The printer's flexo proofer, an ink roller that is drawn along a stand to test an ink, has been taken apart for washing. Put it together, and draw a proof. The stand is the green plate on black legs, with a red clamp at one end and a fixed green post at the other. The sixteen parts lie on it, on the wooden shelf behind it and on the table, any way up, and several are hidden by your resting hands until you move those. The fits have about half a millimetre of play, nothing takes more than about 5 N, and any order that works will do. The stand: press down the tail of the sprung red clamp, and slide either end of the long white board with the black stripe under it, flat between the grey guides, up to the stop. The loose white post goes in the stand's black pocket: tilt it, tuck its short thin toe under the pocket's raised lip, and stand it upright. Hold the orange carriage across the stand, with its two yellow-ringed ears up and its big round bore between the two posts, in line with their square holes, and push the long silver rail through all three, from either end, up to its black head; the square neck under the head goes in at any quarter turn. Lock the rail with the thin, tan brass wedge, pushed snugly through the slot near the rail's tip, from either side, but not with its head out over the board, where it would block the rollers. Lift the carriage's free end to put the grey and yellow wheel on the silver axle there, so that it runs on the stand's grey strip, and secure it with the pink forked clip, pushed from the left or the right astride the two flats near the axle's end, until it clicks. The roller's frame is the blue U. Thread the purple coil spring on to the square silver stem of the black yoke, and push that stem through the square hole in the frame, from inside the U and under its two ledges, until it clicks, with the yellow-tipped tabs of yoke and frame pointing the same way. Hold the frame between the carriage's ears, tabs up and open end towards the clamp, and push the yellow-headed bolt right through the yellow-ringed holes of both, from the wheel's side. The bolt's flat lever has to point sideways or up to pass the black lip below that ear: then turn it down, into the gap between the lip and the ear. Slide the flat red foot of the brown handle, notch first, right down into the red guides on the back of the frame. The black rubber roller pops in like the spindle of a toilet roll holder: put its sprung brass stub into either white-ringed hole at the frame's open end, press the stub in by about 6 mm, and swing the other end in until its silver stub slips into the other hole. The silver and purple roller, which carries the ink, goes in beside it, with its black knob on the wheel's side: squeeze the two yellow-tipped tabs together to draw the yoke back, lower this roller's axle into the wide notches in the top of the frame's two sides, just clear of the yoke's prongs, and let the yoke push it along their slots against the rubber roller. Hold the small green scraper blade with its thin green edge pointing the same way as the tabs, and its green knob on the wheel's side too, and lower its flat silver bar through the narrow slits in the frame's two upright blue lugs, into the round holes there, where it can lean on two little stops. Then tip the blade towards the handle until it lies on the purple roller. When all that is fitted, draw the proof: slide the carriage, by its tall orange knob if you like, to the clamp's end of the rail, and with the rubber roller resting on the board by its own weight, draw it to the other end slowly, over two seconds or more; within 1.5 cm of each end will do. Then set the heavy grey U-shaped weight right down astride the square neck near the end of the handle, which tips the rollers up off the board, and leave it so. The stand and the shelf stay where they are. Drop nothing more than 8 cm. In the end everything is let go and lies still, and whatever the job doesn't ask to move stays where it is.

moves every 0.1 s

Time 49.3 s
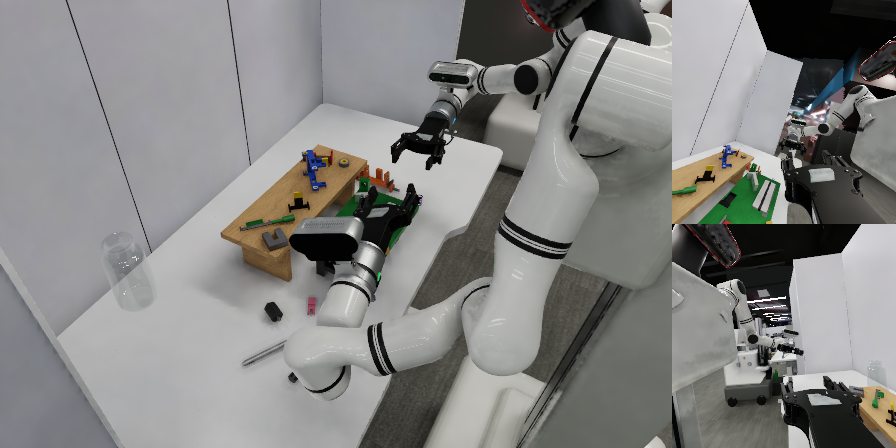C541 R538641446454504411411508546062e602614482 L525631413533493594587465466061e545615336

R497500502501502502500 L497500501501498502500
R494500505501504504500 L494499502503496503500
R493500506501505505500 L492499503504495503500
R493501506501505505500 L492498504503494504500
R493501506502506505500 L491498504503494504500
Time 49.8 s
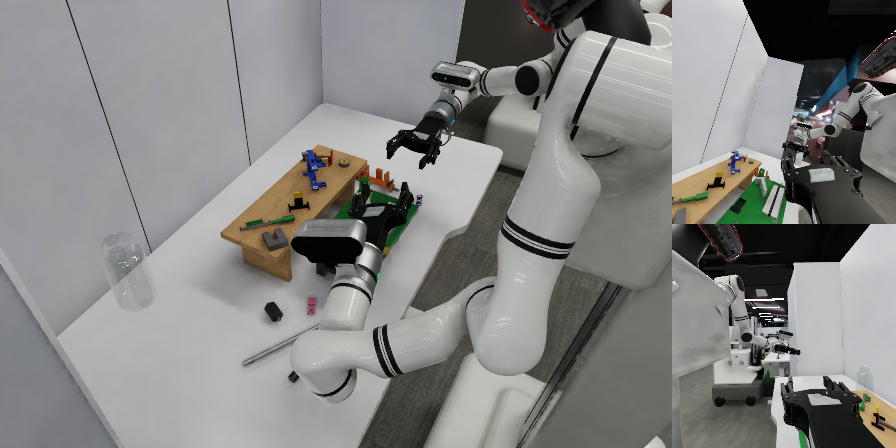C541 R535641449448503414414500552062e603615481 L522631414527490596592472471061e547616337

R493500506502506505500e510503499 L491499503504493504500e504500496
R489500511503509509500e511503499 L486499504505490506500e507501497
R485501518504512511500 L480500503505487509500
R485502521505514510500 L477501504505485509500
R485501521505515510500 L477502504504485509500
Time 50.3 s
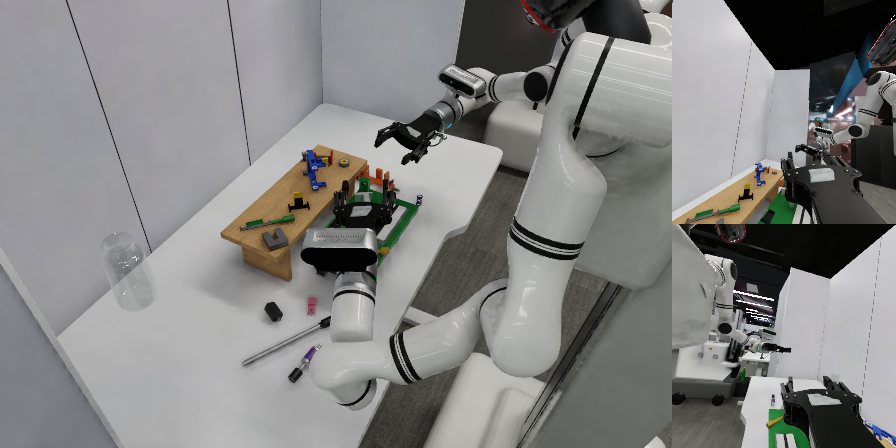C541 R529641455435499424425483564062e607616479 L514630416511485598598487487061e551617337

R486501522506515510500 L476504503502484509500
R486501523506515509500 L476505501501484509500
R488502524506516508500 L476507500500484509500
R489502525506517507500 L476508500499483509500e515502501
R490502526506517506500e513505484 L476510499498483508500e517501500
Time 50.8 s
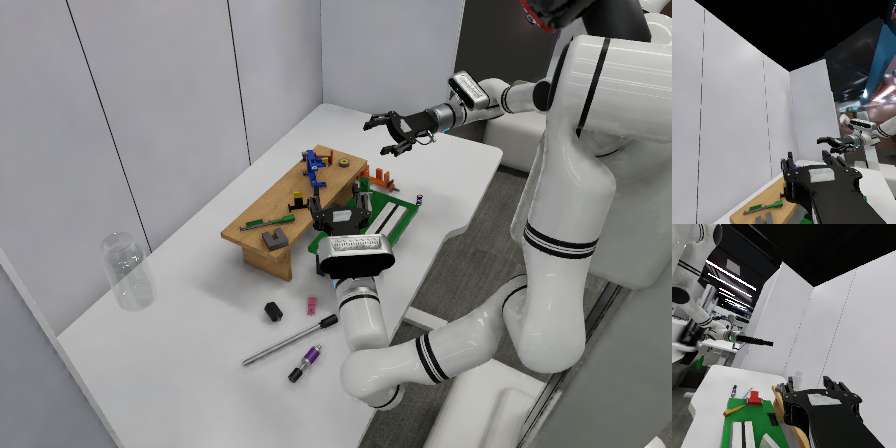C541 R522641467417495445451463579062e610619473 L502634417485484598599506516061e559619340

R490502526507517505500e513505485 L475511496497484507500
R492503529507518504500 L476511497495484507500
R494502528506518503500 L478512497494484507500
R495502528505518502500 L479515497492484507500
R497502530505519501500 L479515498491484506500e519500505
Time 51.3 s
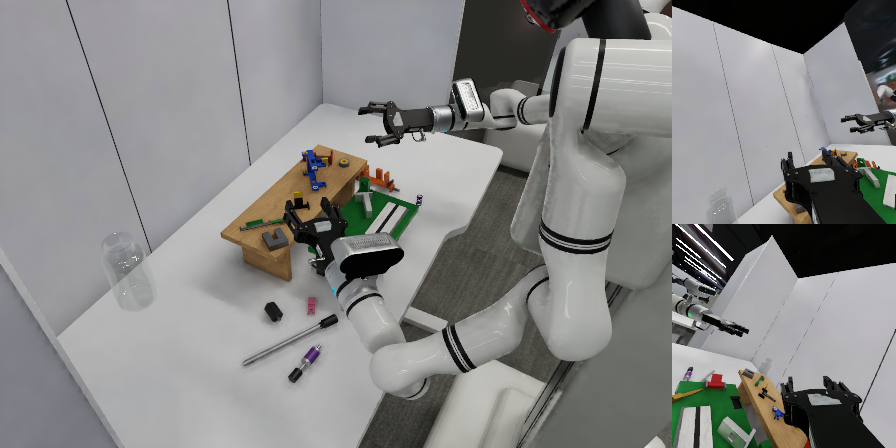C541 R517642483403493476482448584062e620621464 L489641415457490590586525544061e568620345

R498502531504520499500 L479513498491485505500e519497496
R499502530503520497500 L478513495490485504500
R500502530502520496500 L478511495489485504500
R501501529501520495500 L479509496488486503500
R502500528499519492500 L478505494488486502500
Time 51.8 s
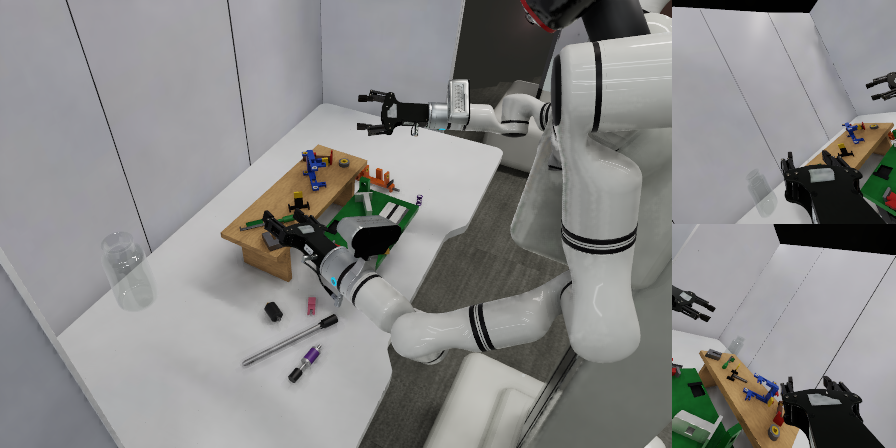C541 R515642495400499506506444583062e632620456 L479646414438501579572541556061e576619343

R503499527498518491500 L477503492487486502500
R506499526498517489500 L477500490486487501500
R508501525497515487500 L476498488485488500500
R512503526499513485500e532484565 L476498483485488499500e484493465
R515506526501511483500 L476498478484488498500
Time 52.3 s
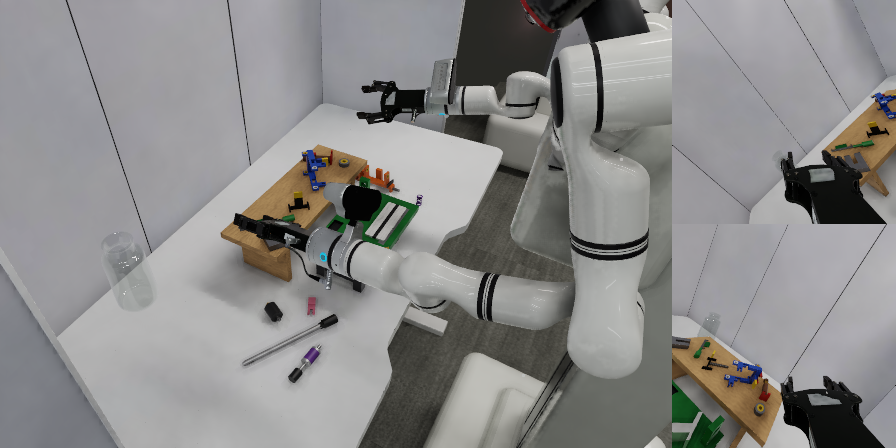C541 R518643508409523535519448583062e644614467 L465644409421520558557557559061e574615334

R517512523500507482500 L480503475484490494500
R517514521500504481500 L482503473483491494500e427473451
R516518515499502481500e486475554 L487509474484494491500e435472469
R516519510499500481500 L491512476484496490500
R517521507499498481500 L499518481486498488500
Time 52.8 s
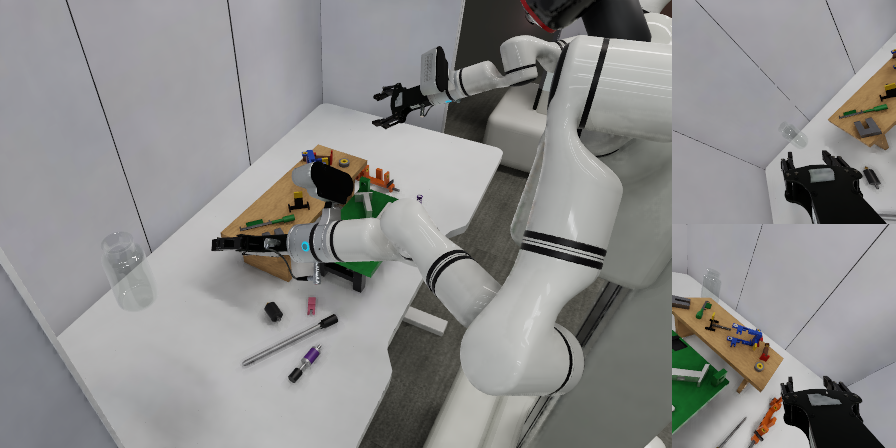C541 R527653515425554539505446584062e640602498 L459649396420546539560564548061e546604316

R517520505499497481500 L504520486487501487500
R518519503498496482500 L508521488488503486500
R517518501498494482500 L511520490488504487500
R518516499498493482500 L514519493488506487500
R517513499498493483500 L516518495489507486500
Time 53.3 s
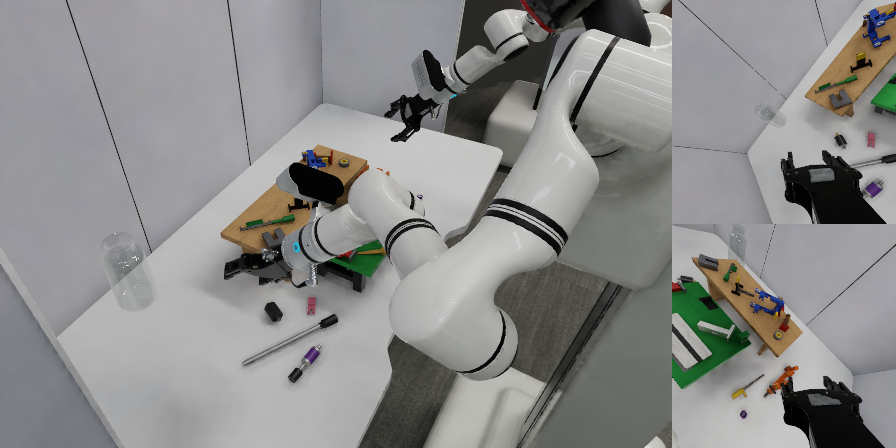C541 R537664514444578529479453586062e630588512 L465661391438572531578555529061e528592315

R517510497497491484500 L518514495490508487500
R516508496496490485500 L519512495491509487500
R513503496496491487500 L520510497492509487500
R510499496497493490500 L518506499493509489500
R504498497498496495500 L512502500496506493500
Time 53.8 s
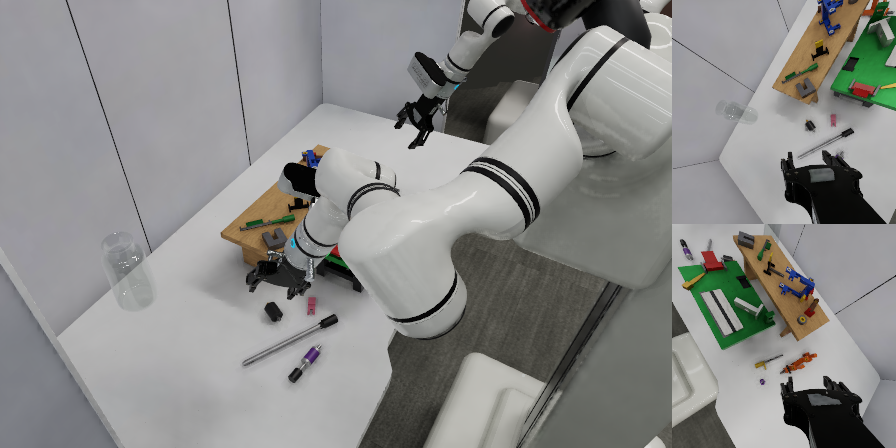C541 R544667510461591515456467583062e623574519 L475666390460588527592539509061e517579318

R503498498498497497500 L509500499497504495500
R504499497498496496500 L511501499497505494500
R503498498499497497500 L509501500498505495500
R502498498499498498500 L506500500498504496500
R503499497498497497500 L506499500498503496500
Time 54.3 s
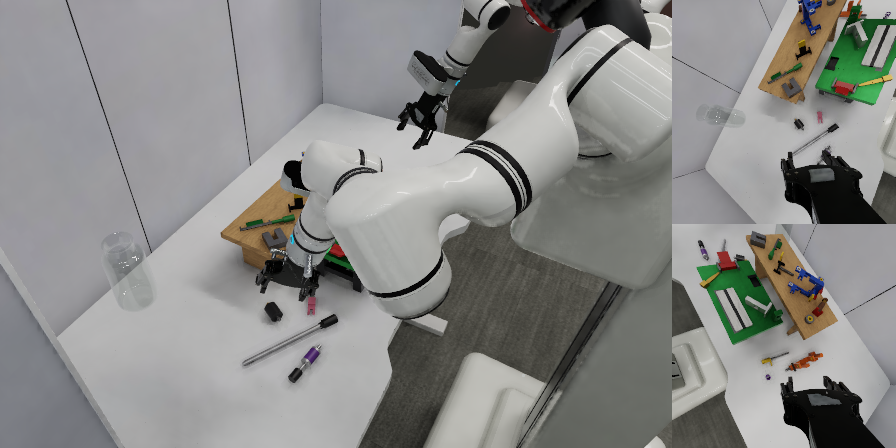C541 R546667508465593510449472582062e621571520 L480667390470592526595531500061e514574319

R503499497498497497500 L505499500499503497500
L506500499499503498500
L506500499498503497500
L506499500498503497500
L503499500
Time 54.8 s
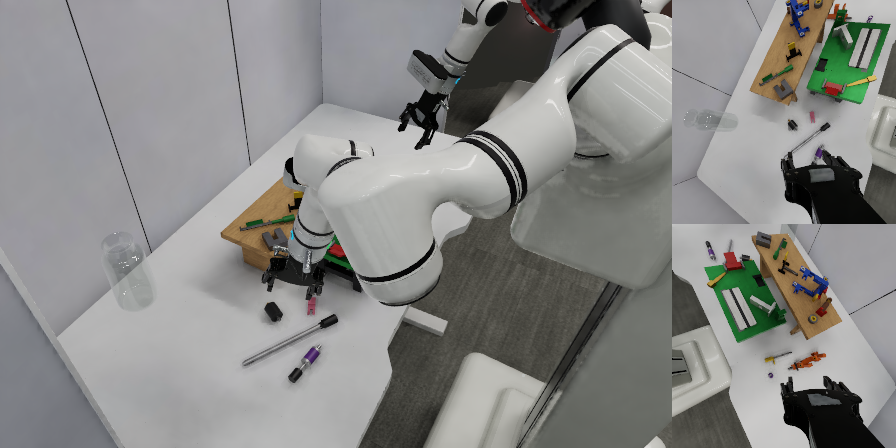C541 R547666508467594508447474581062e620569521 L483666390476594525596526494061e512572320

hold
hold
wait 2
L506501508503500499500
L512502517505500499500
L518502526508500498494
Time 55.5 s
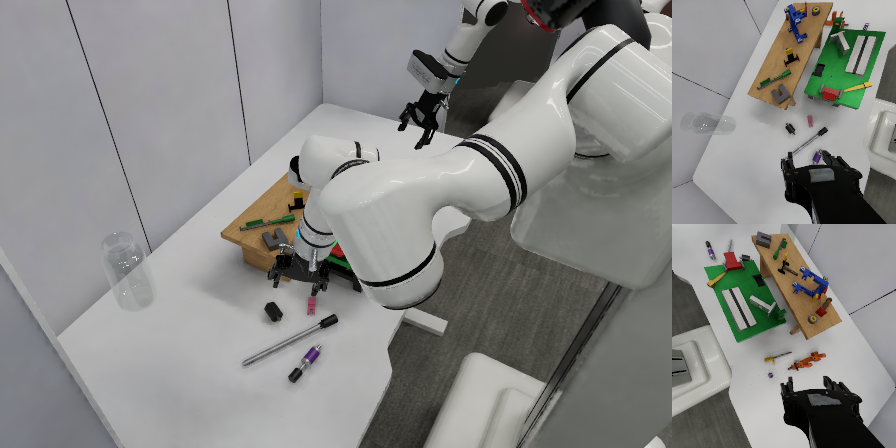C541 R547666508467594508447474581062e620569521 L486667394477593529597526496060e513574320

L522502530511500498494
L517502523509499499500
L517503523509499498490
L519502528512500497490
L521501527512500497494
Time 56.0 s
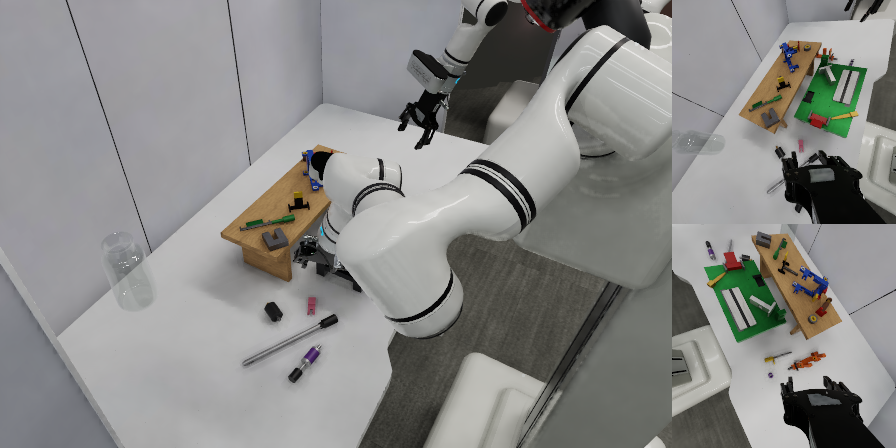C541 R547666508467594508447474581062e620569521 L495668407480587545598522501046e518582319

L520501525512499497490
L521501529514499497491
L517501523511499497495
L518502523511500496491e511512499
L519502527514500496492
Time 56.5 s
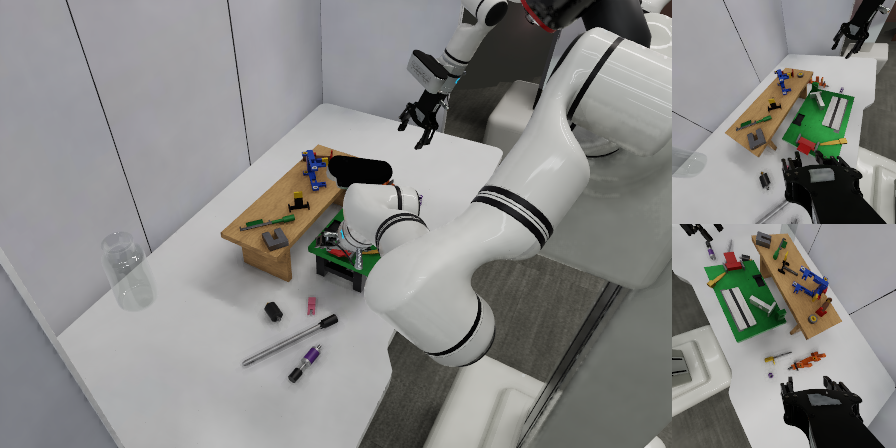C541 R547666508467594508447474581062e620569521 L505668420484576563599516506032e525591317

L517501523511500497495
L516502523510500497493
L519502529513500496493
L518502525511500496500
L517501526511500496500
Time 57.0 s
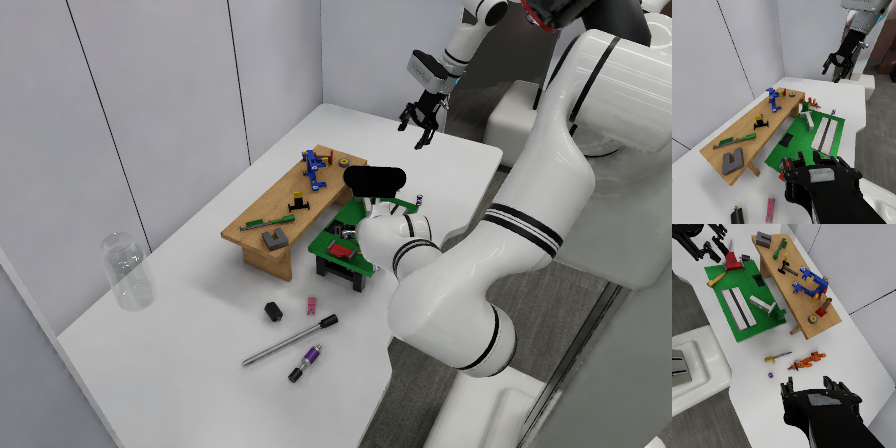C541 R547666508467594508447474581062e620569521 L514670432489563577599508508023e531599320

L517502528511500496500
L517502527510500496500
L510500518506500498500
L506501515505500499500
L505503516505500499500
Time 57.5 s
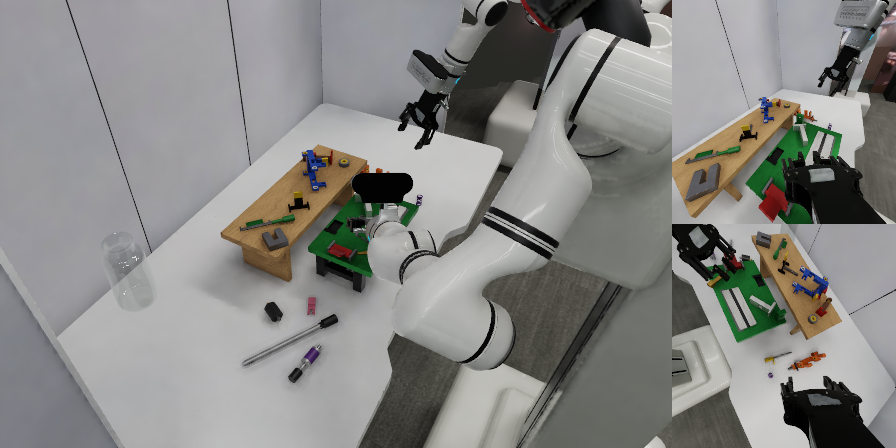C541 R547666508467594508447474581062e620569521 L519672442491554584600503509023e532604325

L506502516504501498500
L505500514504501498500e495503511
L503500510503500499500
L502501508
L501501508
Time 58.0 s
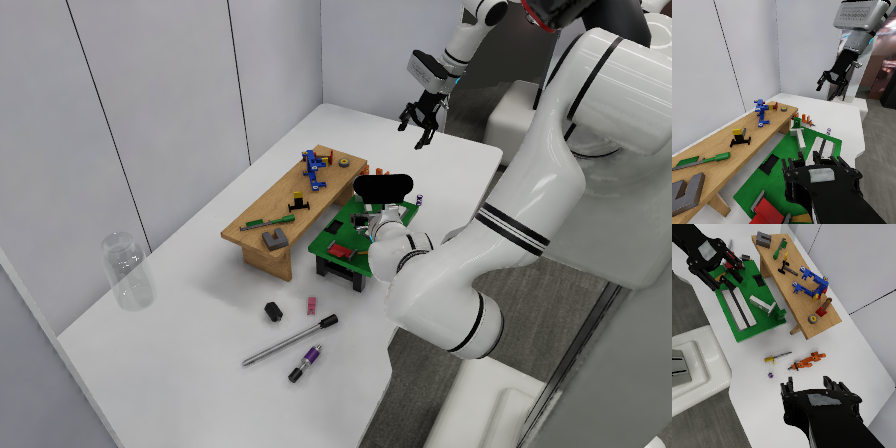C541 R547666508467594508447474581062e620569521 L521673447493551586600501508023e531606329

L500502508
L500501508
L500501507
L500501505
L500500503
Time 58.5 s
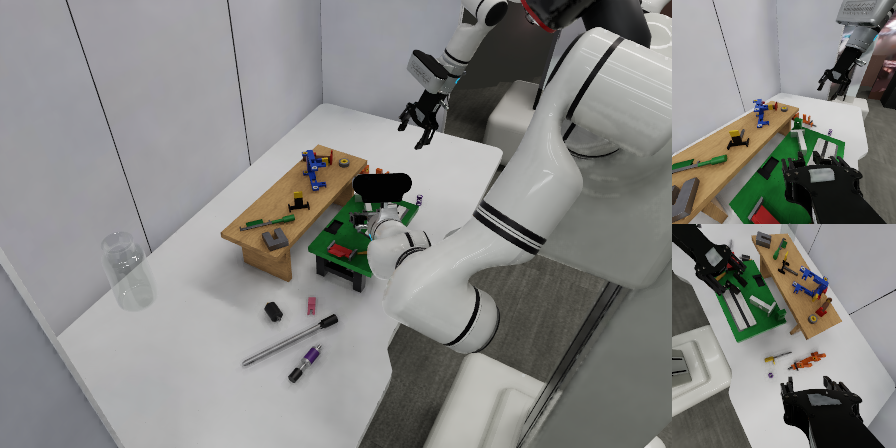C541 R547666508467594508447474581062e620569521 L521675449493551586600501508023e531607332

L500499502
L501499502
L501499502
hold
hold
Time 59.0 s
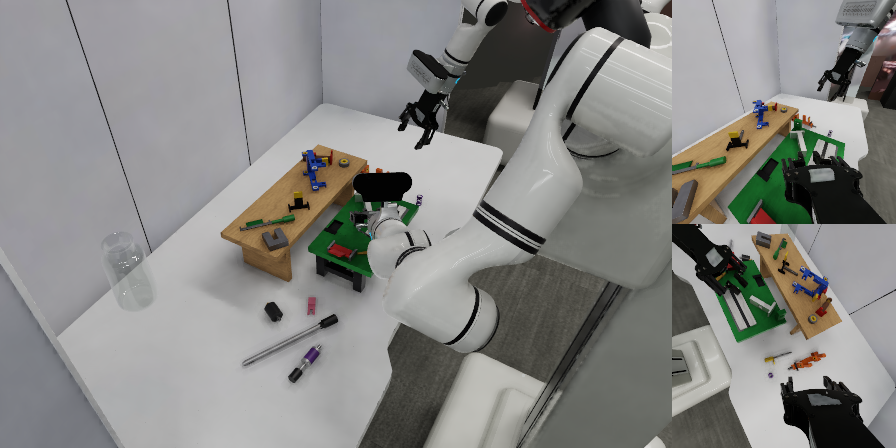C541 R547666508467594508447474581062e620569521 L521674450493550586600501508023e531607332

hold
L500501502
L499503504
L499503506
L500502507
L501503506501500499500
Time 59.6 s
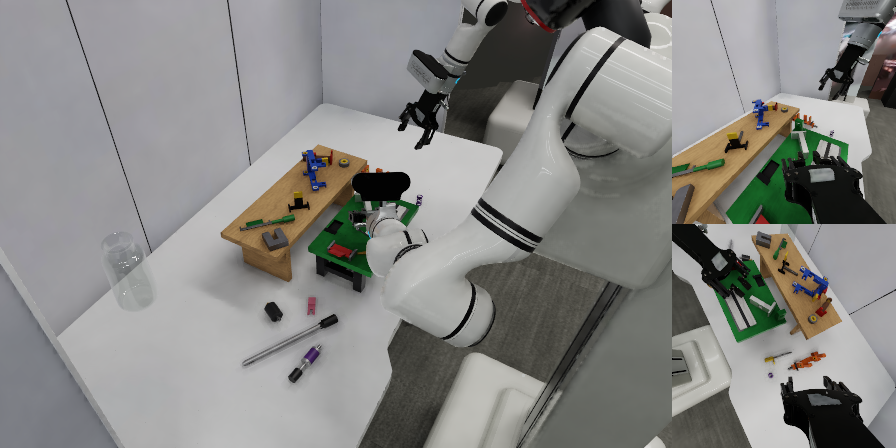C541 R547666508467594508447474581062e620569521 L520676452493550586600501508023e531608334

L501502504
L500501505
L500502506
L500503506
L501502505
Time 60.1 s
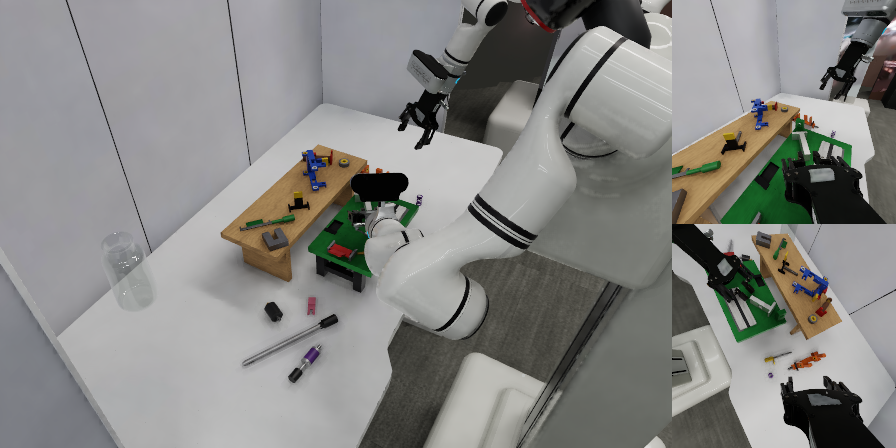C541 R547666508467594508447474581062e620569521 L520677454493550586600501508023e530608337

L501501505
L500502505
L500502505
L501502506
L501502506
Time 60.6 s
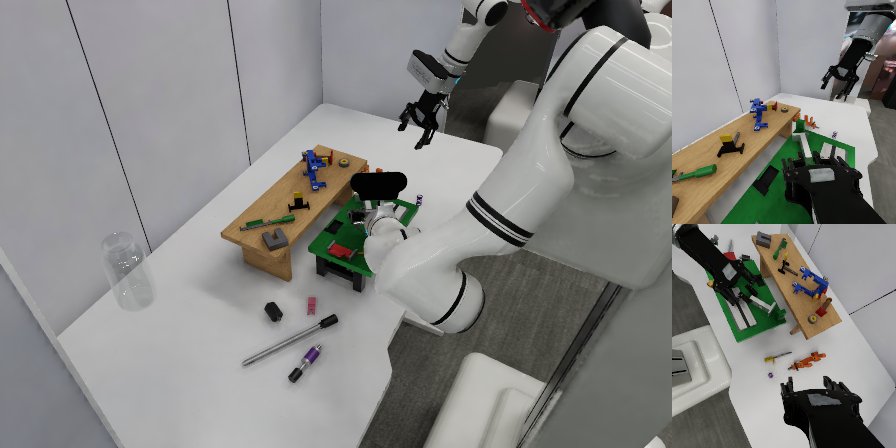C541 R547666508467594508447474581062e620569521 L520678456493550586600501508023e530609339

L501502505
L500501504
L500501504
L500501504
L501502503
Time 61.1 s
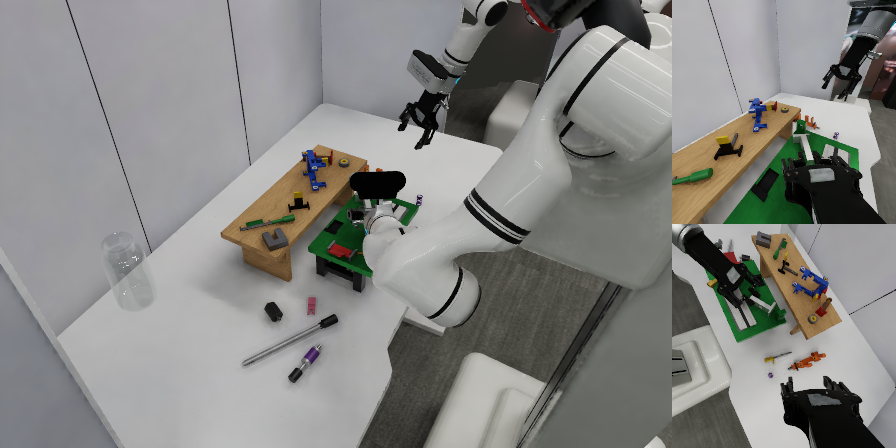C541 R547666508467594508447474581062e620569521 L520680458493550586600501508023e529609342

L501501502e504503501
hold
hold
hold
L500501500500499500491
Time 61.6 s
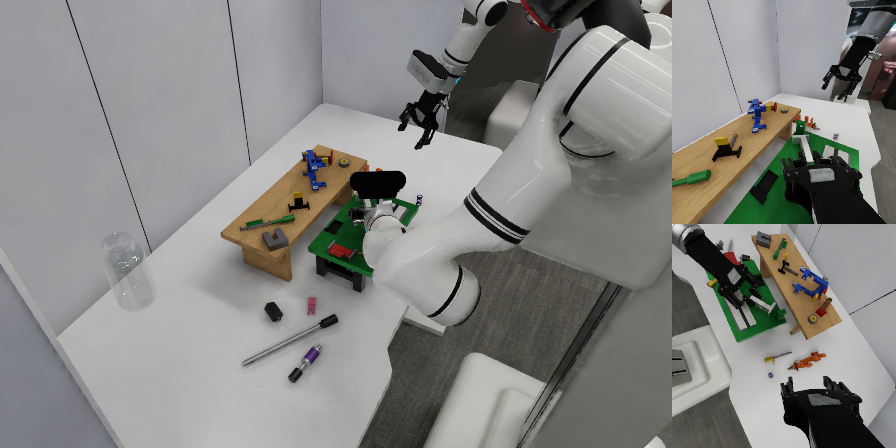C541 R547666508467594508447474581062e620569521 L520680459493549587600500508022e530610342

L500501501500499500491
L501501501500500500481
L499500501500500500485
L500500500500500501489
L500500500500500500489
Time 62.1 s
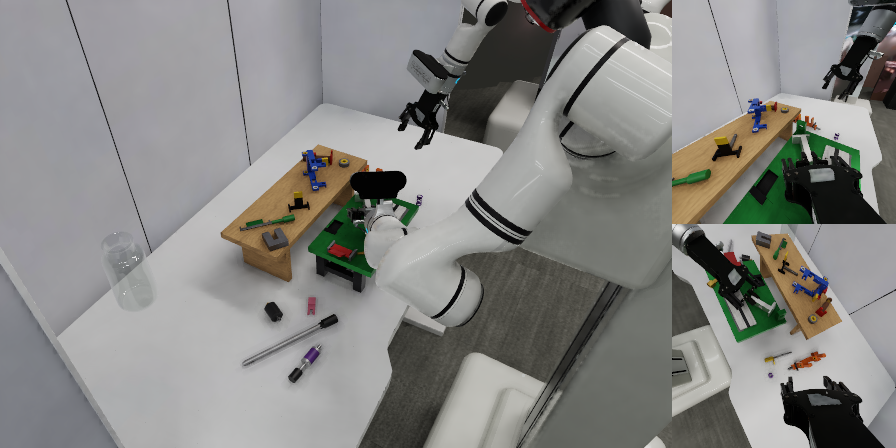C541 R547666508467594508447474581062e620569521 L520680459492549587600500509012e530610342

L500500500500500500489
hold
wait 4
R496499492498499501500 L500491498
R492498484495497503500 L500482496
R486494475491496505500 L499483496499501503490
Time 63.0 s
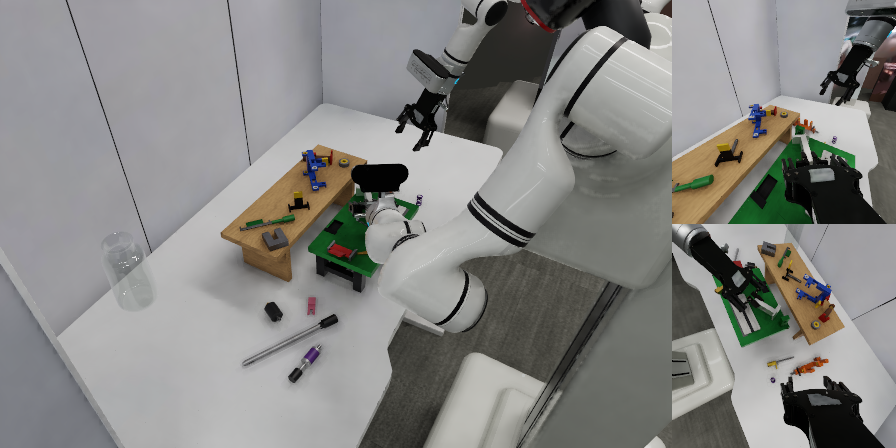C541 R544666503464593502445477580062e620569521 L520675459492549587600501508012e531610340

R484492471489496506500 L498490495497502506490
R481489473489497508500 L499494496497504509490
R479486476489498509500 L499497497496505511490
R482488481491498508500 L499498498496504509490
R480485486493499509500 L500497500497505509490
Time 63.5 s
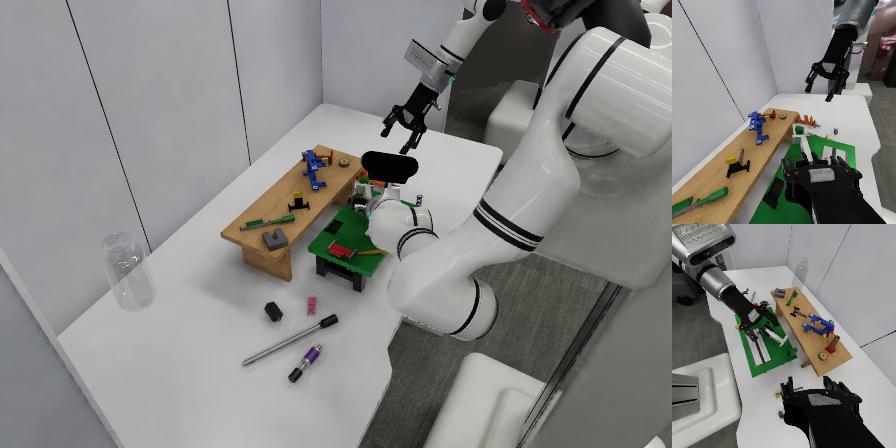C541 R534659491451586484443482580062e622570520 L519672457490553584598518500012e533610337

R476482488493500511500 L500496500496506511490
R477483490494500510500 L500497500496506510490
R478483496495500510500 L500497500497506510490
R473479500496500513500 L500497499496506511490
R476481502497502512500 L499497499496505510490
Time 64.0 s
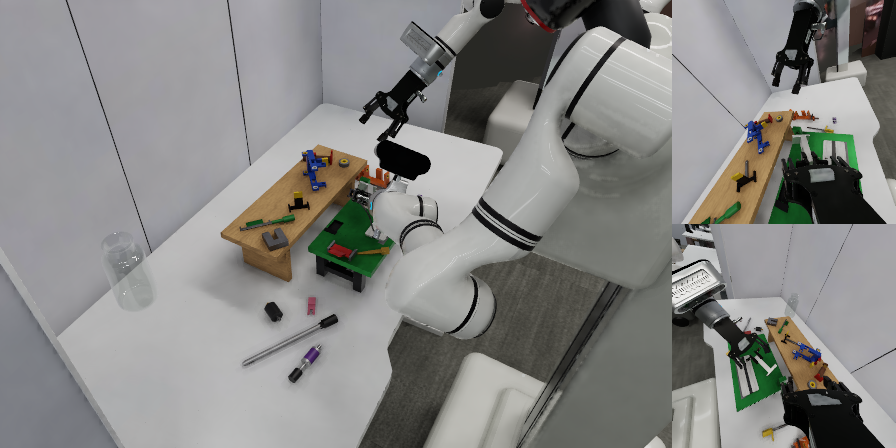C541 R521649489434572477446477581062e625572520 L519671456488557581592536488012e532610338

R478482505499502511500 L498497500496506510490
R476480509501501513500 L499497500496507511490
R478482510500501512500 L499497500496506510490
R481483513502502511500 L499498499496507511490
R479480517504502513500 L499497499495508512490
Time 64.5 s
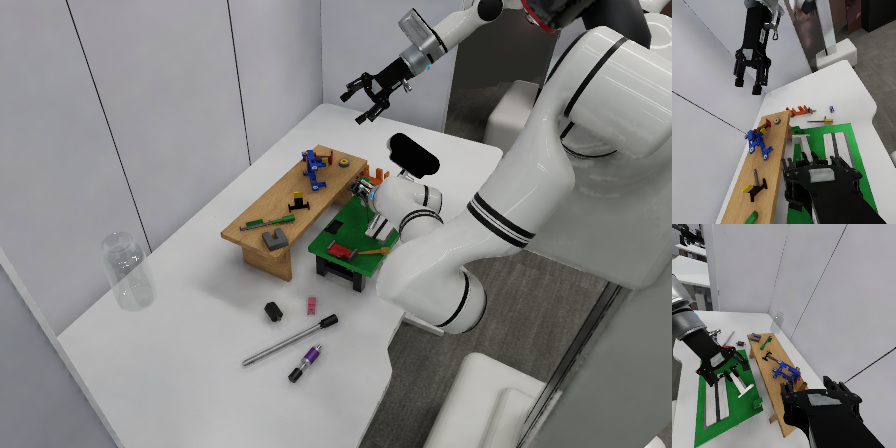C541 R509638494420556480454462580062e626576518 L518670456486561578581552474012e530609339

R483485513504501511500 L499498499496506509490
R485487516504502510500 L499497499496507510490
R483483520509501513500 L498497498494509514490
R483482522510502514500 L497497499493510515490e481488510
R486486519511501513500 L498497499493511514490e479486511
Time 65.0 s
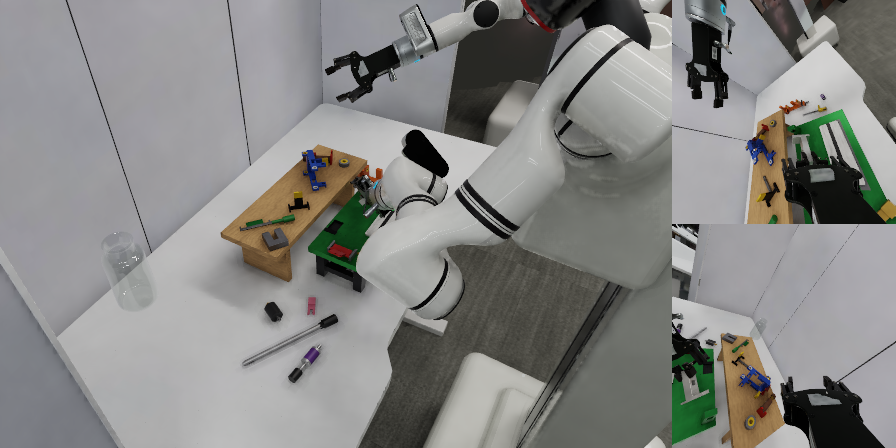C541 R500630504409539490466439571062e627580517 L518669455484565574563565457012e524605342

R489489516512500512500e491490505 L496496499493511515490
R491491514512499511500e483477510 L497497499493511514490
R491486514517497511500e490493503 L498497499493511514490
R492488509518497511500 L497496498493511514490
R496500501515497508500 L498497498493511514490
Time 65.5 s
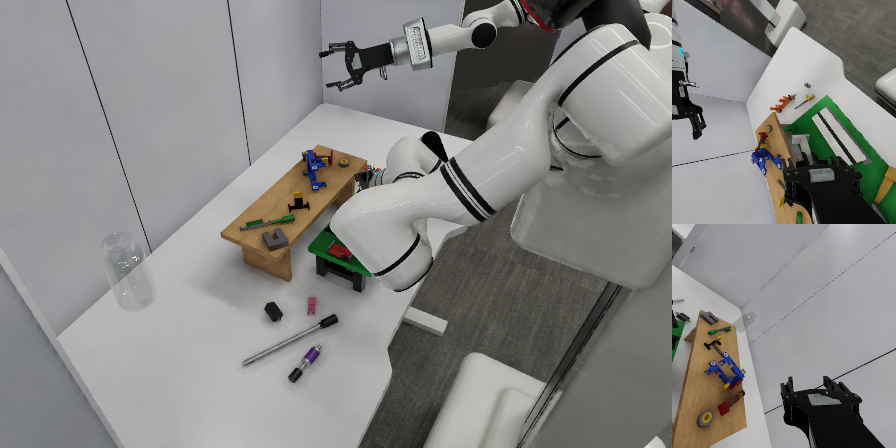C541 R496625510403523495478417551062e623579518 L517667454481570569534571438012e516599348

R498503499516497508500 L496497499492511513490
R499505495515497507500 L497497499492512513490e483481518
R500508492515497506500 L497496499493512513490
R501509488516496506500 L497497498492512513490
R502512485515495505500 L497497498492512512490
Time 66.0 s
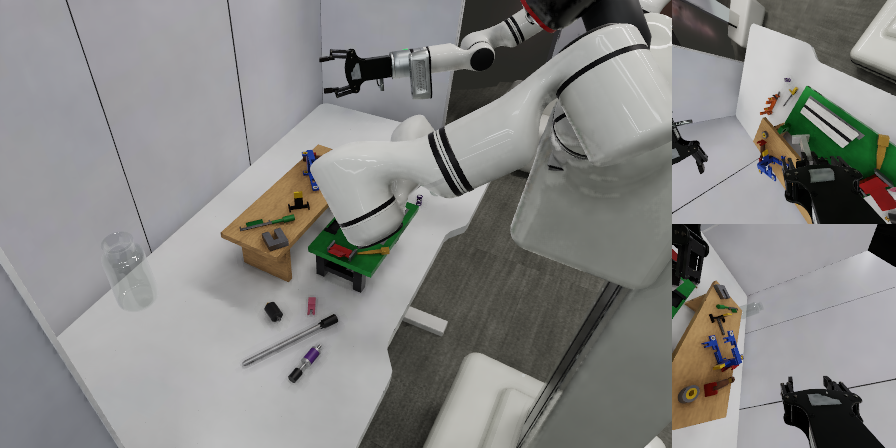C541 R496628507401512494487403522062e622587514 L515666454478574563503565424012e509590357

R503514481515495505500 L497496499492512512490
R503514479516495505500e502523486 L496497498492512512490
R504516475515495504500e503523485 L496497498492512512490
R505518474516495504500 L496497498492512512490
R506519471515494504500 L496496498492513511490e497489511
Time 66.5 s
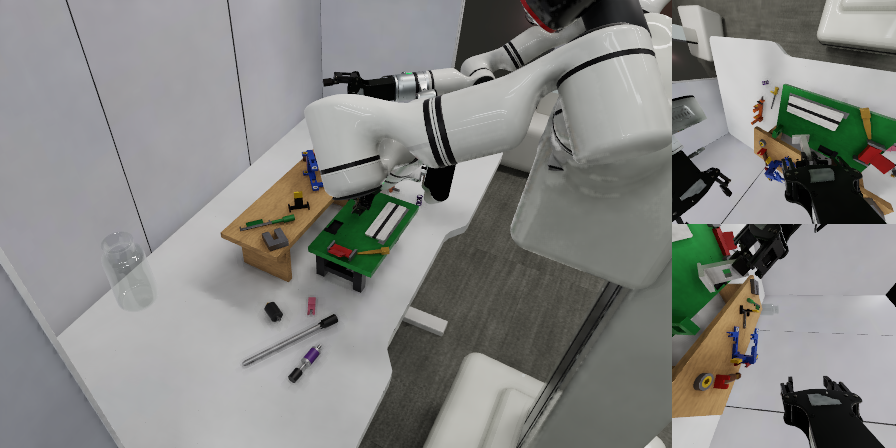C541 R497634498401507488494401492062e622595509 L514665453475578558475552419012e505582365

R507520469515494504500 L496496498491513511490e498490509
R504512480508496503500 L497498498495506506490
R505512479507496502500 L493495497497504504490
R506515474512495503500 L487492492496506505490
R506515475508496502500 L487492494496505504490
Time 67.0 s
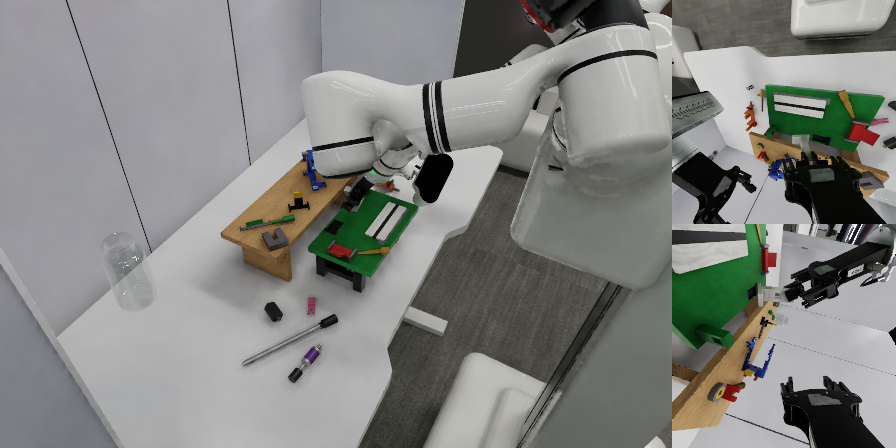C541 R500642485402505480501405469062e620601504 L510663451473580553455539419012e504577366

R506514476508496502500 L483496492e496496485
R507516472511495503500 L479498489e497499476
R507516473509495502500 L476501485
R505513477507496501500 L487505492
R504510481506497501500e503510488 L495508497
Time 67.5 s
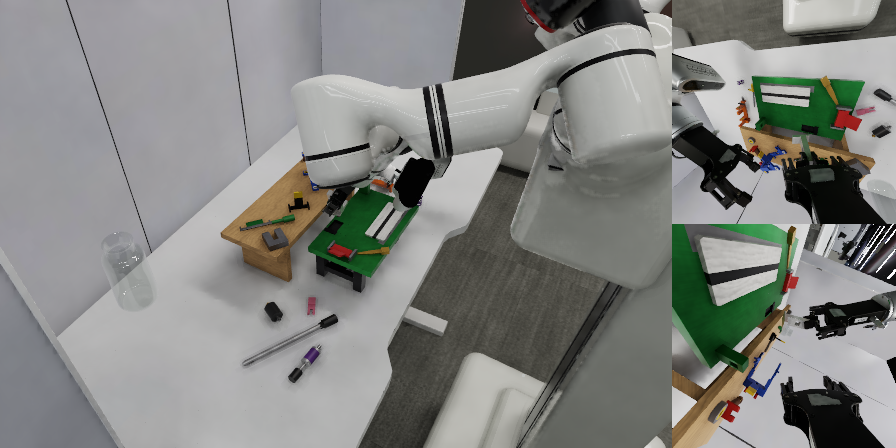C541 R503649472404505473509412453062e619606499 L501662446473581552454537419012e502575359

R505510482505498501500e504510488 L499510498
R504509486504499501500 L501508500e504512495
R503506491 L501505500e504512495
R502504492502499501500 L501506500
R503504492502498500500 L500506500
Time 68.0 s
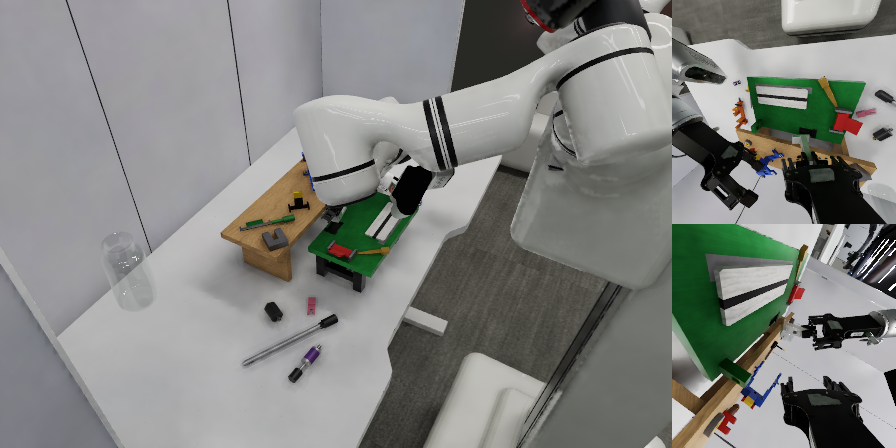C541 R504652467404505471511416447062e620609495 L501666446473581552454537419012e503579357

R503504492501498500500 L501506500
R502503494502499501500 L501505500
R501504494 L502505500
R501503492501499500500 L502505501
R502503494 L502505500e504509496
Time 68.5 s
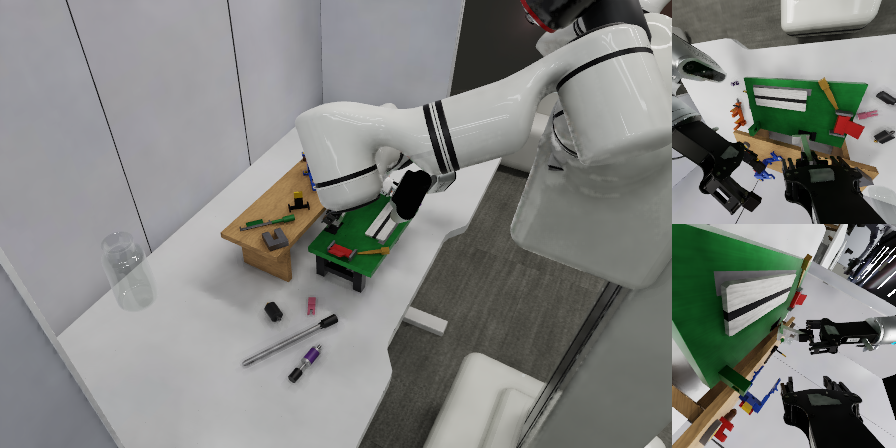C541 R505653464405506470513418445062e620610494 L501668446473581552453537420012e504581357

R502502496 L501503500e503508496
R501501497
R501501498
R501501498
R501501498
hold
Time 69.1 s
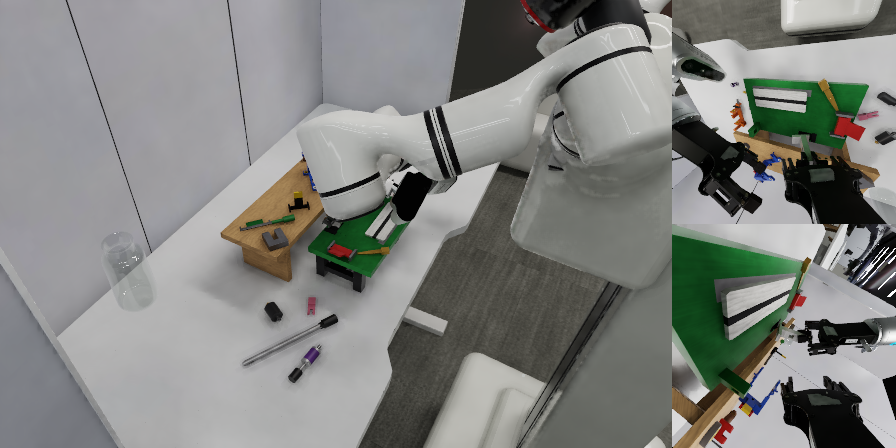C541 R505654464405506470513417445062e620610494 L501669446473581552453537420012e505583356

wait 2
L499502500501499502490
L498503500502497503490
L500504500
L502503500
hold
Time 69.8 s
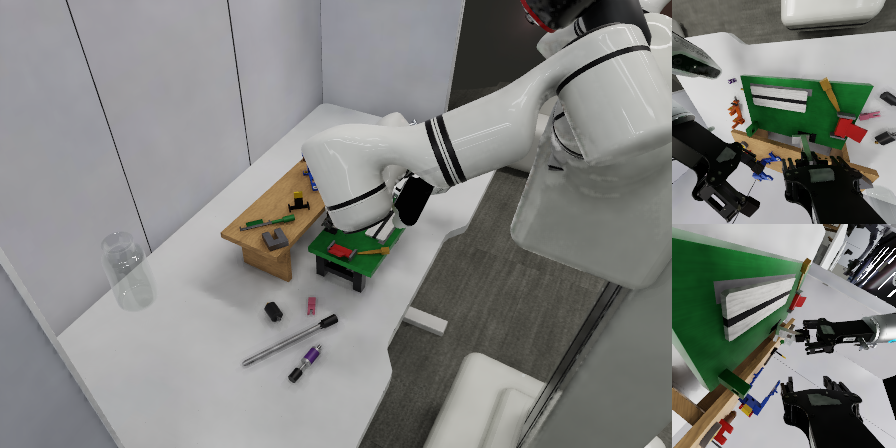C541 R505654464405506469513417445062e620610494 L501670446470579553455537419012e507586356

L500502500
L500502501
L501502501
L502502500
L502502500
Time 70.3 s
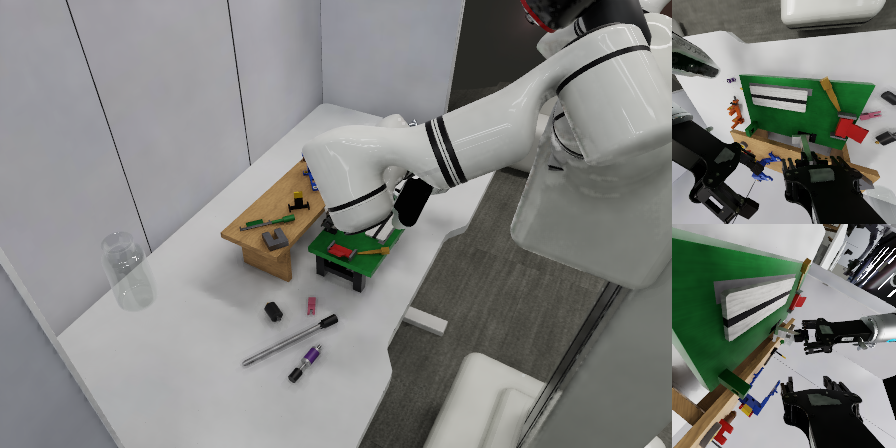C541 R505654464405506469513417445062e620610494 L500670446469579553454537419012e507587356

L501504499
L500500500
L500500500
hold
hold
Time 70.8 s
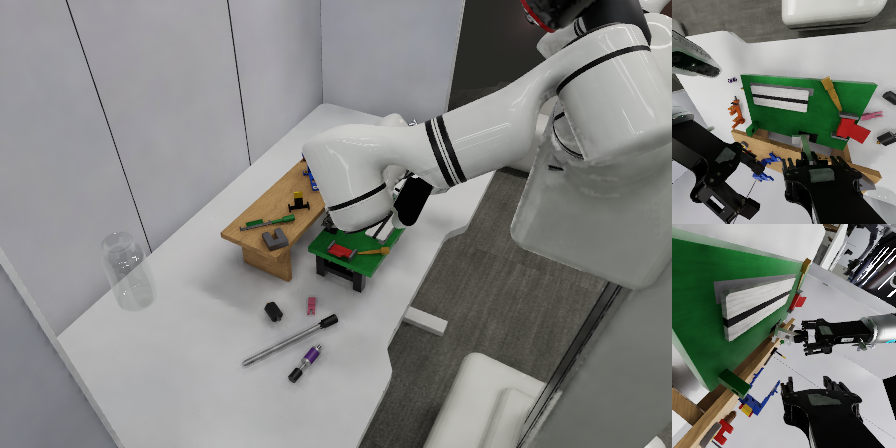C541 R505654464405506469513417445062e620610494 L500670447470579553455537419012e507586356

L500500498
L500499498500500501490
L501499498
L501500498
hold
L501501500
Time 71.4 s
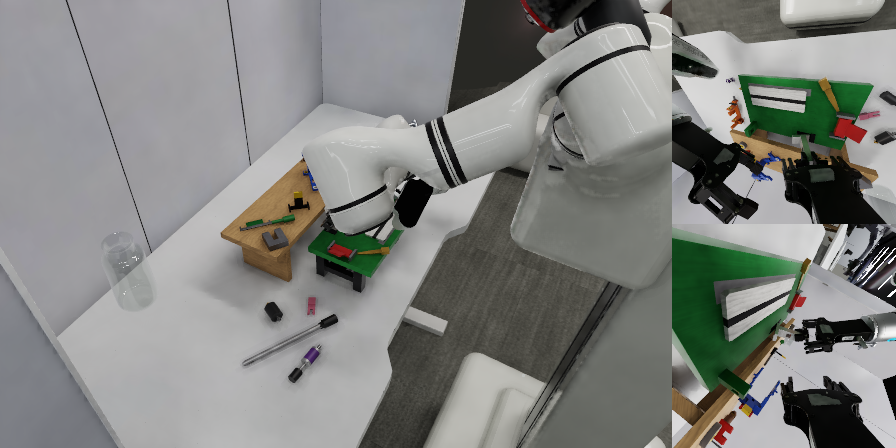C541 R505654464405506469513417445062e620610494 L500670446469579553454537419012e507587356

hold
L501502501
L501502501
L502503500e504507497
L500500500
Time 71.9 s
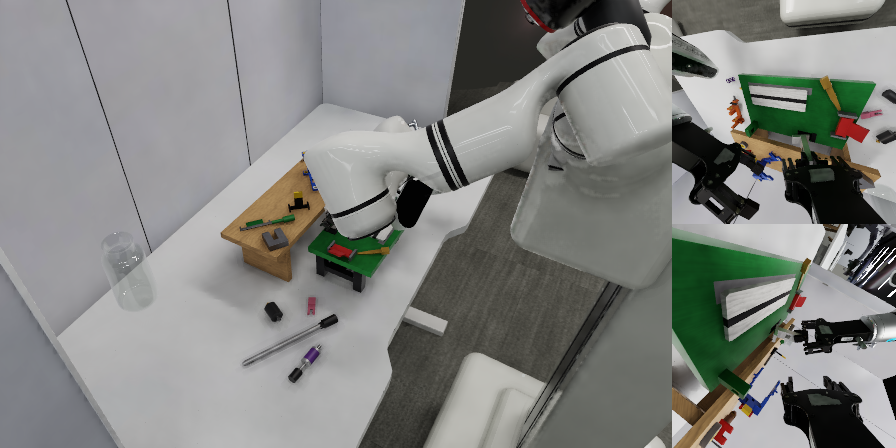C541 R505654464405506469513417445062e620610494 L500670446469578554454537419012e507588355

L500500500500500500490
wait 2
L501499500
L501499499
L502499499
L502499500499500499490
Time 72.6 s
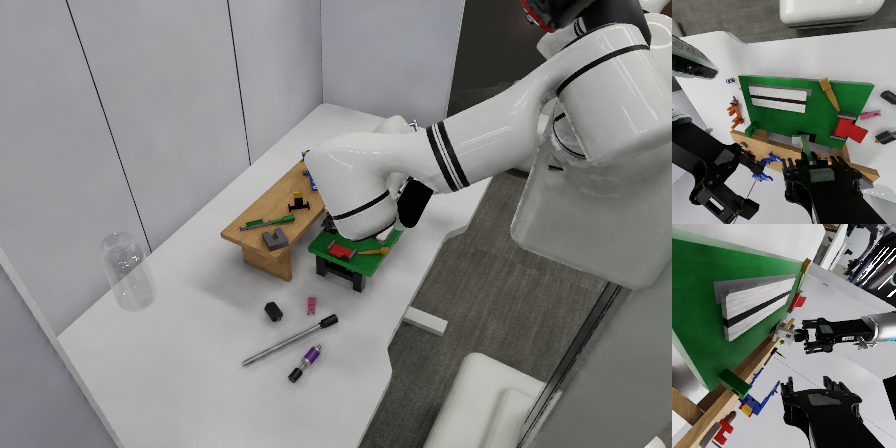C541 R505654464405506469513417445062e620610494 L500670446469579553454536419012e508588355

hold
L501500501
L500501500
L500501500
L500502501
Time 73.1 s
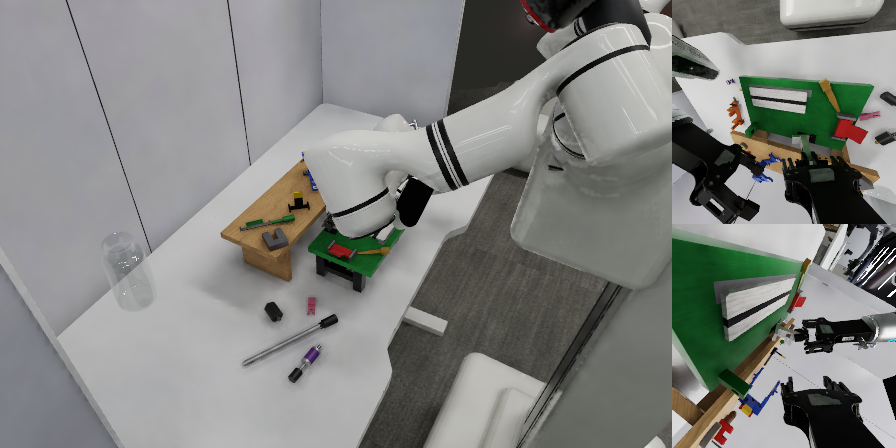C541 R505654464405506469513417445062e620610494 L501671446469579553454536419012e507588356

L500500500
L500500500
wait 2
L500501500497500502490
L499502500495500503490
L500501501493500504490
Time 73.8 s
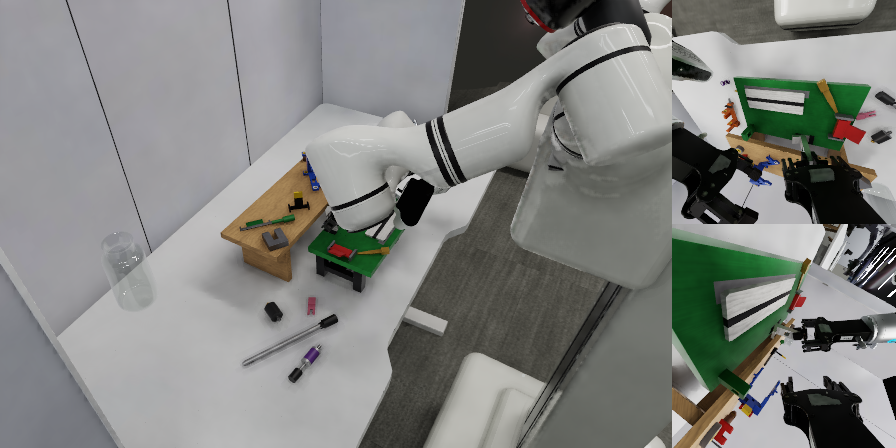C541 R505654464405506469513417445062e620610494 L501672446467581549453531417012e508588359

L500501499492500504490
L499500498494500504490
L500500500500500500490
L500500500500500500490
hold
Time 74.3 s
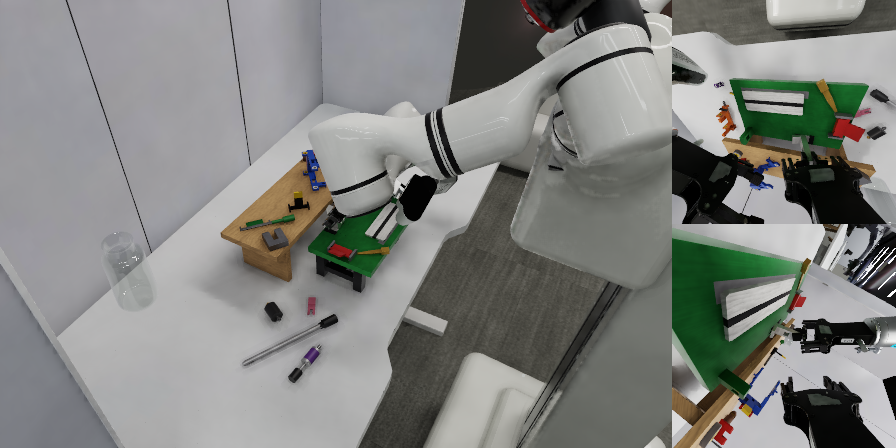C541 R505654464405506469513417445062e620610494 L501672446465582545452526416012e508587363

hold
hold
hold
L499501498501499500490
L498502496
L498502496498499501490
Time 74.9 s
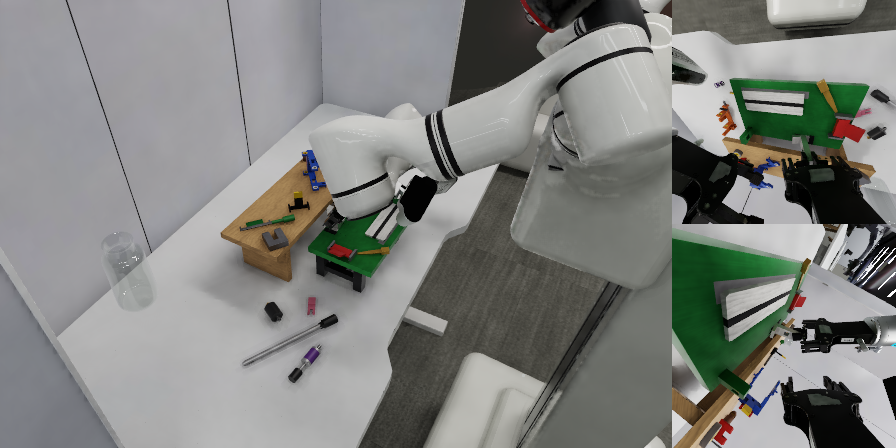C541 R505654464405506469513417445062e620610494 L501672446465582546452526416012e508588363

L498501497496499502490
L500500500500500500490
L500500500500500500490
hold
hold
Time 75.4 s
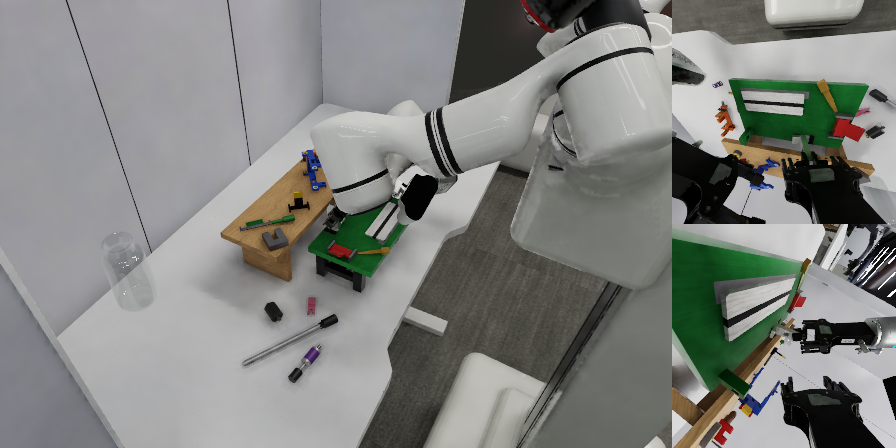C541 R505654464405506469513417445062e620610494 L501672446464582544452524416012e508587364

hold
hold
L498501498501500499490
L497502496502499498490
L497502496499499500490
L499500499496500502490
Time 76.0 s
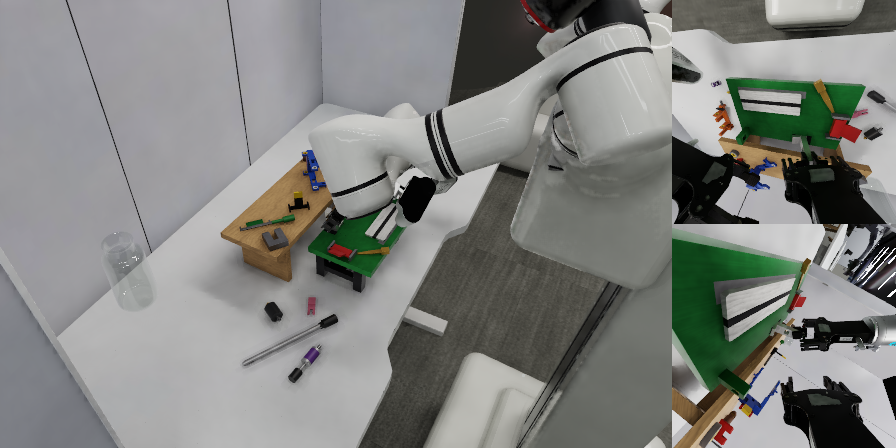C541 R505654464405506469513417445062e620610494 L500672445464583543453524415012e508587363

L500500500497500502490
L499500499498500501490
L499500498498500501490
L498500498
L500500500500500500490
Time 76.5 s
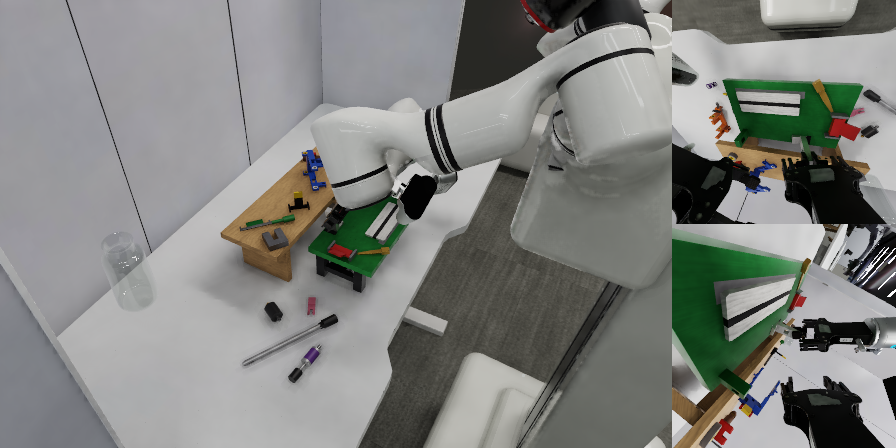C541 R505654464405506469513417445062e620610494 L501672445463583541452521415012e508587366

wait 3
L500500501498500501490
L500499502495500502490
L500499503493500503490
L501500503492500504490
L501500504491500505490
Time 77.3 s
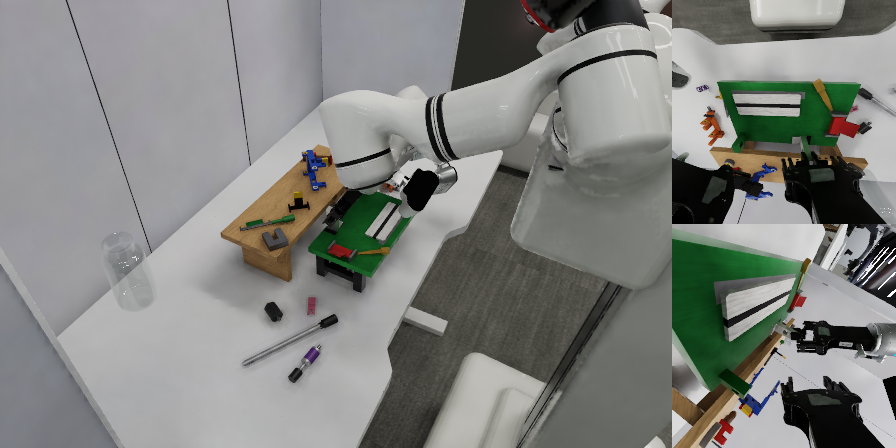C541 R505654464405506469513417445062e620610494 L501672446460585533452510413012e510586375

L502500504491500505490
L502500503493500505490
L501500503494500504490
L501500502496500502490
L500500500500500500490
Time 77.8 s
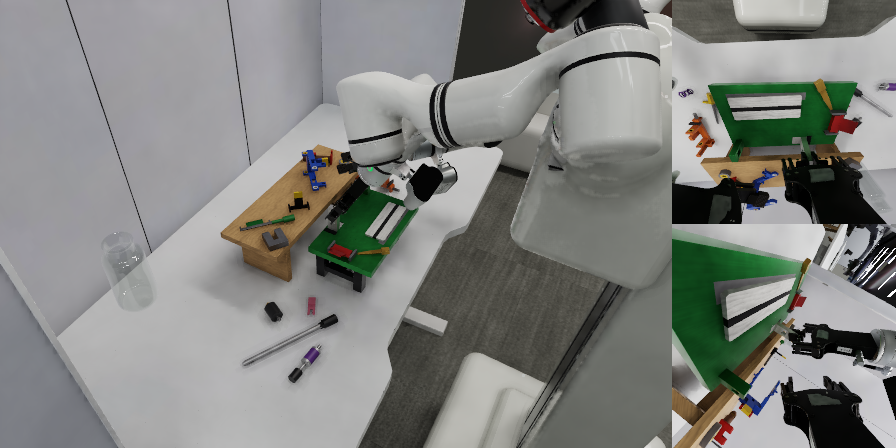C541 R505654464405506469513417445062e620610494 L502673447455586524452499413012e514585384

L500500500500500500490
hold
hold
hold
hold
L500500500500500500514
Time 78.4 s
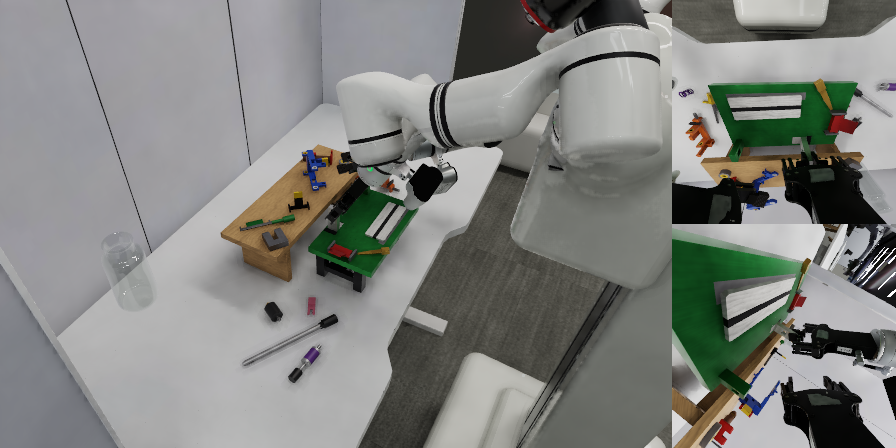C541 R505654464405506469513417445062e620610494 L502673447455586524452499412013e514585384

L500500500500500500508
L500500500500500500505
hold
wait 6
L505492498
L508485496
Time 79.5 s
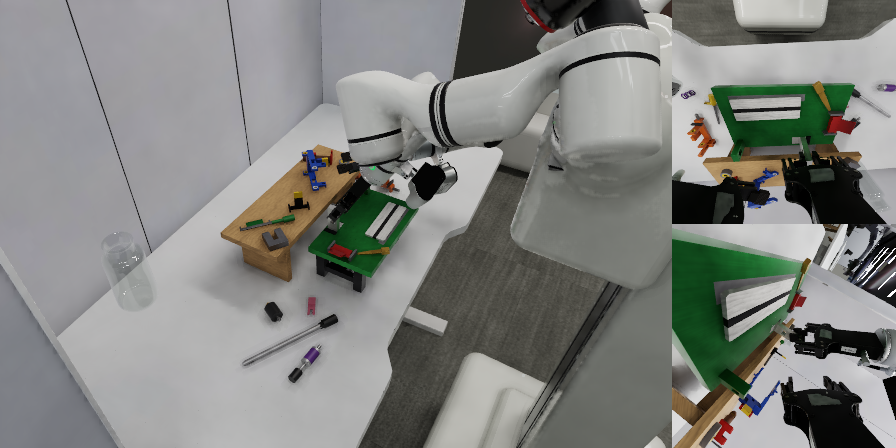C541 R505654464405506469513417445062e620610494 L503671447455586524451499413019e513585384

L508482495
L506481494
L503489497
L499496499
L498499499
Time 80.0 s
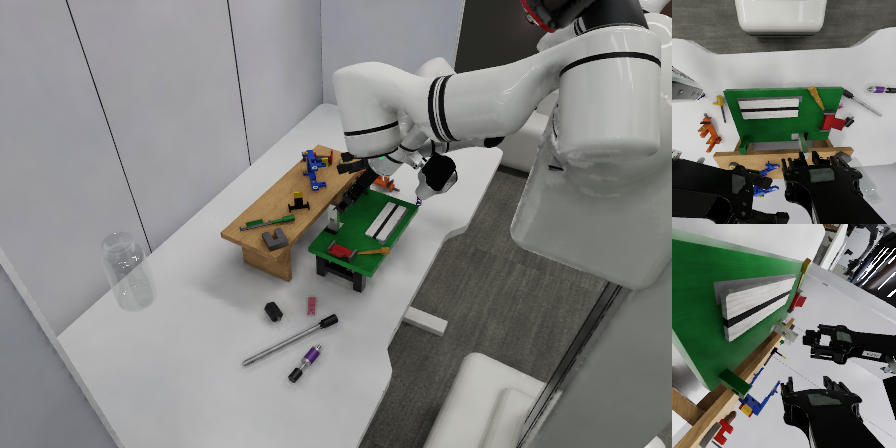C541 R505654464405506469513417445062e620610494 L506665445455586524451499413019e513583384

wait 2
Le503513494
Le508526488
L502503498e513532487
L501502498e516533487
L499500498e520534487
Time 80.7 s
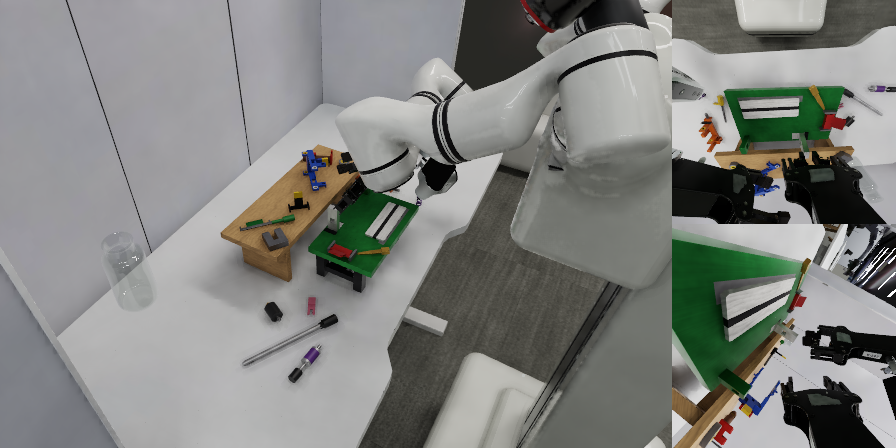C541 R505654464405506469513417445062e620610494 L506665446455586525451499413019e516592380

L498500497e525536487
L498501496e527534489
L497501495
L497500495
L497499497
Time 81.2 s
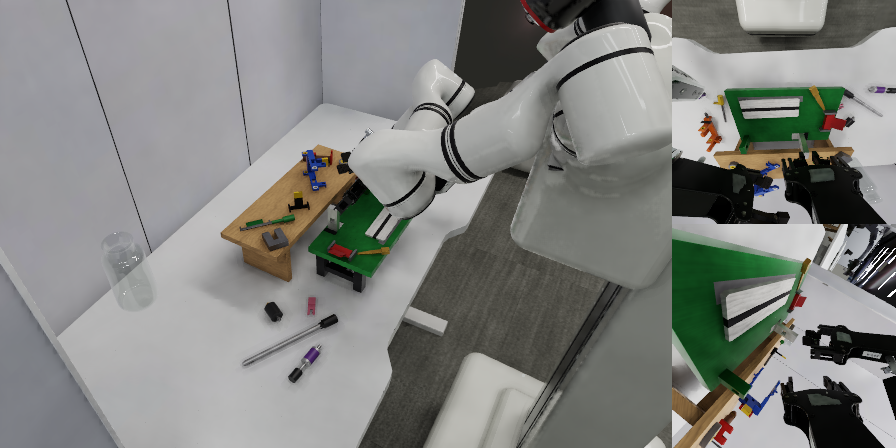C541 R505654464405506469513417445062e620610494 L506665445455586524452499412019e522601377

L498500498
L498500499
hold
hold
hold
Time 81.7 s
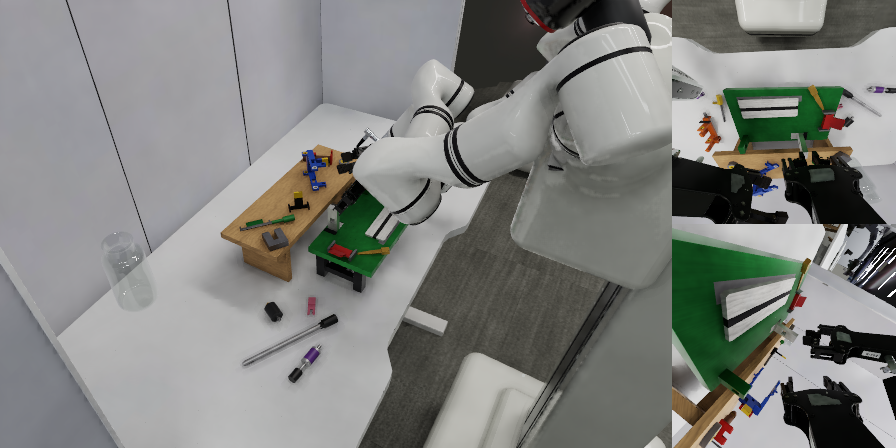C541 R505654464405506469513417445062e620610494 L506665445455586524452499412019e524602377

hold
hold
L503500496500499497500
L506501493500497494500
L508501491500495490500
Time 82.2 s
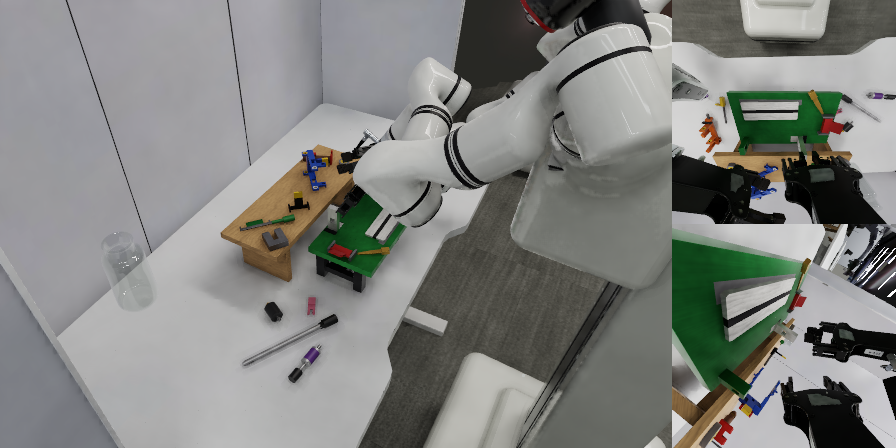C541 R505654464405506469513417445062e620610494 L507666443459589523454502411019e523603376

L508500490500494488500e487490494
L509500489500493486500e484488494
L508498490500492485500
L508498490500491485500
L508499489498491485500
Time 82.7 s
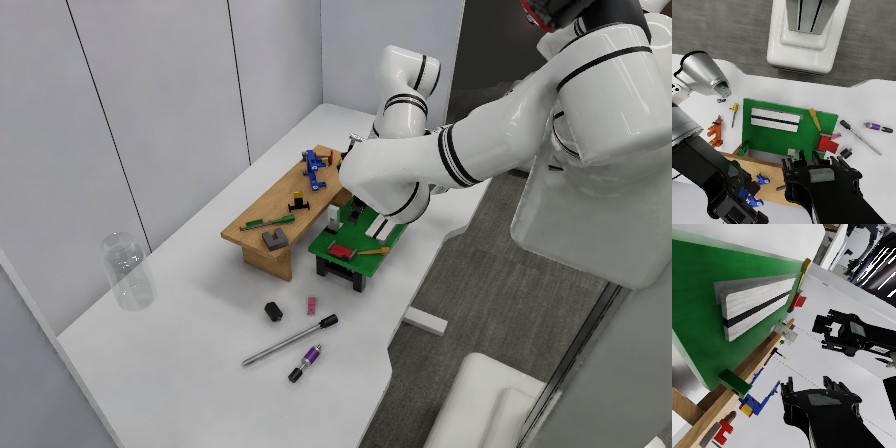C541 R505654464405506469513417445062e620610494 L513665438481597518470512405019e519600373

L508500489497491485500
L508499490498492485500e490491496
L508499490497492485500e490490497
L507499491497491486500
L510500492496491486500
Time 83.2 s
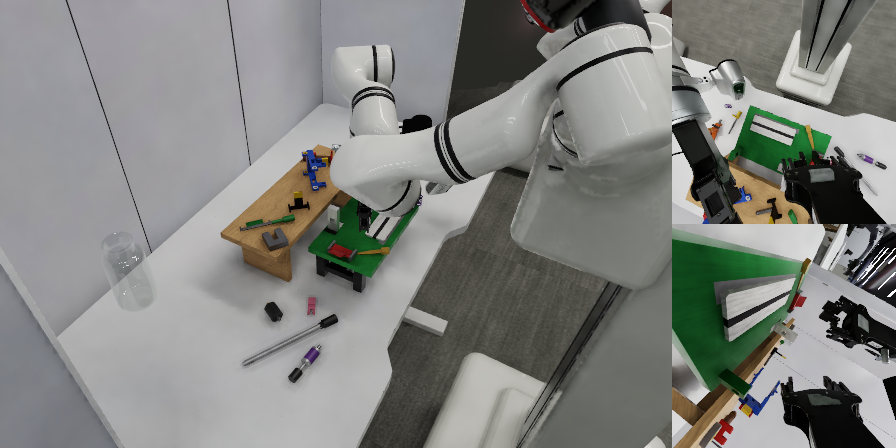C541 R505654464405506469513417445062e620610494 L517666433507599511489512401019e516597373

L509501491495491486500
L509503492495492486500
L510505493495492487500
L506502497498495493500
L506503500499497495500
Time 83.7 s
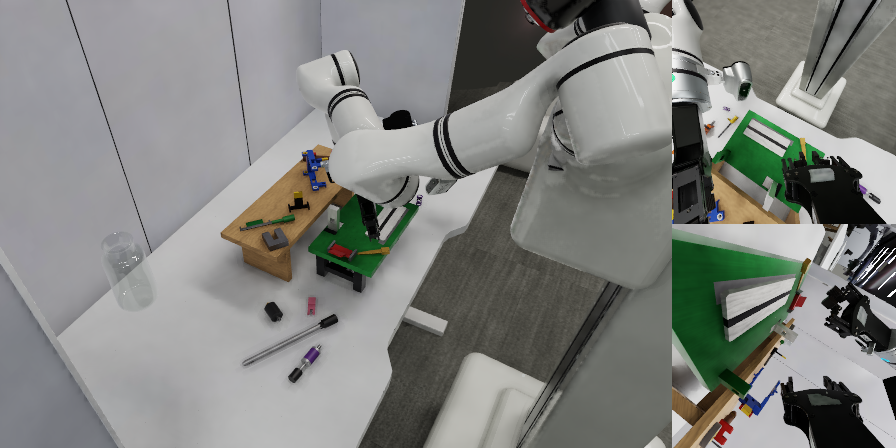C541 R505654463405506469513417445062e620610494 L521668429525597506504505400019e516595375

L506506499497497494500e497494504
L504505500497497494500e497493505
L501503502500498497500
L501504501
L502506501
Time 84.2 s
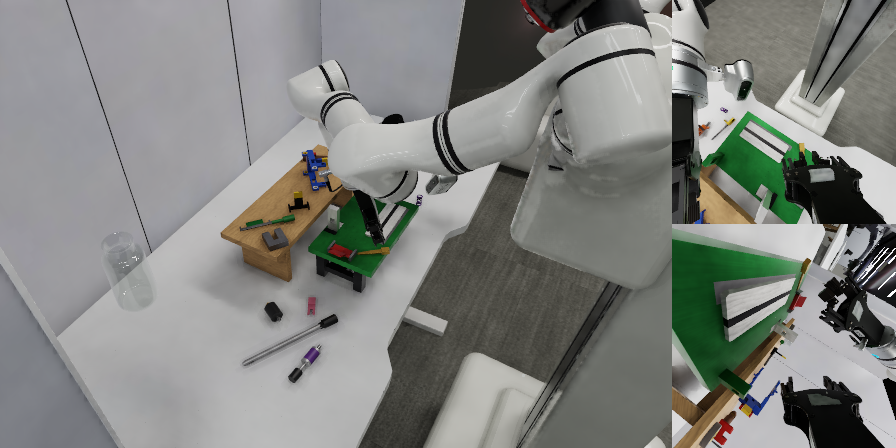C541 R505654463405506469513417445062e620610494 L523671428531595504508501400019e516594376

L502506501
L501505501
L500503501
hold
hold
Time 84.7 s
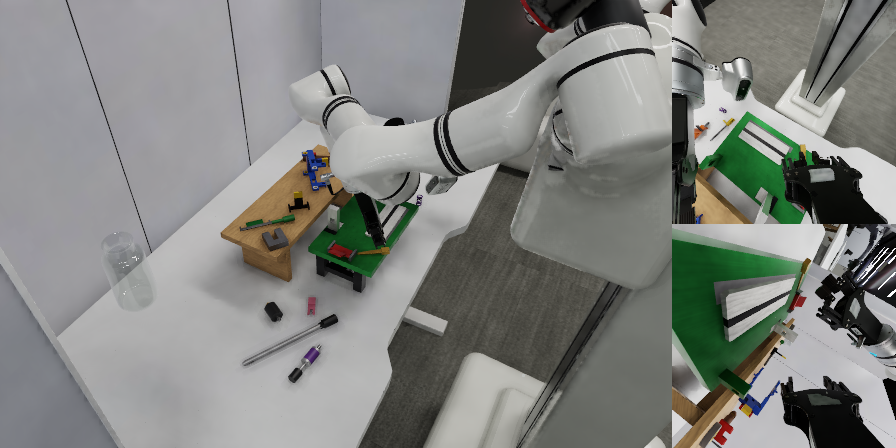C541 R505654463405506469513417445062e620610494 L524672429532595504508502400019e517595376

hold
L501502501
L502505501499500500500
L502506501
L502506501
L502506501500501500500
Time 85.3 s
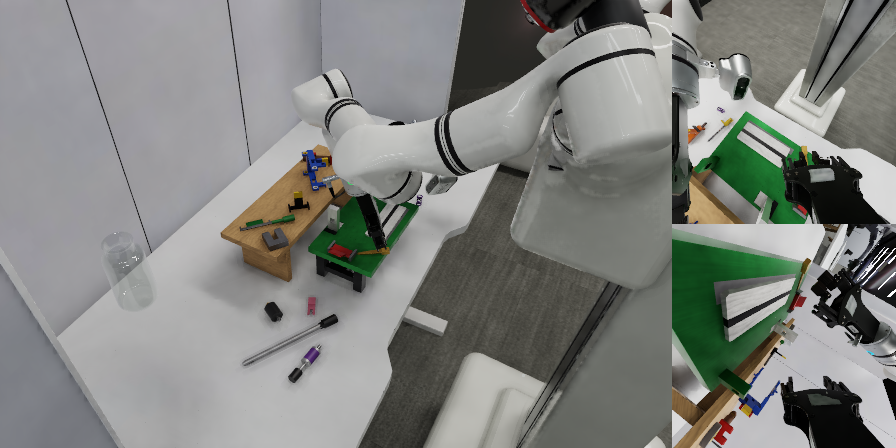C541 R505654463405506469513417445062e620610494 L525675429532595503508501400019e517596377

L502505501
L502505501
L502505501
L502506500e497497499
L501504500e496496499
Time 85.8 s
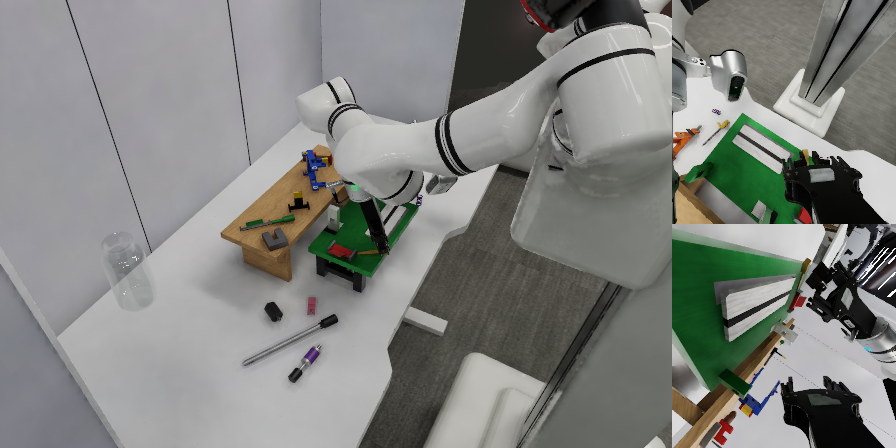C541 R505654463405506469513417445062e620610494 L526678429532595503507500400019e518596377

L499503501
L500504501
L502505501
L502506500
L502506500
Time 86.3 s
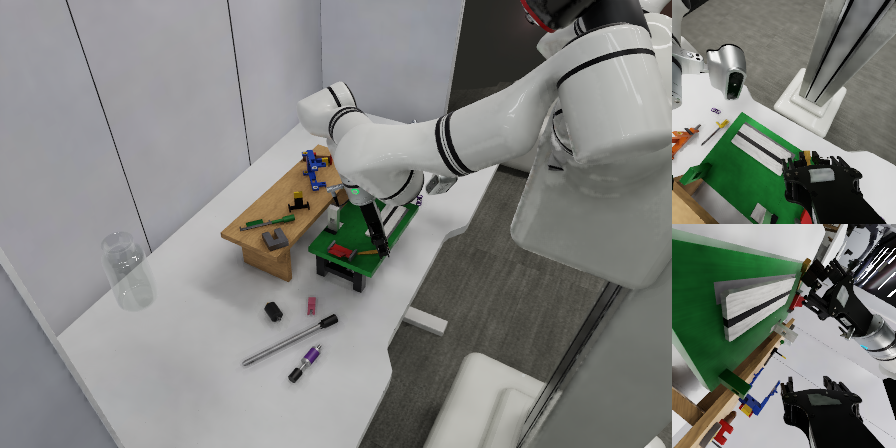C541 R505654463405506469513417445062e620610494 L526680429532595503507501400019e518596377

L501504500
L501503500
L501503500e497496500
L501503500e496495500
L499501501
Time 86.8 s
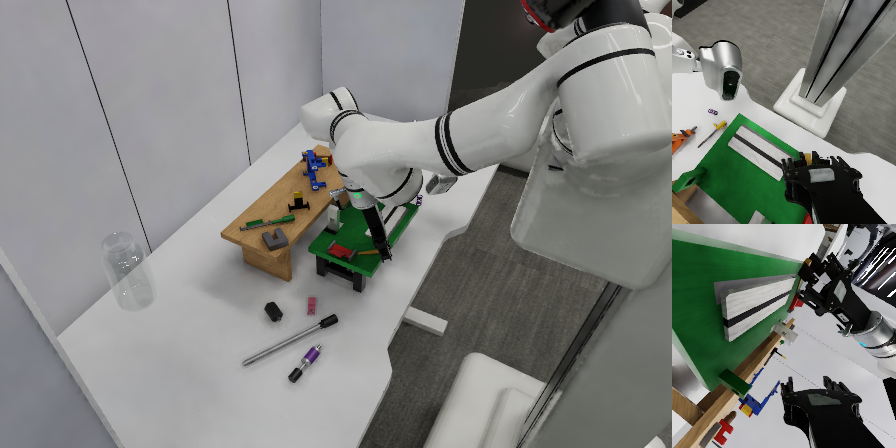C541 R505654463405506469513417445062e620610494 L528682429532595503507500400019e518596377

L498501501
L499501501
L500501501
L500502501
L500500500
L500500500500500500505
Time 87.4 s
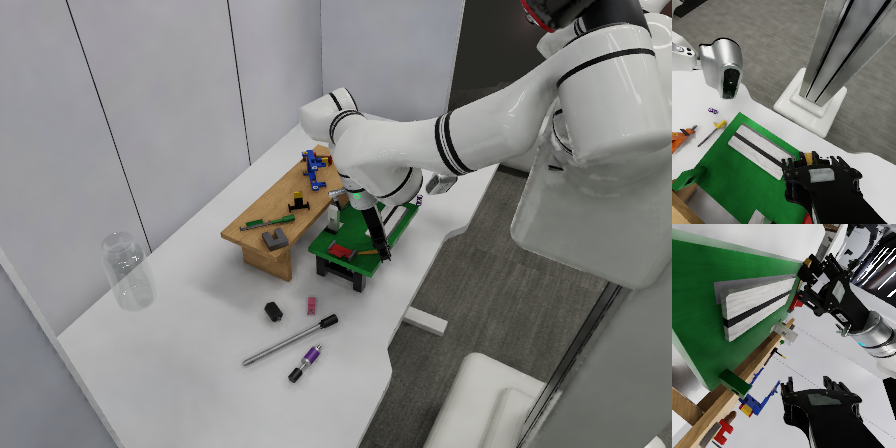C541 R505654463405506469513417445062e620610494 L527682429532595503507500400019e517596377

L500500500500500500505
L499499500
hold
L499498500
L499497500
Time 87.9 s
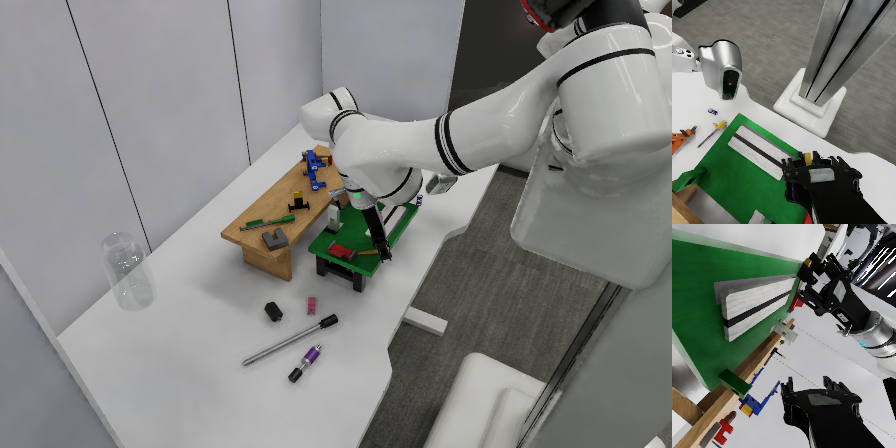C541 R505654463405506469513417445062e620610494 L527682429532595503507501400023e517596377

L499498499
L500499499500499500491
L500500500500499500491
L499500499500500500480
L499500499500500500485
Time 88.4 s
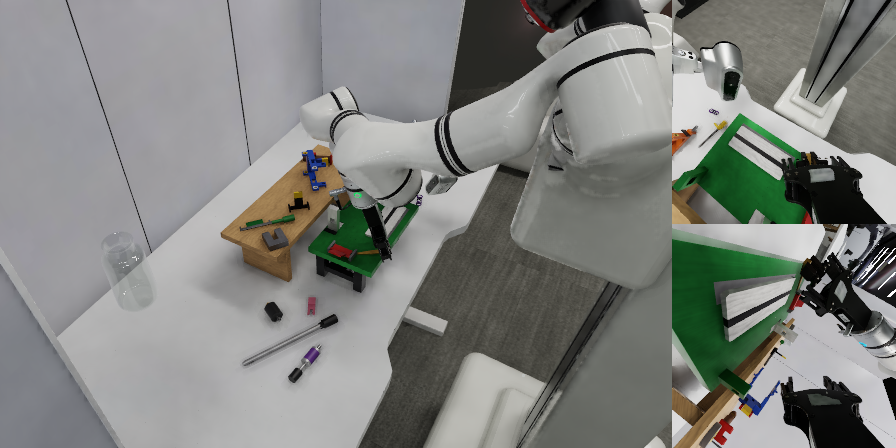C541 R505654463405506469513417445062e620610494 L528682429532595503507501400011e517596377

L499500500500500500490
L499500500500500500490
L500500500500500500490
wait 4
L499491500
L498482500
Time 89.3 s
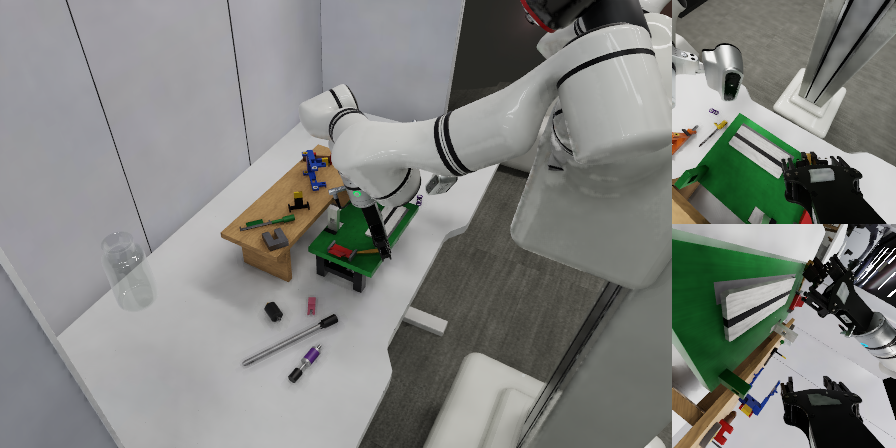C541 R505654463405506469513417445062e620610494 L527680429532595503507500400011e516595375

L497478497500499500490
L497478493500498500490
L494478480500493500490
L491477470499489501490
L487488463499488501490
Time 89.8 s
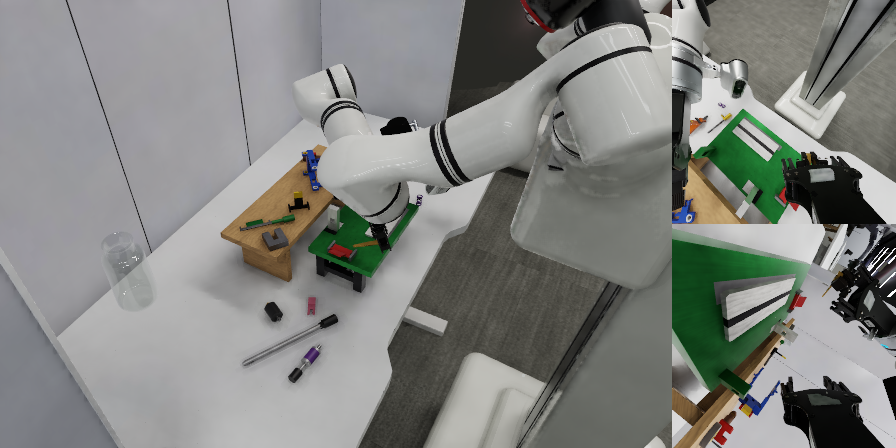C541 R505654463405506469513417445062e620610494 L524668420530595506518501402011e513594365

L488498465500488500490
L489502467499488500490
L491512474499488500490
L491523477500487500490
L492523481500488500490
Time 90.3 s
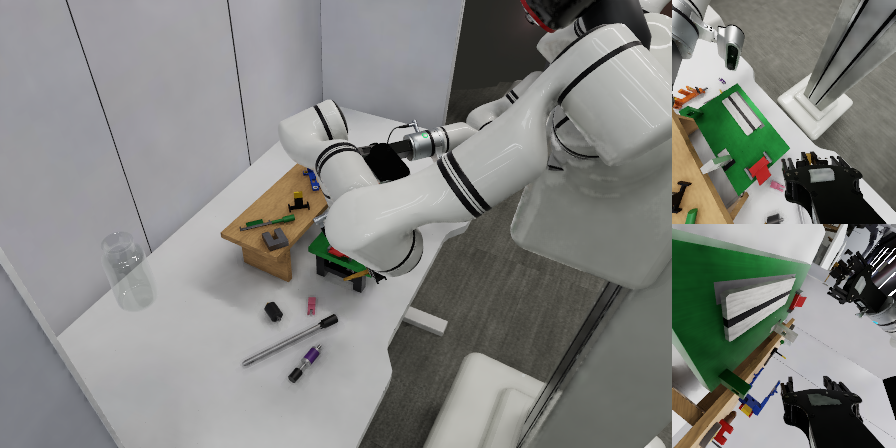C541 R505654463405506469513417445062e620610494 L519674406528595512539500408012e515598348

L495527490500488500490
L497533498500487500490
L500532500500489499490
L502529507501490499490
L503528511501491499490
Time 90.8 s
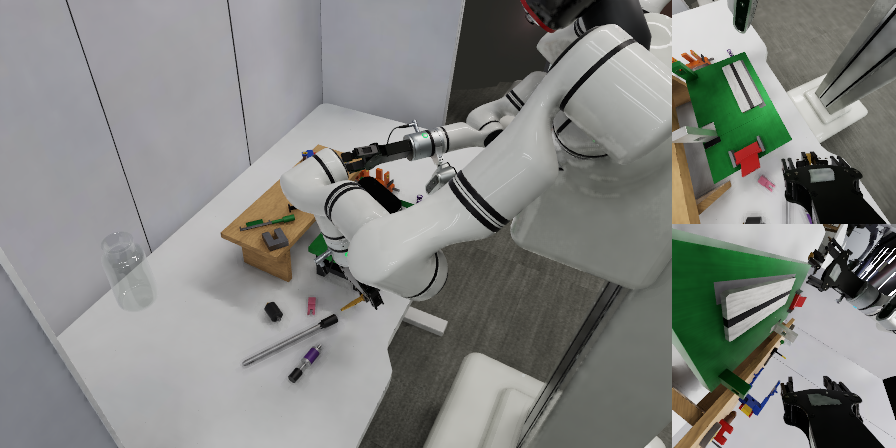C541 R505654463405506469513417445062e620610494 L517689405525595518557500418011e522604345

L505524512501493499490
L503514508501496500490
L503511508501497500490
L503511508500497499490
L504510508500497499490
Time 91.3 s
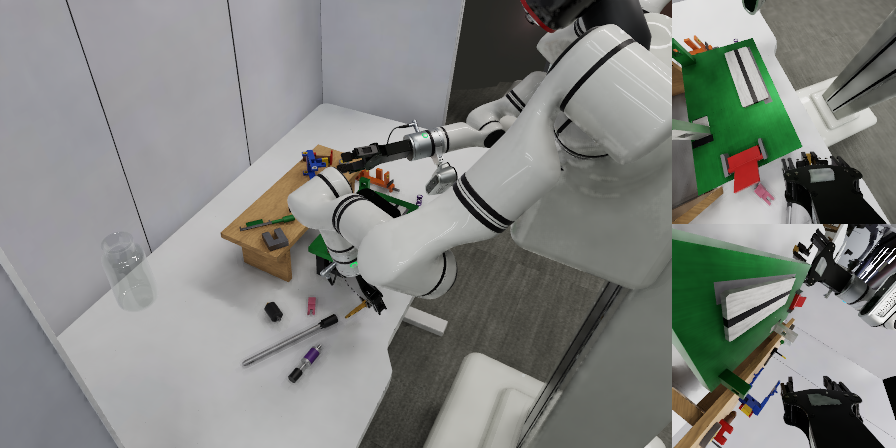C541 R505654463405506469513417445062e620610494 L518697409524595520563500423011e525607348

L502508508
L502505506
L501504504
L501506503
L501507501
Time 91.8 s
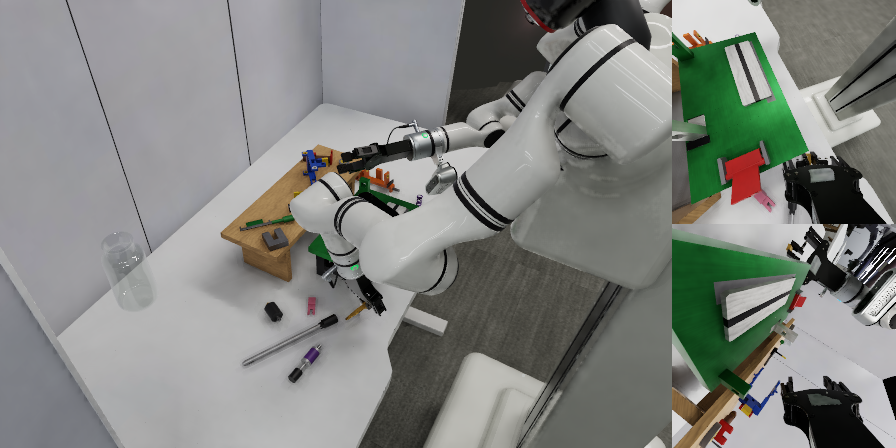C541 R505654463405506469513417445062e620610494 L518700410524595520564500423012e525608350

L502506502
L501505502
L501503502
L501501502
L502500503
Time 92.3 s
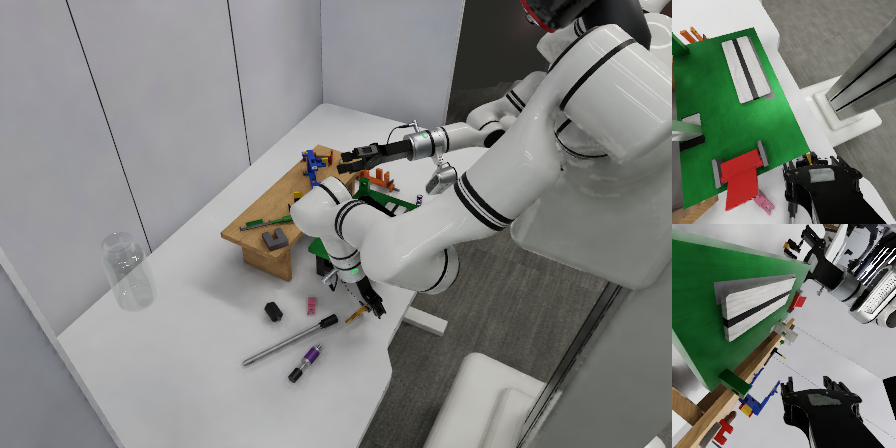C541 R505654463405506469513417445062e620610494 L518702410524595520564500423012e526608351

L502500502
L501500502
hold
hold
hold
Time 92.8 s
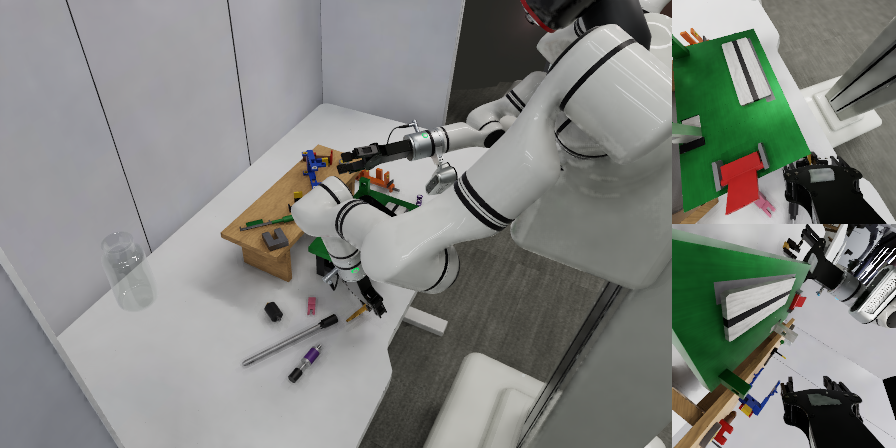C541 R505654463405506469513417445062e620610494 L519702411524595520564500423012e526609351

hold
L500503500
L500505501
L500506501
L500506501
L500506500
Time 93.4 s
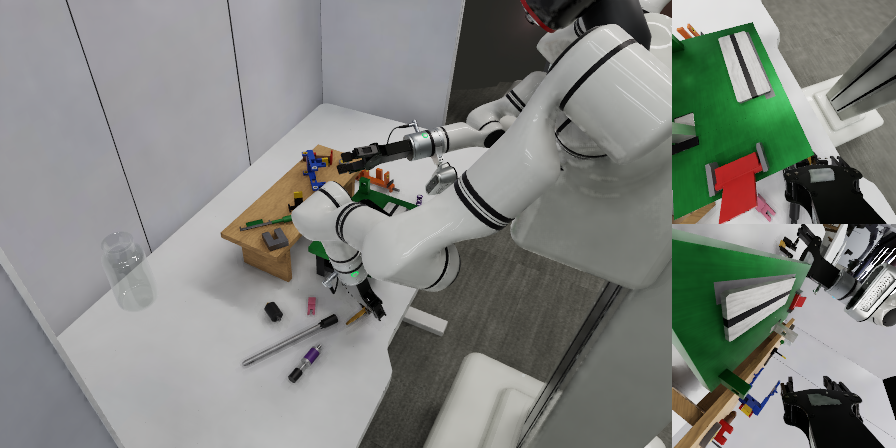C541 R505654463405506469513417445062e620610494 L518704411524595520564500423012e526609352

L500506501
L501504501
L501502501
L500503500
L500503500
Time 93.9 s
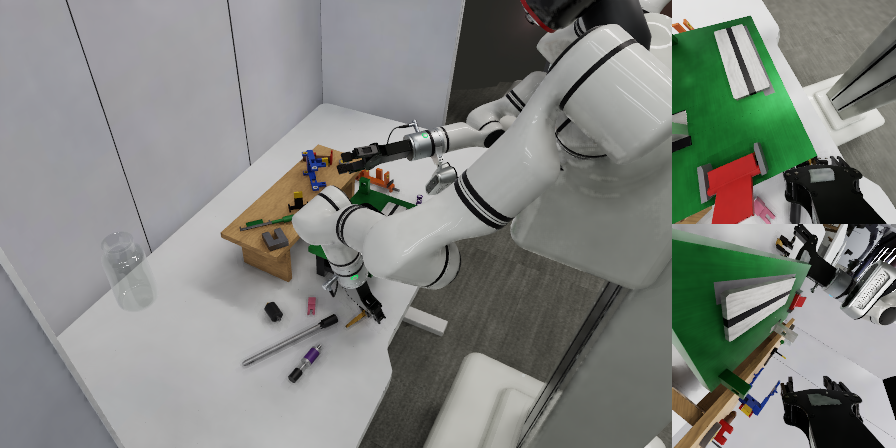C541 R505654463405506469513417445062e620610494 L518706411524595520564500423012e527609353

hold
L501501500e496497497
L501502500e496497497
L498502499
L500500500
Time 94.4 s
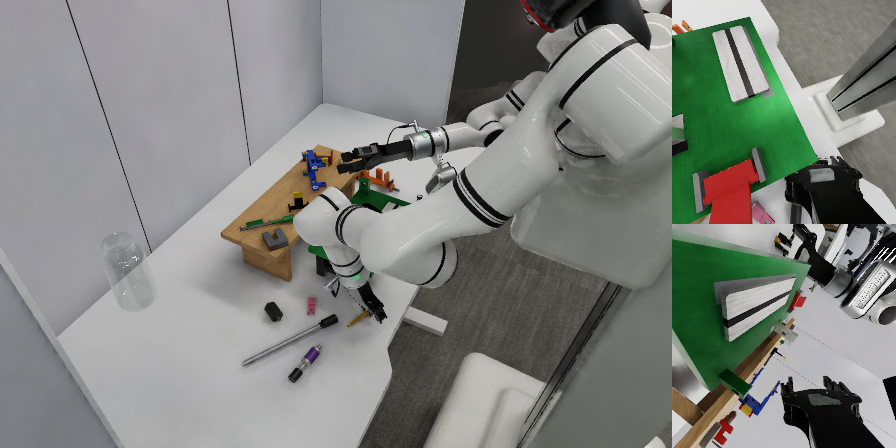C541 R505654463405506469513417445062e620610494 L519707411525595520564500423012e526609353

hold
hold
hold
L500500499500500499514
L500500499500500500511
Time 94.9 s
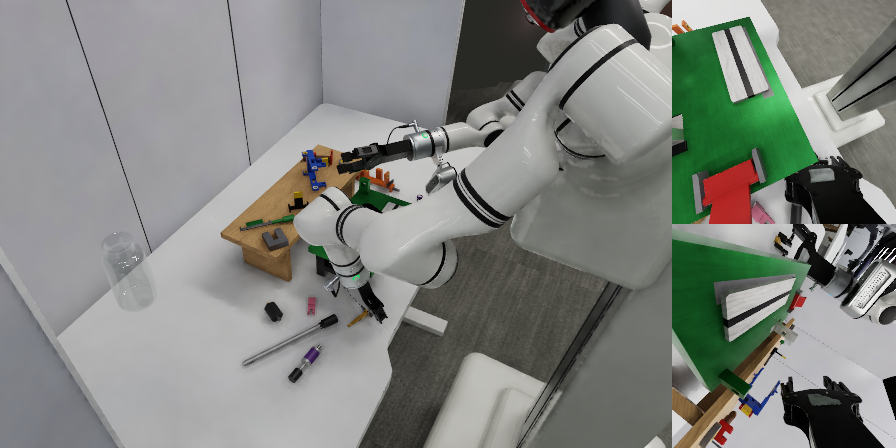C541 R505654463405506469513417445062e620610494 L519707411525595521564500423017e526609353

L499500500500500500508
hold
hold
hold
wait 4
R503502500499500497500 L499494498
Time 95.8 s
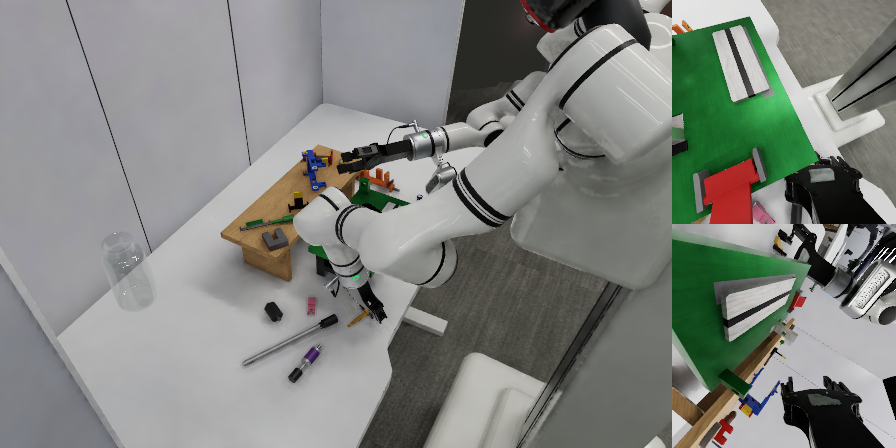C541 R505654463405506469512417445062e621609495 L519706411525595521564500423022e525608353

R505503500497500493500 L498488497
R509505502496501489500 L497485496
R512506502495502487500 L497485496
R513506503493503485500 L497485496
R513505504493503483500 L498486496
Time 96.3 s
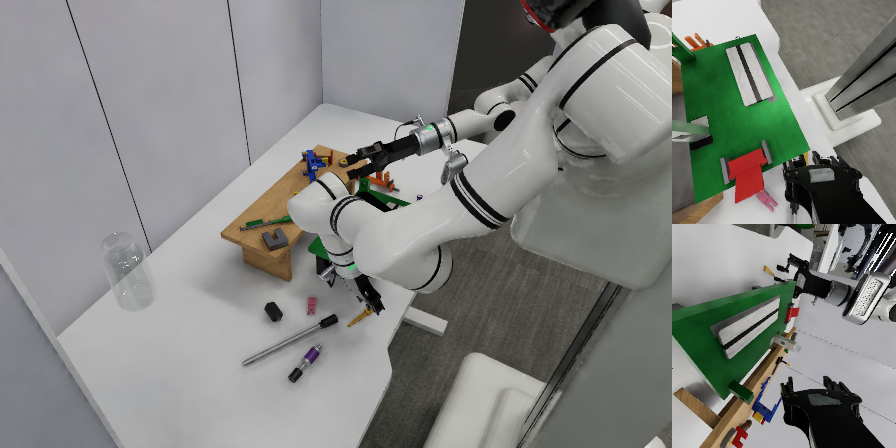C541 R510656462408524470492411455062e628605499 L517699410524595521564500423022e523607350

R512504503494504483500 L499492497
R512505502494505483500 L500498498
R512505501493505483500
R512504501493505483500
R511504500493506484500
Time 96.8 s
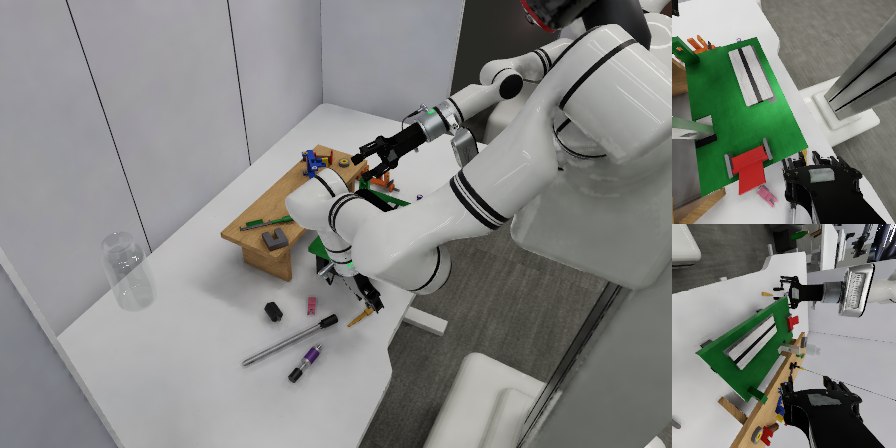C541 R514657463415545473464413466062e634602501 L517697410524595521564500423022e523606349

R511505499494506484500
R511504497494507484500e493504498
R510503498495507484500e487502502
R508501499497506485495
R507501498496508485495
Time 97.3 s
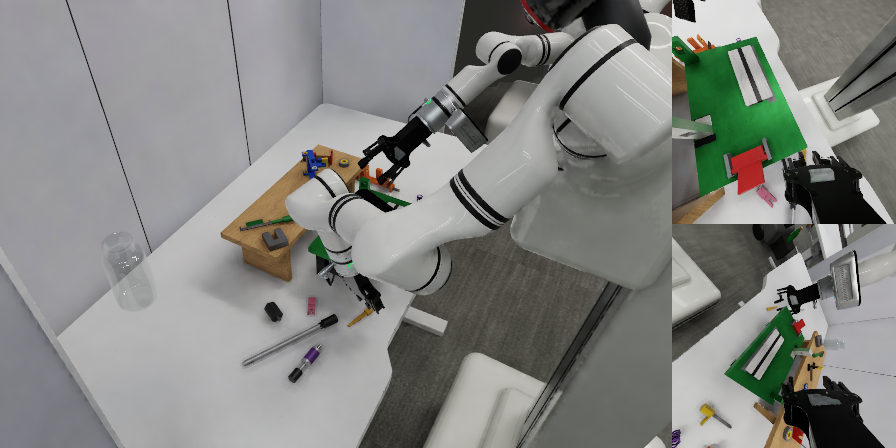C541 R521660463430568479433427485059e629605499 L517697410525595520564500423022e523606349

R507501497496508485500
R507501497496508486500
R507501497497508486500
R507501497497509486500
R506500497498509486500
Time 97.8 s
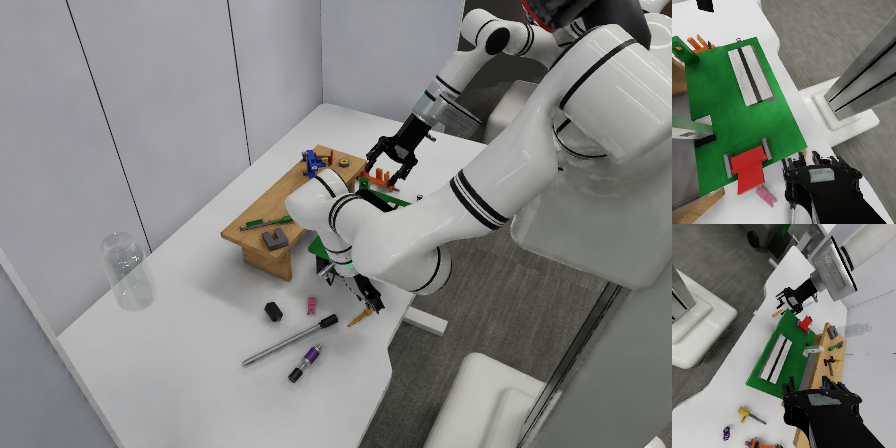C541 R526662463448584484415448503057e615606498 L517697410525595520564500423022e523606349

R508502497498509486500e464495500
R507503497499510486500
R507503498500510486500
R507503497500510486500
R508504497500511486500
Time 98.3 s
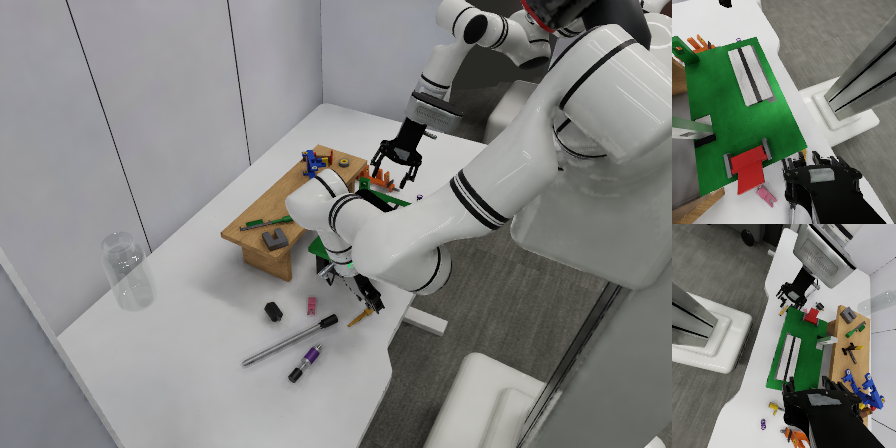C541 R530664463467594491407470521057e599604496 L517697410525595520564500423022e523606349

R508505497501511487500
R507506497501511487500
R506508497501511487500
R506509497502511487500
R503505497501506493500
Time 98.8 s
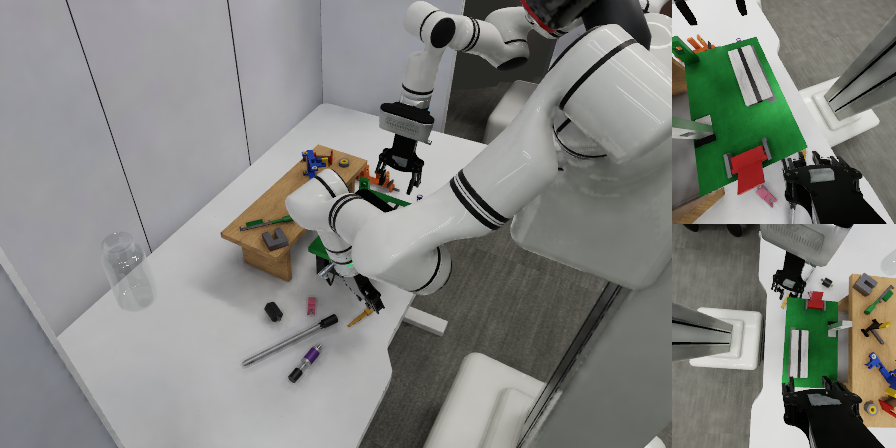C541 R534668463491600498410492542057e585602489 L517697410525595520564500423022e523606349

R501504497501504495500
R502506499502506494500e486491496
R500505498502504495500e488491499
R498504500
R499504502
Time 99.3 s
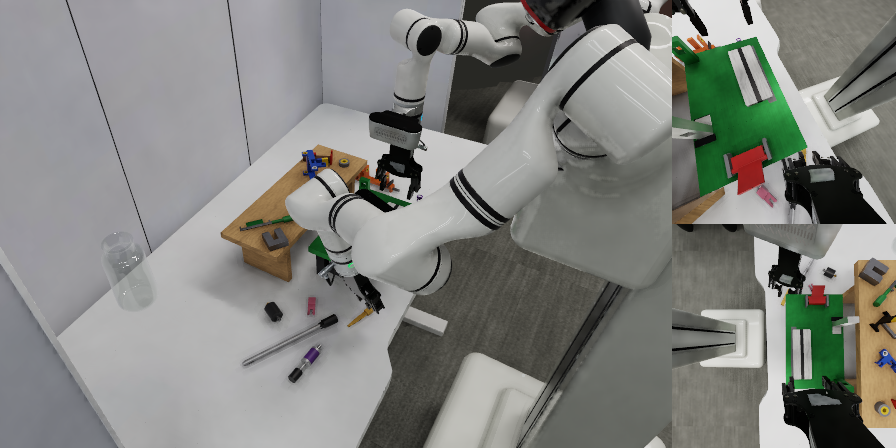C541 R535671462498600500412498548057e581599487 L517697410525595520564500423022e523606349

R500505501500501499500
R500507501
R500506500
R500503499
Re499496503
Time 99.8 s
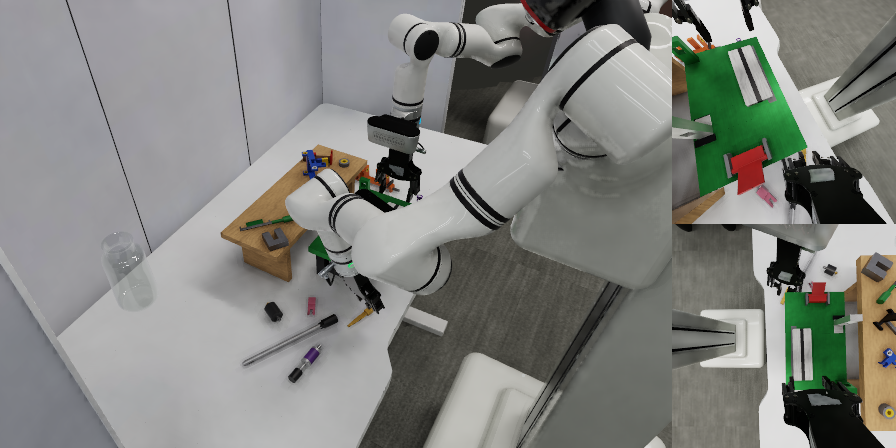C541 R535673462499600500413499548057e581600487 L517697410525595520564500423022e523606349

Re499496504
R498499502
hold
hold
hold
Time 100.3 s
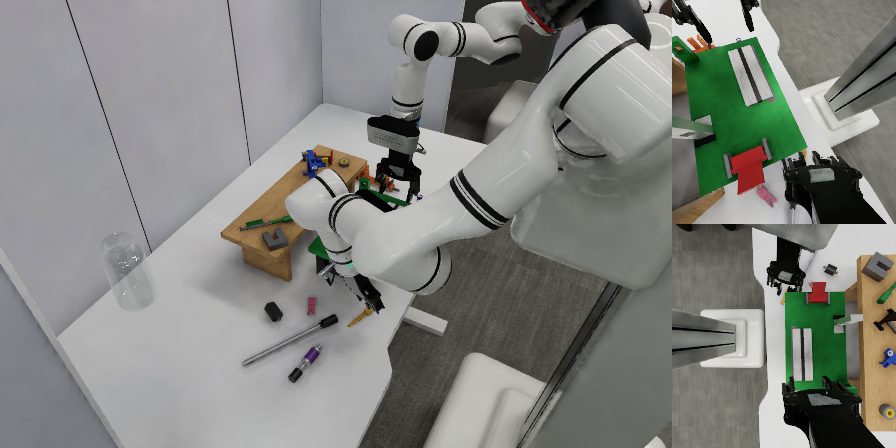C541 R535673462499600500413499548057e580599487 L517697410525595520564500423022e523606349

hold
hold
hold
R501503500
R501505500
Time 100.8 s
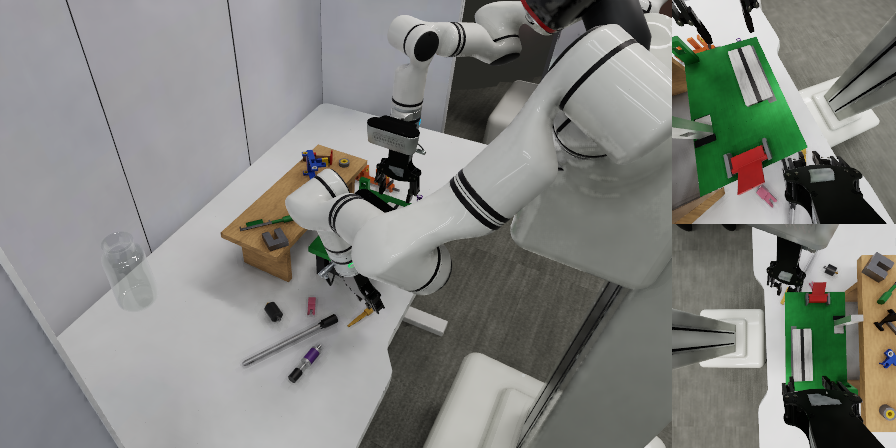C541 R535673462499600500412499548057e581599488 L517697410525595520564500423022e523606349

R501507500
R502507500
R502507499499500500500
R502507500
R502505500e501497505
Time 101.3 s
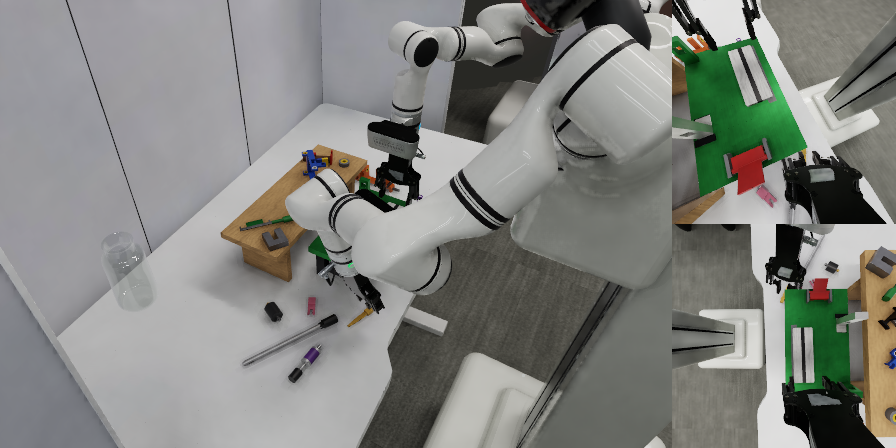C541 R535676462499600500413499548057e582600488 L517697410525595520564500423022e523606349

R502505499e500496504
R499505501
R500506501
R500505500
R501505499
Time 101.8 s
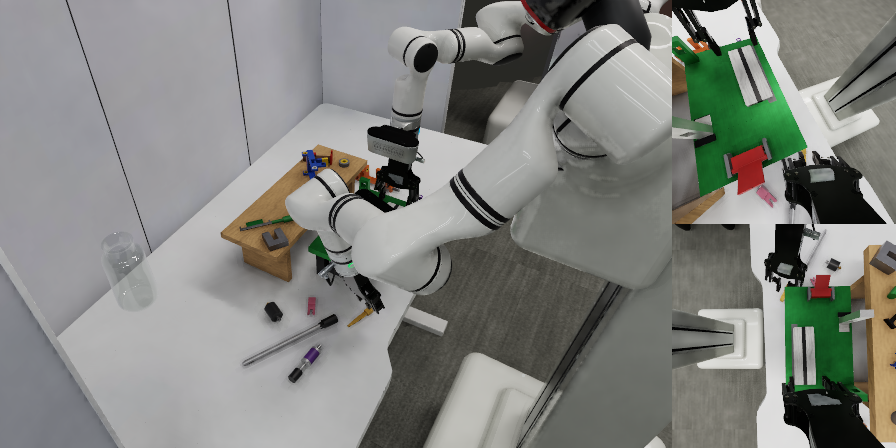C541 R535679462498600500413499549057e582599489 L517697410525595520564500423022e523606349

R501506499
R501507499
R501505499
R502505499
R502507499e500498503
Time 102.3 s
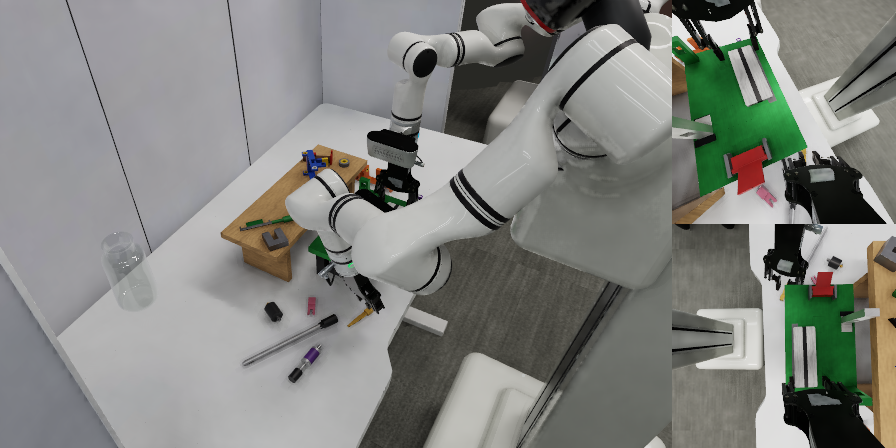C541 R535681462498600500413499548057e582600488 L517697410525595520564500423022e523606349

R502505499e499496504
R499502501
R499503501
R500503500
R500503500
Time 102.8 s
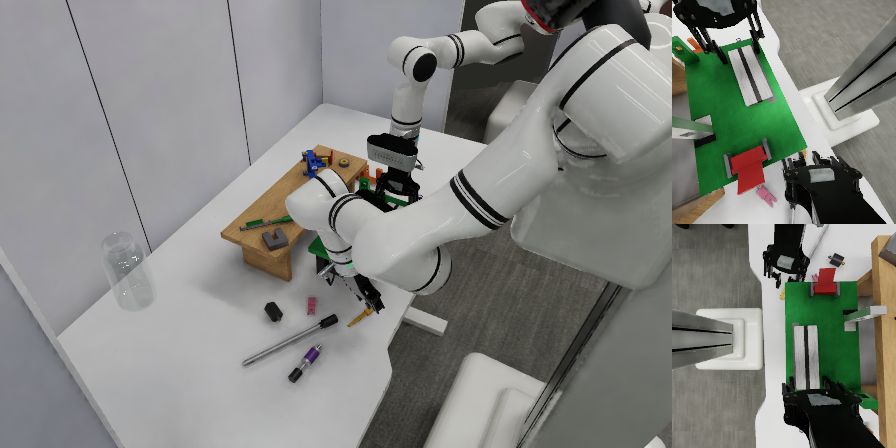C541 R535683462498600500413499549057e582599489 L517697410525595520564500423022e523606349

R501503499
R501503499
R501503499
R500500500
hold
R500499500
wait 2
R500499500500500500491
R500499500500500500491
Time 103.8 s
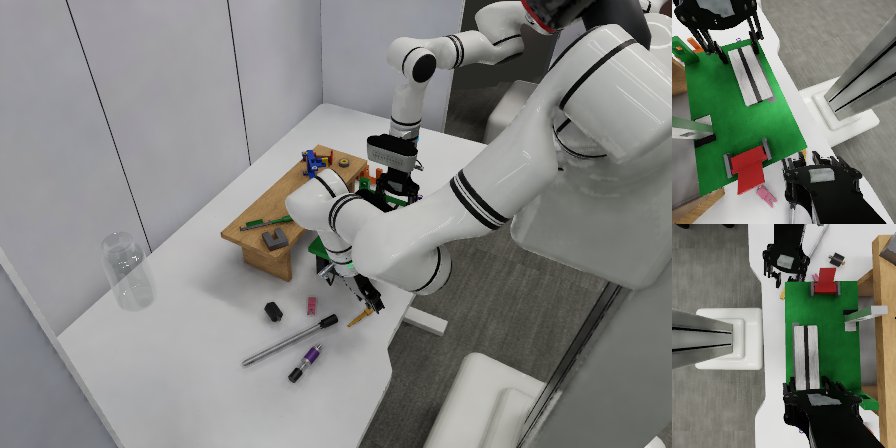C541 R535683462499600500413499549052e582599489 L517697410525595521564500423022e523606349

R500499500500500500494
hold
hold
hold
hold
R500500500500500500460
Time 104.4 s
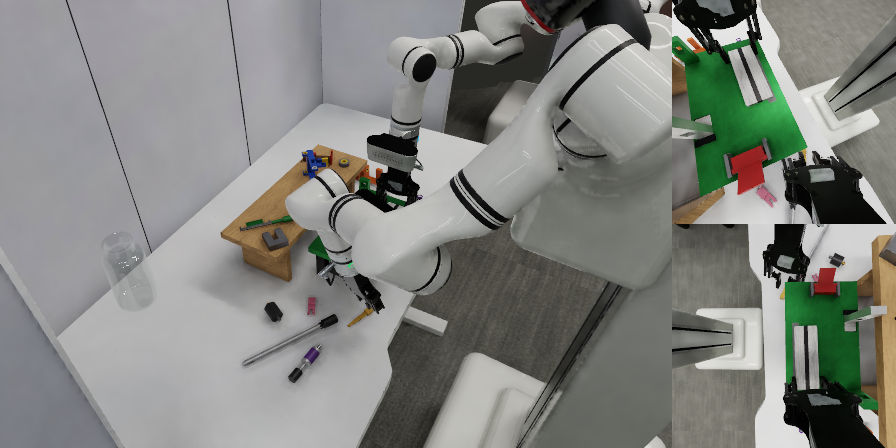C541 R535683462499600500413499548049e582599489 L517697410525595521564500423022e523606349

R500500499500500500460
R500500500500500500460
R500500500500500500460
R500500500500500500460
R500500500
hold
R500500500
hold
R500491500 L497491494502503501500
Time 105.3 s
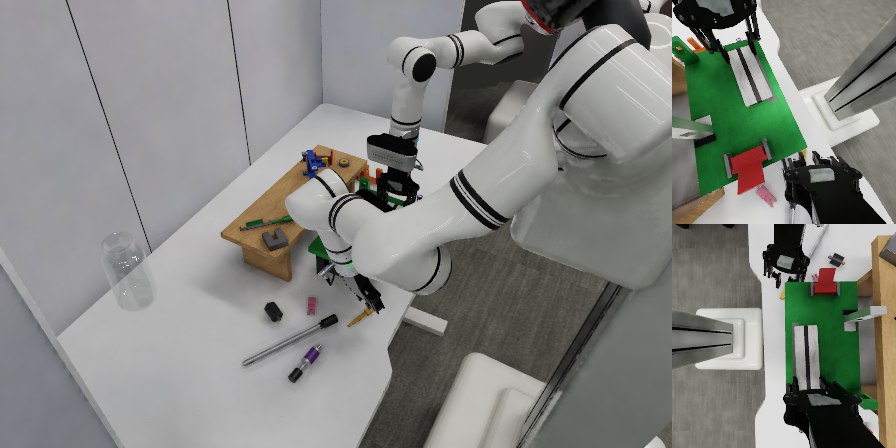C541 R535682462499600500413499549043e581599489 L517697410525595521563501422022e523605348

R501481500 L493483489503506502500
R496476499 L488476485505510502496
R493476498 L487471487507513503500
R480485492 L487471491507512504492
R471494488501501499490 L489472494507512504494
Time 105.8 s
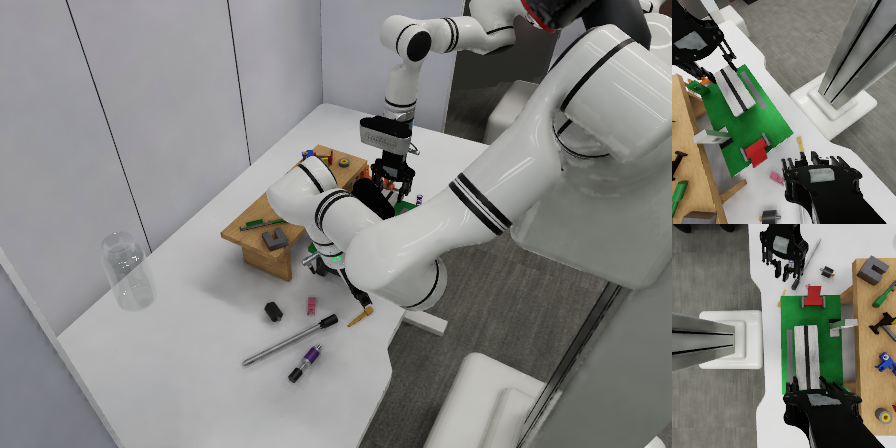C541 R530673461499600500413499549043e576594488 L512683405524593527545514412015e520600339

R475498487 L492480497505509503500
R482507487 L492480500505510503500
R486517491 L491473503508514504500
R491519494 L488470509509515506494
R497518497 L488472512508514506494
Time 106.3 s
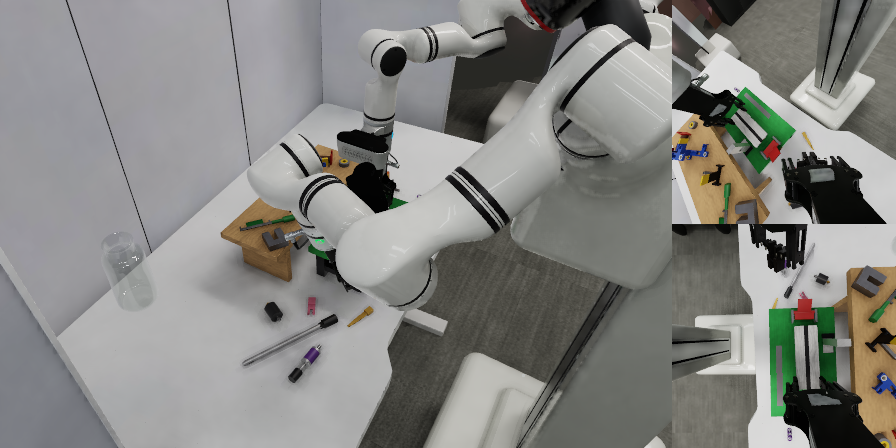C541 R522678457499600500413499550043e570592480 L507670407524591533522528407007e516595335

R501511499 L490477521509515506491
R501504499e498496503 L491483527509515506500
Re498494505 L496496531508513506500
R498499502 L500506531507511505500
R499500502 L502509522505508503500
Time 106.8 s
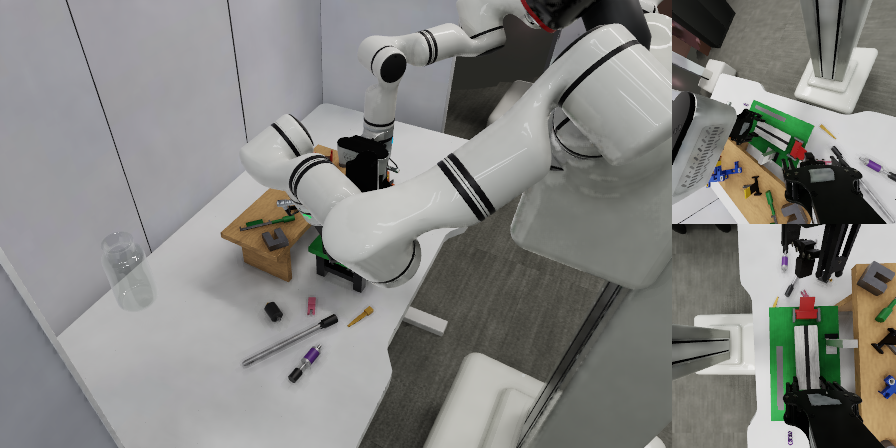C541 R522680456500600500413499549043e569591480 L504667419524589540496542409000e513594341

L501510516503505503500
L502511513502504502500
L503510511502504502500
L502508509502503502500
L502506506
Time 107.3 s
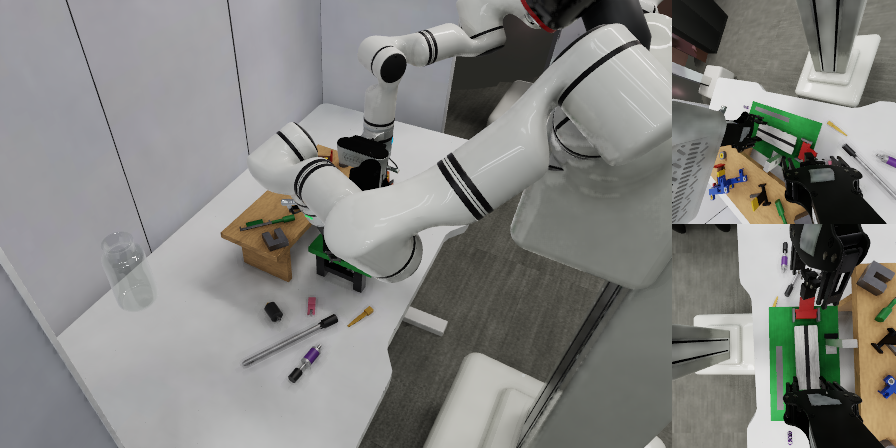C541 R522680456500600500413499549043e569591480 L505671424523588542488545411000e514596345

Re497494504 L501505503
Re497493504 L500506502
R497498501 L500507501
L501507501
L501507501
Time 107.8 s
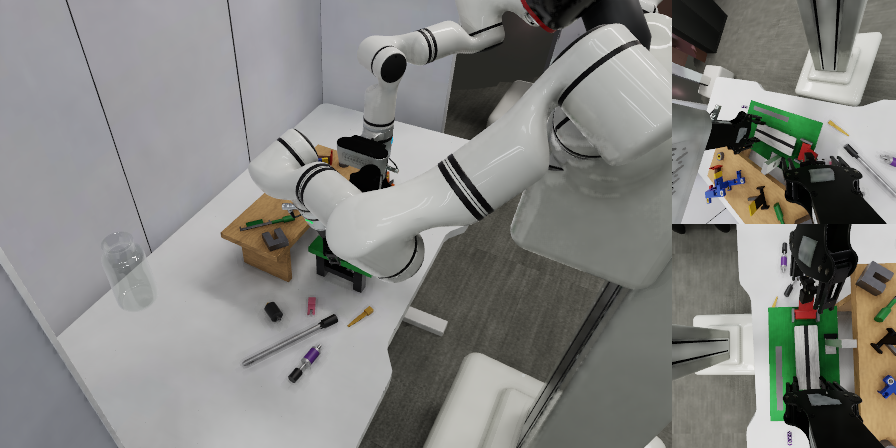C541 R522680456499600500413499550043e569590481 L505673425523588542488545412000e515597346

L501505501
L500503501
hold
hold
hold
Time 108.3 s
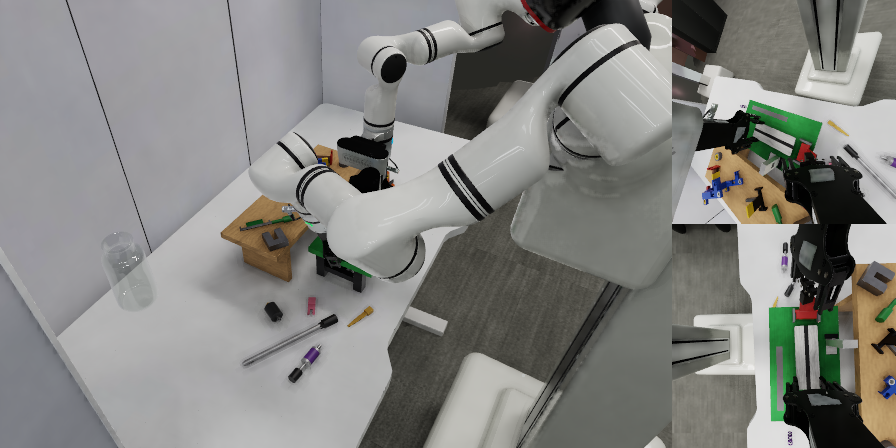C541 R522680456500600500413499549043e568589481 L505675425523588542488545411000e515598346

hold
hold
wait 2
R500501500500501500490 L501504500
R499502500 L501508500501501500500
R500502499 L501506500
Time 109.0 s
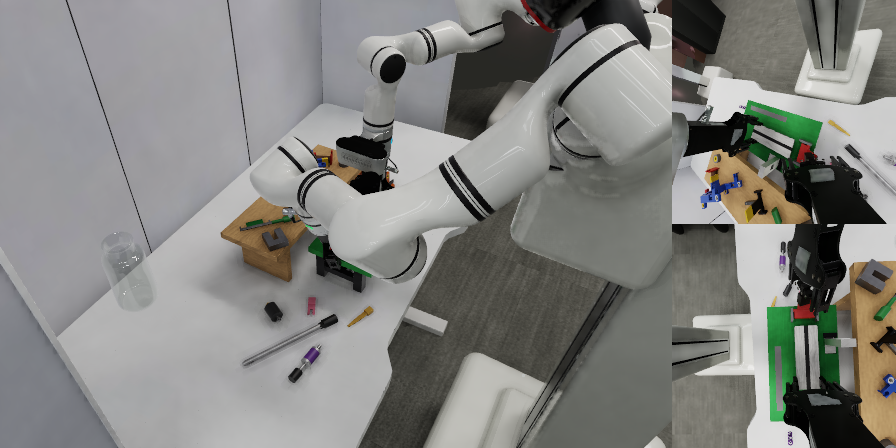C541 R522680457500600501414499551043e568589481 L505677425523588542487546412000e516599347

R500502498500500500490 L501504500
R500503498501501501490 L501504501
R499504498 L501506500
R500504497 L501506500
R500504498 L501506499
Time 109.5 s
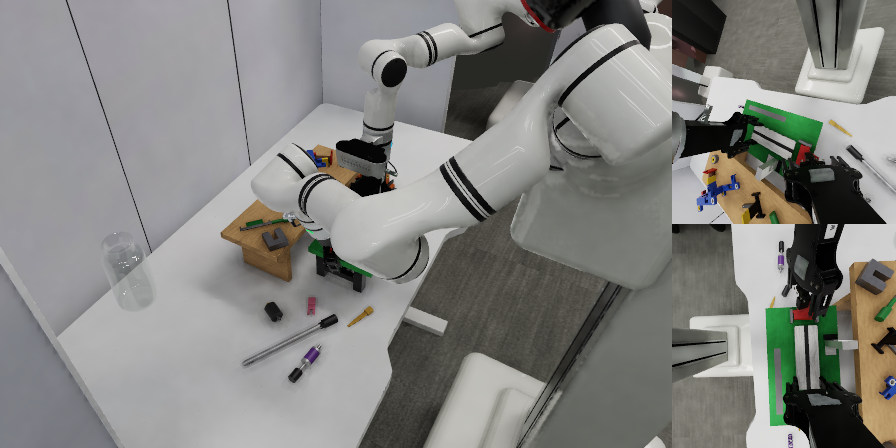C541 R521682456499600501414498551043e568590480 L505679425523587543487546412000e516599347

R500504498e497496499 L500506498
R500503498e497495500 L500505498
L501502499
hold
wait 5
R499500498
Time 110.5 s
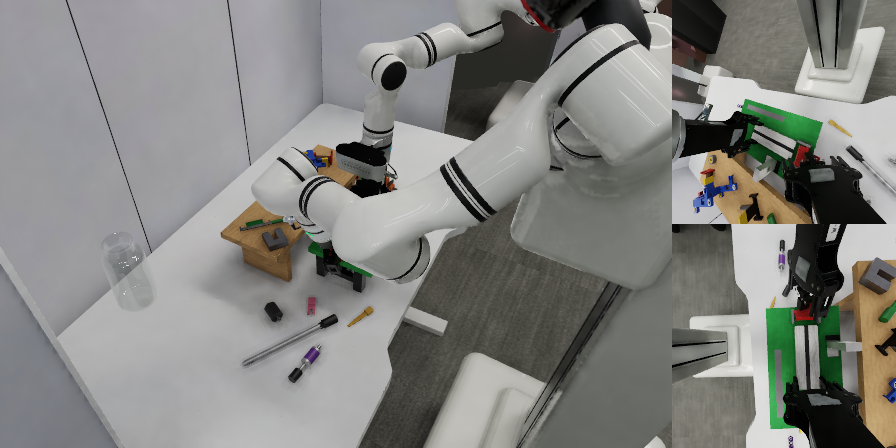C541 R521682456499600502414498551043e567589479 L505680425523587543487546412000e517600347

R498500496
R497500494
R497500492
R497500492
R497500491
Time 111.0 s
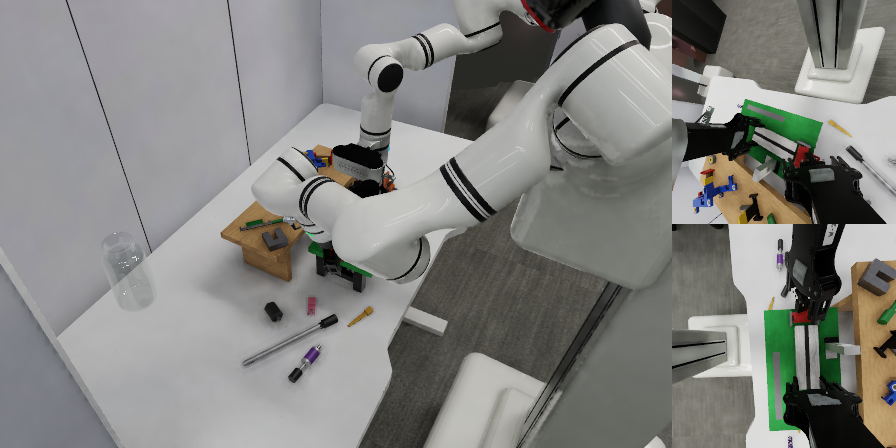C541 R520683455499600503414498552043e566588477 L505680425523587543487546412000e517600347

R500500500500500500490
hold
hold
hold
R499501496
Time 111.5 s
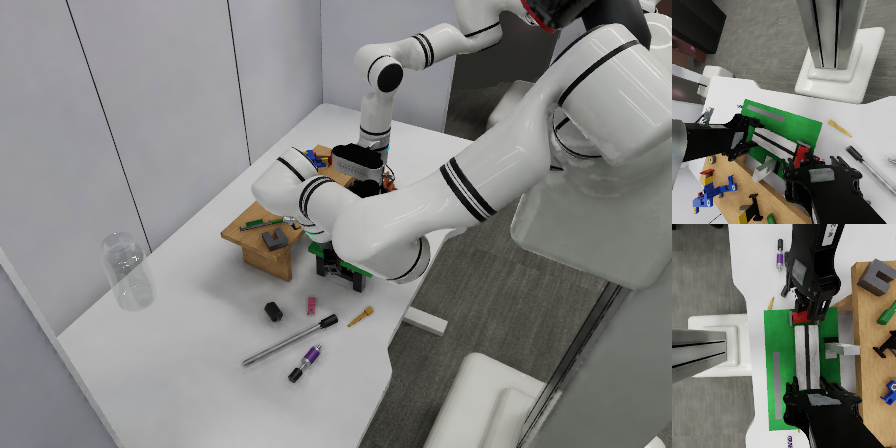C541 R520683455499600503414498552043e566588477 L505680425523587542487546412000e517600347

R497501494
R496500493
R500500500
R500500500500500500490
hold
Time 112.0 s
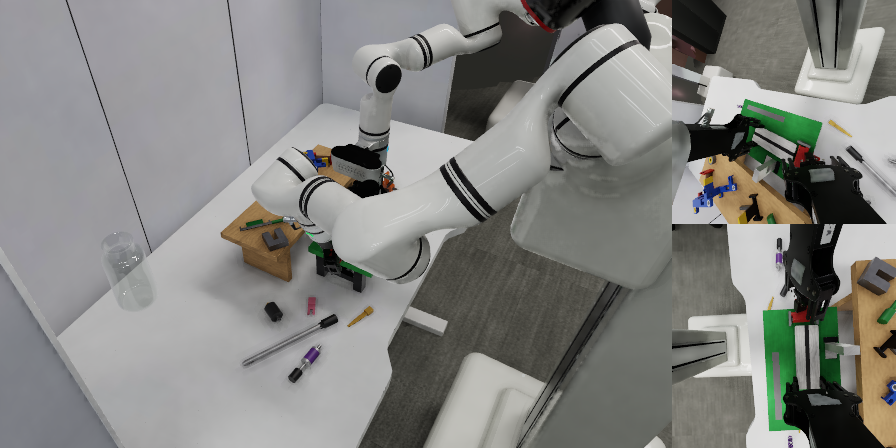C541 R520683455500600503415498552043e566588476 L505680425523587542487546412000e517600347

hold
R499500497
R497500495499499500490
R496499493
R495499492499499501490
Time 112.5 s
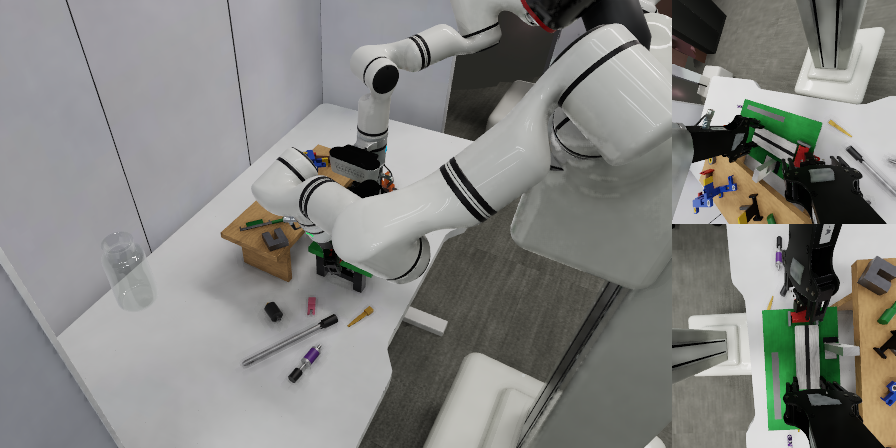C541 R520683455501600504415499552043e565587475 L505680425523587542487546412000e517600347

R495499491
R500500500500500500490
hold
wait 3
R498500497
R497500495499499501490
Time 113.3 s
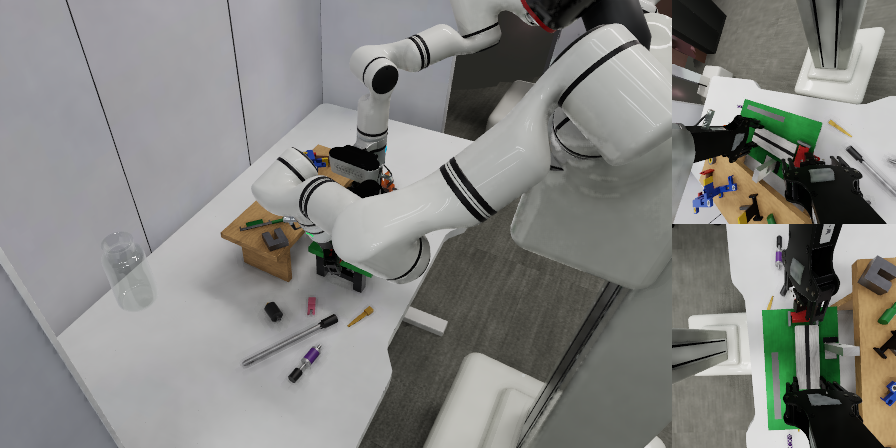C541 R520683455501600504414499552043e565587475 L505680425523587542487546412000e517600347

R495499493498499502490
R494499492498499502490
R494499491498499502490
R494499490498499502490
R494499490
R500500500500500500490
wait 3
R498500496
R497499495499500501490
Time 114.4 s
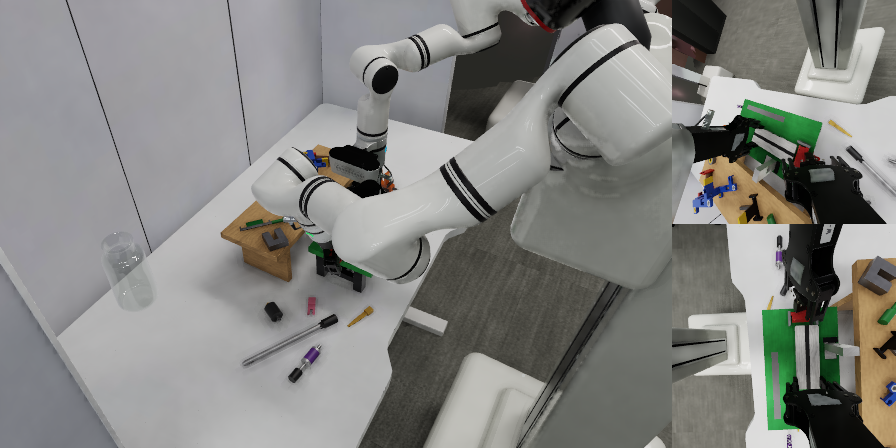C541 R520683455501600504414499552043e565587475 L505680425523587542487546412000e517600347

R496499493498499502490
R494499492498499502490
R494499491
R494499490
R500500500500500500490
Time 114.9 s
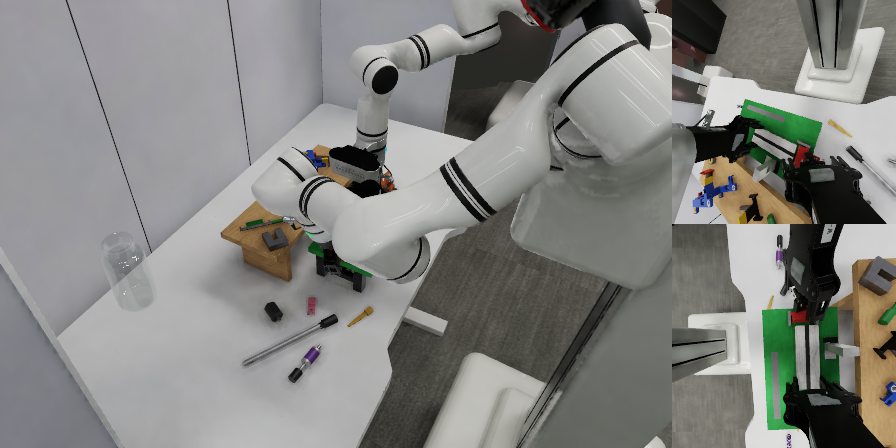C541 R519683455501600504414498551043e565587475 L505680425523587542487546412000e517600347

hold
hold
hold
L500498500
L500495500
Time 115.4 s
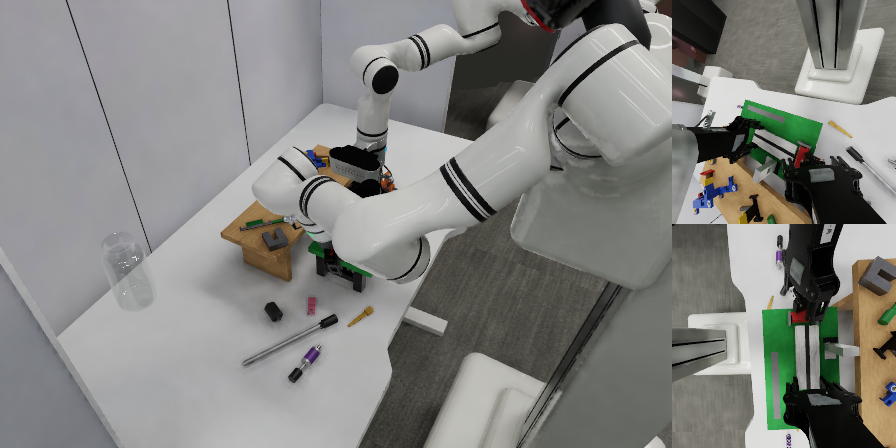C541 R519683455501600504414498551043e565587475 L506680425524587542487546412000e517600347

L499493500
L497493499
L496491499
L496489500
L497486501
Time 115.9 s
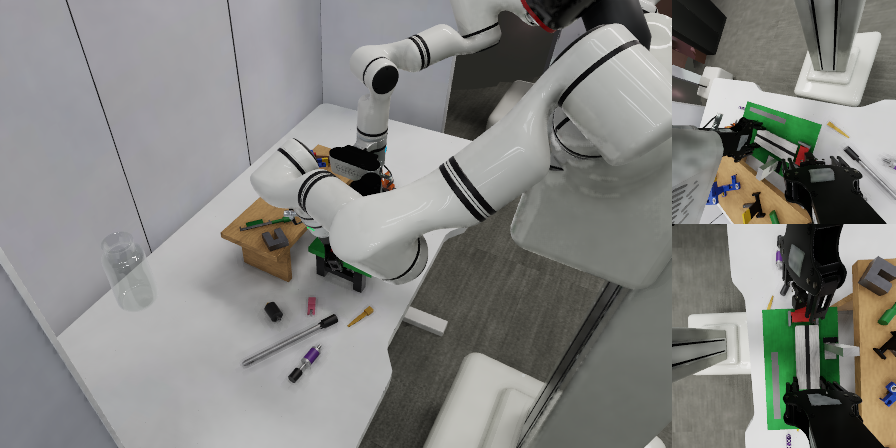C541 R519683455501600504414498551043e565587475 L506676424524588542487545412000e516599346

L497485502
L497490502
L497495502
L497497503
L497497503
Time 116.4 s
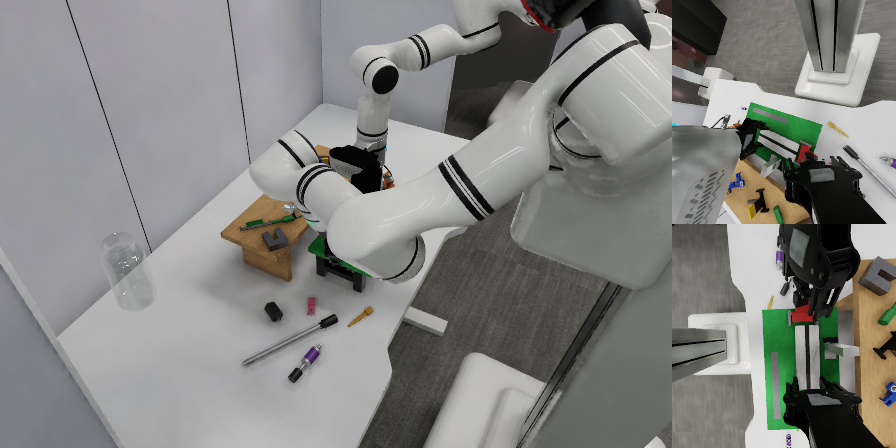C541 R519683455501600504414498551043e565587475 L506674424524588542487545412000e515598346

L498497502
L498498501
L499499501
hold
R499500499500500500514
R499500499500500500509
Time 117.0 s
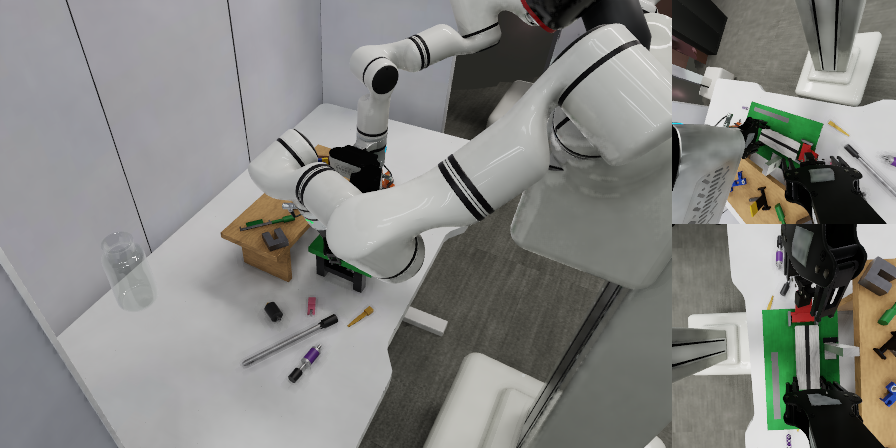C541 R519683455500600504414498551047e565587475 L505673425524588542487546412000e515597346

R499500499500500500506
R503500503
R503500503
R501500502
hold
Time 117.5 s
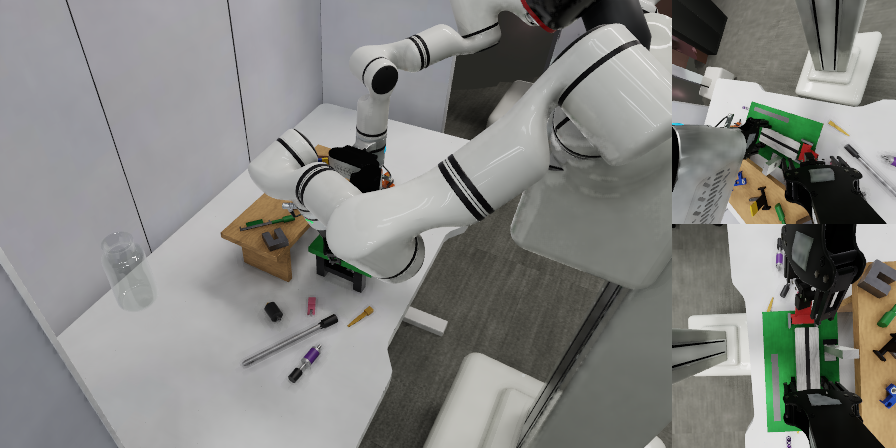C541 R519683455500600504414498551051e565587474 L505673425524588542487546412000e515597346

hold
hold
hold
R500500500500500500460
R500500500500500500460
R500500500500500500460
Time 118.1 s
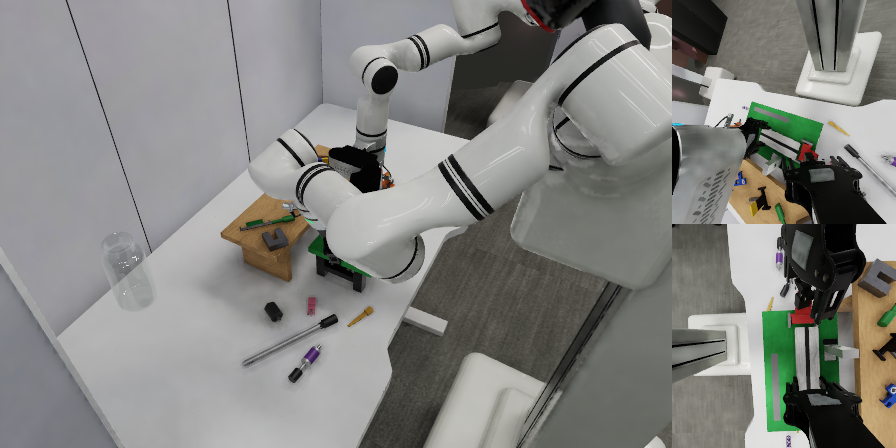C541 R519683455500600504414498551043e565587474 L505673425524588542487546412000e515597346

R500500500500500500460
R500500500500500500460
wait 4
R501500501 L499504500
R502499503 L499509500
R502500502 L501511500
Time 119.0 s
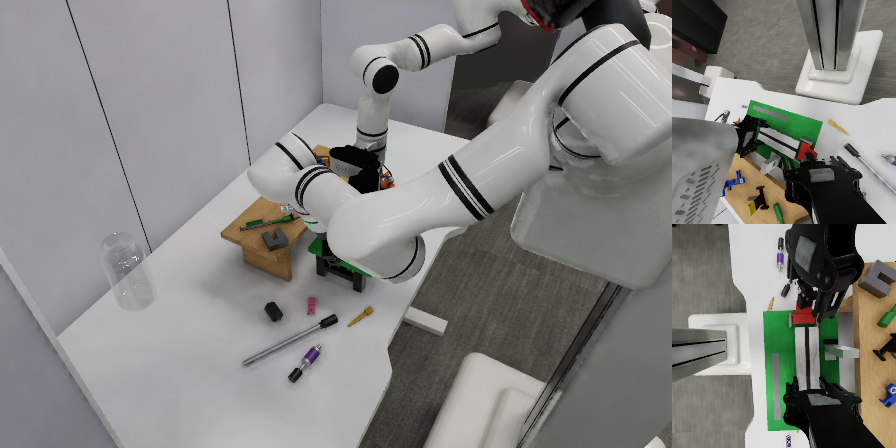C541 R519682455500600504414498551043e565587475 L504674425523588543487546412000e515598346

R502500502 L502510500
R502500502 L502507500
R502500502 L502506500
R503500501501500501490 L501506500
R503500500 L501507500
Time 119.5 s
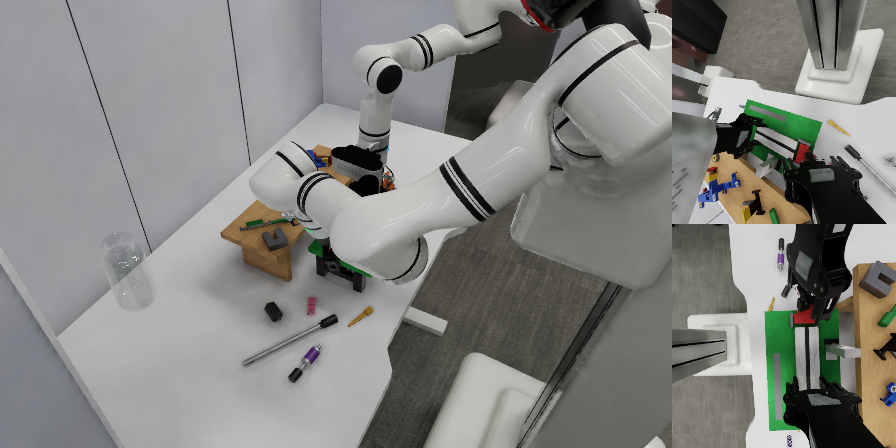C541 R520682454499600504414497551043e565588476 L505678425523587543488546412000e516599346

R503501500e499495505 L502506501
R502501502e498494504 L502507500
L501508499
L501506499
L501503499
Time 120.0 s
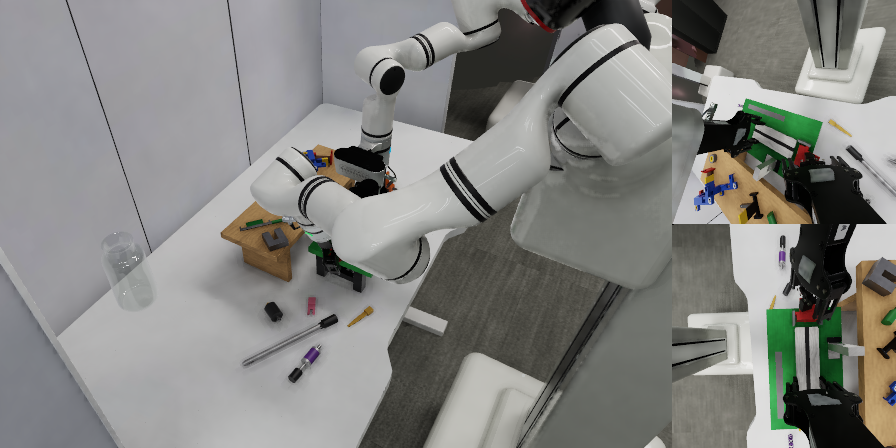C541 R521683454500600505414497551043e565586477 L505680425523587543488546412000e517600347

L501502499
L501502499
L501502499
L501502499
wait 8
R499500499500499500490
hold
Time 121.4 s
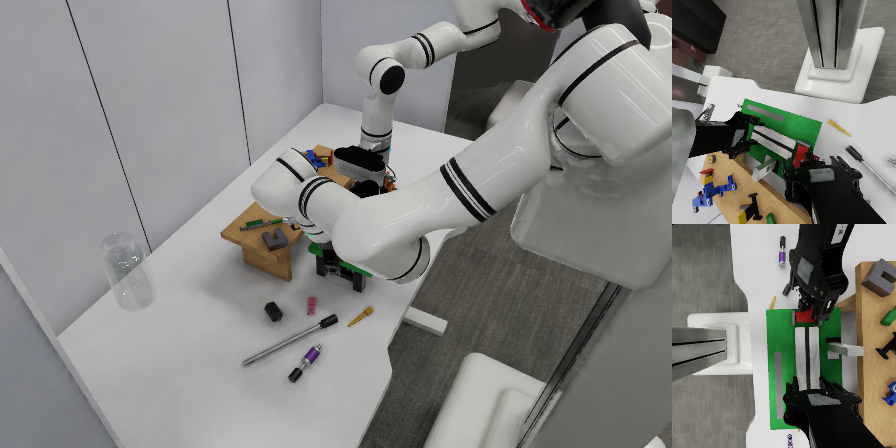C541 R521682455499600504414497550043e565586477 L505680425523587542487546412000e517600347

R499500498
R499501497
R499501497
R499500497
R499500497
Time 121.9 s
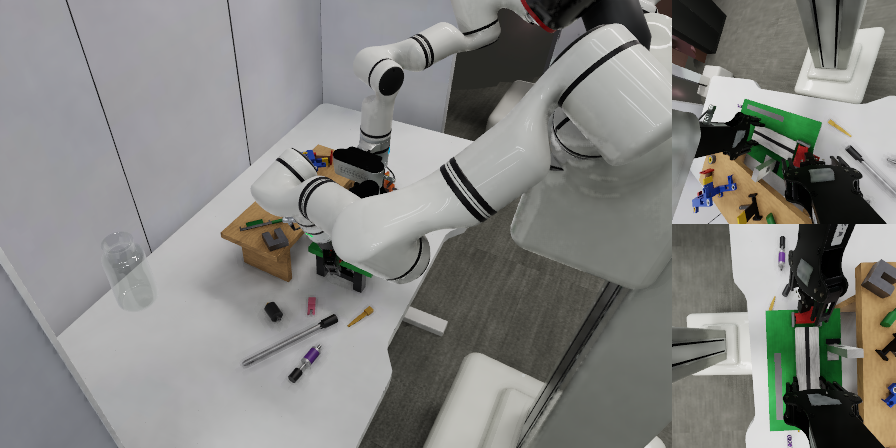C541 R520683454499600505414497550043e565586476 L505680425523587542487546412000e517600347

R499500497
R499500497e496494498
R499500497e496494497
R500500500
R500500500
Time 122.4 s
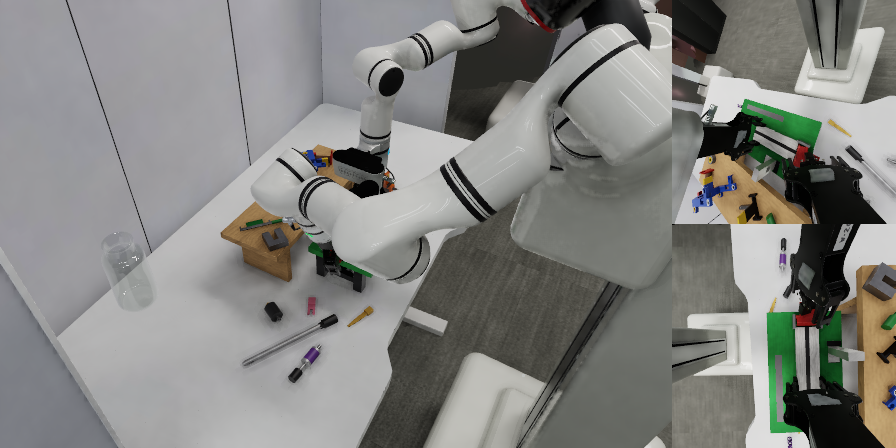C541 R520683453499600504413497550043e564585476 L505680425523587542487546412000e517600347

hold
hold
R501500502
R502500503
R502500504
R501500505
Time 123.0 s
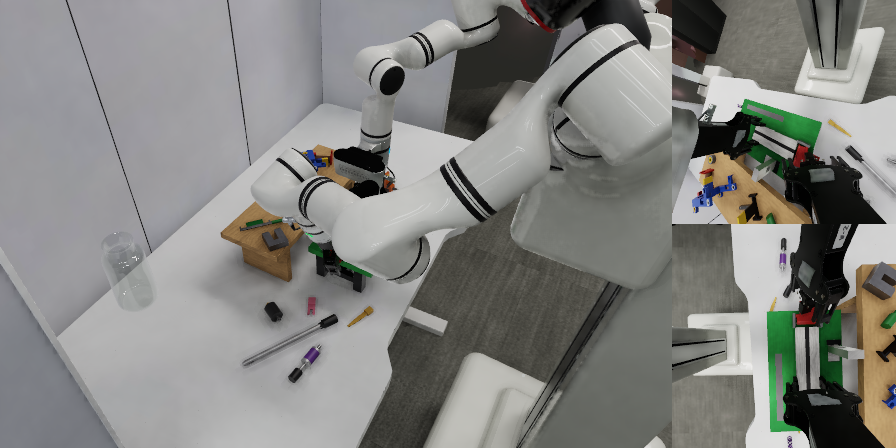C541 R520682454499600504414497550043e564585477 L505680425523587542487546412000e517600347

R500500504
R500500502500500499490
R500501500
R499500497
R499500495
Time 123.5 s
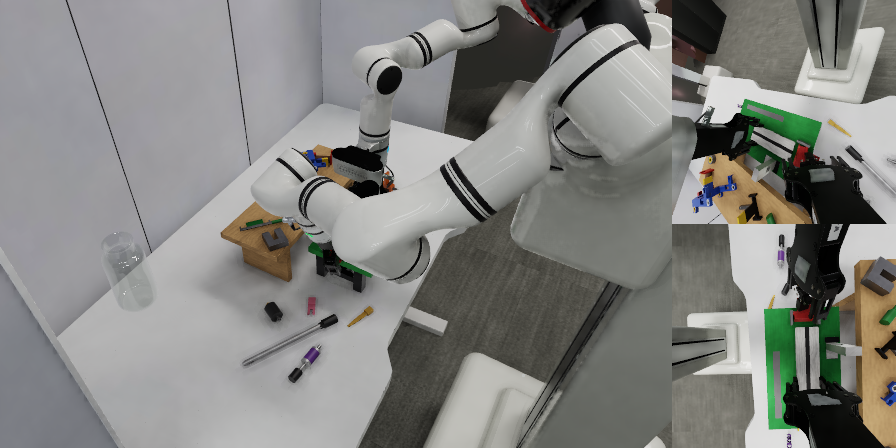C541 R520683455500600505414498551043e564585477 L505680425523587542487546412000e517600347

R500500495
R499500496
R499500496e496494497
R500500500
hold
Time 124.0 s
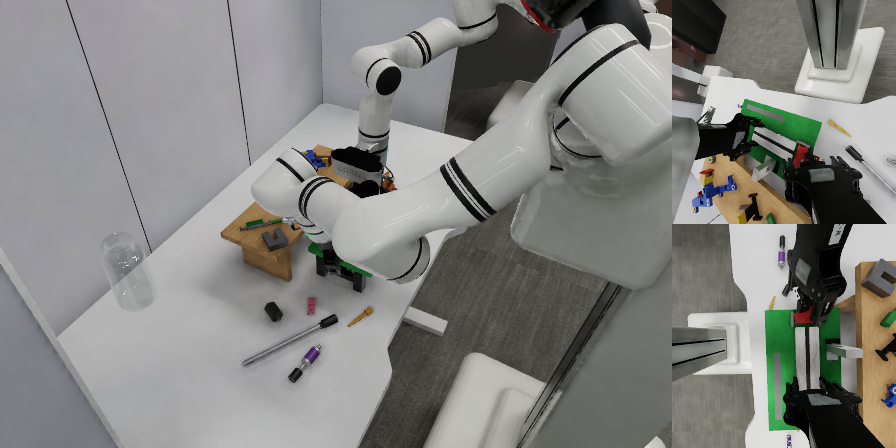C541 R520683454500600505414498550043e563583476 L505680425523587542487546412000e517600347

hold
hold
R502500500
R503500501
R502500501
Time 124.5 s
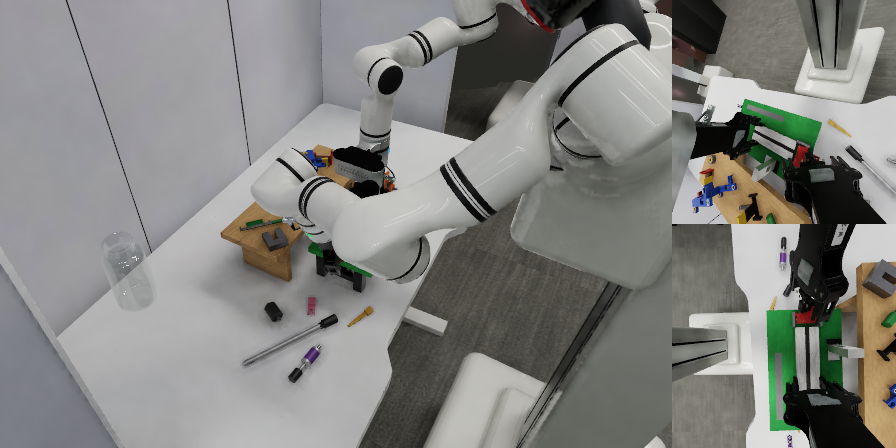C541 R520683454500600504413498550043e564583477 L505680425523587542487546412000e517600347

hold
R500500500
R499500499
hold
R499500498
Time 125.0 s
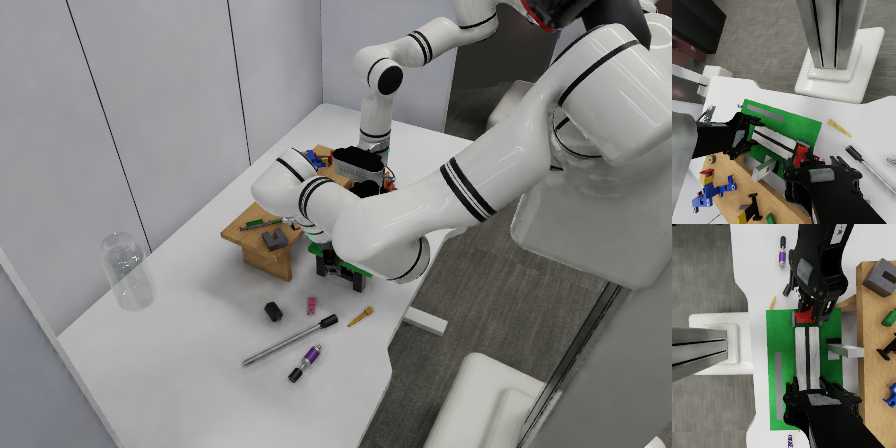C541 R521683454500600504414498550043e563583477 L505680425523587542487546412000e517600347

R498500497
R500500500
hold
hold
hold
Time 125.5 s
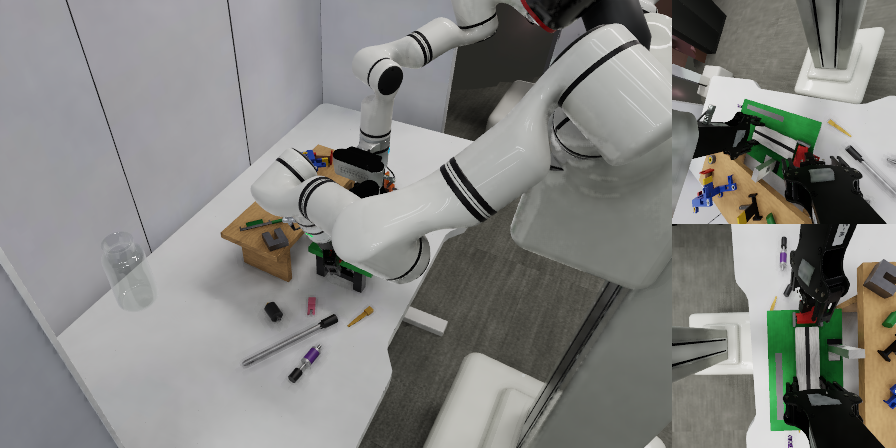C541 R521683454500600504413498550043e563583477 L505680425523587542487546412000e517600347

R500500502
R501499502
hold
R500500500
R500500499
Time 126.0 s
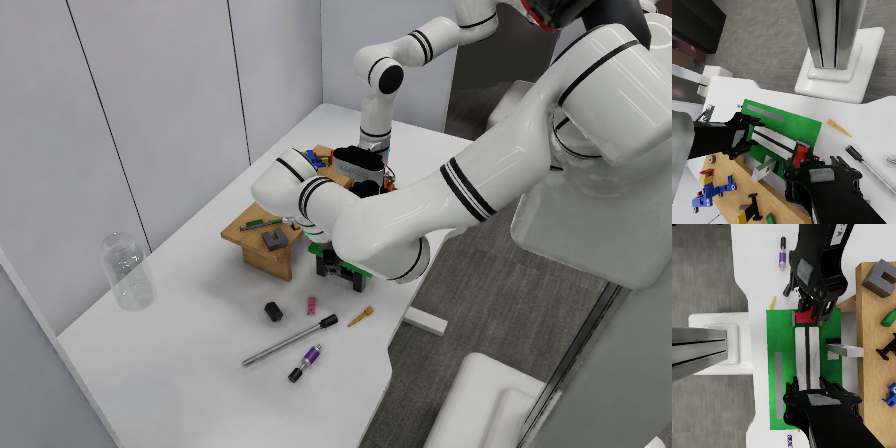C541 R521682454500600504414498550043e564583477 L505680425523587542487546412000e517600347

R499500498
R499500497
R499500496
R499499496
R499499496
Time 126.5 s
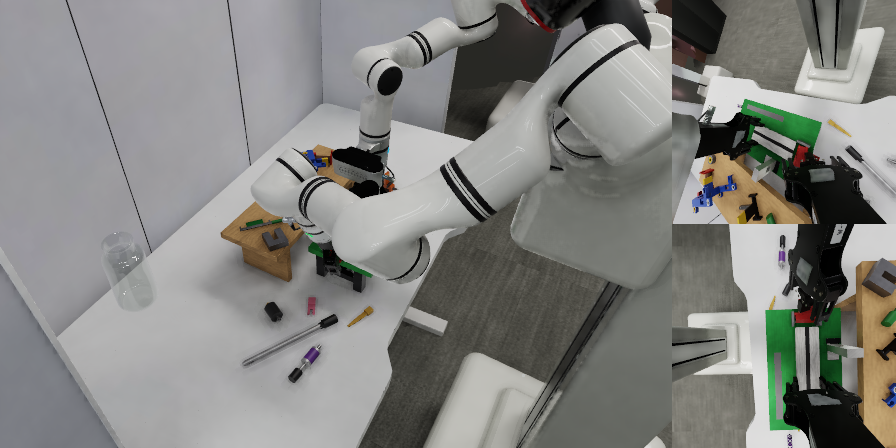C541 R520683454500600505414498550043e563583476 L505680425523587542487546412000e517600347

R499499495
R499500495
R498500495
R498499494e496494494
R500500500
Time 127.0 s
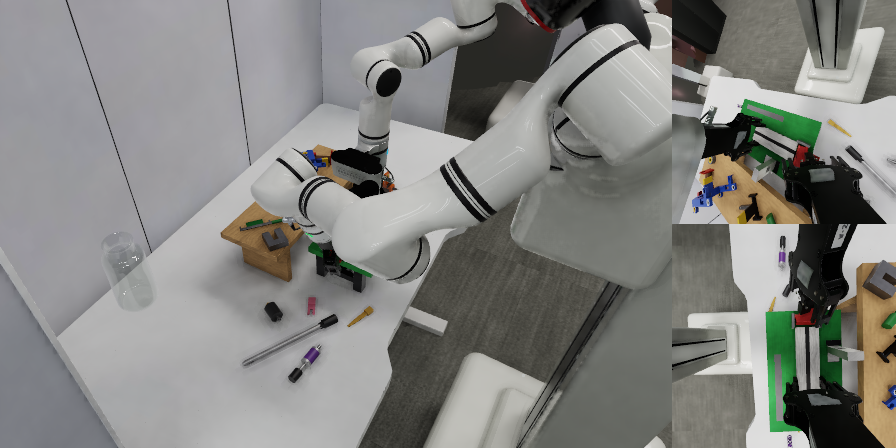C541 R520683454500600505414498550043e562582475 L505680425523587542487546412000e517600347

R500500500
hold
hold
hold
R501500501
R502500502
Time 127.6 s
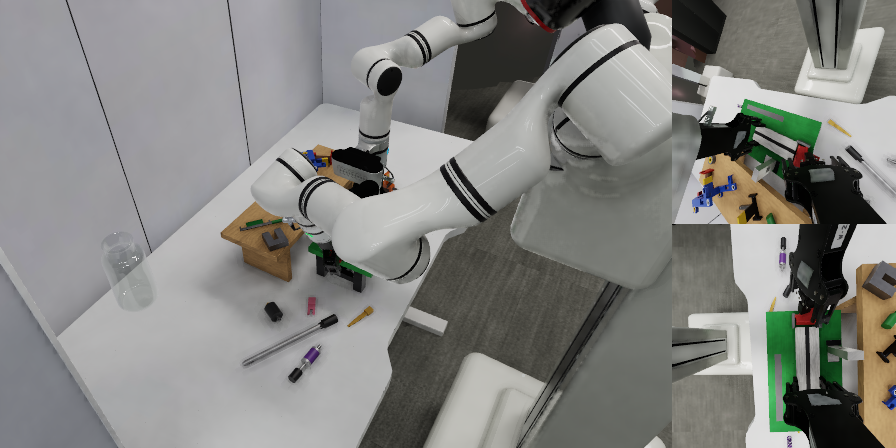C541 R520683454500600504413498550043e563582476 L505680425523587542487546412000e517600347

R503500502
R503499501
hold
R500500500
hold
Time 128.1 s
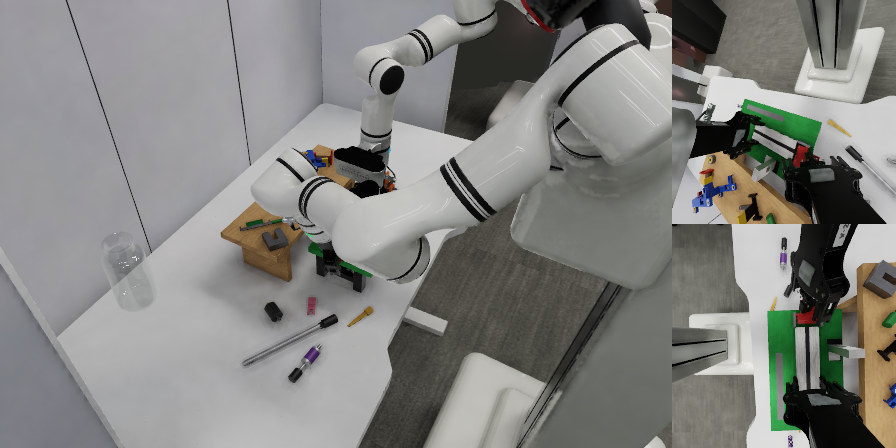C541 R521683454500600504414498550043e563582477 L505680425523587542487546412000e517600347

R499500499
hold
R499499497
R499499497
R499500497
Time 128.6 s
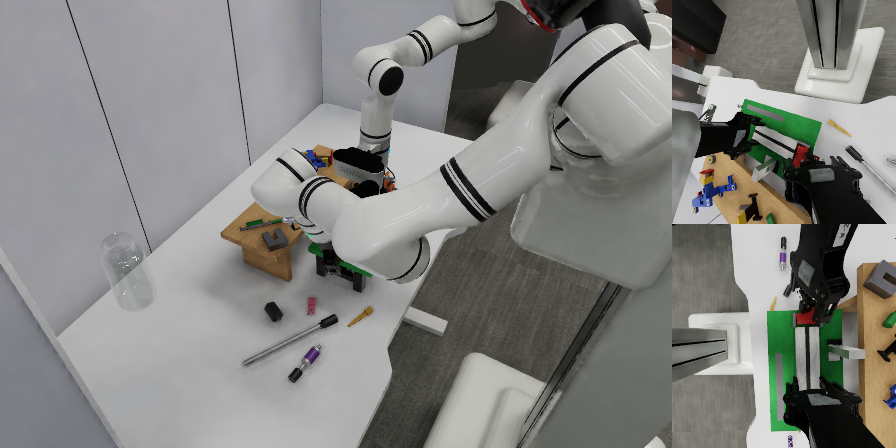C541 R521683454500600504414498550043e563581477 L505680425523587542487546412000e517600347

R499500497
R498499496e496495494
R500500500
hold
hold
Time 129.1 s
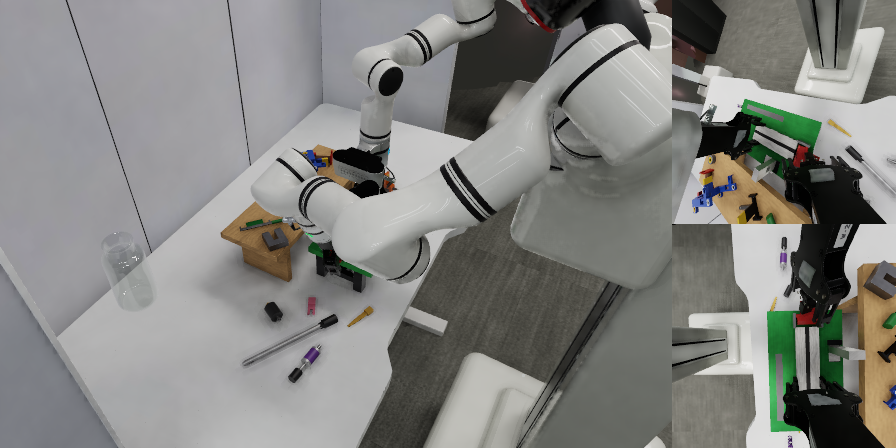C541 R520683453500600504413498550043e562580476 L505680425523587542487546412000e517600347

hold
R501500501
R501500503
R500500503
R499499502
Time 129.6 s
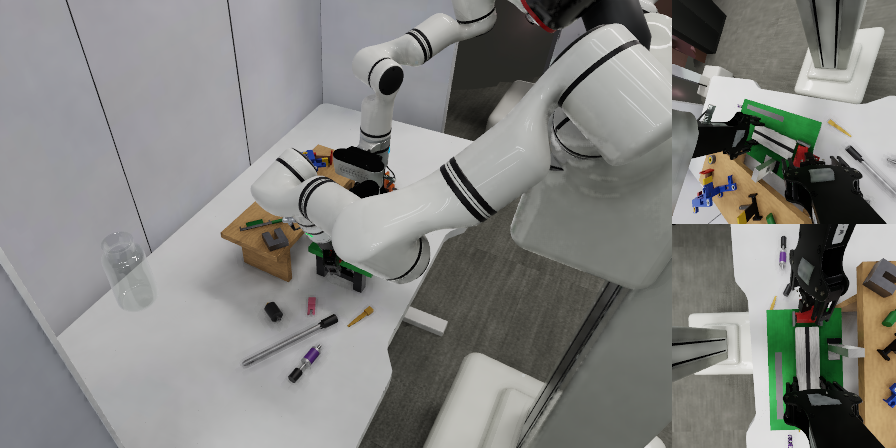C541 R521683454500600504413498550043e562580477 L505680425523587542487546412000e517600347

hold
R498499500
R498500498
R498499497
R499499495
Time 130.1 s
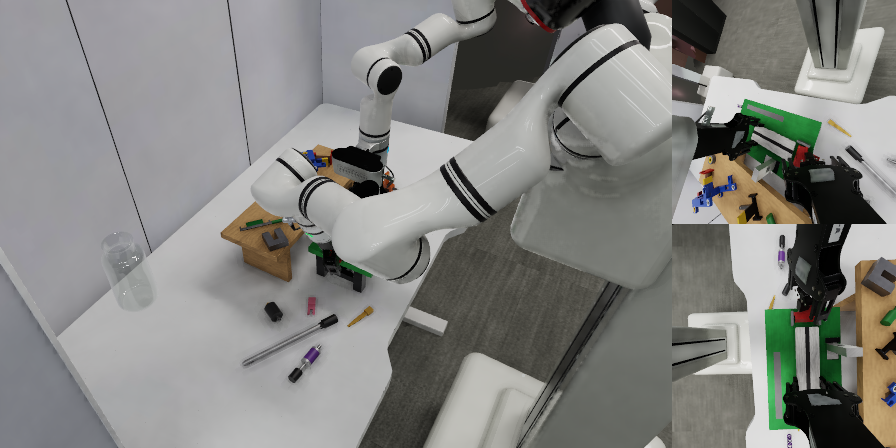C541 R520683455500600505414498550043e562580477 L505680425523587542487546412000e517600347

R499499496
R499500496
R498500496
R498499496
R500500500
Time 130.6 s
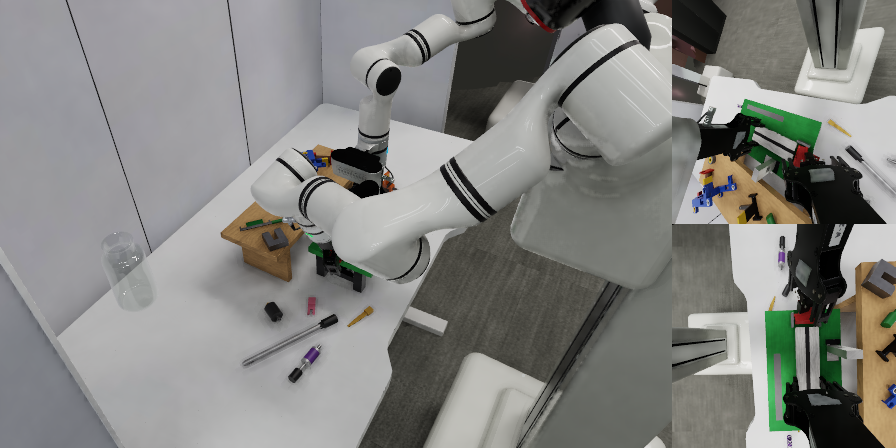C541 R520683454500600505414498550043e562580476 L505680425523587542487546412000e517600347

R500500500
hold
hold
R501500501
R501500502
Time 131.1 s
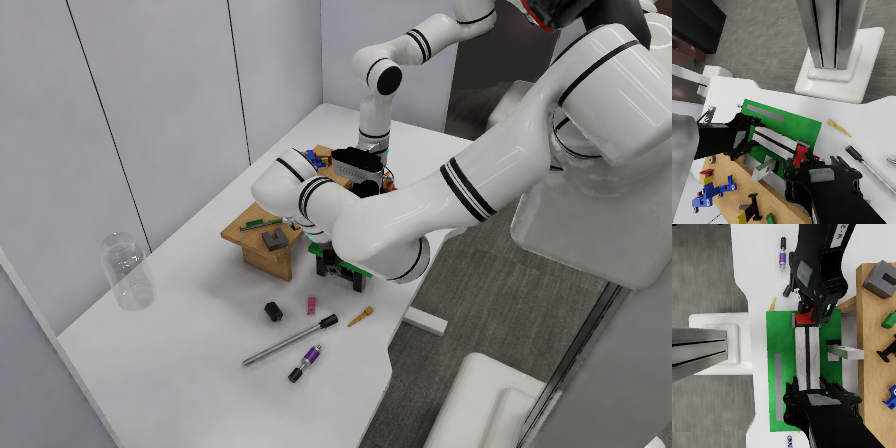C541 R520683454500600504414498550043e562580476 L505680425523587542487546412000e517600347

R502499502
R502499501
hold
R501500500
hold
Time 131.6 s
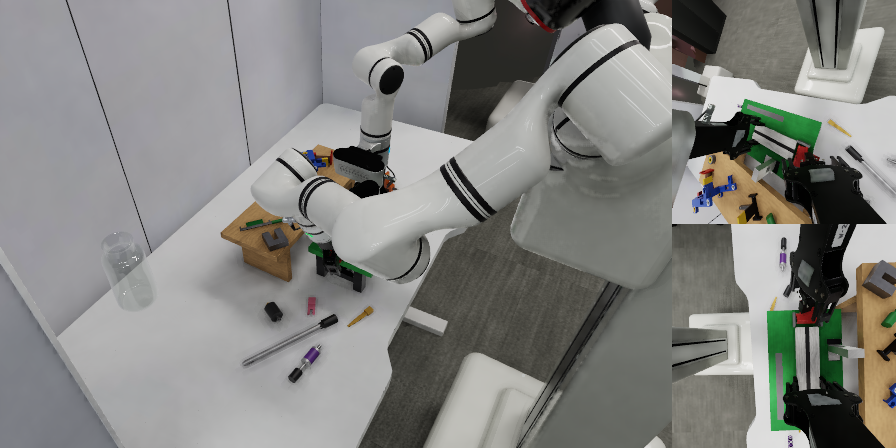C541 R521682454500600504414498550043e562580477 L505680425523587542487546412000e517600347

R500500499
R499500499
hold
R499499497
R499499497
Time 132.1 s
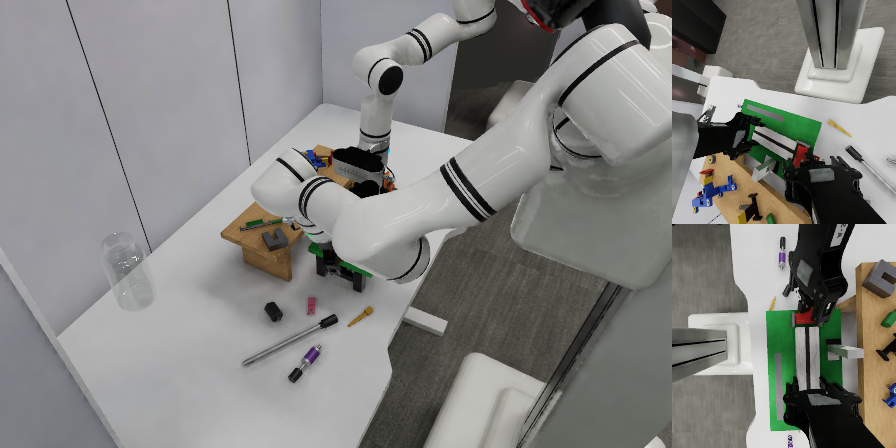C541 R520683454500600504414498551043e562580477 L505680425523587542487546412000e517600347

R499499496
R499500496
R499500496
R499499495
R498499494
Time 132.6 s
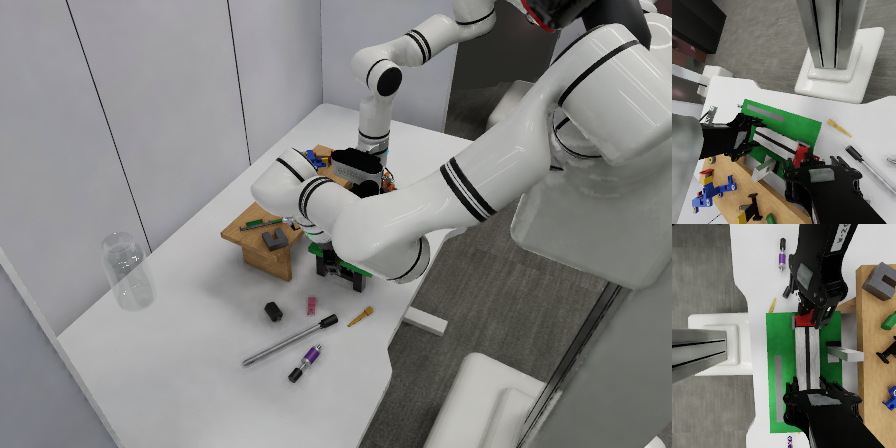C541 R520683453500600504414498550043e562580475 L505680425523587542487546412000e517600347

R498499493
R499499495
R499499497
R499500498
R500500498
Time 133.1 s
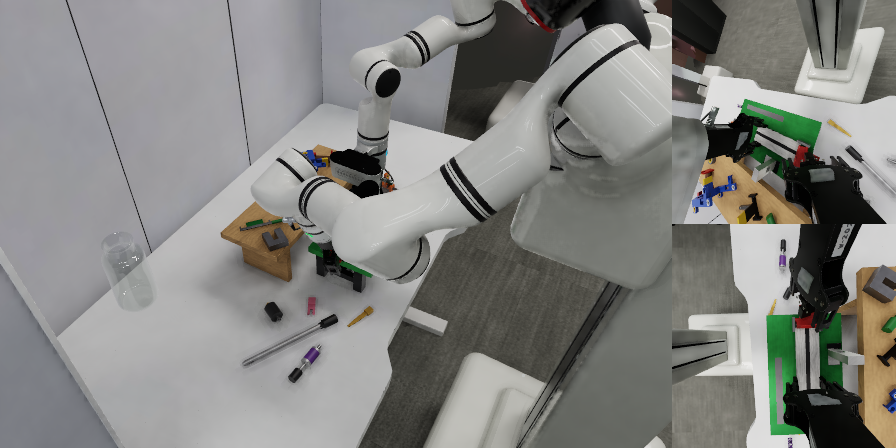C541 R519683452500600504414498550043e561580474 L505680425523587542487546412000e517600347

R500499498
R499499498e498496498
hold
hold
hold
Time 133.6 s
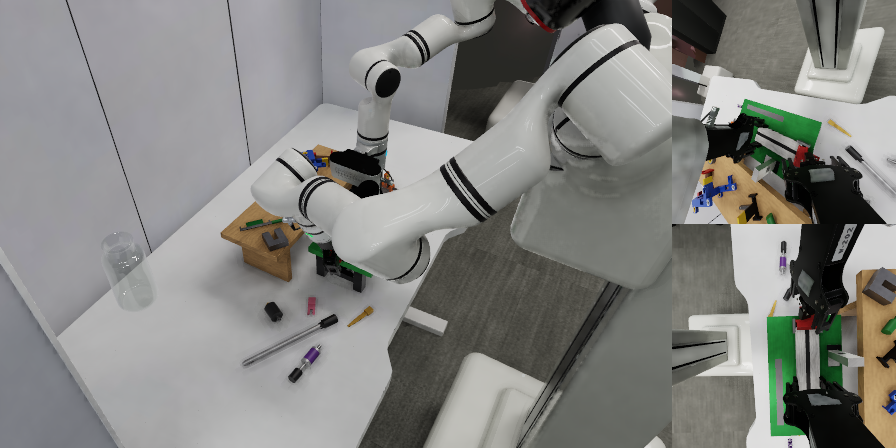C541 R519682451500600504414498550043e561580474 L505680425523587542487546412000e517600347

R500500499
R500500498
R499500497
R499501497
R498501497
R498500496
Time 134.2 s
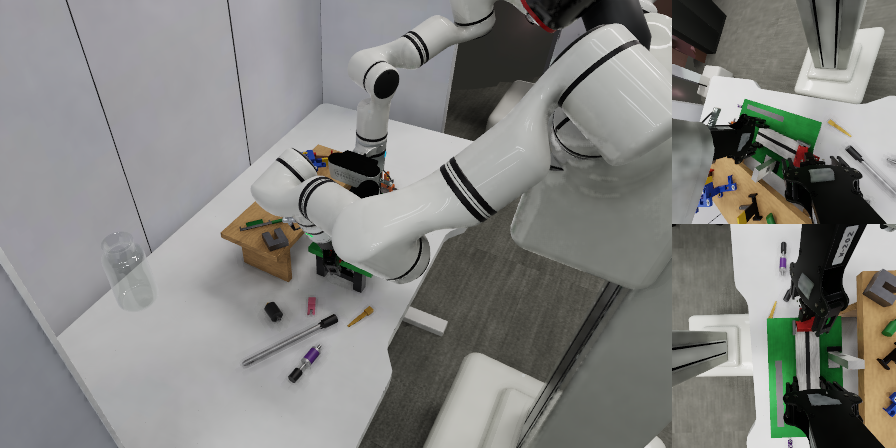C541 R519682451500600505414498550043e561580472 L505680425523587542487546412000e517600347

R498500496
R498500496
R498500496
R498500496
R500500500
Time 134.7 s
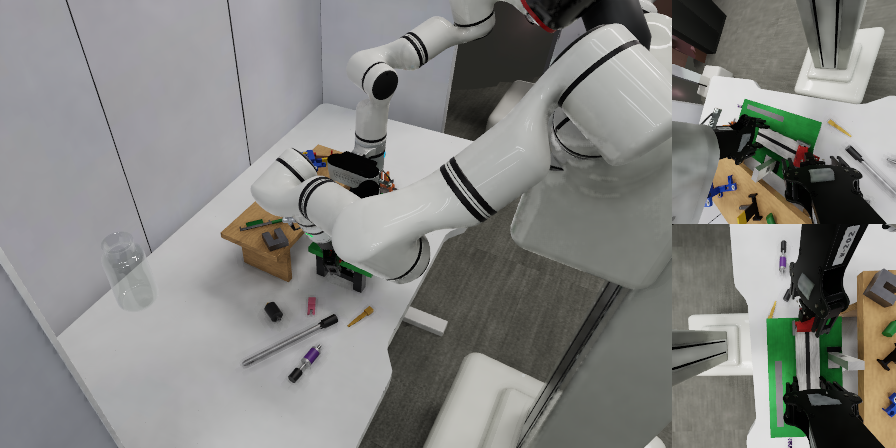C541 R519682451501600505414498550043e560580471 L505680425523587542487546412000e517600347

R500500500500500500490
hold
hold
hold
L500497500
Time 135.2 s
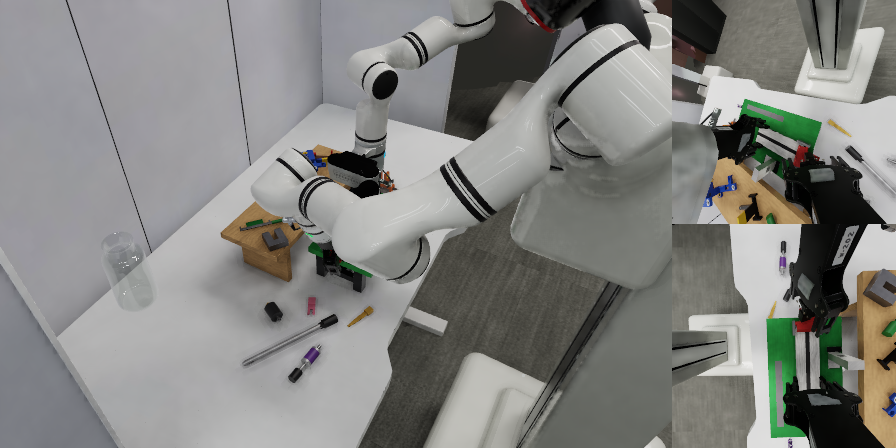C541 R519682451501600505414498550043e560580471 L505680425524587542487546412000e517600347

L500494500
L499493500
L498493500
L498490501
L498488501
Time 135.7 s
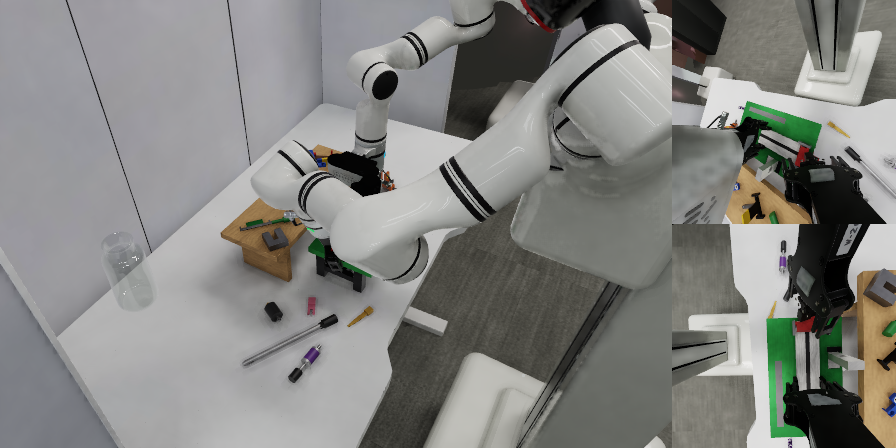C541 R519683451501600505414498550043e560580471 L506678425524588542487545412000e516599347

L497486501
L497486501
L497491502
L498496501
L498497501
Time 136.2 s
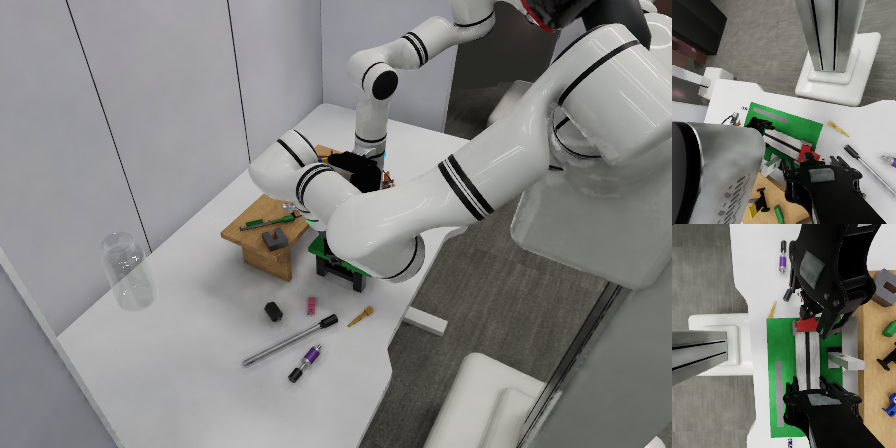C541 R519683451501600505414498550043e560580471 L506674425524588542487546412000e515597346

L498498501
L498498501
L498498501
L498498501
hold
R500500500500500500514
R500500500500500500509
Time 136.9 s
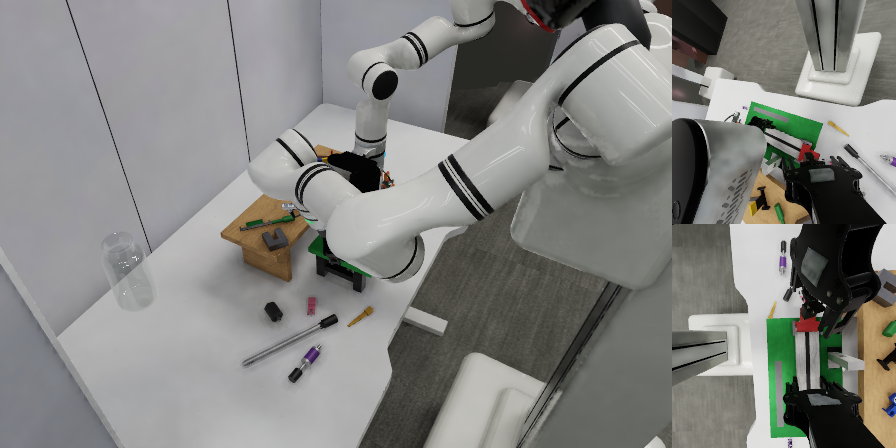C541 R518683450501600505414498550048e560579471 L505673425524588542487546412000e515597346

R500500500500500500506
R501500502
R501500502
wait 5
R500491500
R500482499
R498477500
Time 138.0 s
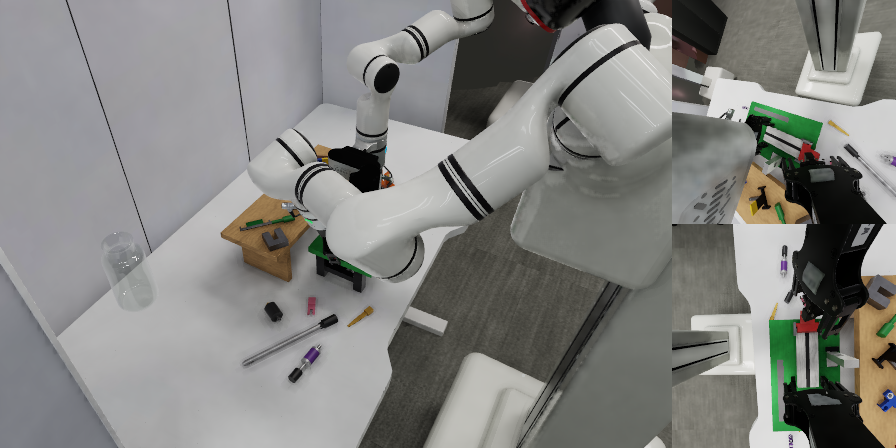C541 R519679450501600505414498550051e560578472 L505673425524588542487546412000e515597346

R498476502500501501500
R502479513500507501500
R505483523500511502500
R508487531501515502500
R509488534501517502500
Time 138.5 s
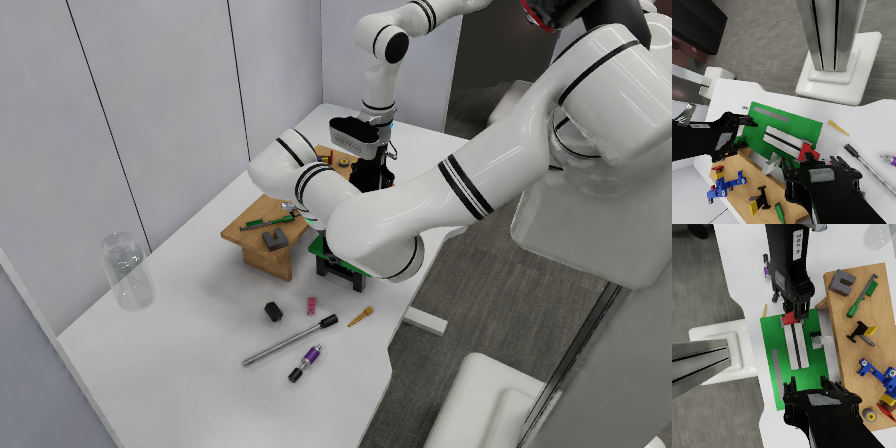C541 R521669458499600505424496565051e563572484 L505673425524588542487546412000e515597346

R509491534501517503494
R509493533501518503494
R509496531500518503493e518502526
R508497530500518503500e519504524
R510499529500518502495
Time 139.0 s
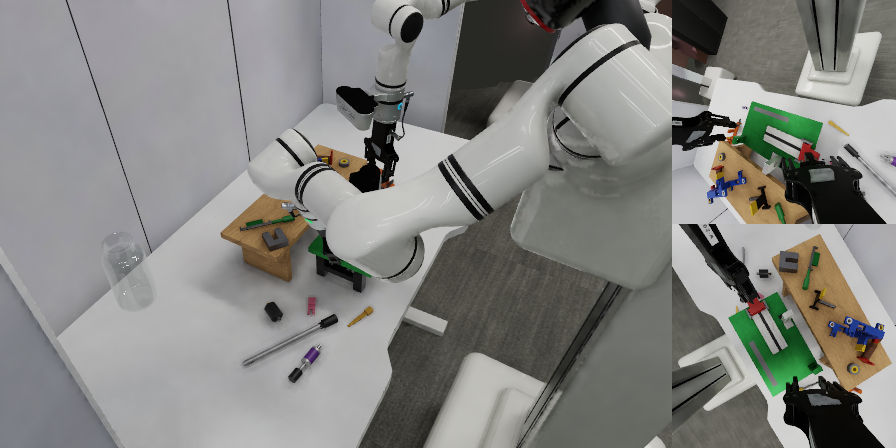C541 R526666473496600507450492586043e571571498 L505673425524588542487546412000e515597346

R509500527500517503500
R508501526500517503495
R508501526499518503500
R507502526499518504500
R508503526499518503500
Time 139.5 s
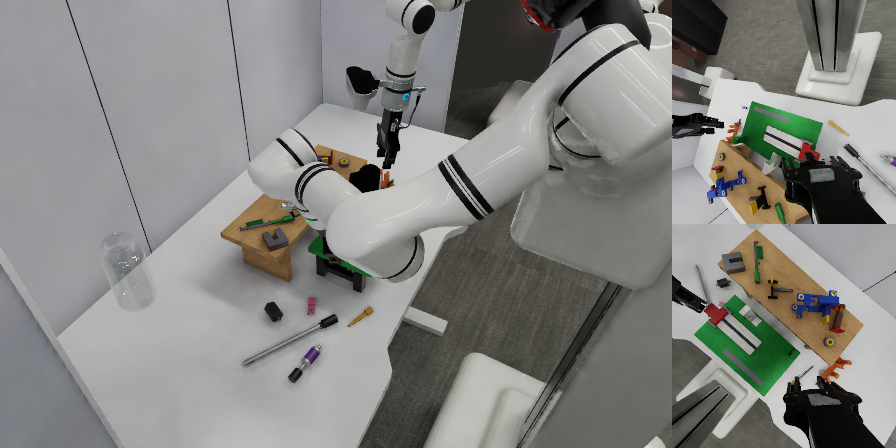C541 R530667486493599508481491598038e580571506 L505673425524588542487546412000e515597346

R508505525499518503495
R507506525499518503495
R508507525499517503494
R508508525499518504500
R508511524499518504500
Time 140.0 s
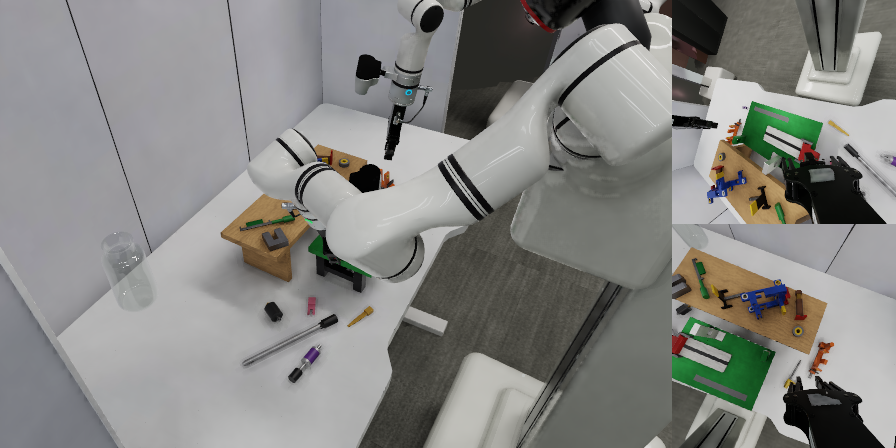C541 R534671498489599509514493599031e589573512 L505673425524588542487546412000e515597346

R508513524499518503500
R507516523498518503500
R507519524498518503500
R506524521498517503500e515519500
R504525515498515503500e512521497
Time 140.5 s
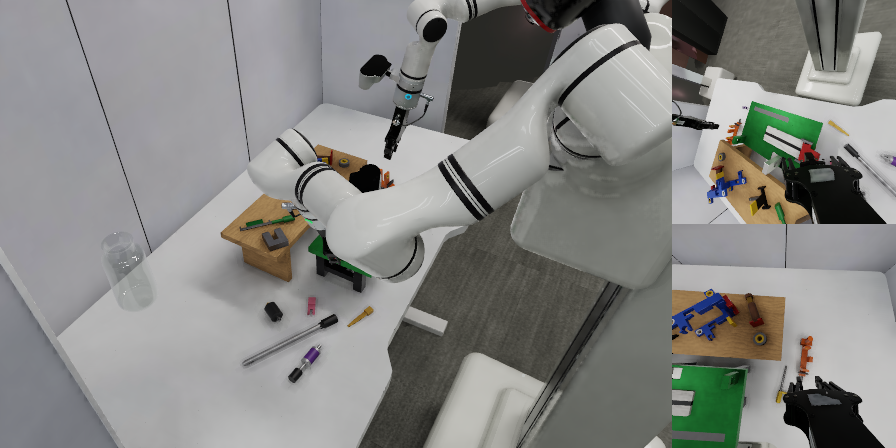C541 R536678510487599511542496591030e596578513 L505673425524588542487546412000e515597346

R505520506498510502500
R502516503499507502500
R499515503499507502500
R501515501499506501500
R501512501499505501500
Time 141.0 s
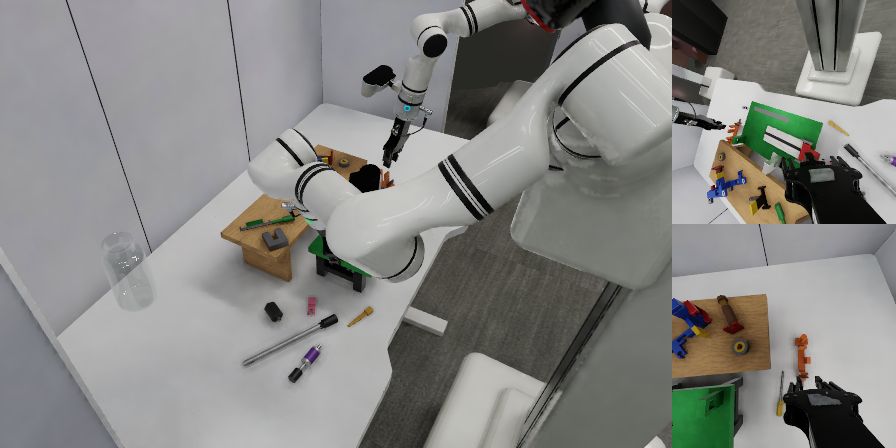C541 R537687513485598511556500583030e598585512 L505673425524588542487546412000e515597346

R501508500
R501507500
R500507499
R500507499500501500500
R500507500
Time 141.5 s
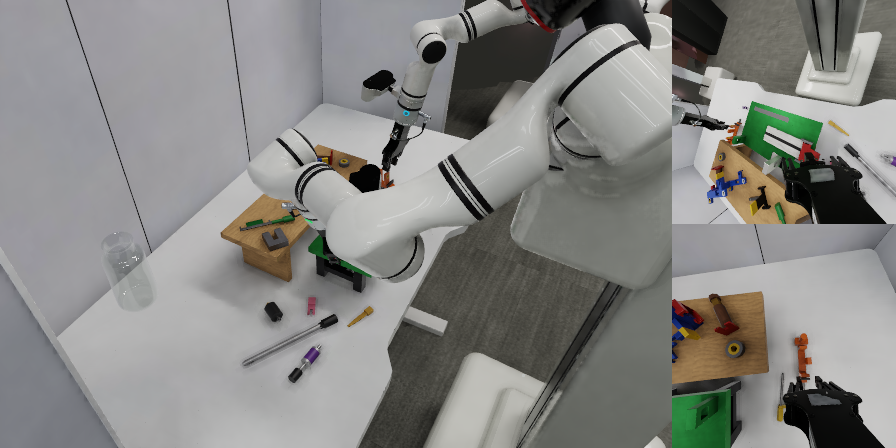C541 R537690513485598511558500581030e598587510 L505673425524588542487546412000e515597346

R500508500
R500507500499501500500
R501504499
R501502498
R500501498
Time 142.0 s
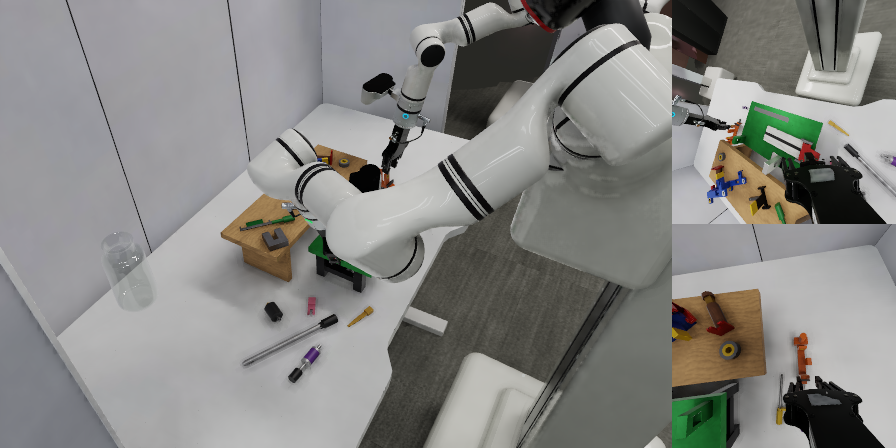C541 R537692513485598511559500581030e597588510 L505673425524588542487546412000e515597346

hold
R499503499
R499505499500501499500
R498506499
R497505499
R497506499499500499500
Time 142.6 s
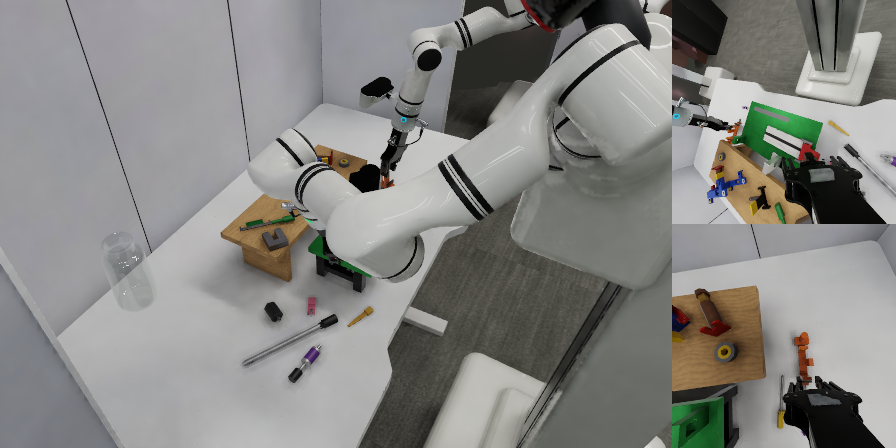C541 R536695513486598511560500580030e596589508 L505673425524588542487546412000e515597346

R498504499
R497504499
R496505500
R497505500
R497502498
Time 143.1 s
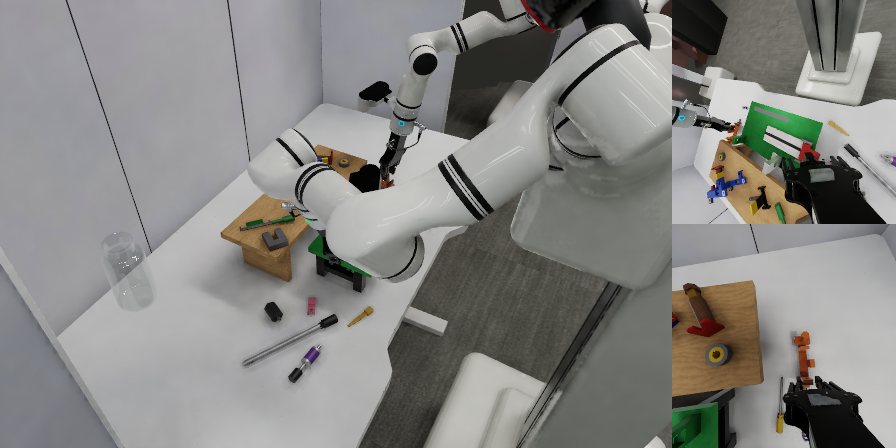C541 R536697514487599510560500580030e594590506 L505673425524588542487546412000e515597346

R498503499
R497505500
R498505500
R497504499
R498505500
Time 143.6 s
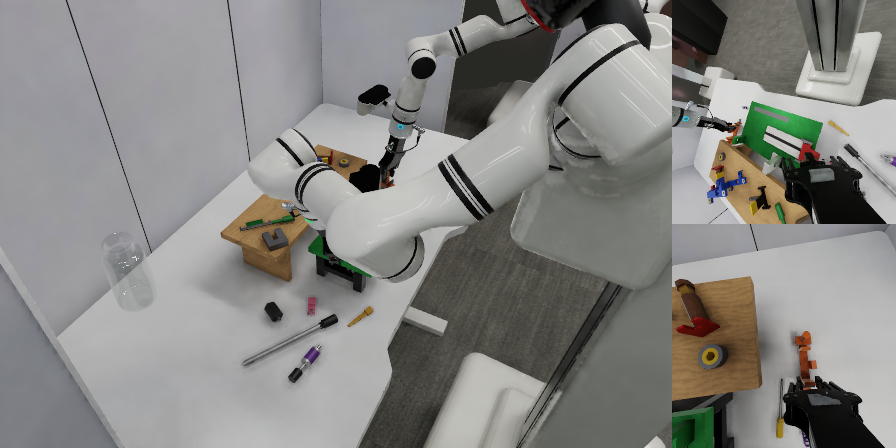C541 R536700514487599510560500580030e593592505 L505673425524588542487546412000e515597346

R498504499
R498503499
R498503500
R498503500
R498502499
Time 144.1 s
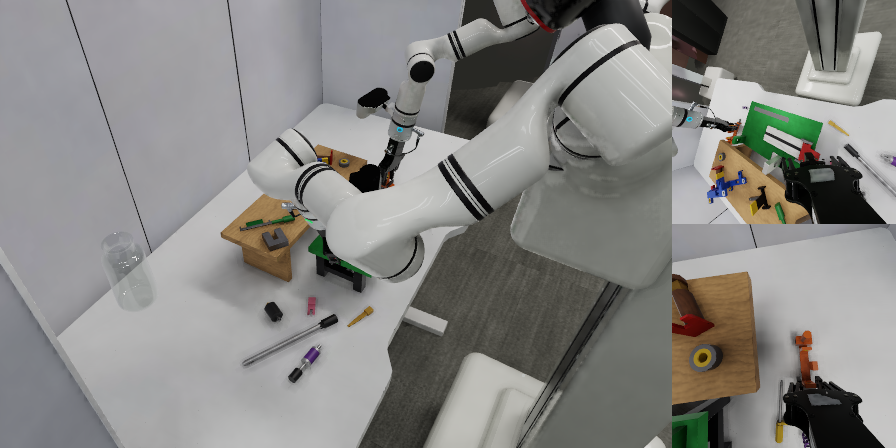C541 R536702514487599510560500580030e592593504 L505673425524588542487546412000e515597346

R498501499
R498500500
R498500500
R498499499
R498499499
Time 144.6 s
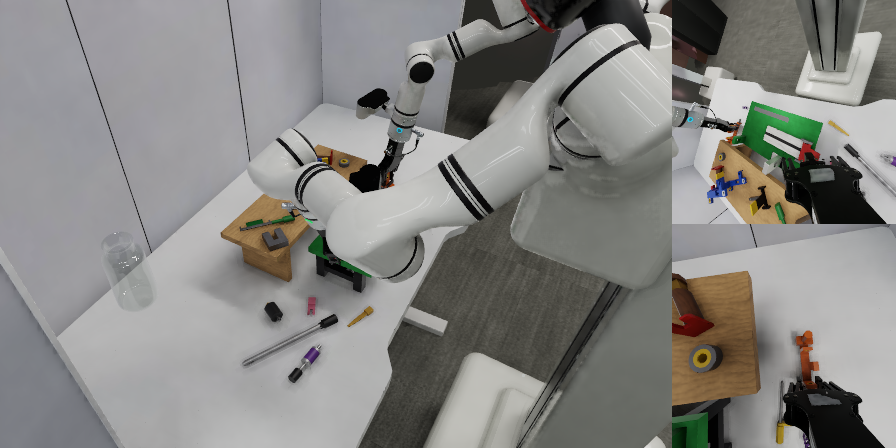C541 R535702514487599510560500580030e592593504 L505673425524588542487546412000e515597346

hold
hold
R500501500500500499491
R500502500500500499491
R500501499500500500473
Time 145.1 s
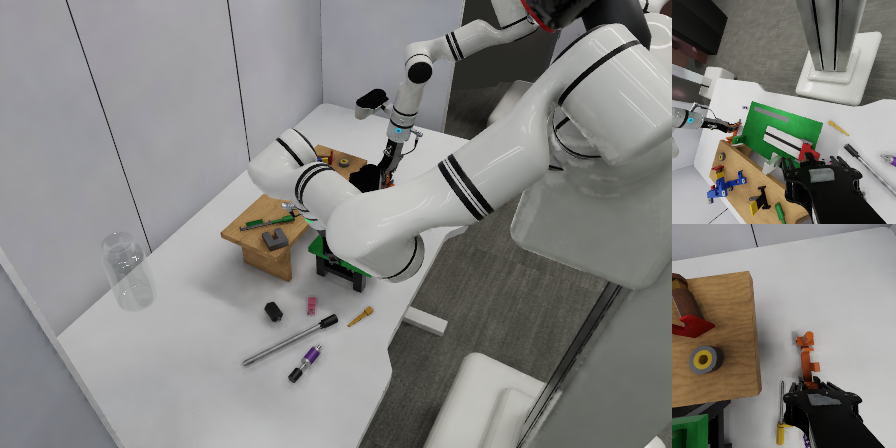C541 R535702514487599510560500580020e591593503 L505673425524588542487546412000e515597346

R501501500500500500477
R501501501500500500483
R501501501500500500483
R501500501500501500483
hold
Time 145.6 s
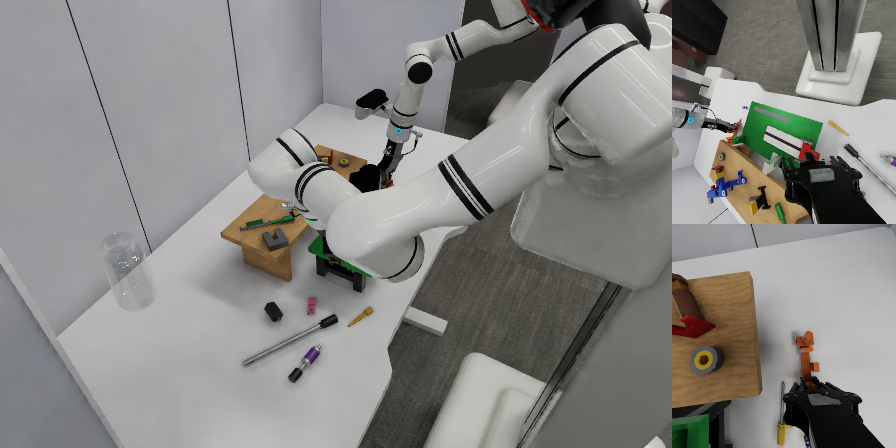C541 R535702514487599510560500580018e591593503 L505673425524588542487546412000e515597346

hold
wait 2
L500499498500503502500
L500498495500506504500
L499500491499510507500
L499501488499513509500
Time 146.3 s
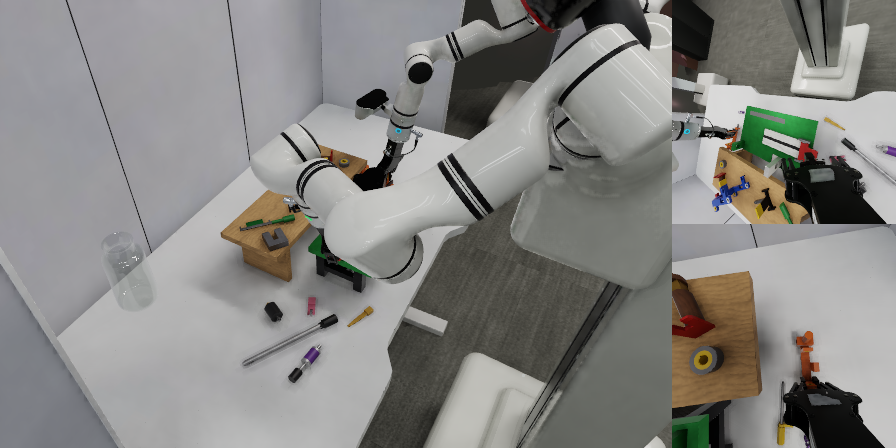C541 R535702514487599510560500580018e591593503 L505672423521589540474545415000e514596344

L499502488499514509514
L499503487499515510506
L499504488498516510505
L498504489498516510500
L498504491498516510500
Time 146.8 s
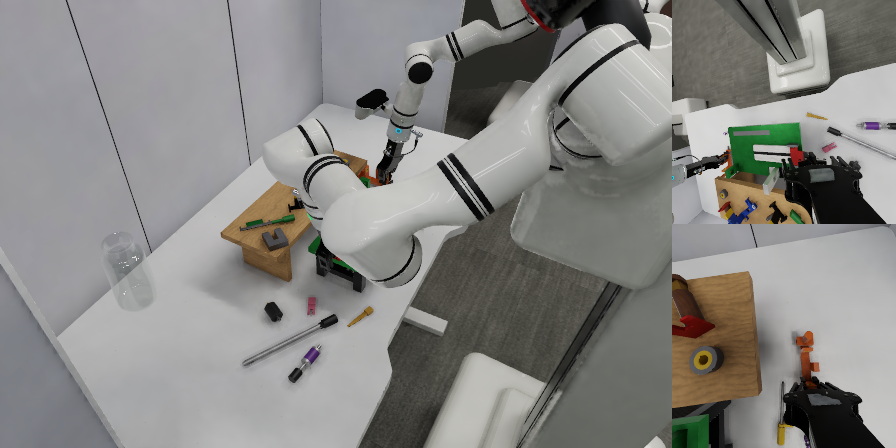C541 R535702514487599510560500580018e591593503 L505673418516593533443536426005e513594342

L498504491498516509500
L498504492498516509505
L498505493498516509505
L499505494498517508506
L498505494497517508500
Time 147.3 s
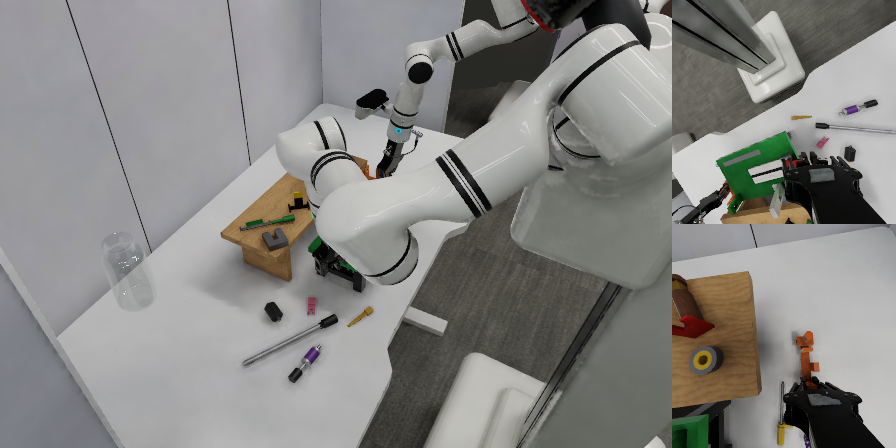C541 R535702514487599510560500580018e591593503 L504676414510596526418523447012e512593342

L498505494497517508500
L498505494497517508500
L498505494497517508500
L498505495497517508500
L498506496496517507506
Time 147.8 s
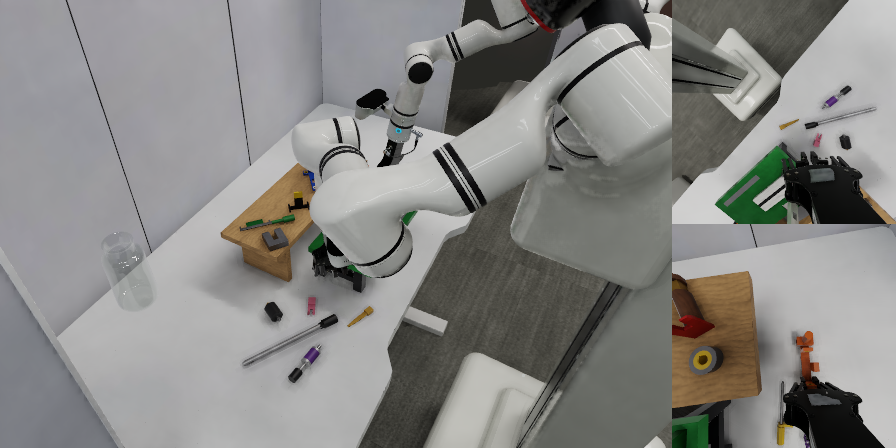C541 R535702514487599510560500580018e591593503 L504678411503598518403508475014e510591344

L498506496496517507506
L499506496496517506506
L500506497496518506500
L499506498496517506500
L500506497495517505500
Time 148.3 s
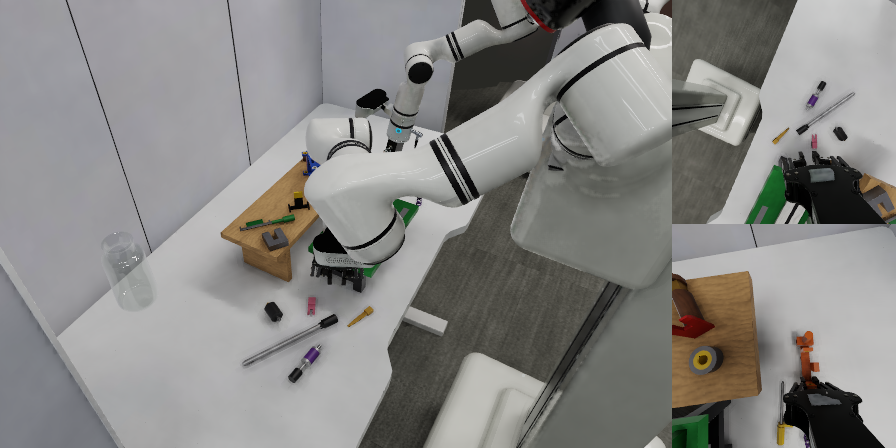C541 R535702514487599510560500580018e591593503 L503681409497599511400496503021e509590348

L500506498495518505505
L500507498495518505505
L500507497495517504505
L500507498494517504500
L499508498494518504500
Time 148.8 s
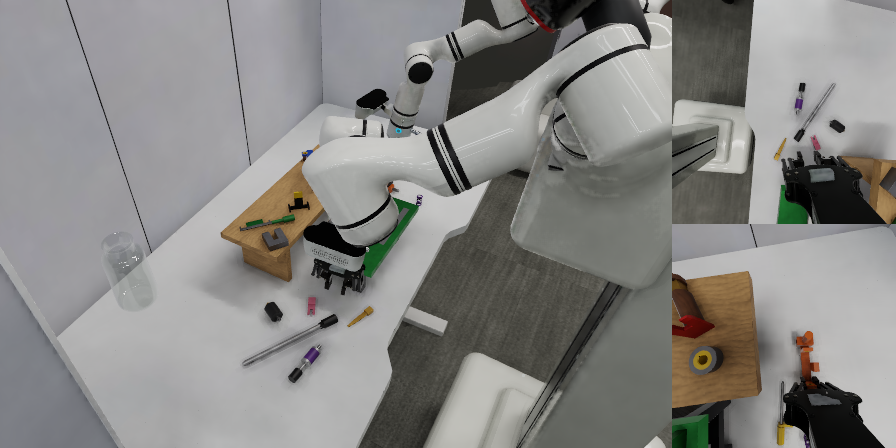C541 R535702514487599510560500580018e591593503 L503685407490600502409490539027e508588354

L500508498494518504500
L499508498494517504500
L500508499493518503500
L499508499493518503500
L500509499493517502500
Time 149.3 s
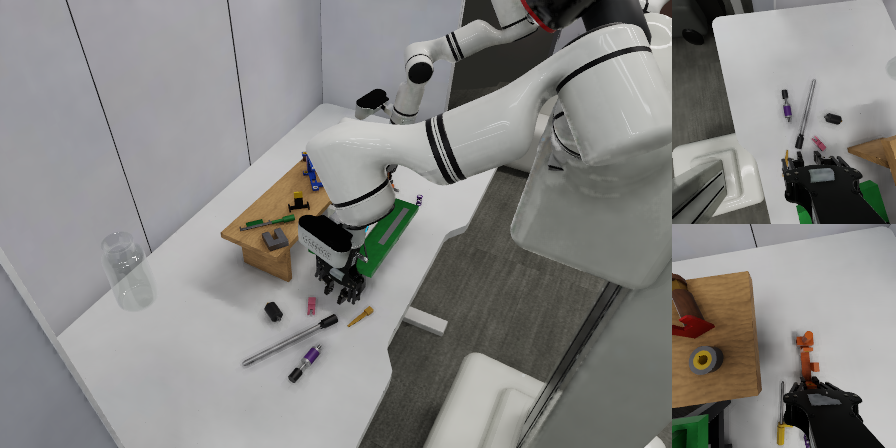C541 R535702514487599510560500580018e591593503 L502689405484599494427492568027e508588361

L500510499493517502500
L500510500493517502500
L500509501494515501500
L500508501495512501500
L501505501497507501500
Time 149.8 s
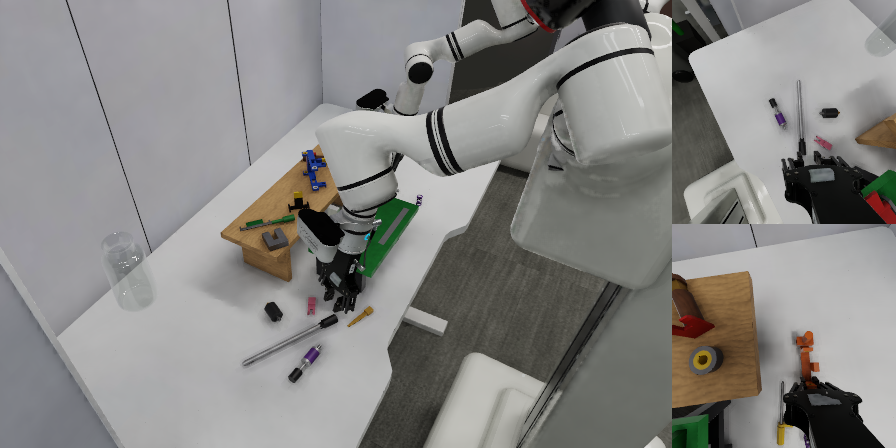C541 R535702514487599510560500580018e591593503 L501694405479597488447499584027e510589368

L501505501499503500500
L499506500
L500507499
L501508499499502500500
L500506499
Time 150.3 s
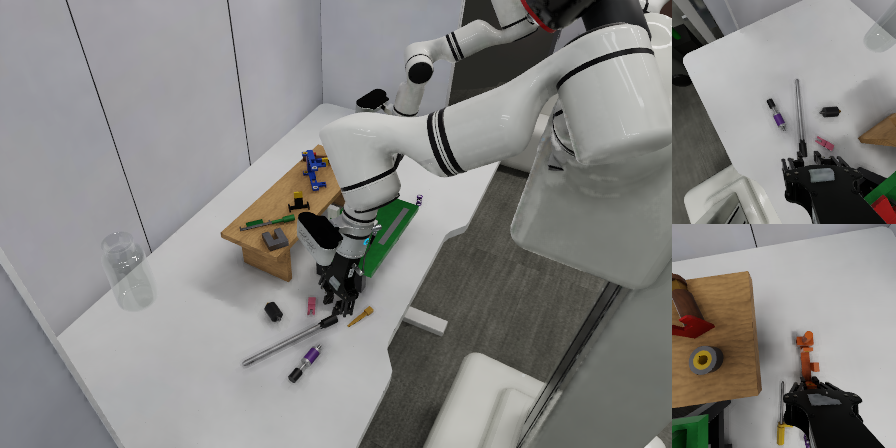C541 R535702514487599510560500580018e591593503 L501696405479597488449499586027e511590369

L501503500
hold
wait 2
L500503500
L500505500
L500506499499499501500
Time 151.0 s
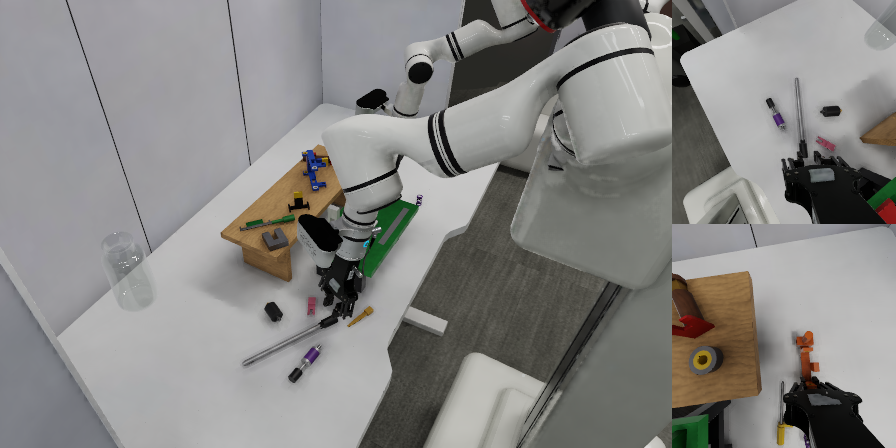C541 R535702514487599510560500580018e591593503 L500698405478597487449500586027e511591370

L500507499
L500507500
L500504501
L500504500
L499506500e506508499
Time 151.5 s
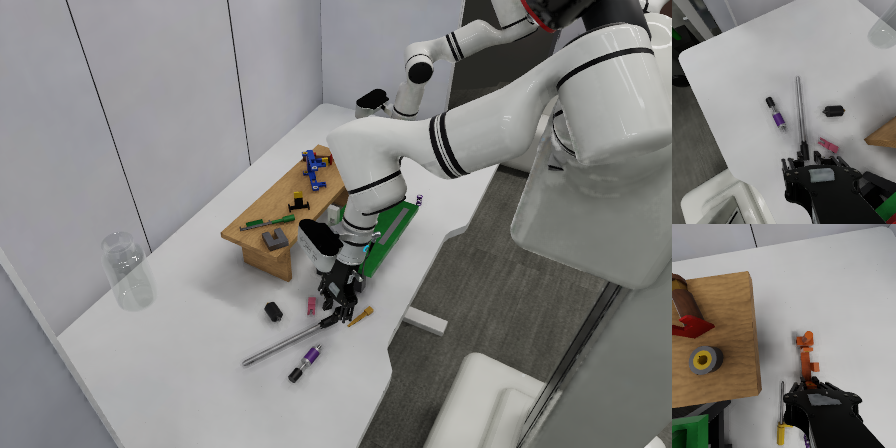C541 R535702514487599510560500580018e591593503 L500701405478597487449500586027e513593371

L499507499e506509499
L501504499
L500504500
L499505500
L500505499
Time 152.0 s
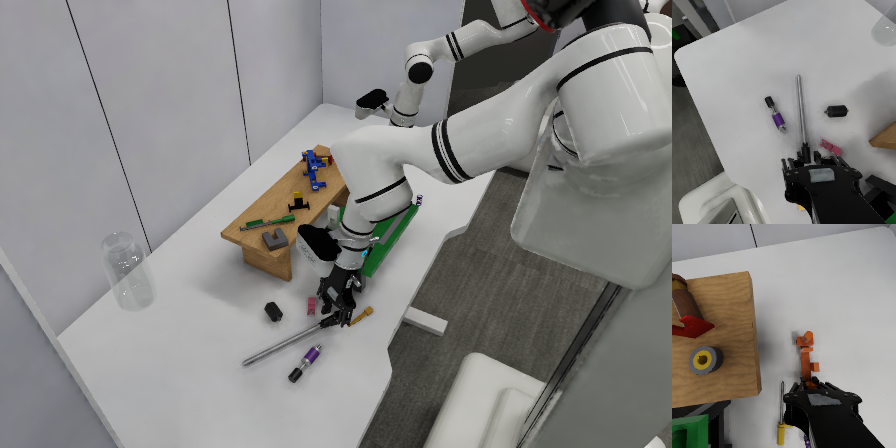C541 R535702514487599510560500580018e591593503 L499703404478597487448500586027e514595370

L500506499
L499506500
L500505500
L500504500
L500503499
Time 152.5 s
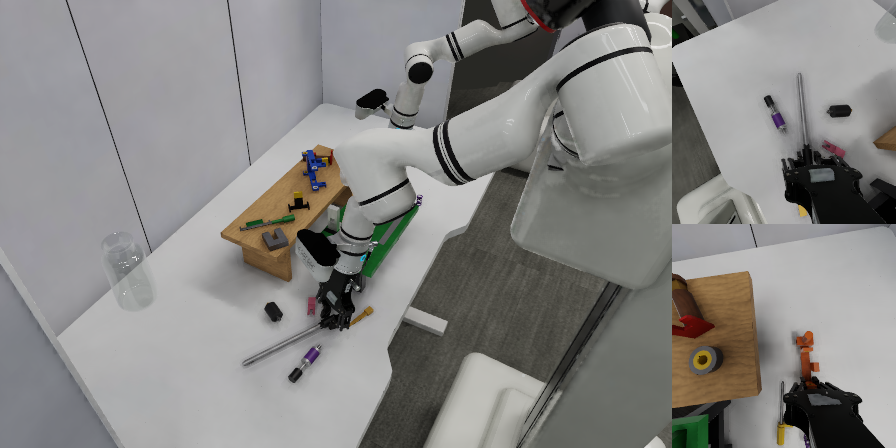C541 R535702514487599510560500580018e591593503 L499706404478597487448500586027e515596371

L500503500
L500504500
L500502500
hold
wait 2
L500501500500500501491
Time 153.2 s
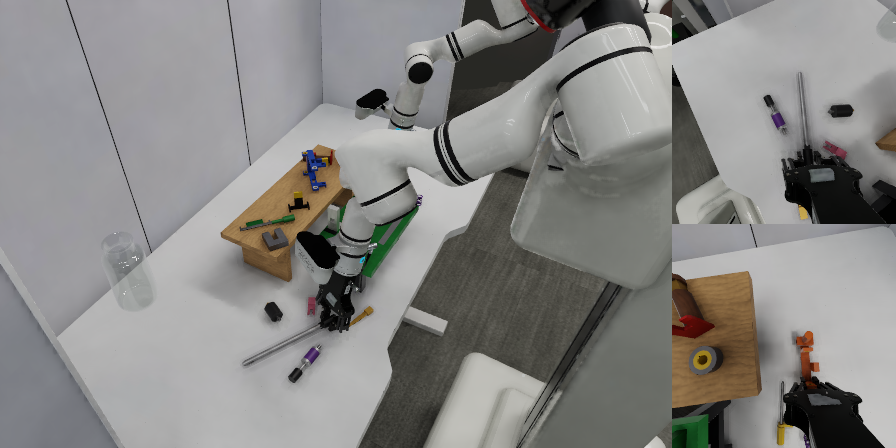C541 R535702514487599510560500580018e591593503 L499707404477596487448500586026e516597371

L499502500500500501491
L501501500500500500476
L500500500500500500481
L500500500500500500485
L500500500500500500485
L500500499500500500485
hold
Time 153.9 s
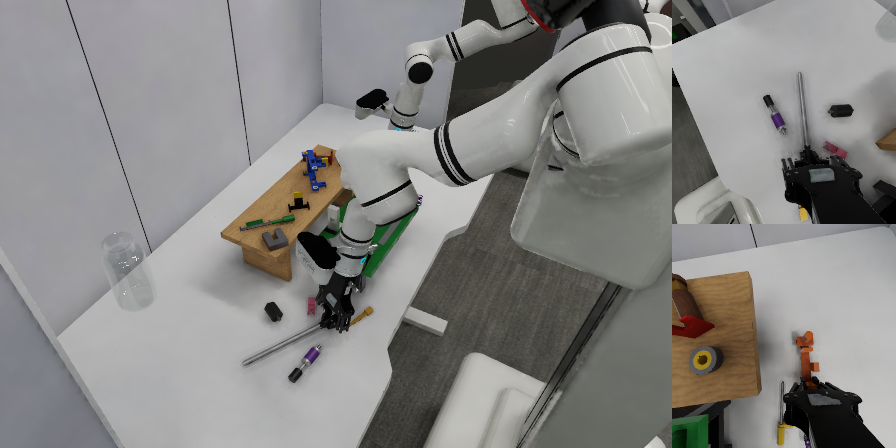C541 R535702514487599510560500580018e592593503 L499707404477596487449500586017e516597371

hold
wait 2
R500491499 L500491500
R500482499 L501481500
R500476502 L496478501500496501490
R501474502 L493480502501493501490
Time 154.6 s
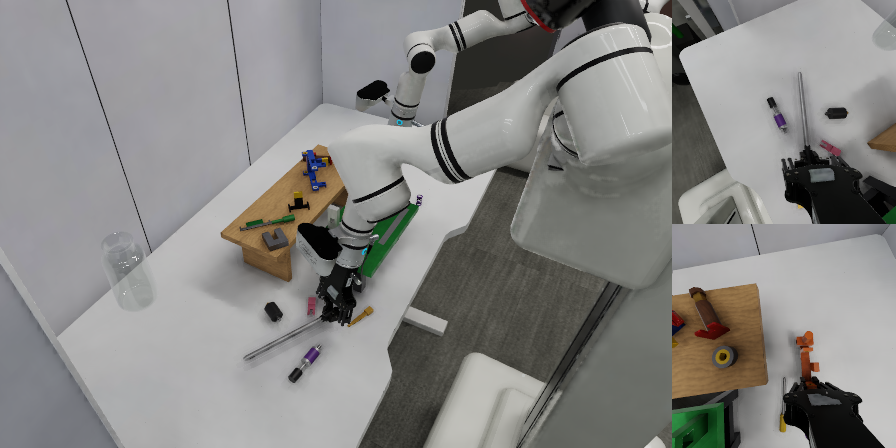C541 R535695513487599510560500580018e593589507 L499701404478597486445499584017e513594369

R500470497501498501490 L492482504503490502490
R499466493 L491483504504487502490
R500472495 L491487503503490501490
R499474491501499501490 L492488503502491501490
R498472482501498502490 L493487504503489502490
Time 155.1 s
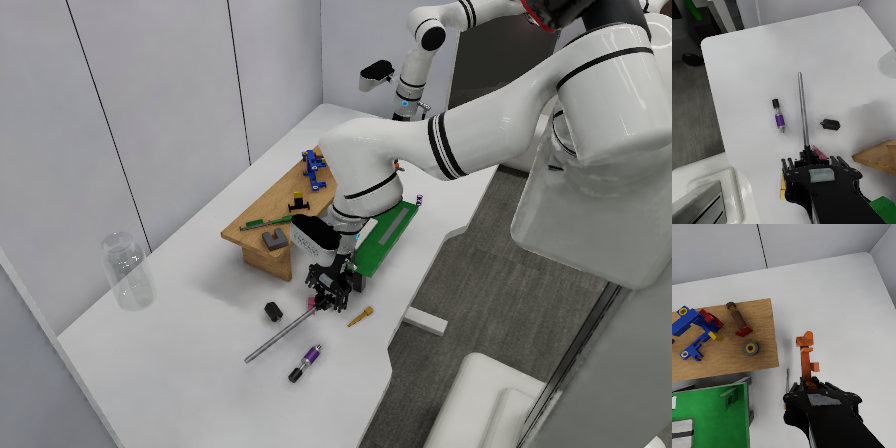C541 R536681507486598510559500580018e596582512 L496693406478597487430493571017e511591368

R496469480501497502490 L492486505504488502490
R497472479502497501490e497494501 L491487503503488501490
R496474476502498502490e495497499 L491487502503488501490
R497476471501497502490 L492487503503488502490
R497478470500497502490 L492488502503488502490
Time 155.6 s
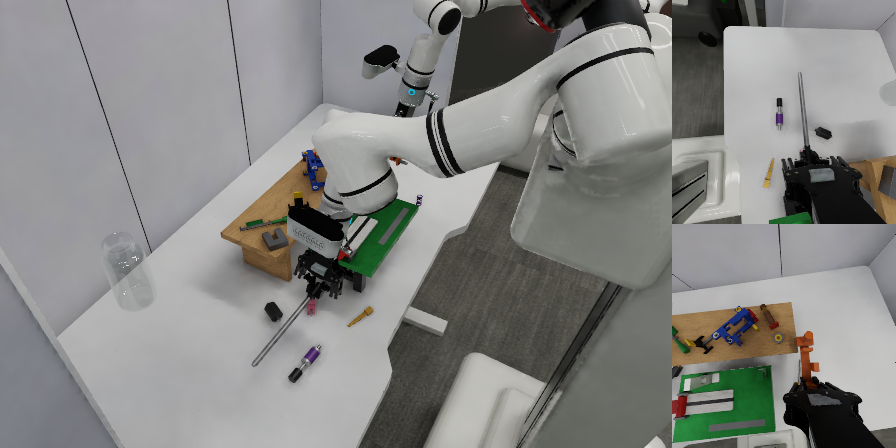C541 R535667495483598511557501582018e593579512 L492687407479597489416488552017e509589367

R495480470501497502490 L492488503503489501490
R496481469501497501490 L492488502503489501490
R496484465501496502490 L492488502503488501490
R496488463501497502490 L492489501503488501490
R497490462501497501490 L492489502503488501490
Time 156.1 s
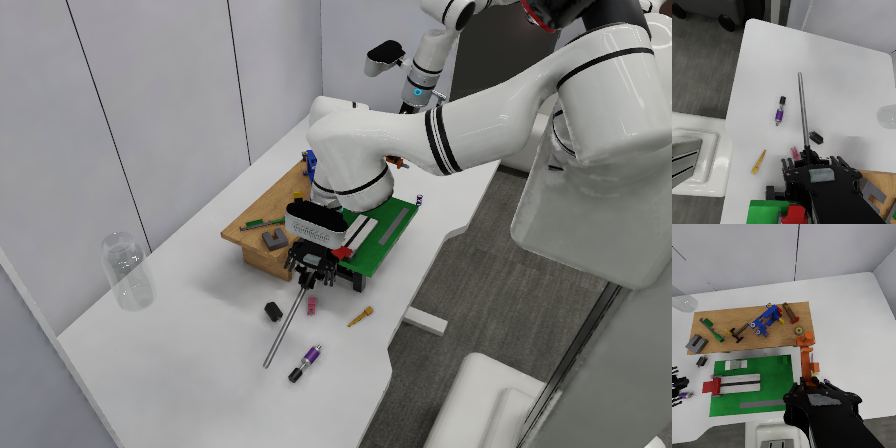C541 R534660481480597513556501583018e586578509 L489682408480597490407484534017e508587366

R496497462501496501490 L493489501503488501490
R496504462501496501490 L493489501503487501490
R498506463500497501490 L493490500503488500490
R498516470500497501490 L492489501503486500490
R499528478 L490488500504483501490
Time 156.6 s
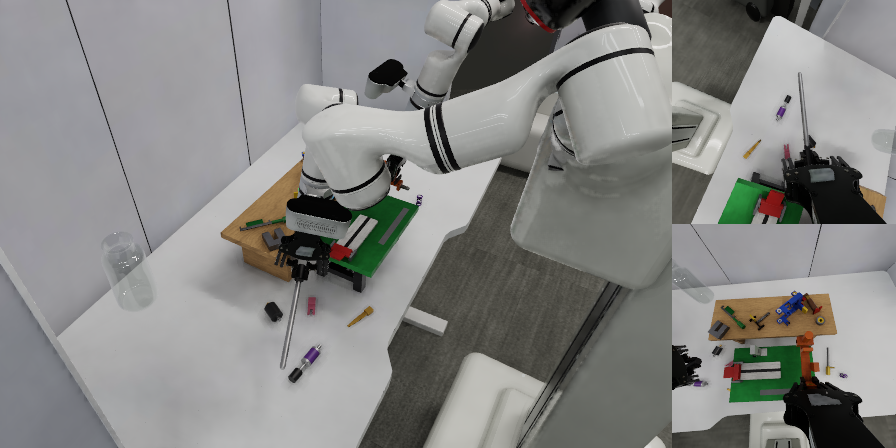C541 R532662464478597513552500585018e576582499 L486677408482598490402483509017e507585365

R500520486 L494491500503490501490
R501516492499499501490 L494492499502489500490
R499518498 L493490499503484500490
R502520498 L491488500504482501490
R500517498 L492489499504482500490
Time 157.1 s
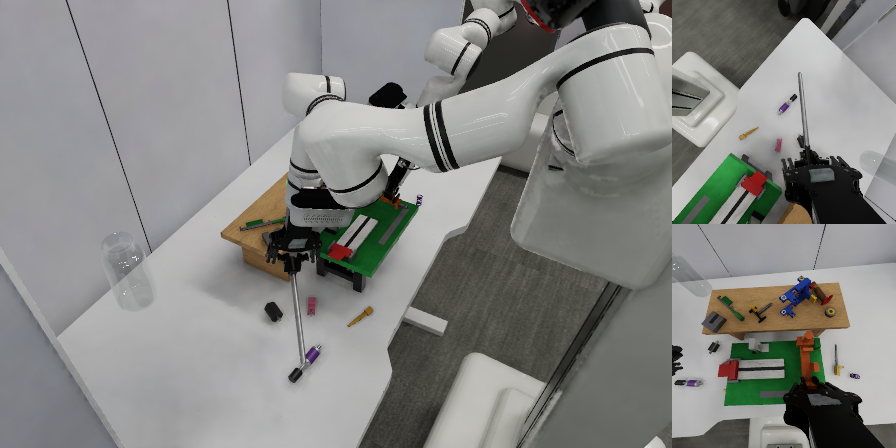C541 R532673461476596513551501586018e577588496 L482672408484598492404482477017e506584363

R500510498 L492490498504482500490
R500503498 L491490498504481500490
R500501498 L493492498504482499490
L493492497504482499490
L494493497503481499490
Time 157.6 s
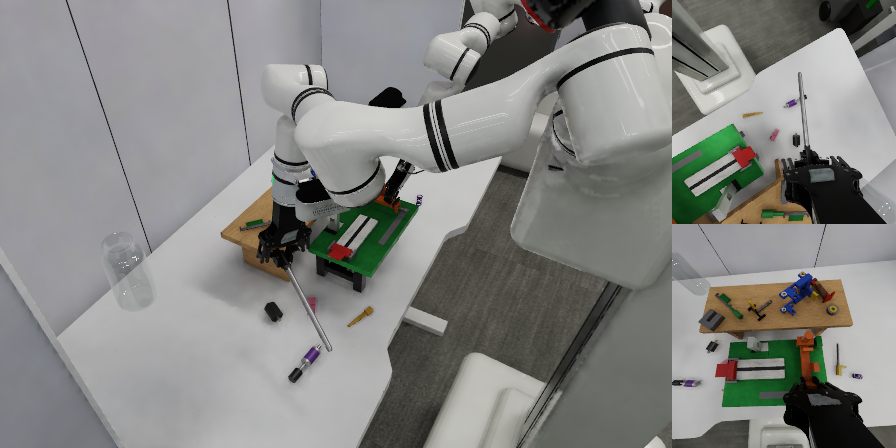C541 R532675461476596513551501586018e578589495 L478667407487599494418486445017e505582361

L494494497503481499490
L494494498504482499490
L494494497504482499490
L495496495503482499490
L495497496503482499490
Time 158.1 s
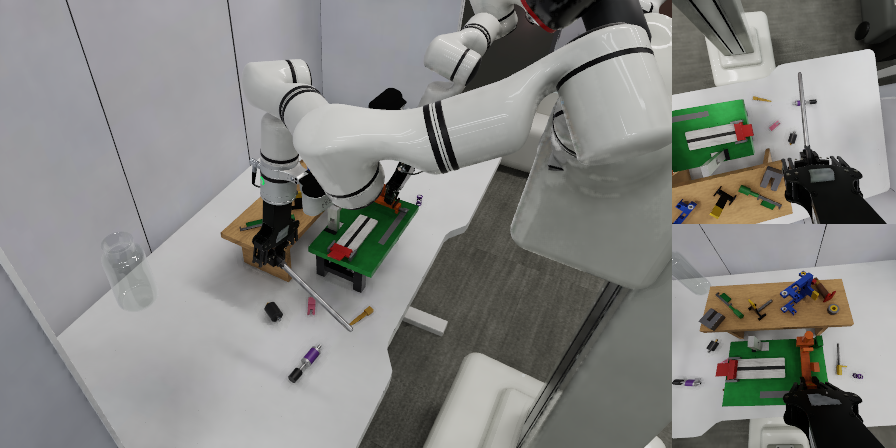C541 R532675461476596513551501586018e578589495 L475665406490599497442492419017e505582360

L495498496503482498490
L496498496503481498490
L497498497503481498490
L497499497503482497490
L497500496503482497490
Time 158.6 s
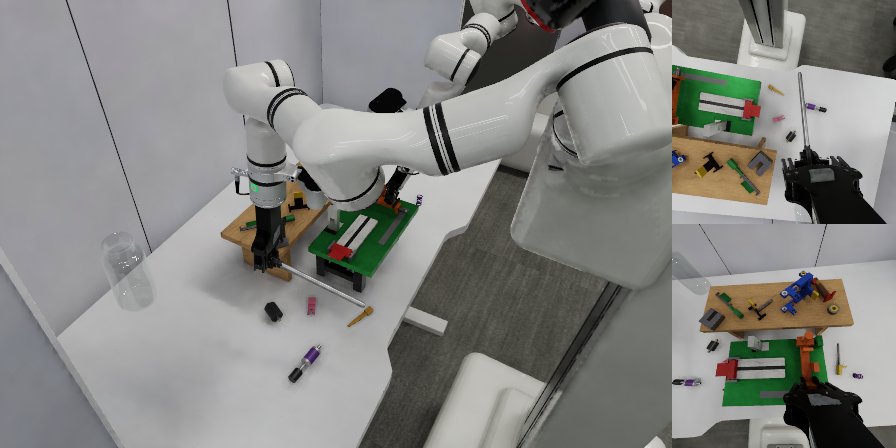C541 R532675461476596513551501586018e578589495 L474664405494600500469498405017e505582359

L497500496503482498490
L498501497503482497490
L498502497503482497490
L498503498503481497490
L498504498503481497490
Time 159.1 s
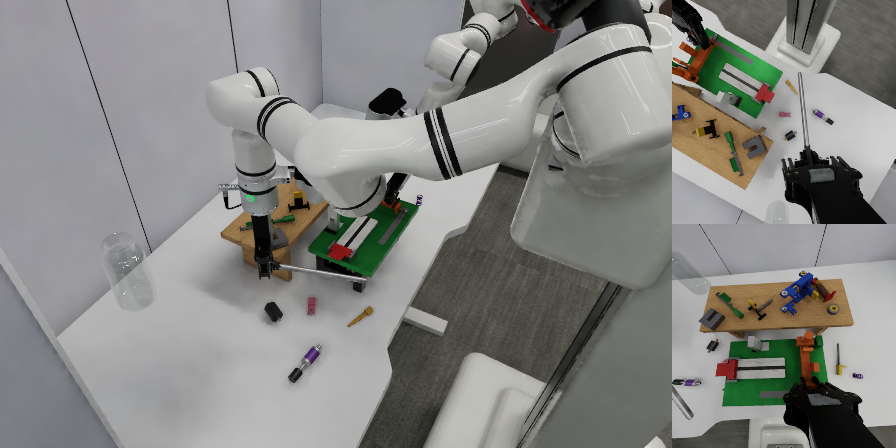C541 R532675461476596513551501586018e578589495 L472665402499600504508504400017e505583357

L499504498503482496490
L501505498503483496490
L501506499503482496490
L501507500503482495490
L501507500503482495490
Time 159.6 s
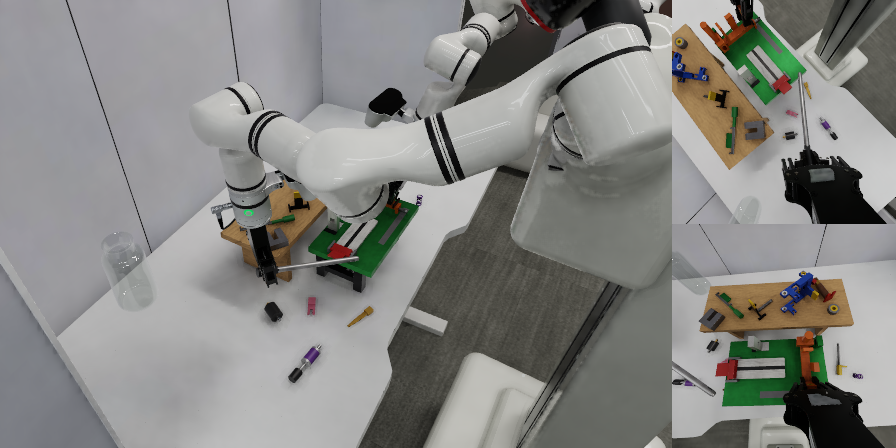C541 R532675461476596513551501586018e578589495 L472668401504599510541507409017e506585356

L502508501503482496490
L503509500503482495490
L503509500503483494490
L502509500502483495490
L502510502502482495490
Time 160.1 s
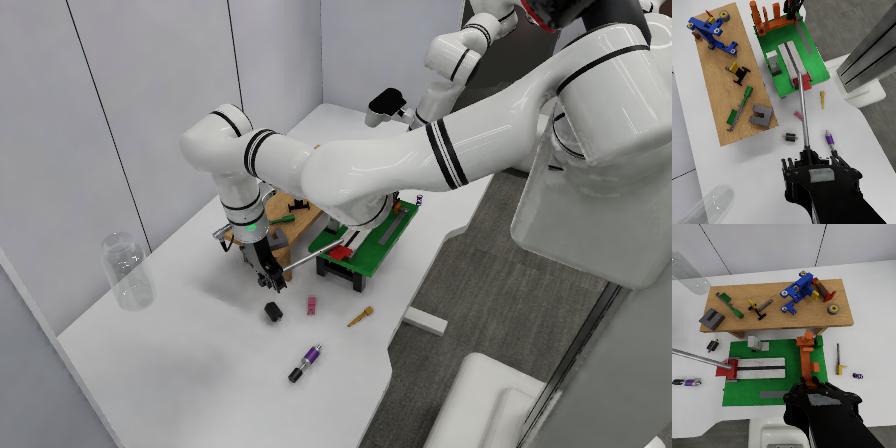C541 R532675461476596513551501586018e578589495 L472672400509598516570506428017e507587355

L503511501503483494490
L503511501503483494490
L503510502502486495490
L504508504502489496490
L504504506501494497490
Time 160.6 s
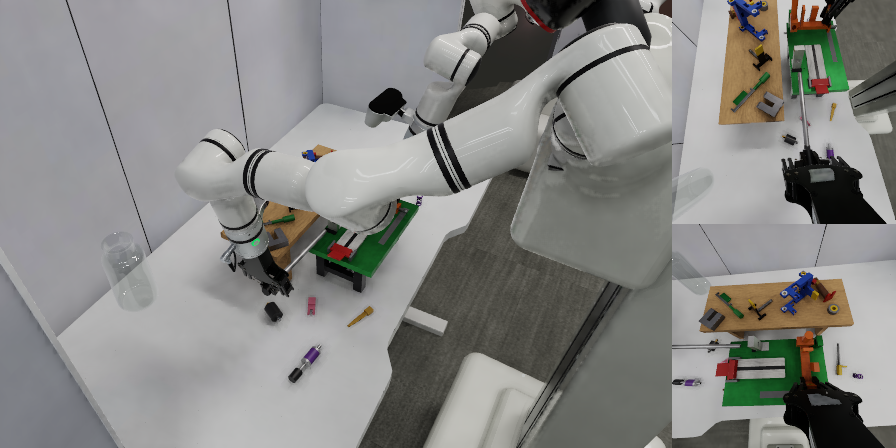C541 R532675461476596513551501586018e578589495 L473677400512597522585501448017e508589355

L504502507
L504499509
L504499508
L504500506
L504501504
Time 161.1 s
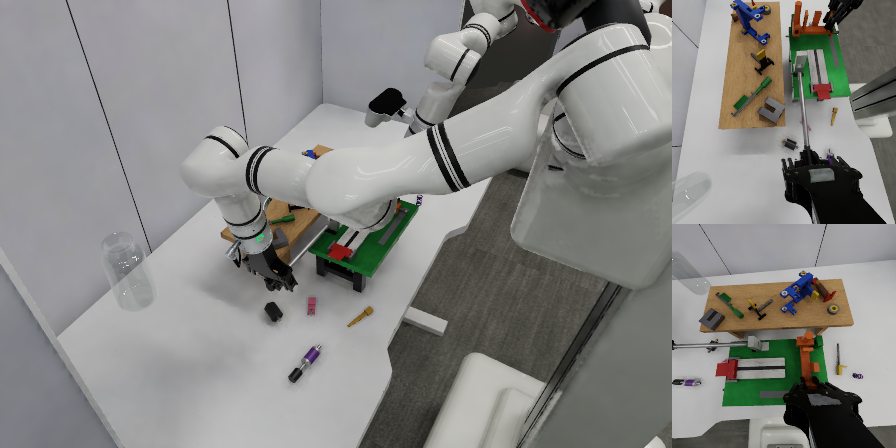C541 R532675461476596513551501586018e578589495 L475677403513597522586501449017e508589356

L502501503
hold
Le503504502
Le503504501
L502501501
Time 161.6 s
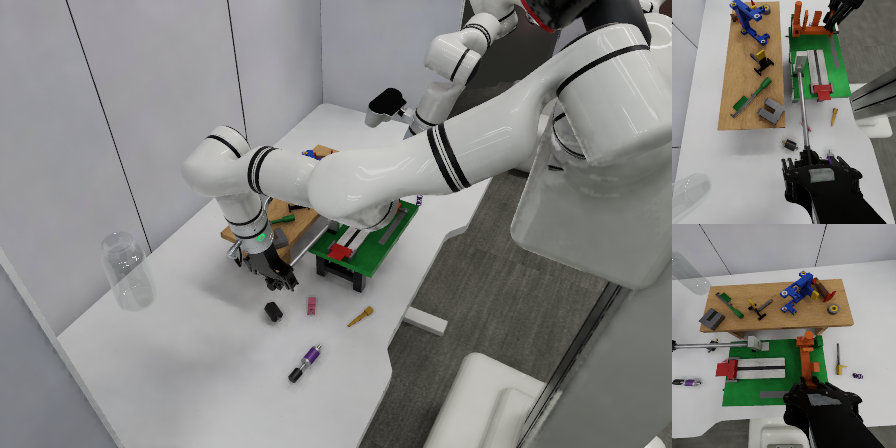C541 R532675461476596513551501586018e578589495 L475677403513597522586500449017e509590357

hold
hold
hold
hold
hold
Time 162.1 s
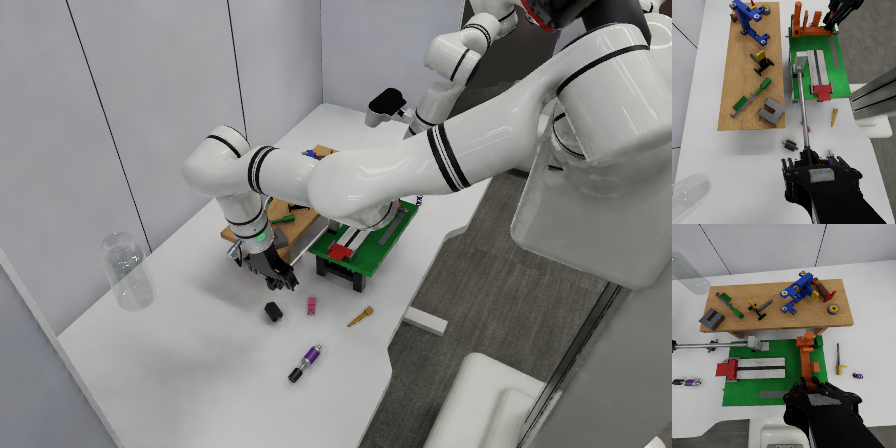C541 R532675461476596513551501586018e578589495 L475677404513597522586500449017e509591357

hold
R501501501501499500490 L502500502502500502490
R502502502 L504501503503500503490
R502502503501499499490 L506503501503499503490
R502501503 L504503501503499503490
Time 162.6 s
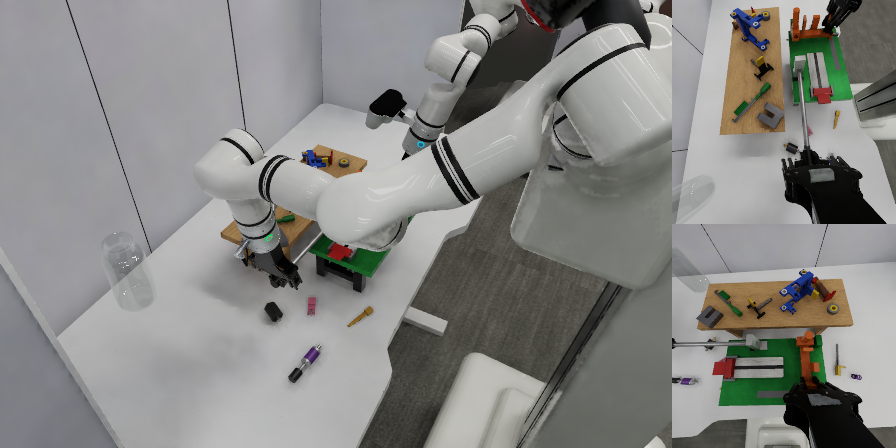C541 R532676461477596513550500587018e578589495 L477677405509596526586506449017e511594353

R502501503501499499490 L502503501
R502502504 L500502499
R501501503
R500500502
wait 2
L501500502
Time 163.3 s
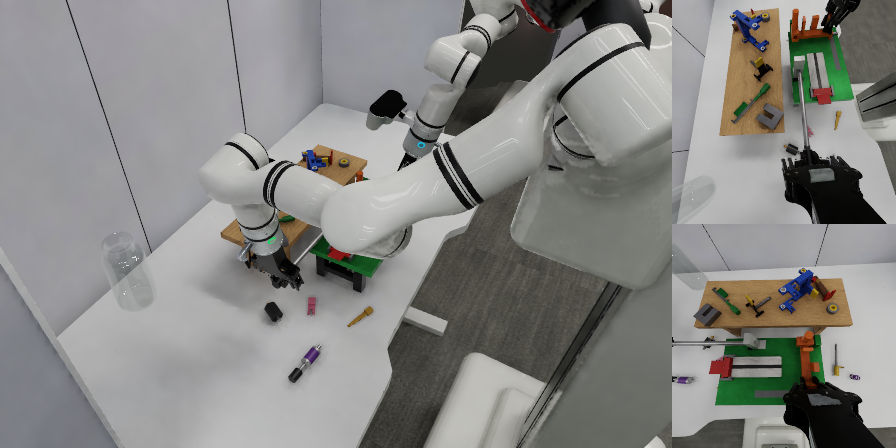C541 R533676462477596514549499587018e578589495 L477678405508596527586507450017e512595351

L502500503
L502500503
L501500502
hold
L501500502
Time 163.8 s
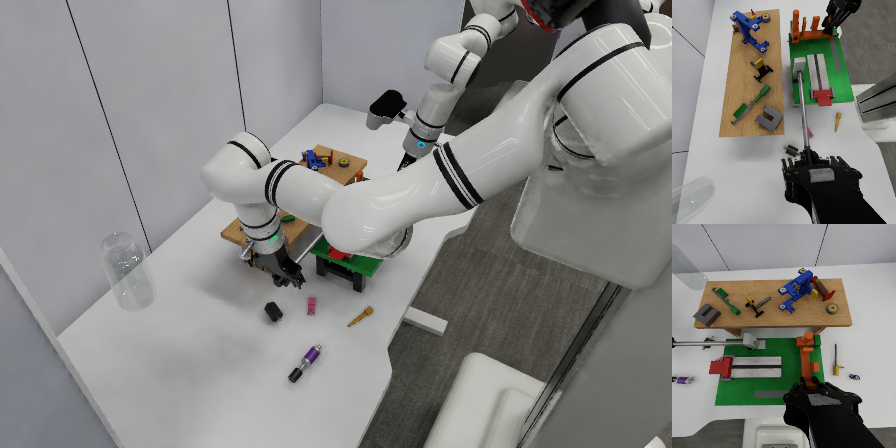C541 R533676462478596514549499587018e578589496 L478678406508596527586507450017e513596351

L501500503
L501500503
L501499502
L501499502
L502500503
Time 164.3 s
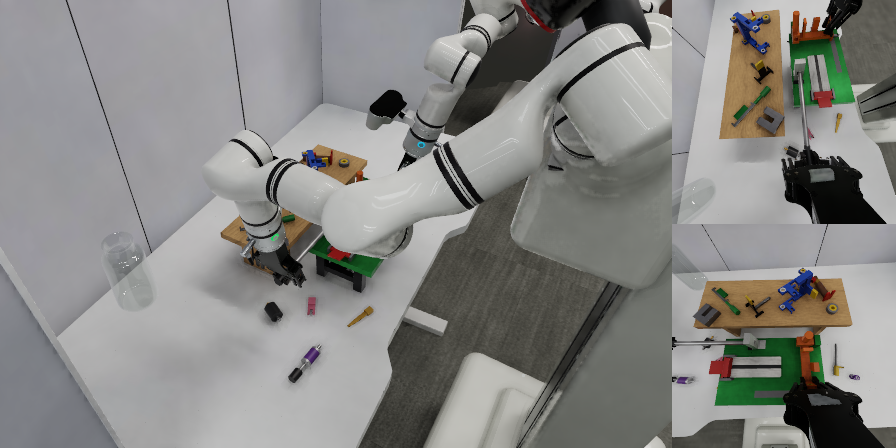C541 R533676462478596514549499587018e578589496 L478678407508596527586507450017e513596352

L502500502
L502500503
L502500503
L503500504
L504501505
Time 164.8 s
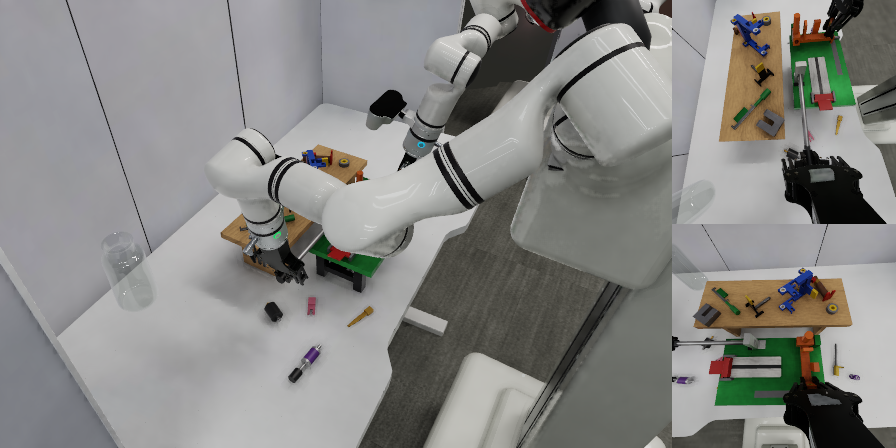C541 R533676462478596514549499587018e578589496 L479678409508596528586507450017e513596352

L502500504
L502500504
L503500505
L503500504
L501500502
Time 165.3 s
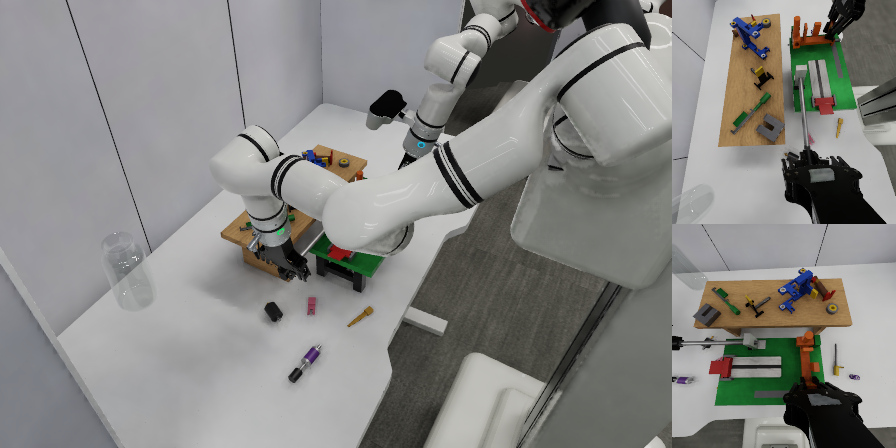C541 R533676462478596514549499587018e578589496 L480678410508596527586507450017e513596353

hold
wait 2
L502500502
L503500505
L504500506
L503500504
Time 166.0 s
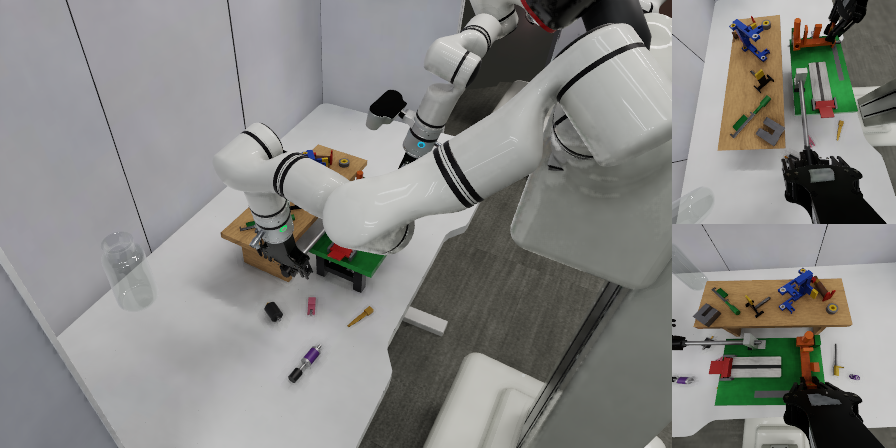C541 R533676462478596514549499587018e578589496 L481678412508596527586507450017e513597354

L503500504
L503500505
L504500506
L503500505
L503500505
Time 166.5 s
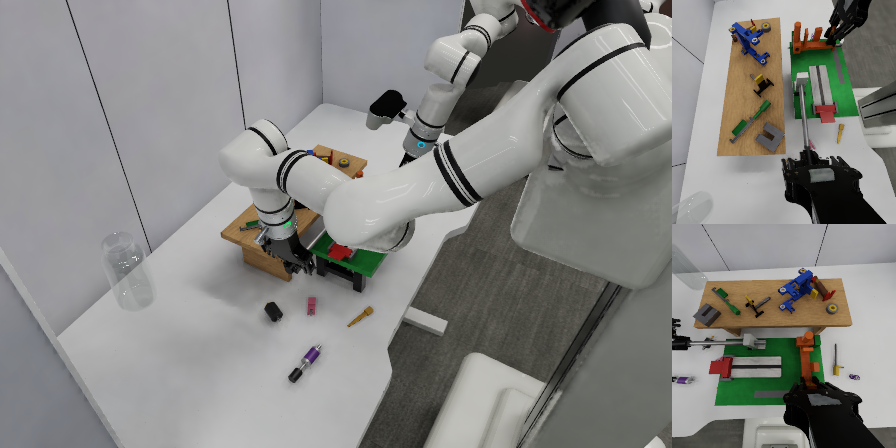C541 R533676462478596514549499587018e578589496 L482678415508596527586507450017e514597355

L503500505
L504500506
L503500505
L503500505
L503500505
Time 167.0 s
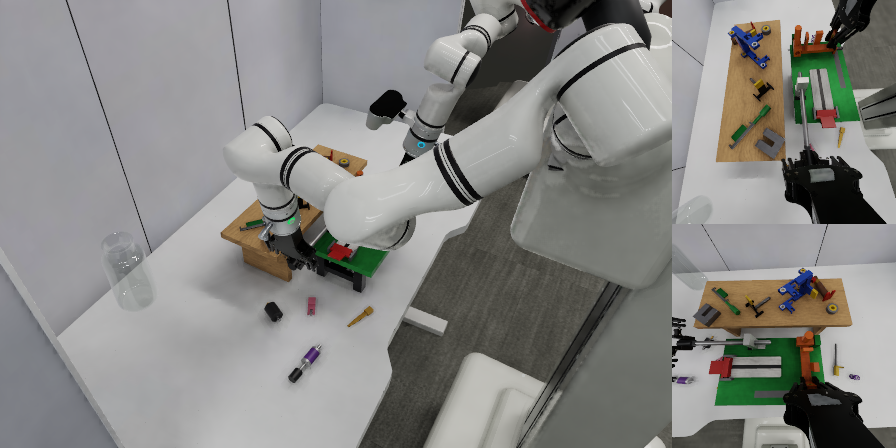C541 R533676462478596514549499587018e578589496 L484678417508596527586507450017e514597357

L504500506
L503500505
L503500505
L503500505
L503500506
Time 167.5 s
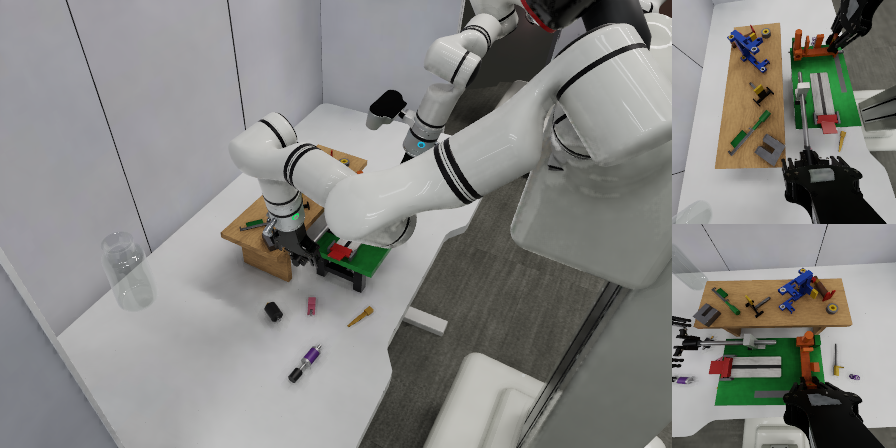C541 R533676462478596514549499587018e578589496 L485678419508596527586507450017e514598358

L503500505
L503500505
L503500505
L504500506
L503499505
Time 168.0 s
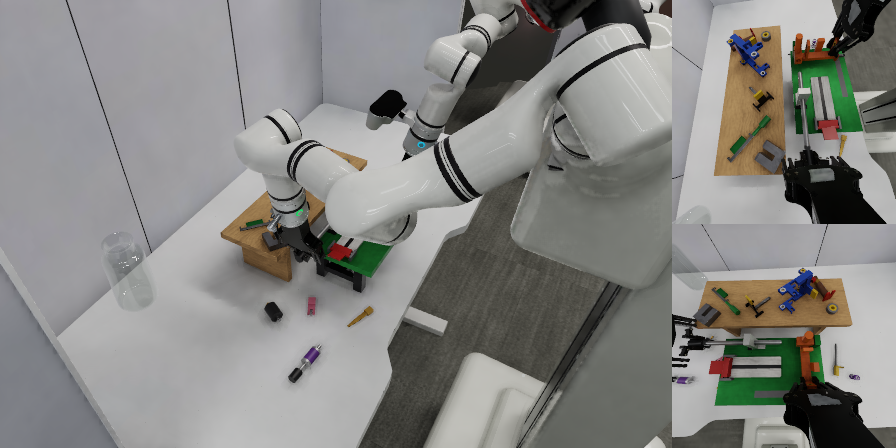C541 R533676462478596514549499587018e578589496 L487678422508596527586507450017e515598360

L503499505
L503500505
L504500506
L503500505
L503500505
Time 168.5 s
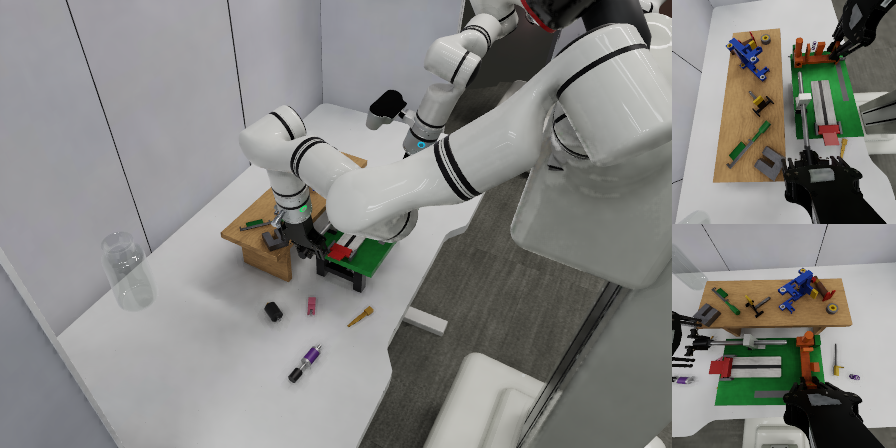C541 R533676462478596514549499587018e578589496 L488678424508596527586507450017e515598361

L503500505
L504500506
L503500505
L503500505
L503500505
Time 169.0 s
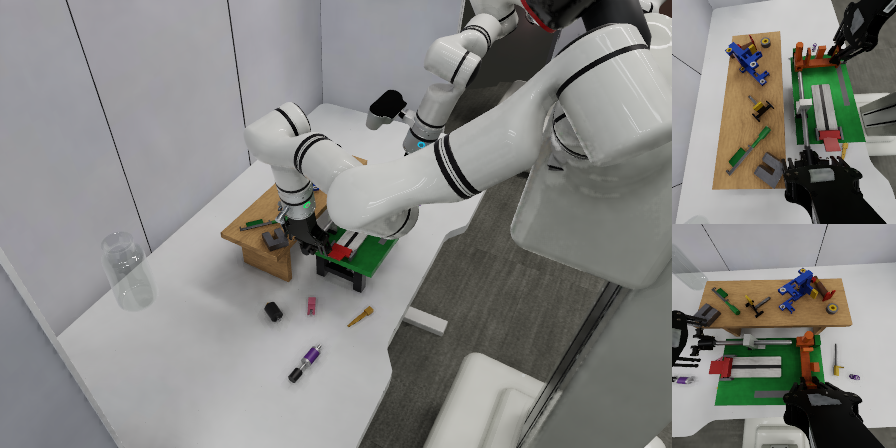C541 R533676462478596514549499587018e578589496 L489678427508596527586507450017e515598363

L504500506
L503500505
L502499503
L501500500
L500500500
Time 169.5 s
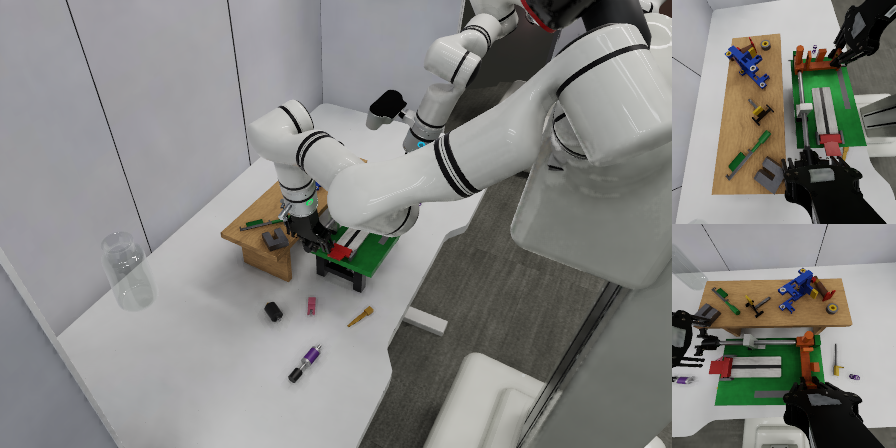C541 R533676462478596514549499587018e578589496 L490678428508596527586507450017e515598364

hold
R500501499500499500490
R500501498
R500501498
R499500498
R499500497
R499500497
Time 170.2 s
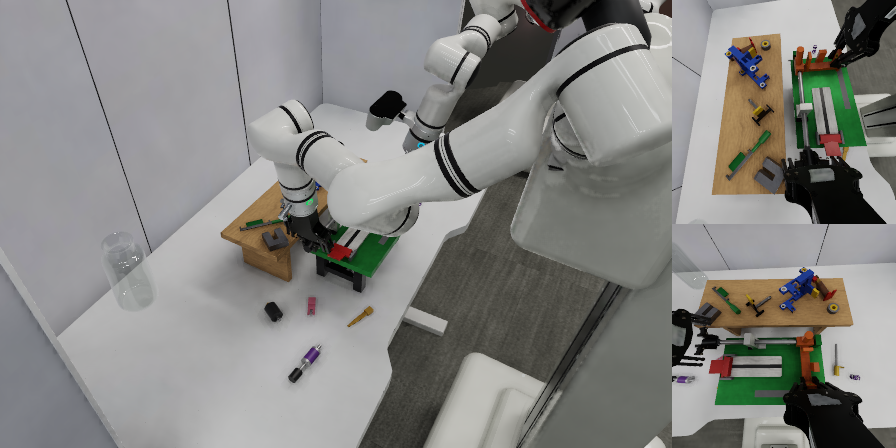C541 R533676462478596514549499587018e578589495 L490678428508596527586507450017e515598364

R498500497
R498500497
R499500496
R499500496
R498500497
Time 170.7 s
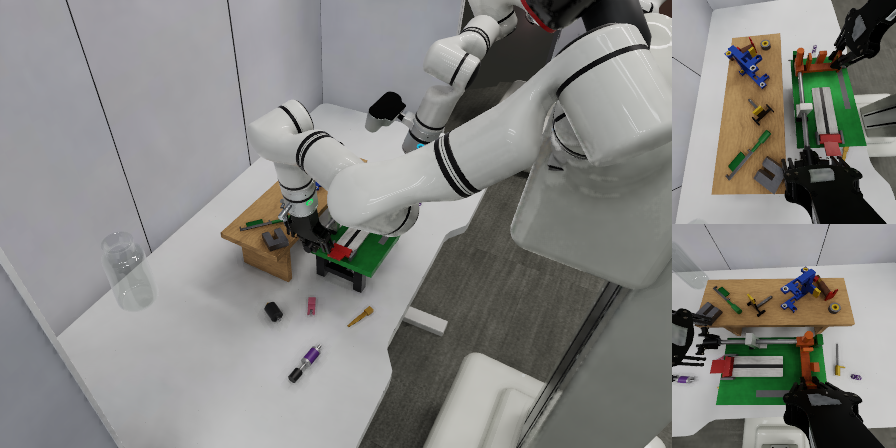C541 R533676461478596514549499587018e577589495 L490678428508596527586507450017e515598364

R498499496
R498499496
R498500496
R499500497
R499500496
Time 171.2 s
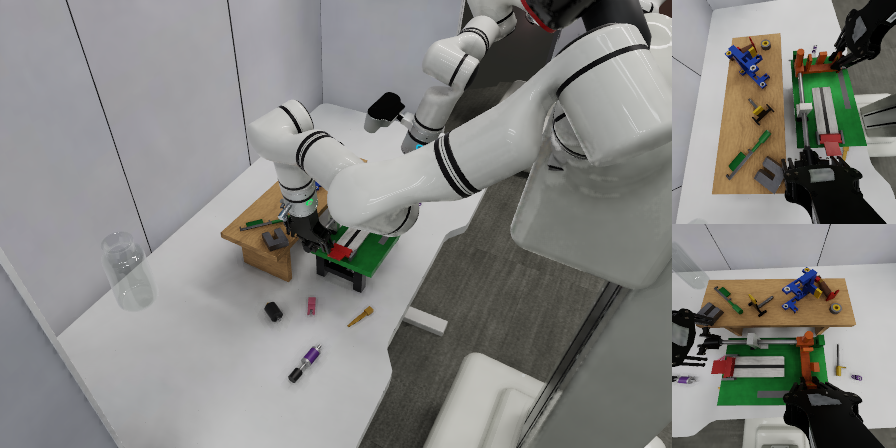C541 R532676461478596514549498587018e577589494 L490678428508596527586507450017e515598364

R498500495
R497499494
R498499494
R498500495
R499500497
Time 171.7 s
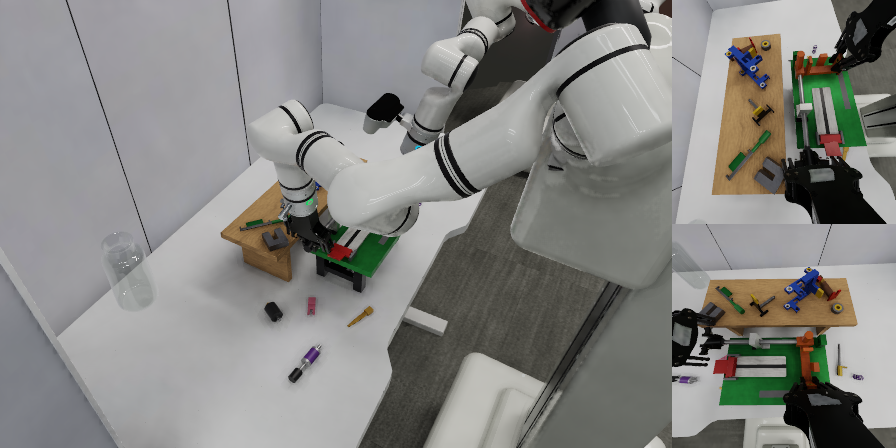C541 R532676460478596514549498587018e576589493 L490678428508596527586507450017e515598364

R499500497
R499500497
R499500497
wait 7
L501500502
L503500504
L503500505
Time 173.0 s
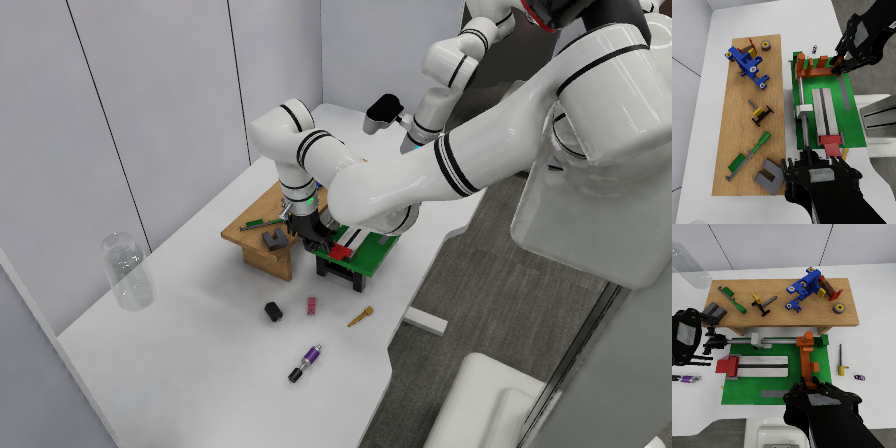C541 R531676459477596514548499587018e576590493 L491678429508596527586507450017e515598364

L503500505
L503500506
L503500506
L504500507
L505500508
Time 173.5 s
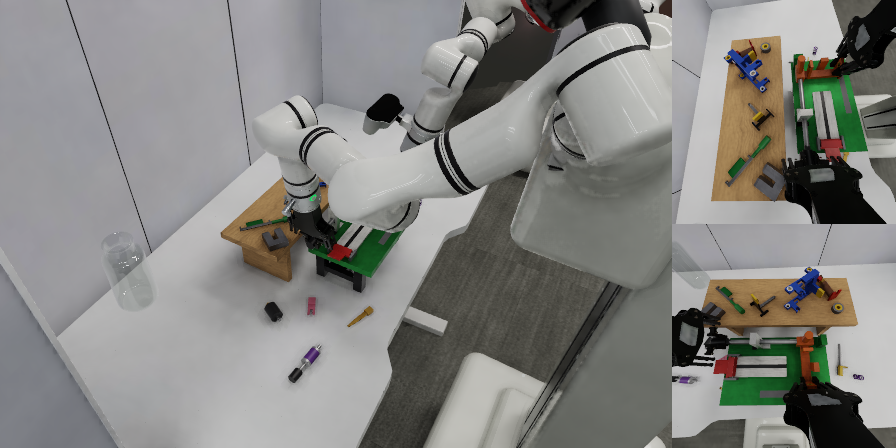C541 R532677459478596515549498587018e576590493 L492678431508596527586507450017e516598366

L504500507
L505500508
L506500510
L507500510502500500490
R499499498 L507500511
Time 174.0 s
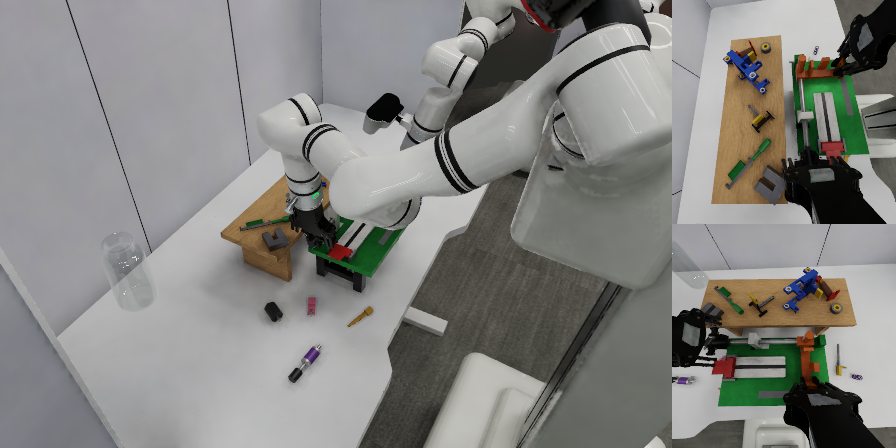C541 R532676460478596515549497587018e576589493 L492678432506596526586508450017e516598367

R499499497 L508500512
R499500496 L508499512
R499500496 L500500500500500500490
R499500496 L500500500
R499500496
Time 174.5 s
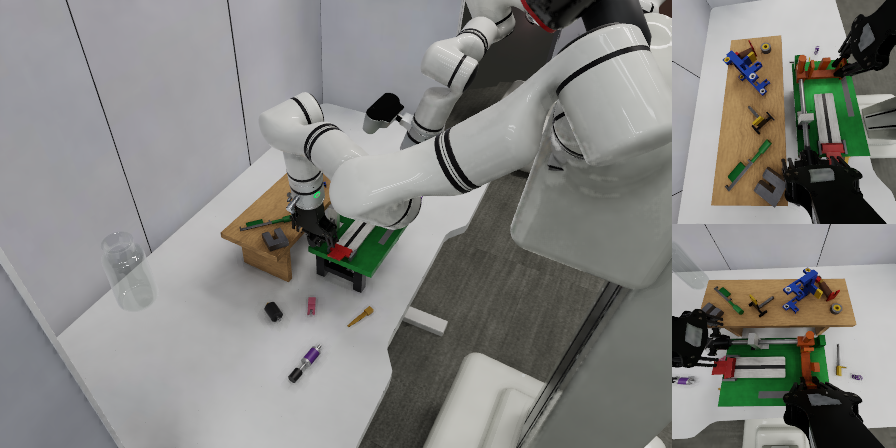C541 R532676460478596515549498587018e576589493 L492678432506596526586508450017e516598367

R499500497 L501500502
L502500504
R501500502 L502499506501500500490
R501500502 L502499506
L503499507502500499490
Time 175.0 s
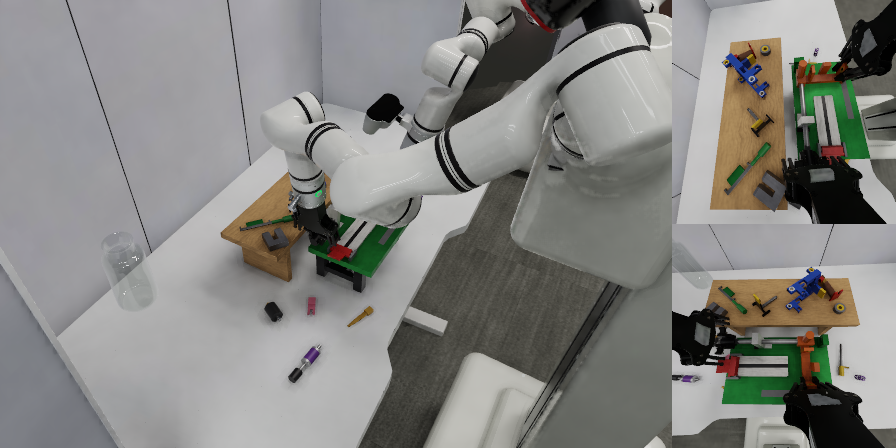C541 R531676459477596514548499588018e576589493 L493678433507596526586508450017e516598368

L504499508
L504499508
L503499506
L501499503
L501499502
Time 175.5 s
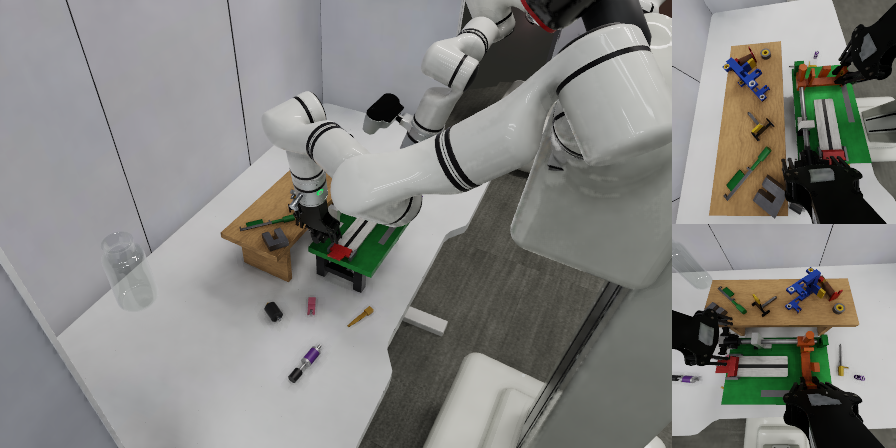C541 R531676459477596514548499588018e576589493 L494678435507596527586508450017e517599368

L501499502
L501499502
L501499502
L500500502
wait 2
L501499503
L502499504
L502500504
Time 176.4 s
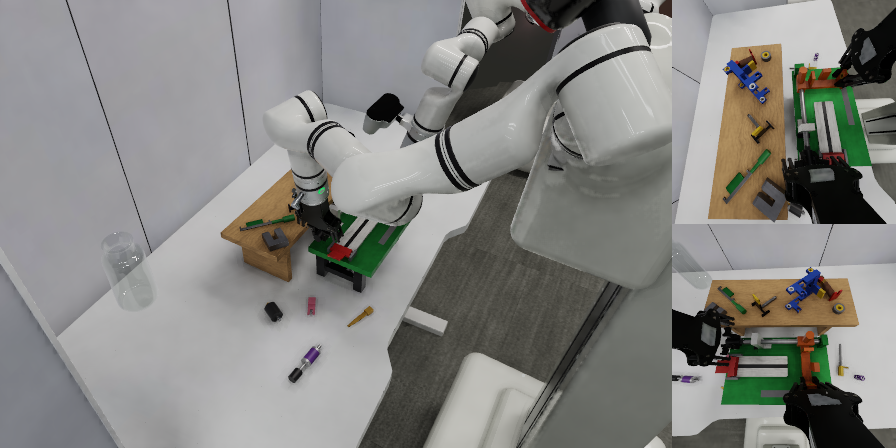C541 R531676459477596514548499587018e576589493 L495678436508596528586507450017e517599369

L500500502
L500500502
L501500502
L501500503
L501500503
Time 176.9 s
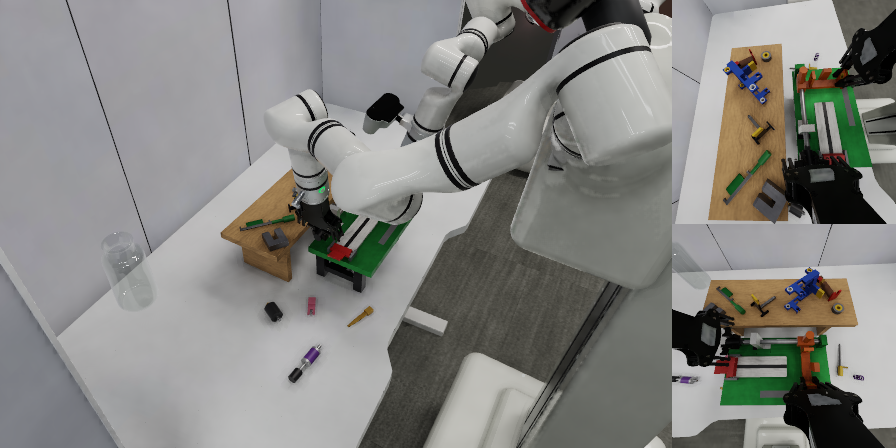C541 R532676459478596514549498587018e576589493 L495678437507596527586507450017e517598370

L502500503
L502500504
L502500504
L502500504e497497498
L502500505e497497498
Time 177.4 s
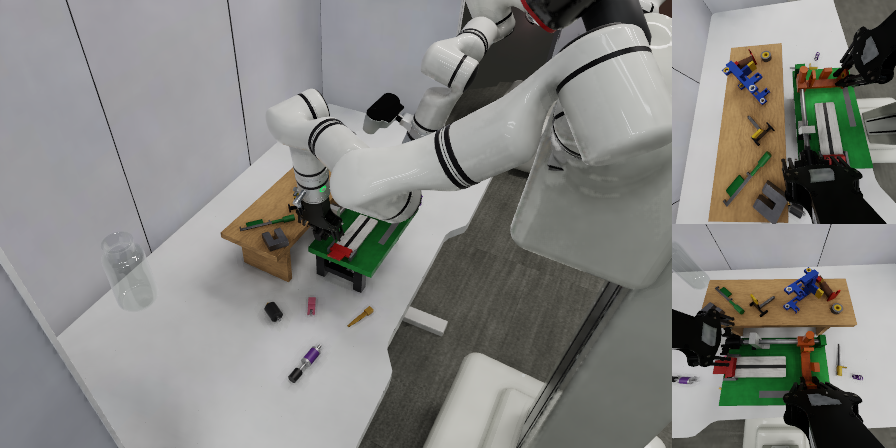C541 R532676460478596515549498587018e576589493 L495678437507596527586508450017e516598370

R499500498 L500500500
R499500498
R499500497
R499500497
R499500498
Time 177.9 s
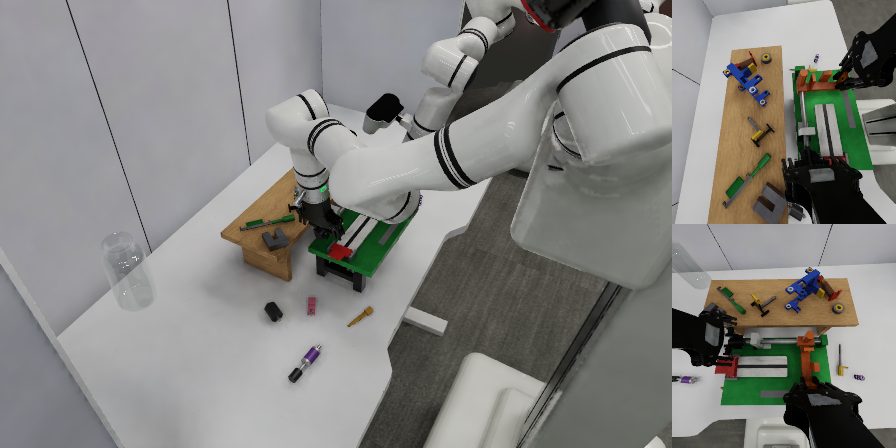C541 R531676459477596514549499587018e576589493 L496678438508596528586508450017e516598369

L498500498
L497500496
L497500495
L498500496
L498500497
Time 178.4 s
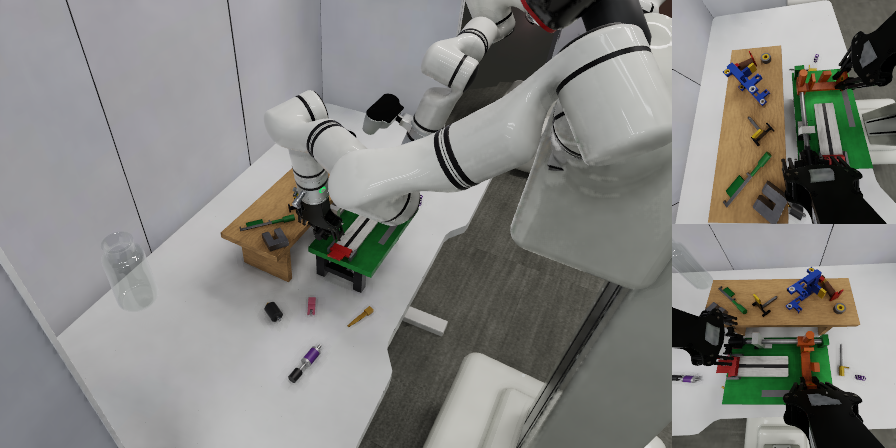C541 R531676459477596514548499588018e576589493 L495678437508596528586508450017e516598369

L499500498
L499500499
L500501500
hold
L500500501
L500501501
L501501501
L501501502
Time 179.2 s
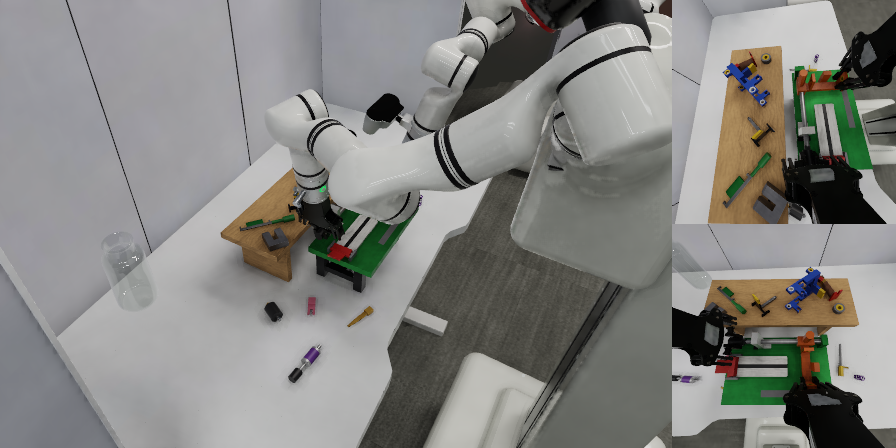C541 R531676459477596514548499587018e576589493 L496678438508596528586508450017e516598369

L501501502
L501500502
L501500502
L502501503
L503501505
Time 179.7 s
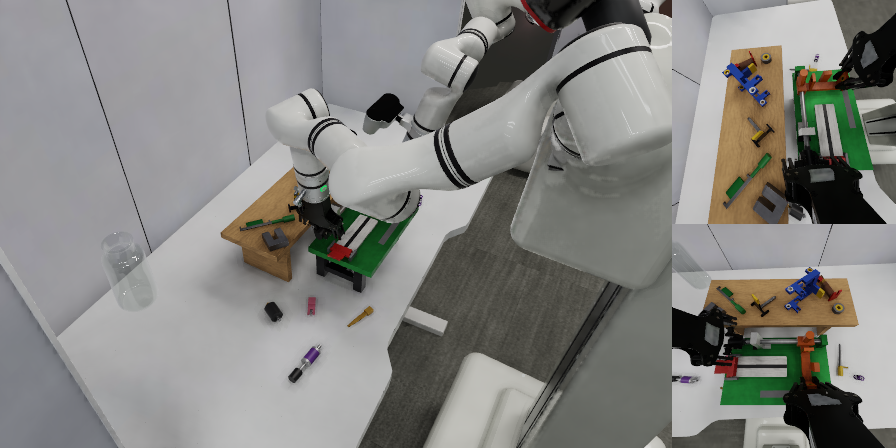C541 R532676459478596514549498587018e576589493 L496678438507596528586508450017e516598370

L504500506e498496503
L504500507e497496503
L502500504
hold
hold
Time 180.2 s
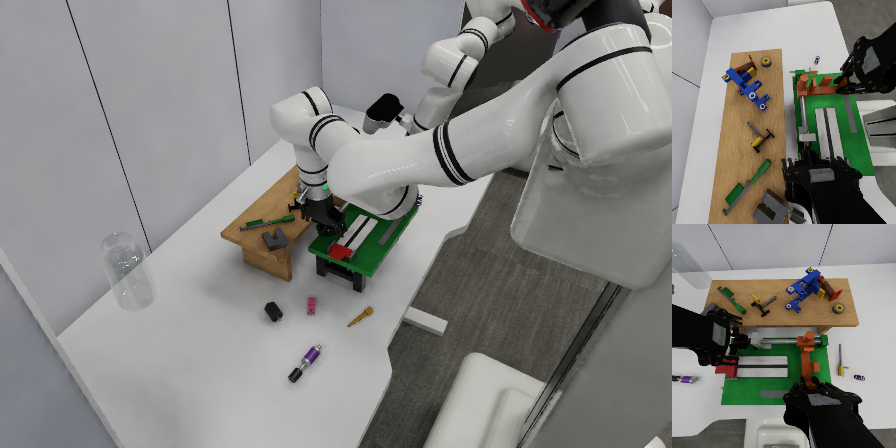C541 R531676459477596514549499587018e576589493 L497678440507596528586508450017e516597370

hold
R500500500500500500514
R500500500500500500508
R500500500500500500505
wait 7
L500500499500501500514
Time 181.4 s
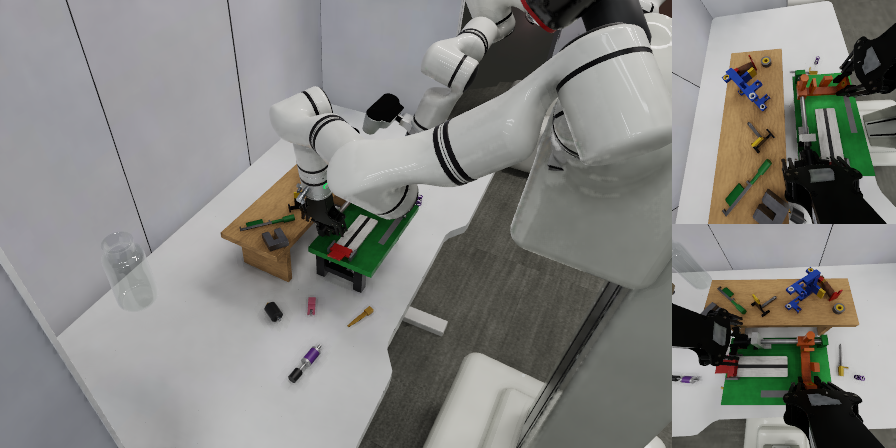C541 R531676459477596514548499587025e576589493 L497678440507596528586508450017e515596371

L500500499500501500508
L500500499500500500505
hold
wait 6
R502491499 L499492498
R505482497 L498485496
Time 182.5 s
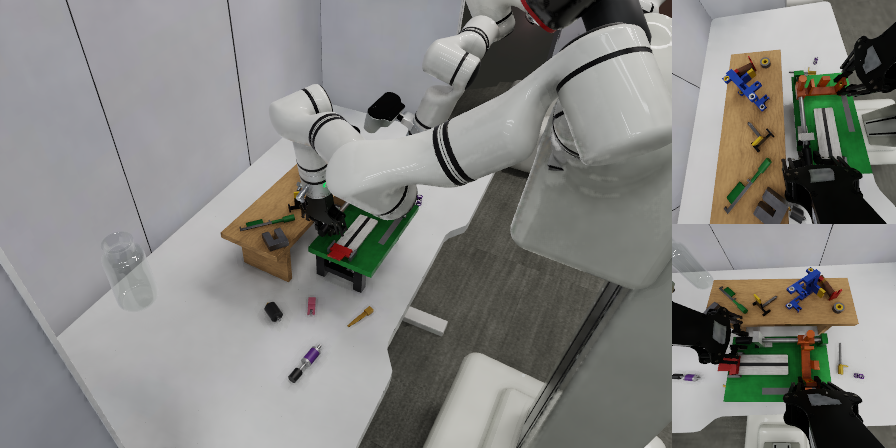C541 R532674458478597513548499587025e576589493 L497676439507596528586508449024e515596370

R504478499 L498482495
R503479500501499501500 L499482494
R499486501503494501500 L494483489
R496492501505489501500 L489484485
R495494502506485501500 L485484480
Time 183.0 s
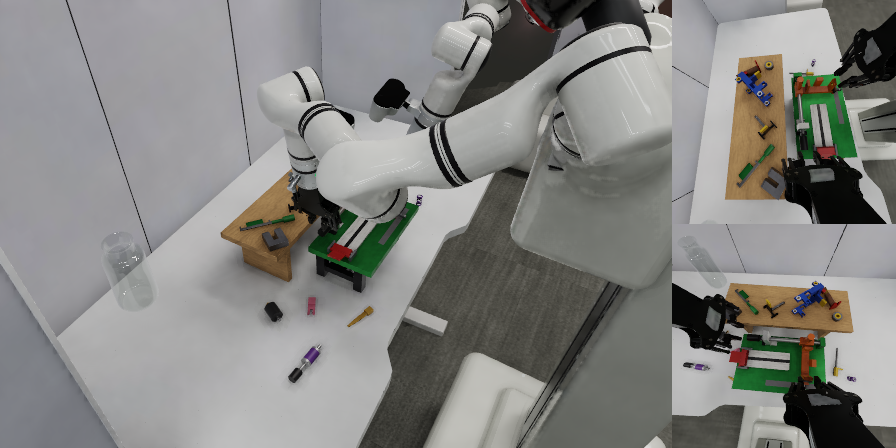C541 R533667457475596515538496592025e573585493 L493667434507596528586508449024e512593365

R494494501507483500500 L484482478
R493494501507484501500 L485485480
R493495500507484501500 L488488484
R493496501507483500500 L495493492
R493495500507483501500 L499498498
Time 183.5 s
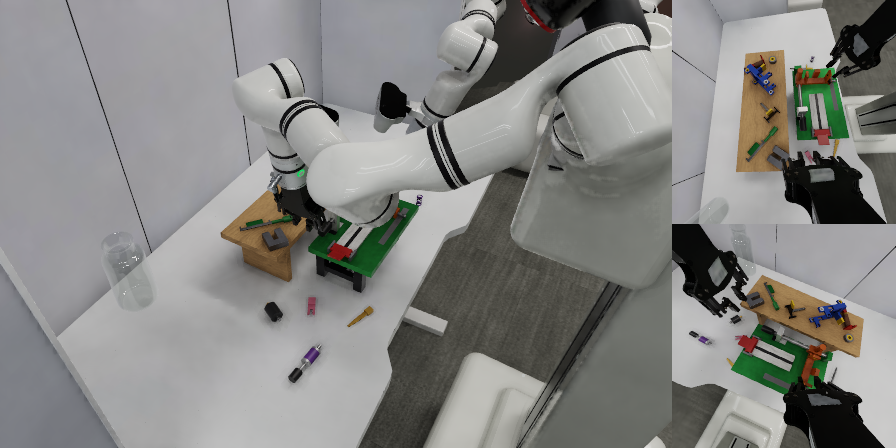C541 R530665457470594518507484598025e570580492 L487661426507596528586508450024e509590359

R494496501508484501500 L502500502
R494496500508484500500 L501500502
R493496500508484500500
R493496500508484500500
R493496500508484500500
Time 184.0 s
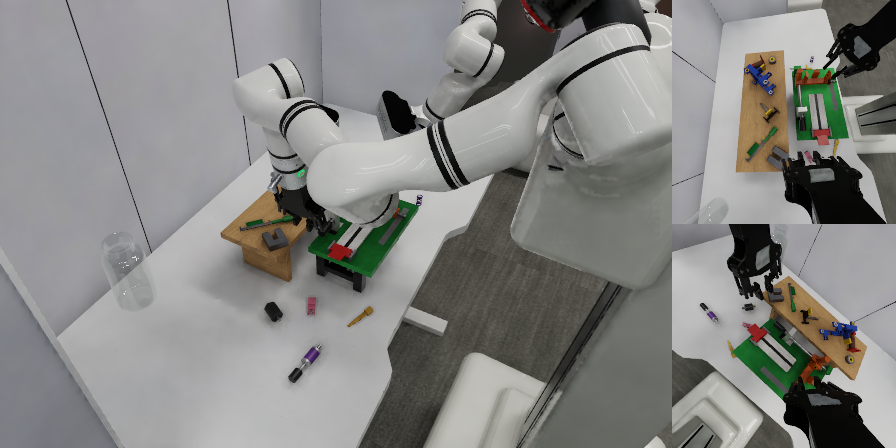C541 R528664457465591521481471594025e567577490 L487661426507596528586508450024e509590359

R493497499508483500500
R493497500509484500500
R493496500509484500500
R493497498509484500500e497500494
R493498498509484500500e498502494
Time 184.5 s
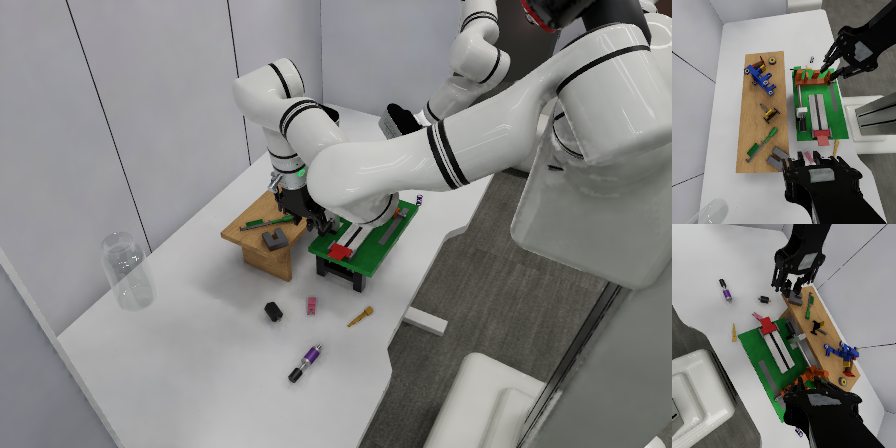C541 R524662456459588524451456575025e564573486 L488661426507596528586508450024e509590359

R494499498509485499500
R494499500509485499500
R492498498509485499500
R492499499510485499500
R486501497509487499500e498506492
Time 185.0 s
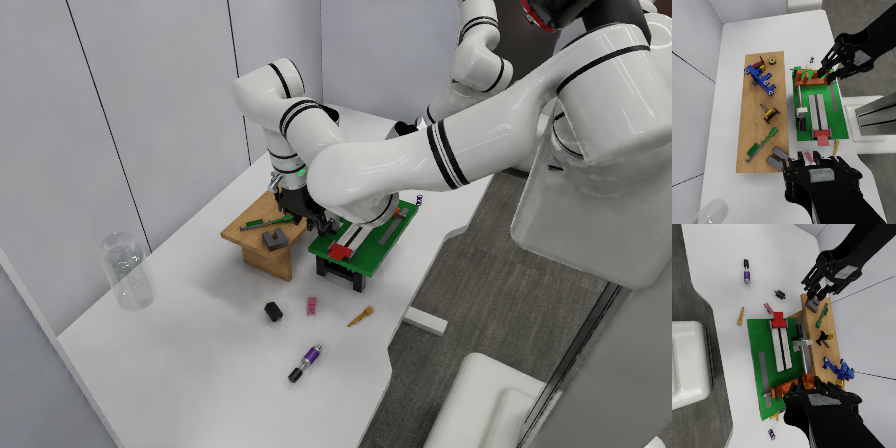C541 R520662455454585527431447550025e562572482 L488661426507596528586508450024e509590359

R481504497508488499500e500510493
R479515499504495500500
R479523499
R485520499
R491518501e507520499
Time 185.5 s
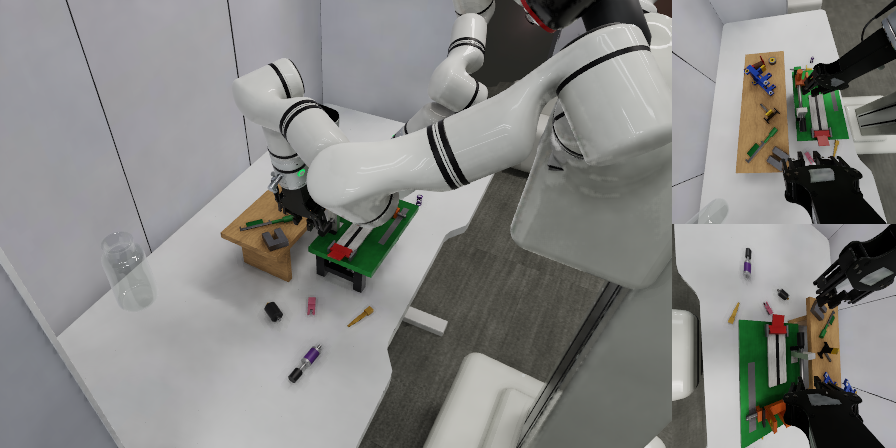C541 R511668455452583528428445542025e562577478 L488661426507596528586508450024e509590359

R493518503e509522501
R498514502
R497510501
R495510503
R496509505
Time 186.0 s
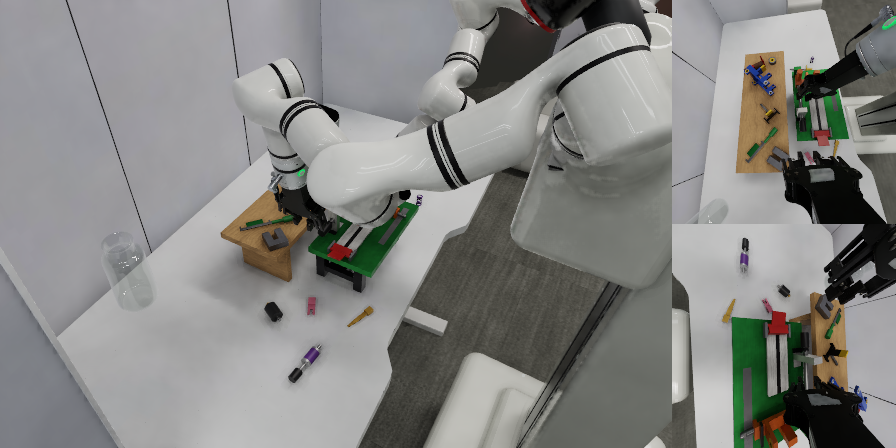C541 R508675456452583528428445542025e564584478 L488661426507596528586508450024e509590359

R498505502e506511502
R498504501e507512502
R499506503
R498506503
R497506502
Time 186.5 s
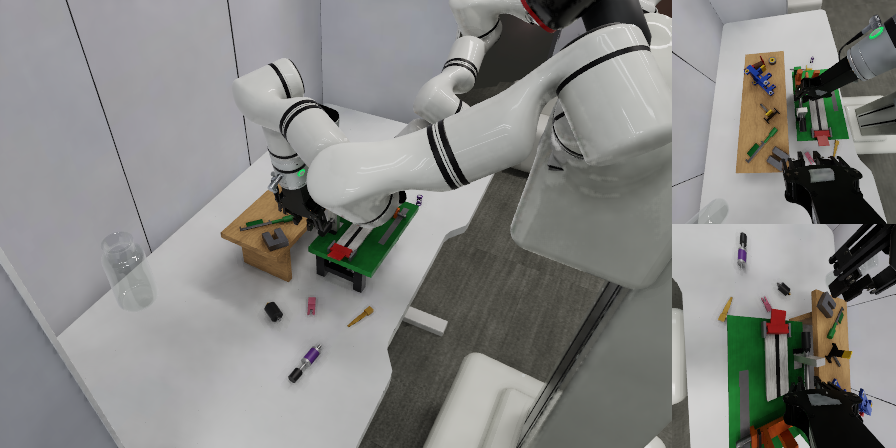C541 R506677457452583528428445542025e566587478 L488661426507596528586508450024e509590359

R498506502
R499504502
R500502502
Re504505502
Re503505501
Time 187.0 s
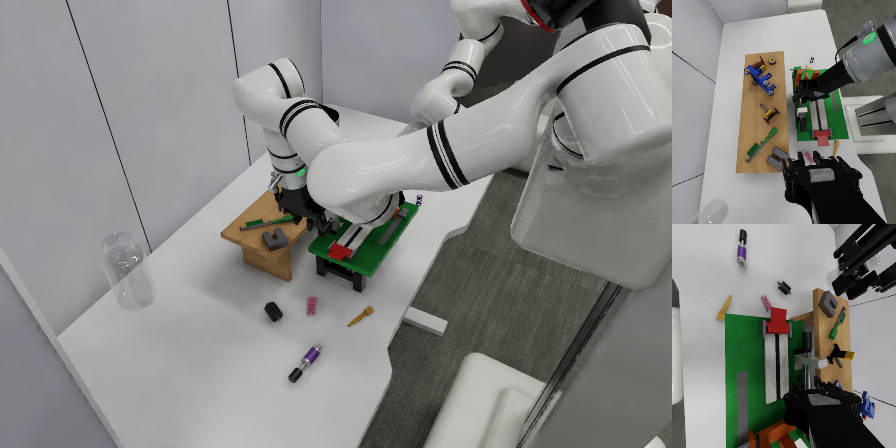C541 R506679457452583527428445542025e567588478 L488661426507596528586508450024e509590359

hold
hold
R500500501500500500475
R499500500500500500475
R499500500500500500487
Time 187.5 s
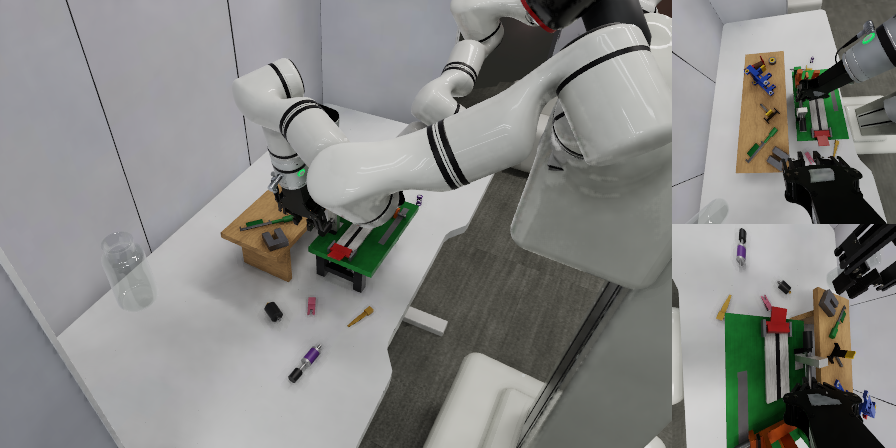C541 R506679457452583528428445542009e567588478 L488661426507596528586508450024e509590359

R500500500500500500492
R500500500500500500492
R500500500500500500492
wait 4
R500500500498500497492
R500500500497500495492
R501500500496501494492
R501500500495501492492
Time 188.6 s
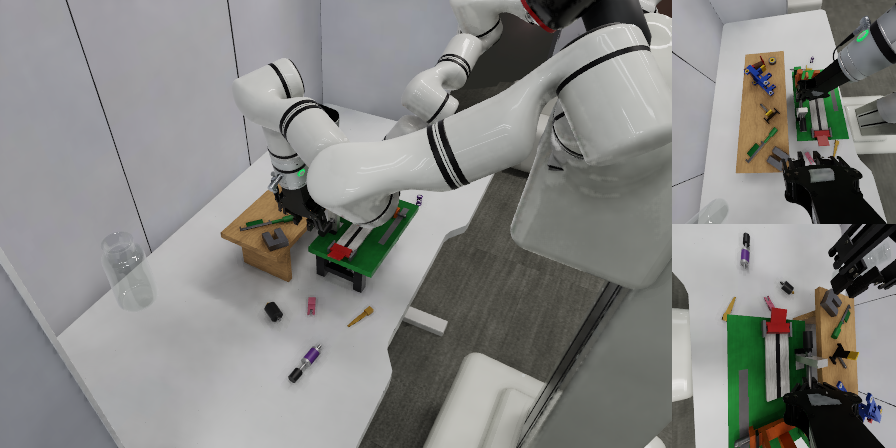C541 R506679457459588524424452544010e566587479 L488661426507596528586508450024e509590359

R501500500494501489492
R501500500492501487492
R501500500492501487492
R501500500492502487492
R501500500493501489492
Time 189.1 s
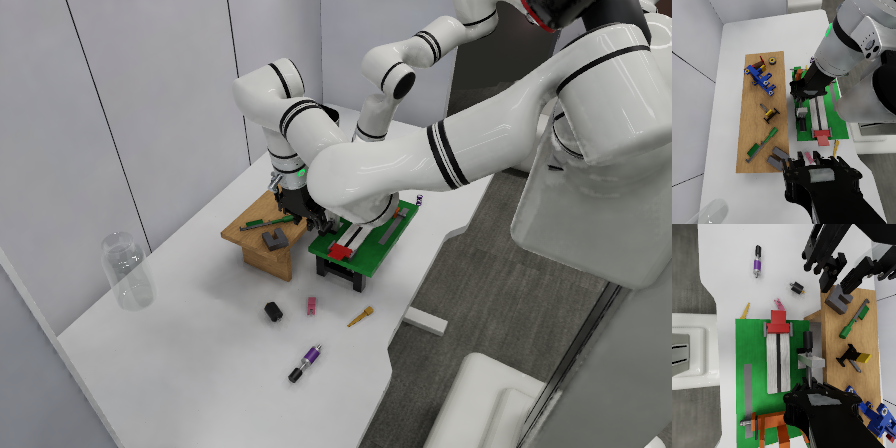C541 R507679457480597511415477548010e563582478 L488661426507596528586508450024e509590359

R501500499495501491492
R501500499496501493492
R501499499497501494492
R500499499498501496492
hold
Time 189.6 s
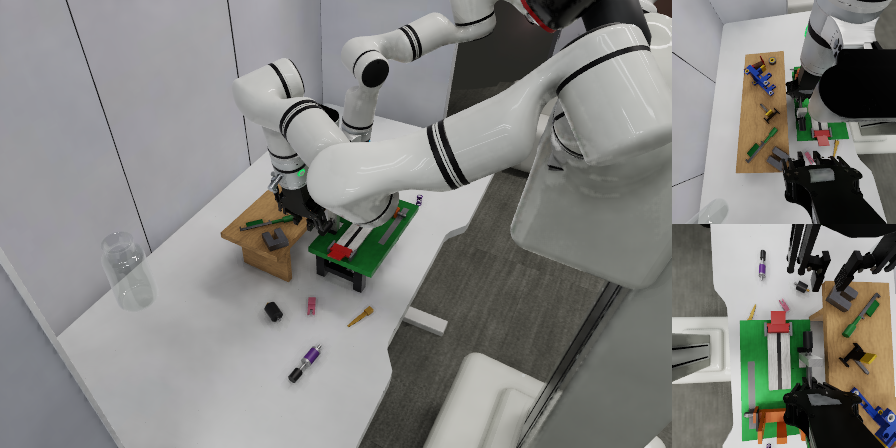C541 R507679457491599506414489550010e561581473 L488661426507596528586508450024e509590359

hold
hold
hold
R500500499500500500514
R500500499500500500509
R500500500500500500506
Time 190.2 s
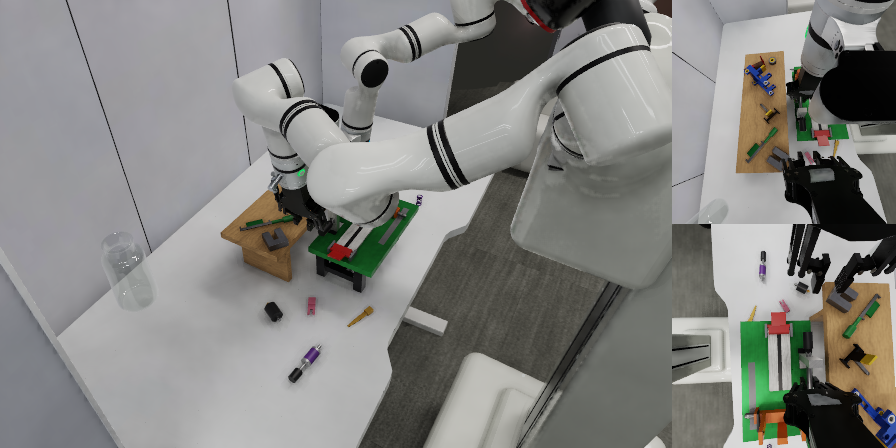C541 R507679457491599505414489550018e561581472 L488661426507596528586508450024e509590359

hold
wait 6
R500501501501500503500
R500501501503500505500
R501501503504500507500
R499501503504500508500
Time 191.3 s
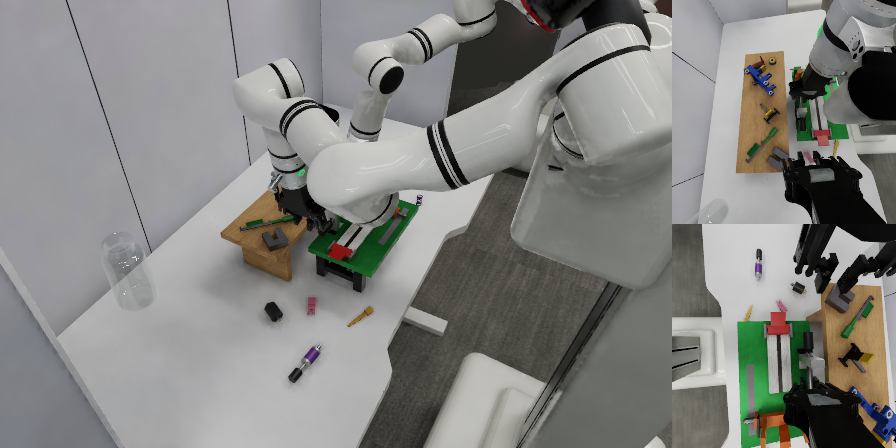C541 R507680457483598510416480550018e563582477 L488661426507596528586508450024e509590359

R499501503506499510500
R498500502508499513500
R499500500507498514500
R499499501507498513500
R500500502507499510500
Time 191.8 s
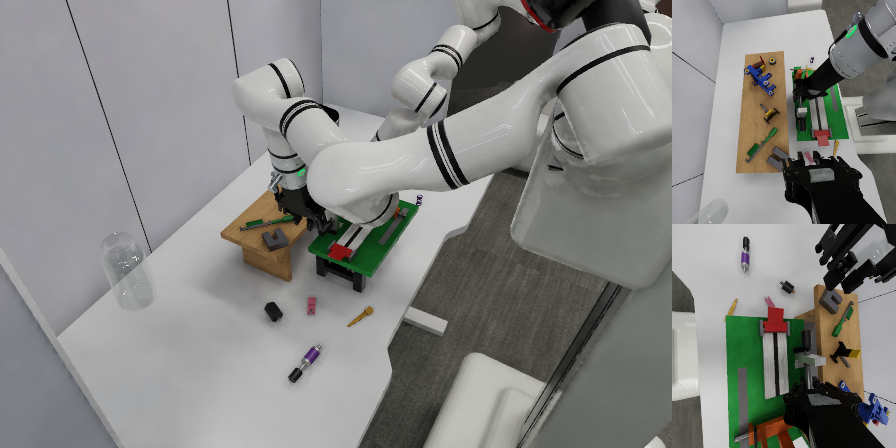C541 R506679458461589522423455546018e566585480 L488661426507596528586508450024e509590359

R500500499506499509500
R501501498504499507500
R501501498503499505500
R501501499502500503500
R502501498
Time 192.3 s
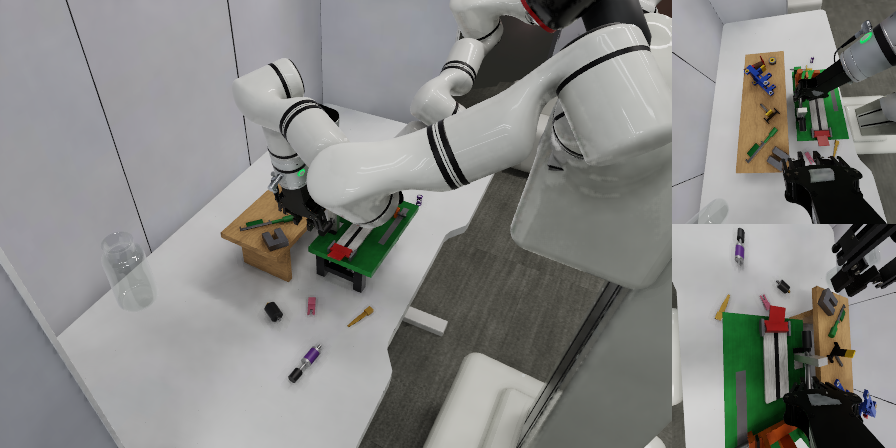C541 R506679458452584527428445543018e567588479 L488661426507596528586508450024e509590359

hold
hold
R500501500500500500482
R500501500500500500482
R500500500500500500491
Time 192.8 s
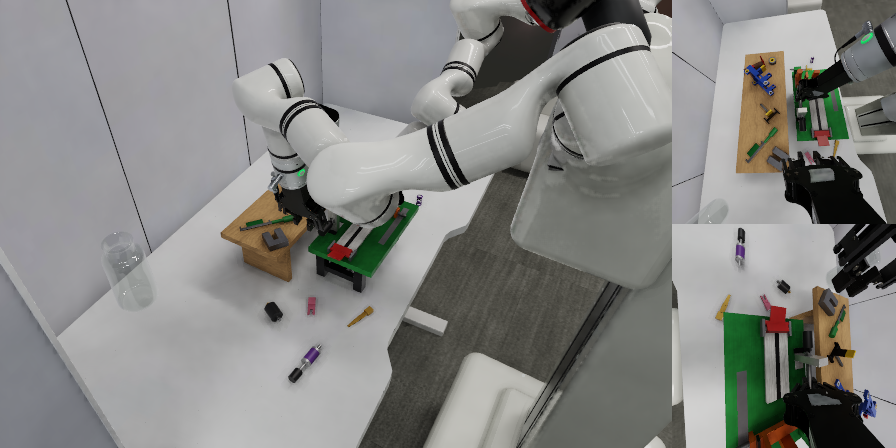C541 R506679458452583527428445542009e567588479 L488661426507596528586508450024e509590359

R501500500500500500492
R500500500500500500492
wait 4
R500500499498500497492
R500499499497500495492
R501499499496500493492
R501499499495500492492
R500499498494501490492
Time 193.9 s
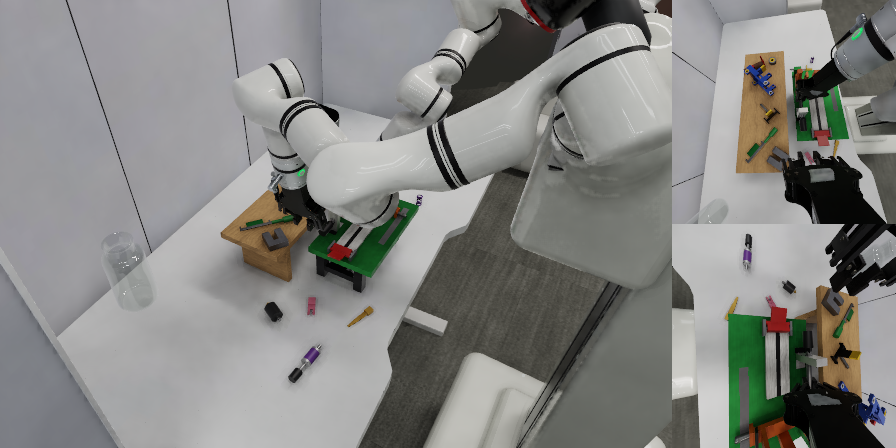C541 R506679458462590522422456545010e565585480 L488661426507596528586508450024e509590359

R500499499493501487492
R500499499492501486492
R500499499491501487492
R500499499493502490492
R500499498495502492492
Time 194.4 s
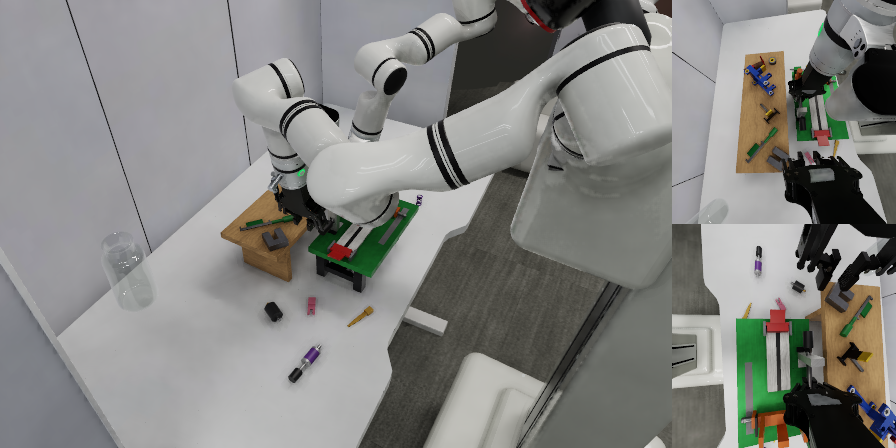C541 R507680458482598510415480549010e563581478 L488661426507596528586508450024e509590359

R500499497496500493492
R500499498496500494492
R500499498498501497492
hold
R500499498
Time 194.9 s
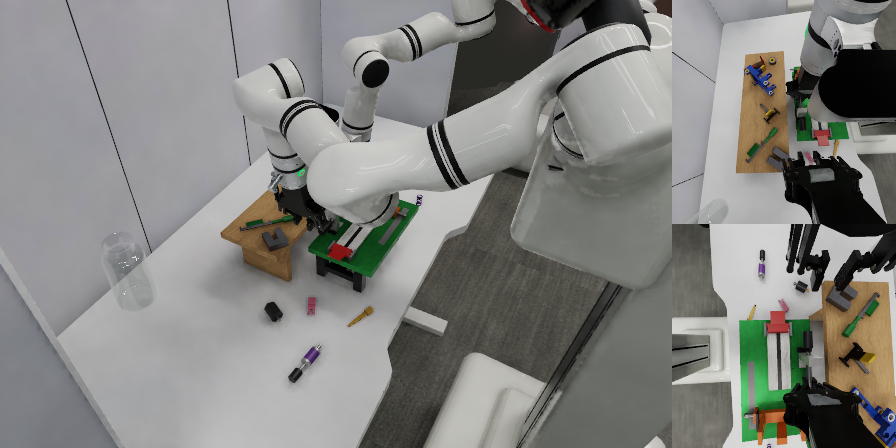C541 R507679457490599506414489550010e561580473 L488661426507596528586508450024e509590359

hold
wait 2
R500499499500500500514
R500499499500500500510
R499500499500499500506
hold
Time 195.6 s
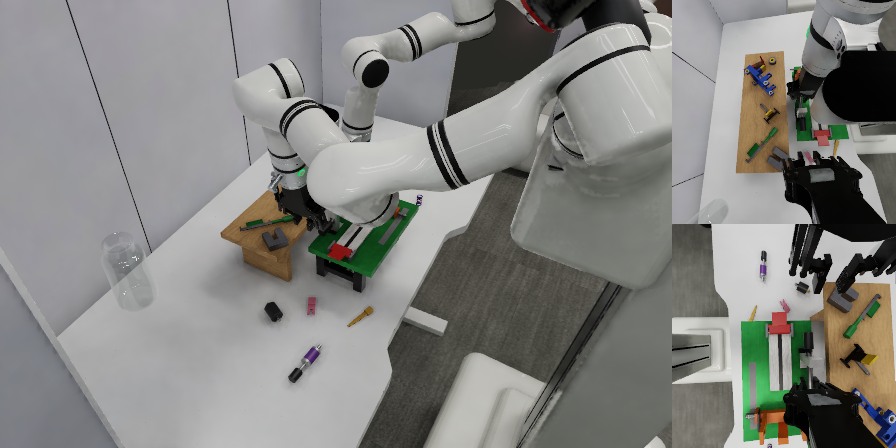C541 R507679457491599506414489550018e561580473 L488661426507596528586508450024e509590359

hold
hold
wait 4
R500500501501500503500
R500501502503500505500
R502502504504500506500
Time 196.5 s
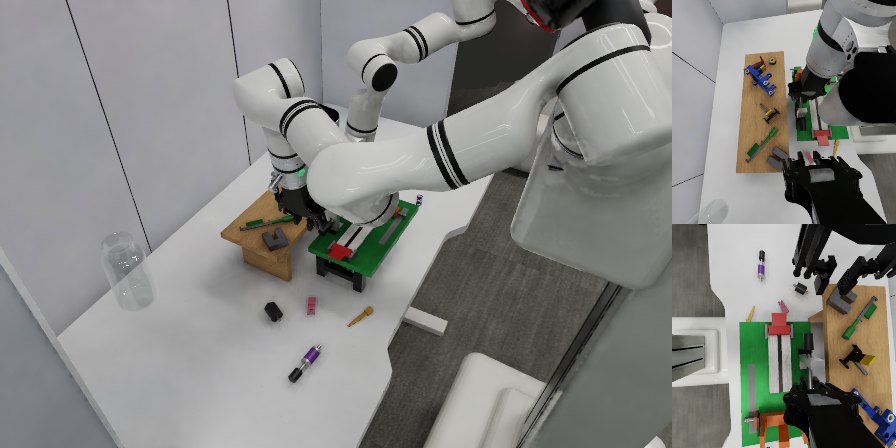C541 R507679456487599507415485550018e562581475 L488661426507596528586508450024e509590359

R500501504504500508500
R500501503506499510500
R500501504508500513500
R500500501508499513500
R500500502508498513500
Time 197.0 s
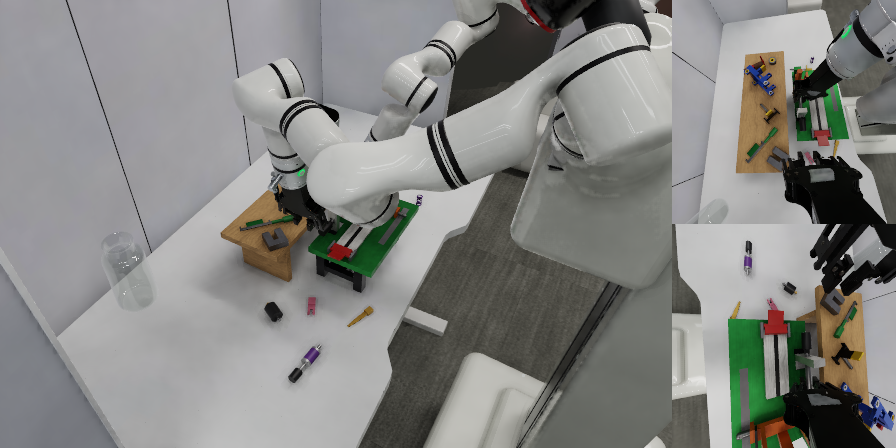C541 R506679458465591520422459547018e565583480 L488661426507596528586508450024e509590359

R501501502506499511500
R503502499505499507500
R502501501505499506500
R502501500504499506500
R503502500502500503500
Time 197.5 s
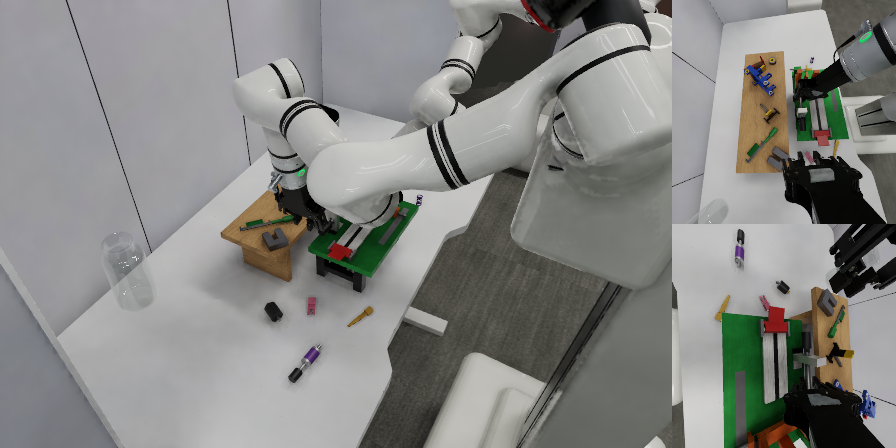C541 R506679458452584527428445542018e566587479 L488661426507596528586508450024e509590359

R502502500e504506500
R502501501
R502501502
R502501501
hold
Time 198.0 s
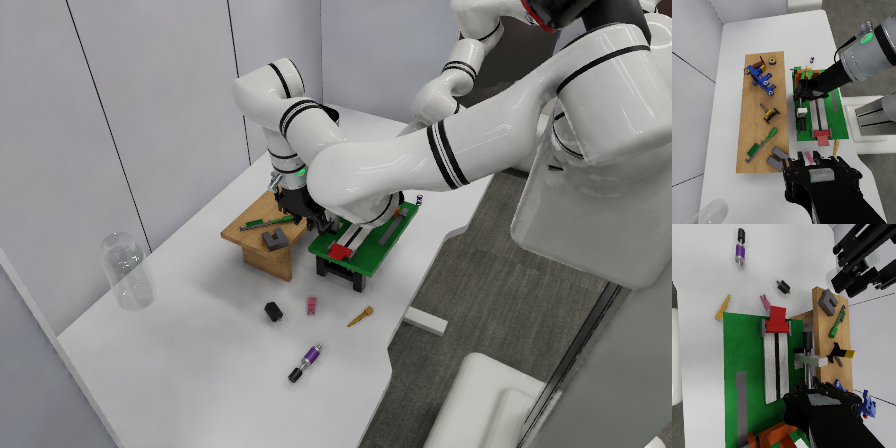C541 R506679458452583527428445542018e567588479 L488661426508596528586508450024e509590359

R501501500500500499482
R501501500500500499482
R500500500500500500491
R500500500500500500491
R500500500500500500491
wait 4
R500500499498500497492
R500500498497500495492
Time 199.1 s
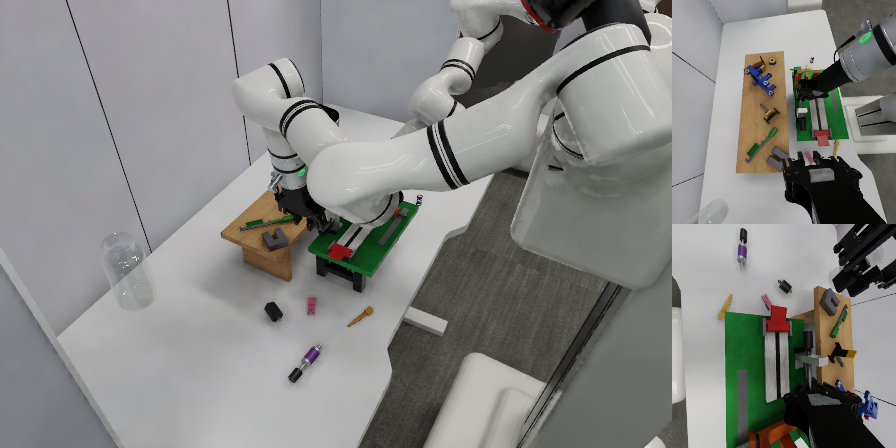C541 R506679458454585526426447543010e566587479 L488661426508596528586508450024e509590359

R501499499496501493492
R501499498495500492492
R500499499493501490492
R500500499492501487492
R501499499492501487492
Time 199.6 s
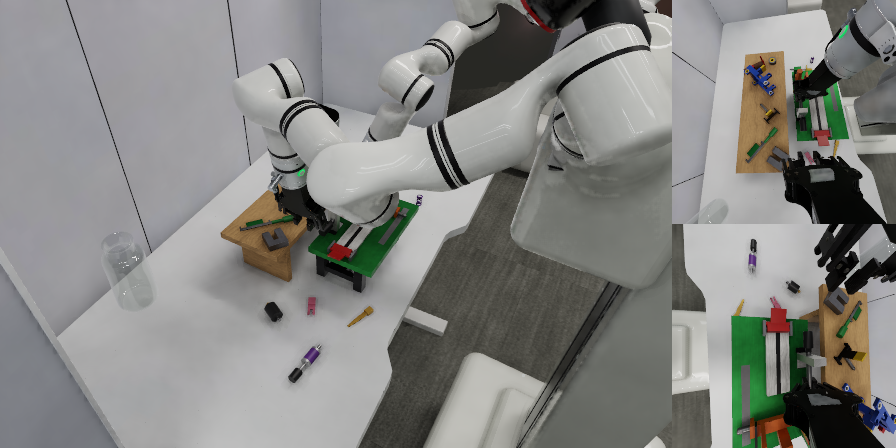C541 R507680457472594517418467547010e564583479 L488661426508596528586508450024e509590359

R501499499492501487492
R500499499493501489492
R500499498495502491492
R500499498496501493492
R500499498496501494492
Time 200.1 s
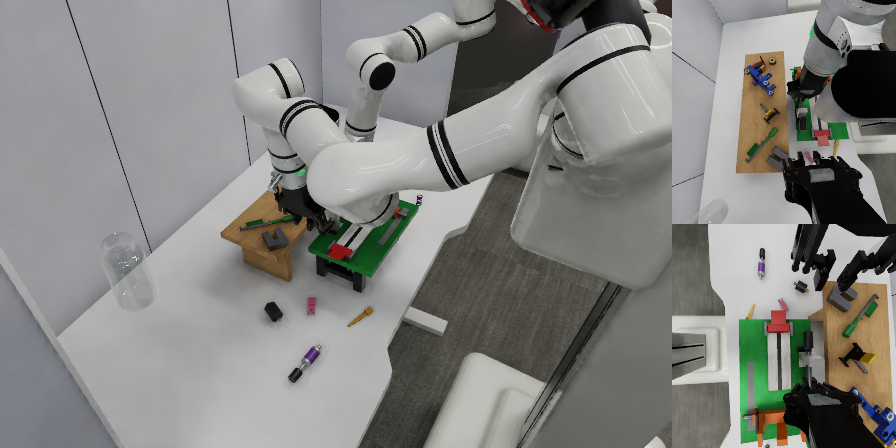C541 R507680457489599506414487550010e562581474 L488661426508596528586508450024e509590359

R500499498498501497492
hold
hold
hold
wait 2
R500499499500500500514
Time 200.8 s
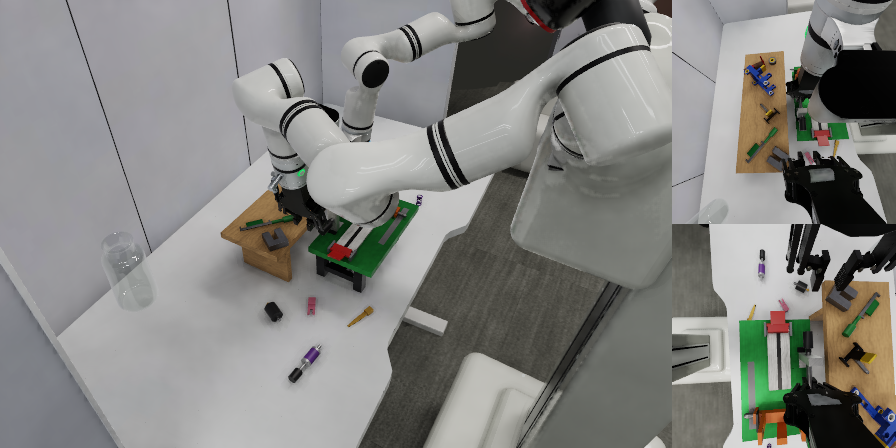C541 R507679457491599506414489550009e561580473 L488661426508596528586508450024e509590359

R500499499500500500510
R499500500500499500506
R499501502
hold
hold
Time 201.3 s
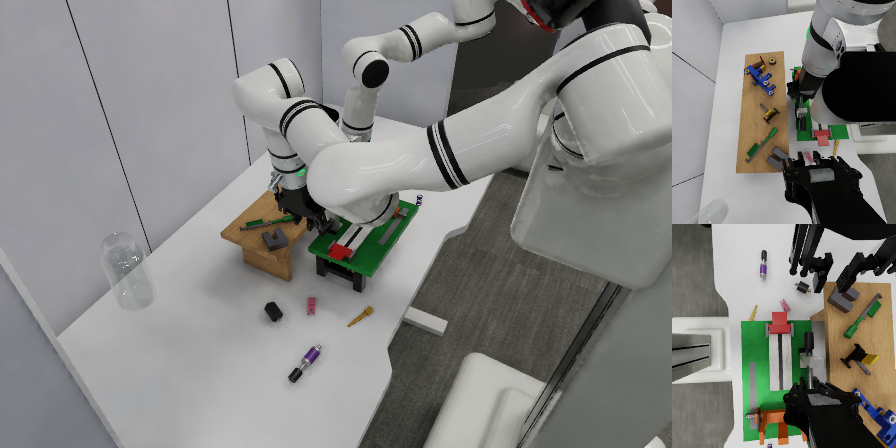C541 R507679457491599506414489550018e561580473 L488661426508596528586508450024e509590359

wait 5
R500500501501500503500
R500501501503501506500
R502502504504500507500
R501501505505499509500
R500501504507499511500
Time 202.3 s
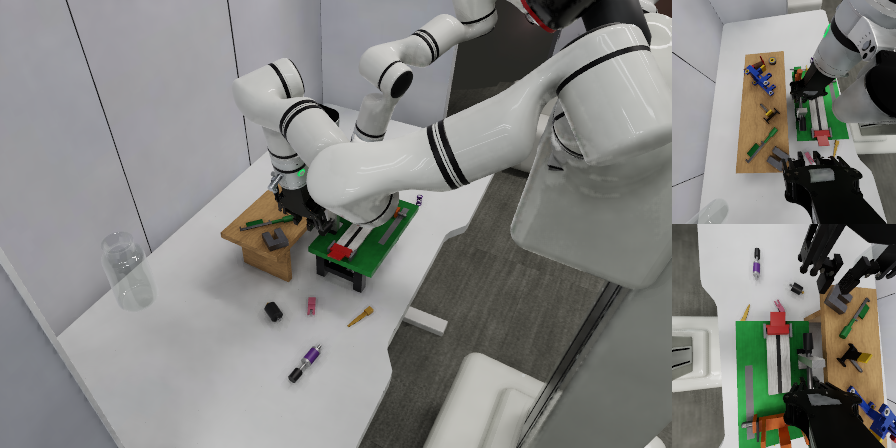C541 R507680457478597513417474550018e563582478 L488661426508596528586508450024e509590359

R500500503508499513500
R500500501507499512500
R501501503506499509500
R502501503505499507500
R503502500504499506500
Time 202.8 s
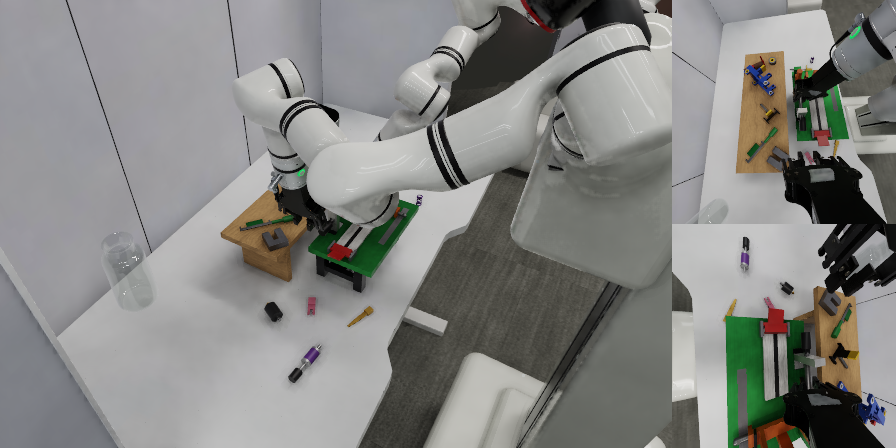C541 R506679458459589523424454545018e565584480 L488661426508596528586508450024e509590359

R502502500502500503500
R503502500
R502501502
R502501502
R502501502
R502501502
hold
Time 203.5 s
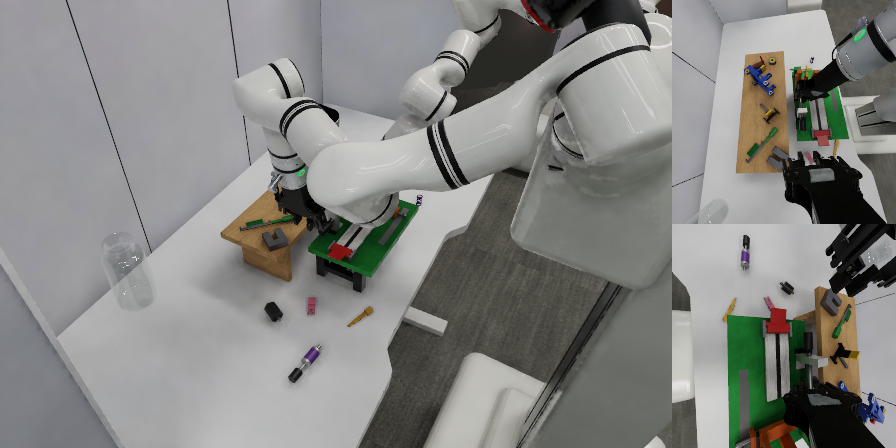C541 R506680457458588523424452545018e566585480 L488661426508596528586508450024e509590359

hold
R500500501501500500482
R500500501501500500482
R500500499500500500492
R500500499500500500492
R500500499500500500492
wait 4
R500500499498500497492
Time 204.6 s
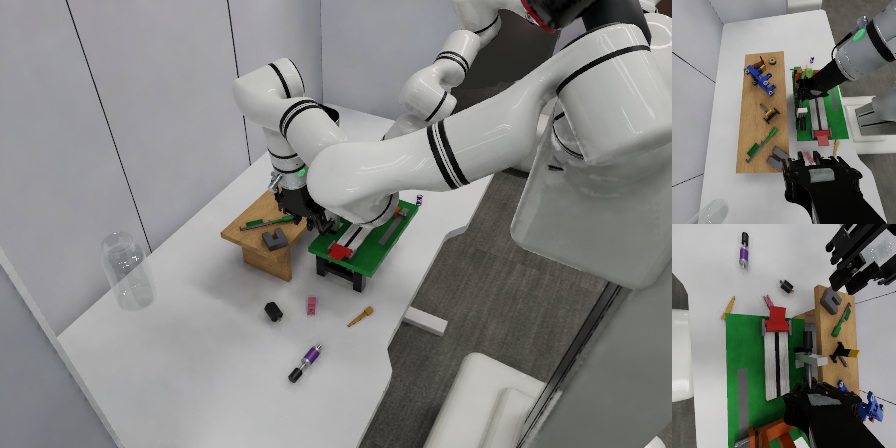C541 R506680458459588524424452544010e566585480 L488661426508596528586508450024e509590359

R500499498497500495492
R500499498496500494492
R500499498496500494492
R500499499496501494492
R500499499496501494492
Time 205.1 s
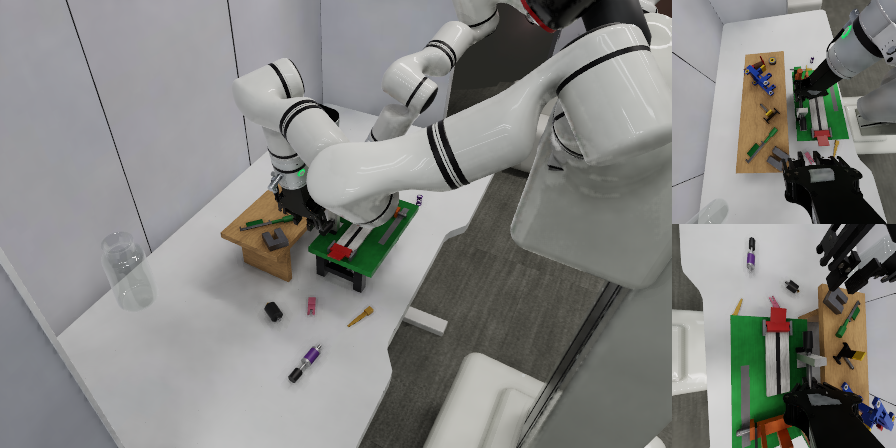C541 R507680458469593519419464546010e564583480 L488661426508596528586508450024e509590359

R500499499497501497492
hold
hold
hold
R501500500
R502501501
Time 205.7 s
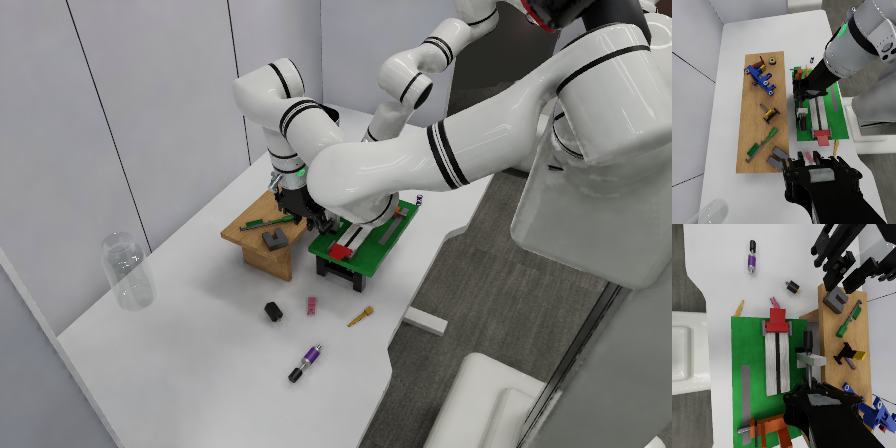C541 R507679458470594517419466547010e564582480 L488661426508596528586508450024e509590359

R503502502
R504502503499501500492
R505502504
R507503505
R507503505500502500492
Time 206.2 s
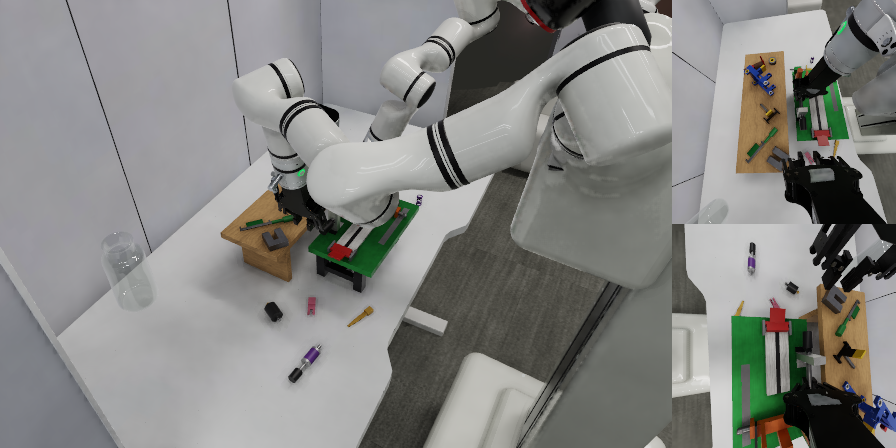C541 R507680458469594516420465548010e565582482 L488661426508596528586508450024e509590359

R507504506
R508504506
R500500500500500500492
R500500500
hold
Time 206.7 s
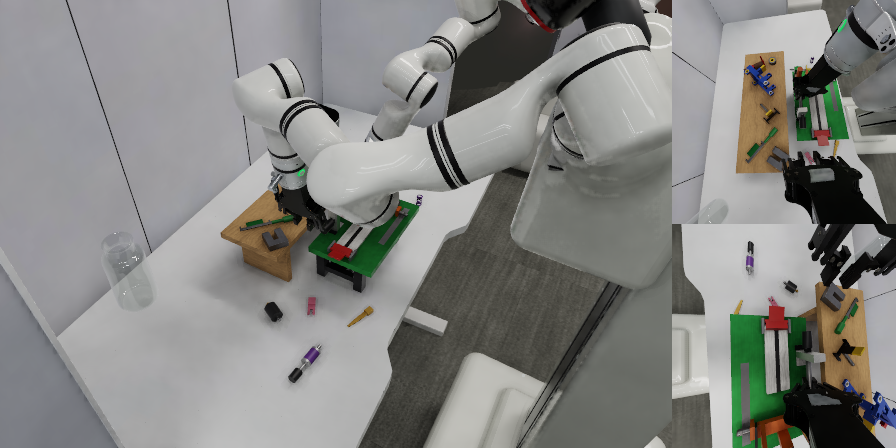C541 R507680459468593516420464549010e566583483 L488661426508596528586508450024e509590359

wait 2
R501501500501500502492
R502502502502501503492
R504503503504500504492
R504503502505501505492
R504503501504501505492
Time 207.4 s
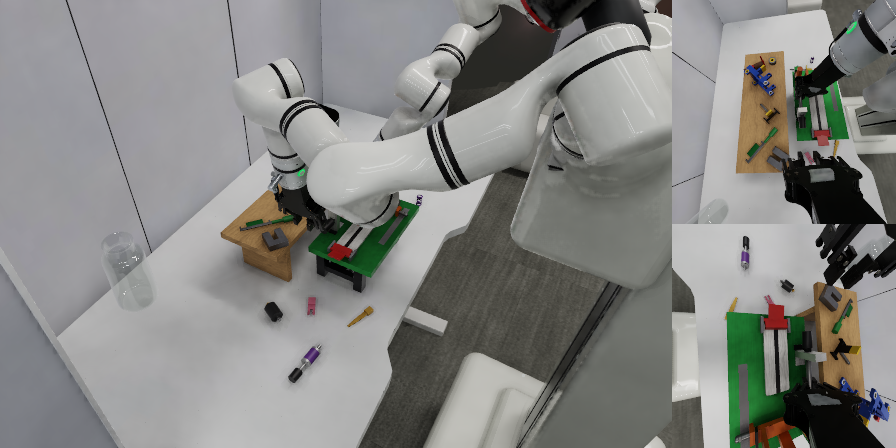C541 R507680459461590521424456547010e566584483 L488661426508596528586508450024e509590359

R505504502503500504492
R505504502
R505504502
R505504502
R505504502
R500500500500500500492
hold
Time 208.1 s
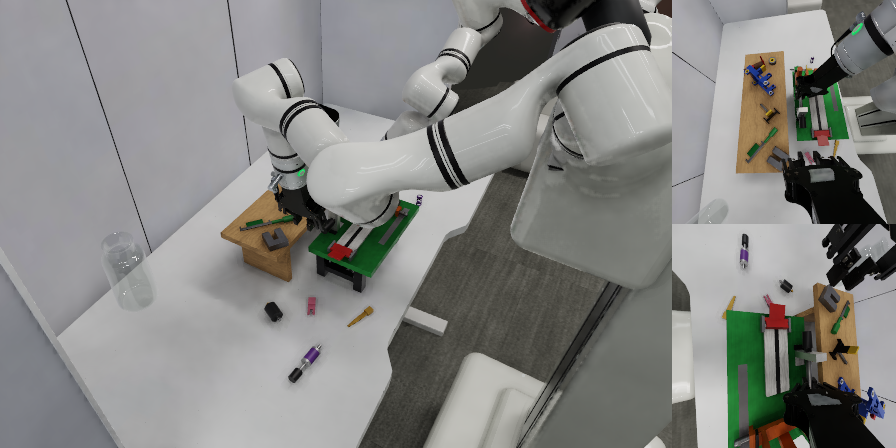C541 R507679459458588522425452546010e567585483 L488661426508596528586508450024e509590359

hold
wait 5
R501501500499500497492
R502501500497500495492
R503501500495501492492
R503501499494502490492
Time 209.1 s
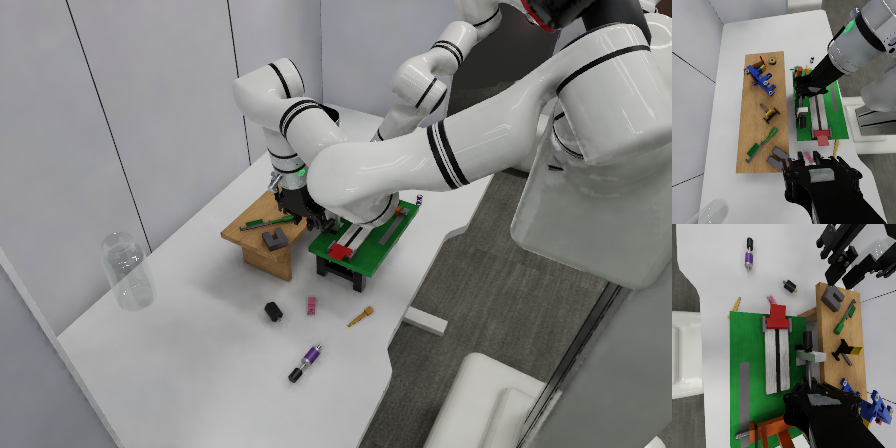C541 R507680459464591519421459546010e566583483 L488661426508596528586508450024e509590359

R504502499494502489492
R504502499494502488492
R505502499495502490492
R505502498496502493492
R505502498498501496492
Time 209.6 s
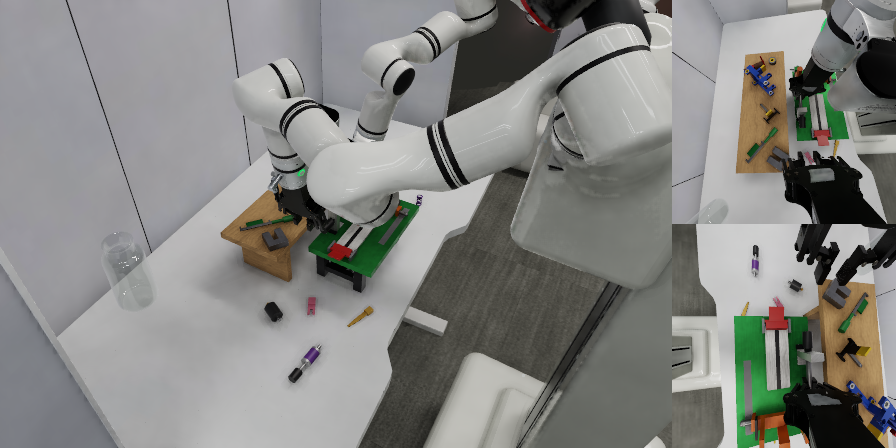C541 R508680459479597511417477551010e564581481 L488661426508596528586508450024e509590359

R505502499
R505502499
R505502499
R500500500500500500492
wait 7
R501501500501500502492
R501501500502500503492
R503502501503500505492
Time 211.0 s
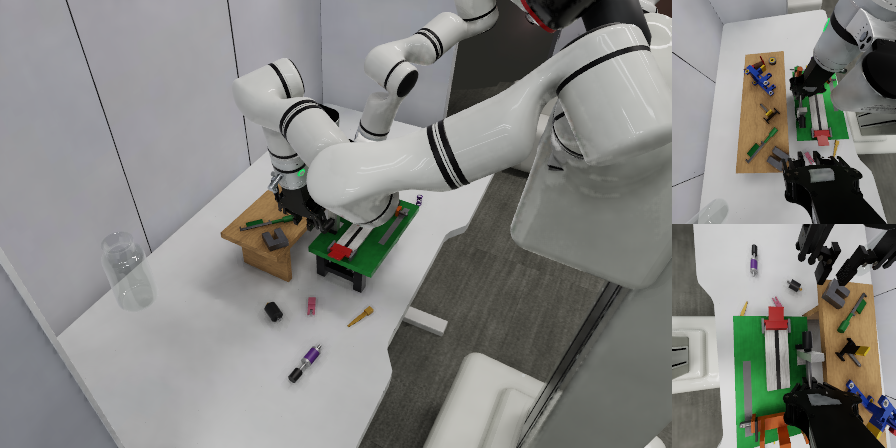C541 R508680459477596512418474551010e564581482 L488661426508596528586508450024e509590359

R504502502504500506492
R504503501503499505492
R504503501503500504492
R504503501
R505503501
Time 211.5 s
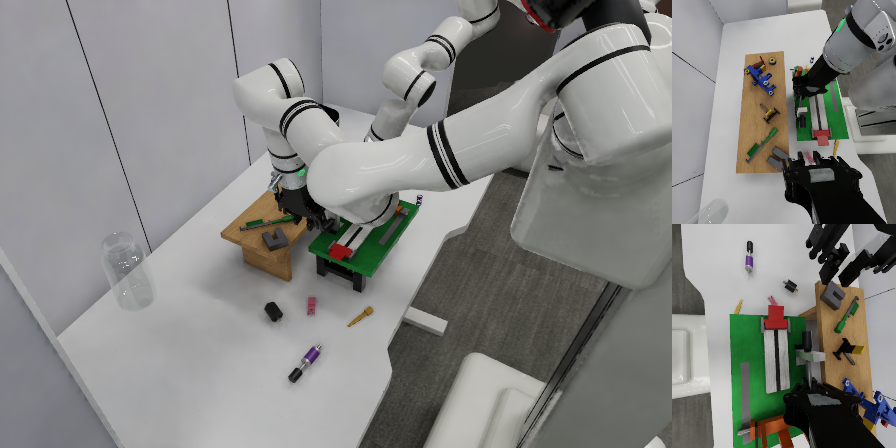C541 R508680459469594516420465549010e565582483 L488661426508596528586508450024e509590359

R505503501
R505503501
R500500500
hold
R500499500
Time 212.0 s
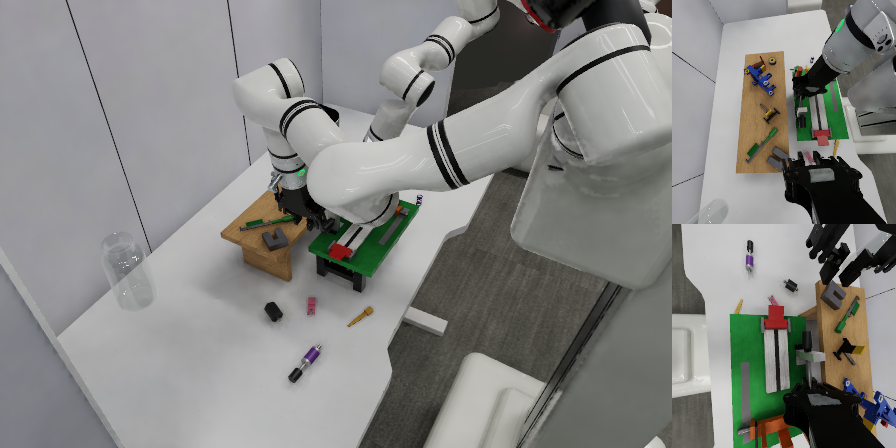C541 R508680459470594516420466549010e565582483 L488661426508596528586508450024e509590359

hold
hold
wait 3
R501501500
R502501500
R503502501
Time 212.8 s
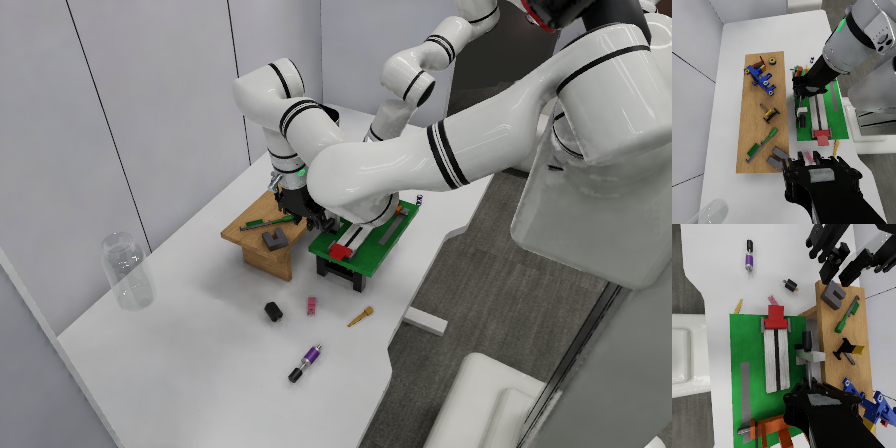C541 R508680459470594517420465549010e565582483 L488661426508596528586508450024e509590359

R504502501
R504503501500500501492
R504503502
R504503501
R504503501
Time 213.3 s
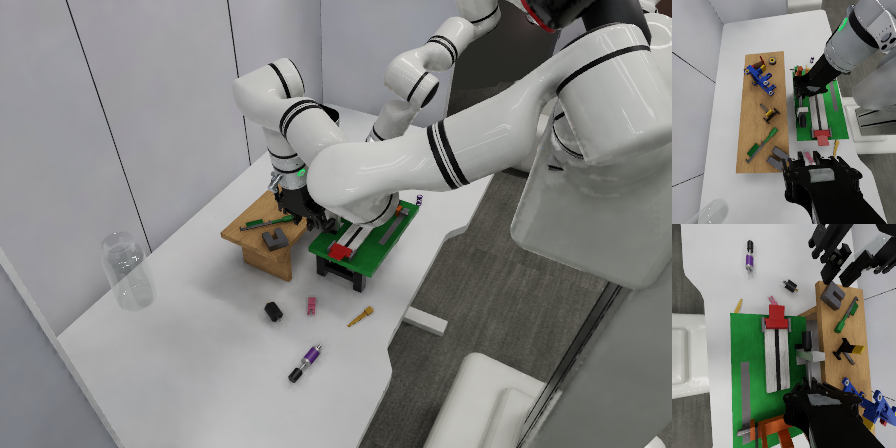C541 R508680459468593517421464549010e566582483 L488661426508596528586508450024e509590359

R504503502
R504503501
R504503501
R504503502
R504503501
R504503501
R504503501501500501492
R503503501502500503491
R503503500503500505492
R502504500504500506491
R502504500504500505491
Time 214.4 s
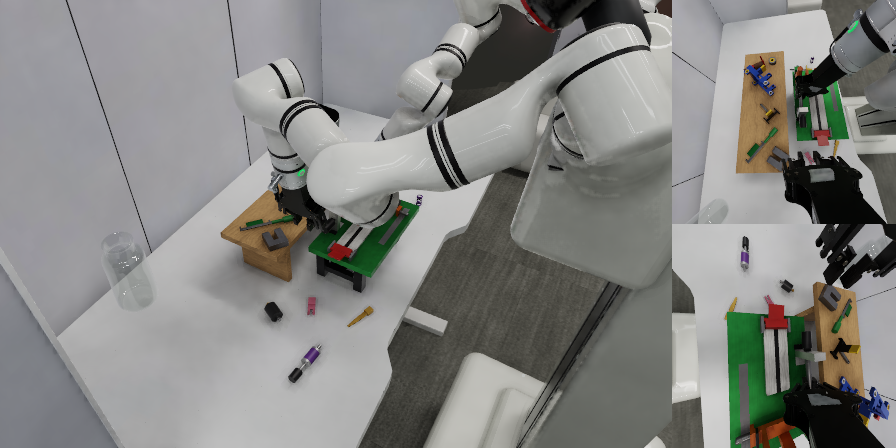C541 R507680459460589521424455547010e566584483 L488661426508596528586508450024e509590359

R503504501503500504491
R503504501
R504504502
R505504502
R505504502
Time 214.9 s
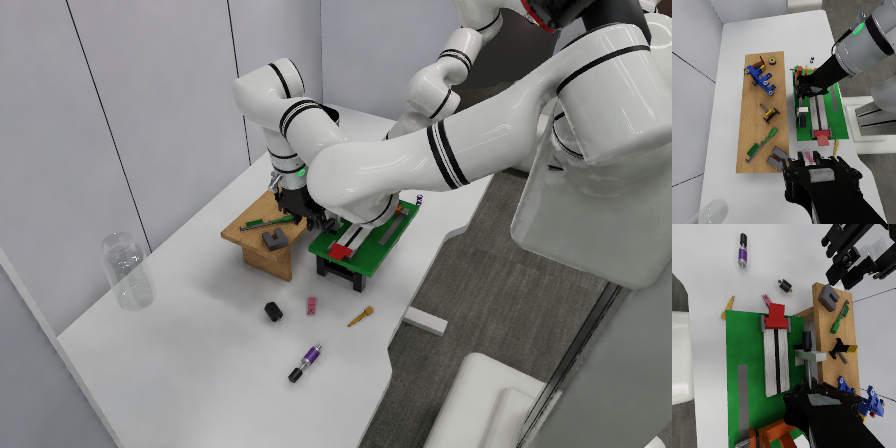C541 R507679459457587523426451546010e567585482 L488661426508596528586508450024e509590359

R500500500500500500491
hold
hold
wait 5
R501501500499500497491
R502501499497500495491
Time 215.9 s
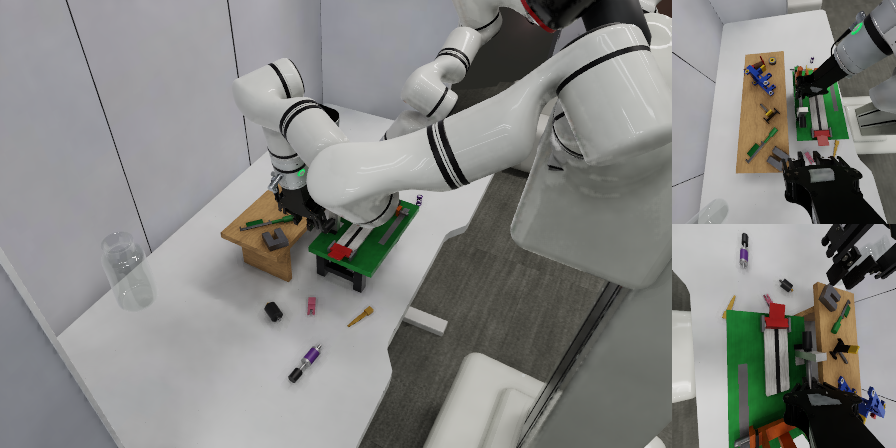C541 R507680459459589522424454546010e566585482 L488661426508596528586508450024e509590359

R502502499495500492491
R503502499494501489491
R504502498493501489491
R504502498493501489492
R504502499494502490492
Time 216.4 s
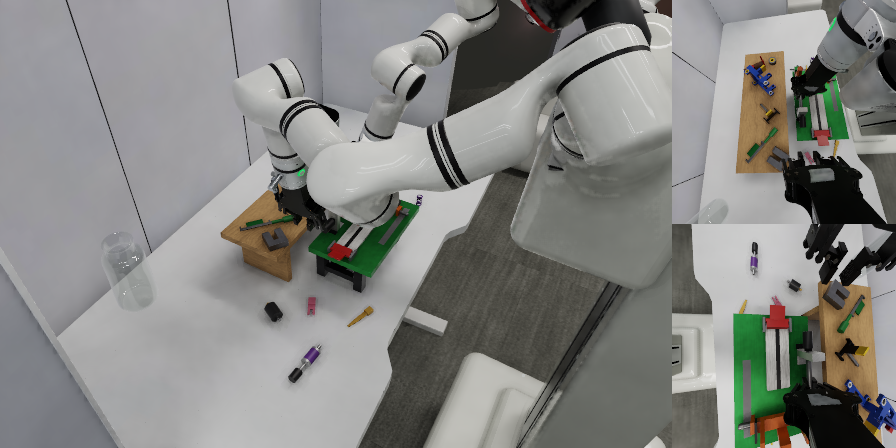C541 R508680459476596512417473549010e565581482 L488661426508596528586508450024e509590359

R504503498496502492492
R504503498498501496492
R505502498
R505502499
R505503500
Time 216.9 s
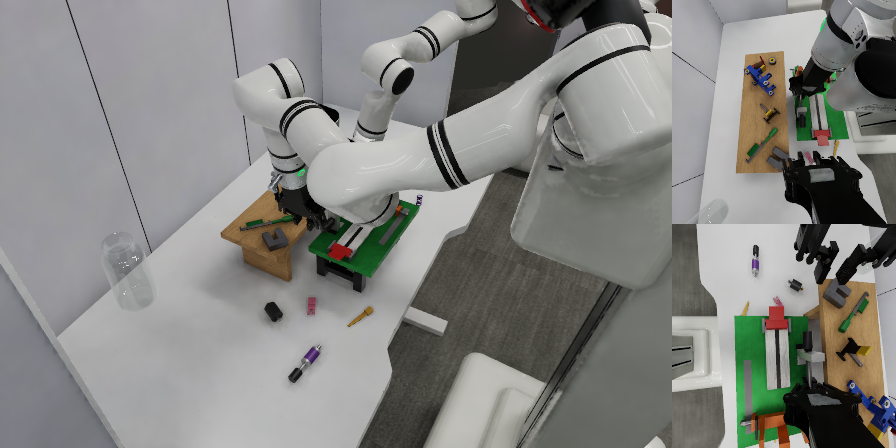C541 R508680459480597510417478551010e564580481 L488661426508596528586508450024e509590359

R500500500500500500492
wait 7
R501501500501500502492
R501502499502500504492
R502502499503500505492
R502503499503500506492
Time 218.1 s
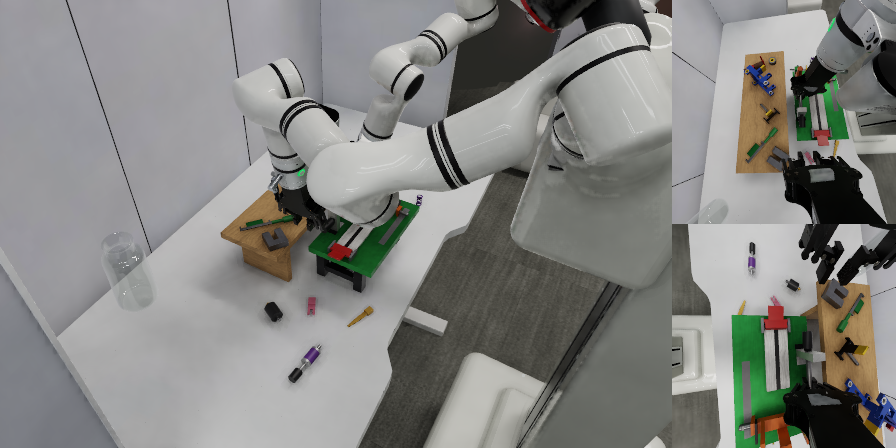C541 R508680459475596514419472551010e564581482 L488661426508596528586508450024e509590359

R504503500503499505492
R505504502502499504492
R505504501
R504504501
R504504501
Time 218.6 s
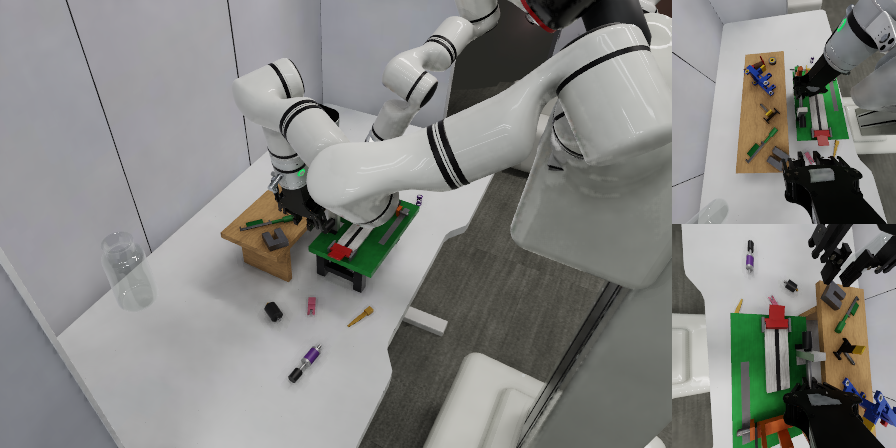C541 R508680459469593516420465549010e565582483 L488661426508596528586508450024e509590359

R505504501
R500500500
hold
R500500500
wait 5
R502500500
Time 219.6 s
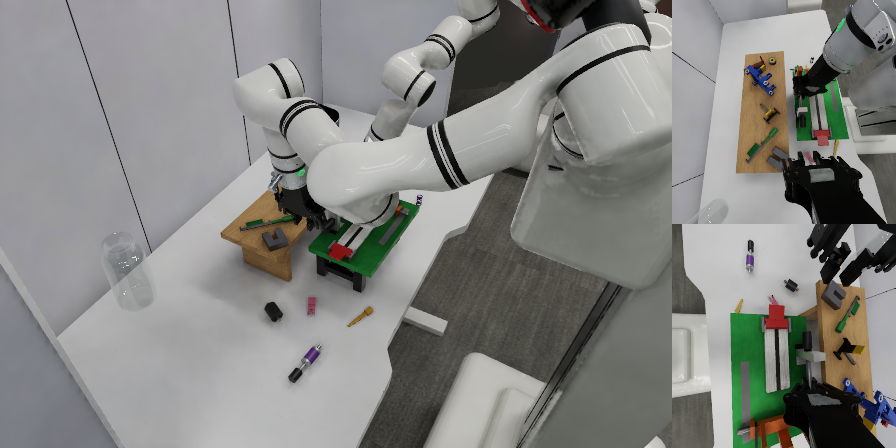C541 R508680459470594516420465549010e565582483 L488661426508596528586508450024e509590359

R503501500
R503502500
R504503501
R504502501
R504502501
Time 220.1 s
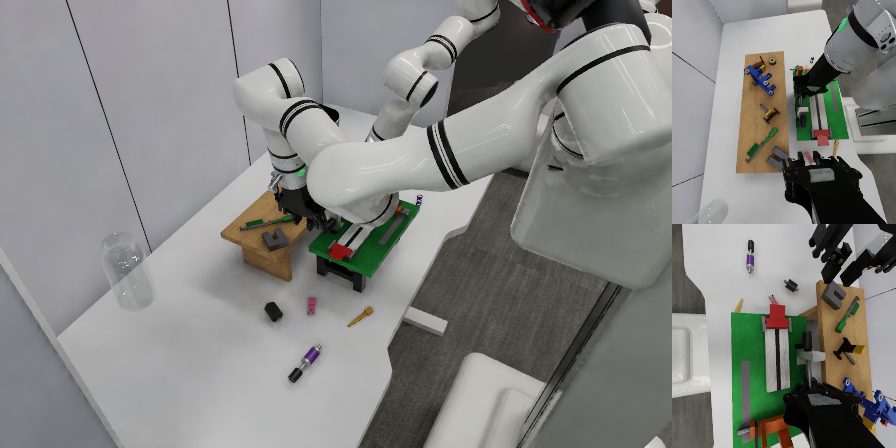C541 R508680459469594517420465549010e565582483 L488661426508596528586508450024e509590359

R503502501
R503502500
R503502500
R503502500
R503502500
R503502500
R503502500501500502492
R502502500502500504492
R502503500503500505492
R502503499504500506492
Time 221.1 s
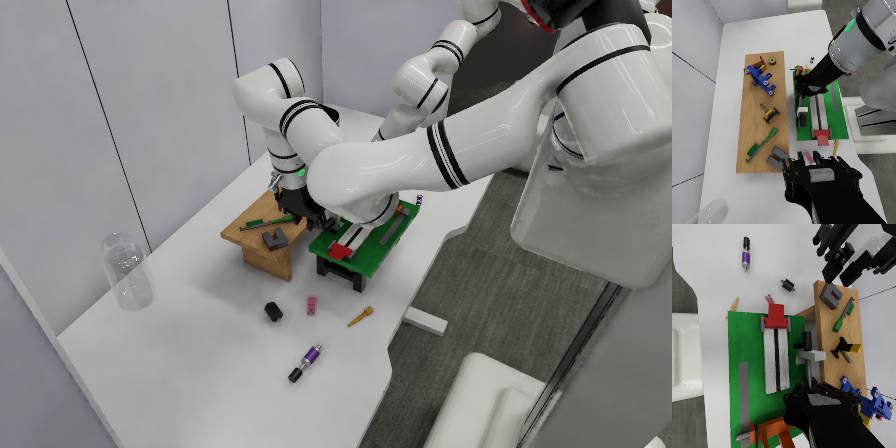C541 R508680460463590520423457548010e566583483 L488661426508596528586508450024e509590359

R502503499504499505492
R503503500503499504491
R503503500
R503503500e505507502
R503503500e504506502
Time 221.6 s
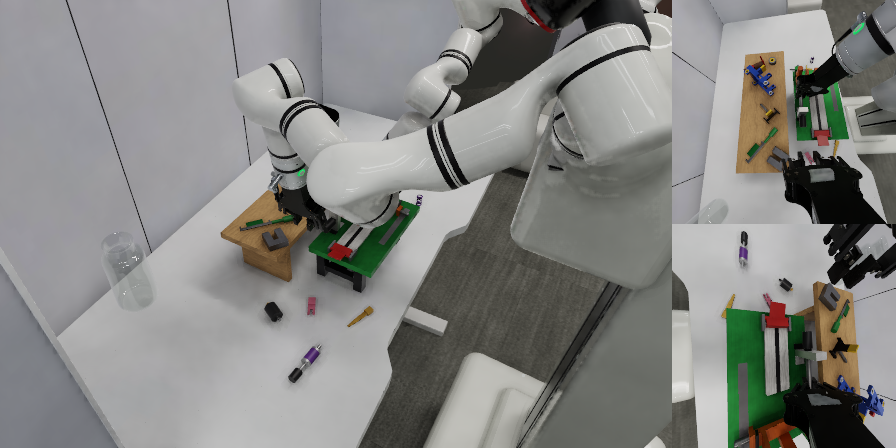C541 R508679460457587524425451546010e567585482 L488661426508596528586508450024e509590359

R503503500
R500500500
hold
hold
hold
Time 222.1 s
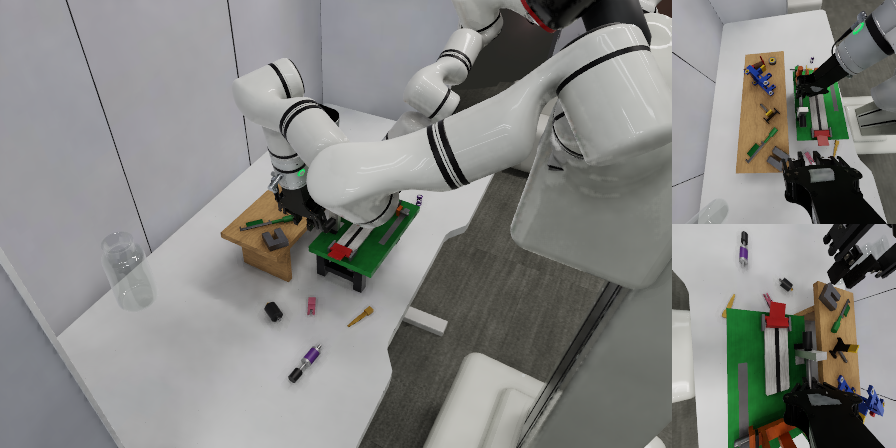C541 R508679460458588523425452546010e567586482 L488661426508596528586508450024e509590359

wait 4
R501501500499500498492
R501501499497500495492
R502501499495500492492
R503501499493501490492
R503502499493501489492
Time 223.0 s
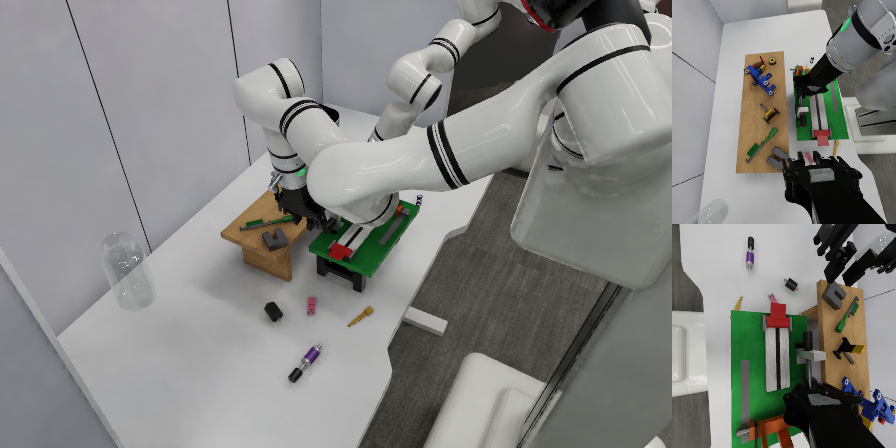C541 R508680460469594517420465548010e566583483 L488661426508596528586508450024e509590359

R503502498493501489492
R504502498494501491492
R504502498495501493492
R504502498497501496492
R504502498
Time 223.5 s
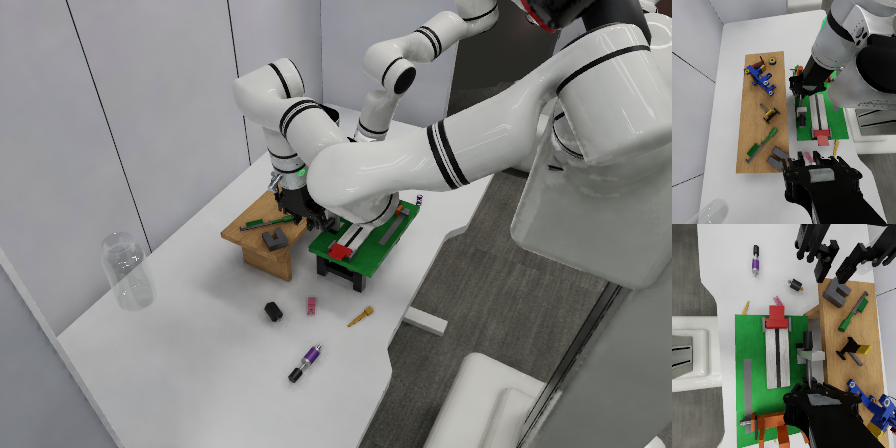C541 R508680459480597510417477551010e565581482 L488661426508596528586508450024e509590359

R504502498
R504502498
R500500500500500500492
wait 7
R501501500501500502492
R501501499502500503492
R502502499503500504492
R503502501503500506492
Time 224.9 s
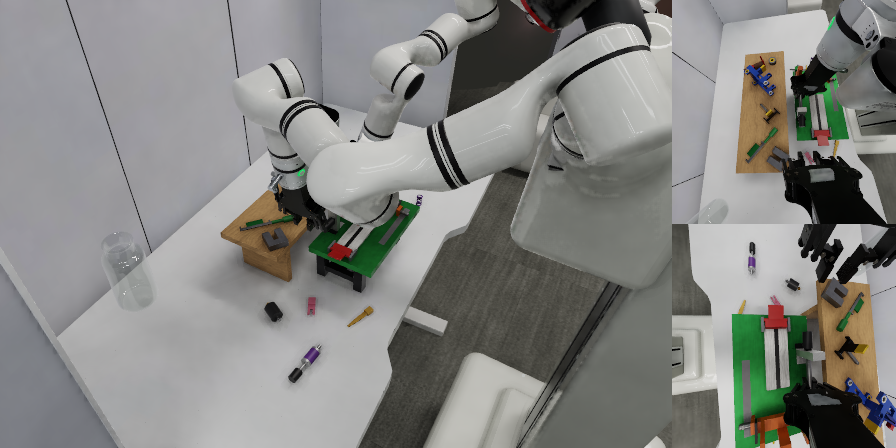C541 R508680460475596513419472551010e565581482 L488661426508596528586508450024e509590359

R504503501503499505492
R504503501502500504492
R504503501
R504503501
R504503501
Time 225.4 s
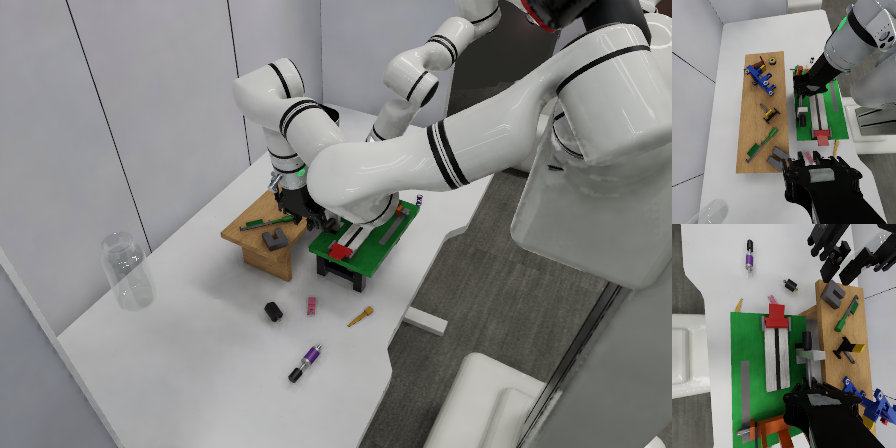C541 R508680460469593517421465549010e566583484 L488661426508596528586508450024e509590359

R504503501
R500500500
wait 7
R501501500
R502502500
R502502500
R502503500
R502503500
R502503500
R503503500
R503503500
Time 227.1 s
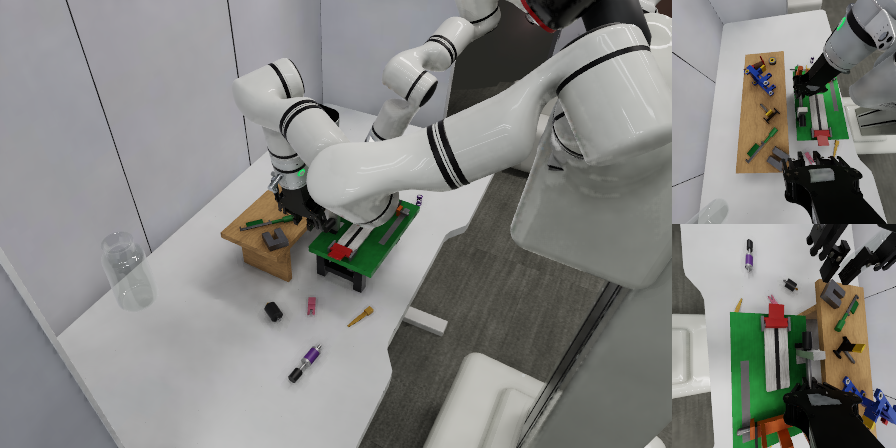C541 R508680460469594517421465550010e566583484 L488661426508596528586508450024e509590359

R502503500
R502503500
R503503500
R503503500
R502503500502499502492
R503503501503499504492
R503503501503499505492
R502503501504500506492
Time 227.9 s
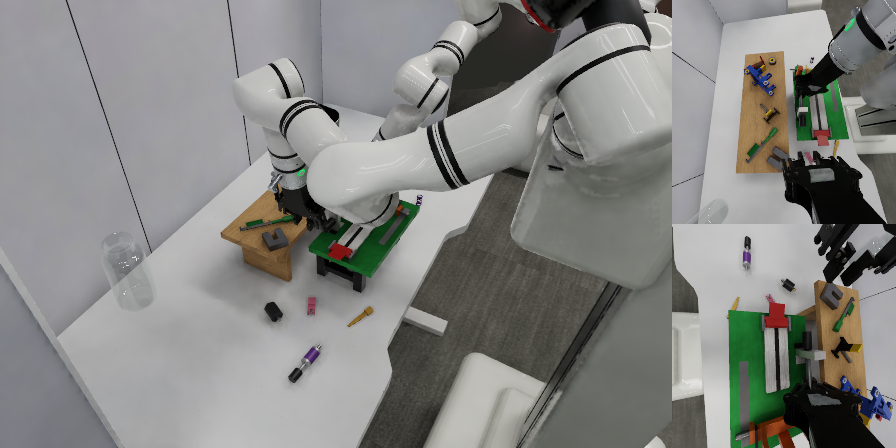C541 R508680460462590520423457548010e567584484 L488661426508596528586508450024e509590359

R502503501503500505492
R503503503503499504491
R503504503
R503504502
R504503503
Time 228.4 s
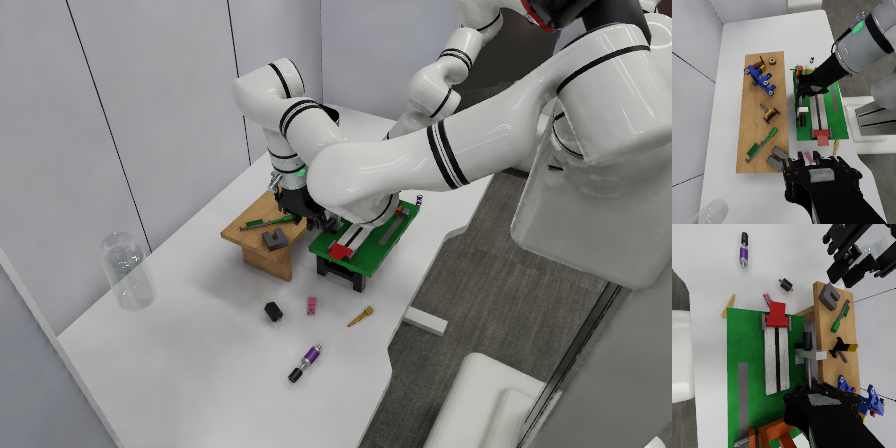C541 R508679460457588523425452546010e567585483 L488661426508596528586508450024e509590359

R504503503
R500500500
R500500500500500500492
hold
hold
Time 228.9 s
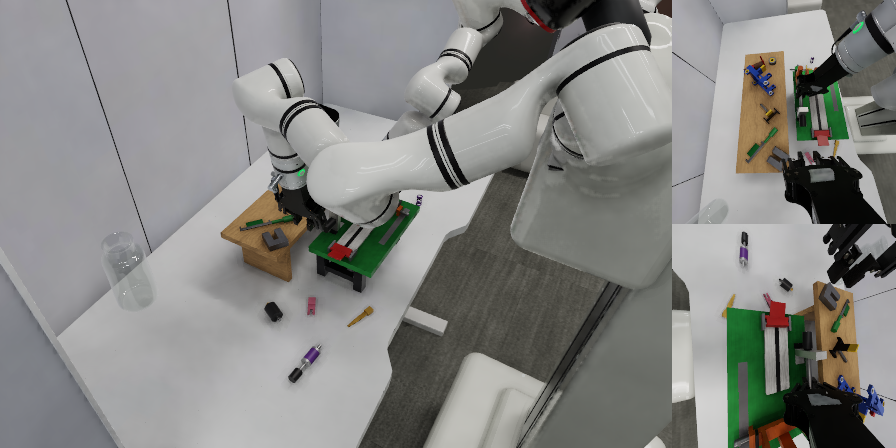C541 R508679460457588523425452546010e567585483 L488661426508596528586508450024e509590359

hold
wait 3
R501501500498500498492
R501501500497500495492
R502501500495501491492
R502501499494501489492
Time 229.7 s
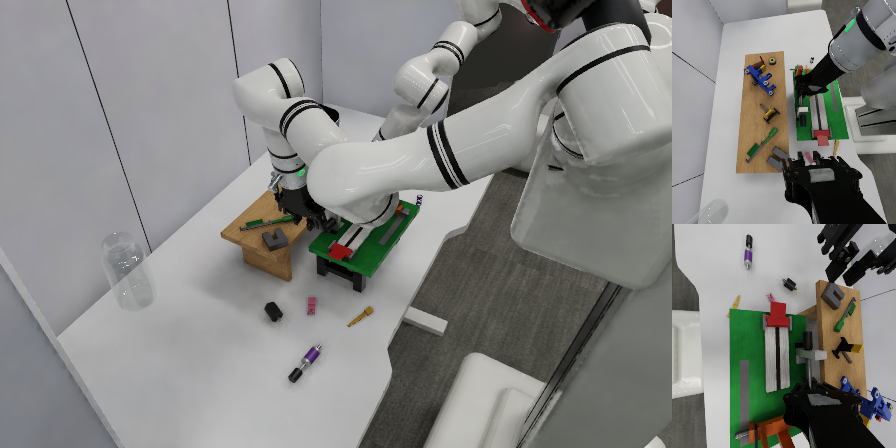C541 R508680460466592519421461547010e566583483 L488661426508596528586508450024e509590359

R502502499493501489492
R503502499493501489492
R503502499494501491492
R503502499496501493492
R503502499498501496491
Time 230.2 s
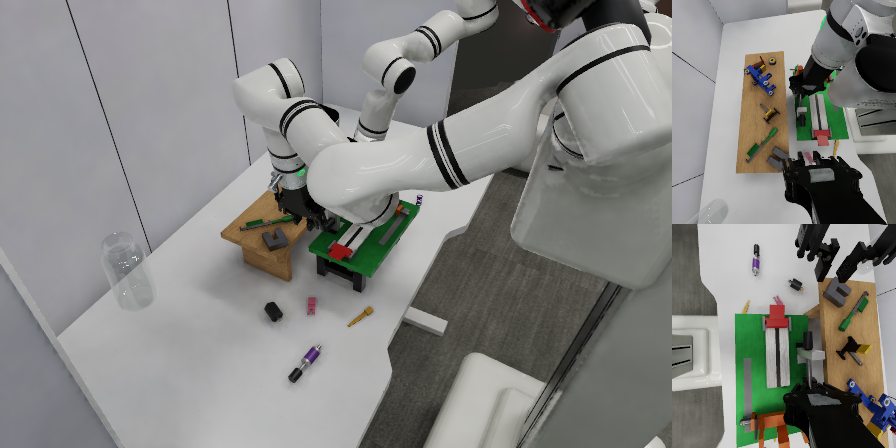C541 R508680460480597510417478551010e564581482 L488661426508596528586508450024e509590359

R503502499
R503502499
R503502500
R500500500
hold
hold
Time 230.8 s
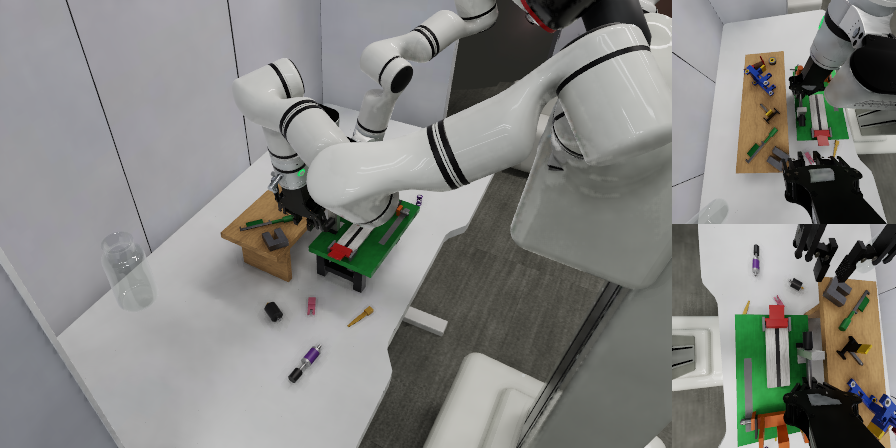C541 R508680460481598510417479551010e564580482 L488661426508596528586508450024e509590359

hold
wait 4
R500501500501500503492
R501501500502500505492
R502502501503499506492
R502502501504500506492
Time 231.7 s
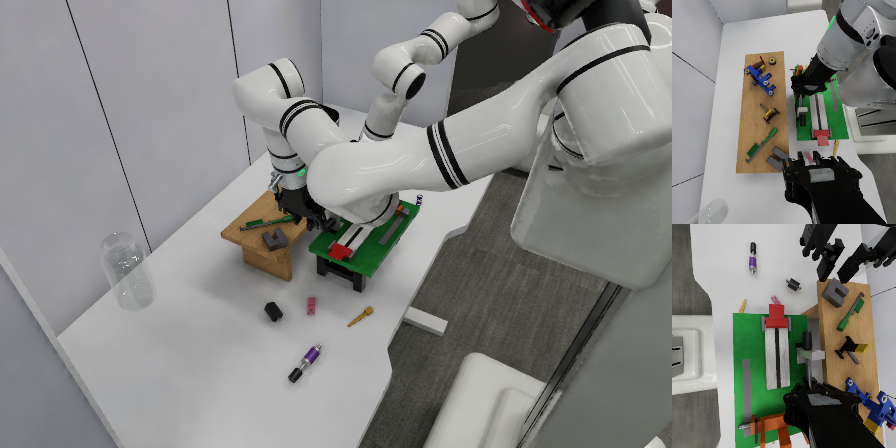C541 R508680460474596514419470550010e565581483 L488661426508596528586508450024e509590359

R502502501503500505492
R502503501503499504492
R502503501
R503503501
R504503502
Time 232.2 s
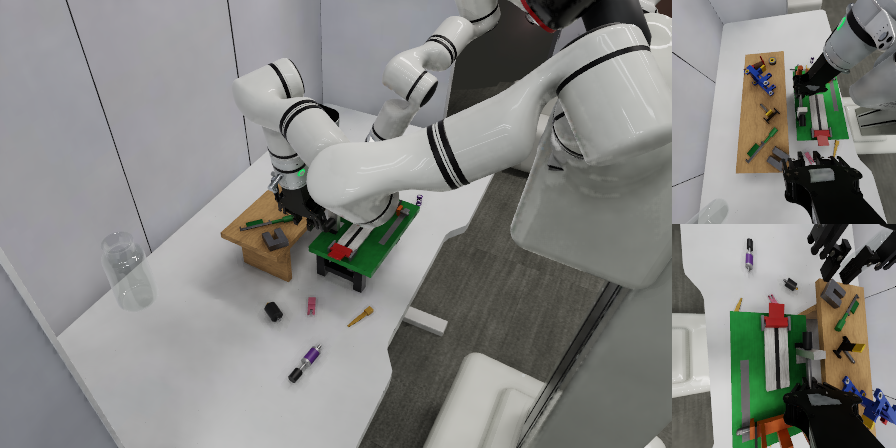C541 R508680460469594517420465549010e566582483 L488661426508596528586508450024e509590359

R504503502
R500500500
hold
hold
hold
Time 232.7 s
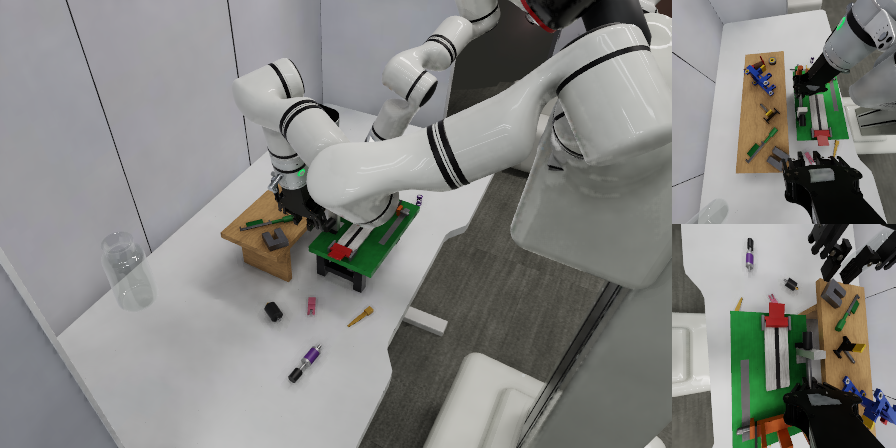C541 R508680460469594517420465549010e566582483 L488661426508596528586508450024e509590359

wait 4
R501501499
R502501499
R502502499
R503502499
R503502499
R502502499
R502502499
R502502499
R502502498
R502502498
R503502499
R503502499
R502502499500500502492
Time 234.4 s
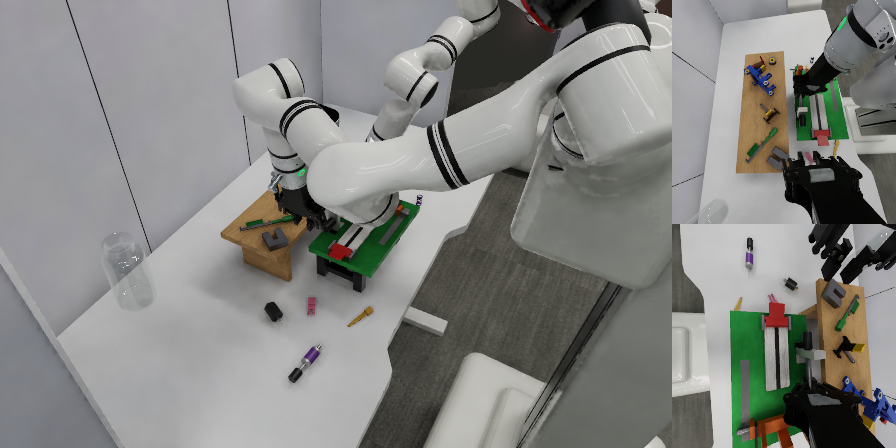C541 R508680460468593518421464549010e566582483 L488661426508596528586508450024e509590359

R502502499501500504492
R502502499503500505492
R502502500504500506492
R502502501503499505491
R502503501502499504491
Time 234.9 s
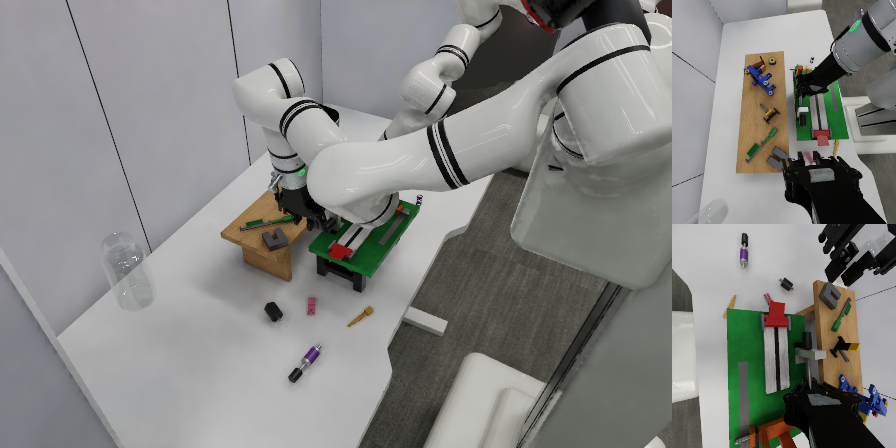C541 R508680460459589522425454547010e567584483 L488661426508596528586508450024e509590359

R503503501
R503503501e504507501
R503503501e504506501
R503503501
R500500500
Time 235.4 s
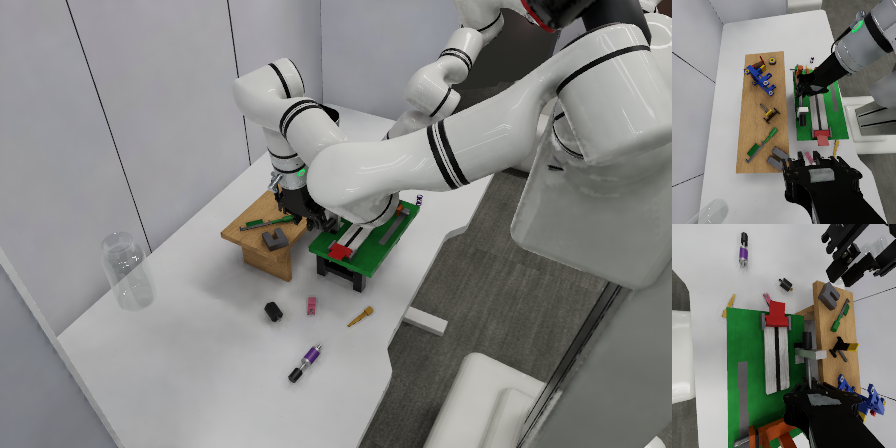C541 R508680460458588523425452546010e568586483 L488661426508596528586508450024e509590359

hold
hold
hold
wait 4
R501501500499500498491
R501501500497500496491
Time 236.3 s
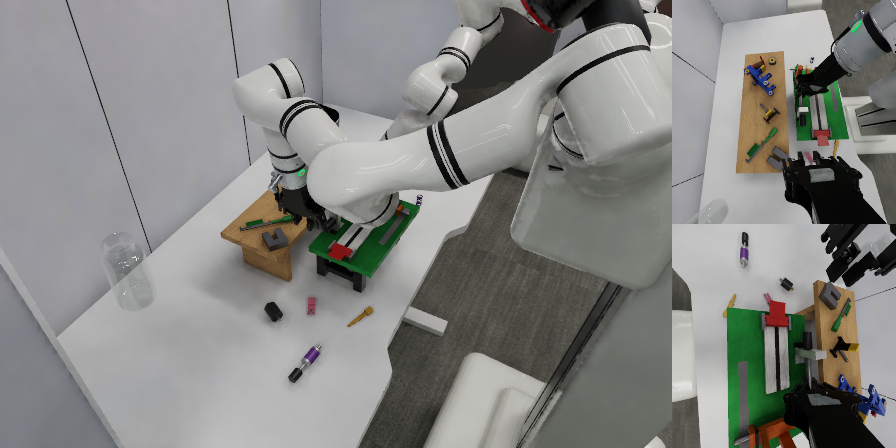C541 R508680460459588522425453546010e568586483 L488661426508596528586508450024e509590359

R502501499495500492491
R502501499494500490491
R503501499494501489492
R503501499493501489492
R503501498494501491492
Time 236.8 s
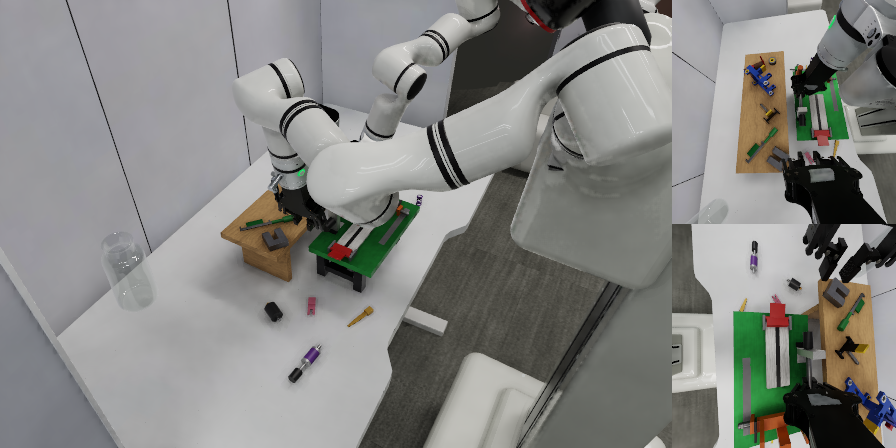C541 R508680460476596512418473550010e565582483 L488661426508596528586508450024e509590359

R504501498496501493491
R503501498498501496491
R503501499
R503501499
R503501499
R500500500
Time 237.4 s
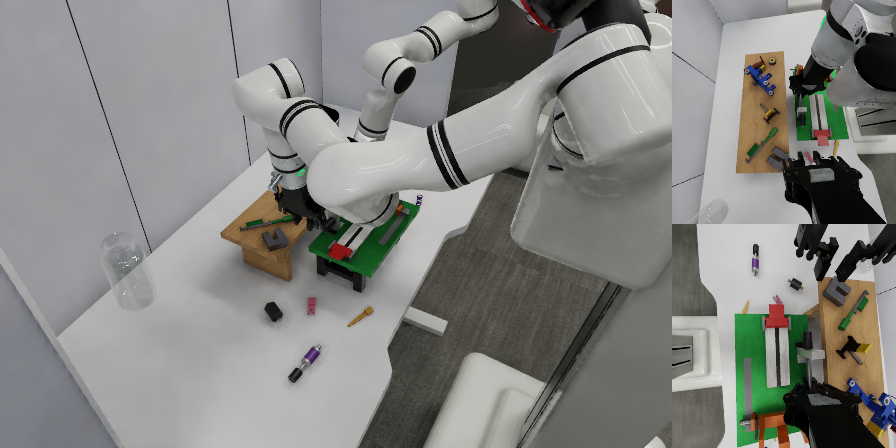C541 R508680460480597510417477551010e565581482 L488661426508596528586508450024e509590359

hold
hold
hold
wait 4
R501500500501500503492
R501501500503500505492
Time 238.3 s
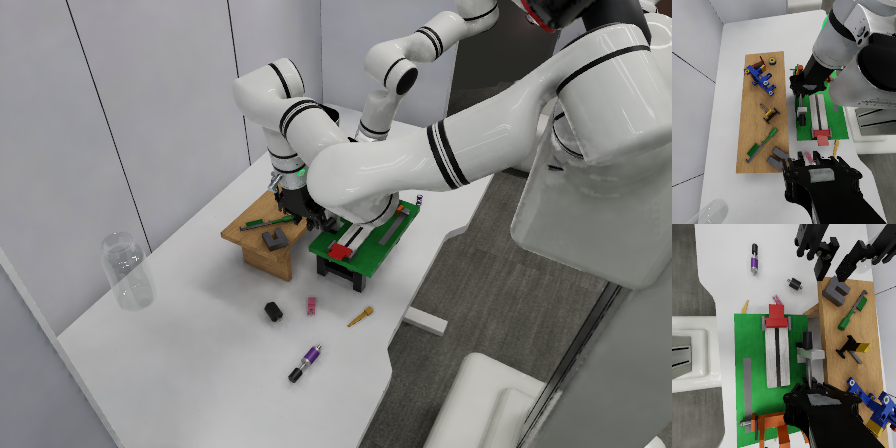C541 R509680460478597512418475551010e565581482 L488661426508596528586508450024e509590359

R501501500503499505492
R501502499503499506492
R502502501503500506492
R502502501503499505492
R502502500
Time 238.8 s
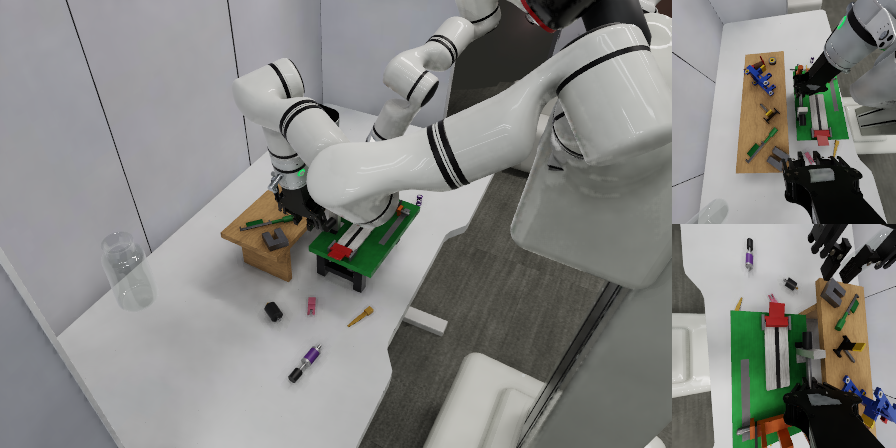C541 R509680460469593517421464549010e566582484 L488661426508596528586508450024e509590359

R503502500
R503502501
R503502501
R500500500
hold
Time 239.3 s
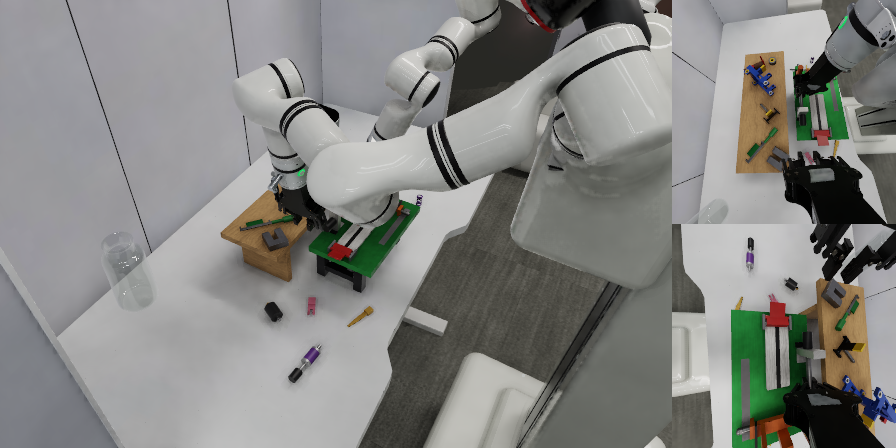C541 R509680460468593517420464549010e566583484 L488661426508596528586508450024e509590359

hold
hold
hold
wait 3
R500500500500500500514
R500500500500500500509
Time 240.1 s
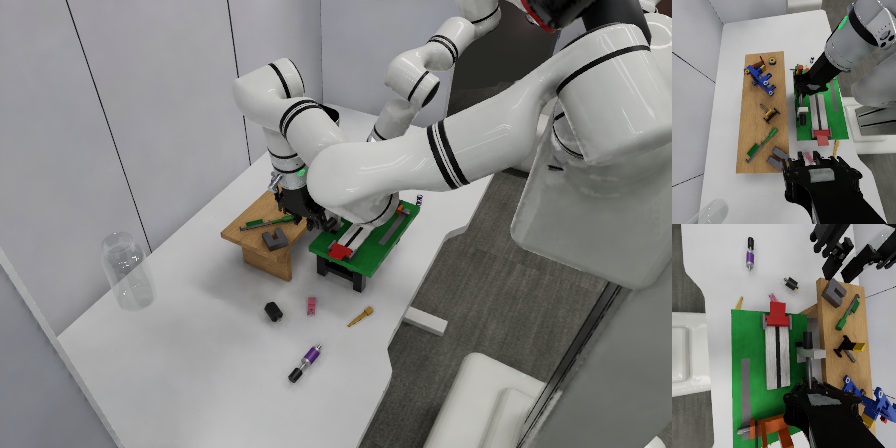C541 R509680460469594517420465549015e566583484 L488661426508596528586508450024e509590359

R500500500500500501506
R497499500
R497499501
R498499501
hold
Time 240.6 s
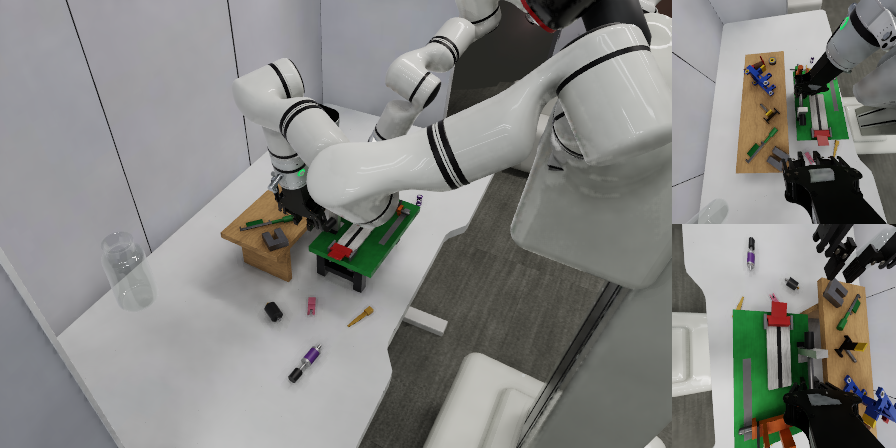C541 R509680460469593517420464549018e566583484 L488661426508596528586508450024e509590359

hold
hold
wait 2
R502492498
R505484497
R505479497
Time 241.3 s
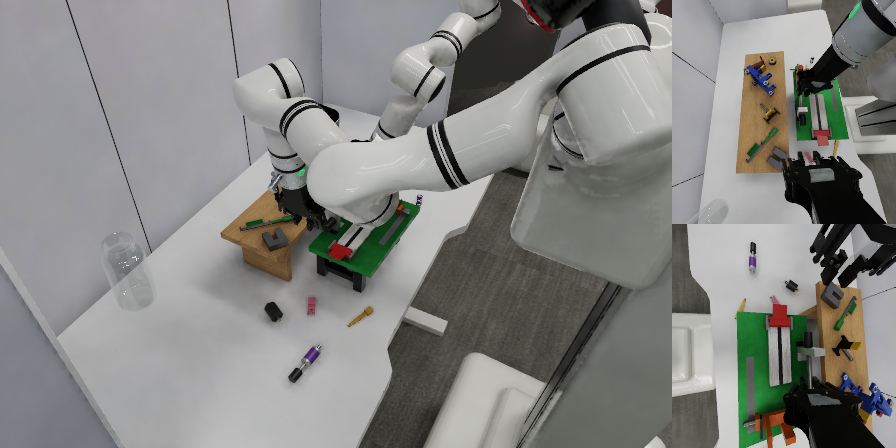C541 R511676459468593517421464549018e566581485 L488661426508596528586508450024e509590359

R505478497
R502487498
R500495500
hold
hold
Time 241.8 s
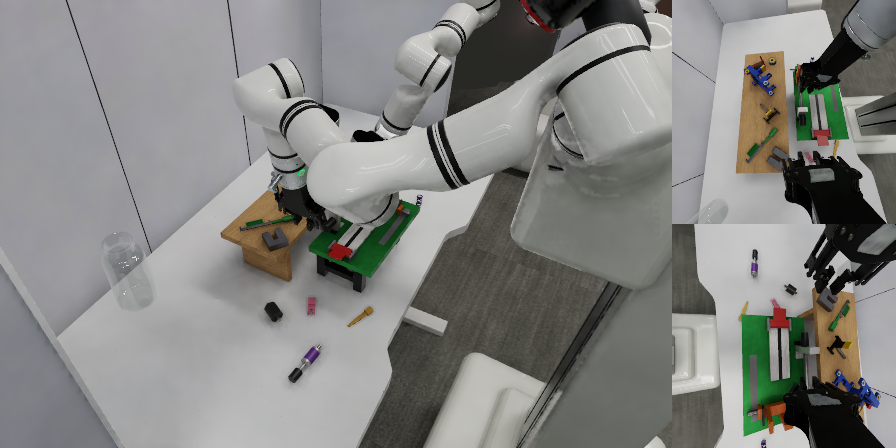C541 R512672459468593517421464549018e566578487 L488661426508596528586508450024e509590359

hold
R502492505
R504485510
R506480520
R509478526
R511481533
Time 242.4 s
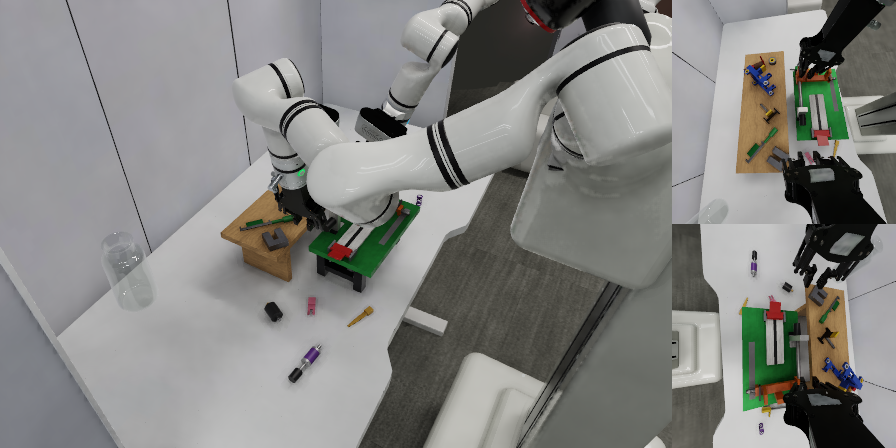C541 R515663466468593517420464548018e569573495 L488661426508596528586508450024e509590359

R511484534
R510488530
R508494525
R507499520
R507501517
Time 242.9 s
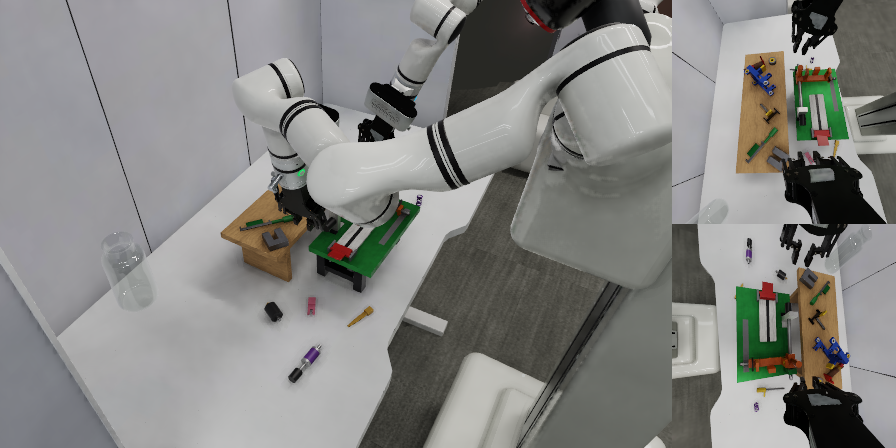C541 R519660479468593517421464549018e577569505 L488661426508596528586508450024e509590359

R506501514
R504501510
R504502507
R504504506
R503504507
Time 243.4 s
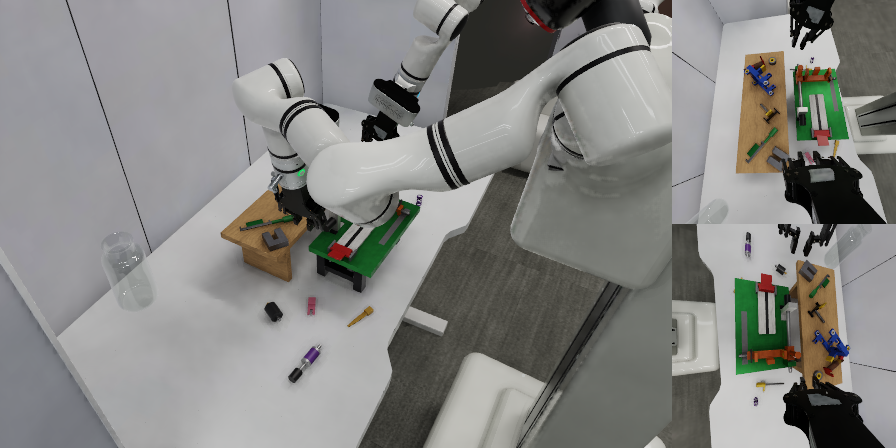C541 R521660483468593517421464549018e581568508 L488661426508596528586508450024e509590359

R502503506
R502503506
R503504506
R502503505
R501502503
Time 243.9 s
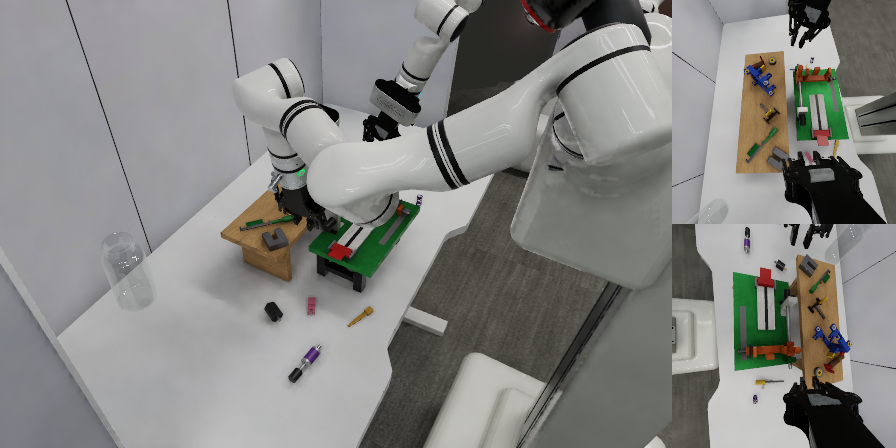C541 R522661485468593517421464549018e582569509 L488661426508596528586508450024e509590359

hold
hold
hold
L508502494500502500500
L516504489500503500500
L522511481499504498500
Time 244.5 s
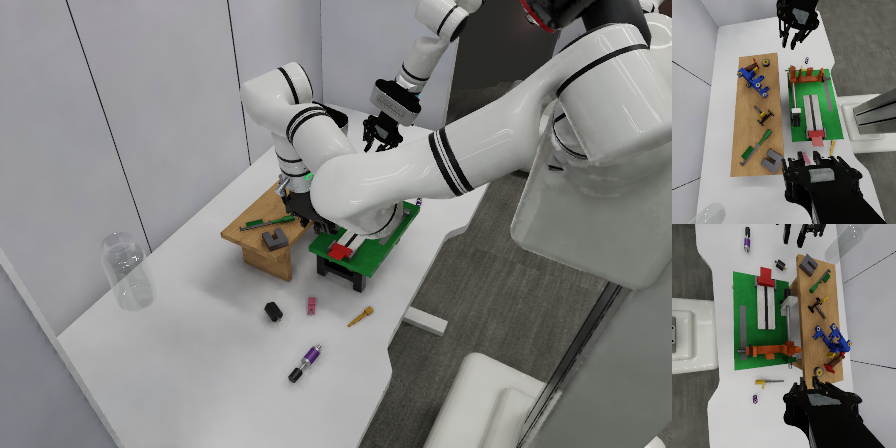C541 R522662486468593517421464549018e582569509 L492662424509596528584508447024e510593356

L524516479499506498500
L517512485499504499500
L516514487499505498500
L520519485499507498500
L523521483499506498500
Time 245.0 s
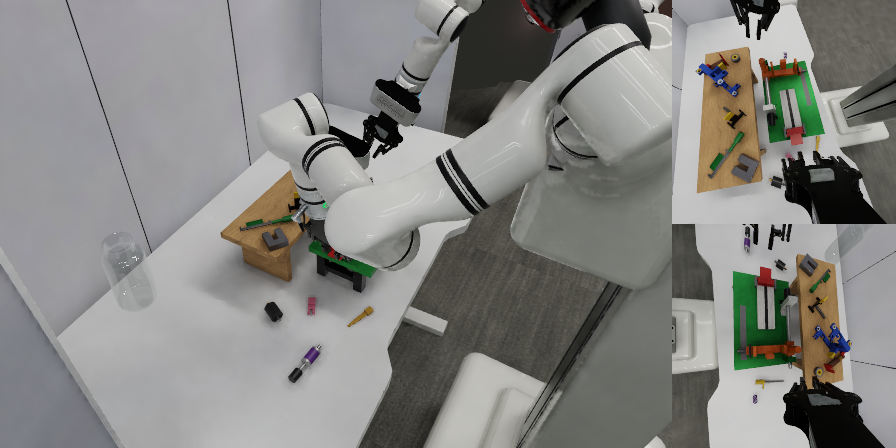C541 R522662486468593517421464549018e583569509 L502670415514596525578505438024e515598349

L521522486500507498500
L519526487500508498500
L518525488499507498500
L517527490499506498500
L514528493500506498500
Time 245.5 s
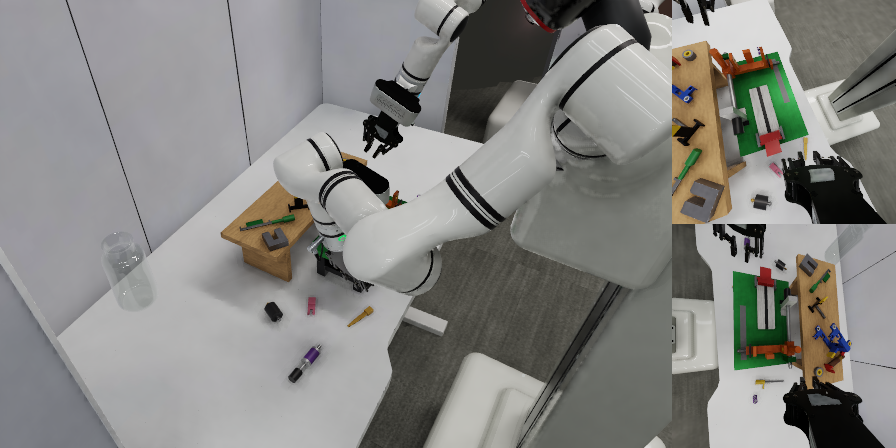C541 R522662486468593517421464549018e583569509 L511683409520595522569502427024e520603345

L513525494500505498500
L507514498
L505512500500502499500
L503514500
L504513500500502499500
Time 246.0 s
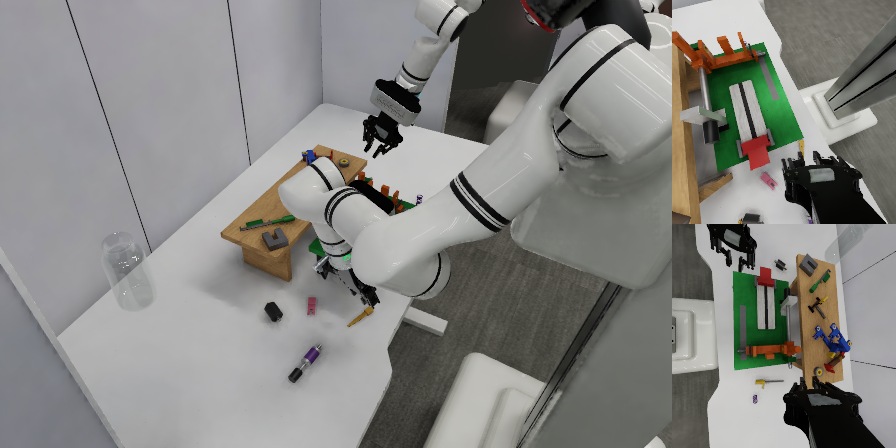C541 R522662486468593517421464549018e583569509 L514691408523595521565501424024e522605346

L503511501
L503508501
L503506502
L502506501
L502507501
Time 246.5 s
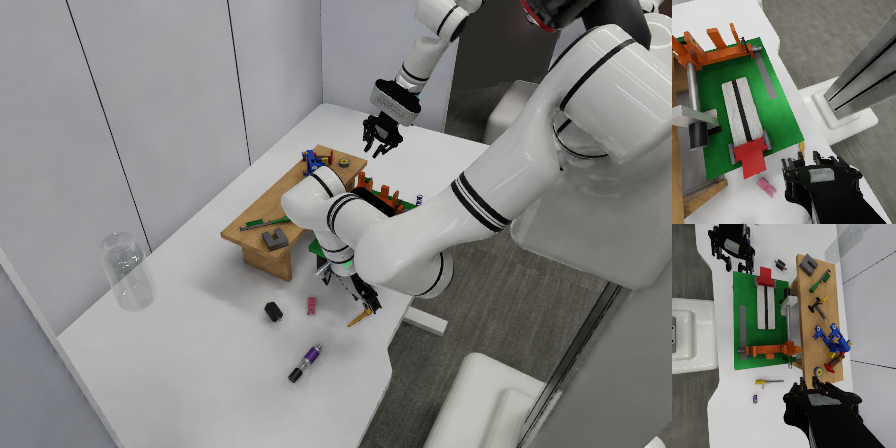C541 R522662486468593517421464549018e583569509 L516695408524595521564500423024e523606347

L502507502500501500500
L502506502
L501503502
hold
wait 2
L501503501
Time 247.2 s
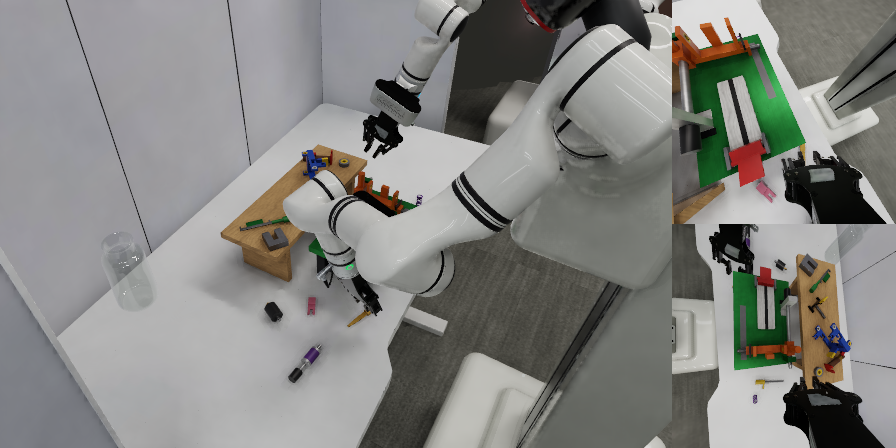C541 R522662486468593517421464549018e583569509 L516698408524595520564500423024e524607348

L502505502
L502505503
L502505503
L502506503
L502504502
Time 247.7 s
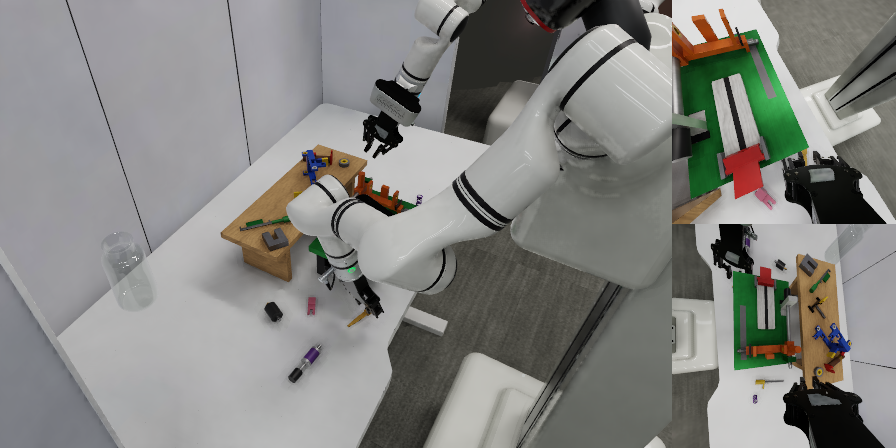C541 R522662486468593517421464549018e583569509 L517700409524595520564500423024e525608350

L502504502
L502505502
L502506502
L501504502
L501504501
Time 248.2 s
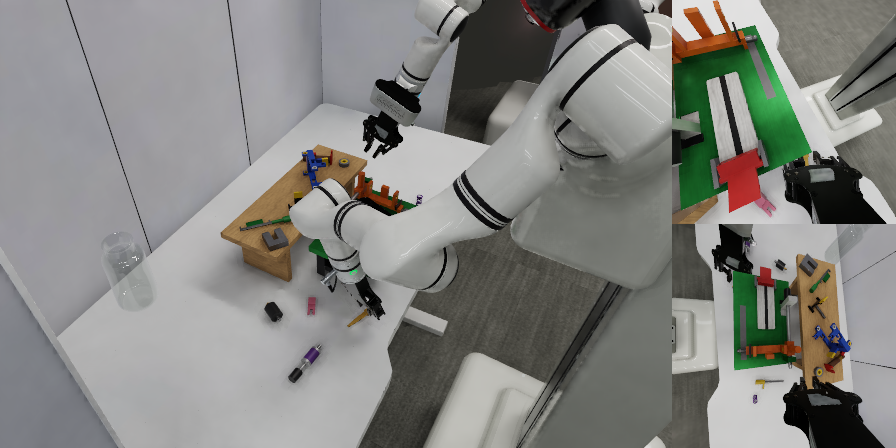C541 R522662486468593517421464549018e583569509 L518703410524595520564500423024e526608351

L501505501
L502505501
L502505502
L502506502
L501505502
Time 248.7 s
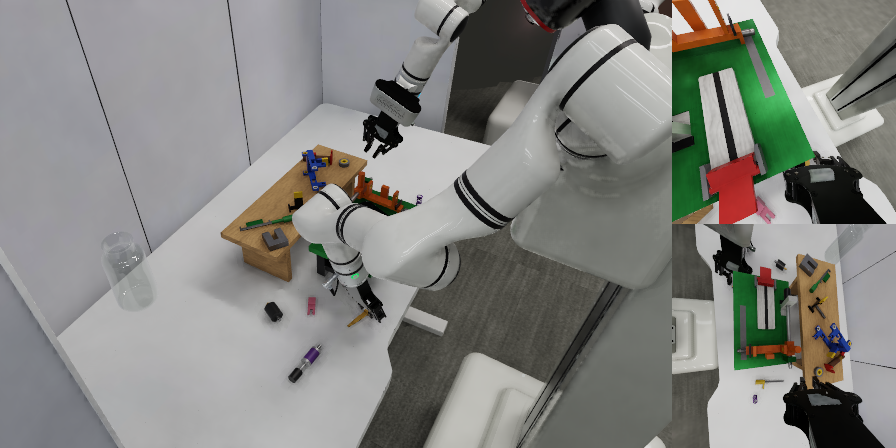C541 R522662486468593517421464549018e583569509 L519706411524595520564500423024e526609353

L501503502
L501502501
L501503500
L501503500e496497501
L501502501e496497500
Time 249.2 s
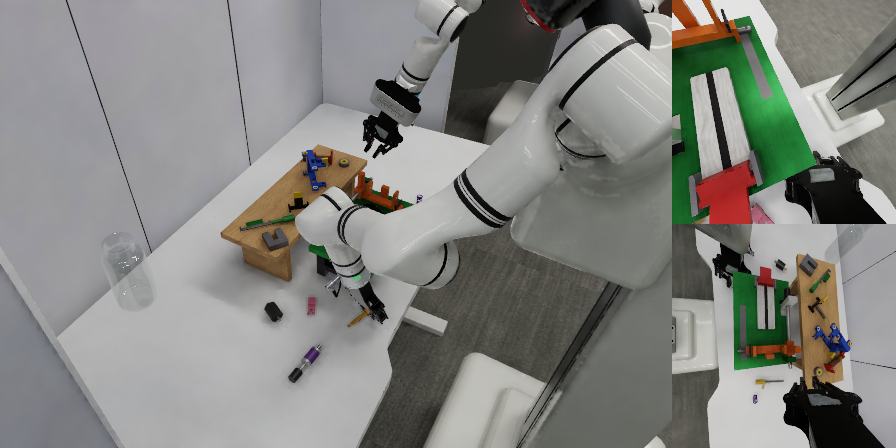C541 R522662486468593517421464549018e583569509 L520707411524595520563500422024e526609353

L498500500
L498500499
hold
L499500499500500500491
L500501500500501500491
L500501500500500500480
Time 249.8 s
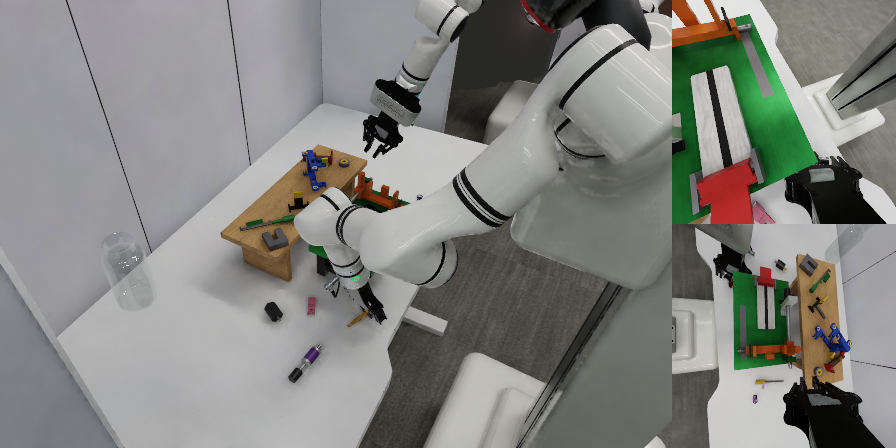C541 R522662486468593517421464549018e583569509 L519707411524595520563500422016e526609353

L500501501500500500484
L500501501500500500490
L501500500500500500490
L501500500500501500490
hold
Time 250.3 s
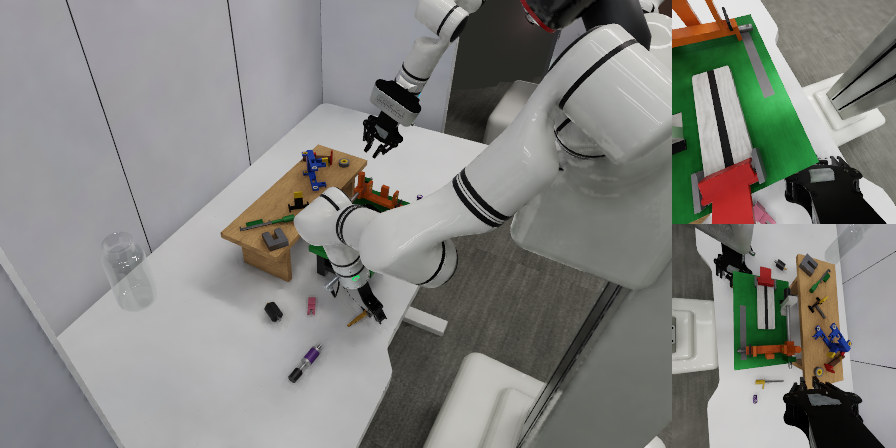C541 R522662486468593517421464549018e583569509 L519707411524595520563500422011e525608353

hold
hold
hold
R504500507 L500491500
R509500515 L499482499
R514500523 L496477494500499500490
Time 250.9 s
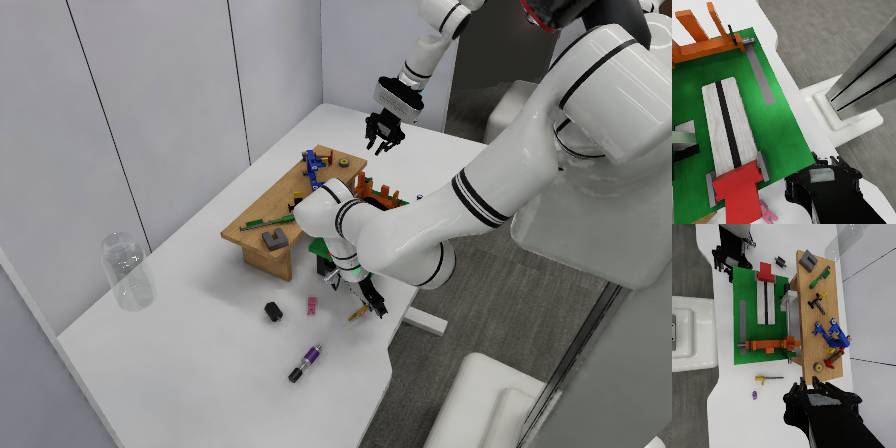C541 R524662489468593517420464549018e586568511 L519702412525595520563501422011e525608351

R515500526500502500500 L495477488500498500490
R513500523 L495473485499496500490
R511499517 L496469484499494500490
R508499511 L496474486500496501490
R504500506 L499473492499495500490
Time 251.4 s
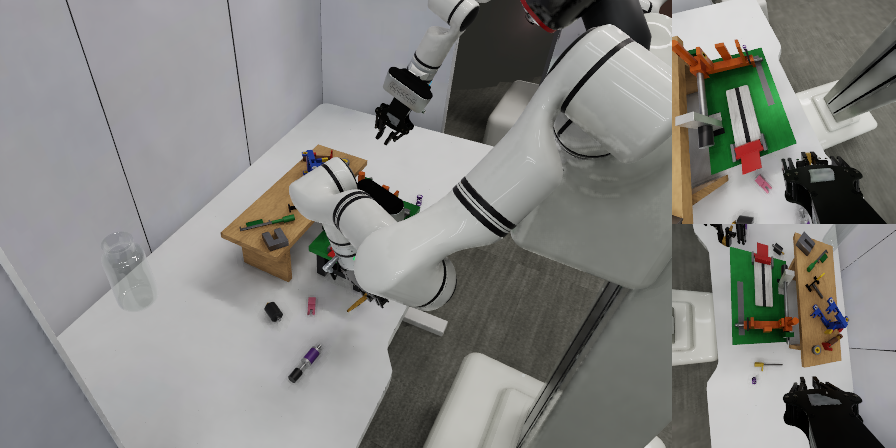C541 R530662499468593518421464550018e594565516 L518690407523595522567501426011e523605342

L502468499499494500490
L502465504500494501490
L500480500500497501490
L502483508500497500490
L506477516499494500490
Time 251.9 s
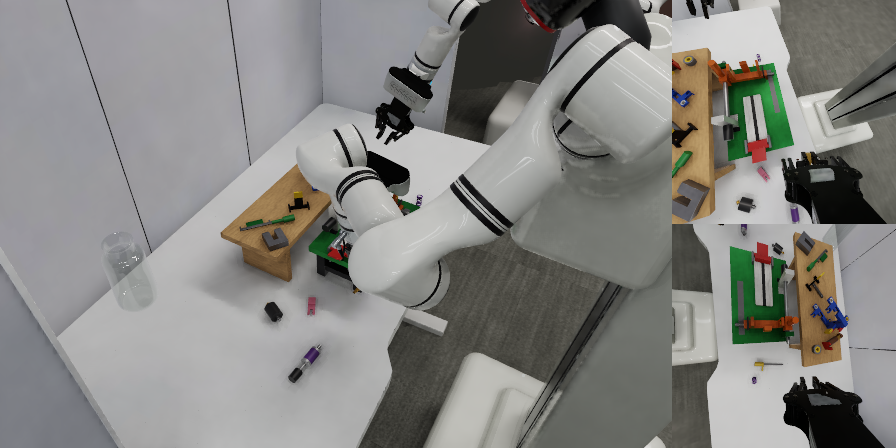C541 R530662499468593518421464550018e594565516 L520675409520595523575500434011e521602341

L508472524501494501490
L505484513
L505492517500497500490
L509492527499494500490
L512489535501495500490
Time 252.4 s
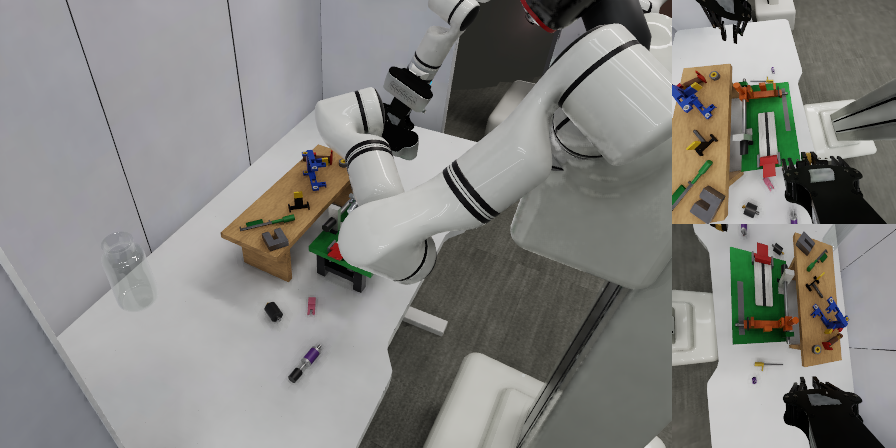C541 R530662499468593518421464550018e594565516 L523668419518595525581500442011e519602349

L507494520
L506504519500498501490
L506510523500495501490
L509509527501497500490
L504506516
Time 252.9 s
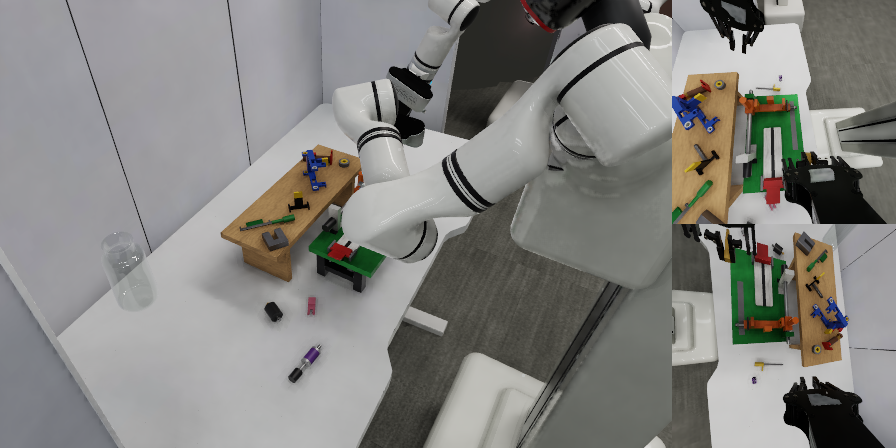C541 R530662499468593518421464550018e594565516 L528670432516595526585500447012e520604360

L503506512500498500490
L502509510
L502509510
L501507509501499500490
L501505506
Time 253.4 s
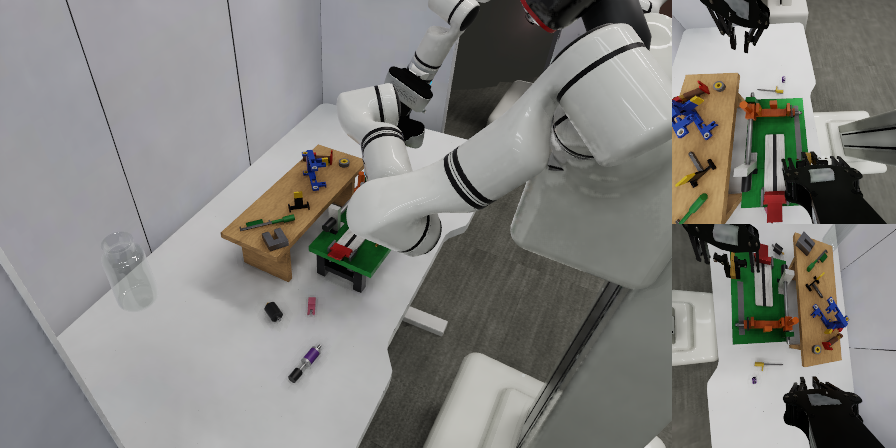C541 R530662499468593518421464550018e594565516 L529674436516595527586500449012e522605363

L501505502e495496499
L500506500e494495497
L497505500
L498505500
L498506500
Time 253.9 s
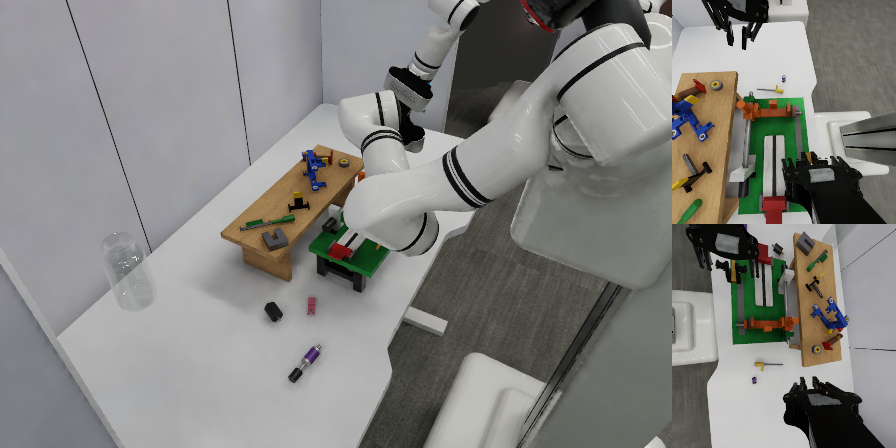C541 R530662499468593518421464550018e594565516 L529676437516595527586500449012e521604363

L499504500
hold
hold
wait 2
L499503500
L499506500
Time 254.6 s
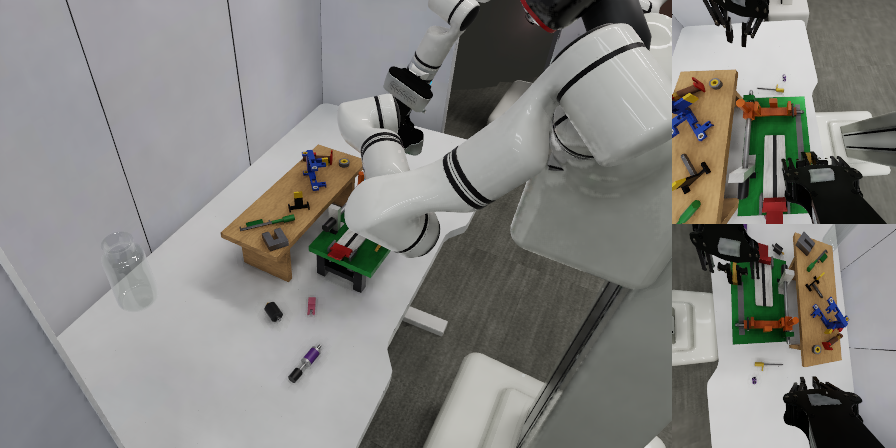C541 R530662499468593518421464550018e594565516 L529678437516595527586500449012e521605363

L500507500
L500505500
L500505500
L500506500e496496499
L500504500e494495499
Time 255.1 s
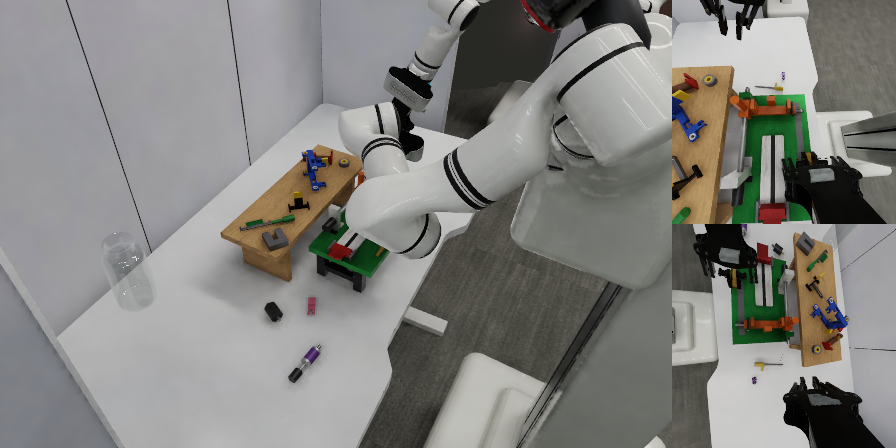C541 R530662499468593518421464550018e594565516 L530681437516595527586500449012e522605362

L498502500
L498502500
L499502499
L499502500
L499502500
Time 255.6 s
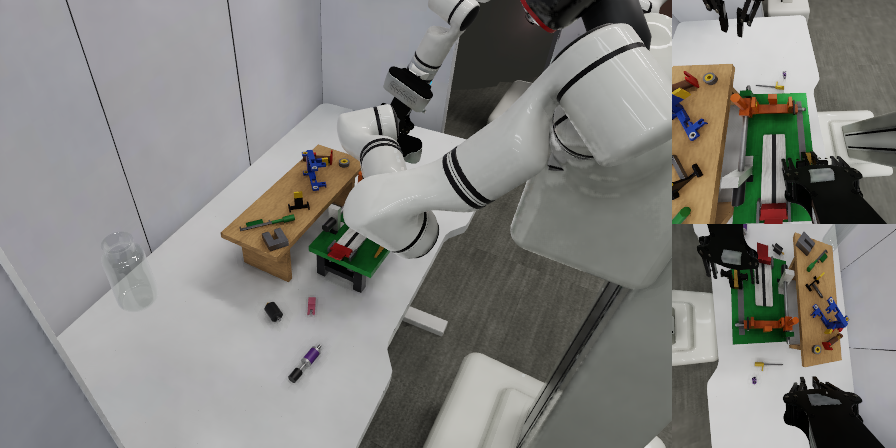C541 R530662499468593518421464550018e594565516 L529682437516595527586500449012e521604362

L500502500
Le495495500
L500502500e494495499
L500500500
hold
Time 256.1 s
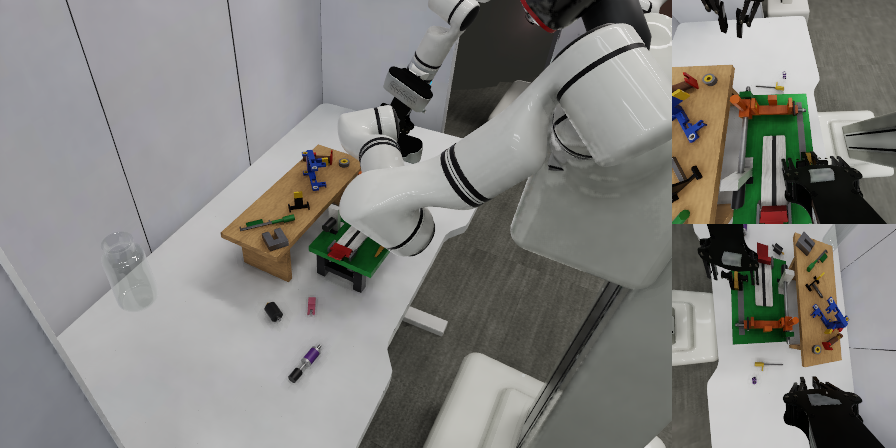C541 R530662499468593518421464550018e594565516 L529682438516595528586501449012e520603362

L500499499
hold
L500500499500500500514
L499500499500500500511
L499500499500500500508
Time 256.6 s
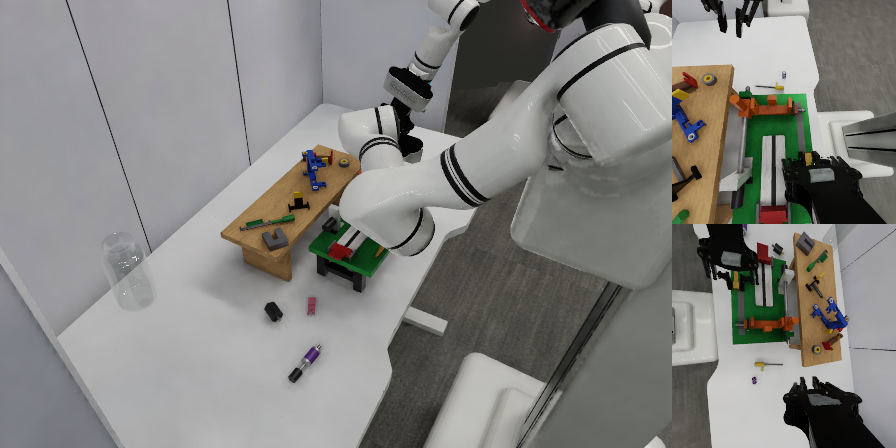C541 R530662499468593518421464550018e594565516 L529682438516595528586501449021e519603362

hold
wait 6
L499493499
L498487498
L497485497
L497484496
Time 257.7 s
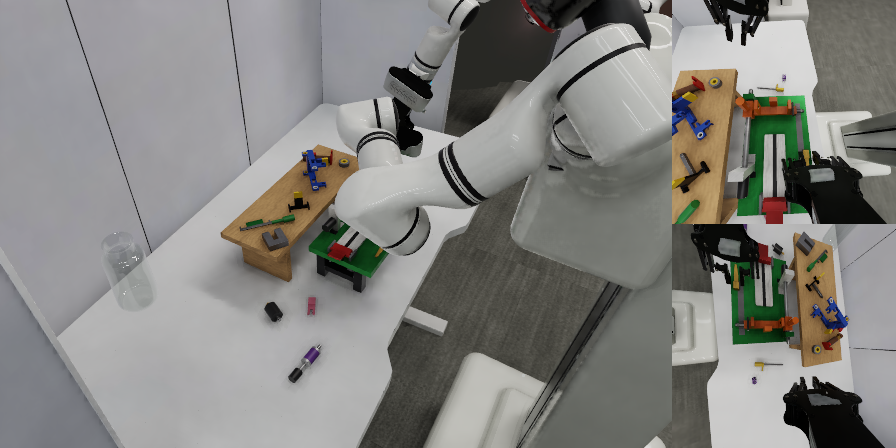C541 R530662499468593518421464550018e594565516 L529677437516595528586501449022e518602361

L497484496
L497485496
L498492498
L499498499
hold
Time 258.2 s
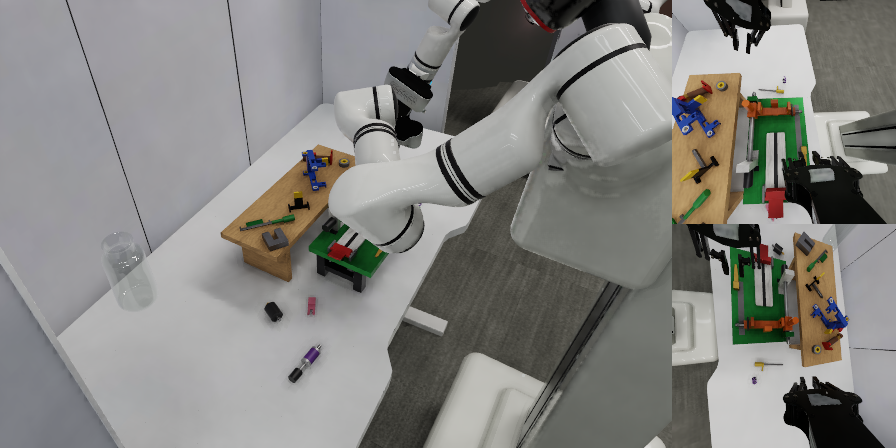C541 R530662499468593518421464550018e594565516 L528673436516595528586501449022e516599360

hold
L489497497
L479493494
L469491493
L467491492
L470491493
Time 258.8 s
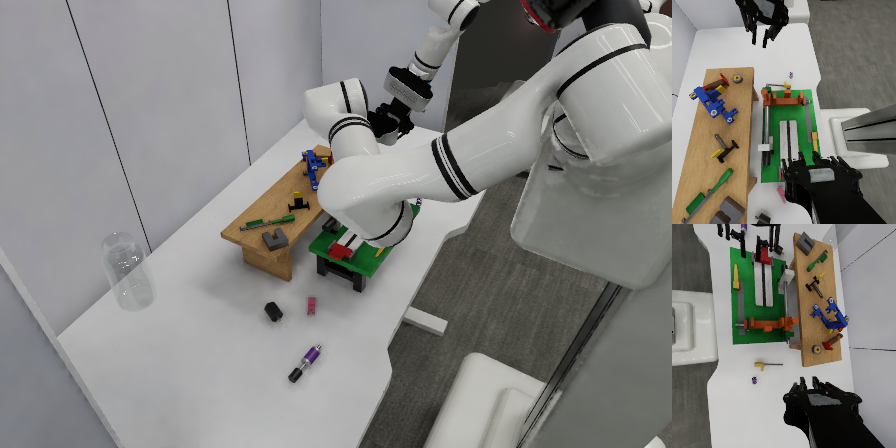C541 R530662499468593518421464550018e594565516 L515669433516595528586501449022e512595358

L471491493
L469490493
L466490491
L479493495
L481494496
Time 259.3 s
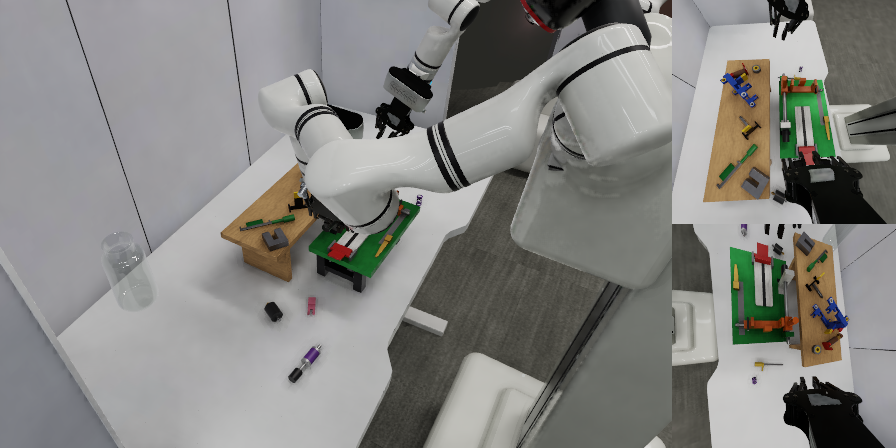C541 R530662499468593518421464550018e594565516 L501665429516595528586501449022e508589358

L480493496
L477493494
L484494496
L489496498
L491496499
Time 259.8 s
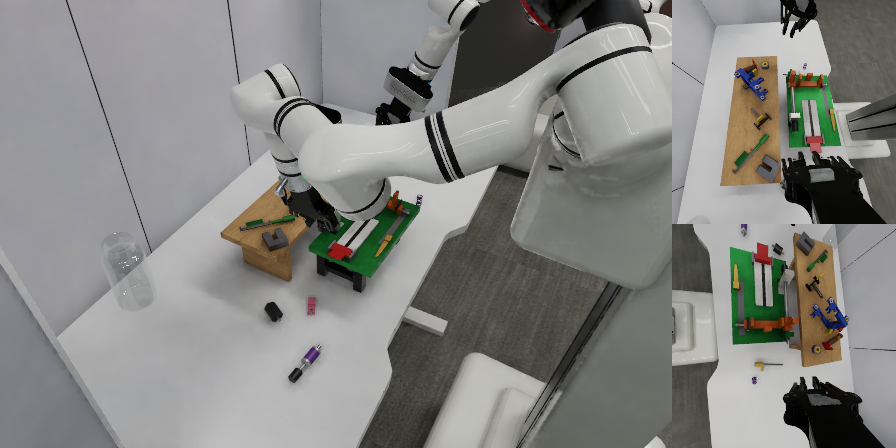C541 R530662499468593518421464550018e594565516 L493663427516595528586501449022e506586359

L492497498
L492497498
L494497499
L494497499
L494498499
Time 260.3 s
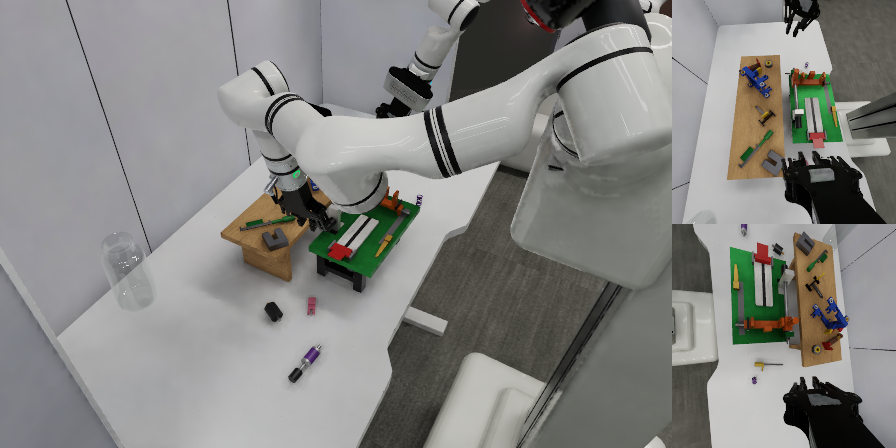C541 R530662499468593518421464550018e594565516 L489662426516595528586501449022e506584360

L494498499
L496498500
L498499500
hold
hold
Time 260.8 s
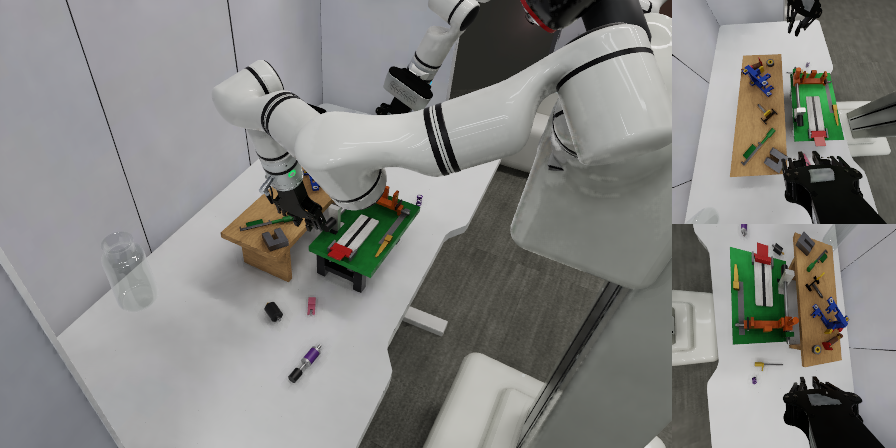C541 R530662499468593518421464550018e594565516 L488661426516595528586501449022e505583360

hold
R500501490499499500500
R500502480498499499500
R500502469496499498500
R500501463495499497500
R500501473496499498500
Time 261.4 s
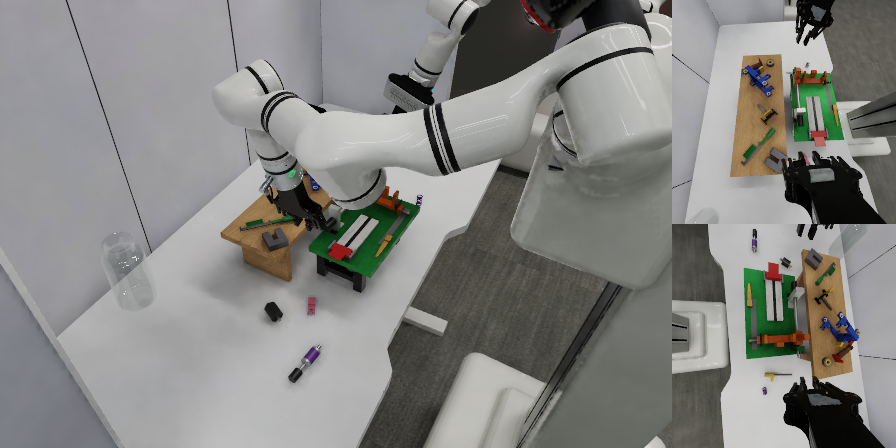C541 R530663487471595512420469551018e589567513 L488661426516595528586501449022e505583360

R499500473496498497500
R500500468495499496500
R499500464494498497500
R501501465494498496500
R500501464494499496500
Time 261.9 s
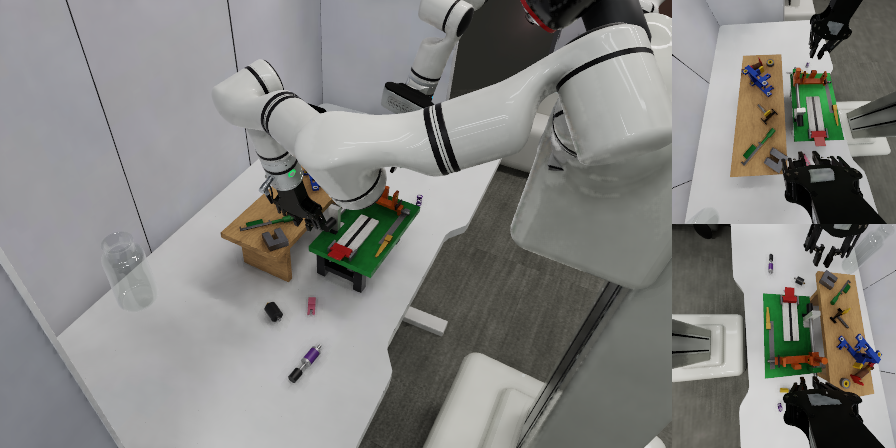C541 R531663471477597502417480552018e583569509 L488661426516595528586501449022e505583360

R499501465494499496500
R501502465494498496505
R500502464494498496505
R500503464494499496500
R500505465494499496500
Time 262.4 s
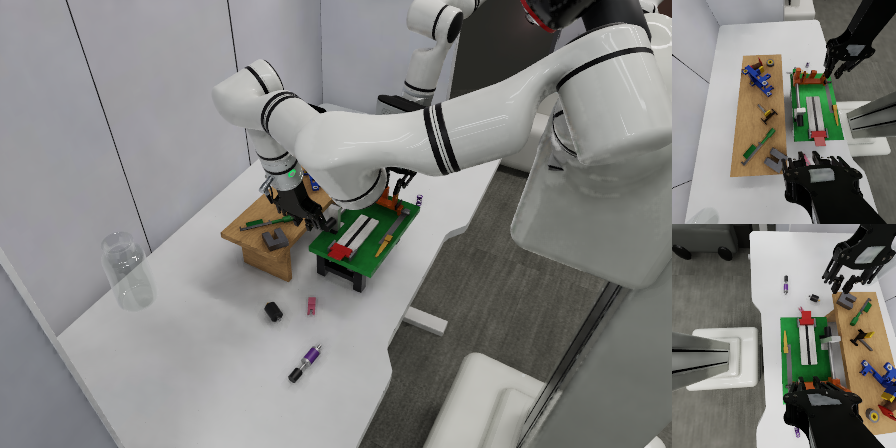C541 R531664453484598491415491553022e576572503 L488661426516595528586501449022e505583360

R501506466495499496500
R500506470496499497500
R500503481497499499500
R499506486498499499500
R499508488
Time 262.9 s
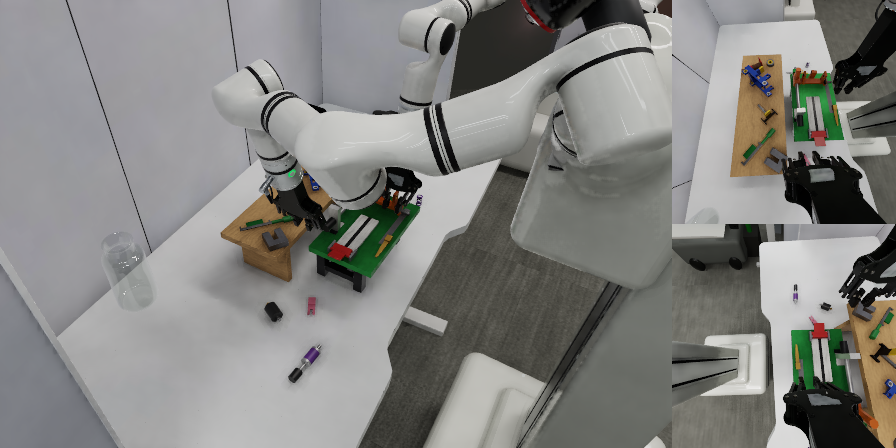C541 R531667443488598485415498552022e572576497 L488661426516595528586501449022e505583360

R500508487498499499500
R500507490
R500506493
R500506496
R499506498499500499500
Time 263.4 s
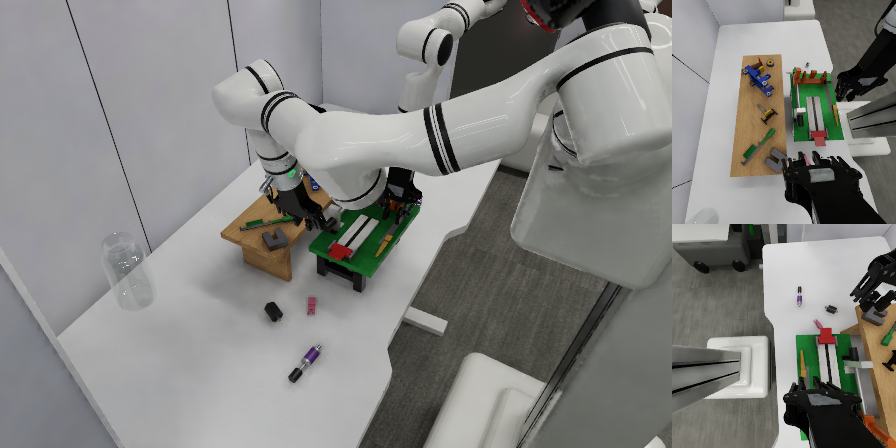C541 R530670439489598483414499551022e571578494 L488661426516595528586501449022e505583360

R499507499
R500507498
R501507498
R500505499
R500503500
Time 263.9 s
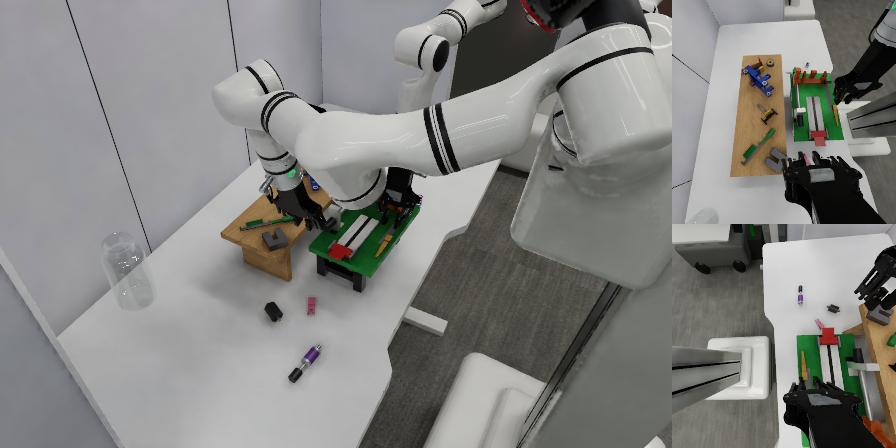C541 R530673438490598482414500551022e571580493 L488661426516595528586501449022e505583360

hold
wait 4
R500503500
R500505500
R501506500
R501506500
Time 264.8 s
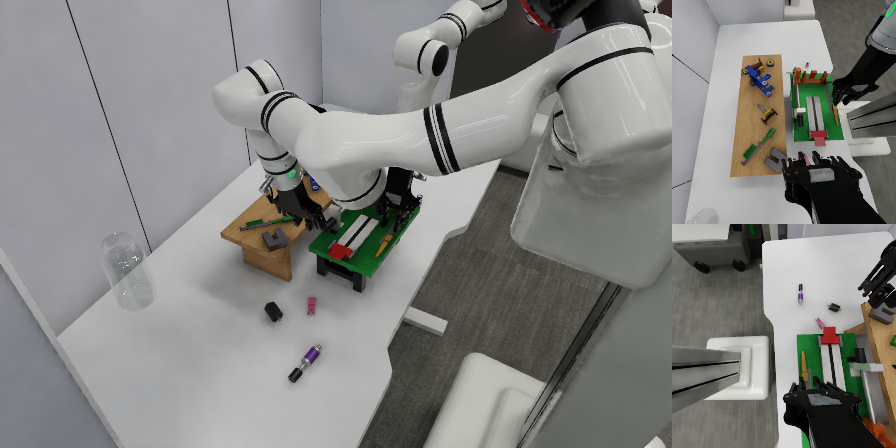C541 R530675438490598482414500551022e571581493 L488661426516595528586501449022e505583360

R501506500
R500505500
R500505499
R500506499
R500506499
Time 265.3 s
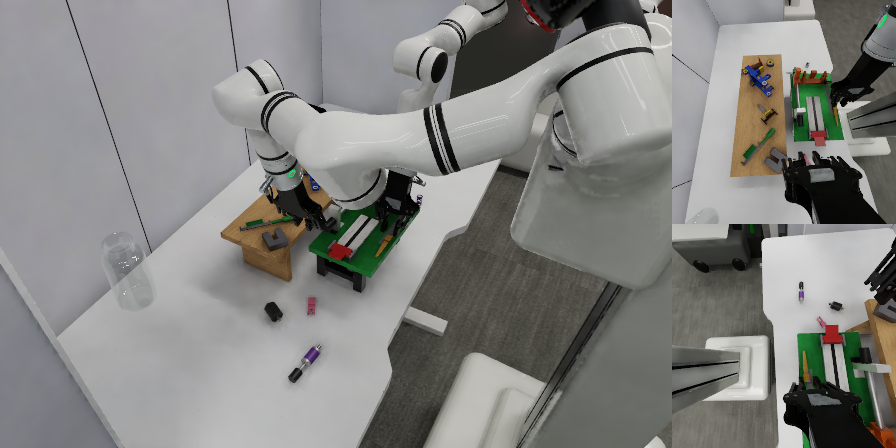C541 R530677438490598482414500551022e571583492 L488661426516595528586501449022e505583360

R500504499
R500504499
R500505499
R500505499
R500505498
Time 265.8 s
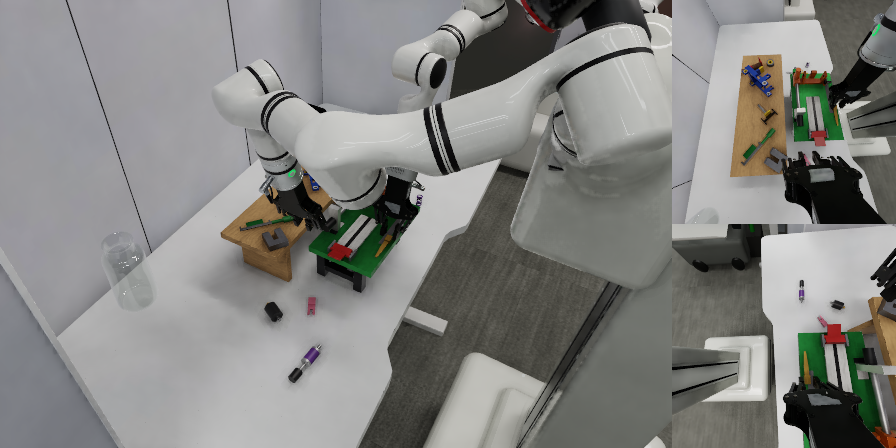C541 R530680437490598482414500551022e571584491 L488661426516595528586501449022e505583360

R499506499
R500505499
R500504499
R500503499
R500503499
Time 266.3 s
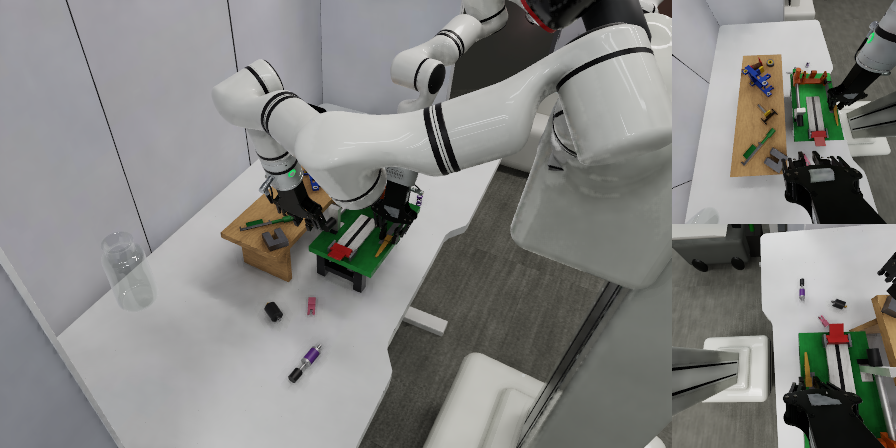C541 R530682437490598482414500551022e571585490 L488661426516595528586501449022e505583360

R500503499
R500502499
hold
hold
hold
R500501500500500500491
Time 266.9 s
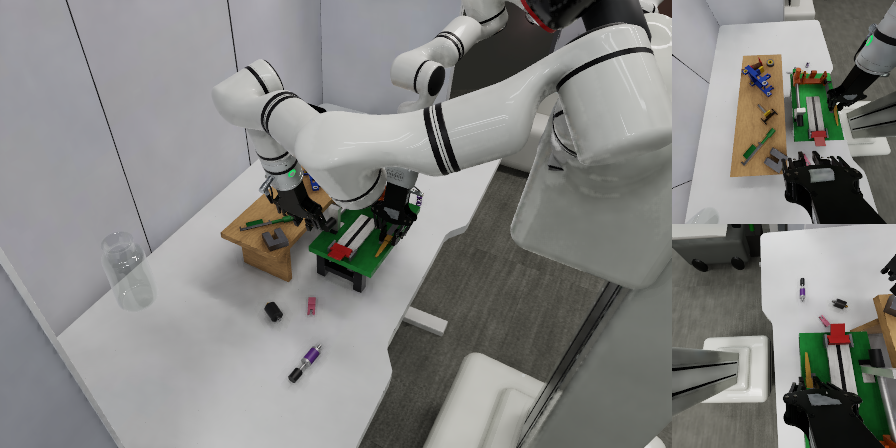C541 R529683437490598482414500551021e571586490 L488661426516595528586501449022e505583360

R500502500500500500491
R500502500500500500481
R500501500500500500485
R500500500500500500490
R500500500500500500490
R500500500500500500490
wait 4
R500491501
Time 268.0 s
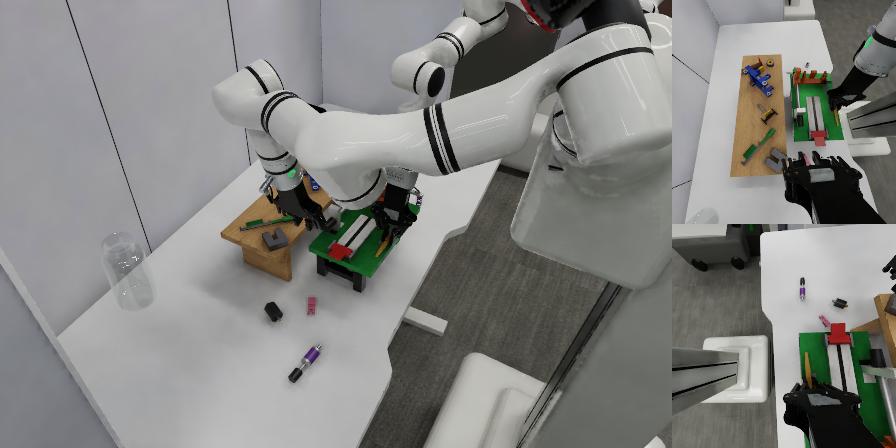C541 R529683437490598482414500551011e571586490 L488661426516595528586501449022e505583360

R500482501
R499474502500501500490
R499471504501503500490
R504468516501508500490
R509466527501512500490
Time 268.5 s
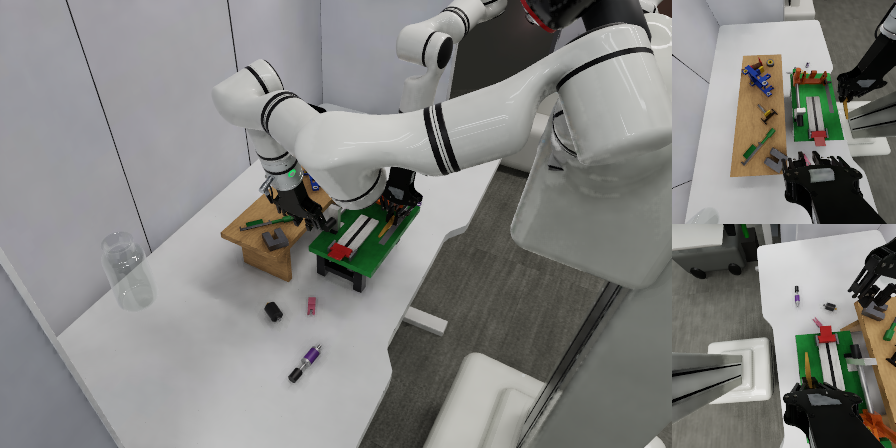C541 R531671438489598482417501556011e571580494 L488661426516595528586501449022e505583360

R512478536502513499490
R513489537502513499490
R513493534502513499490
R511495534501513499490
R512499535501514499490
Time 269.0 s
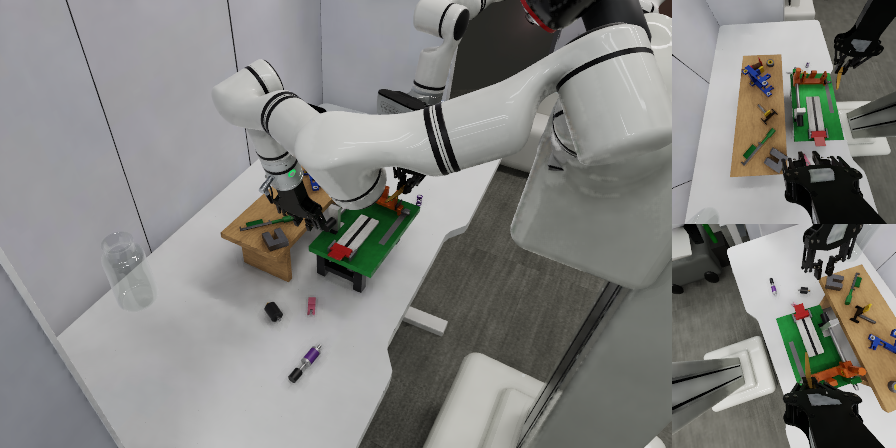C541 R537665455488598487433501574011e580575506 L488661426516595528586501449022e505583360

R511501530501512500490
R511502528501512500490
R512503531501515500490
R509503526501512500490
R509505526501512500490
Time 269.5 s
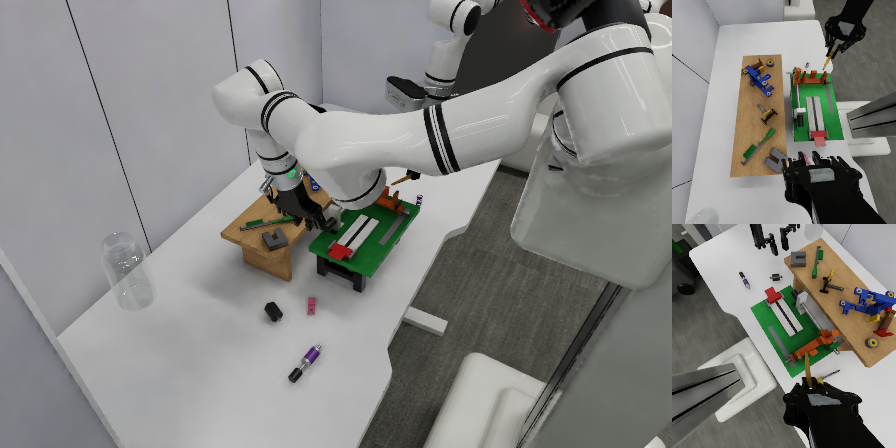C541 R544667470486599492454500589011e593574513 L488661426516595528586501449022e505583360

R510506529500515501490
R510505525501511500490
R510507525501511500490
R511509528500515501490
R510508524501512500490
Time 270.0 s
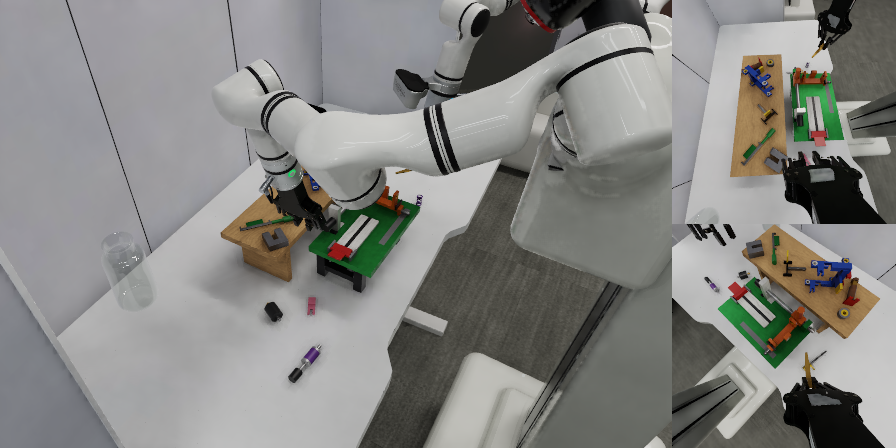C541 R550671483485599497476500597011e603575517 L488661426516595528586501449022e505583360

R509508523501511500490
R510512527500514501490
R510510526500512500490
R509511524500512501490
R509514526500514502490e522509499
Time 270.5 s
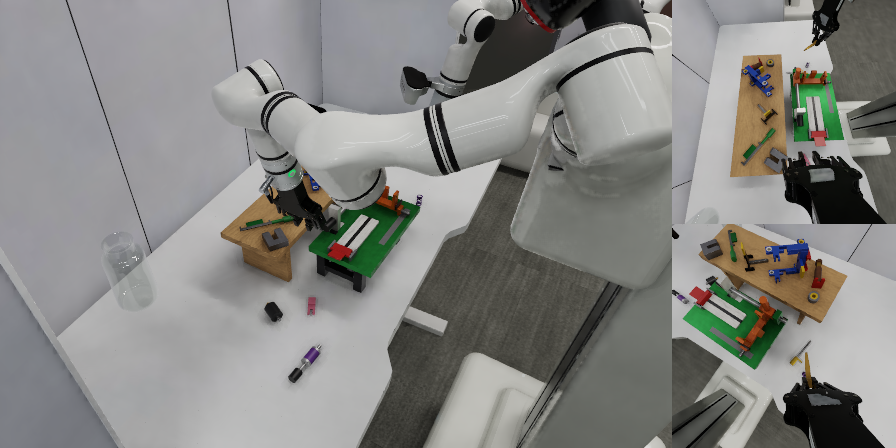C541 R554677495483598500498500600011e612577518 L488661426516595528586501449022e505583360

R512514525501512500490
R510516522500512501490
R507520522500513502490
R511521523500513501490
R508523518500511501490
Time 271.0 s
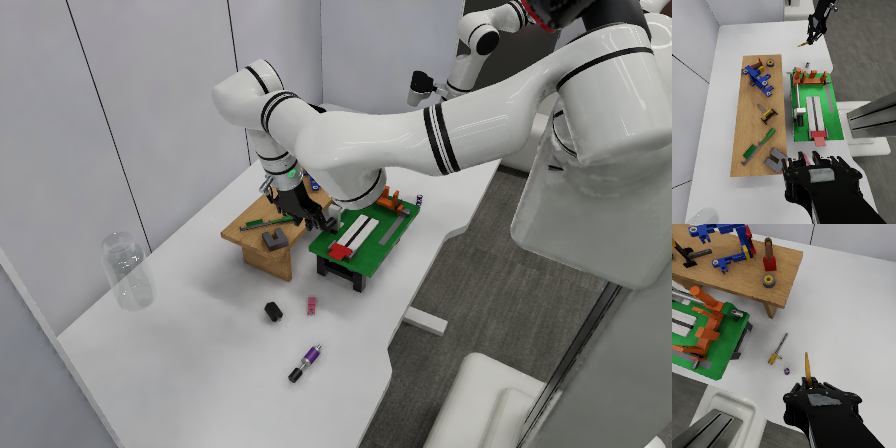C541 R559687507482598505520499598012e621582517 L488661426516595528586501449022e505583360

R507525516500510501490
R506523513499509501490
R504515507499506501490
R502513503500504501490
R500513501500503501490
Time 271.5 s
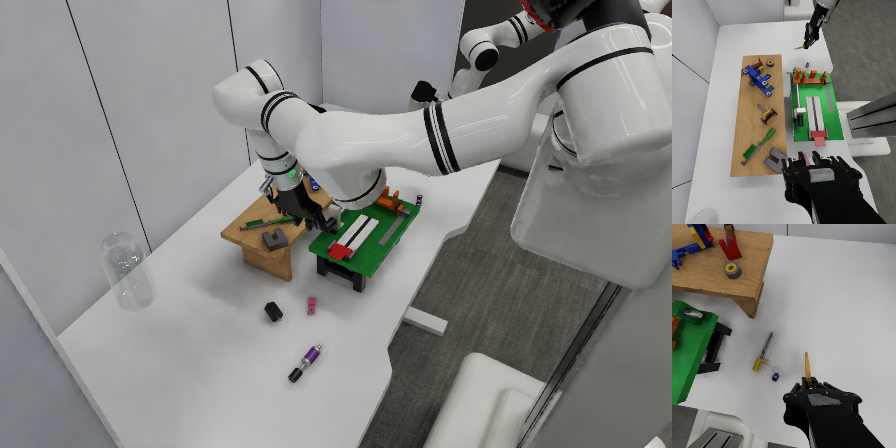C541 R562696513481598507532499595012e623587514 L488661426516595528586501449022e505583360

R501513501499503500490
R500511501499503500490
R500507500
R500506499
R499506500
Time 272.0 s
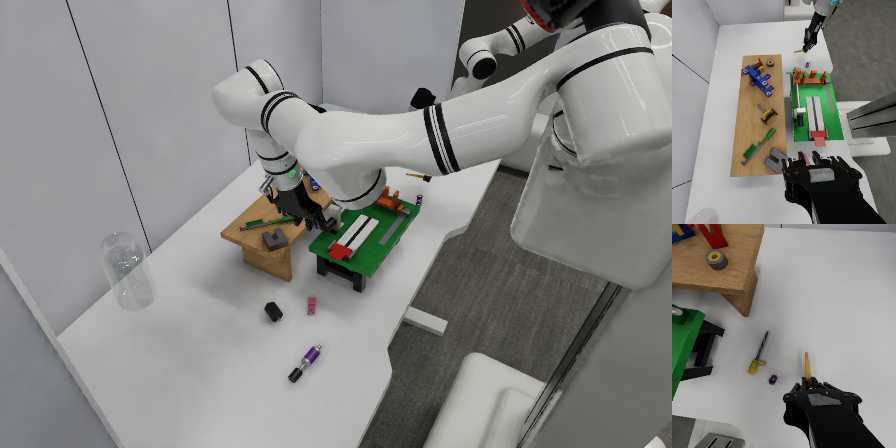C541 R562701513481598507535500594012e622590512 L488661426516595528586501449022e505583360

R500506499
R499506499
R499506500
R499504500
hold
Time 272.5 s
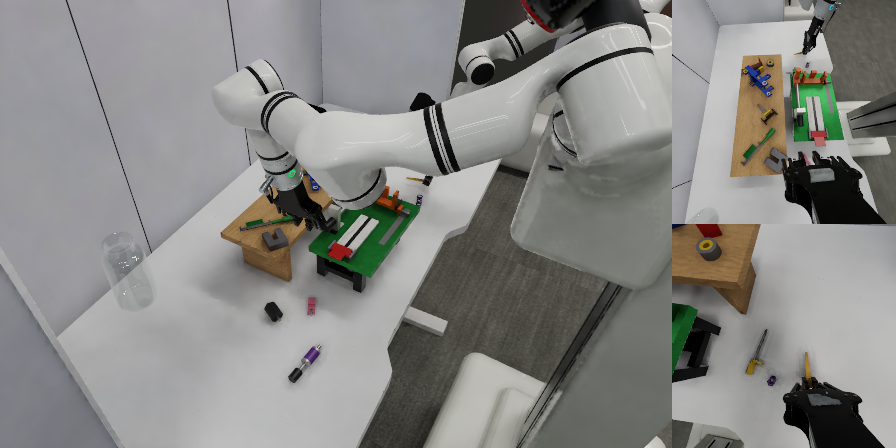C541 R562703513481598507535500594012e622592511 L488661426516595528586501449022e505583360

hold
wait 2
R499502500
R500505500501499500490
R500506500502499499490
R499505500
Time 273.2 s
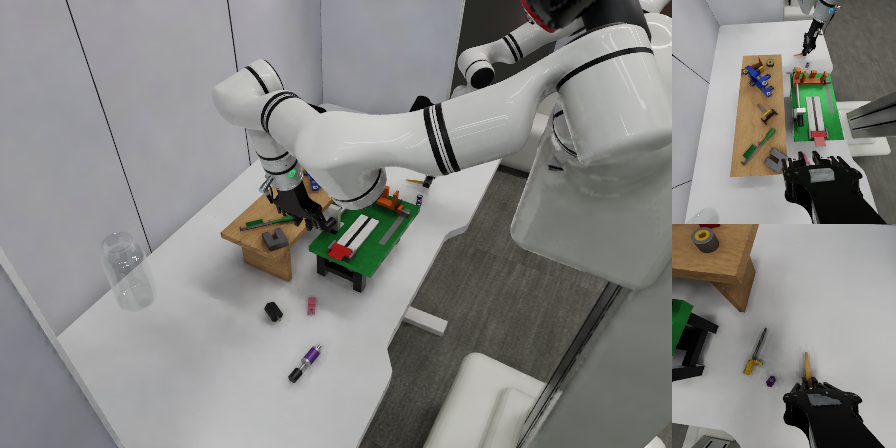C541 R562705513481598508534499594012e621593511 L488661426516595528586501449022e505583360

R499504500
R499505500
R499504499
R499502499
R499502500
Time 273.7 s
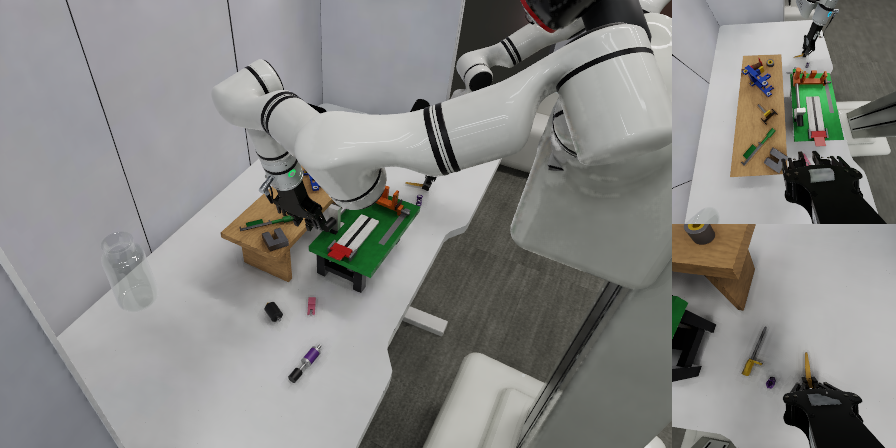C541 R562707513482598508534498594012e620594510 L488661426516595528586501449022e505583360

R499502501
R499502500
hold
R499502499
hold
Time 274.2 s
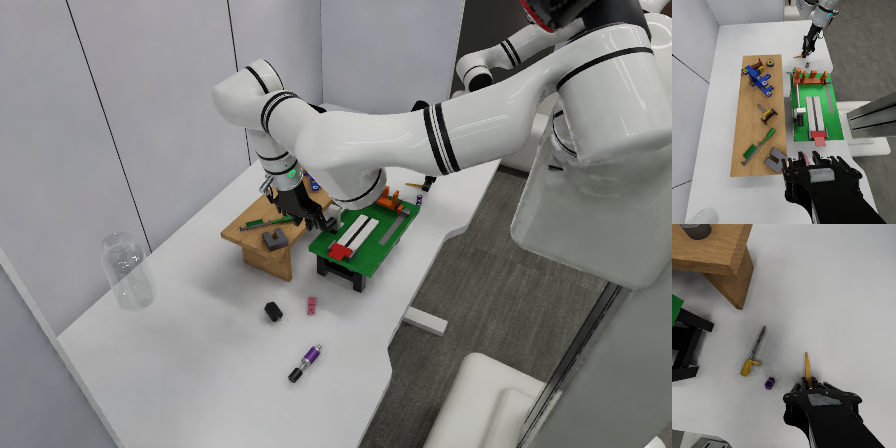C541 R562708513482598509534498594012e620595509 L488661426516595528586501449022e505583360

R500500500
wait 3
R500500500500500500514
R500500500500500500511
R500500500500500500508
hold
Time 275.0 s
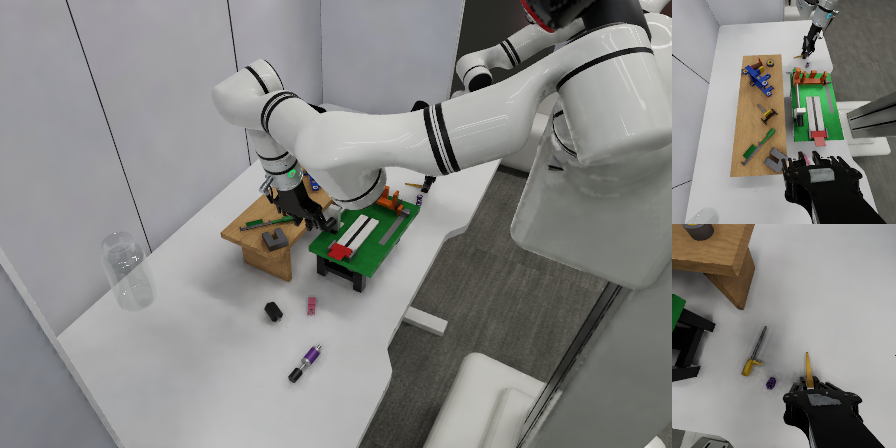C541 R562708513482598508534498594019e620595509 L488661426516595528586501449022e505583360

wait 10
R501491501
R503481500
R504476502
R505476504
R497483495496502503500
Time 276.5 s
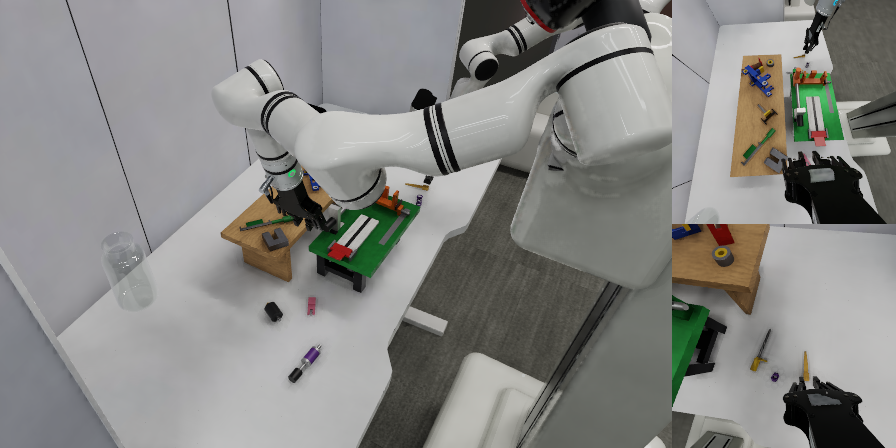C541 R562699511481598507534500594021e623590512 L488661426516595528586501449022e505583360

R490489486492503506500
R484489482489505509500
R479486481487506511500
R478483487488509512500
R477481493489511513500
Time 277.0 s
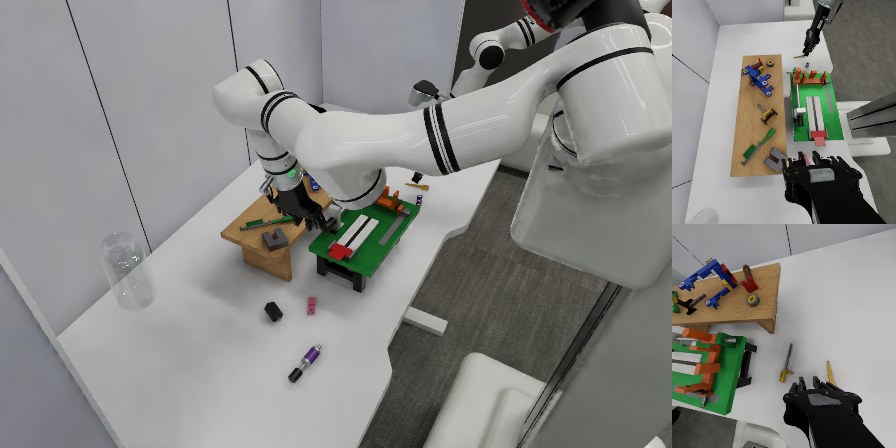C541 R552692502462592490541526588021e629588513 L488661426516595528586501449022e505583360

R478480501491511513500
R478479507492512513500
R480478516495513513500
R482478524496514512500
R487481529498513511500
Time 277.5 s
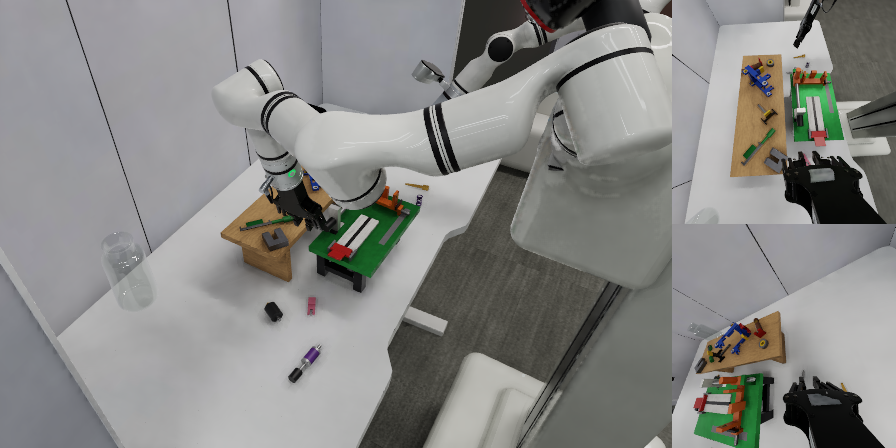C541 R540681508439579491549546574021e637589510 L488661426516595528586501449022e505583360

R490483533500513511500
R495489526501510508500
R499490526502509507500
R500489531504510507500
R502490533504510507500
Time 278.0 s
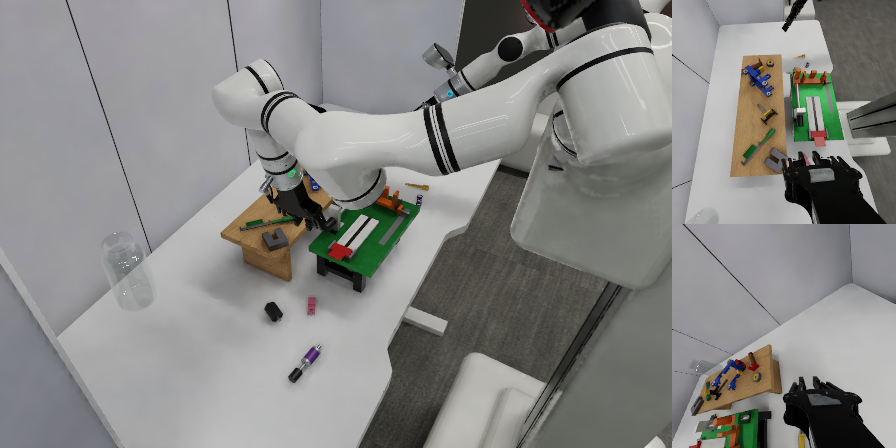C541 R538674522429570505554550567021e642590507 L488661426516595528586501449022e505583360

R506492532506508507500
R510493535507509506500
R512494535507509506500
R517498531510507505500
R524503529512506503500
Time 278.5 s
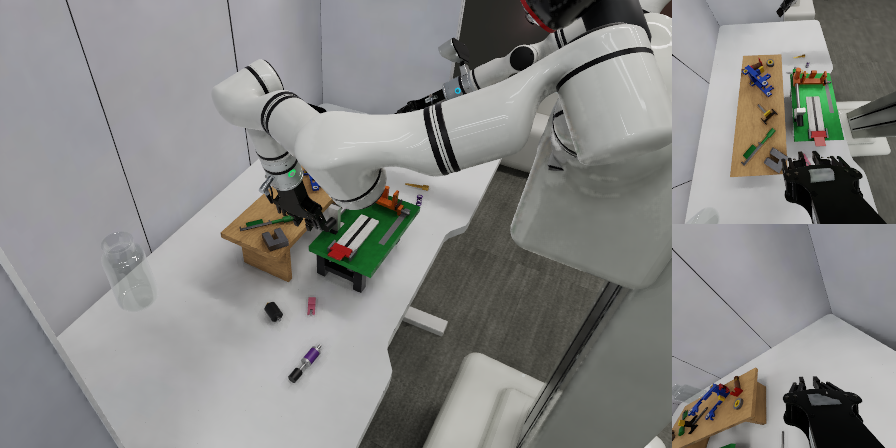C541 R543671540423558527558546567021e648591504 L488661426516595528586501449022e505583360

R523504524511504502500
R525508514512501500500e507501495
R528513506515498498500
R525515500510499498500
R519516490508497498500
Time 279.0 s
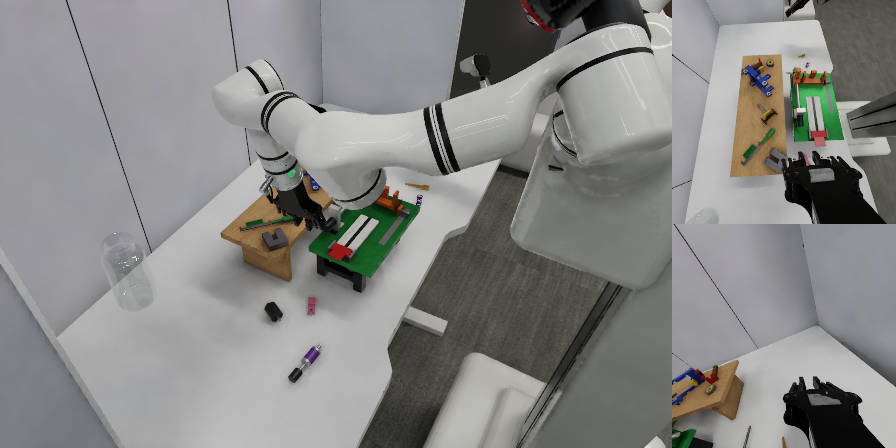C541 R556677544424552538558530576021e651592500 L488661426516595528586501449022e505583360

R517517484510495497500
R521523477509494496500
R513514487504497498500
R510512485504497498500
R510514479506494497500e505510484
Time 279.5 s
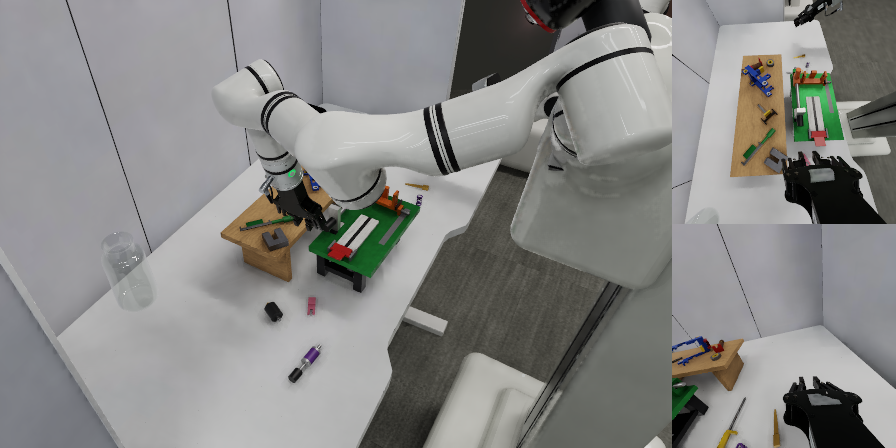C541 R562685535423551538551516584021e653597495 L488661426516595528586501449022e505583360

R514522470505494496500
R510514482503497497500
R507512480502496498500
R508514475504494497500
R510518471504494496500
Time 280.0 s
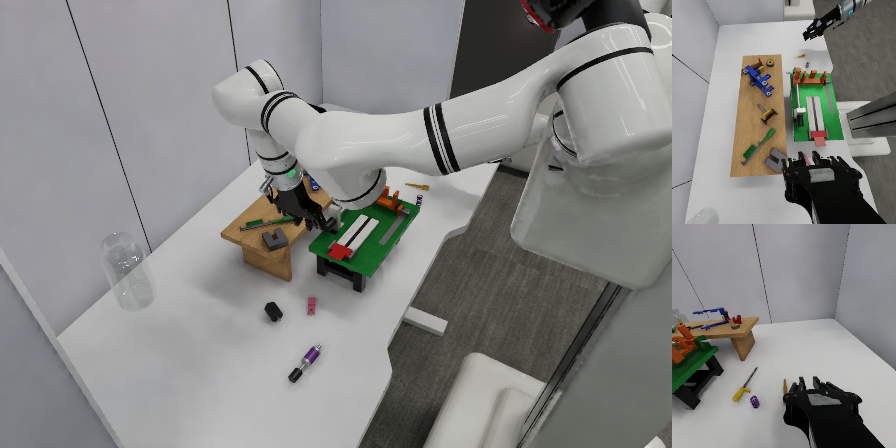C541 R567692524422553534544507590021e654601488 L488661426516595528586501449022e505583360

R507511481502497498500
R505508484502497499500
R505508485502497498500
R505509485501497498500
R504506488501498499500
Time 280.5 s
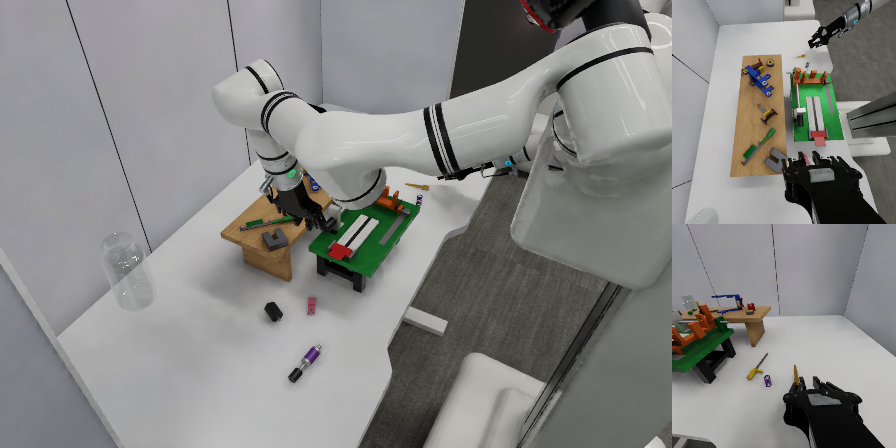C541 R569697514422554531538502593021e655603484 L488661426516595528586501449022e505583360

R503505491501498499500
R503504492
R502503496
R500503498501500499500
R498504499
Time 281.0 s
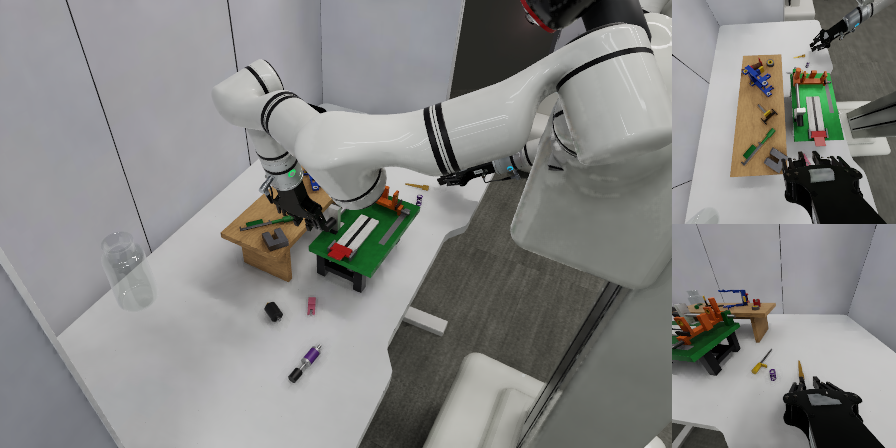C541 R570699511422555530536500593021e655604483 L488661426516595528586501449022e505583360

R497505499
R497505499500499500500
R496503499
R497501500
hold
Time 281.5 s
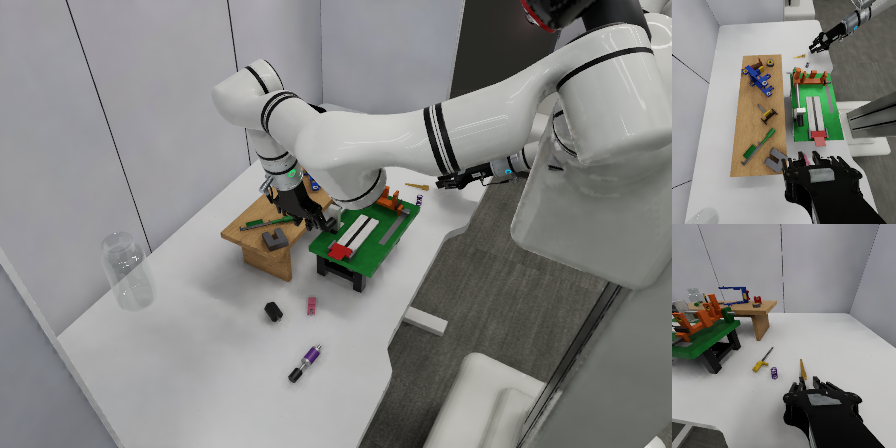C541 R569701510422555529535500594021e653606482 L488661426516595528586501449022e505583360

hold
hold
R497501501
R495502501500502500500
R494502501
R495503500499502500500
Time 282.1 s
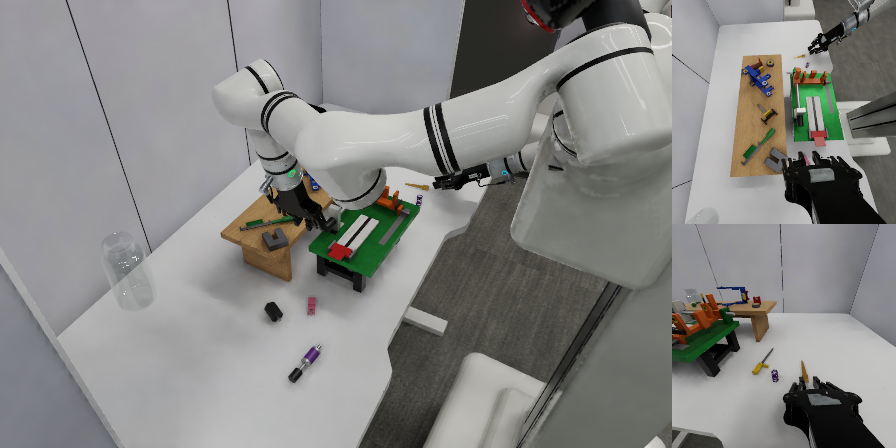C541 R567701510422555530536500593021e652607482 L488661426516595528586501449022e505583360

R496504502500502499500
R495503503500503500500
R494503502
R495503502
R495503503
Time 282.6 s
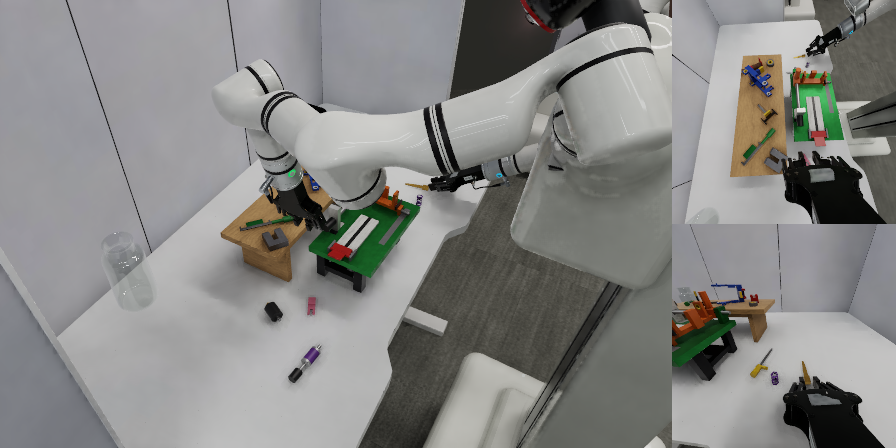C541 R565703511423555532539500592021e650609480 L488661426516595528586501449022e505583360

R496503503
R495502503
R495502503
R495502504
R495502504
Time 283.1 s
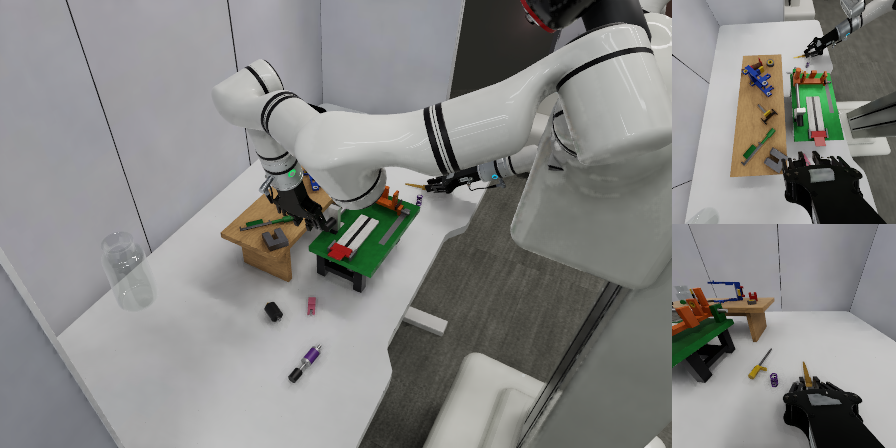C541 R563705512423555532539500592021e647610481 L488661426516595528586501449022e505583360

R495503504
R496502503
R496501501
R497501501
R498502502
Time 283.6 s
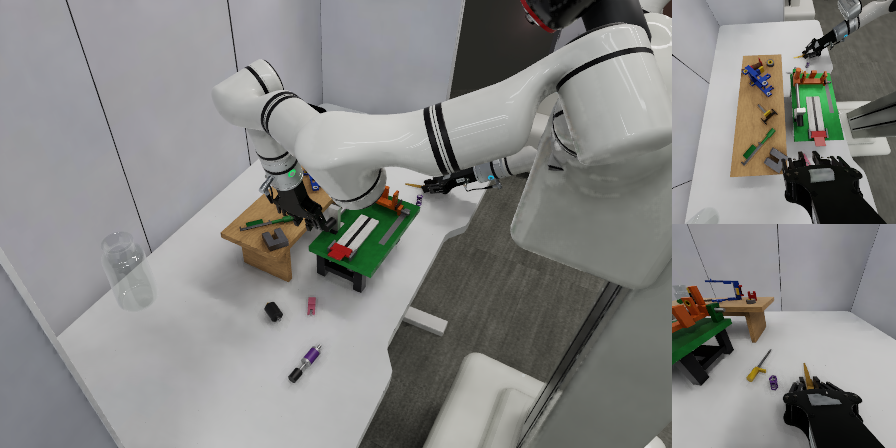C541 R561706513423555532539500592021e645611481 L488661426516595528586501449022e505583360

R498502502
R498501501
R499501500
R500502501
hold
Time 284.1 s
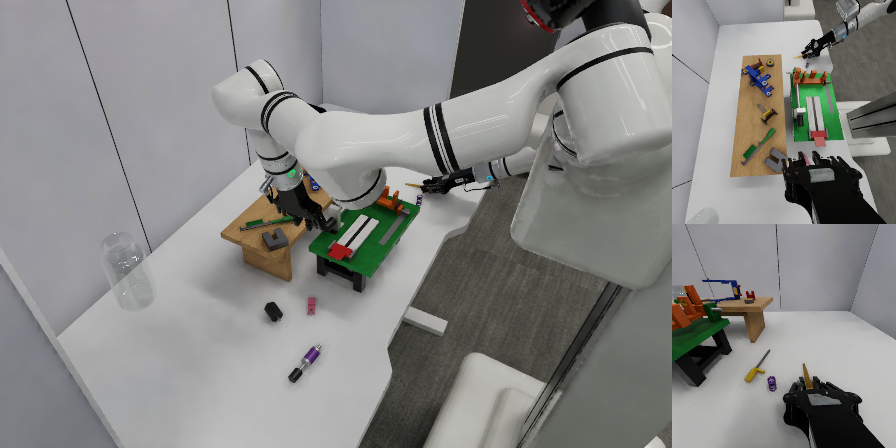C541 R560706513423555533539500592021e644611481 L488661426516595528586501449022e505583360

R500502500
R500500500
hold
hold
R502501503
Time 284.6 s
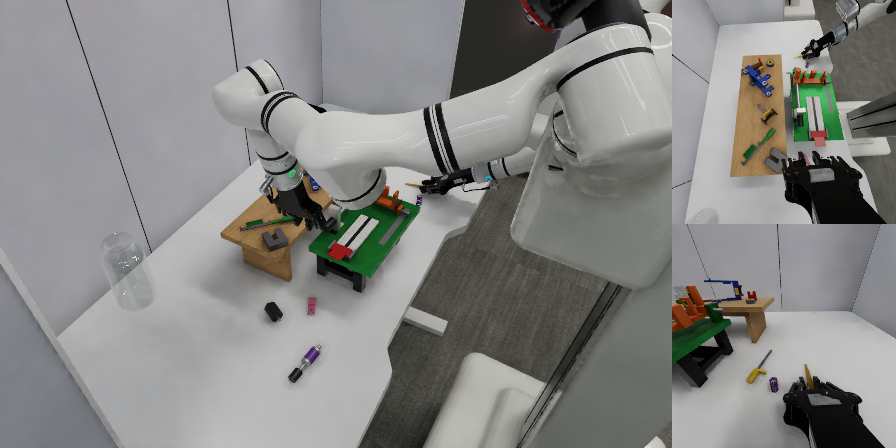C541 R560706513423555532539500592021e643612481 L488661426516595528586501449022e505583360

R501501503500501500491
R500501503500501500491
R500500501500500500482
R499500499500500500487
R499500499500500500489
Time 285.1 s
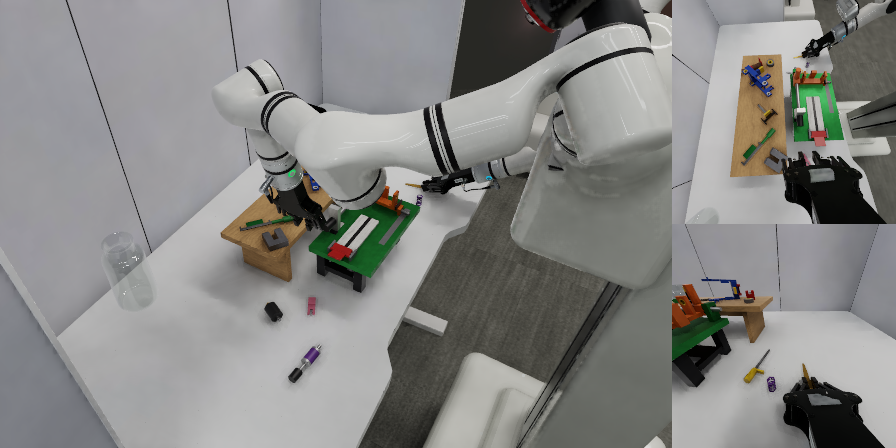C541 R560707513423555533539500592012e644611481 L488661426516595528586501449022e505583361

R499500500500500500489
R499500500500500500490
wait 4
R501491499 L505502502497499502500
R503481498 L511504505494498504500
R507480501502499499490 L516507509490498506500
R508484501504497497490 L517508509487497507500
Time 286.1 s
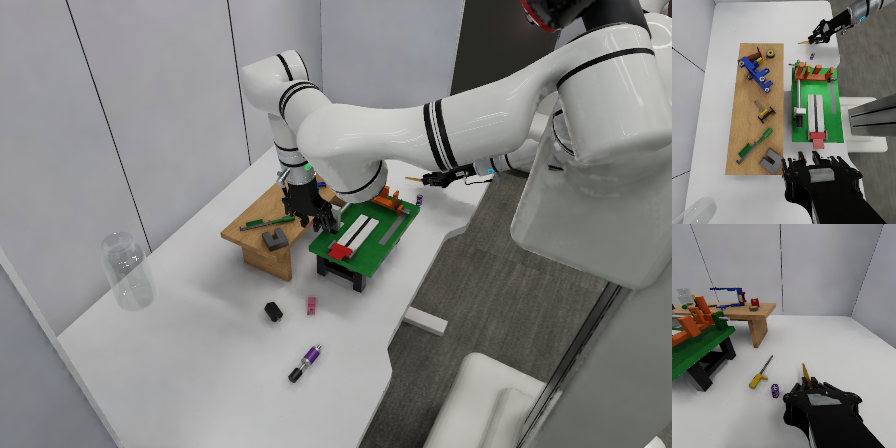C541 R560701512423554532538499593012e649609481 L491663427510598519588500453022e506584364

R502485498508494494490 L519507510486497508500
R499485496511492492490 L519507510485496509500
R496486493511492492490 L519507511486497509500
R495488492511491492490 L519507511487498509500
R494489491511490492490 L517506509490498507500
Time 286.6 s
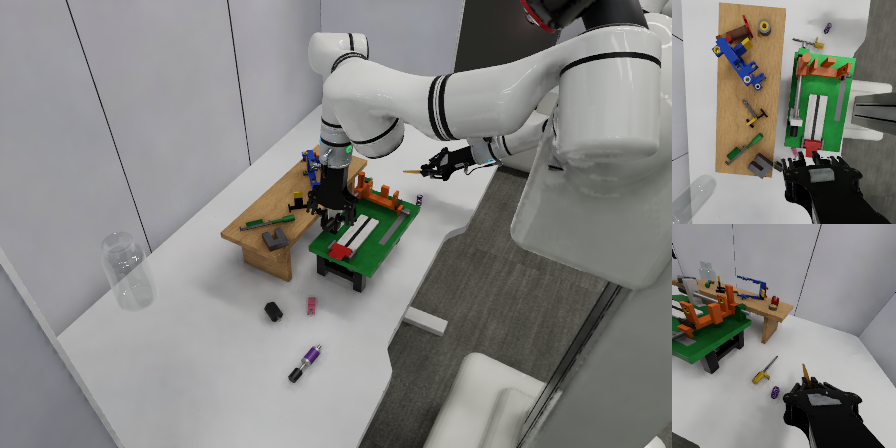C541 R558693511425558532521475595012e656607473 L500667431494600494592503461022e512582385

R494489492511490492490 L516505509492499506500
R493490491511490492490 L508503504496499503500
R492490491512490492490 L504501503
R493491492511490492490
R493491492511490492490
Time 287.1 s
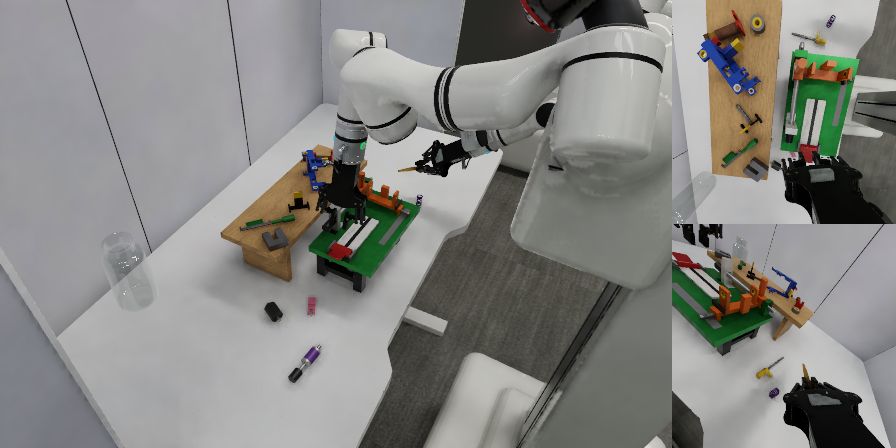C541 R553687507429563531494451587012e655610460 L504668433489599487592505462022e517582392

R493491494512489492490
R492491493512489492490e497502499
R493491495512489492490e498501504
R492491495513487491490
R493491495512487492490
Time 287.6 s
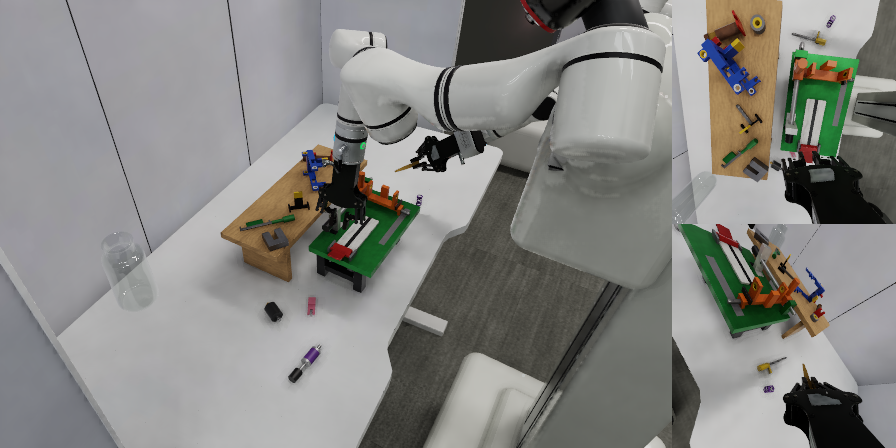C541 R550683504432567530471438573012e653611458 L504668434489599487592505462022e517582392

R491490493511487492490
R492491494511487492490
R491491494512487492490 Le498494501
R492491494512487492490 Le498494501
R491491494511487493490e496499526
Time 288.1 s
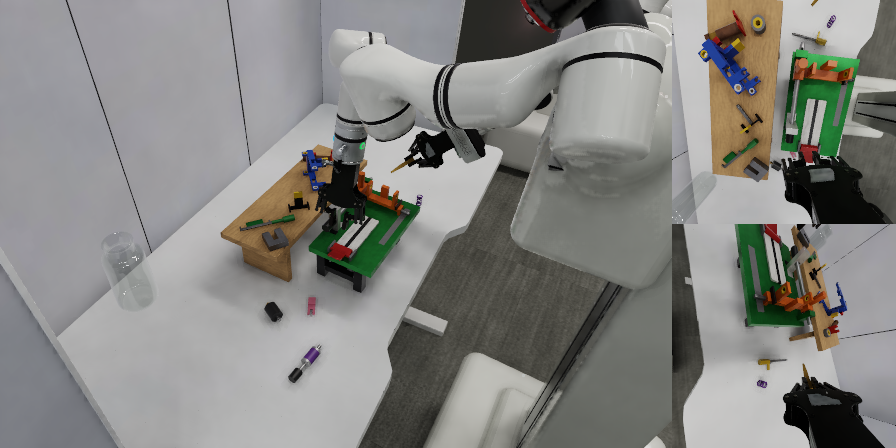C541 R546678500436571529445431547012e650613463 L503668434489599488592505462022e517580392

R491491494511486493490e495498531
R494491498513485491490
R493491496511486492490
R491490494511486493490
R492490495511486492490
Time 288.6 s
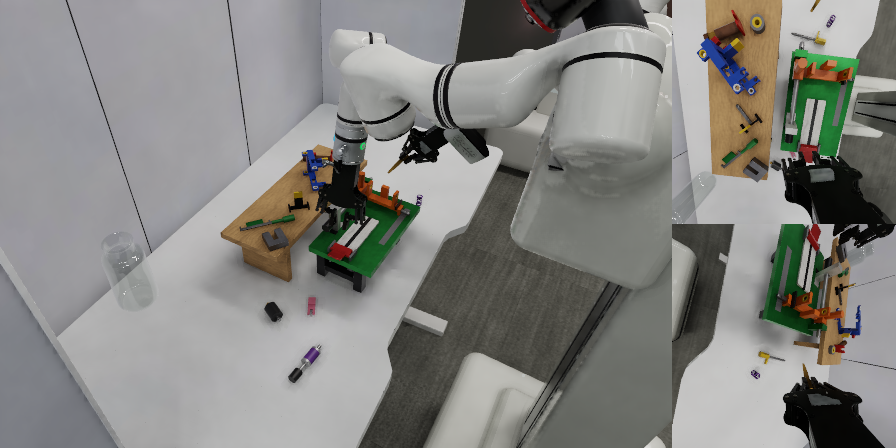C541 R542674497440575527426435517012e645613475 L504668433489599487592505462022e517580392

R492490494511486492490
R491490494510486493490
R491491494510486493490
R491490494510485493490
R491490493510485493490e476494526
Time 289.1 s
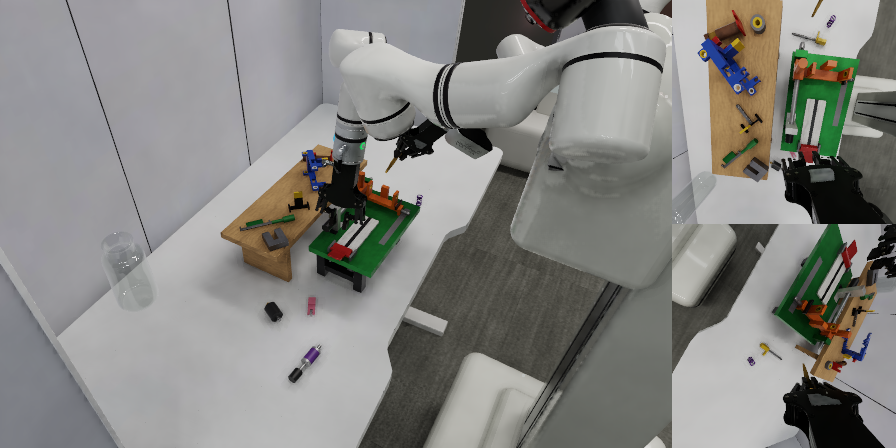C541 R538670494443578526418444489011e636613484 L504668433489599487592505462022e517580392

R491490494510485493490e474493525
R491490495510485493490
R491490494509485493490 Le498495501
R490490493509485493490 Le498494501
R489489493509485493490
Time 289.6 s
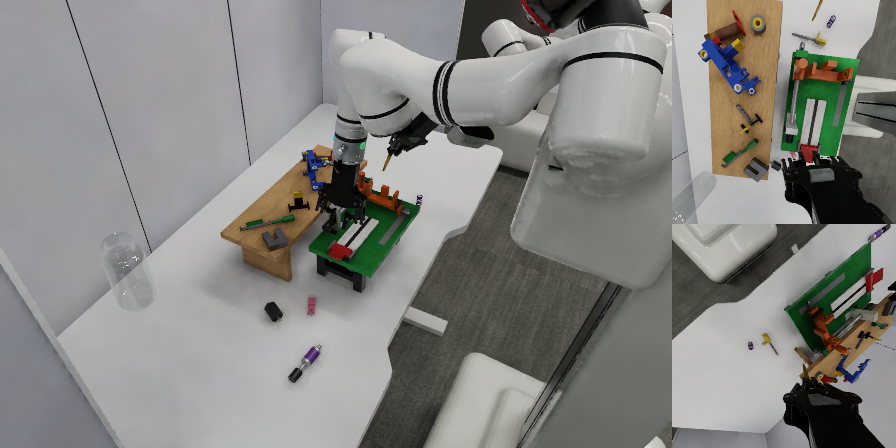C541 R534664490448582524419462455011e621609495 L504668434489599487592505462022e516579393

R490489492509485493490
R490489493509485493490
R489490493509484493490
R488490492509484493490
R487490492509485493490
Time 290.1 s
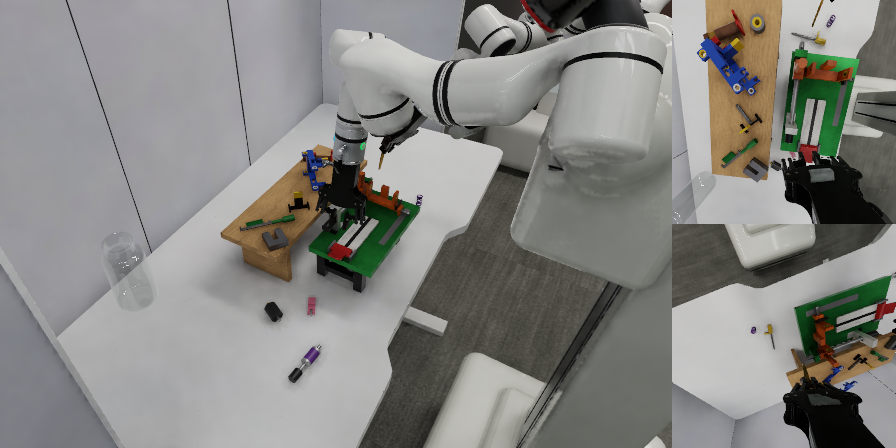C541 R529660485453585523432481429011e606603500 L504668433489599487592505462022e516579393

R486491491508485494490
R486492491506487495490
R491495495504493497490
R494501497504494498490
R496507497504493497490
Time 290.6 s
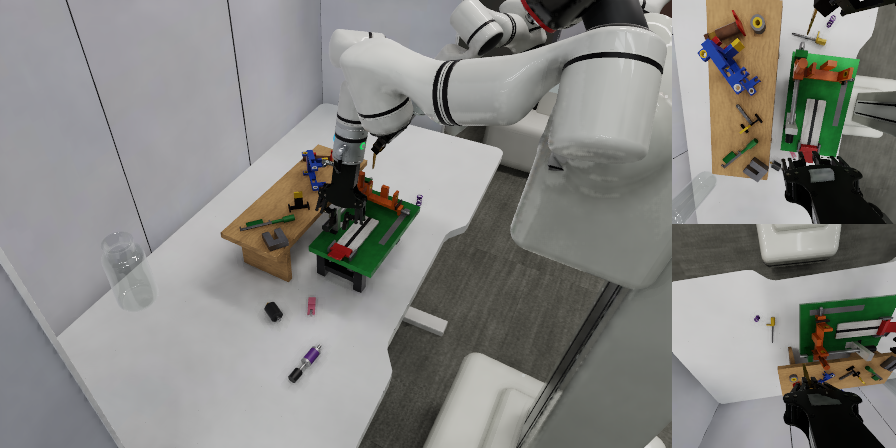C541 R524658482455586523445494416011e596599500 L504668433489599487592505462022e516579393

R496505497502495498490
R497504498
R499506499
R500507500
R500507501
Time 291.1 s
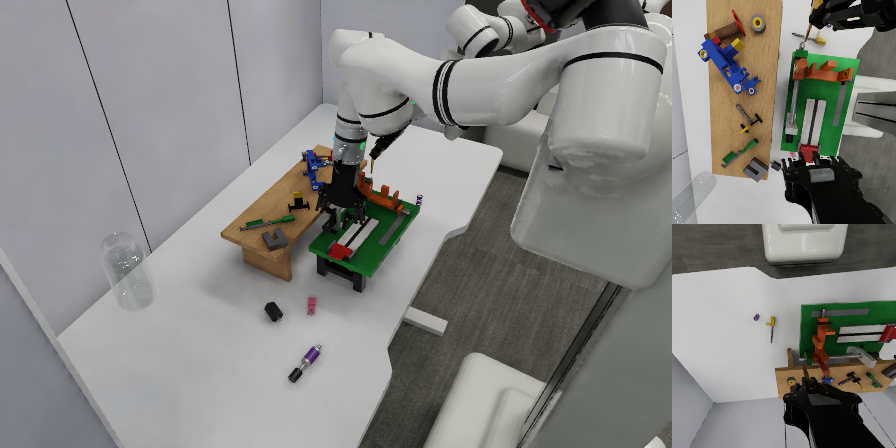C541 R523661481455587522448495415011e595599500 L504668433489599487592505462022e516579393

R500507501
R500506501
R501504500
hold
Re499497503
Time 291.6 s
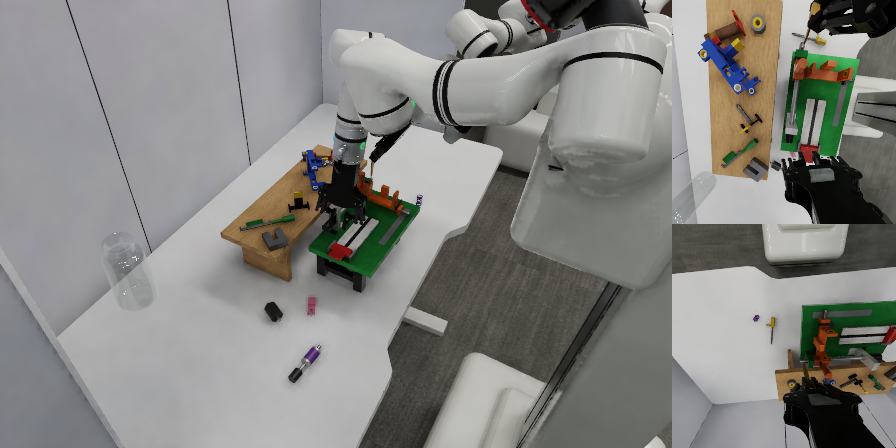C541 R524663481456587522448495415011e596600500 L504668433489599487592505462022e516579393

Re499496503
R499499502
hold
hold
hold
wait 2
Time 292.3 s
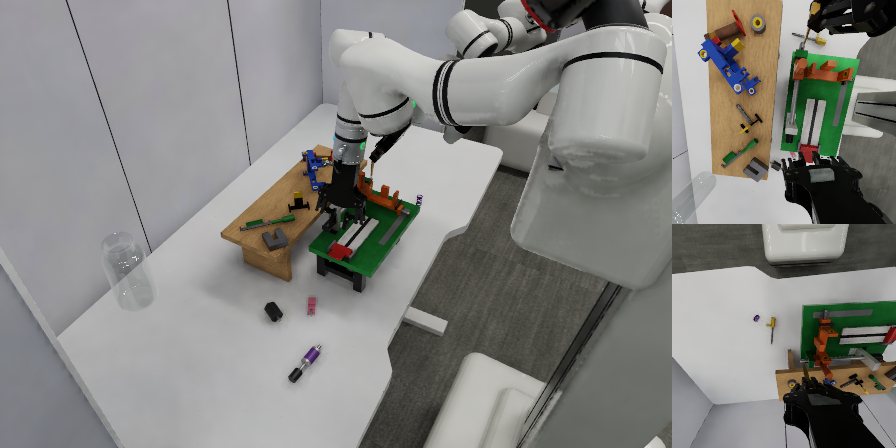C541 R524662481455587522448495415012e596599500 L504668433489599487592505462022e516579393

hold
R498501498500501500490
R497502496500502500490
R497501496
R498502496500501500490
R497502497500502500490
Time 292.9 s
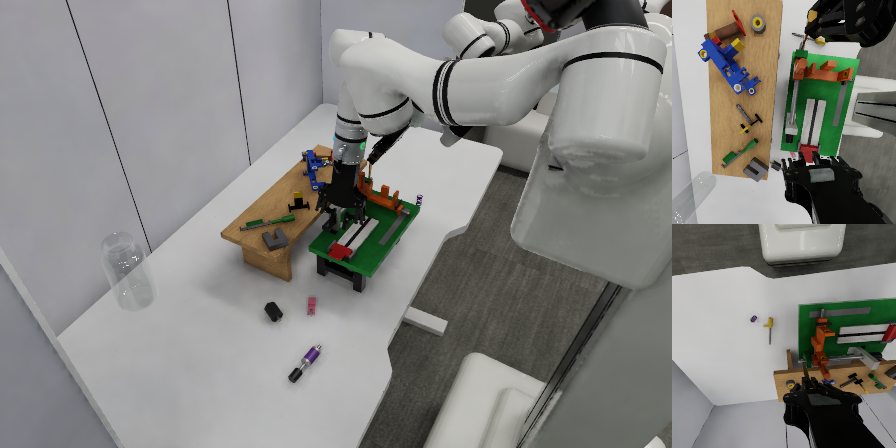C541 R522663480456587523446495416012e594599499 L504668433489599487592505462022e516579393

R498502497
R499502499
R500503500
R501503499
R501503499
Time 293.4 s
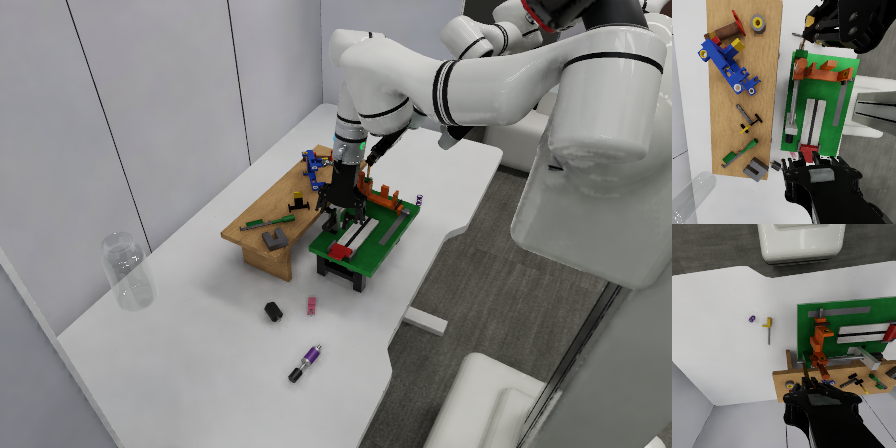C541 R522664480456586524445495416012e593600498 L504668433489599487592505462022e516579393

R501503499
R500500500
hold
hold
hold
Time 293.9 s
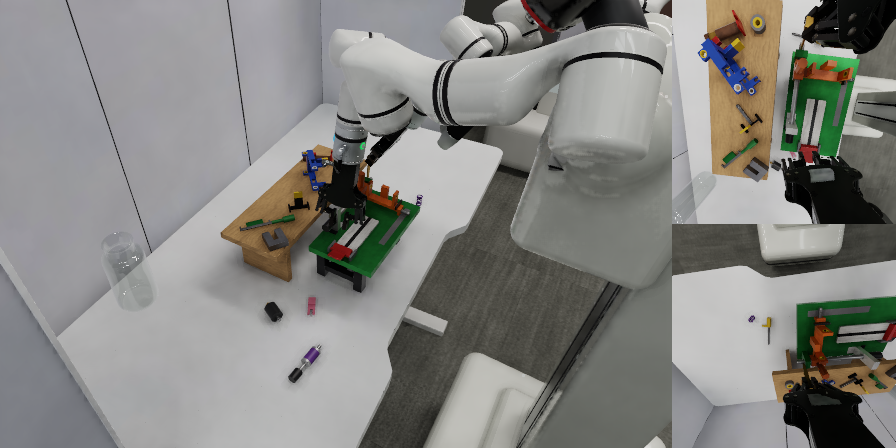C541 R521664480456586524445495416012e593600498 L504668433489599487592505462022e516579393

hold
R501500499
R502500499
R502500498
R502501498
R501501499
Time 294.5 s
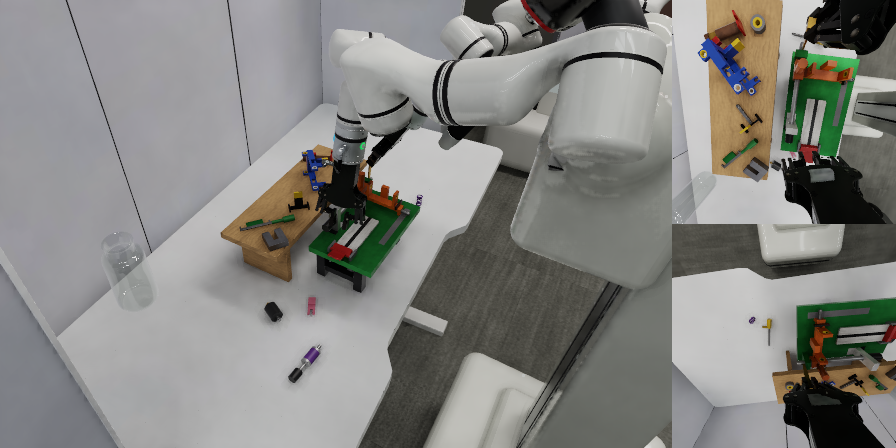C541 R522664479456587524445495416012e593600498 L504668433489599487592505462022e516579393

R500501500
R500502500
R500502500
R500502499
R501502499
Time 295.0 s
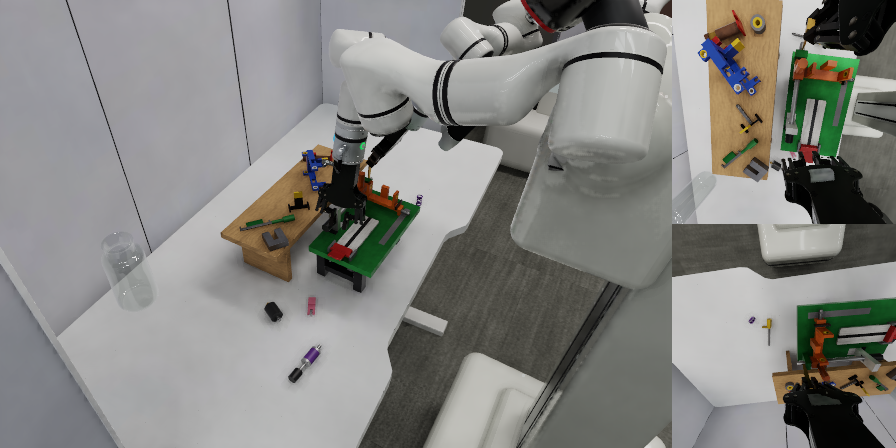C541 R522664479456587524445495416012e593600498 L504668433489599487592505462022e516579393

R501504499
R500505500
R500506499
R501507499
R501505499
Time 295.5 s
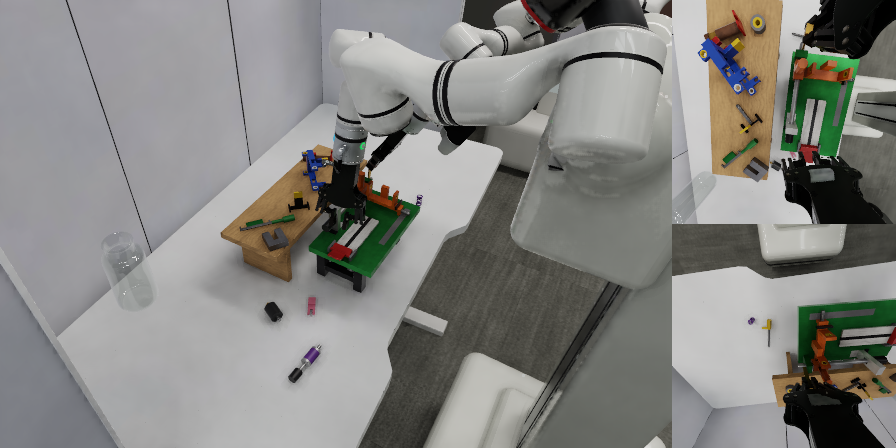C541 R522667479456587524445495416012e594601497 L504668433489599487592505462022e516579393

R500502499
hold
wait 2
R500502499
R500503499
R500504499
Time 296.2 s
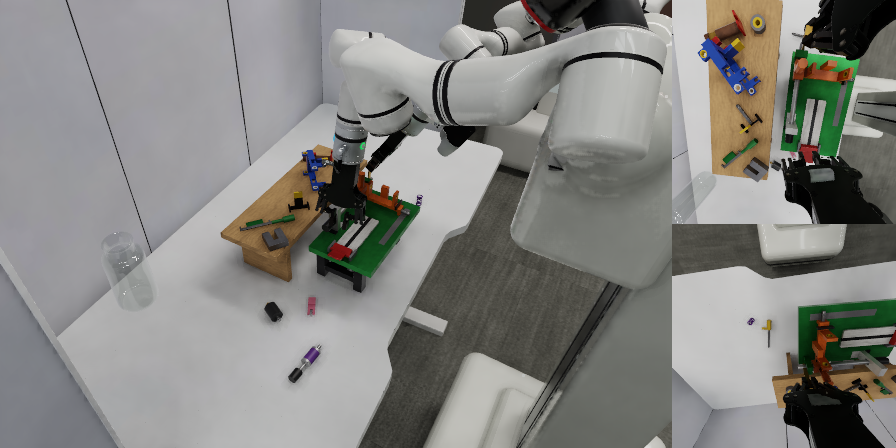C541 R522668479456587524445496416012e594601497 L504668433489599487592505462022e516579393

R500504499
R500504499
R500505499
R500505499
R500504499
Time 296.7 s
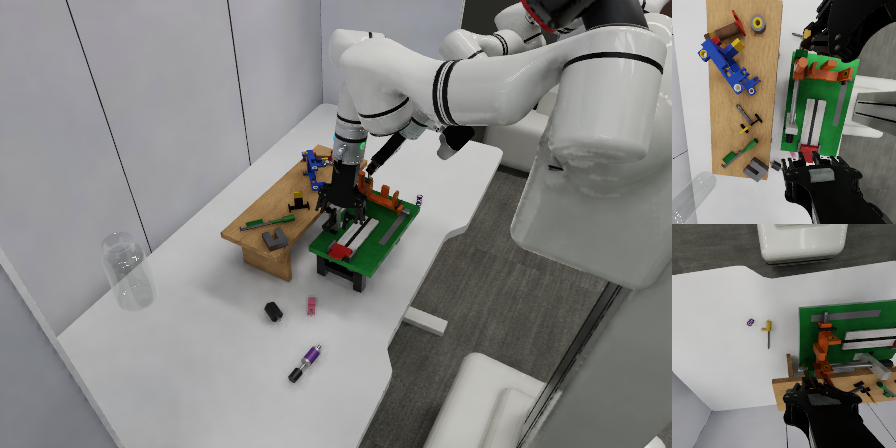C541 R522670479456587524445496416012e595602497 L504668433489599487592505462022e516579393

R500504499
R500504499
R500500500
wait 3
R500502499
R500504499
R500505500
R500500500
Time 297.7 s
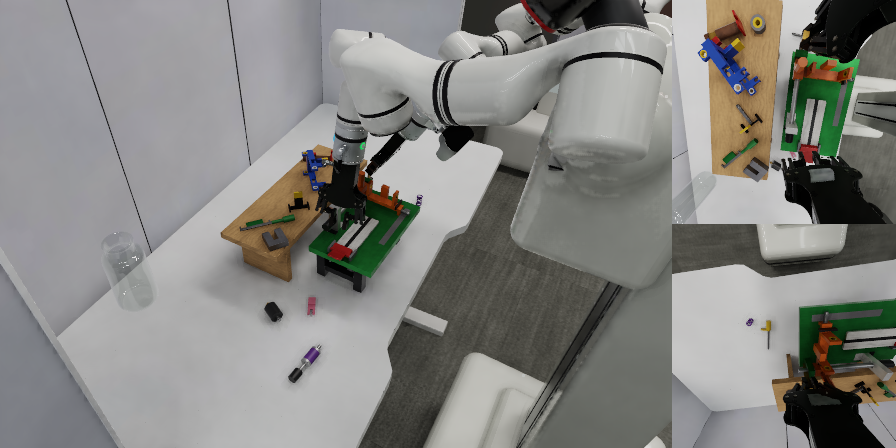C541 R522670480456586524445495416012e595602497 L504668433489599487592505462022e516579393

R500500500
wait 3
R500501500500500500514
R500501500500500500508
R500500500500500500505
hold
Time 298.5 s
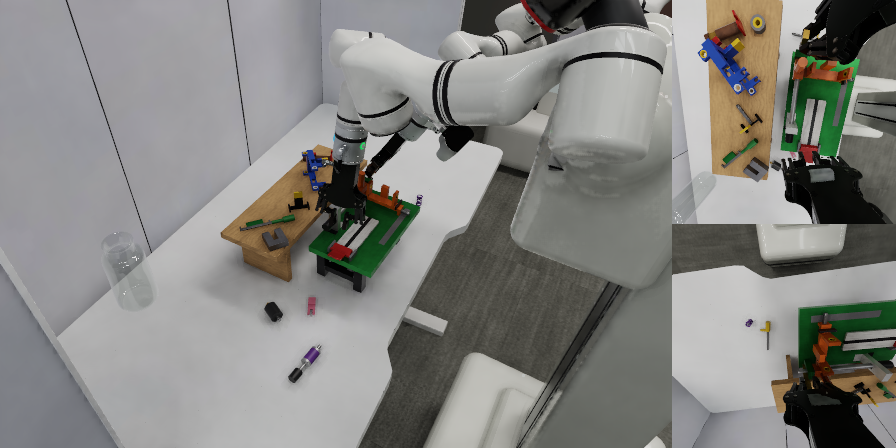C541 R522670479456587524445495416019e595602497 L504668433489599487592505462022e516579393

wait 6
R504492498
R508484496
R508480496
R507479497
R497479509503500504506
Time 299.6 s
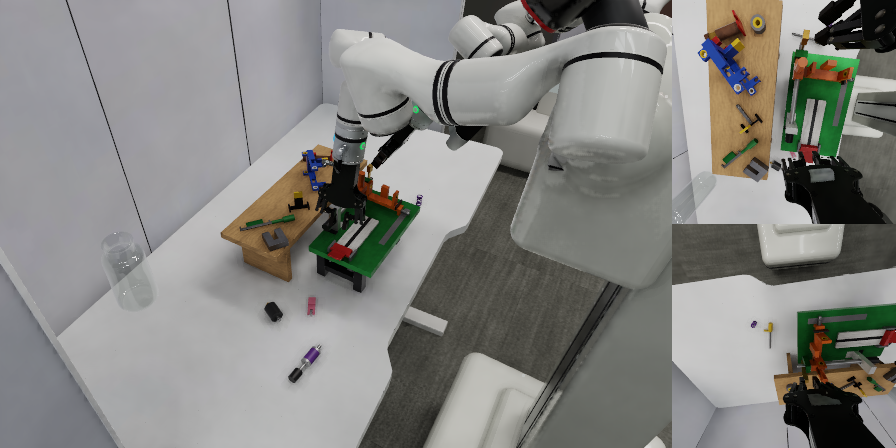C541 R525662478455586524445495416020e595601498 L504668433489599487592505462022e516579393

R488479520506500507506
R483491529508501508515
R482504527508500508512
R488509523507500506507
R492512515505501505500
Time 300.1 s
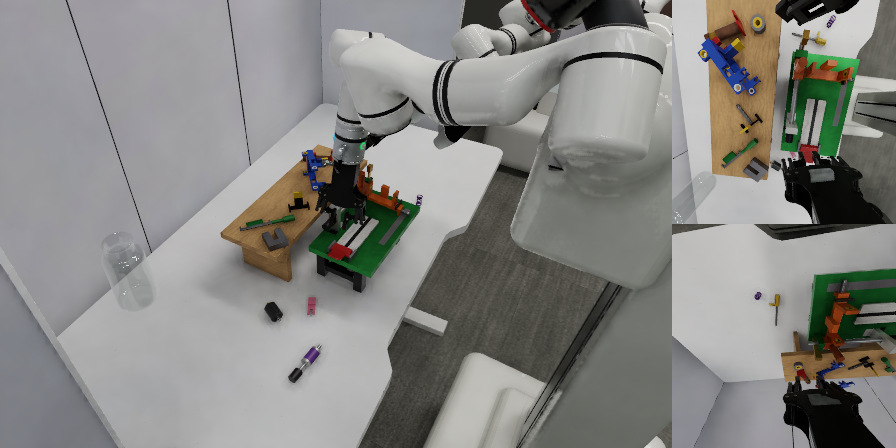C541 R517660490445576535445499416035e598600500 L504668433489599487592505462022e516579393

R493515509504501504500
R495515504502500503500
R495512503502500503500
R497509503
R497508501
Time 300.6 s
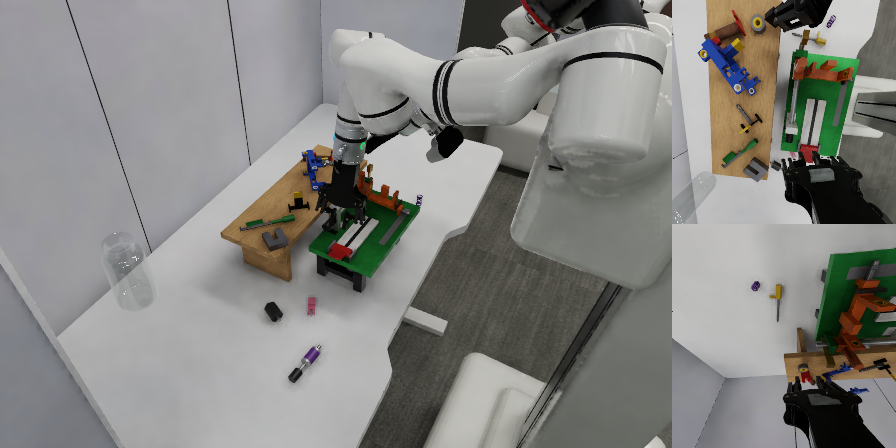C541 R515666493441571539445500417035e600603499 L504668433489599487592505462022e516579393

R497506501
R497506501
R497506500500500501500
R497506500
R498506500
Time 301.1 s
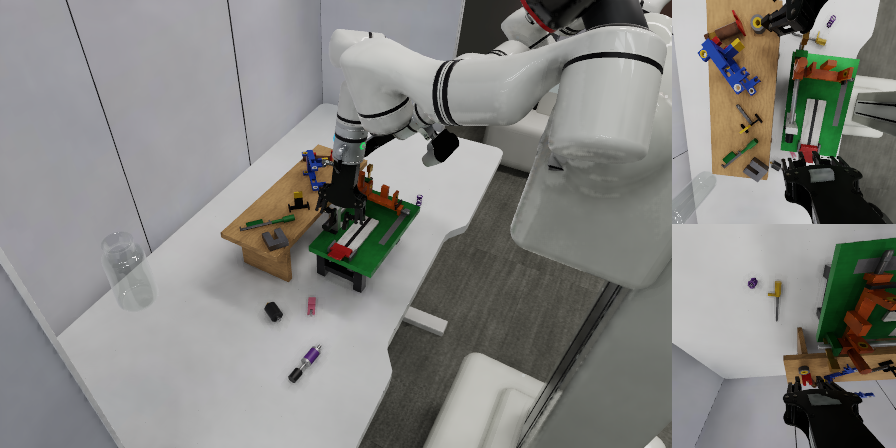C541 R513669494441570539444500417035e600603498 L504668433489599487592505462022e516579393

R499503500
hold
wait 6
R499502501501498500500
R498504502501497500500
R497504505500497499500
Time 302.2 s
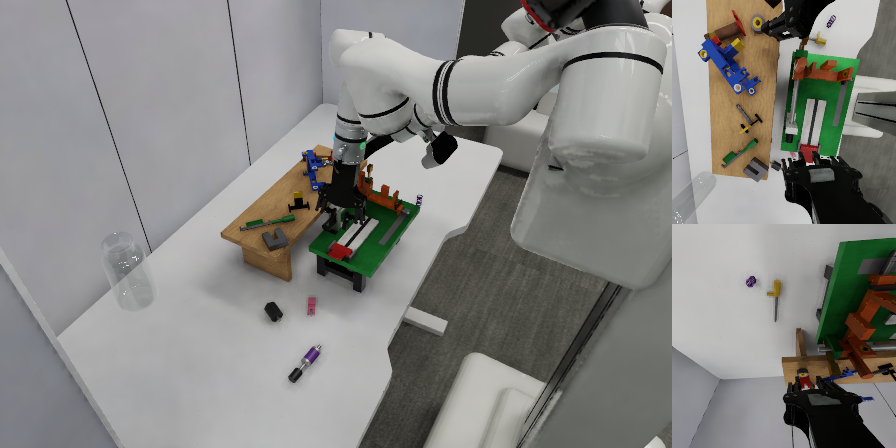C541 R512670494440571537447500415035e600603498 L504668433489599487592505462022e516579393

R497504506500497499500
R497503506501497500500
R496503505
R497503505
R497503504500499500500
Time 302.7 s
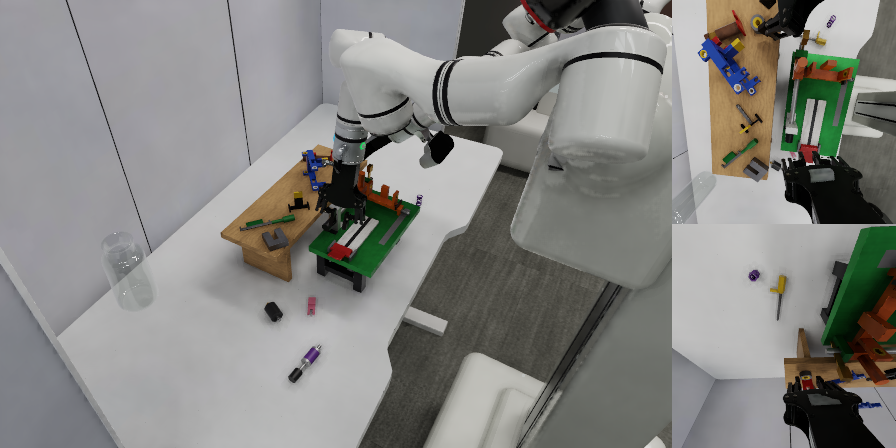C541 R511673496439571535450500413035e601602500 L504668433489599487592505462022e516579393

R497502502
R497502504
R496503504
R495503503
R495502501
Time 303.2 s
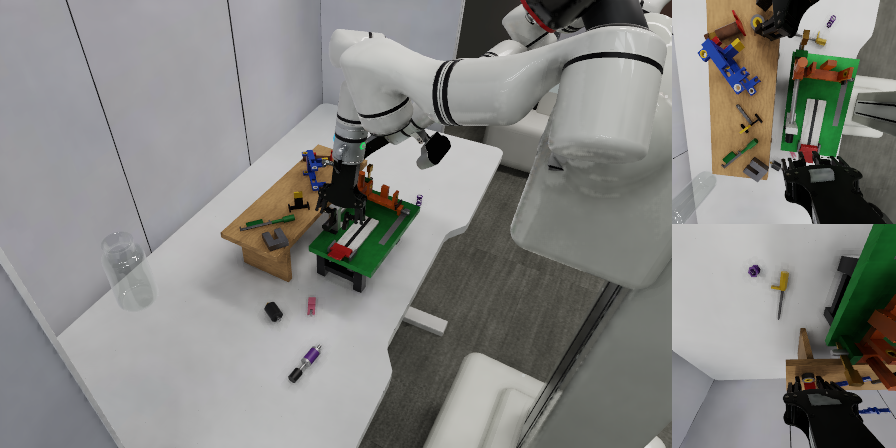C541 R509675497439571535450500413035e601602500 L504668433489599487592505462022e516579393

R495502501
R495502501
R495501501
R495501500
R496501501
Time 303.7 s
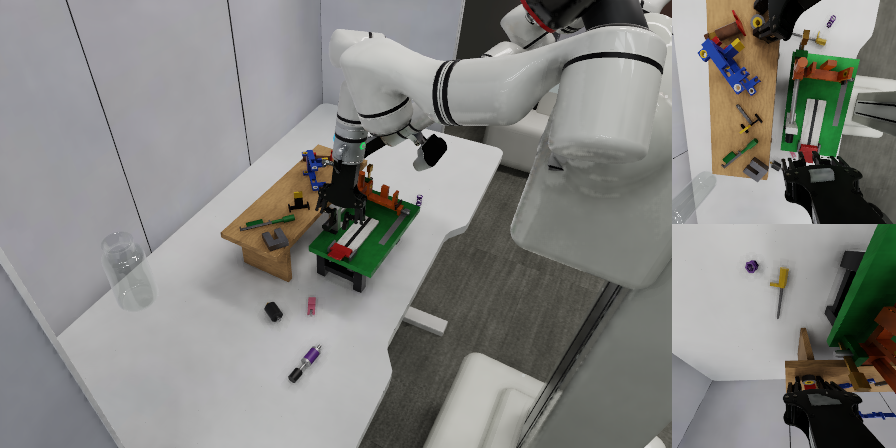C541 R508676498439571535451500413035e600602499 L504668433489599487592505462022e516579393

R497501501
R497500500
R500500500
R500500500
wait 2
R499500501500500500491
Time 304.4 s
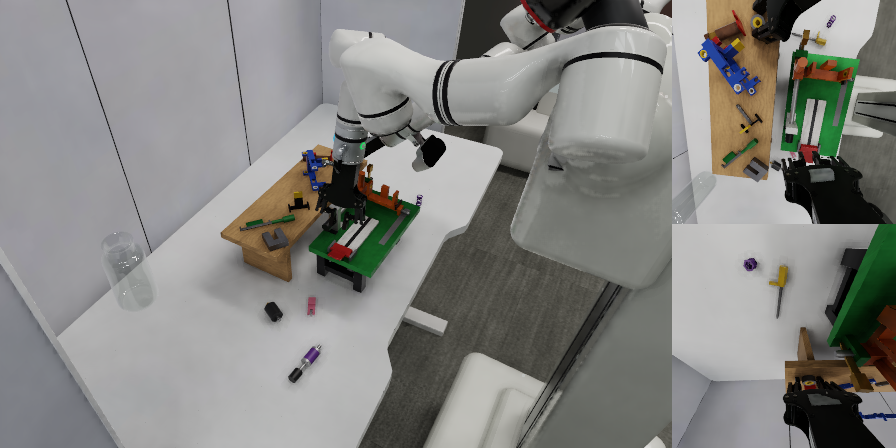C541 R507677498439571535451500413034e600602499 L504668433489599487592505462022e516579393

R499500501500500500491
R500500501500500500468
R500500501500500500472
R499500501500500500476
R500500501500500500476
R500500500500500500476
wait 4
R501491499 L501500501501504500500
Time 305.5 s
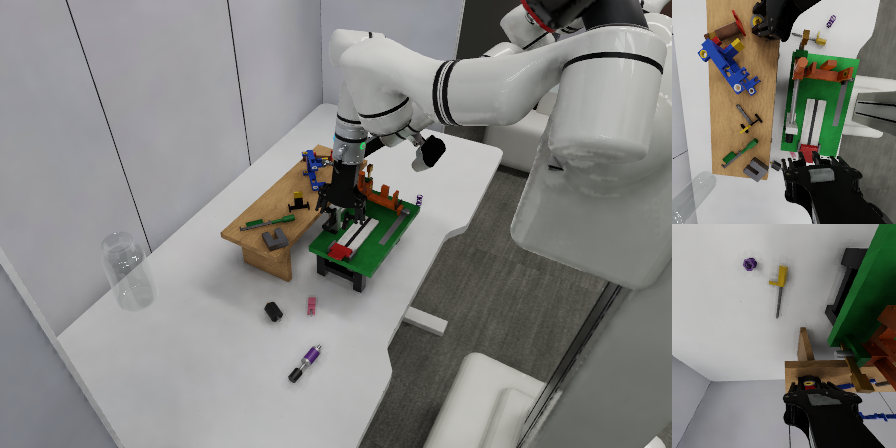C541 R507677498438571535451500413025e600602499 L504668433489599487592505462022e516579393

R502483499 L501500502502508500500
R503477500 L501500502503511500500
R505476500500500499490 L500499503505513501500
R516477501498499496490 L500499503505515501500
R525478503496499495490 L500500502505516501500
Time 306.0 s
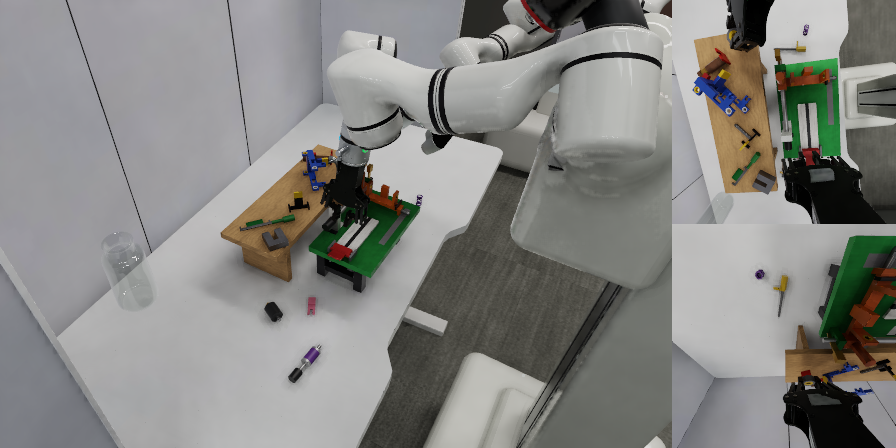C541 R513666496441574531452499412025e601597504 L505668436487599498580510441022e512580386

R520487506497500497490 L500500502503510501500
R524493507497500496490 L499500501503509501500
R532495505496499494490 L500499503505514502500
R525495507497500496490 L500500501503510502500
R520496506498500497490 L499500501503510502500
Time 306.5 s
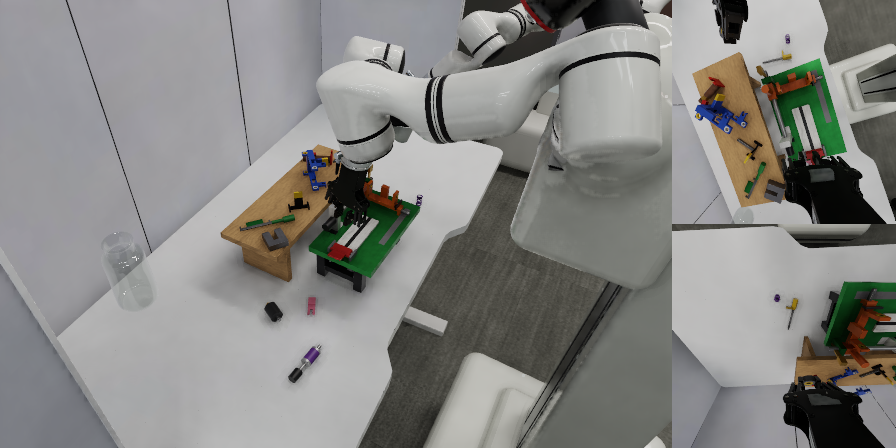C541 R524662498446580526453497412025e608591511 L506667437485599506568515428022e509580380

R521495503498500497490 L501499504505516503500
R514496503 L500500502505517504500
R505499503 L500500502505517504500
R500499501 L500499503505517504500
L500499502505516505500
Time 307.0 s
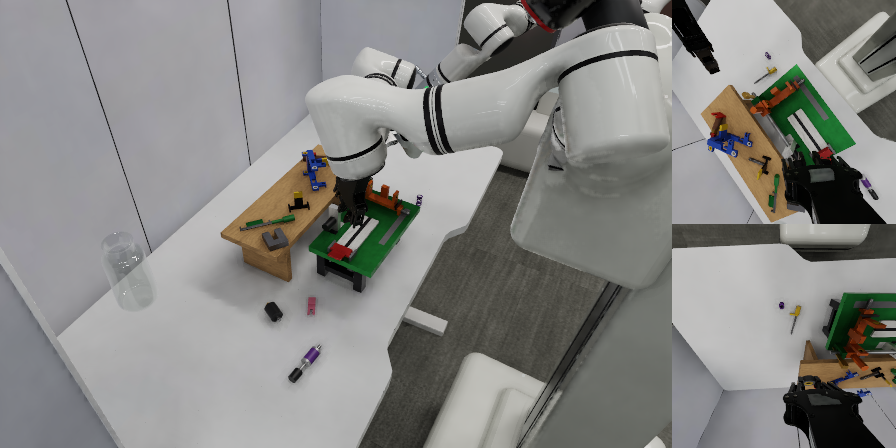C541 R529661499448582525453497412025e612588513 L507667439483596522538527411022e506581371

L500499502505516506500
L500499502505516506500
L500499503505516507500
L500499503505516507500
L501499503505516507500
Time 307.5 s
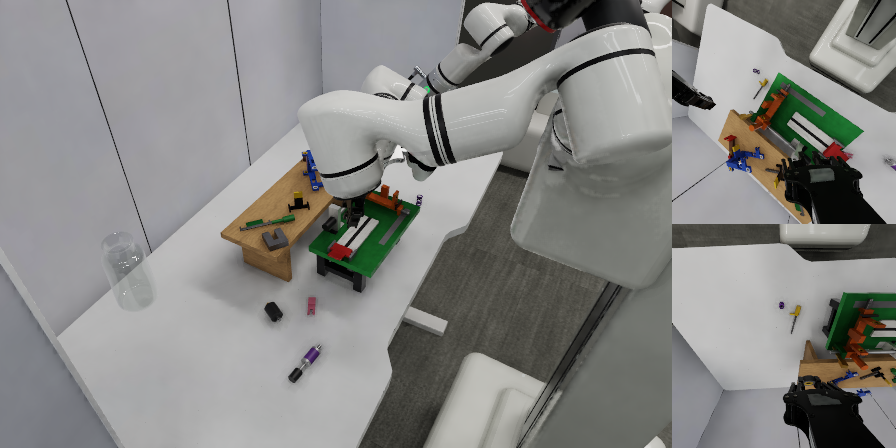C541 R529661499448582525453497412025e612588513 L508666441481591536505538408022e505581363

L500499502505516508500e500505483
L501499502504516509500e501506483
L501499502504515509500
L502499503505515509500
L501499502505515509500
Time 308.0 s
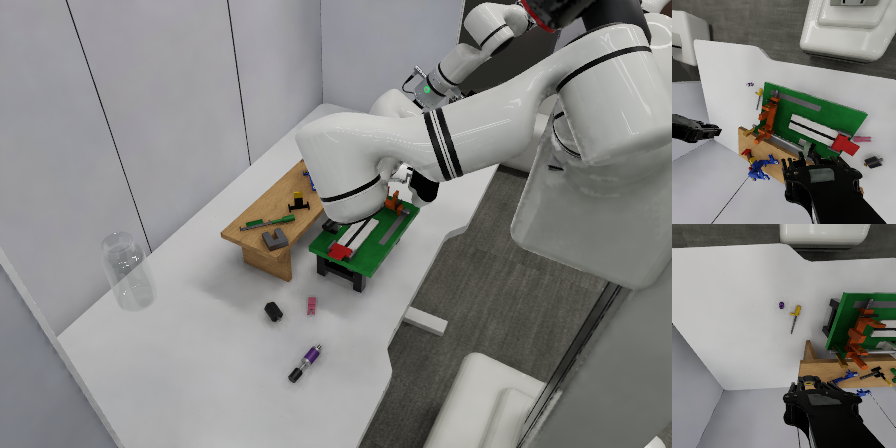C541 R529661499448582525453497412025e612588513 L509665443479584550472543415022e505583355

L501499502504515510500
L501499503504514511500
L502499503504514511500
L502499503504514511500
L501498503504514512500
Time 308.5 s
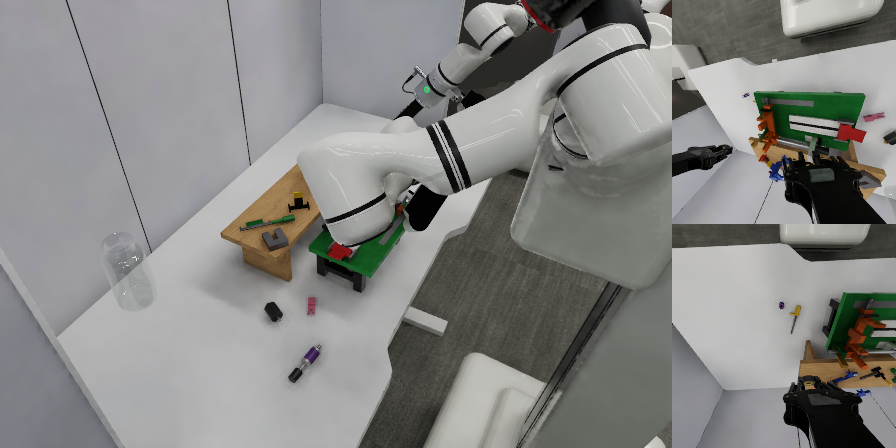C541 R529661499448582525453497412025e612588513 L509665445477575562442540429022e506585348

L502498503504514512500
L503499503504513512500e510513482
L502499502504512513500e513516481
L503500502505511512500
L504499504504512513500
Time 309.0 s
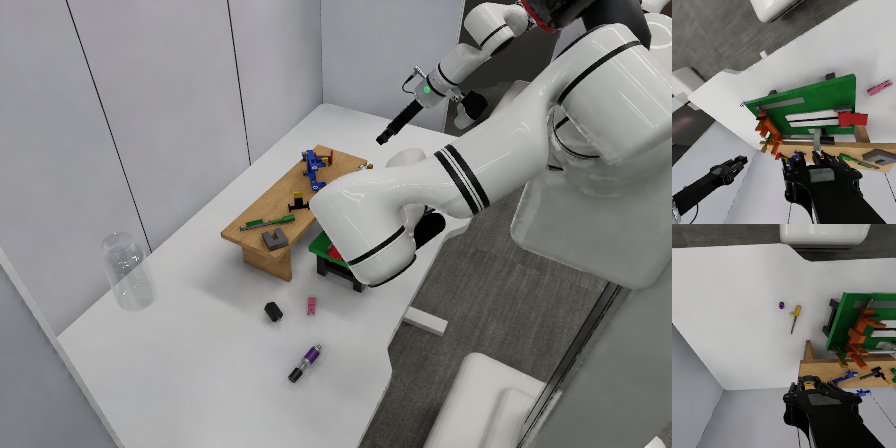C541 R529661499448582525453497412025e612588513 L510664446476565572419528449022e511591340

L504499504504512513500
L505498505504512514500
L505500503504511514500e519517484
L505499504504511514500e522519484
L505500504504509514500
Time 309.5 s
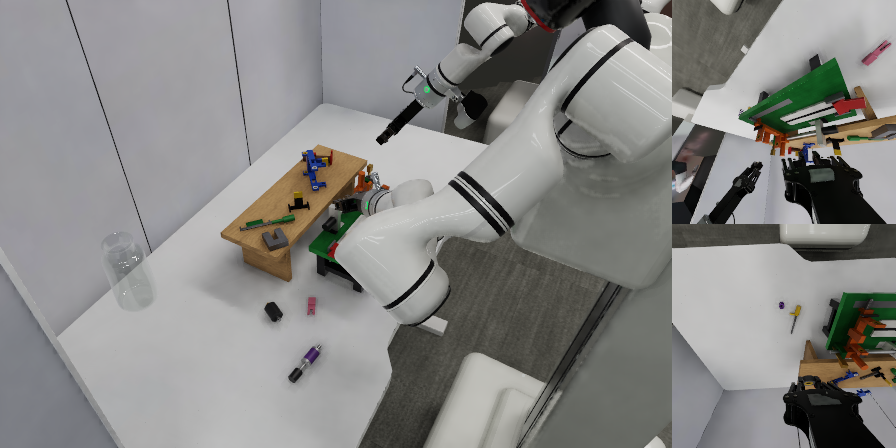C541 R529661499448582525453497412025e612588513 L511663448477553582405506469022e518597334

L505498505504509515500
L512496516503506509500
L515495525501502503500
L517493528501502501500
L510497524
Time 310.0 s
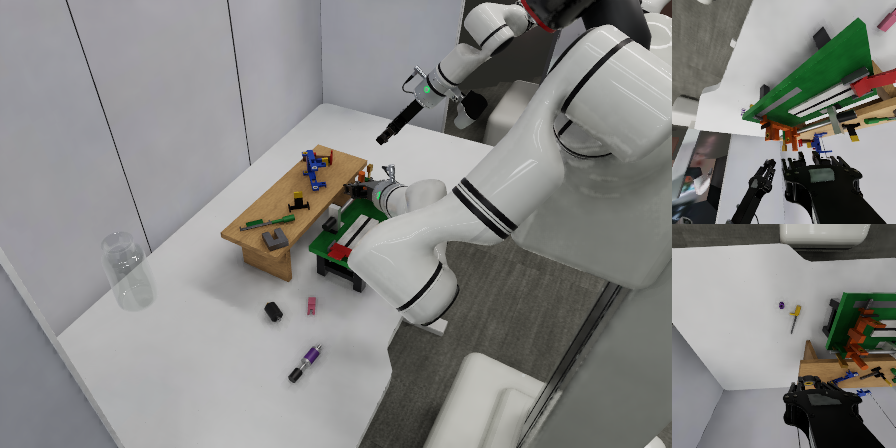C541 R529661499448582525453497412025e612588513 L517661457477548585403496476022e522602339

L505501519
L503502516
L503502513
L503501510e506506507
L501501508e506506504
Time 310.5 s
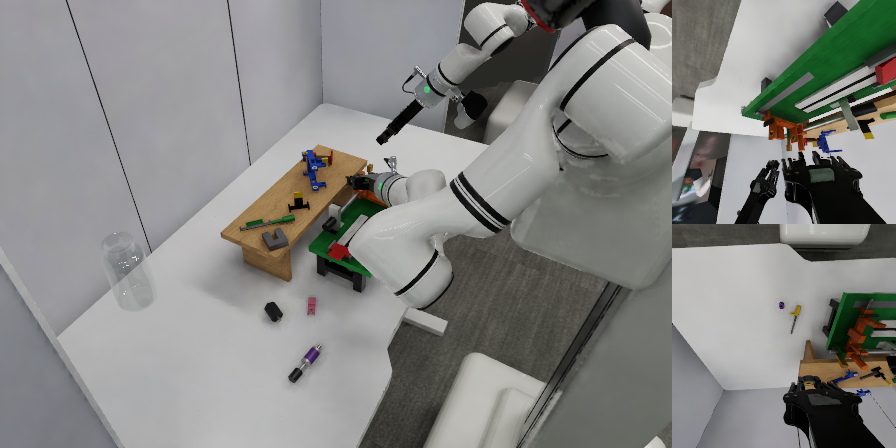C541 R529661499448582525453497412025e612588513 L518662464477547585403495477022e522605345

L501503506
L500503506
L500502506
L500501507
L500502506
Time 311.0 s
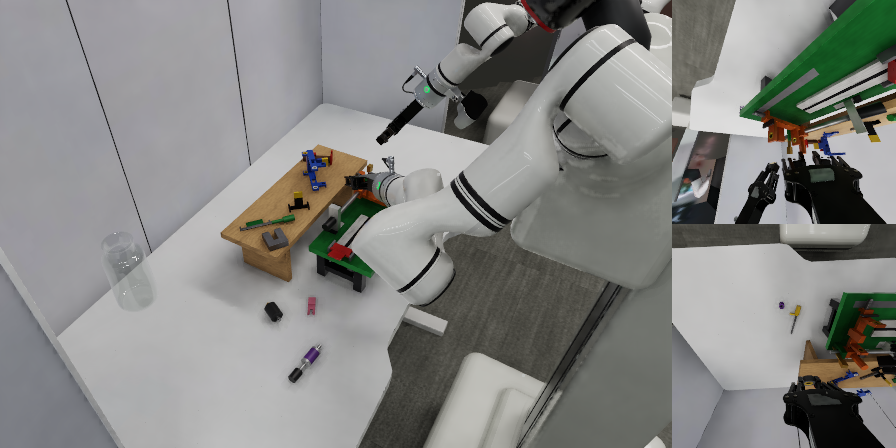C541 R529661499448582525453497412025e612588513 L517664466477548585403495476022e523606347

L501500504
L501499502
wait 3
L501501503
L501503505501499499500
L501503506
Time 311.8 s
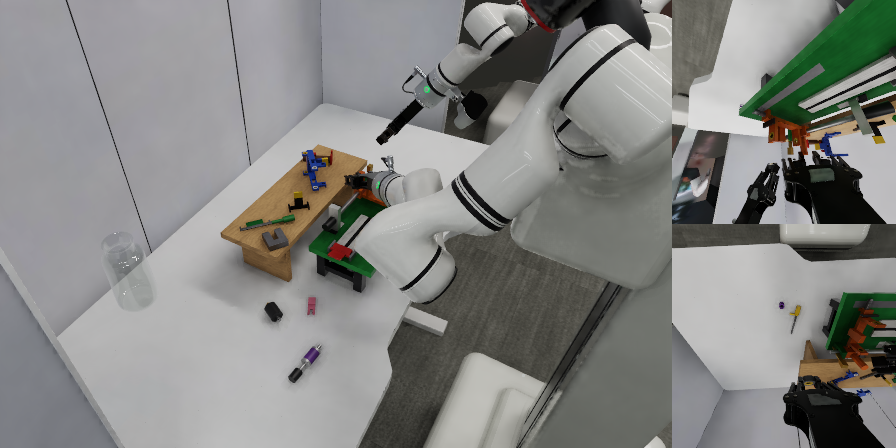C541 R529661499448582525453497412025e612588513 L517664468477547585403496476022e524607349

L501503506501500499500
L500503506
L501502505501500500500
L501501505
L500502505
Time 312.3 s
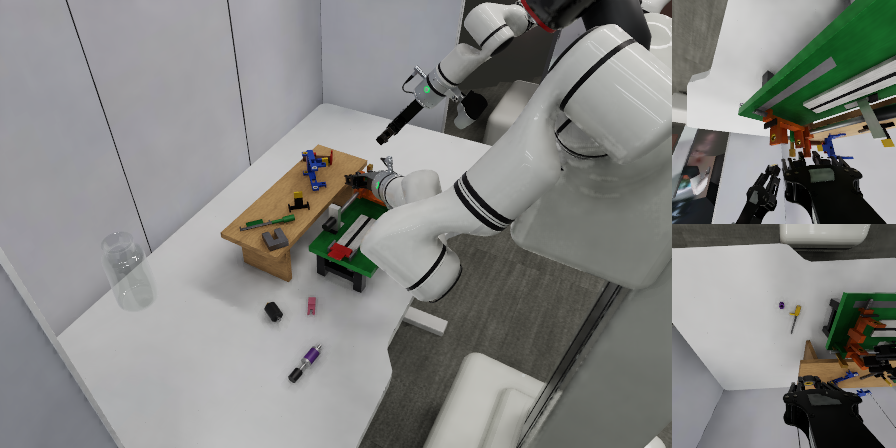C541 R529661499448582525453497412025e612588513 L517666471477546585403497475022e526609351

L499503505
L500502506
L500502506
L500501505
L500501505
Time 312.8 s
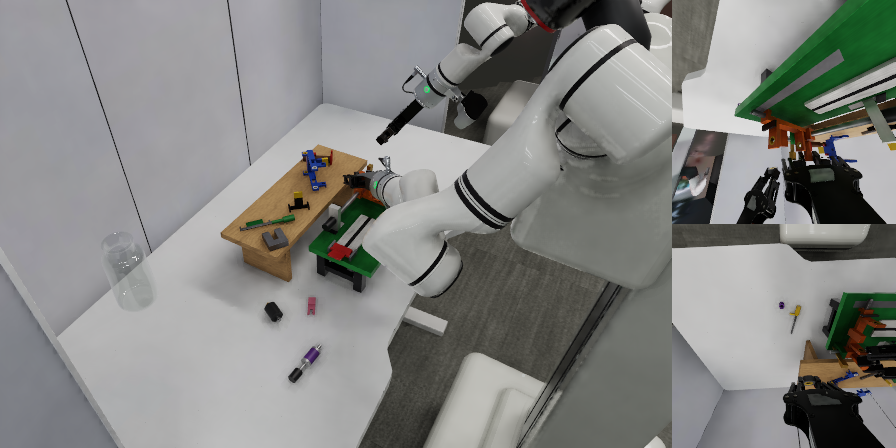C541 R529661499448582525453497412025e612588513 L517667473477546585403497475022e527609353

L500501505
L500501503
hold
hold
hold
L500500501500500500491
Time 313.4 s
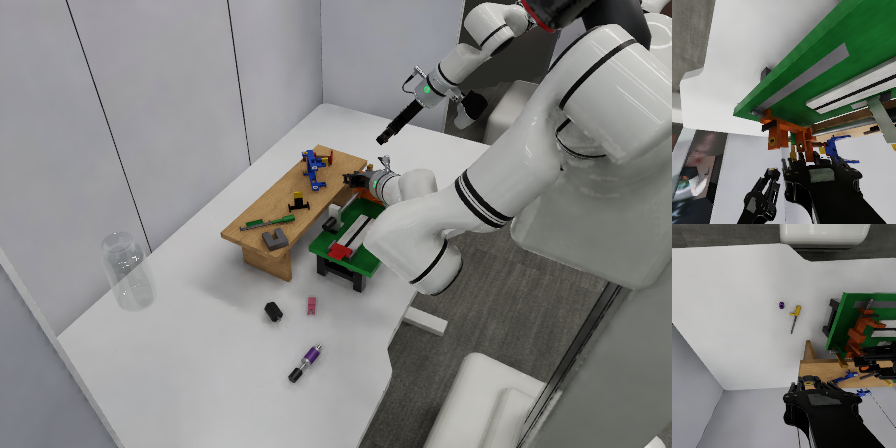C541 R529661499448582525453497412025e612588513 L516667474477546586403497475020e527610354

L500500502500500500491
L500500501500500500482
L501500501500500500486
L501500500500500500487
L501500500500500500487
L500501500500500500487
hold
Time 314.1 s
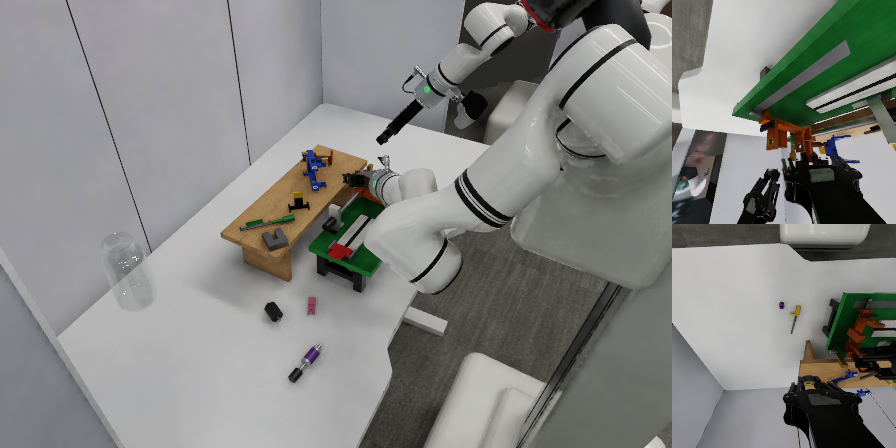C541 R529661499448582525453497412025e612588513 L516667474477546586403497475014e526609355

hold
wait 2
R494498500501498503490 L499500501499500497490
R488495499502496506490 L499500501497500494490
R482492499503494509490 L498501501495500492490
R479489498503492511490 L497501502494500490490
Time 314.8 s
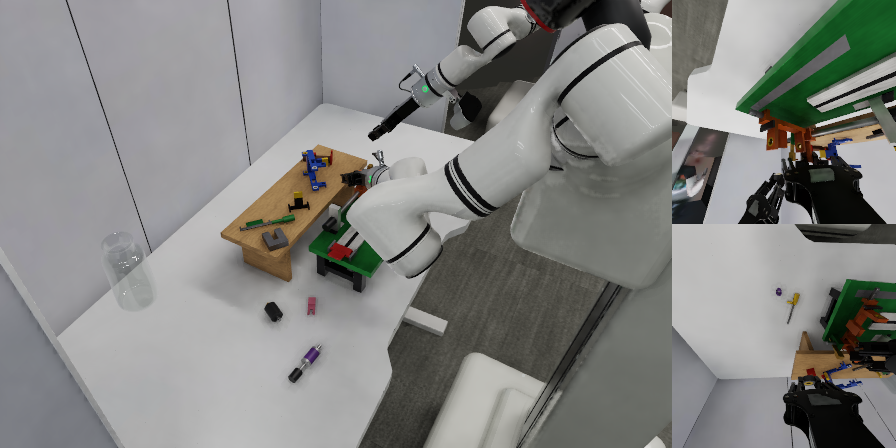C541 R524658499440576524458495410025e614589513 L516668475480551584403503475014e521605357

R478485499505491512490 L496501502493500488490
R479483500507491512490 L496501502492501487490
R481481499509490512490 L496502502491501486490
R483480498509490512490 L495502502491500486490
R487481496510490511490 L496502502492500487490
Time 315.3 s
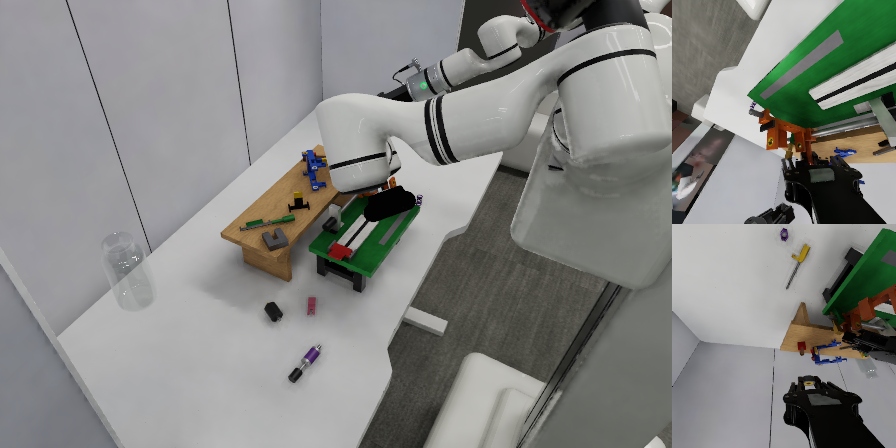C541 R512647498419555521477502403025e622591512 L513669476496567574407525473014e508584371

R490481495511490510490 L497501502493501489490
R493482493511490509490 L498501501494501492490
R495482493512490509490 L498501501496500494490
R498485491513490508490 L499500500498500496490
R500487489513490507490
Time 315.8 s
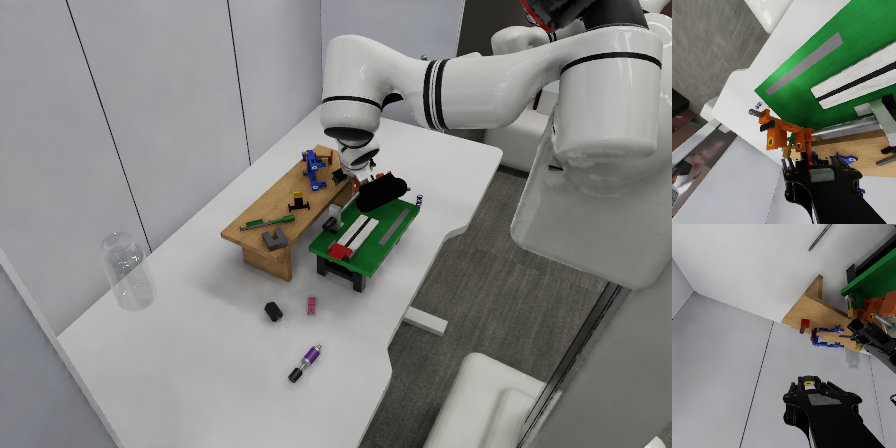C541 R509637496409538516491520402025e629593510 L512669477503571570411533470014e507573380

R502488487513490506490e511501497
R504490487514491505490e511501497
R506492486515491505490
R507494484514490504490
R508499481514490503490
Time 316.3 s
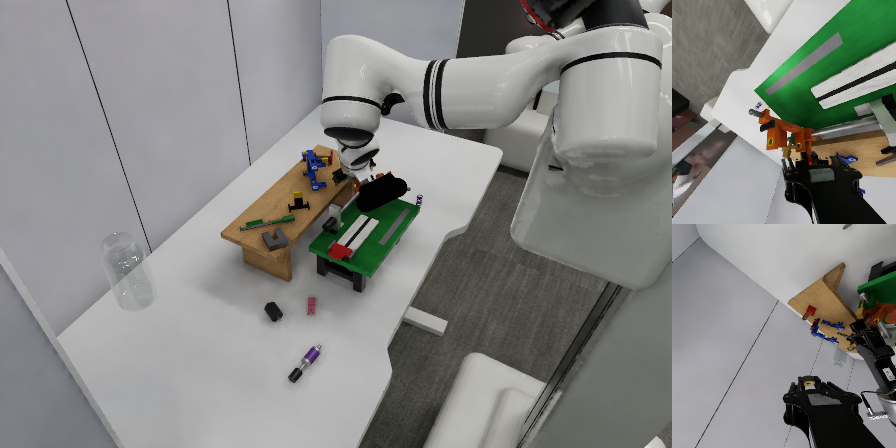C541 R511631488403524506506547412025e636594507 L512669477503571570411533470014e507573380

R509500482516490502490
R512504480515490501490
R512504480515490501490
R514509479515490500490
R515511479515490500490
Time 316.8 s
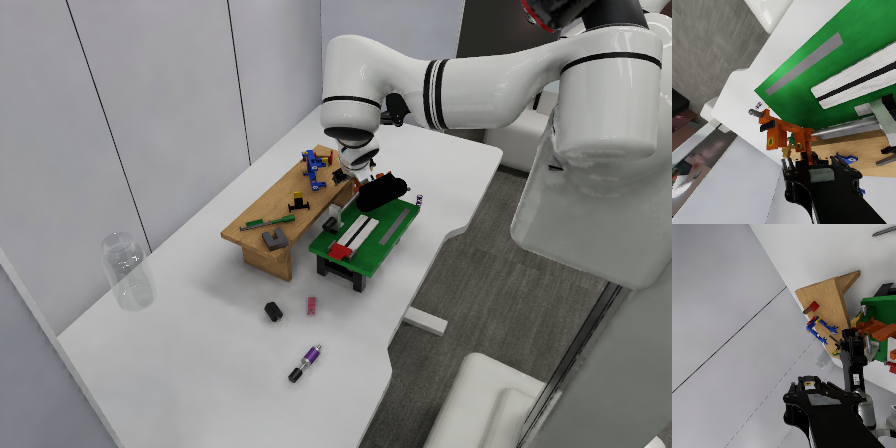C541 R516631478402521496517568429025e641594505 L512669477503571570411533470014e507573380

R516514478515489499490
R517516479515489498490
R519520479515490497490
R520522479515490496490
R521523479514489496490
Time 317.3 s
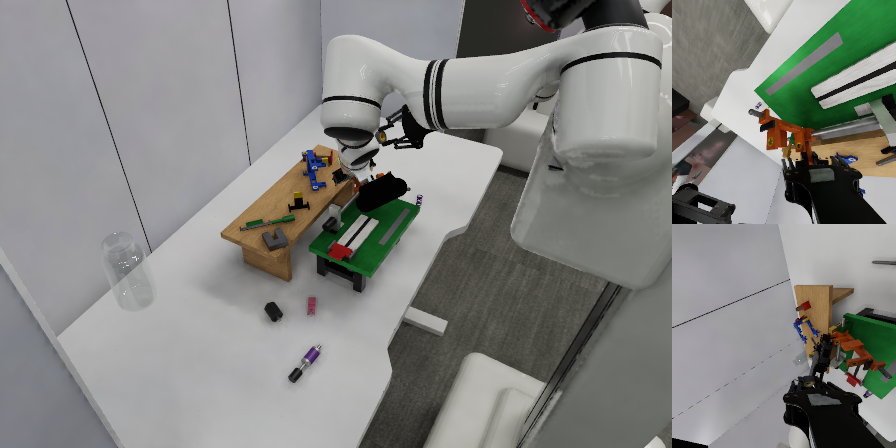C541 R525640467405527484532584455025e643592505 L512669477503571570411533470014e507573380

R521523480512490496490
R515517488508493497490e507500496
R515517489507494496490
R519522486511492496490
R518520485506493496490
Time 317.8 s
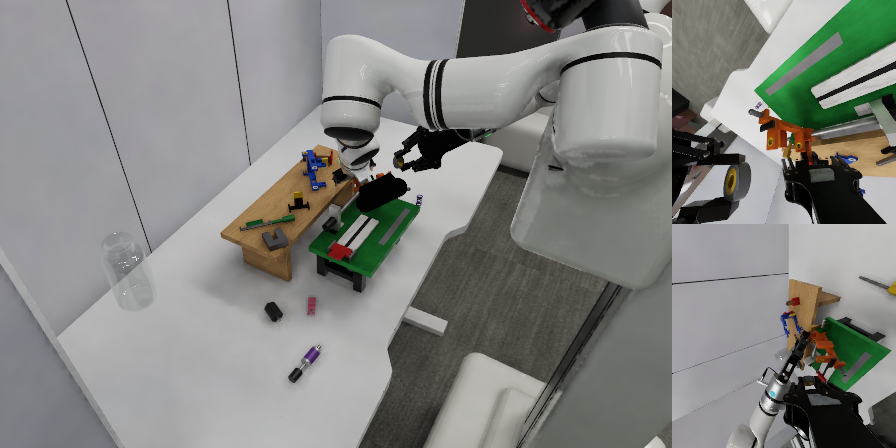C541 R534650459410537476542588478025e647591504 L512669477503571570411533470014e507573380

R518519487506493496490
R519520489508493496490
R518520489506494495490
R511512494503497496490
R509509495502497497490
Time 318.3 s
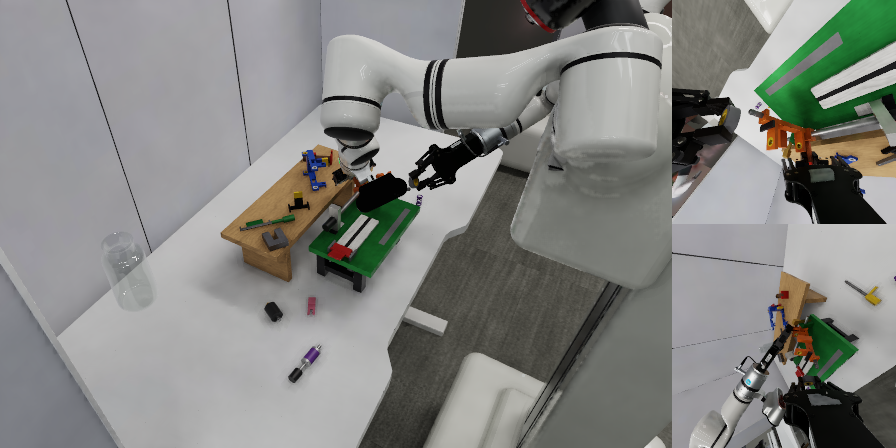C541 R542659454416546471550587493025e649591503 L512669477503571570411533470014e507573380

R508509495502497498490
R509511495503497498490e506503494
R508509495503497498490e507503493
R505506496
R500504499
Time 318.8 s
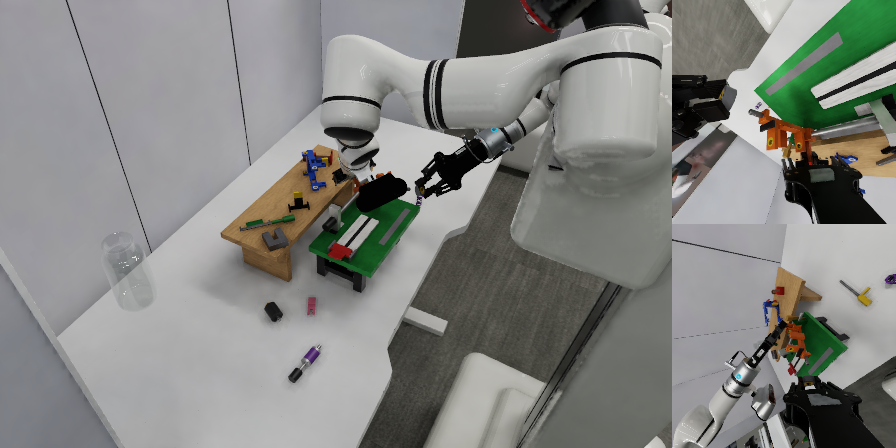C541 R545662452418549470552585499025e651591502 L512669477503571570411533470014e507573380

R496503501
R495503502
R494502502
R494503501
R496502500
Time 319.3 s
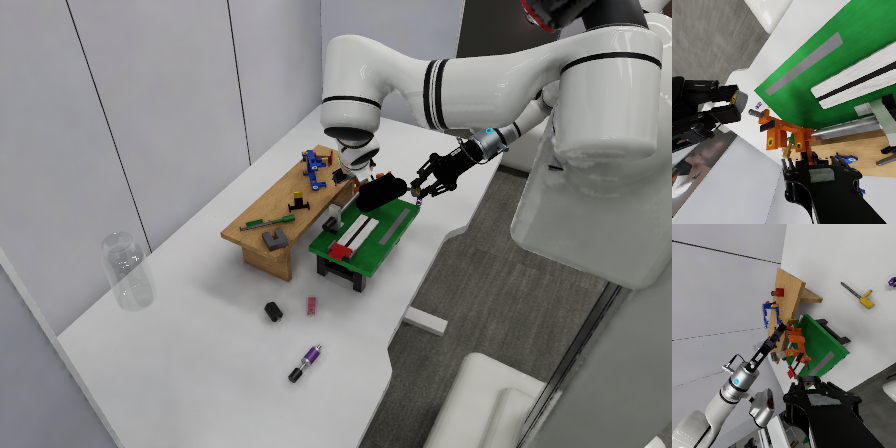C541 R543664454418549470552585499025e649592502 L512669477503571570411533470014e507573380

R498501499
hold
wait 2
R500501501 L500500500500500500490
R500502504500500499490
R500502505
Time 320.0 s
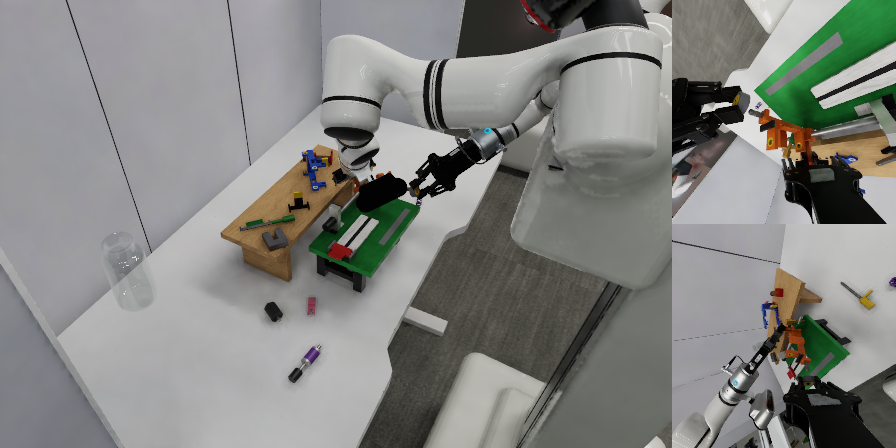C541 R543664454419550470552585498025e648592503 L512669477503571570411533470014e507573380

R500502505500500498490
R500502506
R500501505
R500501503
R500502503501500499490
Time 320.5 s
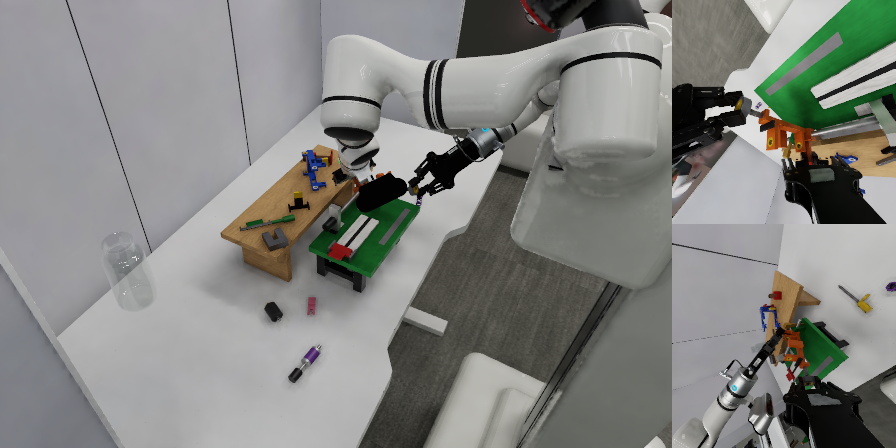C541 R543665456419551470554584498025e647591504 L512669477503571570411533470014e507573380

R499502503
R499501502
R499501500
hold
R498500500
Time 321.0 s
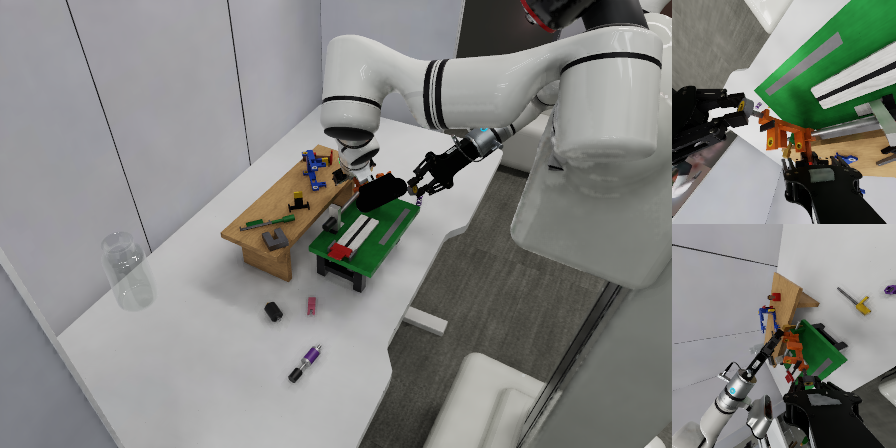C541 R543666457420552470555584499025e647591504 L512669477503571570411533470014e507573380

R498500501
R497501501
R497501502
R500500500
R500500500
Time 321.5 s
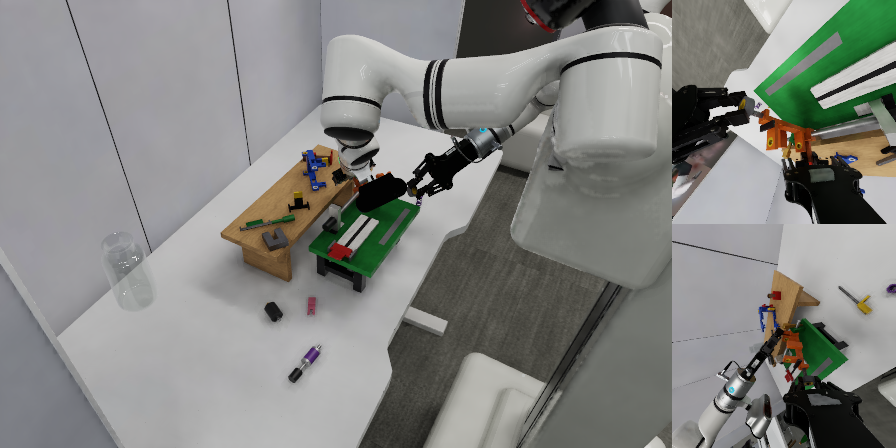C541 R542666457420552470555584499025e646592504 L512669477503571570410533470014e507573380

hold
hold
hold
R501499501
R501498501
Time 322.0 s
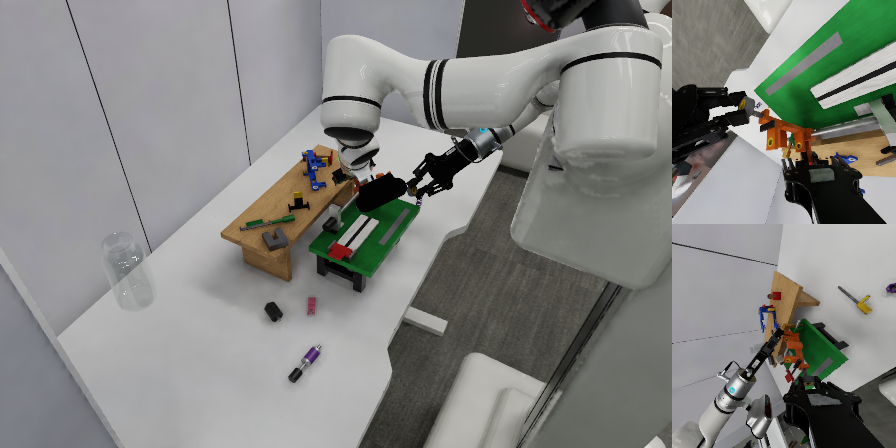C541 R542666457420552470555584499025e647592504 L512669477503571570411533470014e507573380

R501498501
R502498502
R501499502
R500500502
hold
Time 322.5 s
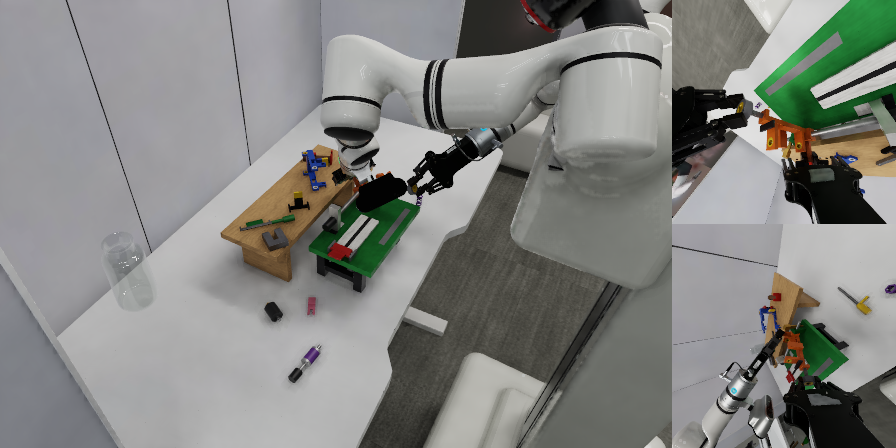C541 R543665457420552470555584498025e647591504 L512669477503571570411533470014e507573380

R499501501
R499501502
R498501501
R498501502
R498501502
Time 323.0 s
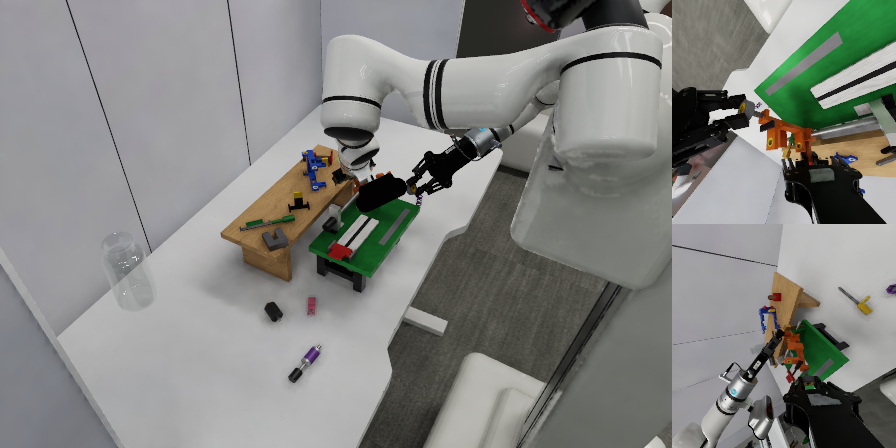C541 R542665457420552470555584498025e646591504 L512669477503571570411533470014e507573380

R497502503
R496504504
R495504505
R495504504
R500500500
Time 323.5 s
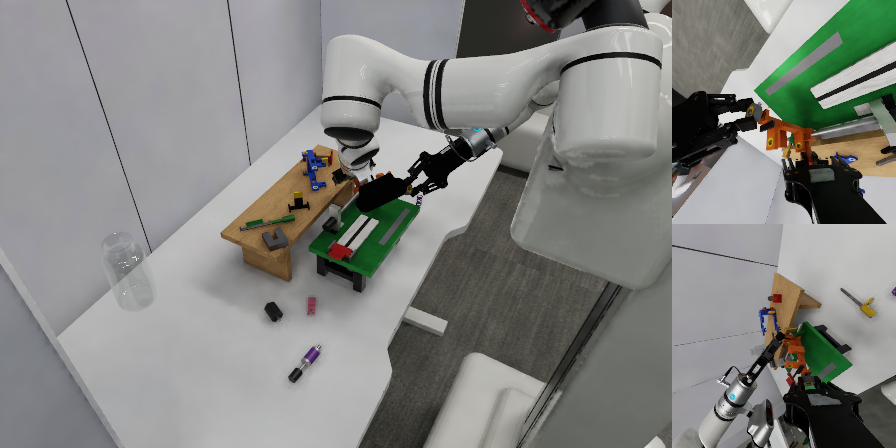C541 R540666459420552470554584499025e644592505 L512669477503571570411533470014e507573380

R500500500
hold
hold
R499501501
R498502502
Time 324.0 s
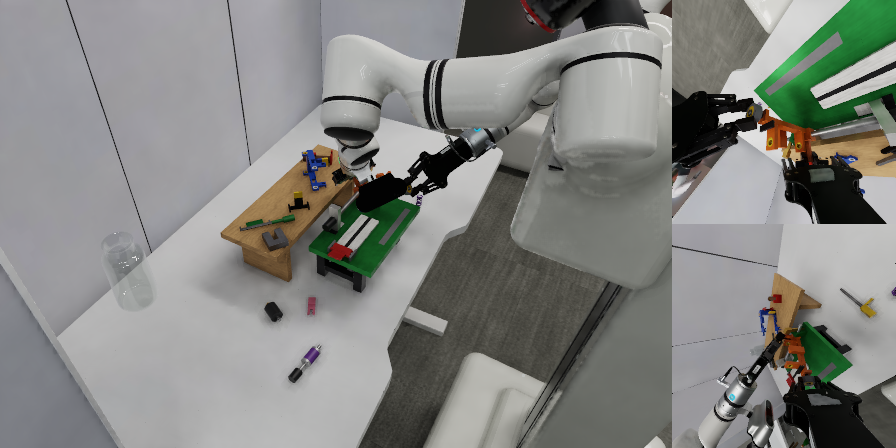C541 R540666459420552470555584498025e644592505 L512669477503571570411533470014e507573380

R498503502
R498503502
R498503502
R498503502
R498503503
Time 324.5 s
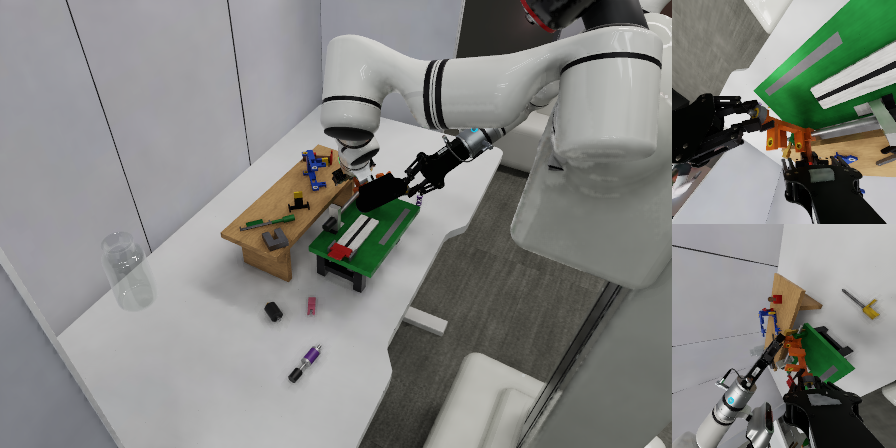C541 R539667459420552470554584498025e643592506 L512669477503571570410533470014e507573380

R498503503
R500500500
R500500500
hold
R500500500
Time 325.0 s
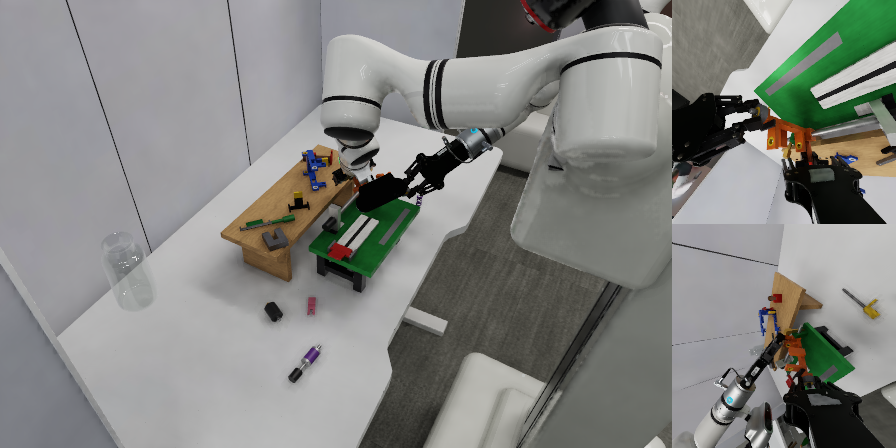C541 R539668459420552470555584499025e643593505 L512669477503571570410533470014e507573380

R501499501
R502498501
R502499500
R501499500
R500500501499500500514e496497504
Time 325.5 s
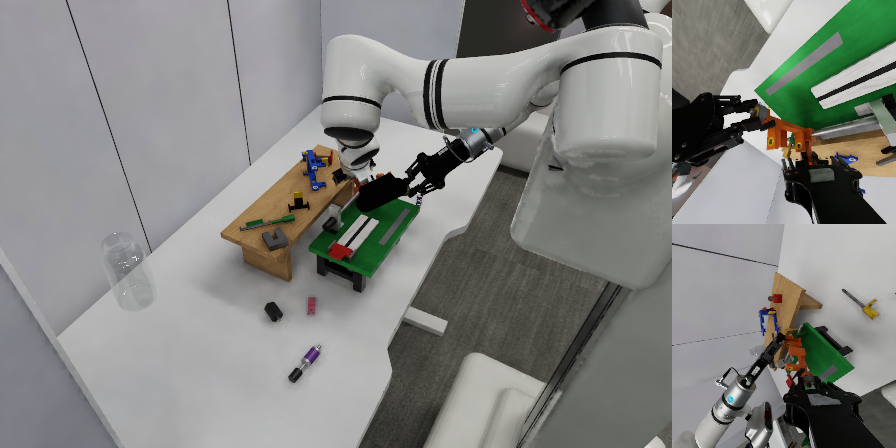C541 R539667459420552470555584498025e643593505 L512669477503571570411533470014e507573380

R500500500499500500509e496497504
R500499501502498501506
hold
hold
hold
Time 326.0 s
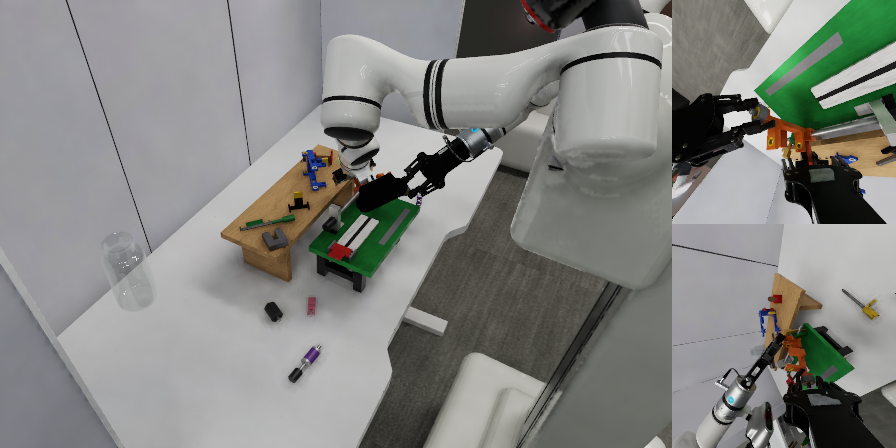C541 R539667459420551470554584499033e642592506 L512669477503571570411533470014e507573380

hold
hold
hold
hold
L501500500502500502490
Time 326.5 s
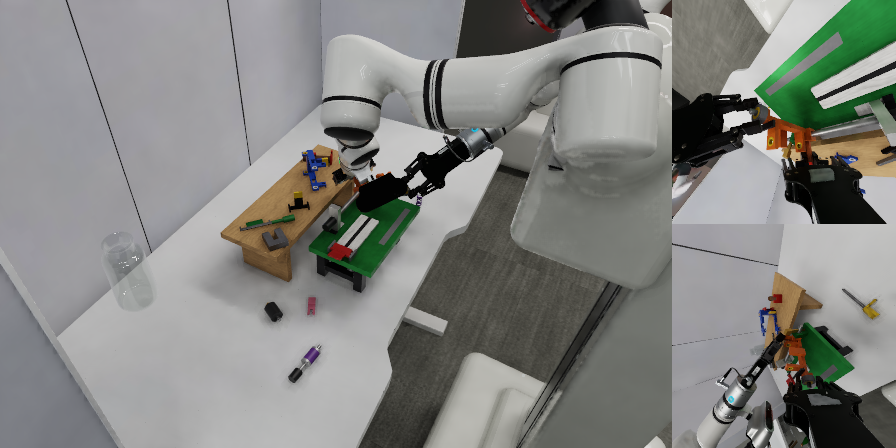C541 R539667459420551469554584499033e642592507 L512669477503571570411533470014e507573380

L502499500503499504490
L502499499505498506490
L503499499506499509490
L504498498507499511490
R498498500 L505498497508500513490
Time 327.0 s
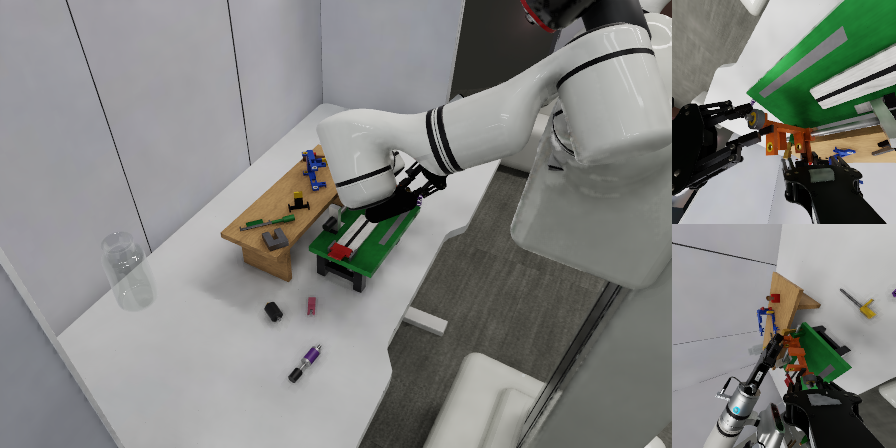C541 R540668459421552469555583499034e642592507 L513668476491563577407521472014e510589367

R497498500 L506498496509500513490
R497497501 L500500500500500500490
R496496502 L500500500500500500490
R496496502 L499497500502501504490
R498498502 L500498499502500503490
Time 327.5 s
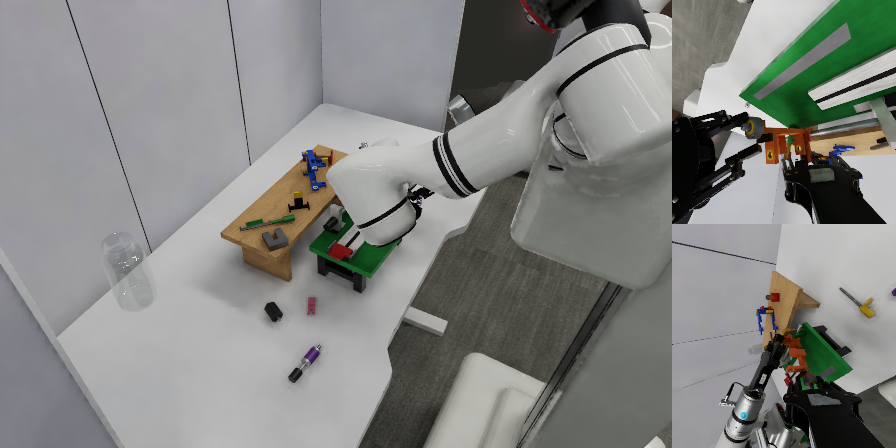C541 R540668459421552469555583499034e642592507 L514668476487559580405517473015e514597362

R497498502 L500498500501500501514
R497498502 L500498500500500501510
R498499501 L500498501500500501507
R504504497 L500498501
R504503497 L499498500
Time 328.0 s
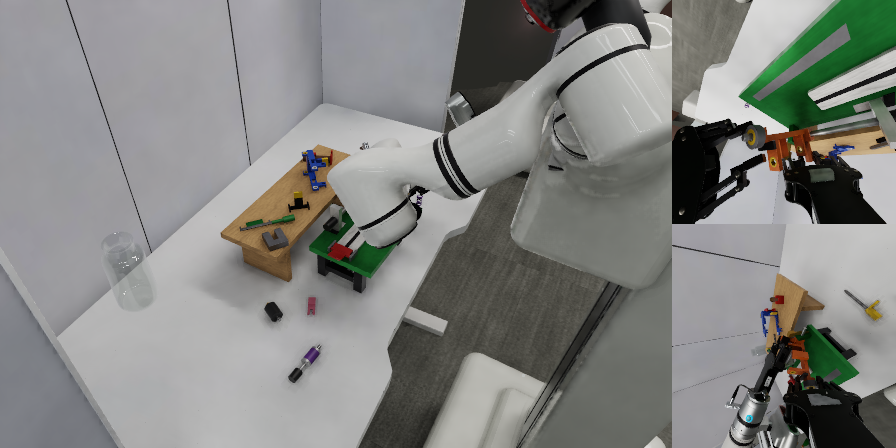C541 R538666460419551470554584499034e642592507 L514668476487559580405516473023e514598362

R503503498
R503503498
R502502499
R501501499 L498499500
R501501500
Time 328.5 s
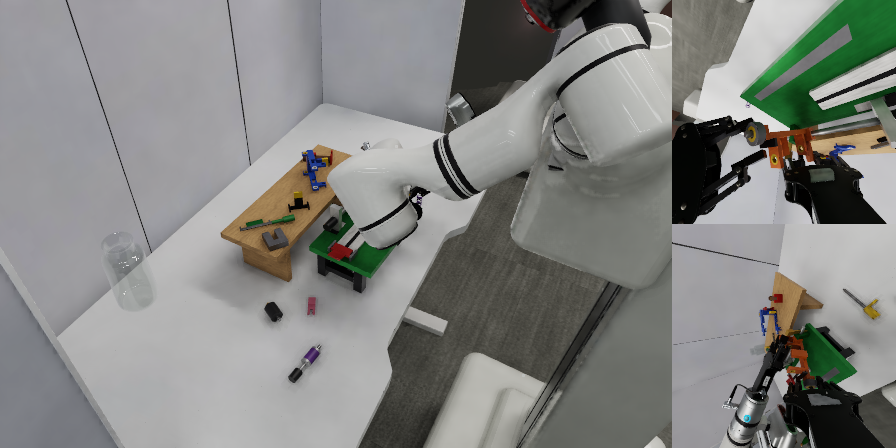C541 R539667459420551469554584499033e642591507 L515668476487559580405516473024e514598362

hold
hold
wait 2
R507496503 L500495493
R514491506 L502489485
R517488508 L499489481
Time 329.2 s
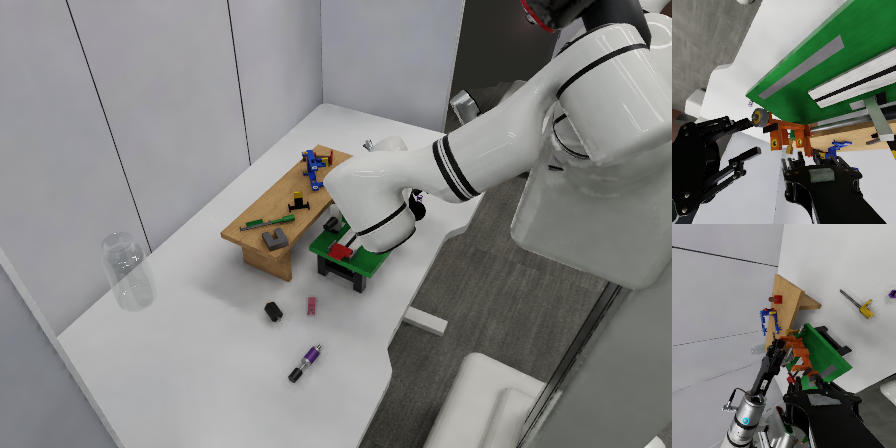C541 R541665460420551469554584498033e643589508 L516665473487558580405516473024e514597359

R518489509e512481505 L496490481499499501500
R511495506e510490501 L480495482497497506500
R504500503 L469499484495496510500
L475501490496497508500
L479499491495498507500
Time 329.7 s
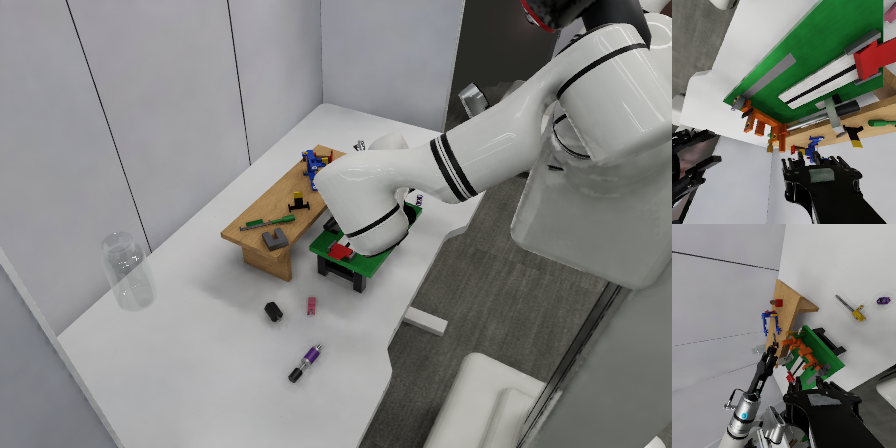C541 R546663462420551469554584499033e646584509 L506662465478561576405504469024e510593354

L473499486493498509500
L468499484493497510500
L471500482492497510500
L472500480491497509500
L472500480492497508500e495491499
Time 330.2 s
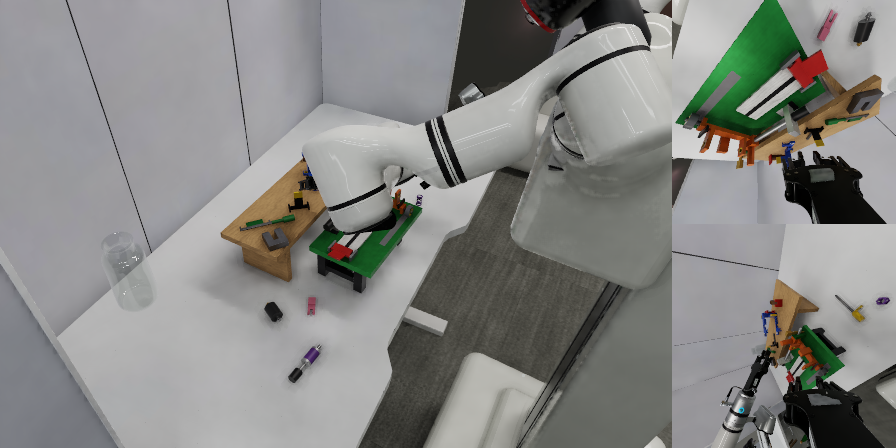C541 R546663462420551469554584499033e646584509 L493662458465565567407485465024e507586356

L473501478491498508500e496491498
L474503475489498507500
Re505502497 L475502477490498507500
Re505502496 L477502476490499506500
L478504473488500505500
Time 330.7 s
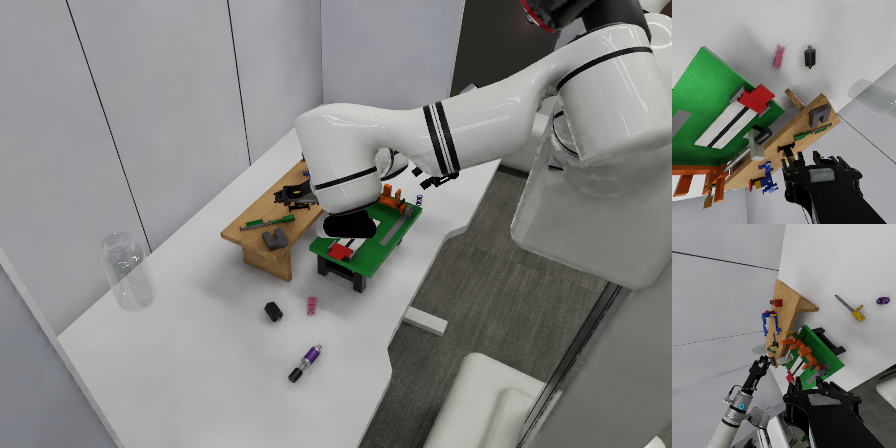C541 R546663462420551469554584499033e647585508 L480664444454572552411466469024e504580356

L478503475488499504500
L481504474488499503500e498494496
L483507470487500502500e499496493
L485509469489499500500
L488510470488501498500
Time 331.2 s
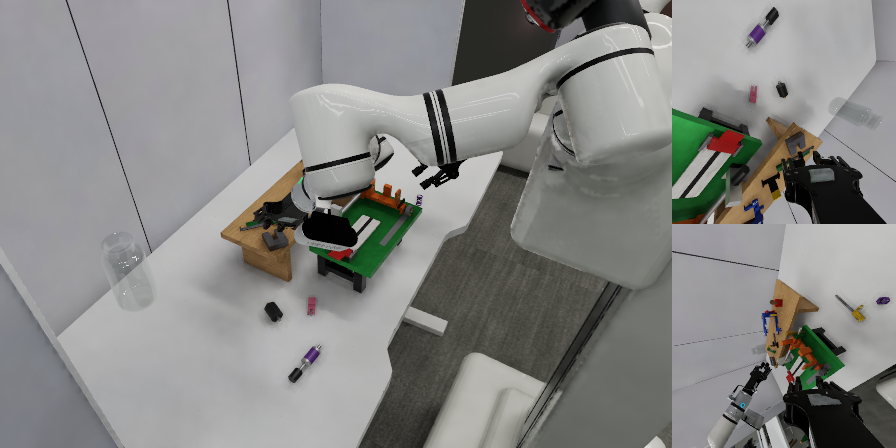C541 R546663462420551469554584499033e647585508 L471668430452580536412456479024e502575355

L491512470487502496500
L493510475490501497500e499497494
L499513477492502494500e501503490
L506522472491503490500
L504517478493502492500
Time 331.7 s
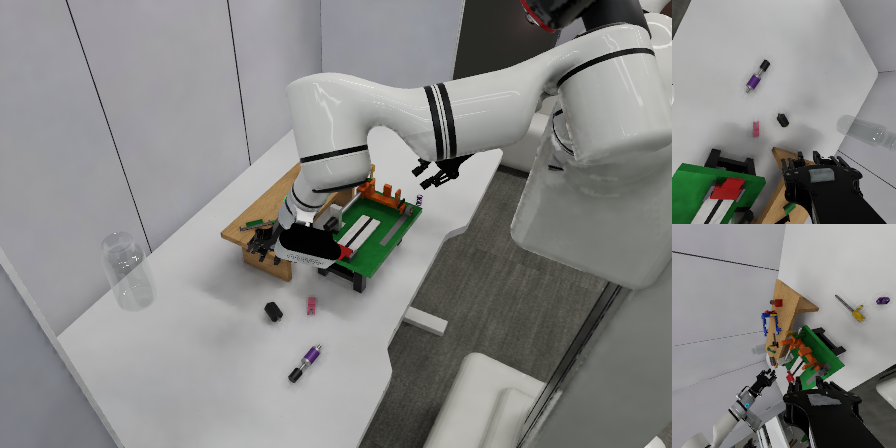C541 R546663462420551469554584499033e647585508 L471676416463590522407463493024e501572353

L509517485496502490500
L517522487498504487500e503510491
L514519488499502489500e504515489
L520521493501500488500
L525522498502501488500
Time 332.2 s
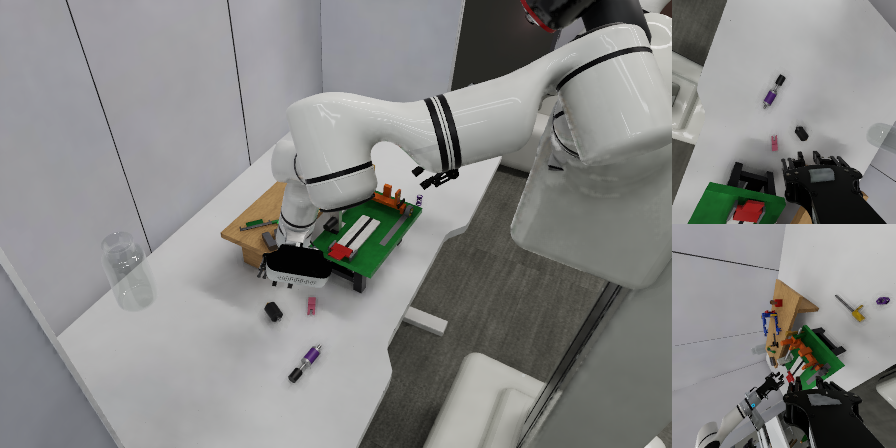C541 R546663462420551469554584499033e647585508 L478686410482596521402481501024e502575350

L524520499502501489500
L520515501503501491500
L516511503504500493500e506515494
L513510502503499494500e506514495
L511509500501499495500
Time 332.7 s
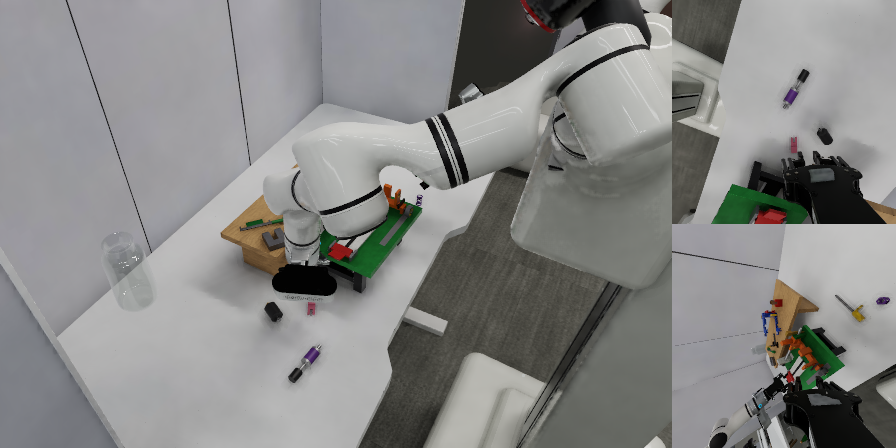C541 R546663462420551469554584499033e647585508 L487693411495597525400494503024e505582349

L509507501501500496500
L506506502501500497500
L504506501
L504506502
L503506503501500499500
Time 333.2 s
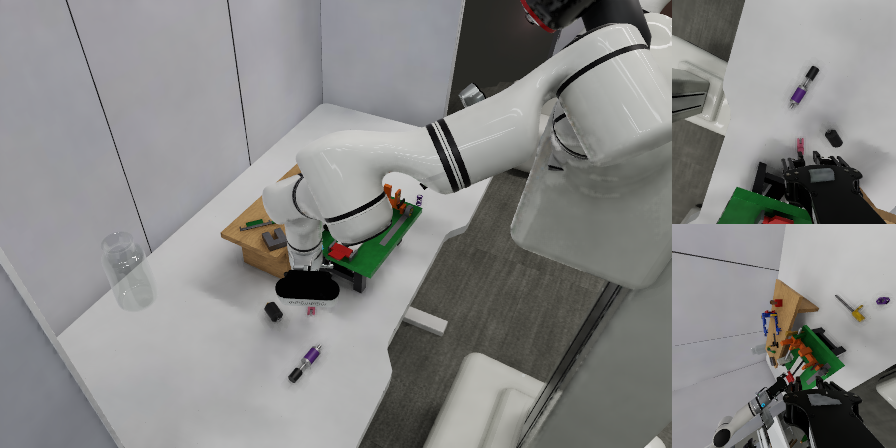C541 R546663462420551469554584499033e647585508 L489696411499597526400498503024e506584349

L502506502
L502504502
L502502502
hold
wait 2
L500503500
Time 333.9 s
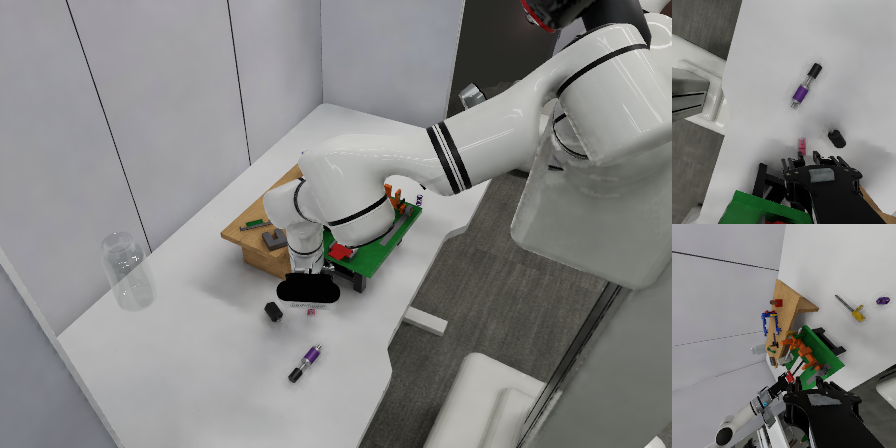C541 R546663462420551469554584499033e647585508 L490697412499596527400498503024e506586350

L501506501500499499500
L502507502
L502506502
L502506502
L501505502500500499500
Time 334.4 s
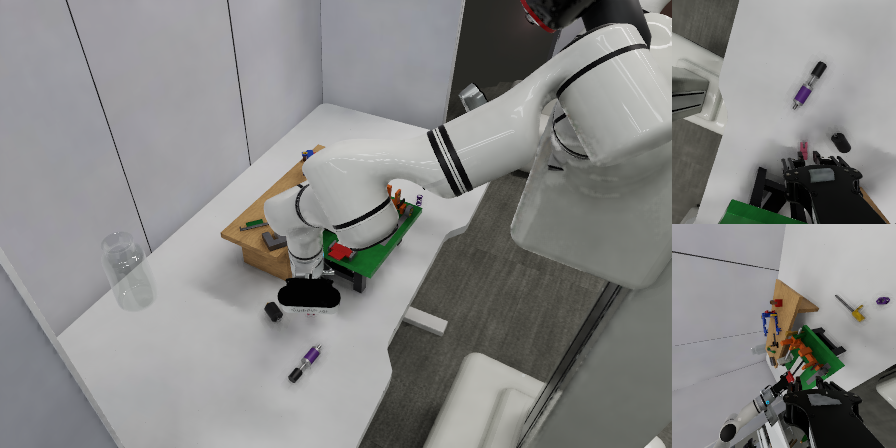C541 R546663462420551469554584499033e647585508 L490700412500596526400499502024e508588351

L501505503
L501506502
L502506503
L501504503
L501504503
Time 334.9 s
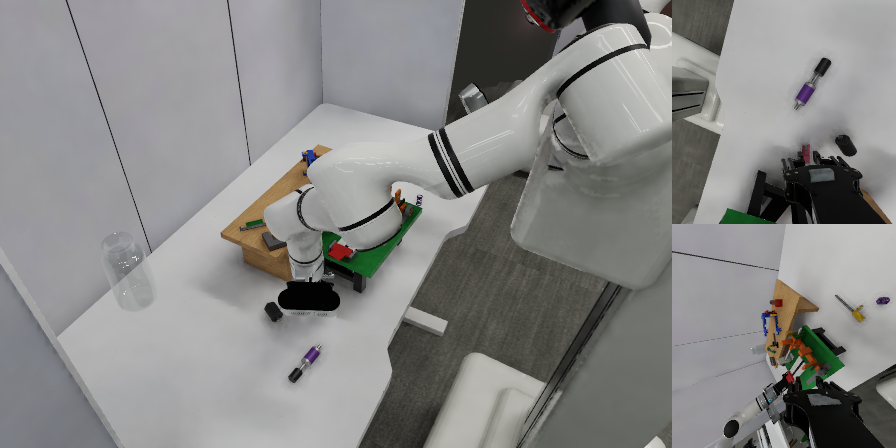C541 R546663462420551469554584499033e647585508 L490703413500597526400500503024e509591354

L500505503
L501505503
L501505503
L501506504
L501503503
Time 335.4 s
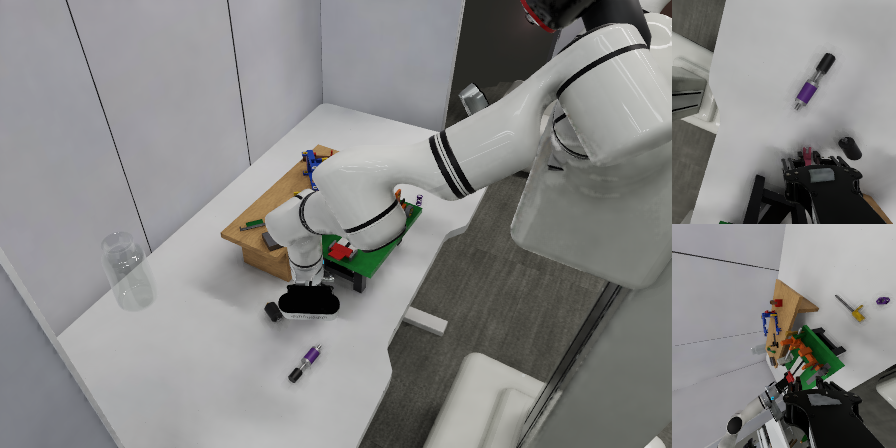C541 R546663462420551469554584499033e647585508 L490706413500597526400500503024e510593356

L501502503
L499502502
L500502502
L501502502
L500502502
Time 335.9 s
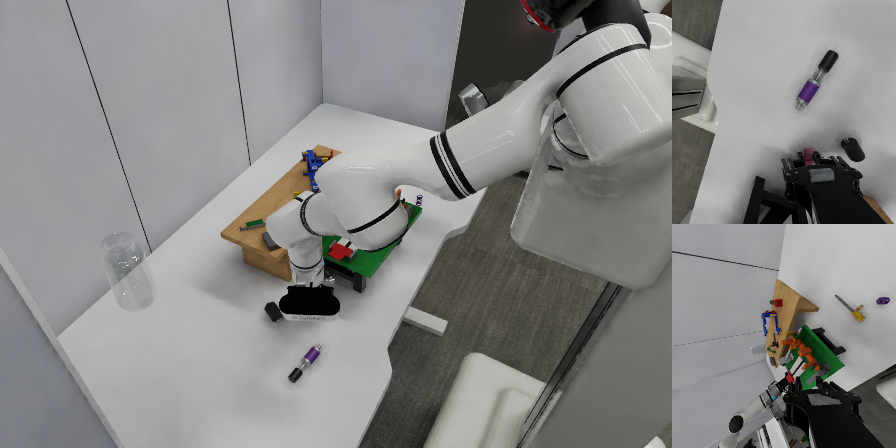C541 R546663462420551469554584499033e647585508 L490707413501597526400500503024e511594357

L500500500
hold
L500499499
L499498499
L498499499
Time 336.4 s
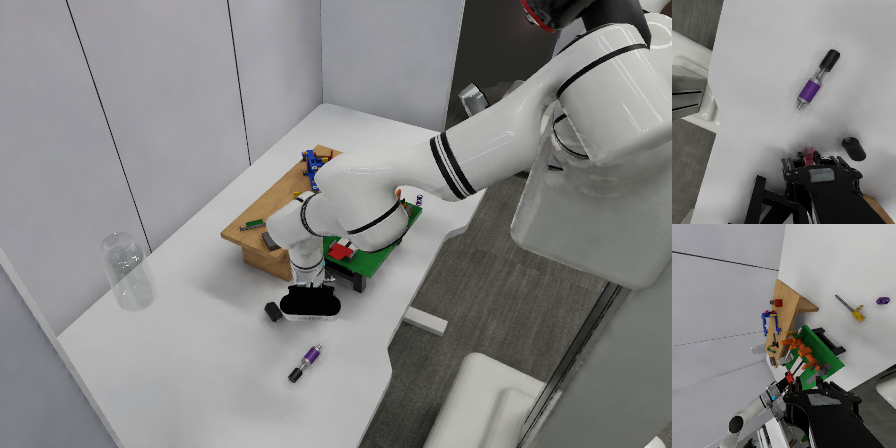C541 R546663462420551469554584499033e647585508 L490707414501596527400500503024e511594356

L498500499499500500491
L499501500500500500491
L501500502500500500480
L501500501500500500484
L500500500500500500487
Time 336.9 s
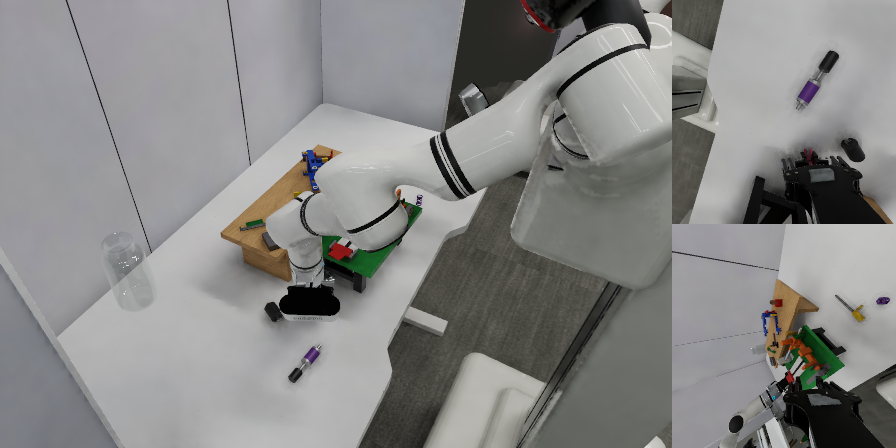C541 R546663462420551469554584499033e648585508 L490707413501597526400500502014e511594357

L500500500500500500487
L500500500500500500487
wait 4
Re512506489
Re520510481
R503502499e517510482
R501502503e513508485
R499503510503502499500e511507487
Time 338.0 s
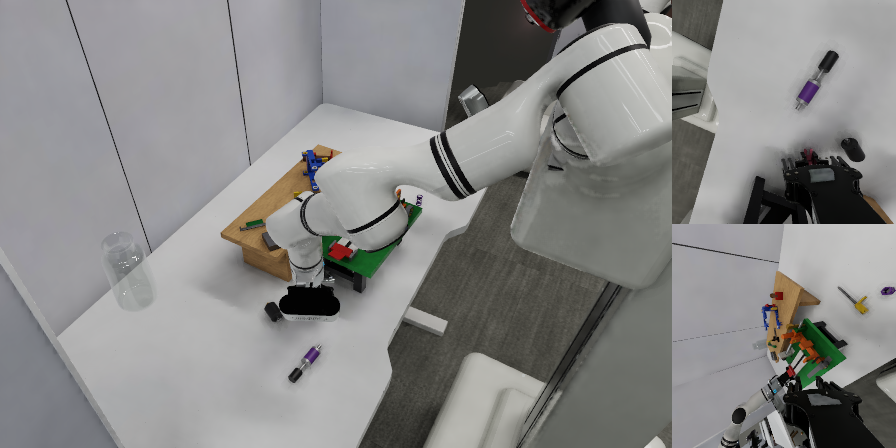C541 R547661458421550465554584498033e652587504 L490707413501597526400500502014e511594357

R498504514503504499500
R498504513502504499500
R498503509501503499500
R499502506
R500501504
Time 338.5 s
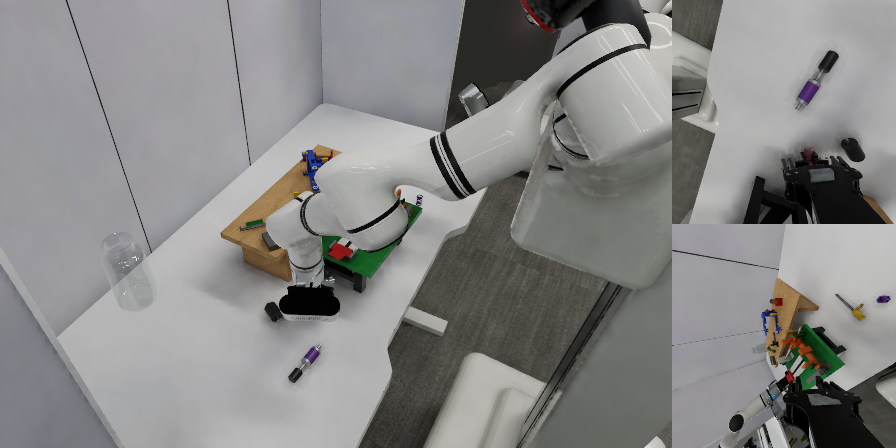C541 R546663461420551469554584499033e653588502 L490707413501597526400500502014e511594357

R500500502
hold
hold
hold
hold
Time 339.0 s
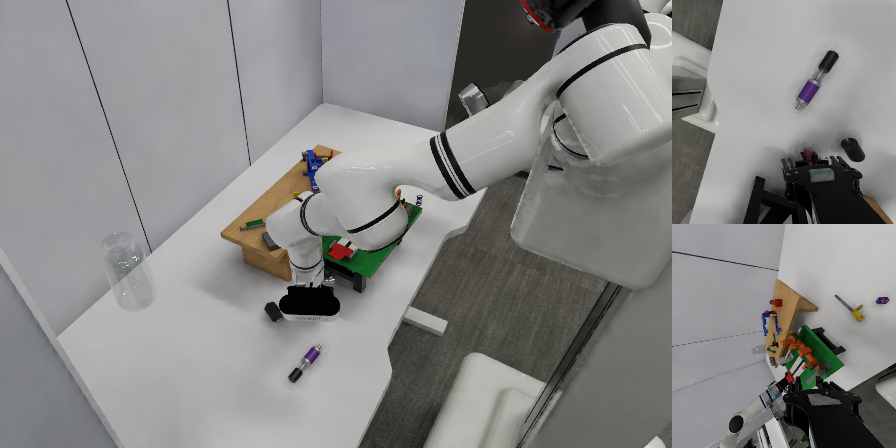C541 R546663462420552469555584499033e653589502 L490707413501597526400500502014e511593356

R495502506503500500500 L500491500
R491504512506500501500 L500481499
R485504520510499501500 L496475495
R482505525513499501500 L495473493
R479504527515499501500 L497468495
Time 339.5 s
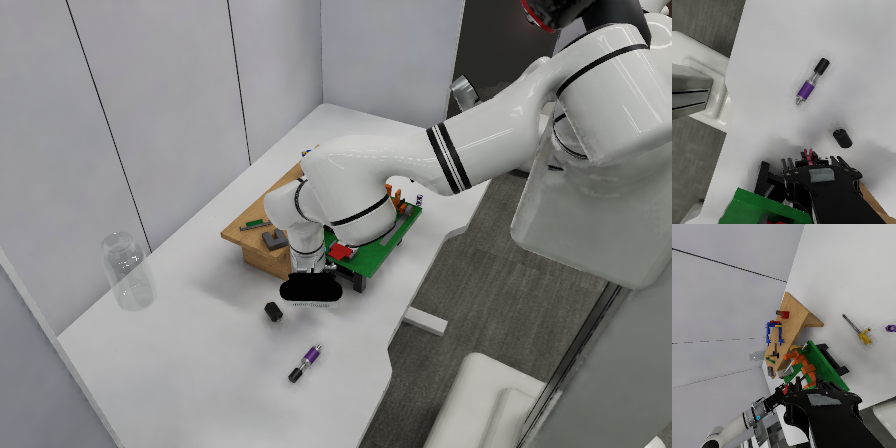C541 R540665471420555478554583513033e651591502 L491696413501596527400501502014e507586351

R480505526514499500500 L499465497
R482503523512498500500 L498469498
R483501522511498500500 L500470501
R483501522512498500500e491508499 L504468505
R483501523513498500500e491510497 L505465508
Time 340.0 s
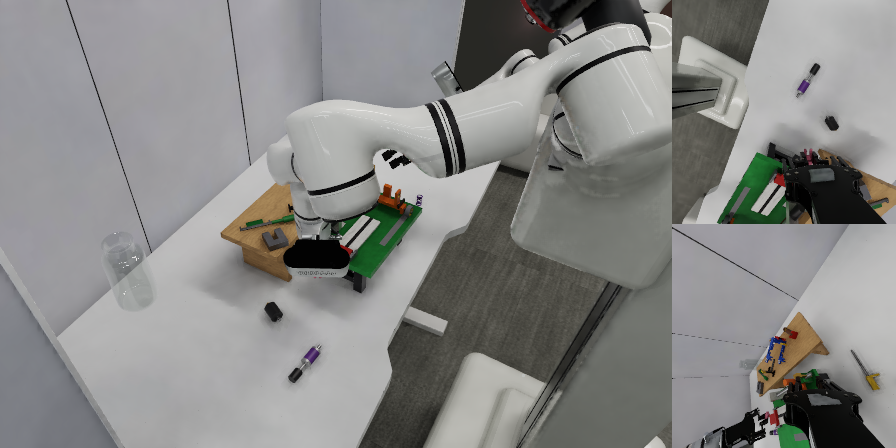C541 R531666484420559489553578534033e645593504 L494680415502596527400501502014e502574348

R490501512504501499500 L501478504
R489500514507499499500 L502480508e498492501
R485499520511498498500 L509475512500501501490e498490503
R483498523512498498500 L511470518
R488498513507499499500 L504482509
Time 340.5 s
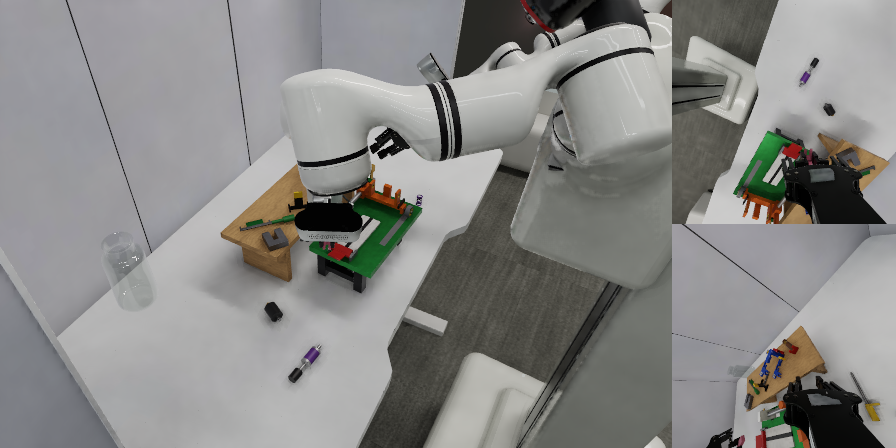C541 R526666492422563496555570545033e639595506 L498668420501596527400500503014e501568349

R487499517510497497494e484501505 L502487508505507504490
R481498525515495495494e474497511 L505487508508512506490
R478494524515493494495 L504487510510514507490
R480494518515491492500 L503489511510514508490
R484494511513489491500 L504491509510513508490
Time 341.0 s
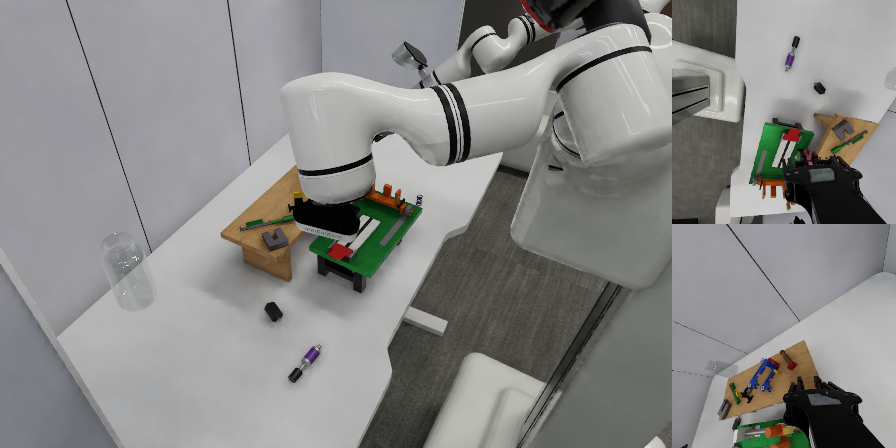C541 R517666502430571504555550567027e624589513 L502661427498591542404487525014e502567342

R485493503511486492500 L505491509510513509490
R489492496508485492495 L503492508510512510490
R491490490506484493495 L504493509510513510490
R492488483504483495495 L504494508509512510490
R493488479502483495500 L504494509509511510490
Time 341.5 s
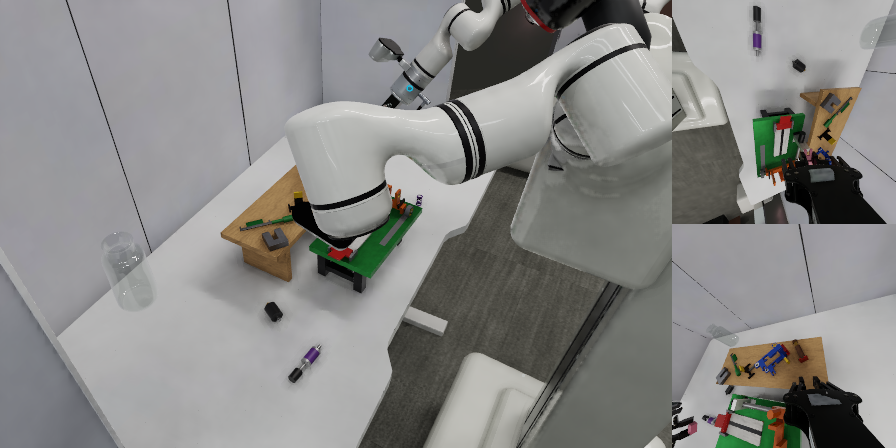C541 R515664495442581492537535586021e607571519 L504657432494581559417464542014e504570335

R496488475501483496500 L505495509509512511490
R495485474500483498500 L507495510509512512490
R499486472498482498500 L508496510509511512490
R499485472498483499500 L507496511510511512490
R502485471497485500500e501504500 L507496511509510512490
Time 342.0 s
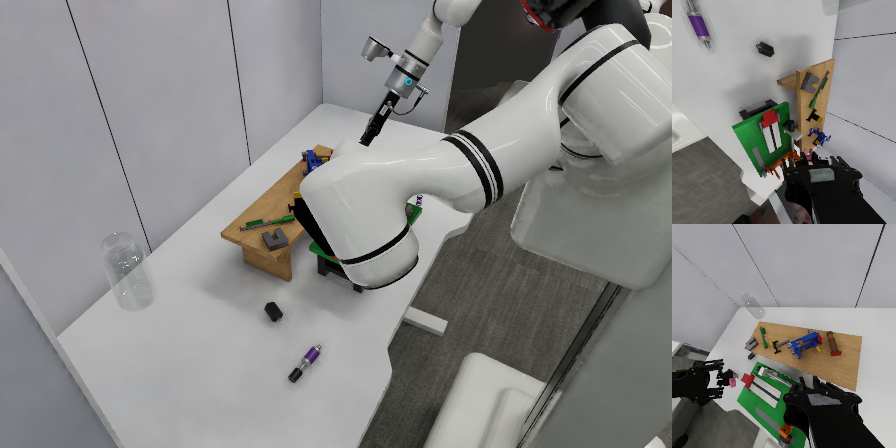C541 R515658481450583475509534594021e598560518 L507655437492569572436442549014e509577329

R506487469496484499500e503510500 L507496511509509513490
R510490469496484499500 L508497512509509514490
R511489469496483500500 L509498513509509513490
R510488472496484501500 L507499513508508513490
R509490477496488501500 L506500511507506511490
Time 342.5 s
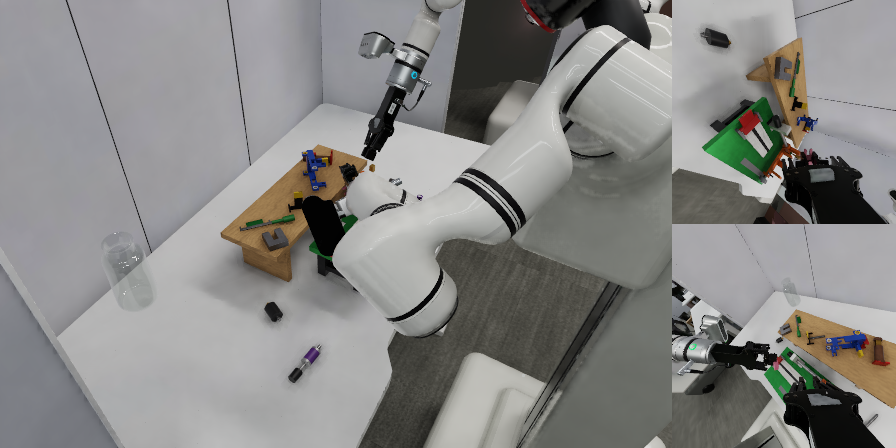C541 R519650464461580454476539589021e599565518 L510653444489554584464419547014e518590325

R508493483497491501500 L506500509506504508490
R506494487498492501500 L505501509505504508490
R505495489498493500500 L505501509505504508490
R503496491499495500500 L505501508505503507490
R502497493499497501500 L504500506503502505490
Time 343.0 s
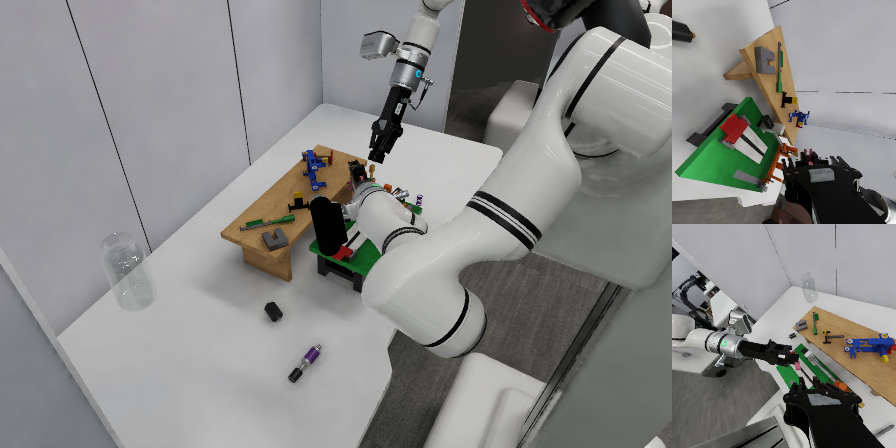C541 R522648458466578447464541584021e598567518 L512654448487544589479412541014e525598325

R499500495 L503500505502502503490
R499503496 L502501504502502503490
R498505497 L502502503502501503490
R497506498 L503501504502501502490
R497506497 L502501504501501502490
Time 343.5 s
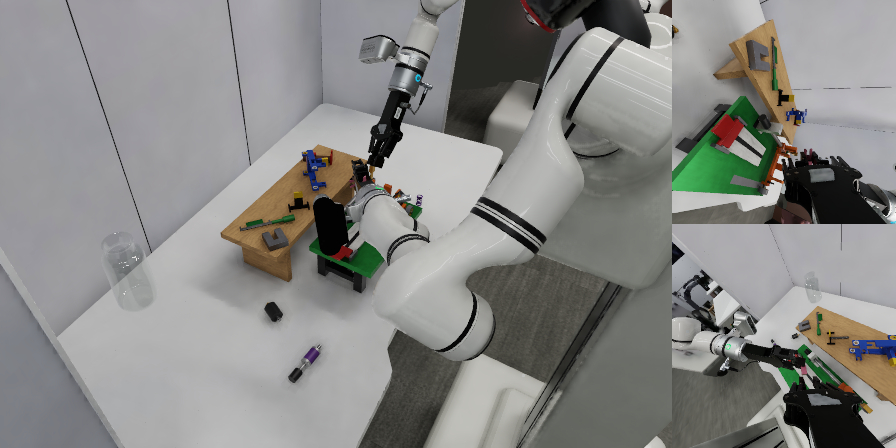C541 R521650455466577446463542583021e597568517 L513654450487541590484409539014e528601325

R497504498 L501501503501501502490
R498501499
hold
hold
hold
R498502500
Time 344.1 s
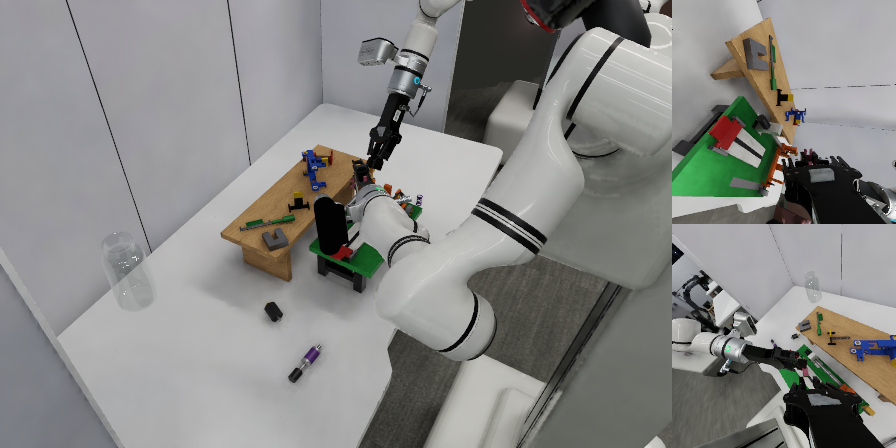C541 R521650455466577446464542583021e596569517 L513655450487540591485409538014e528601326

R497504498501499500500
R497505497
R497504496
R497504497501499500500
R497504497
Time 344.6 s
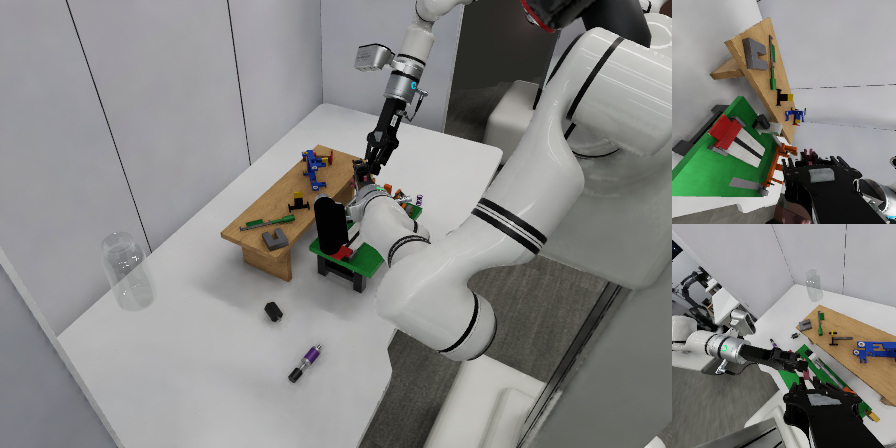C541 R520652453467578447462541583021e594570515 L513654450487540591485409538014e528601326

R497504497
R497505497
R498503498
R498503498
R498504497
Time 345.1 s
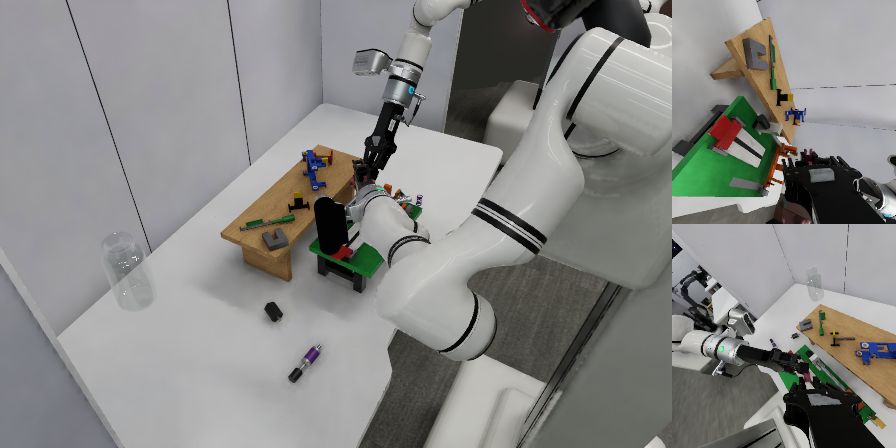C541 R519654452467578447462541583021e593571515 L513654450487540591485409538014e528601326

R498504497
R498504497
R498504498
R499502499
hold
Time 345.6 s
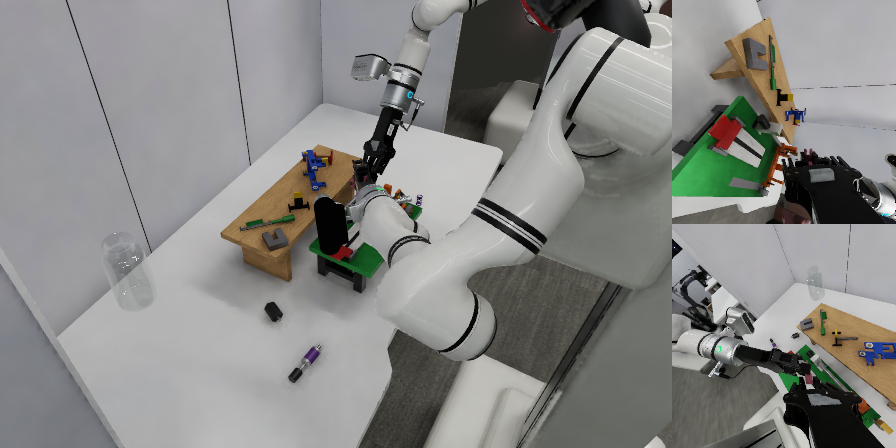C541 R518656451467578447462541583021e592572514 L513654450487540591485409538014e528601326

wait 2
R499501500500500500491
R499502499500500500491
R499501499500500500483
R499501499500500500487
R500500500500500500492
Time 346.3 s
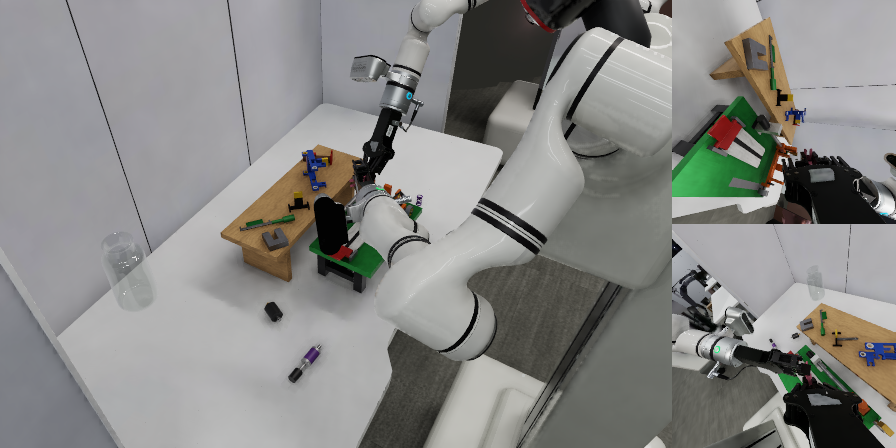C541 R518656451467578447462541583009e592573514 L513654450487540591485409538014e528602326

R500500500500500500492
R500500500500500500492
hold
hold
hold
hold
L501500500500500500514
L501500500500500500510
L500500500500500500507
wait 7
L501497493
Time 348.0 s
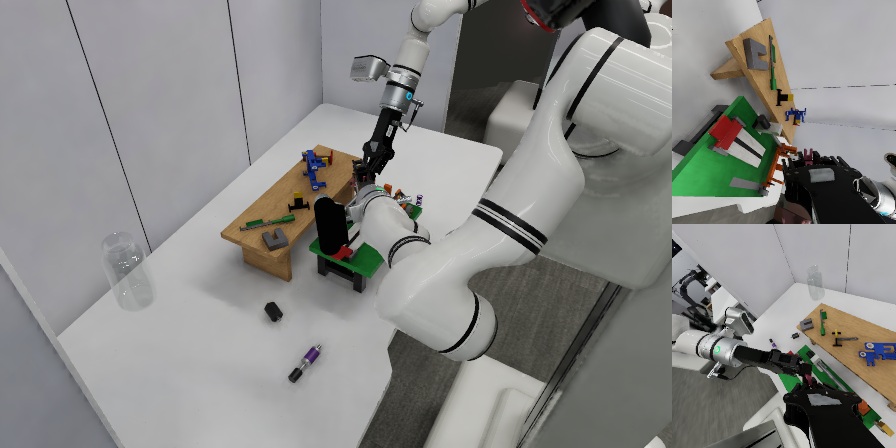C541 R518656451467578447462541583009e592573514 L514654450488540591485409538023e528601325

L502495488
L500496487
L500498492
L500498494
L500498493
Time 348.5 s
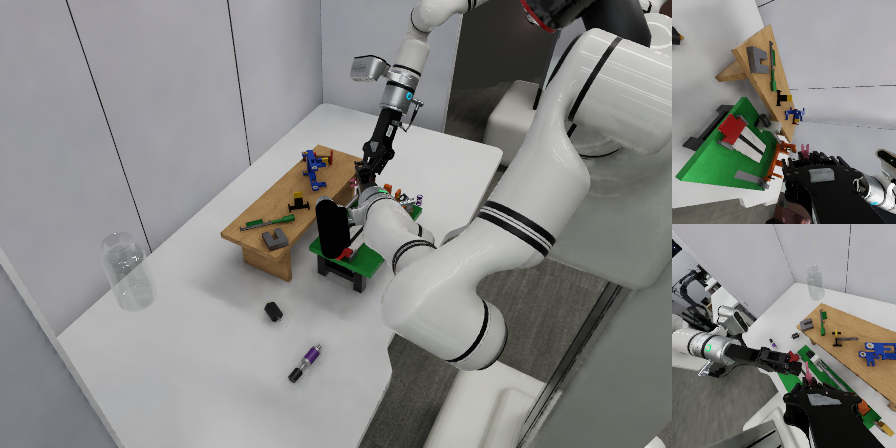C541 R518656451467578447462541583009e592573514 L514652446488540591486409538023e529599322

L500498492
L500498493
L501497493
L501497493
L499498495
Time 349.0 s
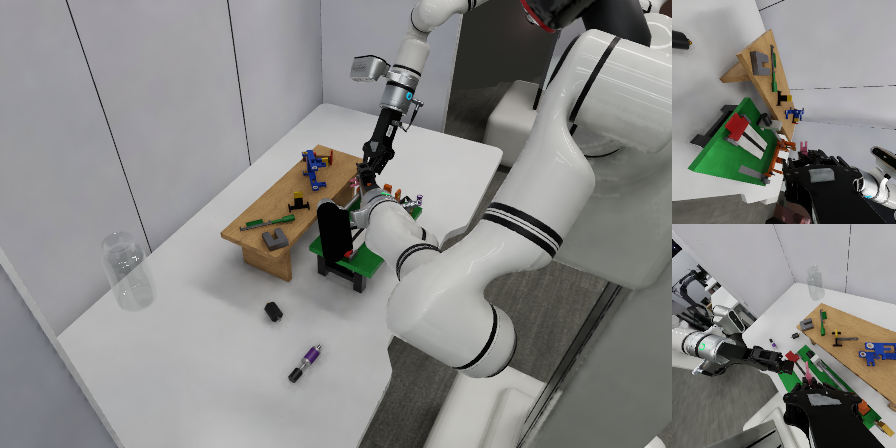C541 R518656451467578447462541583009e592572514 L515651443488540591485409538023e530597319

L499500498
L499499499
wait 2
R508495505501498502492 L499500500500498497500
R516490511503496503492 L499500500500497495500
R523494520505494503492 L499501500500496492500
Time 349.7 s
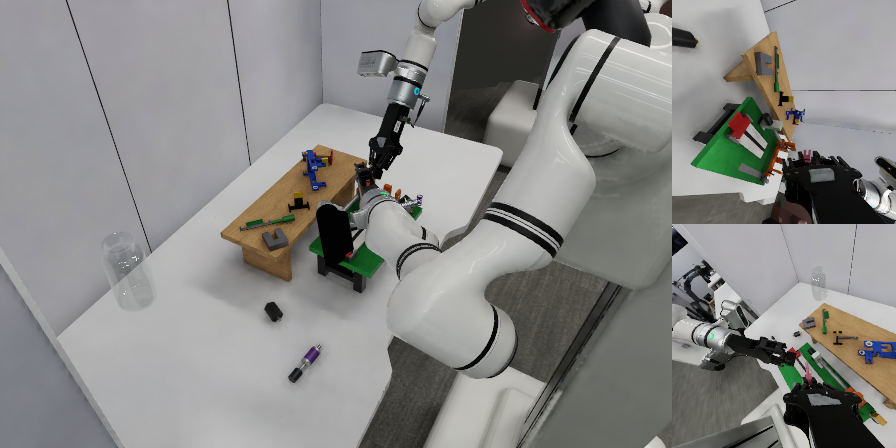C541 R522654453467578447456537582009e596570516 L514651442487541590480410538023e530597318

R526499524506492504492 L499501500501495490500
R524502520505494503492 L499501500500496492500
R524506520505493503492 L499501500500496491500
R526509521506490504492 L499501500501494488500
R524511519505493503492 L499502500500495490500
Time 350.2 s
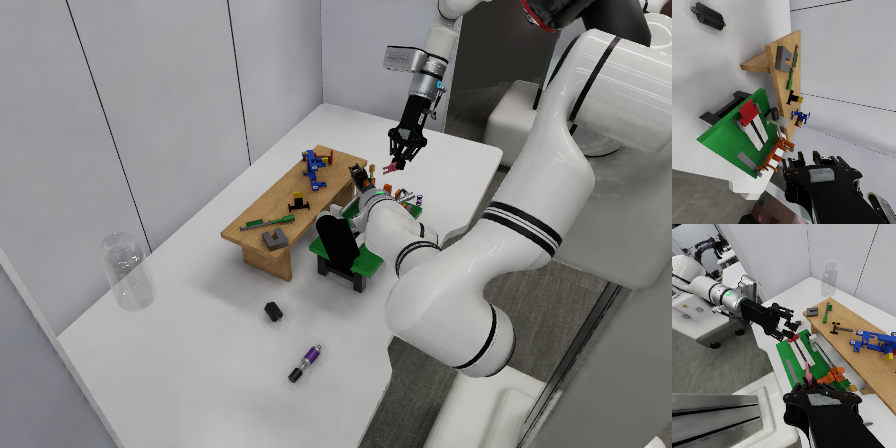C541 R534656462470581450442526577009e606568519 L514651442487542590462414535023e530597319

R523513517506492504492 L499502500500495489500
R524516518507490505492 L500501501501494487500
R520514516505492503492 L499501500500495490500
R519517514505492502492 L499501500500494489500
R520522515506491504492 L500501500501493487500
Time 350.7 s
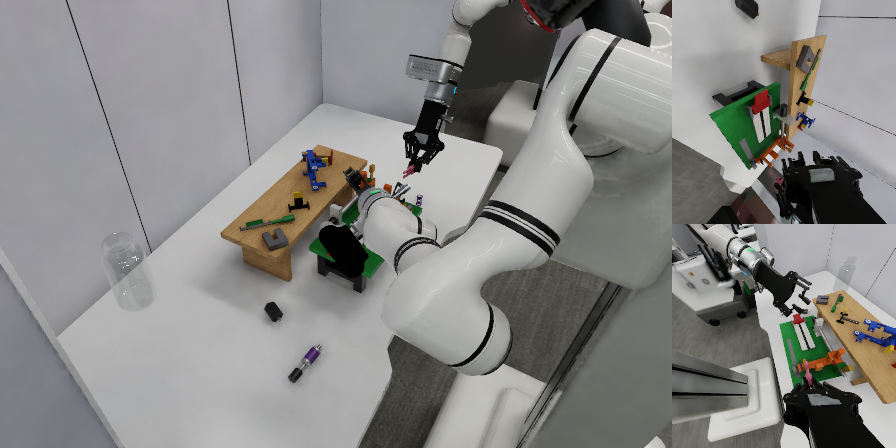C541 R544662469471584453427513568009e614570520 L513652442486545588442424530023e529597319

R520521513505492503492e516512498 L500502500501495489500
R516525507504493502492 L500502500500495489500
R513531503505491503492 L500502500500494488500
R512528501504493502492 L500502500500494490500
R504524495502495501492 L500502501501494488500
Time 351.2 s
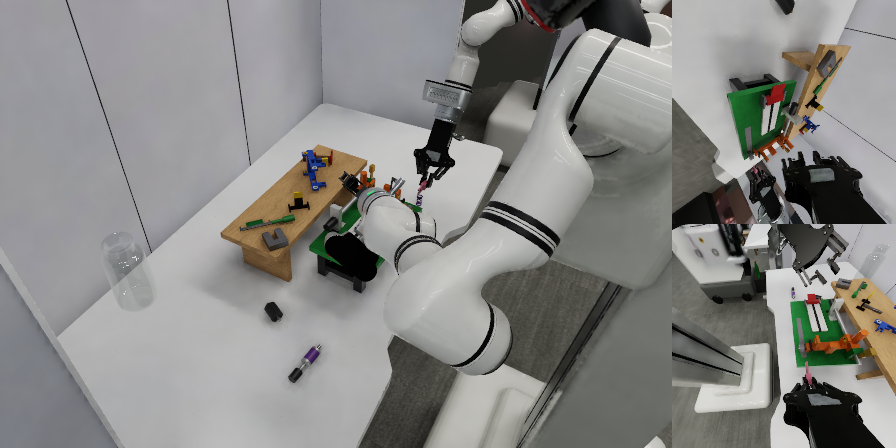C541 R552677473474587458416502555009e618577519 L513653442487547587423439521023e530598319

R497523491502495502492 L501503500501492484500
R494514486501497501492 L501503500500491483500
R491504484 L502503500500491483500
R493499491 L503503501501492483500
R498499496 L502504500501491483500
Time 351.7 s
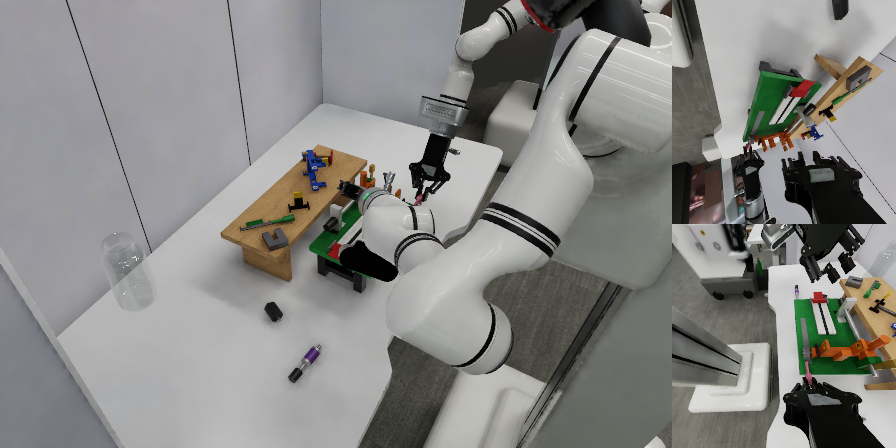C541 R550682468474587458415500552009e614581517 L514654442488550586407463508023e530598320

L502504500500491483500
L503504500500491483500e499501502
L504503501500491483500
L504503500500493485500
L504504500500492483500
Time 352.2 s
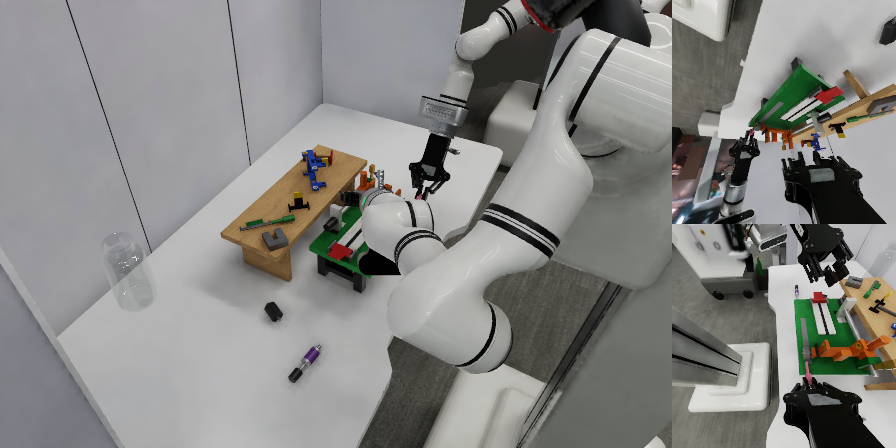C541 R550682468474587458415500552009e614581517 L516656442490553584401497490023e531600321

L503504500500491483500
L503504501500491484500e508508502
L505504500500491483500
L505505500500490482500
L505505500499491483500
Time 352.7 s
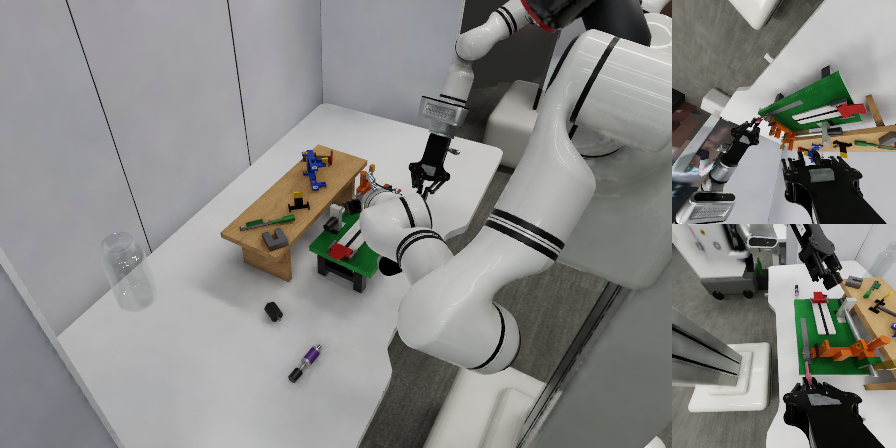C541 R550682468474587458415500552009e614581517 L517658442493556583407527474023e534603322

L506505500499491483500
L505504500500491484500
L506504500500491484500
L506504500499490483500
L507504501499491483500
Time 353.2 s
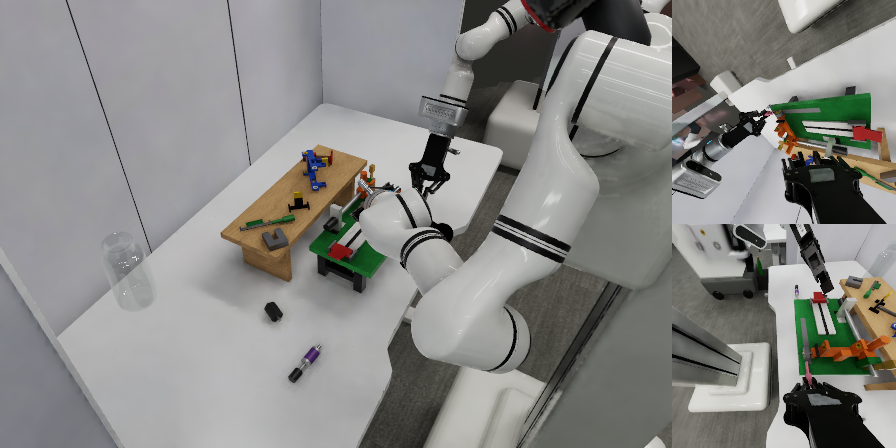C541 R550682468474587458415500552009e614581517 L519660442495558581424550459023e537606324

L507504501500491483500
L507504500499491483500
L507504500499491483500
L507503501499491484500
L508504501499490483500
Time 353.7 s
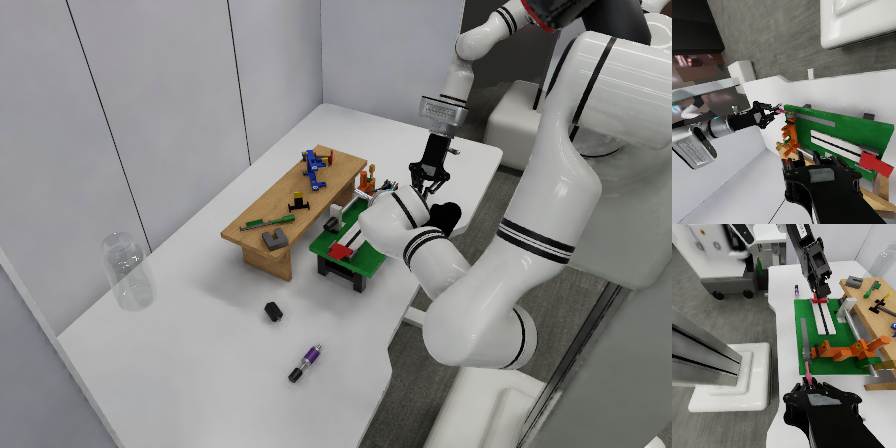C541 R550682468474587458415500552009e614581517 L523662442501560580454571447023e541609326

L508504501499491484500
L508504500498491484500
L508503500498491484500
L507502501499493487500
L505502501499495490500
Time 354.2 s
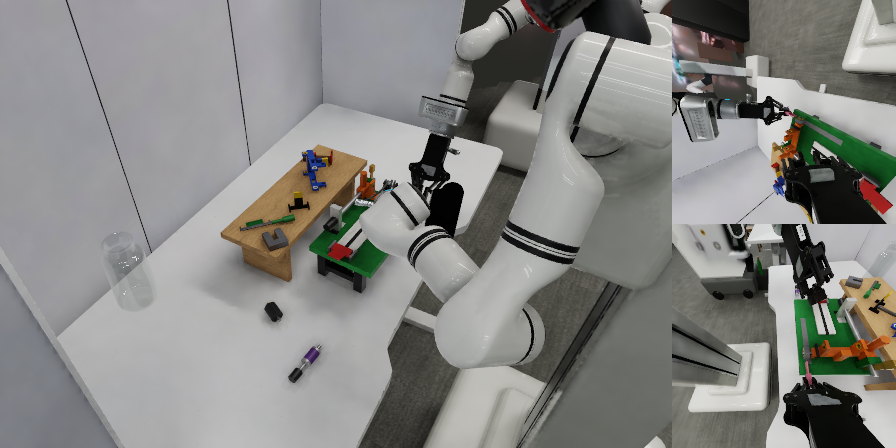C541 R550682468474587458415500552009e614581517 L526663443505562579482578440023e544612328

L505502501499494489500
L506502501499493488500
L507502501499494489500
L504502500499497494500
hold
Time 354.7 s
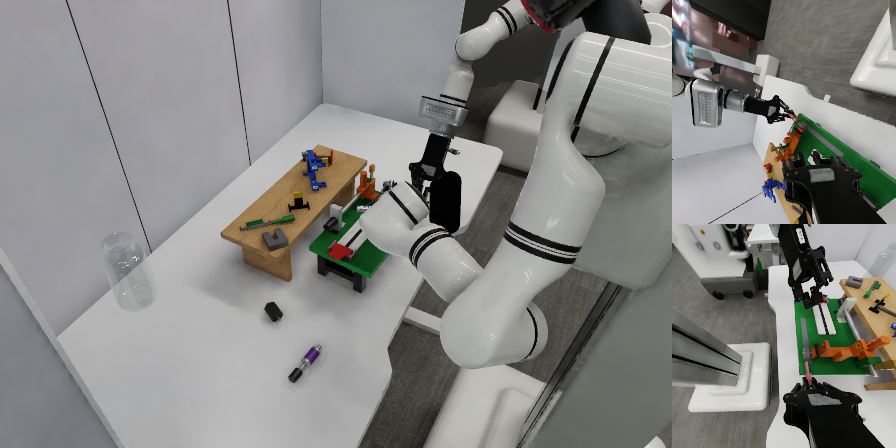C541 R550682468474587458415500552009e614581517 L528664443507562578500578438023e546613330

hold
hold
L504501501499496493500
L507502501498492486500
L509502501498491484500
L509502501498491484500
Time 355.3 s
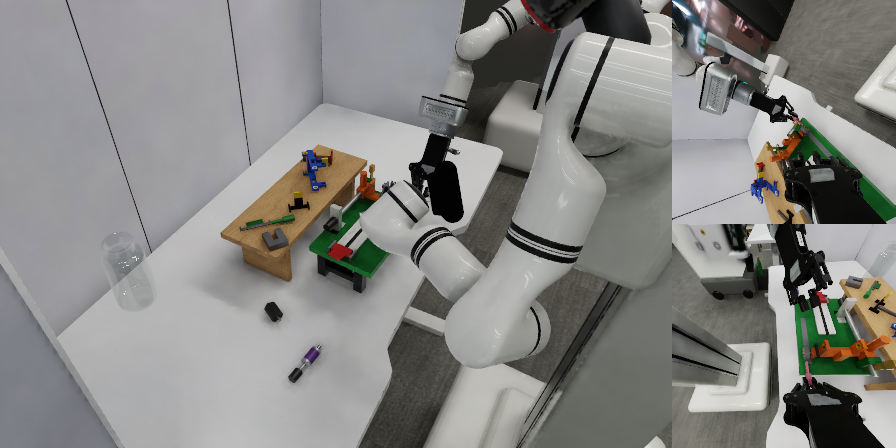C541 R550682468474587458415500552009e614581517 L531665443511562578522575437023e547614332

L509502501498491484500
L509502501498491484500
L510501501498491484500
L510501502497492484500e497500502
L509501502497492484500e495499501
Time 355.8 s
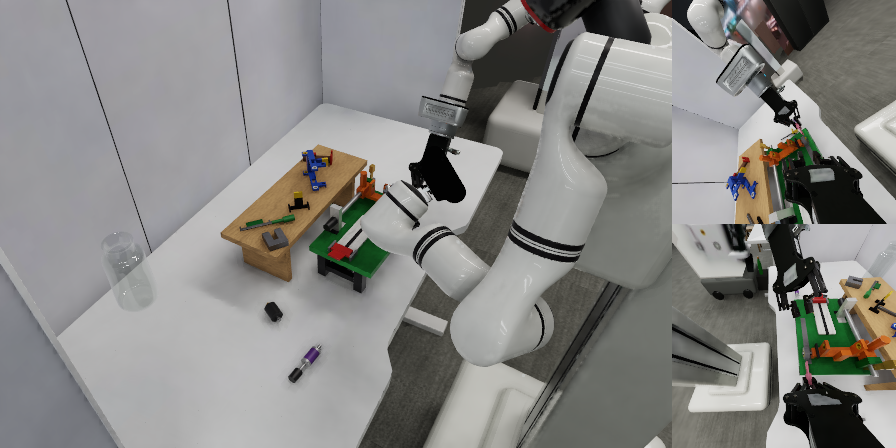C541 R550682468474587458415500552009e614581517 L536665444516562577554560441023e549616334

L508501501497492485500
L509501501497491484500
L510500502497491484500
L510501502497492484500e497499501
L510501502497492484500e495498499
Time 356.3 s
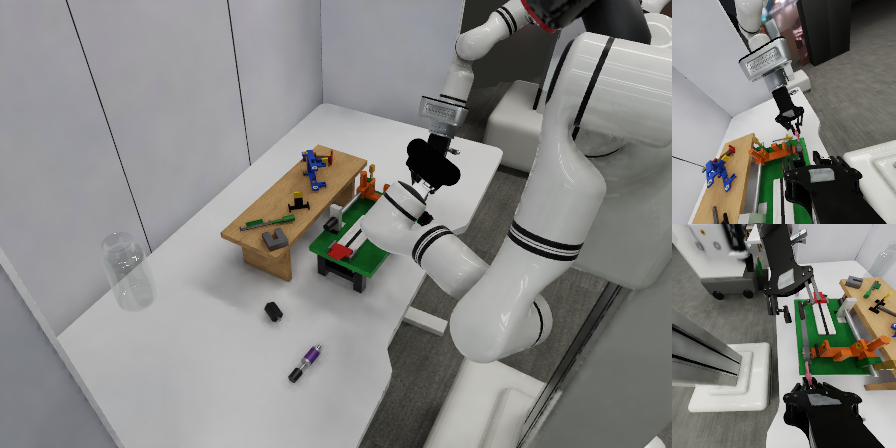C541 R550682468474587458415500552009e614581517 L541666445522560576578536449023e550616336

L508500501496492485500
L509500501496492484500
L510499503497492484500
L510499503496491484500
L510499502496491484500e494498498
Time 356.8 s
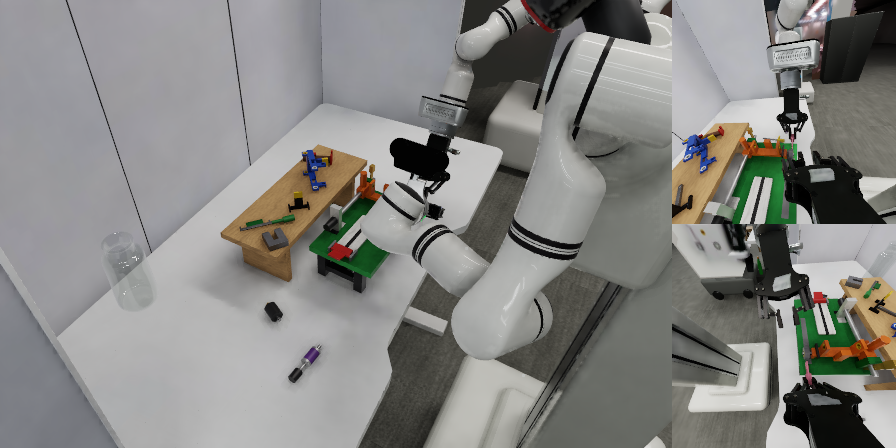C541 R550682468474587458415500552009e614581517 L546665446528558576592506462023e550617338

L510499502496492484500e491497497
L507499501496493485500
L508499502496493485500
L510498503495492484500
L510497503495492484500
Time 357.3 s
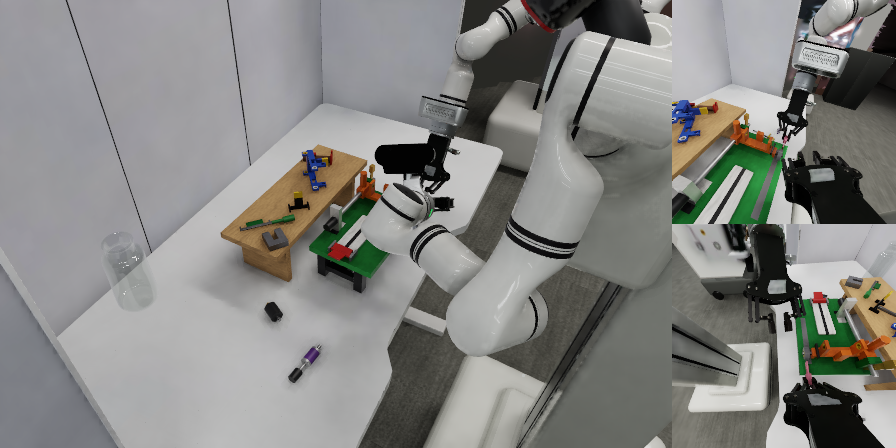C541 R550682468474587458415500552009e614581517 L550665447533556576594475477023e549617338

L509498503496493484500e493498499
L510498503496492484500e491497497
L508498502495492485500
L508498502495493484500
L509497503495493484500
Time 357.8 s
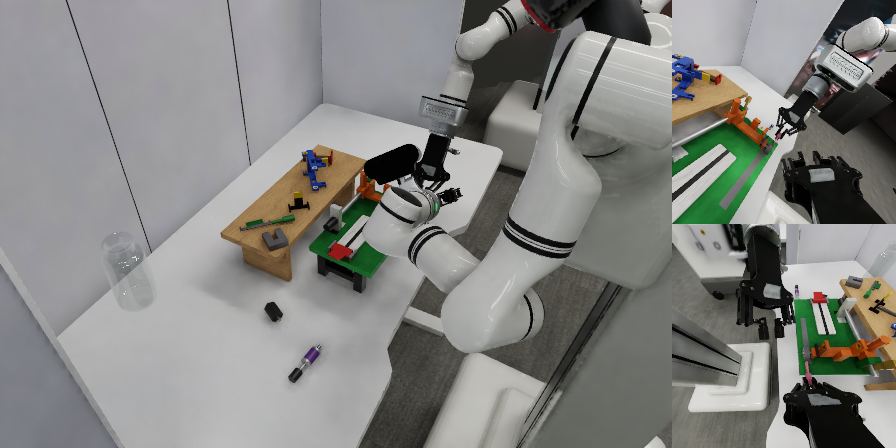C541 R550682468474587458415500552009e614581517 L555664448539552576584446494023e548617338

L509496504495493484500
L509496504495493484500e492498500
L509497503494493484500e490497499
L507497502494494485500
L507497503495494484500
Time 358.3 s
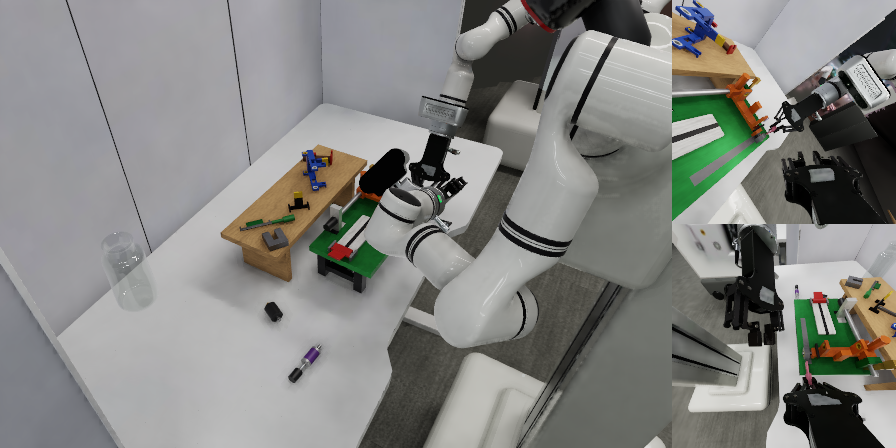C541 R550682468474587458415500552009e614581517 L559662449543548576566425510023e547616339

L508496504495494483500
L508495504494494483500e495499501
L508494504494494484500e492498499
L507496503494494485500
L505497502494494486500
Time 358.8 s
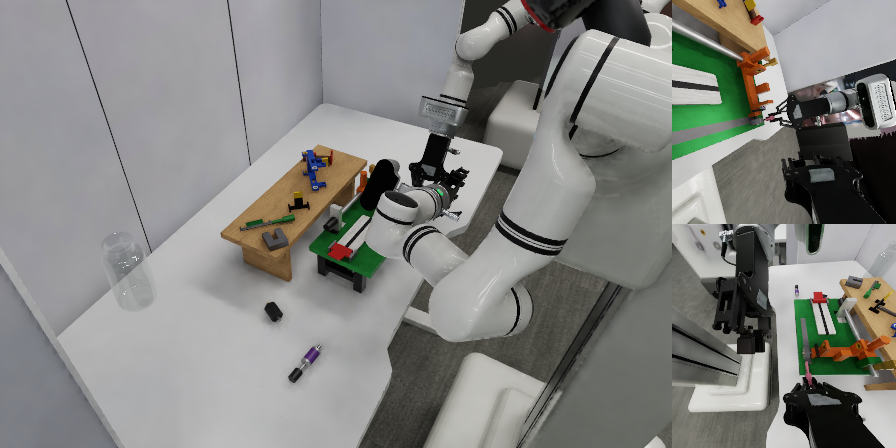C541 R550682468474587458415500552009e614581517 L563660451548542577535410527023e545616340

L505496503495495487500
L505496503497497490500
L505497502497497490500e492497499
L505496503496496489500e490496498
L501499501497497494500
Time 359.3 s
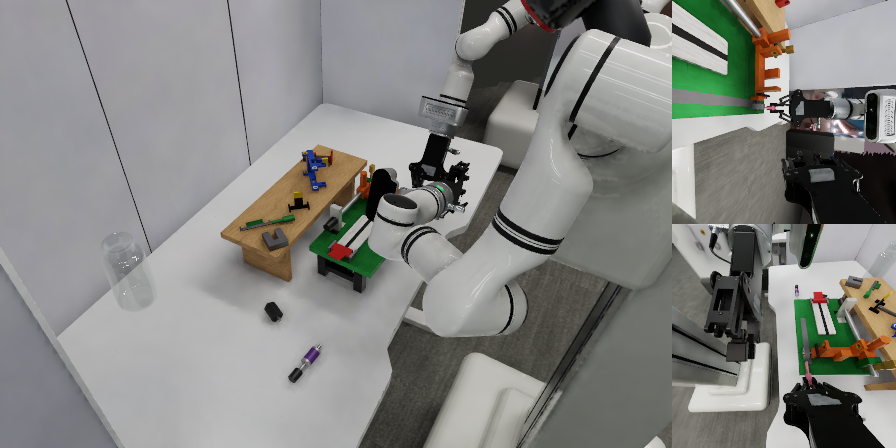C541 R550682468474587458415500552009e614581517 L566658453551538578515408535023e544616341

L500500501498498496500
L501499500497498494500
L501499500499499496500
Le495498500
Le495498499
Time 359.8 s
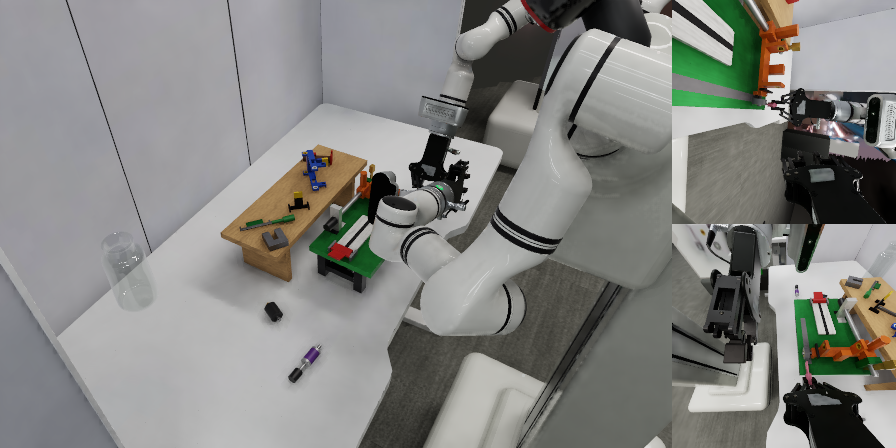C541 R550682468474587458415500552009e614581517 L567657453551536578508408537023e543616341

hold
hold
hold
R499500498
R497500496
R497500496
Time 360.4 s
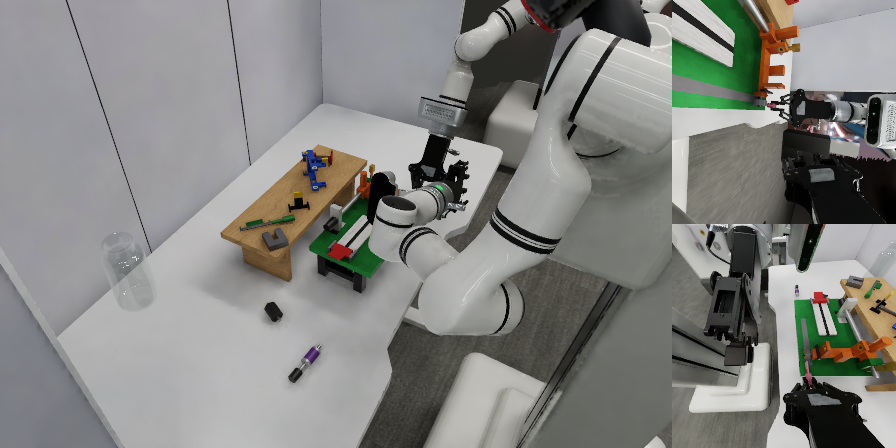C541 R549682467475587458415501552009e614581517 L567657453551536578508408537023e543616341

R496500496499500500492
R496500495
R497500496
R497500497
R497499496
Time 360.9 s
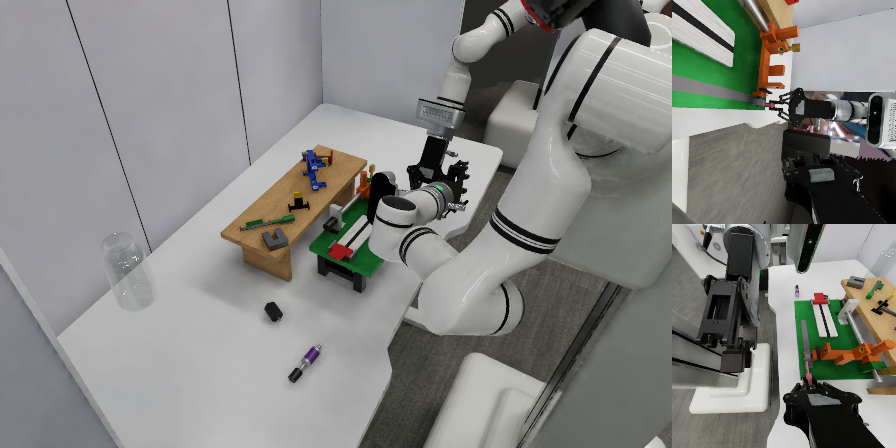C541 R548682466475587458415501552009e612582516 L567657453551536578509408538023e542616341

R496499495
R496498495
R496498494
R496498494
R495497493
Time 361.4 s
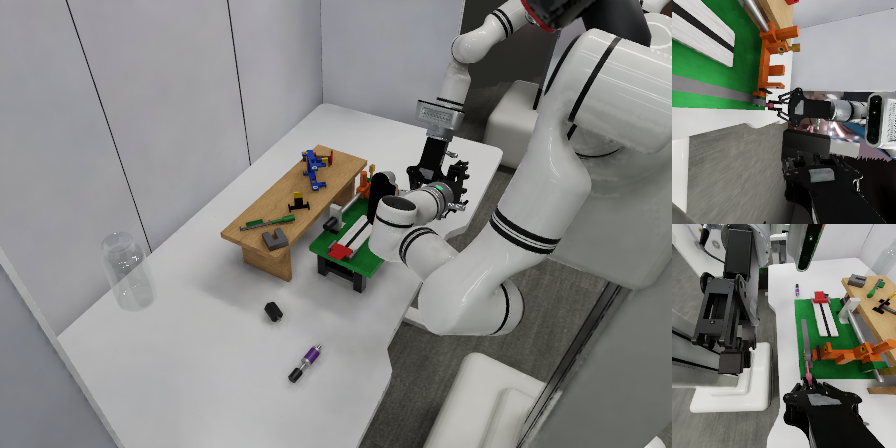C541 R548683466476588458415501552009e612582516 L567657453551536578509408538023e542616341

R495497493
R500500500500500500492
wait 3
R499499500
R500499501
R501500502
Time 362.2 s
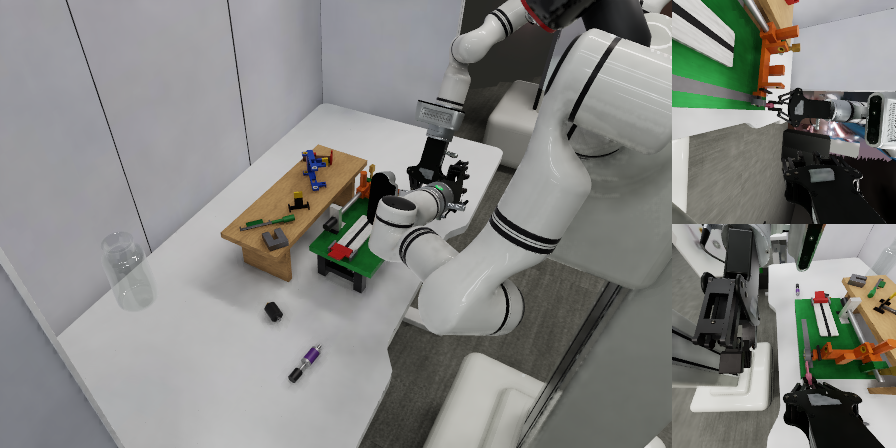C541 R549683466476588458415501552009e612582516 L567657453551536578509408538023e542616341

R502500503
R501500503
R500500503
R500501503
R501501503
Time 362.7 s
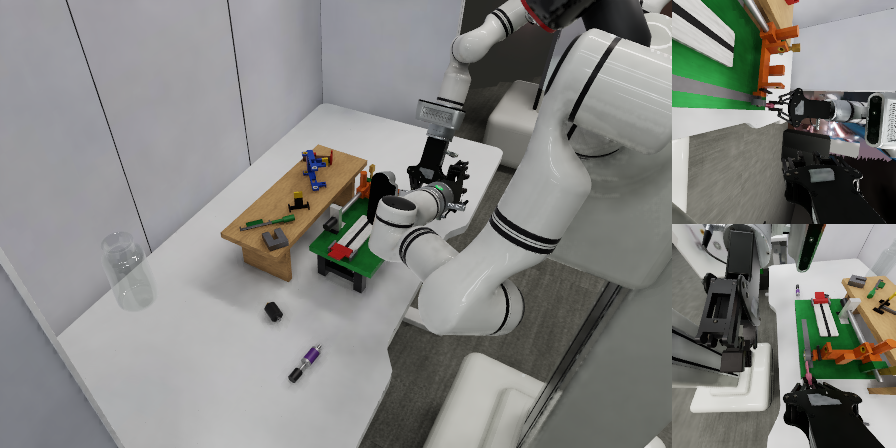C541 R549682466476587458415501552009e612582516 L567657453551536578509408538023e542615341

R501501502
R501501502
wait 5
R503499505 L495502500497500502500
R507497511 L489505501494501505500
R509497513 L484505501492501509500
R509497513 L482505501490501510500
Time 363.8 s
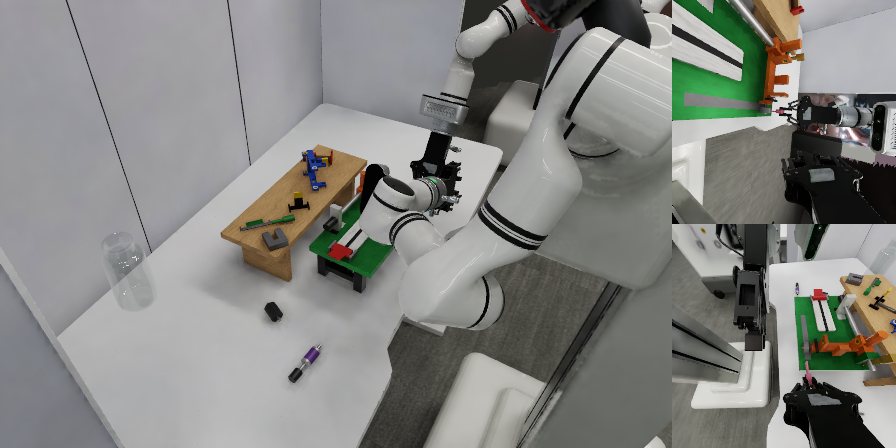C541 R551681471476588458414501552009e615581517 L562659453548548573514413547023e535613343

R505498508 L481505500489502512505
R502500503 L480505500488503513505
L481504500487503513507
L481504500486503513500
L482504500487504513505
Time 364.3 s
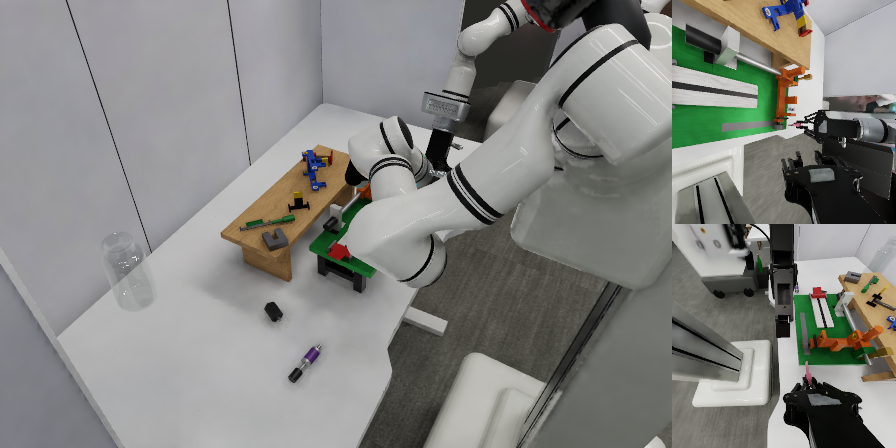C541 R552681472476588458415501552009e616580517 L552662453538573557532432566032e521604354

L482504501487503513500
L481506501486503513500
L482506502486504512500
L485507503486503511500
L487509503487503511500
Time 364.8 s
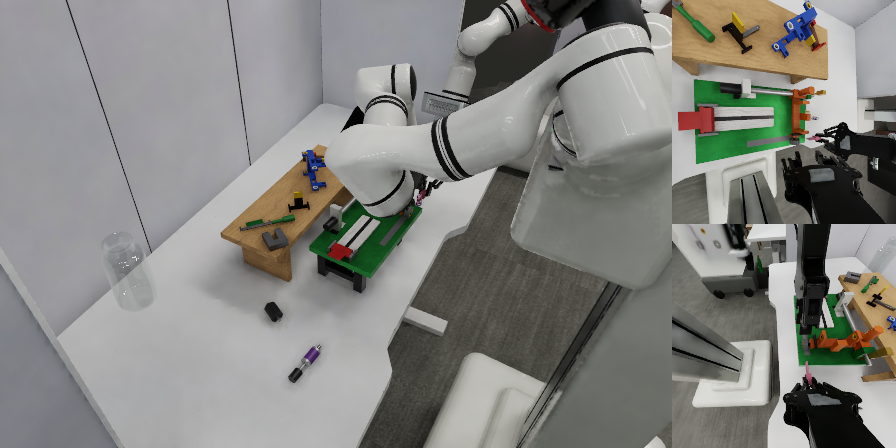C541 R552681472476588458415501552009e616580517 L542666453522591534547459578034e515594373

L494506502493503507500
L498507502495502504500
L497511501494501504500
L499509502494501504500
L501506501496501503500
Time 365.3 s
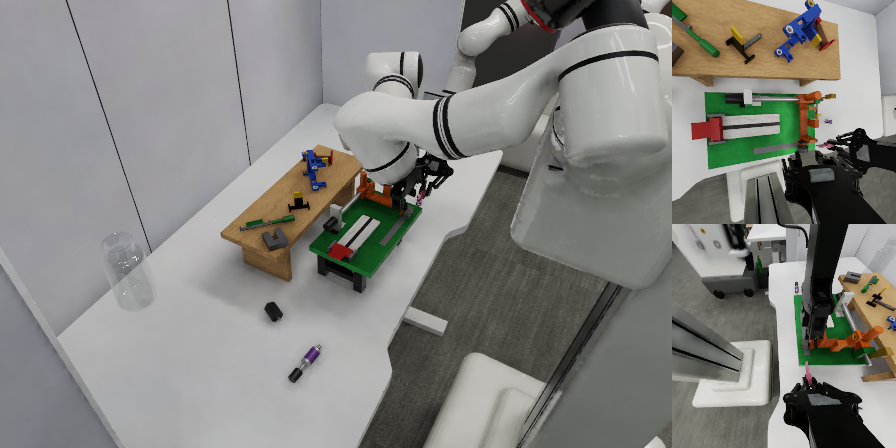C541 R552681472476588458415501552009e616580517 L539670454515596524551471581034e516591383

L502505501
L502506501e499495505
L502506502e499494505
L501504502499500501500
L500505501
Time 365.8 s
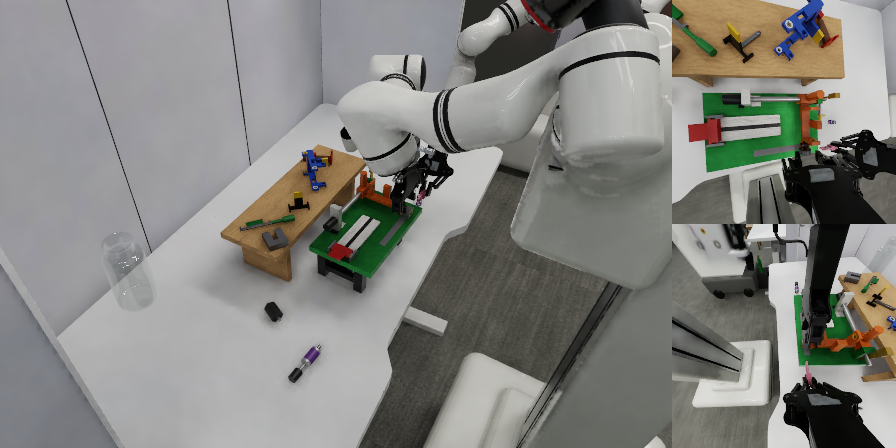C541 R552681472476588458415501552009e616580517 L540673455513597522552474581034e517589385

L503504501
L502502501
L502501501
hold
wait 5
L500502500
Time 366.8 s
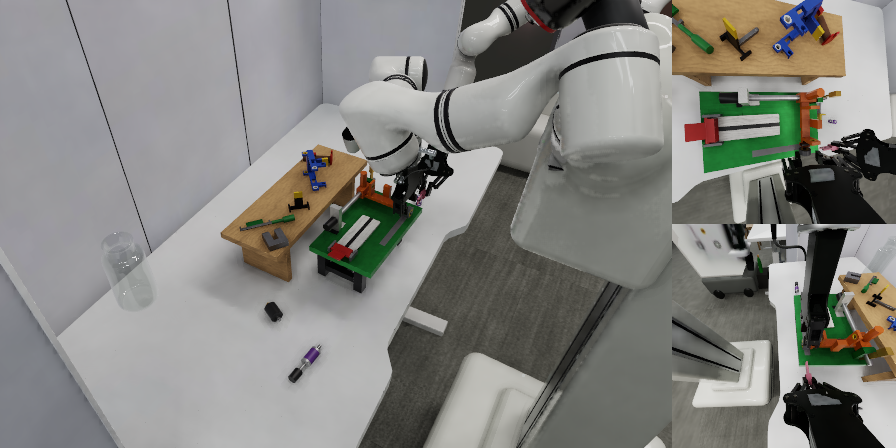C541 R552681472476588458415501552009e616580517 L540674455513597522553474581034e518589386

L501505501500501500500
L502506501
L502506501501502500500
L502506501
L501506501e499496502
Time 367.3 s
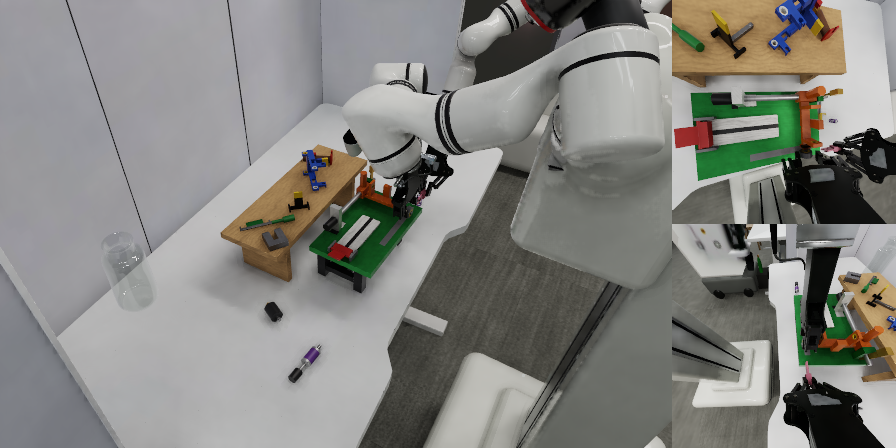C541 R552681472476588458415501552009e616580517 L541677456514597522555474580034e518590386

L501506501e499495503
L499504502
L499505501
L502505501
L502504501
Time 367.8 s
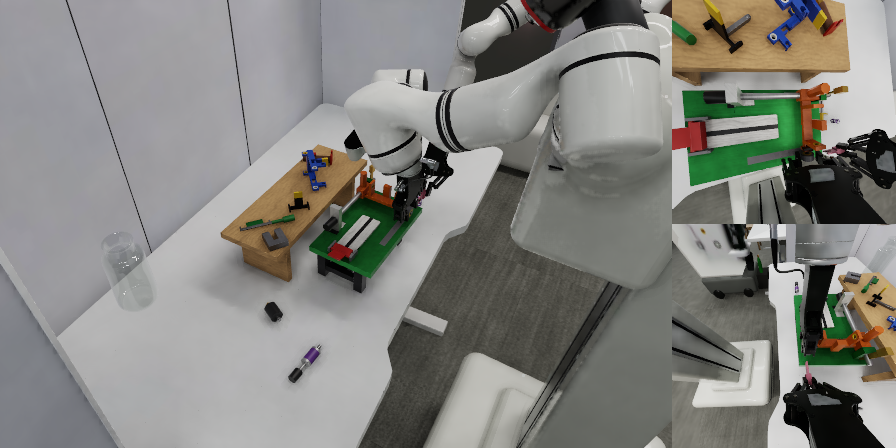C541 R552681472476588458415501552009e616580517 L541679456514596522555474580034e519590387

L500503501
L500504501e498494503
L501503500e498494503
hold
L498499500
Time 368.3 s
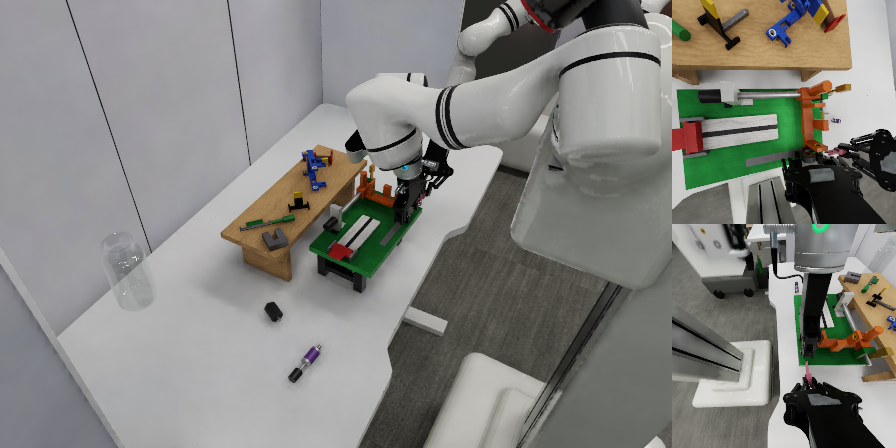C541 R552681472476588458415501552009e616580517 L542681457514596522555474579034e519589388

hold
L499500500500500500491
L500501500500500500491
L500500500500500500470
L500500500500500500474
L500500500500500500476
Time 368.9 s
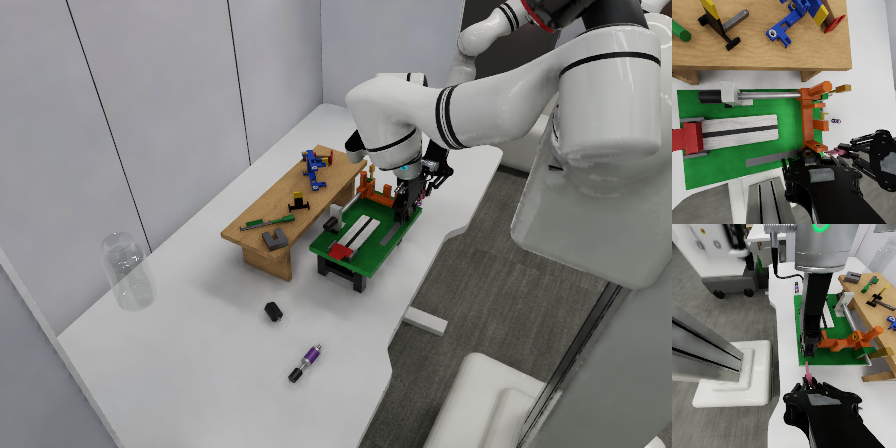C541 R552681472476588458415501552009e616580517 L542681457514596522555474579025e519589388

L500500500500500500476
L500500500500500500476
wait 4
L500499500
L501498500
L500498500
hold
hold
hold
L499499501
L498500502
L497501502499499499490
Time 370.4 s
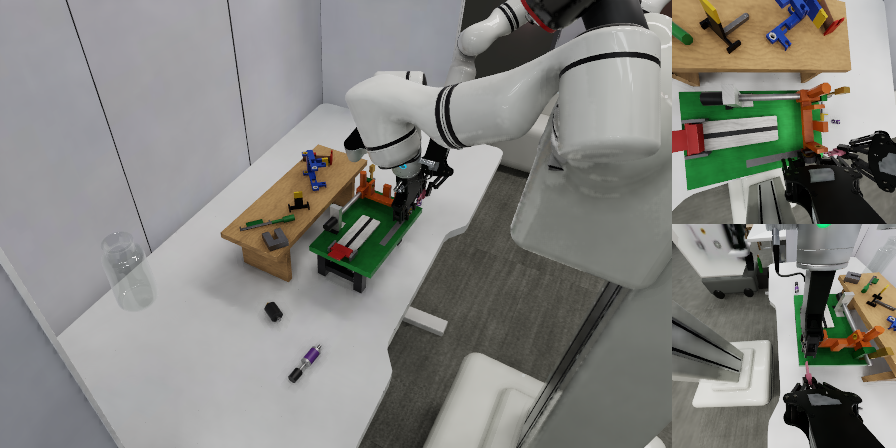C541 R552681472476588458415501552009e616580517 L541680457514597522555474579025e518588388

L498501502
L500500502
L499500501499499499490
L498501502e499493505
L497501502e499493505
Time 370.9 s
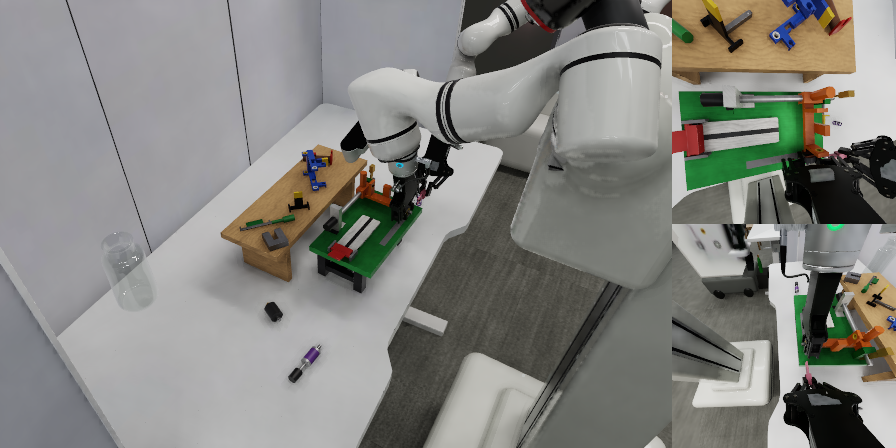C541 R552681472476588458415501552009e616580517 L540681458515597521553474581025e519587390

L496499503500499499490
L495500503
L495501502
L500500500500500500490
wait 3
L498500501
L497501501
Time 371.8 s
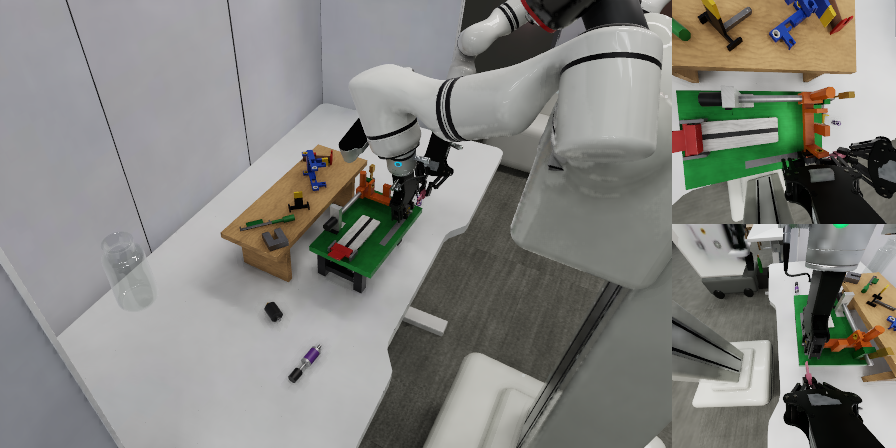C541 R552681472476588458415501552009e616580517 L541680458517596520552474581025e519586391

L496501501
L495500502500499501490
L495500502
L494501503
L494501503
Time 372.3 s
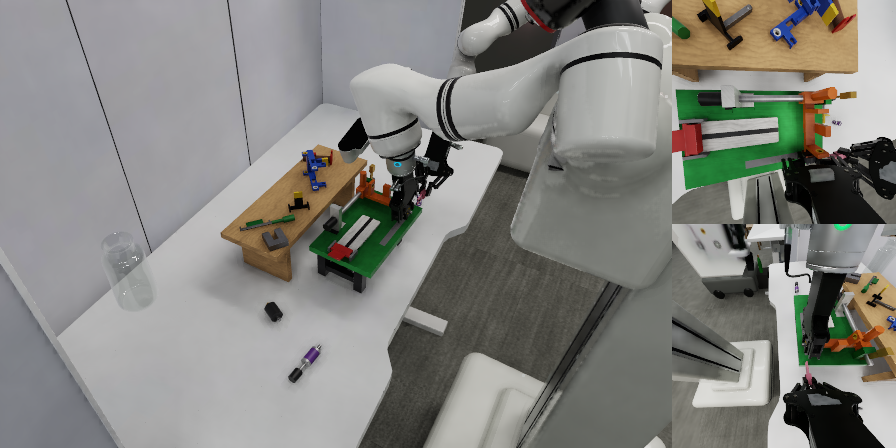C541 R552681472476588458415501552009e616580517 L541681458518596520551474582025e519586391

L500500500500500500490
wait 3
L499501500
L499503500
L500502500
L500500500
hold
hold
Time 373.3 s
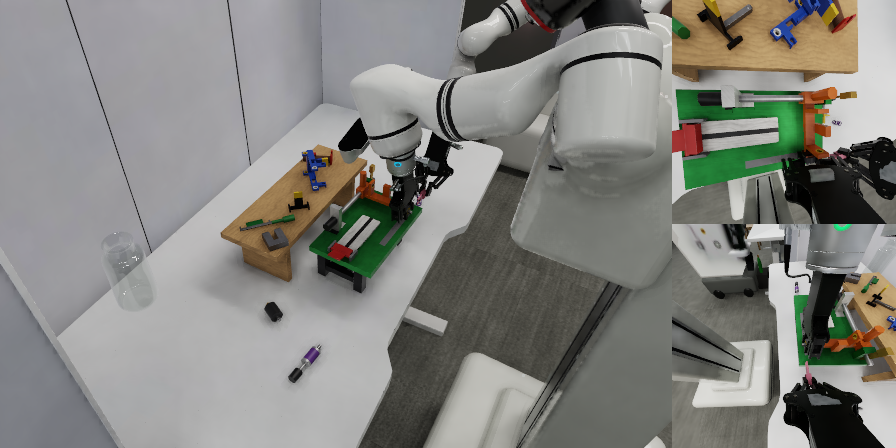C541 R552681472476588458415501552009e616580517 L541681458517596520551474582025e519586391

hold
L500500500500500500514
L500500500500500500509
L500500500500500500506
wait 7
L499492498
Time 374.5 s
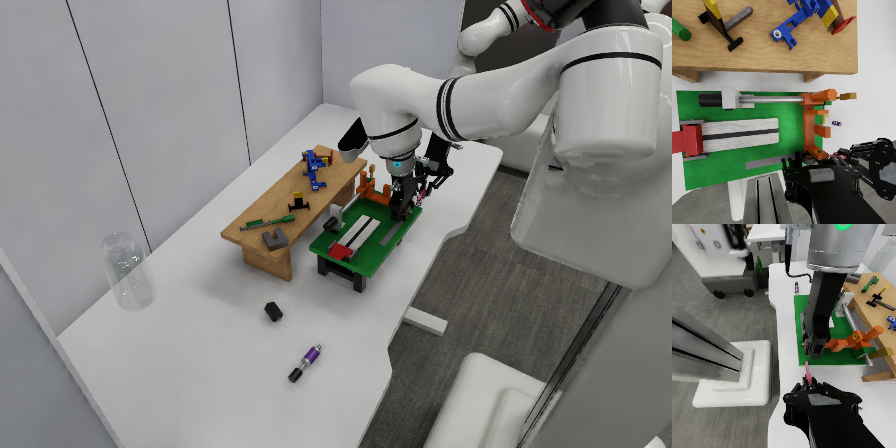C541 R552681472476588458415501552009e616580517 L540680458517596520551474582033e519586391

L497484496
R498499492499501501492 L494479496
R497498483497502502492 L494479496
R496499481497501502492 L506487490500502496500
R494500485 L516495483500504491500
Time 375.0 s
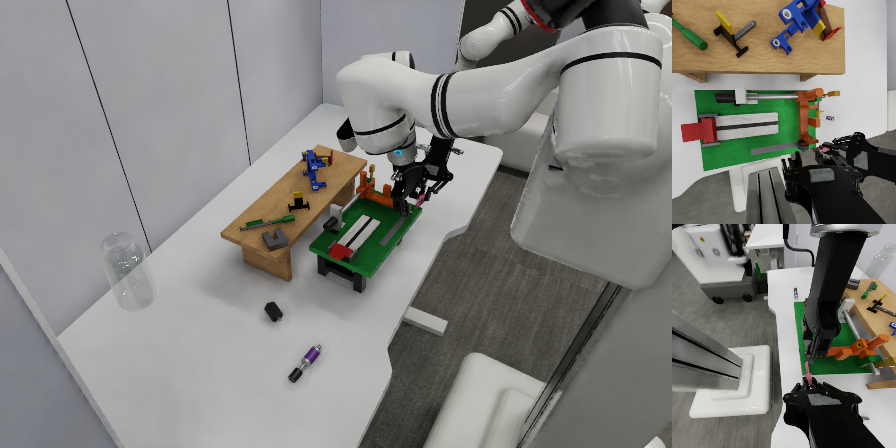C541 R551681467473586456416501555009e617581517 L541672455520596520552473581033e515583388

R495500492 L521499478500505487500
R497499497 L522499478501506485500
L523499478501506484500
L521499479501505485500
L512500487500502491500
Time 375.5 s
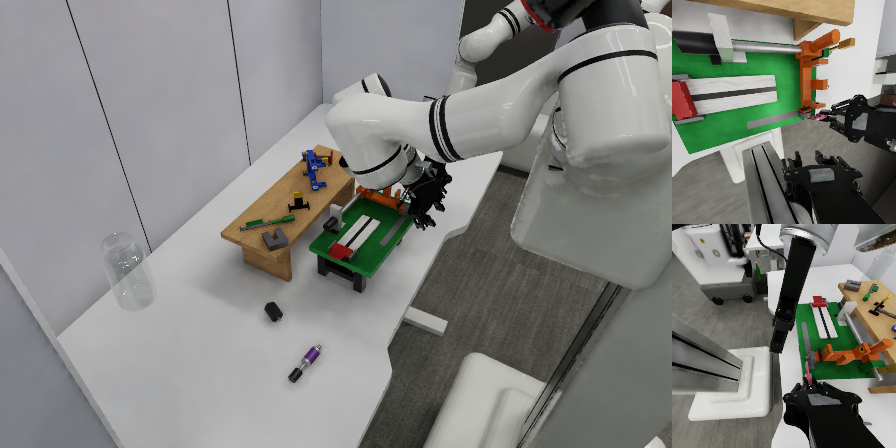C541 R550681465473586456416501555009e616582517 L553672443547587517552457574033e513589378

L510500490500502493500
L512498490502503493500
L513499489501502493500
L509499492500502494500
L506500494500501496500
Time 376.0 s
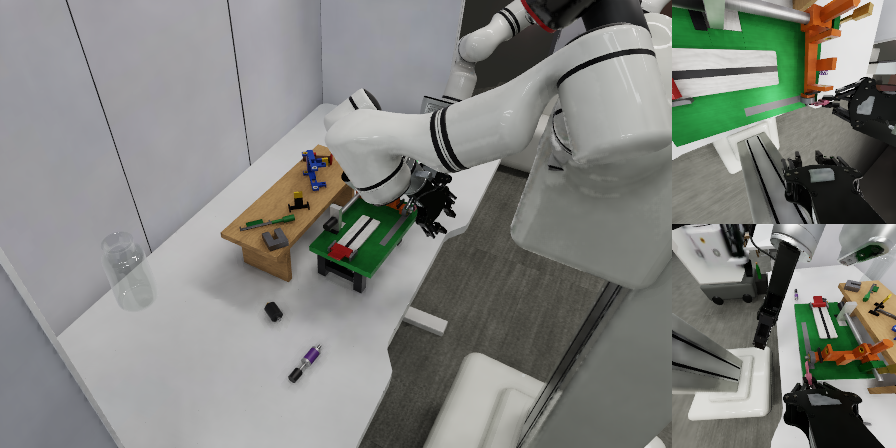C541 R550681465473586456416501554009e615582517 L558672438557581516550451571033e514592375

L507499495501501497500
L507499495501501497500
L505500495500501498500
L504500496500501498500
L505499496500501498500
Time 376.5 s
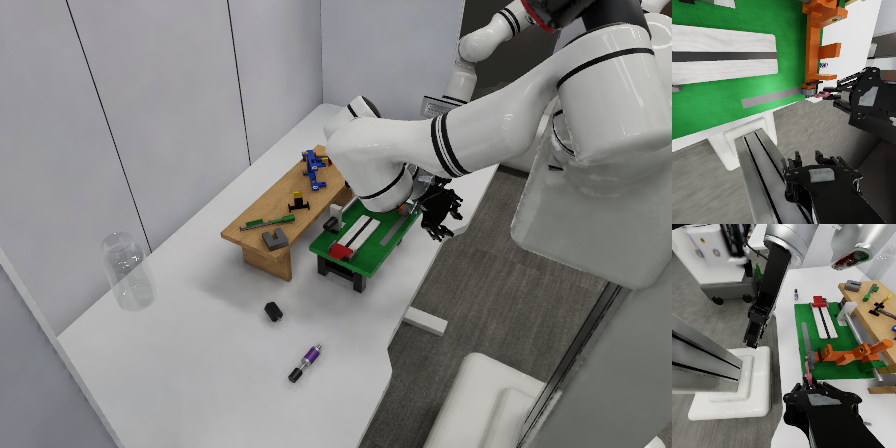C541 R550681465473586456416501554009e615582517 L561671436560578515549449570033e514594373

L505500496500501498500
L503500498
hold
hold
hold
R498501500501499500492
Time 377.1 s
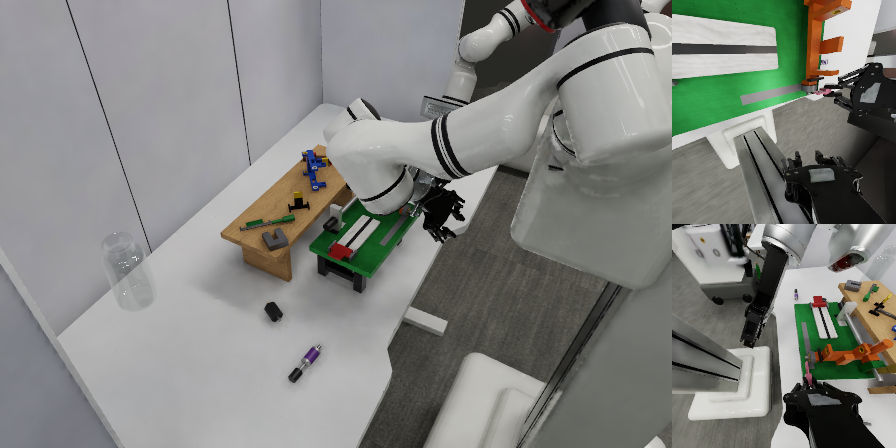C541 R550681465473586456416501554009e615582517 L562671435561577515549448570033e514594372

R496501499502498500492
R496501499
R496501498
R496502499501499500492
R496501498
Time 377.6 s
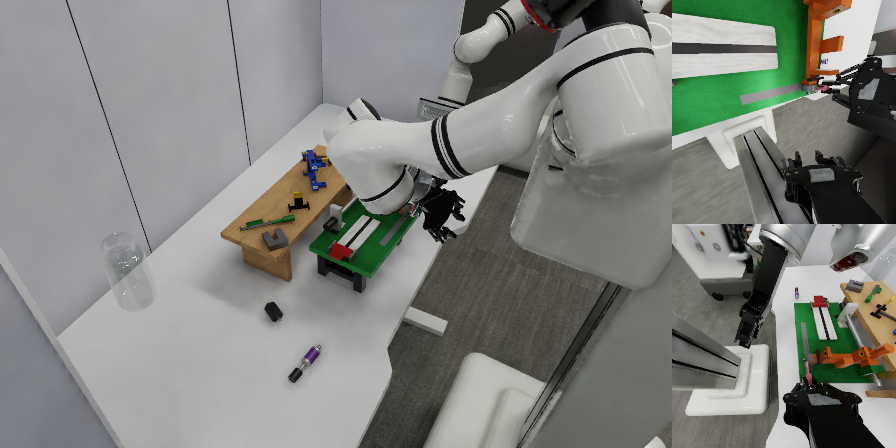C541 R547681465473587458415499552009e612582516 L562671435562577515549448570033e514594373

R498500497
R499500497
R499500497
R499500497
R499500497
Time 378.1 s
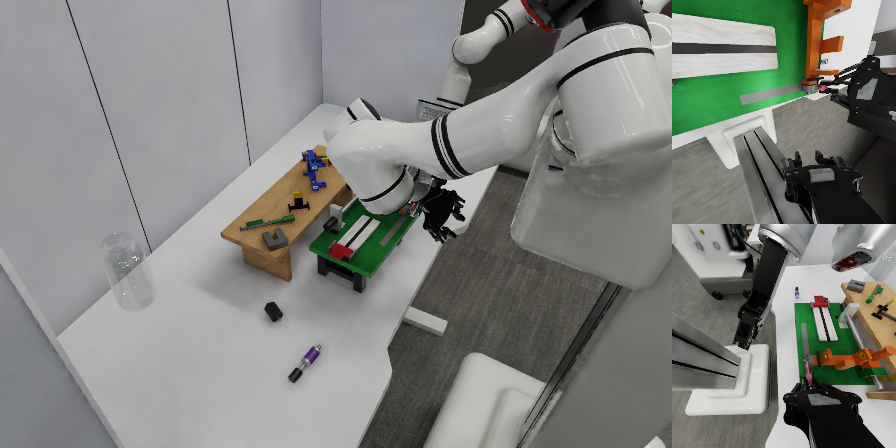C541 R547682464474587458415499552009e611582516 L562671435562577515549448570033e514594373

R498499497
R498499497
R498500497
R499500497
R498500497
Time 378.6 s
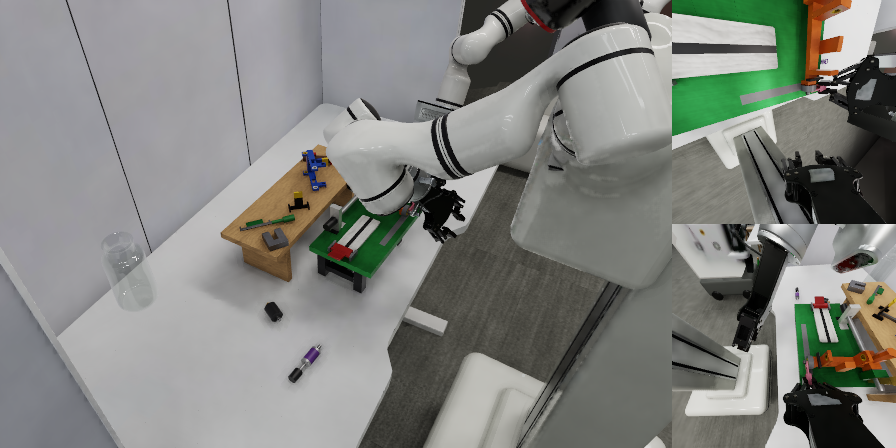C541 R547682464474587458415499552009e611582516 L562671435562577515549448570033e514594373

R498499497
R498499497
R498499497
R498499497
R498499496
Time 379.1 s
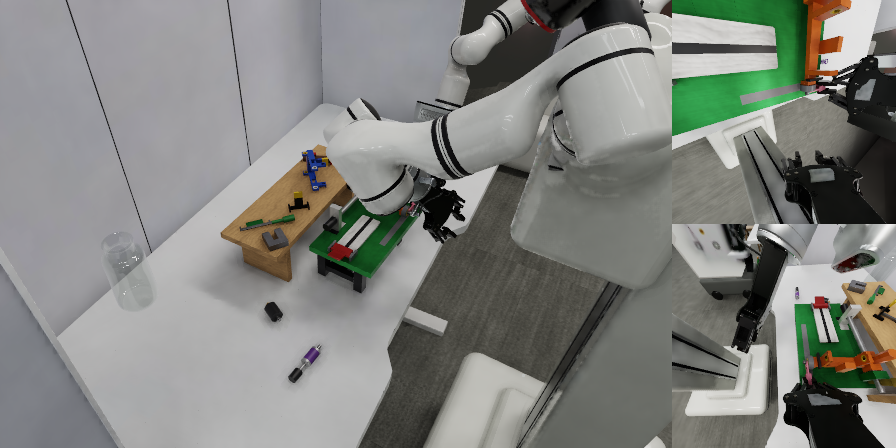C541 R546682463474587458415499552009e610582516 L562671435562577515549448570033e514594373

R497499496
R497499496
R498500497
R499500498
hold
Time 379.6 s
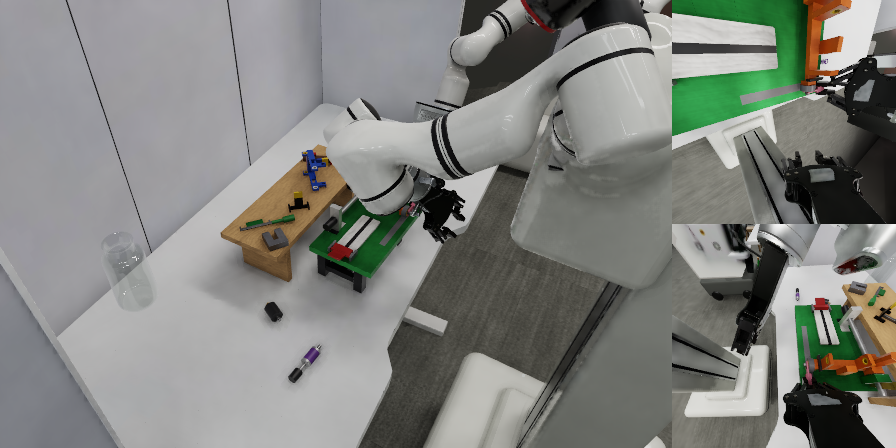C541 R546682462474587458414499552009e610583516 L562671435562577515549448570033e514594373

hold
R499499498
R498499497
R498500497
R498500497
R498500498
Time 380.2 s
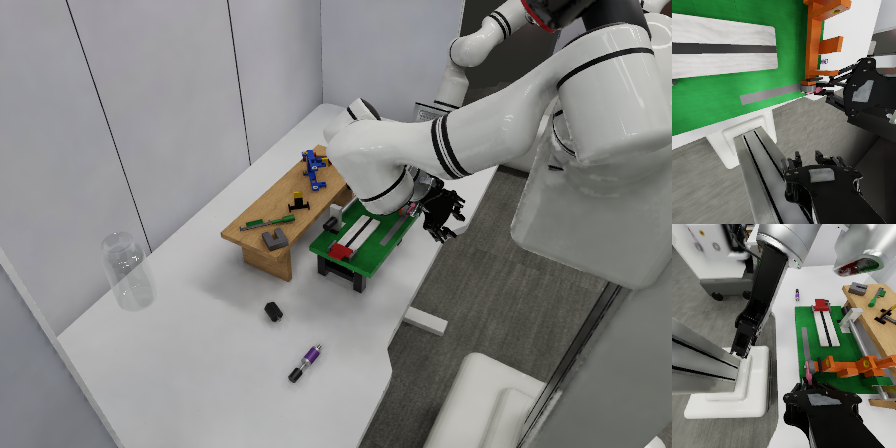C541 R545682461474587458414499552009e609583516 L562671435562577515549448570033e514594373

R498500498
R498499497
R498499496
R500500500
hold
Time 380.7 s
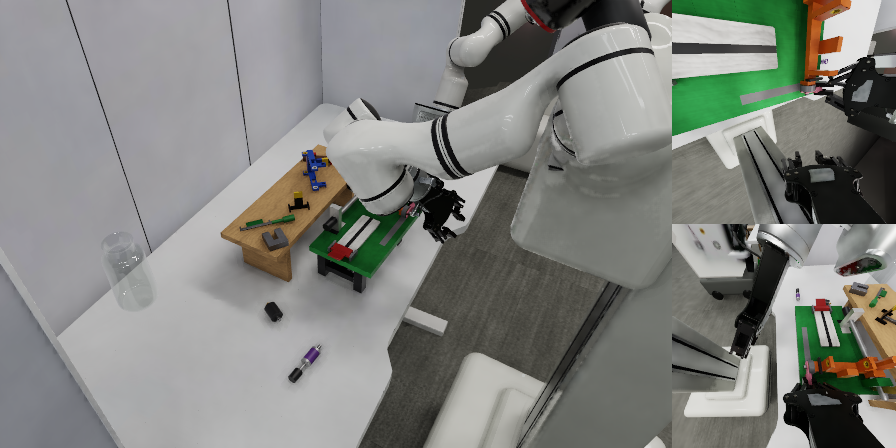C541 R545682461474587458414499551009e608583516 L562671435562577515549448570033e514594373

hold
hold
R500500499500501499514
R500500499500501499509
R500499499500500500506
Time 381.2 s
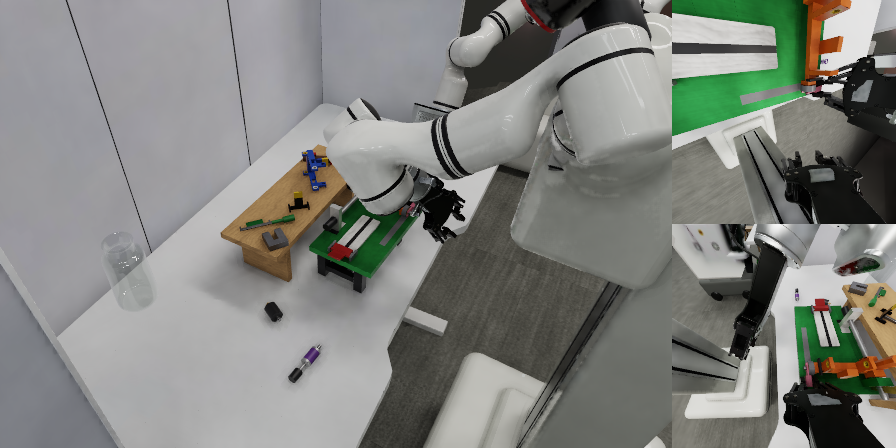C541 R545682461474587458415500552017e608583516 L562671435562577515549448570033e514594373

hold
hold
hold
hold
hold
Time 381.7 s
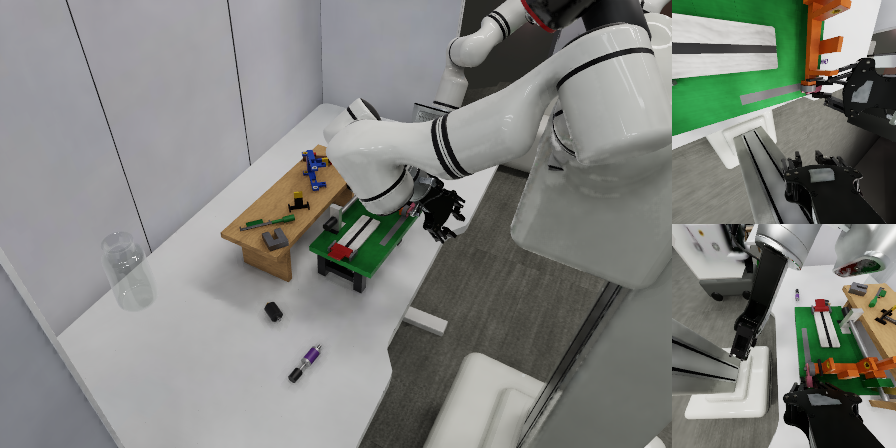C541 R545682461474587458415500552017e609582516 L562671435562577515549448570033e514594373

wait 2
R502492504
R505484508
R505481511
R507483510499502499500
R506489504496507497500
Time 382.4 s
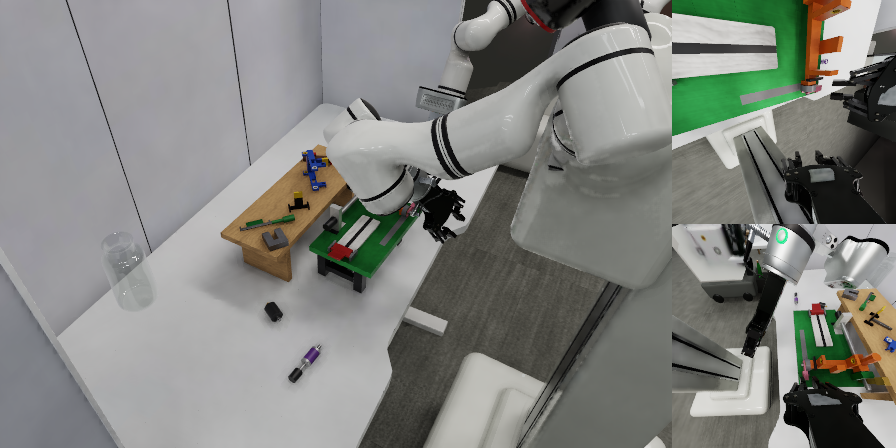C541 R547674464474587457416501554017e612577518 L562671435562577515549448570033e514594373

R505494498494511494500
R505495495492513493500
R504494494491514493500
R505496495491516492500
R504496496491516492500
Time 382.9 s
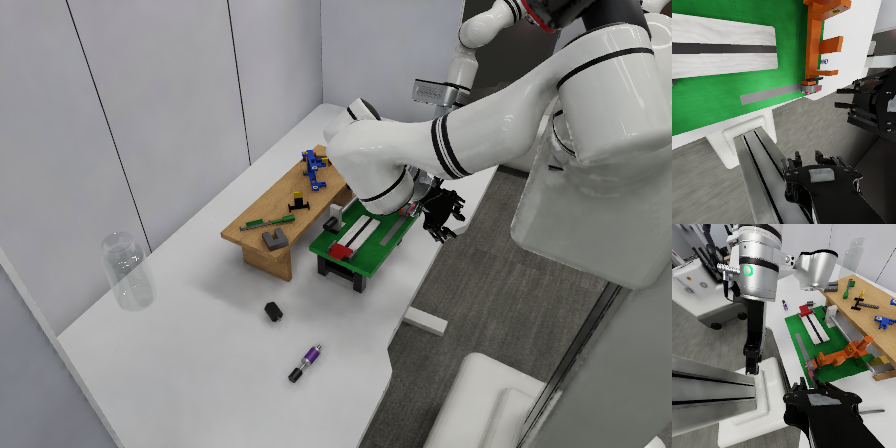C541 R550672461474583451434521572017e616577519 L562671435562577515549448570033e514594373

R502495496491515493500
R502495496491515493500
R501496498492515493500
R501496498492515493500
R500496498491515493500
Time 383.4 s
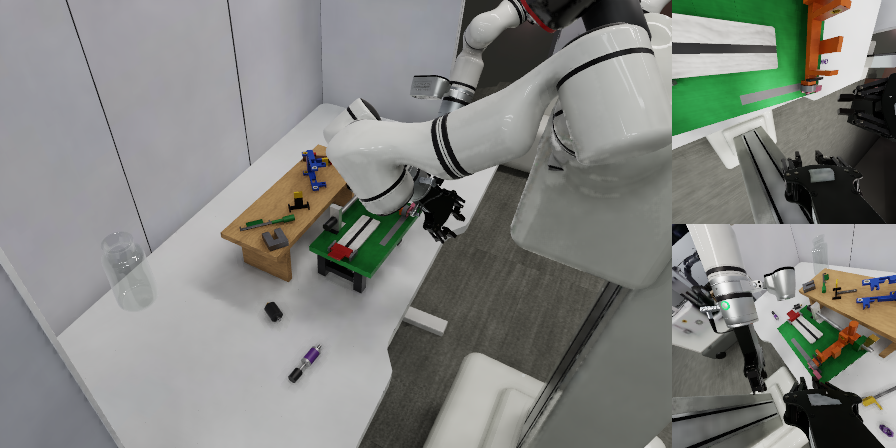C541 R550669459470579446459541582017e619577518 L562671435562577515549448570033e514594373

R500496498491515492500
R500497499491516492500
R499497500491516493500e511505498
R499498501492516492500
R500498500492515492500
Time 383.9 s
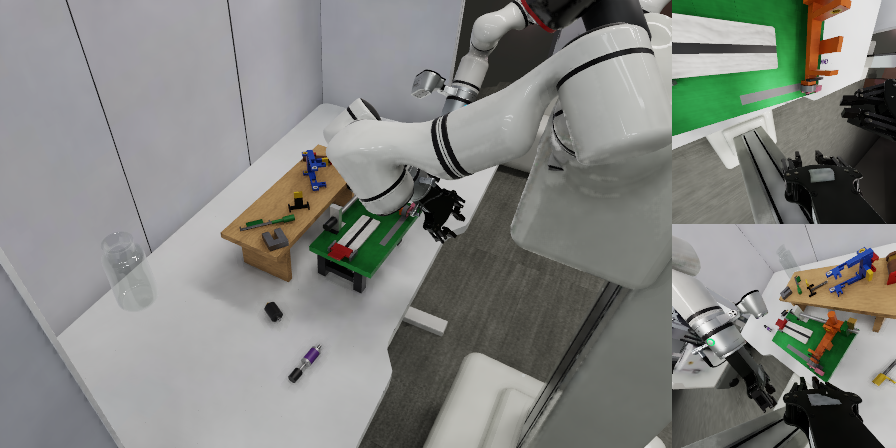C541 R550668459466575443488556582017e623579518 L562671435562577515549448570033e514594373

R499497500491514493500
R500498501491515493500
R499499503491516492500
R499499502491515492500
R498500504492515493500
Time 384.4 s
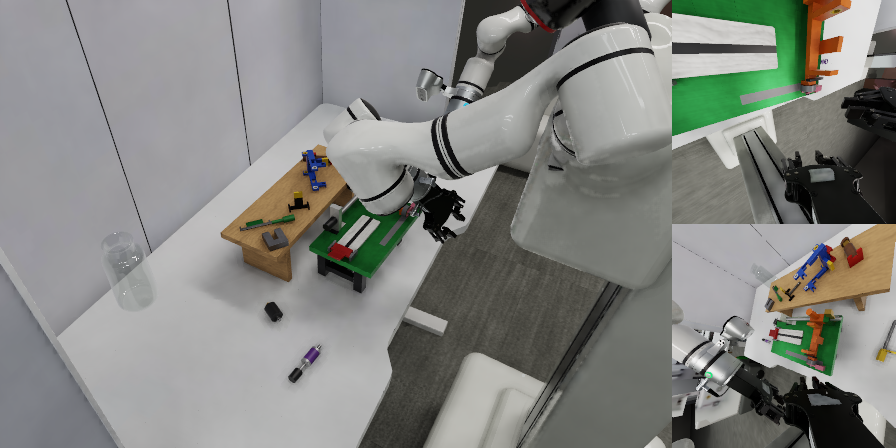C541 R550667459461571441518568571017e627579517 L562671435562577515549448570033e514594373

R497500505492516493500
R498501506491516492500
R499501506491515492500e510507495
R499502506491515493500e511507495
R500503504491515493500
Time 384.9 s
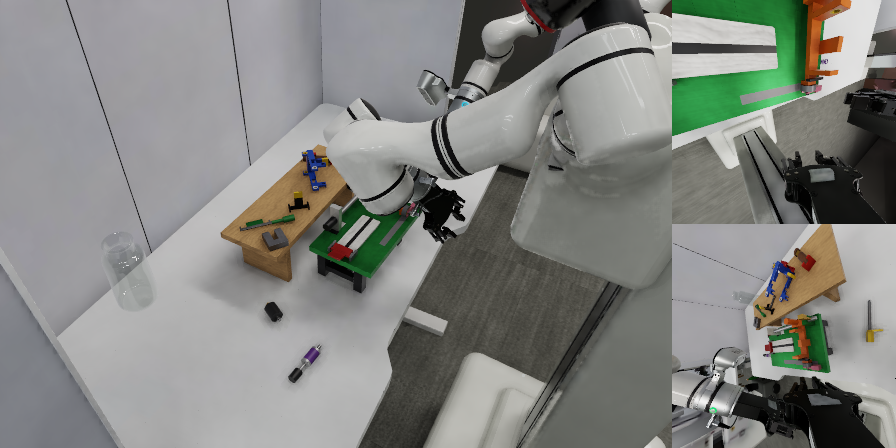C541 R549667462453567442547574548017e632581516 L562671435562577515549448570033e514594373

R499503506491516492505
R498503507491515493505
R499505508491515493500
R499505508491516492500
R499504509491516493500
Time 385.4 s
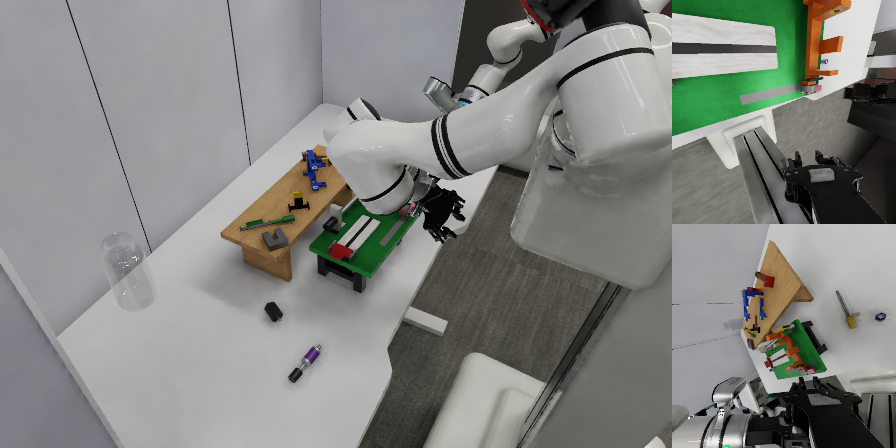C541 R548669466447565446567572520022e635582514 L562671435562577515549448570033e514594373

R500505509491515493500
R500507510491516493500
R500506510491516493500
R502507510491516493500
R501508511491515493500e510508492
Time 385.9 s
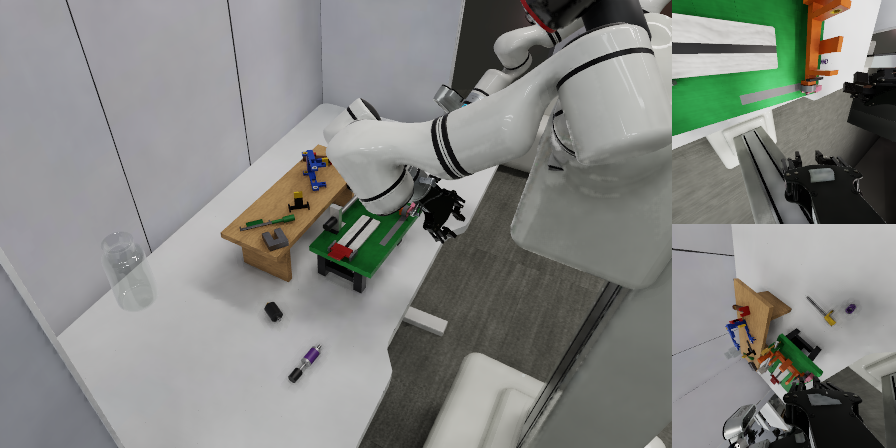C541 R549671471440564451577563488022e639584512 L562671435562577515549448570033e514594373

R502509511491516493500e509509492
R503509511491515494500
R504510511490515493500
R503510512491516493500
R503510512491516494500
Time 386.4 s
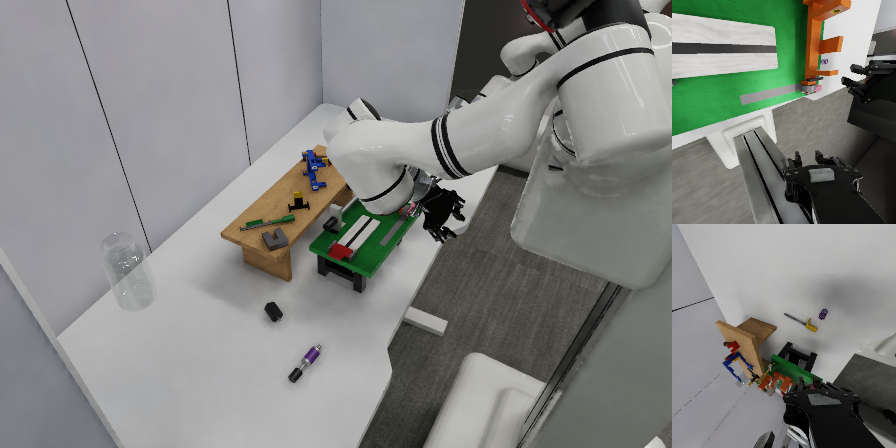C541 R550676478436564458576548457022e643587509 L562671435562577515549448570033e514594373

R505512513491516494500
R505512514491516494500
R505512514491516494500
R506513514491517494500
R507513514491517495500
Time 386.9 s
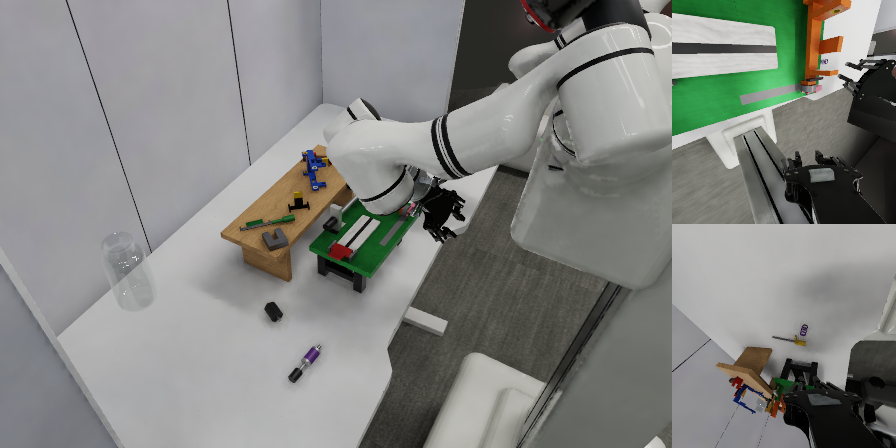C541 R553682484432565466566533432022e646589507 L562671435562577515549448570033e514594373

R508514514490516495500
R509514515490516494500
R509514514491516495500
R510515514491516495500
R511515514491517495500
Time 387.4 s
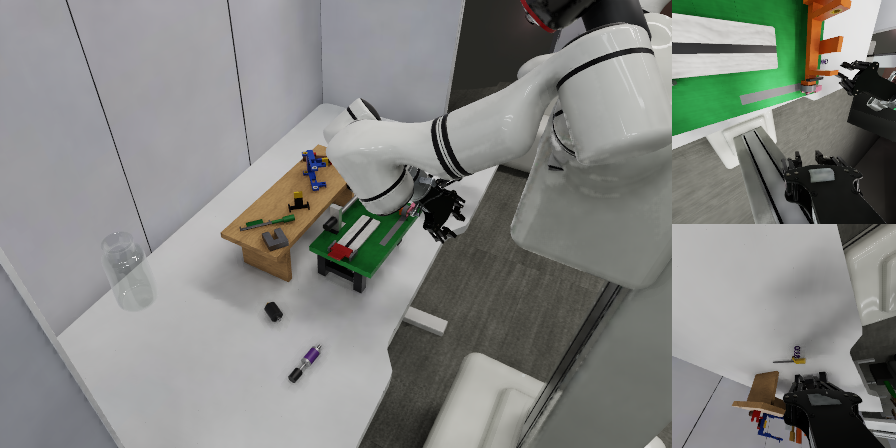C541 R558690492430567476542512410022e648592503 L562671435562577515549448570033e514594373

R509513512493515496500
R507510508495510497500
R505508507496508498500
R505507507496508498500
R505507505496507498500
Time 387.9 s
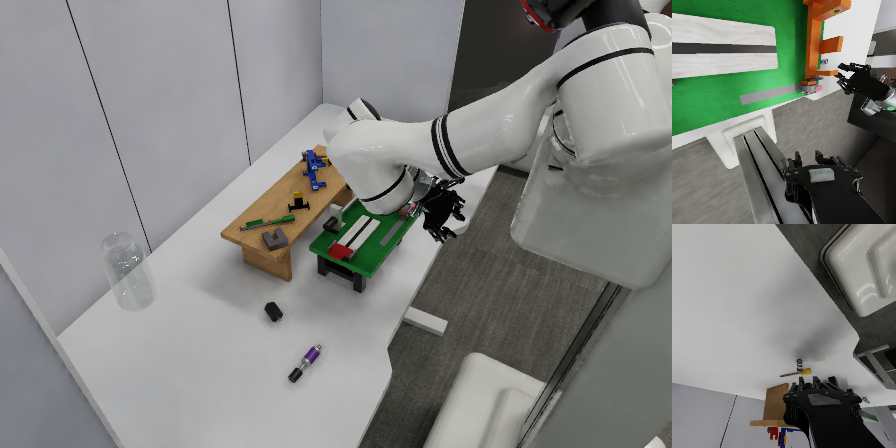C541 R562694497430569482527502404022e650594500 L562671435562577515549448570033e514594373

R504506505497505498500
R503504503498503499500
R500504501e501506494
R497504499499502500500e499507494
R497506497
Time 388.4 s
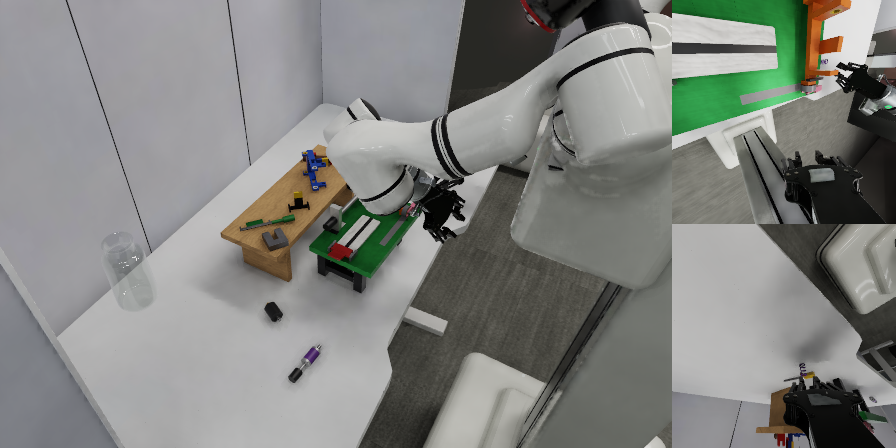C541 R562696498430569483522499403022e649595499 L562671435562577515549448570033e514594373

R497506499499502500500
R497504500
R497501500
R498500500
R498499500
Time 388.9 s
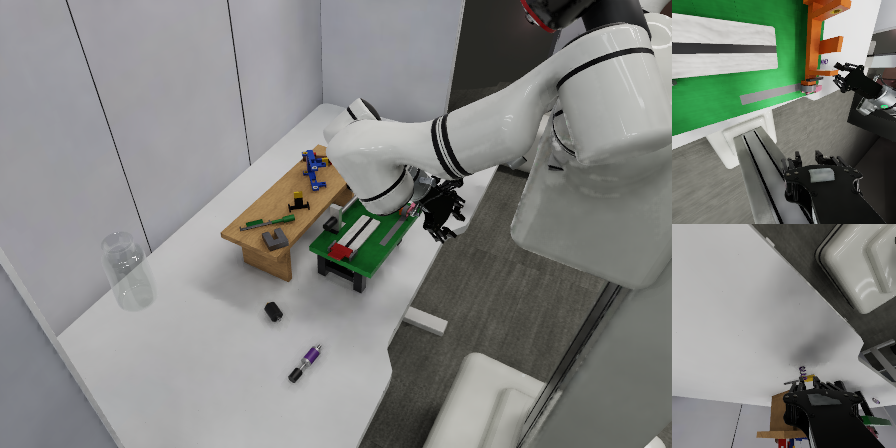C541 R562698498430569484521499402022e649597498 L562671435562577515549448570033e514594373

R498499500
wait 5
R501498500500502499500
R503496501501504498500
R506496501501505497500
R507498502501506496500
R503501501501503498500
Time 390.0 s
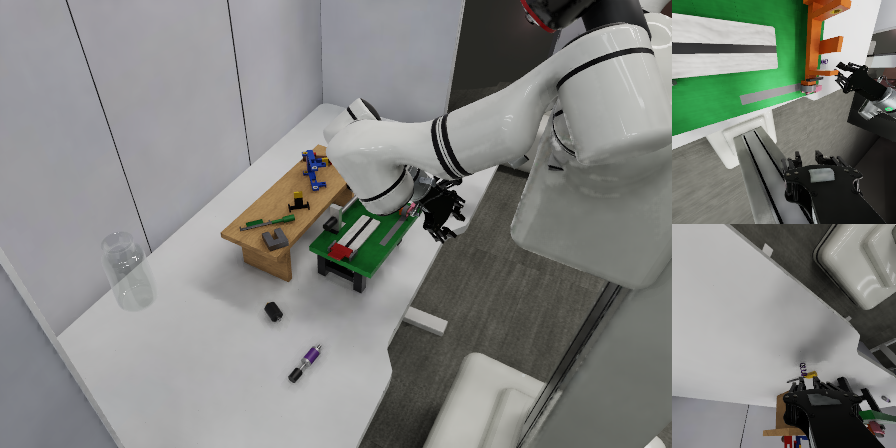C541 R561696498431571490514499401022e651594499 L562671435562577515549448570033e514594373

R500504500
R499505500
R497504499
R498503499
hold
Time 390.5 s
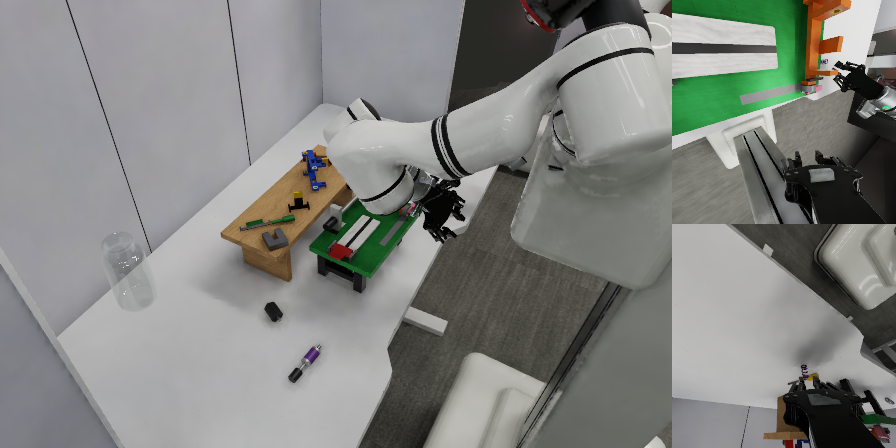C541 R561697498431571490513499401022e650596498 L562671435562577515549448570033e514594373

hold
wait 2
R499502499500501499500
R497504499500503499500
R495503499500503500500
R495504498500503501500
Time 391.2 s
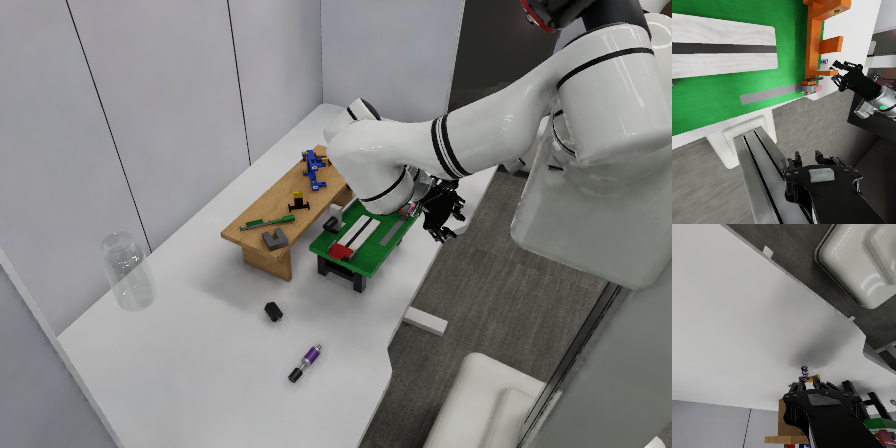C541 R559699498431572493510500401022e649597498 L562671435562577515549448570033e514594373

R495504498500504500500
R497505498499504500500
R497504498
R497504499500502500500
R497503500
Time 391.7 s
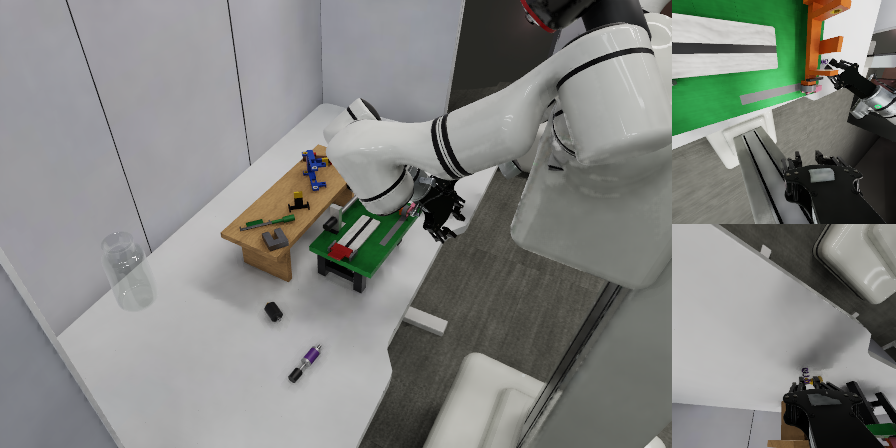C541 R557701497431572495506499400022e648600495 L562671435562577515549448570033e514594373

R496503500
R496503500
R495503500
R495504500
R495504500
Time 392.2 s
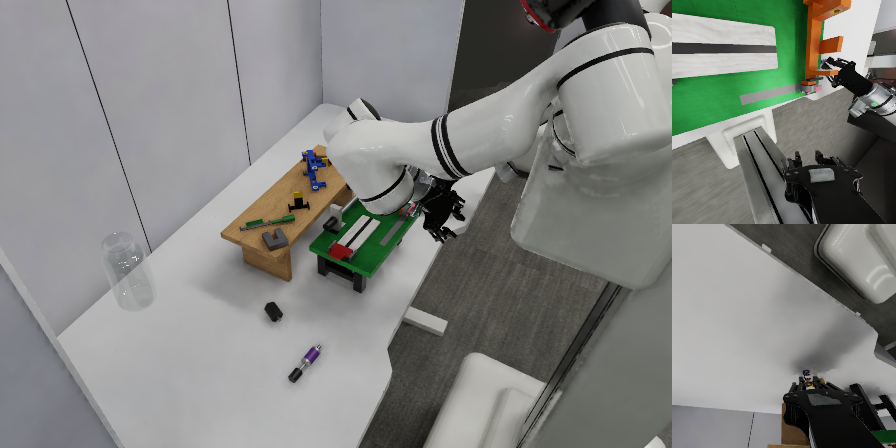C541 R556703497431572496506500400022e646601495 L562671435562577515549448570033e514594373

R495503499
R495502499
R496502500
R497502500
R497502500
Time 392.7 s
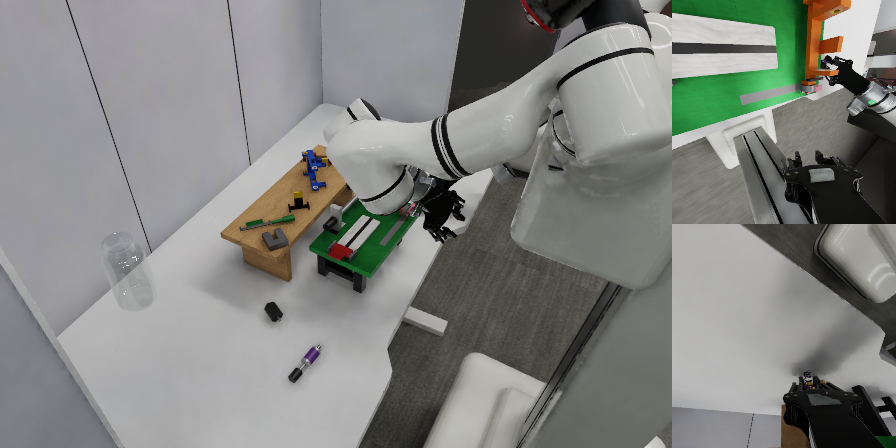C541 R554705497431572496506500400022e645603494 L562671435562577515549448570033e514594373

R497500500
hold
hold
hold
R499500500500500500491
R499501500500500500491
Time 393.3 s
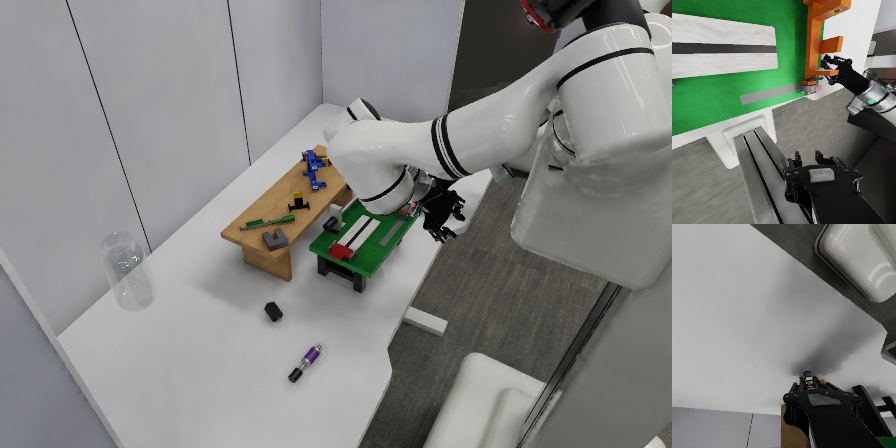C541 R553705497431572496506500400019e644603494 L562671435562577515549448570033e514594373

R499501500500500500481
R500501500500500500486
R500500500500500500489
R500500500500500500489
R500500500500500500489
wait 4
L490498502502501502500
L480497504504502504500
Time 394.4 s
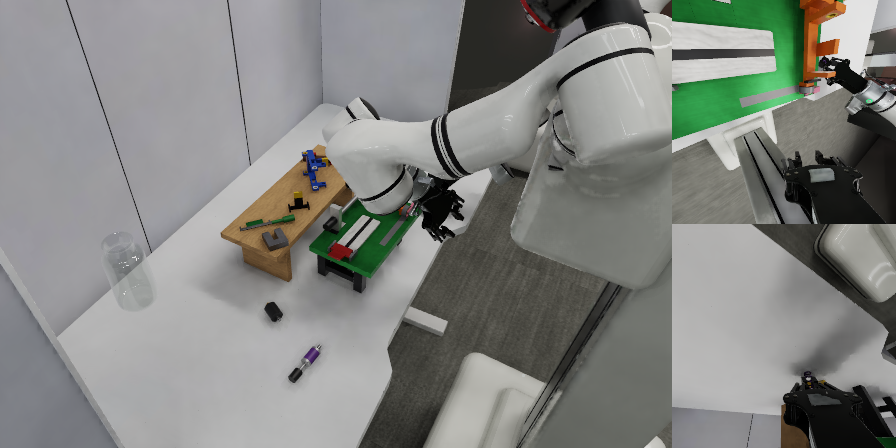C541 R553705497431572496506500400012e644603494 L560671436561578516551447568033e514594372

L468495506506502507500
L464494506507502509500
L472496504505502507500
L472495504506503508500
L467493506508504510500
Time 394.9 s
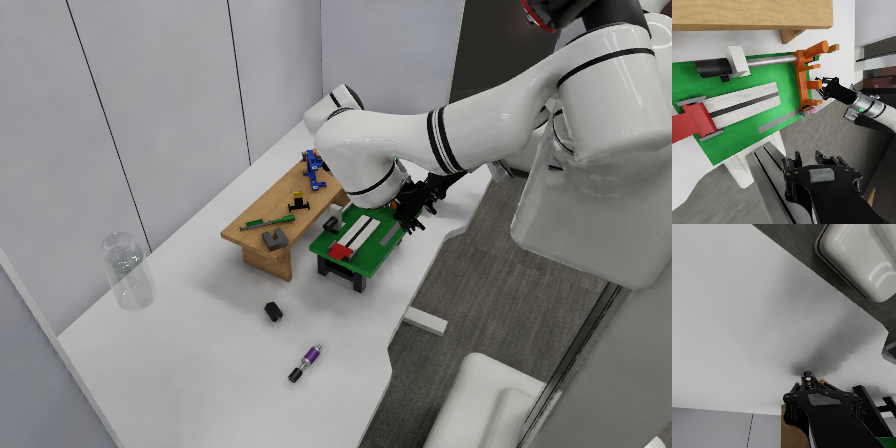C541 R553705497431572496506500400012e644603494 L545668438551583522561447559033e510589370

L469494506507502509500
L470495505506503510500
L467494505508505512500
L474495504506503509500
L474495504505503509500
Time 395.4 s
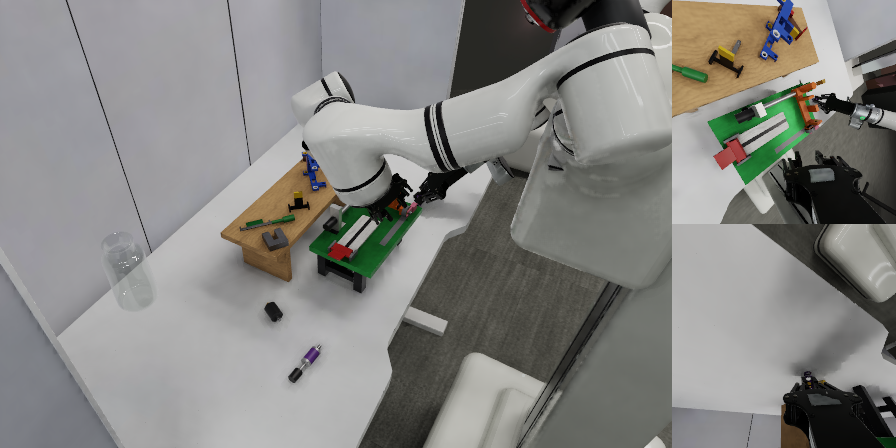C541 R553705497431572496506500400012e644603494 L531666441538588529574452548033e507585365

L467494505507505513500
L474495504505503509500
L475495504505503509500
L469494505506505513500
L476495503504503509500
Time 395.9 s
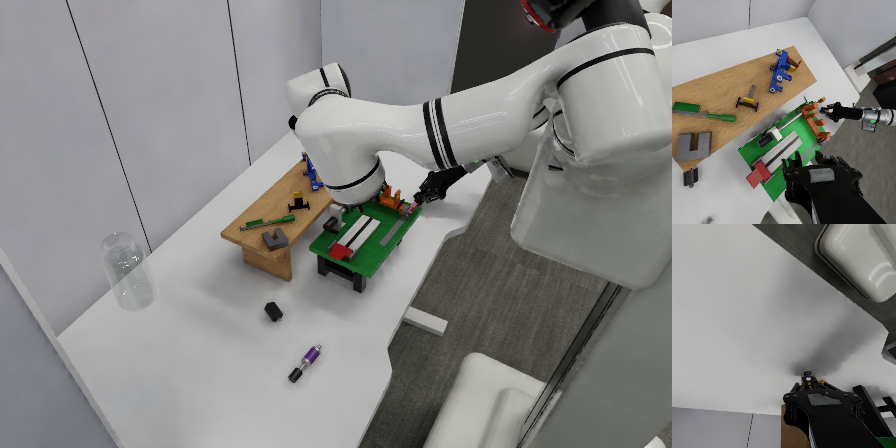C541 R553705497431572496506500400012e644603494 L517663444524590536585463537033e505582362

L476496503504503509500e499500495
L468494506505505513500e499500493
L475496503504503510500
L475496504503503509495
L468496505504504512495
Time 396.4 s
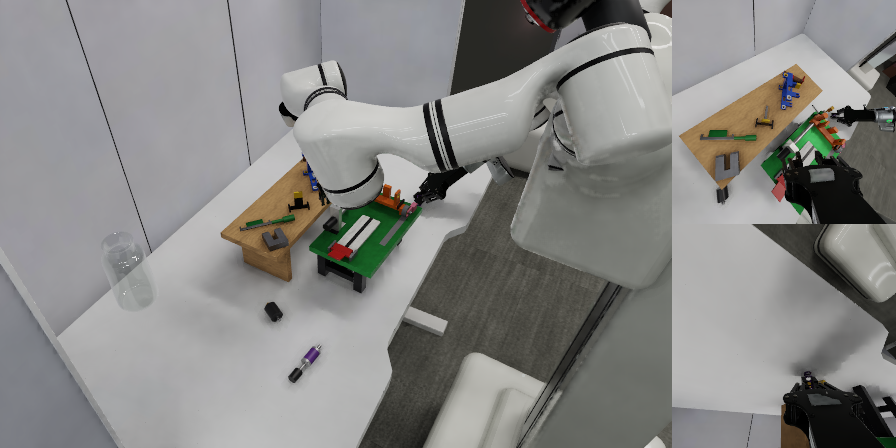C541 R553705497431572496506500400012e644603494 L504661446510591541593477528030e505581360

L471495505504503510500
L473497505503503510500
L469498507502503511500
L469498507502503510500
L477500508502503507500
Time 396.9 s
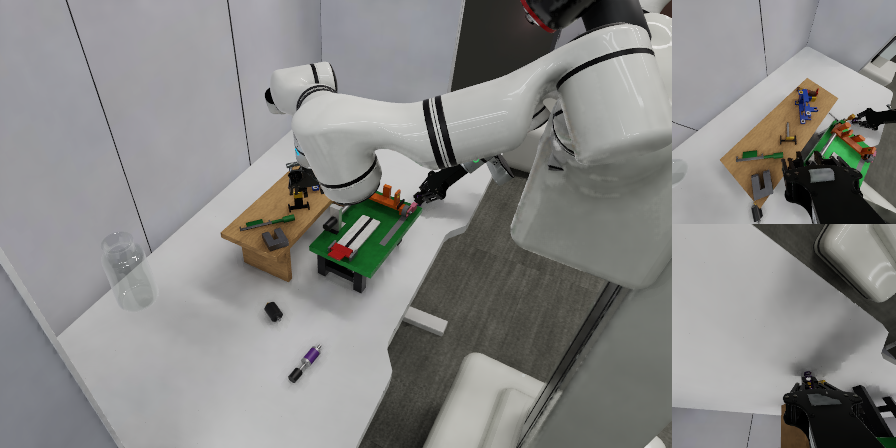C541 R553705497431572496506500400012e644603494 L490660449497589545597492522029e504580361

L483504507501502506500
L488504507501501505500
L490503506501502503500
L492502504501501502500
L497503505
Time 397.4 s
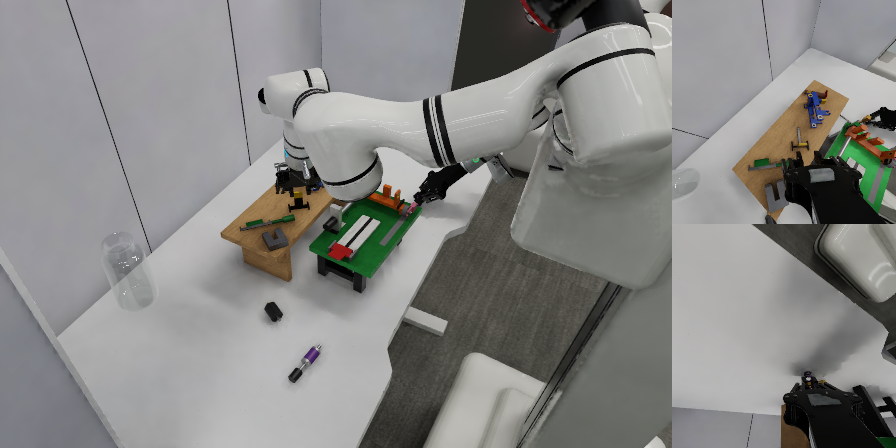C541 R553705497431572496506500400012e644603494 L484662451492588547598498520029e505581363

L499504505
L499505504500501501500
L499505504
L499505504
L499504503
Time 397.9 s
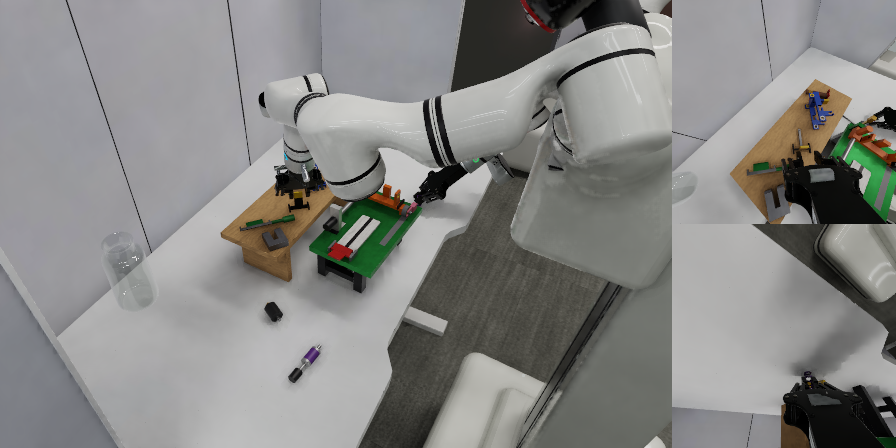C541 R553705497431572496506500400012e644603494 L483664453492588547598499519029e505582365

L500501502
hold
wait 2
L499502502500500501500
L499504504
L500505504500500501500
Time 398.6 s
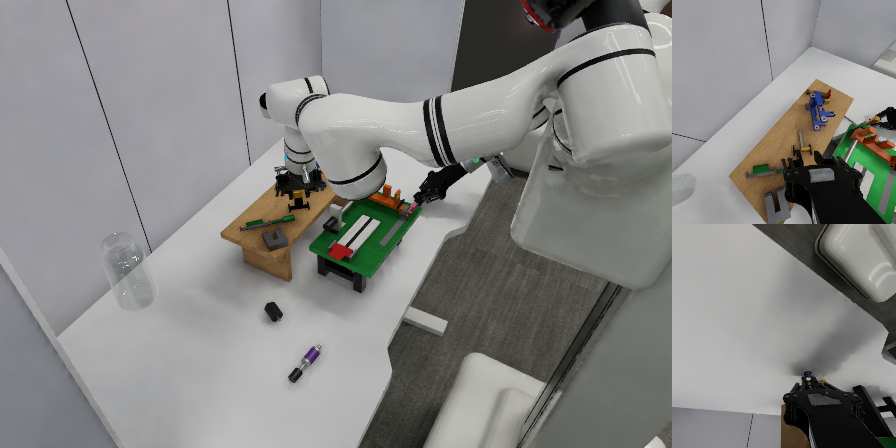C541 R553705497431572496506500400012e644603494 L483665454491588547598500519029e506583366

L499505504
L499506504500499501500
L500504503
L501503503
L499504503
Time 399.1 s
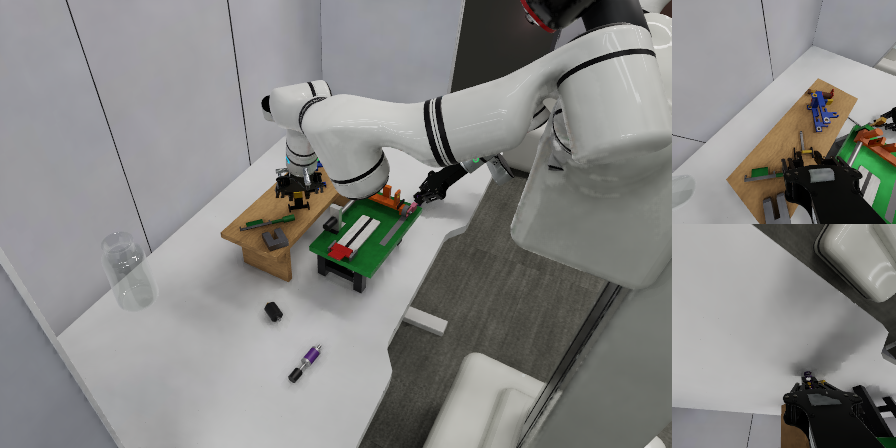C541 R553705497431572496506500400012e644603494 L483668455490588547598501520029e507584368

L499505503
L500506503
L500506504
L501505504
L501504504
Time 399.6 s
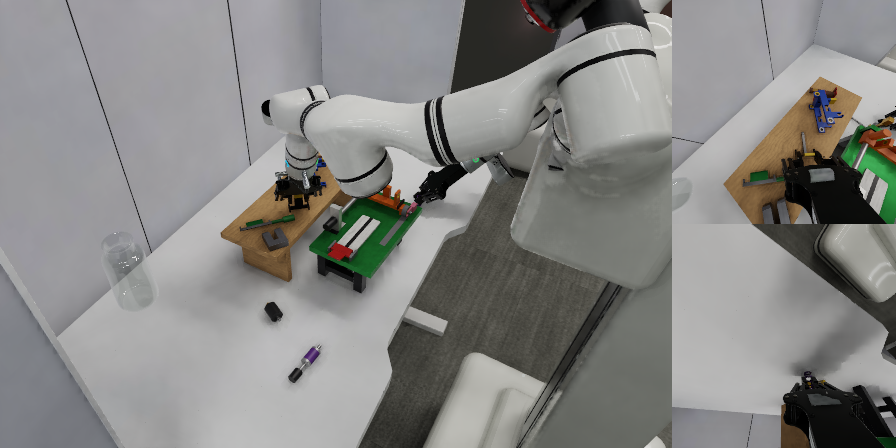C541 R553705497431572496506500400012e644603494 L482671457489588546598501520029e508585370

L501505504
L501504503
L501502502
L500502502
L500503502
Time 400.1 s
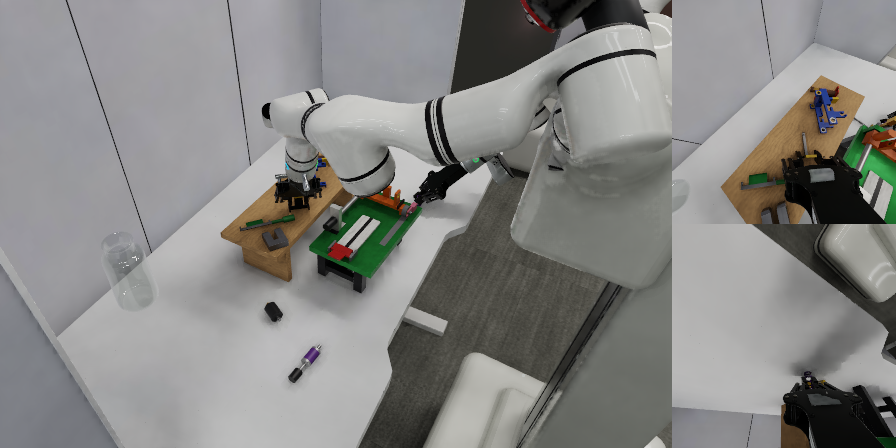C541 R553705497431572496506500400012e644603494 L482672457489588546598501520029e509586371

L501502503
L501501502
L501500502
hold
hold
L500500501500500500491
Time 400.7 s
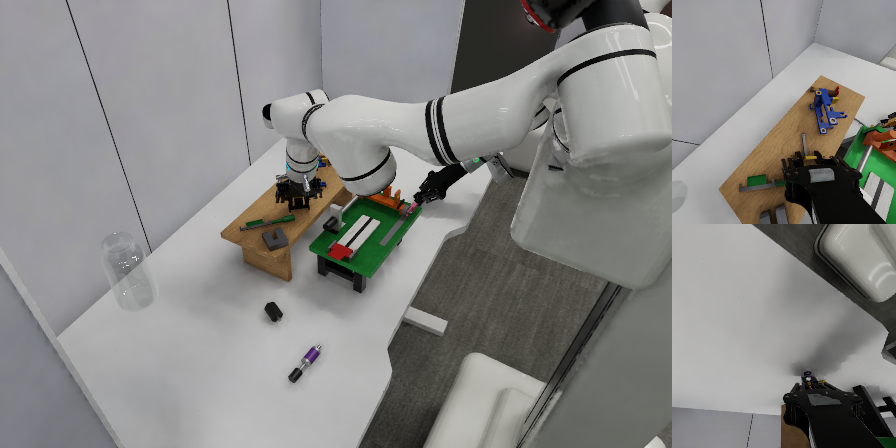C541 R553705497431572496506500400012e644603494 L482673458490588546598501520027e509586372

L500501501500500500491
L500501501500500500475
L500501501500500500480
L500500500500500500484
L500500500500500500484
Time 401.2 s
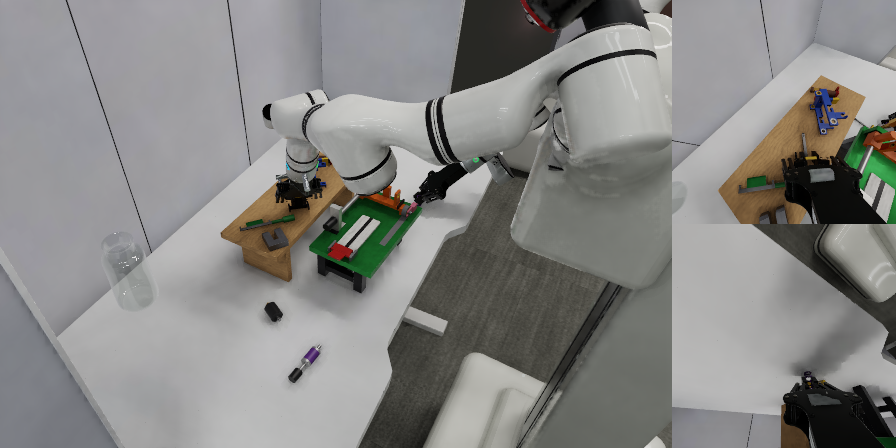C541 R553705497431572496506500400012e644603495 L482673458490588547598501520018e509586372

L500500500500500500484
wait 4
R502491500 L500491499
R503482500 L500482498
R505480502498502499490 L495479499502501502490
R507482503496504498490 L492481501504501502490
R504481500492507497490 L487482503509502503490
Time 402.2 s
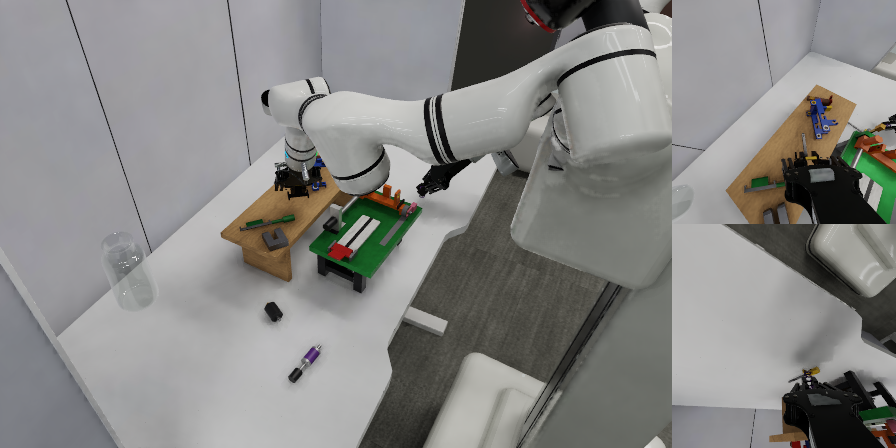C541 R554697496431572495503495400012e647597499 L482666459490586549598501519018e507584369

R500480497489509496490 L483481505514503504490
R497480496488510496490 L480480500515502506490
R497481496488511495490 L479479497515502507490
R497483495488511495490 L479480491514503510490
R496483495488511495490 L480482485513502511490
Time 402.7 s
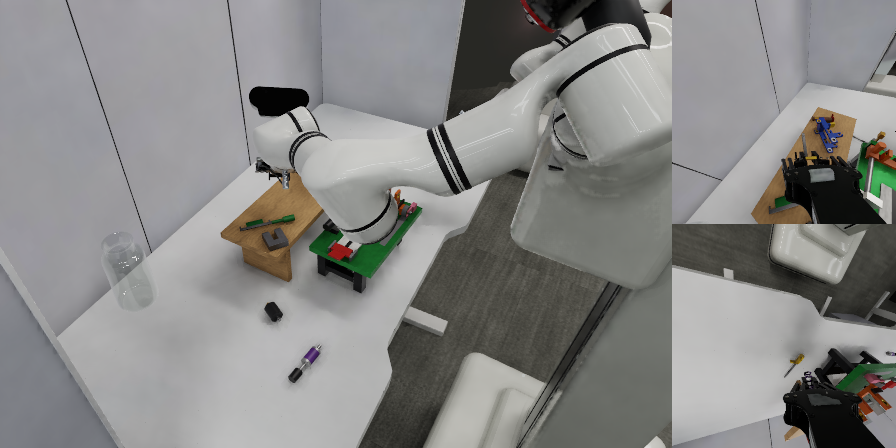C541 R553688492435576490482472406012e643586510 L473655460484568571599510512018e508589353

R497485495488512495490 L484488478511503512490
R496485494488512495490 L486492473510502513490
R497487493488511495490 L494501467507502514490
R496487494489511495490 L501506464505502515490
R498492498494507497490 L502506476502501508490
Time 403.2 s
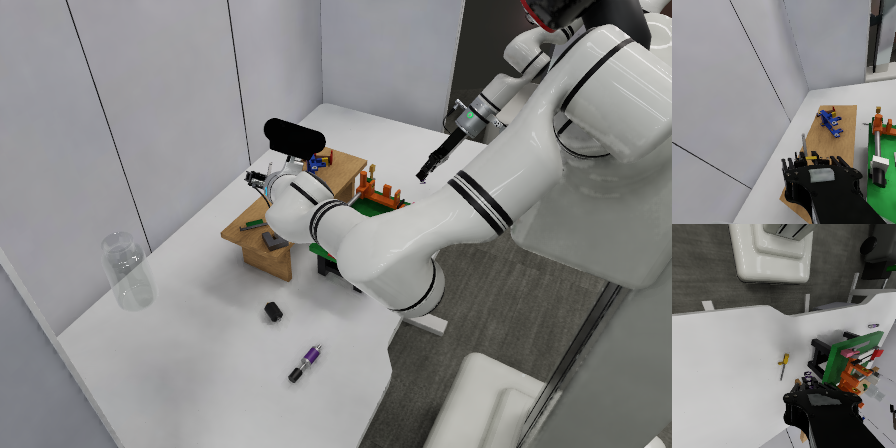C541 R551680487440579486458454422012e636578516 L470652445474551582593537507018e519597333

R498493498495505497490 L508510480501500505490
R499493497492508496490 L516511479500503510490e529516481
R496491495493508497490 L519518474499503509490
R498493496493508496490 L522516480499504508490
R498492495492508496490e488489506 L528516484499504506490
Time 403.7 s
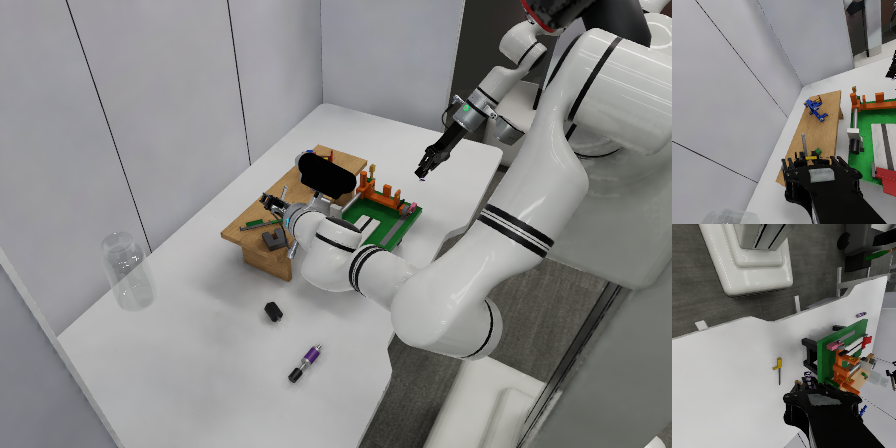C541 R550676485443580483444447437012e633574518 L478658435471547584585553500018e533604325

R497492496493508496490 L530516485499504506490
R496492496494507496490 L532514489500504506490
R497492496493509495490 L534511493500505506490
R498492496492509496490 L536509495500506506490
R498492495493508496490 L535506498501505506490
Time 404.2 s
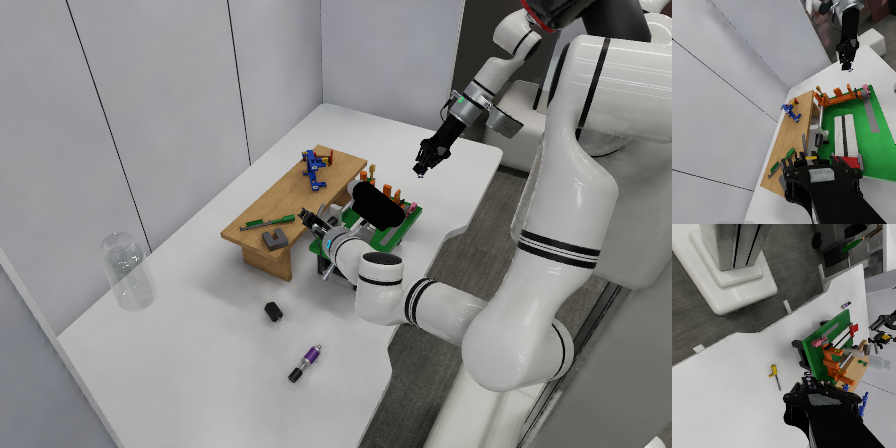C541 R549673482446582481432444453012e628569520 L493664431473544586577564491018e549609322

R498493495493508495490 L536503502502505506490
R497492494493508495490 L537500504503506506490
R497493496493509495490 L535496507504505506490
R497493495493509496490 L533491510505505507490
R497493495493509496490 L533489512505505508490
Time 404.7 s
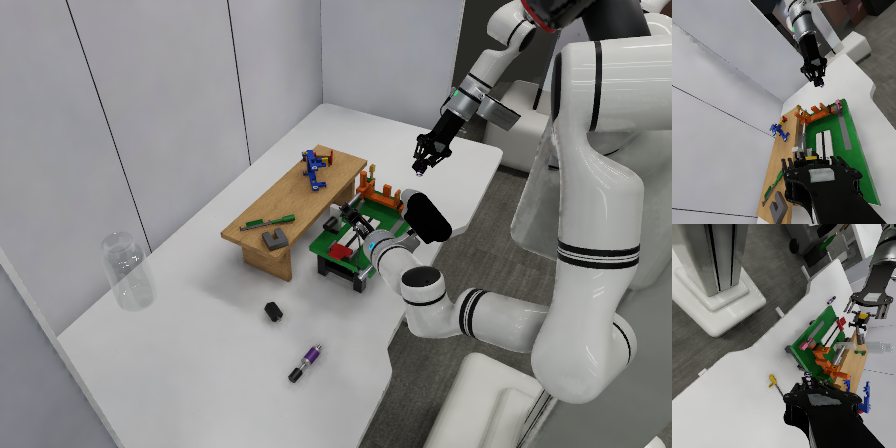C541 R548669479450584477420445475012e623565521 L513663434477535591563576486018e568613325

R496491494492510494490 L530485513505504508490
R495489493491512493490 L528481515506504508490
R496493496495507496490e497498500 L516488510504502505490
R497493495495508496490e498500500 L511491507504501503490
R498492492491513492490 L510488507504501505490e507499501
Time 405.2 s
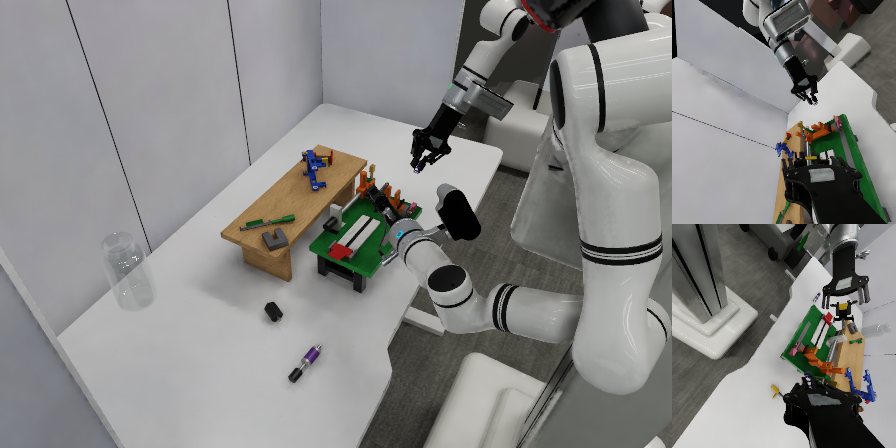C541 R546665475454585475412452498012e619562522 L523656439478525594552585489018e578613329

R495489489490513493490 L508491505503500502490e501498496
R493488491491513493490e491496500 L502498501
R495490490491513492490 L499501499
R493488488491514492490
R494489488491513491490
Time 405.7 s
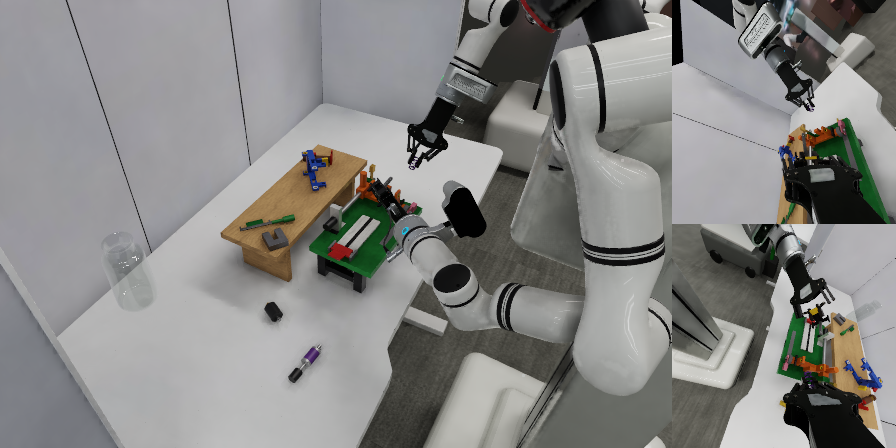C541 R543660471459587471410466527012e615560522 L524655440478523595551585491018e578613328

R493489486491513492490 Le493498493
R491489487491514492490 Le492498493
R492489485492513492490
R490490484493513492490
R490492484493510493490
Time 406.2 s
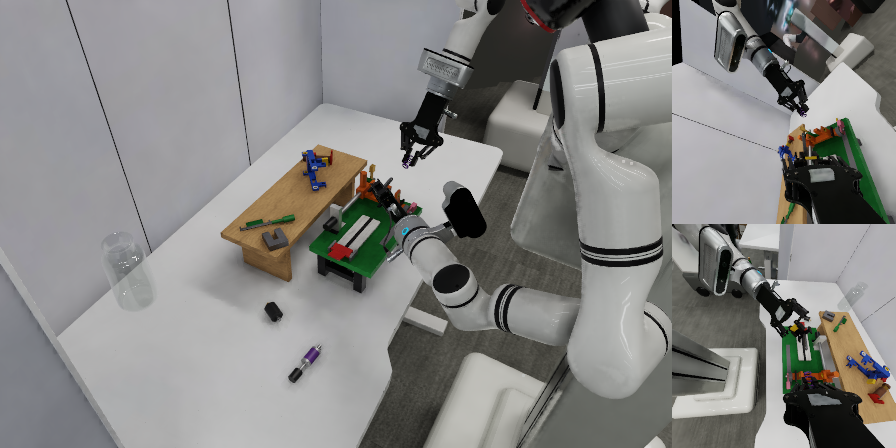C541 R540654463465588467417486553012e607559521 L525655440478524595551585491018e577613327

R493495489496506495490
R494499492497505496490
R493500491497505497490 Le493499494
R494500491497504497490 Le492498494
R495500493
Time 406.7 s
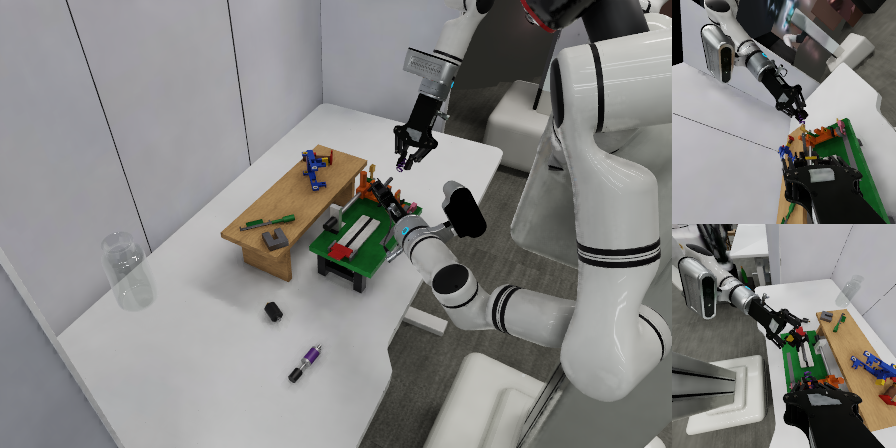C541 R536653458468588465422497562012e602561519 L525655440478524595552585491018e575612325

R495501494
R496502494
R496502495
R497502496
R497502497
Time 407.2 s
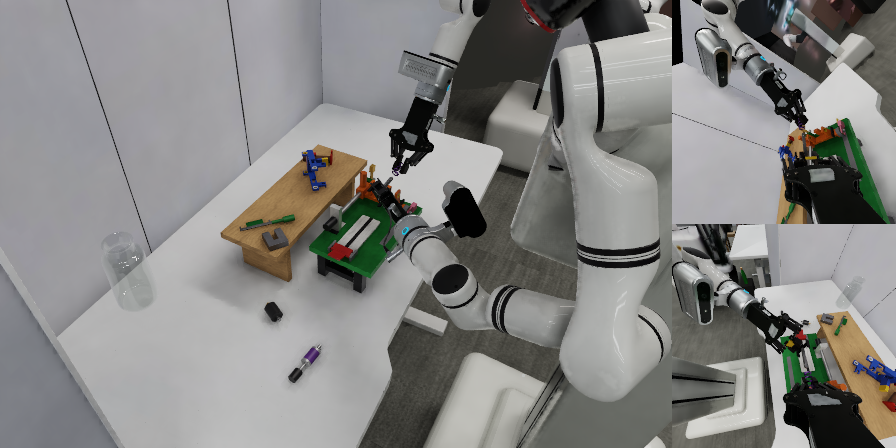C541 R534653456468588464422497563012e599562518 L525655440478524595552585491018e575612325

R499502499
hold
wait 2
R499501498500499501490
R497502496498498502490
R497501496498498501490
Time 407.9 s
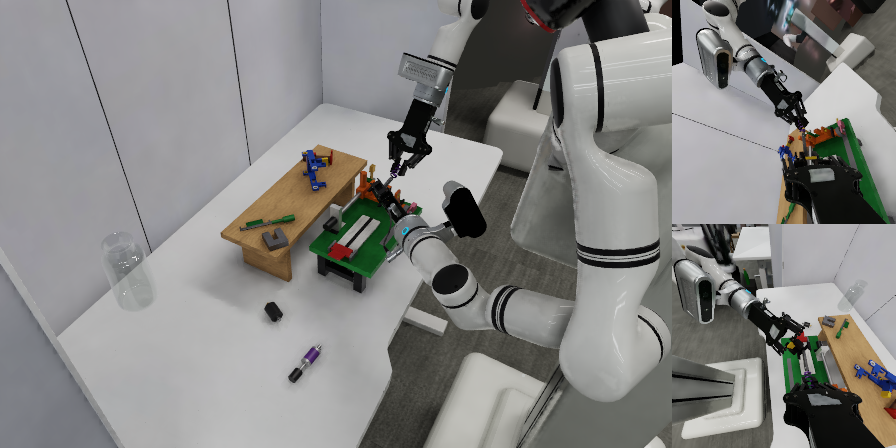C541 R533654455467587463420496560012e598563518 L525655440478524595552585491018e575612325

R499502498
R499501497
R499500498
R499500499
R499501499
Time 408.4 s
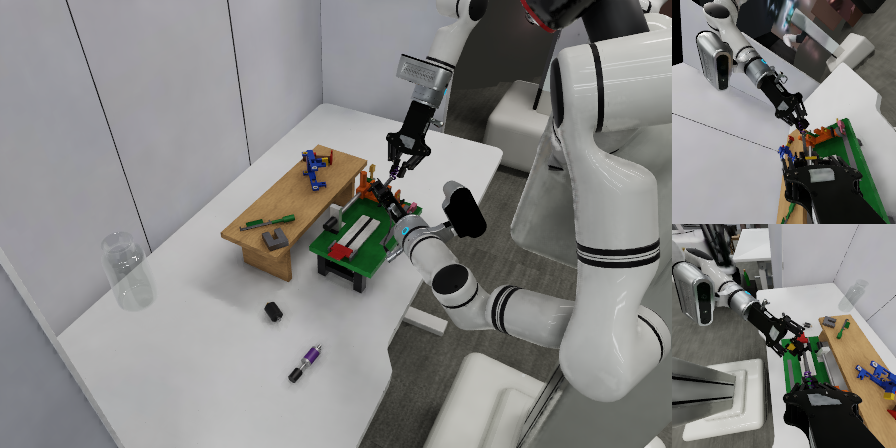C541 R533654454467587462421497561012e598564518 L525655440478524595552585491018e575612325

R499501498
R499501498
R499501499
R499501499
R499500499
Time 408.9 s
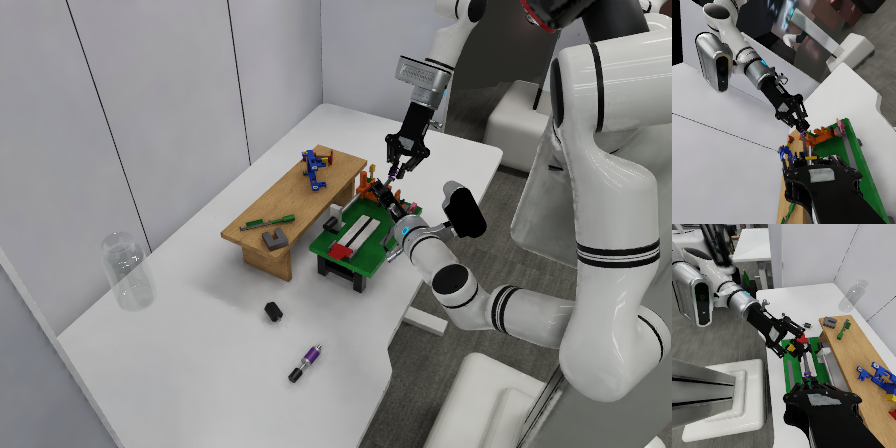C541 R532655453467587462421497561012e597564518 L525655440478524595551585491018e575612325

R499500498
R499501499
R499501499
R498501499
R498501498
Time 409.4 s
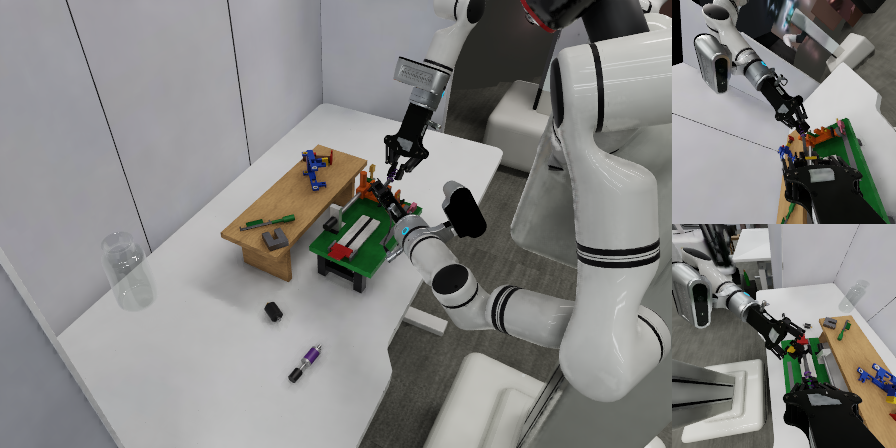C541 R531655453467587462421497561012e596564517 L525655440478524595551585491018e575612325

R499501498
R499501498
R499501498
R498501497
R497501496
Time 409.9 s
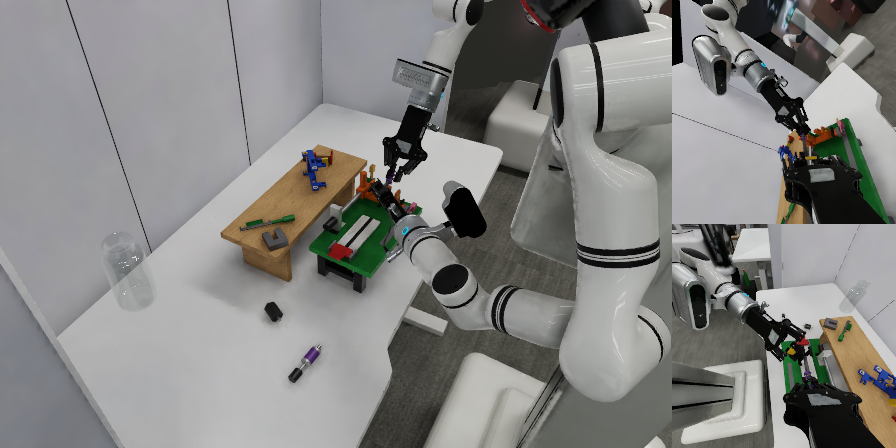C541 R530655451467587462421497561012e595565517 L525655440478524595552585491018e575612325

R497501497
R497502496
R497502496
R498501496
R498501497
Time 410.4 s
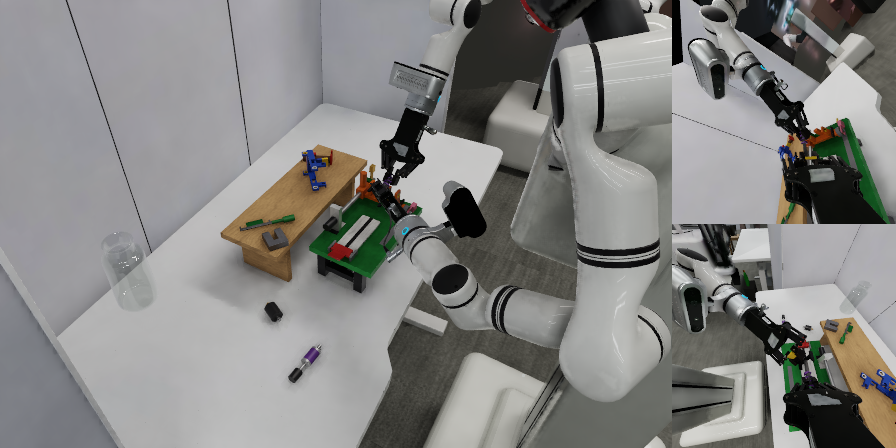C541 R529656450467587462421497561012e593566516 L525655440478524595552585491018e575612325

R497502496
R497502497
R498502496
R497502496
R498501497
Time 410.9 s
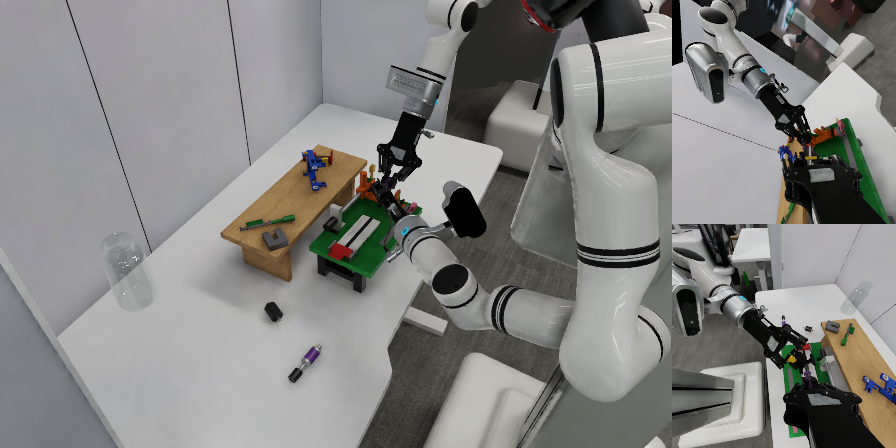C541 R528657448467587462421497561012e591567514 L525655440478524595551585491018e575612325

R497501497
R497502496
R498501496
R498501496
R497502496
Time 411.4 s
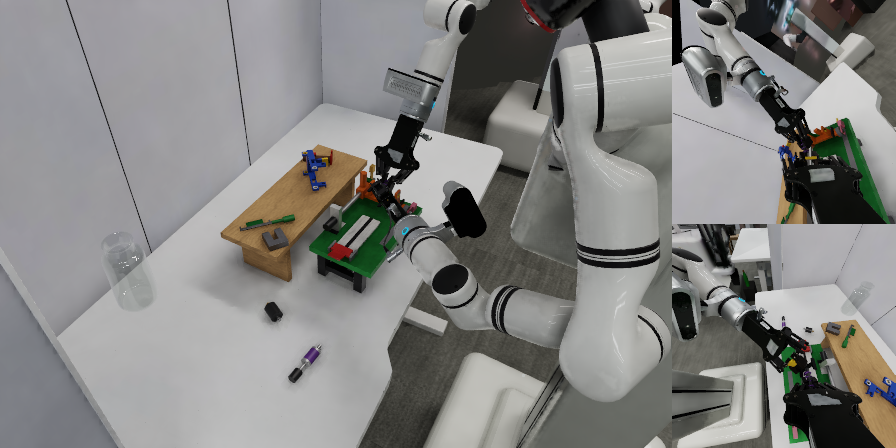C541 R526657446467587462421497561012e589568513 L525655440478524595551585491018e575612325

R497502496
R499501498
hold
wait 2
R500500500500500500514
R500500500500500500508
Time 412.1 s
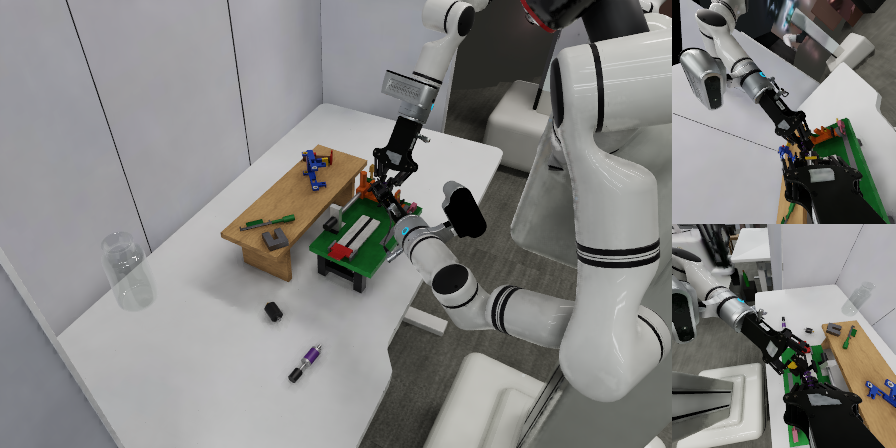C541 R526658445467587462421497561017e588568513 L525655440478524595551585491018e575612325

R500500500500500500505
hold
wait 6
R503492504
R506485507
R506481510
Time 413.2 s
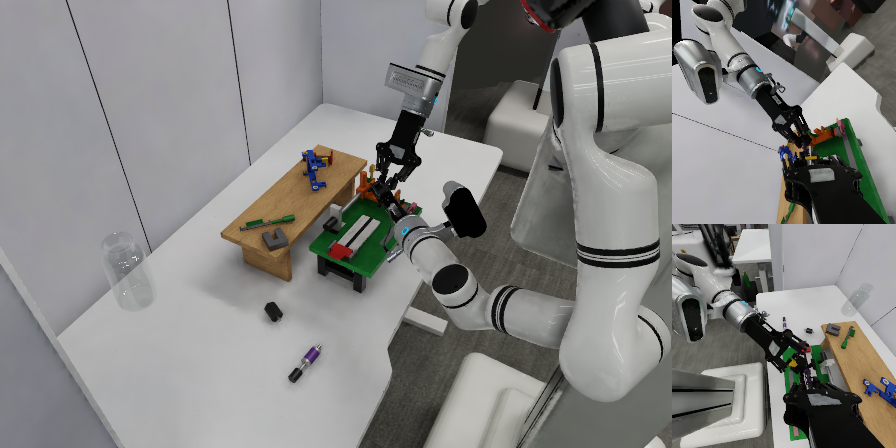C541 R527654447468587462420497561020e590566514 L525655440478524595551585491018e575612325

R506481510
R503489507
R500496504
hold
hold
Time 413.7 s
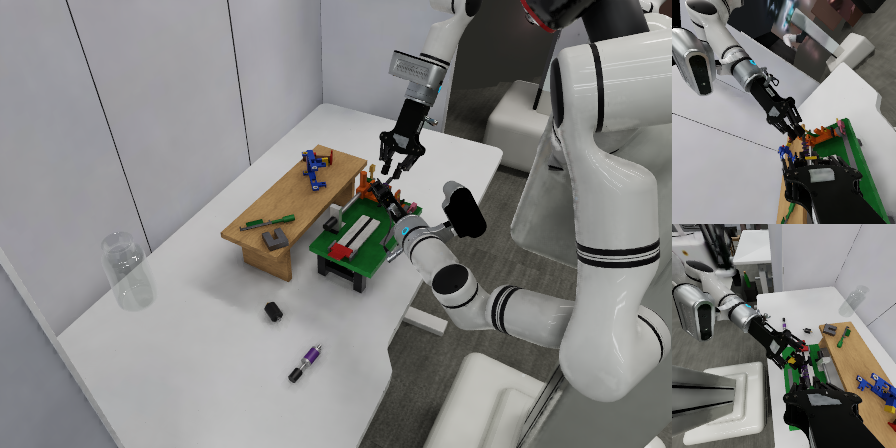C541 R529650449468587462421497561020e593562516 L525655440478524595551585491018e575612325

hold
R496492508499503501500
R492486516499506501500
R488485526499509502500
R487486531499511502500
R489490528499510502500
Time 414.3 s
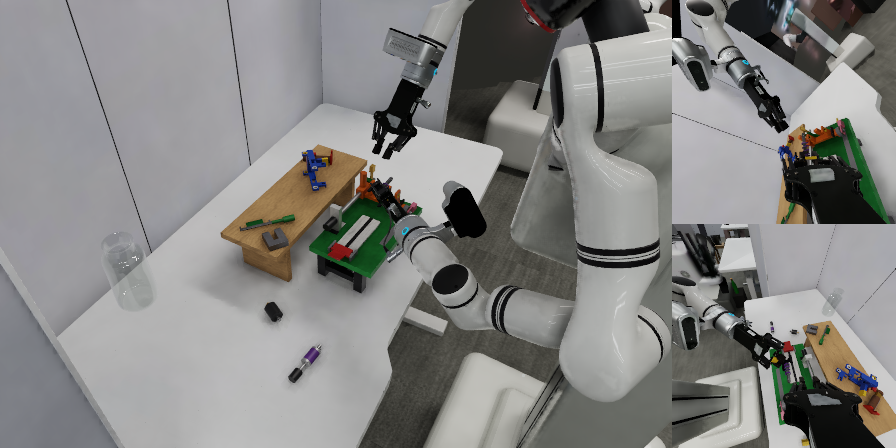C541 R524644458461585465429496570020e598558518 L525655440478524595551585491018e575612325

R488493528498511502500
R487496532497514502500
R488497531497513503500
R487500530497512503500
R486504533496514503500
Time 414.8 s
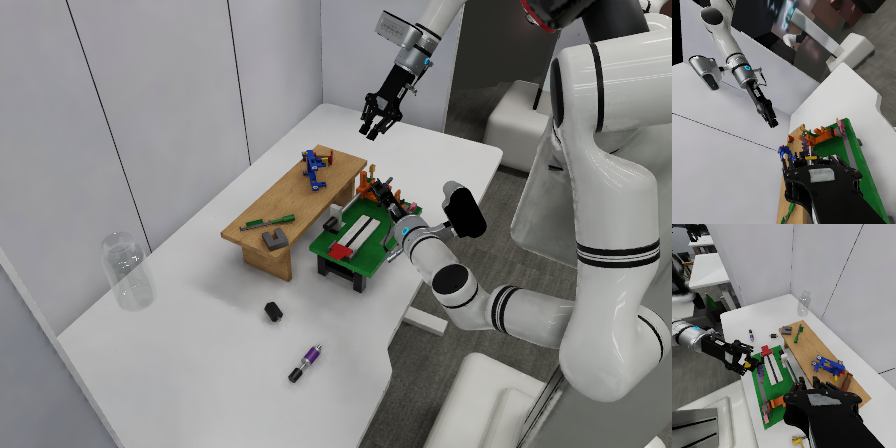C541 R517642473450581471446497584020e605559520 L525655440478524595551585491018e575612325

R489504527497512503500
R489509525497511503500
R485513527496512504500e510522500
R489514524496511503500e508522499
R490520518495511503500
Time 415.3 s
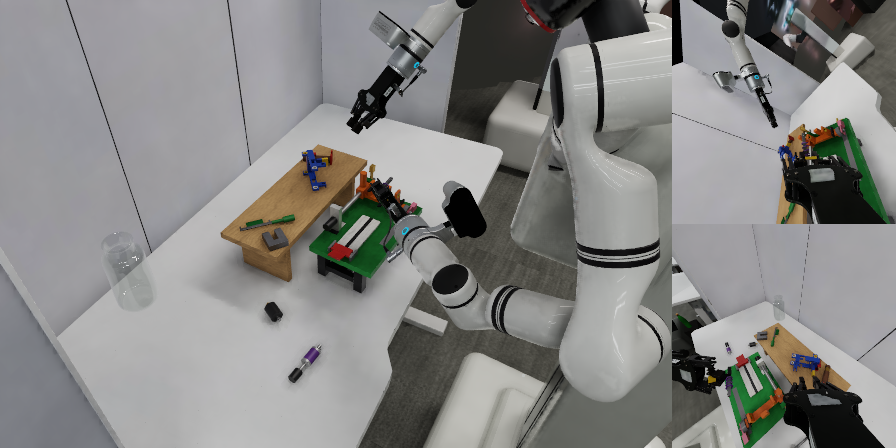C541 R510647487439576477465500594020e609566520 L525655440478524595551585491018e575612325

R486524517495511503500
R488526515496510503500
R494515506497505502500
R496514501498503501500
R494516501497505501500
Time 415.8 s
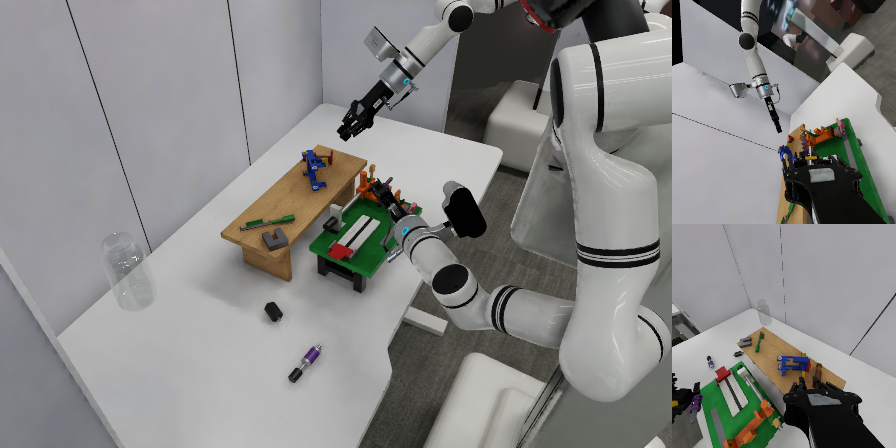C541 R505656492433572482477504597020e609575518 L525655440478524595551585491018e575612325

R496518500498504501500
R497515500498503501500
R497511500499502501500
R497509499
R497507498
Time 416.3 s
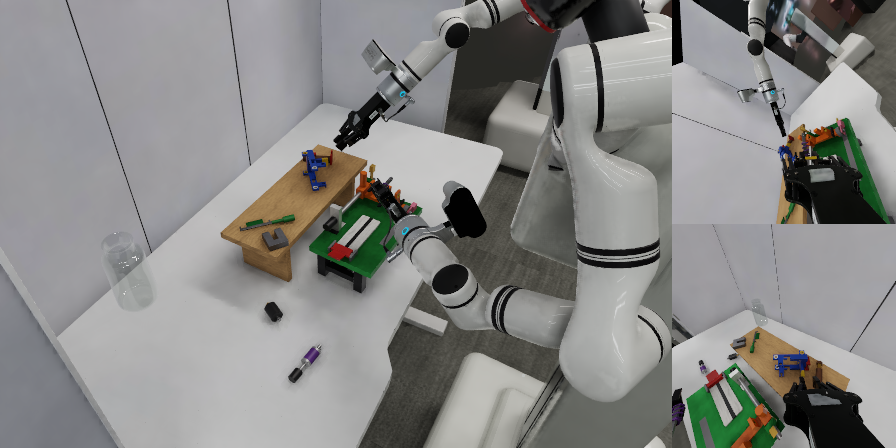C541 R504662493432571483481505598020e608580517 L525655440478524595551585491018e575612325

R497506498499501500500
R496505498
R495505498
R496504498
R497502497e500506497
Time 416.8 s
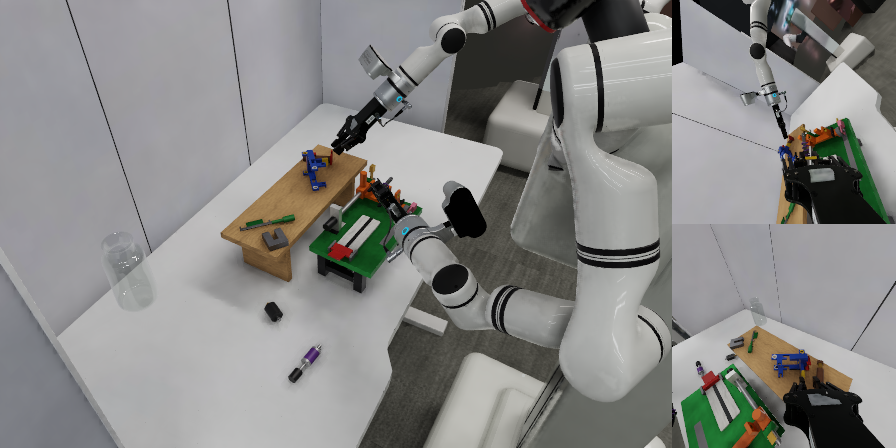C541 R502664492432571483482505598020e606582515 L525655440478524595551585491018e575612325

R499501498e502505498
R501502499
R502503500
hold
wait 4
R498502500
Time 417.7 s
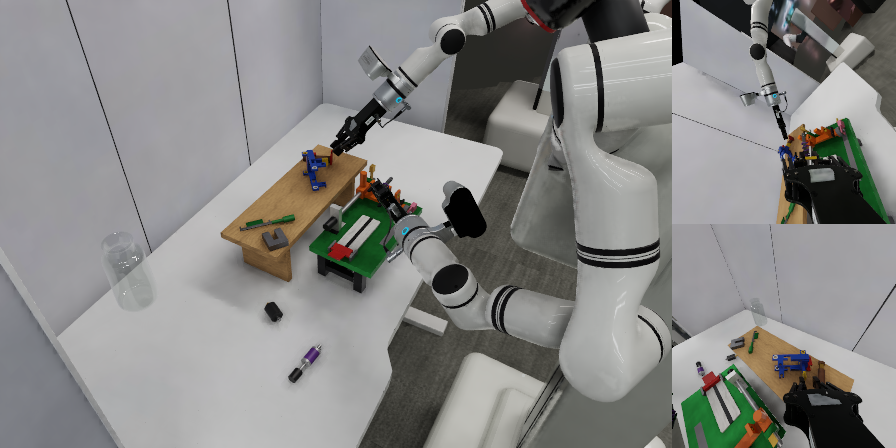C541 R502665492432571483482506598020e606584515 L525655440478524595551585491018e575612325

R497503499
R496503498
R494503497
R494503497
R495502496
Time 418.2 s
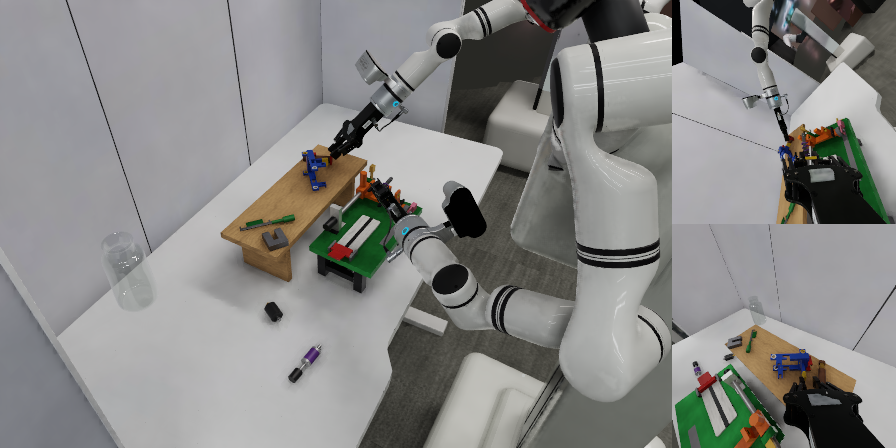C541 R500667492432571484482506598020e605585514 L525655440478524595551585491018e575612325

R495502497
R495503497
R494503497
R495502497
R495501497
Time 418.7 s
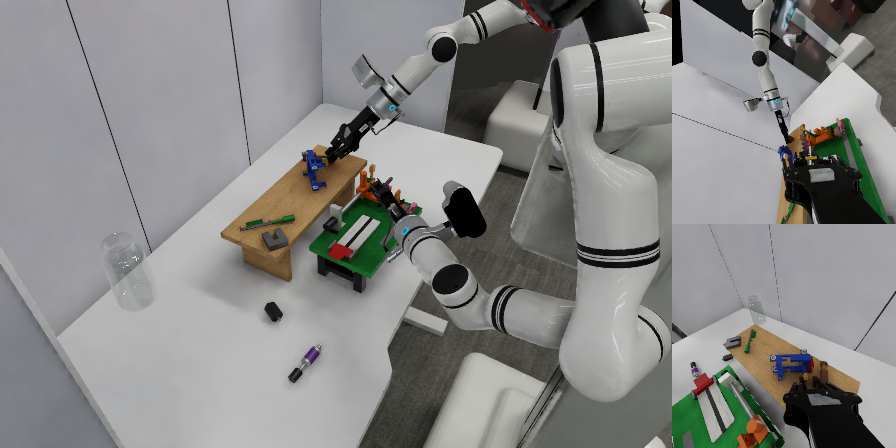C541 R499669492432571484482506598020e603586512 L525655440478524595551585491018e575612325

R495502497
R494502497
R494503497
R494503497
R495502497
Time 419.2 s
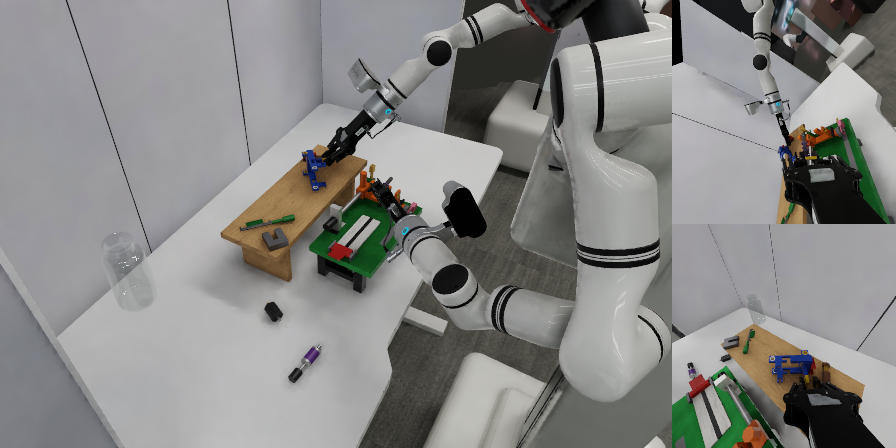C541 R497671491432571484482506598020e601588511 L525655440478524595551585491018e575612325

R496501497
R496501498
R496501498
R496500498
R497499498
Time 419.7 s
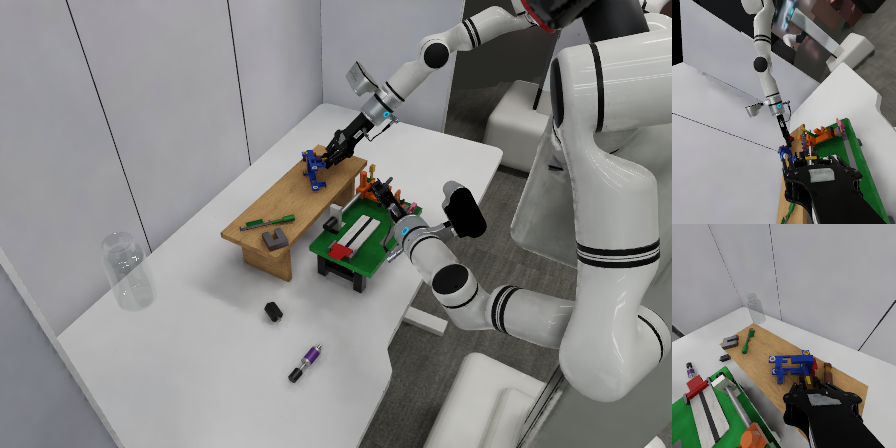C541 R496673491432571483482506598020e600589510 L525655440478524595551585491018e575612325

R497498499
R497498499
R498498499
R498498499
R498498499
R499498499
hold
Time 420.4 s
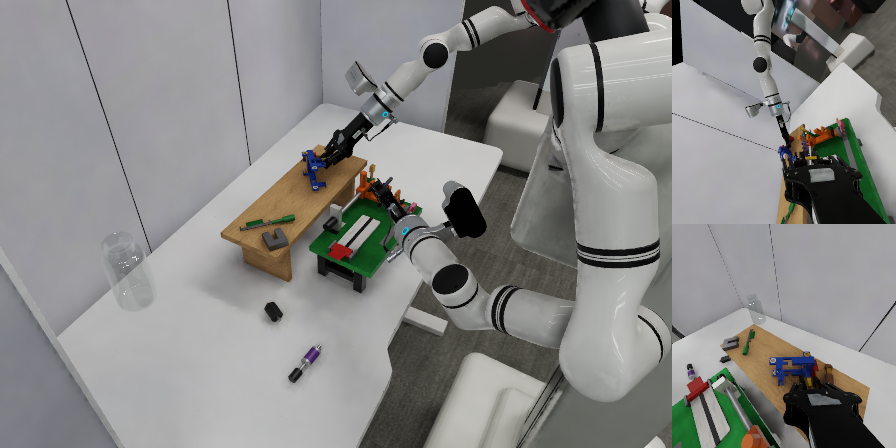C541 R495672490432571483482506598020e599589510 L525655440478524595551585491018e575612325

hold
hold
R499501501500500501491
R498502501500500501491
R500503500499501500483
R501502499499500499488
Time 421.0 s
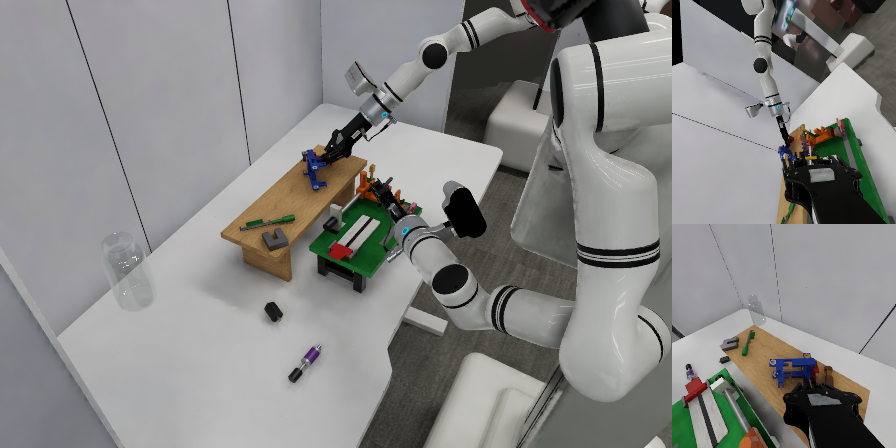C541 R494672490431570483481505598006e599589510 L525655440478524595551585491018e575612325

R501501499499500499495
R501501499499501499495
R501501499499500500495
hold
R501502501
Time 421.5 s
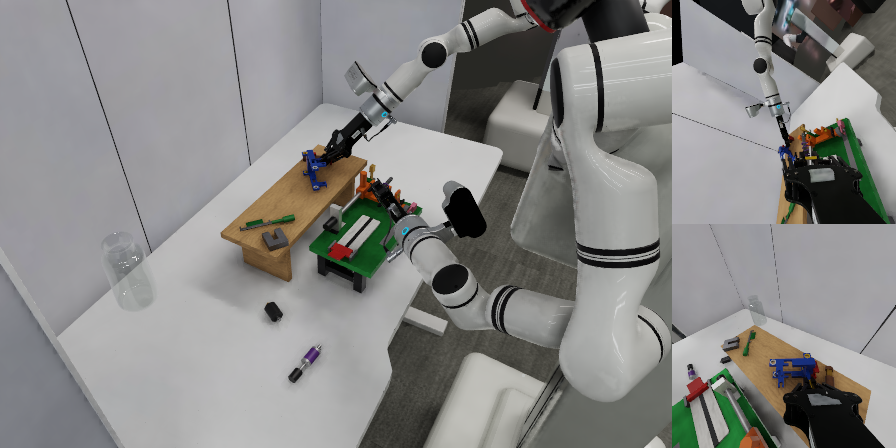C541 R494672490431570482481506598006e599589509 L525655440478524595551585491018e575612325

hold
hold
hold
R503491500
R504482501
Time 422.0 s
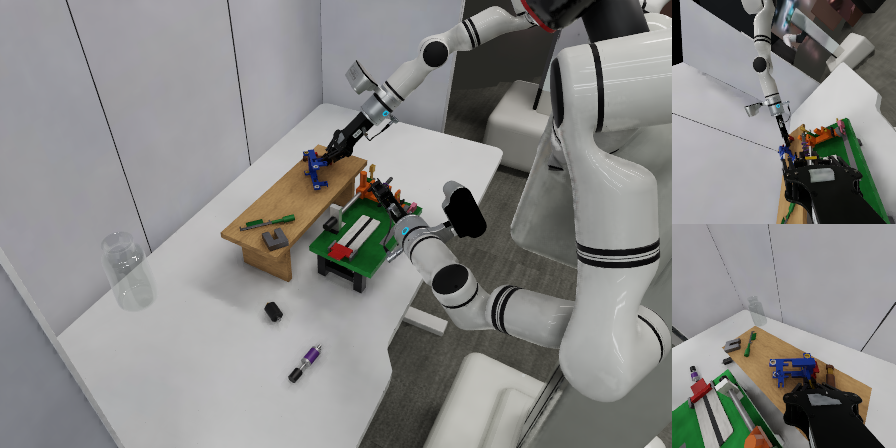C541 R496671490432571482482508598006e600588510 L525655440478524595551585491018e575612325

R502477504500502500495
R501478504498504500495
R504481503495506499495
R507482505491511498495
R512486507491512498495
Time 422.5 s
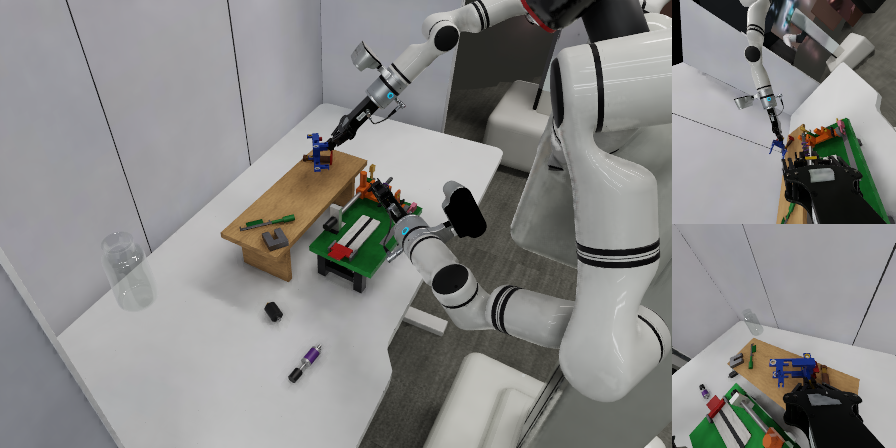C541 R498662490431571483495519598006e603583514 L525655440478524595551585491018e575612325

R515490508490512498495
R516494508489513497495
R515496508489514497495e520508500
R514498506489513498495e520510498
R515501504488513498495
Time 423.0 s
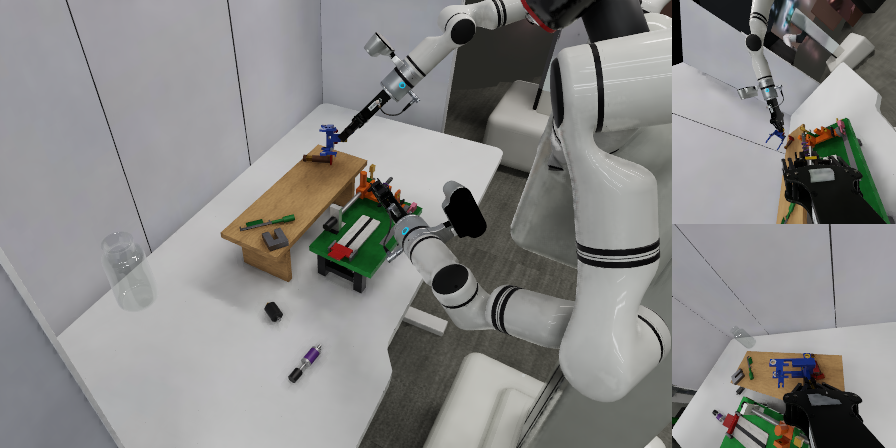C541 R505659494431571486521538590006e613585515 L525655440478524595551585491018e575612325

R515501504488513498495
R513500504489513498495
R513501504489513498495
R512501503488513498495
R512502504488514498495
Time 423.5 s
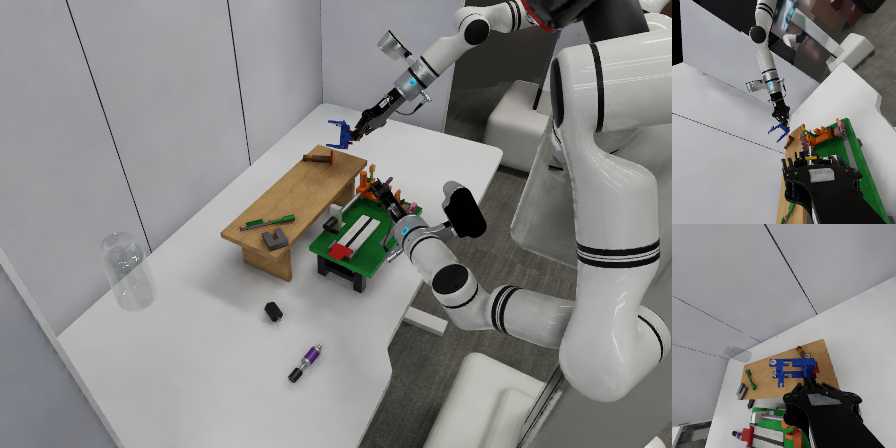C541 R513660497431571488547557568006e623589513 L525655440478524595551585491018e575612325

R512502503488513498495
R512502502488513498495
R511502503488514498495
R511502503488513499495
R511503503488513499495
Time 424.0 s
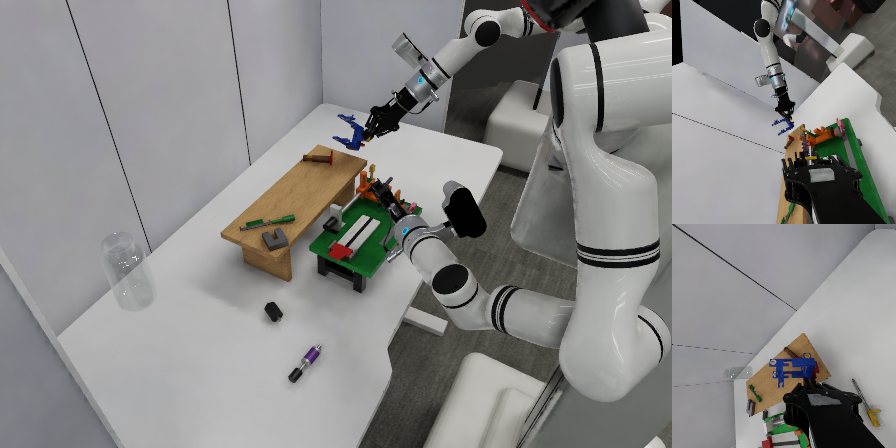C541 R519661499431571490562566542006e629592511 L525655440478524595551585491018e575612325

R511503503488513499495
R510503502488513499495
R510503503488514498495
R510503502488513499495
R509503502488513499495
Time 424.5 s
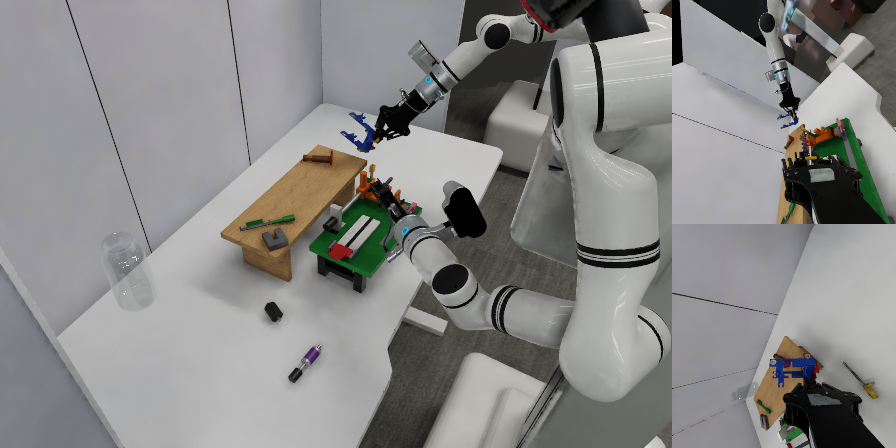C541 R525664501431572492571570505006e636596506 L525655440478524595551585491018e575612325

R510503503487514499495
R509502503488513500495
R510504503488513499495
R509504502488514499495
R509504502488514499495
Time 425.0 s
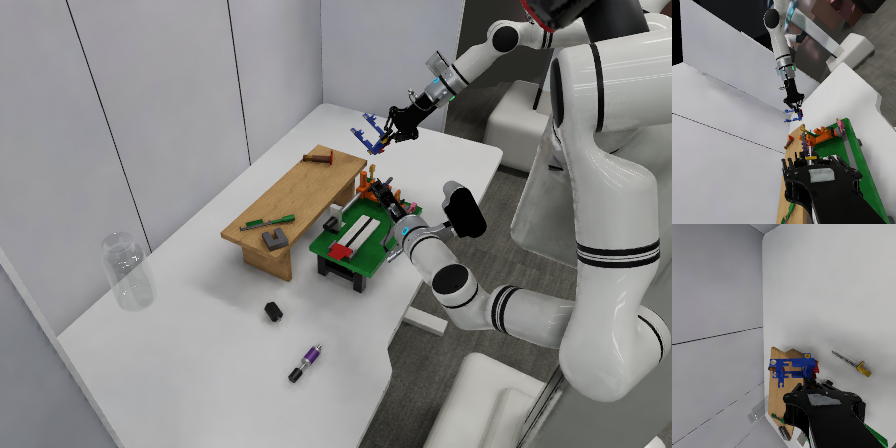C541 R531666503430572494570565471006e641599501 L525655440478524595551585491018e575612325

R510504502488513499495
R509504503488513500495
R509504503488514500495
R509505503487514500495
R509505503488513500495
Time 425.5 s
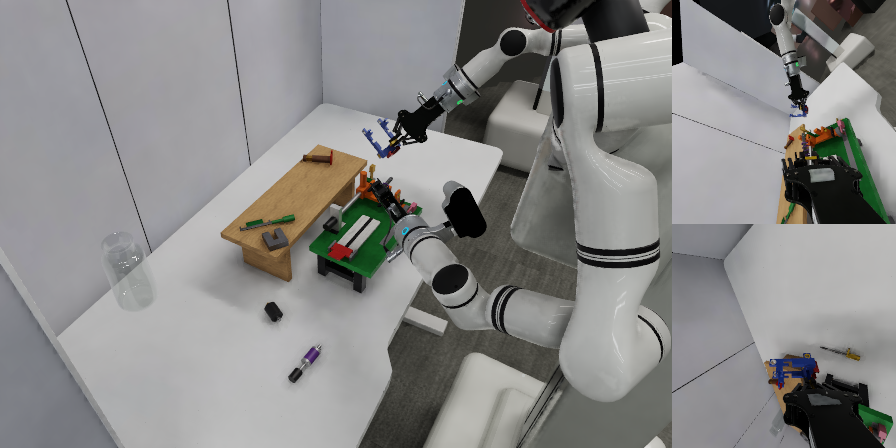C541 R536669505430571495559554440006e645601496 L525655440478524595551585491018e575612325

R509506504487514500495
R509506504488514500495
R510506504488514499495
R510507503488513500495
R509507504488514500495e504507485
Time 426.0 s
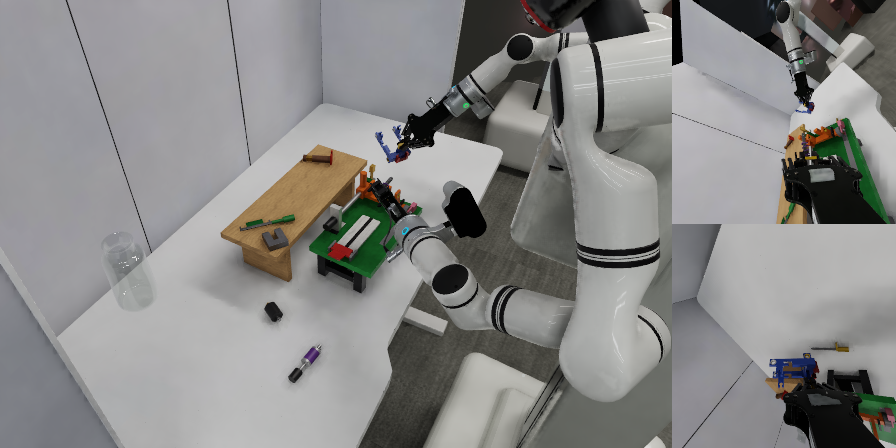C541 R542673507430571497541536416006e648603490 L525655440478524595551585491018e575612325

R509507504487515500495e504508485
R509507503488513500495
R510509503487514500495
R509509504487514500495
R509510504488514501495
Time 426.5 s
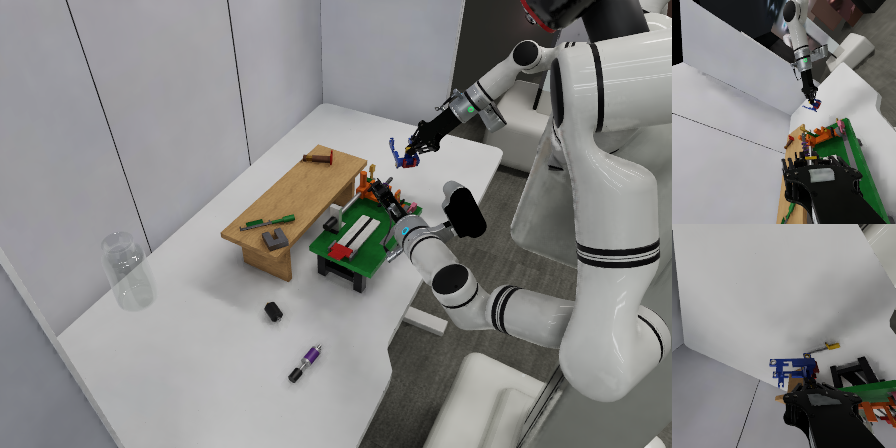C541 R547678509430571498517514403006e650606485 L525655440478524595551585491018e575612325

R509510504488514501495
R509512504487514500495
R508513504488514501495
R507514503488514501495
R505514503489513501495
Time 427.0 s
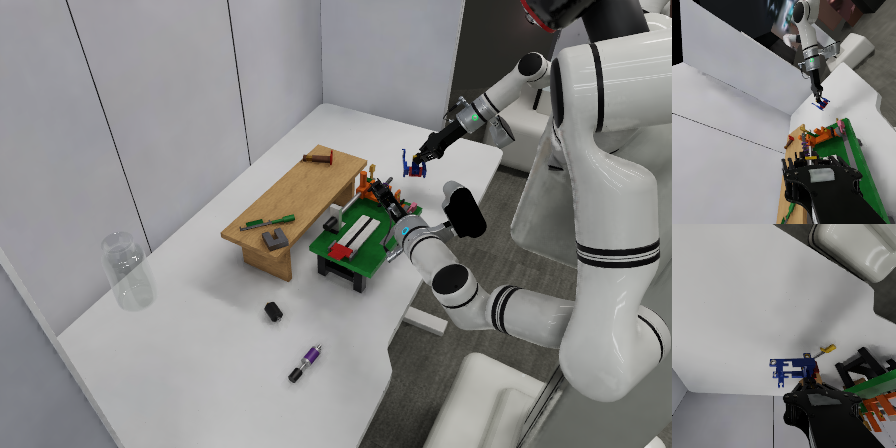C541 R552685510430571500492492401006e650608480 L525655440478524595551585491018e575612325

R501508503494507501495
R500507502495505501495
R499507502496506501495
R498506501497505501495
R498505501
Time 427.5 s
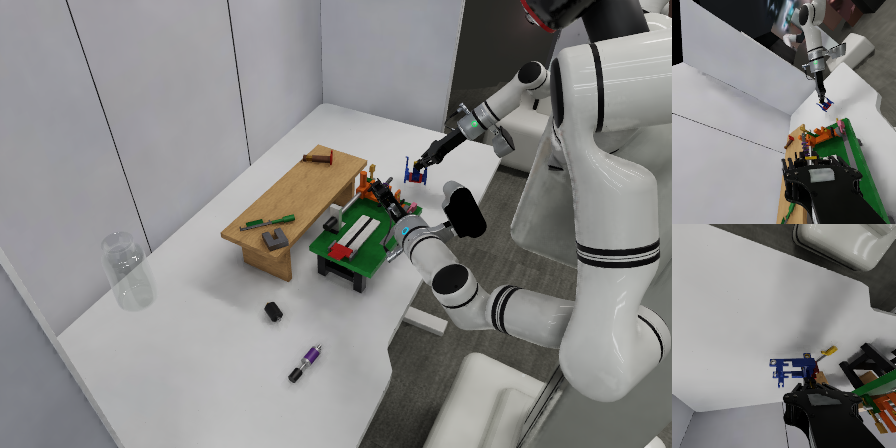C541 R553690510430571501482483403006e649610478 L525655440478524595551585491018e575612325

R498505502
R496503503
R496503502
R497503502
R497502502
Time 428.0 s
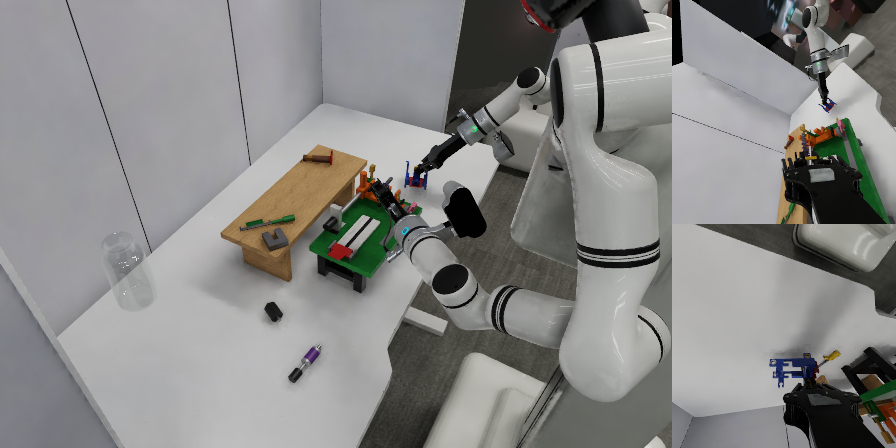C541 R553693510430571501482483403006e647611477 L525655440478524595551585491018e575612325

R496499503
R496498502
R497498502
R497498502
R497498502
R498498502
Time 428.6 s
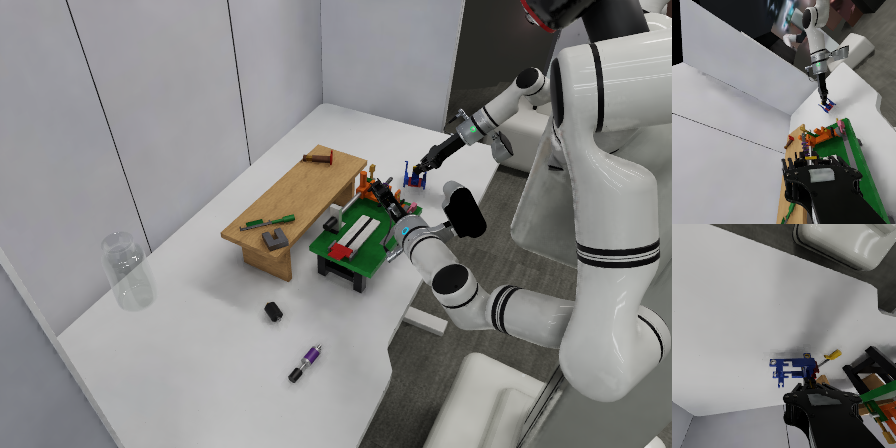C541 R553693511429571501482483403006e647611477 L525655440478524595551585491018e575612325

hold
hold
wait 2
R500502500
R501505500499499499495
R501506500
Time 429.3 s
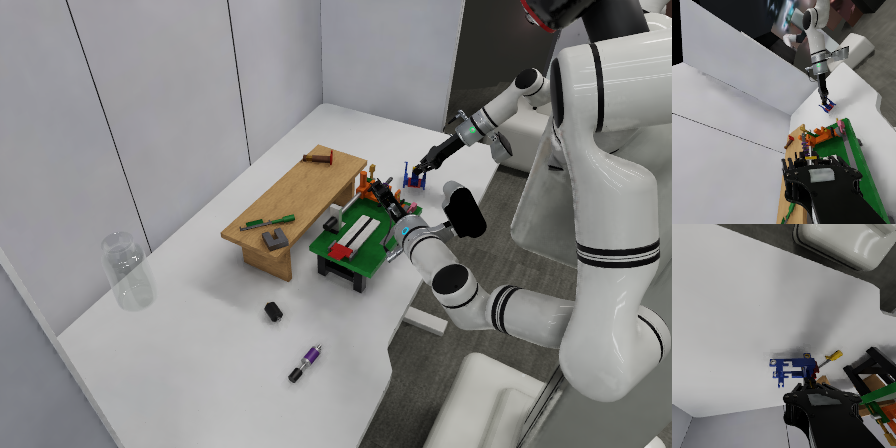C541 R553694511429571501482483403006e646611478 L525655440478524595551585491018e575612325

R500505500
R501505500
R500506499
R500504499
R499503499
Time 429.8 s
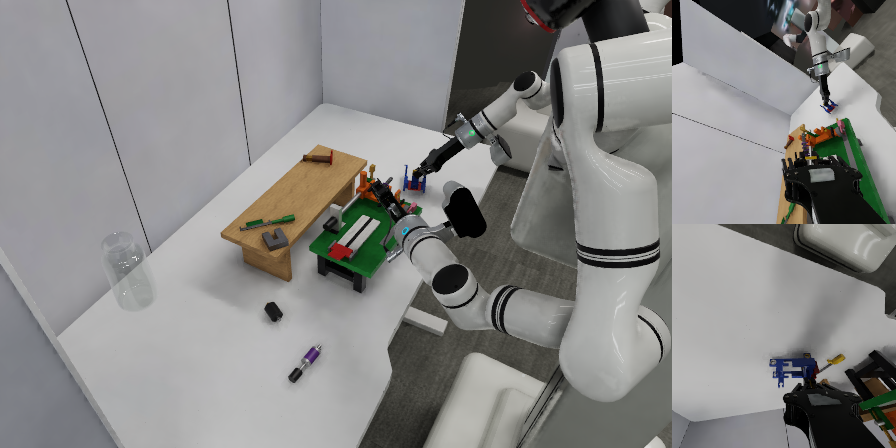C541 R553696511430571500483483403006e645612478 L525655440478524595551585491018e575612325

R500502500
R500502500
R500502500
R499502499
R499502499
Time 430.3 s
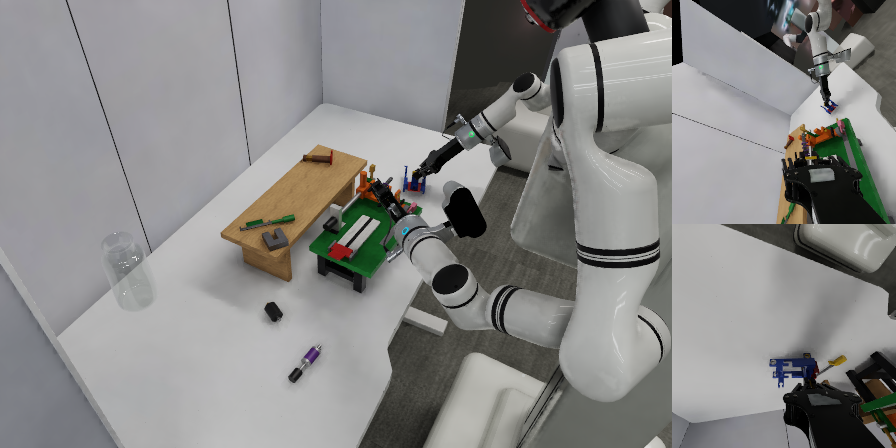C541 R553697511430571500483483403006e644612478 L525655440478524595551585491018e575612325

R500502499
R500502499
R500500500
hold
hold
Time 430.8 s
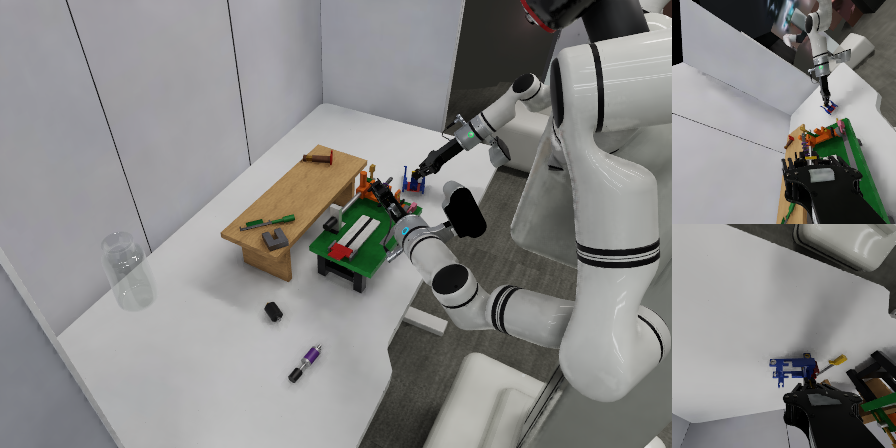C541 R553697511429571500482482403006e644612478 L525655440478524595551585491018e575612325

hold
R500500500500500500514
R500500500500500500511
R500500500500500500508
R500500500
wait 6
R506493500
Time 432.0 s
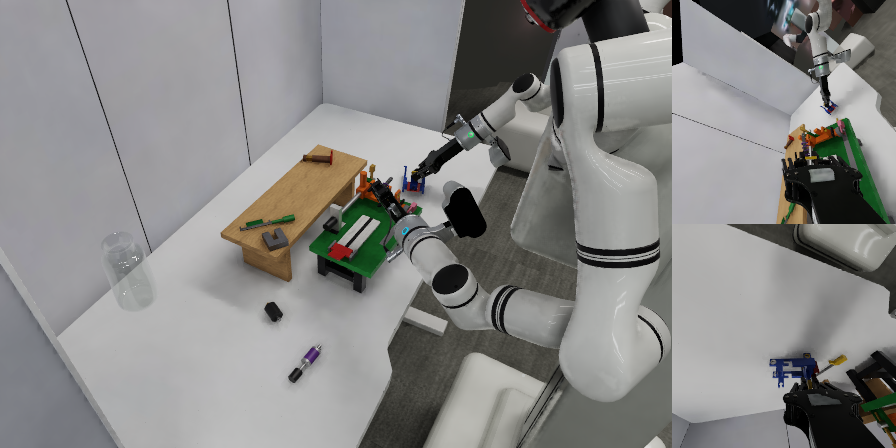C541 R552696512429571500482482403015e645612478 L525655440478524595551585491018e575612325

R511485500
R516483500
R517483499
R510491498505497497500
R504499497510495495500
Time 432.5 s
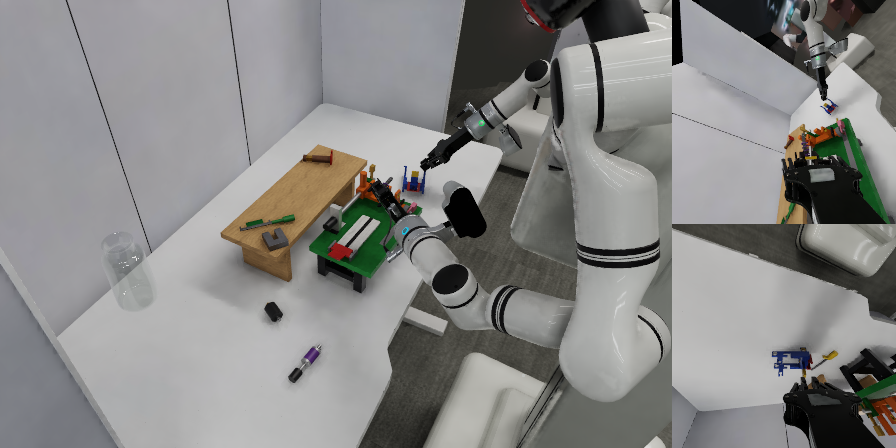C541 R557689511431572502484487402015e651609477 L525655440478524595551585491018e575612325

R499499497513493494500
R499499498515492493500
R498499498516491492500
R498499496515491492500
R498499495514491491500
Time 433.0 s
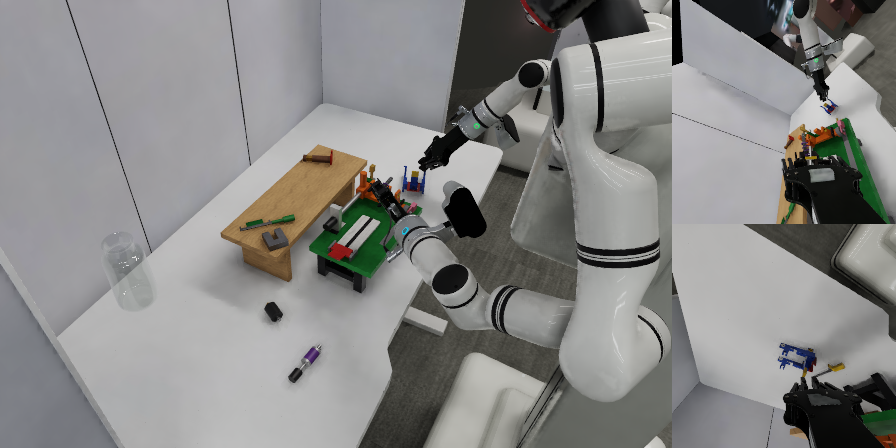C541 R557689510441580513499516401015e651610474 L525655440478524595551585491018e575612325

R499500495513491491500
R497500495513490491505
R496499495513490491505
R496498495512490490505
R496498495511491490500
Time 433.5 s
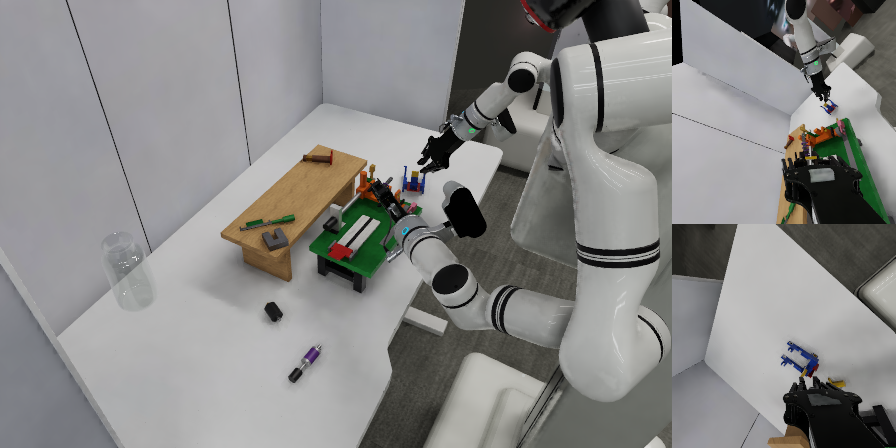C541 R557689509452585522519535408020e646614471 L525655440478524595551585491018e575612325

R495498496511490490500
R496499495511490489500
R496498496511490489500
R496498496510489489500e483501516
R496498497510489488500e481500521
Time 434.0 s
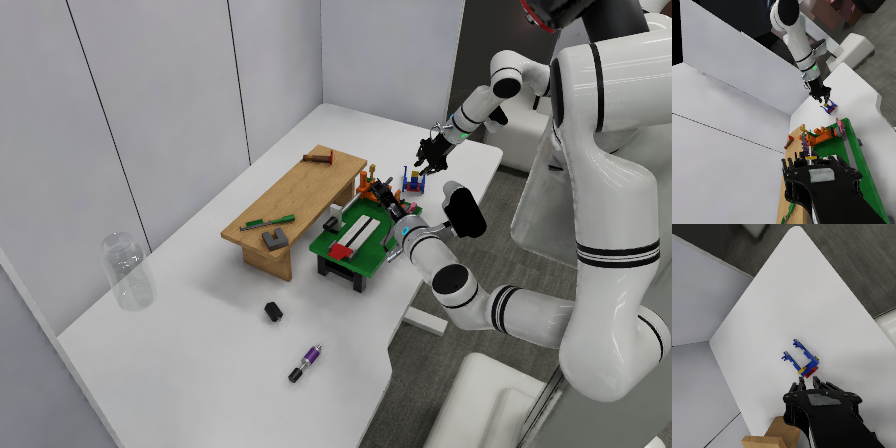C541 R555688507466588533546546424021e636617474 L525655440478524595551585491018e575612325

R498498501511489487500
R498498499510489487505
R497499496508489487505
R496499496508490487500
R496499496508490487500e470497514
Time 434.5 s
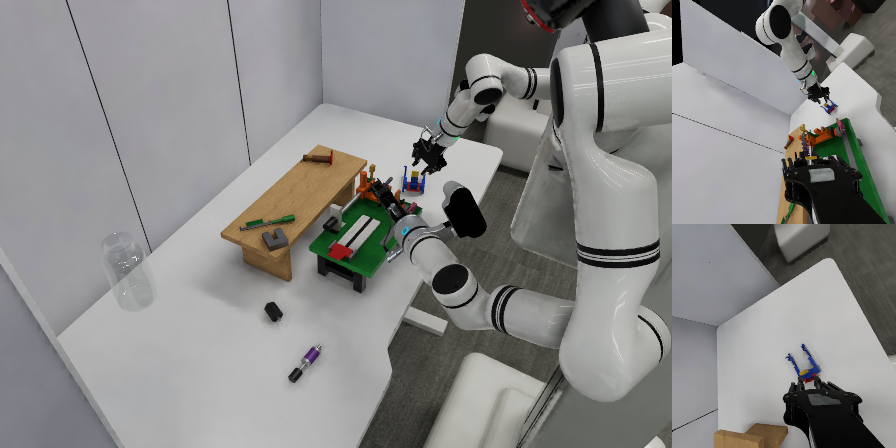C541 R555687506480588542570543443026e623617479 L525655440478524595551585491018e575612325

R496498495507489487500e468495515
R497497500507489486500
R498498499506490485500
R496499495505489485500
R495500494505489485500
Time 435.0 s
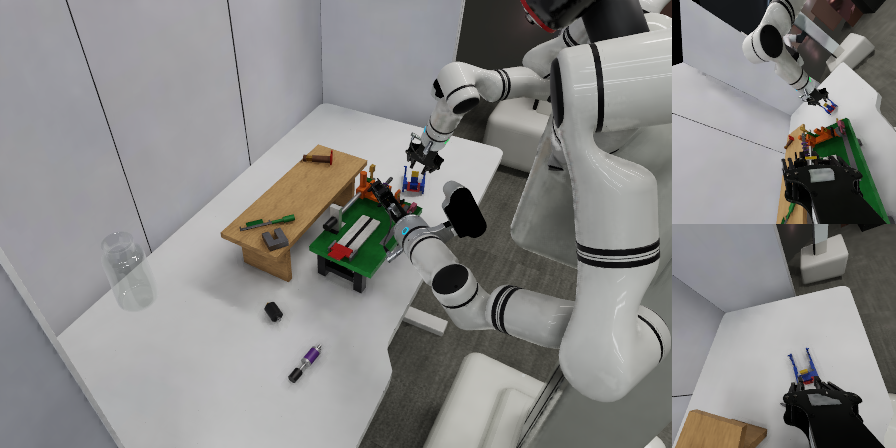C541 R554687506495586550589527462026e607615482 L525655440478524595551585491018e575612325

R496500495505490485500e465491501
R496500495504490485500e466489501
R495500498504490485500
R497502499503492487500
R498503497502493488500
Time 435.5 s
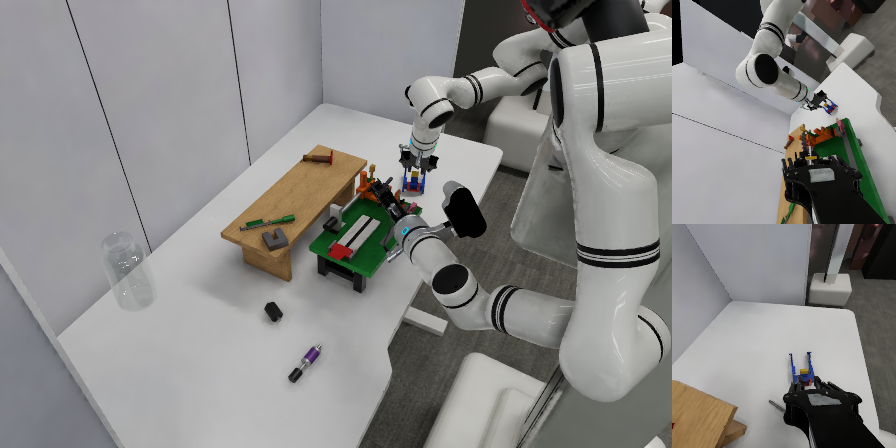C541 R553687505508582556598504479026e593611481 L525655440478524595551585491018e575612325

R500504500501496493500
R499505500e492494505
R501506502e494494507
R500504506501499499500
R501503504
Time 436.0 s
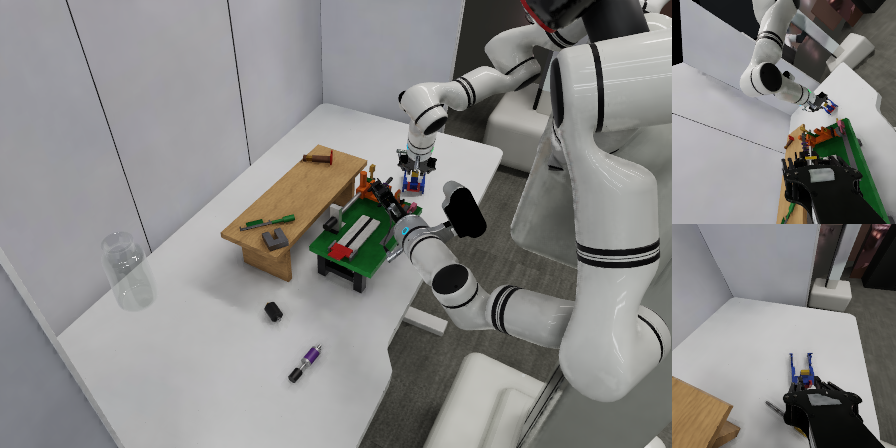C541 R552689506510581557598501482026e589609482 L525655440478524595551585491018e575612325

hold
hold
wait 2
R501503501
R501504503
R501504504
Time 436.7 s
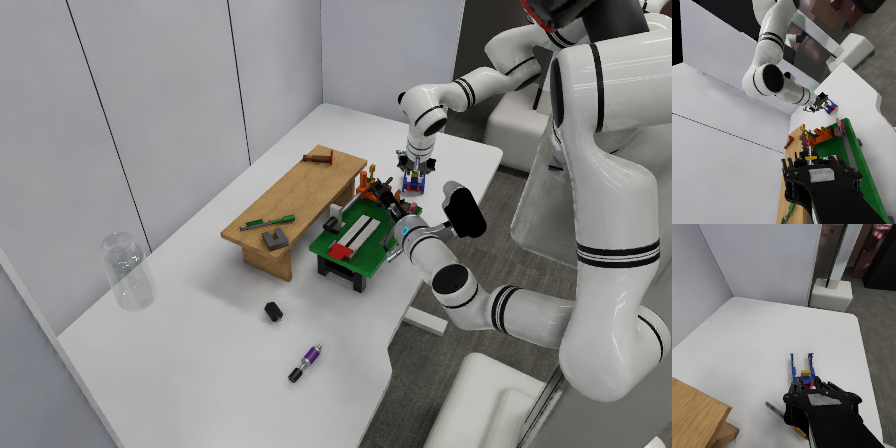C541 R552691507510581557598500482026e589608482 L525655440478524595551585491018e575612325

R502505504
R503505505499500500500e500496508
R503504504e499495509
R500502506
R498503504
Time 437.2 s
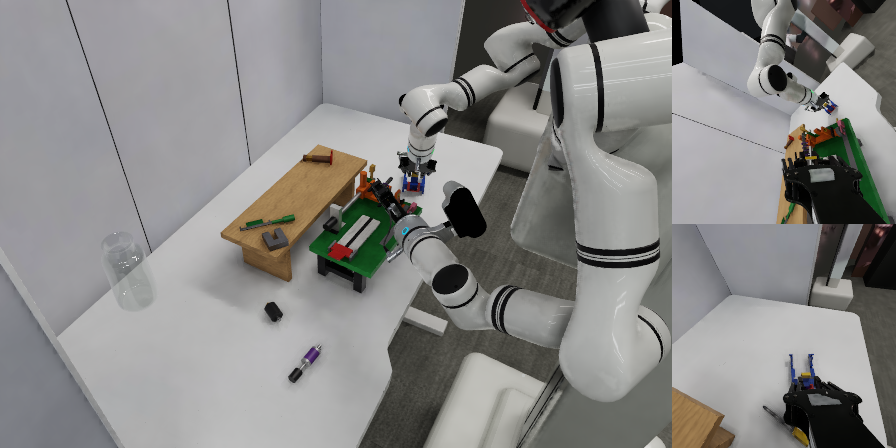C541 R553693508510582556598500482026e589608484 L525655440478524595551585491018e575612325

R500504504
R501504504
R501504504
R501505504
R502505504e497496504
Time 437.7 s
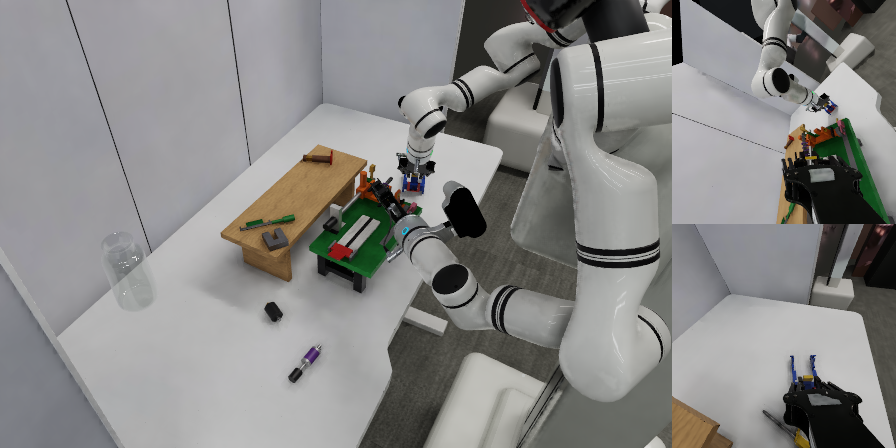C541 R554695510510582556598500482026e589607484 L525655440478524595551585491018e575612325

R501505503e497496505
R499503505
R499503504
R501503503
R501503502
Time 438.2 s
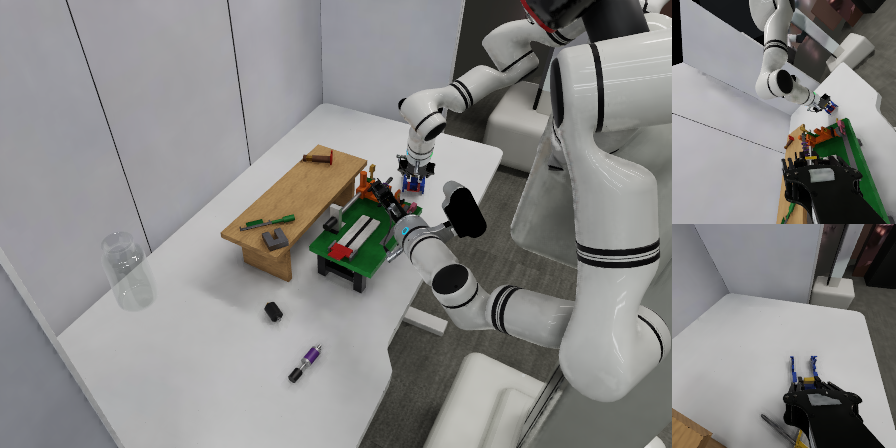C541 R553697512510582557598500482026e588607485 L525655440478524595551585491018e575612325

R500503502
R501503502
hold
Re498497503
Re498497503
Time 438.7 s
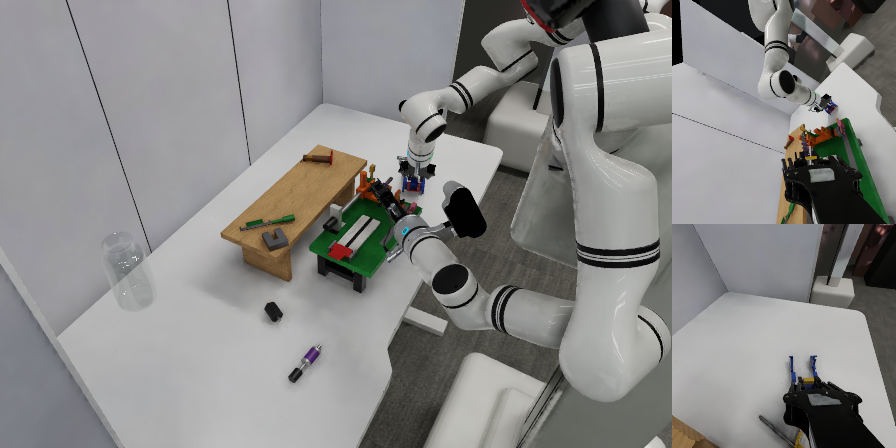C541 R554698512510582556598500482026e588606485 L525655440478524595551585491018e575612325

R499499501
hold
hold
R500501501500501501491
R501501501500501501491
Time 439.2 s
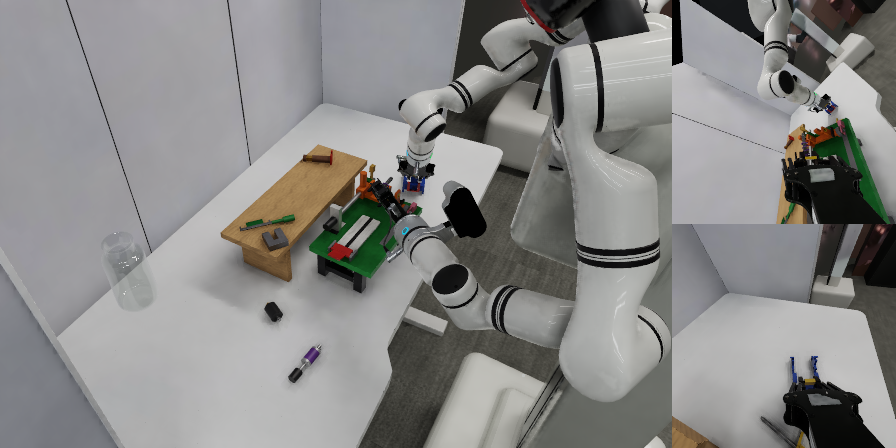C541 R554698512510582556598501482023e588606485 L525655440478524595551585491018e575612325

R501501500500500500477
R501501500500500500482
R501501500500500500483
R501501500500500500483
R500501499500500500483
R500501499
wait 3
R500491499 L498496488
R500482497 L496491477
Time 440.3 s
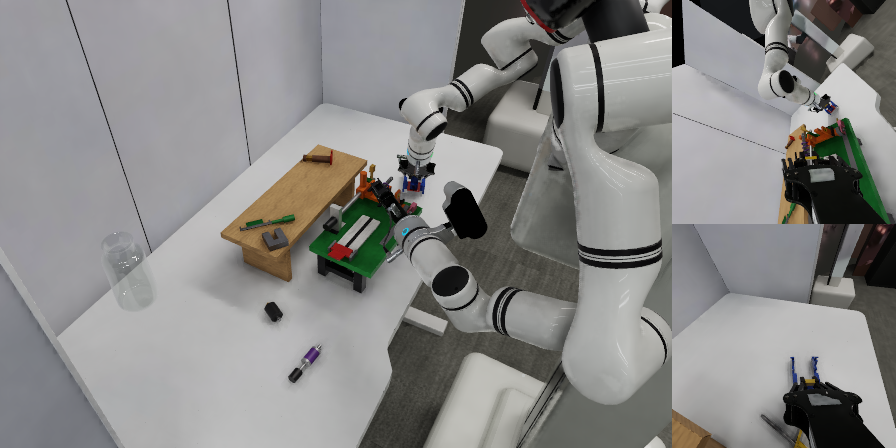C541 R554696511509582556598501483018e588606486 L524653437478523595551585491018e575611323

R501482500499499500490 L493490468
R502486501498498499490 L493490466
R503489501498497498490 L494492468
R503489499496493497490 L496495472496503496490
R505489497493489496490 L496496474492505491490
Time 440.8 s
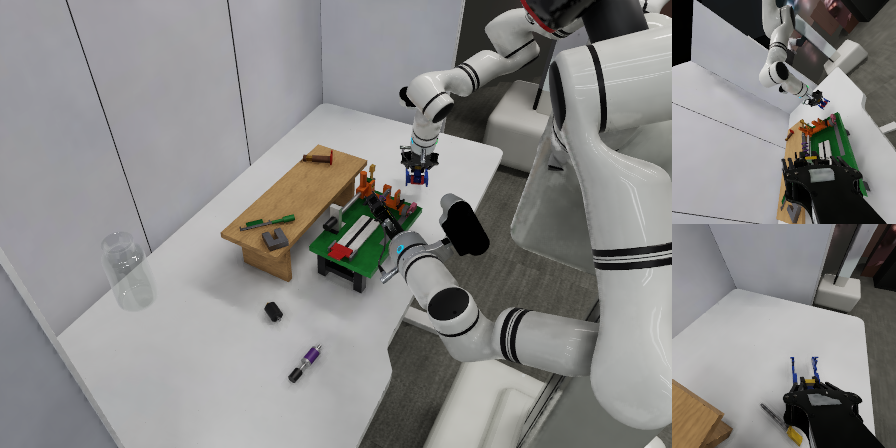C541 R554690510508585553599497490018e590603492 L522649423480526595554583489018e574604313

R507489498492487496490 L495499479489506490490
R507489498492486496490 L498502485487507490490e448468475
R506489498492485497490 L499504489487508490490
R504490498492485497490 L499505490487508491490
R505490498493485497490 L500507495486507490490
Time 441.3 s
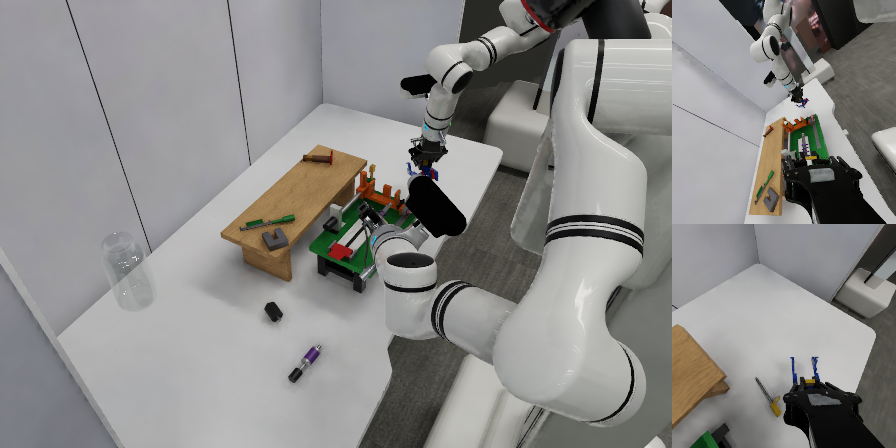C541 R557686507502592540598490519018e598598503 L521650415499548588569564467018e547587301

R503490498493484498490e519490516 L501508500486507490490
R503491497493484499490e520490515 L500506503486507492490
R504492497493485499490 L500505505486506491490
R504492497493484499490 L499504506486506492490
R502492498493484500490 L501504507486506491490
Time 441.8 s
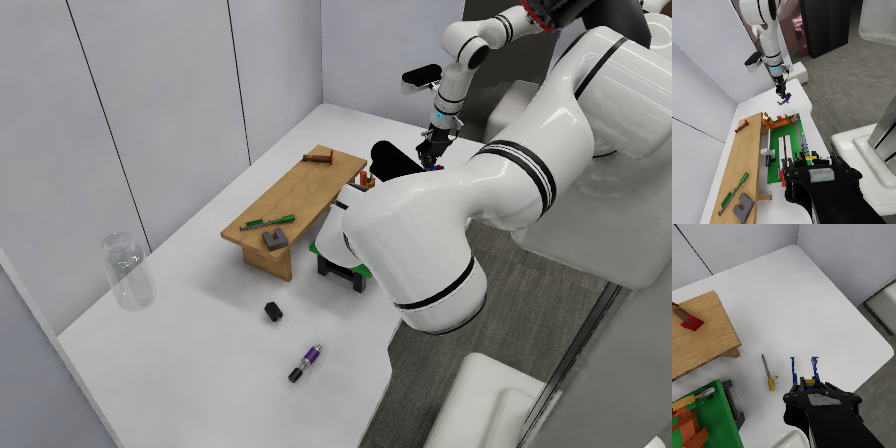C541 R559681503495596526586491550018e606591510 L523654417519567572577536447018e518571313

R503492497494484500490 L502503507485505491490
R502492497494484501490 L503503508485505491490
R502492496494484501490 L503503509485505492490
R502492497494485502490 L505503510485505491490
R502493496494484503490e520489506 L507502510486505491490
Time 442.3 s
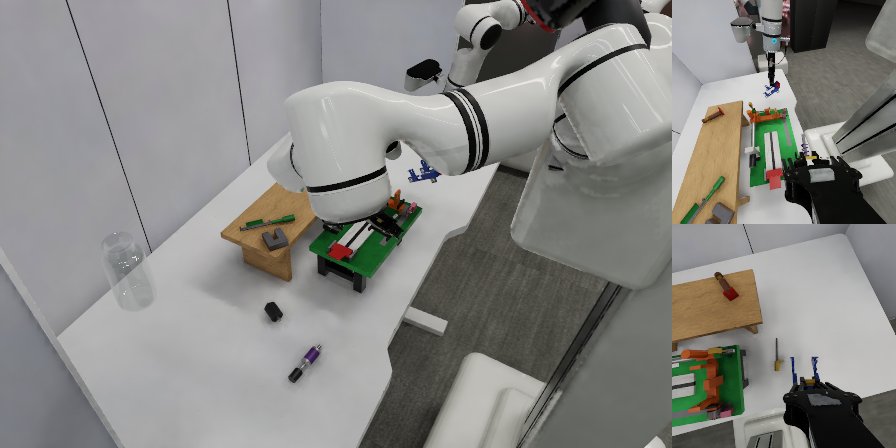C541 R560678499487599509563501578018e616582516 L523657420537580547576503435018e503564336

R502493497495484503490e520489505 L508503510486504491490
R503494496495484502490 L509503510488503493490
R502493496495484503490 L509502510491503495490
R501493496495485504490 L511501510495502497490
R502493497495485504490 L513499512
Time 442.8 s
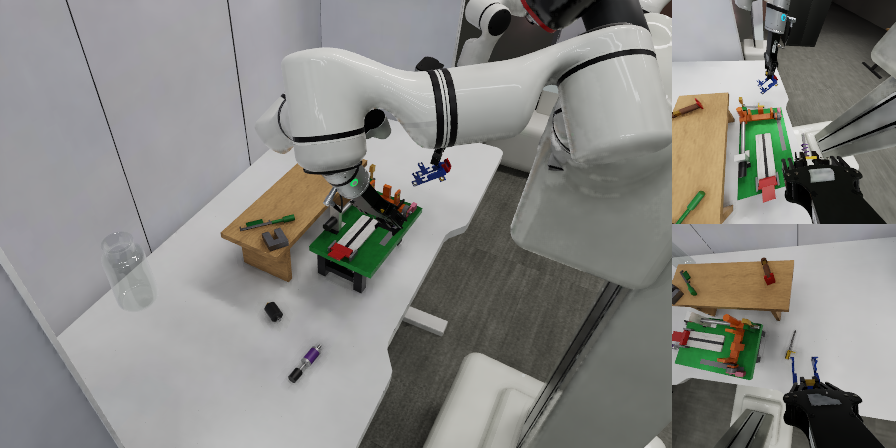C541 R561674495481598493534513593018e624576519 L527658425546583532573485434018e500565352

R501493496496484505490 L508499508
R501493497496485506490 L502500503e501505501
R501494495495485506490 Le501505499
R501494496496485506490
R501494495496486506490
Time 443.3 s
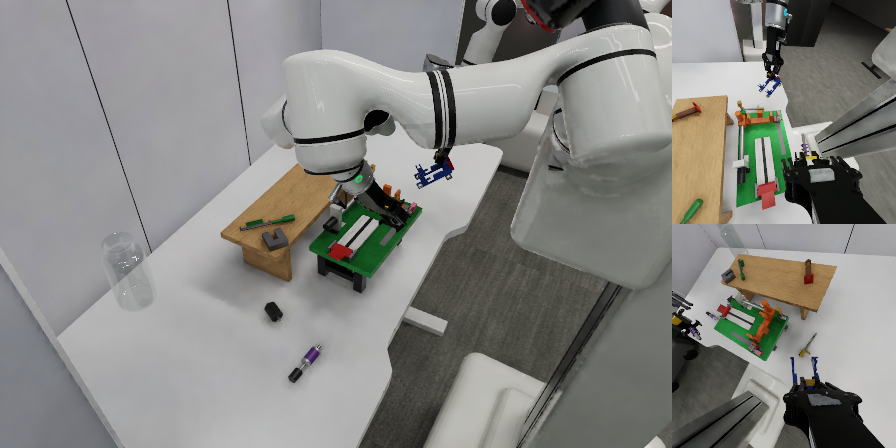C541 R562672492475595480504522597018e630572519 L528657426546583532573485433018e500566353

R501494495496486507490
R501494495496486508490
R501494494496486508490
R500494493497486508490
R501494491497486508490
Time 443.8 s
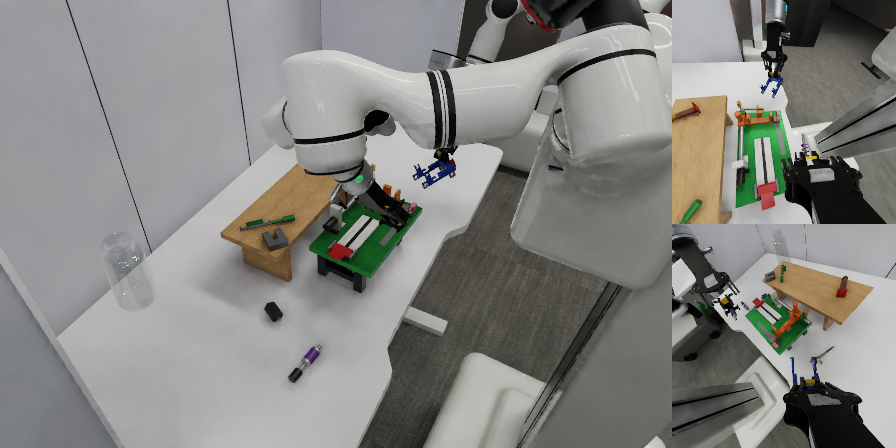C541 R562668488469588465468525591018e636572517 L528658426546583532573485433018e500566353

R501495489496486508490
R501495490496487509490
R500494489496487510490
R501494488496487510490
R500494486496487510490
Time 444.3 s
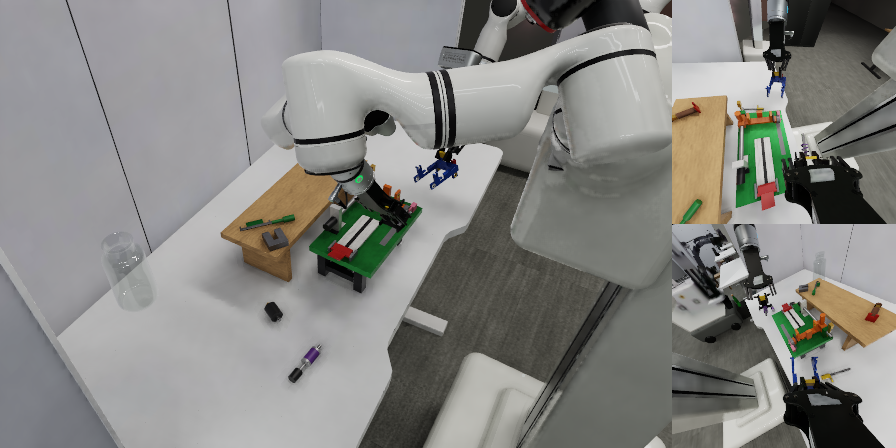C541 R562664482465580451440521577018e639577515 L528658426546583532573485433018e500566353

R500494486496487511490
R498490478497490509490
R498486470498493506490
R495485466499495504490
R492488469e501504498
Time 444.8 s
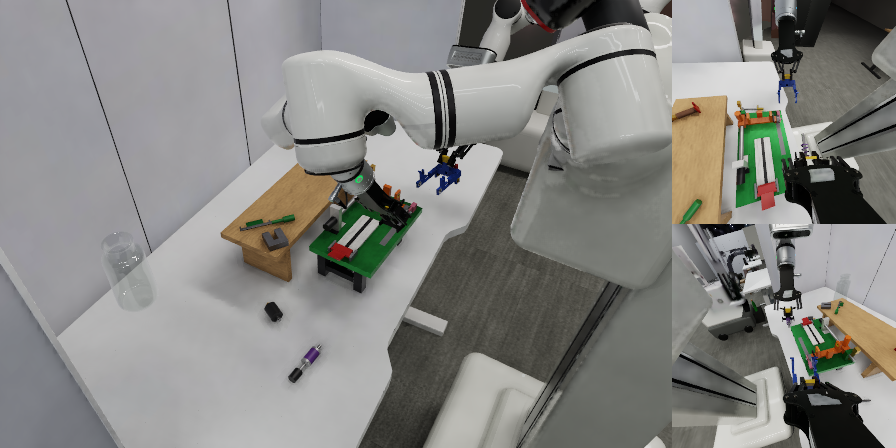C541 R560659469463573443428517568018e641580513 L528658426546583532573485433018e500566353

R492488468e498504499
R494492479
R492494479
R487494474
R483490466
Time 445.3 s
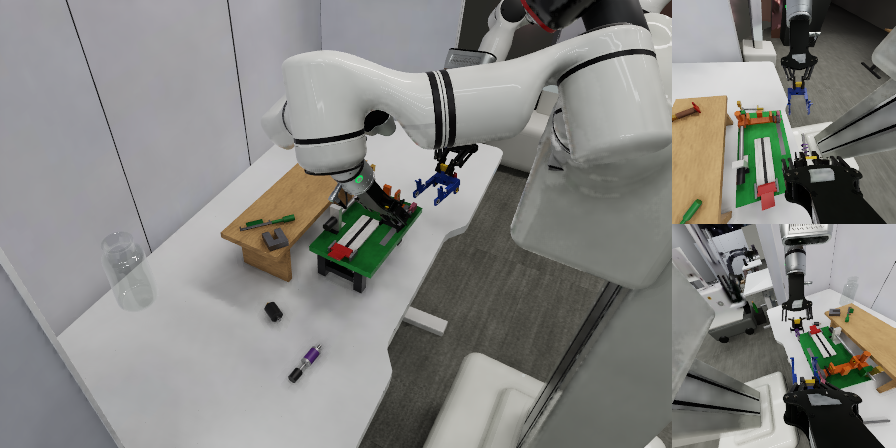C541 R556655456463574443429518568018e637582514 L528658426546583532573485433018e500566353

R489494479
R486496482501498502490
R484500482
R482497479500498503490
R486498483
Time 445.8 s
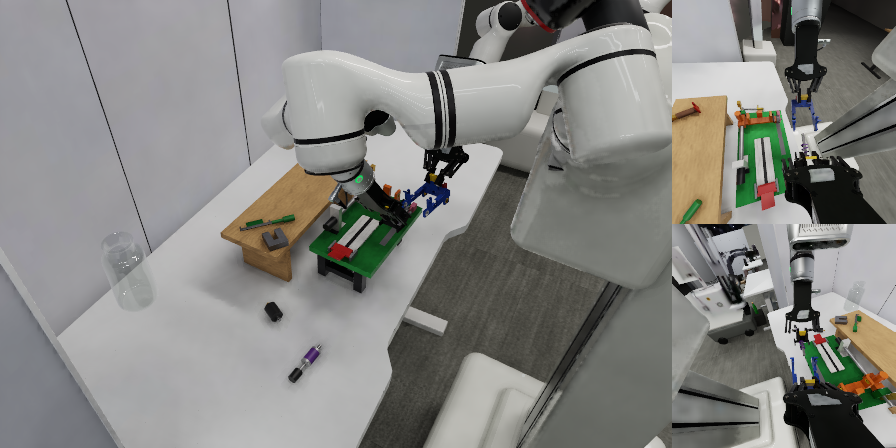C541 R549654447463573443428516568018e629585514 L528658426546583532573485433018e500566353

R490498488
R491500492
R491502494
R491502495
R492501495
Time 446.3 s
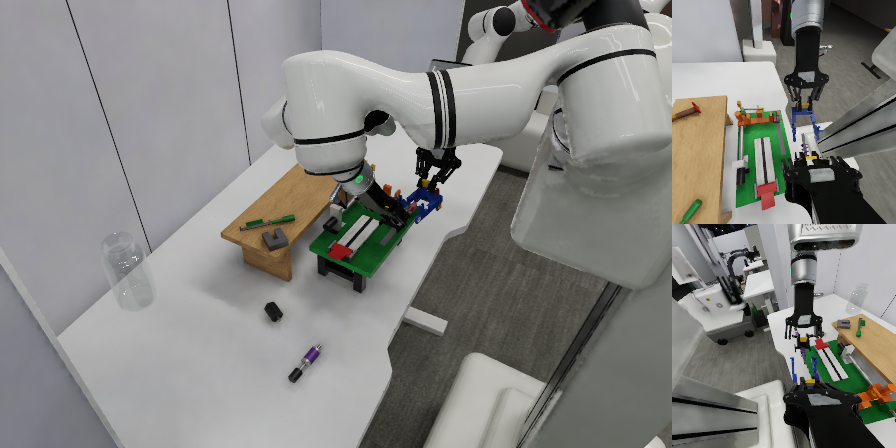C541 R545655443463573443428516567018e624588514 L528658426546583532573485433018e500566353

R493501496
R493501496
R494501497
R494501497
R496501498
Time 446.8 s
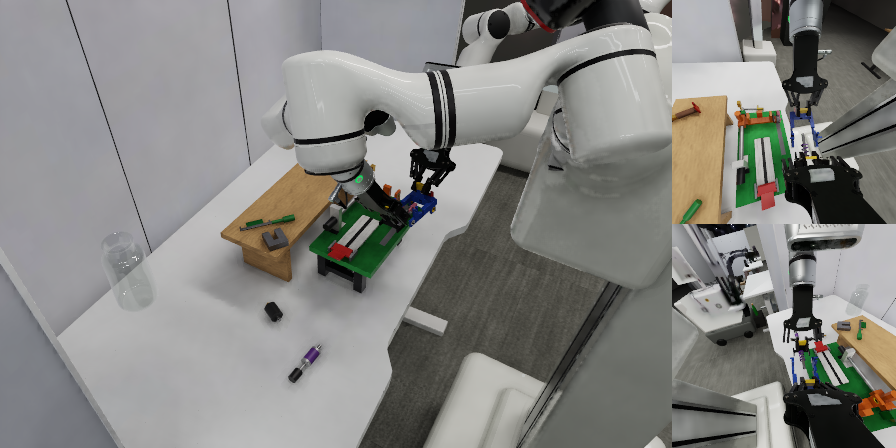C541 R542655442463573443428516567018e621589513 L528658426546583532573485433018e500566354

R498500499
hold
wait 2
L502501502
L504502503501501500490
L503502503
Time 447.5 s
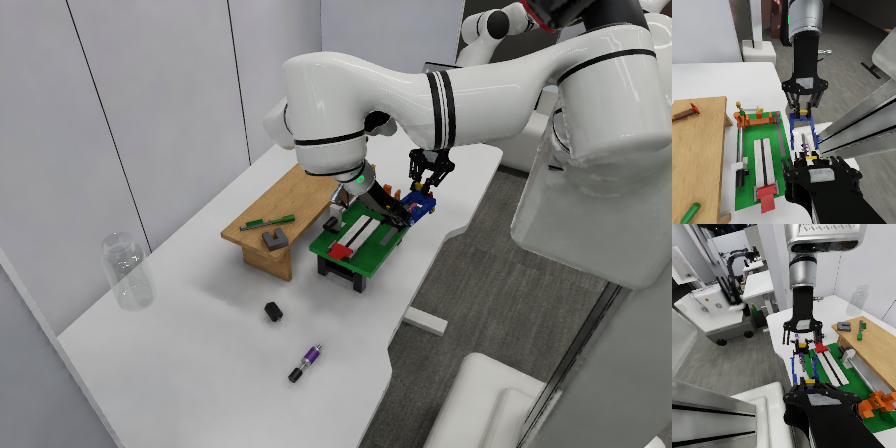C541 R542655441463573443428516567018e621589513 L529658427546583532573485433018e500566354

L502501502
L501500502
L501500502
L501500502
L501500502
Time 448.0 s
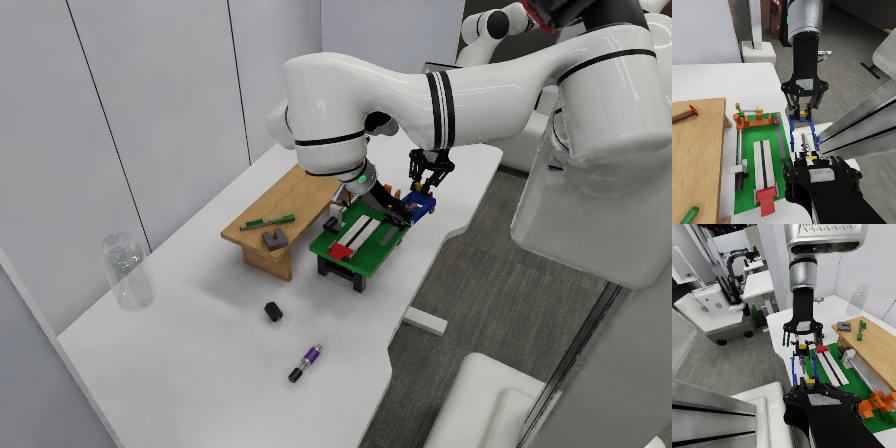C541 R542655441463573443427515567018e621589513 L530658428547583532573485433018e500567354

L501500502
L502500502
L502499502
L502499502
L502500504
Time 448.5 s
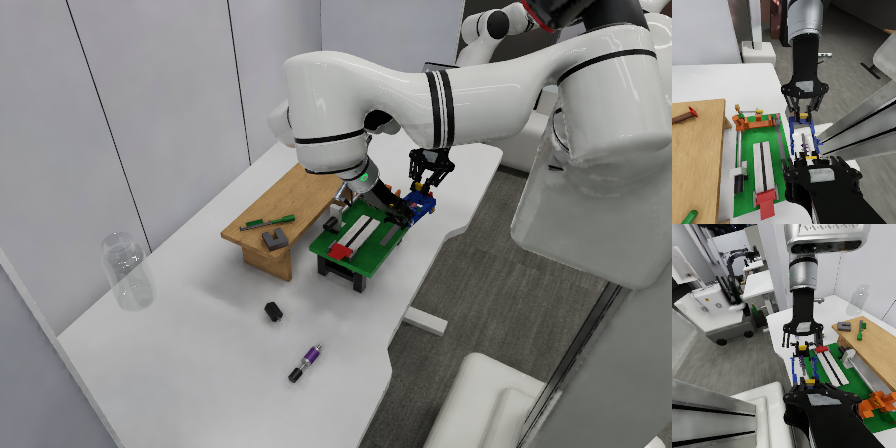C541 R542655441463573443427515567018e621589513 L531658428547583532573485433018e500566355

L503500505
L503500504
L502500504
L504500504
L503499503
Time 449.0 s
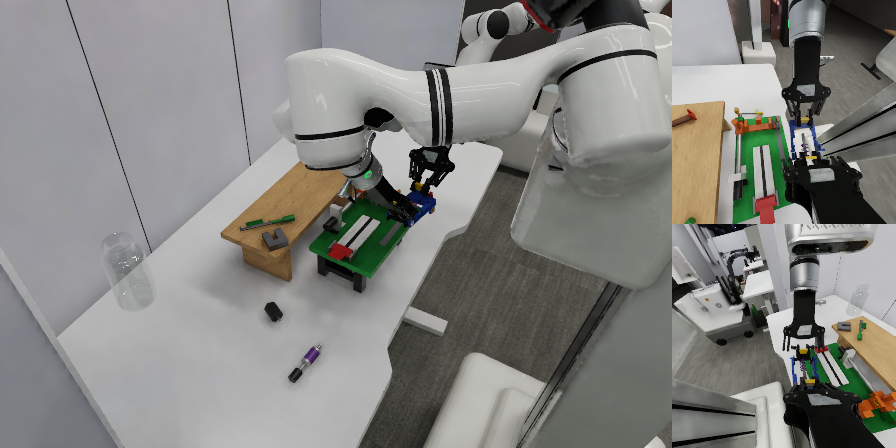C541 R542655441463573443427515567018e621589513 L532658430547583532573485433018e500567357

L503500503
L503500505
L502499504
hold
hold
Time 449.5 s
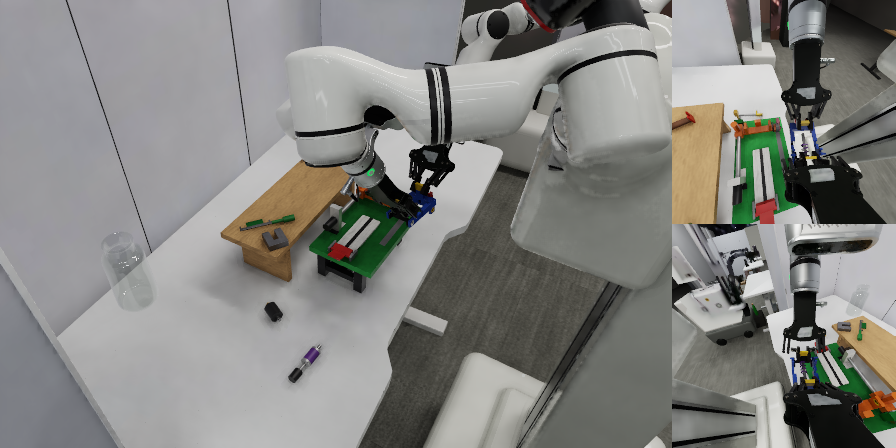C541 R542655441463573443427515567018e621589513 L533658431547583532572485433018e500567358

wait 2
L501500502
L503500504
L504500504
L503500502
L501500501
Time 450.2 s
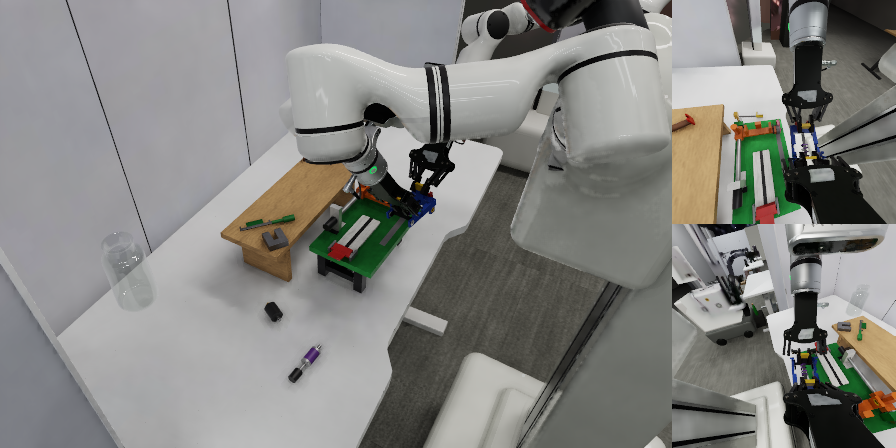C541 R542655441463573443427515567018e621589513 L534658433546583532573485433018e500566359

L501500502
L502500502
L502500501
L501500501
L501500501
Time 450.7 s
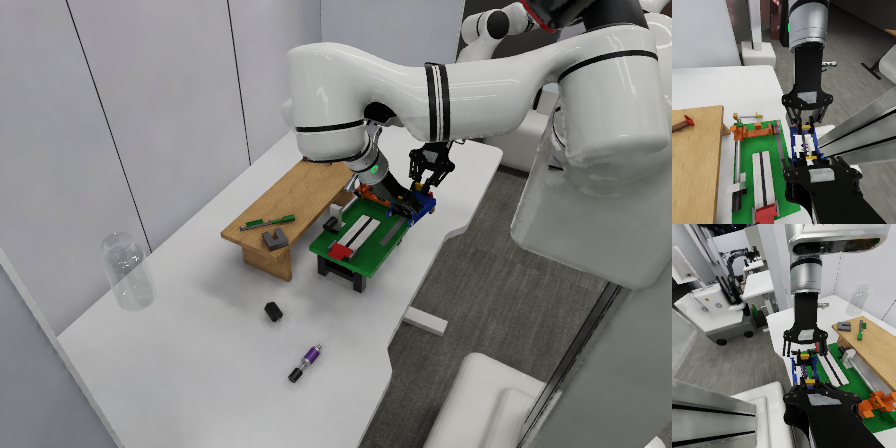C541 R542655441463573443427515567018e621589513 L535658433546583532572485433018e500566359

L502500502
L502500503
L502500502
hold
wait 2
L502500503
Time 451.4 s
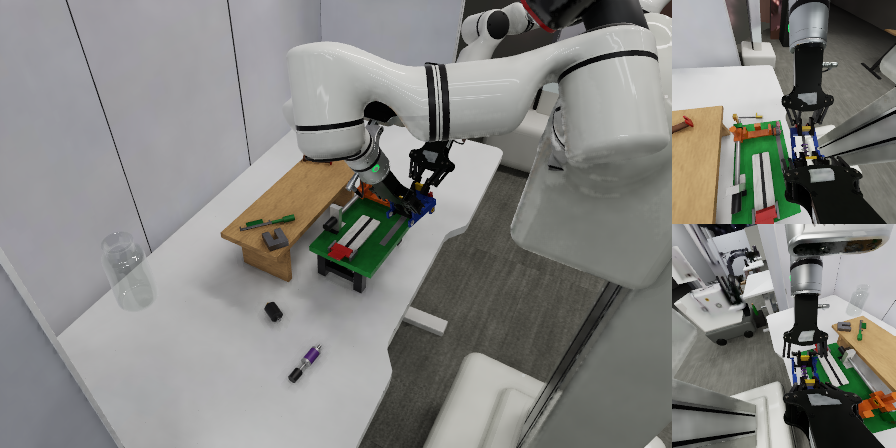C541 R542655441463573443427515567018e621589513 L535658434546583532572485433018e500566360

L503500504
L504499504
L504499504
L503499504
L503500504
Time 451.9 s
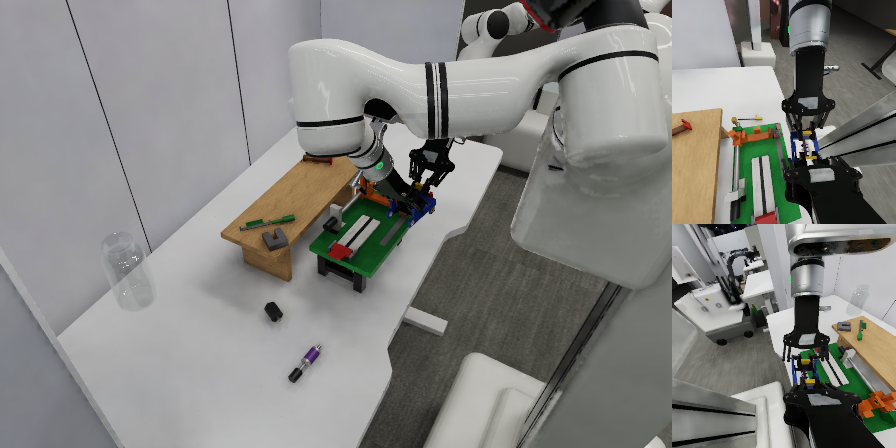C541 R542655441463573443427515567018e621589513 L537658436546583532572485433018e500566361

L503500504
L503500504
L502499503
L502499503
L502500503
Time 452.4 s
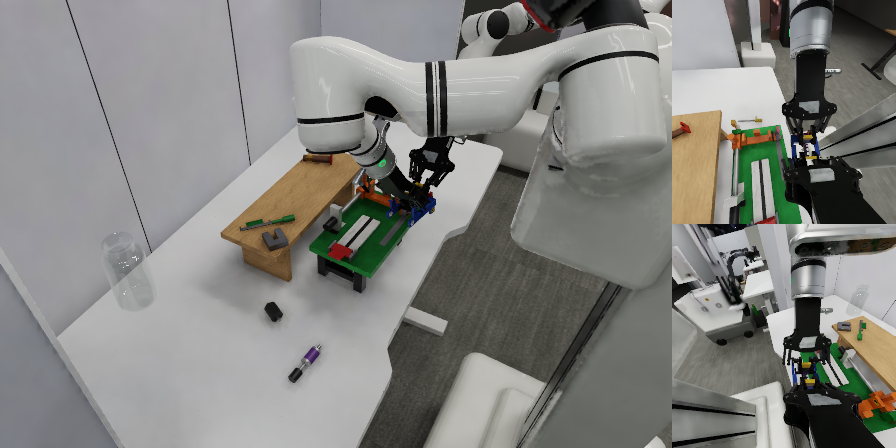C541 R542655441463573443427515567018e621589513 L538657437546583532572485433018e501566363

L502500503
L502500503
L502500503
L502500503
L502500503
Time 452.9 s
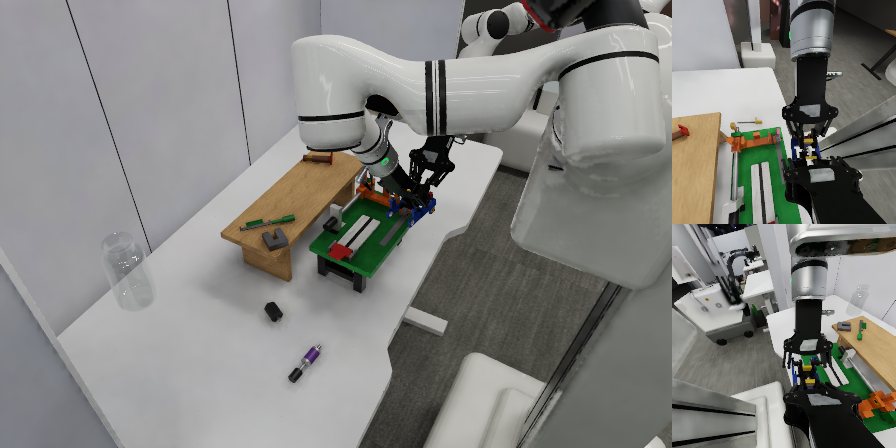C541 R542655441463573443427515567018e621589513 L539657438547583532572485433018e501566364

L501500502
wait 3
L499500500
L498500499
L498500497
L497500497
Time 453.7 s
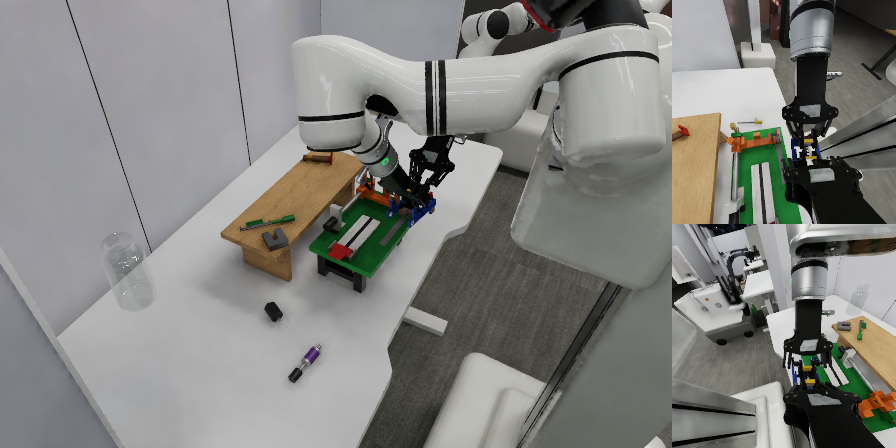C541 R542655441463573443427515567018e621589513 L539658438546583532572485432018e501566364

L497500498
L498500498
hold
hold
hold
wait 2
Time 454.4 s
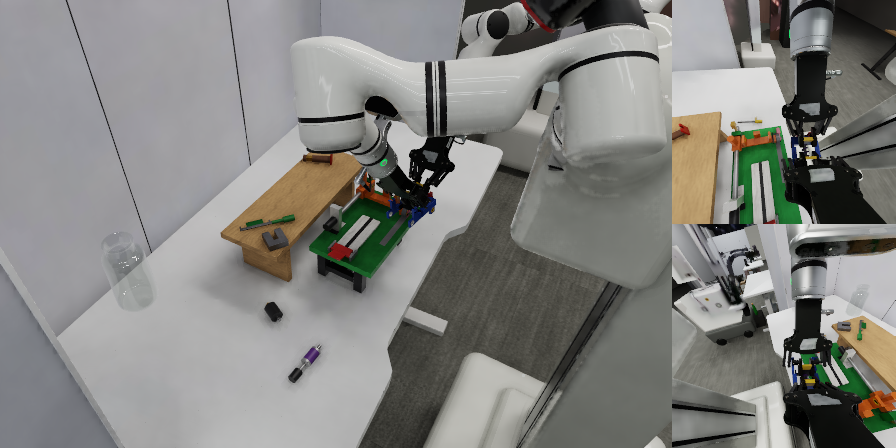C541 R542655441463573443427515567018e621589513 L539658438547583532572485433018e501567363

hold
hold
hold
L500500501500500500514
L500500501500500500508
L500500500500500500505
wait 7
L497493497
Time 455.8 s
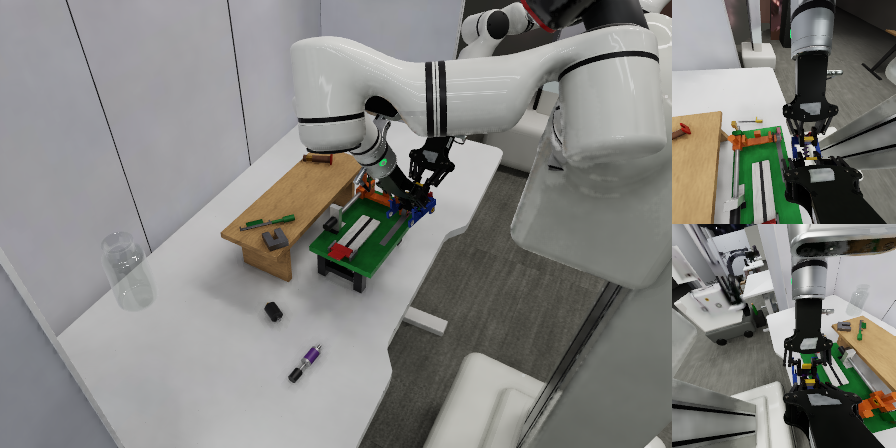C541 R542655441463573443427515567018e621589513 L538658438546583532573485433025e501567363

L493485495
L489482494
L488482493
L493490495
L497497499
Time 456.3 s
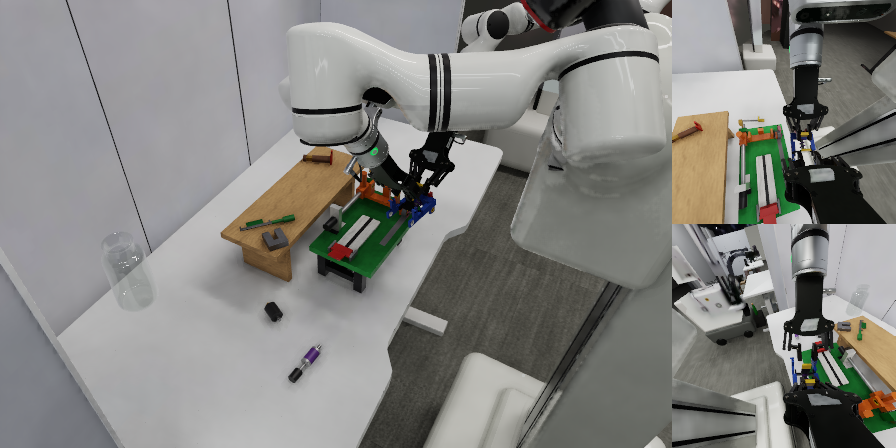C541 R542655441463573443427515567018e621589513 L534650435546583532573485433025e500563359

hold
hold
Le501514495
Le503528491
L501503498e506535491
L500502499e509537493
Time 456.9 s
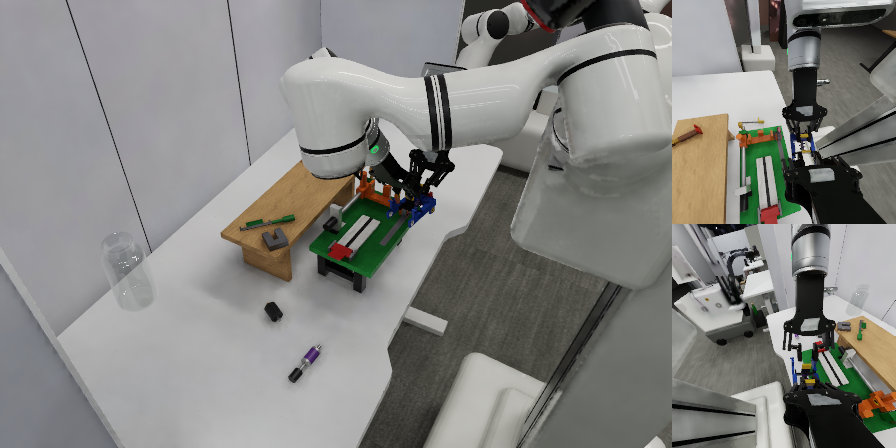C541 R542655441463573443427515567018e621589513 L535650436547582532571486431025e501571358

L500502498e512540495
L498503495e515543497
L496503497e518545500
L495502498499497500500e521545504
L494502498499497500500e524544507
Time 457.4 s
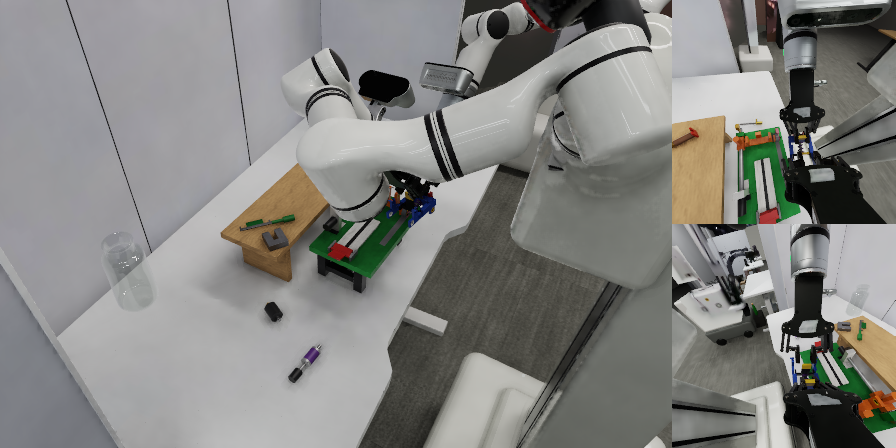C541 R542655441463573443427515567018e621589513 L536650435547582531570486430025e506585358

L494502498499497500500e526542511
L495502497499496499500e522533510
L496502497499496499500
L495501497499497500500
L497500499
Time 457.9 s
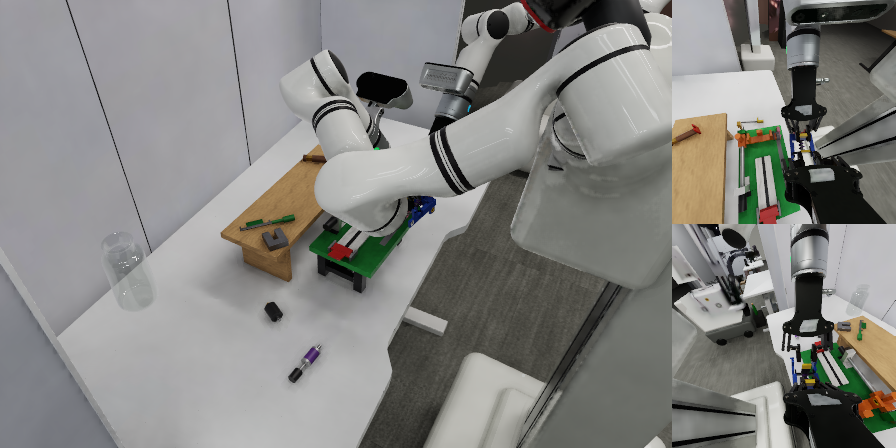C541 R542655441463573443427515567018e621589513 L535650435547583532572486432025e512594360

L498500499
hold
hold
hold
hold
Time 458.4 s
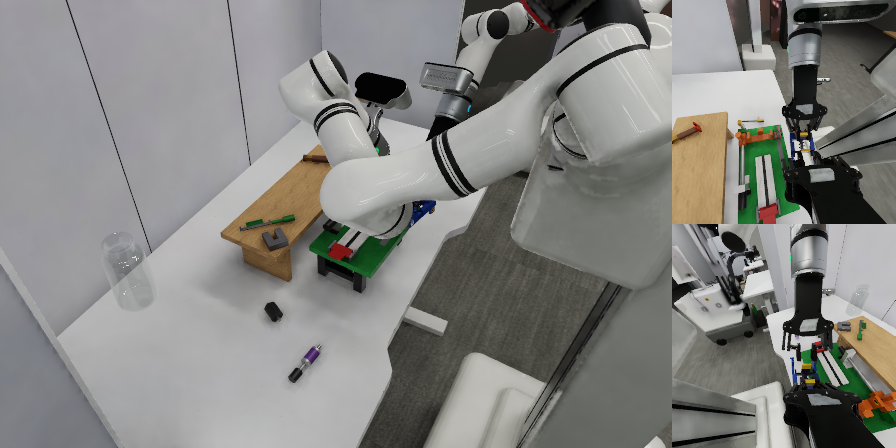C541 R542655441463573443427515567018e620589513 L535650435546583532572486433025e513596361

hold
hold
R497499502503502498490 L494492500500501501500
R494498505505503497490 L489485499500503502500
R491496506509503498490 L477482498501505504493
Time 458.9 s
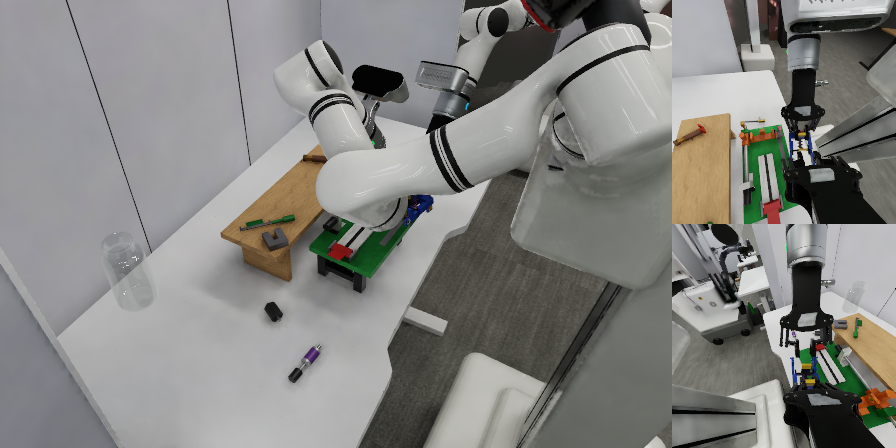C541 R540655443463577448431515571018e617588514 L532647435546583531570487430024e511593362

R490497508511505497490 L470482497500507505493
R493497504508501499490 L478488498500504504500
R491496505506501499490 L484503500501504504500
R487495510506503497490 L483514499500505504500
R486494509506502499490 L483513500500503503500
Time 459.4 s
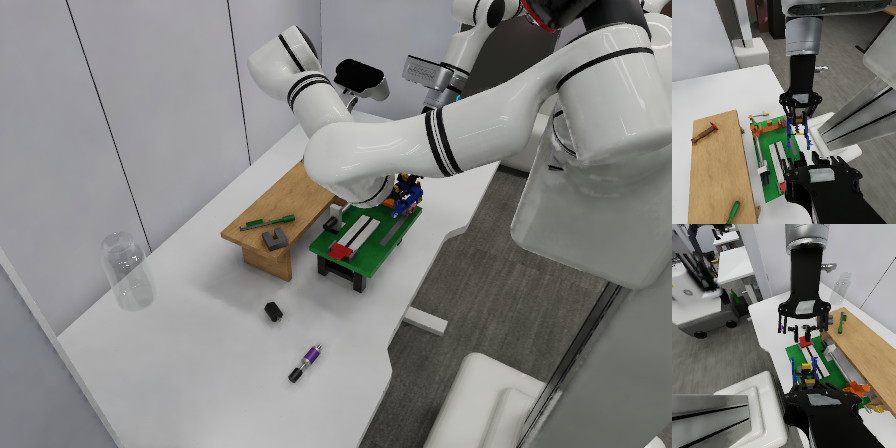C541 R535653447464585461437509577018e606585514 L521647433543586527564492424019e508588365

R487495508503501500490 L492511502500503502500
R489496507 L499512502
R490496507 L502510503500501501500
R492496506 L501508502
R494497505 L500506501500501501500
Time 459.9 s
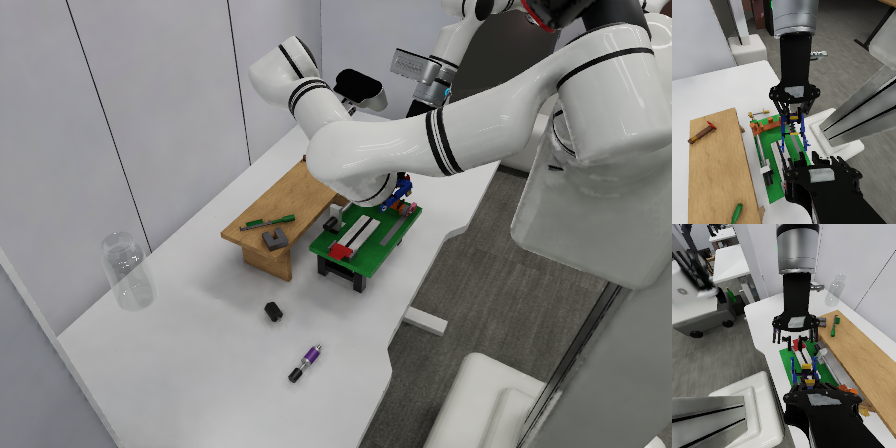C541 R531651449464585462437508577018e603583514 L520651434542587526562494422019e509588367

R497499504 L501505501
R499500502 L501505502
L502506502
L502506502
L502505501
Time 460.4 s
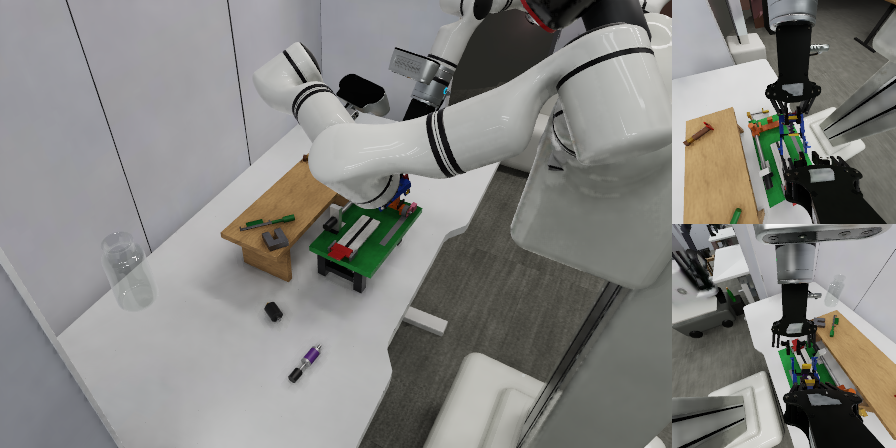C541 R530651450464585462437507577018e602583514 L521654435541587526562494421019e510589367

L501503501
hold
hold
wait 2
L501503501
L502505501500499500500
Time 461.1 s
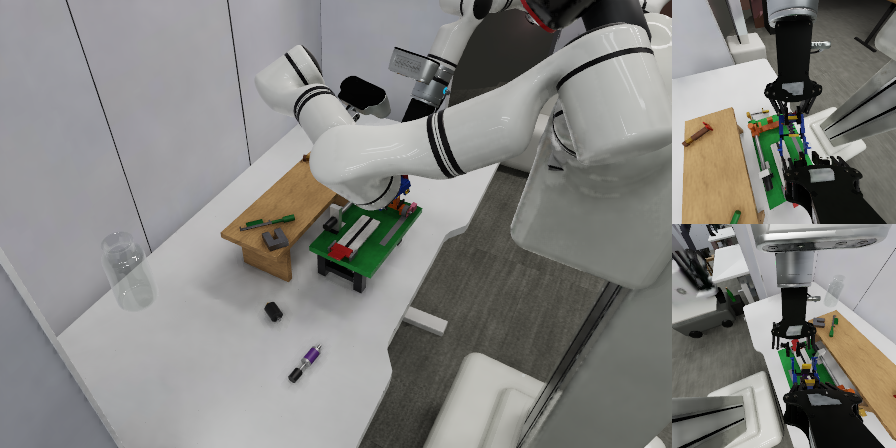C541 R530651450464585462437507577018e602583514 L521655435541587526562494421019e510590367

L503506500
L503506500
L502505501500499499500
L502504502
L502505502
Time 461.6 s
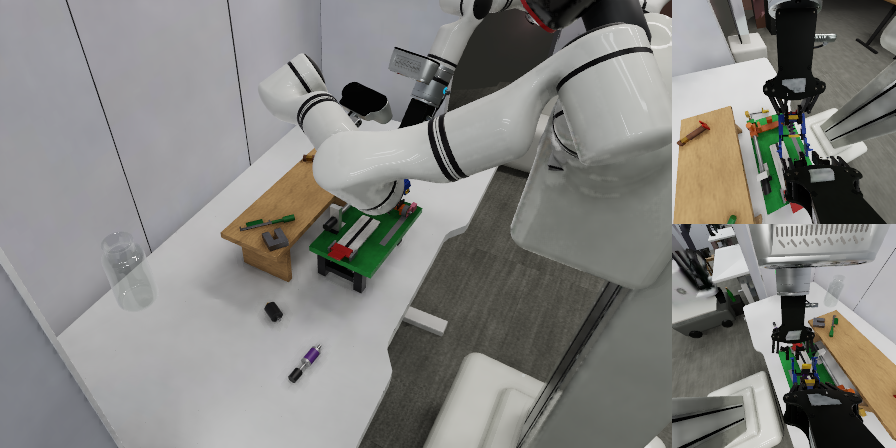C541 R530651450464585462437507577018e602583514 L523658436541587526563494422019e511592367

L503505502
L503506501
L503506501
L502504501
L501503501
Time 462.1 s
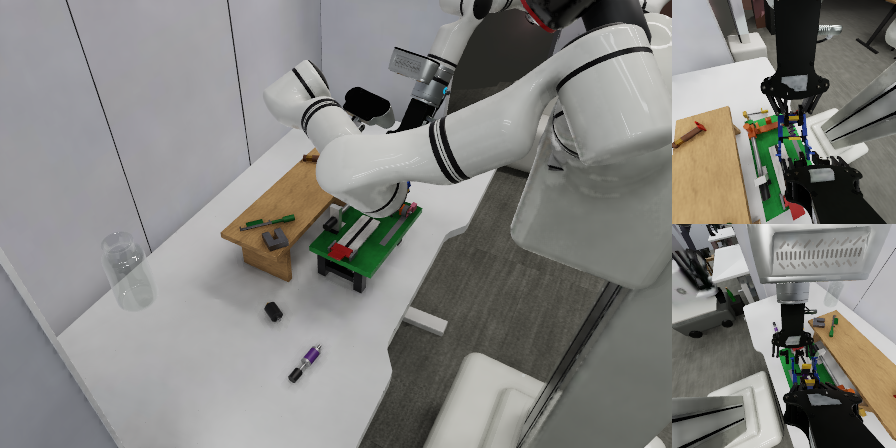C541 R530651450464585462437507577018e602583514 L524660436542587526563494422019e512593367

L501504501
L501503501
hold
hold
hold
L500501500500500501491
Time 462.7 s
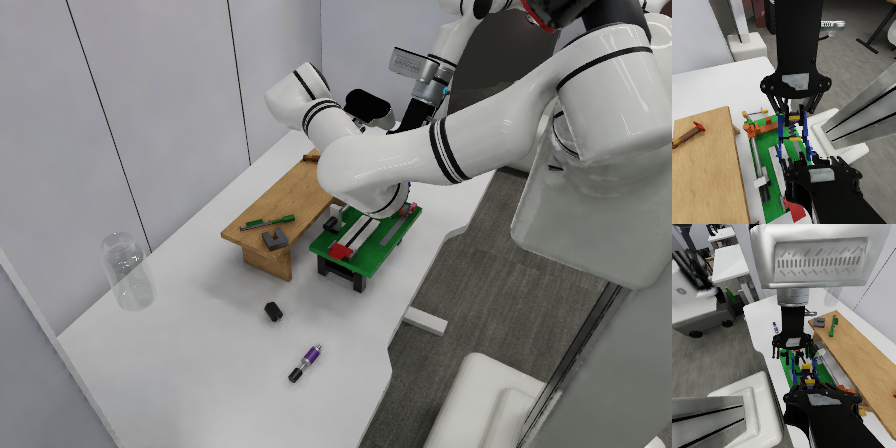C541 R530651450464585462437507577018e602583514 L524661437541587526563494422017e512593367

L501502501500500501491
L501501501500500500486
L500500500500499500490
hold
hold
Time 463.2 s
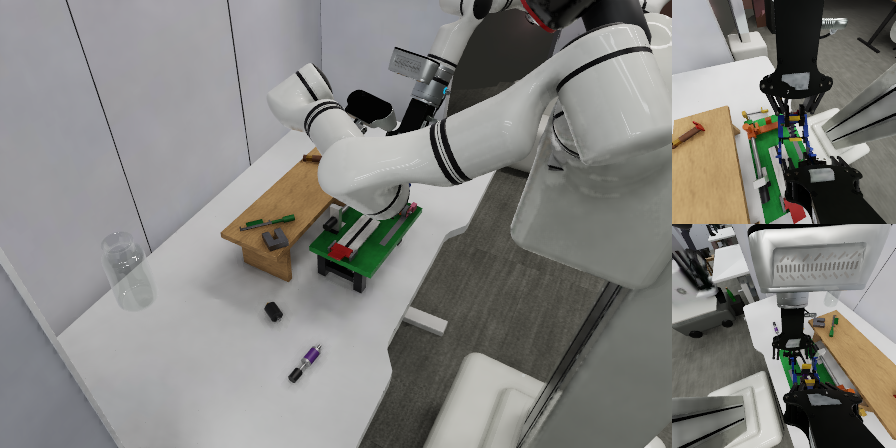C541 R530651450464585462437507577018e602583514 L525662437541587526563494423005e513594367

hold
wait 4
R500500500500500500514
R500500500500500500509
R500500500500500500506
hold
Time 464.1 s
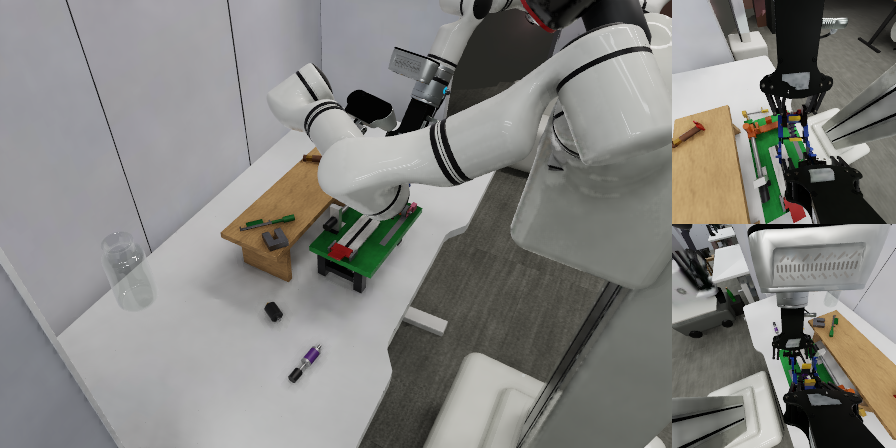C541 R530651450464585462437507577026e602582514 L525662437541587527563494423005e513594367

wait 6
R503493504
R507485507
R509482508
R510484509
R506491506
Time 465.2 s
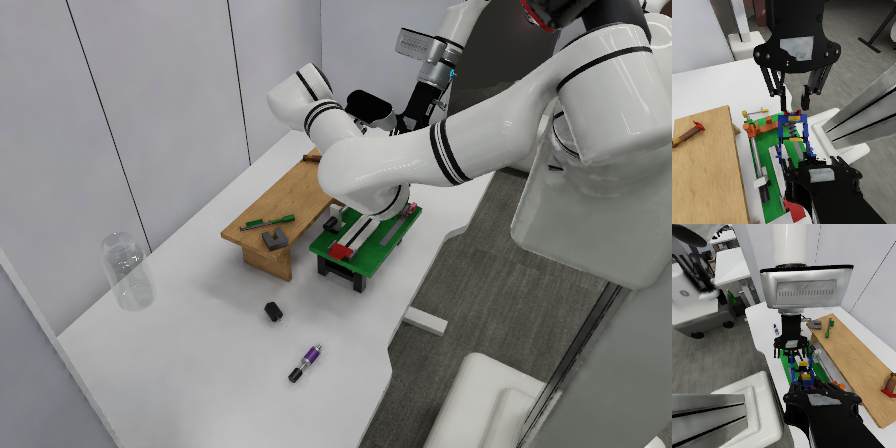C541 R532643453463585462437507577026e605578517 L525662437541587527563494423005e513594367

R503499502
R502501500
R502501499
R502501499
R502501499
R502501500
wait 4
R503505506500503497500
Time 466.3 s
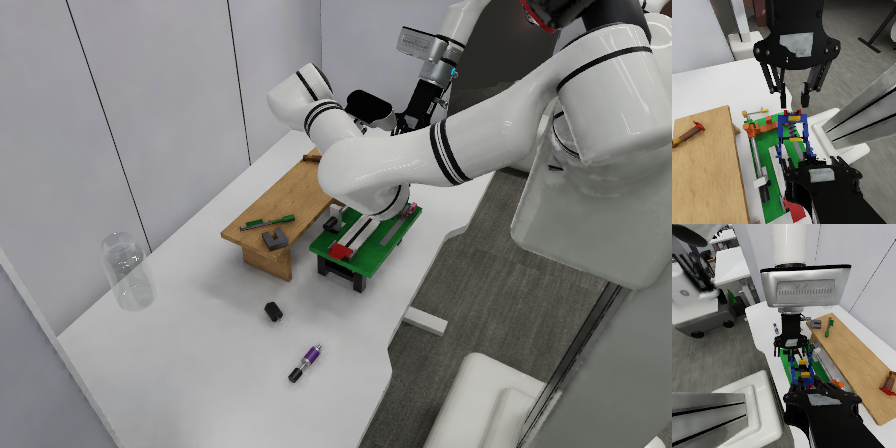C541 R533644454464585462438508578026e606577517 L525662437541587527563494423005e513594367

R505509513500506495500
R506514519500509493500
R507518521499511491500
R507520521499513490500
R507520521499515489500
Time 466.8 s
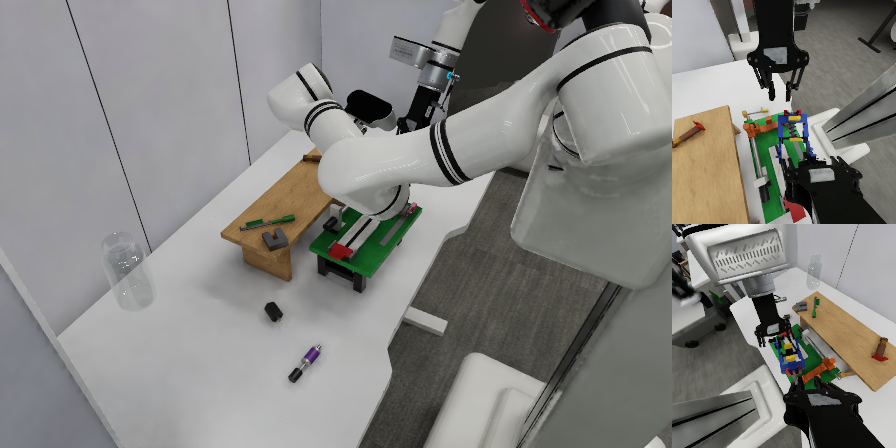C541 R537652464470590468455517588026e607578517 L525662437541587527563494423005e513594367

R506520518499515489500
R506520516500515490500
R505519514500514490500
R504518514501514491500
R503517514501515491500
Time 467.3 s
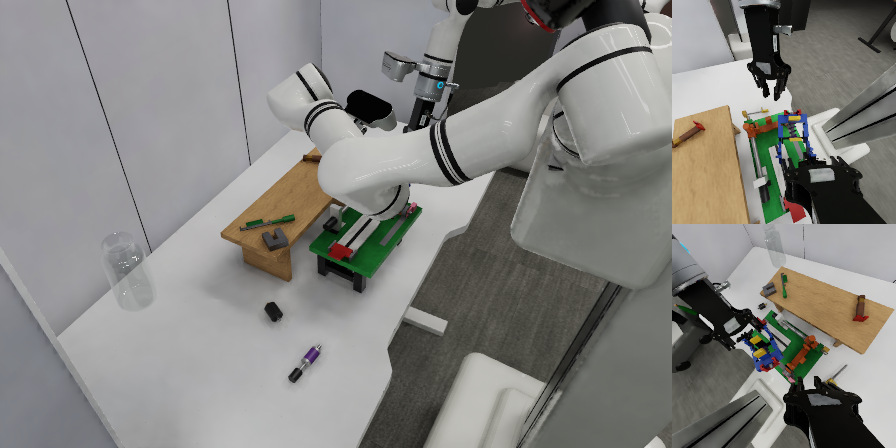C541 R540661472479594474483522596026e605580516 L525662437541587527563494423005e513594367

R504518513501515491500
R503518513502515491500
R503518511502514492500
R502519511502515492500
R503520511502515492500
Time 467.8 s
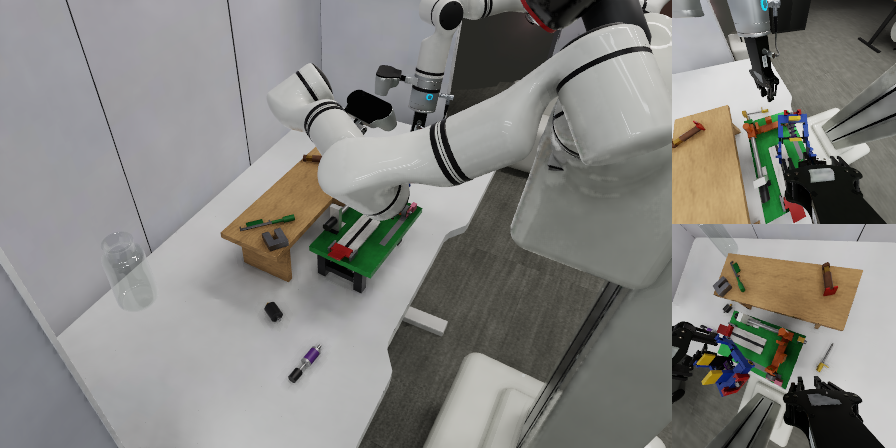C541 R543672480490598482519519596026e601583513 L525662437541587527563494423005e513594367

R503520511503515492500
R503521510503515493500
R502523509503515493500
R503524509504516493500
R502525508504515493500
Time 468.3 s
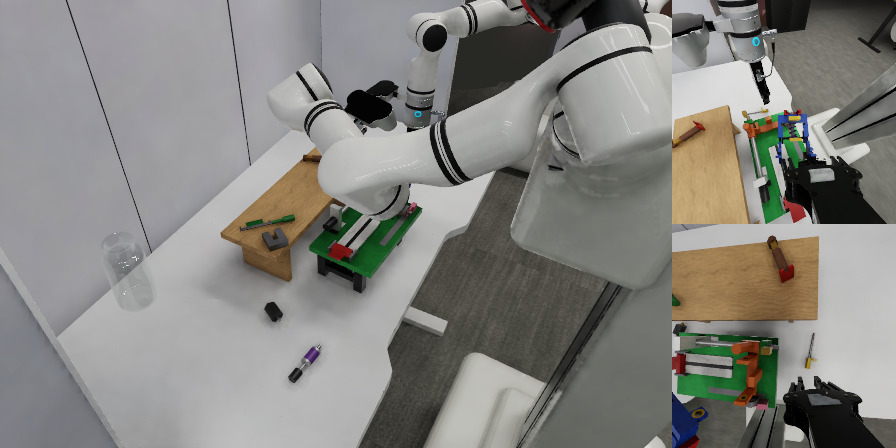C541 R546684486499600490549509587026e596588509 L525662437541587527563494423005e513594367

R502524506503512494500e490516484
R500516502502508497500e494513488
R500514498502507498500
R501515501502506498500
R500514500501504498500
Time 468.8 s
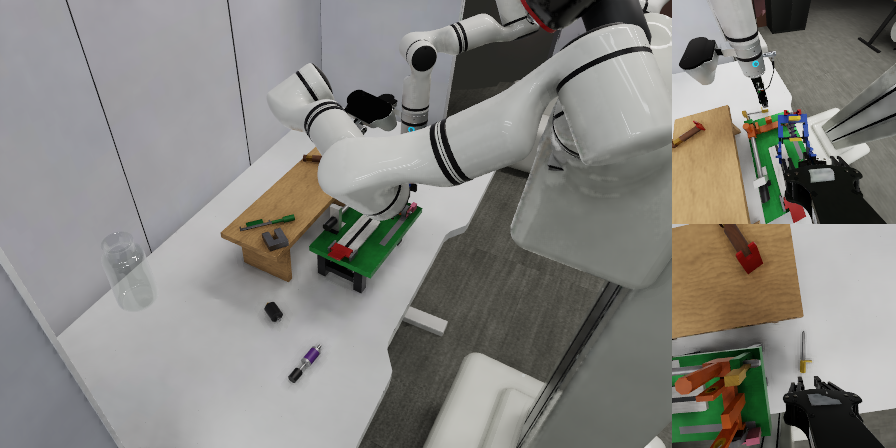C541 R547692488505600494562502579026e592593504 L525662437541587527563494423005e513594367

R498510500501504499500
R497505499
R498505499
R498506499501501500500
R499506499
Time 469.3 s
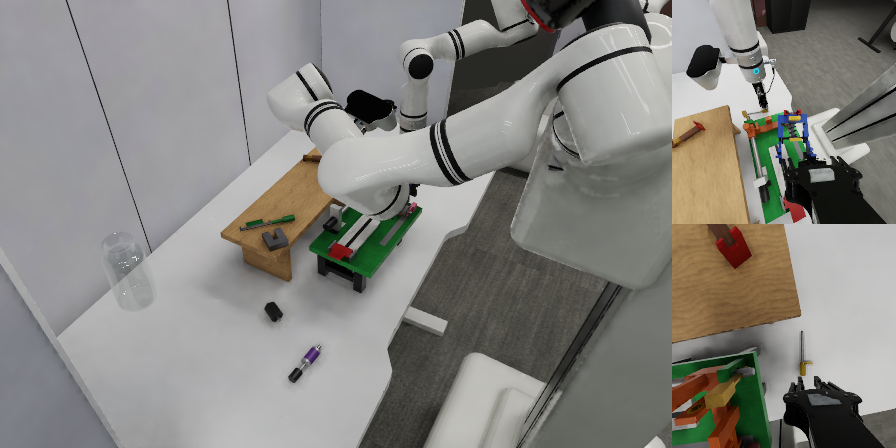C541 R547696488506600495565500576026e591595502 L525662437541587527563494423005e513594367

R498506499
R497506499
R498505499
R498503499
R498501500
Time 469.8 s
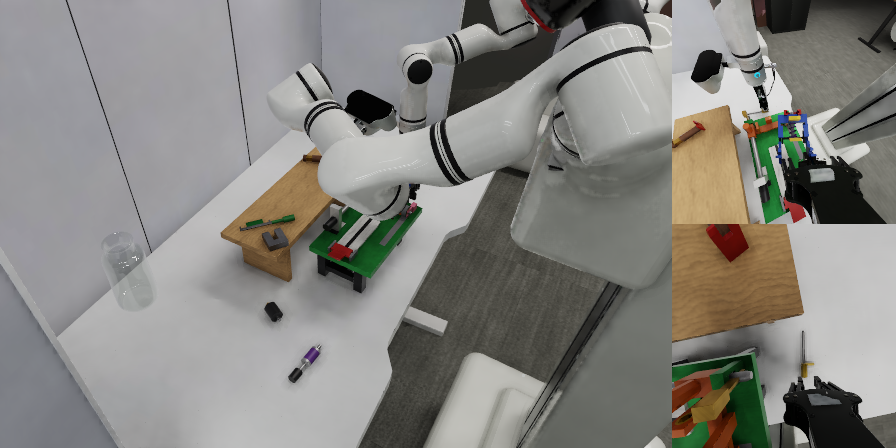C541 R547698488506600495565500576026e591596500 L525662437541587527563494423005e513594367

hold
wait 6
R500502500
R500505500
R500506500
R500506499
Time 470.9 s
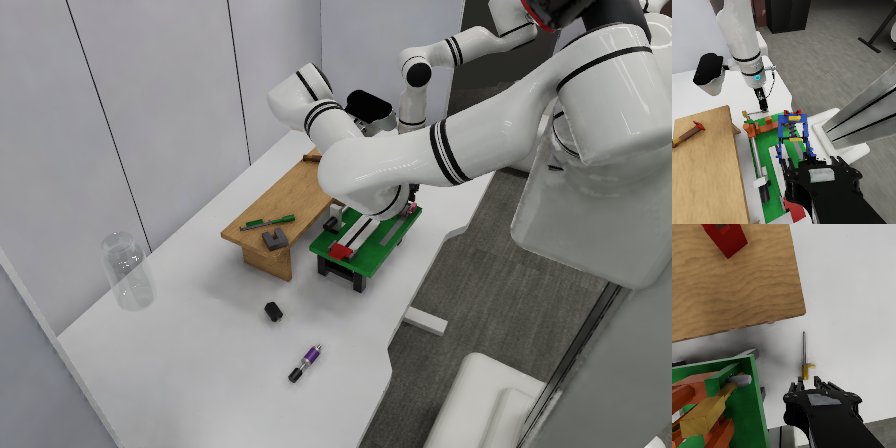C541 R547700488506600495565500576026e590596500 L525662437541587527563494423005e513594367

R500506499
R500506499
R500506500
R500506500
R500506499
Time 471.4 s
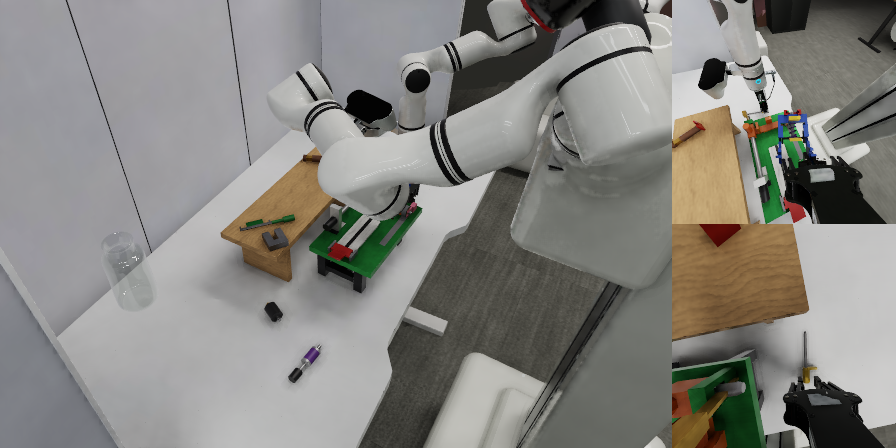C541 R547703488506600495565500576026e590598498 L525662437541587527563494423005e513594367

R500504499
R500504499
R500505500
R501506499
R501506499
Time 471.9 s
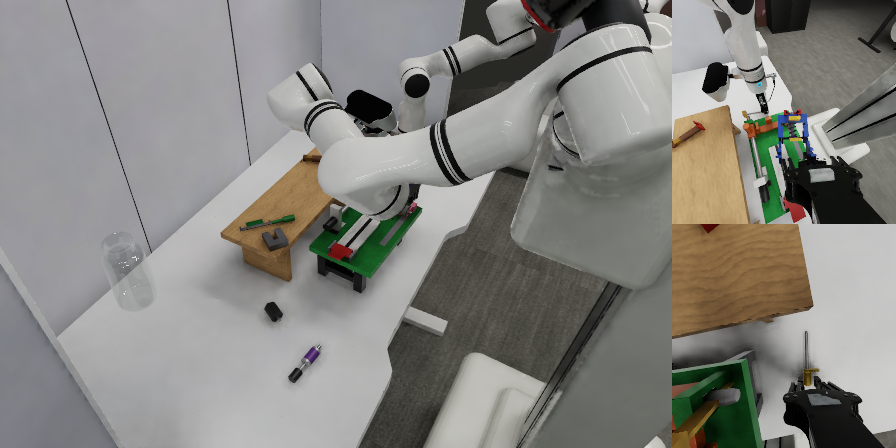C541 R547705488506600495564500576026e589599497 L525662437541587527563494423005e513594367

R501506499
R501504499
R501503499
R500504500
R501504500
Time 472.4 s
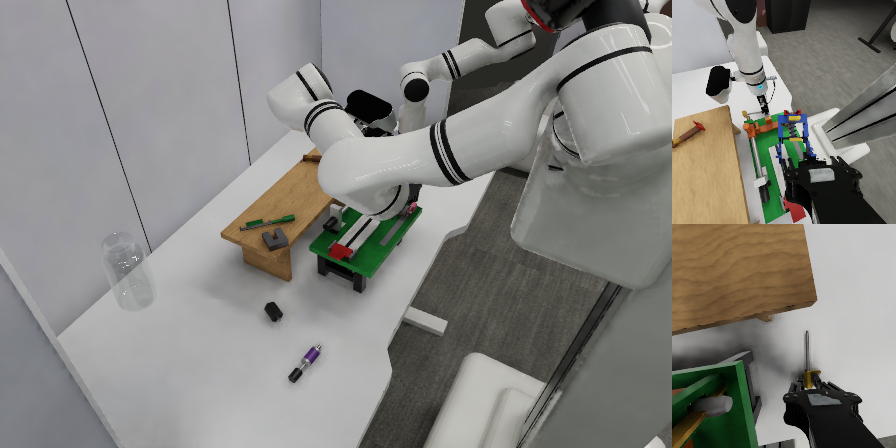C541 R547707488506600495564500577026e589599495 L525662437541587527563494423005e513594367

R500503499
R500502499
R500502500
R500500500
hold
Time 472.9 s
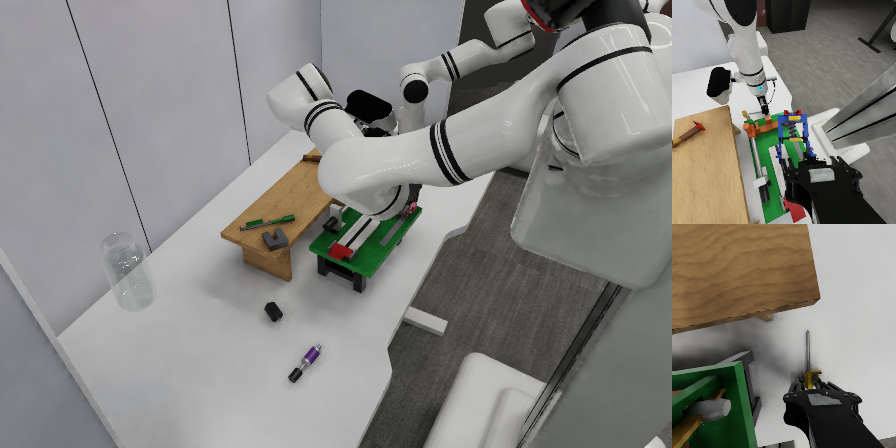C541 R547708488506600495564500577026e589600495 L525662437541587527563494423005e513594367

R500499500
hold
R502501501500500499491
R503502502500500499491
R501501500500500500478
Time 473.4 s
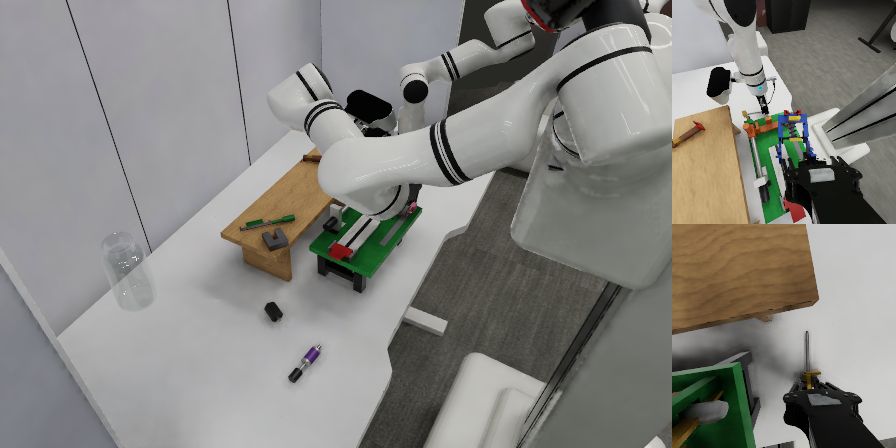C541 R547708488506600496564500577016e588600495 L525662437541587527563494423005e513594367

R500500498500500500482
R501500499500500500487
R501500500500500500488
R501501500500500500488
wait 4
R500491500 L501502505502498499496
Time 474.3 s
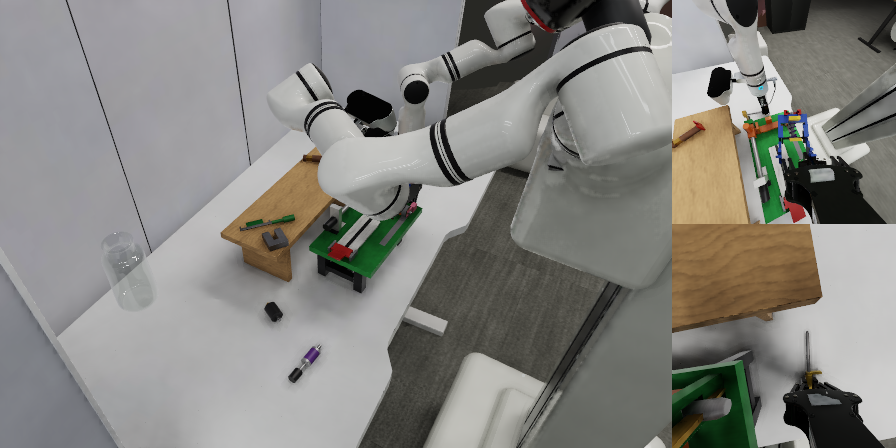C541 R547708487506600495564500577013e589600495 L525662437541587527563494423005e513594367

R500482500 L501504510504495498496
R500476502 L503505514507492496496
R501474503 L503505516509490495496
R502470497 L503505515509489495496
R505466493501499500490 L503505515509489494496
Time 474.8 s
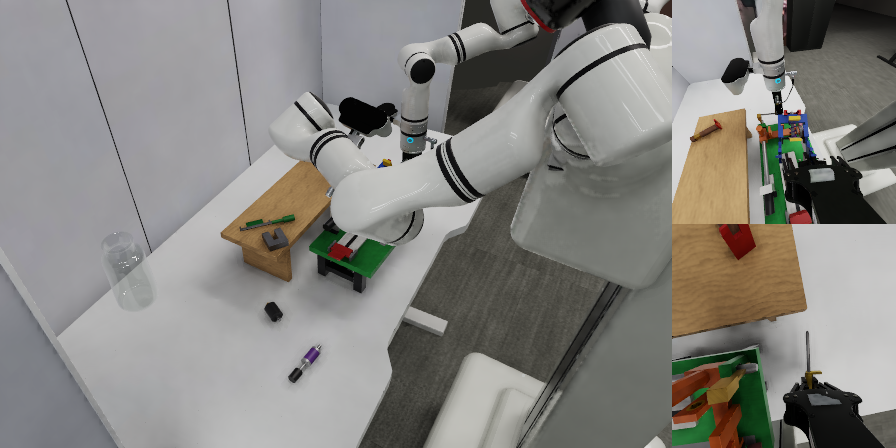C541 R548695486506600496564500577013e591595501 L525664444541580545575499434005e517601361

R504473493 L503505511507492495496
R506477490502498500490e504498504 L503506508506494496496
R509474484e503500502 L503506508506494496496
R510473479501498500490 L503507508506493496496
R511476479502497500490 L502508506504495497496
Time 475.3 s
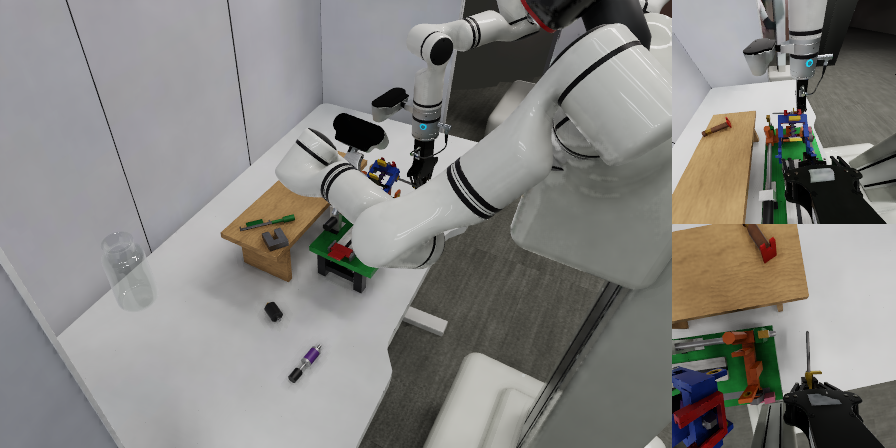C541 R552682477506600498562497578013e593593504 L525668448539572558582501443005e523606357

R511478476503497500490 L502509503503497498496
R511478474502497500490 L502509503502498498496
R511481471502496501490 L502510501e500500499
R512483470502496500490 L502509502e499499499
R512484469501496500490 L500509501
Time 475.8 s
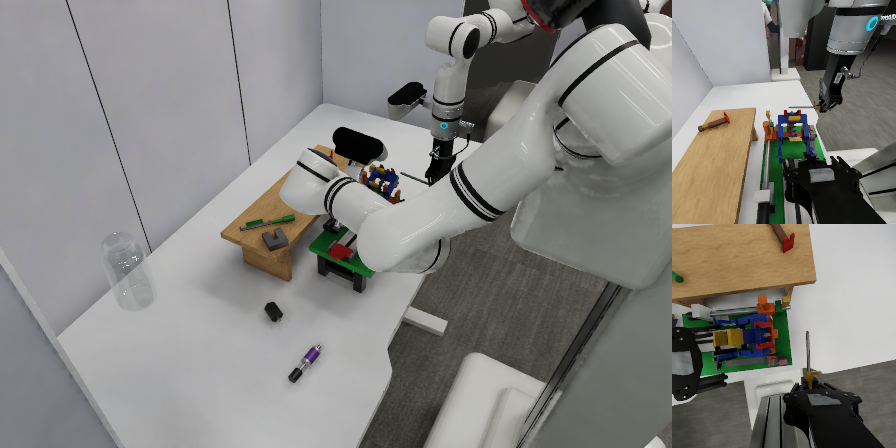C541 R558673465506600503560494580013e589593501 L526672449539570560584500445005e524608357

R512487468501496500490 L500506501
R513490467502496500490e485511476 L502501502
R512490466502496500490e483510474 L502499502
R510497465501497500490 L502499501
R507503468501497500490 L502499501
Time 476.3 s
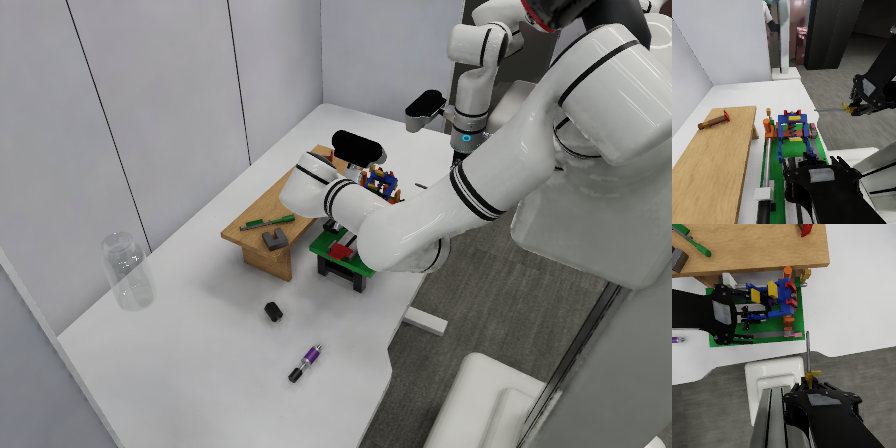C541 R564668449506600506557492581014e581597490 L525674448539570560584500445005e525608357

R506505473 L502500501
R503503484e488494491
R498507494500498500490e490491499 Le495496497
R492509501 Le495496496
R493510502 L496500499
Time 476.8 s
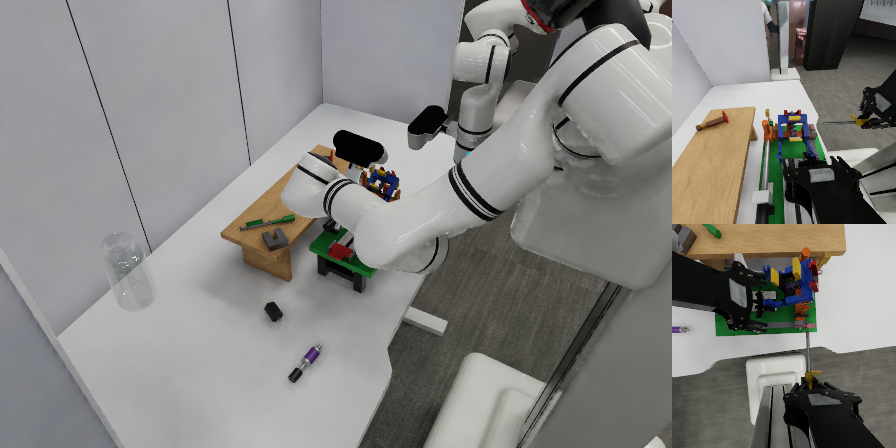C541 R565673442506600507555491583014e577597485 L526674449539569560584500445005e524607357

R494508501 L499500500
R497505500
R497502501
R496500502e494493502
R495499503e494491503
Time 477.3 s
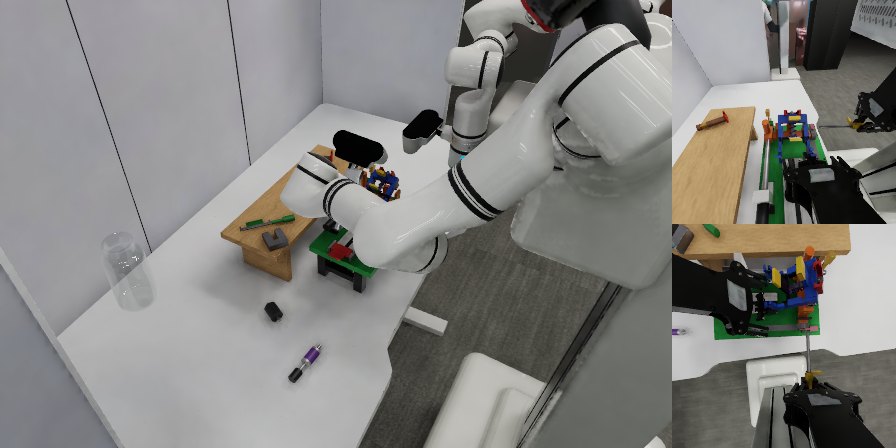C541 R563674443506600506555491583014e577596486 L526674449539570560584500445005e523607356

R494499505
R494500504
R496499502
R497499501
hold
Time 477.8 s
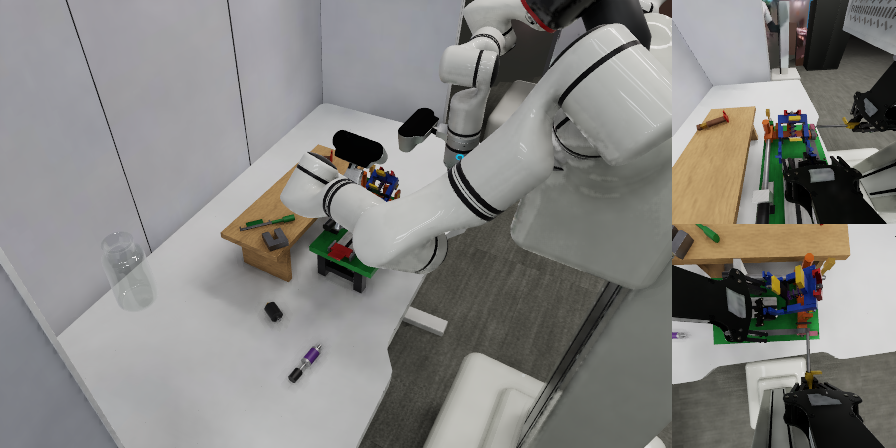C541 R561674444506600507555491583014e576595487 L526674449539570560584500445005e523607357

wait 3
L499500501499500499496
L499500501497500498496
L499501501
L500502500
L501502499
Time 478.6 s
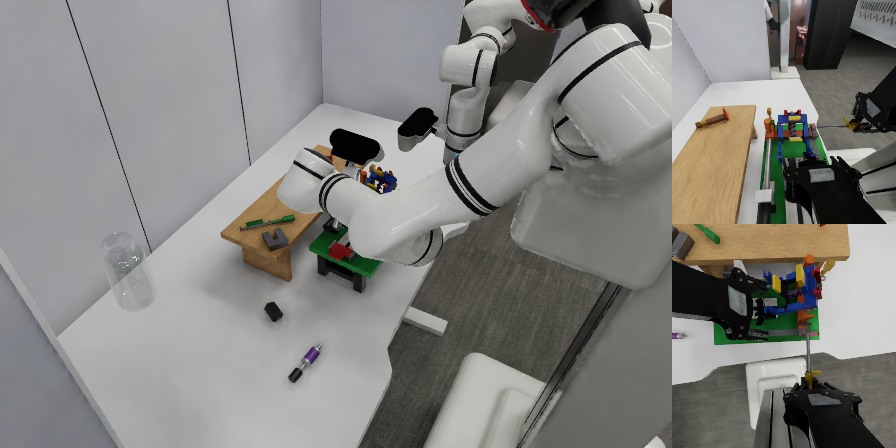C541 R561674444506600507555491583014e576595487 L525674449540571558584498445005e522606358

L501502500
L501503500
L501503500
L501503500
L501503500
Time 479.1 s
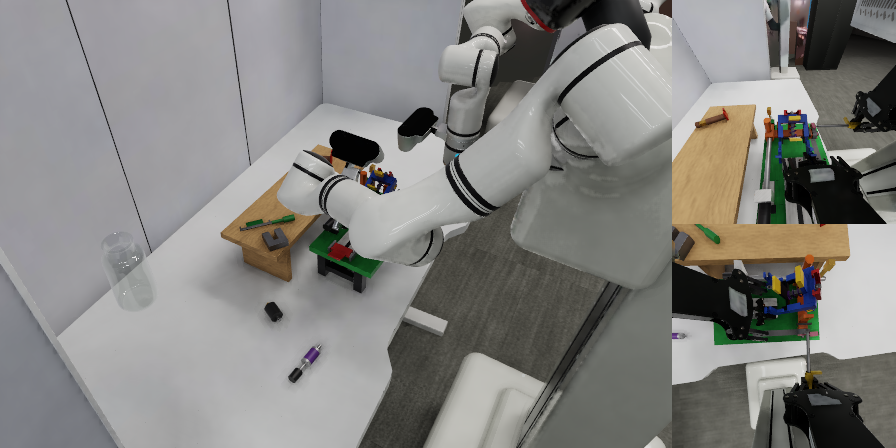C541 R561674444506600507555491583014e576595487 L525674449540570559584498445005e522606359

L501505500
L500500500
L500500500
hold
hold
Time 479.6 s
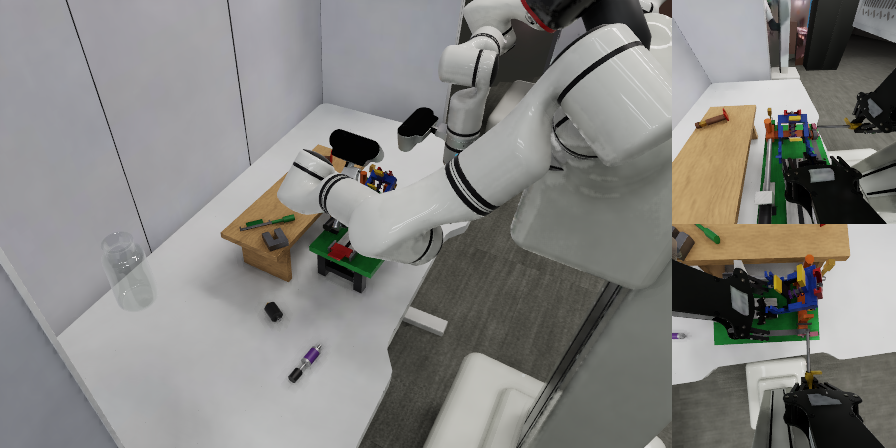C541 R561674444506600507555491583014e576595487 L525674450540570559584498445005e522606359

L500500499
L501499498
L501500498
L501501498
L501502498
L500502499
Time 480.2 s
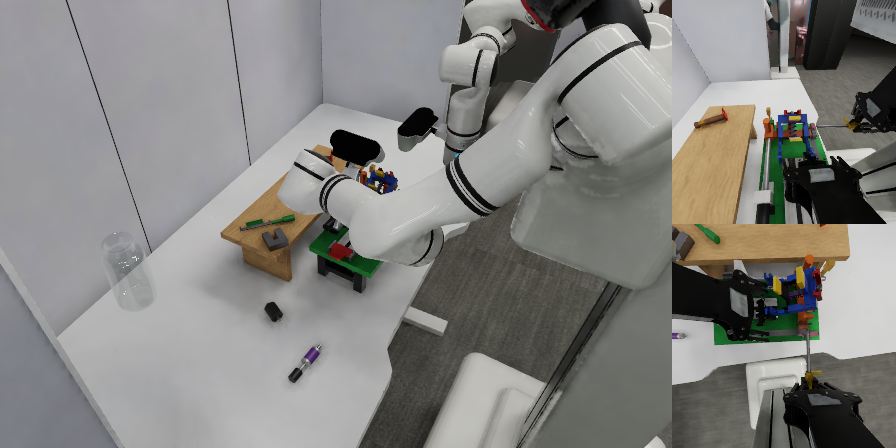C541 R561674444506600507555491583014e576595487 L526674449541570558584497445005e522606359

L500502499
L500502499
L500503500
L500503500
L501503501
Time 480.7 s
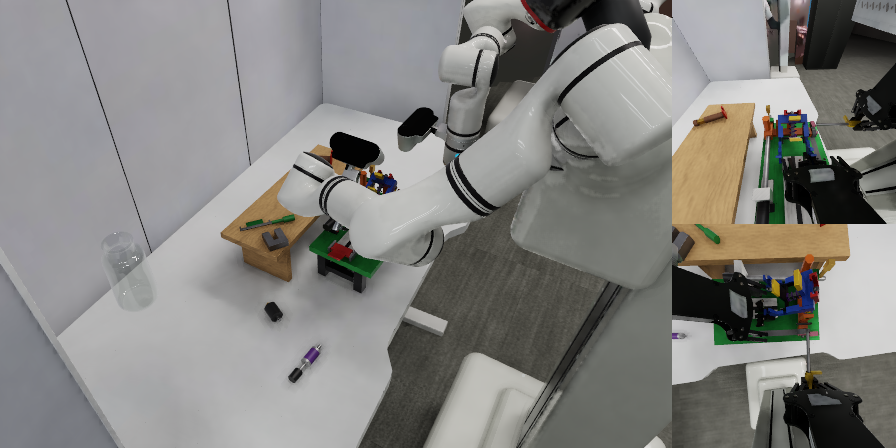C541 R561674444506600507555491583014e576595487 L525676449540571558584497445005e522606359

L501504501
L501505501e498498499
L501506501e498498499
L499504500
L500504500
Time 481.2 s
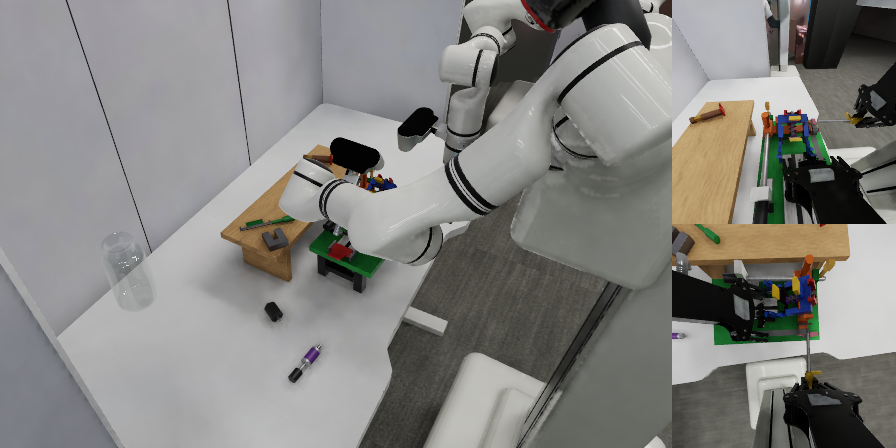C541 R561674444506600507555491583014e576595487 L525678448540571558584497445005e522606359

L501505501
L501504502
L501501502
L501499502
L501499502
L501499502
L501499502
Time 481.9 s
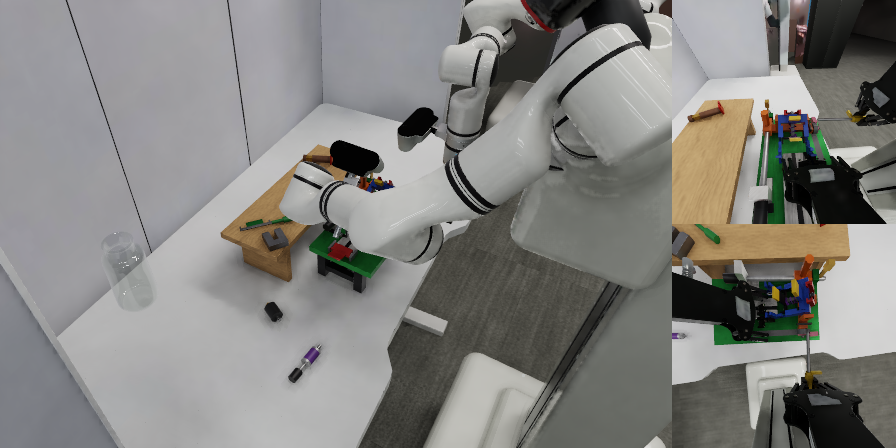C541 R561674444506600507555491583014e576595487 L525680448540571558583497445005e522606360

hold
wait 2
R498499501
R497498502 L501500500
R496497502
R496498502499499500490
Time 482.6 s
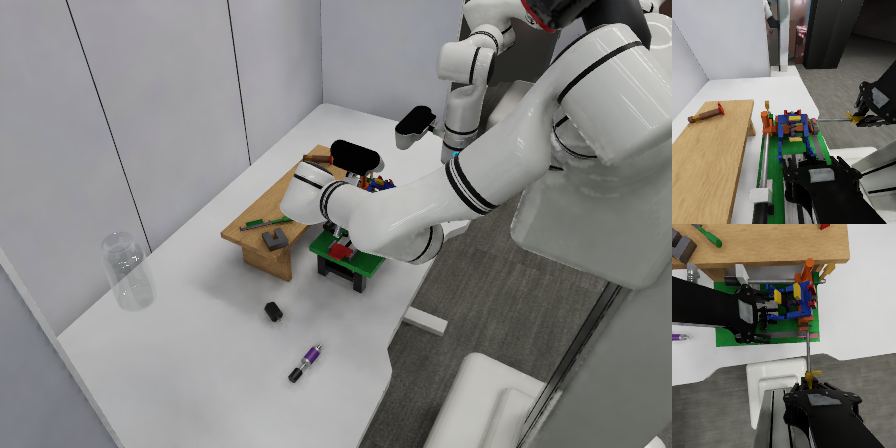C541 R560674445506600506554491583014e576594487 L526679449540570558583497445005e522606360

R495498503
R496498504
R496498503
R496498502499500500490
R497499501
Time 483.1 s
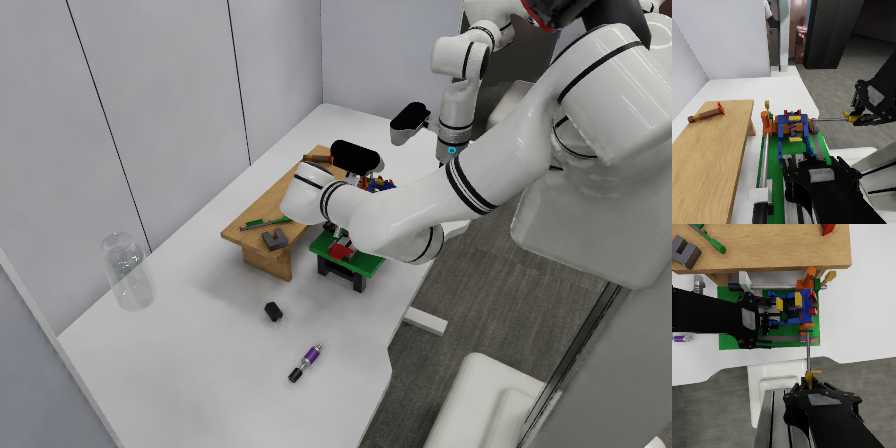C541 R557672446506600505554493584014e575593488 L526679449540570558584497445005e522606360

hold
hold
hold
R499500501
R498500502
R498500502
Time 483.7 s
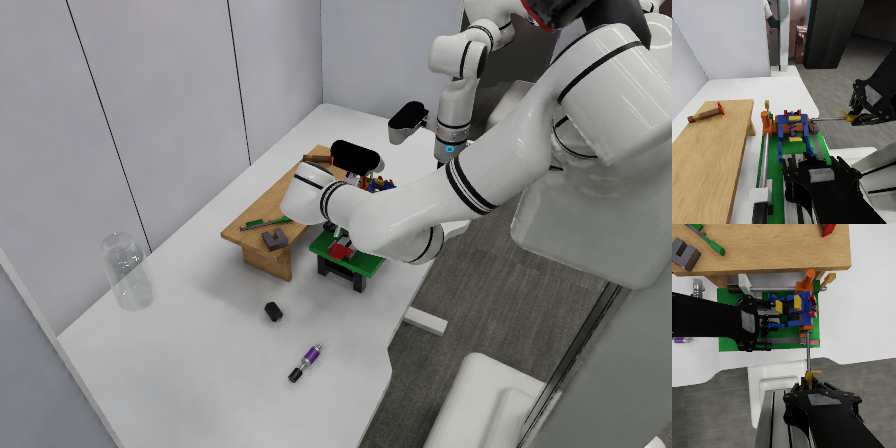C541 R557672446506600505554493584014e575592489 L526679449540570558584497445005e522606360

R498500501
R498500501
R498500501
R498500501
R498500501
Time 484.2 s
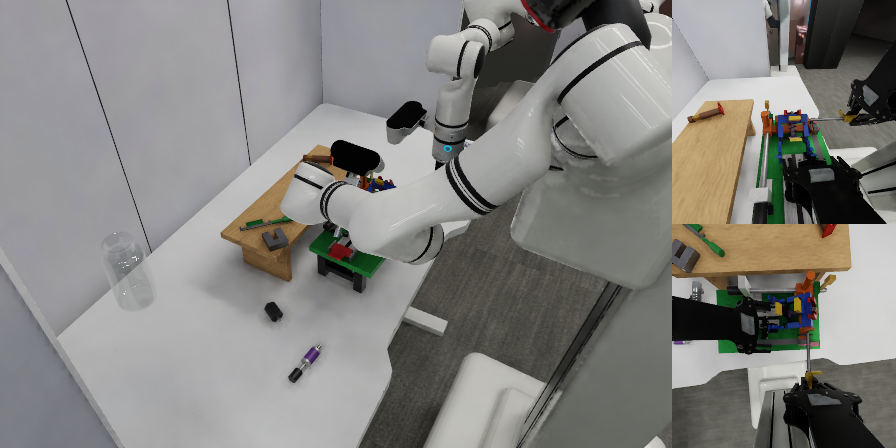C541 R556673447506600505554493584014e575592489 L526679449540570558584497445005e522606360

R498500501
R497499502
R497499502
R497500502
R496500503
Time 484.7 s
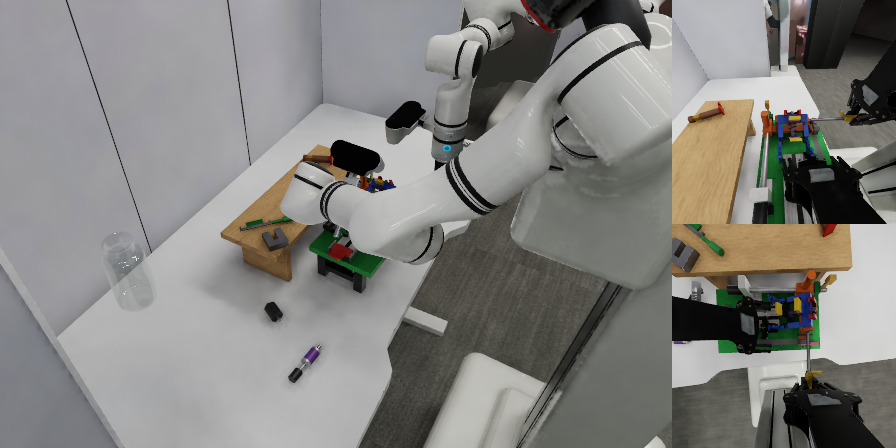C541 R556673447507600504554493584014e575592489 L526679449540571558584497445005e522606360

R495500503
R495500503
R500500500500500500490
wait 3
R500500500
R502500499500501501490
R501500500
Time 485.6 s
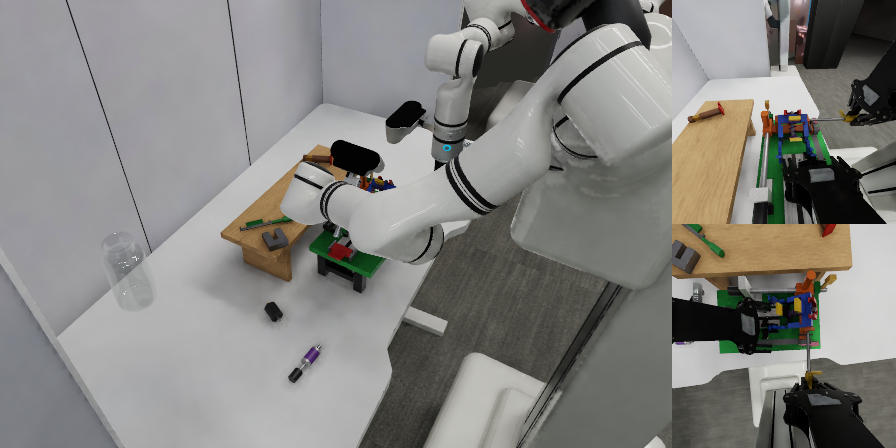C541 R556672447506600504555493584014e576592489 L526679449540571558584497445005e522606360

hold
R500500502
R500500502
R499501502
R498501503
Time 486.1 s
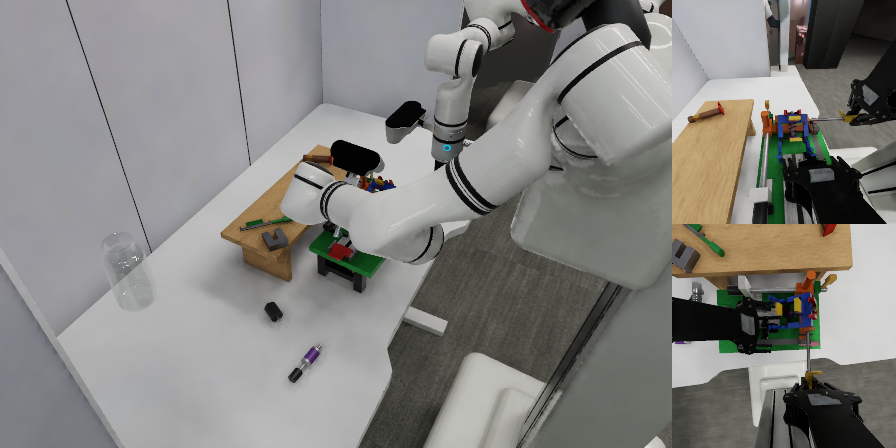C541 R556673447507600504554493584014e576592490 L526679449540571558584497445005e522606360

R498500503
R497500503
R497500503
R496500503
R496500504
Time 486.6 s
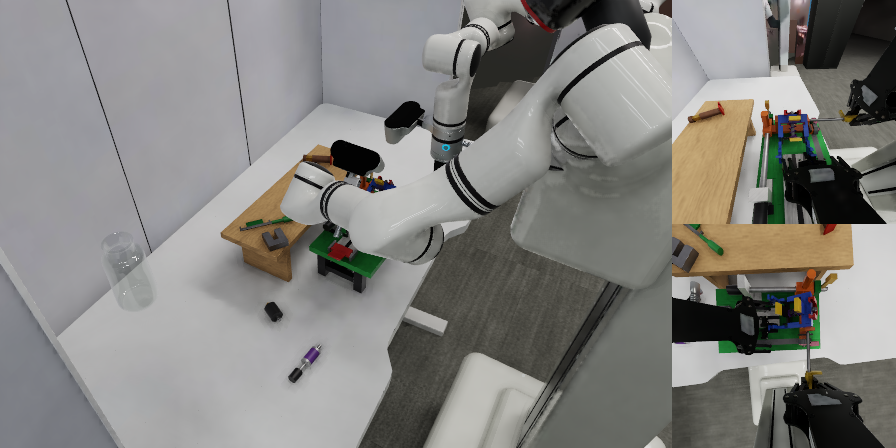C541 R556673447507600503554493584014e576592490 L526679449540571558584497445005e522606360

R495500504
R497500502
R498500501
R497500501
R497499502
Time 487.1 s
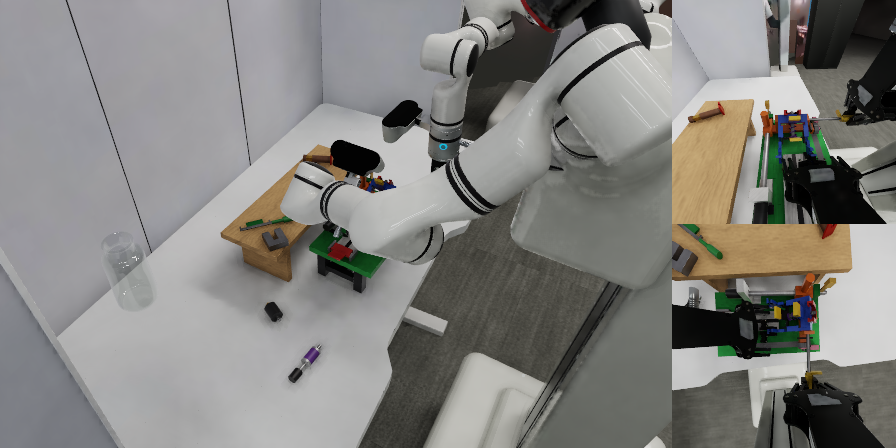C541 R555673448507600504554493584013e576592490 L526679449540571558584498445005e522606360

R497499502
R496500502
R495500503
R494500503
R495499504
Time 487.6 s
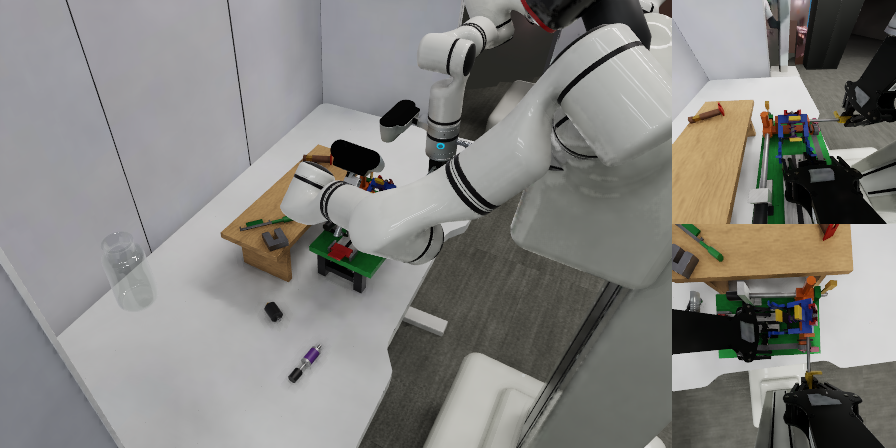C541 R554673448507600503554493584014e576591490 L526679449541570559584497445005e522606360

R495499504
R496500503
R498500502
hold
hold
R497500502
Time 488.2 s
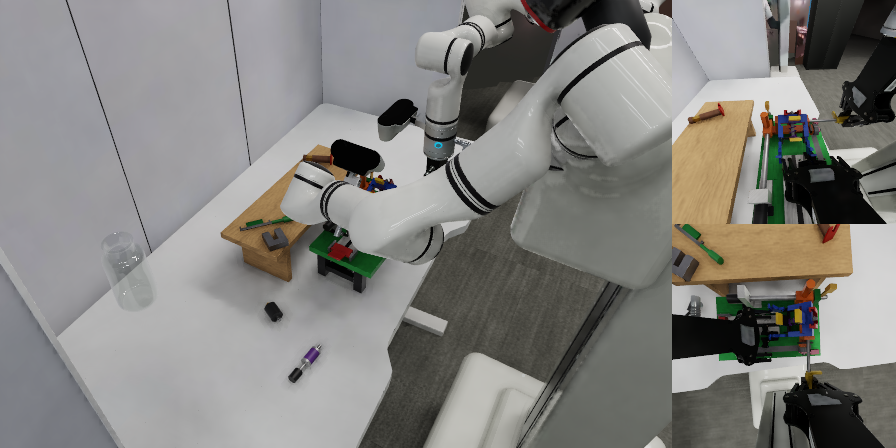C541 R553673449507600503554493584014e575591490 L526679449541570559584497445005e522606360

R495500504
R496499503
R496499503
R494500504
R494500504
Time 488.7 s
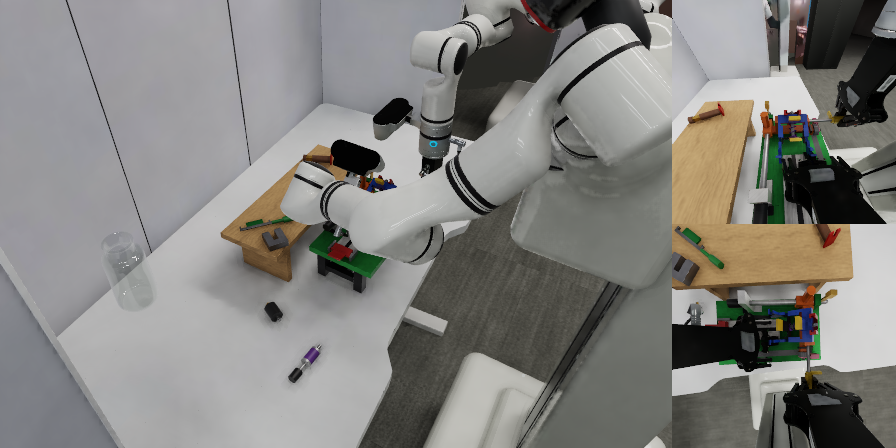C541 R550673450507600504554493584014e575590490 L526679449540570558584498445005e522606360

R495500503
R495500504
R496499503
R496499503
R495500504
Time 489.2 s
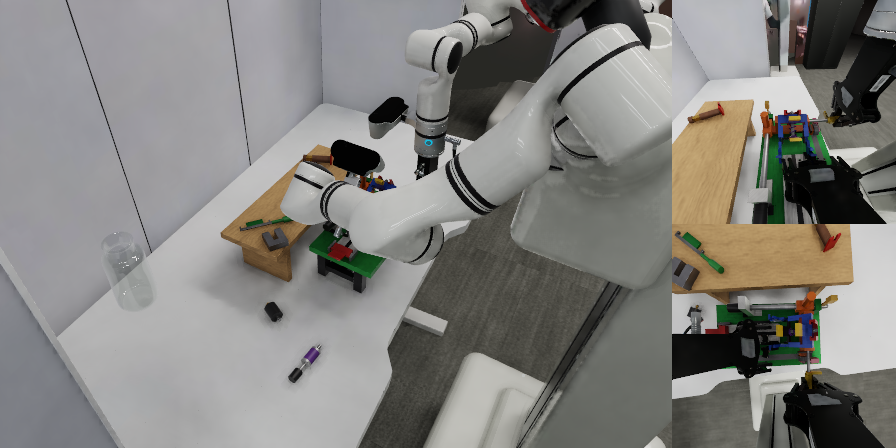C541 R548673452507600504554493584014e575590490 L526679449540570558584497445005e522606360

R495500503
R496500503
R495500503
R496500503
R496499503
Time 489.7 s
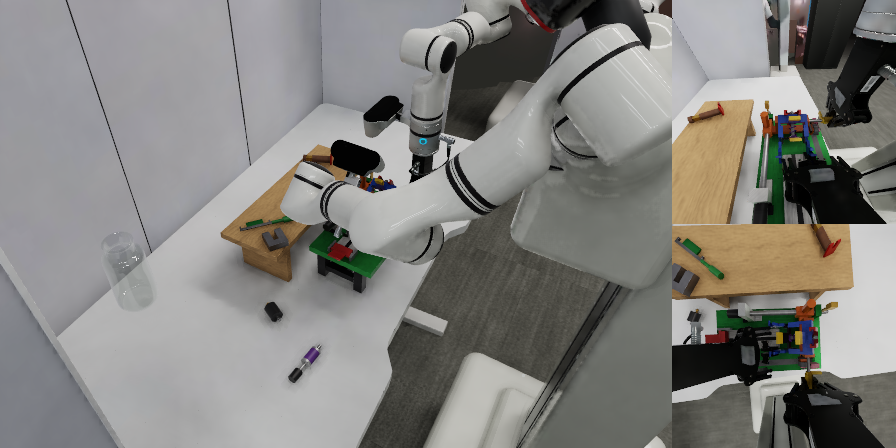C541 R546673453507600504554493584014e574589491 L526679449540570558584497445005e522606360

R495499503
R496500503
R498500501
hold
hold
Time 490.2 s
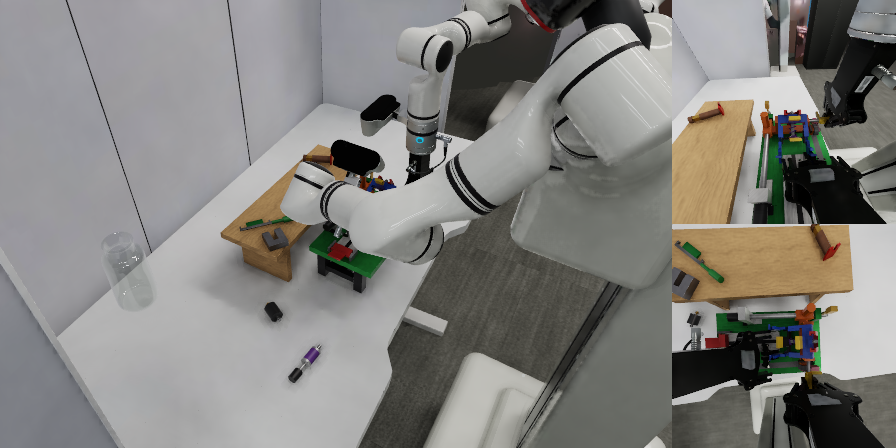C541 R545673454507600504555493583014e574589491 L526679449540570558584497445005e522606360

hold
R499500501
R498500501
R498500501
R498500501
R498500502
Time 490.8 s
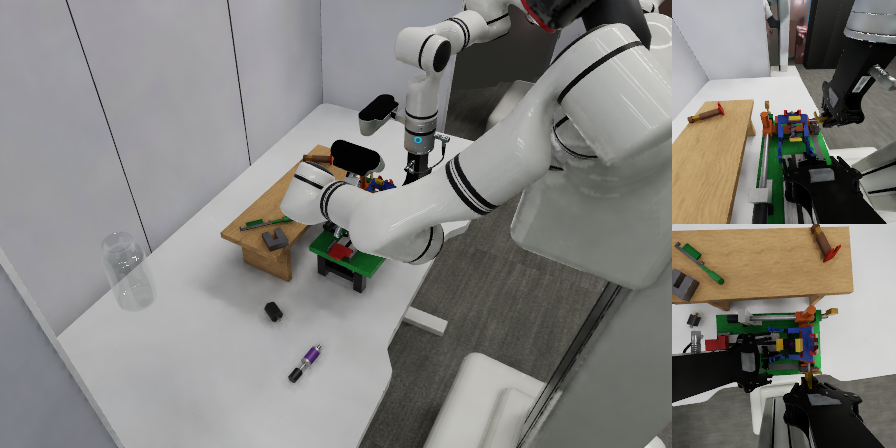C541 R544673455507600504554493584014e574589490 L526679449540570558584497445005e522606360

R498500502
R498500501
R498500501
R498500501
R498500501
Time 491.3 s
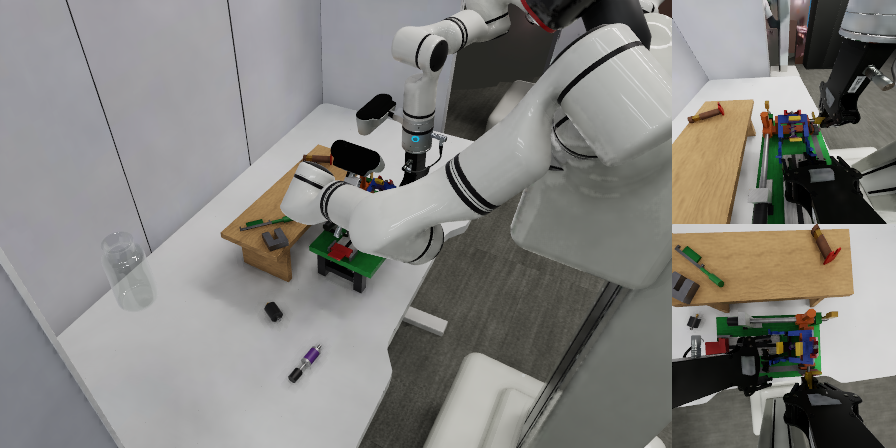C541 R543673455507600504555493584014e573588490 L526679449540570558584497445005e522606360

hold
hold
hold
hold
L500500500500500500514
L500500500500500500508
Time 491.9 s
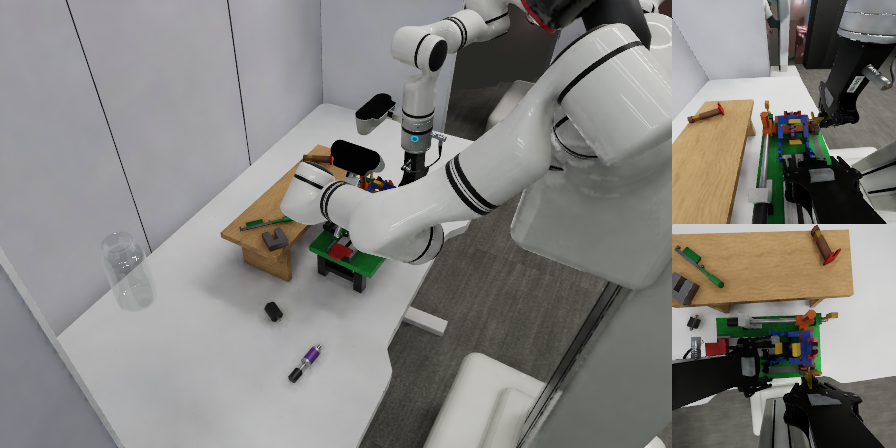C541 R543673455507600504555493583014e573588490 L526679449540570558584497445010e522606360

L500500500500500500505
hold
hold
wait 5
R499500501
R498500502
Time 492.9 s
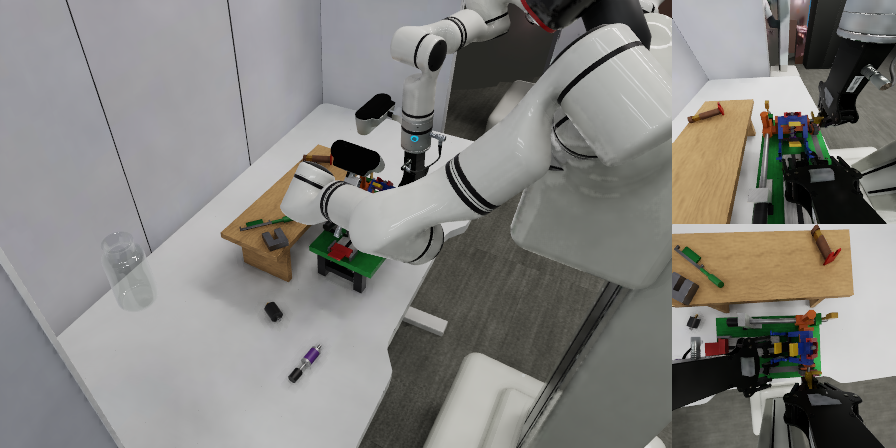C541 R543673456507600504554493584014e573588490 L526679449540571558584497445013e522606360

R497500502
R497500502
R497500502
R496500502
R495500503
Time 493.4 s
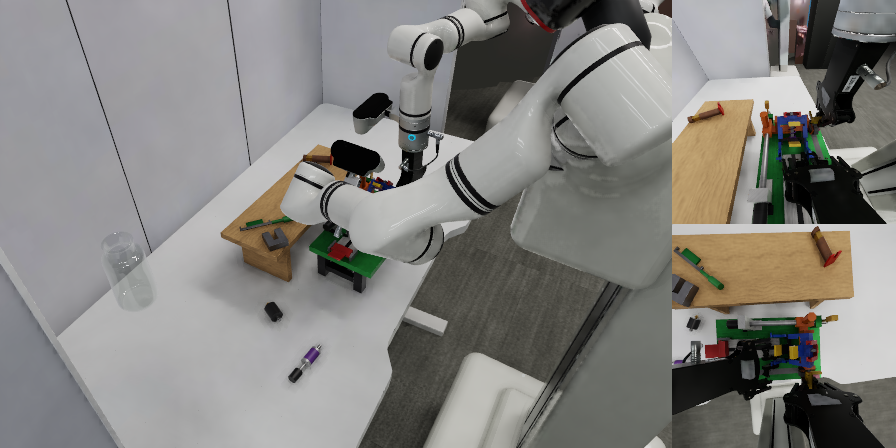C541 R542673456507600504554493584014e573588490 L526679449540571558584497445013e522606360

R495500503
R495501503
R496501503
R496500502
R496500502
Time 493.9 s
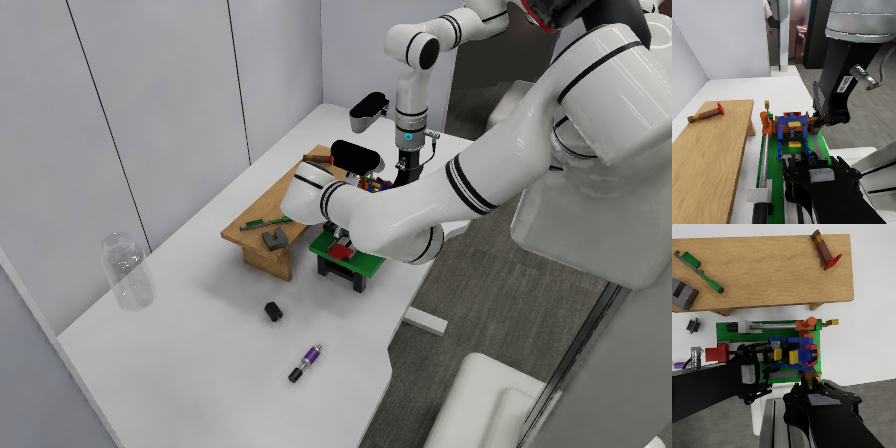C541 R540673457507600504554493584014e572587490 L526679449540571558584497445013e522606360

R495500503
R494501504
R500500500500500500490
hold
hold
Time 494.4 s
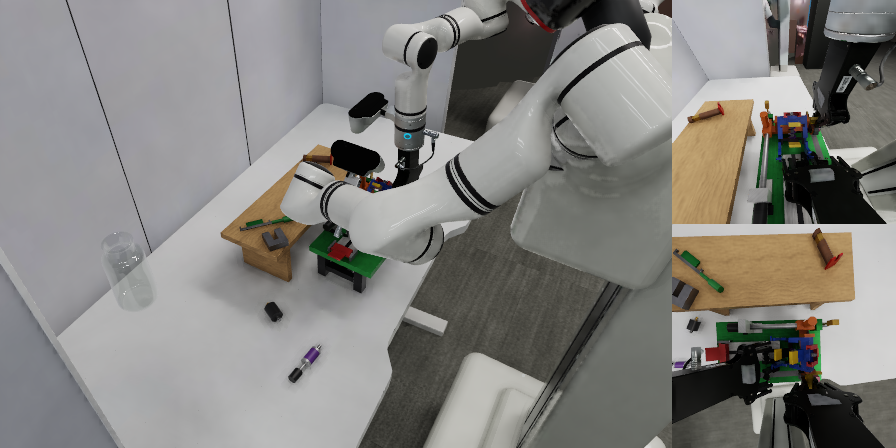C541 R540673457508600503554493584014e572587490 L526679449540571558584497445013e522606359

hold
hold
L496494495
L493487490
L489485487501499501500
L489485487
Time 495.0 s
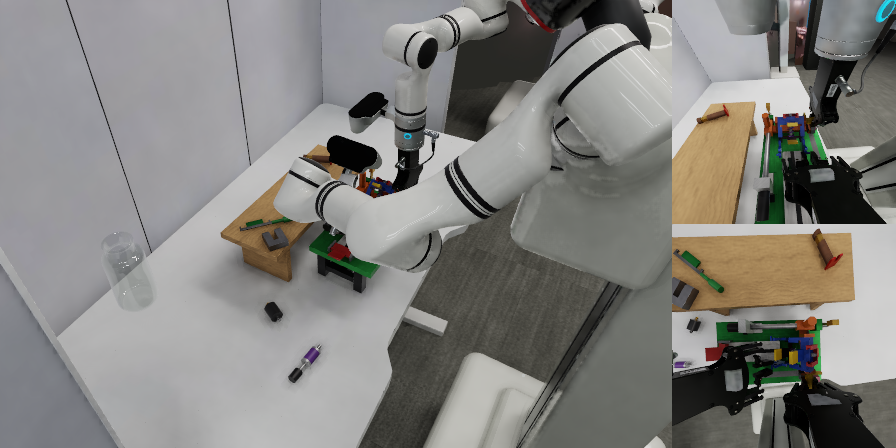C541 R540673457508600503554493584014e572587490 L523674445540570559584498445013e522605355

L490489491503501505500
L491490496507502509500
L490492497509502512500
L488493496510502514500
L488493497510502514500
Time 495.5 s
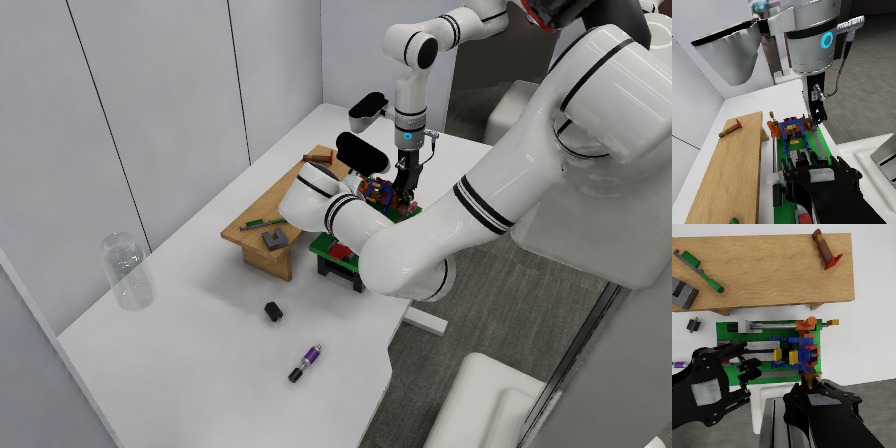C541 R540673457508600503554493584014e572587490 L519669444530567568579522442013e525607345

L488494497509502514500
L488494497509501515500
L488494497509501516500
L489496497508501516500
L490496497507501516500
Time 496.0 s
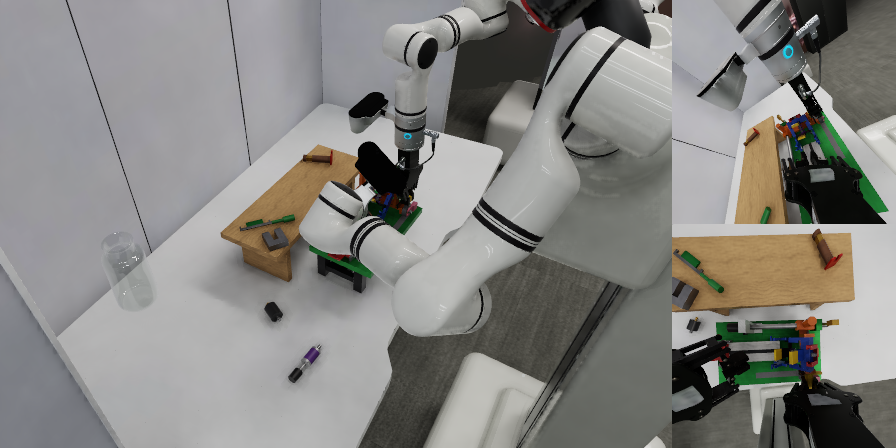C541 R540673457508600503554493584014e572587490 L515666443516562577567550445013e533610337

L491496498507501516500
L491495499507501516500
L491496499507501516500
L491496499507500516500
L491496499506499516500
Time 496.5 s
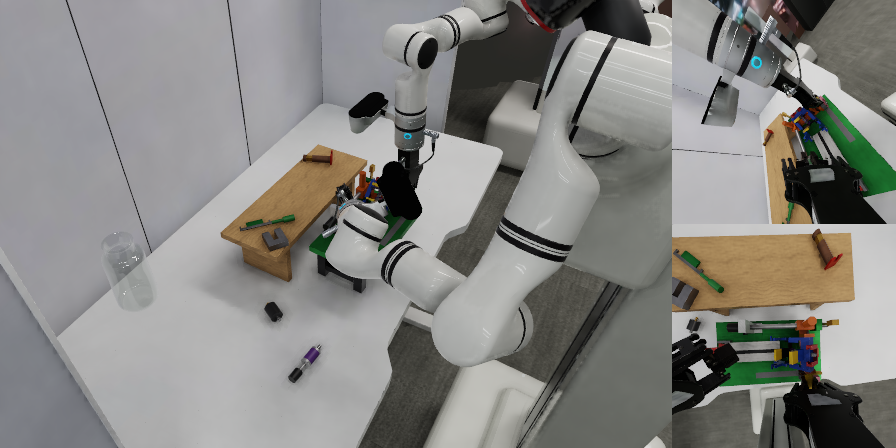C541 R540673457508600503554493584014e572587490 L510663442501554584545575451013e543612331

L491495499505500516500
L490496498505500517500
L490496499505499517500
L491497499504498516500
L491496499504498516500
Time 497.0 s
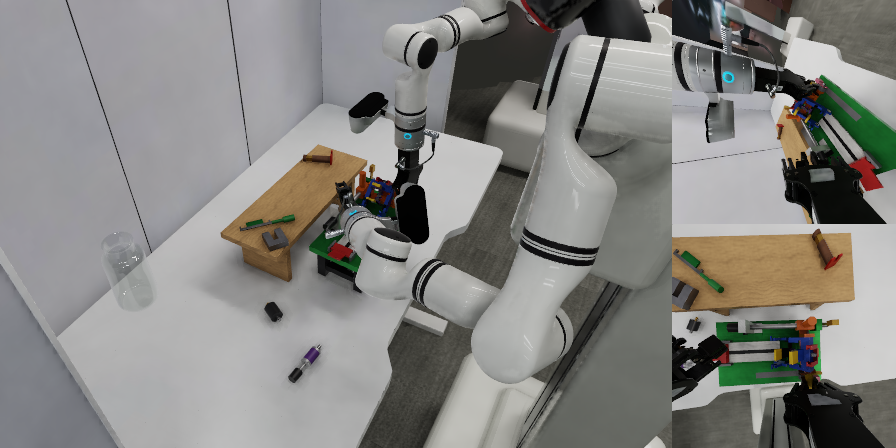C541 R540673457508600503554493584014e572587490 L505661441485545588517589458013e553614329

L490497498504498516500
L490498498503497516500
L489498498503497515500
L489498498503497516500e517504510
L488499498502496516500e517504512
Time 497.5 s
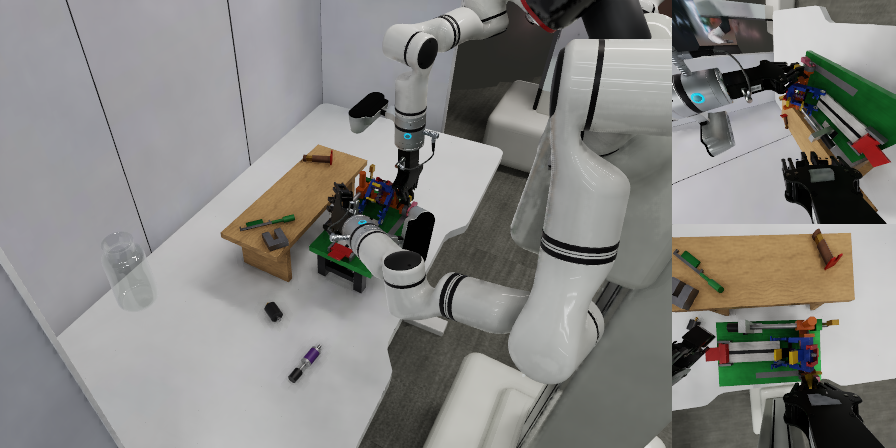C541 R540673457508600503554493584014e572587490 L500660440468532589483591462013e564617334

L488499498502496515500
L488500498502496515500
L490500500502496514500
L494499501502497508500e505502509
L495499501501497505500e499501502
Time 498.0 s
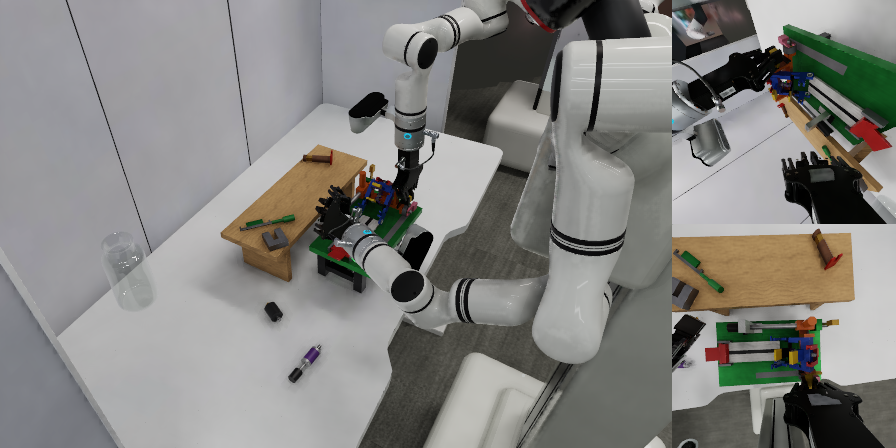C541 R540673457508600503554493584014e572587490 L495660440457521588464585462013e571619343

L493502498499497507500
L492503498500498507500
L495500500501499505500
L495500500501498505500
L495501501500498506500
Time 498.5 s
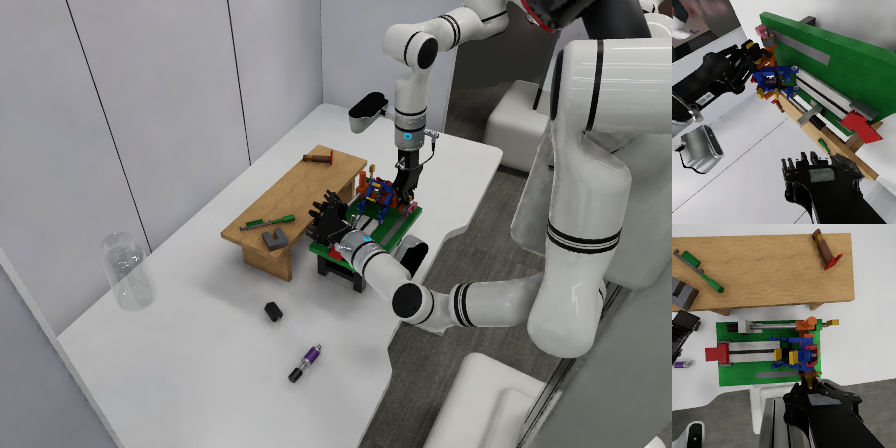C541 R540673457508600503554493584014e572587490 L492662439451516586455579459013e571620345

L496501501500498504500
L498499501
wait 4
R499500501
R499500501
R499500500
hold
R499500501
R498500501
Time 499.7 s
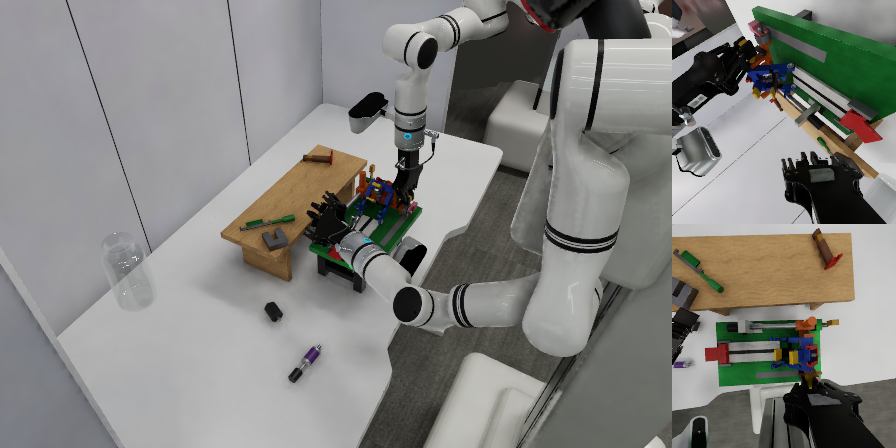C541 R540673457508600503554493584014e573587491 L491662439450515585453578459013e570620346

R498500501498500502490
R498501501496500504490
R497501502494501506490
R497500502493501506490
R497499502490501507490
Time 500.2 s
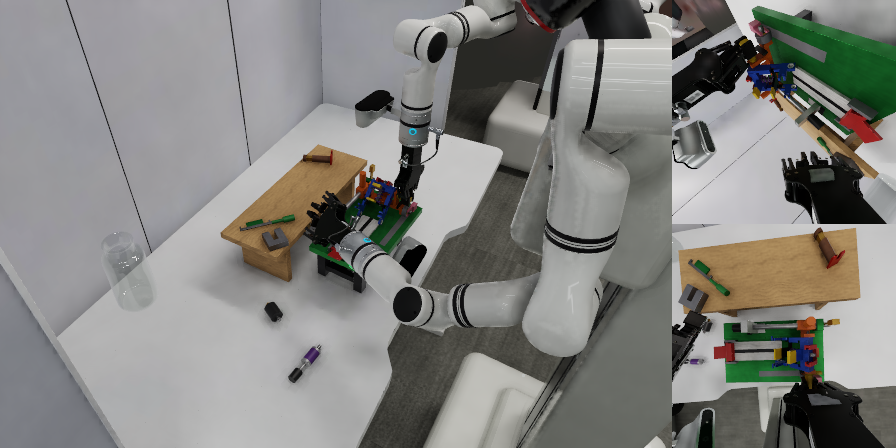C541 R540674457502600495554503584014e578589496 L491662439450515585453578459013e570620346

R496499502487501509490
R496499502485502510490
R497499501484502511490
R497499501484502511490
R497499501484503510490
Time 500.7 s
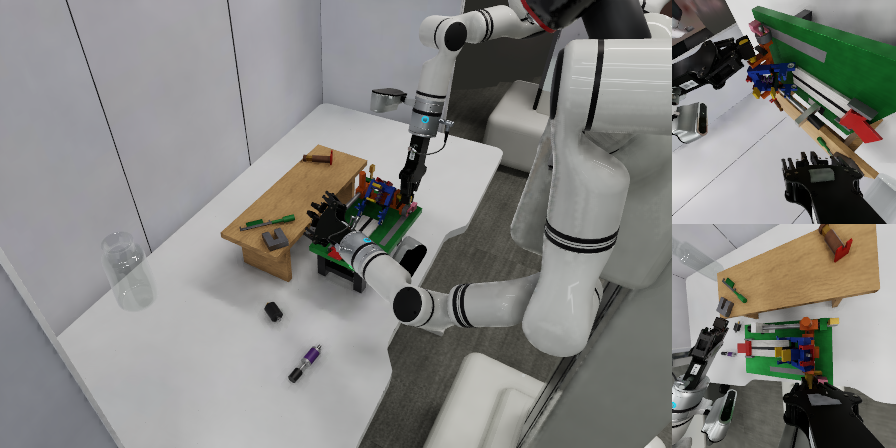C541 R540673456484593467550537578014e601594506 L491662439450515585453578459013e570620346

R497499501484503510490
R496498501484503510490
R496498501484503510490
R496498501485504509490e529515490
R495497501487504507490e520514489
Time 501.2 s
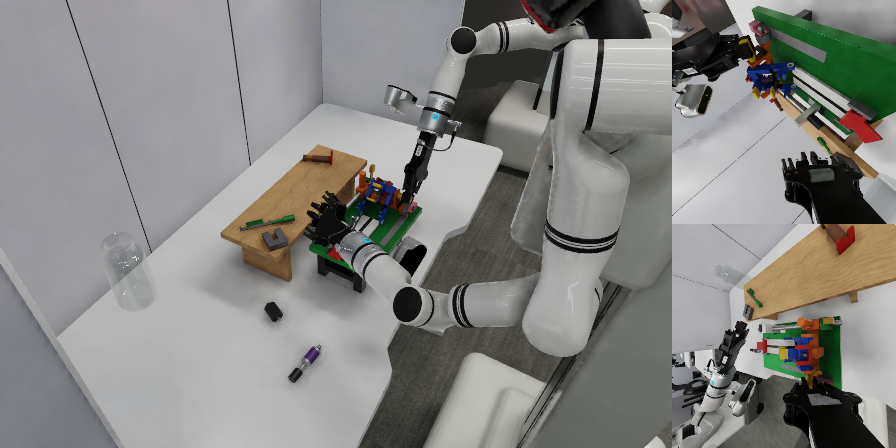C541 R540673456469577444542564565014e617600506 L491662439450515585453578459013e570620346

R495498501489503506490
R495498501492503505490
R495497501493503504490
R495498501496502503490
R495498501498503501490
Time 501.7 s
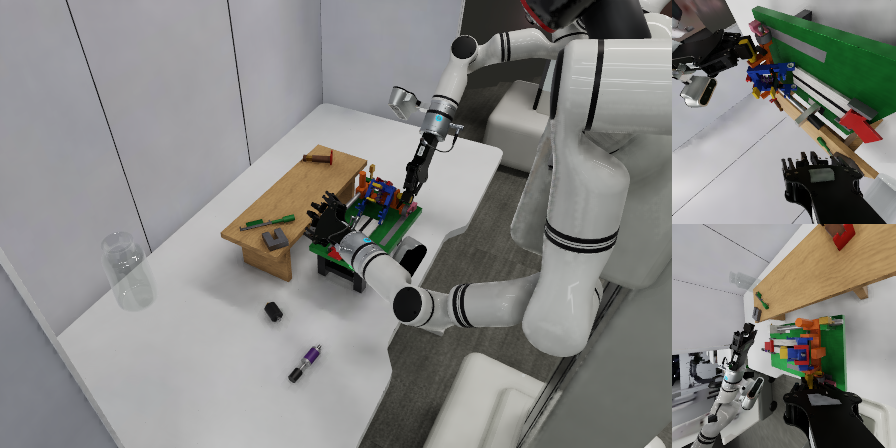C541 R540673456464569437538573557014e621603503 L491662439450515585453578459013e570620346

R495498502
R495498502
R500500500500500500490
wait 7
R499500500500500500519
R499500500500500500519
R500499499500500500514
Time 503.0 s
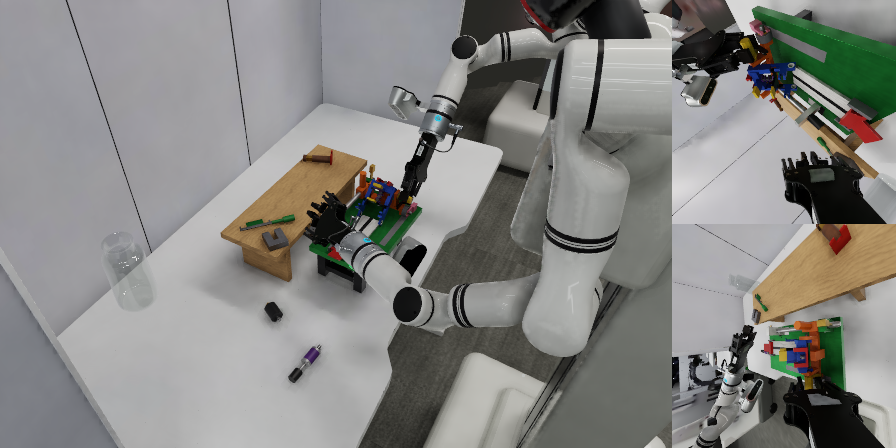C541 R539673457463569438539572557029e621603503 L491662439450515585453578459013e570620346

R502499497
R501499498
hold
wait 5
R500500499502501499500
R500499499505501498500
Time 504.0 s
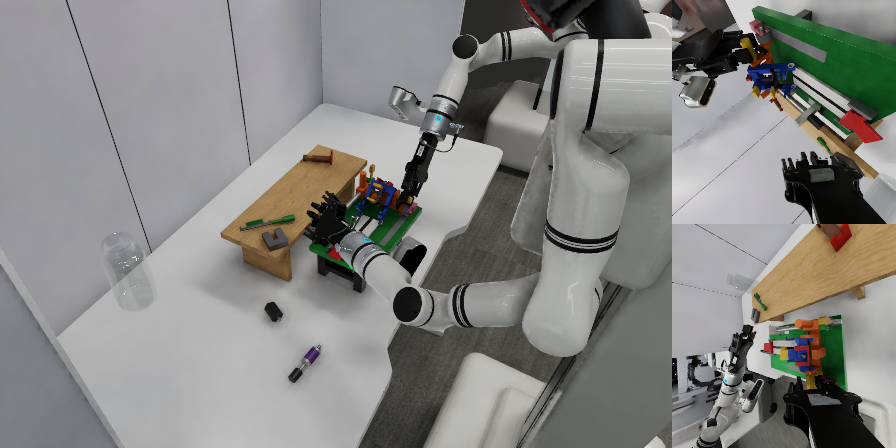C541 R539673456464570439541571558030e620602503 L491662439450515585453578459013e570620346

R500499500508500496500
R499500502510500495500
R498499502513499494500
R499500502515499492500
R498499501516498492500
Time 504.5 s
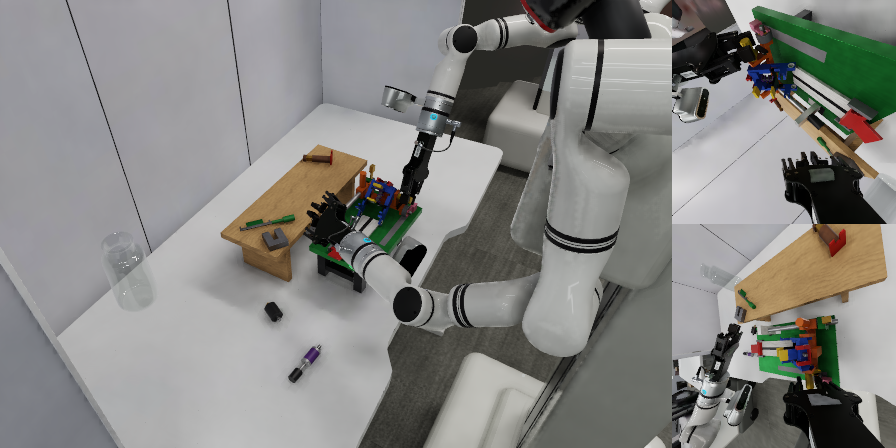C541 R540673456475586455550551570030e612598507 L491662439450515585453578459013e570620346

R499499502516498492500
R498498501516498492500
R498499499516498492500
R497498498515497492500
R497498498514498492500
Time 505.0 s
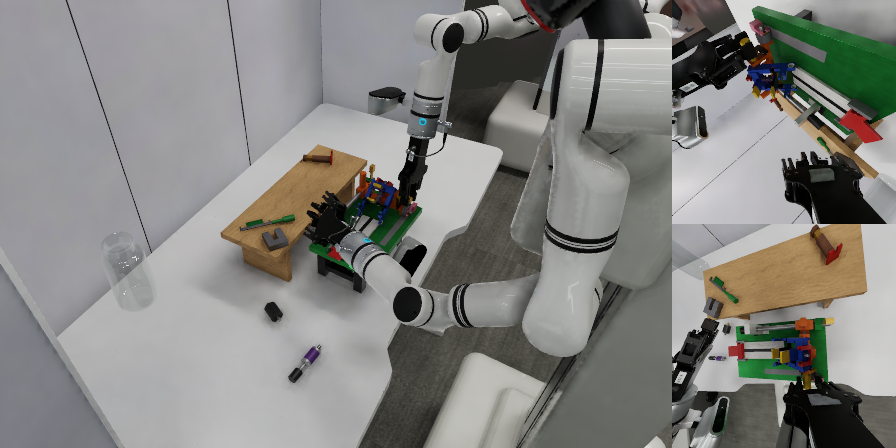C541 R541674457490597478555524580030e593593504 L491662439450515585453578459013e570620346

R497499498511499494500
R498499497509499495500
R499500499508499496500
R498499499506499497500e485501485
R498500499504500499500e493503491
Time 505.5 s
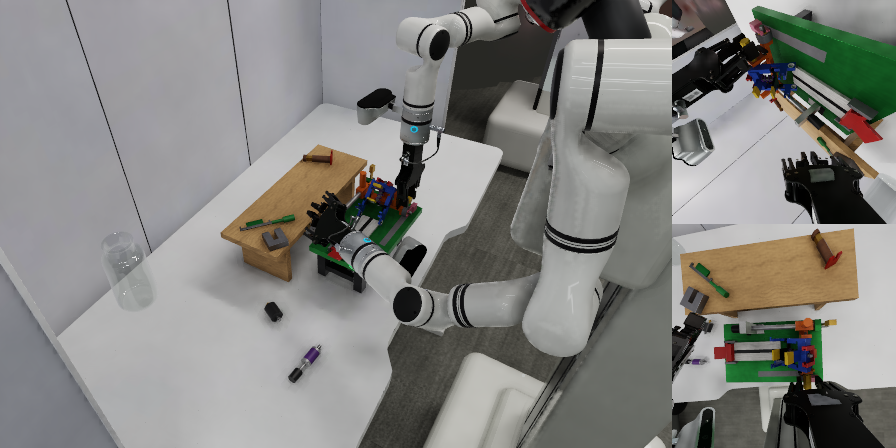C541 R541673458501600494554504584030e580591496 L491662439450515585453578459013e570620346

R498500498
hold
hold
R499500500500501501470
R499500500500501501470
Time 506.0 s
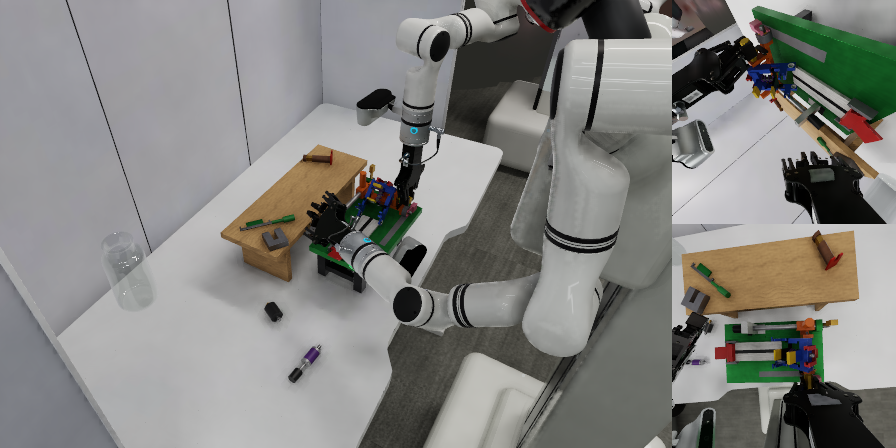C541 R540673457500600495554504584015e580591496 L491662439450515585453578459013e570620346

R499500500500501500483
R499500500500500500488
R500500500500500500488
R500500500500500500488
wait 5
R499500501
hold
hold
hold
R496500502
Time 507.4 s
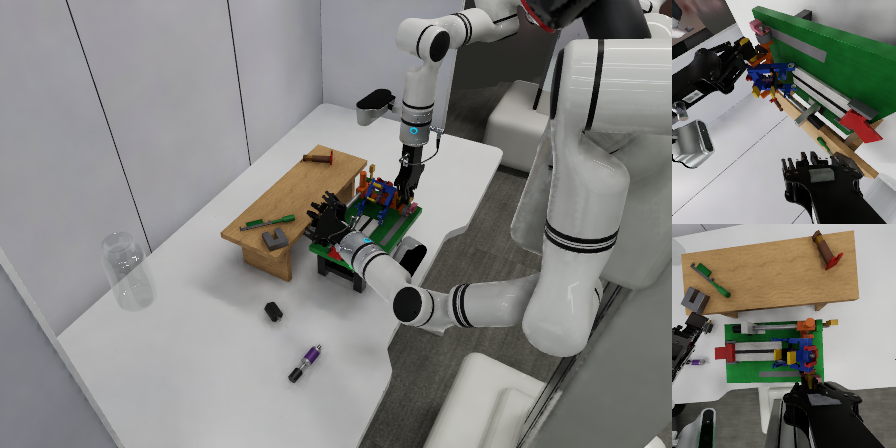C541 R540673457501600495554504584013e580591496 L491662439450515585453578459013e570620346

R496500502
R496500502498501502490
R495499502495501504490
R495499502492501506490
R494499501492501507490
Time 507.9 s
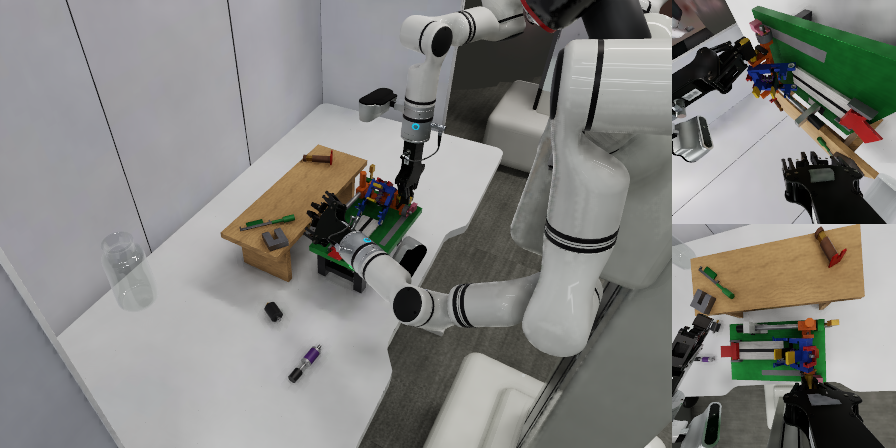C541 R540673457497599487554513583013e586592499 L491662439450515585453578459013e570620346

R494499502489502508490
R494499502486502510490
R496499504485503511490
R495499504485503511490
R495499505485503511490
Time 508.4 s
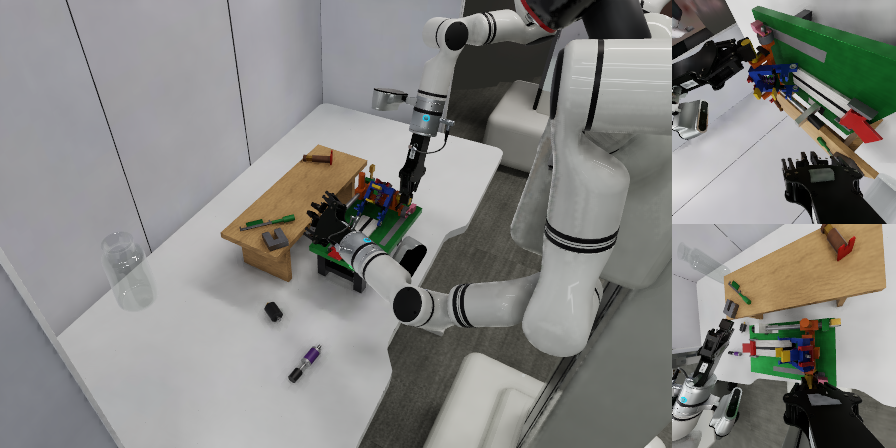C541 R539673456481590462549543576014e604597506 L491662439450515585453578459013e570620346

R495498505484503510490
R494498505485504510490
R494498505486504510490e528514491
R494498505488504508490
R493498504490504506490
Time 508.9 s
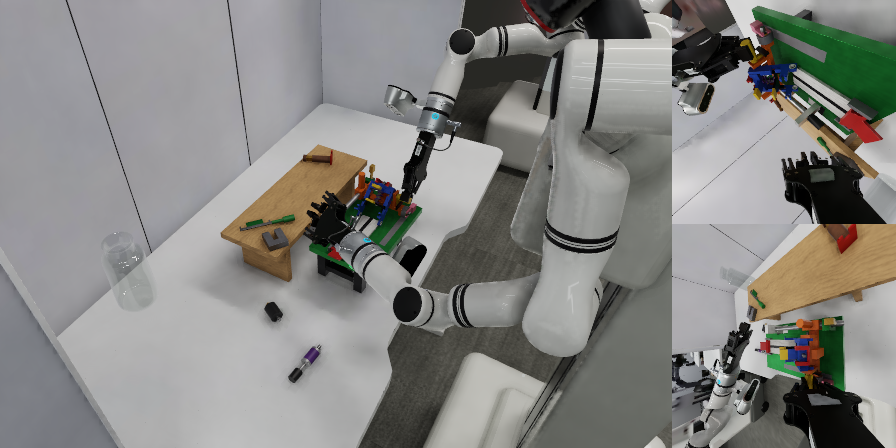C541 R539672456468575442541566563014e618602504 L491662439450515585453578459013e570620346

R493499504492503505490
R494499504493503505490
R494499505497503503490
R494499505499503501490
R494499505
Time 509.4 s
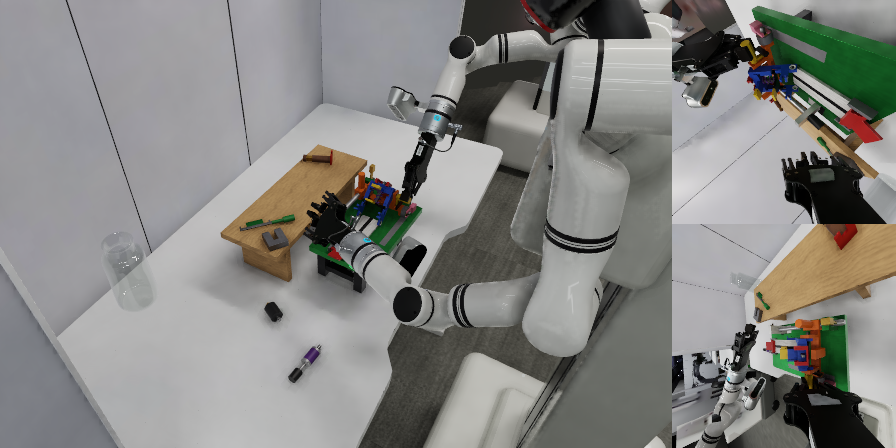C541 R539672455464568436539573556014e620604501 L491662439450515585453578459013e570620346

R494499505
R500500500500500500490
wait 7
R499500501500500500518
R499500501500500500518
R499499500500500500514
R501499498
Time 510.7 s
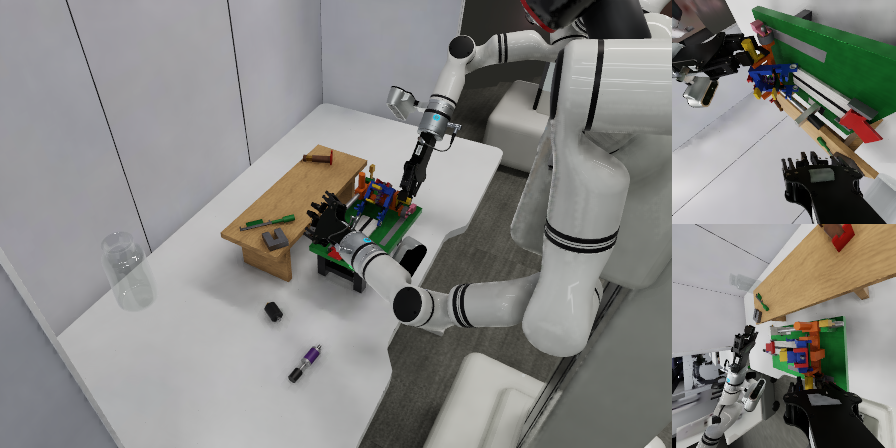C541 R538672456464568436539573556030e620604502 L491662439450515585453578459013e570620346

hold
hold
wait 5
R501501501503501499500
R502501501506501498500
R502501503508501498500
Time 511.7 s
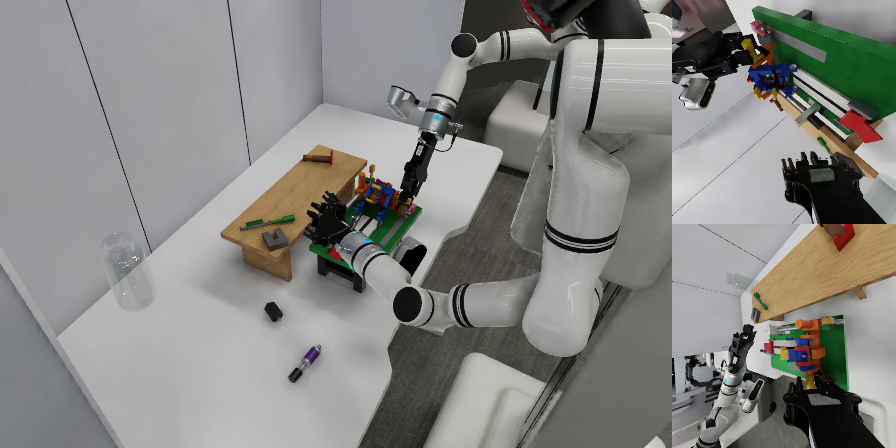C541 R539672455465572440541570559030e620603502 L491662439450515585453578459013e570620346

R502502504509501497500
R501501503511500495500
R499500502514499493500
R498499502516497492500
R498499503517497491500
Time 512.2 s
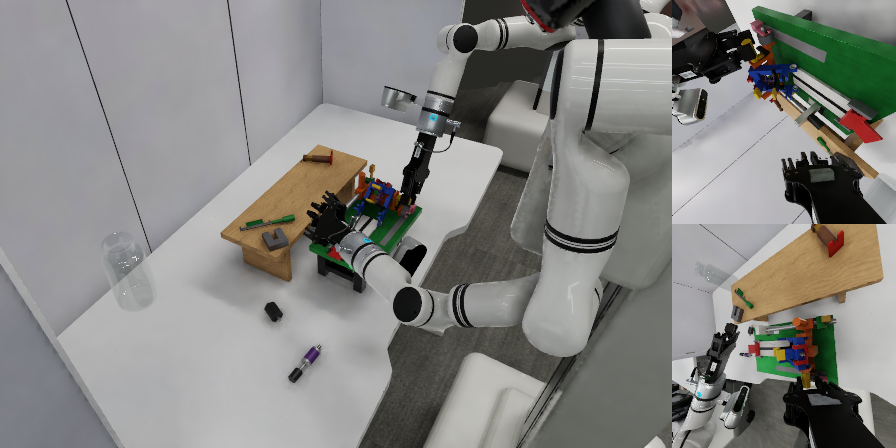C541 R540673456474586456550551570030e613599506 L491662439450515585453578459013e570620346

R498499503517497491500
R498499500516497491500
R498499499516497491500
R498499499515497492500
R498498499512498493500
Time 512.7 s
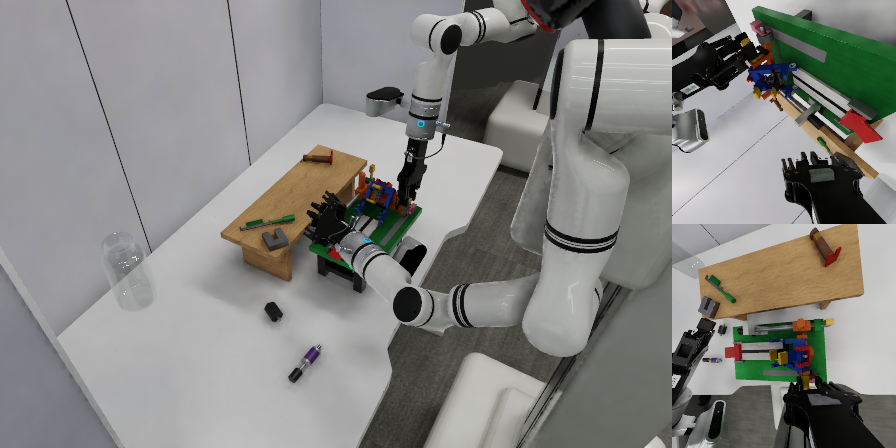C541 R541674458492598483555519581030e591594502 L491662439450515585453578459013e570620346

R498499499510499494500
R498500499508499495500
R499500498506498496500
R500499499503499498500e492502490
Re499504495
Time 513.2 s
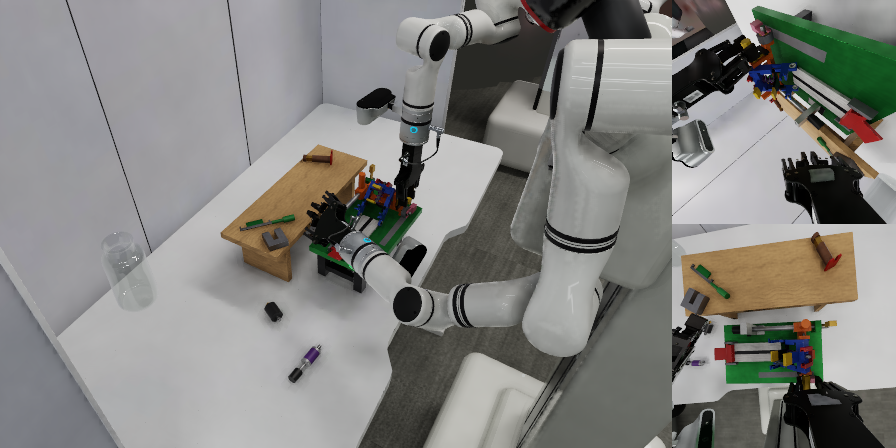C541 R540673458500600495555504584030e580592495 L491662439450515585453578459013e570620346

hold
hold
hold
R500501499500500500470
R500501499500500500470
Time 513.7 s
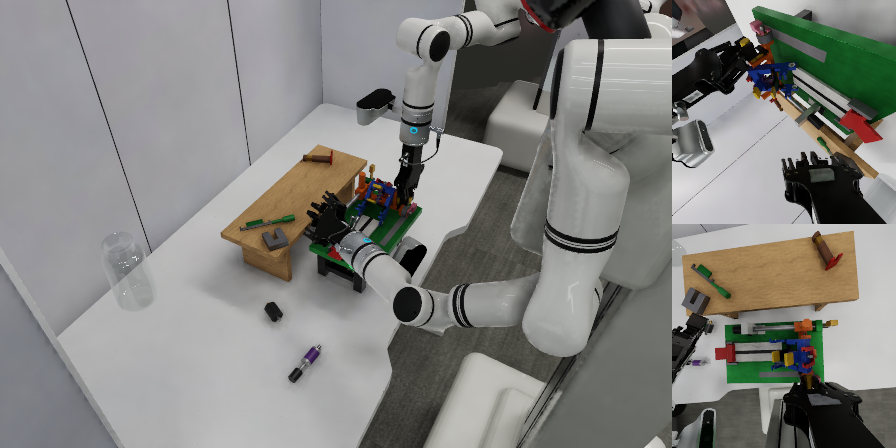C541 R540673457500600495555504584018e581592495 L491662439450515585453578459013e570620346

R500500500500500500483
R500500502501500500488
R500500501501500500488
R500500500500500500488
hold
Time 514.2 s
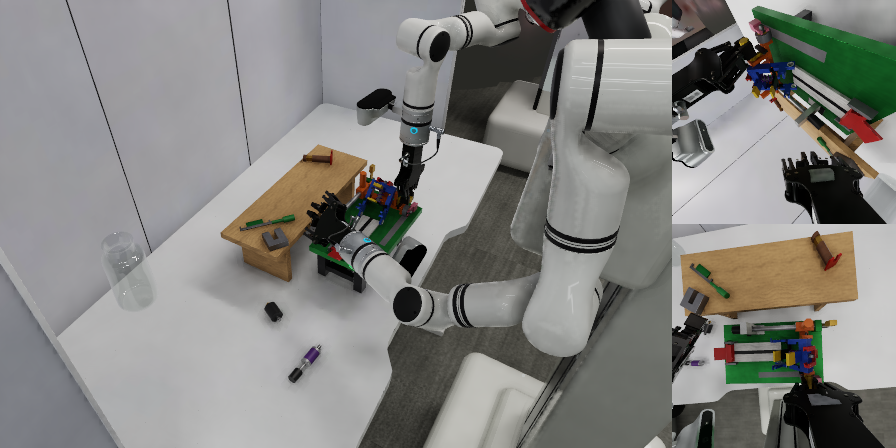C541 R540673458500600495555504584013e581593495 L491662439450515585453578459013e570620346

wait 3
R500500499498500501490
R498499500496500502490
R497499501494501503490
R496499502494501504490
R496500502494501505490
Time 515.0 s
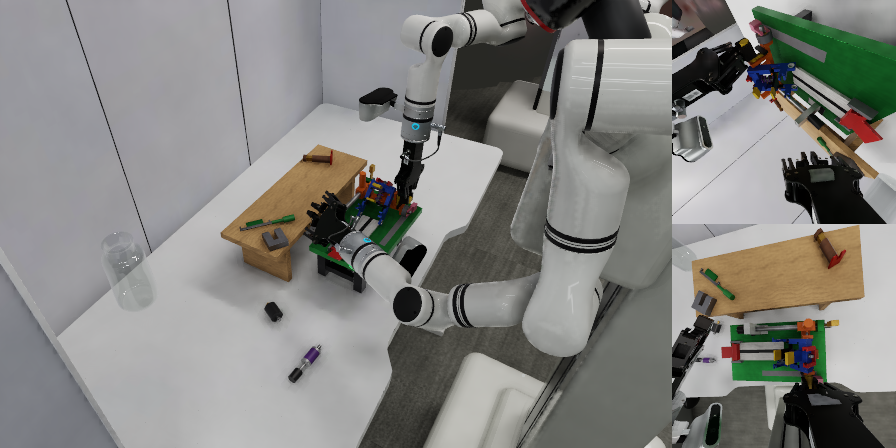C541 R540673457496599487554513583013e585594498 L491662439450515585453578459013e570620346

R497500502494501505490
R497499503494501505490
R497499503495501504490
R497500503497501502490
R497500503
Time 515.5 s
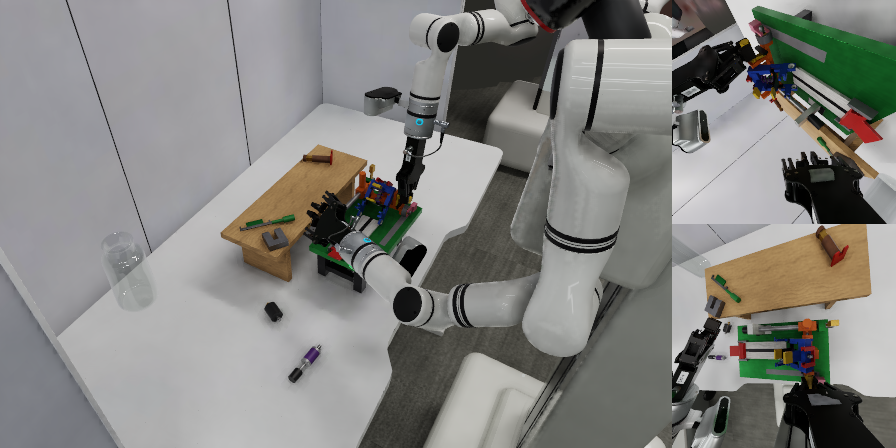C541 R540673457491597479553522582014e592595502 L491662439450515585453578459013e570620346

R497500503
R497500503
R500500500500500500490
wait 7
R500500500500500500517
R500500500500500500517
R500500500500500500514
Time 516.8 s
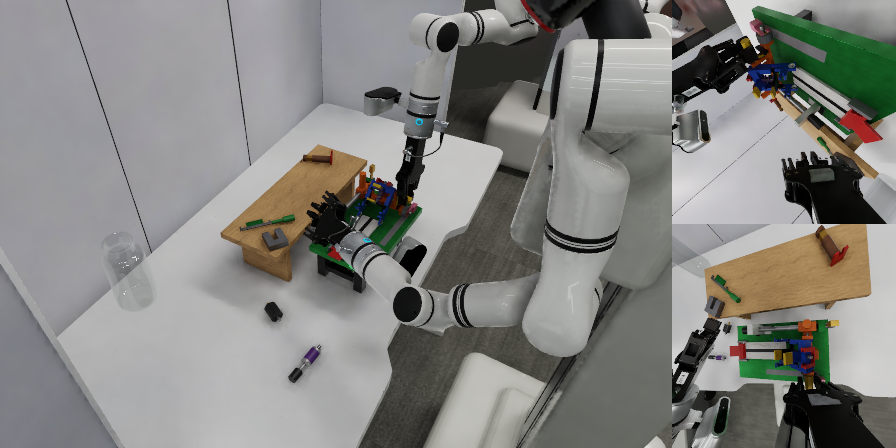C541 R539673457491597479553522582028e592595502 L491662439450515585453578459013e570620346

hold
hold
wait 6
R500491502
R501483504
R501479505
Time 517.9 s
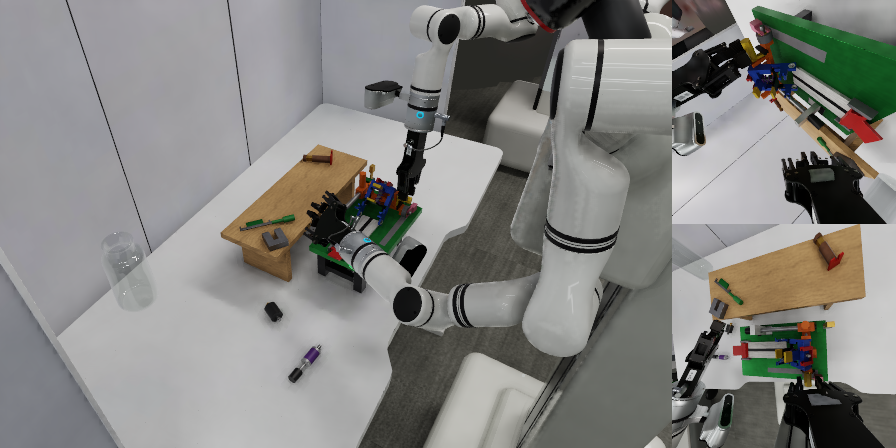C541 R540669458492597478554523581029e591593502 L491662439450515585453578459013e570620346

R502479505
R500487502506499498500
R499495498510499495500
R498496492513498494500
R498496493515498493500
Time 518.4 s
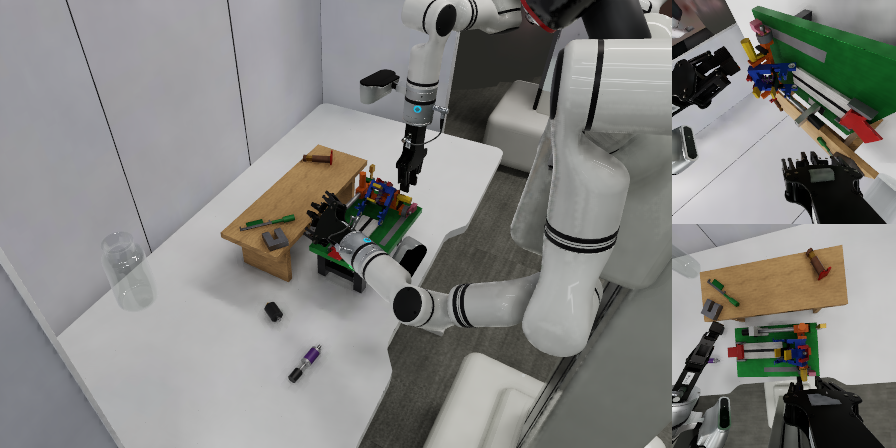C541 R540664458499600493556506583029e580588498 L491662439450515585453578459013e570620346

R498497491515497492495
R498497492516498492495
R499499492514498493500
R499501493512498494500
R500504497507499497500
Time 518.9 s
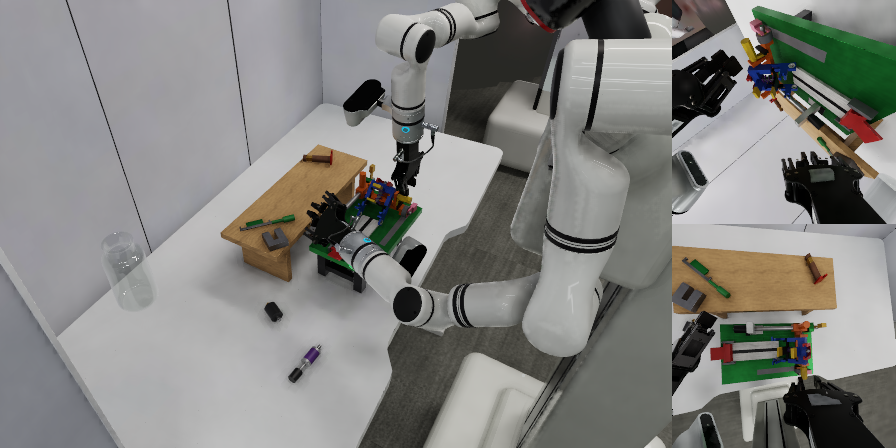C541 R540664455512598517553480582025e565584481 L491662439450515585453578459013e570620346

R500505498503498499500
R501506501
R501506500
R501505501
R501503501
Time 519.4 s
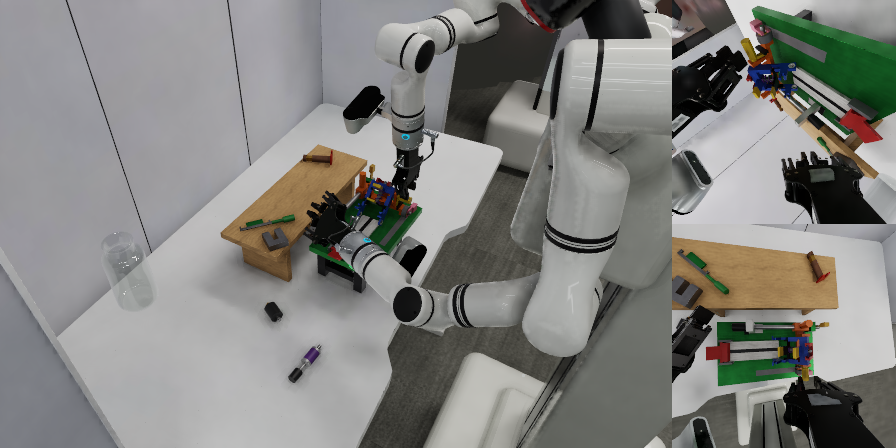C541 R540666455512597519552478582025e565584479 L491662439450515585453578459013e570620346

hold
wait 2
R500503500
R501506501
R501507501
R501506501
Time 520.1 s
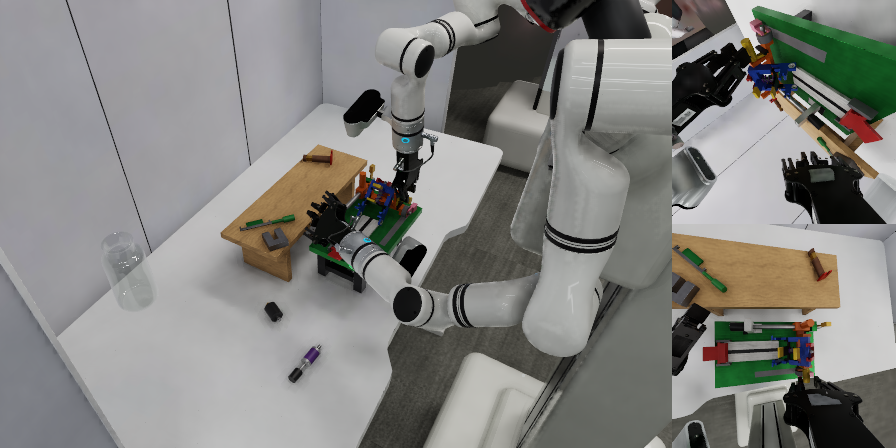C541 R540668456512597519552478582025e565585479 L491662439450515585453578459013e570620346

R501506501
R501505501
R501505501
R501505501e499497501
R501506501e498496501
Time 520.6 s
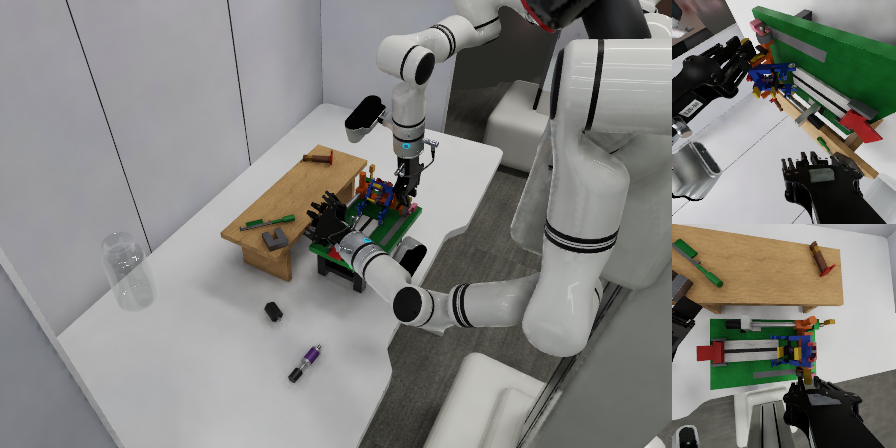C541 R541671456512597519552478583025e566586479 L491662439450515585453578459013e570620346

R499504502
R499504502
R500504501
R501504502
R501504501
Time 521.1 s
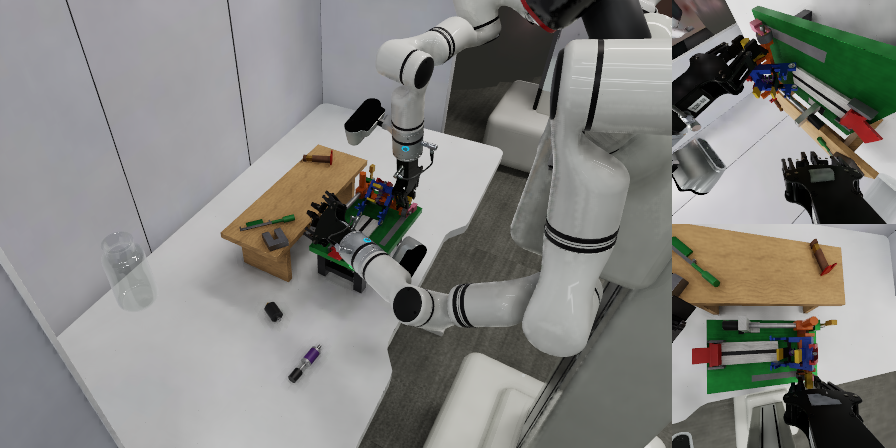C541 R541673457512597519552478582025e566586479 L491662439450515585453578459013e570620346

R501503500
hold
hold
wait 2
R500501501500500500491
R500502501500500500491
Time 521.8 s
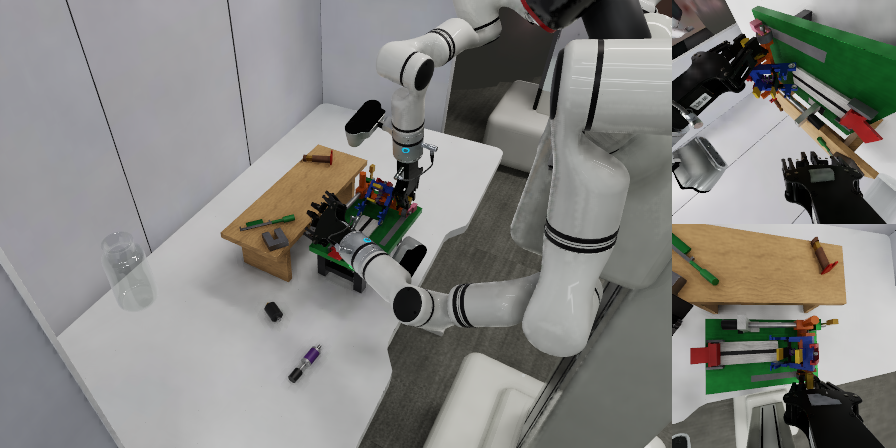C541 R541674457512597519552478582020e566586479 L491662439450515585453578459013e570620346

R500501501500501500478
R500500500500500500482
R500500500500500500487
R500500500500500500487
R500500500500500500487
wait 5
R499500500
hold
hold
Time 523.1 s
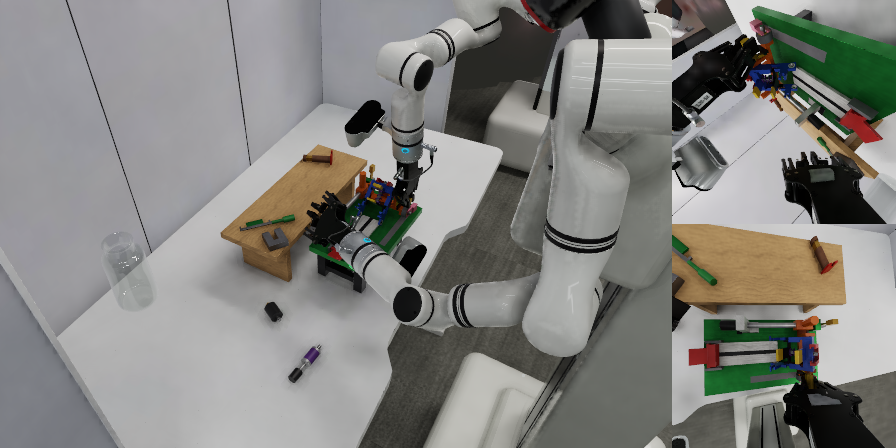C541 R541674457512597519552477582014e566586479 L491662439450515585453578459013e570620346

hold
R496500503
R495500503
R494500503498500502490
R494500503496500504490
R494500503494501506490
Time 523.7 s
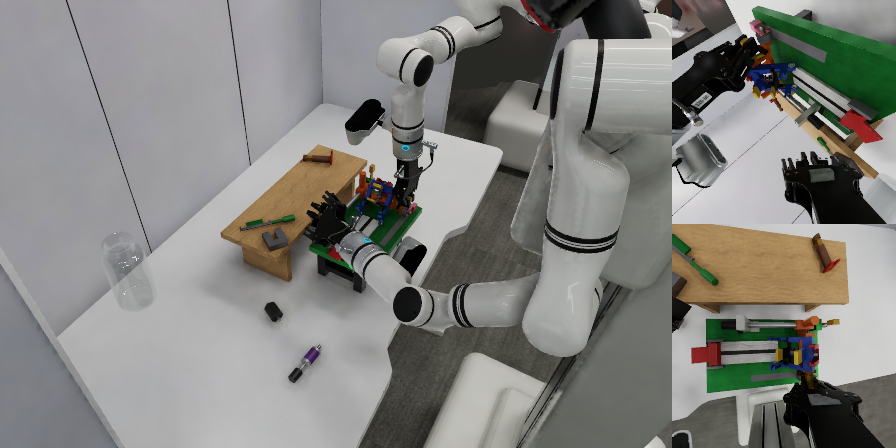C541 R541674457512598516552480583014e567587482 L491662439450515585453578459013e570620346

R493500503493501506490
R493500503490501508490
R493500503488501510490
R493500504486501511490
R493499504486501511490
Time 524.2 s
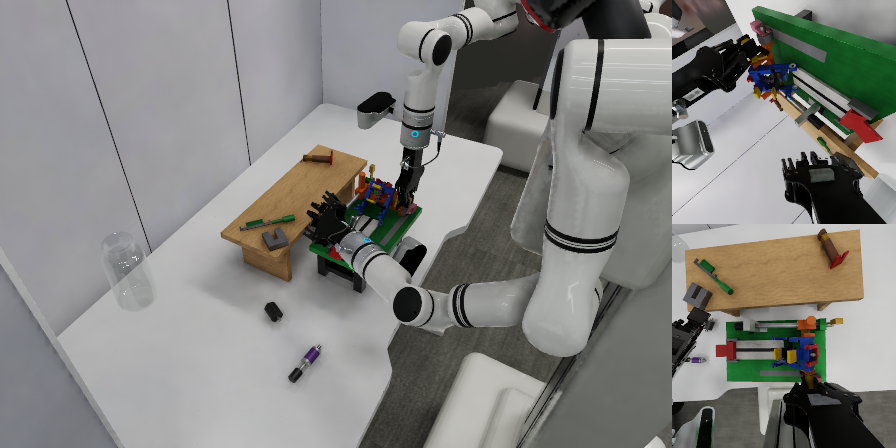C541 R540674456500600496553504585014e579590496 L491662439450515585453578459013e570620346

R493499505486502511490
R493499505485502511490
R493499505485502511490
R494499505485502511490
R494499505486502511490e545512506
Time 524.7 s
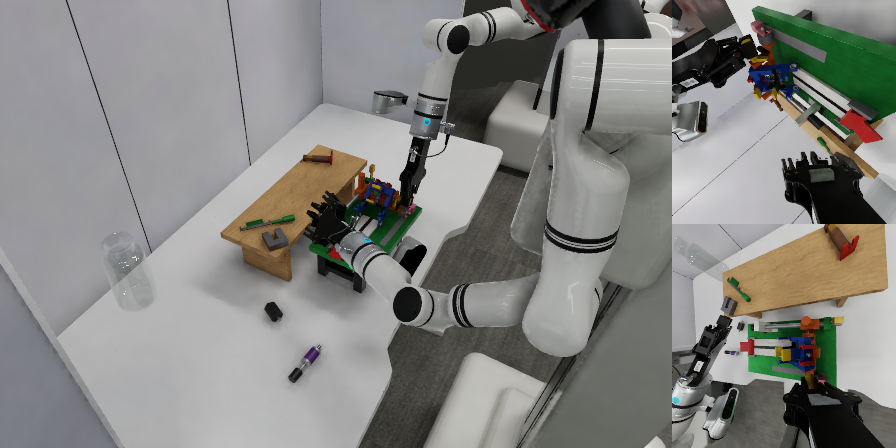C541 R540674455483593467548537580014e601594507 L491662439450515585453578459013e570620346

R494498506486503511490e542513501
R494498505486504510490
R494498505486504509490
R494498506489503508490
R493498506492503506490
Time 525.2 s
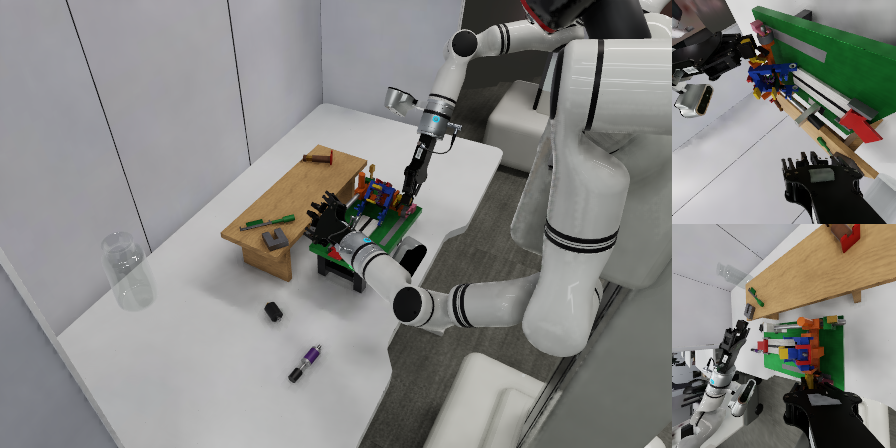C541 R539674455468577445540563566014e618600505 L491662439450515585453578459013e570620346

R492498505493503505490
R492499505494503505490
R493499506497503503490
R493499506
R494499507
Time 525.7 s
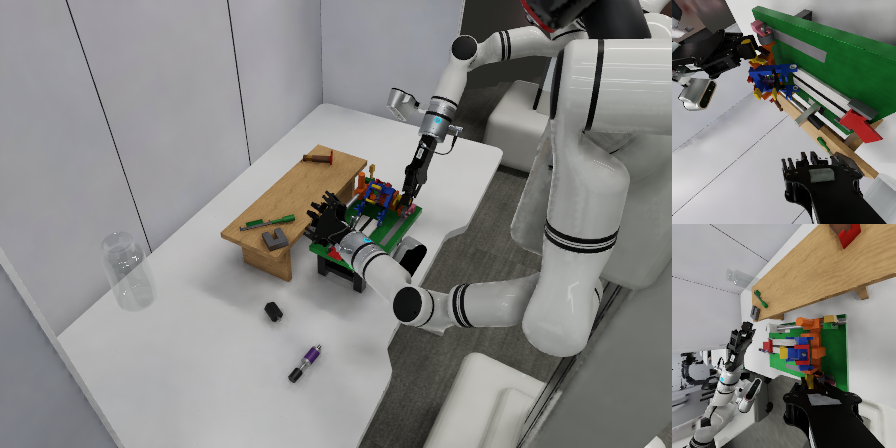C541 R539673455465572440539570560014e620602504 L491662439450515585453578459013e570620346

R494499507
R500500500500500500490
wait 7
R499500501500500500518
R499500501500500500518
R499500500500500500514
hold
hold
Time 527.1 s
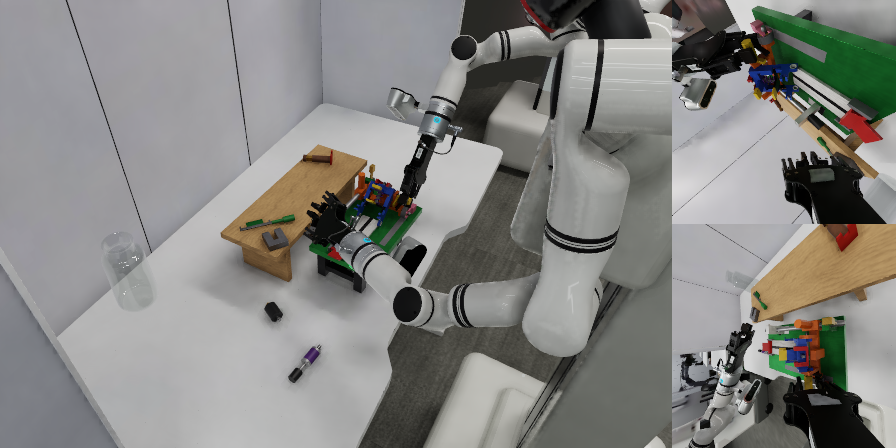C541 R539674455465572440539570560031e620602504 L491662439450515585453578459013e570620346

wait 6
R502500500503501499500
R502500501506501498500
R501500504508501498500
R501501505509501497500
R500501504512499495500
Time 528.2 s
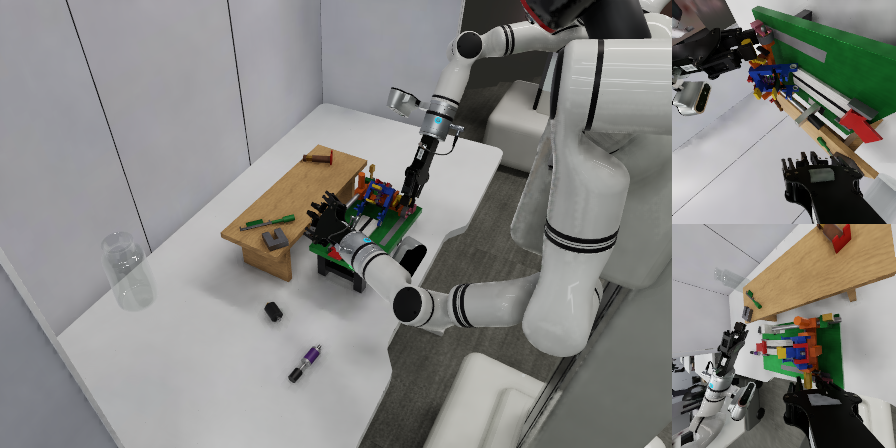C541 R540674455468580449545560566031e617599506 L491662439450515585453578459013e570620346

R499501504514499493500
R498499503516498493500
R499499503517498492500
R498498501517498491500
R498498500516498491500
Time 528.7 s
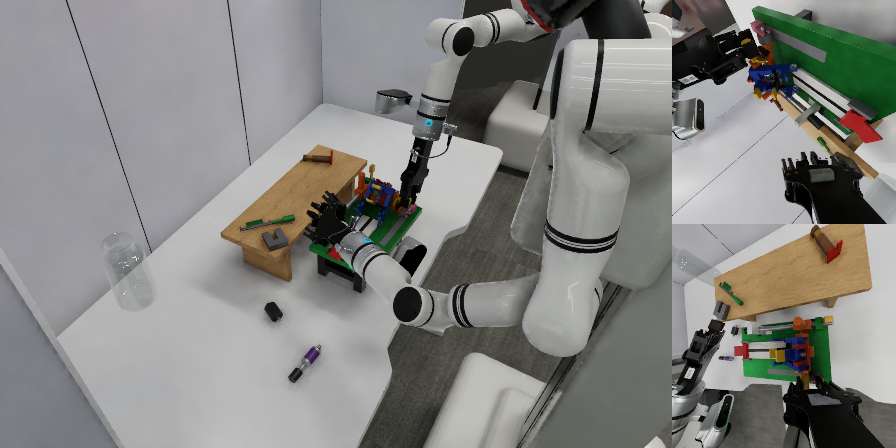C541 R541675457484595475553530579031e599595505 L491662439450515585453578459013e570620346

R498499499516497492500
R499500500515498491500
R498499499512498493500
R498499499510499495500
R500499499508499495500e480500481
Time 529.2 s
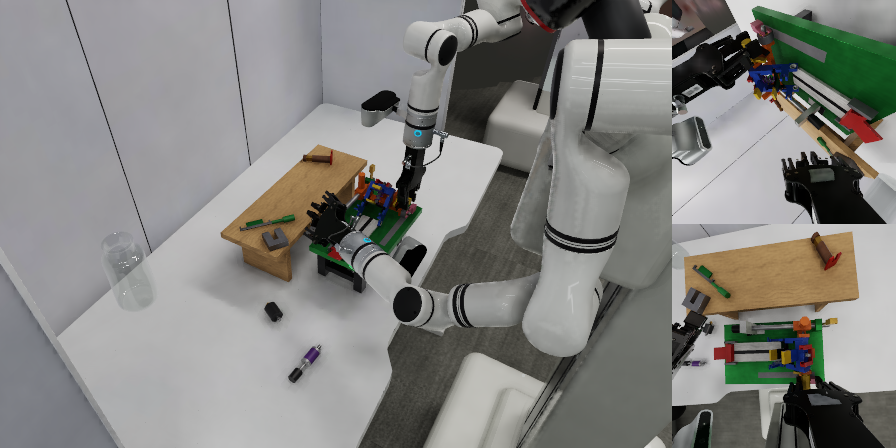C541 R541675457498600497554504584031e581591497 L491662439450515585453578459013e570620346

R499499499507499496500
R499500498503500498500
hold
hold
hold
hold
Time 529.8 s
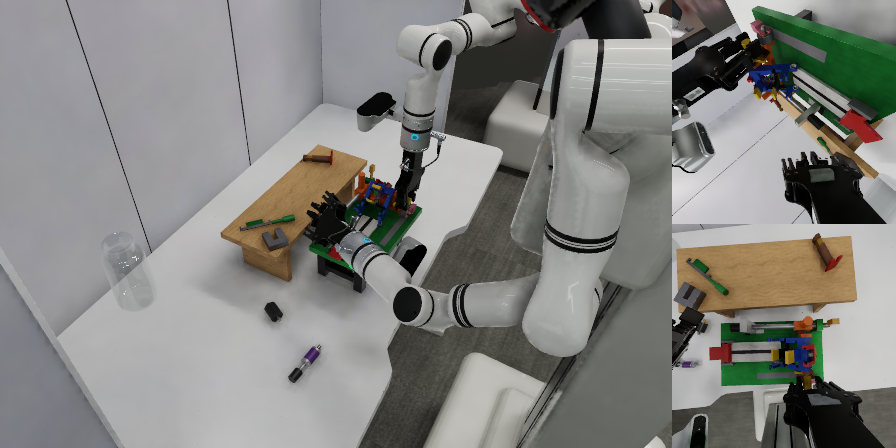C541 R540675457501600501554499584031e578591493 L491662439450515585453578459013e570620346

R500500501500500500469
R500500500500500500469
R500500500500500500482
R501500502501500500486
R501500502501500500486
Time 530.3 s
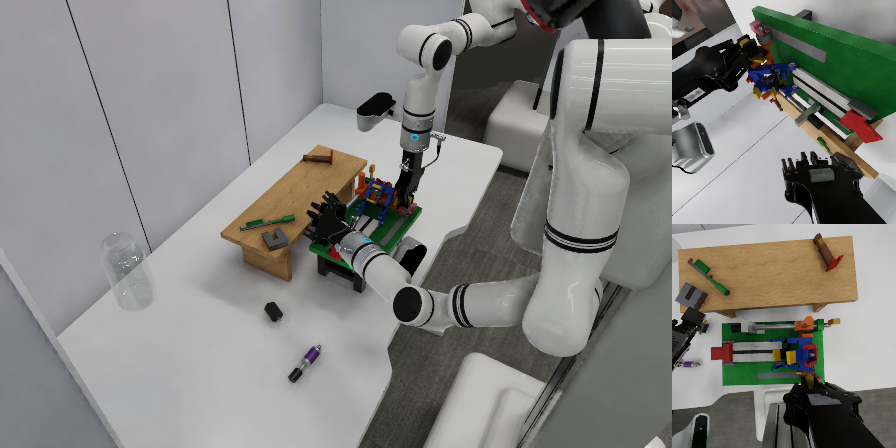C541 R540675457500600501554499584015e578591493 L491662439450515585453578459013e570620346

R501500502500500500486
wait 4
R500500500498500501490
R498500501496500502490
R497499502494501503490
R496499502492501505490
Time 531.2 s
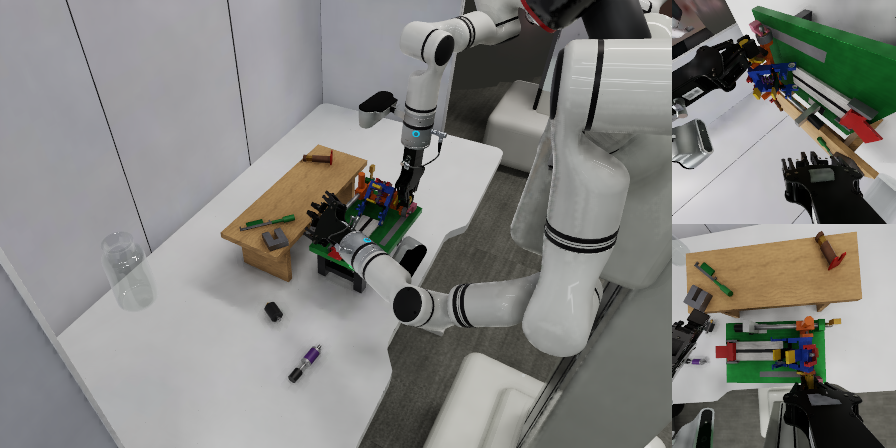C541 R540674456497600494553506585015e581592496 L491662439450515585453578459013e570620346

R496500502492501506490
R496500502492501506490
R496499502493501505490
R496499503494501504490
R496499503497501503490
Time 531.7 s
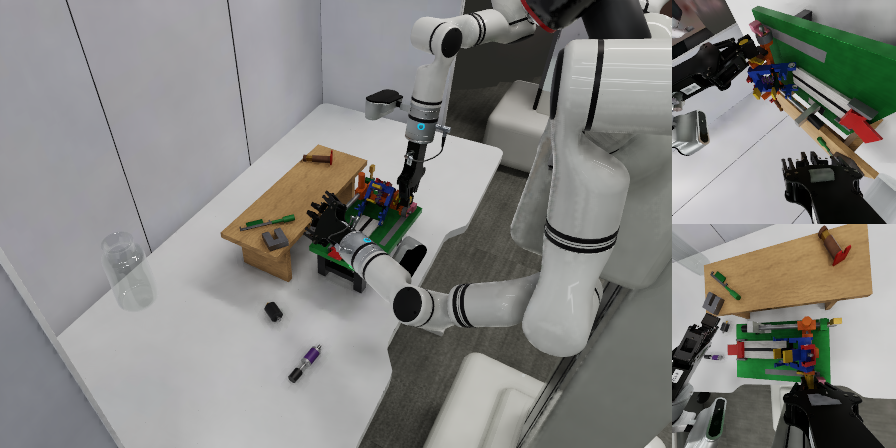C541 R540674456491598482552520583015e590594502 L491662439450515585453578459013e570620346

R496500503
R496500503
R496499503
R500500500500500500490
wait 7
R499500500500500500516
R499500500500500500516
R499499500500500501513
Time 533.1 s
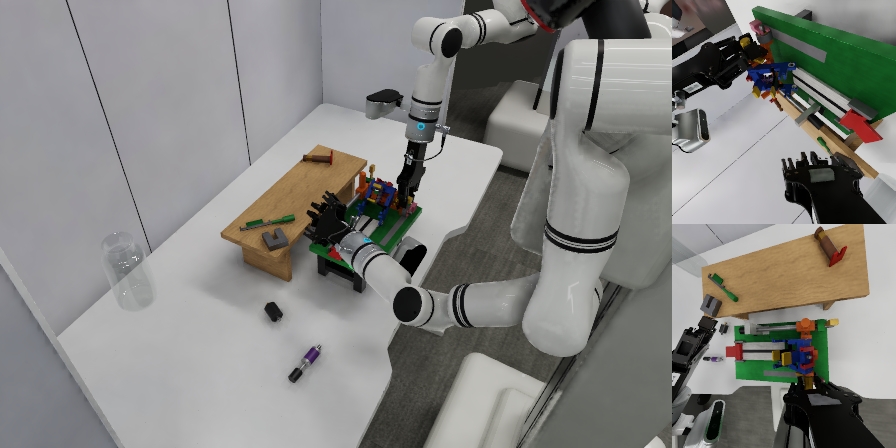C541 R540675457490598482553520582028e591594502 L491662439450515585453578459013e570620346

R500499498
hold
hold
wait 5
R501491501
R502482503
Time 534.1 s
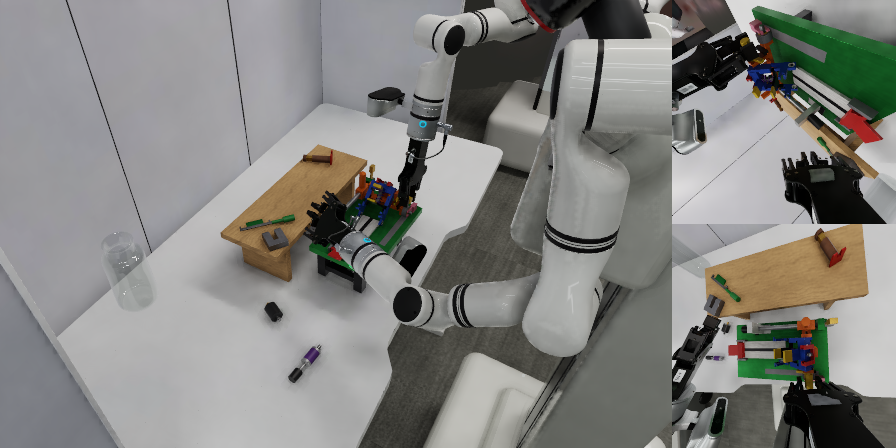C541 R540673457490598482553521582029e591594503 L491662439450515585453578459013e570620346

R501479505
R501479505
R499487501505500497500
R497494497510499494500
R496496492513498492500
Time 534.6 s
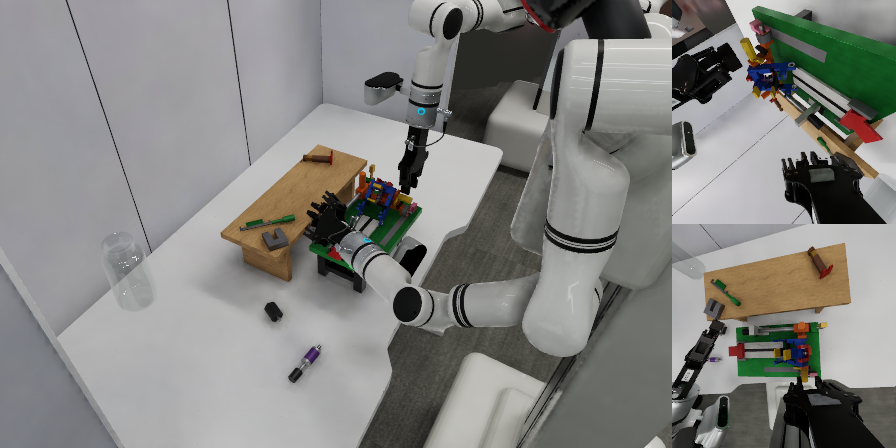C541 R541666458496600491555509583029e583588500 L491662439450515585453578459013e570620346

R497496491514498492500
R497497491515498492500
R497497492515498491500
R497497491515498491495
R498497491515498491495
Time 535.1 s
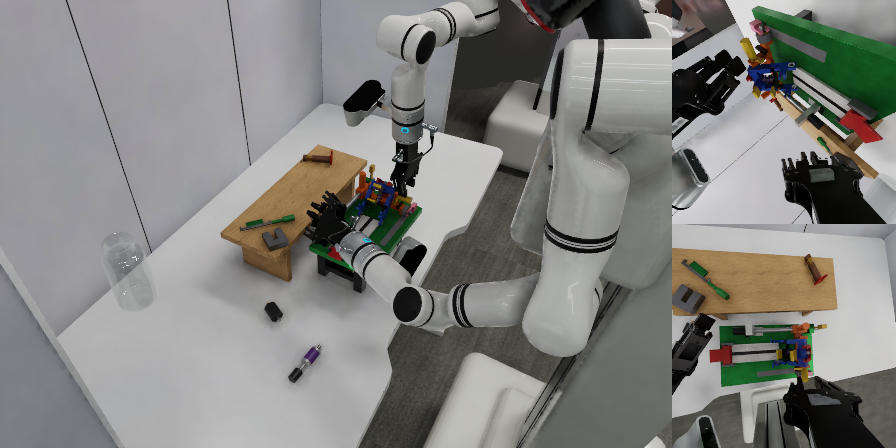C541 R539665456512598518554478581027e565583480 L491662439450515585453578459013e570620346

R500500491513498492500
R500502493511499493500
R502504496507499496500
R502504498503499498500
R502505501
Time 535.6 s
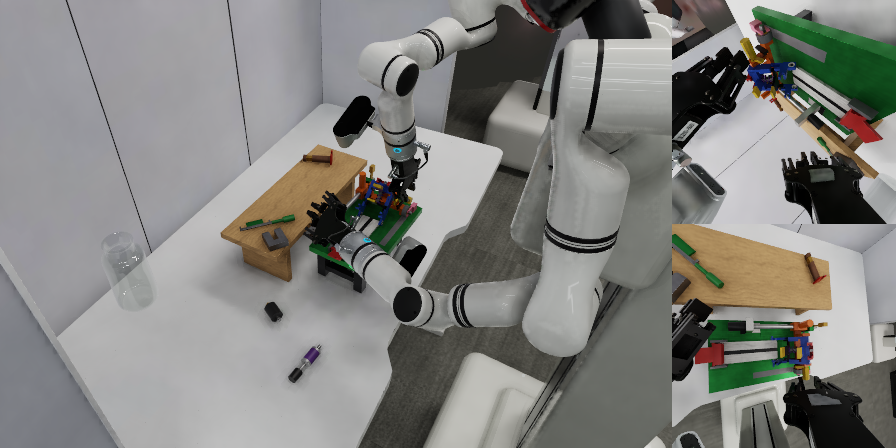C541 R539666455520593531550463578025e560581465 L491662439450515585453578459013e570620346

R501505501
R501505500
R501503500
Re498495499
Re498495499
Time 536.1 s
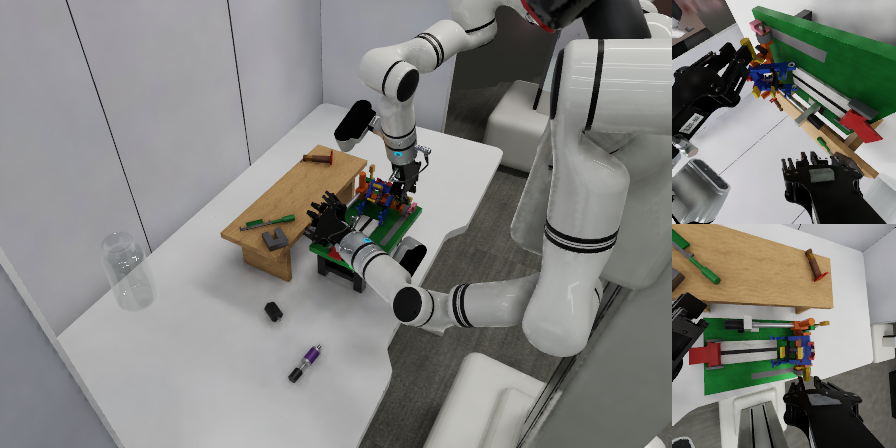C541 R540668455520593531550463578025e560581465 L491662439450515585453578459013e570620346

R498499499
R499499500
hold
hold
R501502500
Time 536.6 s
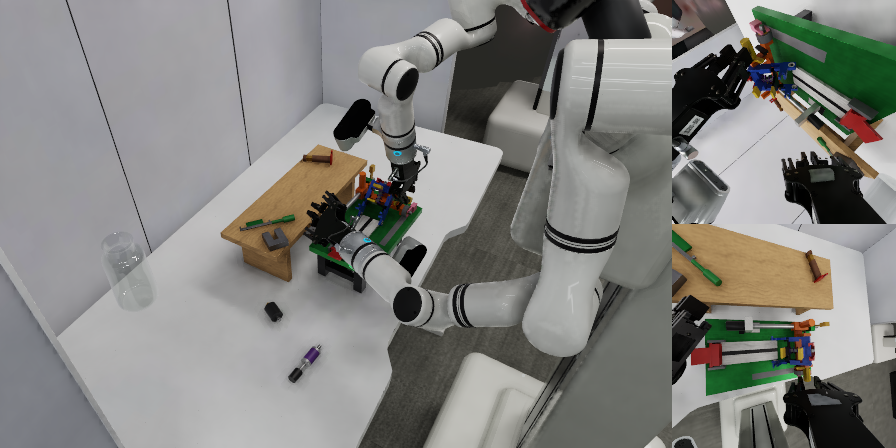C541 R540668455520593531550463578025e560580465 L491662439450515585453578459013e570620346

R501505501
R501506502
R502507503
R502507503
R502505501
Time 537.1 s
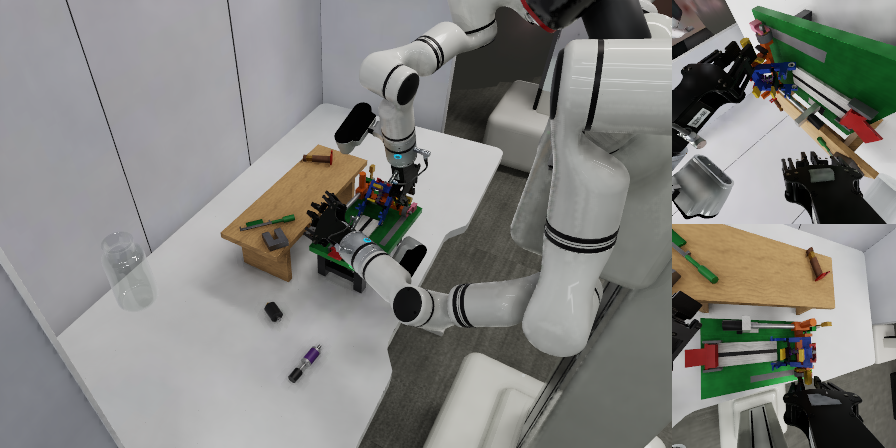C541 R540670456520593531550463578025e560581465 L491662439450515585453578459013e570620346

R502505501e498496500
R502506502e498495500
R499504502
R499505503
R501506503
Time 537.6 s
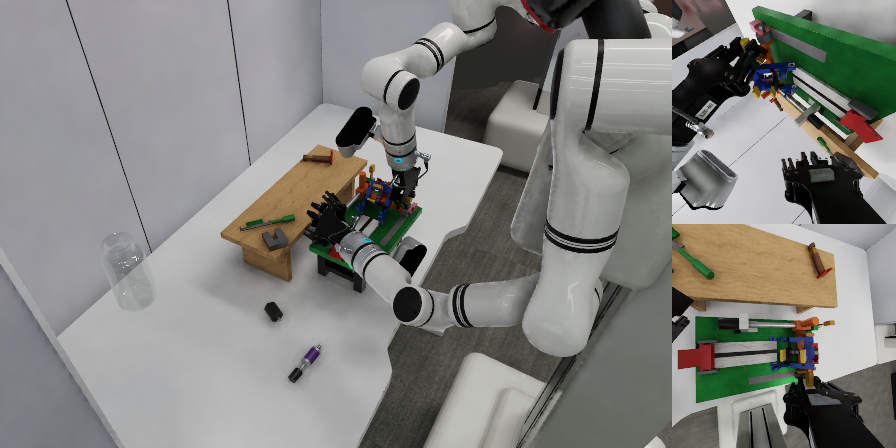C541 R541673456520593531550463578025e560581466 L491662439450515585453578459013e570620346

R502505502
R502505501
R501505501
R501504501e499497499
R501502501e498496499
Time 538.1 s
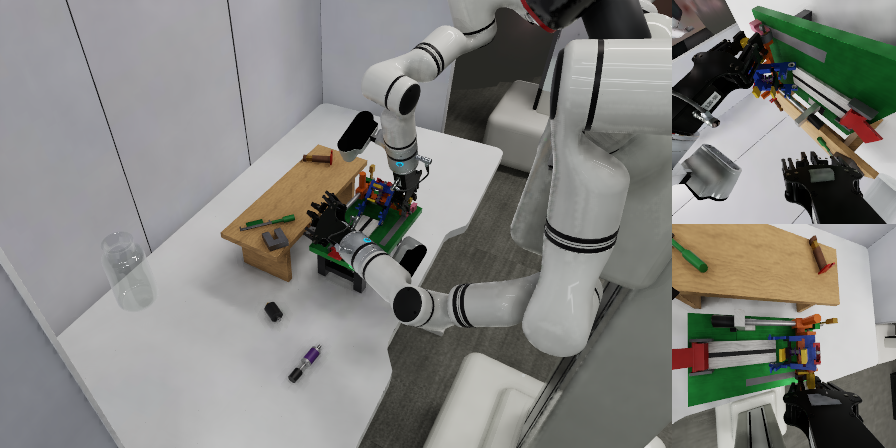C541 R542675457520593531550463578025e560581466 L491662439450515585453578459013e570620346

hold
hold
hold
R500501500501500500491
R500502501501500500491
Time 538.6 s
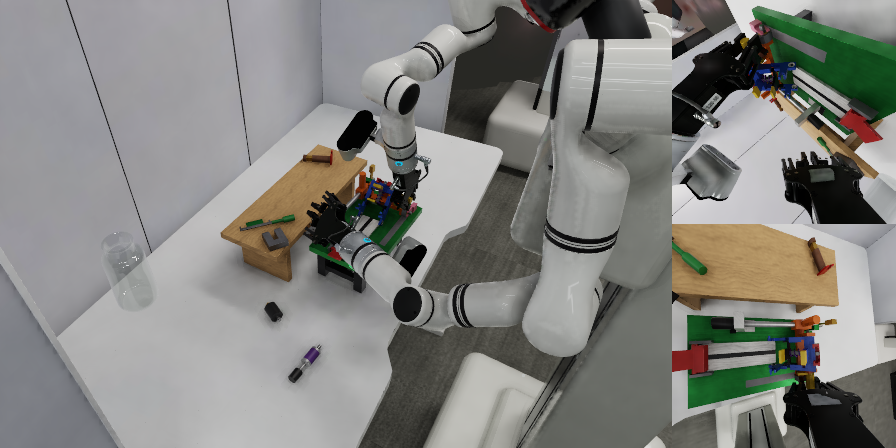C541 R541675457520593532550462578020e560581466 L491662439450515585453578459013e570620346

R501501500500500500478
R500501500500500500482
R500501501500500500487
R500501501500500500487
R501501500500500500487
hold
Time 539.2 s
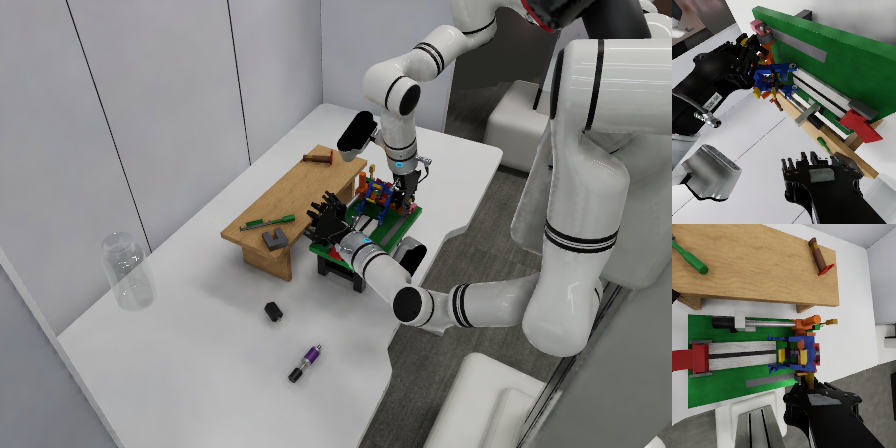C541 R541675457520593532550463578014e560581466 L491662439450515585453578459013e570620346

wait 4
R499500501
hold
hold
hold
R496500503
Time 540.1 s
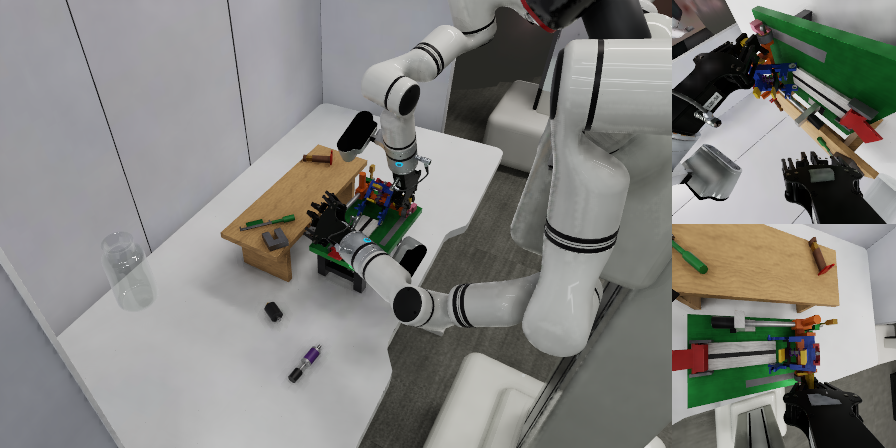C541 R541675457520593532550462578014e560581466 L491662439450515585453578459013e570620346

R495500503
R494500502498500502490
R494500502496500504490
R493500503494500506490
R492500503493500507490
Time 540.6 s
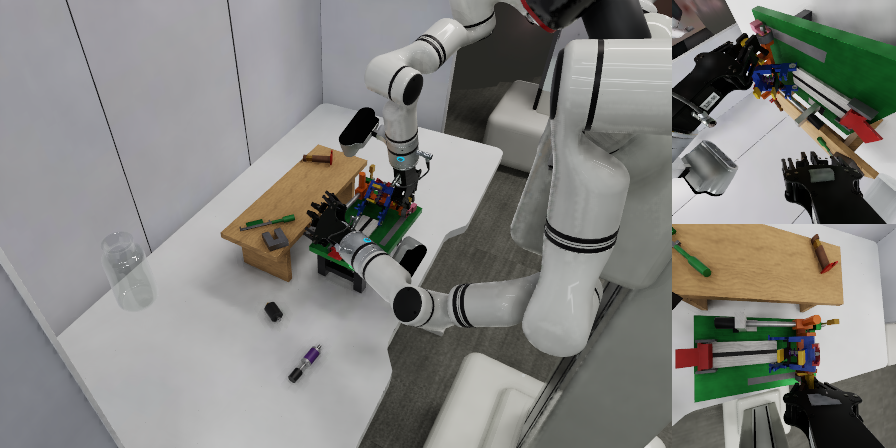C541 R541675457517595525550470581014e562581474 L491662439450515585453578459013e570620346

R492500503490500508490
R491500503488501510490
R491500503486501511490
R491499503485501512490
R491499505485501512490
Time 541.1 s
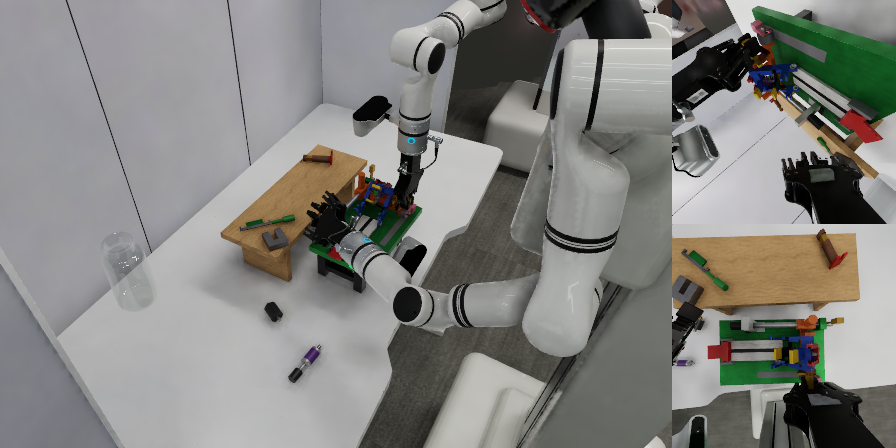C541 R540675456502600500553499585014e573582494 L491662439450515585453578459013e570620346

R491499505486501511490
R491499506486502511490
R491499506486502512490
R492498506486502512490
R492498506486502512490
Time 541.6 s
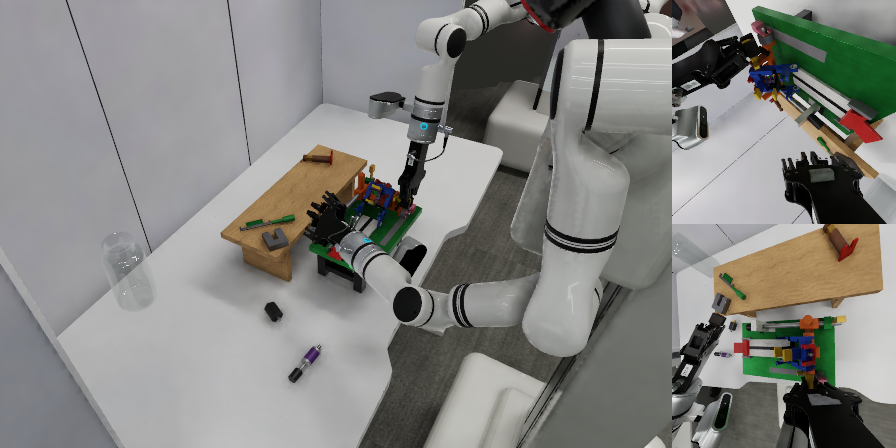C541 R540675455485595473550531581014e593586508 L491662439450515585453578459013e570620346

R492498506486503511490e545513512
R492498506487503510490e541513507
R493498505489503508490
R493498506492503507490
R493498506494503506490
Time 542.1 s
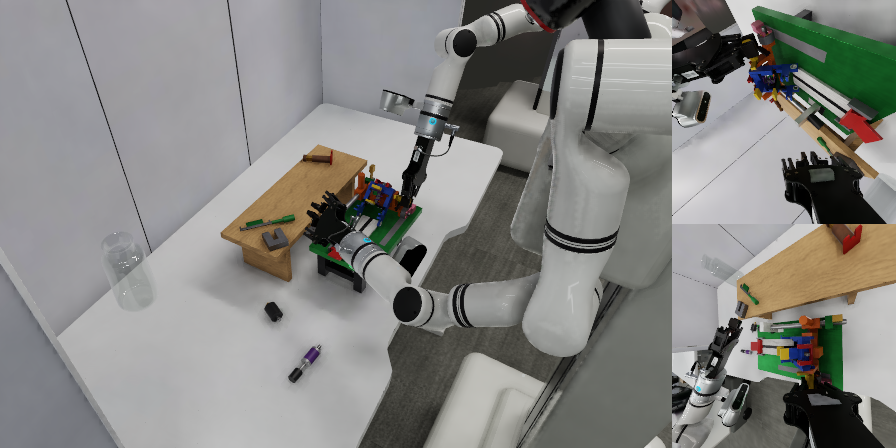C541 R539674454474585455545552573014e609591511 L491662439450515585453578459013e570620346

R492498506495503505490
R492498506497502503490
R492498506499502502490
R492499507
R492499507501502502490
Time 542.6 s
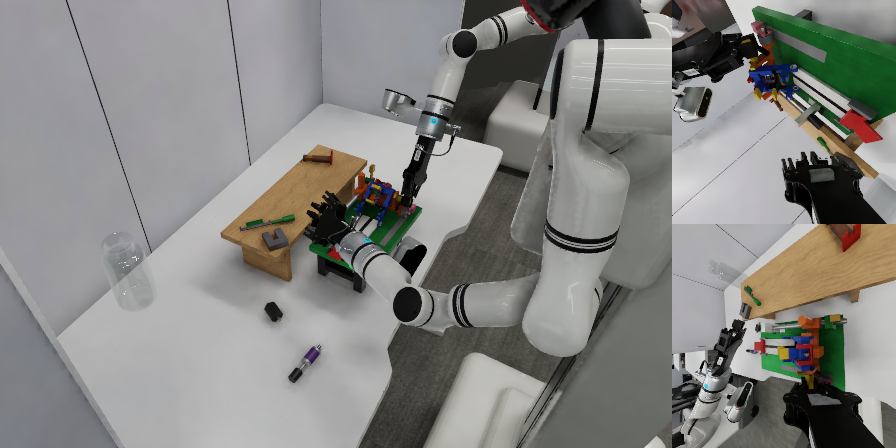C541 R539674454471582450544558569014e612592511 L491662439450515585453578459013e570620346

R500500500500500500490
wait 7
R499500501500500500518
R499500501500500500518
R499500500500501500514
R502500498
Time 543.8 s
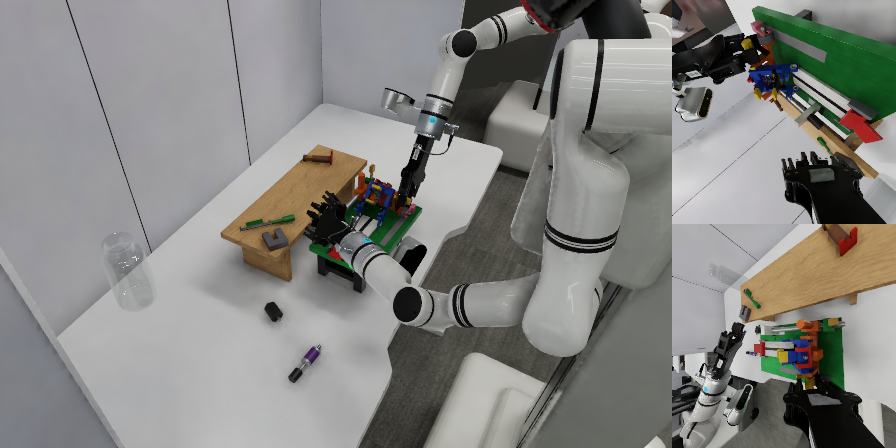C541 R538674455470582451544558569030e612592511 L491662439450515585453578459013e570620346

R502500498
R502501499
hold
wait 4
R501500500503500499500
R502500501506501498500
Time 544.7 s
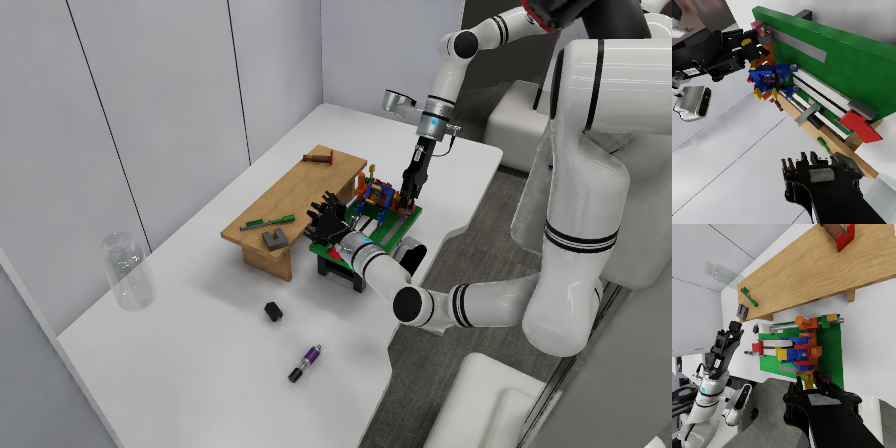C541 R539675454472583453546555569030e611592511 L491662439450515585453578459013e570620346

R500499502508500499500
R499499503509499498500
R499499502512499495500
R498499501514498493500
R497498499515497492500
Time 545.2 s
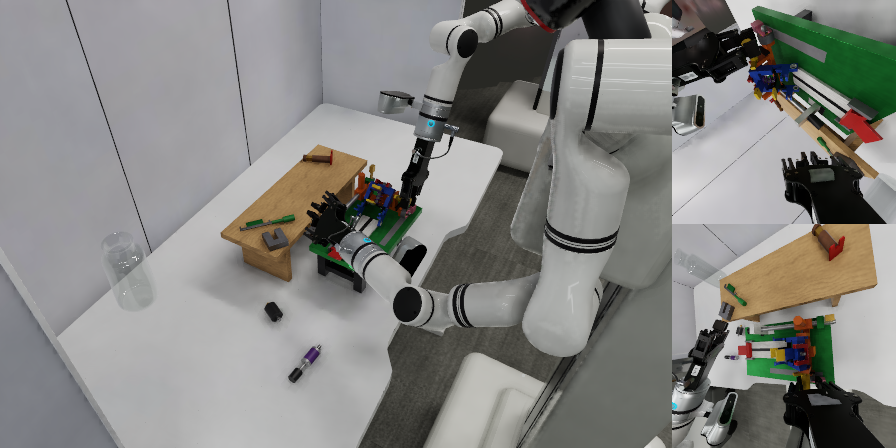C541 R541675456481594471553535577030e599588510 L491662439450515585453578459013e570620346

R497499499516498491500
R497499499517497491500
R498498499516497491500
R498498498516497492500
R499499498515498491500
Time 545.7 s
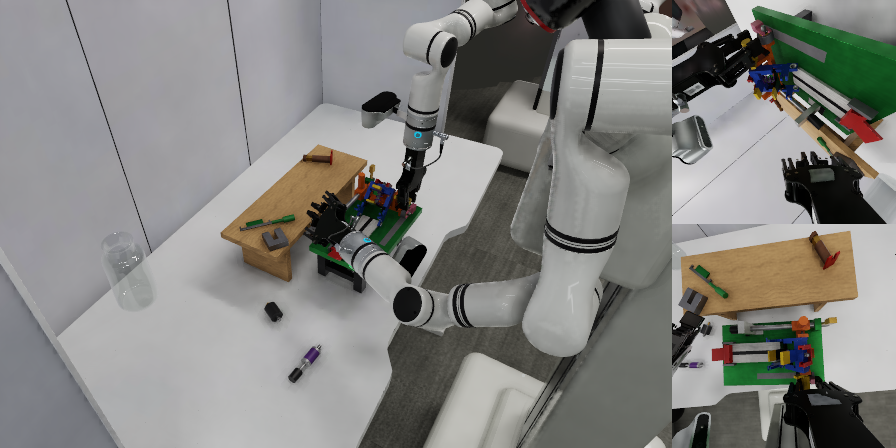C541 R541675458499600499555501583030e577584498 L491662439450515585453578459013e570620346

R499499497512498493500
R499499497510499494500e480501470
R500499498508499495500e485503475
R499499497506499496500
R498499498503499498500
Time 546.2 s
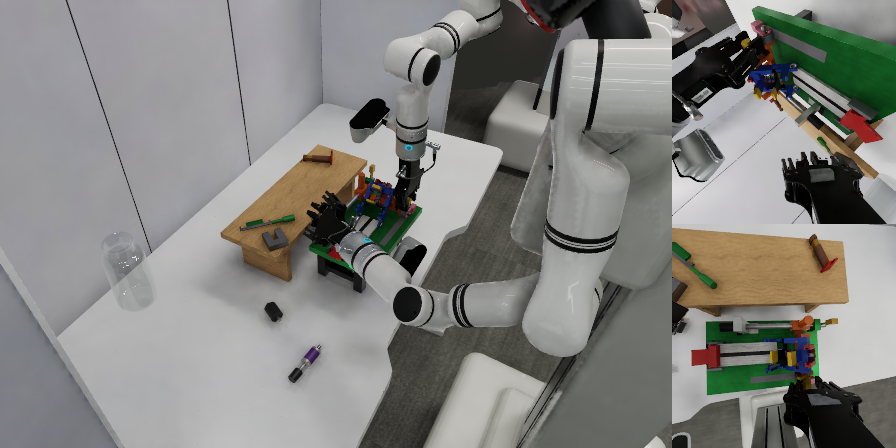C541 R541675458508599514554483583030e568584485 L491662439450515585453578459013e570620346

R498499497
hold
hold
R499499499500500500470
R500499499500500500470
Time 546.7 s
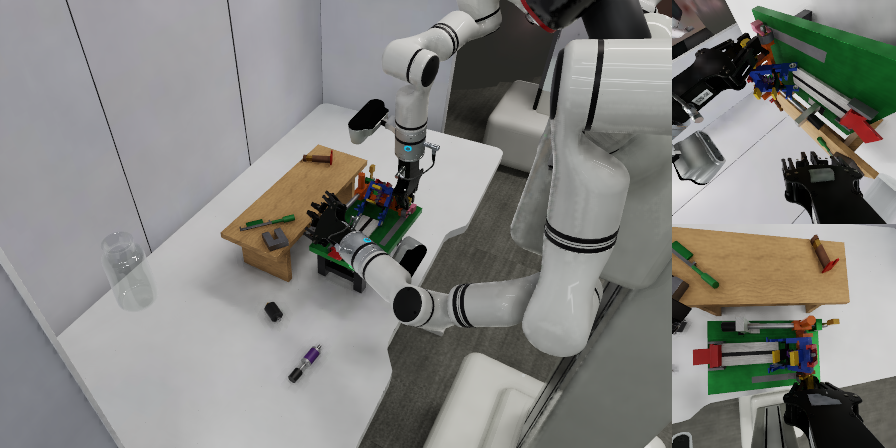C541 R541675457509599515553483583016e567584484 L491662439450515585453578459013e570620346

R500500500500500500483
R500500501501500500487
R500500501500500500487
R500500500500500500487
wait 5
R499500501
hold
hold
hold
R494500504
R492500505
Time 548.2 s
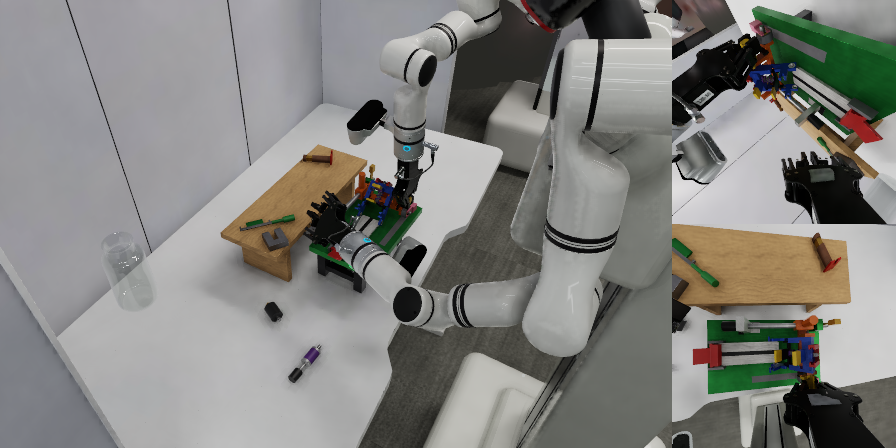C541 R541675457510599514553483583014e567584485 L491662439450515585453578459013e570620346

R492499504498500503490
R493499504496500505490
R493499504494501506490
R492499504493501507490
R492499504490500509490
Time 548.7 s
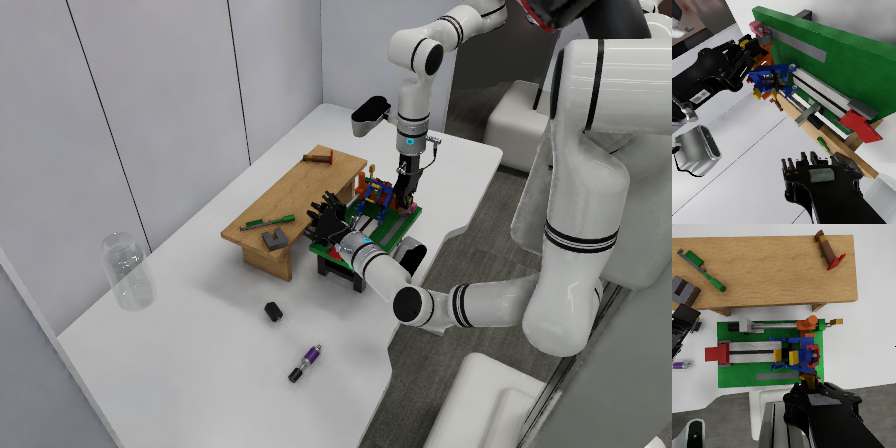C541 R540675456503600502553496585014e573585492 L491662439450515585453578459013e570620346

R492499504487501511490
R492499505485502512490
R492498505485501512490
R492498506485502511490
R492498506485502511490e547514517
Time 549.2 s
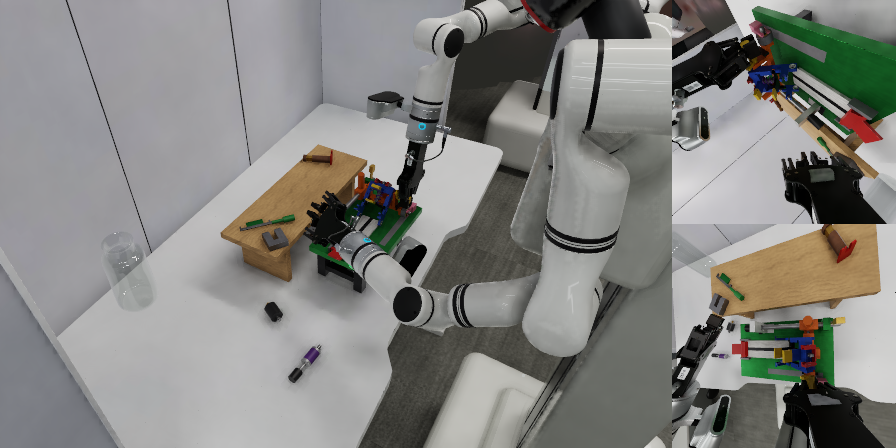C541 R539675455486596474550529581014e593589507 L491662439450515585453578459013e570620346

R492498505486503512490e546514511
R493498504486503511490
R494498505488502509490
R493498505490503507490
R493498505493503506490
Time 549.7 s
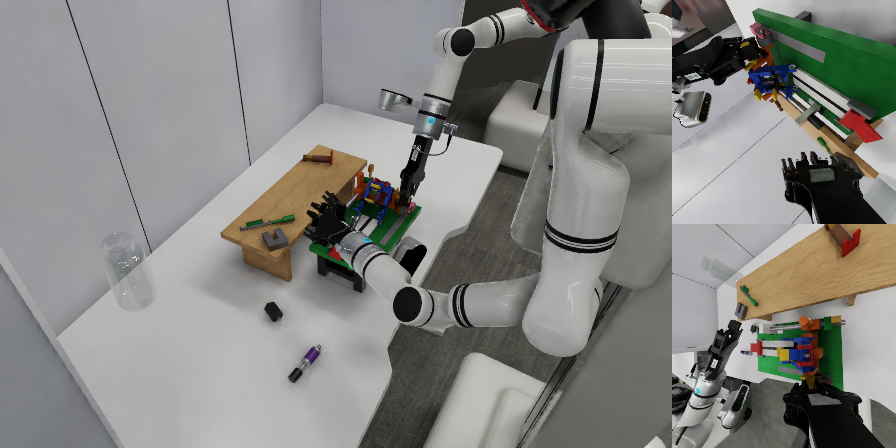C541 R538674455473585454545553572014e610594510 L491662439450515585453578459013e570620346

R493498505494503505490
R493498505497502503490
R493499506500502502490
R493499506
R492499506
R500500500500500500490
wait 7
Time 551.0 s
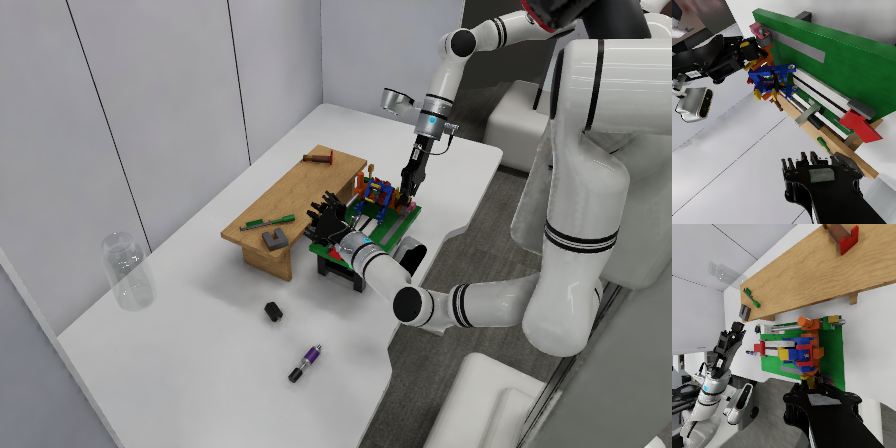C541 R538674455471582450544557569014e613595509 L491662439450515585453578459013e570620346

R499500501500500500518
R499500501500500500518
R499500500500500500514
hold
hold
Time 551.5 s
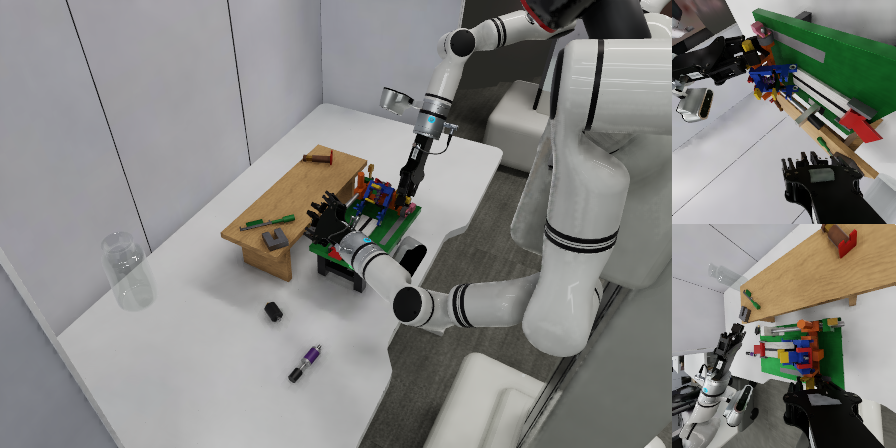C541 R538674456471582451544557569030e613595509 L491662439450515585453578459013e570620346

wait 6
R503500499503500499500
R504501499506501498500
R503500500508500498500
R502500501509500497500
R501500501512499495500
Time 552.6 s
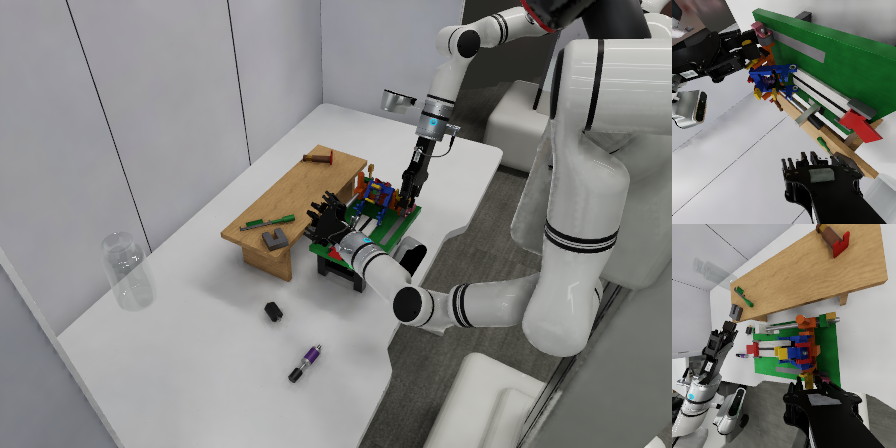C541 R540675456475589462550545574030e607593509 L491662439450515585453578459013e570620346

R500500502514498493500
R498498500515497492500
R498499500516498491500
R498499499516498491500
R498499499516498491500
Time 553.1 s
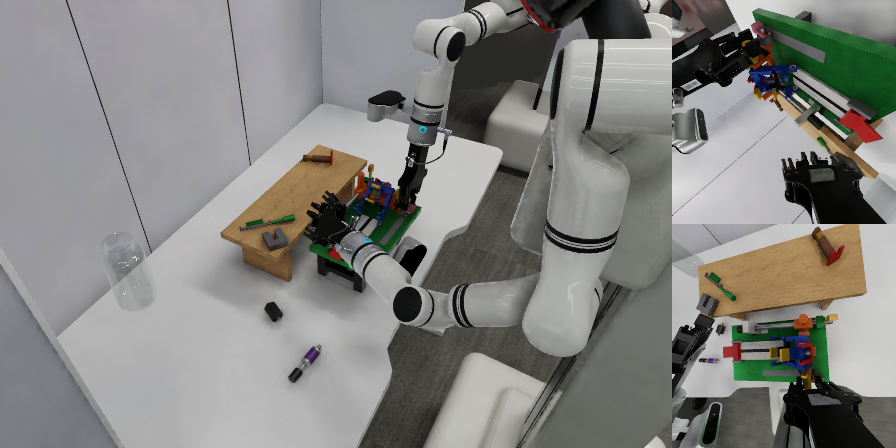C541 R541675457491598485554517582030e588589504 L491662439450515585453578459013e570620346

R499499499515498491500
R499499498515498492500
R500499498512499493500
R500499497509499494500e480501471
R500500499508500495500e486502476
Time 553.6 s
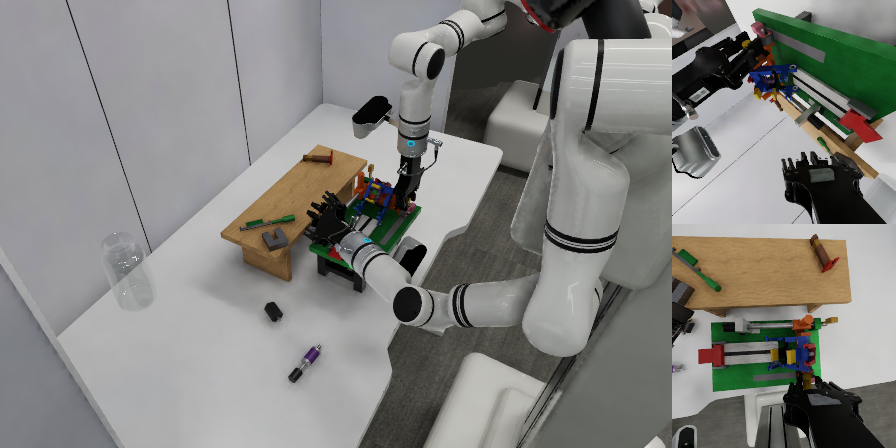C541 R541675458506599511554487583030e571586488 L491662439450515585453578459013e570620346

R500500497506499496500
R499500498503499498500
hold
hold
hold
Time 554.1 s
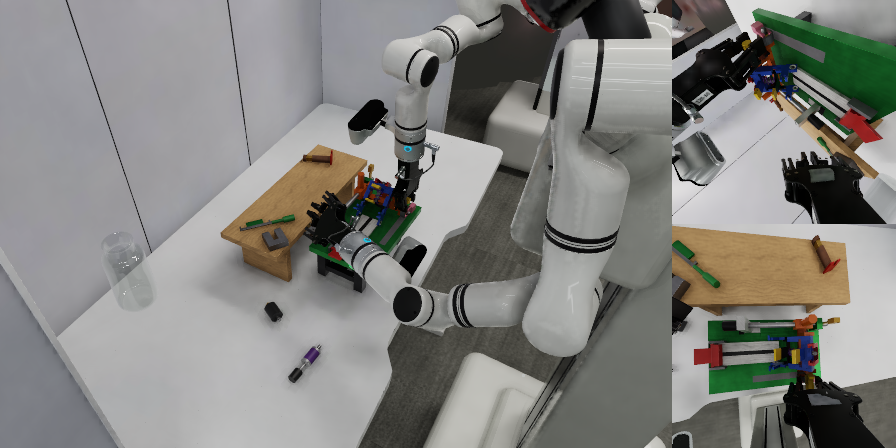C541 R540675457509599515553483583030e568586484 L491662439450515585453578459013e570620346

R501500500500500500470
R500500500500500500470
R500500500500500500483
R500500500500500500487
R500500500500500500487
R500500500500500500487
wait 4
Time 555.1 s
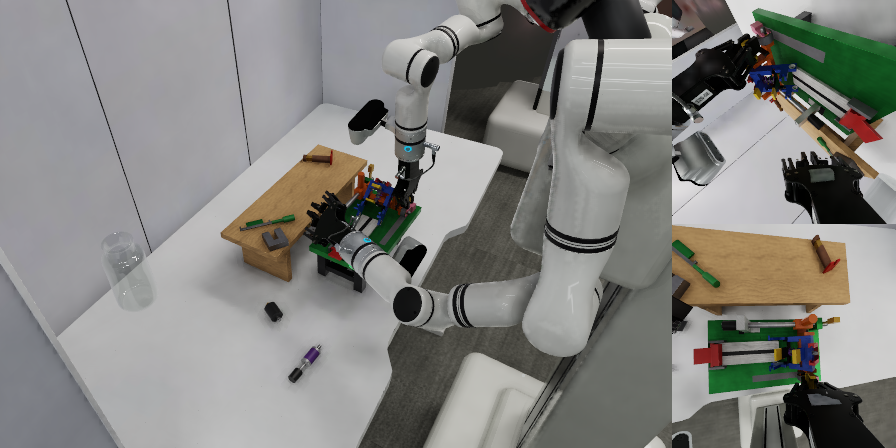C541 R541675457509598515553483583014e568586484 L491662439450515585453578459013e570620346

R500500499497500502490
R498499499495500503490
R496499503493501505490
R494499503491501506490
R495500504489501507490
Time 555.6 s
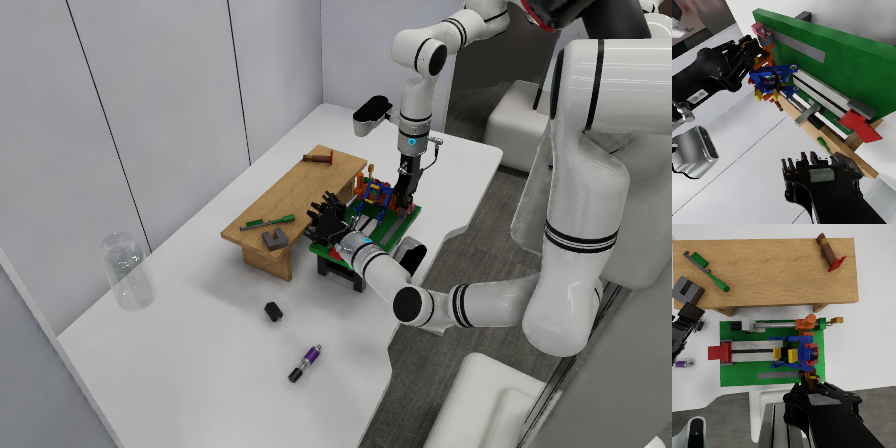C541 R540675456502600503552497585014e574587492 L491662439450515585453578459013e570620346

R495500503487501509490
R496500504488502508490
R496499505491502507490
R496499505493502506490
R496499505494502505490
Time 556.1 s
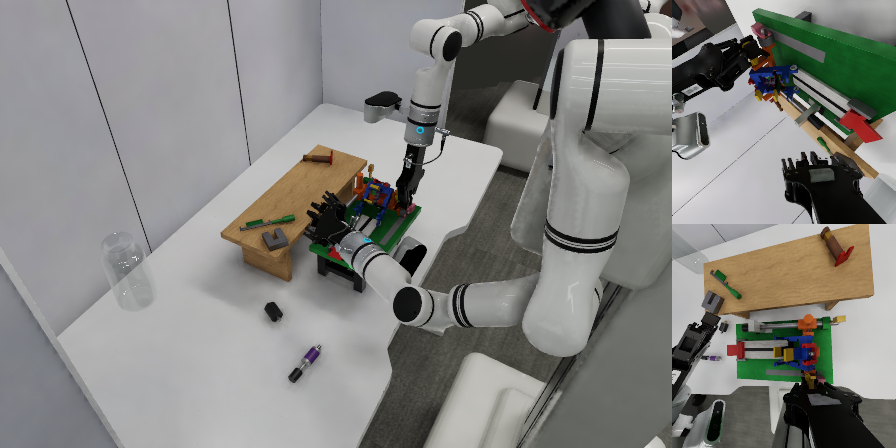C541 R539675455491598485552517584014e587590502 L491662439450515585453578459013e570620346

R497500505497501503490
R497500506
R497500505
R496500505
R500500500500500500490
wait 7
R500500500500500500517
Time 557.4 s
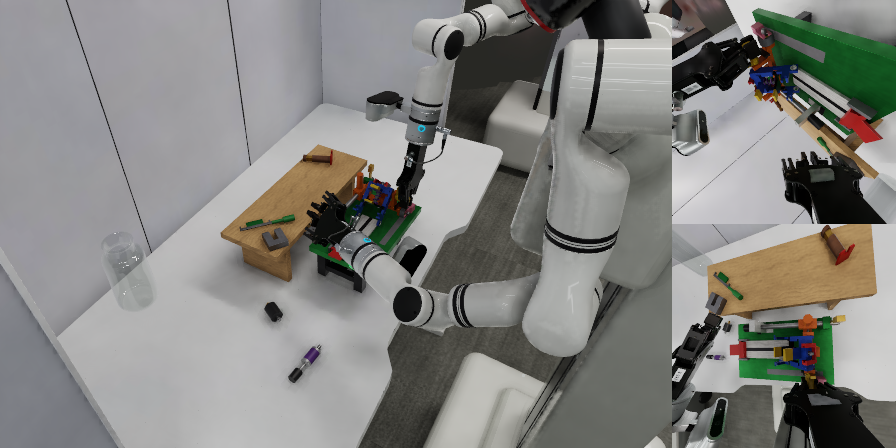C541 R539675455489598482552521583014e589590504 L491662439450515585453578459013e570620346

R500500500500500500517
R500500500500500500513
hold
hold
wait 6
R501491502
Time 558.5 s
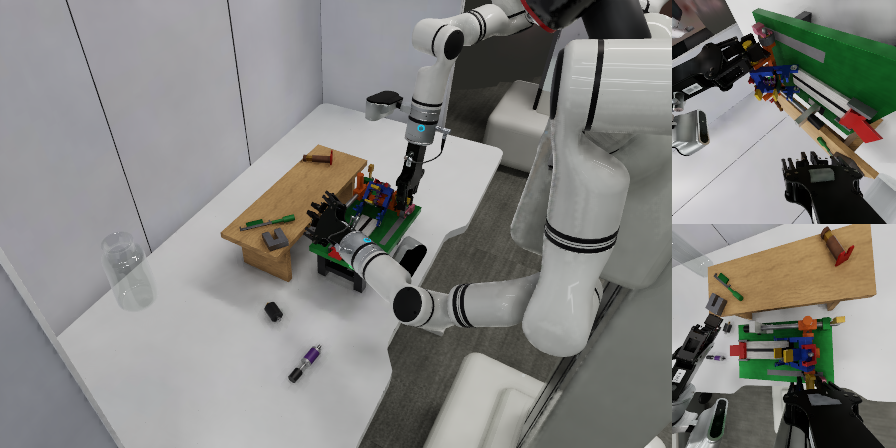C541 R539674455489598482552521583029e589590504 L491662439450515585453578459013e570620346

R502482504
R502478505
R504480505499499500500
R515493503494497499500
R525504501490495499500
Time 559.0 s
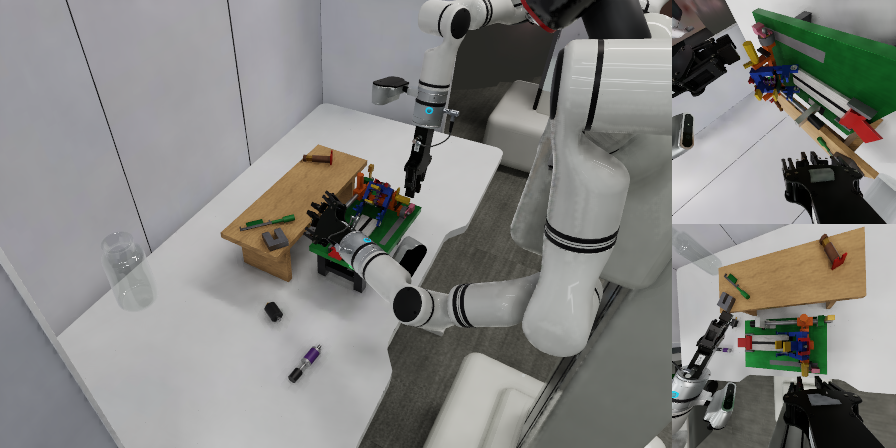C541 R545668456491596475548526584029e594587508 L491662439450515585453578459013e570620346

R534510501487495497500
R530508500485495497500
R518506502491499497500
R515505502493500498500
R516504499491497500500
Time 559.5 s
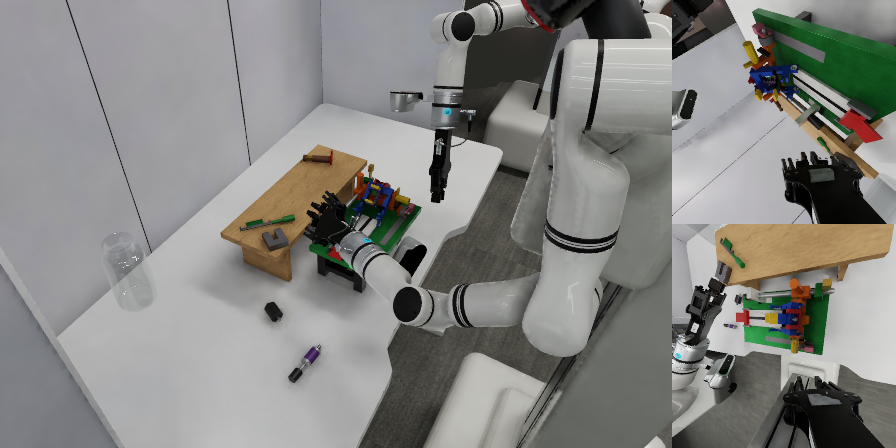C541 R557671455498590456541541581029e607590512 L491662439450515585453578459013e570620346

R517505502492498498500
R510503501495499499500
R508502501496500499500
R508502501497500500500
R507503501498500500500
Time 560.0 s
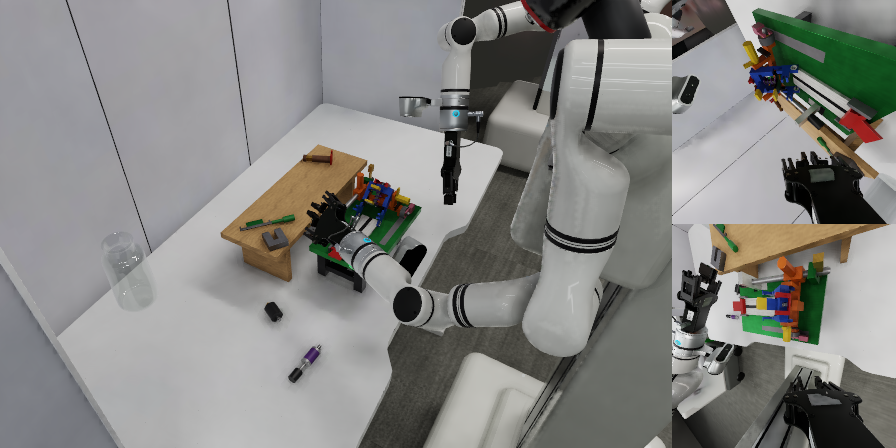C541 R563673455501586448540547579029e613591512 L491662439450515585453578459013e570620346

R505502500498499500500e505505497
R504501501498499500500
R505502500498499499500
R505502499498500499500
R503501499
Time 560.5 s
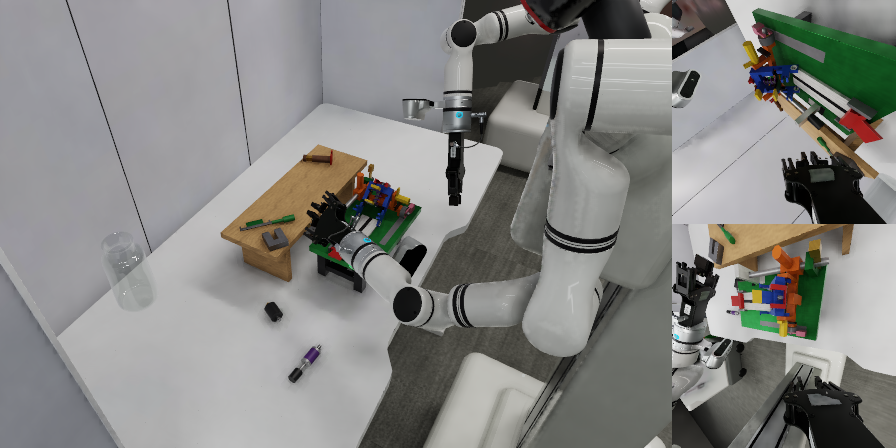C541 R566674456502584446539549578029e615593511 L491662439450515585453578459013e570620346

hold
hold
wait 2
R492496503497502503500
R486494506495503506500
R482493510494506508500
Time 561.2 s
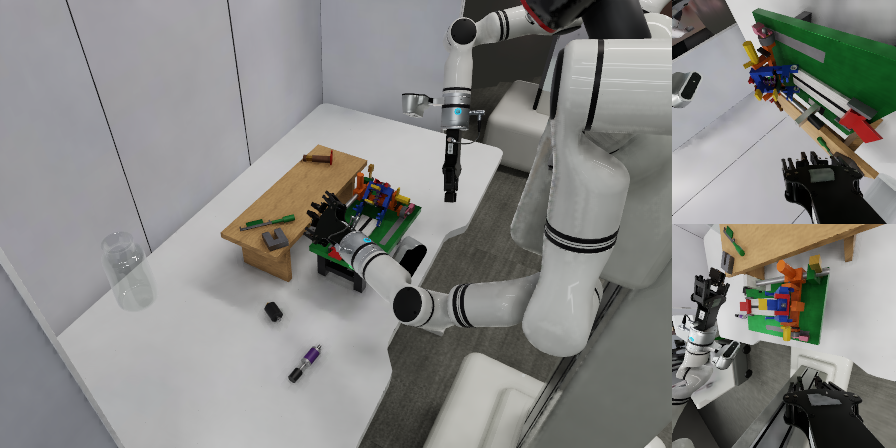C541 R563672456497582442538554575029e617593511 L491662439450515585453578459013e570620346

R481491511492508509500
R480491513491510511500
R480491513490510512500
R479492511490510511500
R479493507490509510500
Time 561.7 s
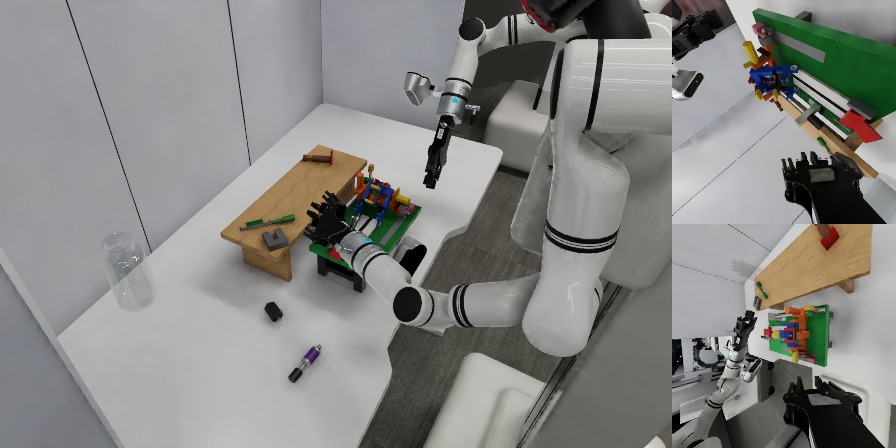C541 R551667463469566432533575558029e625597508 L491662439450515585453578459013e570620346

R487496503493506507500
R490500499495505505500
R488501496495504505500
R487501496495504504500
R490500497497503503500
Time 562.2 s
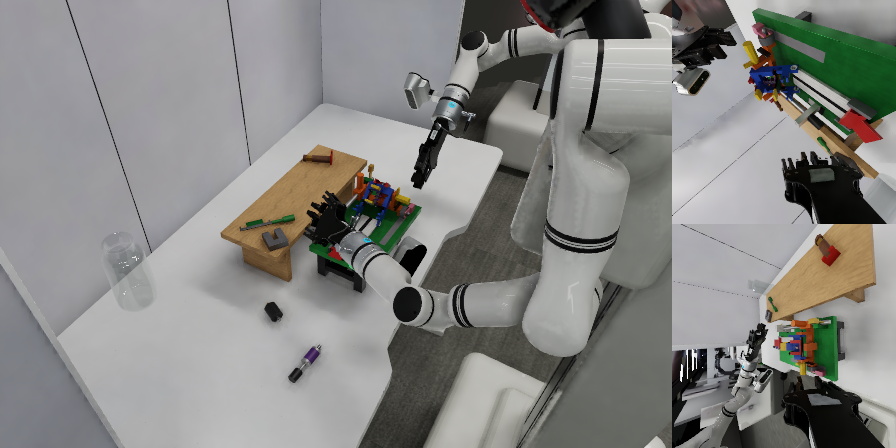C541 R545666463459557429530582549029e626601504 L491662439450515585453578459013e570620346

R494502496
R496503496499501501500
R497504496
R497504495
R497504495499500501500
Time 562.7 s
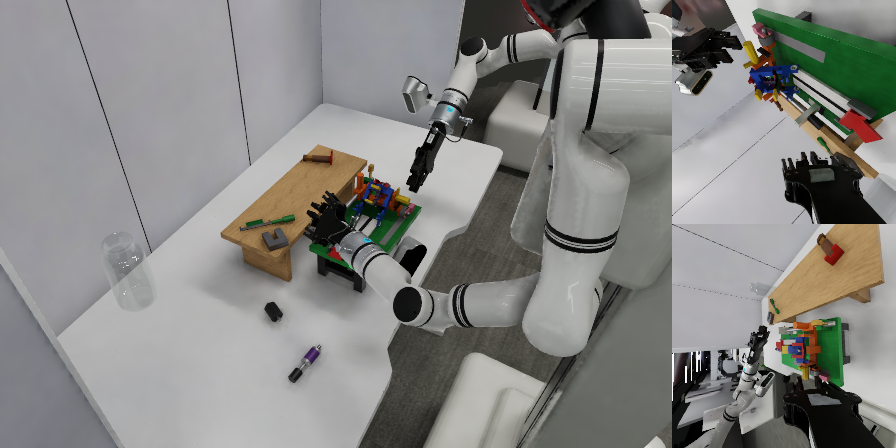C541 R543667461456555429529584547029e625603502 L491662439450515585453578459013e570620346

R497504495
R498502497
R499500498
hold
hold
R498501498
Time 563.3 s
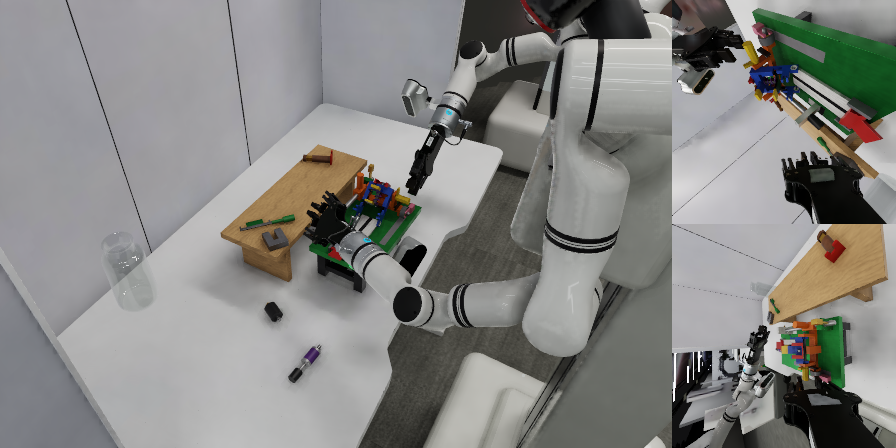C541 R542668460455554429528584546029e625604501 L491662439450515585453578459013e570620346

R497503496
R497504495
R497504495
R497504495
R498503496
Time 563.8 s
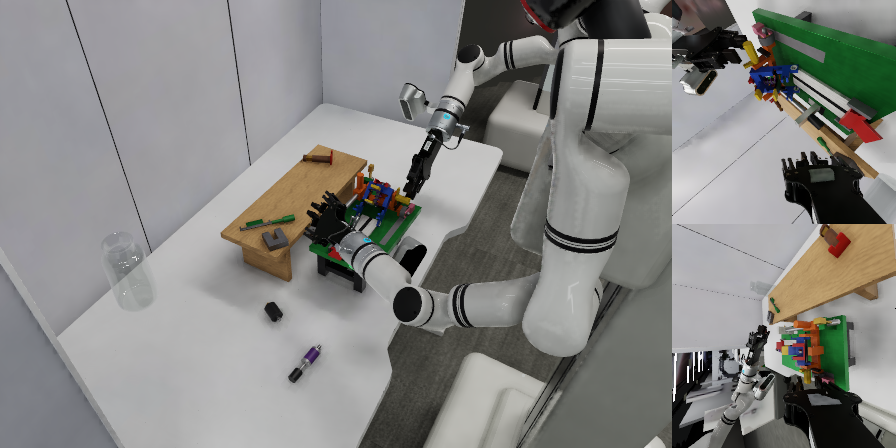C541 R541670458455554428528584546029e624605500 L491662439450515585453578459013e570620346

R498503496
R497503496
R497504495
R497504495
R497504495
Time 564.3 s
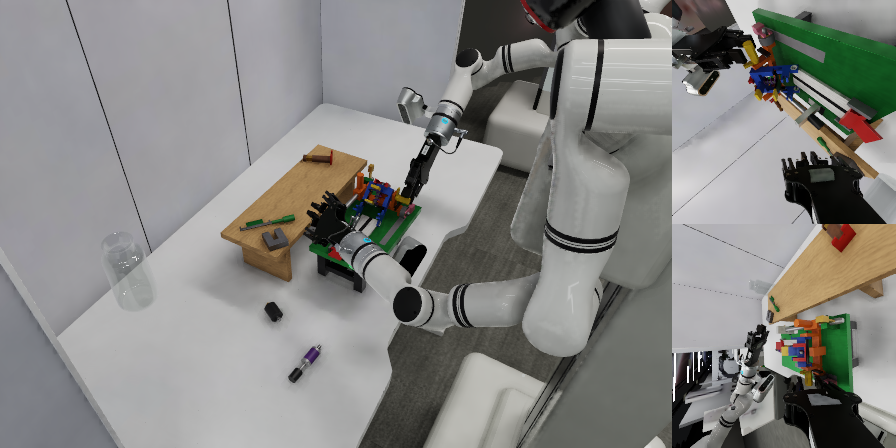C541 R540671456455554428528584546029e623606499 L491662439450515585453578459013e570620346

R498503496
R498503497
R498503497
R499502497
hold
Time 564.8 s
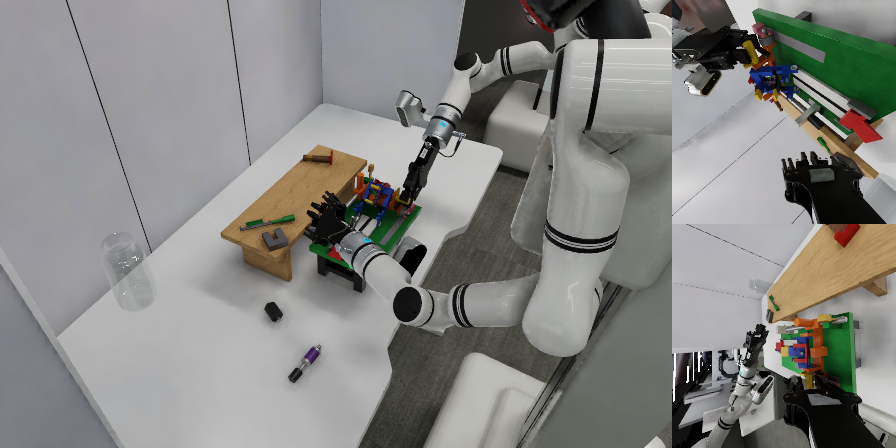C541 R539672455456554429528584546029e622606499 L491662439450515585453578459013e570620346

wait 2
R499501499500500500491
R499501498500500500491
R499501499500500500474
R500501500500500500479
R500500500500500500488
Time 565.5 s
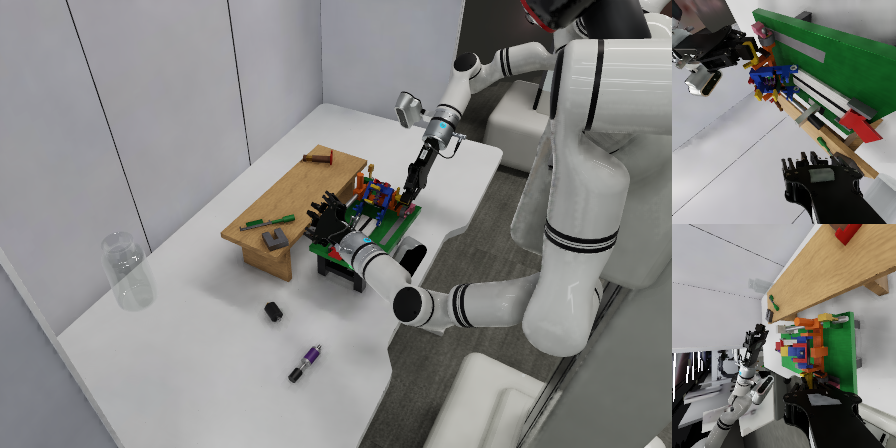C541 R539673454456554429528584546013e622606498 L491662439450515585453578459013e570620346

R500500500500500500488
R500500500500500500488
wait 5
R499500501
hold
hold
hold
R496500502
R495500502
R495499502503500499490
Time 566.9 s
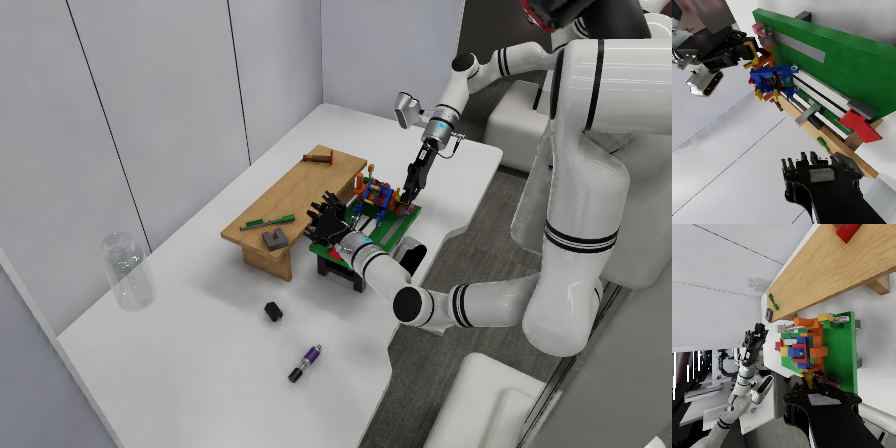C541 R538673454457554428529584546014e621606499 L491662439450515585453578459013e570620346

R496499503506501498490
R496500505509501497490
R496500506510501496490
R496501506513500495490
R496501507515500493490
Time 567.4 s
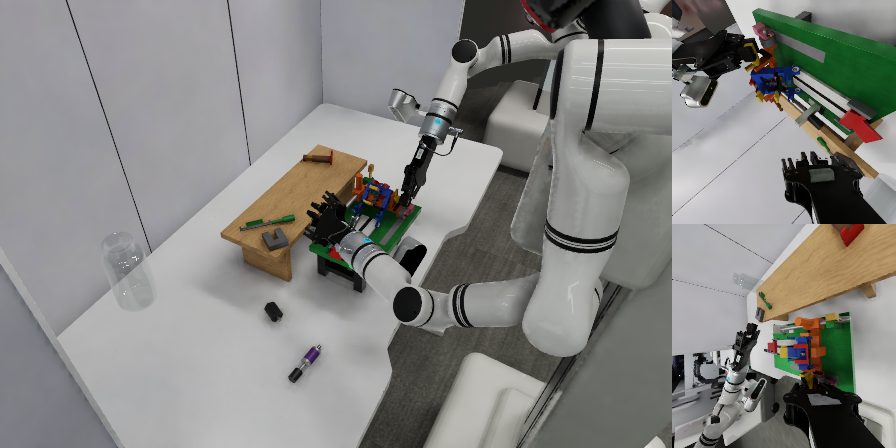C541 R538673454463569438538572558013e619602503 L491662439450515585453578459013e570620346

R496501508517499493490
R496501508518499493490
R496501509519499493490
R496501509519498493490
R495500509518498492490
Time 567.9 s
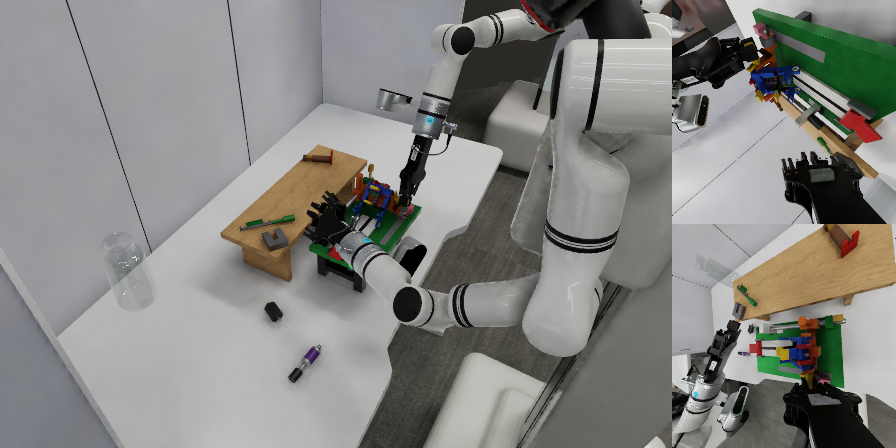C541 R538674454478589461548545575013e605594507 L491662439450515585453578459013e570620346

R495500508518498492490e458494491
R495500508519498492490e457495485
R494500507518499492490
R494500507518499492490
R494500507518499492490
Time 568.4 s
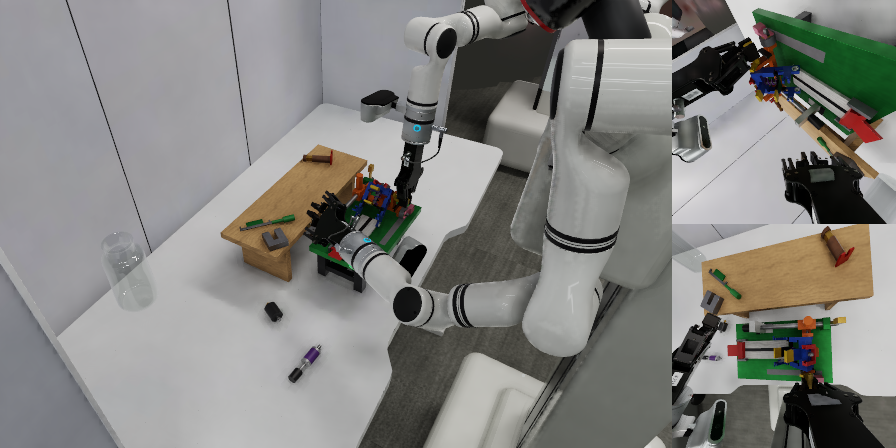C541 R539674455496599488553512584013e583590498 L491662439450515585453578459013e570620346

R494500507518499493490
R494500507518499493490
R494499507518499492490
R495499507519499492490
R495500507518499493490
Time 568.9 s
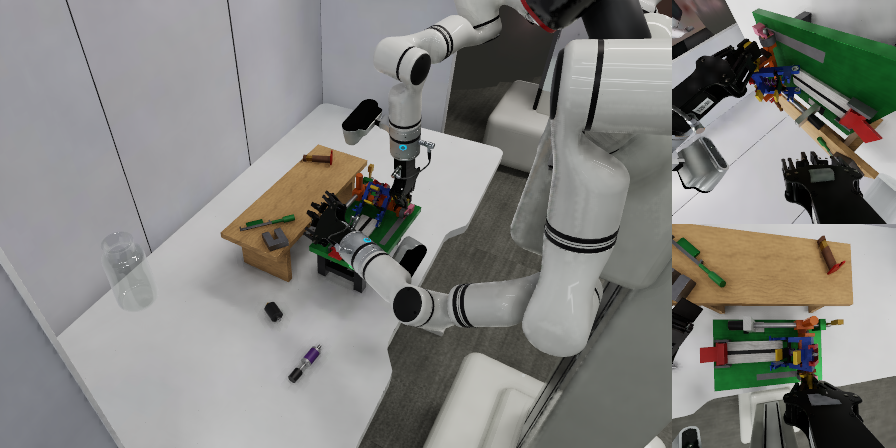C541 R539674456513598517551479584014e566586479 L491662439450515585453578459013e570620346

R495499507517499493490
R495499506514500495490
R496500506511500496490
R496500506509499497490
R495500505509500498490
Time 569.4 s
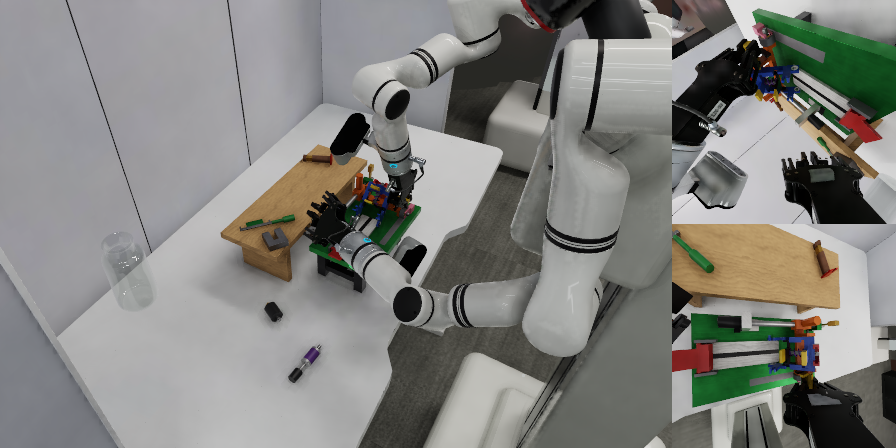C541 R540674456524591535546458578014e560583459 L491662439450515585453578459013e570620346

R495500505505500500490
R495500504503500502490e499497497
R495500505
R494500505
R500500500500500500490
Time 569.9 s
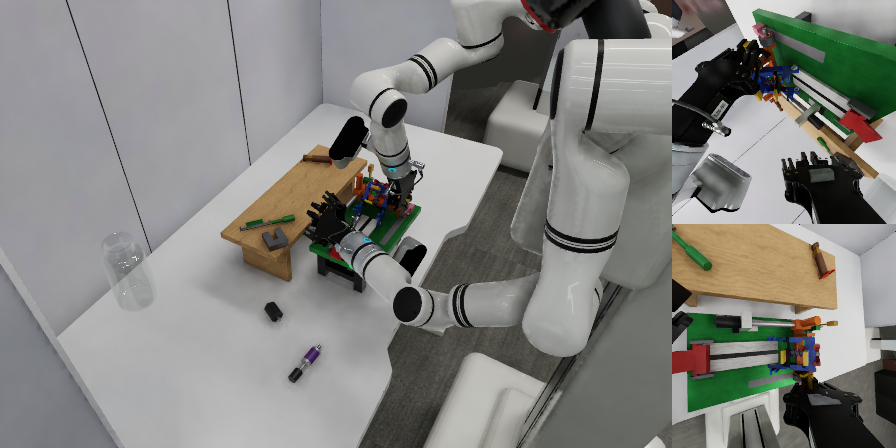C541 R540674456525589537546455577013e560582454 L491662439450515585453578459013e570620346

hold
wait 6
R499500501500500500518
R499500501500500500518
R500500500500500500514
R502500499
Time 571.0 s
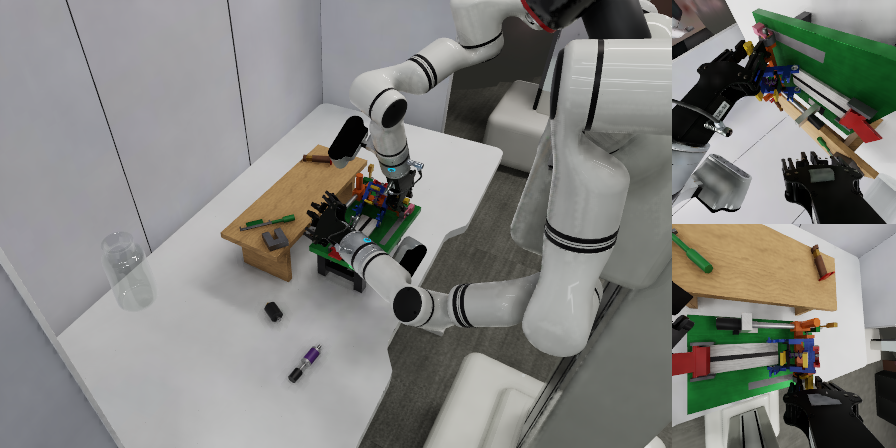C541 R539674457524589538546455577030e560582454 L491662439450515585453578459013e570620346

hold
hold
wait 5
R500500499498500502500
R500500499496501504500
R500499502493501505500
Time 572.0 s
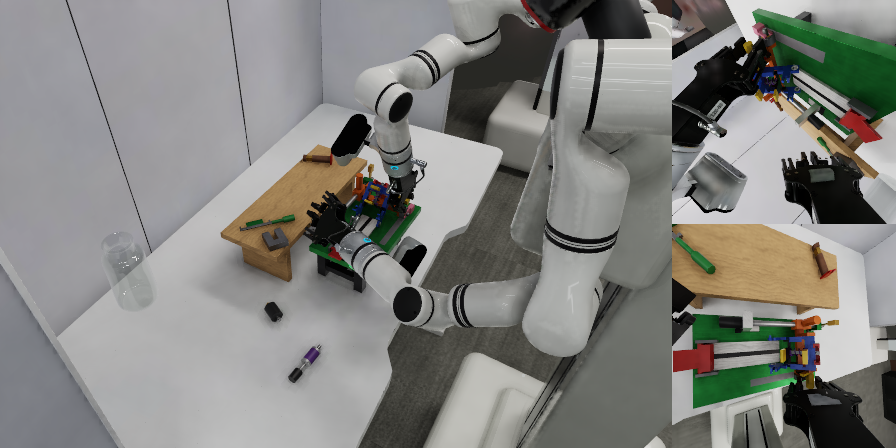C541 R540674456522591535548459578030e560582459 L491662439450515585453578459013e570620346

R500499501491500506500
R500500502489500508500
R499500501486501509500
R499500502485501510500e521501554
R498499503484501510500e527502551
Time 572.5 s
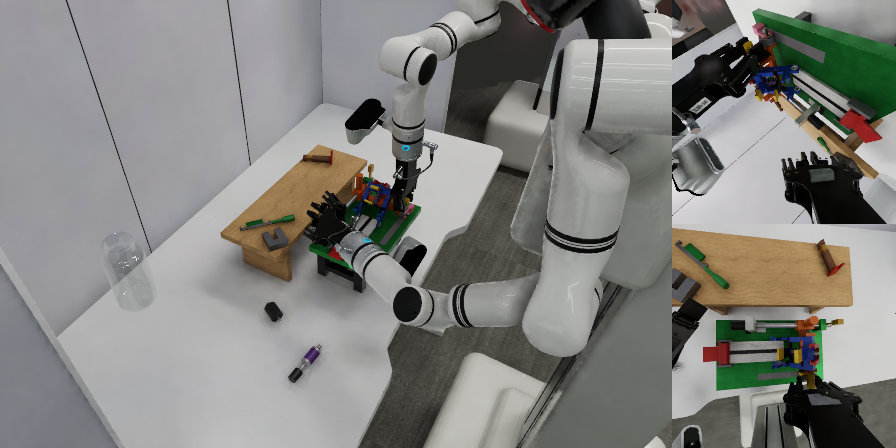C541 R539674455507599512551487585030e568584484 L491662439450515585453578459013e570620346

R501499502484501510500
R501499502484502510500
R501499501484501510500
R501499502485502509500
R502499501488502507500
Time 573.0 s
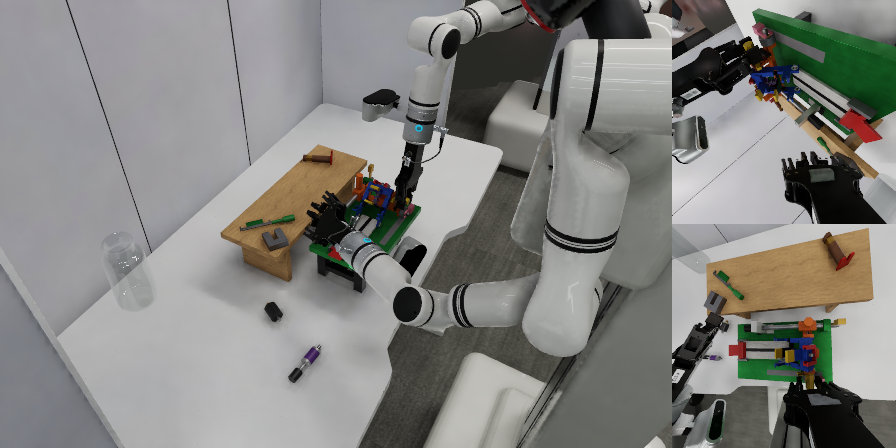C541 R539674456490598484551518584030e586588503 L491662439450515585453578459013e570620346

R502498500490502506500
R501498498491501505500
R502498499493501504500
R502498498496501502500
R502498498
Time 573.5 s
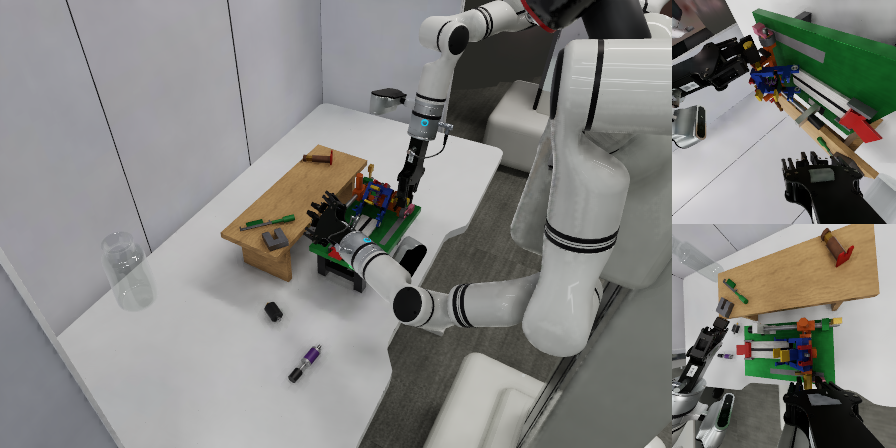C541 R539674456484595474550530581030e595590508 L491662439450515585453578459013e570620346

R501497497
R501498498
R501498498
R500498498
hold
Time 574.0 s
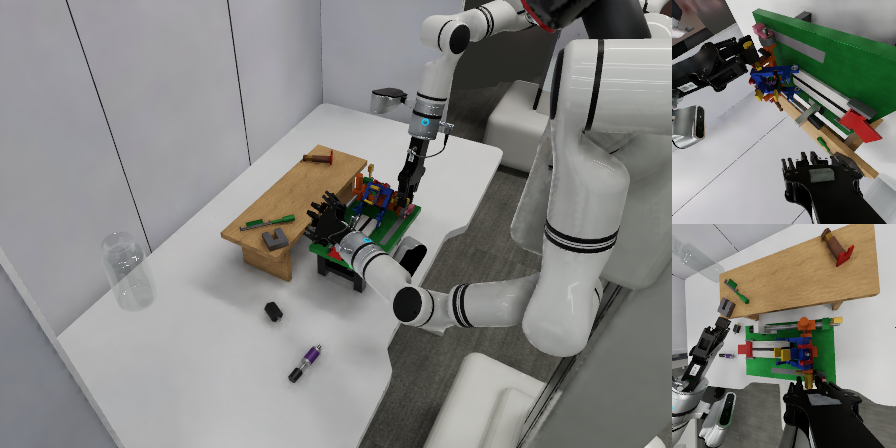C541 R539673455484595474550531581030e596590508 L491662439450515585453578459013e570620346

Re503504499
R500500500500500500470
R502501499500500500470
R501501499500500500483
R500501500500500500488
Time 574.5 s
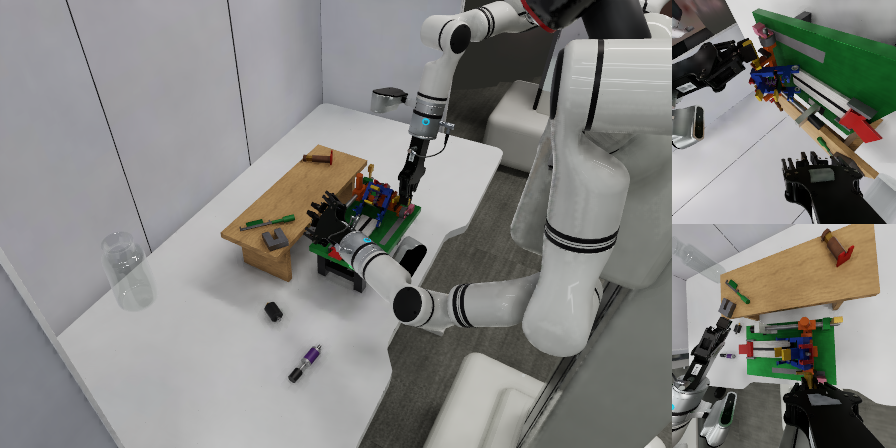C541 R539673455484595473550531581013e596591507 L491662439450515585453578459013e570620346

R500500500500500500488e499497502
R500500500500500500488e499497502
hold
hold
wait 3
R499500502
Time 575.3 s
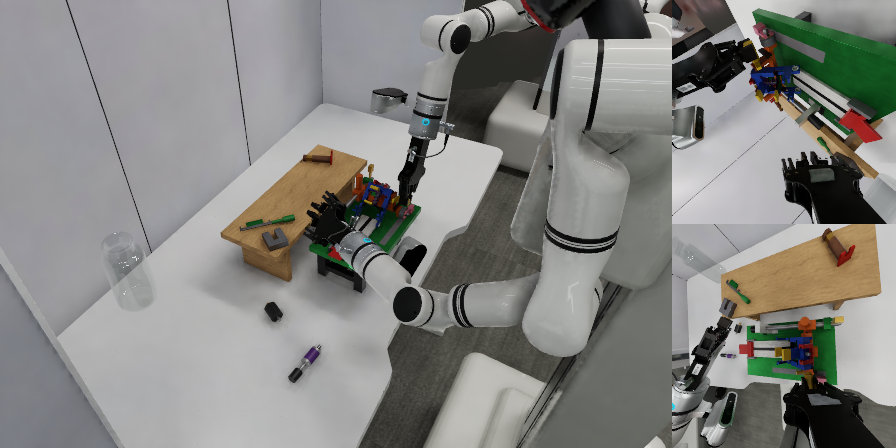C541 R539673455483595473550532581013e596590508 L491662439450515585453578459013e570620346

hold
hold
hold
R495500504
R495500504
R496501503503501499490
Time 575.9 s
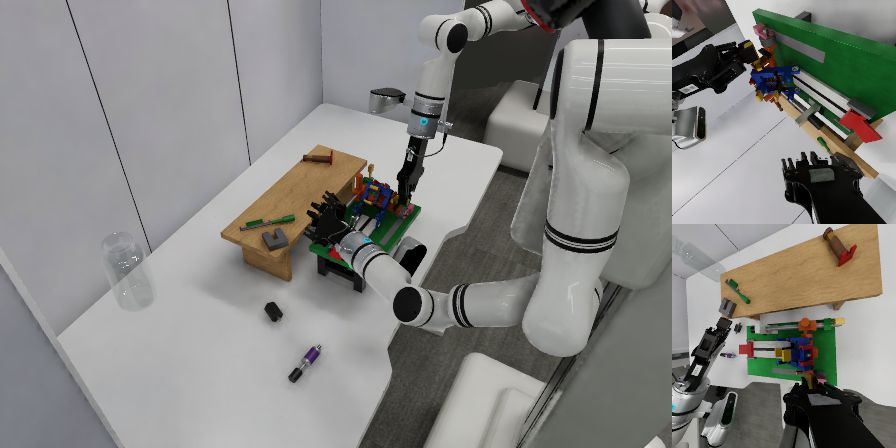C541 R538673455485595473550531581013e594589507 L491662439450515585453578459013e570620346

R496502504506501498490
R496502505508500496490
R496502505510499496490
R497502505513499494490
R497502506516499493490
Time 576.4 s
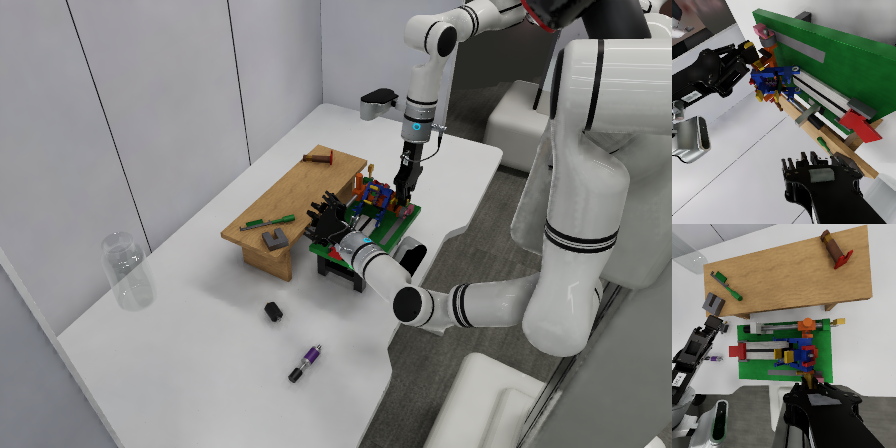C541 R538673455495599488553513584013e582587500 L491662439450515585453578459013e570620346

R497502506517499492490
R497502506518499491490
R497502505518499491490
R498502505518499492490
R498502506518499492490
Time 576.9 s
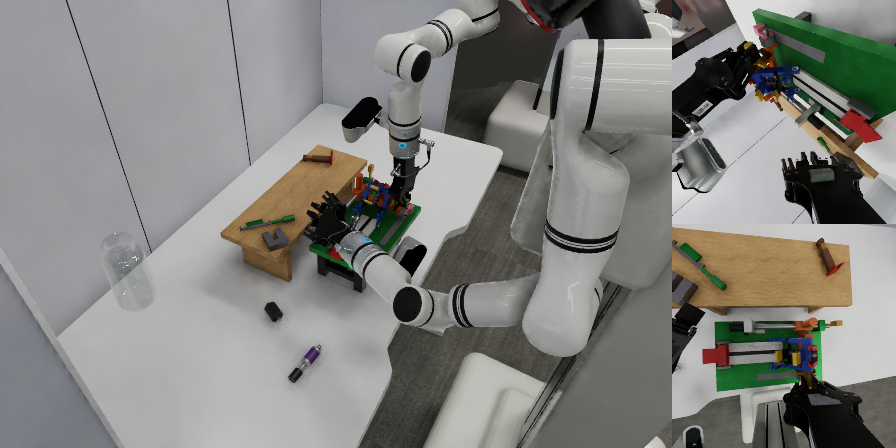C541 R539673456513598516551480583013e565583480 L491662439450515585453578459013e570620346

R498502505517499492490
R498502505514499494490
R498502504512499496490
R498502504510500497490
R497502505508500497490
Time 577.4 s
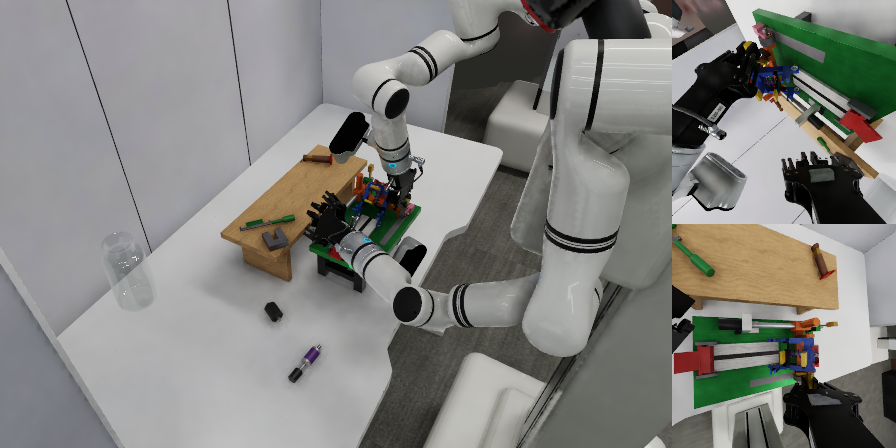C541 R539673456523591534548459578013e559581459 L491662439450515585453578459013e570620346

R497502504505500499490
R497502504503500501490
R496502504
R496502504
R500500500500500500490
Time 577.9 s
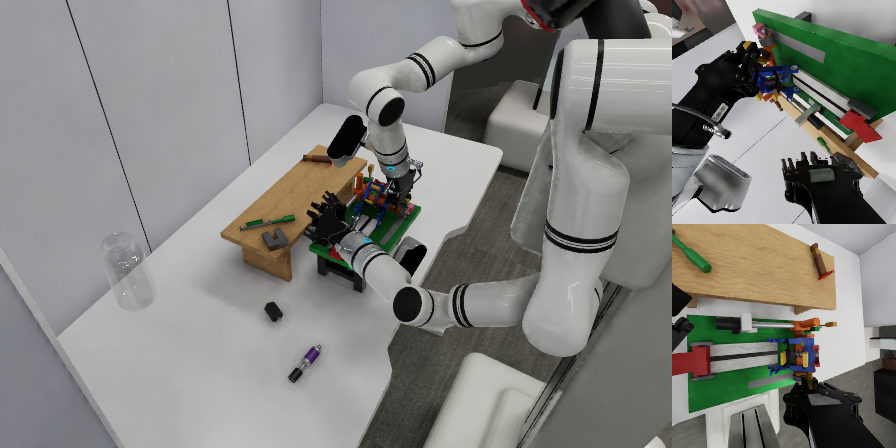C541 R539673457525589537546455576013e560581453 L491662439450515585453578459013e570620346

hold
R499500500
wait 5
R500500500500500500519
R500500500500500500519
R500500500500500500514
hold
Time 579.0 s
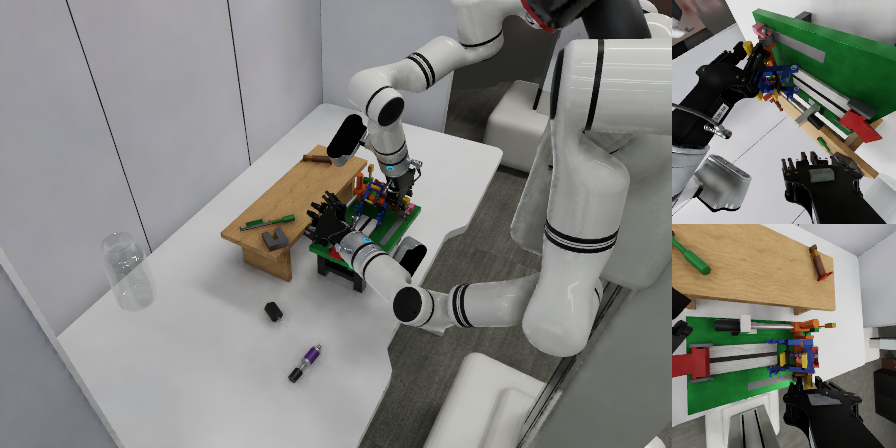C541 R539673457525589538547455576030e560581454 L491662439450515585453578459013e570620346

hold
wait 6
R501501499498500502500
R501502498496499504500
R501501502494499505500
R501501501492500506500
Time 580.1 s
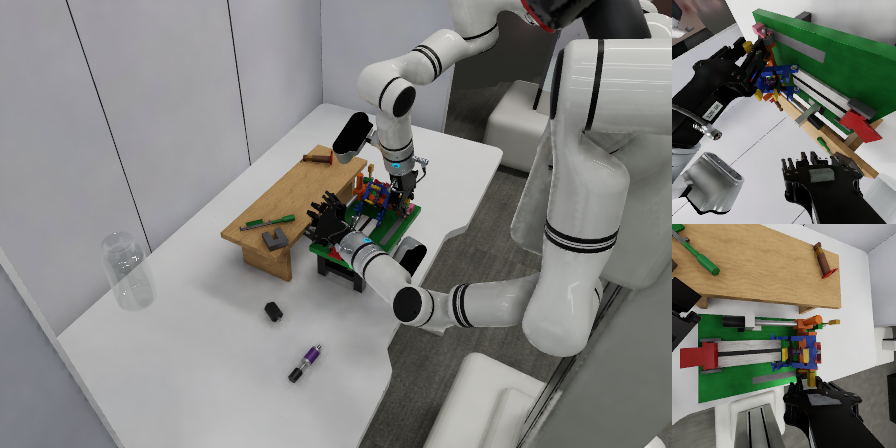C541 R540673455520593531548463580030e561582464 L491662439450515585453578459013e570620346

R500500502489500508500
R499500502486501510500
R500500504485501510500
R500500504484501510500e527502553
R500499502484501510500
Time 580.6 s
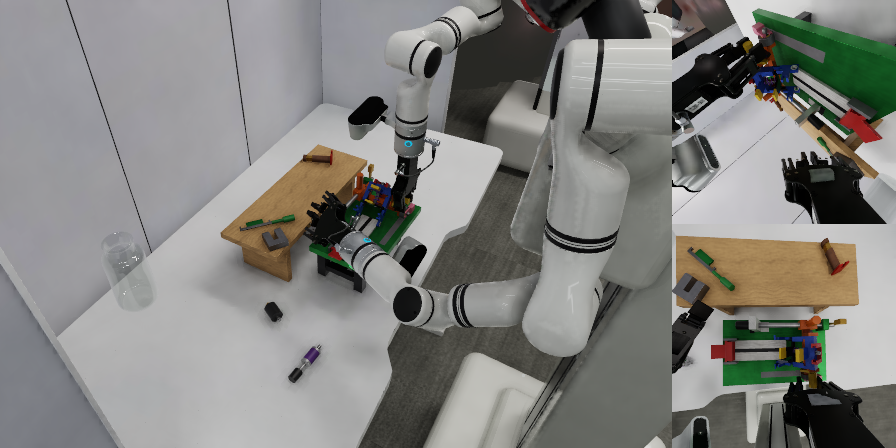C541 R539674455503600506551493586030e570584489 L491662439450515585453578459013e570620346

R502499503484502510500
R502499502484502510500
R503500504485502509500
R503499502488501507500
R504499501490502506500
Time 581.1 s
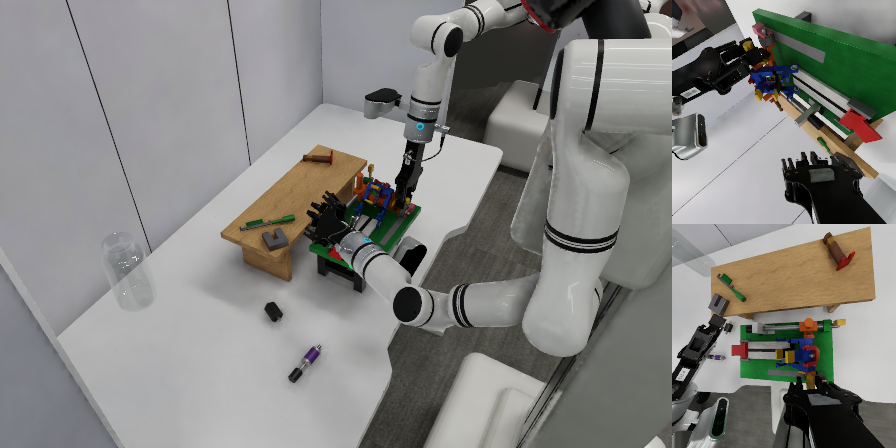C541 R538673455488597481550522584030e588587505 L491662439450515585453578459013e570620346

R503499498491501505500
R505499500493501503500
R504498499496501502500
R503499498e508505501
R503499497
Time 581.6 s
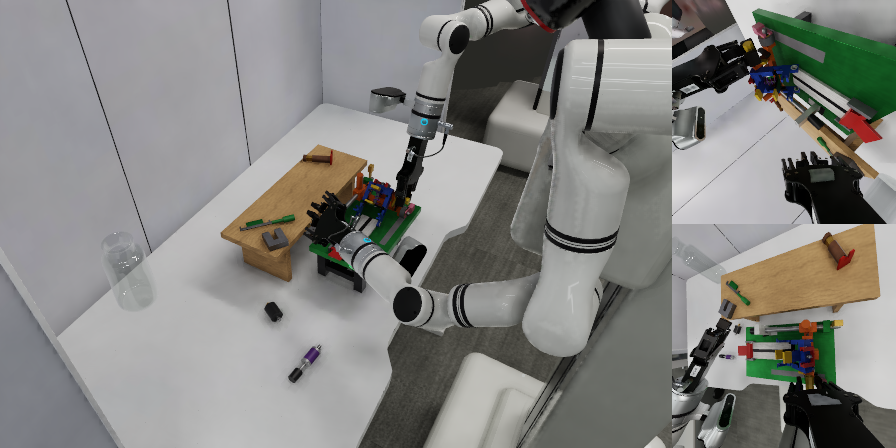C541 R538673456483595474549531581030e595589508 L491662439450515585453578459013e570620346

R504499496
R504499497
R503499499
hold
hold
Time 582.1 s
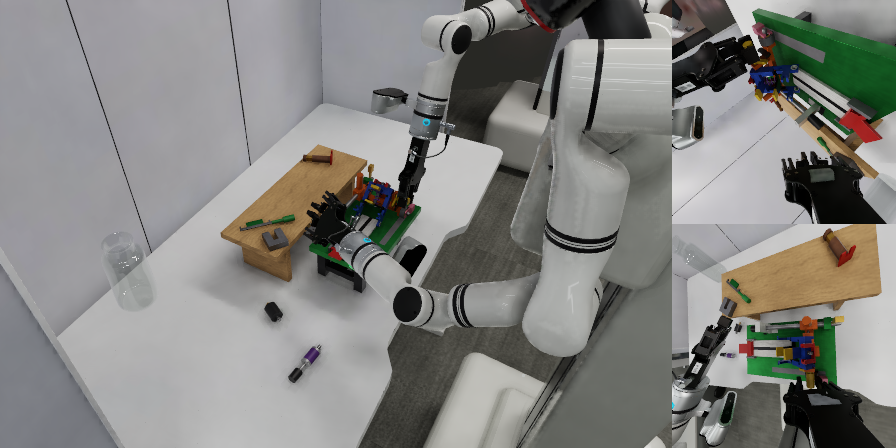C541 R539673455483595473549531581030e596589508 L491662439450515585453578459013e570620346

R500500500500501500470
R500500500500501500470
R500500499500500500483
R499500499500500500488
R499500499500500500488
R500500499500500500488
R500500500
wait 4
R498500501
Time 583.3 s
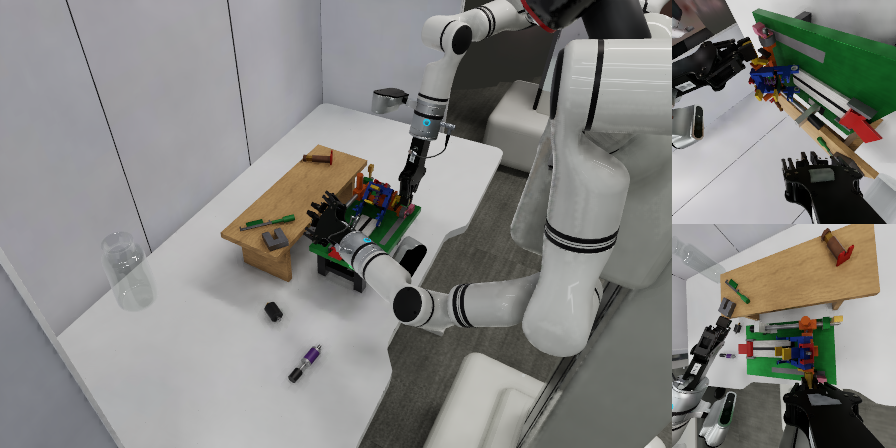C541 R539673455483595474550531581013e596589508 L491662439450515585453578459013e570620346

hold
hold
hold
R496500502
R495500503
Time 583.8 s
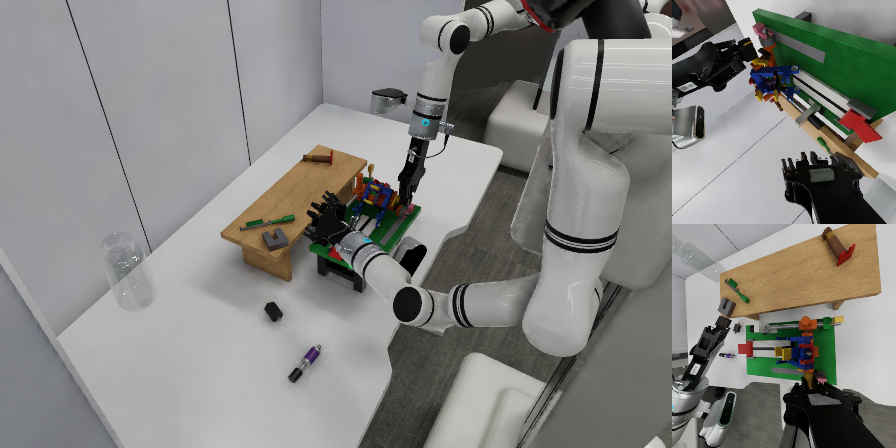C541 R539673455484595473550531581013e594589508 L491662439450515585453578459013e570620346

R496500503503500499490
R496500504505500498490
R496501504508500497490
R496501504510500496490
R496501505513499494490
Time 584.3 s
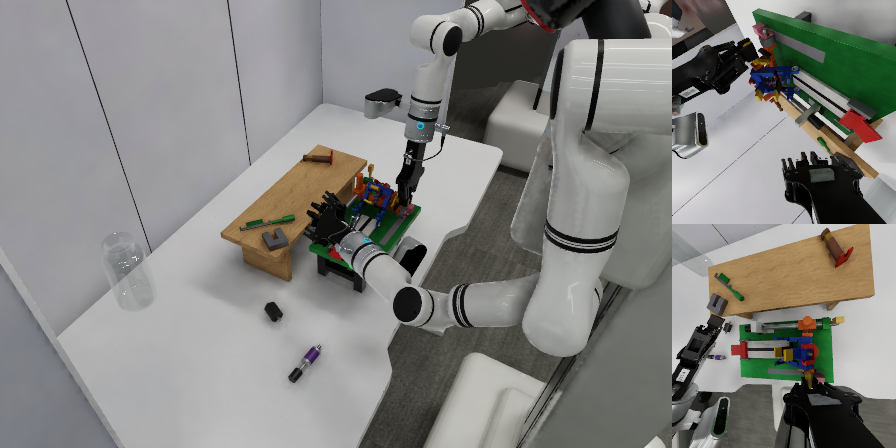C541 R539673455490598482552521583014e587588504 L491662439450515585453578459013e570620346

R496501505515499493490
R496501505516499492490
R496501505517499492490
R496501505518499492490
R497501505518499491490
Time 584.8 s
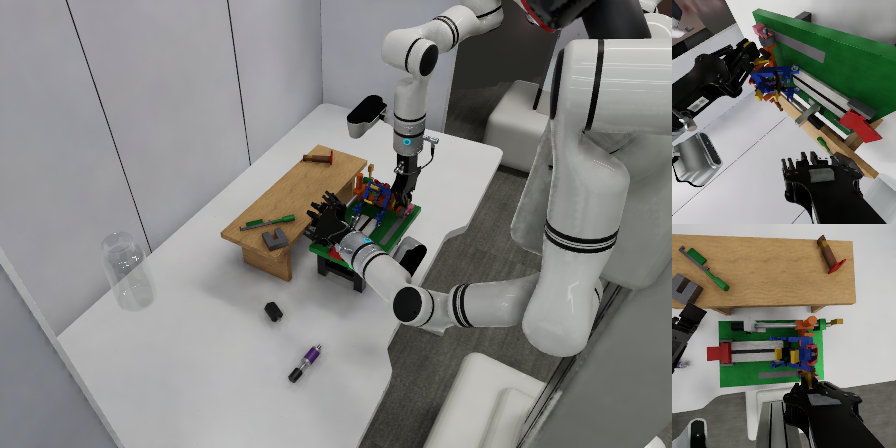C541 R539673456509599511552486584014e568583485 L491662439450515585453578459013e570620346

R497501504517500492490
R497501504517499493490
R497501504514499494490
R497501504511499495490
R497501504509499497490
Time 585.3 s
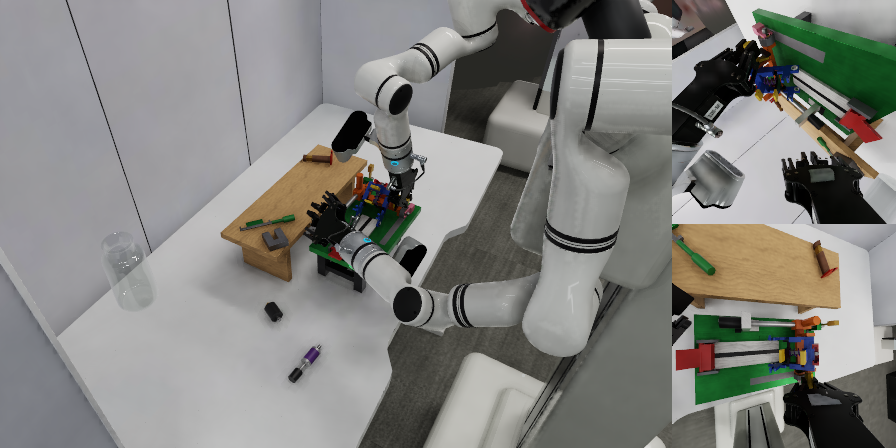C541 R540673456522592532547461579013e560581462 L491662439450515585453578459013e570620346

R497501504508500498490
R496501503505500499490
R496501503
R496501503
R495501503
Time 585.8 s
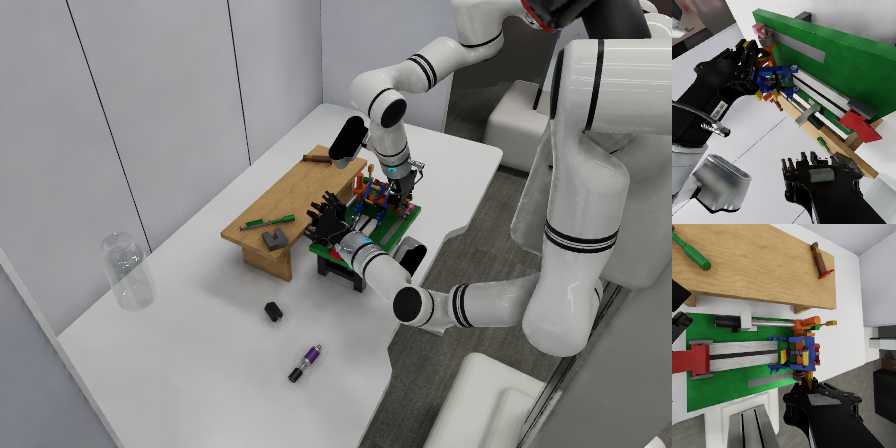C541 R540673457525589538546455576013e560581453 L491662439450515585453578459013e570620346

R500500500500500500490
hold
hold
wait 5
R500500500500500500517
R500500500500500500517
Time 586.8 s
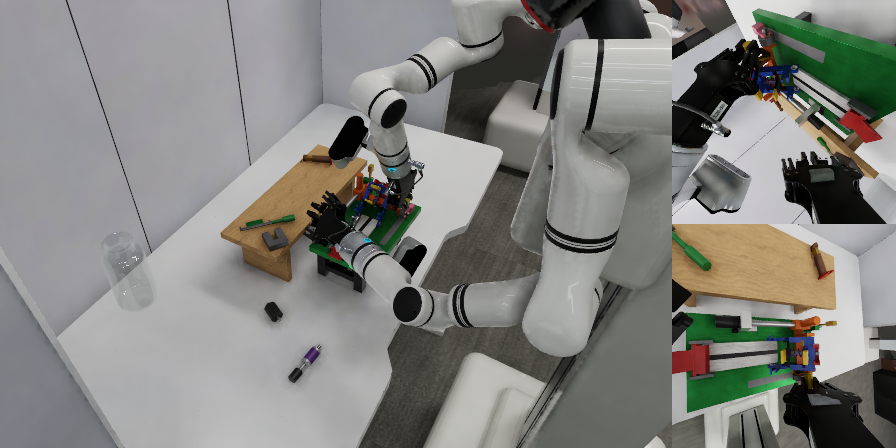C541 R540673457525589538546455576021e560581453 L491662439450515585453578459013e570620346

R500500500500500500514
hold
hold
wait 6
R498493497
R496485494
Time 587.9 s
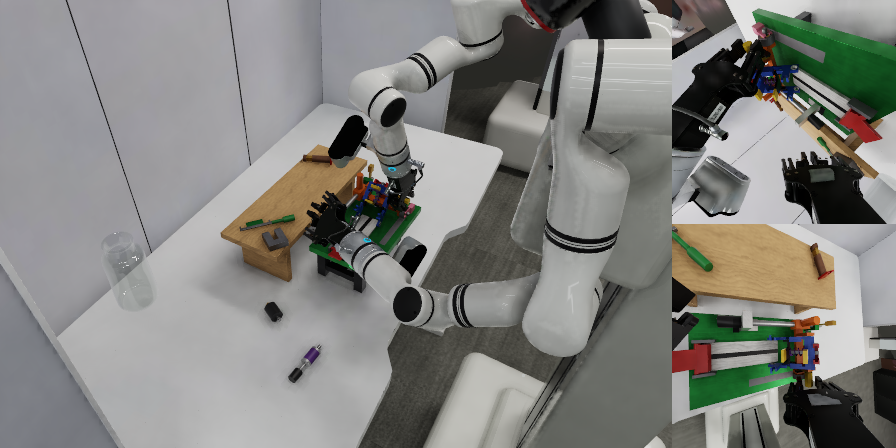C541 R540672456525589538546455576030e559580452 L491662439450515585453578459013e570620346

R494481493
R493481493
R494481493
R494481492
R496488496
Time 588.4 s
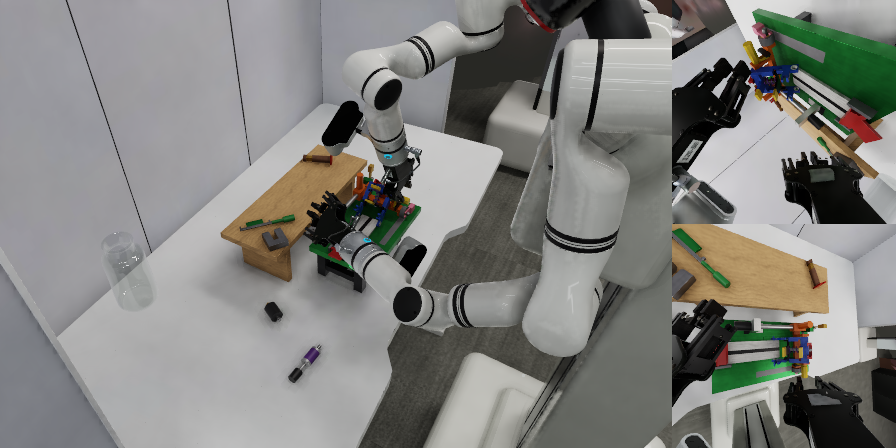C541 R537663452525589538546455576030e558575449 L491662439450515585453578459013e570620345

R498496499
hold
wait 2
L500501499499503500500
L500503499497506499500
L499506496494509499500
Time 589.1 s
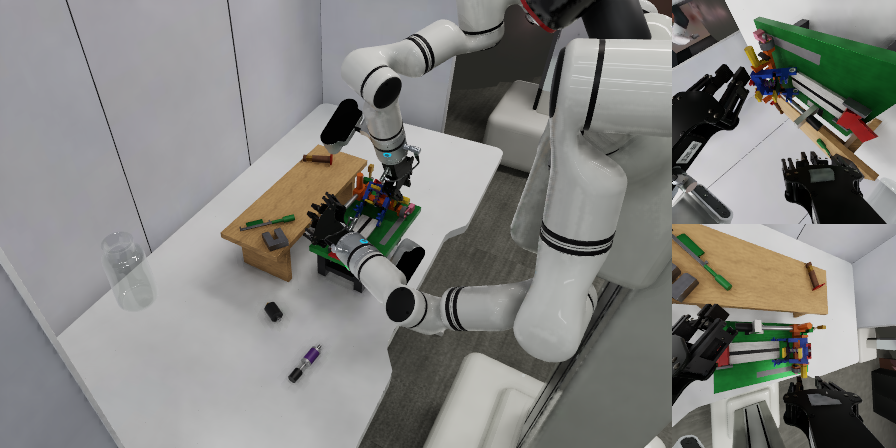C541 R536662452525589538546455576030e558575448 L491663439455518588452578460013e565619342

L498507495493511500500
L495510492490513500500e455488471
L495512491488514499500e448482471
L490513486486513500506
L491514485485512500506
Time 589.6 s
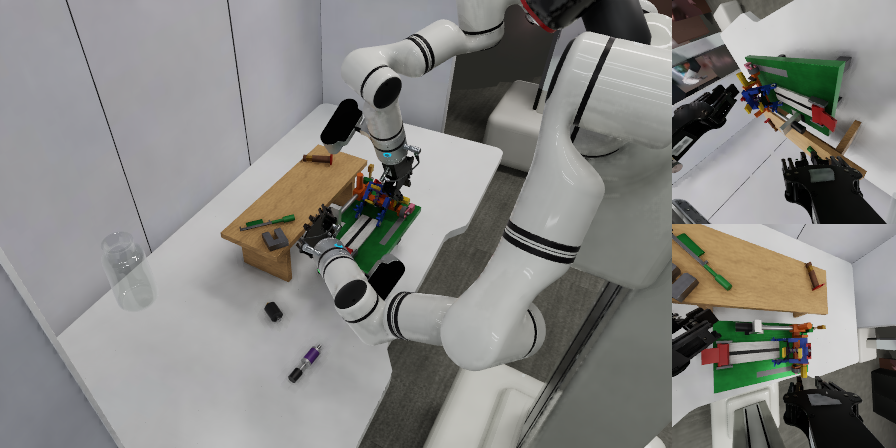C541 R536662452525589538546455576030e558575448 L490668435475533591446573458014e545613330

L490516481483510500508
L488516479482509501505
L486515477482508502506
L486516475482507503500
L485516472481505504506
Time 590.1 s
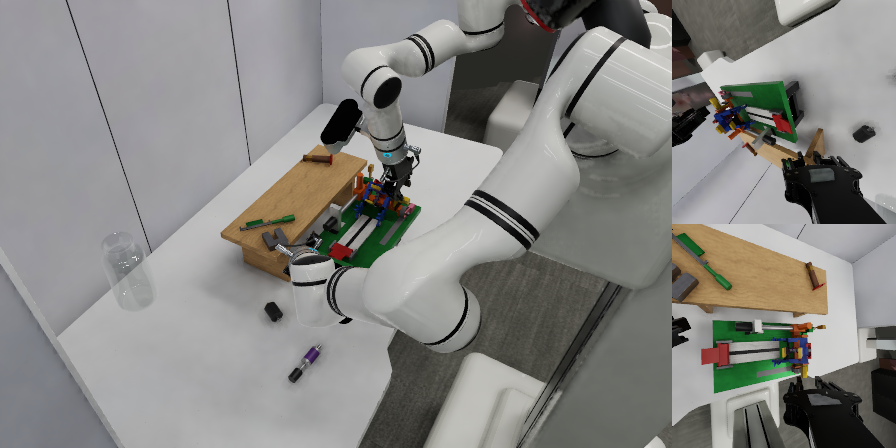C541 R536662452525589538546455576030e558575448 L485678424488561578440559446025e525598326

L485516471481504504505
L482514470482504506507e476473505
L482514470483504507500e479474508
L489508482490503505500
L488506483490502506500
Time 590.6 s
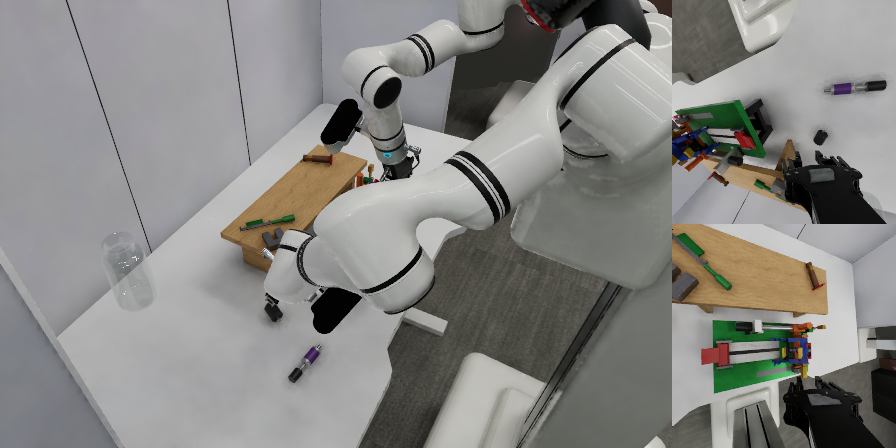C541 R536662452525589538546455576030e558575448 L479686410487580558434537435033e513584328

L486512476486503508500
L482511476484506512500
L482508483487506512500
L488500496493507509500
L495505498493506511500
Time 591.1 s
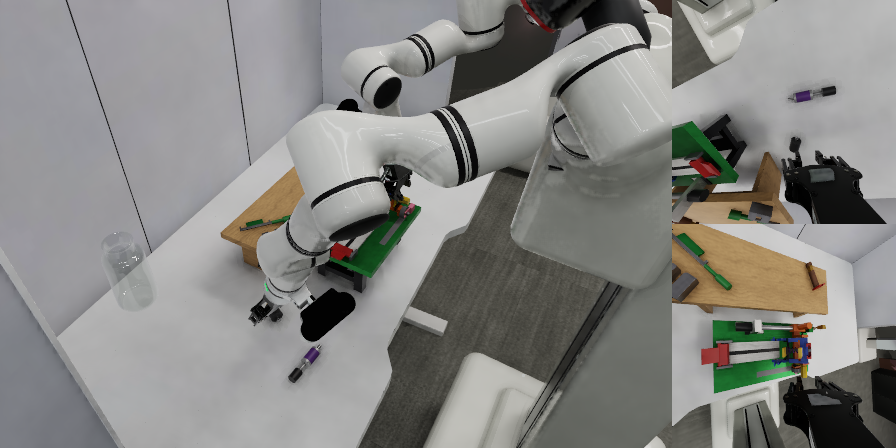C541 R536662452525589538546455576030e558575448 L473691400478589541426512434033e505575339

L500509500491510514500e524541474
L497509500492509515500e524539480
L496506501495507512500e517527490
L504505506499506506500
L506503507500504503500
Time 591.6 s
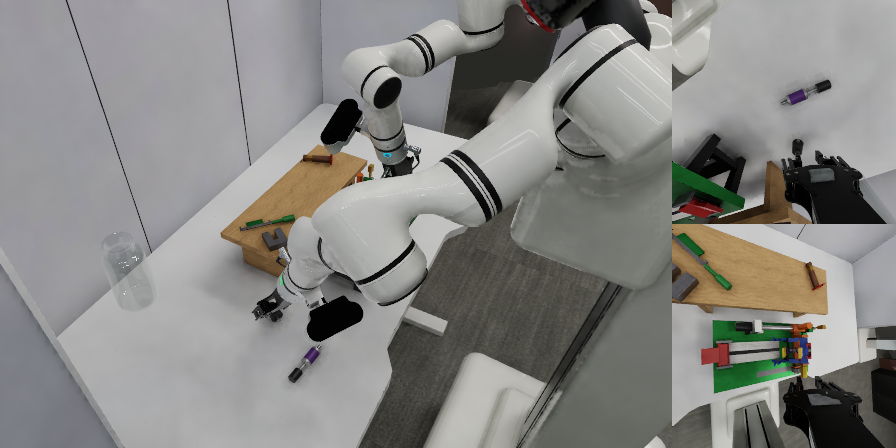C541 R536662452525589538546455576030e558575448 L473694403468587538417494444033e512587333

L503504506
L501505505500501501500
L500505505
L501505506501502501500
L500504505
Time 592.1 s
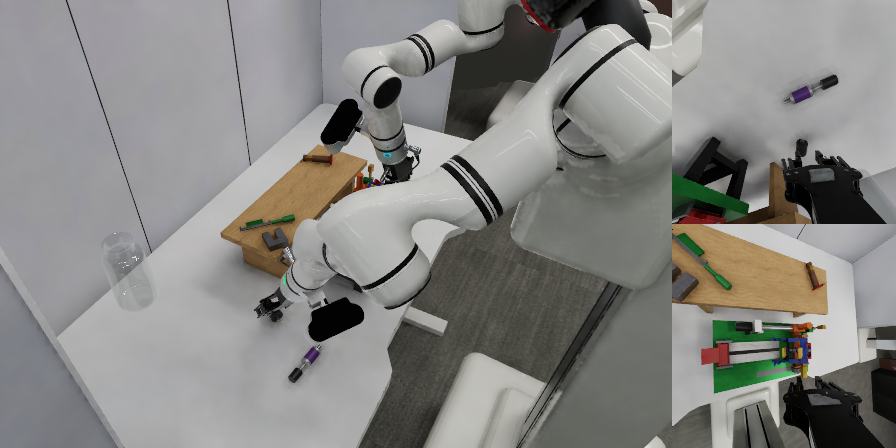C541 R536662452525589538546455576030e558575448 L474696405467586539416493446033e513590334

L501502502
hold
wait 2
L500502502
L499505503
L499506504
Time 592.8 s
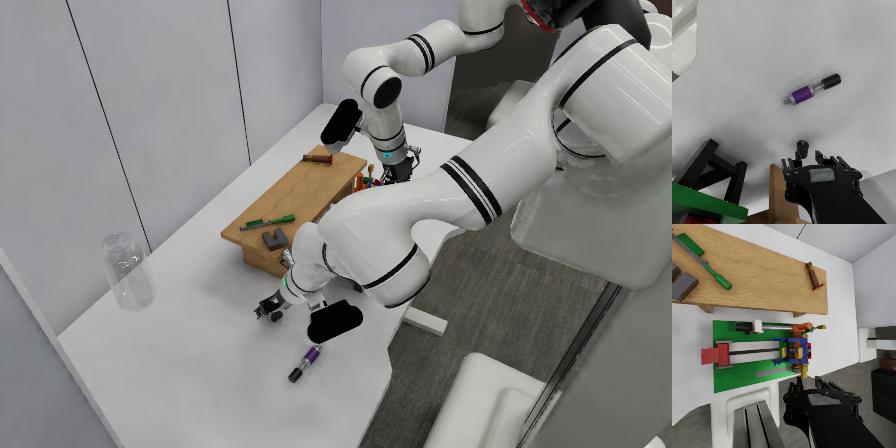C541 R536662452525589538546455576030e558575448 L473698406467586539416492446033e513591335

L500505505499500499500
L500505505
L499503503
L499504502
L498505502
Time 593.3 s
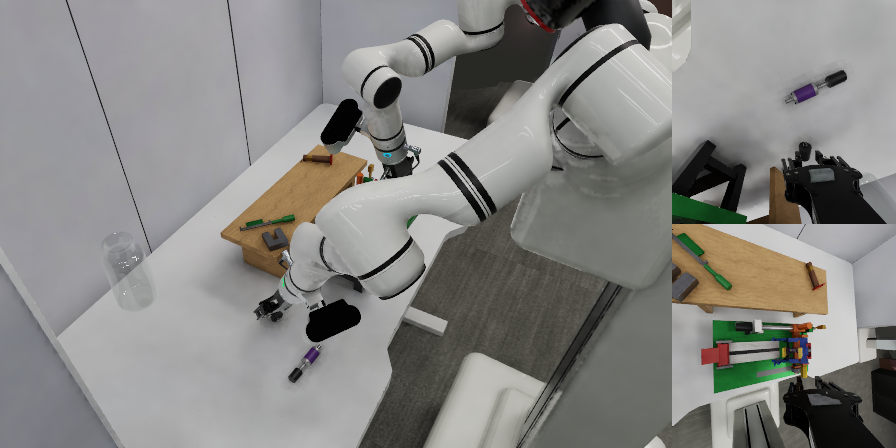C541 R536662452525589538546455576030e558575448 L473700407468587538416493446033e513592339

L499505504
L500503503
L500504503
L498505502
L499505503
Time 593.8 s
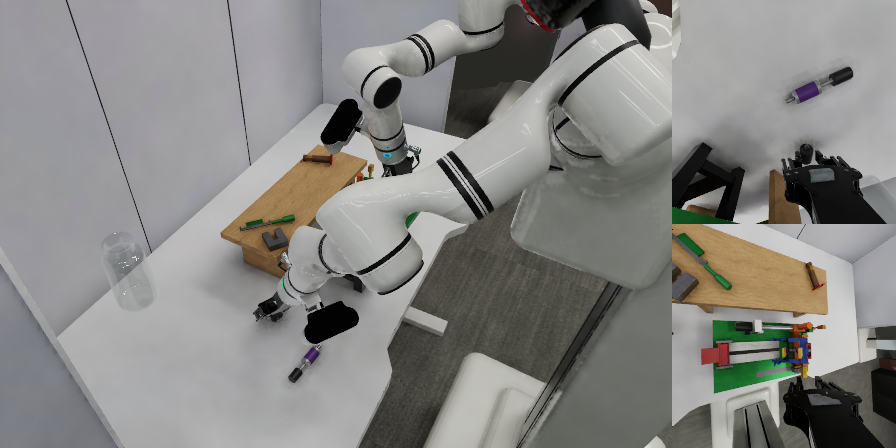C541 R536662452525589538546455576030e558575448 L472702408468587538416493446033e513593341

L499504503
L499505503
L499504503
L499503503
L499502502
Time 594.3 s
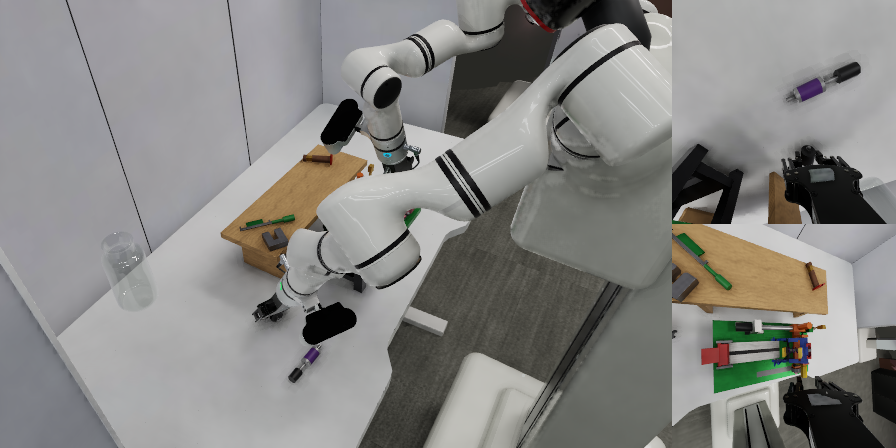C541 R536662452525589538546455576030e558575448 L471704409468587538416493446033e512594344

L499502502e504505500
L499503502e504506500
L501504499
L501502499
hold
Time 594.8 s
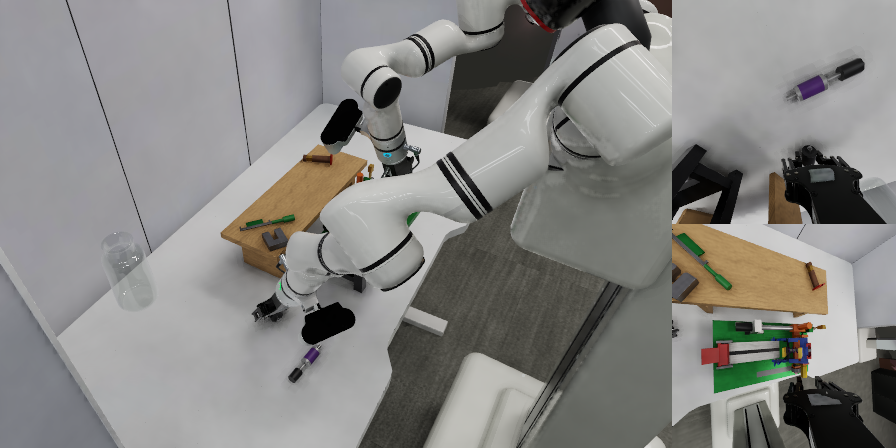C541 R536662452525589538546455576030e558575448 L471705410468587538416493446033e514595344

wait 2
L500500499500501500491
L500501500500501500491
L498500500500500500470
L499500500500500501475
L500500500500500500476
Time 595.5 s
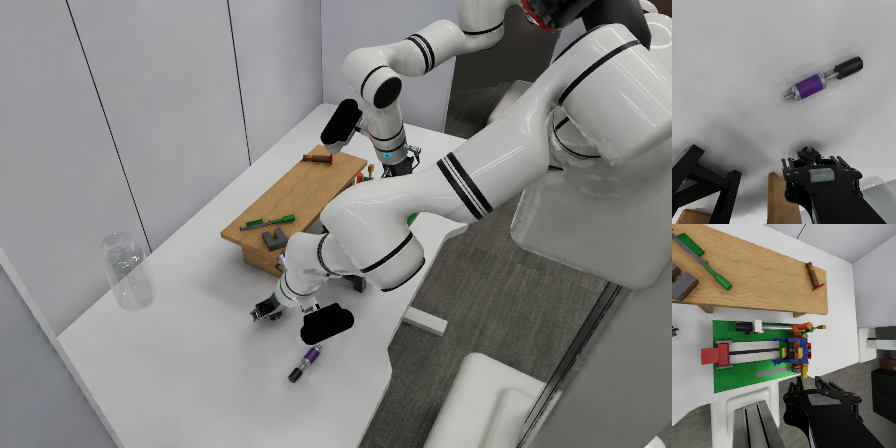C541 R536662452525589538546455576030e558575448 L471705410468587538416492447025e514595344

L502501499500500499476
L500499501500500500476
hold
hold
hold
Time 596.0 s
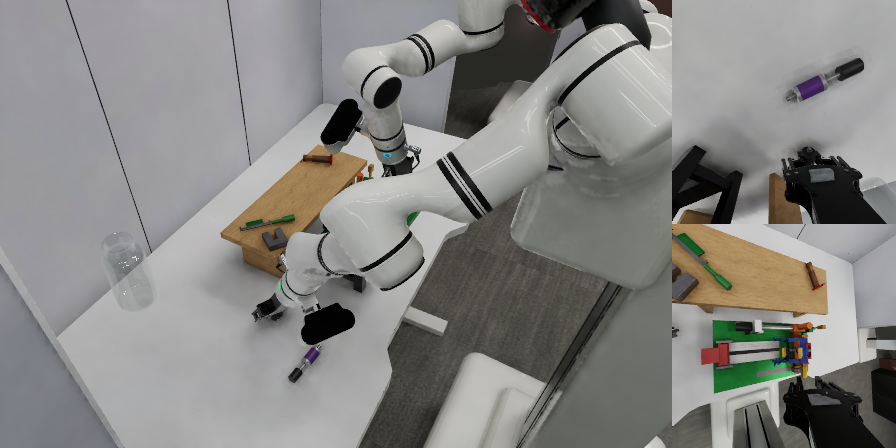C541 R536662452525589538546455576030e558574449 L471705410468587538416492447025e513595344

hold
R500497500499503502500
R499495501499506504500
R497492505498509506500
R496491504497511508500
R495491506497514508500
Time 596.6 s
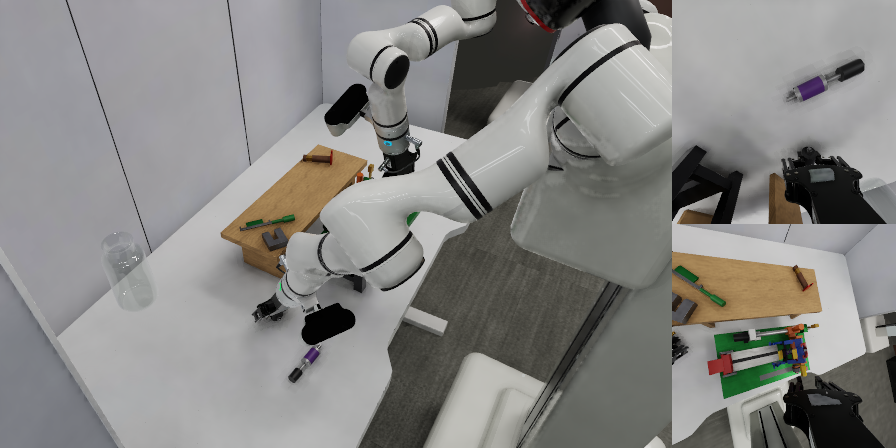C541 R536660452521592533559461571030e557574458 L471705410468587538416493447025e513595344

R495492506496515509500
R496492506496515509500
R496492507496515508500
R495493507496515508500
R495494507495516508500
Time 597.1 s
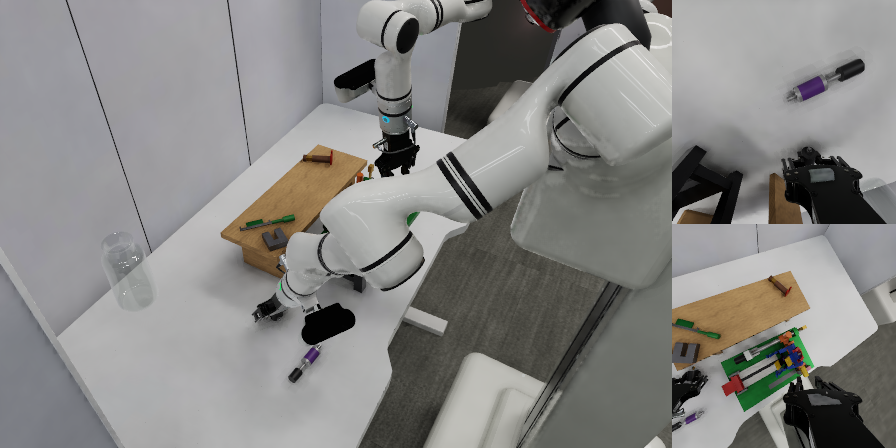C541 R534655453513597520583478551030e559573474 L471705410468587538416493447025e513595344

R495494506495516507500
R495494506495516507500
R495495506494516507500
R495495507494516506500
R495495507494516506500
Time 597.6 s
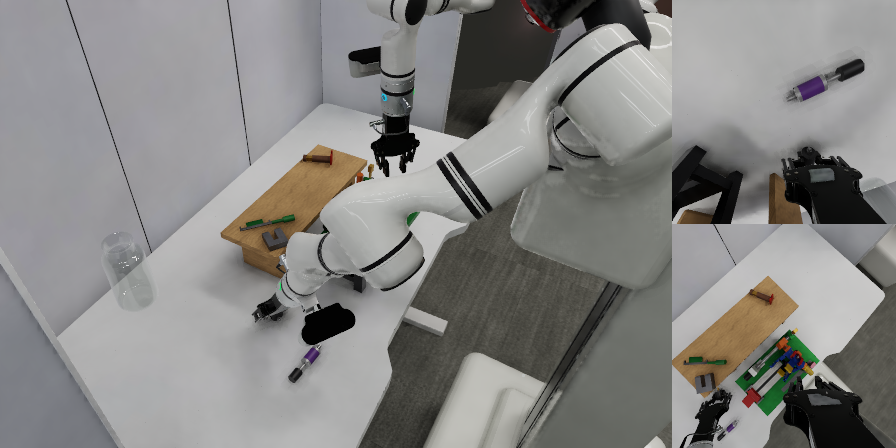C541 R531652455506600507597493525030e564574486 L471705410468587538416493447025e513595344

R495496506494516506500
R495497507494516505500
R494497507493516505500
R493498507493517504500
R494500508493517504500
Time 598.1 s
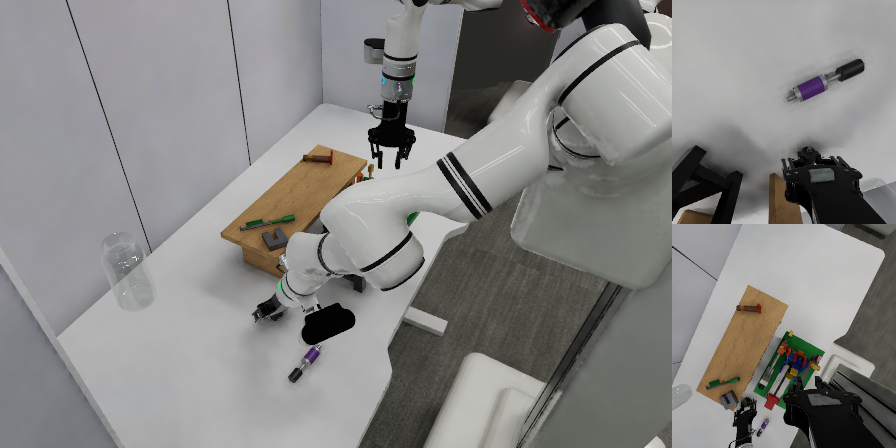C541 R529651457498600496600502498030e570577494 L471705410468587538416493447025e513595344

R494502506493516504500
R494505507493516503500
R495507505492516502500
R496508504491516502500
R497509502491516502500
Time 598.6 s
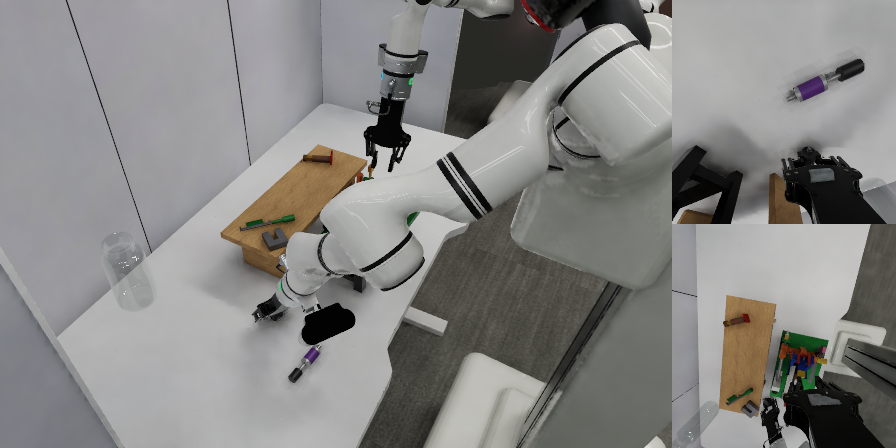C541 R526653459489598482594504466030e578583500 L471705410468587538416493447025e513595344

R498511502492516501500
R499510501493513501500e516518502
R499509500494510501500e514517500
R501507499496506500500
R500505499498503500500
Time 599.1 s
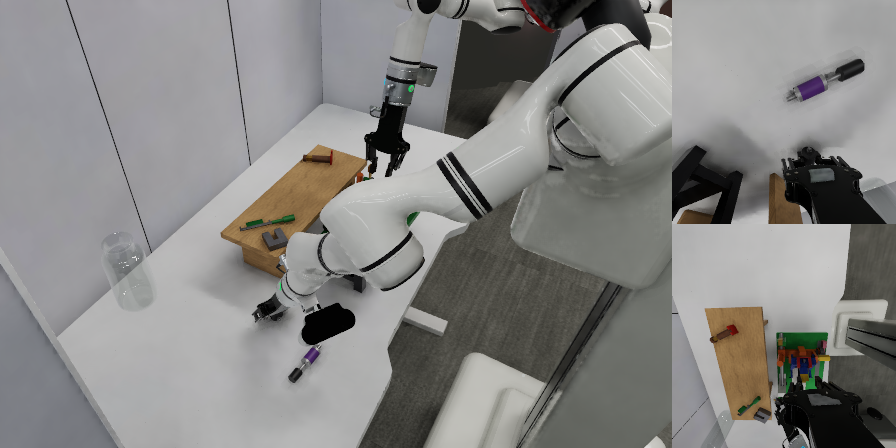C541 R525657459484595475586501450030e585589501 L471705410468587538416493447025e513595344

R499505499
R499506498
R499507499499501500500
R500506499
R501504500
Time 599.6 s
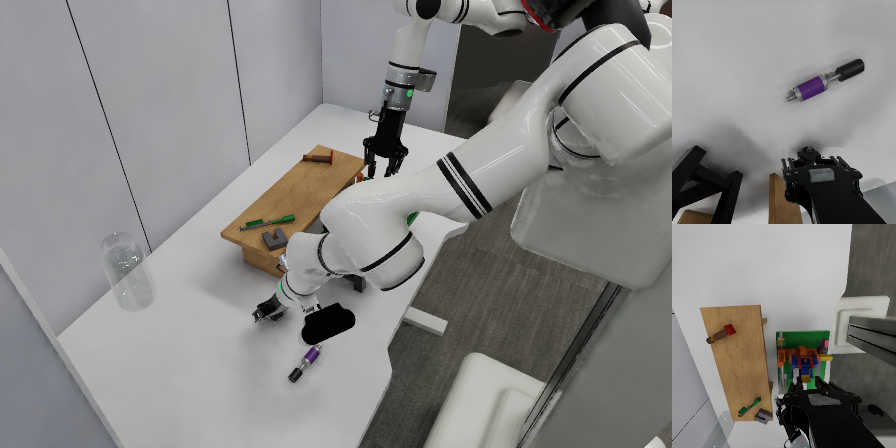C541 R524659459483595474586501449030e585591501 L471705410468587538416493447025e513595344

R501502500
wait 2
R499503500
R499506499500501499500
R499507498
R498506497
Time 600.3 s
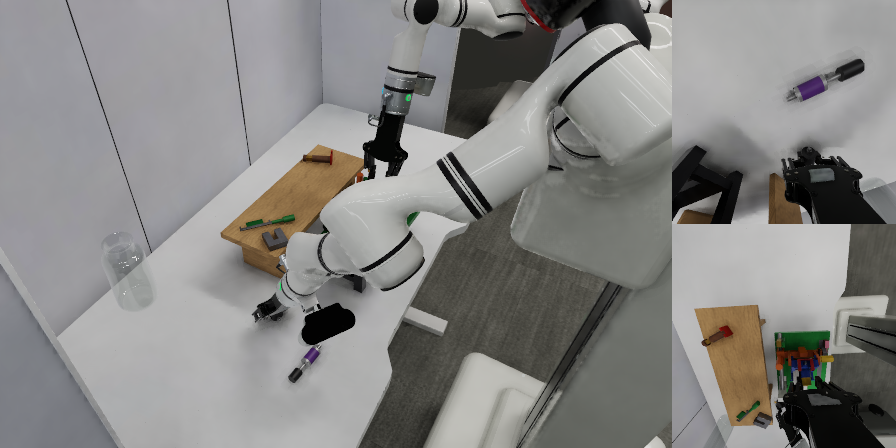C541 R524662458484595474585500448030e585592500 L471705410468587538416493447025e513595344

R498505498
R498505498
R498505498
R499506498
R499506498
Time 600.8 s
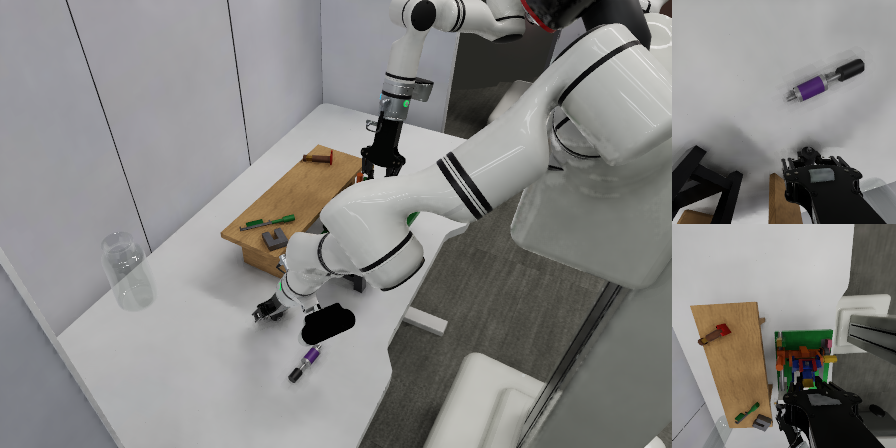C541 R523664457484595474585500448030e585593499 L471705410468587538416493447025e513595344

R499504499
R500504499
R500506499
R500506499
R500505499
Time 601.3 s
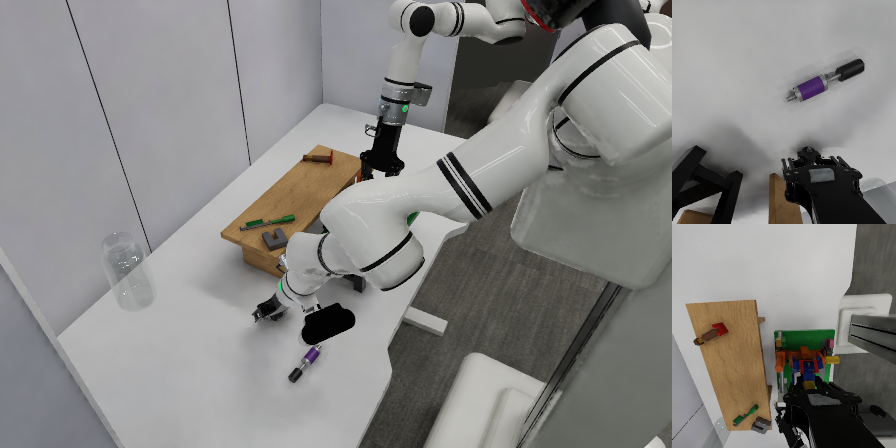C541 R523666457484595474585500448030e585593498 L471705410468587538416493447025e513595344

R500505499
R500503499
hold
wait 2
R500501500500500499491
R500502500500500499491
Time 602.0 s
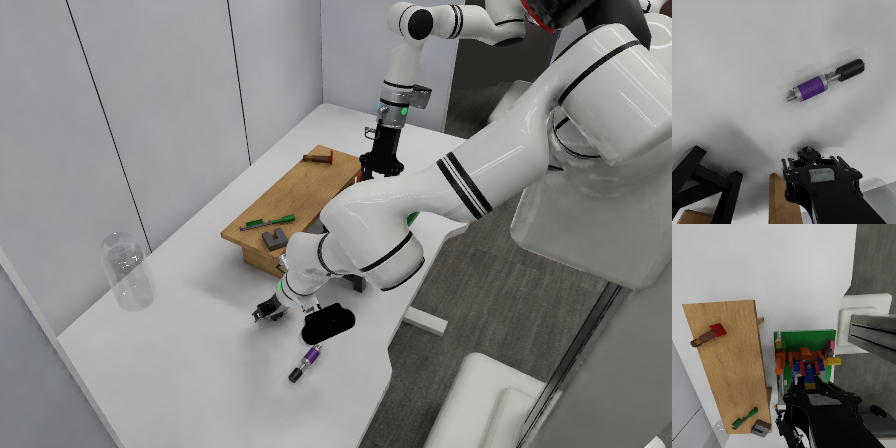C541 R523668457485595474585499447025e585594497 L471705410468587538416493447025e513595344

R500501499500500500473
R500500499500500500478
R500500500500500500483
R500500500500500500483
R500500500500500500483
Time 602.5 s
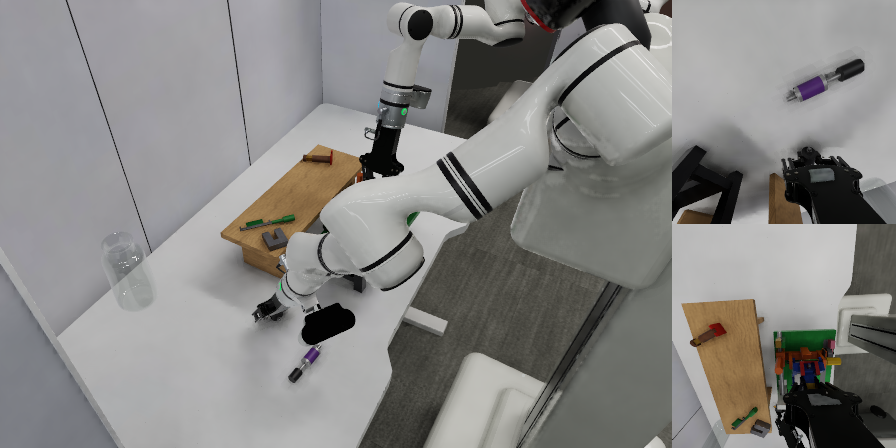C541 R523668456485595474585499448018e585594497 L471705410468587538416493447026e513595344

hold
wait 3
R500499500497500502490 L500491499
R501499501494500504490 L501481499
R503498504490501505490 L499475497502499500490
R503497505488502506490 L500473495503497499490
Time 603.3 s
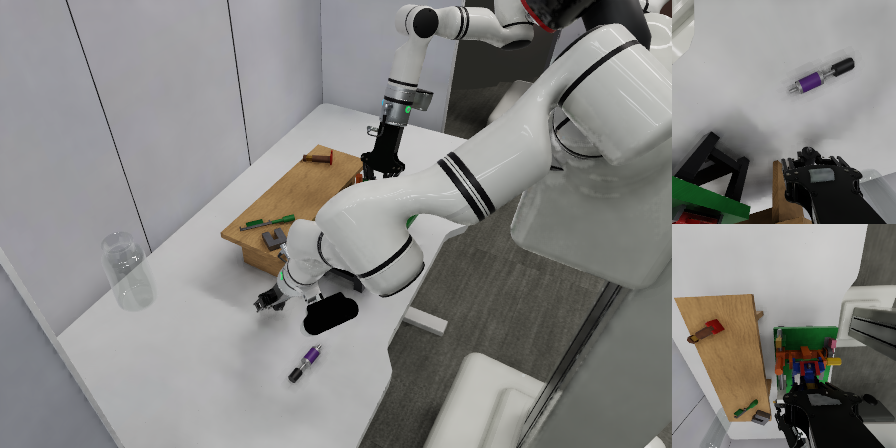C541 R523667456478591464586500449018e591597500 L473697410469586540416495446026e513592339

R503497506486502507490 L505471498507495496490
R503496505485501508490 L510469503510494494490
R503498505490502505490 L507479501507495495490
R503499505490502505490 L510481505508494494490
R503497505486501507490 L517477510511492492490
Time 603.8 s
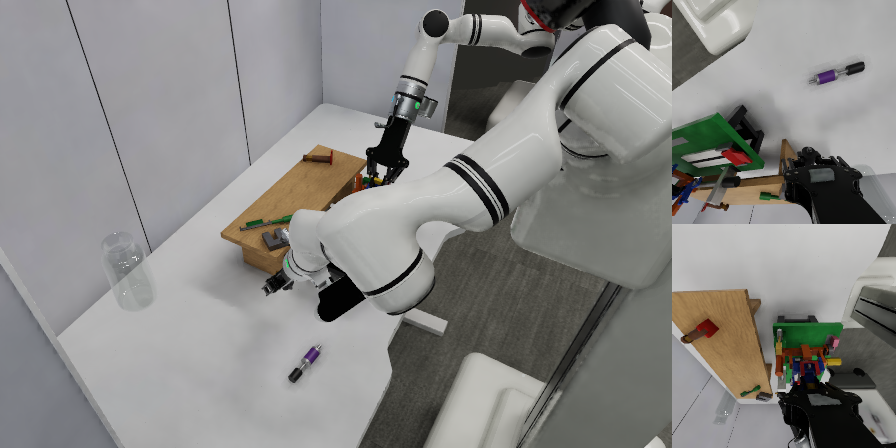C541 R524665458467577445586500449018e603601501 L478684413473582551423513438026e514587329

R503498505490503504490 L513485507508495495490
R503499504491502504490 L512488506508495494490
R502497503488500507490 L518483511511493491490
R502498504488502505490 L523480517514493489490
R502499502491502503490 L523483515513493488490
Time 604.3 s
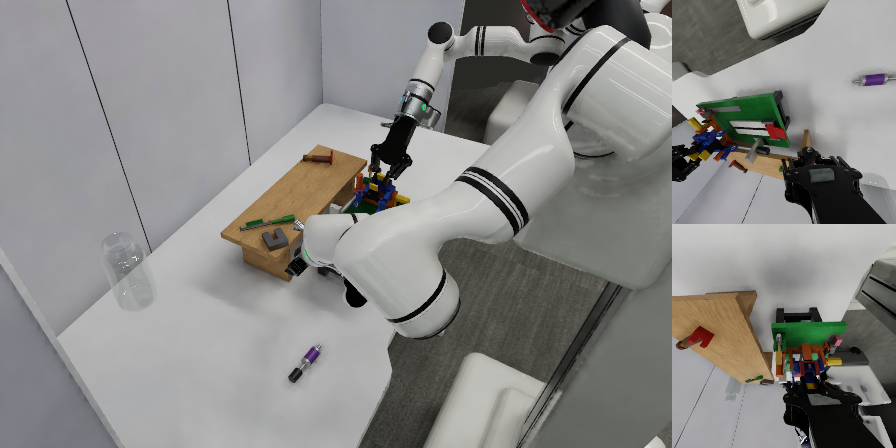C541 R525664460459562433586500448018e608604500 L488675420479574564434538435026e518587323

R501499501495501502490 L524484515512493487490
L525485517513493487490
L525487519512494487490
L528490521512494486490
L517493515508497492490
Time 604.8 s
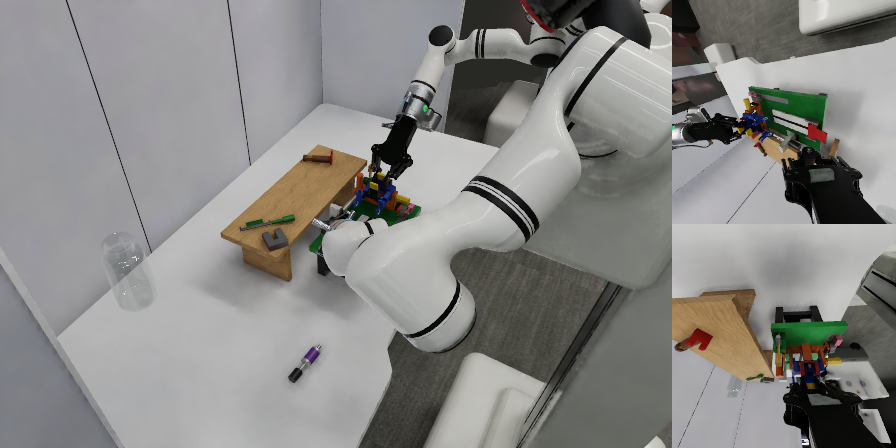C541 R525664460458560431585499448018e609605499 L501669429487563577452564440026e521589321

L517497514506498493490
L519497518507497491490
L520496518507497491490
L514501514505498494490
L510503513504498496490
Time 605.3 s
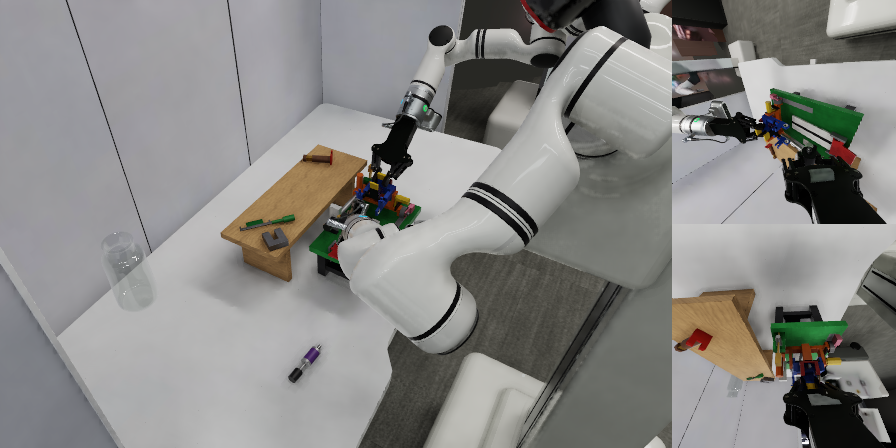C541 R525664460458559431585499448018e609605499 L509668436491557582463574444025e522593323

L509503512503499496490
L507502509502499497490
L504501506
L504500506
L505500505e502504503
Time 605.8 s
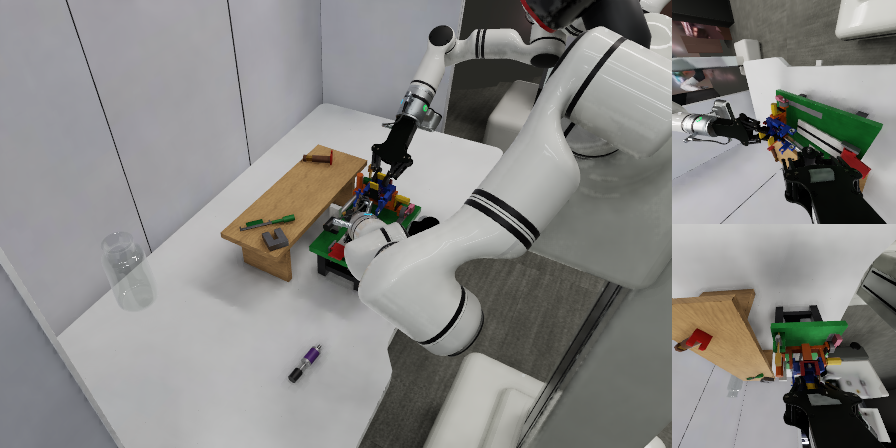C541 R525664460458559431585499448018e609605499 L512669440492555583468577446025e524597325

L505499506e502504503
L504500506
L504499507
L503499505
L502499502
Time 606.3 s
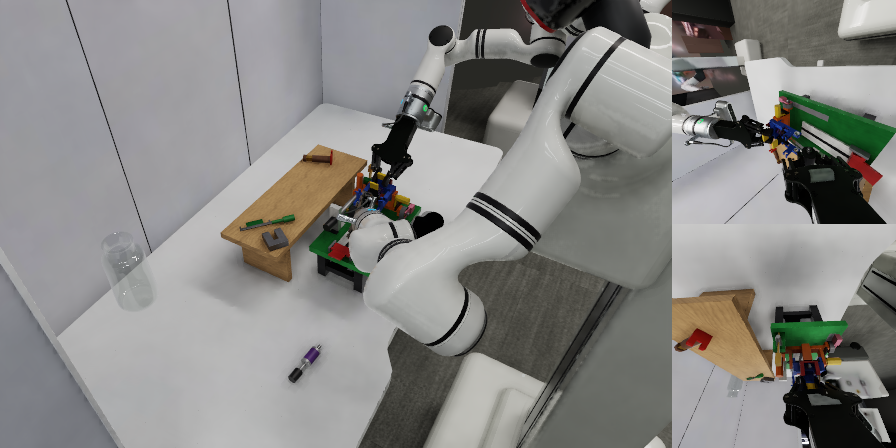C541 R525664460458559431585499448018e609605499 L513669442492555583467577446025e524598327

hold
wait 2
L501501501501503500490
L502502501501506500490
L497501501500510501490
L498500502500513502490
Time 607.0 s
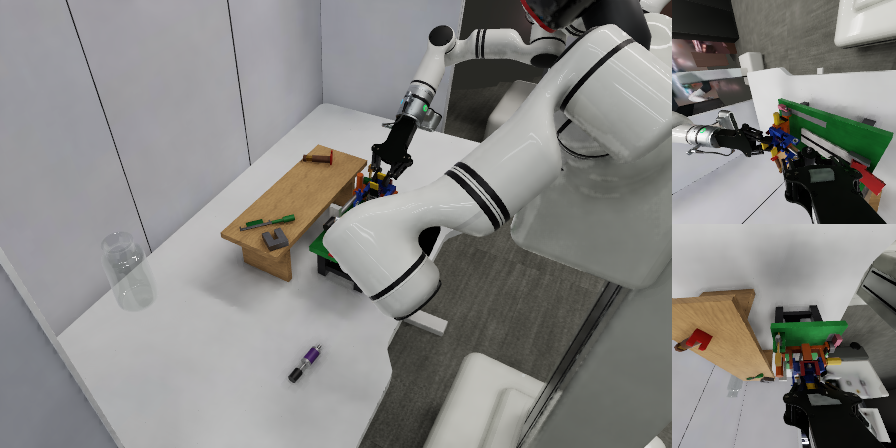C541 R525664460458559431585499448018e609605499 L515671442502555583462578450025e514590333

L495498504501515503490
L499498505502518503490
L501498506502520504490
L507503503501520504490
L508502503501518502490
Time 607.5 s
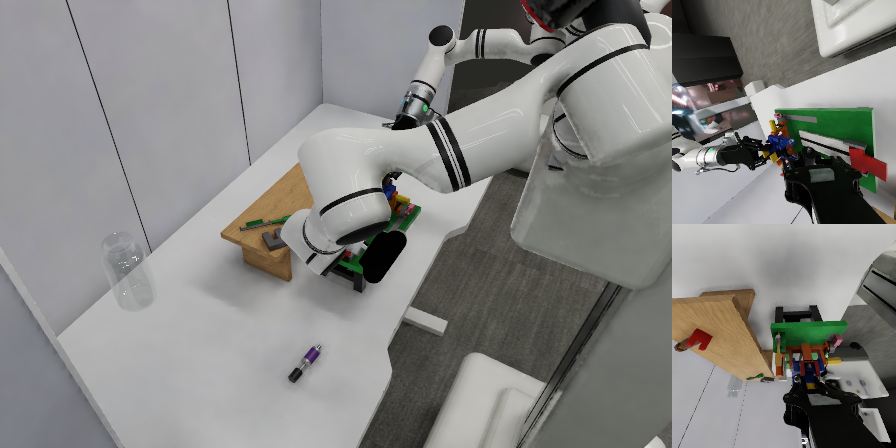C541 R525664460458559431585499448018e609605499 L514672443523555581448577463025e505582348

L506501503501515501490
L507500505501510501490
L508499506501505500490
L505499505
L502500504e503506496
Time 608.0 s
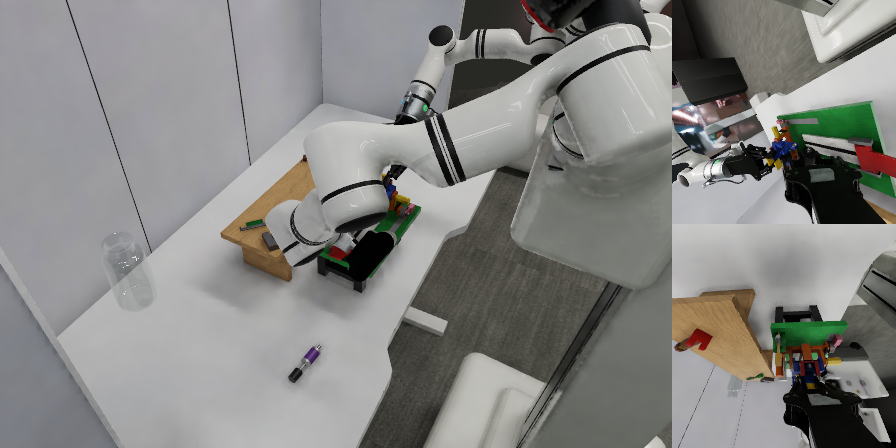C541 R525664460458559431585499448018e609605499 L516672445534554577442577472025e506585354

L503499505e504507494
L504501504
L503501502
hold
hold
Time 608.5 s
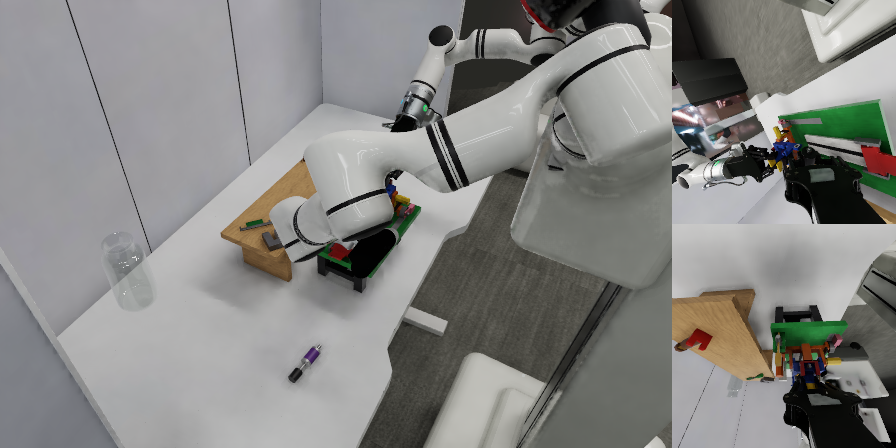C541 R525664460458559431585499448018e609605499 L518672446534554577442576472025e507586353

hold
L500500502
L499500503499498500490
L499499504499495500490
L498498504500494500490e504505486
L497499502500493499490e505507485
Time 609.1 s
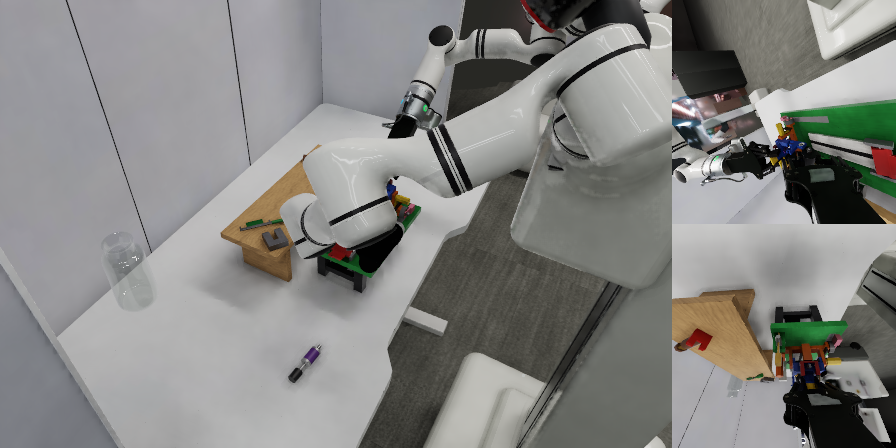C541 R525664460458559431585499448018e609605499 L518671449529554579445577468025e507587350

L497503500499494500490
L496501501499494500490
L495499503500494500490
L494500502500494500490
L495500502499494500490
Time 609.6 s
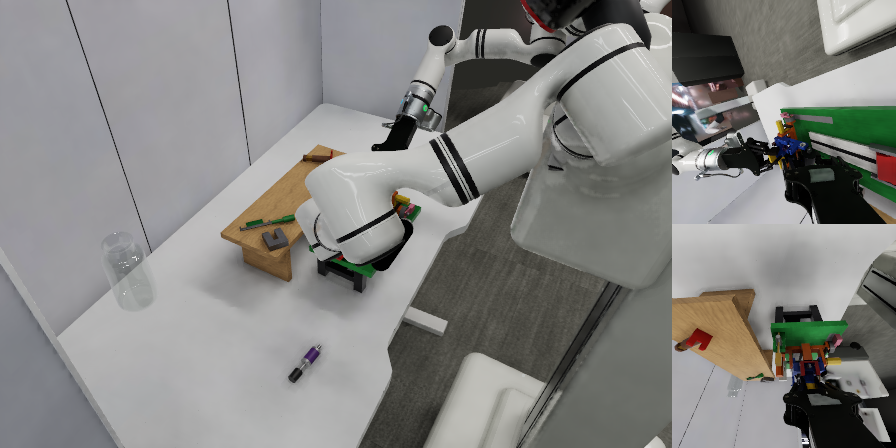C541 R525664460458559431585499448018e609605499 L518671450522554581449577462025e509589346

L496500501499496500490
L495500500e503504496
L496500499e503504496
L498501499
hold
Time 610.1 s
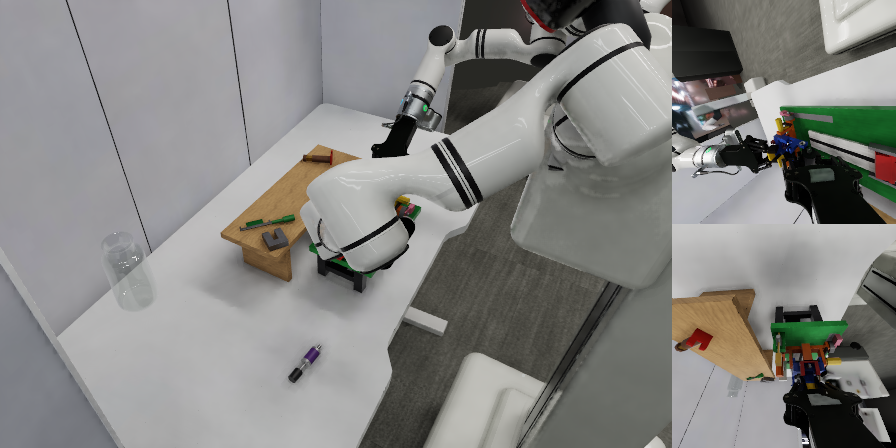C541 R525664460458559431585499447018e609605499 L517671450520555581450577461025e509589345

hold
L498500501
hold
hold
hold
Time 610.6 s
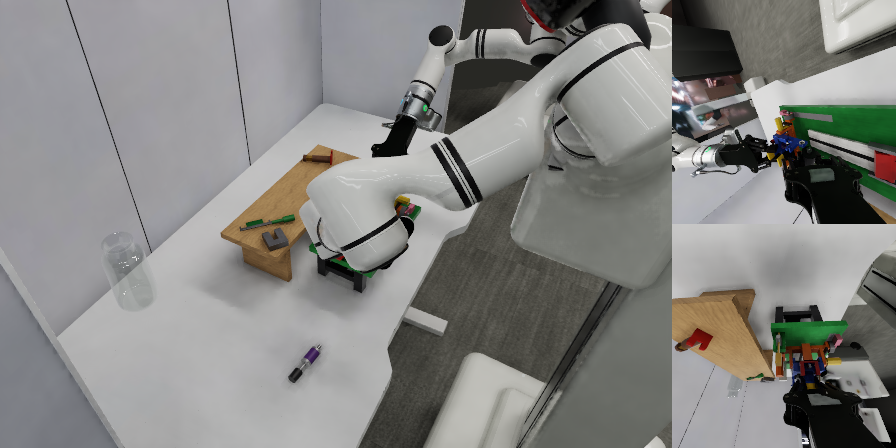C541 R525664460458559431585499447018e609605499 L517671450520555581450577461025e509589345

L497500502
L496500502
L496500502
L497500502
L497500501
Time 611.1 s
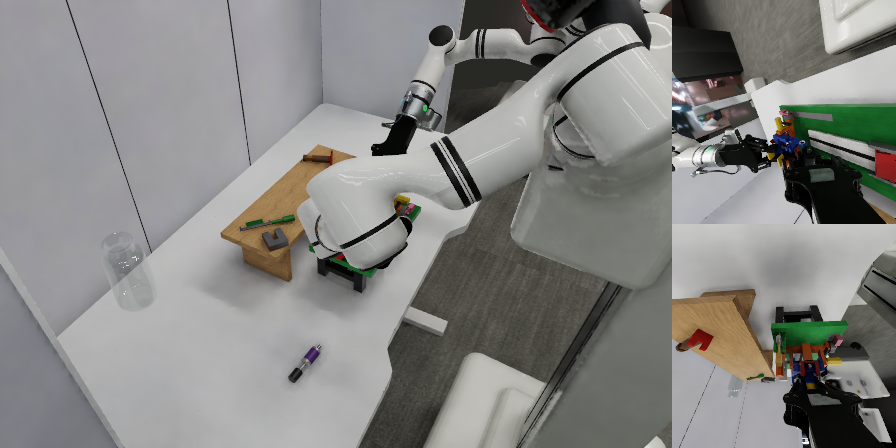C541 R525664460458559431585499447018e609605499 L516671450521555581450577461025e509589346

L497500501
L497500502500496500490
L497500502499493499490
L496499501499491498490
L496499501499490498490
L496499501499490498490
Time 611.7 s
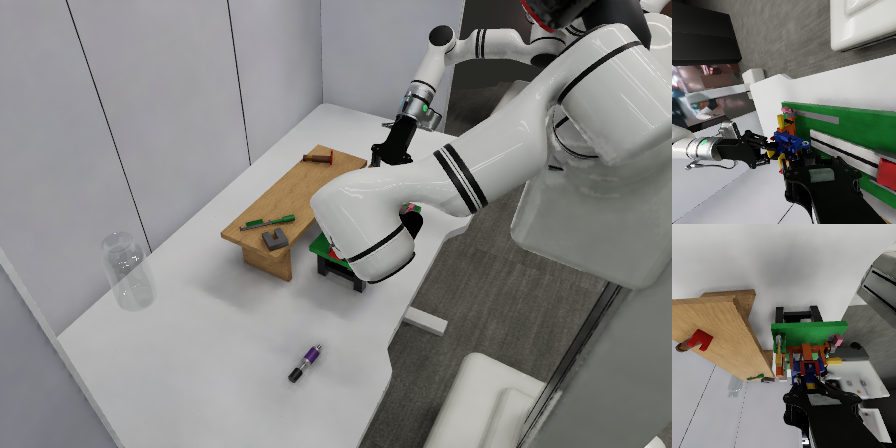C541 R525664460458559431585499447018e609605499 L517671451513556582457578454025e511591342

L496499501498491499490
L496499502498492499490
L495499502499492499490
L496499502499491498490
L496499502499492498490
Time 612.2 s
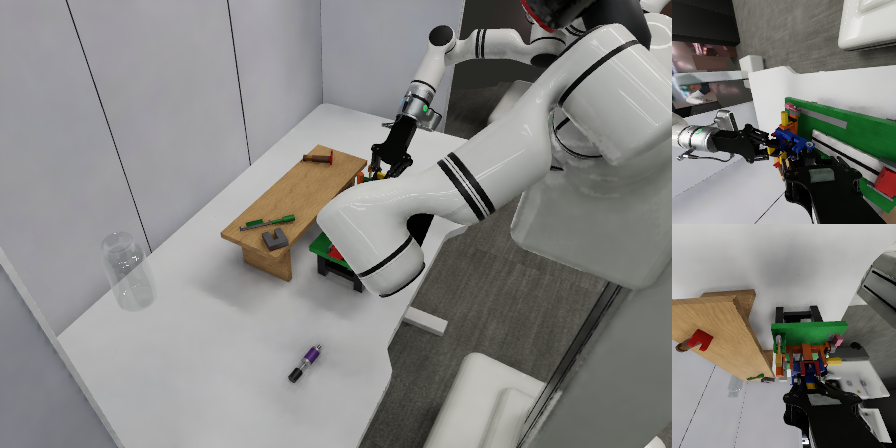C541 R525664460458559431585499447018e609605499 L517671452503558582466578447025e513593340

L496499501500495500490
L496499501
L497499500
L498499500
L500500500
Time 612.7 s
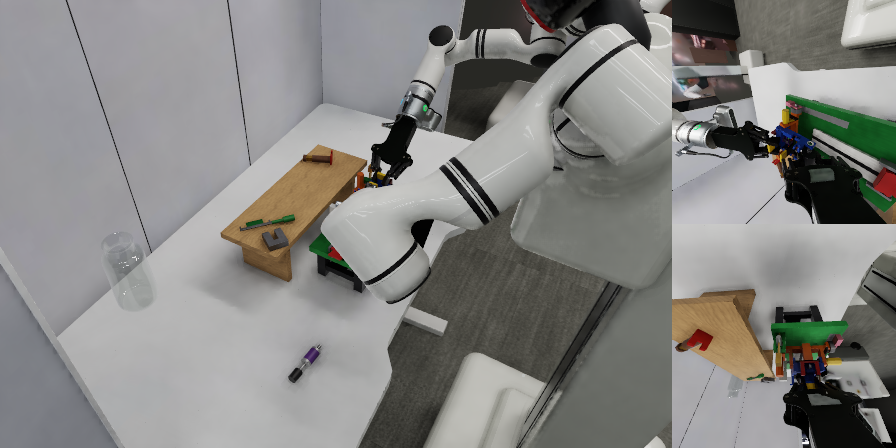C541 R525664460458559431585499447018e609605499 L516671452501557582468578446025e514594339

hold
hold
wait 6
L501500499
hold
hold
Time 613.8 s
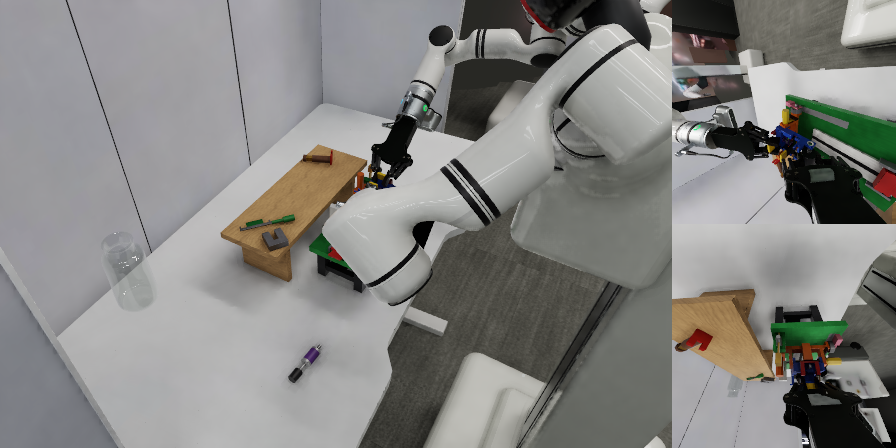C541 R525664460458559431585499447018e609605499 L516671452500557582468578446025e515595339

hold
L506500496
L507500495
L506501496
L504501498
L503501499
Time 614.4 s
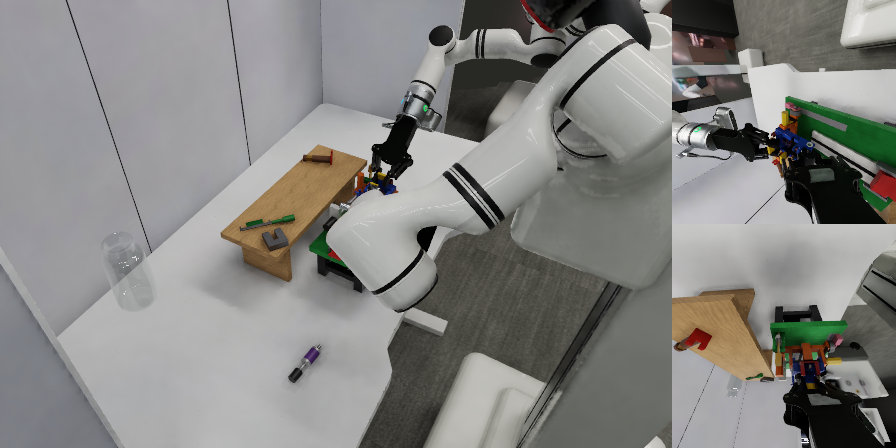C541 R525664460458559431585499448018e609605499 L518671450499557582467577446025e516595337

L503500499
L503500499
L503501499
L502501500
hold
L500500500
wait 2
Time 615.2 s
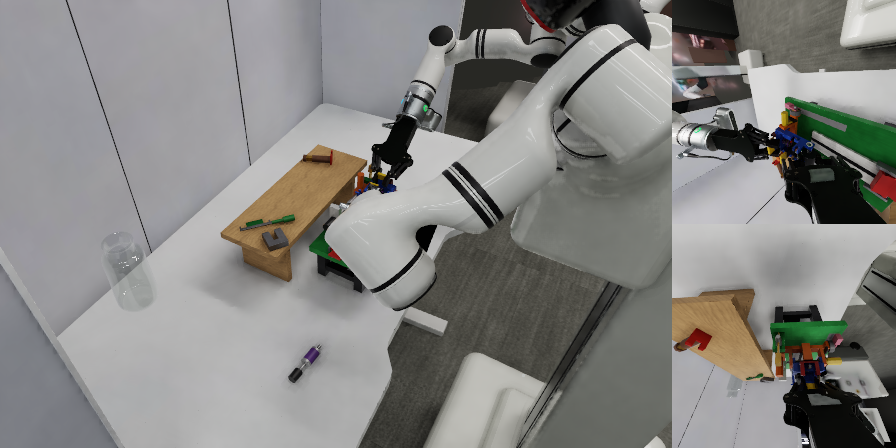C541 R525664460458559431585499448018e609605499 L518671450500557582467577446025e516596337

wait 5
L500500500501498502490
L500501501501495503490
L501501501502494503490
L501501501502494504490
L501501501502494504490
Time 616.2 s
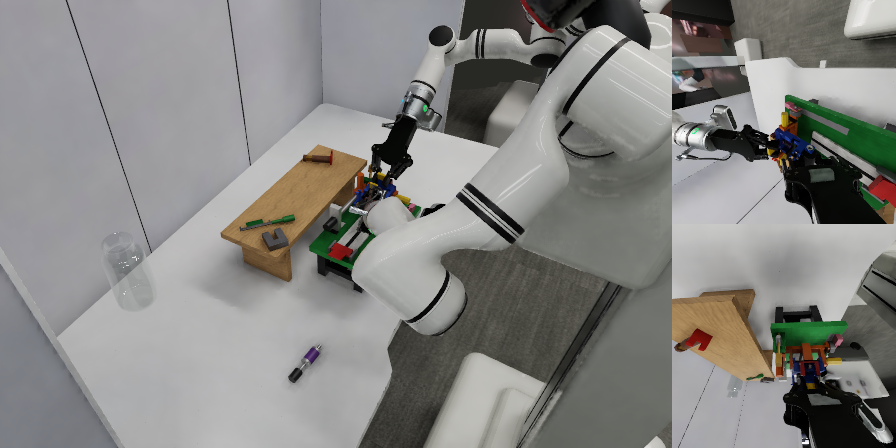C541 R525664460458559431585499448018e609605499 L518671450492555583467577445025e523602334

L502501500502494503490
L503500499502497502490
hold
hold
L500500501
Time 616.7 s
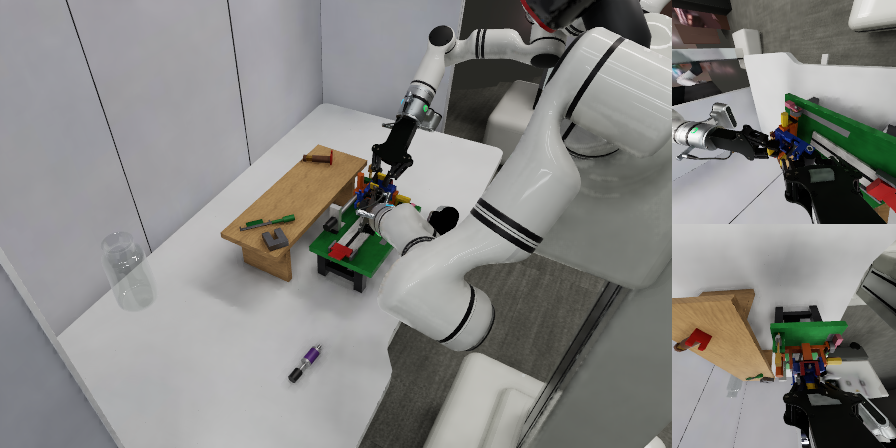C541 R525664460458559431585499448018e609605499 L519671450486553584467577446025e530606332

hold
L500500502
L500500500
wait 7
L500500500500500500514
L500500500500500500507
L500500500500500500505
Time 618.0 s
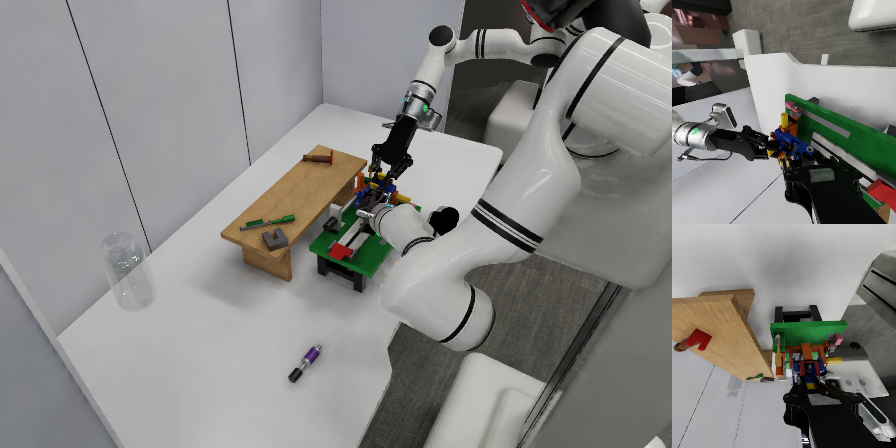C541 R525664460458559431585499448018e609605499 L519671450486553584467577446033e530606332

hold
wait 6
L500496494
L502492488
L501493483
L501493483
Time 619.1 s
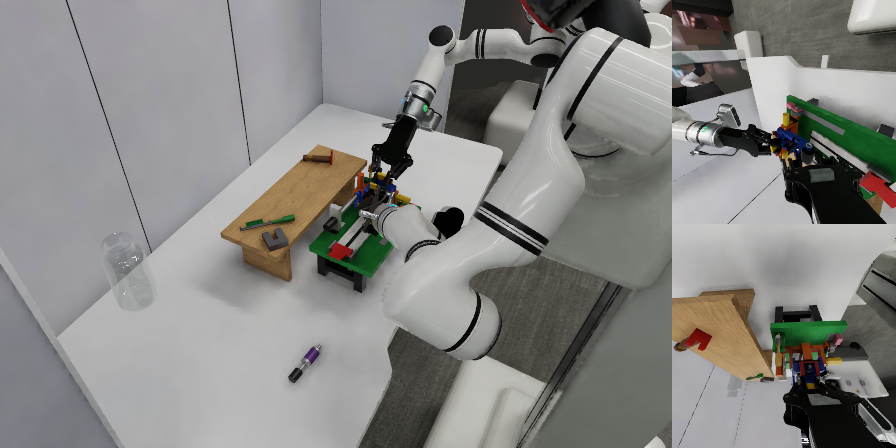C541 R525664460458559431585499448018e609605499 L520668446487552584467578446033e530604328

L500497489
L499500496
L498501498
L499501499
L499501499
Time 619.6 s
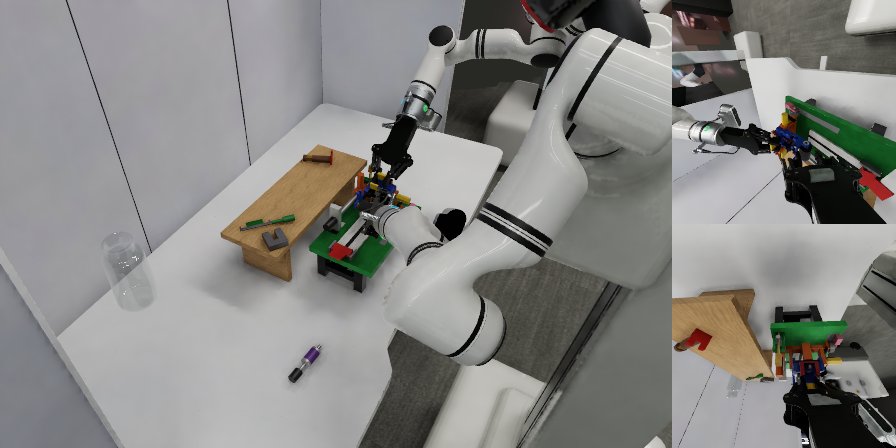C541 R525664460458559431585499448018e609605499 L520667444487553584467578446033e530603326

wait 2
R500501499503500498490
R499502498506500496490
R499503498509499495490
R499503498512499494490
R499504497514499493490
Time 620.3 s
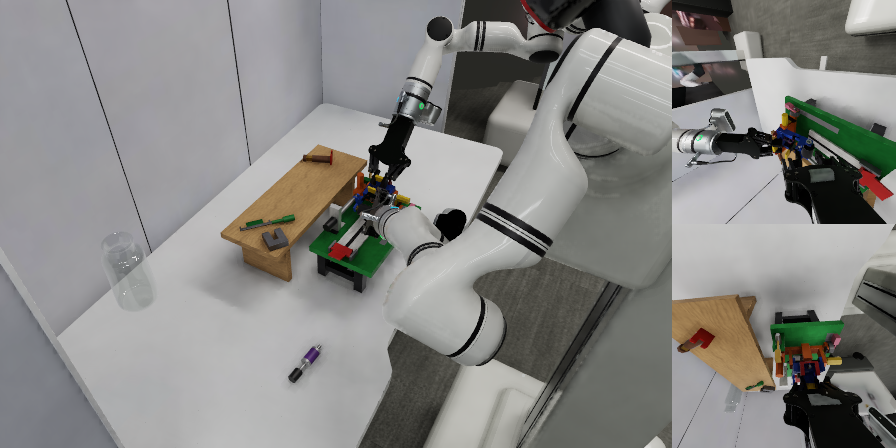C541 R524665459463572441584498446018e607603501 L520667444487553584467577446033e531603325

R499505497515498492490
R500504498511498495490
R500500500500500500490
R500500500500500500490
hold
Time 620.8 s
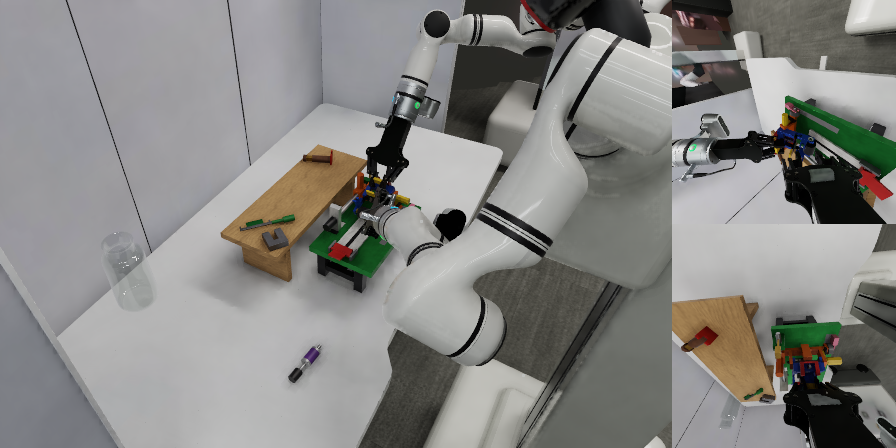C541 R524665458468579448584498445018e603601502 L520668444486553584467577446033e531603325

hold
R501501500501499500514
R501500500500499500511
R500500500500500500508
hold
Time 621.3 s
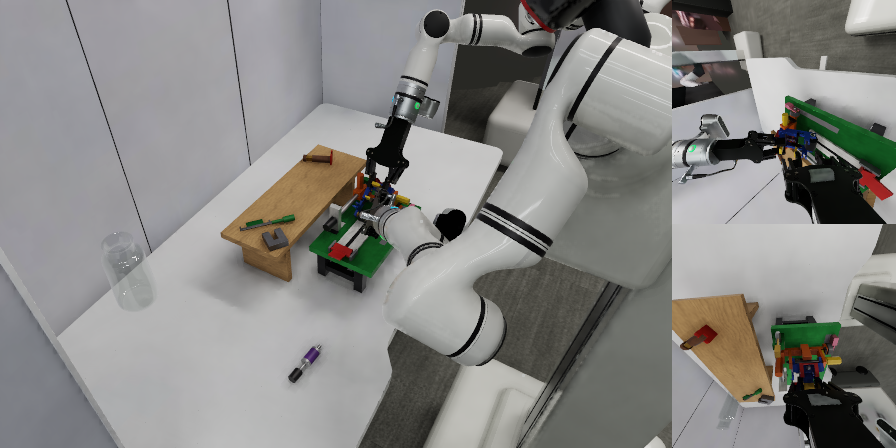C541 R524665458468579448584499446027e603600502 L520667444486553584467577446033e530603326

hold
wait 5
R503493505 L492499500500497498500
R506486509 L485499500500494497500
R507484512 L475498498499490496500
R508484512 L470498498500487494500
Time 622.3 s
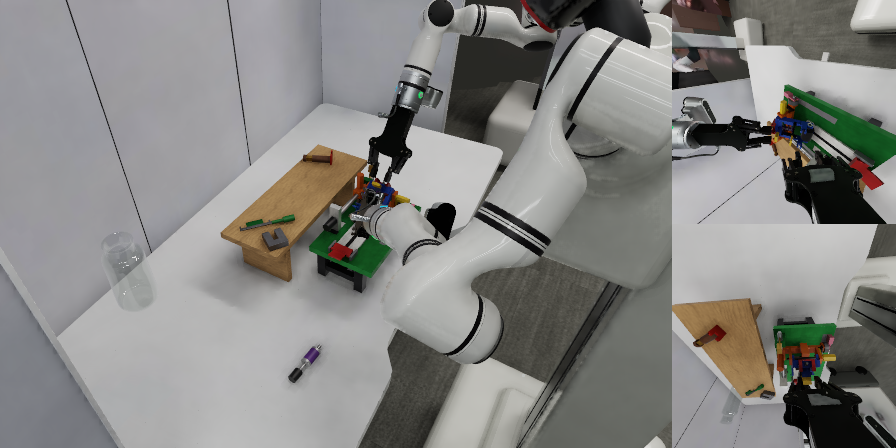C541 R525660461468579448584499446027e604599504 L512667443480554582477579442033e530603326

R505491508 L467495498501486494500
R503498503 L467496496501485493500
R502500500 L478497498500490495500
L478497498501490495500
L471495496502486493500
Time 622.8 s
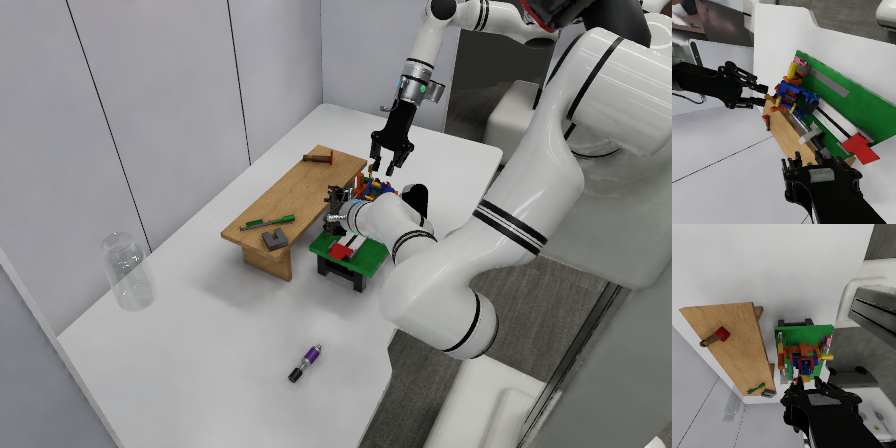C541 R526658462468580449584499446027e605598506 L496665441467556576500581441033e529603327

L479497496501490495500
L480497496502490495500
L471496493503486493500
L481498495501490496500
L483498495502490495500
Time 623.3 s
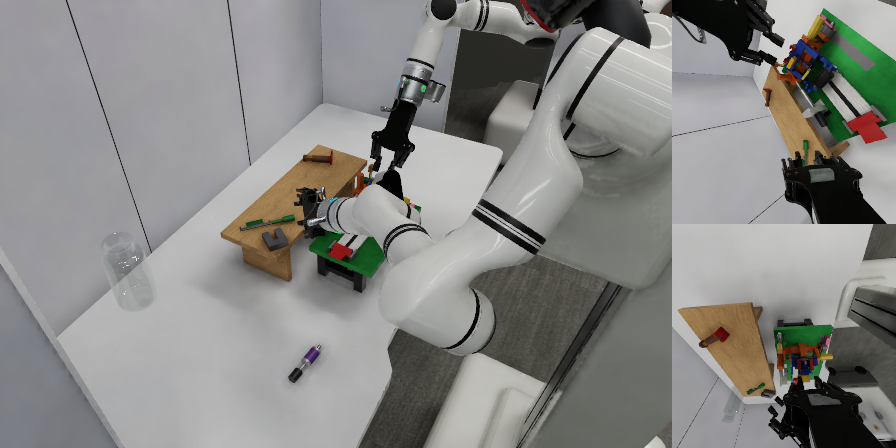C541 R526658462468580448584499446027e605598506 L485664438458557570517581444033e529604329

L475496494504486493500
L469496489504484492500
L473497489504484492500
L474496488504484492500e506508508
L475497488505484492500
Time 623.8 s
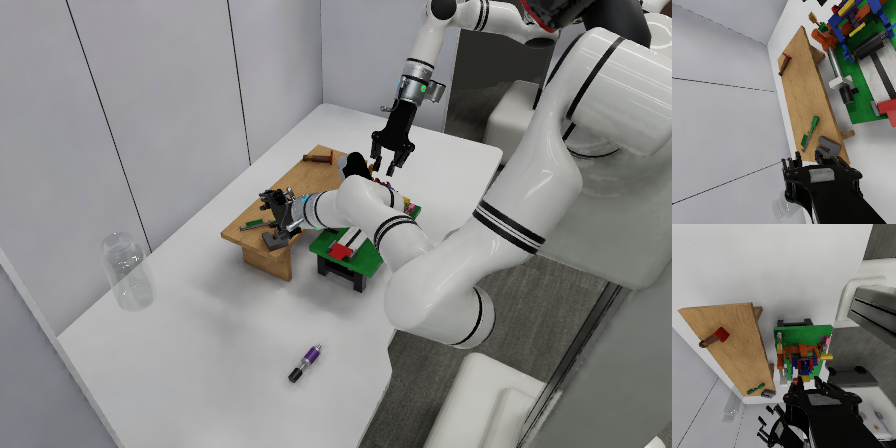C541 R526658462468580448584499446027e605598506 L469661432446558561543581461033e531607332

L477499487506483492500
L479500486505483492500
L480499486505484492500
L480499486506484492500
L482499486506484492500
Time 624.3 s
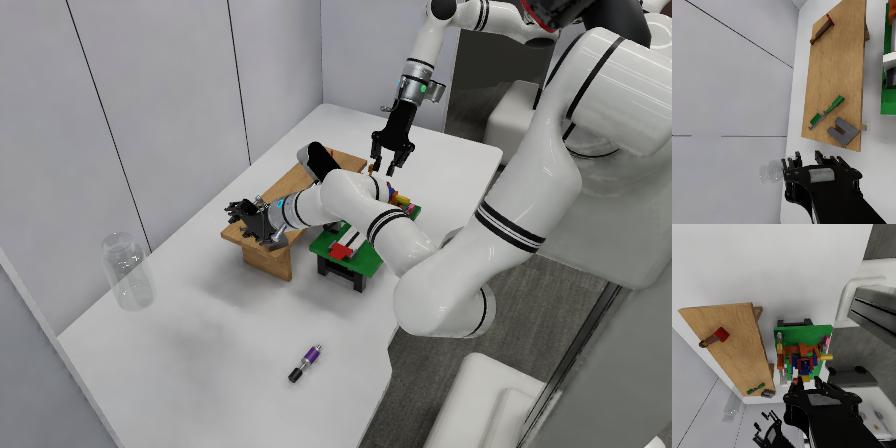C541 R526658462468580448584499446027e605598506 L458661424438561550562577483033e533610336

L484500486506484493500
L485500486506485493500
L486501486506485493500
L487501486507484493500
L489502486507484493500
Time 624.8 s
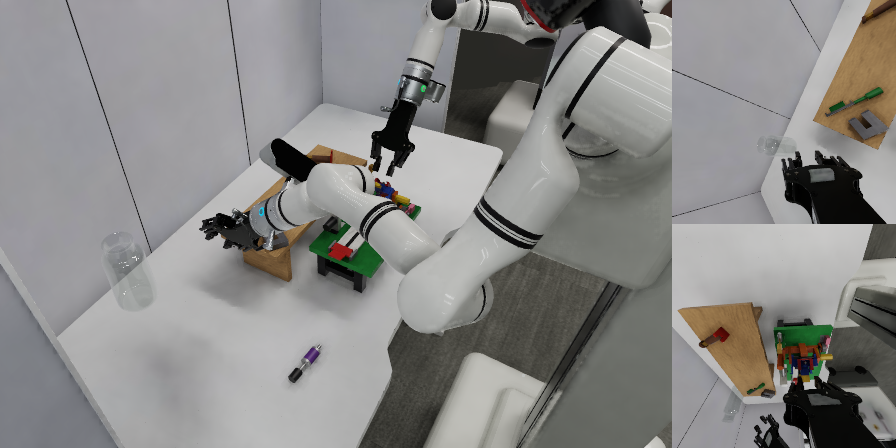C541 R526658462468580448584499446027e605598506 L448661414433565536573567515033e535612341

L490503485507484493500
L491503485507485493500
L493503486507485493500e495499506
L493504486507484493500e494498506
L493504485506485494500
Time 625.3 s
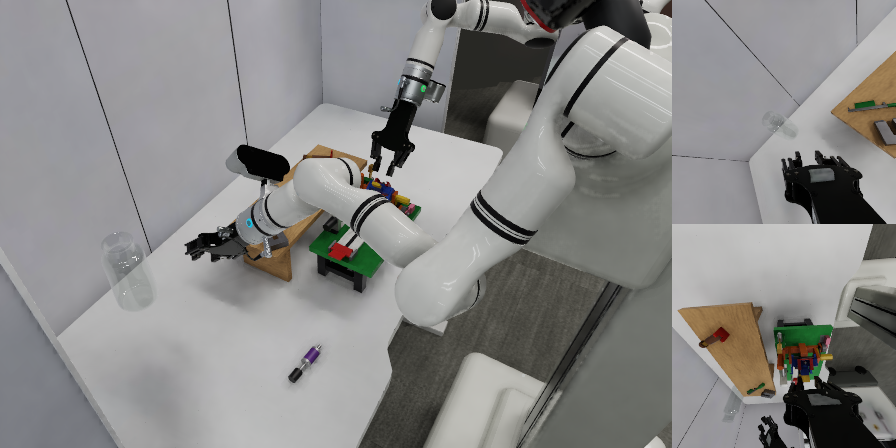C541 R526658462468580448584499446027e605598506 L443663405432569525571554545033e534613346

L495504484506484494500
L498506487507484493500
L499506487507485493500
L500506487507485494500e494497503
L501507488506484494500e493496501
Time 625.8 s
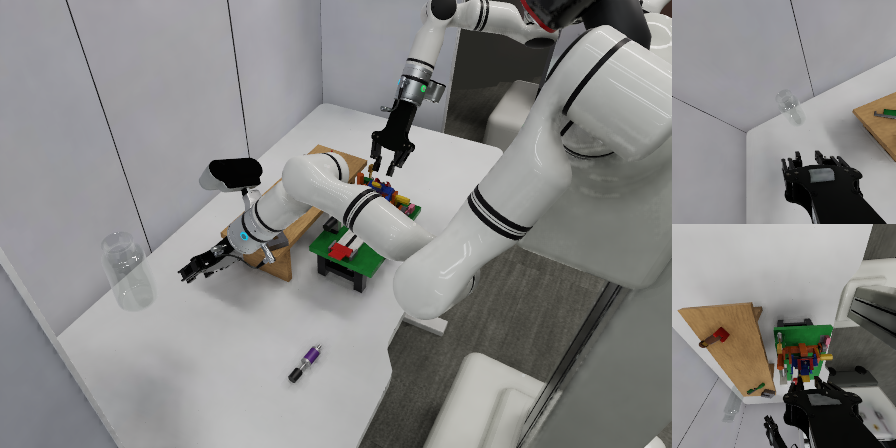C541 R526658462468580448584499446027e605598506 L442666397435575514559538571033e533613349

L501507486505485494500
L502506487506485494500
L505508488507484493500
L506509490507484493500
L507509491506485494500e495497502
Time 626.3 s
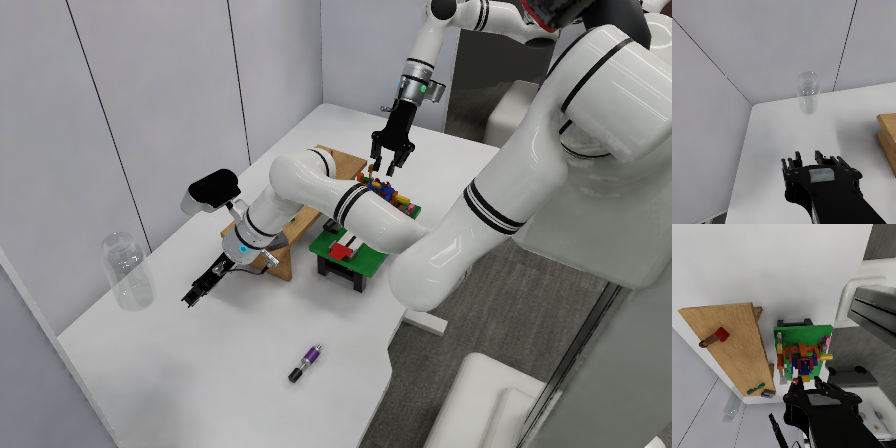C541 R526658462468580448584499446027e605598506 L444670390442581505538522590033e532612353

L509509491506485494500e495497500
L508509490506485494500
L509510490506484493500
L512511493506484493500
L513510495506484493500
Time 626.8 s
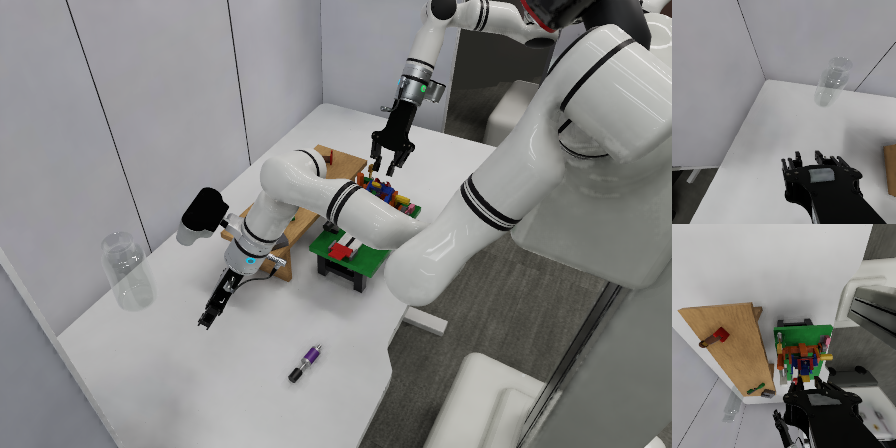C541 R526658462468580448584499446027e605598506 L449676384451587498511508599033e530612354

L515511495506484493500e495497500
L515511496506484493500e495497498
L515510494505485493500
L515509495505485493500
L518511498505484493500
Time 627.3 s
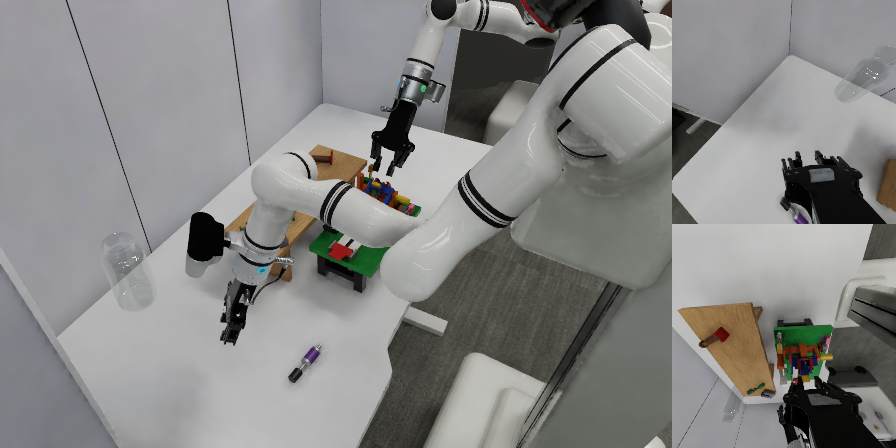C541 R526658462468580448584499446027e605598506 L456681380464593495481498598033e529611356

L520512500505484493500
L521511501504485492500e496498501
L521510500504484492500e494496499
L519509500504484492500
L521509501504484492500
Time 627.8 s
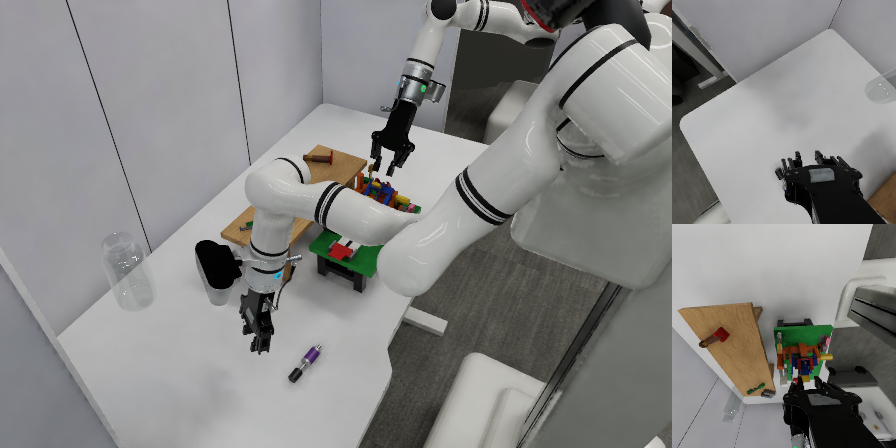C541 R526658462468580448584499446027e605598506 L467687379479598493452496587033e528610357

L523509504504485492500
L525510505504485491500
L525509506503484491500
L526508507503485491500
L526508508503486491500e497498499
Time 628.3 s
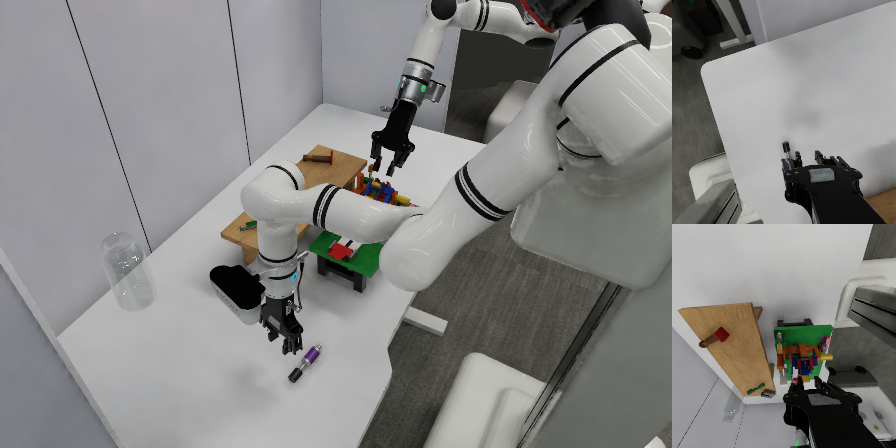C541 R526658462468580448584499446027e605598506 L478692381494600495430500571033e528610360

L523507507502487492500e496498497
L515503503501491495500
L512502503501493496500
L512502504501494495500
L512503505501495495500
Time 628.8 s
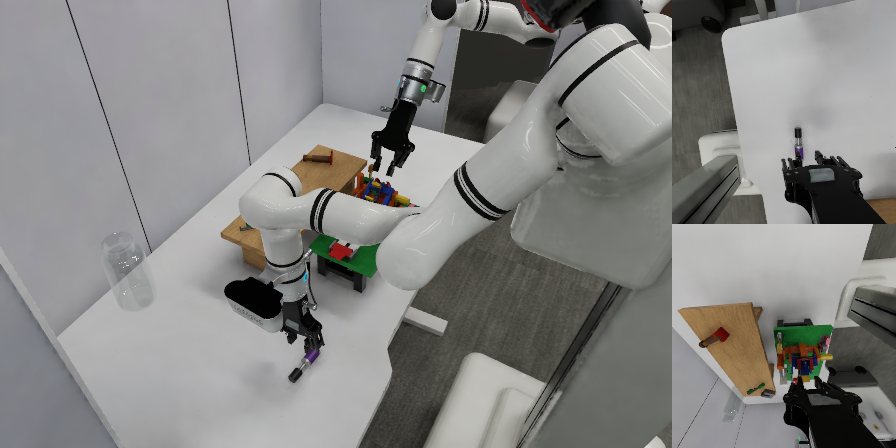C541 R526658462468580448584499446027e605598506 L487694383507600498418507557033e528610360

L509501505501495497500
L505500503
L504503502e497498495
L503505502e496498494
L502505500500499499500
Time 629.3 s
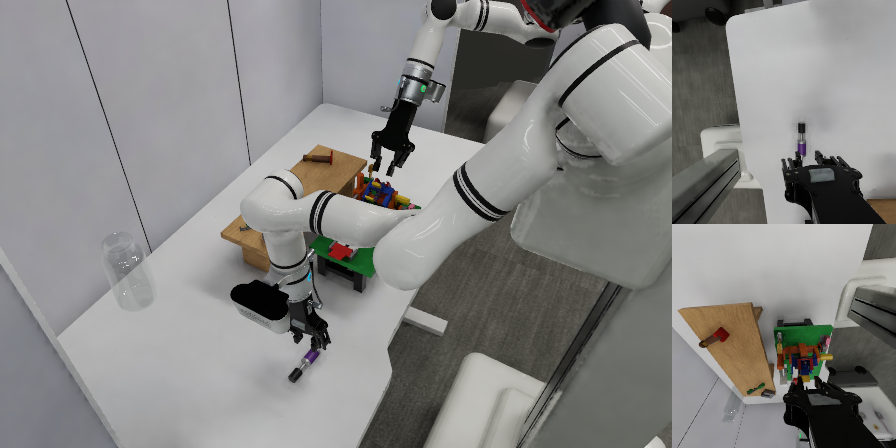C541 R526658462468580448584499446027e605598506 L490696384509600499416509554033e527609359

L502505500
L501504502
L500502502
L501500502
L501500502
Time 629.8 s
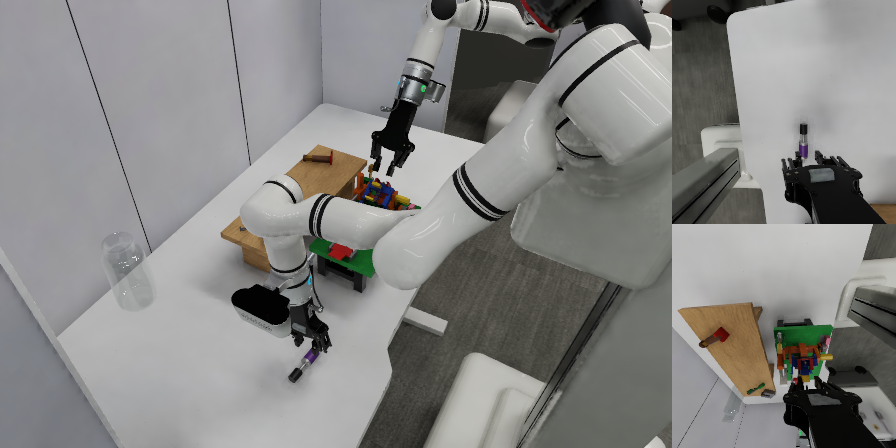C541 R526658462468580448584499446027e605598506 L490697384510600499416509553033e527609359

L501500502
L501500502
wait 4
L501502500
L501505500499501500500
L501507500499502500500
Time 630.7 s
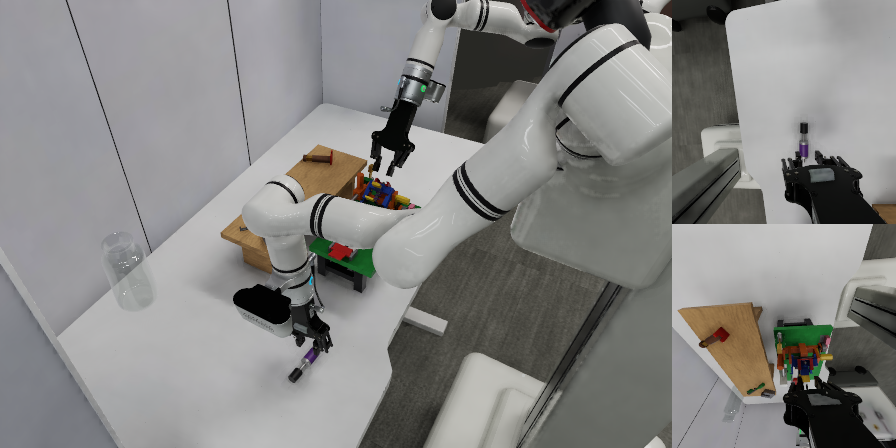C541 R526658462468580448584499446027e605598506 L490698384510600498416509554033e527609359

L501506500499503500500
L501506500
L501505500499502500500
L501506499
L500506500e497498495
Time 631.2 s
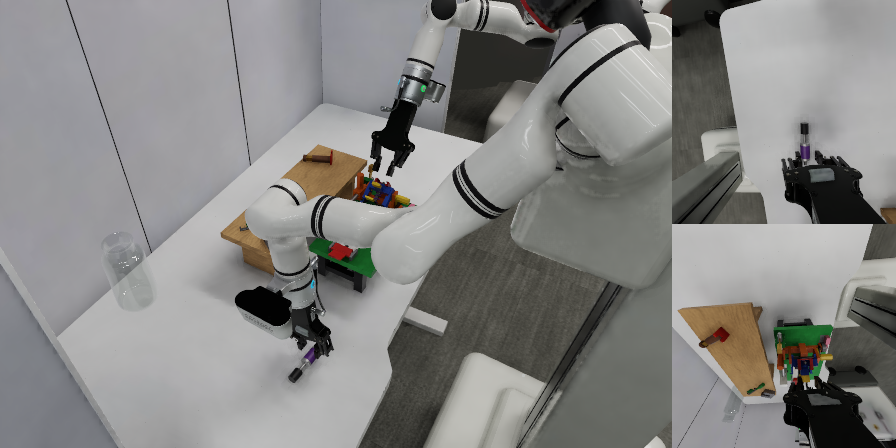C541 R526658462468580448584499446027e605598506 L491702385510599497418510557033e527609361

L501507499e496498494
L498503498
L499503498
L500505498
L500506498
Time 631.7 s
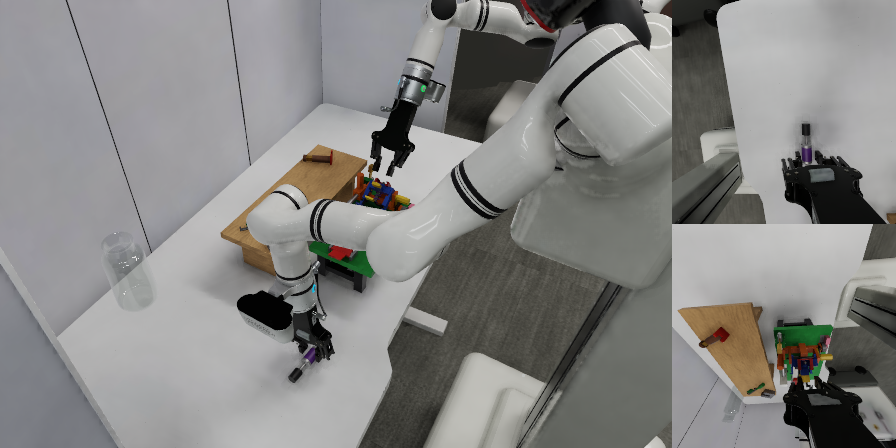C541 R526658462468580448584499446027e605598506 L491704384510599496418510556033e526609360

L500507499
L501507500
L501505501
L500504500
L500503500
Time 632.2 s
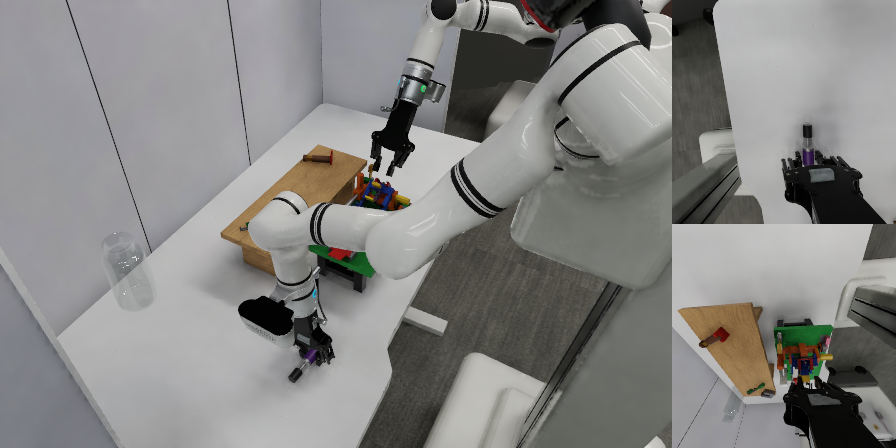C541 R526658462468580448584499446027e605598506 L491707384510599496418510556033e526608361

L500502500e497498495
L500502500e496498495
L498501498
L500500500
hold
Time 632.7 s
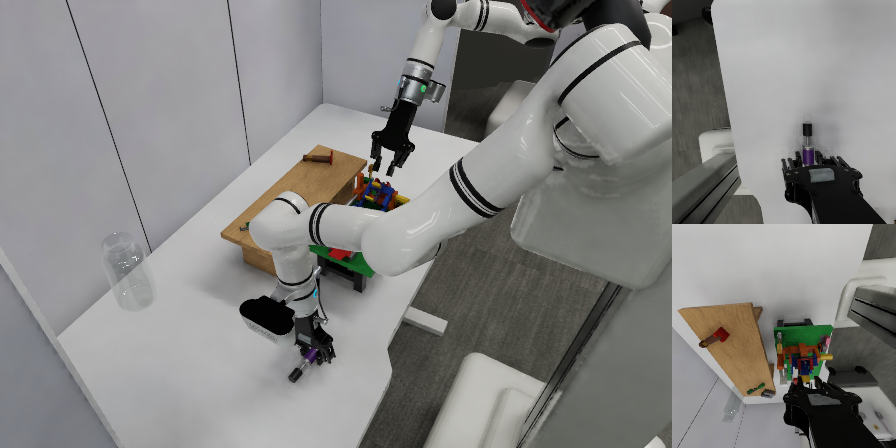C541 R526658462468580448584499446027e605598506 L492707385510599497418510557032e525608360

hold
L501501498
hold
L501501499500500499491
L500502499500500500491
L500501500500500500472
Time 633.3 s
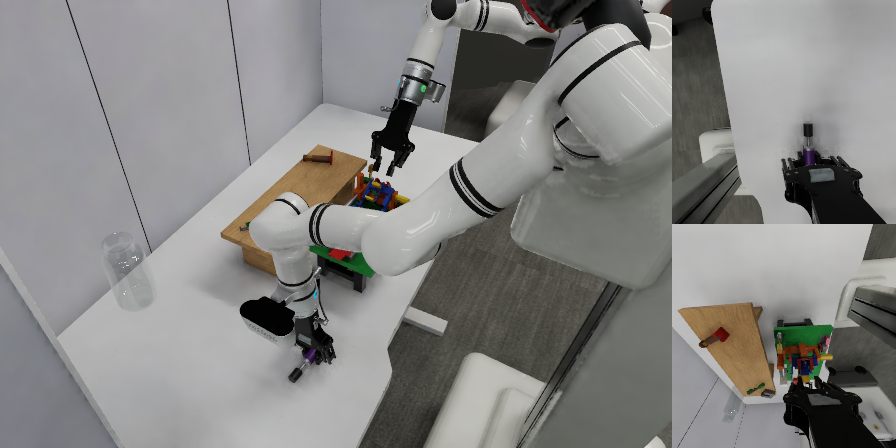C541 R526658462468580448584499446027e605598506 L492707384510599496418510557022e525608360

L500501500500500500476
L500500501500500500482
L500500501500500500482
L500500500500500500482
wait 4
R498498500499503498500 L499491500
R496496499498506497500 L499481500
R494493500497508495500 L499477499501498500490
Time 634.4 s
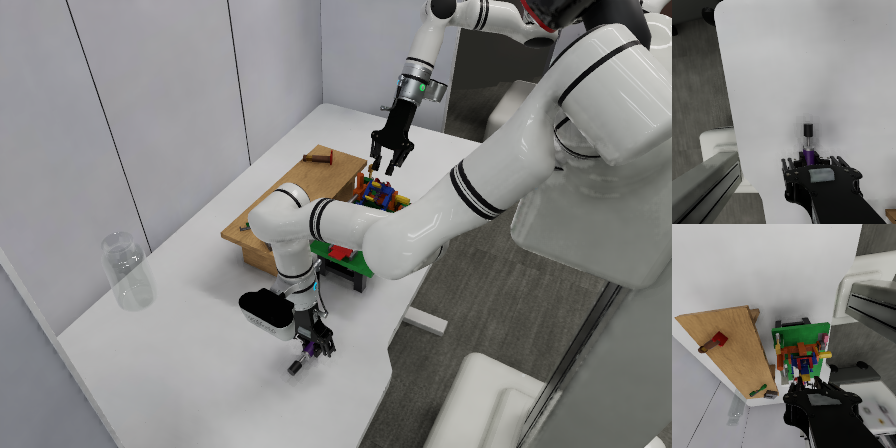C541 R526658462468580449580494441027e605597506 L492702386510600497418509557020e525608358

R493491500496511494500 L500477497501496500490
R493490500496513493500 L501476503503490500490
R494491500496513493500 L501475508506486500490
R494490500495514493500 L502476512507485499490
R494491500495514492500 L503478514507483499490
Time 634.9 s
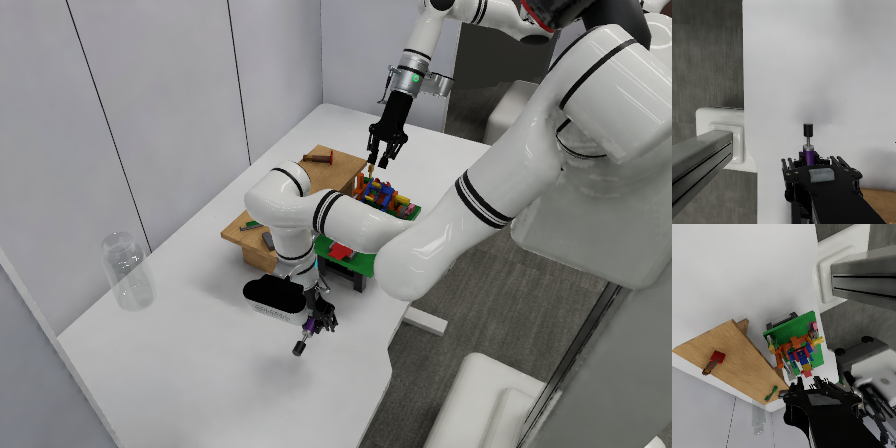C541 R523653462466579449560476423027e603596506 L492690390509599508407505538020e527610354

R494492500495514493500 L503480518507483499490e503502492
R494491500495514493500 L505483518507484498490e503501493
R494492500495514492500 L502483517507485498490
R493492500495514493500 L502485517507484497490
R493491500495514493500 L504487520508484496490
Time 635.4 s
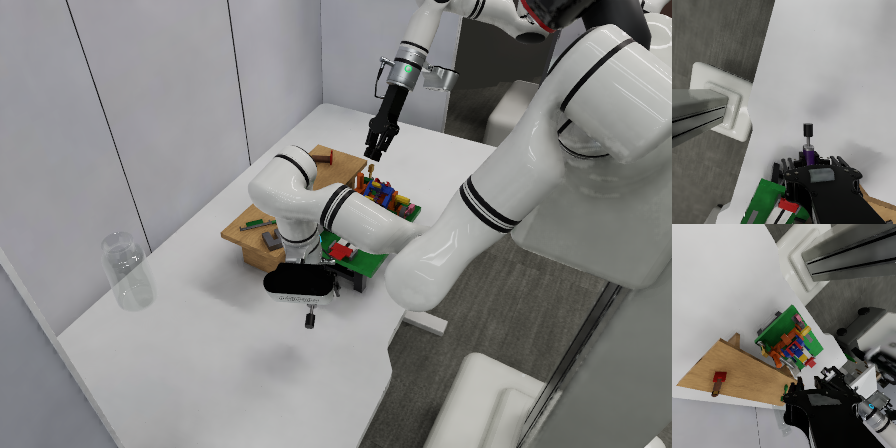C541 R520649463464579451531461414027e601595506 L492681400507597524400505508020e530611352

R493492499495514493500 L504487519508484496490
R491493497495513493500 L504488519508484496490
R491494496495513493500 L504488519508485496490e506503496
R491499494496510495500e492506492 L504489519508485495490e505502494
R493504494497507497500e494508491 L501489517508485495490
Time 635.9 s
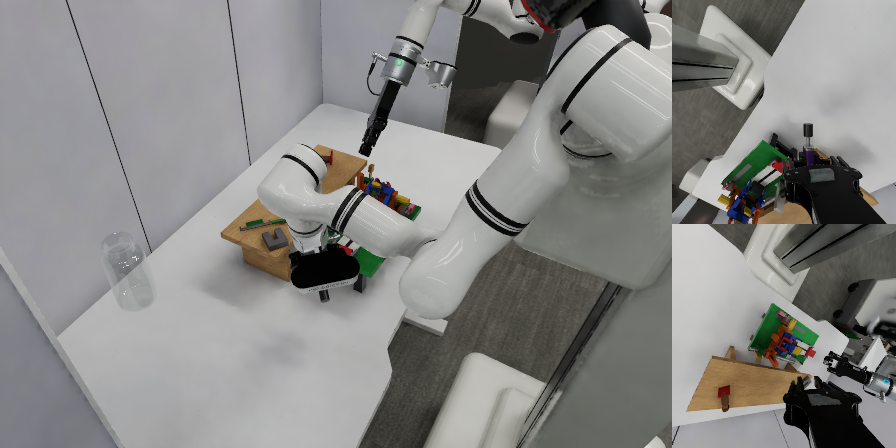C541 R516647462463580453505451413027e598596504 L494675410505592539403514479020e533613352

R494509491497504498500 L501489518508485494490
R494512491 L504489520509485493490
R496508493 L503489520509485493490
R498502496 L503490520508486493490e506503495
L503490521509486493490e504502492
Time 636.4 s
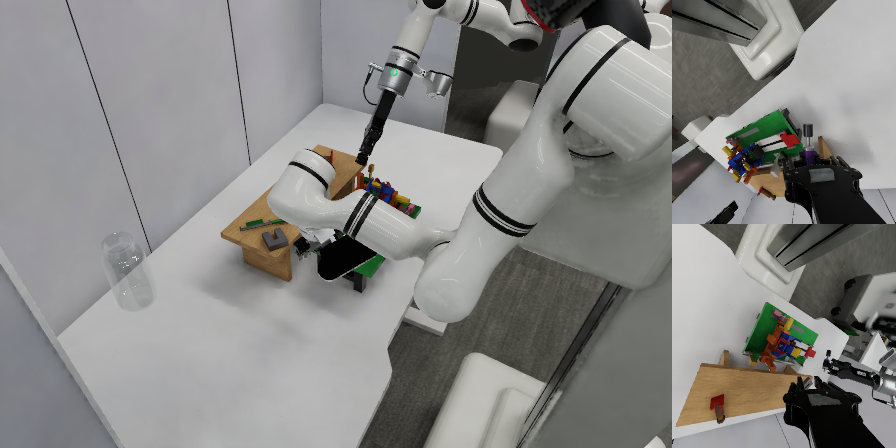C541 R515650459462579452502449414027e597598502 L495669421503584554416532457020e538615354

L501490518509486493490
L501491518508486492490
L503490521509487491490
L503490521509488490490e504502496
L503490522509487490490e504501492
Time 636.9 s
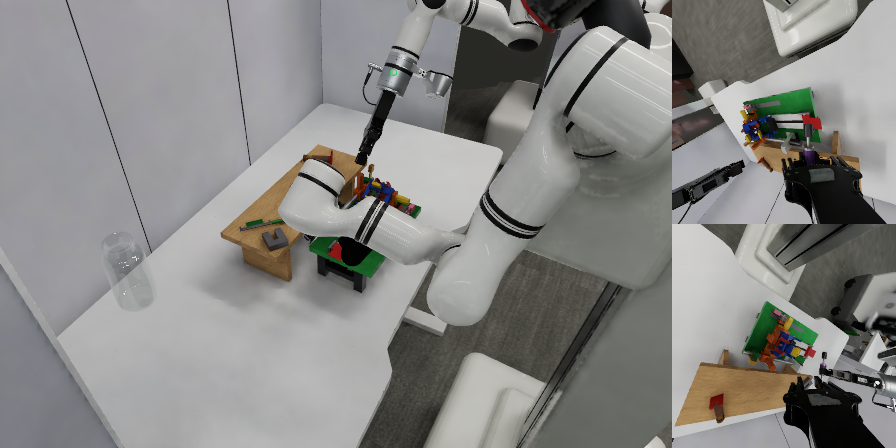C541 R514650459462579452503449414027e596598502 L497664432501574567436552444020e542617354

L501490520509488491490
L501491521509488490490
L503490524509488489490
L504490524509489489490e505502499
L503490526510489488490e503501496
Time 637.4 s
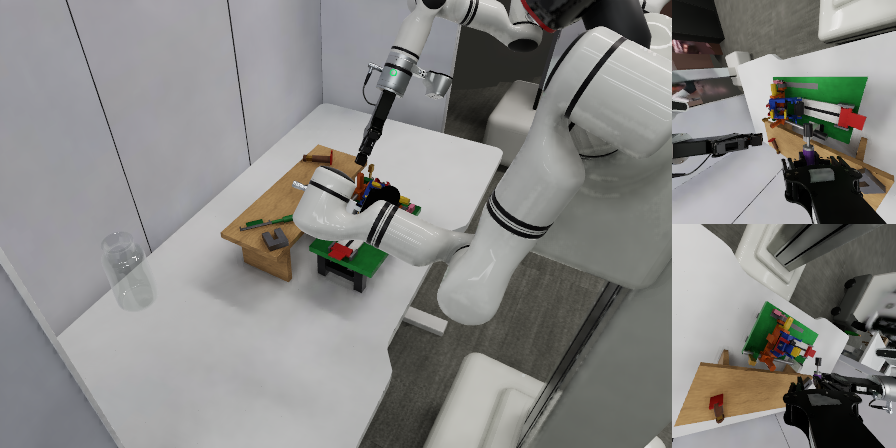C541 R514650459462579452503449414027e596598502 L498659444499562578461572442020e545618356

L501492523509490489490
L501495515505494493490
L503495514504496494490
L501495514504495495490e497499494
L502495515504496495490e495499490
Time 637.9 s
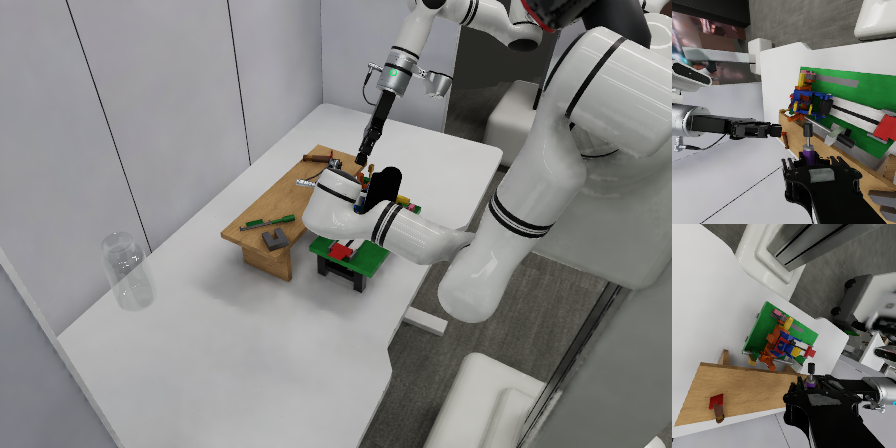C541 R514650459462579452503449414027e596598502 L499656453498555584478581446020e546619356

L499497508503497496490
L498498504502498498490
L500498505502499498490
L501498506502499498490e492497490
L501497507502499498490e490497487
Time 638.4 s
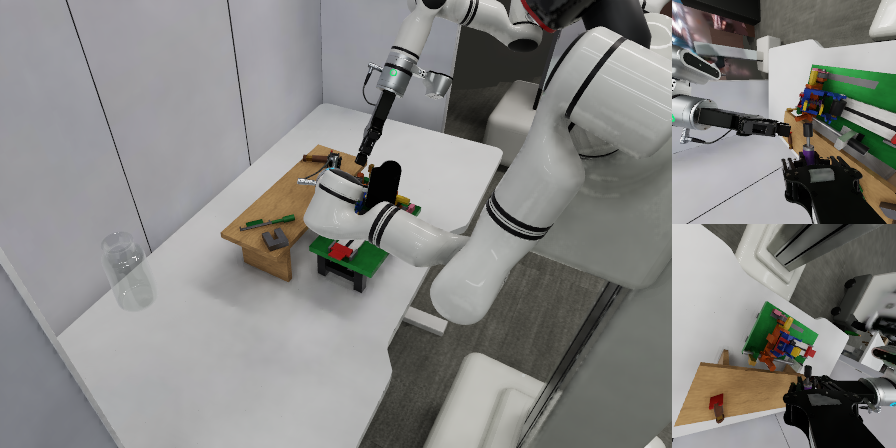C541 R514650459462579452503449414027e596598502 L500655456498551586484584449020e544618354

L498498504501498499490
L498499504501498499490
L500499506501499498490e493497493
L501499504e489496488
L498498499
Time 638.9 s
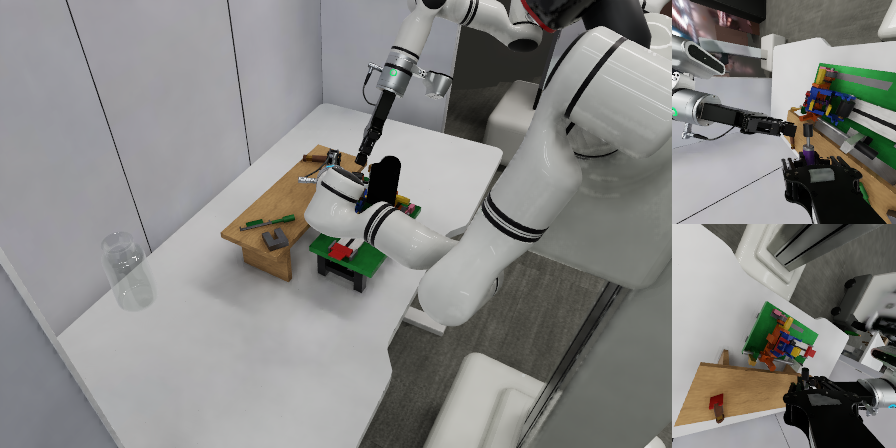C541 R514650459462579452503449414027e596598502 L499655458497550586487585450020e541617351

L498500498
hold
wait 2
R500502499
R499504497501500500500
R499505496
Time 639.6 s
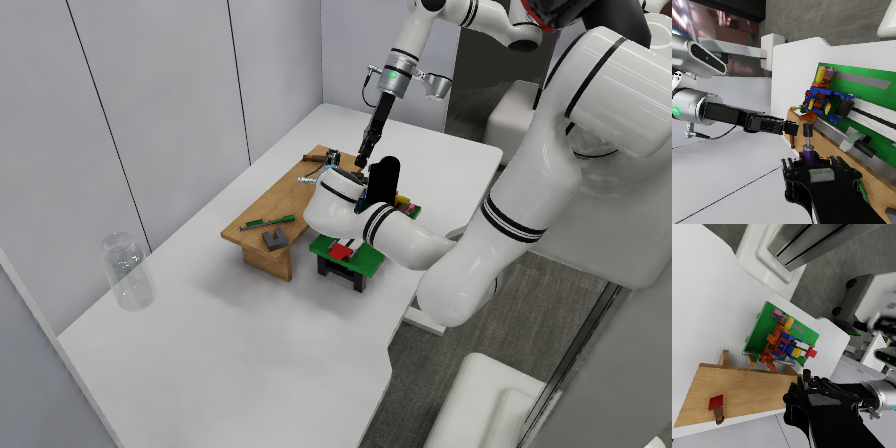C541 R514652459462580453503450414027e596598501 L499655458497550586487585450020e541617350

R498504496501500501500
R498504496
R499503497
R500504498
R499505498
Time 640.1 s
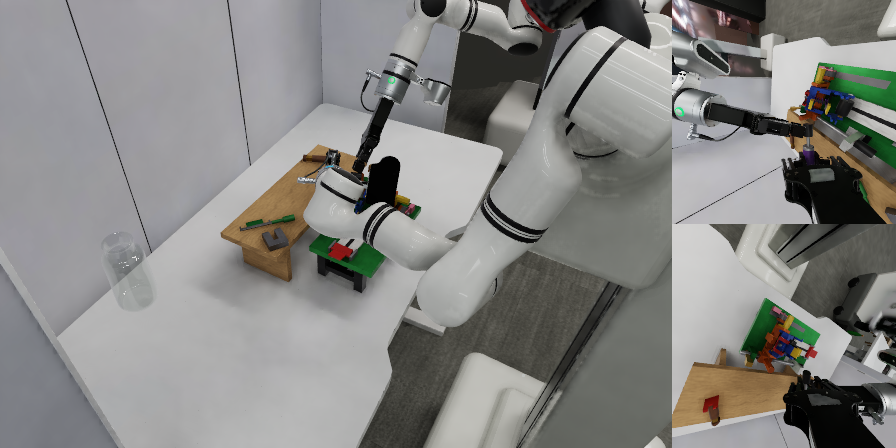C541 R513653457462580453504451413027e596599500 L499655458497550586487585450020e541617350

R499506497
R499504498
R499503498
R498504498
R498504498
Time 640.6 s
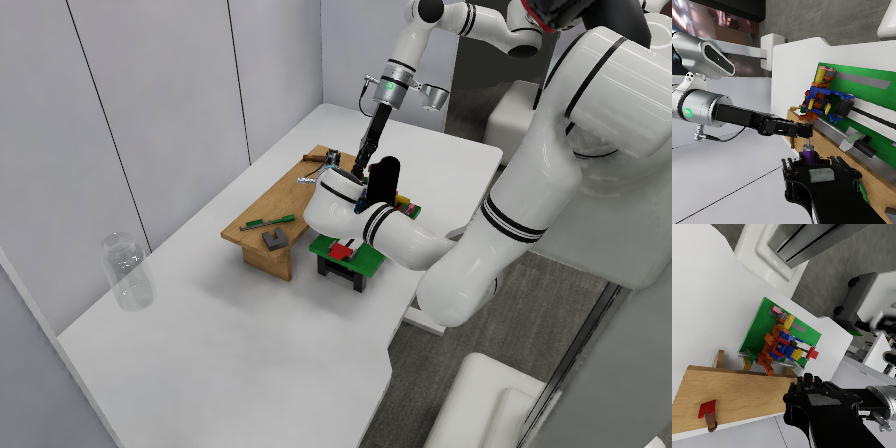C541 R512655456462580453503451413027e595600499 L499655458497550586487585450020e541617350

R498504498
R498504498
R499502498
hold
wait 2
R500500500500500500491
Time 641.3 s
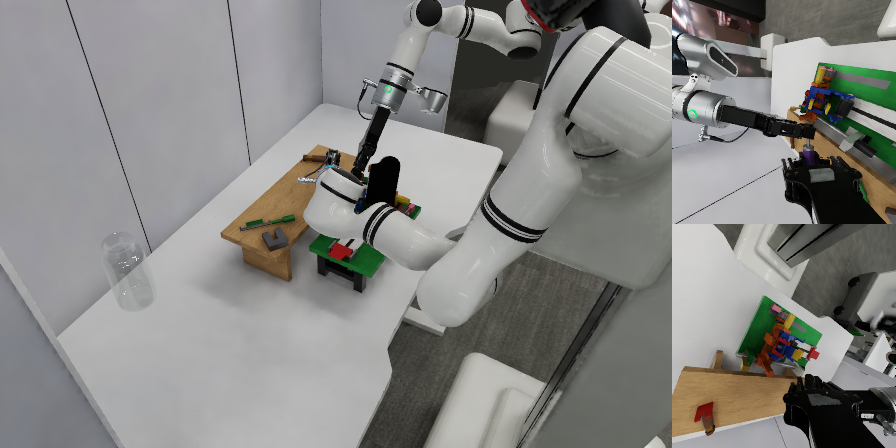C541 R512657455462580453503451413027e595600498 L499655458497550586487585450020e541617350

R500501499500500500491
R500501499500500500476
R500501500500500500480
R500500500500501500485
R500500500500501500485
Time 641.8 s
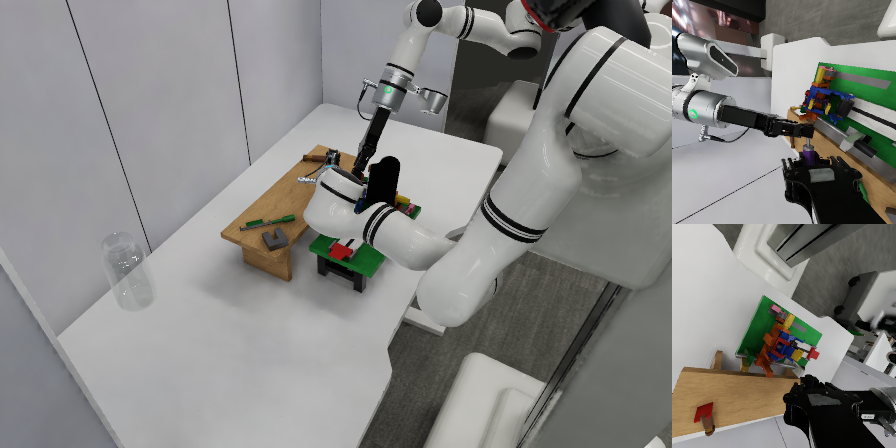C541 R512657455462580454503451413016e595601498 L499655458497550586487585450020e541617350

R500500500500500500485
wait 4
L500500500500500500514
L500500500500500500510
L500500500500500500507
hold
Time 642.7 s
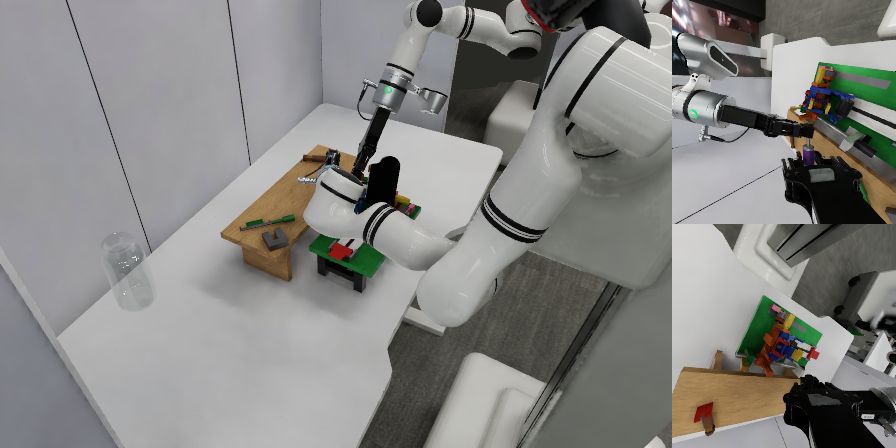C541 R512657455461580454503451413016e595601498 L499655458497550586487585450029e541617350

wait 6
L500495493
L500491485
L500490481
L500491480e497494475
L500495488e496495482
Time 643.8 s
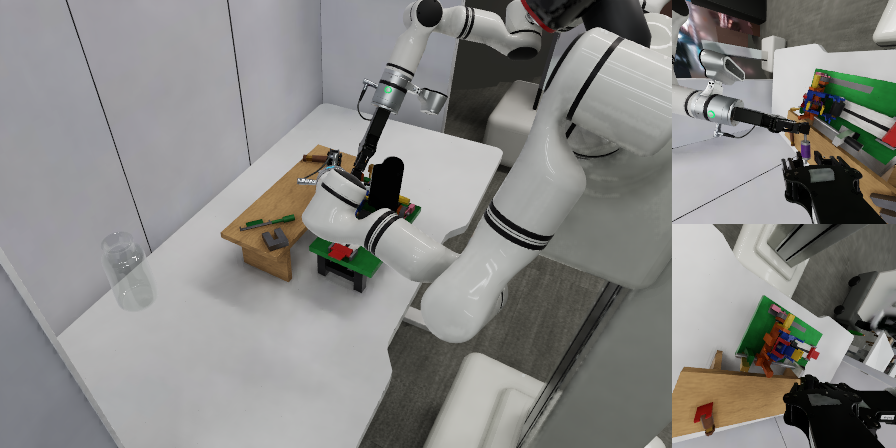C541 R512657455461580454503451413016e595601498 L500651451497550586487586450029e541616344

L498499495
hold
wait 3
R507497500503502498490
R514493500506504496490
R521493497509505495490
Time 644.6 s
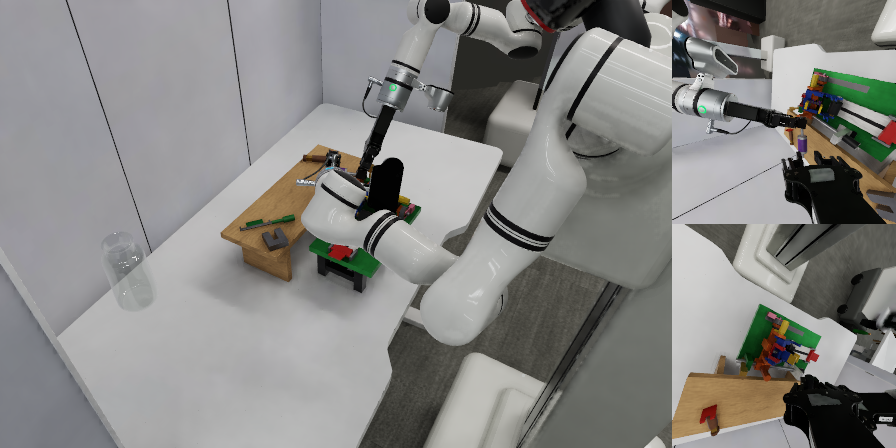C541 R515655454463584460496455411016e594600498 L499650451497550586487585450029e540615342

R524495496511507494490
R526497489512507494490
R524499484513507494490
R522503478513507494490
R519506476513508494490
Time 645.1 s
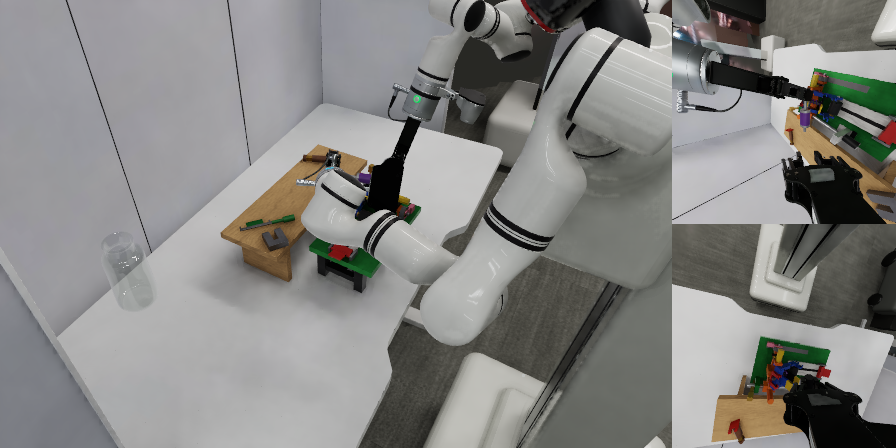C541 R529656448471595486473478406016e587600492 L499650451497550586487585450029e540615342

R515509474513508494490e468503460
R512511474513507495490
R509514475513508495490
R507516476513508495490
R504517478513507495490e476488457
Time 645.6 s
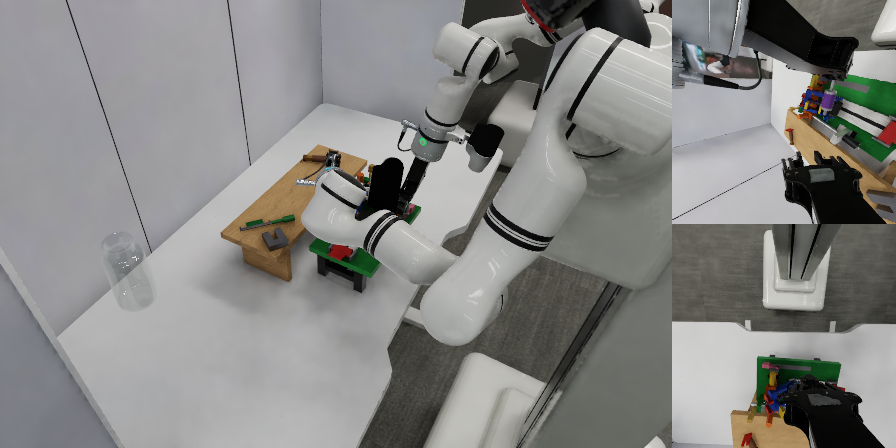C541 R534663438480597511457501410016e574601472 L499650451497550586487585450029e540615342

R501516482511506496490e476479466
R498509488507503498490
R497508492505502499490
R497510494504502499490
R496508494504501500490
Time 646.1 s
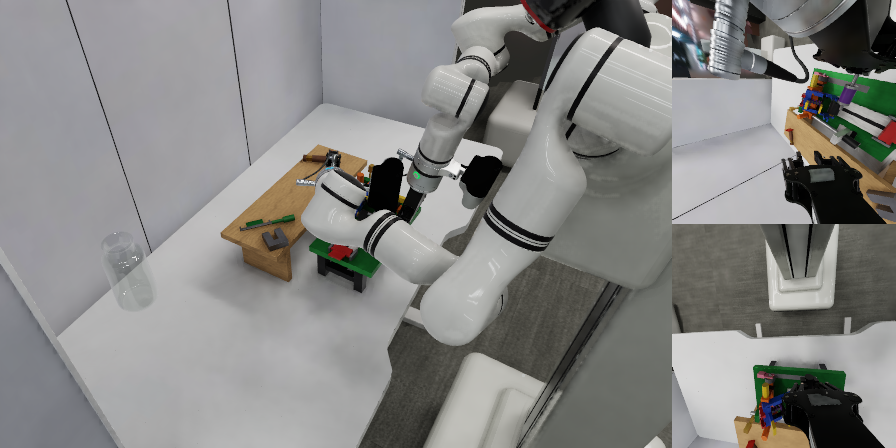C541 R534670432487596526449516415016e565592460 L499650451497550586487585450029e540615342

R497505496
R498504498
R499505500e494490499
R499506500e493488499
R496504501
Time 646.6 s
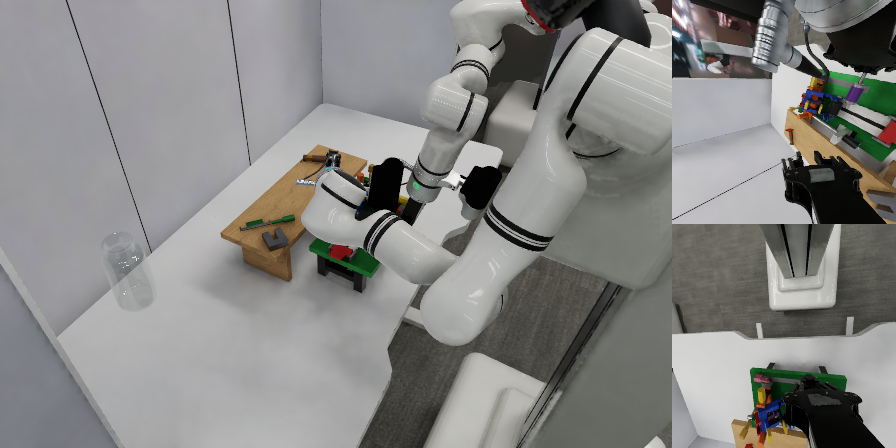C541 R534673431487595527449517415016e562587458 L499650451497550586487585450029e540615342

R497505502
R499504501
Re496492499
Re496491499
R497498501
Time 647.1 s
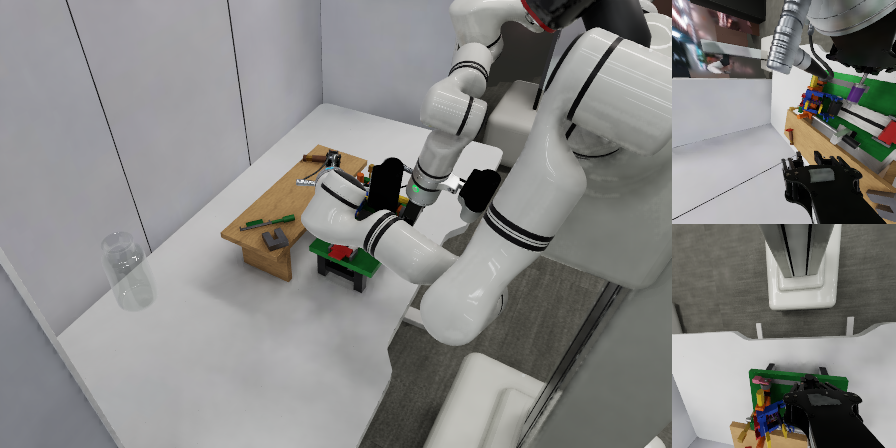C541 R534675431487595527449517415016e561585458 L499650451497550586487585450029e540615342

R498499501
hold
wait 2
L500501501500501503500
L500502501499503505500
L500502501499506507500
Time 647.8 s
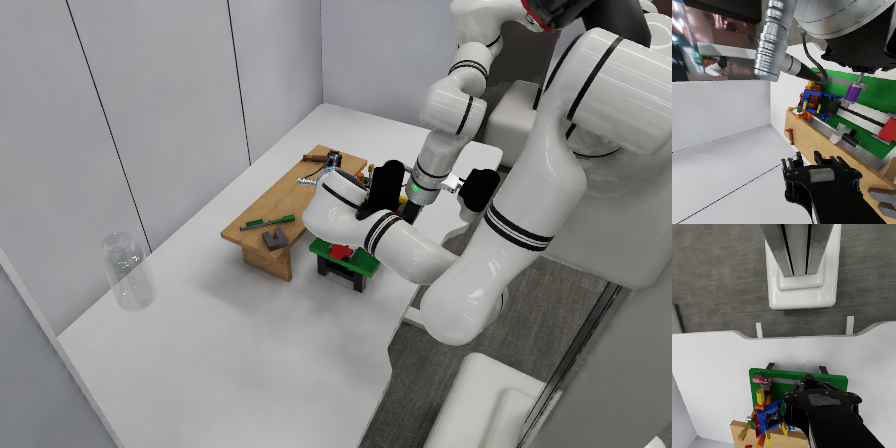C541 R534674431486595527449517415016e561585458 L499651451497550586483585450029e540615342

L499502501498508510500
L499503501497509512500e486492495
L500503502497510514500e485492495
L498503501497511514500
L499503501497511514500
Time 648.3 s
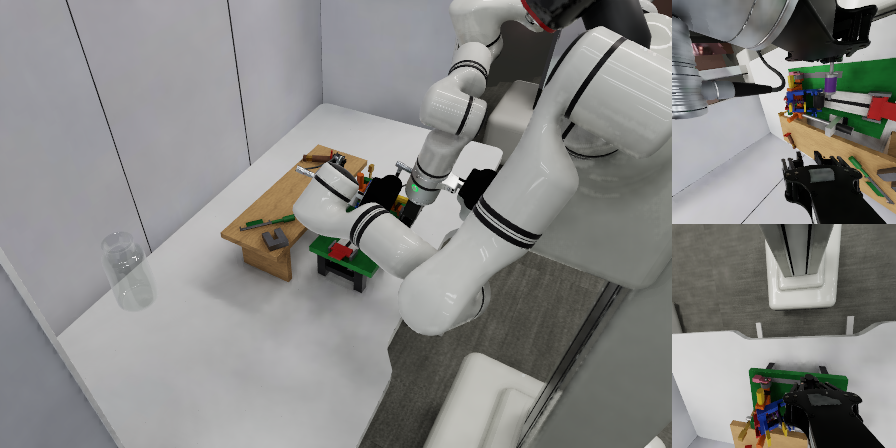C541 R534674431486595527449517415016e561585458 L499652452500554584456575452029e534612341

L500503502497511514500
L500504502497512514500
L499503501498512514500
L500502501498512513500
L500503501498512513500
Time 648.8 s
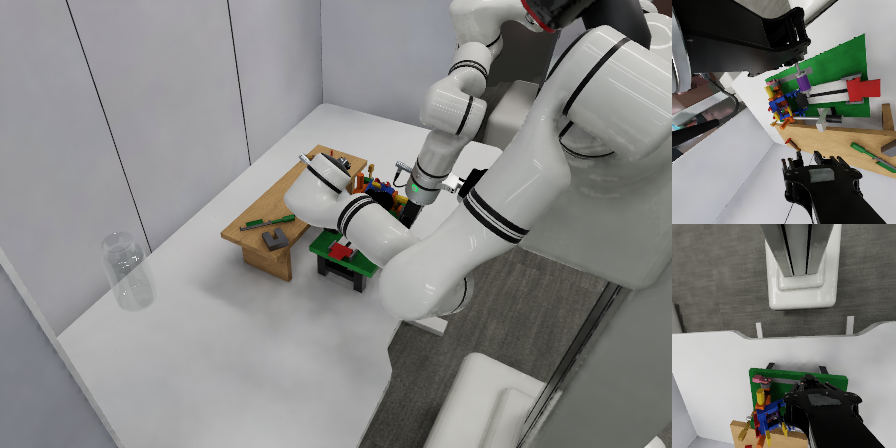C541 R534674431486595527449517415016e561585458 L499654452503558581426556463029e529609343

L500502501498512514500
L501503501498512513505
L501503501498513513505
L501502501498513513505
L501502501498513513500
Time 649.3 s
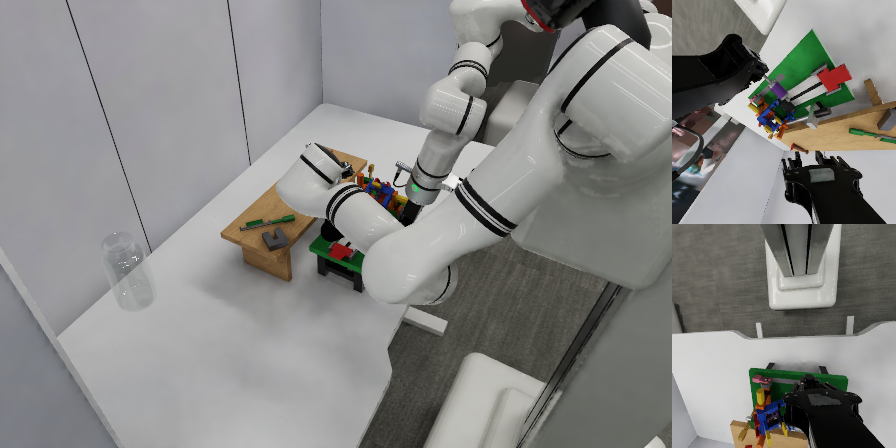C541 R534674431486595527449517415016e561585458 L500655453507562578408533482034e524606344

L502502501498513513500
L502502501498513512500
L502502501498513512500
L502502500499513512500
L502502500499514512500
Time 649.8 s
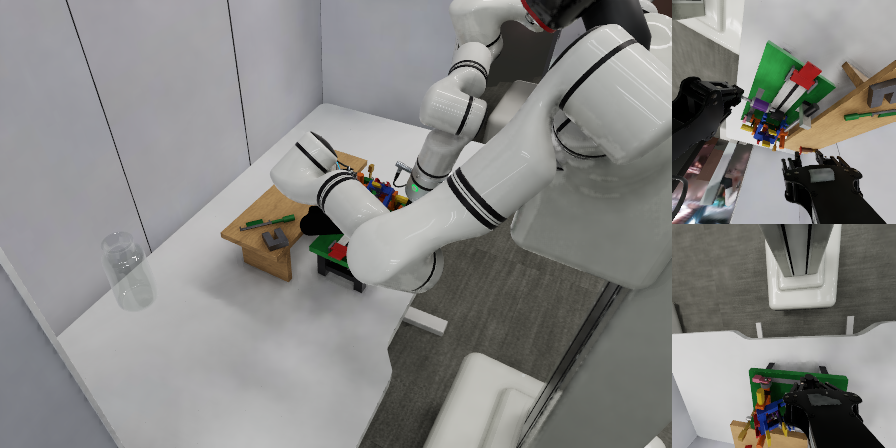C541 R534674431486595527449517415016e561585458 L501656454510565575401512503035e521604346

L502502500498514512500
L502500501499514512506
L503501500500514511506
L503502500499514511505
L503501500499514511500
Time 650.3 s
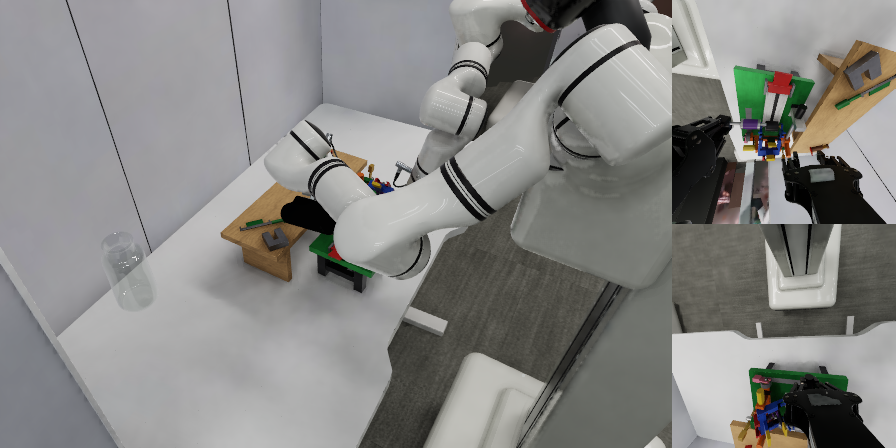C541 R534674431486595527449517415016e561585458 L503657454515570570406489531041e517600350

L503500501500515511500
L503501500500515511500
L504500500500514511500
L504500499500514510500
L504501499500515510500
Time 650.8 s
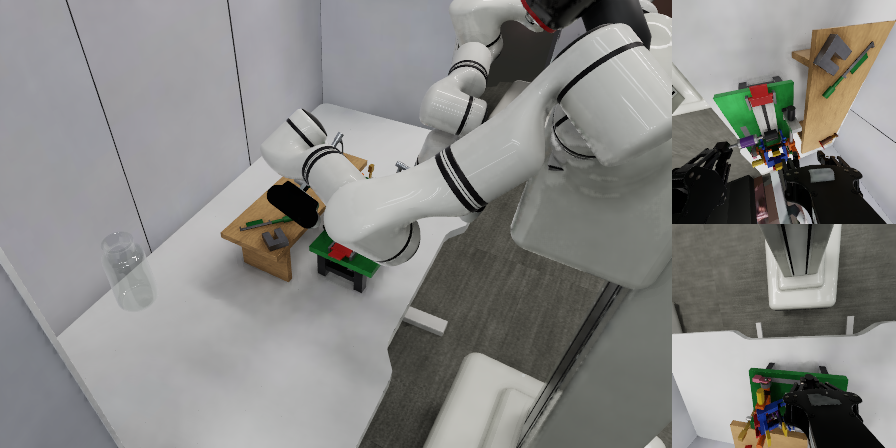C541 R534674431486595527449517415016e561585458 L505658454519573566422470555042e514598353

L504500500500515510500
L505500500500515510505
L505500500500515510505
L505500499501516509500
L505499499501516509500
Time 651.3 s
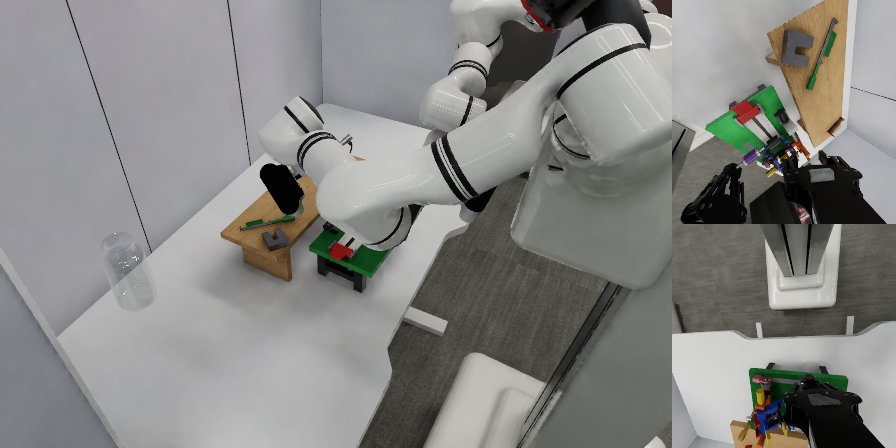C541 R534674431486595527449517415016e561585458 L508658454523576561448457574046e512595356

L505499499501515509500
L506499499501516509500
L505500498501516508500
L505499499502516508500
L507499499502516508500
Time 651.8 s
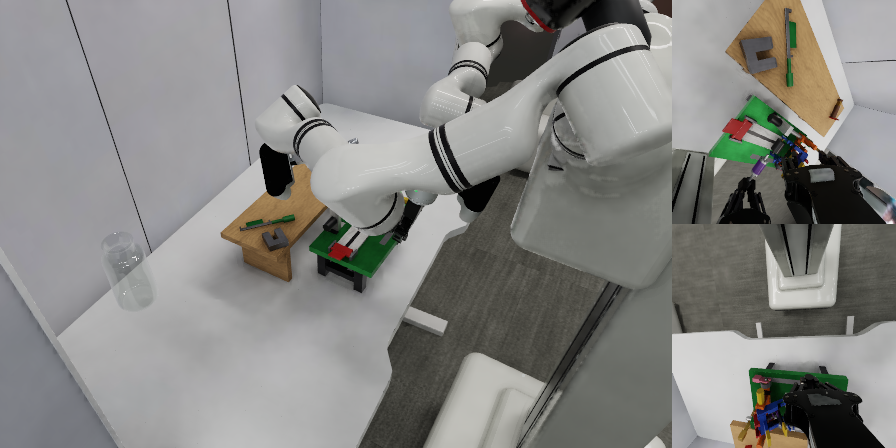C541 R534674431486595527449517415016e561585458 L511658453528578555480448583046e510592360

L508499499502516508500
L507499499502516508500
L507498498502516507500
L508498498502517507500
L508498498502517507500
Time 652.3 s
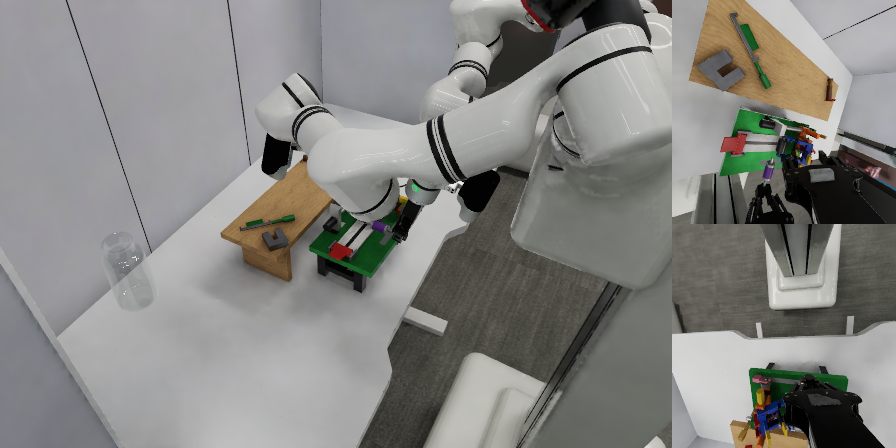C541 R534674431486595527449517415016e561585458 L514658452532581549514444582046e509590364

L509498499502516507500
L510499499502516506500
L509499498503515505500
L508498498502514504500
L506501500501508502500
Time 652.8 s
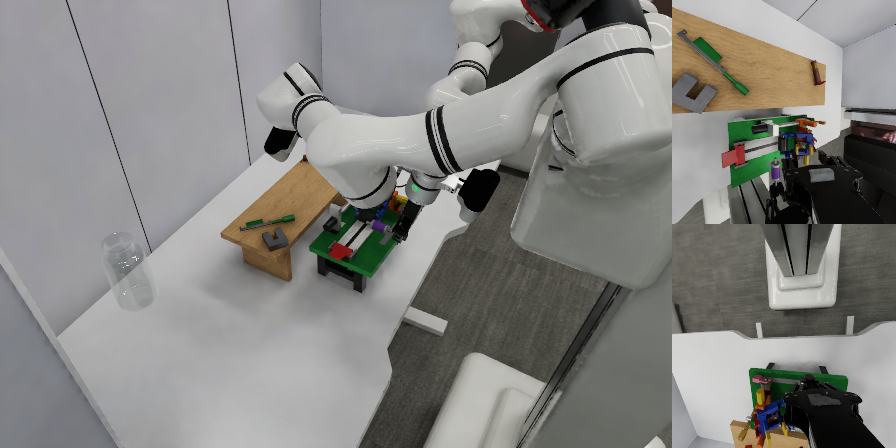C541 R534674431486595527449517415016e561585458 L518657451536582544541444572046e509588367

L505503503501503501500
L504505503
L503505502500502500500
L502503502
L502500501
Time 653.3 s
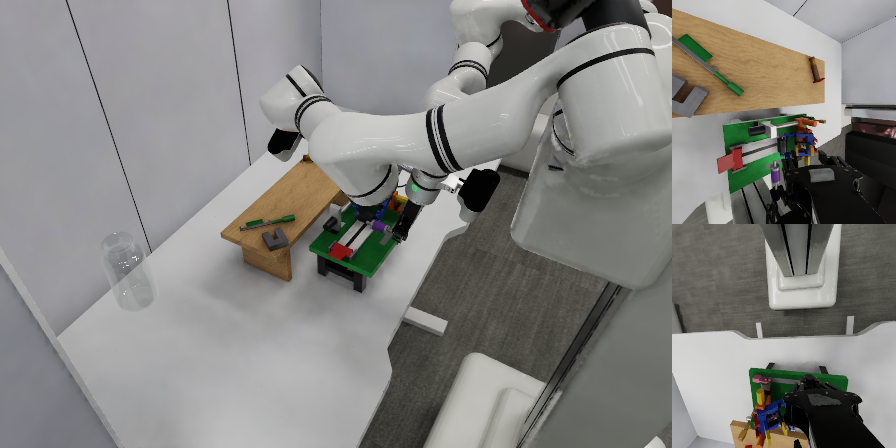C541 R534674431486595527449517415016e561585458 L519659452537582543543444571046e509589369

L502499500
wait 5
L501502501
L502505503
L502506504
L502506504
L501504503
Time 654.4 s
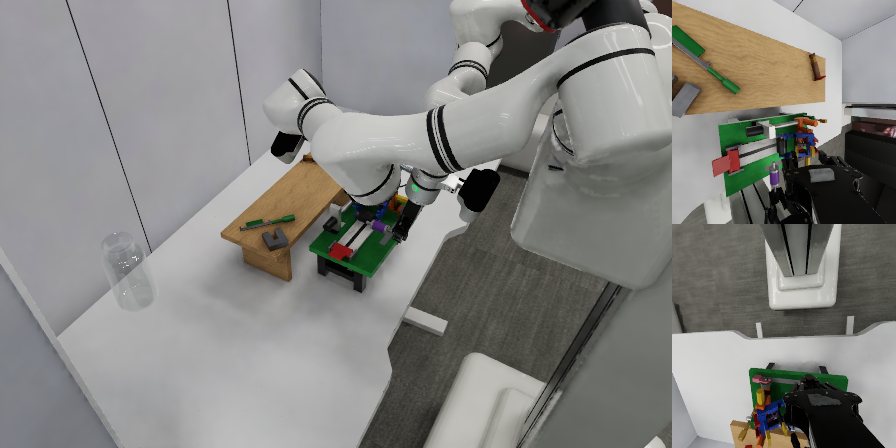C541 R534674431486595527449517415016e561585458 L520661453538582543543443570046e510589370

L501504502
L501505503
L502506503
L502505503
L501505503
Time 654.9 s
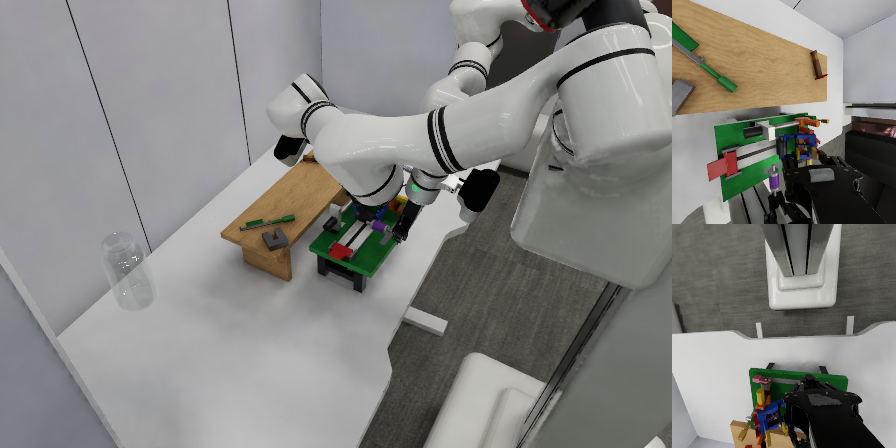C541 R534674431486595527449517415016e561585458 L521663454538582543543443570046e511590371

L501505504
L502505504
L502505503
L501503502
hold
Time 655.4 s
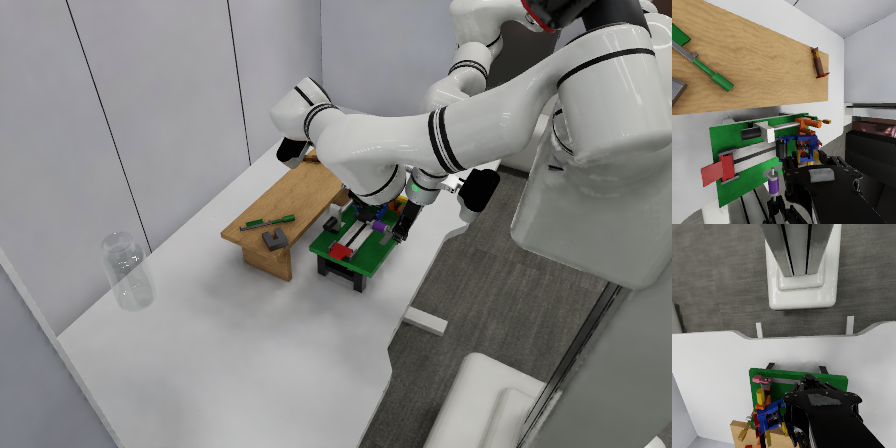C541 R534674431486595527449517415016e561585458 L522665455538582543543443570046e512591372

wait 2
L499501501501500501496
hold
L500500499500500500492
L500500500500500500494
hold
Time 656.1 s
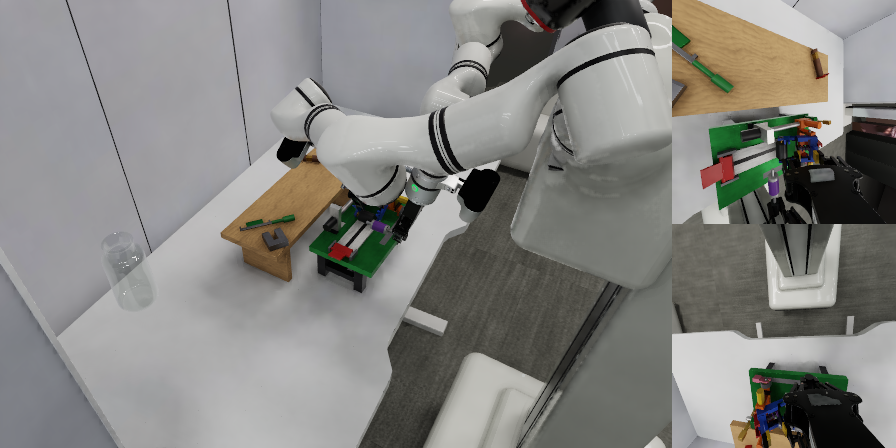C541 R534674431486595527449517415016e561585458 L522665456537582543543443570038e512591372

hold
hold
hold
L500500500500500500495
L501499501500500500495
L501499502500501500493
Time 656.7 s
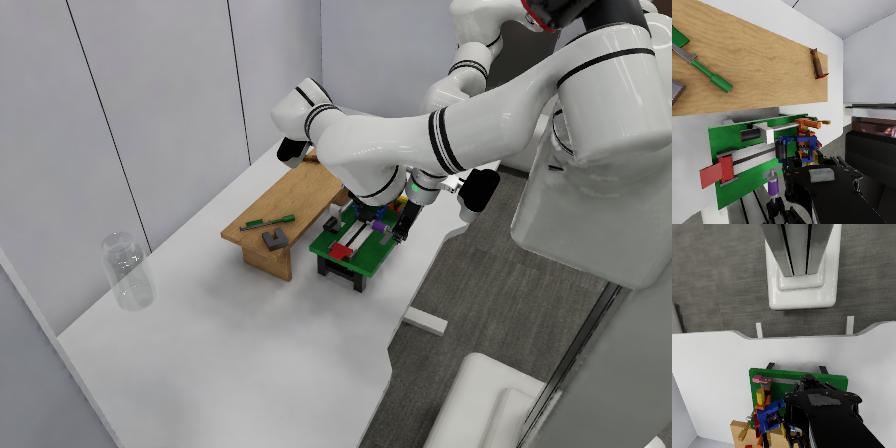C541 R534674431486595527449517415016e561585458 L522665456537582544544443570034e512591372

L501499502500501500495
L502499502500500500493
L502499502500500500494
L501499502500500500492
L501500501500500500493
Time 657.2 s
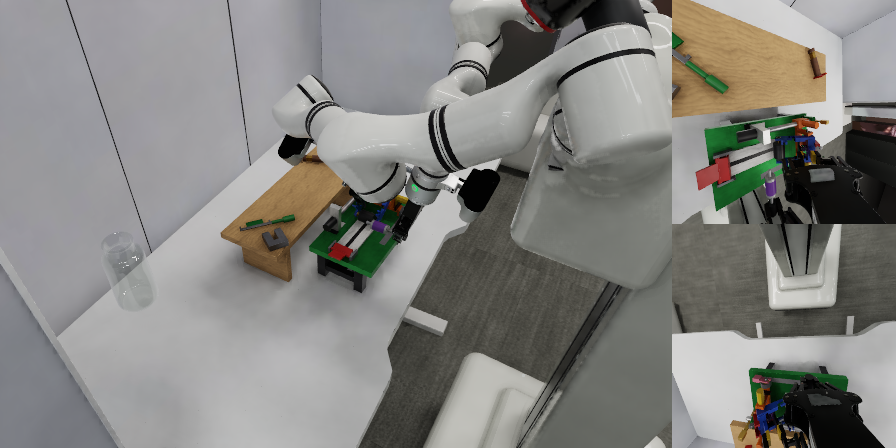C541 R534674431486595527449517415016e561585458 L523665457537582543544443570025e512591373

L501500501500500500490
L500500500500500500492
L500501500500500500494
L500501500500500500495
L500500500499500500495
L500500500499500500490
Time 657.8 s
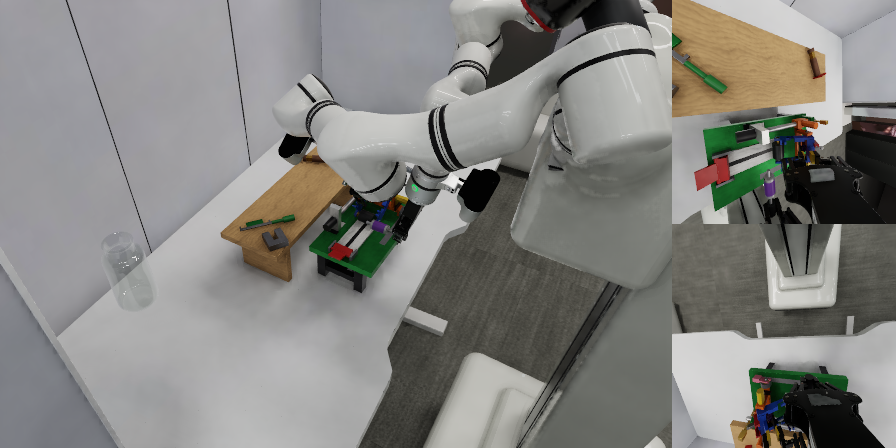C541 R534674431486595527449517415016e561585458 L523664457537582543544443570022e512591373

hold
hold
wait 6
R498499502500501499490
R497499504
R495499504
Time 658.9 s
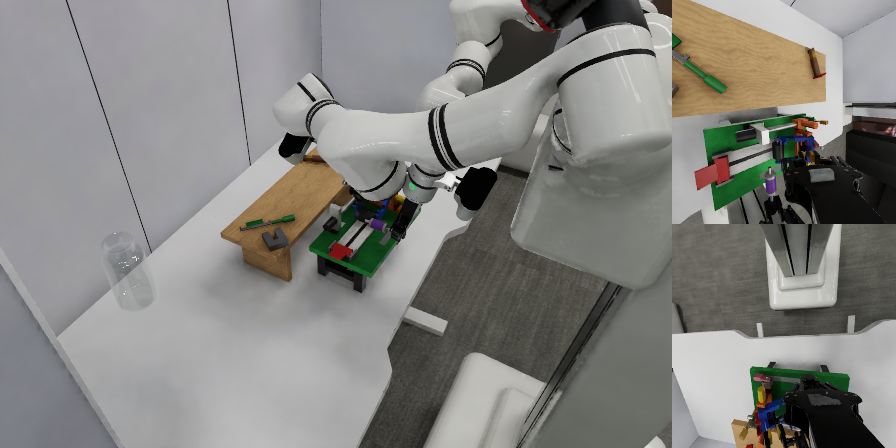C541 R533674432487595527449517416016e561585458 L523664457537582543544444570022e512591373

R496500504e495489502
R496500504e494487502
R494498505
R495498505
R496499505
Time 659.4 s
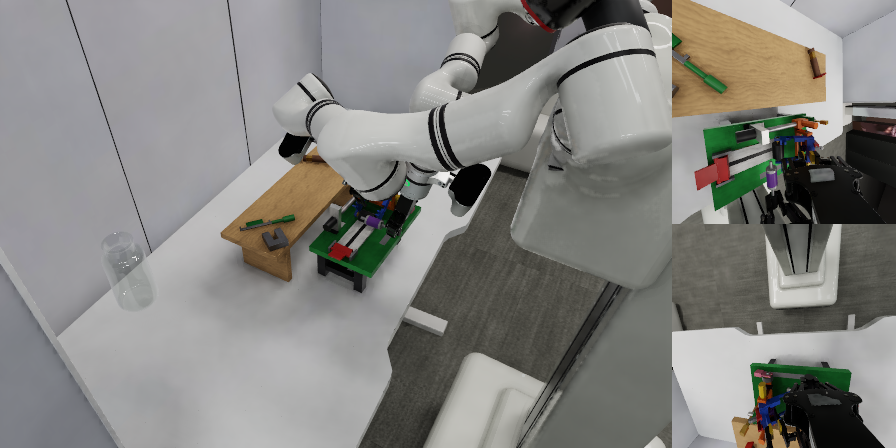C541 R531674434487595527449517416016e559581459 L523664457537582543544444570022e512591373

R497500505
R497500505e496490500
R497500506e496489500
R494498505
R495499505501501500490
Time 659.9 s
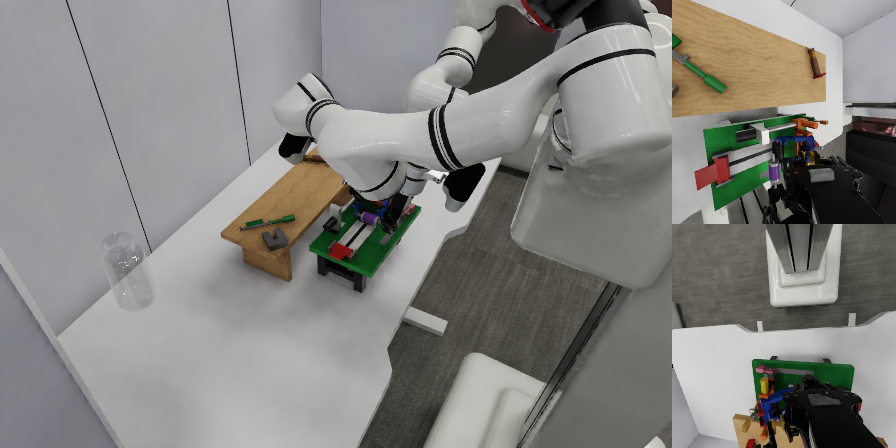C541 R529674437487595528448517416016e558578461 L523664457537582543544444570022e512591373

R496500505
R497499504
R497499503
R498500502e498493500
Re498494499
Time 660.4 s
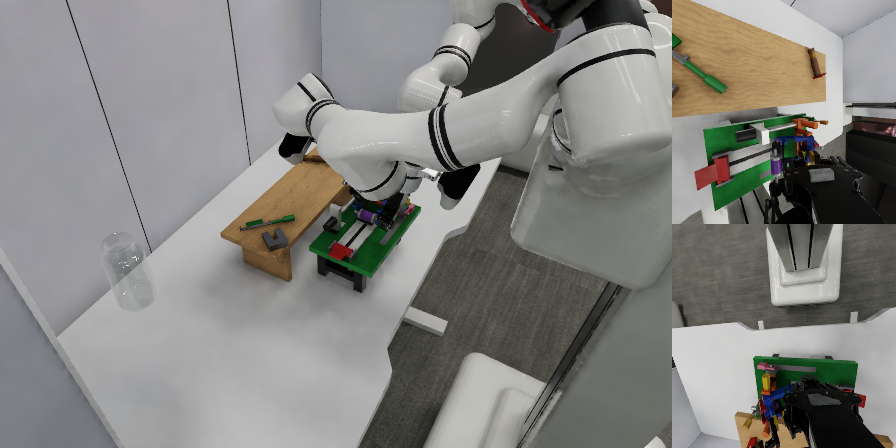C541 R528674439488595528448518417016e558577461 L523664457537582543544444570022e512591373

hold
hold
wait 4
R498500502498500501490
R496500503496500503490
R496500505497500503490
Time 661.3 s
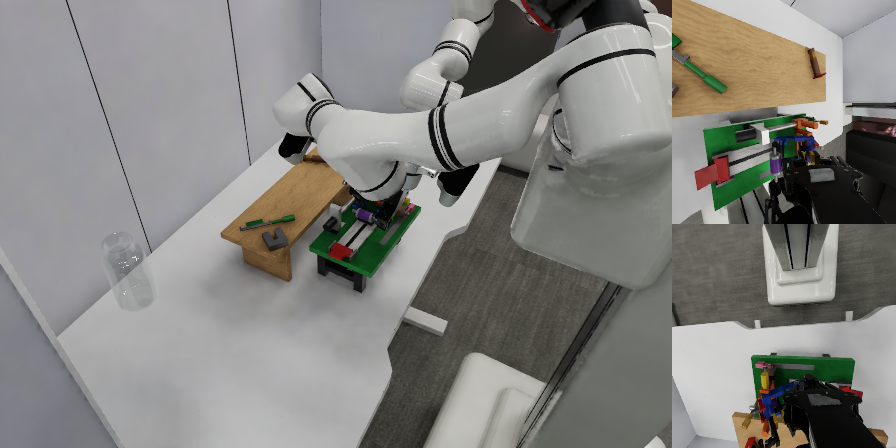C541 R527673439485596525448514416016e558575464 L523664457537582543544444570022e512591373

R497499506498500502490
R498499505498500501490
R500499505
R502499504
R503498504501500499490e498492500
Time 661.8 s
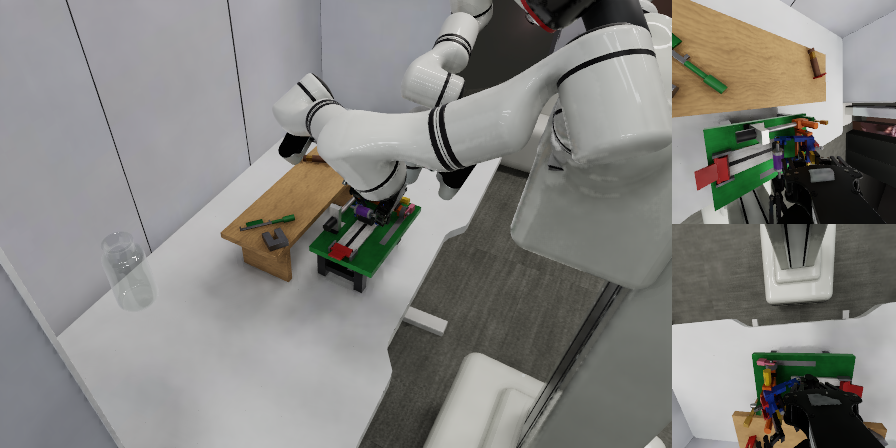C541 R526672441484596523448511416016e558575468 L523664457537582543544444570022e512591373

R503497505502500498490e497491497
R501496504502500499490
R502497505502500499490
R504497505503500498490
R504496505503500498490
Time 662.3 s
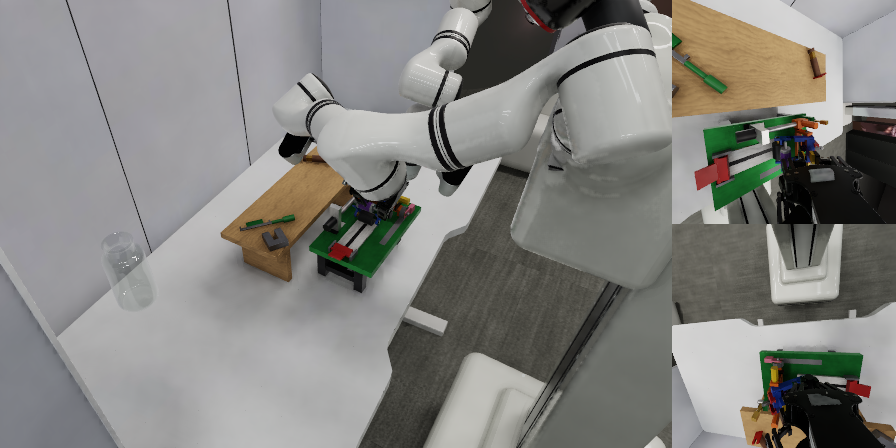C541 R527671444487595527448517416016e557572467 L523664457537582543544444570022e512591373

R504497504
R504497503502499499490
R503498503
hold
hold
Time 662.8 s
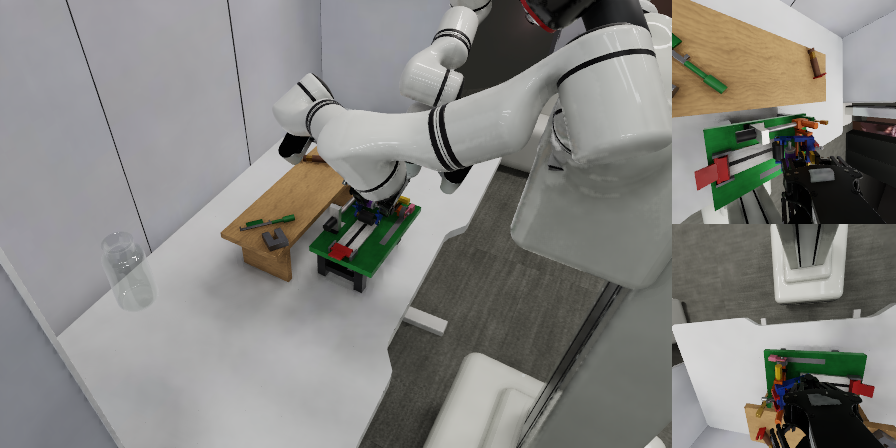C541 R528670445487595529448519416016e557571467 L523664457537582543544444570022e512591373

hold
R502502501
R503502502
R503504502
R502505503501500499490
R502505503501500498490
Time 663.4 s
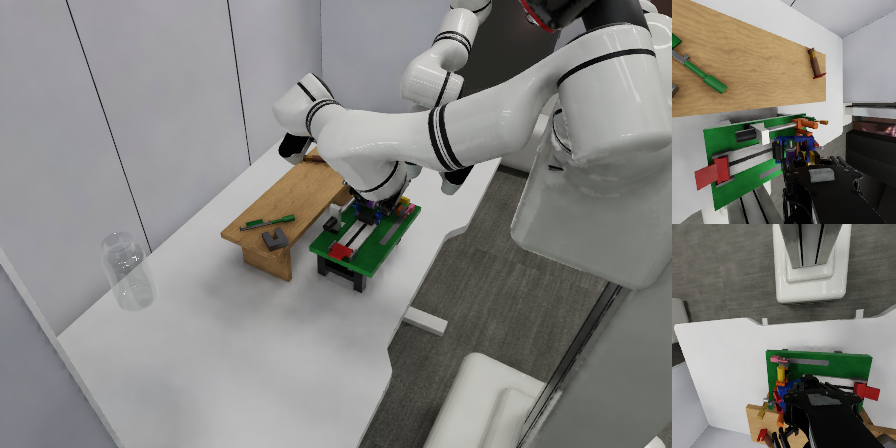C541 R529671446488595530449520417016e557572467 L523664457537582543544444570022e512591373

R503505502501500498490
R503504503
R504503503501500499490
R504501504
R504500505
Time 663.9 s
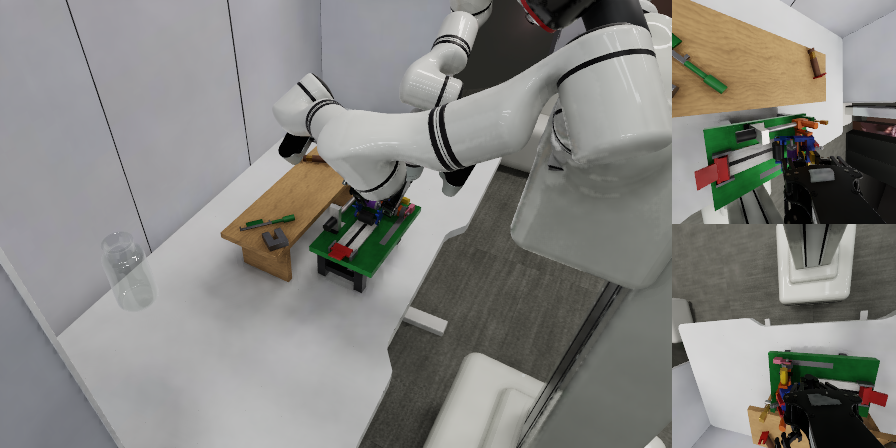C541 R531672448490594531449522417016e557573466 L523664457537582543544444570022e512591373

R502500504
R500500503
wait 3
R500501501
R501502501
R501502501
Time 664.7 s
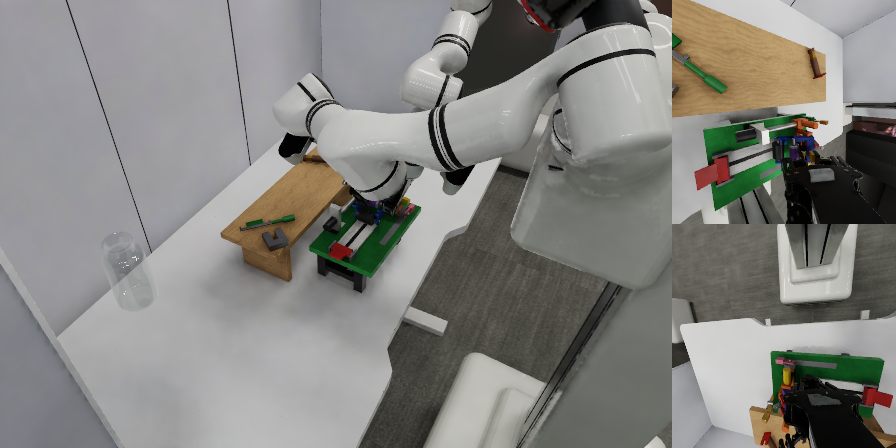C541 R531672449490594532449523417016e558573467 L523664457537582543544444570022e512591373

hold
R500502500
R500502500
R501502500
R501502500
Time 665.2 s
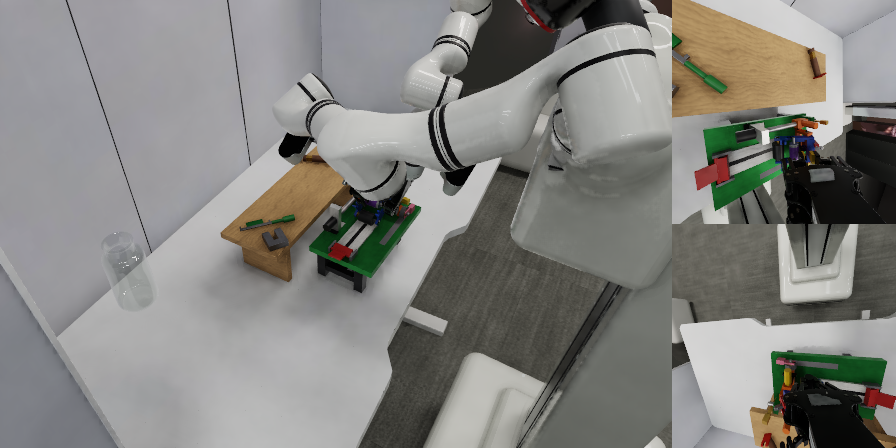C541 R531673450490594532449523417016e558573468 L523664457537582543544444570022e512591373

R501502500
R501502500
R501502500
R501502500
R501502501
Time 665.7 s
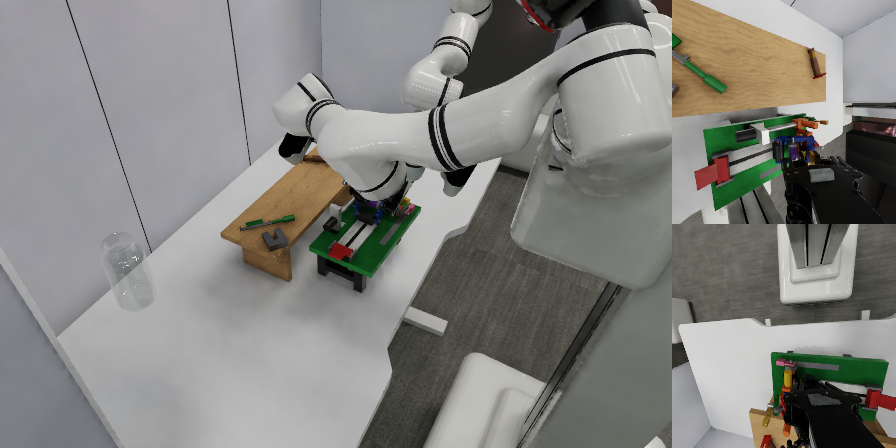C541 R531674450490594532449522417016e558574468 L523664457537582543544444570022e512591373

R501503501
R501503501
R501502501
R502503502
R500500500
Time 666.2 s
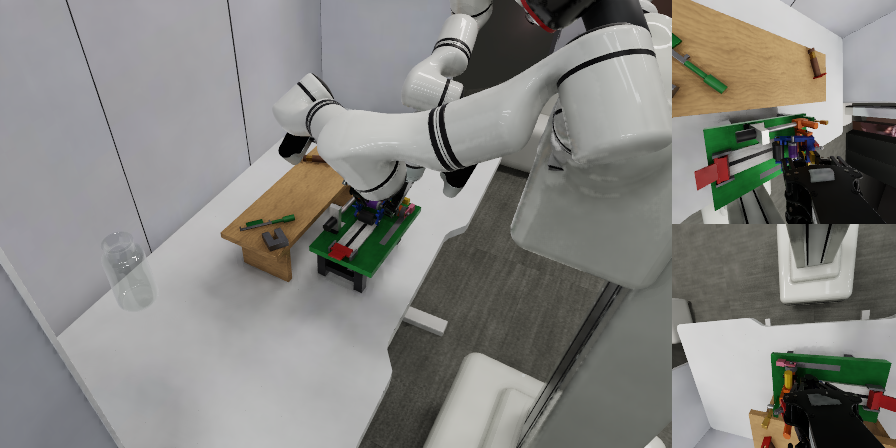C541 R531675450489594531449522417016e558574468 L523664457537582543544444570022e512591373

R500500500
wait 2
R501501500
R502502501
R502503502
R503504502
R503504502
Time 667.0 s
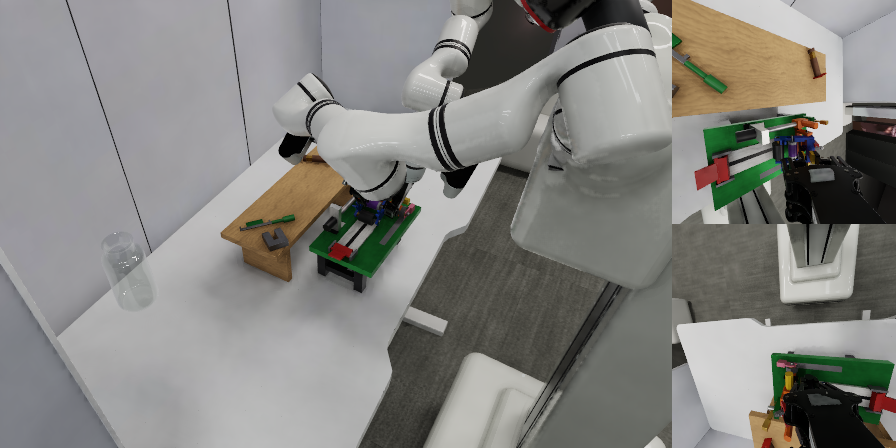C541 R532675451489594532449522417016e558574469 L523664457537582543544444570022e512591373

R503504502
R500500500
hold
hold
hold
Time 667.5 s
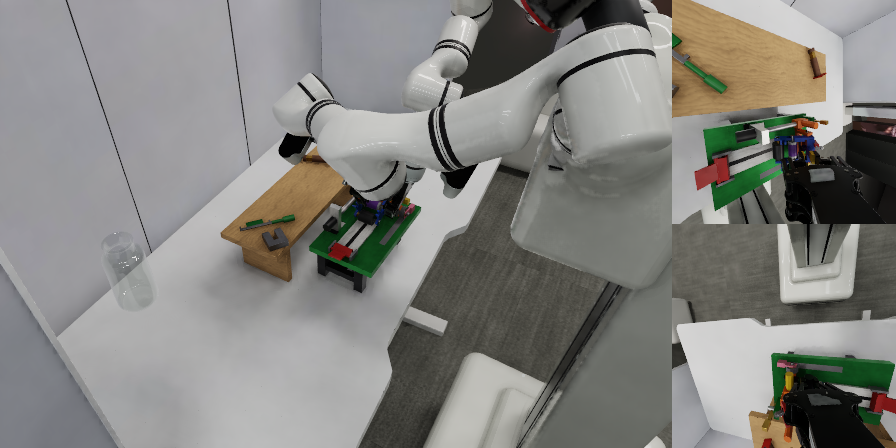C541 R532675451490594531449522417016e558575469 L523664457537582543544444570022e512591373

R501500500500500500514
R501500500500500500509
R500500500500500500506
hold
hold
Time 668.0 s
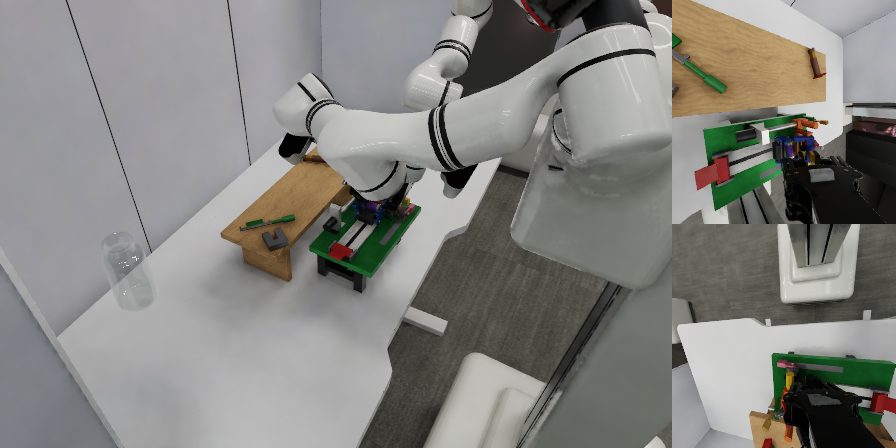C541 R532675451490594532449522417024e558575469 L523664457537582543544444570022e512591373

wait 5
L500500499500500500508
hold
L500501499500500500514
hold
L500500500500500500496
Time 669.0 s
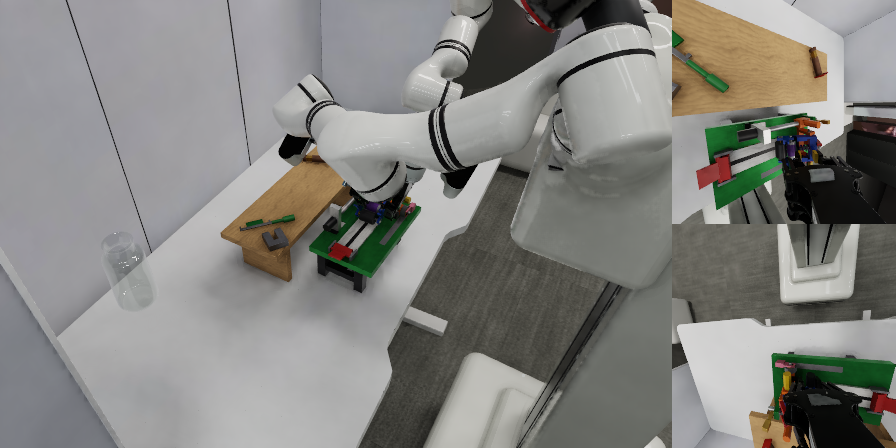C541 R532676451490594532449522417024e558575469 L523665457537582543544444570033e512591373

L500499501501500500489
L500499501501500500492
hold
hold
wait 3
L499500499
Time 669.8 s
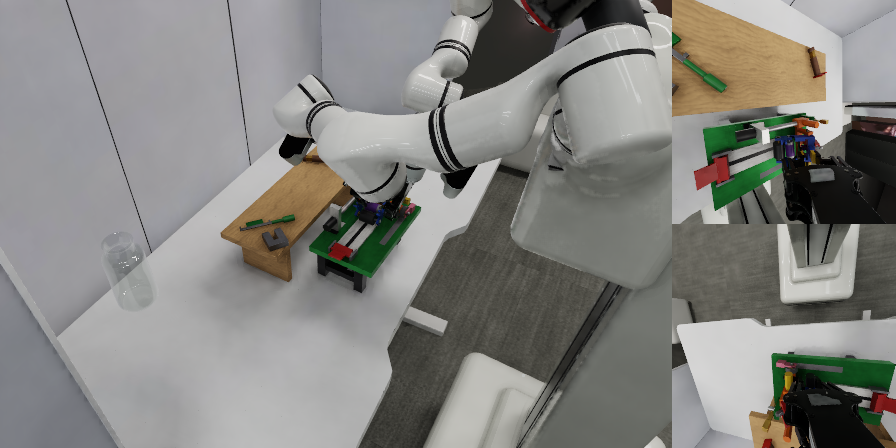C541 R532676451490594532449522417024e558575469 L523665457538582543544443570025e512591373

L499501499500500500504
L498501499
L499501499
L499500499
L499501498
L499501498
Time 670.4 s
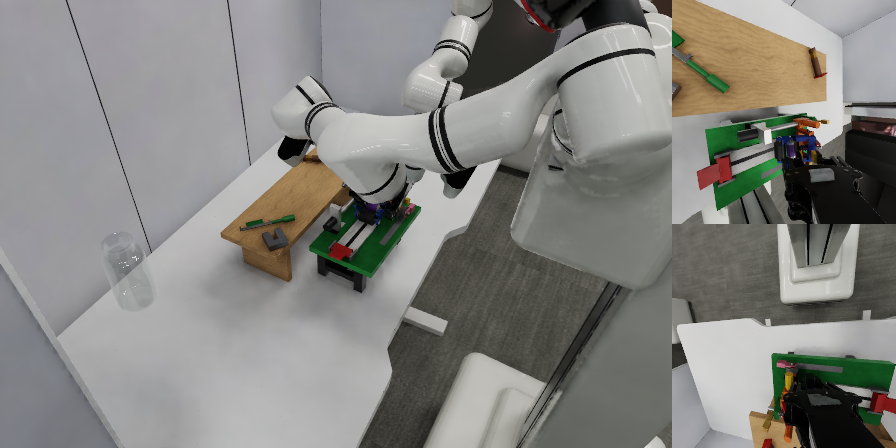C541 R532676451490594532449522417024e558575469 L523665456538582543544443570030e512591373

L499501498500500500506
L499501499500500500506
L499501499500500500509
L500500500500500500506
hold
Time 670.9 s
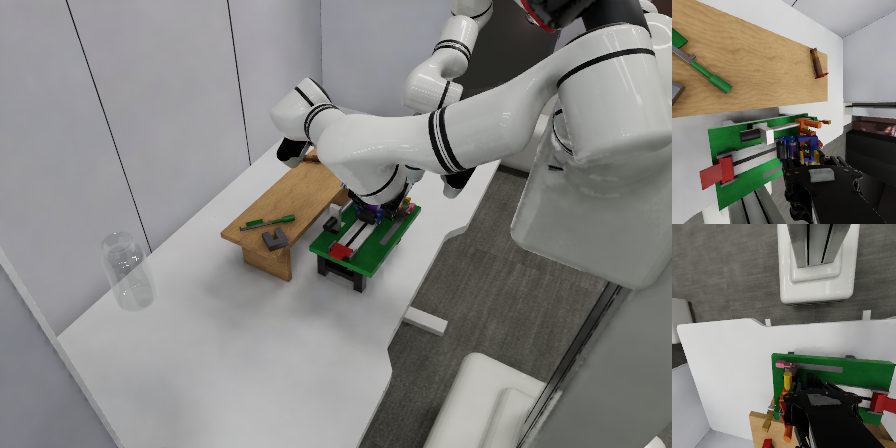C541 R532676451490594532449522417024e558575469 L522665456537582543544443570040e512591372

hold
hold
hold
L500500500500500500505
L500500500500500500505
hold
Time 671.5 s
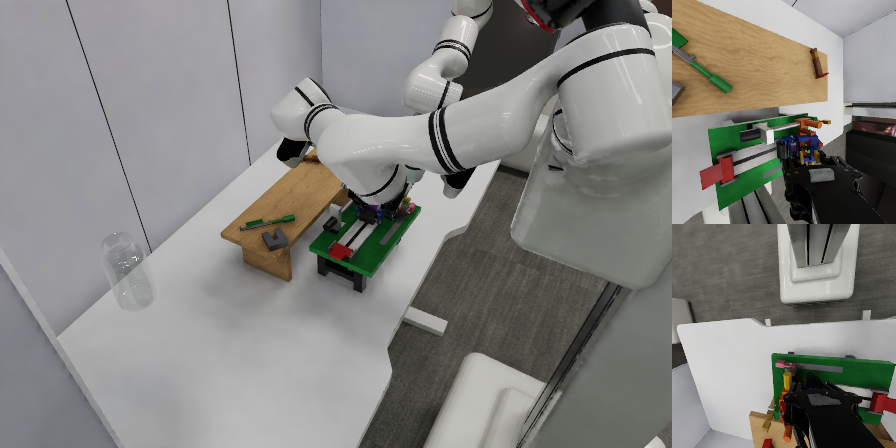C541 R532676451490594532449522417024e558574469 L522665456537582543544443570045e512591372

hold
hold
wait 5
R501492497
R502483494
R502479493
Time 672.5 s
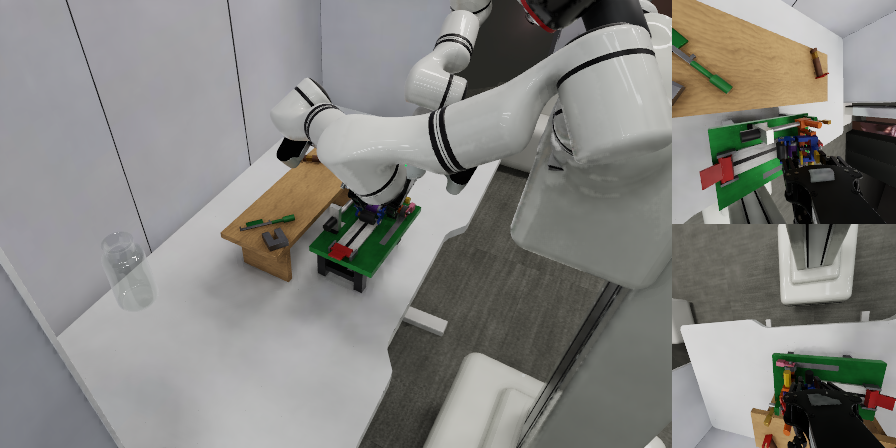C541 R533671449490594532449522417024e558573468 L522665456537582543544443570045e512591372

R501480494
R500488497
R500496500
hold
hold
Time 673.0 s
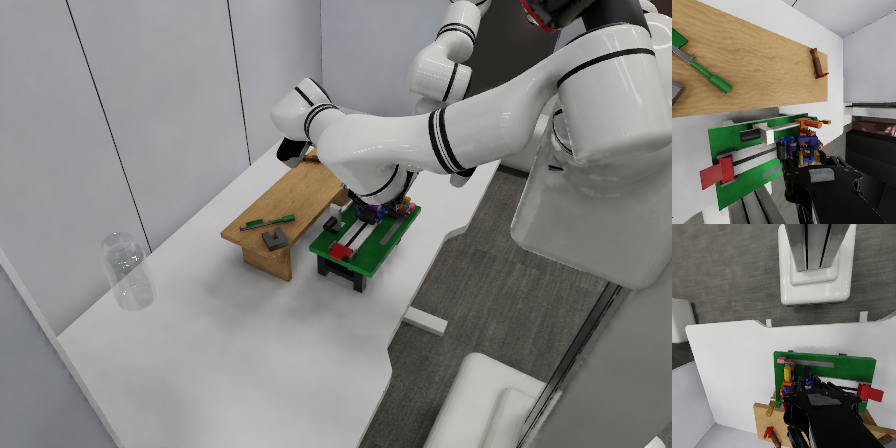C541 R533667448490594532449522417024e557571468 L522665456537582543544443570045e512591372

Re504514504
Re509528506
R503503500e512535504
R502502499e514536501
R502501500e516537499
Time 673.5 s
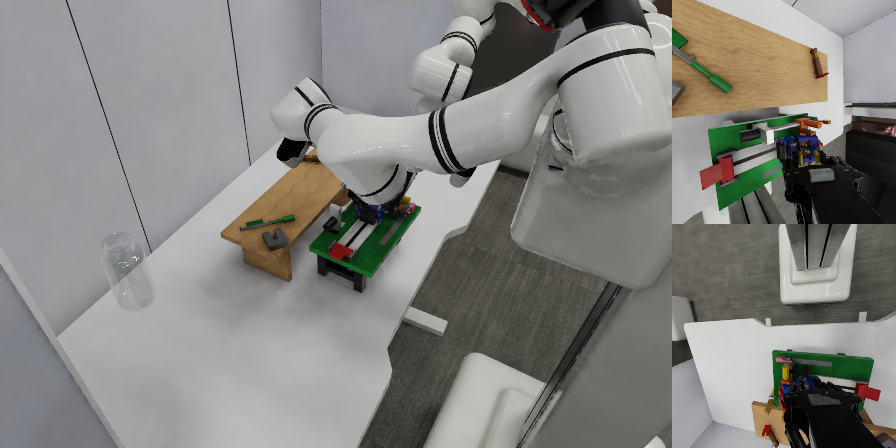C541 R532667447488594531451522416024e560580469 L522665456537582543544443570045e512591372

R503500502
R503500503
R499498503
R500499502
hold
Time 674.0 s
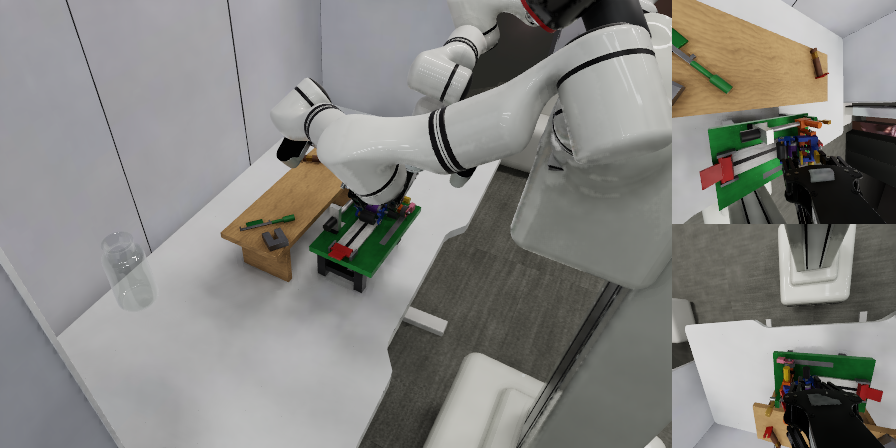C541 R533667448489594532449522417024e563586469 L522665456537582543544443570045e512591372

hold
hold
hold
hold
hold
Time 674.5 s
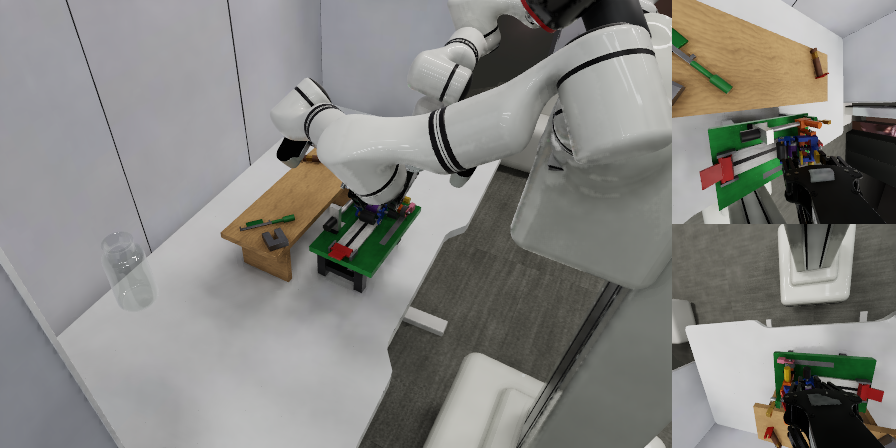C541 R533667448490594532449522417024e563587469 L522665456537582543544443570045e512591372

hold
L497492496
L494485492
L491483491
L492484490
L496490494
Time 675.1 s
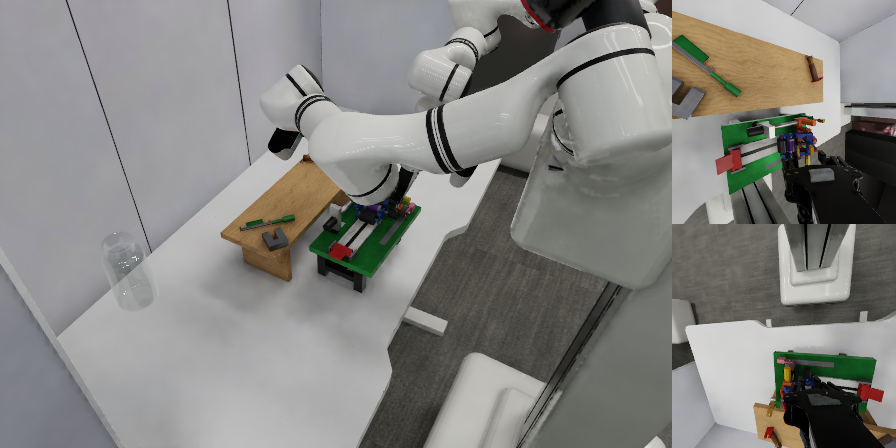C541 R533667448490594532449522417024e563587469 L519658452537582543544443570045e509588369

L499497498
hold
hold
R505491503
R510482507
R509475520
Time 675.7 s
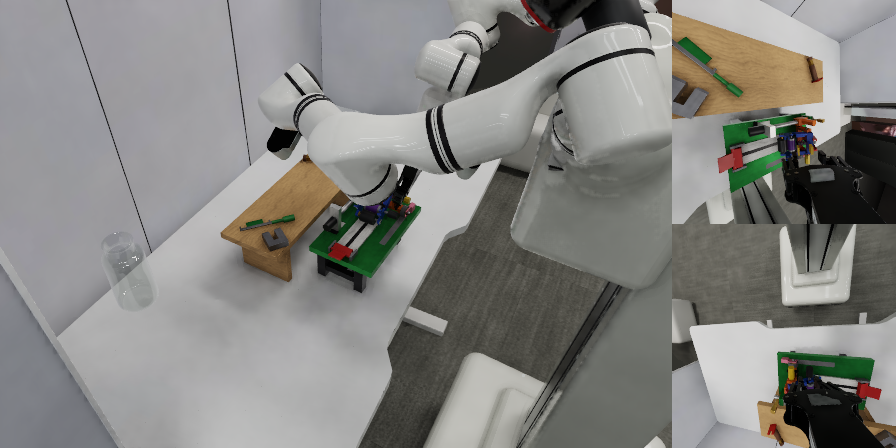C541 R536662449489594531450522416024e563585472 L519658452537582543544443570045e509588368

R508472530e499478532
R502477536e501476534
R494482538
R493486536
R491491535500501501507
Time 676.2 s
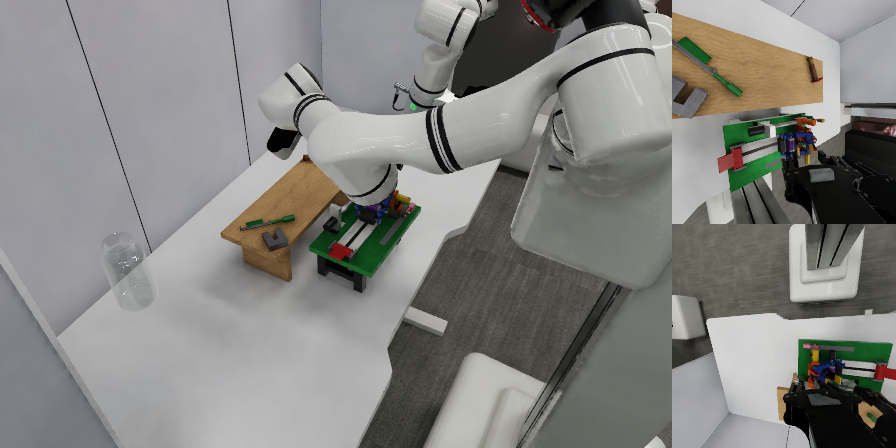C541 R535653466489594532450522416025e566577487 L519658452537582543544443570045e509588368

R488495535500501501507
R486497535
R483500534499498505500
R481503533498493510500
R489503524499495508500
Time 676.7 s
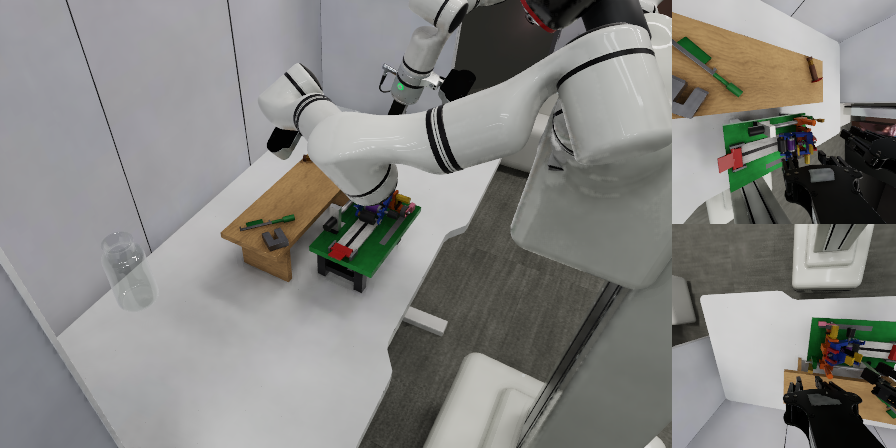C541 R528653481479594529454517413031e575575501 L519658452537582543544443570045e509588368

R490505522499494508500
R484507520498490512500
R484509525498491513500
R485510522498490513500
R484512521499490514500
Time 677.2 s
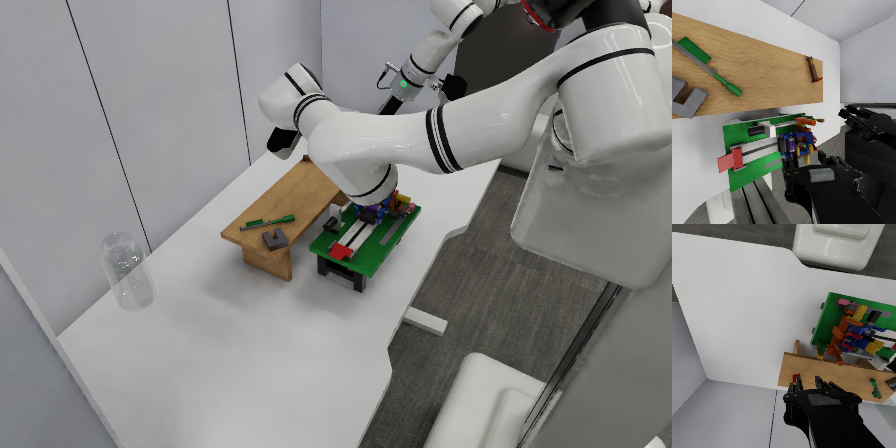C541 R519656489457588520468506405031e590578511 L519658452537582543544443570045e509588368

R485513520500490514500
R485515517500490513500
R485516516500492511500
R491511511500495507500
R493509507500496505500
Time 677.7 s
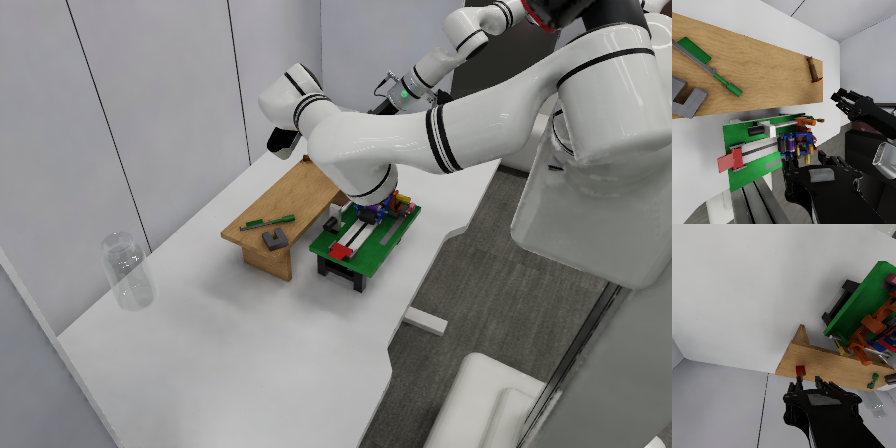C541 R511662497436576511484501401031e607583515 L519658452537582543544443570045e509588368

R491509505500496505500
R493510506500497505500
R494509502499497504500
R498506501
R498504501
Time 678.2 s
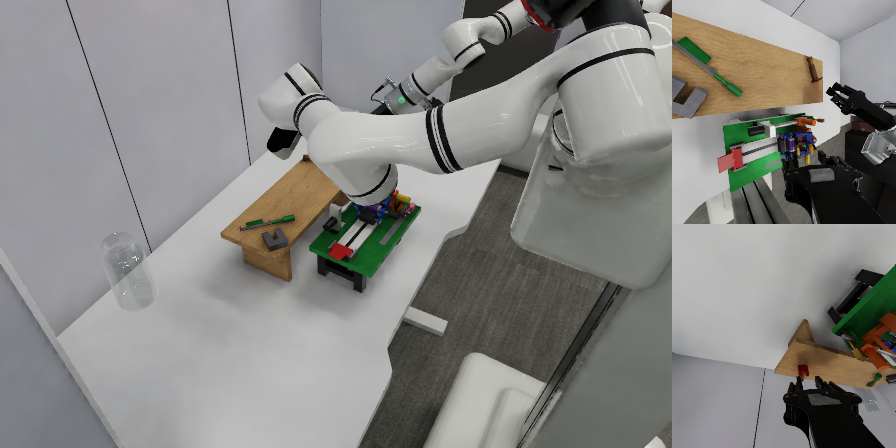C541 R507666499431571508489500401031e610586514 L519658452537582543544443570045e509588368

R496504501
R496505500
R495504498500499501500
R495505499
R496504500
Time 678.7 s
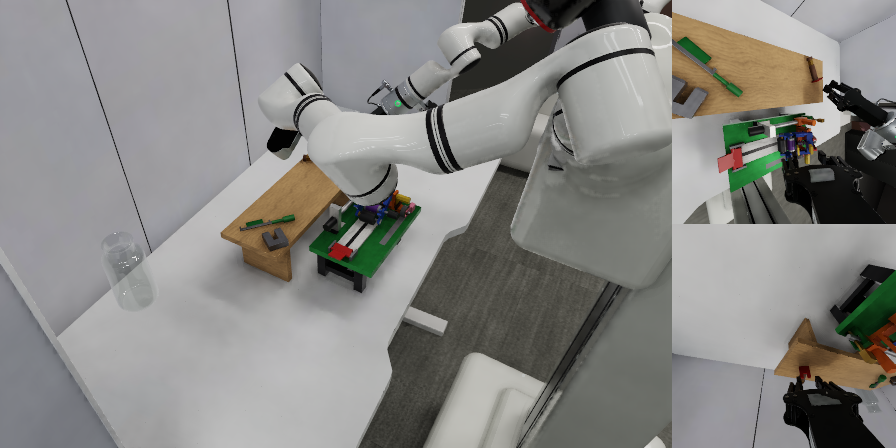C541 R505668500430571508489500401031e609588513 L519658452537582543544443570045e509588368

R498503500
R498500498
hold
hold
R498502499
R496503499
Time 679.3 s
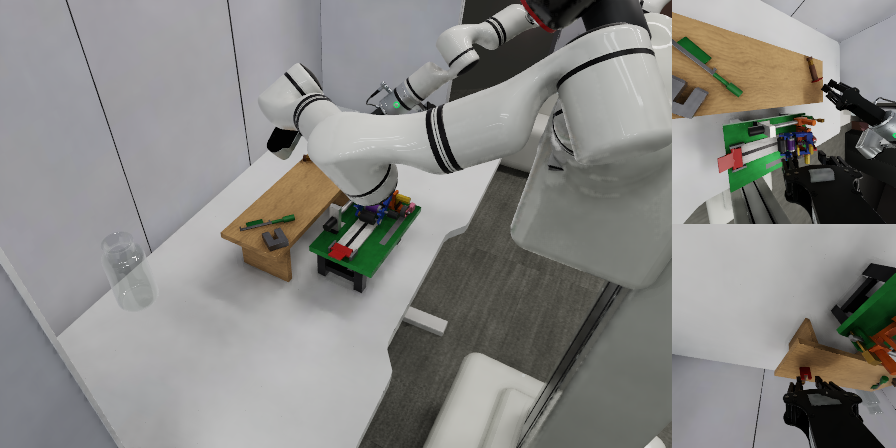C541 R505669500430571508489500401031e608588513 L519658452537582543544443570045e509588368

R495504499
R495504499
R495504499
R496504499
R496504499
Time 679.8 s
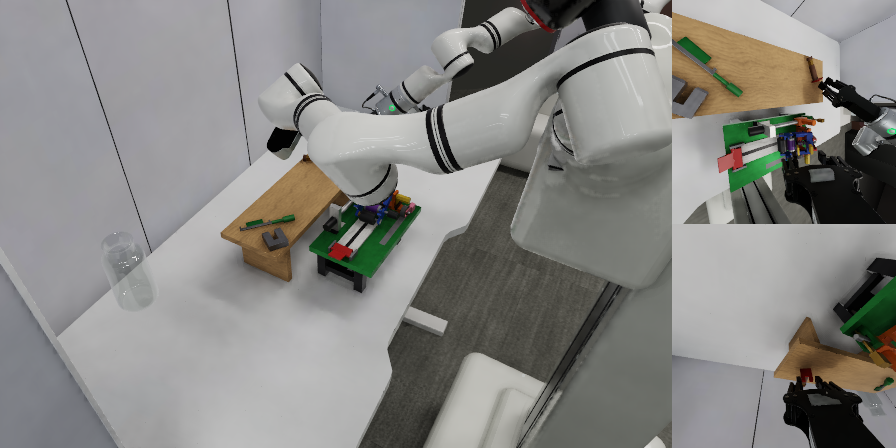C541 R503671500430571508489500401031e606589512 L519658452537582543544443570045e509588368

R496504499500499500500
R495504499
R496503499
R496503499
R495503499
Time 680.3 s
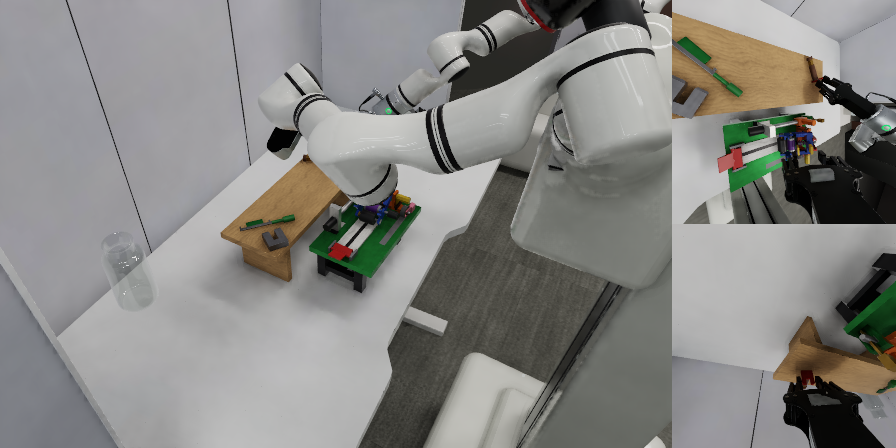C541 R501673500430571507489500401031e604590511 L519658452537582543544443570045e509588368

R495503499
R496504499
R496504499
R496504499
R496502499
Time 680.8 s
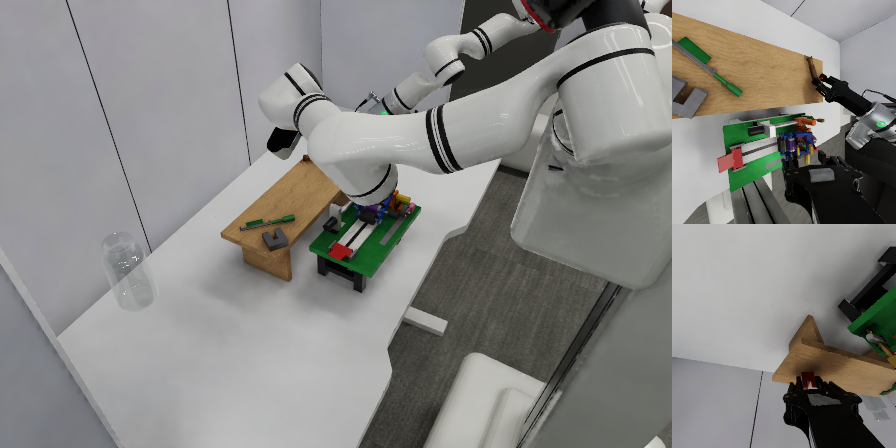C541 R499674500430571507490500401031e602591510 L519658452537582543544443570045e509588368

R497502499
R497502499
R497503499
R498502499
hold
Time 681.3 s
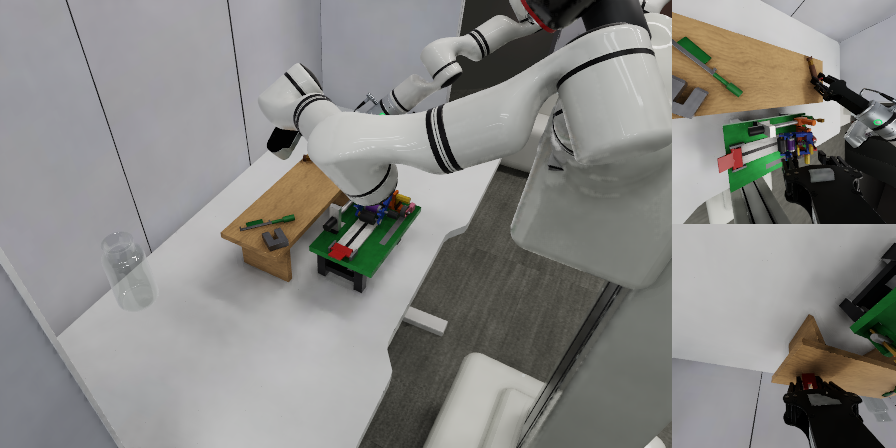C541 R498676500430571507490500401031e601591509 L519658452537582543544443570045e509588368

hold
hold
R500500500500500500491
R499501500500500500491
R499501500500500500472
R500500500500500500476
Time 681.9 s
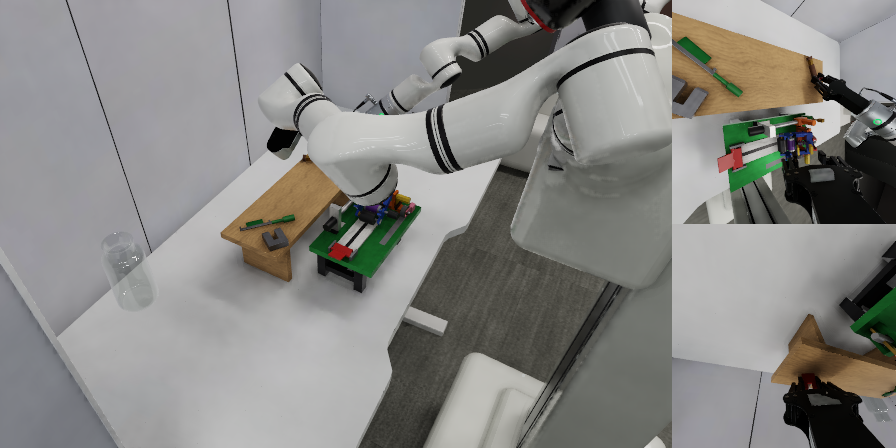C541 R497676500430571507490500401024e601591509 L519658452537582543544443570045e509588368

R501500500500500500477
R500500500500500500477
hold
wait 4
R502491501 L501498498502502502500
R504481500 L502495496505504503500
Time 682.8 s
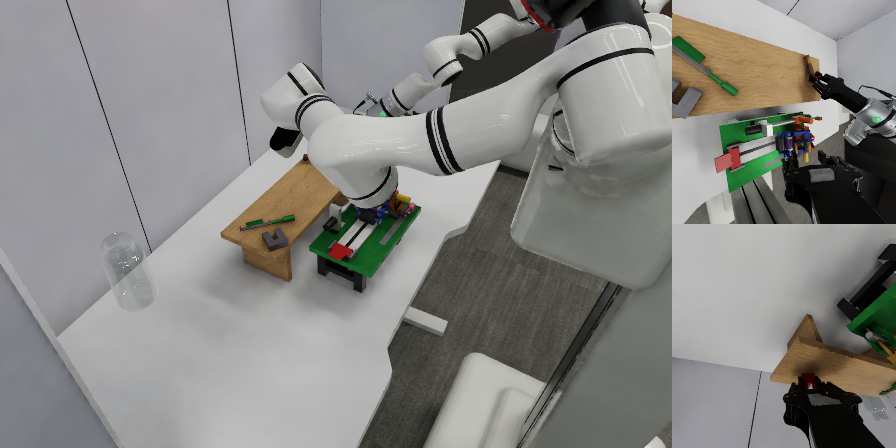C541 R498674499430571507490500400024e601590510 L520657452538581544546442567045e509589366

R503481504498503500490 L500495493508505506500
R502485507496506499490 L499495491510506507500
R503490507492510499490 L500496490511508508500
R502493506489513499490 L500496489512508510500
R505496505488513498490 L501496490512508510500
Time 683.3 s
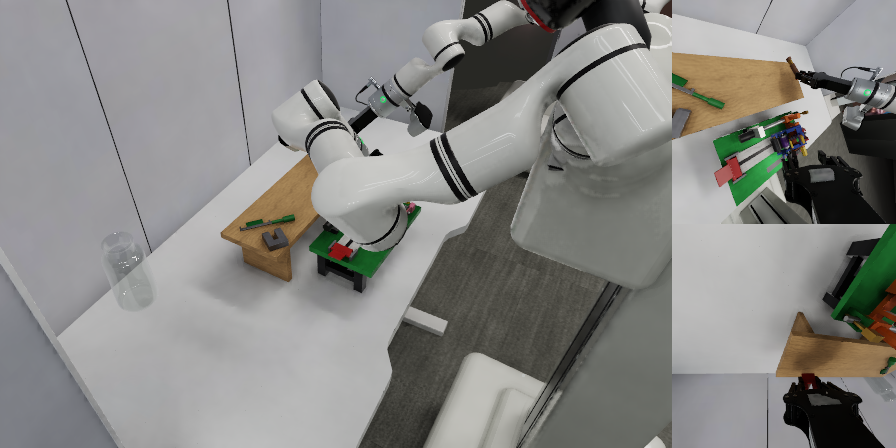C541 R500668502433574508474486404024e602586512 L523654448534576555564438546045e511594353

R508497504488513498490 L500498490511508510500
R508496502487512498490 L500498490511508511495
R509498500486512497490 L500497490512507511495
R509496499486512498490 L499498490512507511494
R509495495485511498490 L500499491511507511500
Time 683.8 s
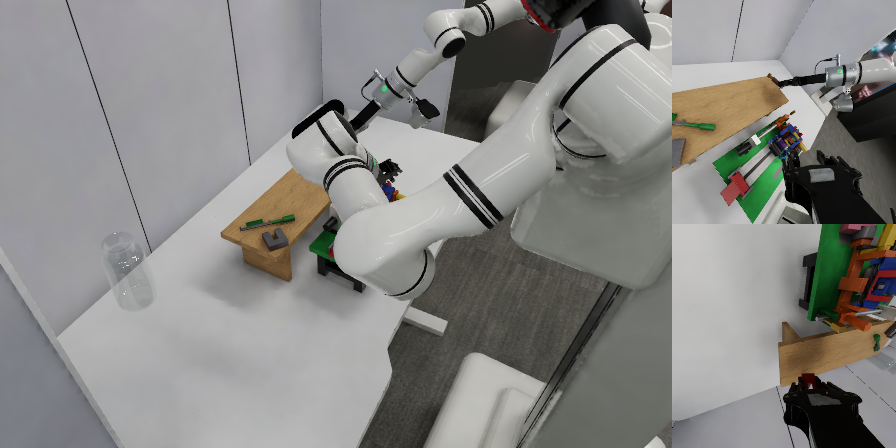C541 R504667501437578503453465419024e604584514 L524652444529569566582446520039e518599339

R511496493484510497490 L501499491511506511500
R510494493484510498490 L501499491511506512500
R509491490484509499490 L500500491510506512500
R509490487484508499490 L501499491510505513500
R509487486483508499490 L502499491510505513495
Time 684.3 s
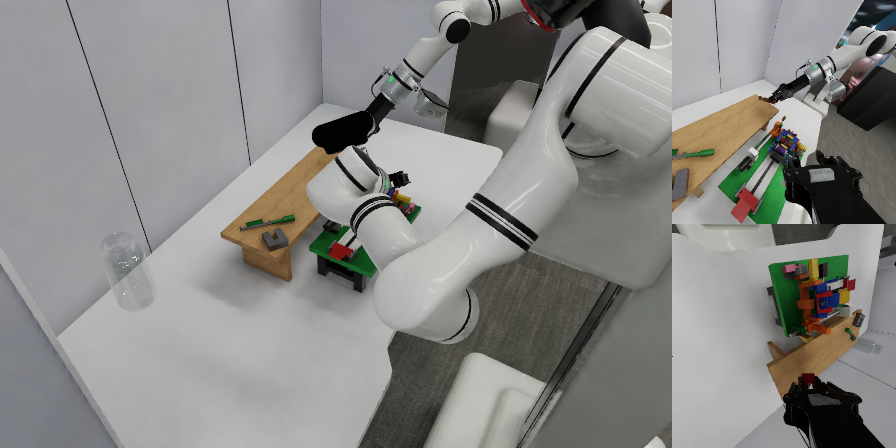C541 R509663495440579489440446441024e609581516 L526650440524560576594465499037e528603329

R509486485482507499490 L502500490510505513495
R509483484482506500490 L502500491510505513495
R509481483482506501490 L503500492510505512500
R509479482482505502490 L504499493510504512500
R510477481482505502490 L503499492509503513500
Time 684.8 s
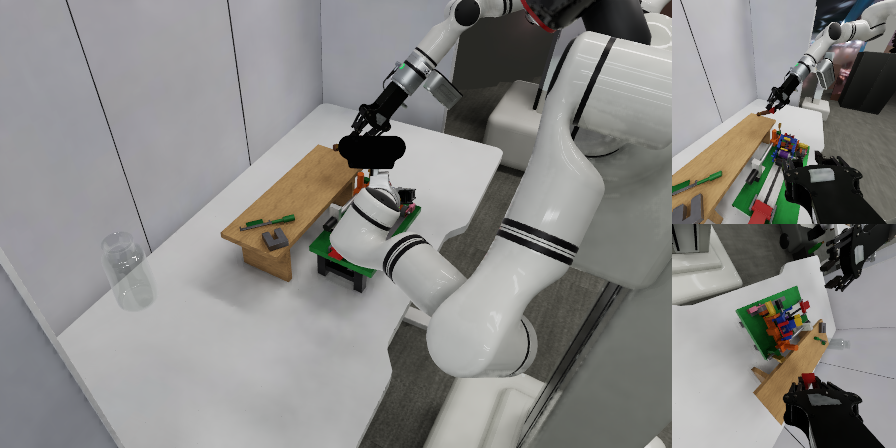C541 R514653485436571470437429468024e617580517 L528650436518551584598493483031e540605321

R511475481481504502490 L503499492509503513500
R513474481482503503490 L503499492509503513500
R509485489489502502490 L501500495505501507500
R510485486489501502490 L501501496505501507495
R511477482485502504490 L502499495507503512495
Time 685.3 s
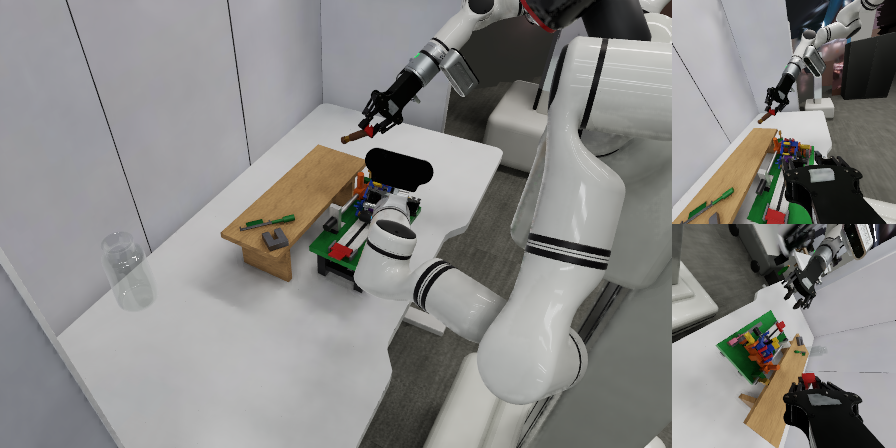C541 R518642477431557455440420489024e627584515 L529649433513542590596517478028e551607318

R510483485488501503490 L503501494505501507500
R513490481489501502490 L502501495505500507500
R516487474487502504490 L502501494506501511500
R516490476488502504490 L503501494505501508500
R514502477492502501490 L503501495505501507500
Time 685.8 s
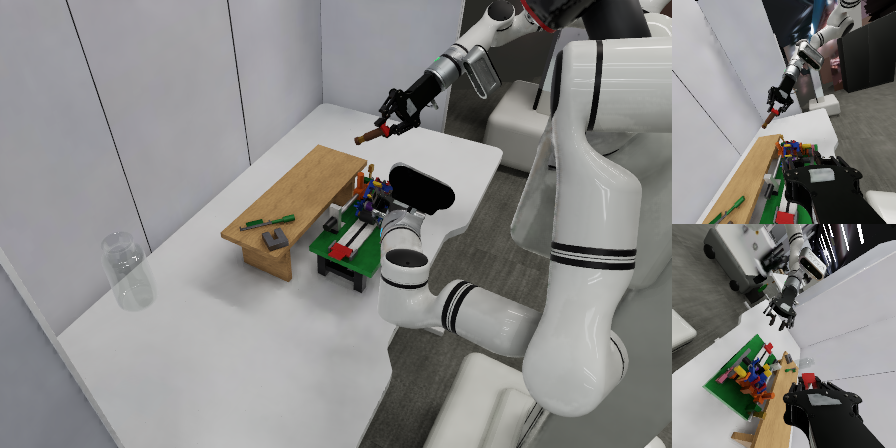C541 R525636466427544447445417507024e638591509 L531649430509535593590536477027e561608318

R513511473495501500490 L503501495505501509500
R514515469496500500490 L504501495505500509500
R508508481497501500490 L502501497503500505500
R508509482498501499490 L502502496503500505500
R510515478 L502501495504500509500
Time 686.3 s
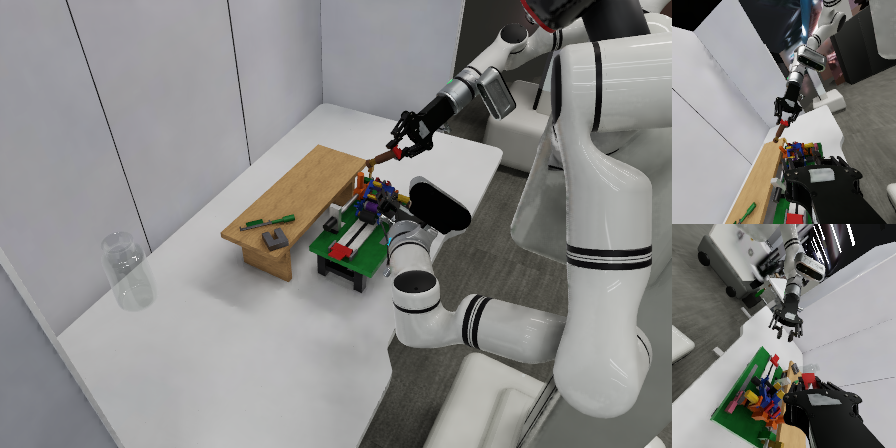C541 R531643454427542445444418511024e643596503 L532649428506529596583552479027e568610319

R514519471499499499490 L504502495505500509500
R507510483 L502502497503500506500
R507509482499500499490 L503504497504500506500
R510512478 L504505497505500511500
R512511476500499499490 L505505498504500509500
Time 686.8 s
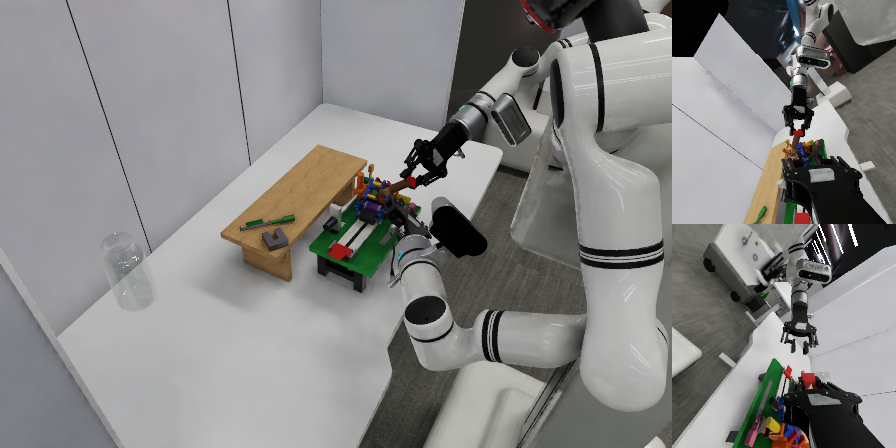C541 R537650442429543444442419511024e646599497 L534651426502522598572567483027e575611323

R508507482 L503505501505500509500
R506505485501499501490 L501507503505499510500
R506504487 L502505504504499508500e501502505
R503501493 L501502502502500503500e497499497
R500500498 L500505502501500504500
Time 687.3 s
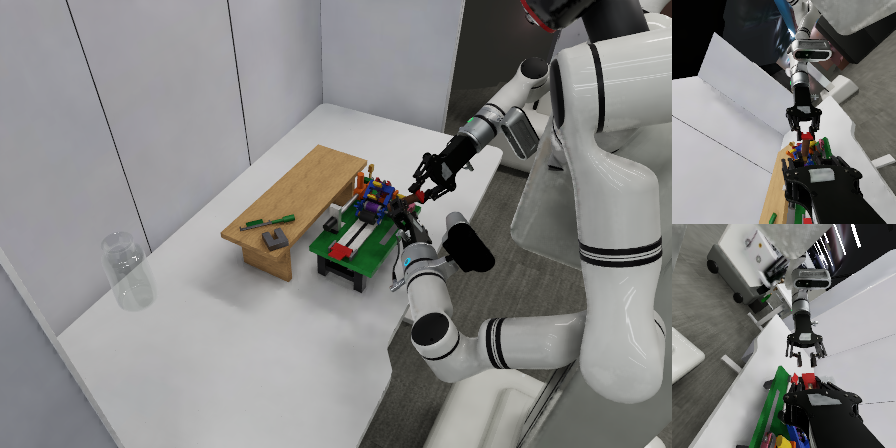C541 R540653436430543444442419510024e648601494 L535654427499516599562578488027e576613326

L499506505502499507500
L500503505502499504500
L500500505e494500497
L500501505e492499495
L499503504
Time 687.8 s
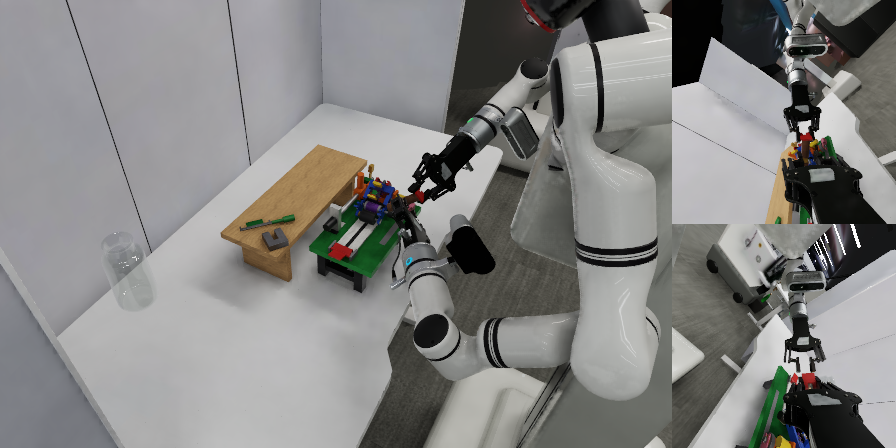C541 R540653436430543444442419510024e648601494 L535655430498513599558581491027e575613327

L499502505
L500502506
L501502505
L500502502e494499496
Le494499495
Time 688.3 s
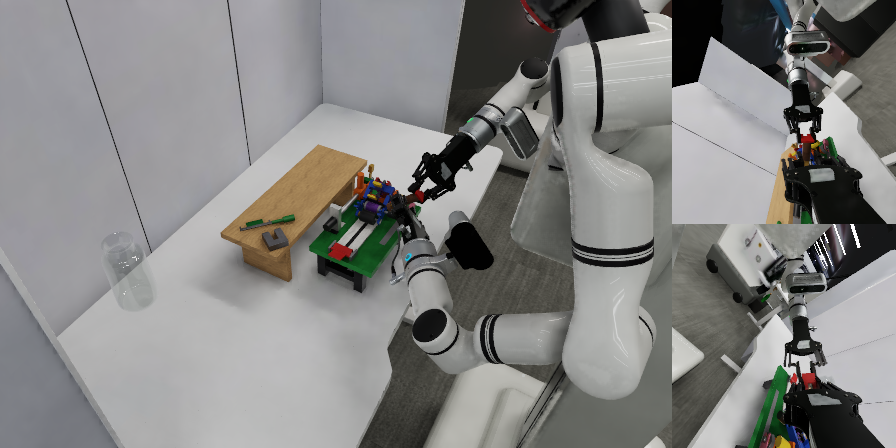C541 R540653436430543444442419510024e648601494 L535655432498513599558581491027e574614327

L499502498
L500502499
L500502499
hold
L500502502
L499502505501501500500
L499502507
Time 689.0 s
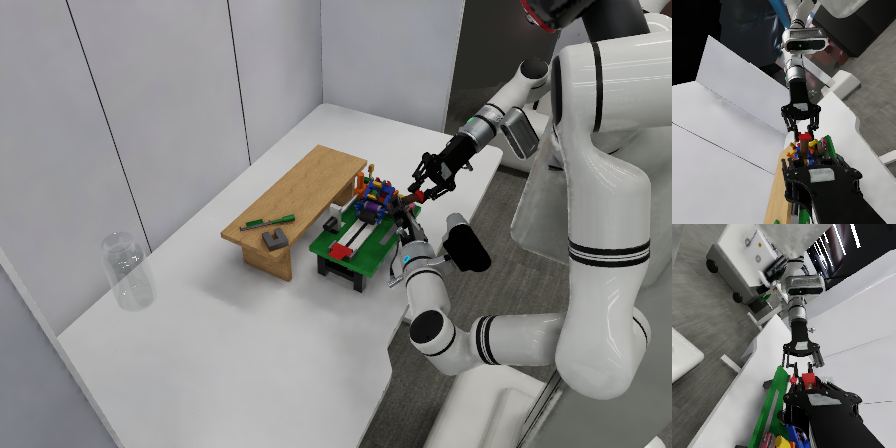C541 R540653436430543444442419510024e648601494 L534656433498514599558581490027e572614327

L499499508
L499499507502500500500
L499500507e491501499
L500498507e490500497
L500500505
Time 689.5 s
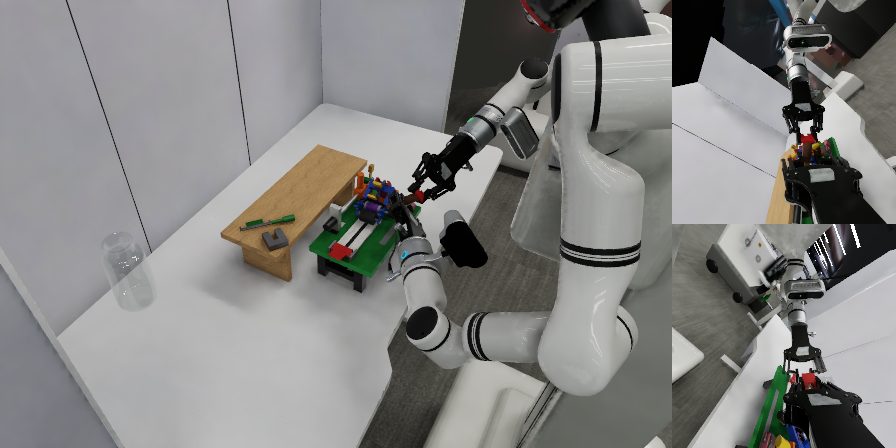C541 R540653436430543444442419510024e648601494 L534656436499512599558581491027e570615328

L499501506
L500500507
L500499506
L501500506
L501500506e493500499
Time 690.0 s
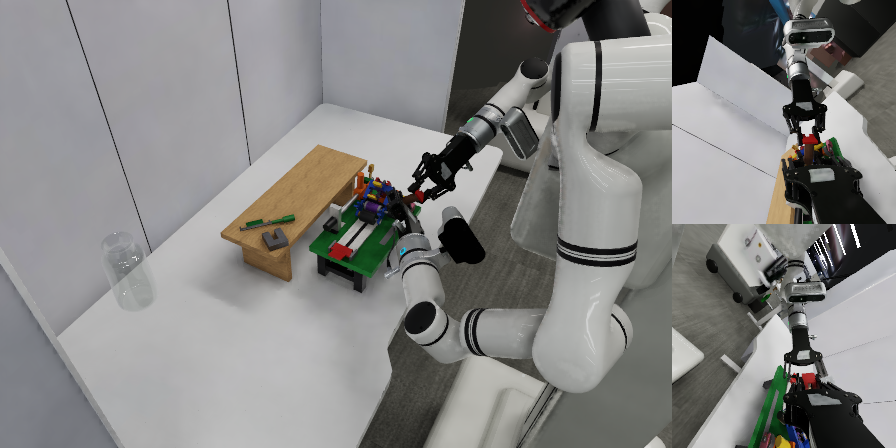C541 R540653436430543444442419510024e648601494 L534657439499512599558581491027e569615329

L501500504e493499498
hold
hold
hold
L500500501500500500491
L500500502500500500491
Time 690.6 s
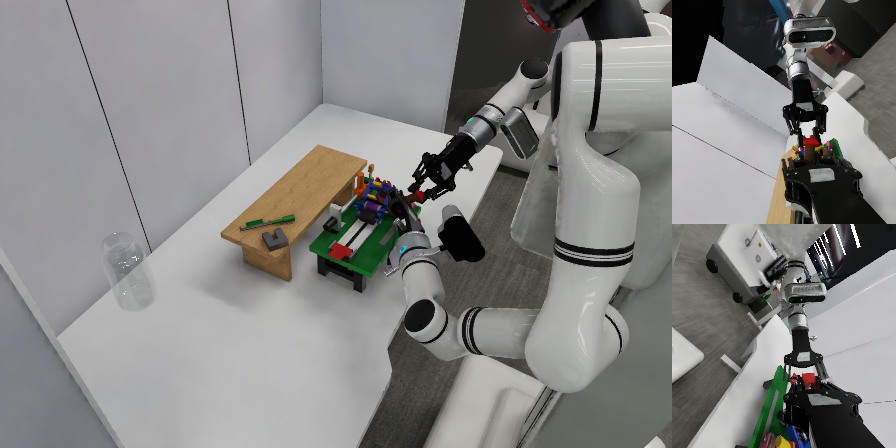C541 R540653436430543444442419510024e648601494 L534657439499512599558581491021e567615329

L500500501500500500477
L500500501500500500481
L500500501500500500486
L500500501500500500486
L500500501500500500486
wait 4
R501500500500500500514
R501500500500500500509
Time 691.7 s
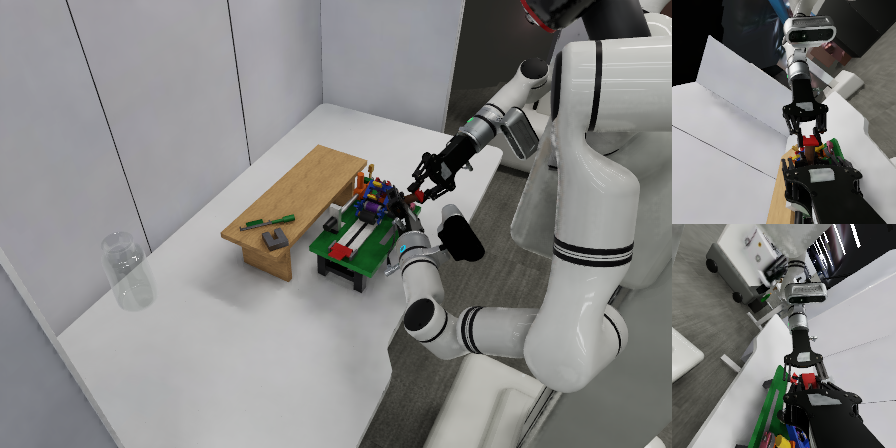C541 R540653436429543444442419510028e648601494 L534657440499512599558581491016e567615329

R500500499500500500506
hold
hold
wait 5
R505497504
R509494508
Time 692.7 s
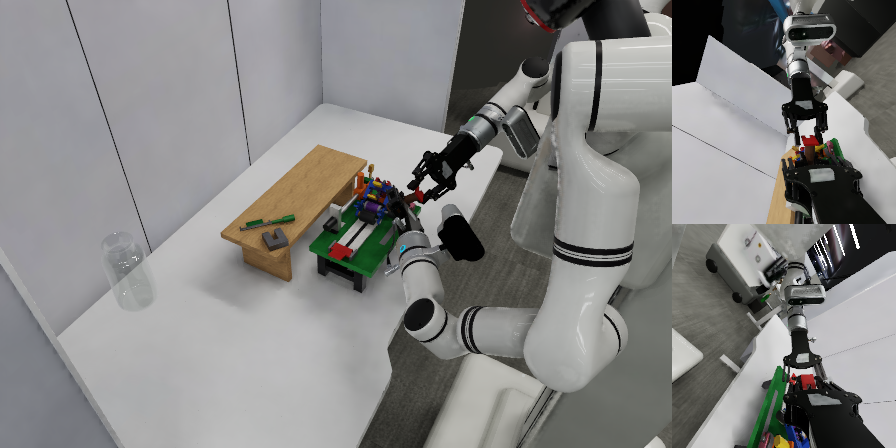C541 R541652437429543444443418510032e649601494 L534657440499512599558581491016e567615329

R511496510
R507499506
R506499504
R505497505
R506498505
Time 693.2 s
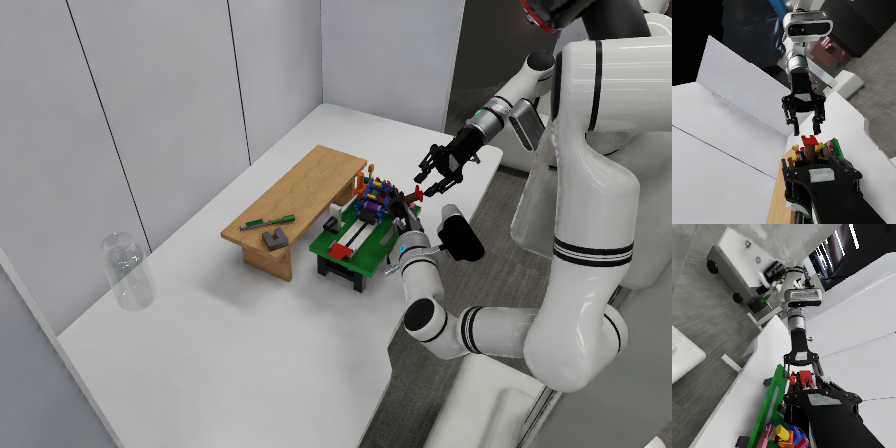C541 R544650439429543444443419510032e653598494 L534657440499512599558581491016e567615329

R506498505
R506498505
R505498505
R504499504
R503500502
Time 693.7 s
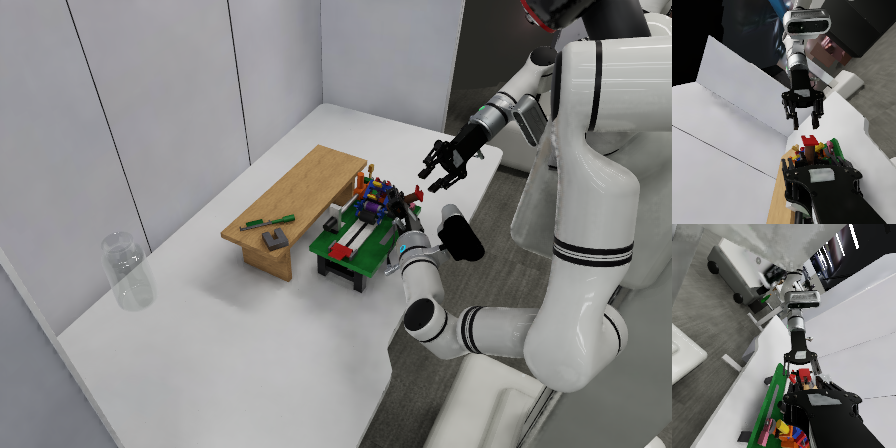C541 R545649441429543444443419510032e655596493 L534657440499512599558581491016e567615329

R502500501
hold
hold
R501501502
hold
hold
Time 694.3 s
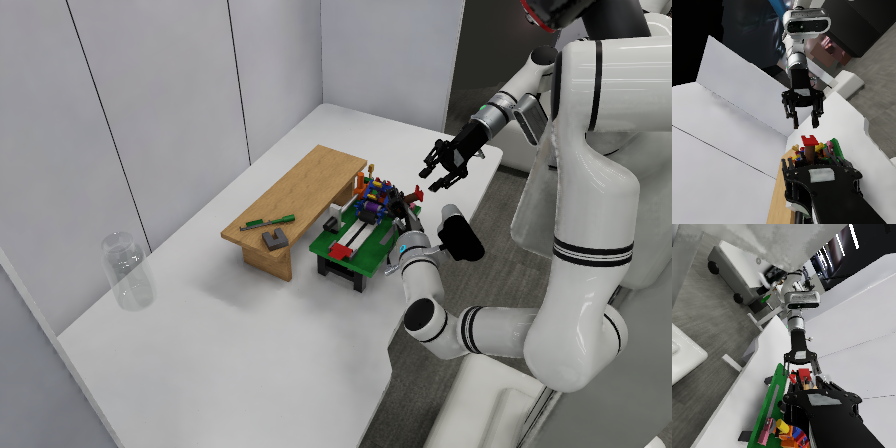C541 R546649441429543444443419510032e655596494 L534657440499512599558581491016e567615329

hold
R501495510 L500499502499501503490
R501490520502501501500 L499499504498502506490
R498487527504502503500 L498499505498503509490
R496484528504502503500 L498499505497504511490
R496487525503502502500 L498499505497503509490
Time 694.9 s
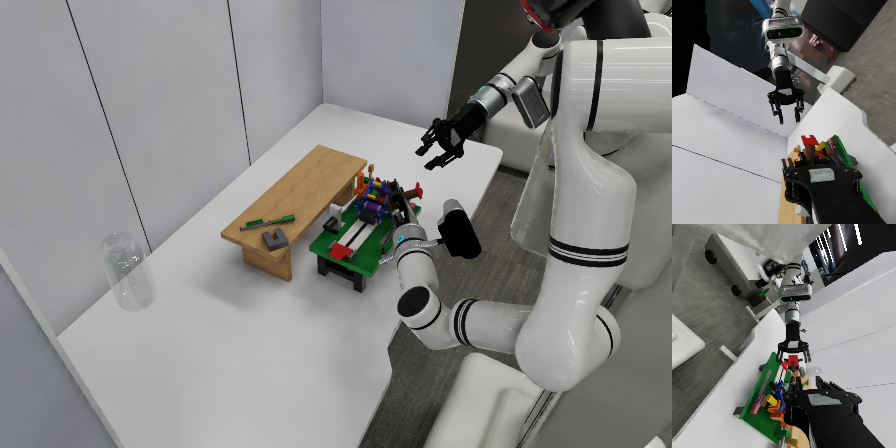C541 R545643453426543448446416508032e657592495 L533656442501515599546588486016e564615329

R491489523504501503500 L498500504497503509490
R485489525505502504500 L498499504497504511490e486497495
R481487528506502505500 L498498505497505512490e484497495
R488491517503501503500 L497499502498503507490
R484494513503502503500 L498500502498502507490
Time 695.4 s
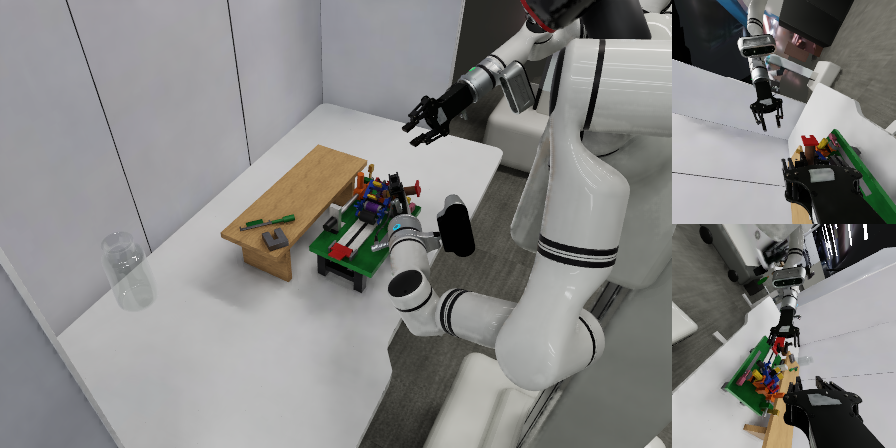C541 R539638464422542454451413504032e655591498 L533655444505519598532593481016e560614327

R476494516505502504500 L498500503498503510490
R469491522507503505500 L498499505498505511490
R480493513504502503500 L498499503498503507490
R478496508504501503500 L498499502498503507490
R470499510505502503500 L499500503498504509490
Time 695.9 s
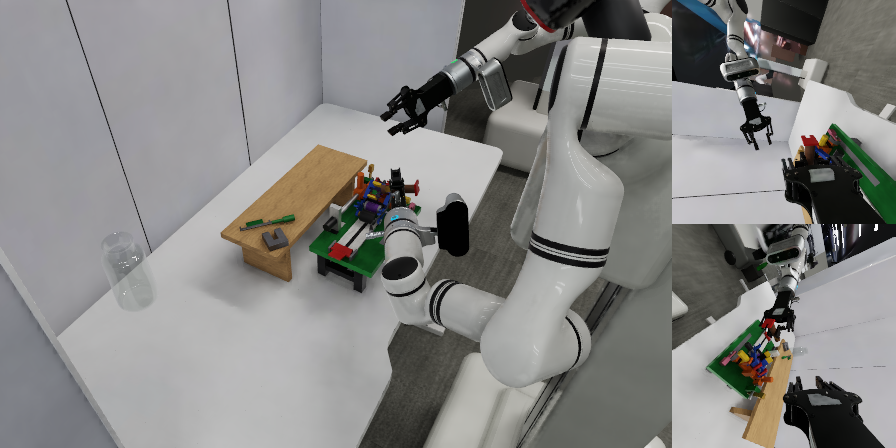C541 R526636472418542461455411498032e647593503 L532654446508523597514596476016e555614327

R464496512506502505500 L498499504498505511490
R478497505504501504500 L499499502499503507490
R476500501503501503500 L498499502498503508490
R469503501504501502500 L498499503498505512490
R468499502505501503500 L497498504498505511490
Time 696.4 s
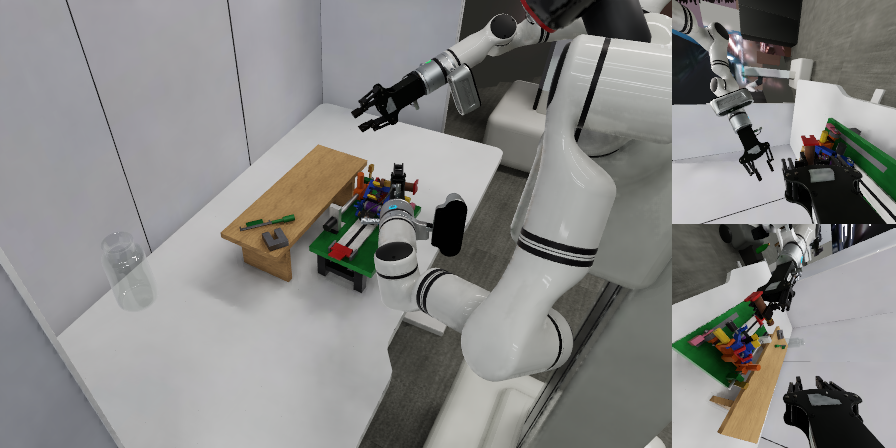C541 R512637476415541467459409492032e636595506 L532653448511528595496596473016e550613327

R472500498504501503500 L497499504498506512490
R472503496503501503500 L497498505498508516490
R482500496502500502500 L497497505498509517490
R494498496 L497497506498509516490
R499499497 L497498506498509516490
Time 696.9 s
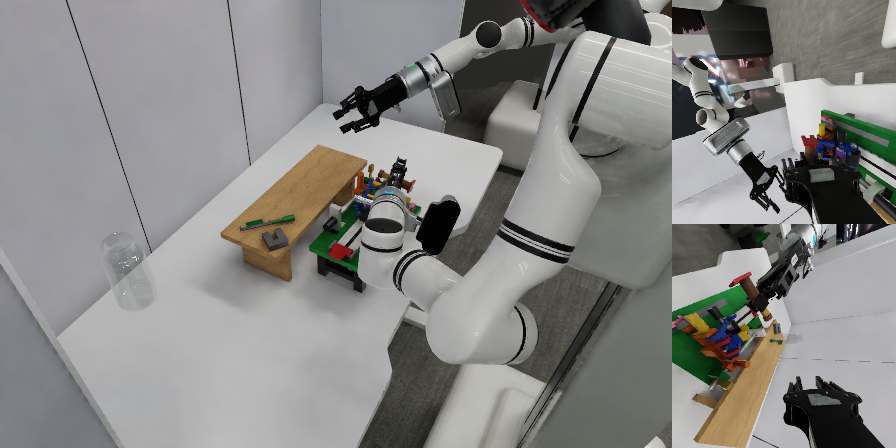C541 R504638476413540470461408490032e629597507 L531652451517535592466590472016e541610328

R499499498 L497497506498510517490
R499499498 L497497505498510517490
R499499498 L497498505499510516490
L497498505499510516490
L497498505499511515490
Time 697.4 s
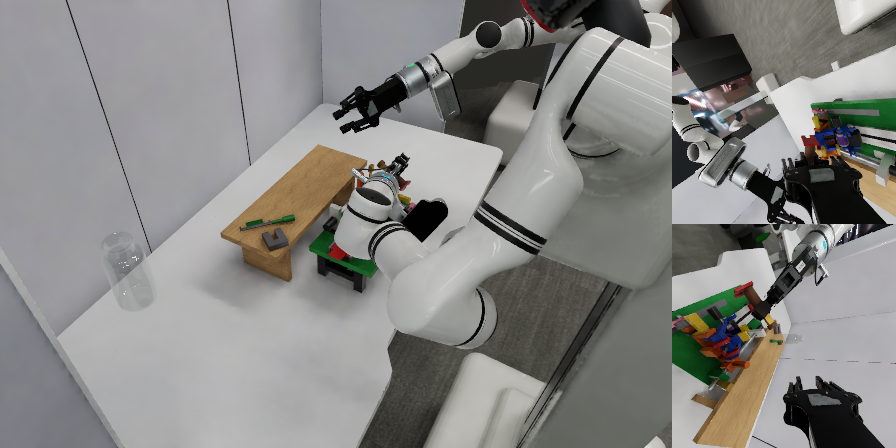C541 R504638476413540470462408490032e629597507 L530651454523542588437575480016e531607332

L497497506500511515490
L497498506500511515490
L497498506500511515490
L497498506500511515490
L497498506500512514490
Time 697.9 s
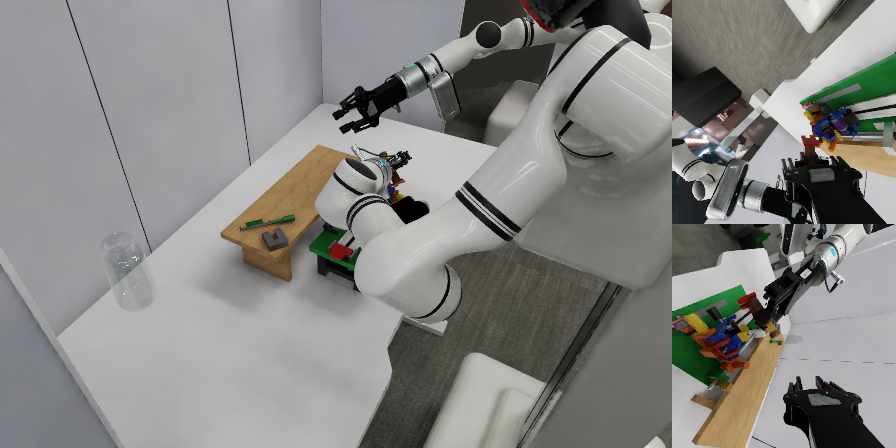C541 R504637476413540470462408490032e628597507 L529650457528549582417555496016e523603338

L497498506500512514490
L497497507501512514490
L497498507501513514490
L497498507501512513490
L499497508501512512490
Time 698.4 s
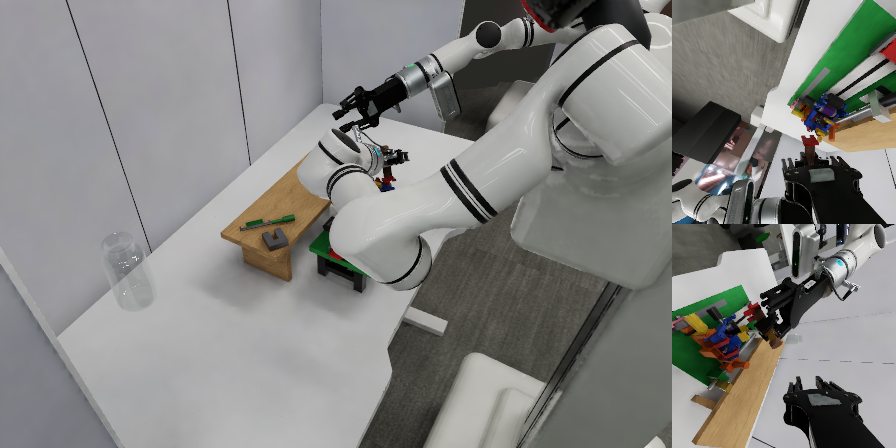C541 R504637476413540470462408490032e628597507 L528649460533555577407535515016e516599345

L499499508501513512490
L499499509502514512490
L501500510502514512490
L502501510502513511490
L503502509502513510490
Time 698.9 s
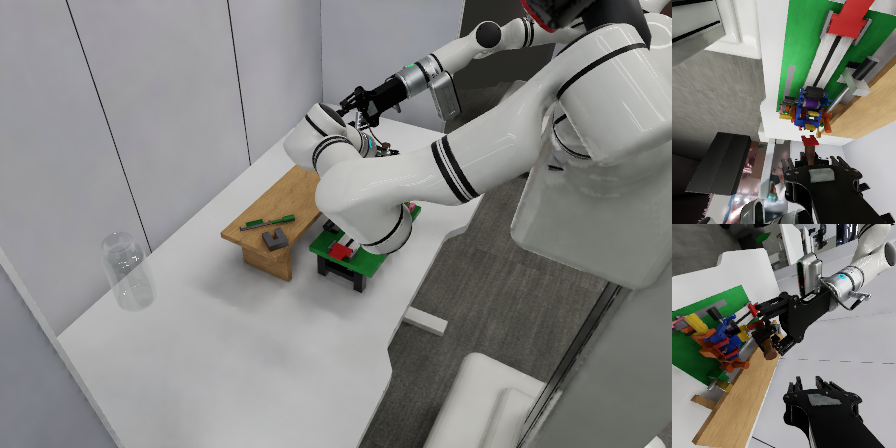C541 R504637476413540470462408490032e628597507 L527650464538562569409510541016e512595356

L504503508502513510490
L504504508502510507490
L504505507502508505490
L503503503501504503490
L503501503
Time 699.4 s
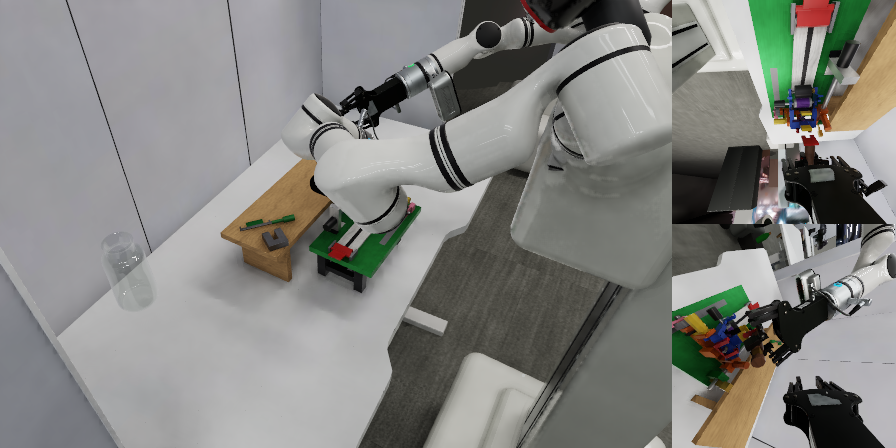C541 R504637476413540470462408490032e628597507 L529652466541564565415500553016e512594363

L502504503
L502505504
L503505504
L502505504
L501504503
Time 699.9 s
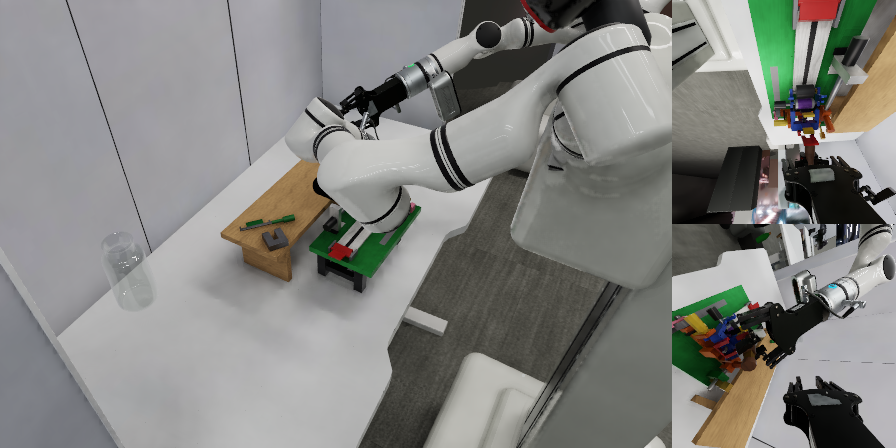C541 R504637476413540470462408490032e628597507 L530655468541565565415500553016e513595364

L501501502
hold
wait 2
L500502503500497500490
L501504504500494500490
L501504502501496501490
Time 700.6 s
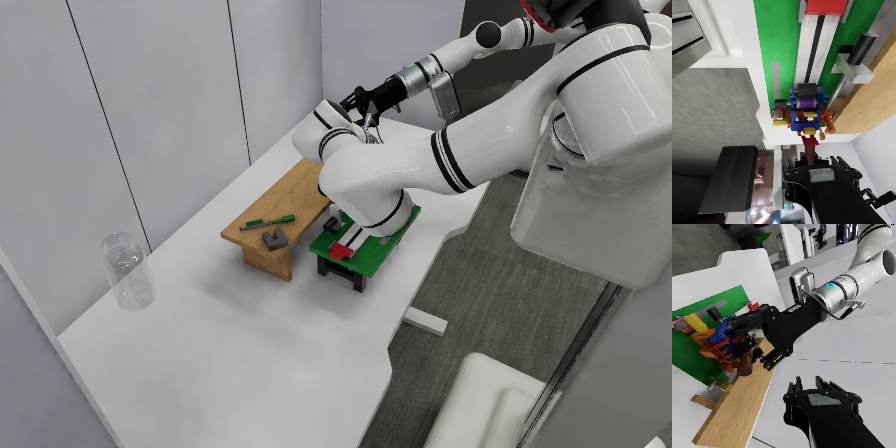C541 R504637476413540470462408490032e628597507 L530656469537565567413499549016e513596363

L500503501
L500502501
L501502501
L500502501
L500502501
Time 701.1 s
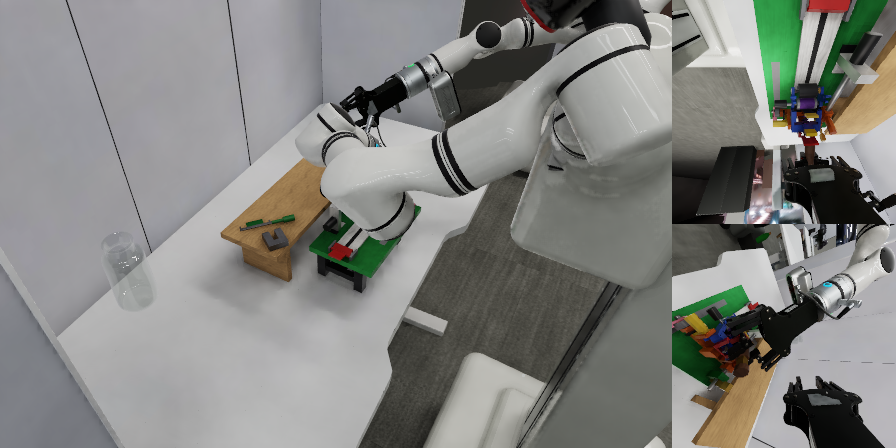C541 R504637476413540470462408490032e628597507 L530657469537564567413499549016e514596363

L500502501
L500502501
L500502501
L501502501
L501502501
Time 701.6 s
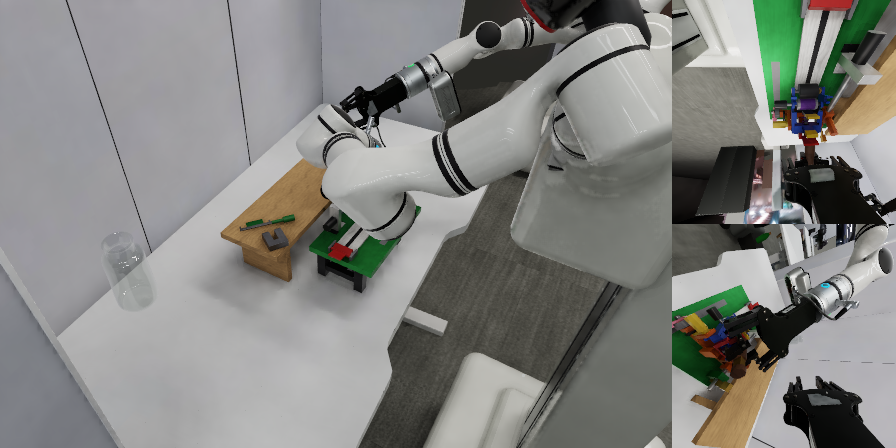C541 R504637476413540470462408490032e628597507 L531657470537564567413499549016e514597363

L501503502
L500503502
L501503502
L501503502
L501503502
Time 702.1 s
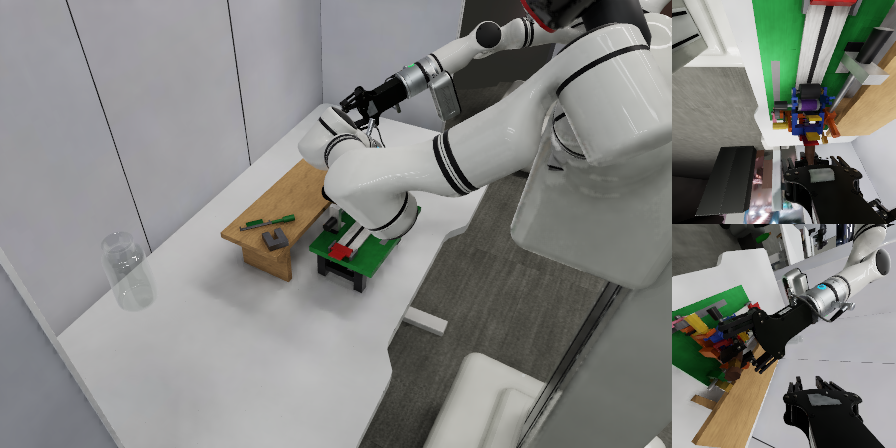C541 R504637476413540470462408490032e628597507 L531659471537564567413499549016e515597364

L501503502
L501503502
L500502501
hold
hold
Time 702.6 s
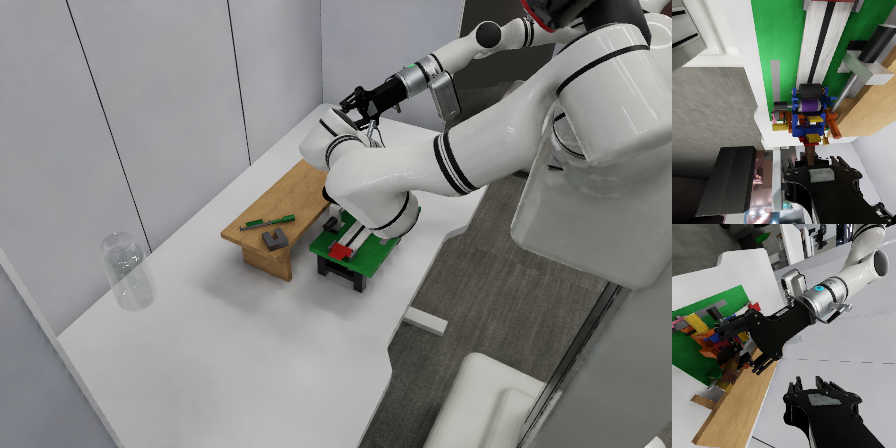C541 R504637476413540470462408490032e628597507 L531660471536564567413499549016e515598365

hold
L500501501
L501502502
L501502502
L501502502
L501503502
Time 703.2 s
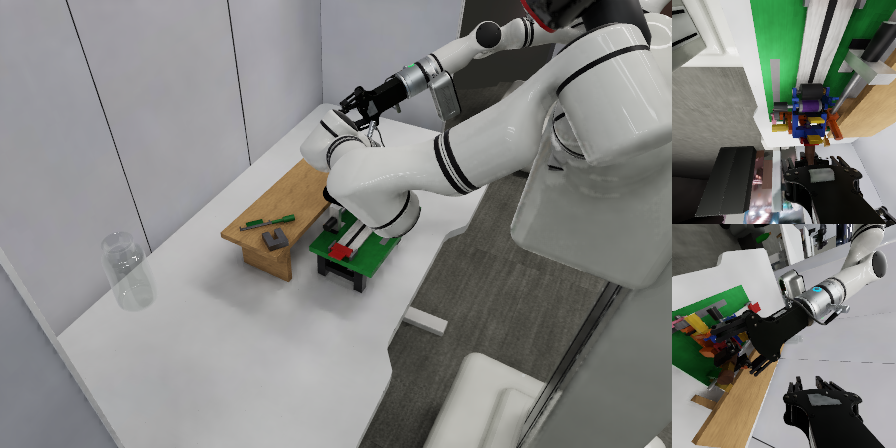C541 R504637476413540470462408490032e628597507 L532661472536564567413499549016e516598366

L501503502
L501503502
L500500500
L500500500
hold
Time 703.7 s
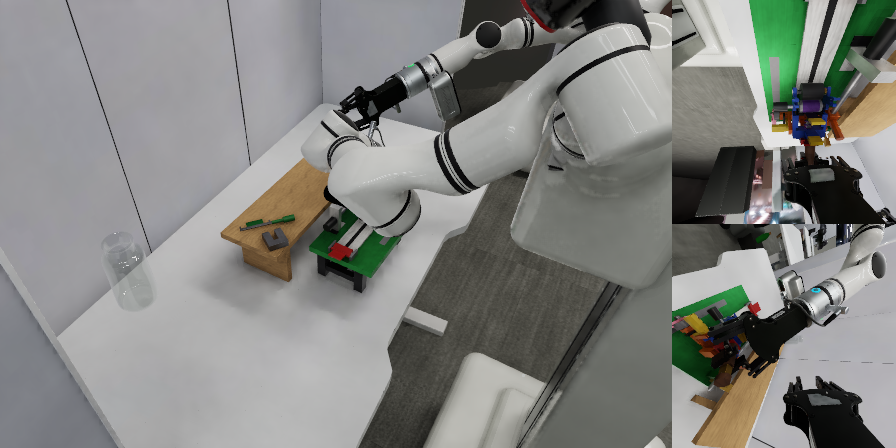C541 R504637476413540470462408490032e628597507 L532661472537564567413499549016e516598366

hold
hold
L500500500500500500514
L500500500500500500507
hold
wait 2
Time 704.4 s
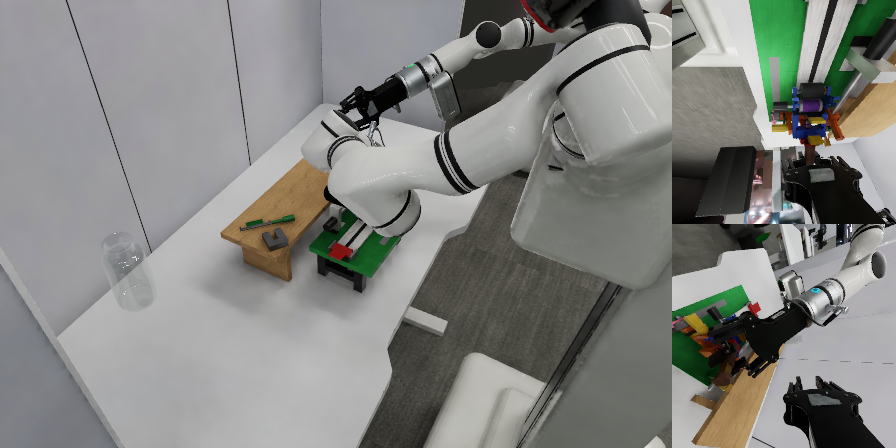C541 R504637476413540470462408490032e628597507 L532661472537564567413499549022e516598366

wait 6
L497495494
L493489488
L490488484
L490487484
L494493491
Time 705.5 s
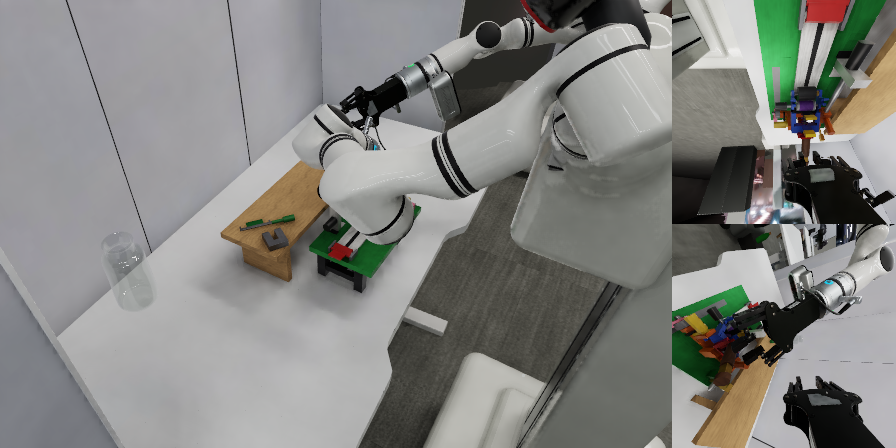C541 R504637476413540470462408490032e628597507 L529656467537564567413498549022e513596360

L497499497
hold
hold
L498502488
L497503477
L493505468
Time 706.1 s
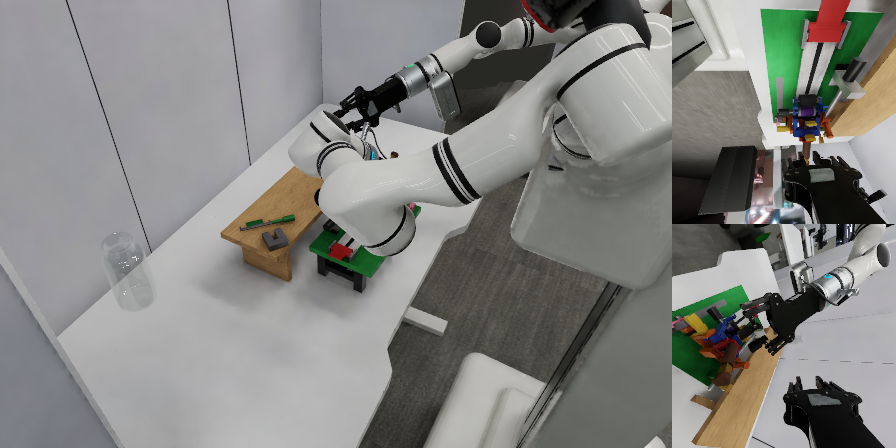C541 R504637476413540470462408490032e628597507 L528656463537564568413498549022e513596356

L493505464
L493505468
L494504469
L494503467
L493505463
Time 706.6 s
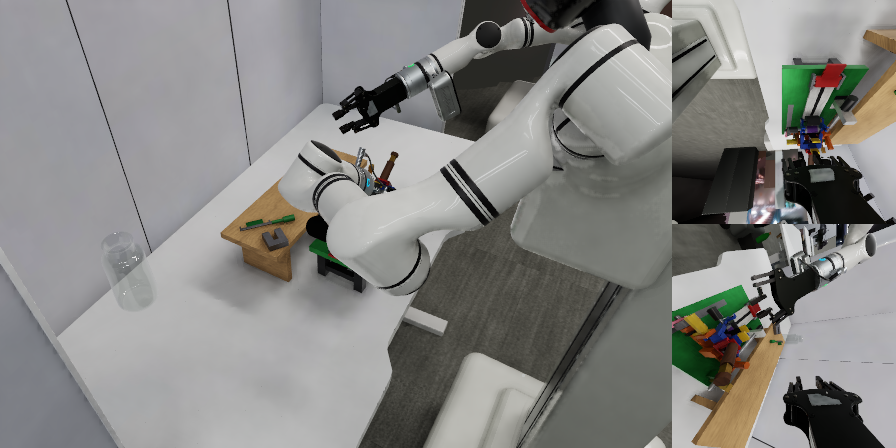C541 R504637476413540470462408490032e628597507 L525658444537564567413498549022e516597341

L495504476
L496503479
L497501478
L496504476
L497502481
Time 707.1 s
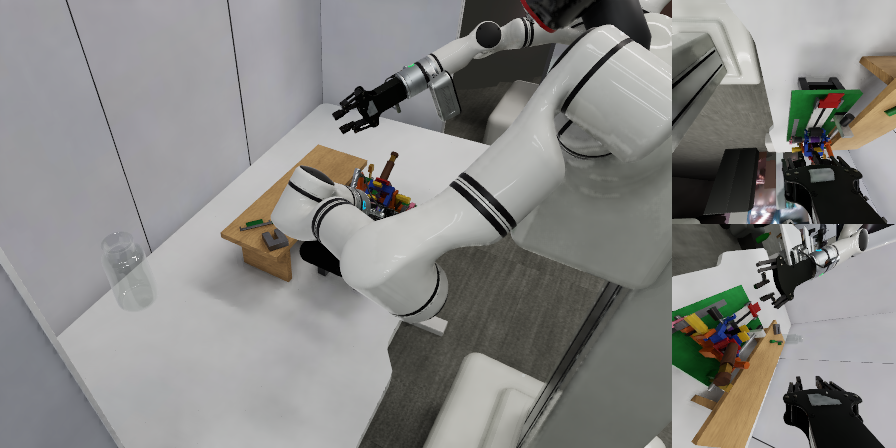C541 R504637476413540470462408490032e628597507 L523659434537564567413498549022e518596333

L498501487
L498501490
L498501491
L498501491
L499501491
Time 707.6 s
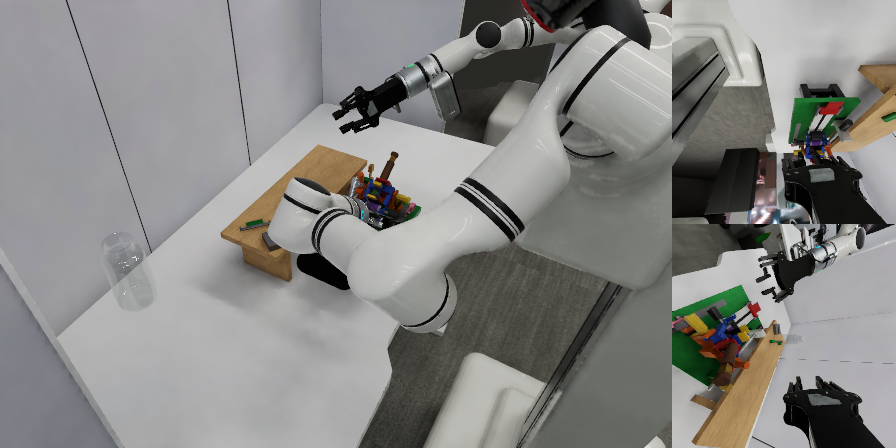C541 R504637476413540470462408490032e628597507 L522660428537564567413499549022e520596329

L499501492
L499500493
L498500493
L499500495
L499500497
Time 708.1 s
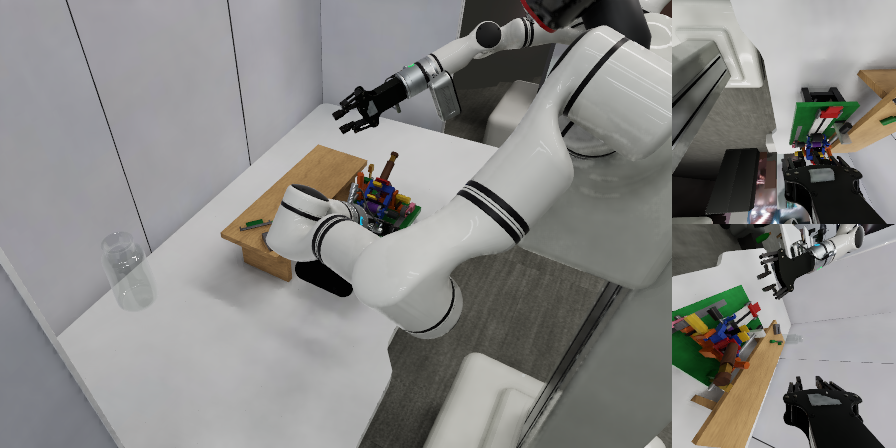C541 R504637476413540470462408490032e628597507 L522660425537564567413499549022e521595327

hold
Le503504500
Le503504500
L502501500
hold
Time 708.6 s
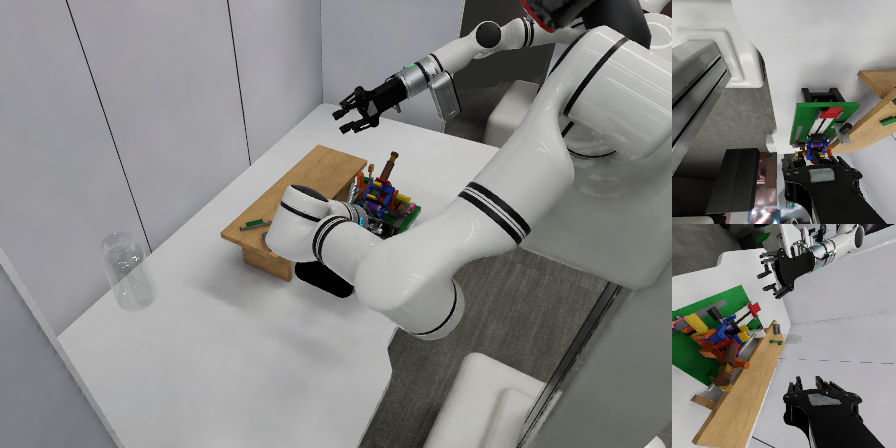C541 R504637476413540470462408490032e628597507 L522660425537564567413499549022e521596327

hold
hold
hold
hold
hold
R498503497498501498500
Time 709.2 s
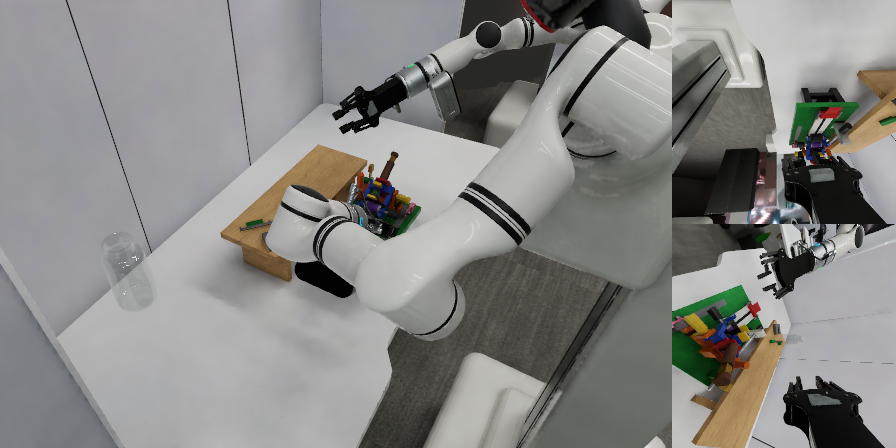C541 R504638475413540470461408491032e628597507 L522660425536564567413499549022e522596327

R496507493495503496500
R494509489493504495500
R493511487491505493500
R492510486489506492500
R492510485488507492500
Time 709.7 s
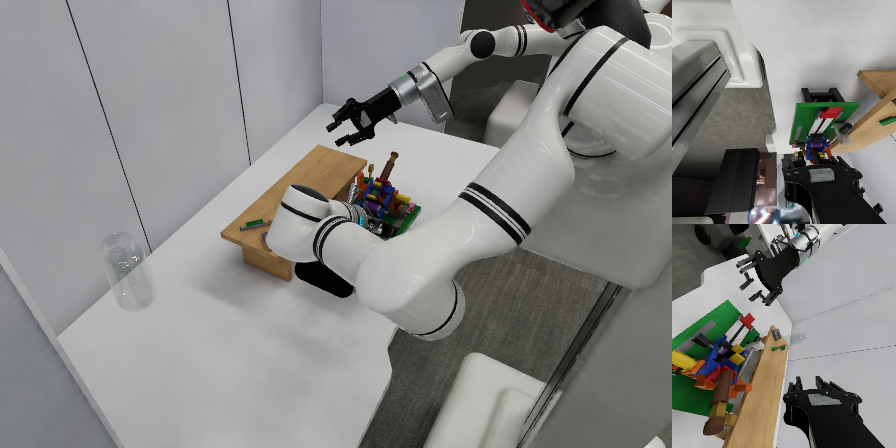C541 R501643471416546472450414512032e623603502 L522660425536564567413499549022e522596327

R493511485488507491500
R493511486488507491500
R493510488488508491500
R494510488488509491500
R494509487489509491500
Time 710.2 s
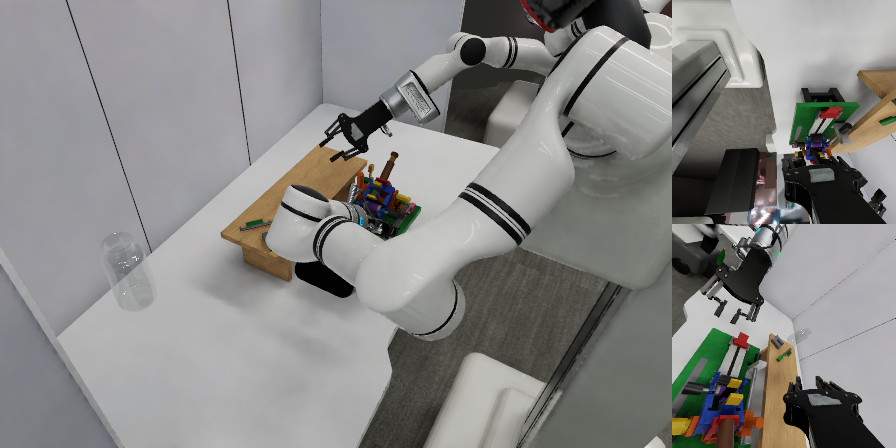C541 R497649465420554474440430539032e617610493 L522660425536564567413499549022e522596327

R494509487488509491500
R493509488488509491495
R494510489489510491495
R494509488489510492500
R494509488489510492500e484501492
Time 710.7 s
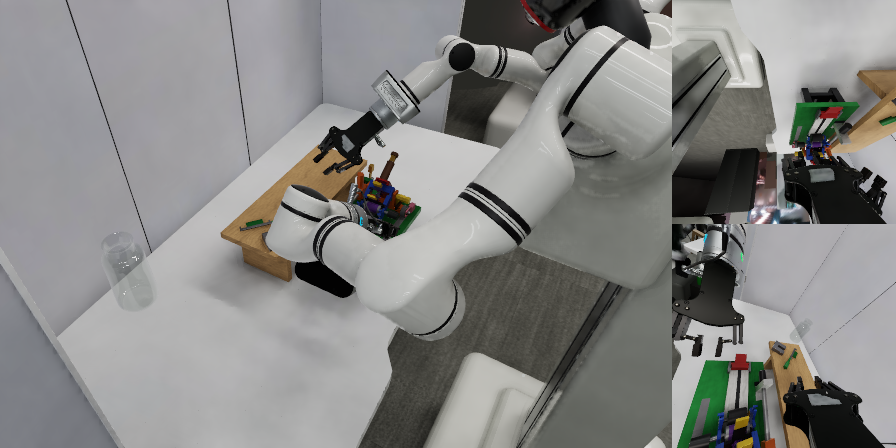C541 R494654459424561476441452565028e609615484 L522660425536564567413499549022e522596327

R493509489489510491500e483499496
R493509490491509491500
R493510489490511492500
R493511487489511492500
R493512488489511491500e483495499
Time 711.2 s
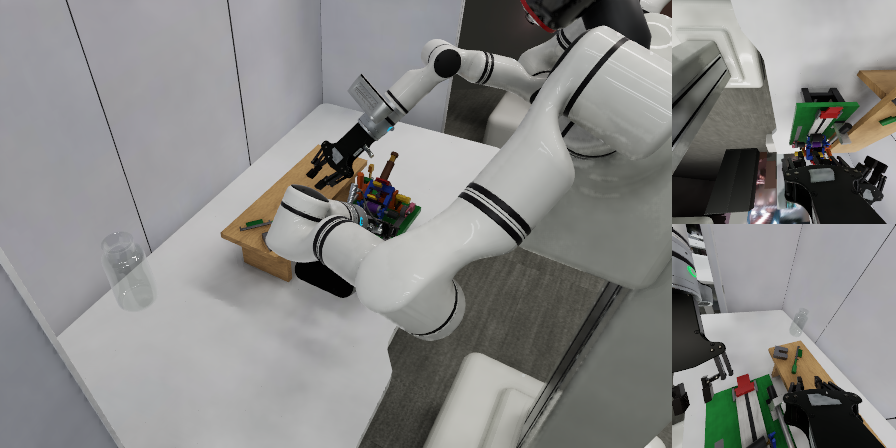C541 R491659455429567478449473582028e602615478 L522660425536564567413499549022e522596327

R492511489490512492500e481492504
R490511493493511493500
R490512493493510493500
R494507492495506495500
R495506494496505497500
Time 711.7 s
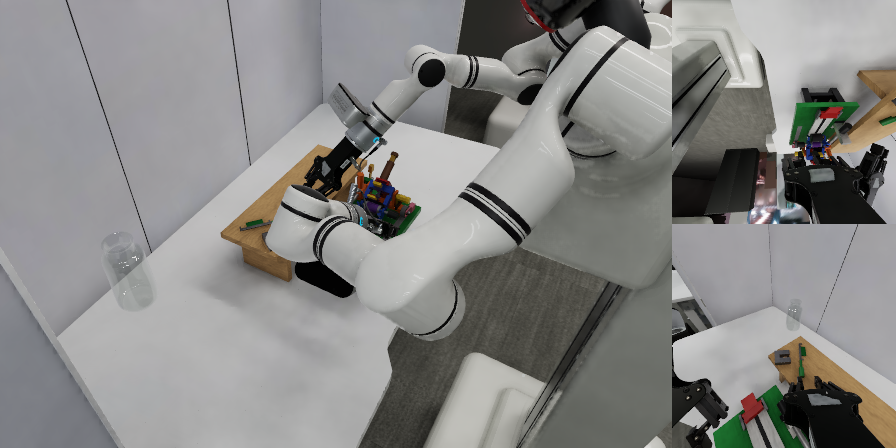C541 R487665450434573480465494593028e593613476 L522660425536564567413499549022e522596327

R494507496496505497500
R494507496496505497500e491496497
R495503497498503498500
R497503499
R496504500
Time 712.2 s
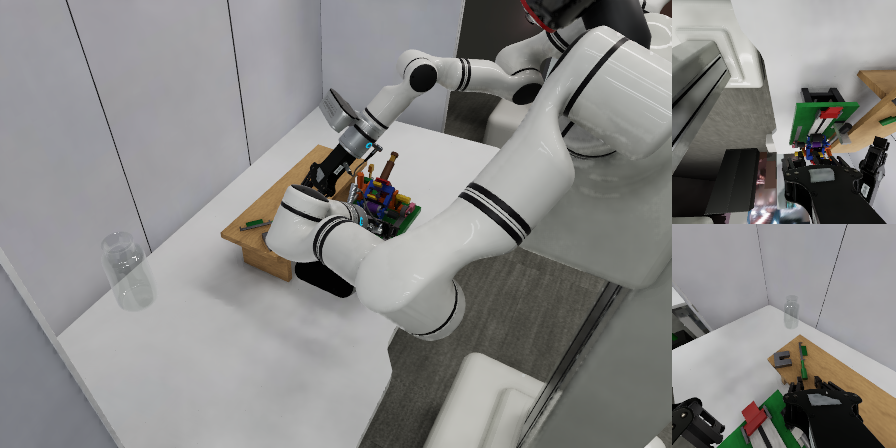C541 R485668449436575480470499595028e590612474 L522660425536564567413499549022e522596327

R496504500500501500500
R496503498
R495504499499501500500
R497503500
hold
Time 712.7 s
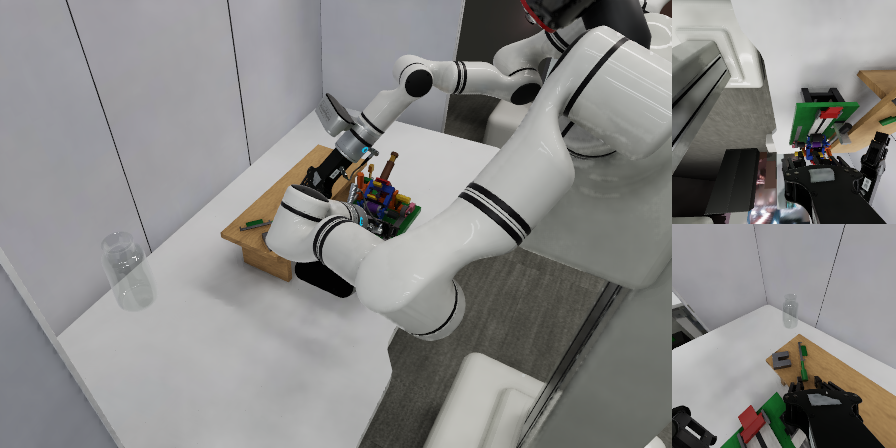C541 R484670448436574481471500596028e589612473 L522660425536564567413499549022e522596327

hold
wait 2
R498501499
R496503499
R496504499
R496504499
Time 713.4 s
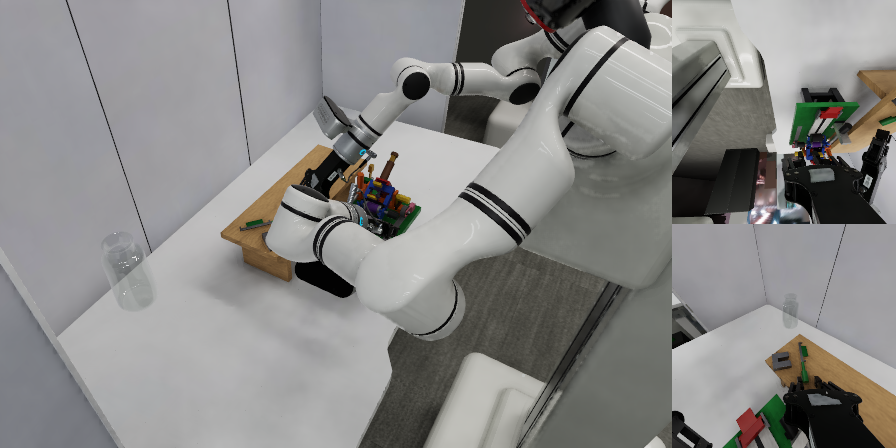C541 R482671448436574481471500596028e588611473 L522660425536564567413499549022e522596327

R496504498
R496504498
R496504498
R496504499
R496504499
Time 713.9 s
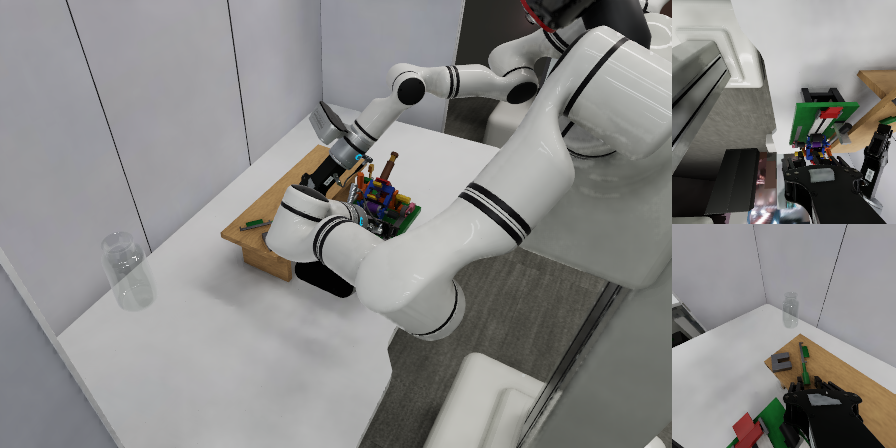C541 R480673447436574481471500596028e586610472 L522660425536564567413499549022e522596327

R497503499
R497503498
R496503498
R496504498
R497502499
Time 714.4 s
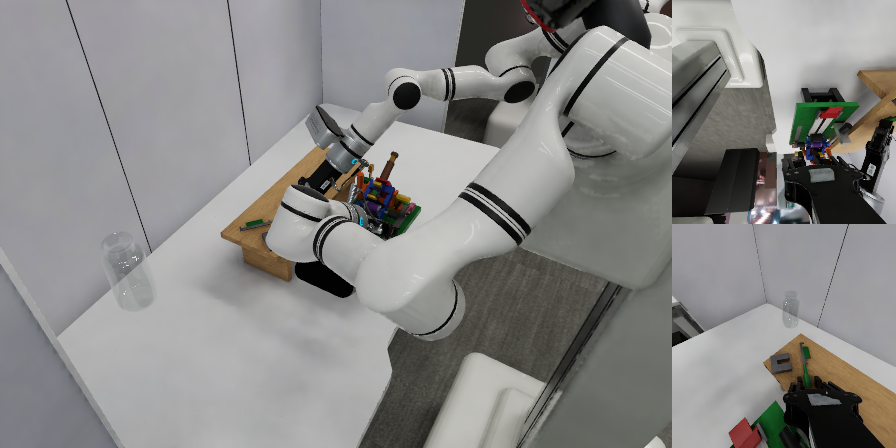C541 R479675447436574481471500596028e584609471 L522660425536564567413499549022e522596327

R497502499
R496503499
R498502499
R498501499
R497502499
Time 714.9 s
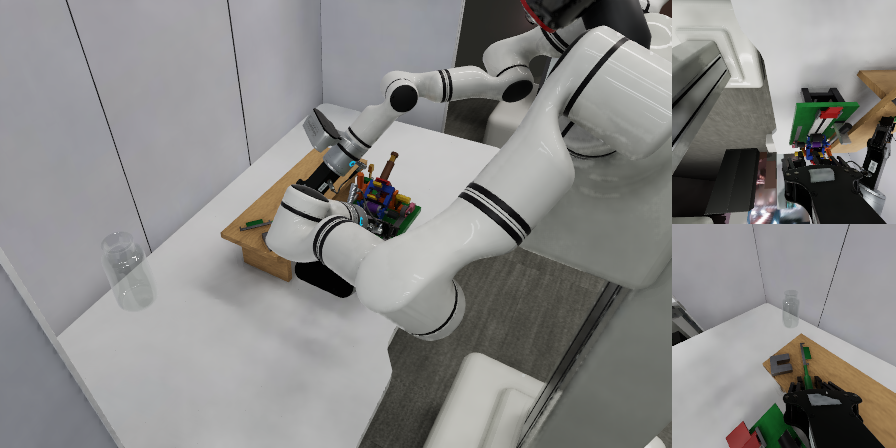C541 R477677447436574481471500596028e583609471 L522660425536564567413499549022e522596327

R498502499
R499502499
hold
R500502500
R501503500
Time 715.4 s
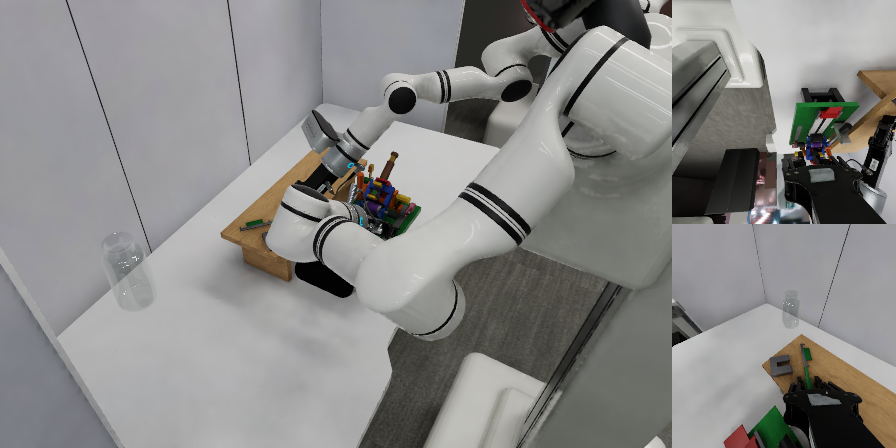C541 R477677446436574481471500596027e583608470 L522660425536564567413499549022e522596327

R500500500
hold
hold
hold
R499501501500500500491
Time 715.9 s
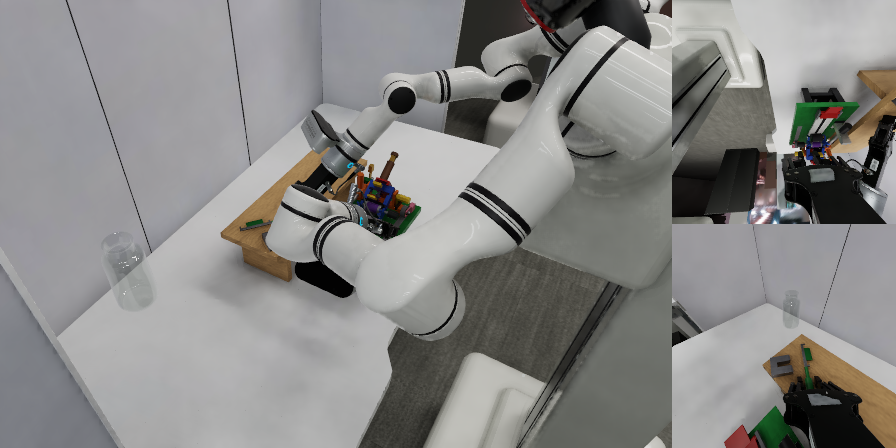C541 R477677446436574480471500596026e582608470 L522660425536564567413499549022e522596327

R499502500500500500491
R499502500500500500476
R500501500500500500480
R500500500500500500488
R500500500500500500488
R500500500500500500488
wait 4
R502492500 L500489500499503502500
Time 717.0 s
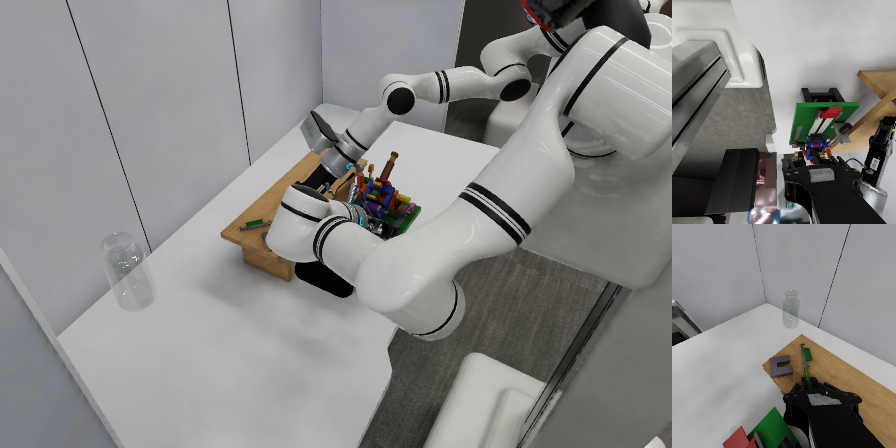C541 R476677446436574480471500596013e582608470 L522660425537565567413499549022e521595327

R503483501 L501477501498505504500
R505478503500499502490 L500466502497509507500
R508478504 L500462501495512509500
R519483503499498503490 L500461503495514510508
R527485501499496505490 L501464503495514509508
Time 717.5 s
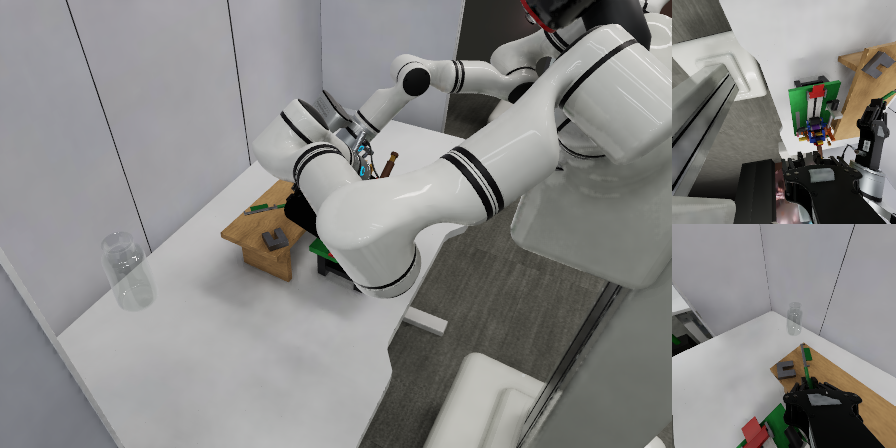C541 R480666445433571478468500595013e588611473 L523644426540573556422493563025e511584331

R527493503498498503490 L501472503496510507505
R527495502498497504490 L503487505497509506500
R533495499498495506490 L507498507496510505500
R535496501497496506490 L508501508496510505500
R535497502497496506490e544501520 L506508507498508504500
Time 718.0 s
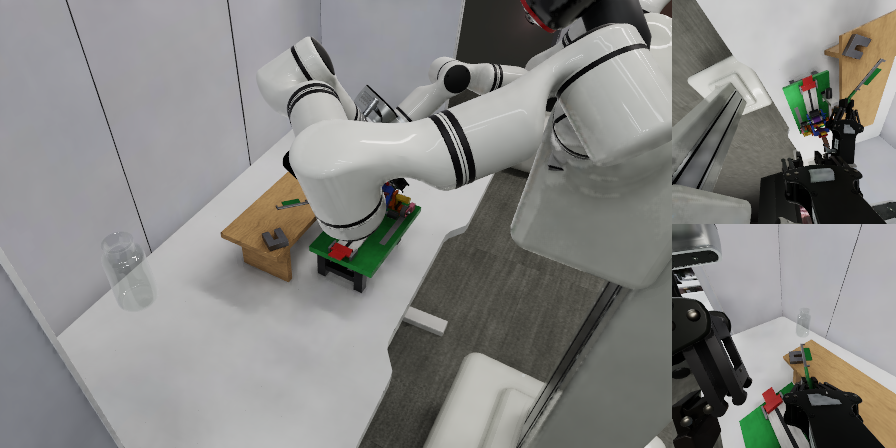C541 R496662444429564469460500592013e607617477 L526637429541580544436491577029e504576342

R536498501497495507490e545496525 L503517504498506502500
R535499504498495507490 L503521503498505502500
R535500504498496507490 L505515505499503501500
R536499501497496508490 L505510506
R536500502497496507490 L504509505
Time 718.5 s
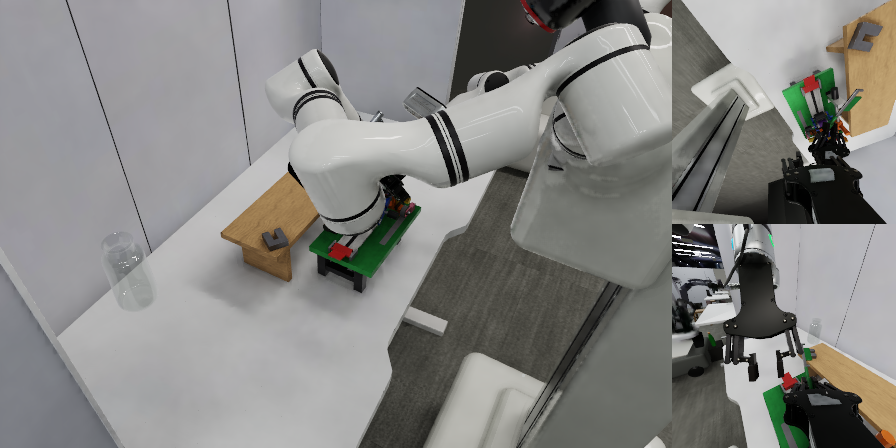C541 R515660441425550457449497586013e629613488 L529645431542582539442491581029e504579347

R536500505497497506490 L502505503
R532500503498497505490 L500502501
R521502508499500503490
R521500506497500503490e533506473
R527499499496499504490
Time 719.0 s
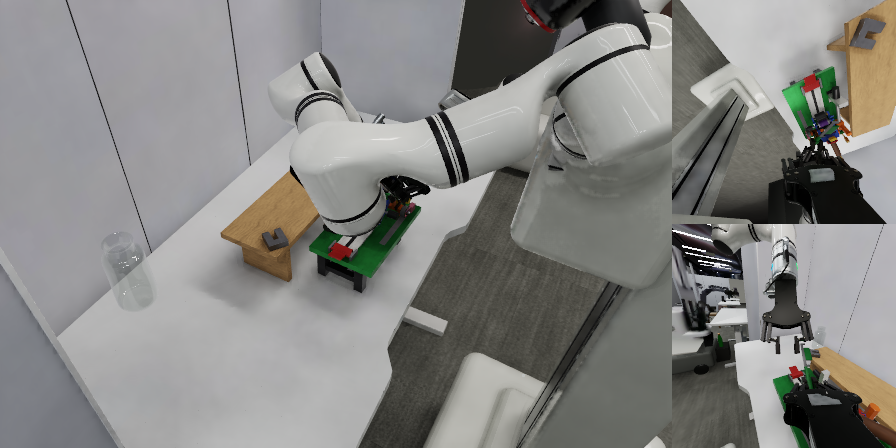C541 R529659442422541452444491582013e642606491 L529646431542582539442491581029e504580348

R528500494494499502490
R521499497496499502490
R516499499498500502490
R512500498
R509499499498500501490
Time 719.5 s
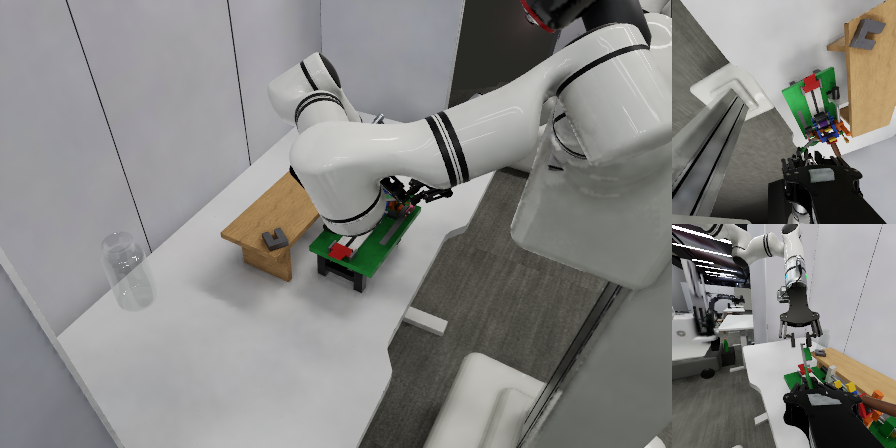C541 R538659441422536449443492582013e652607481 L529646431542582539442491581029e504580348

R508498500
R508500500
R507500499499499501490
R506499500
R506499500
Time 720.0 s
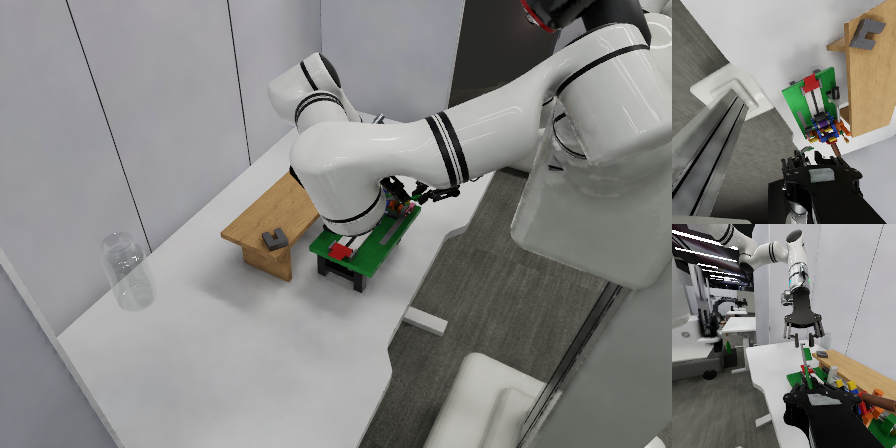C541 R542658440422534447442492581013e654606479 L529646431542582539442491581029e504580348

R506499500
R505499500
R503500500
hold
hold
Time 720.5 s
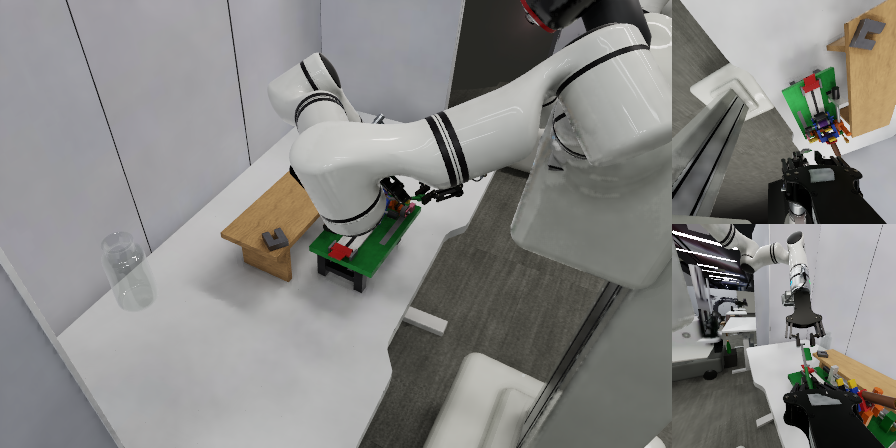C541 R543658440422534448442492581013e655606478 L529646431542582539442491581029e504580348

hold
L501502501
L502504502499499498500
L502505503499499497500
L503505503499500497500
L504503502
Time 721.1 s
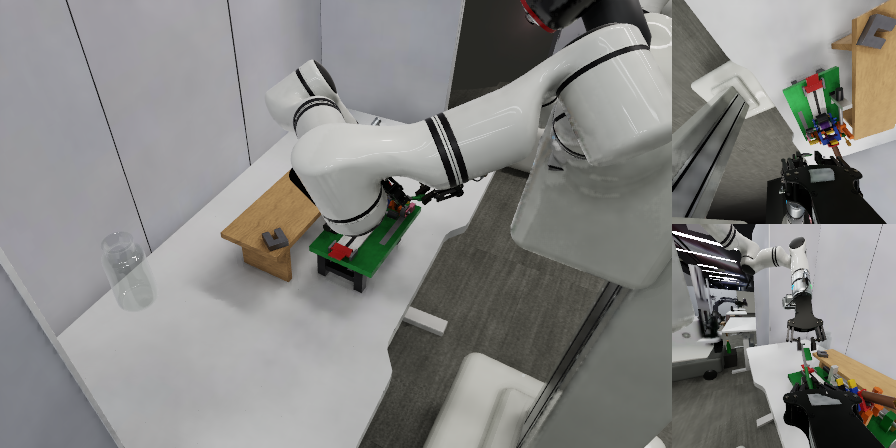C541 R543658440422534448442492581013e655606478 L529649432543581538441494580029e505582349

L504502502
L504503502
L503504503
L503505503
L503505503
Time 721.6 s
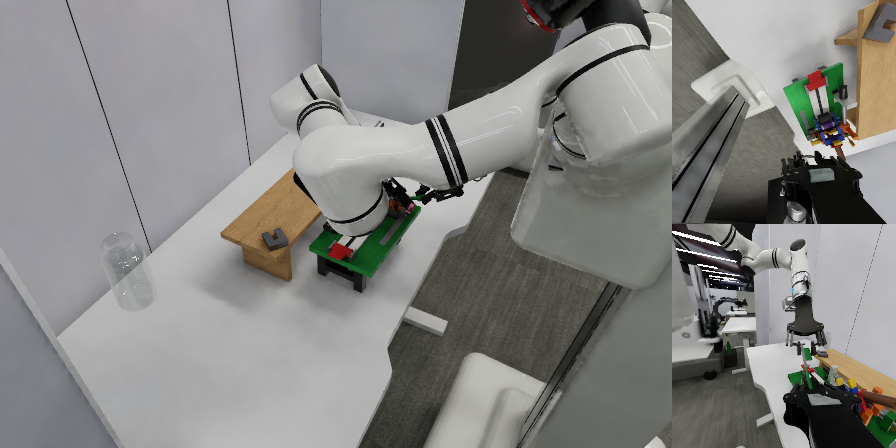C541 R543658440422534448442492581013e655606478 L531651434544581538441494581029e505583351

L503504502
L502503502
L502504502
L501502501
hold
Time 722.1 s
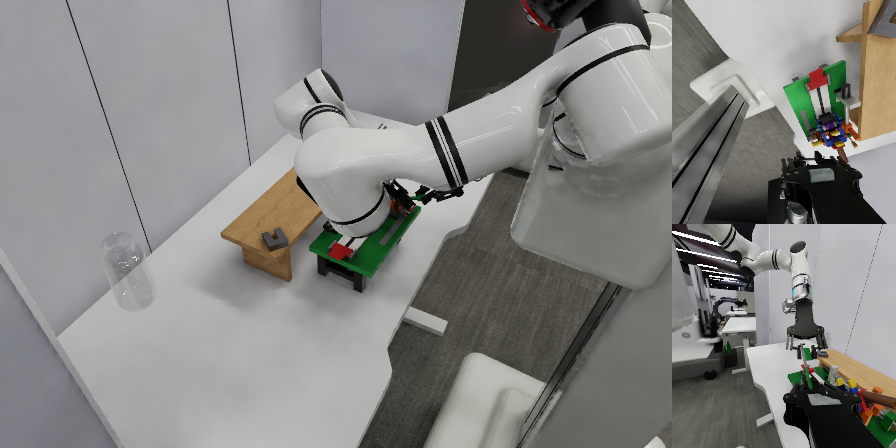C541 R543658440422534448442492581013e655606478 L532653434544581538441494581029e506584351

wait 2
L500500500500499500491
L501501501500499500491
L500501500500500500474
L500500500500500500478
L500500500500500500480
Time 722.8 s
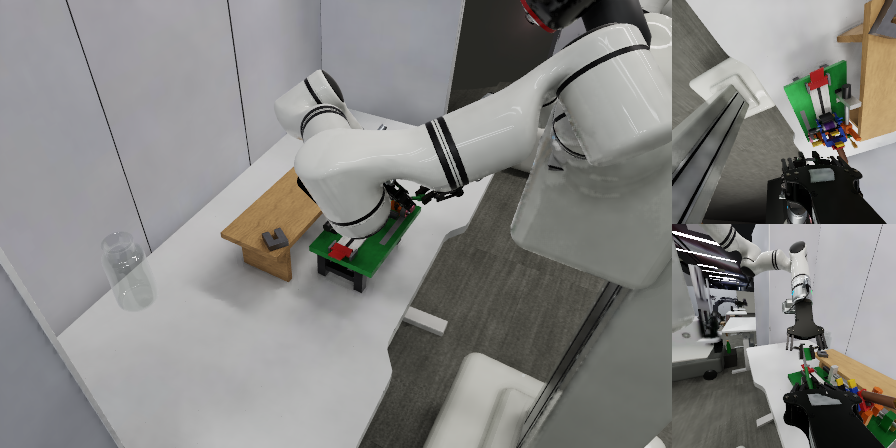C541 R543658440422534448442492581013e655606478 L532653434544581538441495580021e506584351

L500500500500500500480
L500500500500500500480
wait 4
R500500500500500501514
R500500500500500501510
R499500500500500500507
R499500502
hold
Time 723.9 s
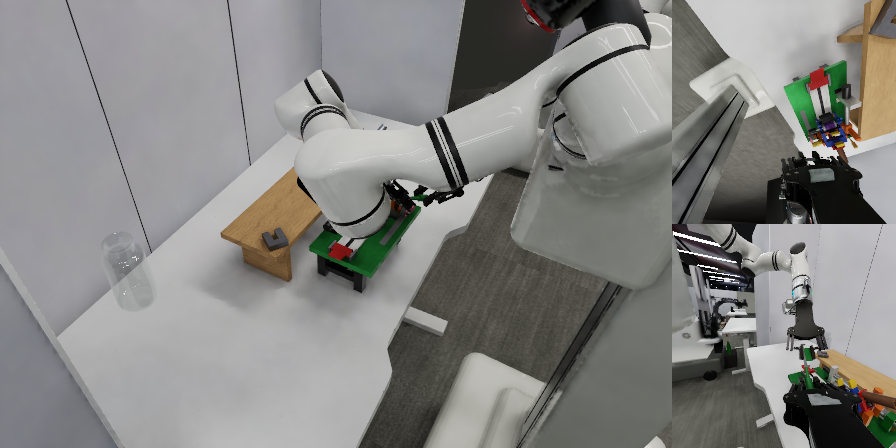C541 R543658440422533447442492581022e655606478 L532653434544581538441495580021e506584351

hold
hold
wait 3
R505498504
R509496507
R511496507
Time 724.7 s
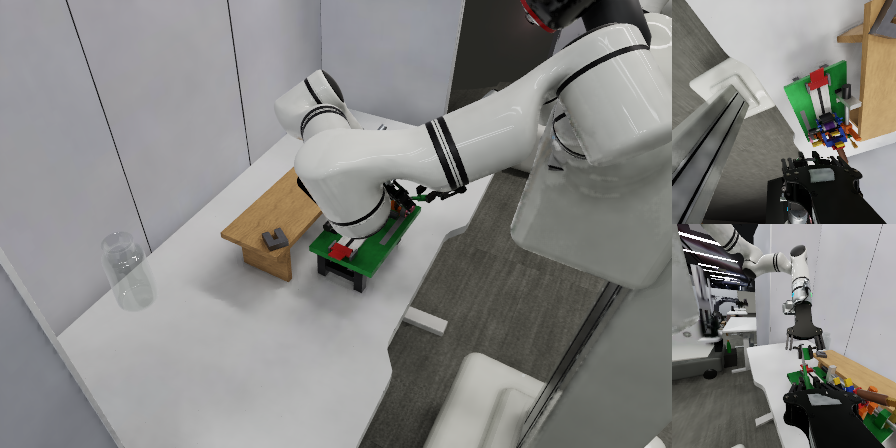C541 R545657442422533447442491581022e656605478 L532653434544581538441495580021e506584351

R507498503
R506498502
R506497503
R506498504
R506498503
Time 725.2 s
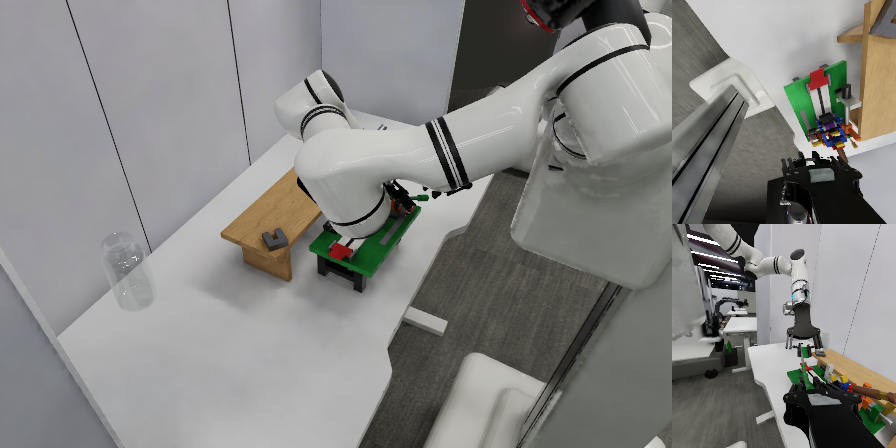C541 R548656444422533447442491581022e659603478 L532653434544581538441495580021e506584351

R506497502
R506498503
R504498502
R502499501
hold
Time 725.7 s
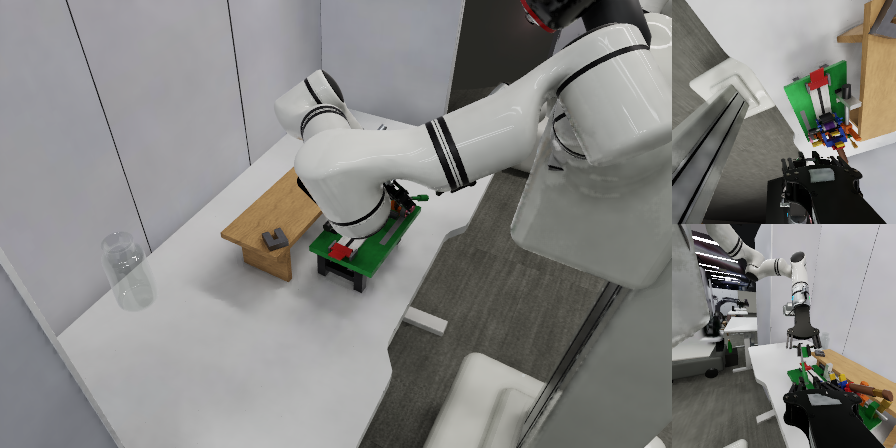C541 R550655445422533447442491581022e660602479 L532653434544581538441495580021e506584351

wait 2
R499501502500498499500
R498502504501495498500
R496502507502491498500
R495503507503489497500
R493503507504488497500
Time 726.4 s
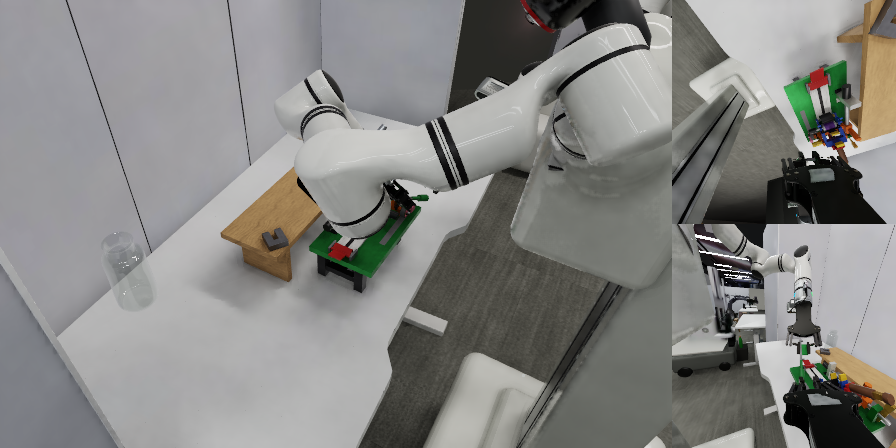C541 R548656447430538439432493573022e653601489 L532653434544581538441495580021e506584351

R494503506504487497500
R493505503503490498500
R492504499502493499500
R495503496501496499500
R497502495
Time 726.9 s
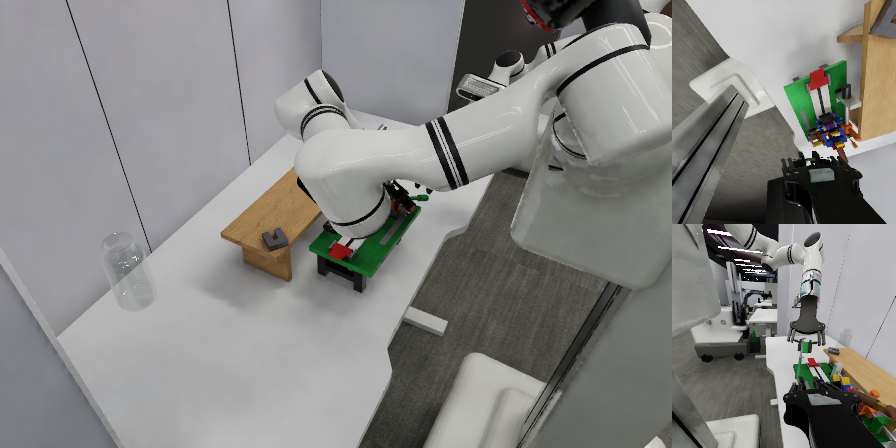C541 R545658448440542432423493563022e643601498 L532653434544581538441495580021e506584351

R497503495
R496503494
R496503494
R496503495
R497502497
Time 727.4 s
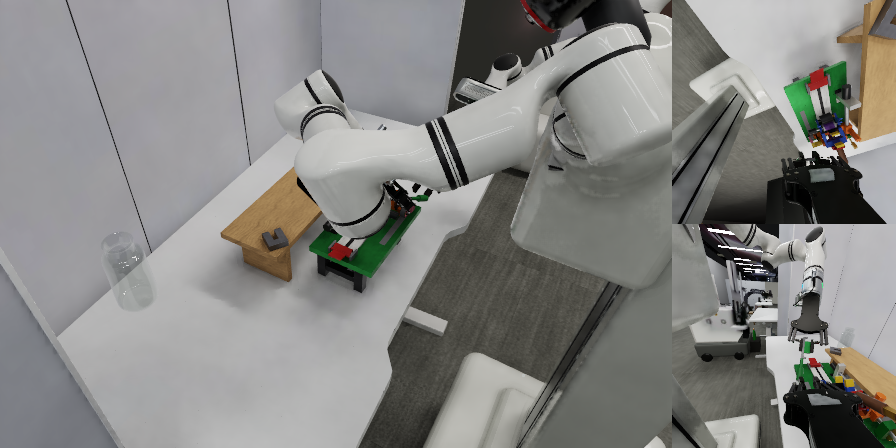C541 R544659446440543432423492563022e642602497 L532653434544581538441495580021e506584351

R499501498
R499500498
R499500498
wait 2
L500498500499497499490
L500497500498494497490
L499495500497490495490
L498493500497487494490
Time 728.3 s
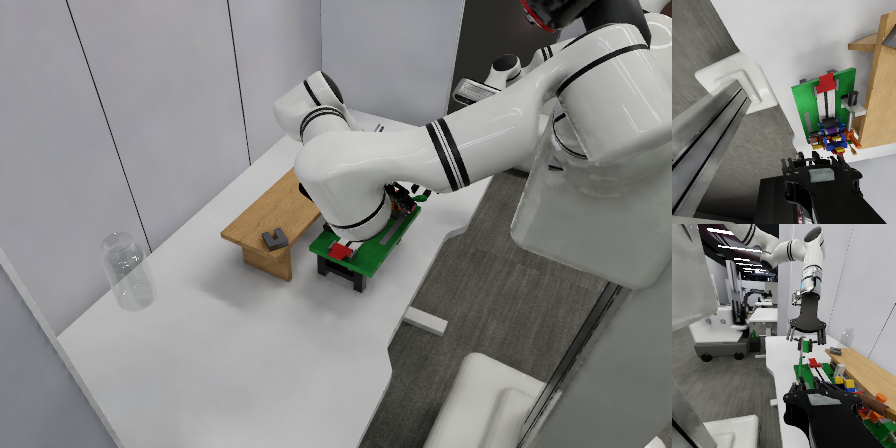C541 R544659446440543432423492563022e641602497 L532653433544581539432502573021e506584349

L497492501497485494490
L497492501496484493490
L496494499495484493490
L495496497495484493490
L496496497495484492490
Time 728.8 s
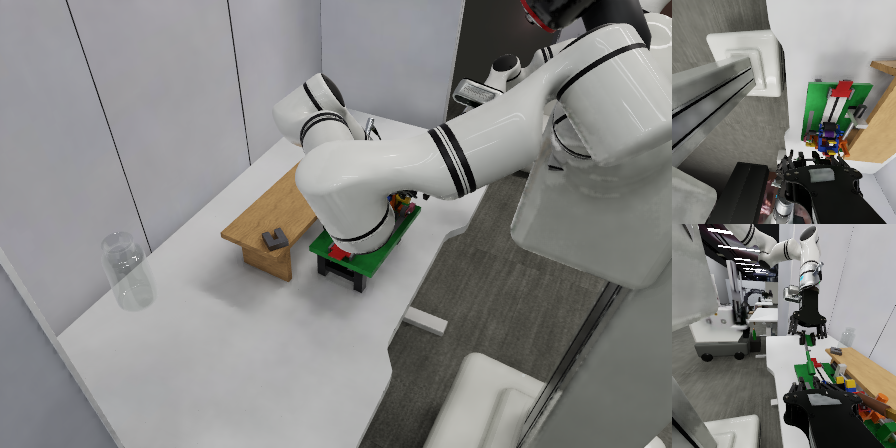C541 R544659446440543432423492563022e641602497 L531648433543578545415518549021e506583344

L496497496495484492490
L496497496495485493490
L495497496495485492490
L495497497495485492490
L496497497495484492490
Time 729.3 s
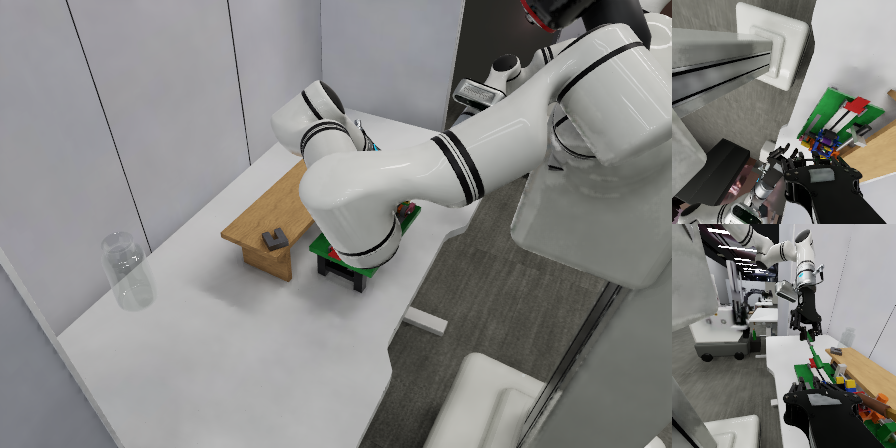C541 R544659446440543432423493563022e641602497 L530646432542576550409535523021e507583339

L497497497495485491490
L496497497495485491490
L496497497495485491490
L496497497495485491490
L496498497495485491490e506504491
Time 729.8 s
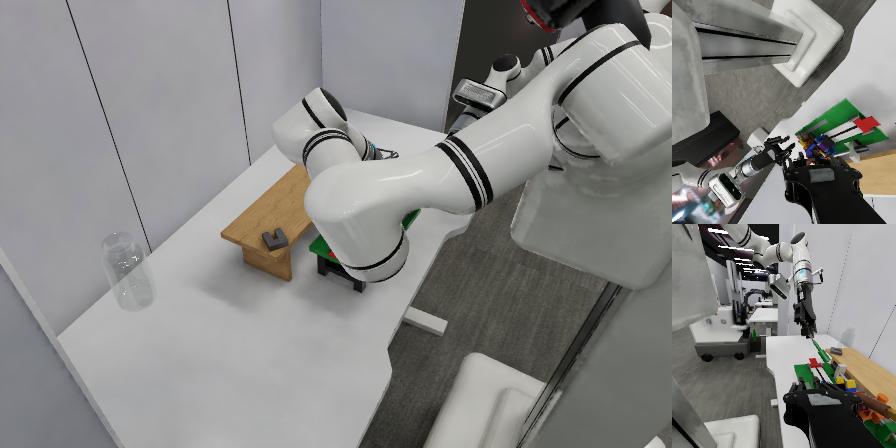C541 R544659446440543432423493563022e641602497 L529644432540573556416553491021e509583334

L496497497496485491490e506505491
L498499496495486490490
L497498497495486490490
L496497498496486490490
L497497497496486490490
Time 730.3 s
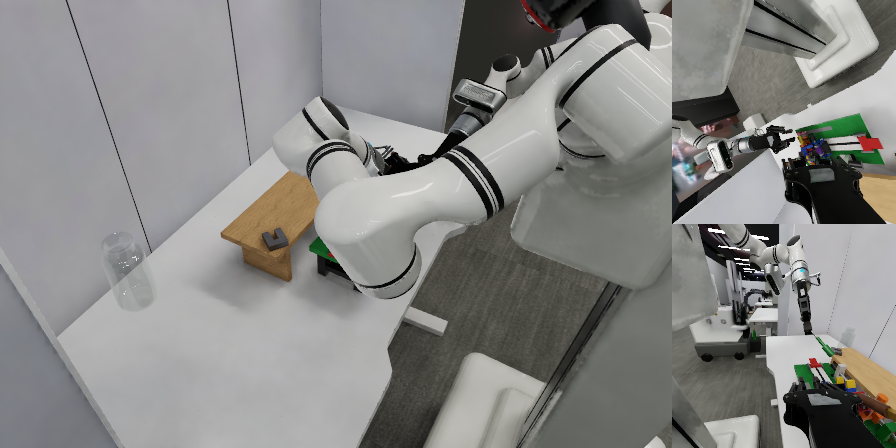C541 R544659446440543432423493563022e641602497 L528642431539570560432566468021e511584330

L497498497495485490490
L497498497495486490490
L497498497496487490490
L498497497496486489490
L498497497496486489490
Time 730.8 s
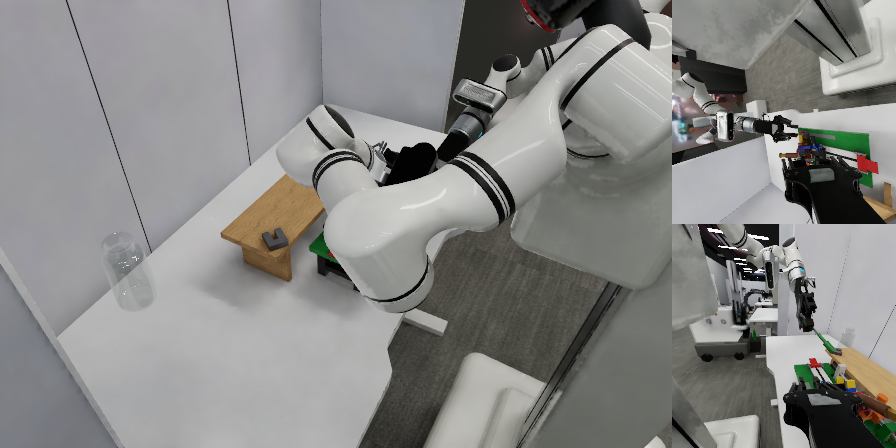C541 R544659446440543432423492563022e641602497 L528640430537566565462575446021e513583326

L497498497496487489490
L498498497496487489490
L498497497496486489490
L500498498496487488490
L501500498496487488490
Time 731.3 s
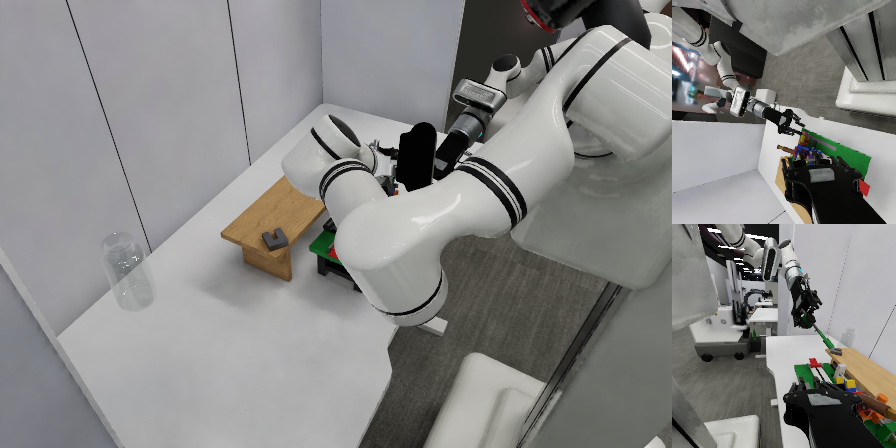C541 R544659446440543432423492563022e641602497 L528637430535563570495576435021e516583322

L502502499496487488490
L502504499496488488490
L502504500496488488490e507507496
L503504501496488487490e508508496
L503504501497488487490
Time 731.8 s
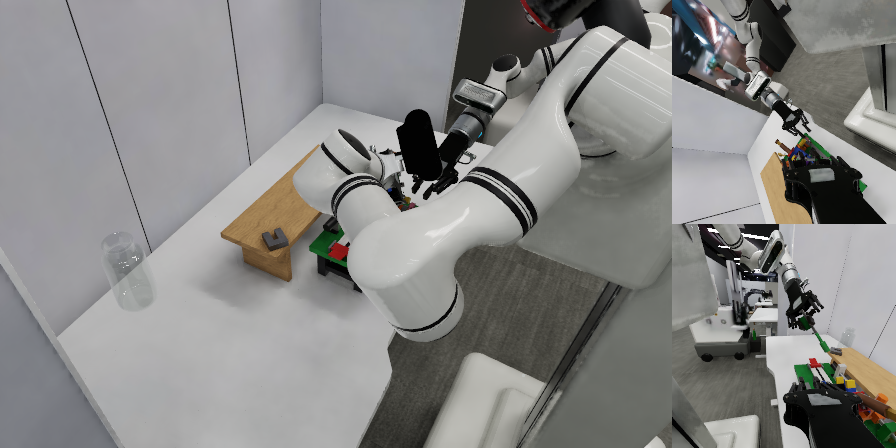C541 R544659446440543432423492563022e641602497 L530638431533559574528568432021e519585319

L502504501497488487490
L503505501496488487490
L503504501497488487490
L502505501497489487490
L502505501497488486490
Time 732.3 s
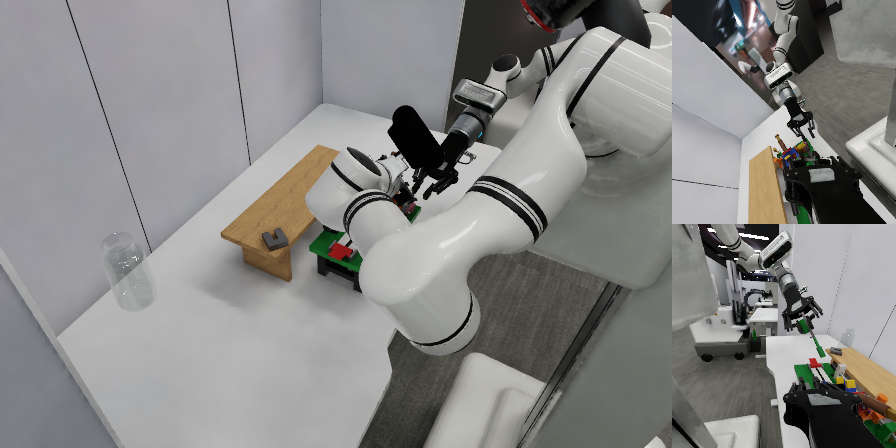C541 R544659446440543432423492563022e641602497 L531640432531555577559553439021e522587317

L503504501497488486490
L504505501497489486490
L503505501497490486490
L503504501498489486490
L502505501498489486490
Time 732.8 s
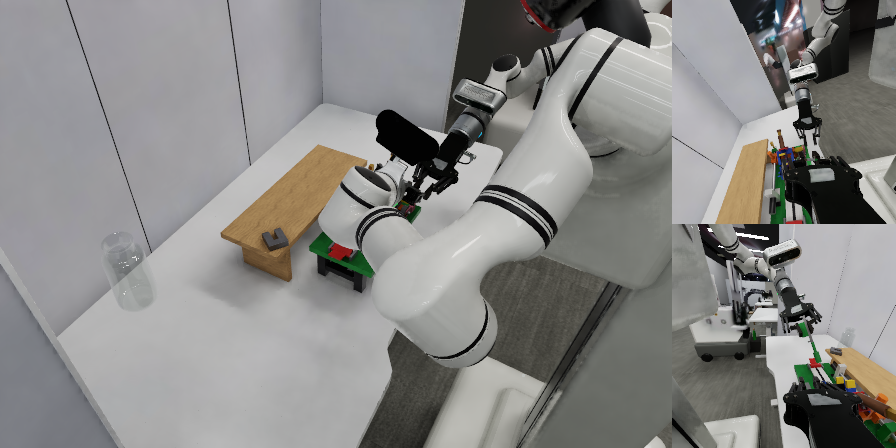C541 R544659446440543432423492563022e641602497 L532641432528551581582531452021e525589315

L503505501497490485490
L502505502497489485490
L503505502498489486490e510509498
L504506501498490485490e511510499
L504505502498491485490
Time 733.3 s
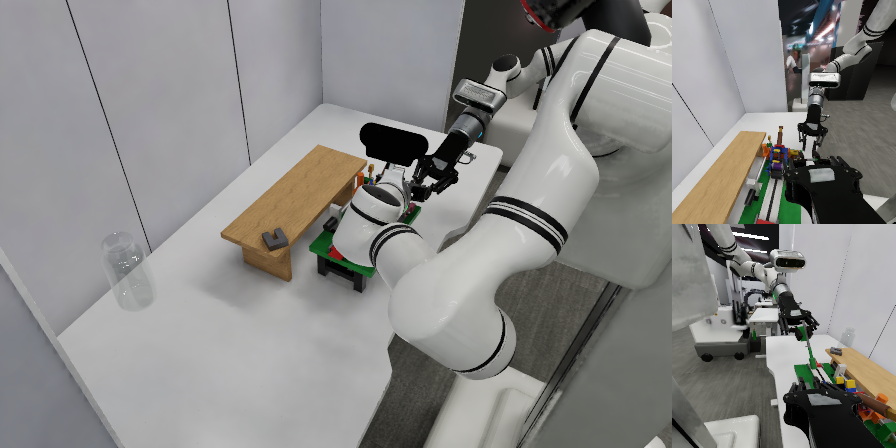C541 R544659446440543432423492563022e641602497 L534643433526547584594506467021e529592315

L503506502498490485490
L503506502498490485490
L503507501498490484490
L503506502498491484490
L503504501499495491490
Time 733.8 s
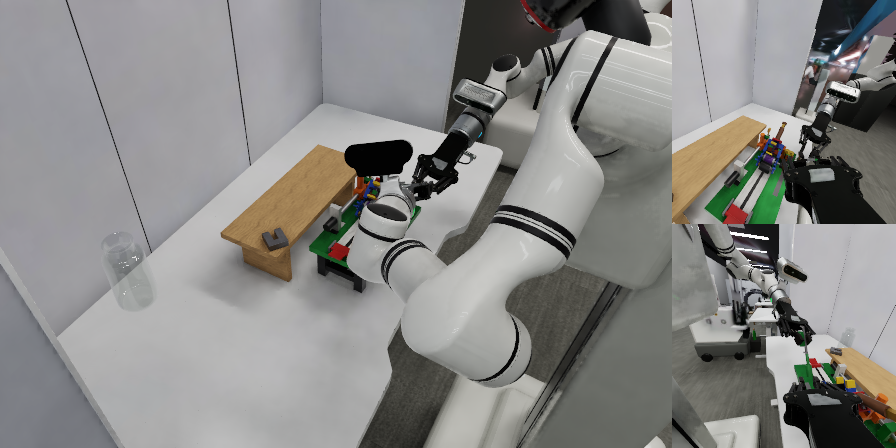C541 R544659446440543432423492563022e641602497 L535646435524543587596476486021e533595314

L502503501499496493490
L503505501499493488490
L503506501499494489490
L504505501499496492490
L502502501499498496490
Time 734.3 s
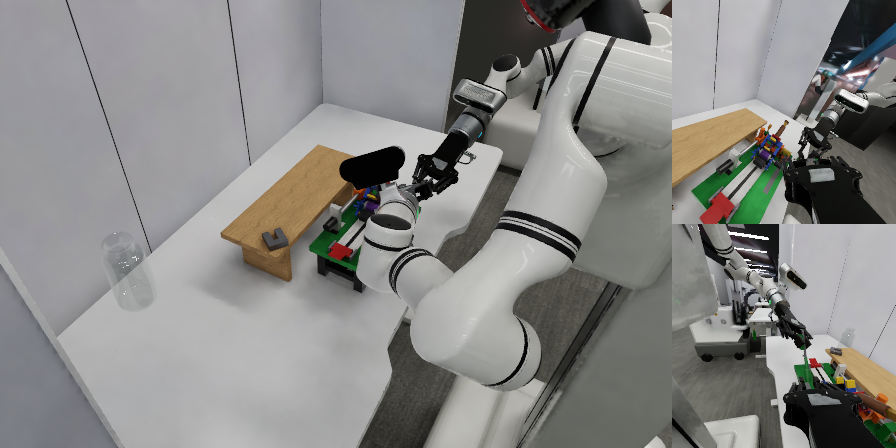C541 R544659446440543432423492563022e641602497 L536647436522540589592461494021e535597314

L501502500
L500502499
L501502499
L501502499
L501502499
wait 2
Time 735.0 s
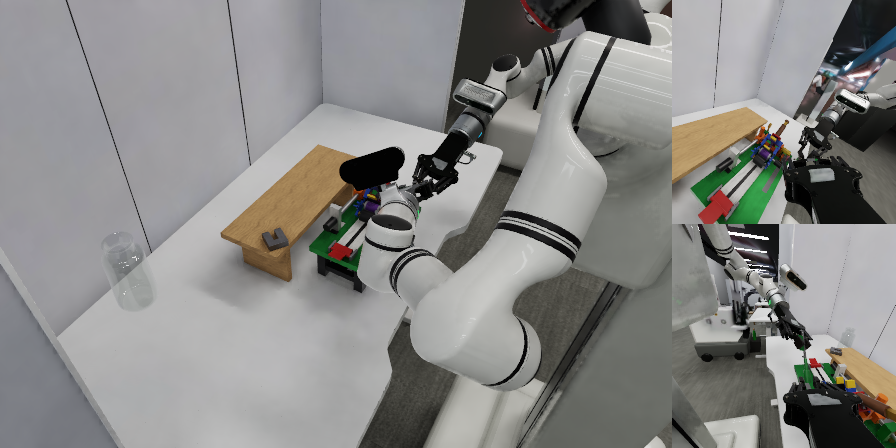C541 R544659446440543432423492563022e641602498 L536647436522540589592460495021e535597314

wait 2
R498500499503500499500
R496501498505500498500
R498501499504499499500
R498502499503499500500
R497503497503499499500
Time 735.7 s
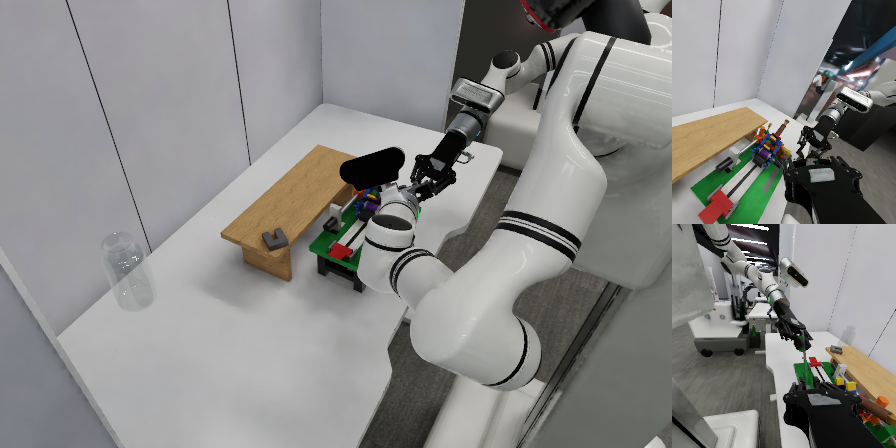C541 R542660445442547434422492562022e640601500 L536647436522541589592460495021e535597314

R497502497
R496502498
R497504497
R497504496
R497504496
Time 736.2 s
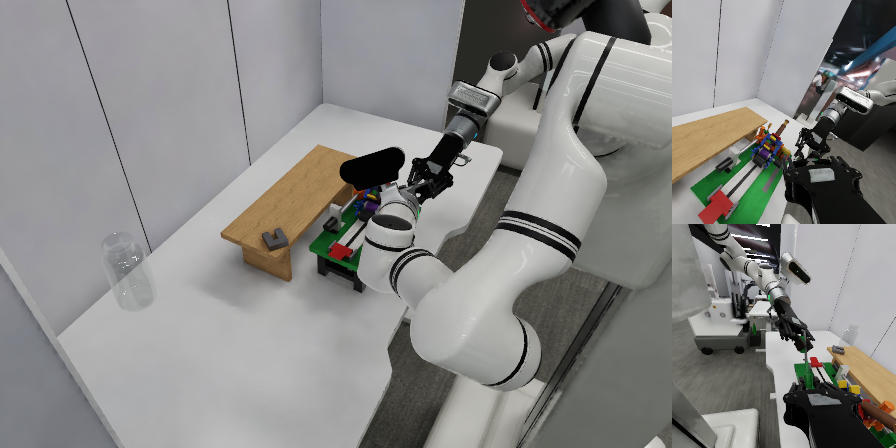C541 R541661443442548434422491562022e638601500 L536647436522541589592460495021e535597314

R496504496
R497503497
R498502497
R498503498
R498503498
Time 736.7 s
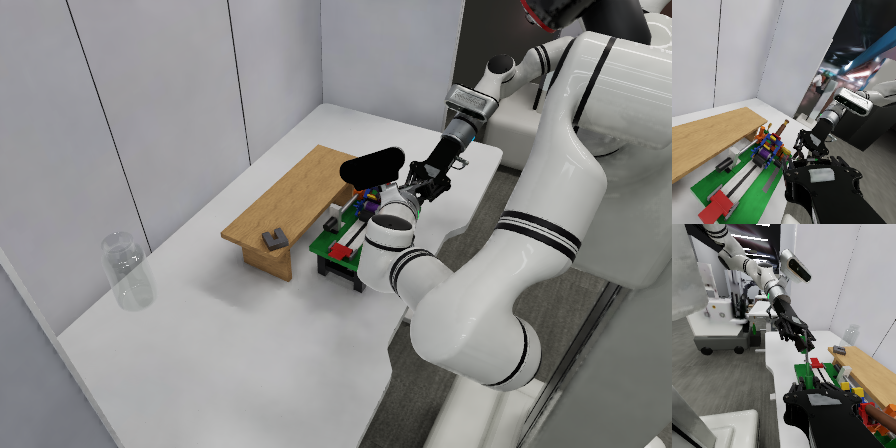C541 R540661442442548434422491562022e637602500 L536647436522541589592460495021e535597314

R499502499
hold
hold
R499501499501500500491
R499502499501500500491
R499500499500500500482
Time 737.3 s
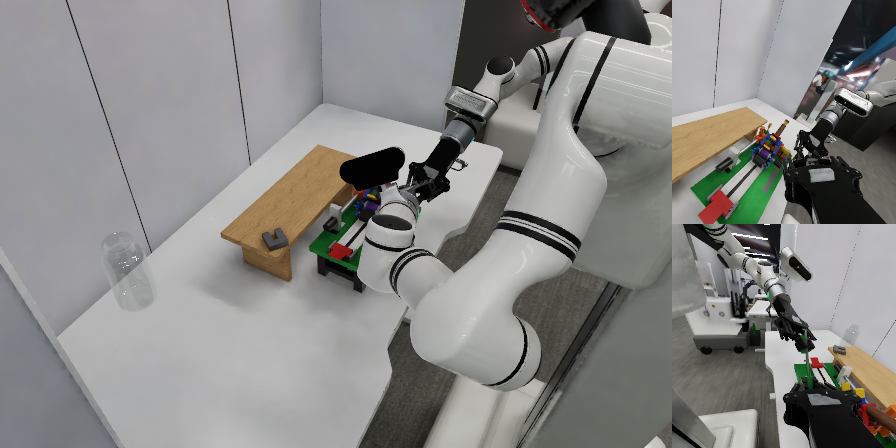C541 R539662441442549434422491562013e637602500 L536647436522541589592460495021e535597314

R499501500500500500486
R499501500500500500488
R500500500500500500488
R500500500500500500488
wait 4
L500500500500500500514
L500500500500500500509
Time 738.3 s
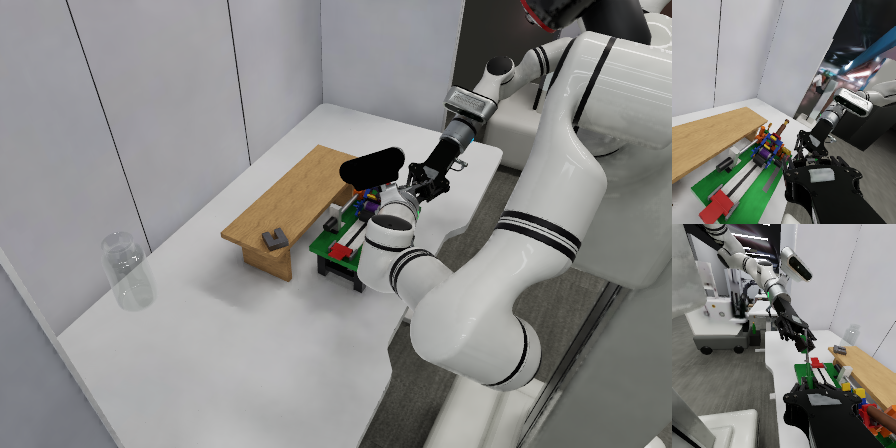C541 R539662441442548434422491562013e637602500 L536647435522541589592460495026e535597314

L500500500500500500506
hold
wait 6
L498497494
L497495489
L497495488
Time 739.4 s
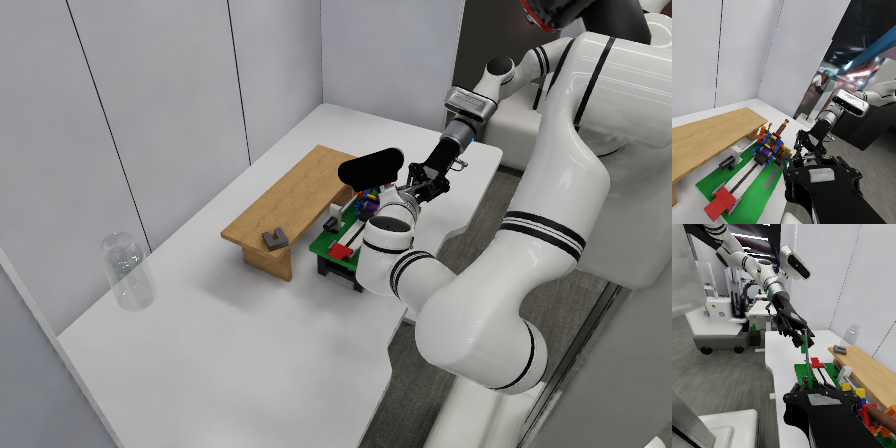C541 R539662441442548434422491562013e637602500 L536646433522541589592460495029e535596313

L499497493
L498498494
L498497494
L498497493
L499497494
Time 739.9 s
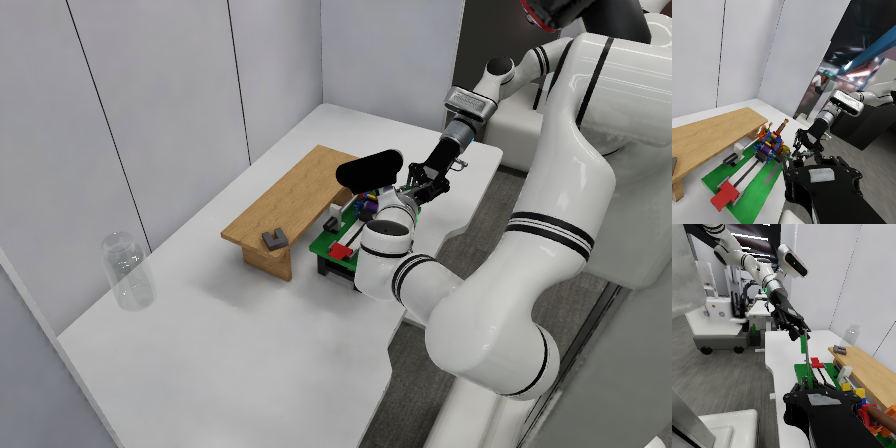C541 R539662441442548434422491562013e637602500 L535645430522541589592460495029e537594311

L499498494
L499497494
L498498495
L499499498
hold
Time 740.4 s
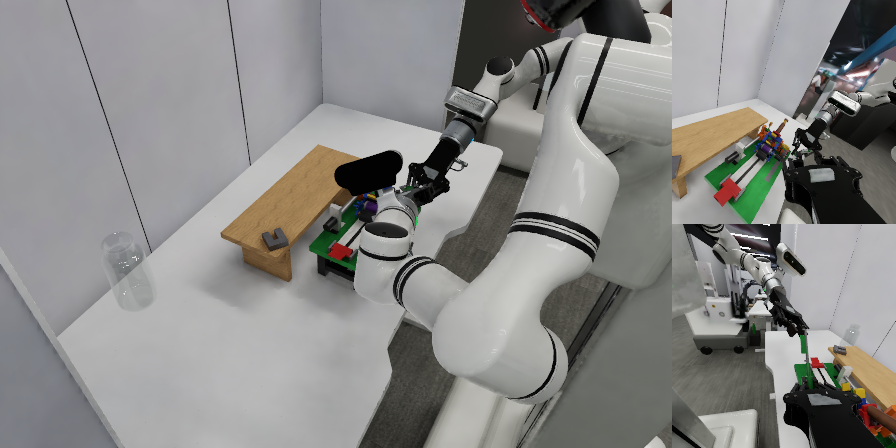C541 R539662441442548434422491562013e636602500 L534644428522541589592460495029e538593309

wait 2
R496497503502500502490 L501500492500498497500
R492494506504499504490 L502499485500497493500
R486489510507497507490 L506502480499496489500
R483486514509496510490 L508504479499495487500
R480482516511495512490 L513509483499494484500
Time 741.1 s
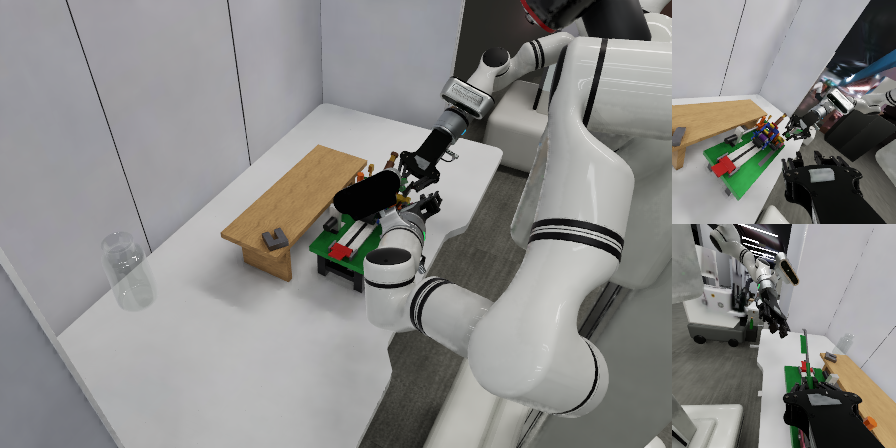C541 R533657446439548437421475556013e634601502 L537645420523538590584445501029e544592305

R479480515512494512490 L515513488499493483500
R478477514512493513490 L517514497499494482500
R479477513512493513490 L517514502499494482500
R480477511513493513490 L515513507499494482500
R481477510513493513490 L515514509499495482500
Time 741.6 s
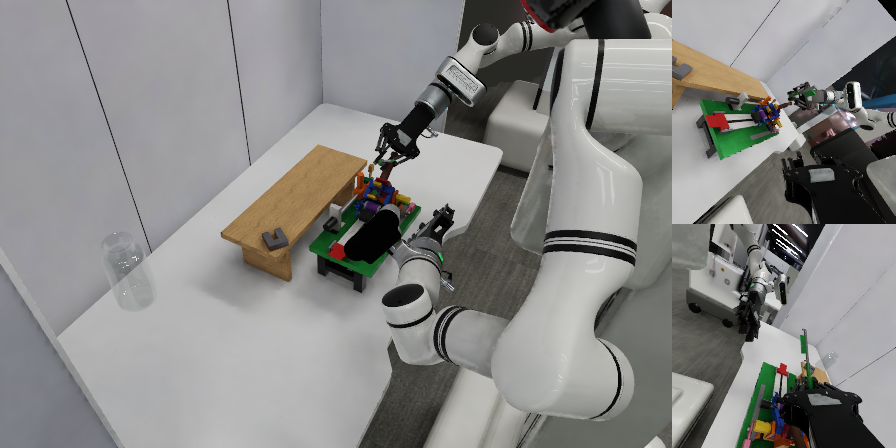C541 R522646453435547440425446538013e628598506 L545653418524533591561422512029e550596307

R481476509513493513490 L513513511499495483500
R482476508513493513490 L513511513499495483500
R483476506513492513490 L513511515499495482500
R484476505512492512490 L512512516499495482500
R485476503512493512490 L512512517500495483500
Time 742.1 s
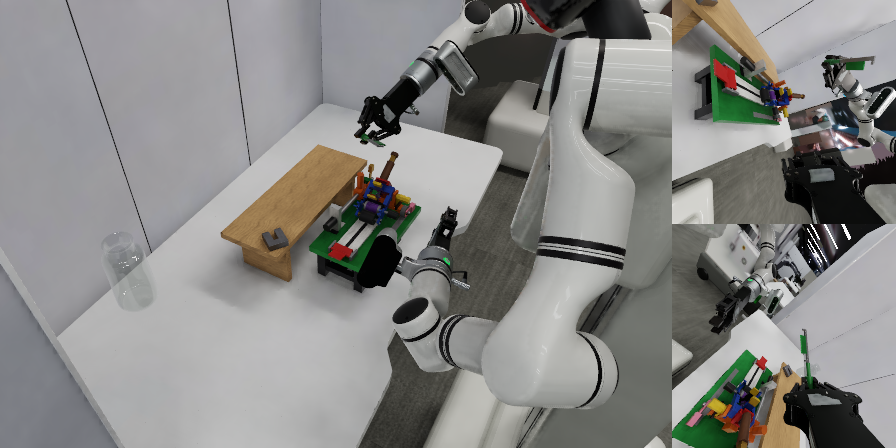C541 R513634456432545442437423513013e622594510 L552661424526528593532407520029e552603313

R486477503513493513490 L512512518500496483500
R486477502513492513490 L512512519499497483500
R487477501513493512490 L512511520499497485500
R488478499513493511490 L511508518500497488500
R488477499514492512490 L509507516500498491500
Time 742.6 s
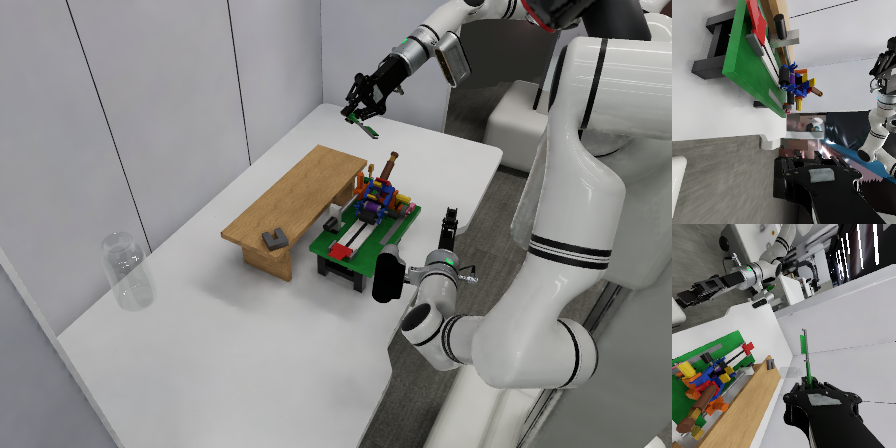C541 R506622457430544443456411486013e617591512 L557668432526524593505403523029e553610321

R489478498514492512490e488497501 L504503510501499495500
R491480497513492512490e489498501 L502499505
R492481494513491512490 L500498502
R492481494513492511490 L500499502
R492482494513492511490 L500499502
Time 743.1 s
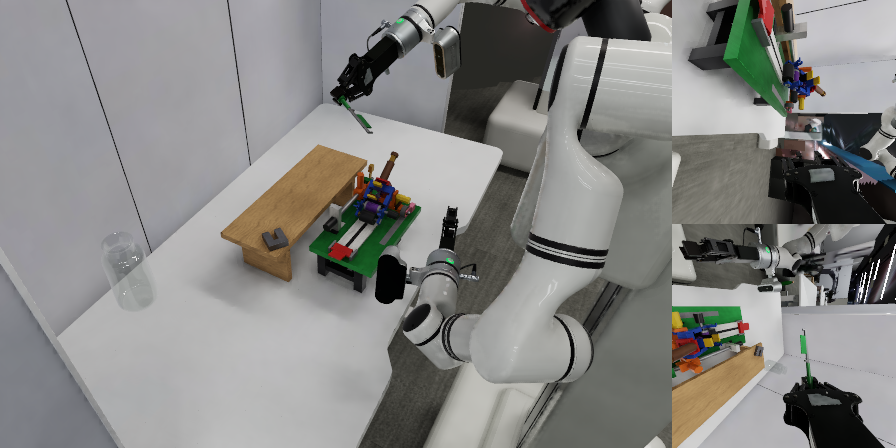C541 R501612455429542444480411459013e611588513 L558668434527522594502403523029e553612324

R493483493514492511490 L500499502
R494485493514492511490
R494485493514491511490
R495487493514492510490
R495488492514492510490
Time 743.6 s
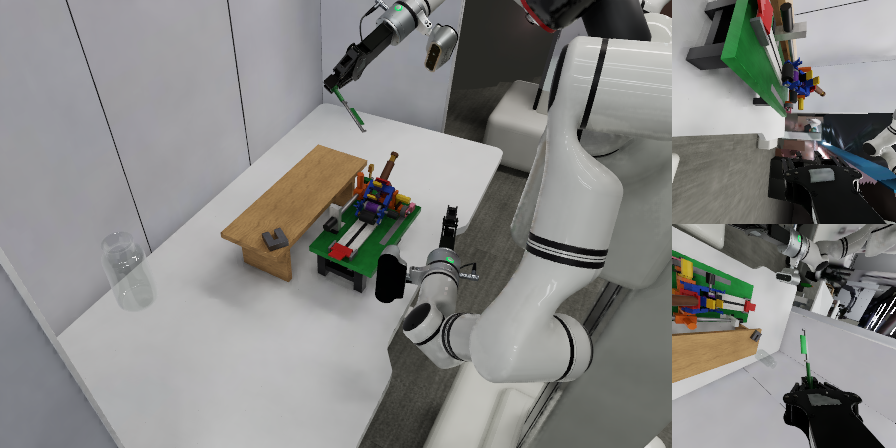C541 R498605451429543444504423436013e605584514 L558668434527522594502403522029e553612324

R496490491514491510490
R497492491514491510490
R498494490514491509490
R499496490514491508490
R499498494509495505490
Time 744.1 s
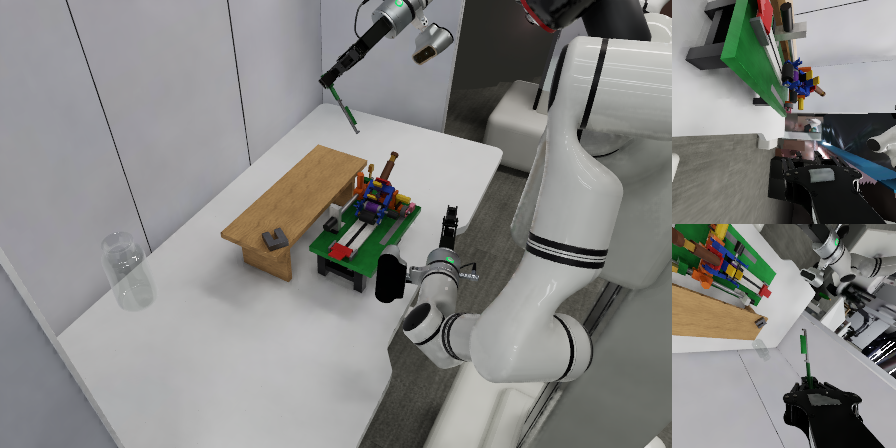C541 R497602447431545444526443422013e600580515 L558668434527522594502403522029e553612324

R500499495508495505490
R500500494509494506490
R500499493509495505490
R500500493509494505490
R500500494509494505490
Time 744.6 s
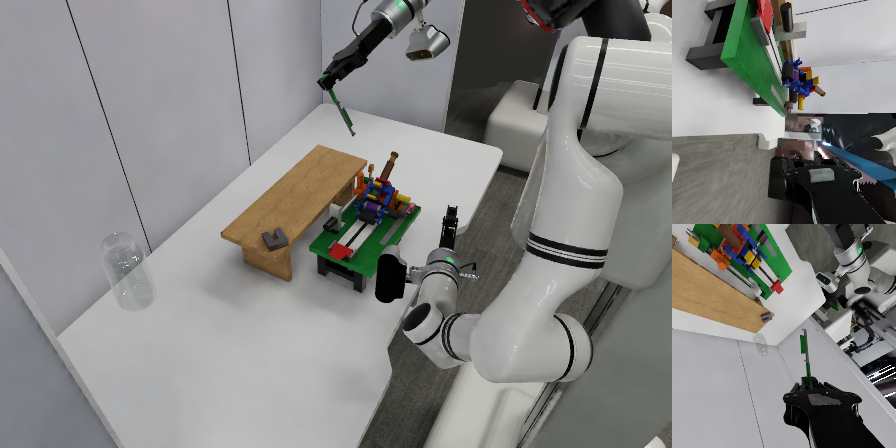C541 R496601444432547444539459418013e598578514 L558668434527522594502403522029e553612324

R500502494508495504490
R500501495507496503490
R501500498503498501490
Re499503499
Re500504498
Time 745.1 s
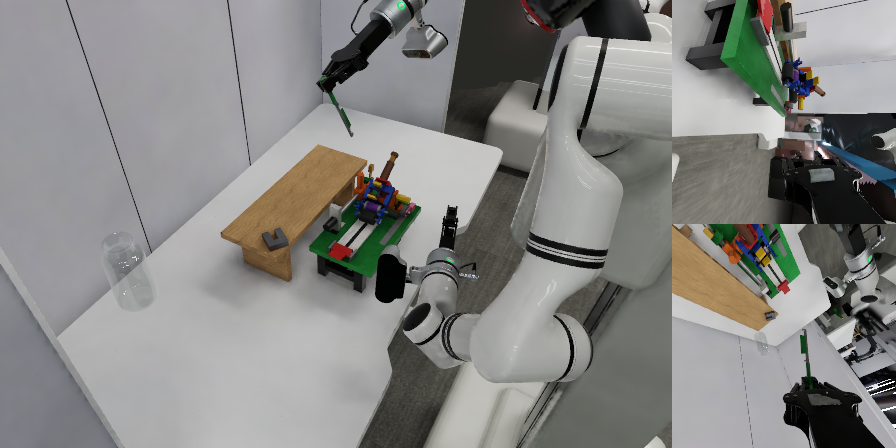C541 R496601442433549445544466417013e596577514 L558668434527522594502403522029e553612324

hold
hold
R500503496507496503490
R501505492513491507490
R502506489515489508490
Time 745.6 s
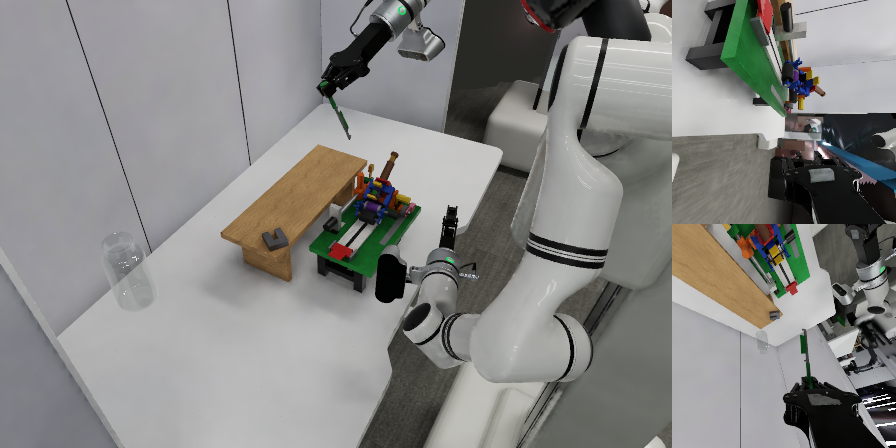C541 R497603440434552445552479417013e594576513 L558668434527522594502403522029e553612324

R502508490514490507490
R502509489514490506490
R503510489515490506490
R504511489515489506490
R504512489515488506490
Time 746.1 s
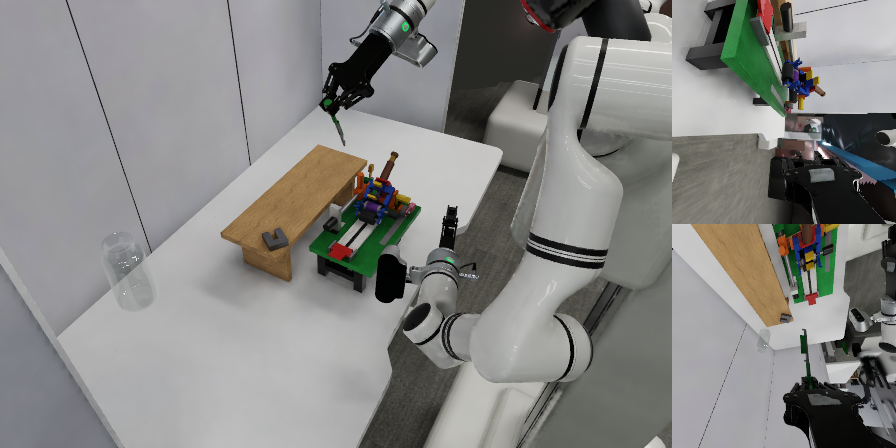C541 R498609436438559448568508427013e589573512 L558668434527522594502403522029e553612324

R504514490515488505490
R505515491514489504490
R505517492514489504490
R506518492515488504490
R507518492515488504490
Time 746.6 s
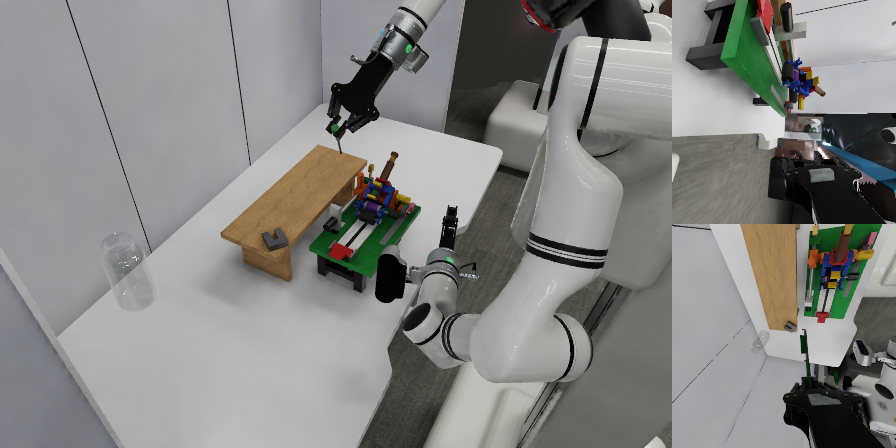C541 R501619432444568453580531448013e584571510 L558668434527522594502403522029e553612324

R508518493514488504490
R509520493514487503490
R509521494514487503490
R509521495514487503490
R510521496514487503490
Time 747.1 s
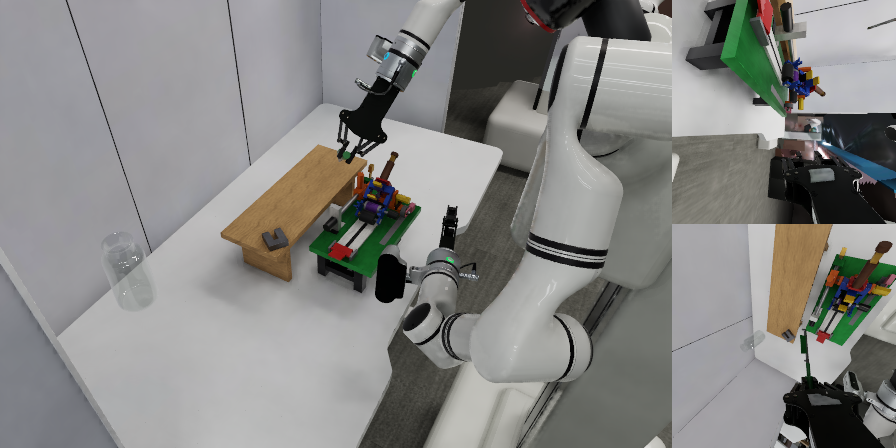C541 R506630430450576460586545478013e579569506 L558668434527522594502403522029e553612324

R511521496514487502490
R511522496514487502490
R511521497514487502490
R513521498513486501490
R513521499513486501490
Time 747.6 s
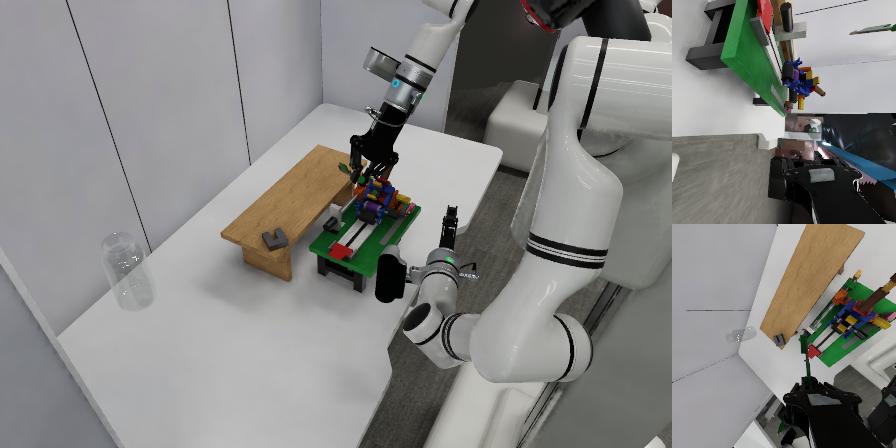C541 R512642430457584469586549511013e574569502 L558668434527522594502403522029e553612324

R513522500513487501490
R513521500513486501490
R514521500513485501490
R513520502513485501490
R514520502513485500490
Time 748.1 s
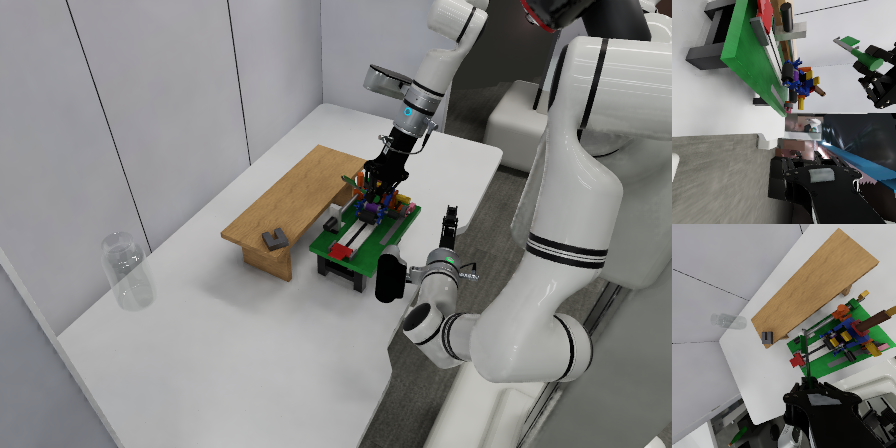C541 R519653432462590478580544541013e570568498 L558668434527522594502403522029e553612324

R514519503513486500490
R514519504513486500490
R514519504512485500490
R514518504512485500490
R513516505512485499490
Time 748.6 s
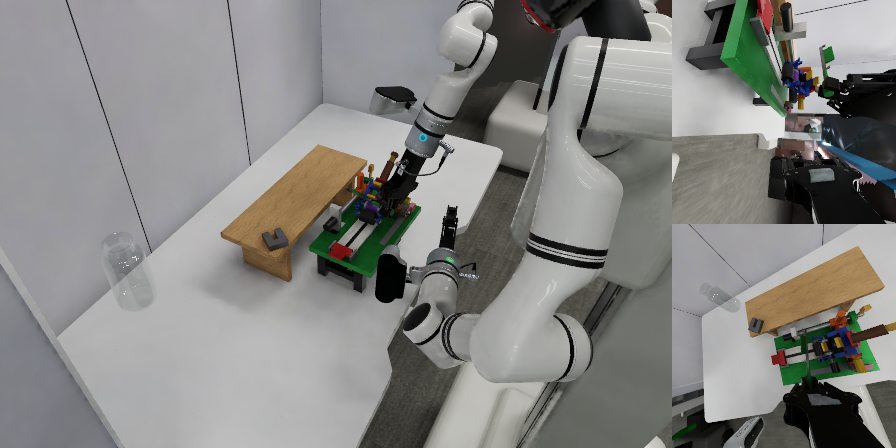C541 R527663435467594490565530569013e566569492 L558668434527522594502403522029e553612324

R512514504510486499490
R507509503507492500490
R506507503506494500490e500512495
R505506502505493500490e501513497
R507508502504494500490
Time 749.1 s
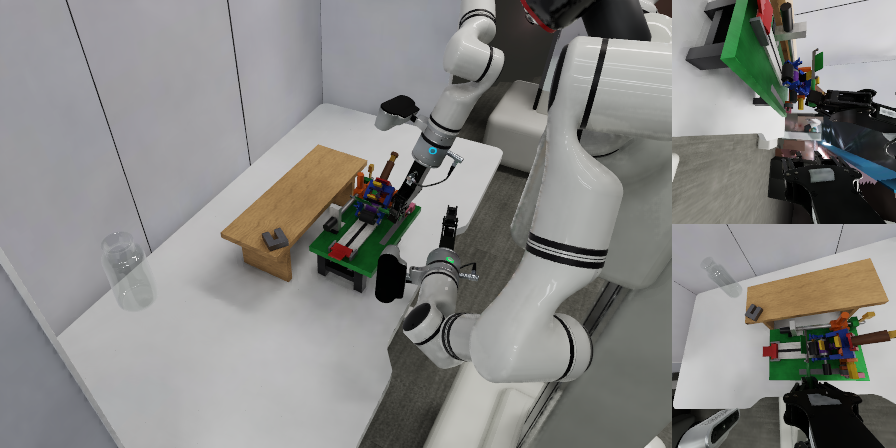C541 R531669438469595498551519584013e565572488 L558668434527522594502403522029e553612324

R504504501503497500490
R503503500
R501504501e506512504
R501505502e508515506
R503506502
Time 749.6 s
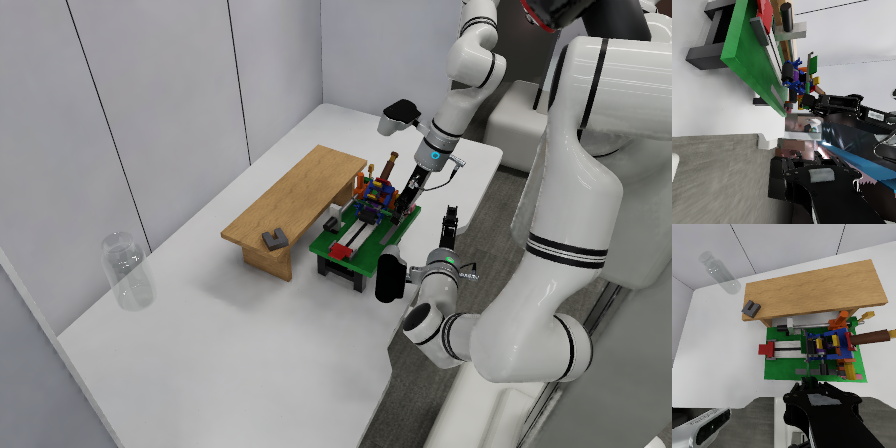C541 R533671439469595499550517585013e566576489 L558668434527522594502403522029e553612324

R502505502
R501504502
hold
Re504506502
Re503506502
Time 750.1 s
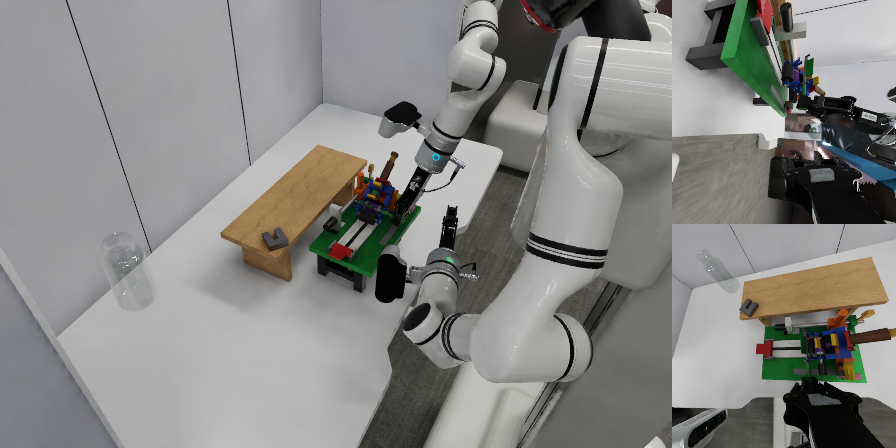C541 R533673439469595499550517585013e567578490 L558668434527522594502403522029e553612324

hold
hold
hold
R500500500497499499490
R500500502495499497490
R500501505497501497490
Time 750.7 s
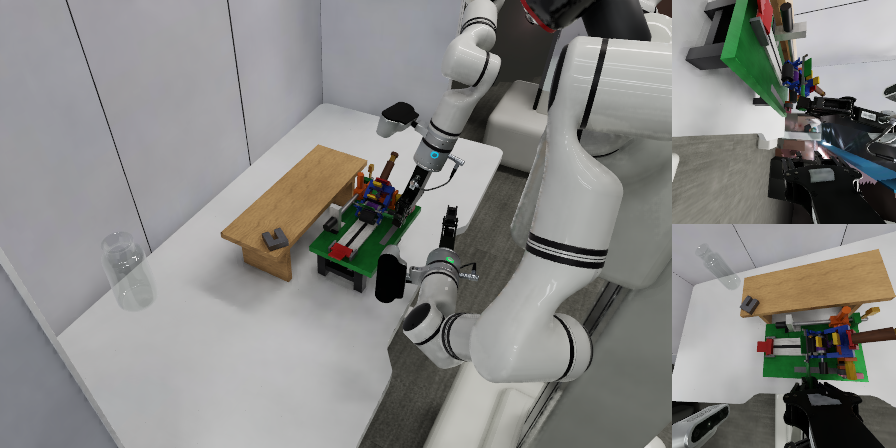C541 R533673439472596495549519585013e569578492 L558668434527522594502403522029e553612324

R499501504
R501501501
R501502501e506509503
R501502501e506510503
R502502501
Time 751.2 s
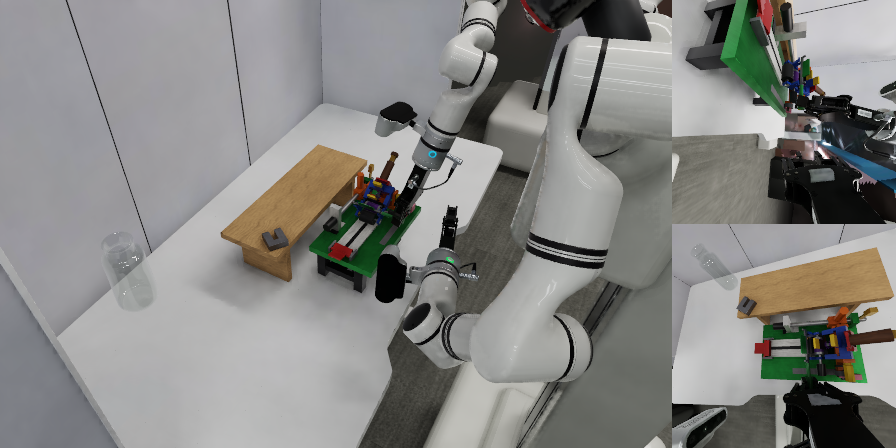C541 R534674440472596495550519585013e571580493 L558668434527522594502403522029e553612324

R501502501
hold
R501501501
R501502501
R501502501
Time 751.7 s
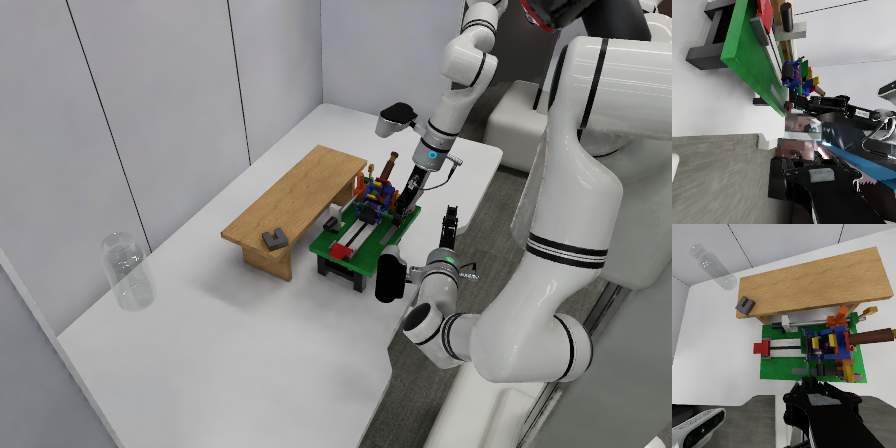C541 R534674441472596495550519585013e571580494 L558668434527522594502403522029e553612324

R501502501
R501502501e505508502
R501502501e506508502
R502502501
R501502501
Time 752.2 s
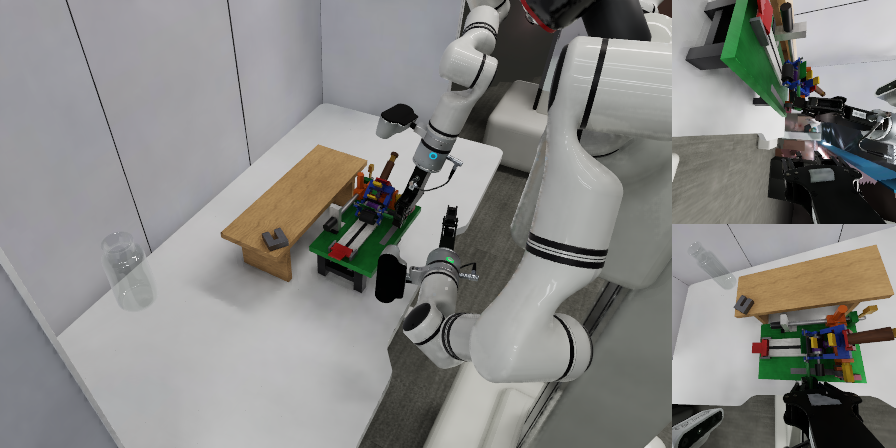C541 R534675441472596495550519585013e573582494 L558668434527522594502403522029e553612324

hold
hold
hold
hold
R500501500498500501490
R500501499497500502490
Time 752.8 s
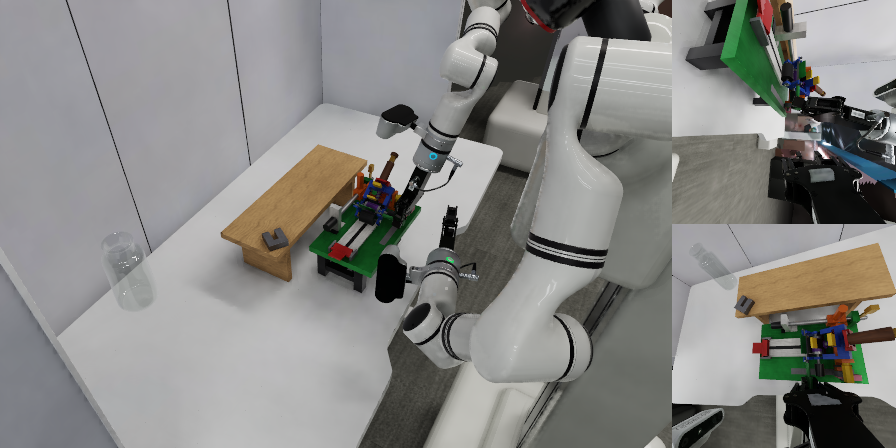C541 R534675441471596493550521584013e575583496 L558668434527522594502403522029e553612324

R500500500493500504490
R499499499490500507490
R500500502488501508490
R501500501485501508490
R500500503485501508490
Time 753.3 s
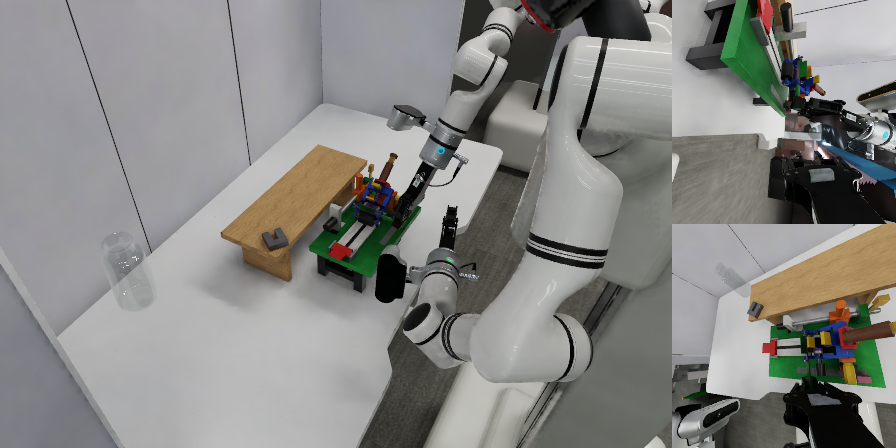C541 R533675439459587474545544578013e590587506 L558668434527522594502403522029e553612324

R501499503485501508490
R501499503485501509490e548508515
R501500504485501509490e544507510
R500500503484502508490
R500500500500500500490
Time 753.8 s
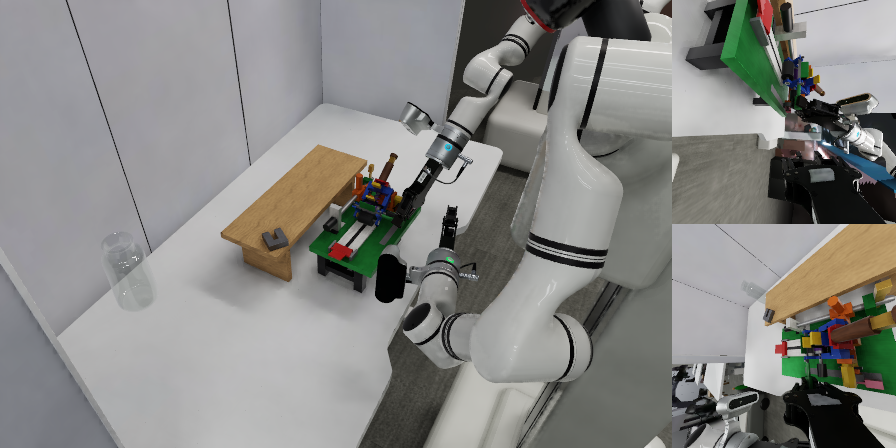C541 R533675439448572455537567565013e608589512 L558668434527522594502403522029e553612324

R500500500500500500490
R499497496496499503490
R501501503
R501501502
hold
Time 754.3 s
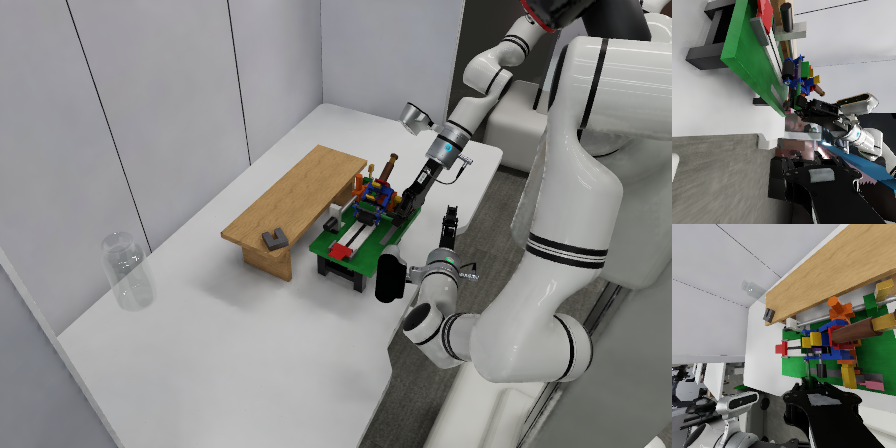C541 R533674439447571453536568564013e608589512 L558668434527522594502403522029e553612324

hold
hold
R501500501502500498490
R501500501504500497490
R500500501507501496490
R500501501509501494490
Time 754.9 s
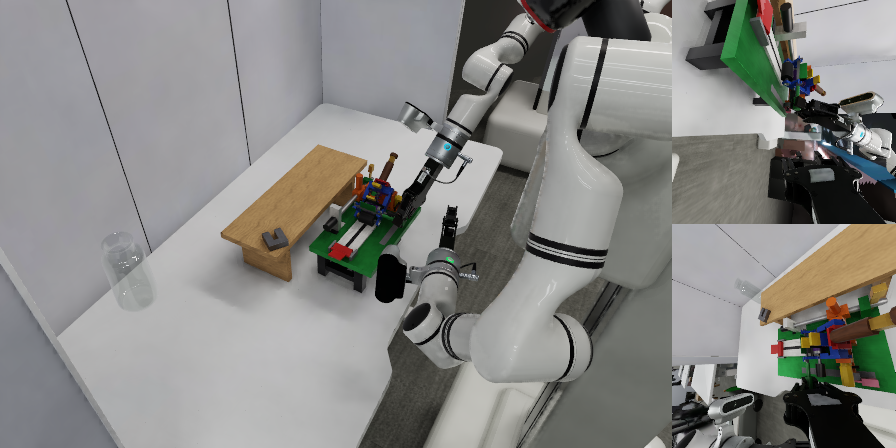C541 R533675440451577459540562568013e605589511 L558668434527522594502403522029e553612324

R499500499511500493490
R499500499513500493490
R500500499514500492490
R501500499514499492490
R501500499512499493490
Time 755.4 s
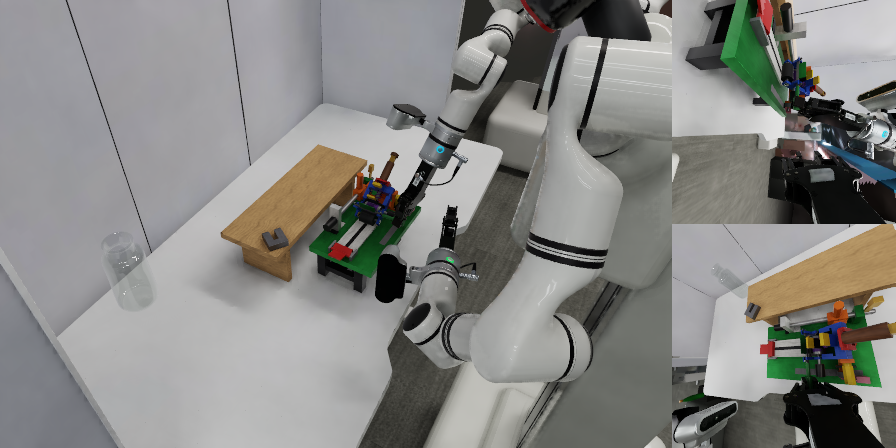C541 R534675441462590479547538579013e588588505 L558668434527522594502403522029e553612324

R500500498510500494490
R499500498508500495490
R499500499505500496490
hold
hold
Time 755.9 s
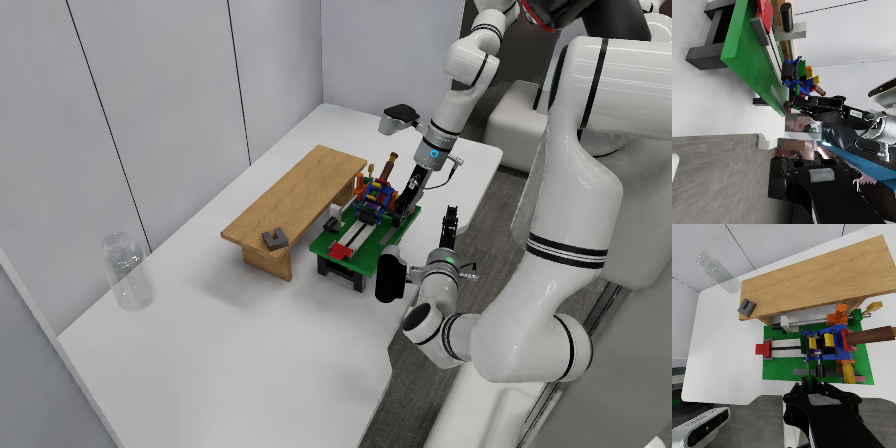C541 R533675440468594488550527582013e579586499 L558668434527522594502403522029e553612324

hold
hold
R500500499497499502490
R500499499494499504490
R500499501490500506490
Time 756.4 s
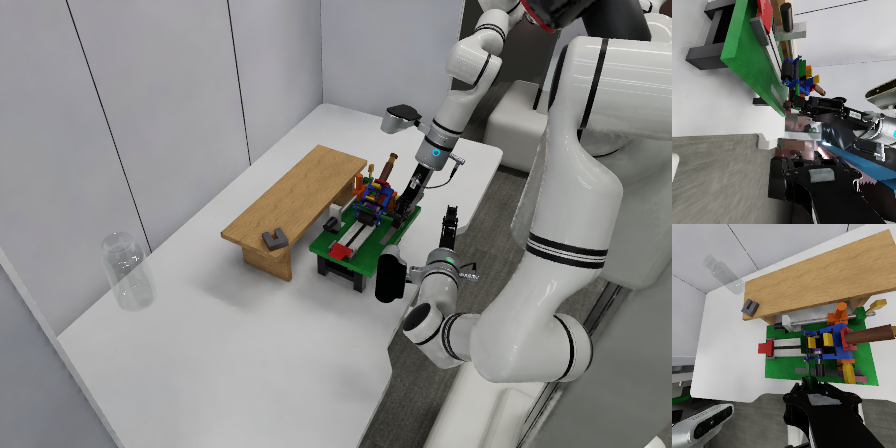C541 R533675440465592482548534581013e584587502 L558668434527522594502403522029e553612324

R499499501487500508490
R500500503485501509490
R501500503485501509490
R501500503485501508490
R500500503485501508490
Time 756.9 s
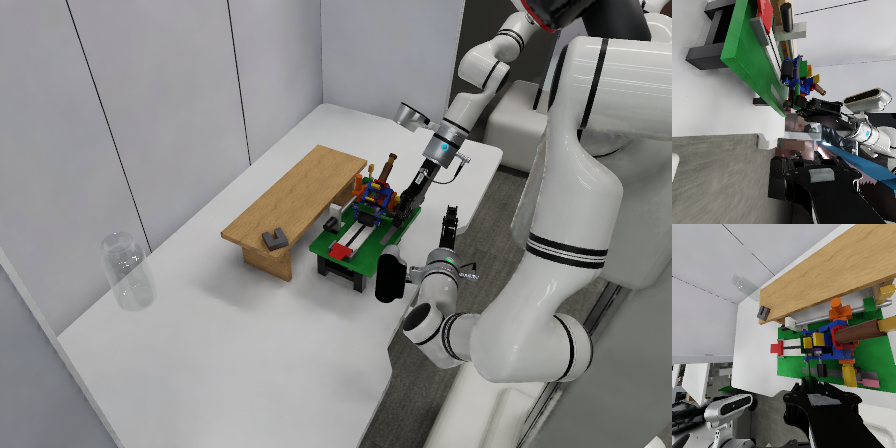C541 R533675439453579461540559570013e602589511 L558668434527522594502403522029e553612324

R500499503485501509490
R501499502485501509490
R500499502485501509490
R499498502486500508490
R499498501489500507490
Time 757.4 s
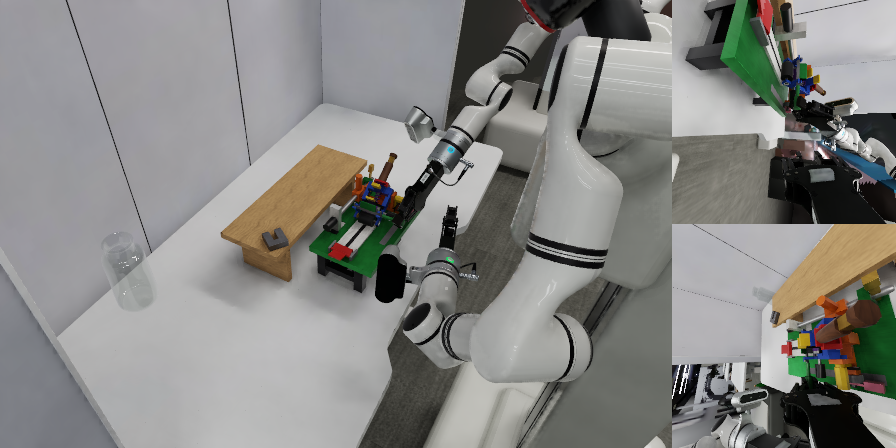C541 R533674439441555441528582549013e610590512 L558668434527522594502403522029e553612324

R499498501491500506490
R500499500492500505490
R500498498494499504490
R500498498496500502490e507508495
R500498498e508506497
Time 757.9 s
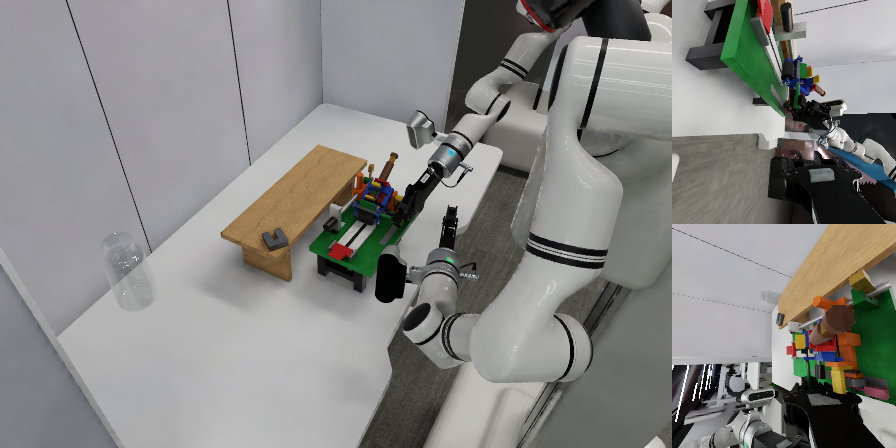C541 R533674440438546436524588540013e611593510 L558668434527522594502403522029e553612324

hold
hold
R500499499500499500518
R500500499500499500518
R500499499500500501514
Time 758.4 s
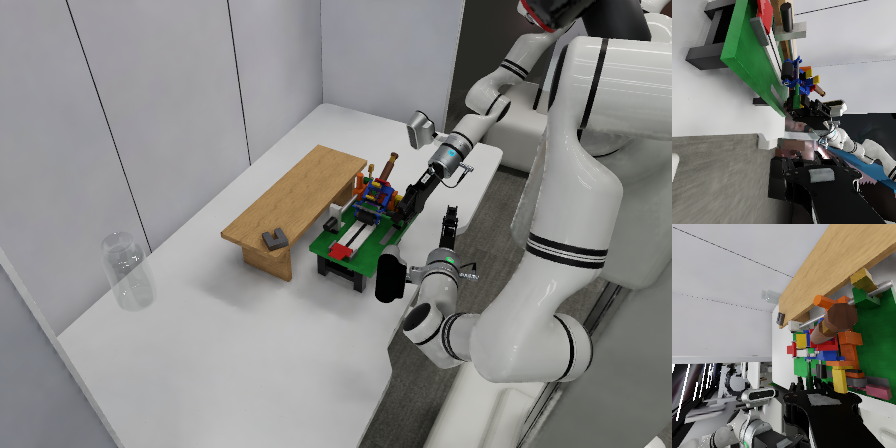C541 R533674439438545436523589540028e611593510 L558668434527522594502403522029e553612324

hold
hold
hold
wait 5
R503497504
R507494507
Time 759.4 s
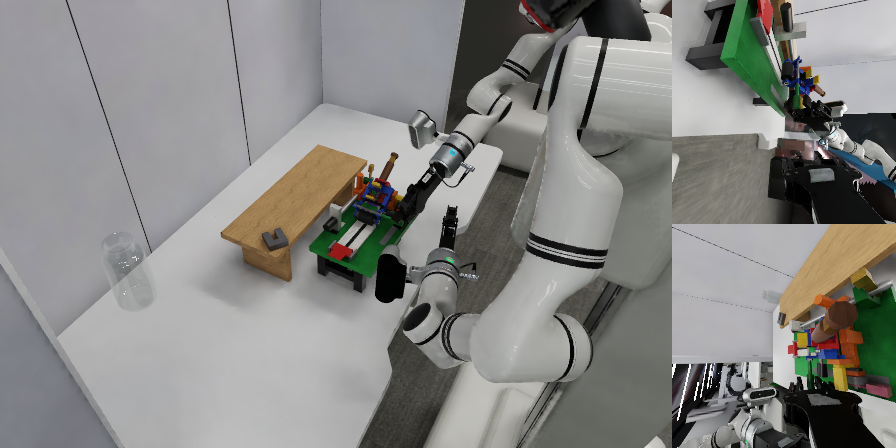C541 R533673440438545436523589540029e613593510 L558668434527522594502403522029e553612324

R507495509
R505497507
R505497505
R505497505e512500501
R505498505e513501500
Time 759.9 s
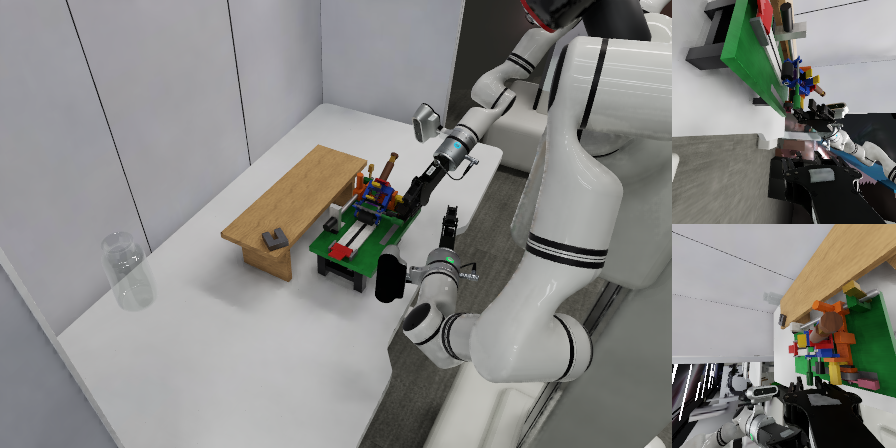C541 R536671442437544436523589540029e616592512 L558668434527522594502403522029e553612324

R504501504
R502501502
hold
hold
Re510505496
Re522513491
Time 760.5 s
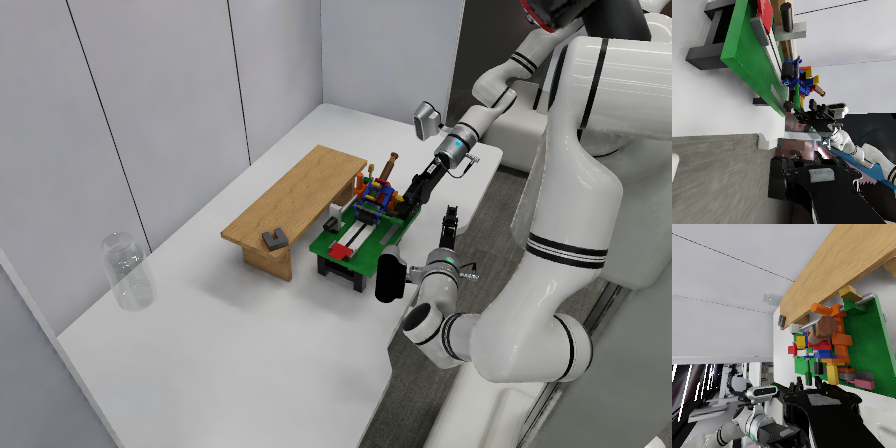C541 R536670443438545436523589540029e620593511 L558668434527522594502403522029e553612324

R502502499e526518485
Re526521481
R498500503e526522477
R495500507500503500500e527525472
R491498511499505500500e528528466
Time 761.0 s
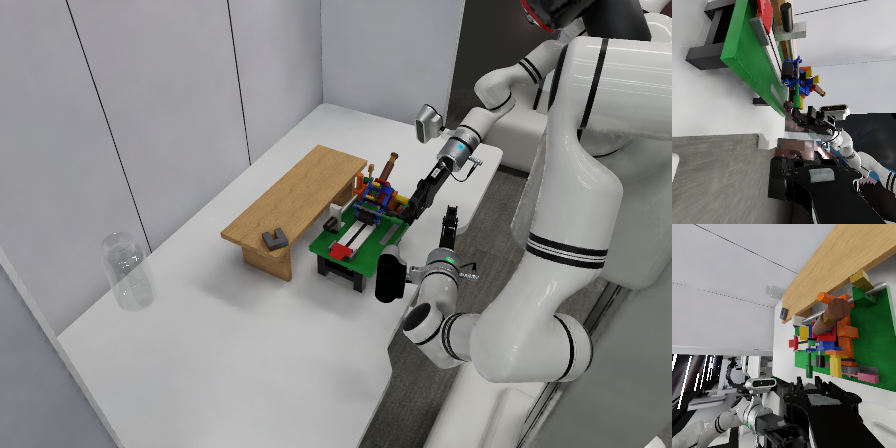C541 R538671440440545433519589543029e628600505 L558668434527522594502403522029e553612324

R493500512499506498500e528531458
R494503514499506497500e528535450
R495506517500507496500e527538441
R496509520500508495500e524541433
R497513524501509494500e520542426
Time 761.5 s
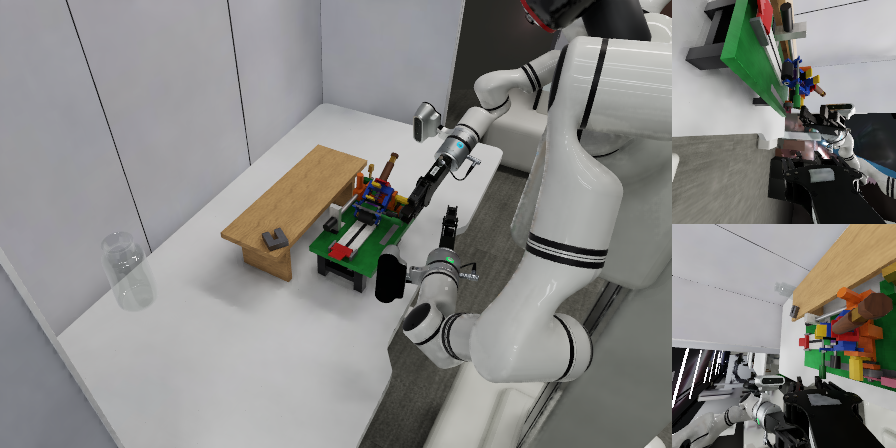C541 R536667436441540430513590541029e631605499 L558668434527522594502403522029e553612324

R499517527502510492500e517540424
R501522530502511491500e514535432
R503526533503511489500e513529440
R504528535503512488500e511524448
R505529535502513487500
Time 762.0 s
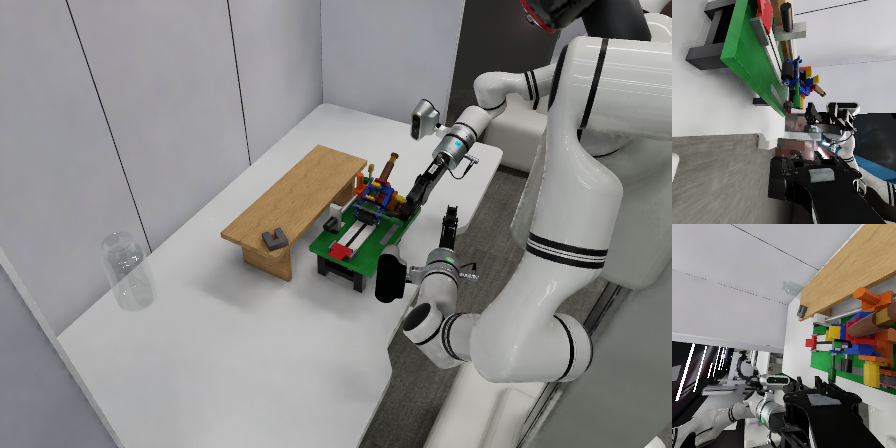C541 R535664434441538429509591540029e633612488 L558668434527522594502403522029e553612324

R505529535502513487500
R502522532502511490500e506513468
R499517530502510492500e505513468
R501518526500511491500
R502520527500511490500
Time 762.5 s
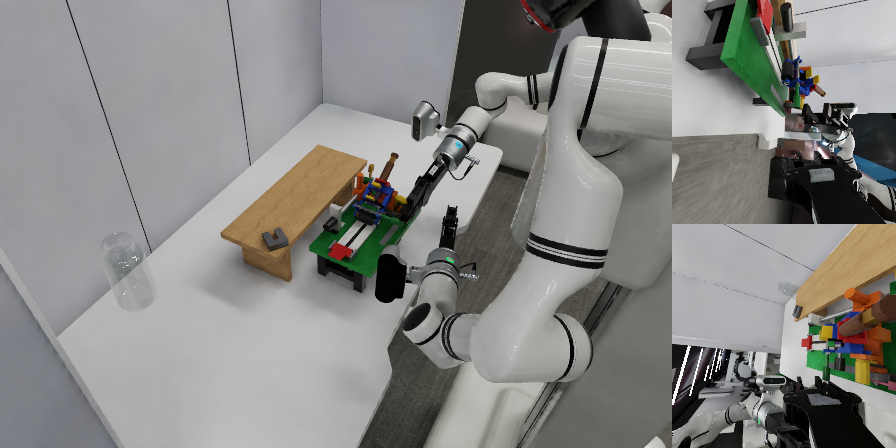C541 R536666435441539430510590542029e633615482 L558668434527522594502403522029e553612324

R503521530501511490500
R502514521500508492500
R502510512499505494500
R501506507500503497500
R502504504
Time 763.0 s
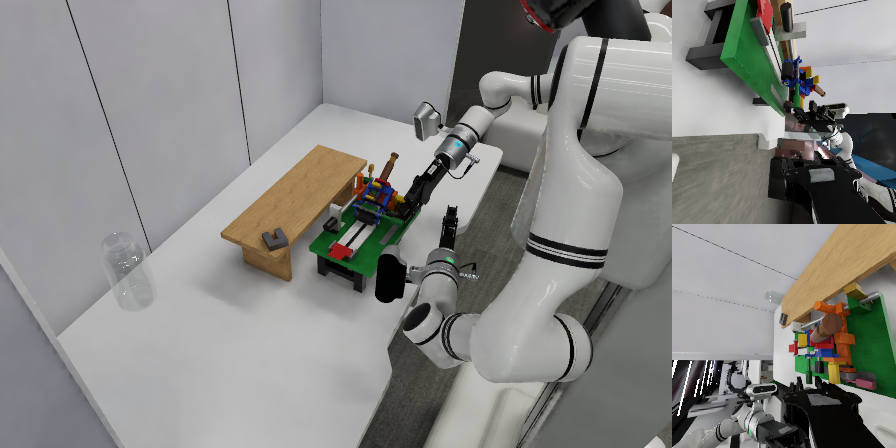C541 R536670442438544435521589541029e635615480 L558668434527522594502403522029e553612324

R501502502
hold
hold
hold
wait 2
R500491496500498498500
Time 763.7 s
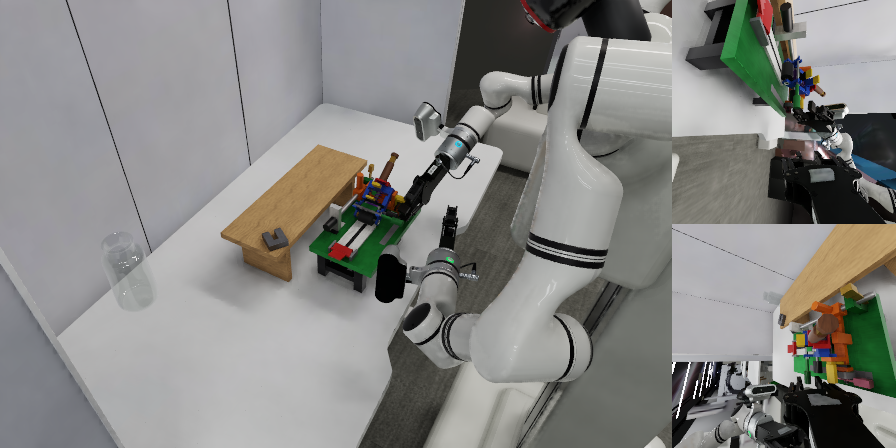C541 R536670443438545436523589540029e634615481 L558668434527522594502403522029e553612324

R501482492500495497500
R502472488502490496500
R503467486504488494500
R504462487507486493500
R506463489508485491500
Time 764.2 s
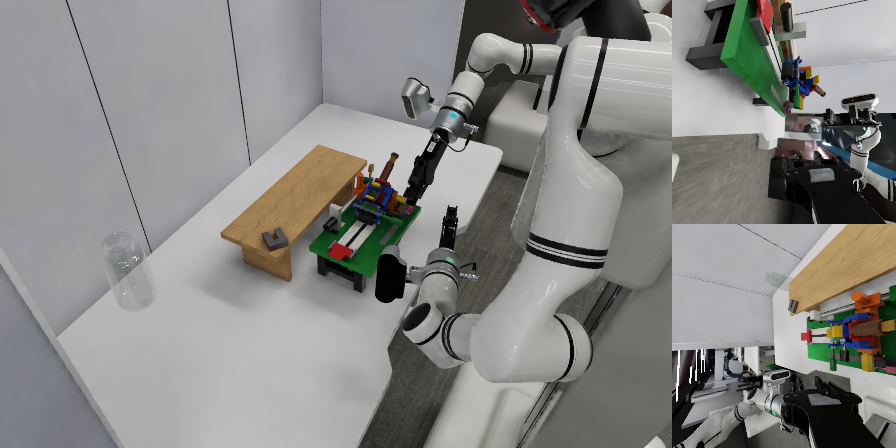C541 R537656436454553429527585545029e629611491 L558668434527522594502403522029e553612324

R505469495511485491500
R504475500513486491500
R501483507514489491500
R499488511515491491500
R496494516517493491500
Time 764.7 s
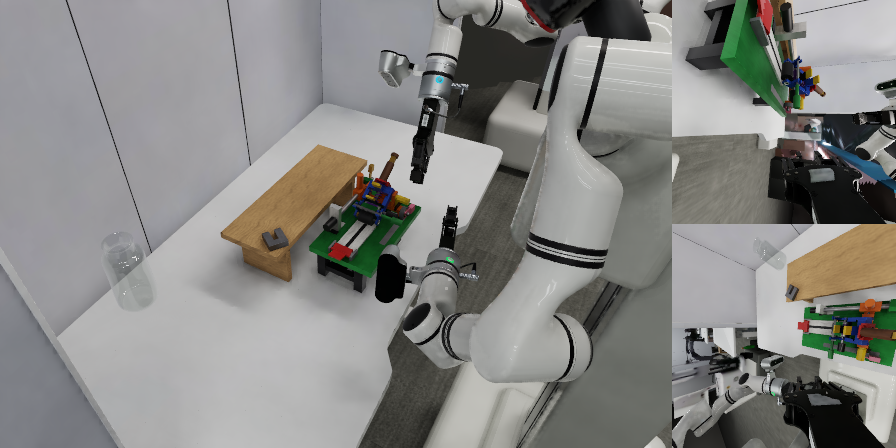C541 R540644437482576437532565569029e603596506 L558668434527522594502403522029e553612324

R494499519518494492500
R490504524519497493500
R487506527519499495500
R484509529519501497500
R482511530519503497500
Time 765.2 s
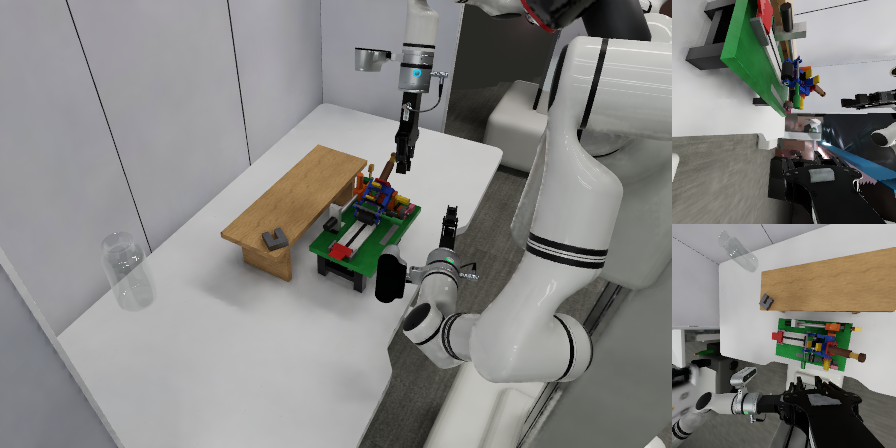C541 R534648450493594465538535586029e584583505 L558668434527522594502403522029e553612324

R480513529519504499500
R478513526518504500500
R486508515511502500500
R485508514510503502500
R483512518512505502500
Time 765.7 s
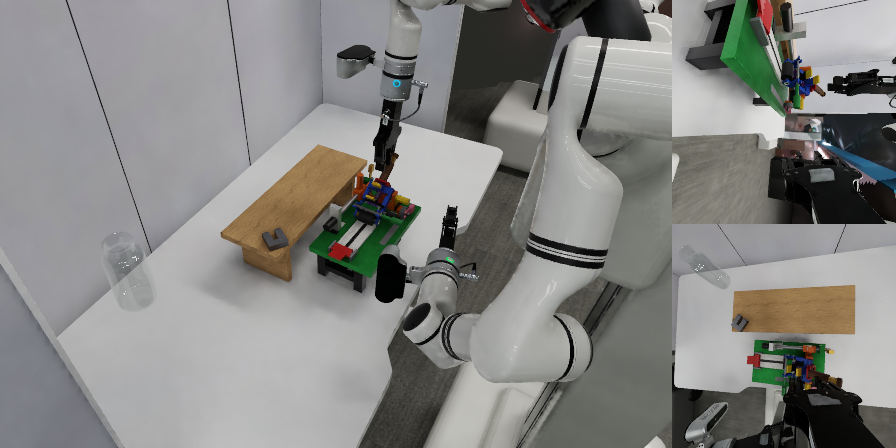C541 R527653461492599489544514589029e576579500 L558668434527522594502403522029e553612324

R483510515510504502500
R486507510508503503500
R488507509507503503500
R490506507506502502500
R491505506505502502500
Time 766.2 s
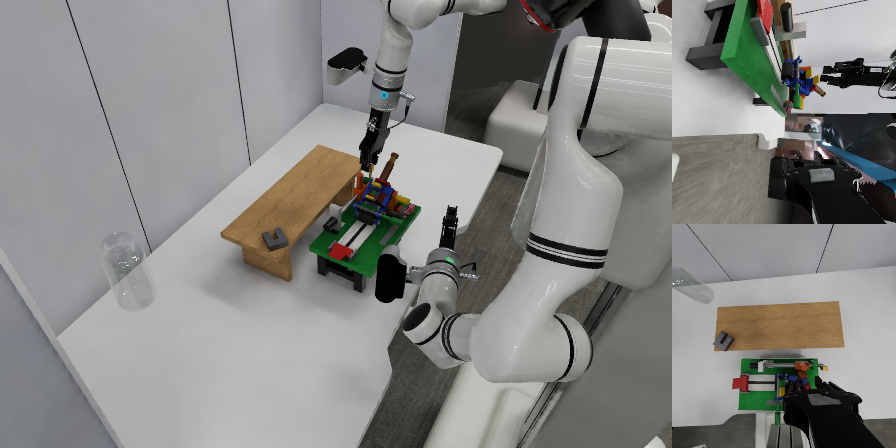C541 R520658468488599505551502586029e572579496 L558668434527522594502403522029e553612324

R493503504503501502500
R496503502
R497505502501501501500
R497506502
R498506502501500500500
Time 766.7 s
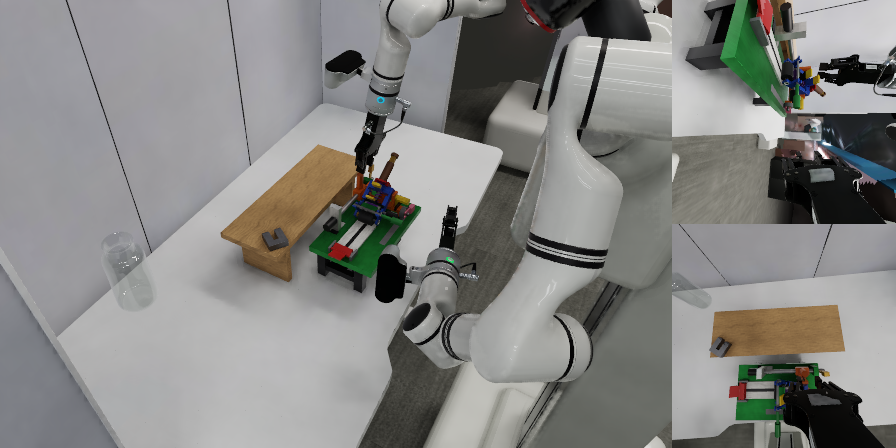C541 R518660469486599508552501585029e571580494 L558668434527522594502403522029e553612324

R497506502502500500500
R498505501
R498502499
hold
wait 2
R498502501
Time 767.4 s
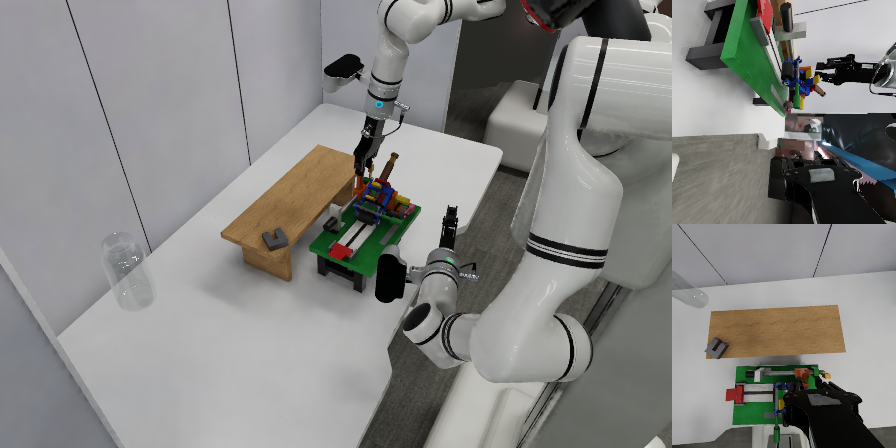C541 R517662470486599509552499585029e571580493 L558668434527522594502403522029e553612324

R498505501
R499506500
R500506500
R501506501
R500506501
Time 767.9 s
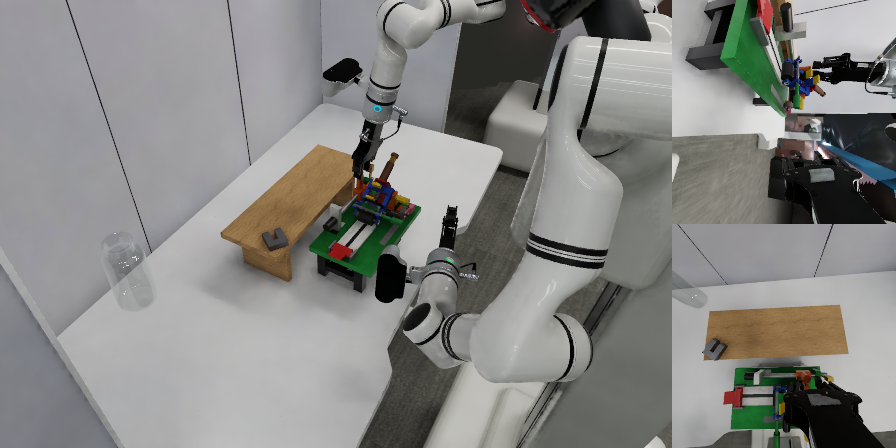C541 R516664470486599510552499585029e571581493 L558668434527522594502403522029e553612324

R500507501
R500507501
R500507501
R500506501
R501506501
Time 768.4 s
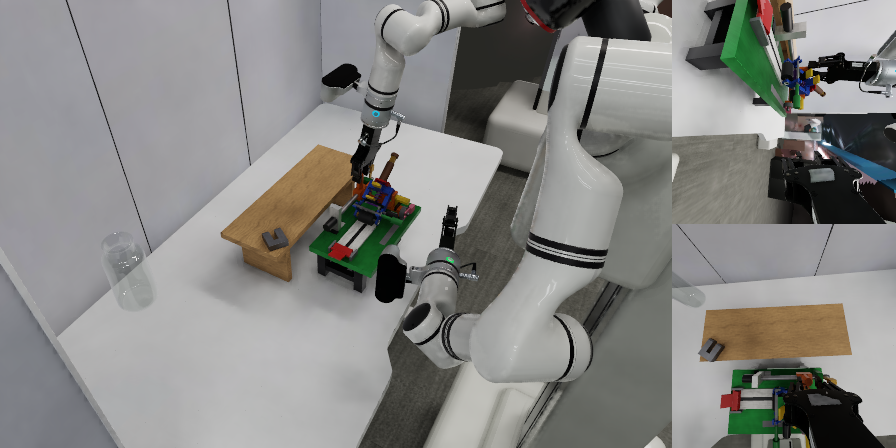C541 R516667470486599510552499585029e571583492 L558668434527522594502403522029e553612324

R500506501
R500506501
R500506500
R500507501
R500506501
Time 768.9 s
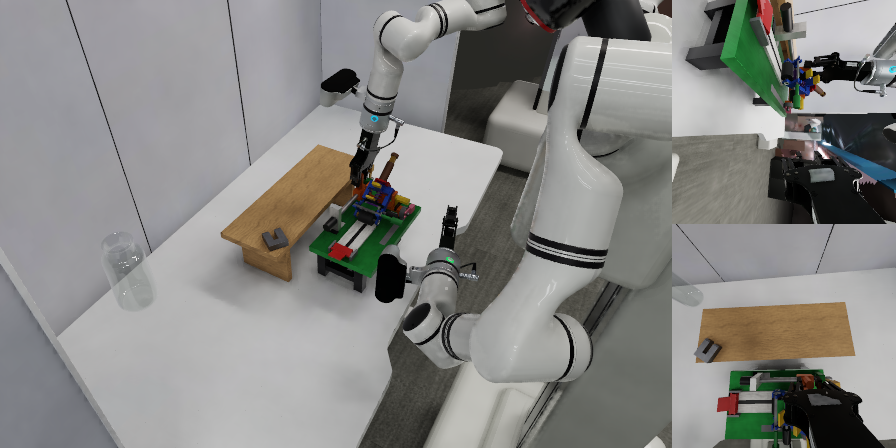C541 R515670471486599510552499585029e571584491 L558668434527522594502403522029e553612324

R501503500
hold
hold
hold
R500501498500501500488
R498501496500501500488
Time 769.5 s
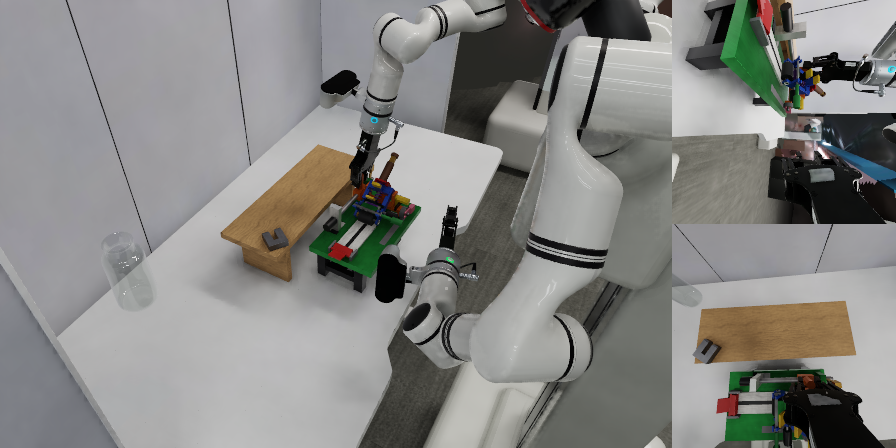C541 R515671470486599510553499585022e571584491 L558668434527522594502403522029e553612324

R497500495500500500493
R497499496
R497499495
R496499494
R495499493
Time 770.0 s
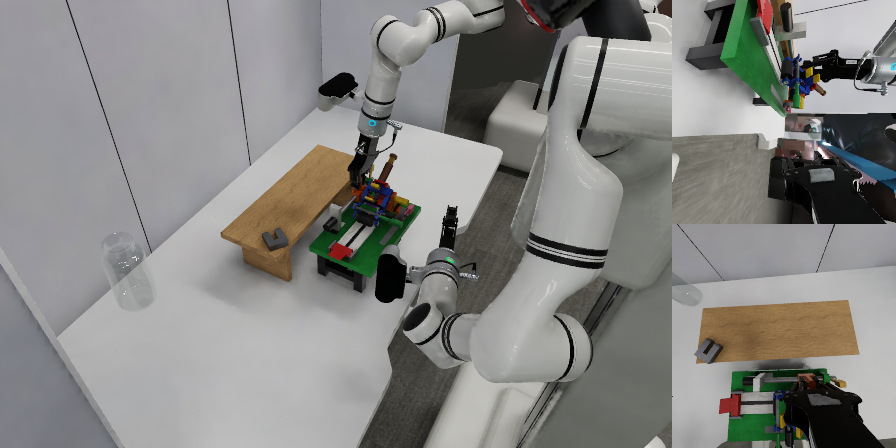C541 R515671468486599510553499585018e570584489 L558668434527522594502403522029e553612324

R496499494
R496499493
R495499493
R495499492
R495498493
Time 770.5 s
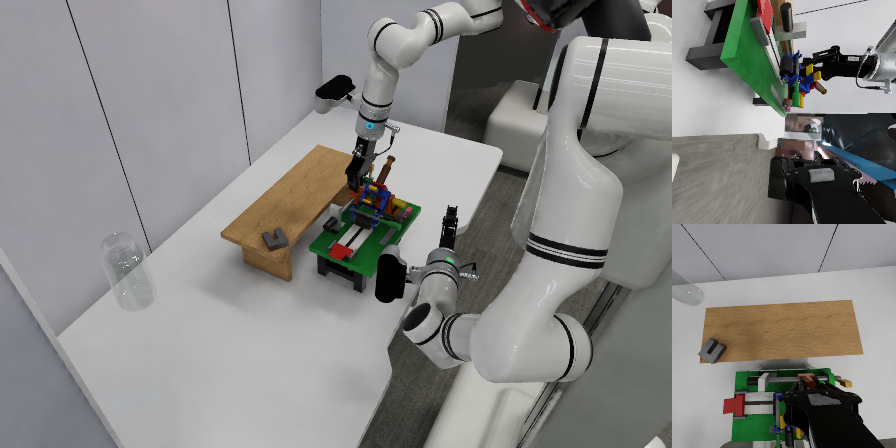C541 R513671466486599510553498585018e568584487 L558668434527522594502403522029e553612324

R495498493
R495499492
R494498490
R494498491
R495499492
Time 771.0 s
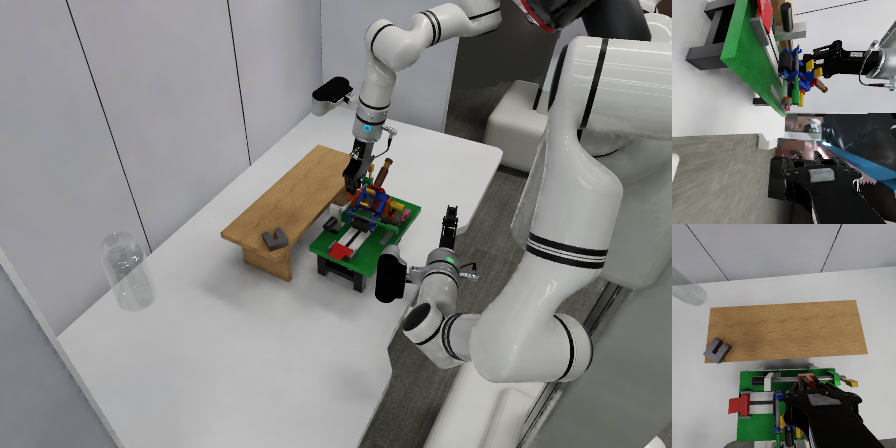C541 R512671464486599510553498585018e567584484 L558668434527522594502403522029e553612324

R495499492
R495499491
R495499493
R495499493
R495498492
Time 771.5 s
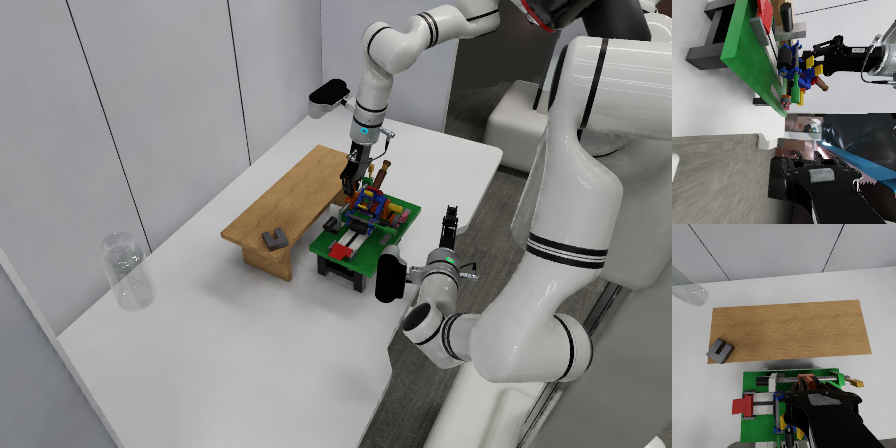C541 R511671462487599511553498585018e566583482 L558668434527522594502403522029e553612324

R494498490
R495498491
R494498489
R493498489
R493498488
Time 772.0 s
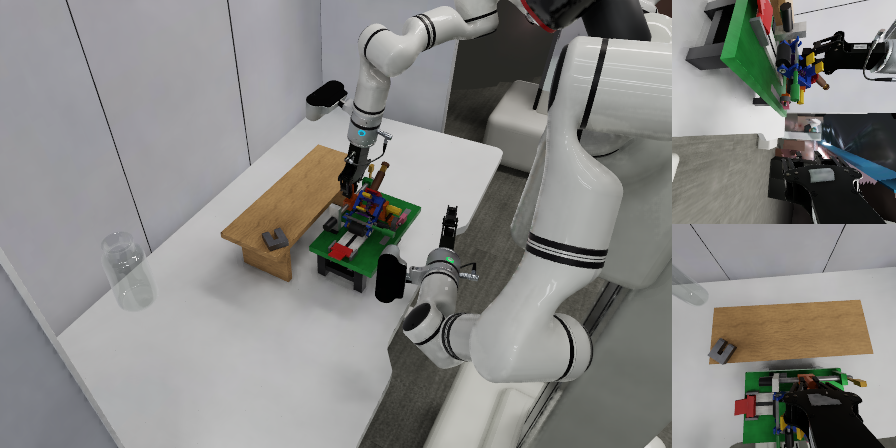C541 R510671461487599512554497584018e565583480 L558668434527522594502403522029e553612324

R500500500500500500500
R500500500
hold
hold
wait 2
R498499497
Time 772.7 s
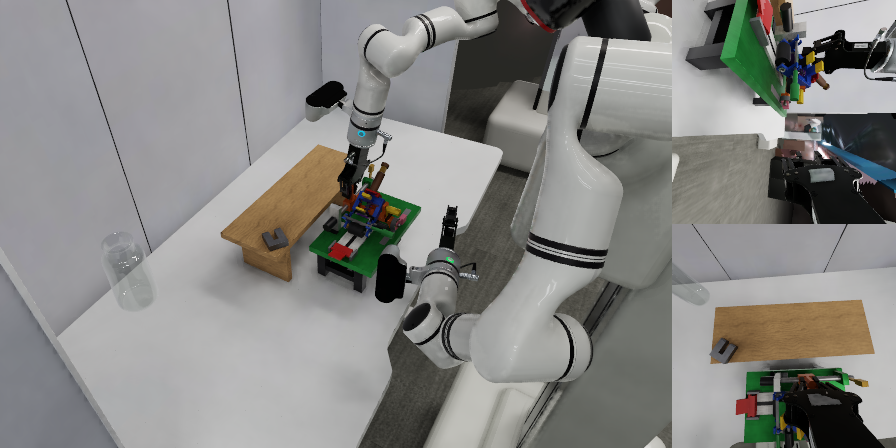C541 R510671461487599512553497584019e564583479 L558668434527522594502403522029e553612324

R497499495
R496499493
R497499494
R496499493499499501500
R496499492
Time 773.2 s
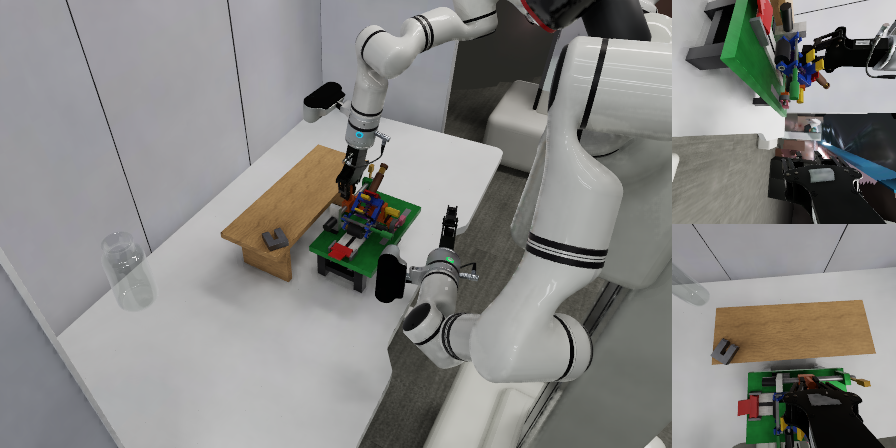C541 R509671460488598512554496584019e563582478 L558668434527522594502403522029e553612324

R495499491498499501500
R495499491
R495498492
R496498492e496493497
R495498490e496493497
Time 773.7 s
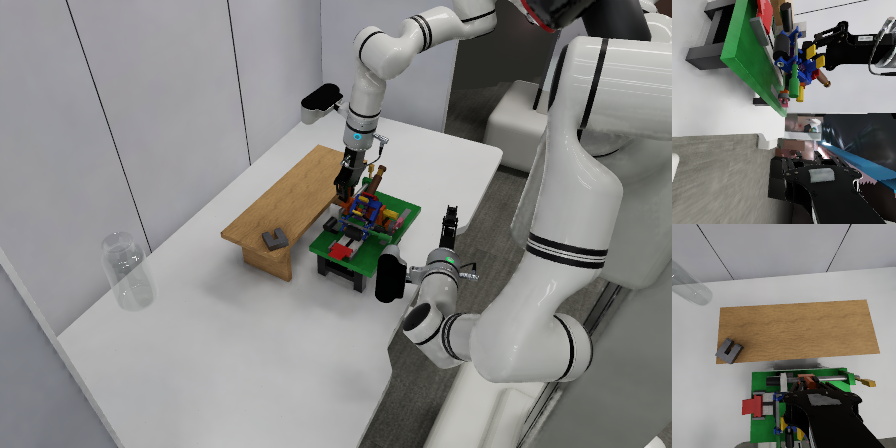C541 R508671458488599511554497584019e562581476 L558668434527522594502403522029e553612324

R495498491
R494498490498498502500
R493498488498498502500
R492498487498498502500
R492498487497498502500
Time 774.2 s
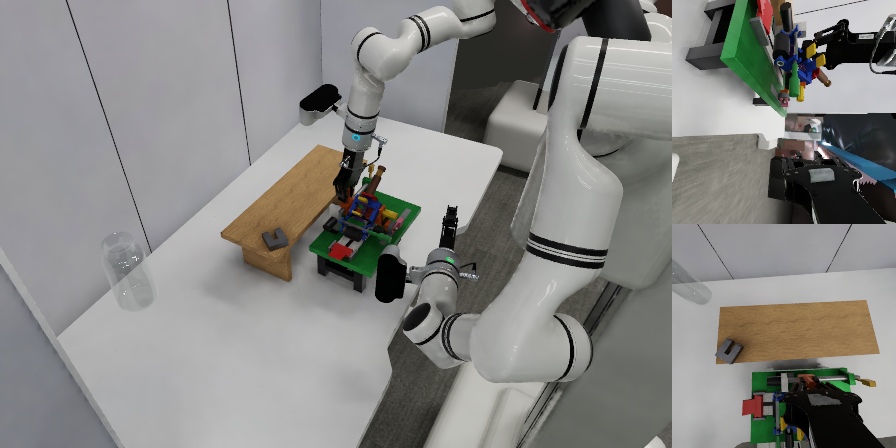C541 R508671457488599512553496585019e562581475 L558668434527522594502403522029e553612324

R500500500500500500500
R500500500
hold
hold
hold
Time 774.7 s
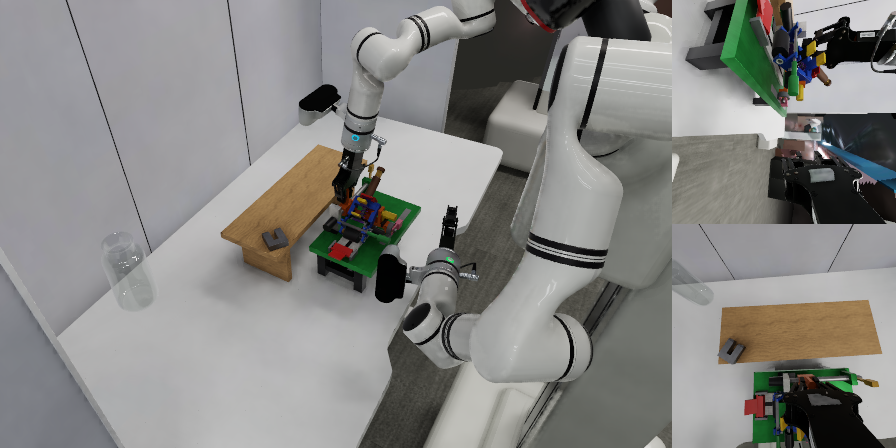C541 R507671457488599512553497584019e562580475 L558668434527522594502403522029e553612324

R501499500500499500500
R500499498499499500500
R498499496
R497499495499500501500
R496499493499499502500
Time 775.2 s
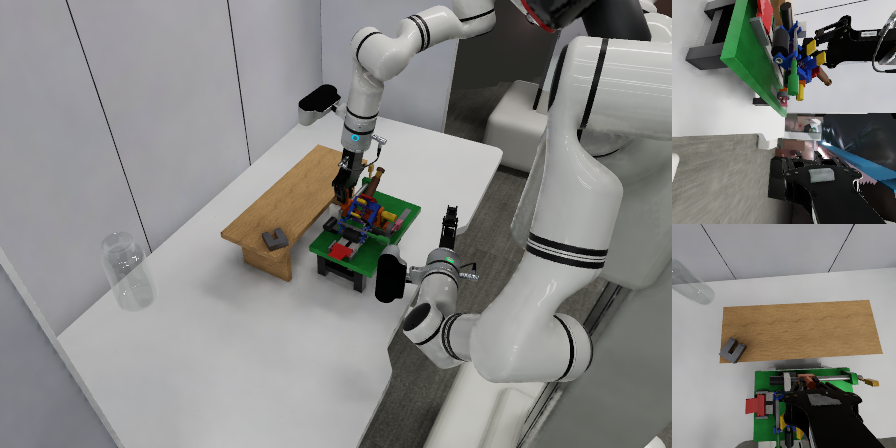C541 R507671456488599511553497585019e562580474 L558668434527522594502403522029e553612324

R496499492498498502500
R496499491498498502500
R496499491
R496499492e498496500
R496499492
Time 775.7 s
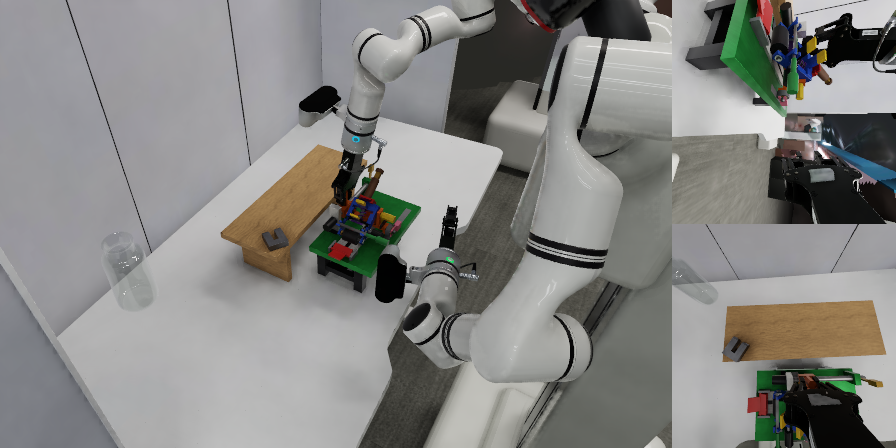C541 R506671455486598510552498586019e561580475 L558668434527522594502403522029e553612324

R497498495
R499498499
hold
hold
R501500503
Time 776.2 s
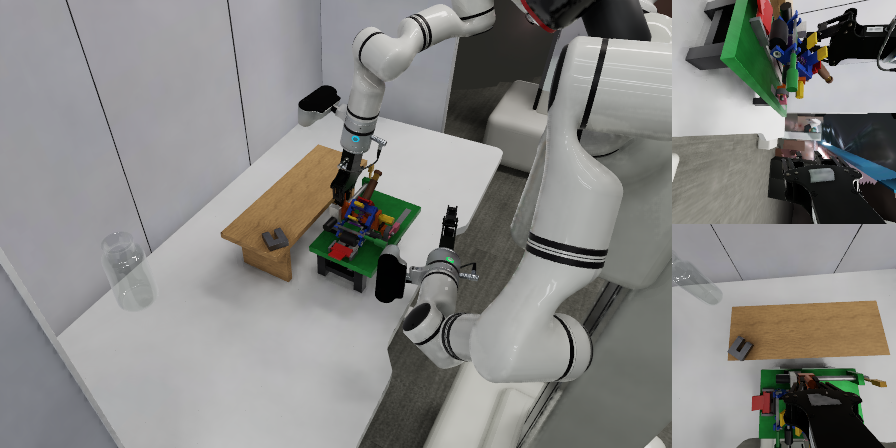C541 R506670454485598509551499586019e561580475 L558668434527522594502403522029e553612324

R503501505
R503501504
R503501505
R503500506
R503501506
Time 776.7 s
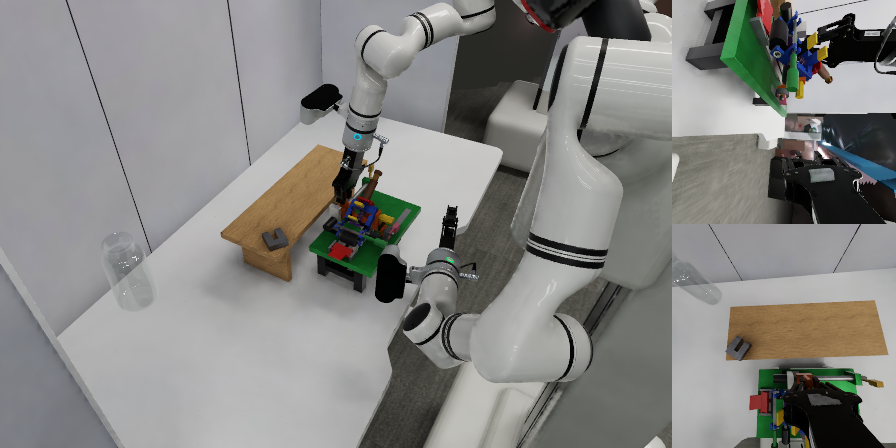C541 R507670455485598509551500586019e562580477 L558668434527522594502403522029e553612324

R503501506
R504501507
R504501507
R504501508
R505501508
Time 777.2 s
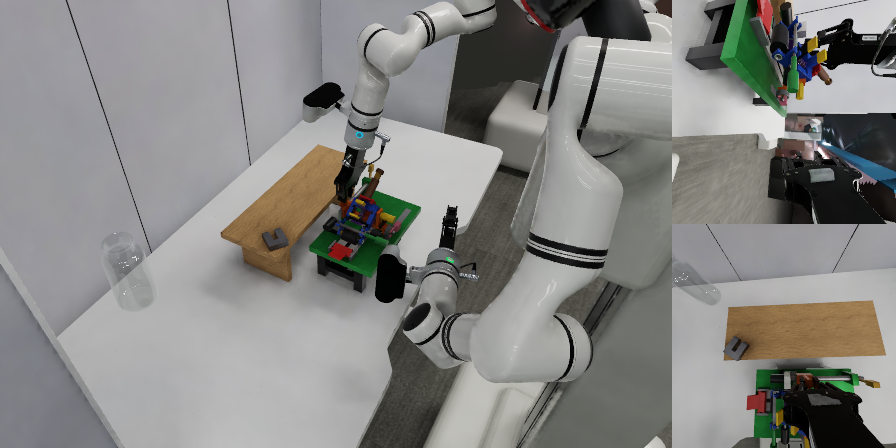C541 R507670456485598508551501586019e563580479 L558668434527522594502403522029e553612324

R504501507
R505501508
R505501509
R504501508
R505501508
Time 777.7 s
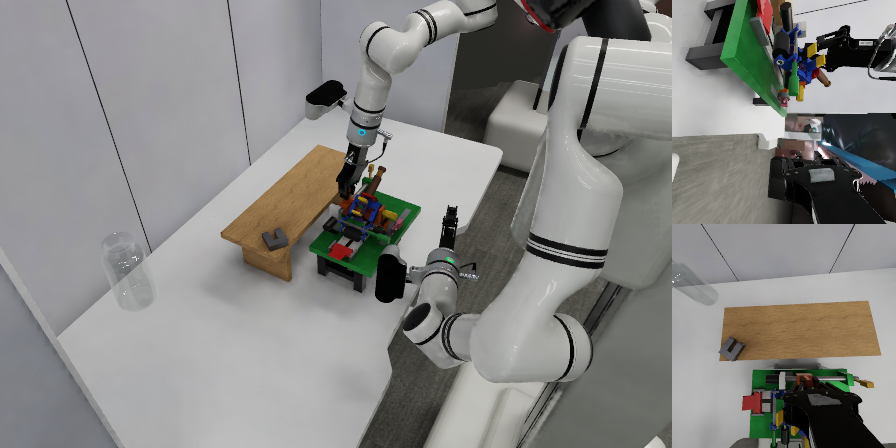C541 R509670459485598508551501586019e564580482 L558668434527522594502403522029e553612324

R505501508
R504501507
R505501507
R505501508
R505501508
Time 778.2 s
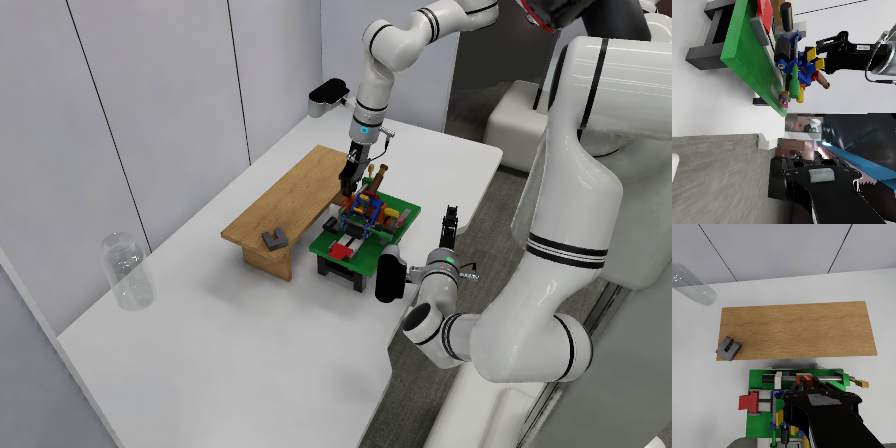C541 R510670460484598508551501586019e565580484 L558668434527522594502403522029e553612324

R505501508
R505501508
R504501507
R505501508
R505501508
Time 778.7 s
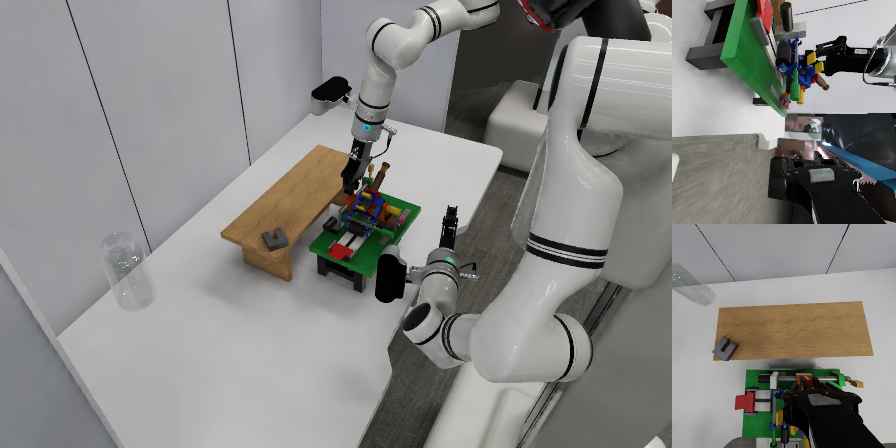C541 R511670462484598508551501586019e566581486 L558668434527522594502403522029e553612324

R505502508
R505502508
R505501508
R504501507
R505501507
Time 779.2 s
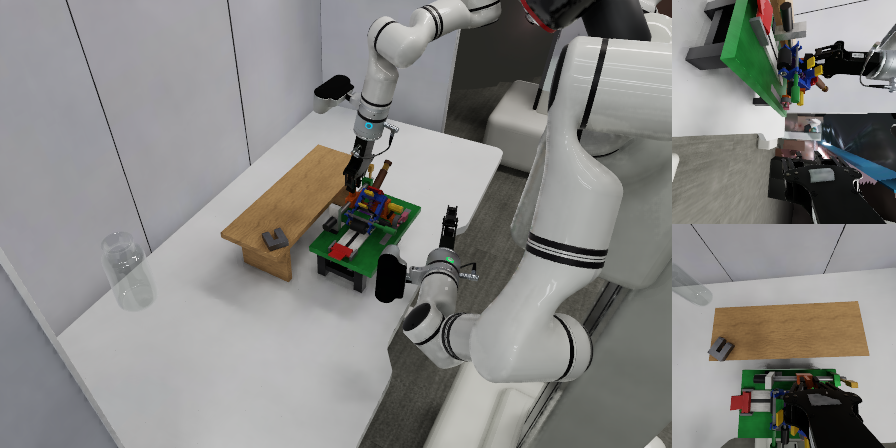C541 R512670464485598508551501586019e567581488 L558668434527522594502403522029e553612324

R505501508
R505501508
R505501508
R505501508
R505502507
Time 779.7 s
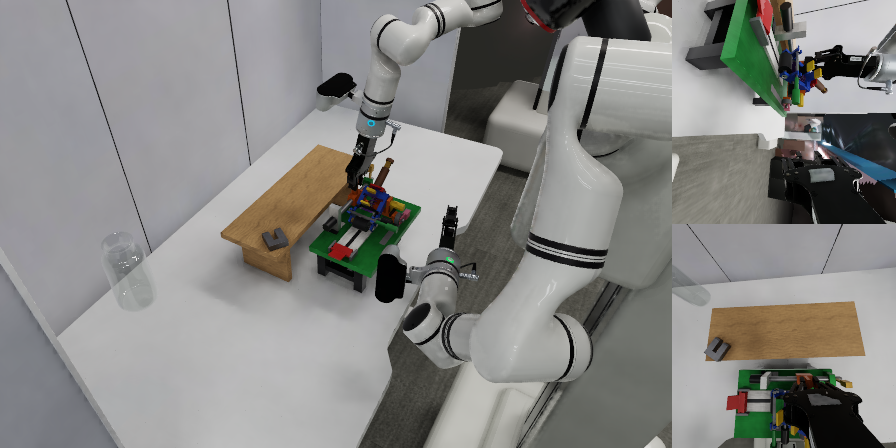C541 R513670466484598508551501586019e569581490 L558668434527522594502403522029e553612324

R505502507
R505501508
R504501507
R505501507
R506501508
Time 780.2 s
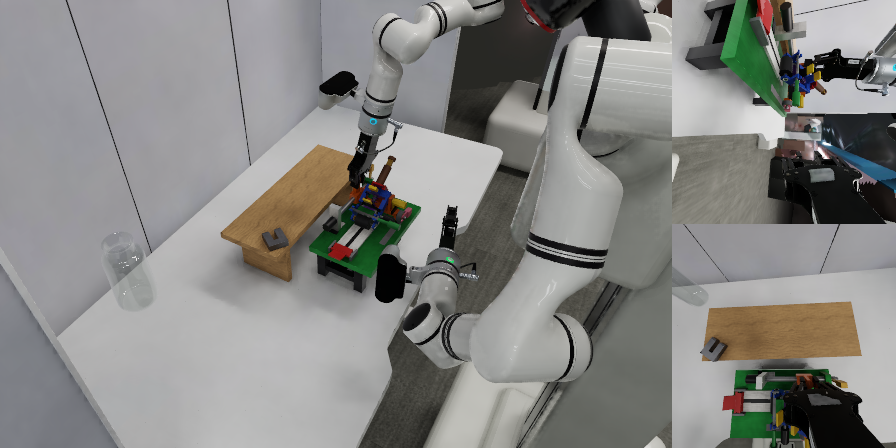C541 R514670468484598508551501586019e570581491 L558668434527522594502403522029e553612324

R505501507
R505501507
R505501508
R505502507
R505502507
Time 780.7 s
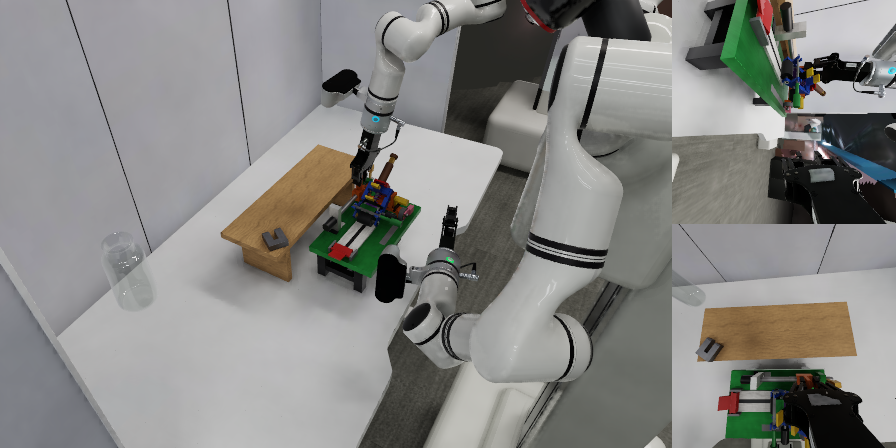C541 R516670470485598509551500586019e571581493 L558668434527522594502403522029e553612324

R505501507
R504501507
R503501505
R503501503
R503501502
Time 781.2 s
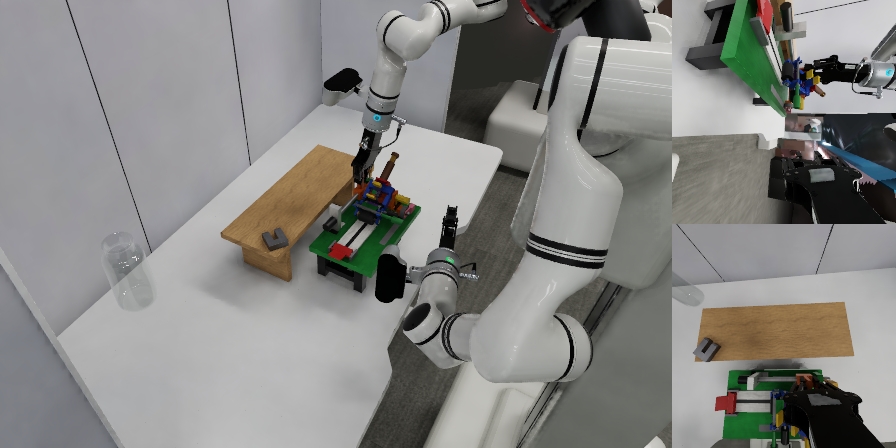C541 R516670471485598509551500586019e572581494 L558668434527522594502403522029e553612324

R502501502
R502501502
R502501502
R502501502
hold
hold
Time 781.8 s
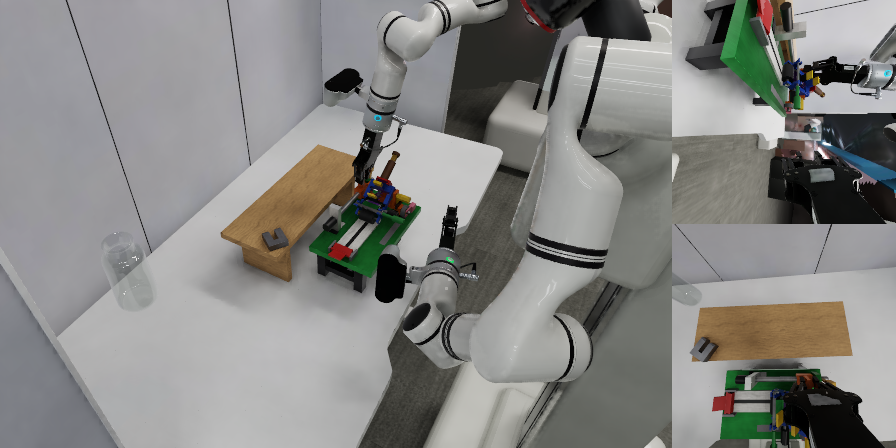C541 R517670472485598509551500586019e572581495 L558668434527522594502403522029e553612324

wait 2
R500494498499501499507
R500489497499501499507
R499481497500500501508
R499476496500500501505
R493478490499496502500
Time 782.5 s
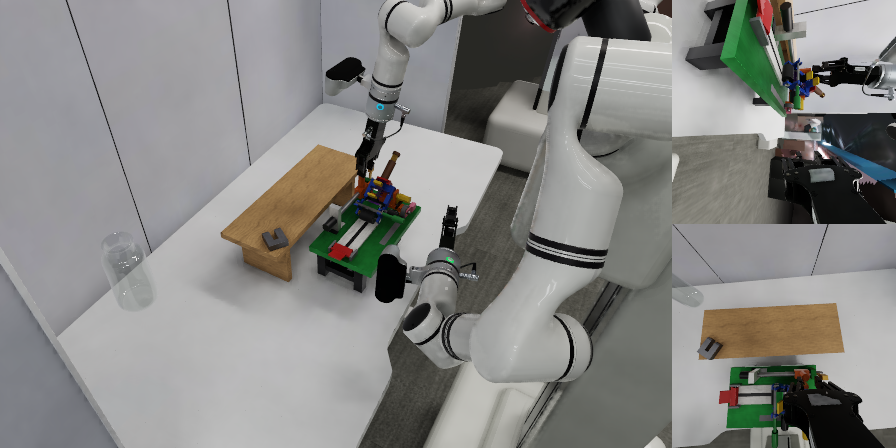C541 R518663471486599509552499586028e571578495 L558668434527522594502403522029e553612324

R485482484498492504500
R480486477497488507505
R476488474496485509505
R476490474496484509508
R477492476497485510505
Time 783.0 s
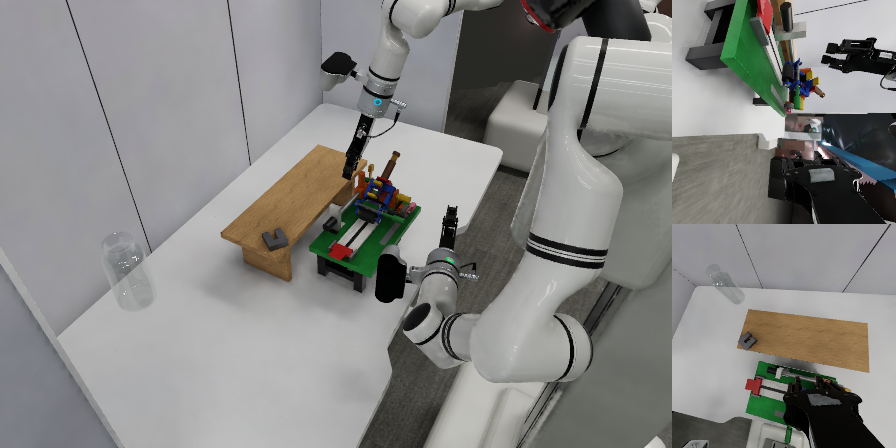C541 R510658462475597501532507595034e571576495 L558668434527522594502403522029e553612324

R478494476497484510507
R480496477498484510505
R481498478498485511507
R482500477498484511500
R482502478499485511506
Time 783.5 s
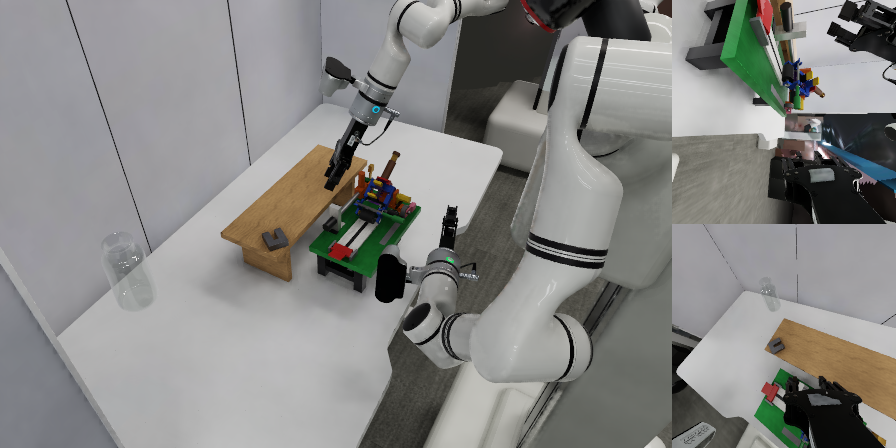C541 R499656452459590489500512599044e573579497 L558668434527522594502403522029e553612324

R481503477500486511500
R481505475500485511505
R481507476500485512500
R481511478500487512500
R482513480500489511500
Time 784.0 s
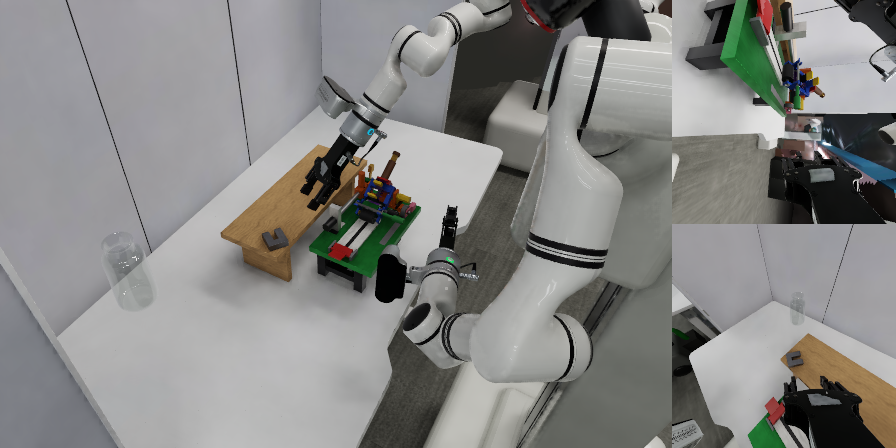C541 R488661441444580477470506595050e575585494 L558668434527522594502403522029e553612324

R488509485500493507500
R491509489500495505500
R491509490500494506500
R493510491500495505500
R494508492500497504500
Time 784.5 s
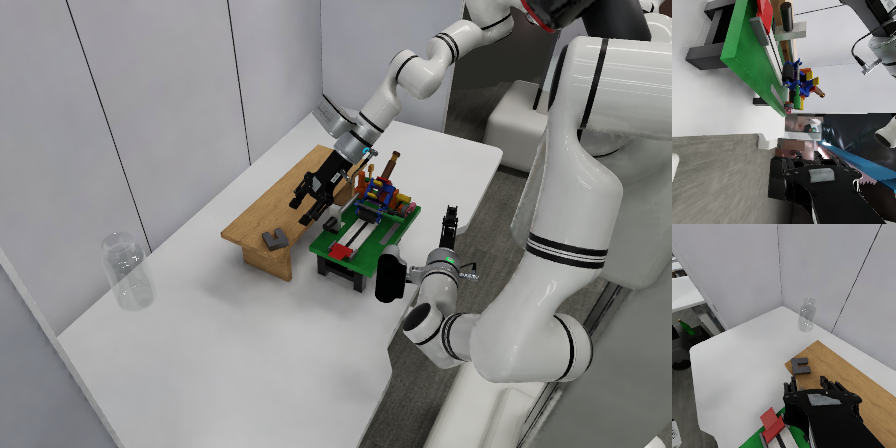C541 R484666437439575473460501592050e575589492 L558668434527522594502403522029e553612324

R496504494499498502500
R497503495
R495502496e500506495
R495502494500499502500e500506493
R497504493
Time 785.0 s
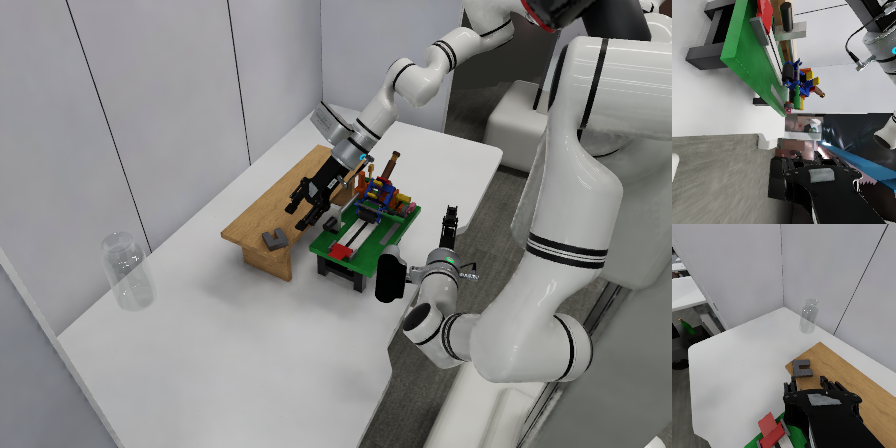C541 R482668436438573472459500591050e575592489 L558668434527522594502403522029e553612324

R497504495
R496502495
R497500494
R498498495
R498498496
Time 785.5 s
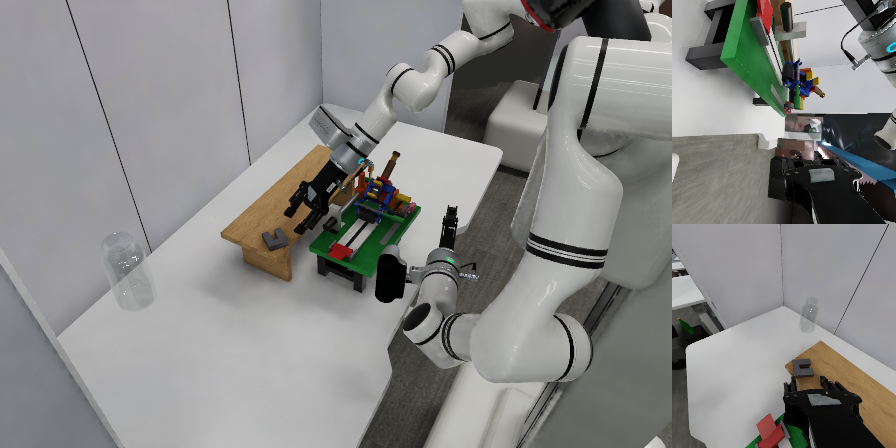C541 R481670436438573472459500591050e575592488 L558668434527522594502403522029e553612324

R498498496
R498498496
R499498496
R499498497
hold
hold
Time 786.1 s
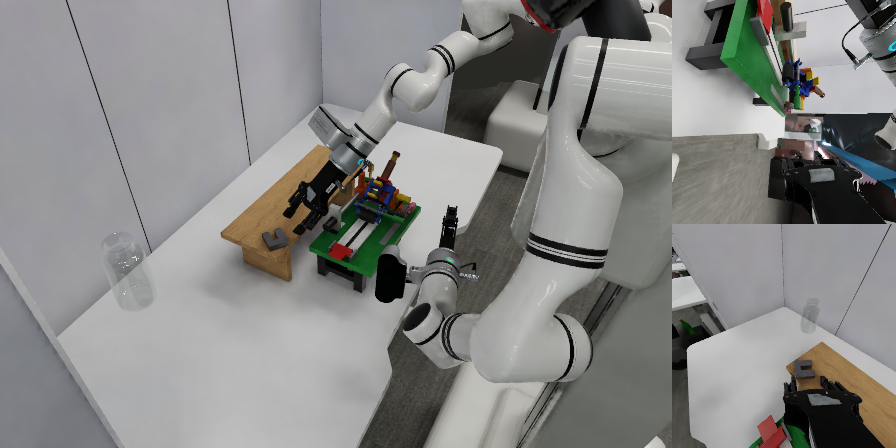C541 R481670435438573472458500591050e575592488 L558668434527522594502403522029e553612324

hold
hold
R507495508 L495499499500502503500
R513490516 L491498497500503505500
R518488528 L487497496500504508500
R520487531 L486497496500505509500
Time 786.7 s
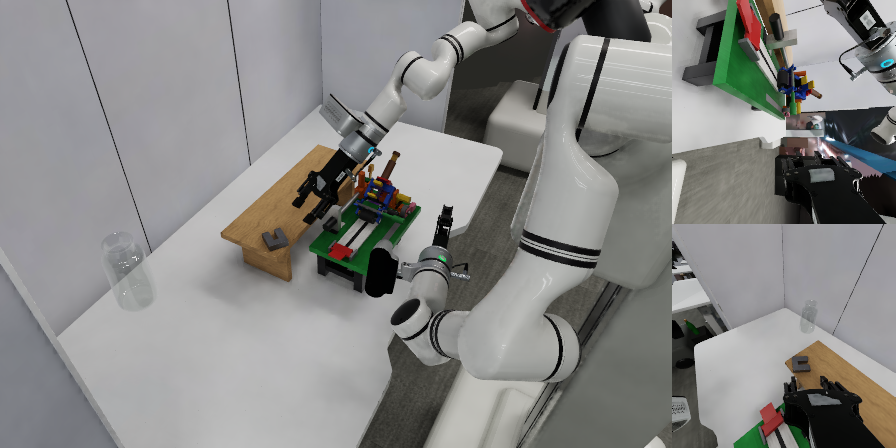C541 R487665439438572470457501590050e580590495 L554667434529524593511403522029e549610323

R518489528 L487498497500504508500
R518489528 L487498496499505509500
R521487529 L485498495499506510500
R522486531 L481498495499505511500
R514492523 L489499497499504507500
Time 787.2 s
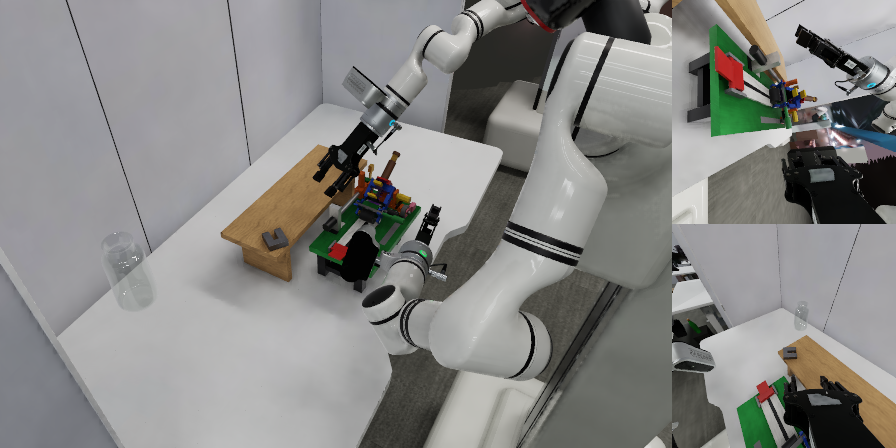C541 R496658451438572471458500591050e590585507 L547666432532530590528406521029e541607323

R514492522 L489499497499504507500
R520488524 L485499496498505509500
R522485531 L482498496498506511500
R514491522 L488499498499504508500
R514491521e520490511 L486499497498505508505
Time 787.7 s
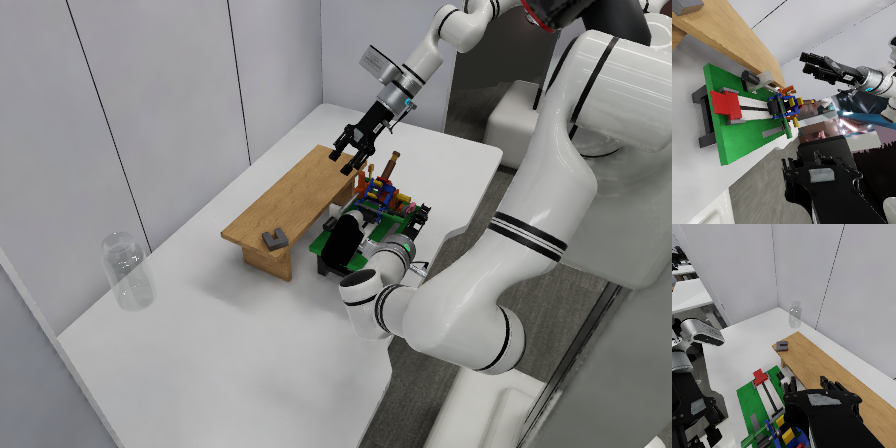C541 R505652461438573471458500591050e599577515 L541665431535537586542412520030e534603323

R520487523 L482499496497507511505
R520489526 L481498497497506511500
R517490524 L478499496496506512500
R517489522 L473500494494508515500
R511495516 L468500495493508517505
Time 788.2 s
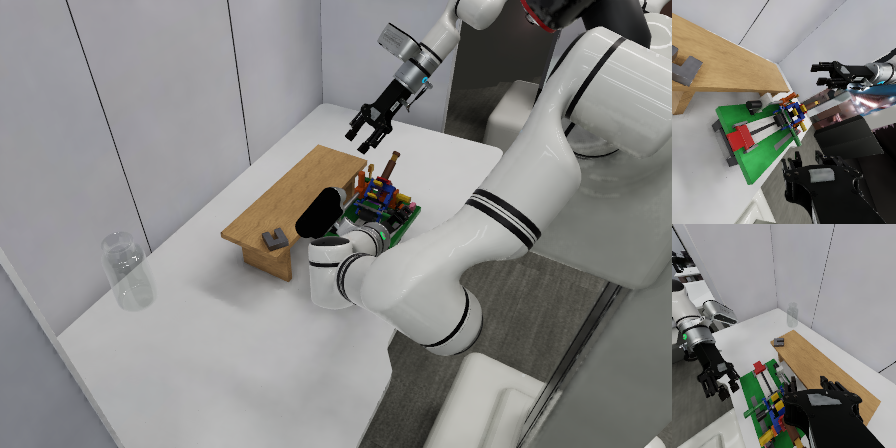C541 R513646471437572471458500591050e608569520 L529664429536551578563425520034e523595324

R505500508 L467499495493508517505
R502501501 L465500495492506517506
R502501501 L464500496491505517500
R502502502 L462500496490504516506
R502502502 L461499497490503516500
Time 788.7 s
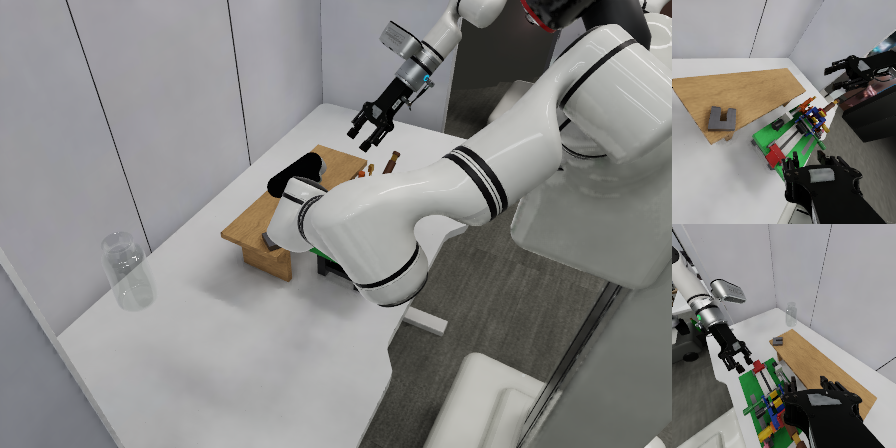C541 R513646471437572471458500591050e609568520 L514665427527570567581447523042e511583329

R501501502 L475498499494502511500
L475497499495501511500
L468500497492500513500e489481511
L471497500494500511500
L473497500495499511506
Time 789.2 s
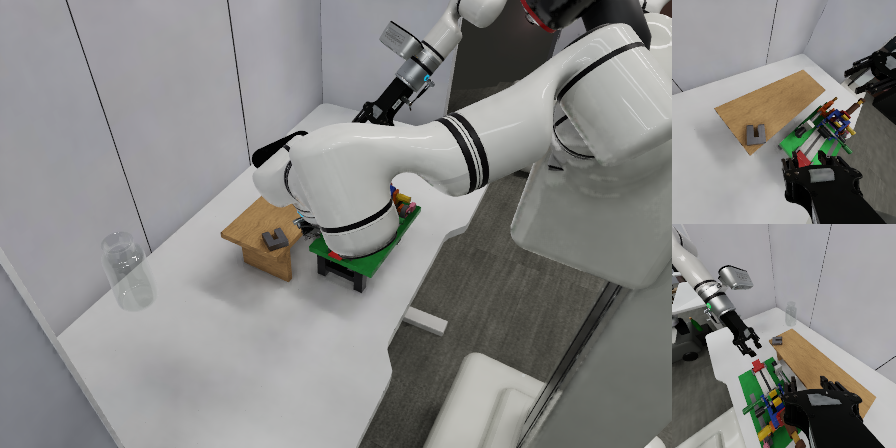C541 R514646472438573471458500591050e610568520 L498664426510582556591469529046e505572335

L468498498493497513506
L471496501495498511500
L474496501496498511500
L474499497495495510500
L474497499496497511500
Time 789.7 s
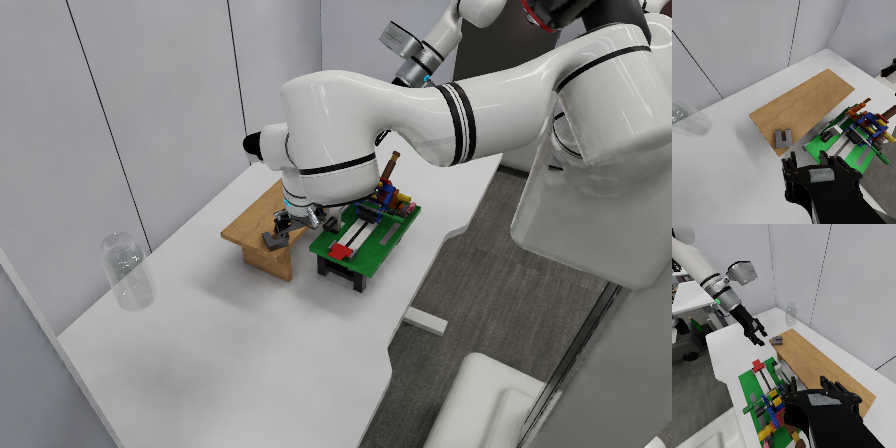C541 R514646472438573471458500591050e610568520 L484664425490587548591489539050e502564340

L485497501498499507500
L490501498499499505500
L489503495499496504500
L490504495498497504500
L494504496498498503500
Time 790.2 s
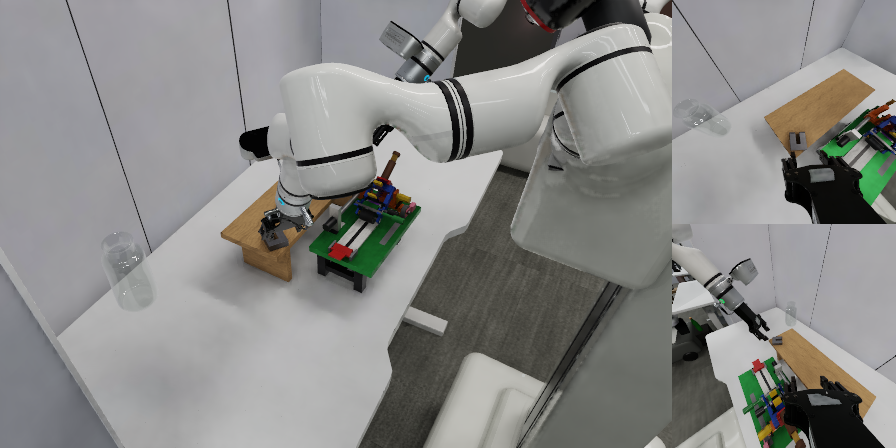C541 R514646472438573471458500591050e610568520 L478664423480587545590498544050e501564342

L497503498
L499504500
L499505500500499501500
L499506500
L499507500
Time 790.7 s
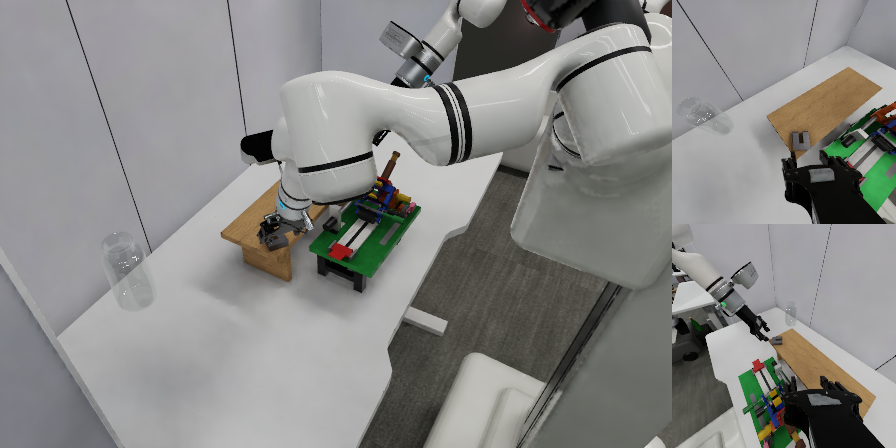C541 R514646472438573471458500591050e610568520 L477666423478587544589500545050e501566342

L498506501499499500500
L500504500
Le501505498
Le501504497
hold
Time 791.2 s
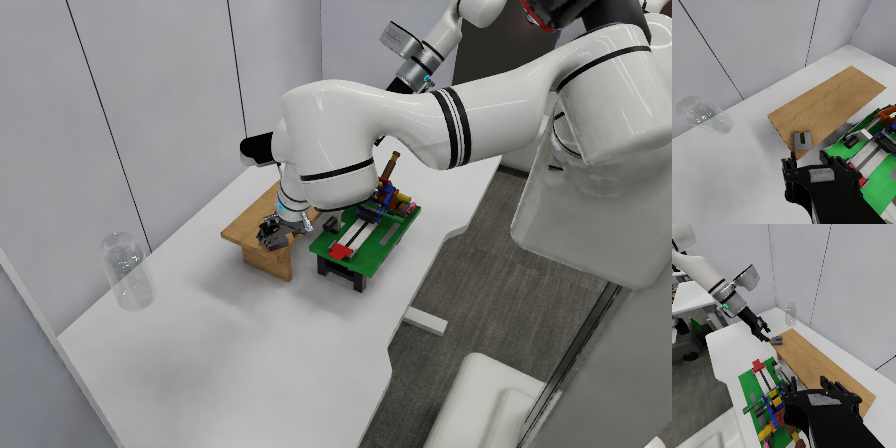C541 R514646472438573471458500591050e610568520 L476667423478587543589500546050e502568343

hold
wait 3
L499502502
L498504503
L499505503
L500505504501501500500
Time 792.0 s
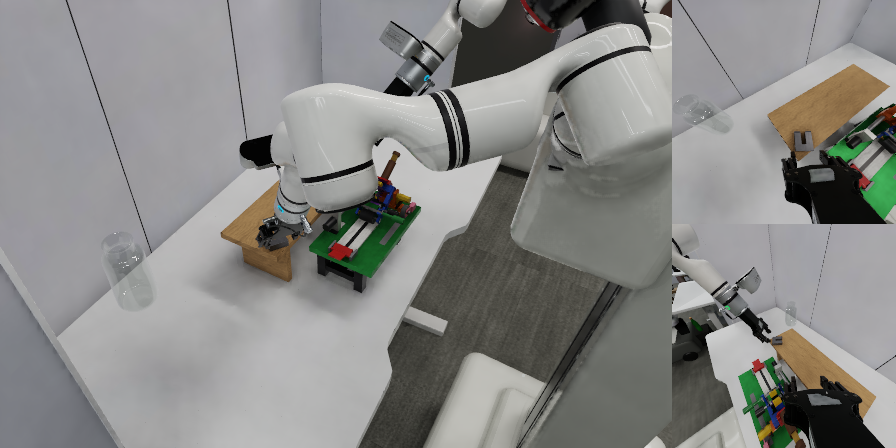C541 R514646472438573471458500591050e610568520 L476669424478587543589500546050e502569344

L499505504
L499505503
L500506503
L499506503
L499505503
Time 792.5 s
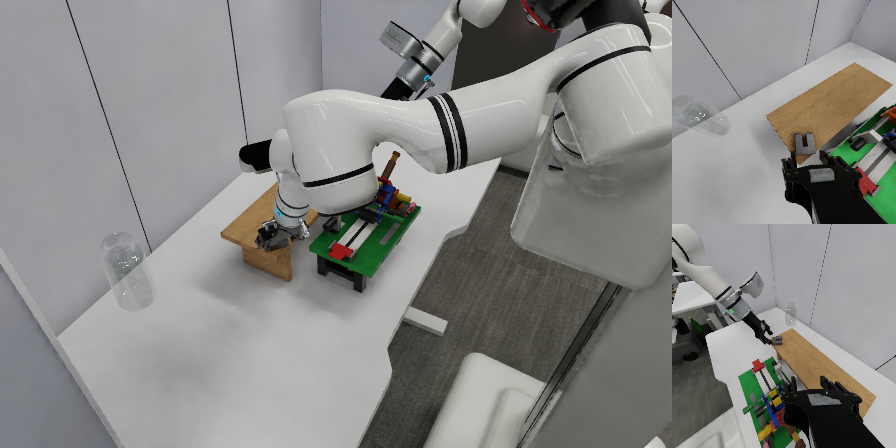C541 R514646472438573471458500591050e610568520 L475672425478587543589500545050e502571345

L500503503
L500503503
L499504503
L499505504
L499505505
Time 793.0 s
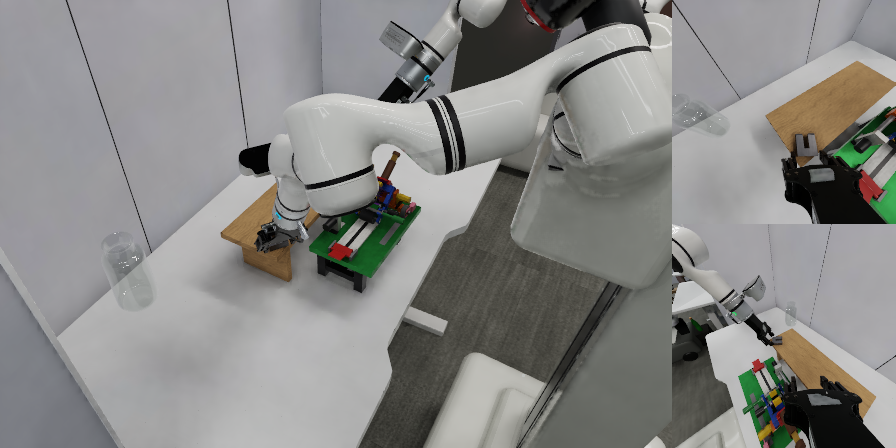C541 R514646472438573471458500591050e610568520 L474674427478587543589500545050e502573347

L499505504
L500504503
L500503503
L500502502
L500501502
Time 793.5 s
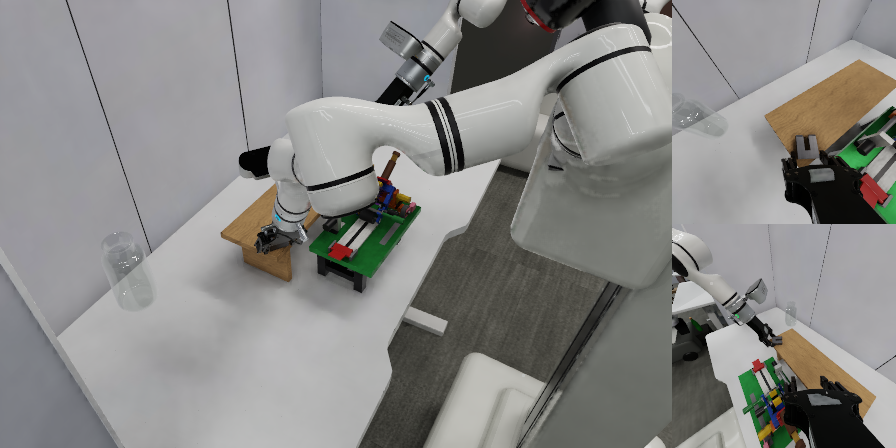C541 R514646472438573471458500591050e610568520 L474676427478587543589500545050e502575348

L500501501
L500502501
hold
L500501501
L500502500
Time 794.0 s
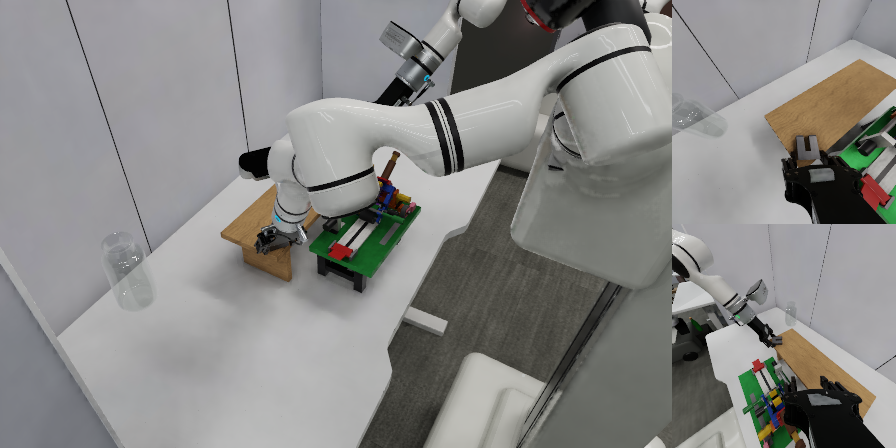C541 R514646472438573471458500591050e610568520 L474677428478587543589500545050e503575349

L501502500e502506498
L500500500
hold
L500499500
hold
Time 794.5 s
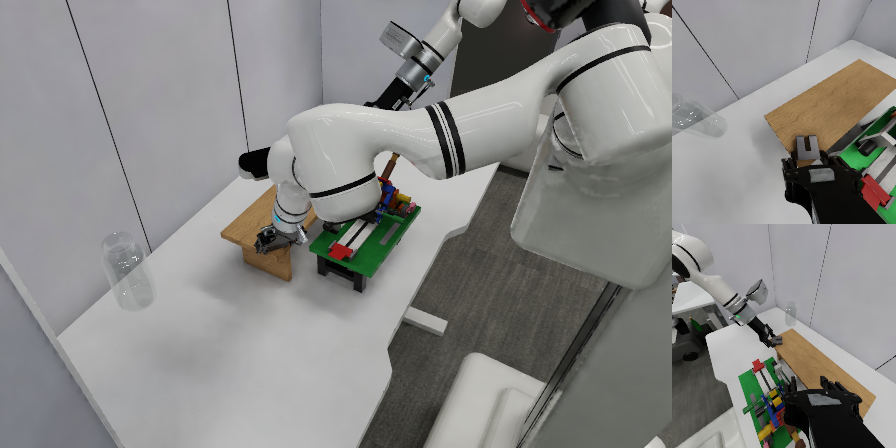C541 R514646472438573471458500591050e610568520 L474677428478587544589500545051e503576348

L500500500500500500491
L500500500500500500491
L501499500500500500460
L502500501500500500460
L502500501500500500461
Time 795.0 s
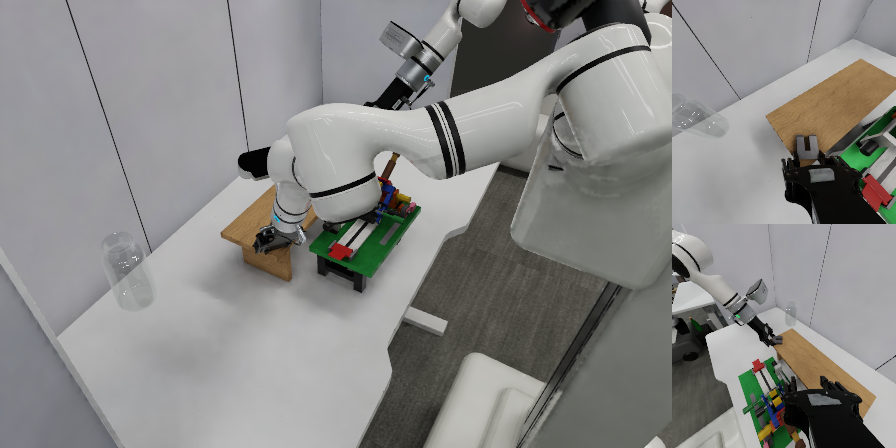C541 R514646472438573471458500591050e610568520 L473677427477587543589501545040e503576348

L502500501500500500461
L501500501500500499461
hold
hold
hold
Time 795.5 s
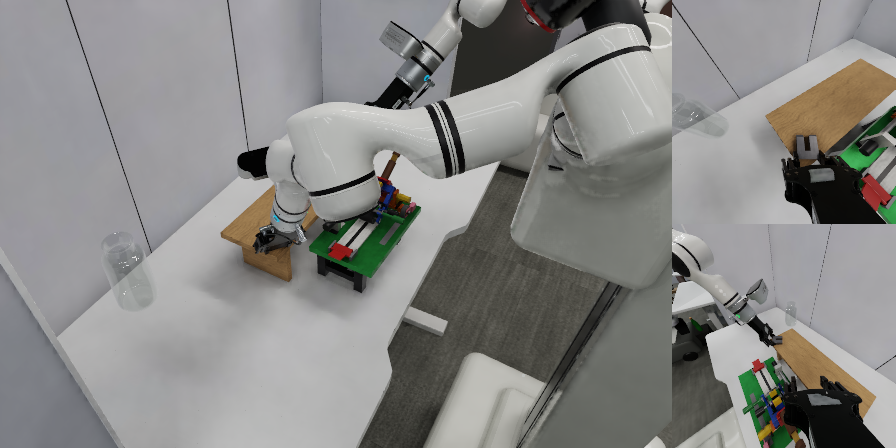C541 R514646472438573471458500591050e611567520 L473677427478587543589501545040e503575348

hold
R505495508498502501500 L502491500
R511490516497504503500 L502482499
R518487523495507504500 L498478498502498500490
R522484524493509504500 L496479497502496500490
R517488520494508503500 L497486497501497500490
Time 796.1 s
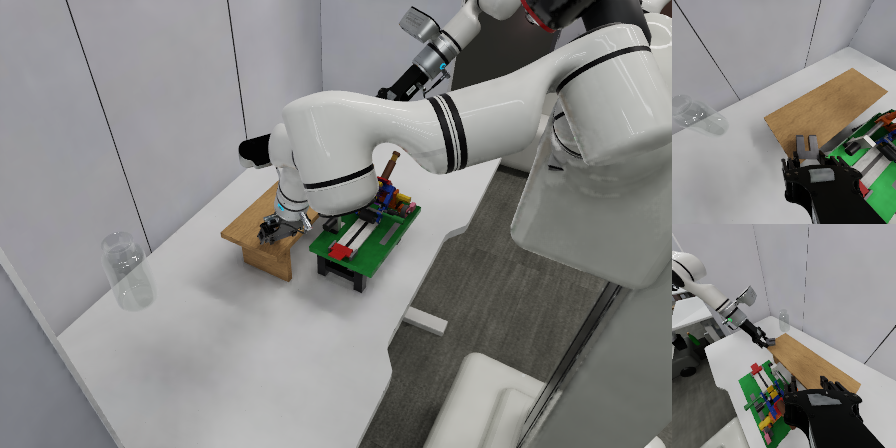C541 R520640480431567472467505594050e623562521 L476669427479587544588497547040e502571345

R517489514492509502500 L503487499504494497490
R521487509487511501500 L510485500507490493490
R520490506486512500500 L514486500507489492490
R514491503485512499500e528505494 L514488501507487491490
R511493497484511498500e529518492 L516491501508488491490
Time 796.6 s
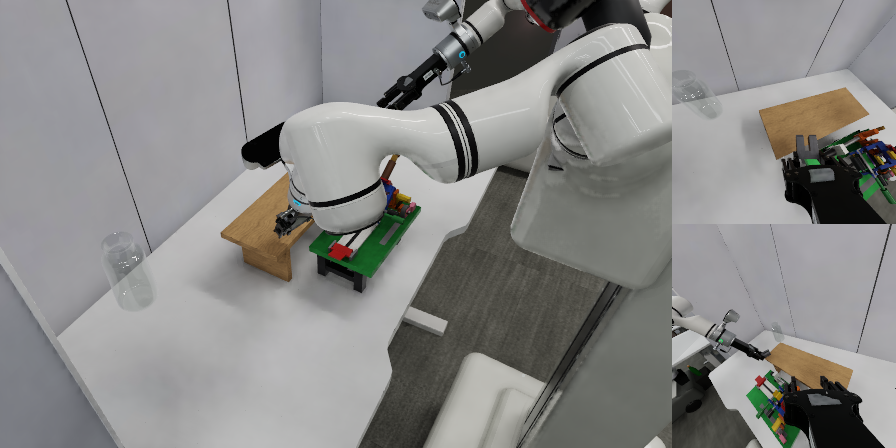C541 R527634483424559472482522596050e635558520 L483663429483585551577480560040e503571339

R512499492481511496500 L515493500508488491490
R509499490483510496500 L514494501507488490490
R506498490483510497500e509505496 L513494502507488490490
R504498490485508497500 L514494502507488489490e511515485
R503499490483510496500 L516496502507488488490
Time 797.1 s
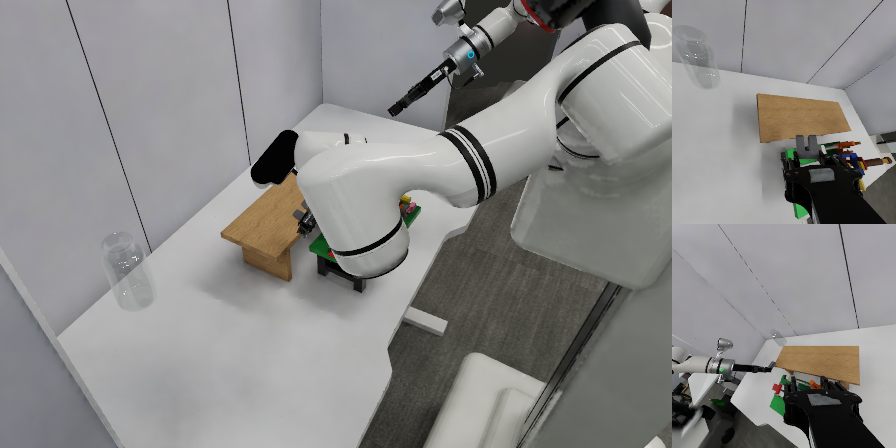C541 R531633479423555469504554584050e642563517 L493660430488580559554455571040e508577331

R502499489484509496500 L516497502507488488490
R502501489484508496500 L516497502507489488490
R501501489484508495500 L514495504507489488490
R501502488484508494500 L514495504507489487490
R500502488485508495500 L515496504507489487490
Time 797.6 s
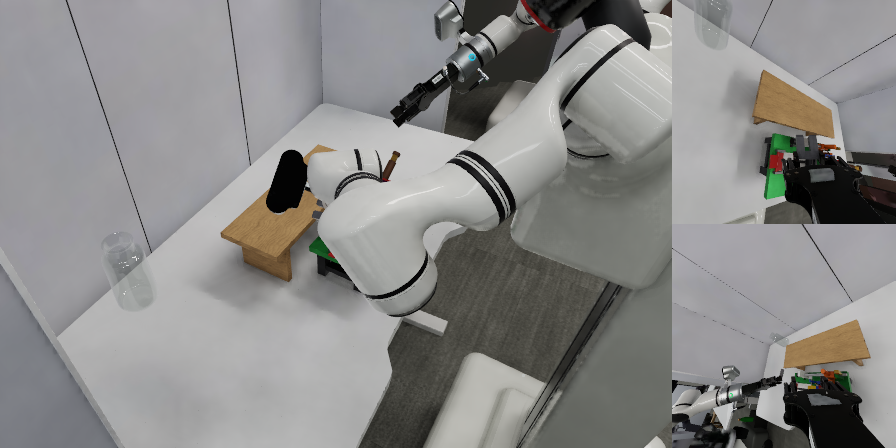C541 R533634474422553465523574563050e642565517 L502659431494574567526437573040e514583325

R500502488485508495500 L515496503506489487490
R500503486484507494500 L515496503506489487490
R500503486484507494500 L514496504506489486490
R500504486485507493500 L515496504506490486490
R500505486485507493500 L515495504506490486490
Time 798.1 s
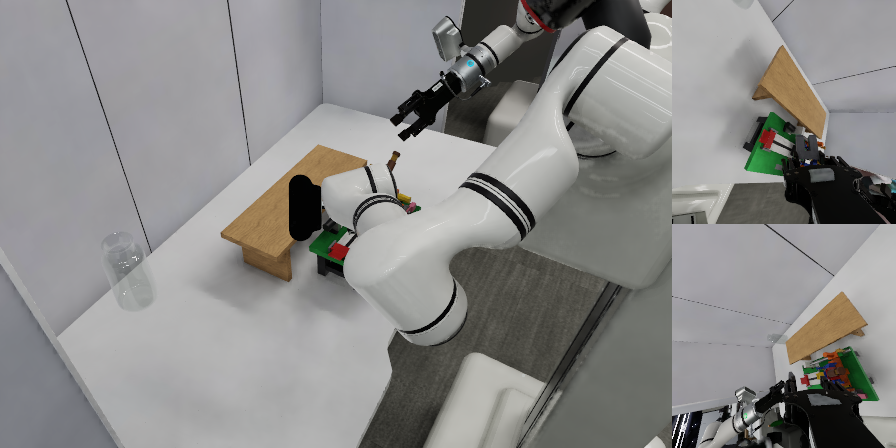C541 R533637468424552462540585535050e639566518 L511657433499568573494427568040e520589321

R500504485486506493500 L516496504506490485490
R502507484485507492500 L516496503506490485490
R501506485485507492500 L516495504505491485490
R502506483485506491500 L516496504505491485490
R503508483486506491500 L516495504505491485490e517512495
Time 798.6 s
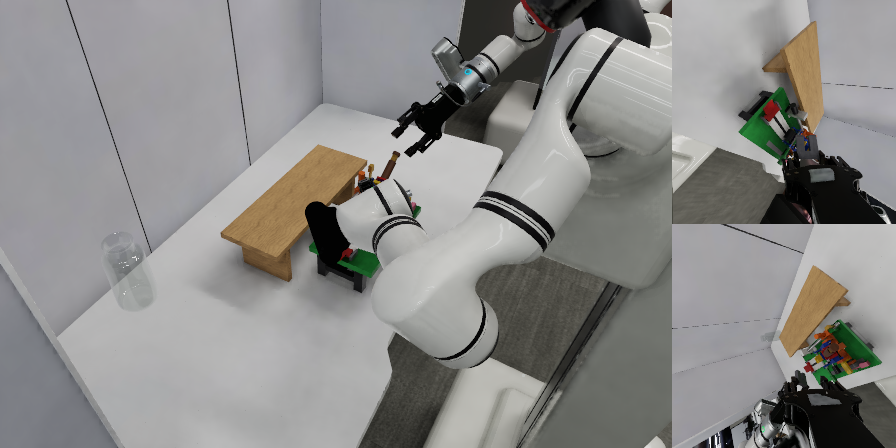C541 R535641461427553457555583508050e635568519 L519656434504562579466427559040e526593318

R502508484486506491500 L517496503504491484490
R504509483486506490500 L518496504504492484490
R505509482487505489500 L519496504504492484490
R506509481487505489500 L520496504504492483490
R505509482488506489500 L521496504504493483490
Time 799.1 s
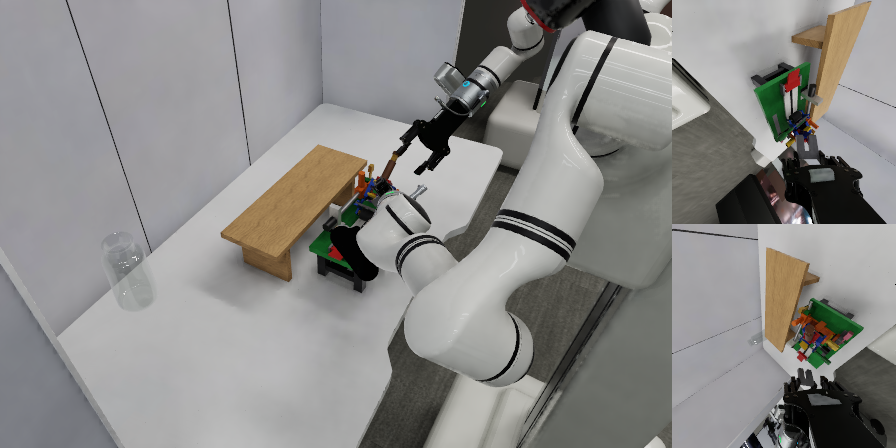C541 R538646453432556452570569482050e629569520 L529654436509554584438438547040e534598316

R508512482488506488500 L520495504503493485490
R507509482489504490500 L517496503502494487490
R504506487493502493500 L511497503502497493490
R503505490495502494500 L508497502501497494490
R503505491495502494500 L508497502501497495490
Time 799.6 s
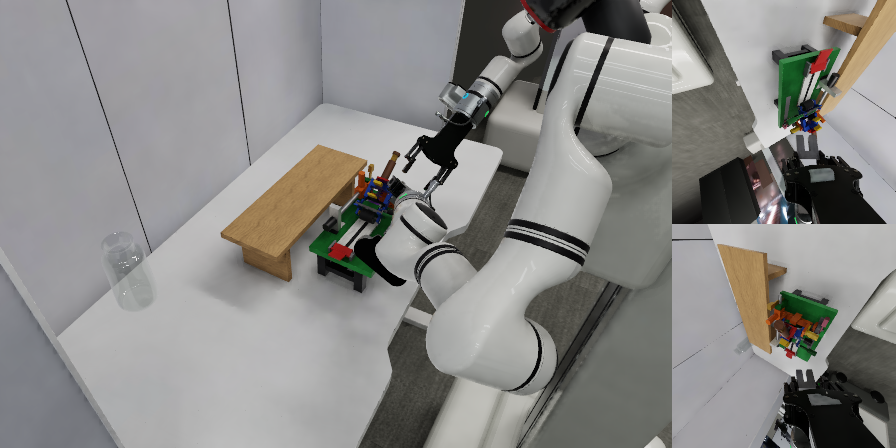C541 R542651446439559448579551465050e623571520 L538652438513548587422451539040e539600315

R504504491495502495500 L508498501501498496490
R502502493497501497500 L503499501501499497490
R499502494
R496502495 Le504503501
R495503495 Le504503500
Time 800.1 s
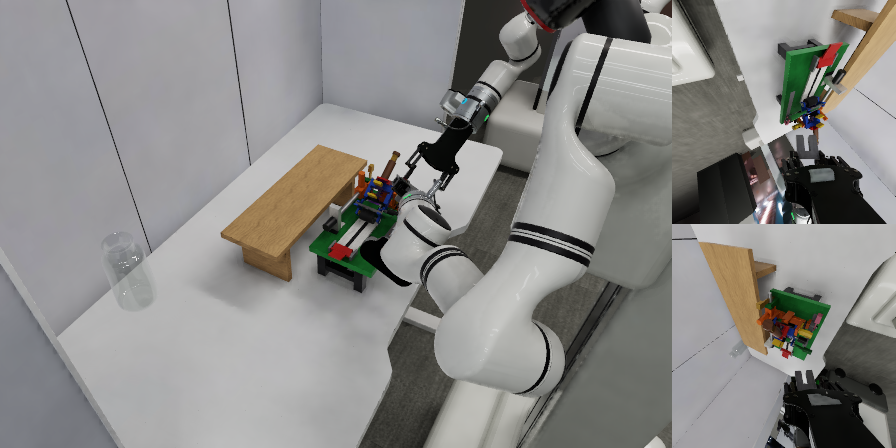C541 R542653444441560447580546463050e620572520 L540651438513547587420453537040e541601315

R496503495
R496503495
R497502496
R498500497
hold
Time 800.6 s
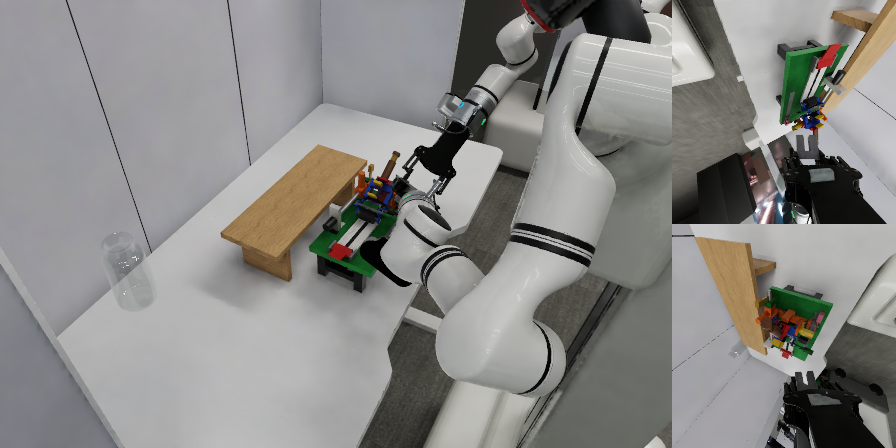C541 R540654442441560447580546463050e618573520 L540651438513547587420453537040e541602315

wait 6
R498502499501499501500
R497503497501499502500
R496503497501498503500
R496503497
R496503497500499502500
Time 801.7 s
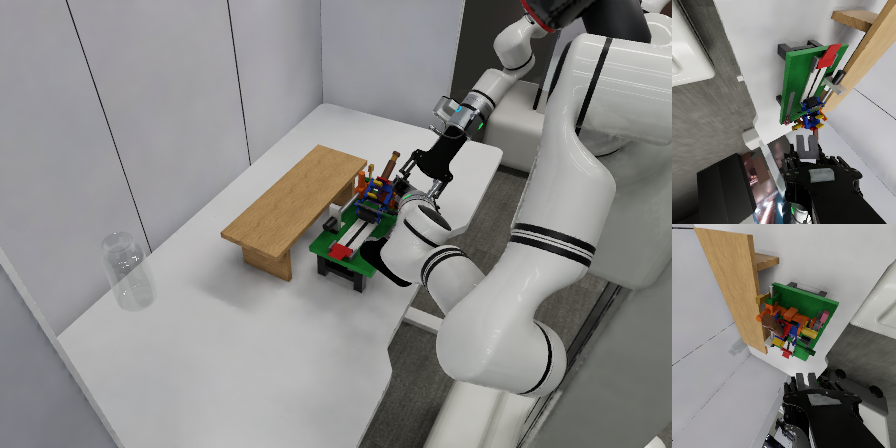C541 R539656441440559446580549465050e618576519 L540651438513547587420453537040e542602315

R497502496
R497503497
R497503497
R497503497
R496503497
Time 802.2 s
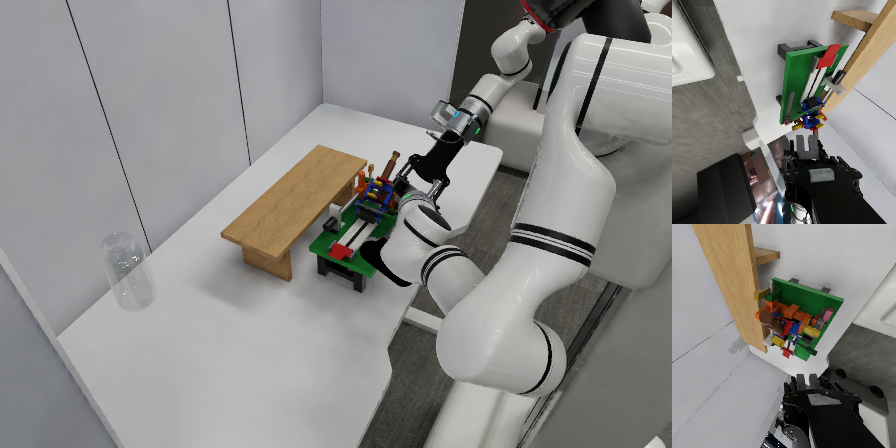C541 R537657439440558445579550465050e617578518 L540651438513547587420453537040e542602315

R496503498
R497503497
R497503497
R497503497
R497503498
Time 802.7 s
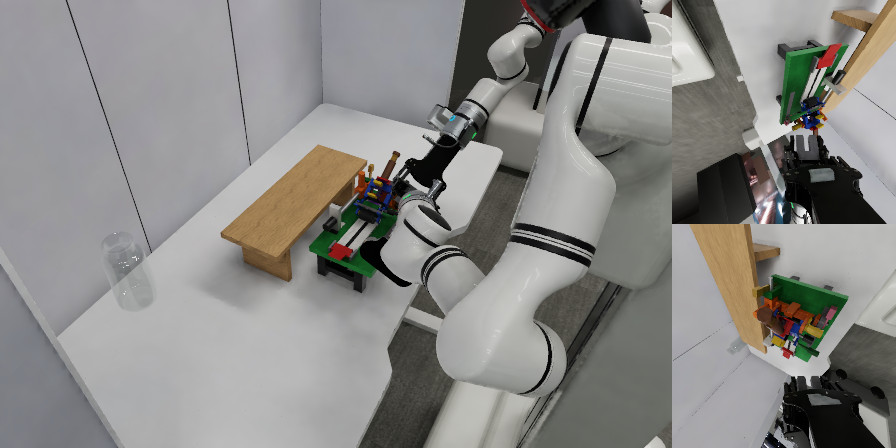C541 R536659438440558445579550465050e614580517 L540651438513547587420453537040e542602315

R499502499
hold
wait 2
R499500500501500500491
R500500500501500500491
R500499499500499500460
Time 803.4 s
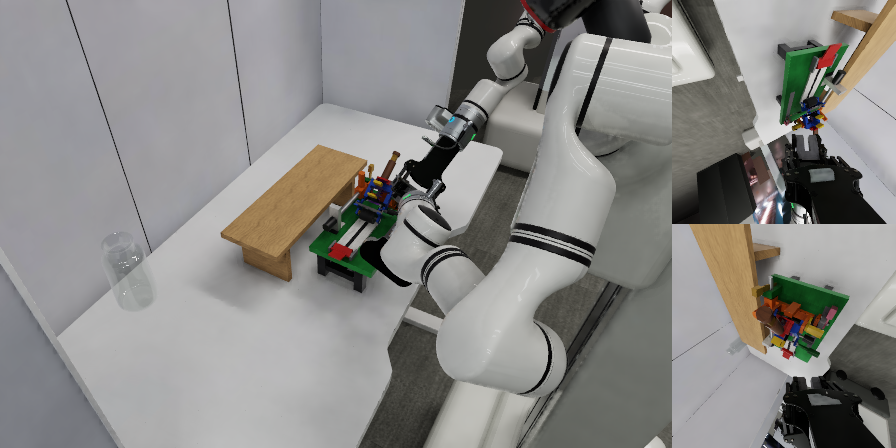C541 R535659438440558446579550465042e613580517 L540651438513547587420453537040e542602315

R500500500500500500460
R500500500500500500461
R500500500500500500461
R500500500500500500461
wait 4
L500500500500500500514
L500500500500500500509
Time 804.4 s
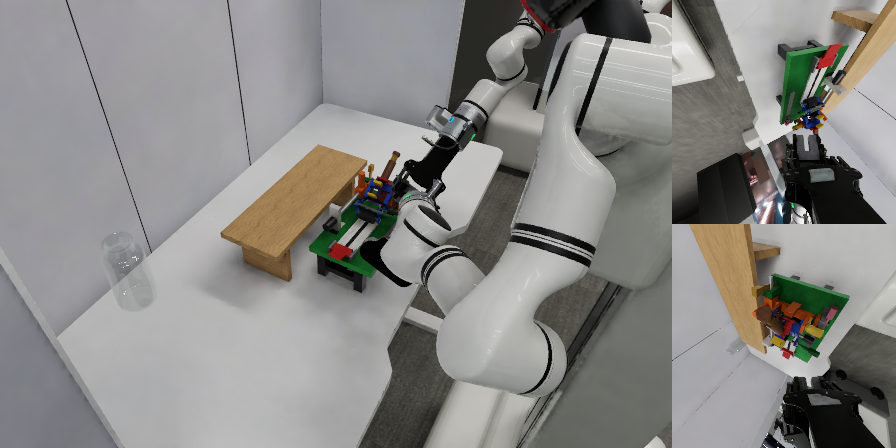C541 R535659438440558446580550465040e613580517 L539651438513547587420453537045e542601315

L500500500500500500506
hold
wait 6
L500497493
L499494488
L497496487
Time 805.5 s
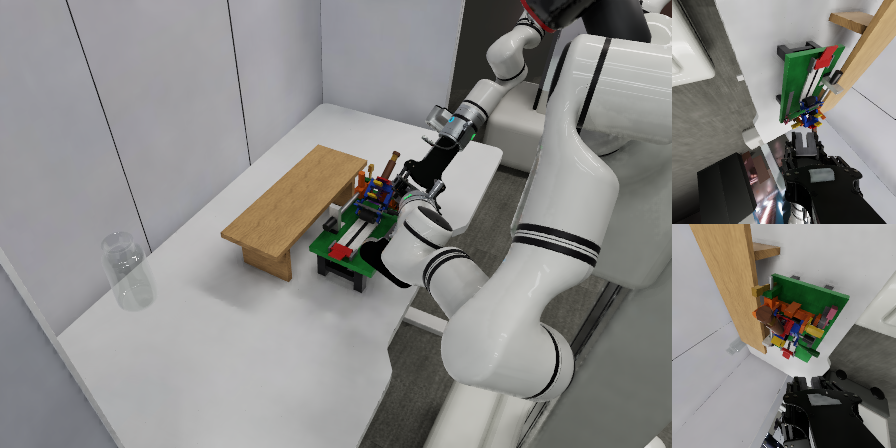C541 R535659438440558446580550465040e613580517 L539650436513546588420453537048e542600313

L498498492
L499498494
L499498493
L498498492
L499498493
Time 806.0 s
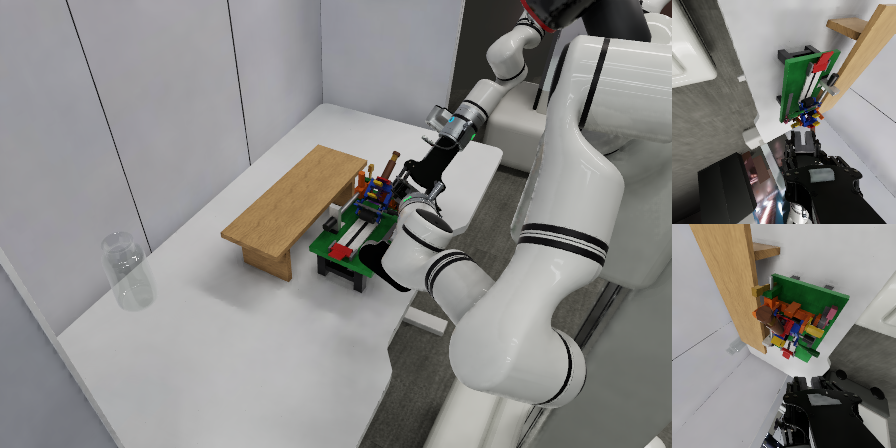C541 R535659438440558446580550465040e613580517 L539648432513547587420453537048e543597310

L499498493
L499498493
L498499495
L499500497
hold
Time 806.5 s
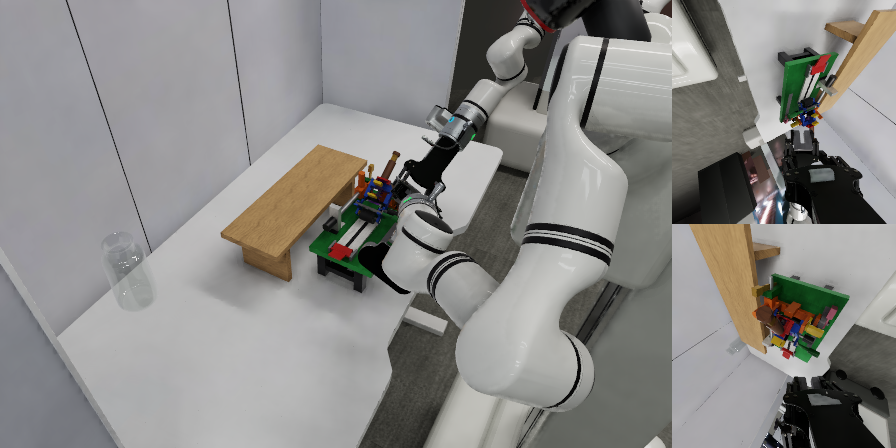C541 R535659438440558446580550465040e614580517 L538647431513547587420453537048e543596309

hold
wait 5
R501491504
R502482509
R502475516 L494503507498501498500
R503472521 L489505513496501496500
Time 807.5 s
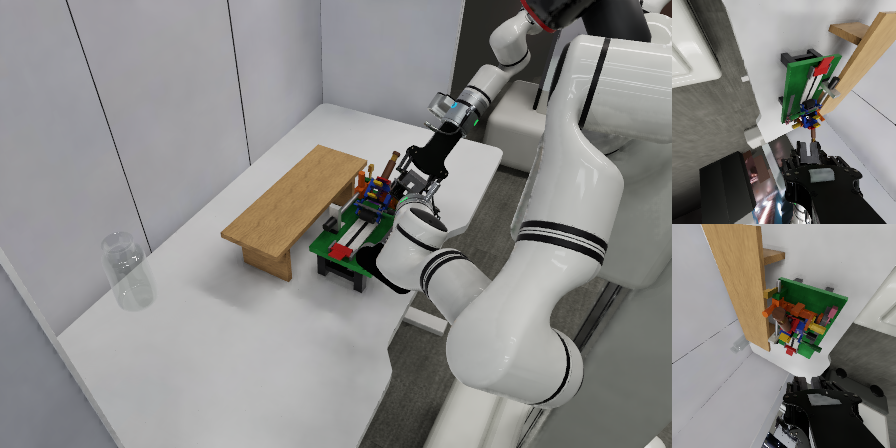C541 R536652442440558445580550465040e616573520 L537648431515549586418457538048e540596311

R503480516 L490503512497501498500
R505485520 L488503515496503496492
R507484526 L482506519493503492492
R505490523 L486500517496502495495
R505501520 L489502518494503493492
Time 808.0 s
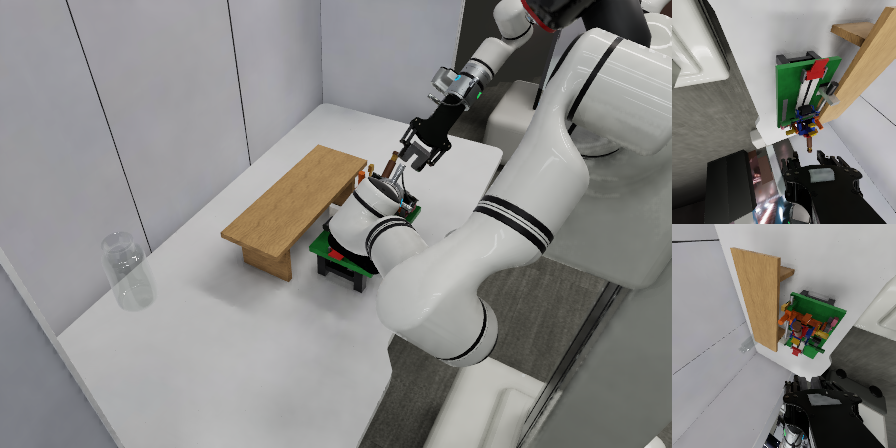C541 R538644452440558445579550466040e624564521 L530651438523555580416470545039e525596322

R506506519 L482507522489503488492
R504506514 L479504529490504490491
R502502504 L488504527491504491495
L495503520494503493500
L499504517496502495500
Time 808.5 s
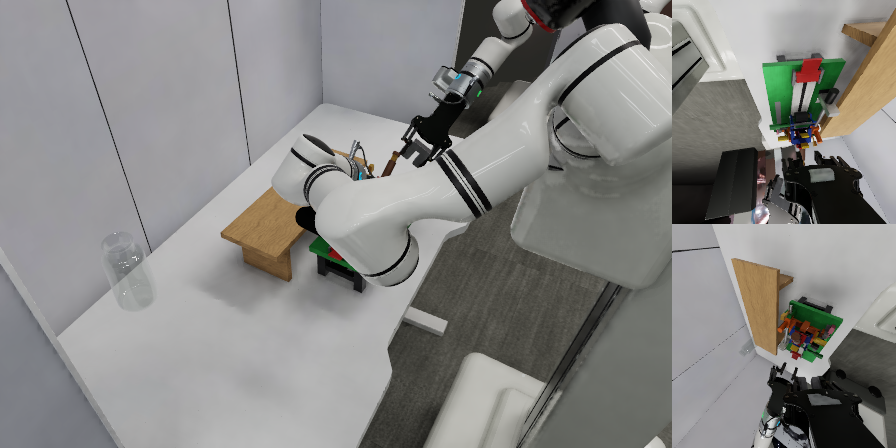C541 R540646456440559446579550465040e627564521 L521655449535563570414491551029e512593343

L501508514495502495500
L503507514496502496500
L503505512497501497500
L503504508
L504504506
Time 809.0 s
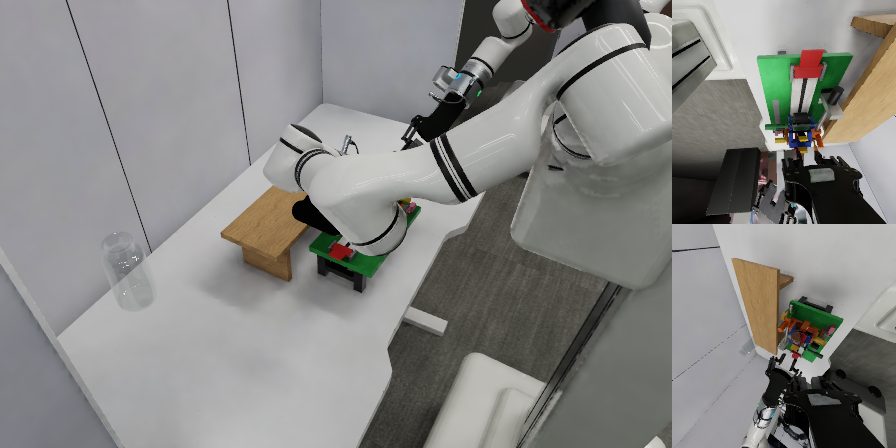C541 R539646456440558446579550465040e627564521 L521658454539565566415498552029e510592353

L505504505
L504504505
L502505505499501500500
L502505505
L504503505
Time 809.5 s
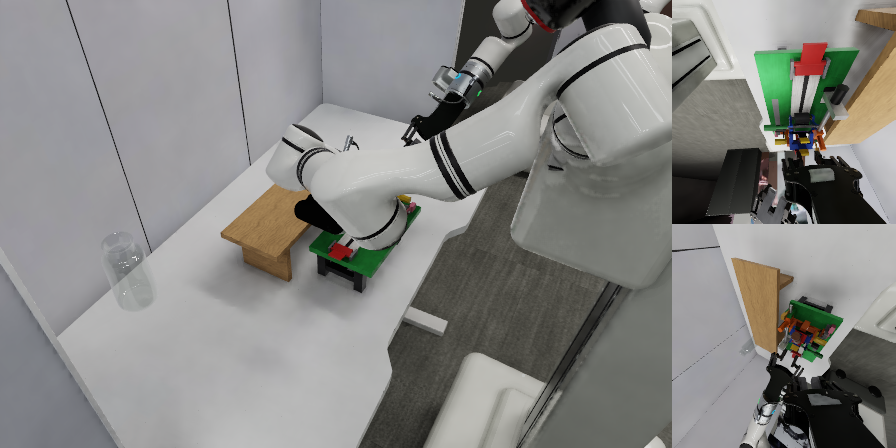C541 R539646456440558446579550465040e627564521 L522659456540565565415499553029e511593356

L504502502
L502502501
hold
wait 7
L501501502
L502503504
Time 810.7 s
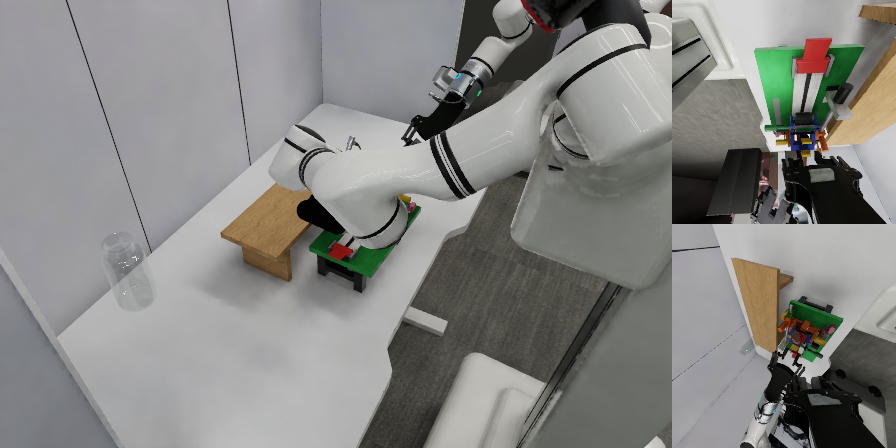C541 R539646456440558446579550465040e627564521 L523660457540565565415499553029e511593356

L502504504501500499500
L502504504
L504503505
L503501503
L502501503
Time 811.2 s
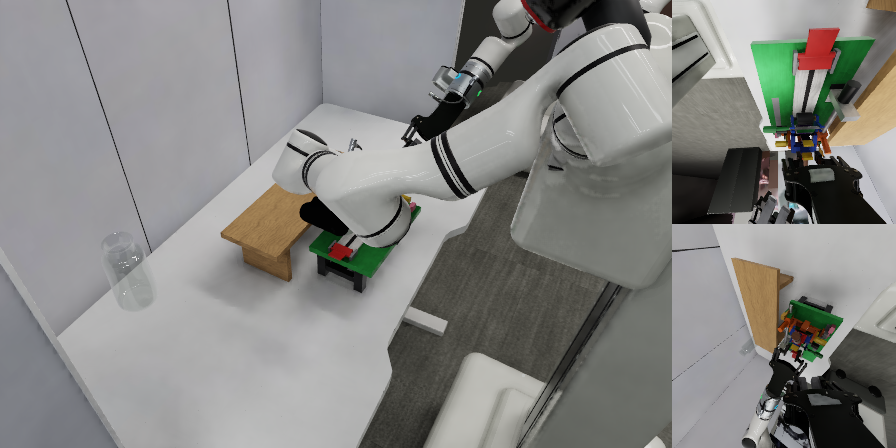C541 R539646456440558446579550465040e627564521 L524662459540564565415500553029e512595359

L502503504
L503503505
L503503504
L503504504
L502503503
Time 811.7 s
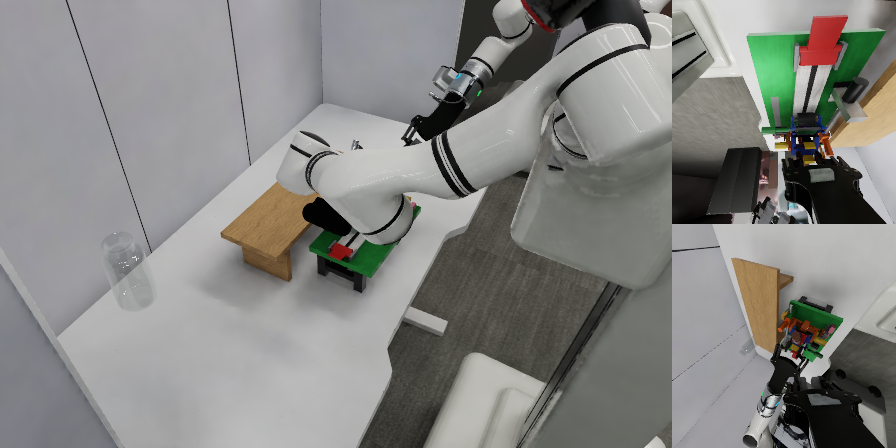C541 R539646456440558446579550465040e627564521 L525664461540564565415500553029e513596361

L502502503
L502502503
L502501502
hold
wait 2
L500500500501500500491
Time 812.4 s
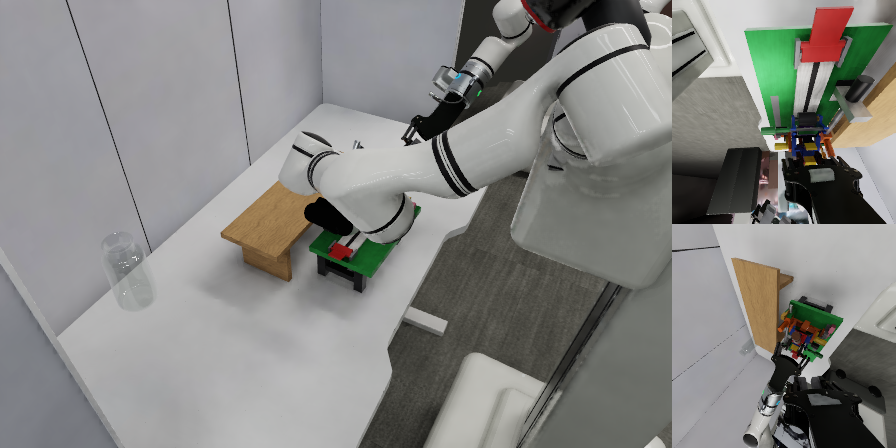C541 R539646456440558446579550465040e627564521 L526665462540564565415499553028e513596362

L500501501501500500491
L500501501500500499474
L501500501500500500479
L501499501500500500484
L500499500500500500484
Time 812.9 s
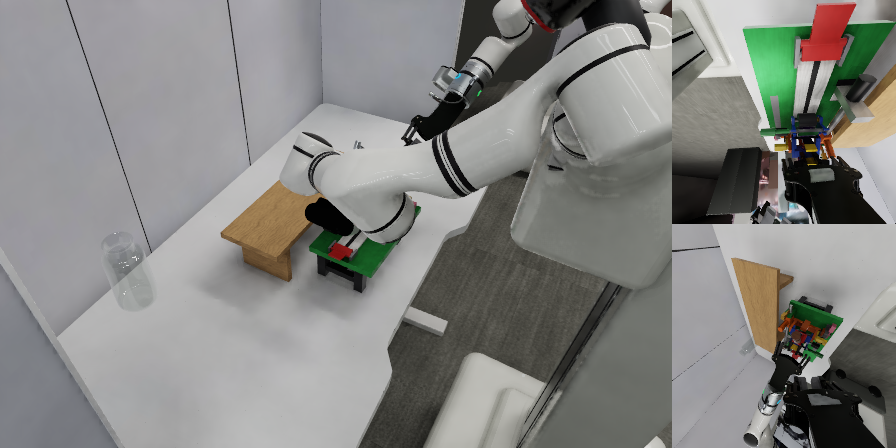C541 R539646456440558446579550465040e627564521 L526665462540564565415499553018e514597362

L500499499500500500484
L499499499
L499500500
hold
hold
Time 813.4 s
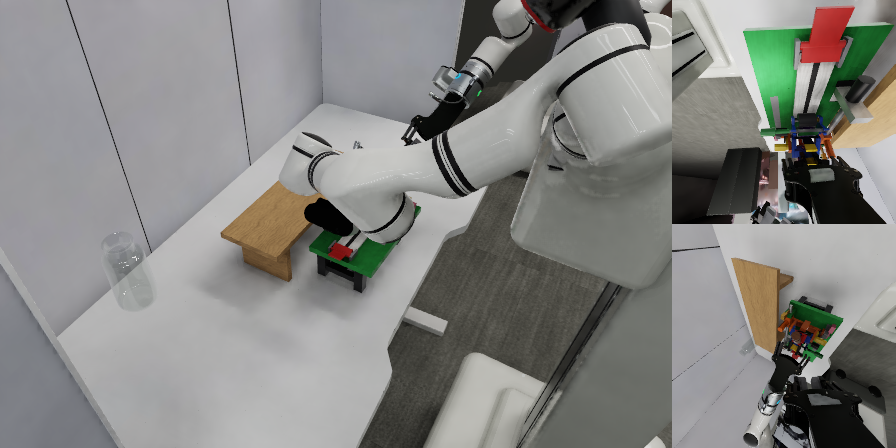C541 R539646456440558446579550465040e627564521 L526665462540564565415499553018e513596362

hold
R499502507499501497490 L501500501498500501490
R498504513498502494490 L501500501495500503490
R496505521497502491490 L501499502491501506490
R496504522496502489490 L501499502488501508490
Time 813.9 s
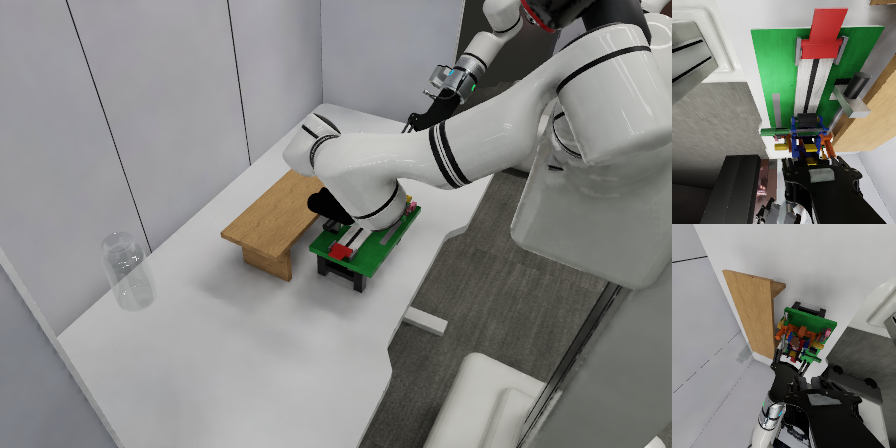C541 R539647461445562444583539461040e623561521 L526665463537572559415501552018e511592365

R495503524496503488490 L501499503486501510490
R495503523495503487490 L501499504485501511490
R495504524495504486490 L502499504484502512490
R494505523496504486490 L502499503484502511490
R495509519496503488490 L502499504486502510490
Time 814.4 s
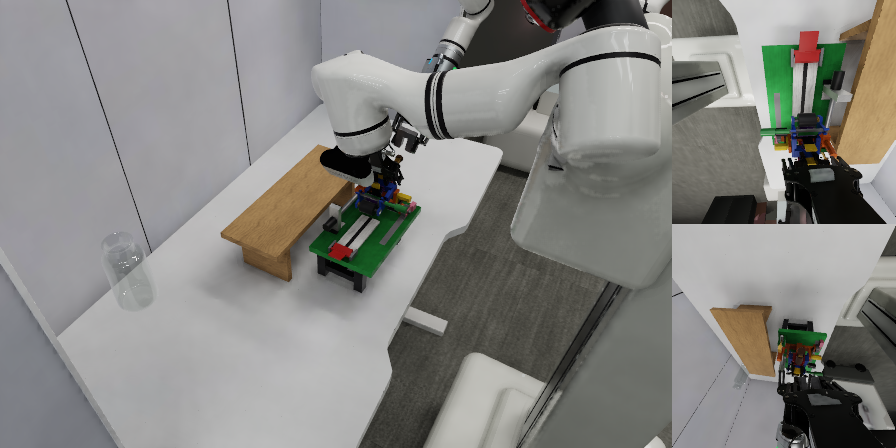C541 R537650474457569442586513451040e613556521 L527664464523590536415501552018e509578382

R495511515497502490490e484512498 L502500504488501508490
R498509508498502493490e492513499 L502500503493501506490
R499509502499501496490 L502500502495501504490
R501512501499501496490 L500501501495500503490
R500512502499500496490 L501500501496500503490
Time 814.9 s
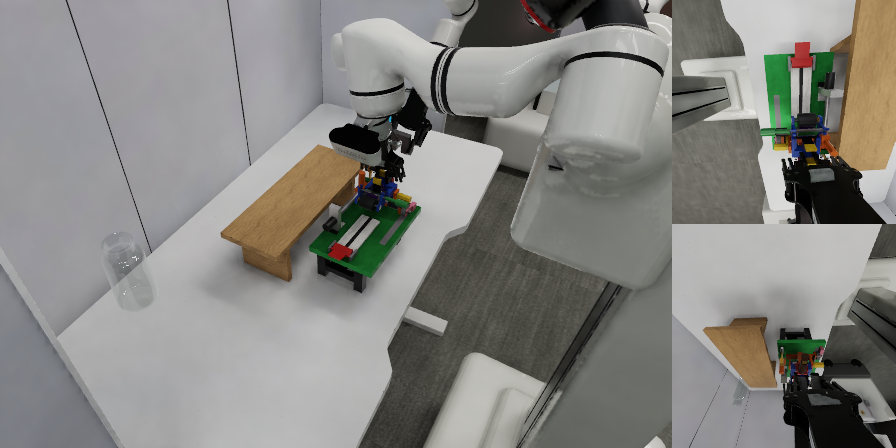C541 R536655478463572441585502448040e608561521 L528664465516596524415501553018e514573393

R499508501 L501500501497500502490
R500507500e502511499
R501507499e504511500
R502509499
R502508500
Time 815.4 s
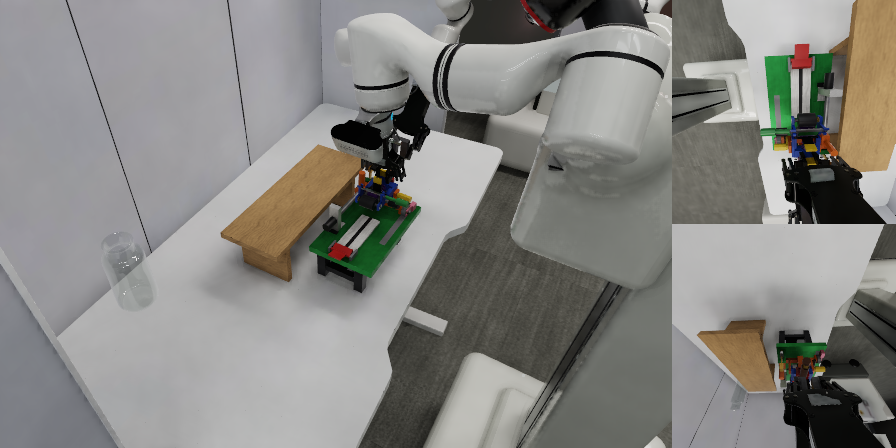C541 R536658478464572441586500448040e607565520 L528664465515596522415501553018e516572395

R500506500
R500504500
R500502500
R501502501
hold
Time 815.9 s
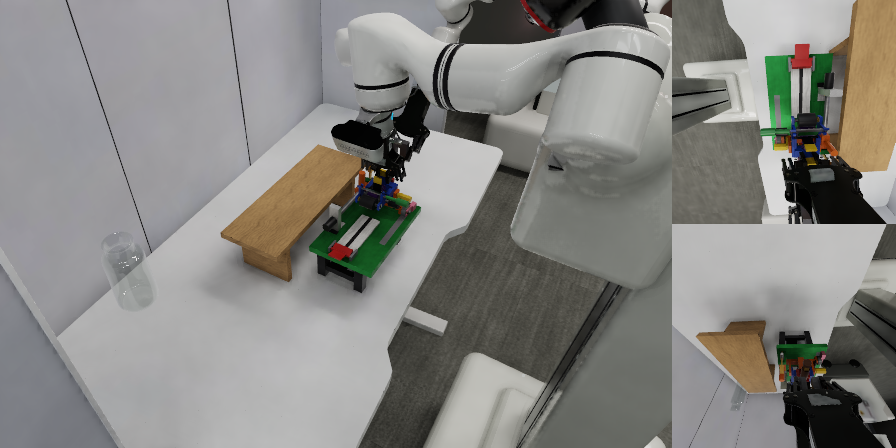C541 R536659478464572441586500448040e607566520 L528664465515596522415501553018e516572395

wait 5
R500502501498501501490
R500505501497502502490
R501505500497502501490
R501504500496501501490
R500504501496502503490
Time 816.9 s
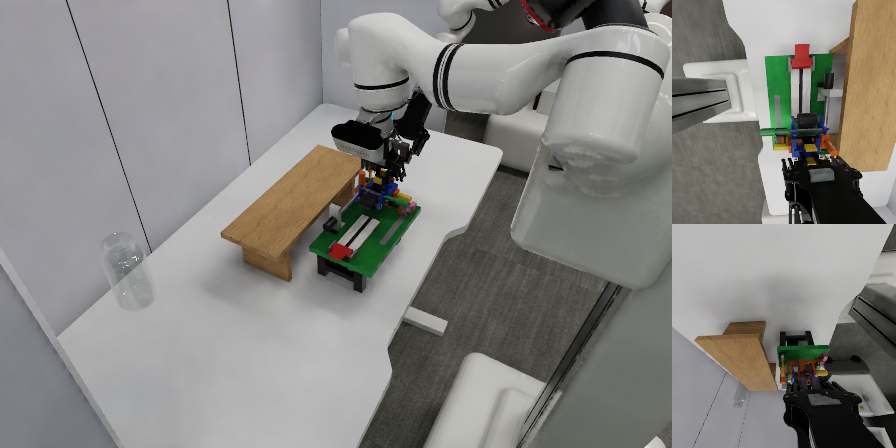C541 R536661479460568438585501447040e609570520 L528664465515596522415501553018e516572395

R501504500497502501490
R501502498
R499501499
hold
R499501499
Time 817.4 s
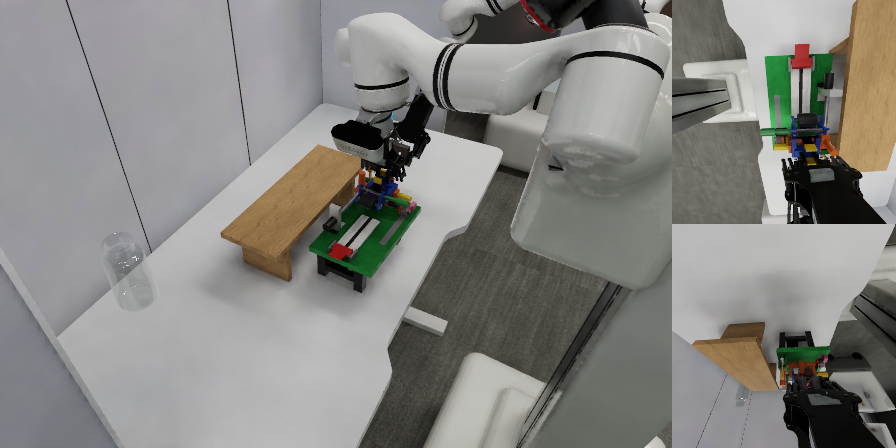C541 R537662479459567438584500446040e609573519 L528664465515596522415501553018e516572395

R499501499
R500501499
R500501499
R500502499
R500502499
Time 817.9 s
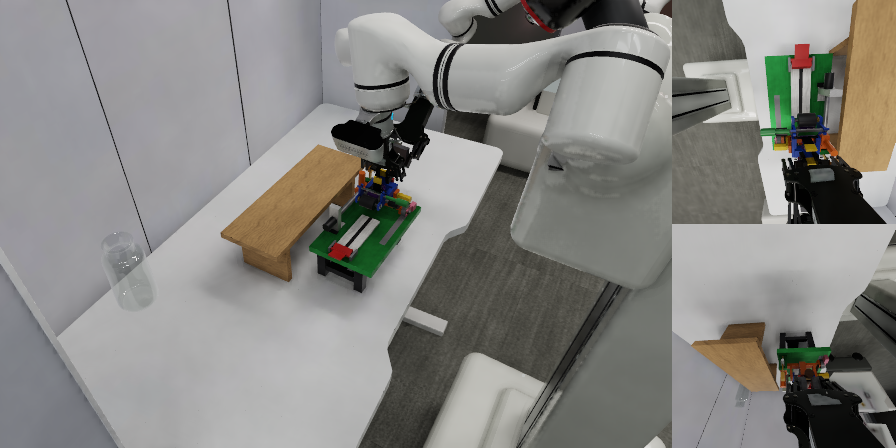C541 R536663479459567438584500446040e609573519 L528664465515596522415501553018e516572395

R500502499
R501502500
R501502500
R500502500
R500502500
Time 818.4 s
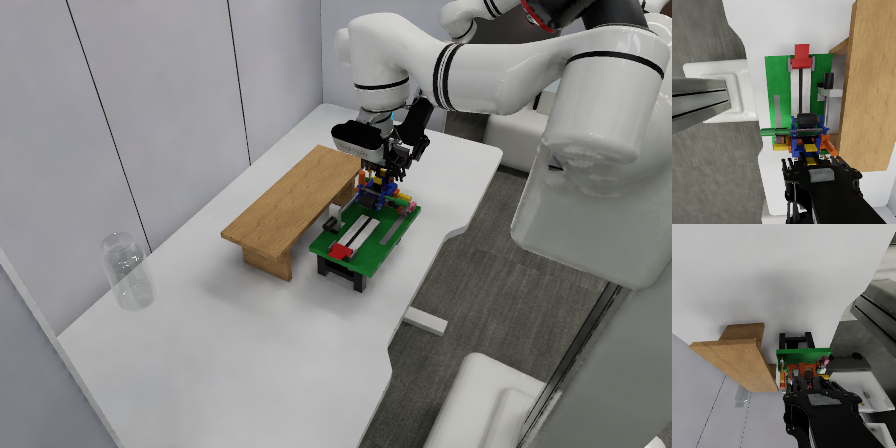C541 R536664479459567437584500446040e609574519 L528664466515596522415501553018e516572395

R500503500
R500503500
R500503500
R500502500
R500502500
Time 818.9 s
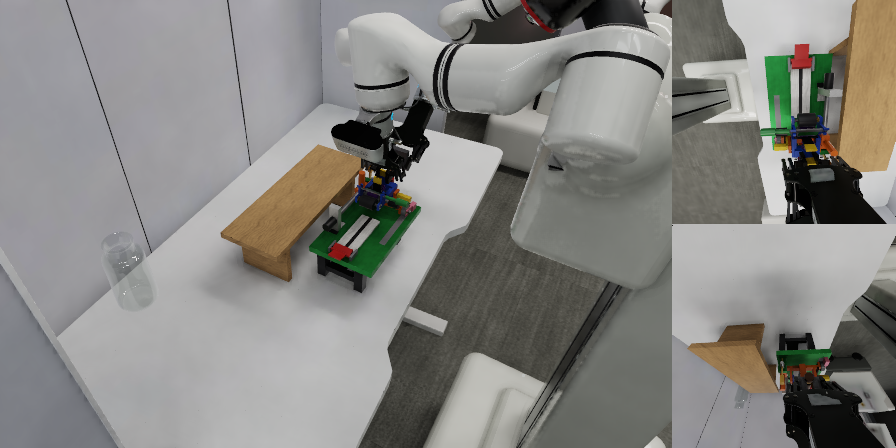C541 R536665479459566437584500446040e608575518 L528664466515596522415501553018e516572395

R500503500
R500504500
R500505500
R500505500
R500506500
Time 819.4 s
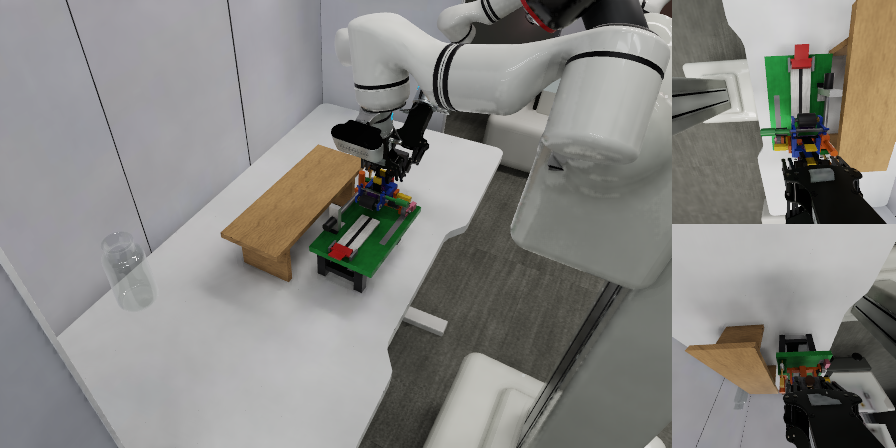C541 R536667479459566437584500446040e608576518 L528664465515596522415501553018e516572395

R500500500
R500500500
hold
hold
R500503500
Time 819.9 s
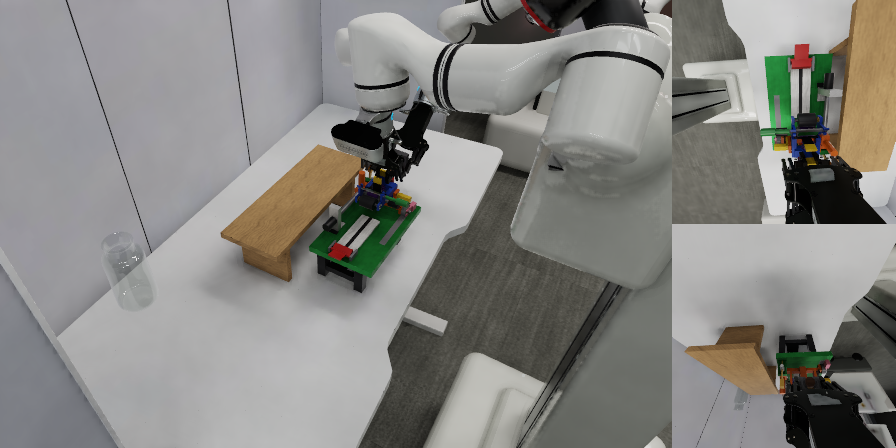C541 R536667479459567437584500446040e608577518 L528664465515596522415501553018e516572395

R500505500
R500504500
R501504500
R501505500
R501505501
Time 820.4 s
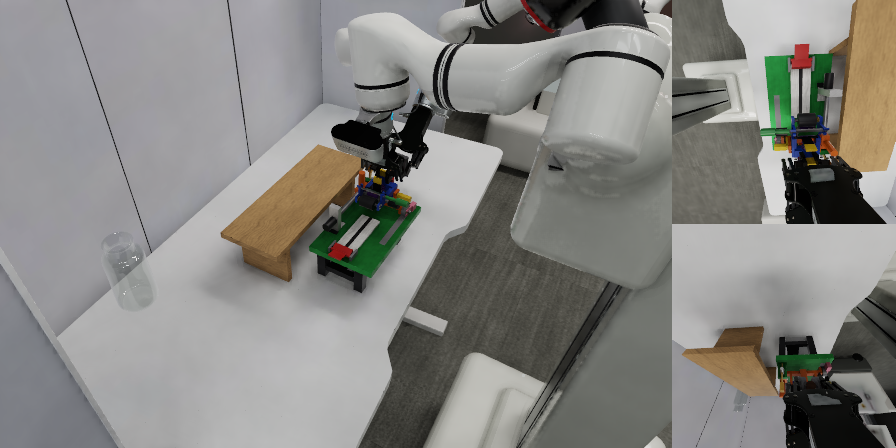C541 R536669479459566437584500446040e607578517 L528664466515596522415501553018e516572395

R501505501
R501505501
R501504500
R501504500
R501504501
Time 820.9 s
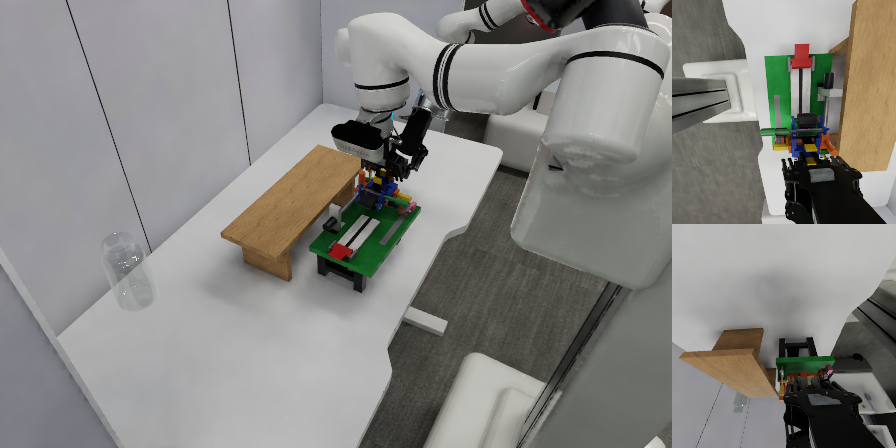C541 R536671478459566437584500446040e607580517 L528664466515596522415501553018e516572395

R501505501
R500500500
R500500500
hold
hold
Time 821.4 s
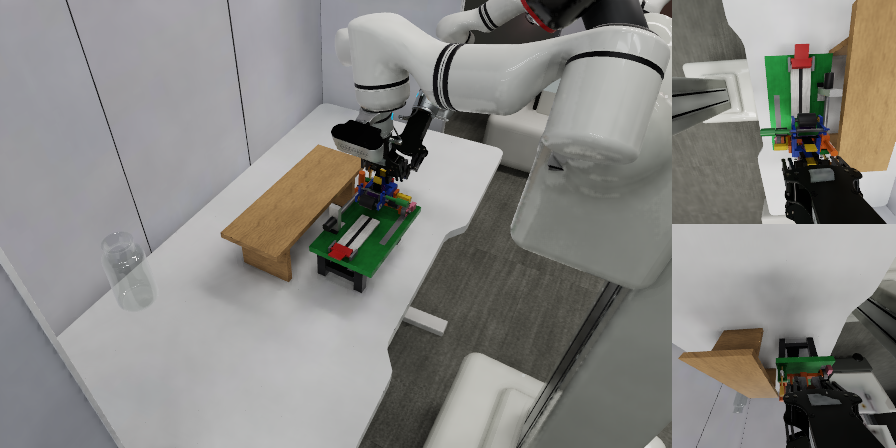C541 R536671478459566437584500446040e607580516 L528664466515596522415501553018e516572395

hold
R500501500500500500514
R500501500500500500511
R500500500500500500508
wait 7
L500500500500500500514
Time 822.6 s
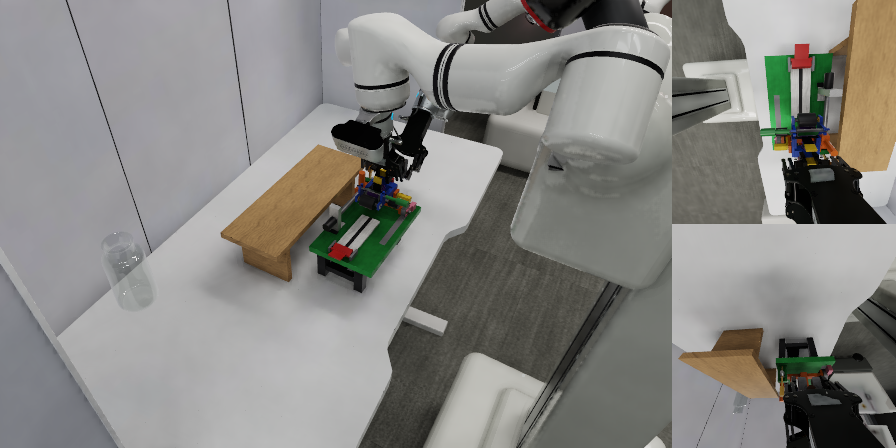C541 R536671478459566437584500446049e607580516 L528664466515596522415501553018e516572395

L500500500500500500511
L500500500500500500508
hold
hold
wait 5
L499492498
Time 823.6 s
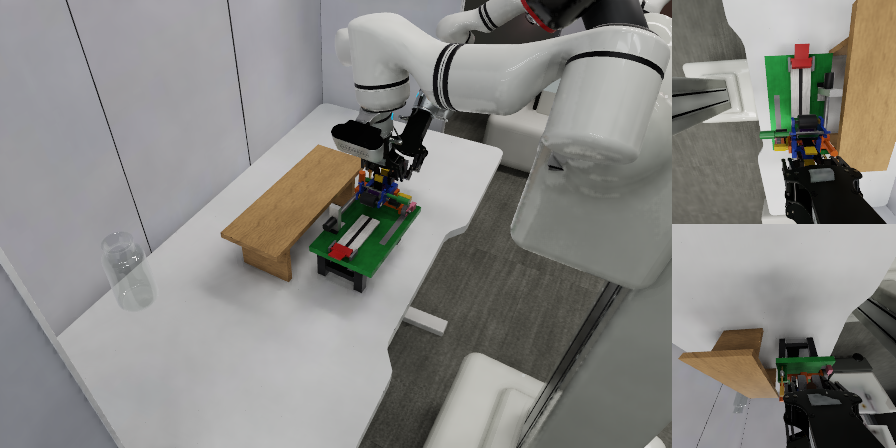C541 R536671478459566437584500446049e607580516 L528664466515596522415501553028e516572395

L497483496
L495479495
L495479496
L497487498
L498495499
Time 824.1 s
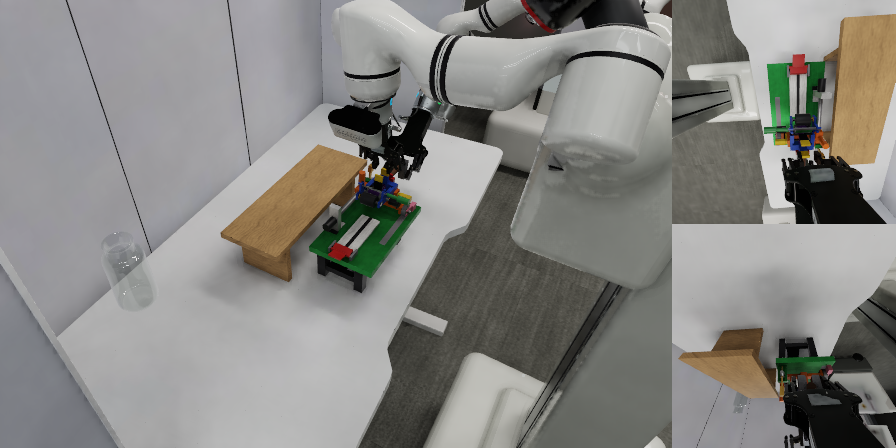C541 R536671478459566437584500446049e607580516 L527656464515596522415501553028e513567393

hold
hold
R504495506
R507489511
R509486515
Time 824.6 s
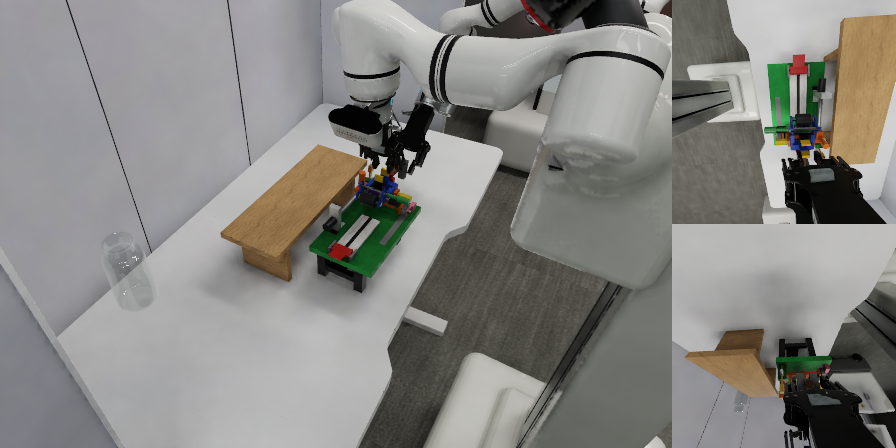C541 R538668481459566437584500446049e608578517 L527656464515596522415501553028e513567393

R508485514
R505491509
R501497503
hold
hold
R503491504 L495496492
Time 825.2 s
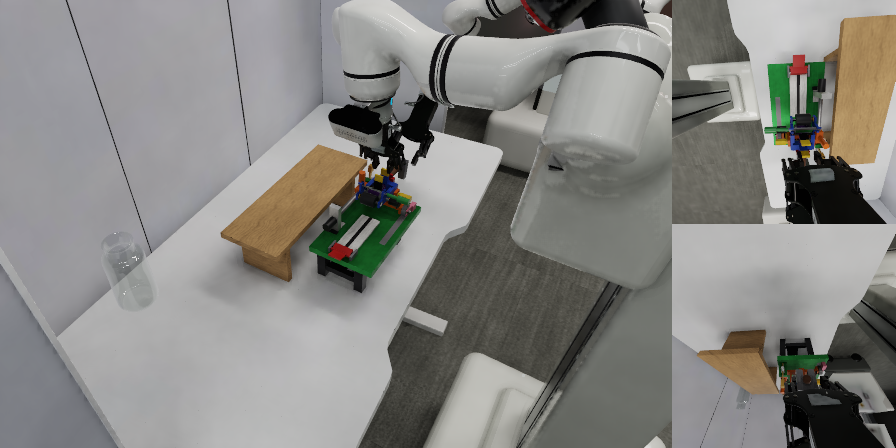C541 R540665484459567437584500446049e610575518 L527656464515596522415501553028e512567393

R506483509 L490491484
R507475514 L483491476
R507470514 L482493471
R506475512 L484496476
R501476504 L483501476
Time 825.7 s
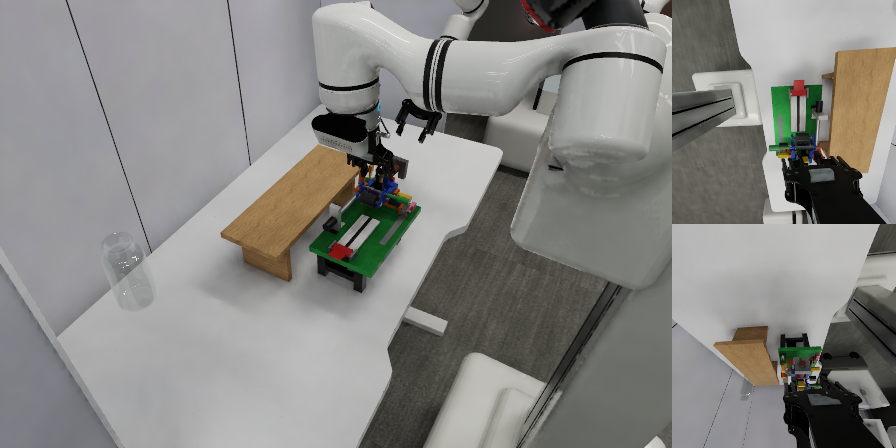C541 R544653489460566437584500446049e614566521 L520652451515596522415501553028e505565380

R496471496 L484504473
R493468495 L481506470
R495481499 L487504483
R492495492 L489507486
R488501485 L491509485
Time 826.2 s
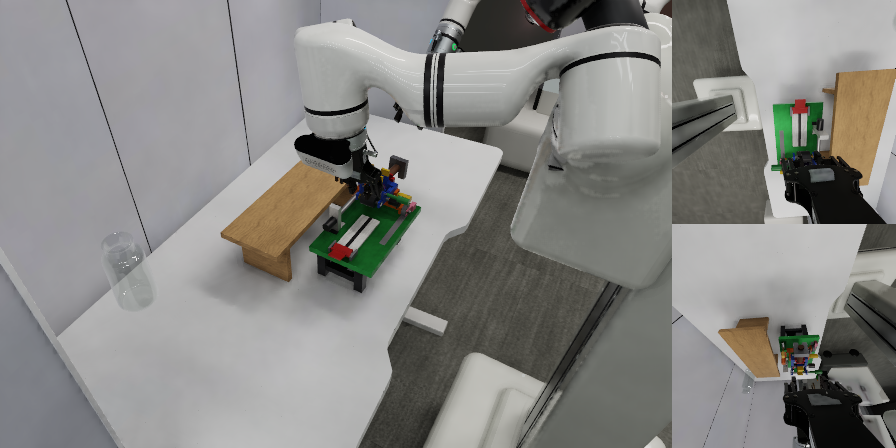C541 R541644486459566437584500445049e616559522 L514654441515596522415501553028e502566370

R488501483 L488510483
R491502486 L491507488
R494502490 L494505492
R495503492 L495505494
R495504493 L495506495
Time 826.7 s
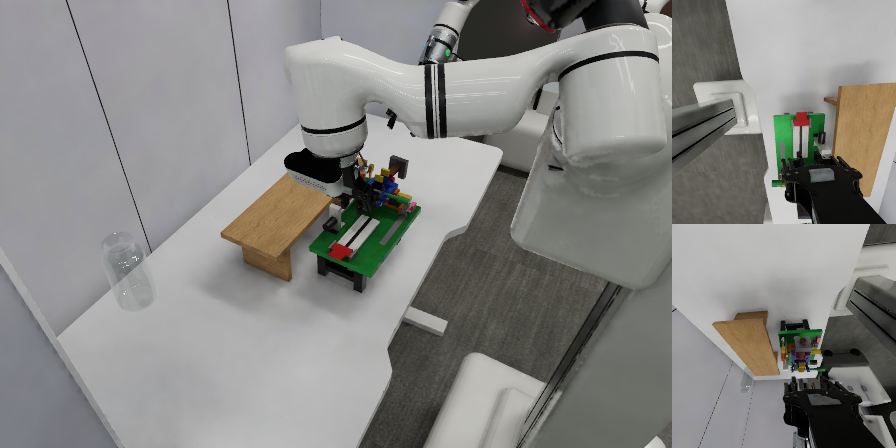C541 R537644480459566437584500445049e614559522 L511658434515596522415501553028e501568364

R496503492 L496506495
R496503493 L496504496
R496503494 L496504497
R497503495 L496504497
R497503495 L497504497
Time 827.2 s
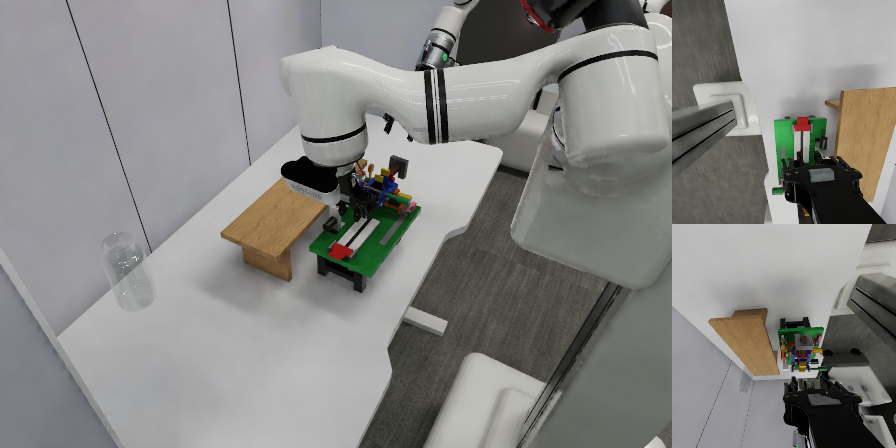C541 R535645477459566437584500445049e612560521 L509661432515596522415501553028e501569362

R498503496 L497503498
R498501497 L497502499
R499501498 L498501500
L498500500
L498500501
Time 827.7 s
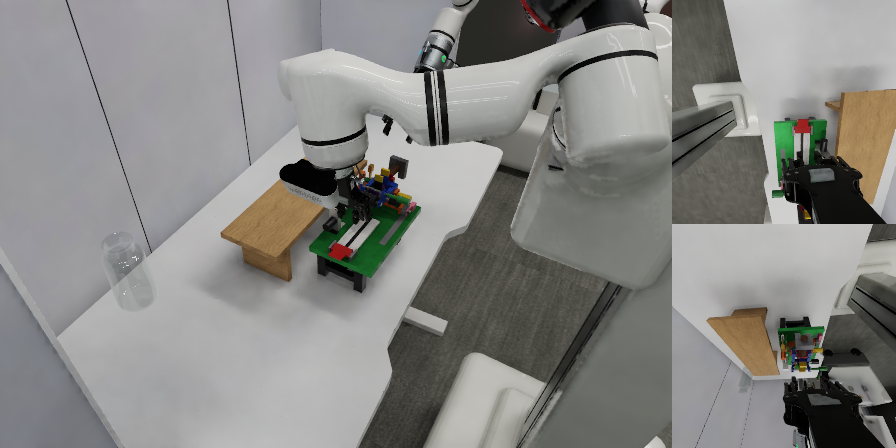C541 R534646477459566437584500445049e611560521 L509661431515596522415501553028e501570361

hold
hold
hold
hold
hold
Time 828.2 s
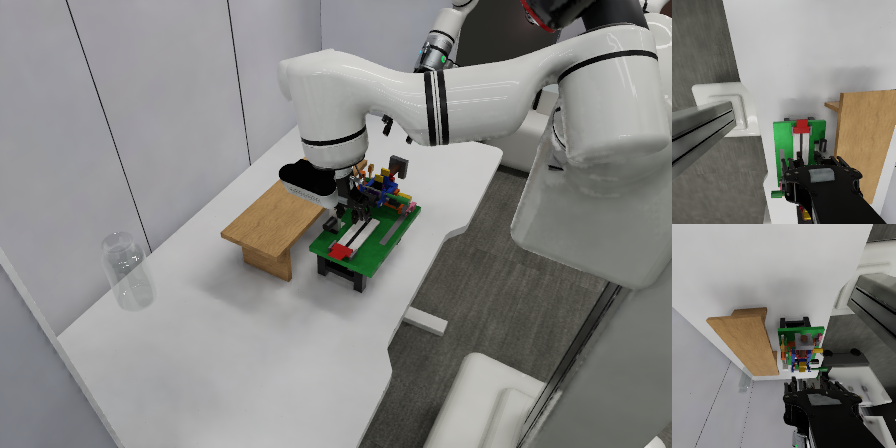C541 R534646476459566437584500446049e611560521 L508661431515596522415501553028e501570361

hold
hold
hold
hold
hold
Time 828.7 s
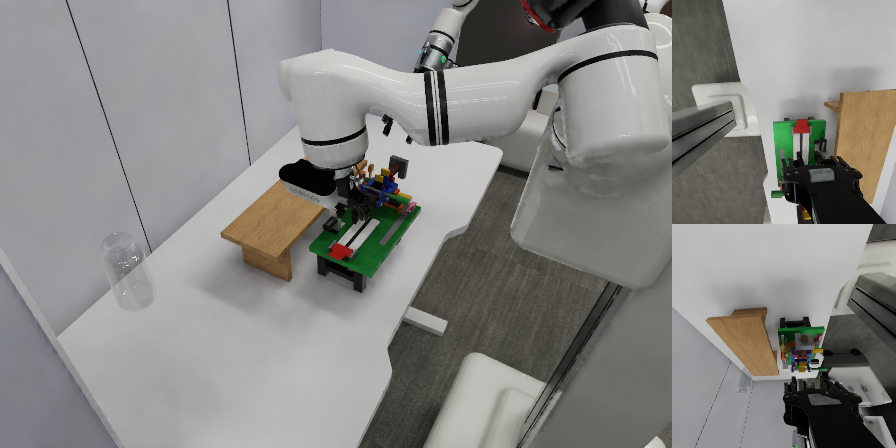C541 R534646476459566437584500446049e611560521 L508661431515596522415501553028e501570361

done
